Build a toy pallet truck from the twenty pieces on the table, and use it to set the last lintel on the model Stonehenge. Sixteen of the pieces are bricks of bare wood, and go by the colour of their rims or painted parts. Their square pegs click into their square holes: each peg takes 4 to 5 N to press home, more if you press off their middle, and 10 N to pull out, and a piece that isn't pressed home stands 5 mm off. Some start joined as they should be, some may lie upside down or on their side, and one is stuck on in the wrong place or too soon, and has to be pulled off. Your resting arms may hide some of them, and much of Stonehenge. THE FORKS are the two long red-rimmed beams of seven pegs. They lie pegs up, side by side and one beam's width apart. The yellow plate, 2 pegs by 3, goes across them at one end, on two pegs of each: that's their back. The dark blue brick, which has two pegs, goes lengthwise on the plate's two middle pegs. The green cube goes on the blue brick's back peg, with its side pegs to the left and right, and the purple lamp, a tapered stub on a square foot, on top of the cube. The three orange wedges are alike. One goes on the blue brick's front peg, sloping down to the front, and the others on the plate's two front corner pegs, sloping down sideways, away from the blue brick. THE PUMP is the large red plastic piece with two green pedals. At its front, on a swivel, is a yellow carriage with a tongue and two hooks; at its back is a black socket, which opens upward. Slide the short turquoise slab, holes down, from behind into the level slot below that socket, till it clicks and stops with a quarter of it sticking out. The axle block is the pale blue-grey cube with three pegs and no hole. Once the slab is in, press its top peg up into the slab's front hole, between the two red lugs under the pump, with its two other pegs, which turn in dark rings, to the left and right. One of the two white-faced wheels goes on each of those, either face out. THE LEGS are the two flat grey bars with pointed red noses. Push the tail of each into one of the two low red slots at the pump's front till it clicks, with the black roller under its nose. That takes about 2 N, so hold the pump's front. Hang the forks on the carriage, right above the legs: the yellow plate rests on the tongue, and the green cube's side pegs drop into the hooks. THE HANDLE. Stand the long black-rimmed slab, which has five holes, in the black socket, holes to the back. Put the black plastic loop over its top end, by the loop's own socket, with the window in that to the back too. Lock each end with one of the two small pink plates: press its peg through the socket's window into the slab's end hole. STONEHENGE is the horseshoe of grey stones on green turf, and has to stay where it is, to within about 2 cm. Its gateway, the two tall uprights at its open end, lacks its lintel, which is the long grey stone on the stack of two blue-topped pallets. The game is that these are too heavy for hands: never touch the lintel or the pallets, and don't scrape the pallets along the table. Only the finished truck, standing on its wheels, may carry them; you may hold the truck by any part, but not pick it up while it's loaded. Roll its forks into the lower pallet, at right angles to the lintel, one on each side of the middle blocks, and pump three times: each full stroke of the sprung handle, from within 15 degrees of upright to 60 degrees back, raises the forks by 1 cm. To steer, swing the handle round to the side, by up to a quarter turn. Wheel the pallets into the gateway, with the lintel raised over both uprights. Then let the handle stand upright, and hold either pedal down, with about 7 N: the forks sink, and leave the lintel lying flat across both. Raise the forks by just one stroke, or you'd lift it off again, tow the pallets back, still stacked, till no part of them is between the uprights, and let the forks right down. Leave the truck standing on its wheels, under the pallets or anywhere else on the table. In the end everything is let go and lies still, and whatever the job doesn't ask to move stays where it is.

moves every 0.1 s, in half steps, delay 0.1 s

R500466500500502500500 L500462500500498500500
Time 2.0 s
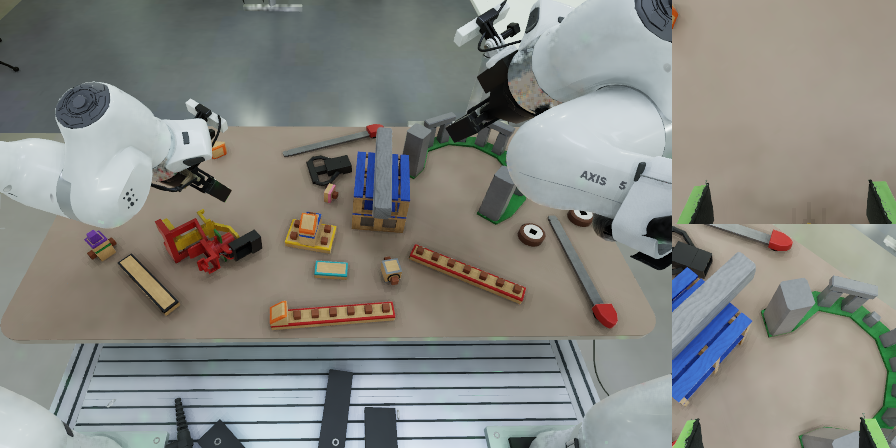C550 R551605400483576563581474553087e605549251 L434651404517586548584512448086e391540279

R500432500498504501500 L500424500498496499500
R510412495489516503500 L494396492496488499500
R515420490481526507500 L489398486494480498500
R524416490481528507500 L488404486494480498500
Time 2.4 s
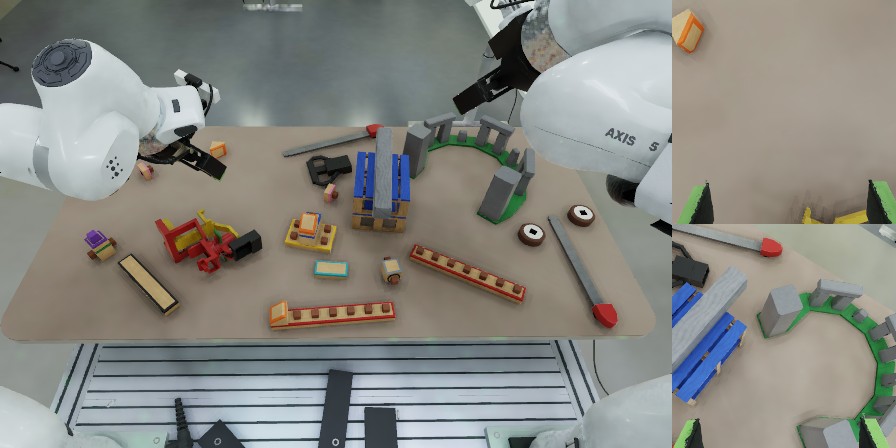C550 R552591399486578561585478547087e605549250 L433635404516586548588510453086e389541270

R526410489483526508500 L488400486494484498500
R534408485483526508500 L486400483494486498500
R533410481481526507500 L487402481496486501500
R534414483481528507500 L489402482496486501500
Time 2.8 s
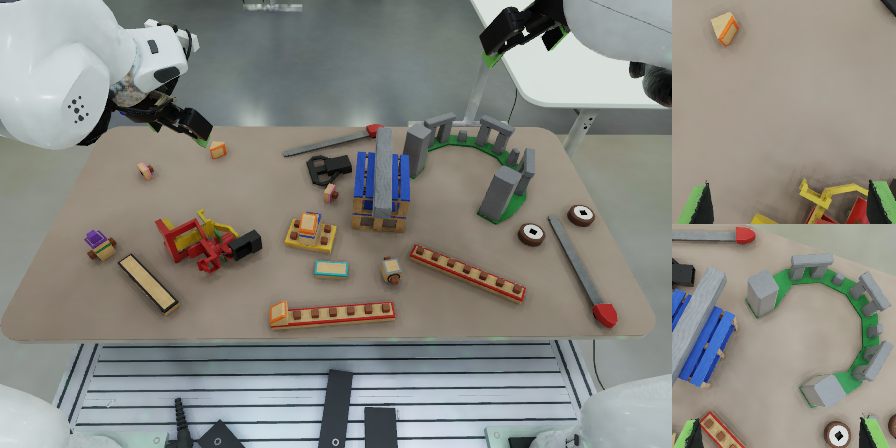C550 R559572396493585553594489531087e601548253 L431614401512588547593507464086e388543259

R534416485481528507500 L486400483496486499500
R524440488484524506500 L486414485496490499500
R515458490486520506500 L488428486496492499500
R511470493488518505500 L491440487496490499500
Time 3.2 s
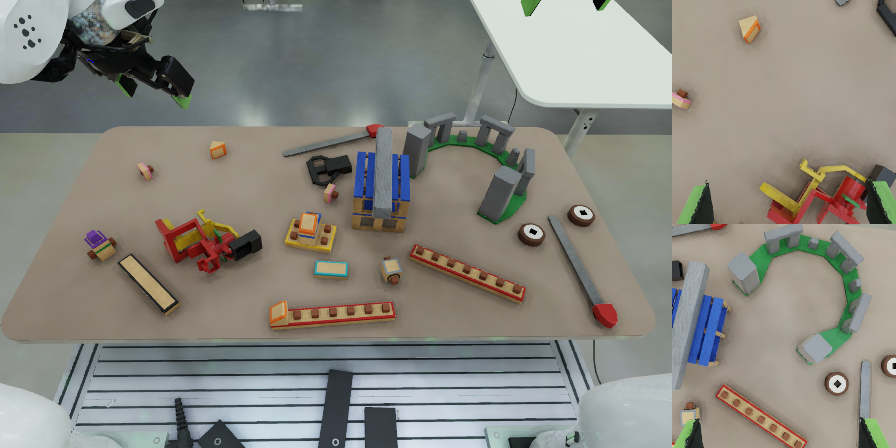C550 R566557393498590543599496513087e597545260 L428594398508589546596505472086e388545254

R507480496491514503500 L491434487496490499500
R502488499493510504500 L489432486496490499500
R500498500493510502500 L489432486498492499500
R501496498496506501500 L491434487498492499500
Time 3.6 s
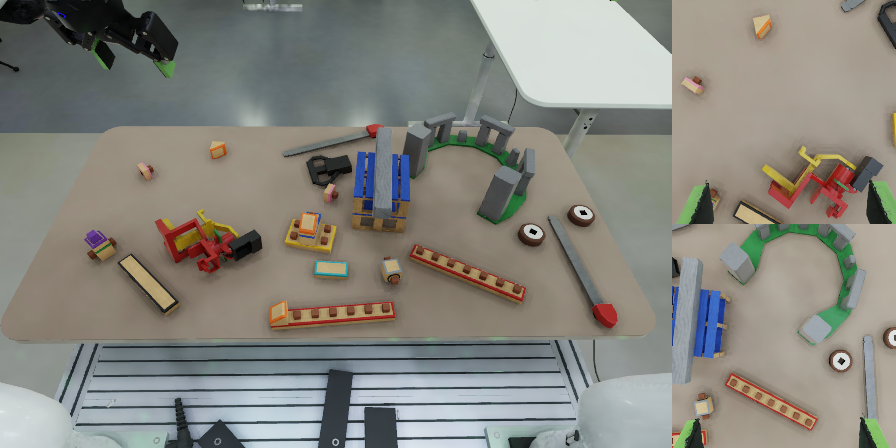C550 R567554392499593537600500503087e596543265 L426580395506589544598503479086e389545254

L491434487496488499500
L489434488496488501500
L493464496498494501500
L495470494498494499500
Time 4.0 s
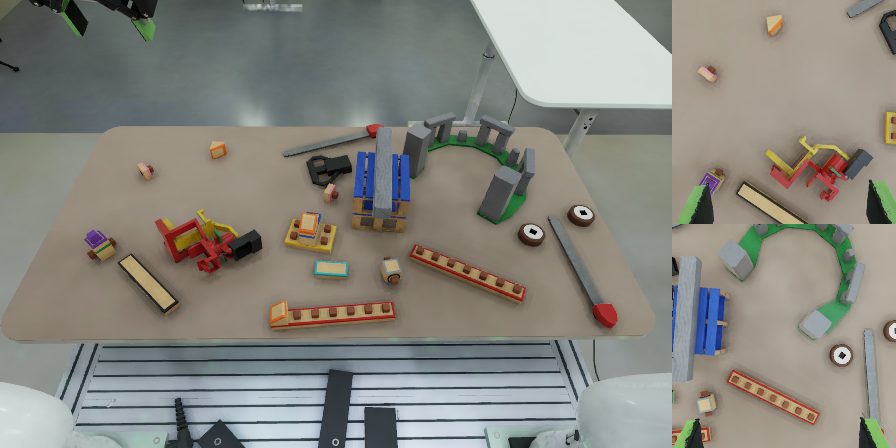C550 R567554392500593536600500502087e596543266 L424567392504590543599502486086e390545255

L493468494496492499500
L494456492496492499500
L497466495498492499500
L499480498498494499500
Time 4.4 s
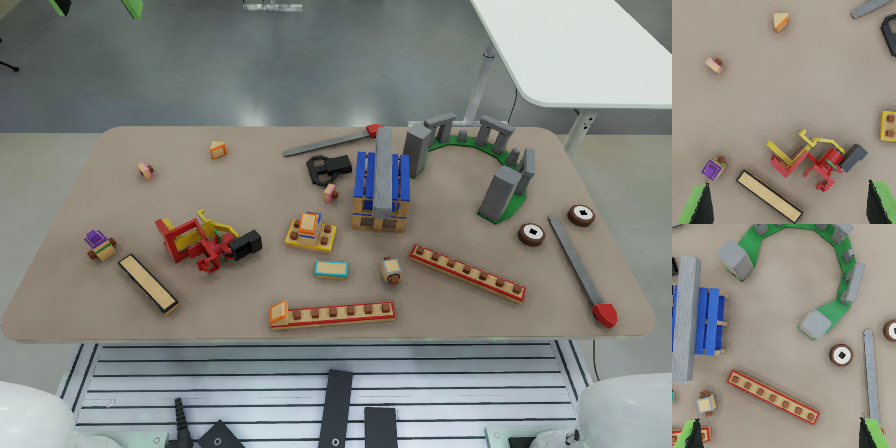C550 R567554392500593536600500501087e596543266 L423560391503591542600501492086e391544257

L497482495498496501500
L497482497498496499500
L498490499
L498492499498494499500
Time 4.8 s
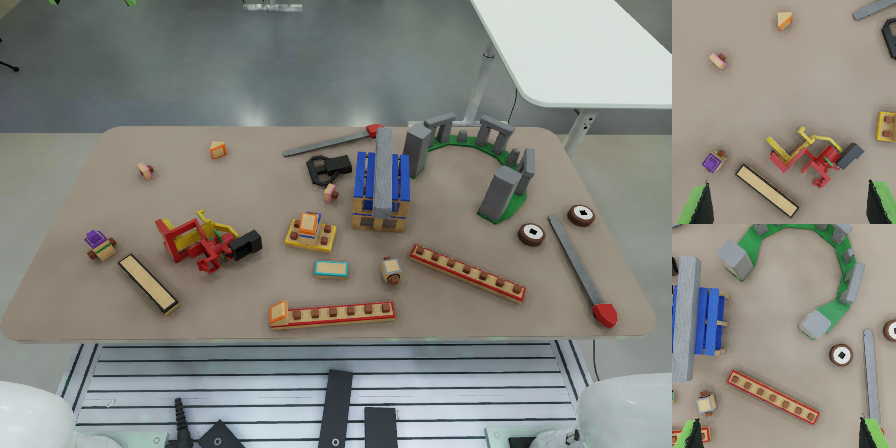C550 R567554392500593536600500501087e596543266 L423557390502591541600501495086e392543259

L499488498498492499500
L499482498498490499500
L497486497498492499500
L498494499
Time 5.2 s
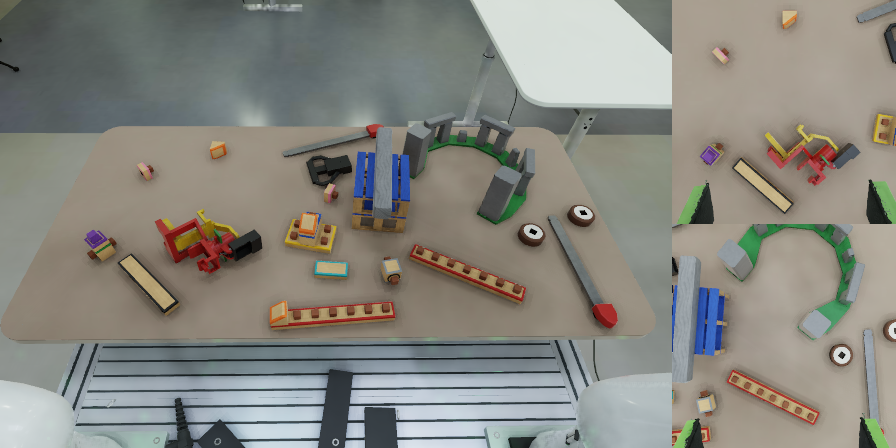C550 R567554392500593536600500501087e596543266 L422554390500592540600499501086e392543260

hold
hold
hold
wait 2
R500506500498490499464 L499520510506500502464
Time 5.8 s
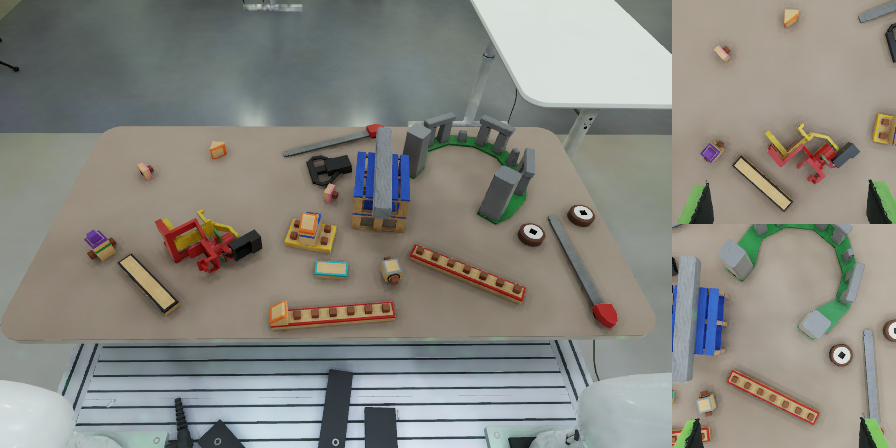C550 R567554392500593536600500501087e596543266 L422554390500592540600499501086e393543260

R499512498497480497464 L500542521512500502464
R495534494494476498467 L502564528513502500468
R493550489492476498478 L500566527509502498477
R491558489494476498488 L502562530508502500486
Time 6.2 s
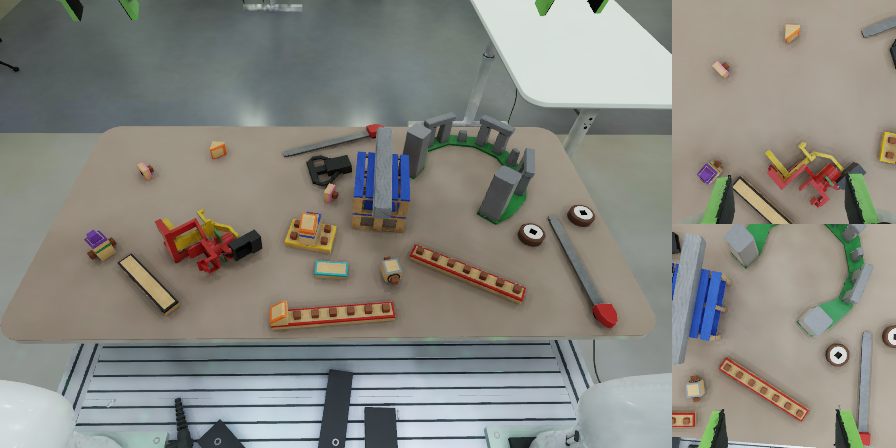C550 R567558391498595532599497515059e597543266 L422563394500589545600500501061e392544257

R491560487496478499500 L502560530506500500495
R492564485496480499500 L500560527506500500500
R492570485496480499500 L500556529506500500500
R492544491498486501500 L501536519
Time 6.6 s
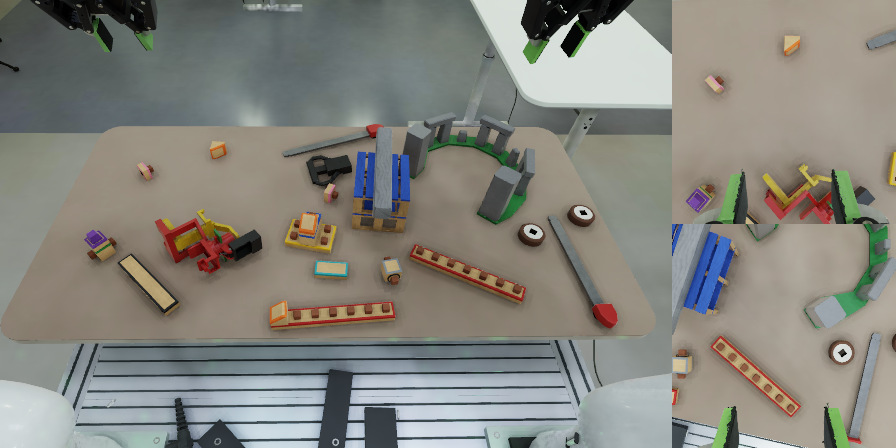C550 R565572388495596527595496531051e599544262 L422576401500587549600500501051e392544256

R492544491498488501500 L503538520504502499500
R491554487496484499500 L501546523
R490574485496484499500 L501566532506500500500
R494548492500490500500 L499542523
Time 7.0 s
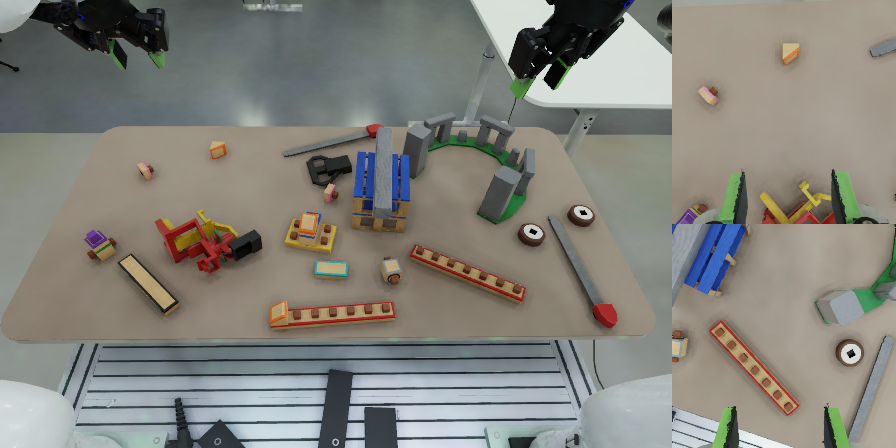C550 R564583385494597524591496541051e601545259 L423585405500586551600500500051e393544257

R494542492499490502500 L501534519
R491554489498486499500 L499542523504500501500
R489574486496484499500 L502564534
R494548492498490499500 L504544522504502499500
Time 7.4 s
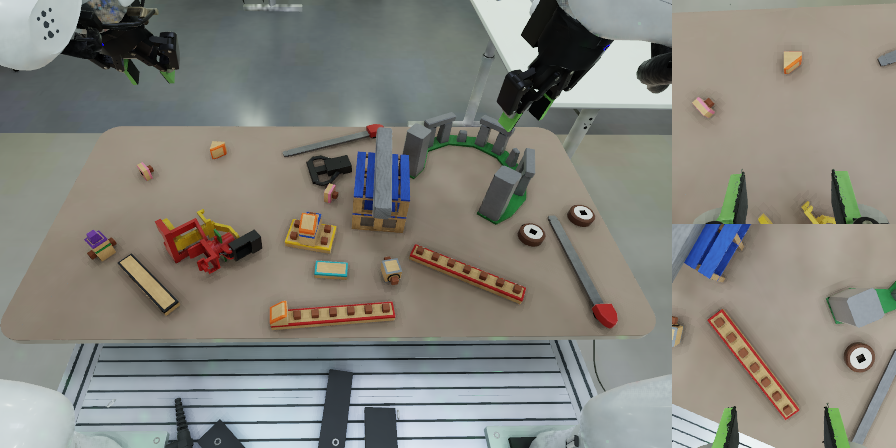C550 R562597382493598521586495550051e602546256 L423597411500584554600500500051e394543261

R495540490498490501500 L501534519
R493552488498486501500 L499542523504500499500
R490574485498486499500 L501566532506500500500
R492548493500492500500 L501544523
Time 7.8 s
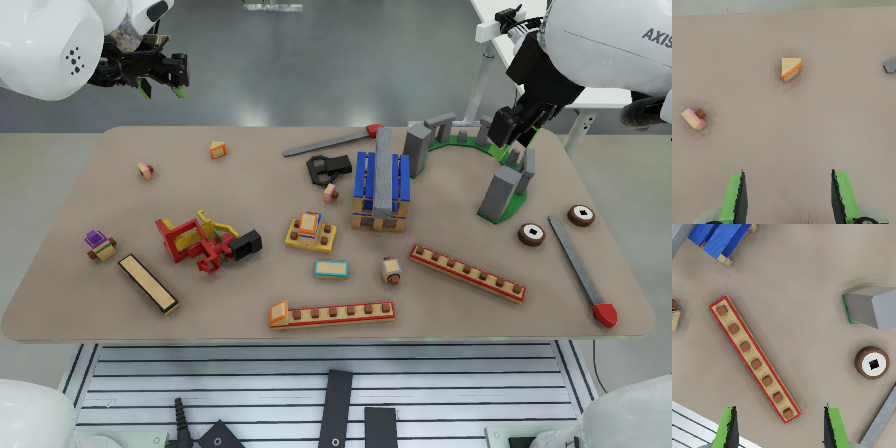C550 R561606380493598518582496556051e604547256 L423605415500583555600500499051e394542265

R492542491498490499500 L501534519
R493554489496486499500 L499540523504500499500
R489576486496486499500 L502564534
R491548495499492502500 L501544523
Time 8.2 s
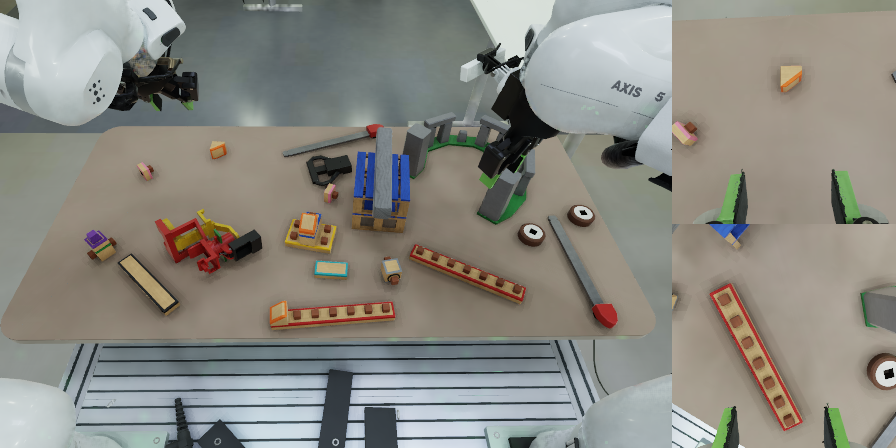C550 R560618378493598516577495563051e605547255 L423615420501582557600500499051e396540272

R492540493498490501500 L502534521504500501500
R491552489496486501500 L501540523
R489576486496484499500 L503564532506500500500
R491548495500490500500 L501542525
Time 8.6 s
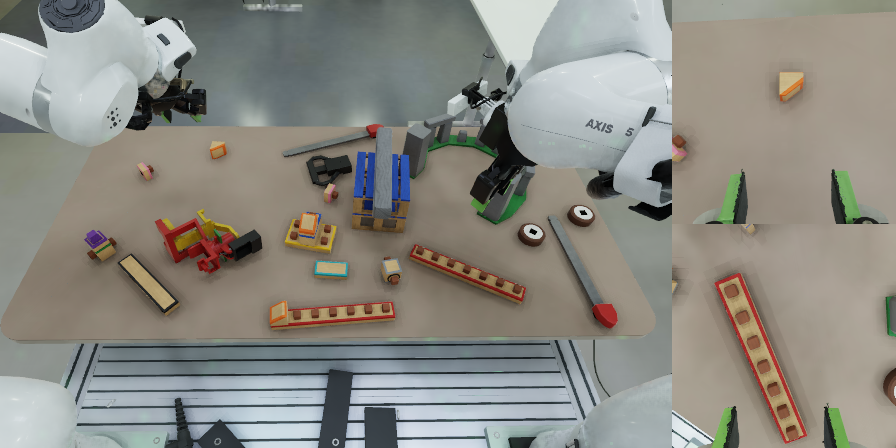C550 R559629375493599513571496570051e605546257 L423625425500581559600500499051e397540280

R493542494498490499500 L503534520
R492552491496484499500 L502542521504500501500
R491576489494482498500 L502562534
R493550496498490501500 L500542527504502499500
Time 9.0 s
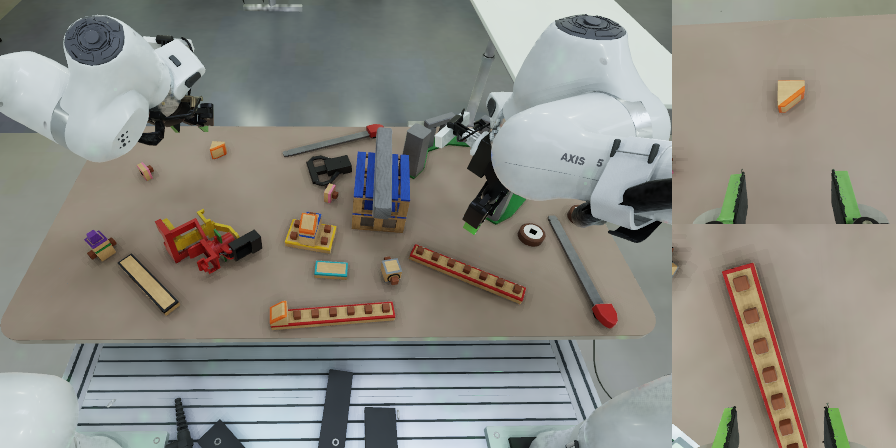C550 R558641373493599510564497577051e605545260 L424635430500579561600500499051e398540289

R493542496498488499500 L501534525504500499500
R492554491496480499500 L503542526506500500500
R490576491494476498500 L504566535506502500500
R496546499496486499500 L502540528
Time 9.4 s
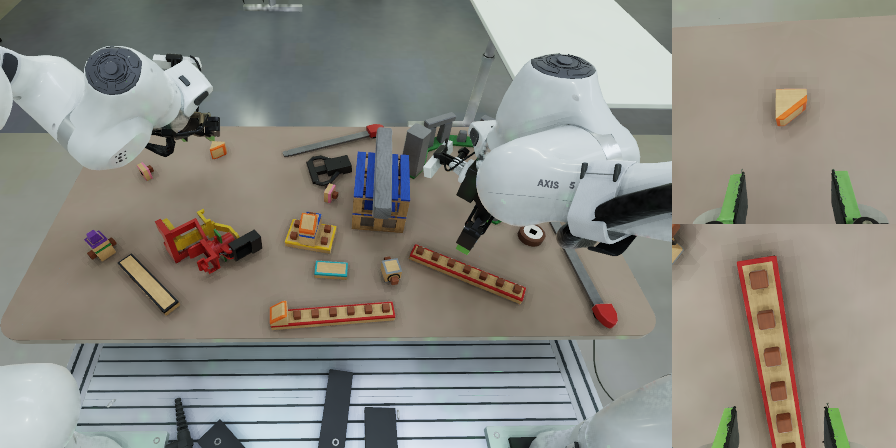C550 R556652371494600506554498584051e604543265 L424645436501577564600500498051e397541301

R498516501498492499500 L503526526506500500500
R498508499498492499500 L504528520506498502500
R498516499498492499500 L501546525504500499500
R498516501498492499500 L503538526
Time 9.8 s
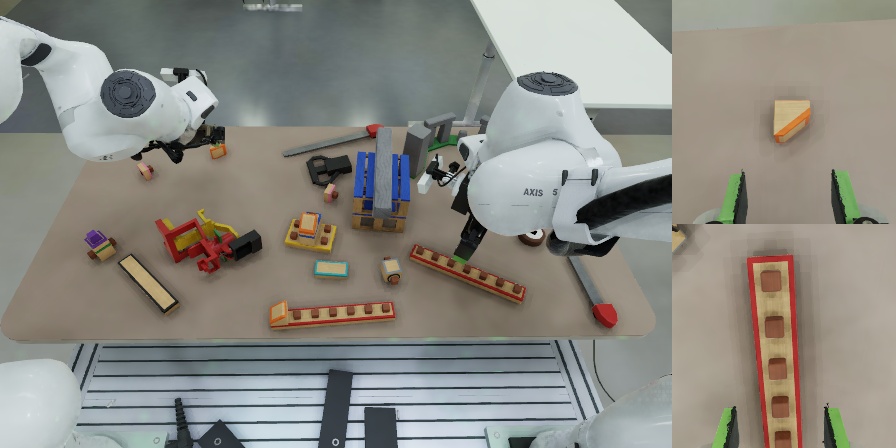C550 R556658371494600503548500588051e603542270 L424653441501575566600500498051e393544312

R498510501 L503522518504500499500
R498506501 L503516511
L505514512504500501500
L501514511
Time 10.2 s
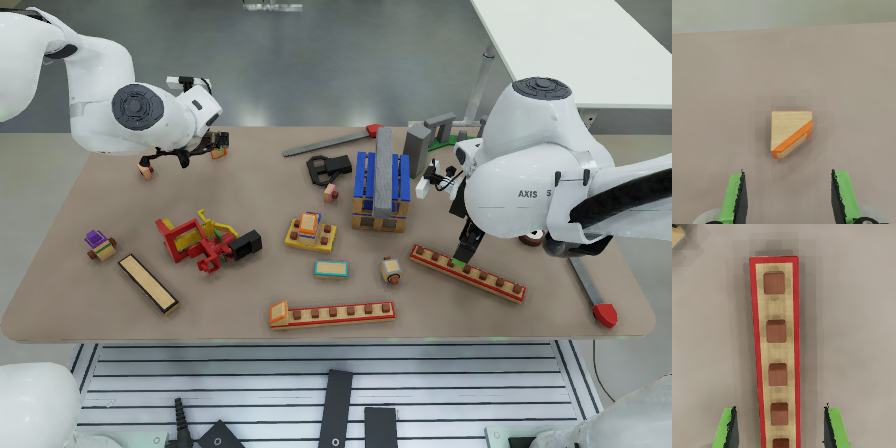C550 R556659371495600503546500589051e603542272 L424658444501574568600500498051e392547319

L502512509504502499500
L503512509
L503512509
L502510509
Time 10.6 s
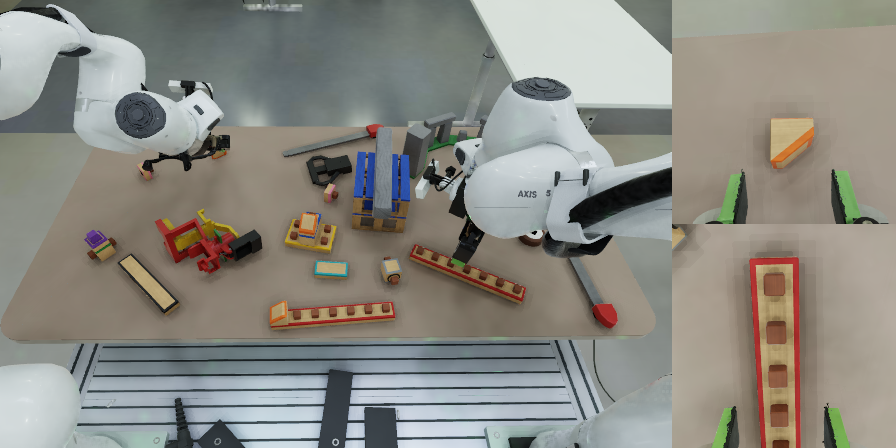C550 R556660371494600503545500589051e603542272 L424660446502572569600500497051e391549322

L501506502
hold
hold
hold
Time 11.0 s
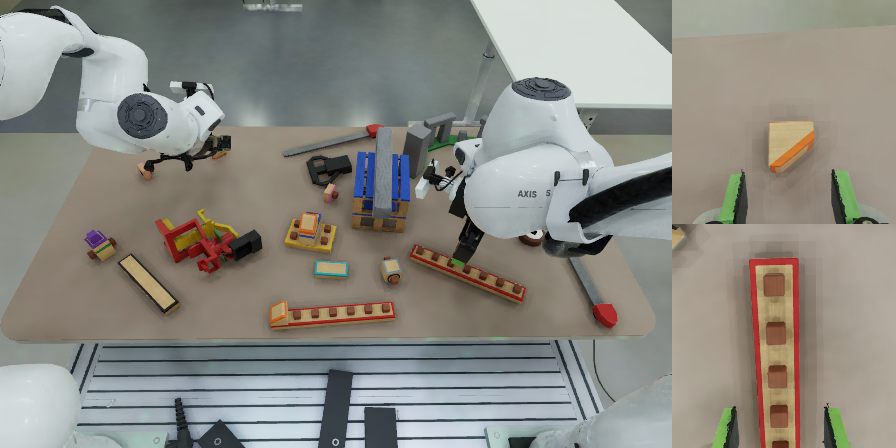C550 R556660371494600503545500589051e603542273 L424661447502572569600500497051e391550325

hold
R499522498 L502516515502500501500
R499540498 L503528526
R499536498 L505526526
R498524501 L504520520
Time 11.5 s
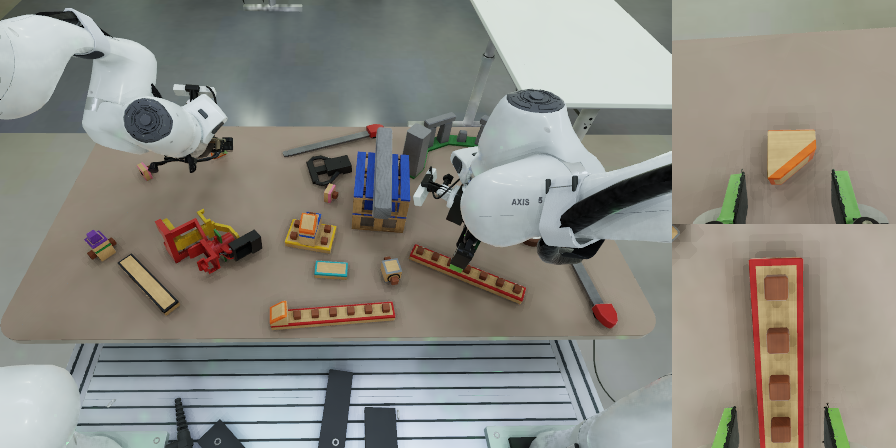C550 R556666371494600502545500589051e601541276 L425666451502572570600500497051e390553328

R496518499 L499512516
R496526499 L501518517
R498516499 L503512511
R498508499 L503506509
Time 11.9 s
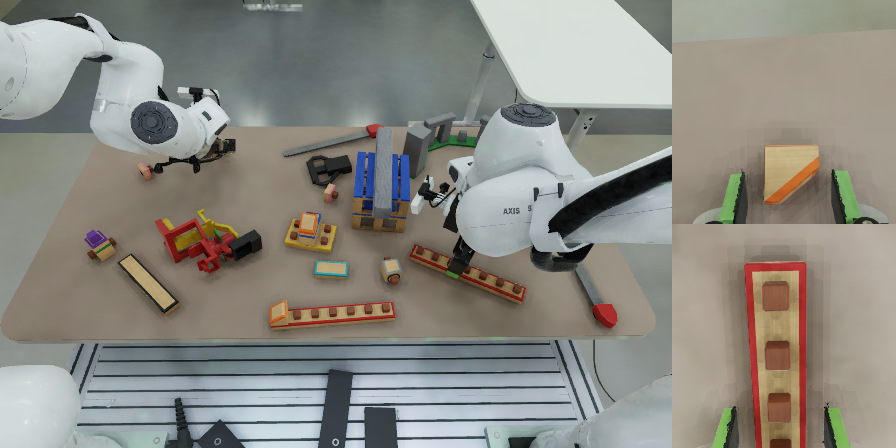C550 R555669371494600503545500589051e600541279 L424668453502572570600500497051e390555332

R498510499 L502506507
R498516499 L501512511
R498516499 L501512511
R498514499 L500510513
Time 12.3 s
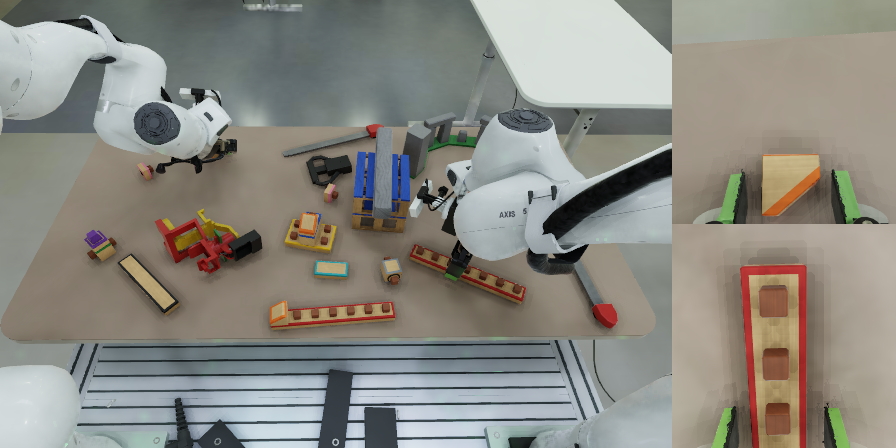C550 R555672371494600503545500589051e599540281 L425670455502572570600500497051e390557334

R499510498 L502508509
R499506498 L503504505
hold
hold
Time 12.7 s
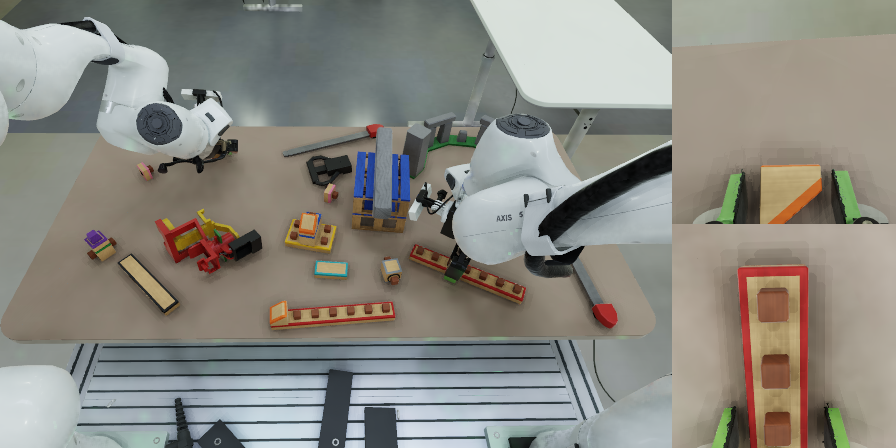C550 R555674371494600503545500589051e599540283 L425671457502572570600500497051e389558335

hold
hold
hold
hold
R500500500500500500460 L501500498500500500460
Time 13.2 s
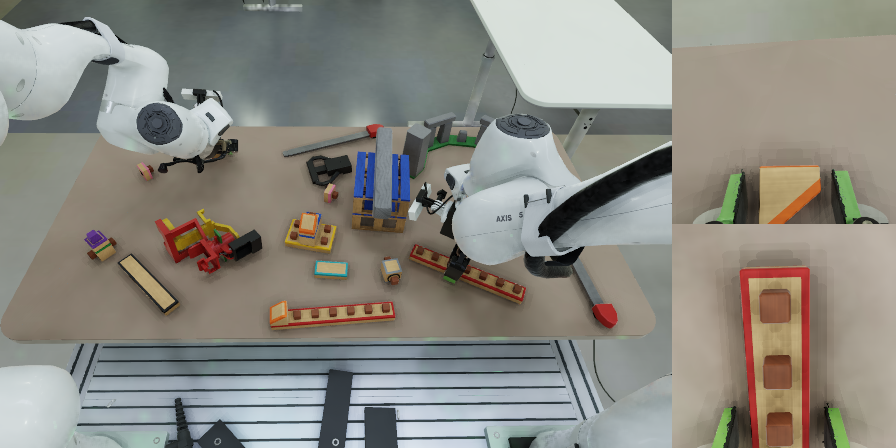C550 R555673371494600503545500589051e599540282 L425671457502572570600500497051e389558335

R500500500500500500460 L501500498500500500460
R500500500500500500460 L501500498500500500460
R500500500500500500462 L500500500500500500461
R500500500500498500468 L500500500500500500468
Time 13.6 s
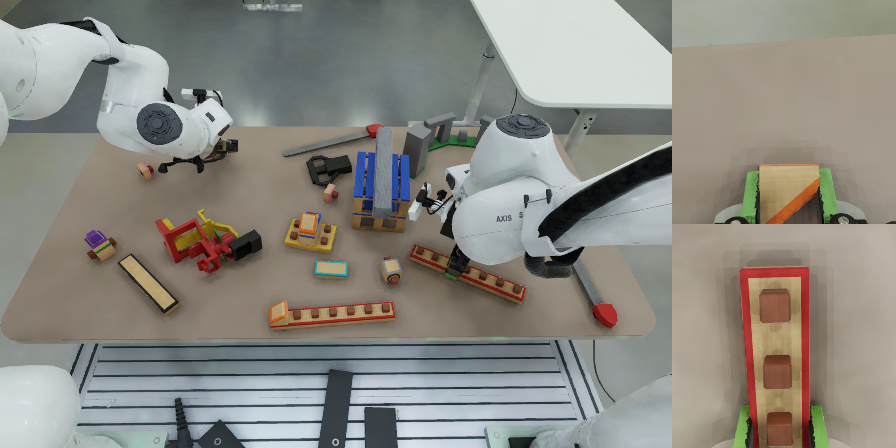C550 R555673371494600503545500589032e599540282 L425671457502572570600500497032e390558335

R500500500500500500468 L500500500500500500468
R500500500500500500468 L500500500500500500468
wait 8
R500468500 L500474500
R500434500 L500448500
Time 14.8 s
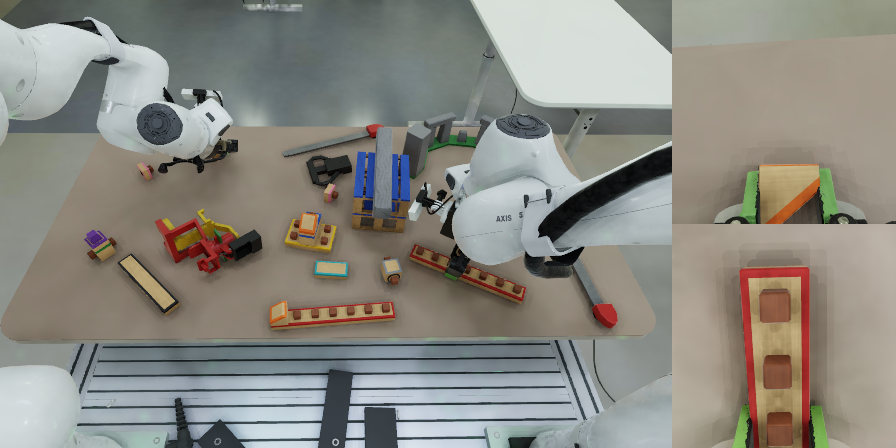C550 R555672371494600503545500589032e600541280 L425670457502572570600500497032e390557334

R498416493 L499450496492498500490
R500456492 L496480493488498498490
R498468491498498499490 L497494491480496496490
R497470495 L497486495485496495490
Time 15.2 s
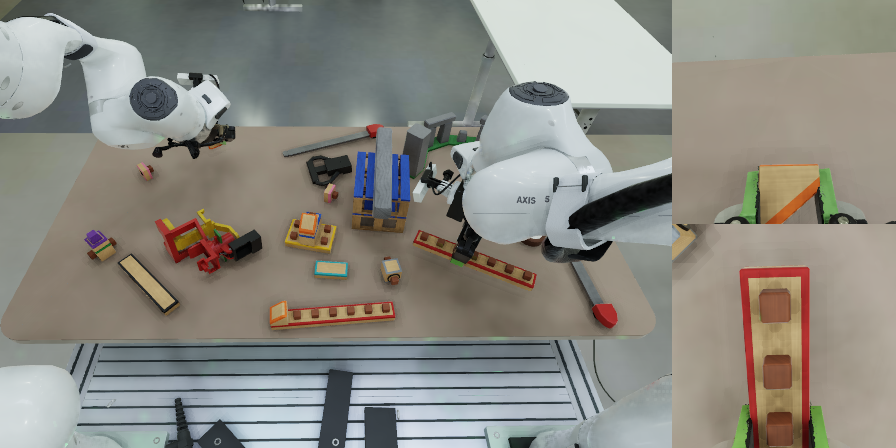C550 R555660370494600503544500590032e603542271 L425663456501575566600499499032e390553330

R486446483500498500490 L493480488480496498490
R479444471500496500490 L493484481478496498490
R473440465500494500490 L493486481476496495490
R485460479 L495490490487498496490
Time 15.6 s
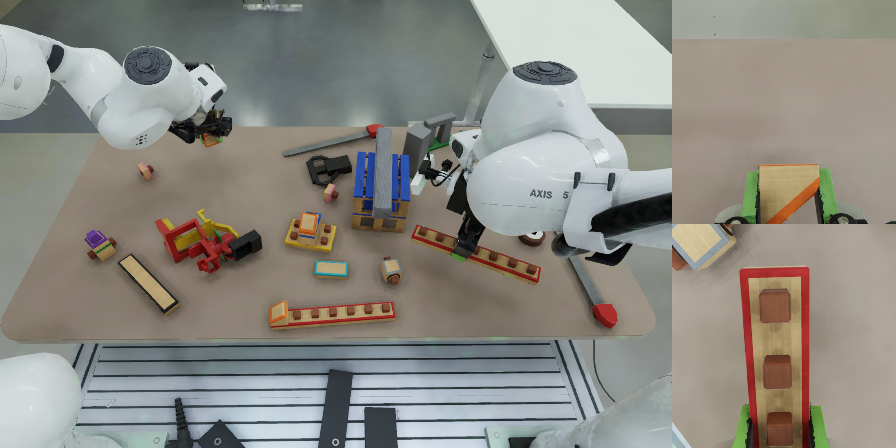C550 R551650366494600503541500591032e606544265 L423659453501584555600497503032e388551326

R476466489498498499490 L494492486485498495490
R461464490498496499490 L492492479481496494490
R446446484500494500490 L487486475476496495490
R470464489 L490488485486498498490
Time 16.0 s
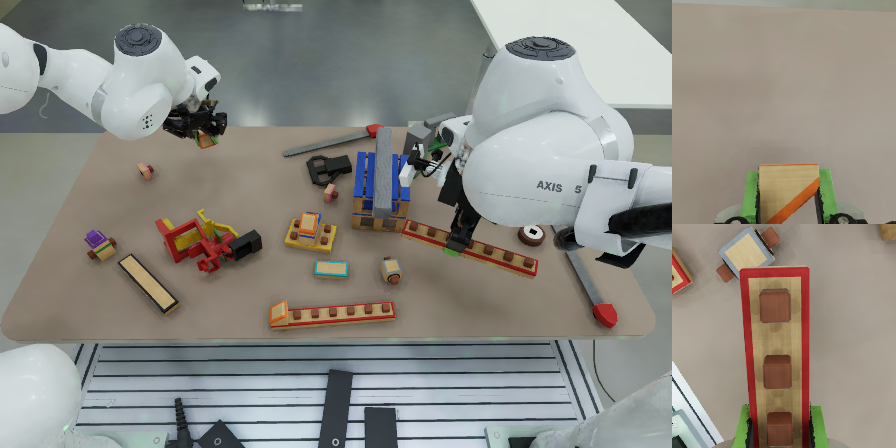C550 R545641362494600503538500593032e608545262 L421658449502590543600494507032e386550324

R468476497499498502490 L493494481485498495490
R452472500498496501490 L489496474481496494490
R433460501498494499490 L482490470476496495490
R460474501 L491490483486496498490
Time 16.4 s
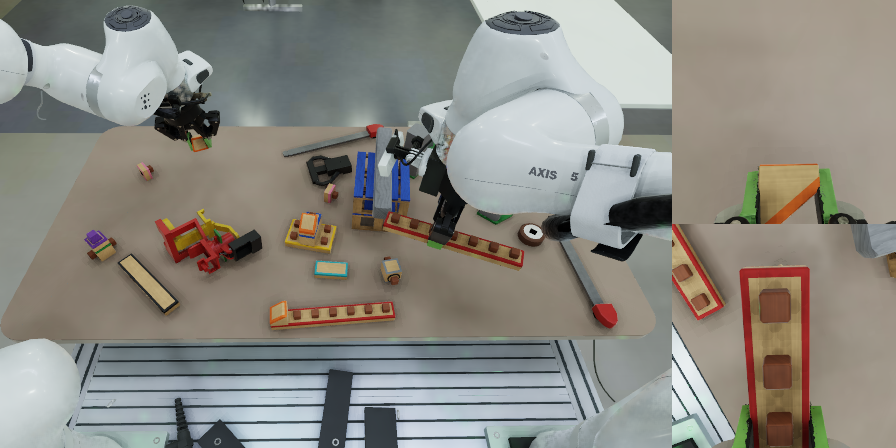C550 R536634361494600502535500594032e607544264 L419657444503595531599493511032e386549322

R460484507500498500490 L492496479487498496490
R447484509500496500490 L486500471483496495490
R426476511500494500490 L480494463477494493490
R455484510 L489490480487498496490
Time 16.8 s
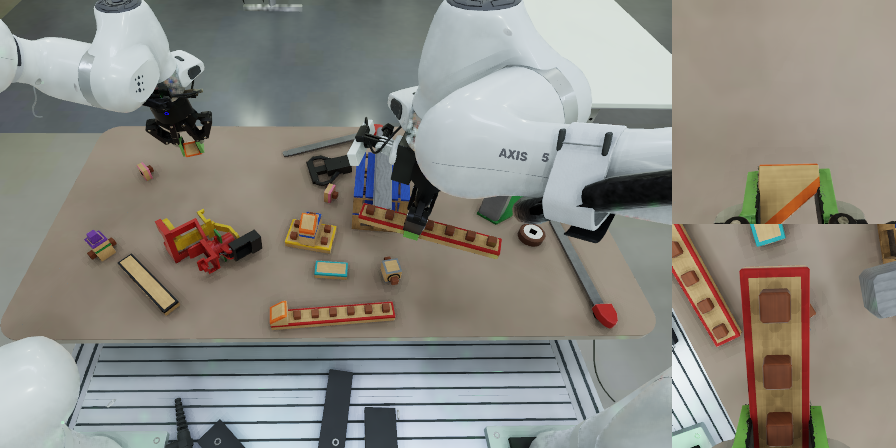C550 R523629362494600502531500595032e603542270 L415656437505599516598492516032e385548320

R461488513 L492496479487498496490
R449490518500496500490 L486502469483496495490
R427488522 L480500463476494495490
R455494518 L487496480487496496490
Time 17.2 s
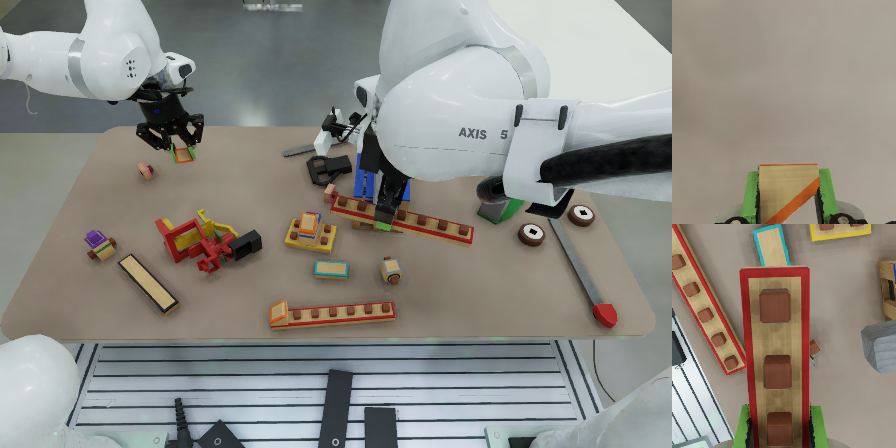C550 R514627365493600502529500596032e598541277 L413656431507600506598492519032e385548320

R459494517501498498490 L491500481487498496490
R448496520500494500490 L488504471483496495490
R427498528 L479504465477494493490
R455502524 L489500482487498494490
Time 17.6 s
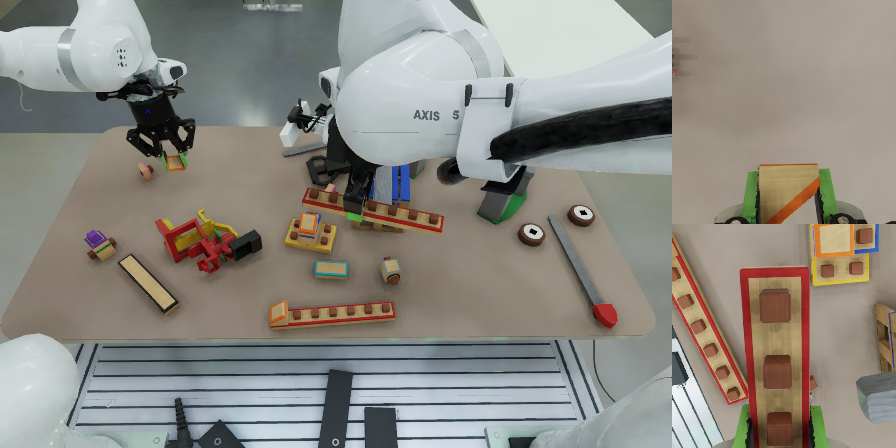C550 R501626369493600501526501597032e592541286 L409657424509599491597493524032e383549320

R460500522501498498490 L491504483487498496490
R451500523502494499490 L489506474483496495490
R431506534 L483506468477494493490
R457508527 L490504485487496494490
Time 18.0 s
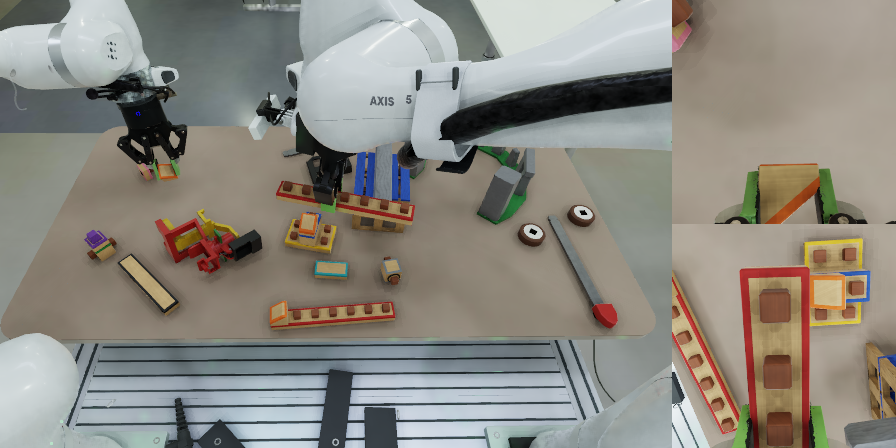C550 R492626373493600502523500597032e586541295 L406658419512597480596494527032e381550322

R462506524501498498490 L494506486487496496490
R453506526501496498490 L492508479480496496490
R433514536498494499490 L487512475477496493490
R458514529 L490508491487496494490
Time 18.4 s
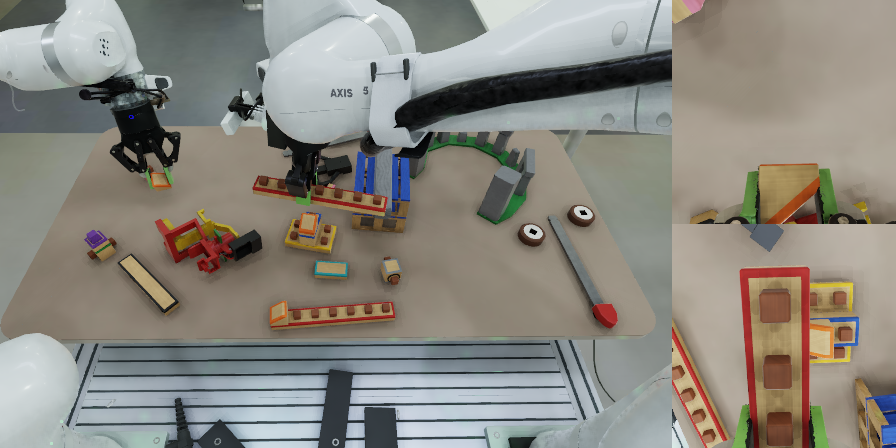C550 R482628378494600501520500598032e579544304 L404659413515593468595495531032e379552325

R465510527 L495506490487496496490
R457512527502496499490 L496506484482496497490
R440524541 L492514483476494495490
R461520532 L493514494487496496490
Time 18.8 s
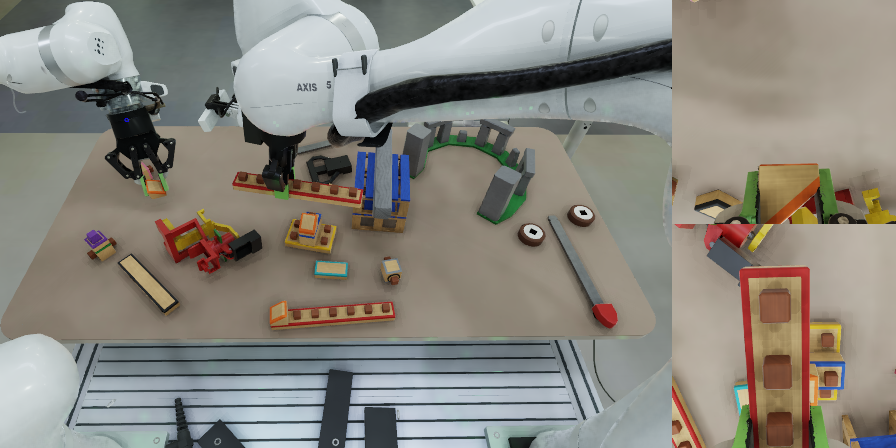C550 R472632384493600501517500599032e572549313 L402661409519588457594497534032e375556330

R468514530500498500490 L497510497487498496490
R462518530500494500490 L497510495482496497490
R448536543500494500490 L495520494476494495490
R465528533 L496516501487496494490
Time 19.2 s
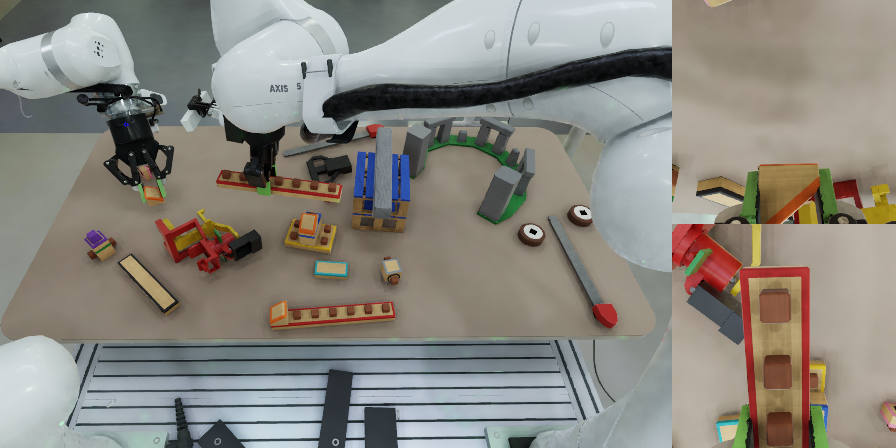C550 R463636390493600501514500599032e565555321 L401664407523581446593499538032e372561335

R472520529501498498490 L499512502494498498490
R469524533501496498490 L501514502496498499490
R457544548501494498490 L502526501492498498490
R473534536 L499522504494498498490
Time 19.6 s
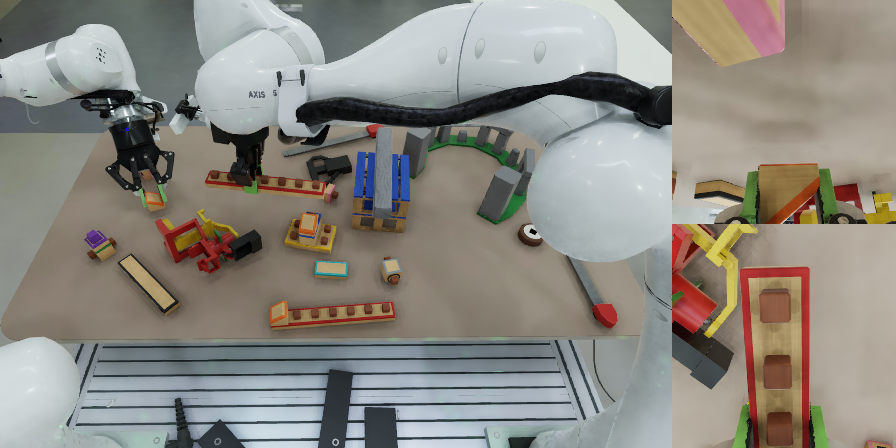C550 R456643397494600500511500599032e558564328 L401668406525577442592500540032e370565339

R481526530 L501512504
R481530534500496500490 L501508504
R473556548500494500490 L499516502
R481542536 L499516504
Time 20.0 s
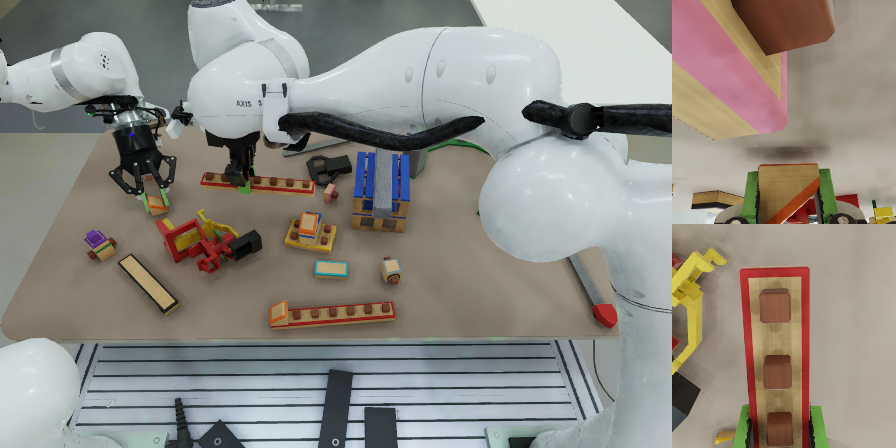C550 R451651404494600500509501600032e552573334 L401670406525576440592501540032e370568341

R490530528502496499490 L501508504
R493536529 L501502504
R492558541500496500490
R492548533
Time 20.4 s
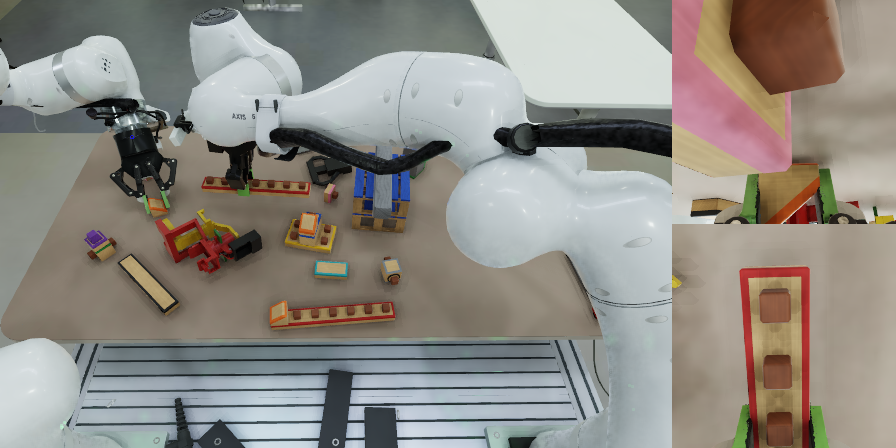C550 R449660411494600500506500600032e547583338 L401672406526576440592501540032e370568342

R496526520
R501520511
R502530513501498498490
R500528515
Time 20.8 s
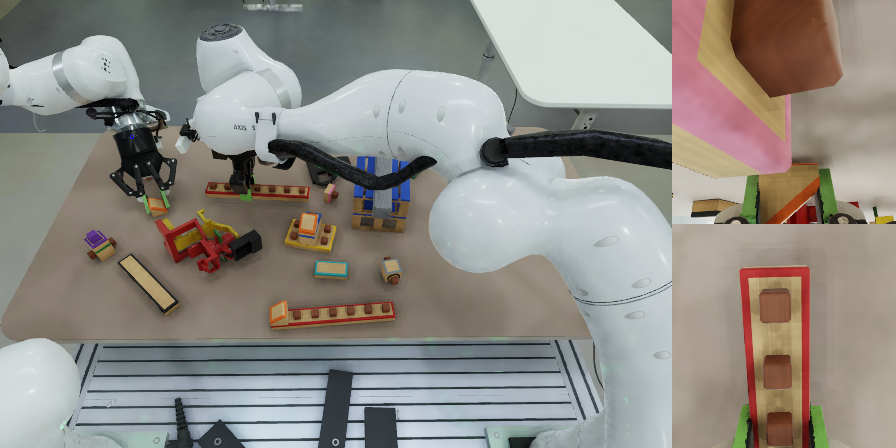C550 R448667414494600500504501600032e545590340 L401672407525576440592501540032e370568342

R499518510
R500512506
R500514506
R500516506
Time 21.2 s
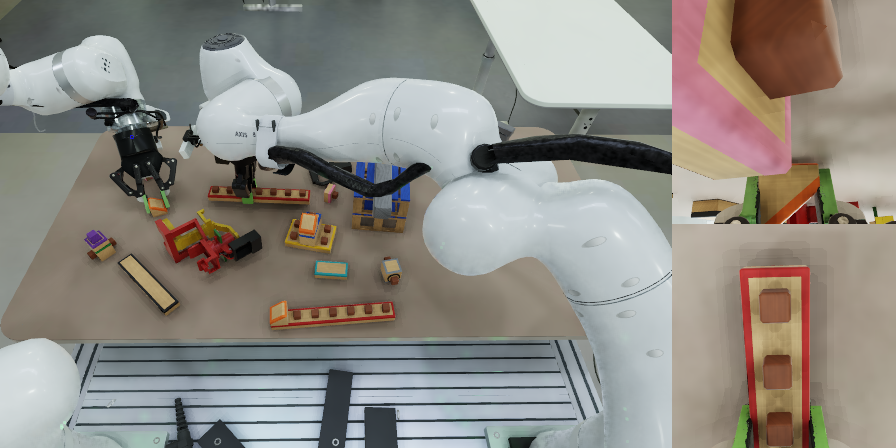C550 R448670416494600500504501600032e544593341 L401672407526576440592501540032e370568342

R501516504
R499516504
R499510502
R501504502
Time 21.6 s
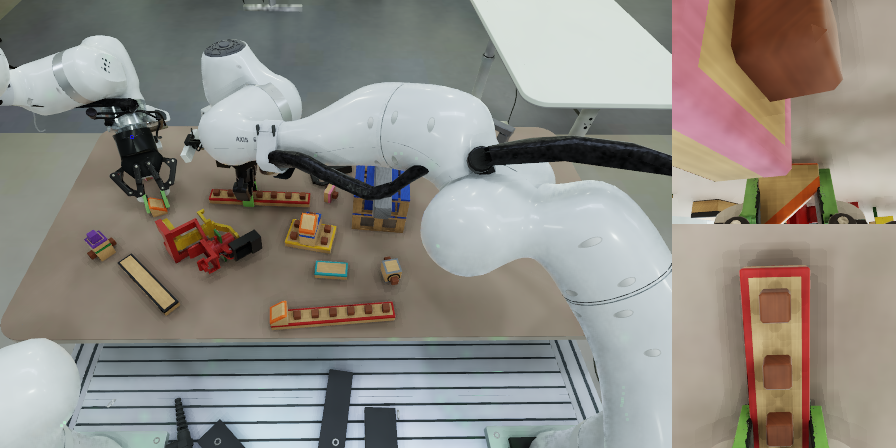C550 R448673416494600500504501600032e544594342 L401672407526576440592501540032e370568342

R501502502
R501502502
R501502502
R501502502
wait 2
R500500500500500500518 L500500500500500500517
R501500498500500500518 L500500500500500500517
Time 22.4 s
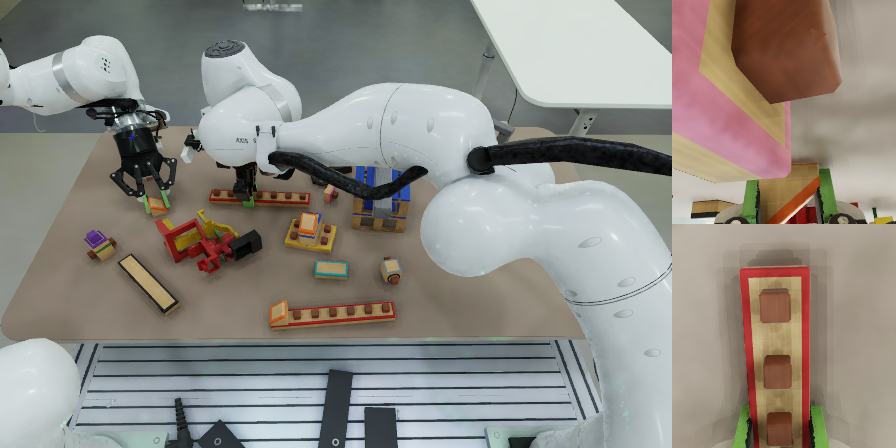C550 R448673416494600500504500600032e544594342 L401672407526576440592500540032e370569342

R501500498500500500518 L500500500500500500517
R501498498500500500511 L497496495498500499511
R500474500 L491478508
R502454499 L487462523
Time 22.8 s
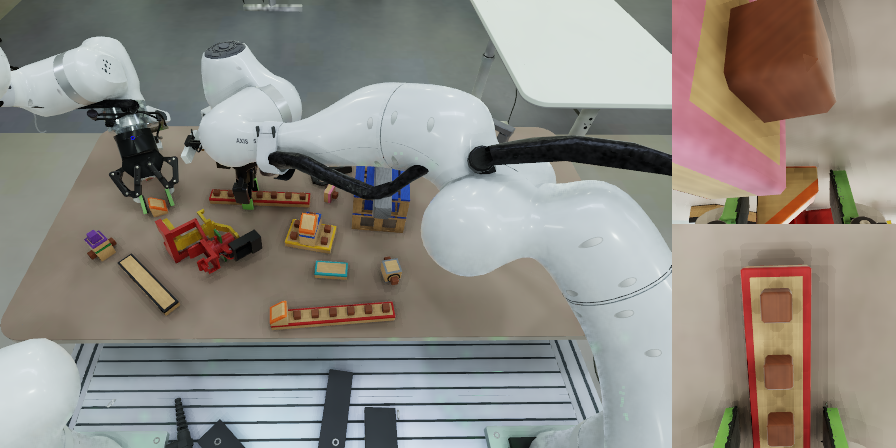C550 R448673416494600500504500600050e544592341 L400672407526576441591500540049e370569343

R506434493498498506500 L487456530
R508432486498498514500 L491466524
R512444487497498516500 L492476519
R524452474497496516500 L495472511504510499500
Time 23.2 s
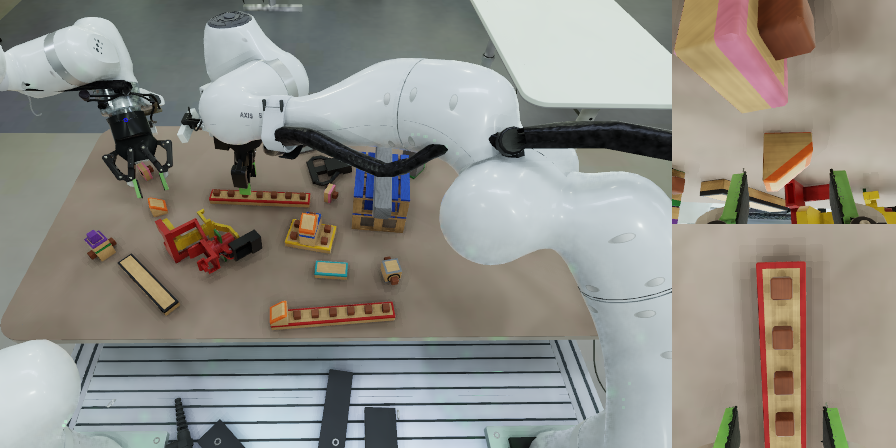C550 R449659416488599500503500600050e549584340 L398665413526576441591500540049e370570344

R526458462499496518500 L498470506509518497500
R535454454498496520500 L502468501512520495500
R524470469498498512500 L499480498506512495500
R524482468498498512500 L502484492506512495500
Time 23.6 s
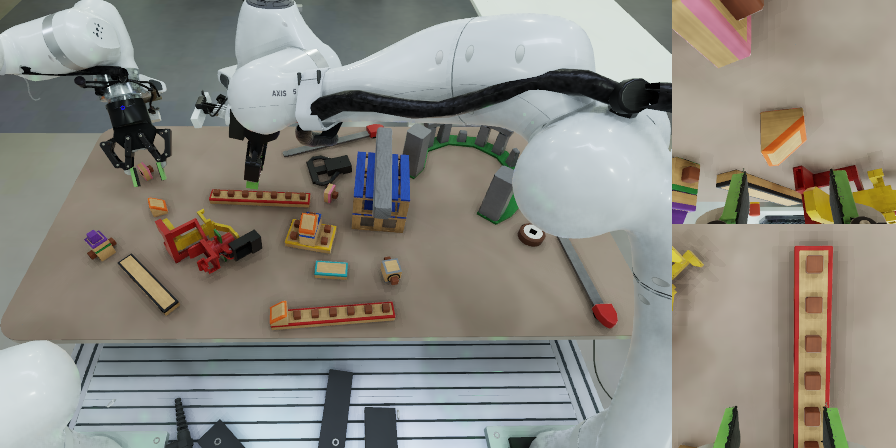C550 R455649409476597499501501600050e562566334 L398659414522579443595495530049e372568343

R526486456498498514500 L509482490508518494500
R546474443499498518500 L512472489512520495500
R532476462500498513500 L505478489507512496500
R526490462499498510500 L507486483507512496500
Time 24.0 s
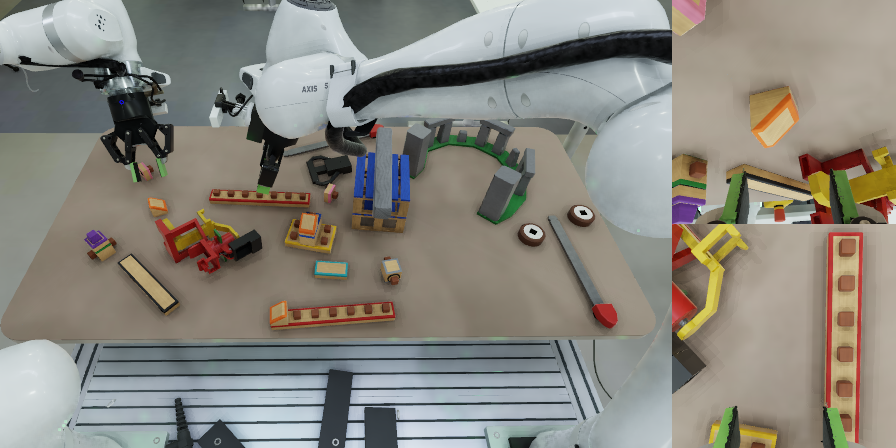C550 R462644401467594499500501600050e571556326 L400655413518582446598490518049e374564339

R529496452498496512500 L516486480511518493500
R545486440499496516500 L524476474512520493500
R532488457501498511500 L514480481507512496500
R525496459499498510500 L515488479506510495500
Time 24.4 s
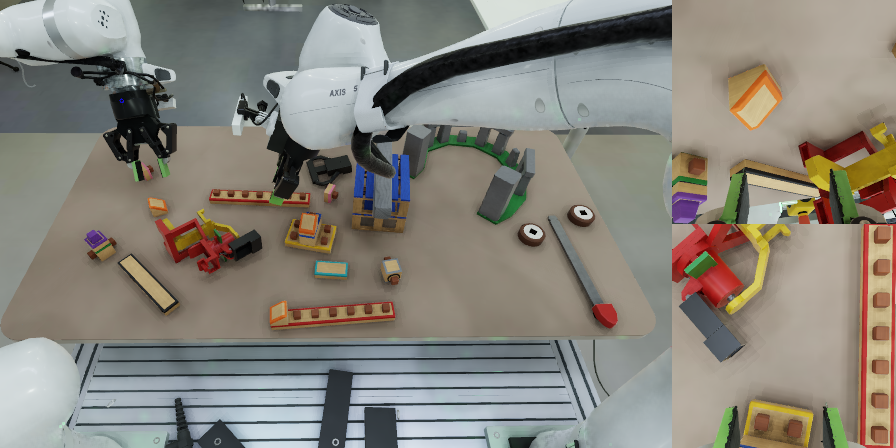C550 R469642392459591498498501600050e578548316 L403651410515585449599486504049e376558333

R528500454498498514500 L524488474509516492500
R548496443499498516500 L532478464512520493500
R532494457501498511500 L518482474509512497500
R523500459499498510500 L518490474507510496500
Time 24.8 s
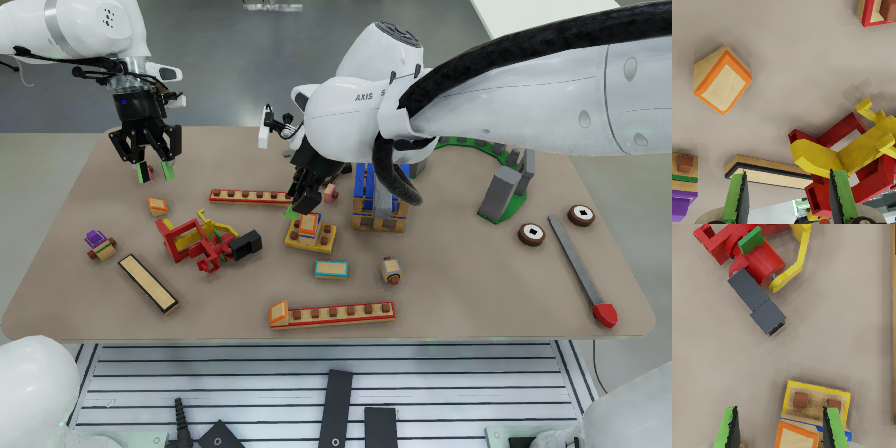C550 R476642382452588497497502600050e582543304 L408648405512588454598482492049e380552326

R528508454498498512500 L528492469509516492500
R545506440500498515500 L538484457510520495500
R528500456501498511500 L524486468507512498500
R520504460500498513500 L522492469507512496500
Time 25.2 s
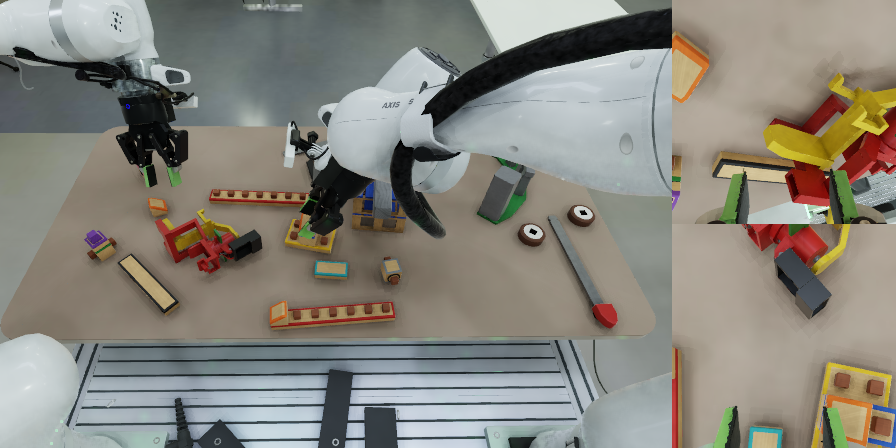C550 R483643373445583496496502600050e586541291 L414645399510590458596479479049e387547317

R526514456500498515500 L529494465509516490500
R541516439499498516500 L540488451512518493500
R526506456501498511500 L527490464507512498500
R518512461500498513500 L524496468507512496500
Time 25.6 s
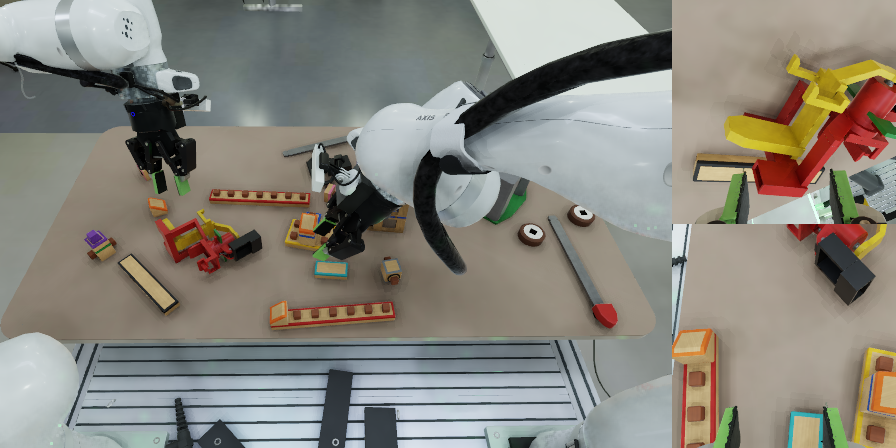C550 R489645363438578495495502600050e589541281 L421643391509592463592477467049e396543306

R521522456499498516500 L534496464509518492500
R534530441501496519500 L543492448512518493500
R520514460500498513500 L530492461507512496500
R508524467500498515500 L526498468507512496500
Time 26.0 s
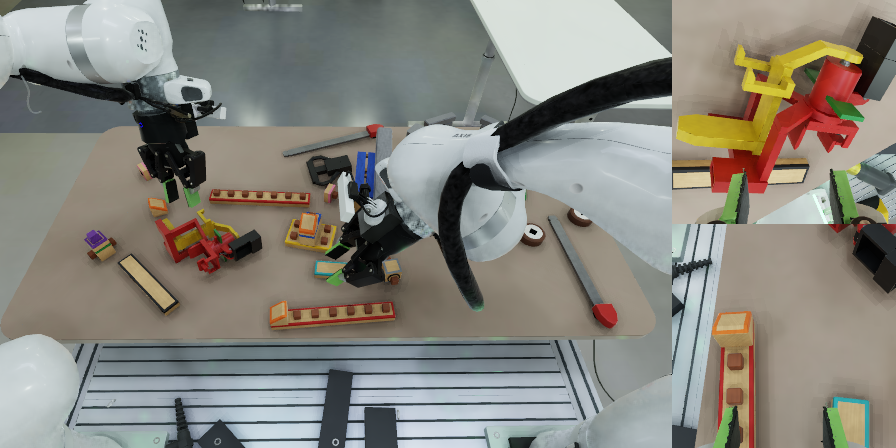C550 R495650354430571494493501600050e593541275 L428641383509594468586477454049e405541293

R505540464500496521500 L534500464509516492500
R512558452499496525500 L547496447512518493500
R506530473500498515500 L528496460507512496500
R492520491501500511500 L525502466506512495500
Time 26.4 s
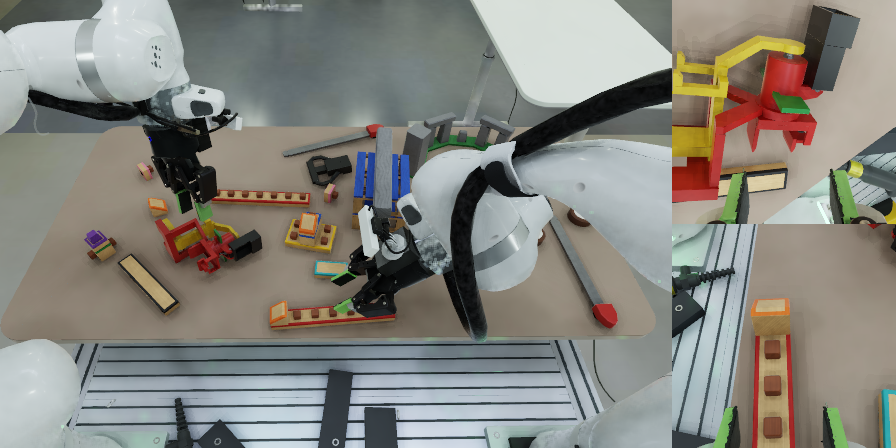C550 R497658346422562492491501600050e594541276 L436640375509596473579477443049e412542281

R483522495501500511500 L534504462509518492500
R486538490500498513500 L547502447512520493500
R490520497500498508500 L546500443514520494500
R494498505 L542504450513520491500
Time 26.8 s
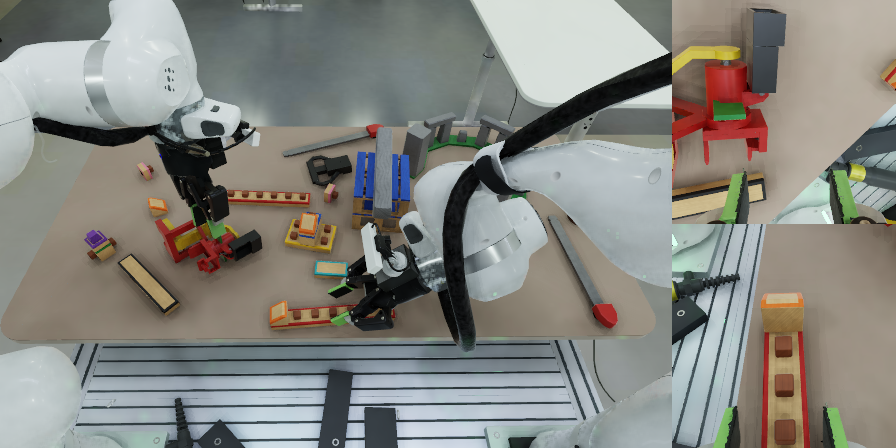C550 R495664344418556491490501600050e591541282 L444640367510597479569478431049e416545268

R496492501 L538508457511518493500
L541510452512520493500
L543510452513524491500
L533510460511518493500
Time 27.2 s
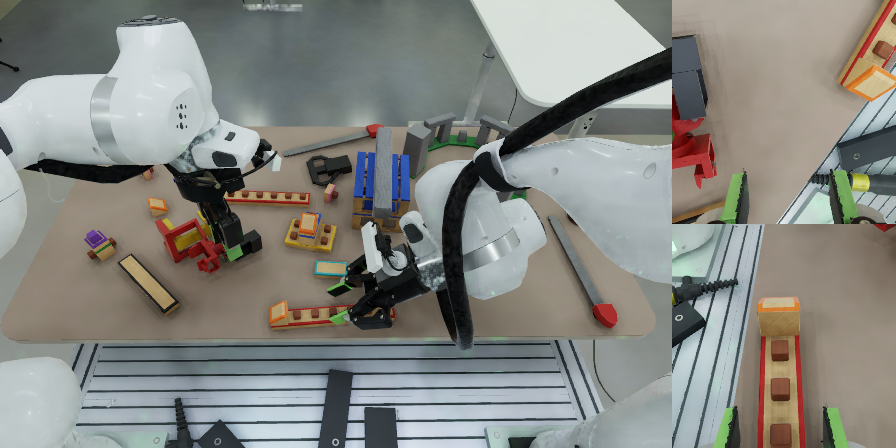C550 R495664344417556492490501600050e591541283 L454641357512598486555481419049e415548255

L533514460513520491500
L539518460515526490500
L529516467511516493500
L521518473510516495500
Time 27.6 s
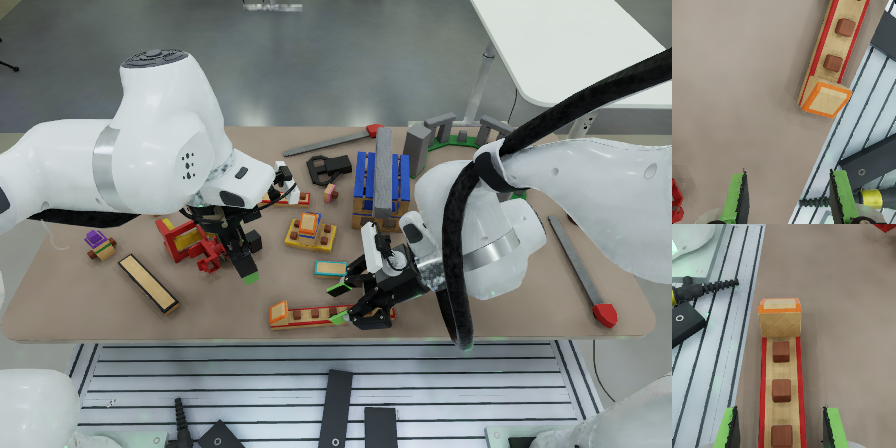C550 R495663344417555491490501600050e591541283 L462644349517598493539487409049e411552245

L522520482511520493500
L524522476511518493500
L516522482510516495500
L509518490510514495500
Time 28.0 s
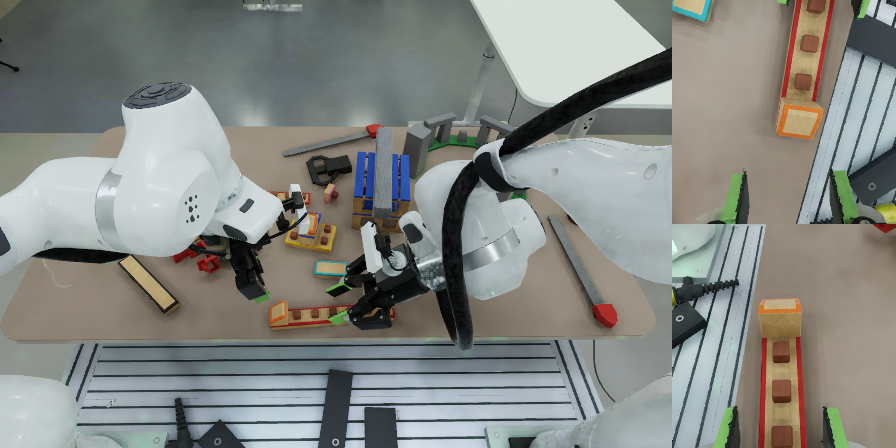C550 R494663344417555491490501600050e591541283 L467647344520598497526492404049e407554240

L509520492508512494500
L507518492507510496500
L506514495505508497500
L505512497505508497500
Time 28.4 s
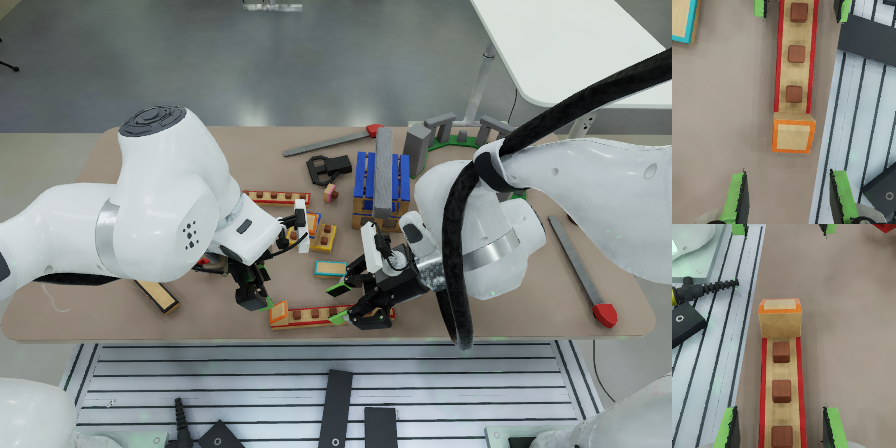C550 R494663344417555491490501600050e591541283 L469651343524597501517497401049e404554238

L503514497505510497500
L503518497506510495500
L502514499503506497500
L500508500
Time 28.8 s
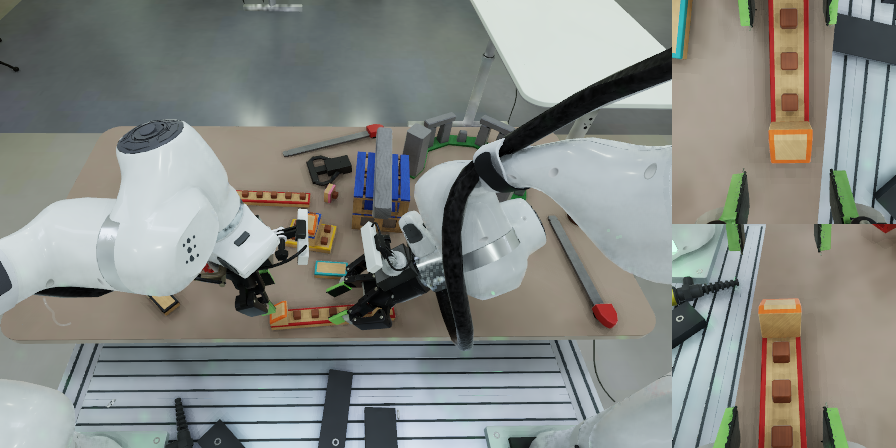C550 R494663344417555491490501600050e591541283 L470653342526597503510500400049e403554238

hold
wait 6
Le481488515
Le459474534
Le442466547
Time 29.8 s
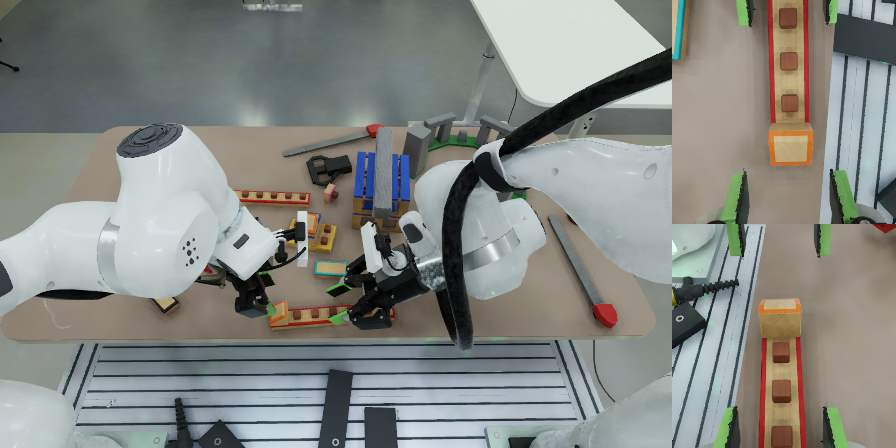C550 R494663344417555491490501600050e591541283 L470653342526596503509500400049e401553240

Le441470549
Le444474548
Le439472559
L500504500e433472570
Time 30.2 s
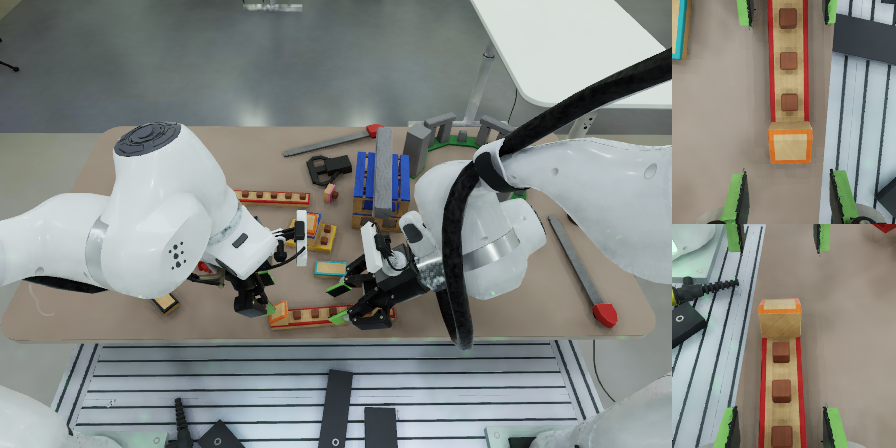C550 R494663344417555491490501600050e591541283 L470653342526596503509501400049e391548247

L500504500e435476572
Le435482570
L500506500
L499508502
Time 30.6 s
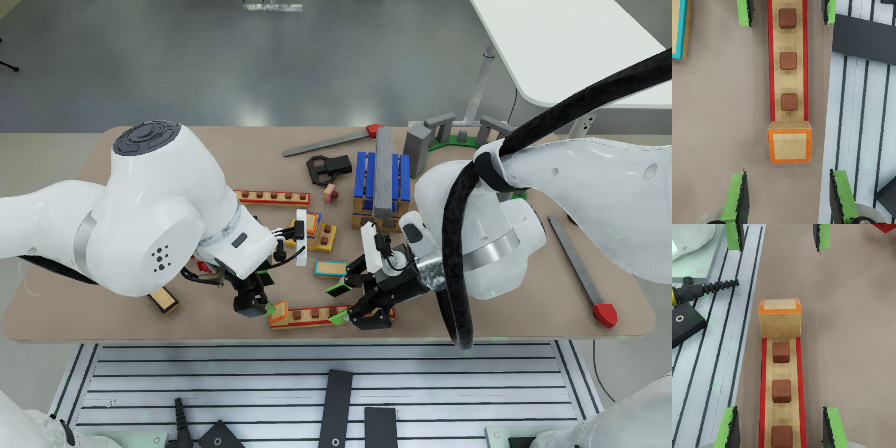C550 R494663344417555491490501600050e591541283 L470653342526596503509500400049e382545256

L499504502
hold
hold
hold
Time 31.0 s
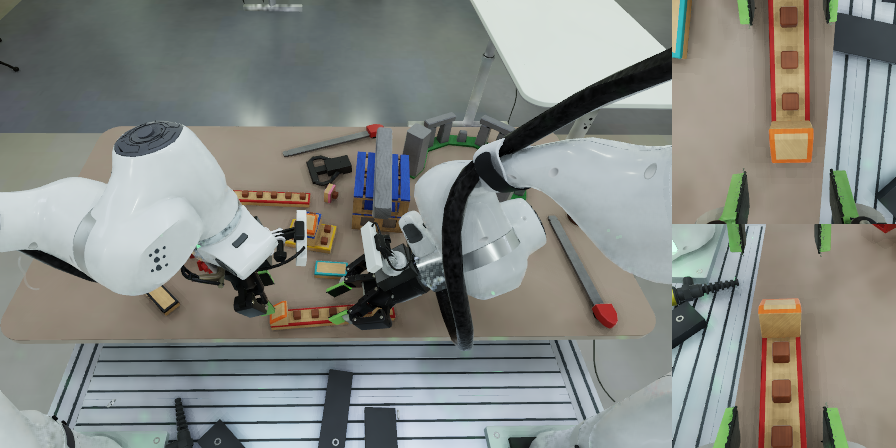C550 R494663344417555491490501600050e591541283 L469653342526596503509501400049e380544259

hold
hold
hold
hold
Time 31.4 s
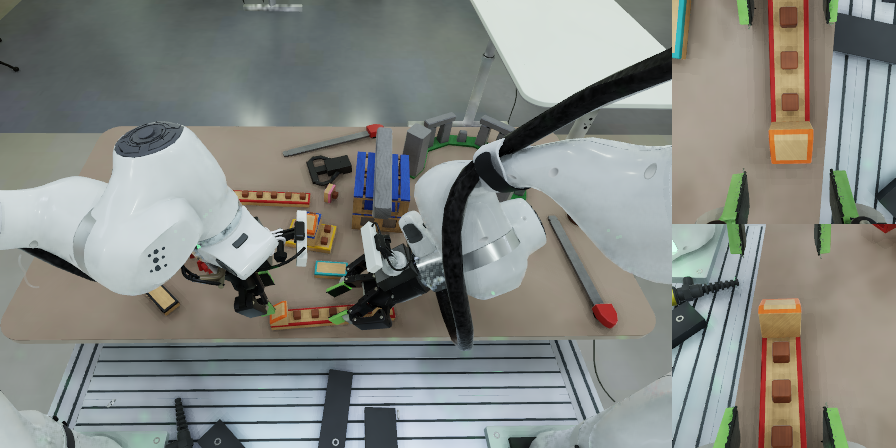C550 R494663344417555491490501600050e591541283 L470653342526596503509500400049e380544260

hold
R482512499 L507522498
R466522496 L511538497
R469522499 L513534500
R477518501 L510522501
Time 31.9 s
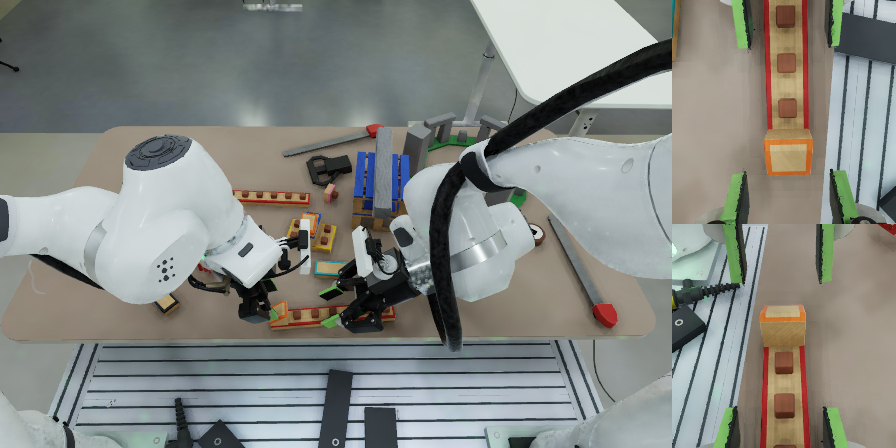C550 R490666343417555491490501599050e588541287 L471658342526597503509501400049e382543263

R481510501 L508516500
R480516498 L509522498
R487512500 L504514499
R491508502 L504510499
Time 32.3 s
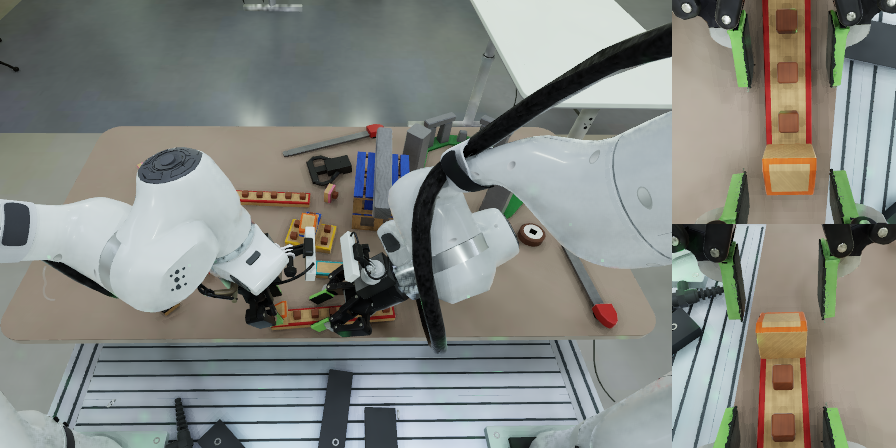C550 R487669343417555491490501599050e585541292 L472662342526597503510501400049e385542267

R490506499 L504510499
R485510500 L504514499
R485512500 L504514501
R487510500 L504512501
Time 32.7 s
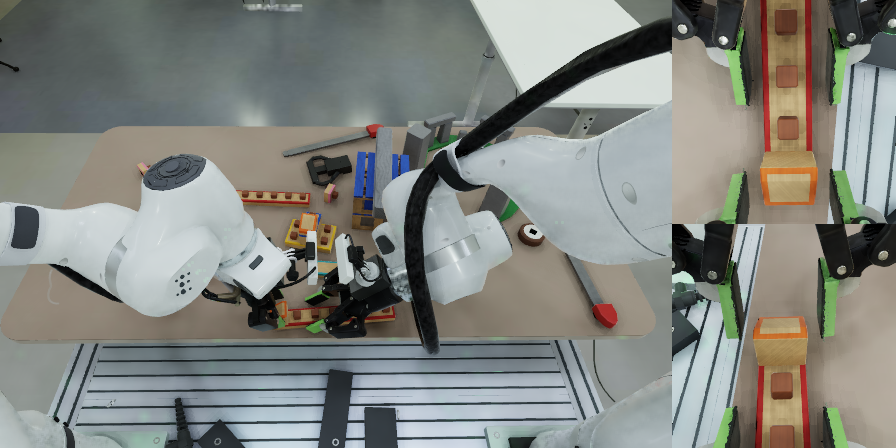C550 R484670343417555491490501599050e584542294 L473665342526597503510501400049e386541269

R492508500 L504510499
R496504501 L504504499
hold
hold
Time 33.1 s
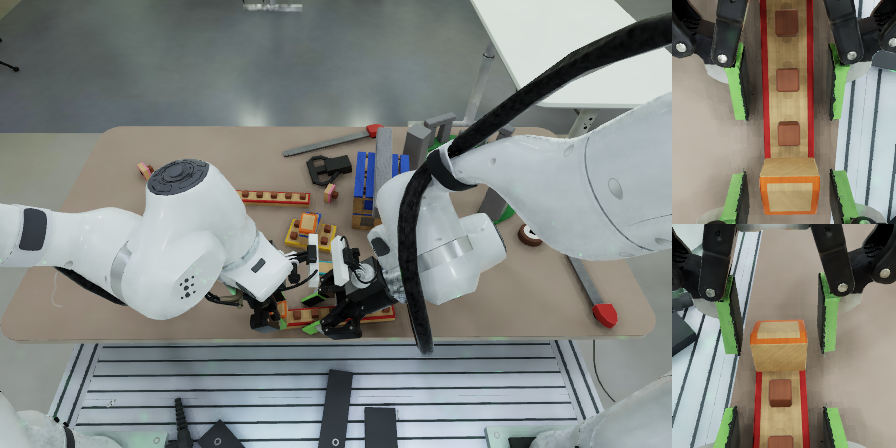C550 R483671343417555491490501599050e583542296 L473666342526597503509501400049e388541271

hold
R500502500502500501460 L501500498500500500460
R498502499502500501460 L500500500500500500460
R500502500500500500460 L500500500500498500460
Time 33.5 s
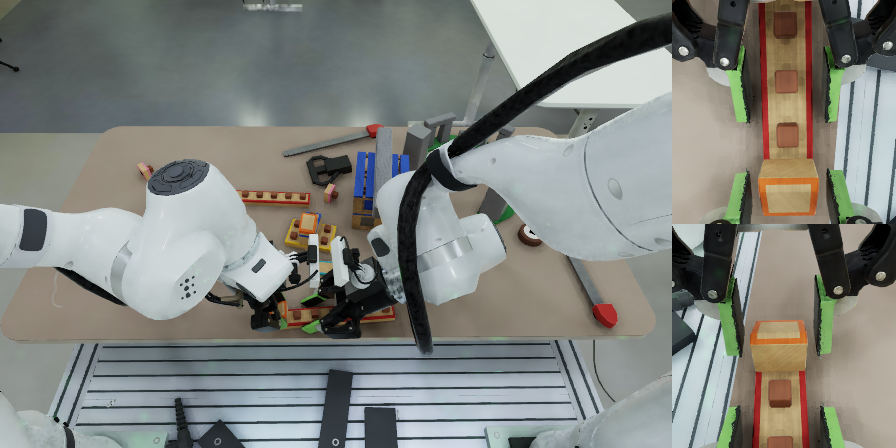C550 R483671343417555491490500599042e583542296 L473666342526596503509501400041e388541271

R500500500500500500463 L499500502500498500463
R500500500500500500469 L500500500500500500468
R500500500500500500469 L500500500500500500468
R500500500500500500469 L500500500500500500468
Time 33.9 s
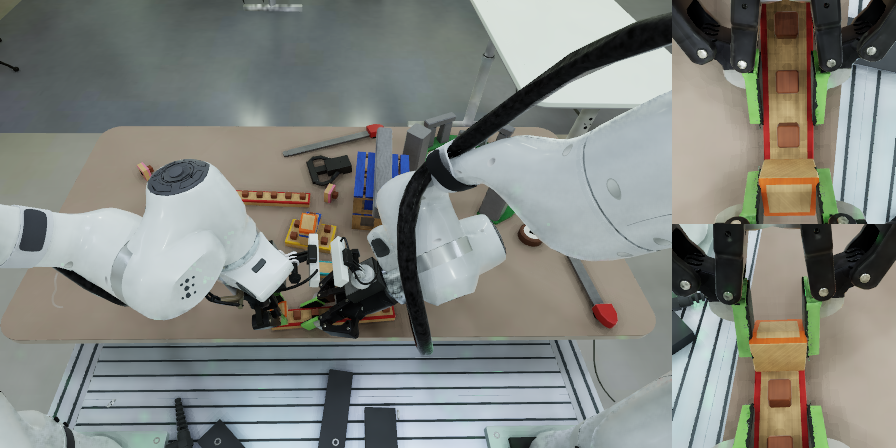C550 R483671343417555492490500600031e583542296 L473666342526596503510500400032e388541270

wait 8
R500506500
R500510500
R500516500 L500494500
R500522500 L500490500
R500500500 L500500500
R500500500500500500490 L500500500
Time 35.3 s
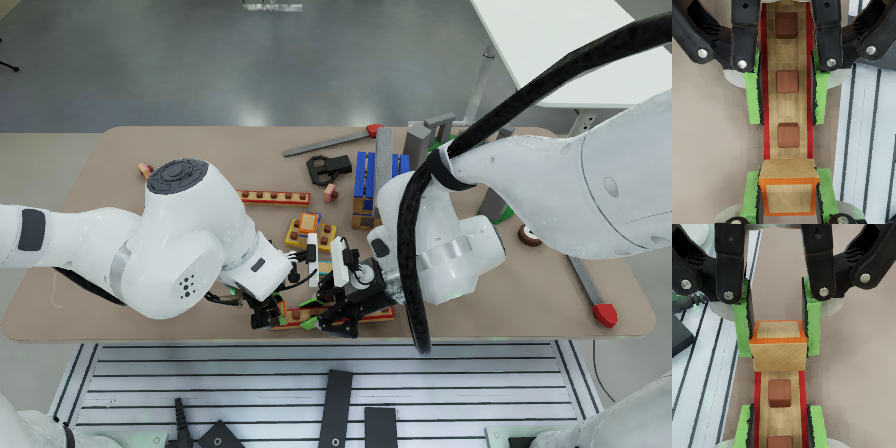C550 R482671343416554492490500599031e583542297 L473666342526597503510500401032e388541270

R502490499
R501492498
R501492498e505498491
R499494498 L499504498
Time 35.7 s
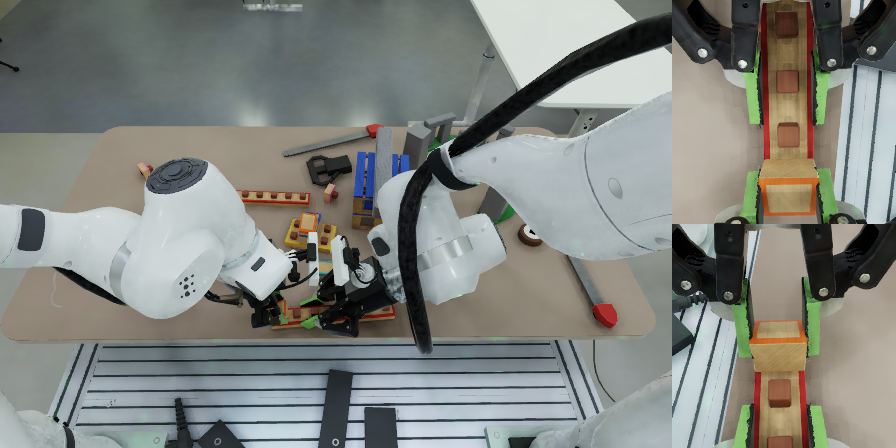C550 R483670343417555492490500600031e583542296 L473666342526596503510501401032e388541270

R498494499
R498494499
R498494499
R498494499
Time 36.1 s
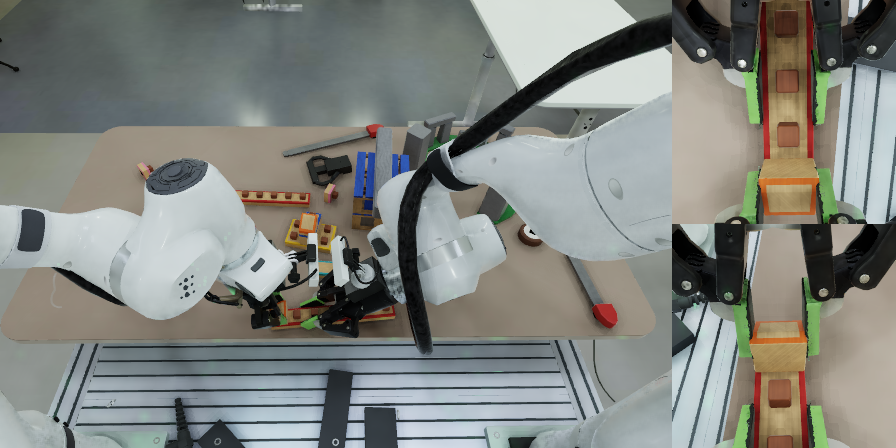C550 R483670343417555492490500599031e583542296 L473666342526596503510500400032e387541270

R498494499
R498496499
R496496499
R496498499
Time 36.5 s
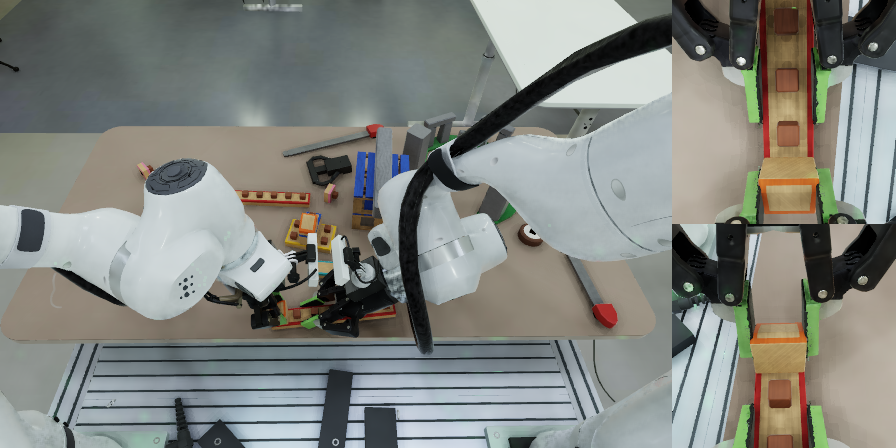C550 R483670343417555492490500600031e583542296 L473666342526596503510501400032e387541270

R496498499
R498500499 L501500498
R501500498
R501504498 L501496498
R501508498 L501492498
R500510500 L501490498
R502514501 L502488501
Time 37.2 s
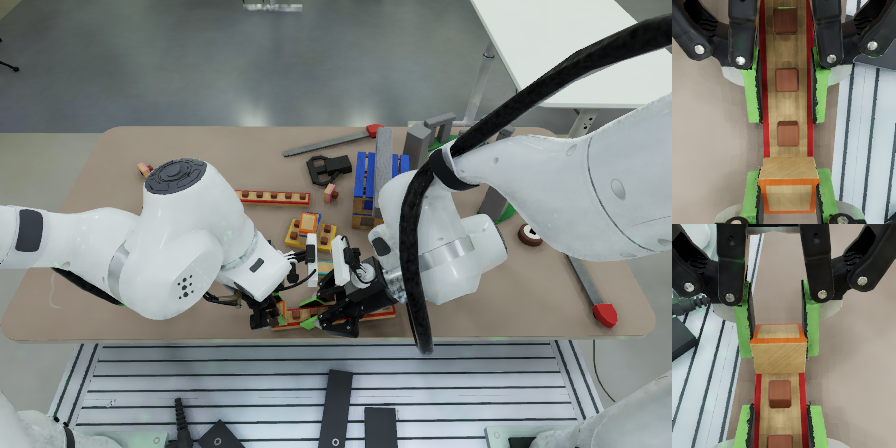C550 R482670343416554491490500599031e583542296 L473666342526597503510500400032e387541270

R503518503 L504486501
R506520502 L506484502499500502490
R508522502 L508480502501500498490
R510522503 L508478502502500494490
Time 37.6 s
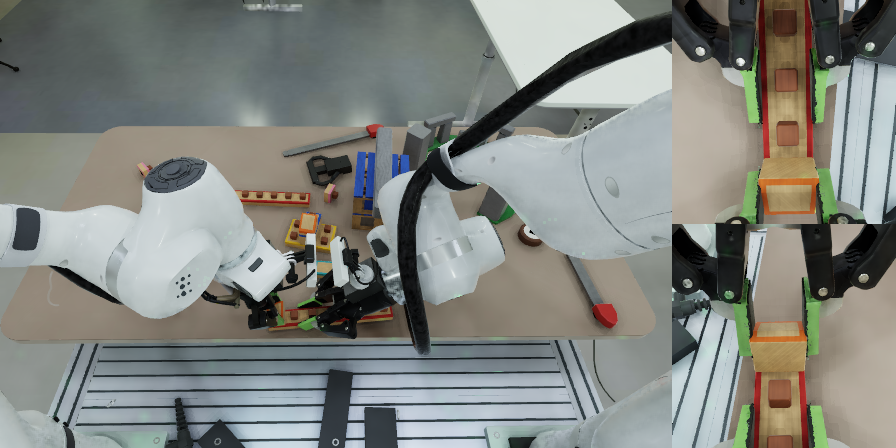C550 R482670343416553491489500599031e583542297 L472665342525597502510500400032e387541269

R510522503 L508480502499500496490
R512524502500500494490 L510480501498500501490
R514524502500500492490 L512476502501500502490
R516526503500502492490 L512474502507500498490
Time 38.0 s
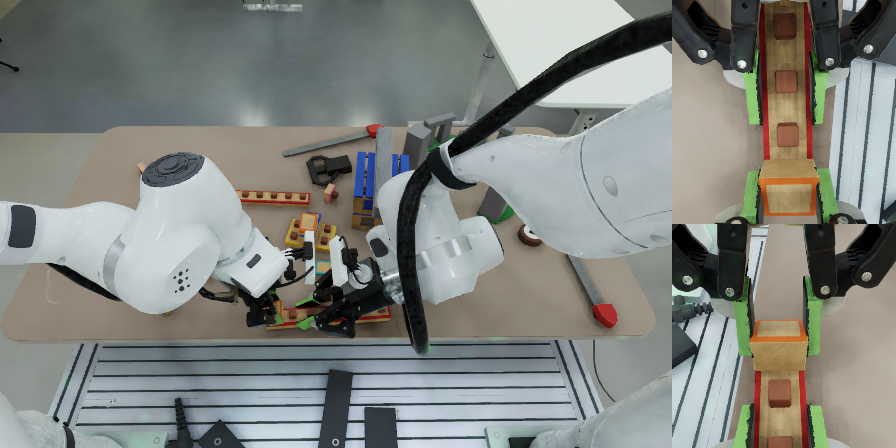C550 R481670343415552491489500599031e583542297 L471664342524597501510499400032e385541268

R516526503502502494490 L512470502506498495490
R508516500 L503478497499498498490
R508506500 L502480501
R508498500 L503472503
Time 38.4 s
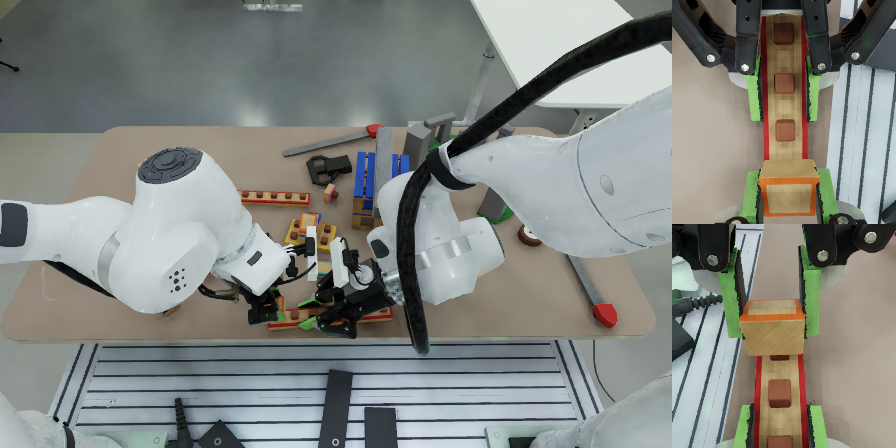C550 R482671343416553491490500599031e582542297 L473660342526596503510501401032e384542266

R508494500 L500480500
R508490500 L499490502
R509496498 L501496502
R508502500 L501494502
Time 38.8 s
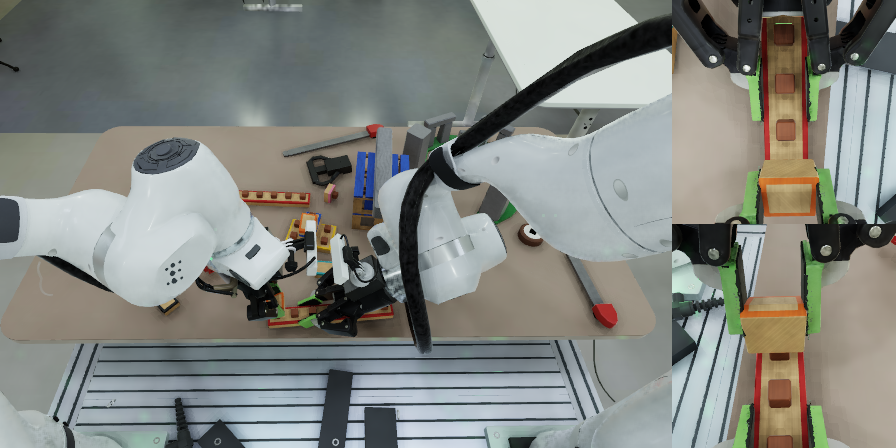C550 R482669343416553491490500599031e583542295 L473658342526596503510500401032e383542264

R506506500 L501494502
R506508502 L501494502e507502492
R506508502 L502496501e507502492
R504504501
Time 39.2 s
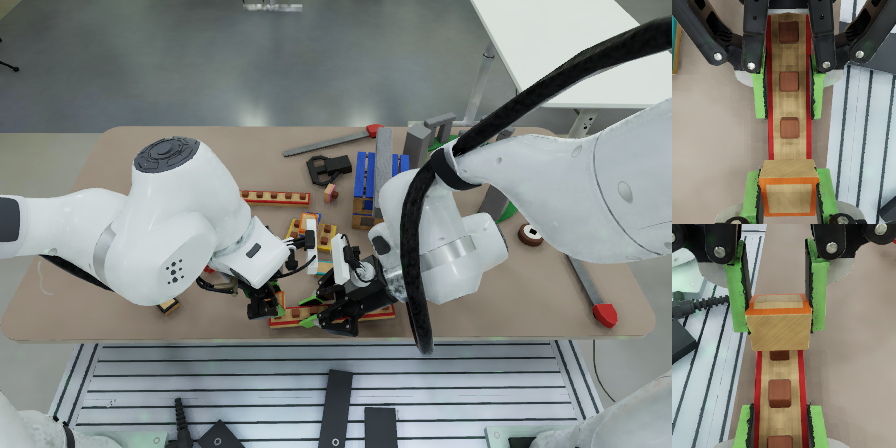C550 R482669343416554492490500599031e584542295 L473658342526596503510501401032e383542264

hold
hold
hold
R500500500500500500514 L499498518500508500490
R500500500500500500514 L497496539500514500490
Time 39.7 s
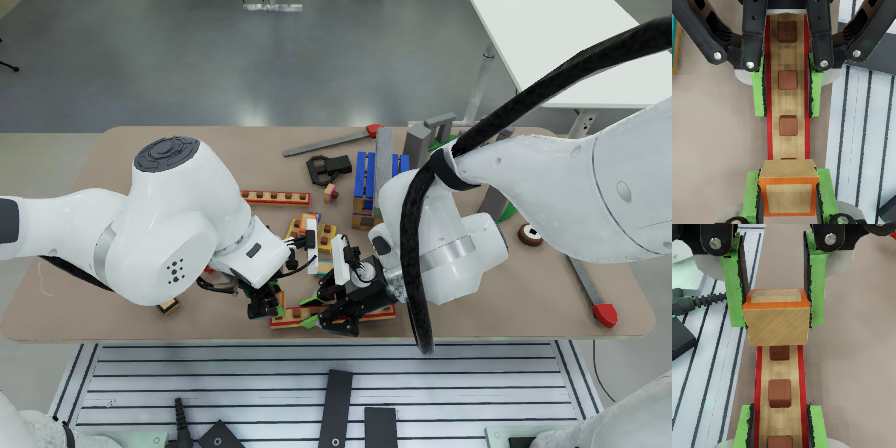C550 R483669343417554492490500599031e584542295 L473657342526596503509501400032e384542264

R500500500500500500514 L494496563498512501490
R500500500500500500508 L495496572499510502490
L496494561499510502490
R514490502 L497496560499508502490
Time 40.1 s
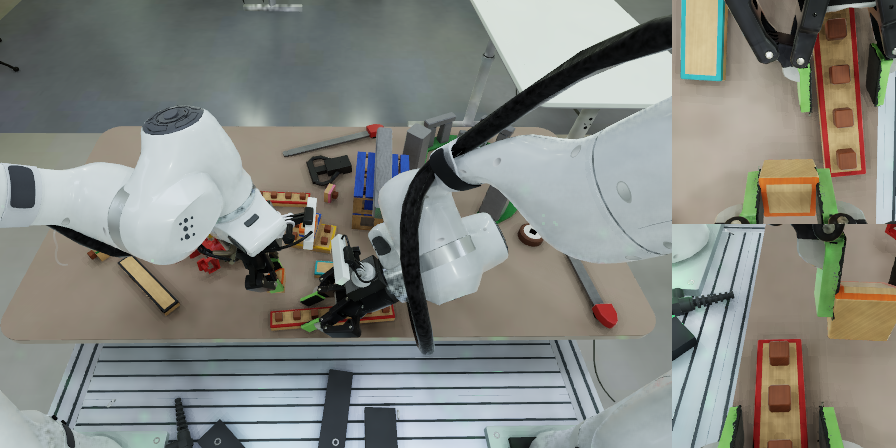C550 R483669343417554492490500599045e584542294 L472656354527596501500501400032e389540272

R530480503 L495498565499508502490
R535478502 L496500563500508500490
R537476501498498499500 L498502562500508500490
R541476504498494501500 L501500565500508500490
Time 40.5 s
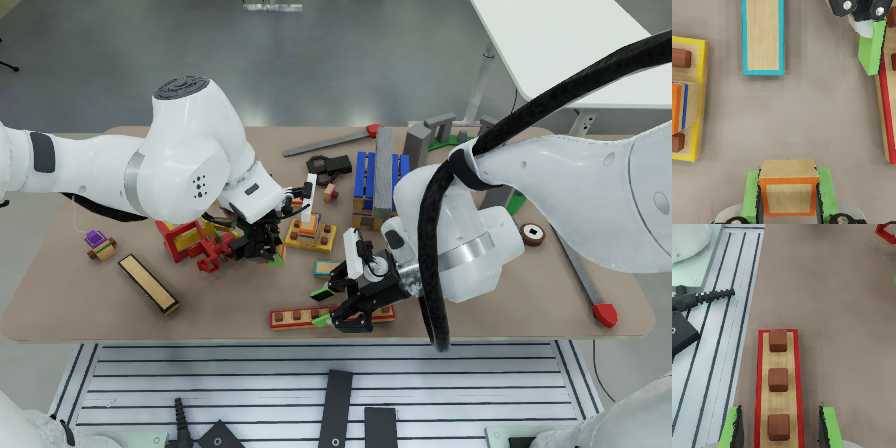C550 R488666344417555492490500599045e588541288 L471656367527596499494500400032e393540281

R540472506 L500502563499506502490
R546472514497494503500 L503508559499508502490
R550470521497490503500 L507510554499510502490
R555464531494488505500 L508512559499510502490
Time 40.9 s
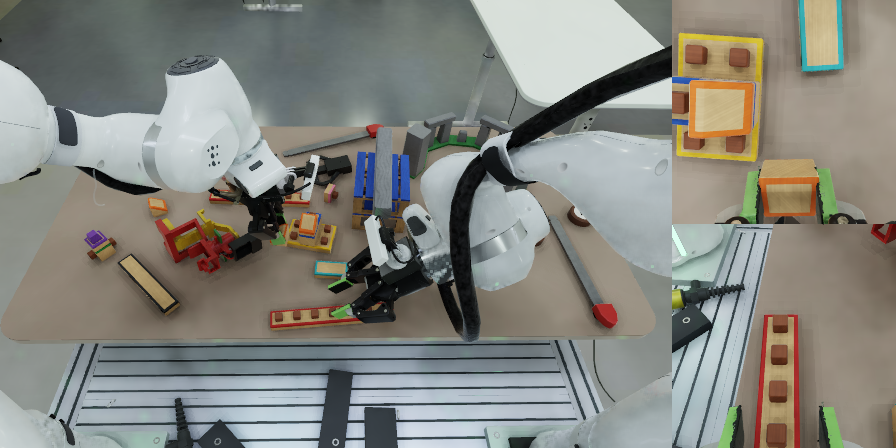C550 R497660346417554487486501599045e592541282 L472656379526596498488501401032e398540290

R539478518495492503500 L504508541499506502490
R532480518498494501500 L509510519500504500490
R538474526499492502500 L510516509500506500490
R555464539497490503500 L514522515500508500490
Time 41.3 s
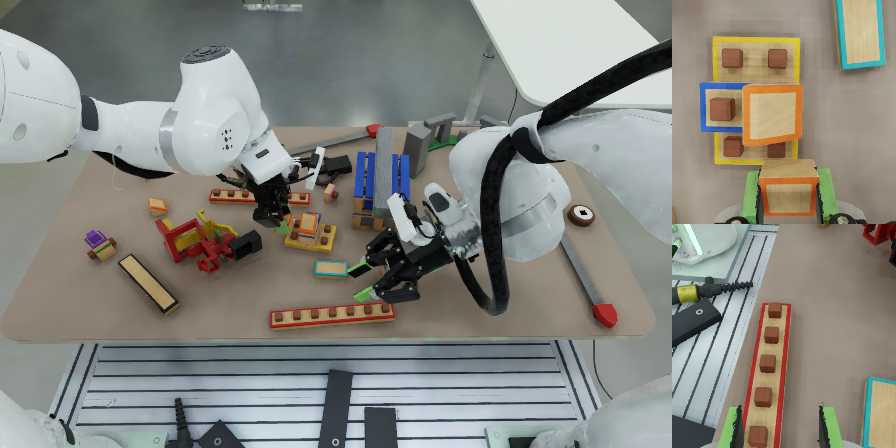C550 R506655351417552481480502598045e595540281 L473658386525597496483500401032e402541298

R538476526497494503500 L514518515
R527484521497494503500 L508506507
R528484519498492501500
R535478529497492503500
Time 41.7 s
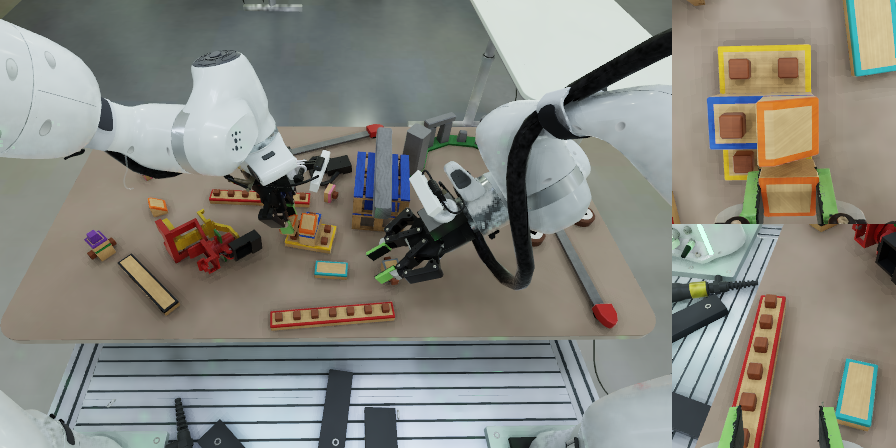C550 R514650357417550477475504597045e596540283 L475661388525597495480500402032e404542301

R529482523497492503500
R519490514498494501500
R515490513
R512490510499496504500
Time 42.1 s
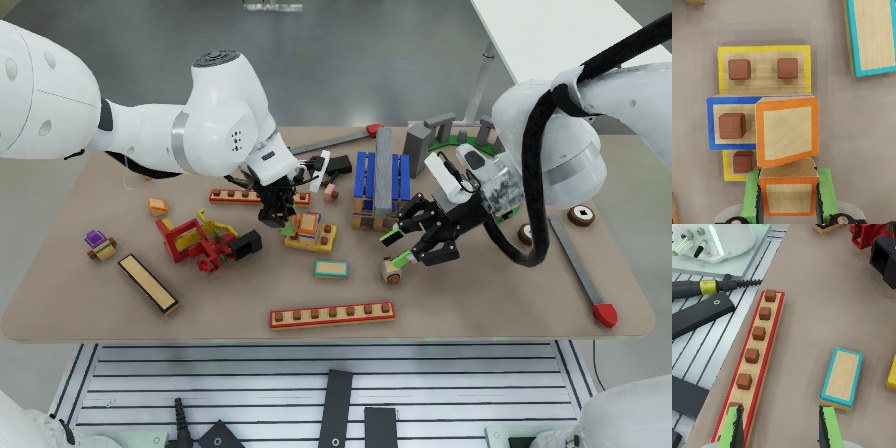C550 R520646362417549472471505596045e596540287 L475661388525597495480500402032e404542301

R508492507499494504500
R509494511497492503500
R512494510497494503500
R510494509499494504500
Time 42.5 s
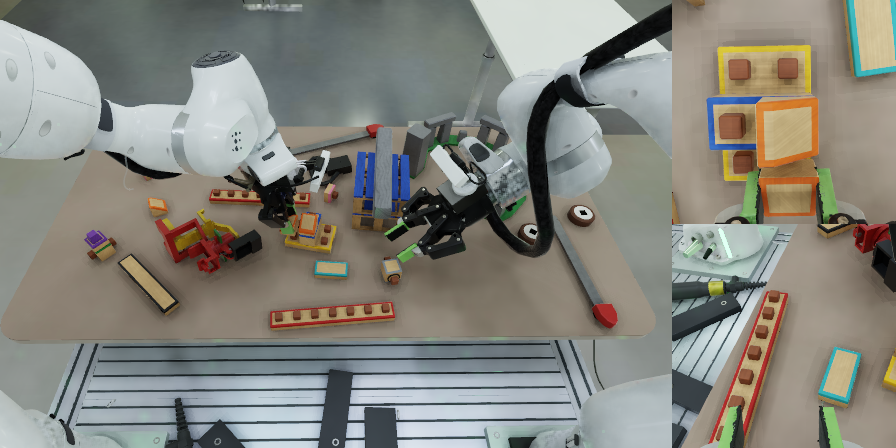C550 R522645363418547468467506594045e596540289 L475661388525597495481500402032e404542301

R510496507
R505496506
R501498502
hold
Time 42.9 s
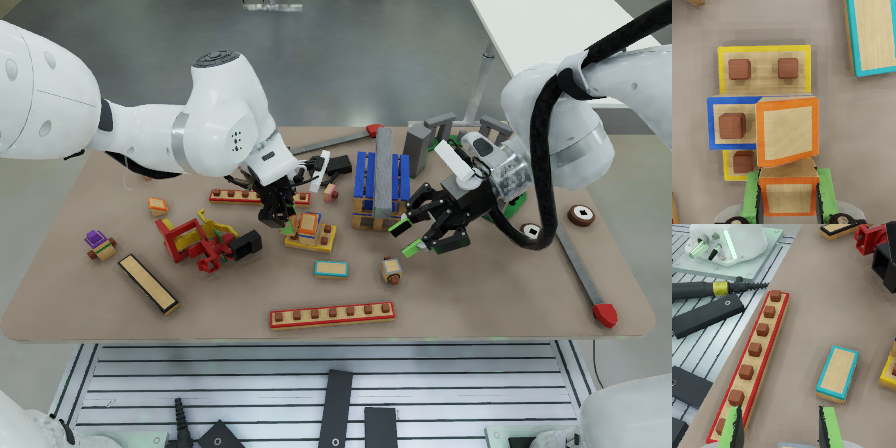C550 R523644365418546467465506594045e596540292 L475661388525597495481500402032e404542301

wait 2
L507508498
L514514496501502498490
L513518498
L504516499
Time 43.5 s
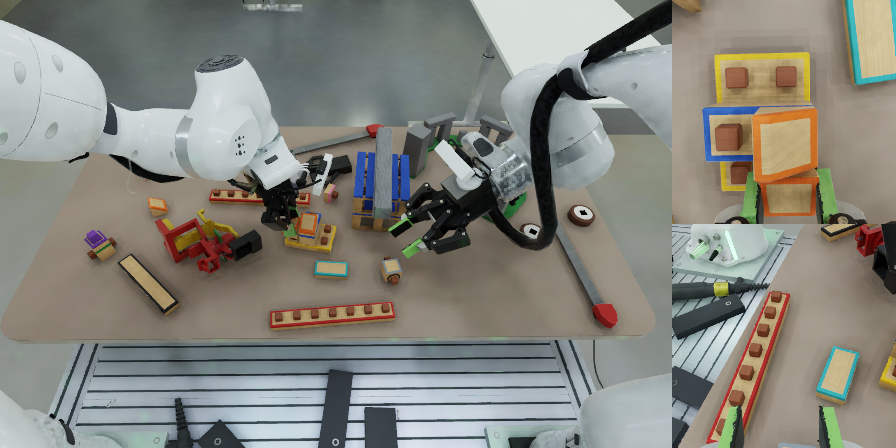C550 R523644364418546467465506594045e596540292 L477663387526596495480500402032e405542302

L500514500
L500514500
L502514501
L502514501
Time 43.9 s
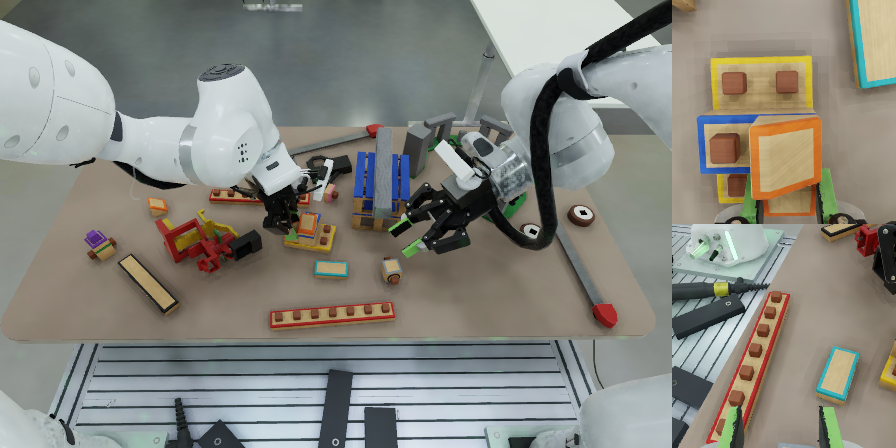C550 R523644364418546466465506594045e596540292 L477665387526596495480501402032e406543303

L502518501
L500520500
L500520500
L500524500
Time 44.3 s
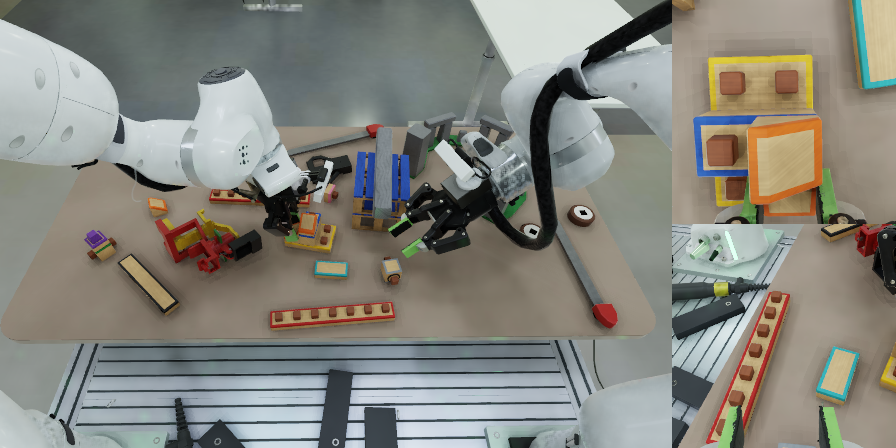C550 R523644364418546466465506594045e596540292 L477666387526596495480501402032e406543304

L500524500
L500524500
L500518500
L500512500
L500502500
L501492498
L501492498
L500492500
hold
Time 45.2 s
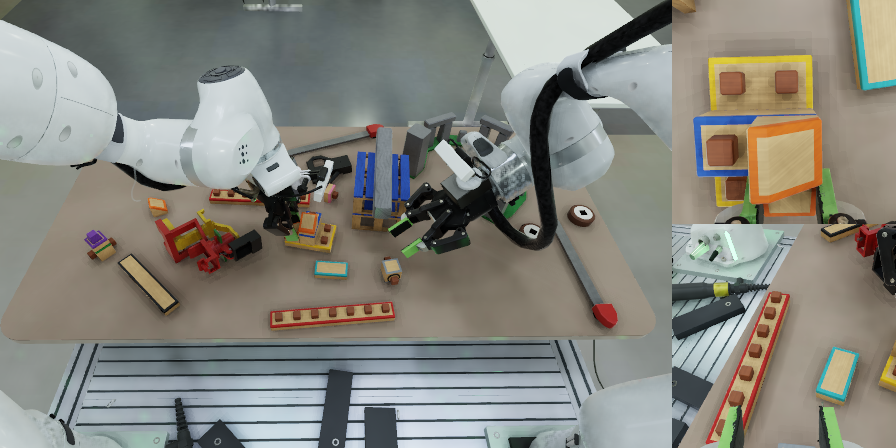C550 R523644365418546467465506594045e596540292 L477666387526596495480501402032e406543303

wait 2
L498474499
L500450500
L499448496500484500490
L498470493500468500490
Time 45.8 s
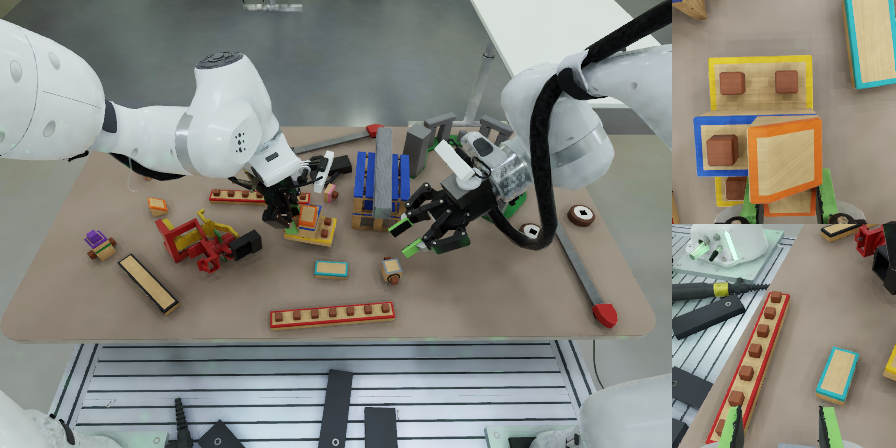C550 R523644365418546467465506594045e596540292 L477659387527596496482501402032e404542301

L500488487502466501490
L503484482502466501490
L501478475500464500490
L500482473500464500490
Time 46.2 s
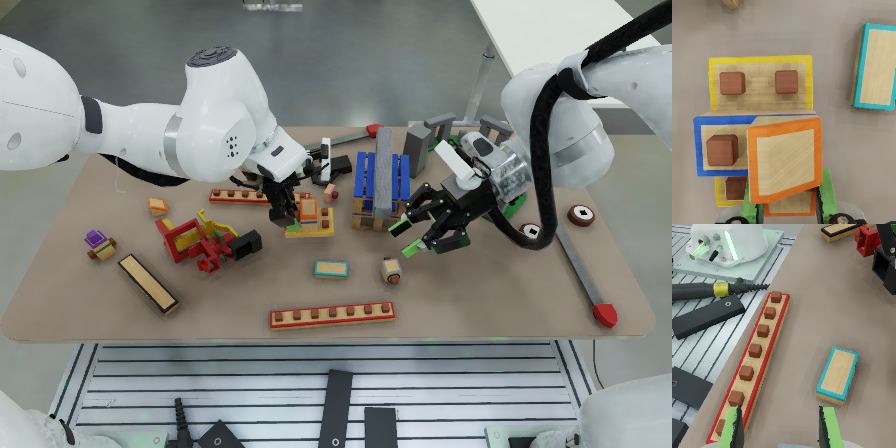C550 R523644365418546467465506594045e596540292 L477655385527596503509500400032e401541294

L501486467502464501490
L502488465502464501490
L501488461502464501490
L501490463500464500490
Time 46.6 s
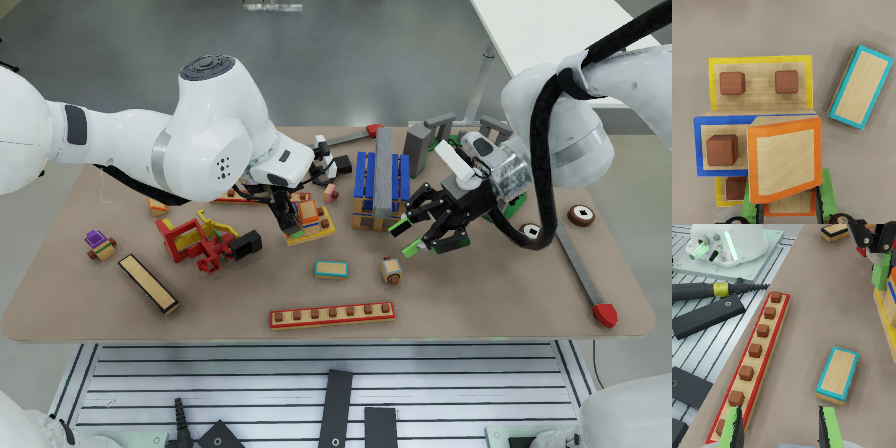C550 R523644365418546467465506594045e596540292 L478651377525596510539500408032e397540285

L502492459502466501490
L502492459502466501490
L500494456502464501490
L501494454500464500490
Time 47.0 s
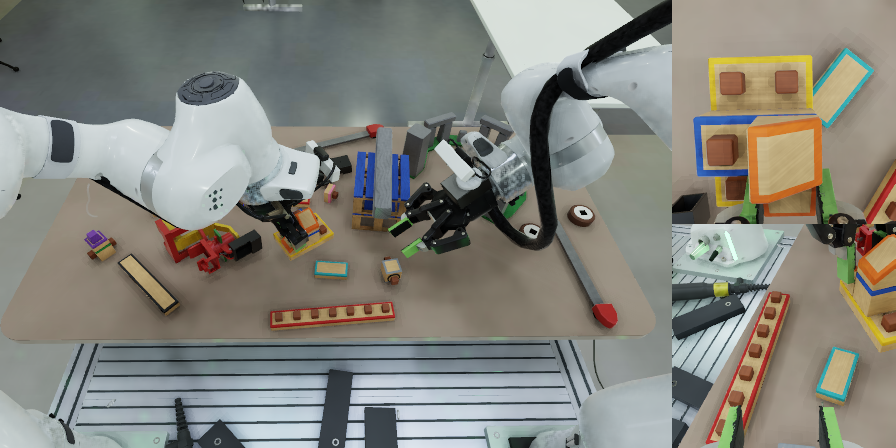C550 R523644365418546467465506594045e596540292 L479650369522596516560500420032e395540277

L501498454502464501490
L500500456502464501490
L500502458502464501490
L500502458500464500490
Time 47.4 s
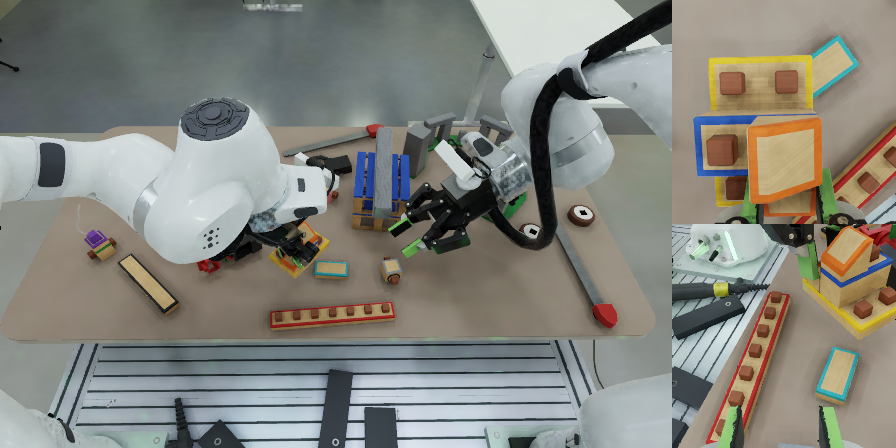C550 R523644365418546467465506594045e596540292 L479649359517596521580499439032e393541268

L499504460500464500490
L501506463500464500490
L501508467500464500490
L501508469502466501490
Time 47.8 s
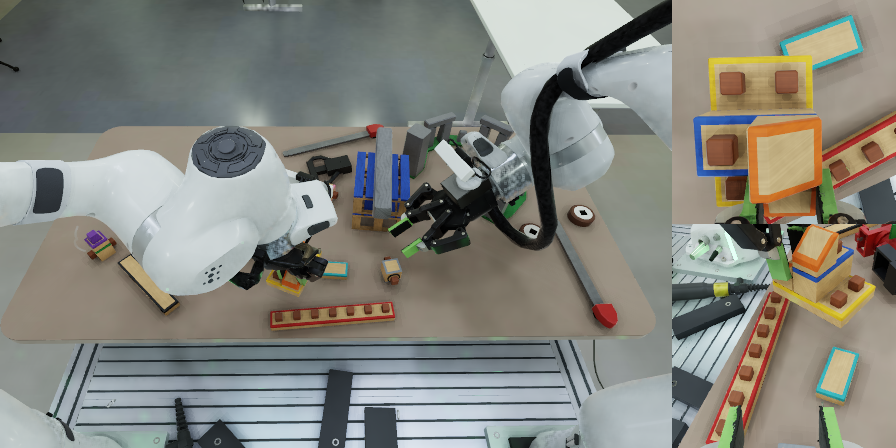C550 R523644365418546467465506594045e596540292 L480651351511596525593499464032e393543261

L499504481502480501490
L500508485500480500490
L500510487498474499490
L502510486499480502490
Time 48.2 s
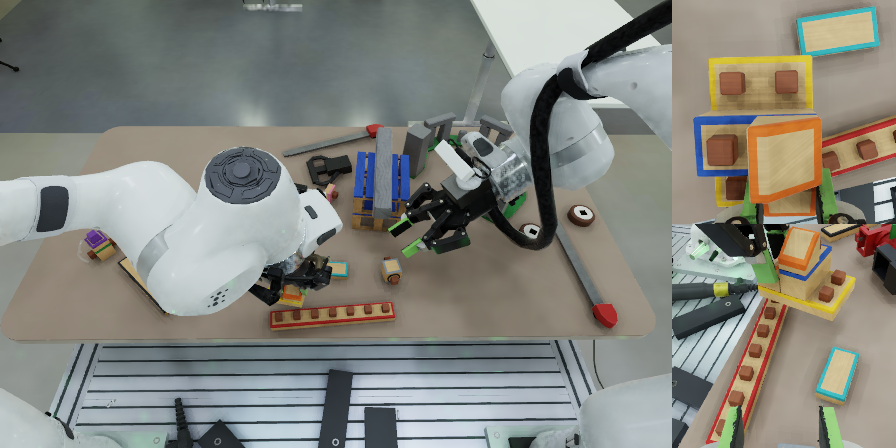C550 R523644365418546467465506594045e596540292 L480652347506596527598499482032e395544257

L503508490500482500490
L499508496500478500490
L500512492500478500490
L502508492500486500490
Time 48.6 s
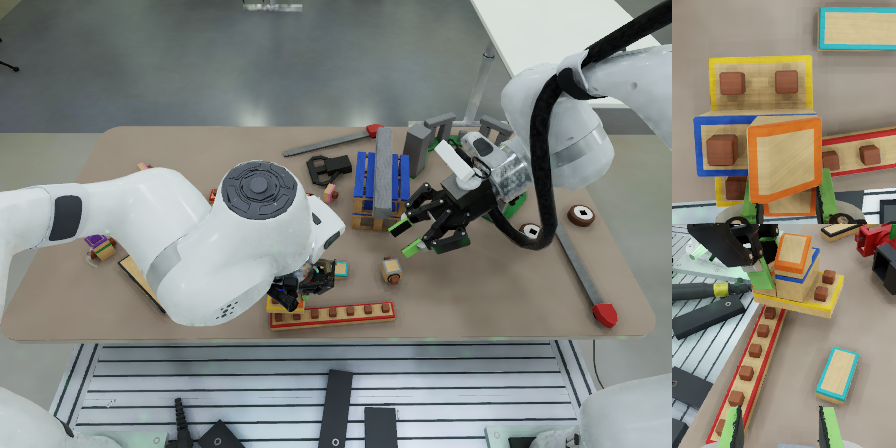C550 R523644365418546467465506594045e596540292 L480654345501596527600499498032e397545256

L502508499500488500490
L500508500500484500490
L502506499500490500490
hold
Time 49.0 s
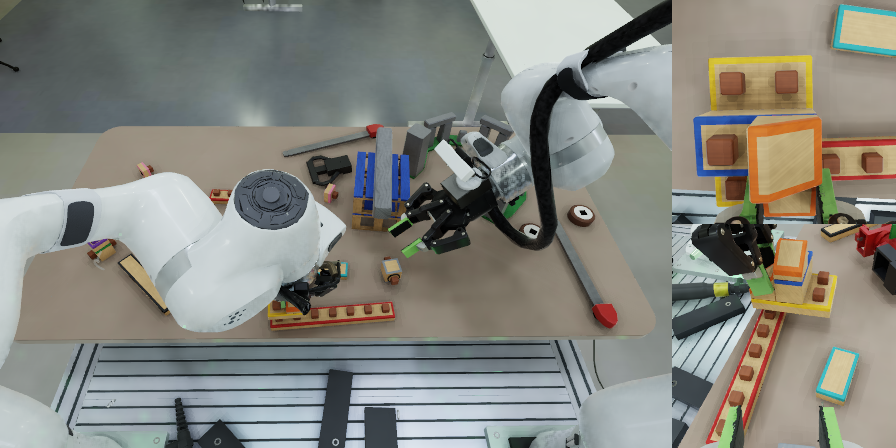C550 R523644365418546467465506594045e596540292 L480656344498596527600499509031e399545255

hold
hold
L498512501
L498526501
L498528501
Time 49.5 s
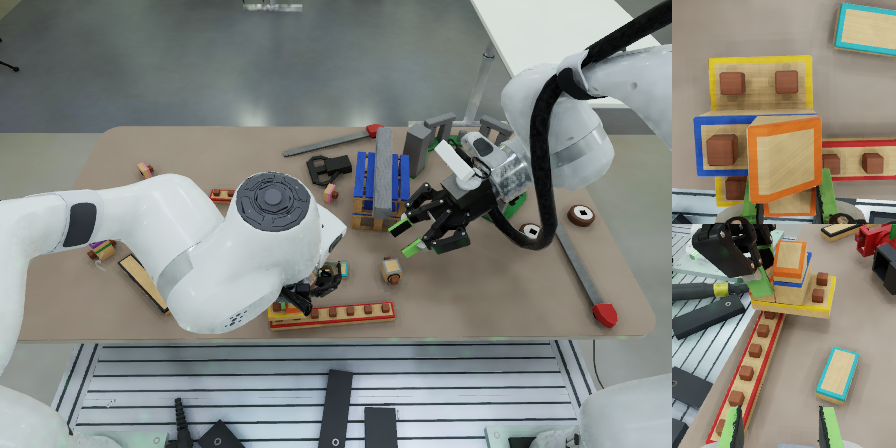C550 R523644365418546467465506594045e596540292 L479658344498596527600499509031e400545256

L501520502
L498514499
L502516501
L500516500
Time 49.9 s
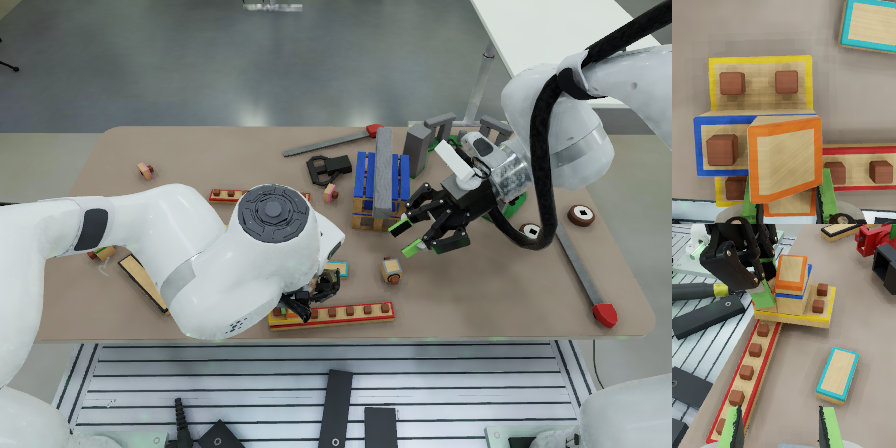C550 R523644365418546467465506594045e596540292 L479661344498596527600499509032e401544258

L500520500
L500524500
L501528498
L499528496
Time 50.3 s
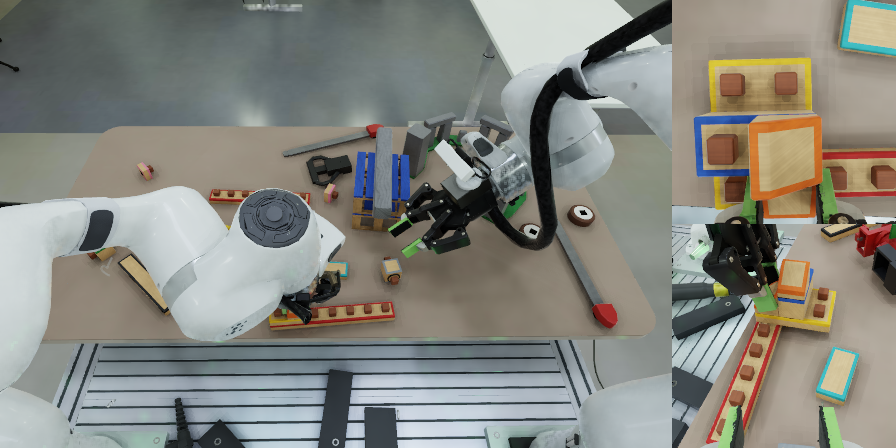C550 R523644365418546467465506594045e596540292 L480662345498596528600499509032e402544258

L500530494
L500530492
L499530489
L499520489
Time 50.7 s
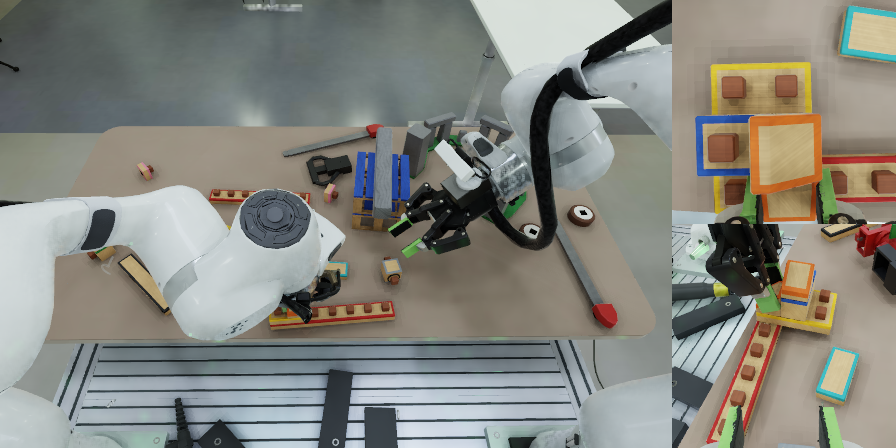C550 R523644365418546467465506594045e596540292 L479662345498596529600499510032e402544258

L499512489
L499500489
L499490489
L498490491
L501492498
hold
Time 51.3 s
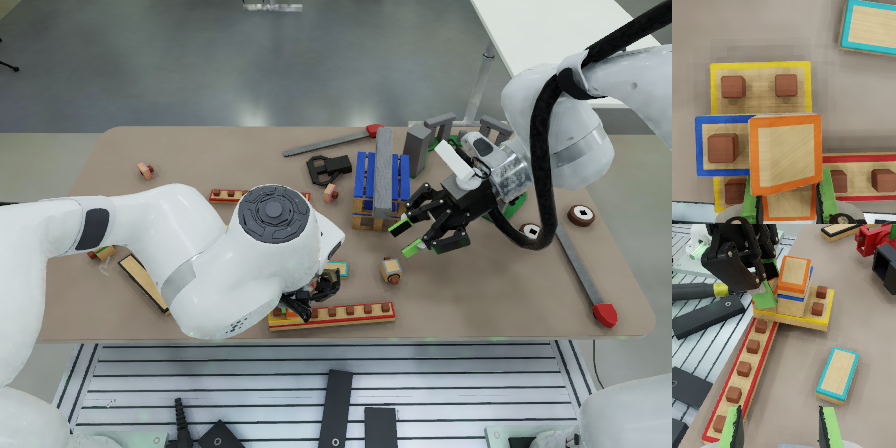C550 R523644365418546467465506594045e596540292 L479661344498596527600499509032e402544258

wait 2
L499502504492500500490
L500504508486500498490
L501504511486500498490
L501504511488500498490
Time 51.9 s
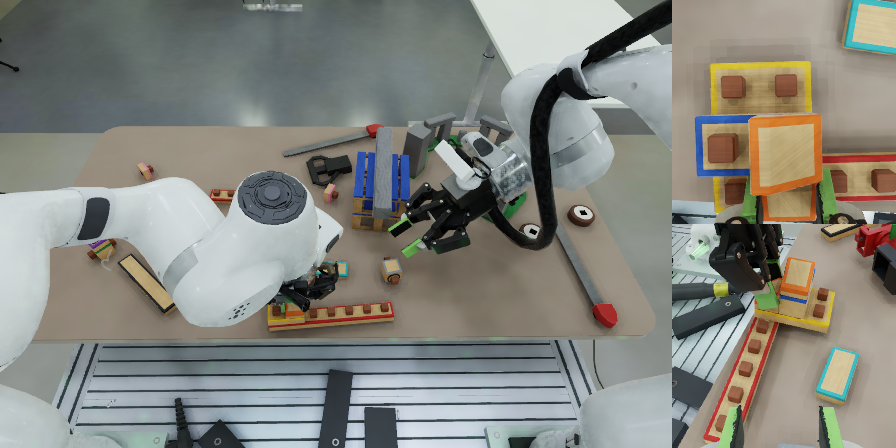C550 R523644365418546467465506594045e596540292 L479662346499598520600499510032e402543262

L500502508486500498490
L499500510487500496490
L500500506494500498490
hold
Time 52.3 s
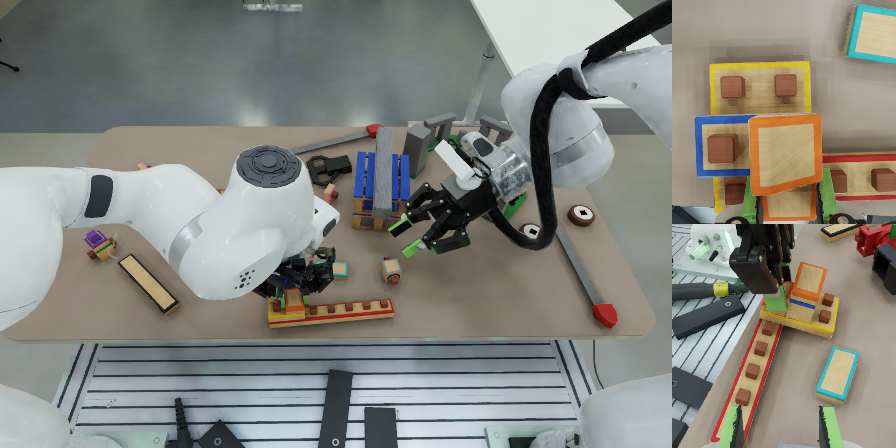C550 R523644365418546467465506594045e596540292 L479662347501599513599498510032e403542267

hold
hold
hold
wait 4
L502500501500500500514
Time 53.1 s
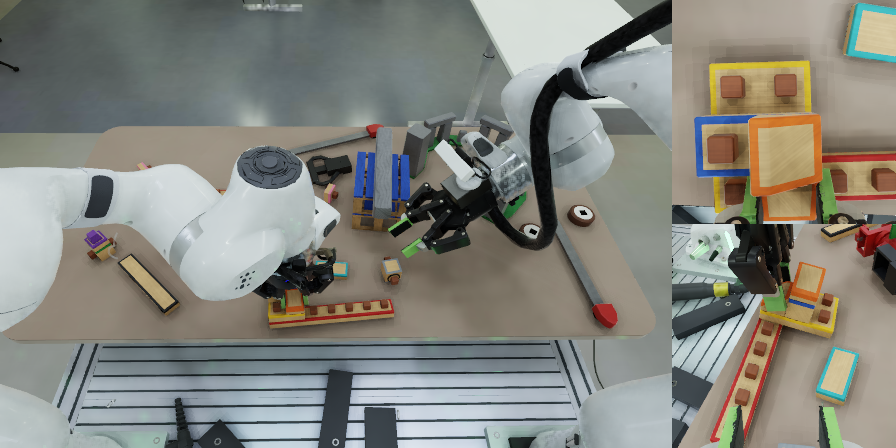C550 R523644365418546467465506594045e596540292 L479662347500599513599498510032e403542267

L502500501500500500506
L502500501500500500506
hold
L499482498
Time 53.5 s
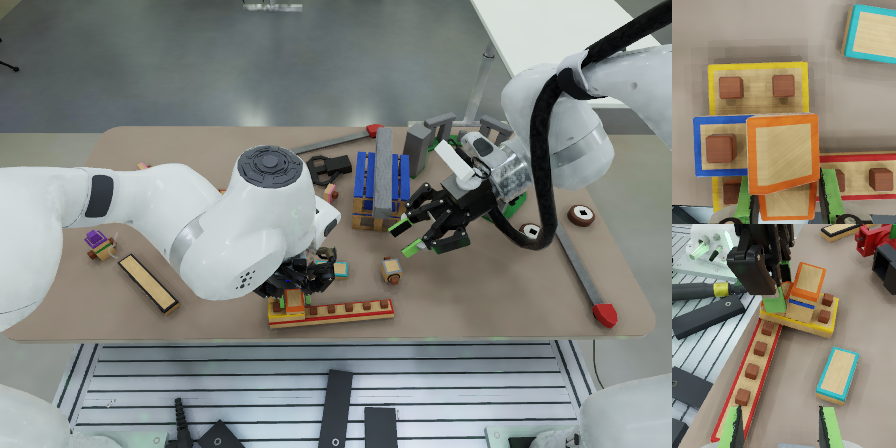C550 R523644365418546467465506594045e596540292 L479662347501599513599498510037e402542266

L500462494
L487438500
L475432507
L458452527
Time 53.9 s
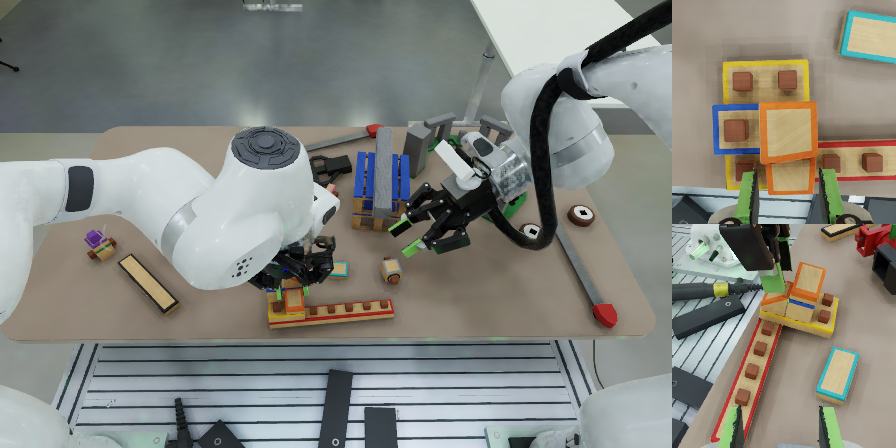C550 R523644365418546467465506594045e596540292 L477653348500599514599499510037e400543262

L452474534
L448486541
L468490524
L470490522496512501500
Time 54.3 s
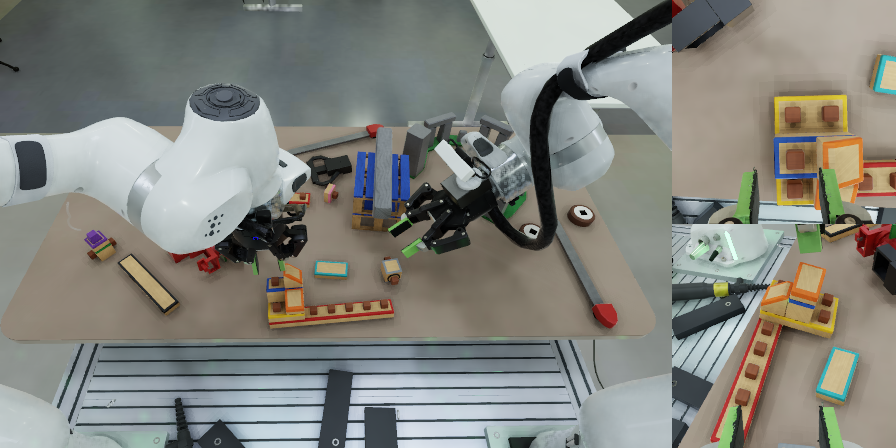C550 R523644365418546467465506594045e596540292 L468647355500599513599498510037e398544259

L459492532495524503500
L452490542493522502500
L455494539493520504500
L457496539494522505500
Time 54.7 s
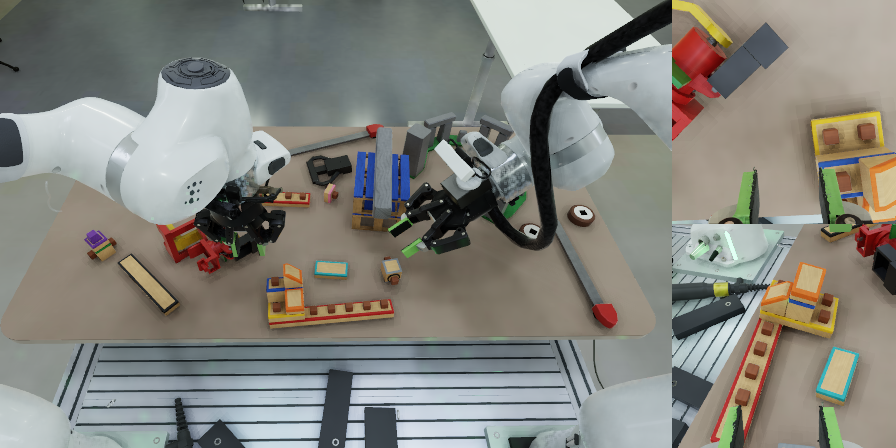C550 R523644365418546467465506594045e596540292 L459646362500599510600500496037e397543261

L448494547495524503500
L449498545493524502500
L450498541493522504500
L449498545493522504500
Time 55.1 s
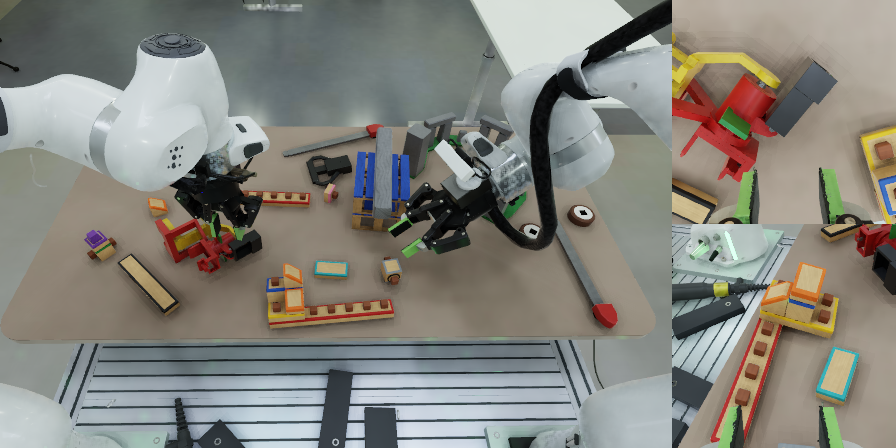C550 R523644365418546467465506594045e596540292 L447645372498600506597503477037e397541268

L471500527496514501500
L471502527496514501500
L459502534497520503500
L441502549494520505500
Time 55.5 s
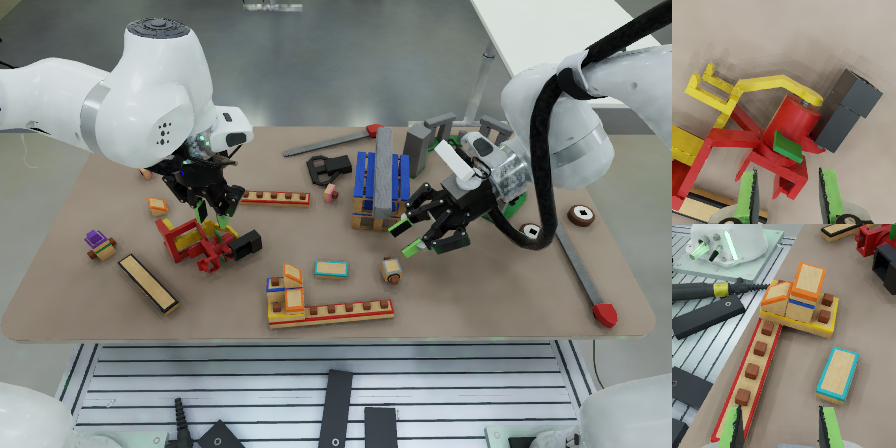C550 R523644365418546467465506594045e596540292 L440645378497600504594504466037e397540273

L468502530495512503500
L476502524495514503500
L461504532495522503500
L442508547493522502500
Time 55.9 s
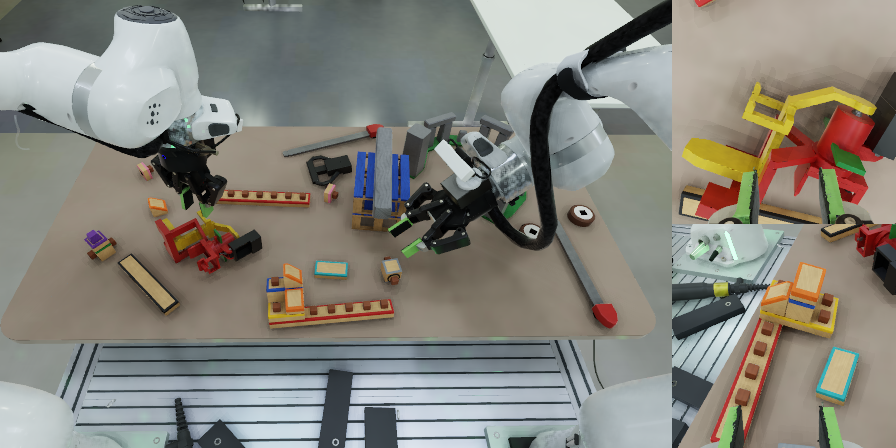C550 R523644365418546467465506594045e596540292 L432645385495600501589505454037e397540279

L467506532496512501500
L474504526495514503500
L459504532494522505500
L445510544493522502500
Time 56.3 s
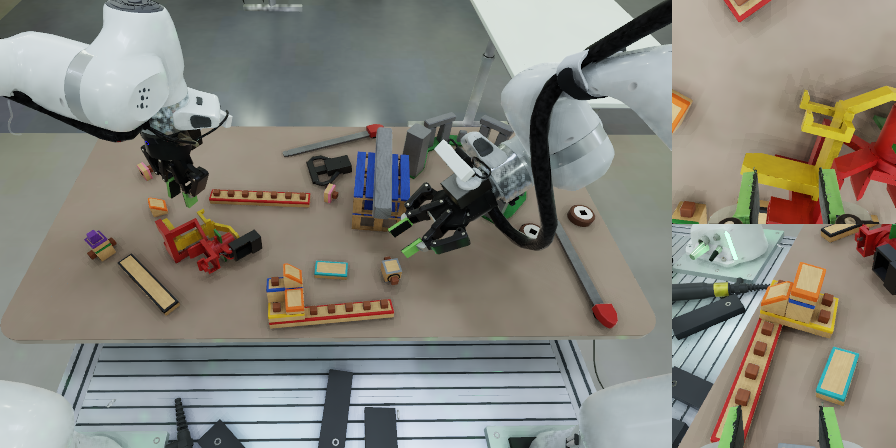C550 R523644365418546467465506594045e596540292 L423646393493600499582505443037e397540286

L451516546493526502500
L454514541494530505500
L461510532494522505500
L465514527495520503500
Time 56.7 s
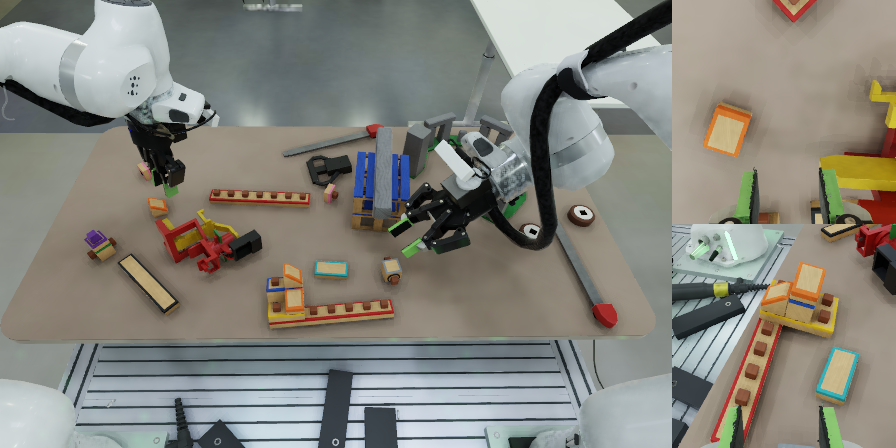C550 R523644365418546467465506594045e596540292 L411650402489599496568504427037e396540296

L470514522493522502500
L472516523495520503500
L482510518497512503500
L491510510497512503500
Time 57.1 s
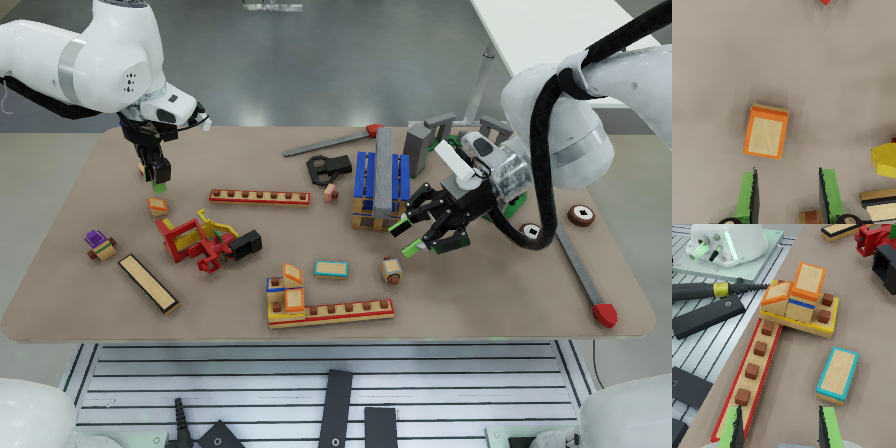C550 R523644365418546467465506594045e596540292 L406652406486599494558503419037e396541301

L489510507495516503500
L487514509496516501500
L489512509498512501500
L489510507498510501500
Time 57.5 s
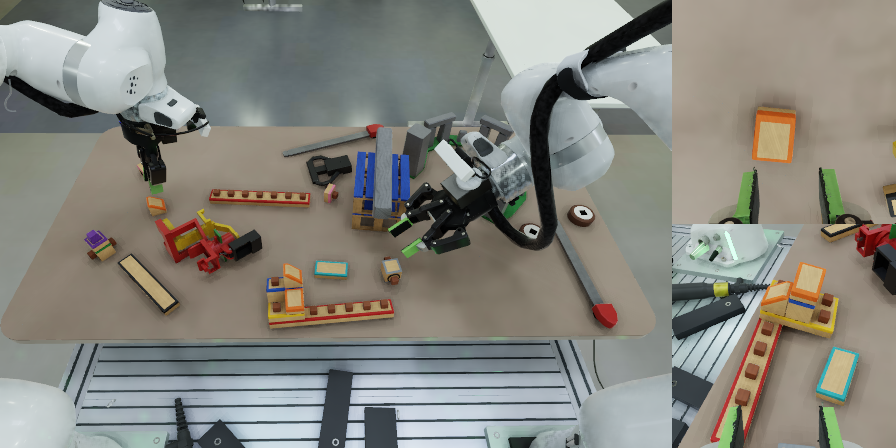C550 R523644365418546467465506594045e596540292 L403654408484598493550502413037e396542304

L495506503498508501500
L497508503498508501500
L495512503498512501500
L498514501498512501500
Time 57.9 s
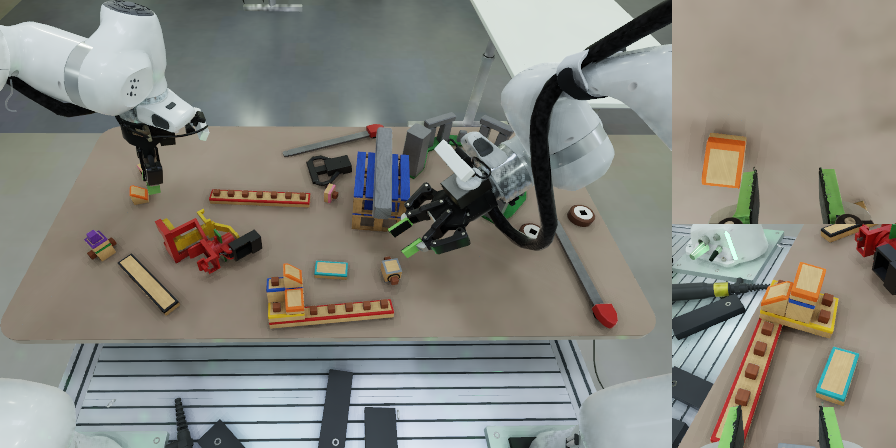C550 R523644365418546467465506594045e596540292 L402655409482598493543501410037e396542305

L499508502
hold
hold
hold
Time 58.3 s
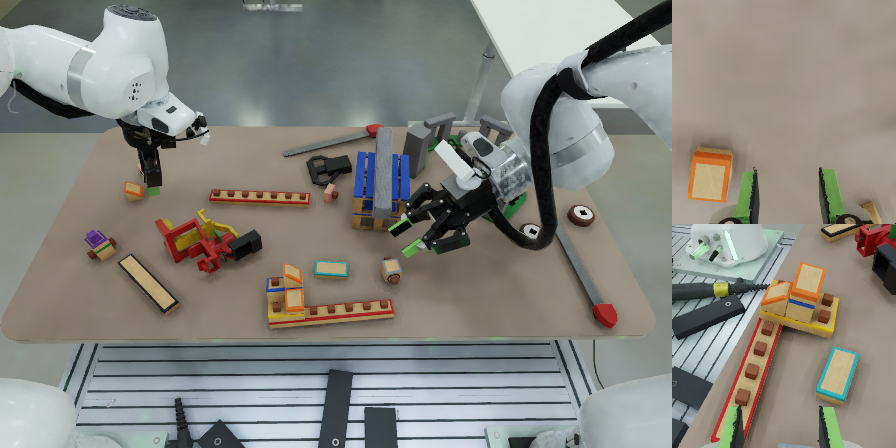C550 R523644365418546467465506594045e596540292 L401657409482598493540501408037e396543306

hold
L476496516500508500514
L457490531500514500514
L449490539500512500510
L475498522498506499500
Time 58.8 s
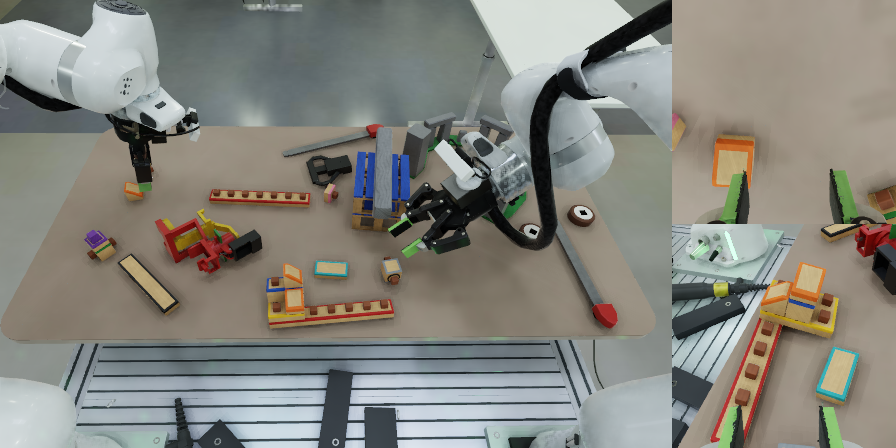C550 R523644365418546467465506594045e596540292 L396655413481598494534501406050e395543307

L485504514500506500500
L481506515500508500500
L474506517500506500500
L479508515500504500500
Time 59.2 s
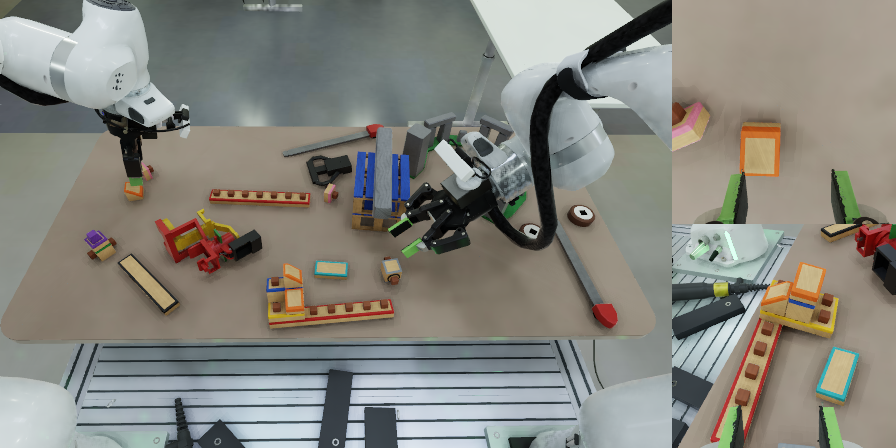C550 R523644365418546467465506594045e596540292 L391655416481598495529501404051e395544310

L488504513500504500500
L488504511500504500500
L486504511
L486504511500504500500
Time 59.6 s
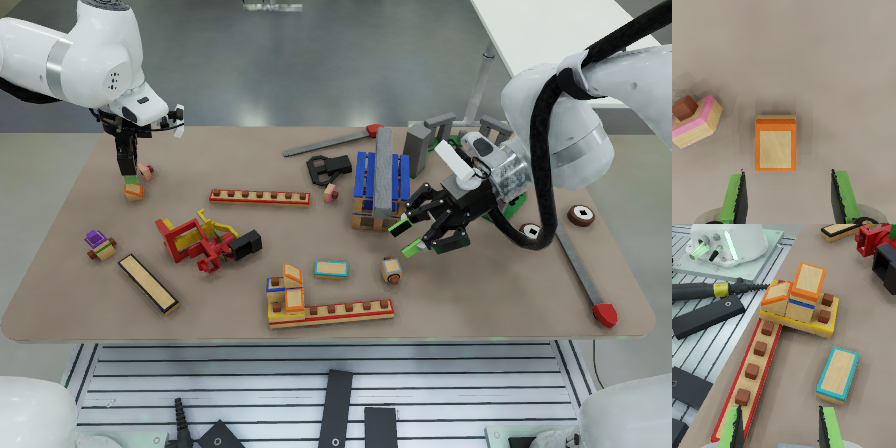C550 R523644365418546467465506594045e596540292 L388656418481598495527501404051e394544312

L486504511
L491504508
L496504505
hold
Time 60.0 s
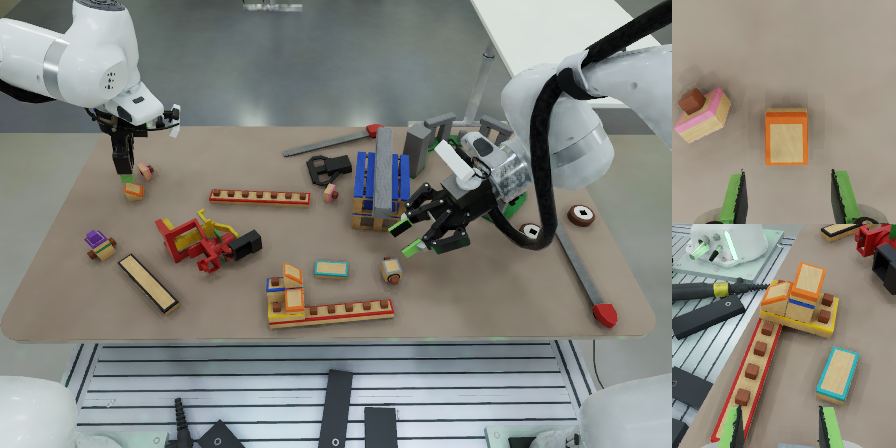C550 R523644365418546467465506594045e596540292 L386657419481598495525500403051e394545313

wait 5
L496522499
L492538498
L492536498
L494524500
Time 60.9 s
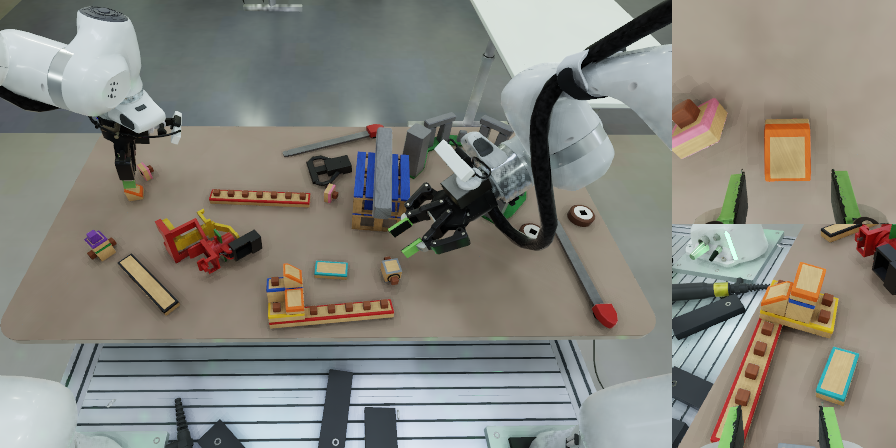C550 R523644365418546467465506594045e596540292 L385662420481598495525500403051e393546315

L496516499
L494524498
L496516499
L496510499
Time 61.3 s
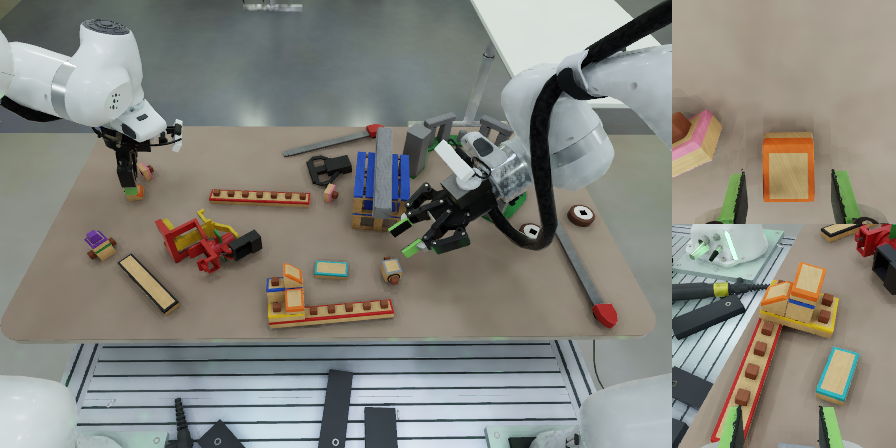C550 R523644365418546467465506594045e596540292 L384667419481598495525500403051e393546317

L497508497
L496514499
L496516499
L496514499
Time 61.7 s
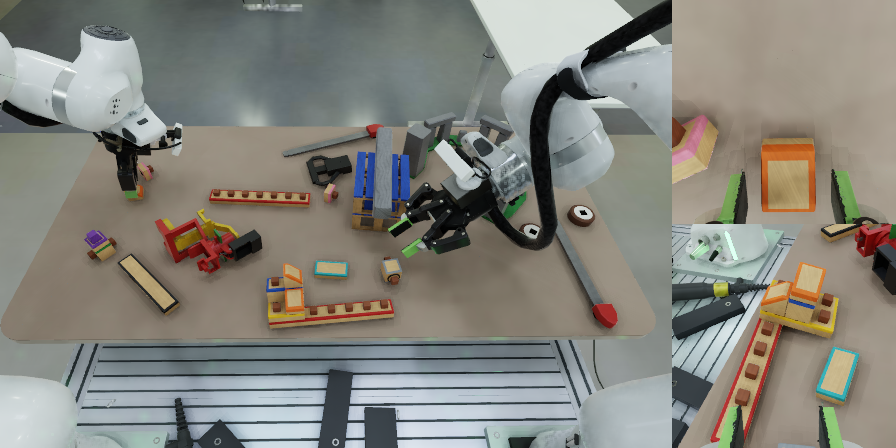C550 R523644365418546467465506594045e596540292 L384669419481598495525500403051e393547318

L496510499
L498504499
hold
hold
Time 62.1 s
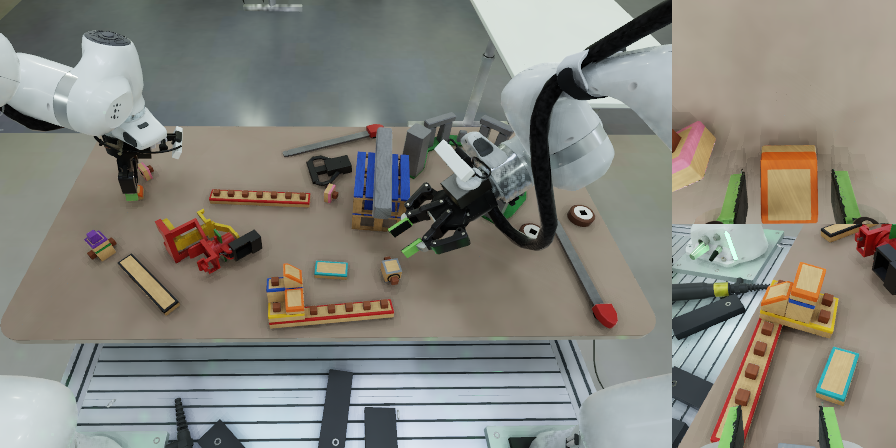C550 R523644365418546467465506594045e596540292 L383670419481598495525500403051e393547319

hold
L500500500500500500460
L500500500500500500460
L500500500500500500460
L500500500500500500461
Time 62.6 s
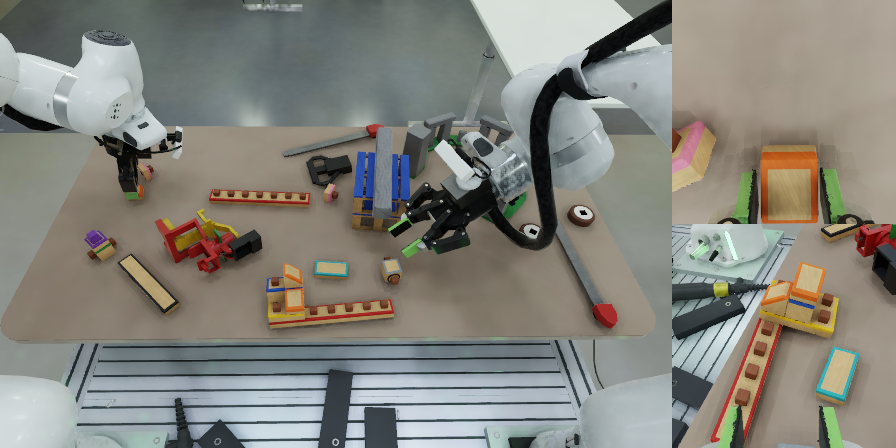C550 R523644365418546467465506594045e596540292 L383670419481598495525500403035e393547319

L500500500500500500468
L500500500500500500468
L500500500500500500468
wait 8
L500474500
L500448500
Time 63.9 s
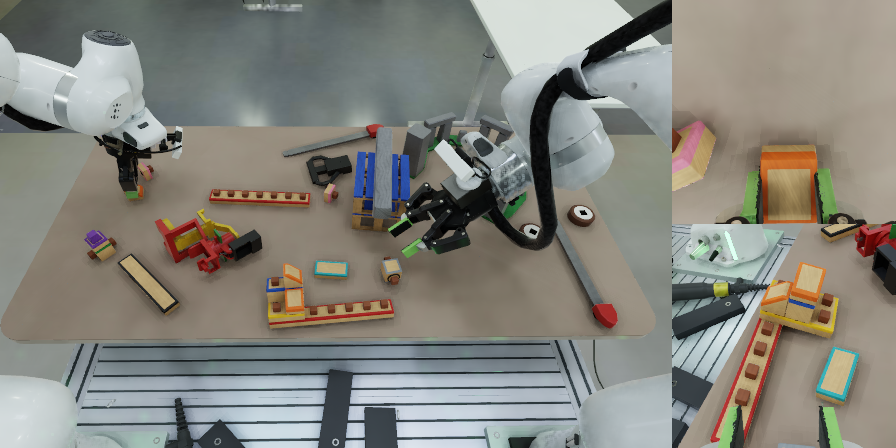C550 R523644365418546467465506594045e596540292 L383669420481598496525501403031e393547317

L512424495496484501490
L525424493493468502490
L550436488493464504490
L565444480493464502490
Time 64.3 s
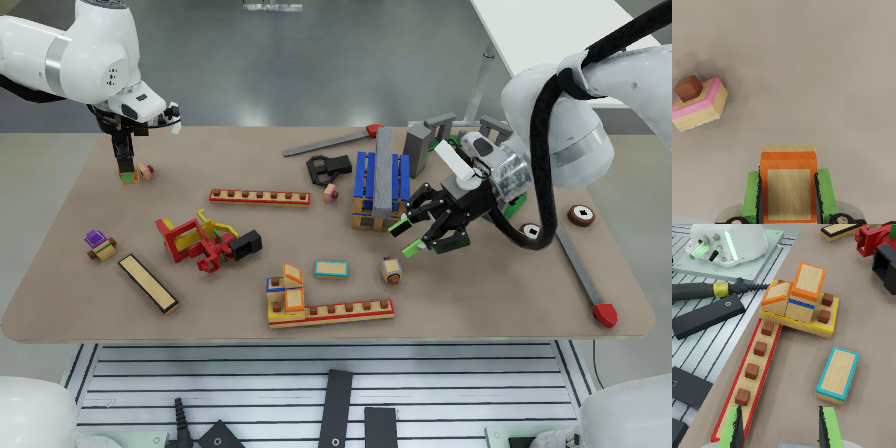C550 R523644365418546467465506594045e596540292 L387655418480598491540499408031e394545314

L567460470493470502490
L560468472495476503490
L560476474496478501490
L536484484498488499490
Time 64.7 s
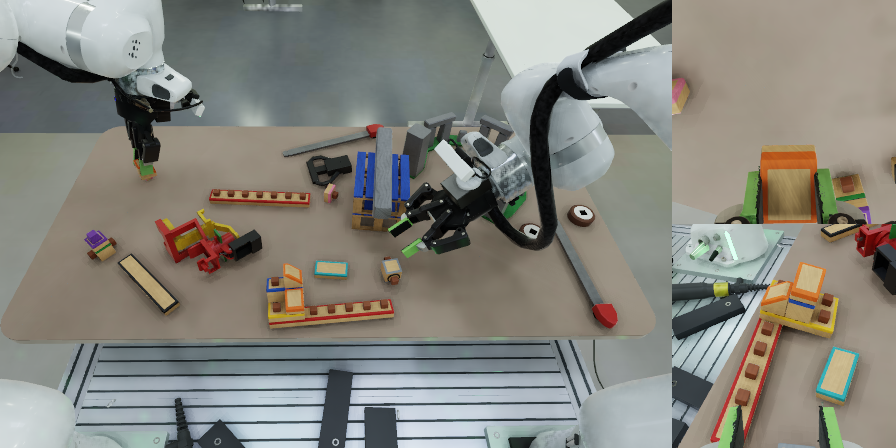C550 R523644365418546467465506594045e596540292 L400647413481597483559497419031e396545313

L535486481498488501490
L548488473496482501490
L570484467496480501490
L543486482498488501490
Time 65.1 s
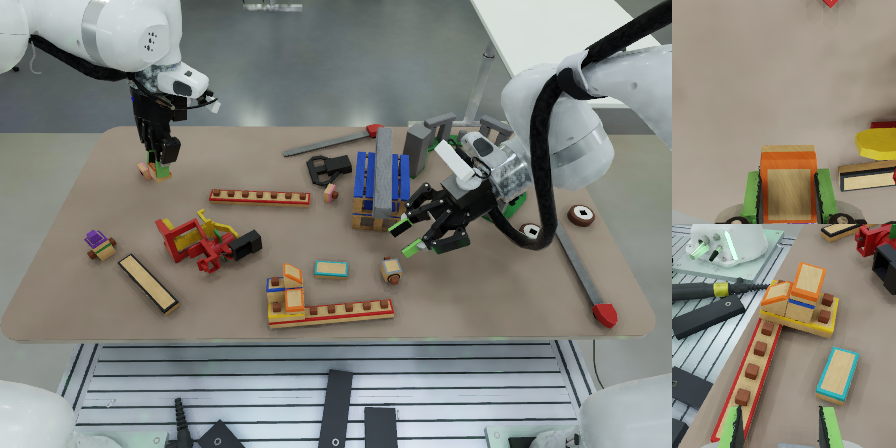C550 R523644365418546467465506594045e596540292 L410645408482596479568496427031e398544312

L535492479498488501490
L550494473496484501490
L569492466496482501490
L542492479498488501490
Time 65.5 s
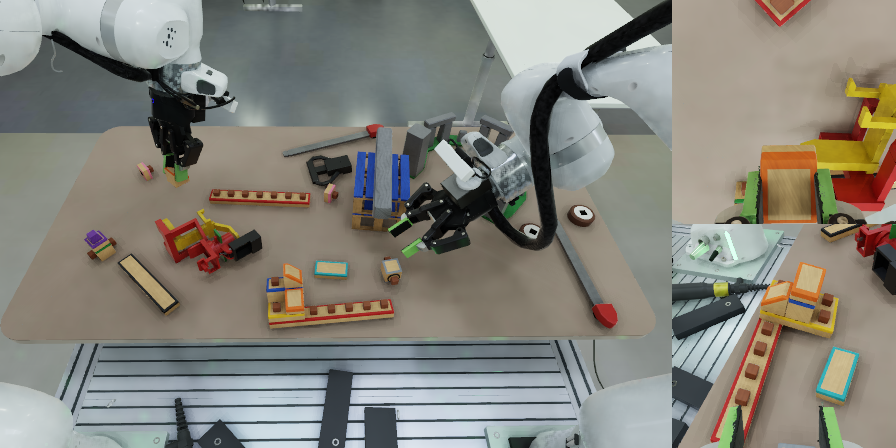C550 R523644365418546467465506594045e596540292 L421643403483595475576496435031e400544311

L535496481498490499490
L550496473496484499490
L570496462496482501490
L540496477498490501490
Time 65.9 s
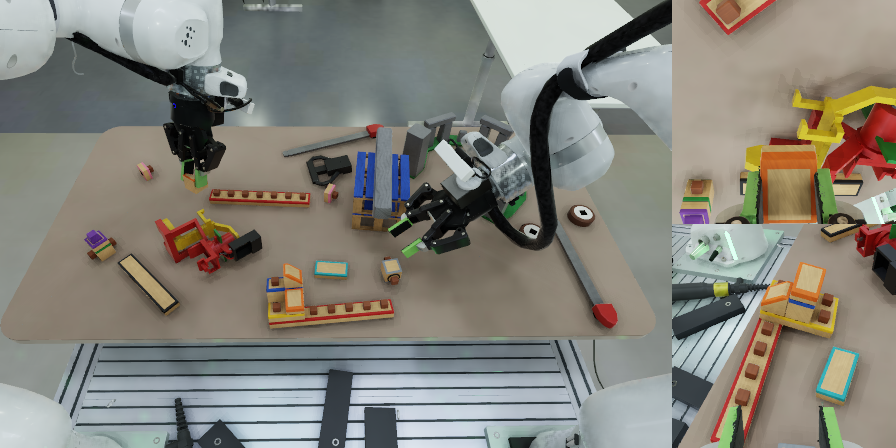C550 R523644365418546467465506594045e596540292 L433642397486595471583496445031e401544310

L535500479498490499490
L548502473496484501490
L568502462496482501490
L542500477498490501490
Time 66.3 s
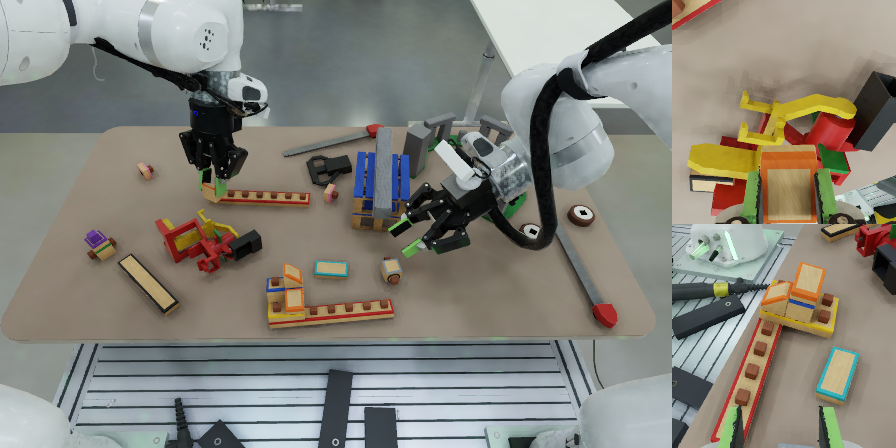C550 R523644365418546467465506594045e596540292 L441643392488594469588496452031e403544310

L535504479498490499490
L546506470498484501490
L566510459496482501490
L540506477498488501490
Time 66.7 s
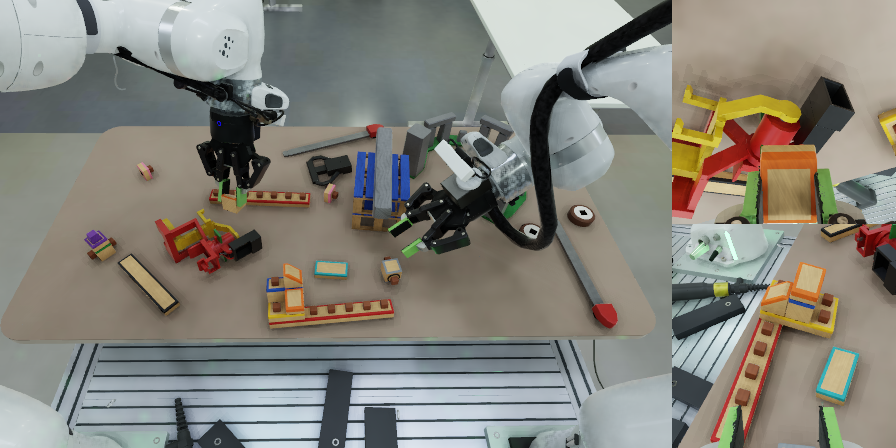C550 R523644365418546467465506594045e596540292 L451644386490594466592496462031e404545310

L533510481498488499490
L546512470498482501490
L565516457496480501490
L539510474498488499490
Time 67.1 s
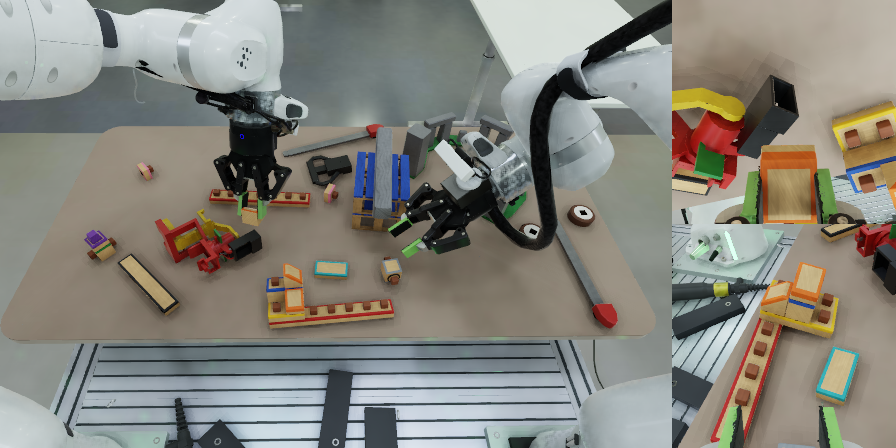C550 R523644365418546467465506594045e596540292 L460646380493593464596497473031e406545309

L529514479498486499490
L539520468496480501490
L555528454496478501490
L535518473498488501490
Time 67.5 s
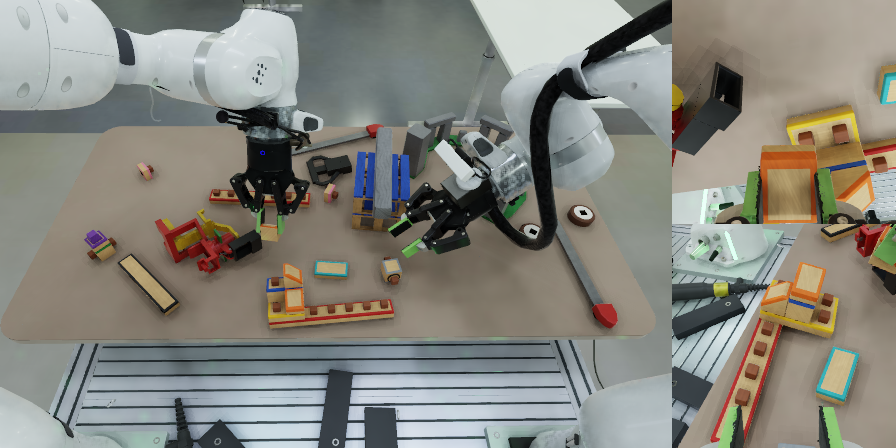C550 R523644365418546467465506594045e596540292 L469650373497592461599498486031e407545309

L520516481498488499490
L518518480498482501490
L523526473496484501490
L519520477498488499490
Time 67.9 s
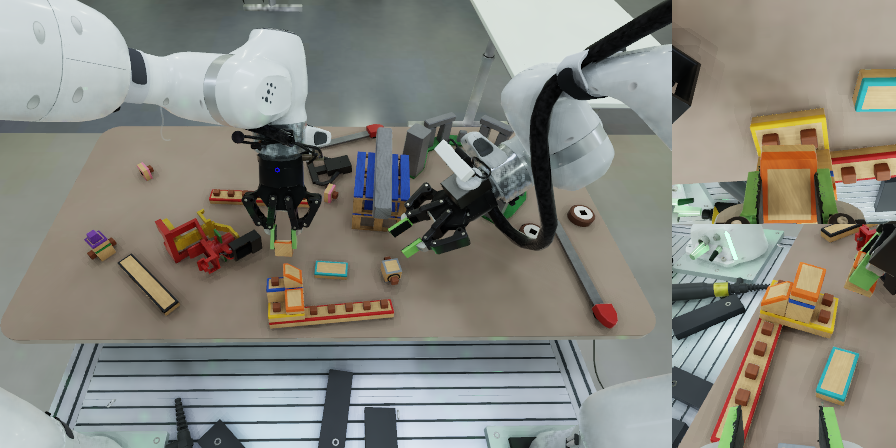C550 R523644365418546467465506594045e596540292 L474654368500591459600499497031e408545309

L517512486498490499490
L509508490498494499490
L507506490498494499490
L507510492500494500490
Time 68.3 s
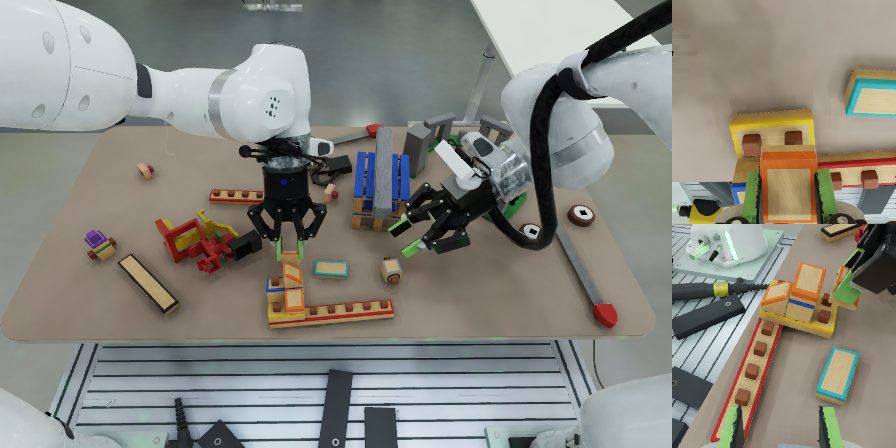C550 R523644365418546467465506594045e596540292 L476657365502591458600499504031e409545309

L505512491500494500490
L505510489498494499490
L503508490498494499490
L502508492498494499490
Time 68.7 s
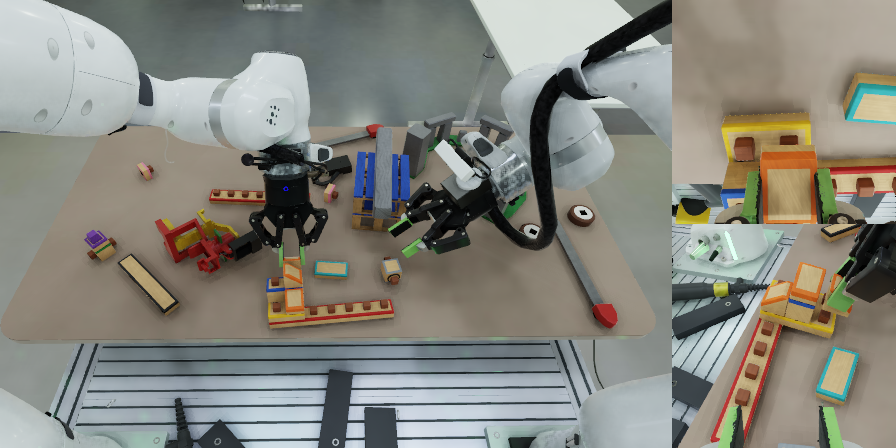C550 R523644365418546467465506594045e596540292 L477660364504590457600500509031e409545309

L503502497
L502498499
hold
hold
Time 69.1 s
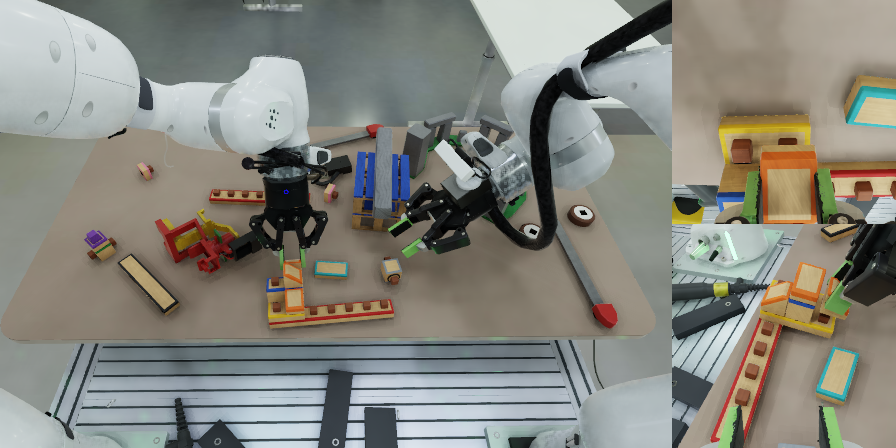C550 R523644365418546467465506594045e596540292 L477660363504590457599500510031e409545309

hold
L501506490
L499514483496498499490
L500518485
L502516494
L503514497
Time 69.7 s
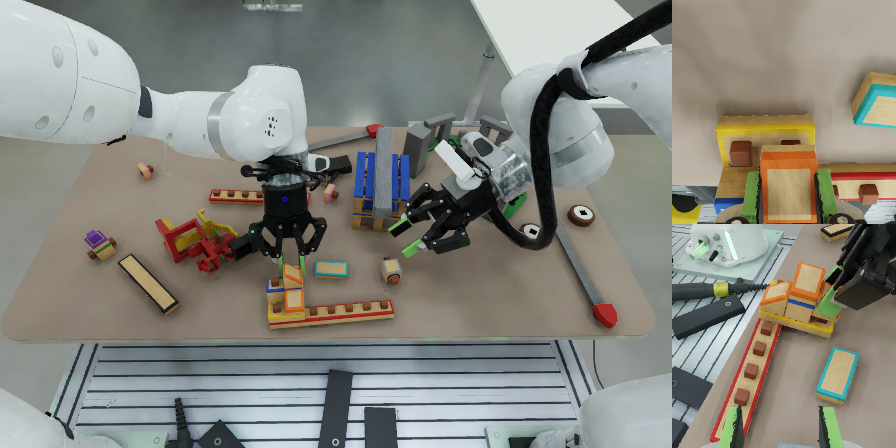C550 R523644365418546467465506594045e596540292 L477662361505590456599500511031e409545309

L503516497
L501518496
L501518496
L503516497
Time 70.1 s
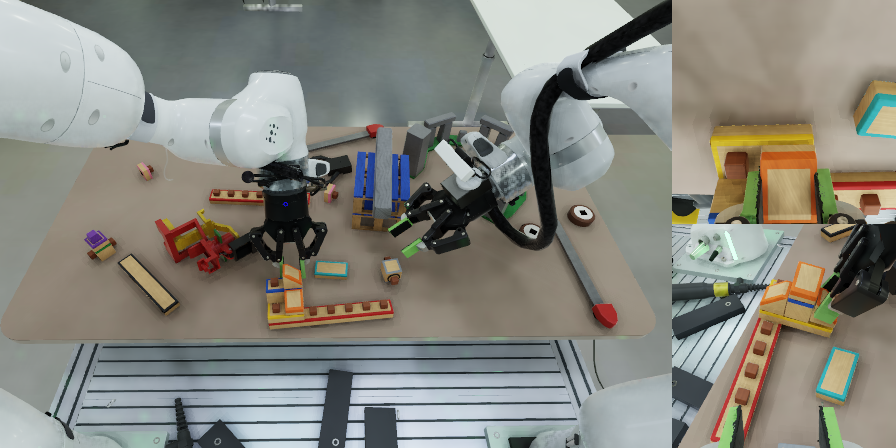C550 R523644365418546467465506594045e596540292 L477665360505589456599500511031e409545309

L503520497
L502518499
L503522497
L503522497
L503522497
L502516499
L502512501
L501502502
L501490504
L501490504
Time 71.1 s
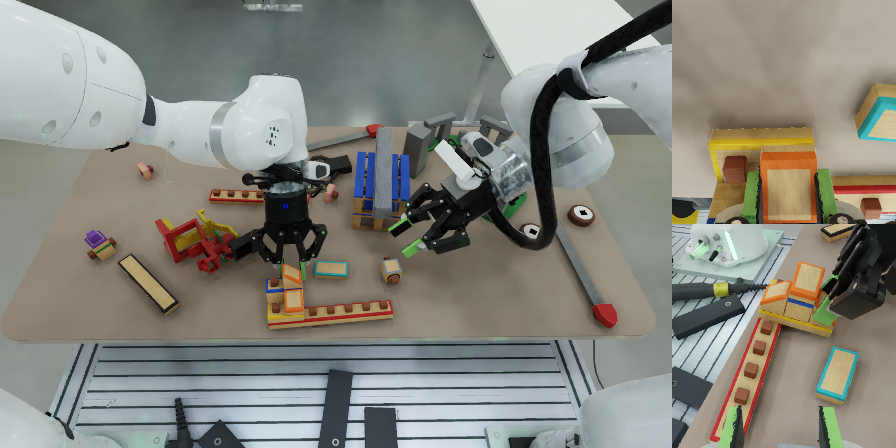C550 R523644365418546467465506594045e596540292 L477665360505590456599500511031e409545309

L499492502
hold
hold
hold
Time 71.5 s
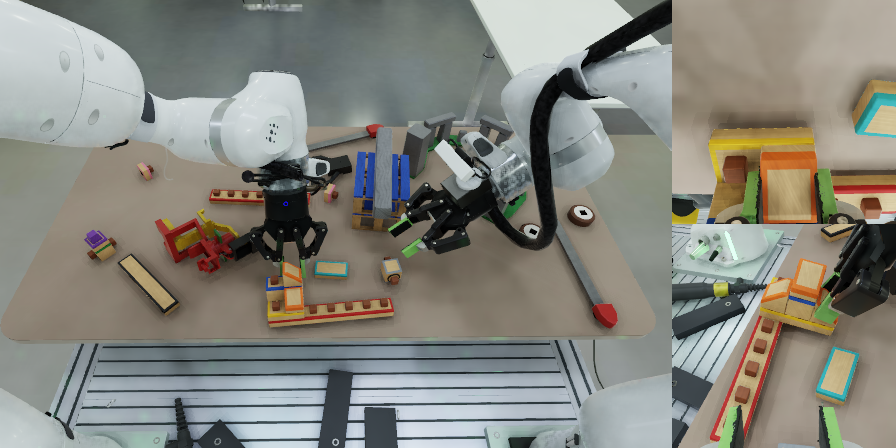C550 R523644365418546467465506594045e596540292 L477664360505590456599499511031e409545309

hold
L501468504502502501490
L500436508
L493404523504502501490
L485400535504502501490
L479406548504502501490
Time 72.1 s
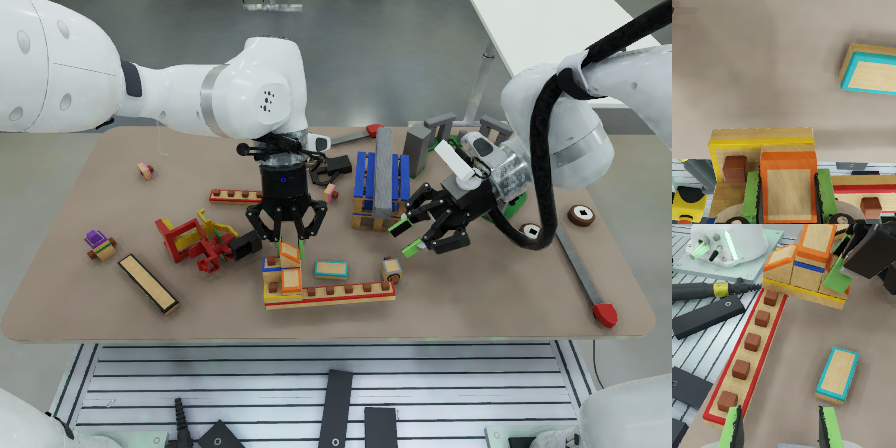C550 R523644365418546467465506594045e596540292 L477650364505591458600499509031e407544305

L476412553504504501490
L469420562504504501490
L464426566504504501490
L464446564504504499490
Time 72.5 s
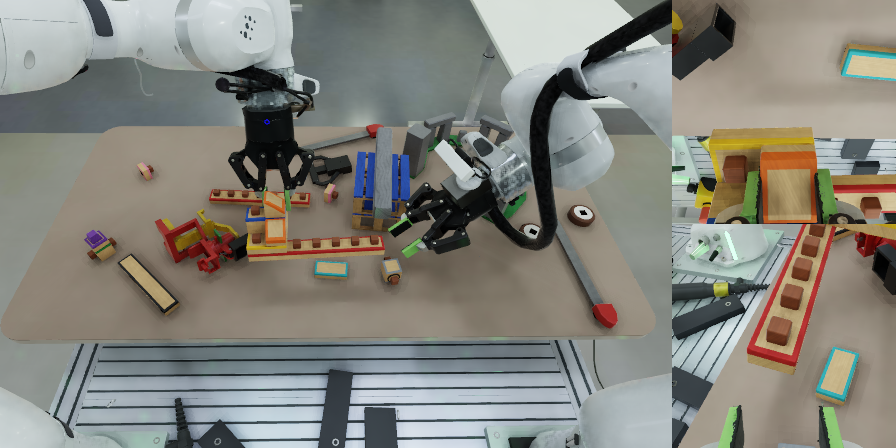C550 R523644365418546467465506594045e596540292 L470631376503592462600499507031e405543305

L469464555
L473472550504502501490
L484482533
L481484536502504501490
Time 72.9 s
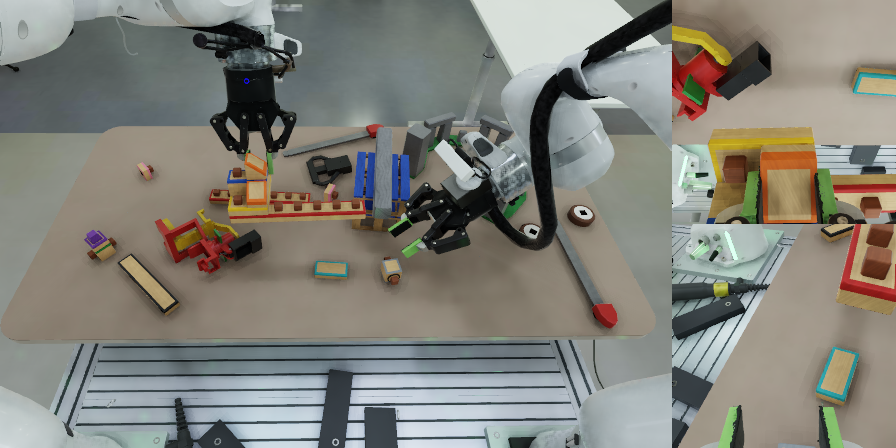C550 R523644365418546467465506594045e596540292 L463622388502594465600499506031e405545310

L470490545502504499490
L460486565504502499490
L477490537
L480500532502502501490
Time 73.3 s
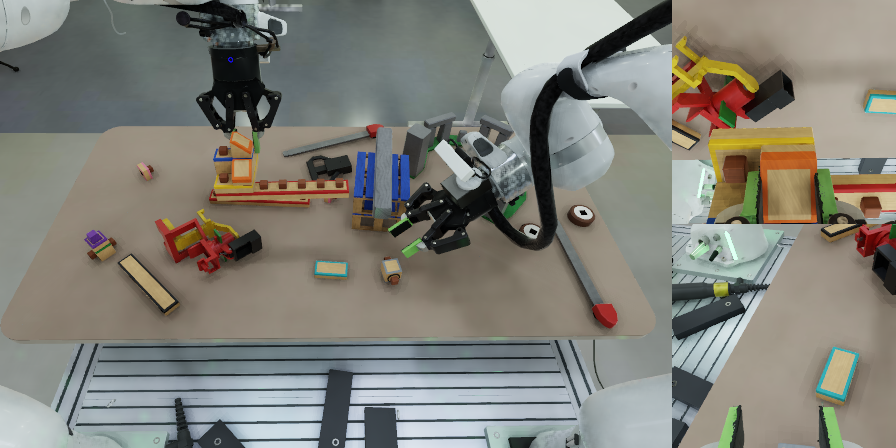C550 R523644365418546467465506594045e596540292 L457620397502594467600499504031e405546314

L470508543504504501490
L456512564506504500490
L476508539
L483518530502502499490
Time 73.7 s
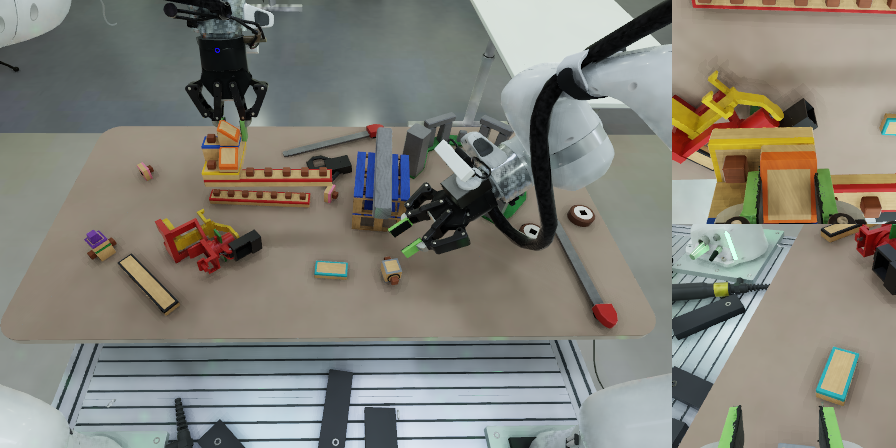C550 R523644365418546467465506594045e596540292 L450622406501595469600499502031e405548319

L475532536504504499490
L460546551506504500490
L477530529
L487532515
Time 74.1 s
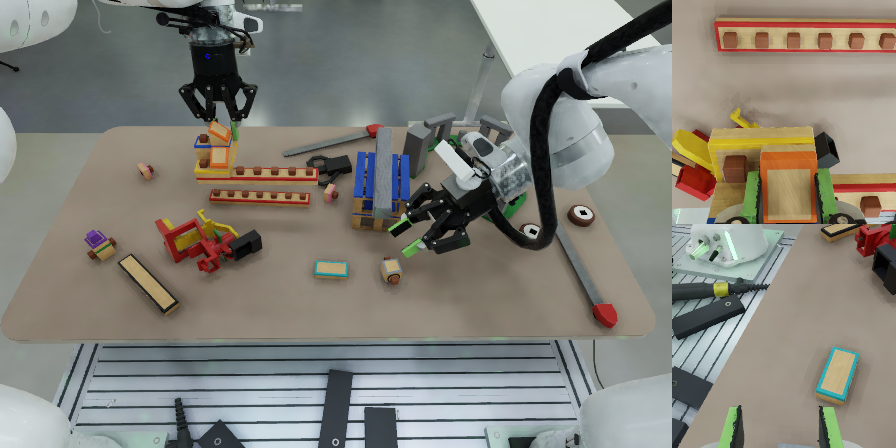C550 R523644365418546467465506594045e596540292 L444628414501596472600499500031e404550322

L485548514504502501490
L477572522506504500490
L487546515
L493536502
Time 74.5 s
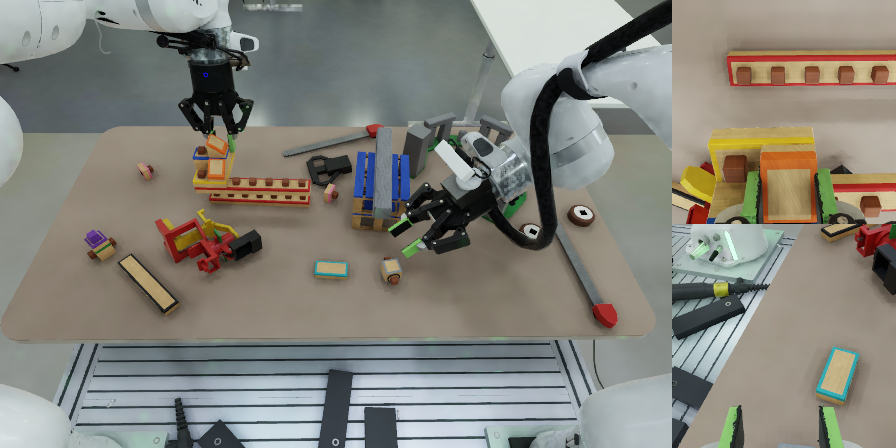C550 R523644365418546467465506594045e596540292 L440639417500597474600499498031e404551324

L496540499504502501490
L494556498
L496546499
L498528499502502499490
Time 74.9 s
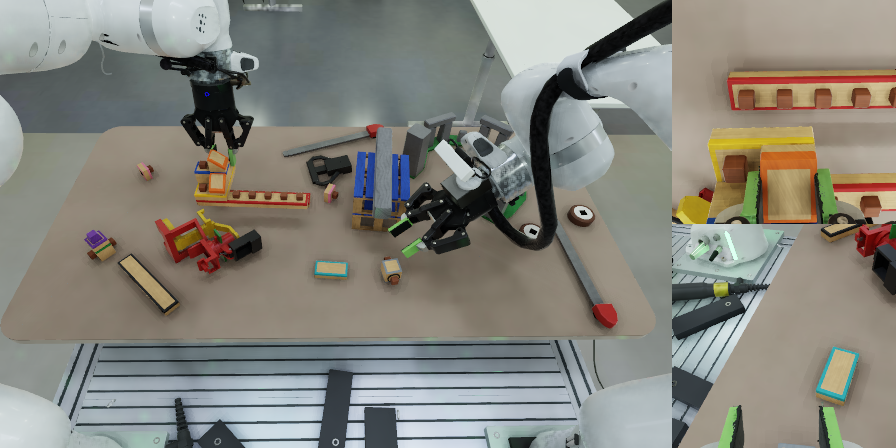C550 R523644365418546467465506594045e596540292 L439647417500597476600500497031e404551324

L500524500
L501522496
L501516496
L501514498
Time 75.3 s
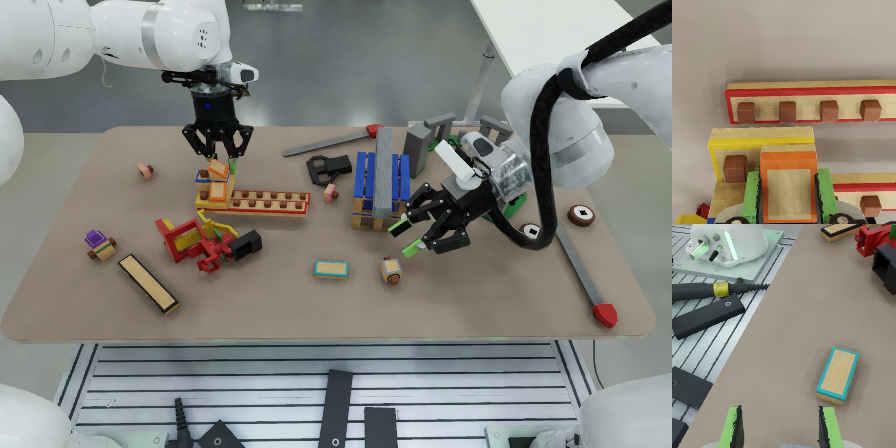C550 R523644365418546467465506594045e596540292 L439652416500597477600499496031e404551324

L501516498502500499490
L502516499
L501514496
L502506499
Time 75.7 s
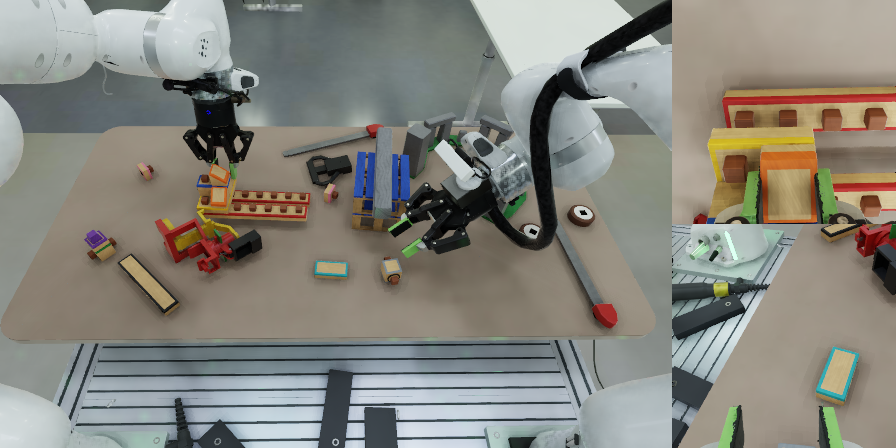C550 R523644365418546467465506594045e596540292 L438655416500597478600499496031e404551324

L502502501
hold
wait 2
L502514501498500499490
L501528502496500501490
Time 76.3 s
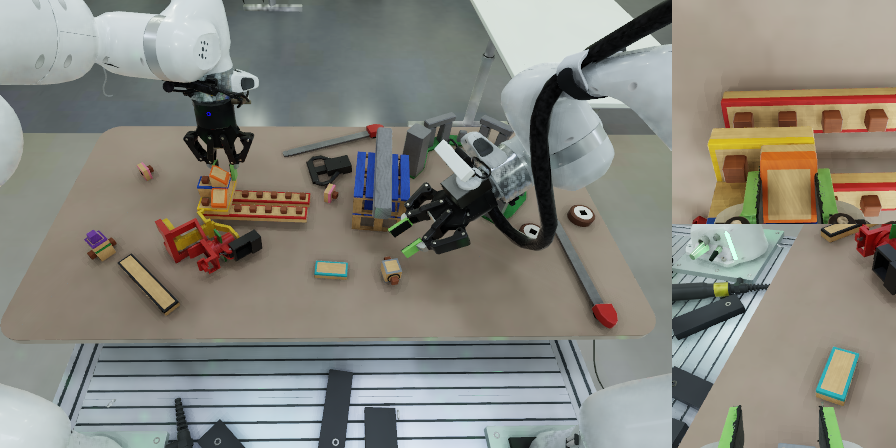C550 R523644365418546467465506594045e596540292 L439656416500597478600499496031e404551324

L501530504
L503520505
L499514502
L500518500
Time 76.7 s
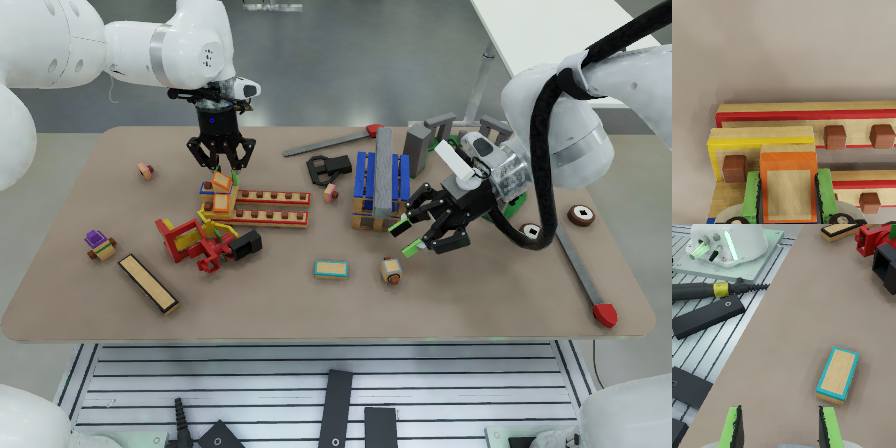C550 R523644365418546467465506594045e596540292 L439660416500597476600499496031e404553326

L499516502
L499520502
L499526502
L499530502
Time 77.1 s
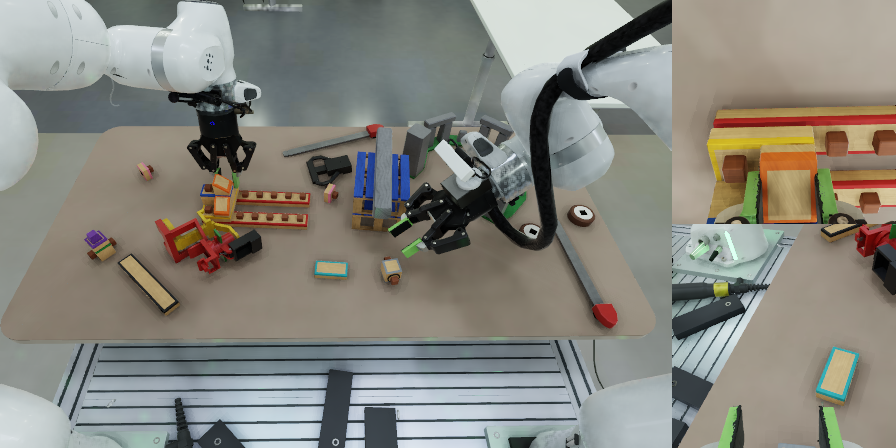C550 R523644365418546467465506594045e596540292 L439662416500597476600499496031e405553327

L500526500
L500528500
L500528500
L500528500
L500520500
L500512500
L500500500
L501488498
L501490498
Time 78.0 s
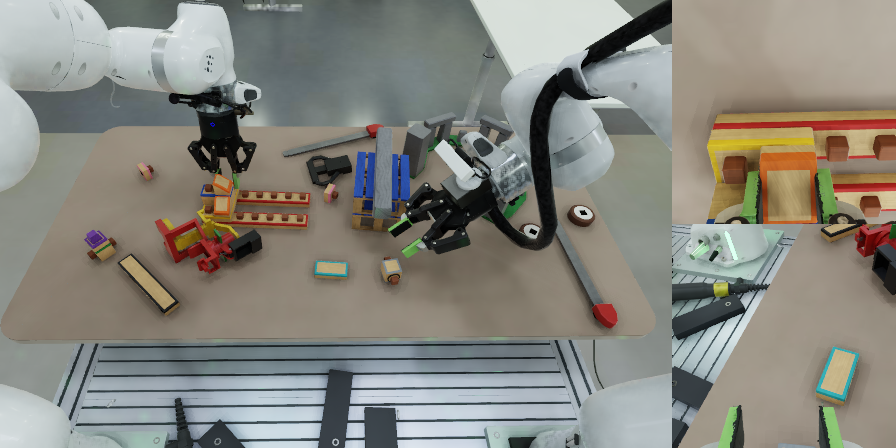C550 R523644365418546467465506594045e596540292 L439662416500597476600499496032e405553327

L498492499
hold
hold
hold
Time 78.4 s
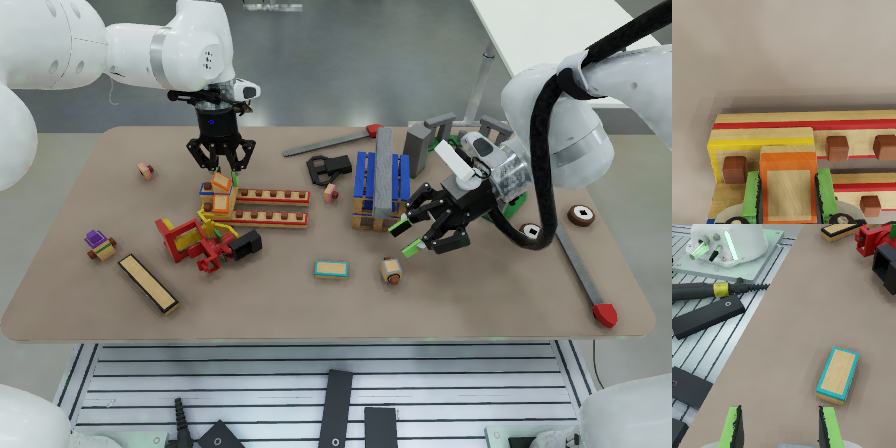C550 R523644365418546467465506594045e596540292 L438661416500597476600499496032e404552326

hold
L500480500
L498458499500498500490
L477440529500490500490
L454440557500484500490
L447466572499488498490
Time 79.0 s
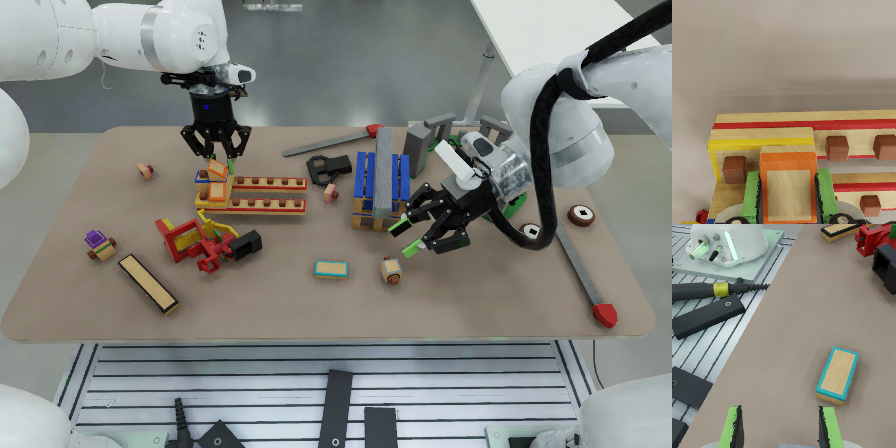C550 R523644365418546467465506594045e596540292 L435652420501597477600499501032e404552326

L459488561499494498490
L468496553498494499490
L478492533
L475494536498496499490
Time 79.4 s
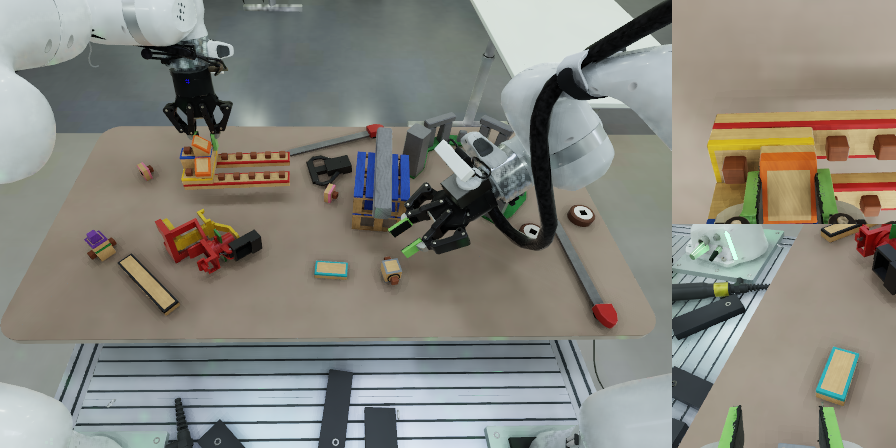C550 R523644365418546467465506594045e596540292 L426649432503597476600499507031e402558335

L472500546500494500490
L459504561500492500490
L474502538
L479506535499496498490
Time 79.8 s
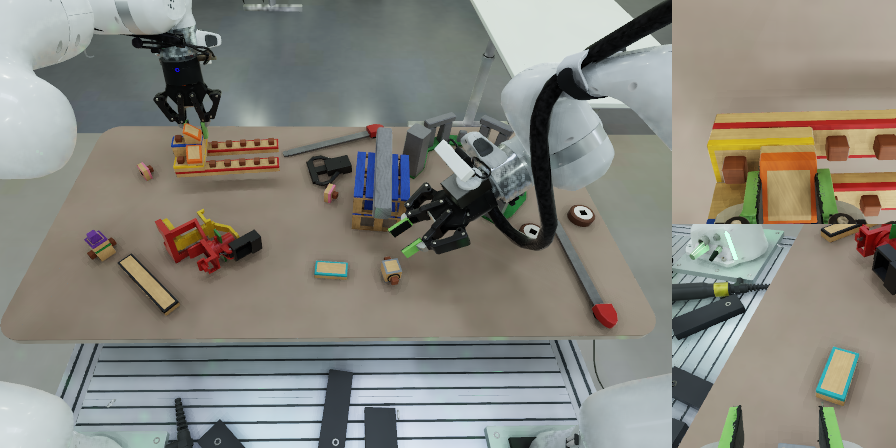C550 R523644365418546467465506594045e596540292 L419649442503597477599499511031e401564342

L472510544501492498490
L461518555501490498490
L475514536
L492516519498496499490
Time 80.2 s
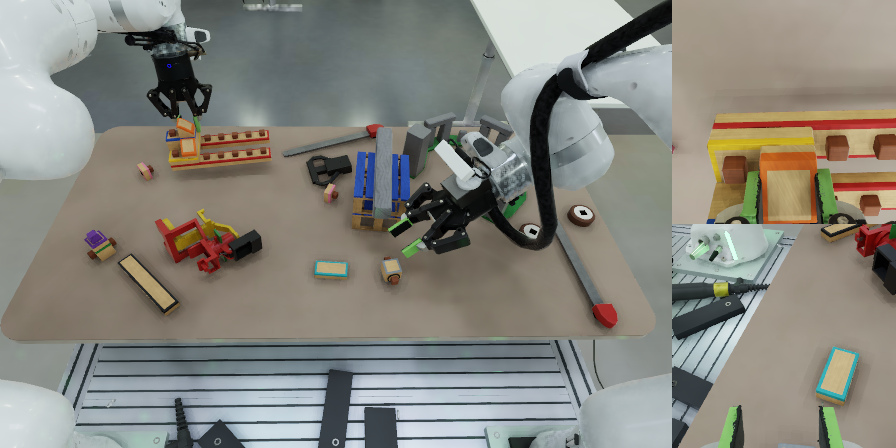C550 R523644365418546467465506594045e596540292 L413652450506597477599498516031e399572349

L494522513
L490530514500494500490
L492524512
L495512509
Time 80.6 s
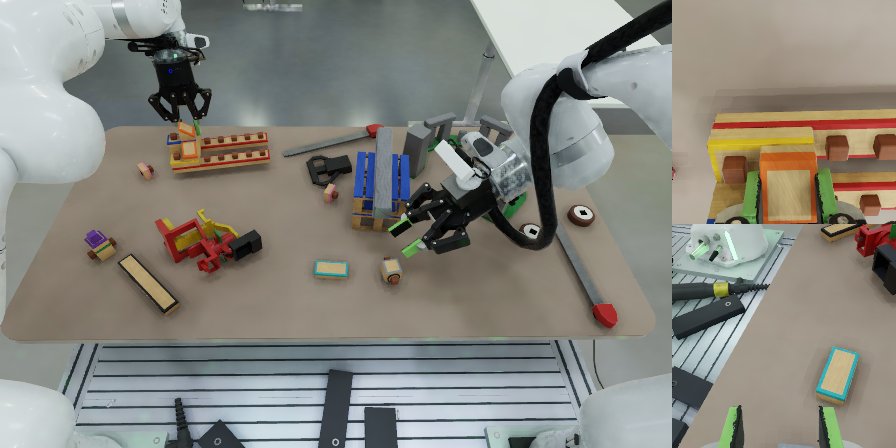C550 R523644365418546467465506594045e596540292 L411657453506597477598499519031e399577352

L496510507500498500490
L496514505
L499514504
L501514502
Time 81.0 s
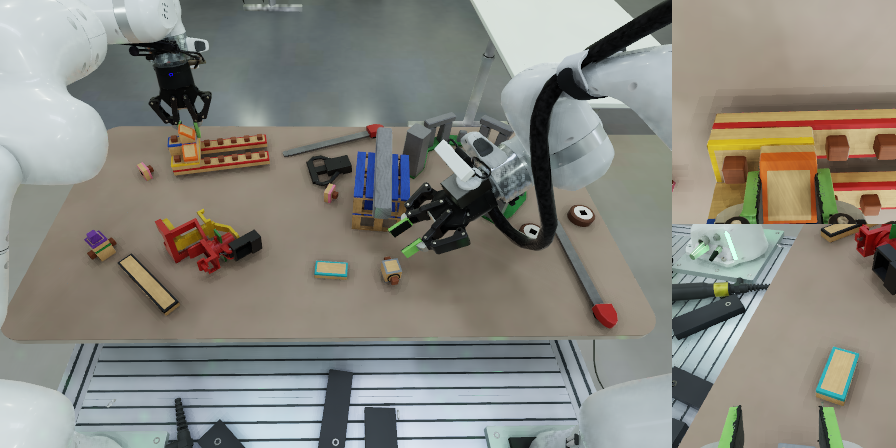C550 R523644365418546467465506594045e596540292 L411660454506597477598499520031e399579353

L501514502
L500510500
hold
hold
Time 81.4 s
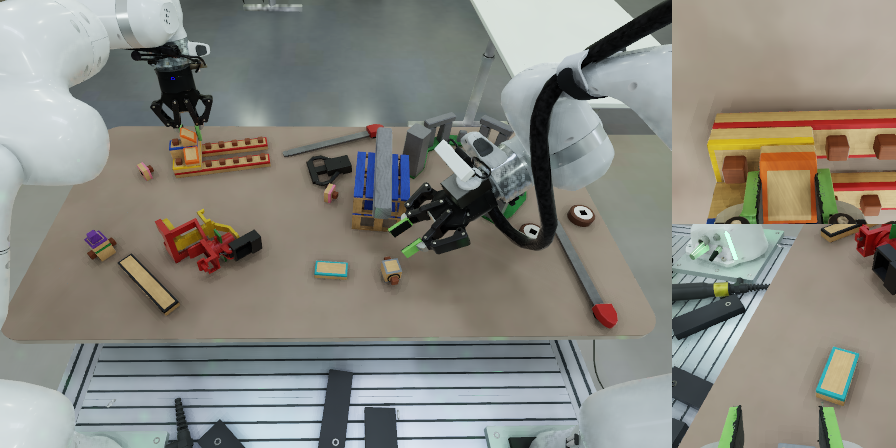C550 R523644365418546467465506594045e596540292 L411662454506597477598499520031e399579353

hold
hold
R494474500500498500506 L500500500500500500514
R487446500500498500506 L502500501500500500506
R470436504501502490500 L502500501500500500506
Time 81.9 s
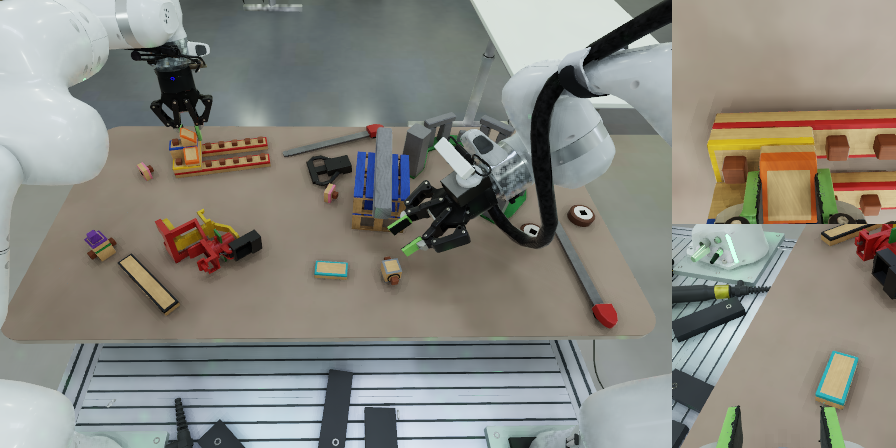C550 R522640365418546466465505593049e596540290 L411662454506597477598499520034e399579353

R459450504503506482500
R453474503506508473500 L498478506
R463488504506510466500 L497454510
R467498505506512464500 L491438502502512499500
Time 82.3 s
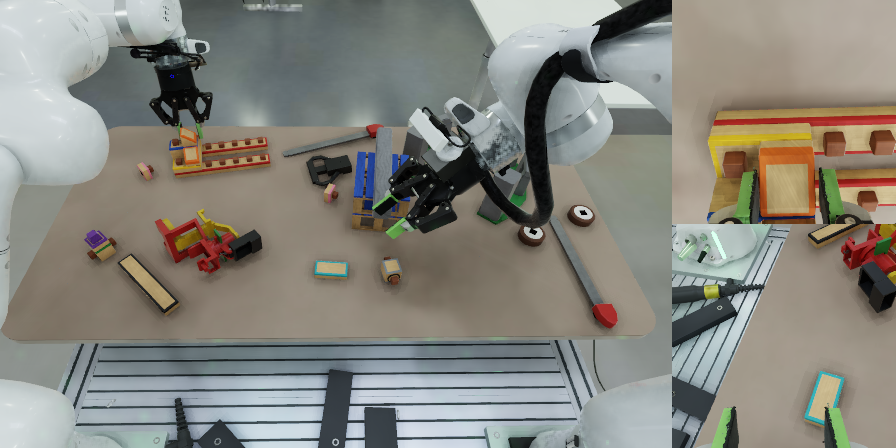C550 R514631366426562473471508595052e596541280 L411657455506597477598499520037e399577353

R463500506506512464500 L488444492504524499500
R467508505505510468500 L479460465506524500500
R473510507504508474500 L475470444506522500500
R477512508504508478500 L472478433508522500500
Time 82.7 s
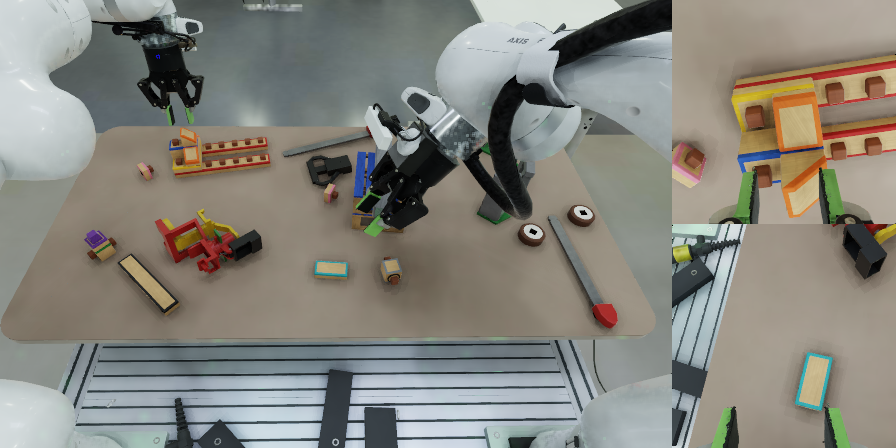C550 R507631366439577480480509598052e594541276 L408648451504598480600497505037e398571348

R477516508504506478500 L474484434506520500500
R476518503505506476500 L475490436504518499500
R477518506505508476500 L473494436504516499500
R486512506503506484500 L481496459504510501500
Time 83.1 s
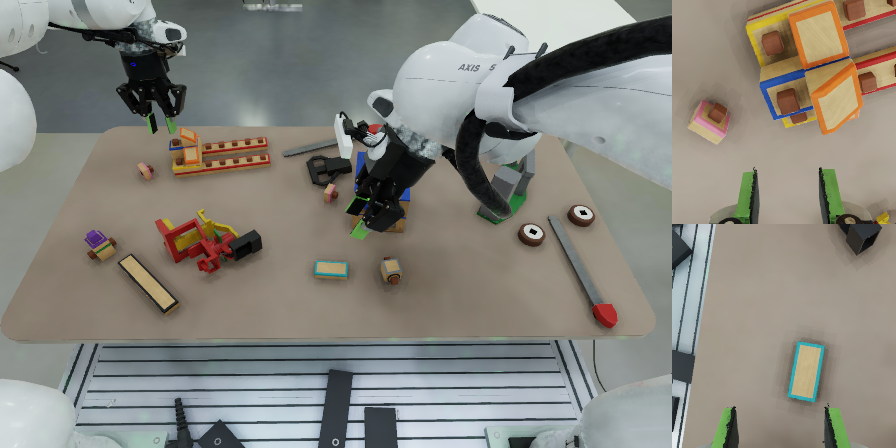C550 R503635367452587486487509599052e591541278 L402644438502599483599496490037e396556333

R486516504502504486500 L482496455504510501500
R488524507503506482500 L478498448504514499500
R477530506505508476500 L472496431504514499500
R482518503503504484500 L479494452504510499500
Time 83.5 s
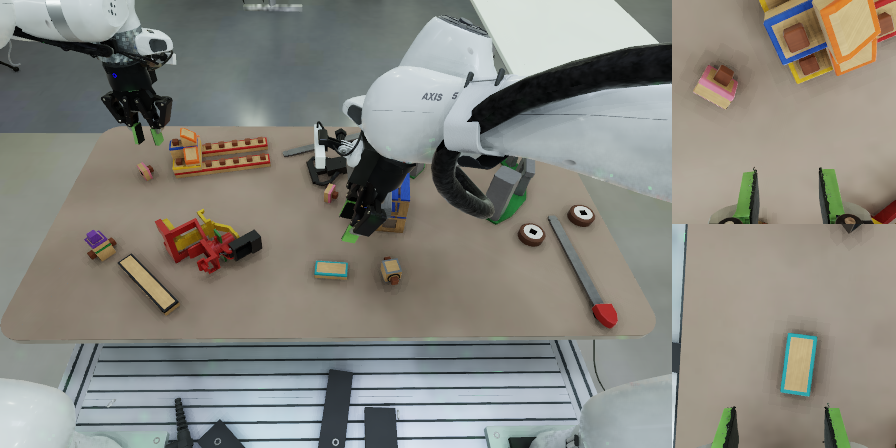C550 R500639367463593490492508599052e589541281 L398643427501599486598496481037e395549322

R490522505502504486500 L483500458504510501500
R492532506504506480500 L479504450504512501500
R483542501505508476500 L472500431504514499500
R484524504502506486500 L481496453504510499500
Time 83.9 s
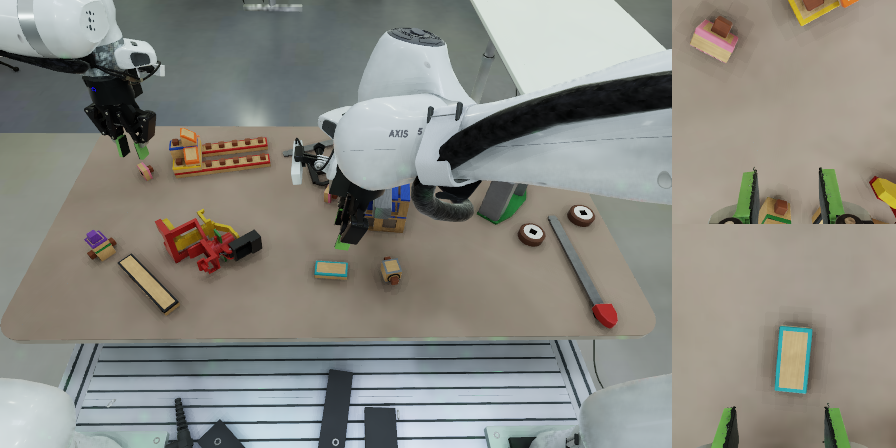C550 R497645368476597494497506600052e586541287 L394642416500599488596496472037e393544310

R495526509502504486500 L483504458504508501500
R496538505504506480500 L479508450504512501500
R486552498505506476500 L472504431504516499500
R491534503504504487500 L479498452504510499500
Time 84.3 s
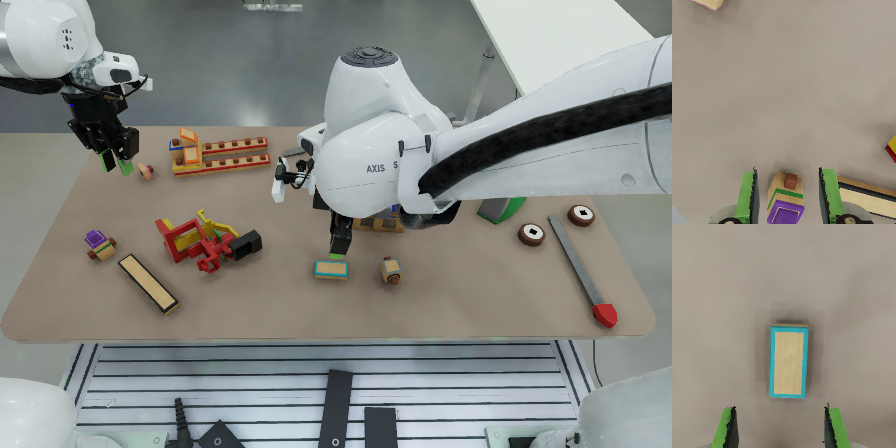C550 R496652368489599497502504600052e583542294 L390642405500600490593497464037e392541298

R498522508503504490500 L483506458504510501500
R501520502503504490500 L481514451504516501500
R496528499502504488500 L474512432506516500500
R496520501500502492500 L481504453504510499500
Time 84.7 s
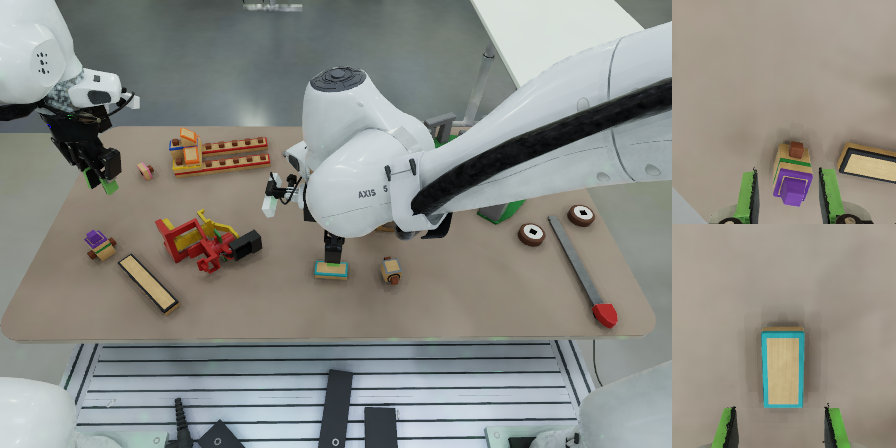C550 R496658368497600499505501600052e582543301 L386644394500600493589497455037e391540286

R497506503 L485512466504512501500
L487520473504516501500
L486520464504514499500
L486510469504512499500
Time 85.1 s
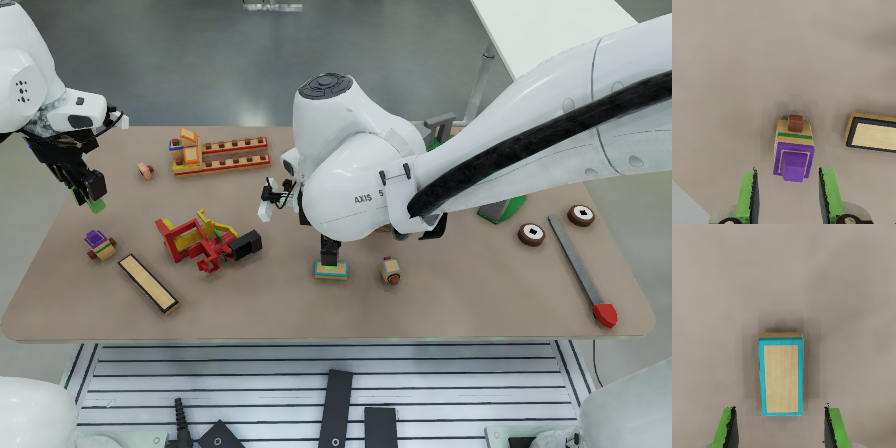C550 R495659369500600499506501600052e581544304 L382647384500600497584498445037e390540276

L489508480504510501500
L492510485502508501500
L495506488
L495506494502504501500
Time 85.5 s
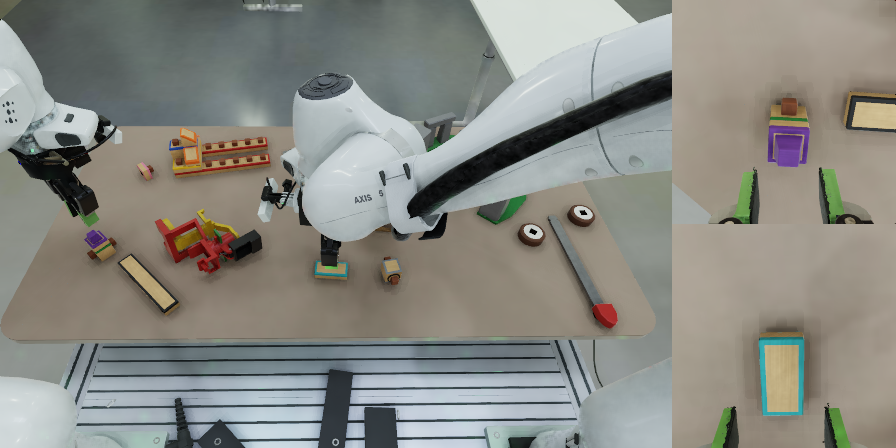C550 R495659369500600499506501600052e581544304 L381648381500600498581499441037e390541271

L497510497504508501500
L495514494504508501500
L495512494502508499500
L495510494502506499500
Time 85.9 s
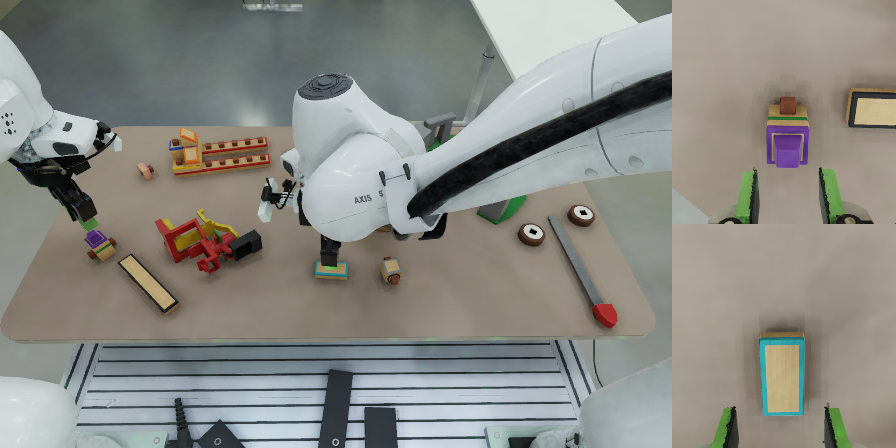C550 R495659369500600499506501600052e581544304 L381650380500600500578500437037e389541269

L499506498
hold
hold
hold
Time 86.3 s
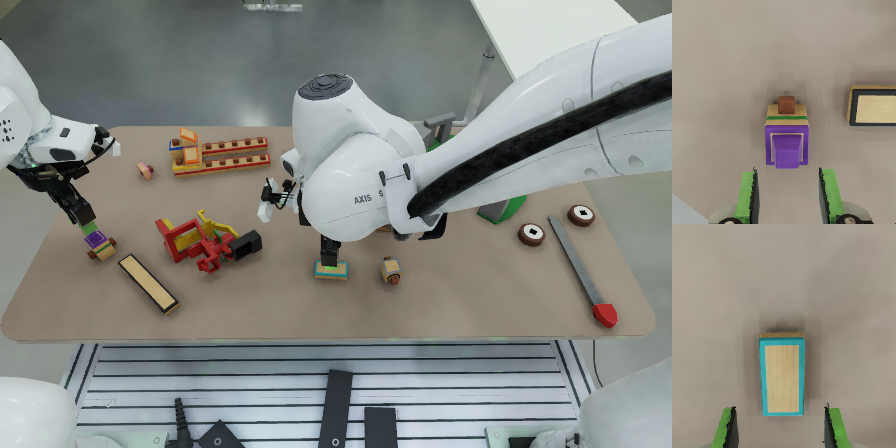C550 R495659369500600499506501600052e581544305 L380651379500600501576500435037e389541269

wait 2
R500522500 L499522502498502501514
R498540499 L499540502498504501514
R498538501 L501538504500502500510
R499526504 L499526504
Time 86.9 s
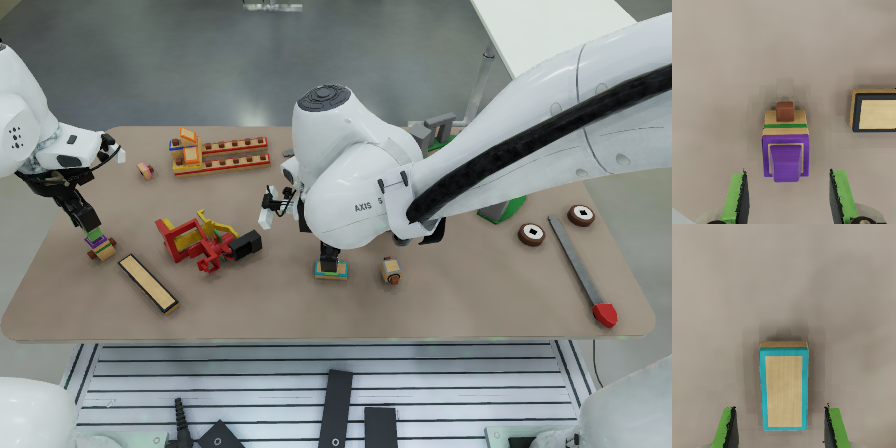C550 R495665368500600499506501600052e580545307 L380656379500600499575500434050e389540272

R499518502 L500520500
R499524498 L502526501
R500516500 L501518502
R501508502 L499510502
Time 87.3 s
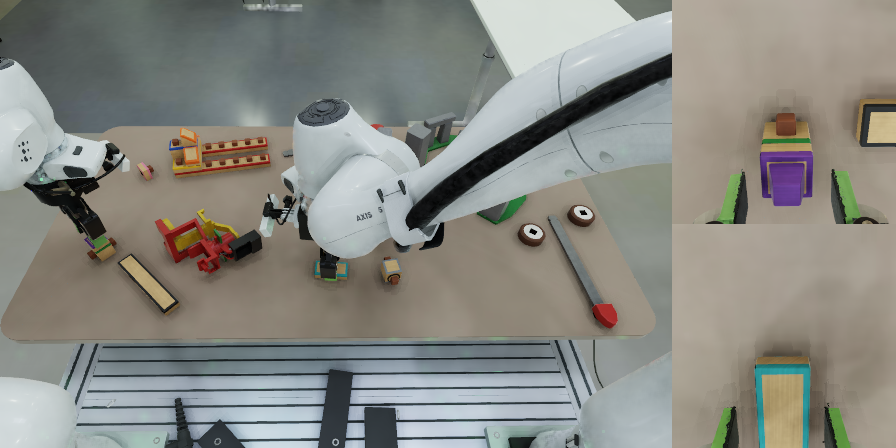C550 R495669368500600499506501600052e580546311 L380661379500600500576500434051e389540275

R500510500 L499510502
R500516500 L500516500
R500516500 L501520502
R500514500 L501518502
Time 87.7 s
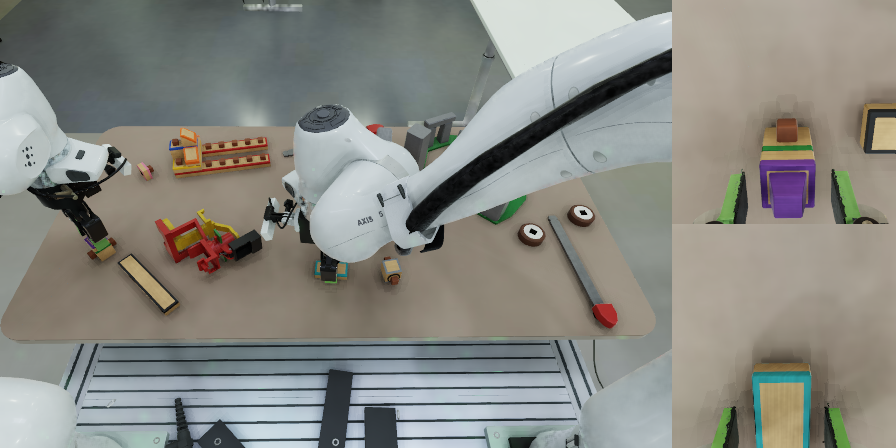C550 R495672369500600499506501600052e579546312 L380663379500600500576500435051e389540276

R500510500 L499512502
R500506500 L500506500
hold
hold
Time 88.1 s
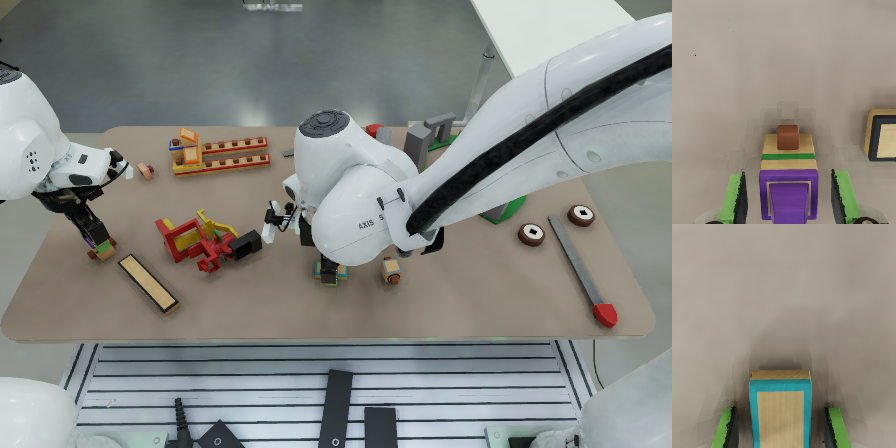C550 R495673369500600499506501600052e579547313 L380665379500600500576500435051e389540278

hold
R500498500500500500460 L502500501500502500460
R500498500500500500460 L502500501500502500460
R501500498500500500460 L500500500500500500460
R501500498500500500462 L500500500500500500461
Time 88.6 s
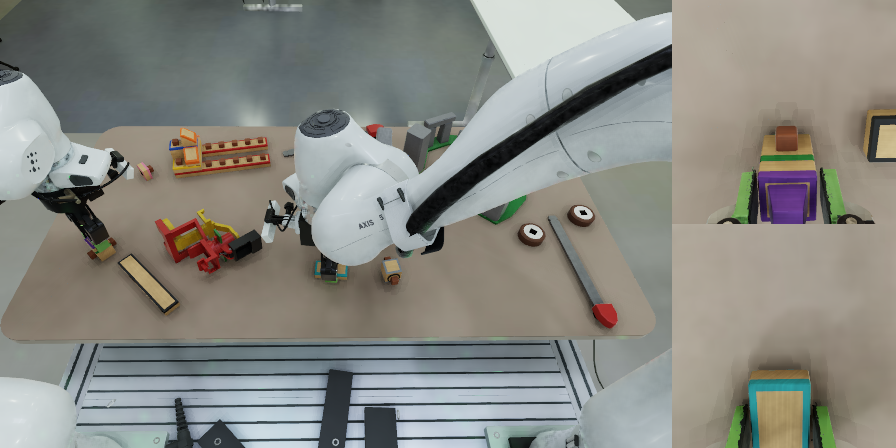C550 R495673369500600499506501600035e579547313 L380665379500600500575500434035e389540278

R501500498500500500469 L500500500500500500468
R500500500500500500469 L500500500500500500468
R500500500500502500469 L500500500500500500468
hold
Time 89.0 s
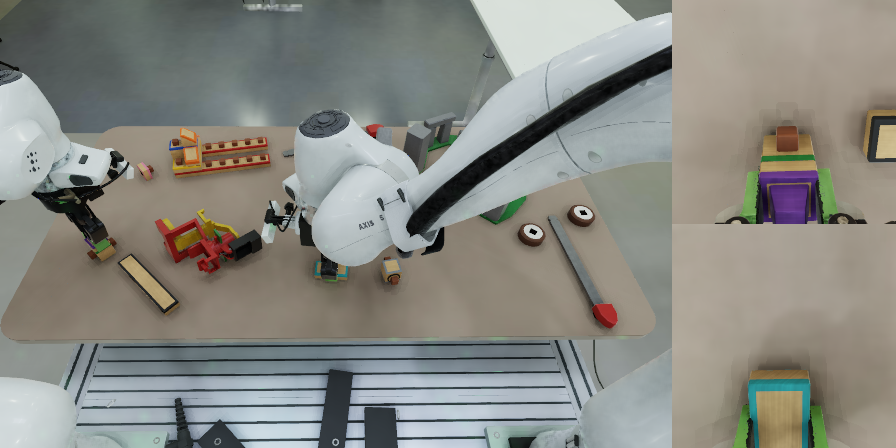C550 R495673369500600499506500600031e579547313 L381665379500600500575500434032e389540278

hold
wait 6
R485476487500498500490 L500474500
R471450477500496500490 L500448500
R455454462 L502438509500488500490
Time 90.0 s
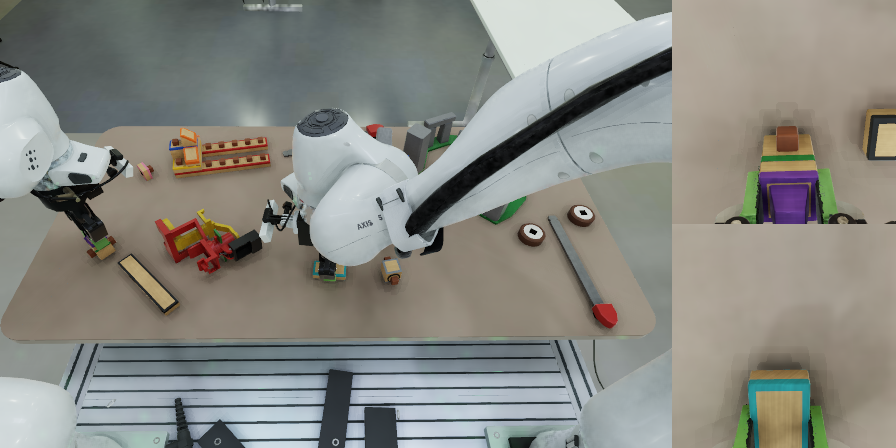C550 R492669366500600500505500600031e579547312 L381660380500600500575500434032e389540276

R450480458500496500490 L504452520500478500490
R446504459 L506466529498476501490
R463516477500498500490 L510464543498476501490
R481526488 L511462555498476499490
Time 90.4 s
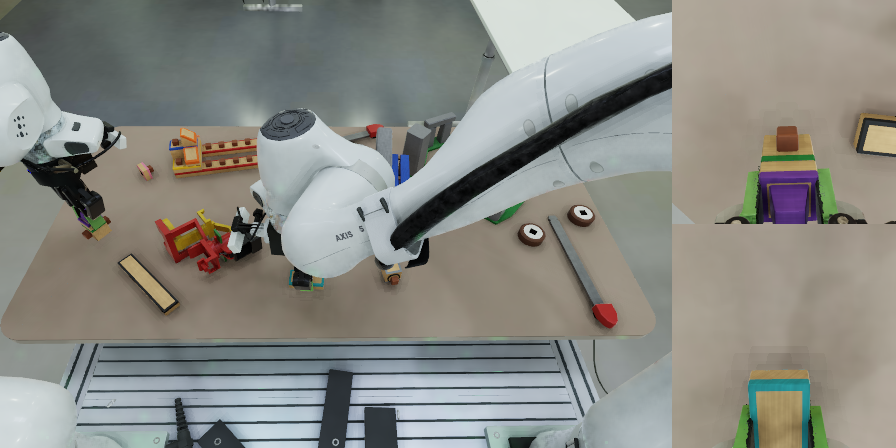C550 R483666358500600500503500600031e577547311 L382652384500600501584500446032e390540275

R489536495500498500490 L513466560498478499490
R490528499 L513472562498480499490
R496518501 L517474563500480500490
R501514504 L516476565498482499490
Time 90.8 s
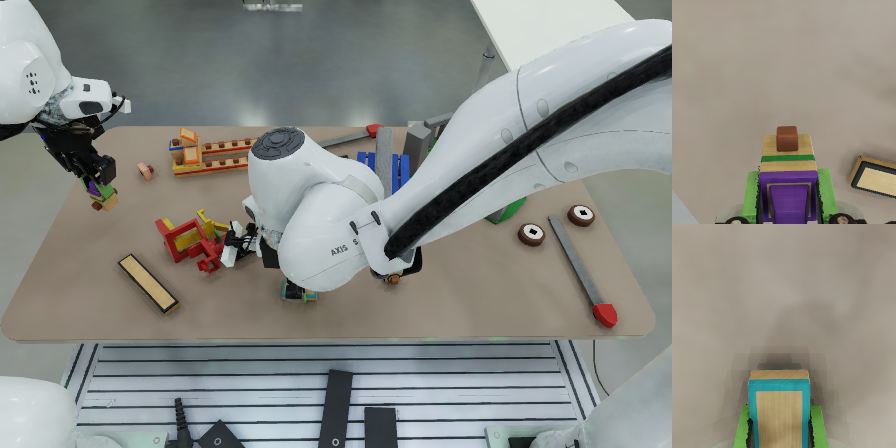C550 R480672356500600499502501600031e574549315 L384645397500600501592500461032e391539284

R499512502 L509486538498490501490
R498506501 L509486540498490501490
R498504501 L512486550500484500490
R498504501 L519482570500482500490
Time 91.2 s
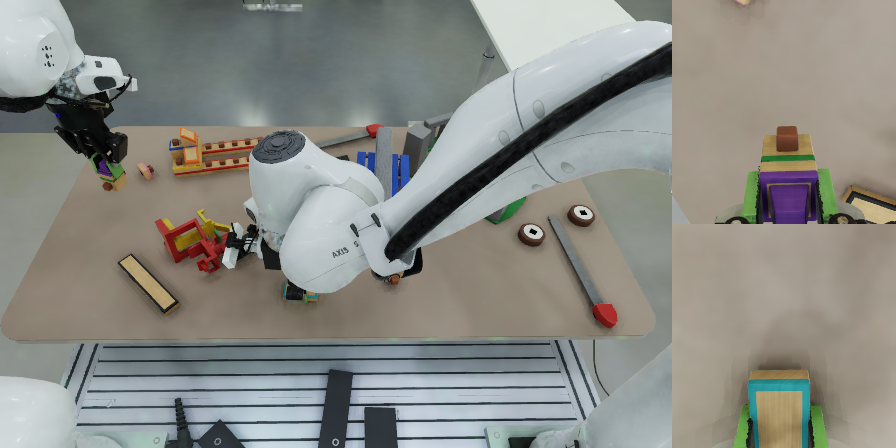C550 R480673357500600499502501600031e574549315 L387642407500600501596500471032e392540293

R498504501 L512492543498490501490
R498504501 L513492539498490501490
R499504502 L514488550500482500490
R499504502 L520488573500482500490
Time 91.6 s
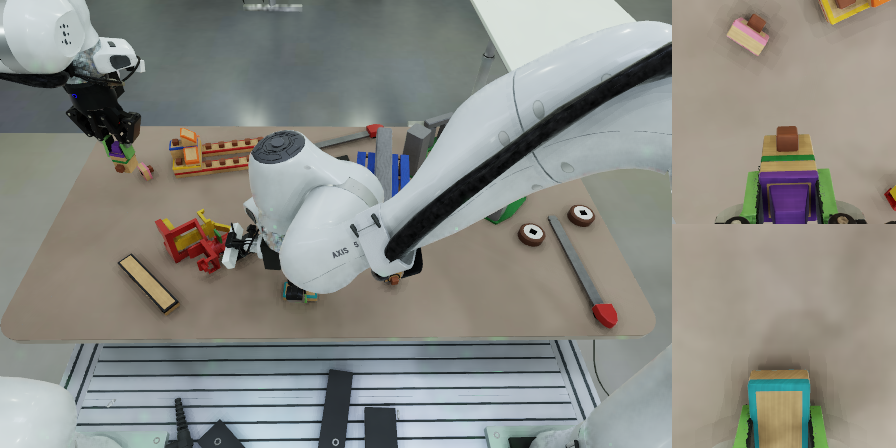C550 R480673357500600499502501600031e574549315 L390640418500600501598500481032e392542303

R499504502 L512496543498490501490
R499504502 L513494539498488501490
R499504502 L519492549500480500490
R499504502 L526496568500480500490
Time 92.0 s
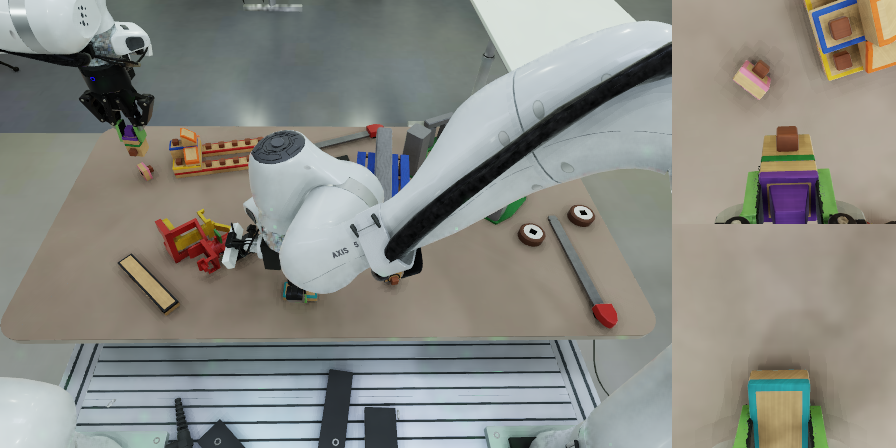C550 R480673357500600499502501600031e574549315 L393638429500600501600500492032e393545312

R499504502 L514504544498488501490
R499504502 L512502531498488501490
R499504502 L515502527500484500490
R499504502 L519508533500484500490
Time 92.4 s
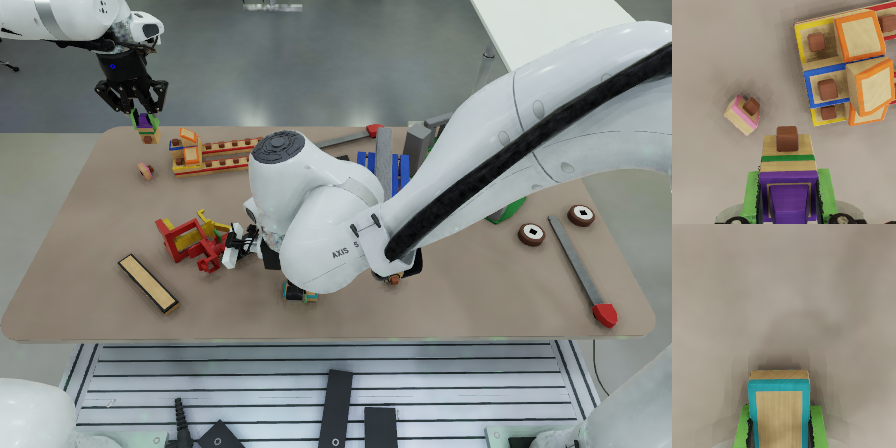C550 R480673357500600499502501600031e574549315 L397639438500600500600500503032e394549321

R498504501 L515510527499488502490
R499504502 L510502522499490502490
R499504502 L508500515499492502490
R499504502 L505504510499492502490
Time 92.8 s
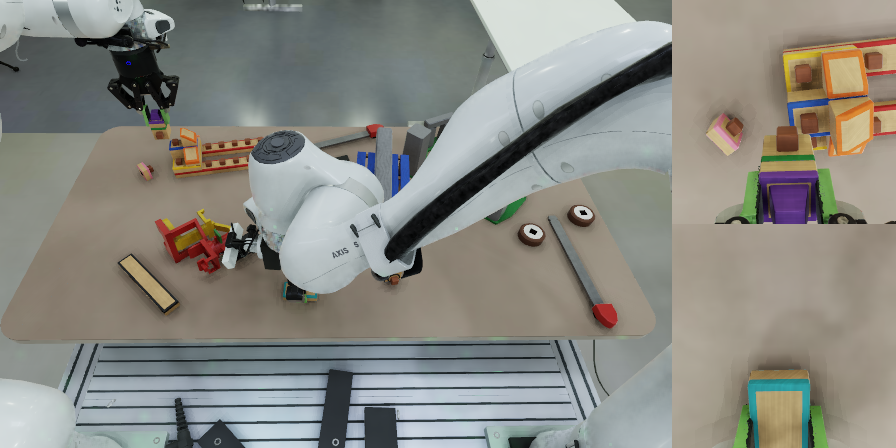C550 R480673357500600499502501600031e574549315 L400641443500600500599500512031e395551326

R499504502 L506508508500492500490
R499504502 L508508507500492500490
R499504502 L508508509500492500490
R499504502 L507508506499492502490
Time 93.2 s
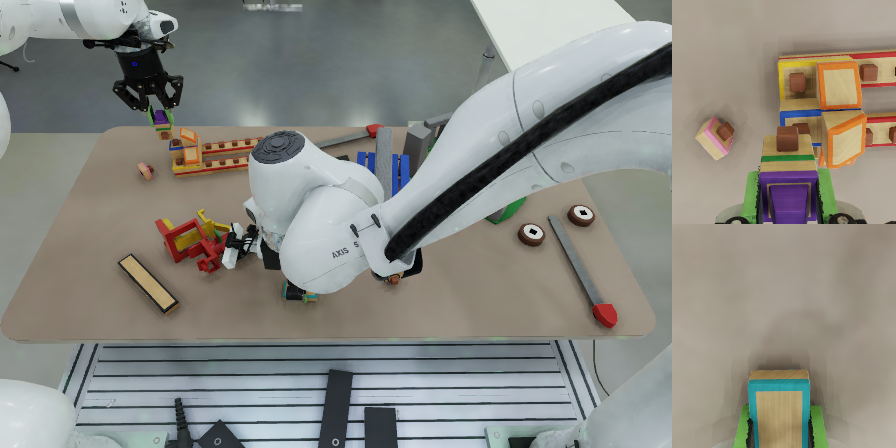C550 R480673357500600499502501600031e574549315 L402642445501600500598499517031e396552328

R499504502 L503504505
R499504502
R499504502
R499504502
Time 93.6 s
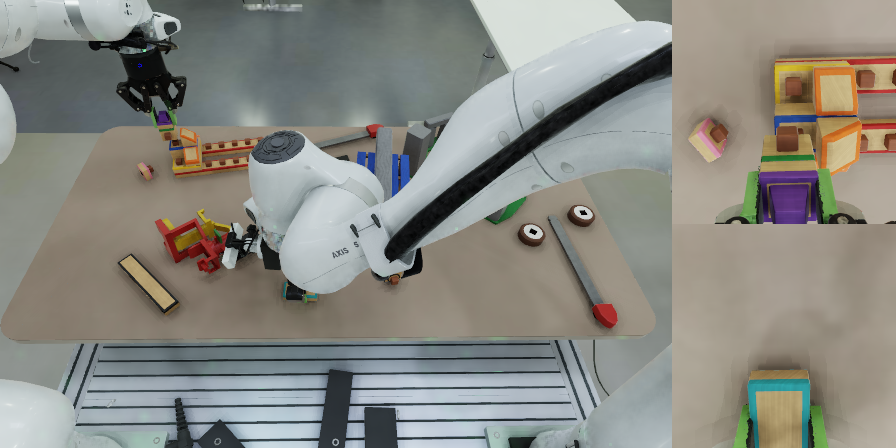C550 R480673357500600499502501600031e574549315 L403643445501600500598499520031e396553329

R499504502
R499504502
R499504502
R499504502
R499504502
R499504502
R499504502
R499504502
R499504502
R499504502 L506508502
R499504502 L513516504502502501490
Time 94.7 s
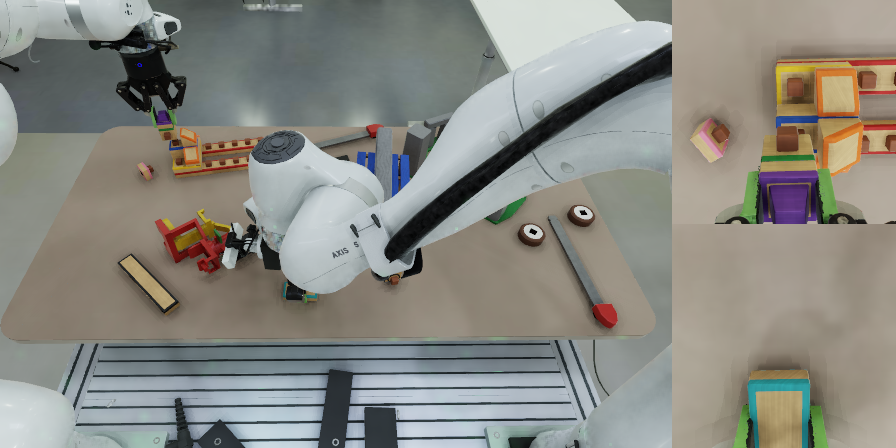C550 R480673357500600499502501600031e574549315 L403643446500600500598500520031e397553329

R499504502 L512520503
R499504502 L504518501
R499504502 L498514499
R499504502 L499514502
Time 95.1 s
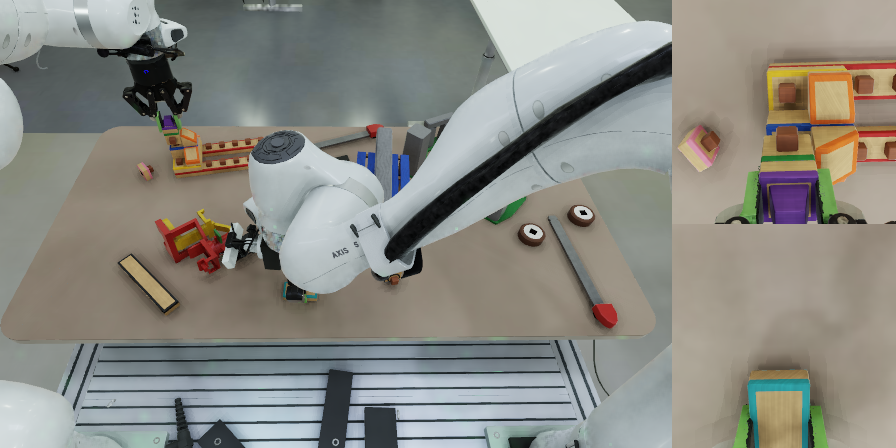C550 R480673357500600499502501600031e574549315 L404647446499600501598500519031e397554330

R499504502 L500516500
R499504502 L500514500
R499504502 L500518500
R499504502 L500522500
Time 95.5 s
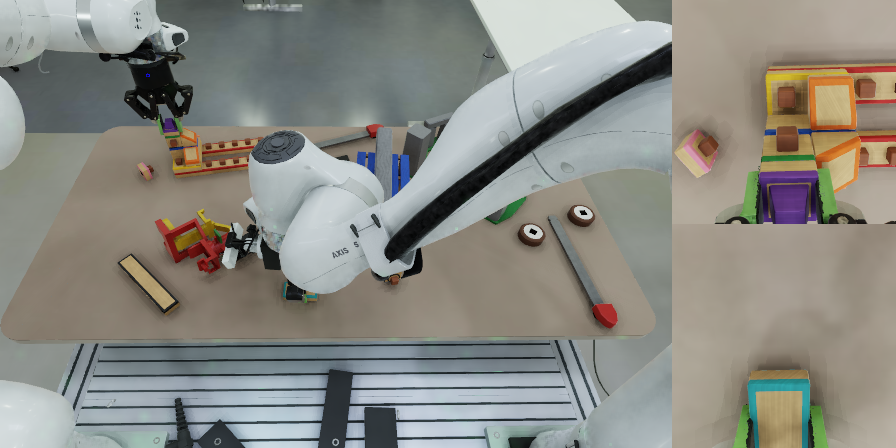C550 R480673357500600499502501600031e574549315 L404649446499600501598500519032e397554330

R499504502 L500520500
R499504502 L500522500
R499504502 L500522500
R499504502 L500522500
R499504502 L500518500
R499504502 L501512498
R499504502 L501502498
R499504502 L501490498
R499504502 L501492498
R499504502 L501492498
R499504502
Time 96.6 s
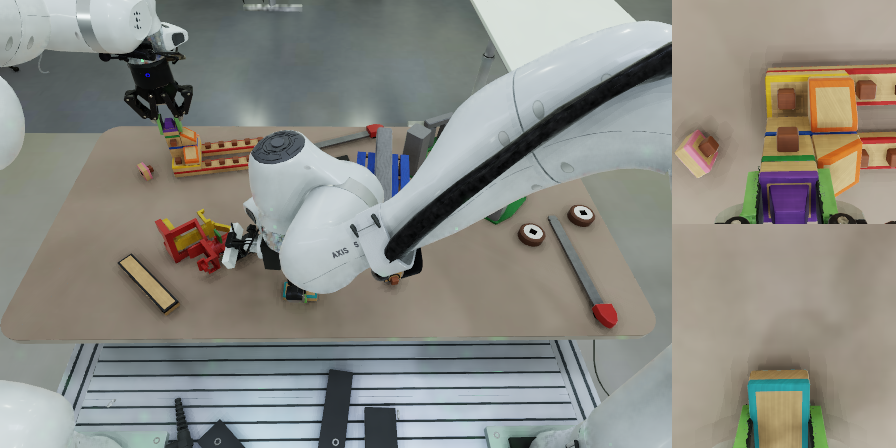C550 R480673357500600499502501600031e574549315 L404648446499600501598500519032e397554330

R499504502
R499504502
R499504502
R499504502
R499504502
R499504502
R499504502
R499504502
R499504502
R499504502
R500502500500500500540 L502500501500500500514
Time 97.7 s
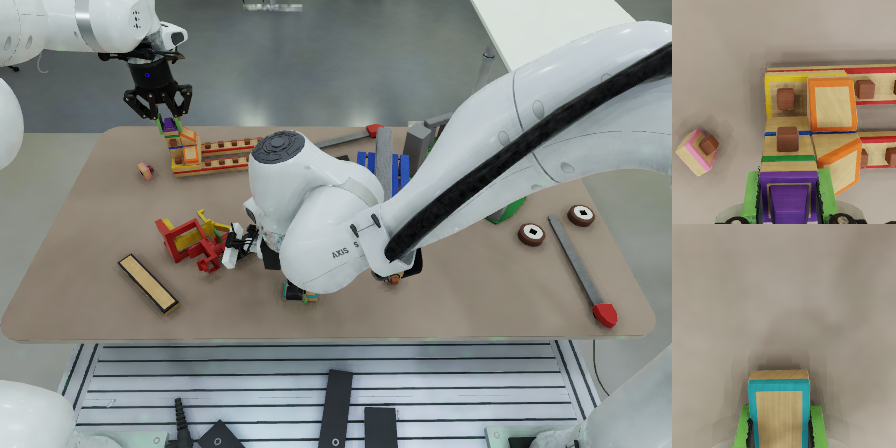C550 R480673357500600499502501600031e574549315 L404648446500600501598500519032e397554330

R501500498500500500540 L502500501500500500514
R501500498500500500540 L502500501500500500514
R500498500500500500536 L500502500500500500508
R500474500500500500527 L500480500
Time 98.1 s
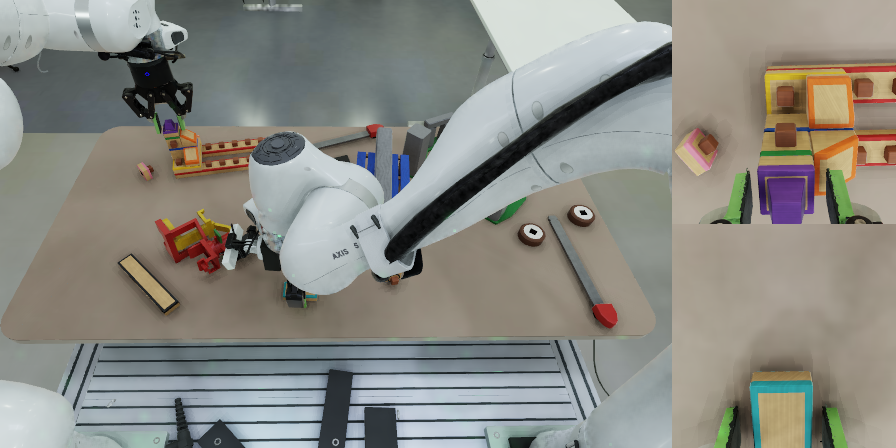C550 R480673356500600499502501600054e574549315 L405648446500600501598500519045e397554329

R500452500500500500517 L500458500
R506430500500502500508 L502450499500508500500
R513428500 L505464497502516499500
R512438502498504499500 L506482500502516499500
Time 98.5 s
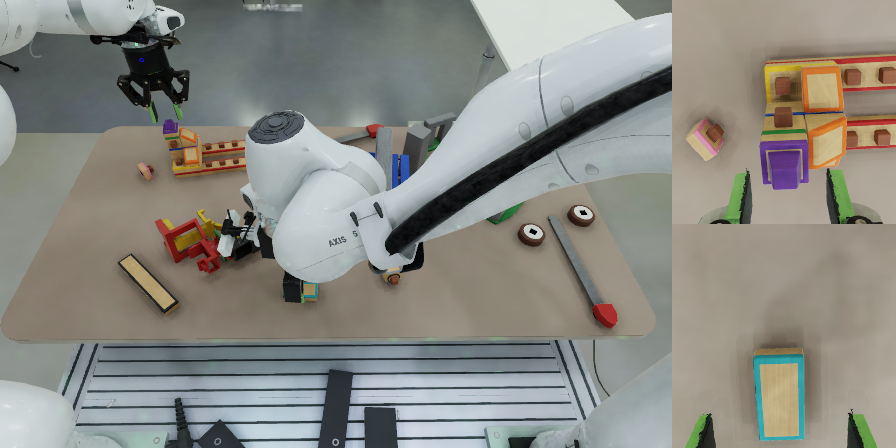C550 R481663357499600500503500600076e576546309 L405640446500600502599499515046e397552328

R522442504498506499500 L514484502503518497500
R531442507498506499500 L522486504505522497500
R541438510498506499500 L525488506505522497500
R527462502 L516494503502514499500
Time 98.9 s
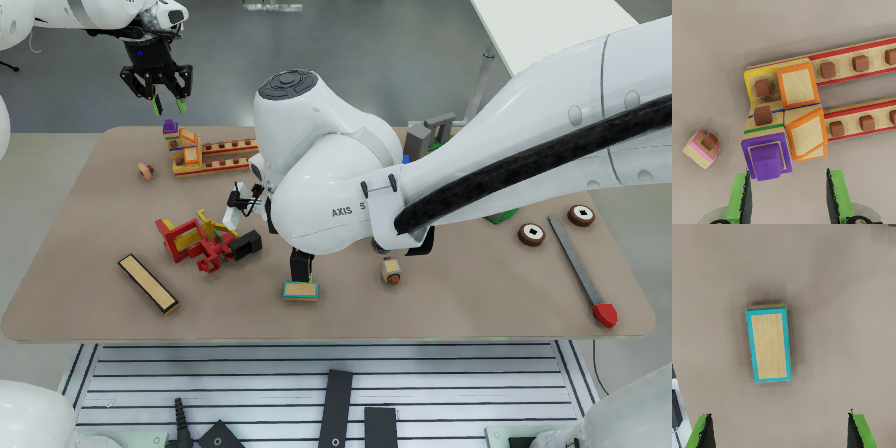C550 R486651359499600500508500600076e580543300 L409636447503600505600497500046e397552327

R530470505498502499500 L522496502502514499500
R544468513500504500500 L536496506505520497500
R558450517500506500500 L546496507505522497500
R537468503 L526500504502514499500
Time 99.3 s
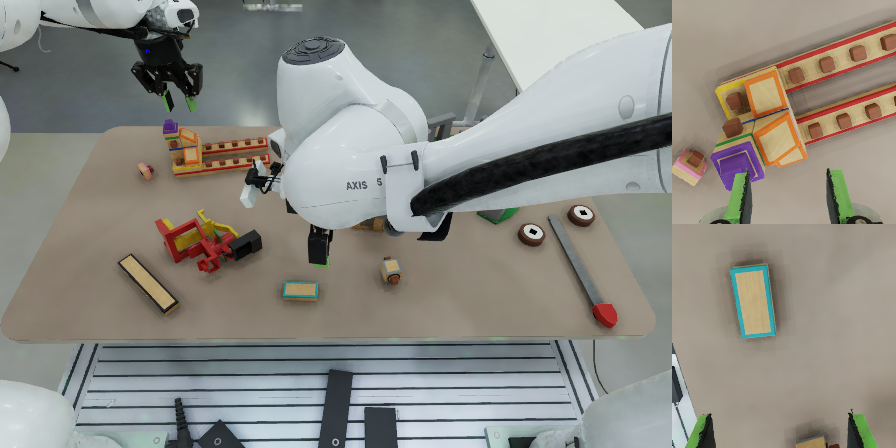C550 R493643362500600500512500599076e583542293 L415635448505600507599496486046e398551326

R536480505498502499500 L529502507502514499500
R550478515498504501500 L545504511505520497500
R567464520499504502500 L561508514505524497500
R540474506 L537506509502514499500
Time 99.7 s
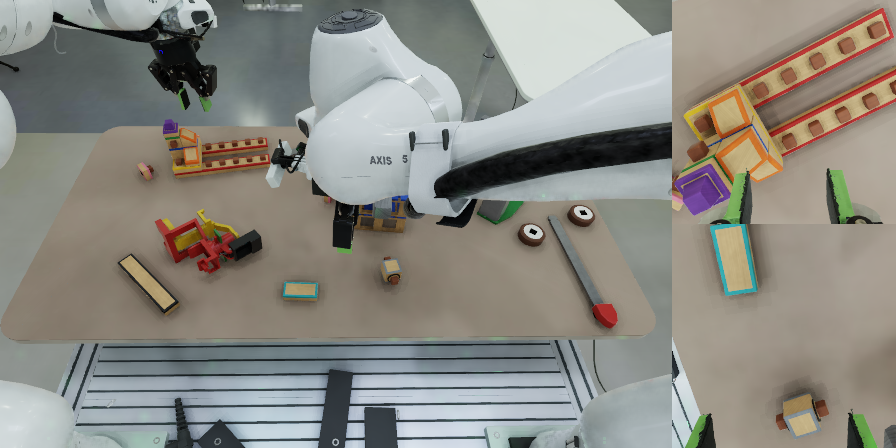C550 R505635365499600500515500599076e586541285 L425635449508599509595495470046e399552327

R538486505498502499500 L535508510502514499500
R550484515498504499500 L548508512505520497500
R568474522500506500500 L569514514506522495500
R542482506 L541512510502514499500
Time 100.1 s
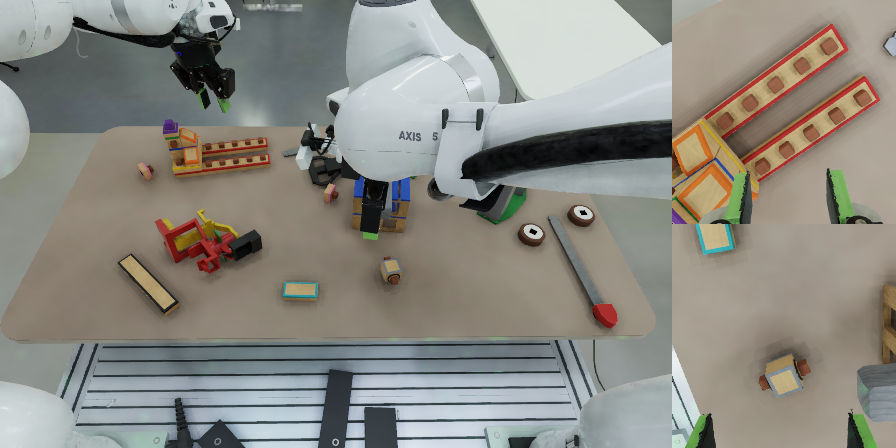C550 R514632368500600500518500598076e588541279 L434637451511599511591494459046e401553329

R540490506 L536510511502514499500
R554488514498502499500 L550512513504520499500
R571480521498506499500 L571520515505522497500
R541486508 L543516511502514499500
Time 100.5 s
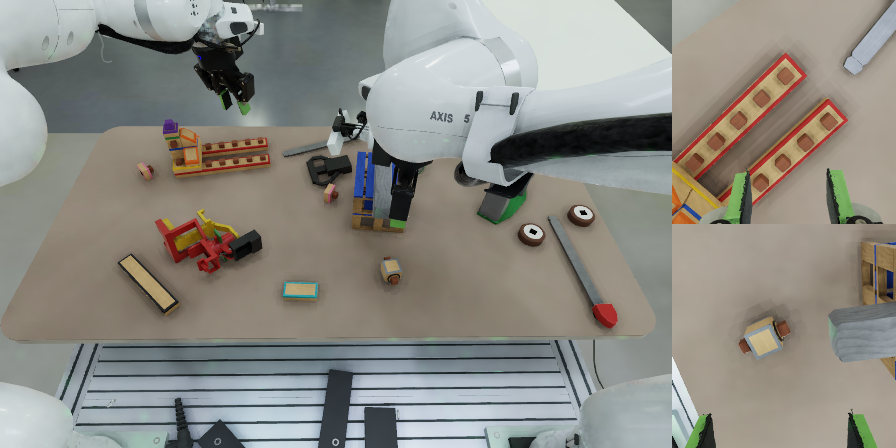C550 R525629372500600500521500598076e590541275 L444639453514598512585494447046e403556332

R538492507 L535512510502514499500
R554494514499502502500 L548514512505522497500
R575488522499504502500 L571524515505524497500
R545492511 L542520513502514499500
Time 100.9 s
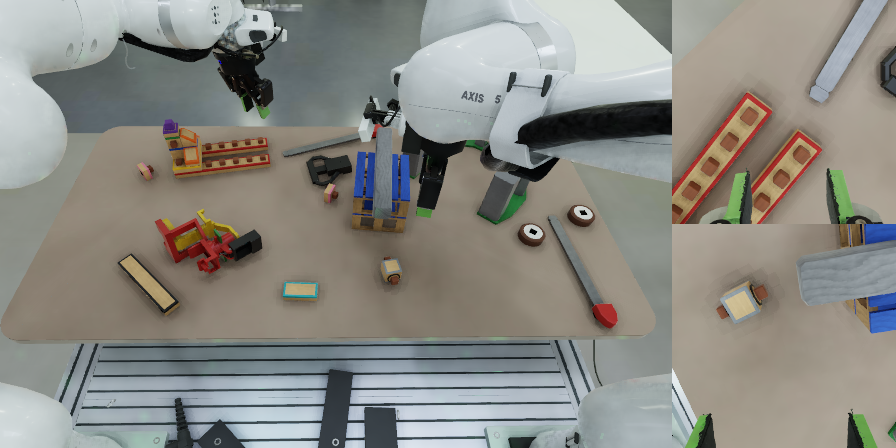C550 R536627375499600500523501597076e591542272 L455643455518598512576495435046e406559335

R538494507500502500500 L535514510502514499500
R552494514501504498500 L541516510504520499500
R573492520 L561528512505522497500
R545496511498502499500 L538522511504514499500
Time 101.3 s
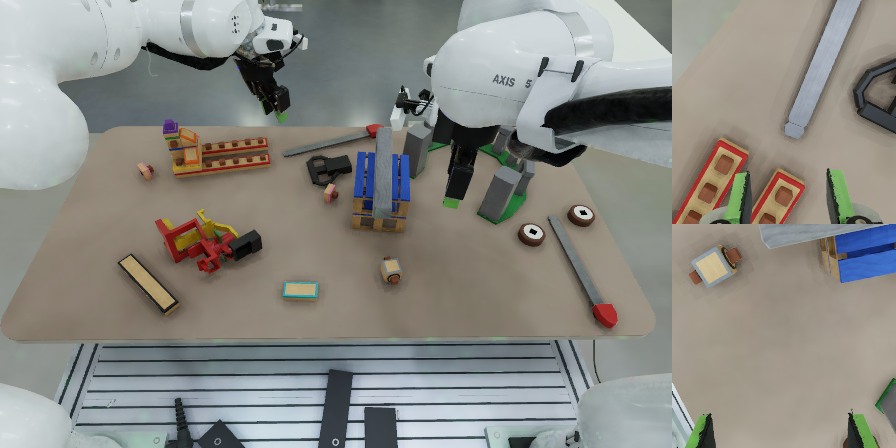C550 R546625379499600500526500597076e592542270 L465646457521597512567495426046e408563339

R541498510 L528516510504514499500
R554498516500502500500 L533516510504520499500
R573498522500504500500 L548530512505524497500
R547498512e512500502 L530524511502514499500
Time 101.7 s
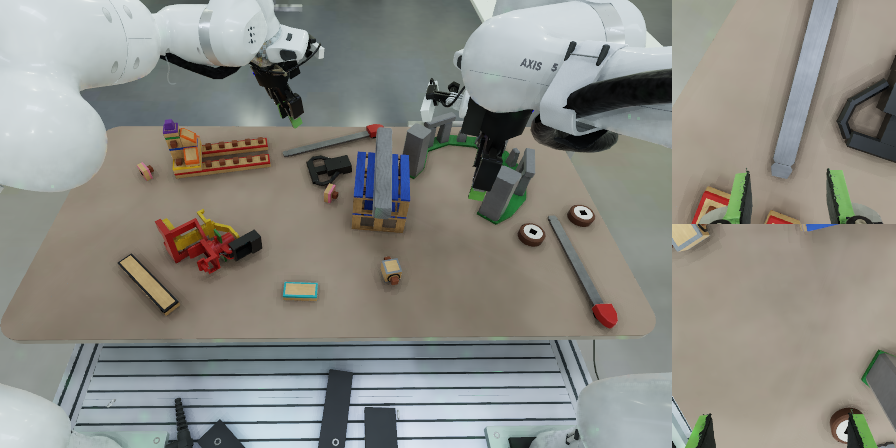C550 R558625382499600499528501596076e592542270 L473651458524596512556497417046e410567342

R539500510501502498500e512498502 L521516508502514499500
R552502515 L522516504504520499500
R572504524500504500500 L532528505505522497500
R544502515 L521524508505514497500
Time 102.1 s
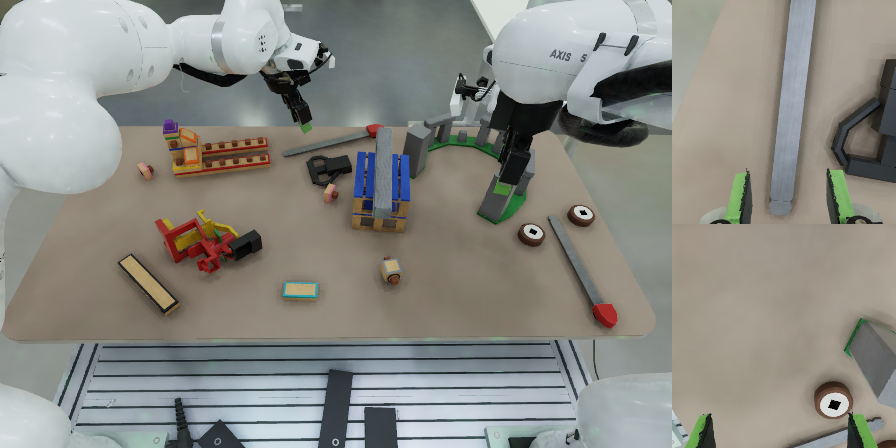C550 R569625386500600500531500595076e594542270 L479655460527596511544498410046e412571345

R538504511500502500500 L507512506502510499500
R552504515 L503508503502512501500
R572508524500504500500 L508514500502512499500
R544506515 L508512502501508498500
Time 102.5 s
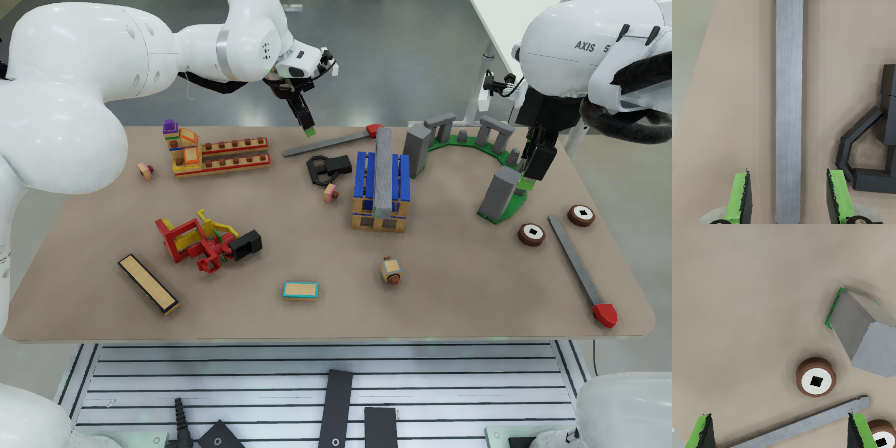C550 R582627390499600500534501594076e595542272 L481658460530595511534500406046e412573347

R538506513500502500500 L501504502
R552506515500504500500
R572512524
R543510517498502499500 L501504498
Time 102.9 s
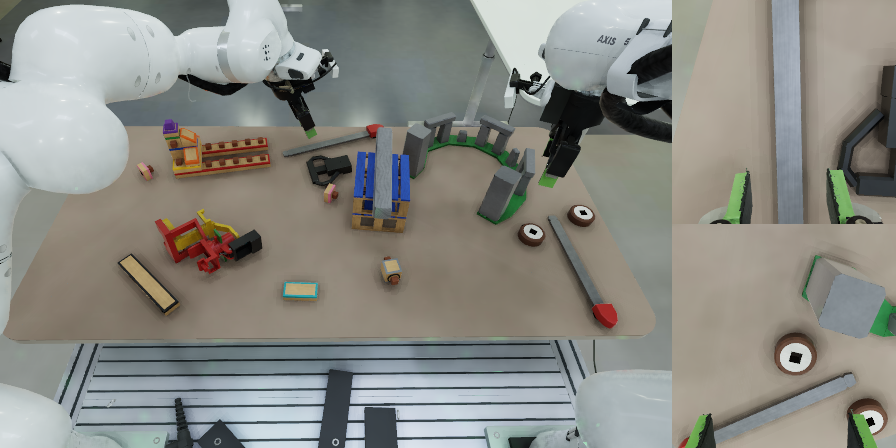C550 R591628393499600500536501593076e595541275 L481659461530595511533500406046e412574348

R535510515
R550512515501504498500
R571518521
R544514515500502500500
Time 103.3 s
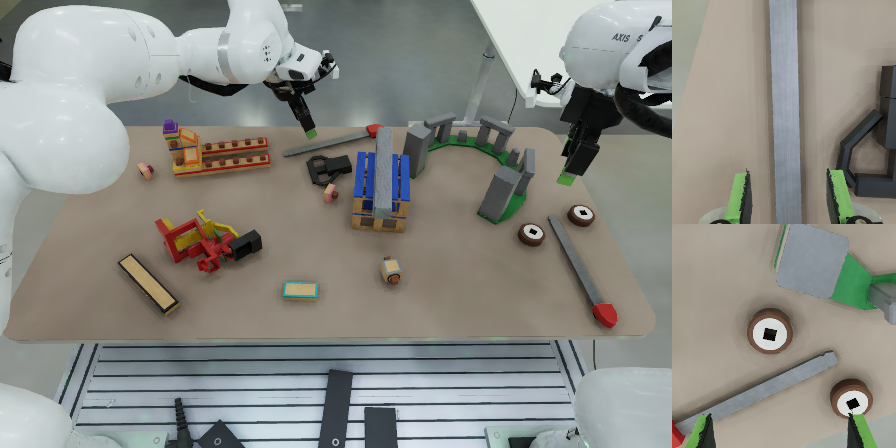C550 R602631397500600500539501592076e596541280 L481659461530595510533500406046e412574348

R535514515500504500500
R545520516
R567530520500504500500
R542520514
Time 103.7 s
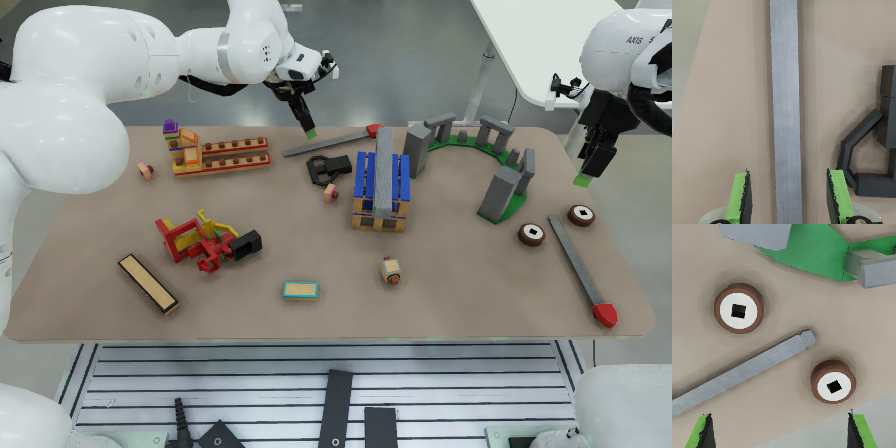C550 R612636400500600500542500591076e597540284 L481659461530595510533500406046e412574348

R531520514500504500500
R540528514500506500500
R559546518500506500500
R538530513
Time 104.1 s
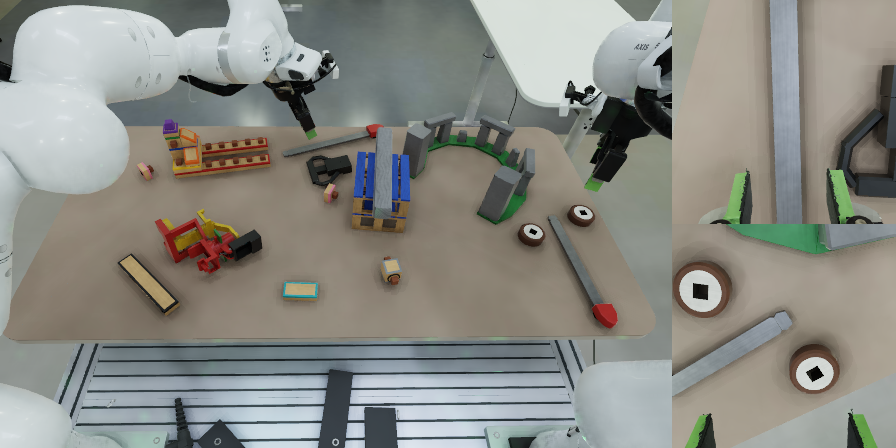C550 R622642403499600500545501589076e599540291 L481659461530595510533500406046e412574348

R520528510500502500500
R519534508500504500500
R527546508500506500500
R523538507
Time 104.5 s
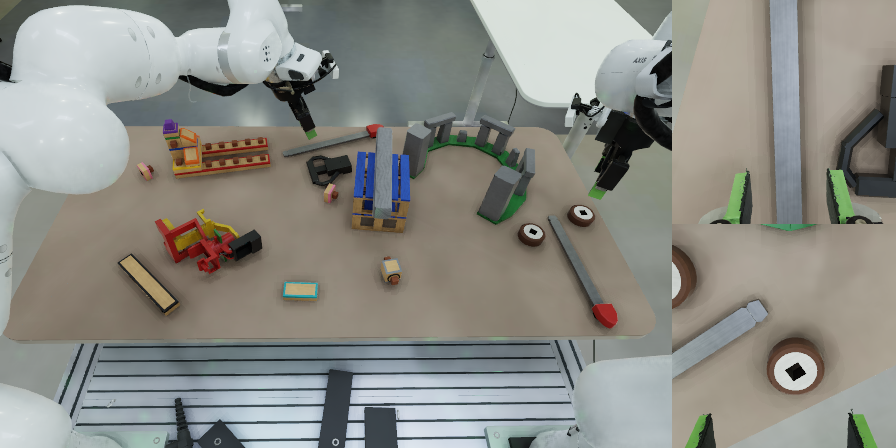C550 R628650405499600500548501588076e601541297 L481659461530595510533500406046e412574348

R513520504501502498500
R508518502
R504520501500502500500
R502516501
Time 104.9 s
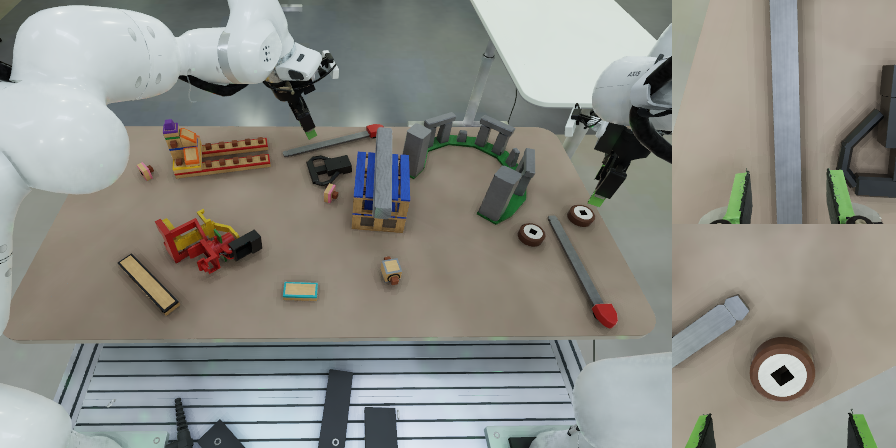C550 R630656406500600500550500587076e602542301 L481659461530595510533500406046e412574348

R502512501500502500500
R502512501
R502514501
R502514501500502500500
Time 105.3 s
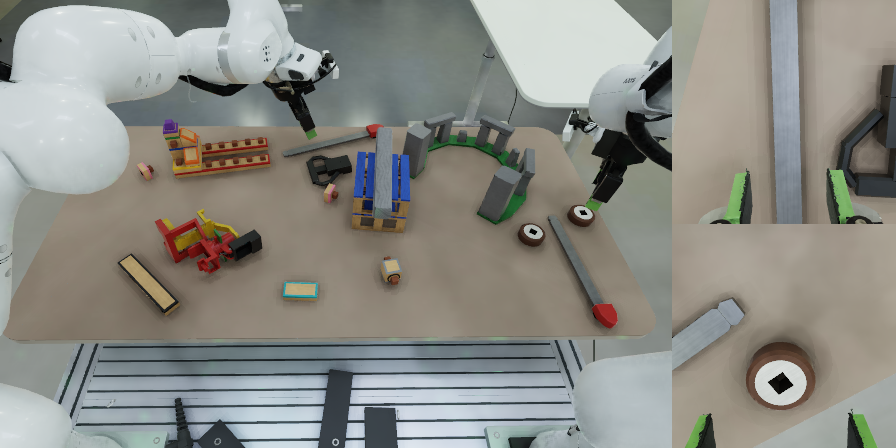C550 R631659406500600500551500586076e602542302 L481659461530595510533500406046e412574348

R502506501
hold
hold
hold
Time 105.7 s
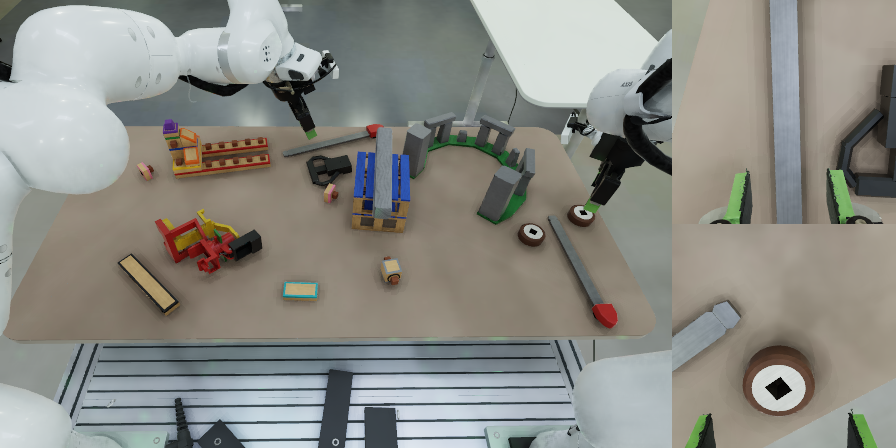C550 R631660407500600500551500586076e603542304 L481659461530595510533500406046e412574348

hold
R501522496500506500500 L508522502500498500494
R501540496499512502500 L512538503502498501494
R501538498502508501500 L511536505
R499526504 L507524506
R498520499 L505516506
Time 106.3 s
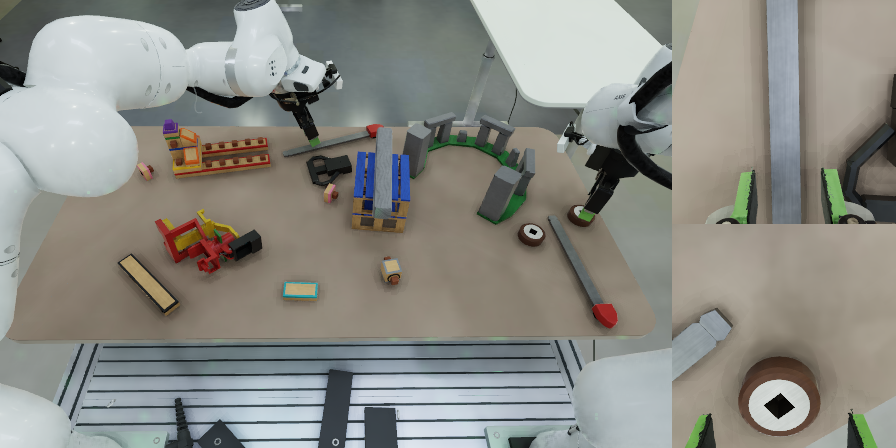C550 R631666406500600500556500583076e603543307 L483665461530595512534501406039e413576349

R498524499 L509522505
R499516502 L507516504
R499510502 L503510503
R499512502 L503510503
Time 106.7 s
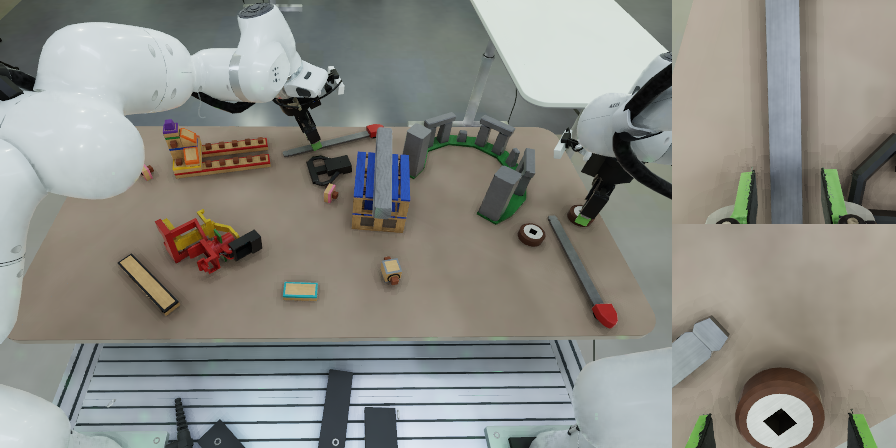C550 R631670406500600500556500583076e604543308 L484669461530595511534501406039e414578350

R498518501 L505514504
R499518502 L507516506
R498514499 L505514506
R498510499 L503510503
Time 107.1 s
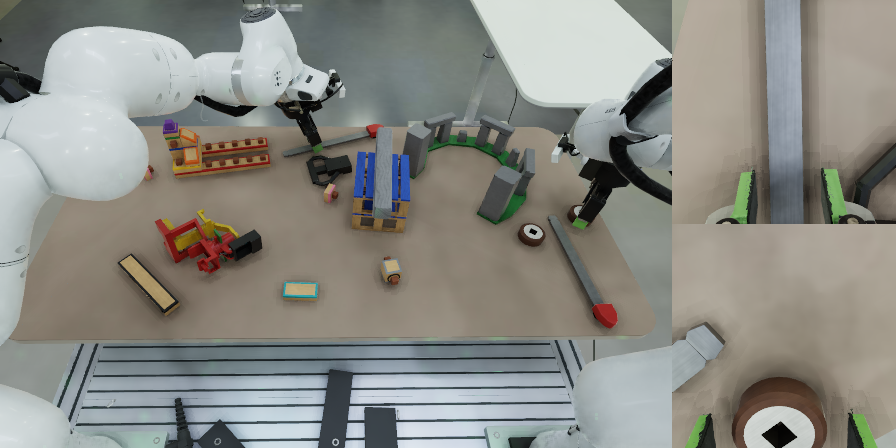C550 R631673406500600500556500583076e604544310 L485671462530595511534501406039e415580351

R499506502 L503504503
hold
hold
hold
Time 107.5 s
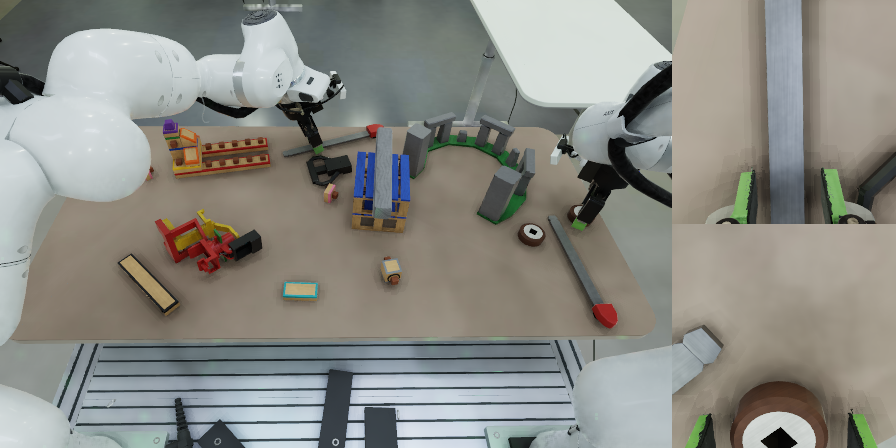C550 R631674406500600500556500583076e604544310 L485672462530595512534501406039e415580351

hold
hold
hold
hold
hold
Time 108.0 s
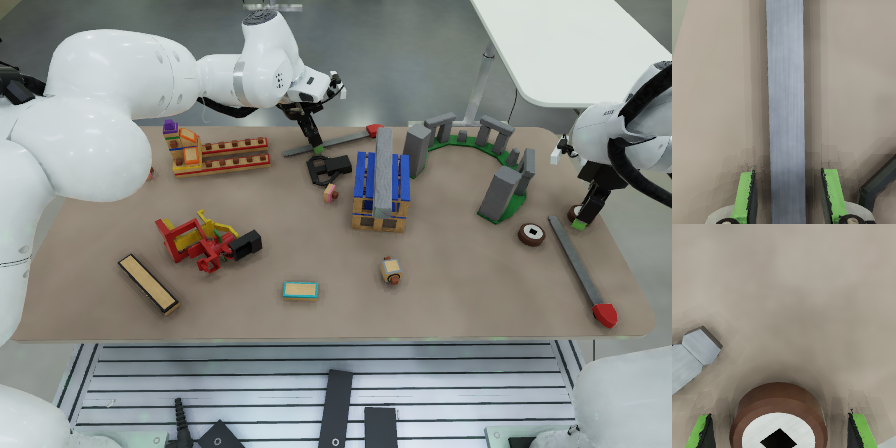C550 R631674406500600500556500583076e604544310 L485672462530595512534501406039e415581351

L500500500498500499460
L500500500498500499460
L500500500500500500463
L501500498500500500472
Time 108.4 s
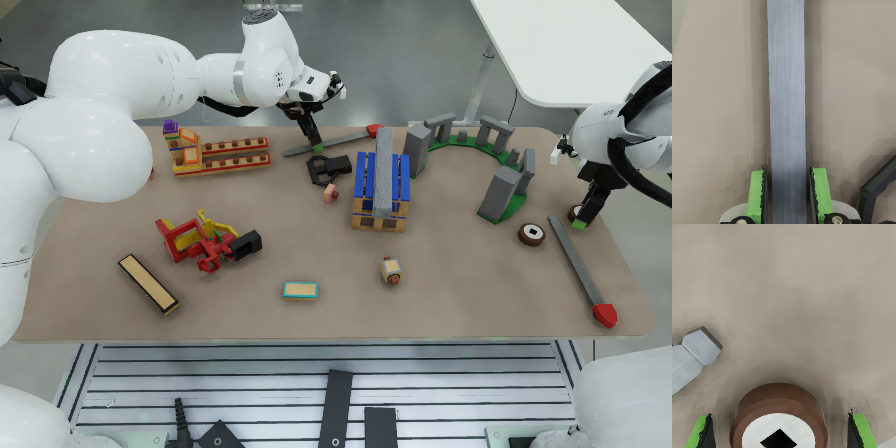C550 R631674406500600500556500583076e604544310 L485672462530595511534500406024e415581351

L501500498500500500479
L501500498500500500479
L499500498500500500479
L498500499
hold
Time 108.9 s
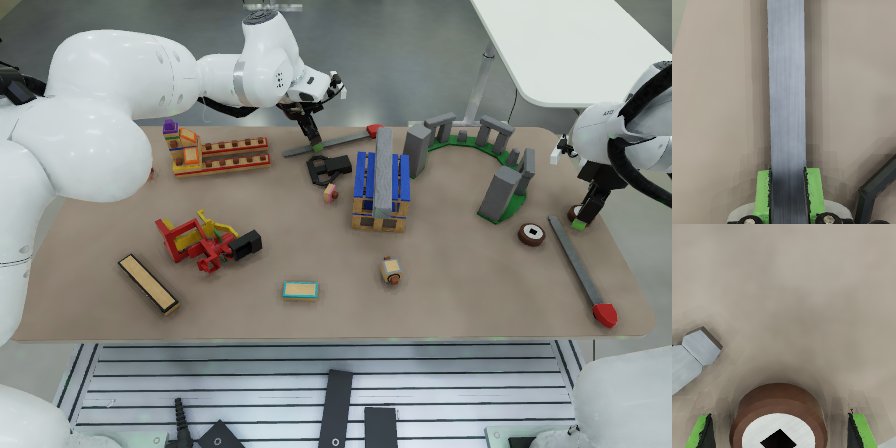C550 R631674406500600500556500583076e604544310 L485672462530595511534500406020e415581351

hold
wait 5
L502474501
L502446501
L483422478500506500490
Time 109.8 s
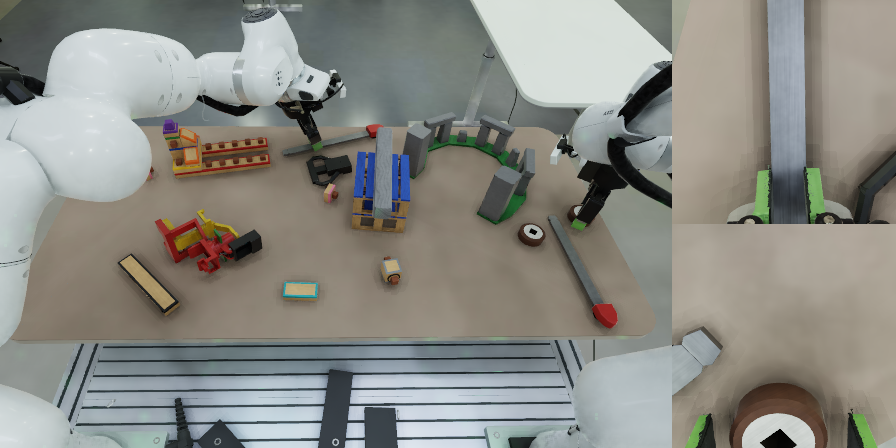C550 R631674406500600500556500583076e604544310 L485669462530595511534500406020e414579350

L464422458500510500490
L450452445500508500490
L451478448500506500490
L457492448501506498490
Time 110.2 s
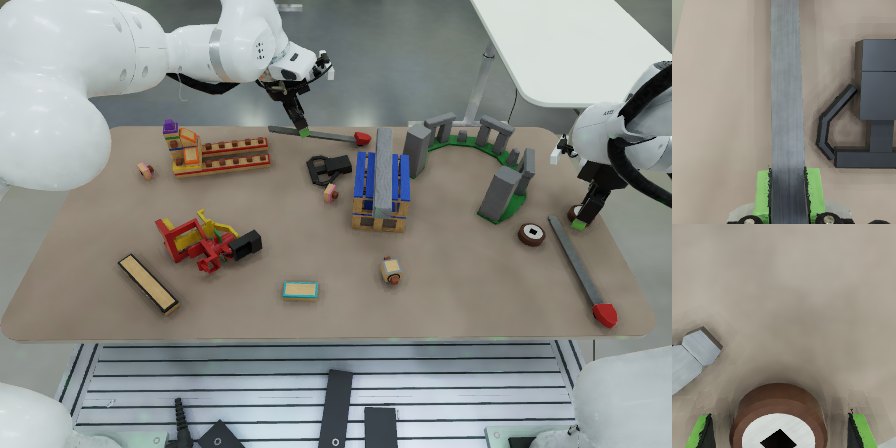C550 R631674406500600500556500583076e604544310 L477656454530595509528500404020e410568343

L476492468
L470490466
L466496459500504500490
L450496445
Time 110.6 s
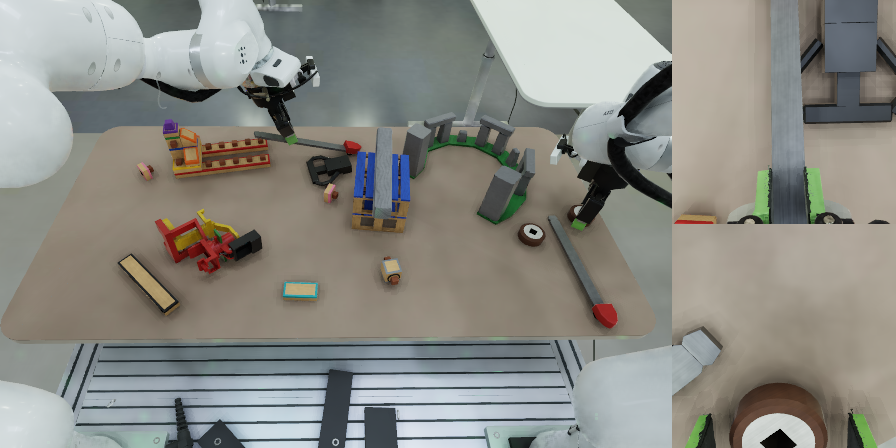C550 R631674406500600500556500583076e604544310 L471655446530595508526500403020e406560336

L467494465
L472498467502504499490
L468504459
L448504445501504498490
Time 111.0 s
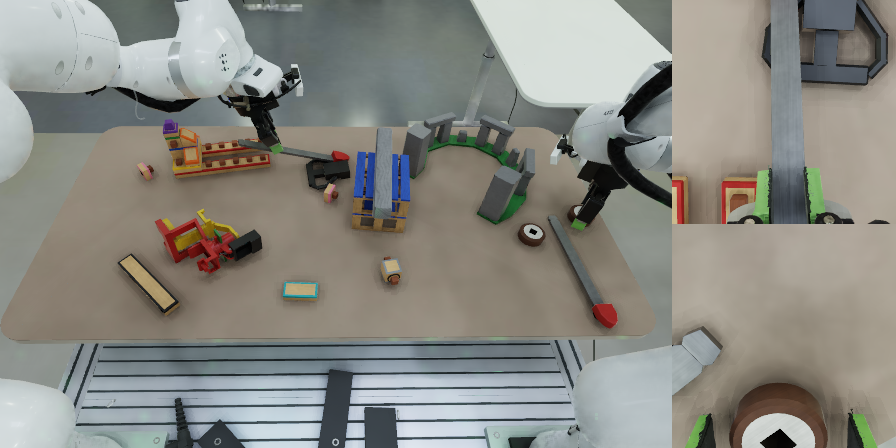C550 R631674406500600500556500583076e604544310 L463655438530595507523500403020e403554329

L467500465
L474504469501502498490
L467512463500504500490
L448514445500504500490
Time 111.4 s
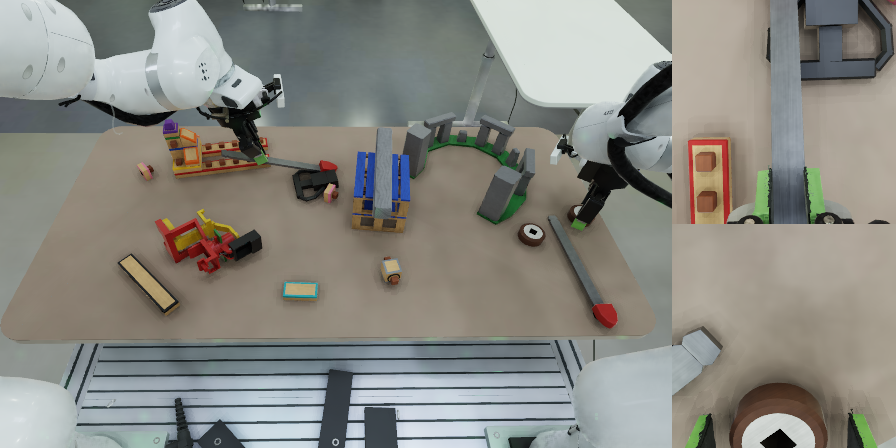C550 R631674406500600500556500583076e604544310 L455656430531595506520500402020e400549322

L467506463
L474514469502504501490
L470526466502506501490
L459532456500506500490
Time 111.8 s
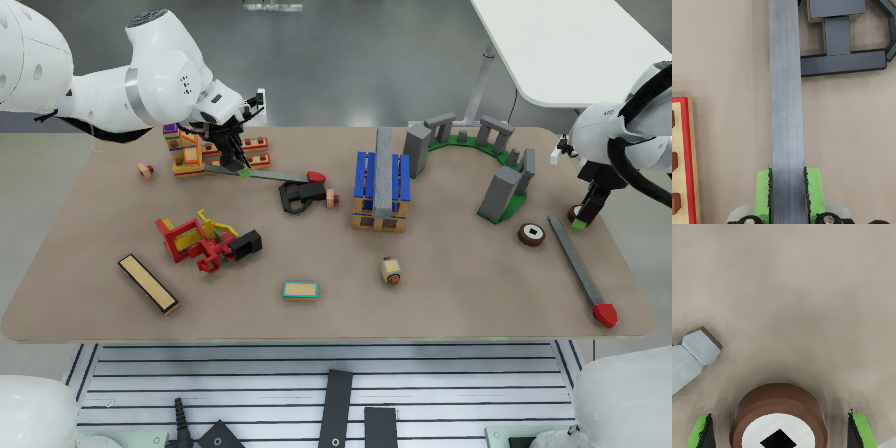C550 R631674406500600500556500583076e604544310 L447659422531595505517500401020e399546315

L470520468
L488522486
L495528494502502499490
L493532494
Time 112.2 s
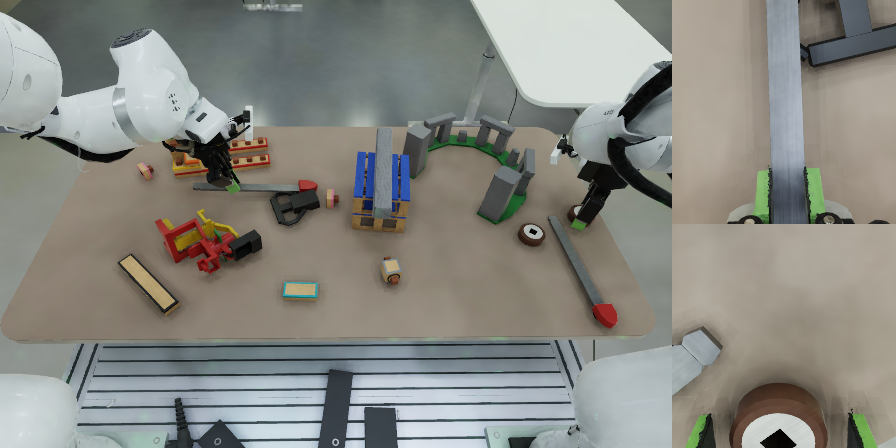C550 R631674406500600500556500583076e604544310 L442664417531595505515500401020e398545312

L495526494500502500490
L497518497
L496514499
L496514499
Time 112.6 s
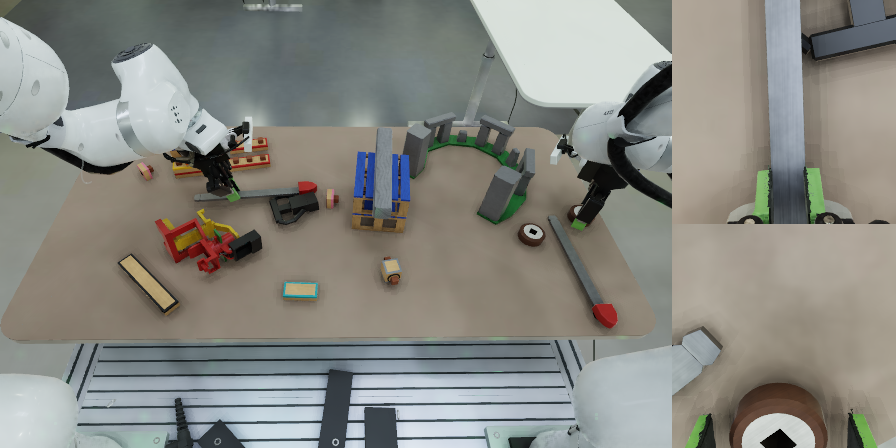C550 R631674406500600500556500583076e604544310 L442669416531595504513500401020e398546314

L498516499
L498518499
L500516500
L500508500
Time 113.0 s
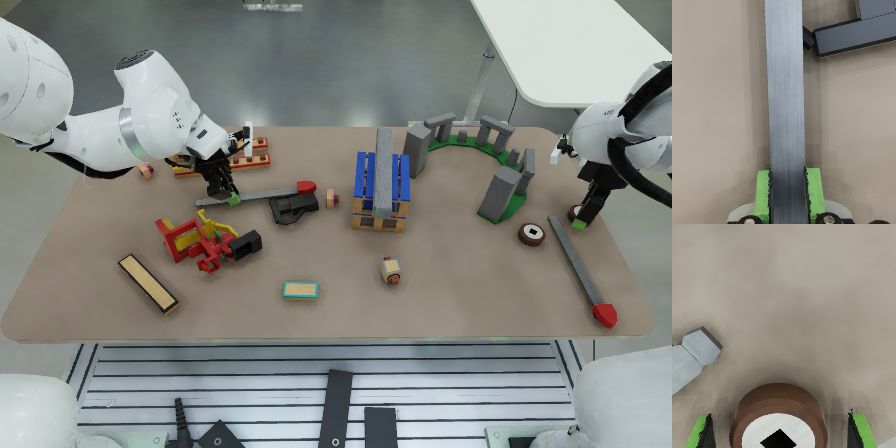C550 R631674406500600500556500583076e604544310 L441672416531595504513500401020e398546316

L501506498
L501506498
L501506498
L501506498
L501506498
L499506498
L499506498
L499506498
L499506498
L499506498
L499506498
L499506498
L498500506
L497494516
L496496522
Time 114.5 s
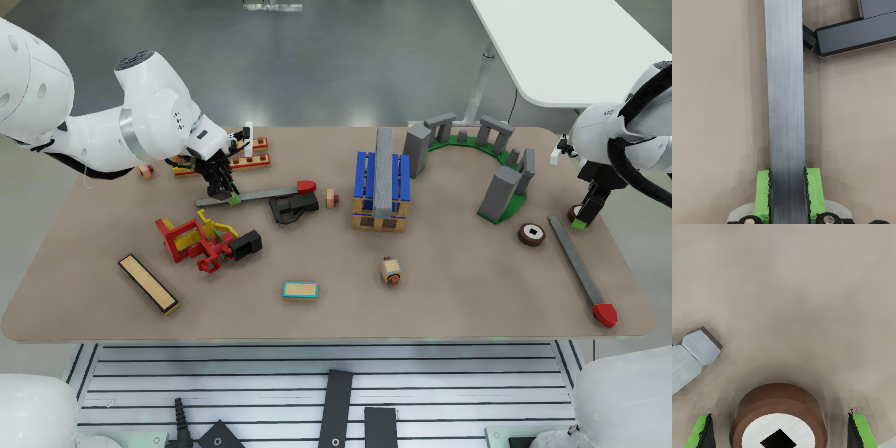C550 R631674406500600500556500583076e604544310 L441672416531595505513500401020e398546316

L496496520
L497498516
L498496514
L498500514
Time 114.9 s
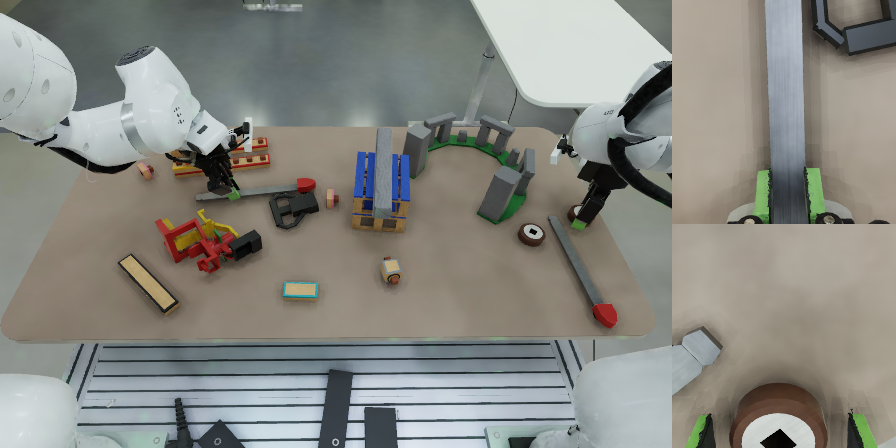C550 R631674406500600500556500583076e604544310 L441671420531595505513500401020e398548319

L498504514
L499506510
L498502506
hold
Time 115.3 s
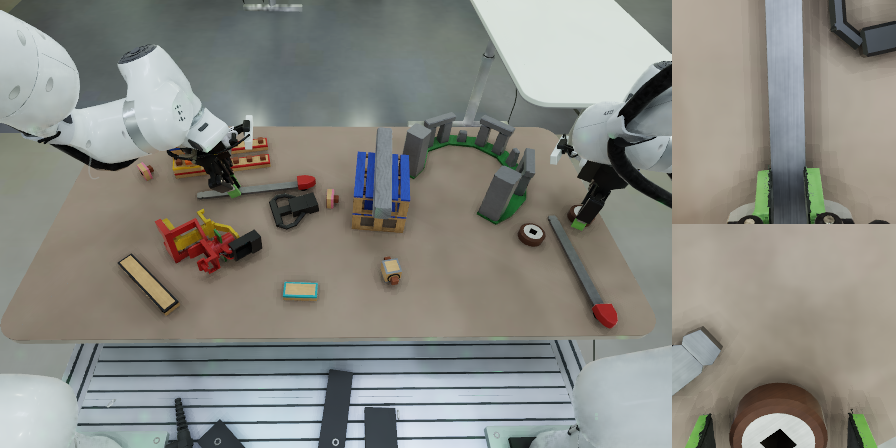C550 R631674406500600500556500583076e604544310 L441672422532595505513500401020e398548321

hold
hold
hold
L498500499500500500514
L500500500500500500514
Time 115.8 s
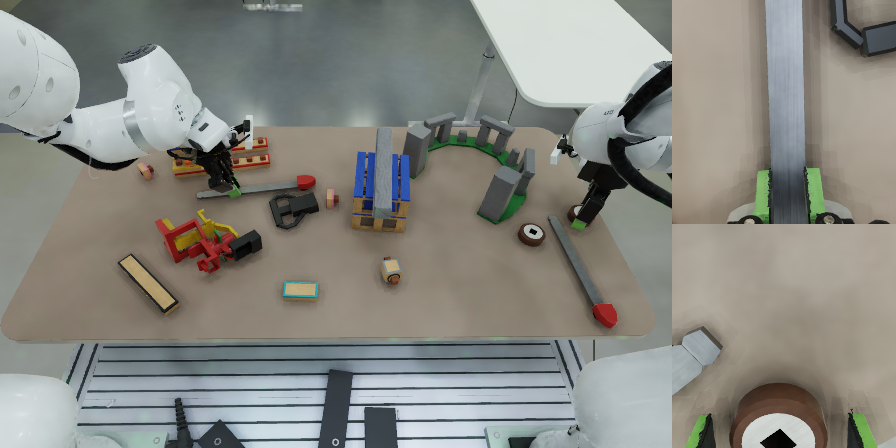C550 R631674406500600500556500583076e604544310 L441672422531595505513500401020e398548321

L501500498500500500514
L504498499500500500508
L498482499
L492468500
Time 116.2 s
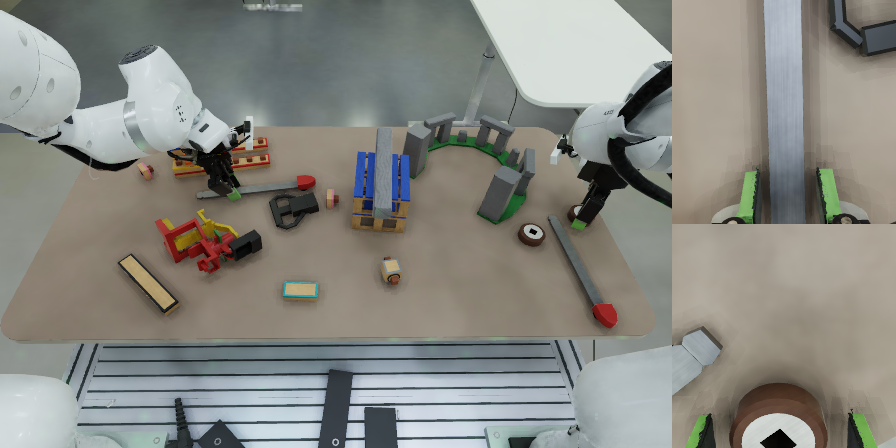C550 R631674406500600500556500583076e604544310 L441672422531595504513500401034e398548320

L489450495499498502500
L490440491498496506500
L518448480497494510500
L546460472495492511500
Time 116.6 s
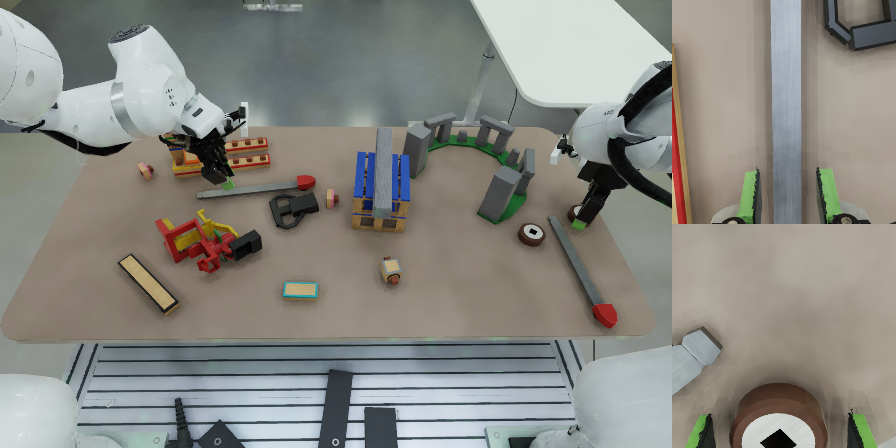C550 R631674406500600500556500583076e604544310 L440661420527596505516500401034e398546314

L556472473497492512500
L549478475497492510500
L550482473498492508500
L557486471498494508500
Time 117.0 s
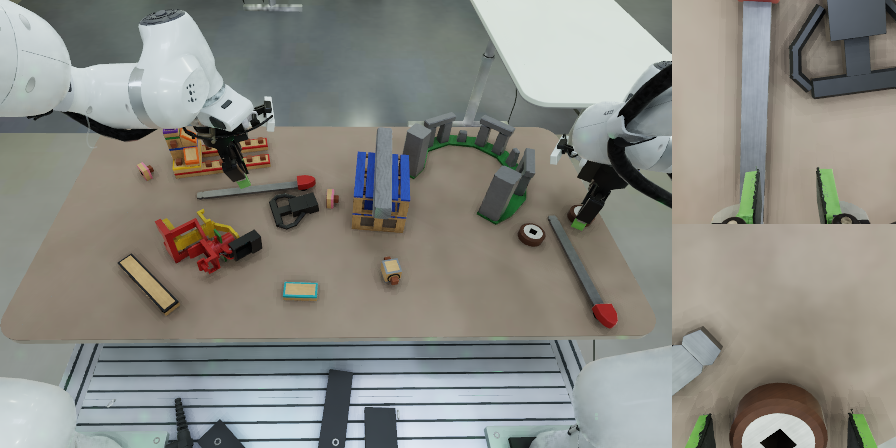C550 R631674406500600500556500583076e604544310 L450657415521598504522499402034e400544311

L553492476498494508500
L544498480496494507500
L538502484496494507500
L533502489498496506500
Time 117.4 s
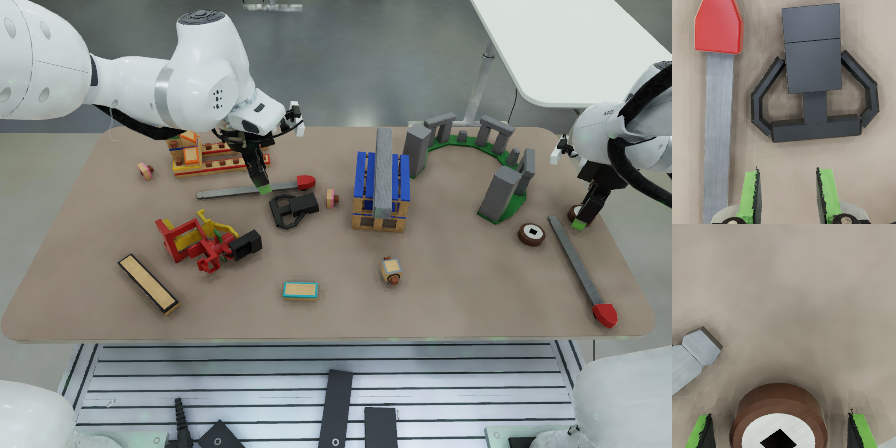C550 R631674406500600500556500583076e604544310 L462656410515599502527498404034e403544310

L526498491499498504500
L512498493
L509504497499498504500
L509508498
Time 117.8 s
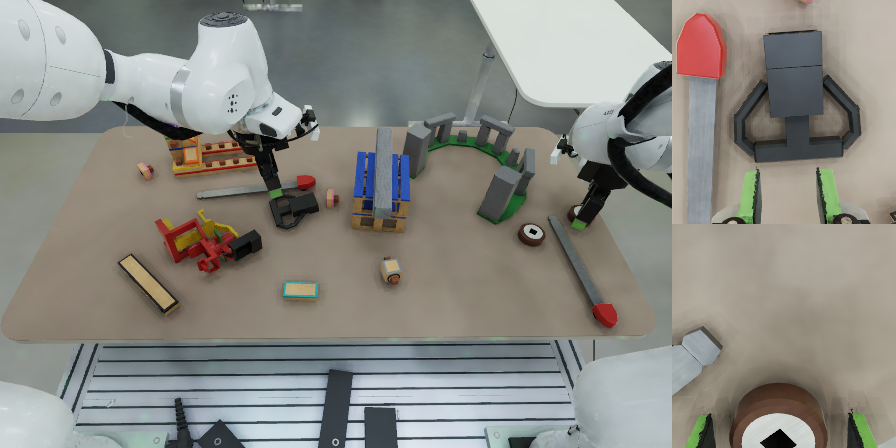C550 R631674406500600500556500583076e604544310 L465656408513599502528498404034e404545311

L514510496499496504500
L511508497
L509508497499498504500
L512508495499498504500
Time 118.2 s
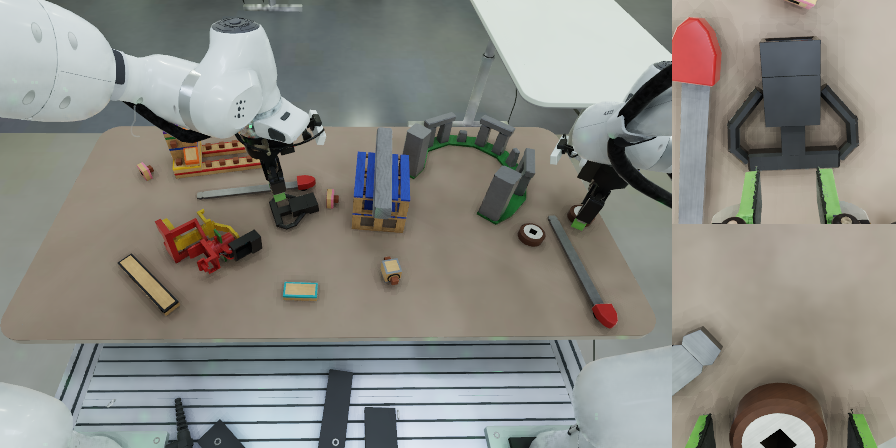C550 R631674406500600500556500583076e604544310 L467659407510599502530499405034e405546313

L509504498
hold
hold
hold
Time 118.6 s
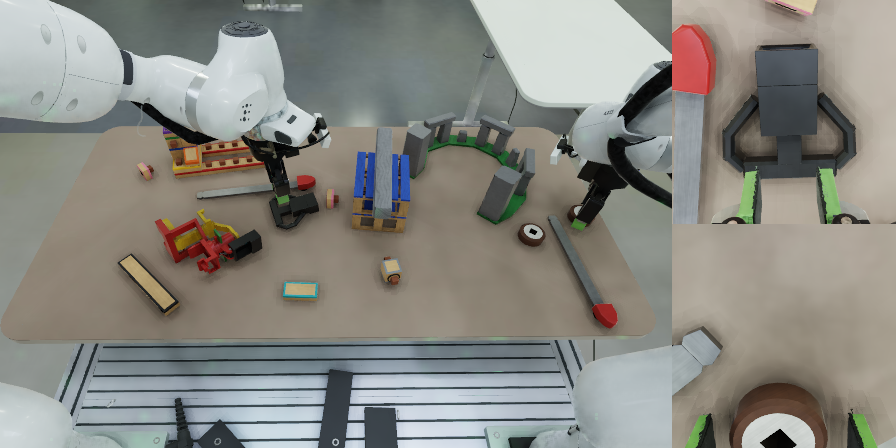C550 R631674406500600500556500583076e604544310 L469659407509600502531499405034e406546314

hold
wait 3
L501522498501498498500
L503538497
L504546499503498497500
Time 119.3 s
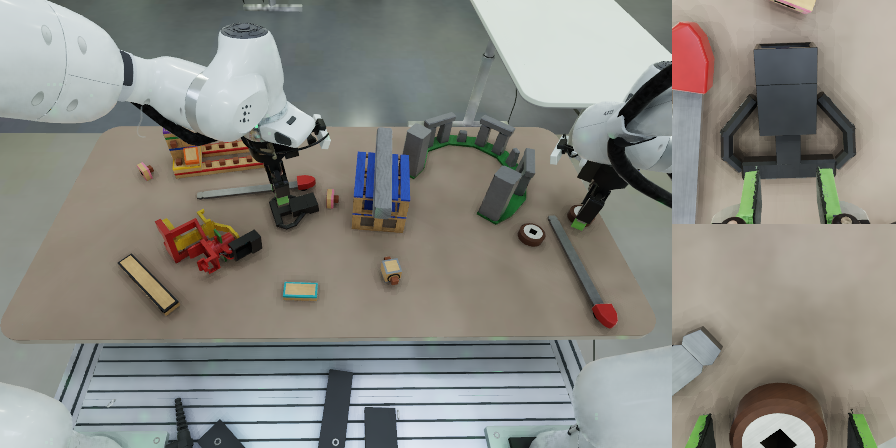C550 R631674406500600500556500583076e604544310 L468662407509600501531499405034e406546314

L504522501
L502512501
L502516501
L502516501
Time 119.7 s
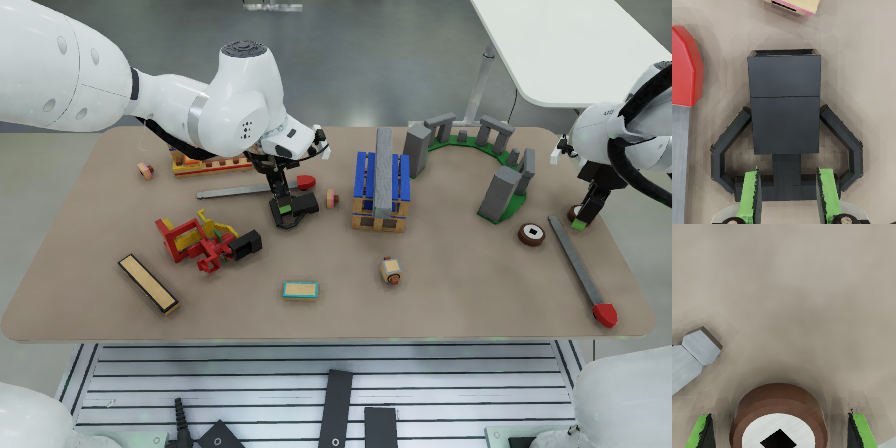C550 R631674406500600500556500583076e604544310 L469667407510599502532499405034e406547316

L503516503
L503512503
L503512503
L503514503
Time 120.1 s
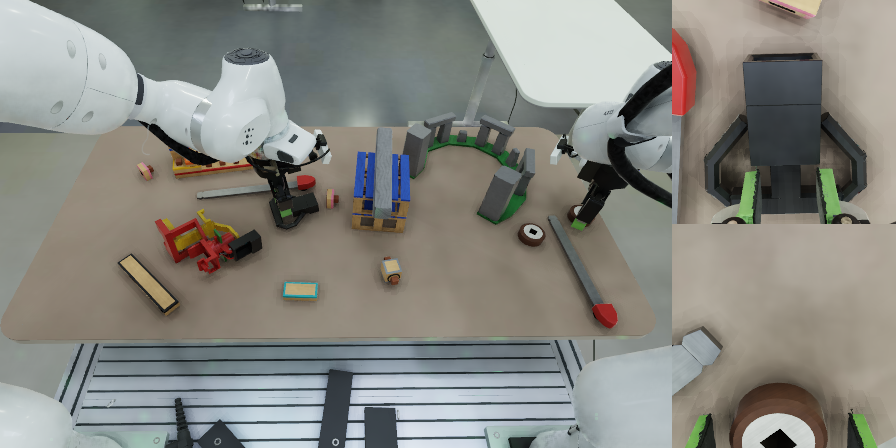C550 R631674406500600500556500583076e604544310 L469670407510599502532499405034e407548318

L501512502
L504516501
L501512502
L501506502
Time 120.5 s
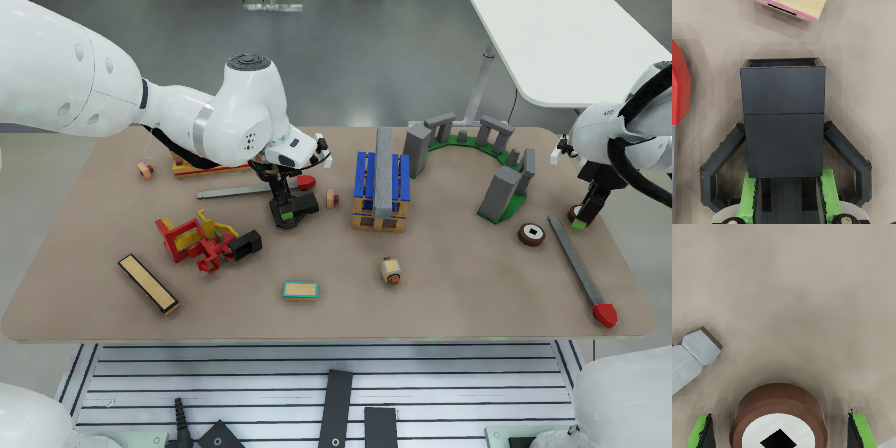C550 R631674406500600500556500583076e604544310 L470672407510599502532499405034e407549319

hold
hold
hold
hold
hold
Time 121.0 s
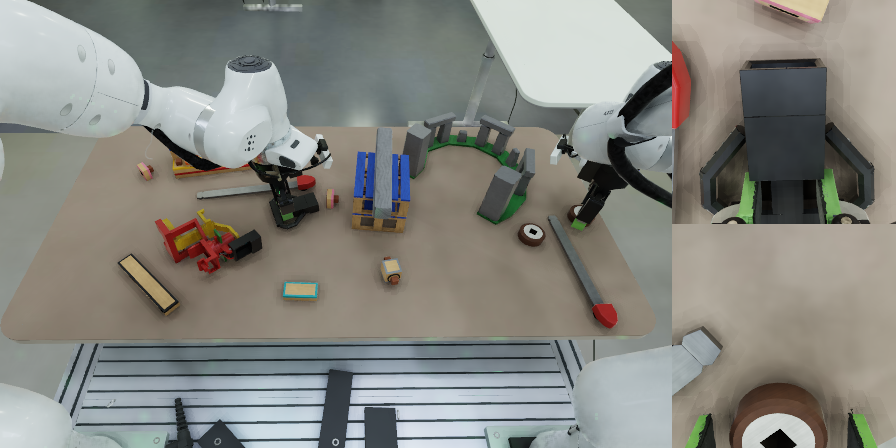C550 R631674406500600500556500583076e604544310 L470672407510599503532499405034e407549319

L500502500502500501465
L500502500500500500465
L501500498500500500469
L500498500500500500478
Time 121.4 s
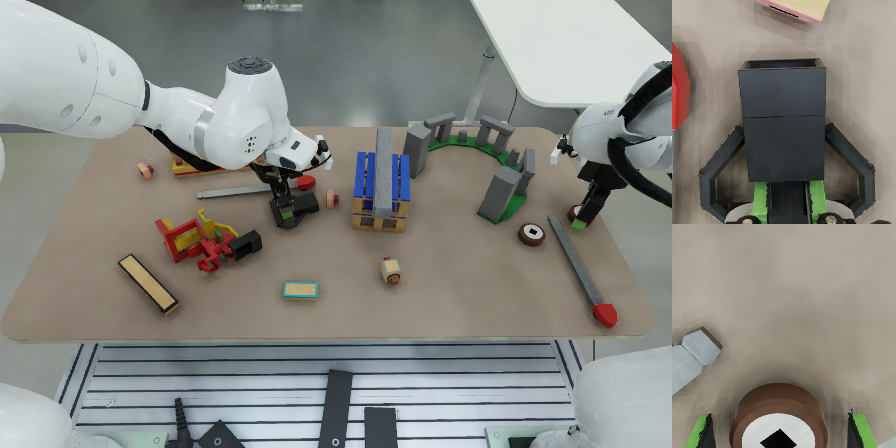C550 R631674406500600500556500583076e604544310 L470673407510599503532500405020e407549319

L500500500500500500481
L500500500500500500481
L500500500500500500481
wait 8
L500470500
L500438500
L503416511
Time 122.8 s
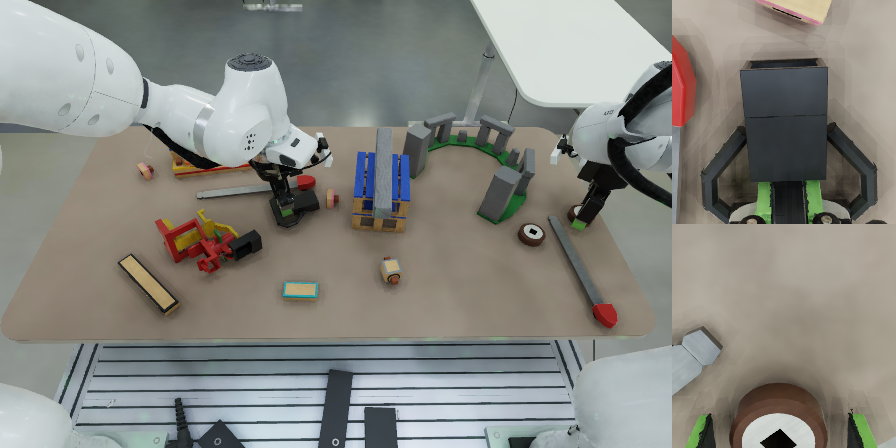C550 R631674406500600500556500583076e604544310 L470669408510599504532500405018e407549318

L506420521
L513456548
L515480563
L518496572
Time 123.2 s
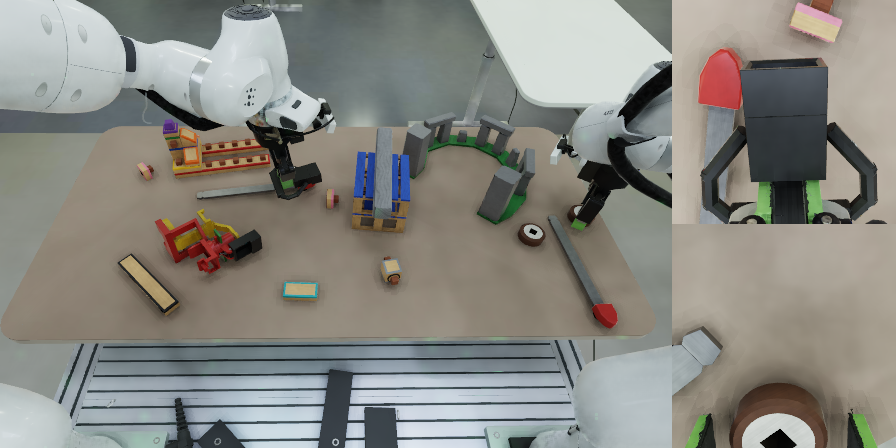C550 R631674406500600500556500583076e604544310 L472655414510599504532500405018e406548316

L512496543
L513494541
L513500554
L519506577
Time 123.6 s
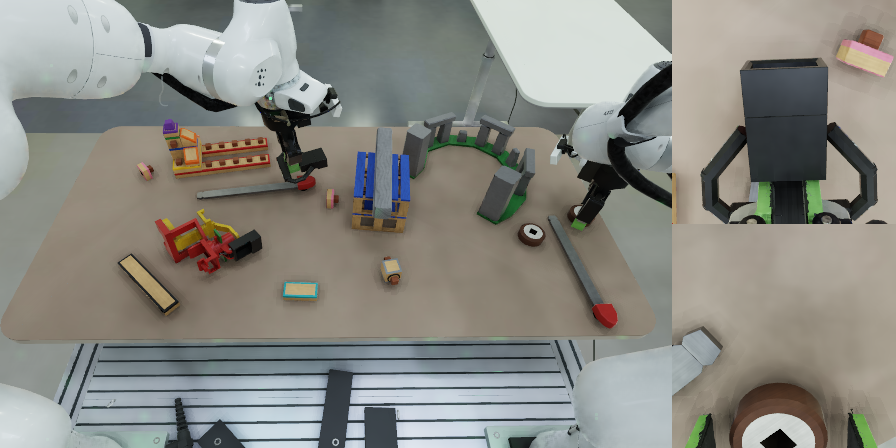C550 R631674406500600500556500583076e604544310 L475654425510599503532500405018e408553325

L512508550
L513506541
L514508550
L518518572
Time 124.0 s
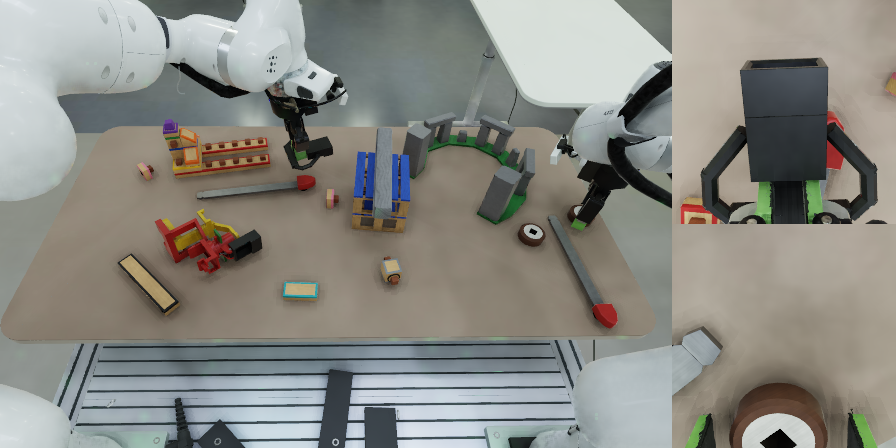C550 R631674406500600500556500583076e604544310 L477655436510599503532500405018e411560334

L512516550
L508522536
L507528531
L509542538
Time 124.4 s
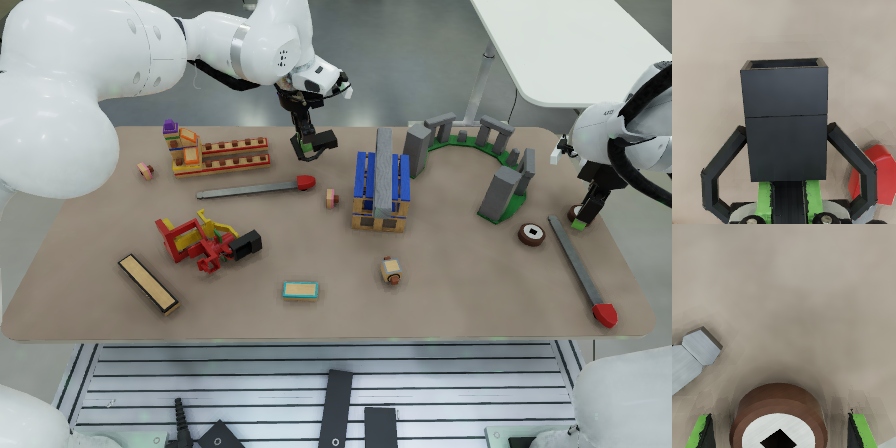C550 R631674406500600500556500583076e604544310 L480659446510599503532500405018e415569342

L509534532
L502520515
L499518504
L498524499
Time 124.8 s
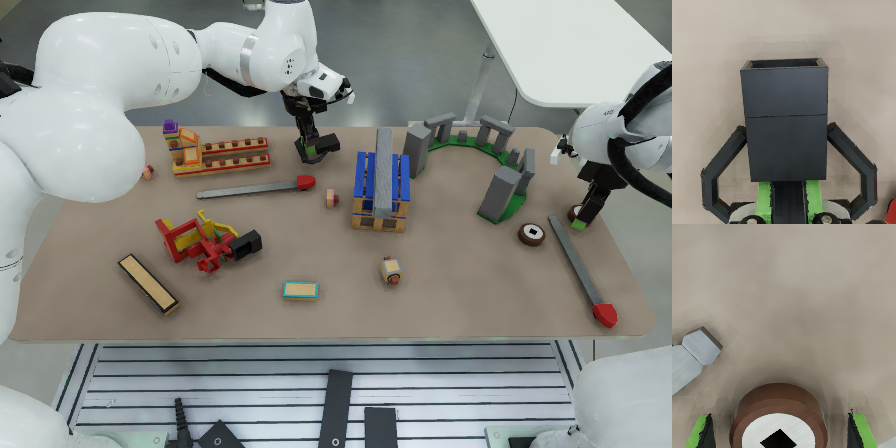C550 R631674406500600500556500583076e604544310 L481666450510599503532499405018e417575347

L501522502
L499512502
L499510504
L499514504
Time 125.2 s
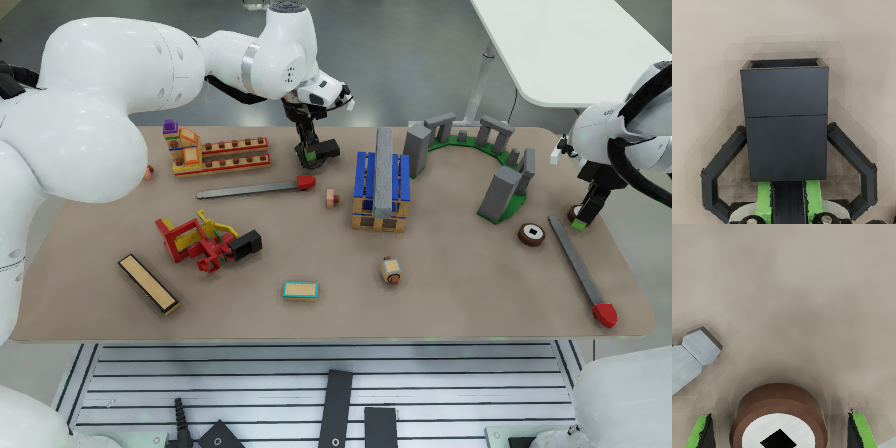C550 R631674406500600500556500583076e604544310 L481669450510599503532499405018e417576347

L499518502
L499516502
L499506502
hold
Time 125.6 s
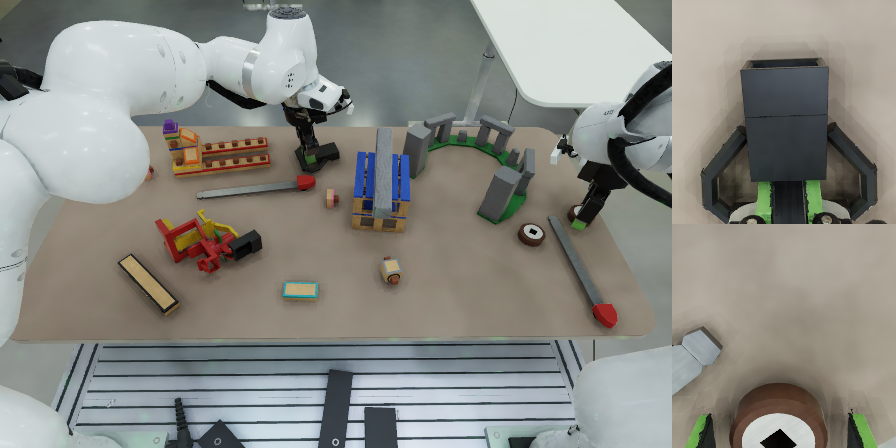C550 R631674406500600500556500583076e604544310 L481672450510599503532499405018e417577348

hold
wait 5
L500500500500500500514
L501500498500500500506
L501500498500500500506
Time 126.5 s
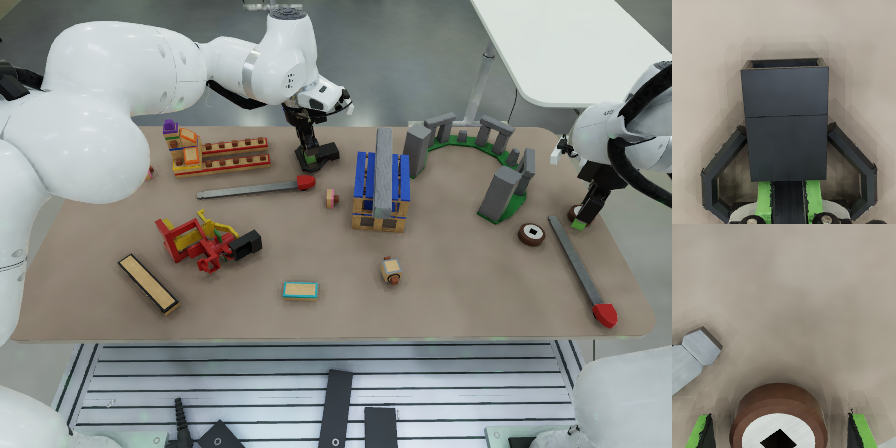C550 R631674406500600500556500583076e604544310 L481672450510599503532500405022e417577348

hold
L497480497
L495460496
L494438492500496500500
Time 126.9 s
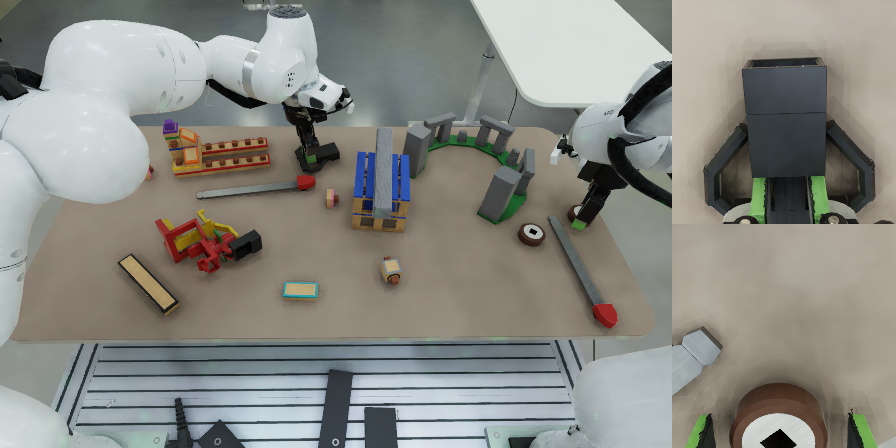C550 R631674406500600500556500583076e604544310 L481670451510599504532500405024e417576347

L497432491498490499500
L505422476501478498500
L511412464503468497500
L520414439505466497500
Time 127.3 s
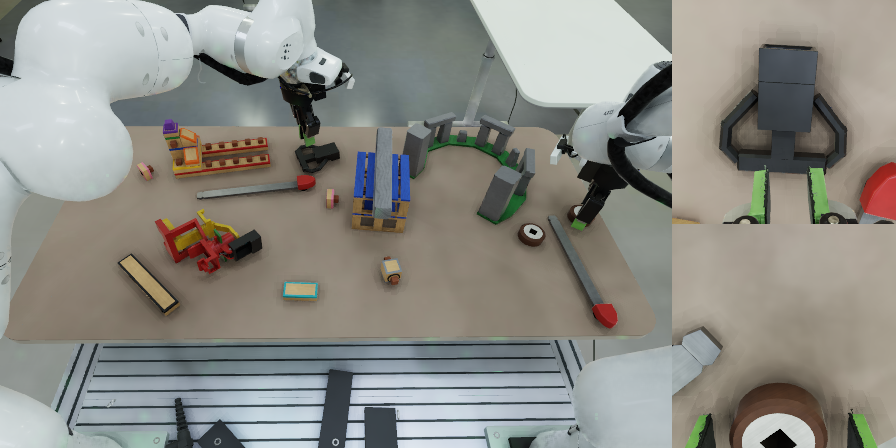C550 R631674406500600500556500583076e604544310 L481654448510599506544501410024e416569342

L526426428505466497500
L528454433503472497500
L526466441502478499500
L522472446502480499500
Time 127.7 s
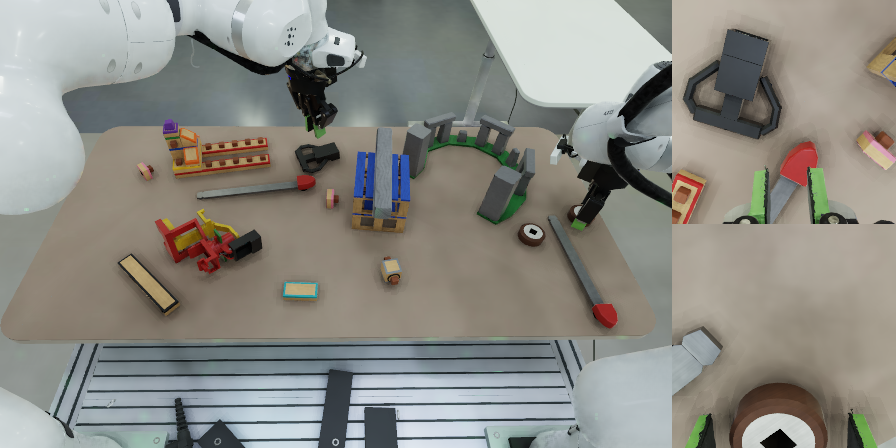C550 R631674406500600500556500583076e604544310 L487639434510599511563503423024e415557329

L525472443502480499500
L525476438502480499500
L524480440502480499500
L514490467502490499500
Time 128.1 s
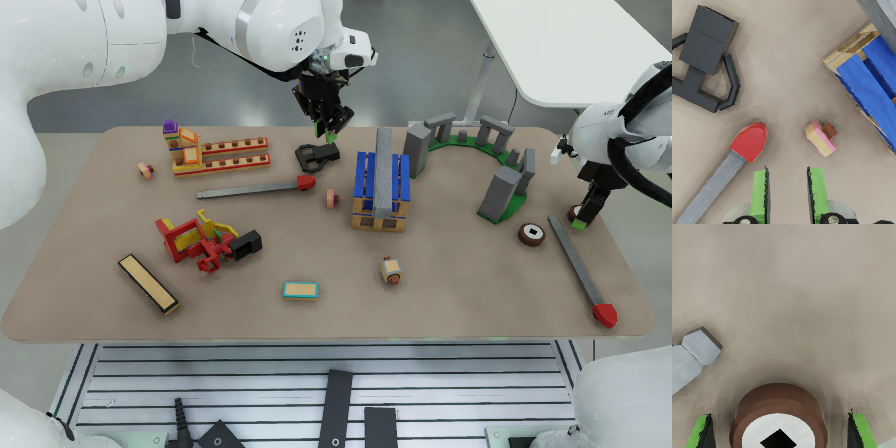C550 R631674406500600500556500583076e604544310 L493633422509599514575503433024e414551320

L515490465502490499500
L522492454502484499500
L533486433504482499500
L517488457502490501500
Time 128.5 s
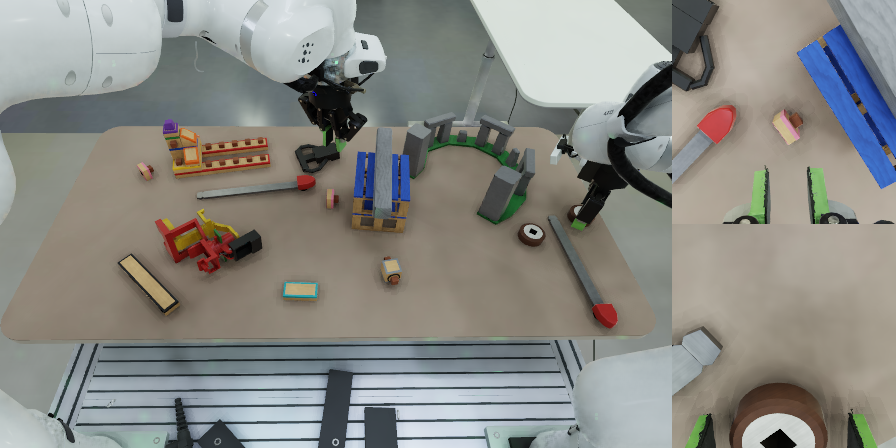C550 R631674406500600500556500583076e604544310 L499630411508598518582504443024e414548314

L512496466500490500500
L521500456501484498500
L538494430502482499500
L517492457504490501500
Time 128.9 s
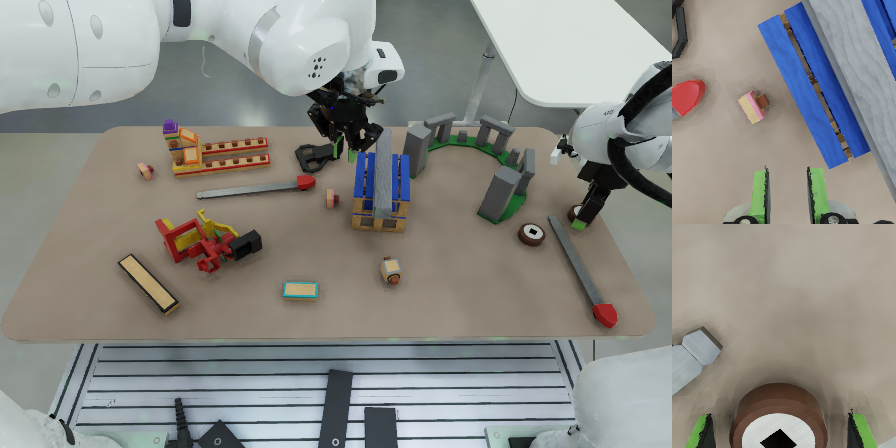C550 R631674406500600500556500583076e604544310 L503629403507598519587503451024e413546309

L512500466502488501500
L519506456501482498500
L535502431502482499500
L518498460502490499500
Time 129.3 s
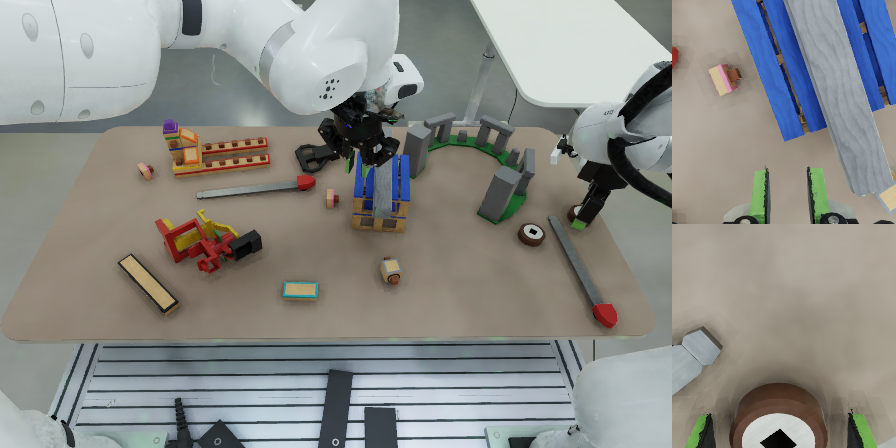C550 R631674406500600500556500583076e604544310 L509629391505597522593503462024e413545305

L514504467502488499500
L521512456502482499500
L535512431504480499500
L518504461502488501500
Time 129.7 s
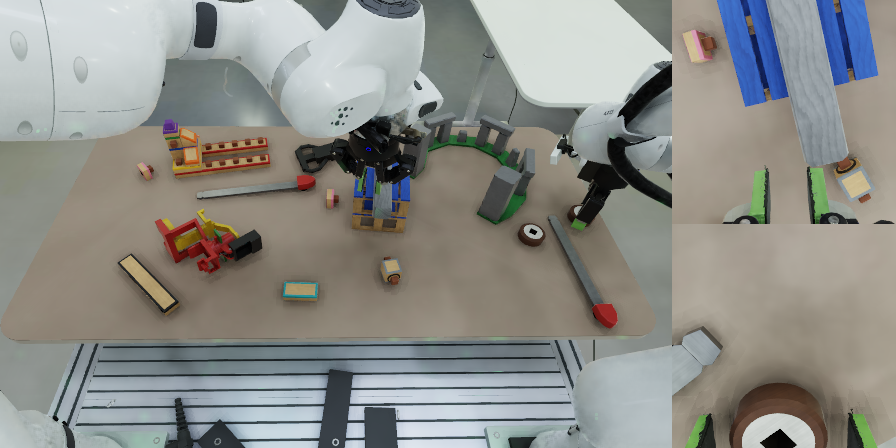C550 R631674406500600500556500583076e604544310 L513630383504597524596503472024e413544302

L510512472502488501500
L520522460502480499500
L536528436504478499500
L531532445504476499500
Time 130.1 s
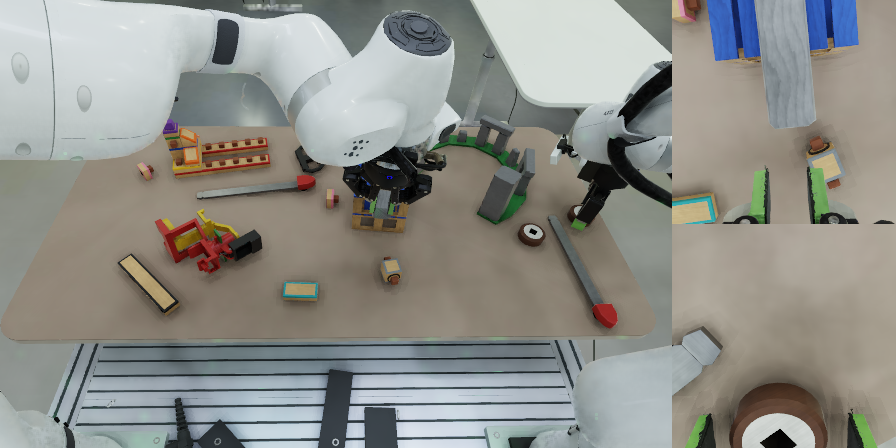C550 R631674406500600500556500583076e604544310 L518633373501597526599503484024e415544300

L525540459502472499500
L521540465502478499500
L518540474504480499500
L510536486504480499500
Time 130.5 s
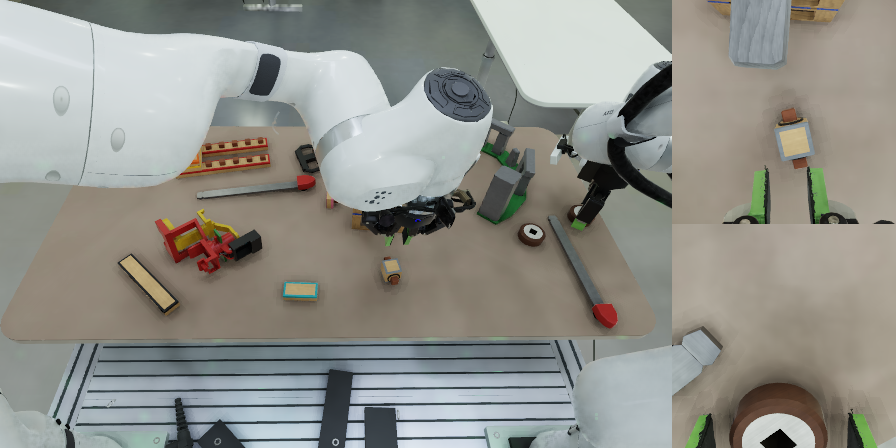C550 R631674406500600500556500583076e604544310 L523641364497596528600502503024e418546301

L509538490502484499500
L509532490501488498500
L504518495502492499500
L502516499502494501500
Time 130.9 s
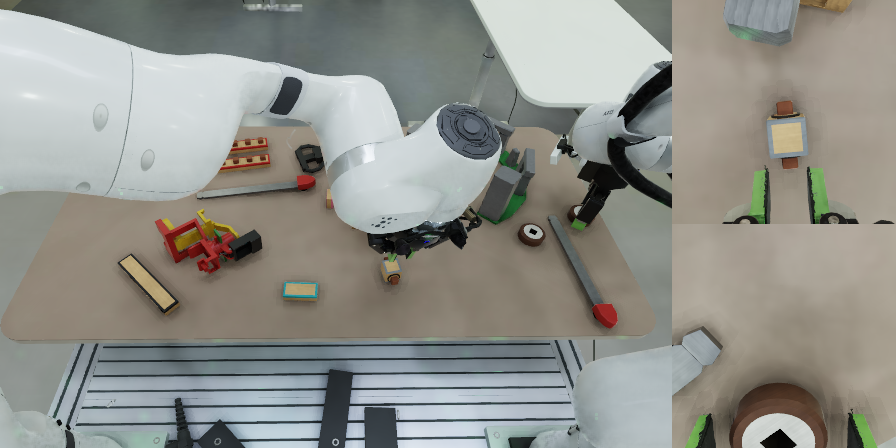C550 R631674406500600500556500583076e604544310 L524648362495595529599501514024e421547302

L502516501500494500500
L501518502500494500500
L501514502502494499500
L502514501502494501500
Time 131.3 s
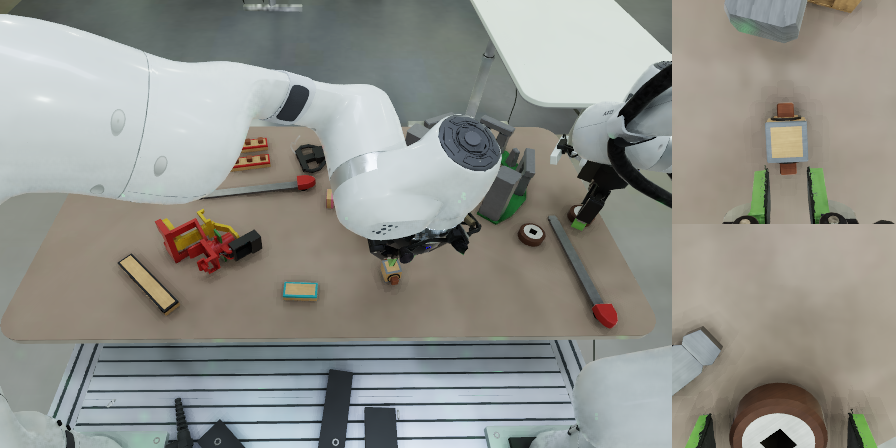C550 R631674406500600500556500583076e604544310 L525651362494595530598500519024e423548303

L500516500500494500500
L501512502
L502504501
hold
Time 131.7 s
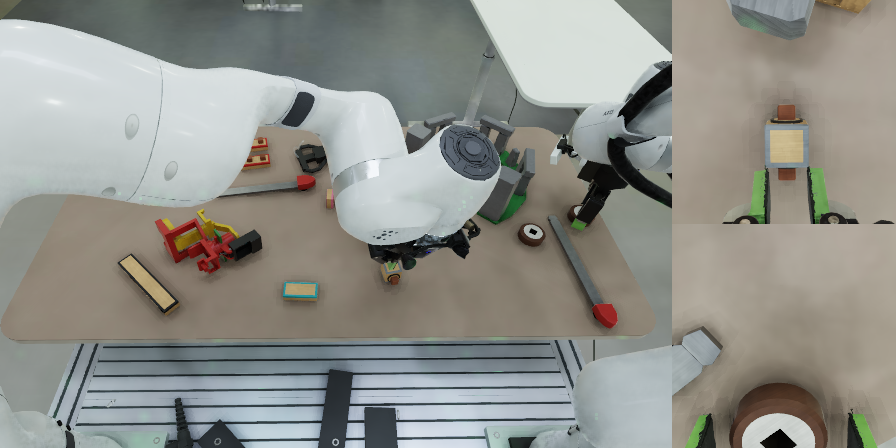C550 R631674406500600500556500583076e604544310 L525654362493595530598500522024e424549304

hold
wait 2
L496520507498502499525
L494536515498502499525
L496536513499502498522
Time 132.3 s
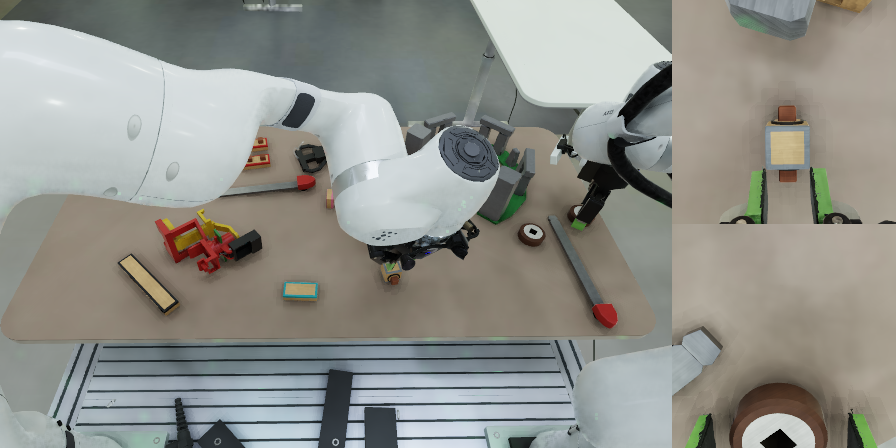C550 R631674406500600500556500583076e604544310 L524656363493595530598500521032e424549304

L500526508499502498513
L501518504500502500505
L498522508
L500516506
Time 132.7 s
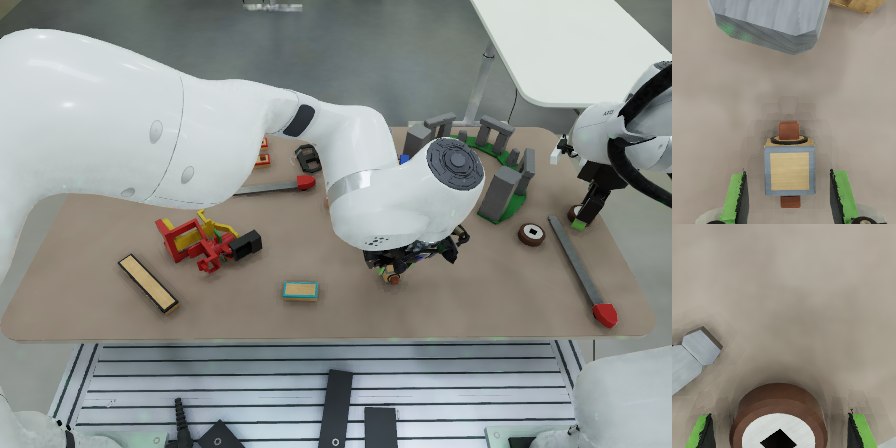C550 R631674406500600500556500583076e604544310 L523662365494595529598500520049e425550306

L501510504
L501510504
L501516504
L501518504
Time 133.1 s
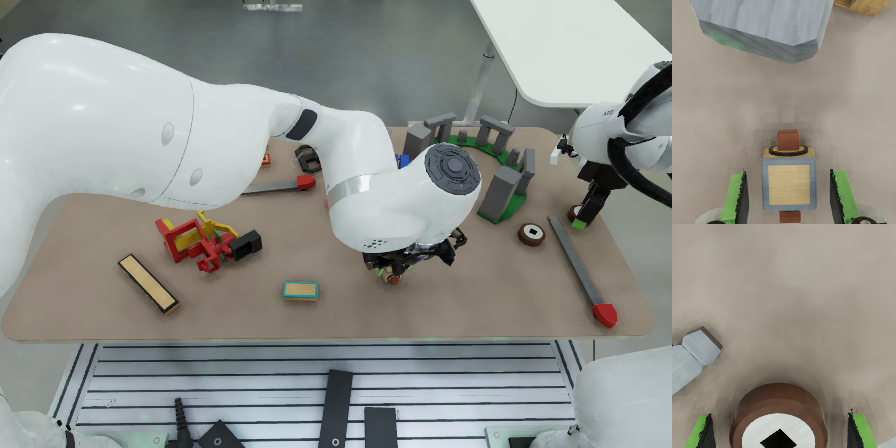C550 R631674406500600500556500583076e604544310 L523665366494595529598500520049e427551308

L501514504
L499510504
L499506502
hold
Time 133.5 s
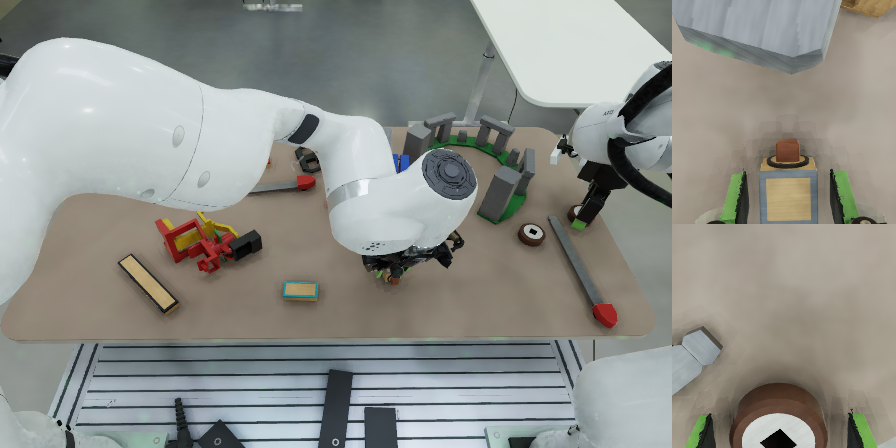C550 R631674406500600500556500583076e604544310 L523667367494595529598500520049e427552309

hold
hold
R500500500500500500460 L500500500500500500460
R500500500500500500460 L500500500500500500460
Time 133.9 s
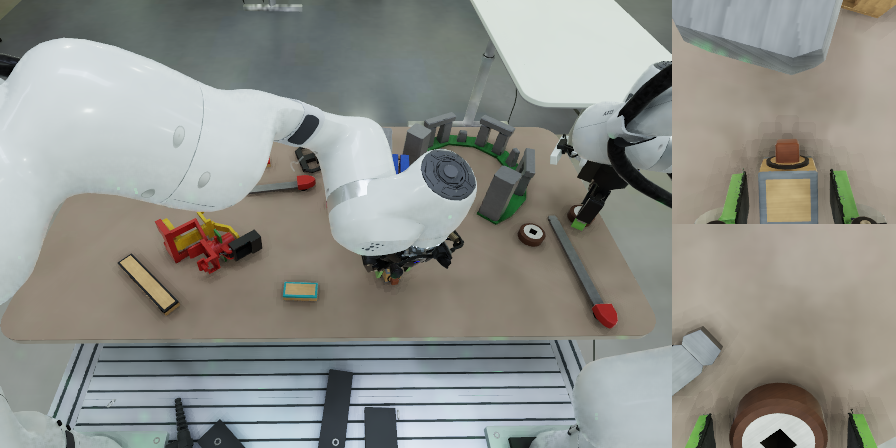C550 R631674406500600500556500583074e604544310 L523667367494595529598500520048e427552309

R500500500500500500460 L500500500500500500460
R500500500500500500460 L500500500500500500463
R500500500500500500460 L500500500500500500468
R500500500500500500460 L500500500500500500468
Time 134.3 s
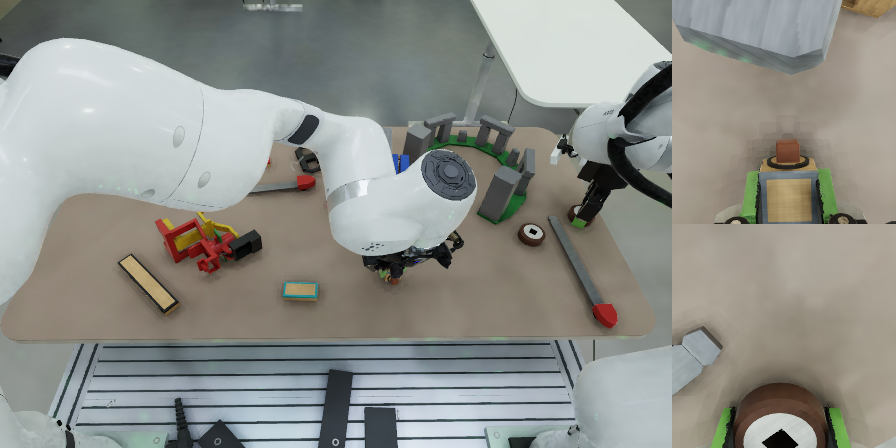C550 R631674406500600500556500583052e604544310 L523667367494595529598500520032e427552309

R500500500500500500460 L500500500500500500468
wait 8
R500474500 L500472500
R498448499 L500444500
R487412496495502511490 L488406497502512494490
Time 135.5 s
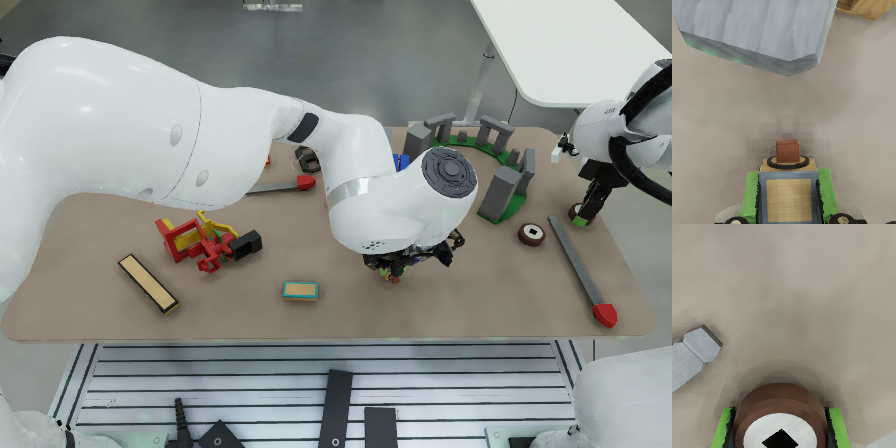C550 R631671406500600501556500583052e604544309 L524664367494595530598499520032e426551307

R475398494490502520490 L480394496505526489490
R456400500489500524490 L465394500506530487490
R444408500492500521490 L462400501506530487490
R428420497492500519490 L460404507506530487490
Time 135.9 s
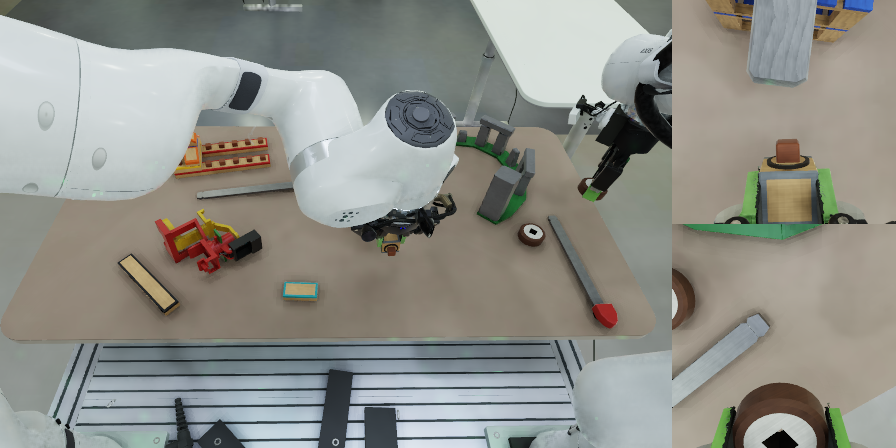C550 R625651406487599495556512582052e602542302 L520641367507594534600492502032e413543296

R422422496493500517490 L453406509506530487490
R418428494493500517490 L445408515506532487490
R414432495493500517490 L443410516506534485490
R412436495494502515490 L438418519506534485490
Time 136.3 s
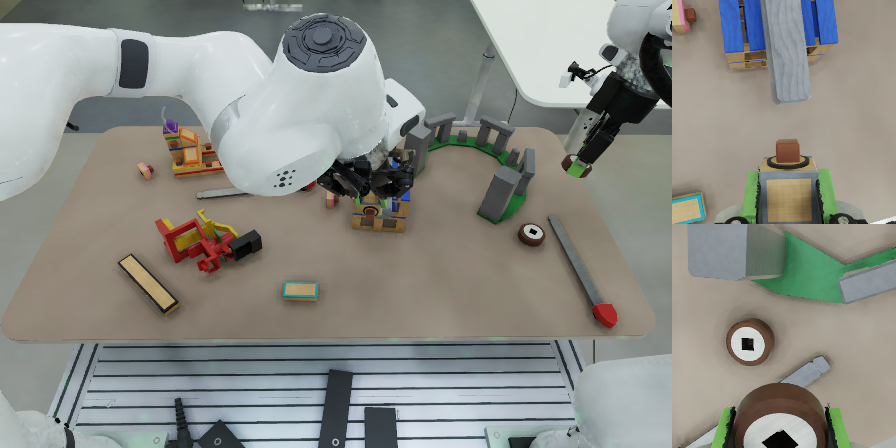C550 R606633404474596489554524581052e600541298 L508618372526590536595483475032e396540282

R409438496495502515490 L436424519505534485490
R420450497496500513490 L447440518504530487490
R434460497495500511490 L456454516503526488490
R440464497495500509490 L462464514505524491490
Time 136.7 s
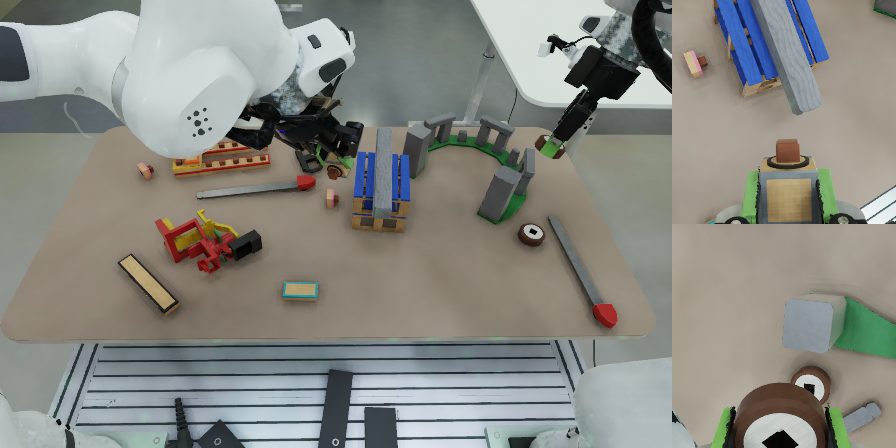C550 R591623403467593486552530580052e599541296 L497605376540585533587477456032e384540275

R461478499498500506490 L479476506502514492490
R459478498498500506490 L475480507500514492490
R447474497497500510490 L472478508502522492490
R430462496497500512490 L454466520503524488490
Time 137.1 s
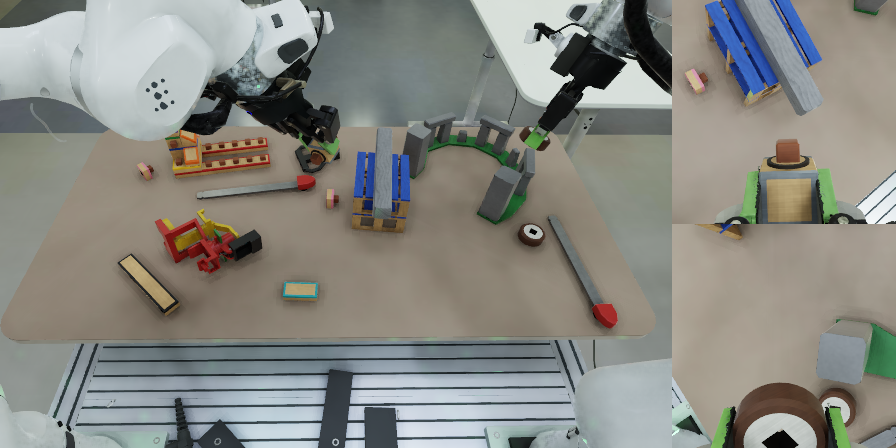C550 R581618403462591484551534579052e598541296 L491600379548582530579474444032e378541274

R459476498498500506490 L474480505502514492490
R463480497498500506490 L482488503502514492490
R447476495495500509490 L478488510505520491490
R428466495495500511490 L461478520503524488490
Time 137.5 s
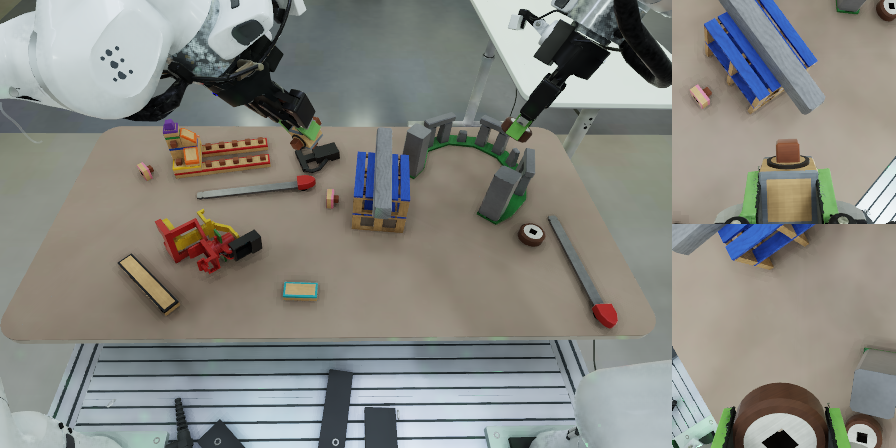C550 R571613402458589483549538578052e598541296 L485596381556579527570473434032e372542274

R458478500498500506490 L475486507500516492490
R463482499498500506490 L488492505502516492490
R445478496498500508490 L485496510505520491490
R426468495497500510490 L470494518503522488490
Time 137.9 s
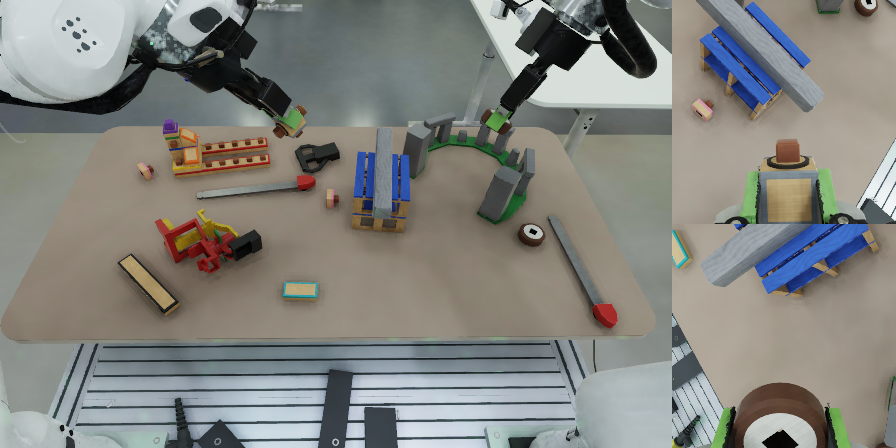C550 R561608402454587481547542577052e597541297 L479594384563575521559472425032e367544276

R456480500498500506490 L481492507502516492490
R463484499496500507490 L493496504502516492490
R447480497495500509490 L494504507505520491490
R426470497497500510490 L481508515503524488490
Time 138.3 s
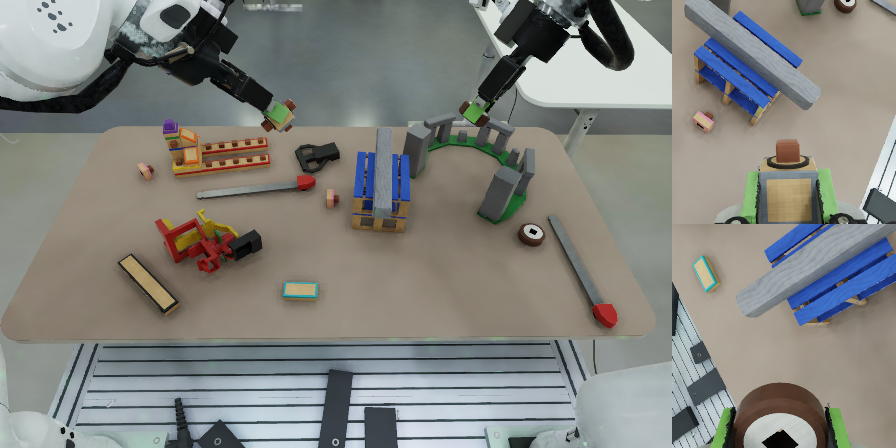C550 R550604401450584479545546576052e596541297 L475593387569571515547472417032e363545279

R455480497498500506490 L489502507500516492490
R461484499498502508490 L499506502500516492490
R446482499495502509490 L501514502505520491490
R426476495497500510490 L497522510503522488490
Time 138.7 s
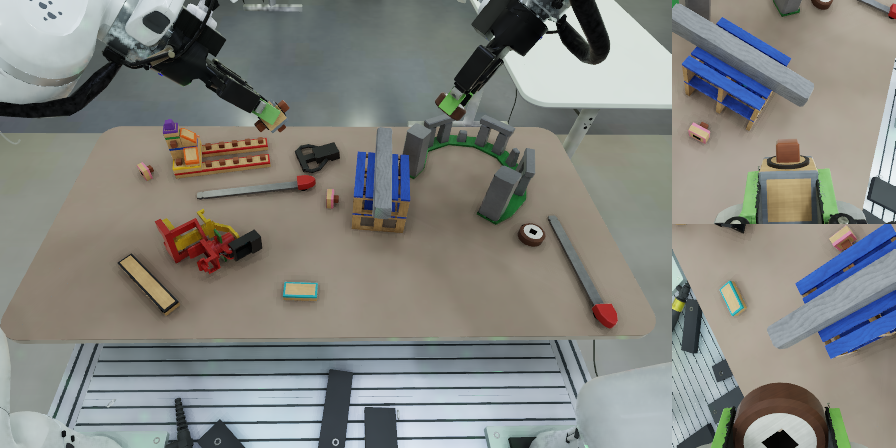C550 R538600400445580478543551574052e595541299 L472596388575566506532472410032e361546284

R452484498498498506490 L498512508502514492490
R459486498498500508490 L505508504502510494490
R446482499495500511490 L508510502502510494490
R425476494495500511490 L506516502502512494490
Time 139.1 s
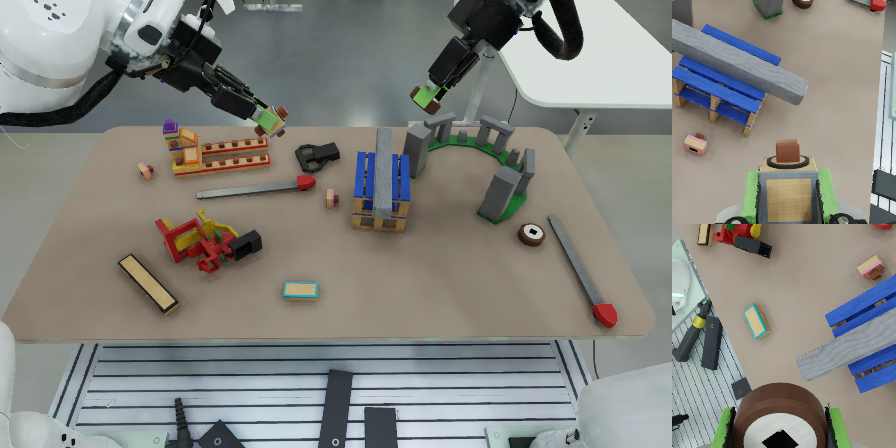C550 R528597399441577476541554574052e594541300 L472599389577563501524473407032e360546288

R454486499498500506490 L503508503501508496490
R459488498498500508490 L504498501
R445484496497502512490 L504496501
R423482494497500512490
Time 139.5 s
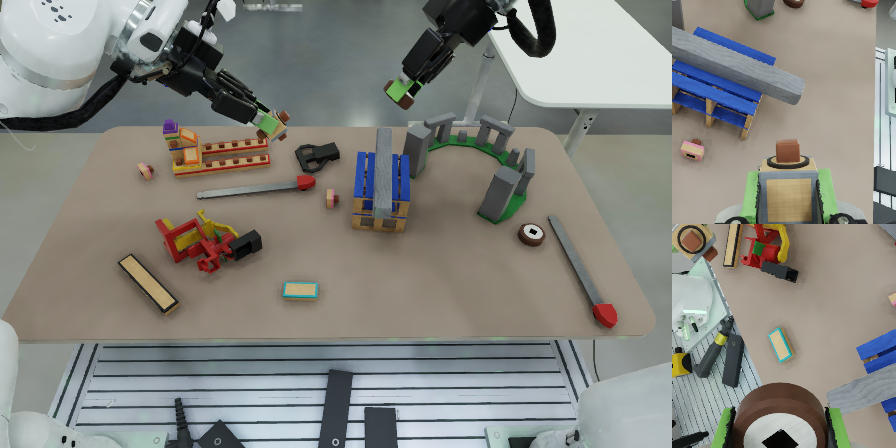C550 R517594398437573474538558572052e593542302 L472600390578562499520473406032e360546290

R452490498498500506490
R459490498495500509490
R447488497494500513490
R423488492496500513490
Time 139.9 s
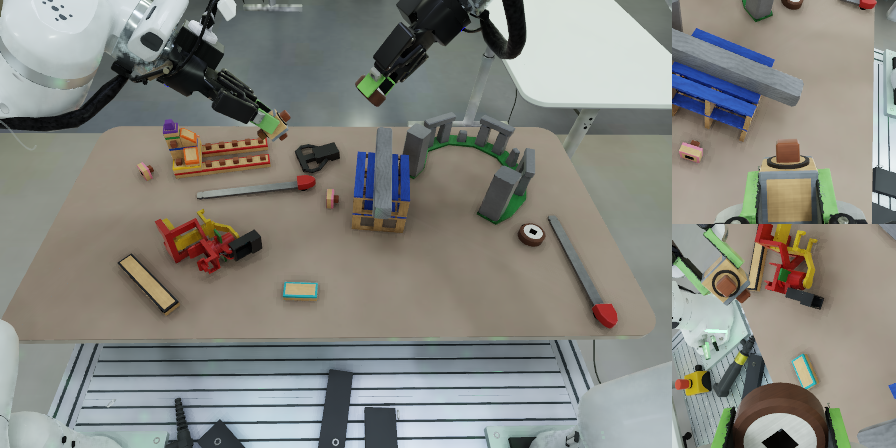C550 R506592397432568473534562570052e591542304 L473600390579562498519473406032e360546290

R451492498498502508490
R461496497497502510490
R459498496494500513490
R448502493496498513490
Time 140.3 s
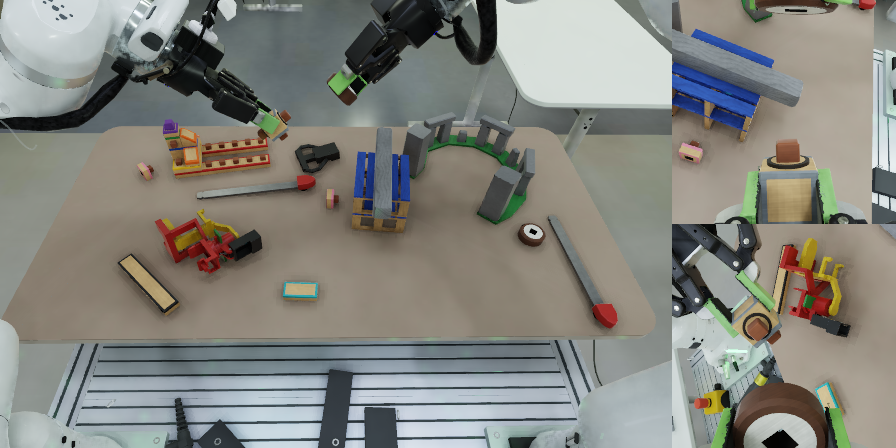C550 R495591396428563471530566568052e590543306 L473600390579562498519473406032e360546290

R457502496497500512490
R471496498497502510490
R482498499498500506490
R482502497498500506490
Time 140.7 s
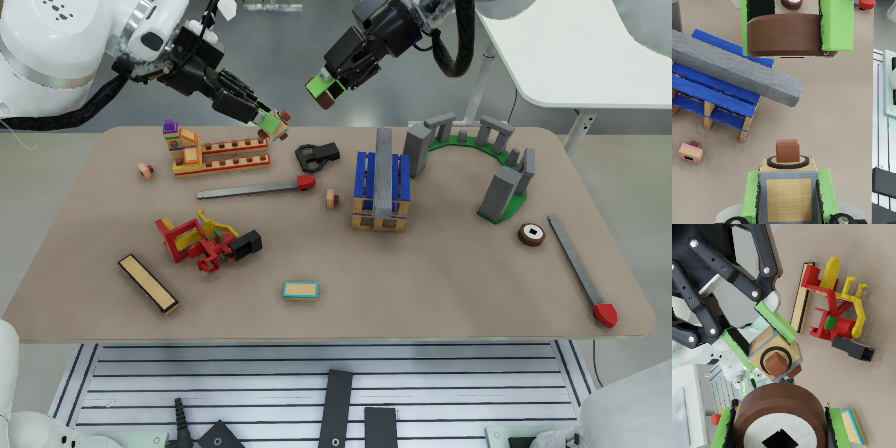C550 R488592395424557470526570566052e589544308 L473600390579562498519473406032e360546290

R482502497498500508490
R484504497500500508490
R484504497500500508490
R484504497498500508490
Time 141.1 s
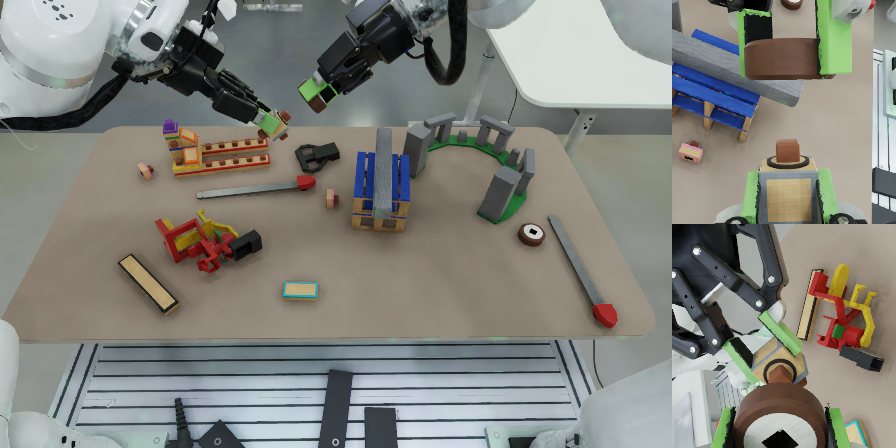C550 R485593394422554469523572566052e588544309 L473600390579562498519473406032e360546290

R486506498498500508490
R490502499
R494498498
R496494499
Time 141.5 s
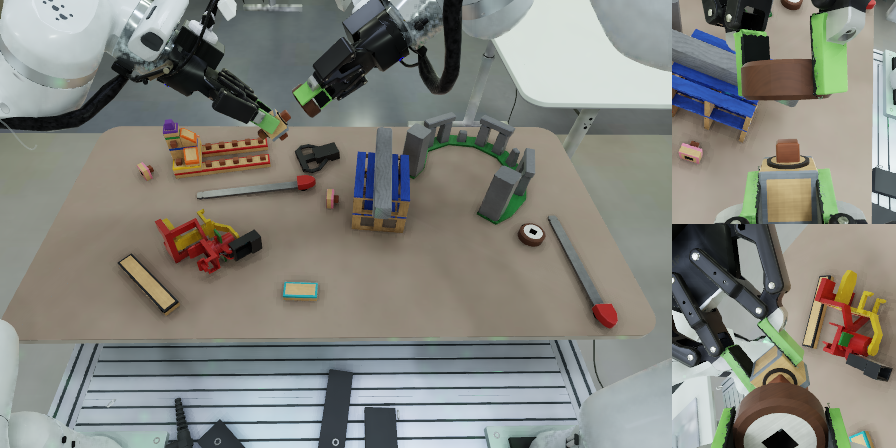C550 R483594394420551469521573565052e588544310 L473600390579562498519473406032e360546290

R498496499
hold
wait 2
R487508496506496502490
R476518491512492503490
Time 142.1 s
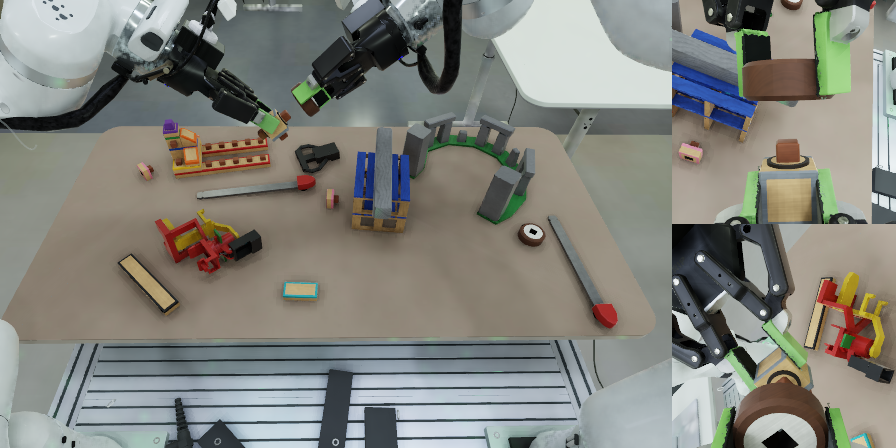C550 R482594394420550469520573566052e588544309 L473600390579562498519473406032e360546290

R472520490510494503490
R479516494506496502490
R488508497
R488508497
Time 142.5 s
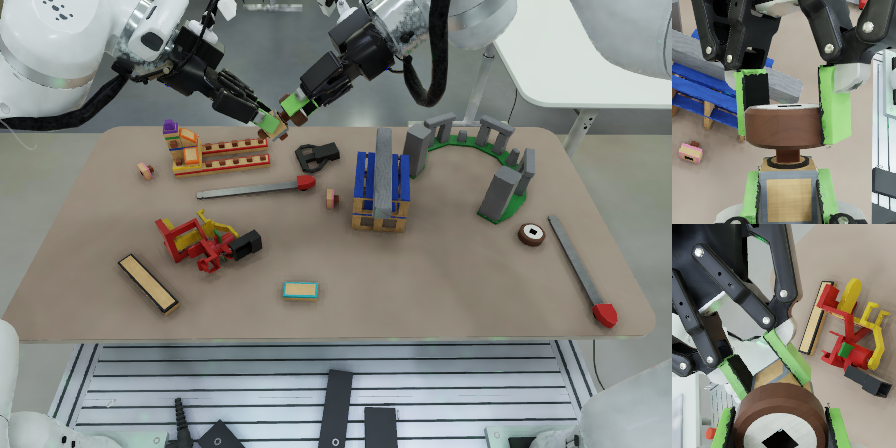C550 R478597392420551468516569570052e587544310 L473600390579562498519473406032e360546290

R485510495
R481510492
R478512491 L502496499
R476512489 L506494500
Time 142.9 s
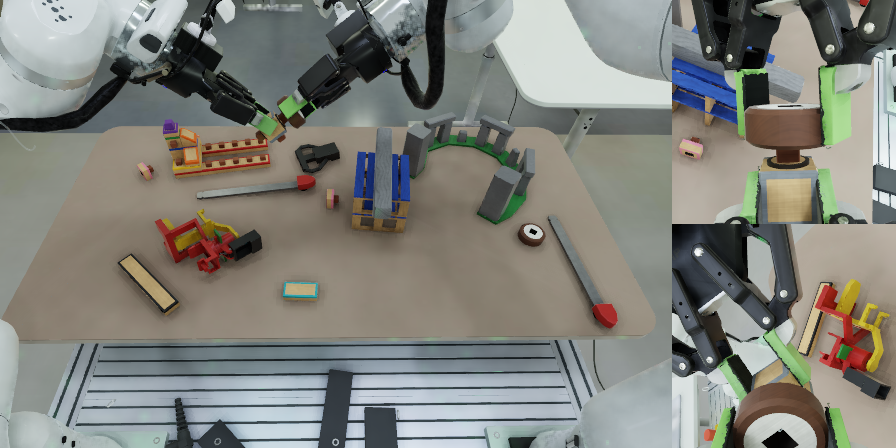C550 R477598392420551469516569571052e587544310 L472601390578562498519472406032e360546290

R474514488 L509490498
R474512488 L513488500
R475510486 L513486500
R477510487 L515484498
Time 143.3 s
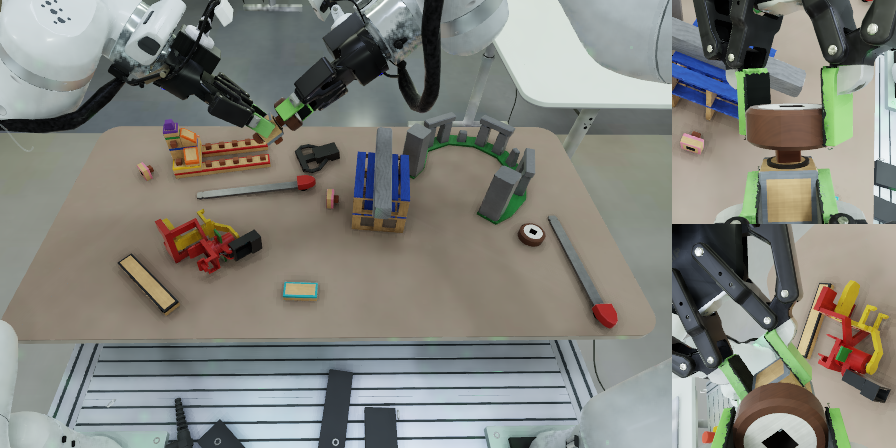C550 R476599392420551469517569571052e586544310 L470602390578563498519472406032e360546290

R484506489 L517484499
R490502493 L517484499
R499496496 L517482499
R506490500 L517484499
R502494499 L513488500
R497500497 L506494500
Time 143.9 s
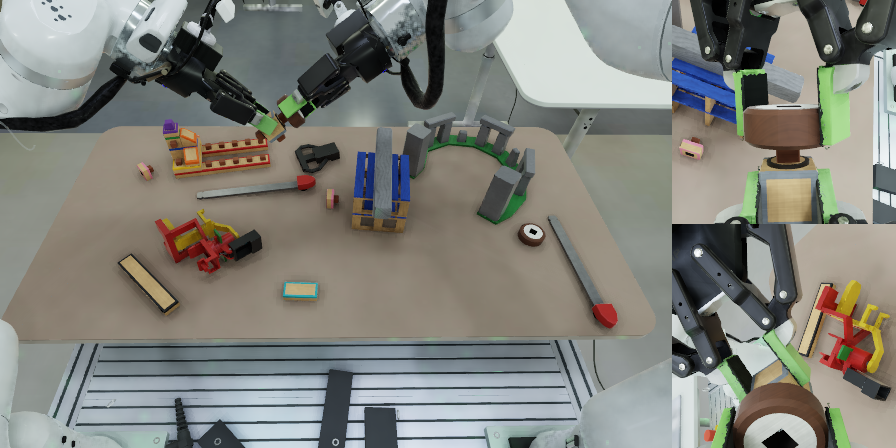C550 R477598392420551468516569571052e587544310 L473600390579562498519473406032e360546290

R497502497 L498504499
R496502499 L496504499
hold
hold
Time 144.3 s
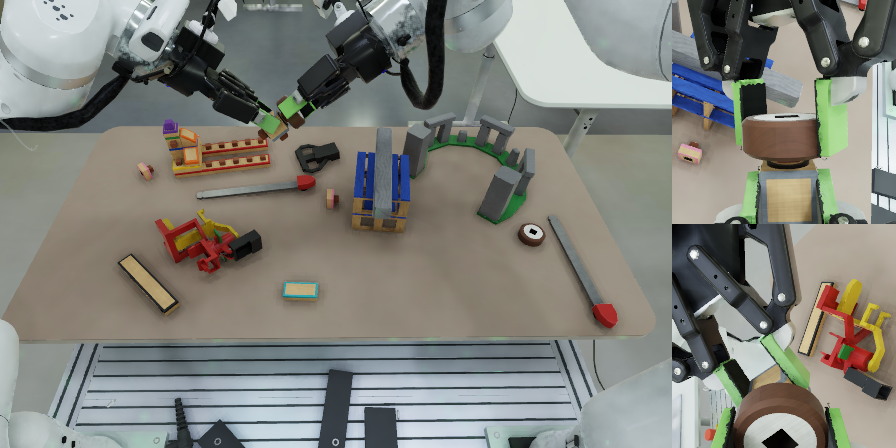C550 R477598392420551468516569571052e587544310 L473600390579562498519472406032e360546290

hold
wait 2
R512492503
R521486506
R524484509
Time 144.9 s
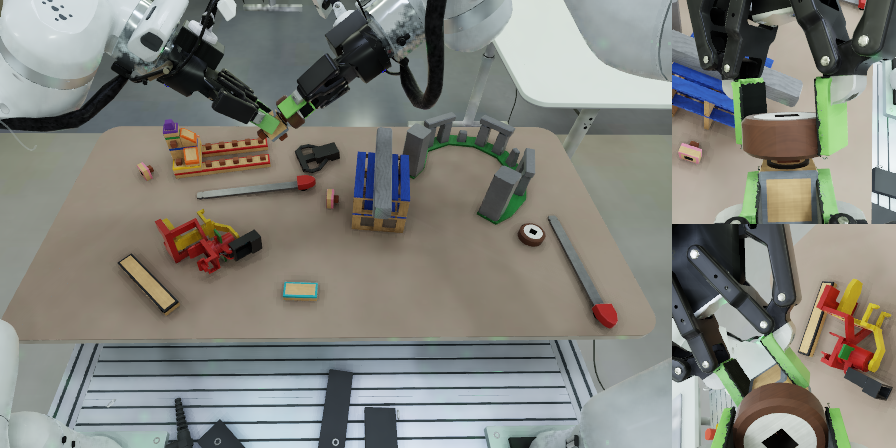C550 R477597392420551468516569571052e587544310 L473600390579562498519473406032e360546290

R521488506
R517496505
R519496506
R519494506500498500490
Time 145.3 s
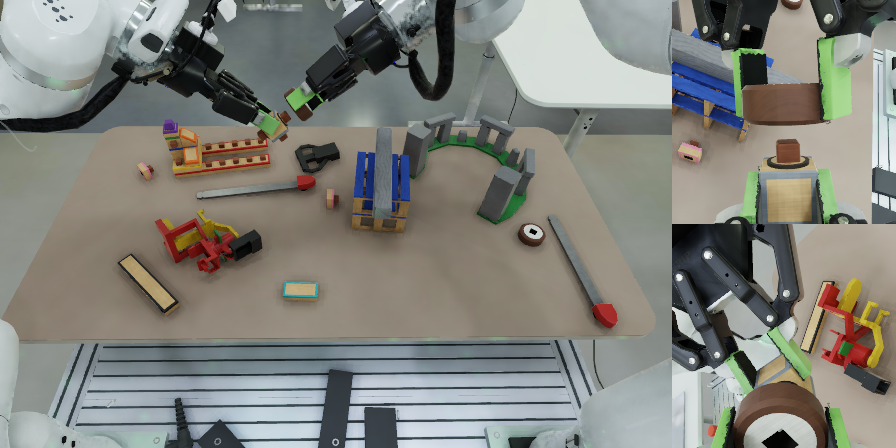C550 R480595393420551468516569570052e587544310 L473601390579562498519473406032e360546290

R517494505
R513498506
R509502505
R506502502
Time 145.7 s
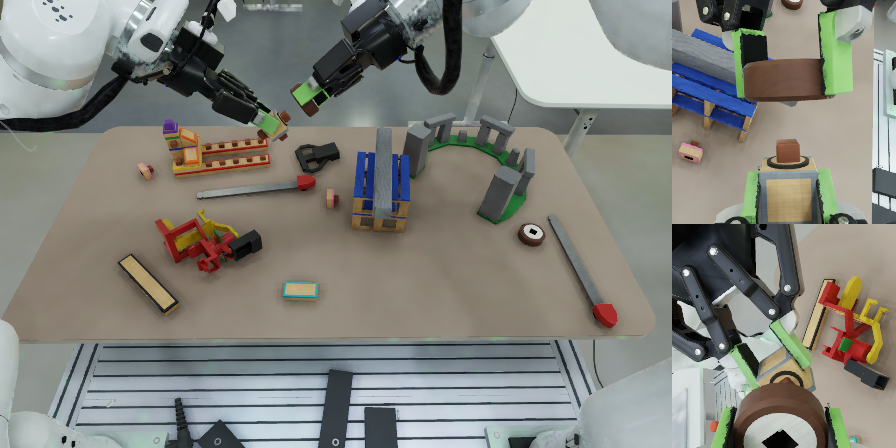C550 R482594394420550467515570570052e588544310 L473600390579562498519473406032e360546290

R505502504
R505502504
R504502501
hold
hold
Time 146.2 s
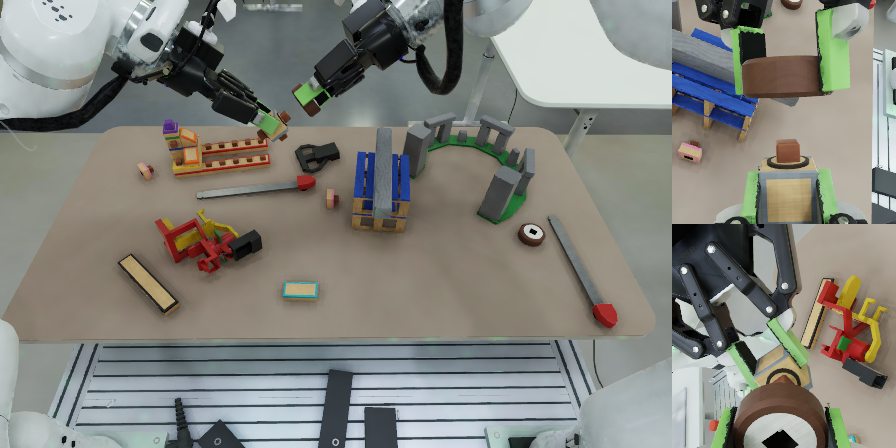C550 R483594394420551467515569571052e588544310 L473600390579562498519473406032e360546290

hold
R488508497508496502490
R477516493513494506490
R471518491511496505490
R475514493507496504490
R483508495
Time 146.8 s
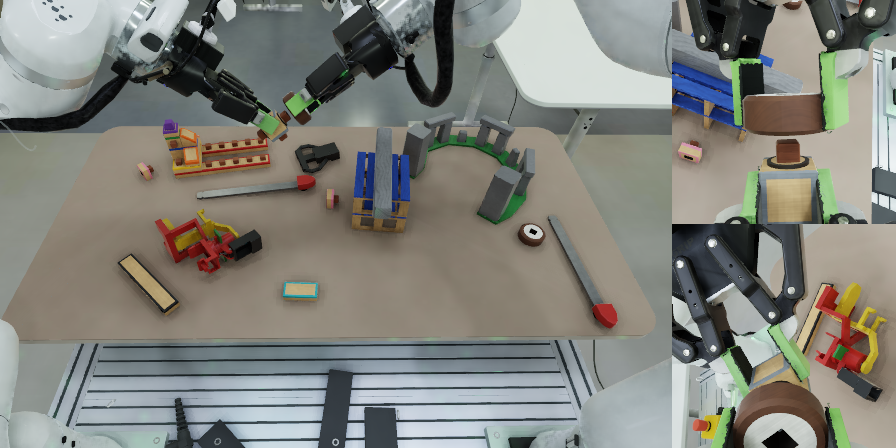C550 R479597392420551468510564576052e587544310 L473600390579562498519473406032e360546290

R484508497
R484506497
R483506495 L504496499
R479508492 L504496499
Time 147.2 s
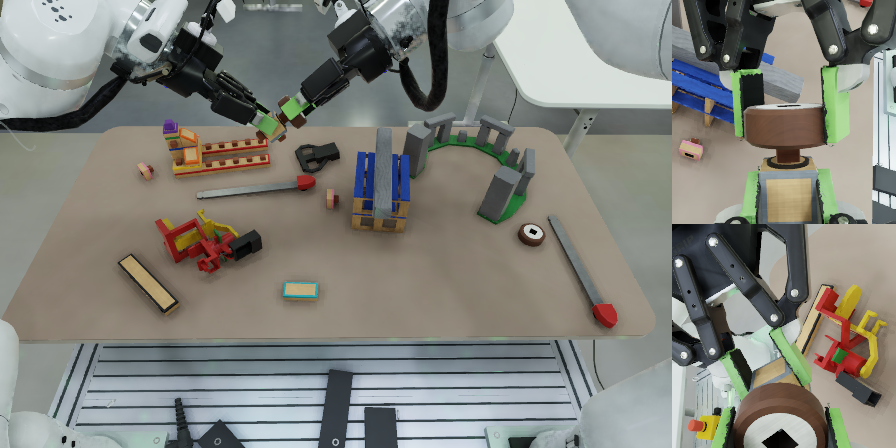C550 R477598392420551468509563577052e587544311 L472601390578562498519473406032e360546290

R478512491 L504494499
R472514488 L506492500
R469514486 L510490501
R470512487 L513488500
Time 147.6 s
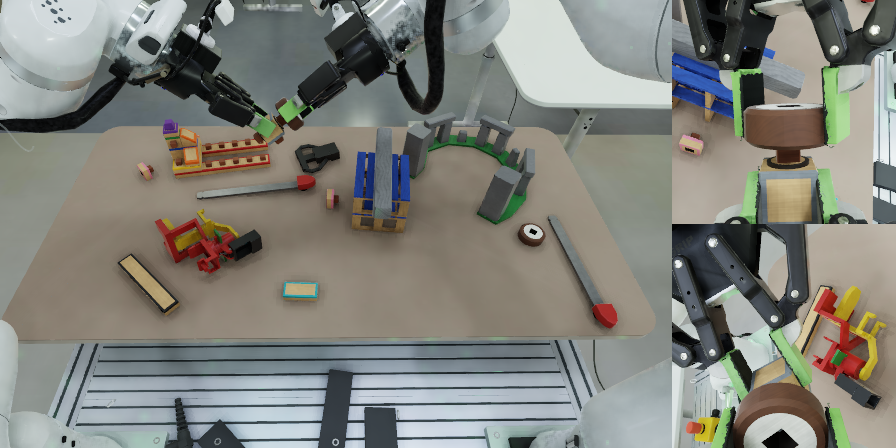C550 R476599392420551468510563577052e586545311 L471602390578563498519472406032e360546290

R473510486 L515484500
R475508486 L517482499
R475508486 L519482499
R482504490 L518482501
R490500493 L519482499
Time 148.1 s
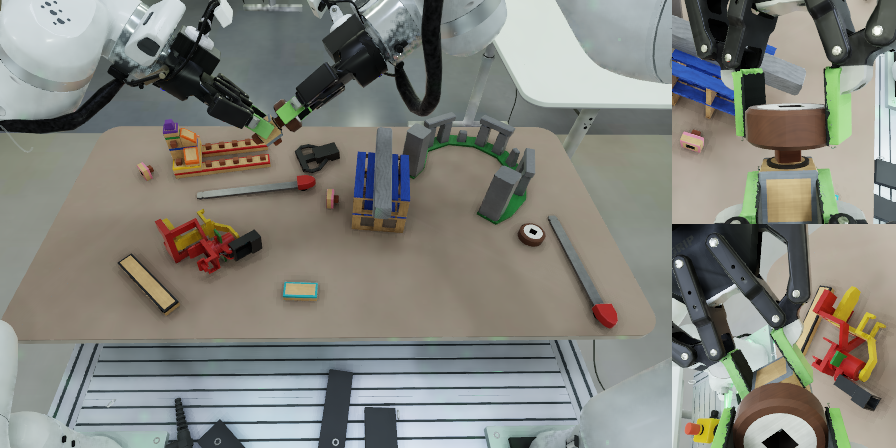C550 R476600392420551468510563577052e586545311 L470603390578563497519472406032e360546290

R497494495 L519482499
R505490497 L516484501
R499494498 L510488501
R497500497 L504496501
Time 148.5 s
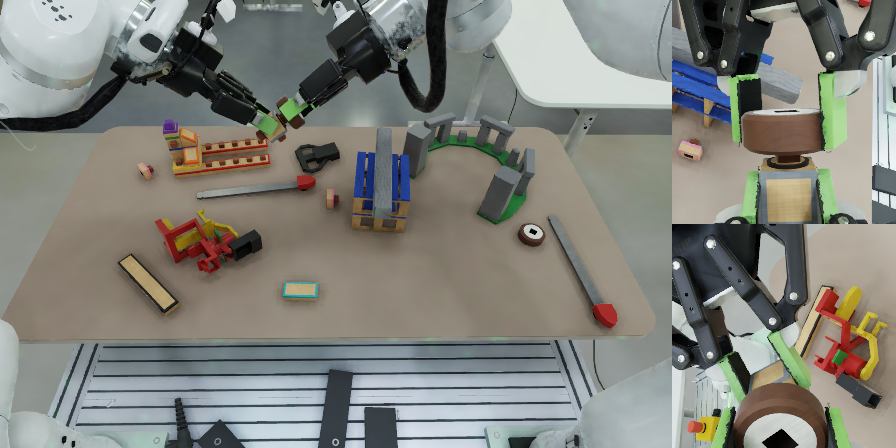C550 R477598392420551468509563577052e587544311 L473600390578562498519473406032e360546290

hold
R496502499
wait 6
R510494503
R519488508
R521488506
R519490508
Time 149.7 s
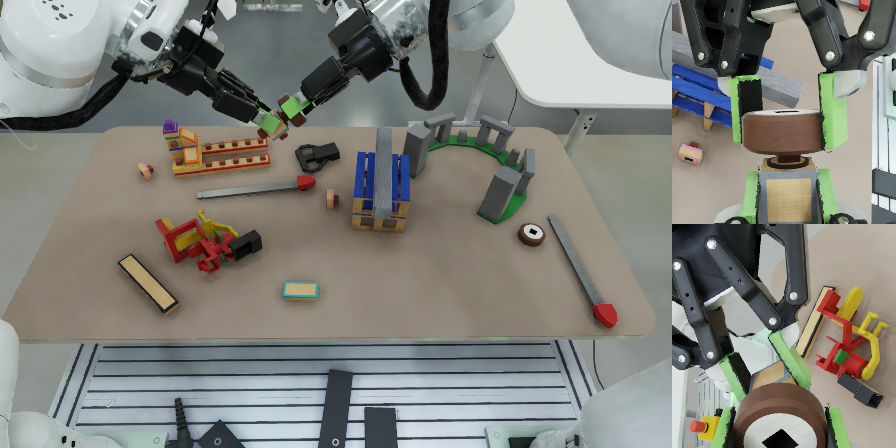C550 R478597392420550467509564576052e587544311 L473600390579562498519473406032e360546290

R515492505
R517490507
R521490508
R519492508
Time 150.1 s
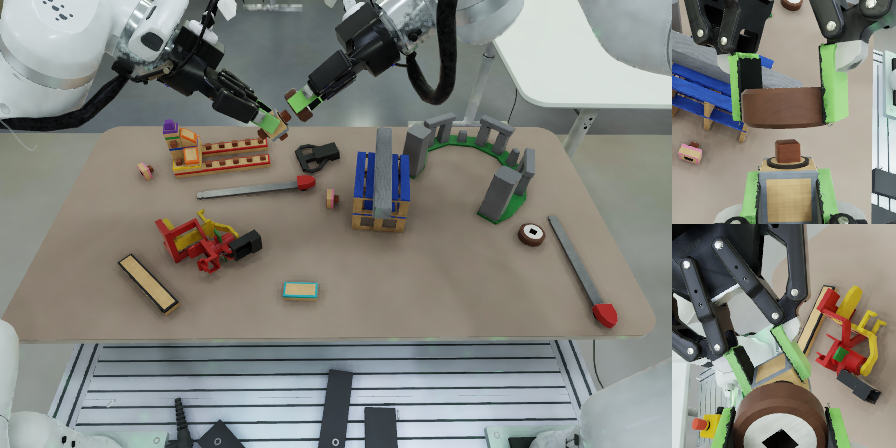C550 R480595393420550467509564576052e587544310 L473600390579562498519473406032e360546290

R517492505501498498490
R513494504
R509496505
R505500504
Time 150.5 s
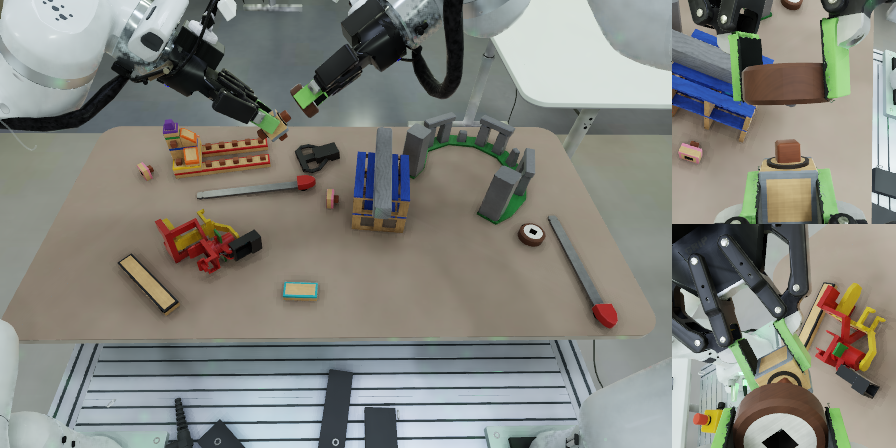C550 R482594394420550467508564577052e588544310 L473600390579562498519473406032e360546290

R505500504
R506500502
R506500502
R504498501
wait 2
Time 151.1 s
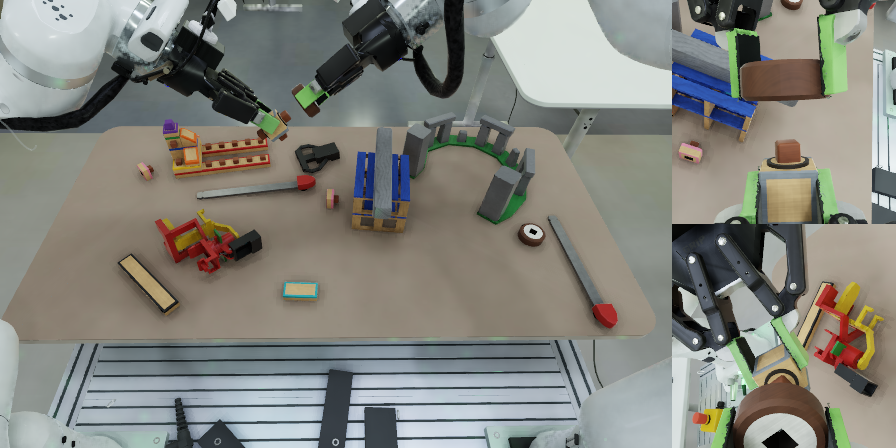C550 R483594394420551467509564577052e588544311 L473600390579562498519473406032e360546290

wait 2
R489508495506498502490
R476516491511494505490
R470520489511494505490
R475514493507496504490
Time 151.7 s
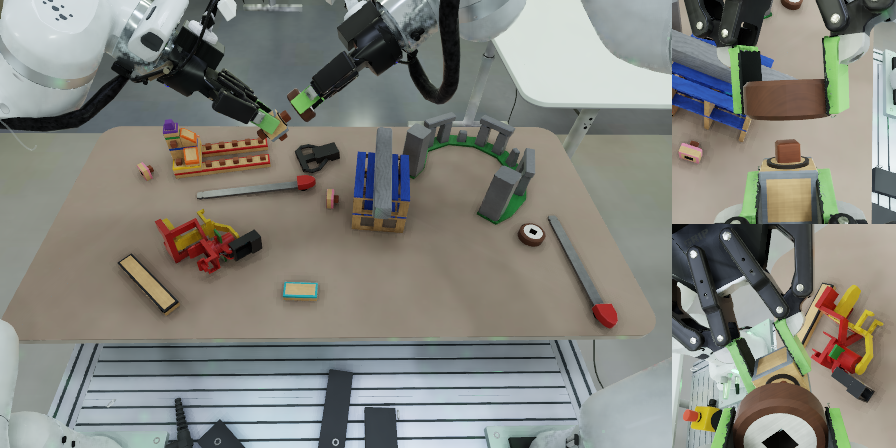C550 R480596392421551467505560580052e587544310 L473600390579562498519473406032e360546290

R484508499
R484506497
R484508497
R483508495
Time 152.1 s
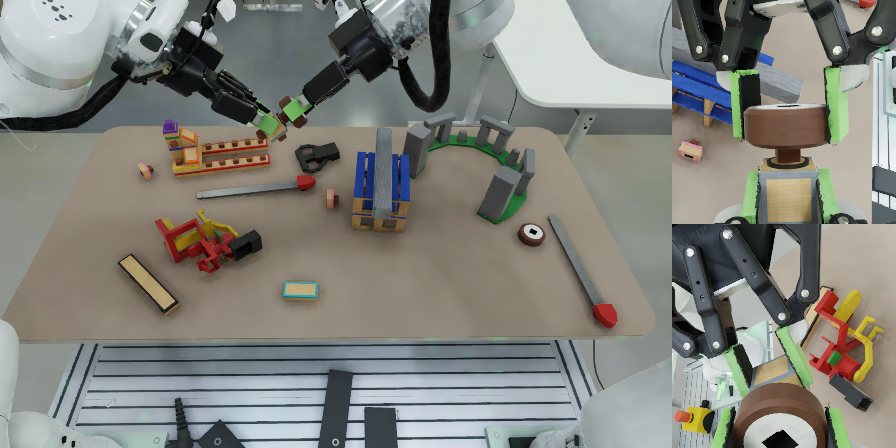C550 R478598392421551467504558581052e587544311 L472601390578562498519473406032e360546290

R479510494 L504496499
R476510491 L504494499
R470514489 L506494500
R467516486 L510490501
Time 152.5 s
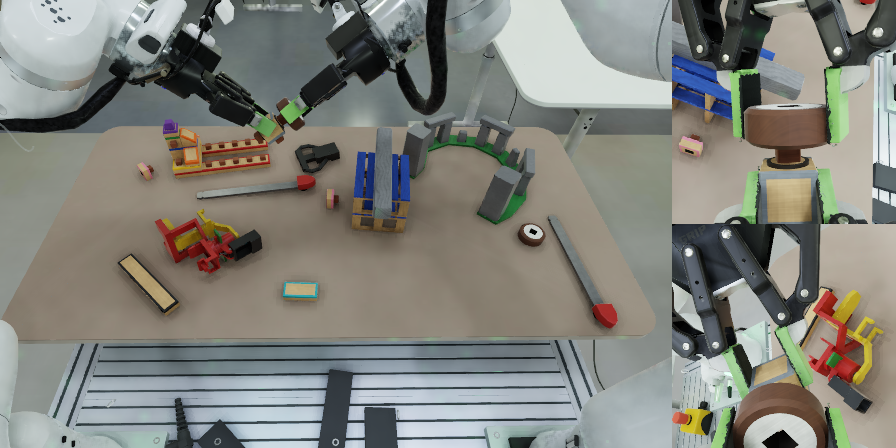C550 R476599392421551468504558581052e586545311 L471602390578563498519472406032e360546290

R469514486 L514488502
R472510488 L518484501
R474508488 L520482502
R474508488 L520482502
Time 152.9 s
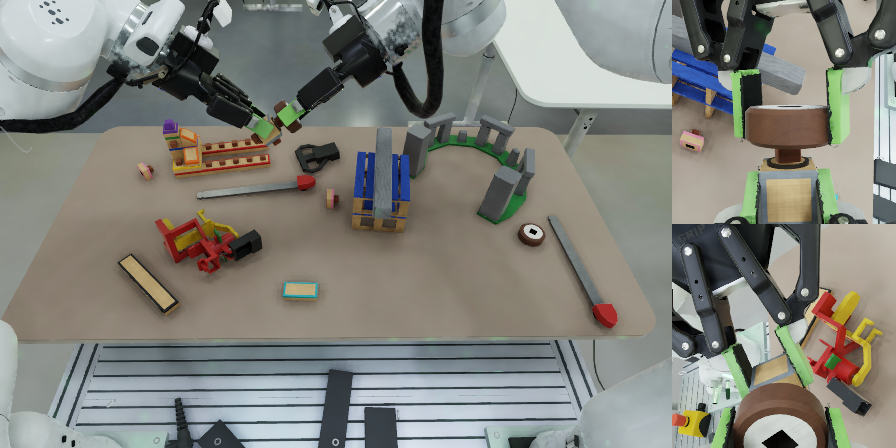C550 R476600391420551468504558582052e586545311 L470602390578563498520472406032e359547290

R482502490 L520484502
R487500494 L520484502
R489498495 L521484500
R493498496 L517486499
R495498496 L515488500
R500496500 L508494502
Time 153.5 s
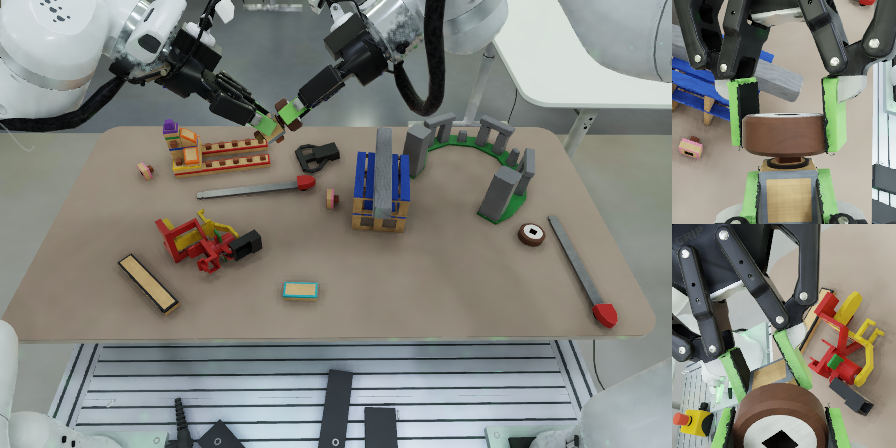C550 R476599391420551467504558581052e586545311 L472601390578562498519473406032e360546290

R507494506
R505496504
R503498503 L496504499
R503498503 L496506499
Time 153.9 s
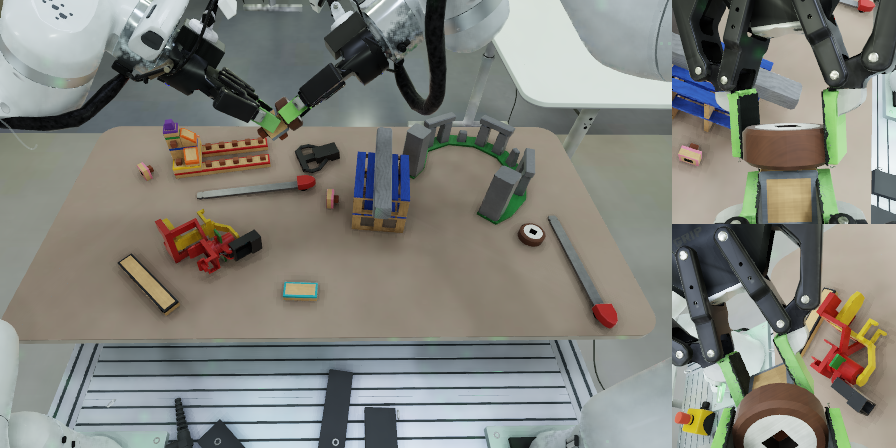C550 R476599391420551467503558581052e586545311 L473600390579561498519473406032e360546290

R503498503 L496506501
R503498505 L496504501
R503498505 L496504501
R503498503 L496504499
R503498503 L496504499
R503498503 L496504499
R503498503 L496504499
R503498503 L496504499
R503498503 L496504499
R503498503 L496504499
R501500502500500500524 L496504499
R500500500500500500524 L496504499
R500500500500500500524 L496504499
R499500498500498500517
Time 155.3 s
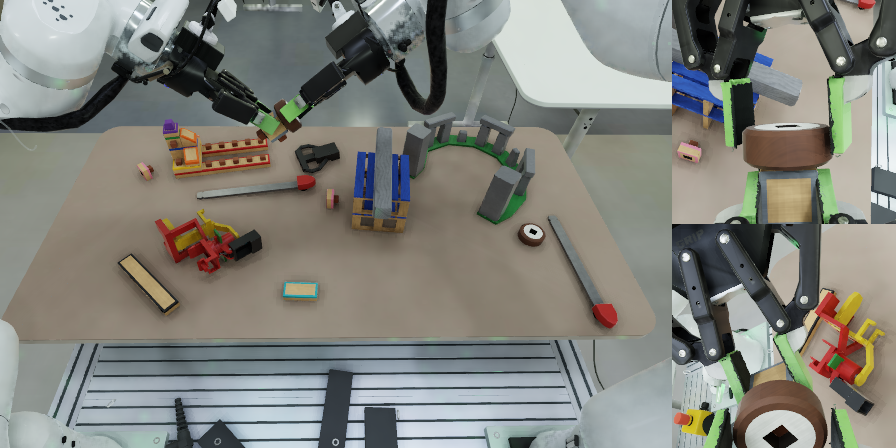C550 R477598392420551467504558581063e587545311 L472601390579562498519472406032e360546290

R514490502500498500508 L504494499
R534478512 L504496501
R554470516501504490500
R559468511502506478500
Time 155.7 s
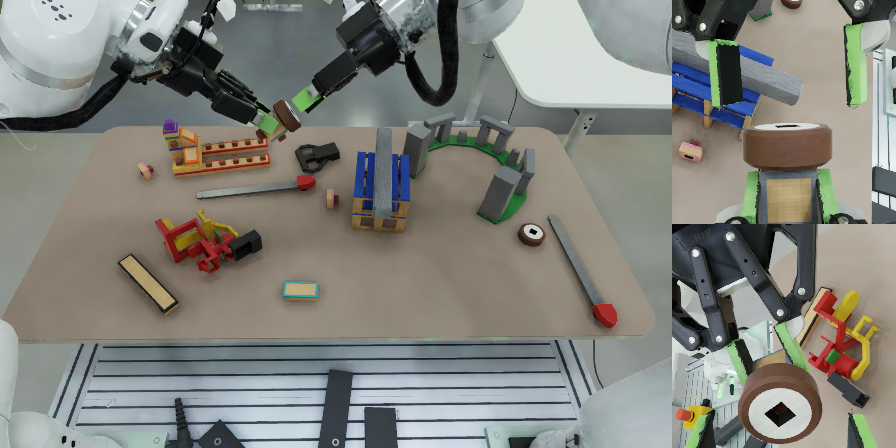C550 R482595394421552468505558581076e588544310 L472600390579562498519473406032e360546290

R535478502503504482500
R539492501502504486500 L500500500496496501490
R559510505501506484500 L500500500493492502490
R573502501504508480500 L499502502493490502490
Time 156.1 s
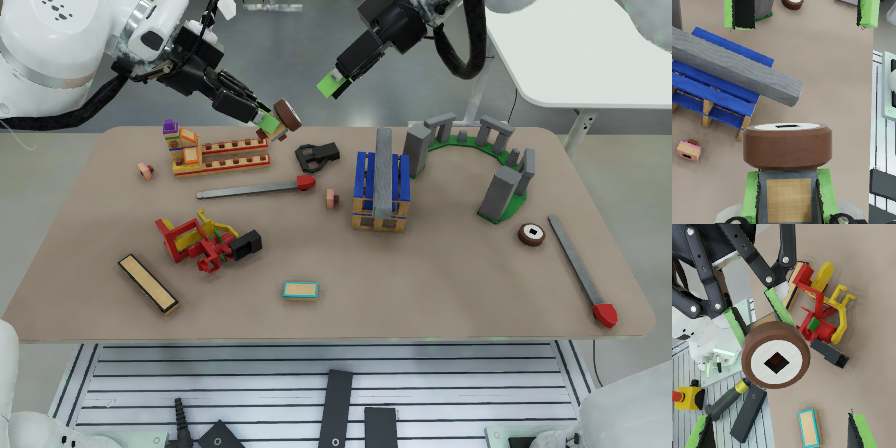C550 R493592396427562472516555582076e589543306 L473600390579562498521471407032e360546290

R543496494504504487500 L499502502495492503490
R541510496502504488500 L499504502491488502490
R554520500500504487500 L499502504487484502490
R573516499502504486500 L499504504487482502490
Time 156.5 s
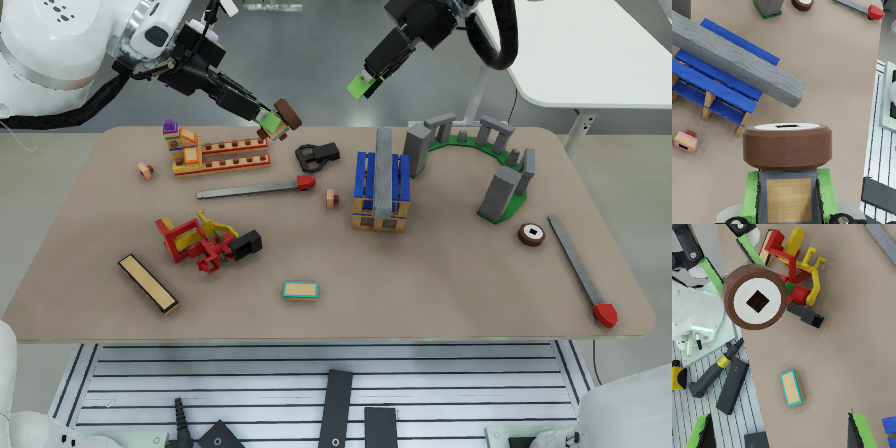C550 R505592396433570477525551582076e591542301 L473600390578563501529465411032e361546289

R545506495503502490500 L499502502491488502490
R538514497503502490500 L499504504493488502490
R551522498502504488500 L498506506489484503490
R570524498502506488500 L500506508486482504490
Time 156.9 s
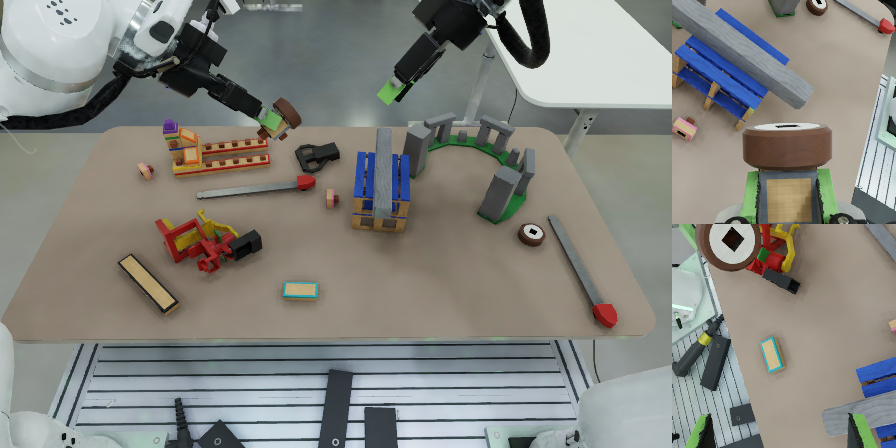C550 R517595396439576480531547582076e593541297 L472601391577564504539458418032e363545288

R543514494502502492500 L501504504491488502490
R539518495502500492500 L500504508491488502490
R551524496502502488500 L499506510487482500490
R568528495502504488500 L500510513487482502490
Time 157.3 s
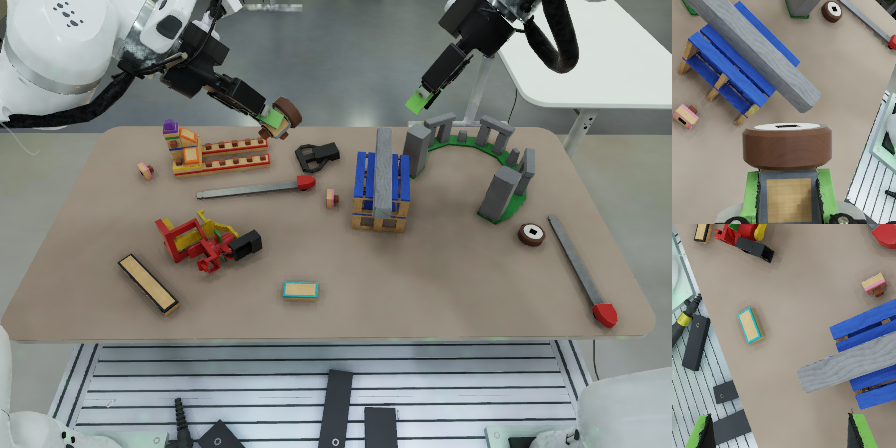C550 R528599396444581482537544582076e594541293 L473602393576565507548452427032e365544287

R543516494502502492500 L500506506493488502490
R538520497502502492500 L500506508493488502490
R549528498503504490500 L498506512489482501490
R566534497502504488500 L500510515487480500490
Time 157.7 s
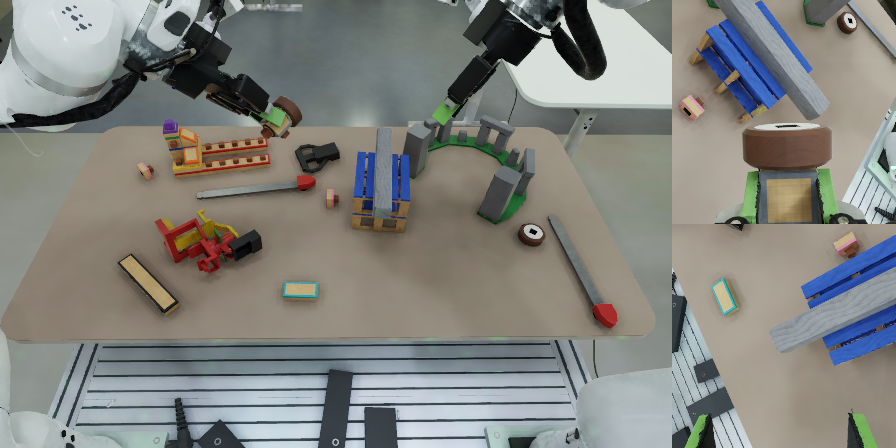C550 R539603395449585485542540581076e594540289 L473603395574566510556447437032e367543286

R541520496502502492500 L500508508492488500490
R536520498502502492500 L500506508492488500490
R549530498503502490500 L498508512487484500490
R564538494502504488500 L499512516487482500490
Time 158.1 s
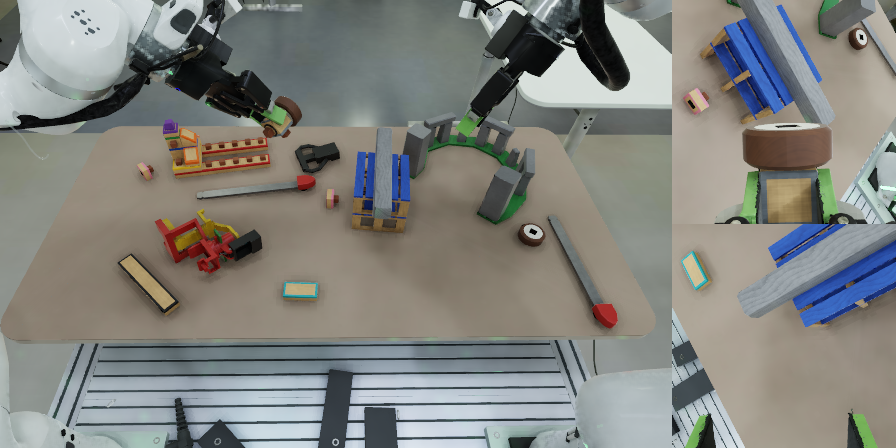C550 R550608395455588487547536580076e595540286 L473605397573567513563442448032e369543286

R538524497502502492500 L500508513492488500490
R536524498502500492500 L498506512494486500490
R549532498503502490500 L500508515489482501490
R562542495503504488500 L501512517487480500490
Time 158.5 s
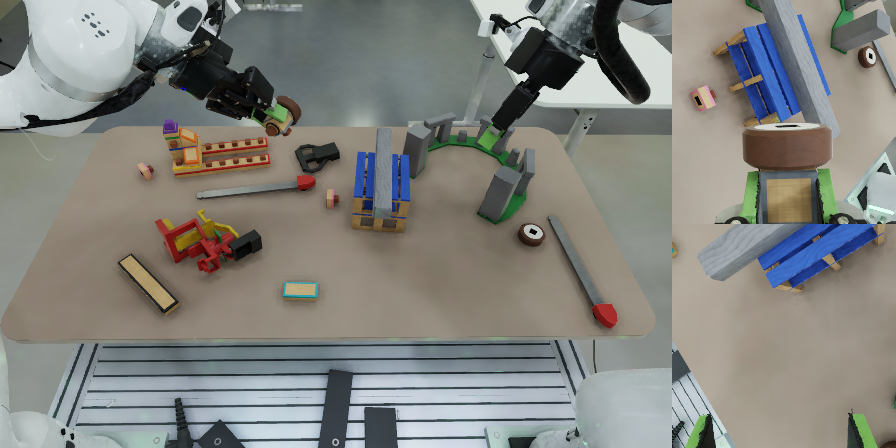C550 R561614394461591489551532580076e595540284 L472606400571568516568438461032e372542287

R537528496502502492500 L500508513492488500490
R532528497502502492500 L498506512494488498490
R546536499503502490500 L497508516490482499490
R559548497502504488500 L501514519488480498490
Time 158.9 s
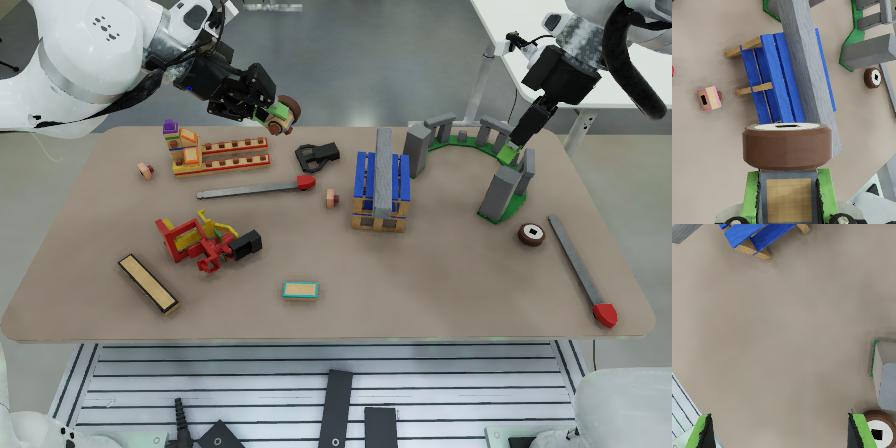C550 R571620394466594491555527579076e595540282 L472608403570569520571435474032e375541288

R535530496502502492500 L502508513492488500490
R530530498503502490500 L500508515492488498490
R542540498503502488500 L499508516490482497490
R553554497502504486500 L501514519490480499490
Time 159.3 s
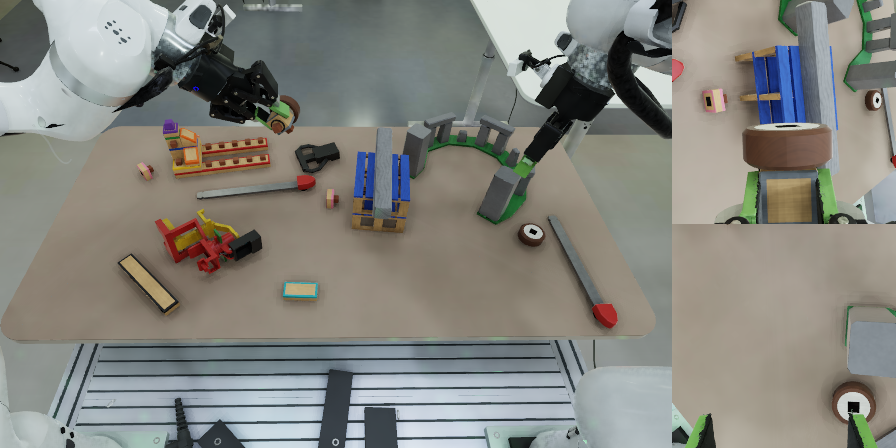C550 R581628393473596493559522577076e595540281 L472610407569569523572432487032e378541289

R532536497502502492500 L502510513492488500490
R527534500503502490500 L498508514492488498490
R536546498503504488500 L497508518488482497490
R545562497502506486500 L500514521488480497490
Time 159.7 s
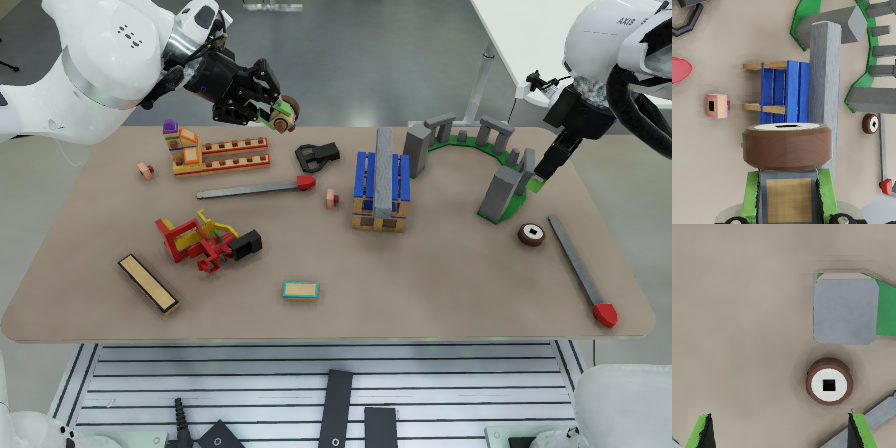C550 R590636393480598495563516576076e595540281 L472612410567570526572431501032e381540290

R525542499501502490500 L502508513494488498490
R518540503502502488500 L500508513494488498490
R521552500504504487500 L497508516491482495490
R528572498505506485500 L500514521488480497490
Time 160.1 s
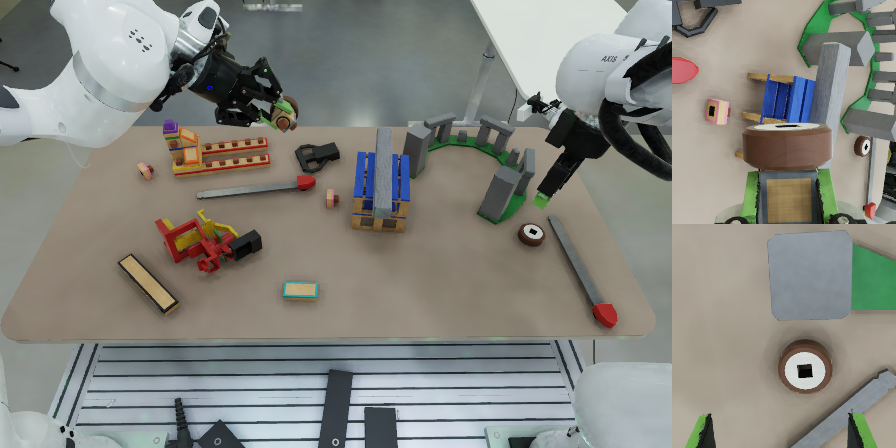C550 R596646392489599497567510574076e595540282 L473614413565570529569429514032e384540292

R517550499503504488500 L502510513492488498490
R507538504501502490500 L501508519491482495490
R503544503502504488500 L498512527486472492490
R502538501502502492500 L502522530483468493490
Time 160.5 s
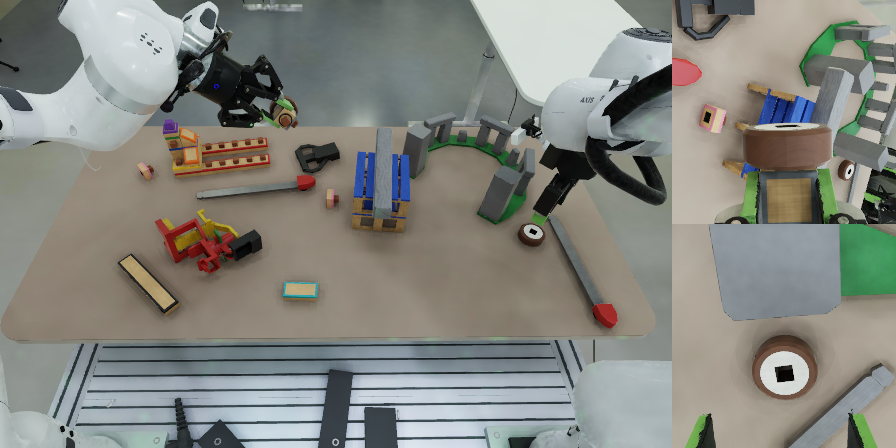C550 R600656392497600499570503572076e594540285 L472616417564570533563428530032e387540293

R498516499 L504518528484468491490
R499492502 L500514529486470490490
L498514527486470490490
R496504501 L501514525484470489490
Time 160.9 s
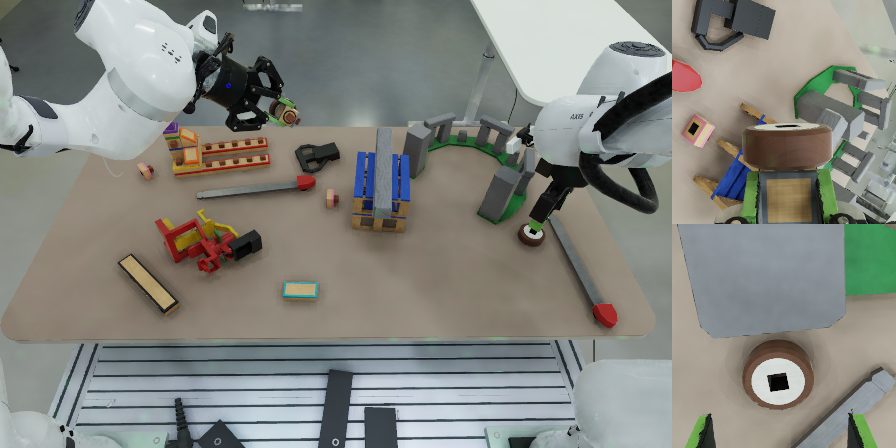C550 R600659392500600500570500571076e594540286 L473620423560570539548429552032e392540296

R496502501 L502512521486470490490
L498508512492482493490
L499508510493484494490
L498506512490480491490
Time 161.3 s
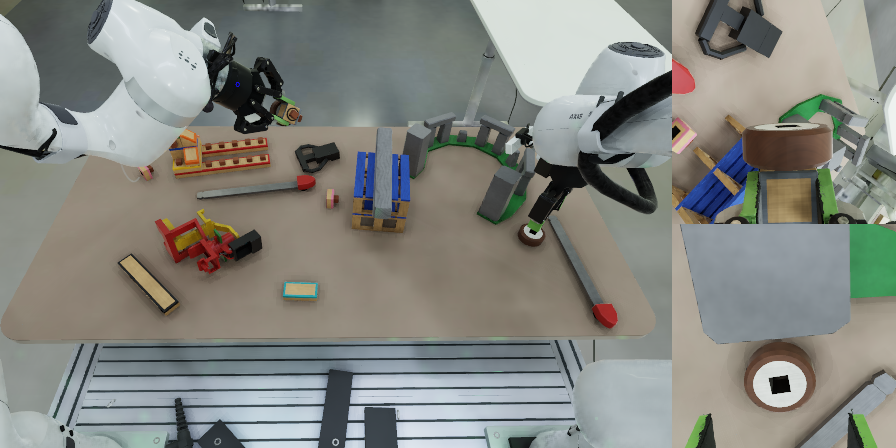C550 R600660392499600500570500572076e594540287 L473622427557569544532432566032e396541298

L500508513492480493490
L503508511490478491490
L498506512488472486490
L499506510488470484490
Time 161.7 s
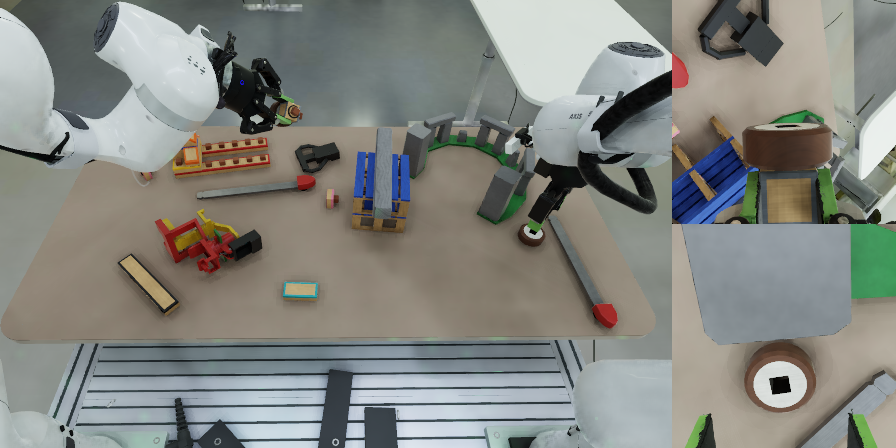C550 R600660392499600500570501572076e594540287 L473623429555569548515436575032e398541299

L502506509488470486490
L501504504491476489490
L499502502494482492490
L498500499497492495490
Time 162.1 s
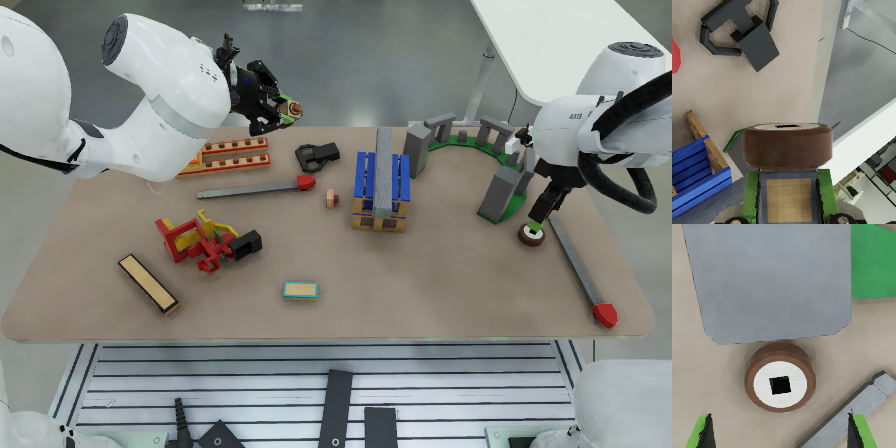C550 R600660392499600500570501572076e594540287 L473624431552567553493442581032e400541300

hold
hold
hold
R501524498
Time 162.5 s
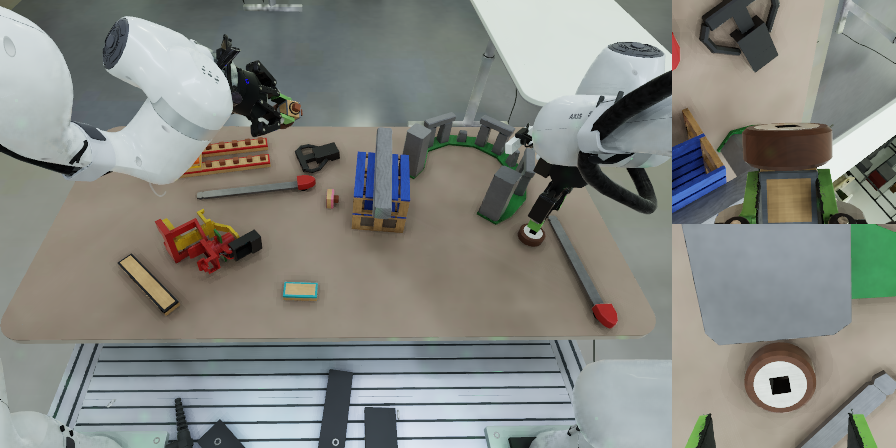C550 R600660392499600500570501572076e594540287 L473624431551567554491442581032e400541300

R501542498
R502538501
R503526503
R504518501
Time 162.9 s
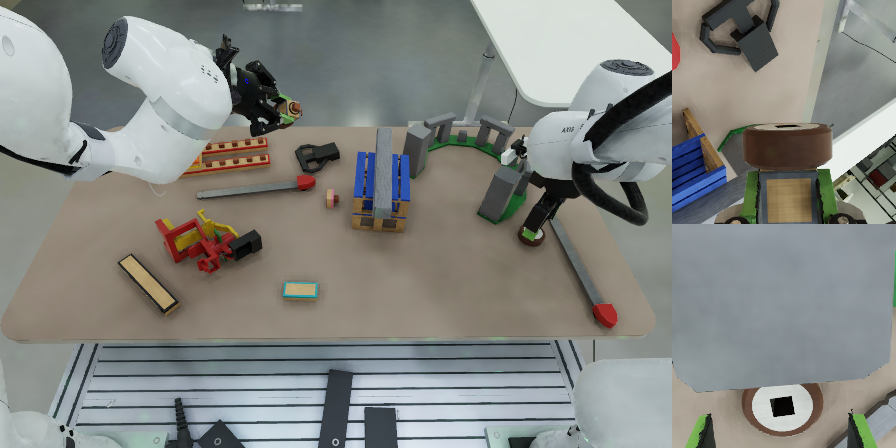C550 R600666392499600500570501572076e595540291 L473624431552567553491442581032e400541300

R502526501
R502516501
R502510501
R504510501
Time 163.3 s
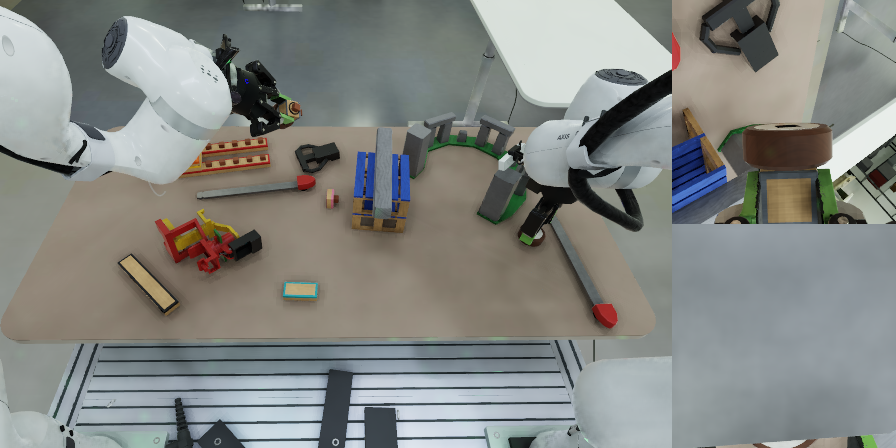C550 R600670392499600500570501572076e596540293 L473624431552567553491442581032e400541300

R504516501
R504518501
R502516501
R502512501
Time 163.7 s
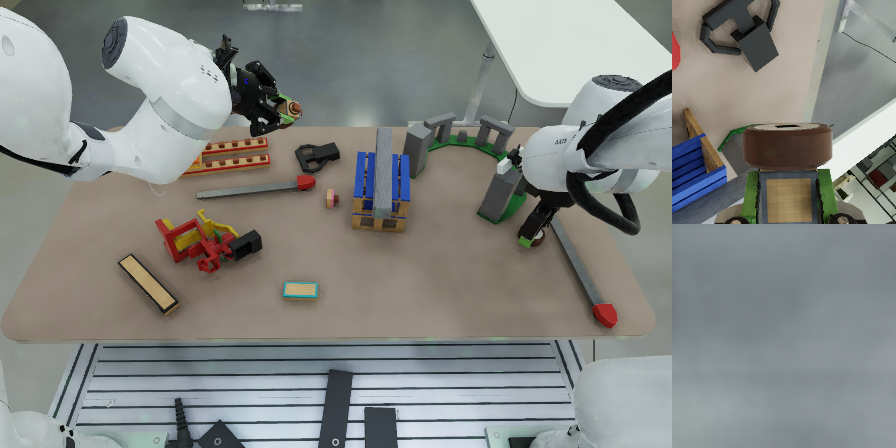C550 R600673392499600500570501572076e596541295 L473624430552567553491442581032e400541300

R502506501
hold
hold
hold
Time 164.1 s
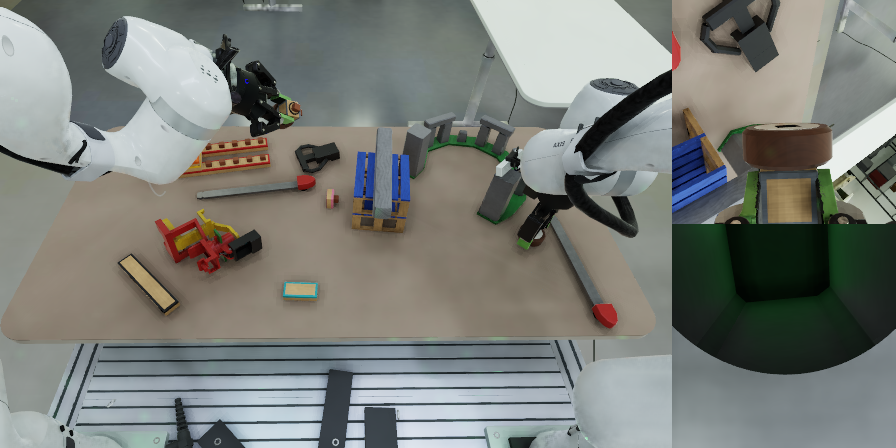C550 R600674392499600500570501572076e596541296 L473624430552567553491442581032e400541300

hold
hold
hold
R500500500500502500460
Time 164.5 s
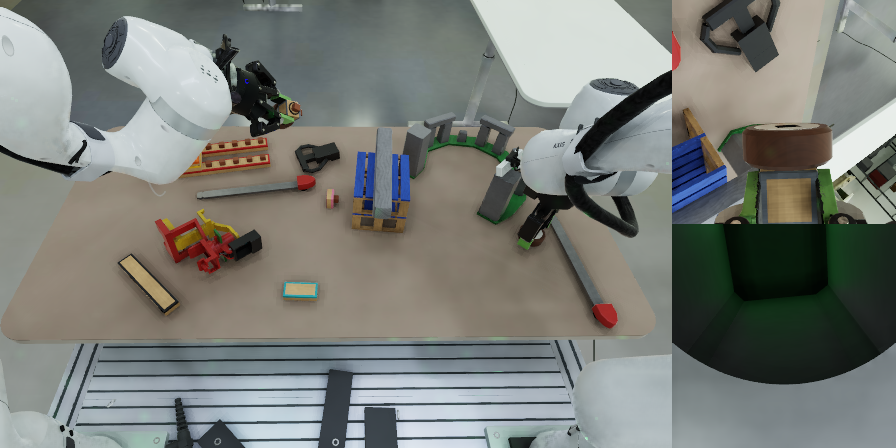C550 R600674392499600500570501572076e596541296 L473624430552567553491442581032e400541300

R500500500500502500460
R500500500500500500460
R500500500500500500460
R500500500500500500460
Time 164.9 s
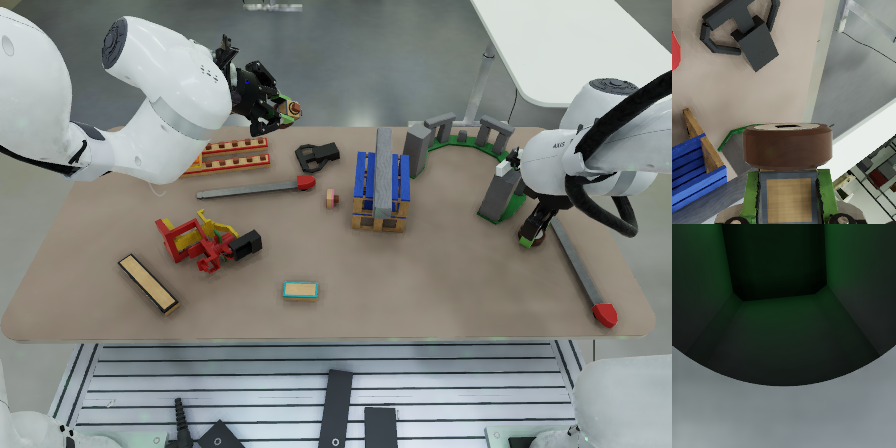C550 R600674392499600500570500571052e596541296 L473624430552567553491442581032e400541300

R500500500500500500460
R500472500500500500460
R500446500500500500460
R496424499499506504490
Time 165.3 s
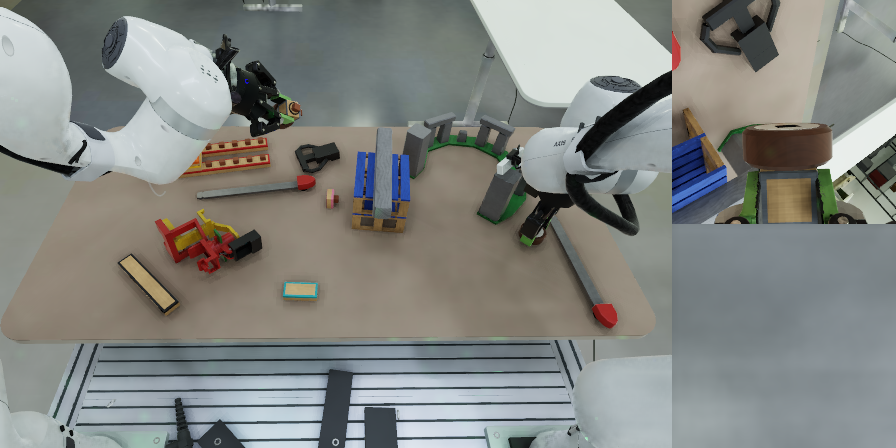C550 R600671392500600500570500571052e596541294 L473624430552567553491442581032e400541300

R492426498498510508490
R492432500497512510490
R494456500498508508490
R487456500498508508490
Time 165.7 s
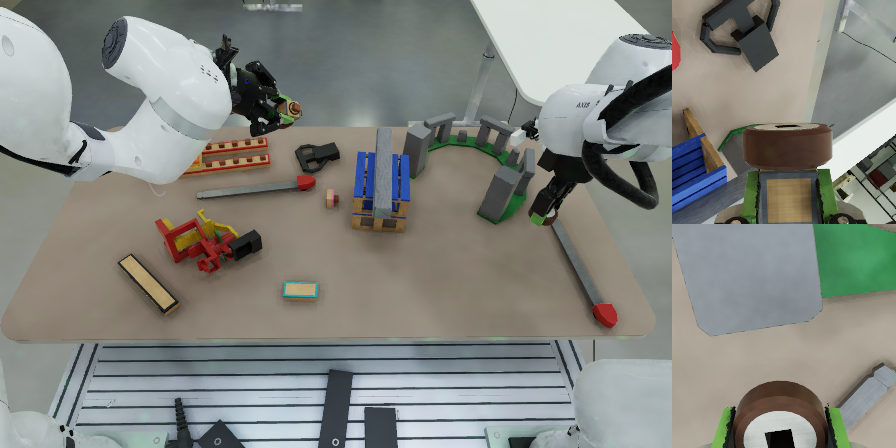C550 R599654393495600500575504566052e594540285 L473624430552567553491442581032e400541300

R480446503498510508490
R478424504497512510490
R484450499498508508490
R483462501498508508490
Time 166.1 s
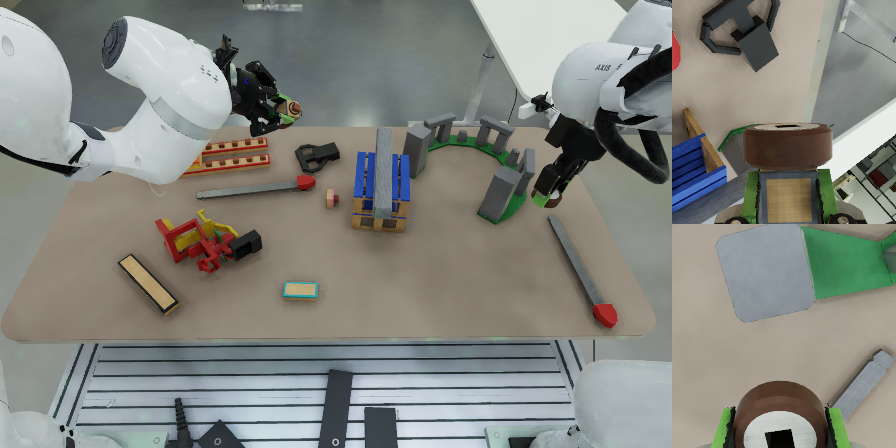C550 R596643393490599499579509560052e594541281 L473624430552567553491442581032e400541300

R474454505499512510490
R465428506499514510490
R479452502498508508490
R474464503498508508490
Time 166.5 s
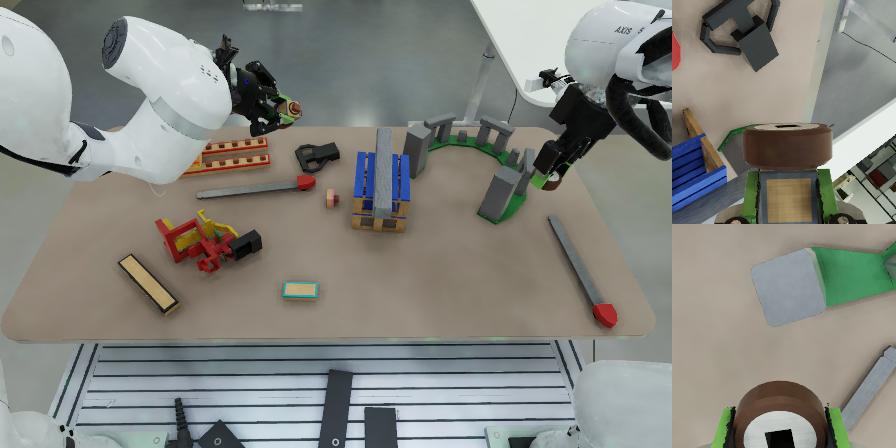C550 R592633394485599500583513554052e593541279 L473624430552567553491442581032e400541300

R464458508497512510490
R455434510497514510490
R469456505498508508490
R469466505498508508490
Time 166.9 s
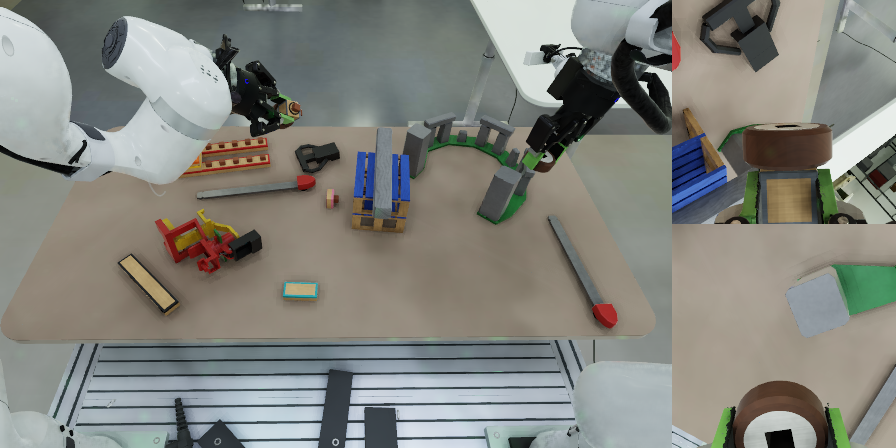C550 R585622396479598500587519546052e593541279 L473624430552567553491442581032e400541300

R458462508499512510490
R446444513499514510490
R465464506498508508490
R465472506498508508490
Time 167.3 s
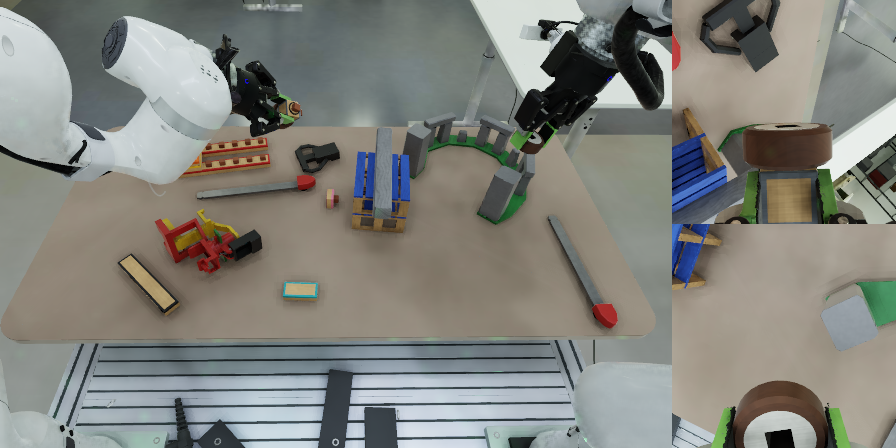C550 R576614398474596501589524539052e593541279 L473624430552567553491442581032e400541300

R453466511497512510490
R439452515499514510490
R460468507498508508490
R462478508498508508490
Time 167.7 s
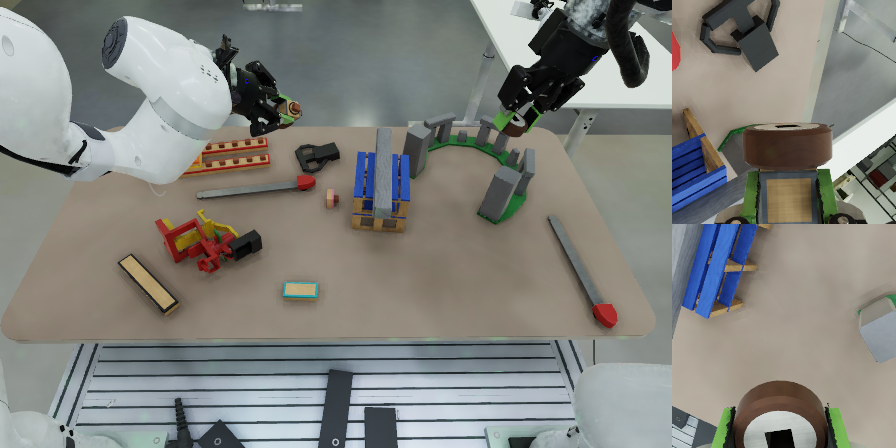C550 R567607400468595503590529531052e593541280 L473624430552567553491442581032e400541300

R448472514497512510490
R432460517499514510490
R457476510498510508490
R462482509498508508490
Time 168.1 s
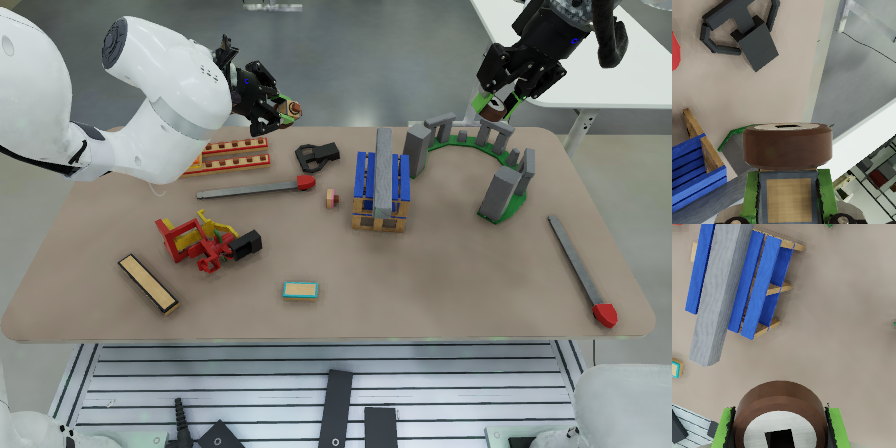C550 R558602402464593504591534523052e592541282 L473624430552567553491442581032e400541300

R445478515497512510490
R428470518498514512490
R453482509500508508490
R459488511500510508490
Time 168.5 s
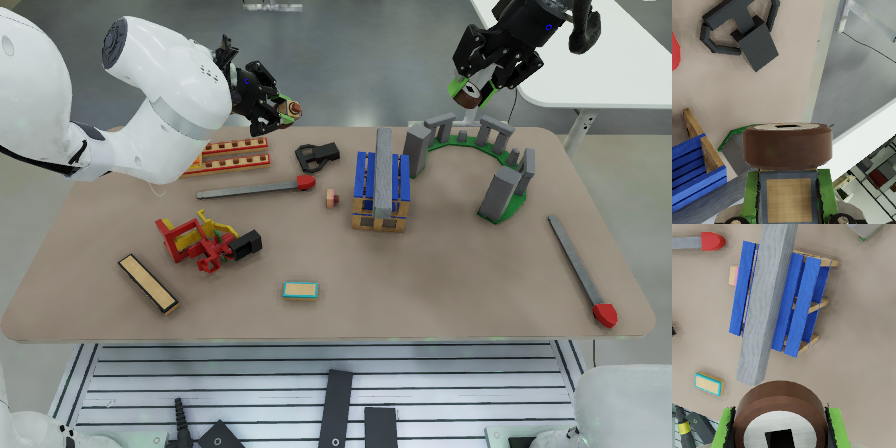C550 R547598405458591507590540515052e592540284 L473624430552567553491442581032e400541300

R444484514497514510490
R426480518499514510490
R452486513498508508490
R457490512498510508490
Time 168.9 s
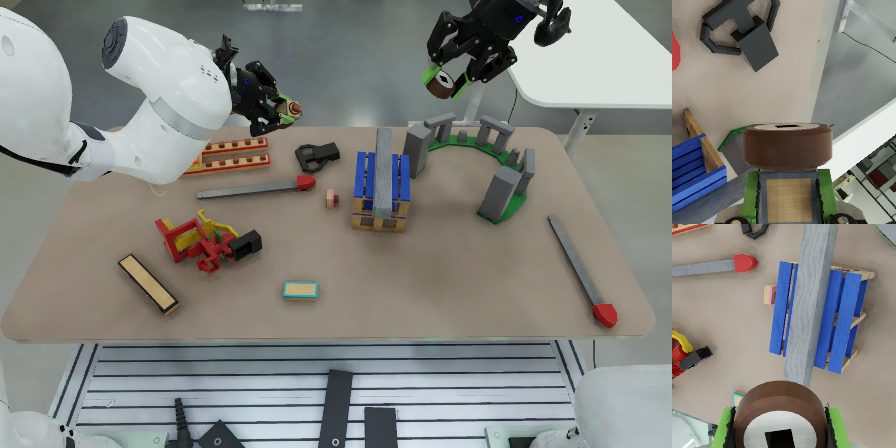C550 R536595408454588510589545507052e591540286 L473624430552567553491442581032e400541300

R443490516497514510490
R423490519498514512490
R451494510500508508490
R459496513500510508490
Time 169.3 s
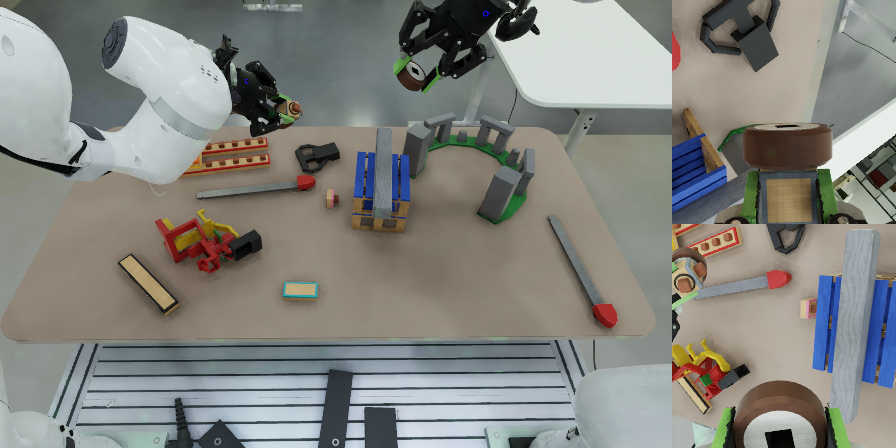C550 R525593411450585513586551499052e591541288 L473624430552567553491442581032e400541300

R444496514497516510490
R421502518498516512490
R450502512500510508490
R458504515499510510490
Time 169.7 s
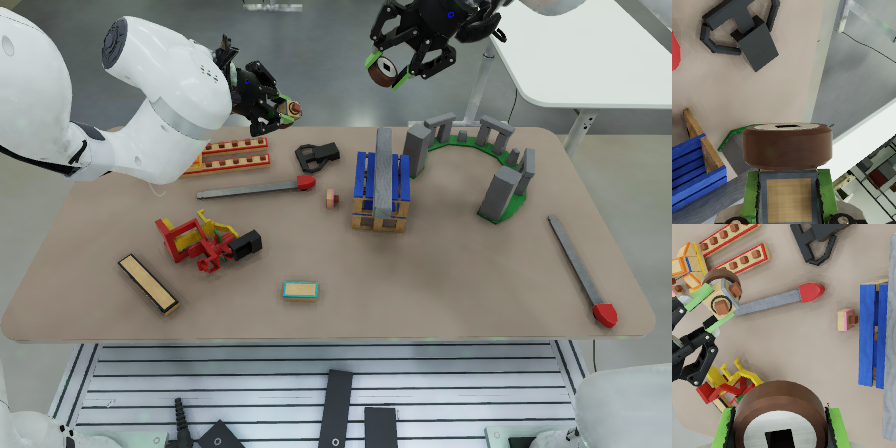C550 R513594414446582517582556490052e590541291 L473624430552567553491442581032e400541300

R445508515497516512490
R425516519498518514490
R453512511500510508490
R463514512499512510490
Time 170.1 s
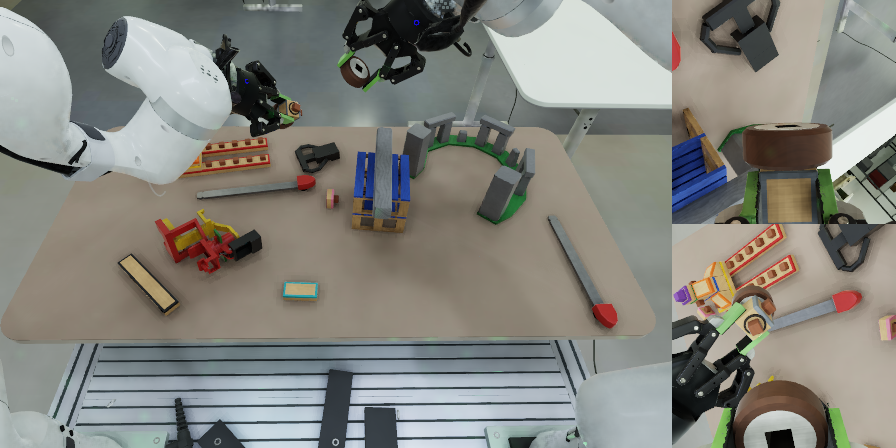C550 R502596418442578522576562481052e588541295 L473624430552567553491442581032e400541300

R452520515497518512490
R432536519498520514490
R457522512500512508490
R476522512499512510490
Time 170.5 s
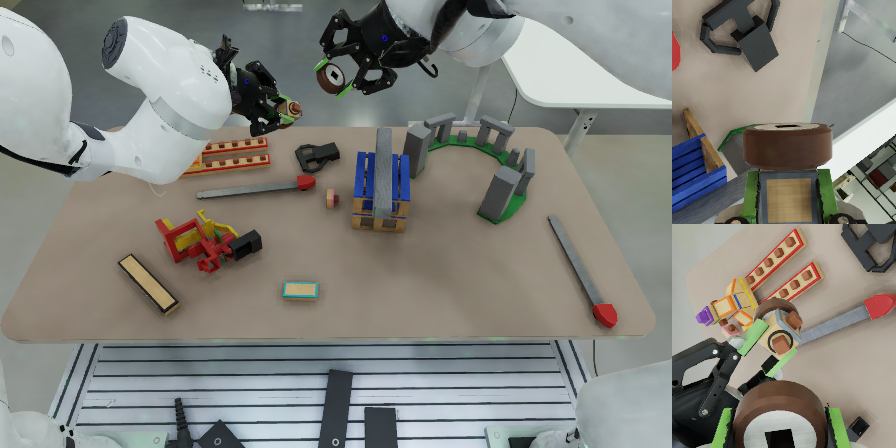C550 R492601421439574528568567471052e587542299 L473624430552567553491442581032e400541300

R474526509497514512490
R466538509499514510490
R471530508500512508490
R482514505500510506490
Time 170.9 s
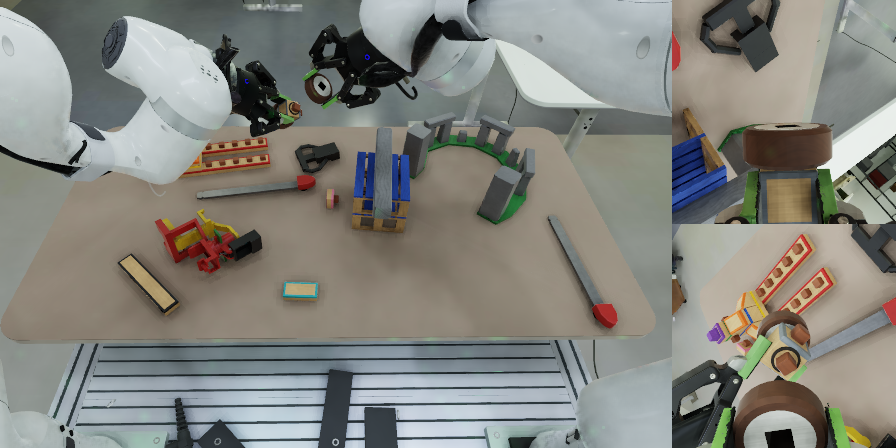C550 R486607423437570533560571464052e586543303 L473624430552567553491442581032e400541300

R487514502498506506490
R489516503498506506490
R494516505499504504490
R493514502501504502490
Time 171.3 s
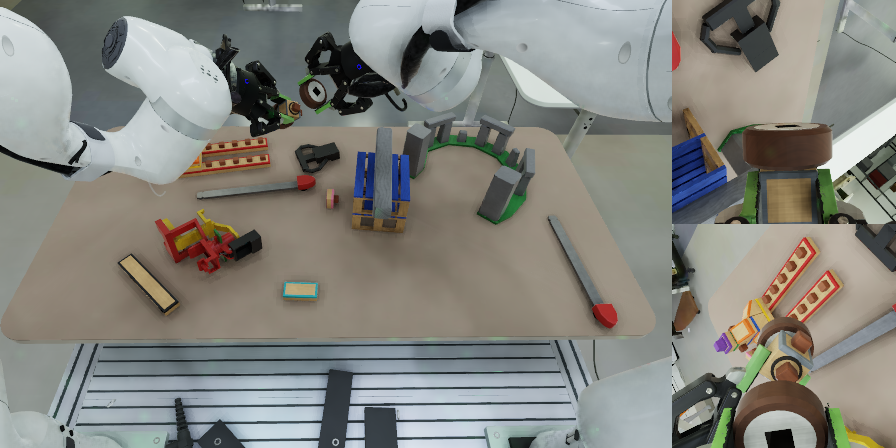C550 R484611424436568536556573460052e585543305 L473624430552567553491442581032e400541300

R492510500501504504490
R491512502501504504490
R495512503499504504490
R496504501
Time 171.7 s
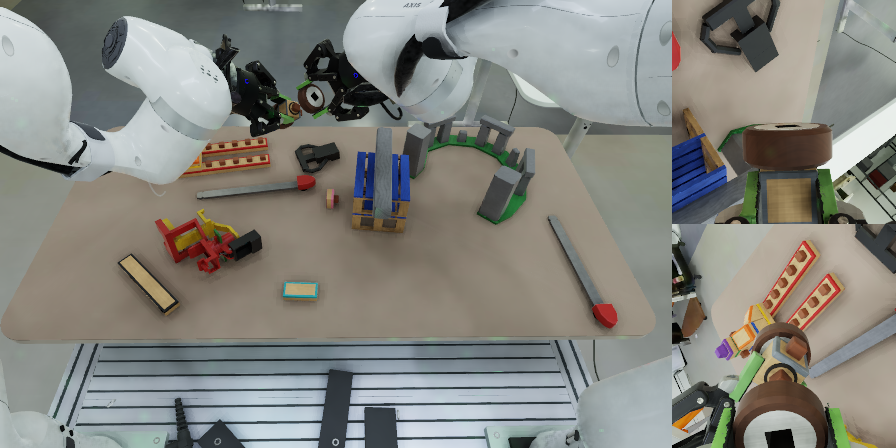C550 R483613424436567538553574459052e585543306 L473624430552567553491442581032e400541300

hold
R497498497
hold
hold
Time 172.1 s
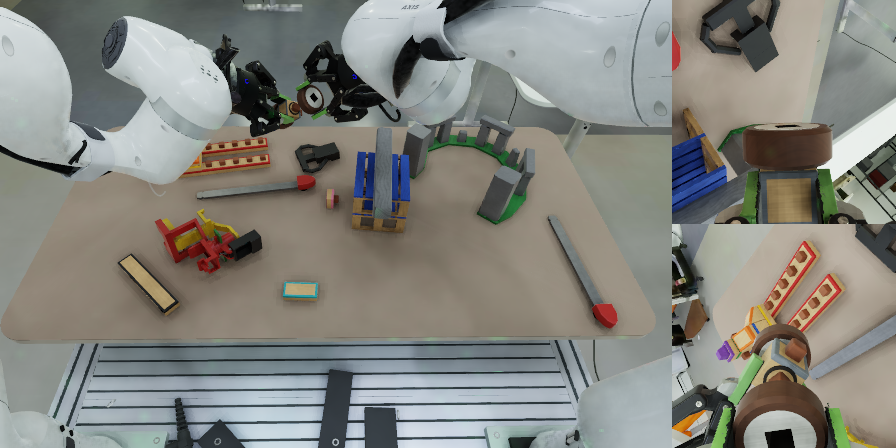C550 R483614424436566539552574458052e585544307 L473624430552567553491442581032e400541300

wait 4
R492508506511488493490
R483516509521476485490
R477520514522474483490
R479518515522474483490
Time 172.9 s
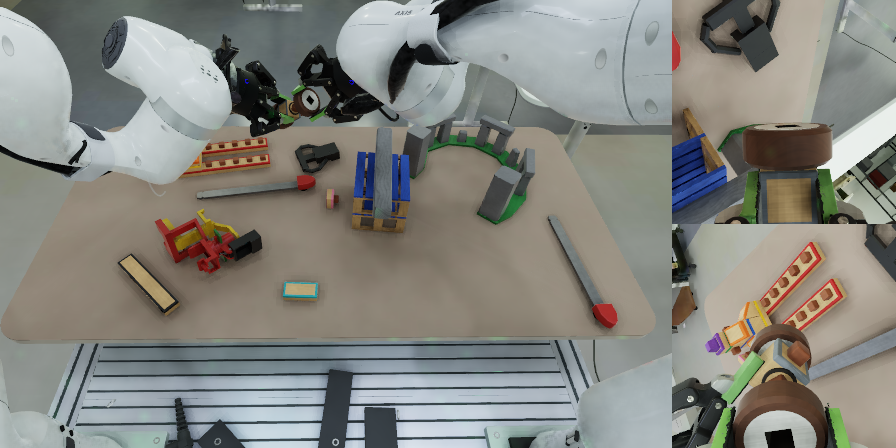C550 R480617425436567538563573475052e584545310 L473624430552567553491442581032e400541300

R482514511515482490490
R485512510508490494490
R489512509505496497490
R489510509
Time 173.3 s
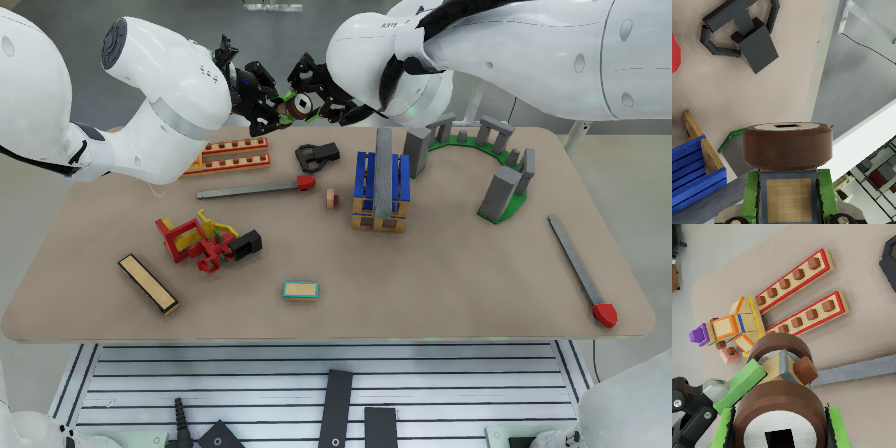C550 R477619427437568537569571487052e583546314 L472624431551567554491442581032e400541300

R489512509 L507498498
R487514509 L509496498
R485514508 L511494497
R484512506 L511494497
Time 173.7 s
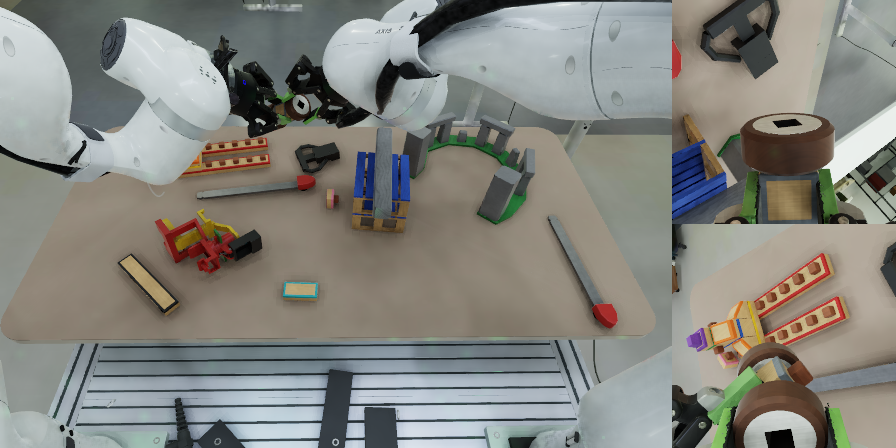C550 R476621429437568538569571487052e583547316 L471625431551567554491442581032e400541300

R477514506 L511494497
R475516505 L516494496
R478514504 L518492495
R483508501 L523490492
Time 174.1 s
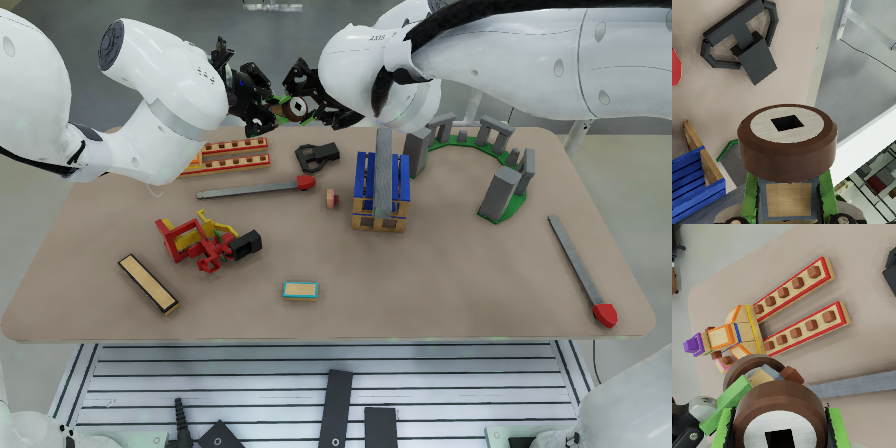C550 R475623430437568538569571487052e582548319 L469625432550568554490442581032e400541300

R486504498 L526488491
R486504498 L526488491
R492498493 L526488491
R499490489 L526488491
R505482483 L524490490
R506480481 L517494492
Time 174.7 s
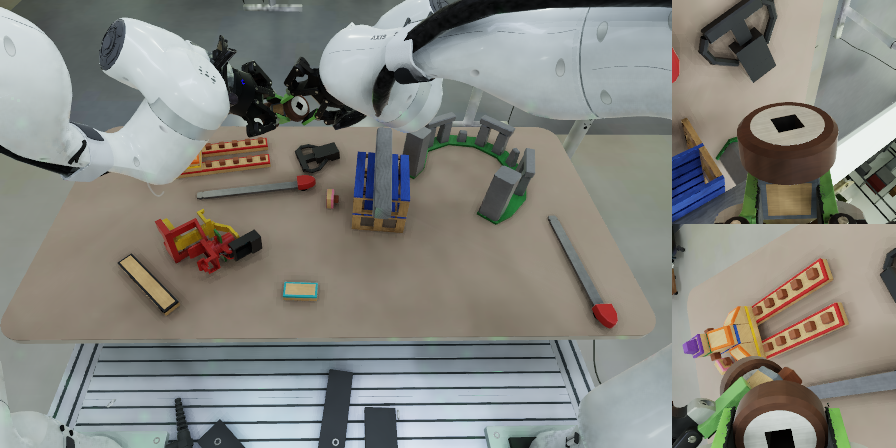C550 R477621430437568538569571487052e582548318 L471624431551567554491442581032e400541300

R498486485 L509500497
R493492489 L504504501
R497500497
hold
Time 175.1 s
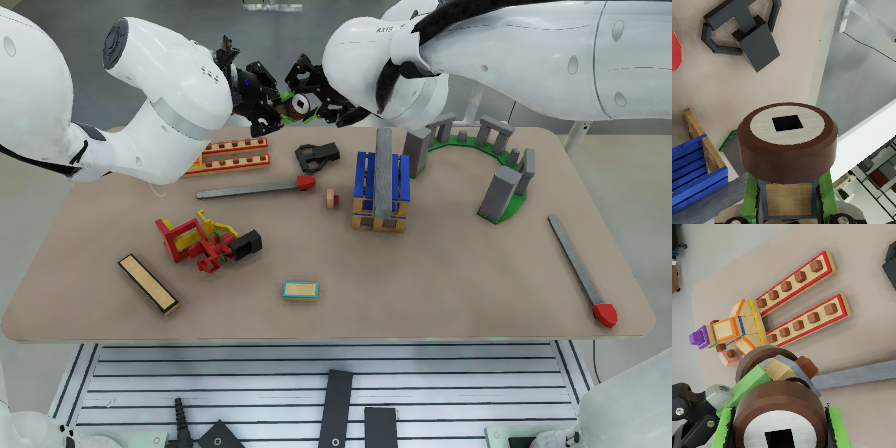C550 R476619428437568538569571487052e583547315 L473624430552567553491442581032e400541300

hold
hold
R504498499
R509496498
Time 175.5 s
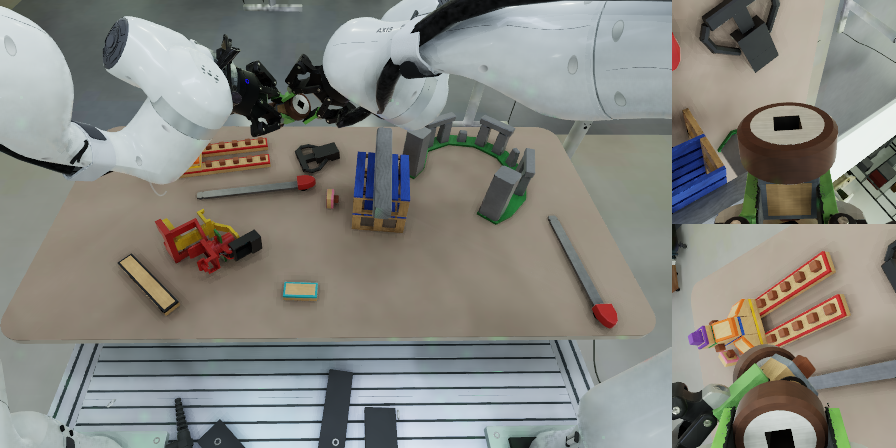C550 R476620428437568537569571487052e583547315 L473624431552567553491442581032e400541300

R513492498
R514492496
R510494495
R505498497
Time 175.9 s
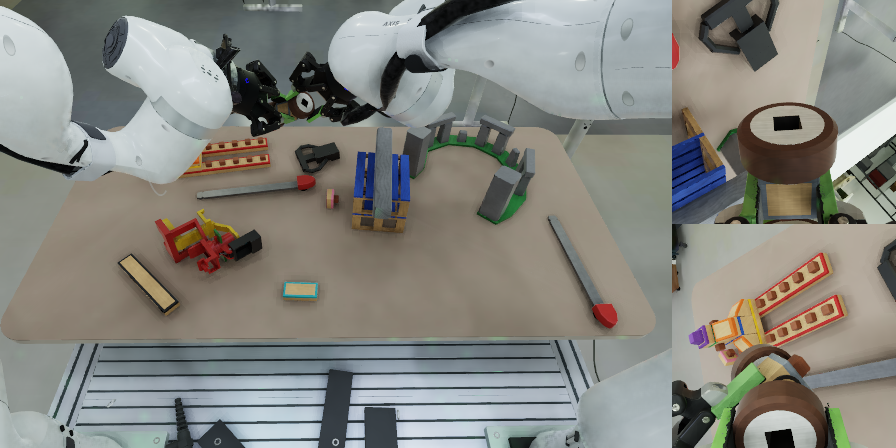C550 R478619428437568537569571487052e584546314 L473624431552567553491442581032e400541300

hold
hold
R501502502506488508490
R501506504511474518490
R503508509512468524490
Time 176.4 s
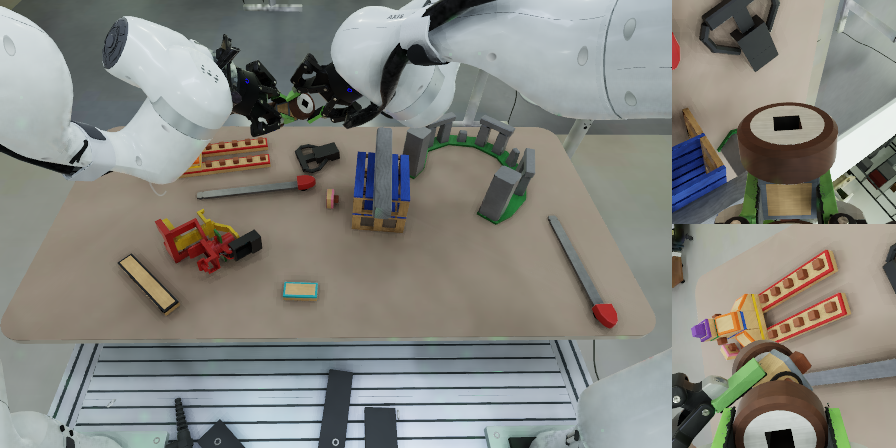C550 R479619427432565535567574494052e584546315 L473624431552567553491442581032e400541300

R501504511514470523490
R498502506515470521490
R498504501513470520490
R500504506511474520490
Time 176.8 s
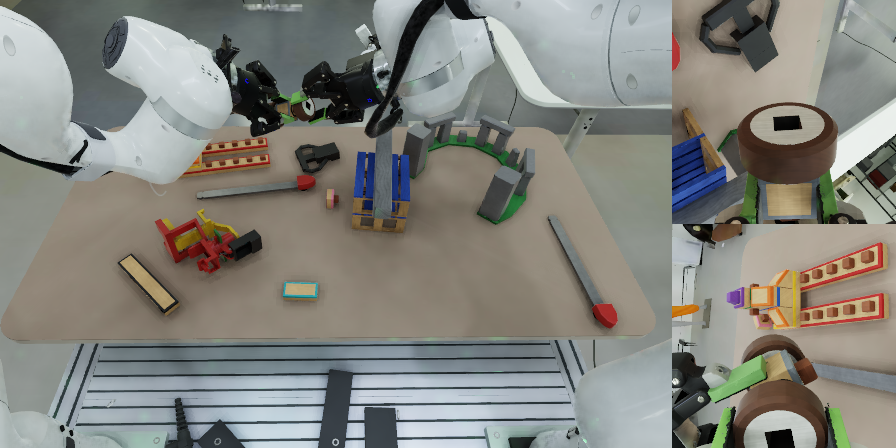C550 R479621428416550523553583516052e588548321 L473624431552567553491442581032e400541300

R499506510511476518490
R489506503506488508490
R484504504
R484502499
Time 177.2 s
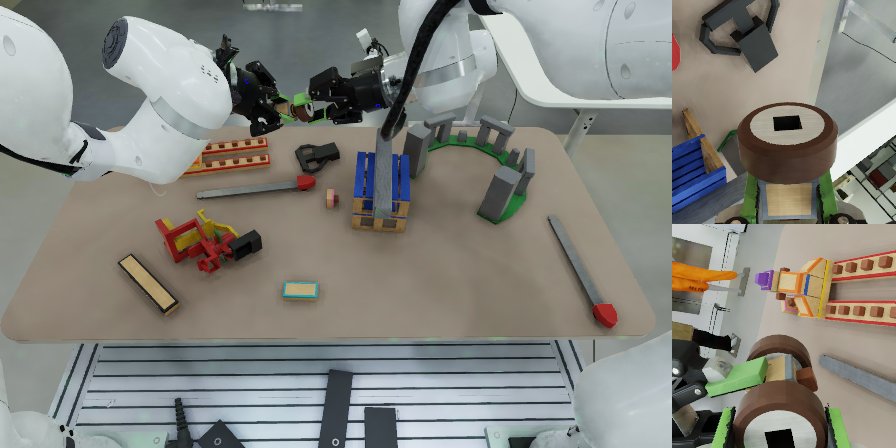C550 R478622430409540514542587527052e591552328 L472624431551567554491442581032e400541300

R482506499 L504498499
R483508501 L507496498
R480510503 L509494497
R479510502 L514494496
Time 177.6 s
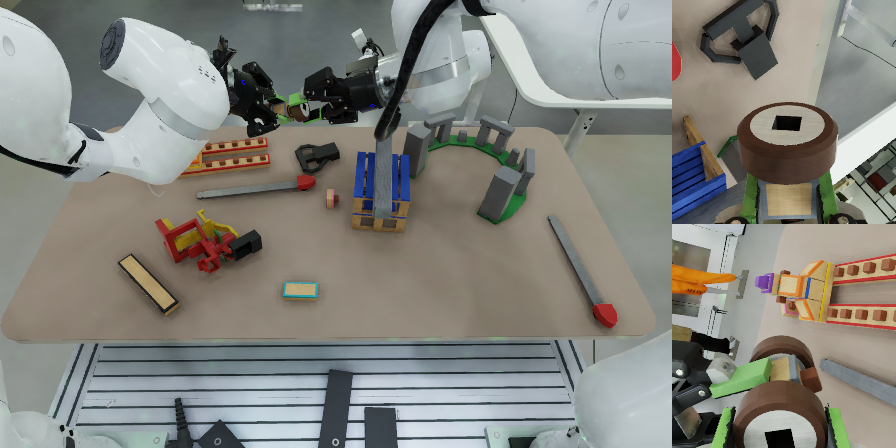C550 R476622430409540514542587527052e590552329 L470625431550567554491442581032e400541300

R477510501 L518492495
R473512500 L521492494
R467512499 L525490493
R472508496 L528490492
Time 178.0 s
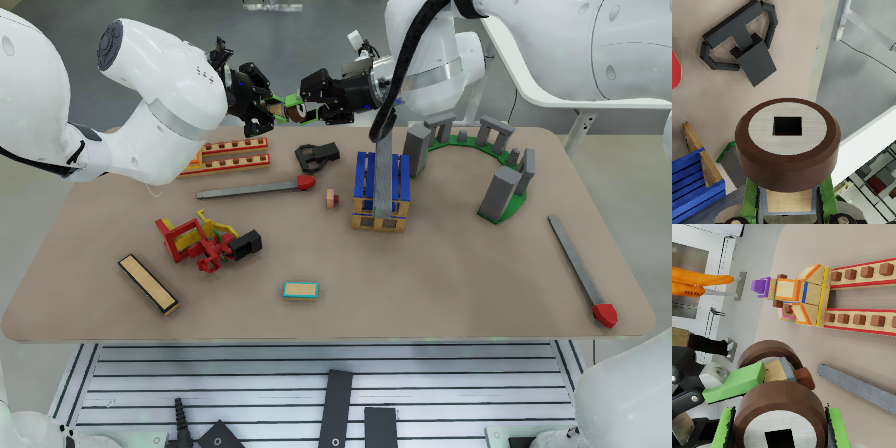C550 R474624432410540515543586527052e590554331 L469625432550568554491442581032e400541300

R479502494 L525490493
R488496492 L521494494
R490496491 L521494494
R497492489 L521494494
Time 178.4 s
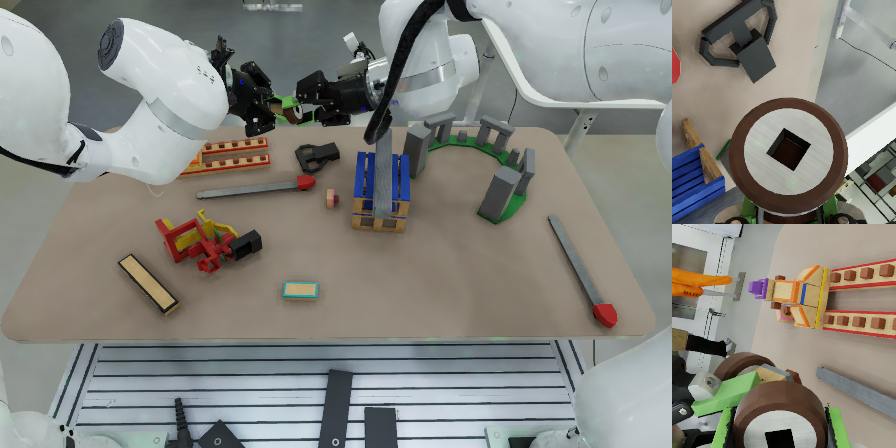C550 R473625432410540515543586527052e589554332 L470625431550567554491442581032e400541300

R503490488 L521494494
R505490489 L518496495
R500492492 L511500497
R500492492 L507502498
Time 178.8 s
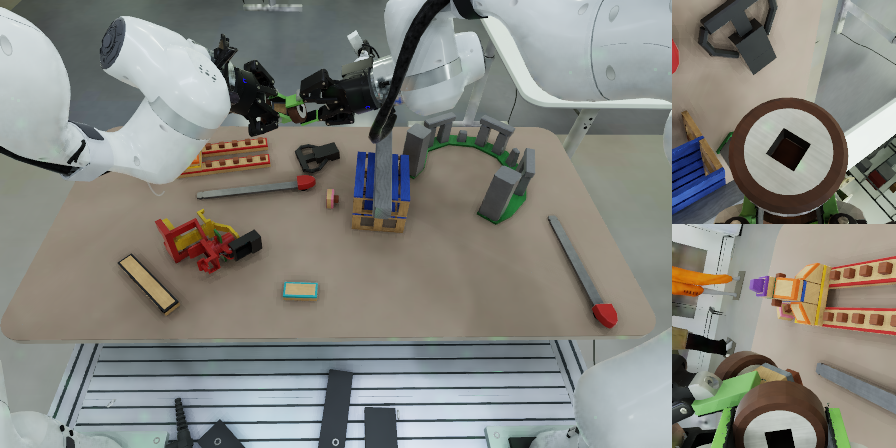C550 R475624431410541515543586527052e590553331 L472624431551567554491442581032e400541300

R505490491 L504502499
R509488492
R509490492
R504496495 L497500503
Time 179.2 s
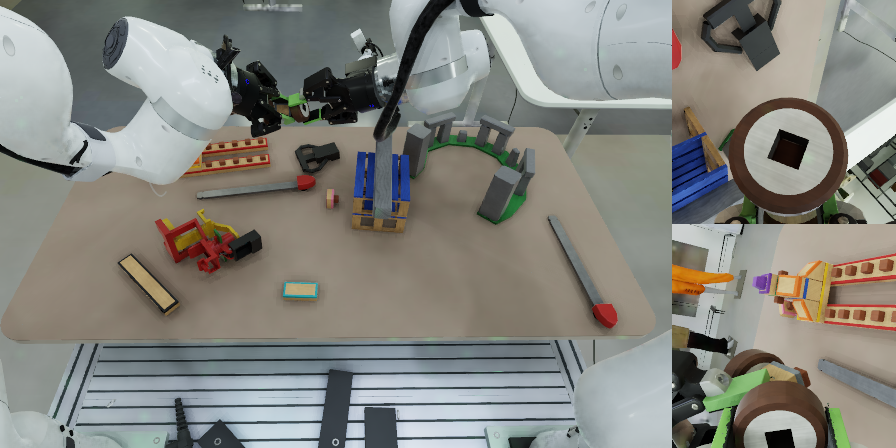C550 R476622430410540514543586527052e590552329 L473624430552567553491442581032e400541300

R503502497 L496498501
L496498501
hold
hold
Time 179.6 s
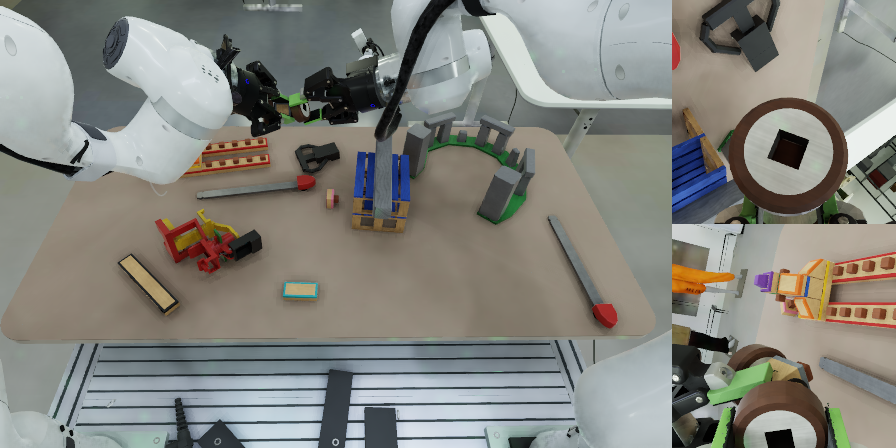C550 R477622430410540514543586527052e590552328 L473624431552567553491442581032e400541300

hold
R508500502
R514500502
R516502503
R514502502
R508502500
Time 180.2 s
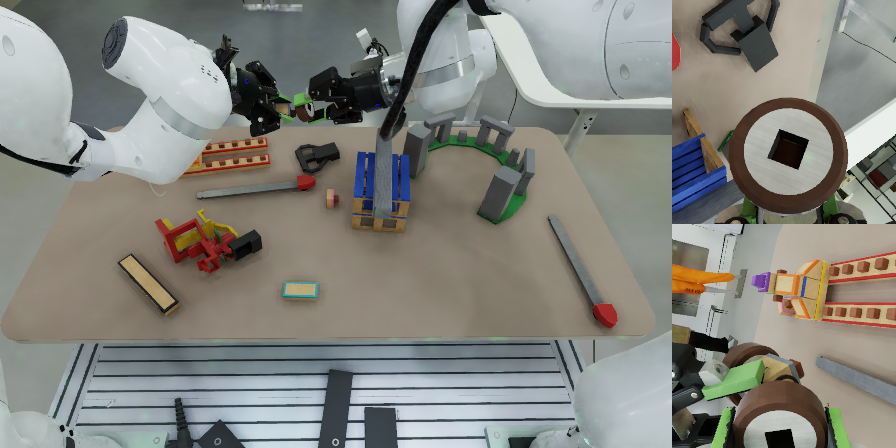C550 R479622430410540514543586527052e591552328 L473624431552567553491442581032e400541300

hold
hold
hold
hold
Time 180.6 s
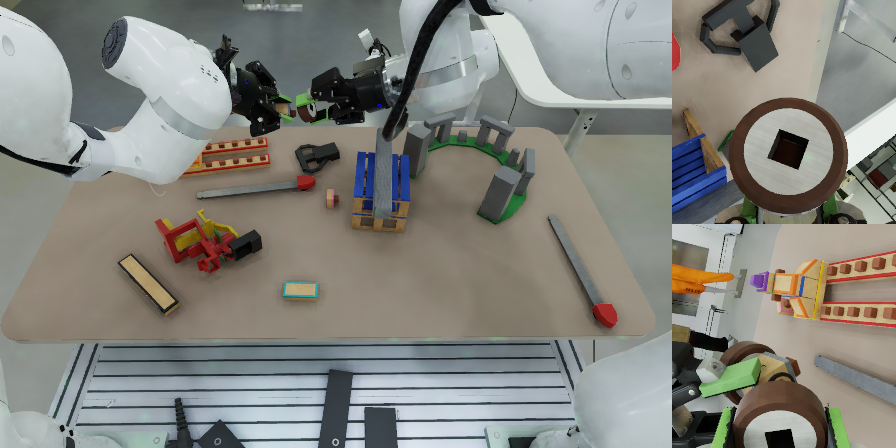C550 R480623430410540514543586527052e591551328 L472624431552567553491442581032e400541300

Re477496487
hold
R496496499
hold
hold
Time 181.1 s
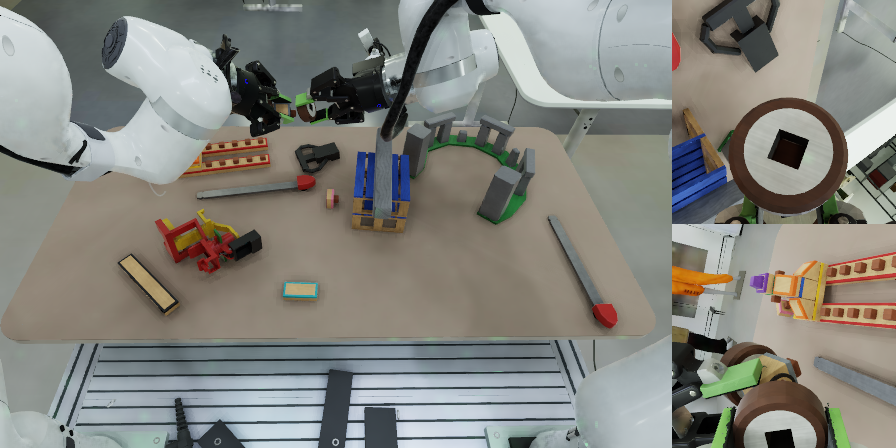C550 R480623430410540515543586526052e588551326 L472624431552567553491442581032e400541300

R494496498
R496496499
hold
hold
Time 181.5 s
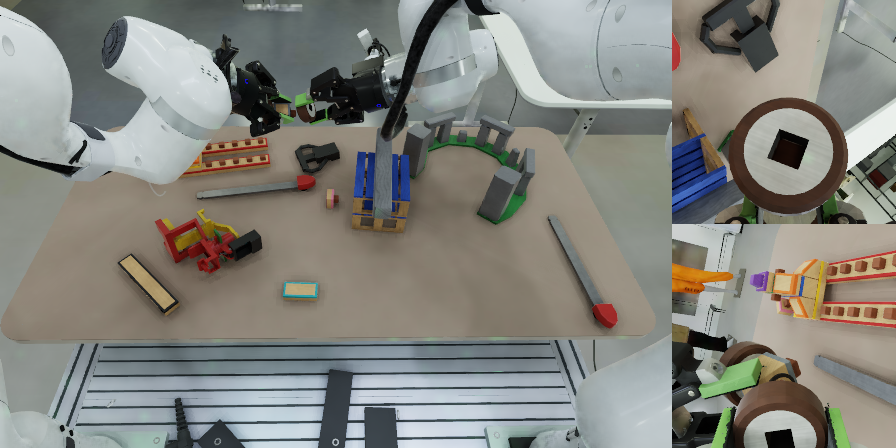C550 R480623431410540514543586527052e588551326 L472624431552567553491442581032e400541300

hold
hold
hold
hold
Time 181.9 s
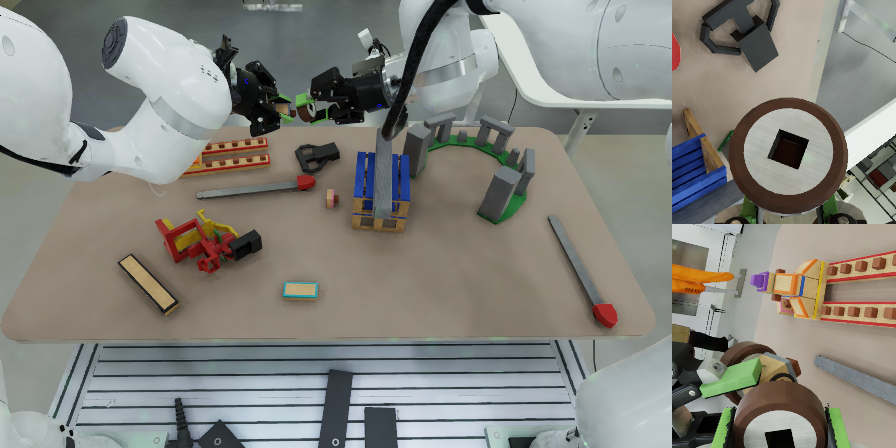C550 R480623430410540514543586527052e588551326 L472624431552567553491442581032e400541300

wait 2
R500500500494506500490 L502500501500504492490
R500498500487512500490 L502500501502510486490
R501496496481520501490 L502496501503516476490
R502492494475524499490 L501494502505520470490
R505490491475524499490 L502494501505522468490
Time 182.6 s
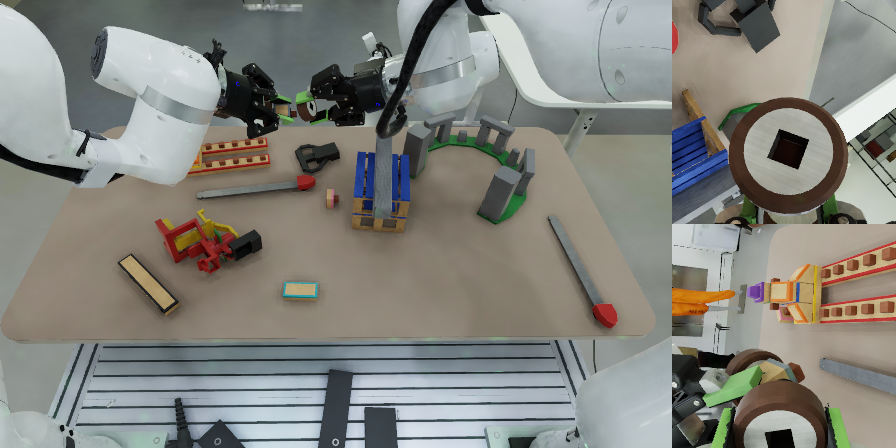C550 R480622430411542519544589512052e587550324 L473624430564560549491443581032e399541301

R504486493475524499490 L501494502505520468490
R507488492475524501490 L504498501505520470490
R505486489475524501490 L504496501505520470490
R506484487475524499490 L502496501505518470490
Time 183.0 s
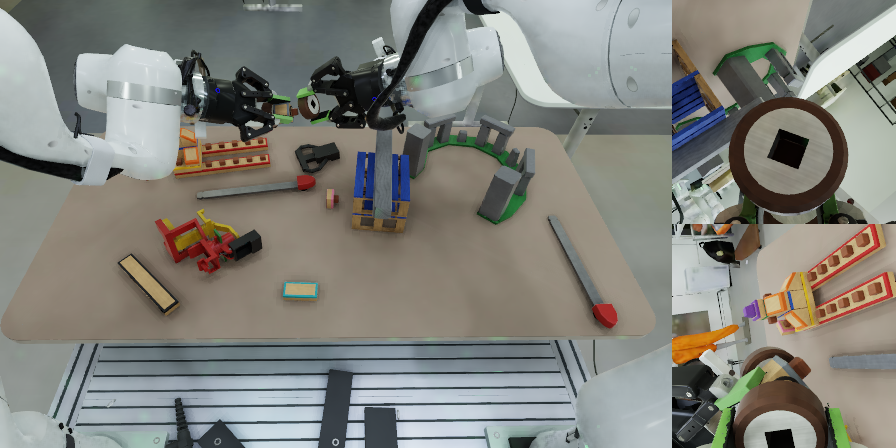C550 R481619429415546527544589486052e586547317 L473623429582542539490443581032e399542303

R506484487475524499490 L503492503505518470490
R504486487475524499490 L503494503505520470490
R505488489475522499490 L501494504507520471490
R504492493486512498490 L498496506505510483490
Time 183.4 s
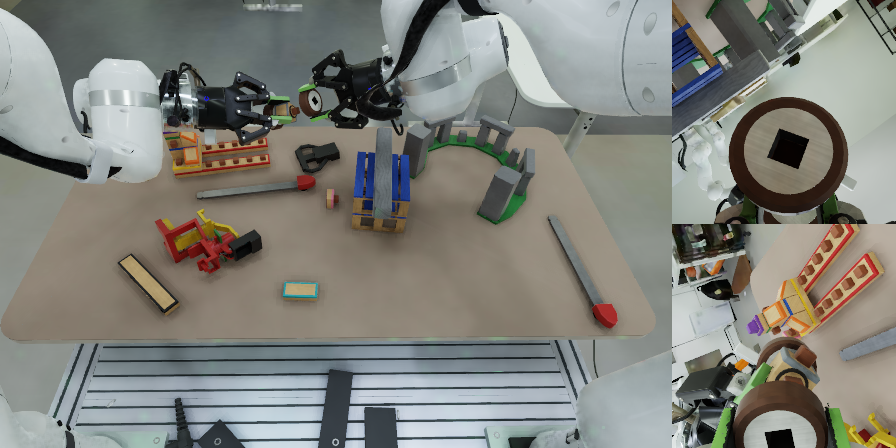C550 R483616426421551533538584462052e586545311 L474622428594521527489443582032e402545310

R504492495488512498490 L501496504503508484490
R504494495481518501490 L506488502504512478490
R500492492484516497490 L499498504504514480490
R500492492482516497490 L498502508504514478490
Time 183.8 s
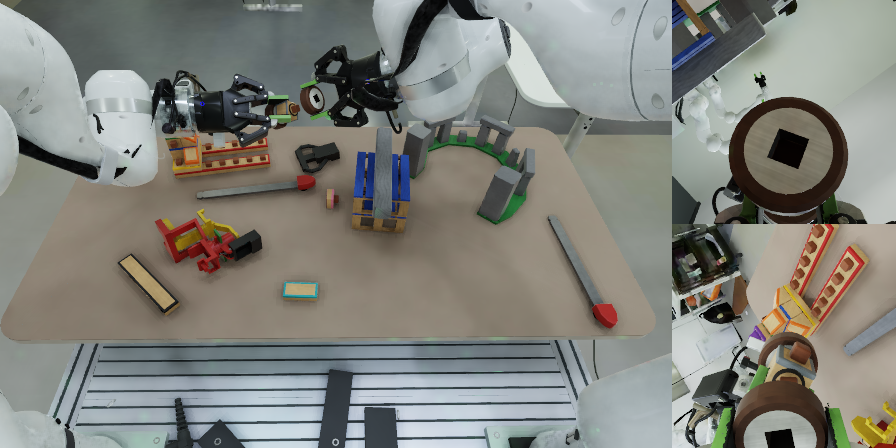C550 R483613425425556536533578447052e585544308 L473622428598506518489444582032e407549319

R503496497477522499490 L505486504506516473490
R501498498475524499490 L501496504506514475490
R497498495475524499490 L498502508503512482490
R499502498480518498490 L503492505502506492490
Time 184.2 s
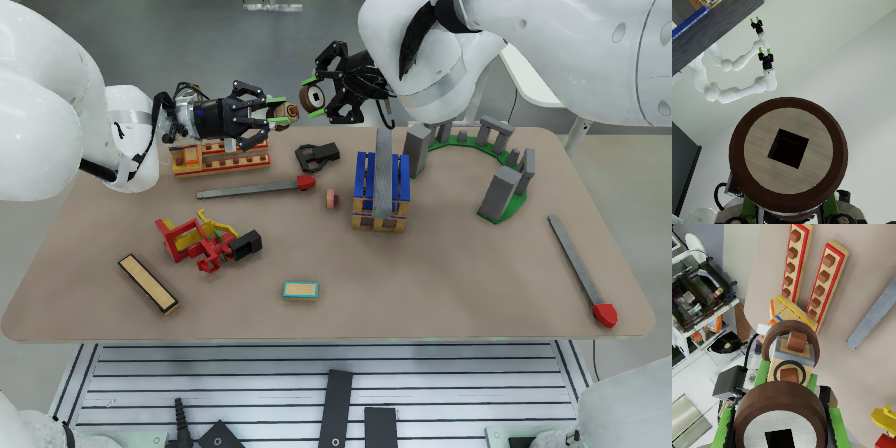C550 R483613424430561537523569431052e585543306 L473621428599491508488444582032e411555328

R499502502486514498490 L501494504
R499502502494508498490
hold
L501496502
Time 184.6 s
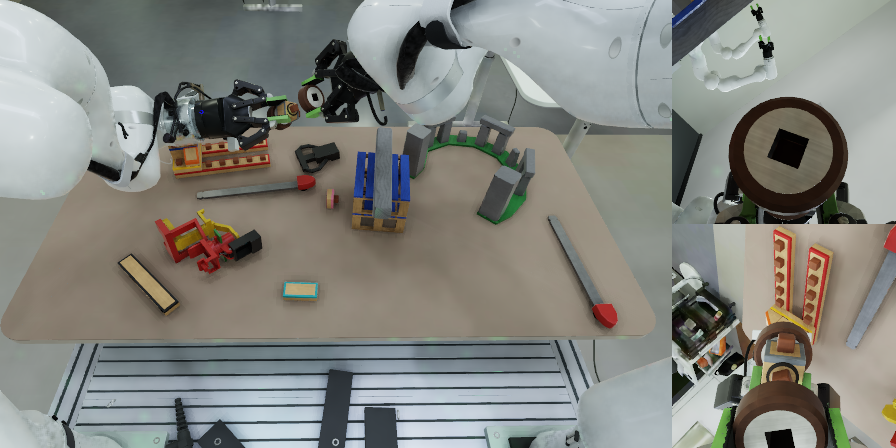C550 R483613424434565538518563424052e585543305 L473621428599489506489444582032e411556330

L501496502
hold
hold
hold
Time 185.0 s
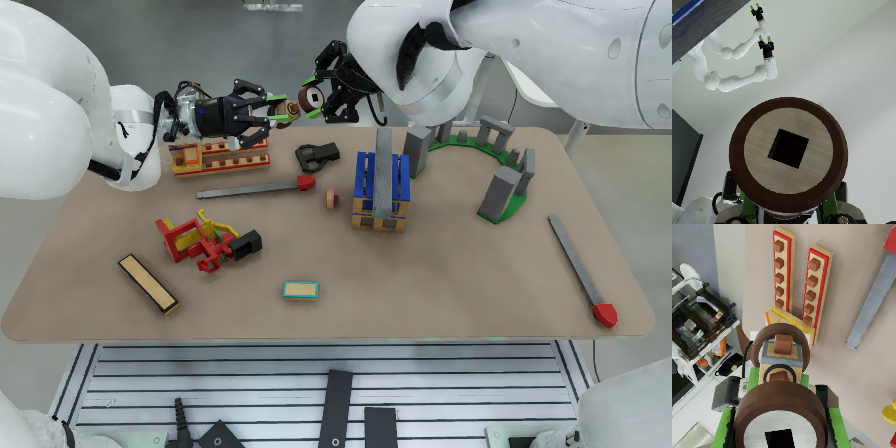C550 R483613424434565538518563424052e585544306 L474620428599489506489444582032e411556330

hold
R489510507502496499490
R478518512505492497490
R472524517507492498490
R475520515507494496490
R481514509505496497490
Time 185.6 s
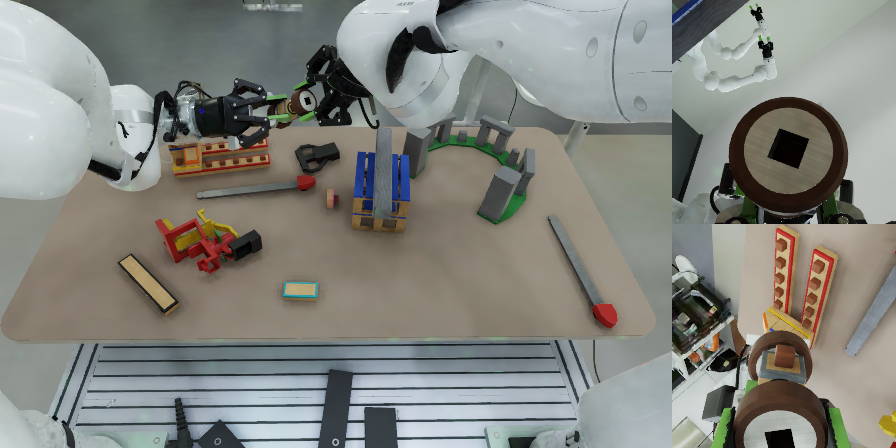C550 R479617426433565537523565427052e584545311 L474620428599489506488443582032e411556330

R488510507
R492508506
R490508505
R490510505
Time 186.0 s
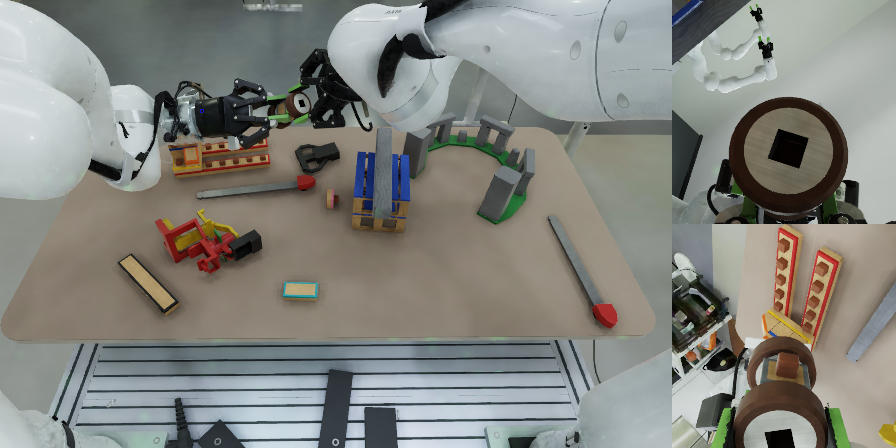C550 R477619428433565537524566428052e583546315 L474620428599489507488443582032e411556330

R490510505
R490512505 L503498497
R490512505 L503498497
R486514506 L503496497
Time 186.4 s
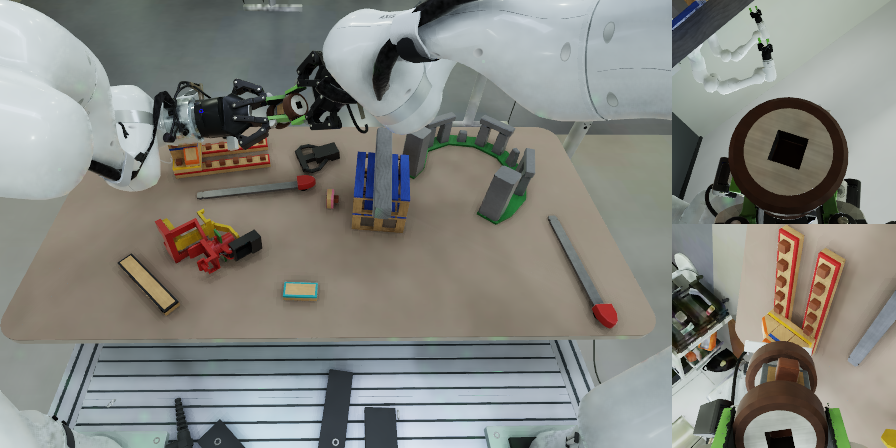C550 R475621429433565537524566429052e582547317 L473621429599489507488443582032e411557330

R483516508 L506494495
R486514506 L508494494
R489512503 L511490491
R492508500 L514486488
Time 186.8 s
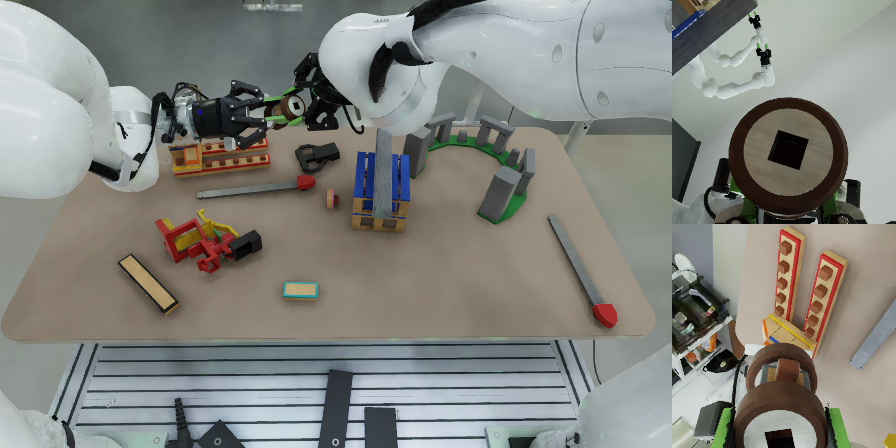C550 R474622430433565537524566429052e582548319 L472622430599490508488443582032e411557330

R492508500 L514486488
R499500496 L514488488
R507494492 L514488488
R512488487 L514488489
R514484488 L509494492
R509490492
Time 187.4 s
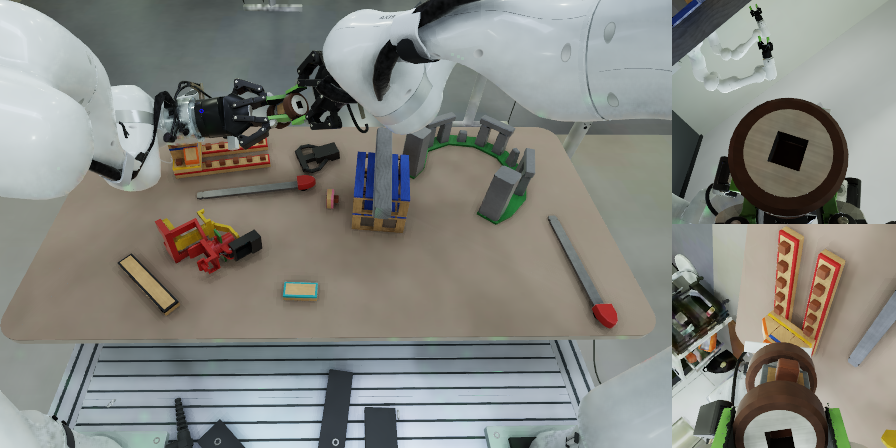C550 R476620428434565537524566428052e583547316 L474620428599489506489443582032e411557330

R504496495 L496504501
L494506505
L494504505
L494504505
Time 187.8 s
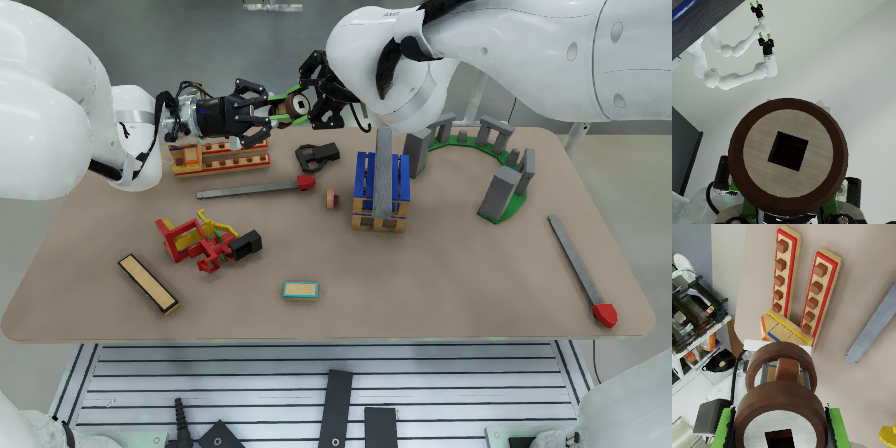C550 R476620428433565537524565428052e583547315 L474620428599488506489444582032e411556330

R500496500 L494504505
R500496500 L494504505
R502496499 L494504505
R502496499 L497504503
R502496499 L497504503
R502496499 L497504503
R502496499 L497504503
L496504505
L496506505
R502498501500500500514 L496506505
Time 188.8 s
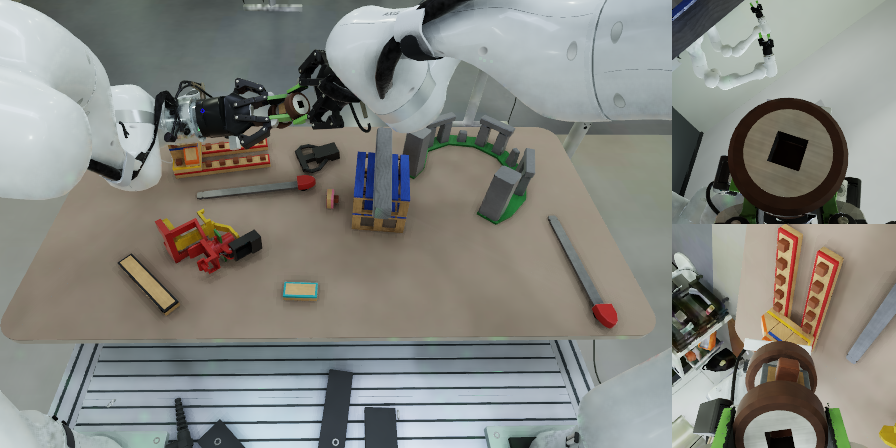C550 R476619428433565537524566428052e583547315 L474620428599488506489443582032e411556330

R500500500500500500514 L496506505
R500500500500500500514 L497506503
R500502500500500500508
R513492491 L506492495
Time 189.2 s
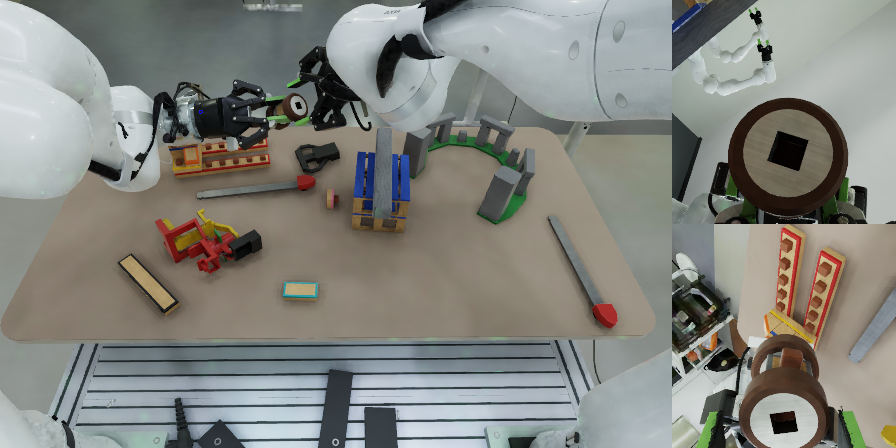C550 R476619428433564537524566429066e583546313 L473621428599489507488443582032e411557330

R528478483
R533464479505490497500
R527462479510482495500
R520468483515478492500 L501502496498502508490
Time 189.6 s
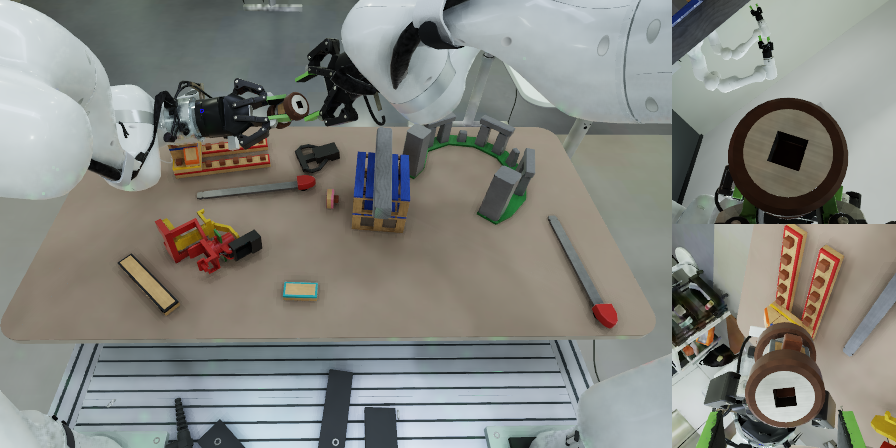C550 R481613425433564536528568432066e585544308 L474620428599489506488443582032e411556330

R518470480519474491500 L502504494495506517490
R517472472521472492500 L506510487492510527490
R521474471521472492500 L508518479489512530490
R523482465521472492500 L514534469488512532490
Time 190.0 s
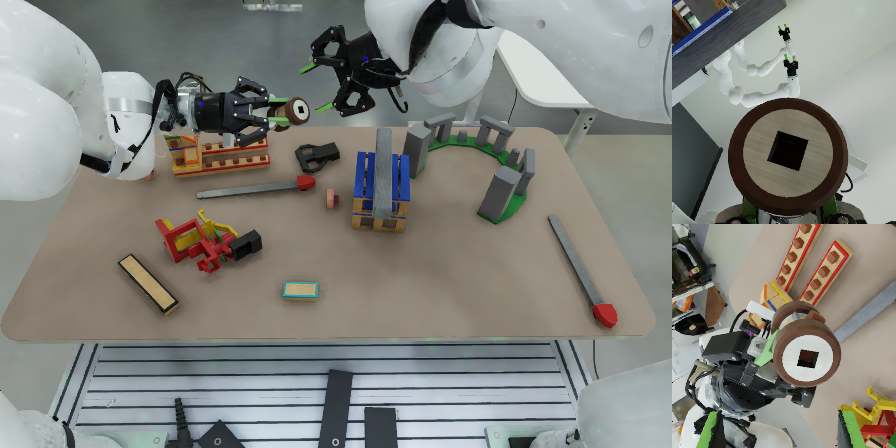C550 R485605420430563533544575450066e586542300 L474622426600503501501447585032e410554327

R522486463521472492500 L513538462490512533490
R521492458521472492500 L516544455490512535490
R521494458521472494500 L517546451490512535490
R512500474511484497500 L510528472494506519490
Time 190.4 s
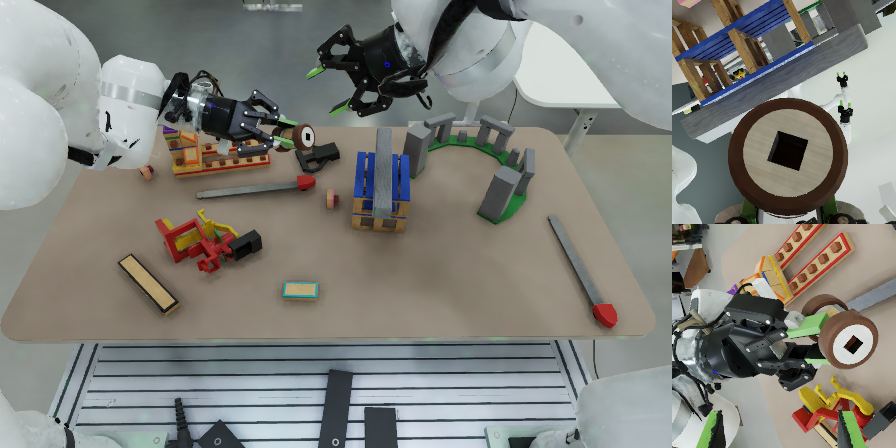C550 R490602412428563528558578475066e587541291 L477631418596528491521457588032e411552323

R512502474511486497500 L510528474495506517490
R513504464518478495500 L510544461491508524490
R514502467513484498500 L514536467494506521490
R516504467515484498500 L513532470494506519490
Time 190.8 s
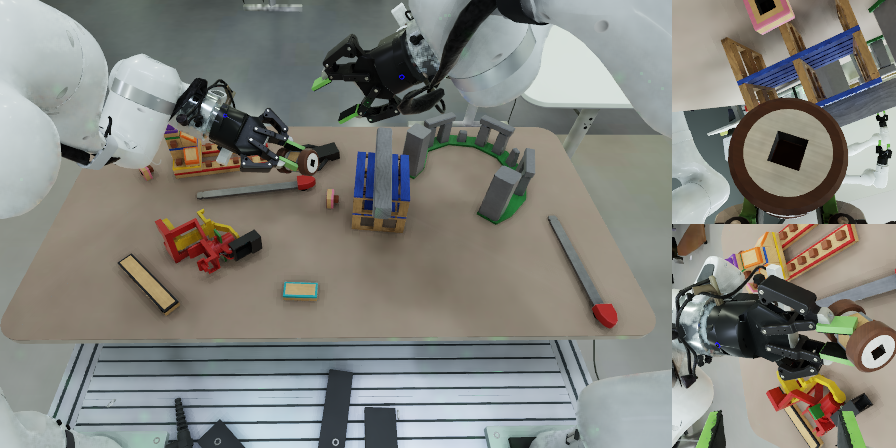C550 R493602405426562525562578493066e588541284 L481640410589544484533466588032e412550319

R511512462520476496500 L507546462491510524490
R512510468513484498500 L511536470494508521490
R515510465515484498500 L516538475494508521490
R514518454522476496500 L507550471490510528490
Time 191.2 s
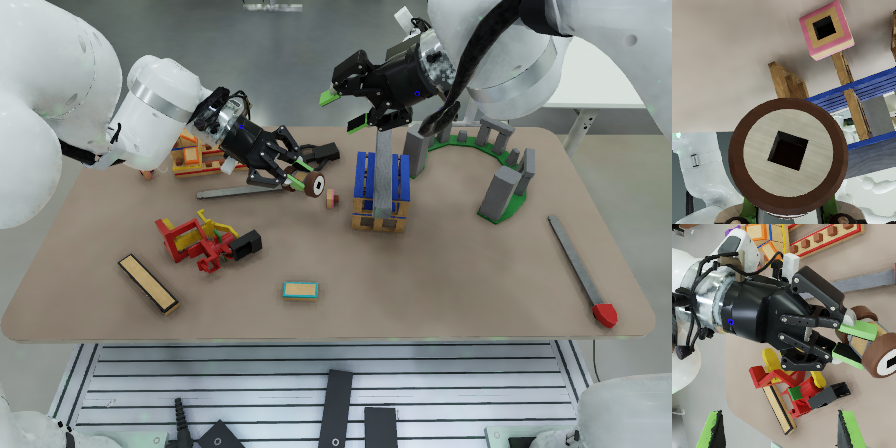C550 R495603399424561523564576510066e590541278 L482647404581554477542476588032e414550318

R519526443524474497500 L509558471488512534490
R519524443524474497500 L512554481490512535490
R514532446524474497500 L502546492493510525490
R516536446524474497500 L500544500495506515490
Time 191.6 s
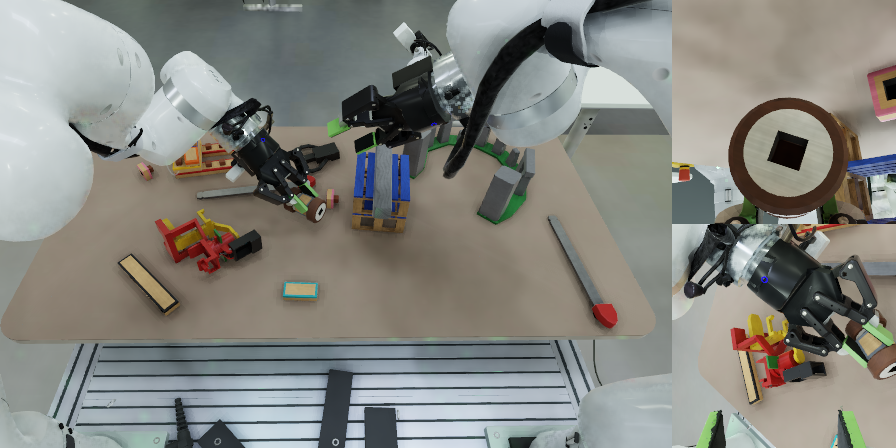C550 R498608388422560519562570536066e592542270 L484658398564569466553493585032e419553319

R514540448525474499500 L498536499496502505490
R512542447525474499500 L500528500
R511548449525474499500 L501512502
R509550450525474499500 L501504502
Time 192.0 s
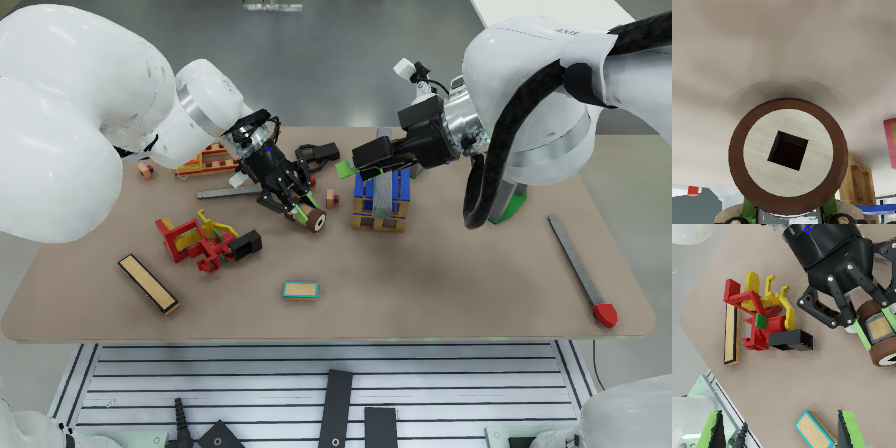C550 R501618375420558514552557563066e595544263 L483665398560571464554497584032e423556322

R507552454527476502500
R506556458527476502500
R503534476515486500500
R500536479515488500500
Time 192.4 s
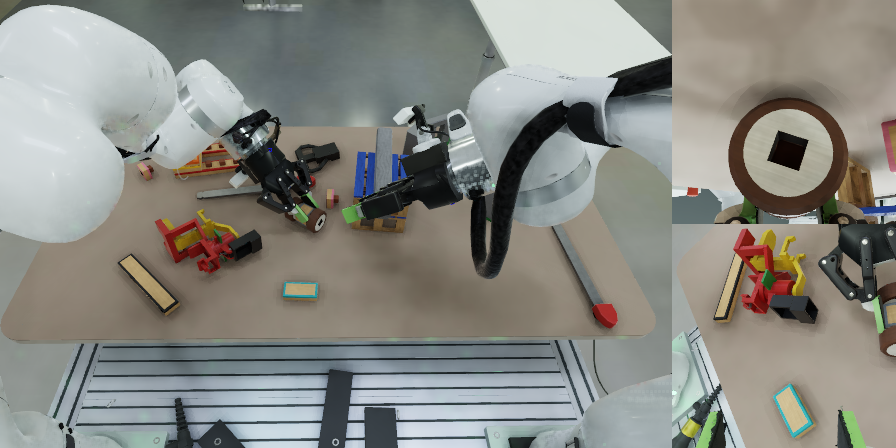C550 R503627367418556510541546579066e597544261 L484665398560571464554497584032e423556322

R498546472523480501500
R499548475515486500500
R499544483515488500500
R493550481523482501500
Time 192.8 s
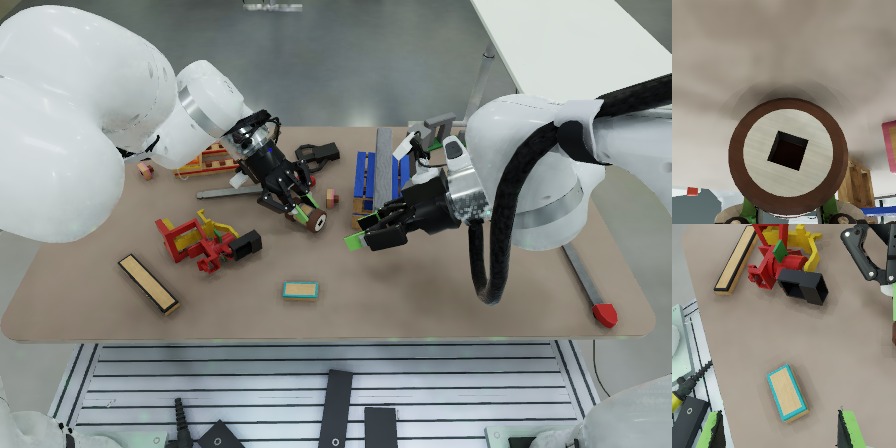C550 R503635363416554508531535588066e598544262 L484665398560571464554497584032e423556322

R496554480516486501500
R495550488516486503500
R489552488522482502500
R492556485516486501500
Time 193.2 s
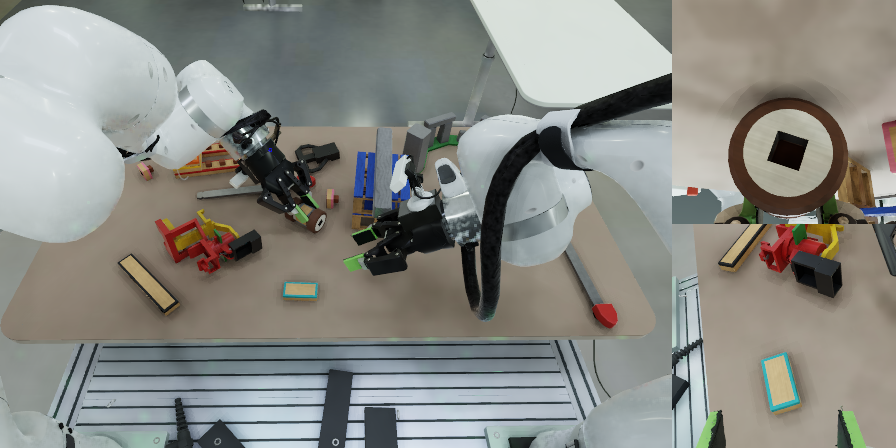C550 R502645359415552506520521596066e596543268 L484665398560571464554497584032e423556322

R492550491515488500500
R490536497516488503500
R491544495512490502500
R494538498510492501500
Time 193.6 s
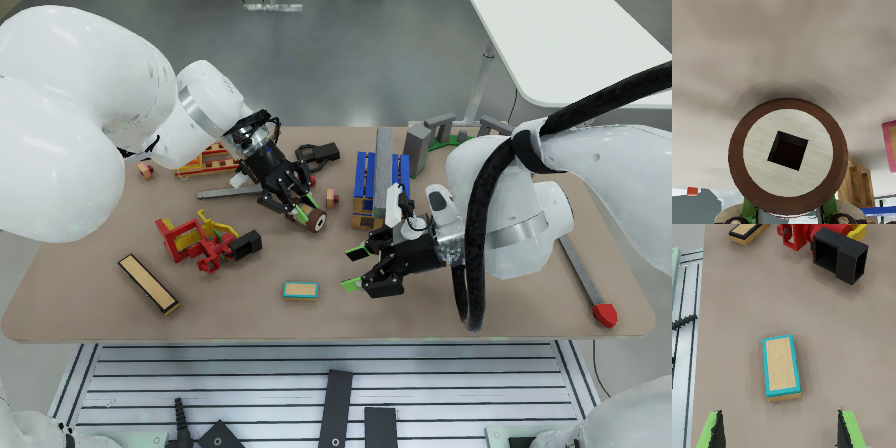C550 R500655357414551504510510599066e593541276 L484665398560571464554497584032e423556322

R492522498508494500500
R492518498506496502500
R496518499504496501500
R496520501504496501500
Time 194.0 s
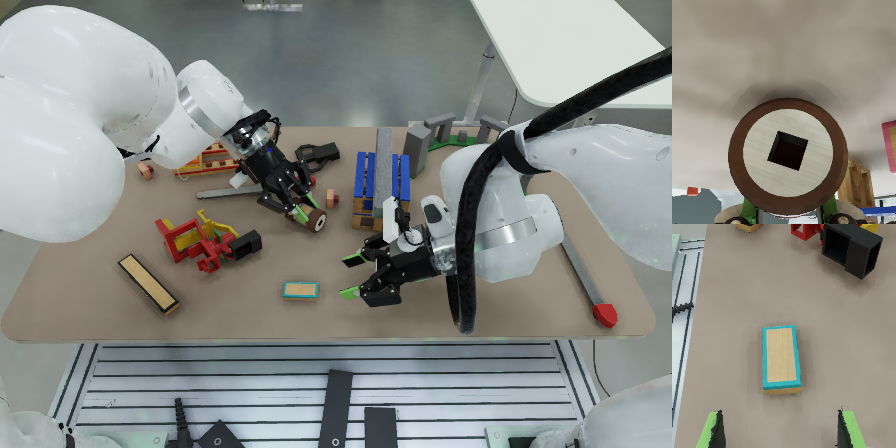C550 R499661356414550503506504600066e590541283 L484665398560571464554497584032e423556322

R496516501504496501500
R494516498504496499500
R494516498
R496512501502498501500
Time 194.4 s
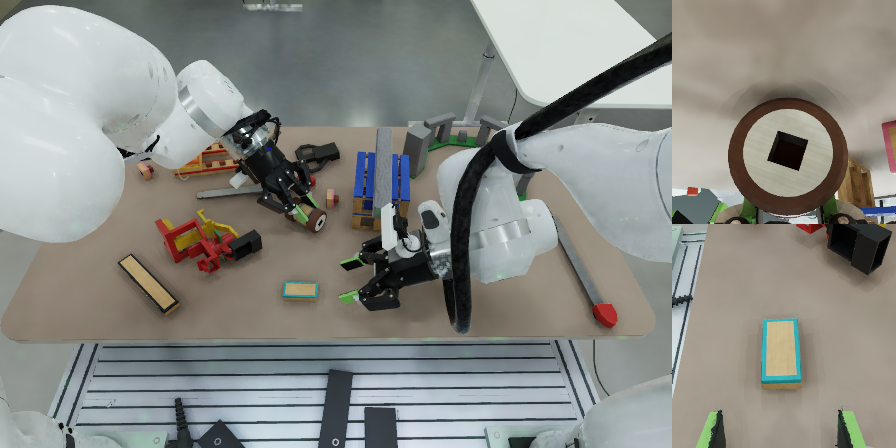C550 R499663356413550502503501600066e589541287 L484665398560571464554497584032e423556322

R498508501
hold
hold
hold
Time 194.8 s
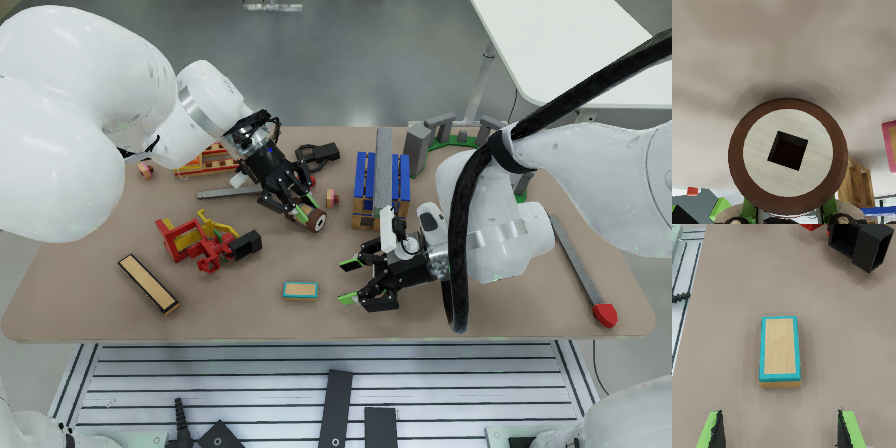C550 R498664356413550502503500600066e588541288 L484665398560571464554497584032e423556322

L500500500500500500514
L502500501500500500514
L502500501500500500514
L500500500500500500508
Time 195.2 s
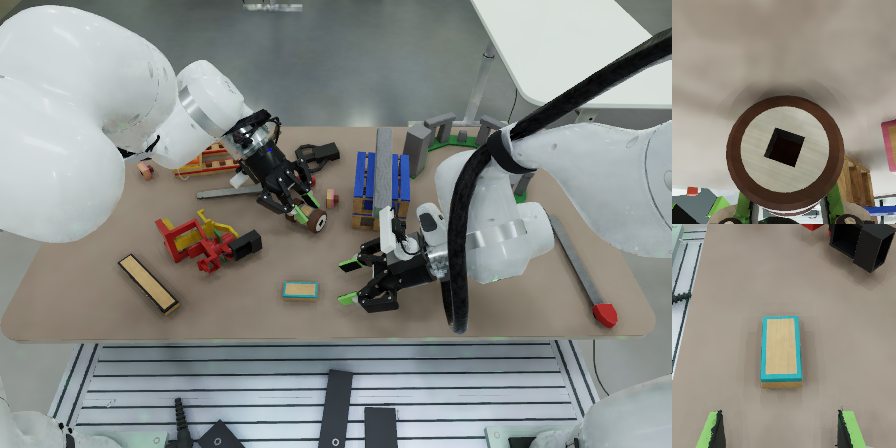C550 R498664356413550502502501600066e588541289 L484665398560571464554497584041e423556323

L486486506
L473470515
L468462516502506501500
L474468511506512502500
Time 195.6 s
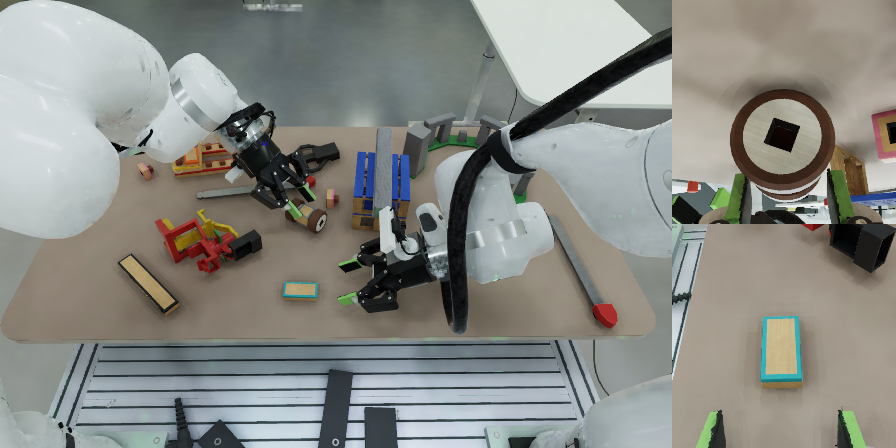C550 R498664356413550502502501600066e588541289 L480661401560571464555496584046e422556323

L484482504512524503500
L485488500515532505500
L485490495515534505500
L485492494516532503500
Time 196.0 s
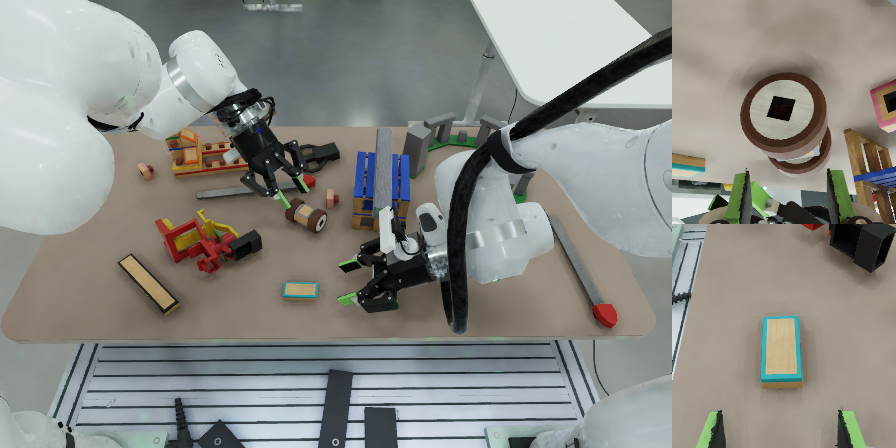C550 R498665356413550502502501600066e588541289 L477657401552575460569490571046e421555323

L483490489514532502500
L481486486516532503500
L482486484516534503500
L480490482516534503500
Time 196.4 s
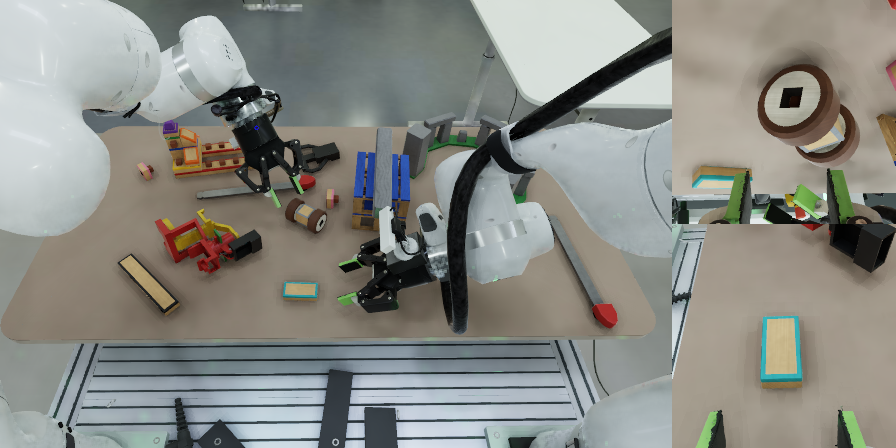C550 R498665356413550502502501600066e588541289 L473655399541581457585484550046e420554322

L479492479515532505500
L480490477518532503500
L482490478518532503500
L480494475518532503500
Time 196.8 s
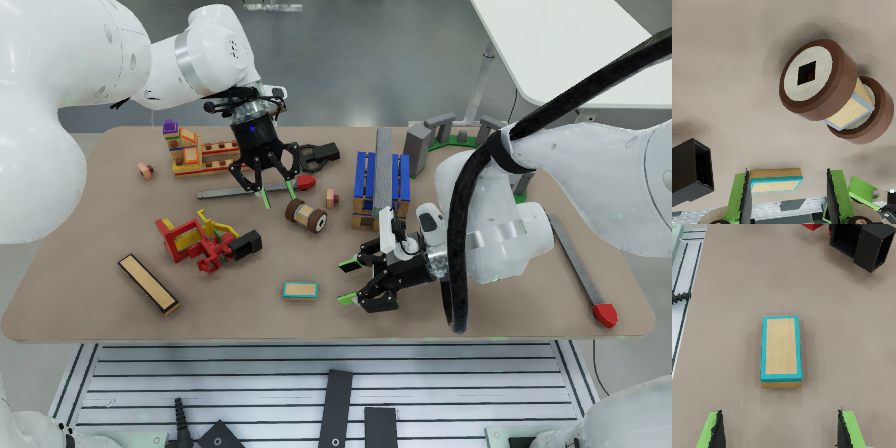C550 R498665356413550502502501600066e588541289 L469653395529586459595481525046e418551317

L480496477516534503500
L480494475516532503500
L480494477518532503500
L480496475518532503500
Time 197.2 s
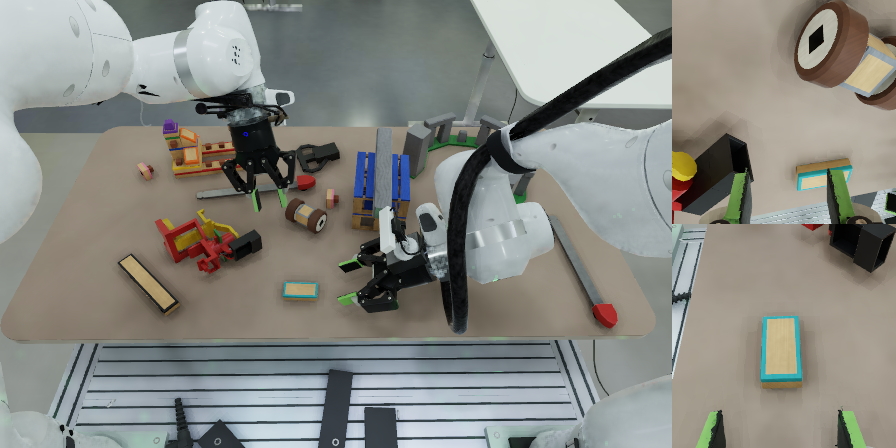C550 R498665356413550502502501600066e588541289 L465651391517591463598481498046e414547312

L483498474518532503500
L482500478518534503500
L483500478518534501500
L483500478516532501500
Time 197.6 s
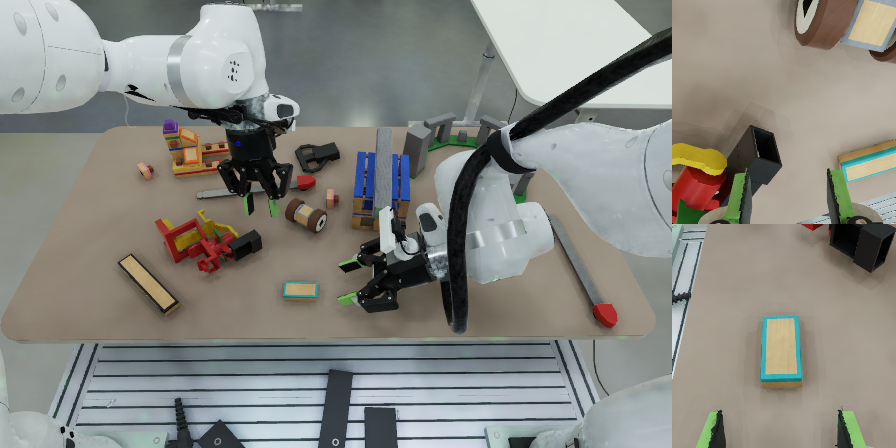C550 R498665356413550502502501600066e588541289 L462651386507596472595485471046e407544306

L485502481516532503500
L488504484516532503500
L497504491512518502500
L494506492510518501500
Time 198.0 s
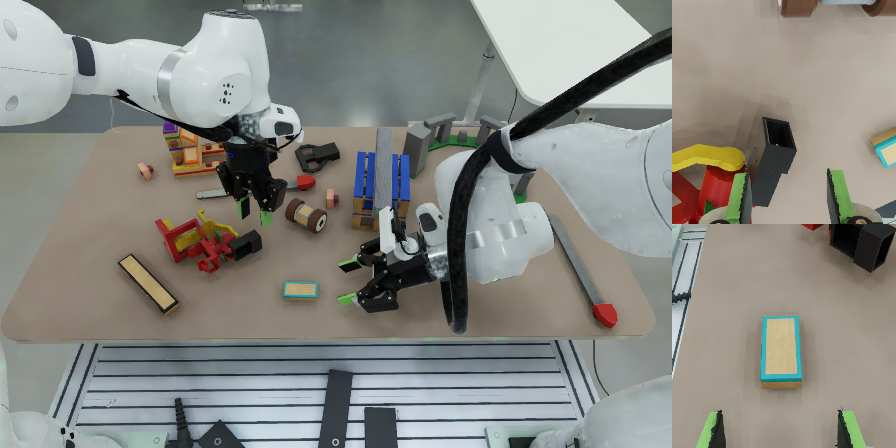C550 R498665356413550502502501600066e588541289 L459651382500598482585490449046e400541300

L490506493514526502500
L496504493512520502500
L496506493513522500500
L495510496514530502500
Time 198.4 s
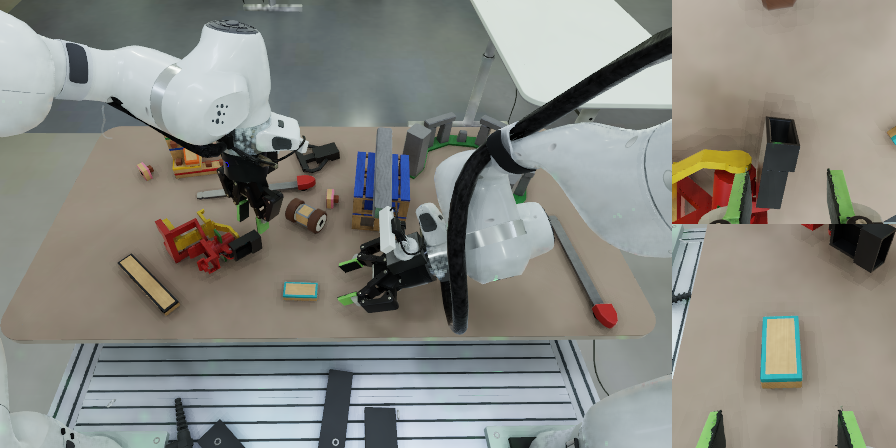C550 R498665356413550502502501600066e588541289 L458652381497599489576495436046e397541298

L498510493514526502500
L497508495510518501500
L498502501504508499500
hold
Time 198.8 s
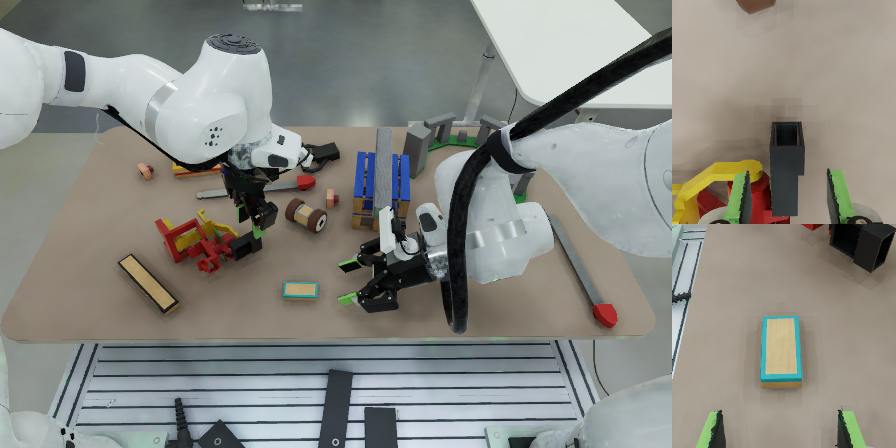C550 R498665356413550502502501600066e588541289 L457654380495600498565502424046e394540296

hold
hold
R481510501500500500483 L500522500
R466518500500498500483 L500540500
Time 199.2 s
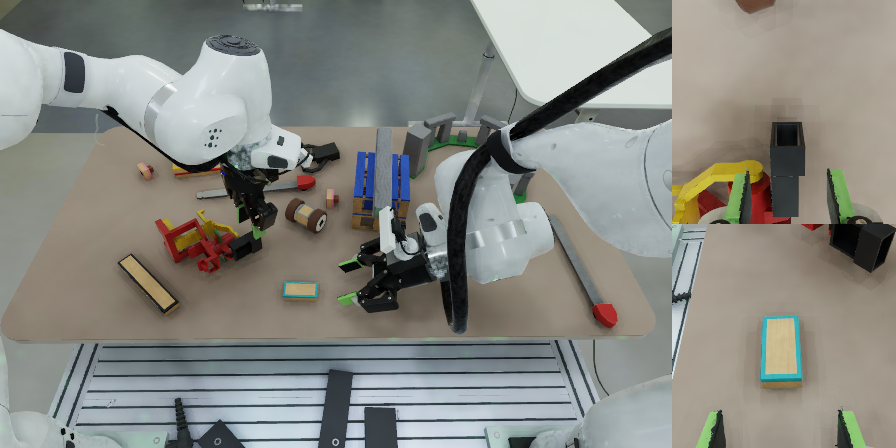C550 R498665356413549502502501600064e588541290 L457654380495600498565502424046e394540296

R470518502501498498487 L500538500
R478512504 L501526502
R481508501 L500520500
R478514498 L500526500
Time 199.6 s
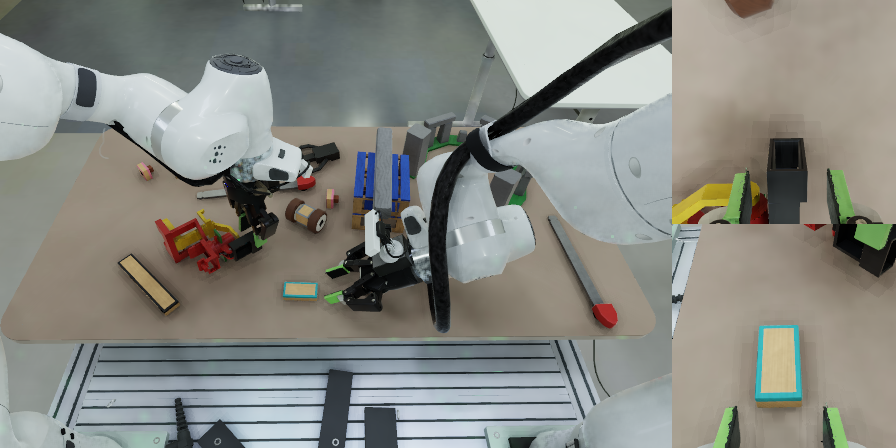C550 R492668356413550501502500600050e586542296 L457661380495600498565502424046e397541297

R487508502 L500518500
R491504502 L501510502
R490504499 L500510500
R488506498 L500516500
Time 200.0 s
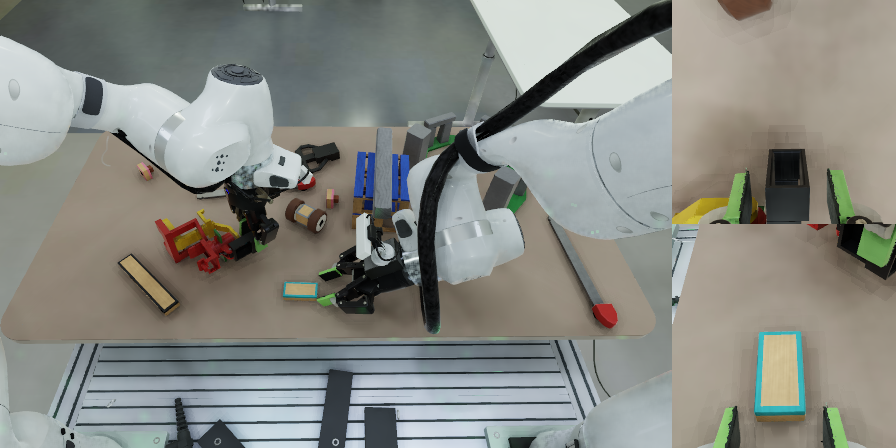C550 R489670356413550501502500600050e584542299 L457664380495600498565502424046e399541298

R487508502 L500518500
R487506502 L499516502
R490504499 L499512502
R494502498 L500506500
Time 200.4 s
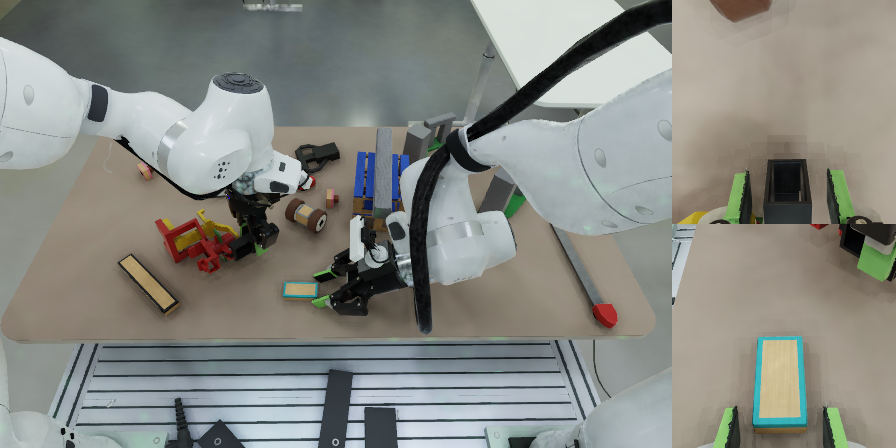C550 R487671357413550501502501600050e583543302 L457667380495600498565502424046e400541299

hold
hold
hold
R500500500500500500460 L502500501502502501460
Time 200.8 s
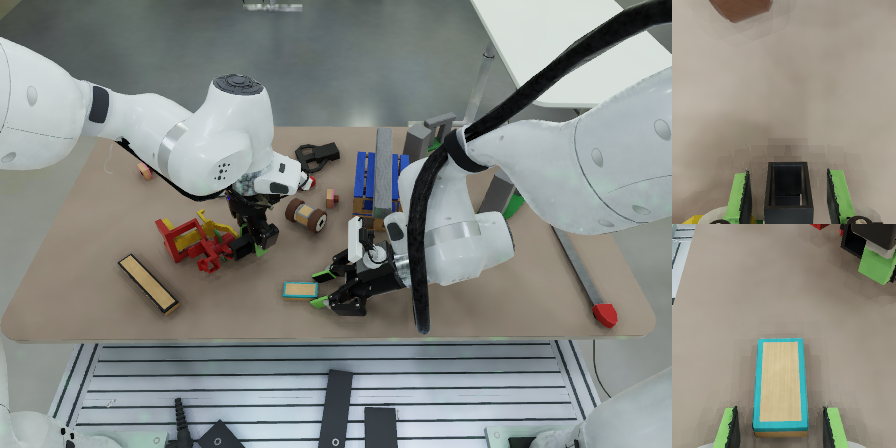C550 R486671356413550501502500600050e583543302 L457667380495600498565502424046e400541299

R500500500500500500460 L502500501502500501460
R500498500499500502460 L500500500502500501460
R500498500499500502464 L498500499500500500466
R502500501500500500469 L500500500500500500475
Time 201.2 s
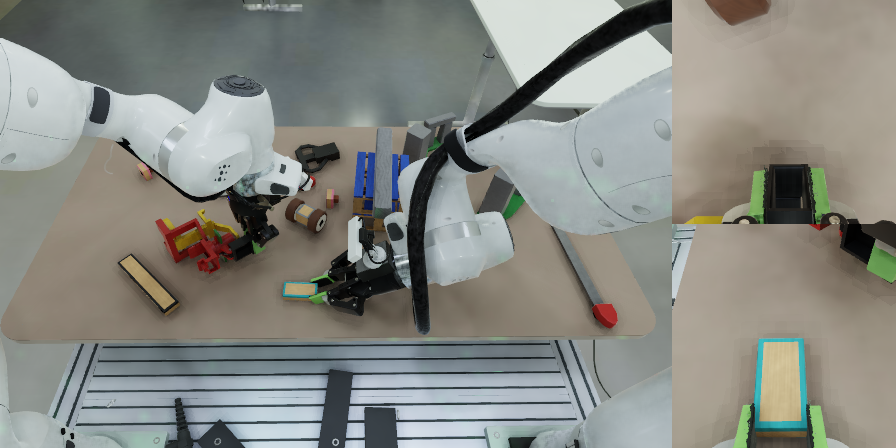C550 R486671356413550501502501600031e583543302 L457668380495600499565502424025e400541299

R500500500500500500469 L500500500500500500475
R500500500500500500469 L500500500500500500475
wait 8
R500478500496502499490
R500456500494502498490
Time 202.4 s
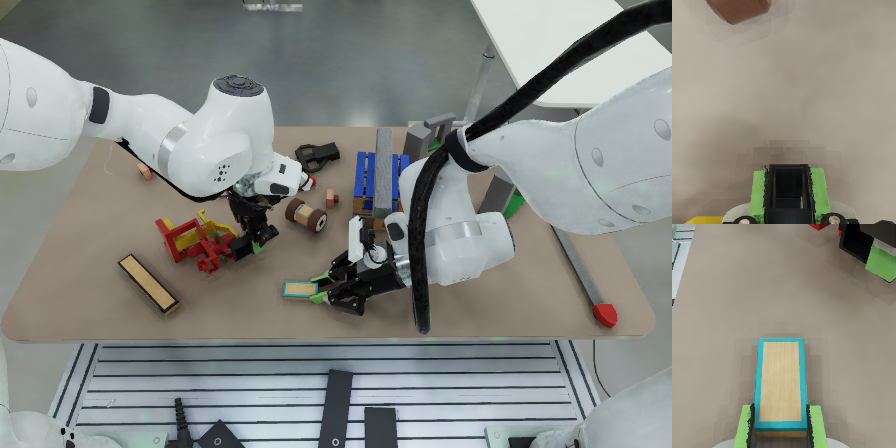C550 R486670357413550501503502600031e583543300 L457668380495600499565502424025e400541299

R499452498483506493490
R498466493470512489490
R494476498467514486490 L501488498488500490490
R493468504469514486490 L503474497477500479490
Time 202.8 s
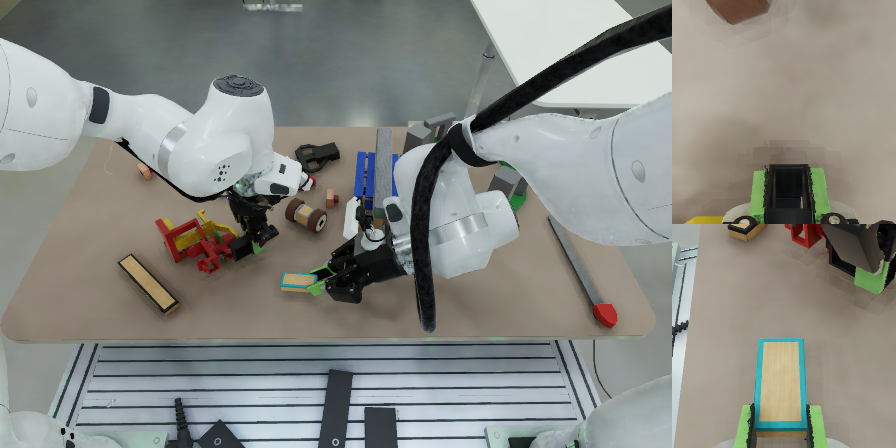C550 R486663357416554499510517598031e585541293 L457667380496600497565501424025e400541299

R489462501469514486490 L502468499470500474490
R488462498469516485490 L502472499471502477490
R485460502471516485490 L507480498471502477490
R482458503471516485490 L506480502472500475490
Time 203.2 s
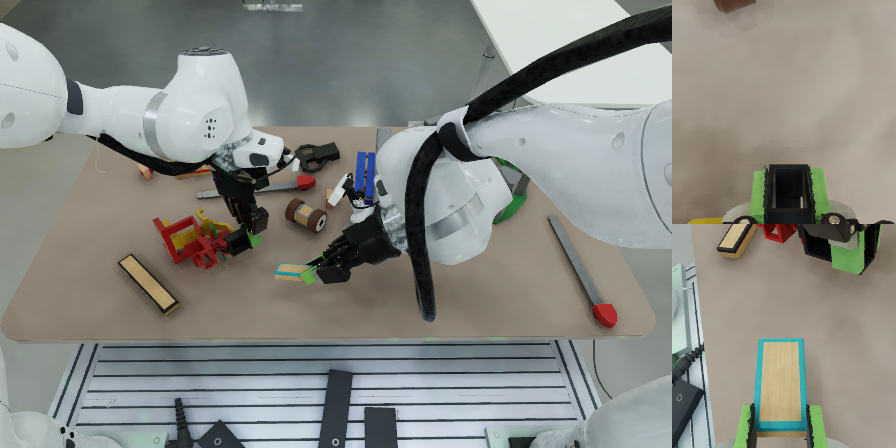C550 R483655357421561495524538589031e587541288 L457662379513597478562475426025e400542301

R482456505471518485490 L503476503472500475490
R482456505471518485490 L503474503472500475490
R478452504471518485490 L503476503471500477490
R478452504471518485490 L503478505471502477490
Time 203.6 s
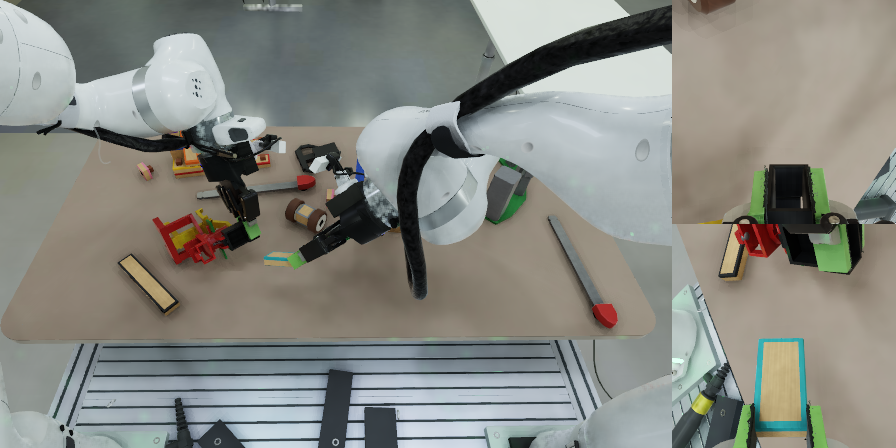C550 R479646358426567492540554574031e588541285 L457657379530586459556449434025e404544307

R475452505474518484490 L503476505472502475490
R475452505474518484490 L502476507472500475490
R473450507474520482490 L500476506472500475490
R472452508474520482490 L500476506472500475490
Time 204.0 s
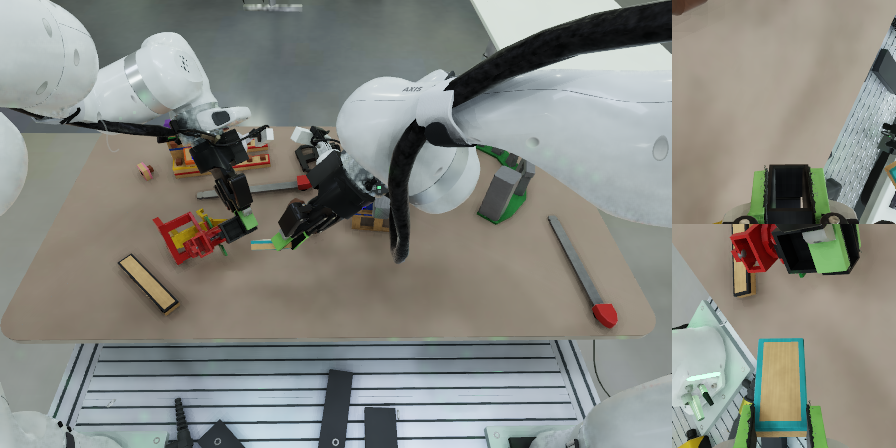C550 R474635359432572487556562555031e587541285 L457652379544569443544428447025e410548316

R471454508476522482490 L500476506471500477490
R471454508475522484490 L500474506473502477490
R471454506476522482490 L503446505485502487490
R471454508476522482490 L503420505
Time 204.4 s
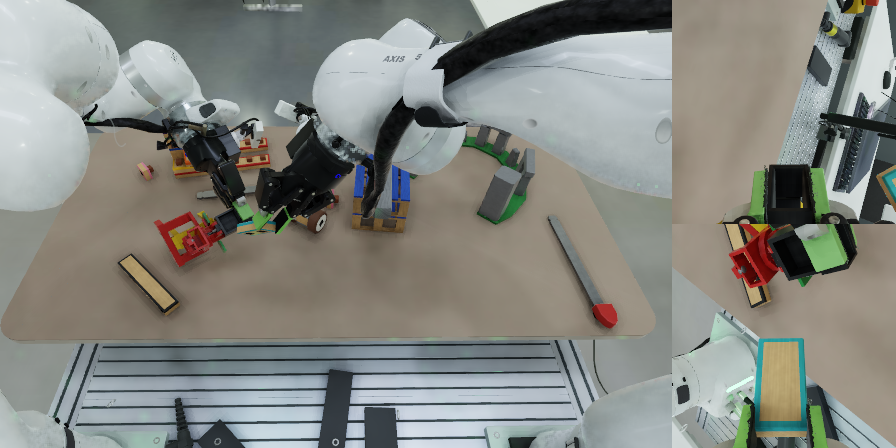C550 R468625360438577484571563532031e586541288 L456647380553549431531413462025e413554325

R471456508479522481490 L504416499494494498490
R471458508479522481490 L502440494484490497490
R471458508479522481490 L512476495475484494490
R471460508479522481490 L525480495471482493490
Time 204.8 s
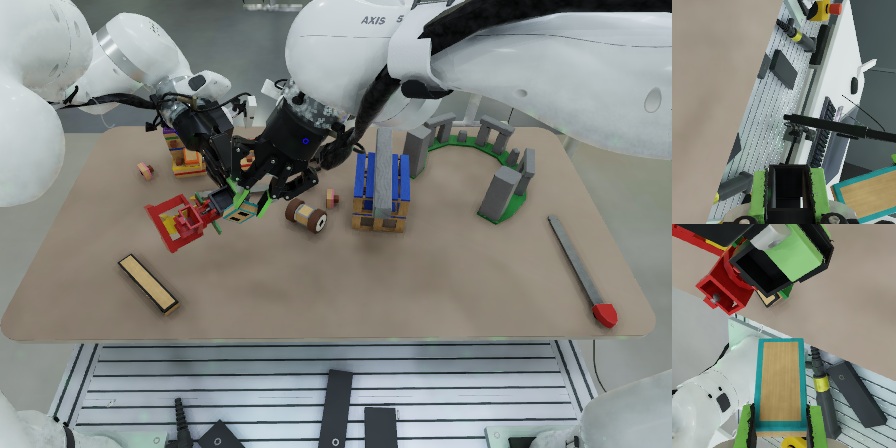C550 R462616361446581480582557508031e583542295 L457633380558543430532410471025e410552324

R472464508479524481490 L527480493469480491490
R471466506480524482490 L523482494469480491490
R471470506481524480490 L516488496477484493490
R472472504481524480490 L509492498485488495490
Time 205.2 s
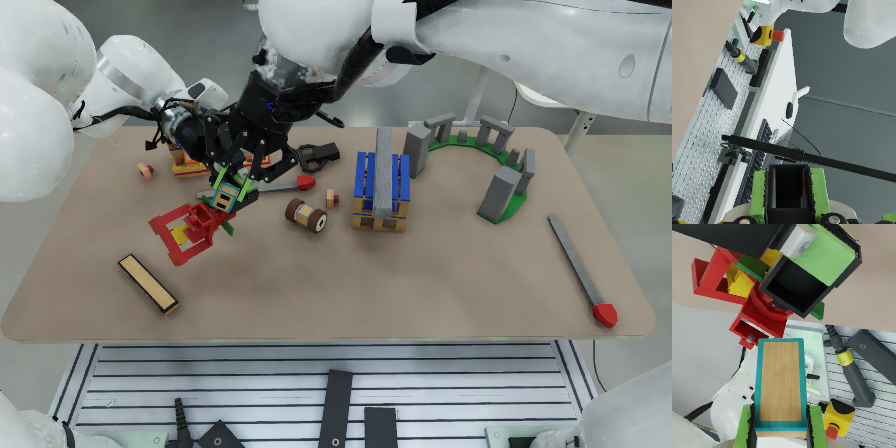C550 R456609362453585475588544483031e581544304 L461630379569524432529404495025e410553326

R473474507483524480490 L504494501492494498490
R477478506483526480490 L502494501
R478482504483526478490 L502496501
R480486504485524479490 L502496501
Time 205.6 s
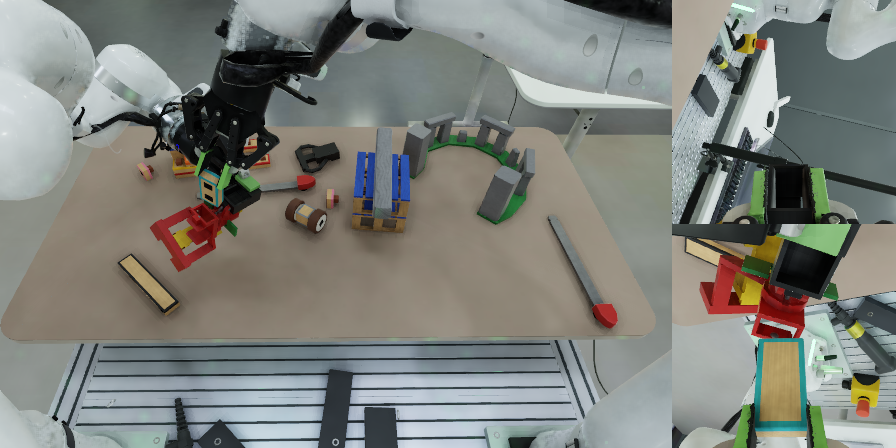C550 R451604363461587470588525458031e576548314 L462629379572520434528404500025e409554327

R486492506491514487490
R488496505491514487490
R489498503489522482490
R487496500493514488490
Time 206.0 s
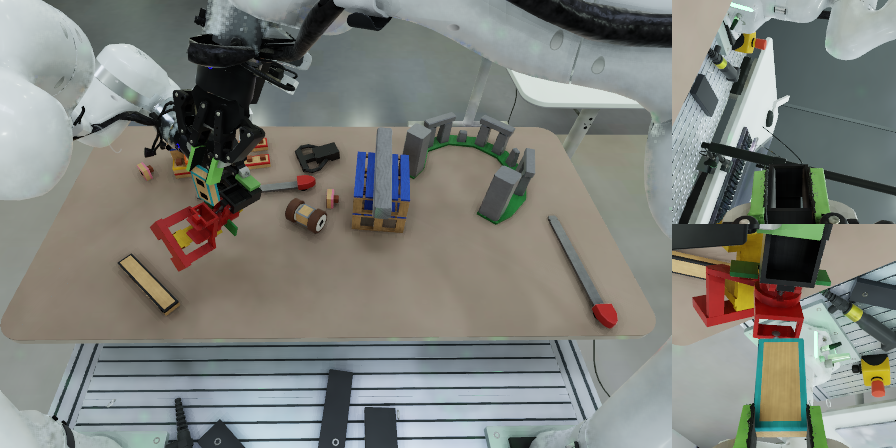C550 R449603364467589468584512447031e572551320 L462629379572520434527404501025e409554327

R489500503493516488490
R495506503489524482490
R491504502491514487490
R491504503495510490490
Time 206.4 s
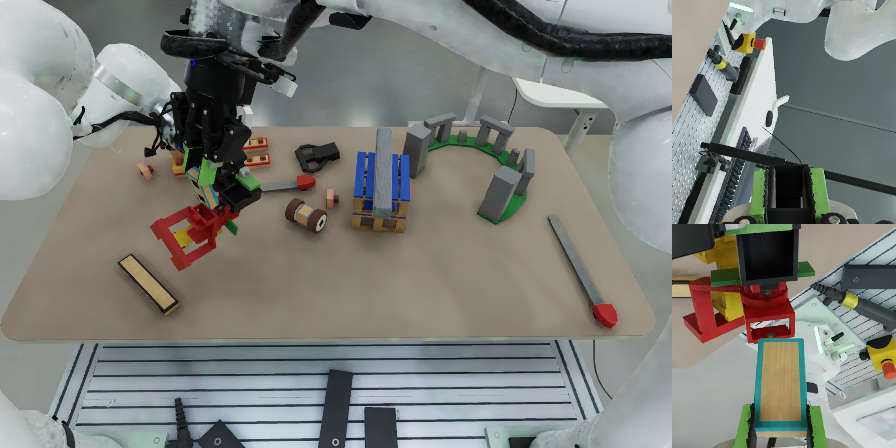C550 R447604364472589465577499436031e568555323 L462629379572520434527404501025e409554327

R497504503495512490490
R496502499498506493490
hold
R499496502
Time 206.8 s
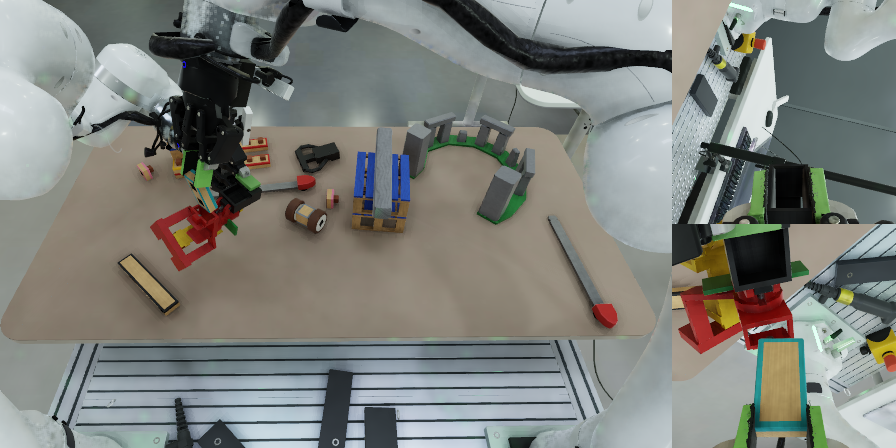C550 R446605364475590463573493432031e565557326 L462629379572520434527404501025e409554327

R499496502
hold
hold
hold
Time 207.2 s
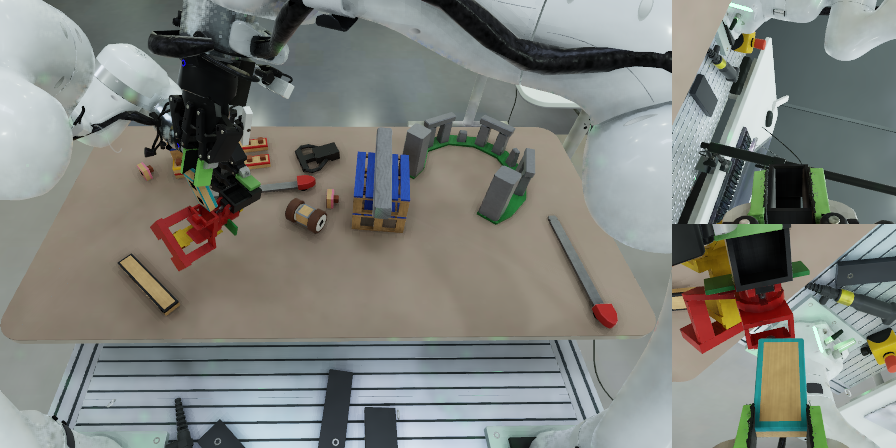C550 R446605364475590464573493432031e565558325 L462629379572520434527404501025e409554327

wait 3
R494514498502502501490
R487526494504502501490
R487526494
R495512496
R499500502
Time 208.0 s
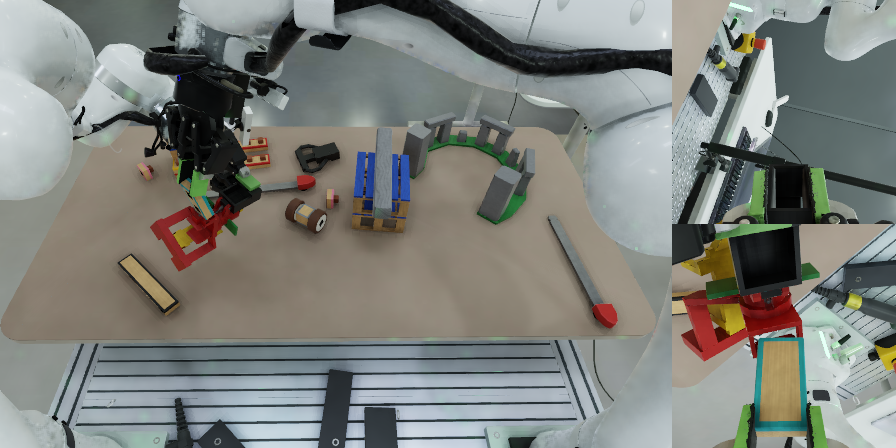C550 R444609363474590466572494431031e565557325 L462629379572520434527404501025e409554327

R498500499
R494500498
R494500500
R497500503496500505490
R499502504493498508490
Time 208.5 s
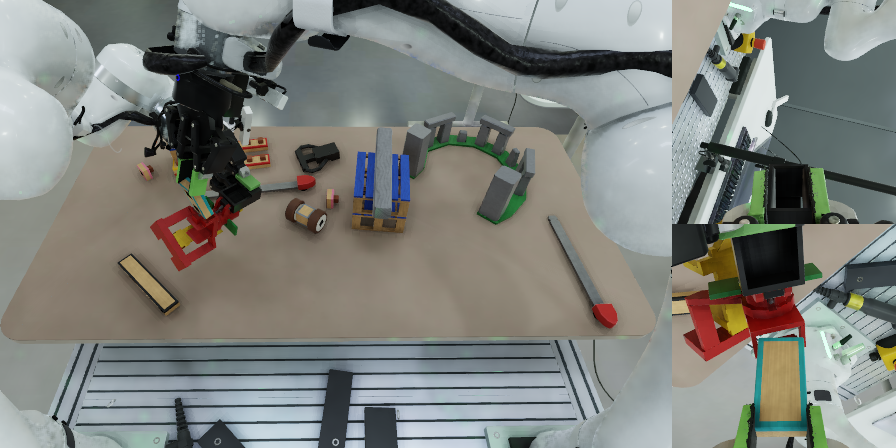C550 R444609363474590466572494431031e565558325 L462629379572520434527404501025e409554327

R505504506484496518490
R508506509480494525490
R513508506488496532490
R515508500500500534490
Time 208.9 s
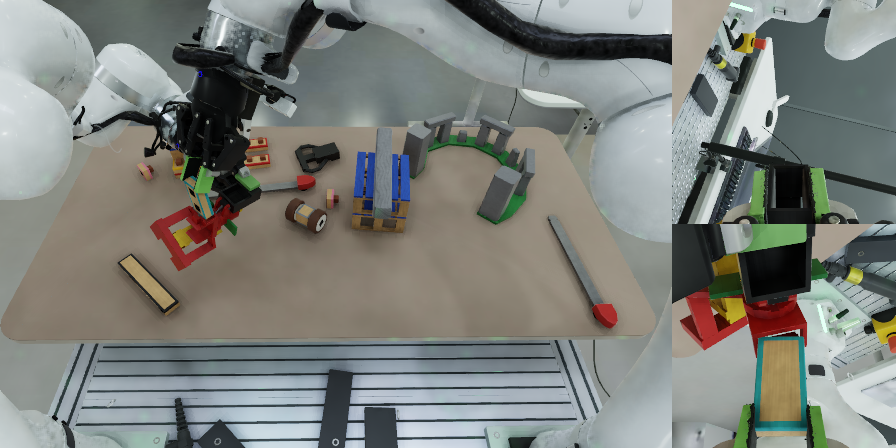C550 R445610365464582455575497434031e569557327 L462629379572520434527404501025e409554327

R511506493504502520490
R509506492506502516490
R505508497507500519490
R509510497509504519490
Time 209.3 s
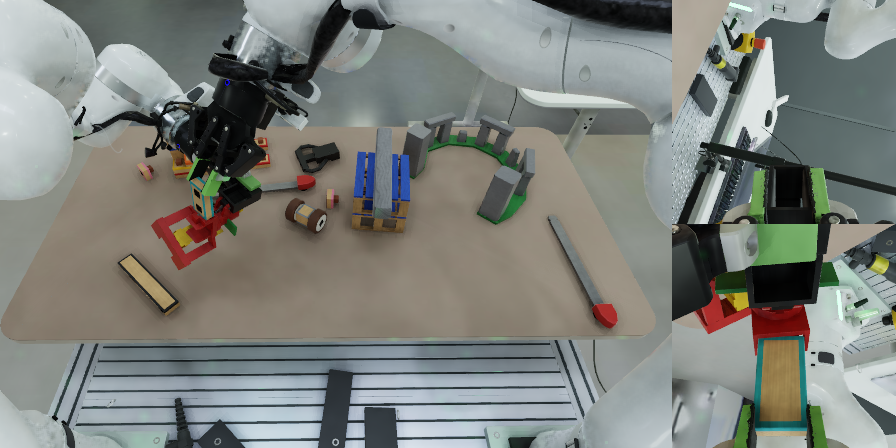C550 R447610365451576458574511434031e575551321 L462629379572520434527404501025e409554327

R509512492507504511490
R504516493505502506490
R501516496503500505490
R502510499
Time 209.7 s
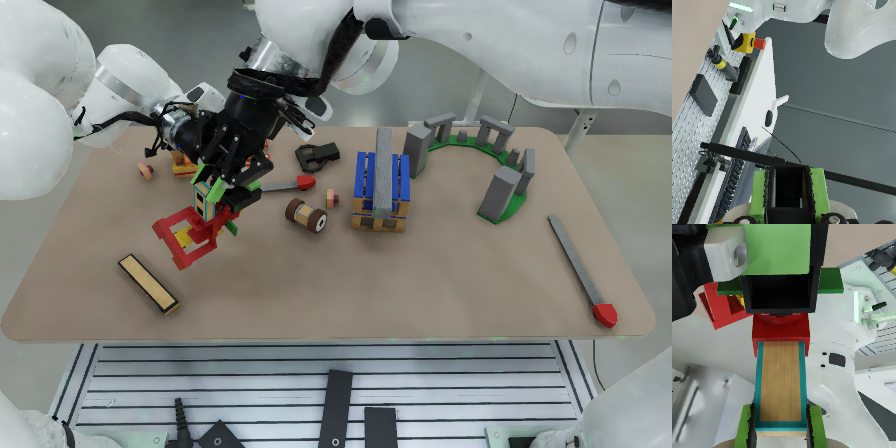C550 R448612364444574462572520434031e578548315 L462629379572520434527404501025e409554327

hold
hold
hold
hold
hold
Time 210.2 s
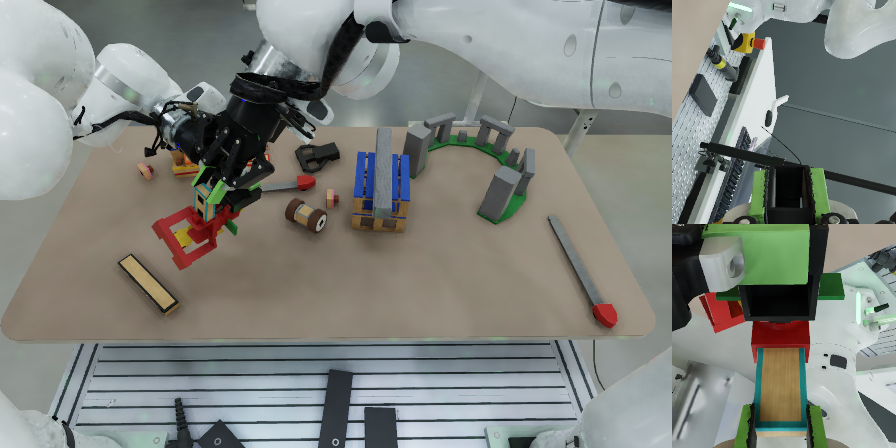C550 R448613364444574462572521434031e578548315 L462629379572520434527404501025e409554327

hold
hold
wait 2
R494516500
R489532501
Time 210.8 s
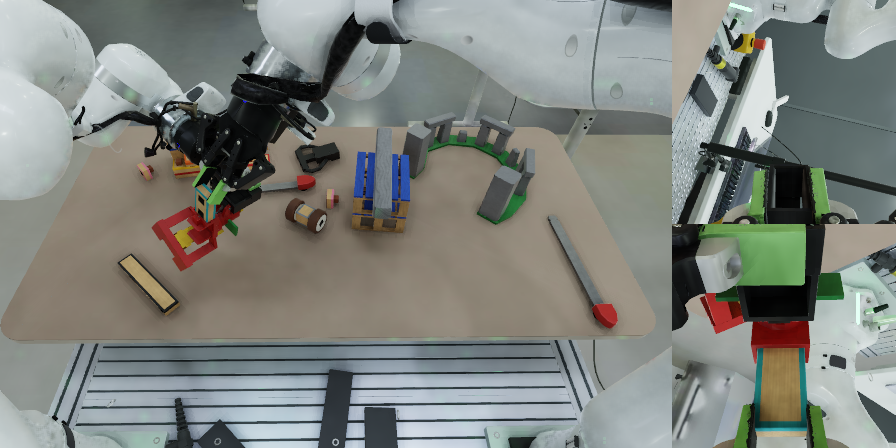C550 R448613364444574462572521434031e578547315 L462629379572520434527404501025e409554327

R487544500502502501490
R487538502
R492522500 L502494499
R492524500 L504490499
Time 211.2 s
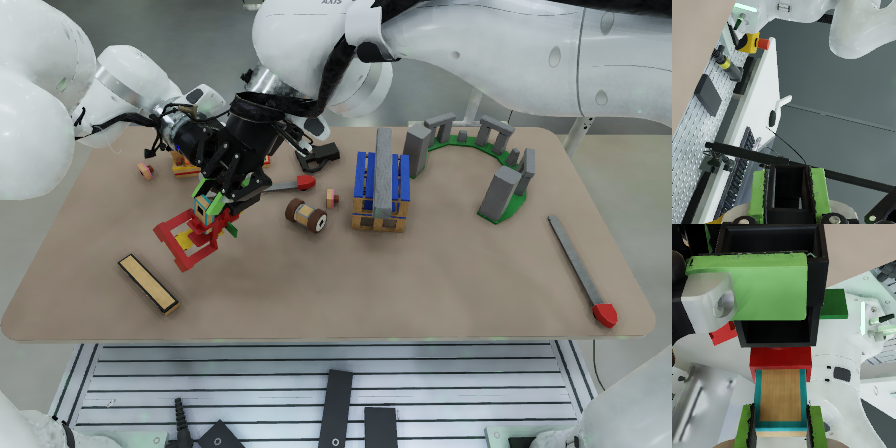C550 R446619364443574463571522433031e577548316 L462630379572520434528404500025e409554327

R491526502 L502496501
R493514502 L500506500
R496512501
R493516502
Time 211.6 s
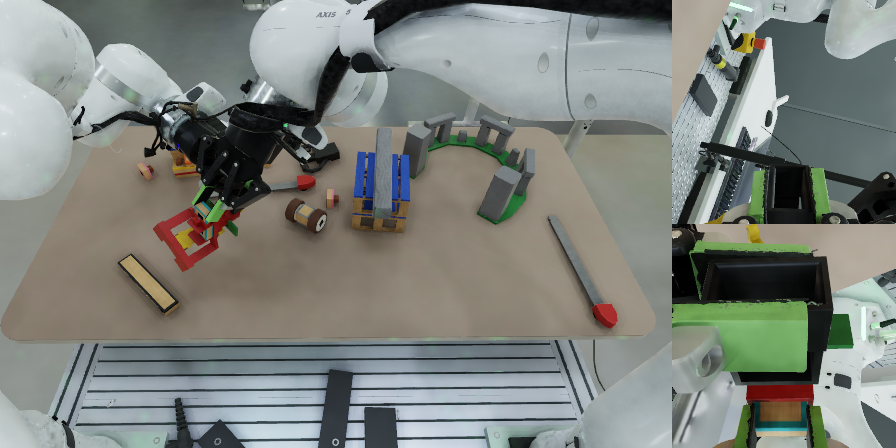C550 R445623364443574463571522433031e577549318 L462629379572520434527404501025e409554327

R493516502
R494512500
R496508501 L502494501
R496508501 L502494501
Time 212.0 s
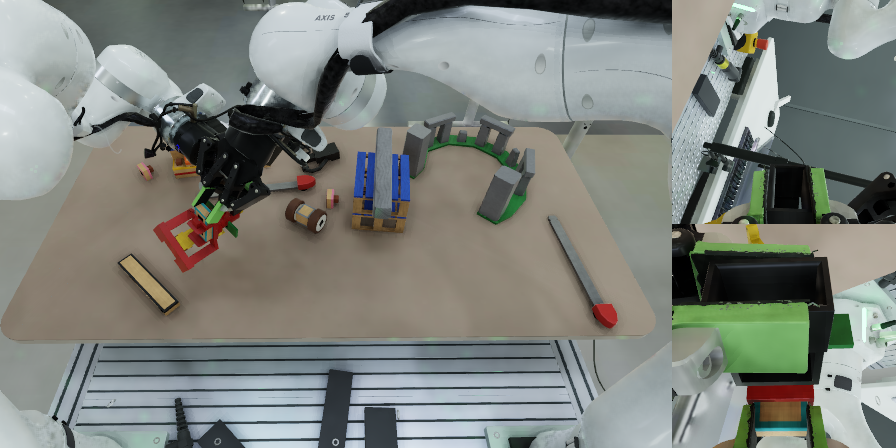C550 R445624364443573463571522433031e577549318 L462629379572520434528404500025e409554327

R496506501 L502494501
R499496502 L502496501
R502488501
R502492501
R498498501 L498508499
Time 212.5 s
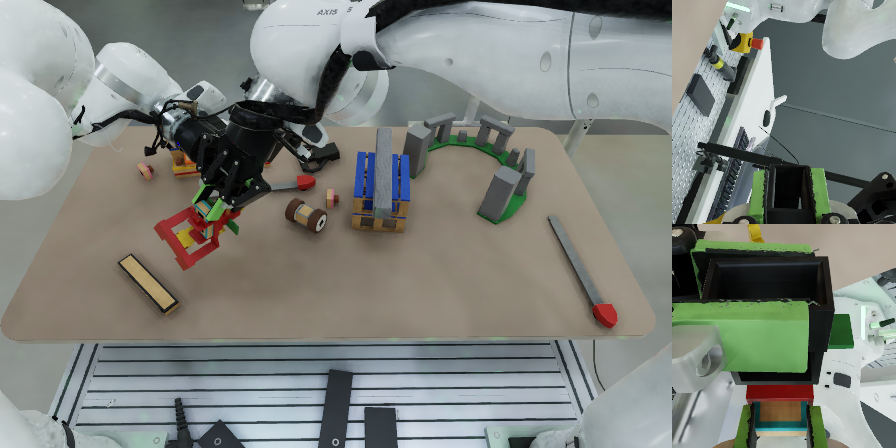C550 R446622364443574463571522433031e577549317 L462628379572519434527404501025e409554327

R498502501 L496510501
R497500503 L496508501
R496498501 L496508501
R496498501 L496506499
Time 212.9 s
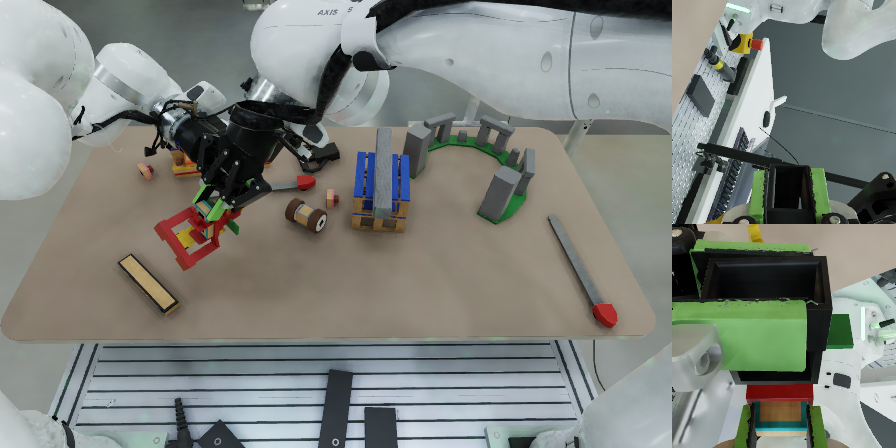C550 R446622364443574463571522433031e577549317 L462628379572519434527404501025e409553326

R498498501 L498506499
hold
hold
hold
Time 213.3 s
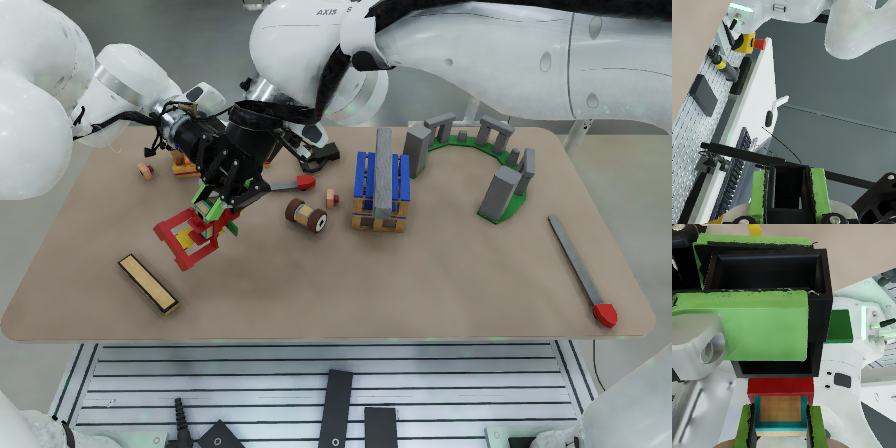C550 R446622364443574463571522433031e577549317 L462629379572520434527404501025e409554327

hold
R502486501
R506474500
R509466498
R509468498
R509472498
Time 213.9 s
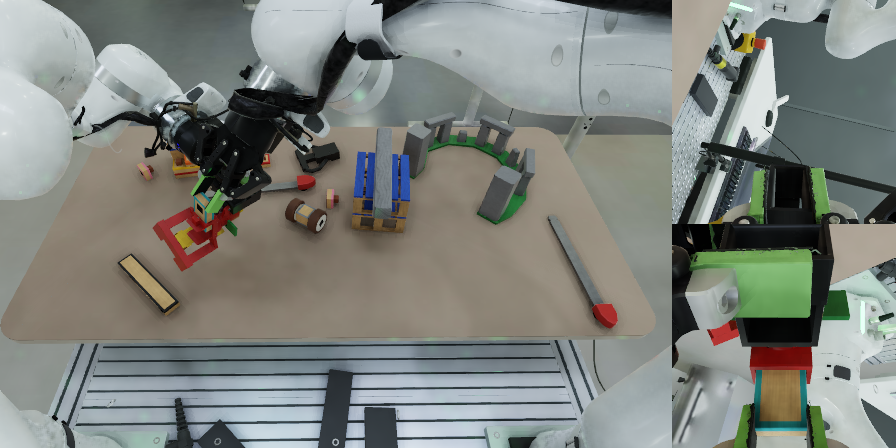C550 R447617364443574464571522433031e578548315 L462629379572520434527404501025e409554327

R509472498
R511470497
R509468497
R507482498
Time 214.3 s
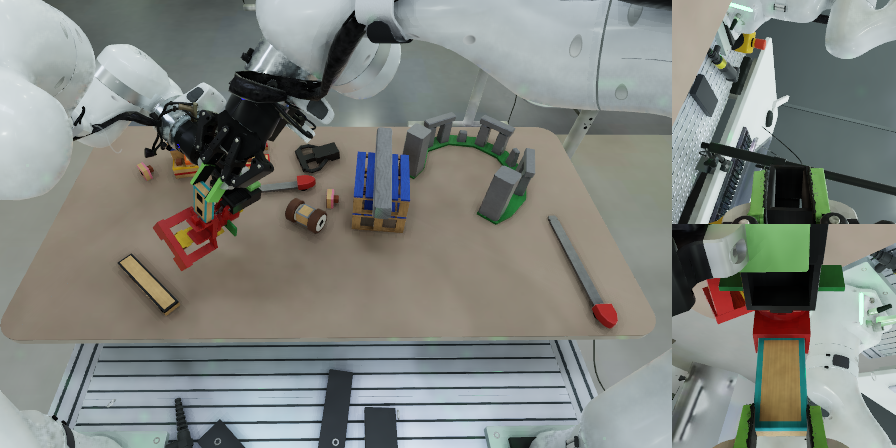C550 R448611364443574464571522433031e579547313 L462629379572520434527404501025e409554327

R504498499
R502506499
hold
hold
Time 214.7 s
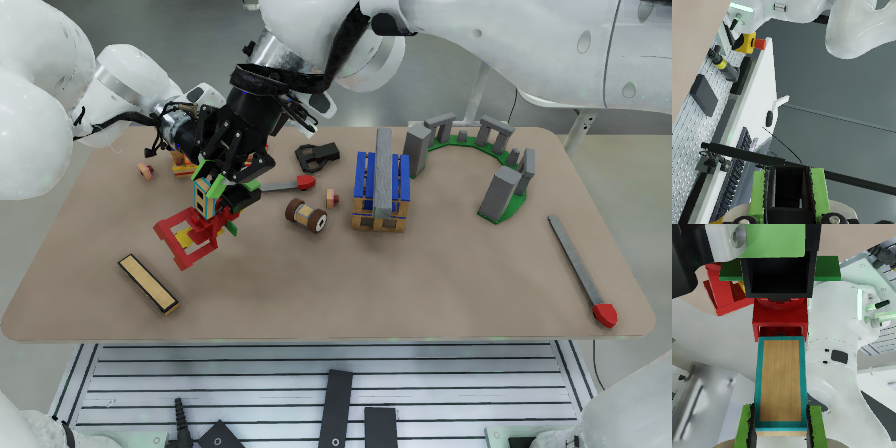C550 R449609363443574463571522433031e579547313 L462629379572520434527404501025e409554327

hold
R492500498501502484490
R486498498501506467490
R475492501503506461490
R479494506501506461490
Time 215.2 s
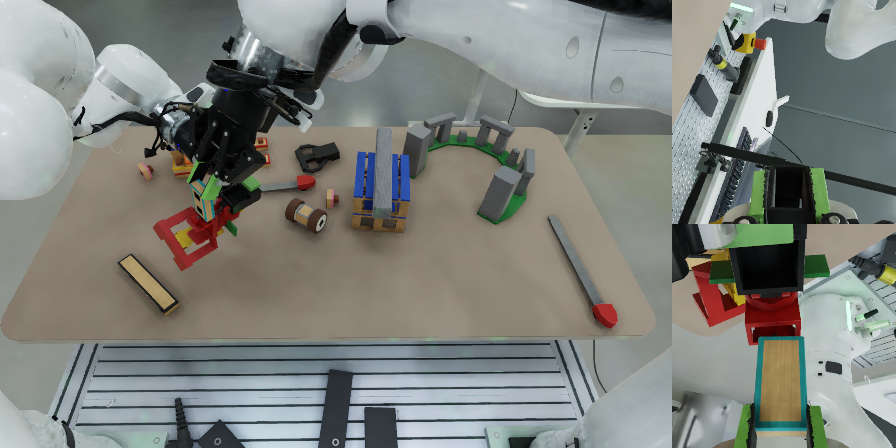C550 R447609362454582466572512431031e576549316 L462629379572520434527404501025e409554327

R485500508500506465490
R484498506501504469490
R491504503503502484490
R496508505
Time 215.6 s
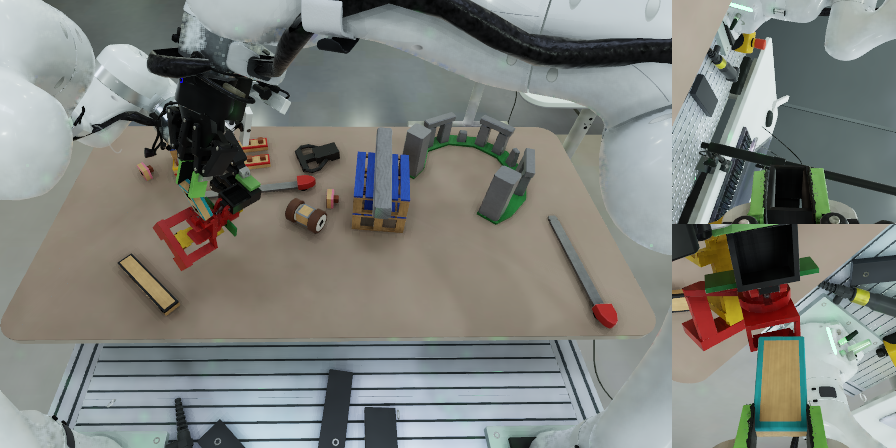C550 R443609362472590467571496429031e567556324 L462629379572520434527404501025e409554327

R503510505
R500504500
R494500500
R493500502
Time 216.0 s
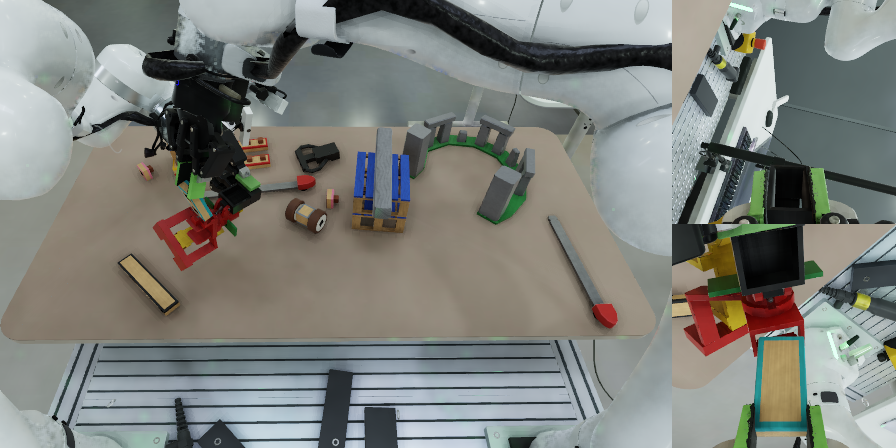C550 R443610363473591468570496429031e566557324 L462629378572520434527404501025e409554327

R495502503498500501490
R499502504495500503490
R504504507485496514490
R509506511479494523490
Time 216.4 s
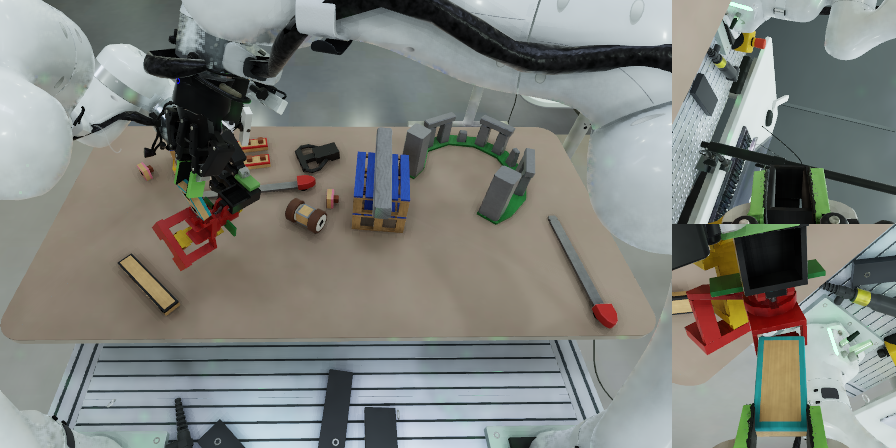C550 R443610363471589465571496430031e567557325 L462629378572520434527404501025e409554327

R514508510486496531490
R514510502499498531490
R509508497504500520490
R508508494506500516490
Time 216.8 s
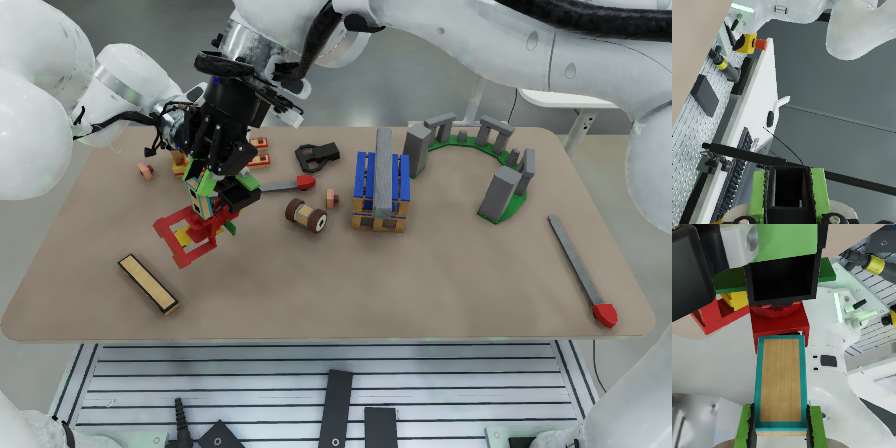C550 R445611365455579457573505432031e574553324 L462629379572520434527404501025e409554327

R507508498509500519490
R509510497511504520490
R508514494509504511490
R503518497505502506490
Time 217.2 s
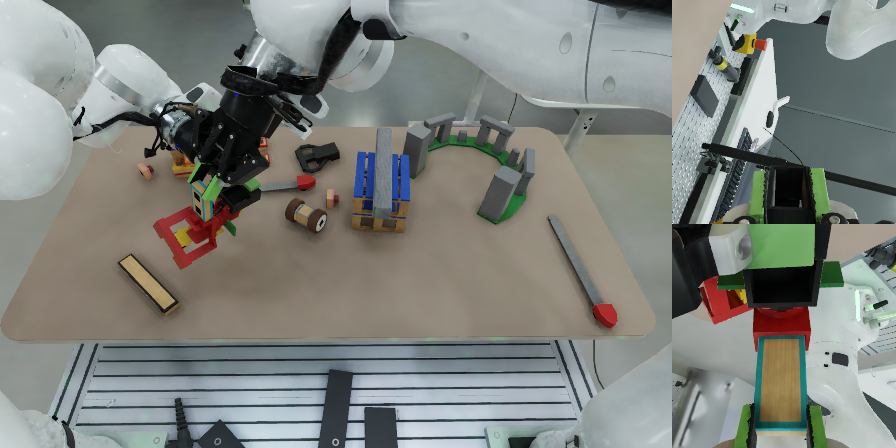C550 R447612364445575463571519432031e578548317 L462629379572520434527404501025e409554327

R501518498
R501512498 L500496500
hold
hold
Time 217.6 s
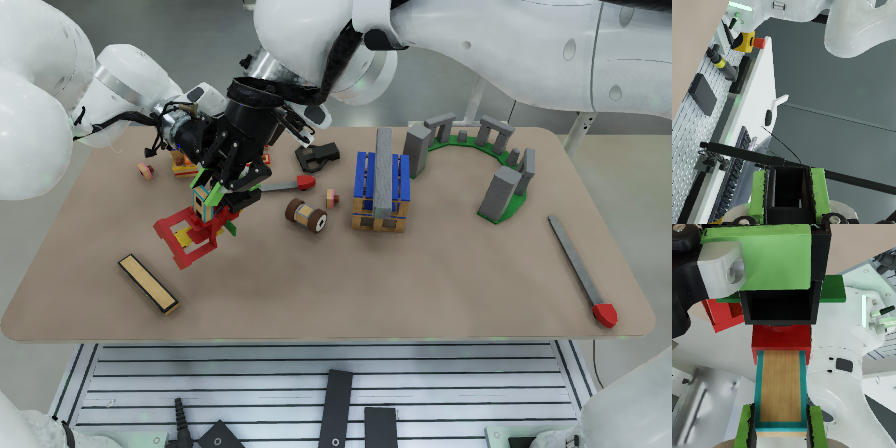C550 R447614364443574464570521432031e578548315 L462629378572520434527404501025e409554327

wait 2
R496518499
R490534499500502500490
R487544500
R487538502
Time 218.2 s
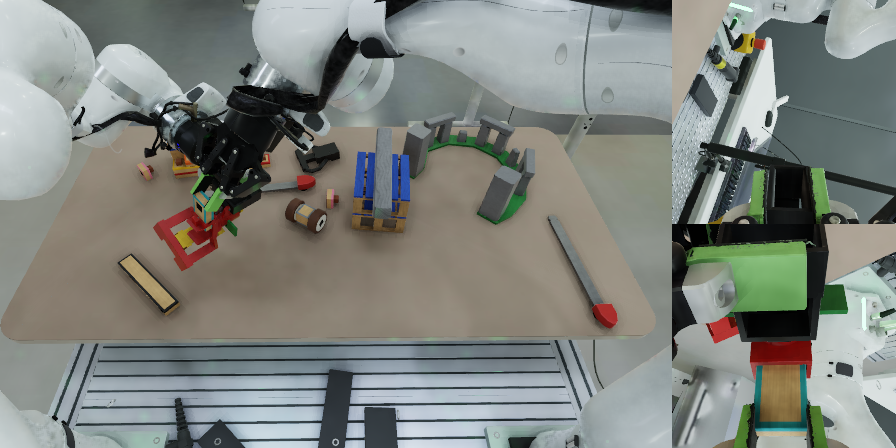C550 R446618364443574464570520431031e578548316 L462629378572520434527404501025e409554327

R491528502
R491528502
R491526502
R491526502
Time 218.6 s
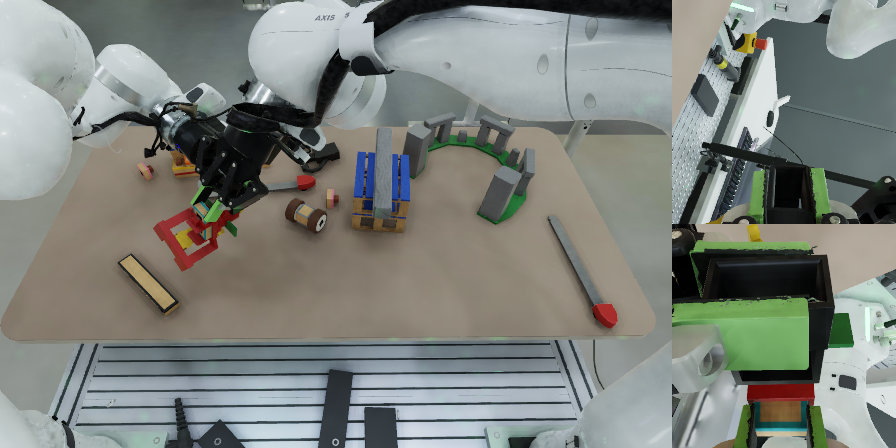C550 R445623364443574464570521431031e577549318 L462629379572520434528404501025e409554327

R491524502 L502494501
R493522502 L502492501
R496516501 L502492499
R498516501 L502494499
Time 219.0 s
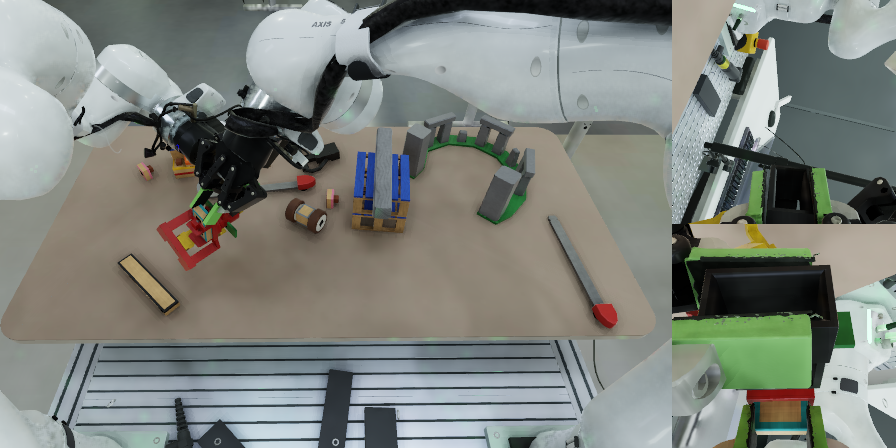C550 R444625364443574464570521431031e576550319 L462629379572521434528404500027e409554327

R498516501 L502496499
R498514501
R499506502
R499500502
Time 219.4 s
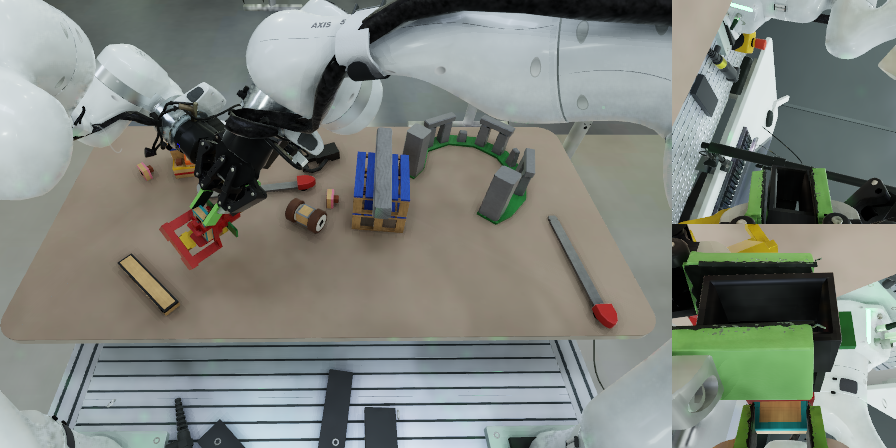C550 R444625364443574464570521431031e576550319 L462629379572520434527404501027e409554327

R504490501
R506482502 L498504499
R503486503 L498508501
R501492504 L494514500
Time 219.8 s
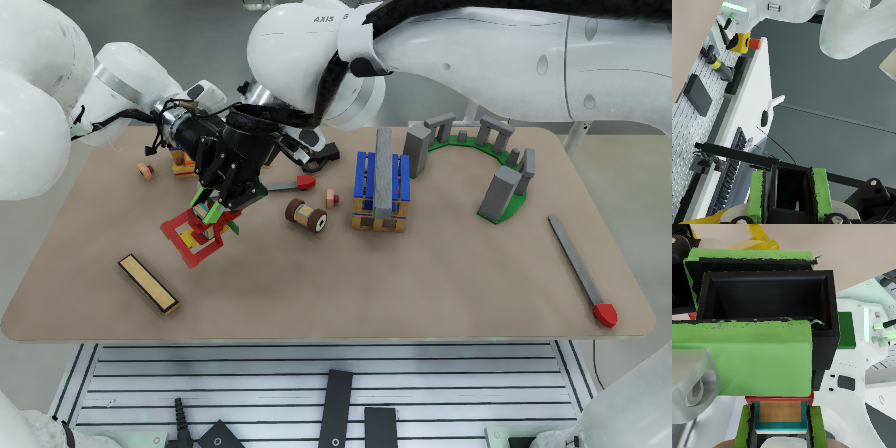C550 R445623363443574464570521432031e577549318 L463627378572519434527404502027e409553326

R499496504 L494514500
R499496504 L496510501
R499496504 L498504501
R499498504
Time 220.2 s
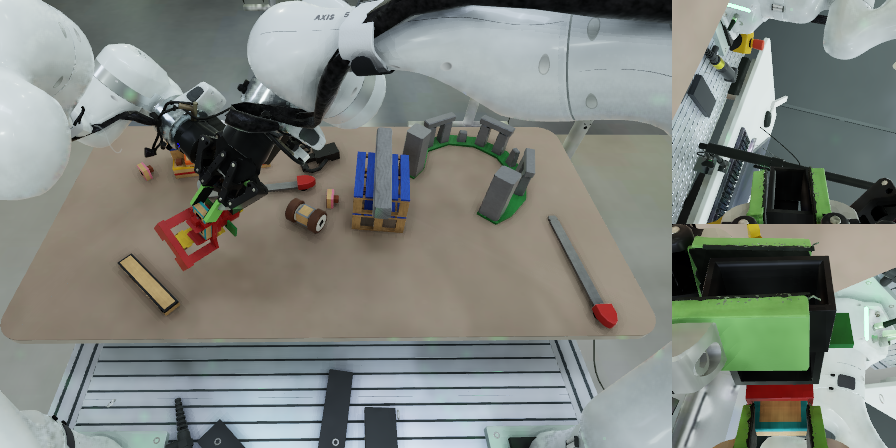C550 R445623363443574464570521432031e577549318 L462628379572520434527404501025e409553326

hold
hold
hold
R500500500500500500519
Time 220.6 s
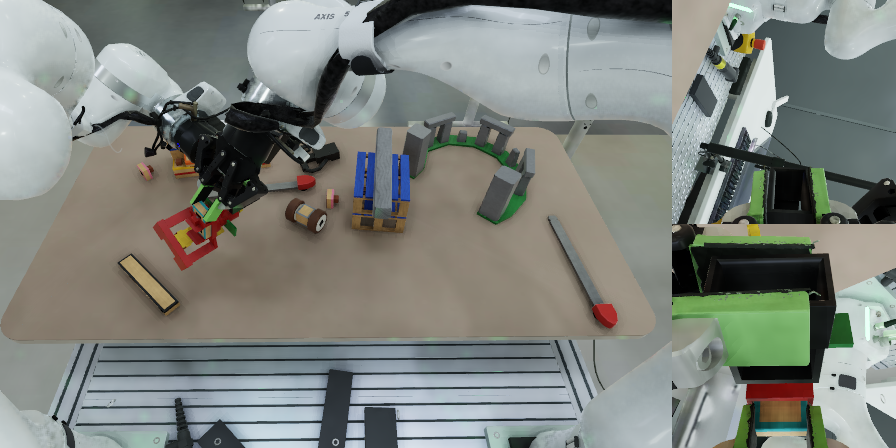C550 R445623364443574464570521431031e577549318 L462629379572520434527404501025e409554327

R500500500500500500519
R500500500500500500519
R501502498500500500512
R515486505 L502494501
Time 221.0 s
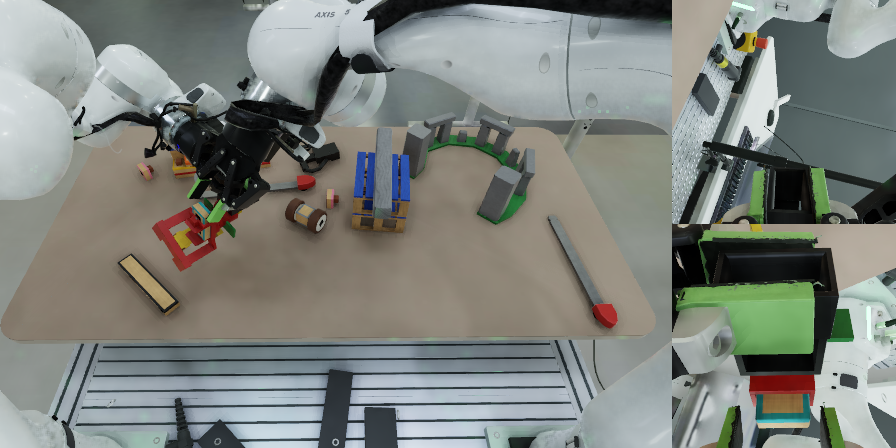C550 R445622364443574465570521431050e577549317 L462629379572520434528404500025e409554327

R529468515 L502496501
R534462519506488500500
R527472514511476499500
R522490517514470496500 L499498502496490501490
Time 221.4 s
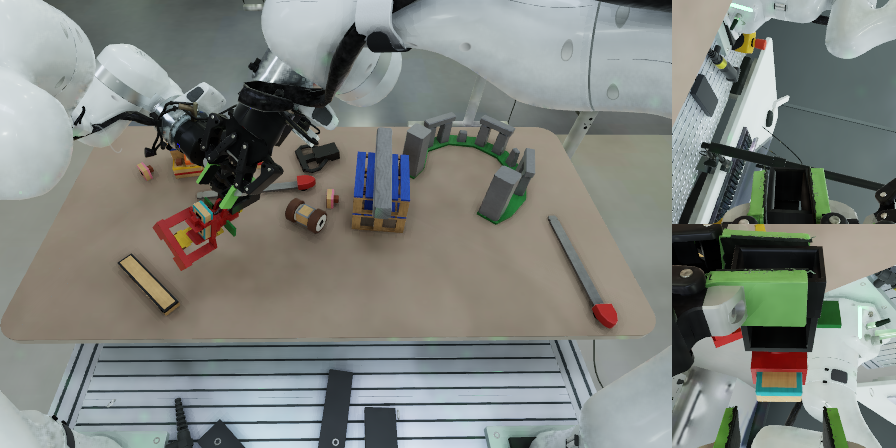C550 R450616367445575464573523436050e579548316 L462629379572520434527404501025e409553326

R525496522516466494500 L498498506493480502490
R527502527518466495500 L488496519493470502490
R526504526518466497500 L482492532491464502490
R529512529516466496500 L473488550489462503490
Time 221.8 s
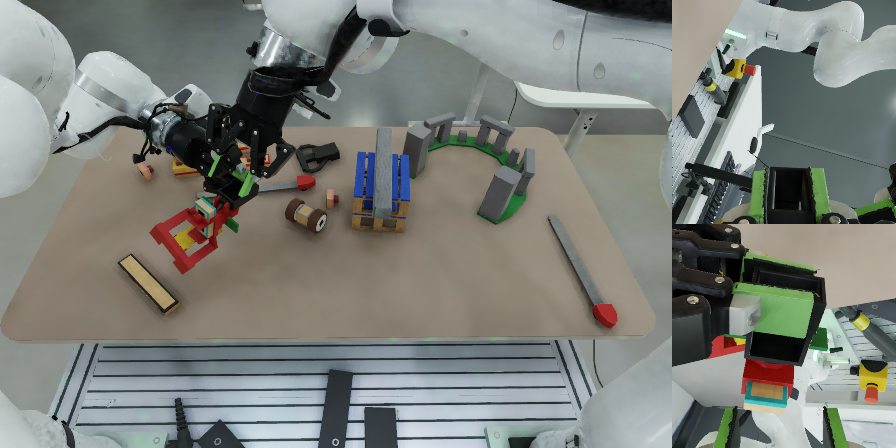C550 R455615371456581461587528459050e577551322 L460628382582518445528405510025e406551323

R530516532516466494500 L469488555489464503490
R517512522509480497500 L483492535496480501490
R513514519509482498500 L484492533496482501490
R522520523515476498500 L477492548493474502490
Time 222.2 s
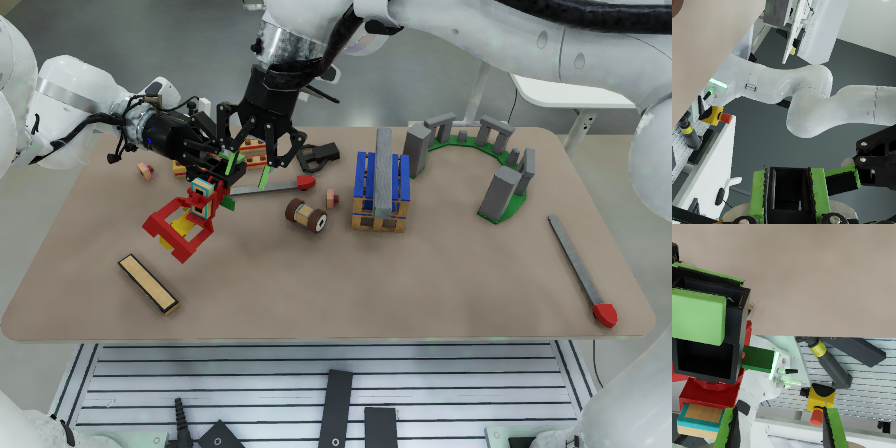C550 R461618376466586462594529483050e576554327 L455626392592516464525406523025e401549320

R520518523511480497500 L471490548493476502490
R520520525511478497500 L473486540493478502490
R523524528514472496500 L476490553493472502490
R520522525511480497500 L476492545495476503490
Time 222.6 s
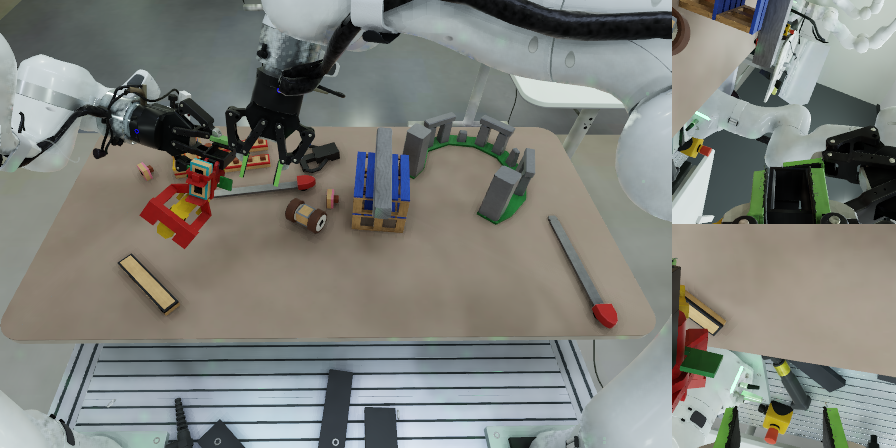C550 R465622381474590465596528500050e575556329 L449623402597516480522408532025e398548319

R521526527511478497500 L473490540493474502490
R528534531518468497500 L474490553491468503490
R529542536518466497500 L473488550489462503490
R527544537518466497500 L479490535489464503490
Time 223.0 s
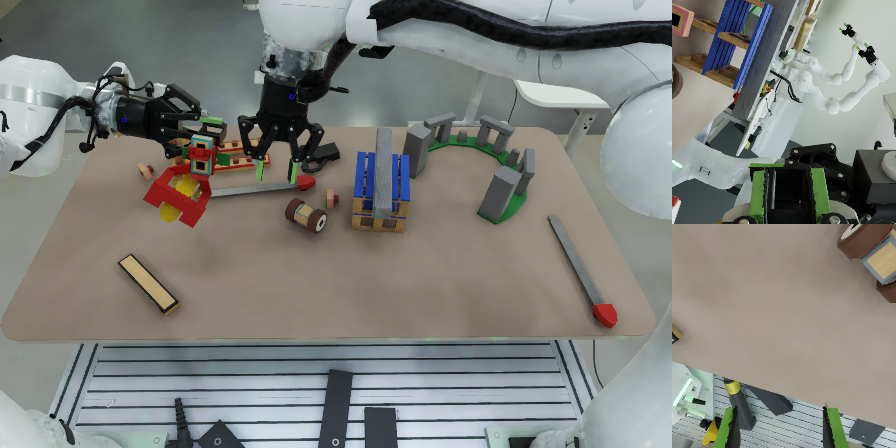C550 R470629387482594470594525523050e574558332 L443621413598517501515411542025e395545314

R527544535518466497500 L492498521493470502490
R524544532518466495500 L500500508495478503490
R521546529518466497500 L501502502498490501490
R519544529518466497500
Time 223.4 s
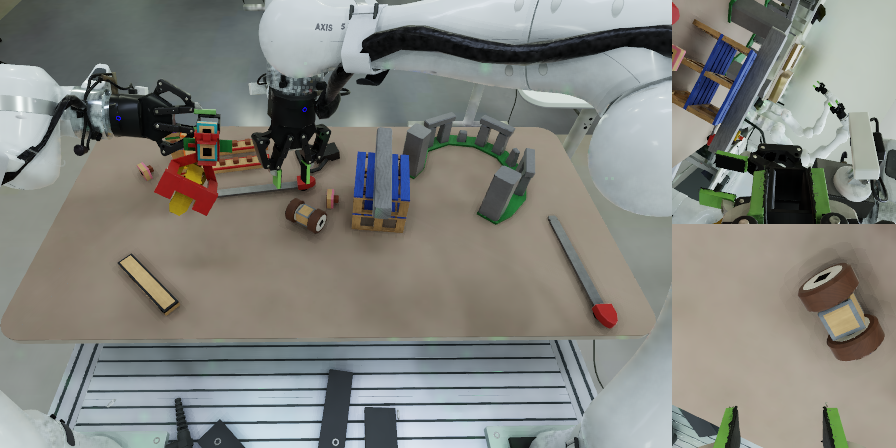C550 R476638394491597478585519549050e573560334 L441620417596519519508413549025e391543306

R512528516511482499500
R509524511511484499500 L499504502
R511524514513476498500
R511528512513478498500
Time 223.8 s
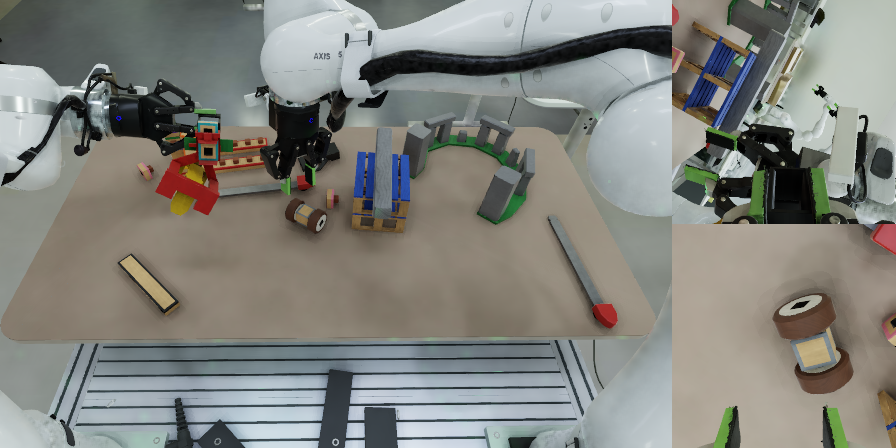C550 R478644397496599486575512565050e573560334 L441620417596519519508413549025e390542305

R506524508511482499500
R508518509509484498500
R507516506509486498500
R503516505509486498500
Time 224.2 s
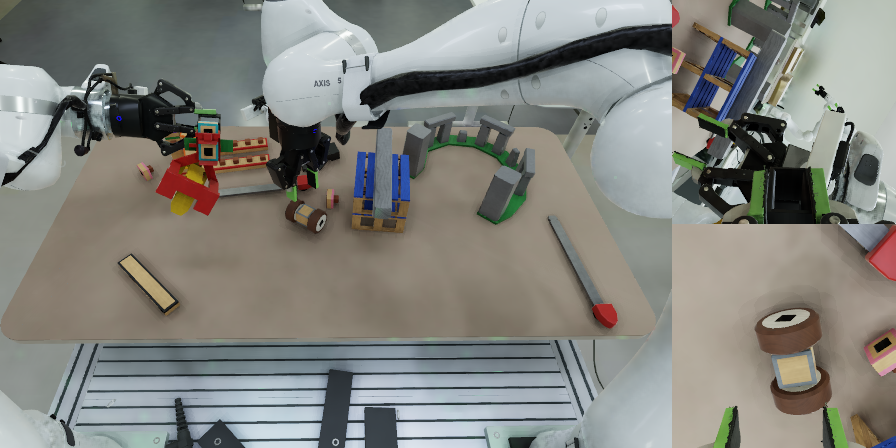C550 R480649399498600493565506576050e573559333 L441620417596519519508413549025e390542306

R503514505507488498500
R503512503507488498500
R503512505506486500500
R501512502506490500500
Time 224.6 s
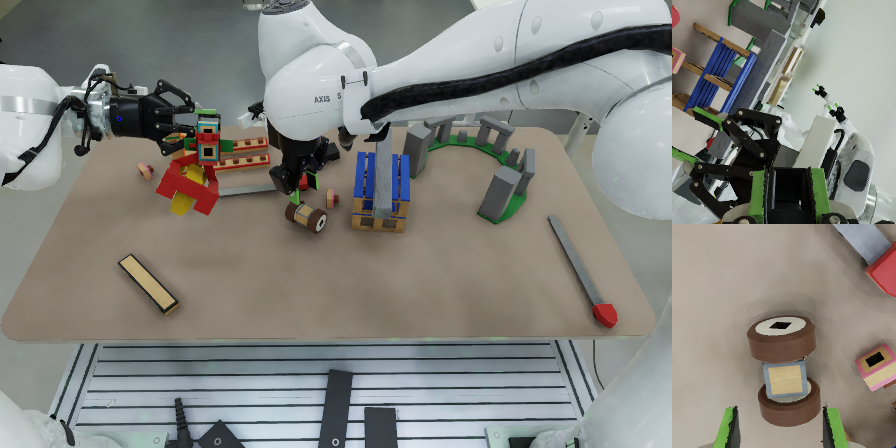C550 R480651400500600497559502581050e573559332 L441620417596519519508413549025e390542306

R502506501
hold
hold
hold
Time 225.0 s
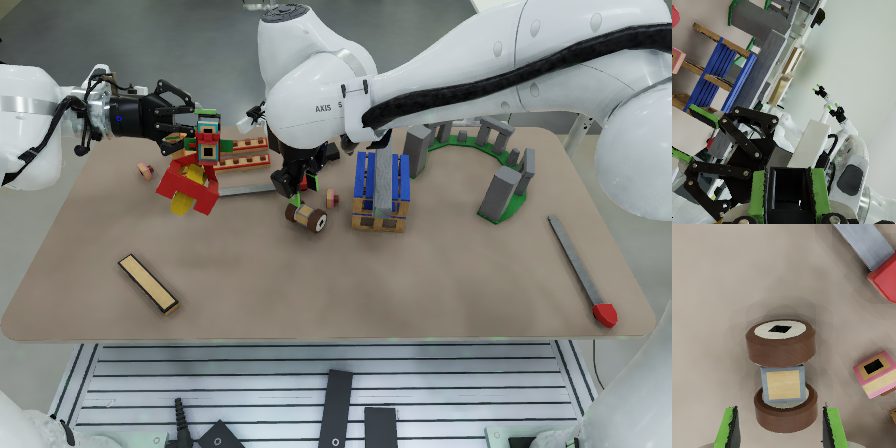C550 R480653400500600499556501583050e573558332 L441620417596519519508413549025e390542306

hold
R504522499502494501500
R507538498502490499500
R505536497500494500500
R499524502
R499520504
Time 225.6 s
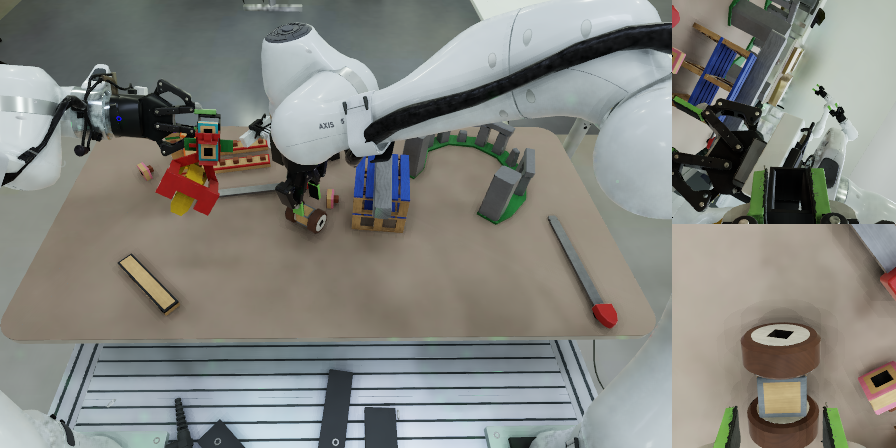C550 R481659399500600500553500585050e573559333 L441620417596519519508413549025e390542306

R498524501
R498516501
R498510499
R500510500
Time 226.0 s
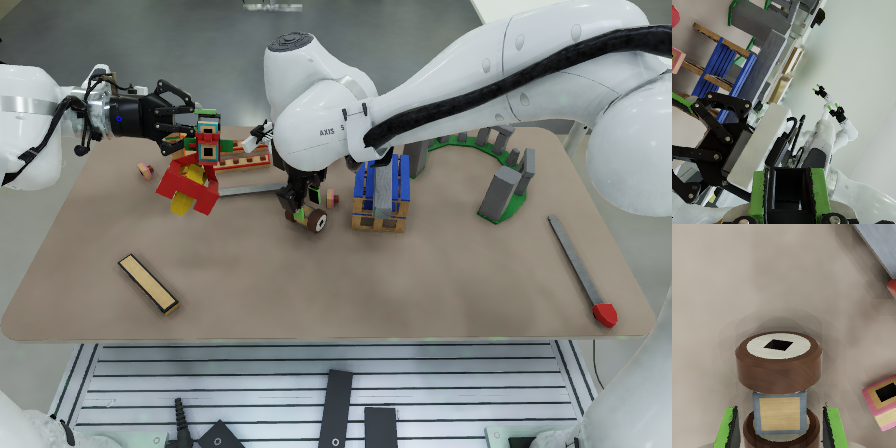C550 R481662400500600499553501585050e573560334 L441620417596519519508413549025e390542306

R500516500
R498516501
R498516501
R498512501
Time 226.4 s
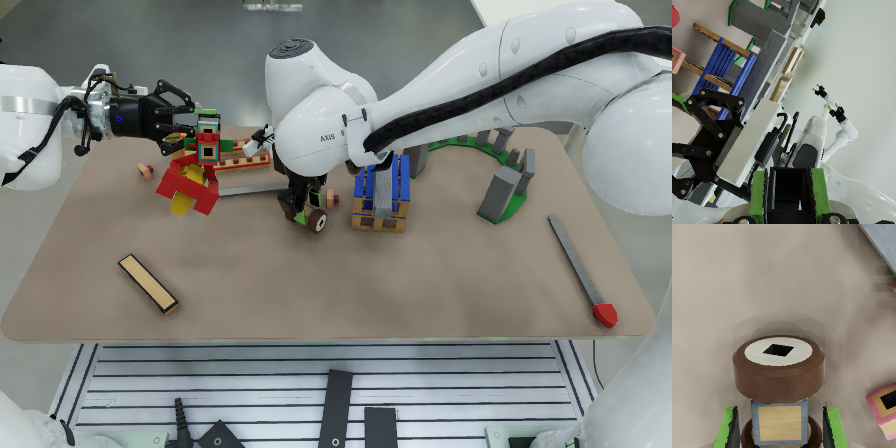C550 R481665399500600499553501585050e573560334 L441620417596519519508413549025e390542306

R499506502
hold
hold
hold
R498500499500500500460
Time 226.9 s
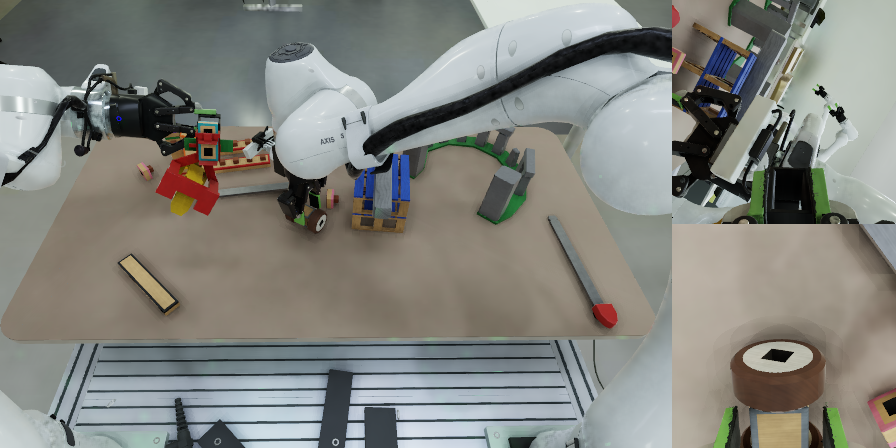C550 R481666400500600500553500585050e572561335 L441620417596519519508413549025e390542306

R500500500500500500460
R500500500500500500460
R500500500500500500464
R500500500500500500469
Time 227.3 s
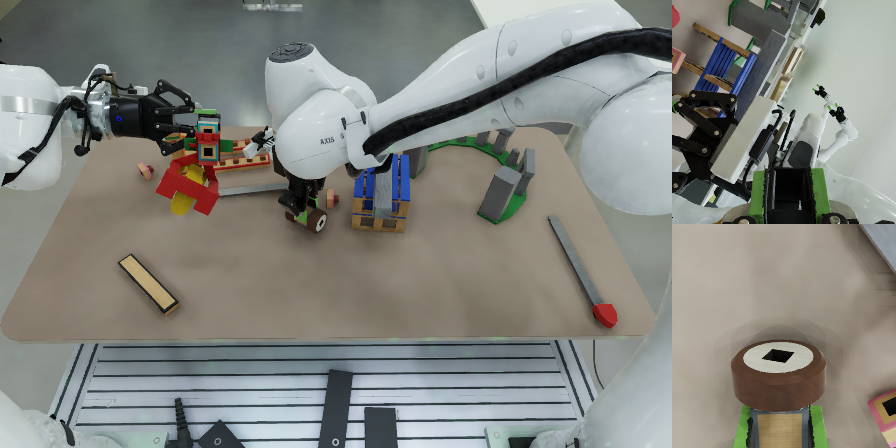C550 R481666400500600500553500585031e572561335 L441620417596519519508413549025e390542306

R500500500500500500469
R500474500500500500469
R500450500
R499428498506496500490
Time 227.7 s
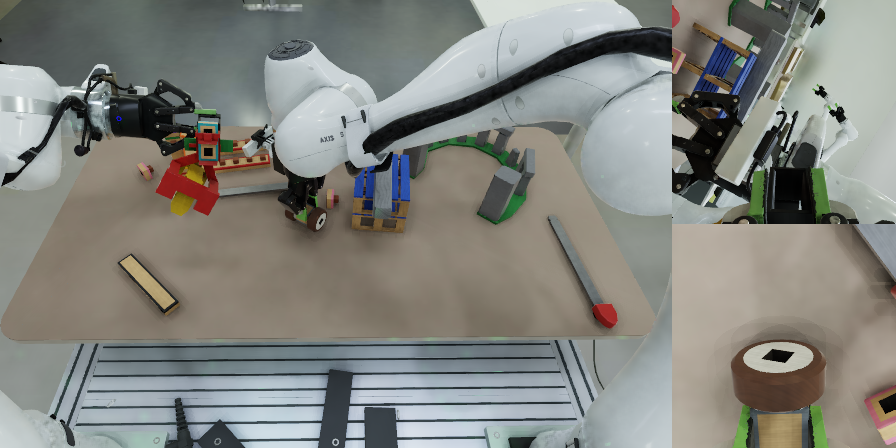C550 R481663400500600500553500585031e573560334 L441620417596519519508413549025e390542306

R498428493511494499490
R500432494513494498490
R500434494513494498490
R496432493513494500490
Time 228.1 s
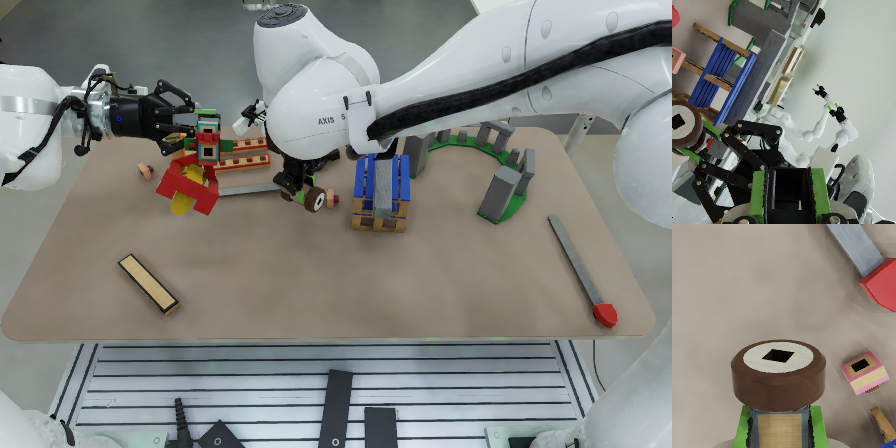C550 R480648400500600509550492587031e574554326 L441620417596519519508413549025e390542306

R495434490513492500490
R493434488515492498490
R490436485517492499490
R489436482517492499490
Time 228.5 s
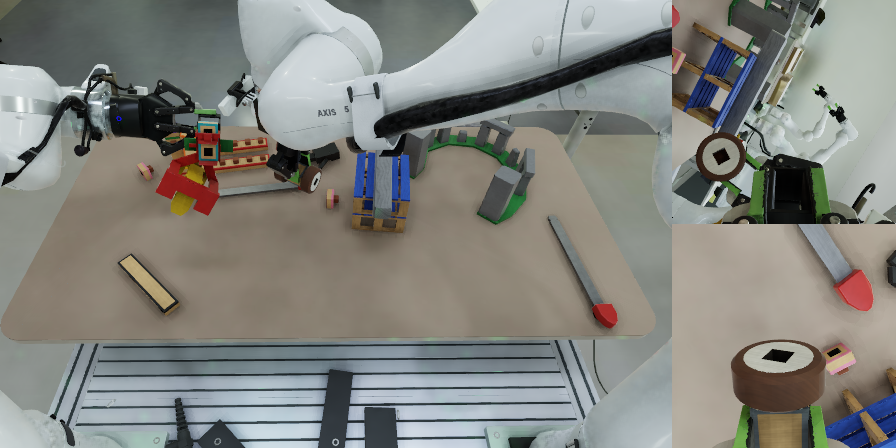C550 R478633398500598520545483588031e575550319 L441620417596519519508413549025e390542306

R487438481517492499490
R483440480517492499490
R480442477520492497490
R476442474521492498490
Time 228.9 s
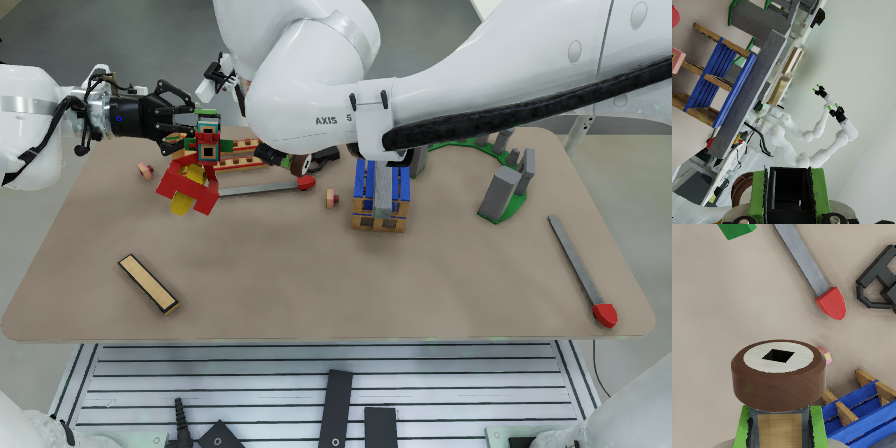C550 R474619394499595532539471587031e576547311 L441620417596519519508413549025e390542306

R473444471521492498490
R474452474521492498490
R471456472523490499490
R466458467525488499490
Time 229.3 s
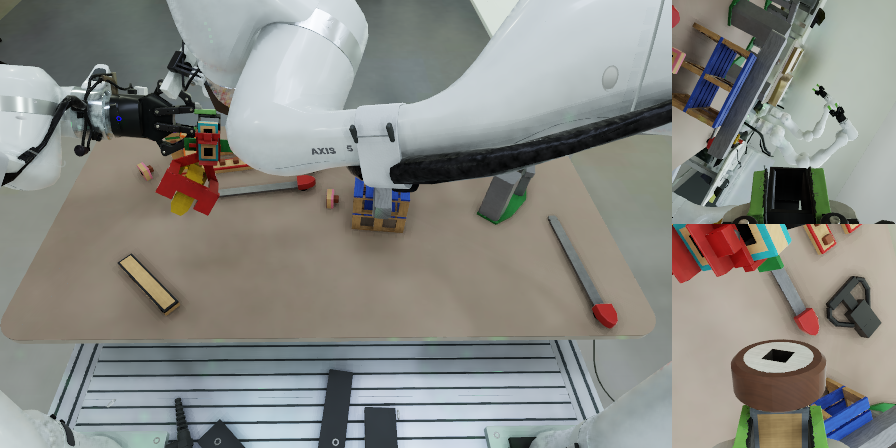C550 R468608388497588547532456584031e577545304 L441620417596519519508413549025e390542306

R471470472521490500490
R469480472523490499490
R459482475530488498490
R451490467534486500490
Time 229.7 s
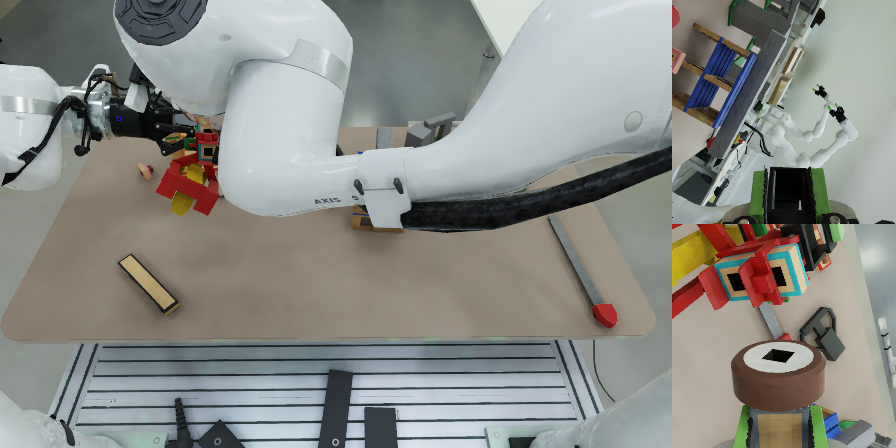C550 R461601382493578562525441577031e577544300 L441620417596519519508413549025e390542306

R455498470534486500490
R460514488534486500490
R461526492534486498490
R470534502528488498490
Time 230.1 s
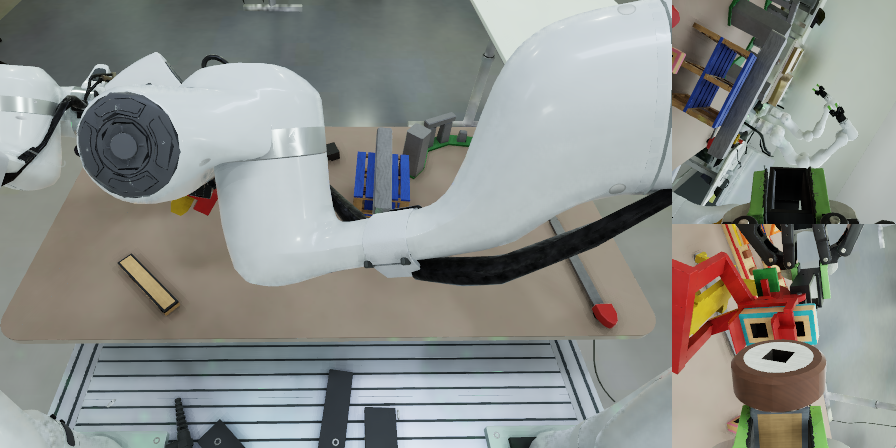C550 R450602376485558580515421560031e575544299 L441620417596519519508413549025e390542306

R481530507521490500490
R489522509516492501490
R490518505515494500490
R493512502508496500490
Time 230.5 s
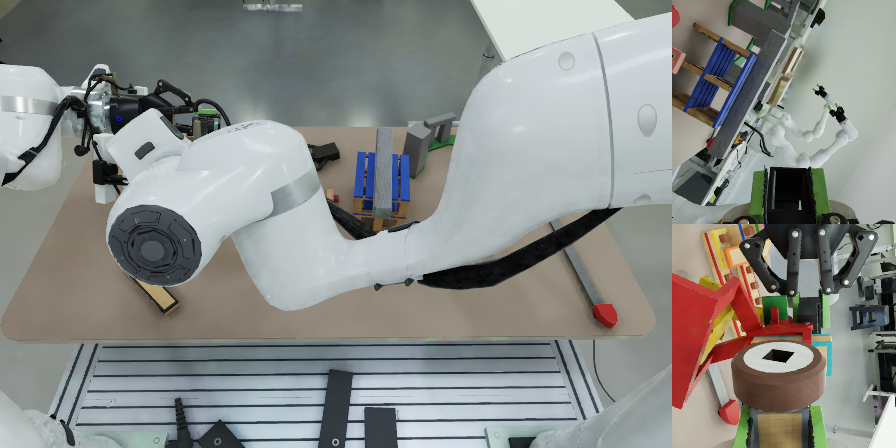C550 R447607378480548585511415551031e573545301 L441620417596519519508413549025e390542306

R496508505506498500490
R498508508506498500490
R498516506506498500490
R498514506506498500490
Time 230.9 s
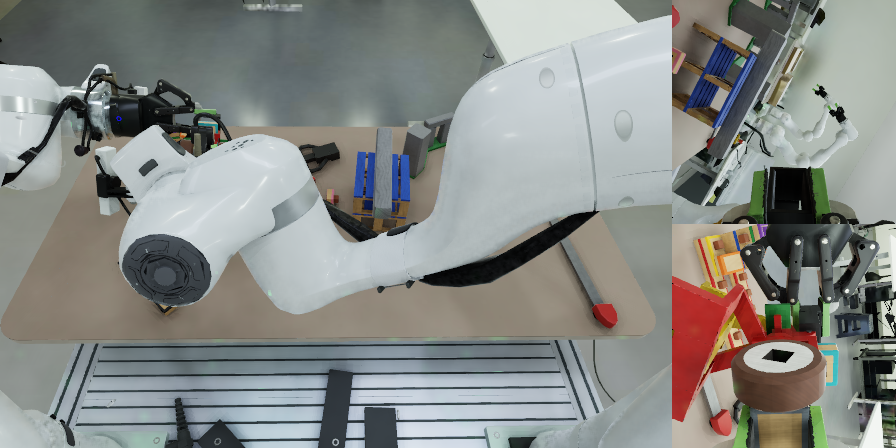C550 R446610379478543587510412546031e572546302 L441620417596519519508413549025e390542306

R498510506506496500490
R499508504
R499506502
hold
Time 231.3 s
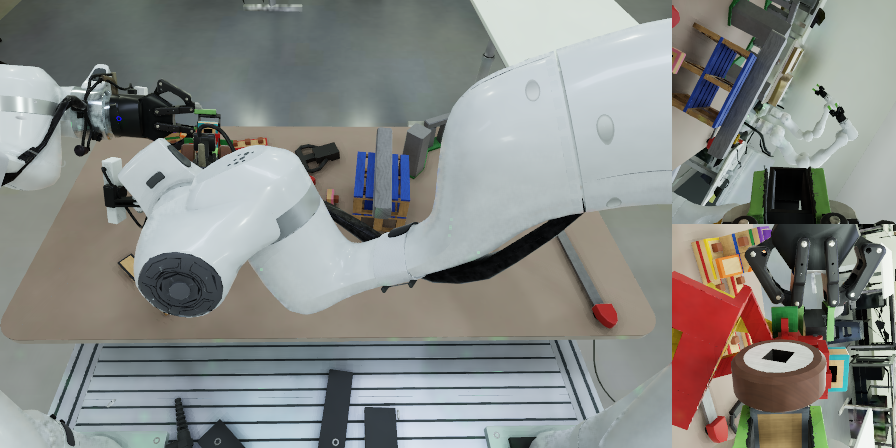C550 R446612380477541588509411544031e571546303 L441620417596519519508413549025e390542306

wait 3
R498504512502500501490
R495506524
R494510527
R494508521
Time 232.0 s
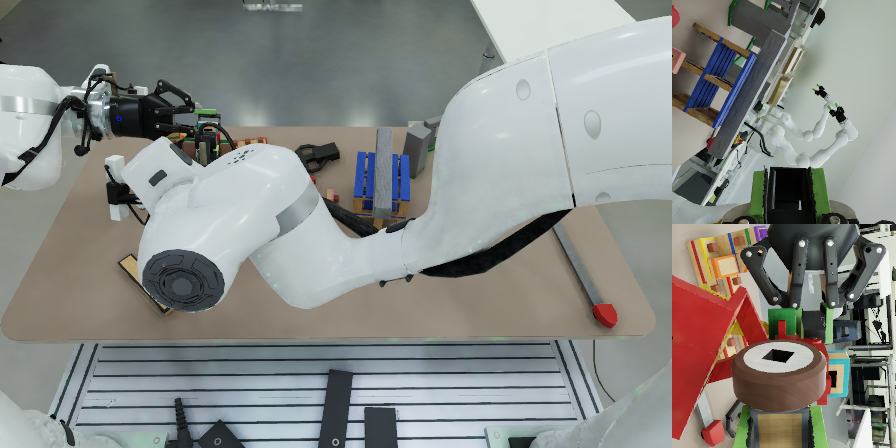C550 R445613383477540589510410543031e570547305 L441620417596519519508413549025e390542306

R495506517
R494508519
R493510523
R495510524 L503498497
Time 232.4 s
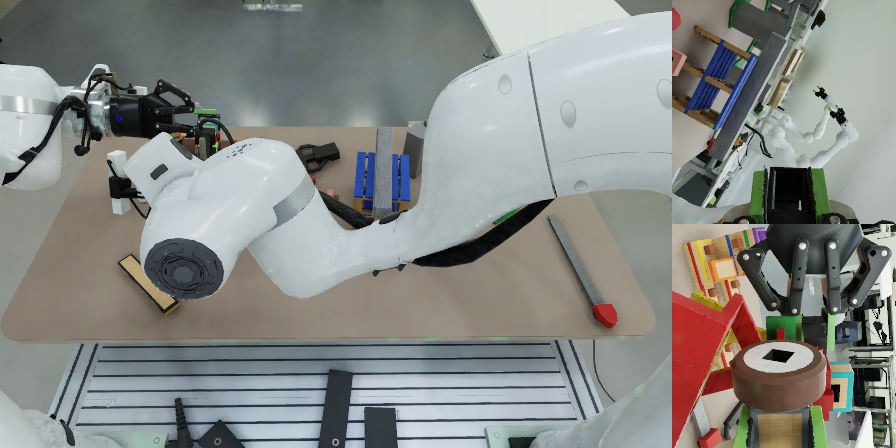C550 R444614386477540589510410543031e569548308 L440620417596520520508413549025e391542306

R494510525 L504498495
R495512530 L507496492
R496512528 L510496488
R498512527 L513494483499504498490
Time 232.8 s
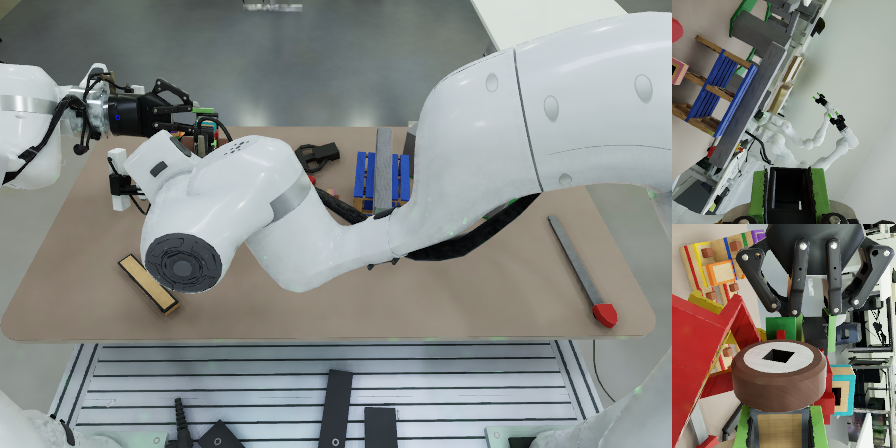C550 R443615388476540589510410543031e568549310 L439621419595521522508413549025e391543306

R499510523 L515492479499506496490
R500508521 L515490477499506496490
R503508520 L517490478497506495490
R503508520 L517490478497506495490
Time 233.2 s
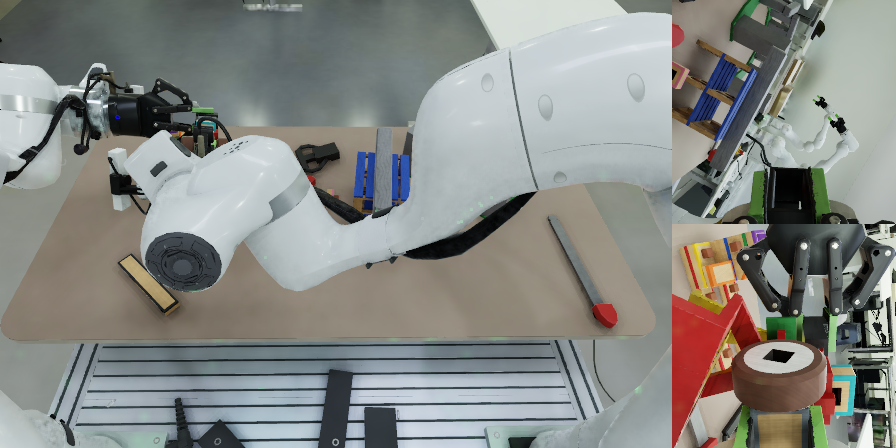C550 R443615389476540589510410543031e567550310 L439621420595521522508413549025e391543306

R504504514 L517490478499506496490
R504502507 L515490477499506496490
R506498500 L515490477499506496490
R507498496 L515492479499506498490
R507498496 L511494484
R506500500 L508496488
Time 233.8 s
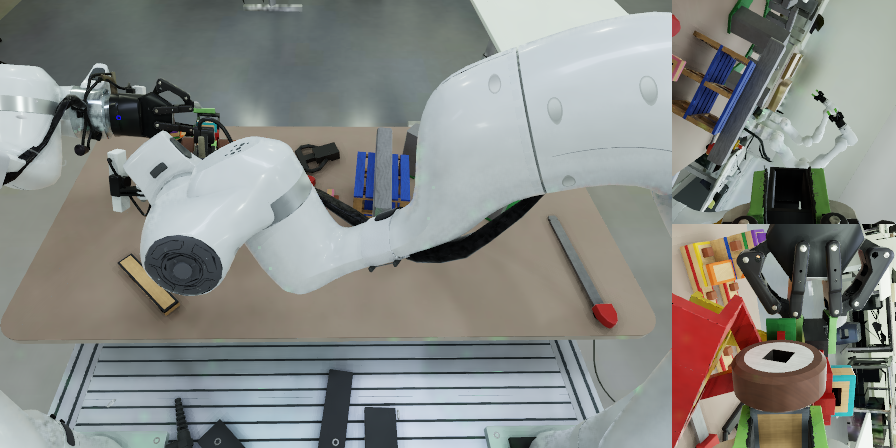C550 R444614387476540589510410543031e568549309 L440620418596520520508413549025e391542306

R505500497 L503498490
R506498493 L502498492
R507496492 L502498494
R507496492
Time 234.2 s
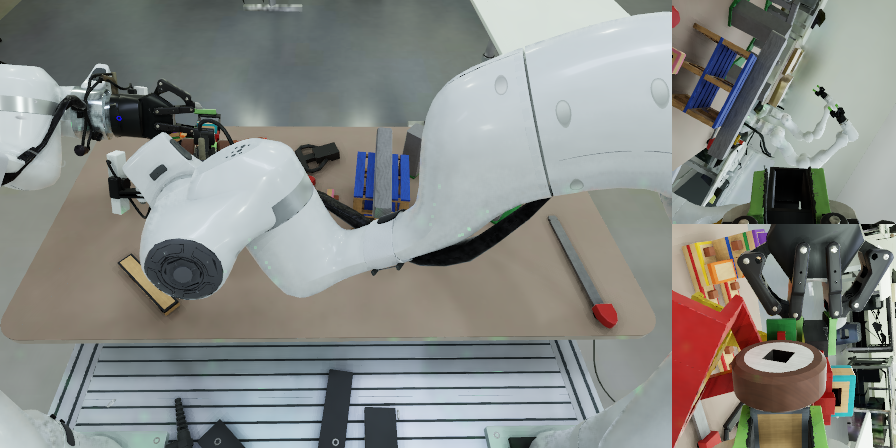C550 R444614386476540589510410543031e569548308 L441620417596520519508413549025e390542305

R506498493
R505498497 L497502503
R505498497 L496502505
R505498497 L496502505
R505498497 L496502505
R503498497 L497502503
R503500497 L497502503
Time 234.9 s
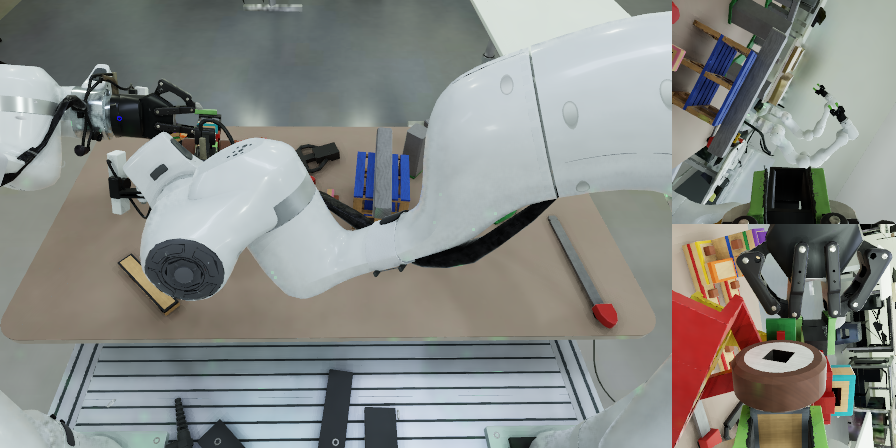C550 R444613385476540588510410543031e569548307 L441620416596520519508413549025e390542305

R501500496 L499502504
R501500496 L499502504
R501500496 L499502504
R501500496 L499502504
R501500496 L499502504
R501500496 L499502504
L499502504
L499502502500500500532
L502500501500500500532
L502500501500500500532
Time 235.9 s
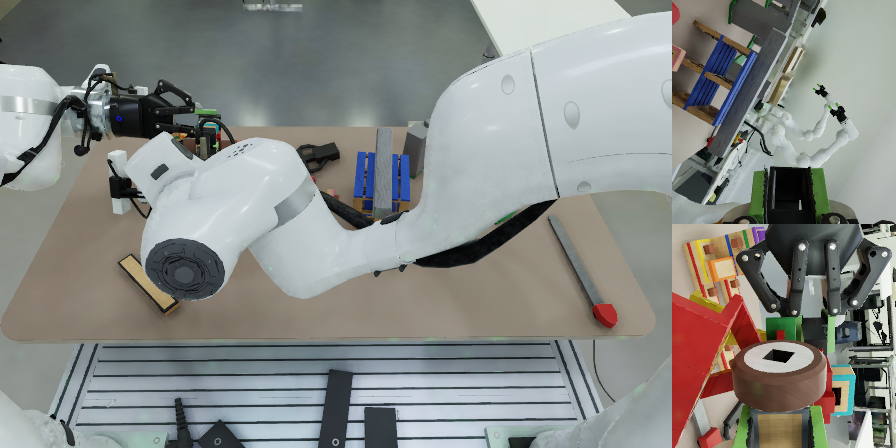C550 R445614385477540588510410544031e569548307 L441620417596520519508413549029e390542305

R499496502 L506500495500502500524
R499498504 L483498489500502500516
L461492484500502500507
L446488480498502499500
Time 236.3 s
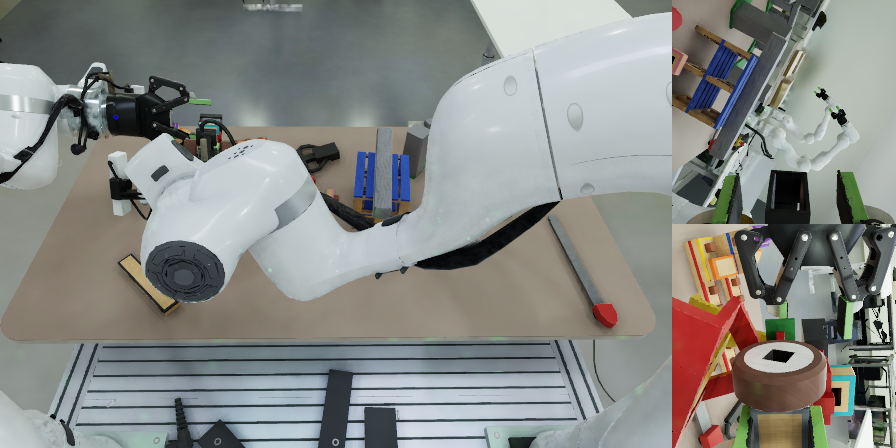C550 R445614385477540589510410543031e569548306 L438619417596520520508413549057e390542305

L452488479496504499500
R498498499501492498490 L461486476482508505500
R497494497501482496490 L460482472467512511500
R503484488502474494490 L460466465467514513500
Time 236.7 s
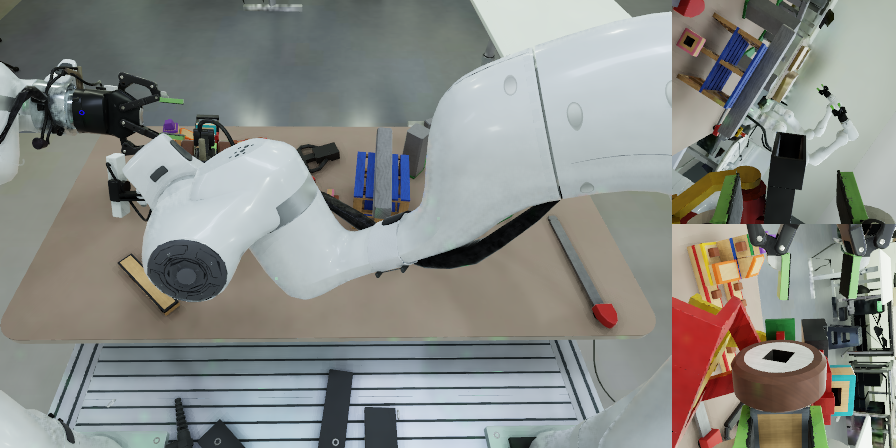C550 R444613384474541587507410544031e570547306 L427616413596524515512419557057e387542303

R506476479500470492490 L461462455467514511500
R506484481499480496490 L481478467479510506500
R505478476499480496490 L482472463479510508500
R501470467500474492490 L476464449470512510500
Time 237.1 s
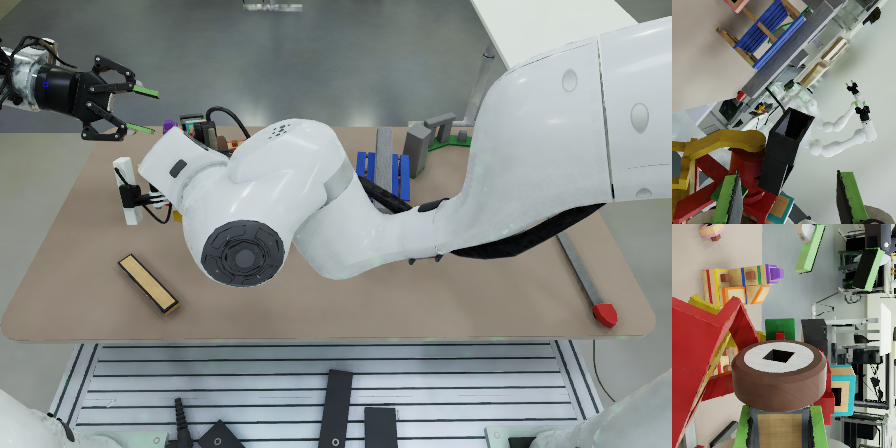C550 R444609381460542582495410543031e577544299 L419610407594533503522433571057e384541300

R505450454500468494490 L465444435467514513500
R510448453498468491490 L466444433465514513500
R507454450498468491490 L482454434465514513500
R505452454498468491490 L483456437465514513500
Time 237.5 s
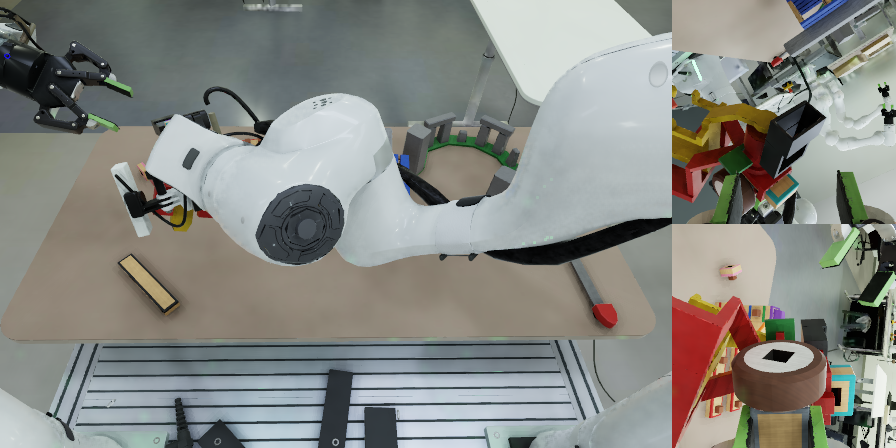C550 R444599371444544570479411540031e583542290 L412599395590540486533455583057e382541296

R505458454498468491490 L489460438465514513500
R504462457497468491490 L493464439465514513500
R505474470498474491490 L504480457472512510500
R505484483499480496490 L509492471479508506500
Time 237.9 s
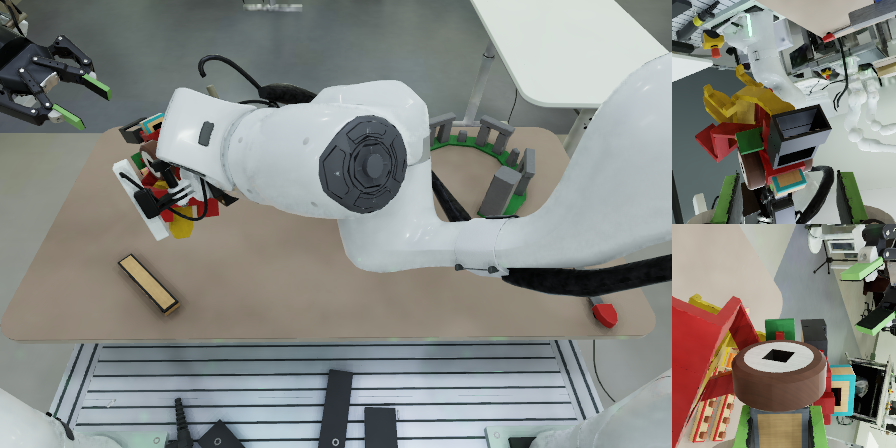C550 R444590362432548555465412533031e588541284 L410591383584543467544481588057e382541296

R503492488499486498490 L510500480484506504500
R502492492499488498490 L508498479488506505500
R500492492499490498490 L507496483490506505500
R502494494499490498490 L510500486489506503500
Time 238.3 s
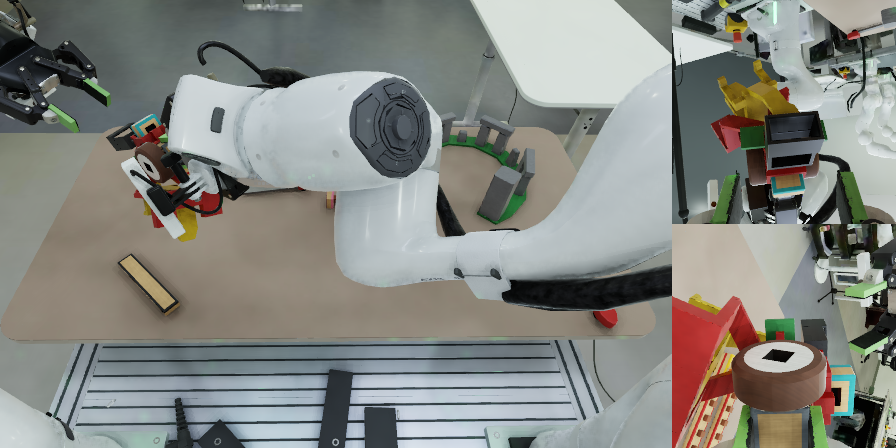C550 R444588359428550548459414529031e591541285 L411590379581542460547492588057e383541297

R503498497499490498490 L512504487487506502500
R503498497499488498490 L512506487487506502500
R501498498500492500490 L509500492493504502500
L504498495
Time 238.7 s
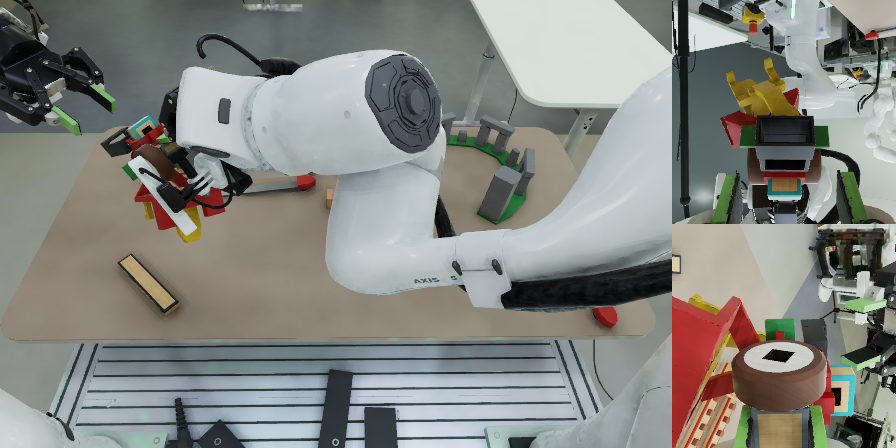C550 R444588358426552542455415526031e593540286 L413590377579541455549500587057e384541299

L501500496
L504502495
L504502495
L504502495
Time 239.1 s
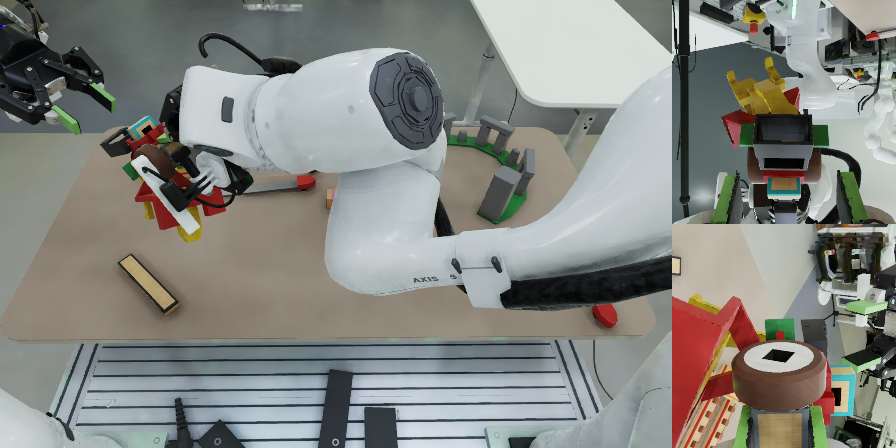C550 R444588358425552542455414526031e593540287 L413590377579541455550501587057e384541299

L501500496
hold
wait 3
L513512491502500499500
L524522484504500499500
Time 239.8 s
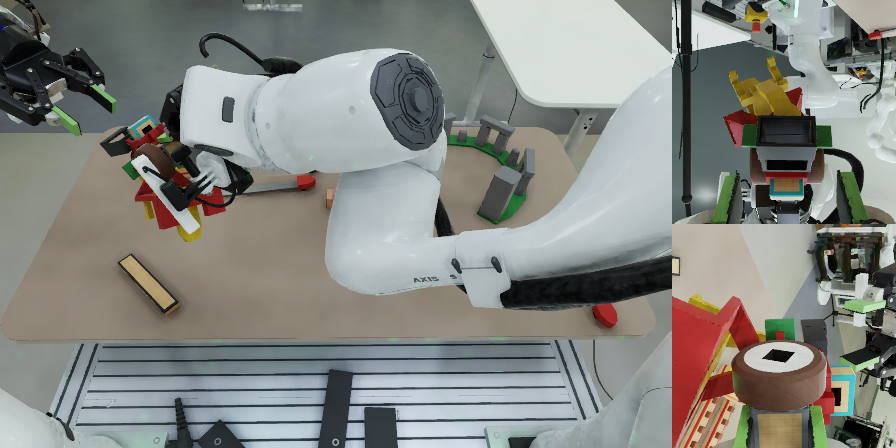C550 R444588358425552542455414526031e593540286 L413591376579541454550501586057e384541299

L520518487
L515510490
L516508494
L521514492
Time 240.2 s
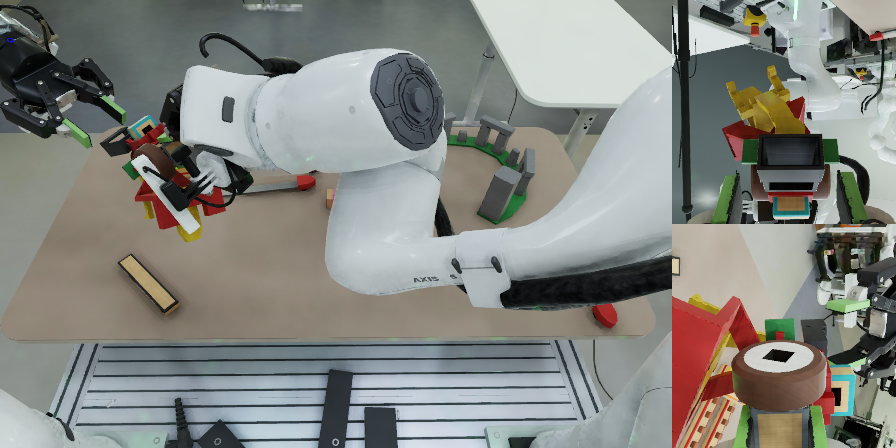C550 R444588358425552542455414526031e593540286 L417594373579541454551499586057e382541294

L512508495
L507504496
L510504495
L514508494
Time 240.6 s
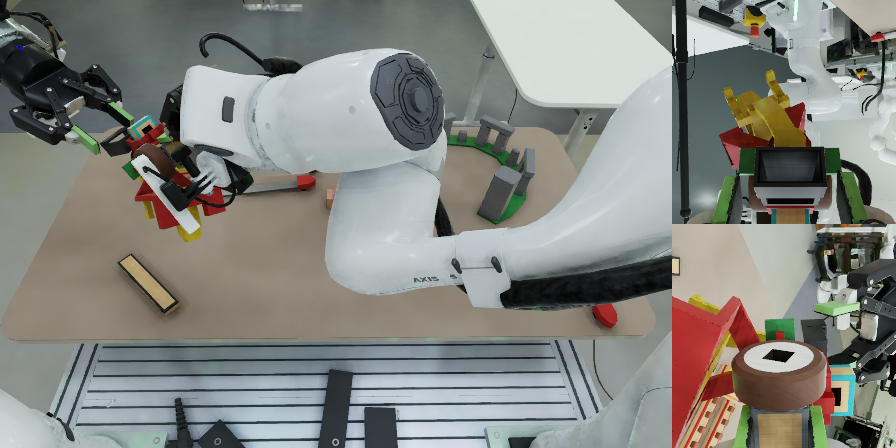C550 R444588358425552542455414526031e593540286 L419595372579541454550499586057e382541292

L514508494
L512506495
L509504497
L504502499
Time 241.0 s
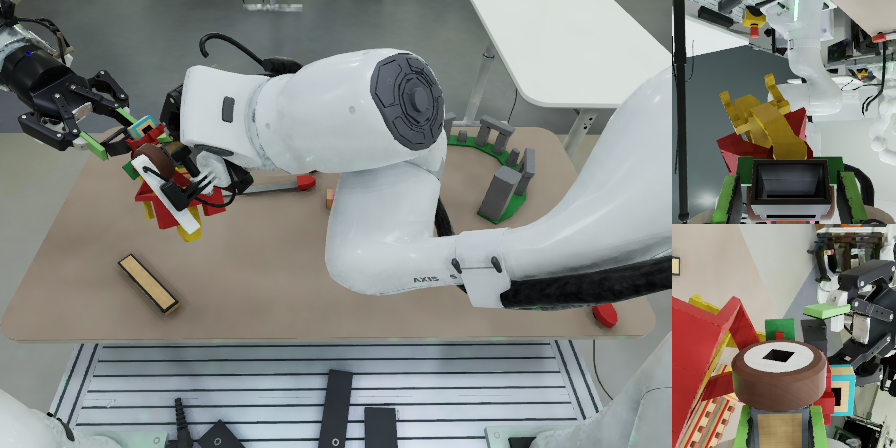C550 R444588358425552542455414526031e593540286 L422596371579541454550499586057e381540291

hold
hold
hold
L502500501501500498460
L502500501501500498460
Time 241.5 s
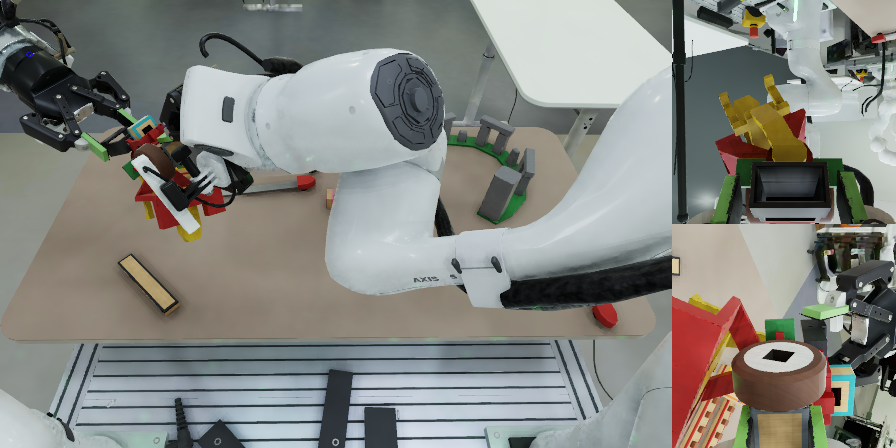C550 R444588358425552542455414526031e593540286 L422597371579541455550499586055e381540290

L500500500500500500460
L499500502500500500460
L500500500500500500460
L500500500500500500460
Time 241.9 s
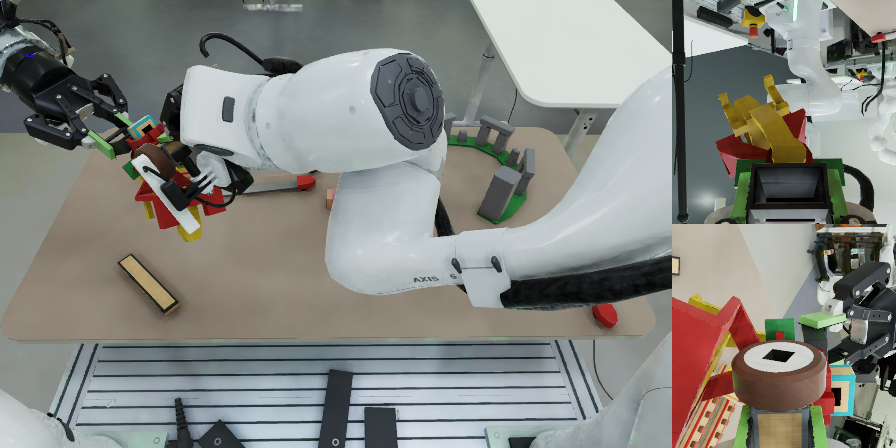C550 R444588358425552542455414526031e593540286 L422597371579541455550499586040e381540290

L500500500500500500460
hold
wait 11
R500500500500500500514
R500500500500500500514
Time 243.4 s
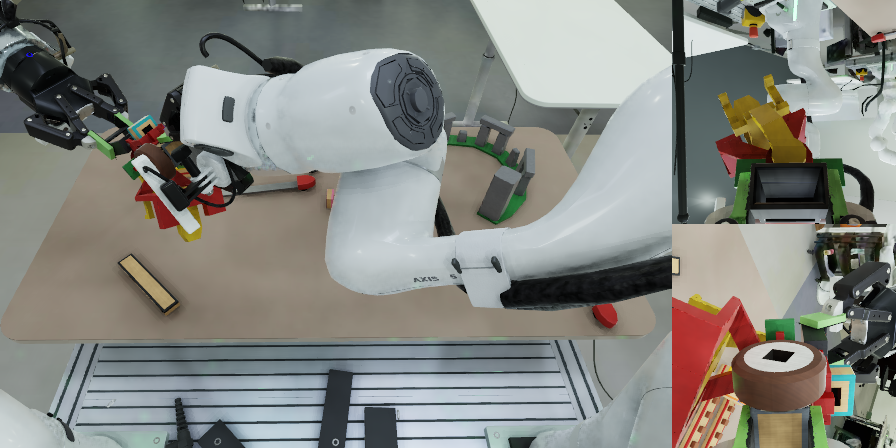C550 R444588358425552542455414526031e593540286 L422597371579541455550499586040e381540290

R500500500500500500514
R502502501500500500508
R519492491
R537478482
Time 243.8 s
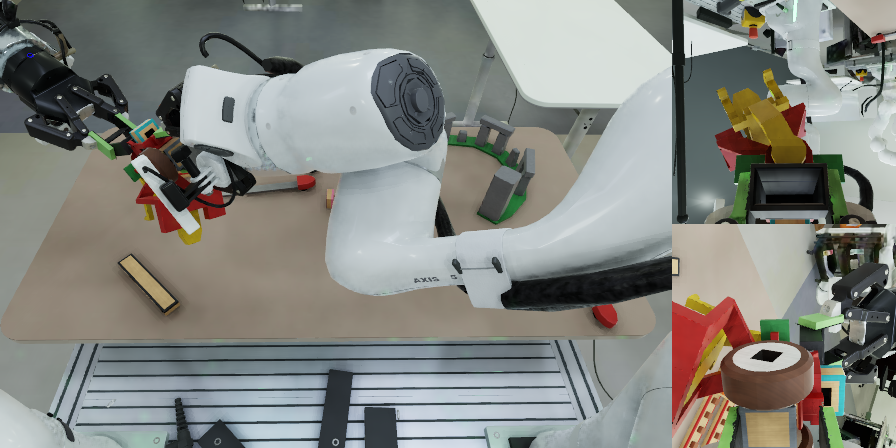C550 R445587358425551542456414526045e595540285 L422597371579541455550499587040e381540290

R544476480490506499500
R536488484477512499500
R529500492469514499500 L500498500509504497490
R537504496466516500500 L499498502517508491490
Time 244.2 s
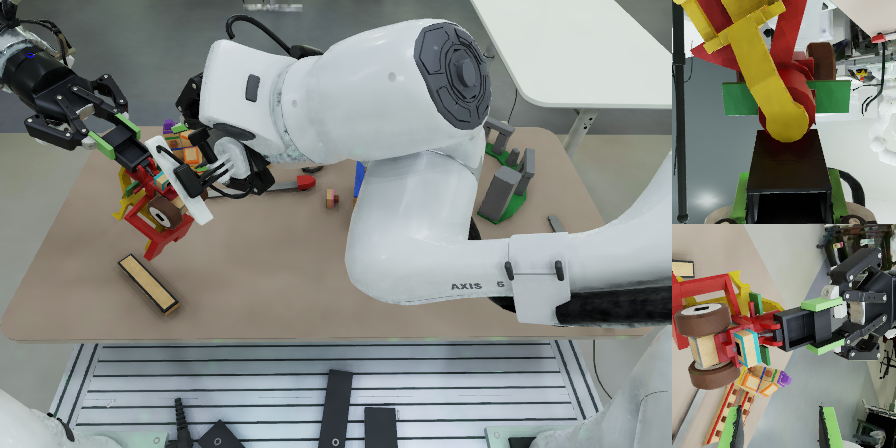C550 R452583355427555541458417538045e602541282 L422597371579541455551497586041e381540290

R551508496466518500500 L497500503524510488490
R558514494466518500500 L497504503529514486490
R566520497469518499500 L494504505531514486490
R567520499470518497500 L494504507531514488490
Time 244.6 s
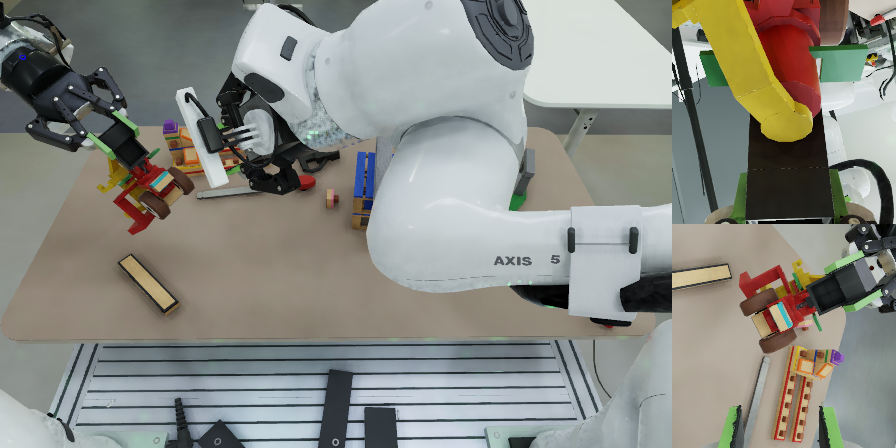C550 R463585354433564536466430563045e610541280 L422597371579542456557476579041e381540290

R542514500482512499500 L494504507519508493490
R541516502484510499500 L494504507516506494490
R554526501477516499500 L491506508522510490490
R560520503480514498500 L491506508519510491490
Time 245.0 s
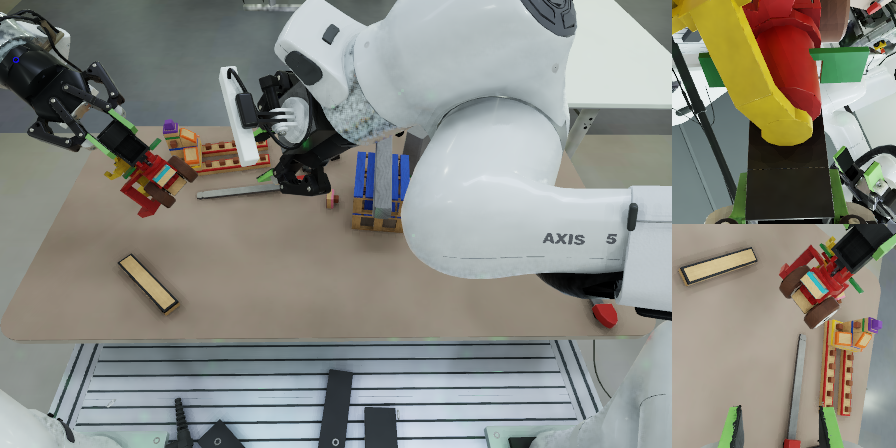C550 R474588355437571532474442577045e616543277 L420597373579544458560459569041e381541290

R556516500484512499500 L491506508517510492490
R558526503480514498500 L491506510521510492490
R565528507480516498500 L489506509521510492490
R565522500482516499500 L489506509521510492490
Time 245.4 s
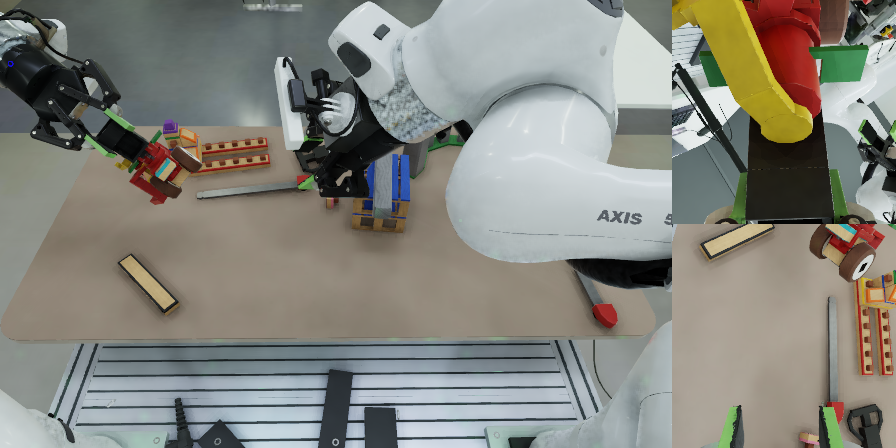C550 R487593356441576529483454587045e623546273 L419598374579544458561445557041e381541292

R563526500482514499500 L490508512519510491490
R565530505482514499500 L490508514519510493490
R543518504488508498500 L493504508512506495490
R542518500490510497500 L493502508514508496490
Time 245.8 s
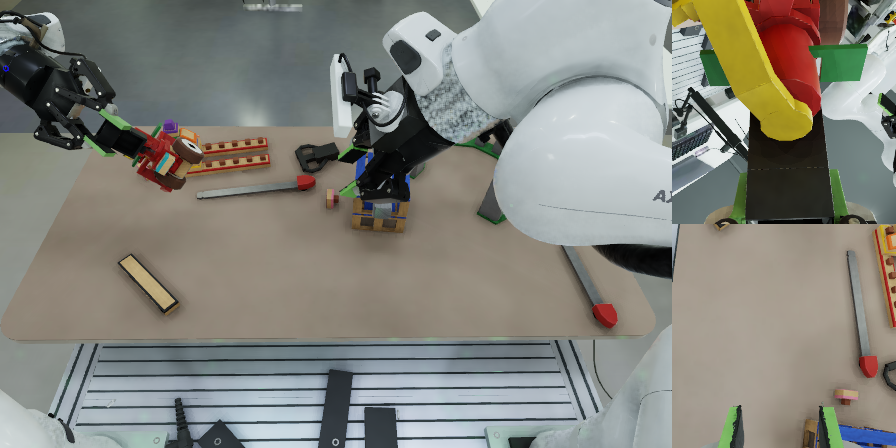C550 R500597357445580525493465593045e629549268 L417599376579545459561434545041e382541294

R552524501486514498500 L489504509519510493490
R569528506484516497500 L486508512519510493490
R544516500488508498500 L491506508512506495490
R539518501488508498500 L491506508512508493490
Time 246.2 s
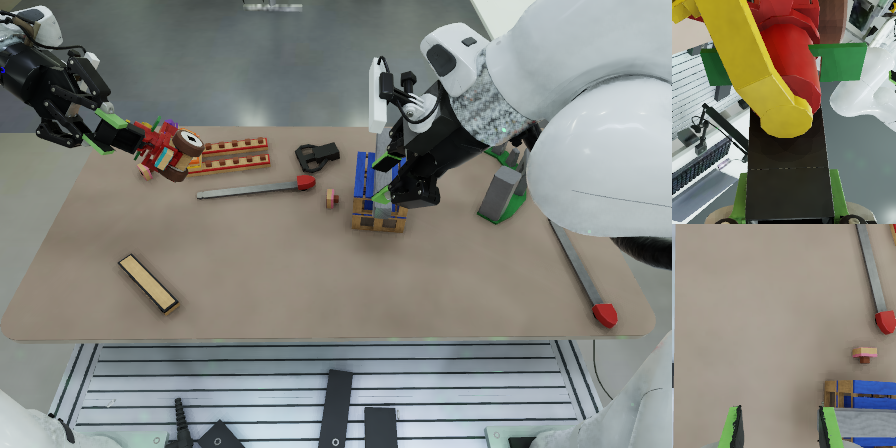C550 R511602358449583523502474597045e632552263 L415600378579547460560427533041e382541296

R551526505486512498500 L489506509519510491490
R571530508484516497500 L485508514519510491490
R544518500490510499500 L493504510512506495490
R539518501490508499500 L491504510512508495490
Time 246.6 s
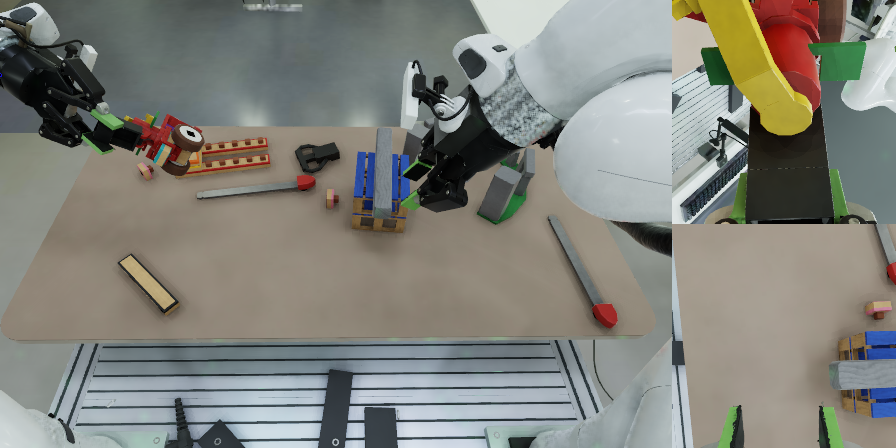C550 R523606360453586520511483598045e633554259 L413602380579547461557420520041e383541298

R549526502488512498500 L490506512519510493490
R569530506486516498500 L485508514521510492490
R544518500490510497500 L491506510514506496490
R539520501490508497500 L489506509512506495490
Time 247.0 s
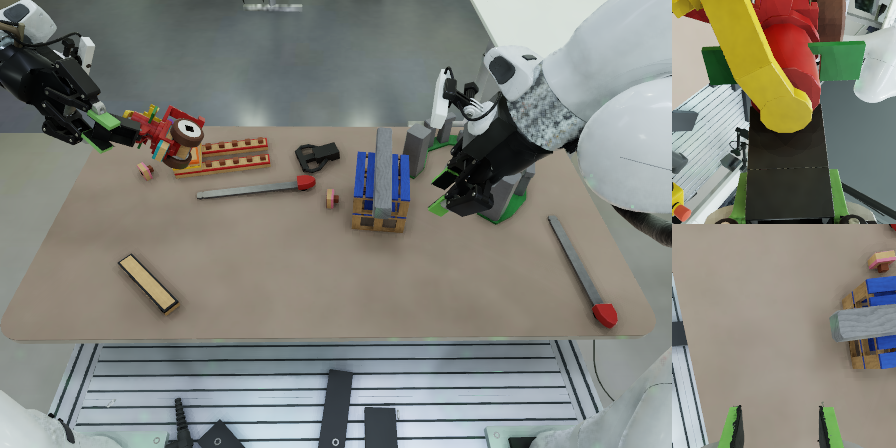C550 R534611361456588517521491597045e634556254 L411603382579548462554416506041e384542301

R548526506488512497500 L488508513517510492490
R568532510487516496500 L483510516519510491490
R543520502492510498500 L491504510514508496490
R539518501492510498500 L491502508514508496490
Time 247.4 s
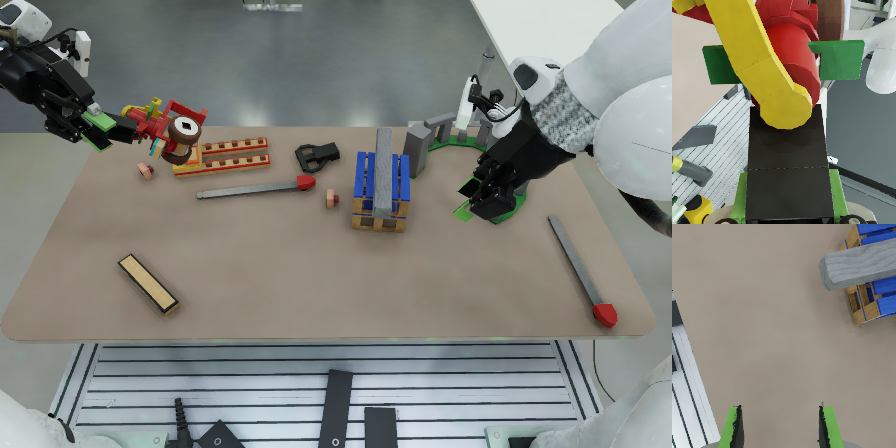C550 R544616362460590514530499595045e632557251 L408604385579549463550414493041e386542303

R551526503488514497500 L488506511519510493490
R571532508487516496500 L483512514519510491490
R543520504492508498500 L488508511512506495490
R539520503493508496500 L491504510512508495490
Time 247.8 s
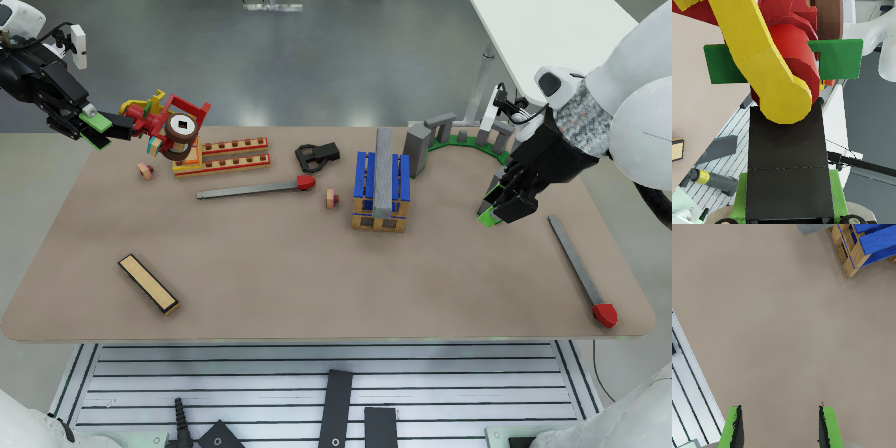C550 R555621363463592511540505592045e629558248 L406606387579550464545413479041e386543306

R549528504489514495500 L490504514519510493490
R569534508487518494500 L485510514519510491490
R543522504490510497500 L488508511512506493490
R539520503490510497500 L491506510512508495490
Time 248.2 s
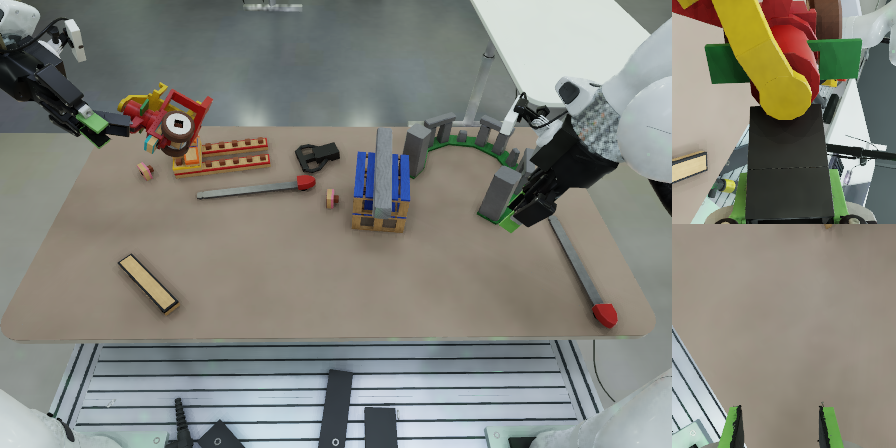C550 R566626364468594508550510586045e626557247 L404607389579550465540415466041e387543308

R548526506489516495500 L490506514519510493490
R566534509487518494500 L485508514519510491490
R540522506493510496500 L489508509512506495490
R538522505493512496500 L491508510512508495490
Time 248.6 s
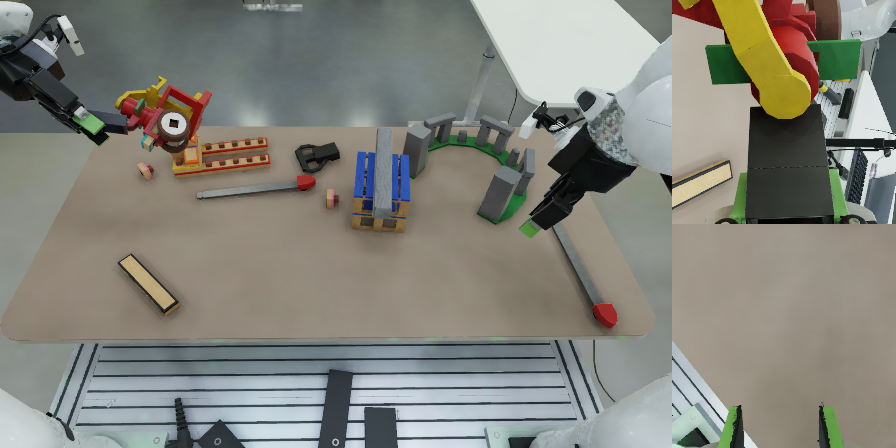C550 R577632365472596504559514579045e621555247 L402609391579551466533418454041e388544311

R550526507489518495500 L490508514519512493490
R567536507487520494500 L483512514521512492490
R538520507493510496500 L489506507512506495490
R532520505493510494500 L491504508512508495490
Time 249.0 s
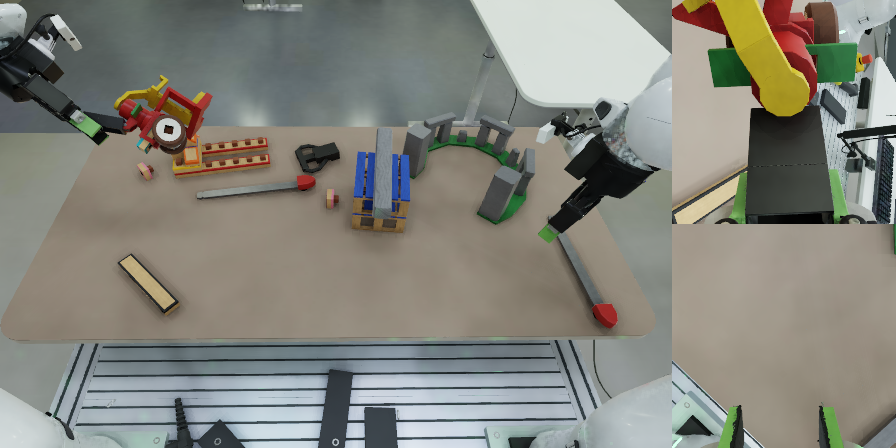C550 R588637367476597501570517570045e617552250 L399611394579552466526423442041e389545314

R546528505490518493500 L490508514521512492490
R560536508488520492500 L487512515521512492490
R555532510488522490500 L485514514521512492490
R554532508489524488500 L487514515523514492490
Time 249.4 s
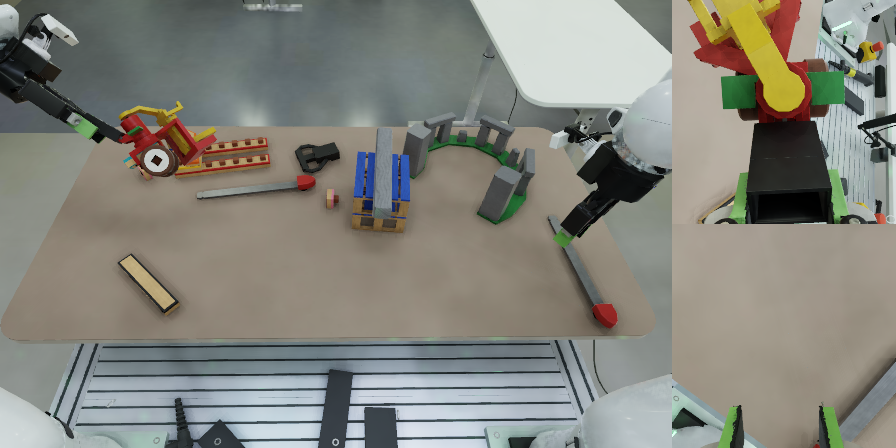C550 R598643368481598497580517558045e613548255 L397612396578553467517431430041e389546316

R544528505490518491500 L488512513519510493490
R544532505490522491500 L488514513521512492490
R548534506489528488500 L485514514528516490490
R534526506492516491500 L490512512516510494490
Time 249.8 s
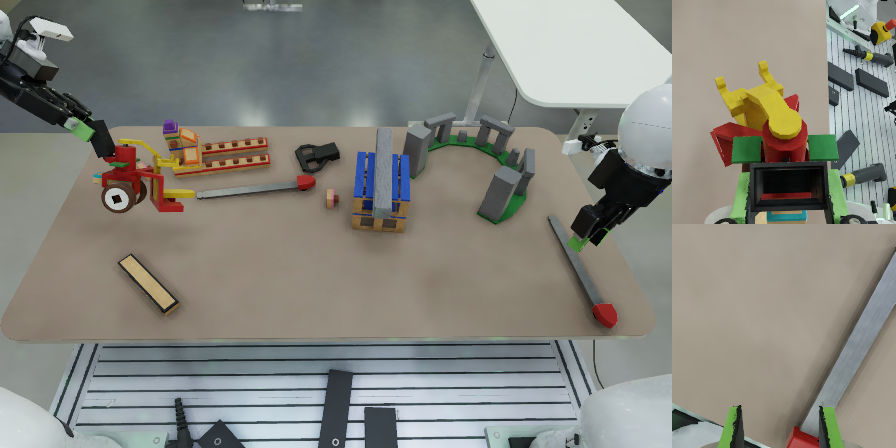C550 R608649369488599491590515541045e609545262 L394615398578554469505444417041e389547319

R525522506492518491500 L493512510516510494490
R527522502491526487500 L492512512526516491490
R527524500493516489500 L489512509518510495490
R516522503493518489500 L491514508518510495490
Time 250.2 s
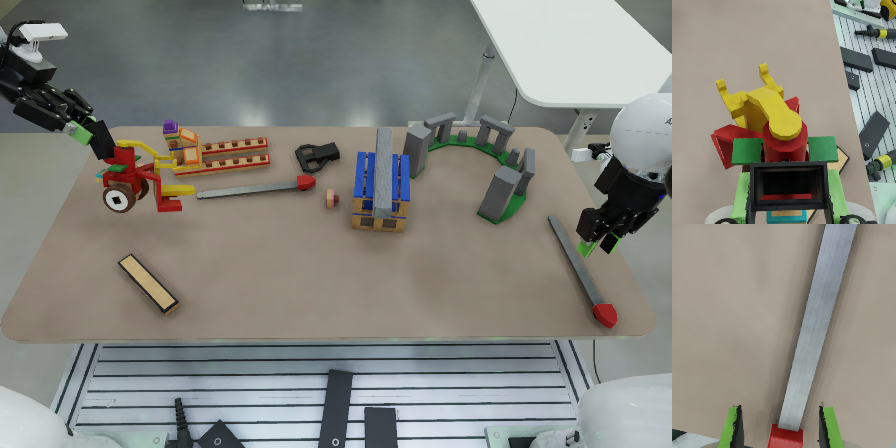C550 R615655369494599487596509525045e606543269 L392618401578555470495457410041e389548320

R513518500493524488500 L493512508523514492490
R513518500493516489500 L492512506517510492490
R506514502496512493500 L493514504519512493490
R502508499496514493500 L496514507525516493490
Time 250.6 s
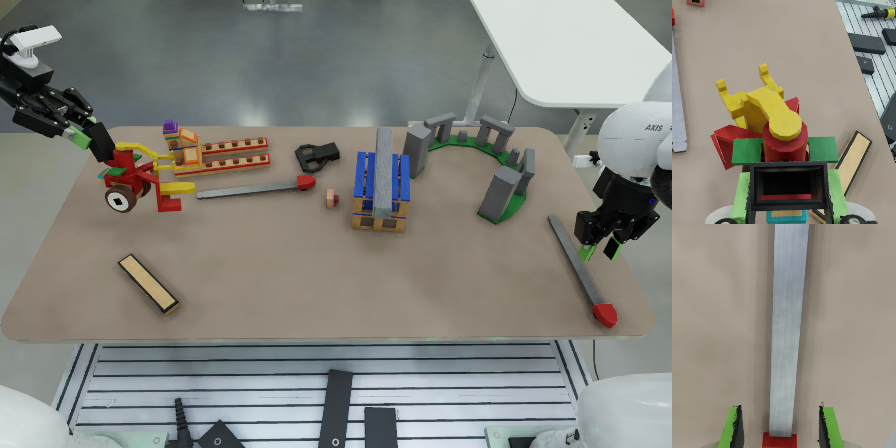C550 R618658369500599483599502511045e604541275 L391620402578555471485471405041e389549322

R502506499497510495500 L496512505518510495490
R501504498 L494512500516510494490
L496514501521514492490
L497514503520512496490
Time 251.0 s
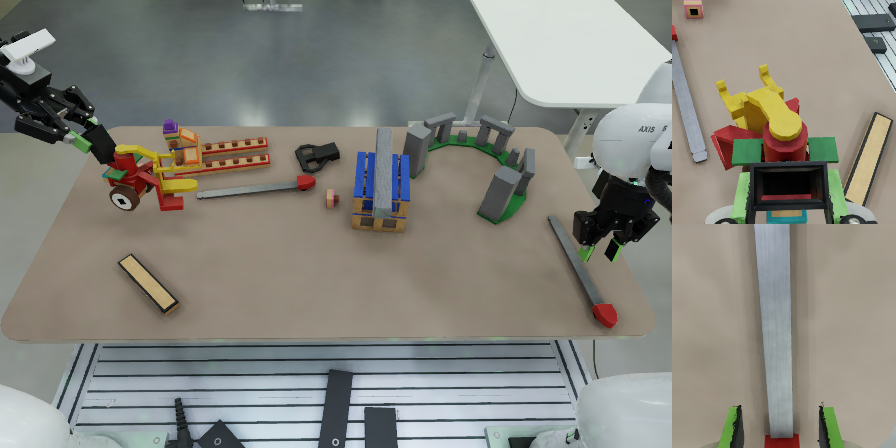C550 R618659369502598481600499505045e603541276 L390622403578556472475488404041e388549322

L499512502516510496490
L498510499516510496490
L499506498509506497490
L498504499
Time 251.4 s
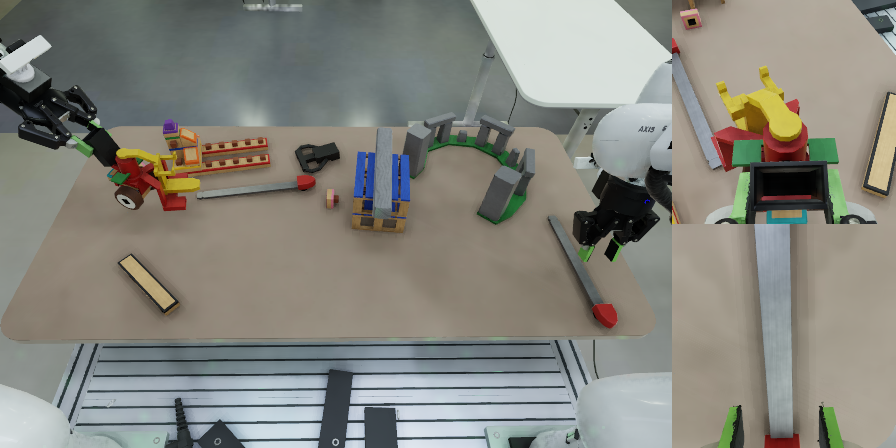C550 R618659369502598481600499506045e603541276 L390624403578557473467500406041e388549322

hold
hold
hold
hold
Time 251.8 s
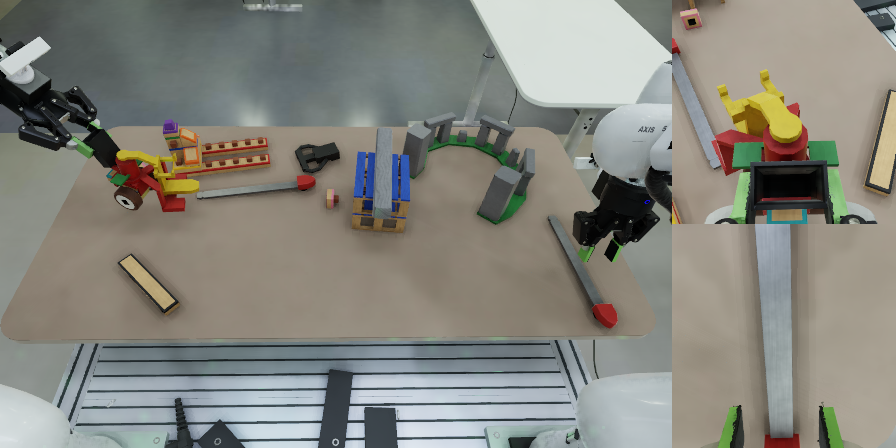C550 R618659369501598481600500506045e603541276 L390625403578557473467501406041e388549322

hold
hold
hold
hold
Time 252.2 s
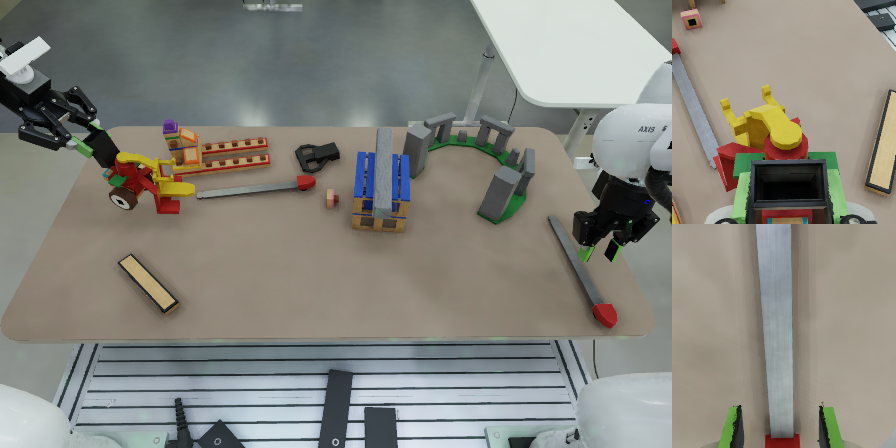C550 R618659369501598481600500506045e603541276 L390625403578557473467501406041e388549322

hold
hold
hold
hold
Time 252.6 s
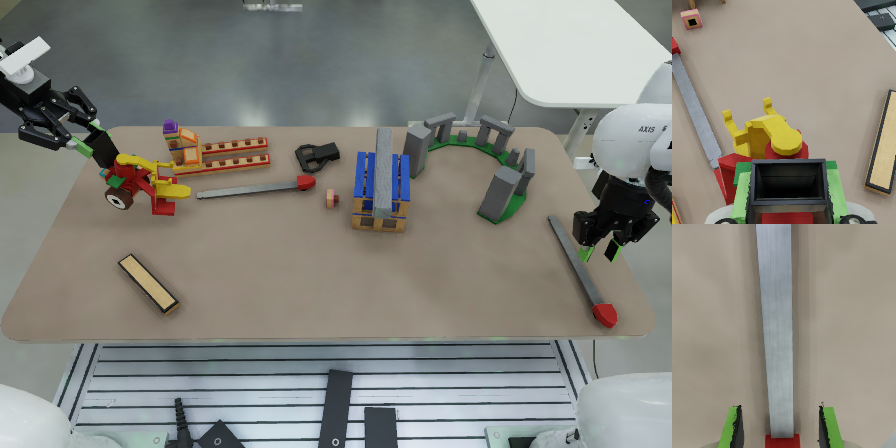C550 R618659369501598481600500506045e603541276 L390625403578557473467501406041e388549322

hold
hold
R499524498500500500494 L498520499501500504490
R498546493500500500494 L498540499502502509490
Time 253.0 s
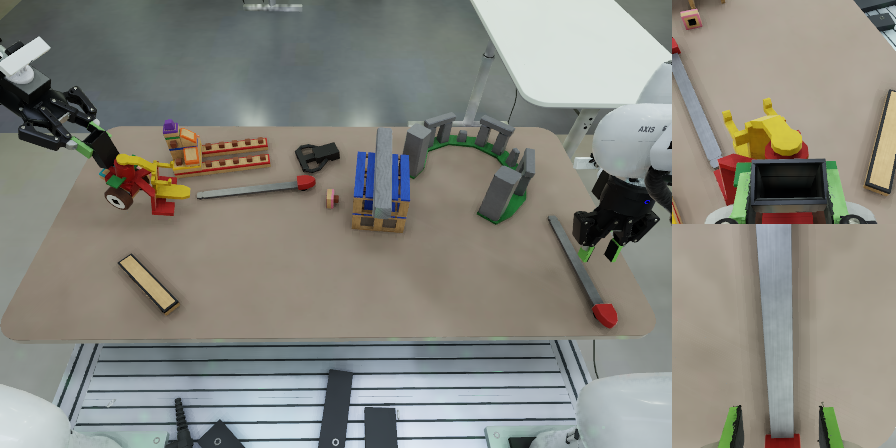C550 R618660369501598481600500506045e603541277 L390625403577557473467501406041e388549322

R500554492500500500495 L500552500503502511490
R502540494 L502548501505502512490
R502516499 L500526500504500507490
R501520498 L501518498
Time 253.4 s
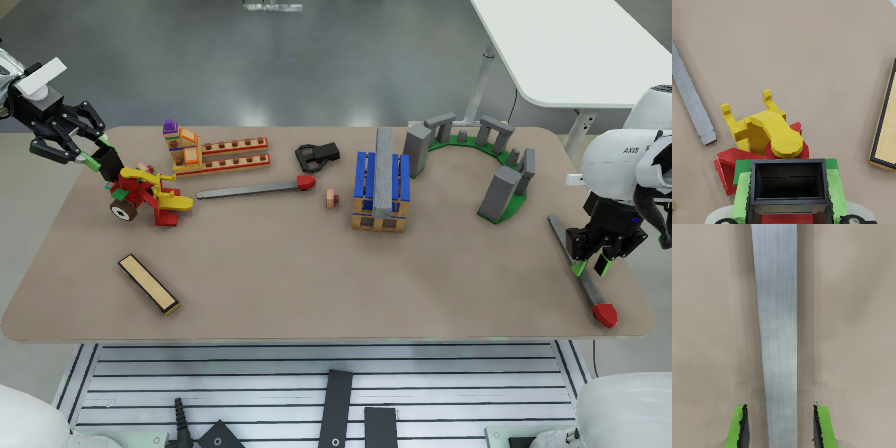C550 R618669367501598481600500506039e603541281 L389634404573564474466500406041e389549322

R501526496 L498518499
R501528496 L500522500
R502512501 L501520502
L501516502
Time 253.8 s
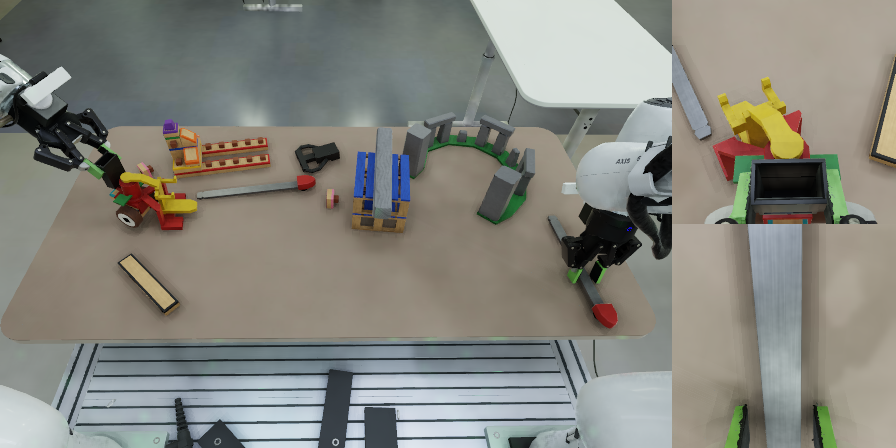C550 R618673367501598481600500506039e603540283 L389638403572564474466500406041e389549322

L499518502
L499514502
L499512502
L501514502
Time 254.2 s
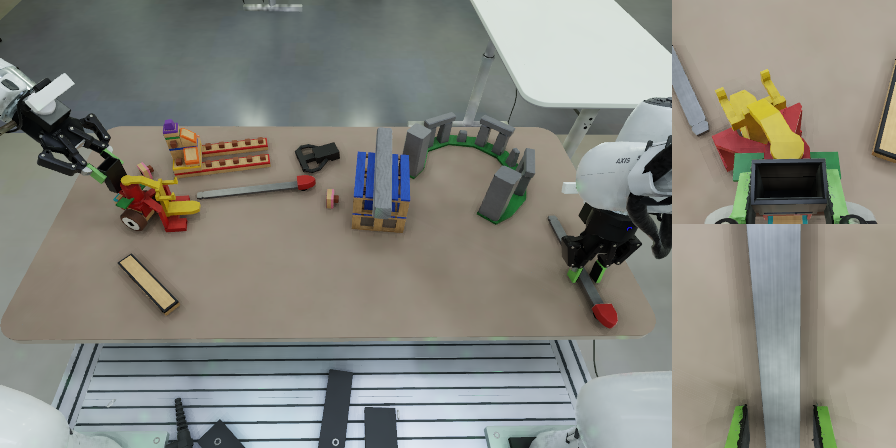C550 R618673367501598481600500506039e603540283 L389641403572564474466500406041e390549323

L501516502
L499512502
L497512503
L499512504
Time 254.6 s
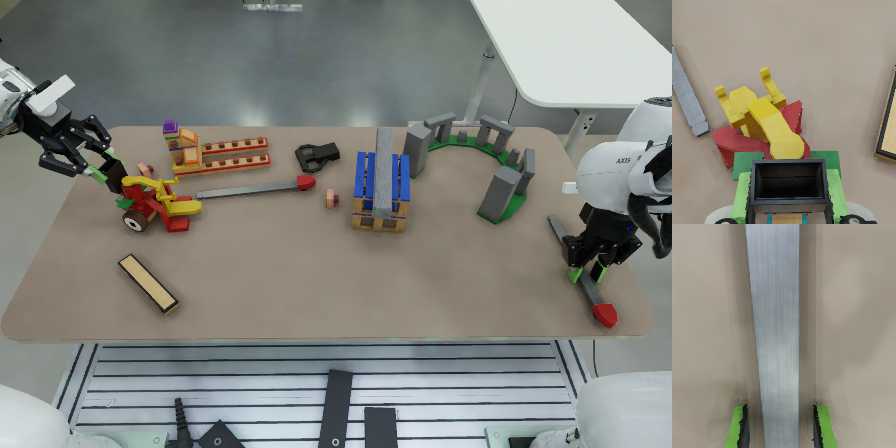C550 R618673367501598481600500506039e603540283 L390641403573564474466500406041e390549323

L499512502
L499510502
L498508501
L499504502
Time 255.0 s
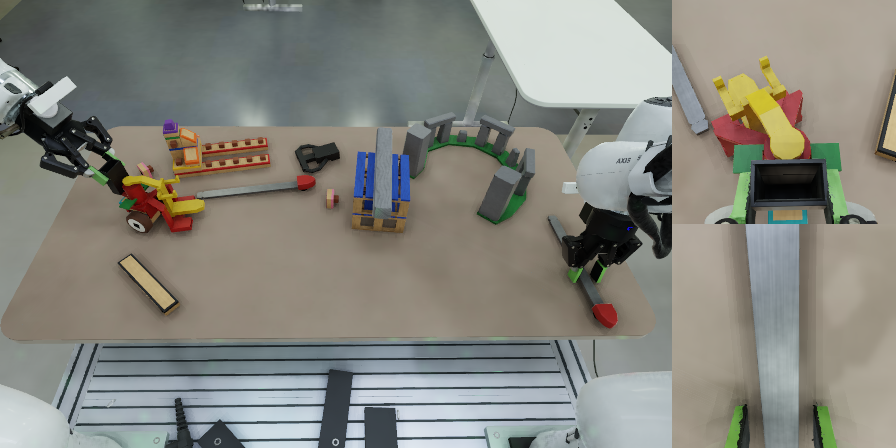C550 R618673367501598481600500506039e603540283 L389642403572564474466500406041e390550324

L500504500
hold
hold
hold
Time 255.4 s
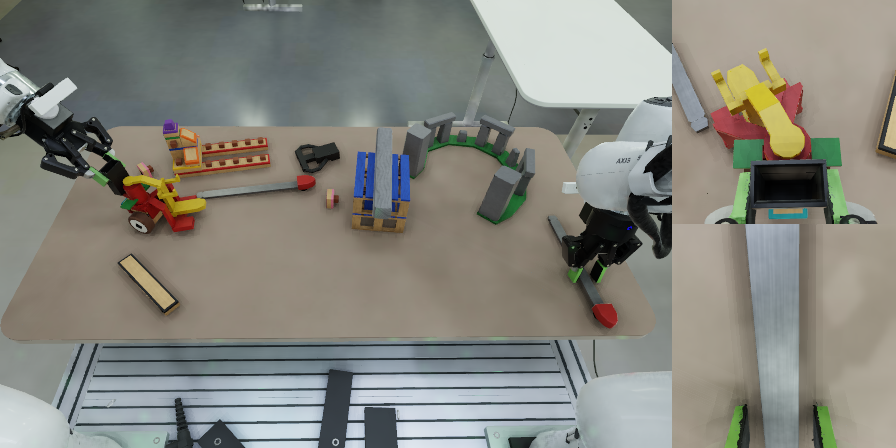C550 R618673367501598481600500506039e603540283 L389643403572564474466500406041e390550324

hold
R500500500500500500461 L496496501502500513490
R500500500500500500461 L493494502505500525490
R500500500500500500464 L498492499503500518490
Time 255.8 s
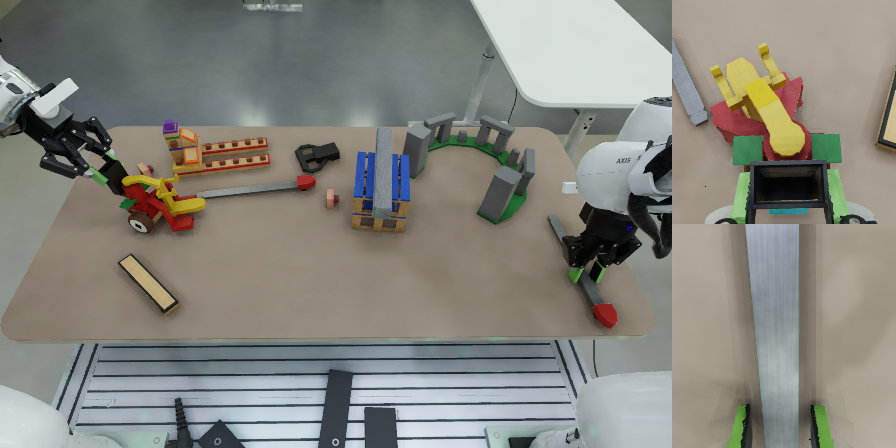C550 R618673367501598481600500506026e603540283 L388643404566571475466499406041e390549322

R500500500500500500474 L501496496
R500500500500500500480 L495502496
R500500500500500500480 L499498498
R500470500500500500480 L499494498
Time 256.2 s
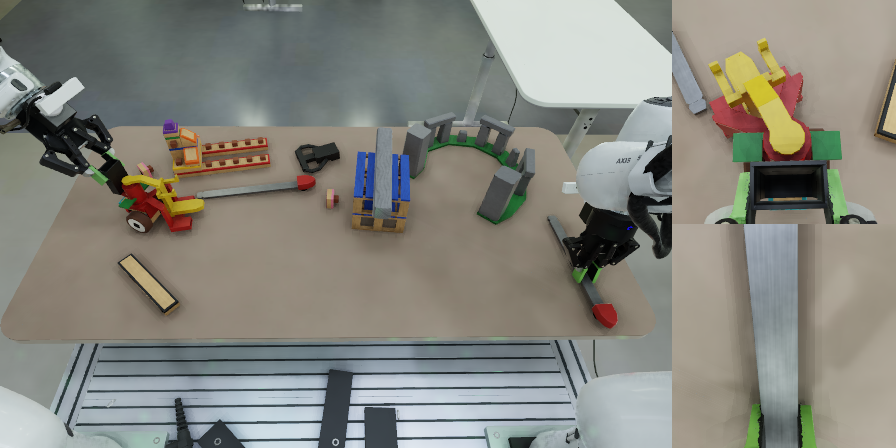C550 R618673367501598481600500506020e603541282 L389643404565572476466499406041e390548319

R500440500 L499494498
R500438500 L499496498
R501444498
R501446498
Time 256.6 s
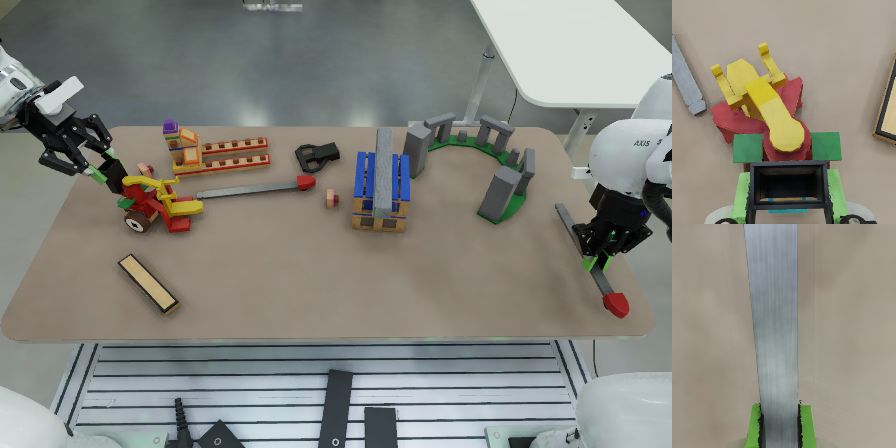C550 R618663367501598481600500506020e603541275 L388642404565572476466499406041e390548319

R500446500
R487450480499488502490
R477460464499478502490
R474448455502476501490
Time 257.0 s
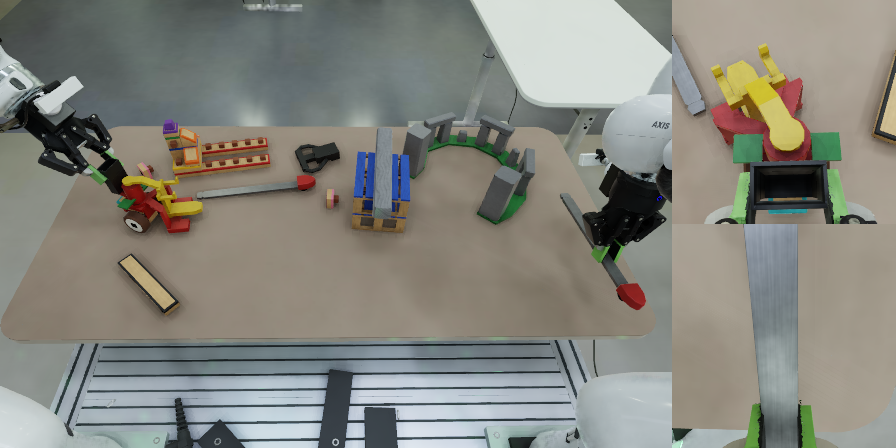C550 R617652364502598481599500512020e602543268 L388642404565572475466499406041e390548319

R486464471501486498490
R475474480500486500490
R456474485498480499490
R440460476500478500490
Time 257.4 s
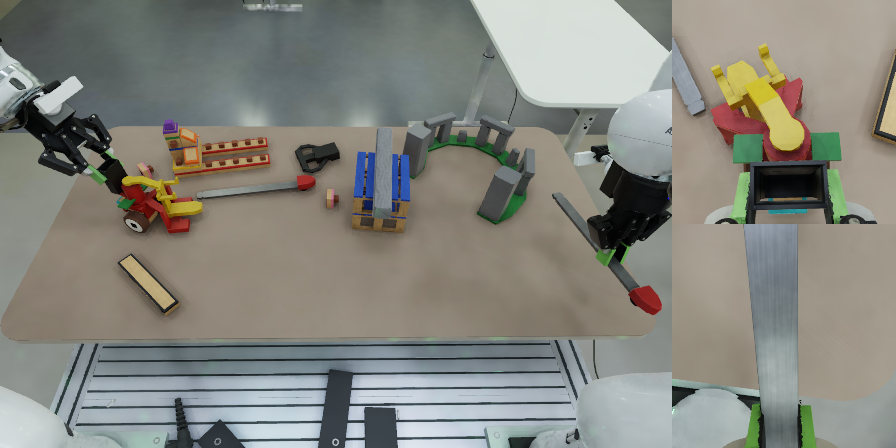C550 R611645358505598482597500525020e603546257 L388642404565572475466499406041e390548319

R463470483500486500490
R463482491499488502490
R447484495499484502490
R428474491500480500490
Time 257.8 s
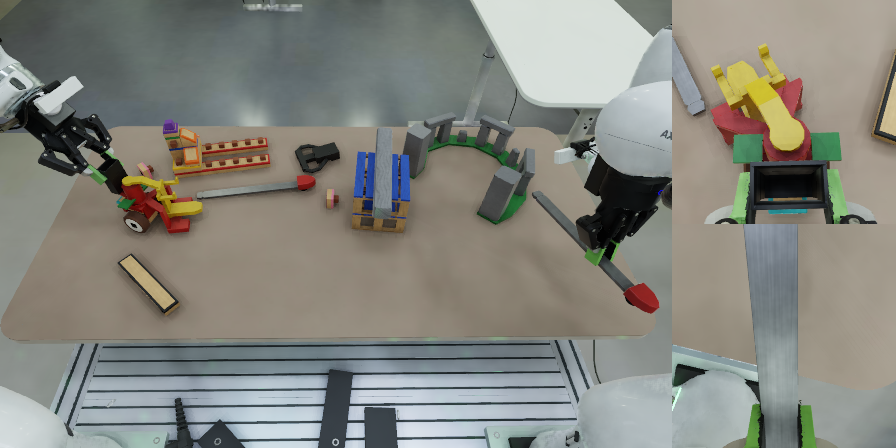C550 R602639355507598483593500537020e604549251 L388642404565572475466499406041e390548319

R455480491500488500490
R459488496499490502490
R444488500499486502490
R423482500500482500490
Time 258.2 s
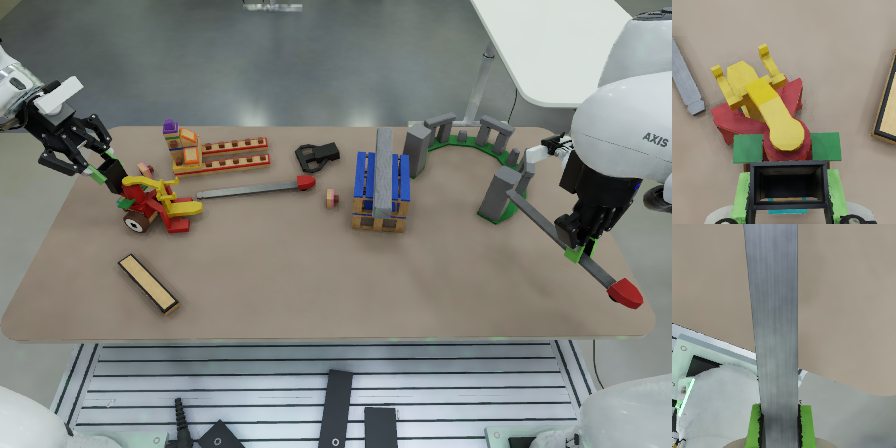C550 R591635354509598484588500547020e605549250 L388642404565572475466499406041e390548319

R452488500498490499490
R457492504499492502490
R444492506499488502490
R422490504500484500490
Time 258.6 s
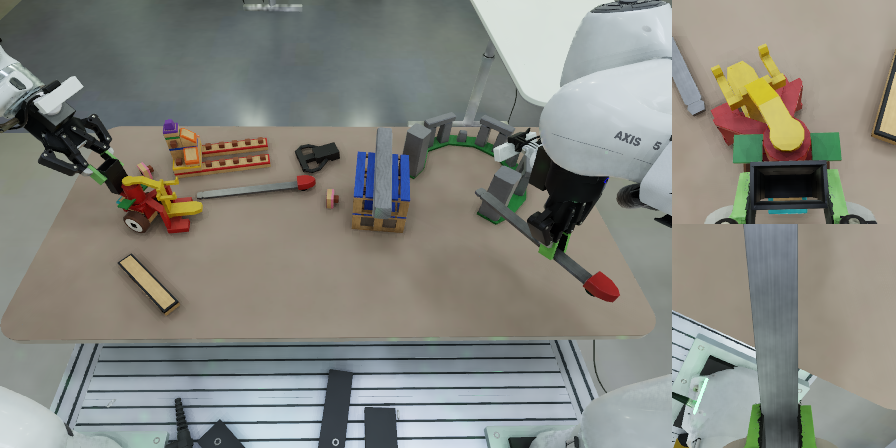C550 R580633354510598485583500555020e605548252 L388642404565572475466499406041e390548319

R451494502498490499490
R457496506498492501490
R443494508499488502490
R420494510500486500490
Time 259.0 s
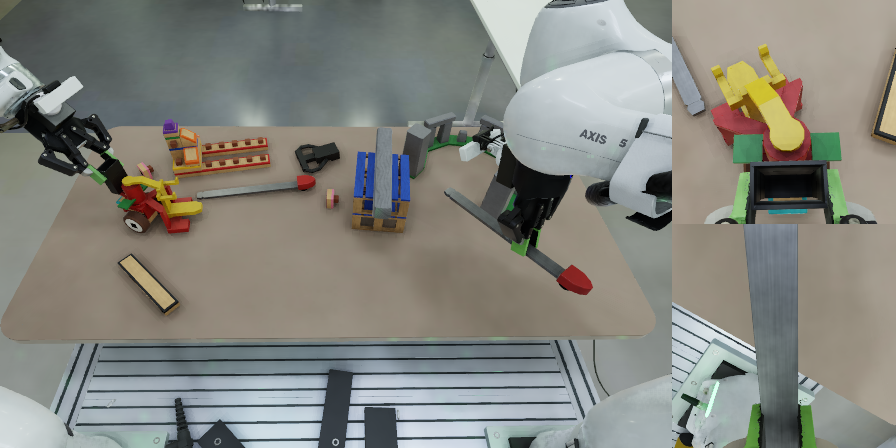C550 R568632355512598485578500563020e604546256 L388642404565572475466499406041e390548319

R450498506500492500490
R455498510499492502490
R442498512499488502490
R421500512500486500490
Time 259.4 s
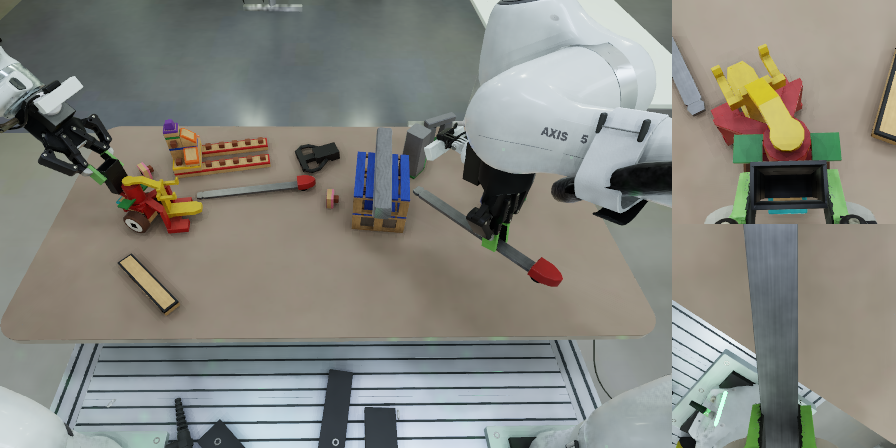C550 R557631356513598487572500569020e602544262 L388642404565572475466499406041e390548319

R449502510498492499490
R457500510499492502490
R442500512499488502490
R423502515500486500490
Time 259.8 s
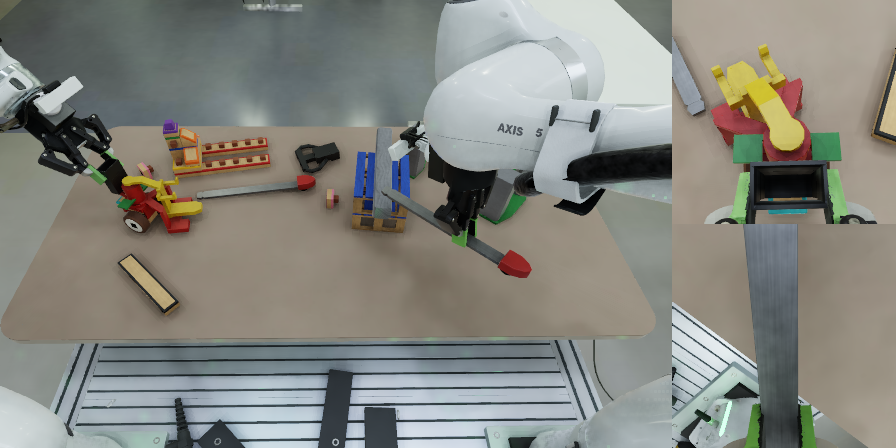C550 R545631358514598488566500575020e599542269 L388642404565572475466499406041e390548319

R448504512498492499490
R458502515500492500490
R447502516500488500490
R424506517500486500490
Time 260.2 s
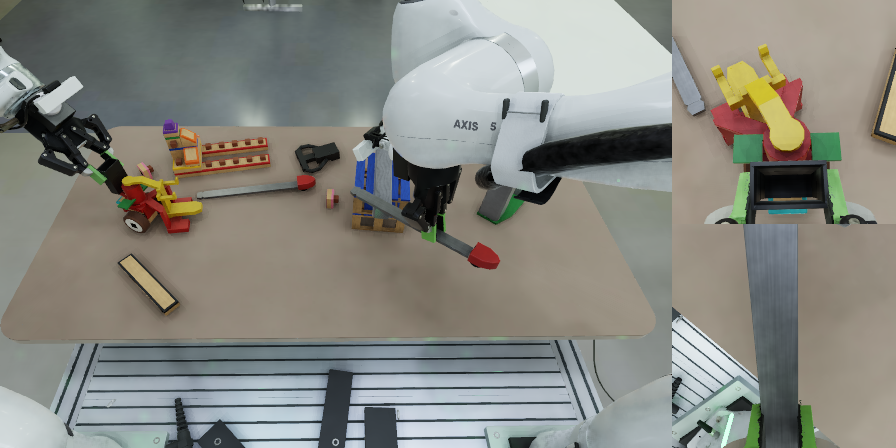C550 R533631361515598489560500580020e595541277 L388642404565572475466499406041e390548319

R452506515498492499490
R458506517500492500490
R447506518500488500490
R425510519500486500490
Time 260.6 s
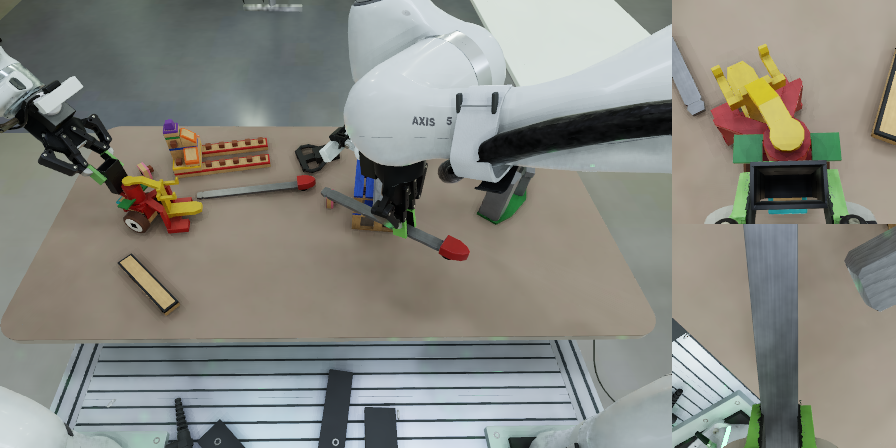C550 R522633363516598490554500584020e590541286 L388642404565572475466499406041e390548319

R453508517500492500490
R458506517499492502490
R445508517500488500490
R426516524500484500490
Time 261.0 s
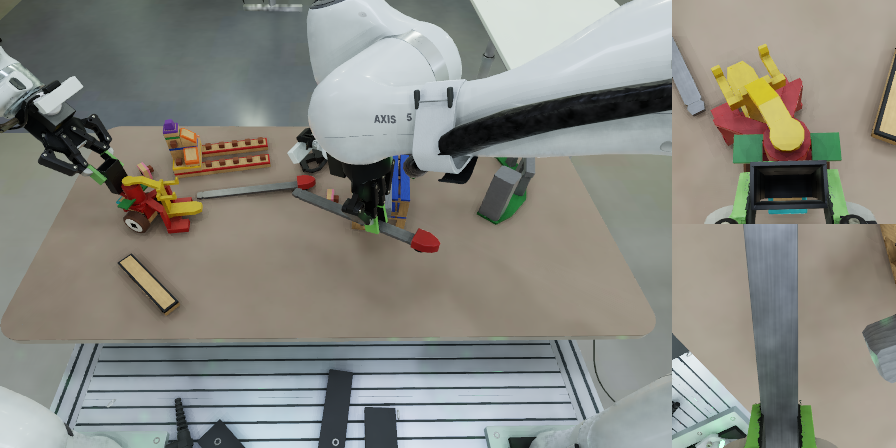C550 R511634367516598492547500588020e585542295 L388642404565572475466499406041e390548319

R453512519498492499490
R461506520500492500490
R450508521500486500490
R428520524500484500490
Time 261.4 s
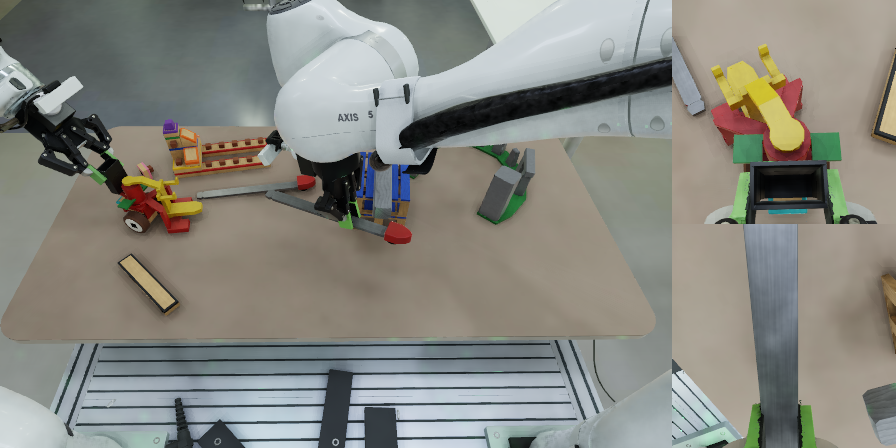C550 R500637371517598493539499592020e580544305 L388642404565572475466499406041e390548319

R454516520498492499490
R461510520498492499490
R452510521499486502490
R433524528499484502490
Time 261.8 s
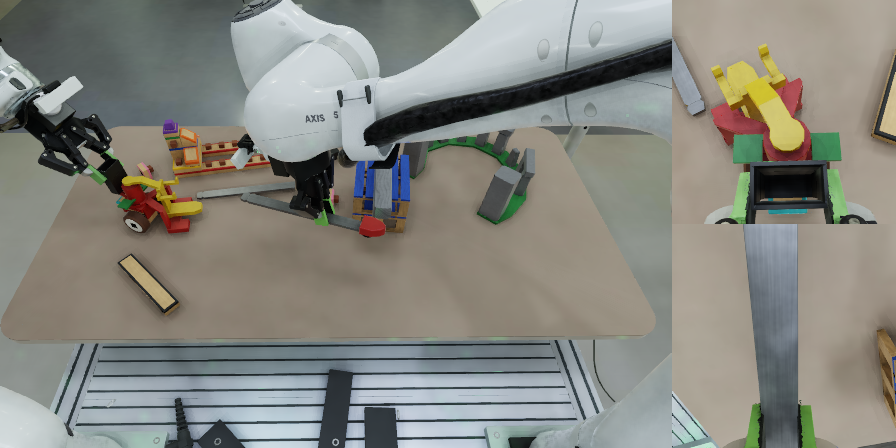C550 R490640375518598494531500595020e573549314 L388642404565572475466499406041e390548319

R458520523498490499490
R463516525500488500490
R455518526500484500490
R438532532500482500490
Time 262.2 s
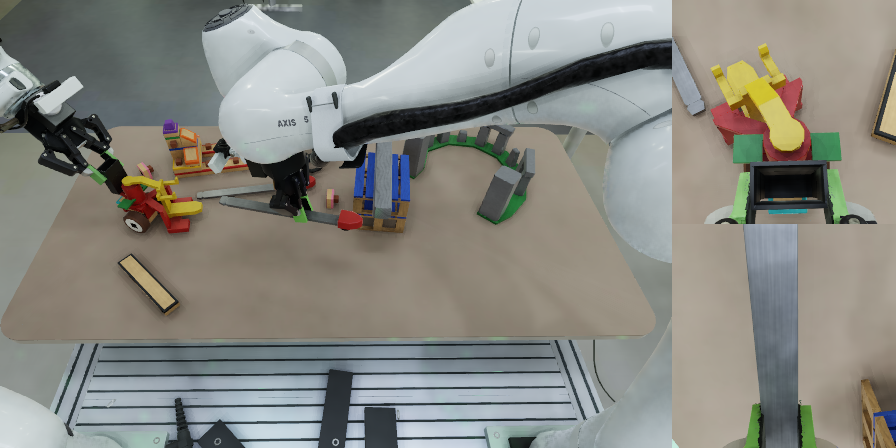C550 R480645380518598497521499598020e567555322 L388642404565572475466499406041e390548319

R462524524498490499490
R471518529498490501490
R466522531499482502490
R451542540500480500490
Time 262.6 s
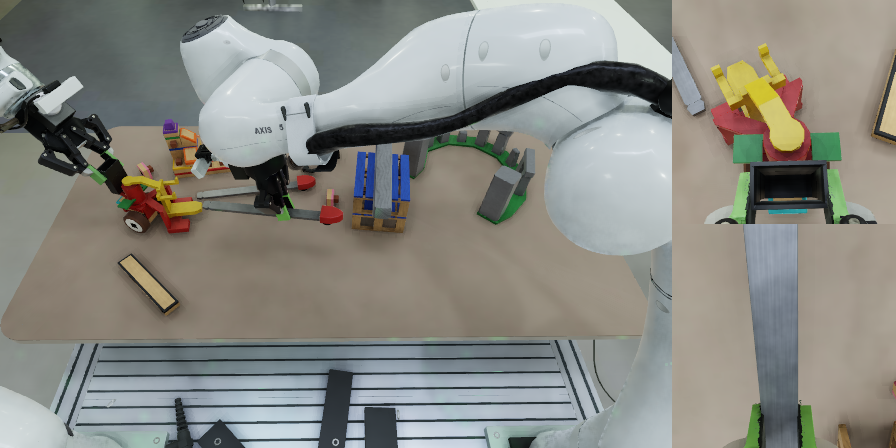C550 R470651387518598499509500600020e559564329 L388642404565572475466499406041e390548319

R467534526498488499490
R479524529498488499490
R483528537500482500490
R473548540500482500490
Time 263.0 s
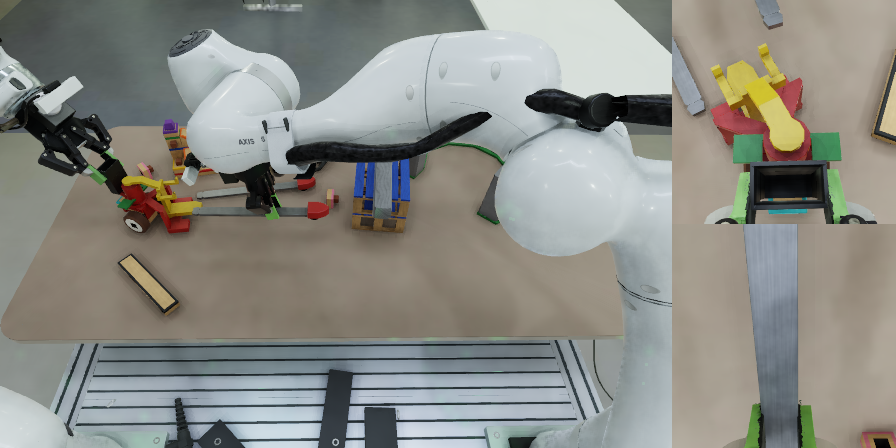C550 R465657393519598500500500600020e553572334 L388642404565572475466499406041e390548319

R479542529498488501490
R490524520499490502490
R497518516499492502490
R497528512499494502490
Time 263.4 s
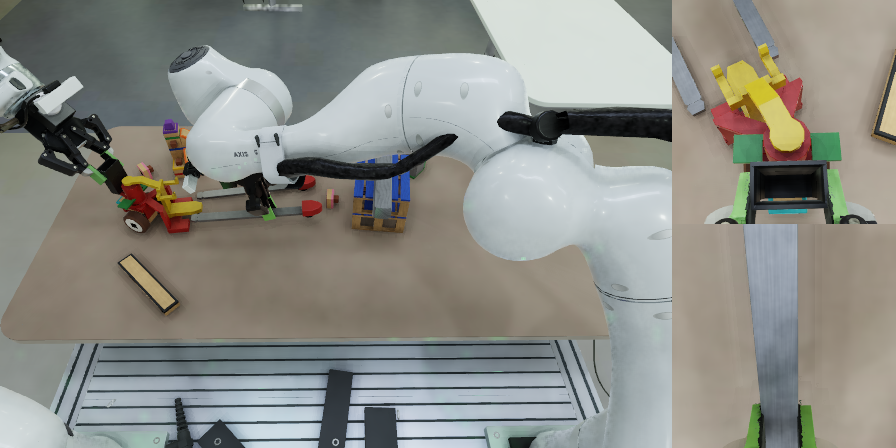C550 R462665399519598502490500600020e549579337 L388642404565572475466499406041e390548319

R497528512498494501490
R497516510
R498510508
R499512504
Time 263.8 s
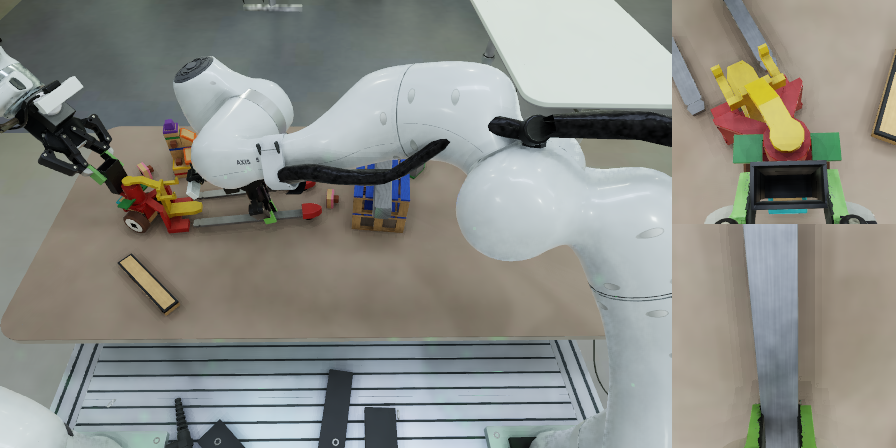C550 R462670400519598502488500599020e548581338 L388642404565572475466499406041e390548319

R498514501
R498516501
R498514501
R499508502
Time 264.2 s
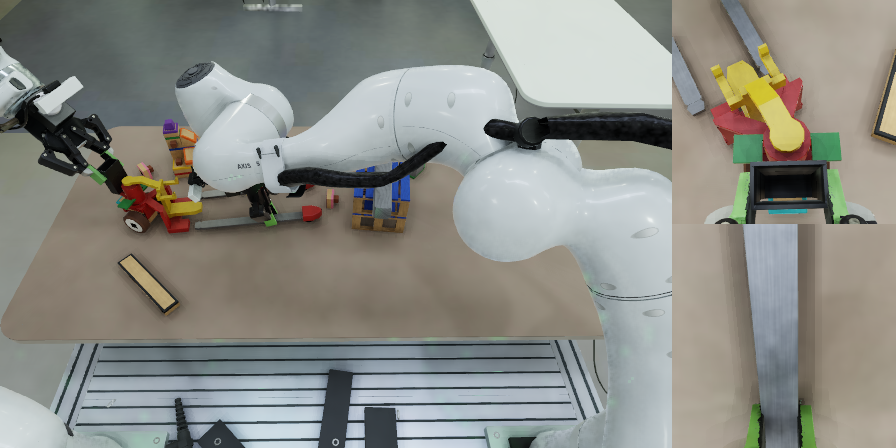C550 R462672401519598502488501599020e548582338 L388642404565572475466499406041e390548319

hold
hold
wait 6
R499502498500500500517
R501500498500500500517
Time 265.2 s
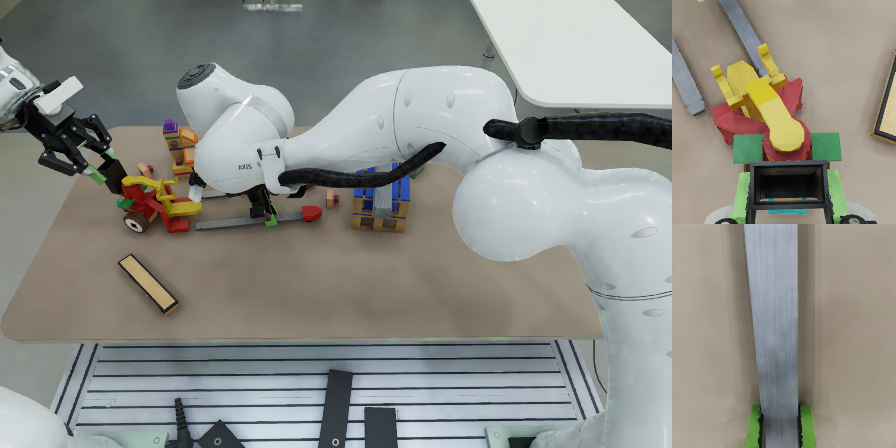C550 R462673401518598502488500599020e548582339 L388642404565572475466499406041e390548319

R501500498500500500517
R500498500500500500510
R498482499
R494468498499500504500
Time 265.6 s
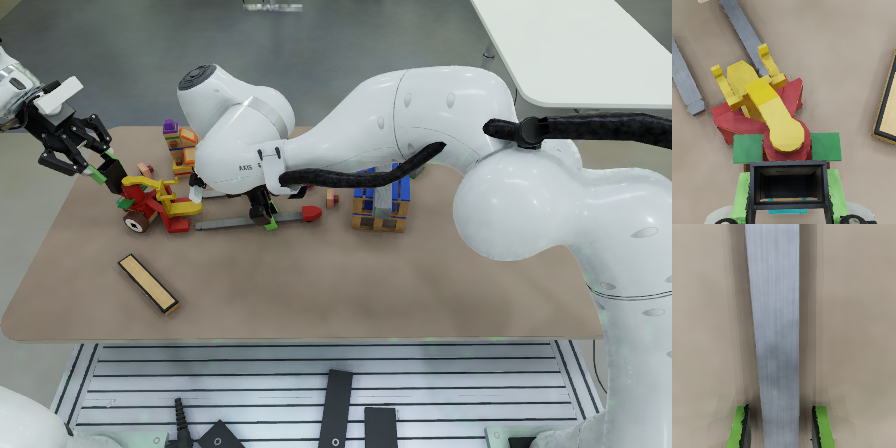C550 R462673401518598502488500599037e549582339 L388642404565572475466499406041e390548319

R494472498497500518500
R498488499497500530500
R508500500495500536500
R506498495496500534500
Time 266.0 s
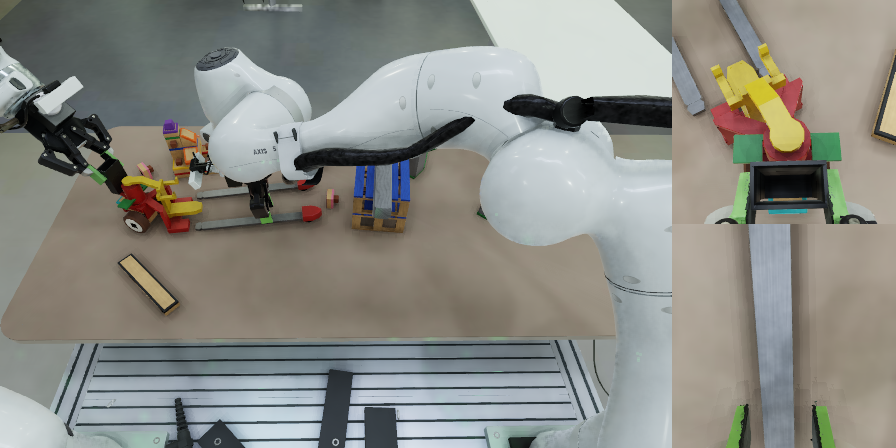C550 R460668401503600500488500599038e555575339 L388642404565572475466499406041e390548319

R498492493496500534500
R495494494496500534500
R501494496495498536500
R501492498495498536500
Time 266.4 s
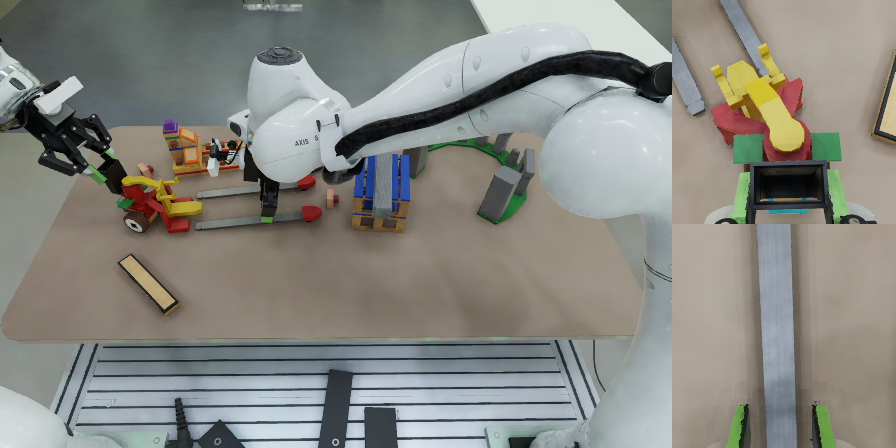C550 R460667401477597497488500599038e568567339 L388642404565572475466499406041e390548319

R499492496495500536500
R497492495496500534500
R496496493496498534500
R495496494495498536500
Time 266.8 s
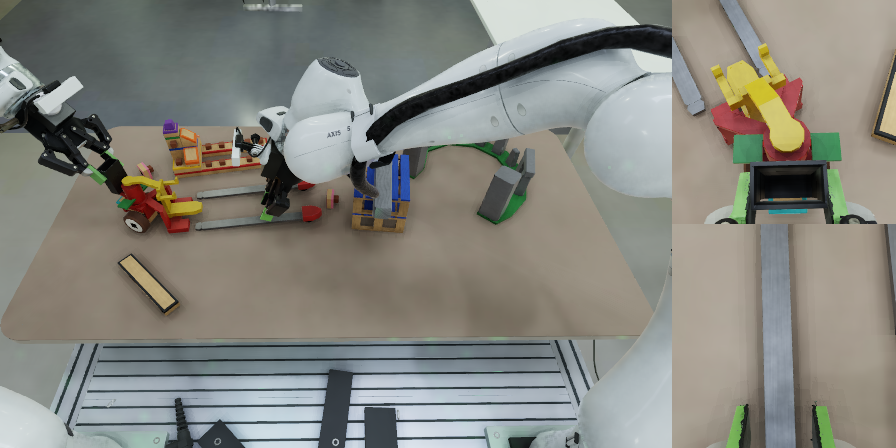C550 R459665401452588494488500599038e578564341 L388642404565572475466499406041e390548319

R495498496496500528500
R499500498498500520500
R493498494499498510500
R497498497
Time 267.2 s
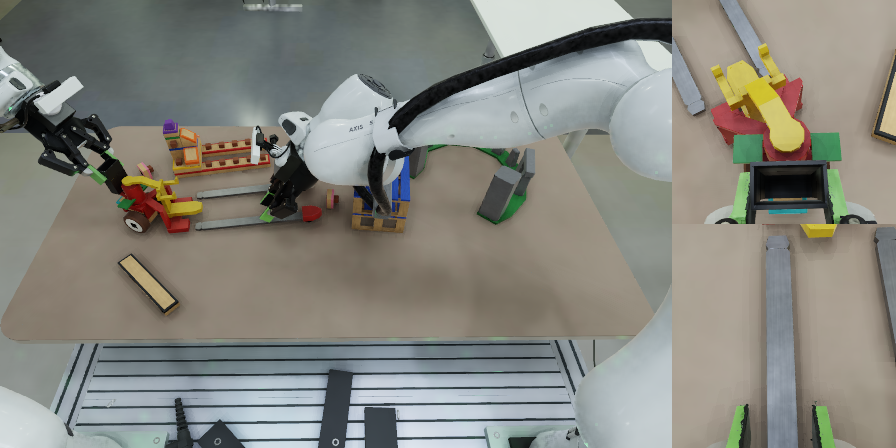C550 R459665400438578492488500599038e585566346 L388642404565572475466499406041e390548319

hold
hold
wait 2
Re480486482
Re459474463
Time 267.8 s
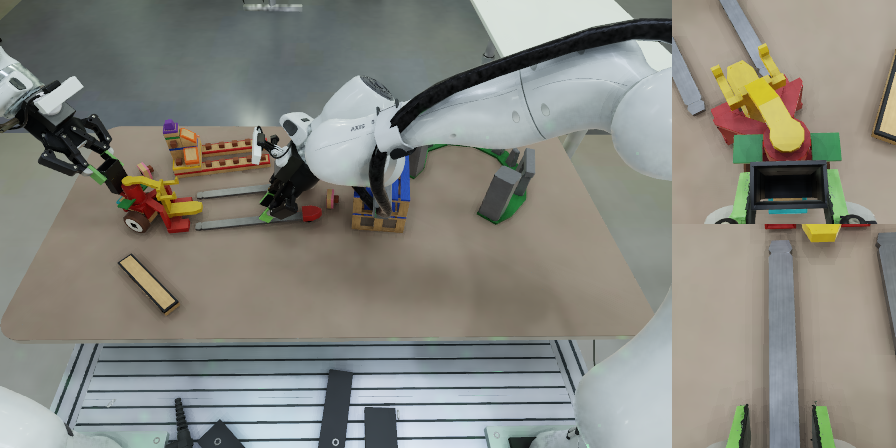C550 R459665400437577492488501599038e585566345 L388642404565572475466499406041e390548319

Re444466450
R496498499e444472450
R505504506e444478450
R502494507e441476441
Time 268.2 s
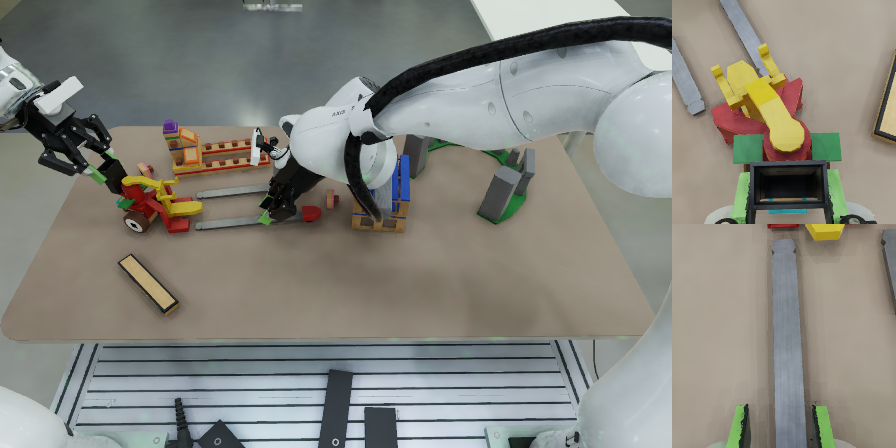C550 R459667400437577491489503599038e577562338 L388642404565572475466499406041e390548319

R491478502e435474431
R491476502
R496482507
R502482509
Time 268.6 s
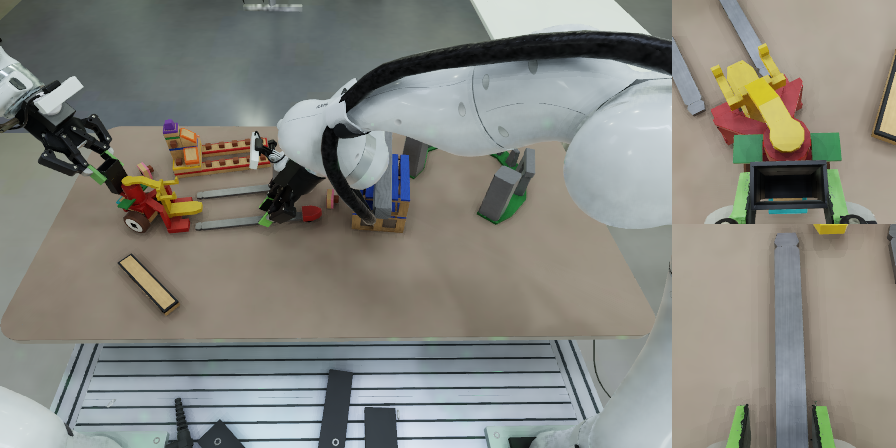C550 R459667400438578491488501599038e569560331 L388642404565572475466499406041e390548319

R496484501
R492488498
hold
R506502508
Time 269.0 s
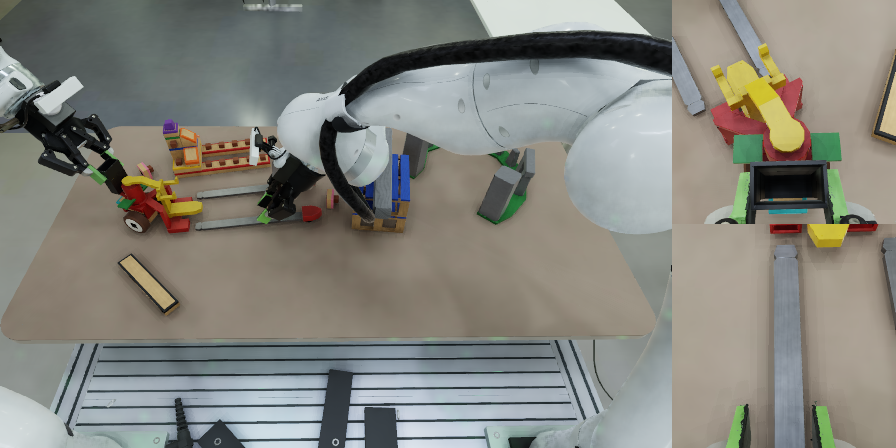C550 R458665399437577491487500599038e568559330 L388642404565572475466499406041e390548319

R503498505
hold
hold
hold
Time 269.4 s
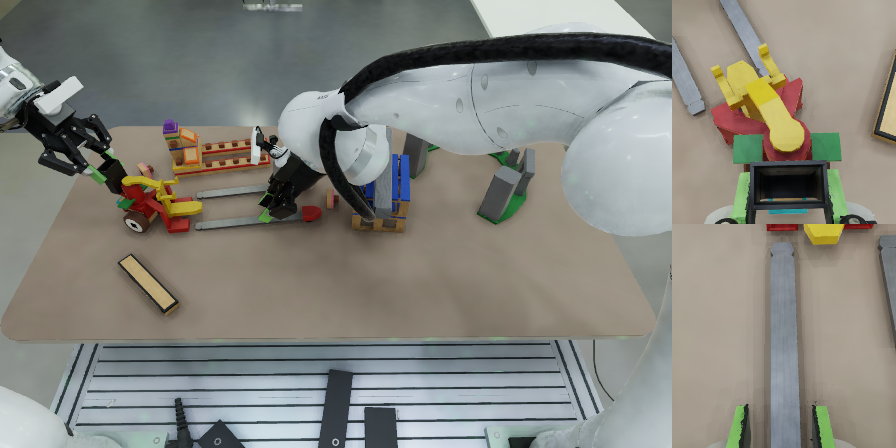C550 R458665400437577491487500599038e568559330 L388642404565572475466499406041e390548319

hold
hold
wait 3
R490510499
R484518499
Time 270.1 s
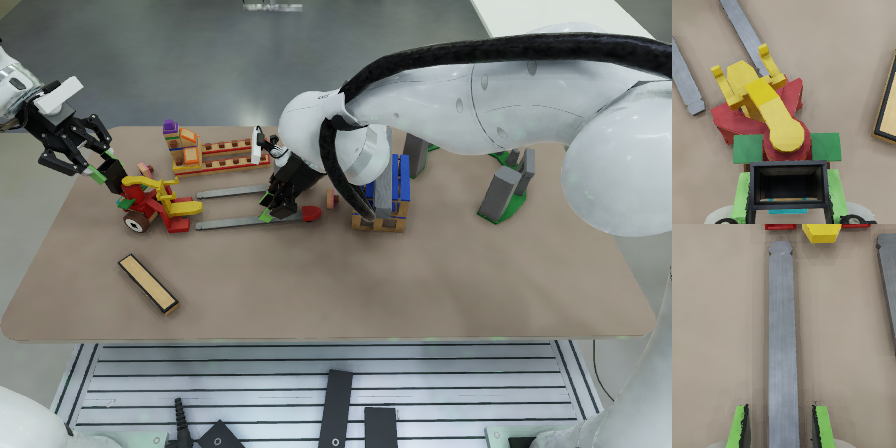C550 R458665400437577492487500599038e568559330 L388642404565572475466499406041e390548319

R479522500
R485516502
R489508503
R489508501
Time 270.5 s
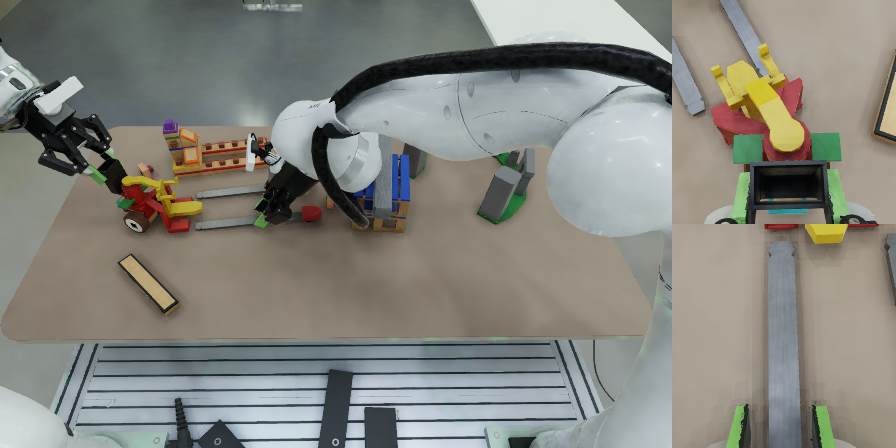C550 R455669400437577492487500599038e565561331 L388642404565572475466499406041e390548319

R487512500
R487514500
R489512503
R493506502
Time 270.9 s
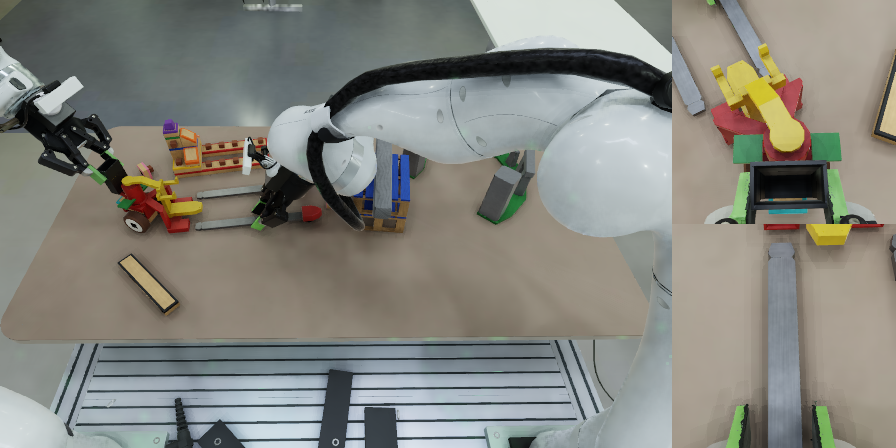C550 R453671399437577492487500599038e564563332 L388642404565572475466499406041e390548319

R496502501
hold
hold
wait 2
R499502502500500500462
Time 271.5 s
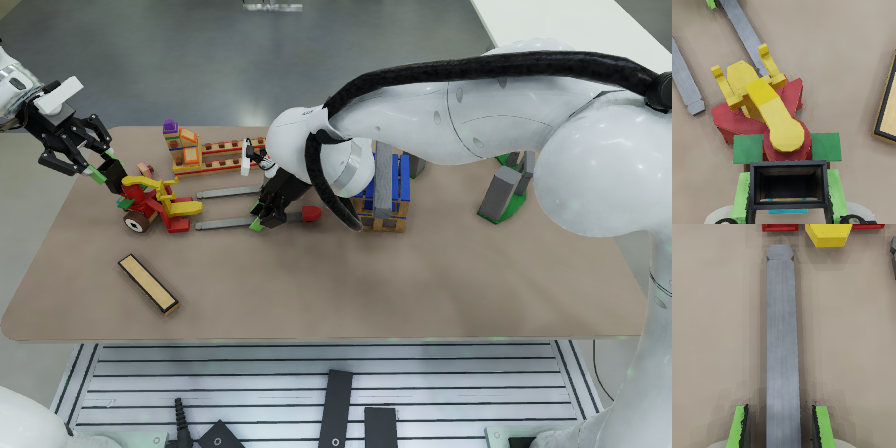C550 R453671399437577492487500599038e564563333 L388642404565572475466499406041e390548319

R499502502500500500462
R499502502500500500465
R500500500500500500475
R500500500500500500480
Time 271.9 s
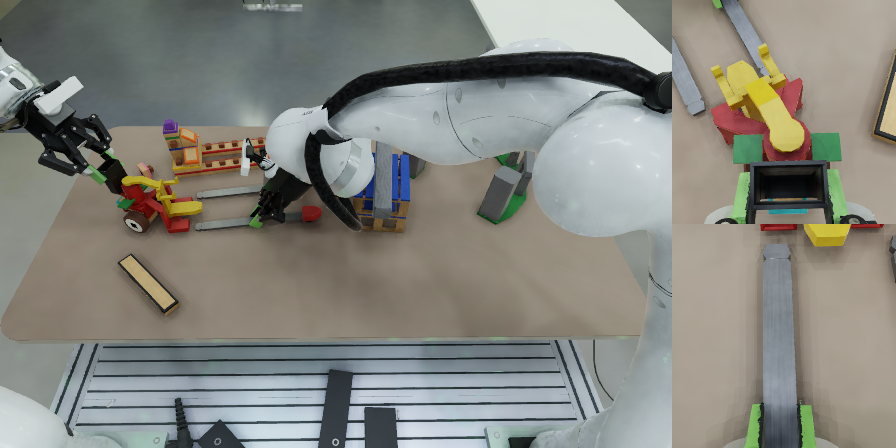C550 R453672400437577492487500599020e564563333 L388642404565572475466499406041e390548319

R500500500500500500480
R500500500500500500480
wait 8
R504492501499498502490
R510486503497498503490
R508486502
R502492501
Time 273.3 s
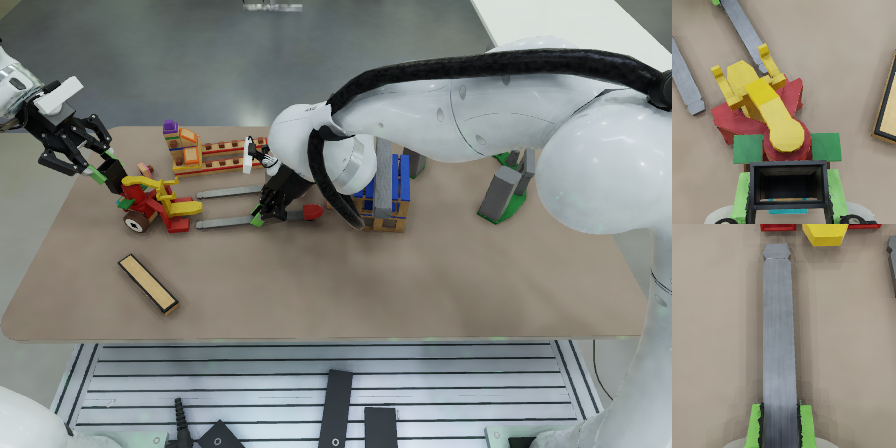C550 R454670400436576491487501599020e565563333 L388642404565572475466499406041e390548319

R497498497
hold
hold
hold
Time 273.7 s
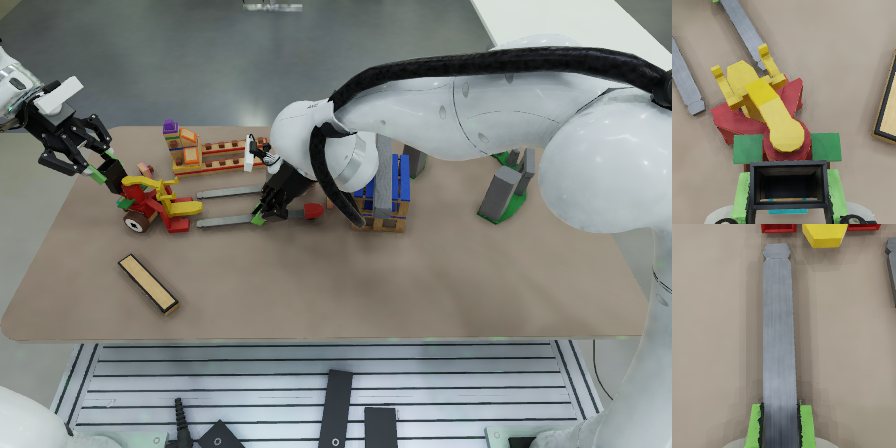C550 R454670400436576490487502599020e565563333 L388642404565572475466499406041e390548319

hold
hold
R490500497501500498490
R484500497
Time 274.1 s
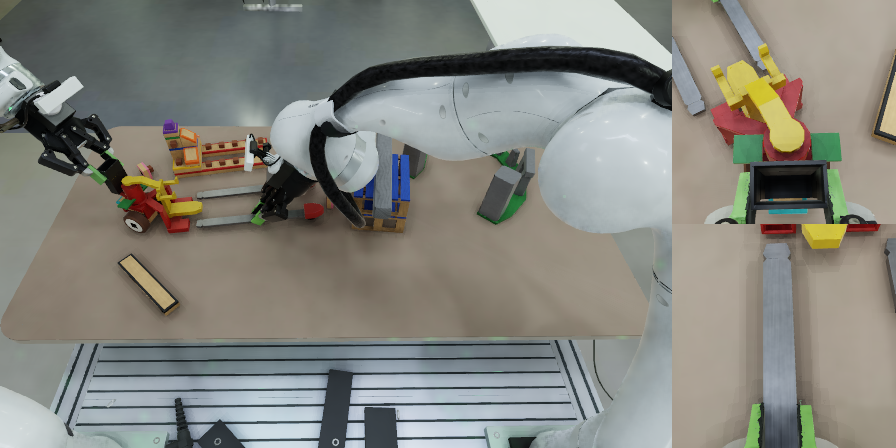C550 R454670400436576490487502599020e565563333 L388642404565572475466499406041e390548319

R480500498501502496490
R491502503
R491502502
R489500501
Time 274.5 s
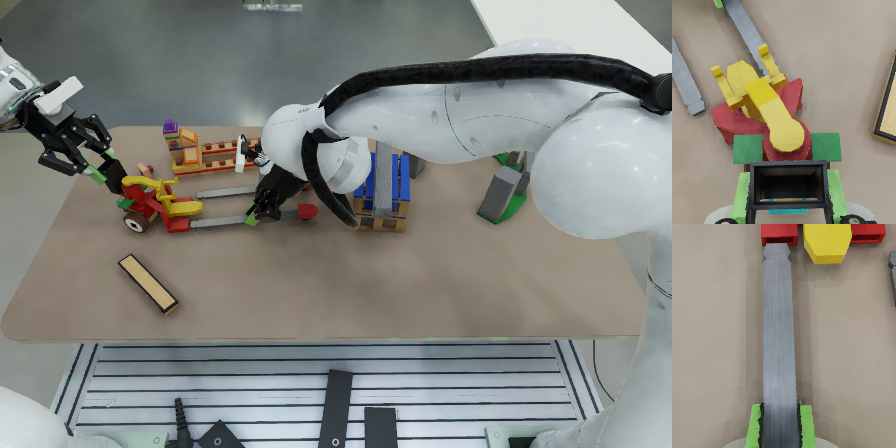C550 R451670399437577491487501599020e563564333 L388642404565572475466499406041e390548319

R485502502
R485502502
R489502501
R494498500
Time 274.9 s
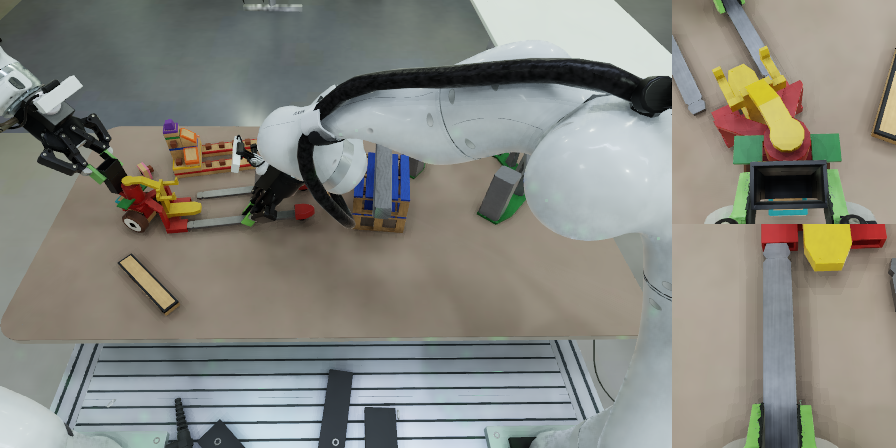C550 R449670399437577491487501599020e562564333 L388642404565572475466499406041e390547319

R496498501
R496498501
R496498501
R496498501
R496498501
hold
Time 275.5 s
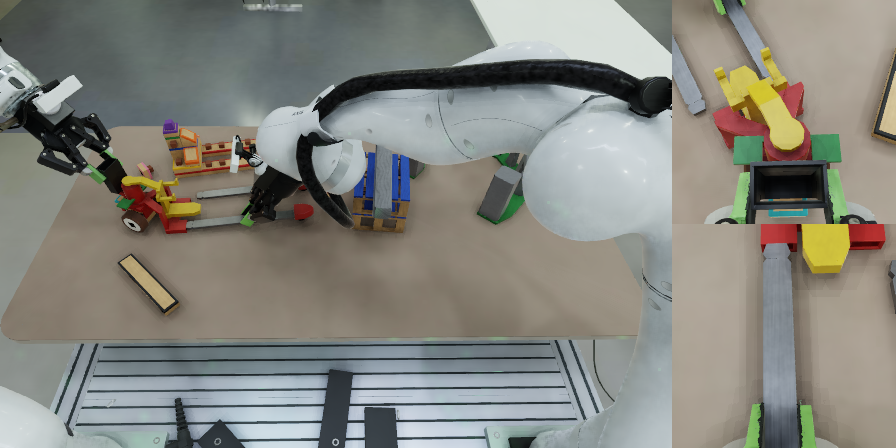C550 R448670399437577491487501599020e562565333 L388642404565572475466499406041e390547319

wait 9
R506500500
R513500500
R513500500
R513504500504502501490
R509510498506504502490
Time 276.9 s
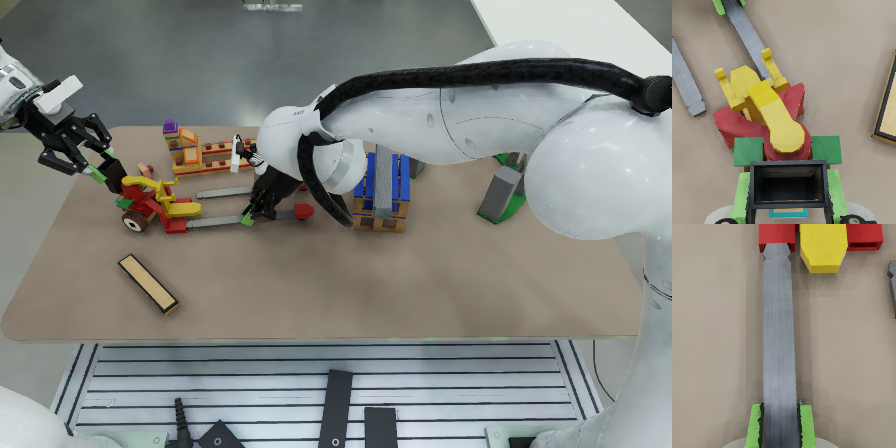C550 R449670400437577492488501599020e562564333 L388642404565572475466499406041e390548319

R509510497
R509504498
R508500500
R508502500
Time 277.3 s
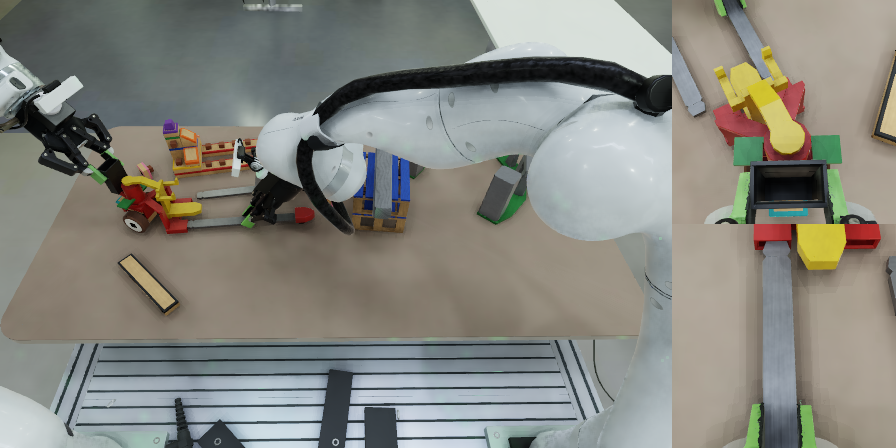C550 R449671399436577494490499599020e562564333 L389642404565572475466499406041e390547319

R508502500
R508502500
R506502500
R504502499
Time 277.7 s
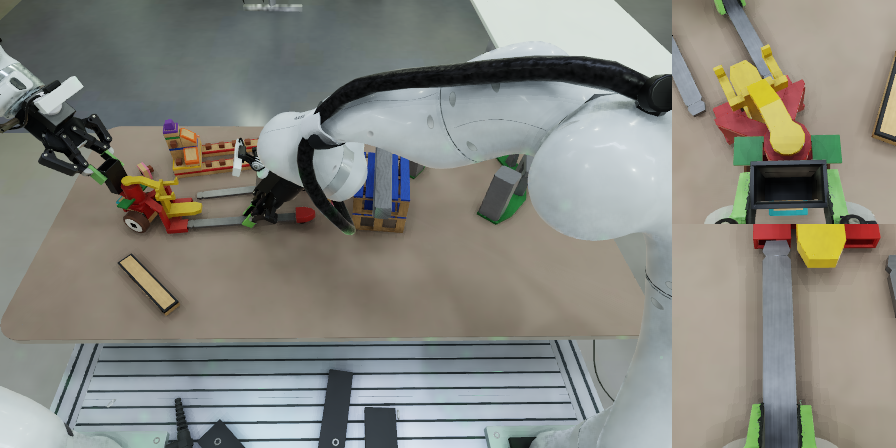C550 R449671399436577494489499599020e562564332 L388642404565572475466499406041e390547319

hold
hold
hold
hold
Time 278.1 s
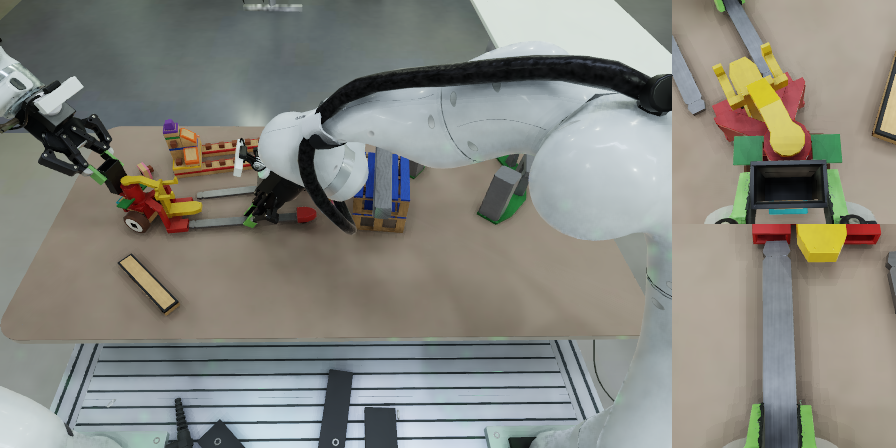C550 R450671399436577494489499599020e562564332 L388643404565572476466499406041e390547319

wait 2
R501500498
R500498494
R493498494
R488498497
R485496500
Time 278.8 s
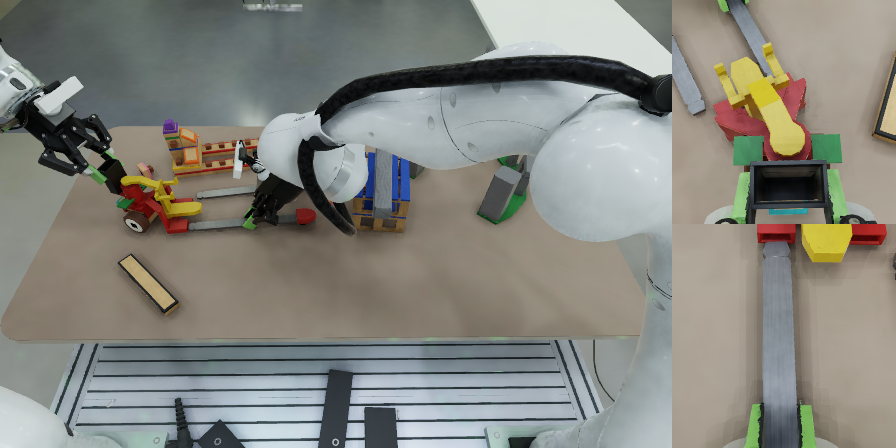C550 R449671398437577494489499599020e562564332 L388642404565572475466499406041e390547319

R483496501
R485496502
R491496503
R494494505
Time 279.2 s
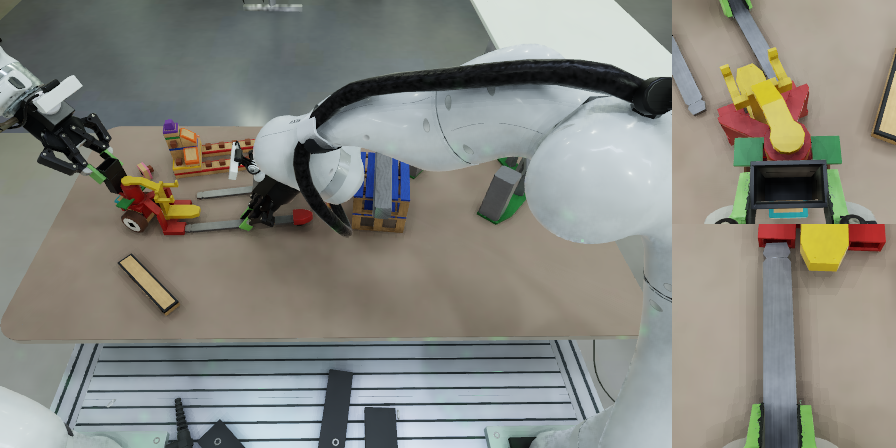C550 R448671398436577494489499599020e561564332 L388642404565572475466499406041e390547319

R499498504
R499498504
R499498504
R499498504
R497498503
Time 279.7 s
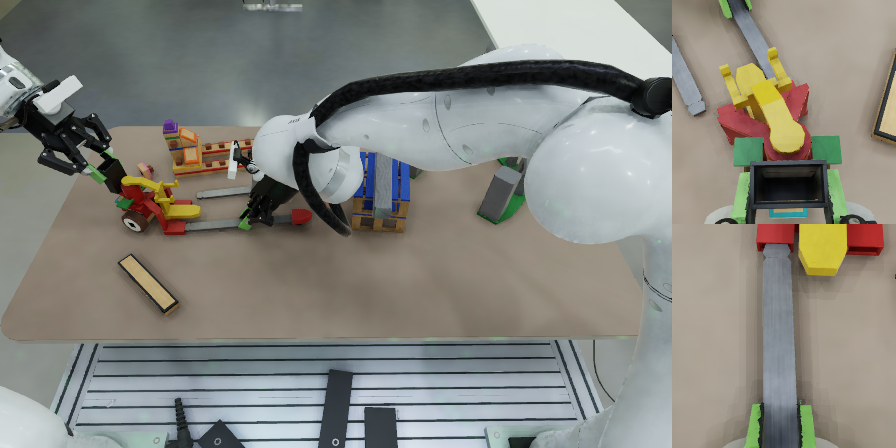C550 R447671398436577494489499599020e561564332 L388642404565572475466499406041e390548319

R497498503
hold
hold
hold
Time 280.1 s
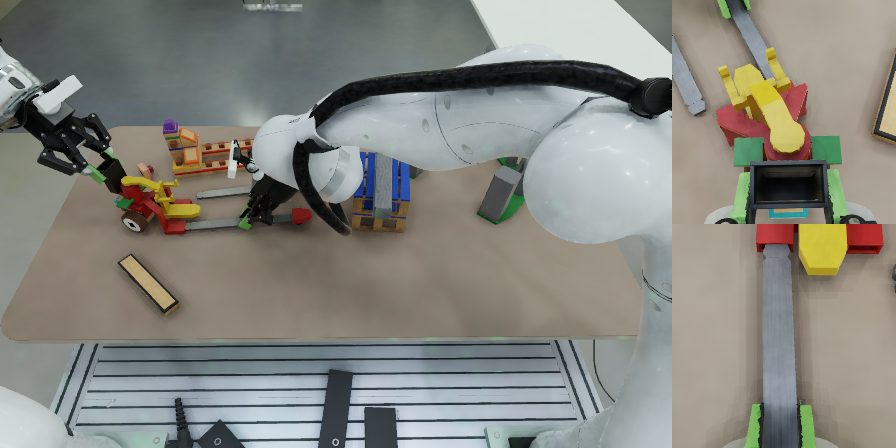C550 R447671398436577494489499599020e561564332 L388642404565572475466499406041e390547319

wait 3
R500502494498504499490
R499504489498508499490
R493504488500506500490
R491504489
R488502492
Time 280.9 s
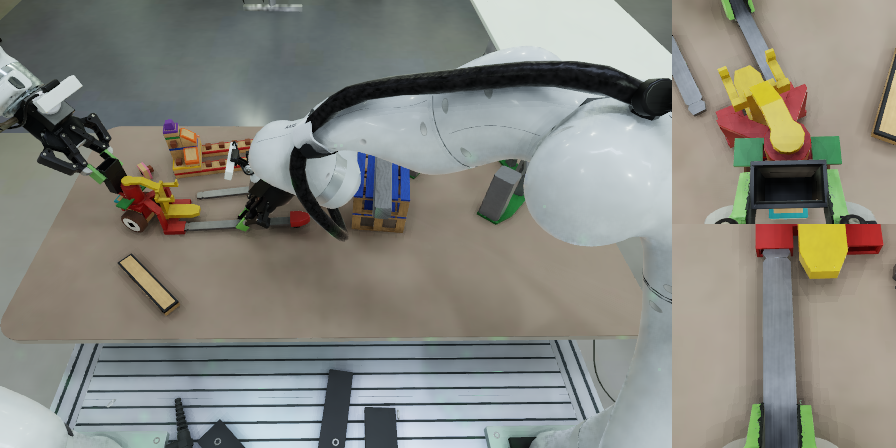C550 R446671397436577496493499600020e561564332 L388642404565572475466499406041e390547319

R483502495
R482500497 L502504499
R482500497 L504504499
R482500497 L507504498
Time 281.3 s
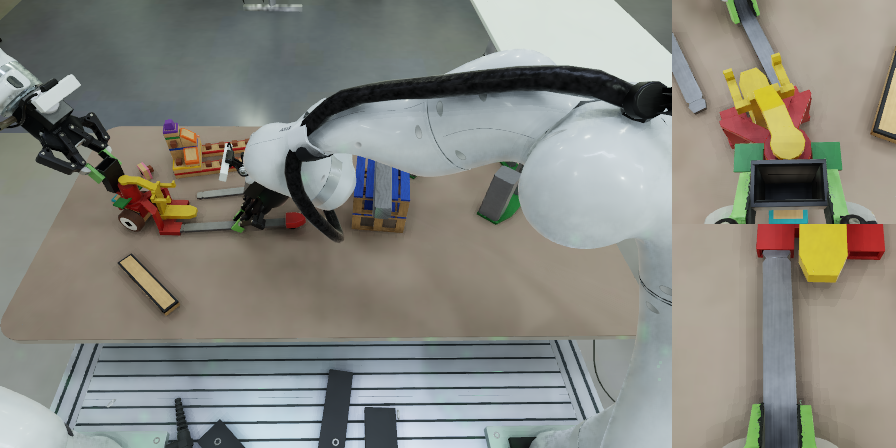C550 R444671396436577496493500600020e560565332 L388642404565572476466499406041e390547319

R478502498 L507504498
R482500497 L509504498
R486500498 L513504498
R488500497 L515504498
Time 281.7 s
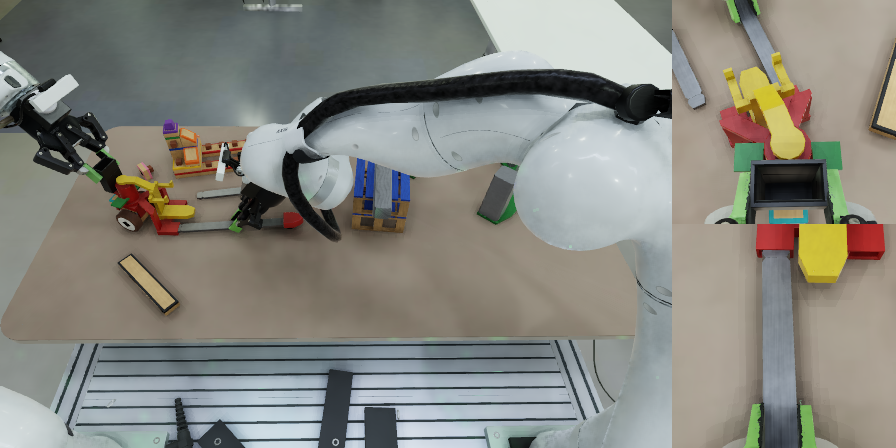C550 R443671396437577496493500600020e559565332 L387642404565572476467499406041e390547319

R488500497 L515504498
R488500497 L515504498
R488500497 L515504498
R488500497 L515504498
R488500497 L515504498
R488500497 L515504498
R488500497 L515504498
R488500497 L515504498
R488500497 L515504498
R488500497 L515504498
R501500498 L515504498
R513500500 L515504498
R516500496500502500490 L515504498
R512500493500506500490 L511504499
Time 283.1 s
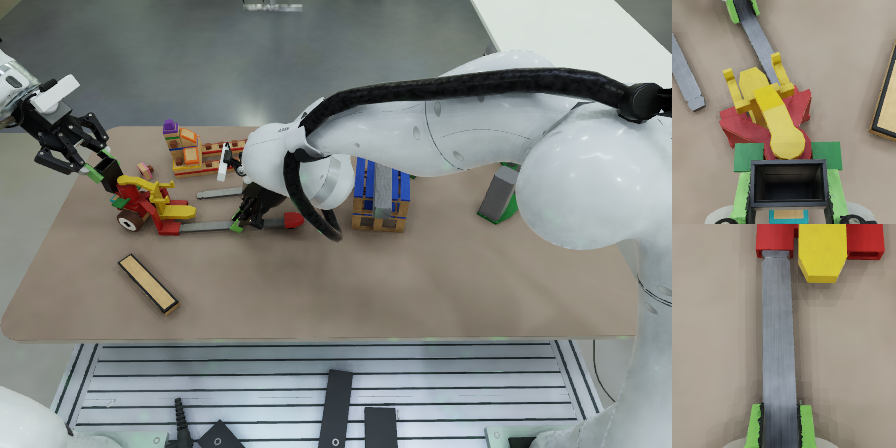C550 R444671396436577496493500600020e559565331 L388642404565572475466498406041e390547319

R502502492500506500490 L502504501
R500502492500506500490 L502504501
R497502495 L502504501
R493502496 L504504501
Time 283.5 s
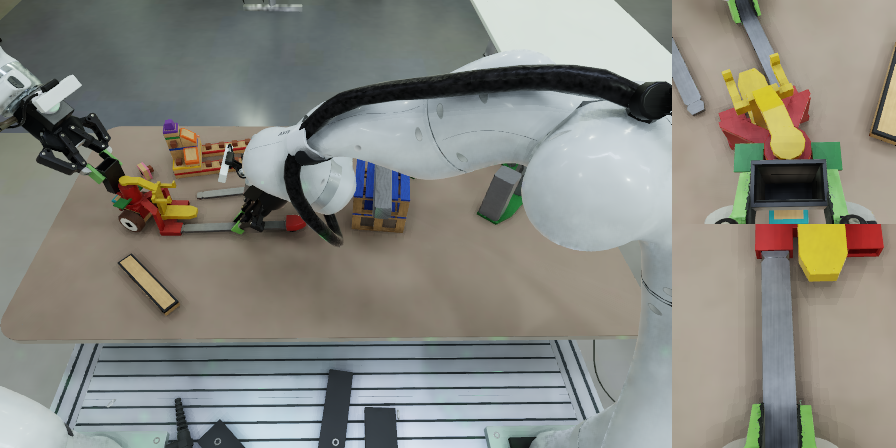C550 R444671395436577498497500600020e560564330 L388642404565572475466498406041e390547319

R488502498 L504504501
R482502499 L504504501
R484502497 L506504500
R482502497 L511504499
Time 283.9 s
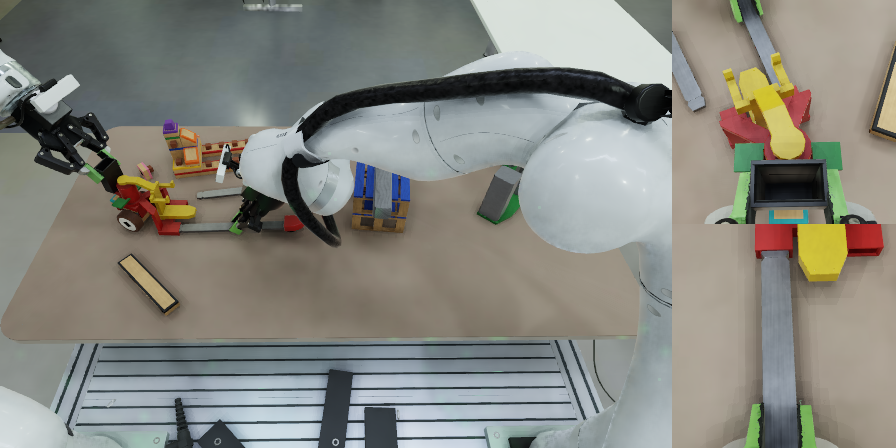C550 R443671395436577498497500600020e559565330 L387642404565572476466499406041e390547319

R478502498 L513504500
R476500497 L513504500
R480500496 L515504498
R485502495 L520506497
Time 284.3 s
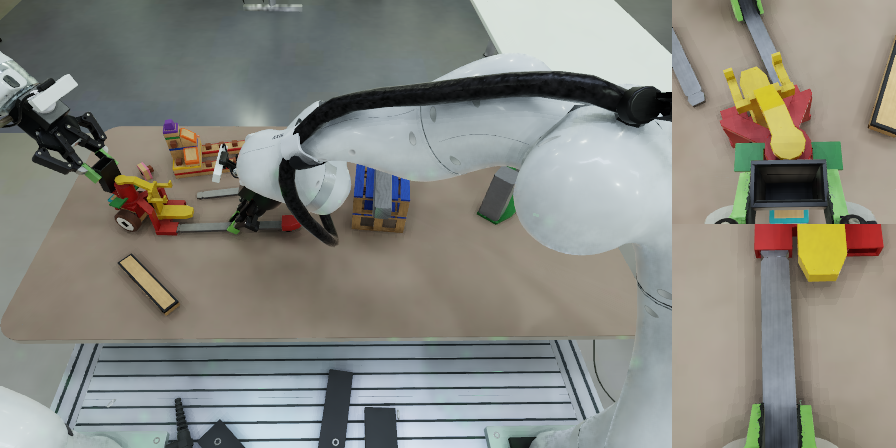C550 R442671395437578498497500600020e558565330 L386642404564573476467499406041e390547319

R485502495 L520506497
R485500495 L520506497
R485500495 L520506497
R485502495 L520506497
R485502495 L520506497
R485500495 L520506497
R485500495 L520506497
R485502495 L520506497
R485502495 L520506497
R485500495 L520506497
R485502495 L520506497
R495500496 L520506497
R505498497 L520506497
R513498498 L520506497
R517498499 L517504499
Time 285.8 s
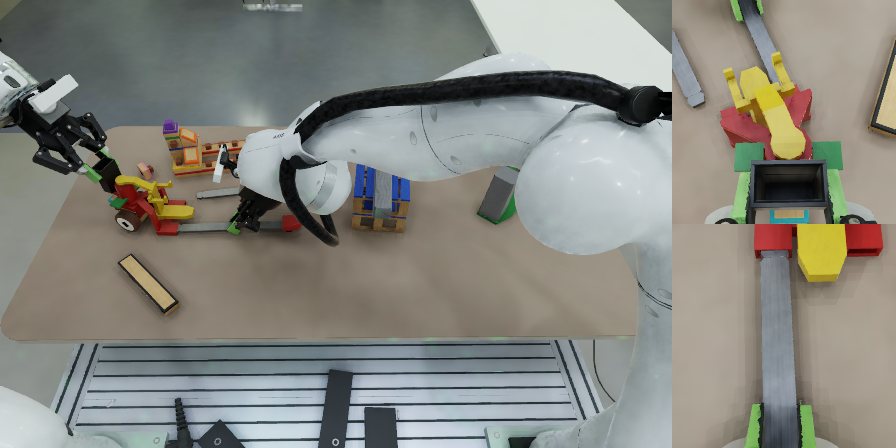C550 R443671395437577498497500600020e558565330 L387642404565572476466498406041e390547319

R512498502 L510504501
R508498502 L504506499500488500490
R506498502 L503508497502478501490
L500510494502470501490
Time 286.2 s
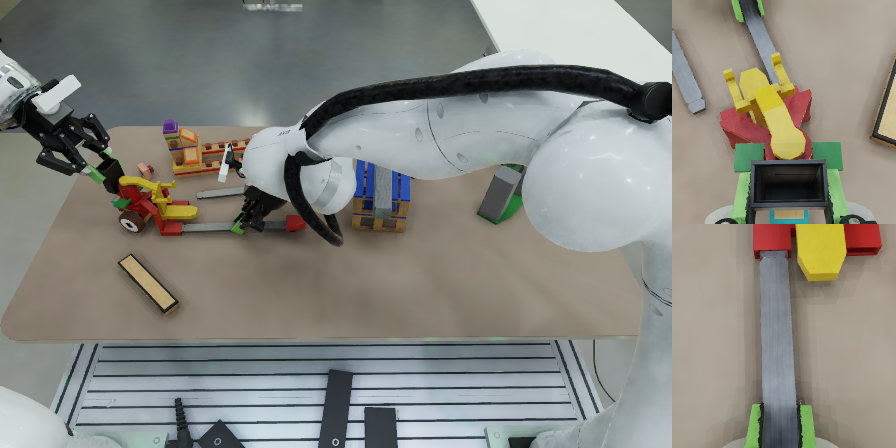C550 R445671396436577498497500600020e560564330 L388642403567571480473498404041e389546316

L502510494501466502490
R501500496 L504512495501464502490
L502514492502464501490
L503514497502480501490
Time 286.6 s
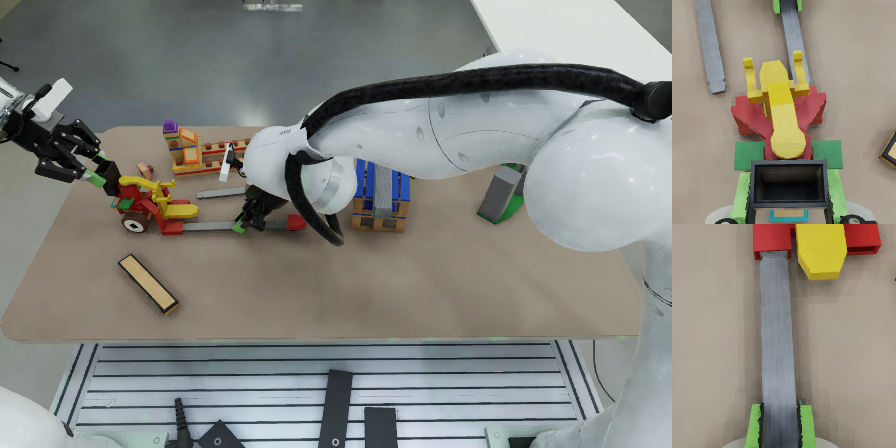C550 R445671396436577498497500600020e560564330 L387642402570572495495498400041e386543306

L504512499
L503510503
L499510502
L498510501
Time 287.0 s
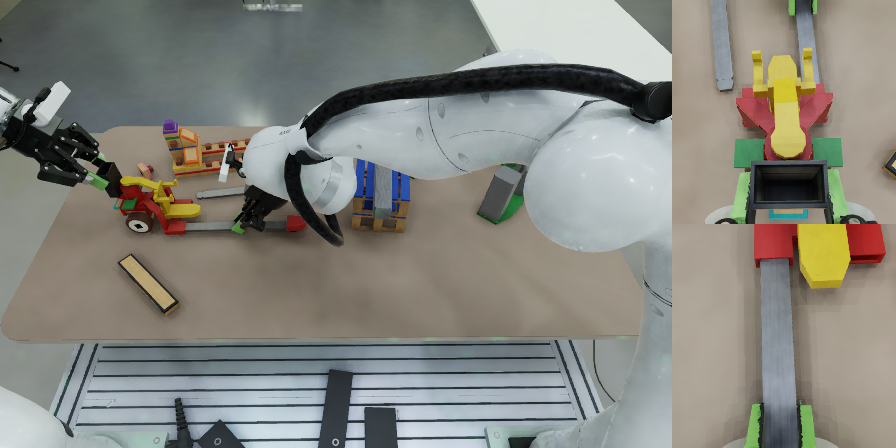C550 R445671395436577498497500600020e560564330 L388642401570572499500499400041e384542301

L498510501
L498510501
L498510501
L498510501
L498510501
L498510501
L498510501
L498510501
R494502500 L498510501
R485502500 L498510501
R477500499 L498510501
R473500498 L498510501
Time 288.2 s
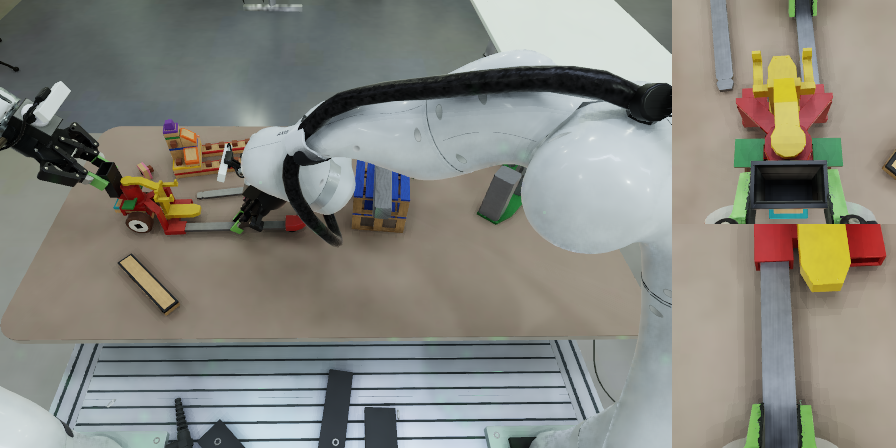C550 R443671395436577498497500600020e559564330 L388642401570571499500499400041e384542301

R475500499 L498510501
R475500499 L498510501
R475500501 L498510501
R475500501 L498510501
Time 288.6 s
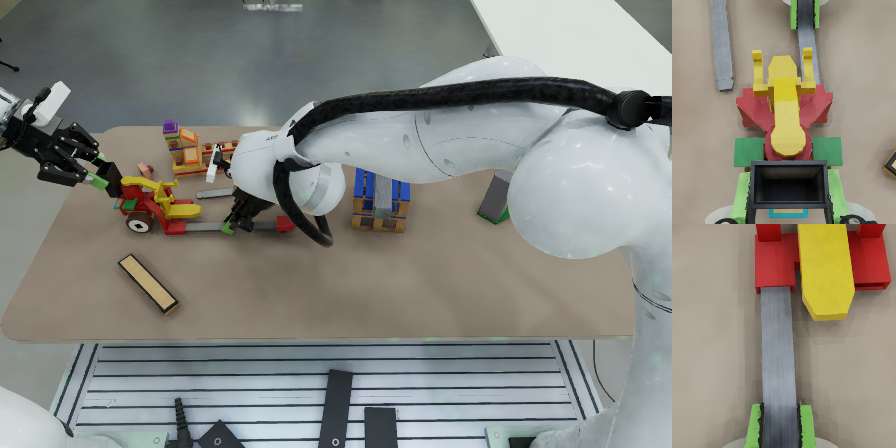C550 R439671395436577498497500600020e557566330 L388642401570572499500499400041e384542301

R479500500 L501510502
R484500499 L504510501
R488500498 L508510500
R488500498 L508510500
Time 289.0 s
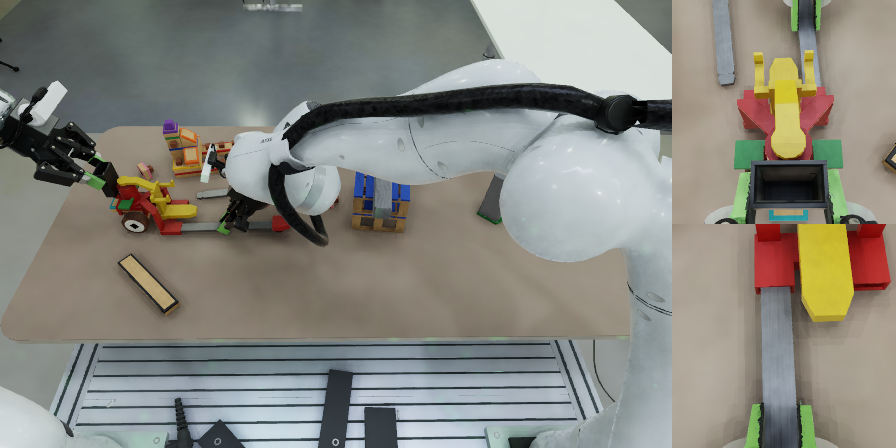C550 R437671395437577498497500600020e555567330 L387642401570572500501499400041e384542301

R488500498 L508510500
R490500499 L508510500
R494500500 L508510500
R500500500 L508510500
R506500500 L508510500
R513500500 L508510500
R515500500 L506510502
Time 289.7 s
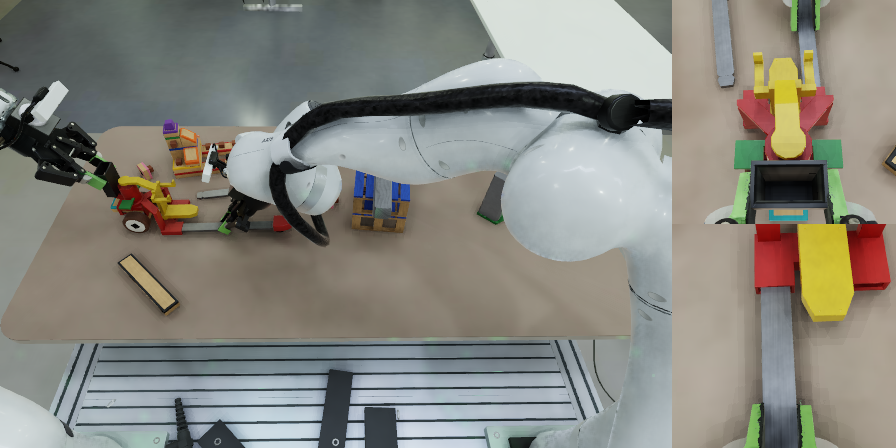C550 R438671395437577498497500600020e556567330 L388642401570572499500499400041e384542301

R513500500 L500510500
R506500500 L498510501
L496510501
L494508500
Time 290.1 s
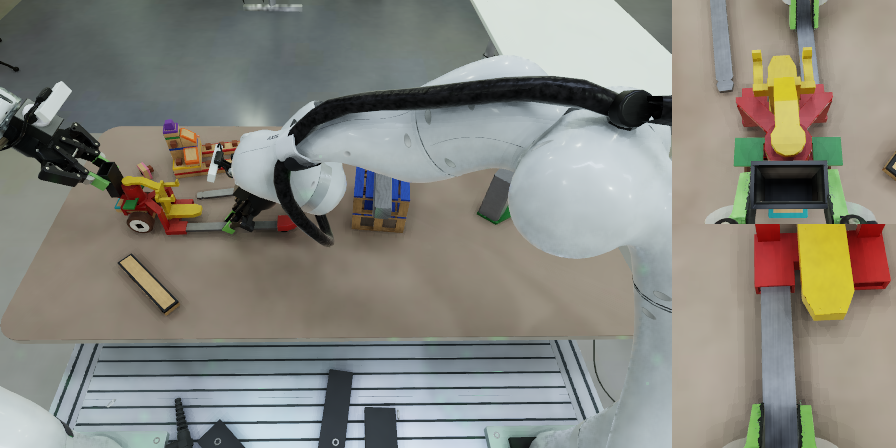C550 R440671395436577498497500600020e557566330 L389642401570571499500499400041e384542302

L494508500
L494508500
L496508501
L496508501
L496508501
L496508501
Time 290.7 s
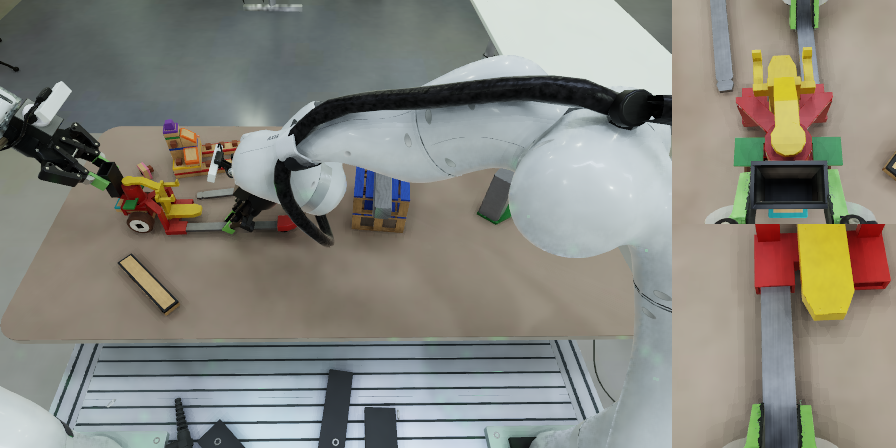C550 R440671395436577498497500600020e557566330 L389642401570571499500499400041e384542302

L496508501
L496508501
L496508501
L496508501
R500500500500500500517 L496508501
R500500500500500500517 L496508501
R500500500500500500517 L496508501
R498500499500500500510 L496508501
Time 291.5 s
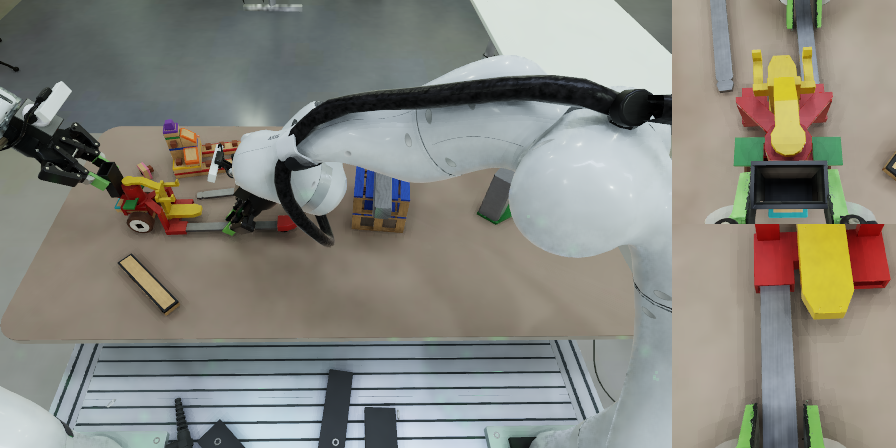C550 R440671395436577498497500600037e557565330 L389642401570571499500499400041e384542302

R509486498 L496508501
R519474499 L496508501
R540460520500496500500 L496508501
R551458540499492502500 L496508501
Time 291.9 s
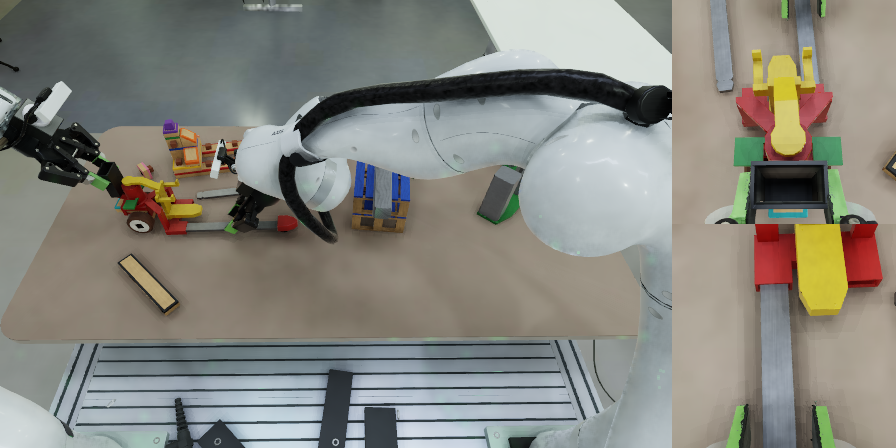C550 R442667396436577499497499600038e559564330 L389642401570571499500499400041e384542302

R547472560498492501500 L496508501
R534486560498494499500 L496508501
R518494553500494500500 L496508501
R514498552 L496508501
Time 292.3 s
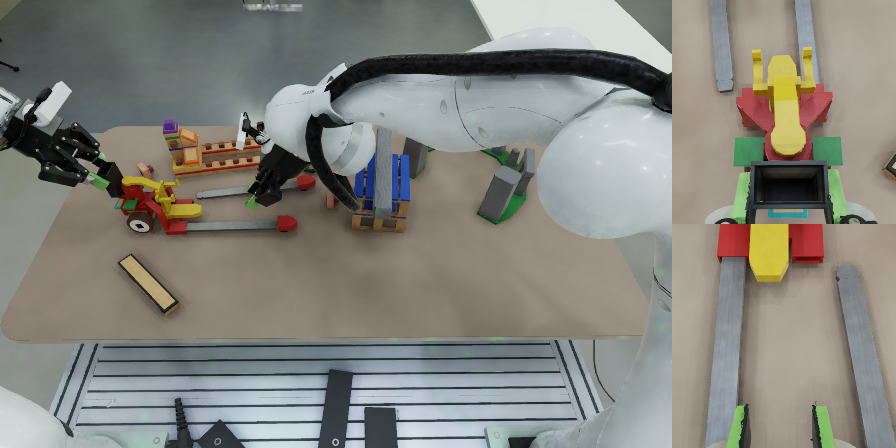C550 R452662407436577495492500600038e564563332 L389642401570571499500499400041e384542302

R514500550499496502500 L496508501
R510502543500494500500 L496508501
R505502533 L496508501
R503500526 L496508501
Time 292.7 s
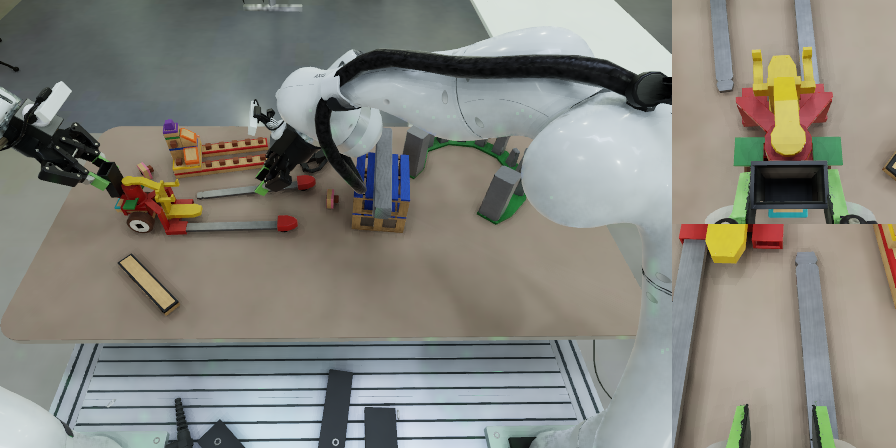C550 R455662417436576493489499599038e565566337 L389642401570571499500499400041e384542302

R502500515 L496508501
R498506512500498500500 L496508501
R495508511500496500500 L496508501
R494510513 L496508501
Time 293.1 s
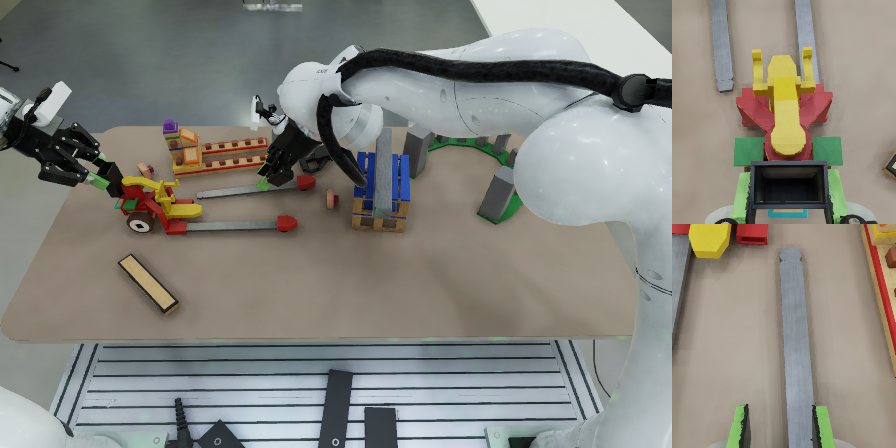C550 R455663420436576493488499599038e564568339 L389642401570571499500499400041e384542302

R496508513499496502500 L496508501
R497506512 L496508501
R495508511 L496508501
R494504507 L496508501
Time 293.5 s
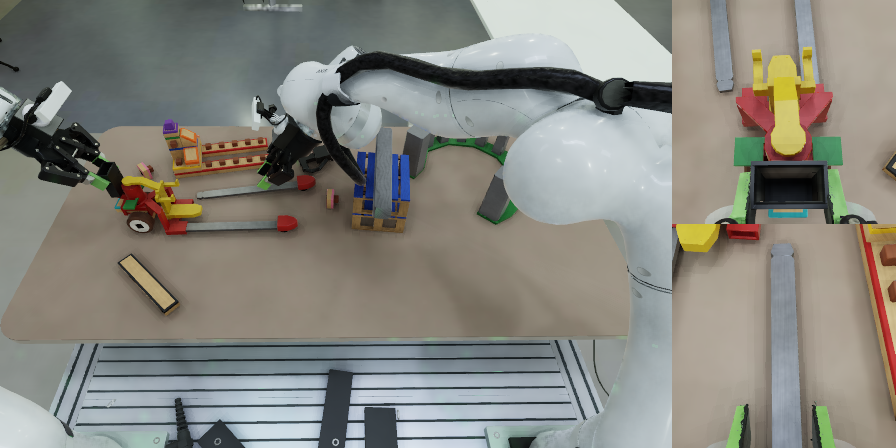C550 R455665423436576491486499599038e564571341 L388642401570571499500499400041e384542302

R496500501 L496508501
L496508501
L496508501
L496508501
L496508501
L496508501
L496508501
L496508501
L496508501
L496508501
L496508501
L496508501
L496508501
R492512500 L496508501
R484520497 L496508501
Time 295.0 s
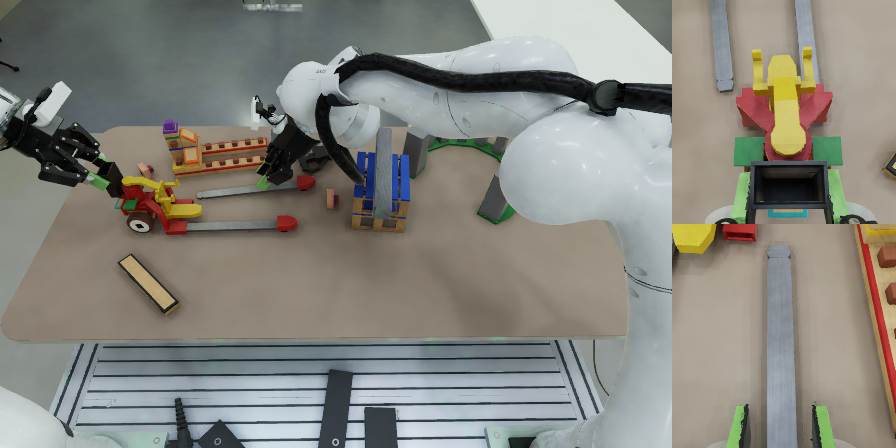C550 R454665423436576491486499599038e563572342 L388642401570571499500499400041e384542302

R482524499 L496508501
R487514502 L496508501
R491508502 L496508501
R491510502 L496508501
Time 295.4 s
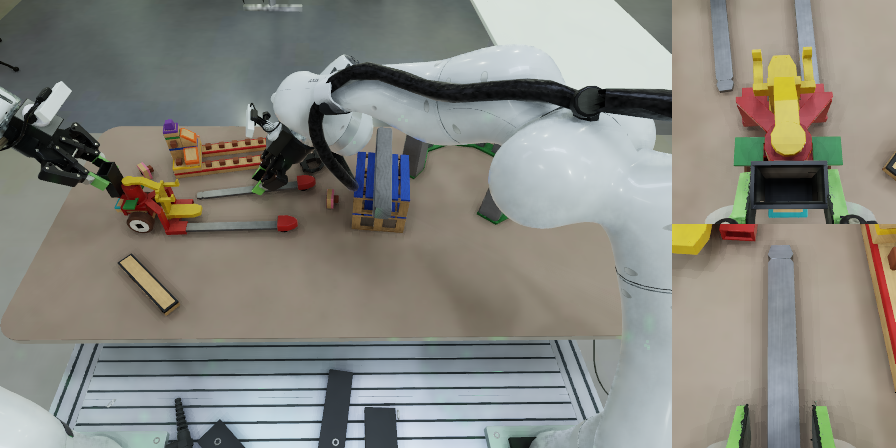C550 R451668423435576491486499599038e561575343 L388642401570571499500499400041e384542302

R490514499 L496508501
R489512501 L496508501
R489510501 L496508501
R493508502 L496508501
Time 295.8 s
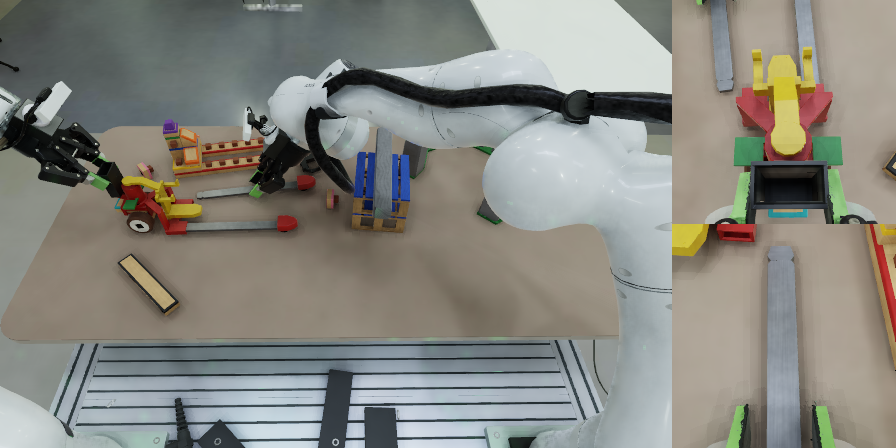C550 R449671422436576491486500599038e560576343 L388642401570571499500499400041e384542302

R497504503 L496508501
L496508501
L496508501
L496508501
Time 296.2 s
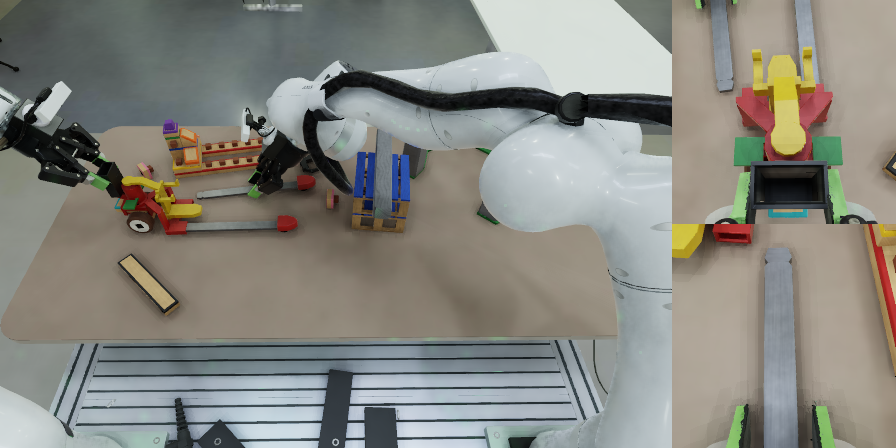C550 R448671423435576491486499599038e559577344 L388642401570571499500499400041e384542302

L496508501
L496508501
L496508501
L496508501
L496508501
L496508501
L496508501
L496508501
L496508501
R500500500501500498462 L496508501
R500500500501500498462 L496508501
R500500500500500500465 L496508501
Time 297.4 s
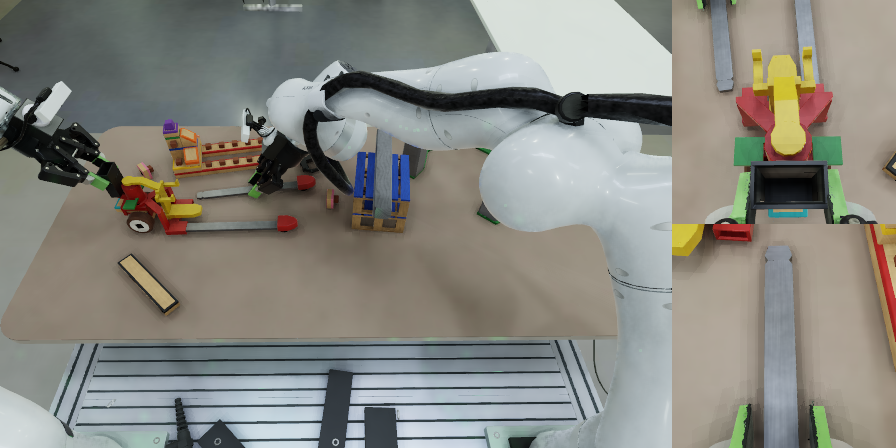C550 R449671423436576491486499599030e559577344 L388642401570571499500499400041e384542302

R500500500500500500475 L496508501
R500500500500500500480 L496508501
R500500500500500500480 L496508501
R500500500500500500480 L496508501
L496508501
L496508501
L496508501
L496508501
L496508501
L496508501
L496508501
L496508501
R503498490 L496508501
R504494480499504502490 L496508501
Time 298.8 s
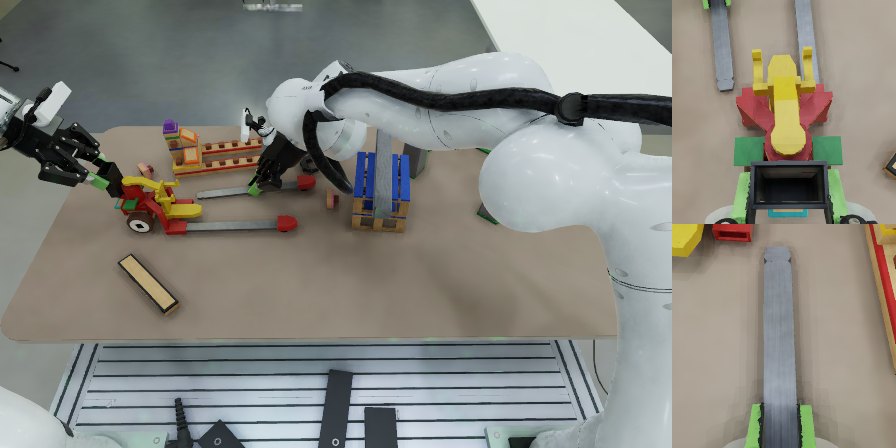C550 R449671423436576491486499599020e559577343 L388642401570571499500499400041e384542302

R507496471499508502490 L496508501
R507496471499508502490 L496508501
R506498473499506502490 L496508501
R504496480 L496508501
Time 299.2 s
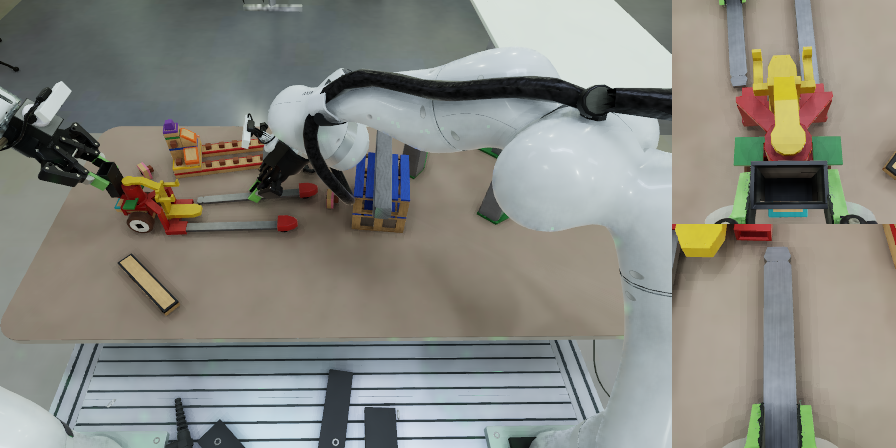C550 R450671417435576494491500600020e561572340 L388642401570571499500499400041e384542302

R503496482499504502490 L496508501
R503496490 L496508501
R502498492 L496508501
R501498490501504502490 L496508501
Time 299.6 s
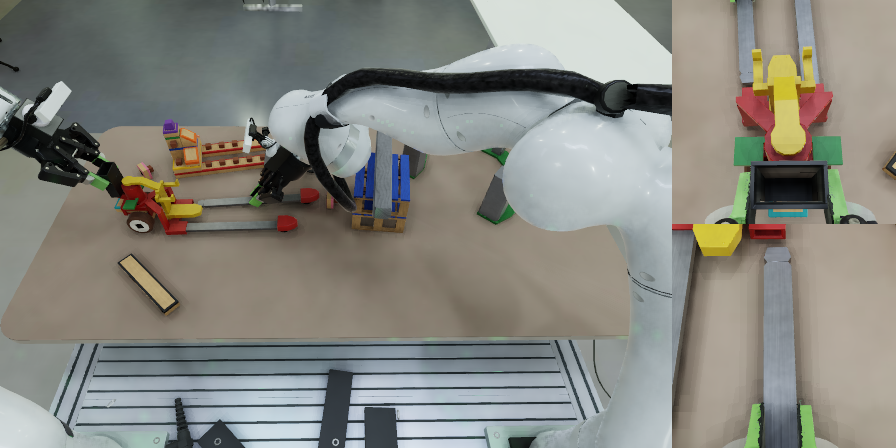C550 R451671414435575494492501600020e562570339 L388642401570571499500499400041e384542302

R503498484 L496508501
R503498482499504502490 L496508501
R501496490 L496508501
R500496500 L496508501
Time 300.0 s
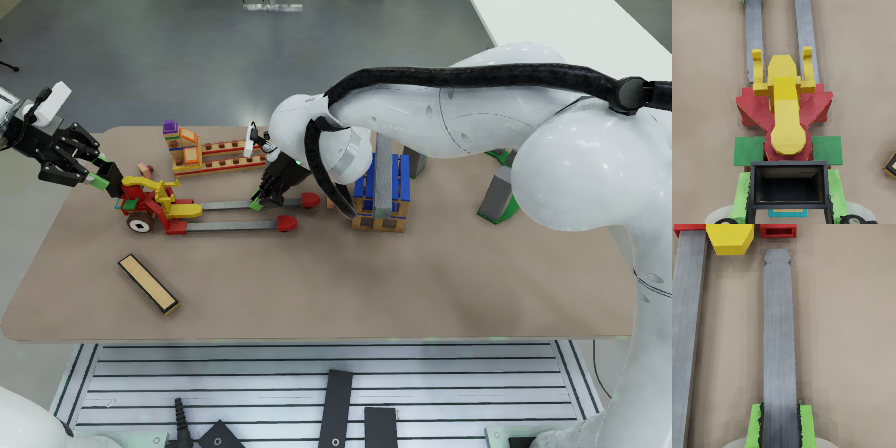C550 R451671412434575496495501600020e562568337 L388642401570571499500499400041e384542302

L496508501
L496508501
L496508501
L496508501
L496508501
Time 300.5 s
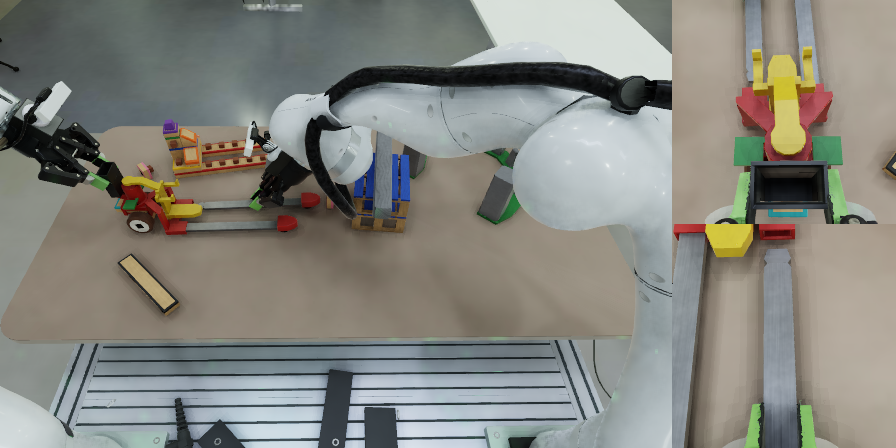C550 R451671412433574496495501600020e563568337 L388642401570571499500499400041e384542302

L496508501
L496508501
L496508501
L496508501
L496508501
L496508501
L496508501
R494498500 L496508501
R490496499 L496508501
R484498499 L496508501
R483502501 L496508501
R482504503 L496508501
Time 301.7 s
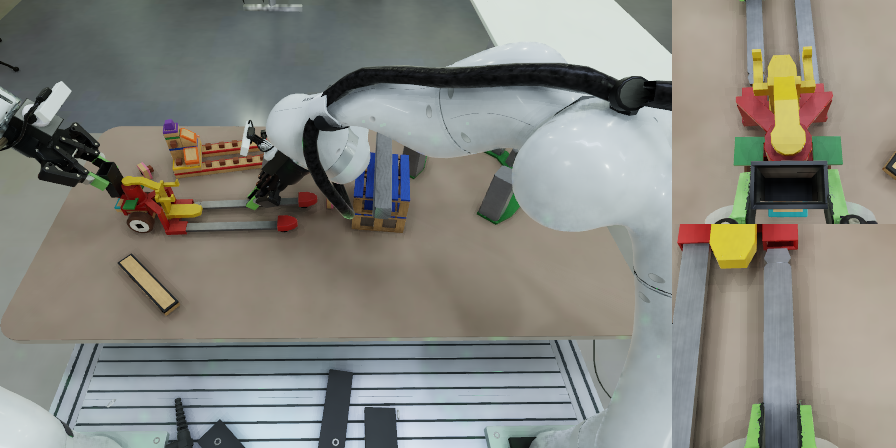C550 R449670411433574496495501600020e562568337 L388642401570571499500499400041e384542302

R484502504 L496508501
R489500501 L496508501
R487500500 L496508501
R485500502 L496508501
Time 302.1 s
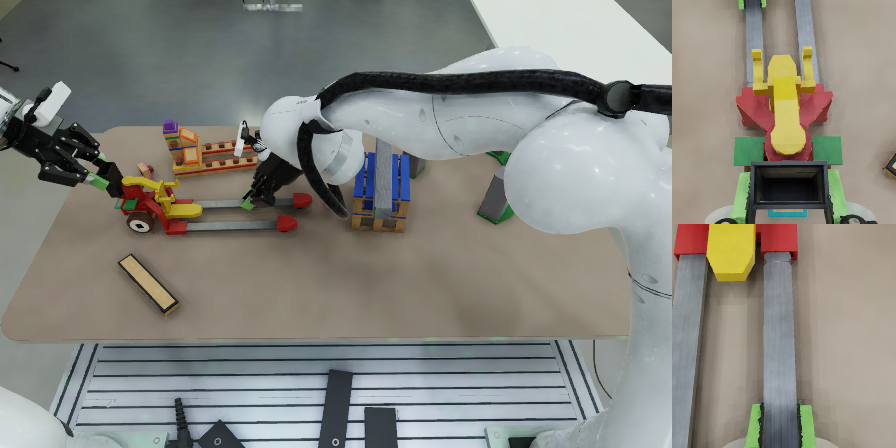C550 R447670411433574496495501600020e560570338 L388642401570571499500499400041e384542302

R487500502 L496508501
R492502500 L496508501
L496508501
L496508501
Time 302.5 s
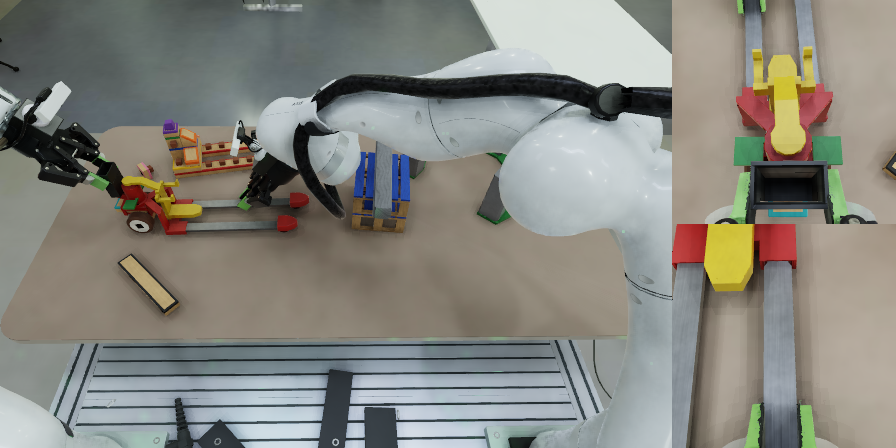C550 R445670411433574496495501600020e560570338 L388642401570571499500499400041e384542302

L496508501
L496508501
L496508501
L496508501
L496508501
L496508501
L496508501
L496508501
L496508501
L496508501
R491500502 L496508501
R483498501 L496508501
R477500499 L496508501
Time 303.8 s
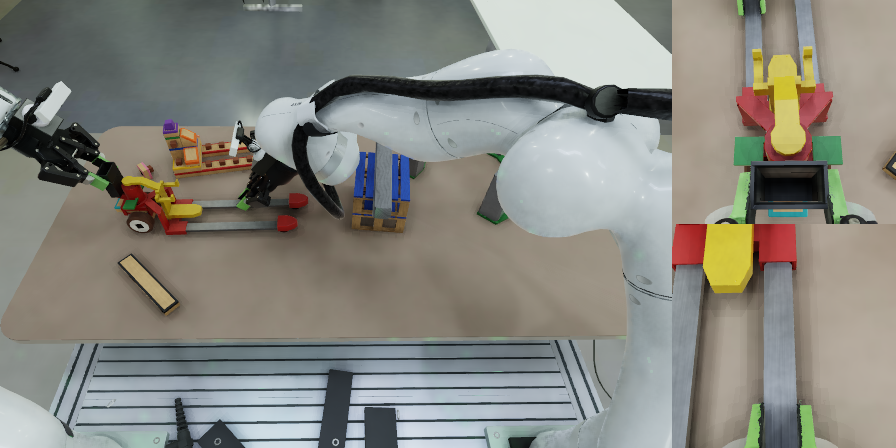C550 R443670411433574496495501600020e559571338 L388642401570571499500499400041e384542302

R478500498 L496508501
R479500500 L496508501
R477500499 L496508501
R473500498 L496508501
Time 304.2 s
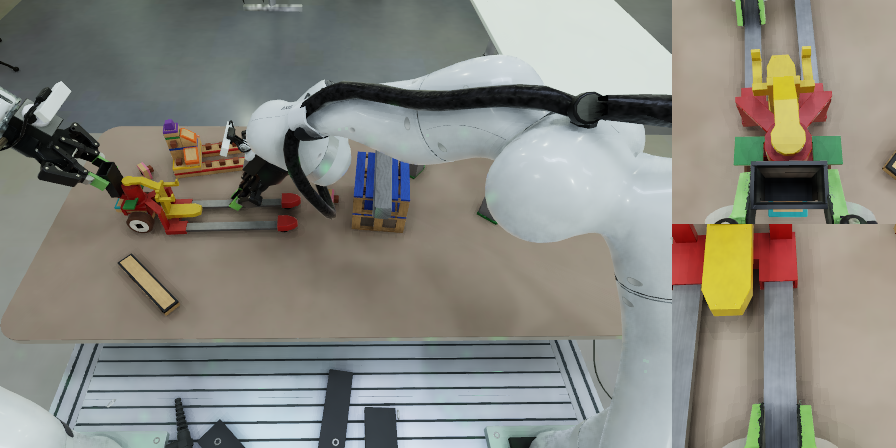C550 R440670411433574496495501600020e557573338 L388642401570571499500499400041e384542302

R474500496 L498508501
R480498498 L499510502
R482498497 L504510501
R487498496 L504510501
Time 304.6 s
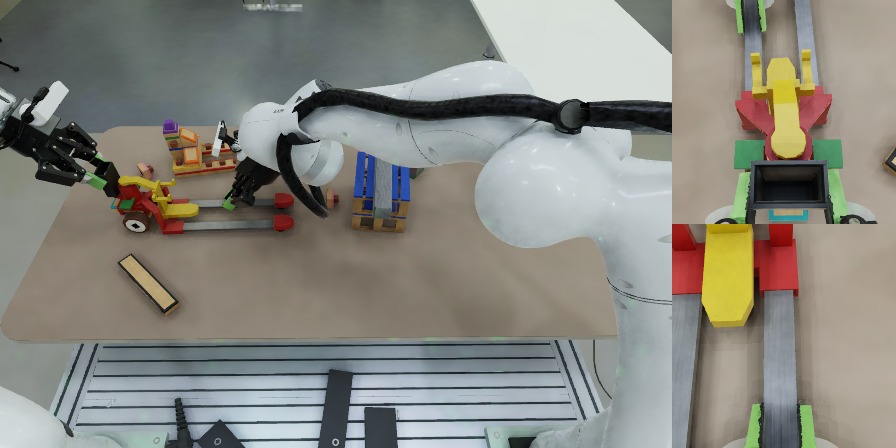C550 R437671411434575496495501600020e555575338 L387642401570572500501499400041e384542301

R488498497 L506510502
R491498495 L508510500
R491498495 L508510500
R497498497 L508510500
R503498497 L508510500
R507498496 L508510500
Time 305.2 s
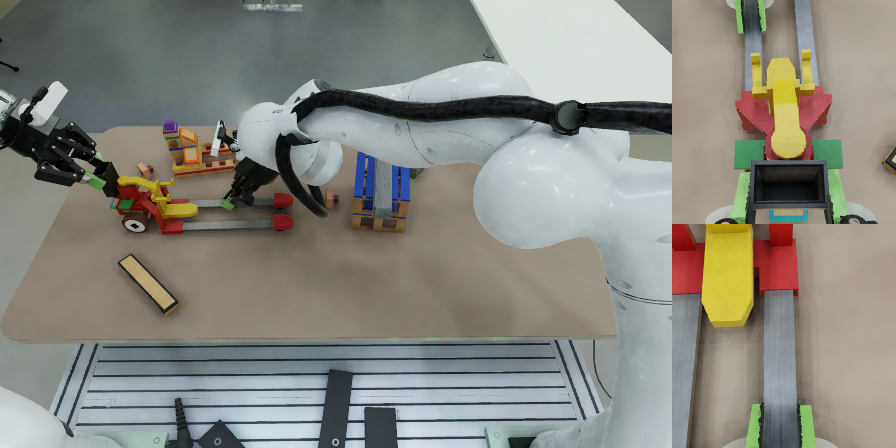C550 R436671411434575496495501600020e555575338 L387642401570572500501499400041e384542301

R511498497 L506510502
R513498498 L500510500
R513500498 L498510499
R509500498 L498510501
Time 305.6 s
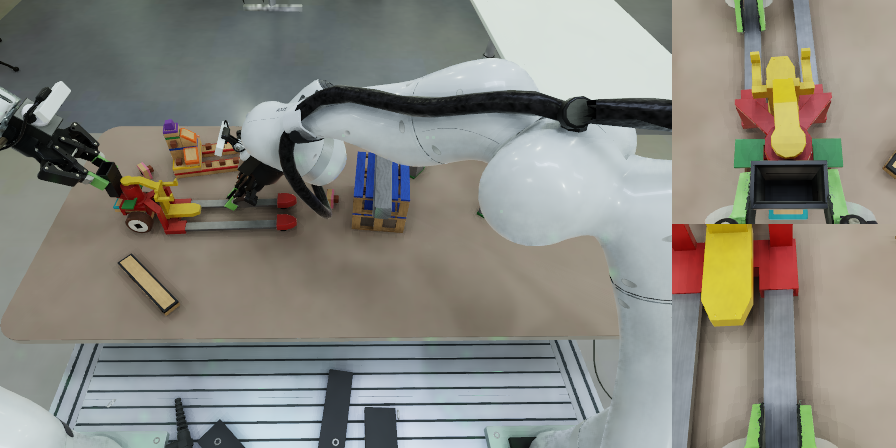C550 R439670411434575496495501600020e556574338 L389643401570571499500499400041e384542302

R504500499 L496508501
L496508501
L496508501
L496508501
L496508501
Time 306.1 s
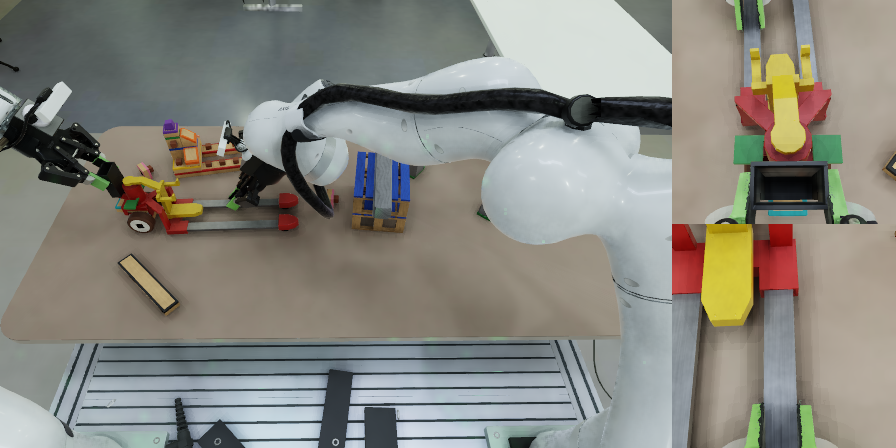C550 R439670411433574496495501600020e556574338 L389643401570571499500499400041e384542302

L496508501
L496508501
L496506501
L496506501
L496506501
L496506501
L496506501
R499500504500496500490 L498504501
R497500510500492500490 L500502500
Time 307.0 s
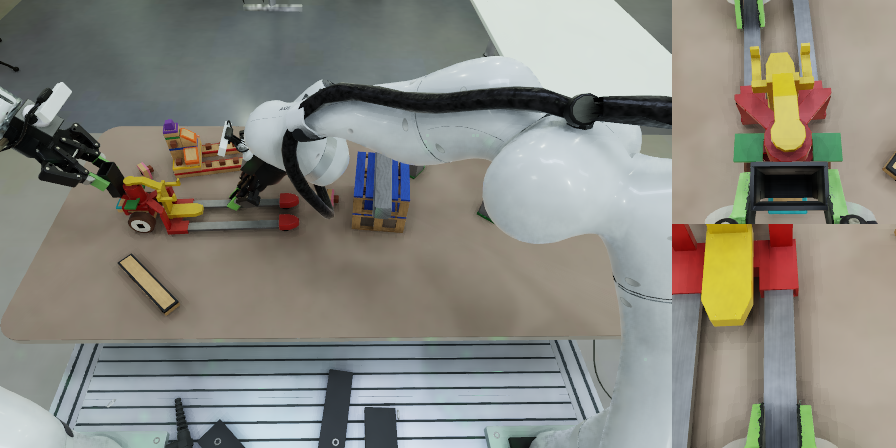C550 R439670411433574496495501600020e556574338 L389643401570571499500499400041e384542302

R494500513500492500490 L501500498500500500490
R494500515500492500490
R494500515500492500490
R494498515500492500490
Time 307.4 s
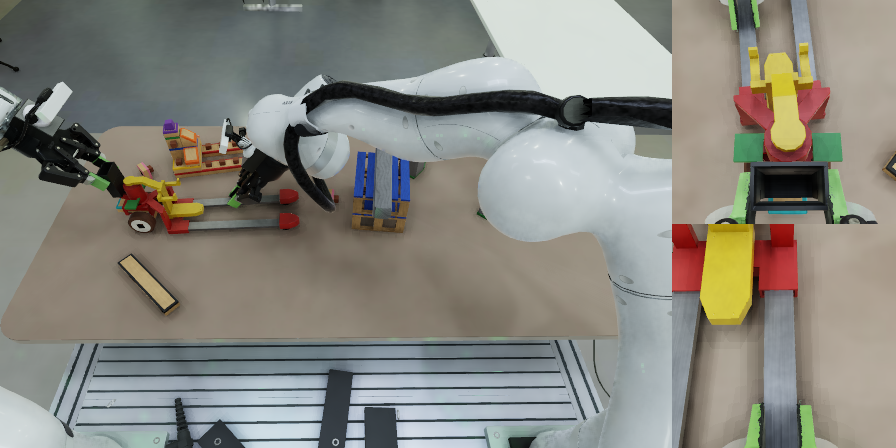C550 R439670413433574492489501599020e556576340 L389643401570572499500499400041e384542302

R495500509
R497500503
hold
hold
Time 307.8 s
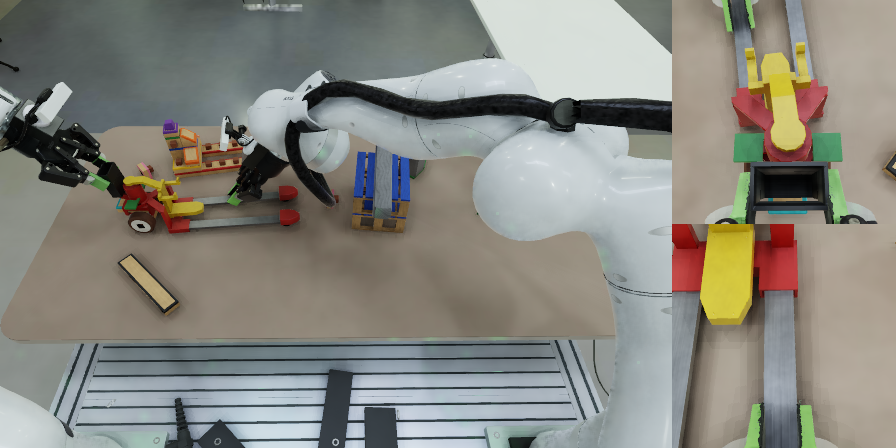C550 R439670414434574490486501599020e556577342 L389643401570572499500499400041e384542301

hold
hold
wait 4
R500500500500500500514 L501500498500500500514
R500500500500500500514 L501500498500500500514
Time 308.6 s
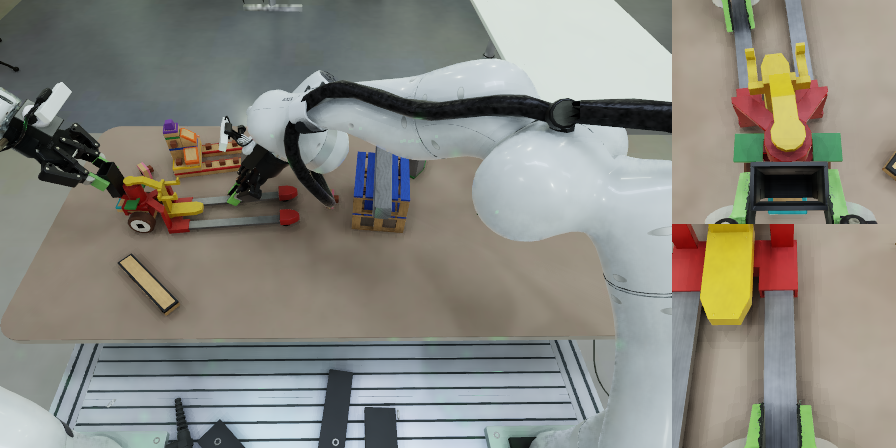C550 R439670414434574490486501599020e556577341 L388643401570572499501499400041e384542301

R500500500500500500514 L501500498500500500514
R502502499500498500507 L499496504500500500509
R516488501 L481476507
R530470503 L468464503
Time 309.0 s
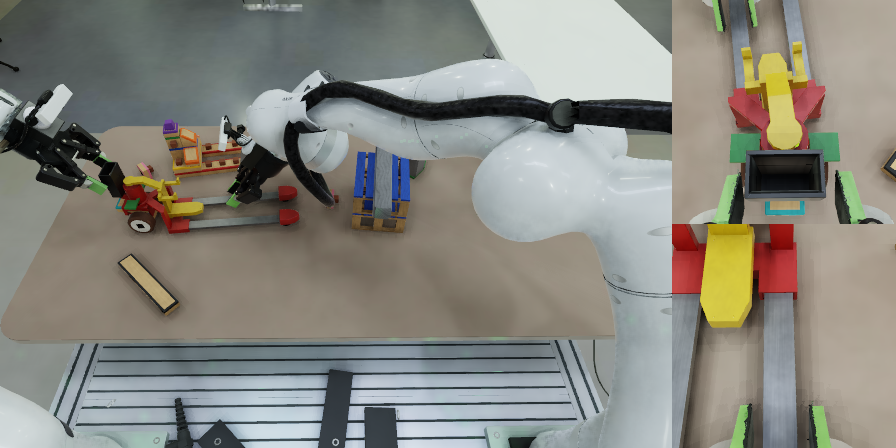C550 R439670415434574490486500599034e556576341 L388643401570572499500499400055e384542301

R540452497504508499500 L458456502499498504500
R541448489508518500500 L462458503500498508500
R524450468513524500500 L483466516499498516500
R512452452513524500500 L496474526497496524500
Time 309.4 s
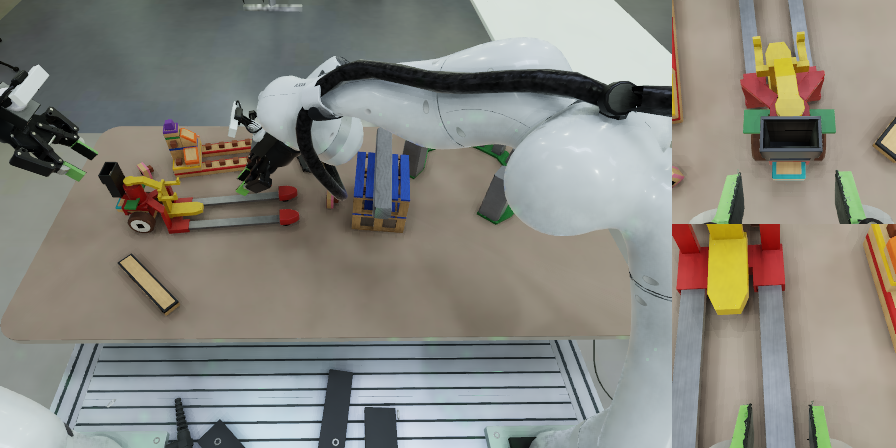C550 R445660415433574499495496600034e561567335 L381635402567575500502499400055e383541299

R505456454511522499500 L507480531496494526500
R505460454509520498500 L520484539497494524500
R502460452509518498500 L526488545499494523500
R498458445511518499500 L535492556499496525500
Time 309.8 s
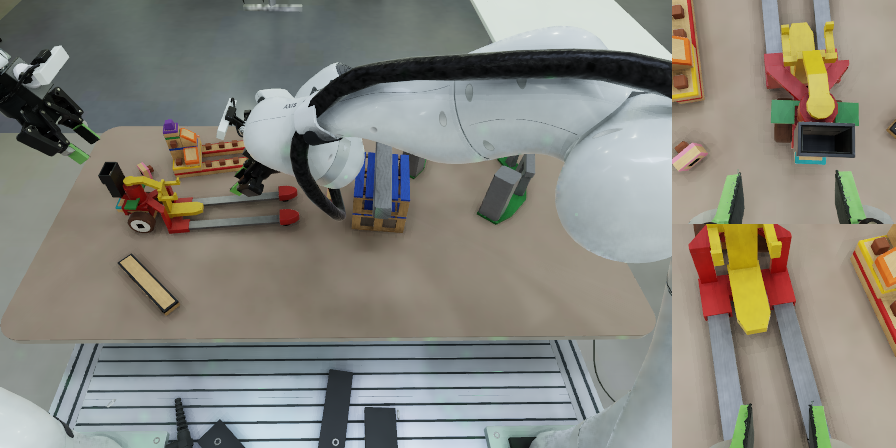C550 R446650405434574515510489599034e563557323 L383631409552585501506497400055e384541298

R500478465507512498500 L521498535498498514500
R503482470505512497500 L519500535498496512500
R500474466507516498500 L529498542499494516500
R491458439511518499500 L547498558498496522500
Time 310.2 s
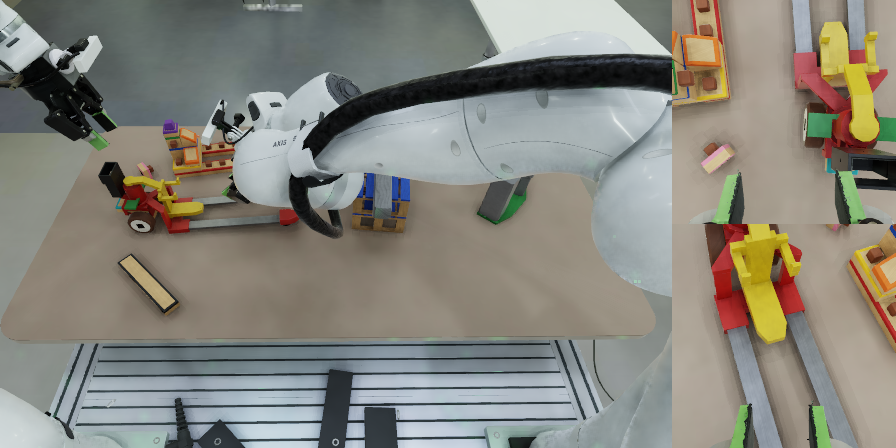C550 R445644397437573526520483596034e564553314 L389630417541591501509497400055e387542302

R495474453506510500500 L532502541498498514500
R502482471505512497500 L520504537498496512500
R499476475507518498500 L527502542500496515500
R492478458506512500500 L529504536498498512500
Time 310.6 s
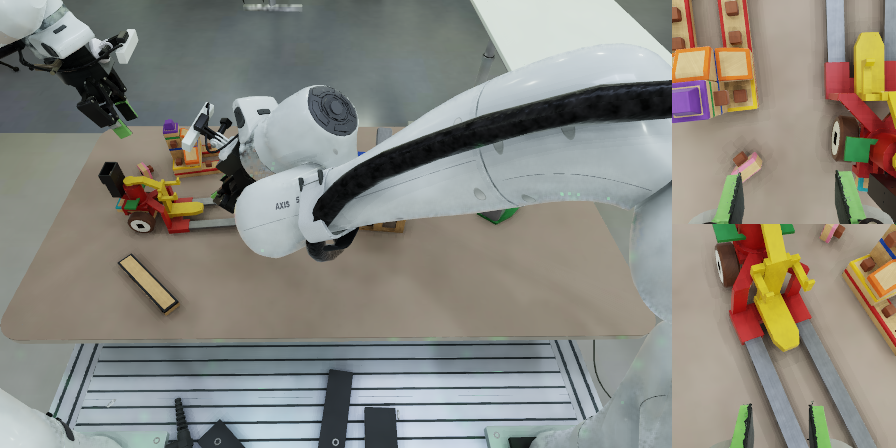C550 R443637389440572536530478593034e565549305 L396630426530595501511497401055e392543308

R495482461506510500500 L530510538498496512500
R506486493505510497500 L507500519500498506500
R498490485502506499500 L511496514
R498490479504512499500 L520508525497496510500
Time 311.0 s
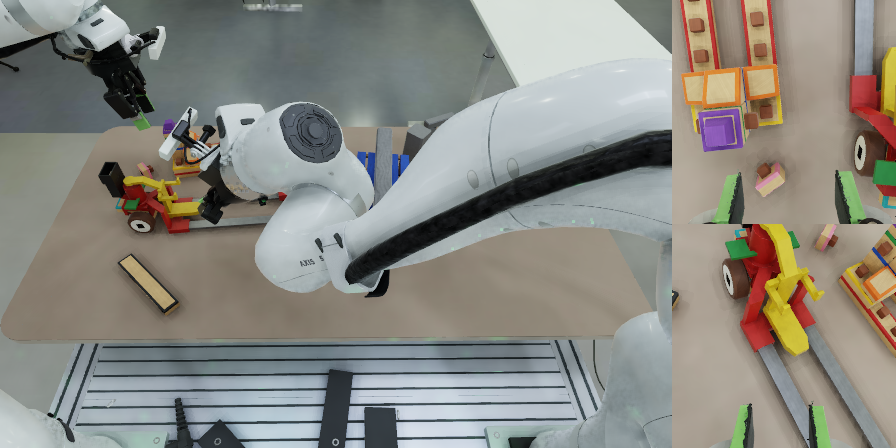C550 R441633381443570543536475590034e565548297 L401631432523597501512498401055e397545314

R497480474511520499500 L534516546499494518500
R490476455513522500500 L550518557498496522500
R495482474509516498500 L529512536498498514500
R503492497506512500500 L510510524498496514500
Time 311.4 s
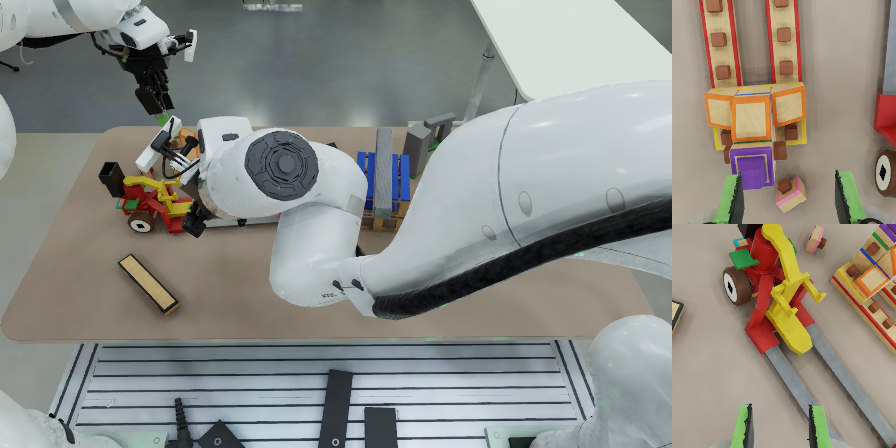C550 R439629375449568553546470584034e564548290 L409635440512599500515498401055e402549321

R507500506504510499500 L512512522499496516500
R501500498504508499500 L524522526499496516500
R499500496502506499500 L518518522498496512500
R502500501 L506508516500498508500
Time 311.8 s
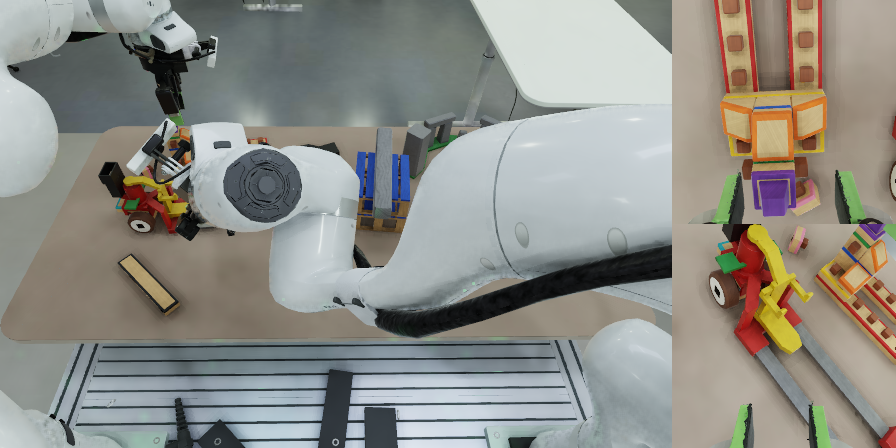C550 R439628374452566558551467579034e562548285 L412639445501600499518499402055e407553326

R504502501502504501500 L507504512498498508500
R502502499 L508512509498498508500
R502504499 L502514507500498508500
R504504501 L499512504500498508500
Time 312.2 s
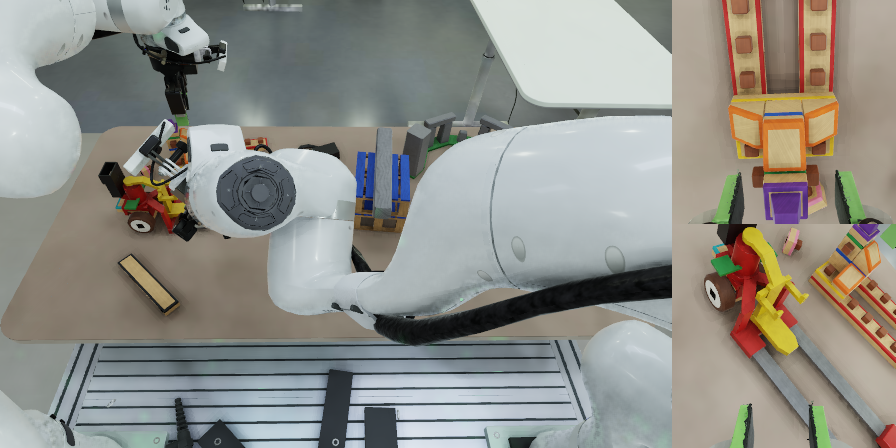C550 R439628374453565560553466578034e562549284 L414641447495600498519499402055e410556329

L501512504500498508500
L503512505500498508500
L501504502
hold
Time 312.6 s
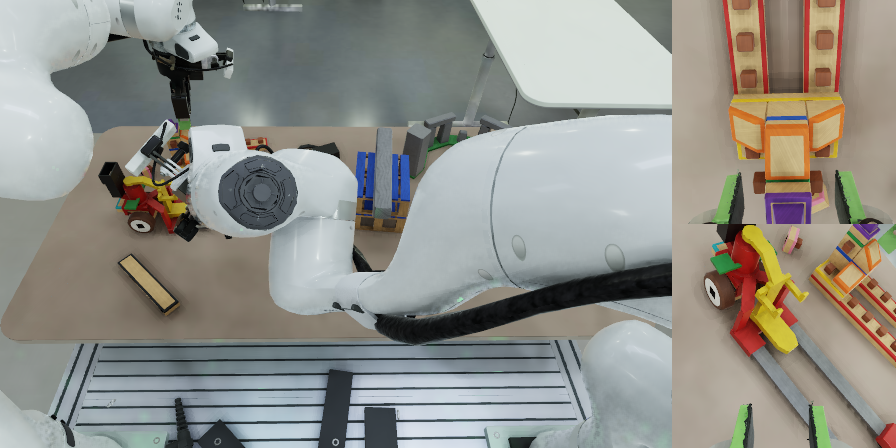C550 R439628374453565560553466578034e562549284 L414643447489599498520500402055e411557330

hold
hold
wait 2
L498522499500500500494
L496540499500500500494
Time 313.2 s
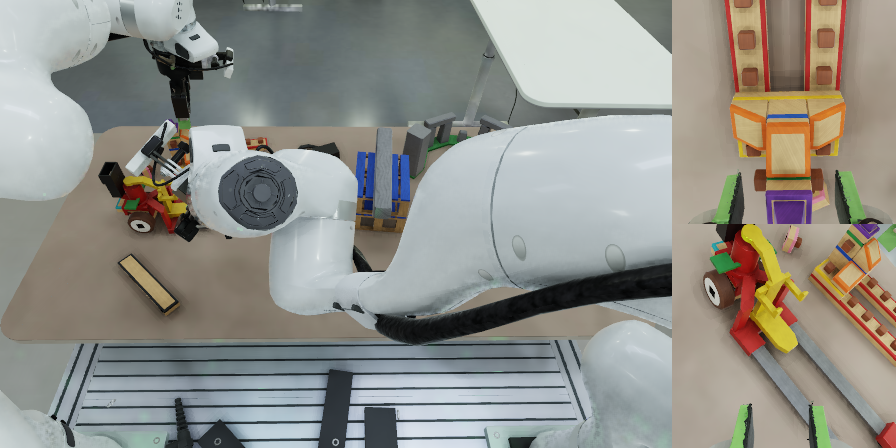C550 R439628374454565560553467578034e562549284 L414643447489599498520500402054e412557330

L498538501
L499528504
L499520502
L498524501
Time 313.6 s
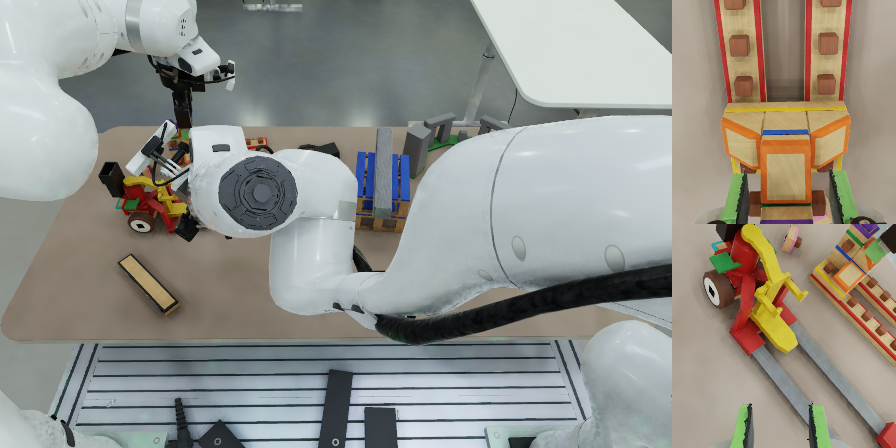C550 R439628374454565560553466578034e562549284 L413650447489599498520500402049e412558331

L499516504
L499510504
L499512502
L499518502
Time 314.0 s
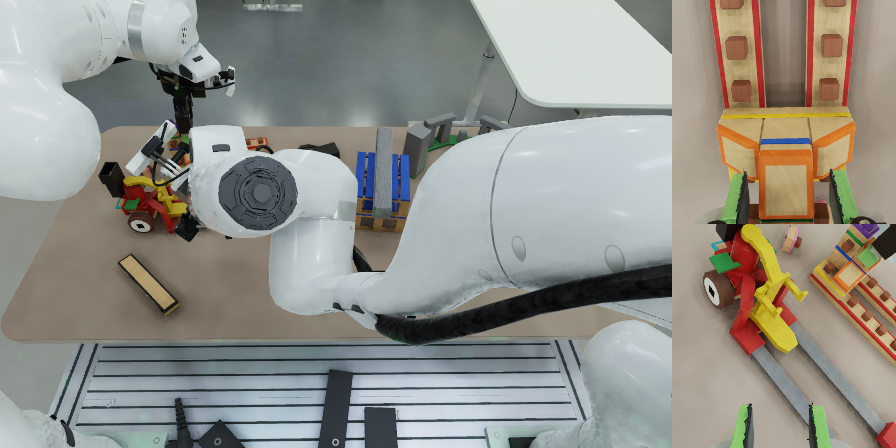C550 R439628374454565560553466578034e562549284 L413653447489599498520500402049e412558332

L499516502
L499514504
L499510502
L499508502
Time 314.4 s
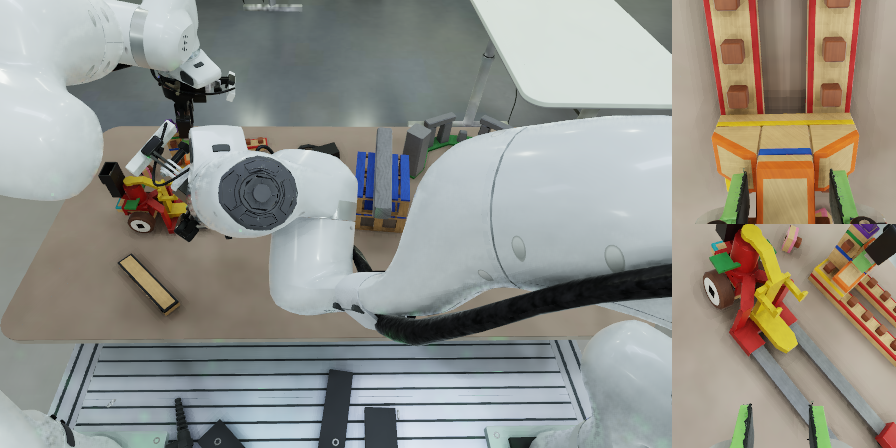C550 R439628374454565560553466578034e562549284 L412656447489599498520500402049e412559332

L501502502
hold
hold
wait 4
L499502502500500500460
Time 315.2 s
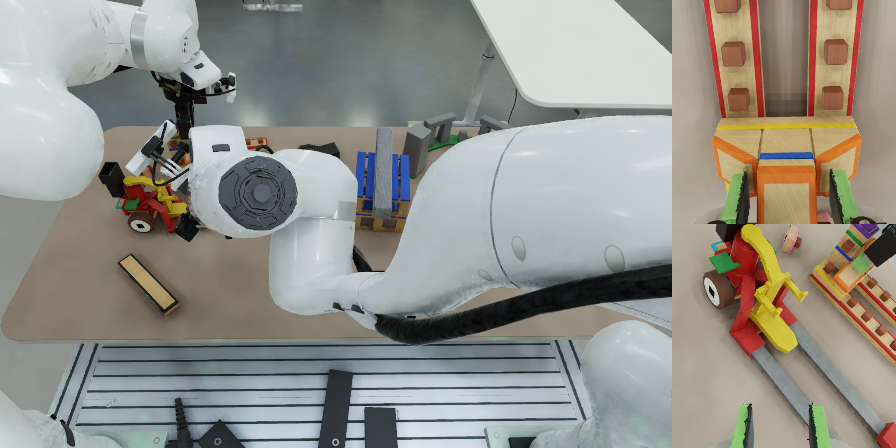C550 R439628374454565560553466578034e562549284 L412657447489599498520500402049e413559332

L499500502500500500460
L500500500500500500460
L500500500500500500463
L501500498500500500468
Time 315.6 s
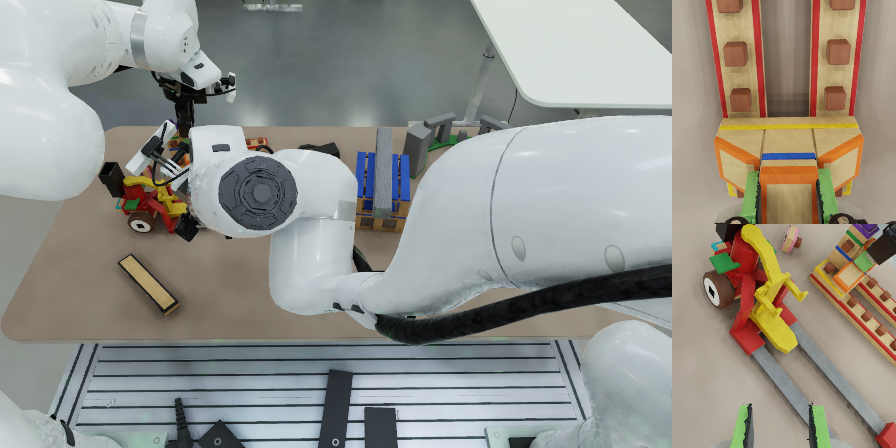C550 R439628374454565560553466578034e562549284 L412657447489599498520500402032e413559333

L501500498500500500468
L501500498500500500468
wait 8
L498478499
L498456499
L498436501
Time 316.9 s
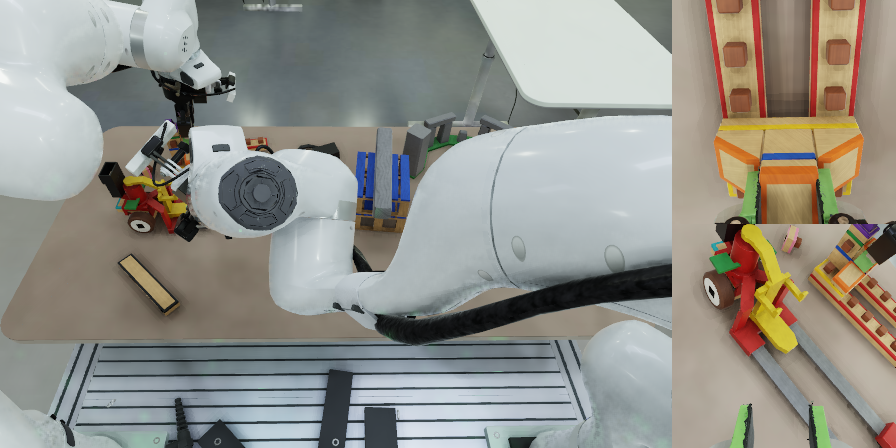C550 R439628374454565560553466578034e562549284 L413653447490599498520500402032e412558332

L498438501
L499468504
L499492504
L497502503
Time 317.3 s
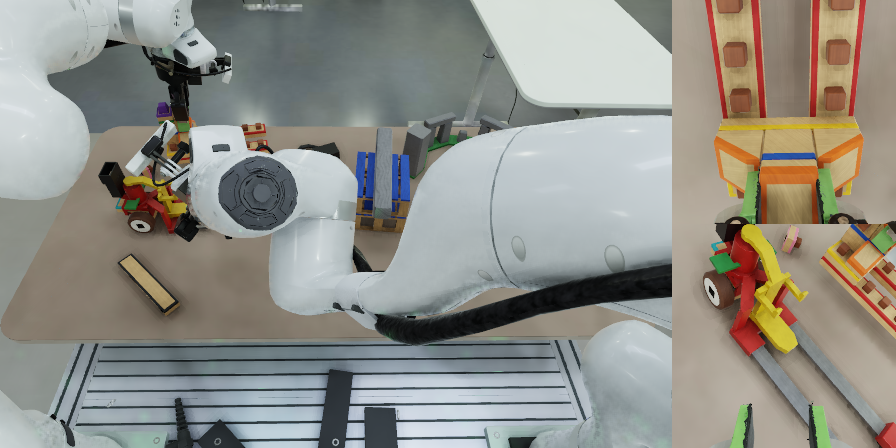C550 R439628374454565560553466578034e562549284 L413645446490599498520500402032e411556330

L499498504
L499494504
L499494504
L499496504
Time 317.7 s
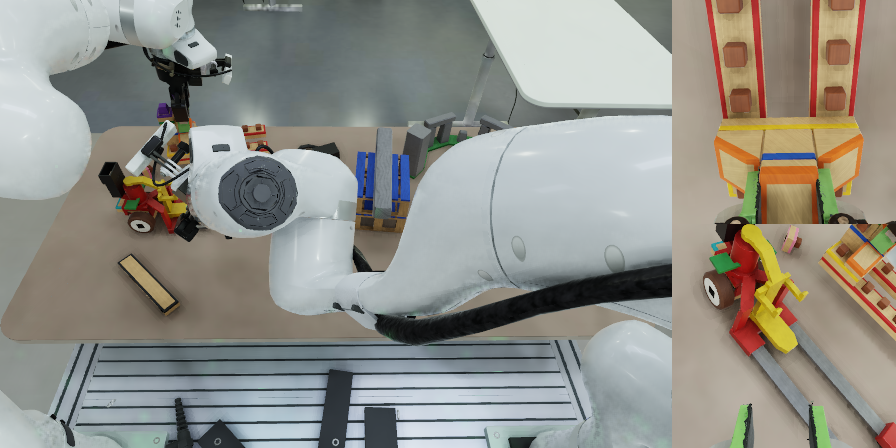C550 R439628374454565560553466578034e562549284 L412646447489599498520501402032e411557330

L499498502
hold
hold
hold
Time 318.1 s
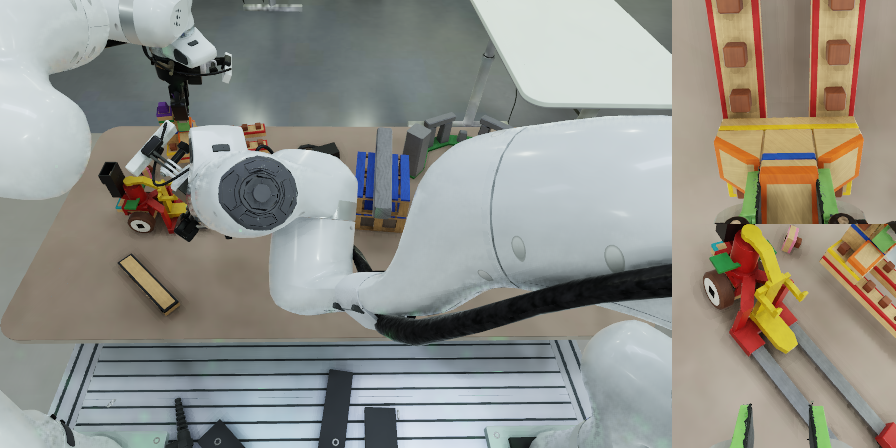C550 R439628374454565560553466578034e562549284 L412645447489599498520501402032e411556330

L502474499
L507448496
L515416484500502500490
L520406475
L529410459500502500490
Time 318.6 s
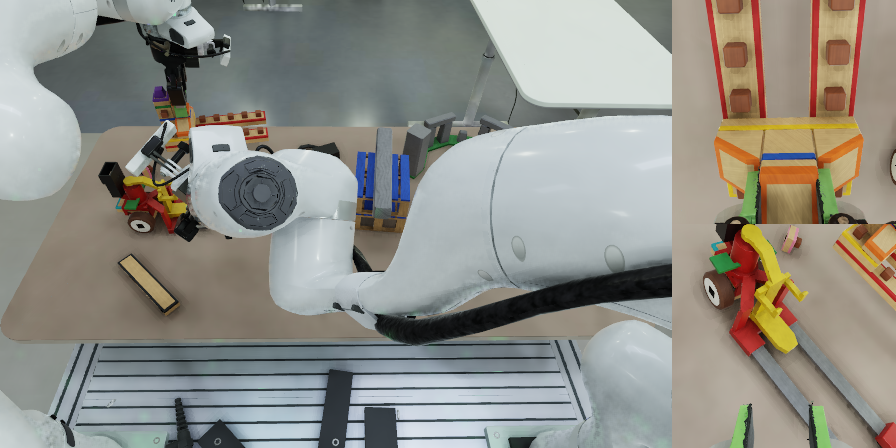C550 R439628374454565560553466578034e562549284 L415633445490599499519501402032e410554327

L532420449498504499490
L532446441
L530464442
L527476445502502501490
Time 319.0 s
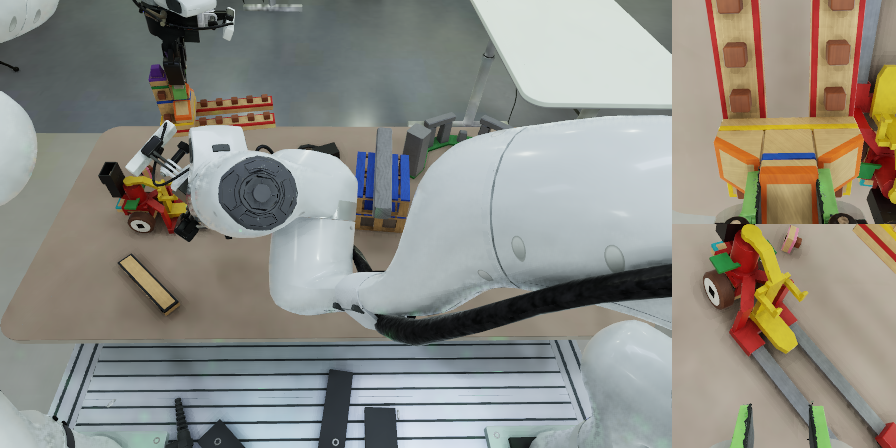C550 R439628374454565560553466578034e562549284 L421617435490599498517500401032e407549319

L528488442
L527500437500502500490
L529510438
L524524447502502499490
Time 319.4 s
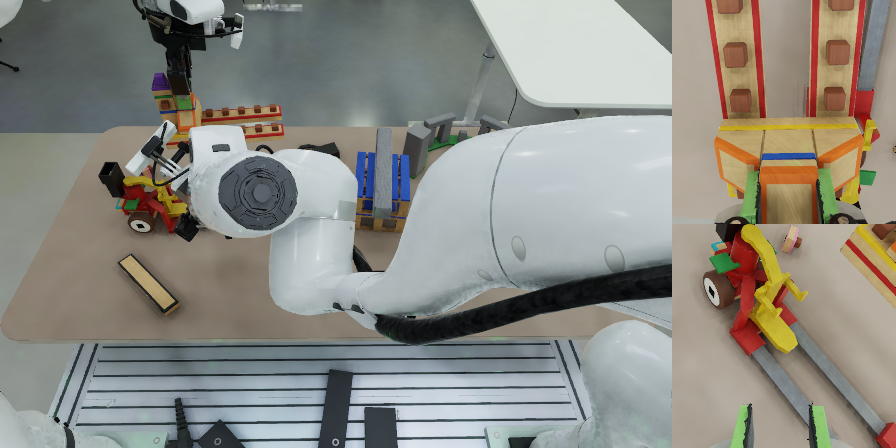C550 R439628374454565560553466578034e562549284 L428616421490599498516499401032e402544308

L522538448502504499490
L519548449
L516554461
L511558470
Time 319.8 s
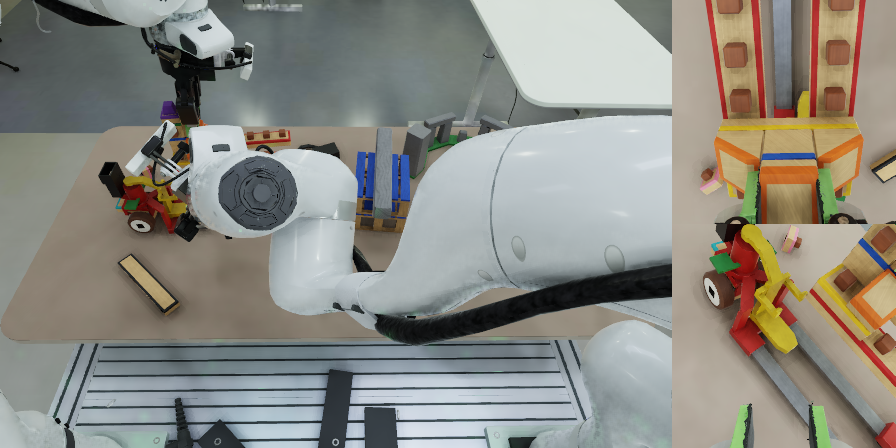C550 R439628374454565560553466578034e562549284 L432623412490600498514499401032e398542302

L506564473502502501490
L506560479
L505552485
L500544492501502498490
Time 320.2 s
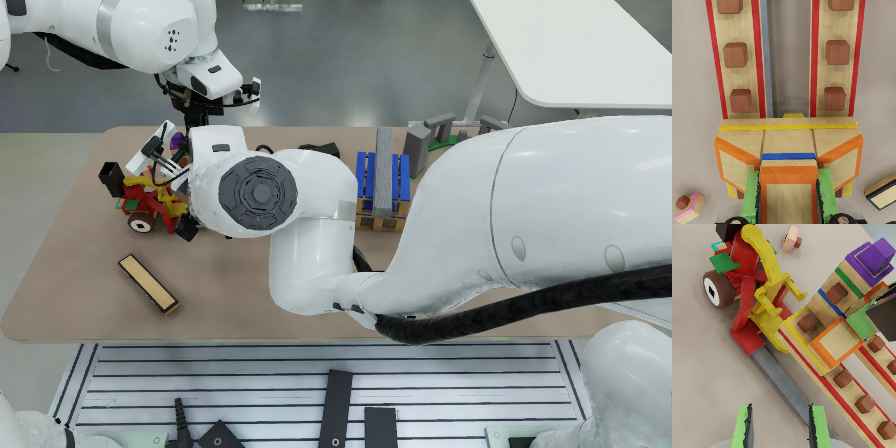C550 R439628374454565560553466578034e562549284 L433636407490599499513500401032e397541300

L499538496
L501528498
L503524497
L503520497
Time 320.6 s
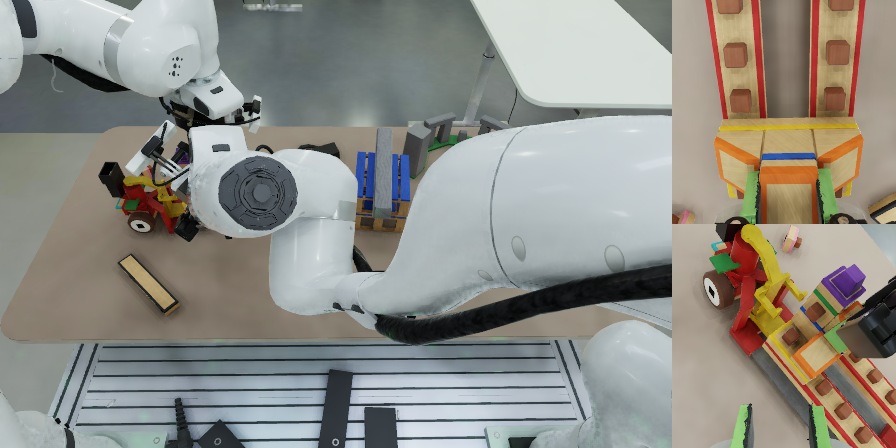C550 R439628374454565560553466578034e562549284 L433643406490599499512500401032e397541300

L502518499
L502516501
L500516500
L501516498
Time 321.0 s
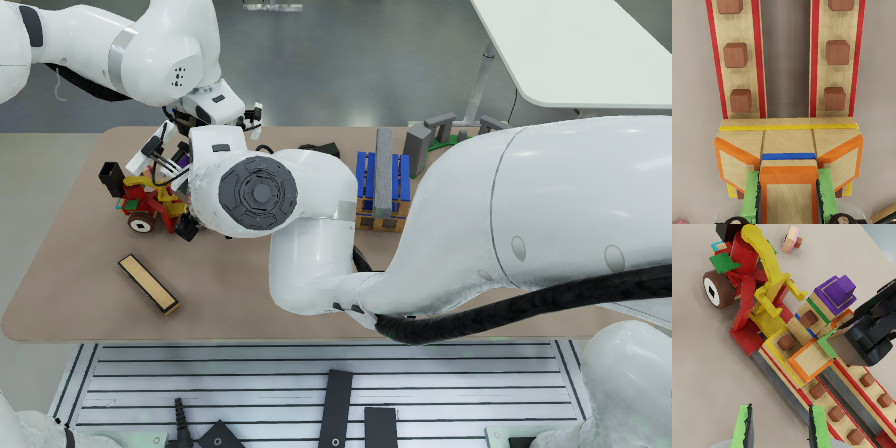C550 R439628374454565560553466578034e562549284 L432646406490599499512500401032e398541301

L501514498
L502508501
hold
hold
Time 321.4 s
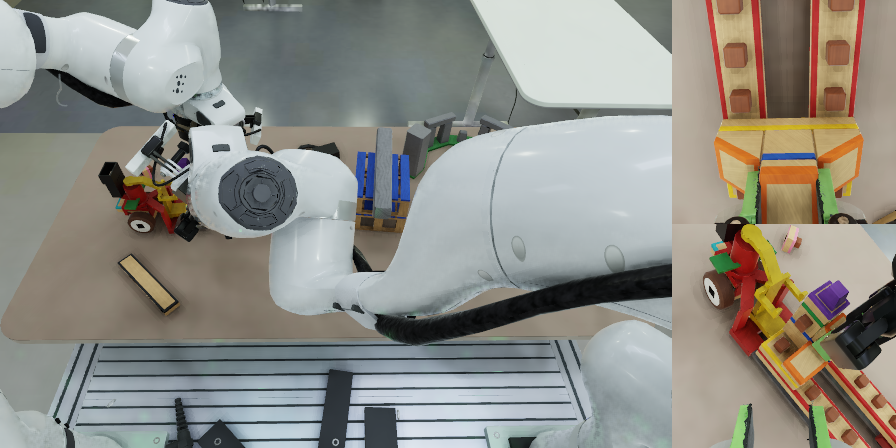C550 R439628374454565560553466578034e562549284 L432648405490600499512500401032e398542301

hold
L494502498
L485506500501500498490
L480506498
L482502497
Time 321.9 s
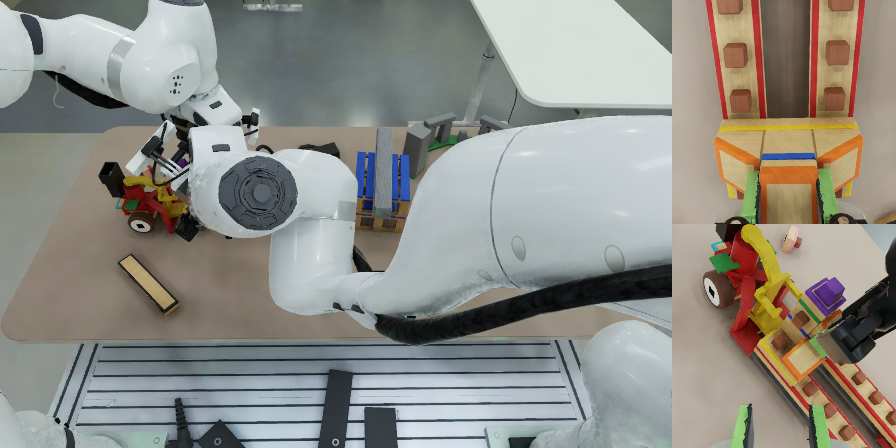C550 R439628374454565560553466578034e562549284 L430649406491600499512500401032e398541301

L478500496
L472500496
L478500496
L485502495
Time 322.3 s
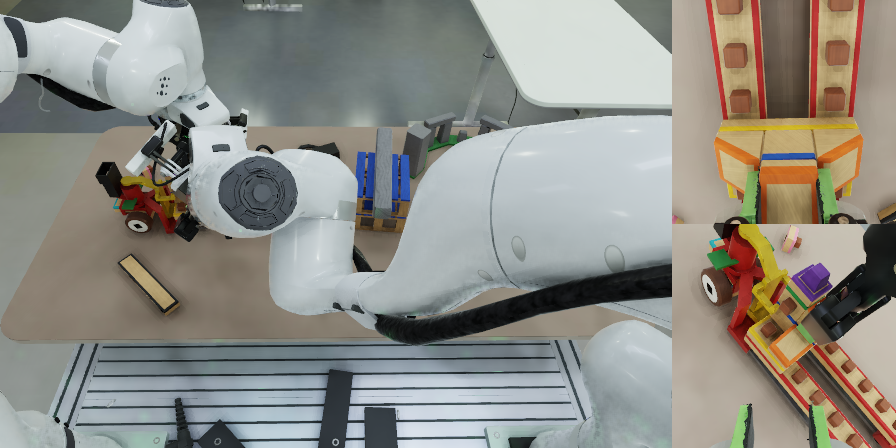C550 R439628374454565560553466578034e562549284 L426649405491600499513500401032e396541300

L485504495
L482504497
L488506497
L499512498
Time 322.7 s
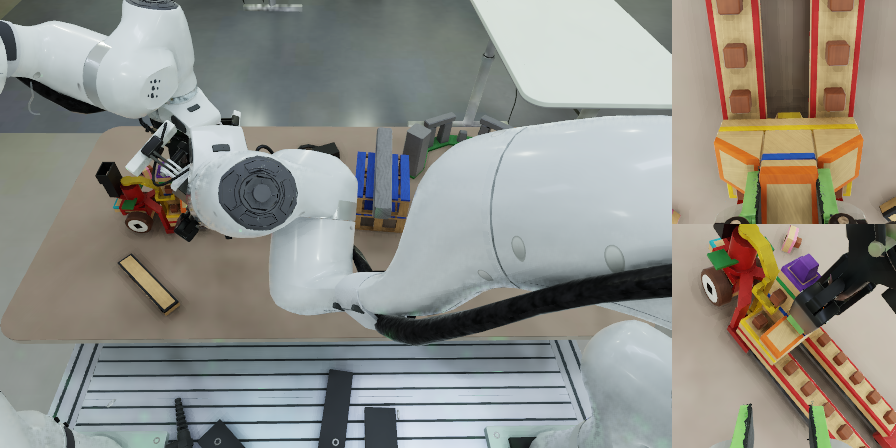C550 R439628374454565560553466578034e562549284 L422650405491600499513500401032e395541299

L501512498
L500512500
L498516499
L500514500
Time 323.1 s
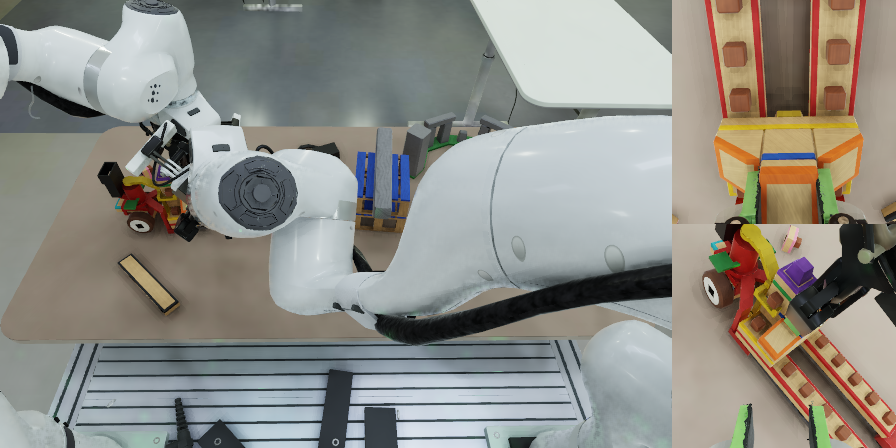C550 R439628374454565560553466578034e562549284 L422652405491600499512500401032e395541299

L501508498
L501508498
L501508498
L501508498
L501508498
L501508498
L501508498
L499508498
L499508498
L499508498
L499508498
L499508498
L499508498
R497508489493502502517 L501504498500500500514
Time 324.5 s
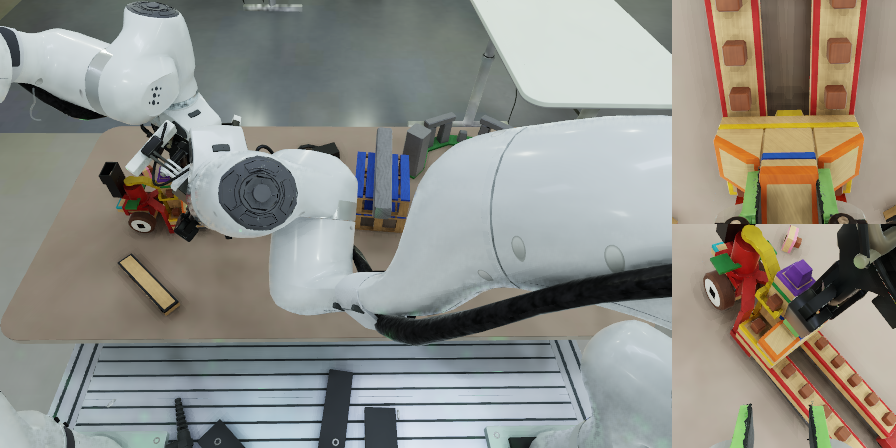C550 R439628374454565560553466578034e562549284 L422652405491600499512500401032e395541300

R493518475488506507517 L501500498500500500514
R488532457485506508515 L501500498500500500514
R484542447488506507505 L502500501500500500508
R487538454490504505500
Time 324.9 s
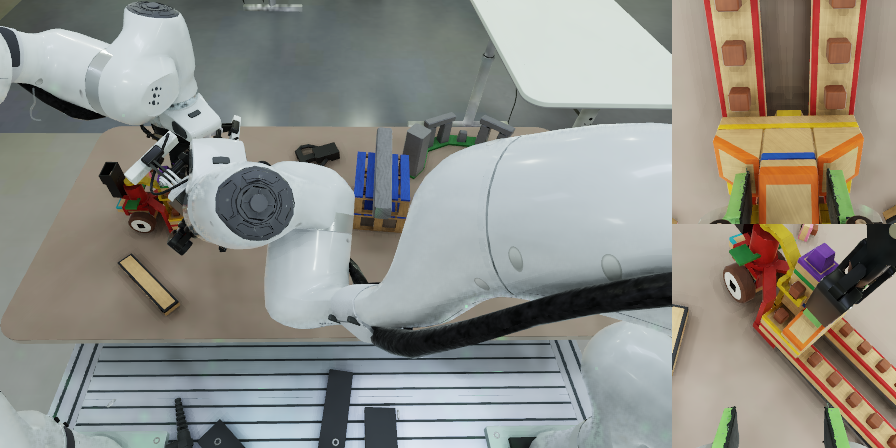C550 R438633368453568556557475578051e561549283 L422652405491600499512500401046e395541300

R485538458491504503500 L502482499
R484538456490504505500 L504464499
R483538458493504504500 L503458497
R481542459493504504500 L506456500500498500500
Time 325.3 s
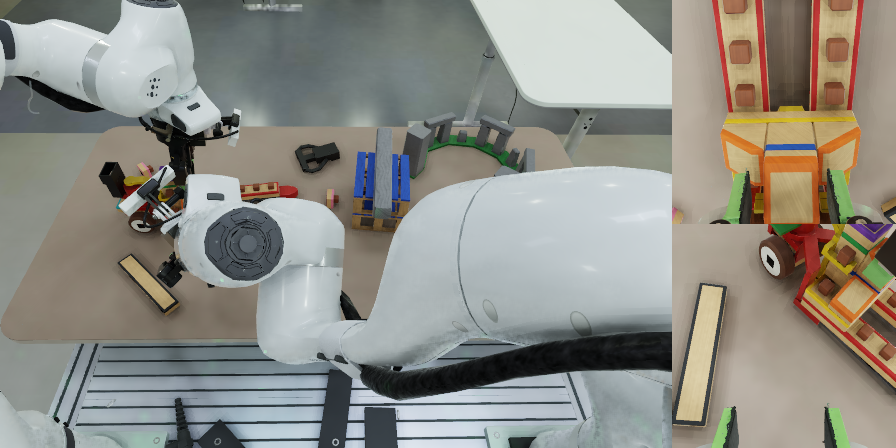C550 R434641358452570553560483578051e558551279 L423648405492600499512500401046e394541299

R481544459490504505500 L510456503501496498500
R482540463490502505500 L512454503
R482540470493504504500 L528468517499496496500
R478540475490504505500 L549484533500494494500
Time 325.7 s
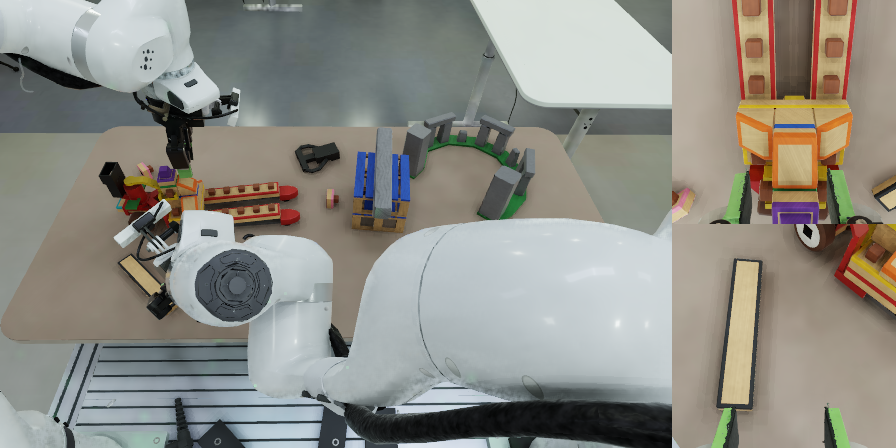C550 R431650350451572550563489577051e553555276 L425639406493600500514501401046e394541298

R473544471490504505500 L560490545500494494500
R482528484494502505500 L536492527
R487516496495502503500 L532496524499496498500
R487516500493504504500 L543502532499496496500
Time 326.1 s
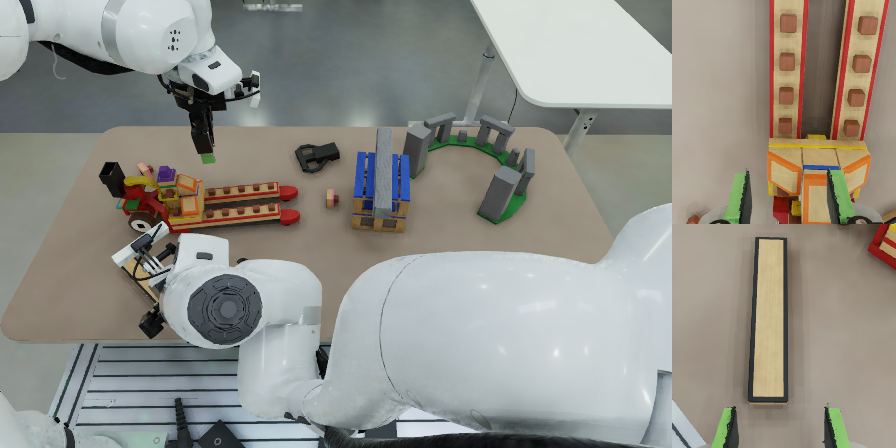C550 R427658346450573547565496576051e548558275 L435637414497600500518501402046e400542304

R484522504493504504500 L559508547501496496500
R487516500 L541506531
R493506496 L536504527501498498500
R499496498 L542506533499496496500
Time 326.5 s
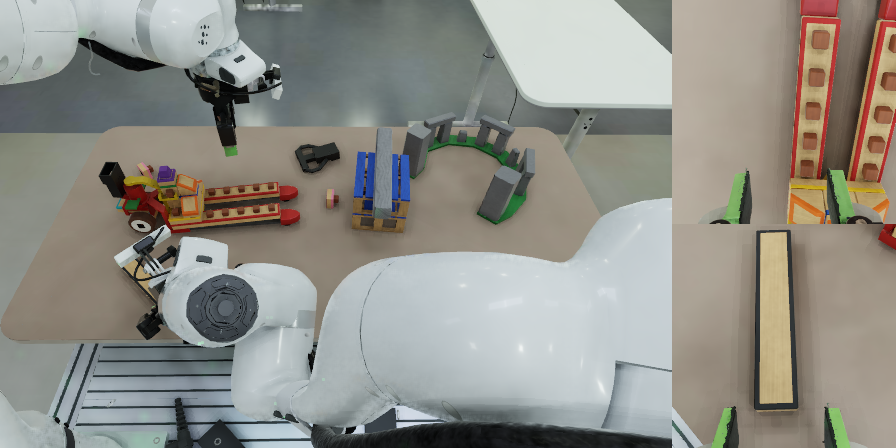C550 R425662346450574545567500574051e545560277 L444638421499600501520501402046e407546311

R500496500 L557516546
R501498498 L539514530498498499500
L534506527501496498500
L538508532501496496500
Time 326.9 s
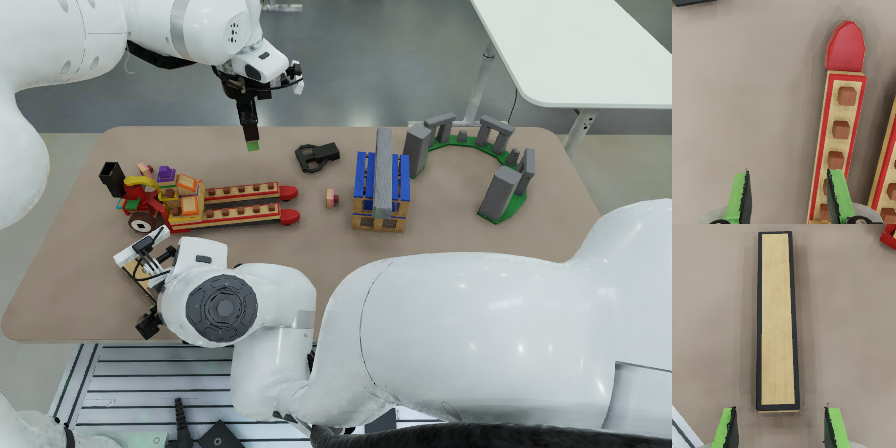C550 R424662346450573545567500574051e545560277 L454641429501600501522501402046e413550319

L554520543499496496500
L539520530
L533512529499496498500
L541512531501496496500
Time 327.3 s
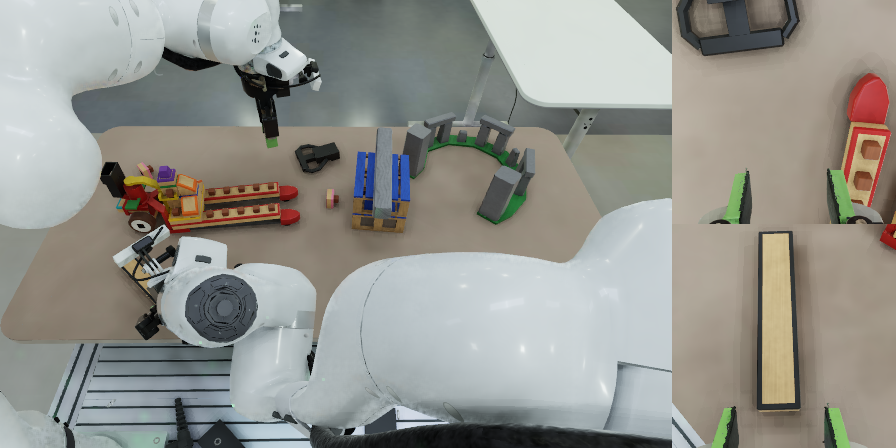C550 R425662346450574545567500574051e545560277 L463645436504600501525500403046e420557326

L554528541501496496500
L538522528
L528516525501498496500
L531516524499496496500
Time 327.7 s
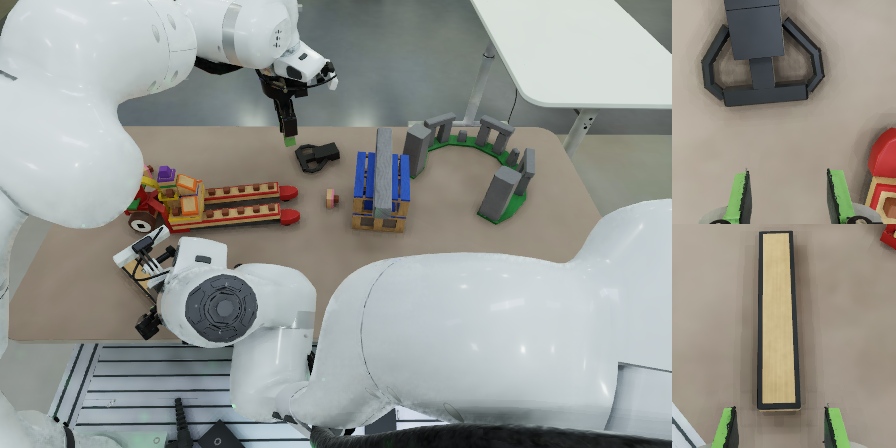C550 R425662346450574545567500574051e545560277 L471650442506600503527501404046e424563332

L536530527
L531528524501496498500
L521512515
L514508510501498496500
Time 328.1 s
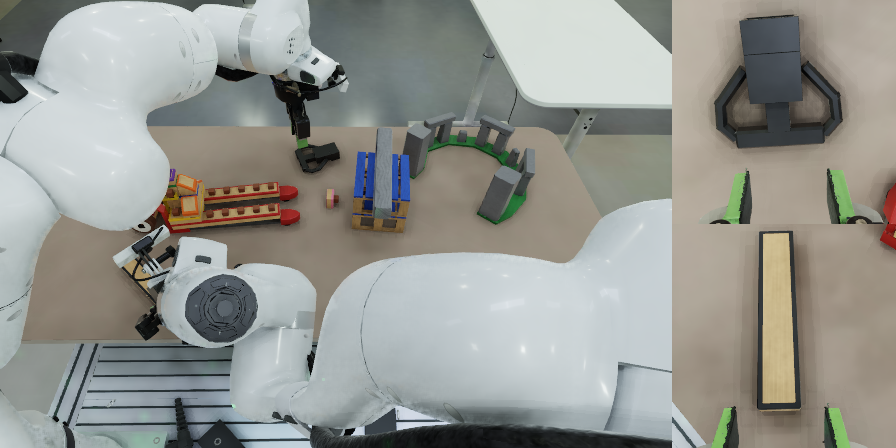C550 R425662346450574545567500574051e545560277 L477655447508600503529501404046e427569336

L510514507
L509516505499498498500
L507510504
L507510504501498498500
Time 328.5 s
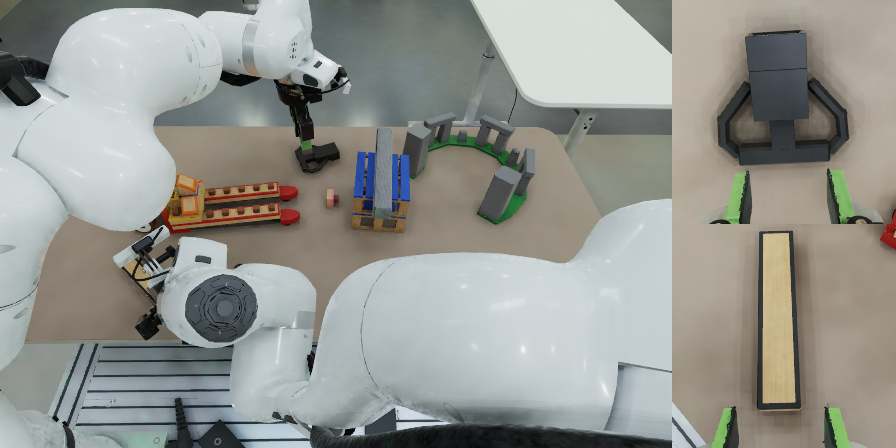C550 R425662346450574545567500574051e545560277 L479658449509600503530500405046e427571338

L507512504
L510512503501498498500
L506506502
hold
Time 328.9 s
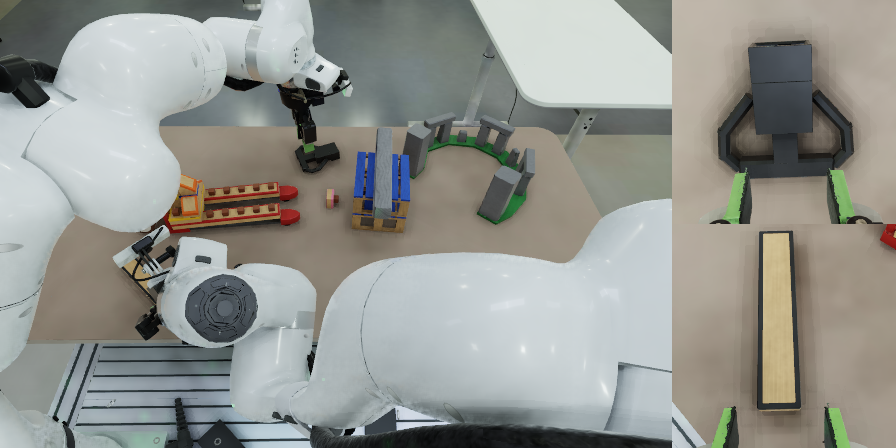C550 R425662346450574545567500574051e545560277 L480660449510599504531500405046e428572339

hold
hold
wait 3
Re508490529
Re514482558
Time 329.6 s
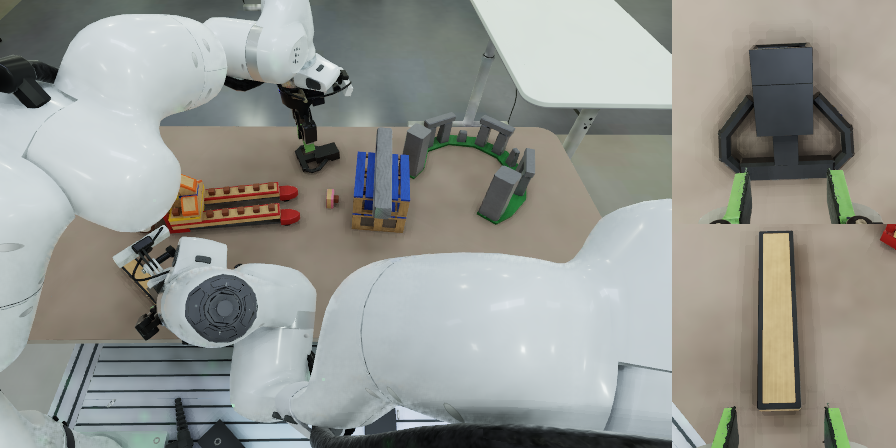C550 R425662345450574545567500574051e546560278 L480660450510599504532500405046e428572339

R500496506e520478579
R498496508e520484579
R496498499
R492486500
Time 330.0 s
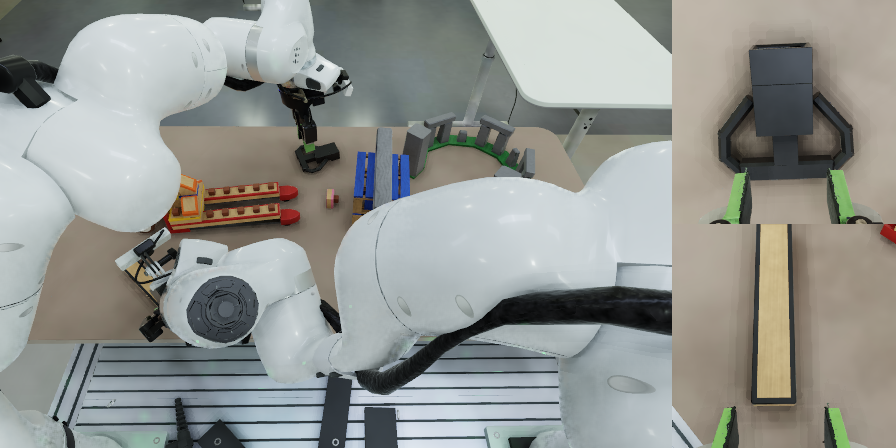C550 R425664346451574545566498575051e548557288 L480660450510599503532500405046e428572339

R495478503498504506500
R497480503498504506500
R498480508498504506500
R498488506
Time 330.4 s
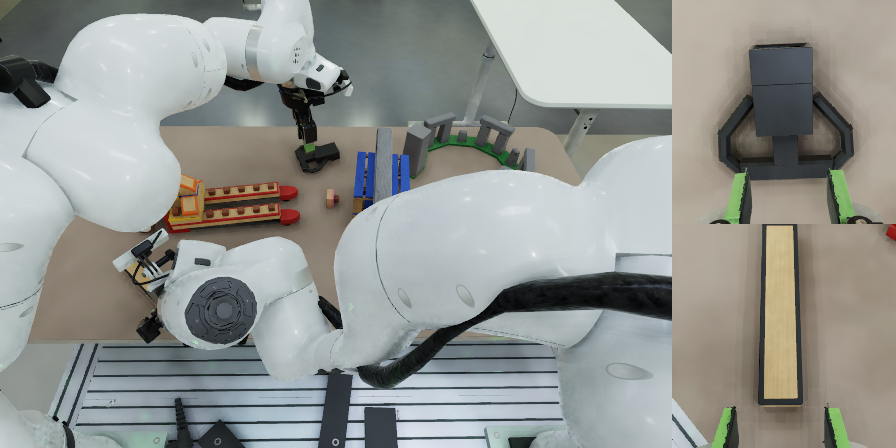C550 R425662345450574545566499575051e548557290 L480660450510599503532500405046e428572339

hold
hold
R499496502
hold
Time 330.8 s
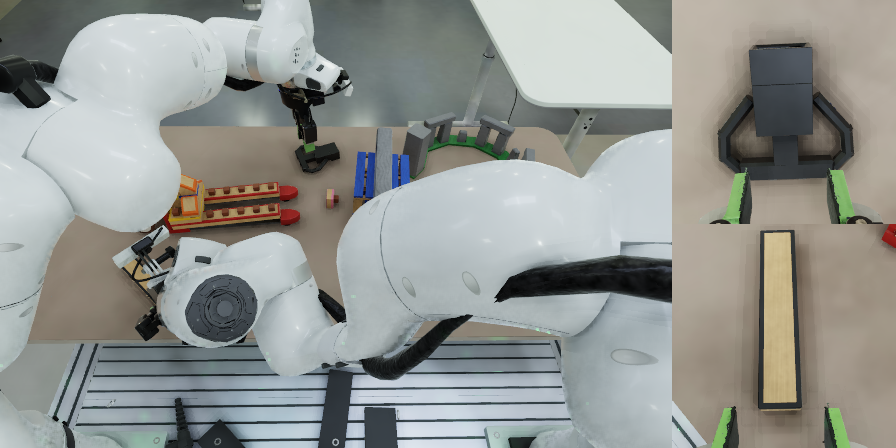C550 R424662346450574545567500575051e549557291 L480660450510599503532500405046e428572339

hold
hold
hold
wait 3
R487516509 L501524502500498500484
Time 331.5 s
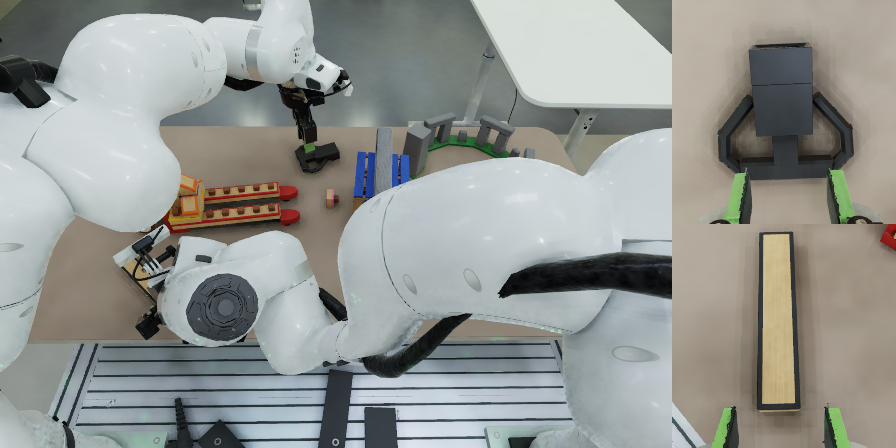C550 R425661346449573545567500575051e548557291 L480660450510599503532500405046e428573339

R476530516 L503546503500496500484
R475526515 L505540506502496499488
R480520513 L507522506
R484516512 L503506503
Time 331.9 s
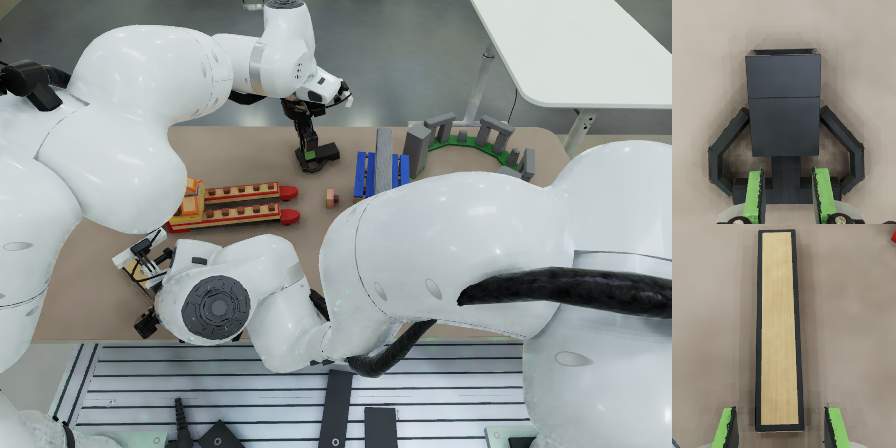C550 R421666348449573545567500575051e544561292 L481667450510599504534500406030e429574340

R486518511 L502510501
R485516508 L503512503
R487510509 L503510503
R488514511 L503508503
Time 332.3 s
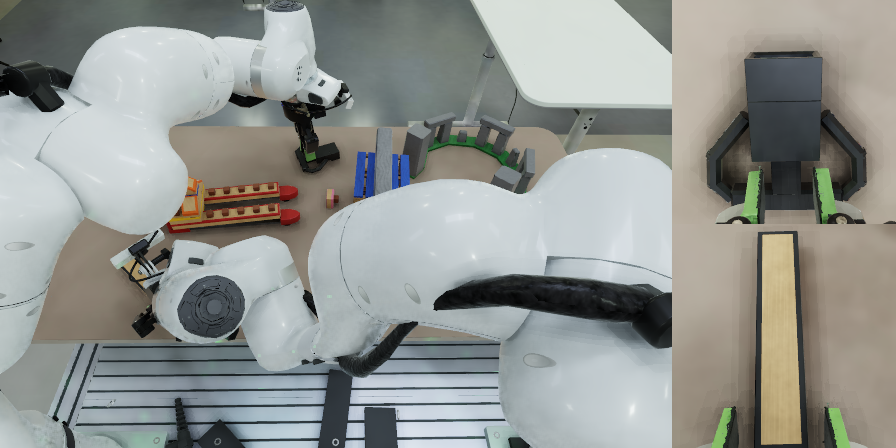C550 R419669350449573545567500575051e541563293 L481669450510599504534500406030e429575340

R487516509 L503508503
R491508503 L503506503
R496500501 L503510503
L503512503
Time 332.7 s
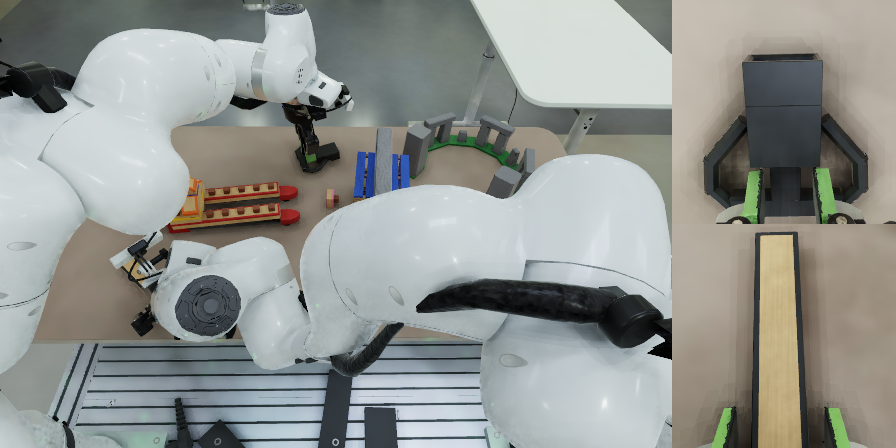C550 R417671351449573545567500575051e539565294 L481670450510599504534500406030e429575340

L503516505
L503512503
L503506503
hold
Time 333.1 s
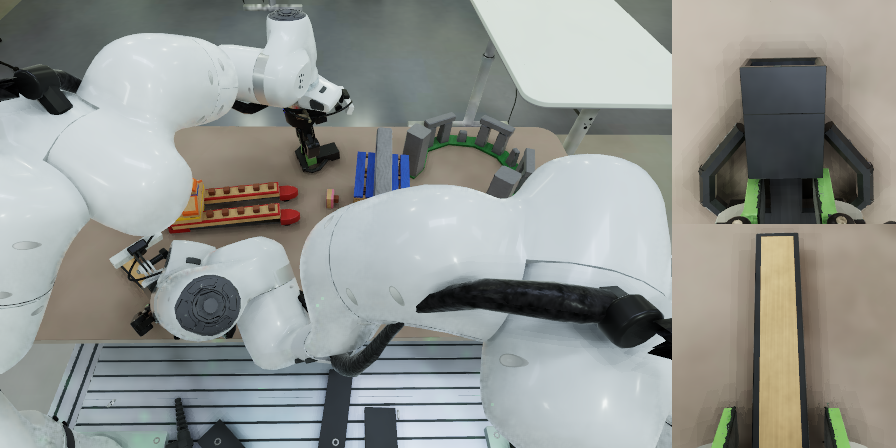C550 R417671352449573545567500575051e539565294 L481672450510599504534500406030e430576341

hold
hold
hold
R499500502500500500460 L501500502500500500469
R499500502500500500460 L499500502500500500469
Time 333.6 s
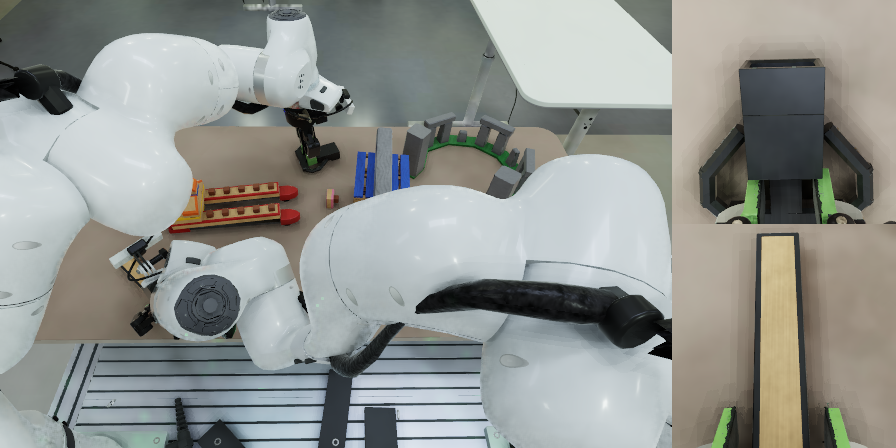C550 R417671351449574545567500575050e539565294 L482672450511599504534500406029e430576341

R500500500500500500460 L499500502500500500472
R500500500500500500462 L498500499500500500481
R500502500500500500469 L500500500500500500481
R500502500500500500469 L500500500500500500481
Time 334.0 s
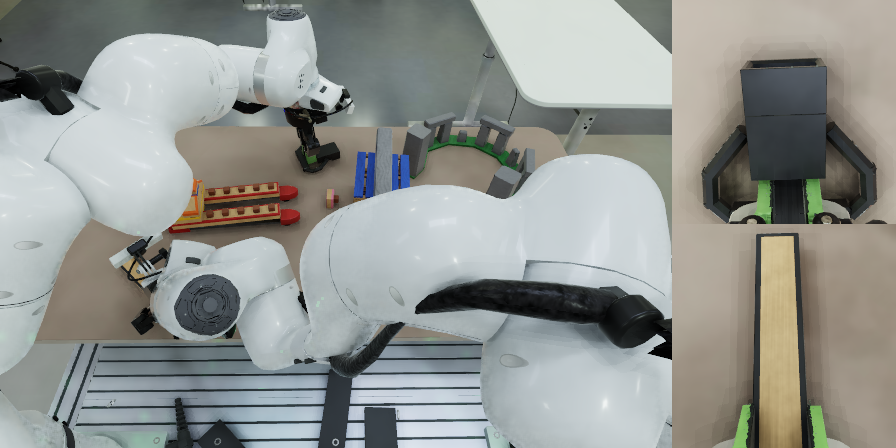C550 R417671351449574545567500575031e539565294 L482672451511599504534501406018e430576341

R500500500500500500469
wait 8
L500472500
L500442500
L493422494496504501490
L487426488493506504490
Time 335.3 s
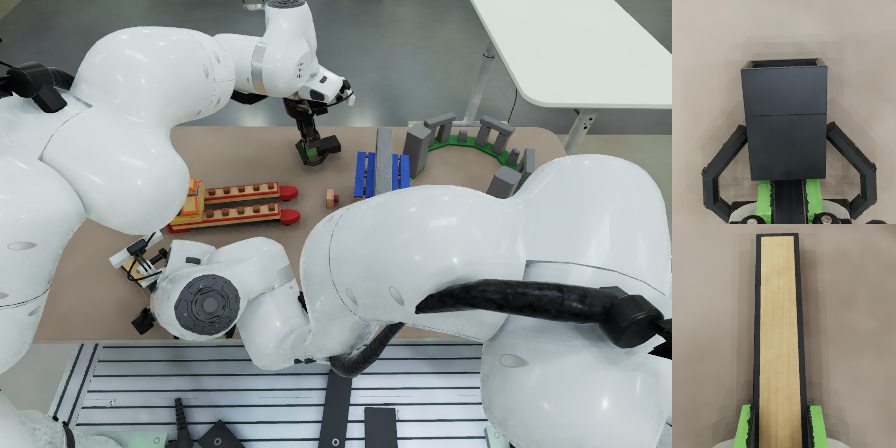C550 R417671351449574545567500575031e539565294 L482664450511599504533500406018e429575340

L488454492495504503490
R500476500 L467452478495506503490
R500452500 L444442458491510503490
R512438510497490497490 L433440451491508503490
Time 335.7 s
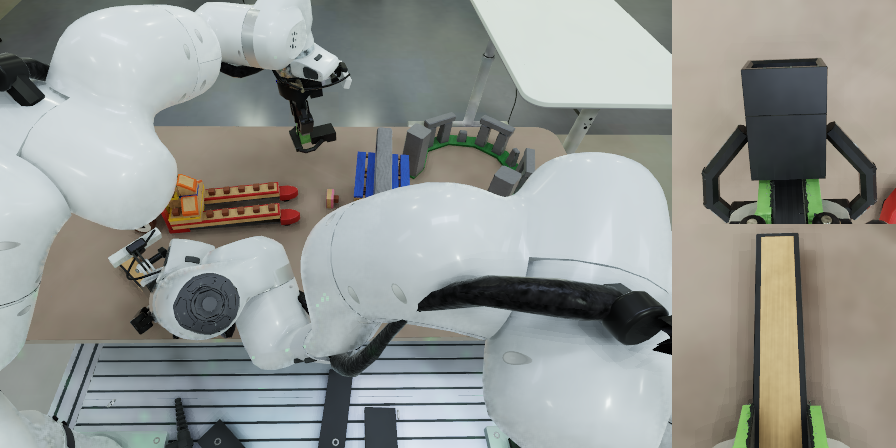C550 R417669352449573545566500575031e541564295 L477653447509600498528496404018e426571338

R526448516491482495490 L444456458494506505490
R533458522487480496490 L453478461494506505490
R539460524490482497490 L451474460495506503490
R542464521491484495490 L445464461495504503490
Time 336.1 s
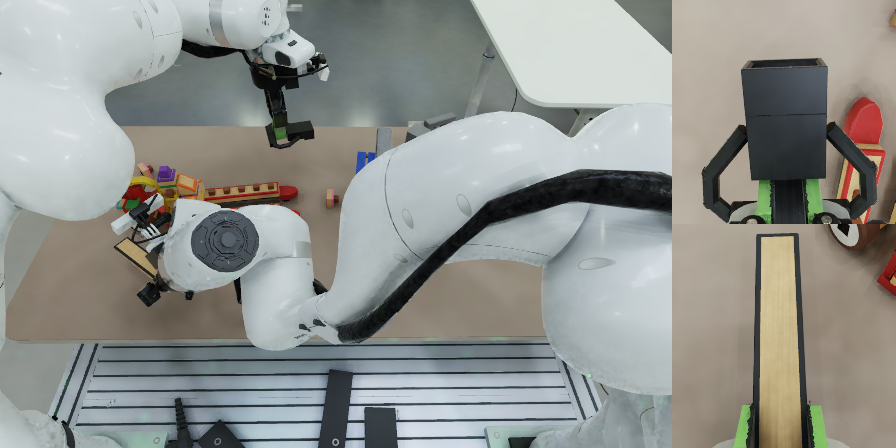C550 R422658356447577536558502582031e551557304 L465644438506600492524491403018e420561332

R548466527493486496490 L446468459495504503490
R549464533492486498490 L449474460495506503490
R549470531492488498490 L447476461495506503490
R551470532492488498490 L444474458495506503490
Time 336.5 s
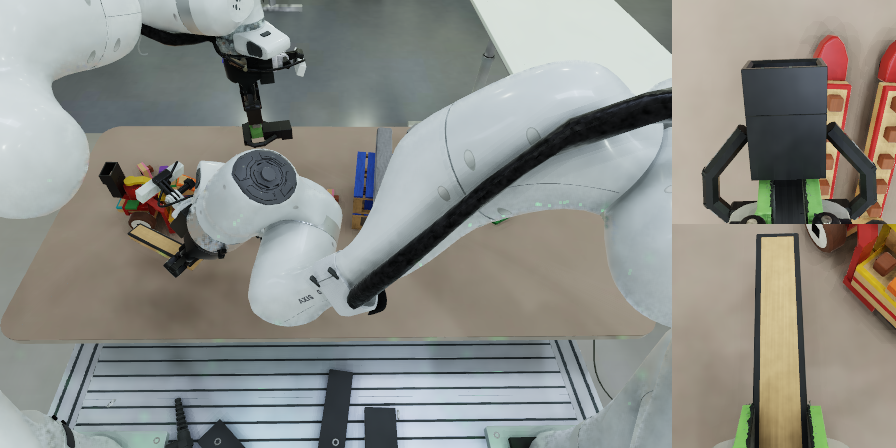C550 R432650363445580526550505587031e562552310 L454637429505599488520487403018e414554325

R551470532494488498490 L446472459497506503490
R552470530494488498490 L448474457497504503490
R549472531494488498490 L446476457495504503490
R526484516496492499490 L468488476
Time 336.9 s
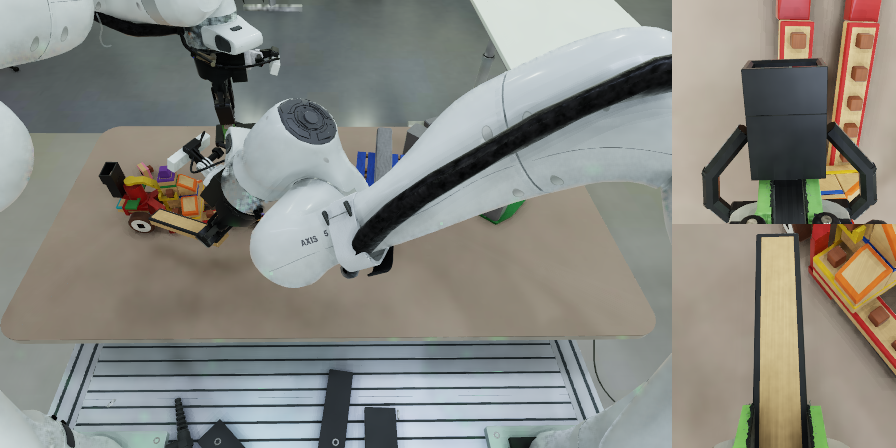C550 R442644371445581519542508590031e571548311 L443632421503599484517484403018e408549318

R528484519496494499490 L467488478497506503490
R537480523496492499490 L458484467494508505490
R556470542494490498490 L442474456493508504490
R553470539494488498490 L453476467493508502490
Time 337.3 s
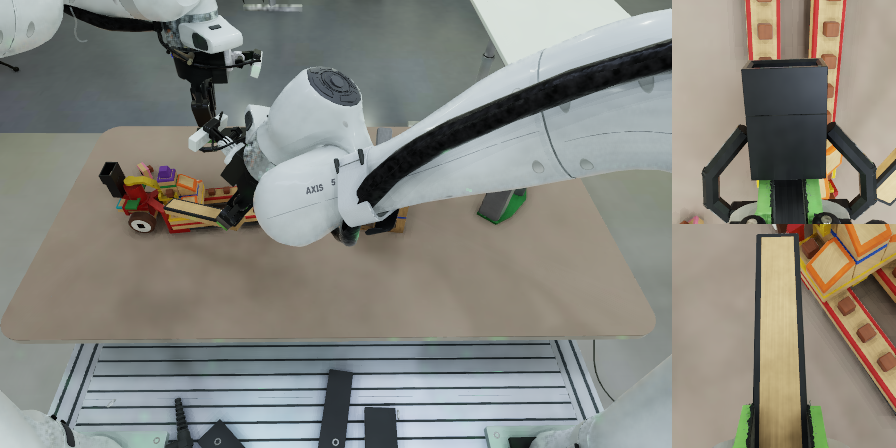C550 R452639378446583513537510592031e576546310 L433627413500598480512480403018e405546314

R545472532494488498490 L473492479493508504490
R548474535494490498490 L483498487494506505490
R549472538494490498490 L489496495
R547472537494488498490 L494494498
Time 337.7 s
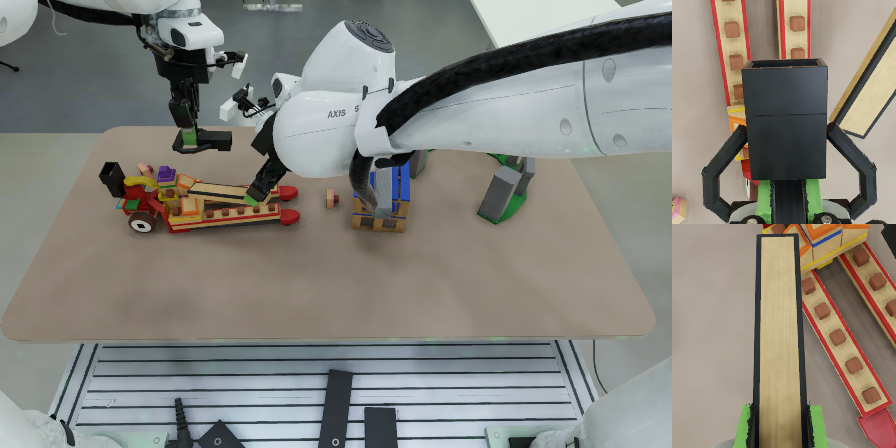C550 R461635385446584506531513594031e580545308 L429626410498597476509476403018e403545312

R545472537494488498490
R547472539494488498490
R547472539494488498490
R545472538492488498490
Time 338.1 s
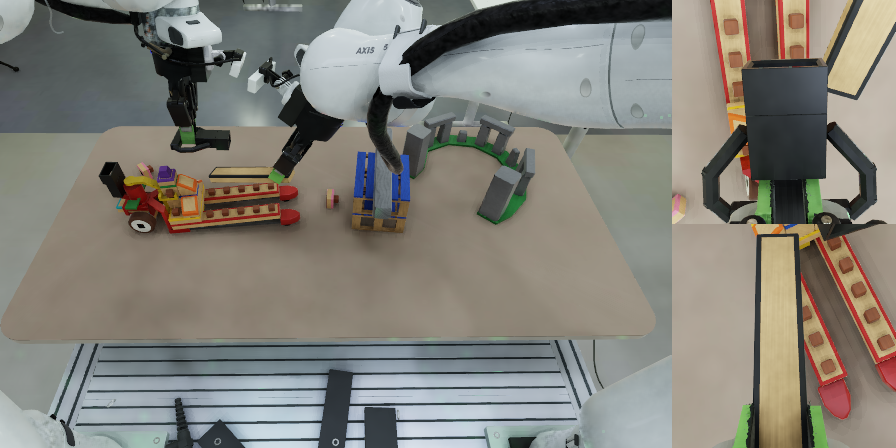C550 R472629393448585498523516596031e582545310 L429626410498597476509476403018e402545311

R537474538494490500490
R529478536498494501490
R523482528
R518486518500498500490
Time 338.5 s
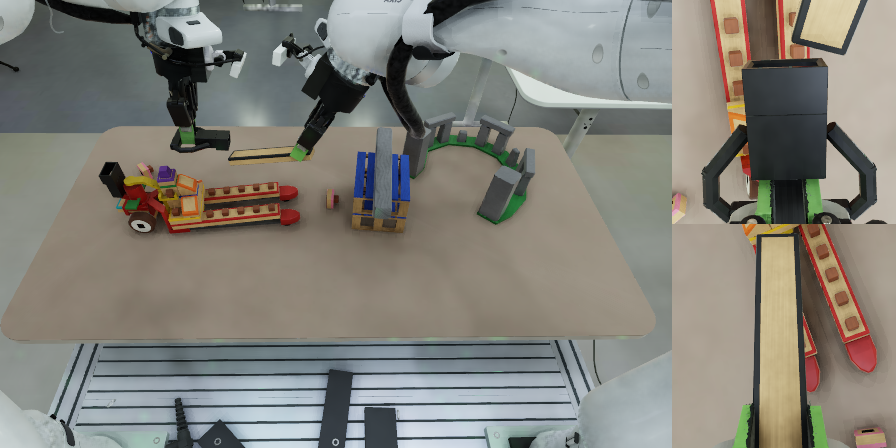C550 R479624401448585493518519597031e584546313 L429626410497597476509476403018e402545311

R516488515
R514492515498498499490
R504492514
R497490512
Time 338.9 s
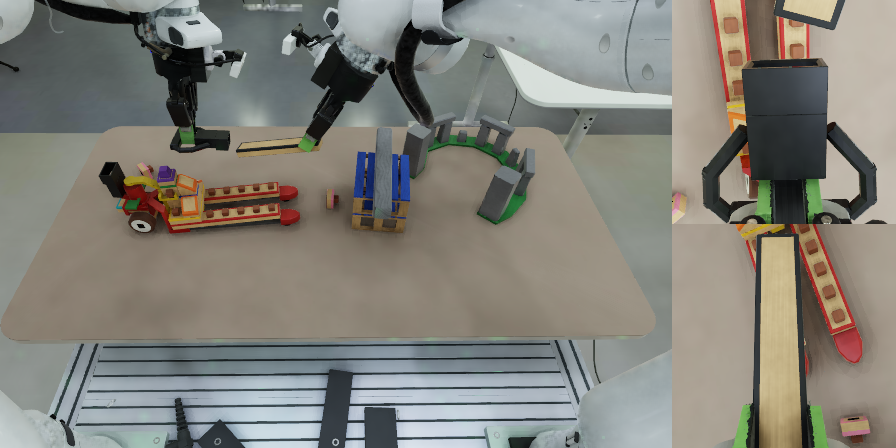C550 R483622405448585492517520597031e584546314 L429626410497597476509476403018e402545311

R495490511
R495490509
R497492512
R497494510
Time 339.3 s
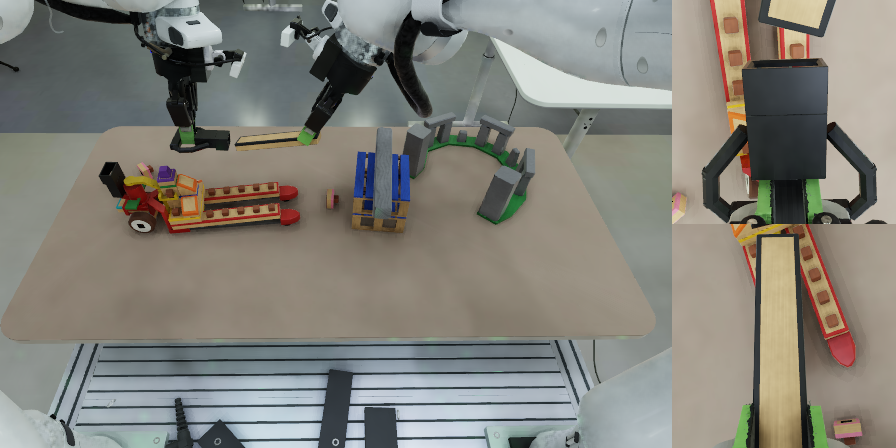C550 R482620407448585492517520597031e584547316 L429626410497597476509476403018e402545311

R498496506
hold
hold
hold
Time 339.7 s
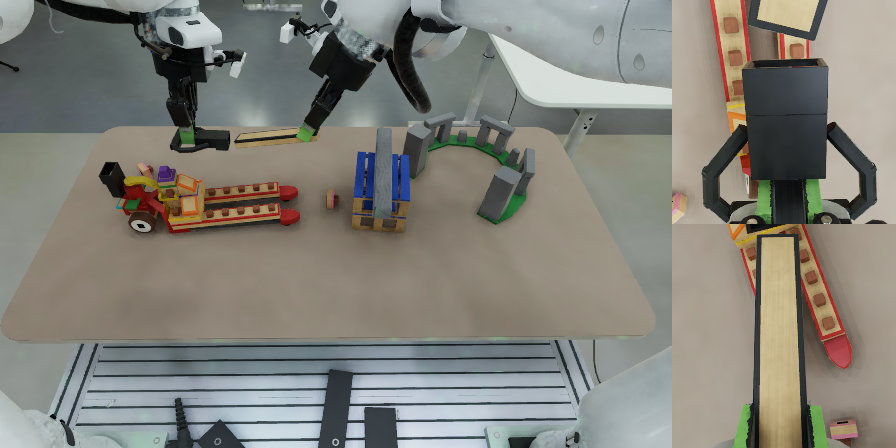C550 R482620408448585491517520597031e584547317 L429626410497597476509476403018e402545311

R490500499502498501490
R481500501
R483500501
R493500504
R499496502
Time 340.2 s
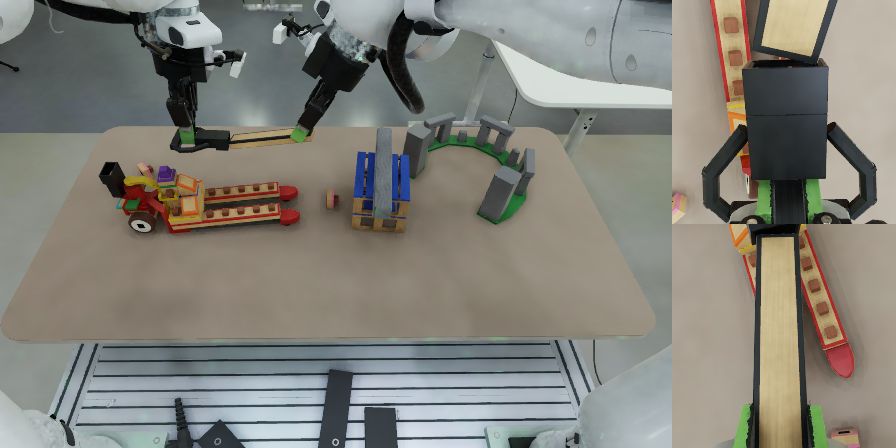C550 R479620408448585491516519597031e583548318 L429626410497597476509476403018e402545311

R499496498
R499498496499500502490
R499498496
R499504496499502510490
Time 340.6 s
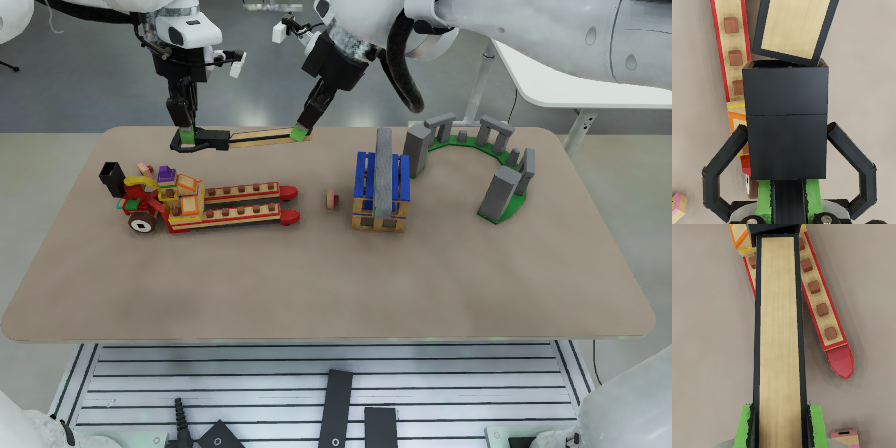C550 R479619408448585491516519597031e583548318 L429626410497597476509476403018e402545311

R499512496500504515490
R502528494499502525490
R499534496497500530490
R500534508497492530490
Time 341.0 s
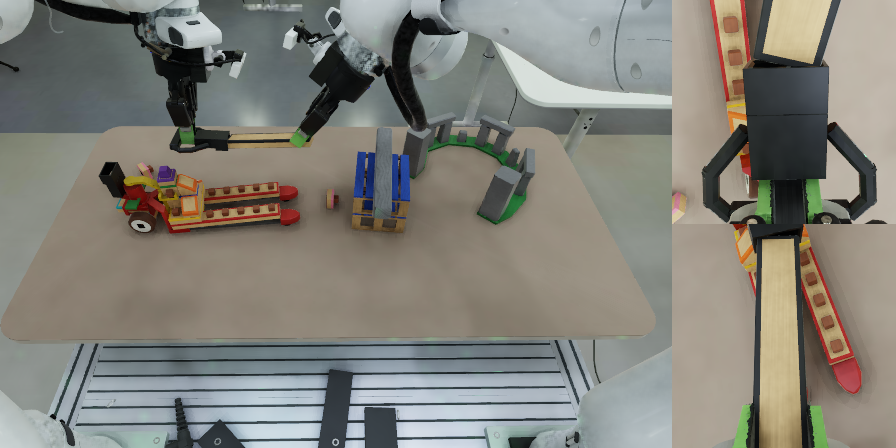C550 R479623407437578491515523596031e584547317 L428626410497597476509476403018e402545311

R497526516499484523490
R494512515499486516490
R492506512500488513490
R490502512502488509490
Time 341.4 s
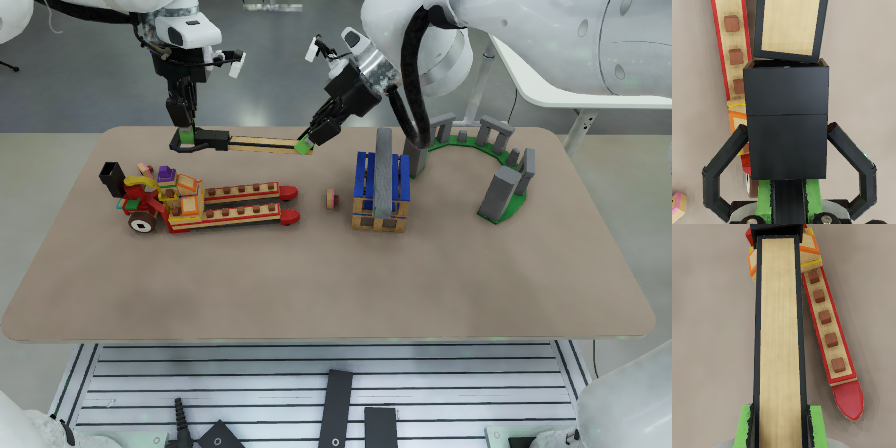C550 R479629410428568484502525597031e586550323 L428626410497597476509476403018e402545311

R490502512500488508490
R490504512500488508490
R492500506501494504490
R488498505501496502490
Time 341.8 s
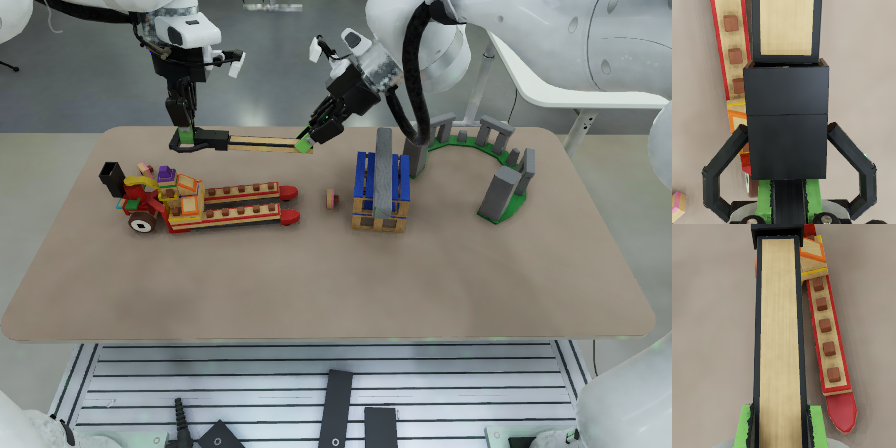C550 R478630412426564479493525597031e586553329 L428626410497597476509476403018e402545311

R484498506501496502490
R481500507499494504490
R482498503
R485496500 L506500500
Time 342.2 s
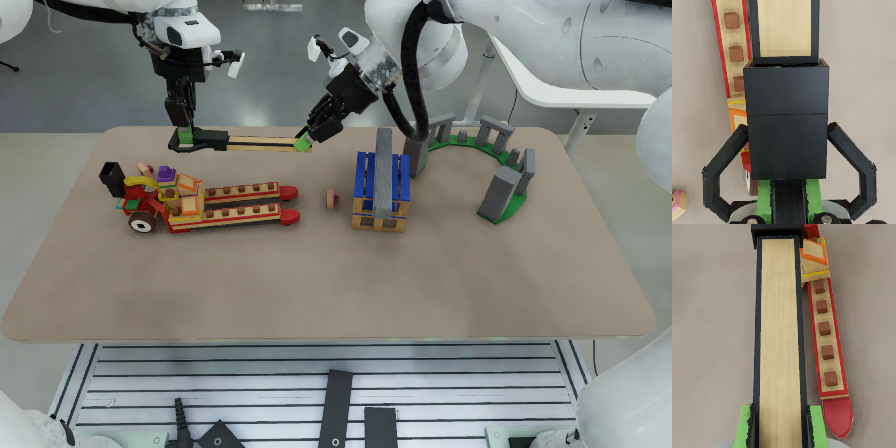C550 R478631414427563476489525596031e586554331 L428626410497597476509476403018e402545311

R488494497 L506500500
R488494497 L506500500
R488494497 L506500500
R488496497 L506500500
R488496497 L506500500
R488496497 L506500500
R488496497 L506500500
R488496497 L506500500
R488496497 L506500500
R488496497 L506500500
R488496497 L506500500
R494496498 L506500500
R501496498 L506500500
R504498499 L506500500
R506496500 L504500499
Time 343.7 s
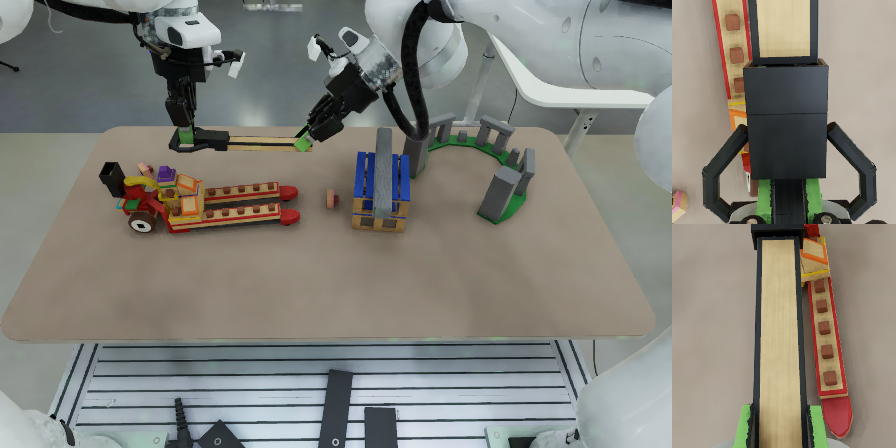C550 R478630414427564476490525596031e586555332 L428626410497597476509476403018e402545311

R504494499
R502494501
R500496500 L494500498
L494500498
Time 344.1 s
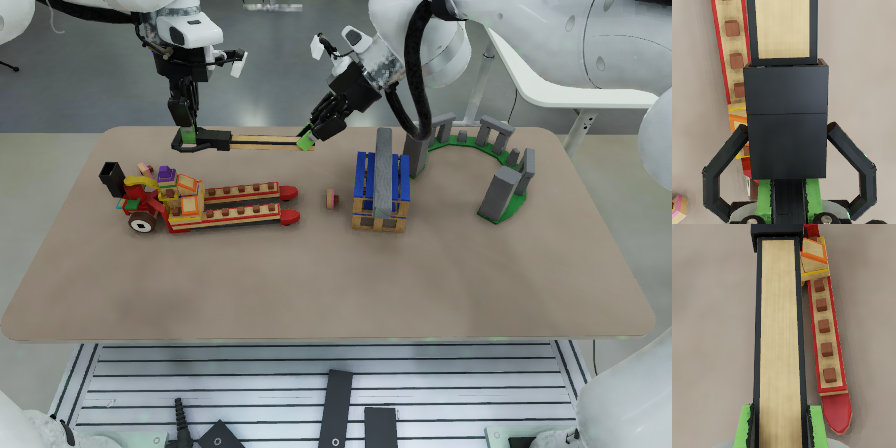C550 R479630414426563476490525596031e586554331 L429626410498597476509476403018e402545311

L496500501
hold
hold
hold
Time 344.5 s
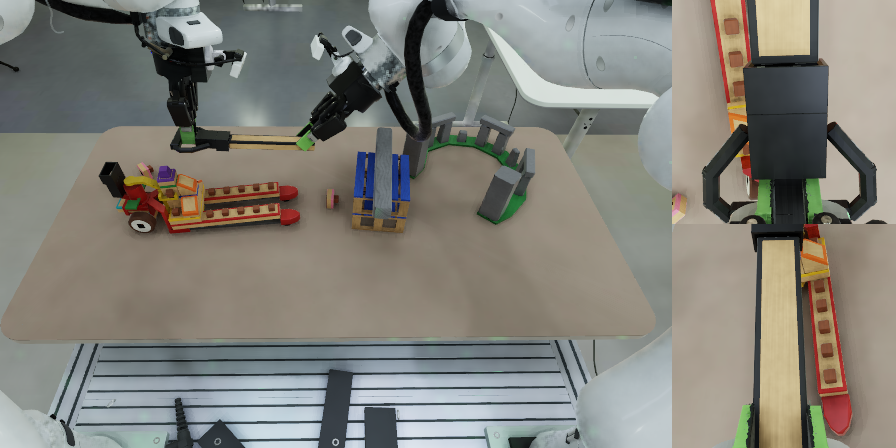C550 R479630414426563476490524596031e586554331 L429626410497597476509476403018e402545311

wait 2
R498498499
R494498498
R490498497
R488498498
R485498500
R481496501
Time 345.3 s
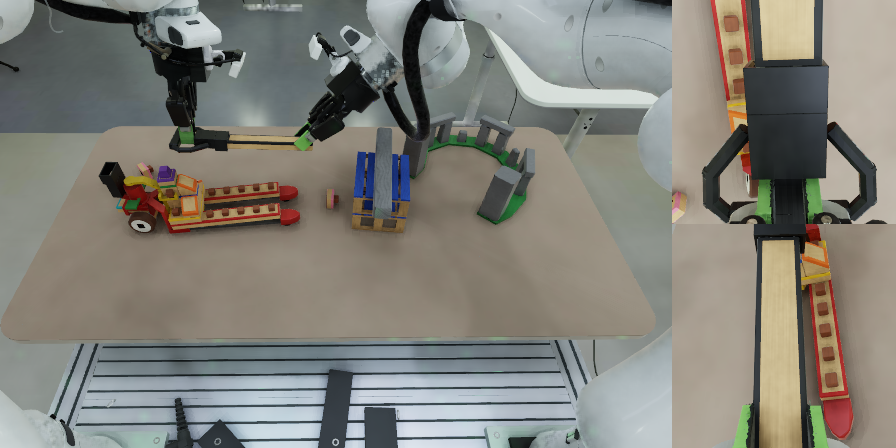C550 R478629414426563476490524596031e586554331 L428626410497597476509476403018e402545311

R484498499
R490498499
hold
hold
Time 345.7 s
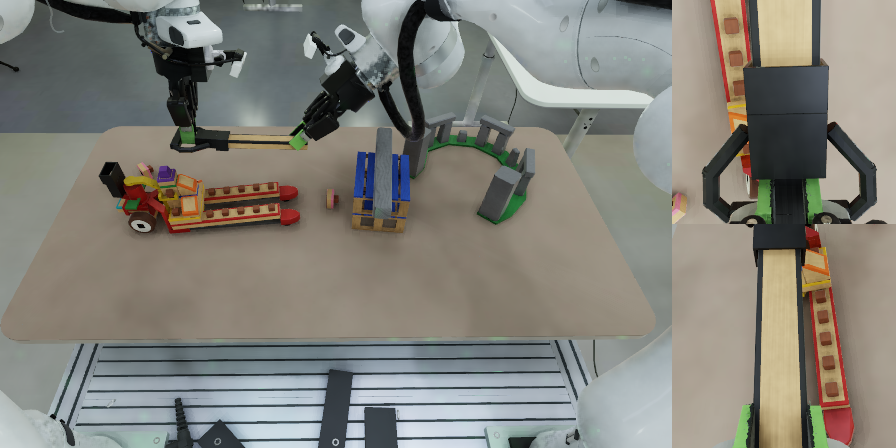C550 R476629414426563476490524596031e585555332 L429626410497597476509476403018e402545311

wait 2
R488504498501500504490
R478508498500502508490
R466504496500502506490
R463498497
R473494498
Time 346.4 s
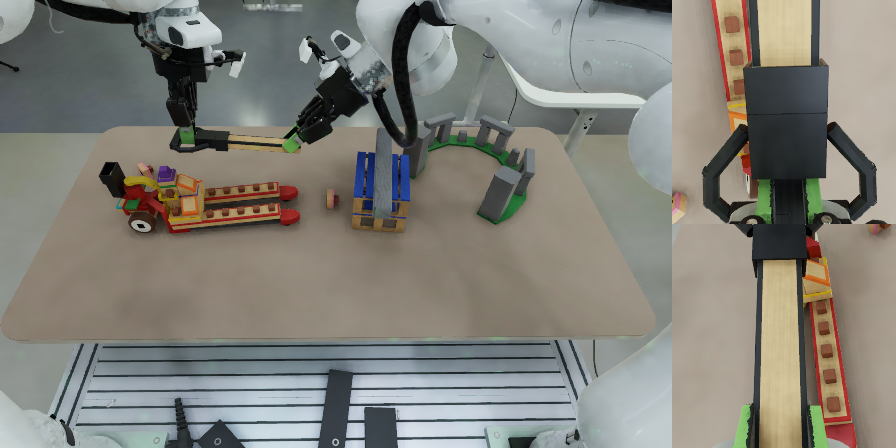C550 R471630413424560477490524597031e584556333 L429626410497597476509476403018e402545311

R479498500
R481498501
R477496499
R479498500
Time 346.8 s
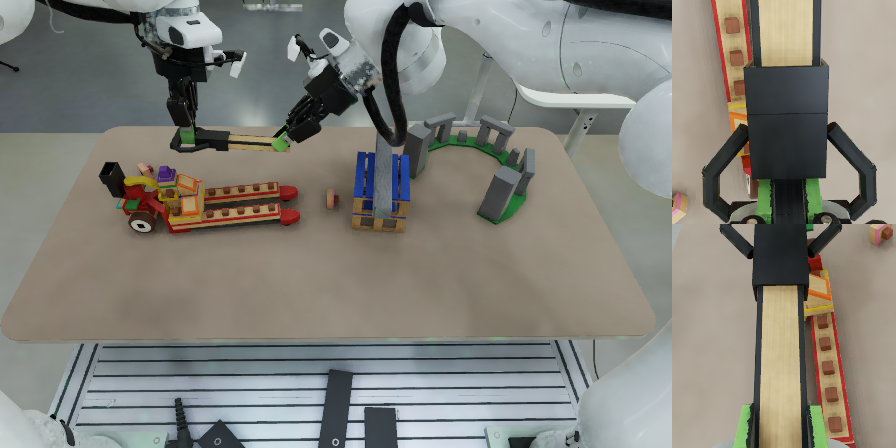C550 R467629413424560477490524597031e583557334 L429626410497597476509476403018e402545311

R485498500
R485498502
R489498501
R492500500
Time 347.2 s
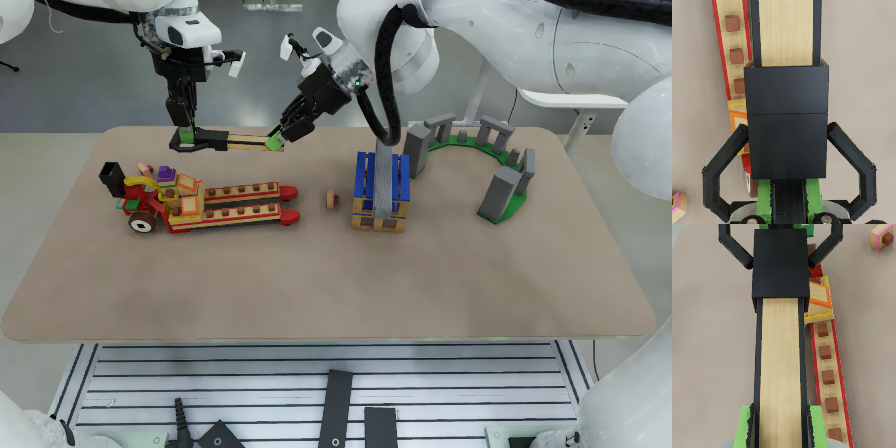C550 R465629413424561477489524597031e582557334 L428626410497597476509476403018e402545311

R492500500 L505500497
R492498500 L505500497
R492498500 L505500497
R492498500 L502498499
R498498499
R504500501
R504500501
hold
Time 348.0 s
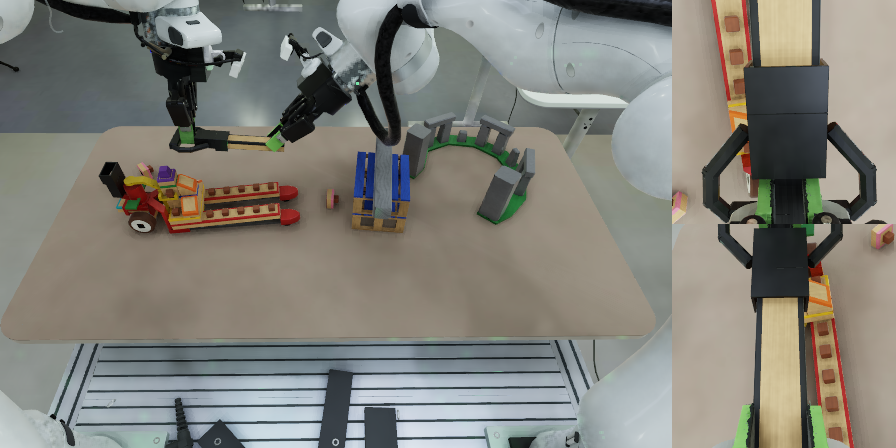C550 R465629413424561477489524597031e582557334 L429626410497597476509476403018e402545311

hold
hold
hold
hold
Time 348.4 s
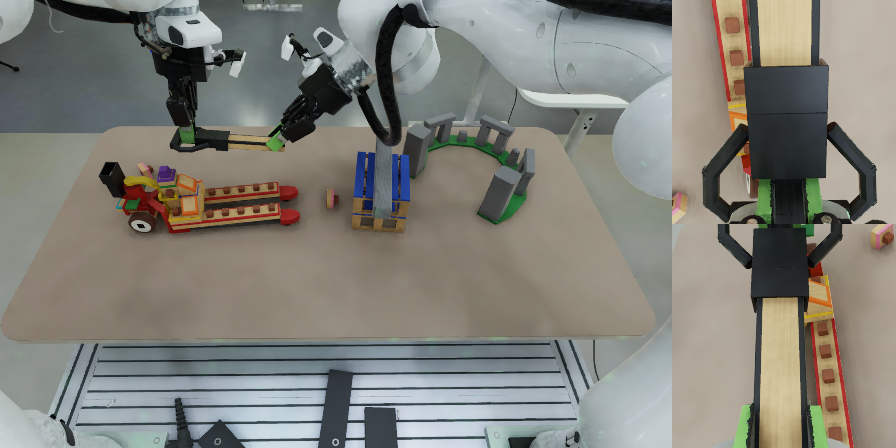C550 R465629413424560477489524597031e582557334 L429625410497597476509476403018e402545311

hold
R494492507506498502490 L494492500506498502490
R488486513513494506490 L489482503511496505490
R477476520522492509490 L479468506522494509490
R471472527528490510490 L474462509530490513490
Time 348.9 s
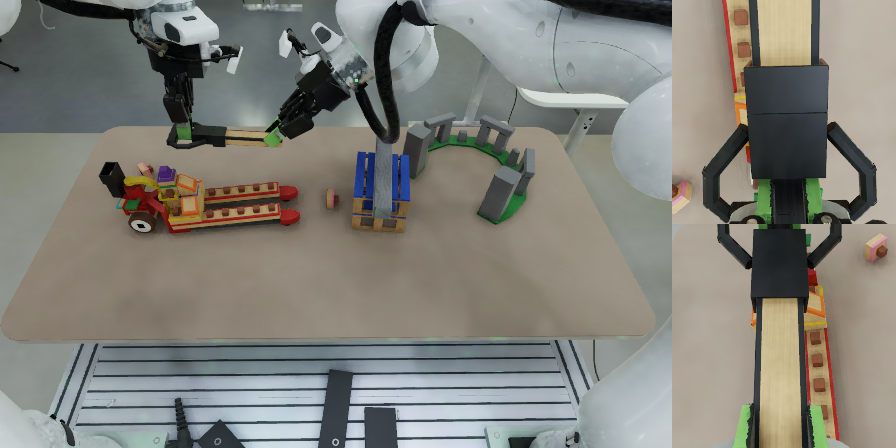C550 R463627415423560479487516598031e581557334 L427622411496598482512482402018e400544308

R469470528530488511490 L471462508533490514490
R469470528528488510490 L472464508531490514490
R472470529528490510490 L476466512532490512490
R471468529530490511490 L474466511532490512490
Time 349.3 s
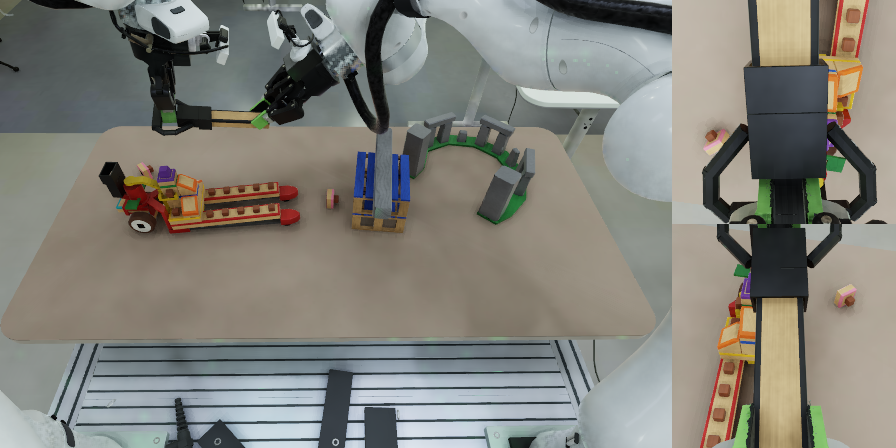C550 R457620421419557486478493597031e580559336 L422614413488599504520506402018e394540296

R469468528530488513490 L472466508531490514490
R469468528530488513490 L472468508531490514490
R470468531530488513490 L475468513531490514490
R471466529530490511490 L474468511531490514490
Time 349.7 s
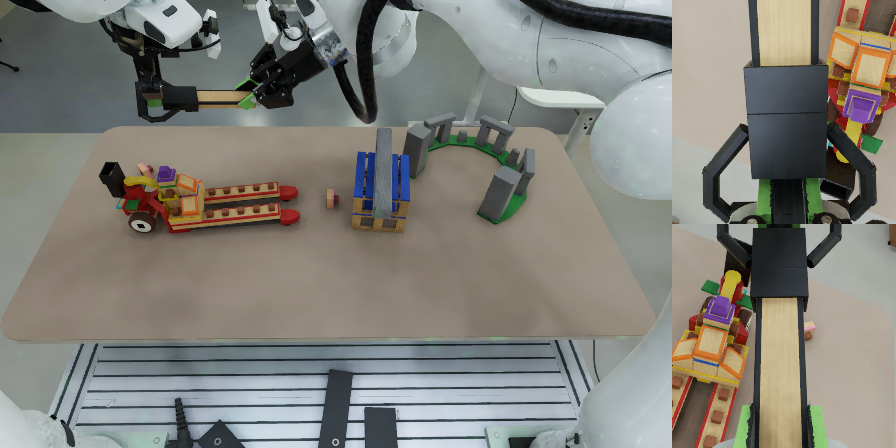C550 R450613427415552492473468591031e578562339 L416606414478594524526530408018e389540287

R467464528528488510490 L474468511531490514490
R468466530528488510490 L473470513531490514490
R468464530530488511490 L475470515531490514490
R468464530530488511490 L475472515531490514490
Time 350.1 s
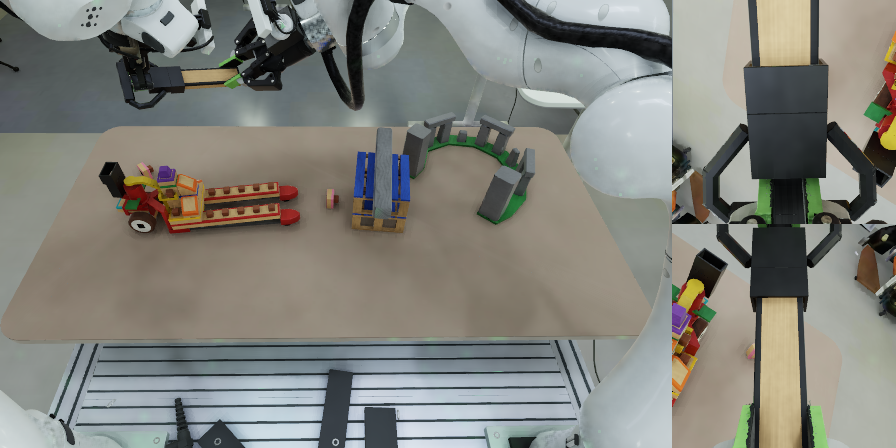C550 R444605433411546497469447579031e575566342 L411599416467584542530552420018e386540279

R469464528530488511490 L475472513533490514490
R472466525526488512490 L477474514530492511490
R483480516517494507490 L485484510519496508490
R488482513513494506490 L489488509515496506490
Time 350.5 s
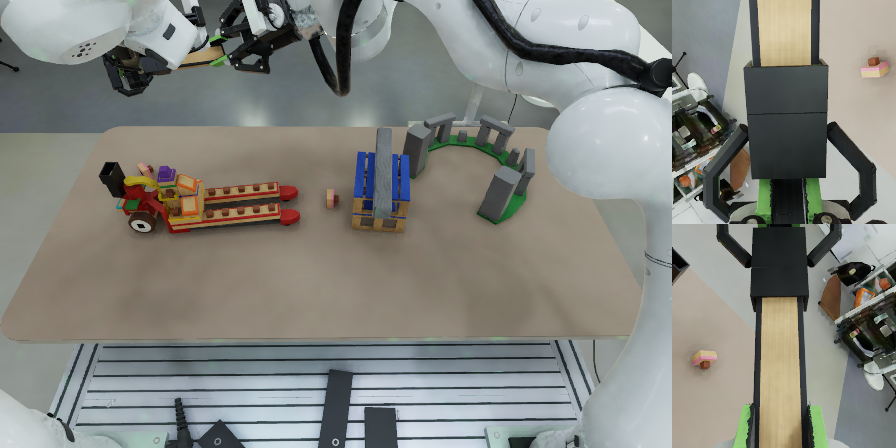C550 R438599438408539499469430564031e572572346 L407593419458571556530569435018e385540274

R487480515515494505490 L489486509517496507490
R485480514513494506490 L489486509516496509490
R488486511512494503490 L489490509513498506490
R493488508510496503490 L492492506509498505490
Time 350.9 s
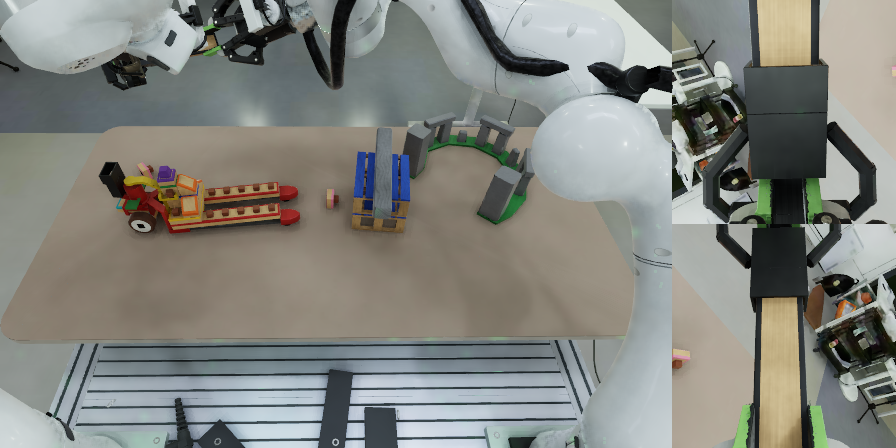C550 R434595441406535500470422555031e569576348 L405590420452563562530577444018e386541272

R494490507508496502490 L494492507509498505490
R494490507508496502490 L494492507509498505490
R493490508508496502490 L494492507509498505490
R494490507508496502490 L494492507509498505490
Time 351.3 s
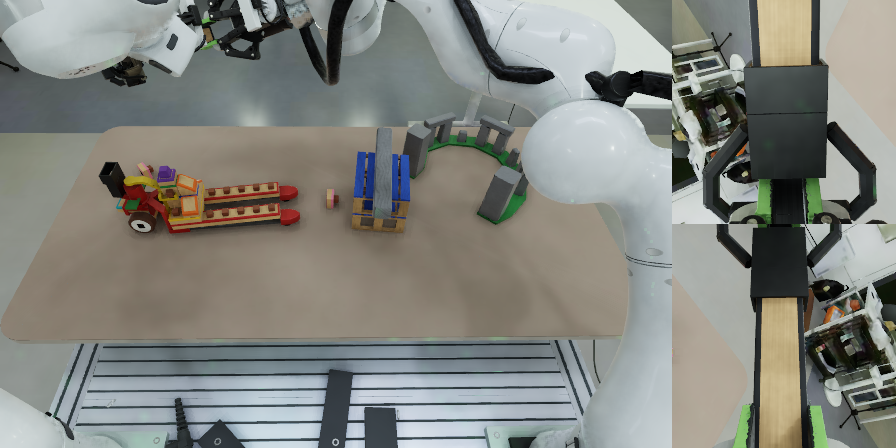C550 R433593443406534500471418550031e568578349 L404589421450558564529581449018e387541272

R497494503 L496496505505500504490
L499498504
hold
L499498504
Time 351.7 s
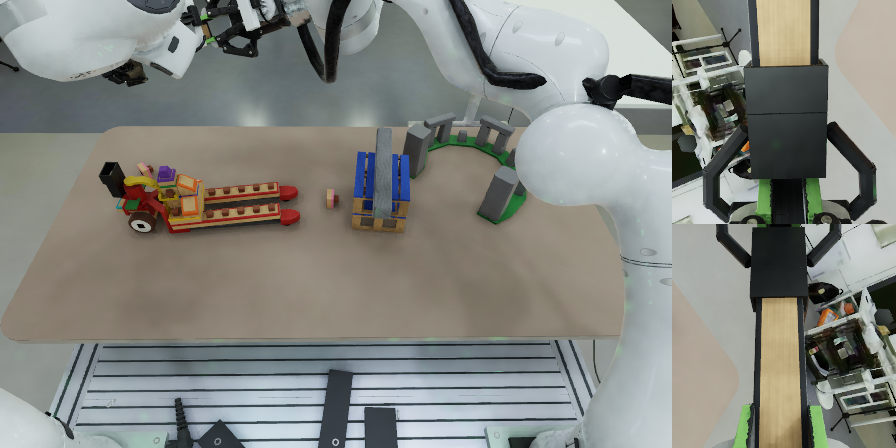C550 R432592443406533500471417548031e567579349 L403589421449556565529582451018e387541272

L499498504
hold
hold
hold
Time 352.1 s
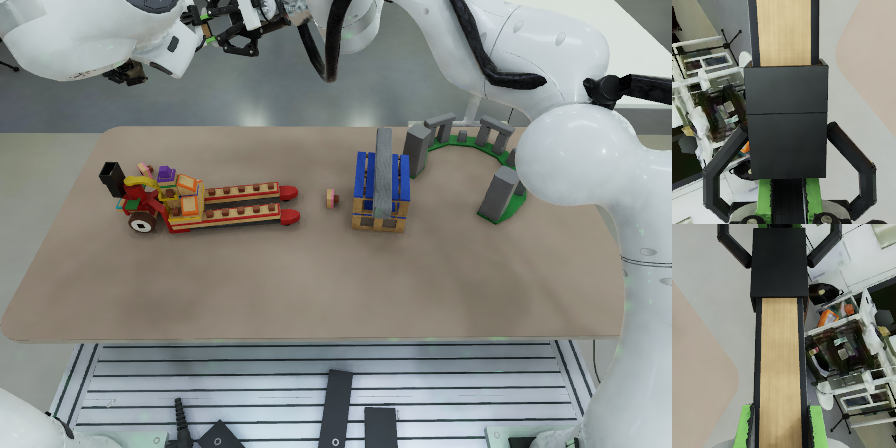C550 R432592443406533500471417548031e567579350 L403588421449556565528582451018e387541271

L499500502500500500514
L500500500500500500506
L500500500500500500506
hold
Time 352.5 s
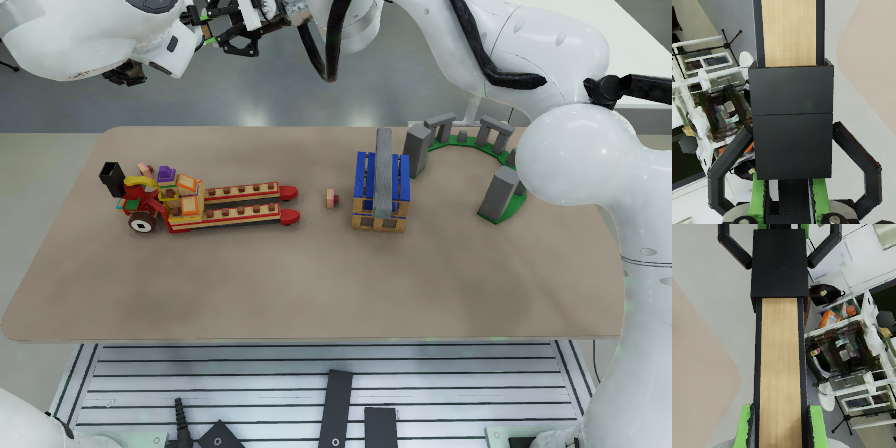C550 R432592443406533499470417548031e567579350 L403588421449556565528582451024e387541271

L512488487
L521478473
L525474466494500492500
L519482472490498485500
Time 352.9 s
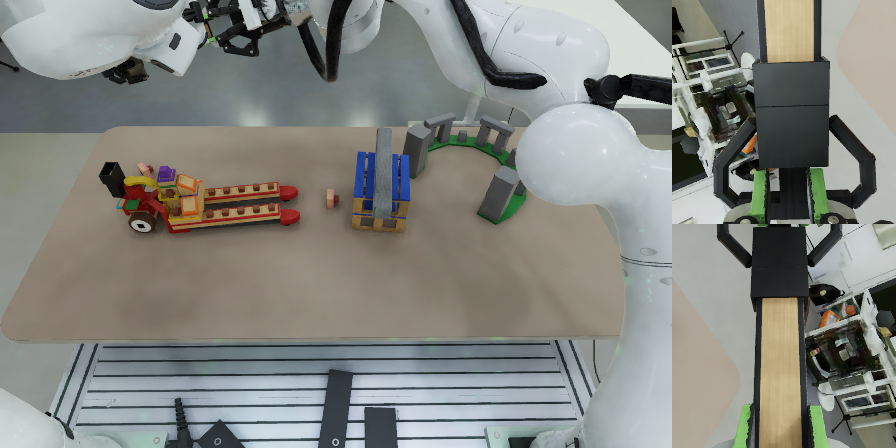C550 R432592443406533499470417548031e567579350 L406585418450557565529582451024e386541270

L509492490485498475500
L511496497483500468500
L510496503481500465500
L508496507483500468500
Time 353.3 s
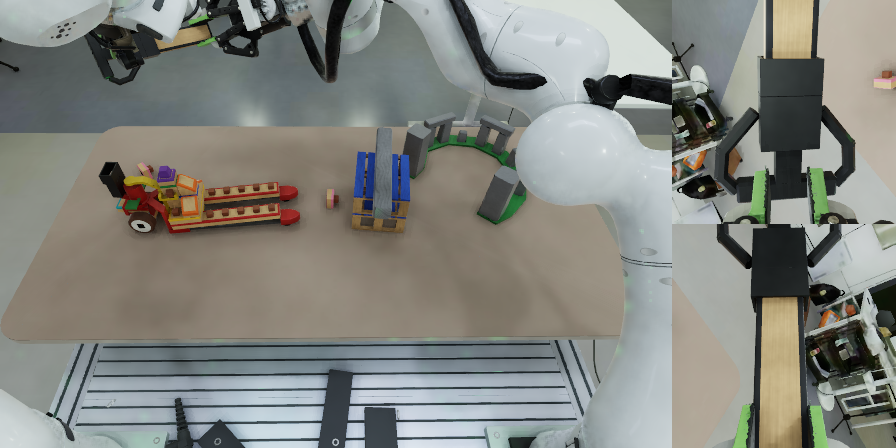C550 R432592443406533499471417548031e567579350 L408582416464574558547567443024e384541270

L511500512482500470500
L510498515481500467500
L509496519481500467500
L509496519481502467500
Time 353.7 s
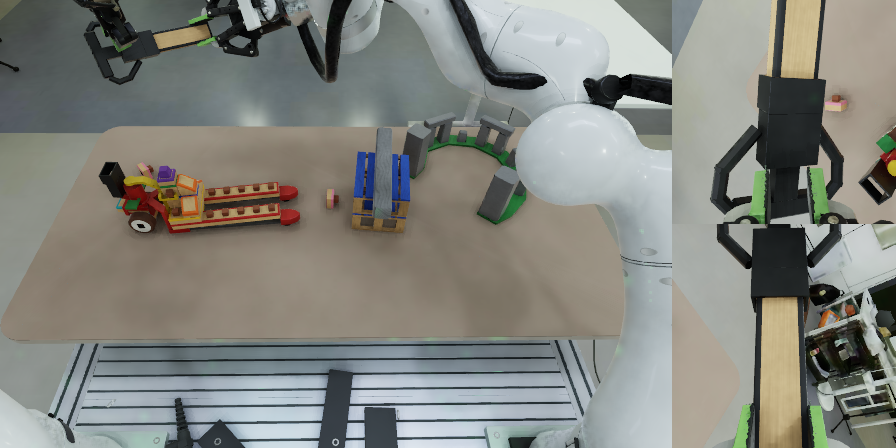C550 R432592443406533499471417548031e567579350 L409582419480585549559550437024e383540275

L512498522481502467500
L512498524481500465500
L511498526483500466500
L512498524483502468500
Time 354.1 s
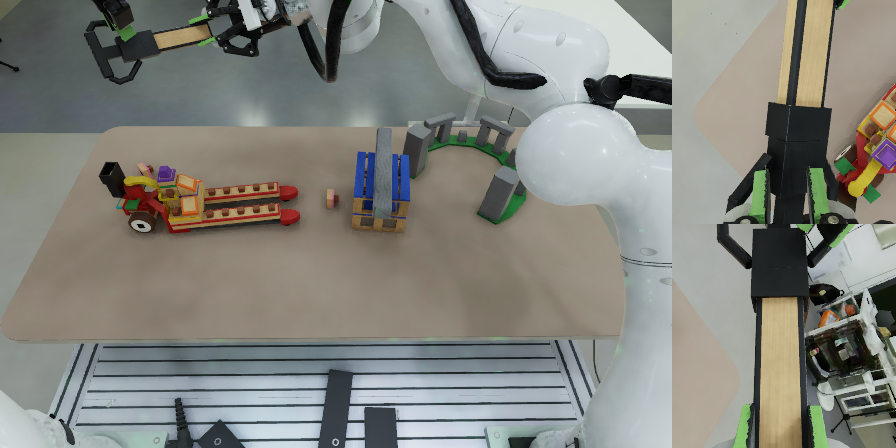C550 R432592443406533499471417548031e567579350 L410581425503593538569526432024e385540284

L512498524481502467500
L513496527481502467500
L513498527483502466500
R498500499 L512498524483502466500
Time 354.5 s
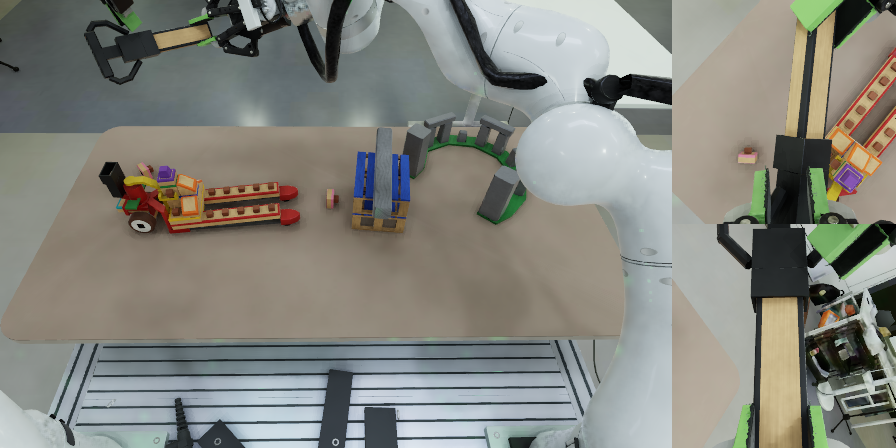C550 R432592443406533499471417548031e567579350 L412581430525593526572500431024e388541296

L510500522483502466500
L512498522483502468500
L511498512489502480500
L508498507491502483500
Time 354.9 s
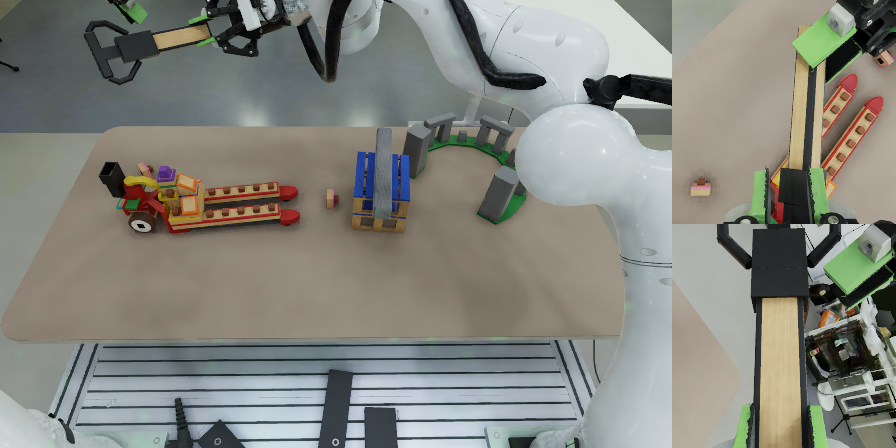C550 R432592443406533499471417548031e567579350 L413581436547587515569475432024e392543309

L513498504488500478500
L505502510488500478500
L511504512488502476500
L517498505484502470500
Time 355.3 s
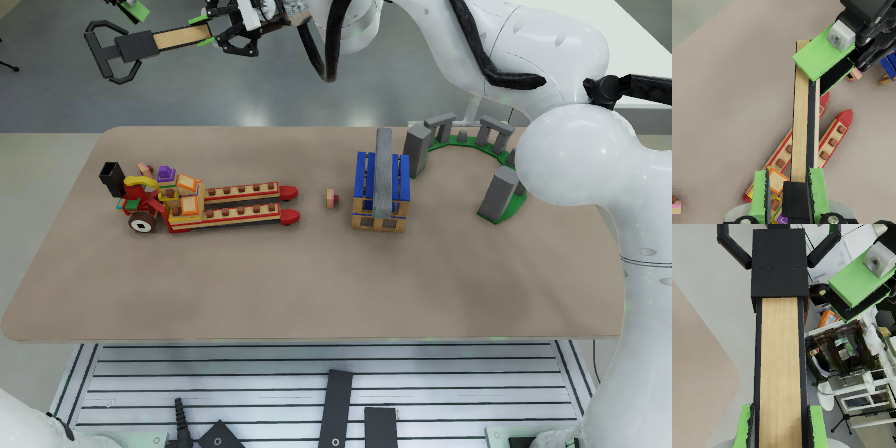C550 R432592443406533499471417548031e567579350 L414582437558581510565461435024e393546315

L508502502489500480500
L507502504494500486500
L518494495494500486500
L507500496495502488500
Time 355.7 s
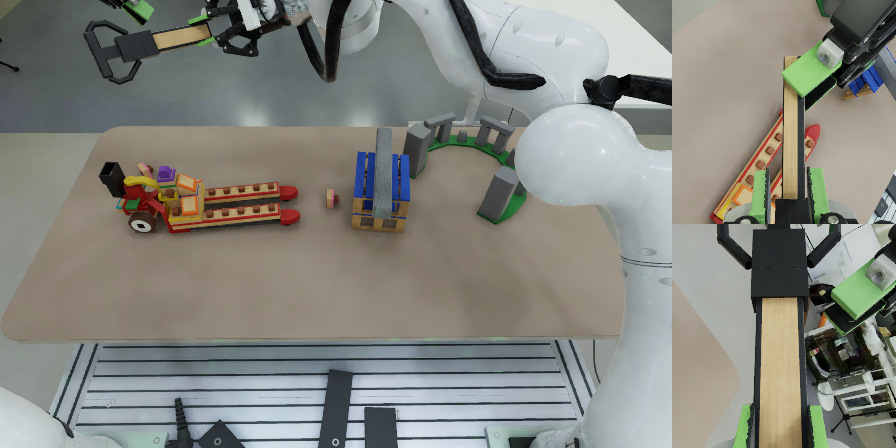C550 R432592443406533499471417548031e567579350 L416582438569573505559448438024e393548320

hold
L507496498
L505496497
L506498495
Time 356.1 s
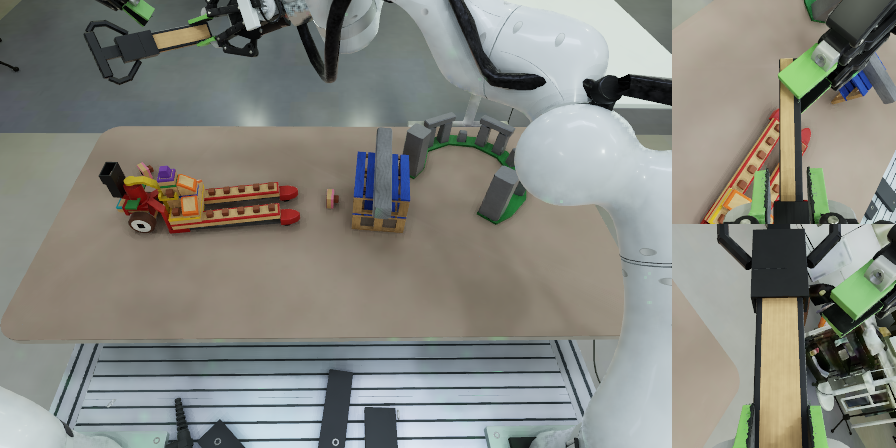C550 R432592443406533499471417548031e567579350 L416582438571570504557446438024e393549321

L503498497
hold
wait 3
L510512501499500498510
L518524501499500498510
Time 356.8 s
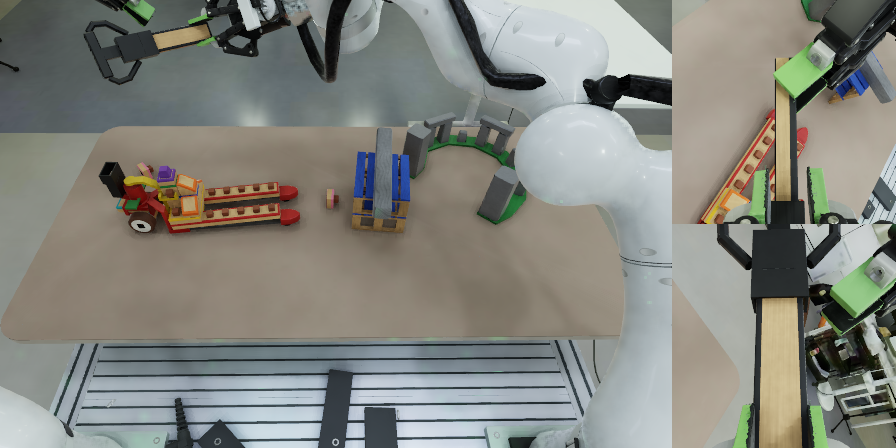C550 R432592443406533499471417548031e567579350 L417582437571570503556445438025e393548321

L516520503501500498507
L514514502
L511510499
L514518502
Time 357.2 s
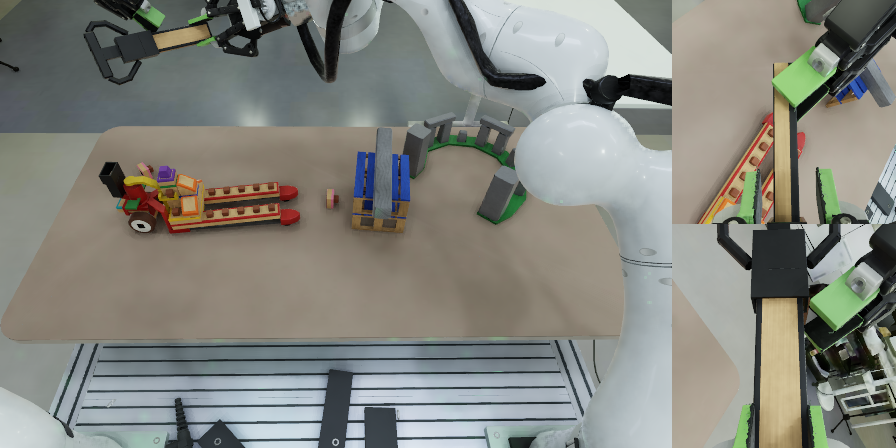C550 R432592443406533499471417548031e567579350 L420586438573569503555444439034e394548321

L508512502
L504506501
L504508499
L510512501
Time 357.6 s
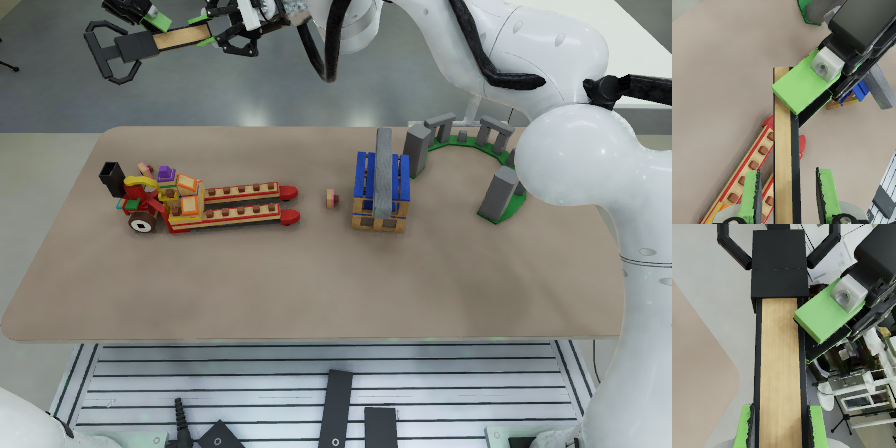C550 R432592443406533499471417548031e567579350 L422588438573569503555444439034e394548320

L512514502
L508510502
L502506501
hold
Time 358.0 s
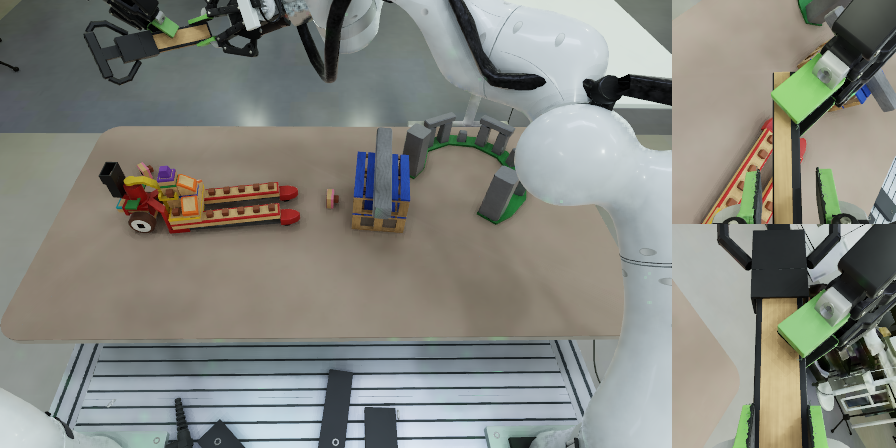C550 R432592443406533499471417548031e567579350 L424590438573569503555444439034e395548320

hold
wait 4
L500500500500500500466
L500500500500500500466
L500500500500500500469
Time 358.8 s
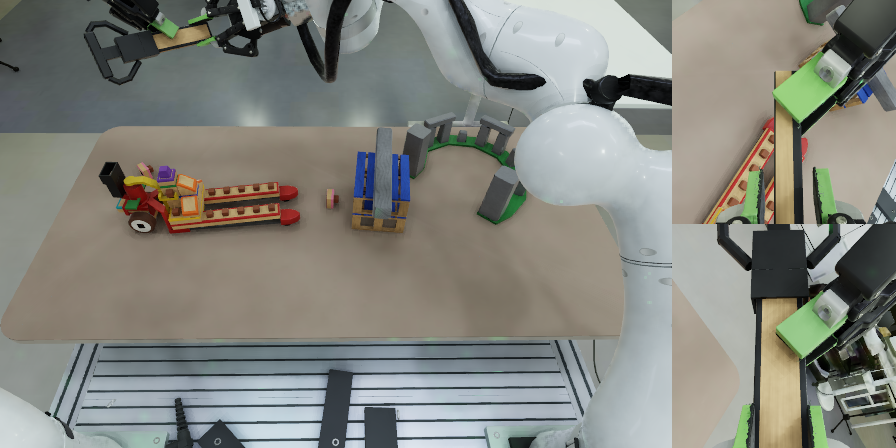C550 R432592443406533499471417548031e567579350 L424590438572569503556444438026e395548319

L500500500500500500478
L500500500500500500483
L500500500500500500484
L500500500500500500484
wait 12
R500500500500500500516
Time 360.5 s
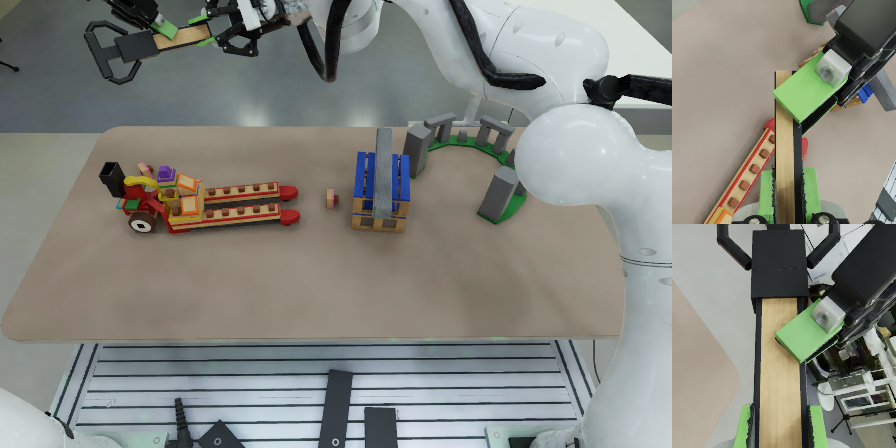C550 R432592443406533499471417548031e567579350 L424590438572569503556444438016e395548319

R498500499500500500516
R498500499500500500516
R498500499500500500509
R521494500
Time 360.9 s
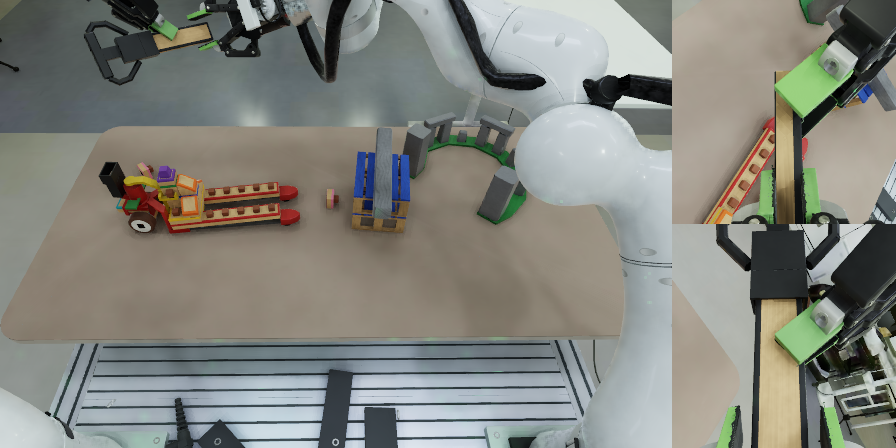C550 R432592443406533499471417548047e567579349 L424590438572569503556444438016e395548319

R541486502
R551486498497506491500
R544492492494510484500
R531504488493518475500 L500500500495492503490
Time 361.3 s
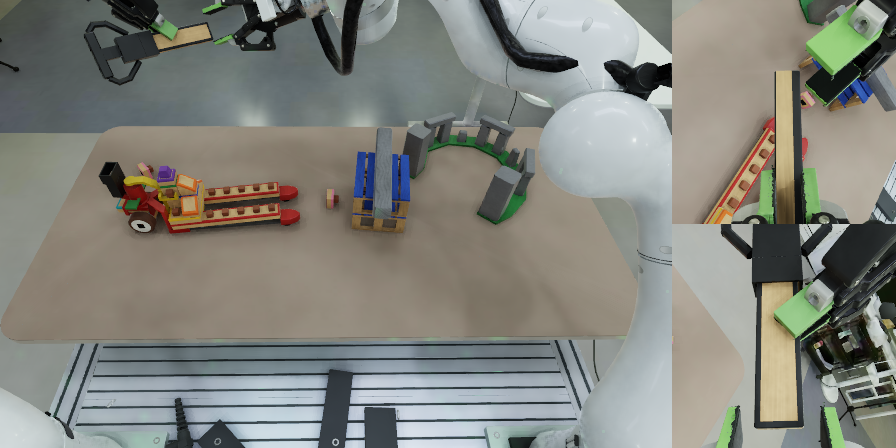C550 R440589444407537501469419550047e572573347 L424590438572569503556444438016e395548319

R534514491490522472500 L498500499489484503490
R537526488490524470500 L499506498482476503490
R540532485490522470500 L495512496478472504490
R541540481490524470500 L493520496478470504490
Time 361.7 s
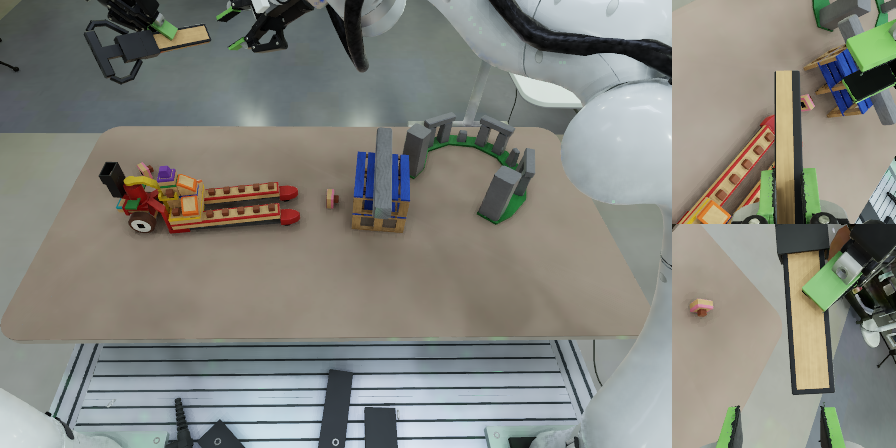C550 R447592441417555512462430561047e573564339 L423591438570571505565440453016e394547317

R541542481490524470500 L493520494480470504490
R542550477490522470500 L490526493480470504490
R545554476488522469500 L490528491478470504490
R529534486492514483500 L493518494487482502490
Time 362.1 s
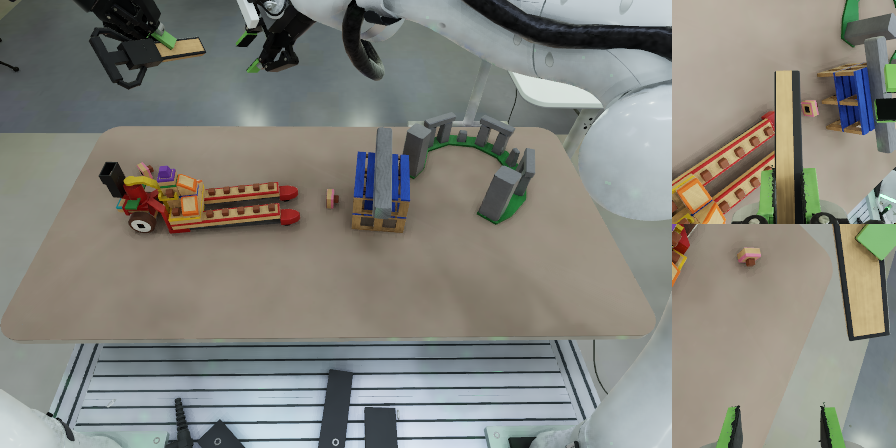C550 R455602437434572519460444572047e573558332 L421596437566575509574437479016e394545313

R525532485496514484500 L493518494489484503490
R535546481492518479500 L489524495482476503490
R530542482494514479500 L491522495487482502490
R524534482495512482500 L492522493489484503490
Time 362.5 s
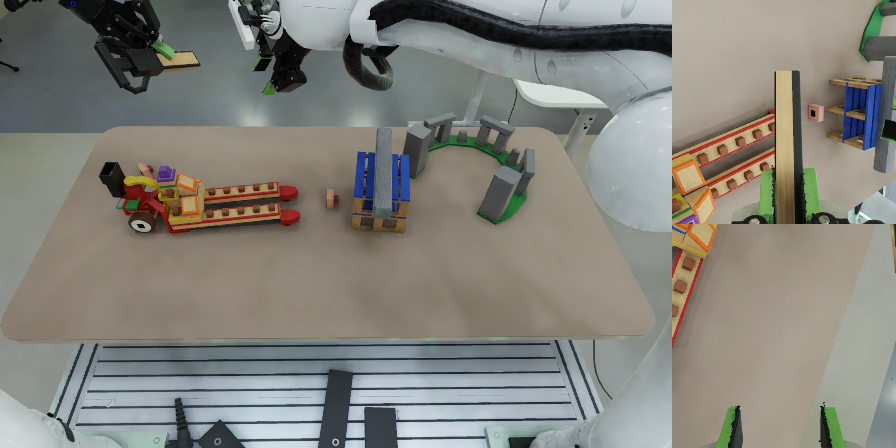C550 R461611433447582521461454580047e572556328 L419600436563577510578437497016e393544311

R537548482492518479500 L488526492484476504490
R530544482495516482500 L490524493487482502490
R527540481495514482500 L492524491487482502490
R535550479492518479500 L490526493482476503490
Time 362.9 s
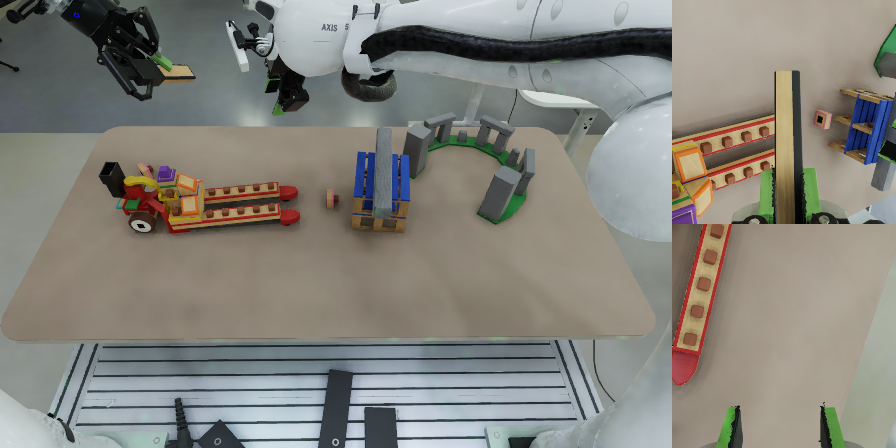C550 R466619429461589522464463586047e571555325 L417605434560579511578439515016e393543309

R529544481493514481500 L492524493487482502490
R524542482495514482500 L490524493487482502490
R535550481492518477500 L487526494482476503490
R525544485495514482500 L492524493487482502490
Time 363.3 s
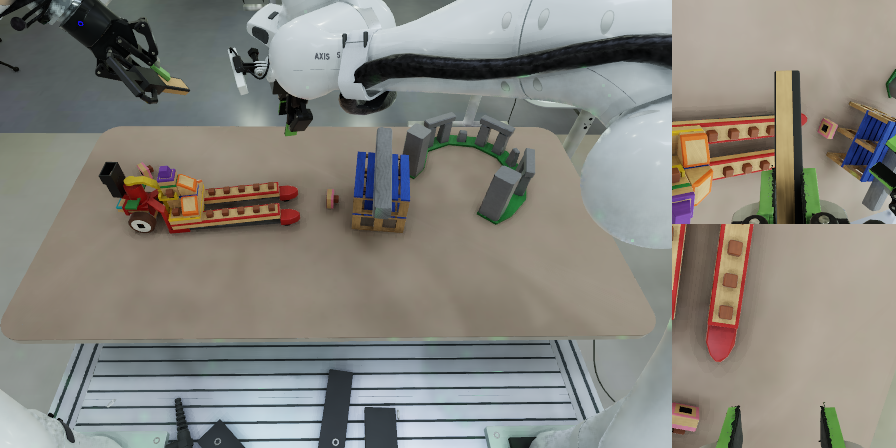C550 R473629425477595521470473591047e569555324 L415611433556582511575444534016e392543309

R521544485495514482500 L492522493487482502490
R532550483490518476500 L488526492482474503490
R523540486493514481500 L492522493487482502490
R516538488495514482500 L493520494486480504490
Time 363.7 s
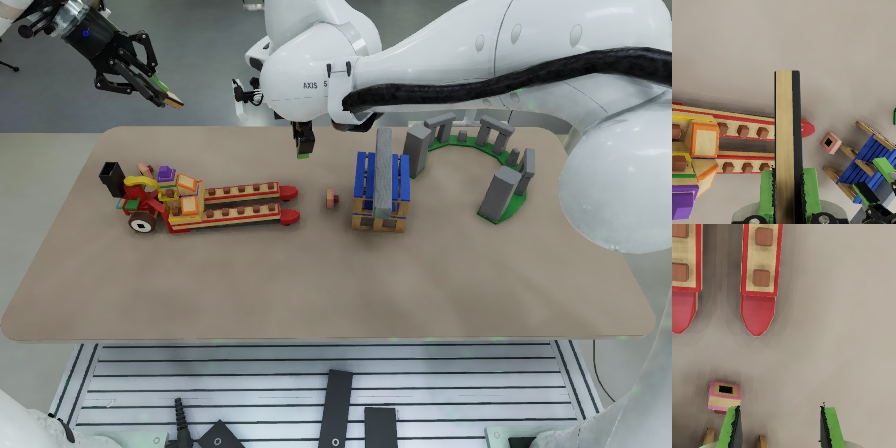C550 R478640420494598517477482596047e565558325 L413616432553584510570450551016e392543308

R532544484492520477500 L489520495480474504490
R520536489492514483500 L493516496489484503490
R510530495494512486500 L495514496489484501490
R521526492493514481500 L494514498485480502490
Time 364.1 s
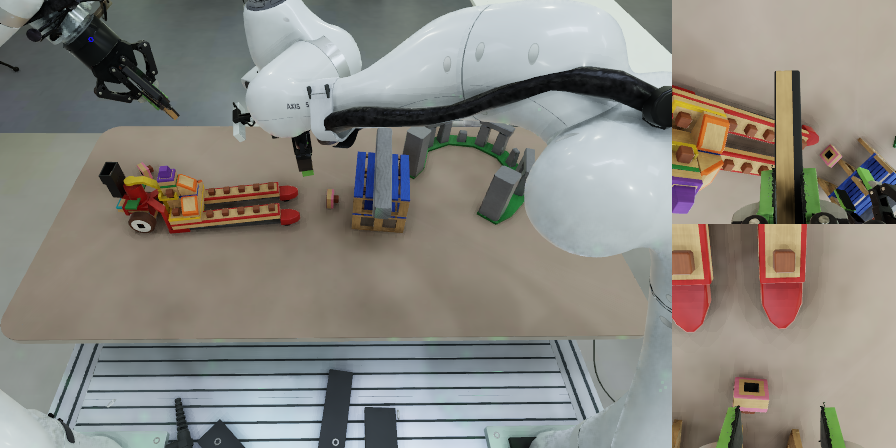C550 R482649418508599512485489598047e560562328 L411620431550586509562457566016e392543308

R517530491494512479500 L495514496486482504490
R509528497494512484500 L496510499487484502490
R513516498494512486500 L496504499489484503490
R511512499495510488500 L496504499489488501490
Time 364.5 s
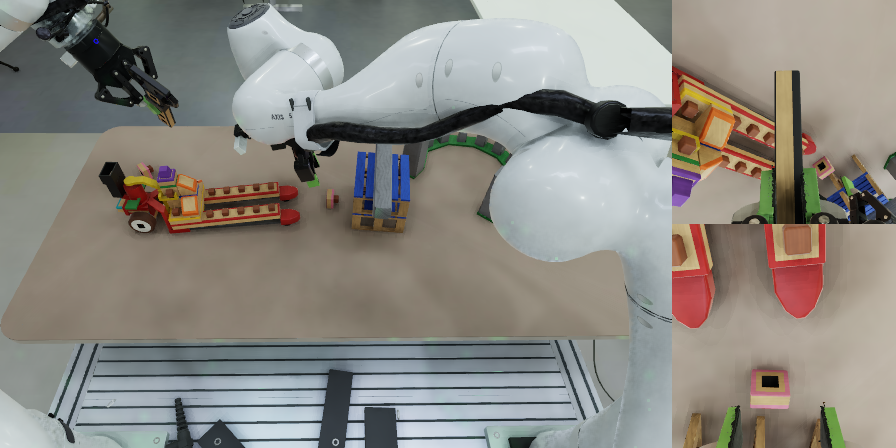C550 R485655416522597506494495600047e555568331 L410622430547588507553465577016e393543309

R505512497497508489500 L498504499491490502490
R507512498497506491500 L498504499493490502490
R506506500497504495500 L498502501496494501490
R506506500498506493500 L500500500494494500490
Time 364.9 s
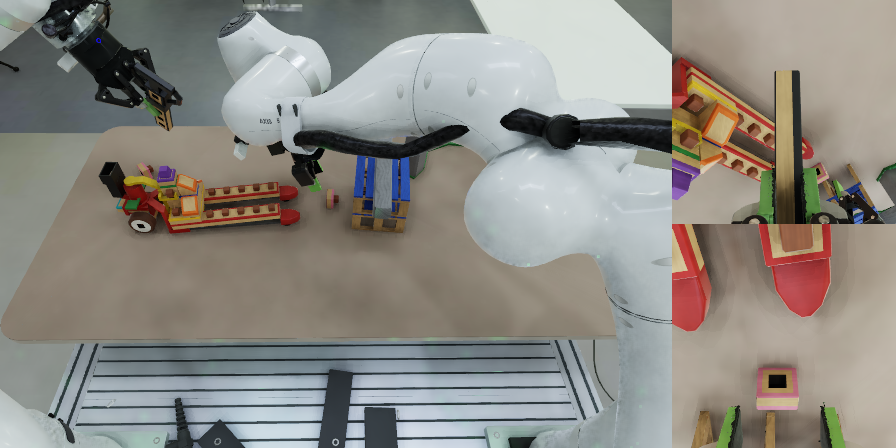C550 R486658415529596502499498600047e551573333 L410623430546589505547470583016e393544309

R507508498497508491500 L500502500491490502490
R504510499497508491500 L499502502493490502490
R501504502497504495500 L500500500496494501490
R502496501
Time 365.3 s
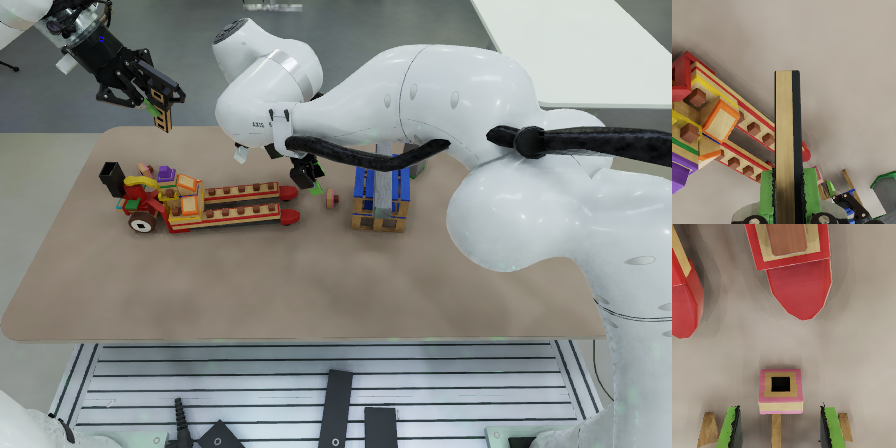C550 R487660415534594499504500600047e548578335 L410623430545589504543475587016e393544310

R502494499
hold
hold
hold
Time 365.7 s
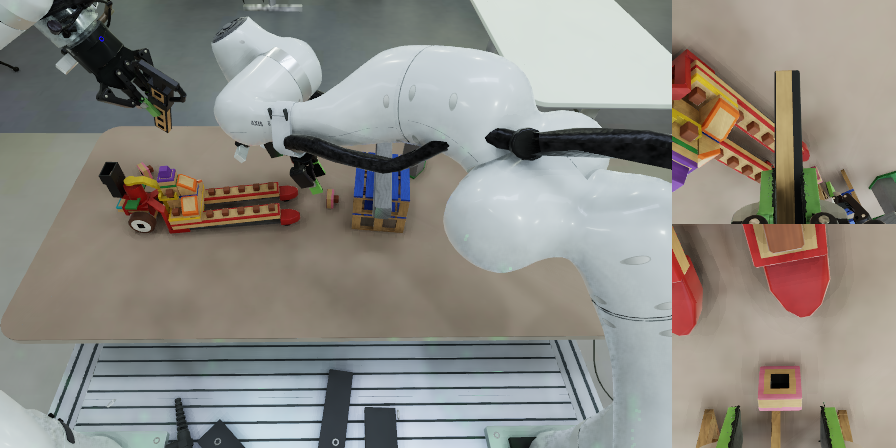C550 R487659415534594498504500600047e548579335 L410623430545589504542475587016e393544310

hold
hold
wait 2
R506520500
R513538498500502500500
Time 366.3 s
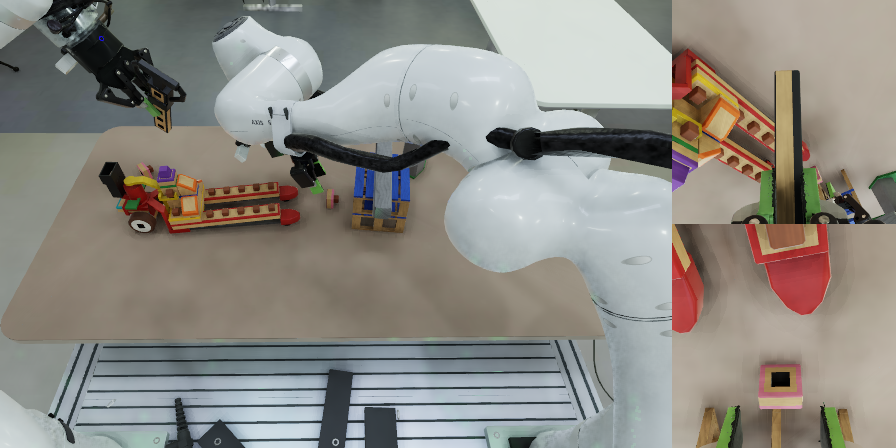C550 R488659415534594498504501600047e548578335 L410623429545589504542475587016e393544310

R513536500
R510524501
R506516500
R506522500
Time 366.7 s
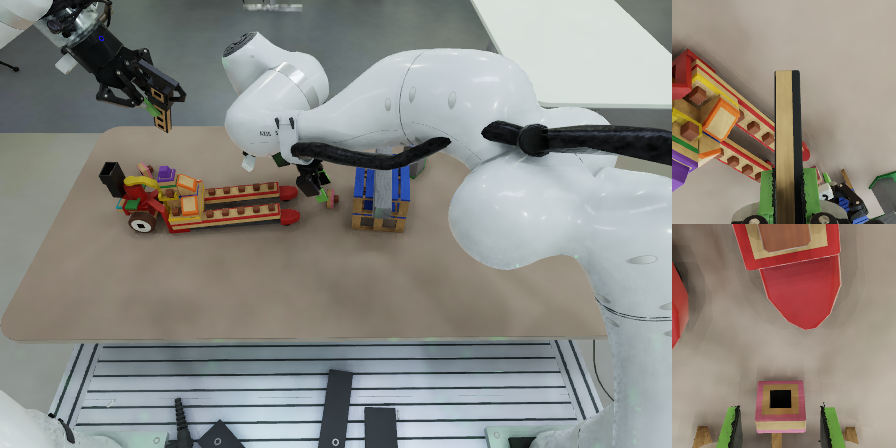C550 R490666415534594498505501600047e549577335 L410623429545589504542475587016e393544310

R504516501
R502510501
R502510501
R504514501
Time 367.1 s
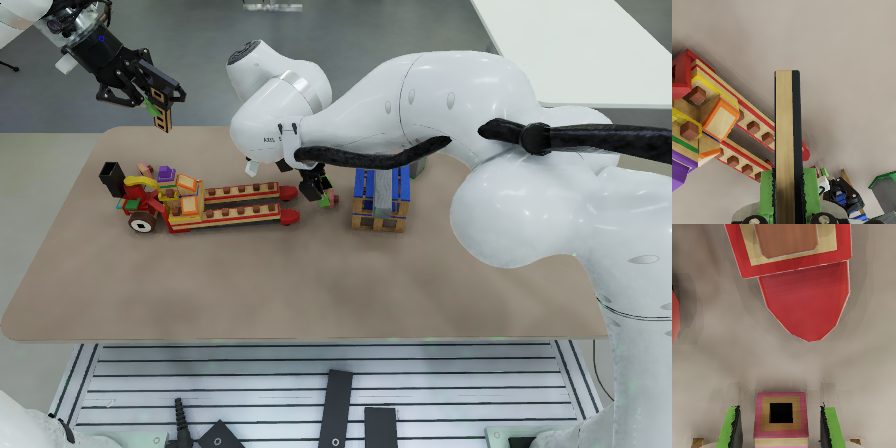C550 R491669414534594498505501600047e550577335 L410623430545589504542475587016e393544310

R506514502
R504514501
R502510501
R499504502
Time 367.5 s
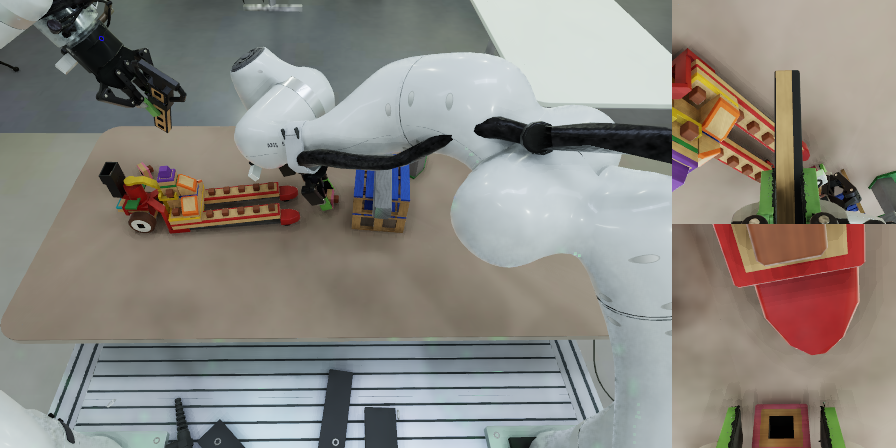C550 R492672415534594497505501600047e550577336 L410623430545589504542475587016e393544310

hold
hold
hold
R499500502502500501460
R499500502502500499460
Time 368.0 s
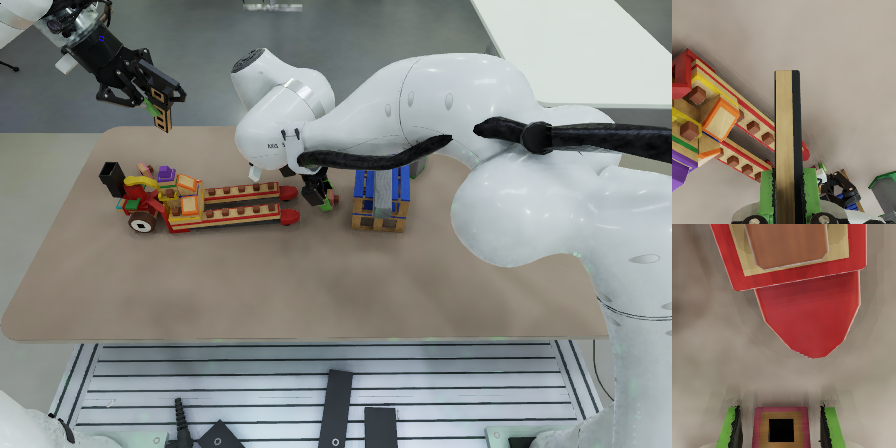C550 R492672415534594498505501600045e550577335 L410623430545589504542475587016e393544310

R502500501501500498460
R501500498500500500466
R500502500500500500469
R500502500500500500469
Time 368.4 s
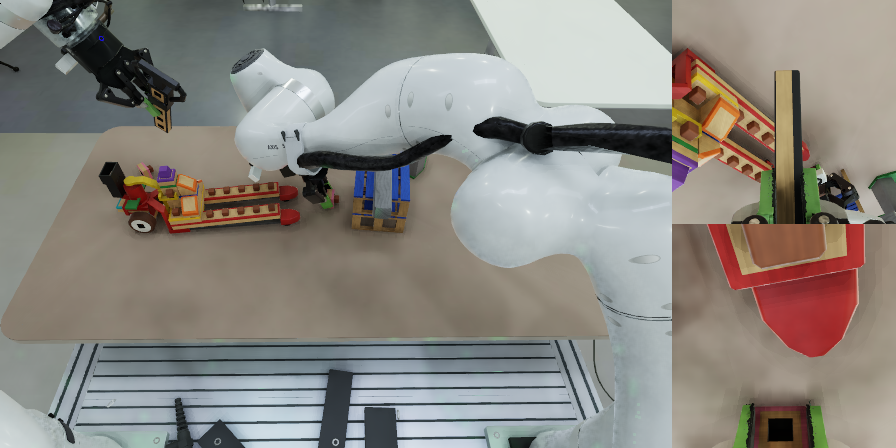C550 R492672415535594498505500600031e550576335 L410623430545589504542475587016e393544310

R500500500500500500469
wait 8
R500470500
R500440500
R501440498
R501446498
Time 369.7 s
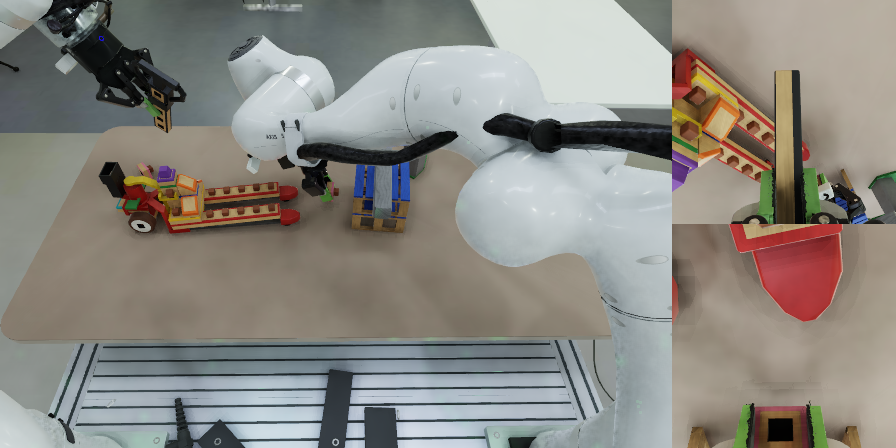C550 R492664415534594499505500600031e551575335 L410623430545589504542475587016e393544310

R500448500
R499448502
R495448496506486500490
R488456497512472502490
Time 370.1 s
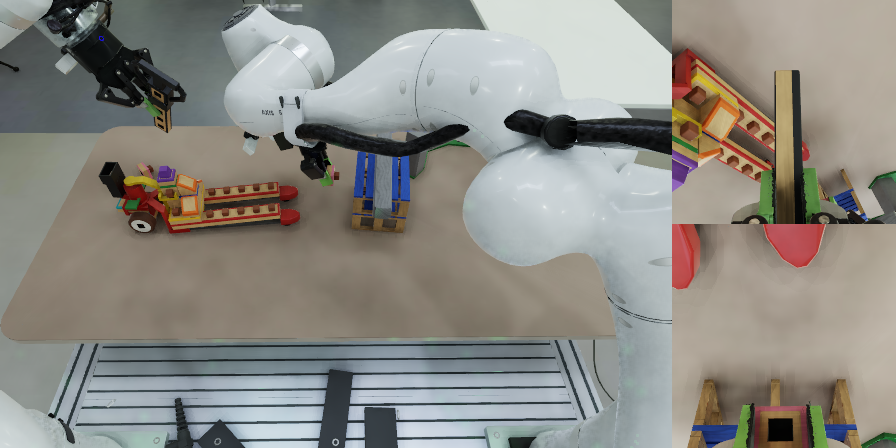C550 R492654415534594500503499600031e552572333 L410623430545589504542475587016e393544310

R478442489516468501490
R474436488515470500490
R480462496510480501490
R476466495508482500490
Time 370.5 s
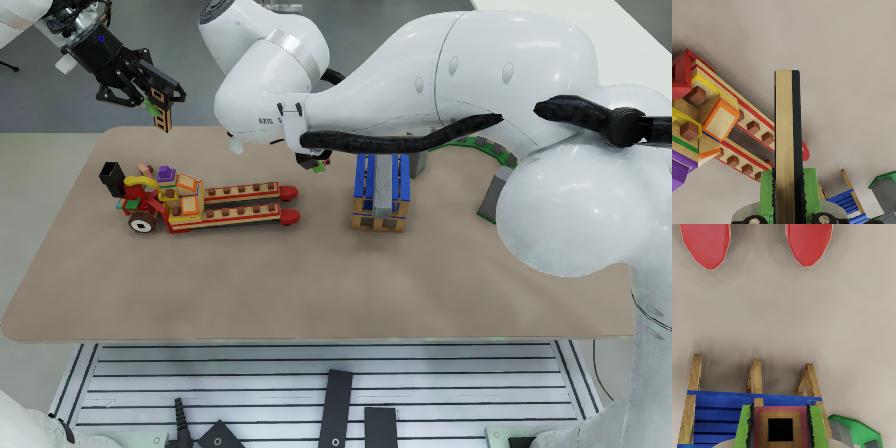C550 R487642413532593516482489598031e554564325 L410623430545589504542475587016e393544310

R472454496510478501490
R464442487511478499490
R465446483511480499490
R463452491510480501490
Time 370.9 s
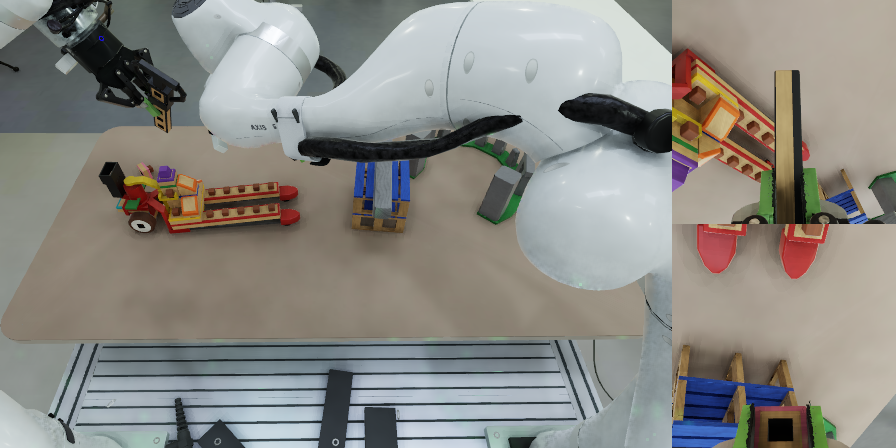C550 R480632411528592528467482593031e555561321 L410623430545589504542475587016e393544310

R457448491510478501490
R477466493506488500490
R475470494506488500490
R465462498508482500490
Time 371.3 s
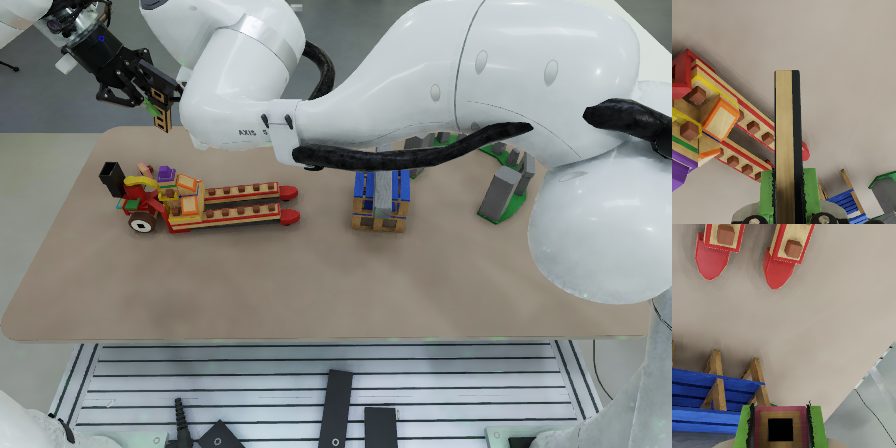C550 R472624409524590537455476586031e555559318 L410623430545589504542475587016e393544310

R450444487510478501490
R474464490506488500490
R474470496506486500490
R461464499511480499490
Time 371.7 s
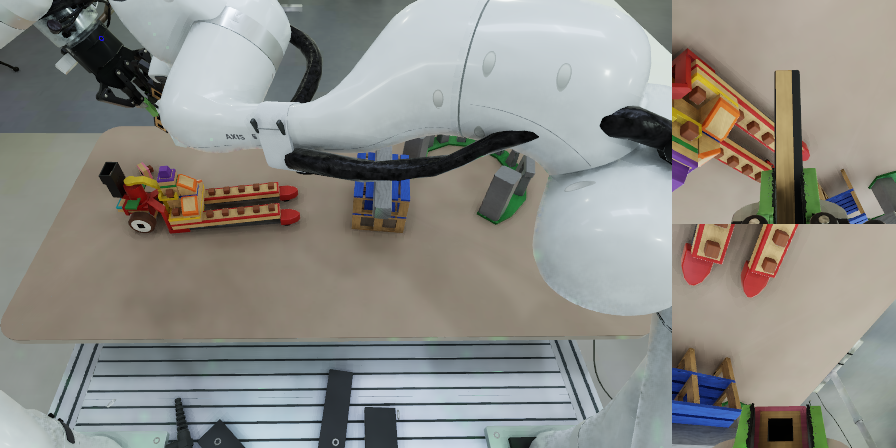C550 R464616407518588545445471578031e554559315 L410623430545589504542475587016e393544310

R450452487512478502490
R452454488511476499490 L527500502
R451456498513474500490 L554500501
R461468499510480501490 L556500502
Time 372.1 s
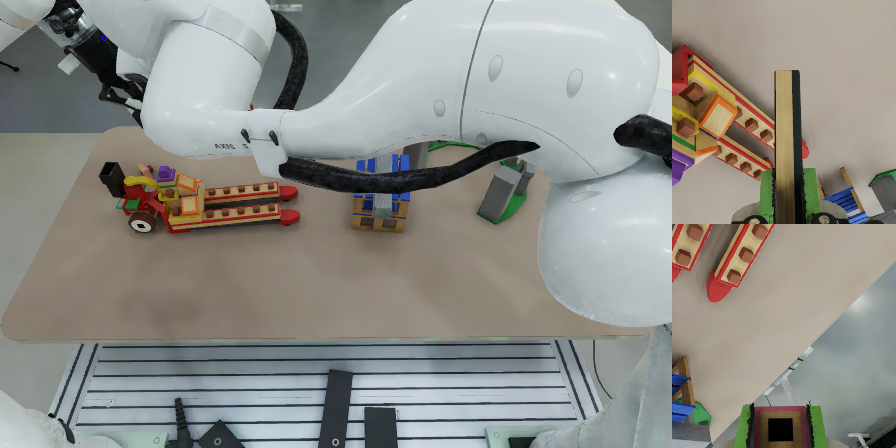C550 R454606405509584554432465565031e553559313 L413623430545589503542475587016e394544310

R461478497510478501490 L552502501
R462478503513476500490 L548500500
R470482502510480501490 L550498500
R481492501508484500490 L540500499
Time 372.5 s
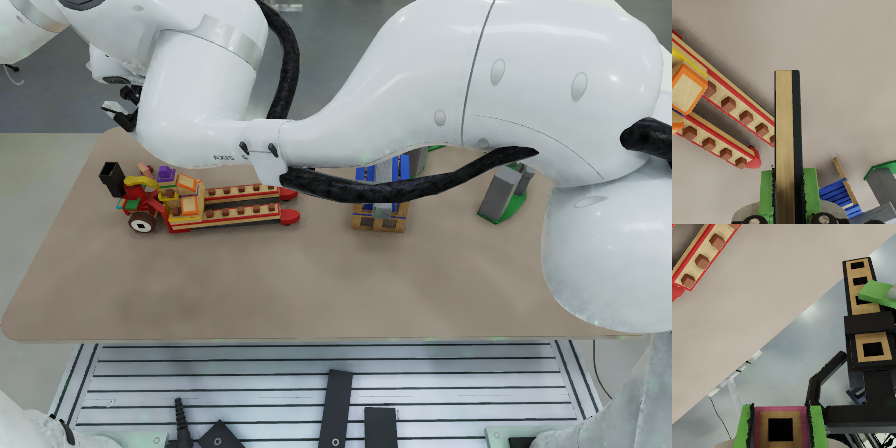C550 R445601405499579561423460550031e553558312 L425623430545589503542475587016e396544310

R488496505508486500490 L527500500
R490500505506488500490 L529500500
R491500503504490499490 L525500499
R493496504504492501490 L519500499
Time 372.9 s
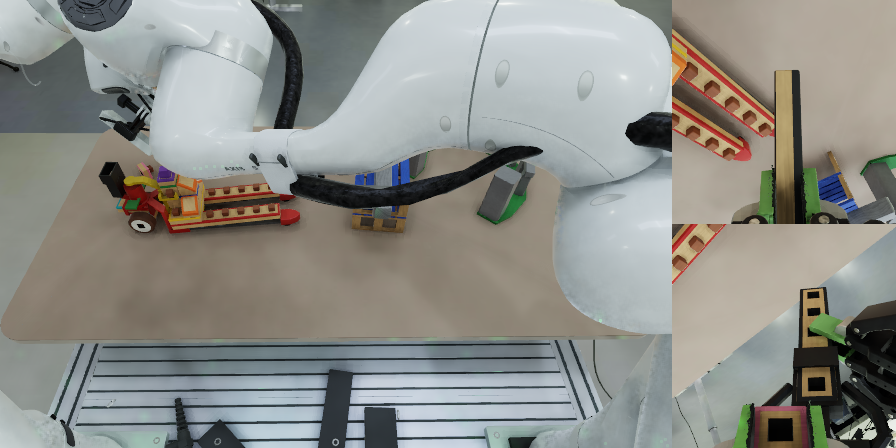C550 R442601405492576565419458540031e555557312 L431623430545589504542475587016e397544310

R494498505504494501490 L516500501
R497498503504494499490 L514500502
R496502505504490499490 L508500502
R496506507506488500490
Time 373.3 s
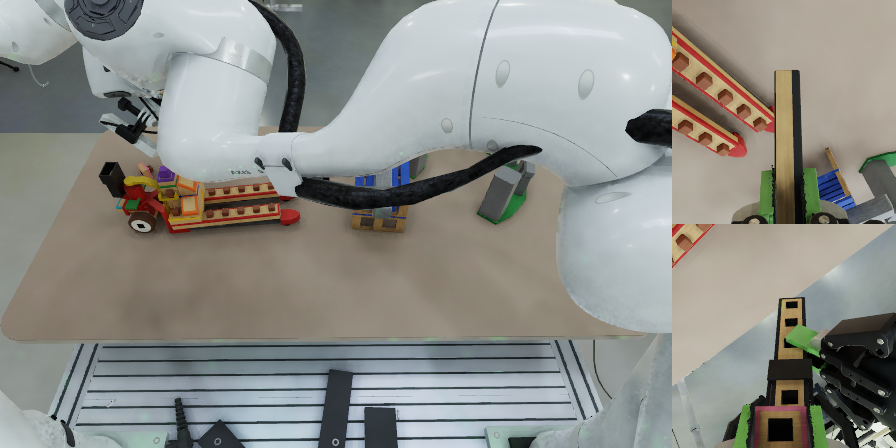C550 R440601406489574566417457534031e555556312 L434623430545589504542475587016e398544310

R497508510506490502490
R500504506
hold
R504494501
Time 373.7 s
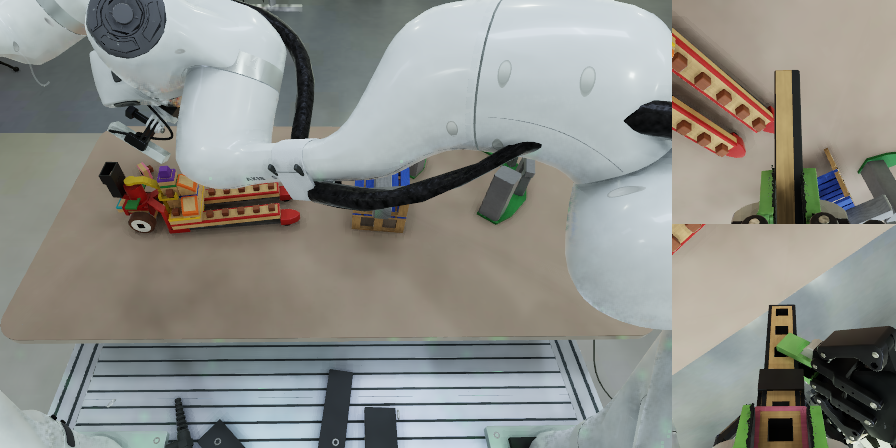C550 R439602407484572567415455528031e557556312 L435623430545589504542475587016e398544310

hold
hold
hold
hold
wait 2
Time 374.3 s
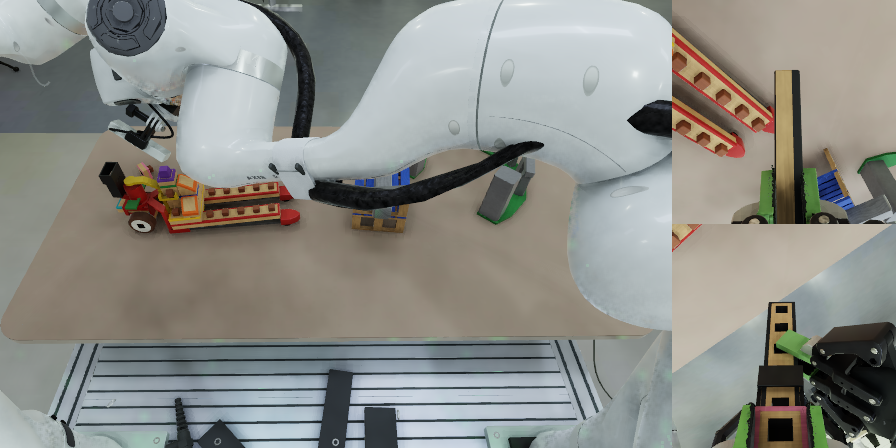C550 R439602407485572568415455528031e557556312 L435623430545589504542475587016e398544310

R496520513
R490540526502498501490
R485548535
R488538534
R494516525
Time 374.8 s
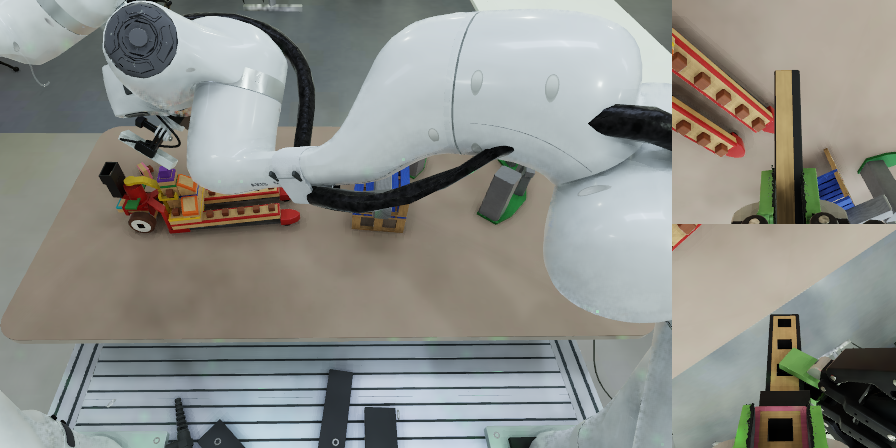C550 R438610412484572568415455527031e555558314 L435623430545589504542475587016e398544310

R496506520
R501500517
R503496518
R505494518
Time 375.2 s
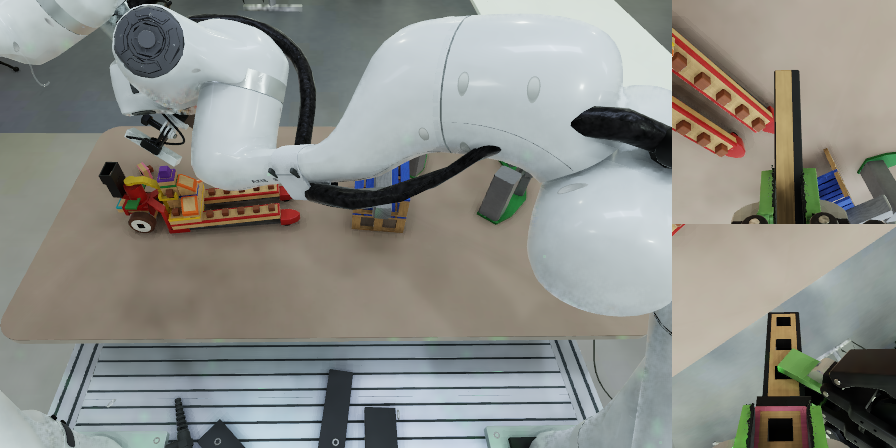C550 R438611416484571568415455527031e554559316 L435623430545589504542475587016e398544310

R508494523 L499502496
R512492531 L499502496
R513492533 L500504494
R514490538 L500504492
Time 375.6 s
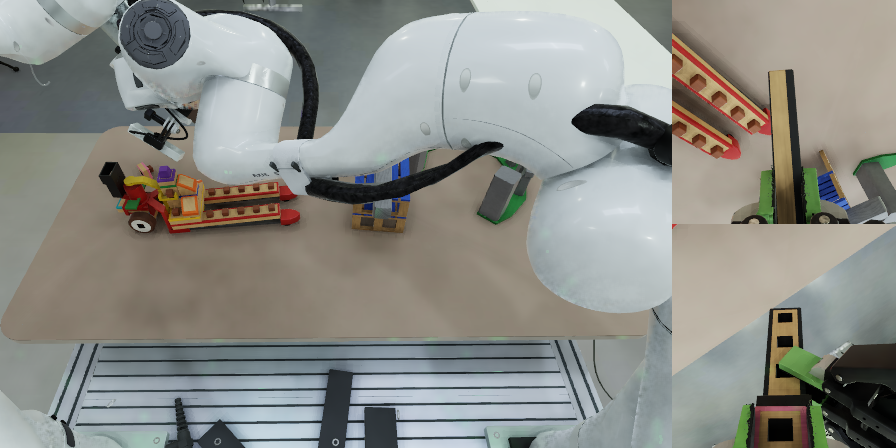C550 R439611418483572567415455527031e554560317 L435623431545589505541474588017e398544310

R517488541 L500506487
R516490538 L500504487
R514494529 L498504487
R515494527 L498504487
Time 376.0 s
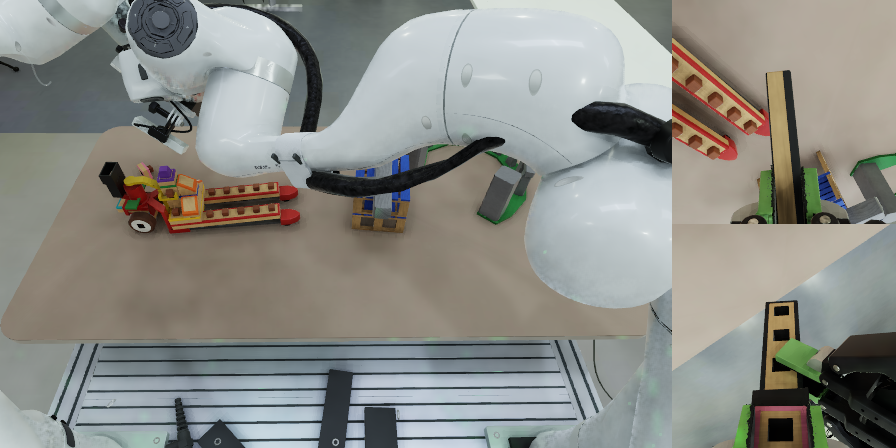C550 R439610420483572567415455527031e554560317 L435623432545589506541474588017e398544310

R515494527 L498504487
R515494527 L498504487
R513494527 L498506485
R510496522 L496506484
R508498517 L496506484
R505500510 L498504485
R503500505 L498502487
R501500502 L499502489
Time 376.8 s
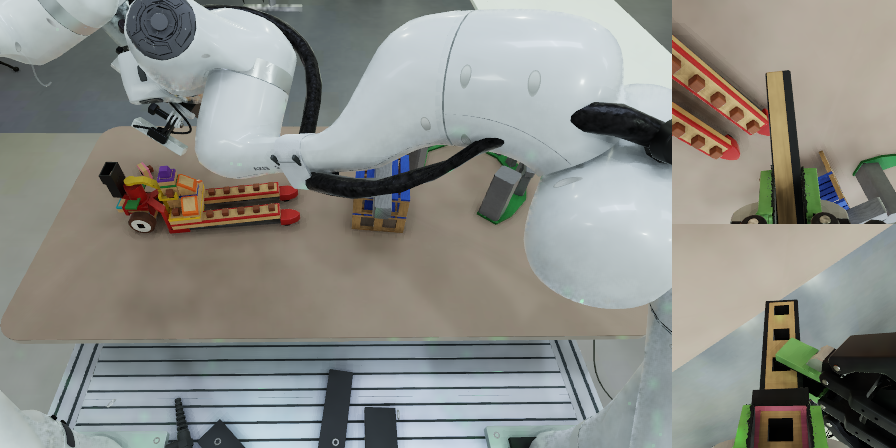C550 R439610420483572567415455527031e554560317 L435623431545589505541474588017e398544310

R503498505 L500500492
R501498502 L500500494
R498500499
R497502495
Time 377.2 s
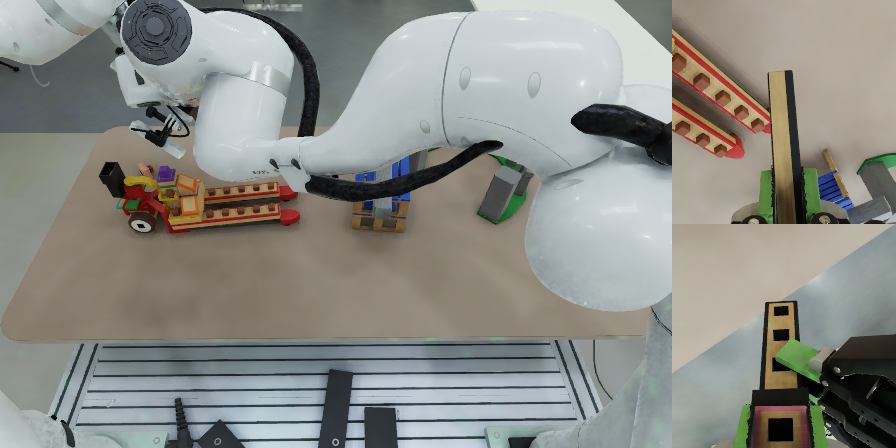C550 R439611418484572568415455527031e554560317 L434623430545589504542475587017e398544310

R497502495
L503498505
L501498504
L501498504
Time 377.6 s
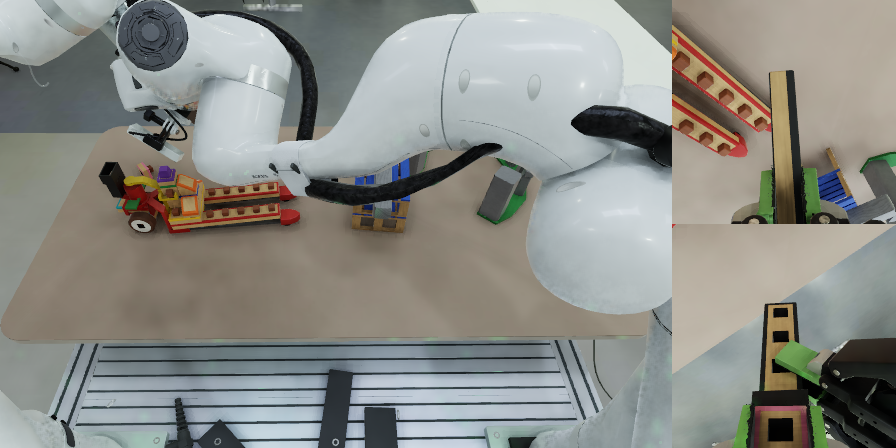C550 R439611417484571568415455527031e554560316 L434623430545589504542475587017e397544310

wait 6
R503498503498498501490
R507494506496496501490
R511494512496496501490
R510494515
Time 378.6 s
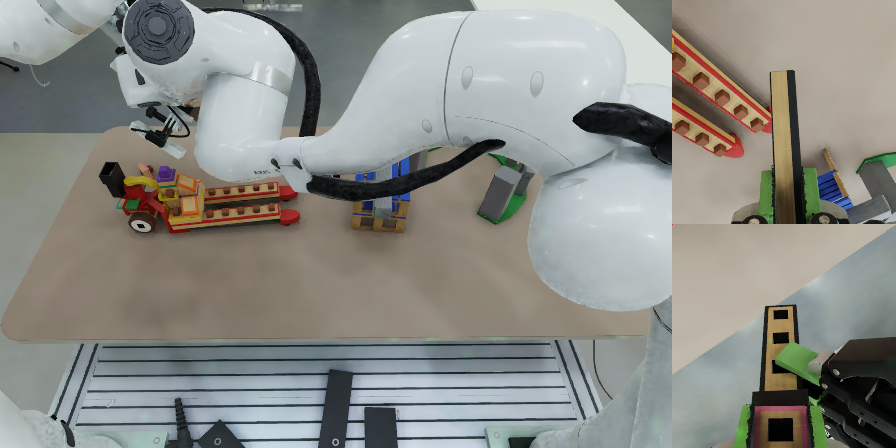C550 R439610418482572567415454527031e554559317 L435623430545589504542475587016e398544310

R511494520 L497504495
R512494524 L497504495
R513492525 L498504493
R515492527 L497504491
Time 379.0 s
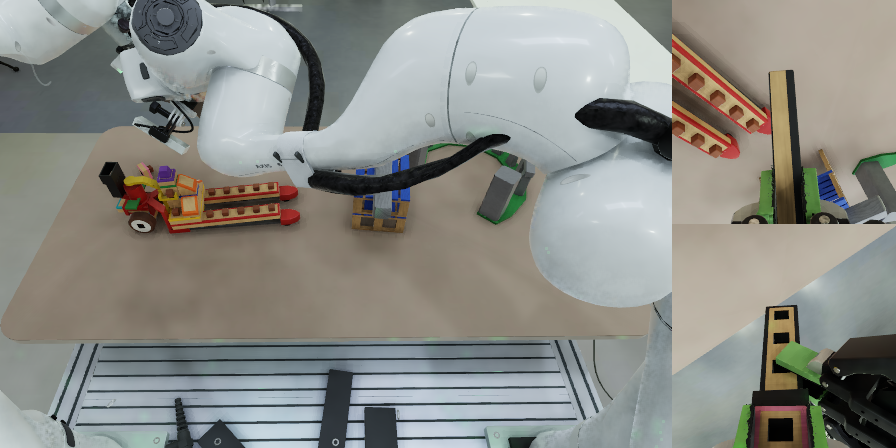C550 R439610419481573566415454527031e555559317 L435623431545589505541474587017e398544310

R516490530 L497504489
R517490532 L496504486
R516492530 L496506484
R515492527 L495506482
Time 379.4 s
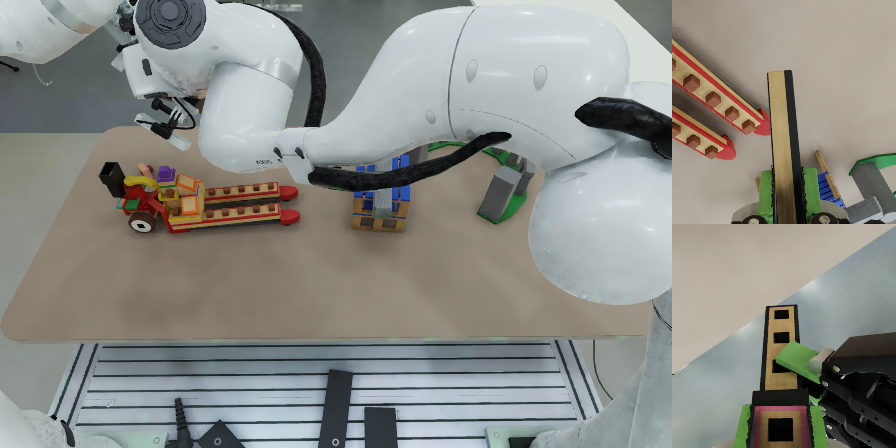C550 R440610420481573565415454526031e555559318 L435623432545589506540474588017e398544310

R515492525 L495506482
R515492525 L497506482
R515492525 L497506482
R515492525 L497506482
R515492525 L497506482
R515492525 L497506482
R515492525 L497506482
R515492525 L497504482
R515492525 L497504482
R515492525 L497504482
R515492525 L497506482
R518490530503498497490 L495506482
R521490535503494497490 L497506482
R523490536503496497490 L497506480498506501490
R519490529 L497506480498506501490
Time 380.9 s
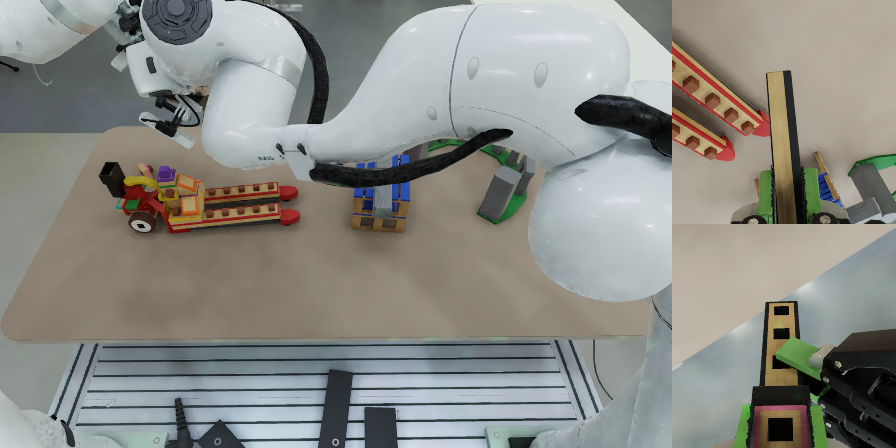C550 R440610422480573565414455524031e555559318 L435623433545589506540473588017e398544311

R518490524 L496506478496506501490
R515490525 L496506478496506501490
R515490525 L496506478496506501490
R517490526 L496506478496506501490
R517492526 L496506478496504501490
R517492526 L496506478496504501490
R517492526 L496506478496506501490
R515490525 L496506478496506501490
R515490525 L496504478496506501490
R517490526 L496504478496506501490
R517492526 L496506480496506501490
R517492526 L496506480496506501490
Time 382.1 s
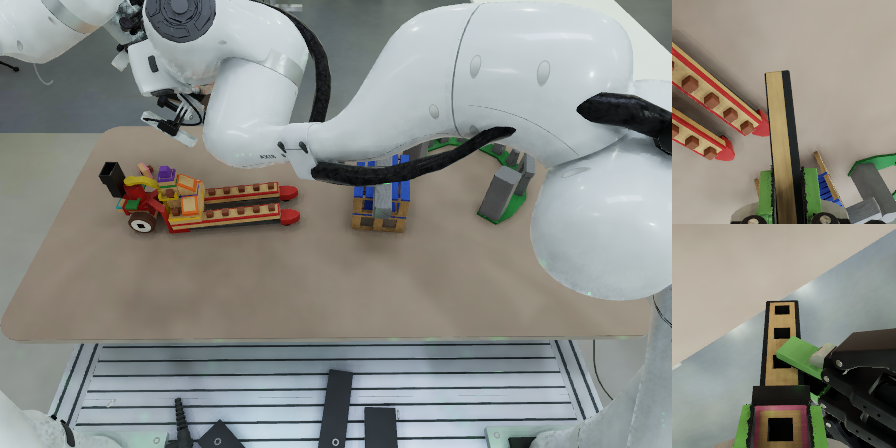C550 R440609422480574565413456523031e556559318 L435623433545589506540474588017e398544311

R515492525 L496506480
R515492525 L496506480
R515492525 L496506480
R512494516 L496506480
R507496506 L496506480
R504498499 L496504480
R501498496 L496502484
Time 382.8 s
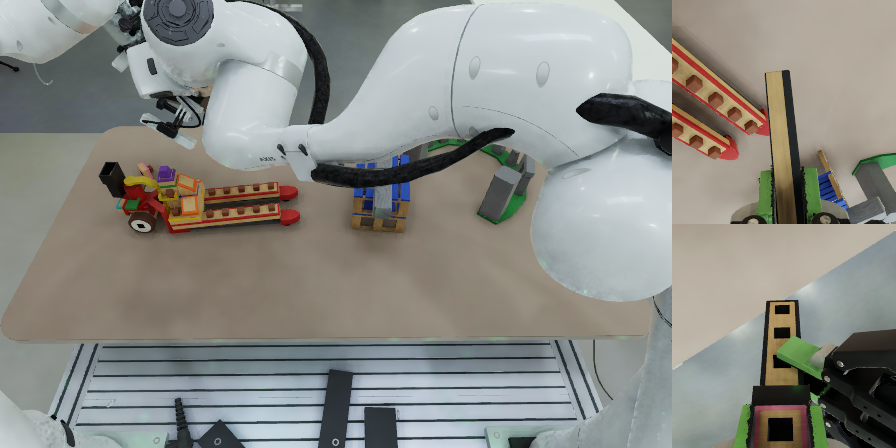C550 R440610421480573565413456523031e556559318 L435623432545589505542474587017e398544311

R502498494 L497502489
L498502491
R501496498 L501500496
R499498496
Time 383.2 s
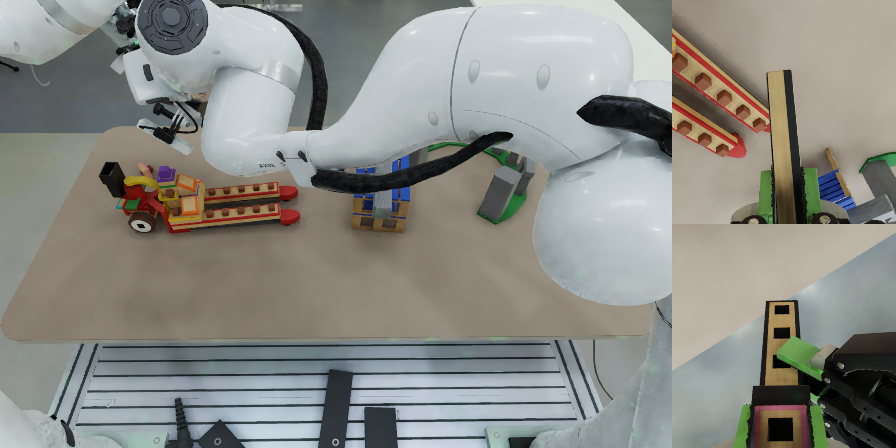C550 R440610419481573565413456524031e555559317 L434623430545589503543475587017e398544310

R498500491
R497500489
R497498491
R498498493
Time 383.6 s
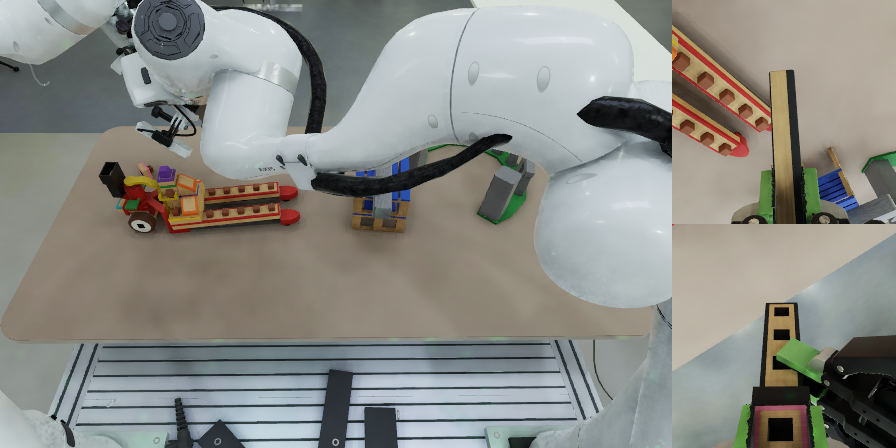C550 R439611418481573566413456524031e555559317 L435623429545589503543476587017e398544310

R497498495
R497498495
R497498495
R497498495
R497498495
R497498495
R499500496
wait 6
R501500498500500500514
R500500500500500500514
R500500500500500500514
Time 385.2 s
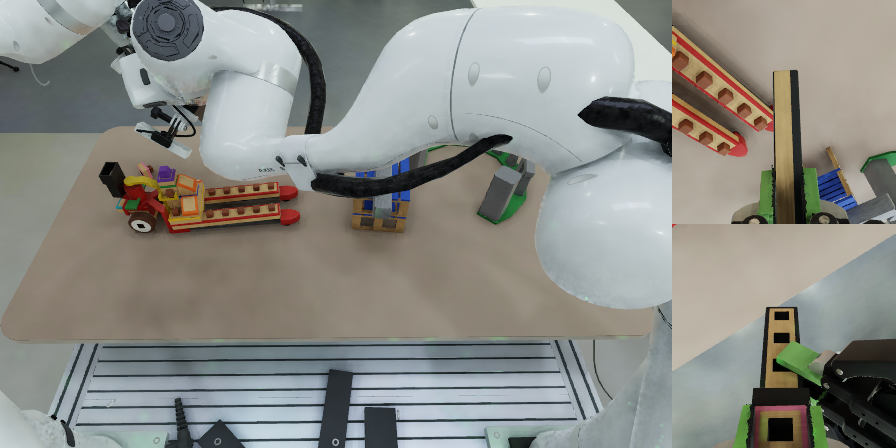C550 R439610418481573566413456523034e555558317 L435623430545589503543475587016e398544310

R505500504500500500508
R512484495 L497500495
R512468474 L497500495
R513446464 L497500497
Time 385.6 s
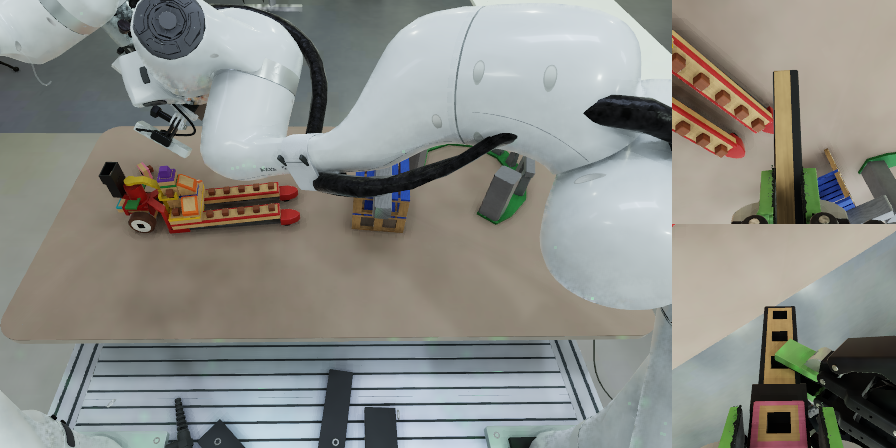C550 R440608416480572566413455523045e556557316 L435623430545589504543475587016e398544310

R512438472
R510448486
R505472491487504509500 L480498496500508500490
R502488492474508517500 L458498494499518498490
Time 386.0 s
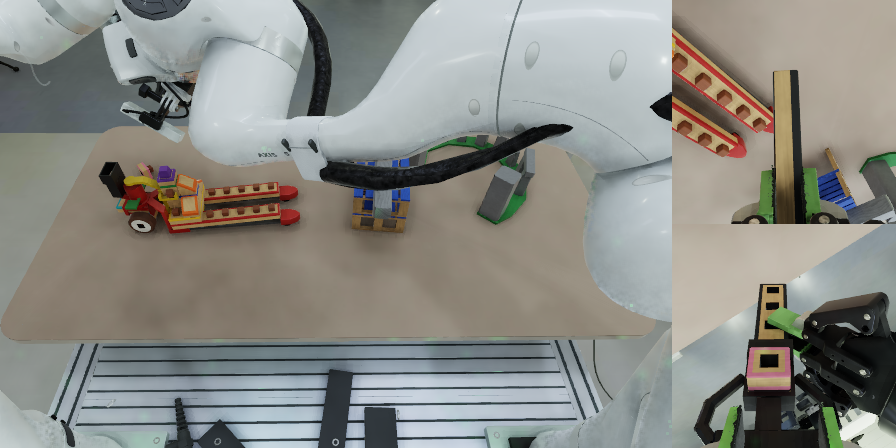C550 R442597410480573565414455524045e560554312 L434623430545589503544475586016e398544311

R504488499473506519500 L436492491495524496490
R505490497476504516500 L434490491495526496490
R502496494481504515500 L447490490497522497490
R501496496481504513500 L446490486497520497490
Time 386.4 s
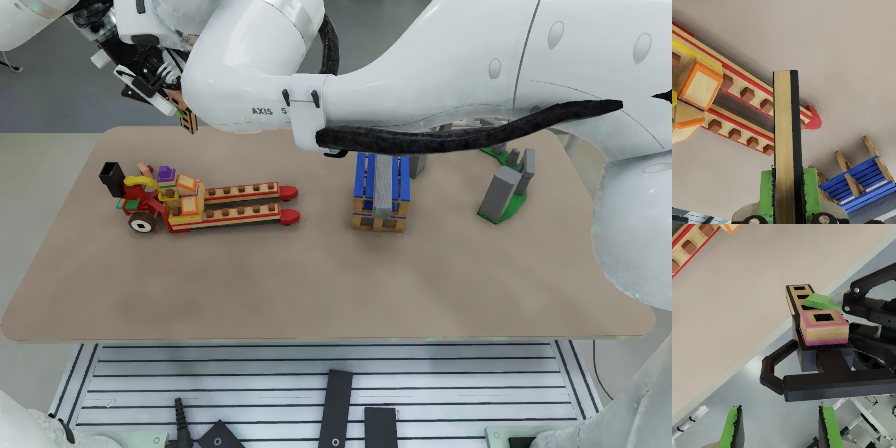C550 R442595409472581552422449537045e562553313 L422622427546588493558476578016e397545314

R501494496481504515500 L441488480496524499490
R501494496481504515500 L435486479496524499490
R503494497481504515500 L440482478494524498490
R502498494479504515500 L438484475494524498490
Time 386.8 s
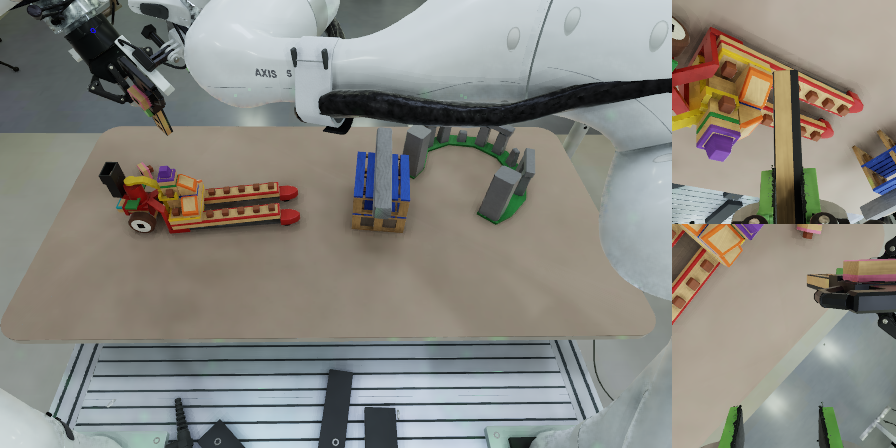C550 R443593408465584542430447548045e564552314 L409619422546587483570477568016e395547318

R503498497481504515500 L438484475496524499490
R503498497481504515500 L440484472497524497490
R504498495480504517500 L441484468495524496490
R504498495481504515500 L446484471496522499490
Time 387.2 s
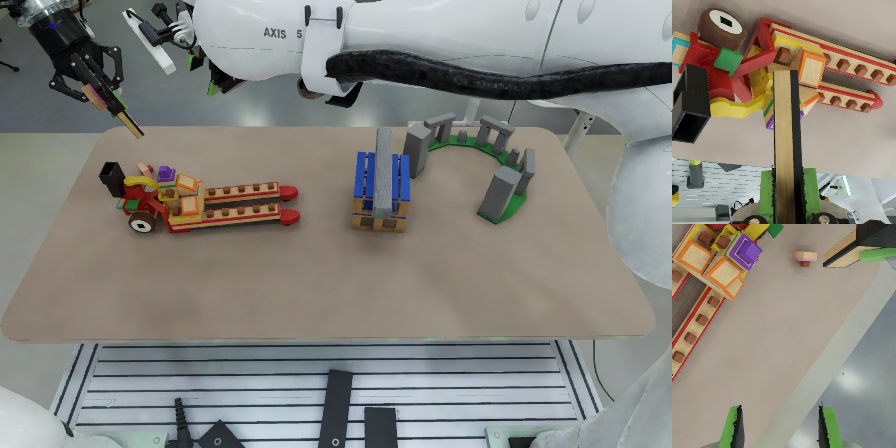C550 R443593407456585531439447559045e566552315 L396615416544586472580477555016e393549321

R503500497478504517500 L448486470496526499490
R502502494476504518500 L446484463494530498490
R502502499483502514500 L456490472494522498490
R503502497481504515500 L464492475496524499490
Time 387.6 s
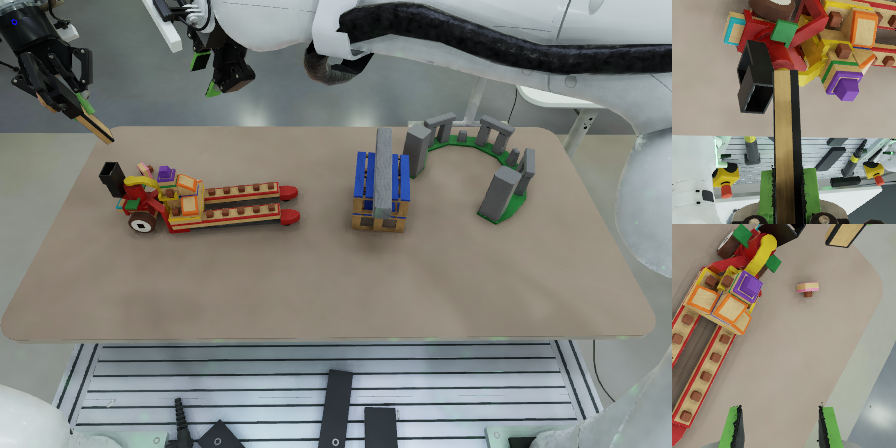C550 R443593406447583519447450569045e569551316 L385612408539584462589476539016e391550324

R498502491475508522500 L467492465496532499490
R505504497472508525500 L472496462494536498490
R507506498472506523500 L483502468495534496490
R502508494473504521500 L506514479494532498490
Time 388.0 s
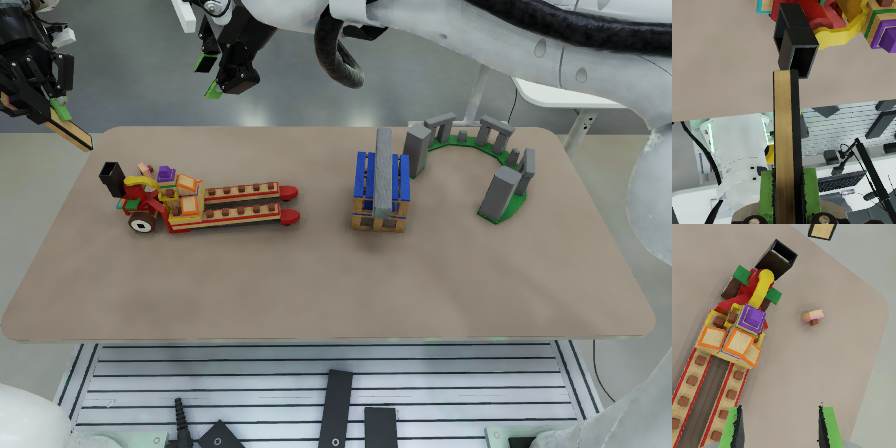C550 R444593405435576507459458581045e571550317 L379611401531582451595475518016e391551326

R501506498478504518500 L517518486494528498490
R501506498483504516500 L519516491496522499490
R499506498486504512500 L512512495498514499490
R500506500488504511500 L509508497498510499490
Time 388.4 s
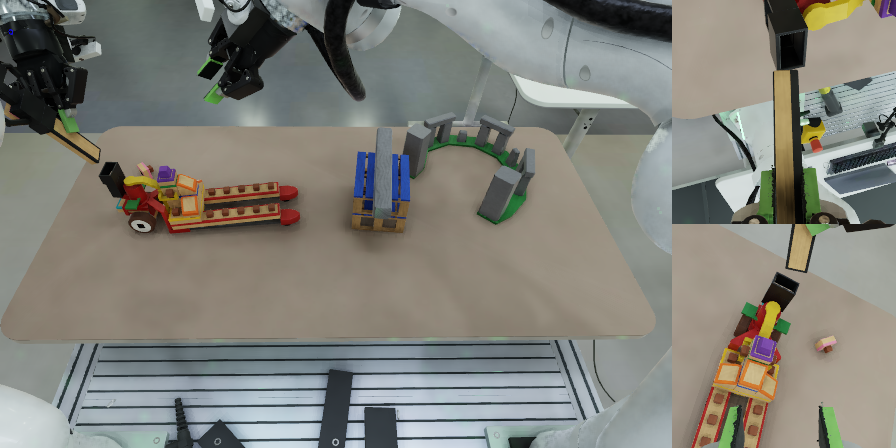C550 R444595403426567497468468589045e573550318 L382614398522579443596474500016e393552327

R502504501489502509500 L511510499498508499490
R502504501491502510500 L513510500498506499490
R500504500489502509500 L510510501500506500490
R500508500488504511500 L506506502
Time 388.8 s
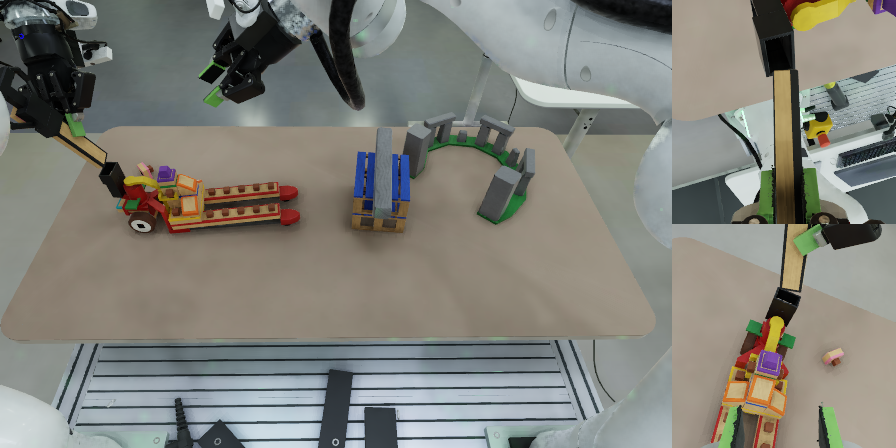C550 R444596403422562494471472592045e574550318 L385615398520579441596473496016e394552327

R499506502486504511500
R501506502494502507500
hold
hold
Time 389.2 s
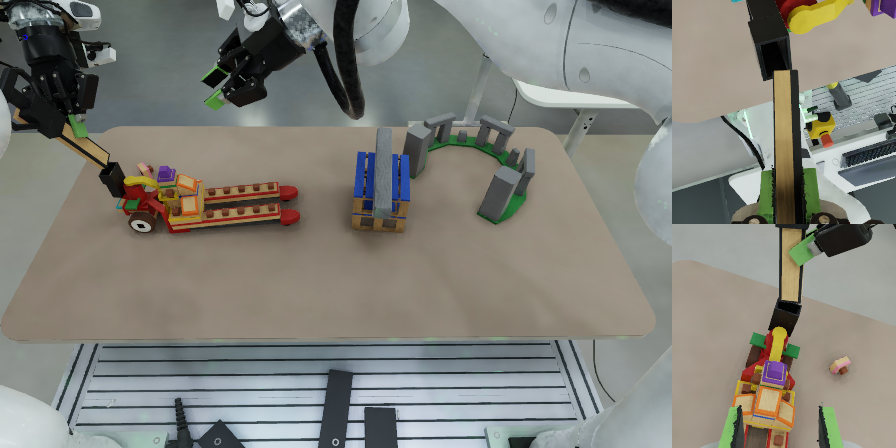C550 R444597403418557492475477594045e574550319 L385616398519579441596473495016e395552327

hold
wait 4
L499510502
L497520503500498500490
L497520503
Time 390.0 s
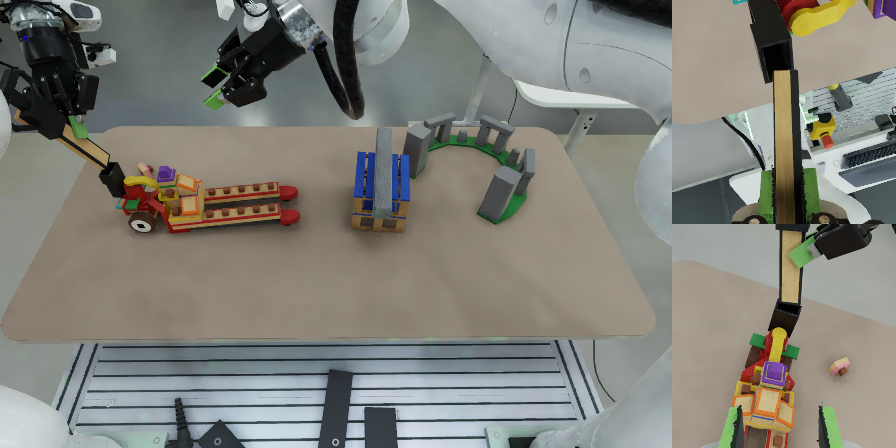C550 R444597403418557492475477594045e575550319 L385617398519579441596473495016e395552327

L498512501
L500502500
L499500498
L497500497
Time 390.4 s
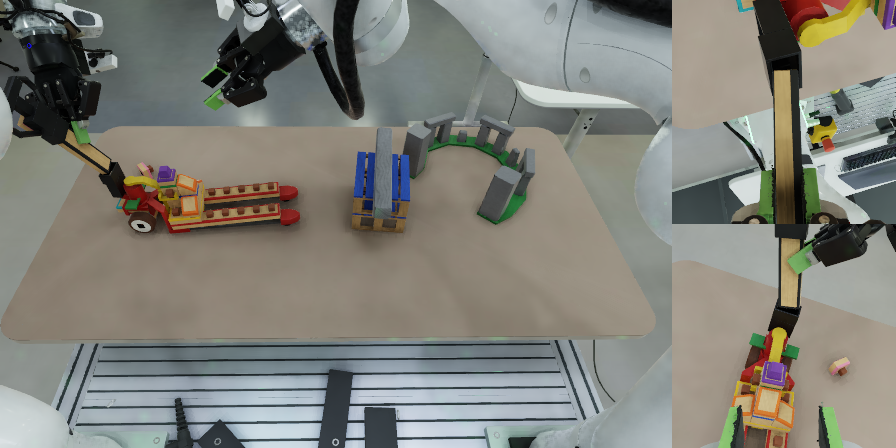C550 R444597403418557492475477594045e575550319 L384619398519579441596474495016e395552327

L497500495
L501500496500500506490
L506502500500500513490
L516502501497502524490
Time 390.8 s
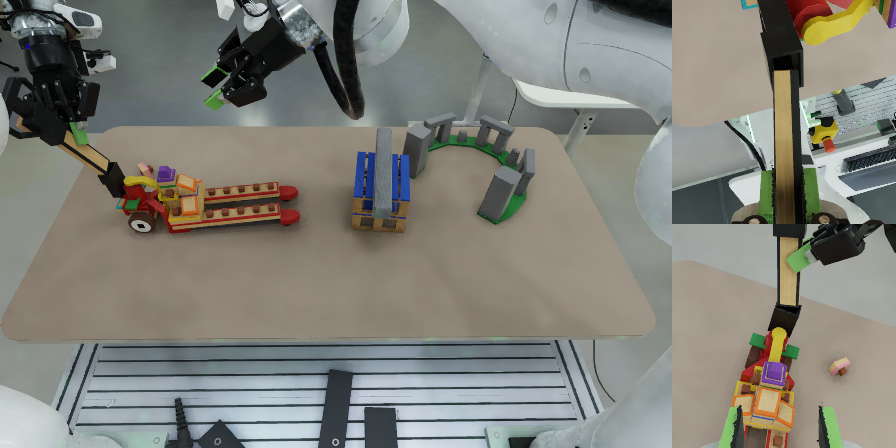C550 R444597403418557492475477594045e575550319 L384619397517579442597476496016e395552327

L518502503493500529490
L518504510484502526490
L512506514476502518490
L504504514483500509490
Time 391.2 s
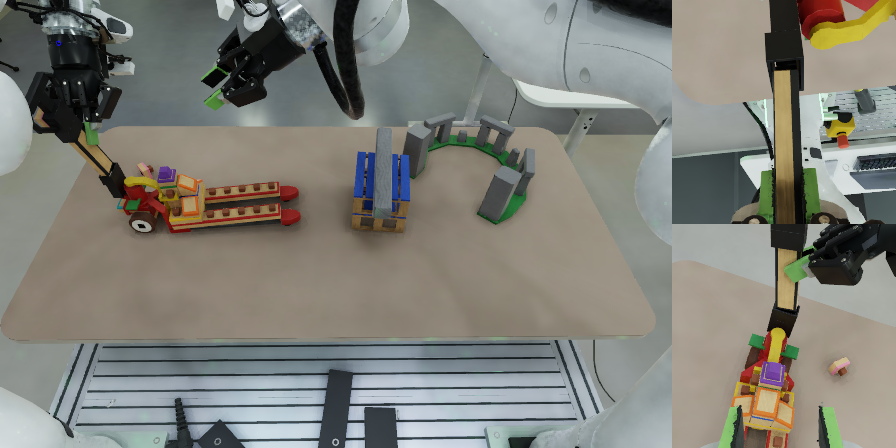C550 R444597403418557492475477594045e575550319 L388620398501577436600495496016e399554329

L501500511486500506490
L500494508484500504490
L503500511480500504490
L504510514485500502490
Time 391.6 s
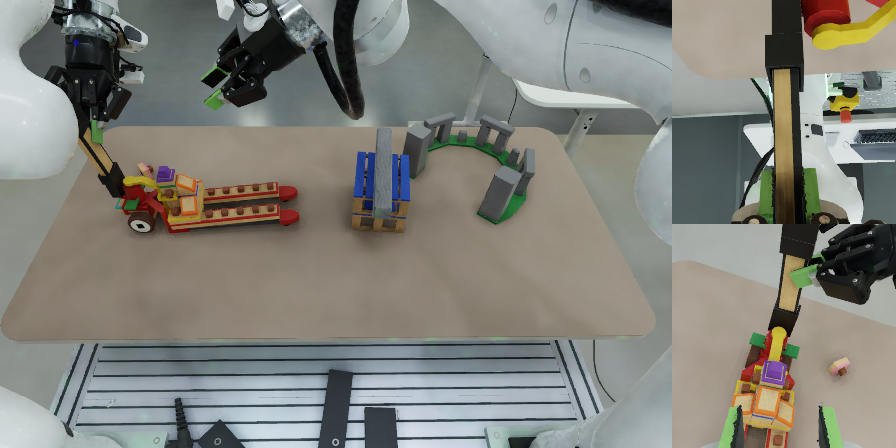C550 R444597403418557492475477594045e575550319 L389621401497566425600500496017e402563340

L501506511492500500490
L498502506494500498490
L499502504
hold
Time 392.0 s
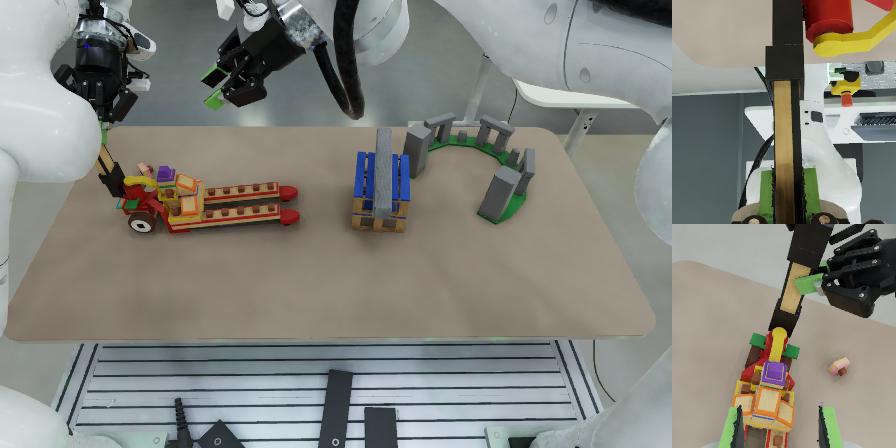C550 R444597403418557492475477594045e575550319 L389622402497563422600500496017e402569346

hold
hold
hold
hold
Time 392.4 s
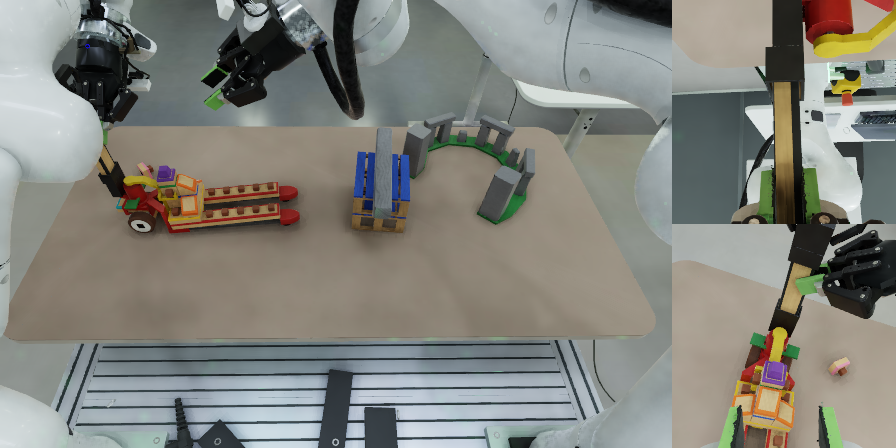C550 R444597403418557492475477594045e575550319 L389622402497563422600499495017e402570347

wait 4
L499514502496500499490
L497528503494500498490
L497540503
L499536502
L501522498
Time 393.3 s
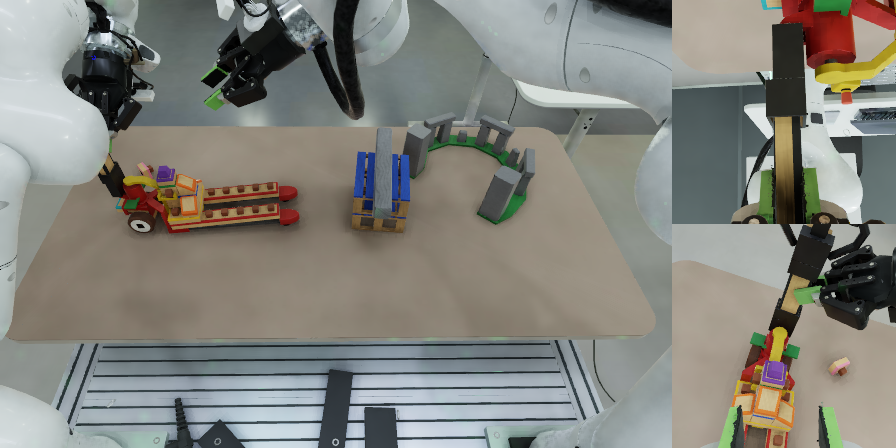C550 R444597403418557492475477594045e575550319 L389628403497560420600498496017e402573349

L502518499
L502518499
L501518498
L501516498
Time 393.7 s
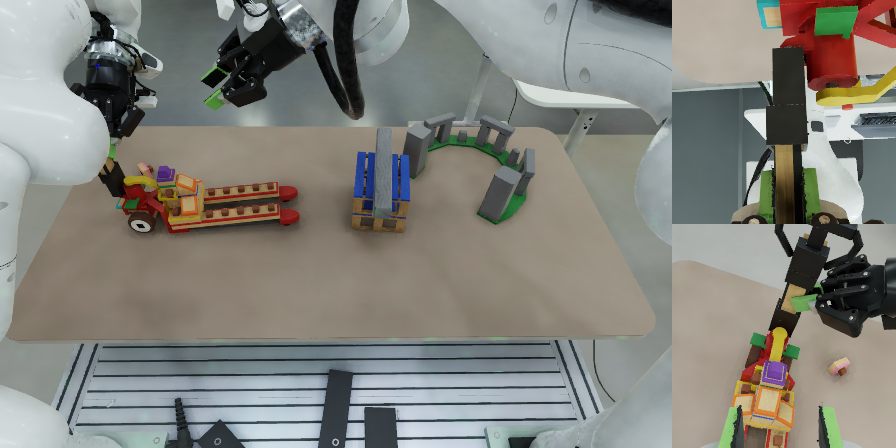C550 R444597403418557492475477594045e575550319 L389631403497560420600498495017e402572349

L501512498
L502512499
L501510498
L501510498
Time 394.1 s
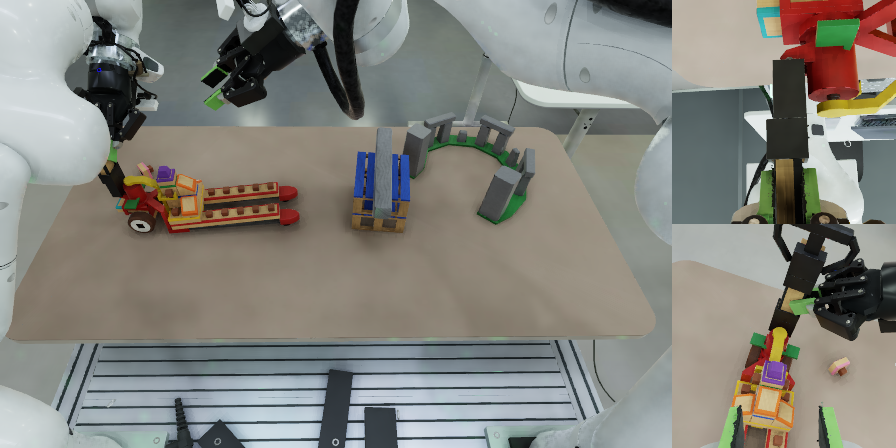C550 R444597403418557492475477594045e575550319 L389633403497560420600498495017e402572349

L501508498
L501508498
L500504500
L500500500
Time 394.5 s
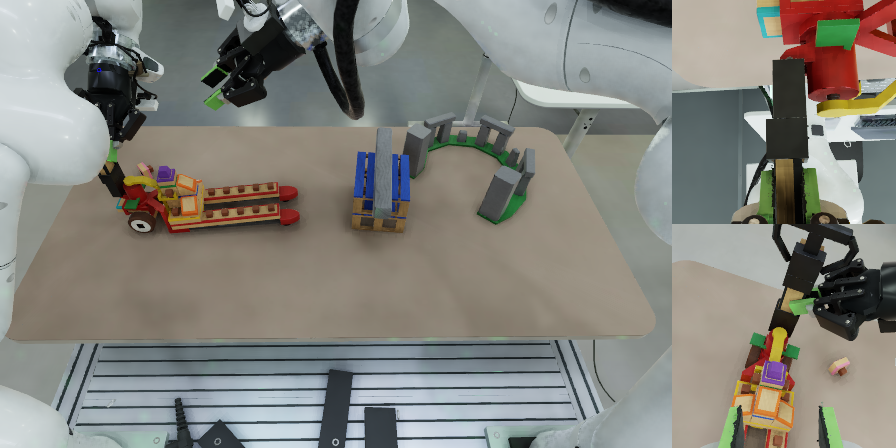C550 R444597403418557492475477594045e574550319 L389633402497561421600498495017e402572348

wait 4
R498510501495502494500
R496518501493506488500
R488544505493508481500
R482560505493510481500
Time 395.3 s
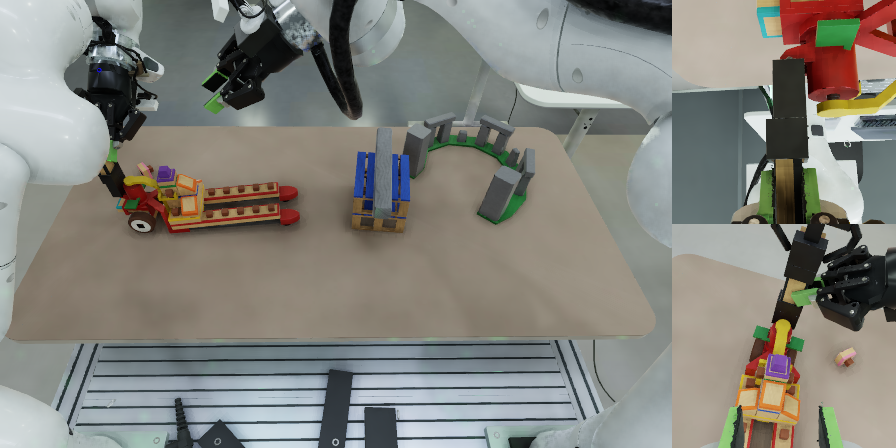C550 R443600404421561492476481595045e573551320 L389633402497561421600498496017e402572348

R483560508494508484500
R483556508496506486500
R484554506494506486500
R484556504495506488500
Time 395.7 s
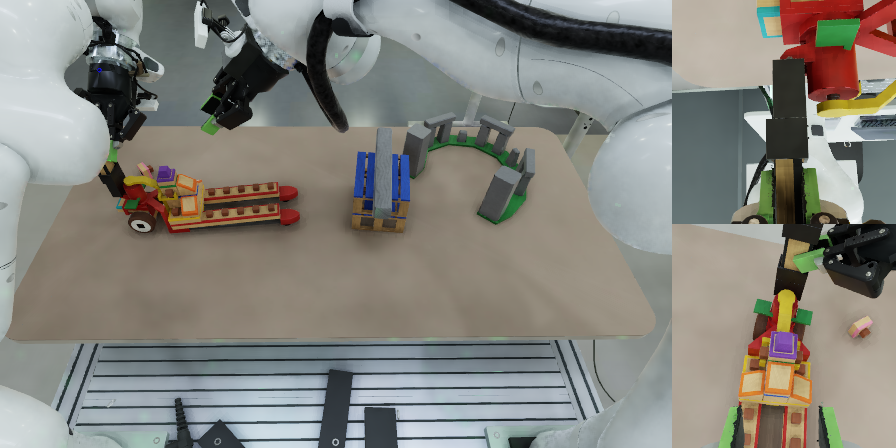C550 R439614404429570493480490597045e568556324 L389633402497561421600498496017e402572348

R482558505497506489500
R482558505495506488500
R482554505495506488500
R479548506497506489500
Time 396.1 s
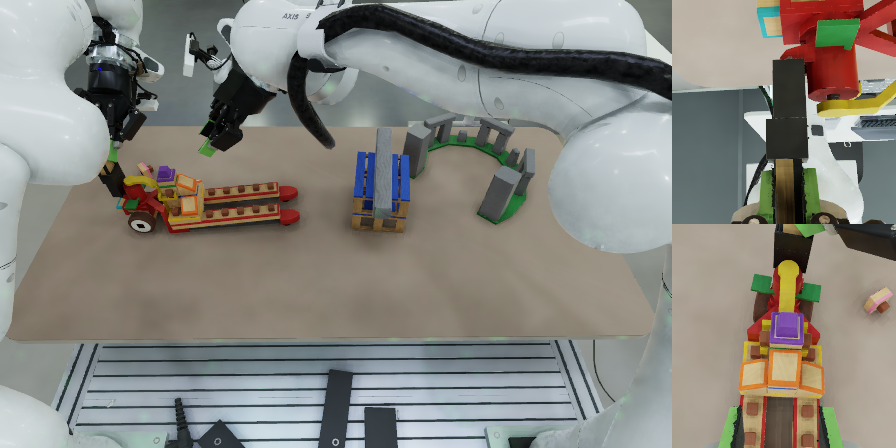C550 R435625405433574493483494598045e563560327 L389633402497561421600499496017e402572348

R484540504497504489500
R484536499497504491500
R488530505498504493500
R494522505500504494500
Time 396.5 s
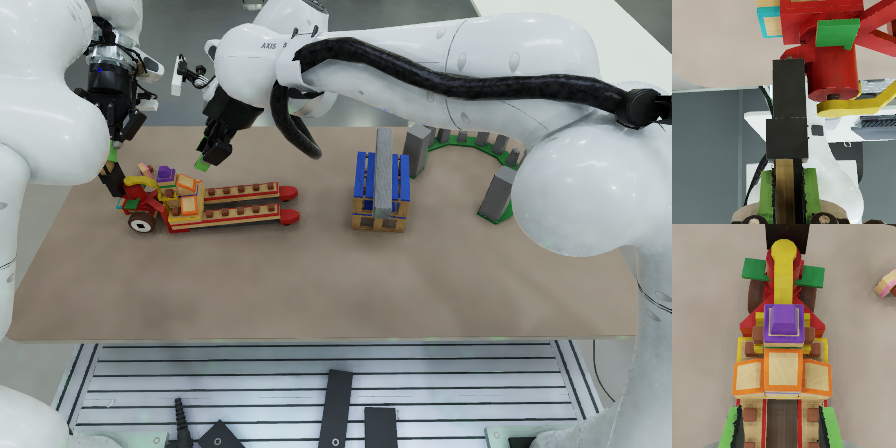C550 R431635405438578493485498599045e557565330 L389633402497561421600498496017e402572348

R494516500498502493500
R492516500497502495500
R493512502499502496500
R495512503500502494500
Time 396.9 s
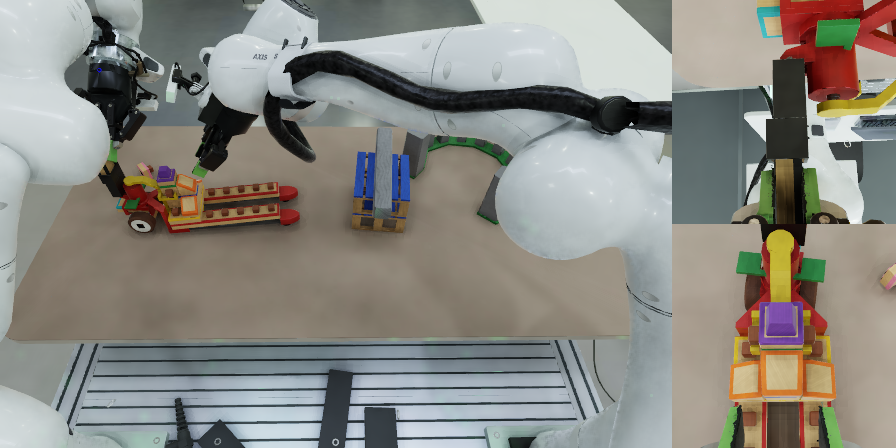C550 R430638405440580492487500599045e555568331 L389633402497561421600498495017e402572348

R494512498500502494500
R494512500499502496500
R498510501
hold
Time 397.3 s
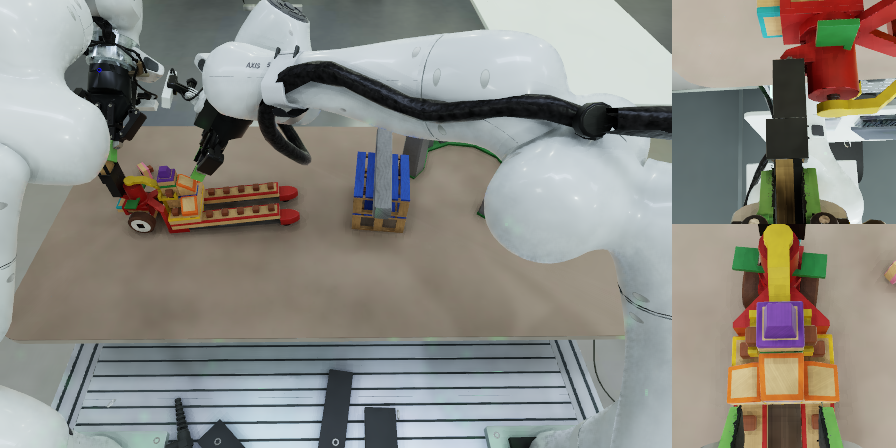C550 R429641405442581492488501599045e554570332 L389633402497561421600498495017e402572348

hold
hold
hold
hold
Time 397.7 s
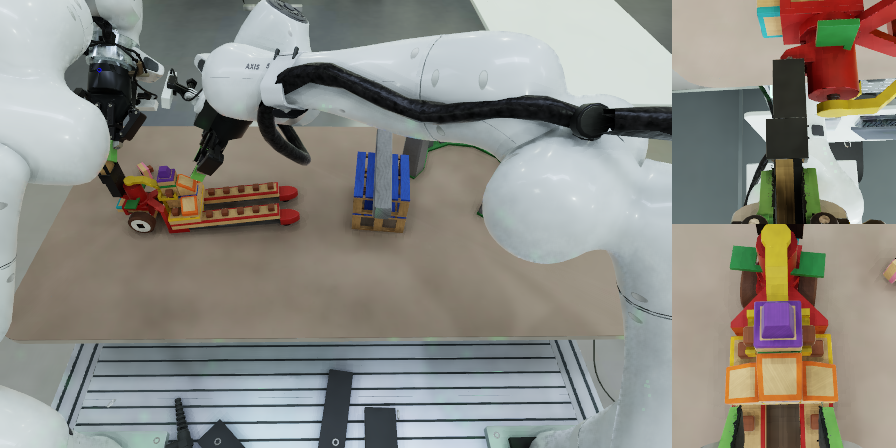C550 R429641405442581492488501599045e553570332 L389633402497561421600499495017e402572348

hold
hold
R488516497
R479528494
R478526498
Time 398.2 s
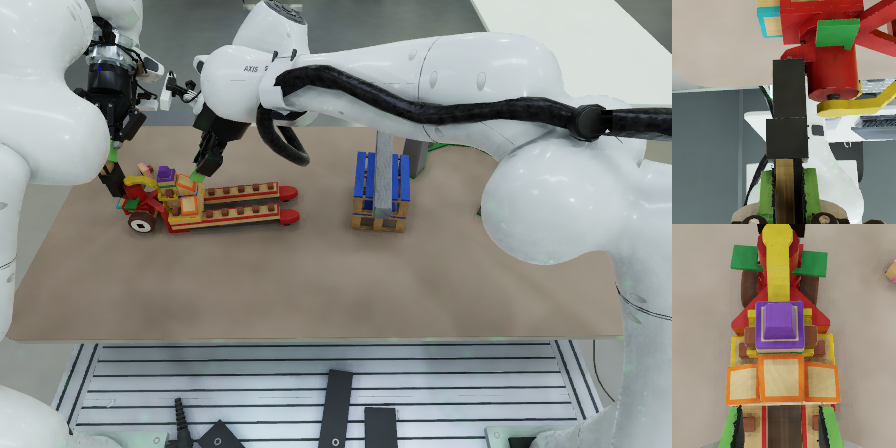C550 R427643404443582492488501599045e552571332 L389633402497561421600499495017e402572348

R485520502
R489514503
R487518500
R489512501
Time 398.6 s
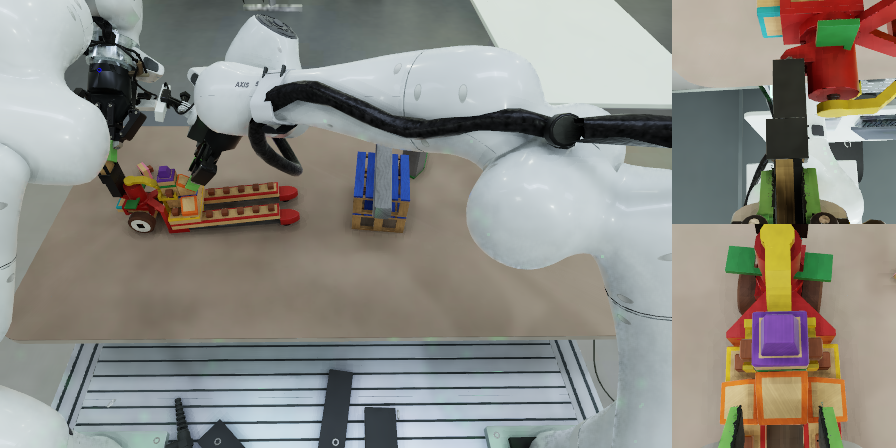C550 R424648404443582492488501599045e550574333 L389633402497561421600499495017e402572348

R492508500
R494508500
R490514499
R489514501
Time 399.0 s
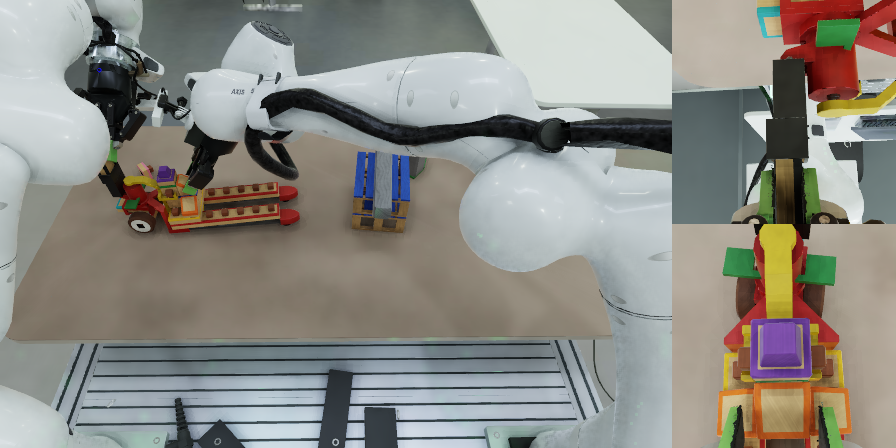C550 R423649404443582492488501599045e549575333 L389633402497561421600499495017e402572348

R489510501
R493506502
R498502501
hold
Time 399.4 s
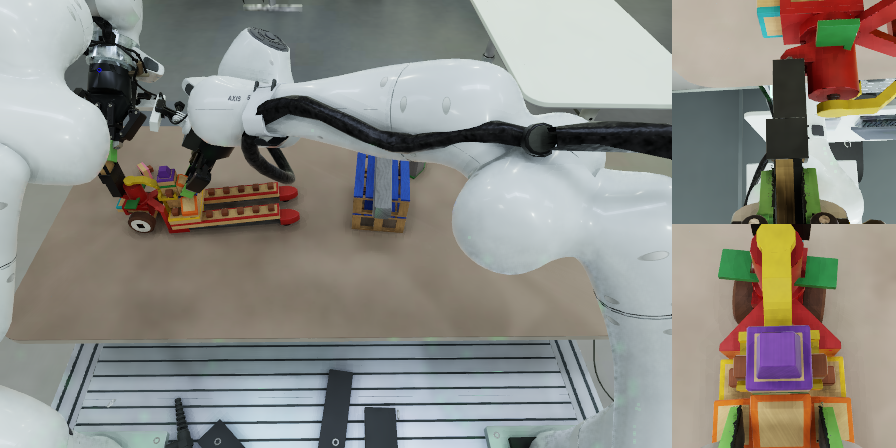C550 R421651404443582492488501599045e548577334 L389633402497561421600499495017e402572348

hold
hold
R500500500501500498460
R500500500501500498460
R498500499500500500460
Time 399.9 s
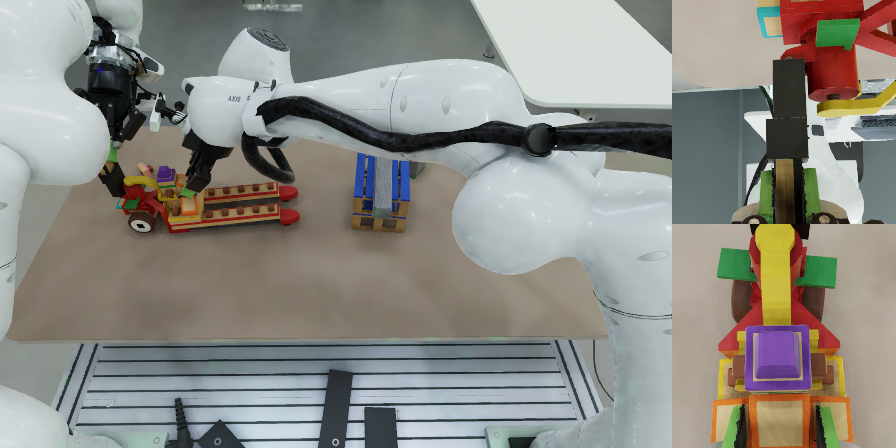C550 R421651404443582493488500599032e548577334 L389633402497561421600499495017e402572348

R500502500500500500468
R500502500500500500469
R500502500500500500469
hold
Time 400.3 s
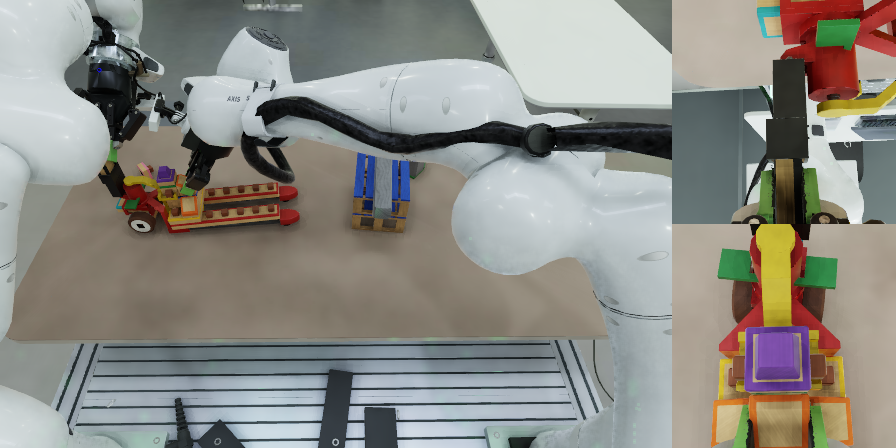C550 R421651404443582493488500599031e548577334 L389633402497561421600499495017e402572348

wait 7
R501494498499500504490
R502488499500500506490
R501488498
R497488497
R494492498
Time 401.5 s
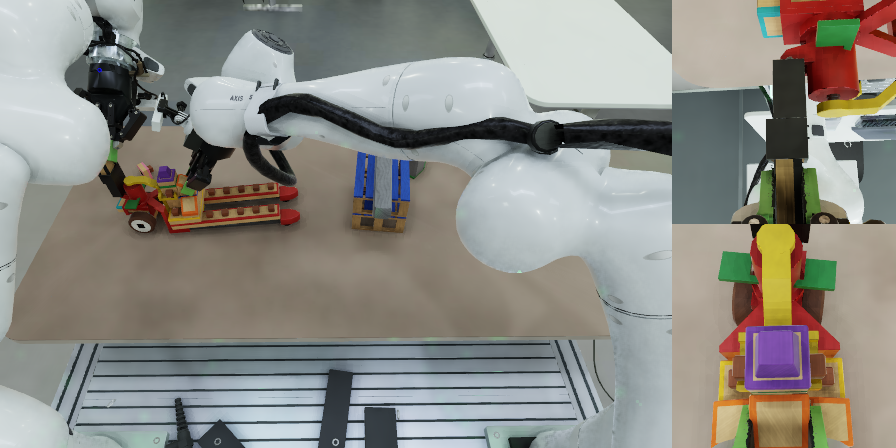C550 R421651404441580493488500599031e548576333 L389633402497561421600498495017e402572348

R494496498
R496500499
R496502499
hold
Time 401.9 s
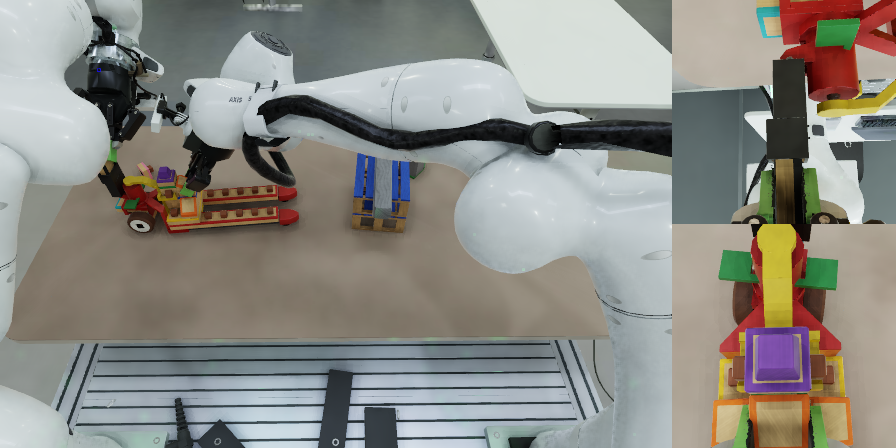C550 R421651404441580493488500599031e548577334 L389633402497561421600499495017e402572348

hold
hold
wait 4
L502500501500500500531
L500500500500500500531
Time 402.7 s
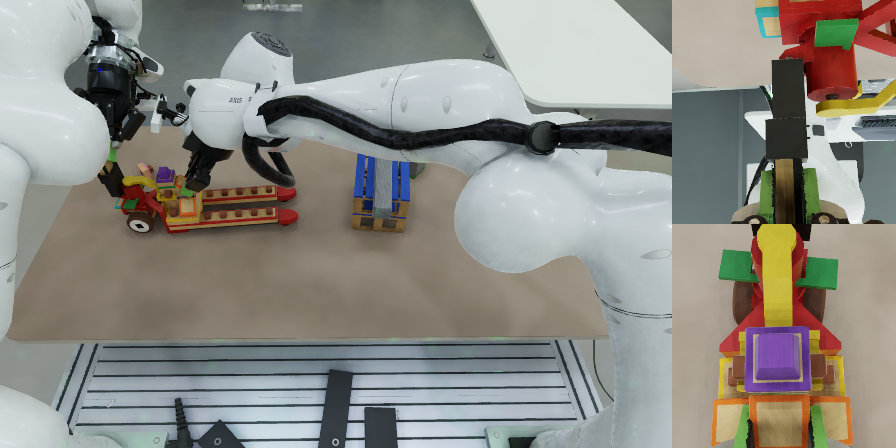C550 R421651404441580493488500599031e548577334 L388633402497561421600499495017e402572348

L500500500500500500530
L495496496499500502522
L494498521513500500514
L497504545525500499505
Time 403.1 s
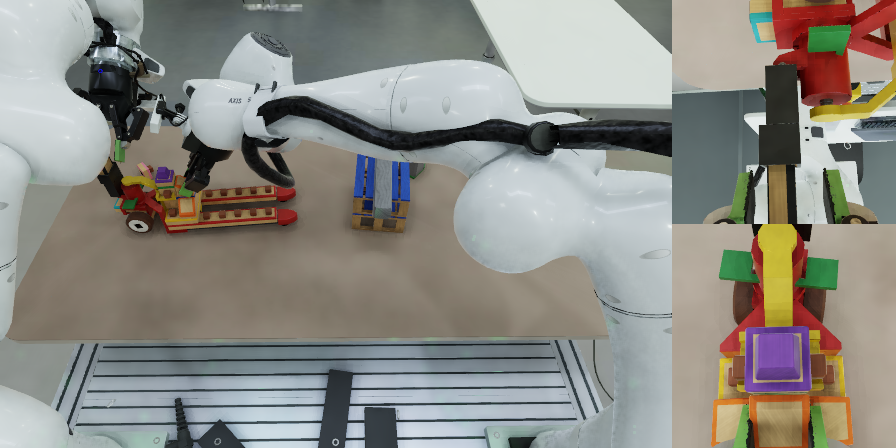C550 R420651404440580493488500599031e548577334 L389634403497562422600499495045e402572348

L499508552534500498500
L500512544534498498500
L499518537538498499500
L500518535538498499500
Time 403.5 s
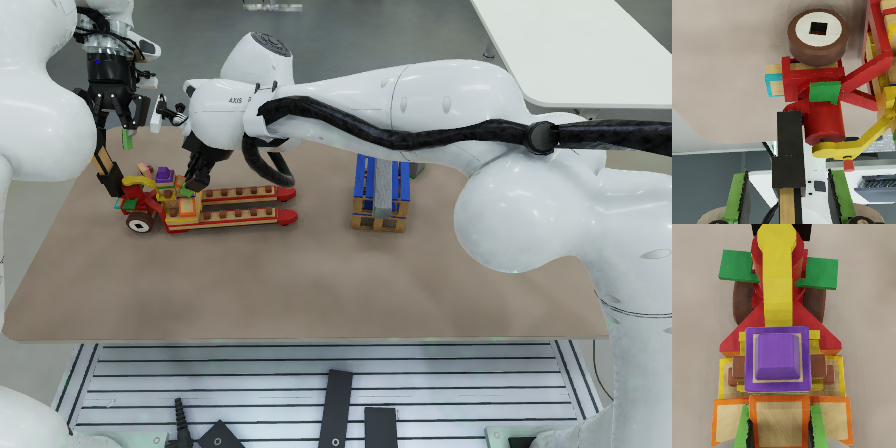C550 R420651404441580493488500599031e548577334 L388636416499582442600498495047e401565342

L480516525535504494500
L456516516533510489500
L438518511533514487500
L441518508534516485500
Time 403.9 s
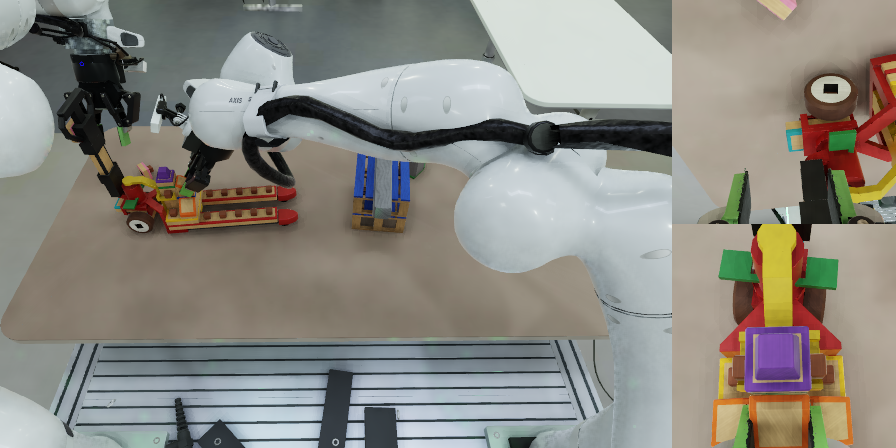C550 R421651404441580493488500599031e548577334 L383639421502593462599494490047e399556332

L448520505531516486500
L448524505531514486500
L455526505534514485500
L457526504534514485500
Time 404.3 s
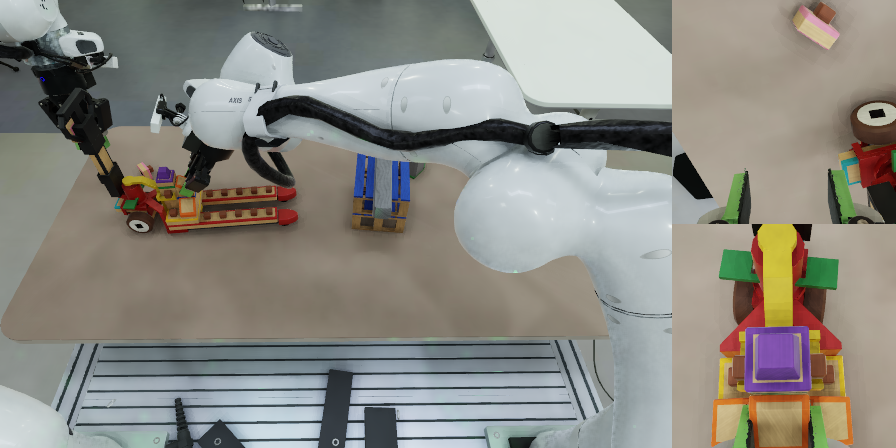C550 R421651404441580493488500599031e548577334 L370643423510599488596487475047e392548320

L462528501534514485500
L468528503532514484500
L474530503532516484500
L477528501534516485500
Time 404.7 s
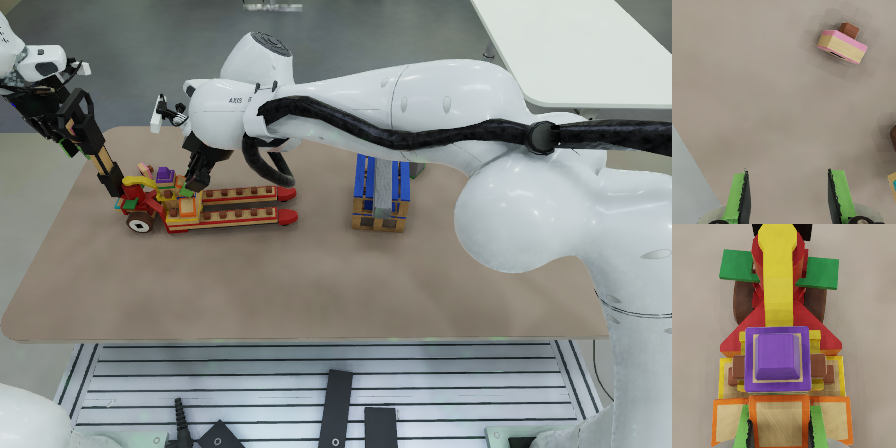C550 R421651404441580493488500599031e548577334 L363649424522597510591484461047e388545312

L485528502534514485500
L490528499534514485500
L497526503534516485500
L501526504534514483500
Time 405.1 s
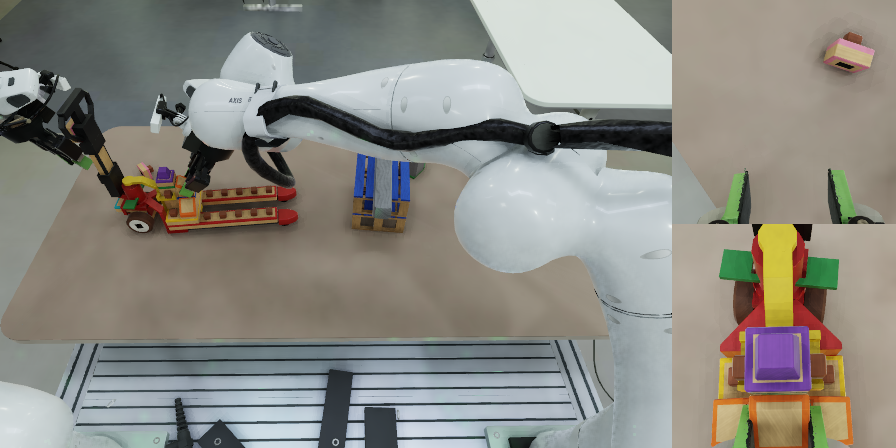C550 R421651404441580493488500599031e548577334 L361654424533590528585485449047e386544310

L511526505534514483500
L517526507534516485500
L527522508533514487500
L533518508534514485500
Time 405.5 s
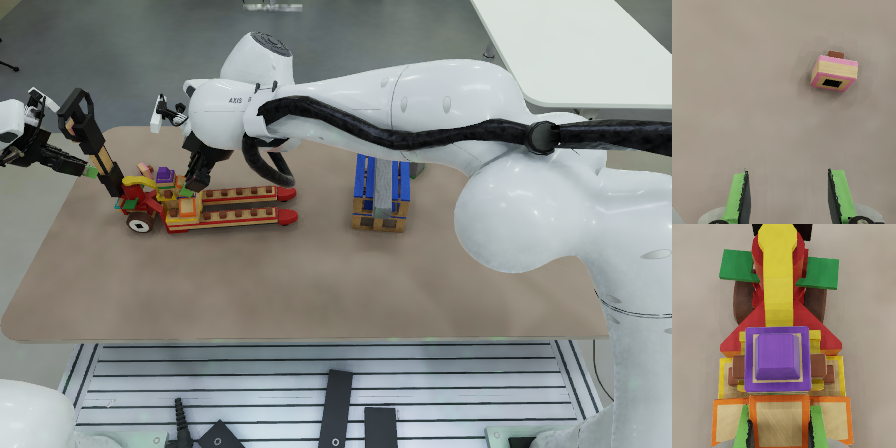C550 R421651404441580493488500599031e548577334 L364659425547577544577489437047e385544311

L536514506529512488500
L529512507522510490500
L525506507517508492500
L520504504514506494500
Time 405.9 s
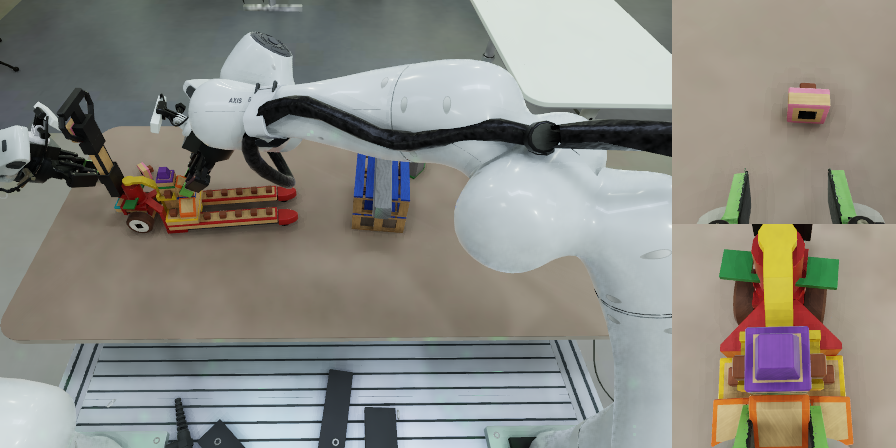C550 R421651404441580493488500599031e548577334 L371662426557563553571495430047e385546314

L512504502507504496500
L510502503505502497500
L511502505507502498500
L513502504509504498500
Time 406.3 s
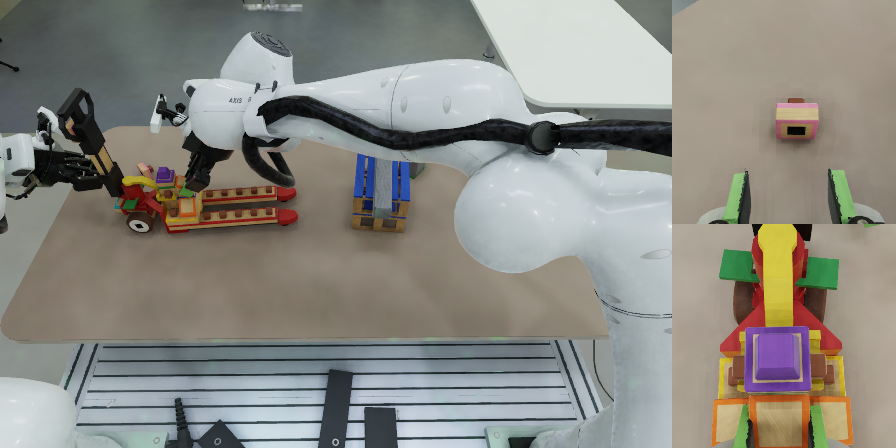C550 R421651404441580493488500599031e548577334 L374663427560558555569498428047e385546315

L514504502507504498500
L512502502507504496500
L506502500
hold
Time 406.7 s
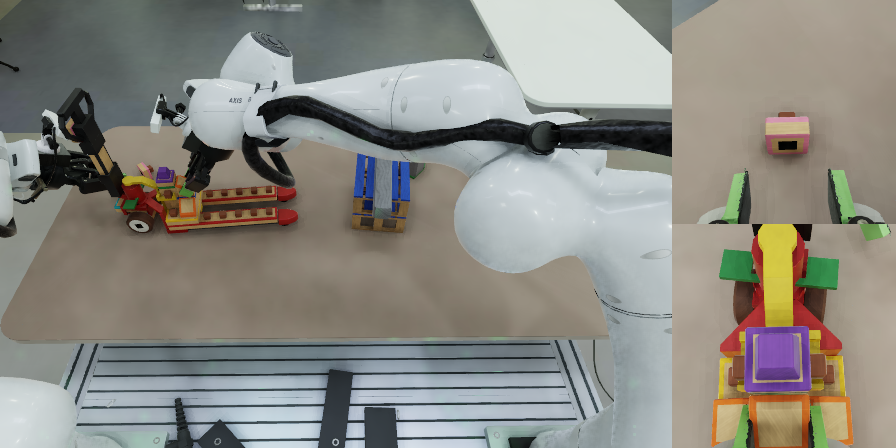C550 R421651404441580493488500599031e548577334 L377663427562554556567500426047e385547316

hold
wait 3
L513510512
L525520522500498500500
L520522523
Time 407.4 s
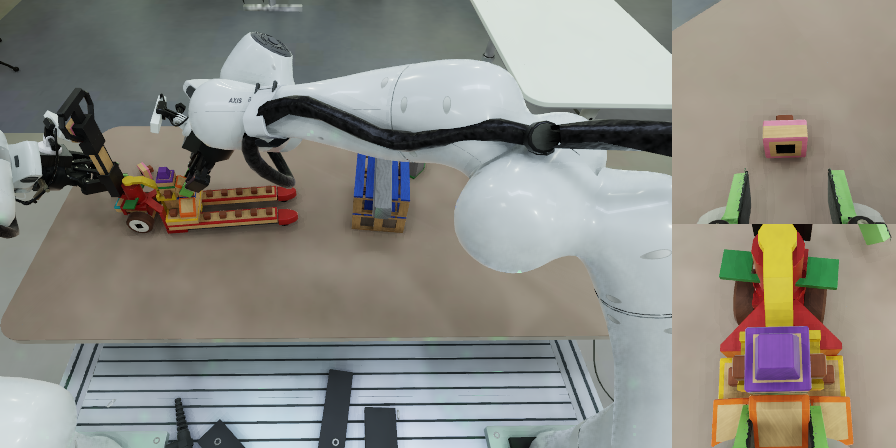C550 R421651404441580493488500599031e548577334 L378664428563554556567500426047e385547318

L515518519
L510510515
L514514517
L509512511
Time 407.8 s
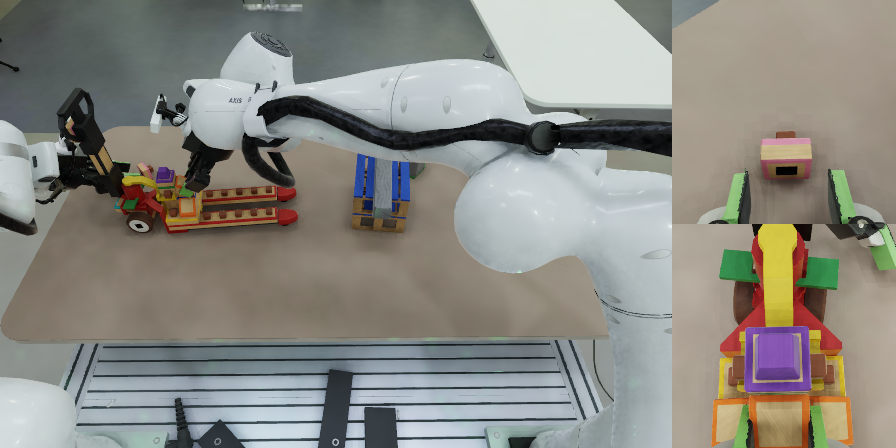C550 R421651404441580493488500599031e548577334 L382667431562554557567500426047e386549321

L506508508
L504506507
L507510511
L509512513
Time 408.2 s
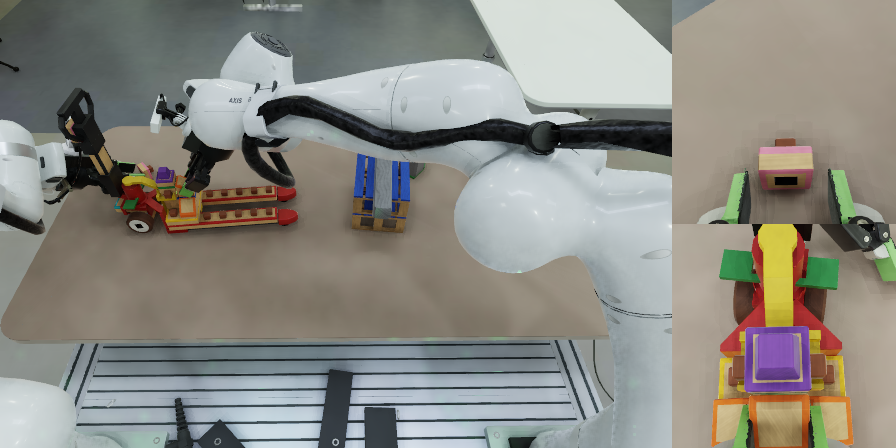C550 R421651404441580493488500599031e548577334 L384669433562554557567500426047e387550323

L509510511
L506508508
L503504505
hold
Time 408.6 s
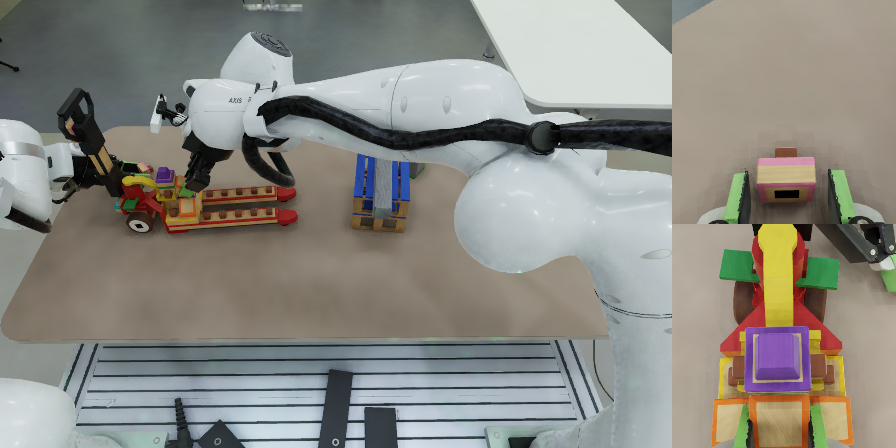C550 R421651404441580493488500599031e548577334 L385670435562554557567500426047e388551325

hold
hold
hold
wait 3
L500500500500500500460
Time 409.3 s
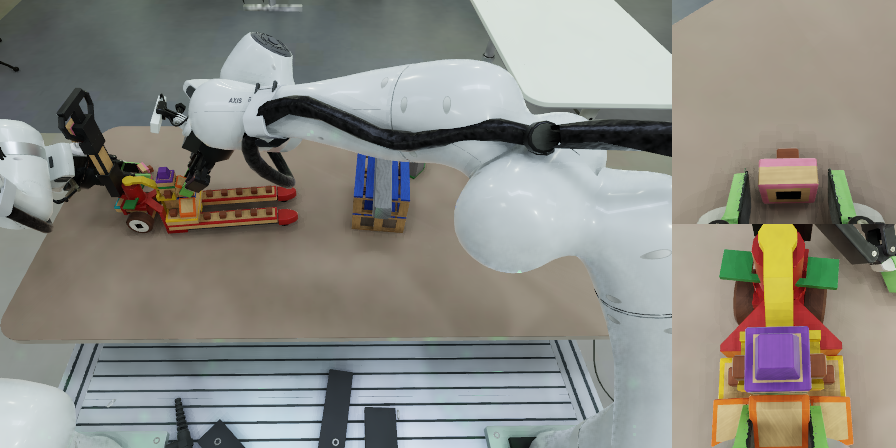C550 R421651404441580493488500599031e548577334 L385670435562554557568500426047e388551325

L500500500500500500460
L500500500500500500460
L500500500500500500465
L500500500500500500468
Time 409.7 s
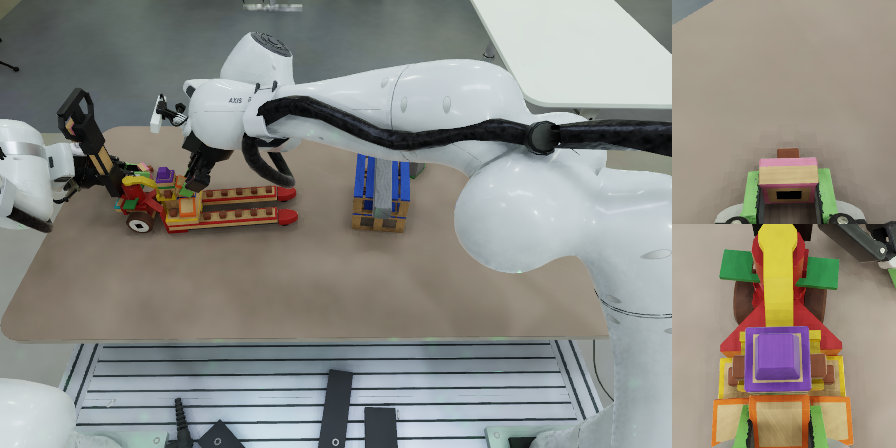C550 R421651404441580493488500599031e548577334 L385670435562554557568500426031e388551325

L500500500500500500468
L500500500500500500468
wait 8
L500472500
L500446500
L474442503500510500490
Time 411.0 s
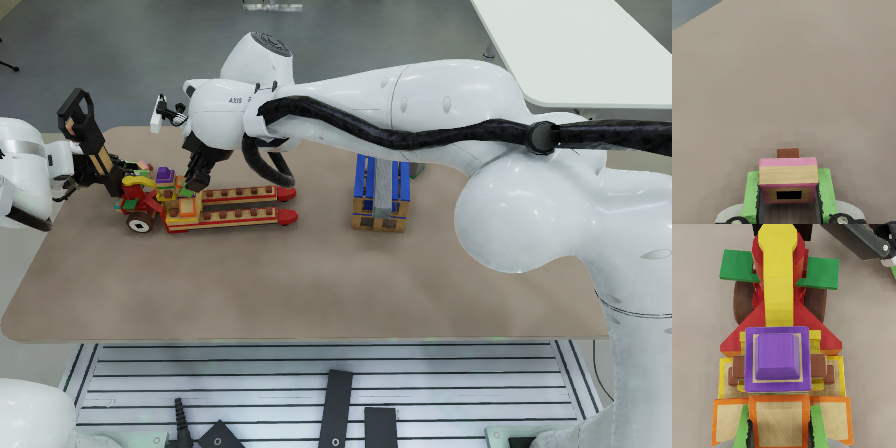C550 R421651404441580493488500599031e548577334 L385667435562554557568500426031e387550325

L448462505498522501490
L436480512496524499490
L442476499498526499490
L451472477500528500490
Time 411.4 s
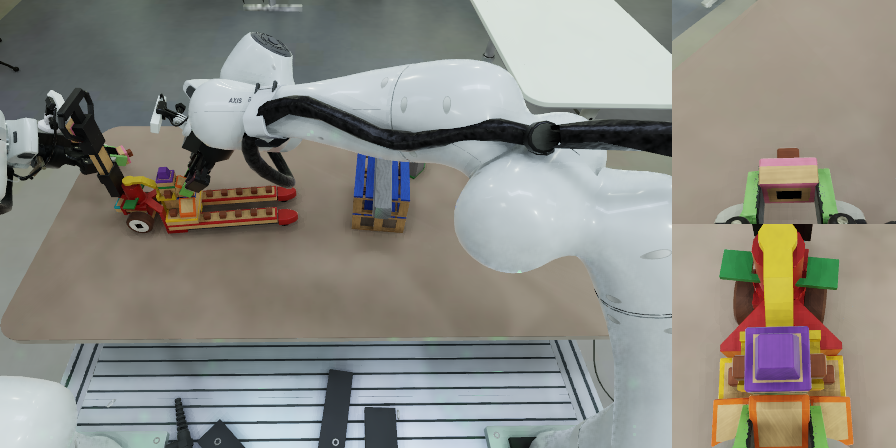C550 R421651404441580493488500599031e548577334 L375659437569554548557501418031e384551325

L451472469498526499490
L459476456498526499490
L474480446498528499490
L475478443498526499490
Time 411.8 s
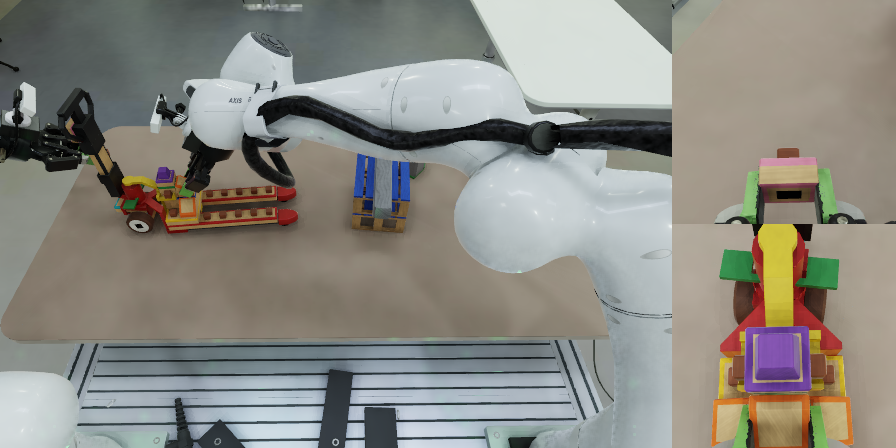C550 R421651404441580493488500599031e548577334 L367654429577554534540501408031e379553327

L485478439500526500490
L504480437500526500490
L510482432498524499490
L521482437498522499490
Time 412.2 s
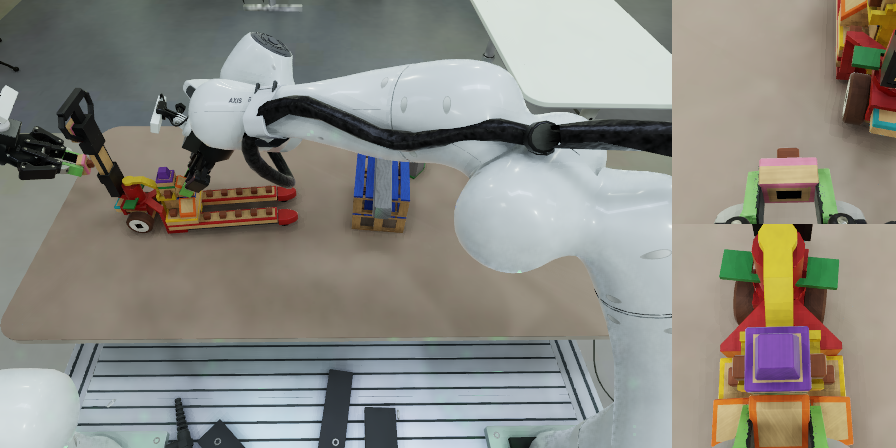C550 R421651404441580493488500599031e548577334 L365649415582554516519500402031e377552325

L532488447500520500490
L537494459500516500490
L527494466499512502490
L517494472499510502490
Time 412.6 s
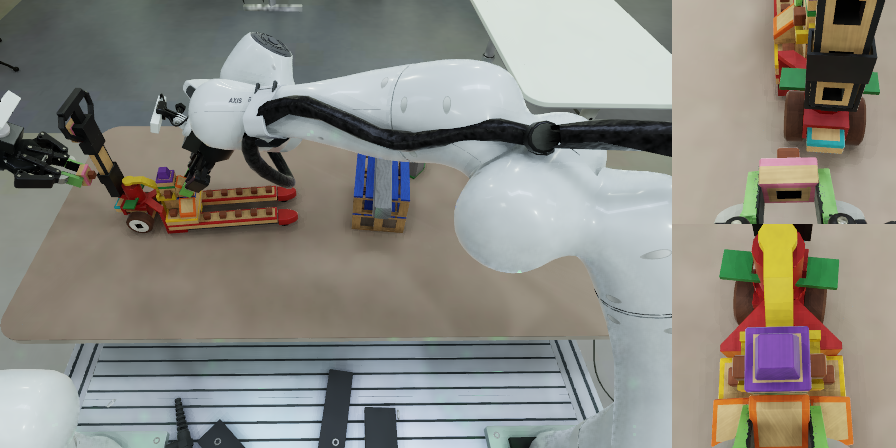C550 R421651404441580493488500599031e548577334 L371648407584554507508500400031e378550321

L517496478500508500490
L517498484498506499490
L514498488498506499490
L514496489
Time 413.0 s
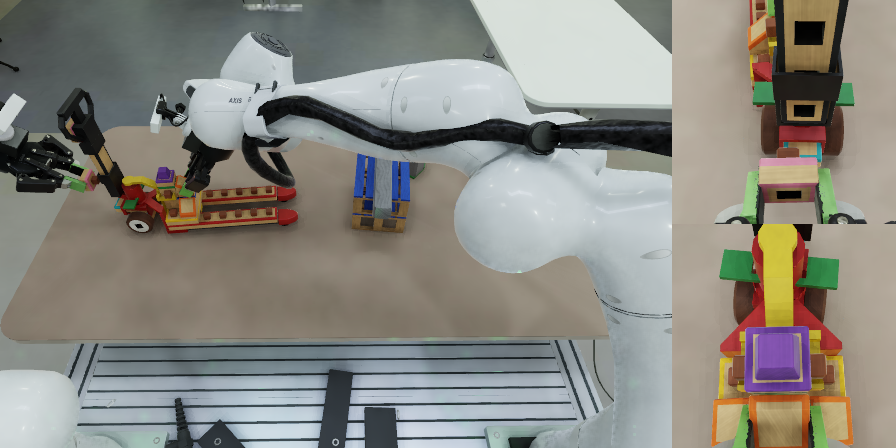C550 R421651404441580493488500599031e548577334 L375647404584554502503500400031e379549319

L512496489500504500490
L512498489
L512498489499504502490
L507498492
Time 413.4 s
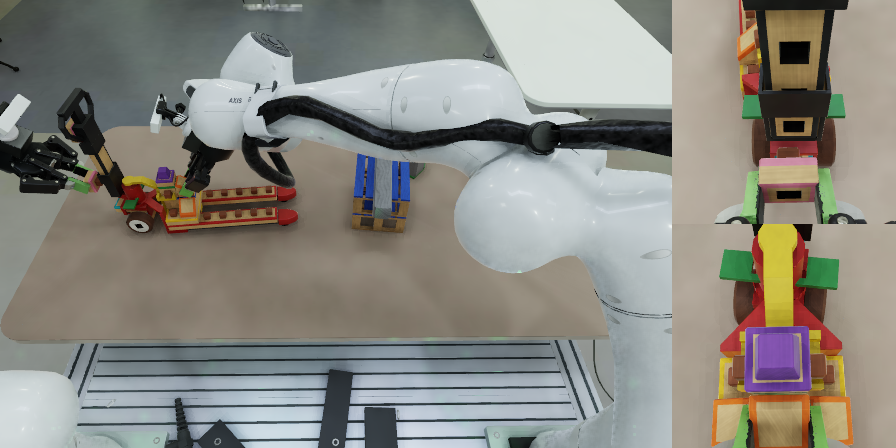C550 R421651404441580493488500599031e548577334 L378647402584554500500500400031e380548318

L502498494
hold
hold
hold
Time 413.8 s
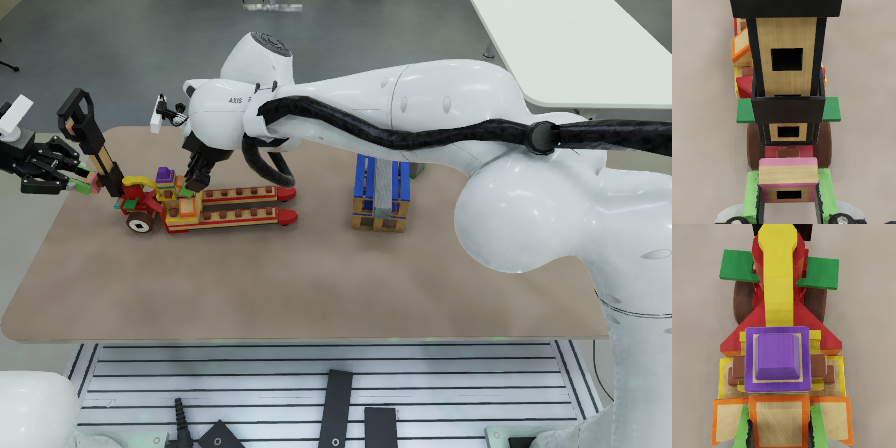C550 R421651404441580493488500599031e548577334 L378647402584554499499500400031e380548317

hold
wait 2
L512500502
L525498501
L529500500
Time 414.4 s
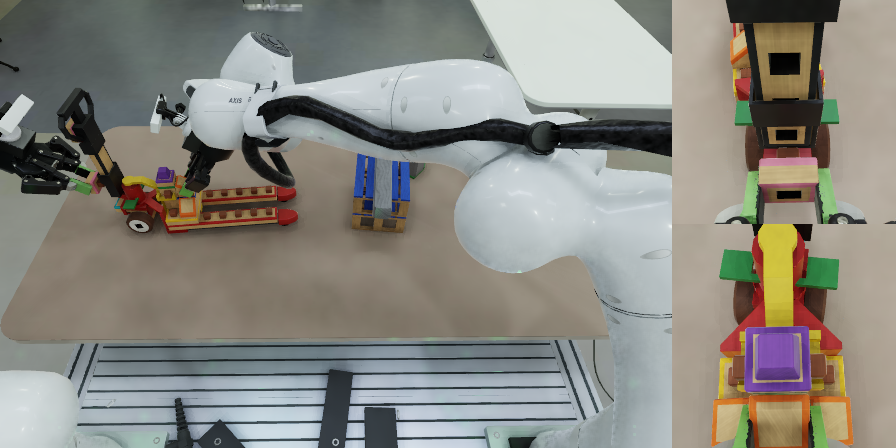C550 R421651404441580493488500599031e548577334 L380646401584554499499500400031e380547317

L523500501
L520500502
L523500501
L529500500
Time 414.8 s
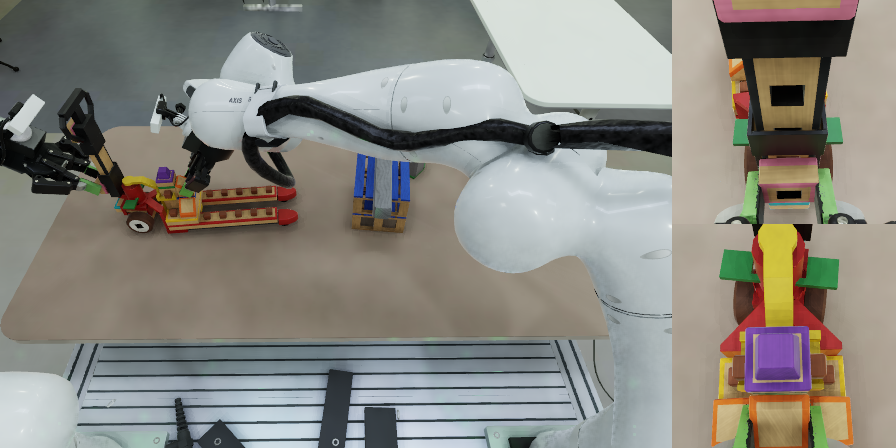C550 R421651404441580493488500599031e548577334 L384646401584555499499500400031e382546315

L531500501
L531500501
R494500500 L531500501
R490500499 L527500500
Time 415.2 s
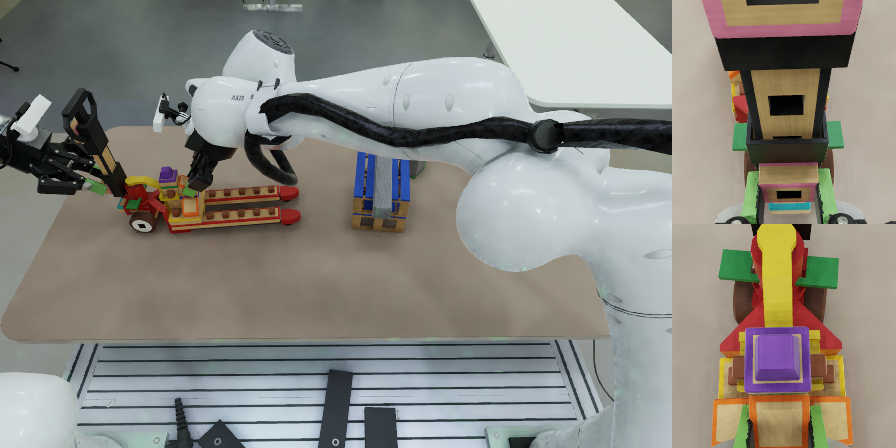C550 R422651404442581492488501599031e549576334 L386646401583556500500500400031e382546313

R488500498 L527500500
R488500498 L525500501
R488500498 L525500501
R488500498 L521500500
R488500498 L516500501
R488500498 L508498500
R488500498 L500498500
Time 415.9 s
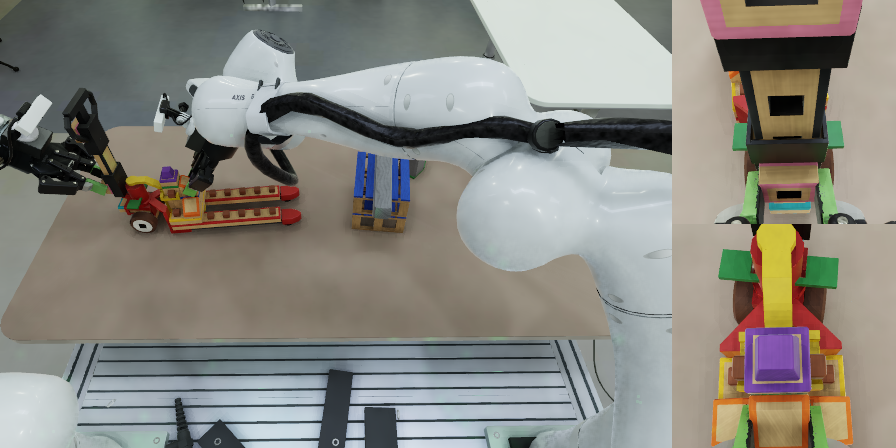C550 R422651404442581492488501599031e549576334 L386646401583556500500500400031e382545313

R488500498 L496498501
R492500500
R494500498 L498498501
L494498500
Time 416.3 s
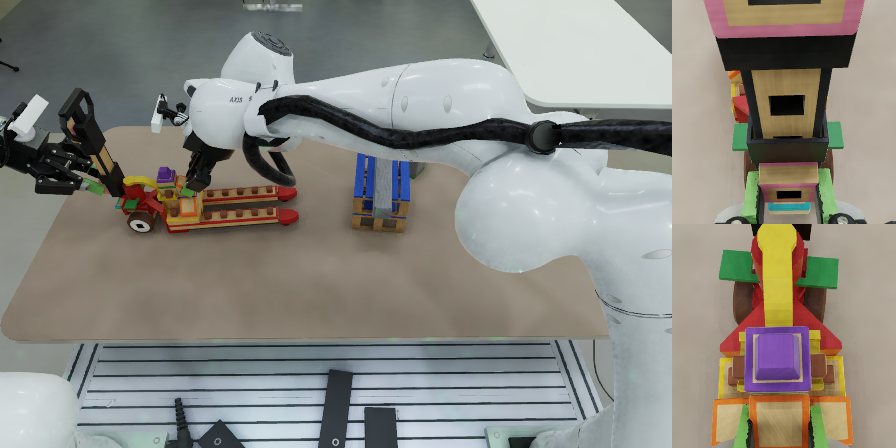C550 R421651404441580493488500599031e548577334 L385646401584555500500500400031e382546314

L489498501
L487498502
L489498501
R504500501 L494498500
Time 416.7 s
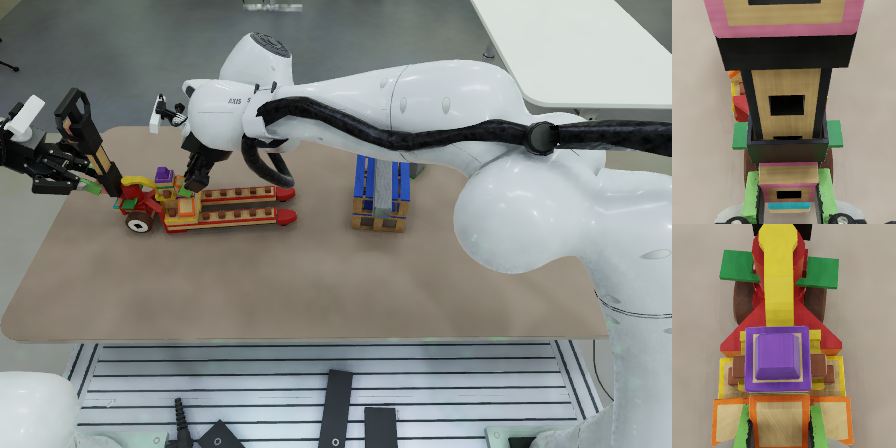C550 R420651404440580493488500599031e548577334 L383646401584554499499500400031e381546315

R504500501 L494498500
R504500499 L494498500
R504500501 L494498500
R504500501 L494498500
L494498500
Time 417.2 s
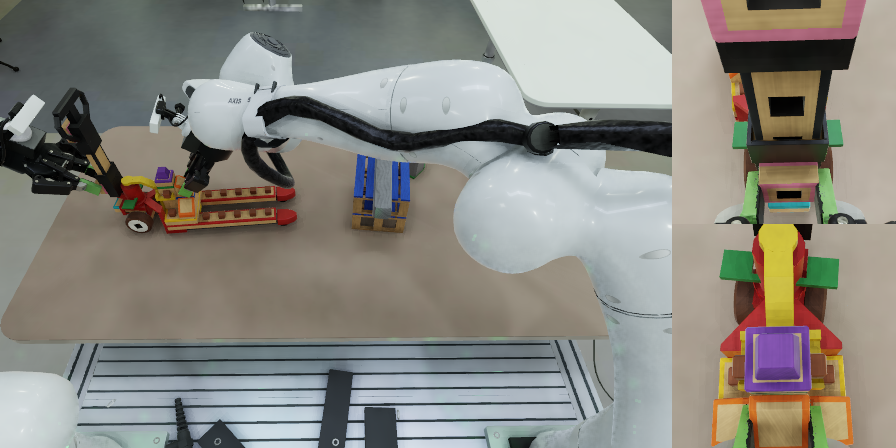C550 R420651404441580493488500599031e548577334 L383646401584554499499500400031e381546315

L495498503
L495498503
L495498503
L495498503
L496498501
L496498501
L498498501500500500517
L500500500500500500517
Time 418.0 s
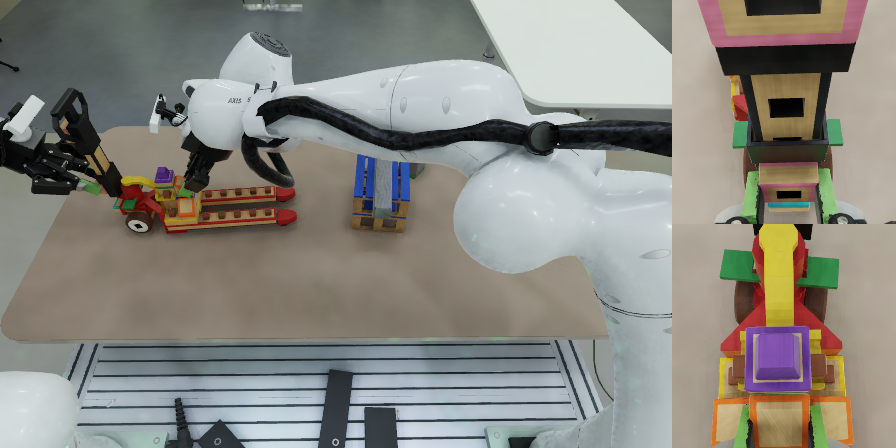C550 R420651404441580493488500599031e548577334 L383647401584554499499500400031e381547315

L498500499500500500517
L502502499500500500510
L488490498
L469478499
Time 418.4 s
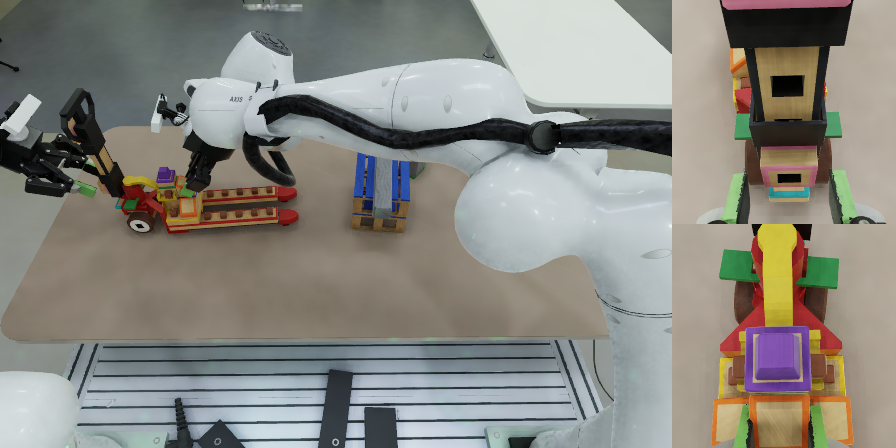C550 R421651404441580492488501599031e548577334 L382646401584555499499500400048e381546315

L459466498495496503500
L462466501492490506500
L476458503488480511500
L479448500485472514500
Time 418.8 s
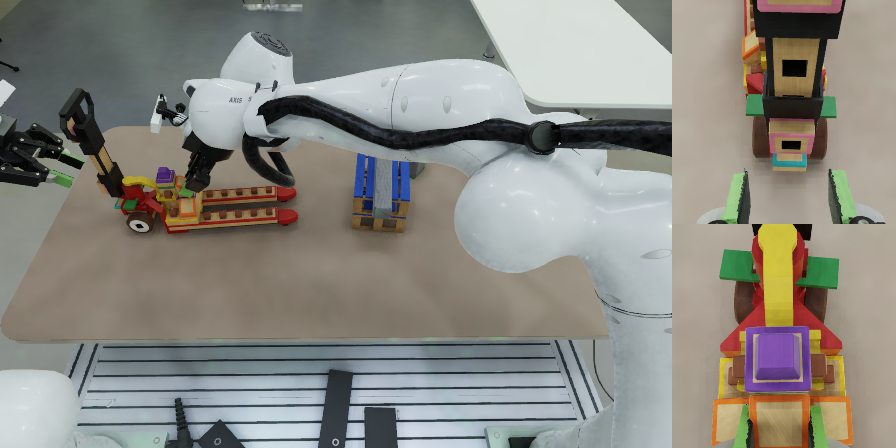C550 R421651404441580493488500599031e548577334 L372639402582557503506496400048e380546312

L488442497485470516500
L496446499482470518500
L502446501482472518500
L506442502485472516500
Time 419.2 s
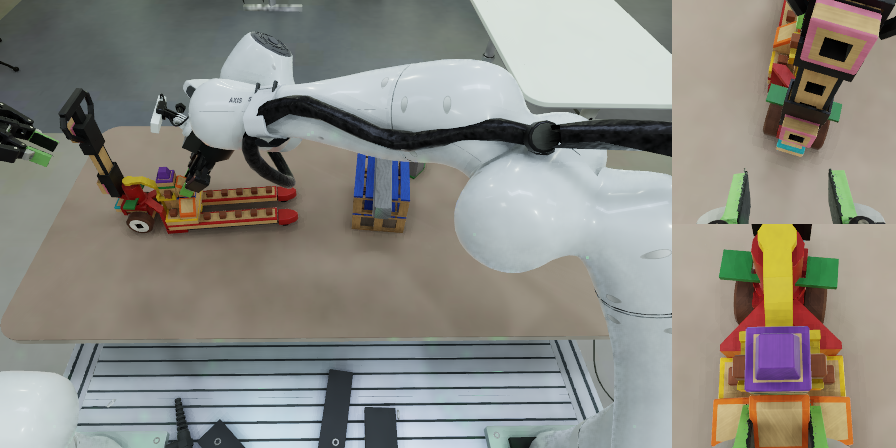C550 R421651404441580493488500599031e548577334 L368626402572568513529486405048e382541298

L511440499485470516500
L513440498483470516500
L519440499482472518500
L518442501482472518500
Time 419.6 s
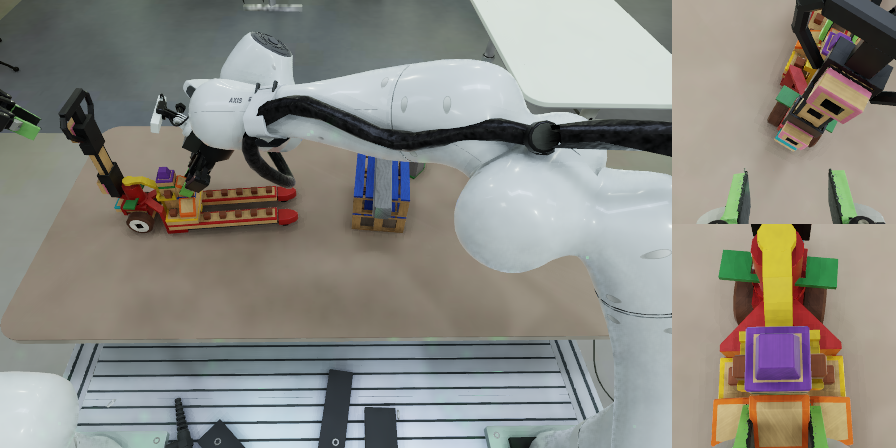C550 R421651404441580493488500599031e548577334 L369612402560578519552480417048e384540285

L525444501484470518500
L525446499485470516500
L528450498485472516500
L527454500483472516500
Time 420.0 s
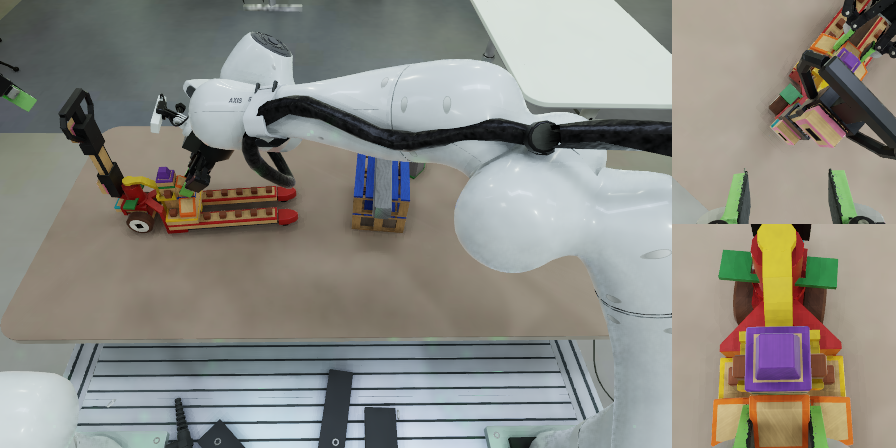C550 R421651404441580493488500599031e548577334 L372599402545587521572479433048e387540277

L530462498482470518500
L530464498482472518500
L532472497483472516500
L532478499483470516500
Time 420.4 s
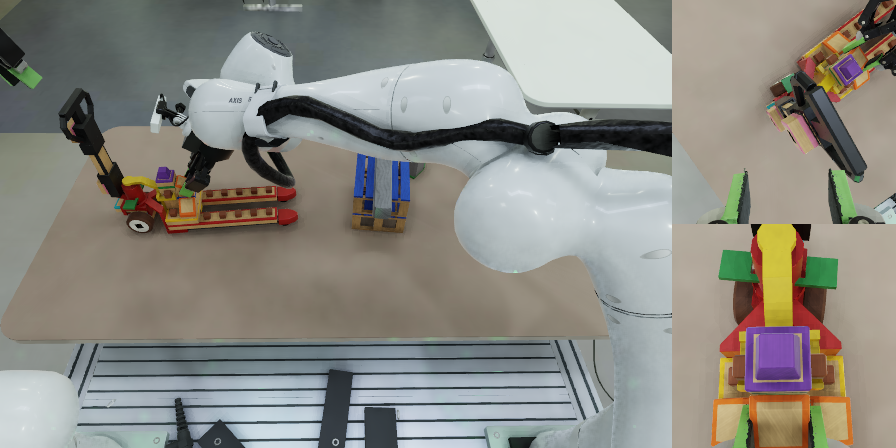C550 R421651404441580493488500599031e548577334 L377590401529594518587482454048e390540276

L531492501482472518500
L531498501482472518500
L529510502485470516500
L527516500485472516500
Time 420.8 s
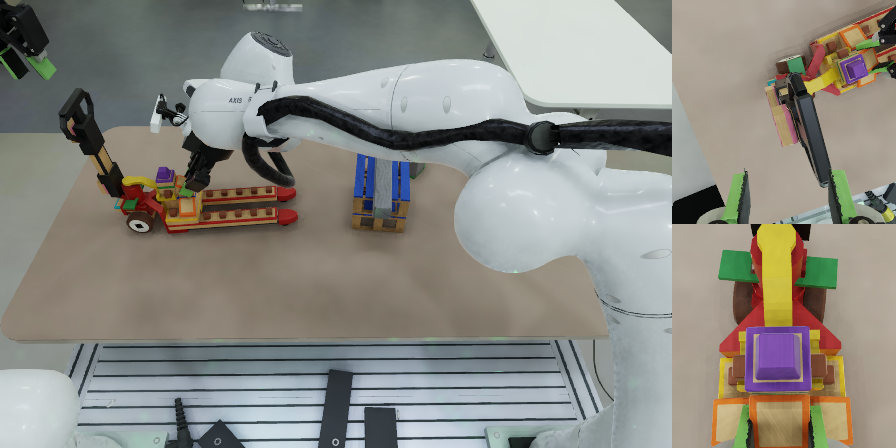C550 R421651404441580493488500599031e548577334 L383588401511599509598491480048e393540279

L525532499483472516500
L525540501483472516500
L516546503491484510500
L510540501
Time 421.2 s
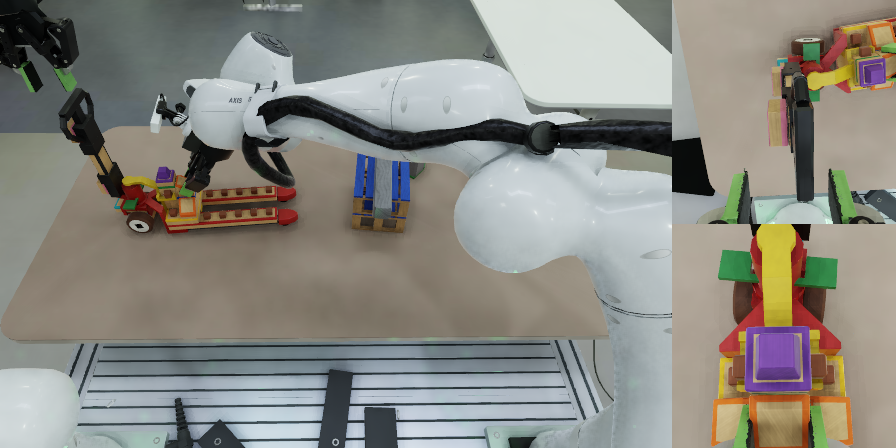C550 R421651404441580493488500599031e548577334 L387594401501600500600499498048e394539283

L502534499
L507520498
L508516500
L508518500
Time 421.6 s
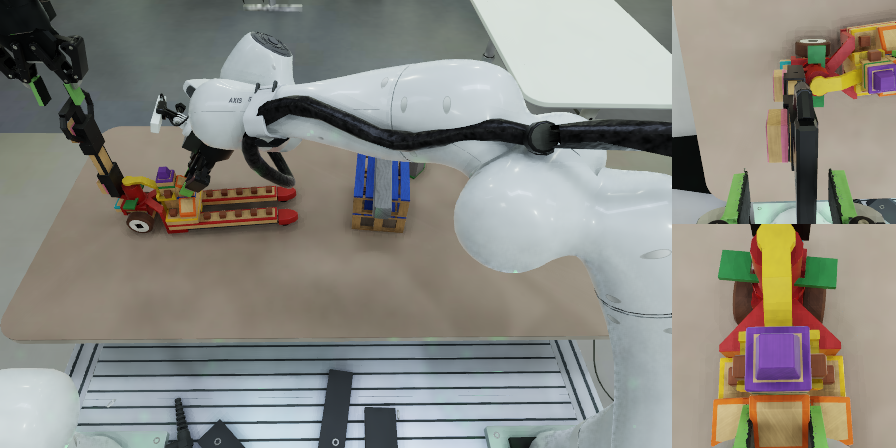C550 R421651404441580493488500599031e548577334 L386599401500600500600500500048e394539283

L508522500
L508520500
L509516498
L509518498
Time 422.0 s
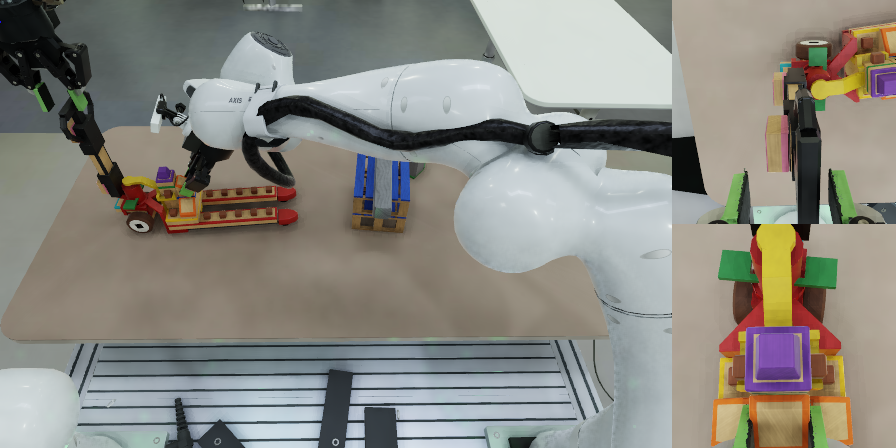C550 R421651404441580493488500599031e548577334 L386603401500600500600500500048e394539283

L509518498
L510510501
L510504501
L509502498
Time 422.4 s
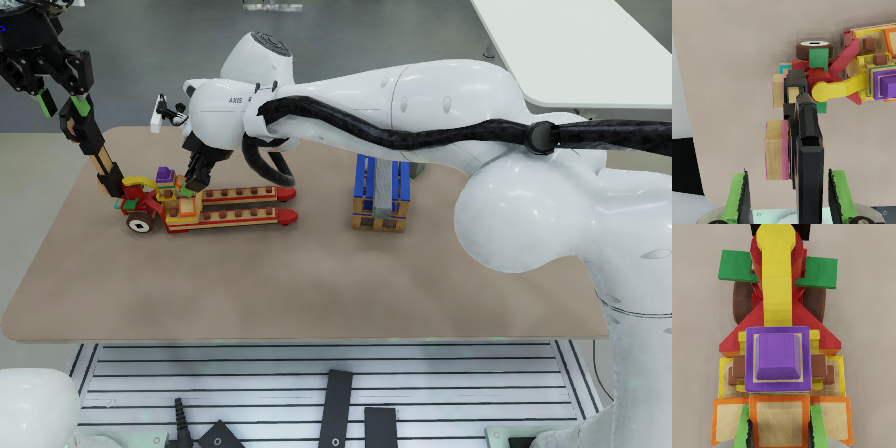C550 R421651404441580493488500599031e548577334 L386605401500600500600500500048e394539282

L509504498
L509504498
L506502500
hold
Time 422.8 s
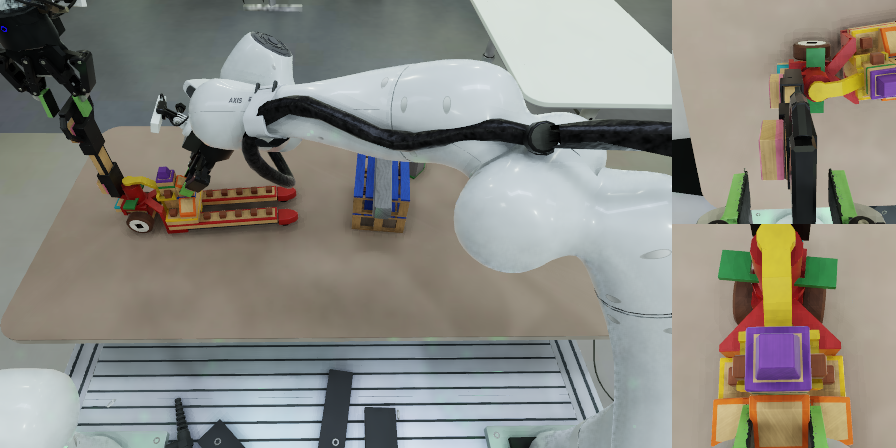C550 R421651404441580493488500599031e548577334 L387605401500600500600500499048e395539282

hold
hold
R501500498500500500514 L502502501500500500460
R500500500500500500506 L502500501500500500460
R500500500500500500506 L500500500500500500460
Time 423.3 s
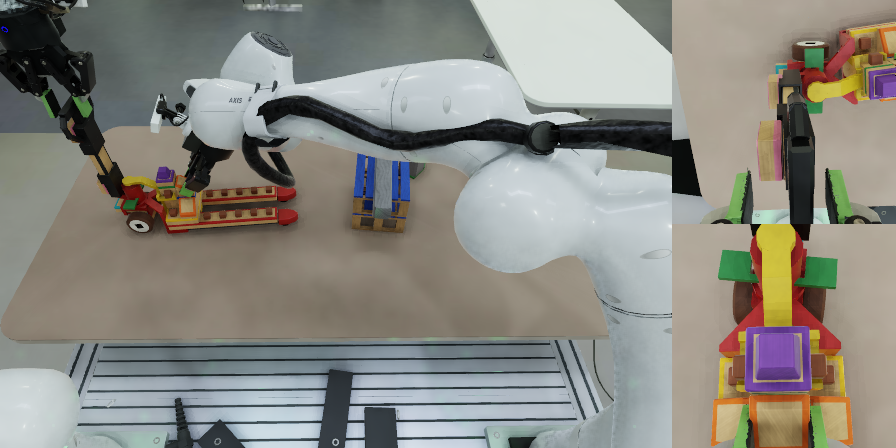C550 R421651404441580493488500599034e548577334 L387605401500600500600500499040e395539282

R501498498 L500500500500500500464
R501476498 L500500500500500500474
R501454498 L500500500498500499482
R501440498 L500500500498500499487
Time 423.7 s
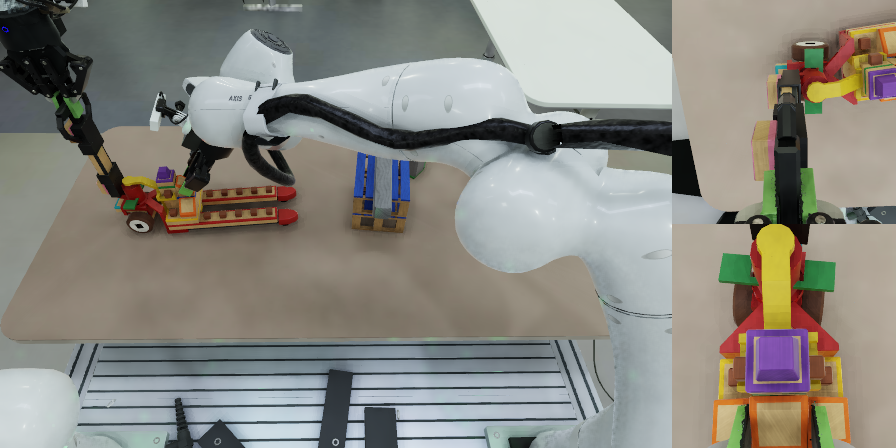C550 R420649404440580493488500599037e549576333 L388605401500600500600500499013e395539282

R502446501 L500500500500500500487
R523452499500504500500 L500500500500500500487
R545452497501510502500
R550458494501510502500
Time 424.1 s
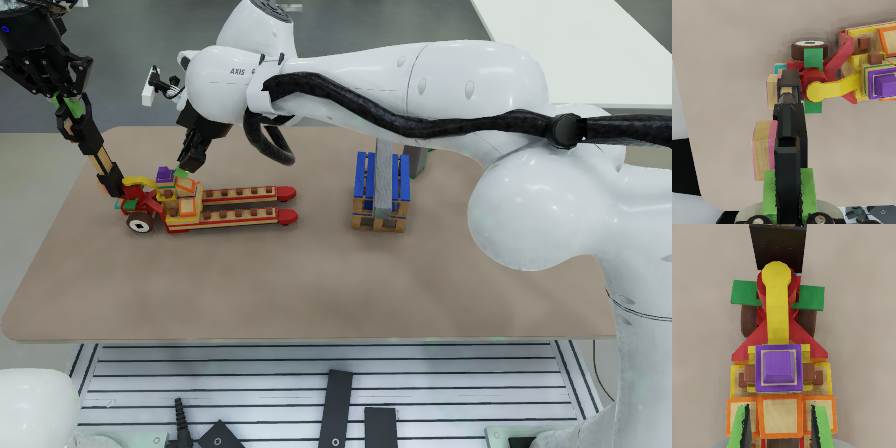C550 R423637404440580495490499599037e551571331 L388605401500600500600500499013e395539282

R553472491501506502500
R557482492501504502500
R571480494501506504500
R545482490
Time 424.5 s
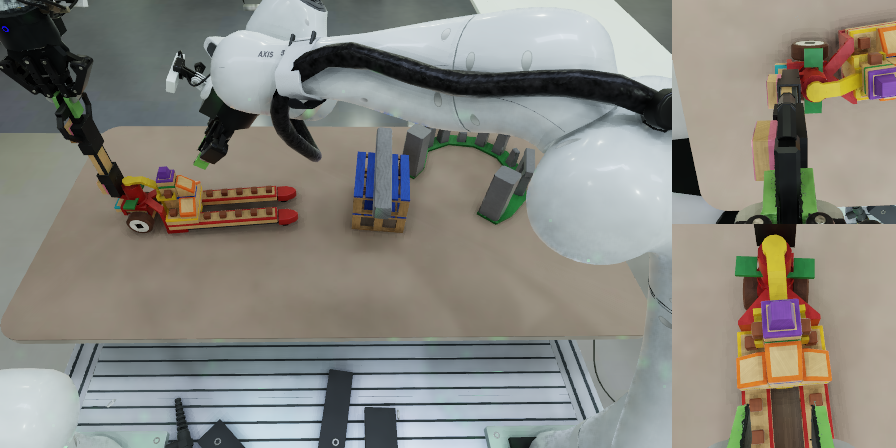C550 R435630404439579499495498600037e560561326 L388605401500600500600500499013e395539282

R540486491 L501502498500488500490
R550488494499504502500 L501502498500478500490
R573480495501506502500 L503502497500476500490
R549484490 L502502499500486500490
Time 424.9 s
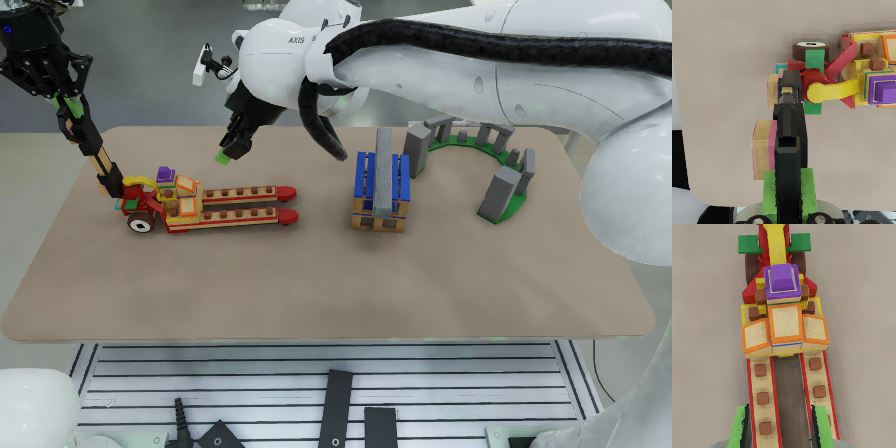C550 R446627403438578501498498600037e567554321 L388605400500600500600500510013e395539282

R539492489 L502502499500486500490
R551492496499502502500 L501502496500478500490
R575482495499504504500 L502502494499474502490
R549484490 L499502496499484502490
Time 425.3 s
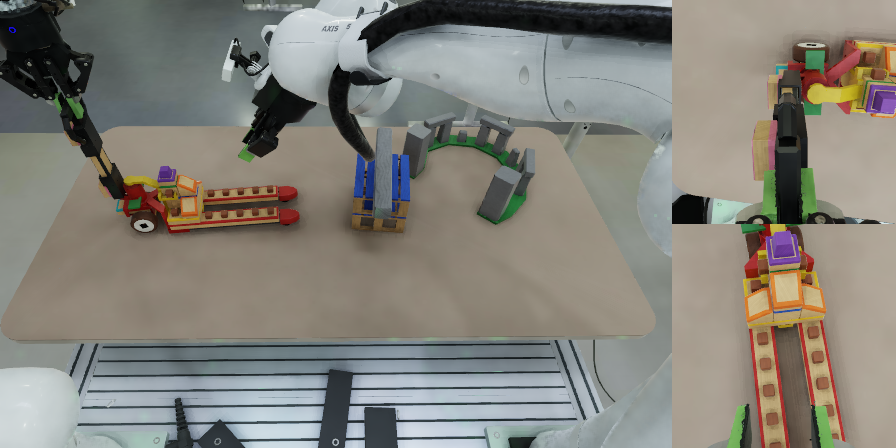C550 R457624402437578502500497600037e574549315 L388605400500600500597500524013e395540282

R541492489501502502500 L506502500500492500490
R551492496 L512502502500492500490
R575482493501504502500 L518502503500490500490
R547484491 L512502503
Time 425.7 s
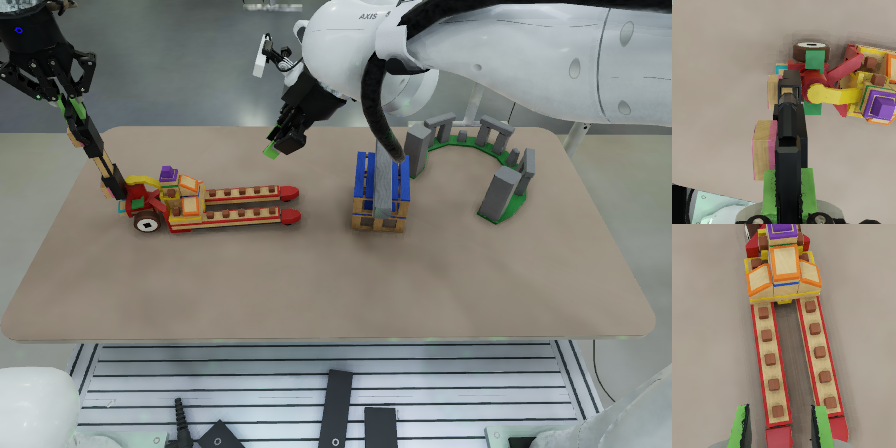C550 R471620401436577505503496600037e581545307 L391605399500600499595500533013e395540281

R540492491 L519502508
R552494495500502500500 L528502512
R575484493499504502500 L541502516
R547486489 L526502512
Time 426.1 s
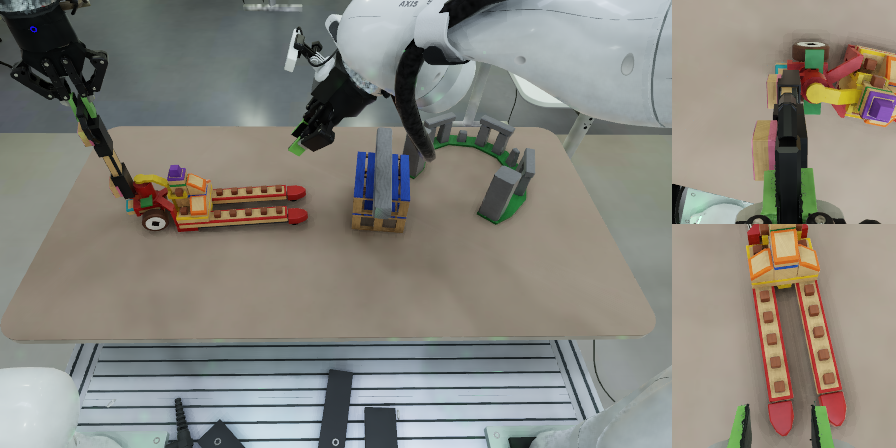C550 R480619400436577506504496600037e586542302 L395605400500600500594500533013e396540282

R540494491499502502500 L522502511
R551494496 L528502512
R573484493501504502500 L541502516
R547486489 L530502513
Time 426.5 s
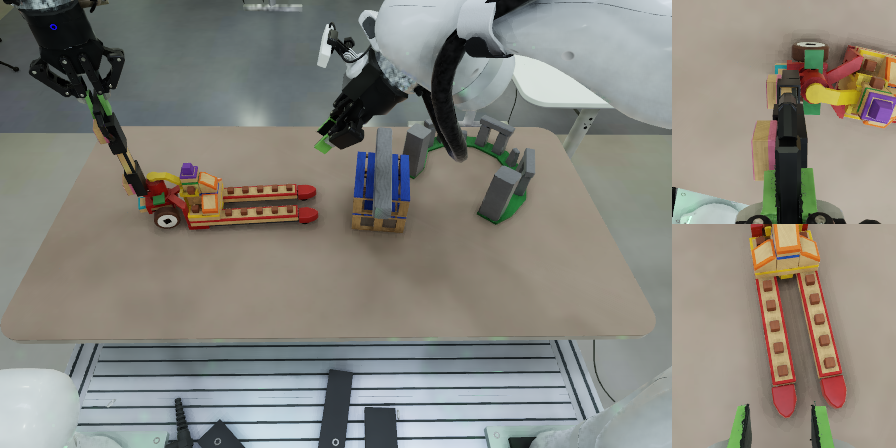C550 R492616399436576507506496600037e591541295 L401605402500600500594500533013e396540284

R540494491 L524502511
R552494495500502500500 L528502510
R575486493 L541502516
R549488490 L528502512
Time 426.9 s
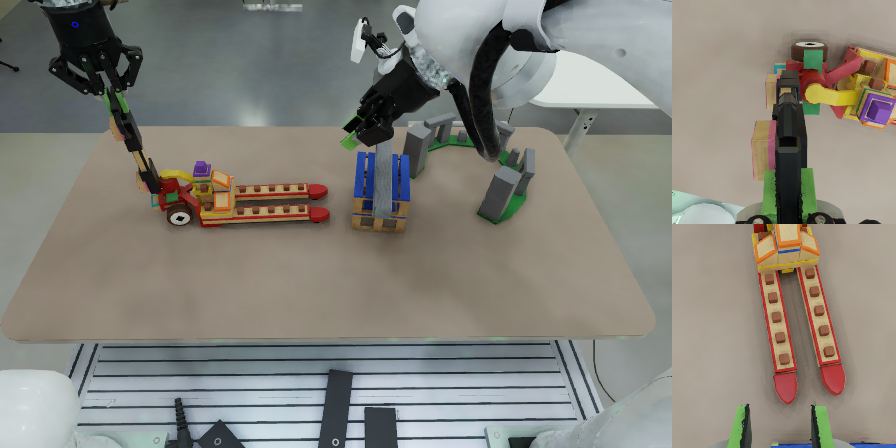C550 R503614398435576509508496600037e596540289 L407605404500600500594500533013e396540286

R542494494501502502500 L520502510
R551494496 L521502508
R576488491 L531502514
R547488489500502500500 L522502511
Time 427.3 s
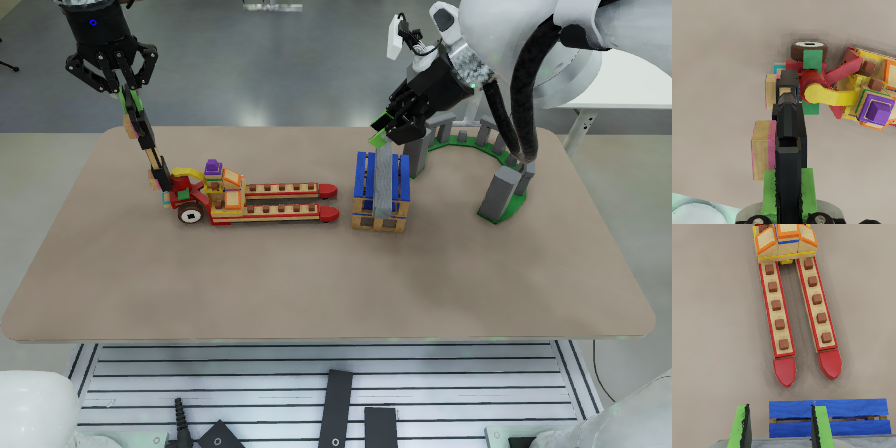C550 R514612398434575510510495599037e601540283 L412605405500600500594500533013e397540288

R542494494 L514502508
R552496495500502500500 L511502505
R575486493499504502500 L517502507
R548488491 L514502508
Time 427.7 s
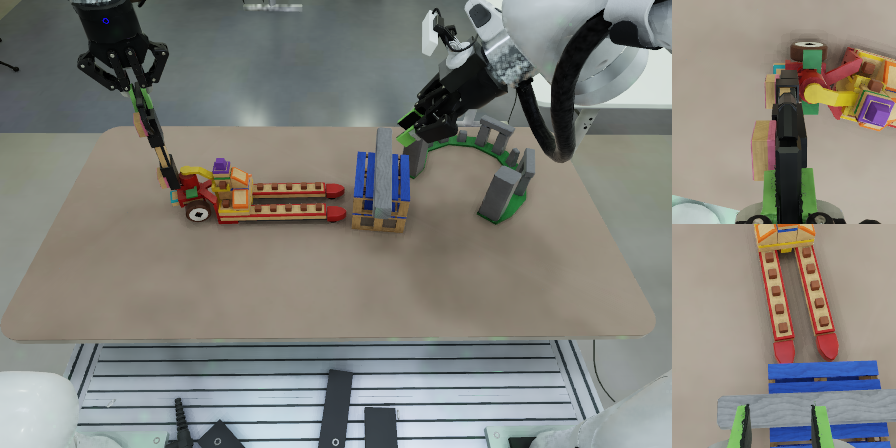C550 R526609397434575512512495599037e605541278 L415605407500600500594500533013e397540290

R540494493 L505502506
R551496496502502501500 L499502504
R575488493
R548490487
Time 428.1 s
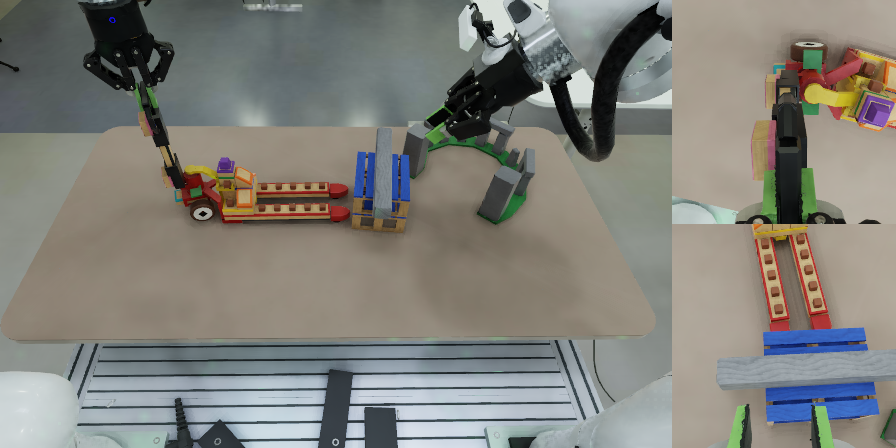C550 R537607396434574513513494599037e609542273 L417605407500600500594500533013e397540290

R540494491500502500500
R553496497
R575488493499504502500
R545488490
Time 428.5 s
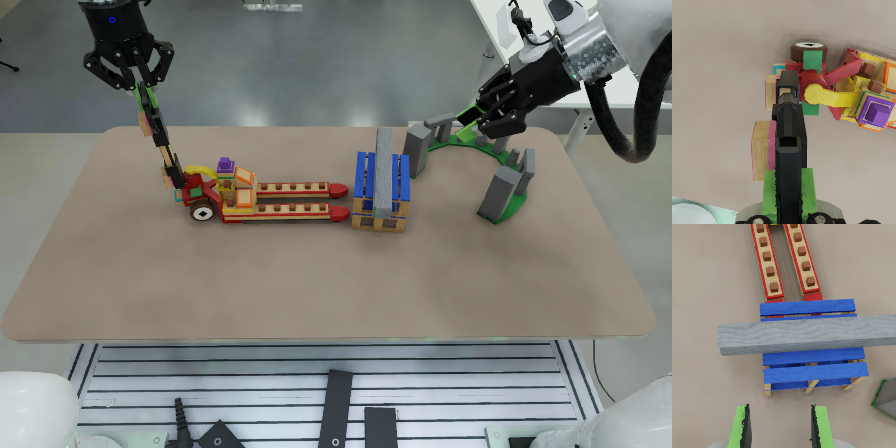C550 R549605395434573515515494599037e612544268 L417605407500600500594500533013e397540291

R540494493500502500500
R551496496
R575488493501504502500
R547490491
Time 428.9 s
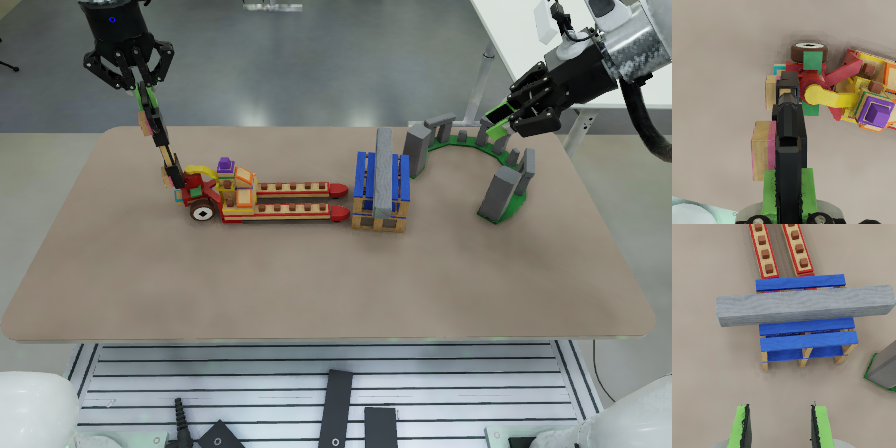C550 R560603394434573516517494598037e615545265 L417605407500600500594500533013e397540291

R540494493
R551494496500502500500
R575486495501504502500
R547490491
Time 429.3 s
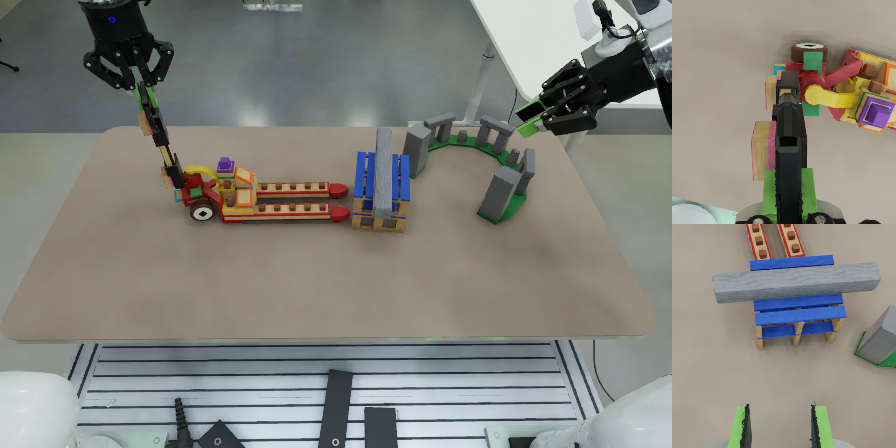C550 R572601393433572518520494598037e617547262 L417605407500600500594500533013e397540291

R538494492500502500500
R551494496
R575488493501504502500
R547490491
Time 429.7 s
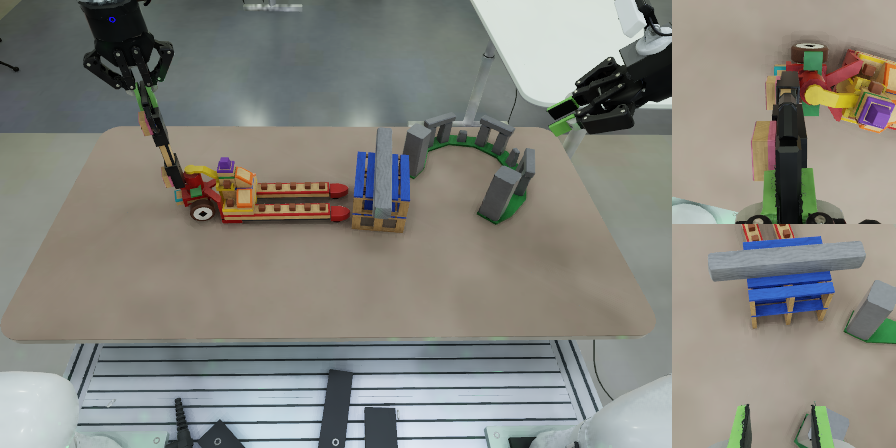C550 R583599392433571520522493597037e619548259 L417605408500600500594500533013e397540291

R537494494500504500500
R540496497500504500500
R551492496
R540492493501502502500
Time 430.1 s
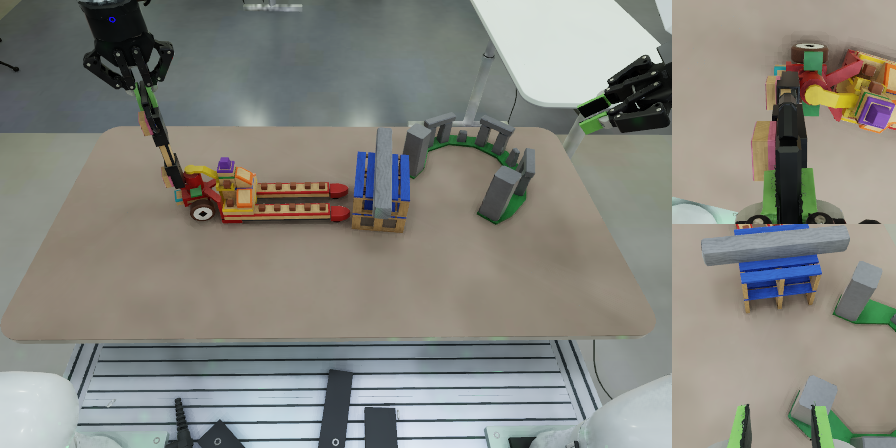C550 R593598391433570522525493597037e620549258 L417605408500600500594500533013e397540291

R526494497
R515496498
R516498496500502500500
R515498498500504500500
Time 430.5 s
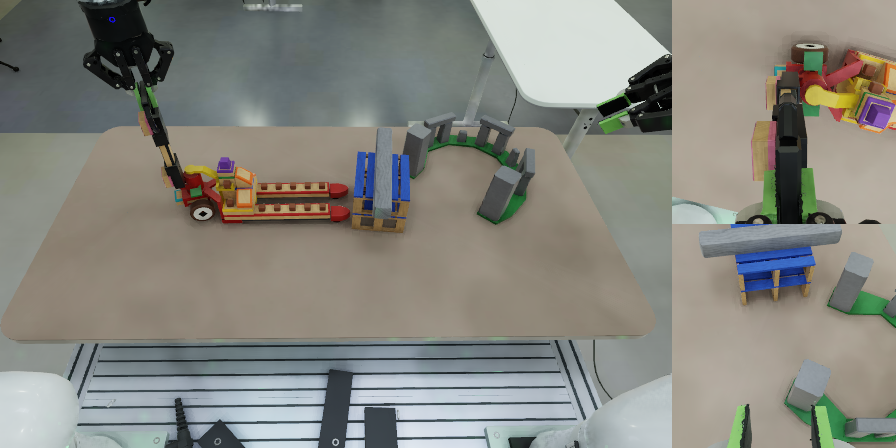C550 R599597391432570524526492596037e621550257 L417605408500600500594500533013e397540291

R516498496499504502500
R513496498501504502500
R511496497
R511496497502504501500
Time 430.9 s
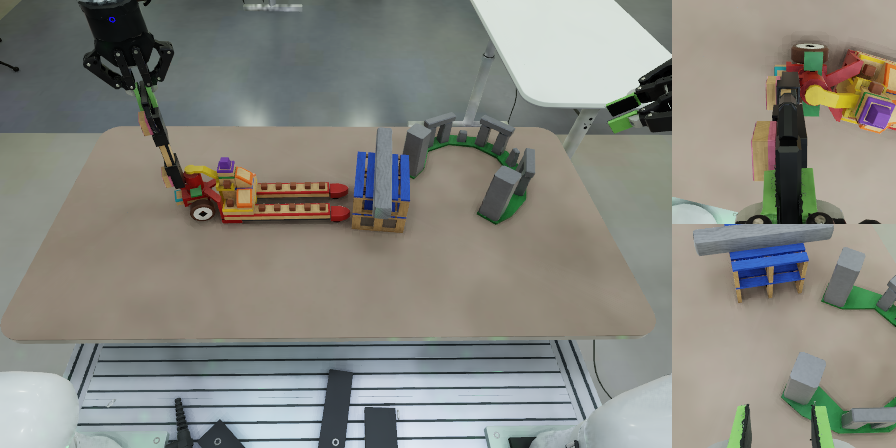C550 R602596391432569526529492595037e621550256 L417605408500600500594500533013e397540291

R509500498
R505500497
hold
hold
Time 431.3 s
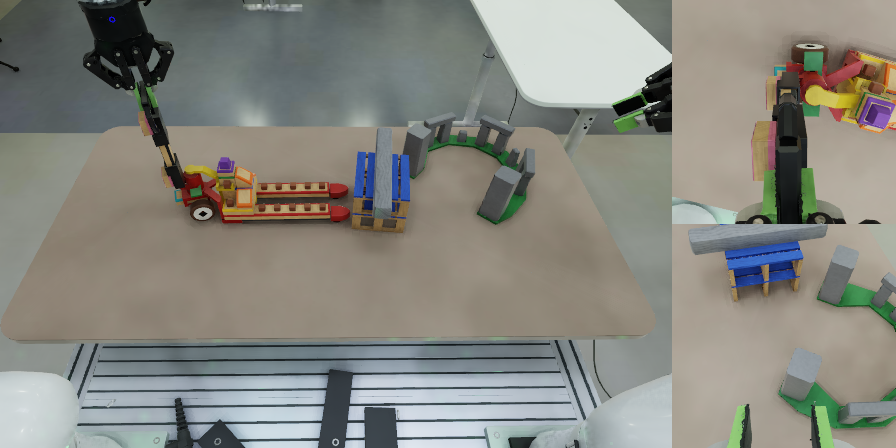C550 R604596390433569527530492595037e621550255 L417605408500600500594500533013e397540291

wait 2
L506502495500492500490
L511502493500484500490
L529502502500490500490
L543502511
L559502520
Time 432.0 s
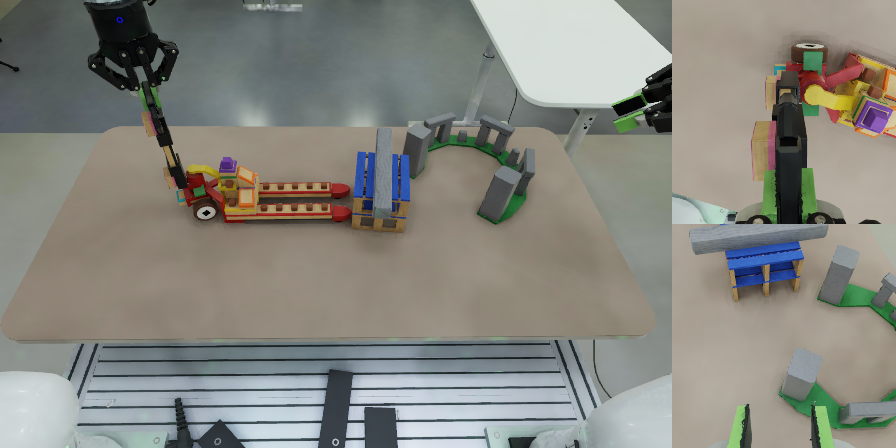C550 R604596390433569527530492595037e621551255 L420605408500600500592500540013e398540291

L558502522
L554502520
L553502518498502499490
L536502513500518500490
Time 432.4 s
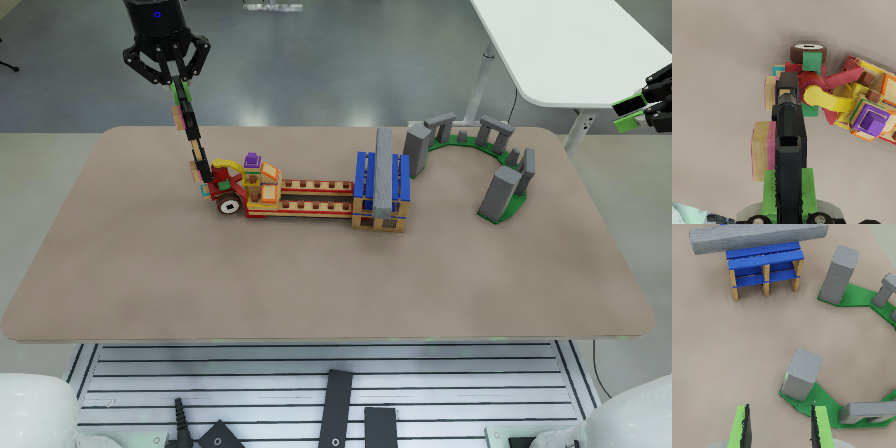C550 R604596390433569527530492595037e621551255 L431605412500600500592500539013e398541298

L520502510500534500490
L514502510498538499490
L521502513498538499490
L531502514498538499490
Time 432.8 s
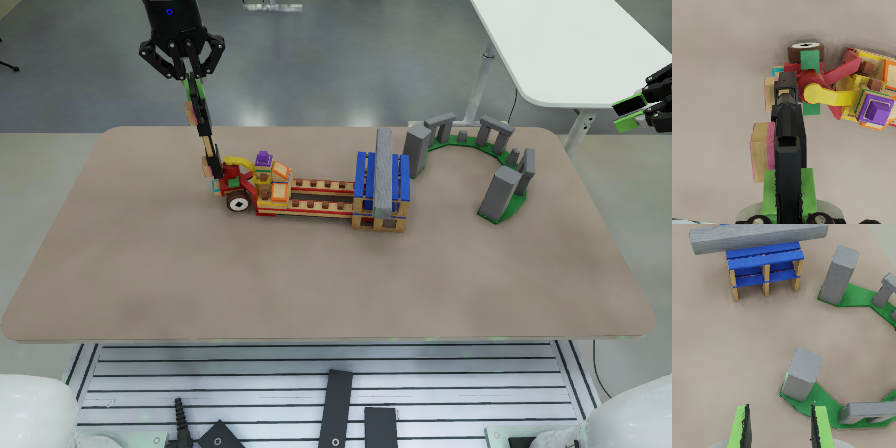C550 R604596390433569527530492595037e621551255 L436605415500600500599500517013e399542302

L533502510500536500490
L534502504500528500490
L541502502498520499490
L555502498498510499490
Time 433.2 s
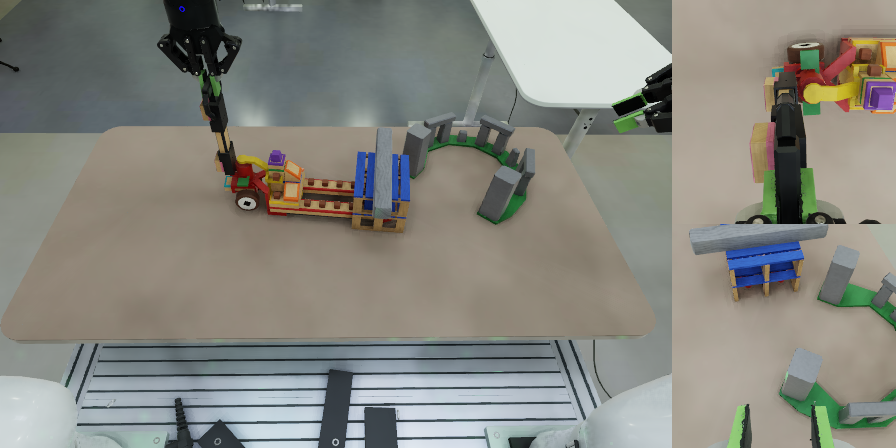C550 R604596390433569527530492595037e621551255 L443605418500600501600500494013e400543307

L562502495
L559502492
L554502493
L542502494
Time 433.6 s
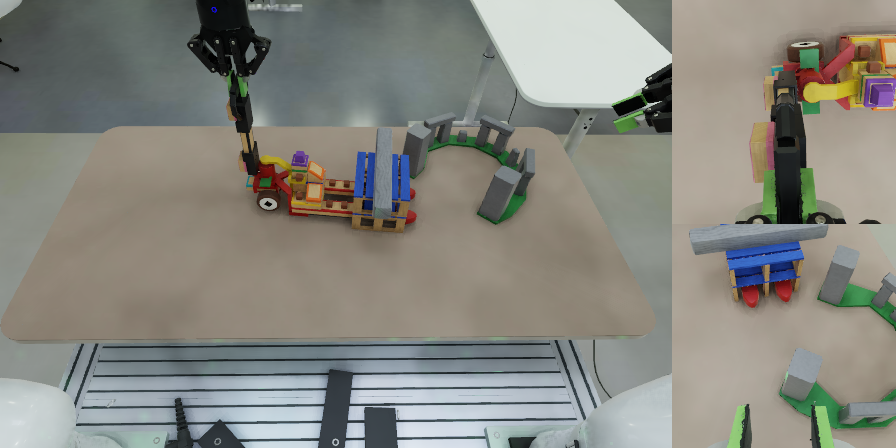C550 R604596390433569527530492595037e621551255 L456605417501600500600499491013e402545311

L533502493
L510502495499500496490
L488502497498500491490
L459506498497502476490
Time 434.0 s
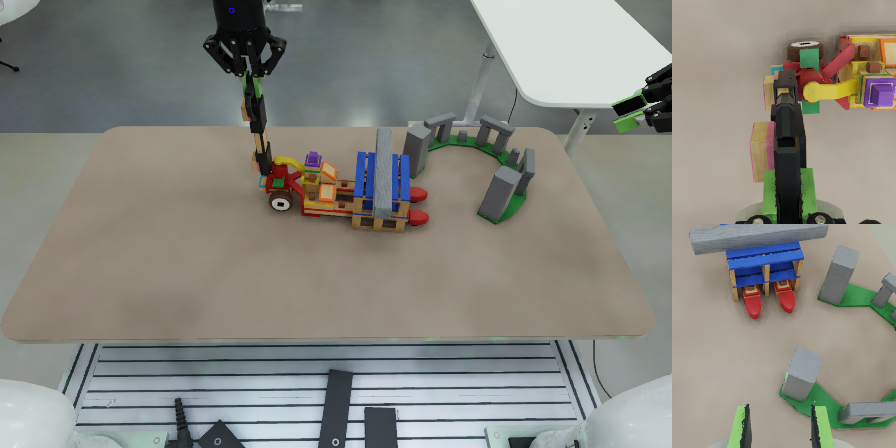C550 R604596390433569527530492595037e621551255 L459605417502600500600498491013e403545312

L442510497498502466490
L434516497497500460490
L441518495499502460490
L449522497497502460490
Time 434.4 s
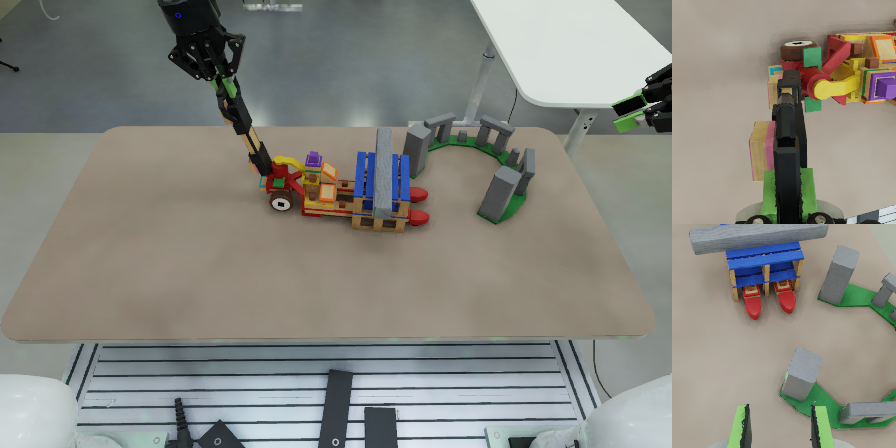C550 R604596390433569527530492595037e621551255 L446608418530595498595470491013e398542305

L449526497497502460490
L453528496499502462490
L455530497499502462490
L457536498499502460490
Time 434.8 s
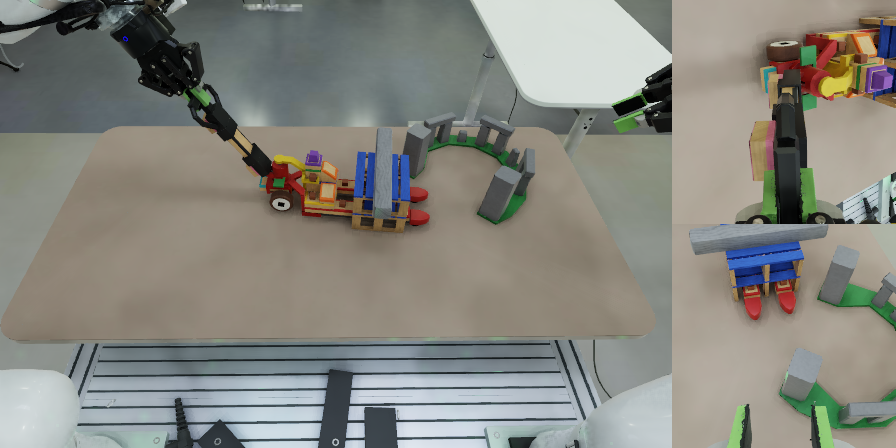C550 R604596390433569527530492595037e621551255 L435613419553585497585447492013e394542303

L459538498497502460490
L463542499499502460490
L467542499499502462490
L469546499499502460490
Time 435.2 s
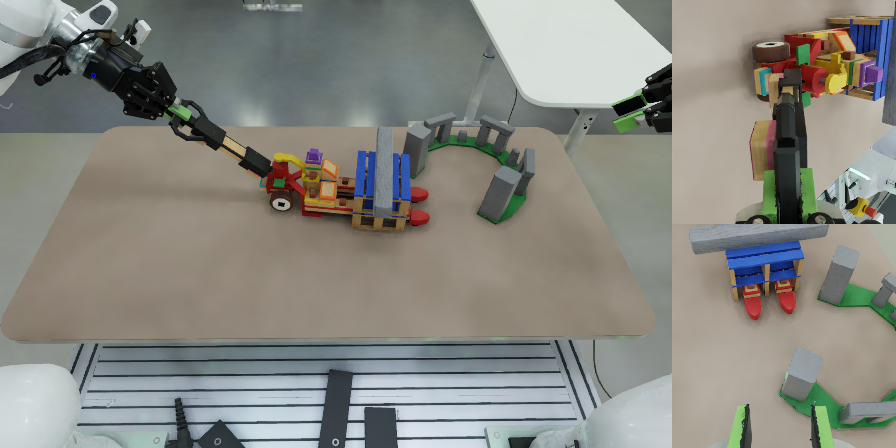C550 R604596390433569527530492595037e621551255 L425622419575566496566425494013e389544309

L471546500499502460490
L483530501500502473490
L494514500503502484490
L508486500504502501490
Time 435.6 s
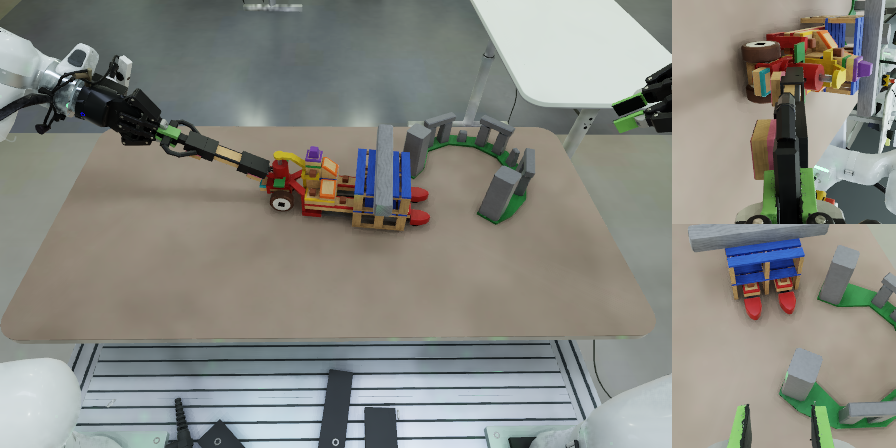C550 R604596390433569527530492595037e621551255 L419632419588547495546412495013e384547318

L513478500503500509490
L525456499503500526490
L536444498504500537490
L545442497504500541490
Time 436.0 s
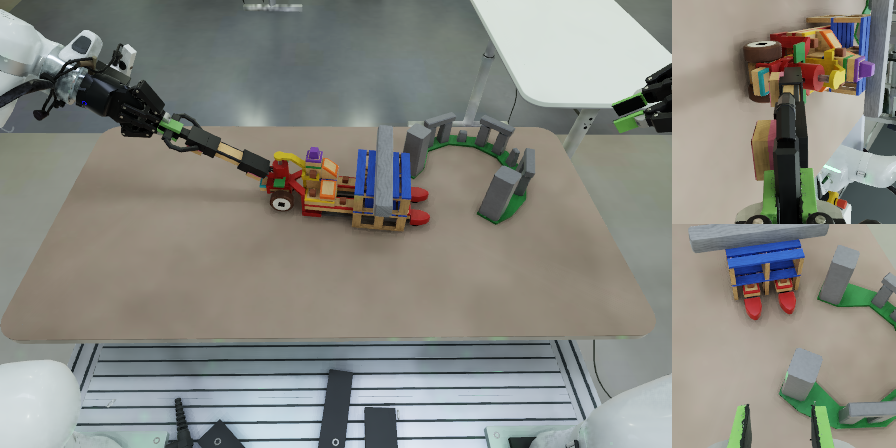C550 R604596390433569527530492595037e621551255 L422627419582557495557418494013e387545314

L547448497503500538490
L547454497502502536490
L547454497501502538490
L549458496503500538490
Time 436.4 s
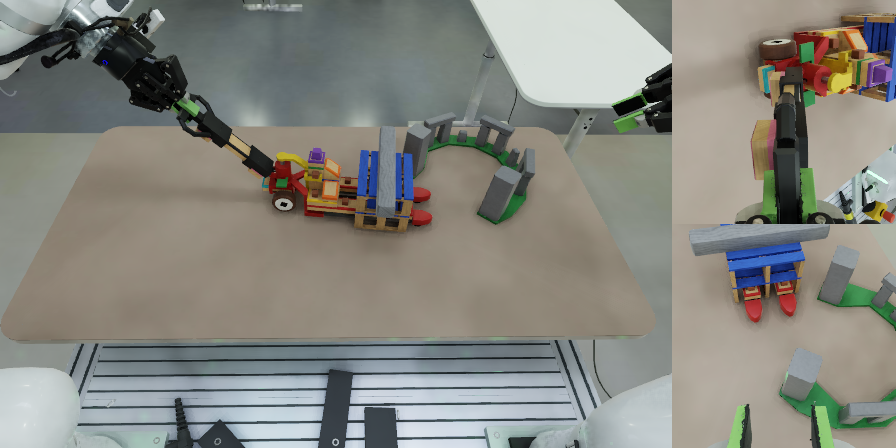C550 R604596390433569527530492595037e621551255 L432617418562578496578438492013e393542304

L554460495503500538490
L556466496504500537490
L551474498502500534490
L534482498500500521490
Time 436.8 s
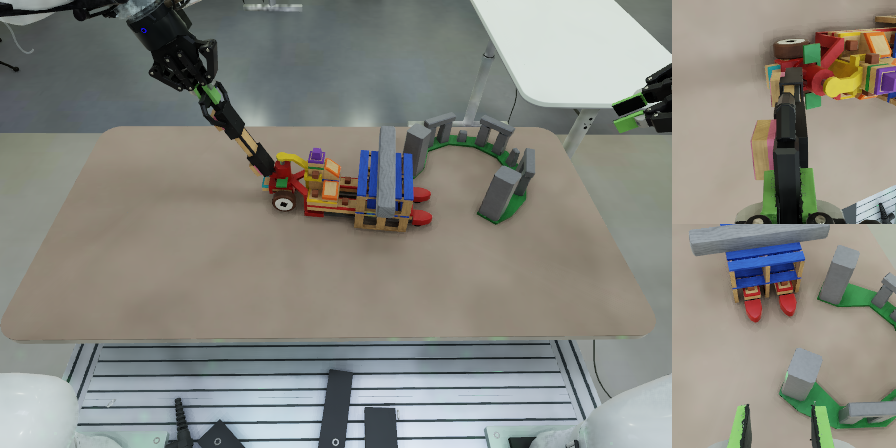C550 R604596390433569527530492595037e621551255 L443609417538593498592462491013e396542302

L528488498499500516490
L523492499499502516490
L530490496501502519490
L524492497500500513490
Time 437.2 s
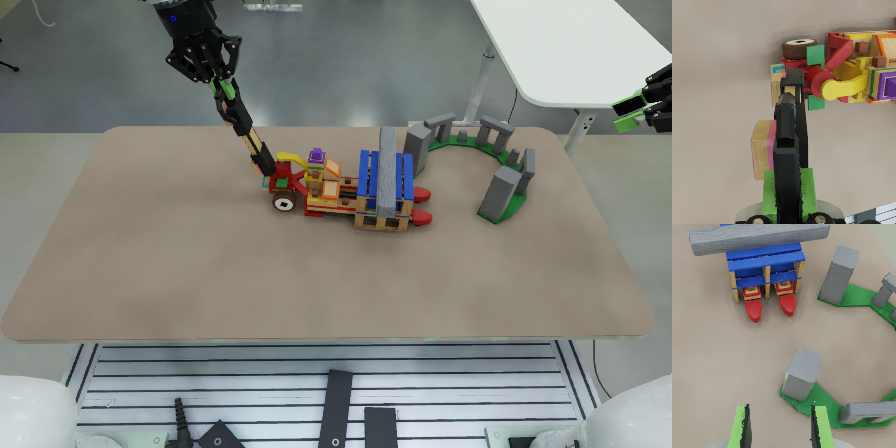C550 R604596390433569527530492595037e621551255 L449607417524597499597476491013e399542304

L516496496500500508490
L512496495500500508490
L514496496500500508490
L514496496500502508490
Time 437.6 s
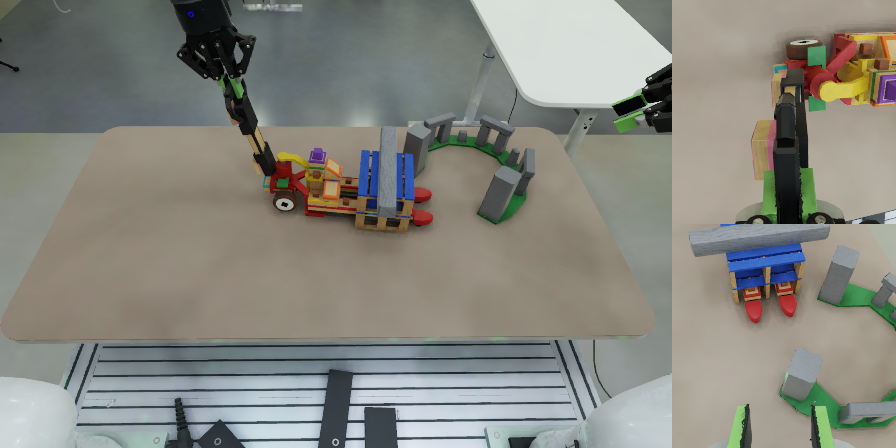C550 R604596390433569527530492595037e621551255 L452606417517598499598483491013e400543306

L516496496500502508490
L514498496500500508490
L507498496
hold
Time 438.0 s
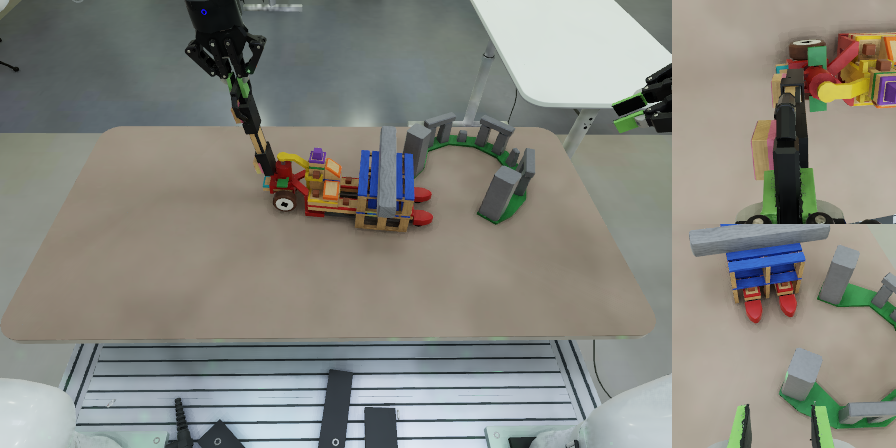C550 R604596390433569527530492595037e621551255 L454606417512599500599488491013e401544308

hold
hold
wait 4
L489502501498500493490
L480504504498500487490
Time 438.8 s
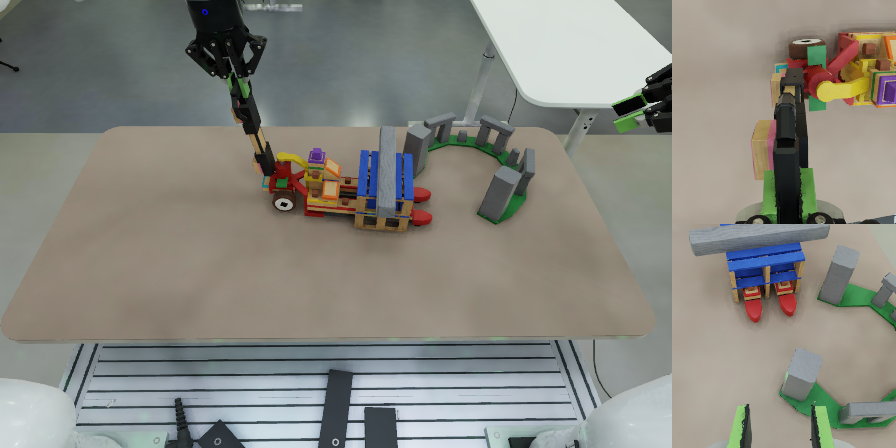C550 R604596390433569527530492595037e621551255 L454606417512599499599488491013e401543307

L455510505500500473490
L443514504500500465490
L434522503499498460490
L442522506499500460490
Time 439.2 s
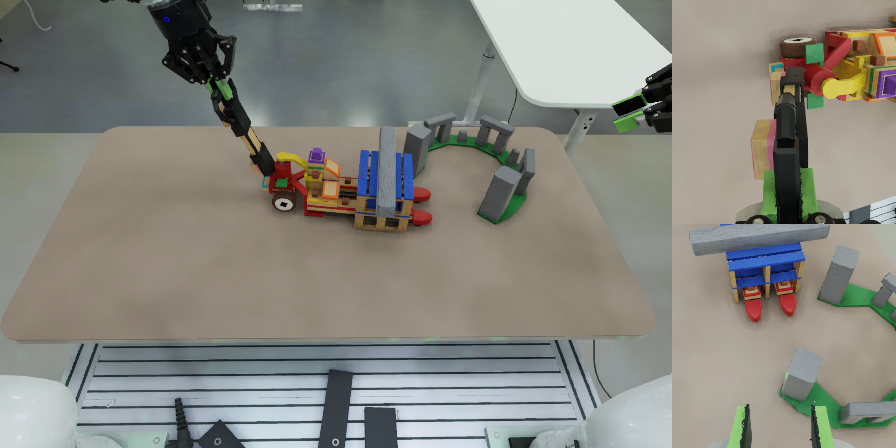C550 R604596390433569527530492595037e621551255 L445608418533594497594467492013e397542304

L448526505501500463490
L444530504501500463490
L449534504501500463490
L451536504501500461490
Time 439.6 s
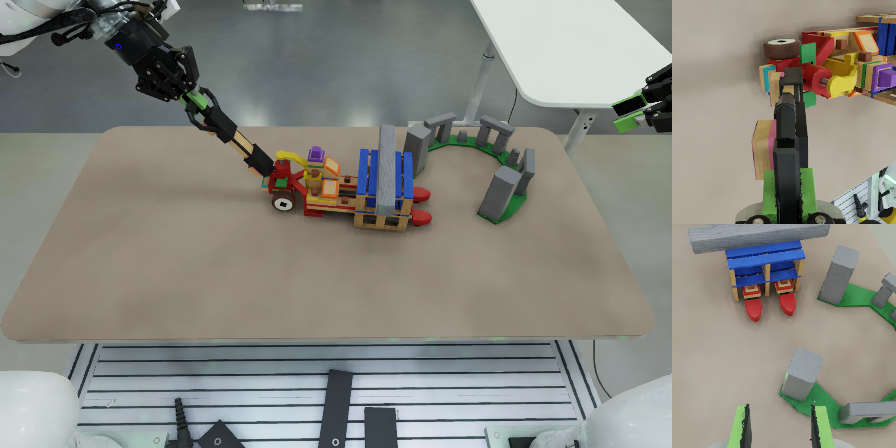C550 R604596390433569527530492595037e621551255 L432616418561579496579439493013e393542305

L455540505499500460490
L457542506499500462490
L461544505501500463490
L463546506501500463490
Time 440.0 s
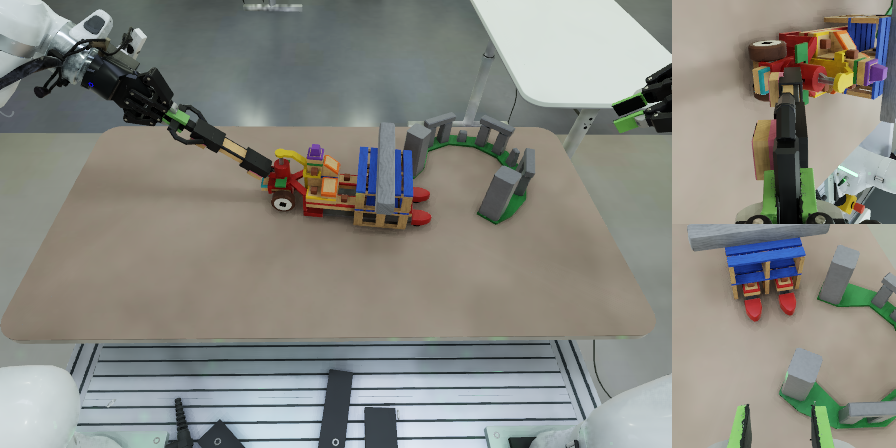C550 R604596390433569527530492595037e621551255 L424624419579561495561421494013e388544311

L475534505500500473490
L484520506501502484490
L503488505503500503490
L510474503502498513490
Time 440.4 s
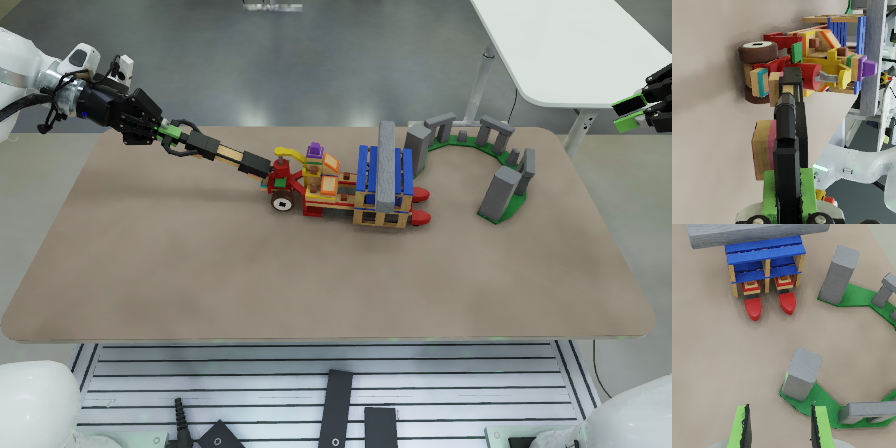C550 R604596390433569527530492595037e621551255 L420631419588546494546411494013e385547318

L523454501504498530490
L532446499503500538490
L538446499503500540490
L537452501503500538490
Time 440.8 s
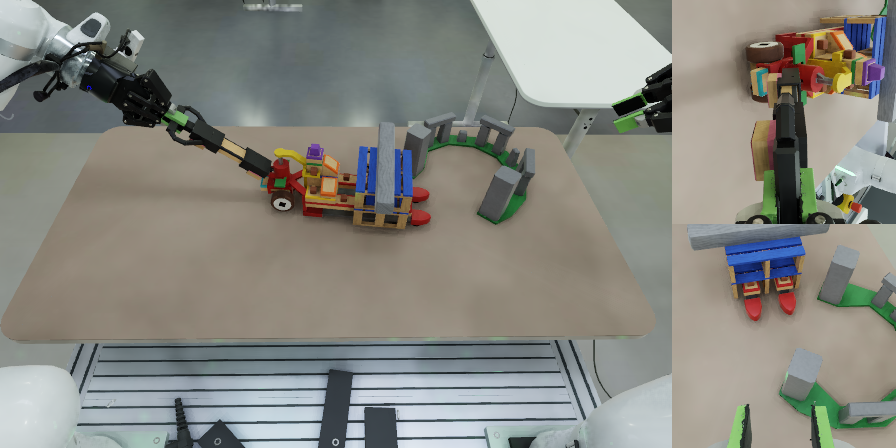C550 R604596390433569527530492595037e621551255 L426622419576564495564424493013e389544310

L539458501503500538490
L544456500503498540490
L548460502503498540490
L546466501503498540490
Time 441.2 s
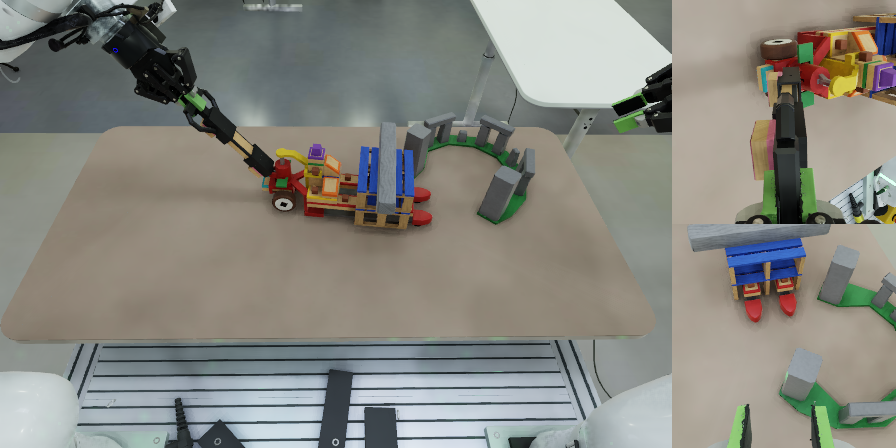C550 R604596390433569527530492595037e621551255 L436613418555583496583445492013e394542303

L549472502503500540490
L548476502504500537490
L529486502501498523490
L522492504501498517490
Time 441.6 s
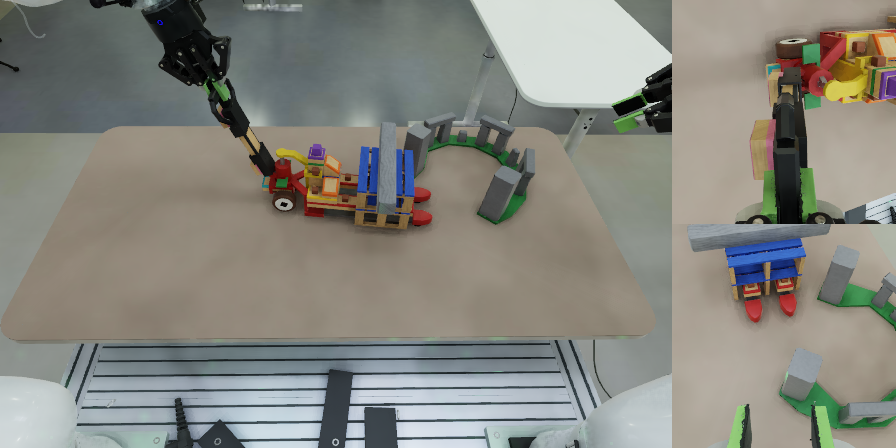C550 R604596390433569527530492595037e621551255 L446608417531595498595469491013e398542303

L520494504501500517490
L529492502503500520490
L522494502502500515490
L512496503500500513490
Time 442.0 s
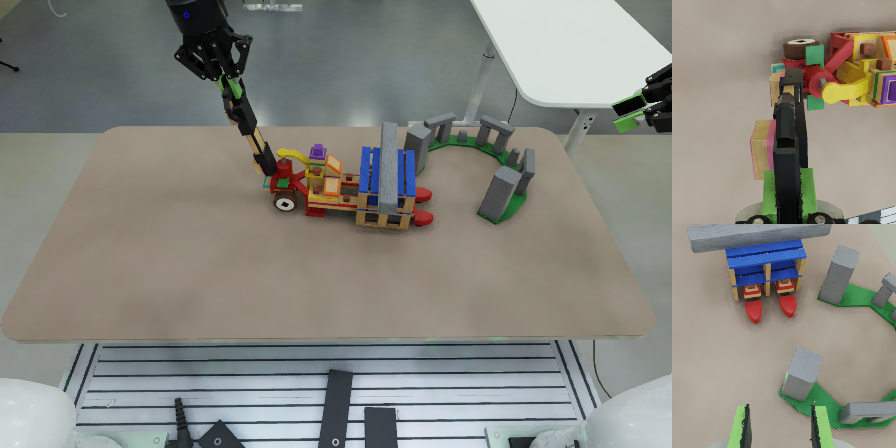C550 R604596390433569527530492595037e621551255 L452606417520598499598480491013e400543306

L508496502501498511490
L510498503501498511490
L510498503501500511490
L510498503501500511490
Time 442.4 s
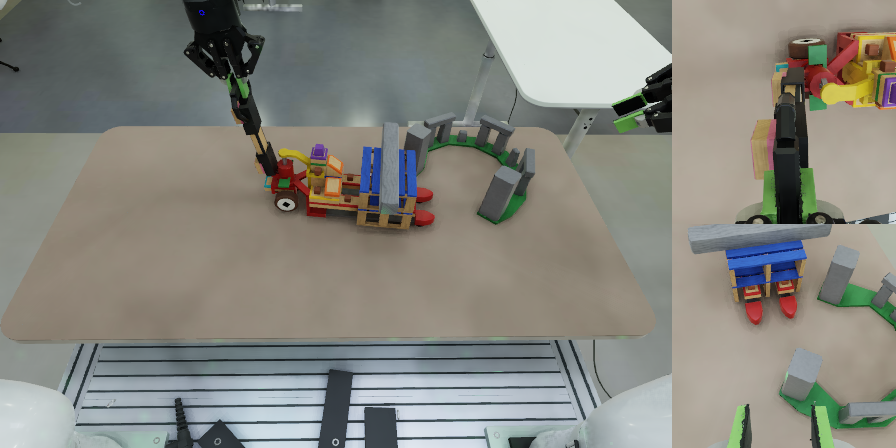C550 R604596390433569527530492595037e621551255 L455606417513599499599487491013e401543308

L505498504500500508490
hold
L497500503
L495500503
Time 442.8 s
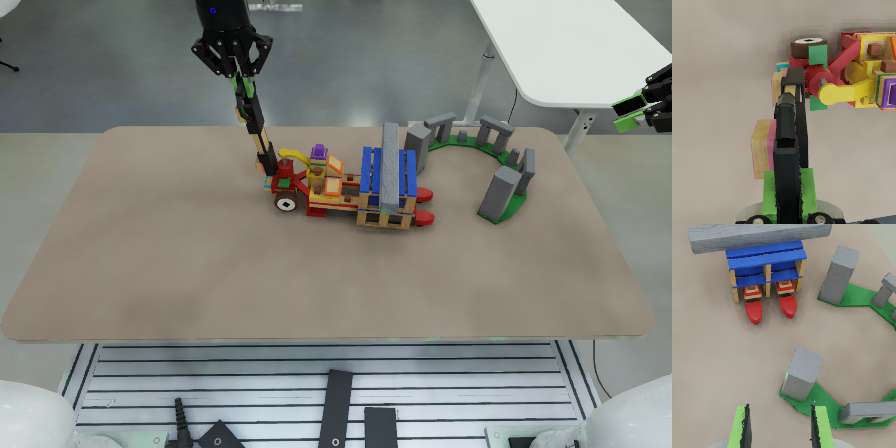C550 R604596390433569527530492595037e621551255 L456605417509600499599491491013e402544310

L495500503
L495500503
hold
hold
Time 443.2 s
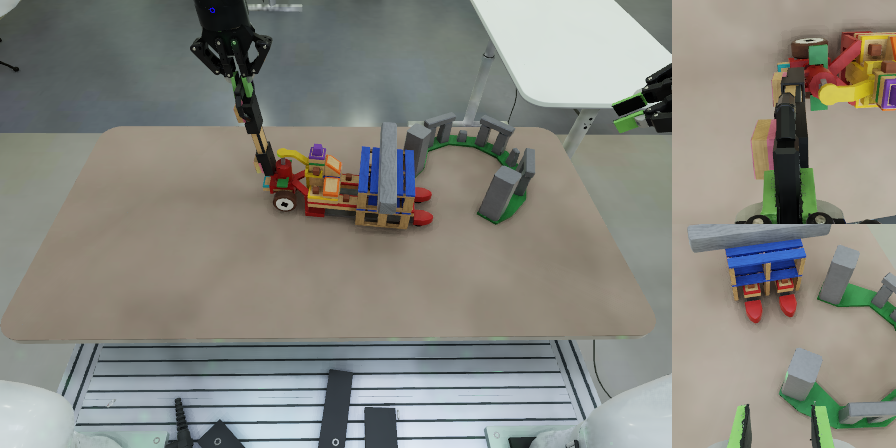C550 R604596390433569527530492595037e621551255 L456605417508600499599491491013e402544310

hold
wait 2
L489502501500500492490
L477504501501500484490
L452512500498500470490
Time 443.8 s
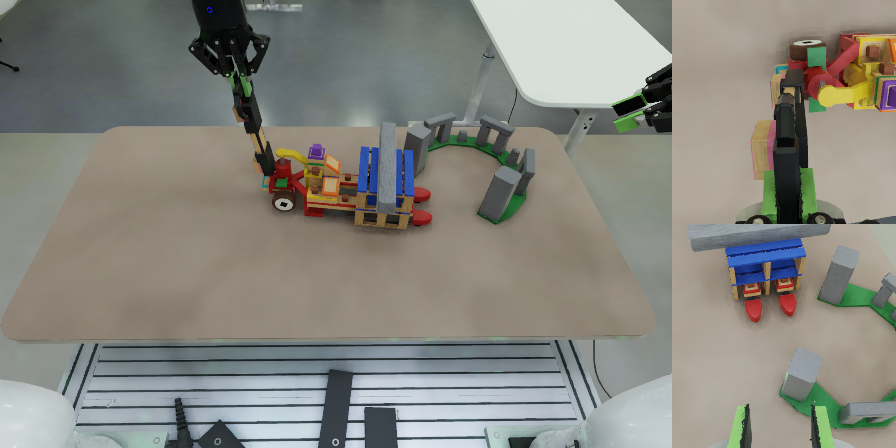C550 R604596390433569527530492595037e621551255 L454606418512599499599488491013e401544309

L442516499499500462490
L439520501497500460490
L444522500499500462490
L448524499499502462490
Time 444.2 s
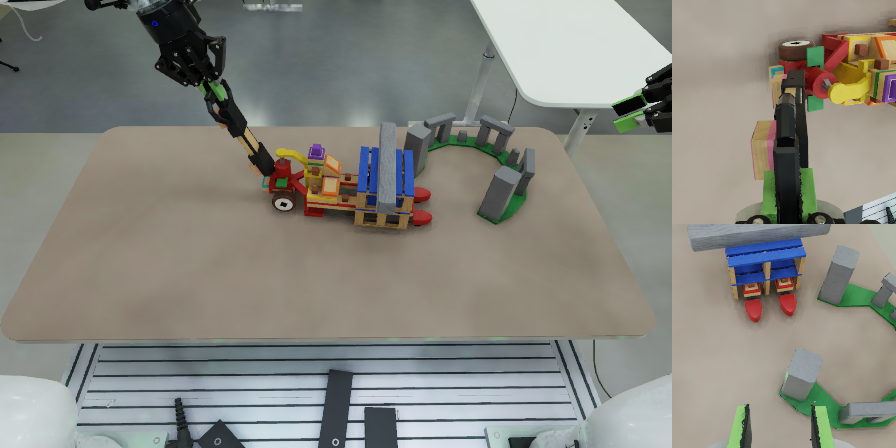C550 R604596390433569527530492595037e621551255 L442609419538593497592462492013e396542304

L448528499499502460490
L450532500499502460490
L454532501499502460490
L458536500499502460490
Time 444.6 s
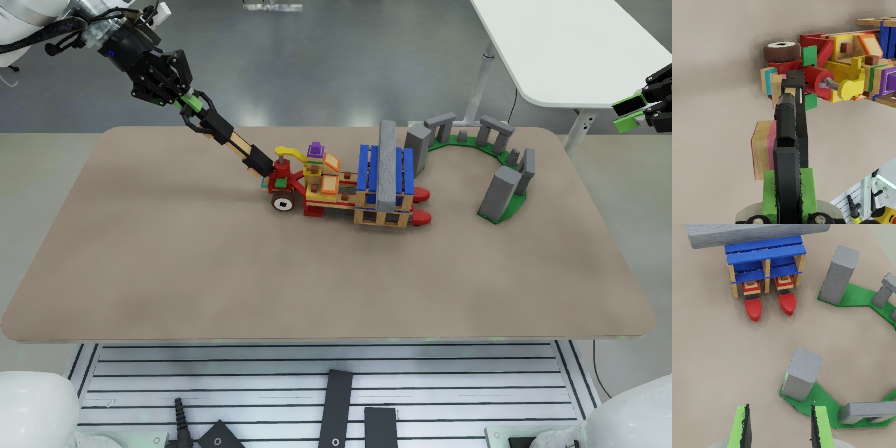C550 R604596390433569527530492595037e621551255 L430618419565576496575435493013e392543306

L460538501499502460490
L465542500499502462490
L468544501499502462490
L477534501501502469490
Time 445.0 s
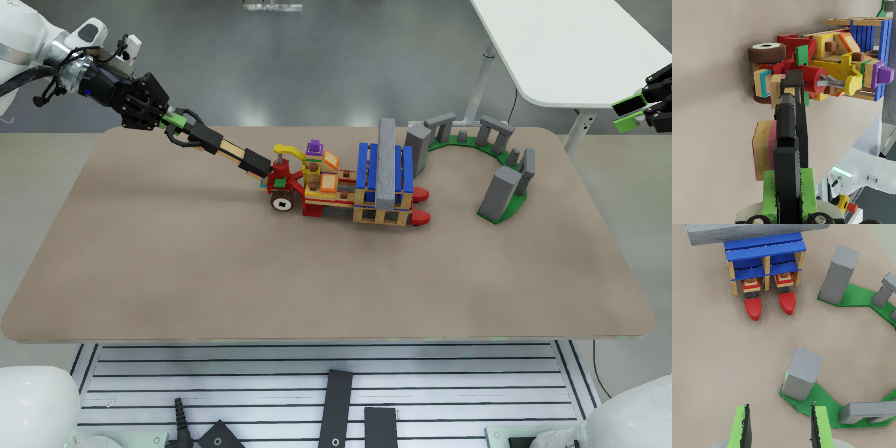C550 R604596390433569527530492595037e621551255 L421628419584554495554416494013e387546314

L485524502501502477490
L500496500501502496490
L511476499503502509490
L526454497504500528490
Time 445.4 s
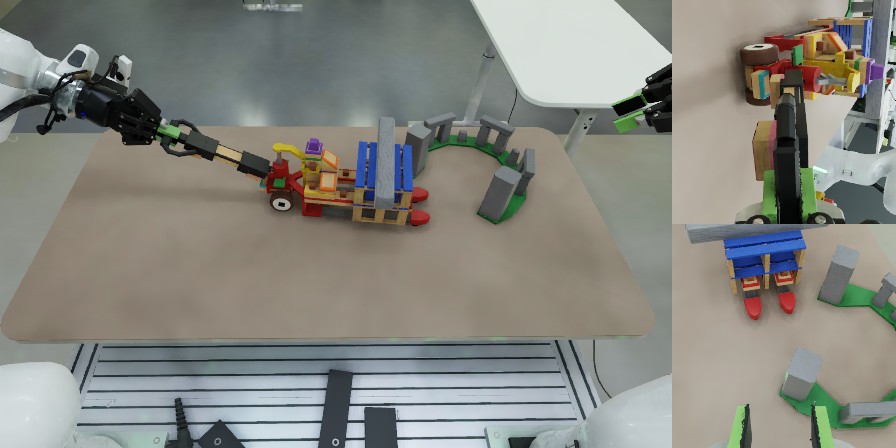C550 R604596390433569527530492595037e621551255 L419631419588547495547412494013e385548318

L536444498502500536490
L543442496503500540490
L542450498503502538490
L545454497504500537490
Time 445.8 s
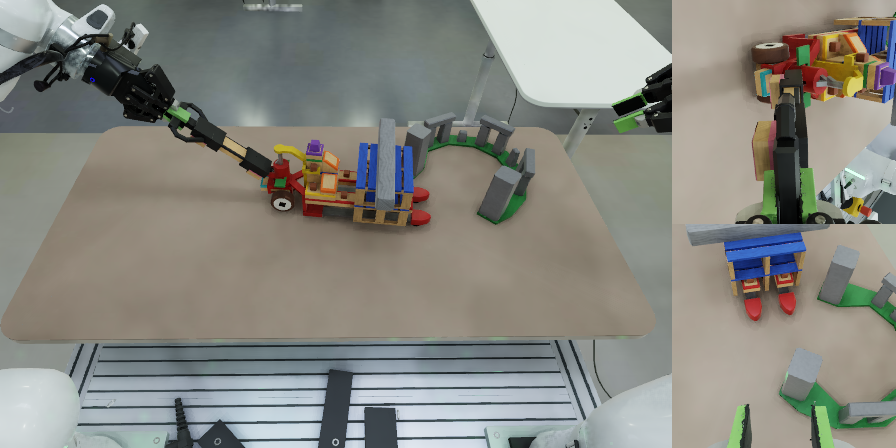C550 R604596390433569527530492595037e621551255 L428620419570571496571430492013e391543308

L547452497501500538490
L549456498501500538490
L551460498501500538490
L553466497501500538490
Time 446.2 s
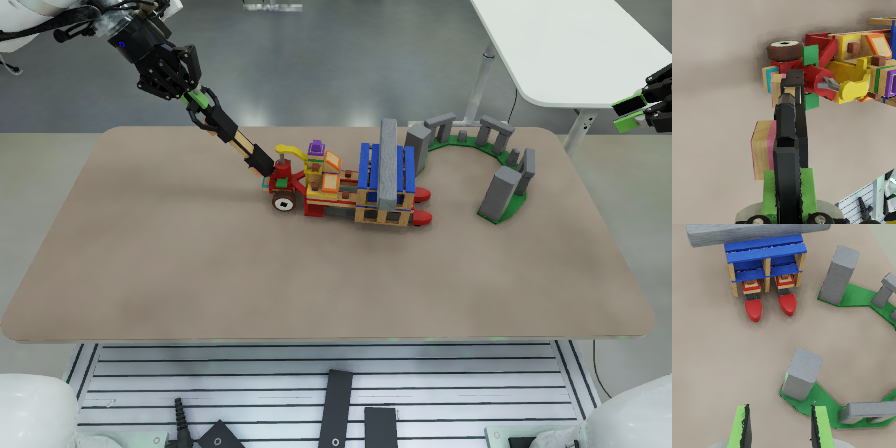C550 R604596390433569527530492595037e621551255 L437613418550586497586450492013e395542303

L549474496502500534490
L534482498501500523490
L525490499499500516490
L521490500499500516490
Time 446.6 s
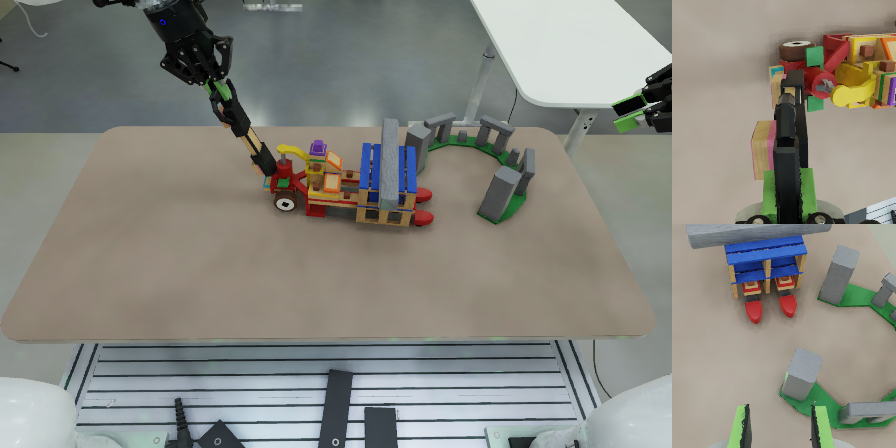C550 R604596390433569527530492595037e621551255 L446608418531595498595469492013e398542303

L525490499501502519490
L520492497500500515490
L511494499501500511490
L509496498500500508490
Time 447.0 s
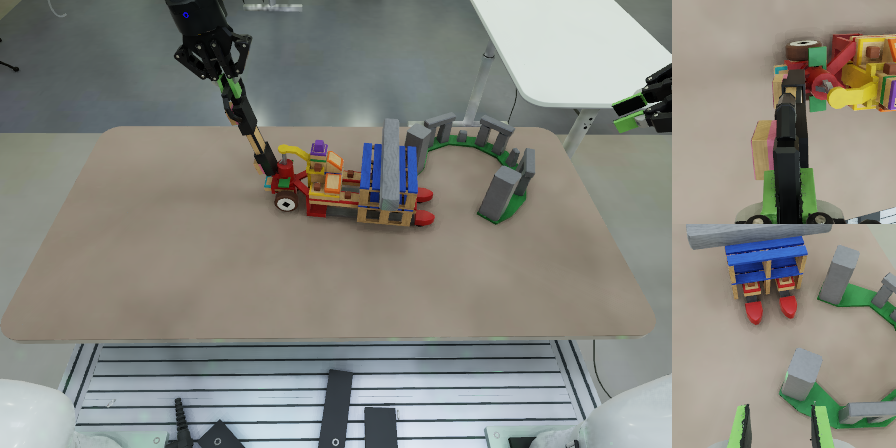C550 R604596390433569527530492595037e621551255 L451606418521598499597479491013e399543306

L509496498500500508490
L511496499499500510490
L511496499499500510490
L509498498500500508490
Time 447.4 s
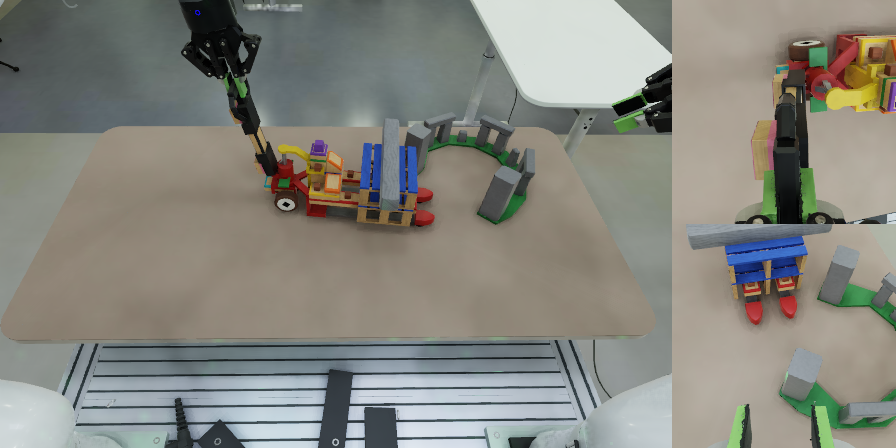C550 R604596390433569527530492595037e621551255 L454606418515599499599485491013e401543307

hold
hold
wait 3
L498500508499516502490
L497500518499534502490
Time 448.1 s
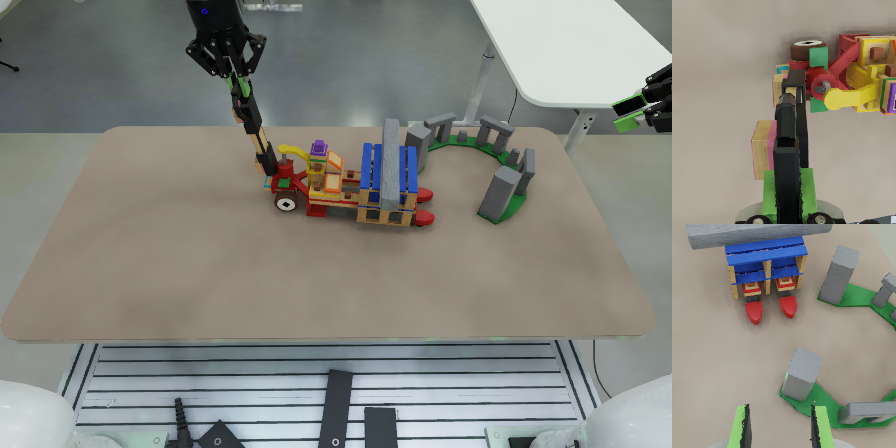C550 R604596390433569527530492595037e621551255 L455606418513599499599487489013e401544309

L498500522499540502490
L500500521498538499490
L503500520500538500490
L504500520499538502490
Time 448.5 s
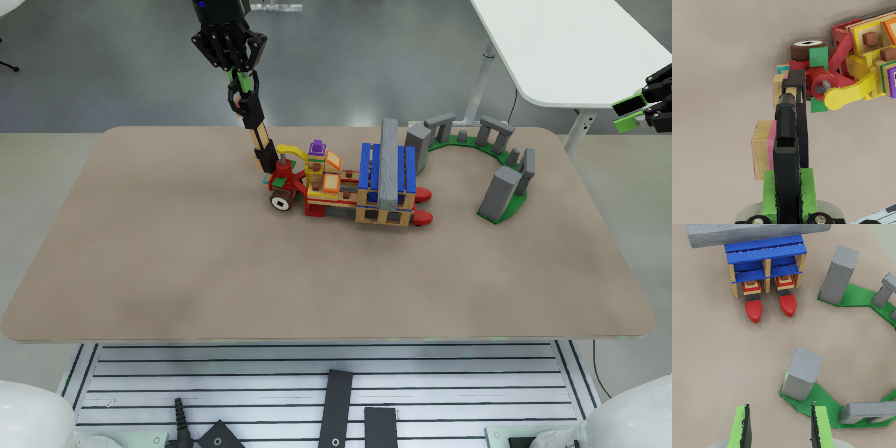C550 R604596390433569527530492595037e621551255 L455606422512599496592487462013e402547316

L504500520499538502490
L507500519498538501490
L509500517498538499490
L512500516500538500490
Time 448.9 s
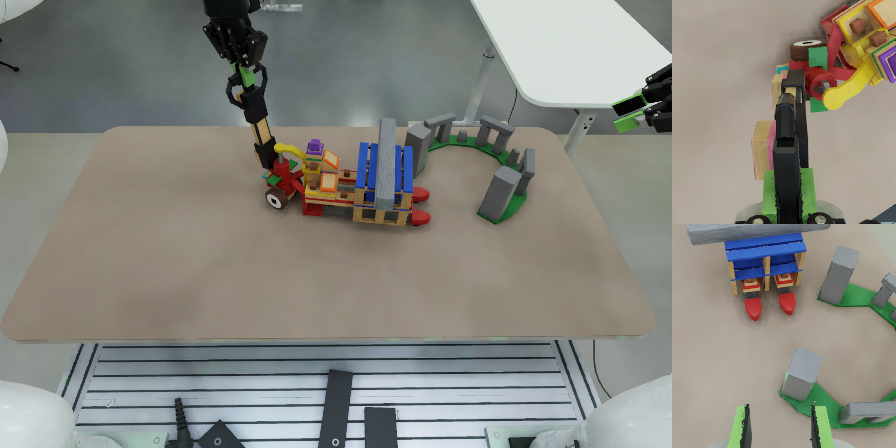C550 R604596390433569527530492595037e621551255 L456606427510599493577488437013e404550323

L512500516499538502490
L512500516499538502490
L512500516498538501490
L512500514498538499490
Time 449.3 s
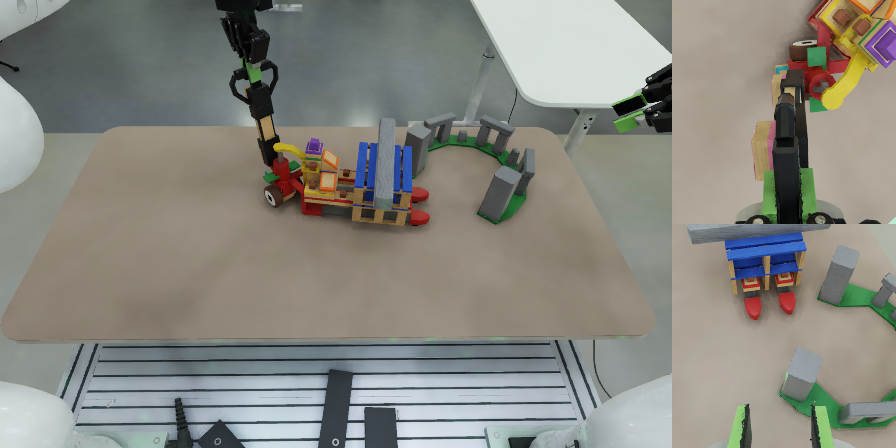C550 R604596390433569527530492595037e621551255 L459606430507599491556488418013e406555330

L517500513500538500490
L517500511499538502490
L520500510499538502490
L520500510498538499490
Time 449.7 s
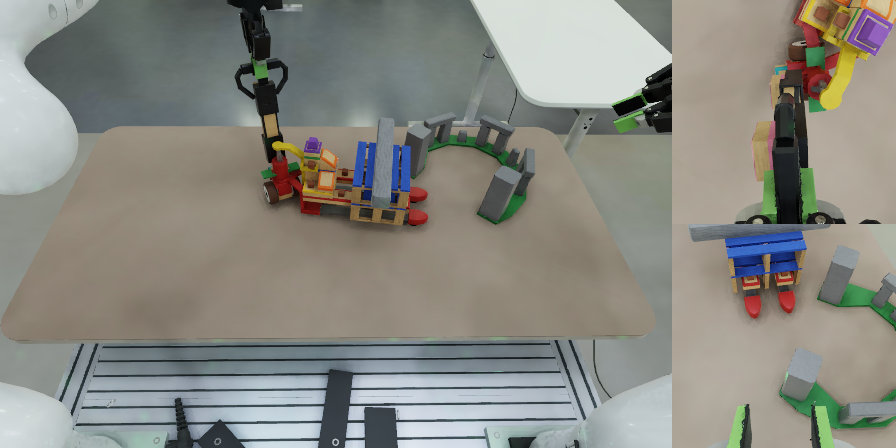C550 R604596390433569527530492595037e621551255 L462606433504599489531488406013e410561336

L519500508498538499490
L519500506500538500490
L514500488499514502490
L507500469499488502490
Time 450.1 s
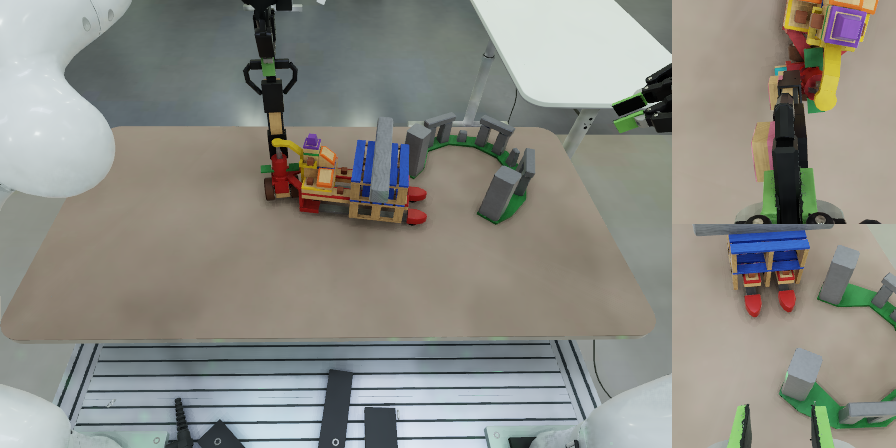C550 R604596390433569527530492595037e621551255 L466606435500599489506489401013e414566340

L500500450498480499490
L498500445498478499490
L498500445499478498490
L501502446501480498490
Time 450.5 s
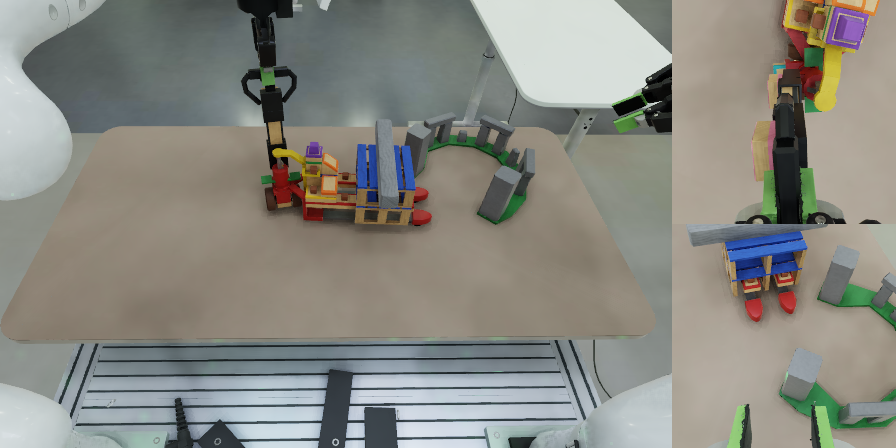C550 R604596390433569527530492595037e621551255 L465606426501599488520488403013e410558332

L503502447501482498490
L504500445500482500490
L506500445498482499490
L506500445501482498490
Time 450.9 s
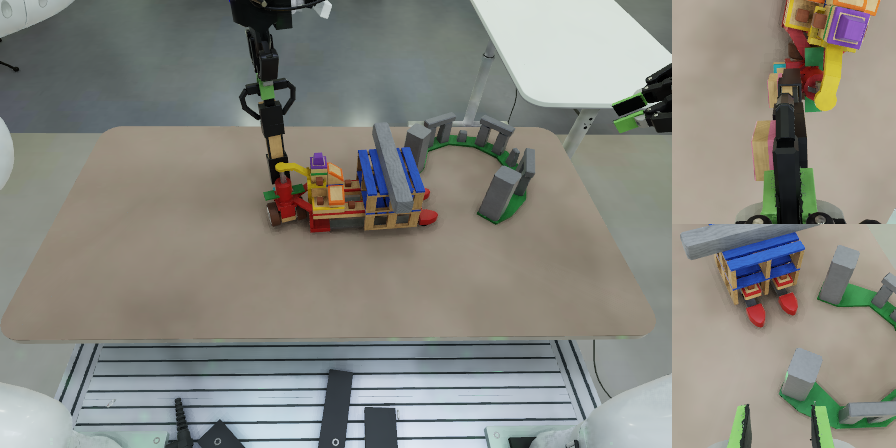C550 R604596390433569527530492595037e621551255 L466606415502599488534488407013e407550320

L509500450501482498490
L508500459501486498490
L507502469499490498490
L503500482499494498490
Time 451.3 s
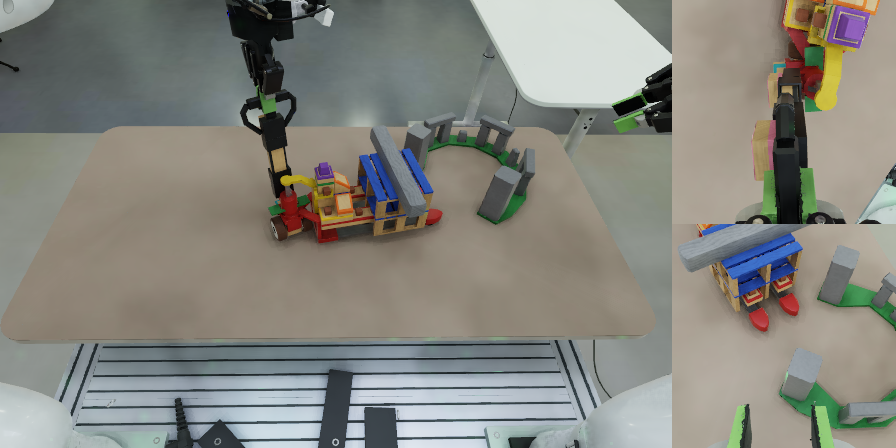C550 R604596390433569527530492595037e621551255 L467606406504599489545488411013e405545312

L505500483500494500490
L505500483500494500490
L506500479500494500490
L504500480501494498490
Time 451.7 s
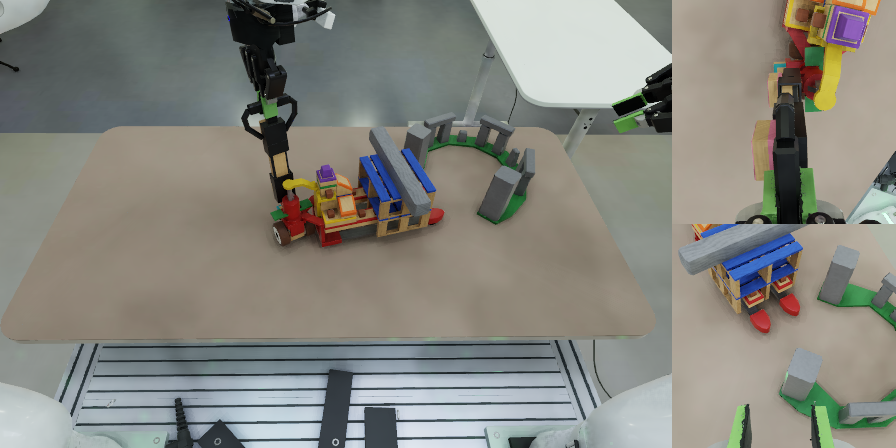C550 R604596390433569527530492595037e621551255 L468606402505599489549488414013e405544308

L503500482499494498490
L503500482
L505500485498496499490
L503500490
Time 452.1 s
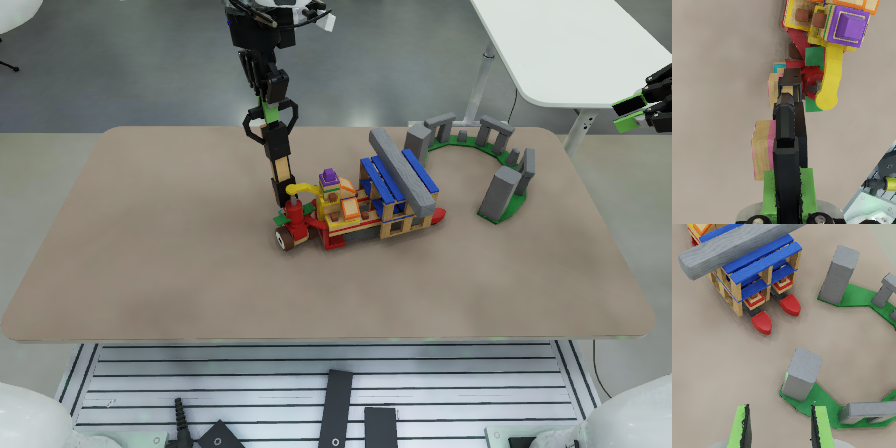C550 R604596390433569527530492595037e621551255 L469606400506599489552488415013e404543306

L502500494
L501500496
hold
hold
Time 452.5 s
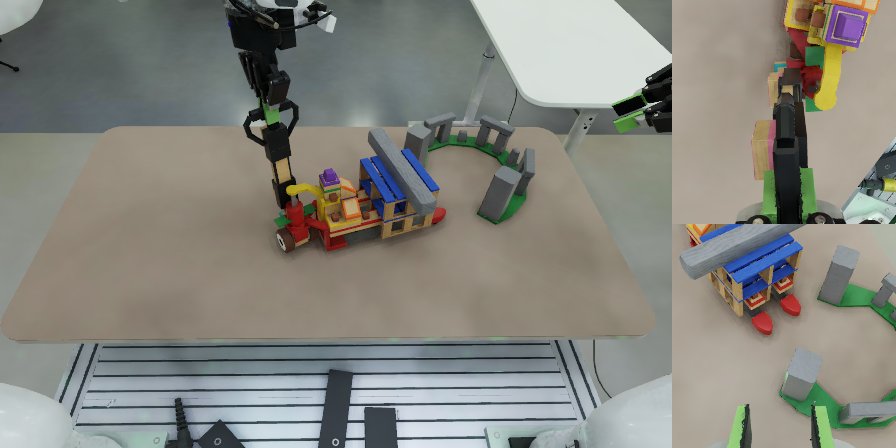C550 R604596390433569527530492595037e621551255 L469606400505599489552488416013e404543306

hold
hold
hold
hold
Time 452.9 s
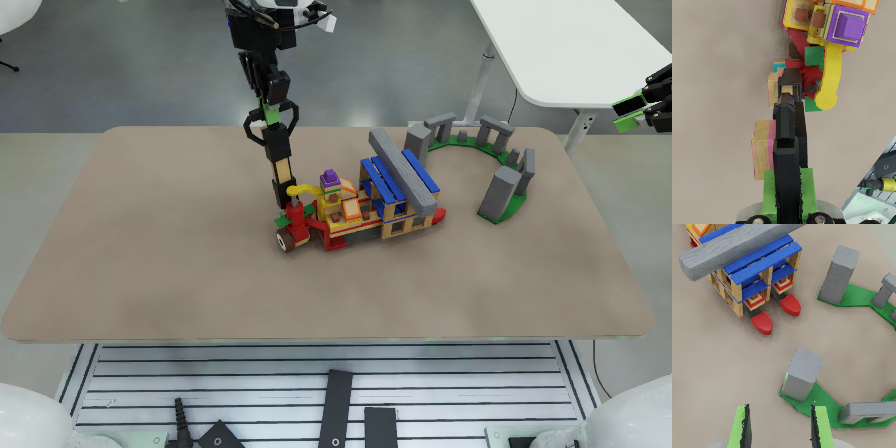C550 R604596390433569527530492595037e621551255 L469606399506599489552488416013e404543305

L506500479500492500490
L514500458500484500490
L520502446500482500490
L521502452502482501490
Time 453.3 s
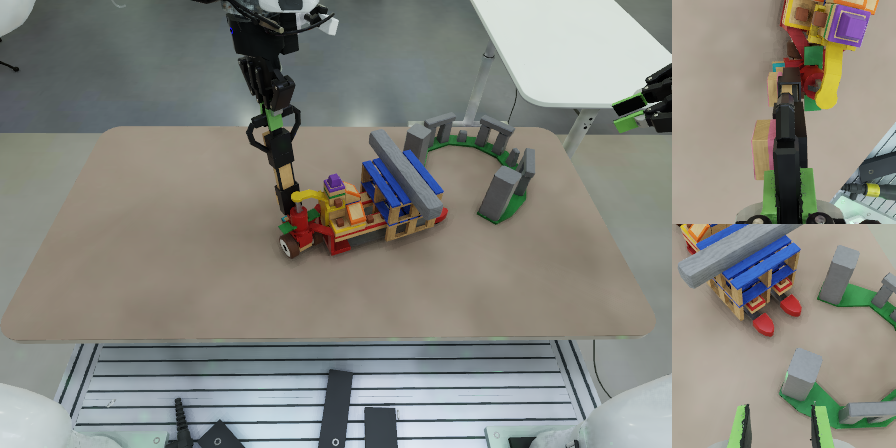C550 R604596390433569527530492595037e621551255 L471606394506599489559488420013e404542301

L521502458500482500490
L521502456500482500490
L524502453500482500490
L526500456500482500490
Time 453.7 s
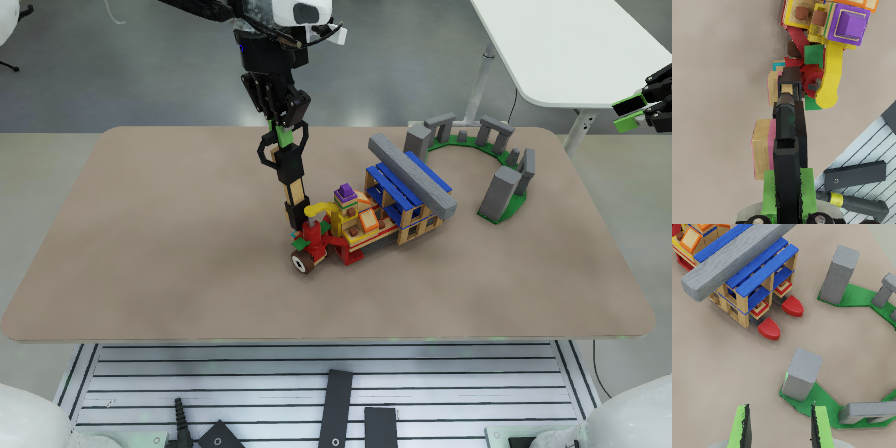C550 R604596390433569527530492595037e621551255 L476606384508599490569488429013e403541294

L527502458500480500490
L527502460500480500490
L517502465500474500490
L507500469500466500490
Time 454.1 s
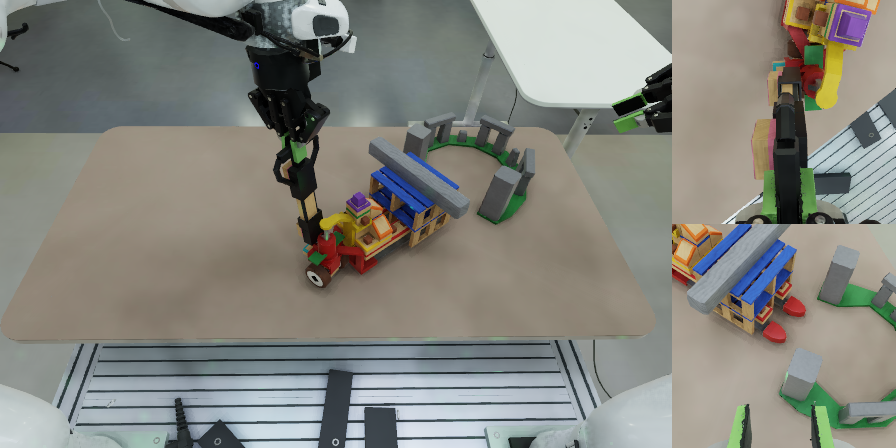C550 R604596390433569527530492595037e621551255 L482606374510599492582487444013e402540287

L502500473500462500490
L504500472502462501490
L508502473502464501490
L512502472500464500490
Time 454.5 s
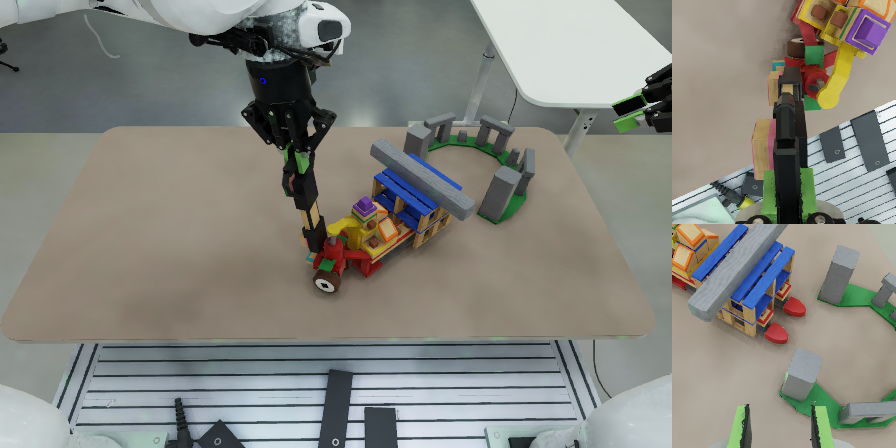C550 R604596390433569527530492595037e621551255 L483605370511599495593488466013e401540281

L514502473500464500490
L512502474500464500490
L514502475500462500490
L518502476500462500490
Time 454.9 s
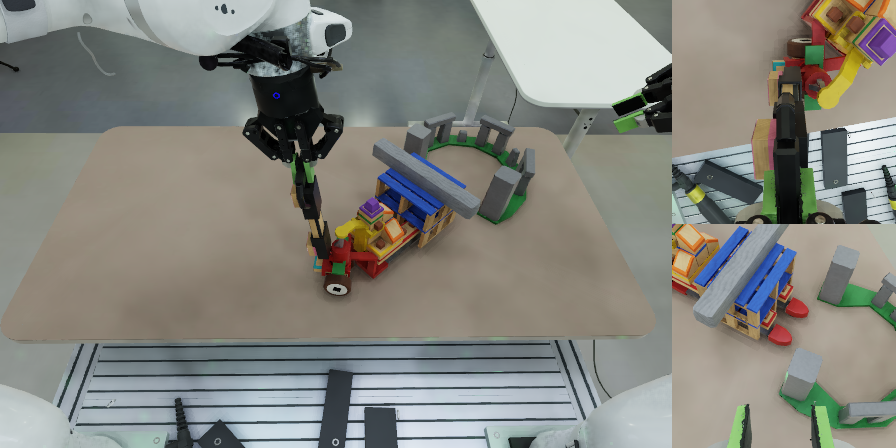C550 R604596390433569527530492595037e621551255 L485605364512599498599487494013e400540275

L521502477500464500490
L521502479500464500490
L523502480500464500490
L525502480499464502490
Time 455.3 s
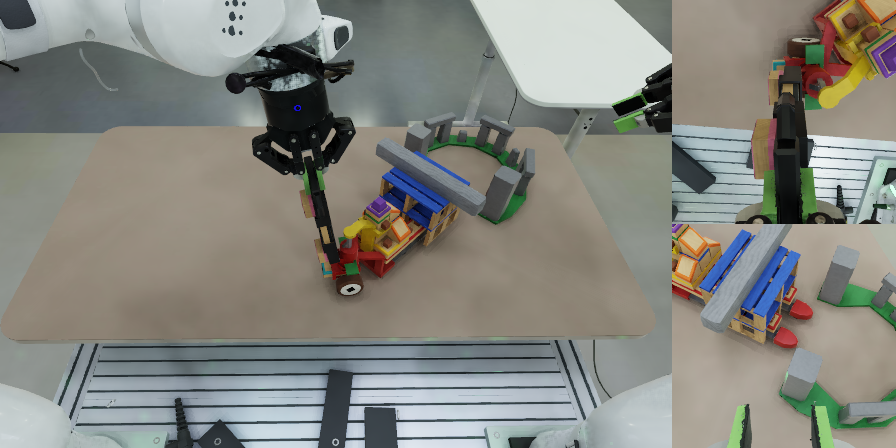C550 R604596390433569527530492595037e621551255 L489606360513599502597487522013e400541271

L526502483500464500490
L525502485500464500490
L527502485500462500490
L529502488500464500490
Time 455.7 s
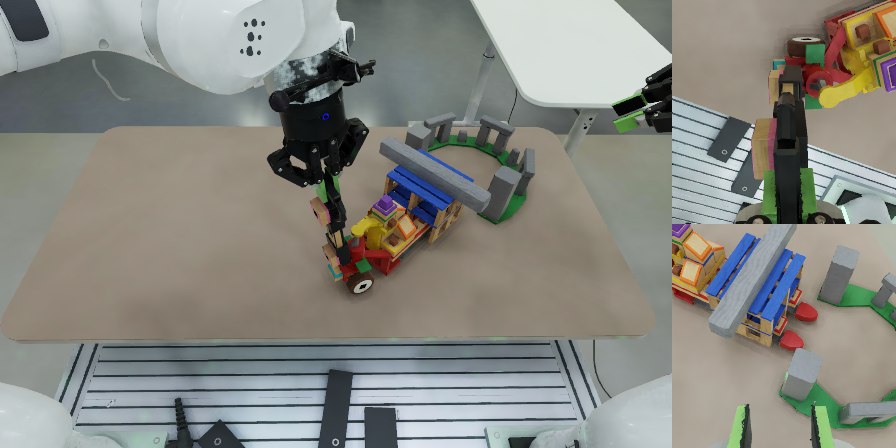C550 R604596390433569527530492595037e621551255 L494606357512599505586487549013e402541269

L519502493499480502490
L516502496499484502490
L518500497498478501490
L520502496500478500490
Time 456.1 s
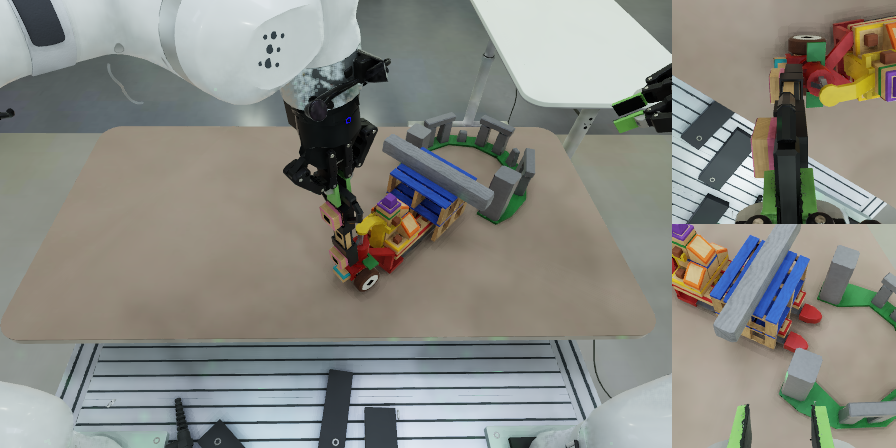C550 R604596390433569527530492595037e621551255 L498606356510599507574488566013e403542268

L515502498500488500490
L513502500500490500490
L515502500499486502490
L518502501499484502490
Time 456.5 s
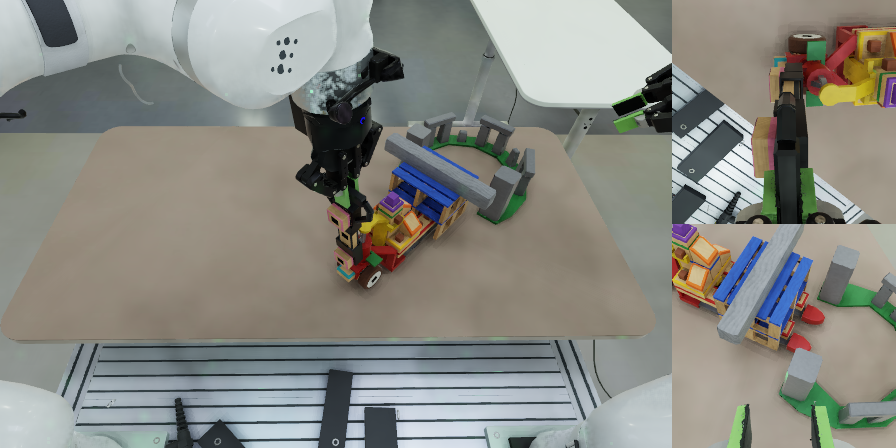C550 R604596390433569527530492595037e621551255 L500606355510599508568487573013e404542269

L516502501500484500490
L508502500500492500490
L504502499
hold
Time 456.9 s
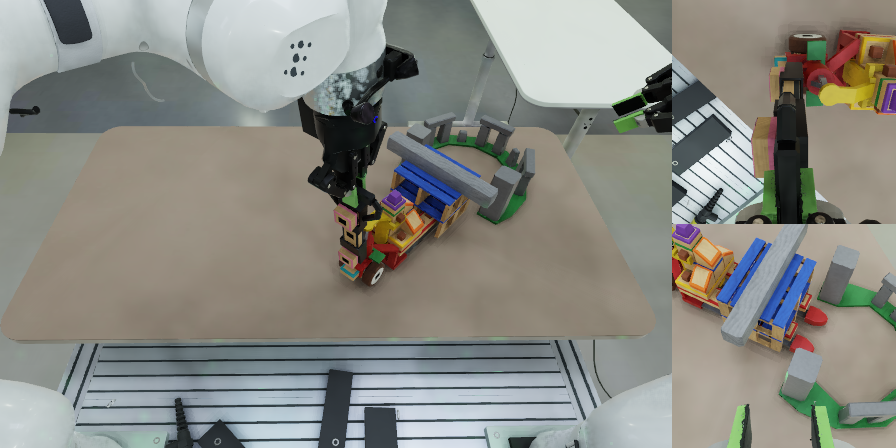C550 R604596390433569527530492595037e621551255 L502606356509599509561487578013e406542270

hold
hold
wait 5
L493500504499506502490
L485500510499512502490
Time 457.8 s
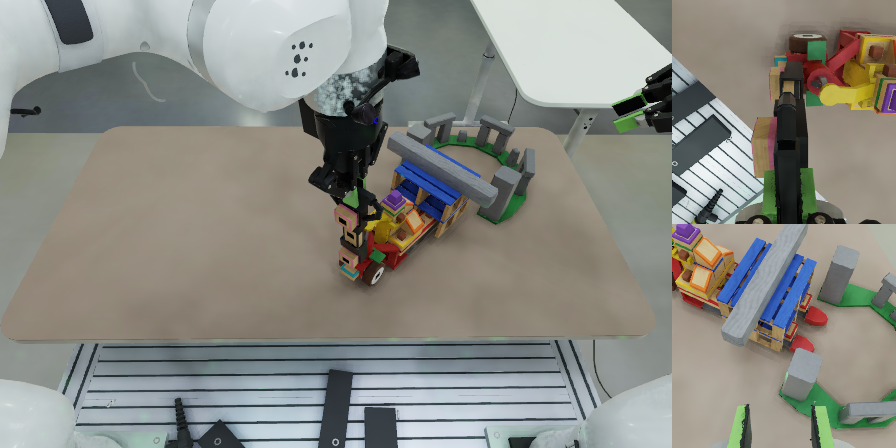C550 R604596390433569527530492595037e621551255 L502606356509599509562487577013e405542270

L479500515499522502490
L479500515500528500490
L490500514500528500490
L497500518500526500490
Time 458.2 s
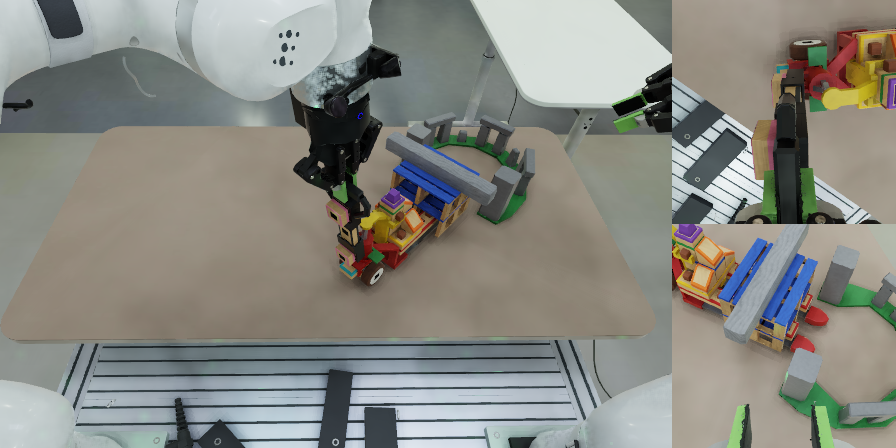C550 R604596390433569527530492595037e621551255 L499606358509599508574488566013e405541272

L516500524500514500490
L531500530
L542500535
L542500535
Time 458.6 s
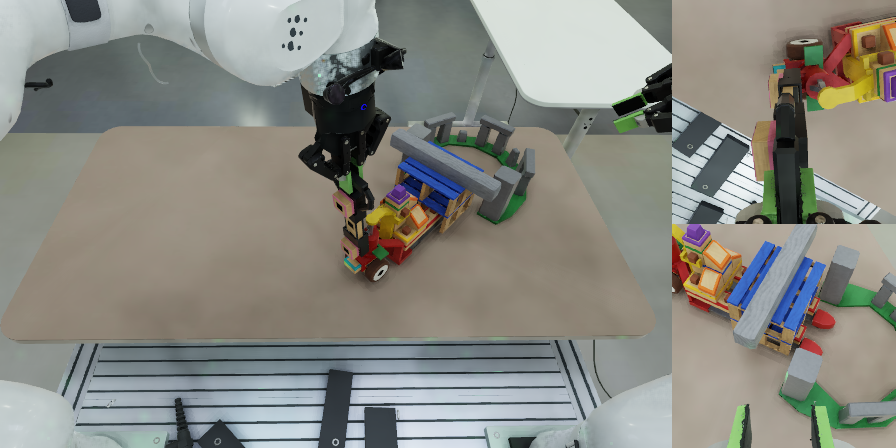C550 R604596390433569527530492595037e621551255 L503606363510599507579488560013e406541279

L540500535
L538500532
L536500532
L535500529
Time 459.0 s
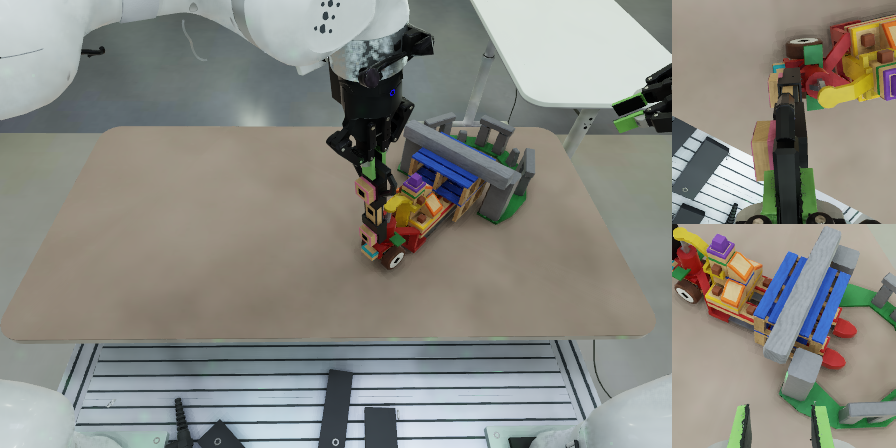C550 R604596390433569527530492595037e621551255 L511606370510599507579487560013e408541292

L520500516
L515500513
L513500512
L520498516496500505490
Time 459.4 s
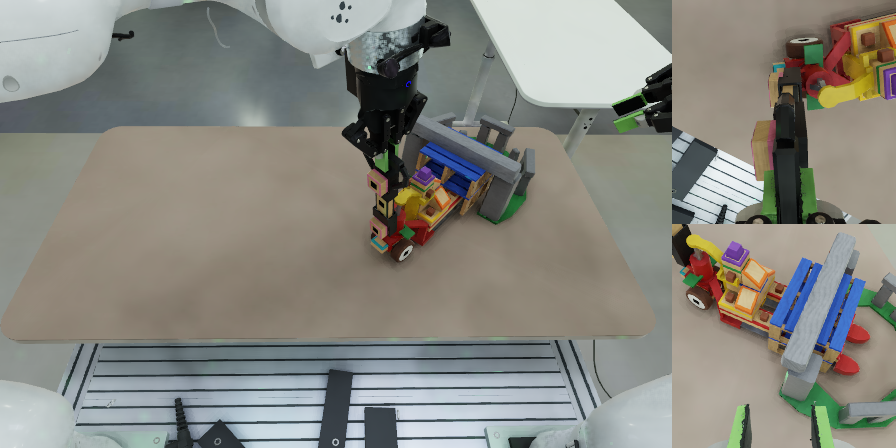C550 R604596390433569527530492595037e621551255 L516605374510599507579488560013e411544302

L520498516494500507490
L515498513493500508490
L507500506496500505490
L507500504496500505490
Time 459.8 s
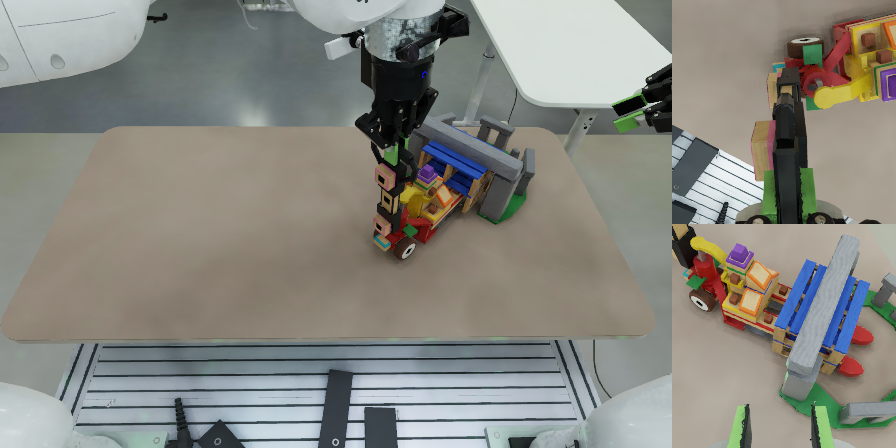C550 R604596390433569527530492595037e621551255 L519605377506600504580493560013e413547311

L508500507496500507490
L512500510495500509490
L513500512494500507490
L506500508
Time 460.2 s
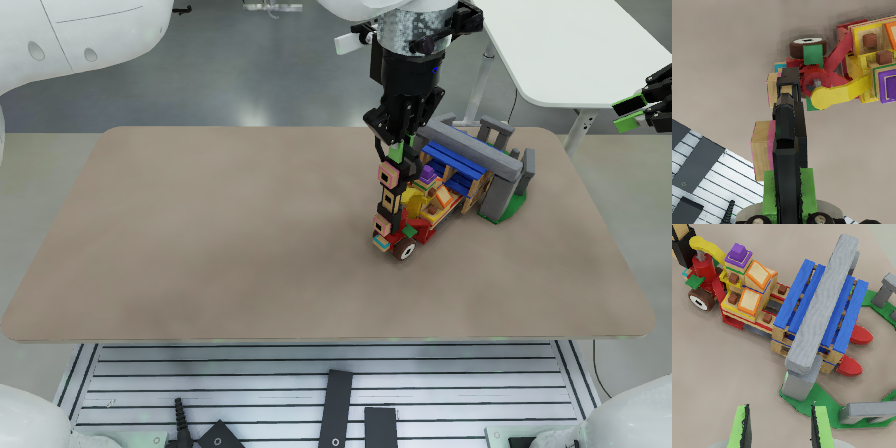C550 R604596390433569527530492595037e621551255 L520605378501600500580499560013e416550316

L503500505
hold
hold
R480516496499494504464 L502502507502498501490
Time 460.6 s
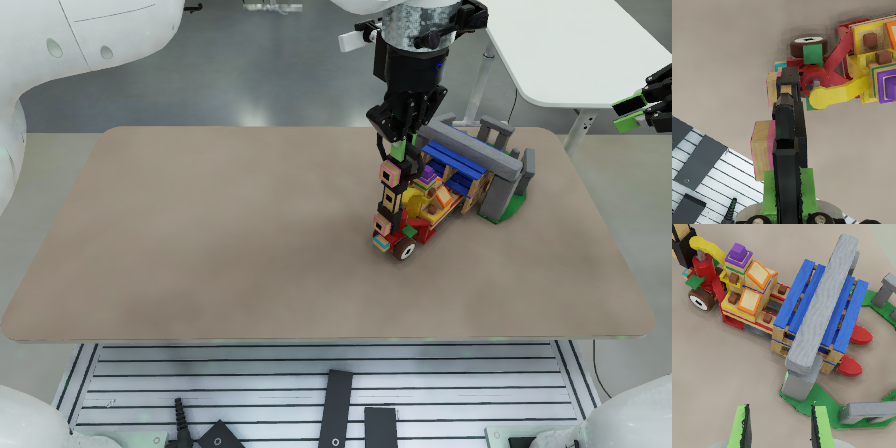C550 R604596390433569527530492595037e622551255 L521605378501600499580500560013e418552319

R458530494496490505464 L505500512502496501490
R445540494496490505467 L503500509
R445538496499494502477 L502500507
R444538492501496502487 L499502504
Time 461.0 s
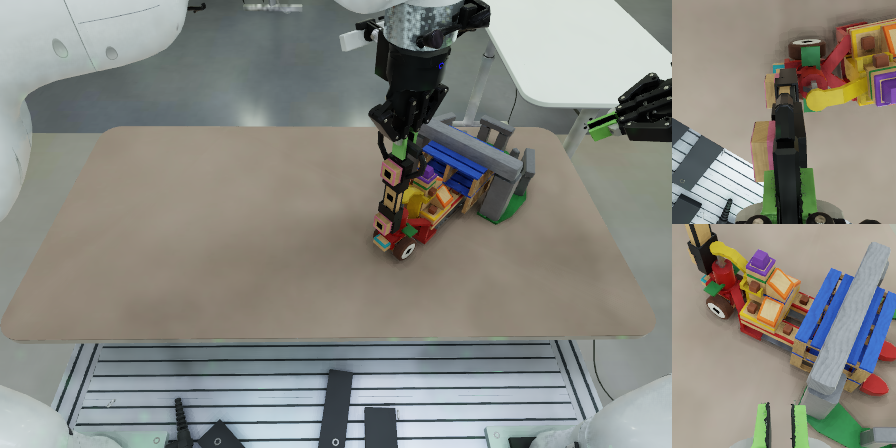C550 R595602389429568521524495597009e623551256 L522605379500600499579500561013e419553320

R464524494
R464524494499498502500
R454530493499496504500
R436542491499494502500
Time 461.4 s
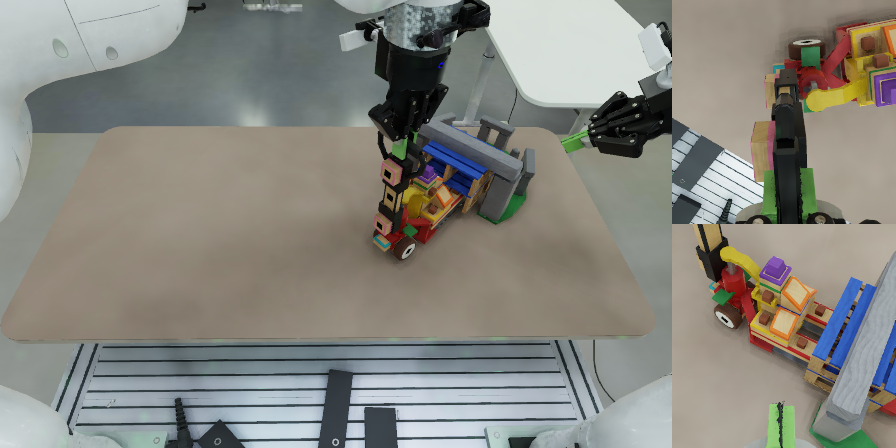C550 R586609387428567519522496598000e624552255 L522605379500600499579500561013e419553320

R463526497
R466520496501498502499
R456528493499498504499
R438544490499496502499
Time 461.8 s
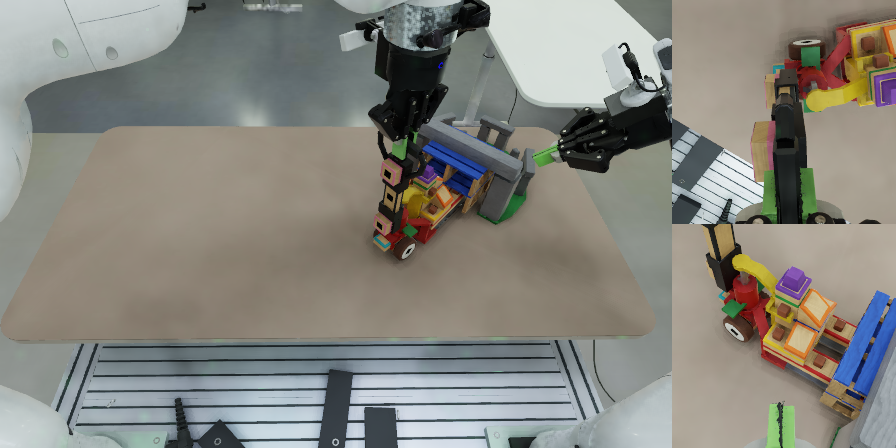C550 R577615385427566516519496598000e625552256 L522605379500600499579500561013e419553320

R461526497
R466522496499498502499
R454530493499496504499
R436544491
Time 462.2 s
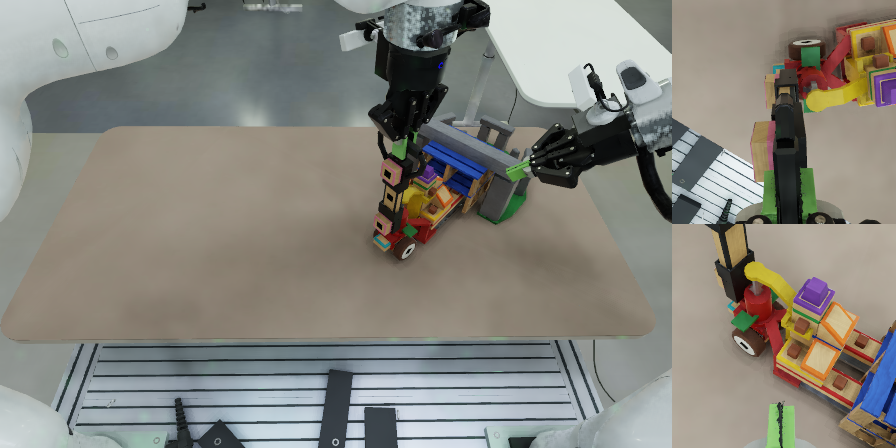C550 R568622383426565514516497599000e627552258 L522605379500600500579500561013e419553320

R460528501
R466522496501498502499
R456528493499494504499
R438544492499494502499
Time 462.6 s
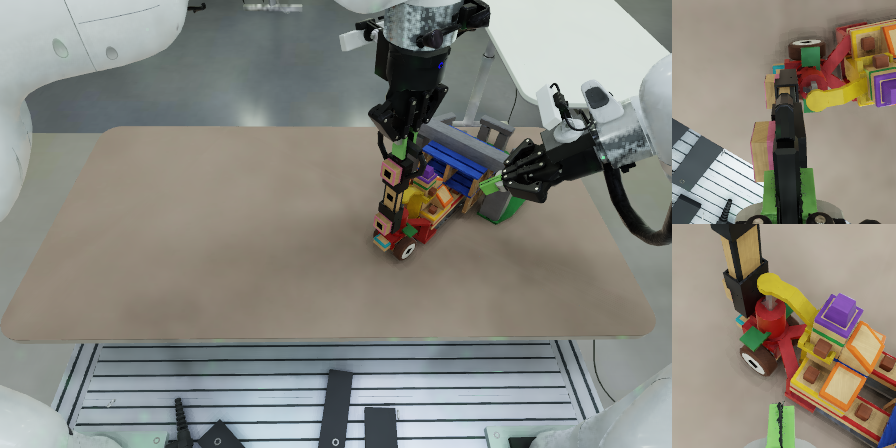C550 R558628382424564512514498599000e628551261 L522605379500600500579500562013e419553320

R462528501
R470522497499498502499
R466522494499496504499
R456530493
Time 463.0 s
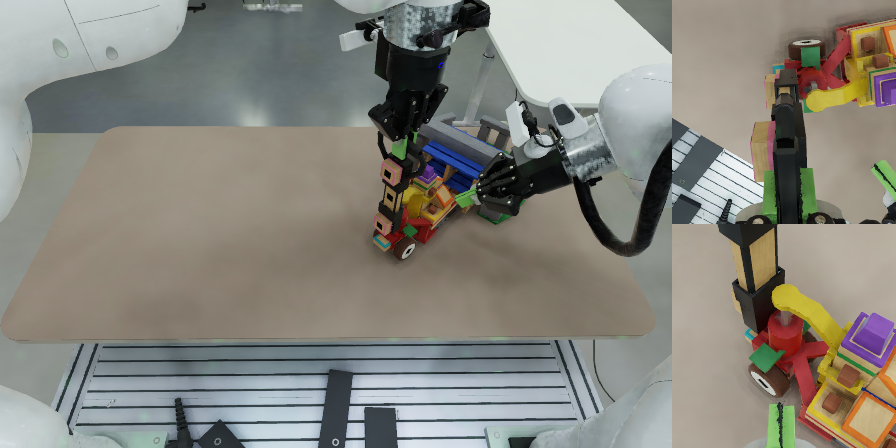C550 R549635380423564509511499599000e629549268 L522605379500600500579500562013e419553320

R465524500499498502499
R476514497
R487510500501498502499
R487510500502496501499
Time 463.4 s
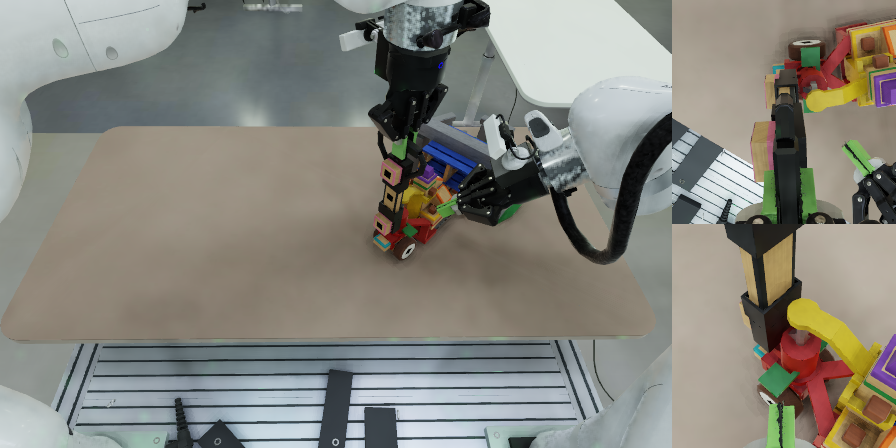C550 R542640379423563507509499600000e629548274 L522605379500600500579500562013e419553320

R487510500
R485508500498496501499
R485506500
R487506500499496502499
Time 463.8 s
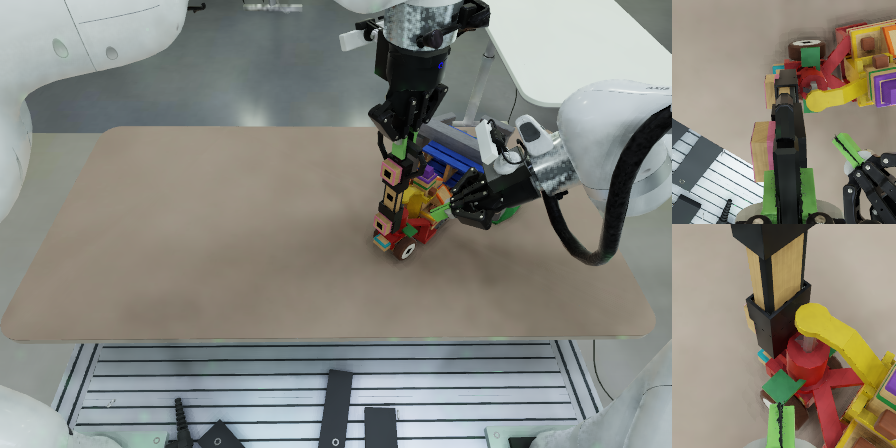C550 R540641379422563505506500600000e628547276 L522605379500600500579500562013e419553320

R487508500
R489508501499498502499e486494512
R495502503e488494507
hold
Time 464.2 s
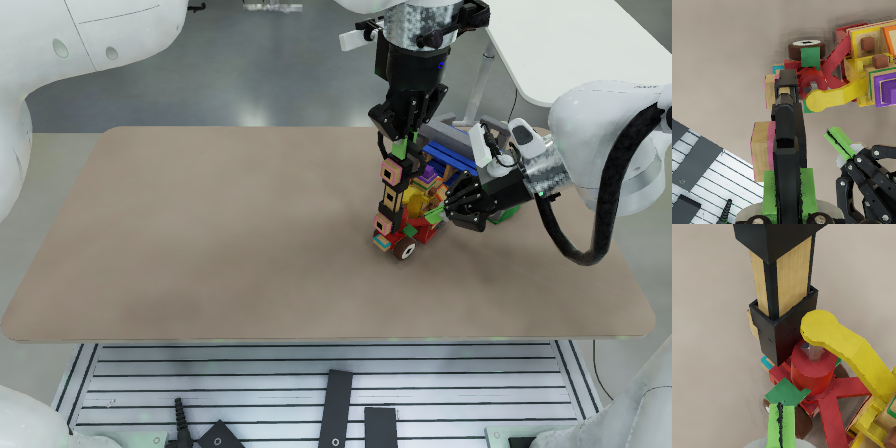C550 R538643378422562503504500600000e627546279 L522605379500600500579500562013e419553320

hold
hold
hold
R484512497
R468526495
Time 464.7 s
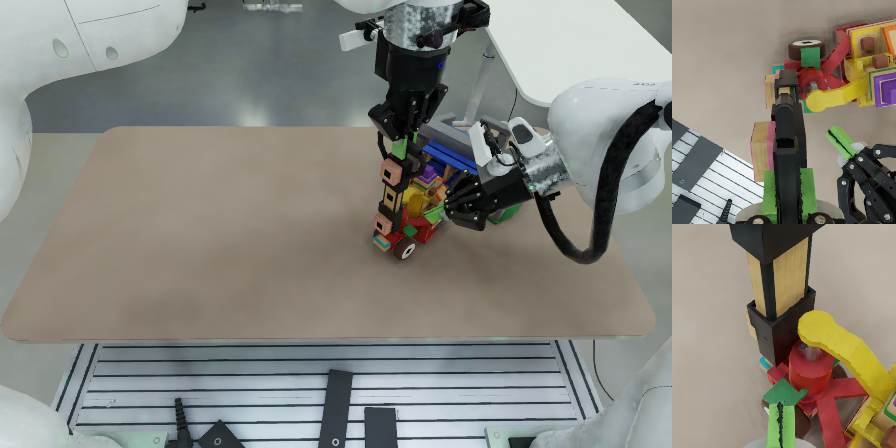C550 R538643378421562503504501600000e626546280 L522605379500600500579500562013e419553320

R465536500
R471532506
R488524507
R497524503
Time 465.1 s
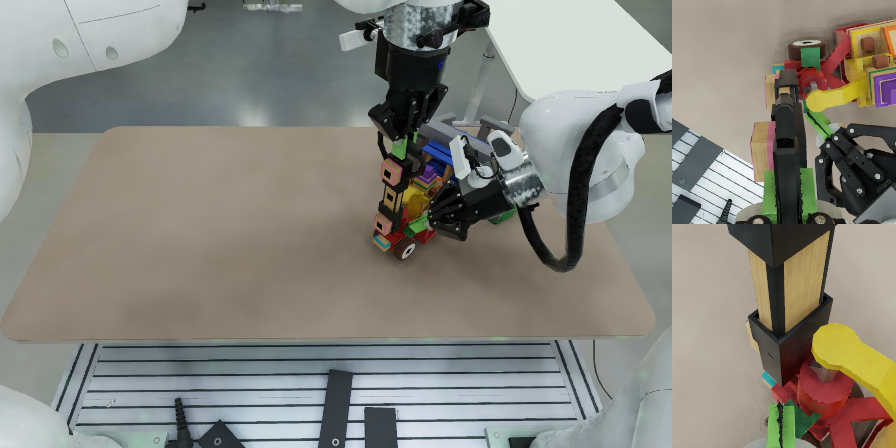C550 R532649378422562503504501600000e623544285 L522605379500600500579500562013e419553320

R501526502
R499526502
R501522502
R502516501
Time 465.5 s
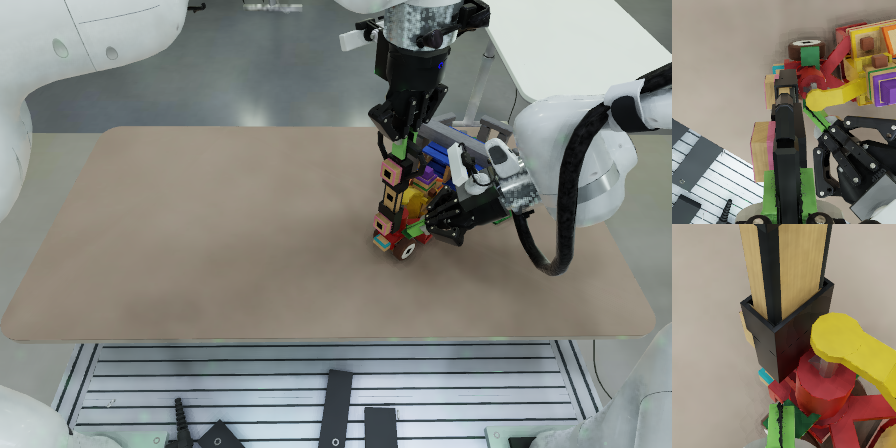C550 R531652378421561503504500600000e621544288 L522605379500600500579500562013e419553320

R504516499
R504516499
R504516499
R504516499
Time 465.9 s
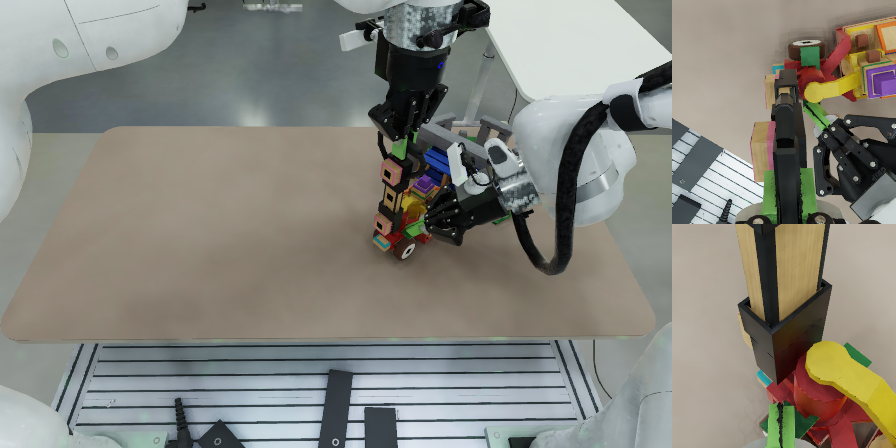C550 R531652378420561503504500600000e621544289 L522605379500600500579500561013e419553320

R504516499
R504516499
R504516499
R504516499
R504516499
R504516499
R504516499
R504516499
R504500499
R504486499
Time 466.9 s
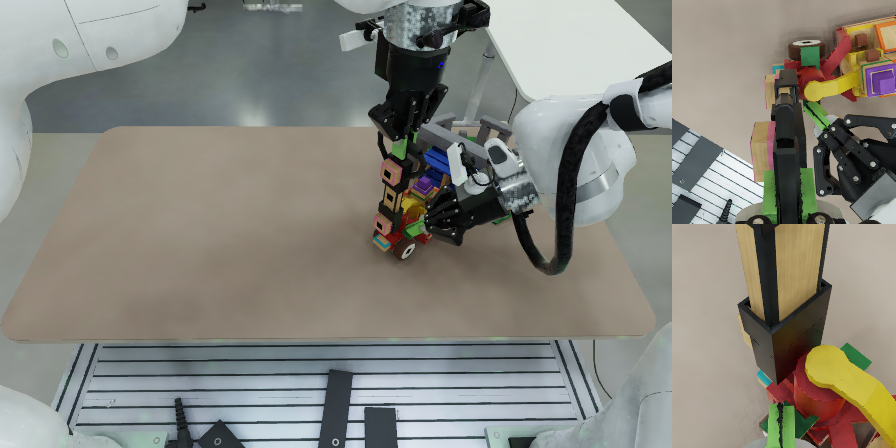C550 R531652378421561503504500600000e621544288 L522605379500600500579500561013e419553320

R523464499
R540448497
R561440493
R567440493
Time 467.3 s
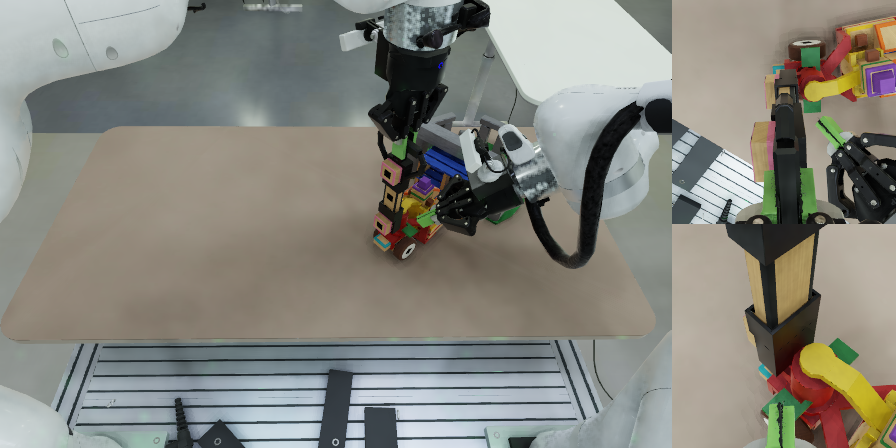C550 R537644378421561504504500600000e626546281 L522605379500600500579500562013e419553320

R541468496
R511492499
R492510500
R497504503
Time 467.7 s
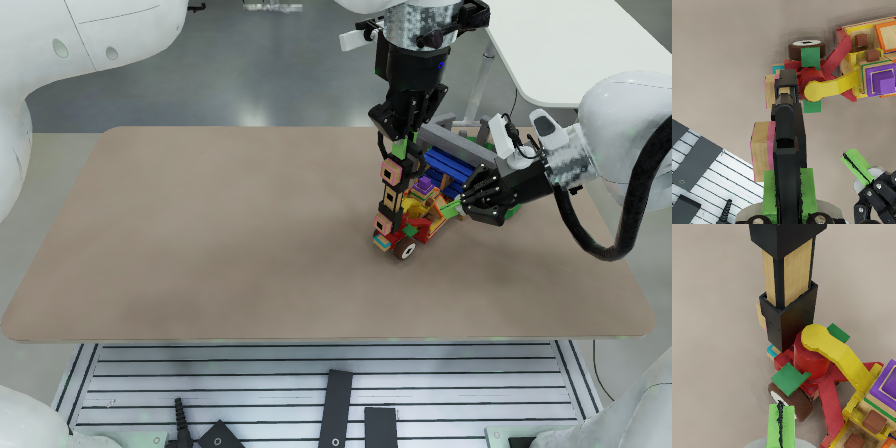C550 R543639377422562503504500600000e629548272 L522605379500600500579500562013e419553320

R502496501
hold
hold
hold
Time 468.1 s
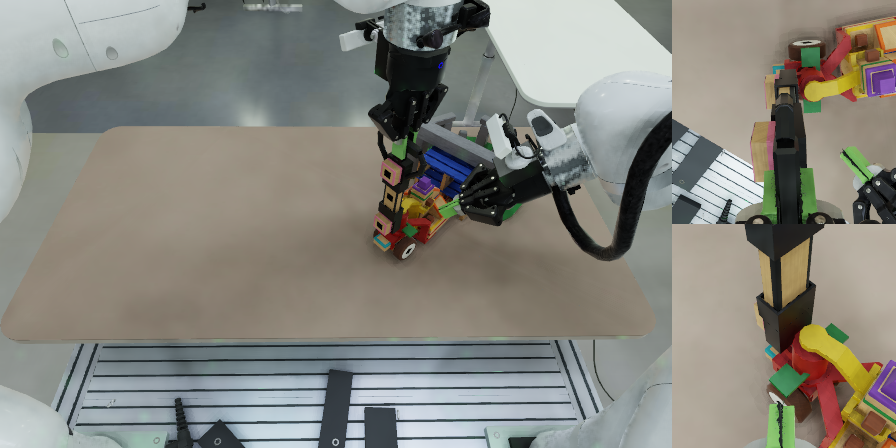C550 R543638378421562503504500600000e629548273 L522605379500600500579500562013e419553320

hold
hold
R500500500499500502540 L498500499500500500514
R500500500499500502540 L498500499500500500514
R500500500499500502540 L498500499500500500514
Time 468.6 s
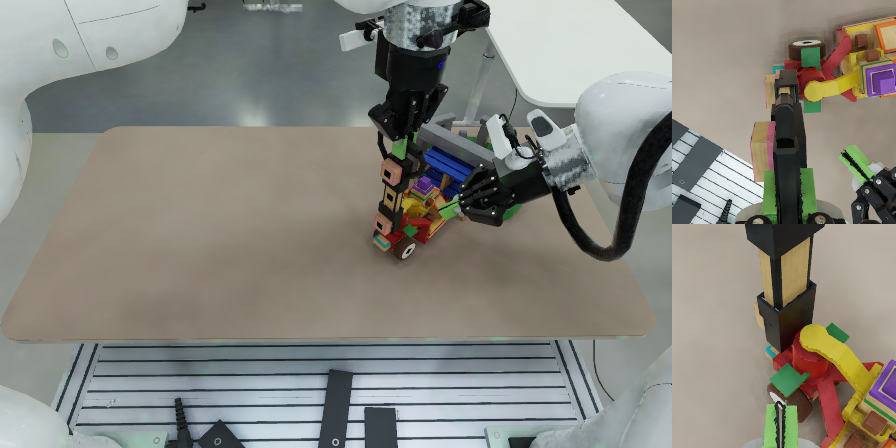C550 R544638378421562503504501600008e629548273 L521605379500600500579500562017e419553320

R500500500500500500535 L500492500501500498506
R501472498500500500525 L499470498
R502446499500500500516 L497454497
R499414498500500500507 L498442499
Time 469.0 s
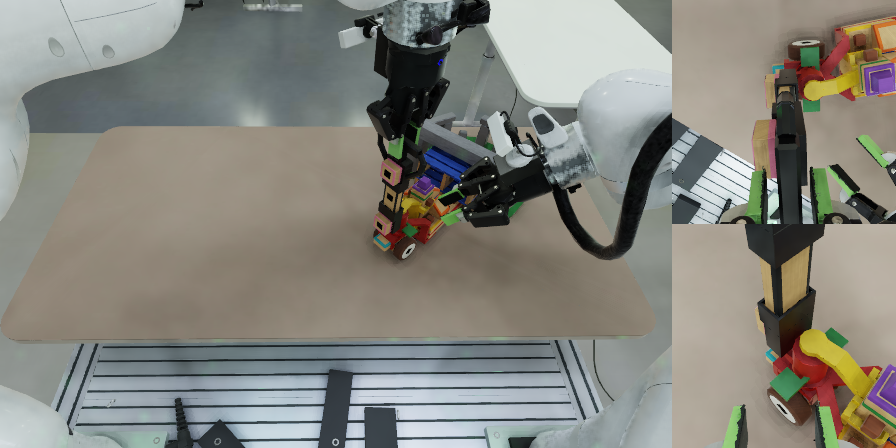C550 R543635378421561503504500600044e630549271 L521602379501600500579499562027e419552319

R495404496 L499442502498498499500
R486416498496504493500 L478456517497492491500
R487436500493510488500 L456466529497486482500
R489458501494510486500e491500489 L446478528497486482500
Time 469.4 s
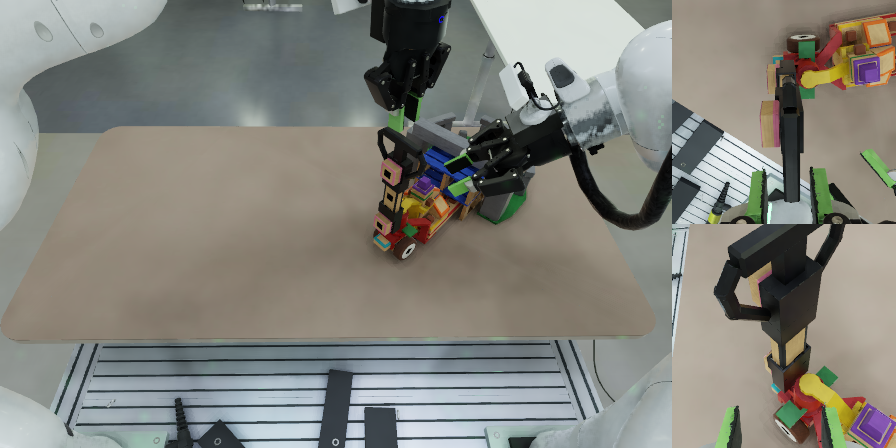C550 R541616377422563504507501600048e631551264 L518591381505600499576497565027e419552319

R492460500492510485500e490498491 L448494520498490487500
R492460500491512483500 L451506523497492489500
R487458502491514481500 L440510534499490489500
R493478502495510488500 L463504518500494494500
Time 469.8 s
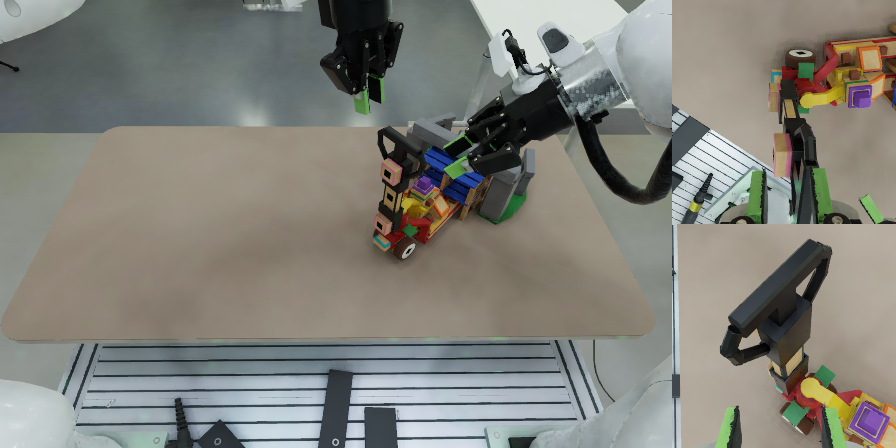C550 R538606377431572507517506598048e627550262 L504590389516599498569490572027e409545309

R493480504493508488500 L469504514500496494500
R493474504492512485500 L458510523498494491500
R482458503491514481500 L434514539497492489500
R491476502493510488500 L463508518500496494500
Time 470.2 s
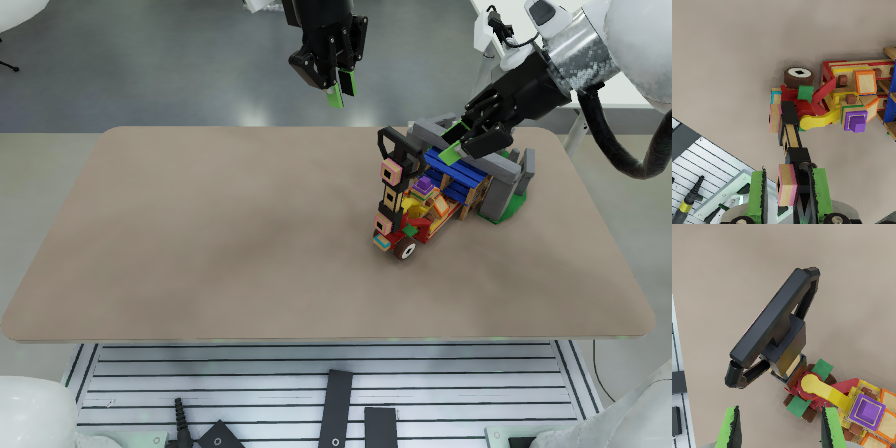C550 R536601377438578509524508597048e623548262 L496591393521598498565488575027e406543305

R494484505493508488500 L471508512500498494500
R490478505492512485500 L458512521498494493500
R480464504491514481500 L435518537498492491500
R491478503495510488500 L465510519500496494500
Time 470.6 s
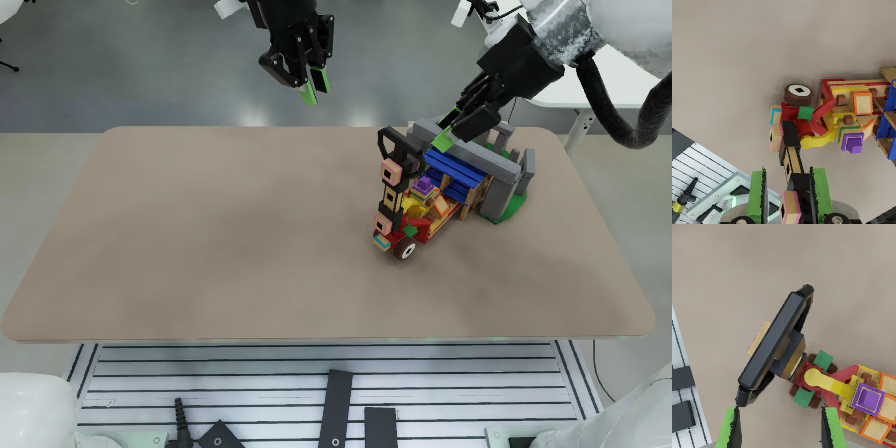C550 R533595378447584509532510594048e618546263 L486594399526597498561486578027e404542300

R496484505495510488500 L471508512500496494500
R493484504492512483500e485490523 L456512522498494491500
R480472504490514478500e473486534 L437520536499492489500
R486482506493508488500 L465514519500496494500
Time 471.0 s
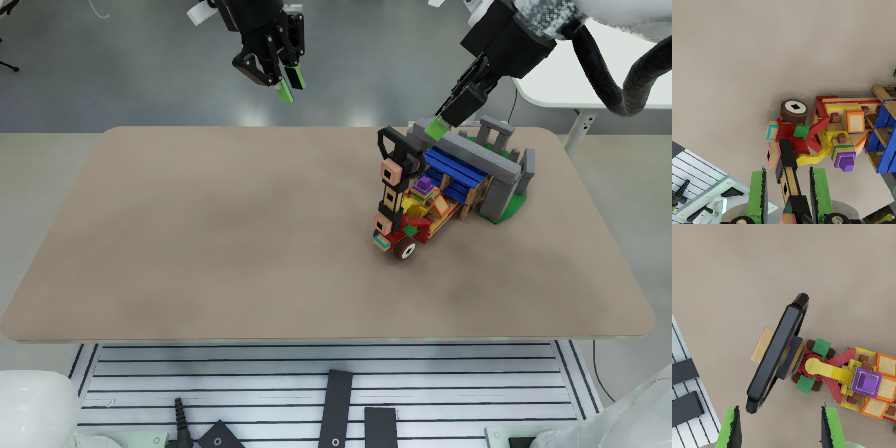C550 R530591378456590509541511590048e614545266 L477596404531595498557483581027e402541298

R494488507495508490500 L473510513500494492500
R493488502492514485500 L458512523498490487500
R482480503491514481500 L435522535496488484500
R488488507495508488500 L467514519498494491500
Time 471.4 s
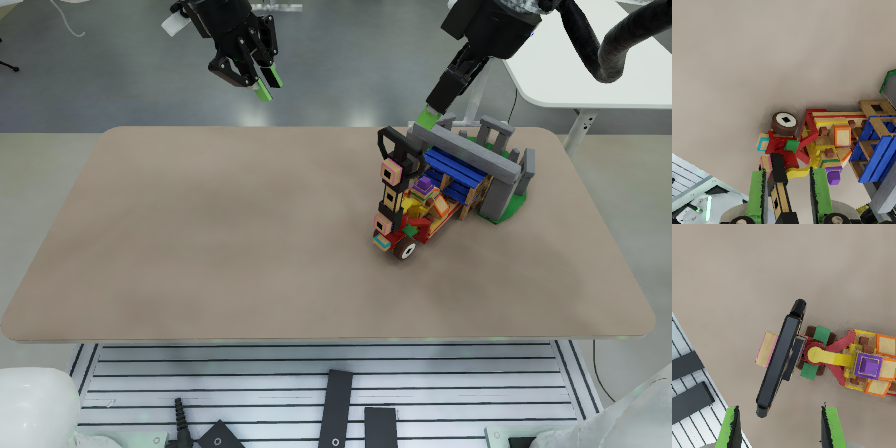C550 R527587378466594508549511586048e609543271 L467600409539592499550480584027e401541297

R494494507492512485500 L494502507500494492500
R489494503488520476500 L494502505499490489500
R473494507486522469500 L486506506498494491500
R476502510488522471500 L496504501
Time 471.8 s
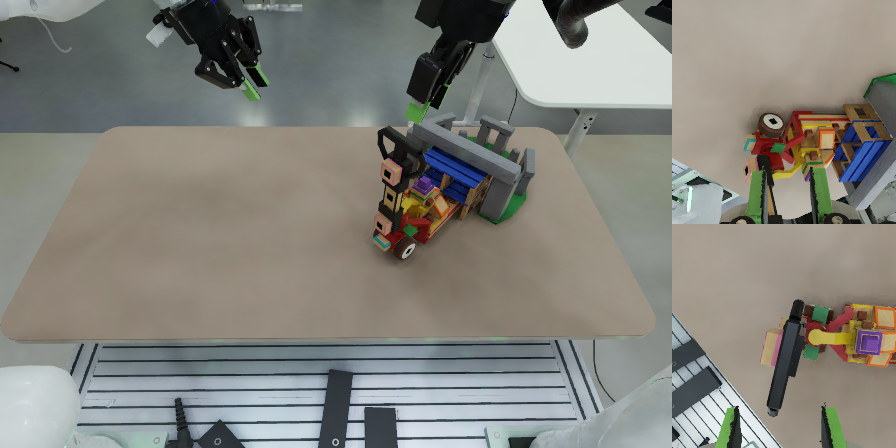C550 R524586378480598504560509580048e603541279 L463601412545589501543478587027e400541296

R489516507487522473500 L509496498
R489522503487522473500 L504498499
R490536505488518476500
R496544507491514481500
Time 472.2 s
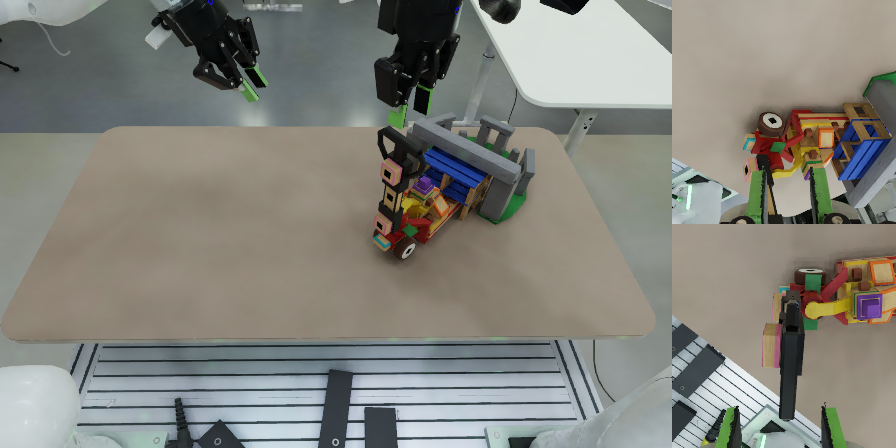C550 R520592379502600495574502567048e593540291 L463601412546589501543477587027e400541296

R503526503497508491500
R502520501
R504524499
R504536499
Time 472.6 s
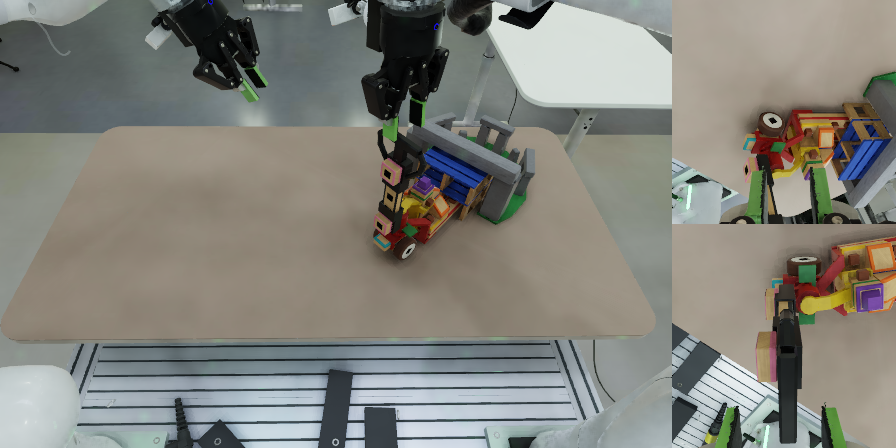C550 R520596379505600493576500565048e590541294 L463601412546589500543477587027e400541296

R502520501
R502510501
R502512499
R502520501
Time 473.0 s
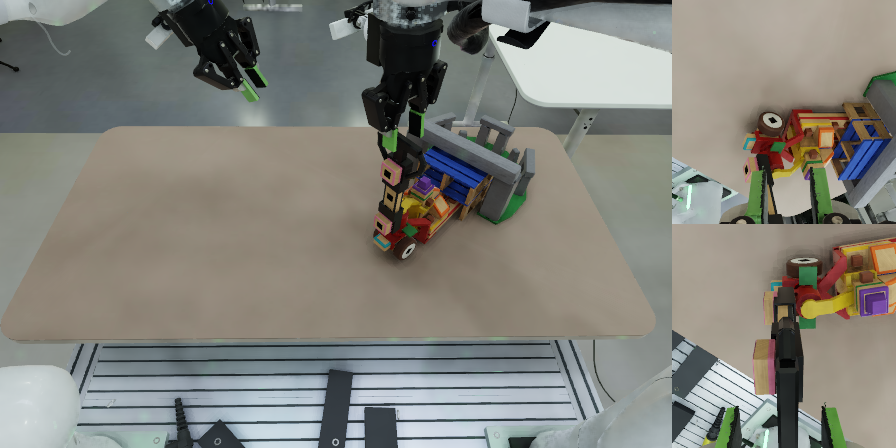C550 R521600379505600493576500565048e591541293 L463601412546589500543477587027e400541296

R502518501
R502514499
R502514499
R502512501
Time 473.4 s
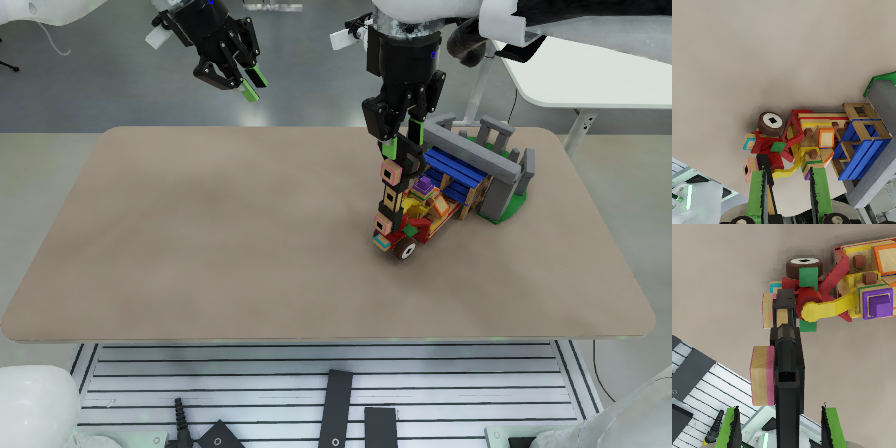C550 R521604379506600493576500565048e591541293 L463601412546589500543477587027e400541296

R501506502
hold
hold
hold
R500500500500500500460
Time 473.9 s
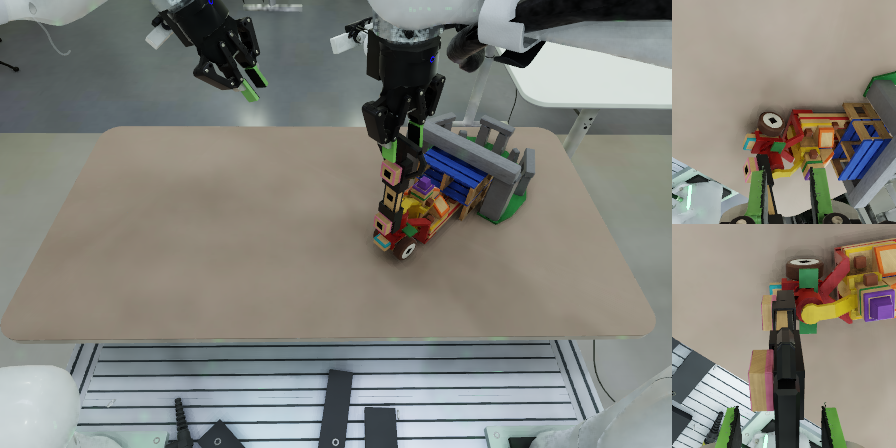C550 R521605379506600493576500565048e591541292 L463601412546589500543477587027e400541296

R500500500500500500460
R500500500500500500460
R500500500500500500465
R500500500500500500475
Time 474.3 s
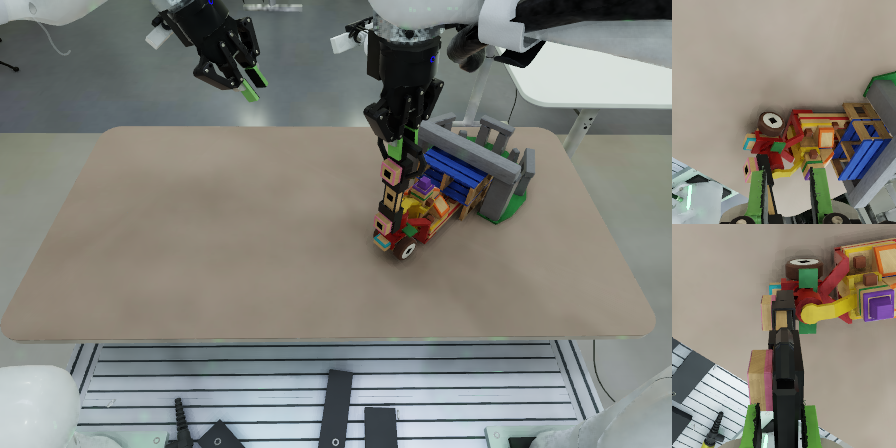C550 R521605379506600493576500565020e591541292 L463601412546589500543477587027e400541296

R500500500500500500485
R500500500500500500487
R500500500500500500487
R500500500500500500487
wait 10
R495502494503500497490
R491504489507500492490
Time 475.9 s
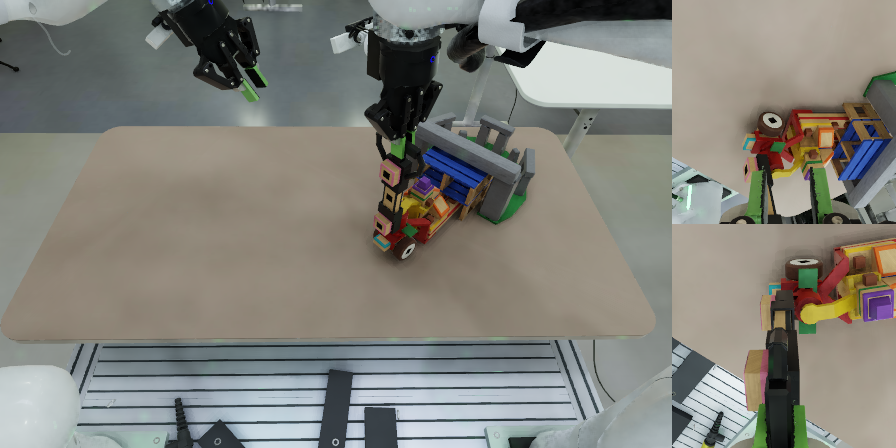C550 R521605379506600493576500565013e591541292 L463601412546589500543477587027e400541296

R473506473516500480490
R461510463523502471490
R454516459526502468490
R456518464524500469490
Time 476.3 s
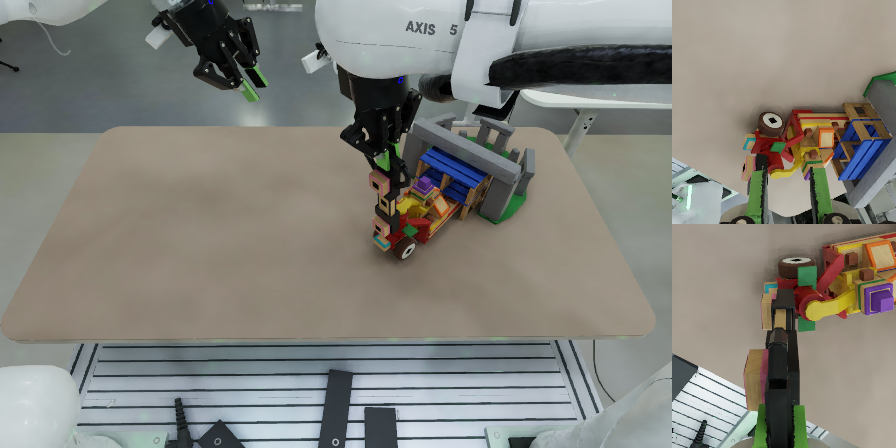C550 R514606373520598506575480564013e589541291 L463601412546589500543477587027e400541296

R459522469524500469490
R458526467526502468490
R458532467526502470490
R459532469526502470490
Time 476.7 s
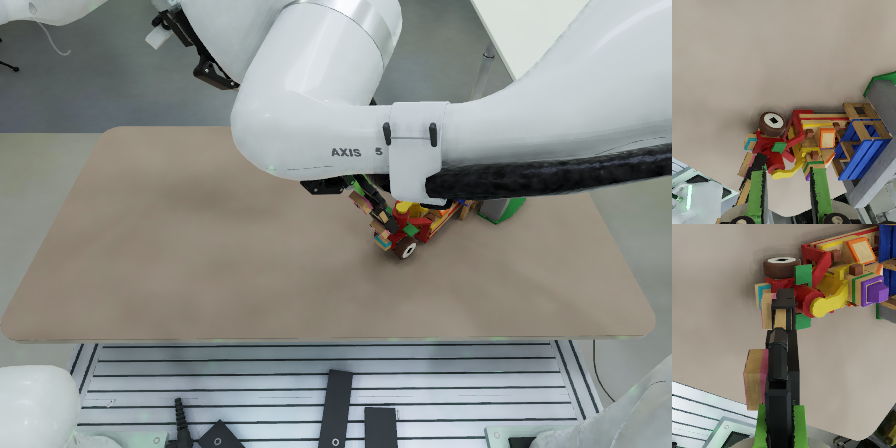C550 R505611365541588524567453557013e580543295 L463601412546589500543477587027e400541296

R460536472526502470490
R461540470526500470490
R464542473525500472490
R468542476525502472490
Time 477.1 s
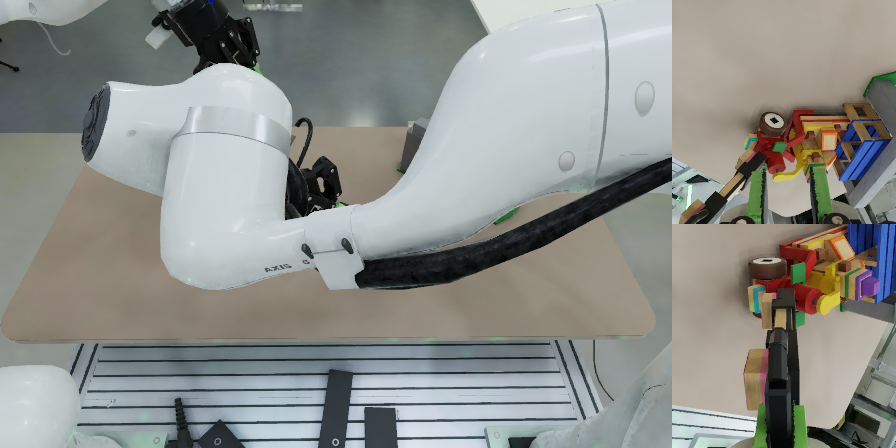C550 R497619358559571539554430546013e567548302 L463601412546589500543477587027e400541296

R469546478526502470490
R469550478526502470490
R479536487518502480490
R487518494510500488490
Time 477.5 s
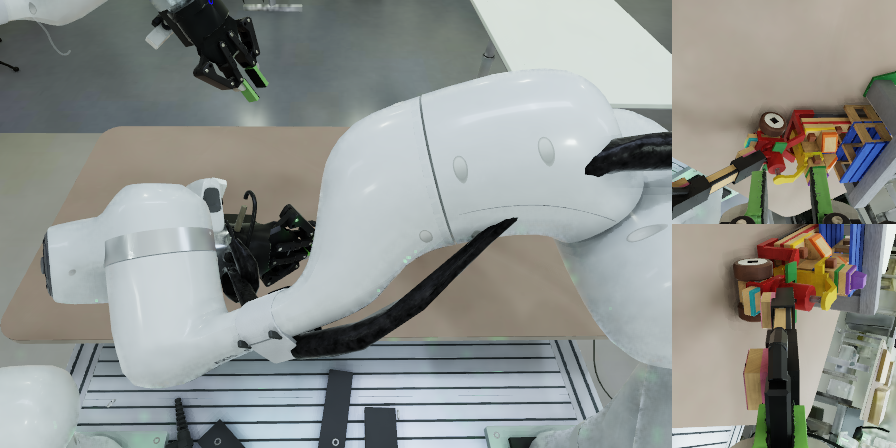C550 R491630353572549550537413532013e551558306 L463601412546589500543477587027e400541296

R499490504499500502490
R505480506493500508490
R516462515484500520490
R527452523477500529490
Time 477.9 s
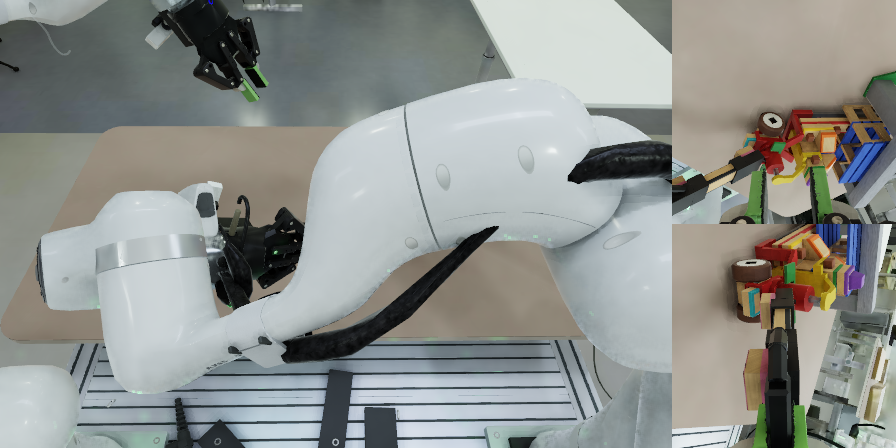C550 R491628354571551548539414534013e551558306 L463601412546589500543477587027e400541296

R534450527476500531490
R534454527477500529490
R536462527477500529490
R539462530474500530490
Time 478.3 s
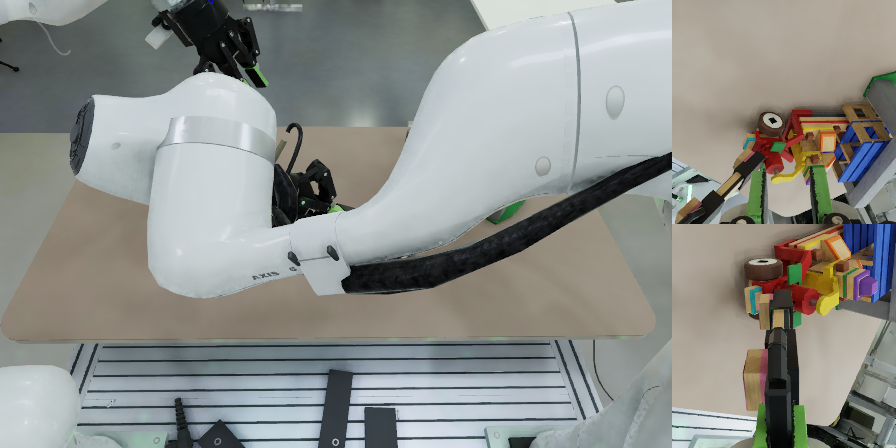C550 R497618359557573537556432547013e568547302 L463601412546589500543477587027e400541296

R542466533474498530490
R542472533475498528490
R542476533477500529490
R539482530478500525490
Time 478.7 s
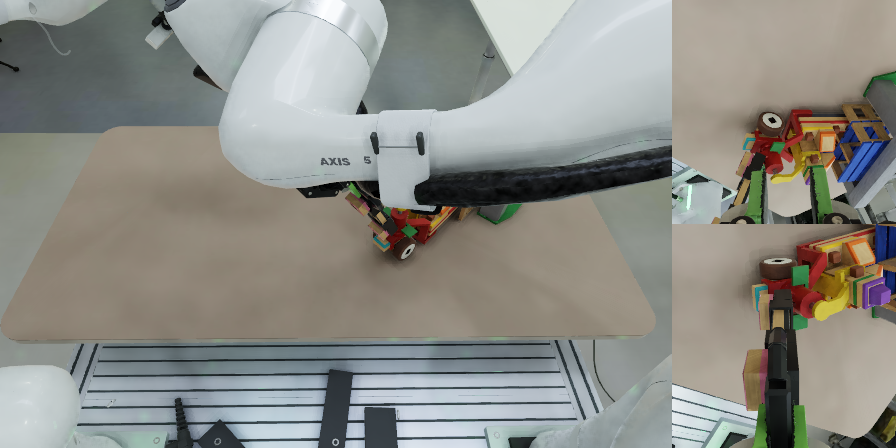C550 R507609367536591519570460559013e582542295 L463601412546589500543477587027e400541296

R527490521485500516490
R520496516488500513490
R517496513490500512490
R522494517490500514490
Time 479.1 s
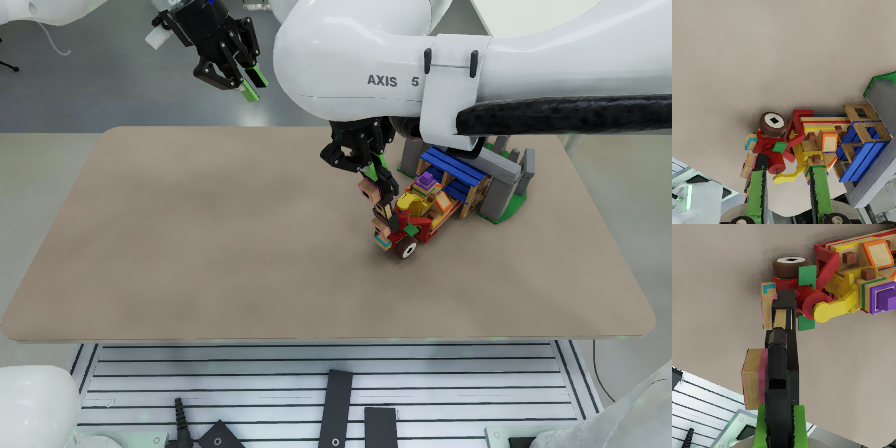C550 R512607371527596511574473562013e587541292 L463601412546589500543477587027e400541296

R516496511491498510490
R510498507493500508490
R507500504496500505490
R508500507496500505490
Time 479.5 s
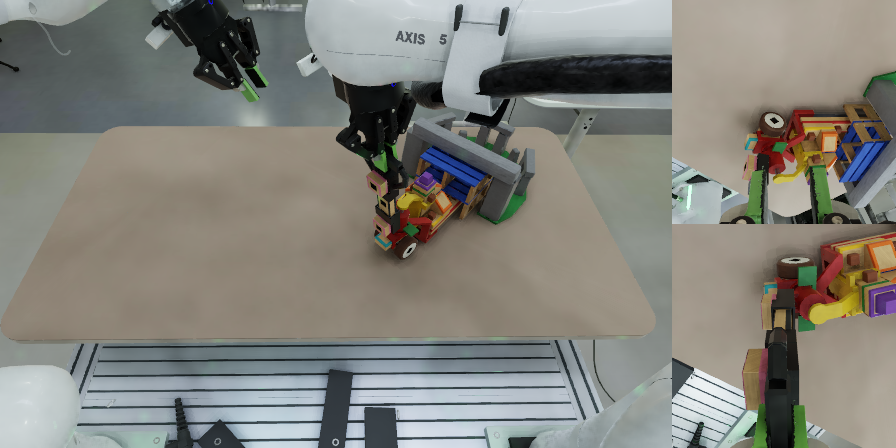C550 R515606374520598505575481563013e589541292 L463601412546589500543477587027e400541296

R510500507494500507490
R512500510493500508490
R508500507494500505490
hold
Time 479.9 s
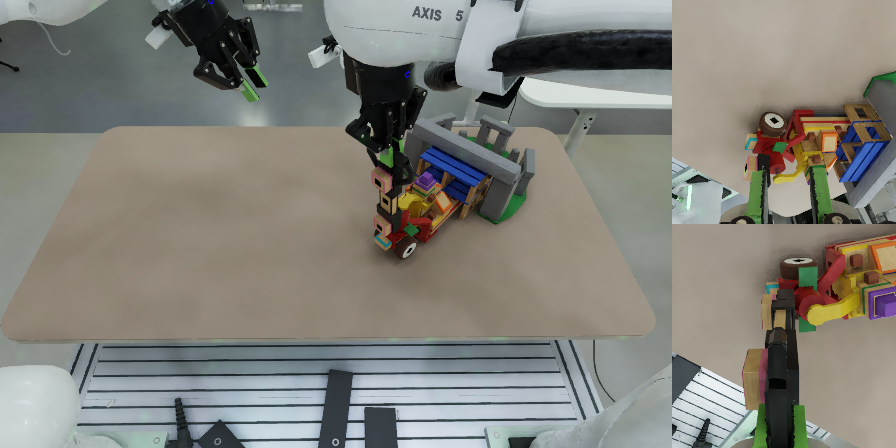C550 R517605376515599501576487564013e590541291 L463601412546589500543477587027e400541296

hold
hold
hold
R487502488 L506506493494506498473
R472502475 L512512487487512494473
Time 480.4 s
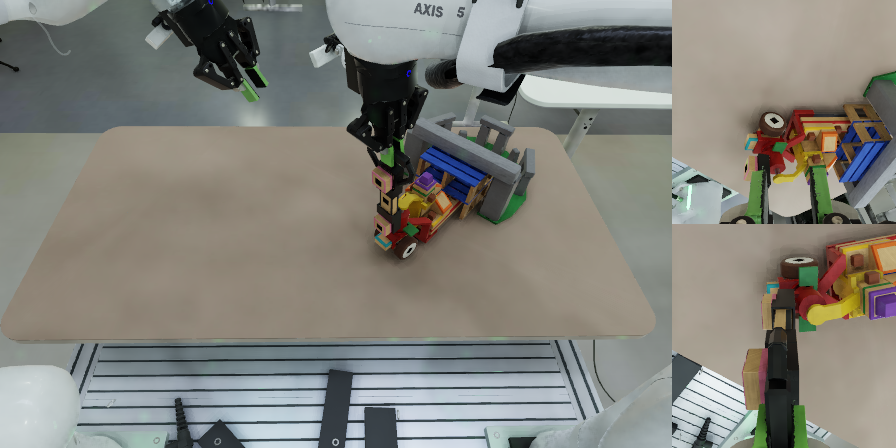C550 R517605375515599501576488564013e590541292 L463602411546589499545479587024e400541298

R465500471 L525528478486516492477
R470498474 L534540469486516492486
R477498481 L541544460487514494495
R477500481 L541542462489512495500
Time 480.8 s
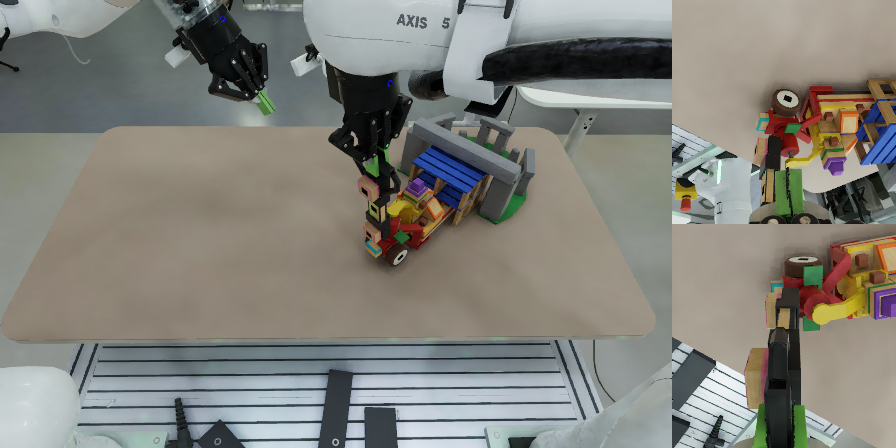C550 R511606370515599501576488564013e589541292 L469608406549586485553485584000e399542302

R473500477 L537542465489510495500
R475500478 L538544463489510495500
R485500487 L523526480495506496499
R485500487 L523526480495506496499
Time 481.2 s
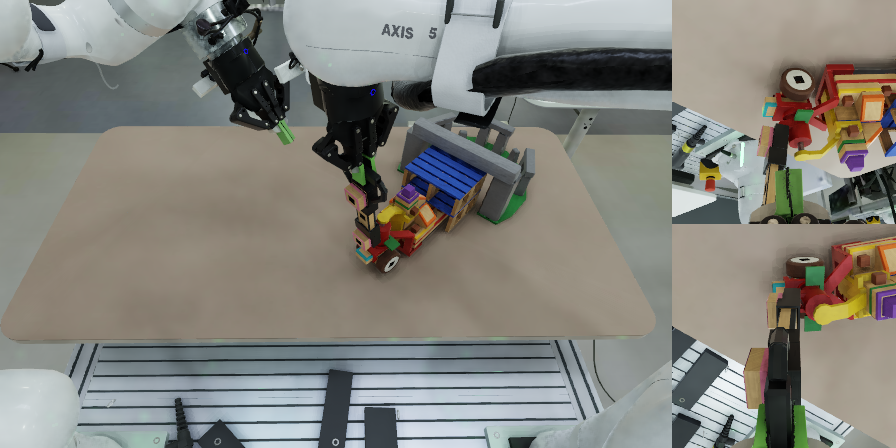C550 R506606366515599501576488564013e587541292 L477617398550583474559490580000e400543306

R480500484 L530534469493508496499
R471500477 L544550459491510495499
R482500484 L527530481497504495499
R486500490 L522524482495504494499
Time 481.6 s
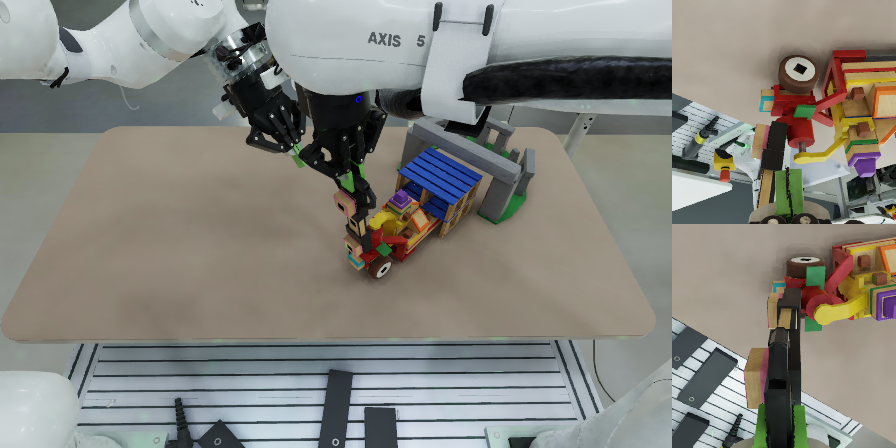C550 R502606362515599501576488564013e586541293 L483625392550580467563493577000e401544309

R485500487 L528532471491508495499
R477500481 L541550460489512495499
R484498485 L527530481495506496499
R490500493 L520522483493506496499
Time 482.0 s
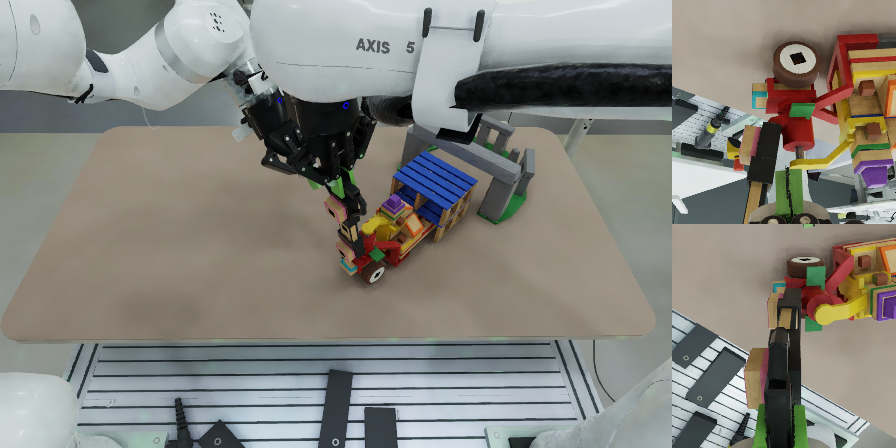C550 R498606359515599501576488564013e585541293 L489632386550576459568495573000e402545313

R493500496 L522522475491510495499
R490500493 L531532474489510495499
R490500491 L524526484493506496499
R493498494 L514512489495506496499
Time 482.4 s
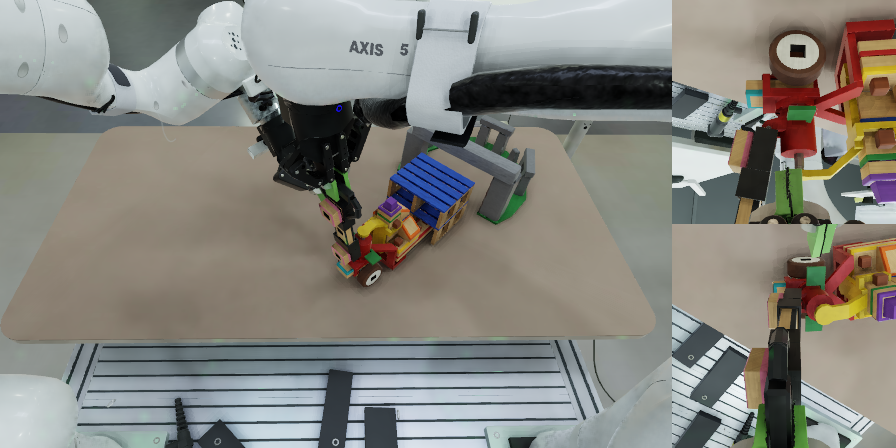C550 R497606358515599501576488564013e585541293 L494638381549572451572498569000e403548318

R503498503496500505490 L509508490493508496499
R512498510493500508490 L508508494491508495499
R515498513493500510490 L505508497493508496499
R508500507 L503504497
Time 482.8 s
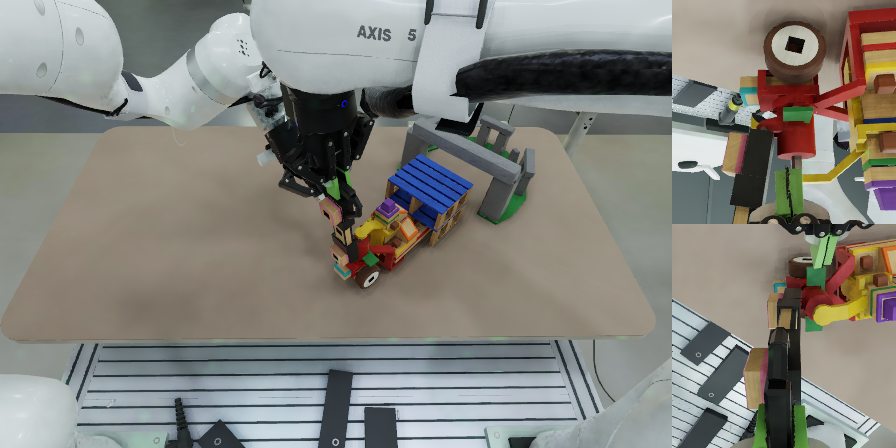C550 R498605359512599498576493564013e586541293 L496640379549567444576500565000e403550323

R505500504499500504490
R507500506496500505490
R510500509493500508490
R510500509493500508490
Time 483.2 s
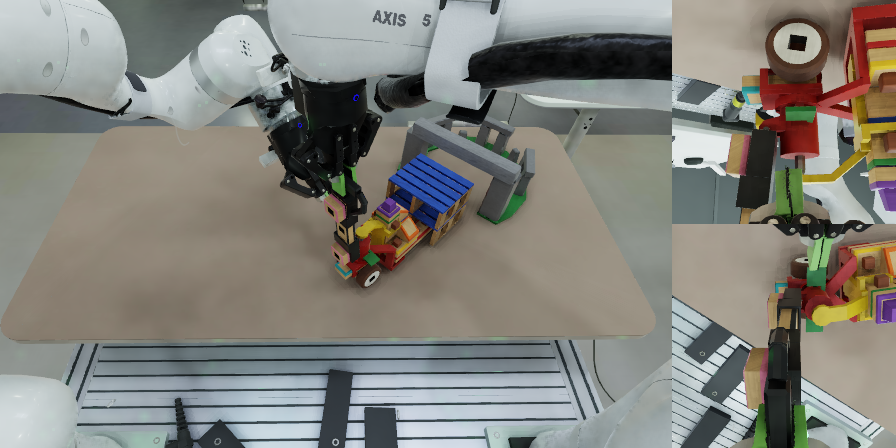C550 R499605360509600495576497564013e587541292 L496640379548567443577500564000e403551324

R505502504
hold
hold
hold
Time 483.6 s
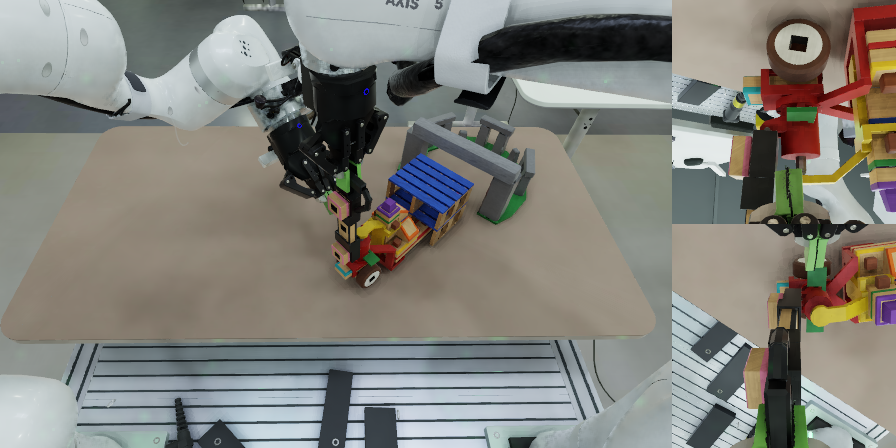C550 R500605361506600493577500564013e588541292 L496640378548567443577500564000e403551324

hold
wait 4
L516516494
L534530489
L536540484
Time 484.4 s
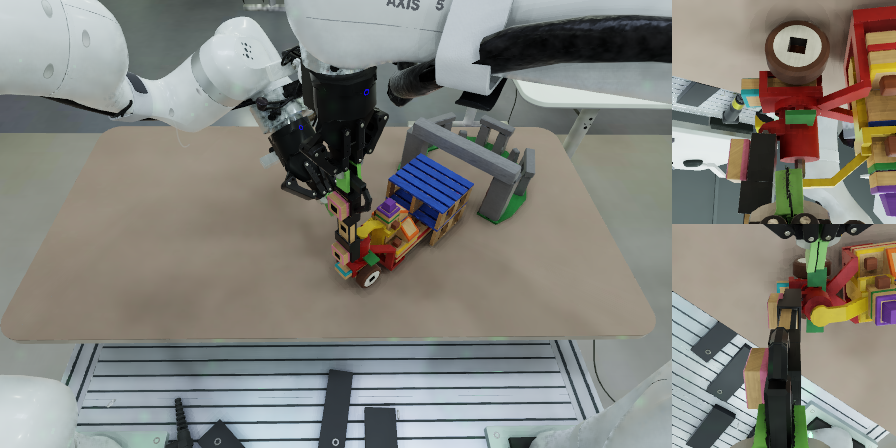C550 R500605361506600493577500564013e588541292 L499643377548567443577499564000e404551325

L526534483498500501499
L510528486
L511528491
L507528496
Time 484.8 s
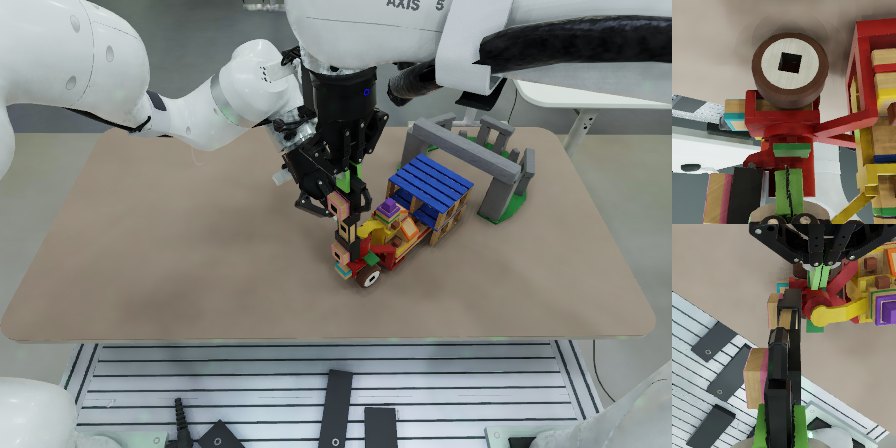C550 R500605361506600493577500564013e588541292 L503649374547567443577501564000e405553327

L502526499
L501520502
L501524502
L500520500
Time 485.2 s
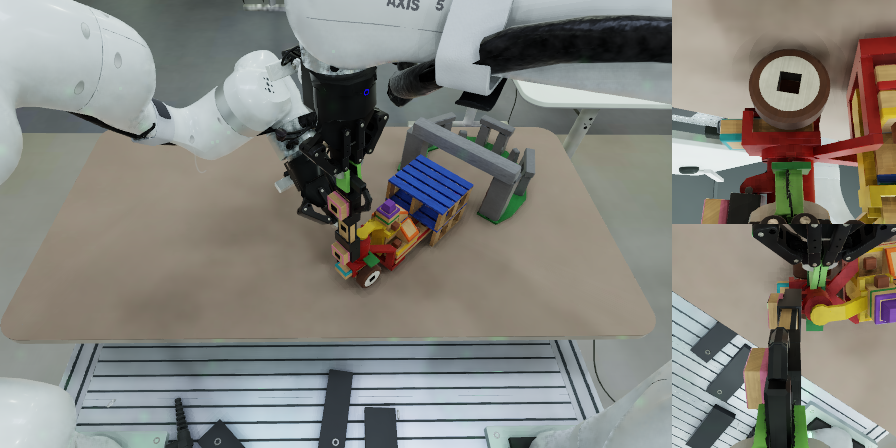C550 R500605361506600493577500564013e588541292 L503652374548567443577500564000e406554328

L500520500
L500520500
L500520500
L500520500
L500520500
L500520500
L500520500
L500514500
L500506500
L496484505
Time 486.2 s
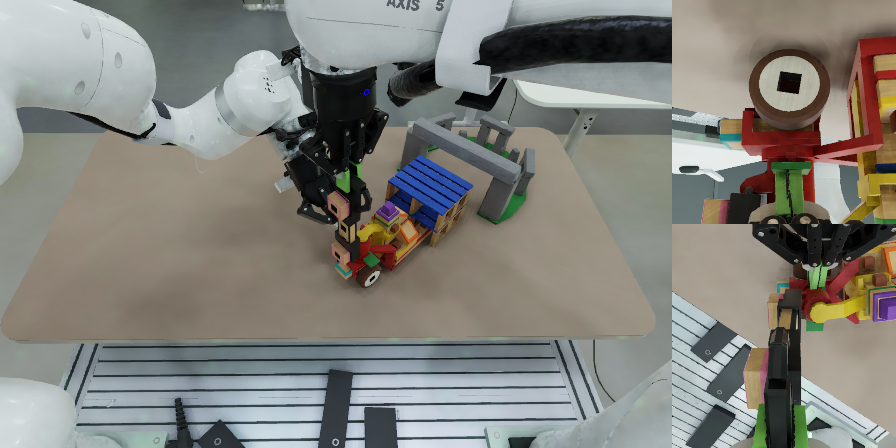C550 R500605361506600493577500564013e588541292 L503652374548567443577500564000e406554328

L493460510
L474438530
L460432542
L470462531
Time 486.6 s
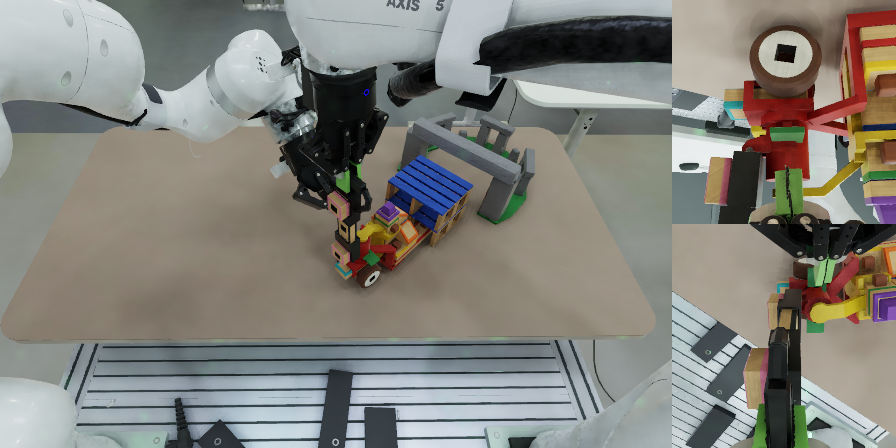C550 R500605361506600493576500564013e588541292 L499641380548567444576500565000e405552326

L494490507
L508508494
L504502501
L499498504
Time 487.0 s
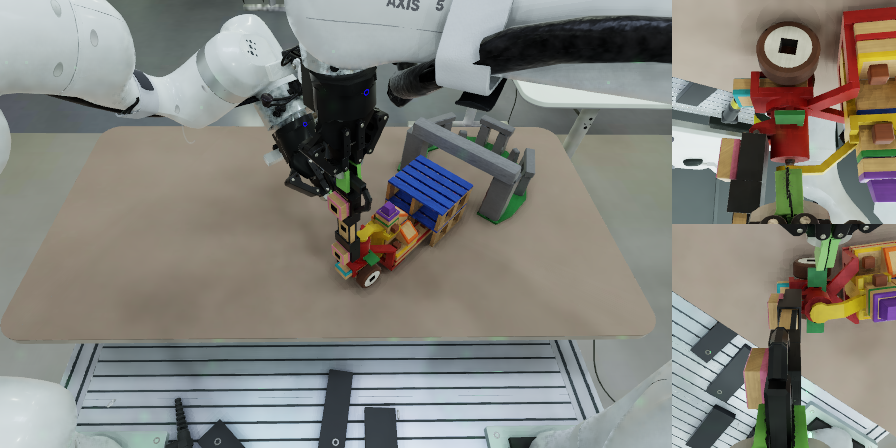C550 R500605361506600493576500564013e588541292 L498640380547567443577500564000e404552326

hold
hold
hold
hold
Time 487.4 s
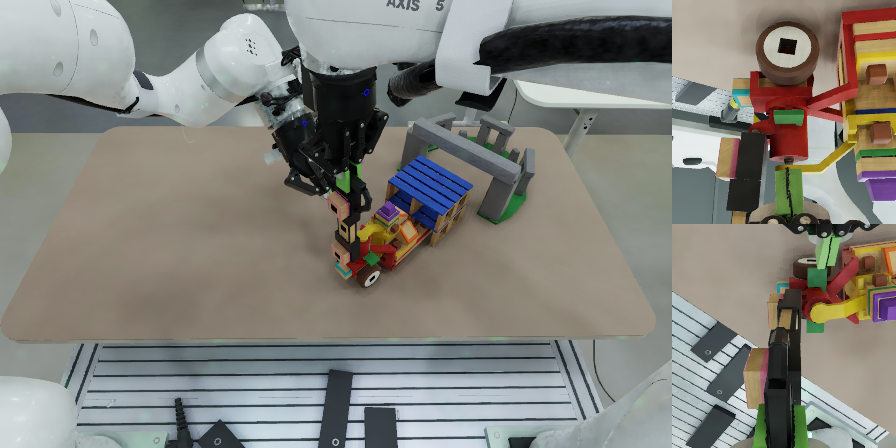C550 R500605361506600493576500564013e588541292 L498640380547567443577501564000e404552326

hold
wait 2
R498500499500500500540 L485480516502500501540
R500498500500500500540 L471460533502498501540
R500498500500500500540 L470460531502498501540
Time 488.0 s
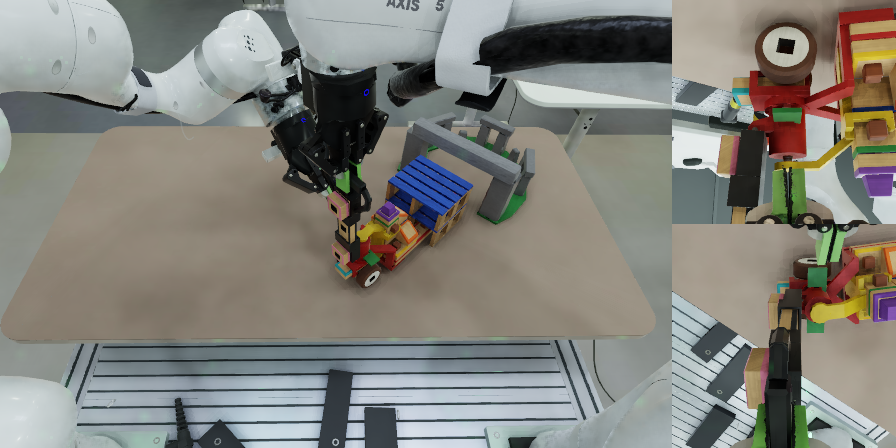C550 R500605361506600493576500565018e588541292 L496638383548567443576500565008e404552326

R501492502500500500540 L472466525510492503540
R501492502500500500540 L471466527515486506540
R503492503500500500538 L465460527517486507540
R507484506500500500529 L461460526513488504540
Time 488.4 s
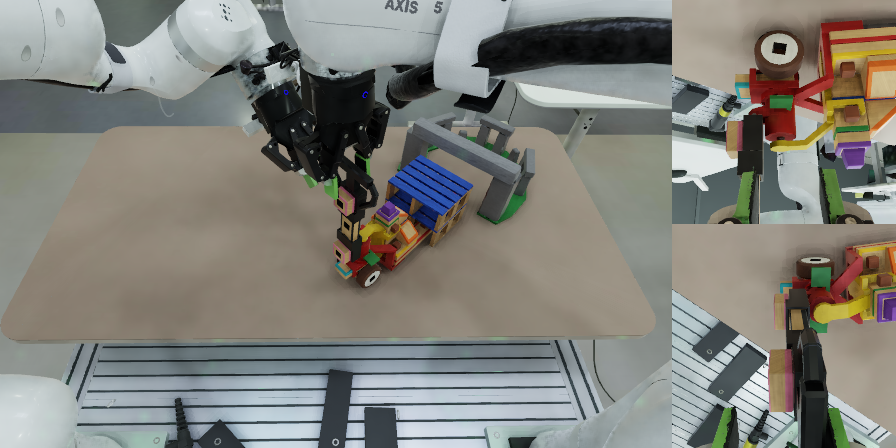C550 R500605361506600493576501565056e588541292 L490629390549573452572497570042e402549321

R512474510500500500519 L462466530513488504533
R512472510500500500510 L460462530513488504525
R508462507 L454452530515486506516
R505452504 L445448538517484507508
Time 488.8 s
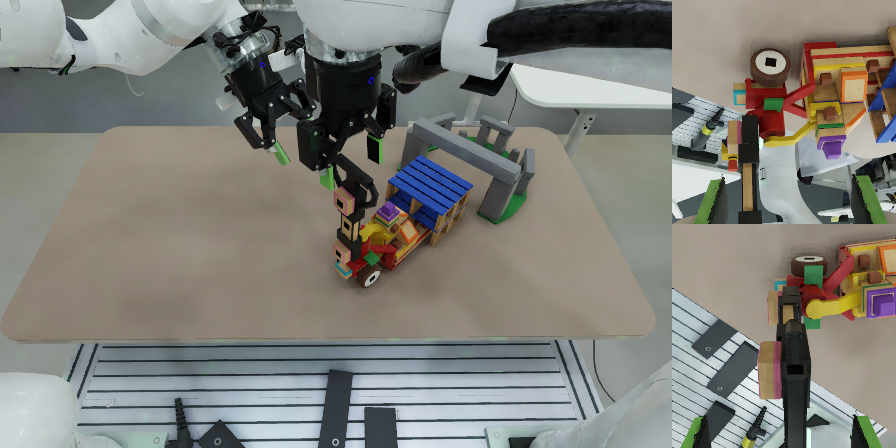C550 R502601362505600493576501565080e588541292 L480619397550580466564492576080e400545312

R510440501 L434440545521480508500
R515444498 L436440541522480509500
R531440488 L449450533524480509500
R545436476 L457460527524478509500
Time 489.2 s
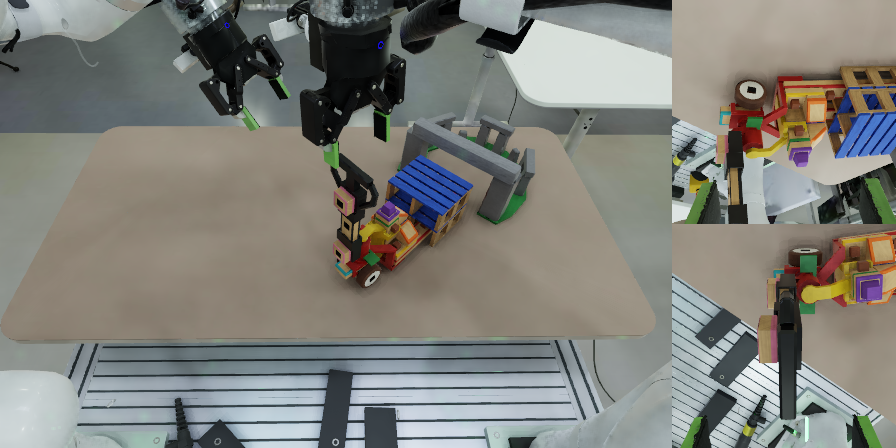C550 R504591361505600492576501565080e588541292 L468608406549586484555484582080e399542304

R540446477 L477480514515486505500
R523468486 L491496502508494502500
R512484495 L499504502
R511484497 L499500504504496501500
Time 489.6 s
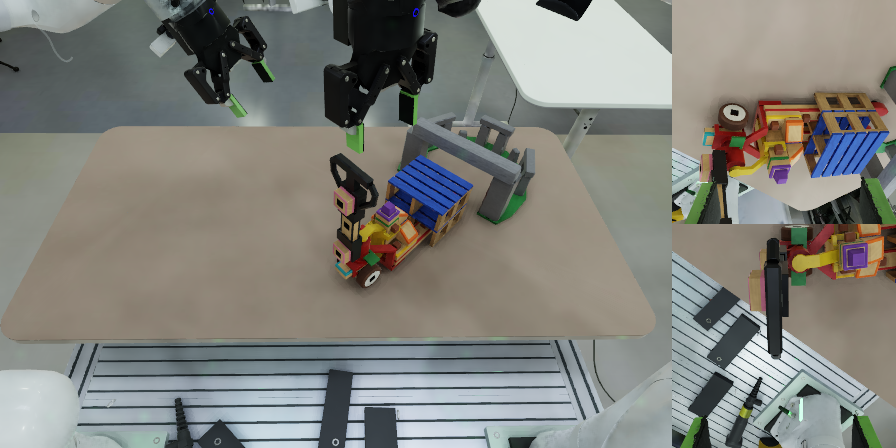C550 R510582357505600493576501565080e591540288 L463604409546589497548478585080e399541296

R512480493
R512484493
R512486495 L500500500504498501500
R511486497 L499498502
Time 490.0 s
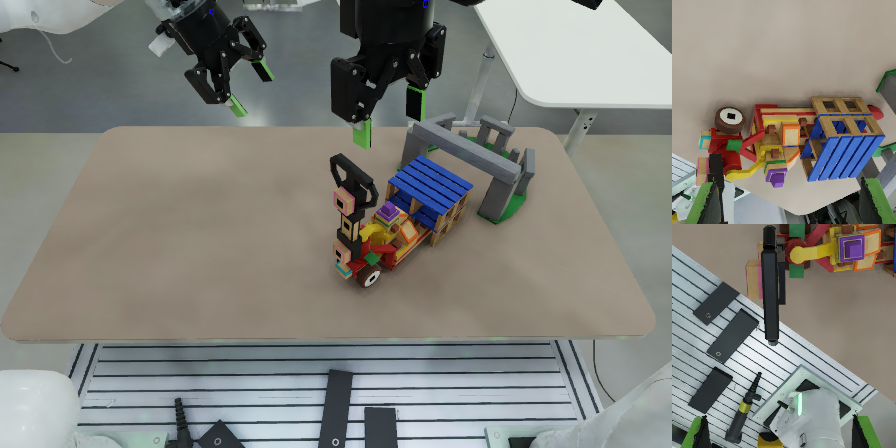C550 R512579356505600493576501565080e592540287 L463604409546589499547477585080e400541295

R509486497
R507490498
R504494499
R504496501
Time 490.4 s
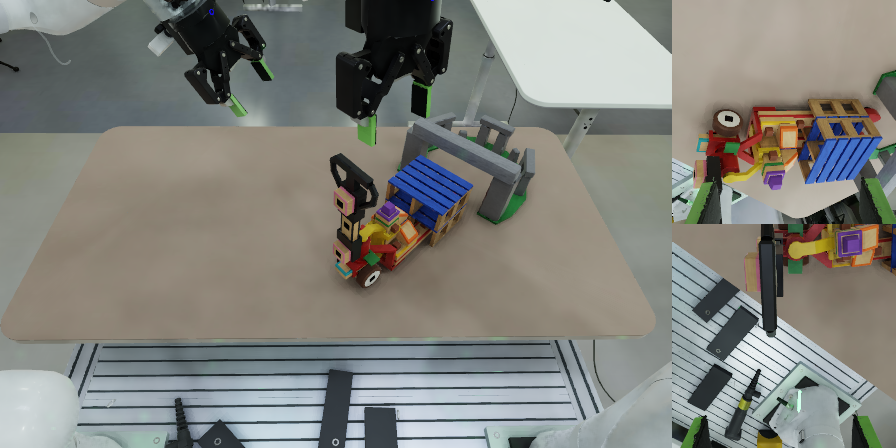C550 R513578356505600493576501565080e592540287 L463604409545589500547476585080e400540294

R504496501
R502496501
hold
hold
hold
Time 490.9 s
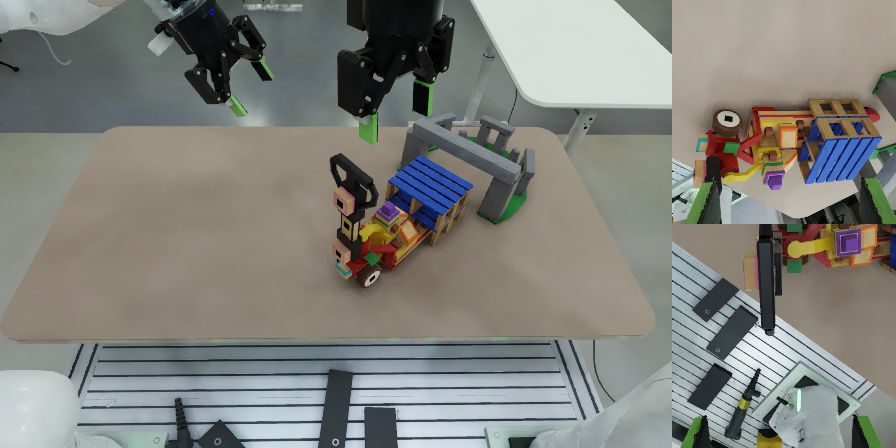C550 R513577356505600493576501565080e593540287 L463604409545589500547476585080e400540294

hold
hold
hold
hold
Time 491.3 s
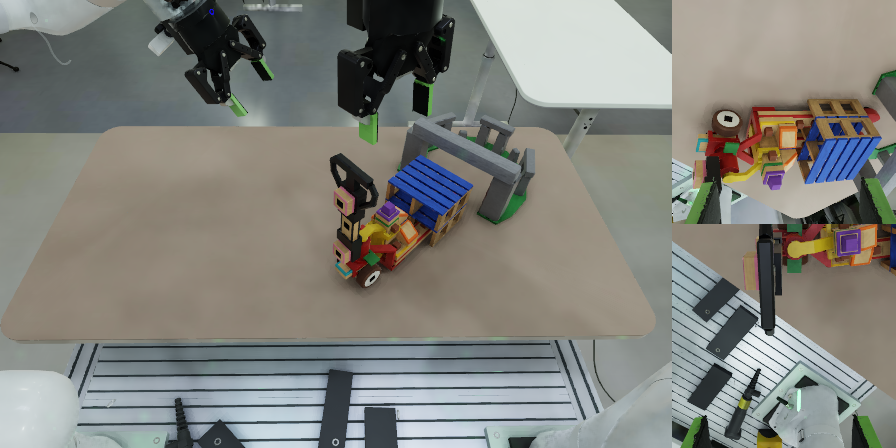C550 R513577356505600493576501565080e593540287 L463604409545589500547476585080e400540294

hold
hold
hold
hold
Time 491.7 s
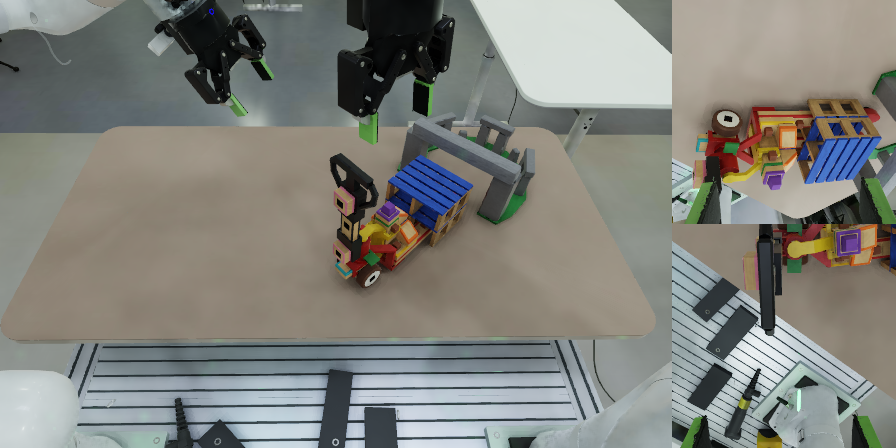C550 R513577356505600493576501565080e593540287 L463604409545589500547476585080e400540294

hold
hold
hold
hold
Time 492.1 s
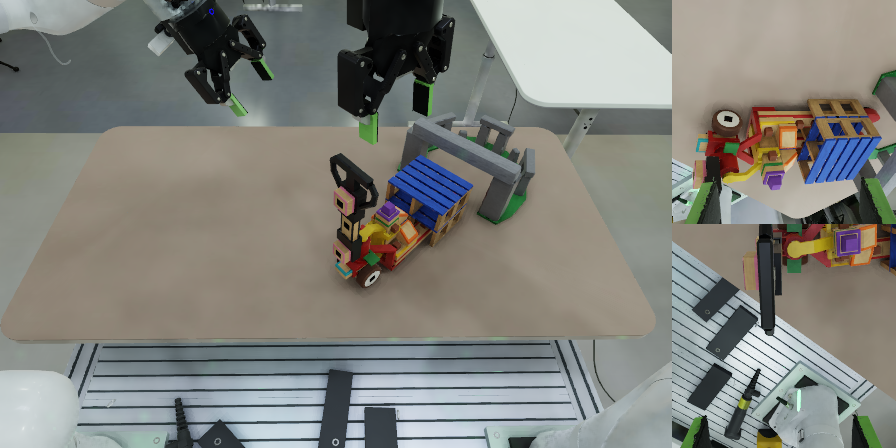C550 R513577356505600493576501565080e593540287 L463604409545589500547476585080e400540294

done
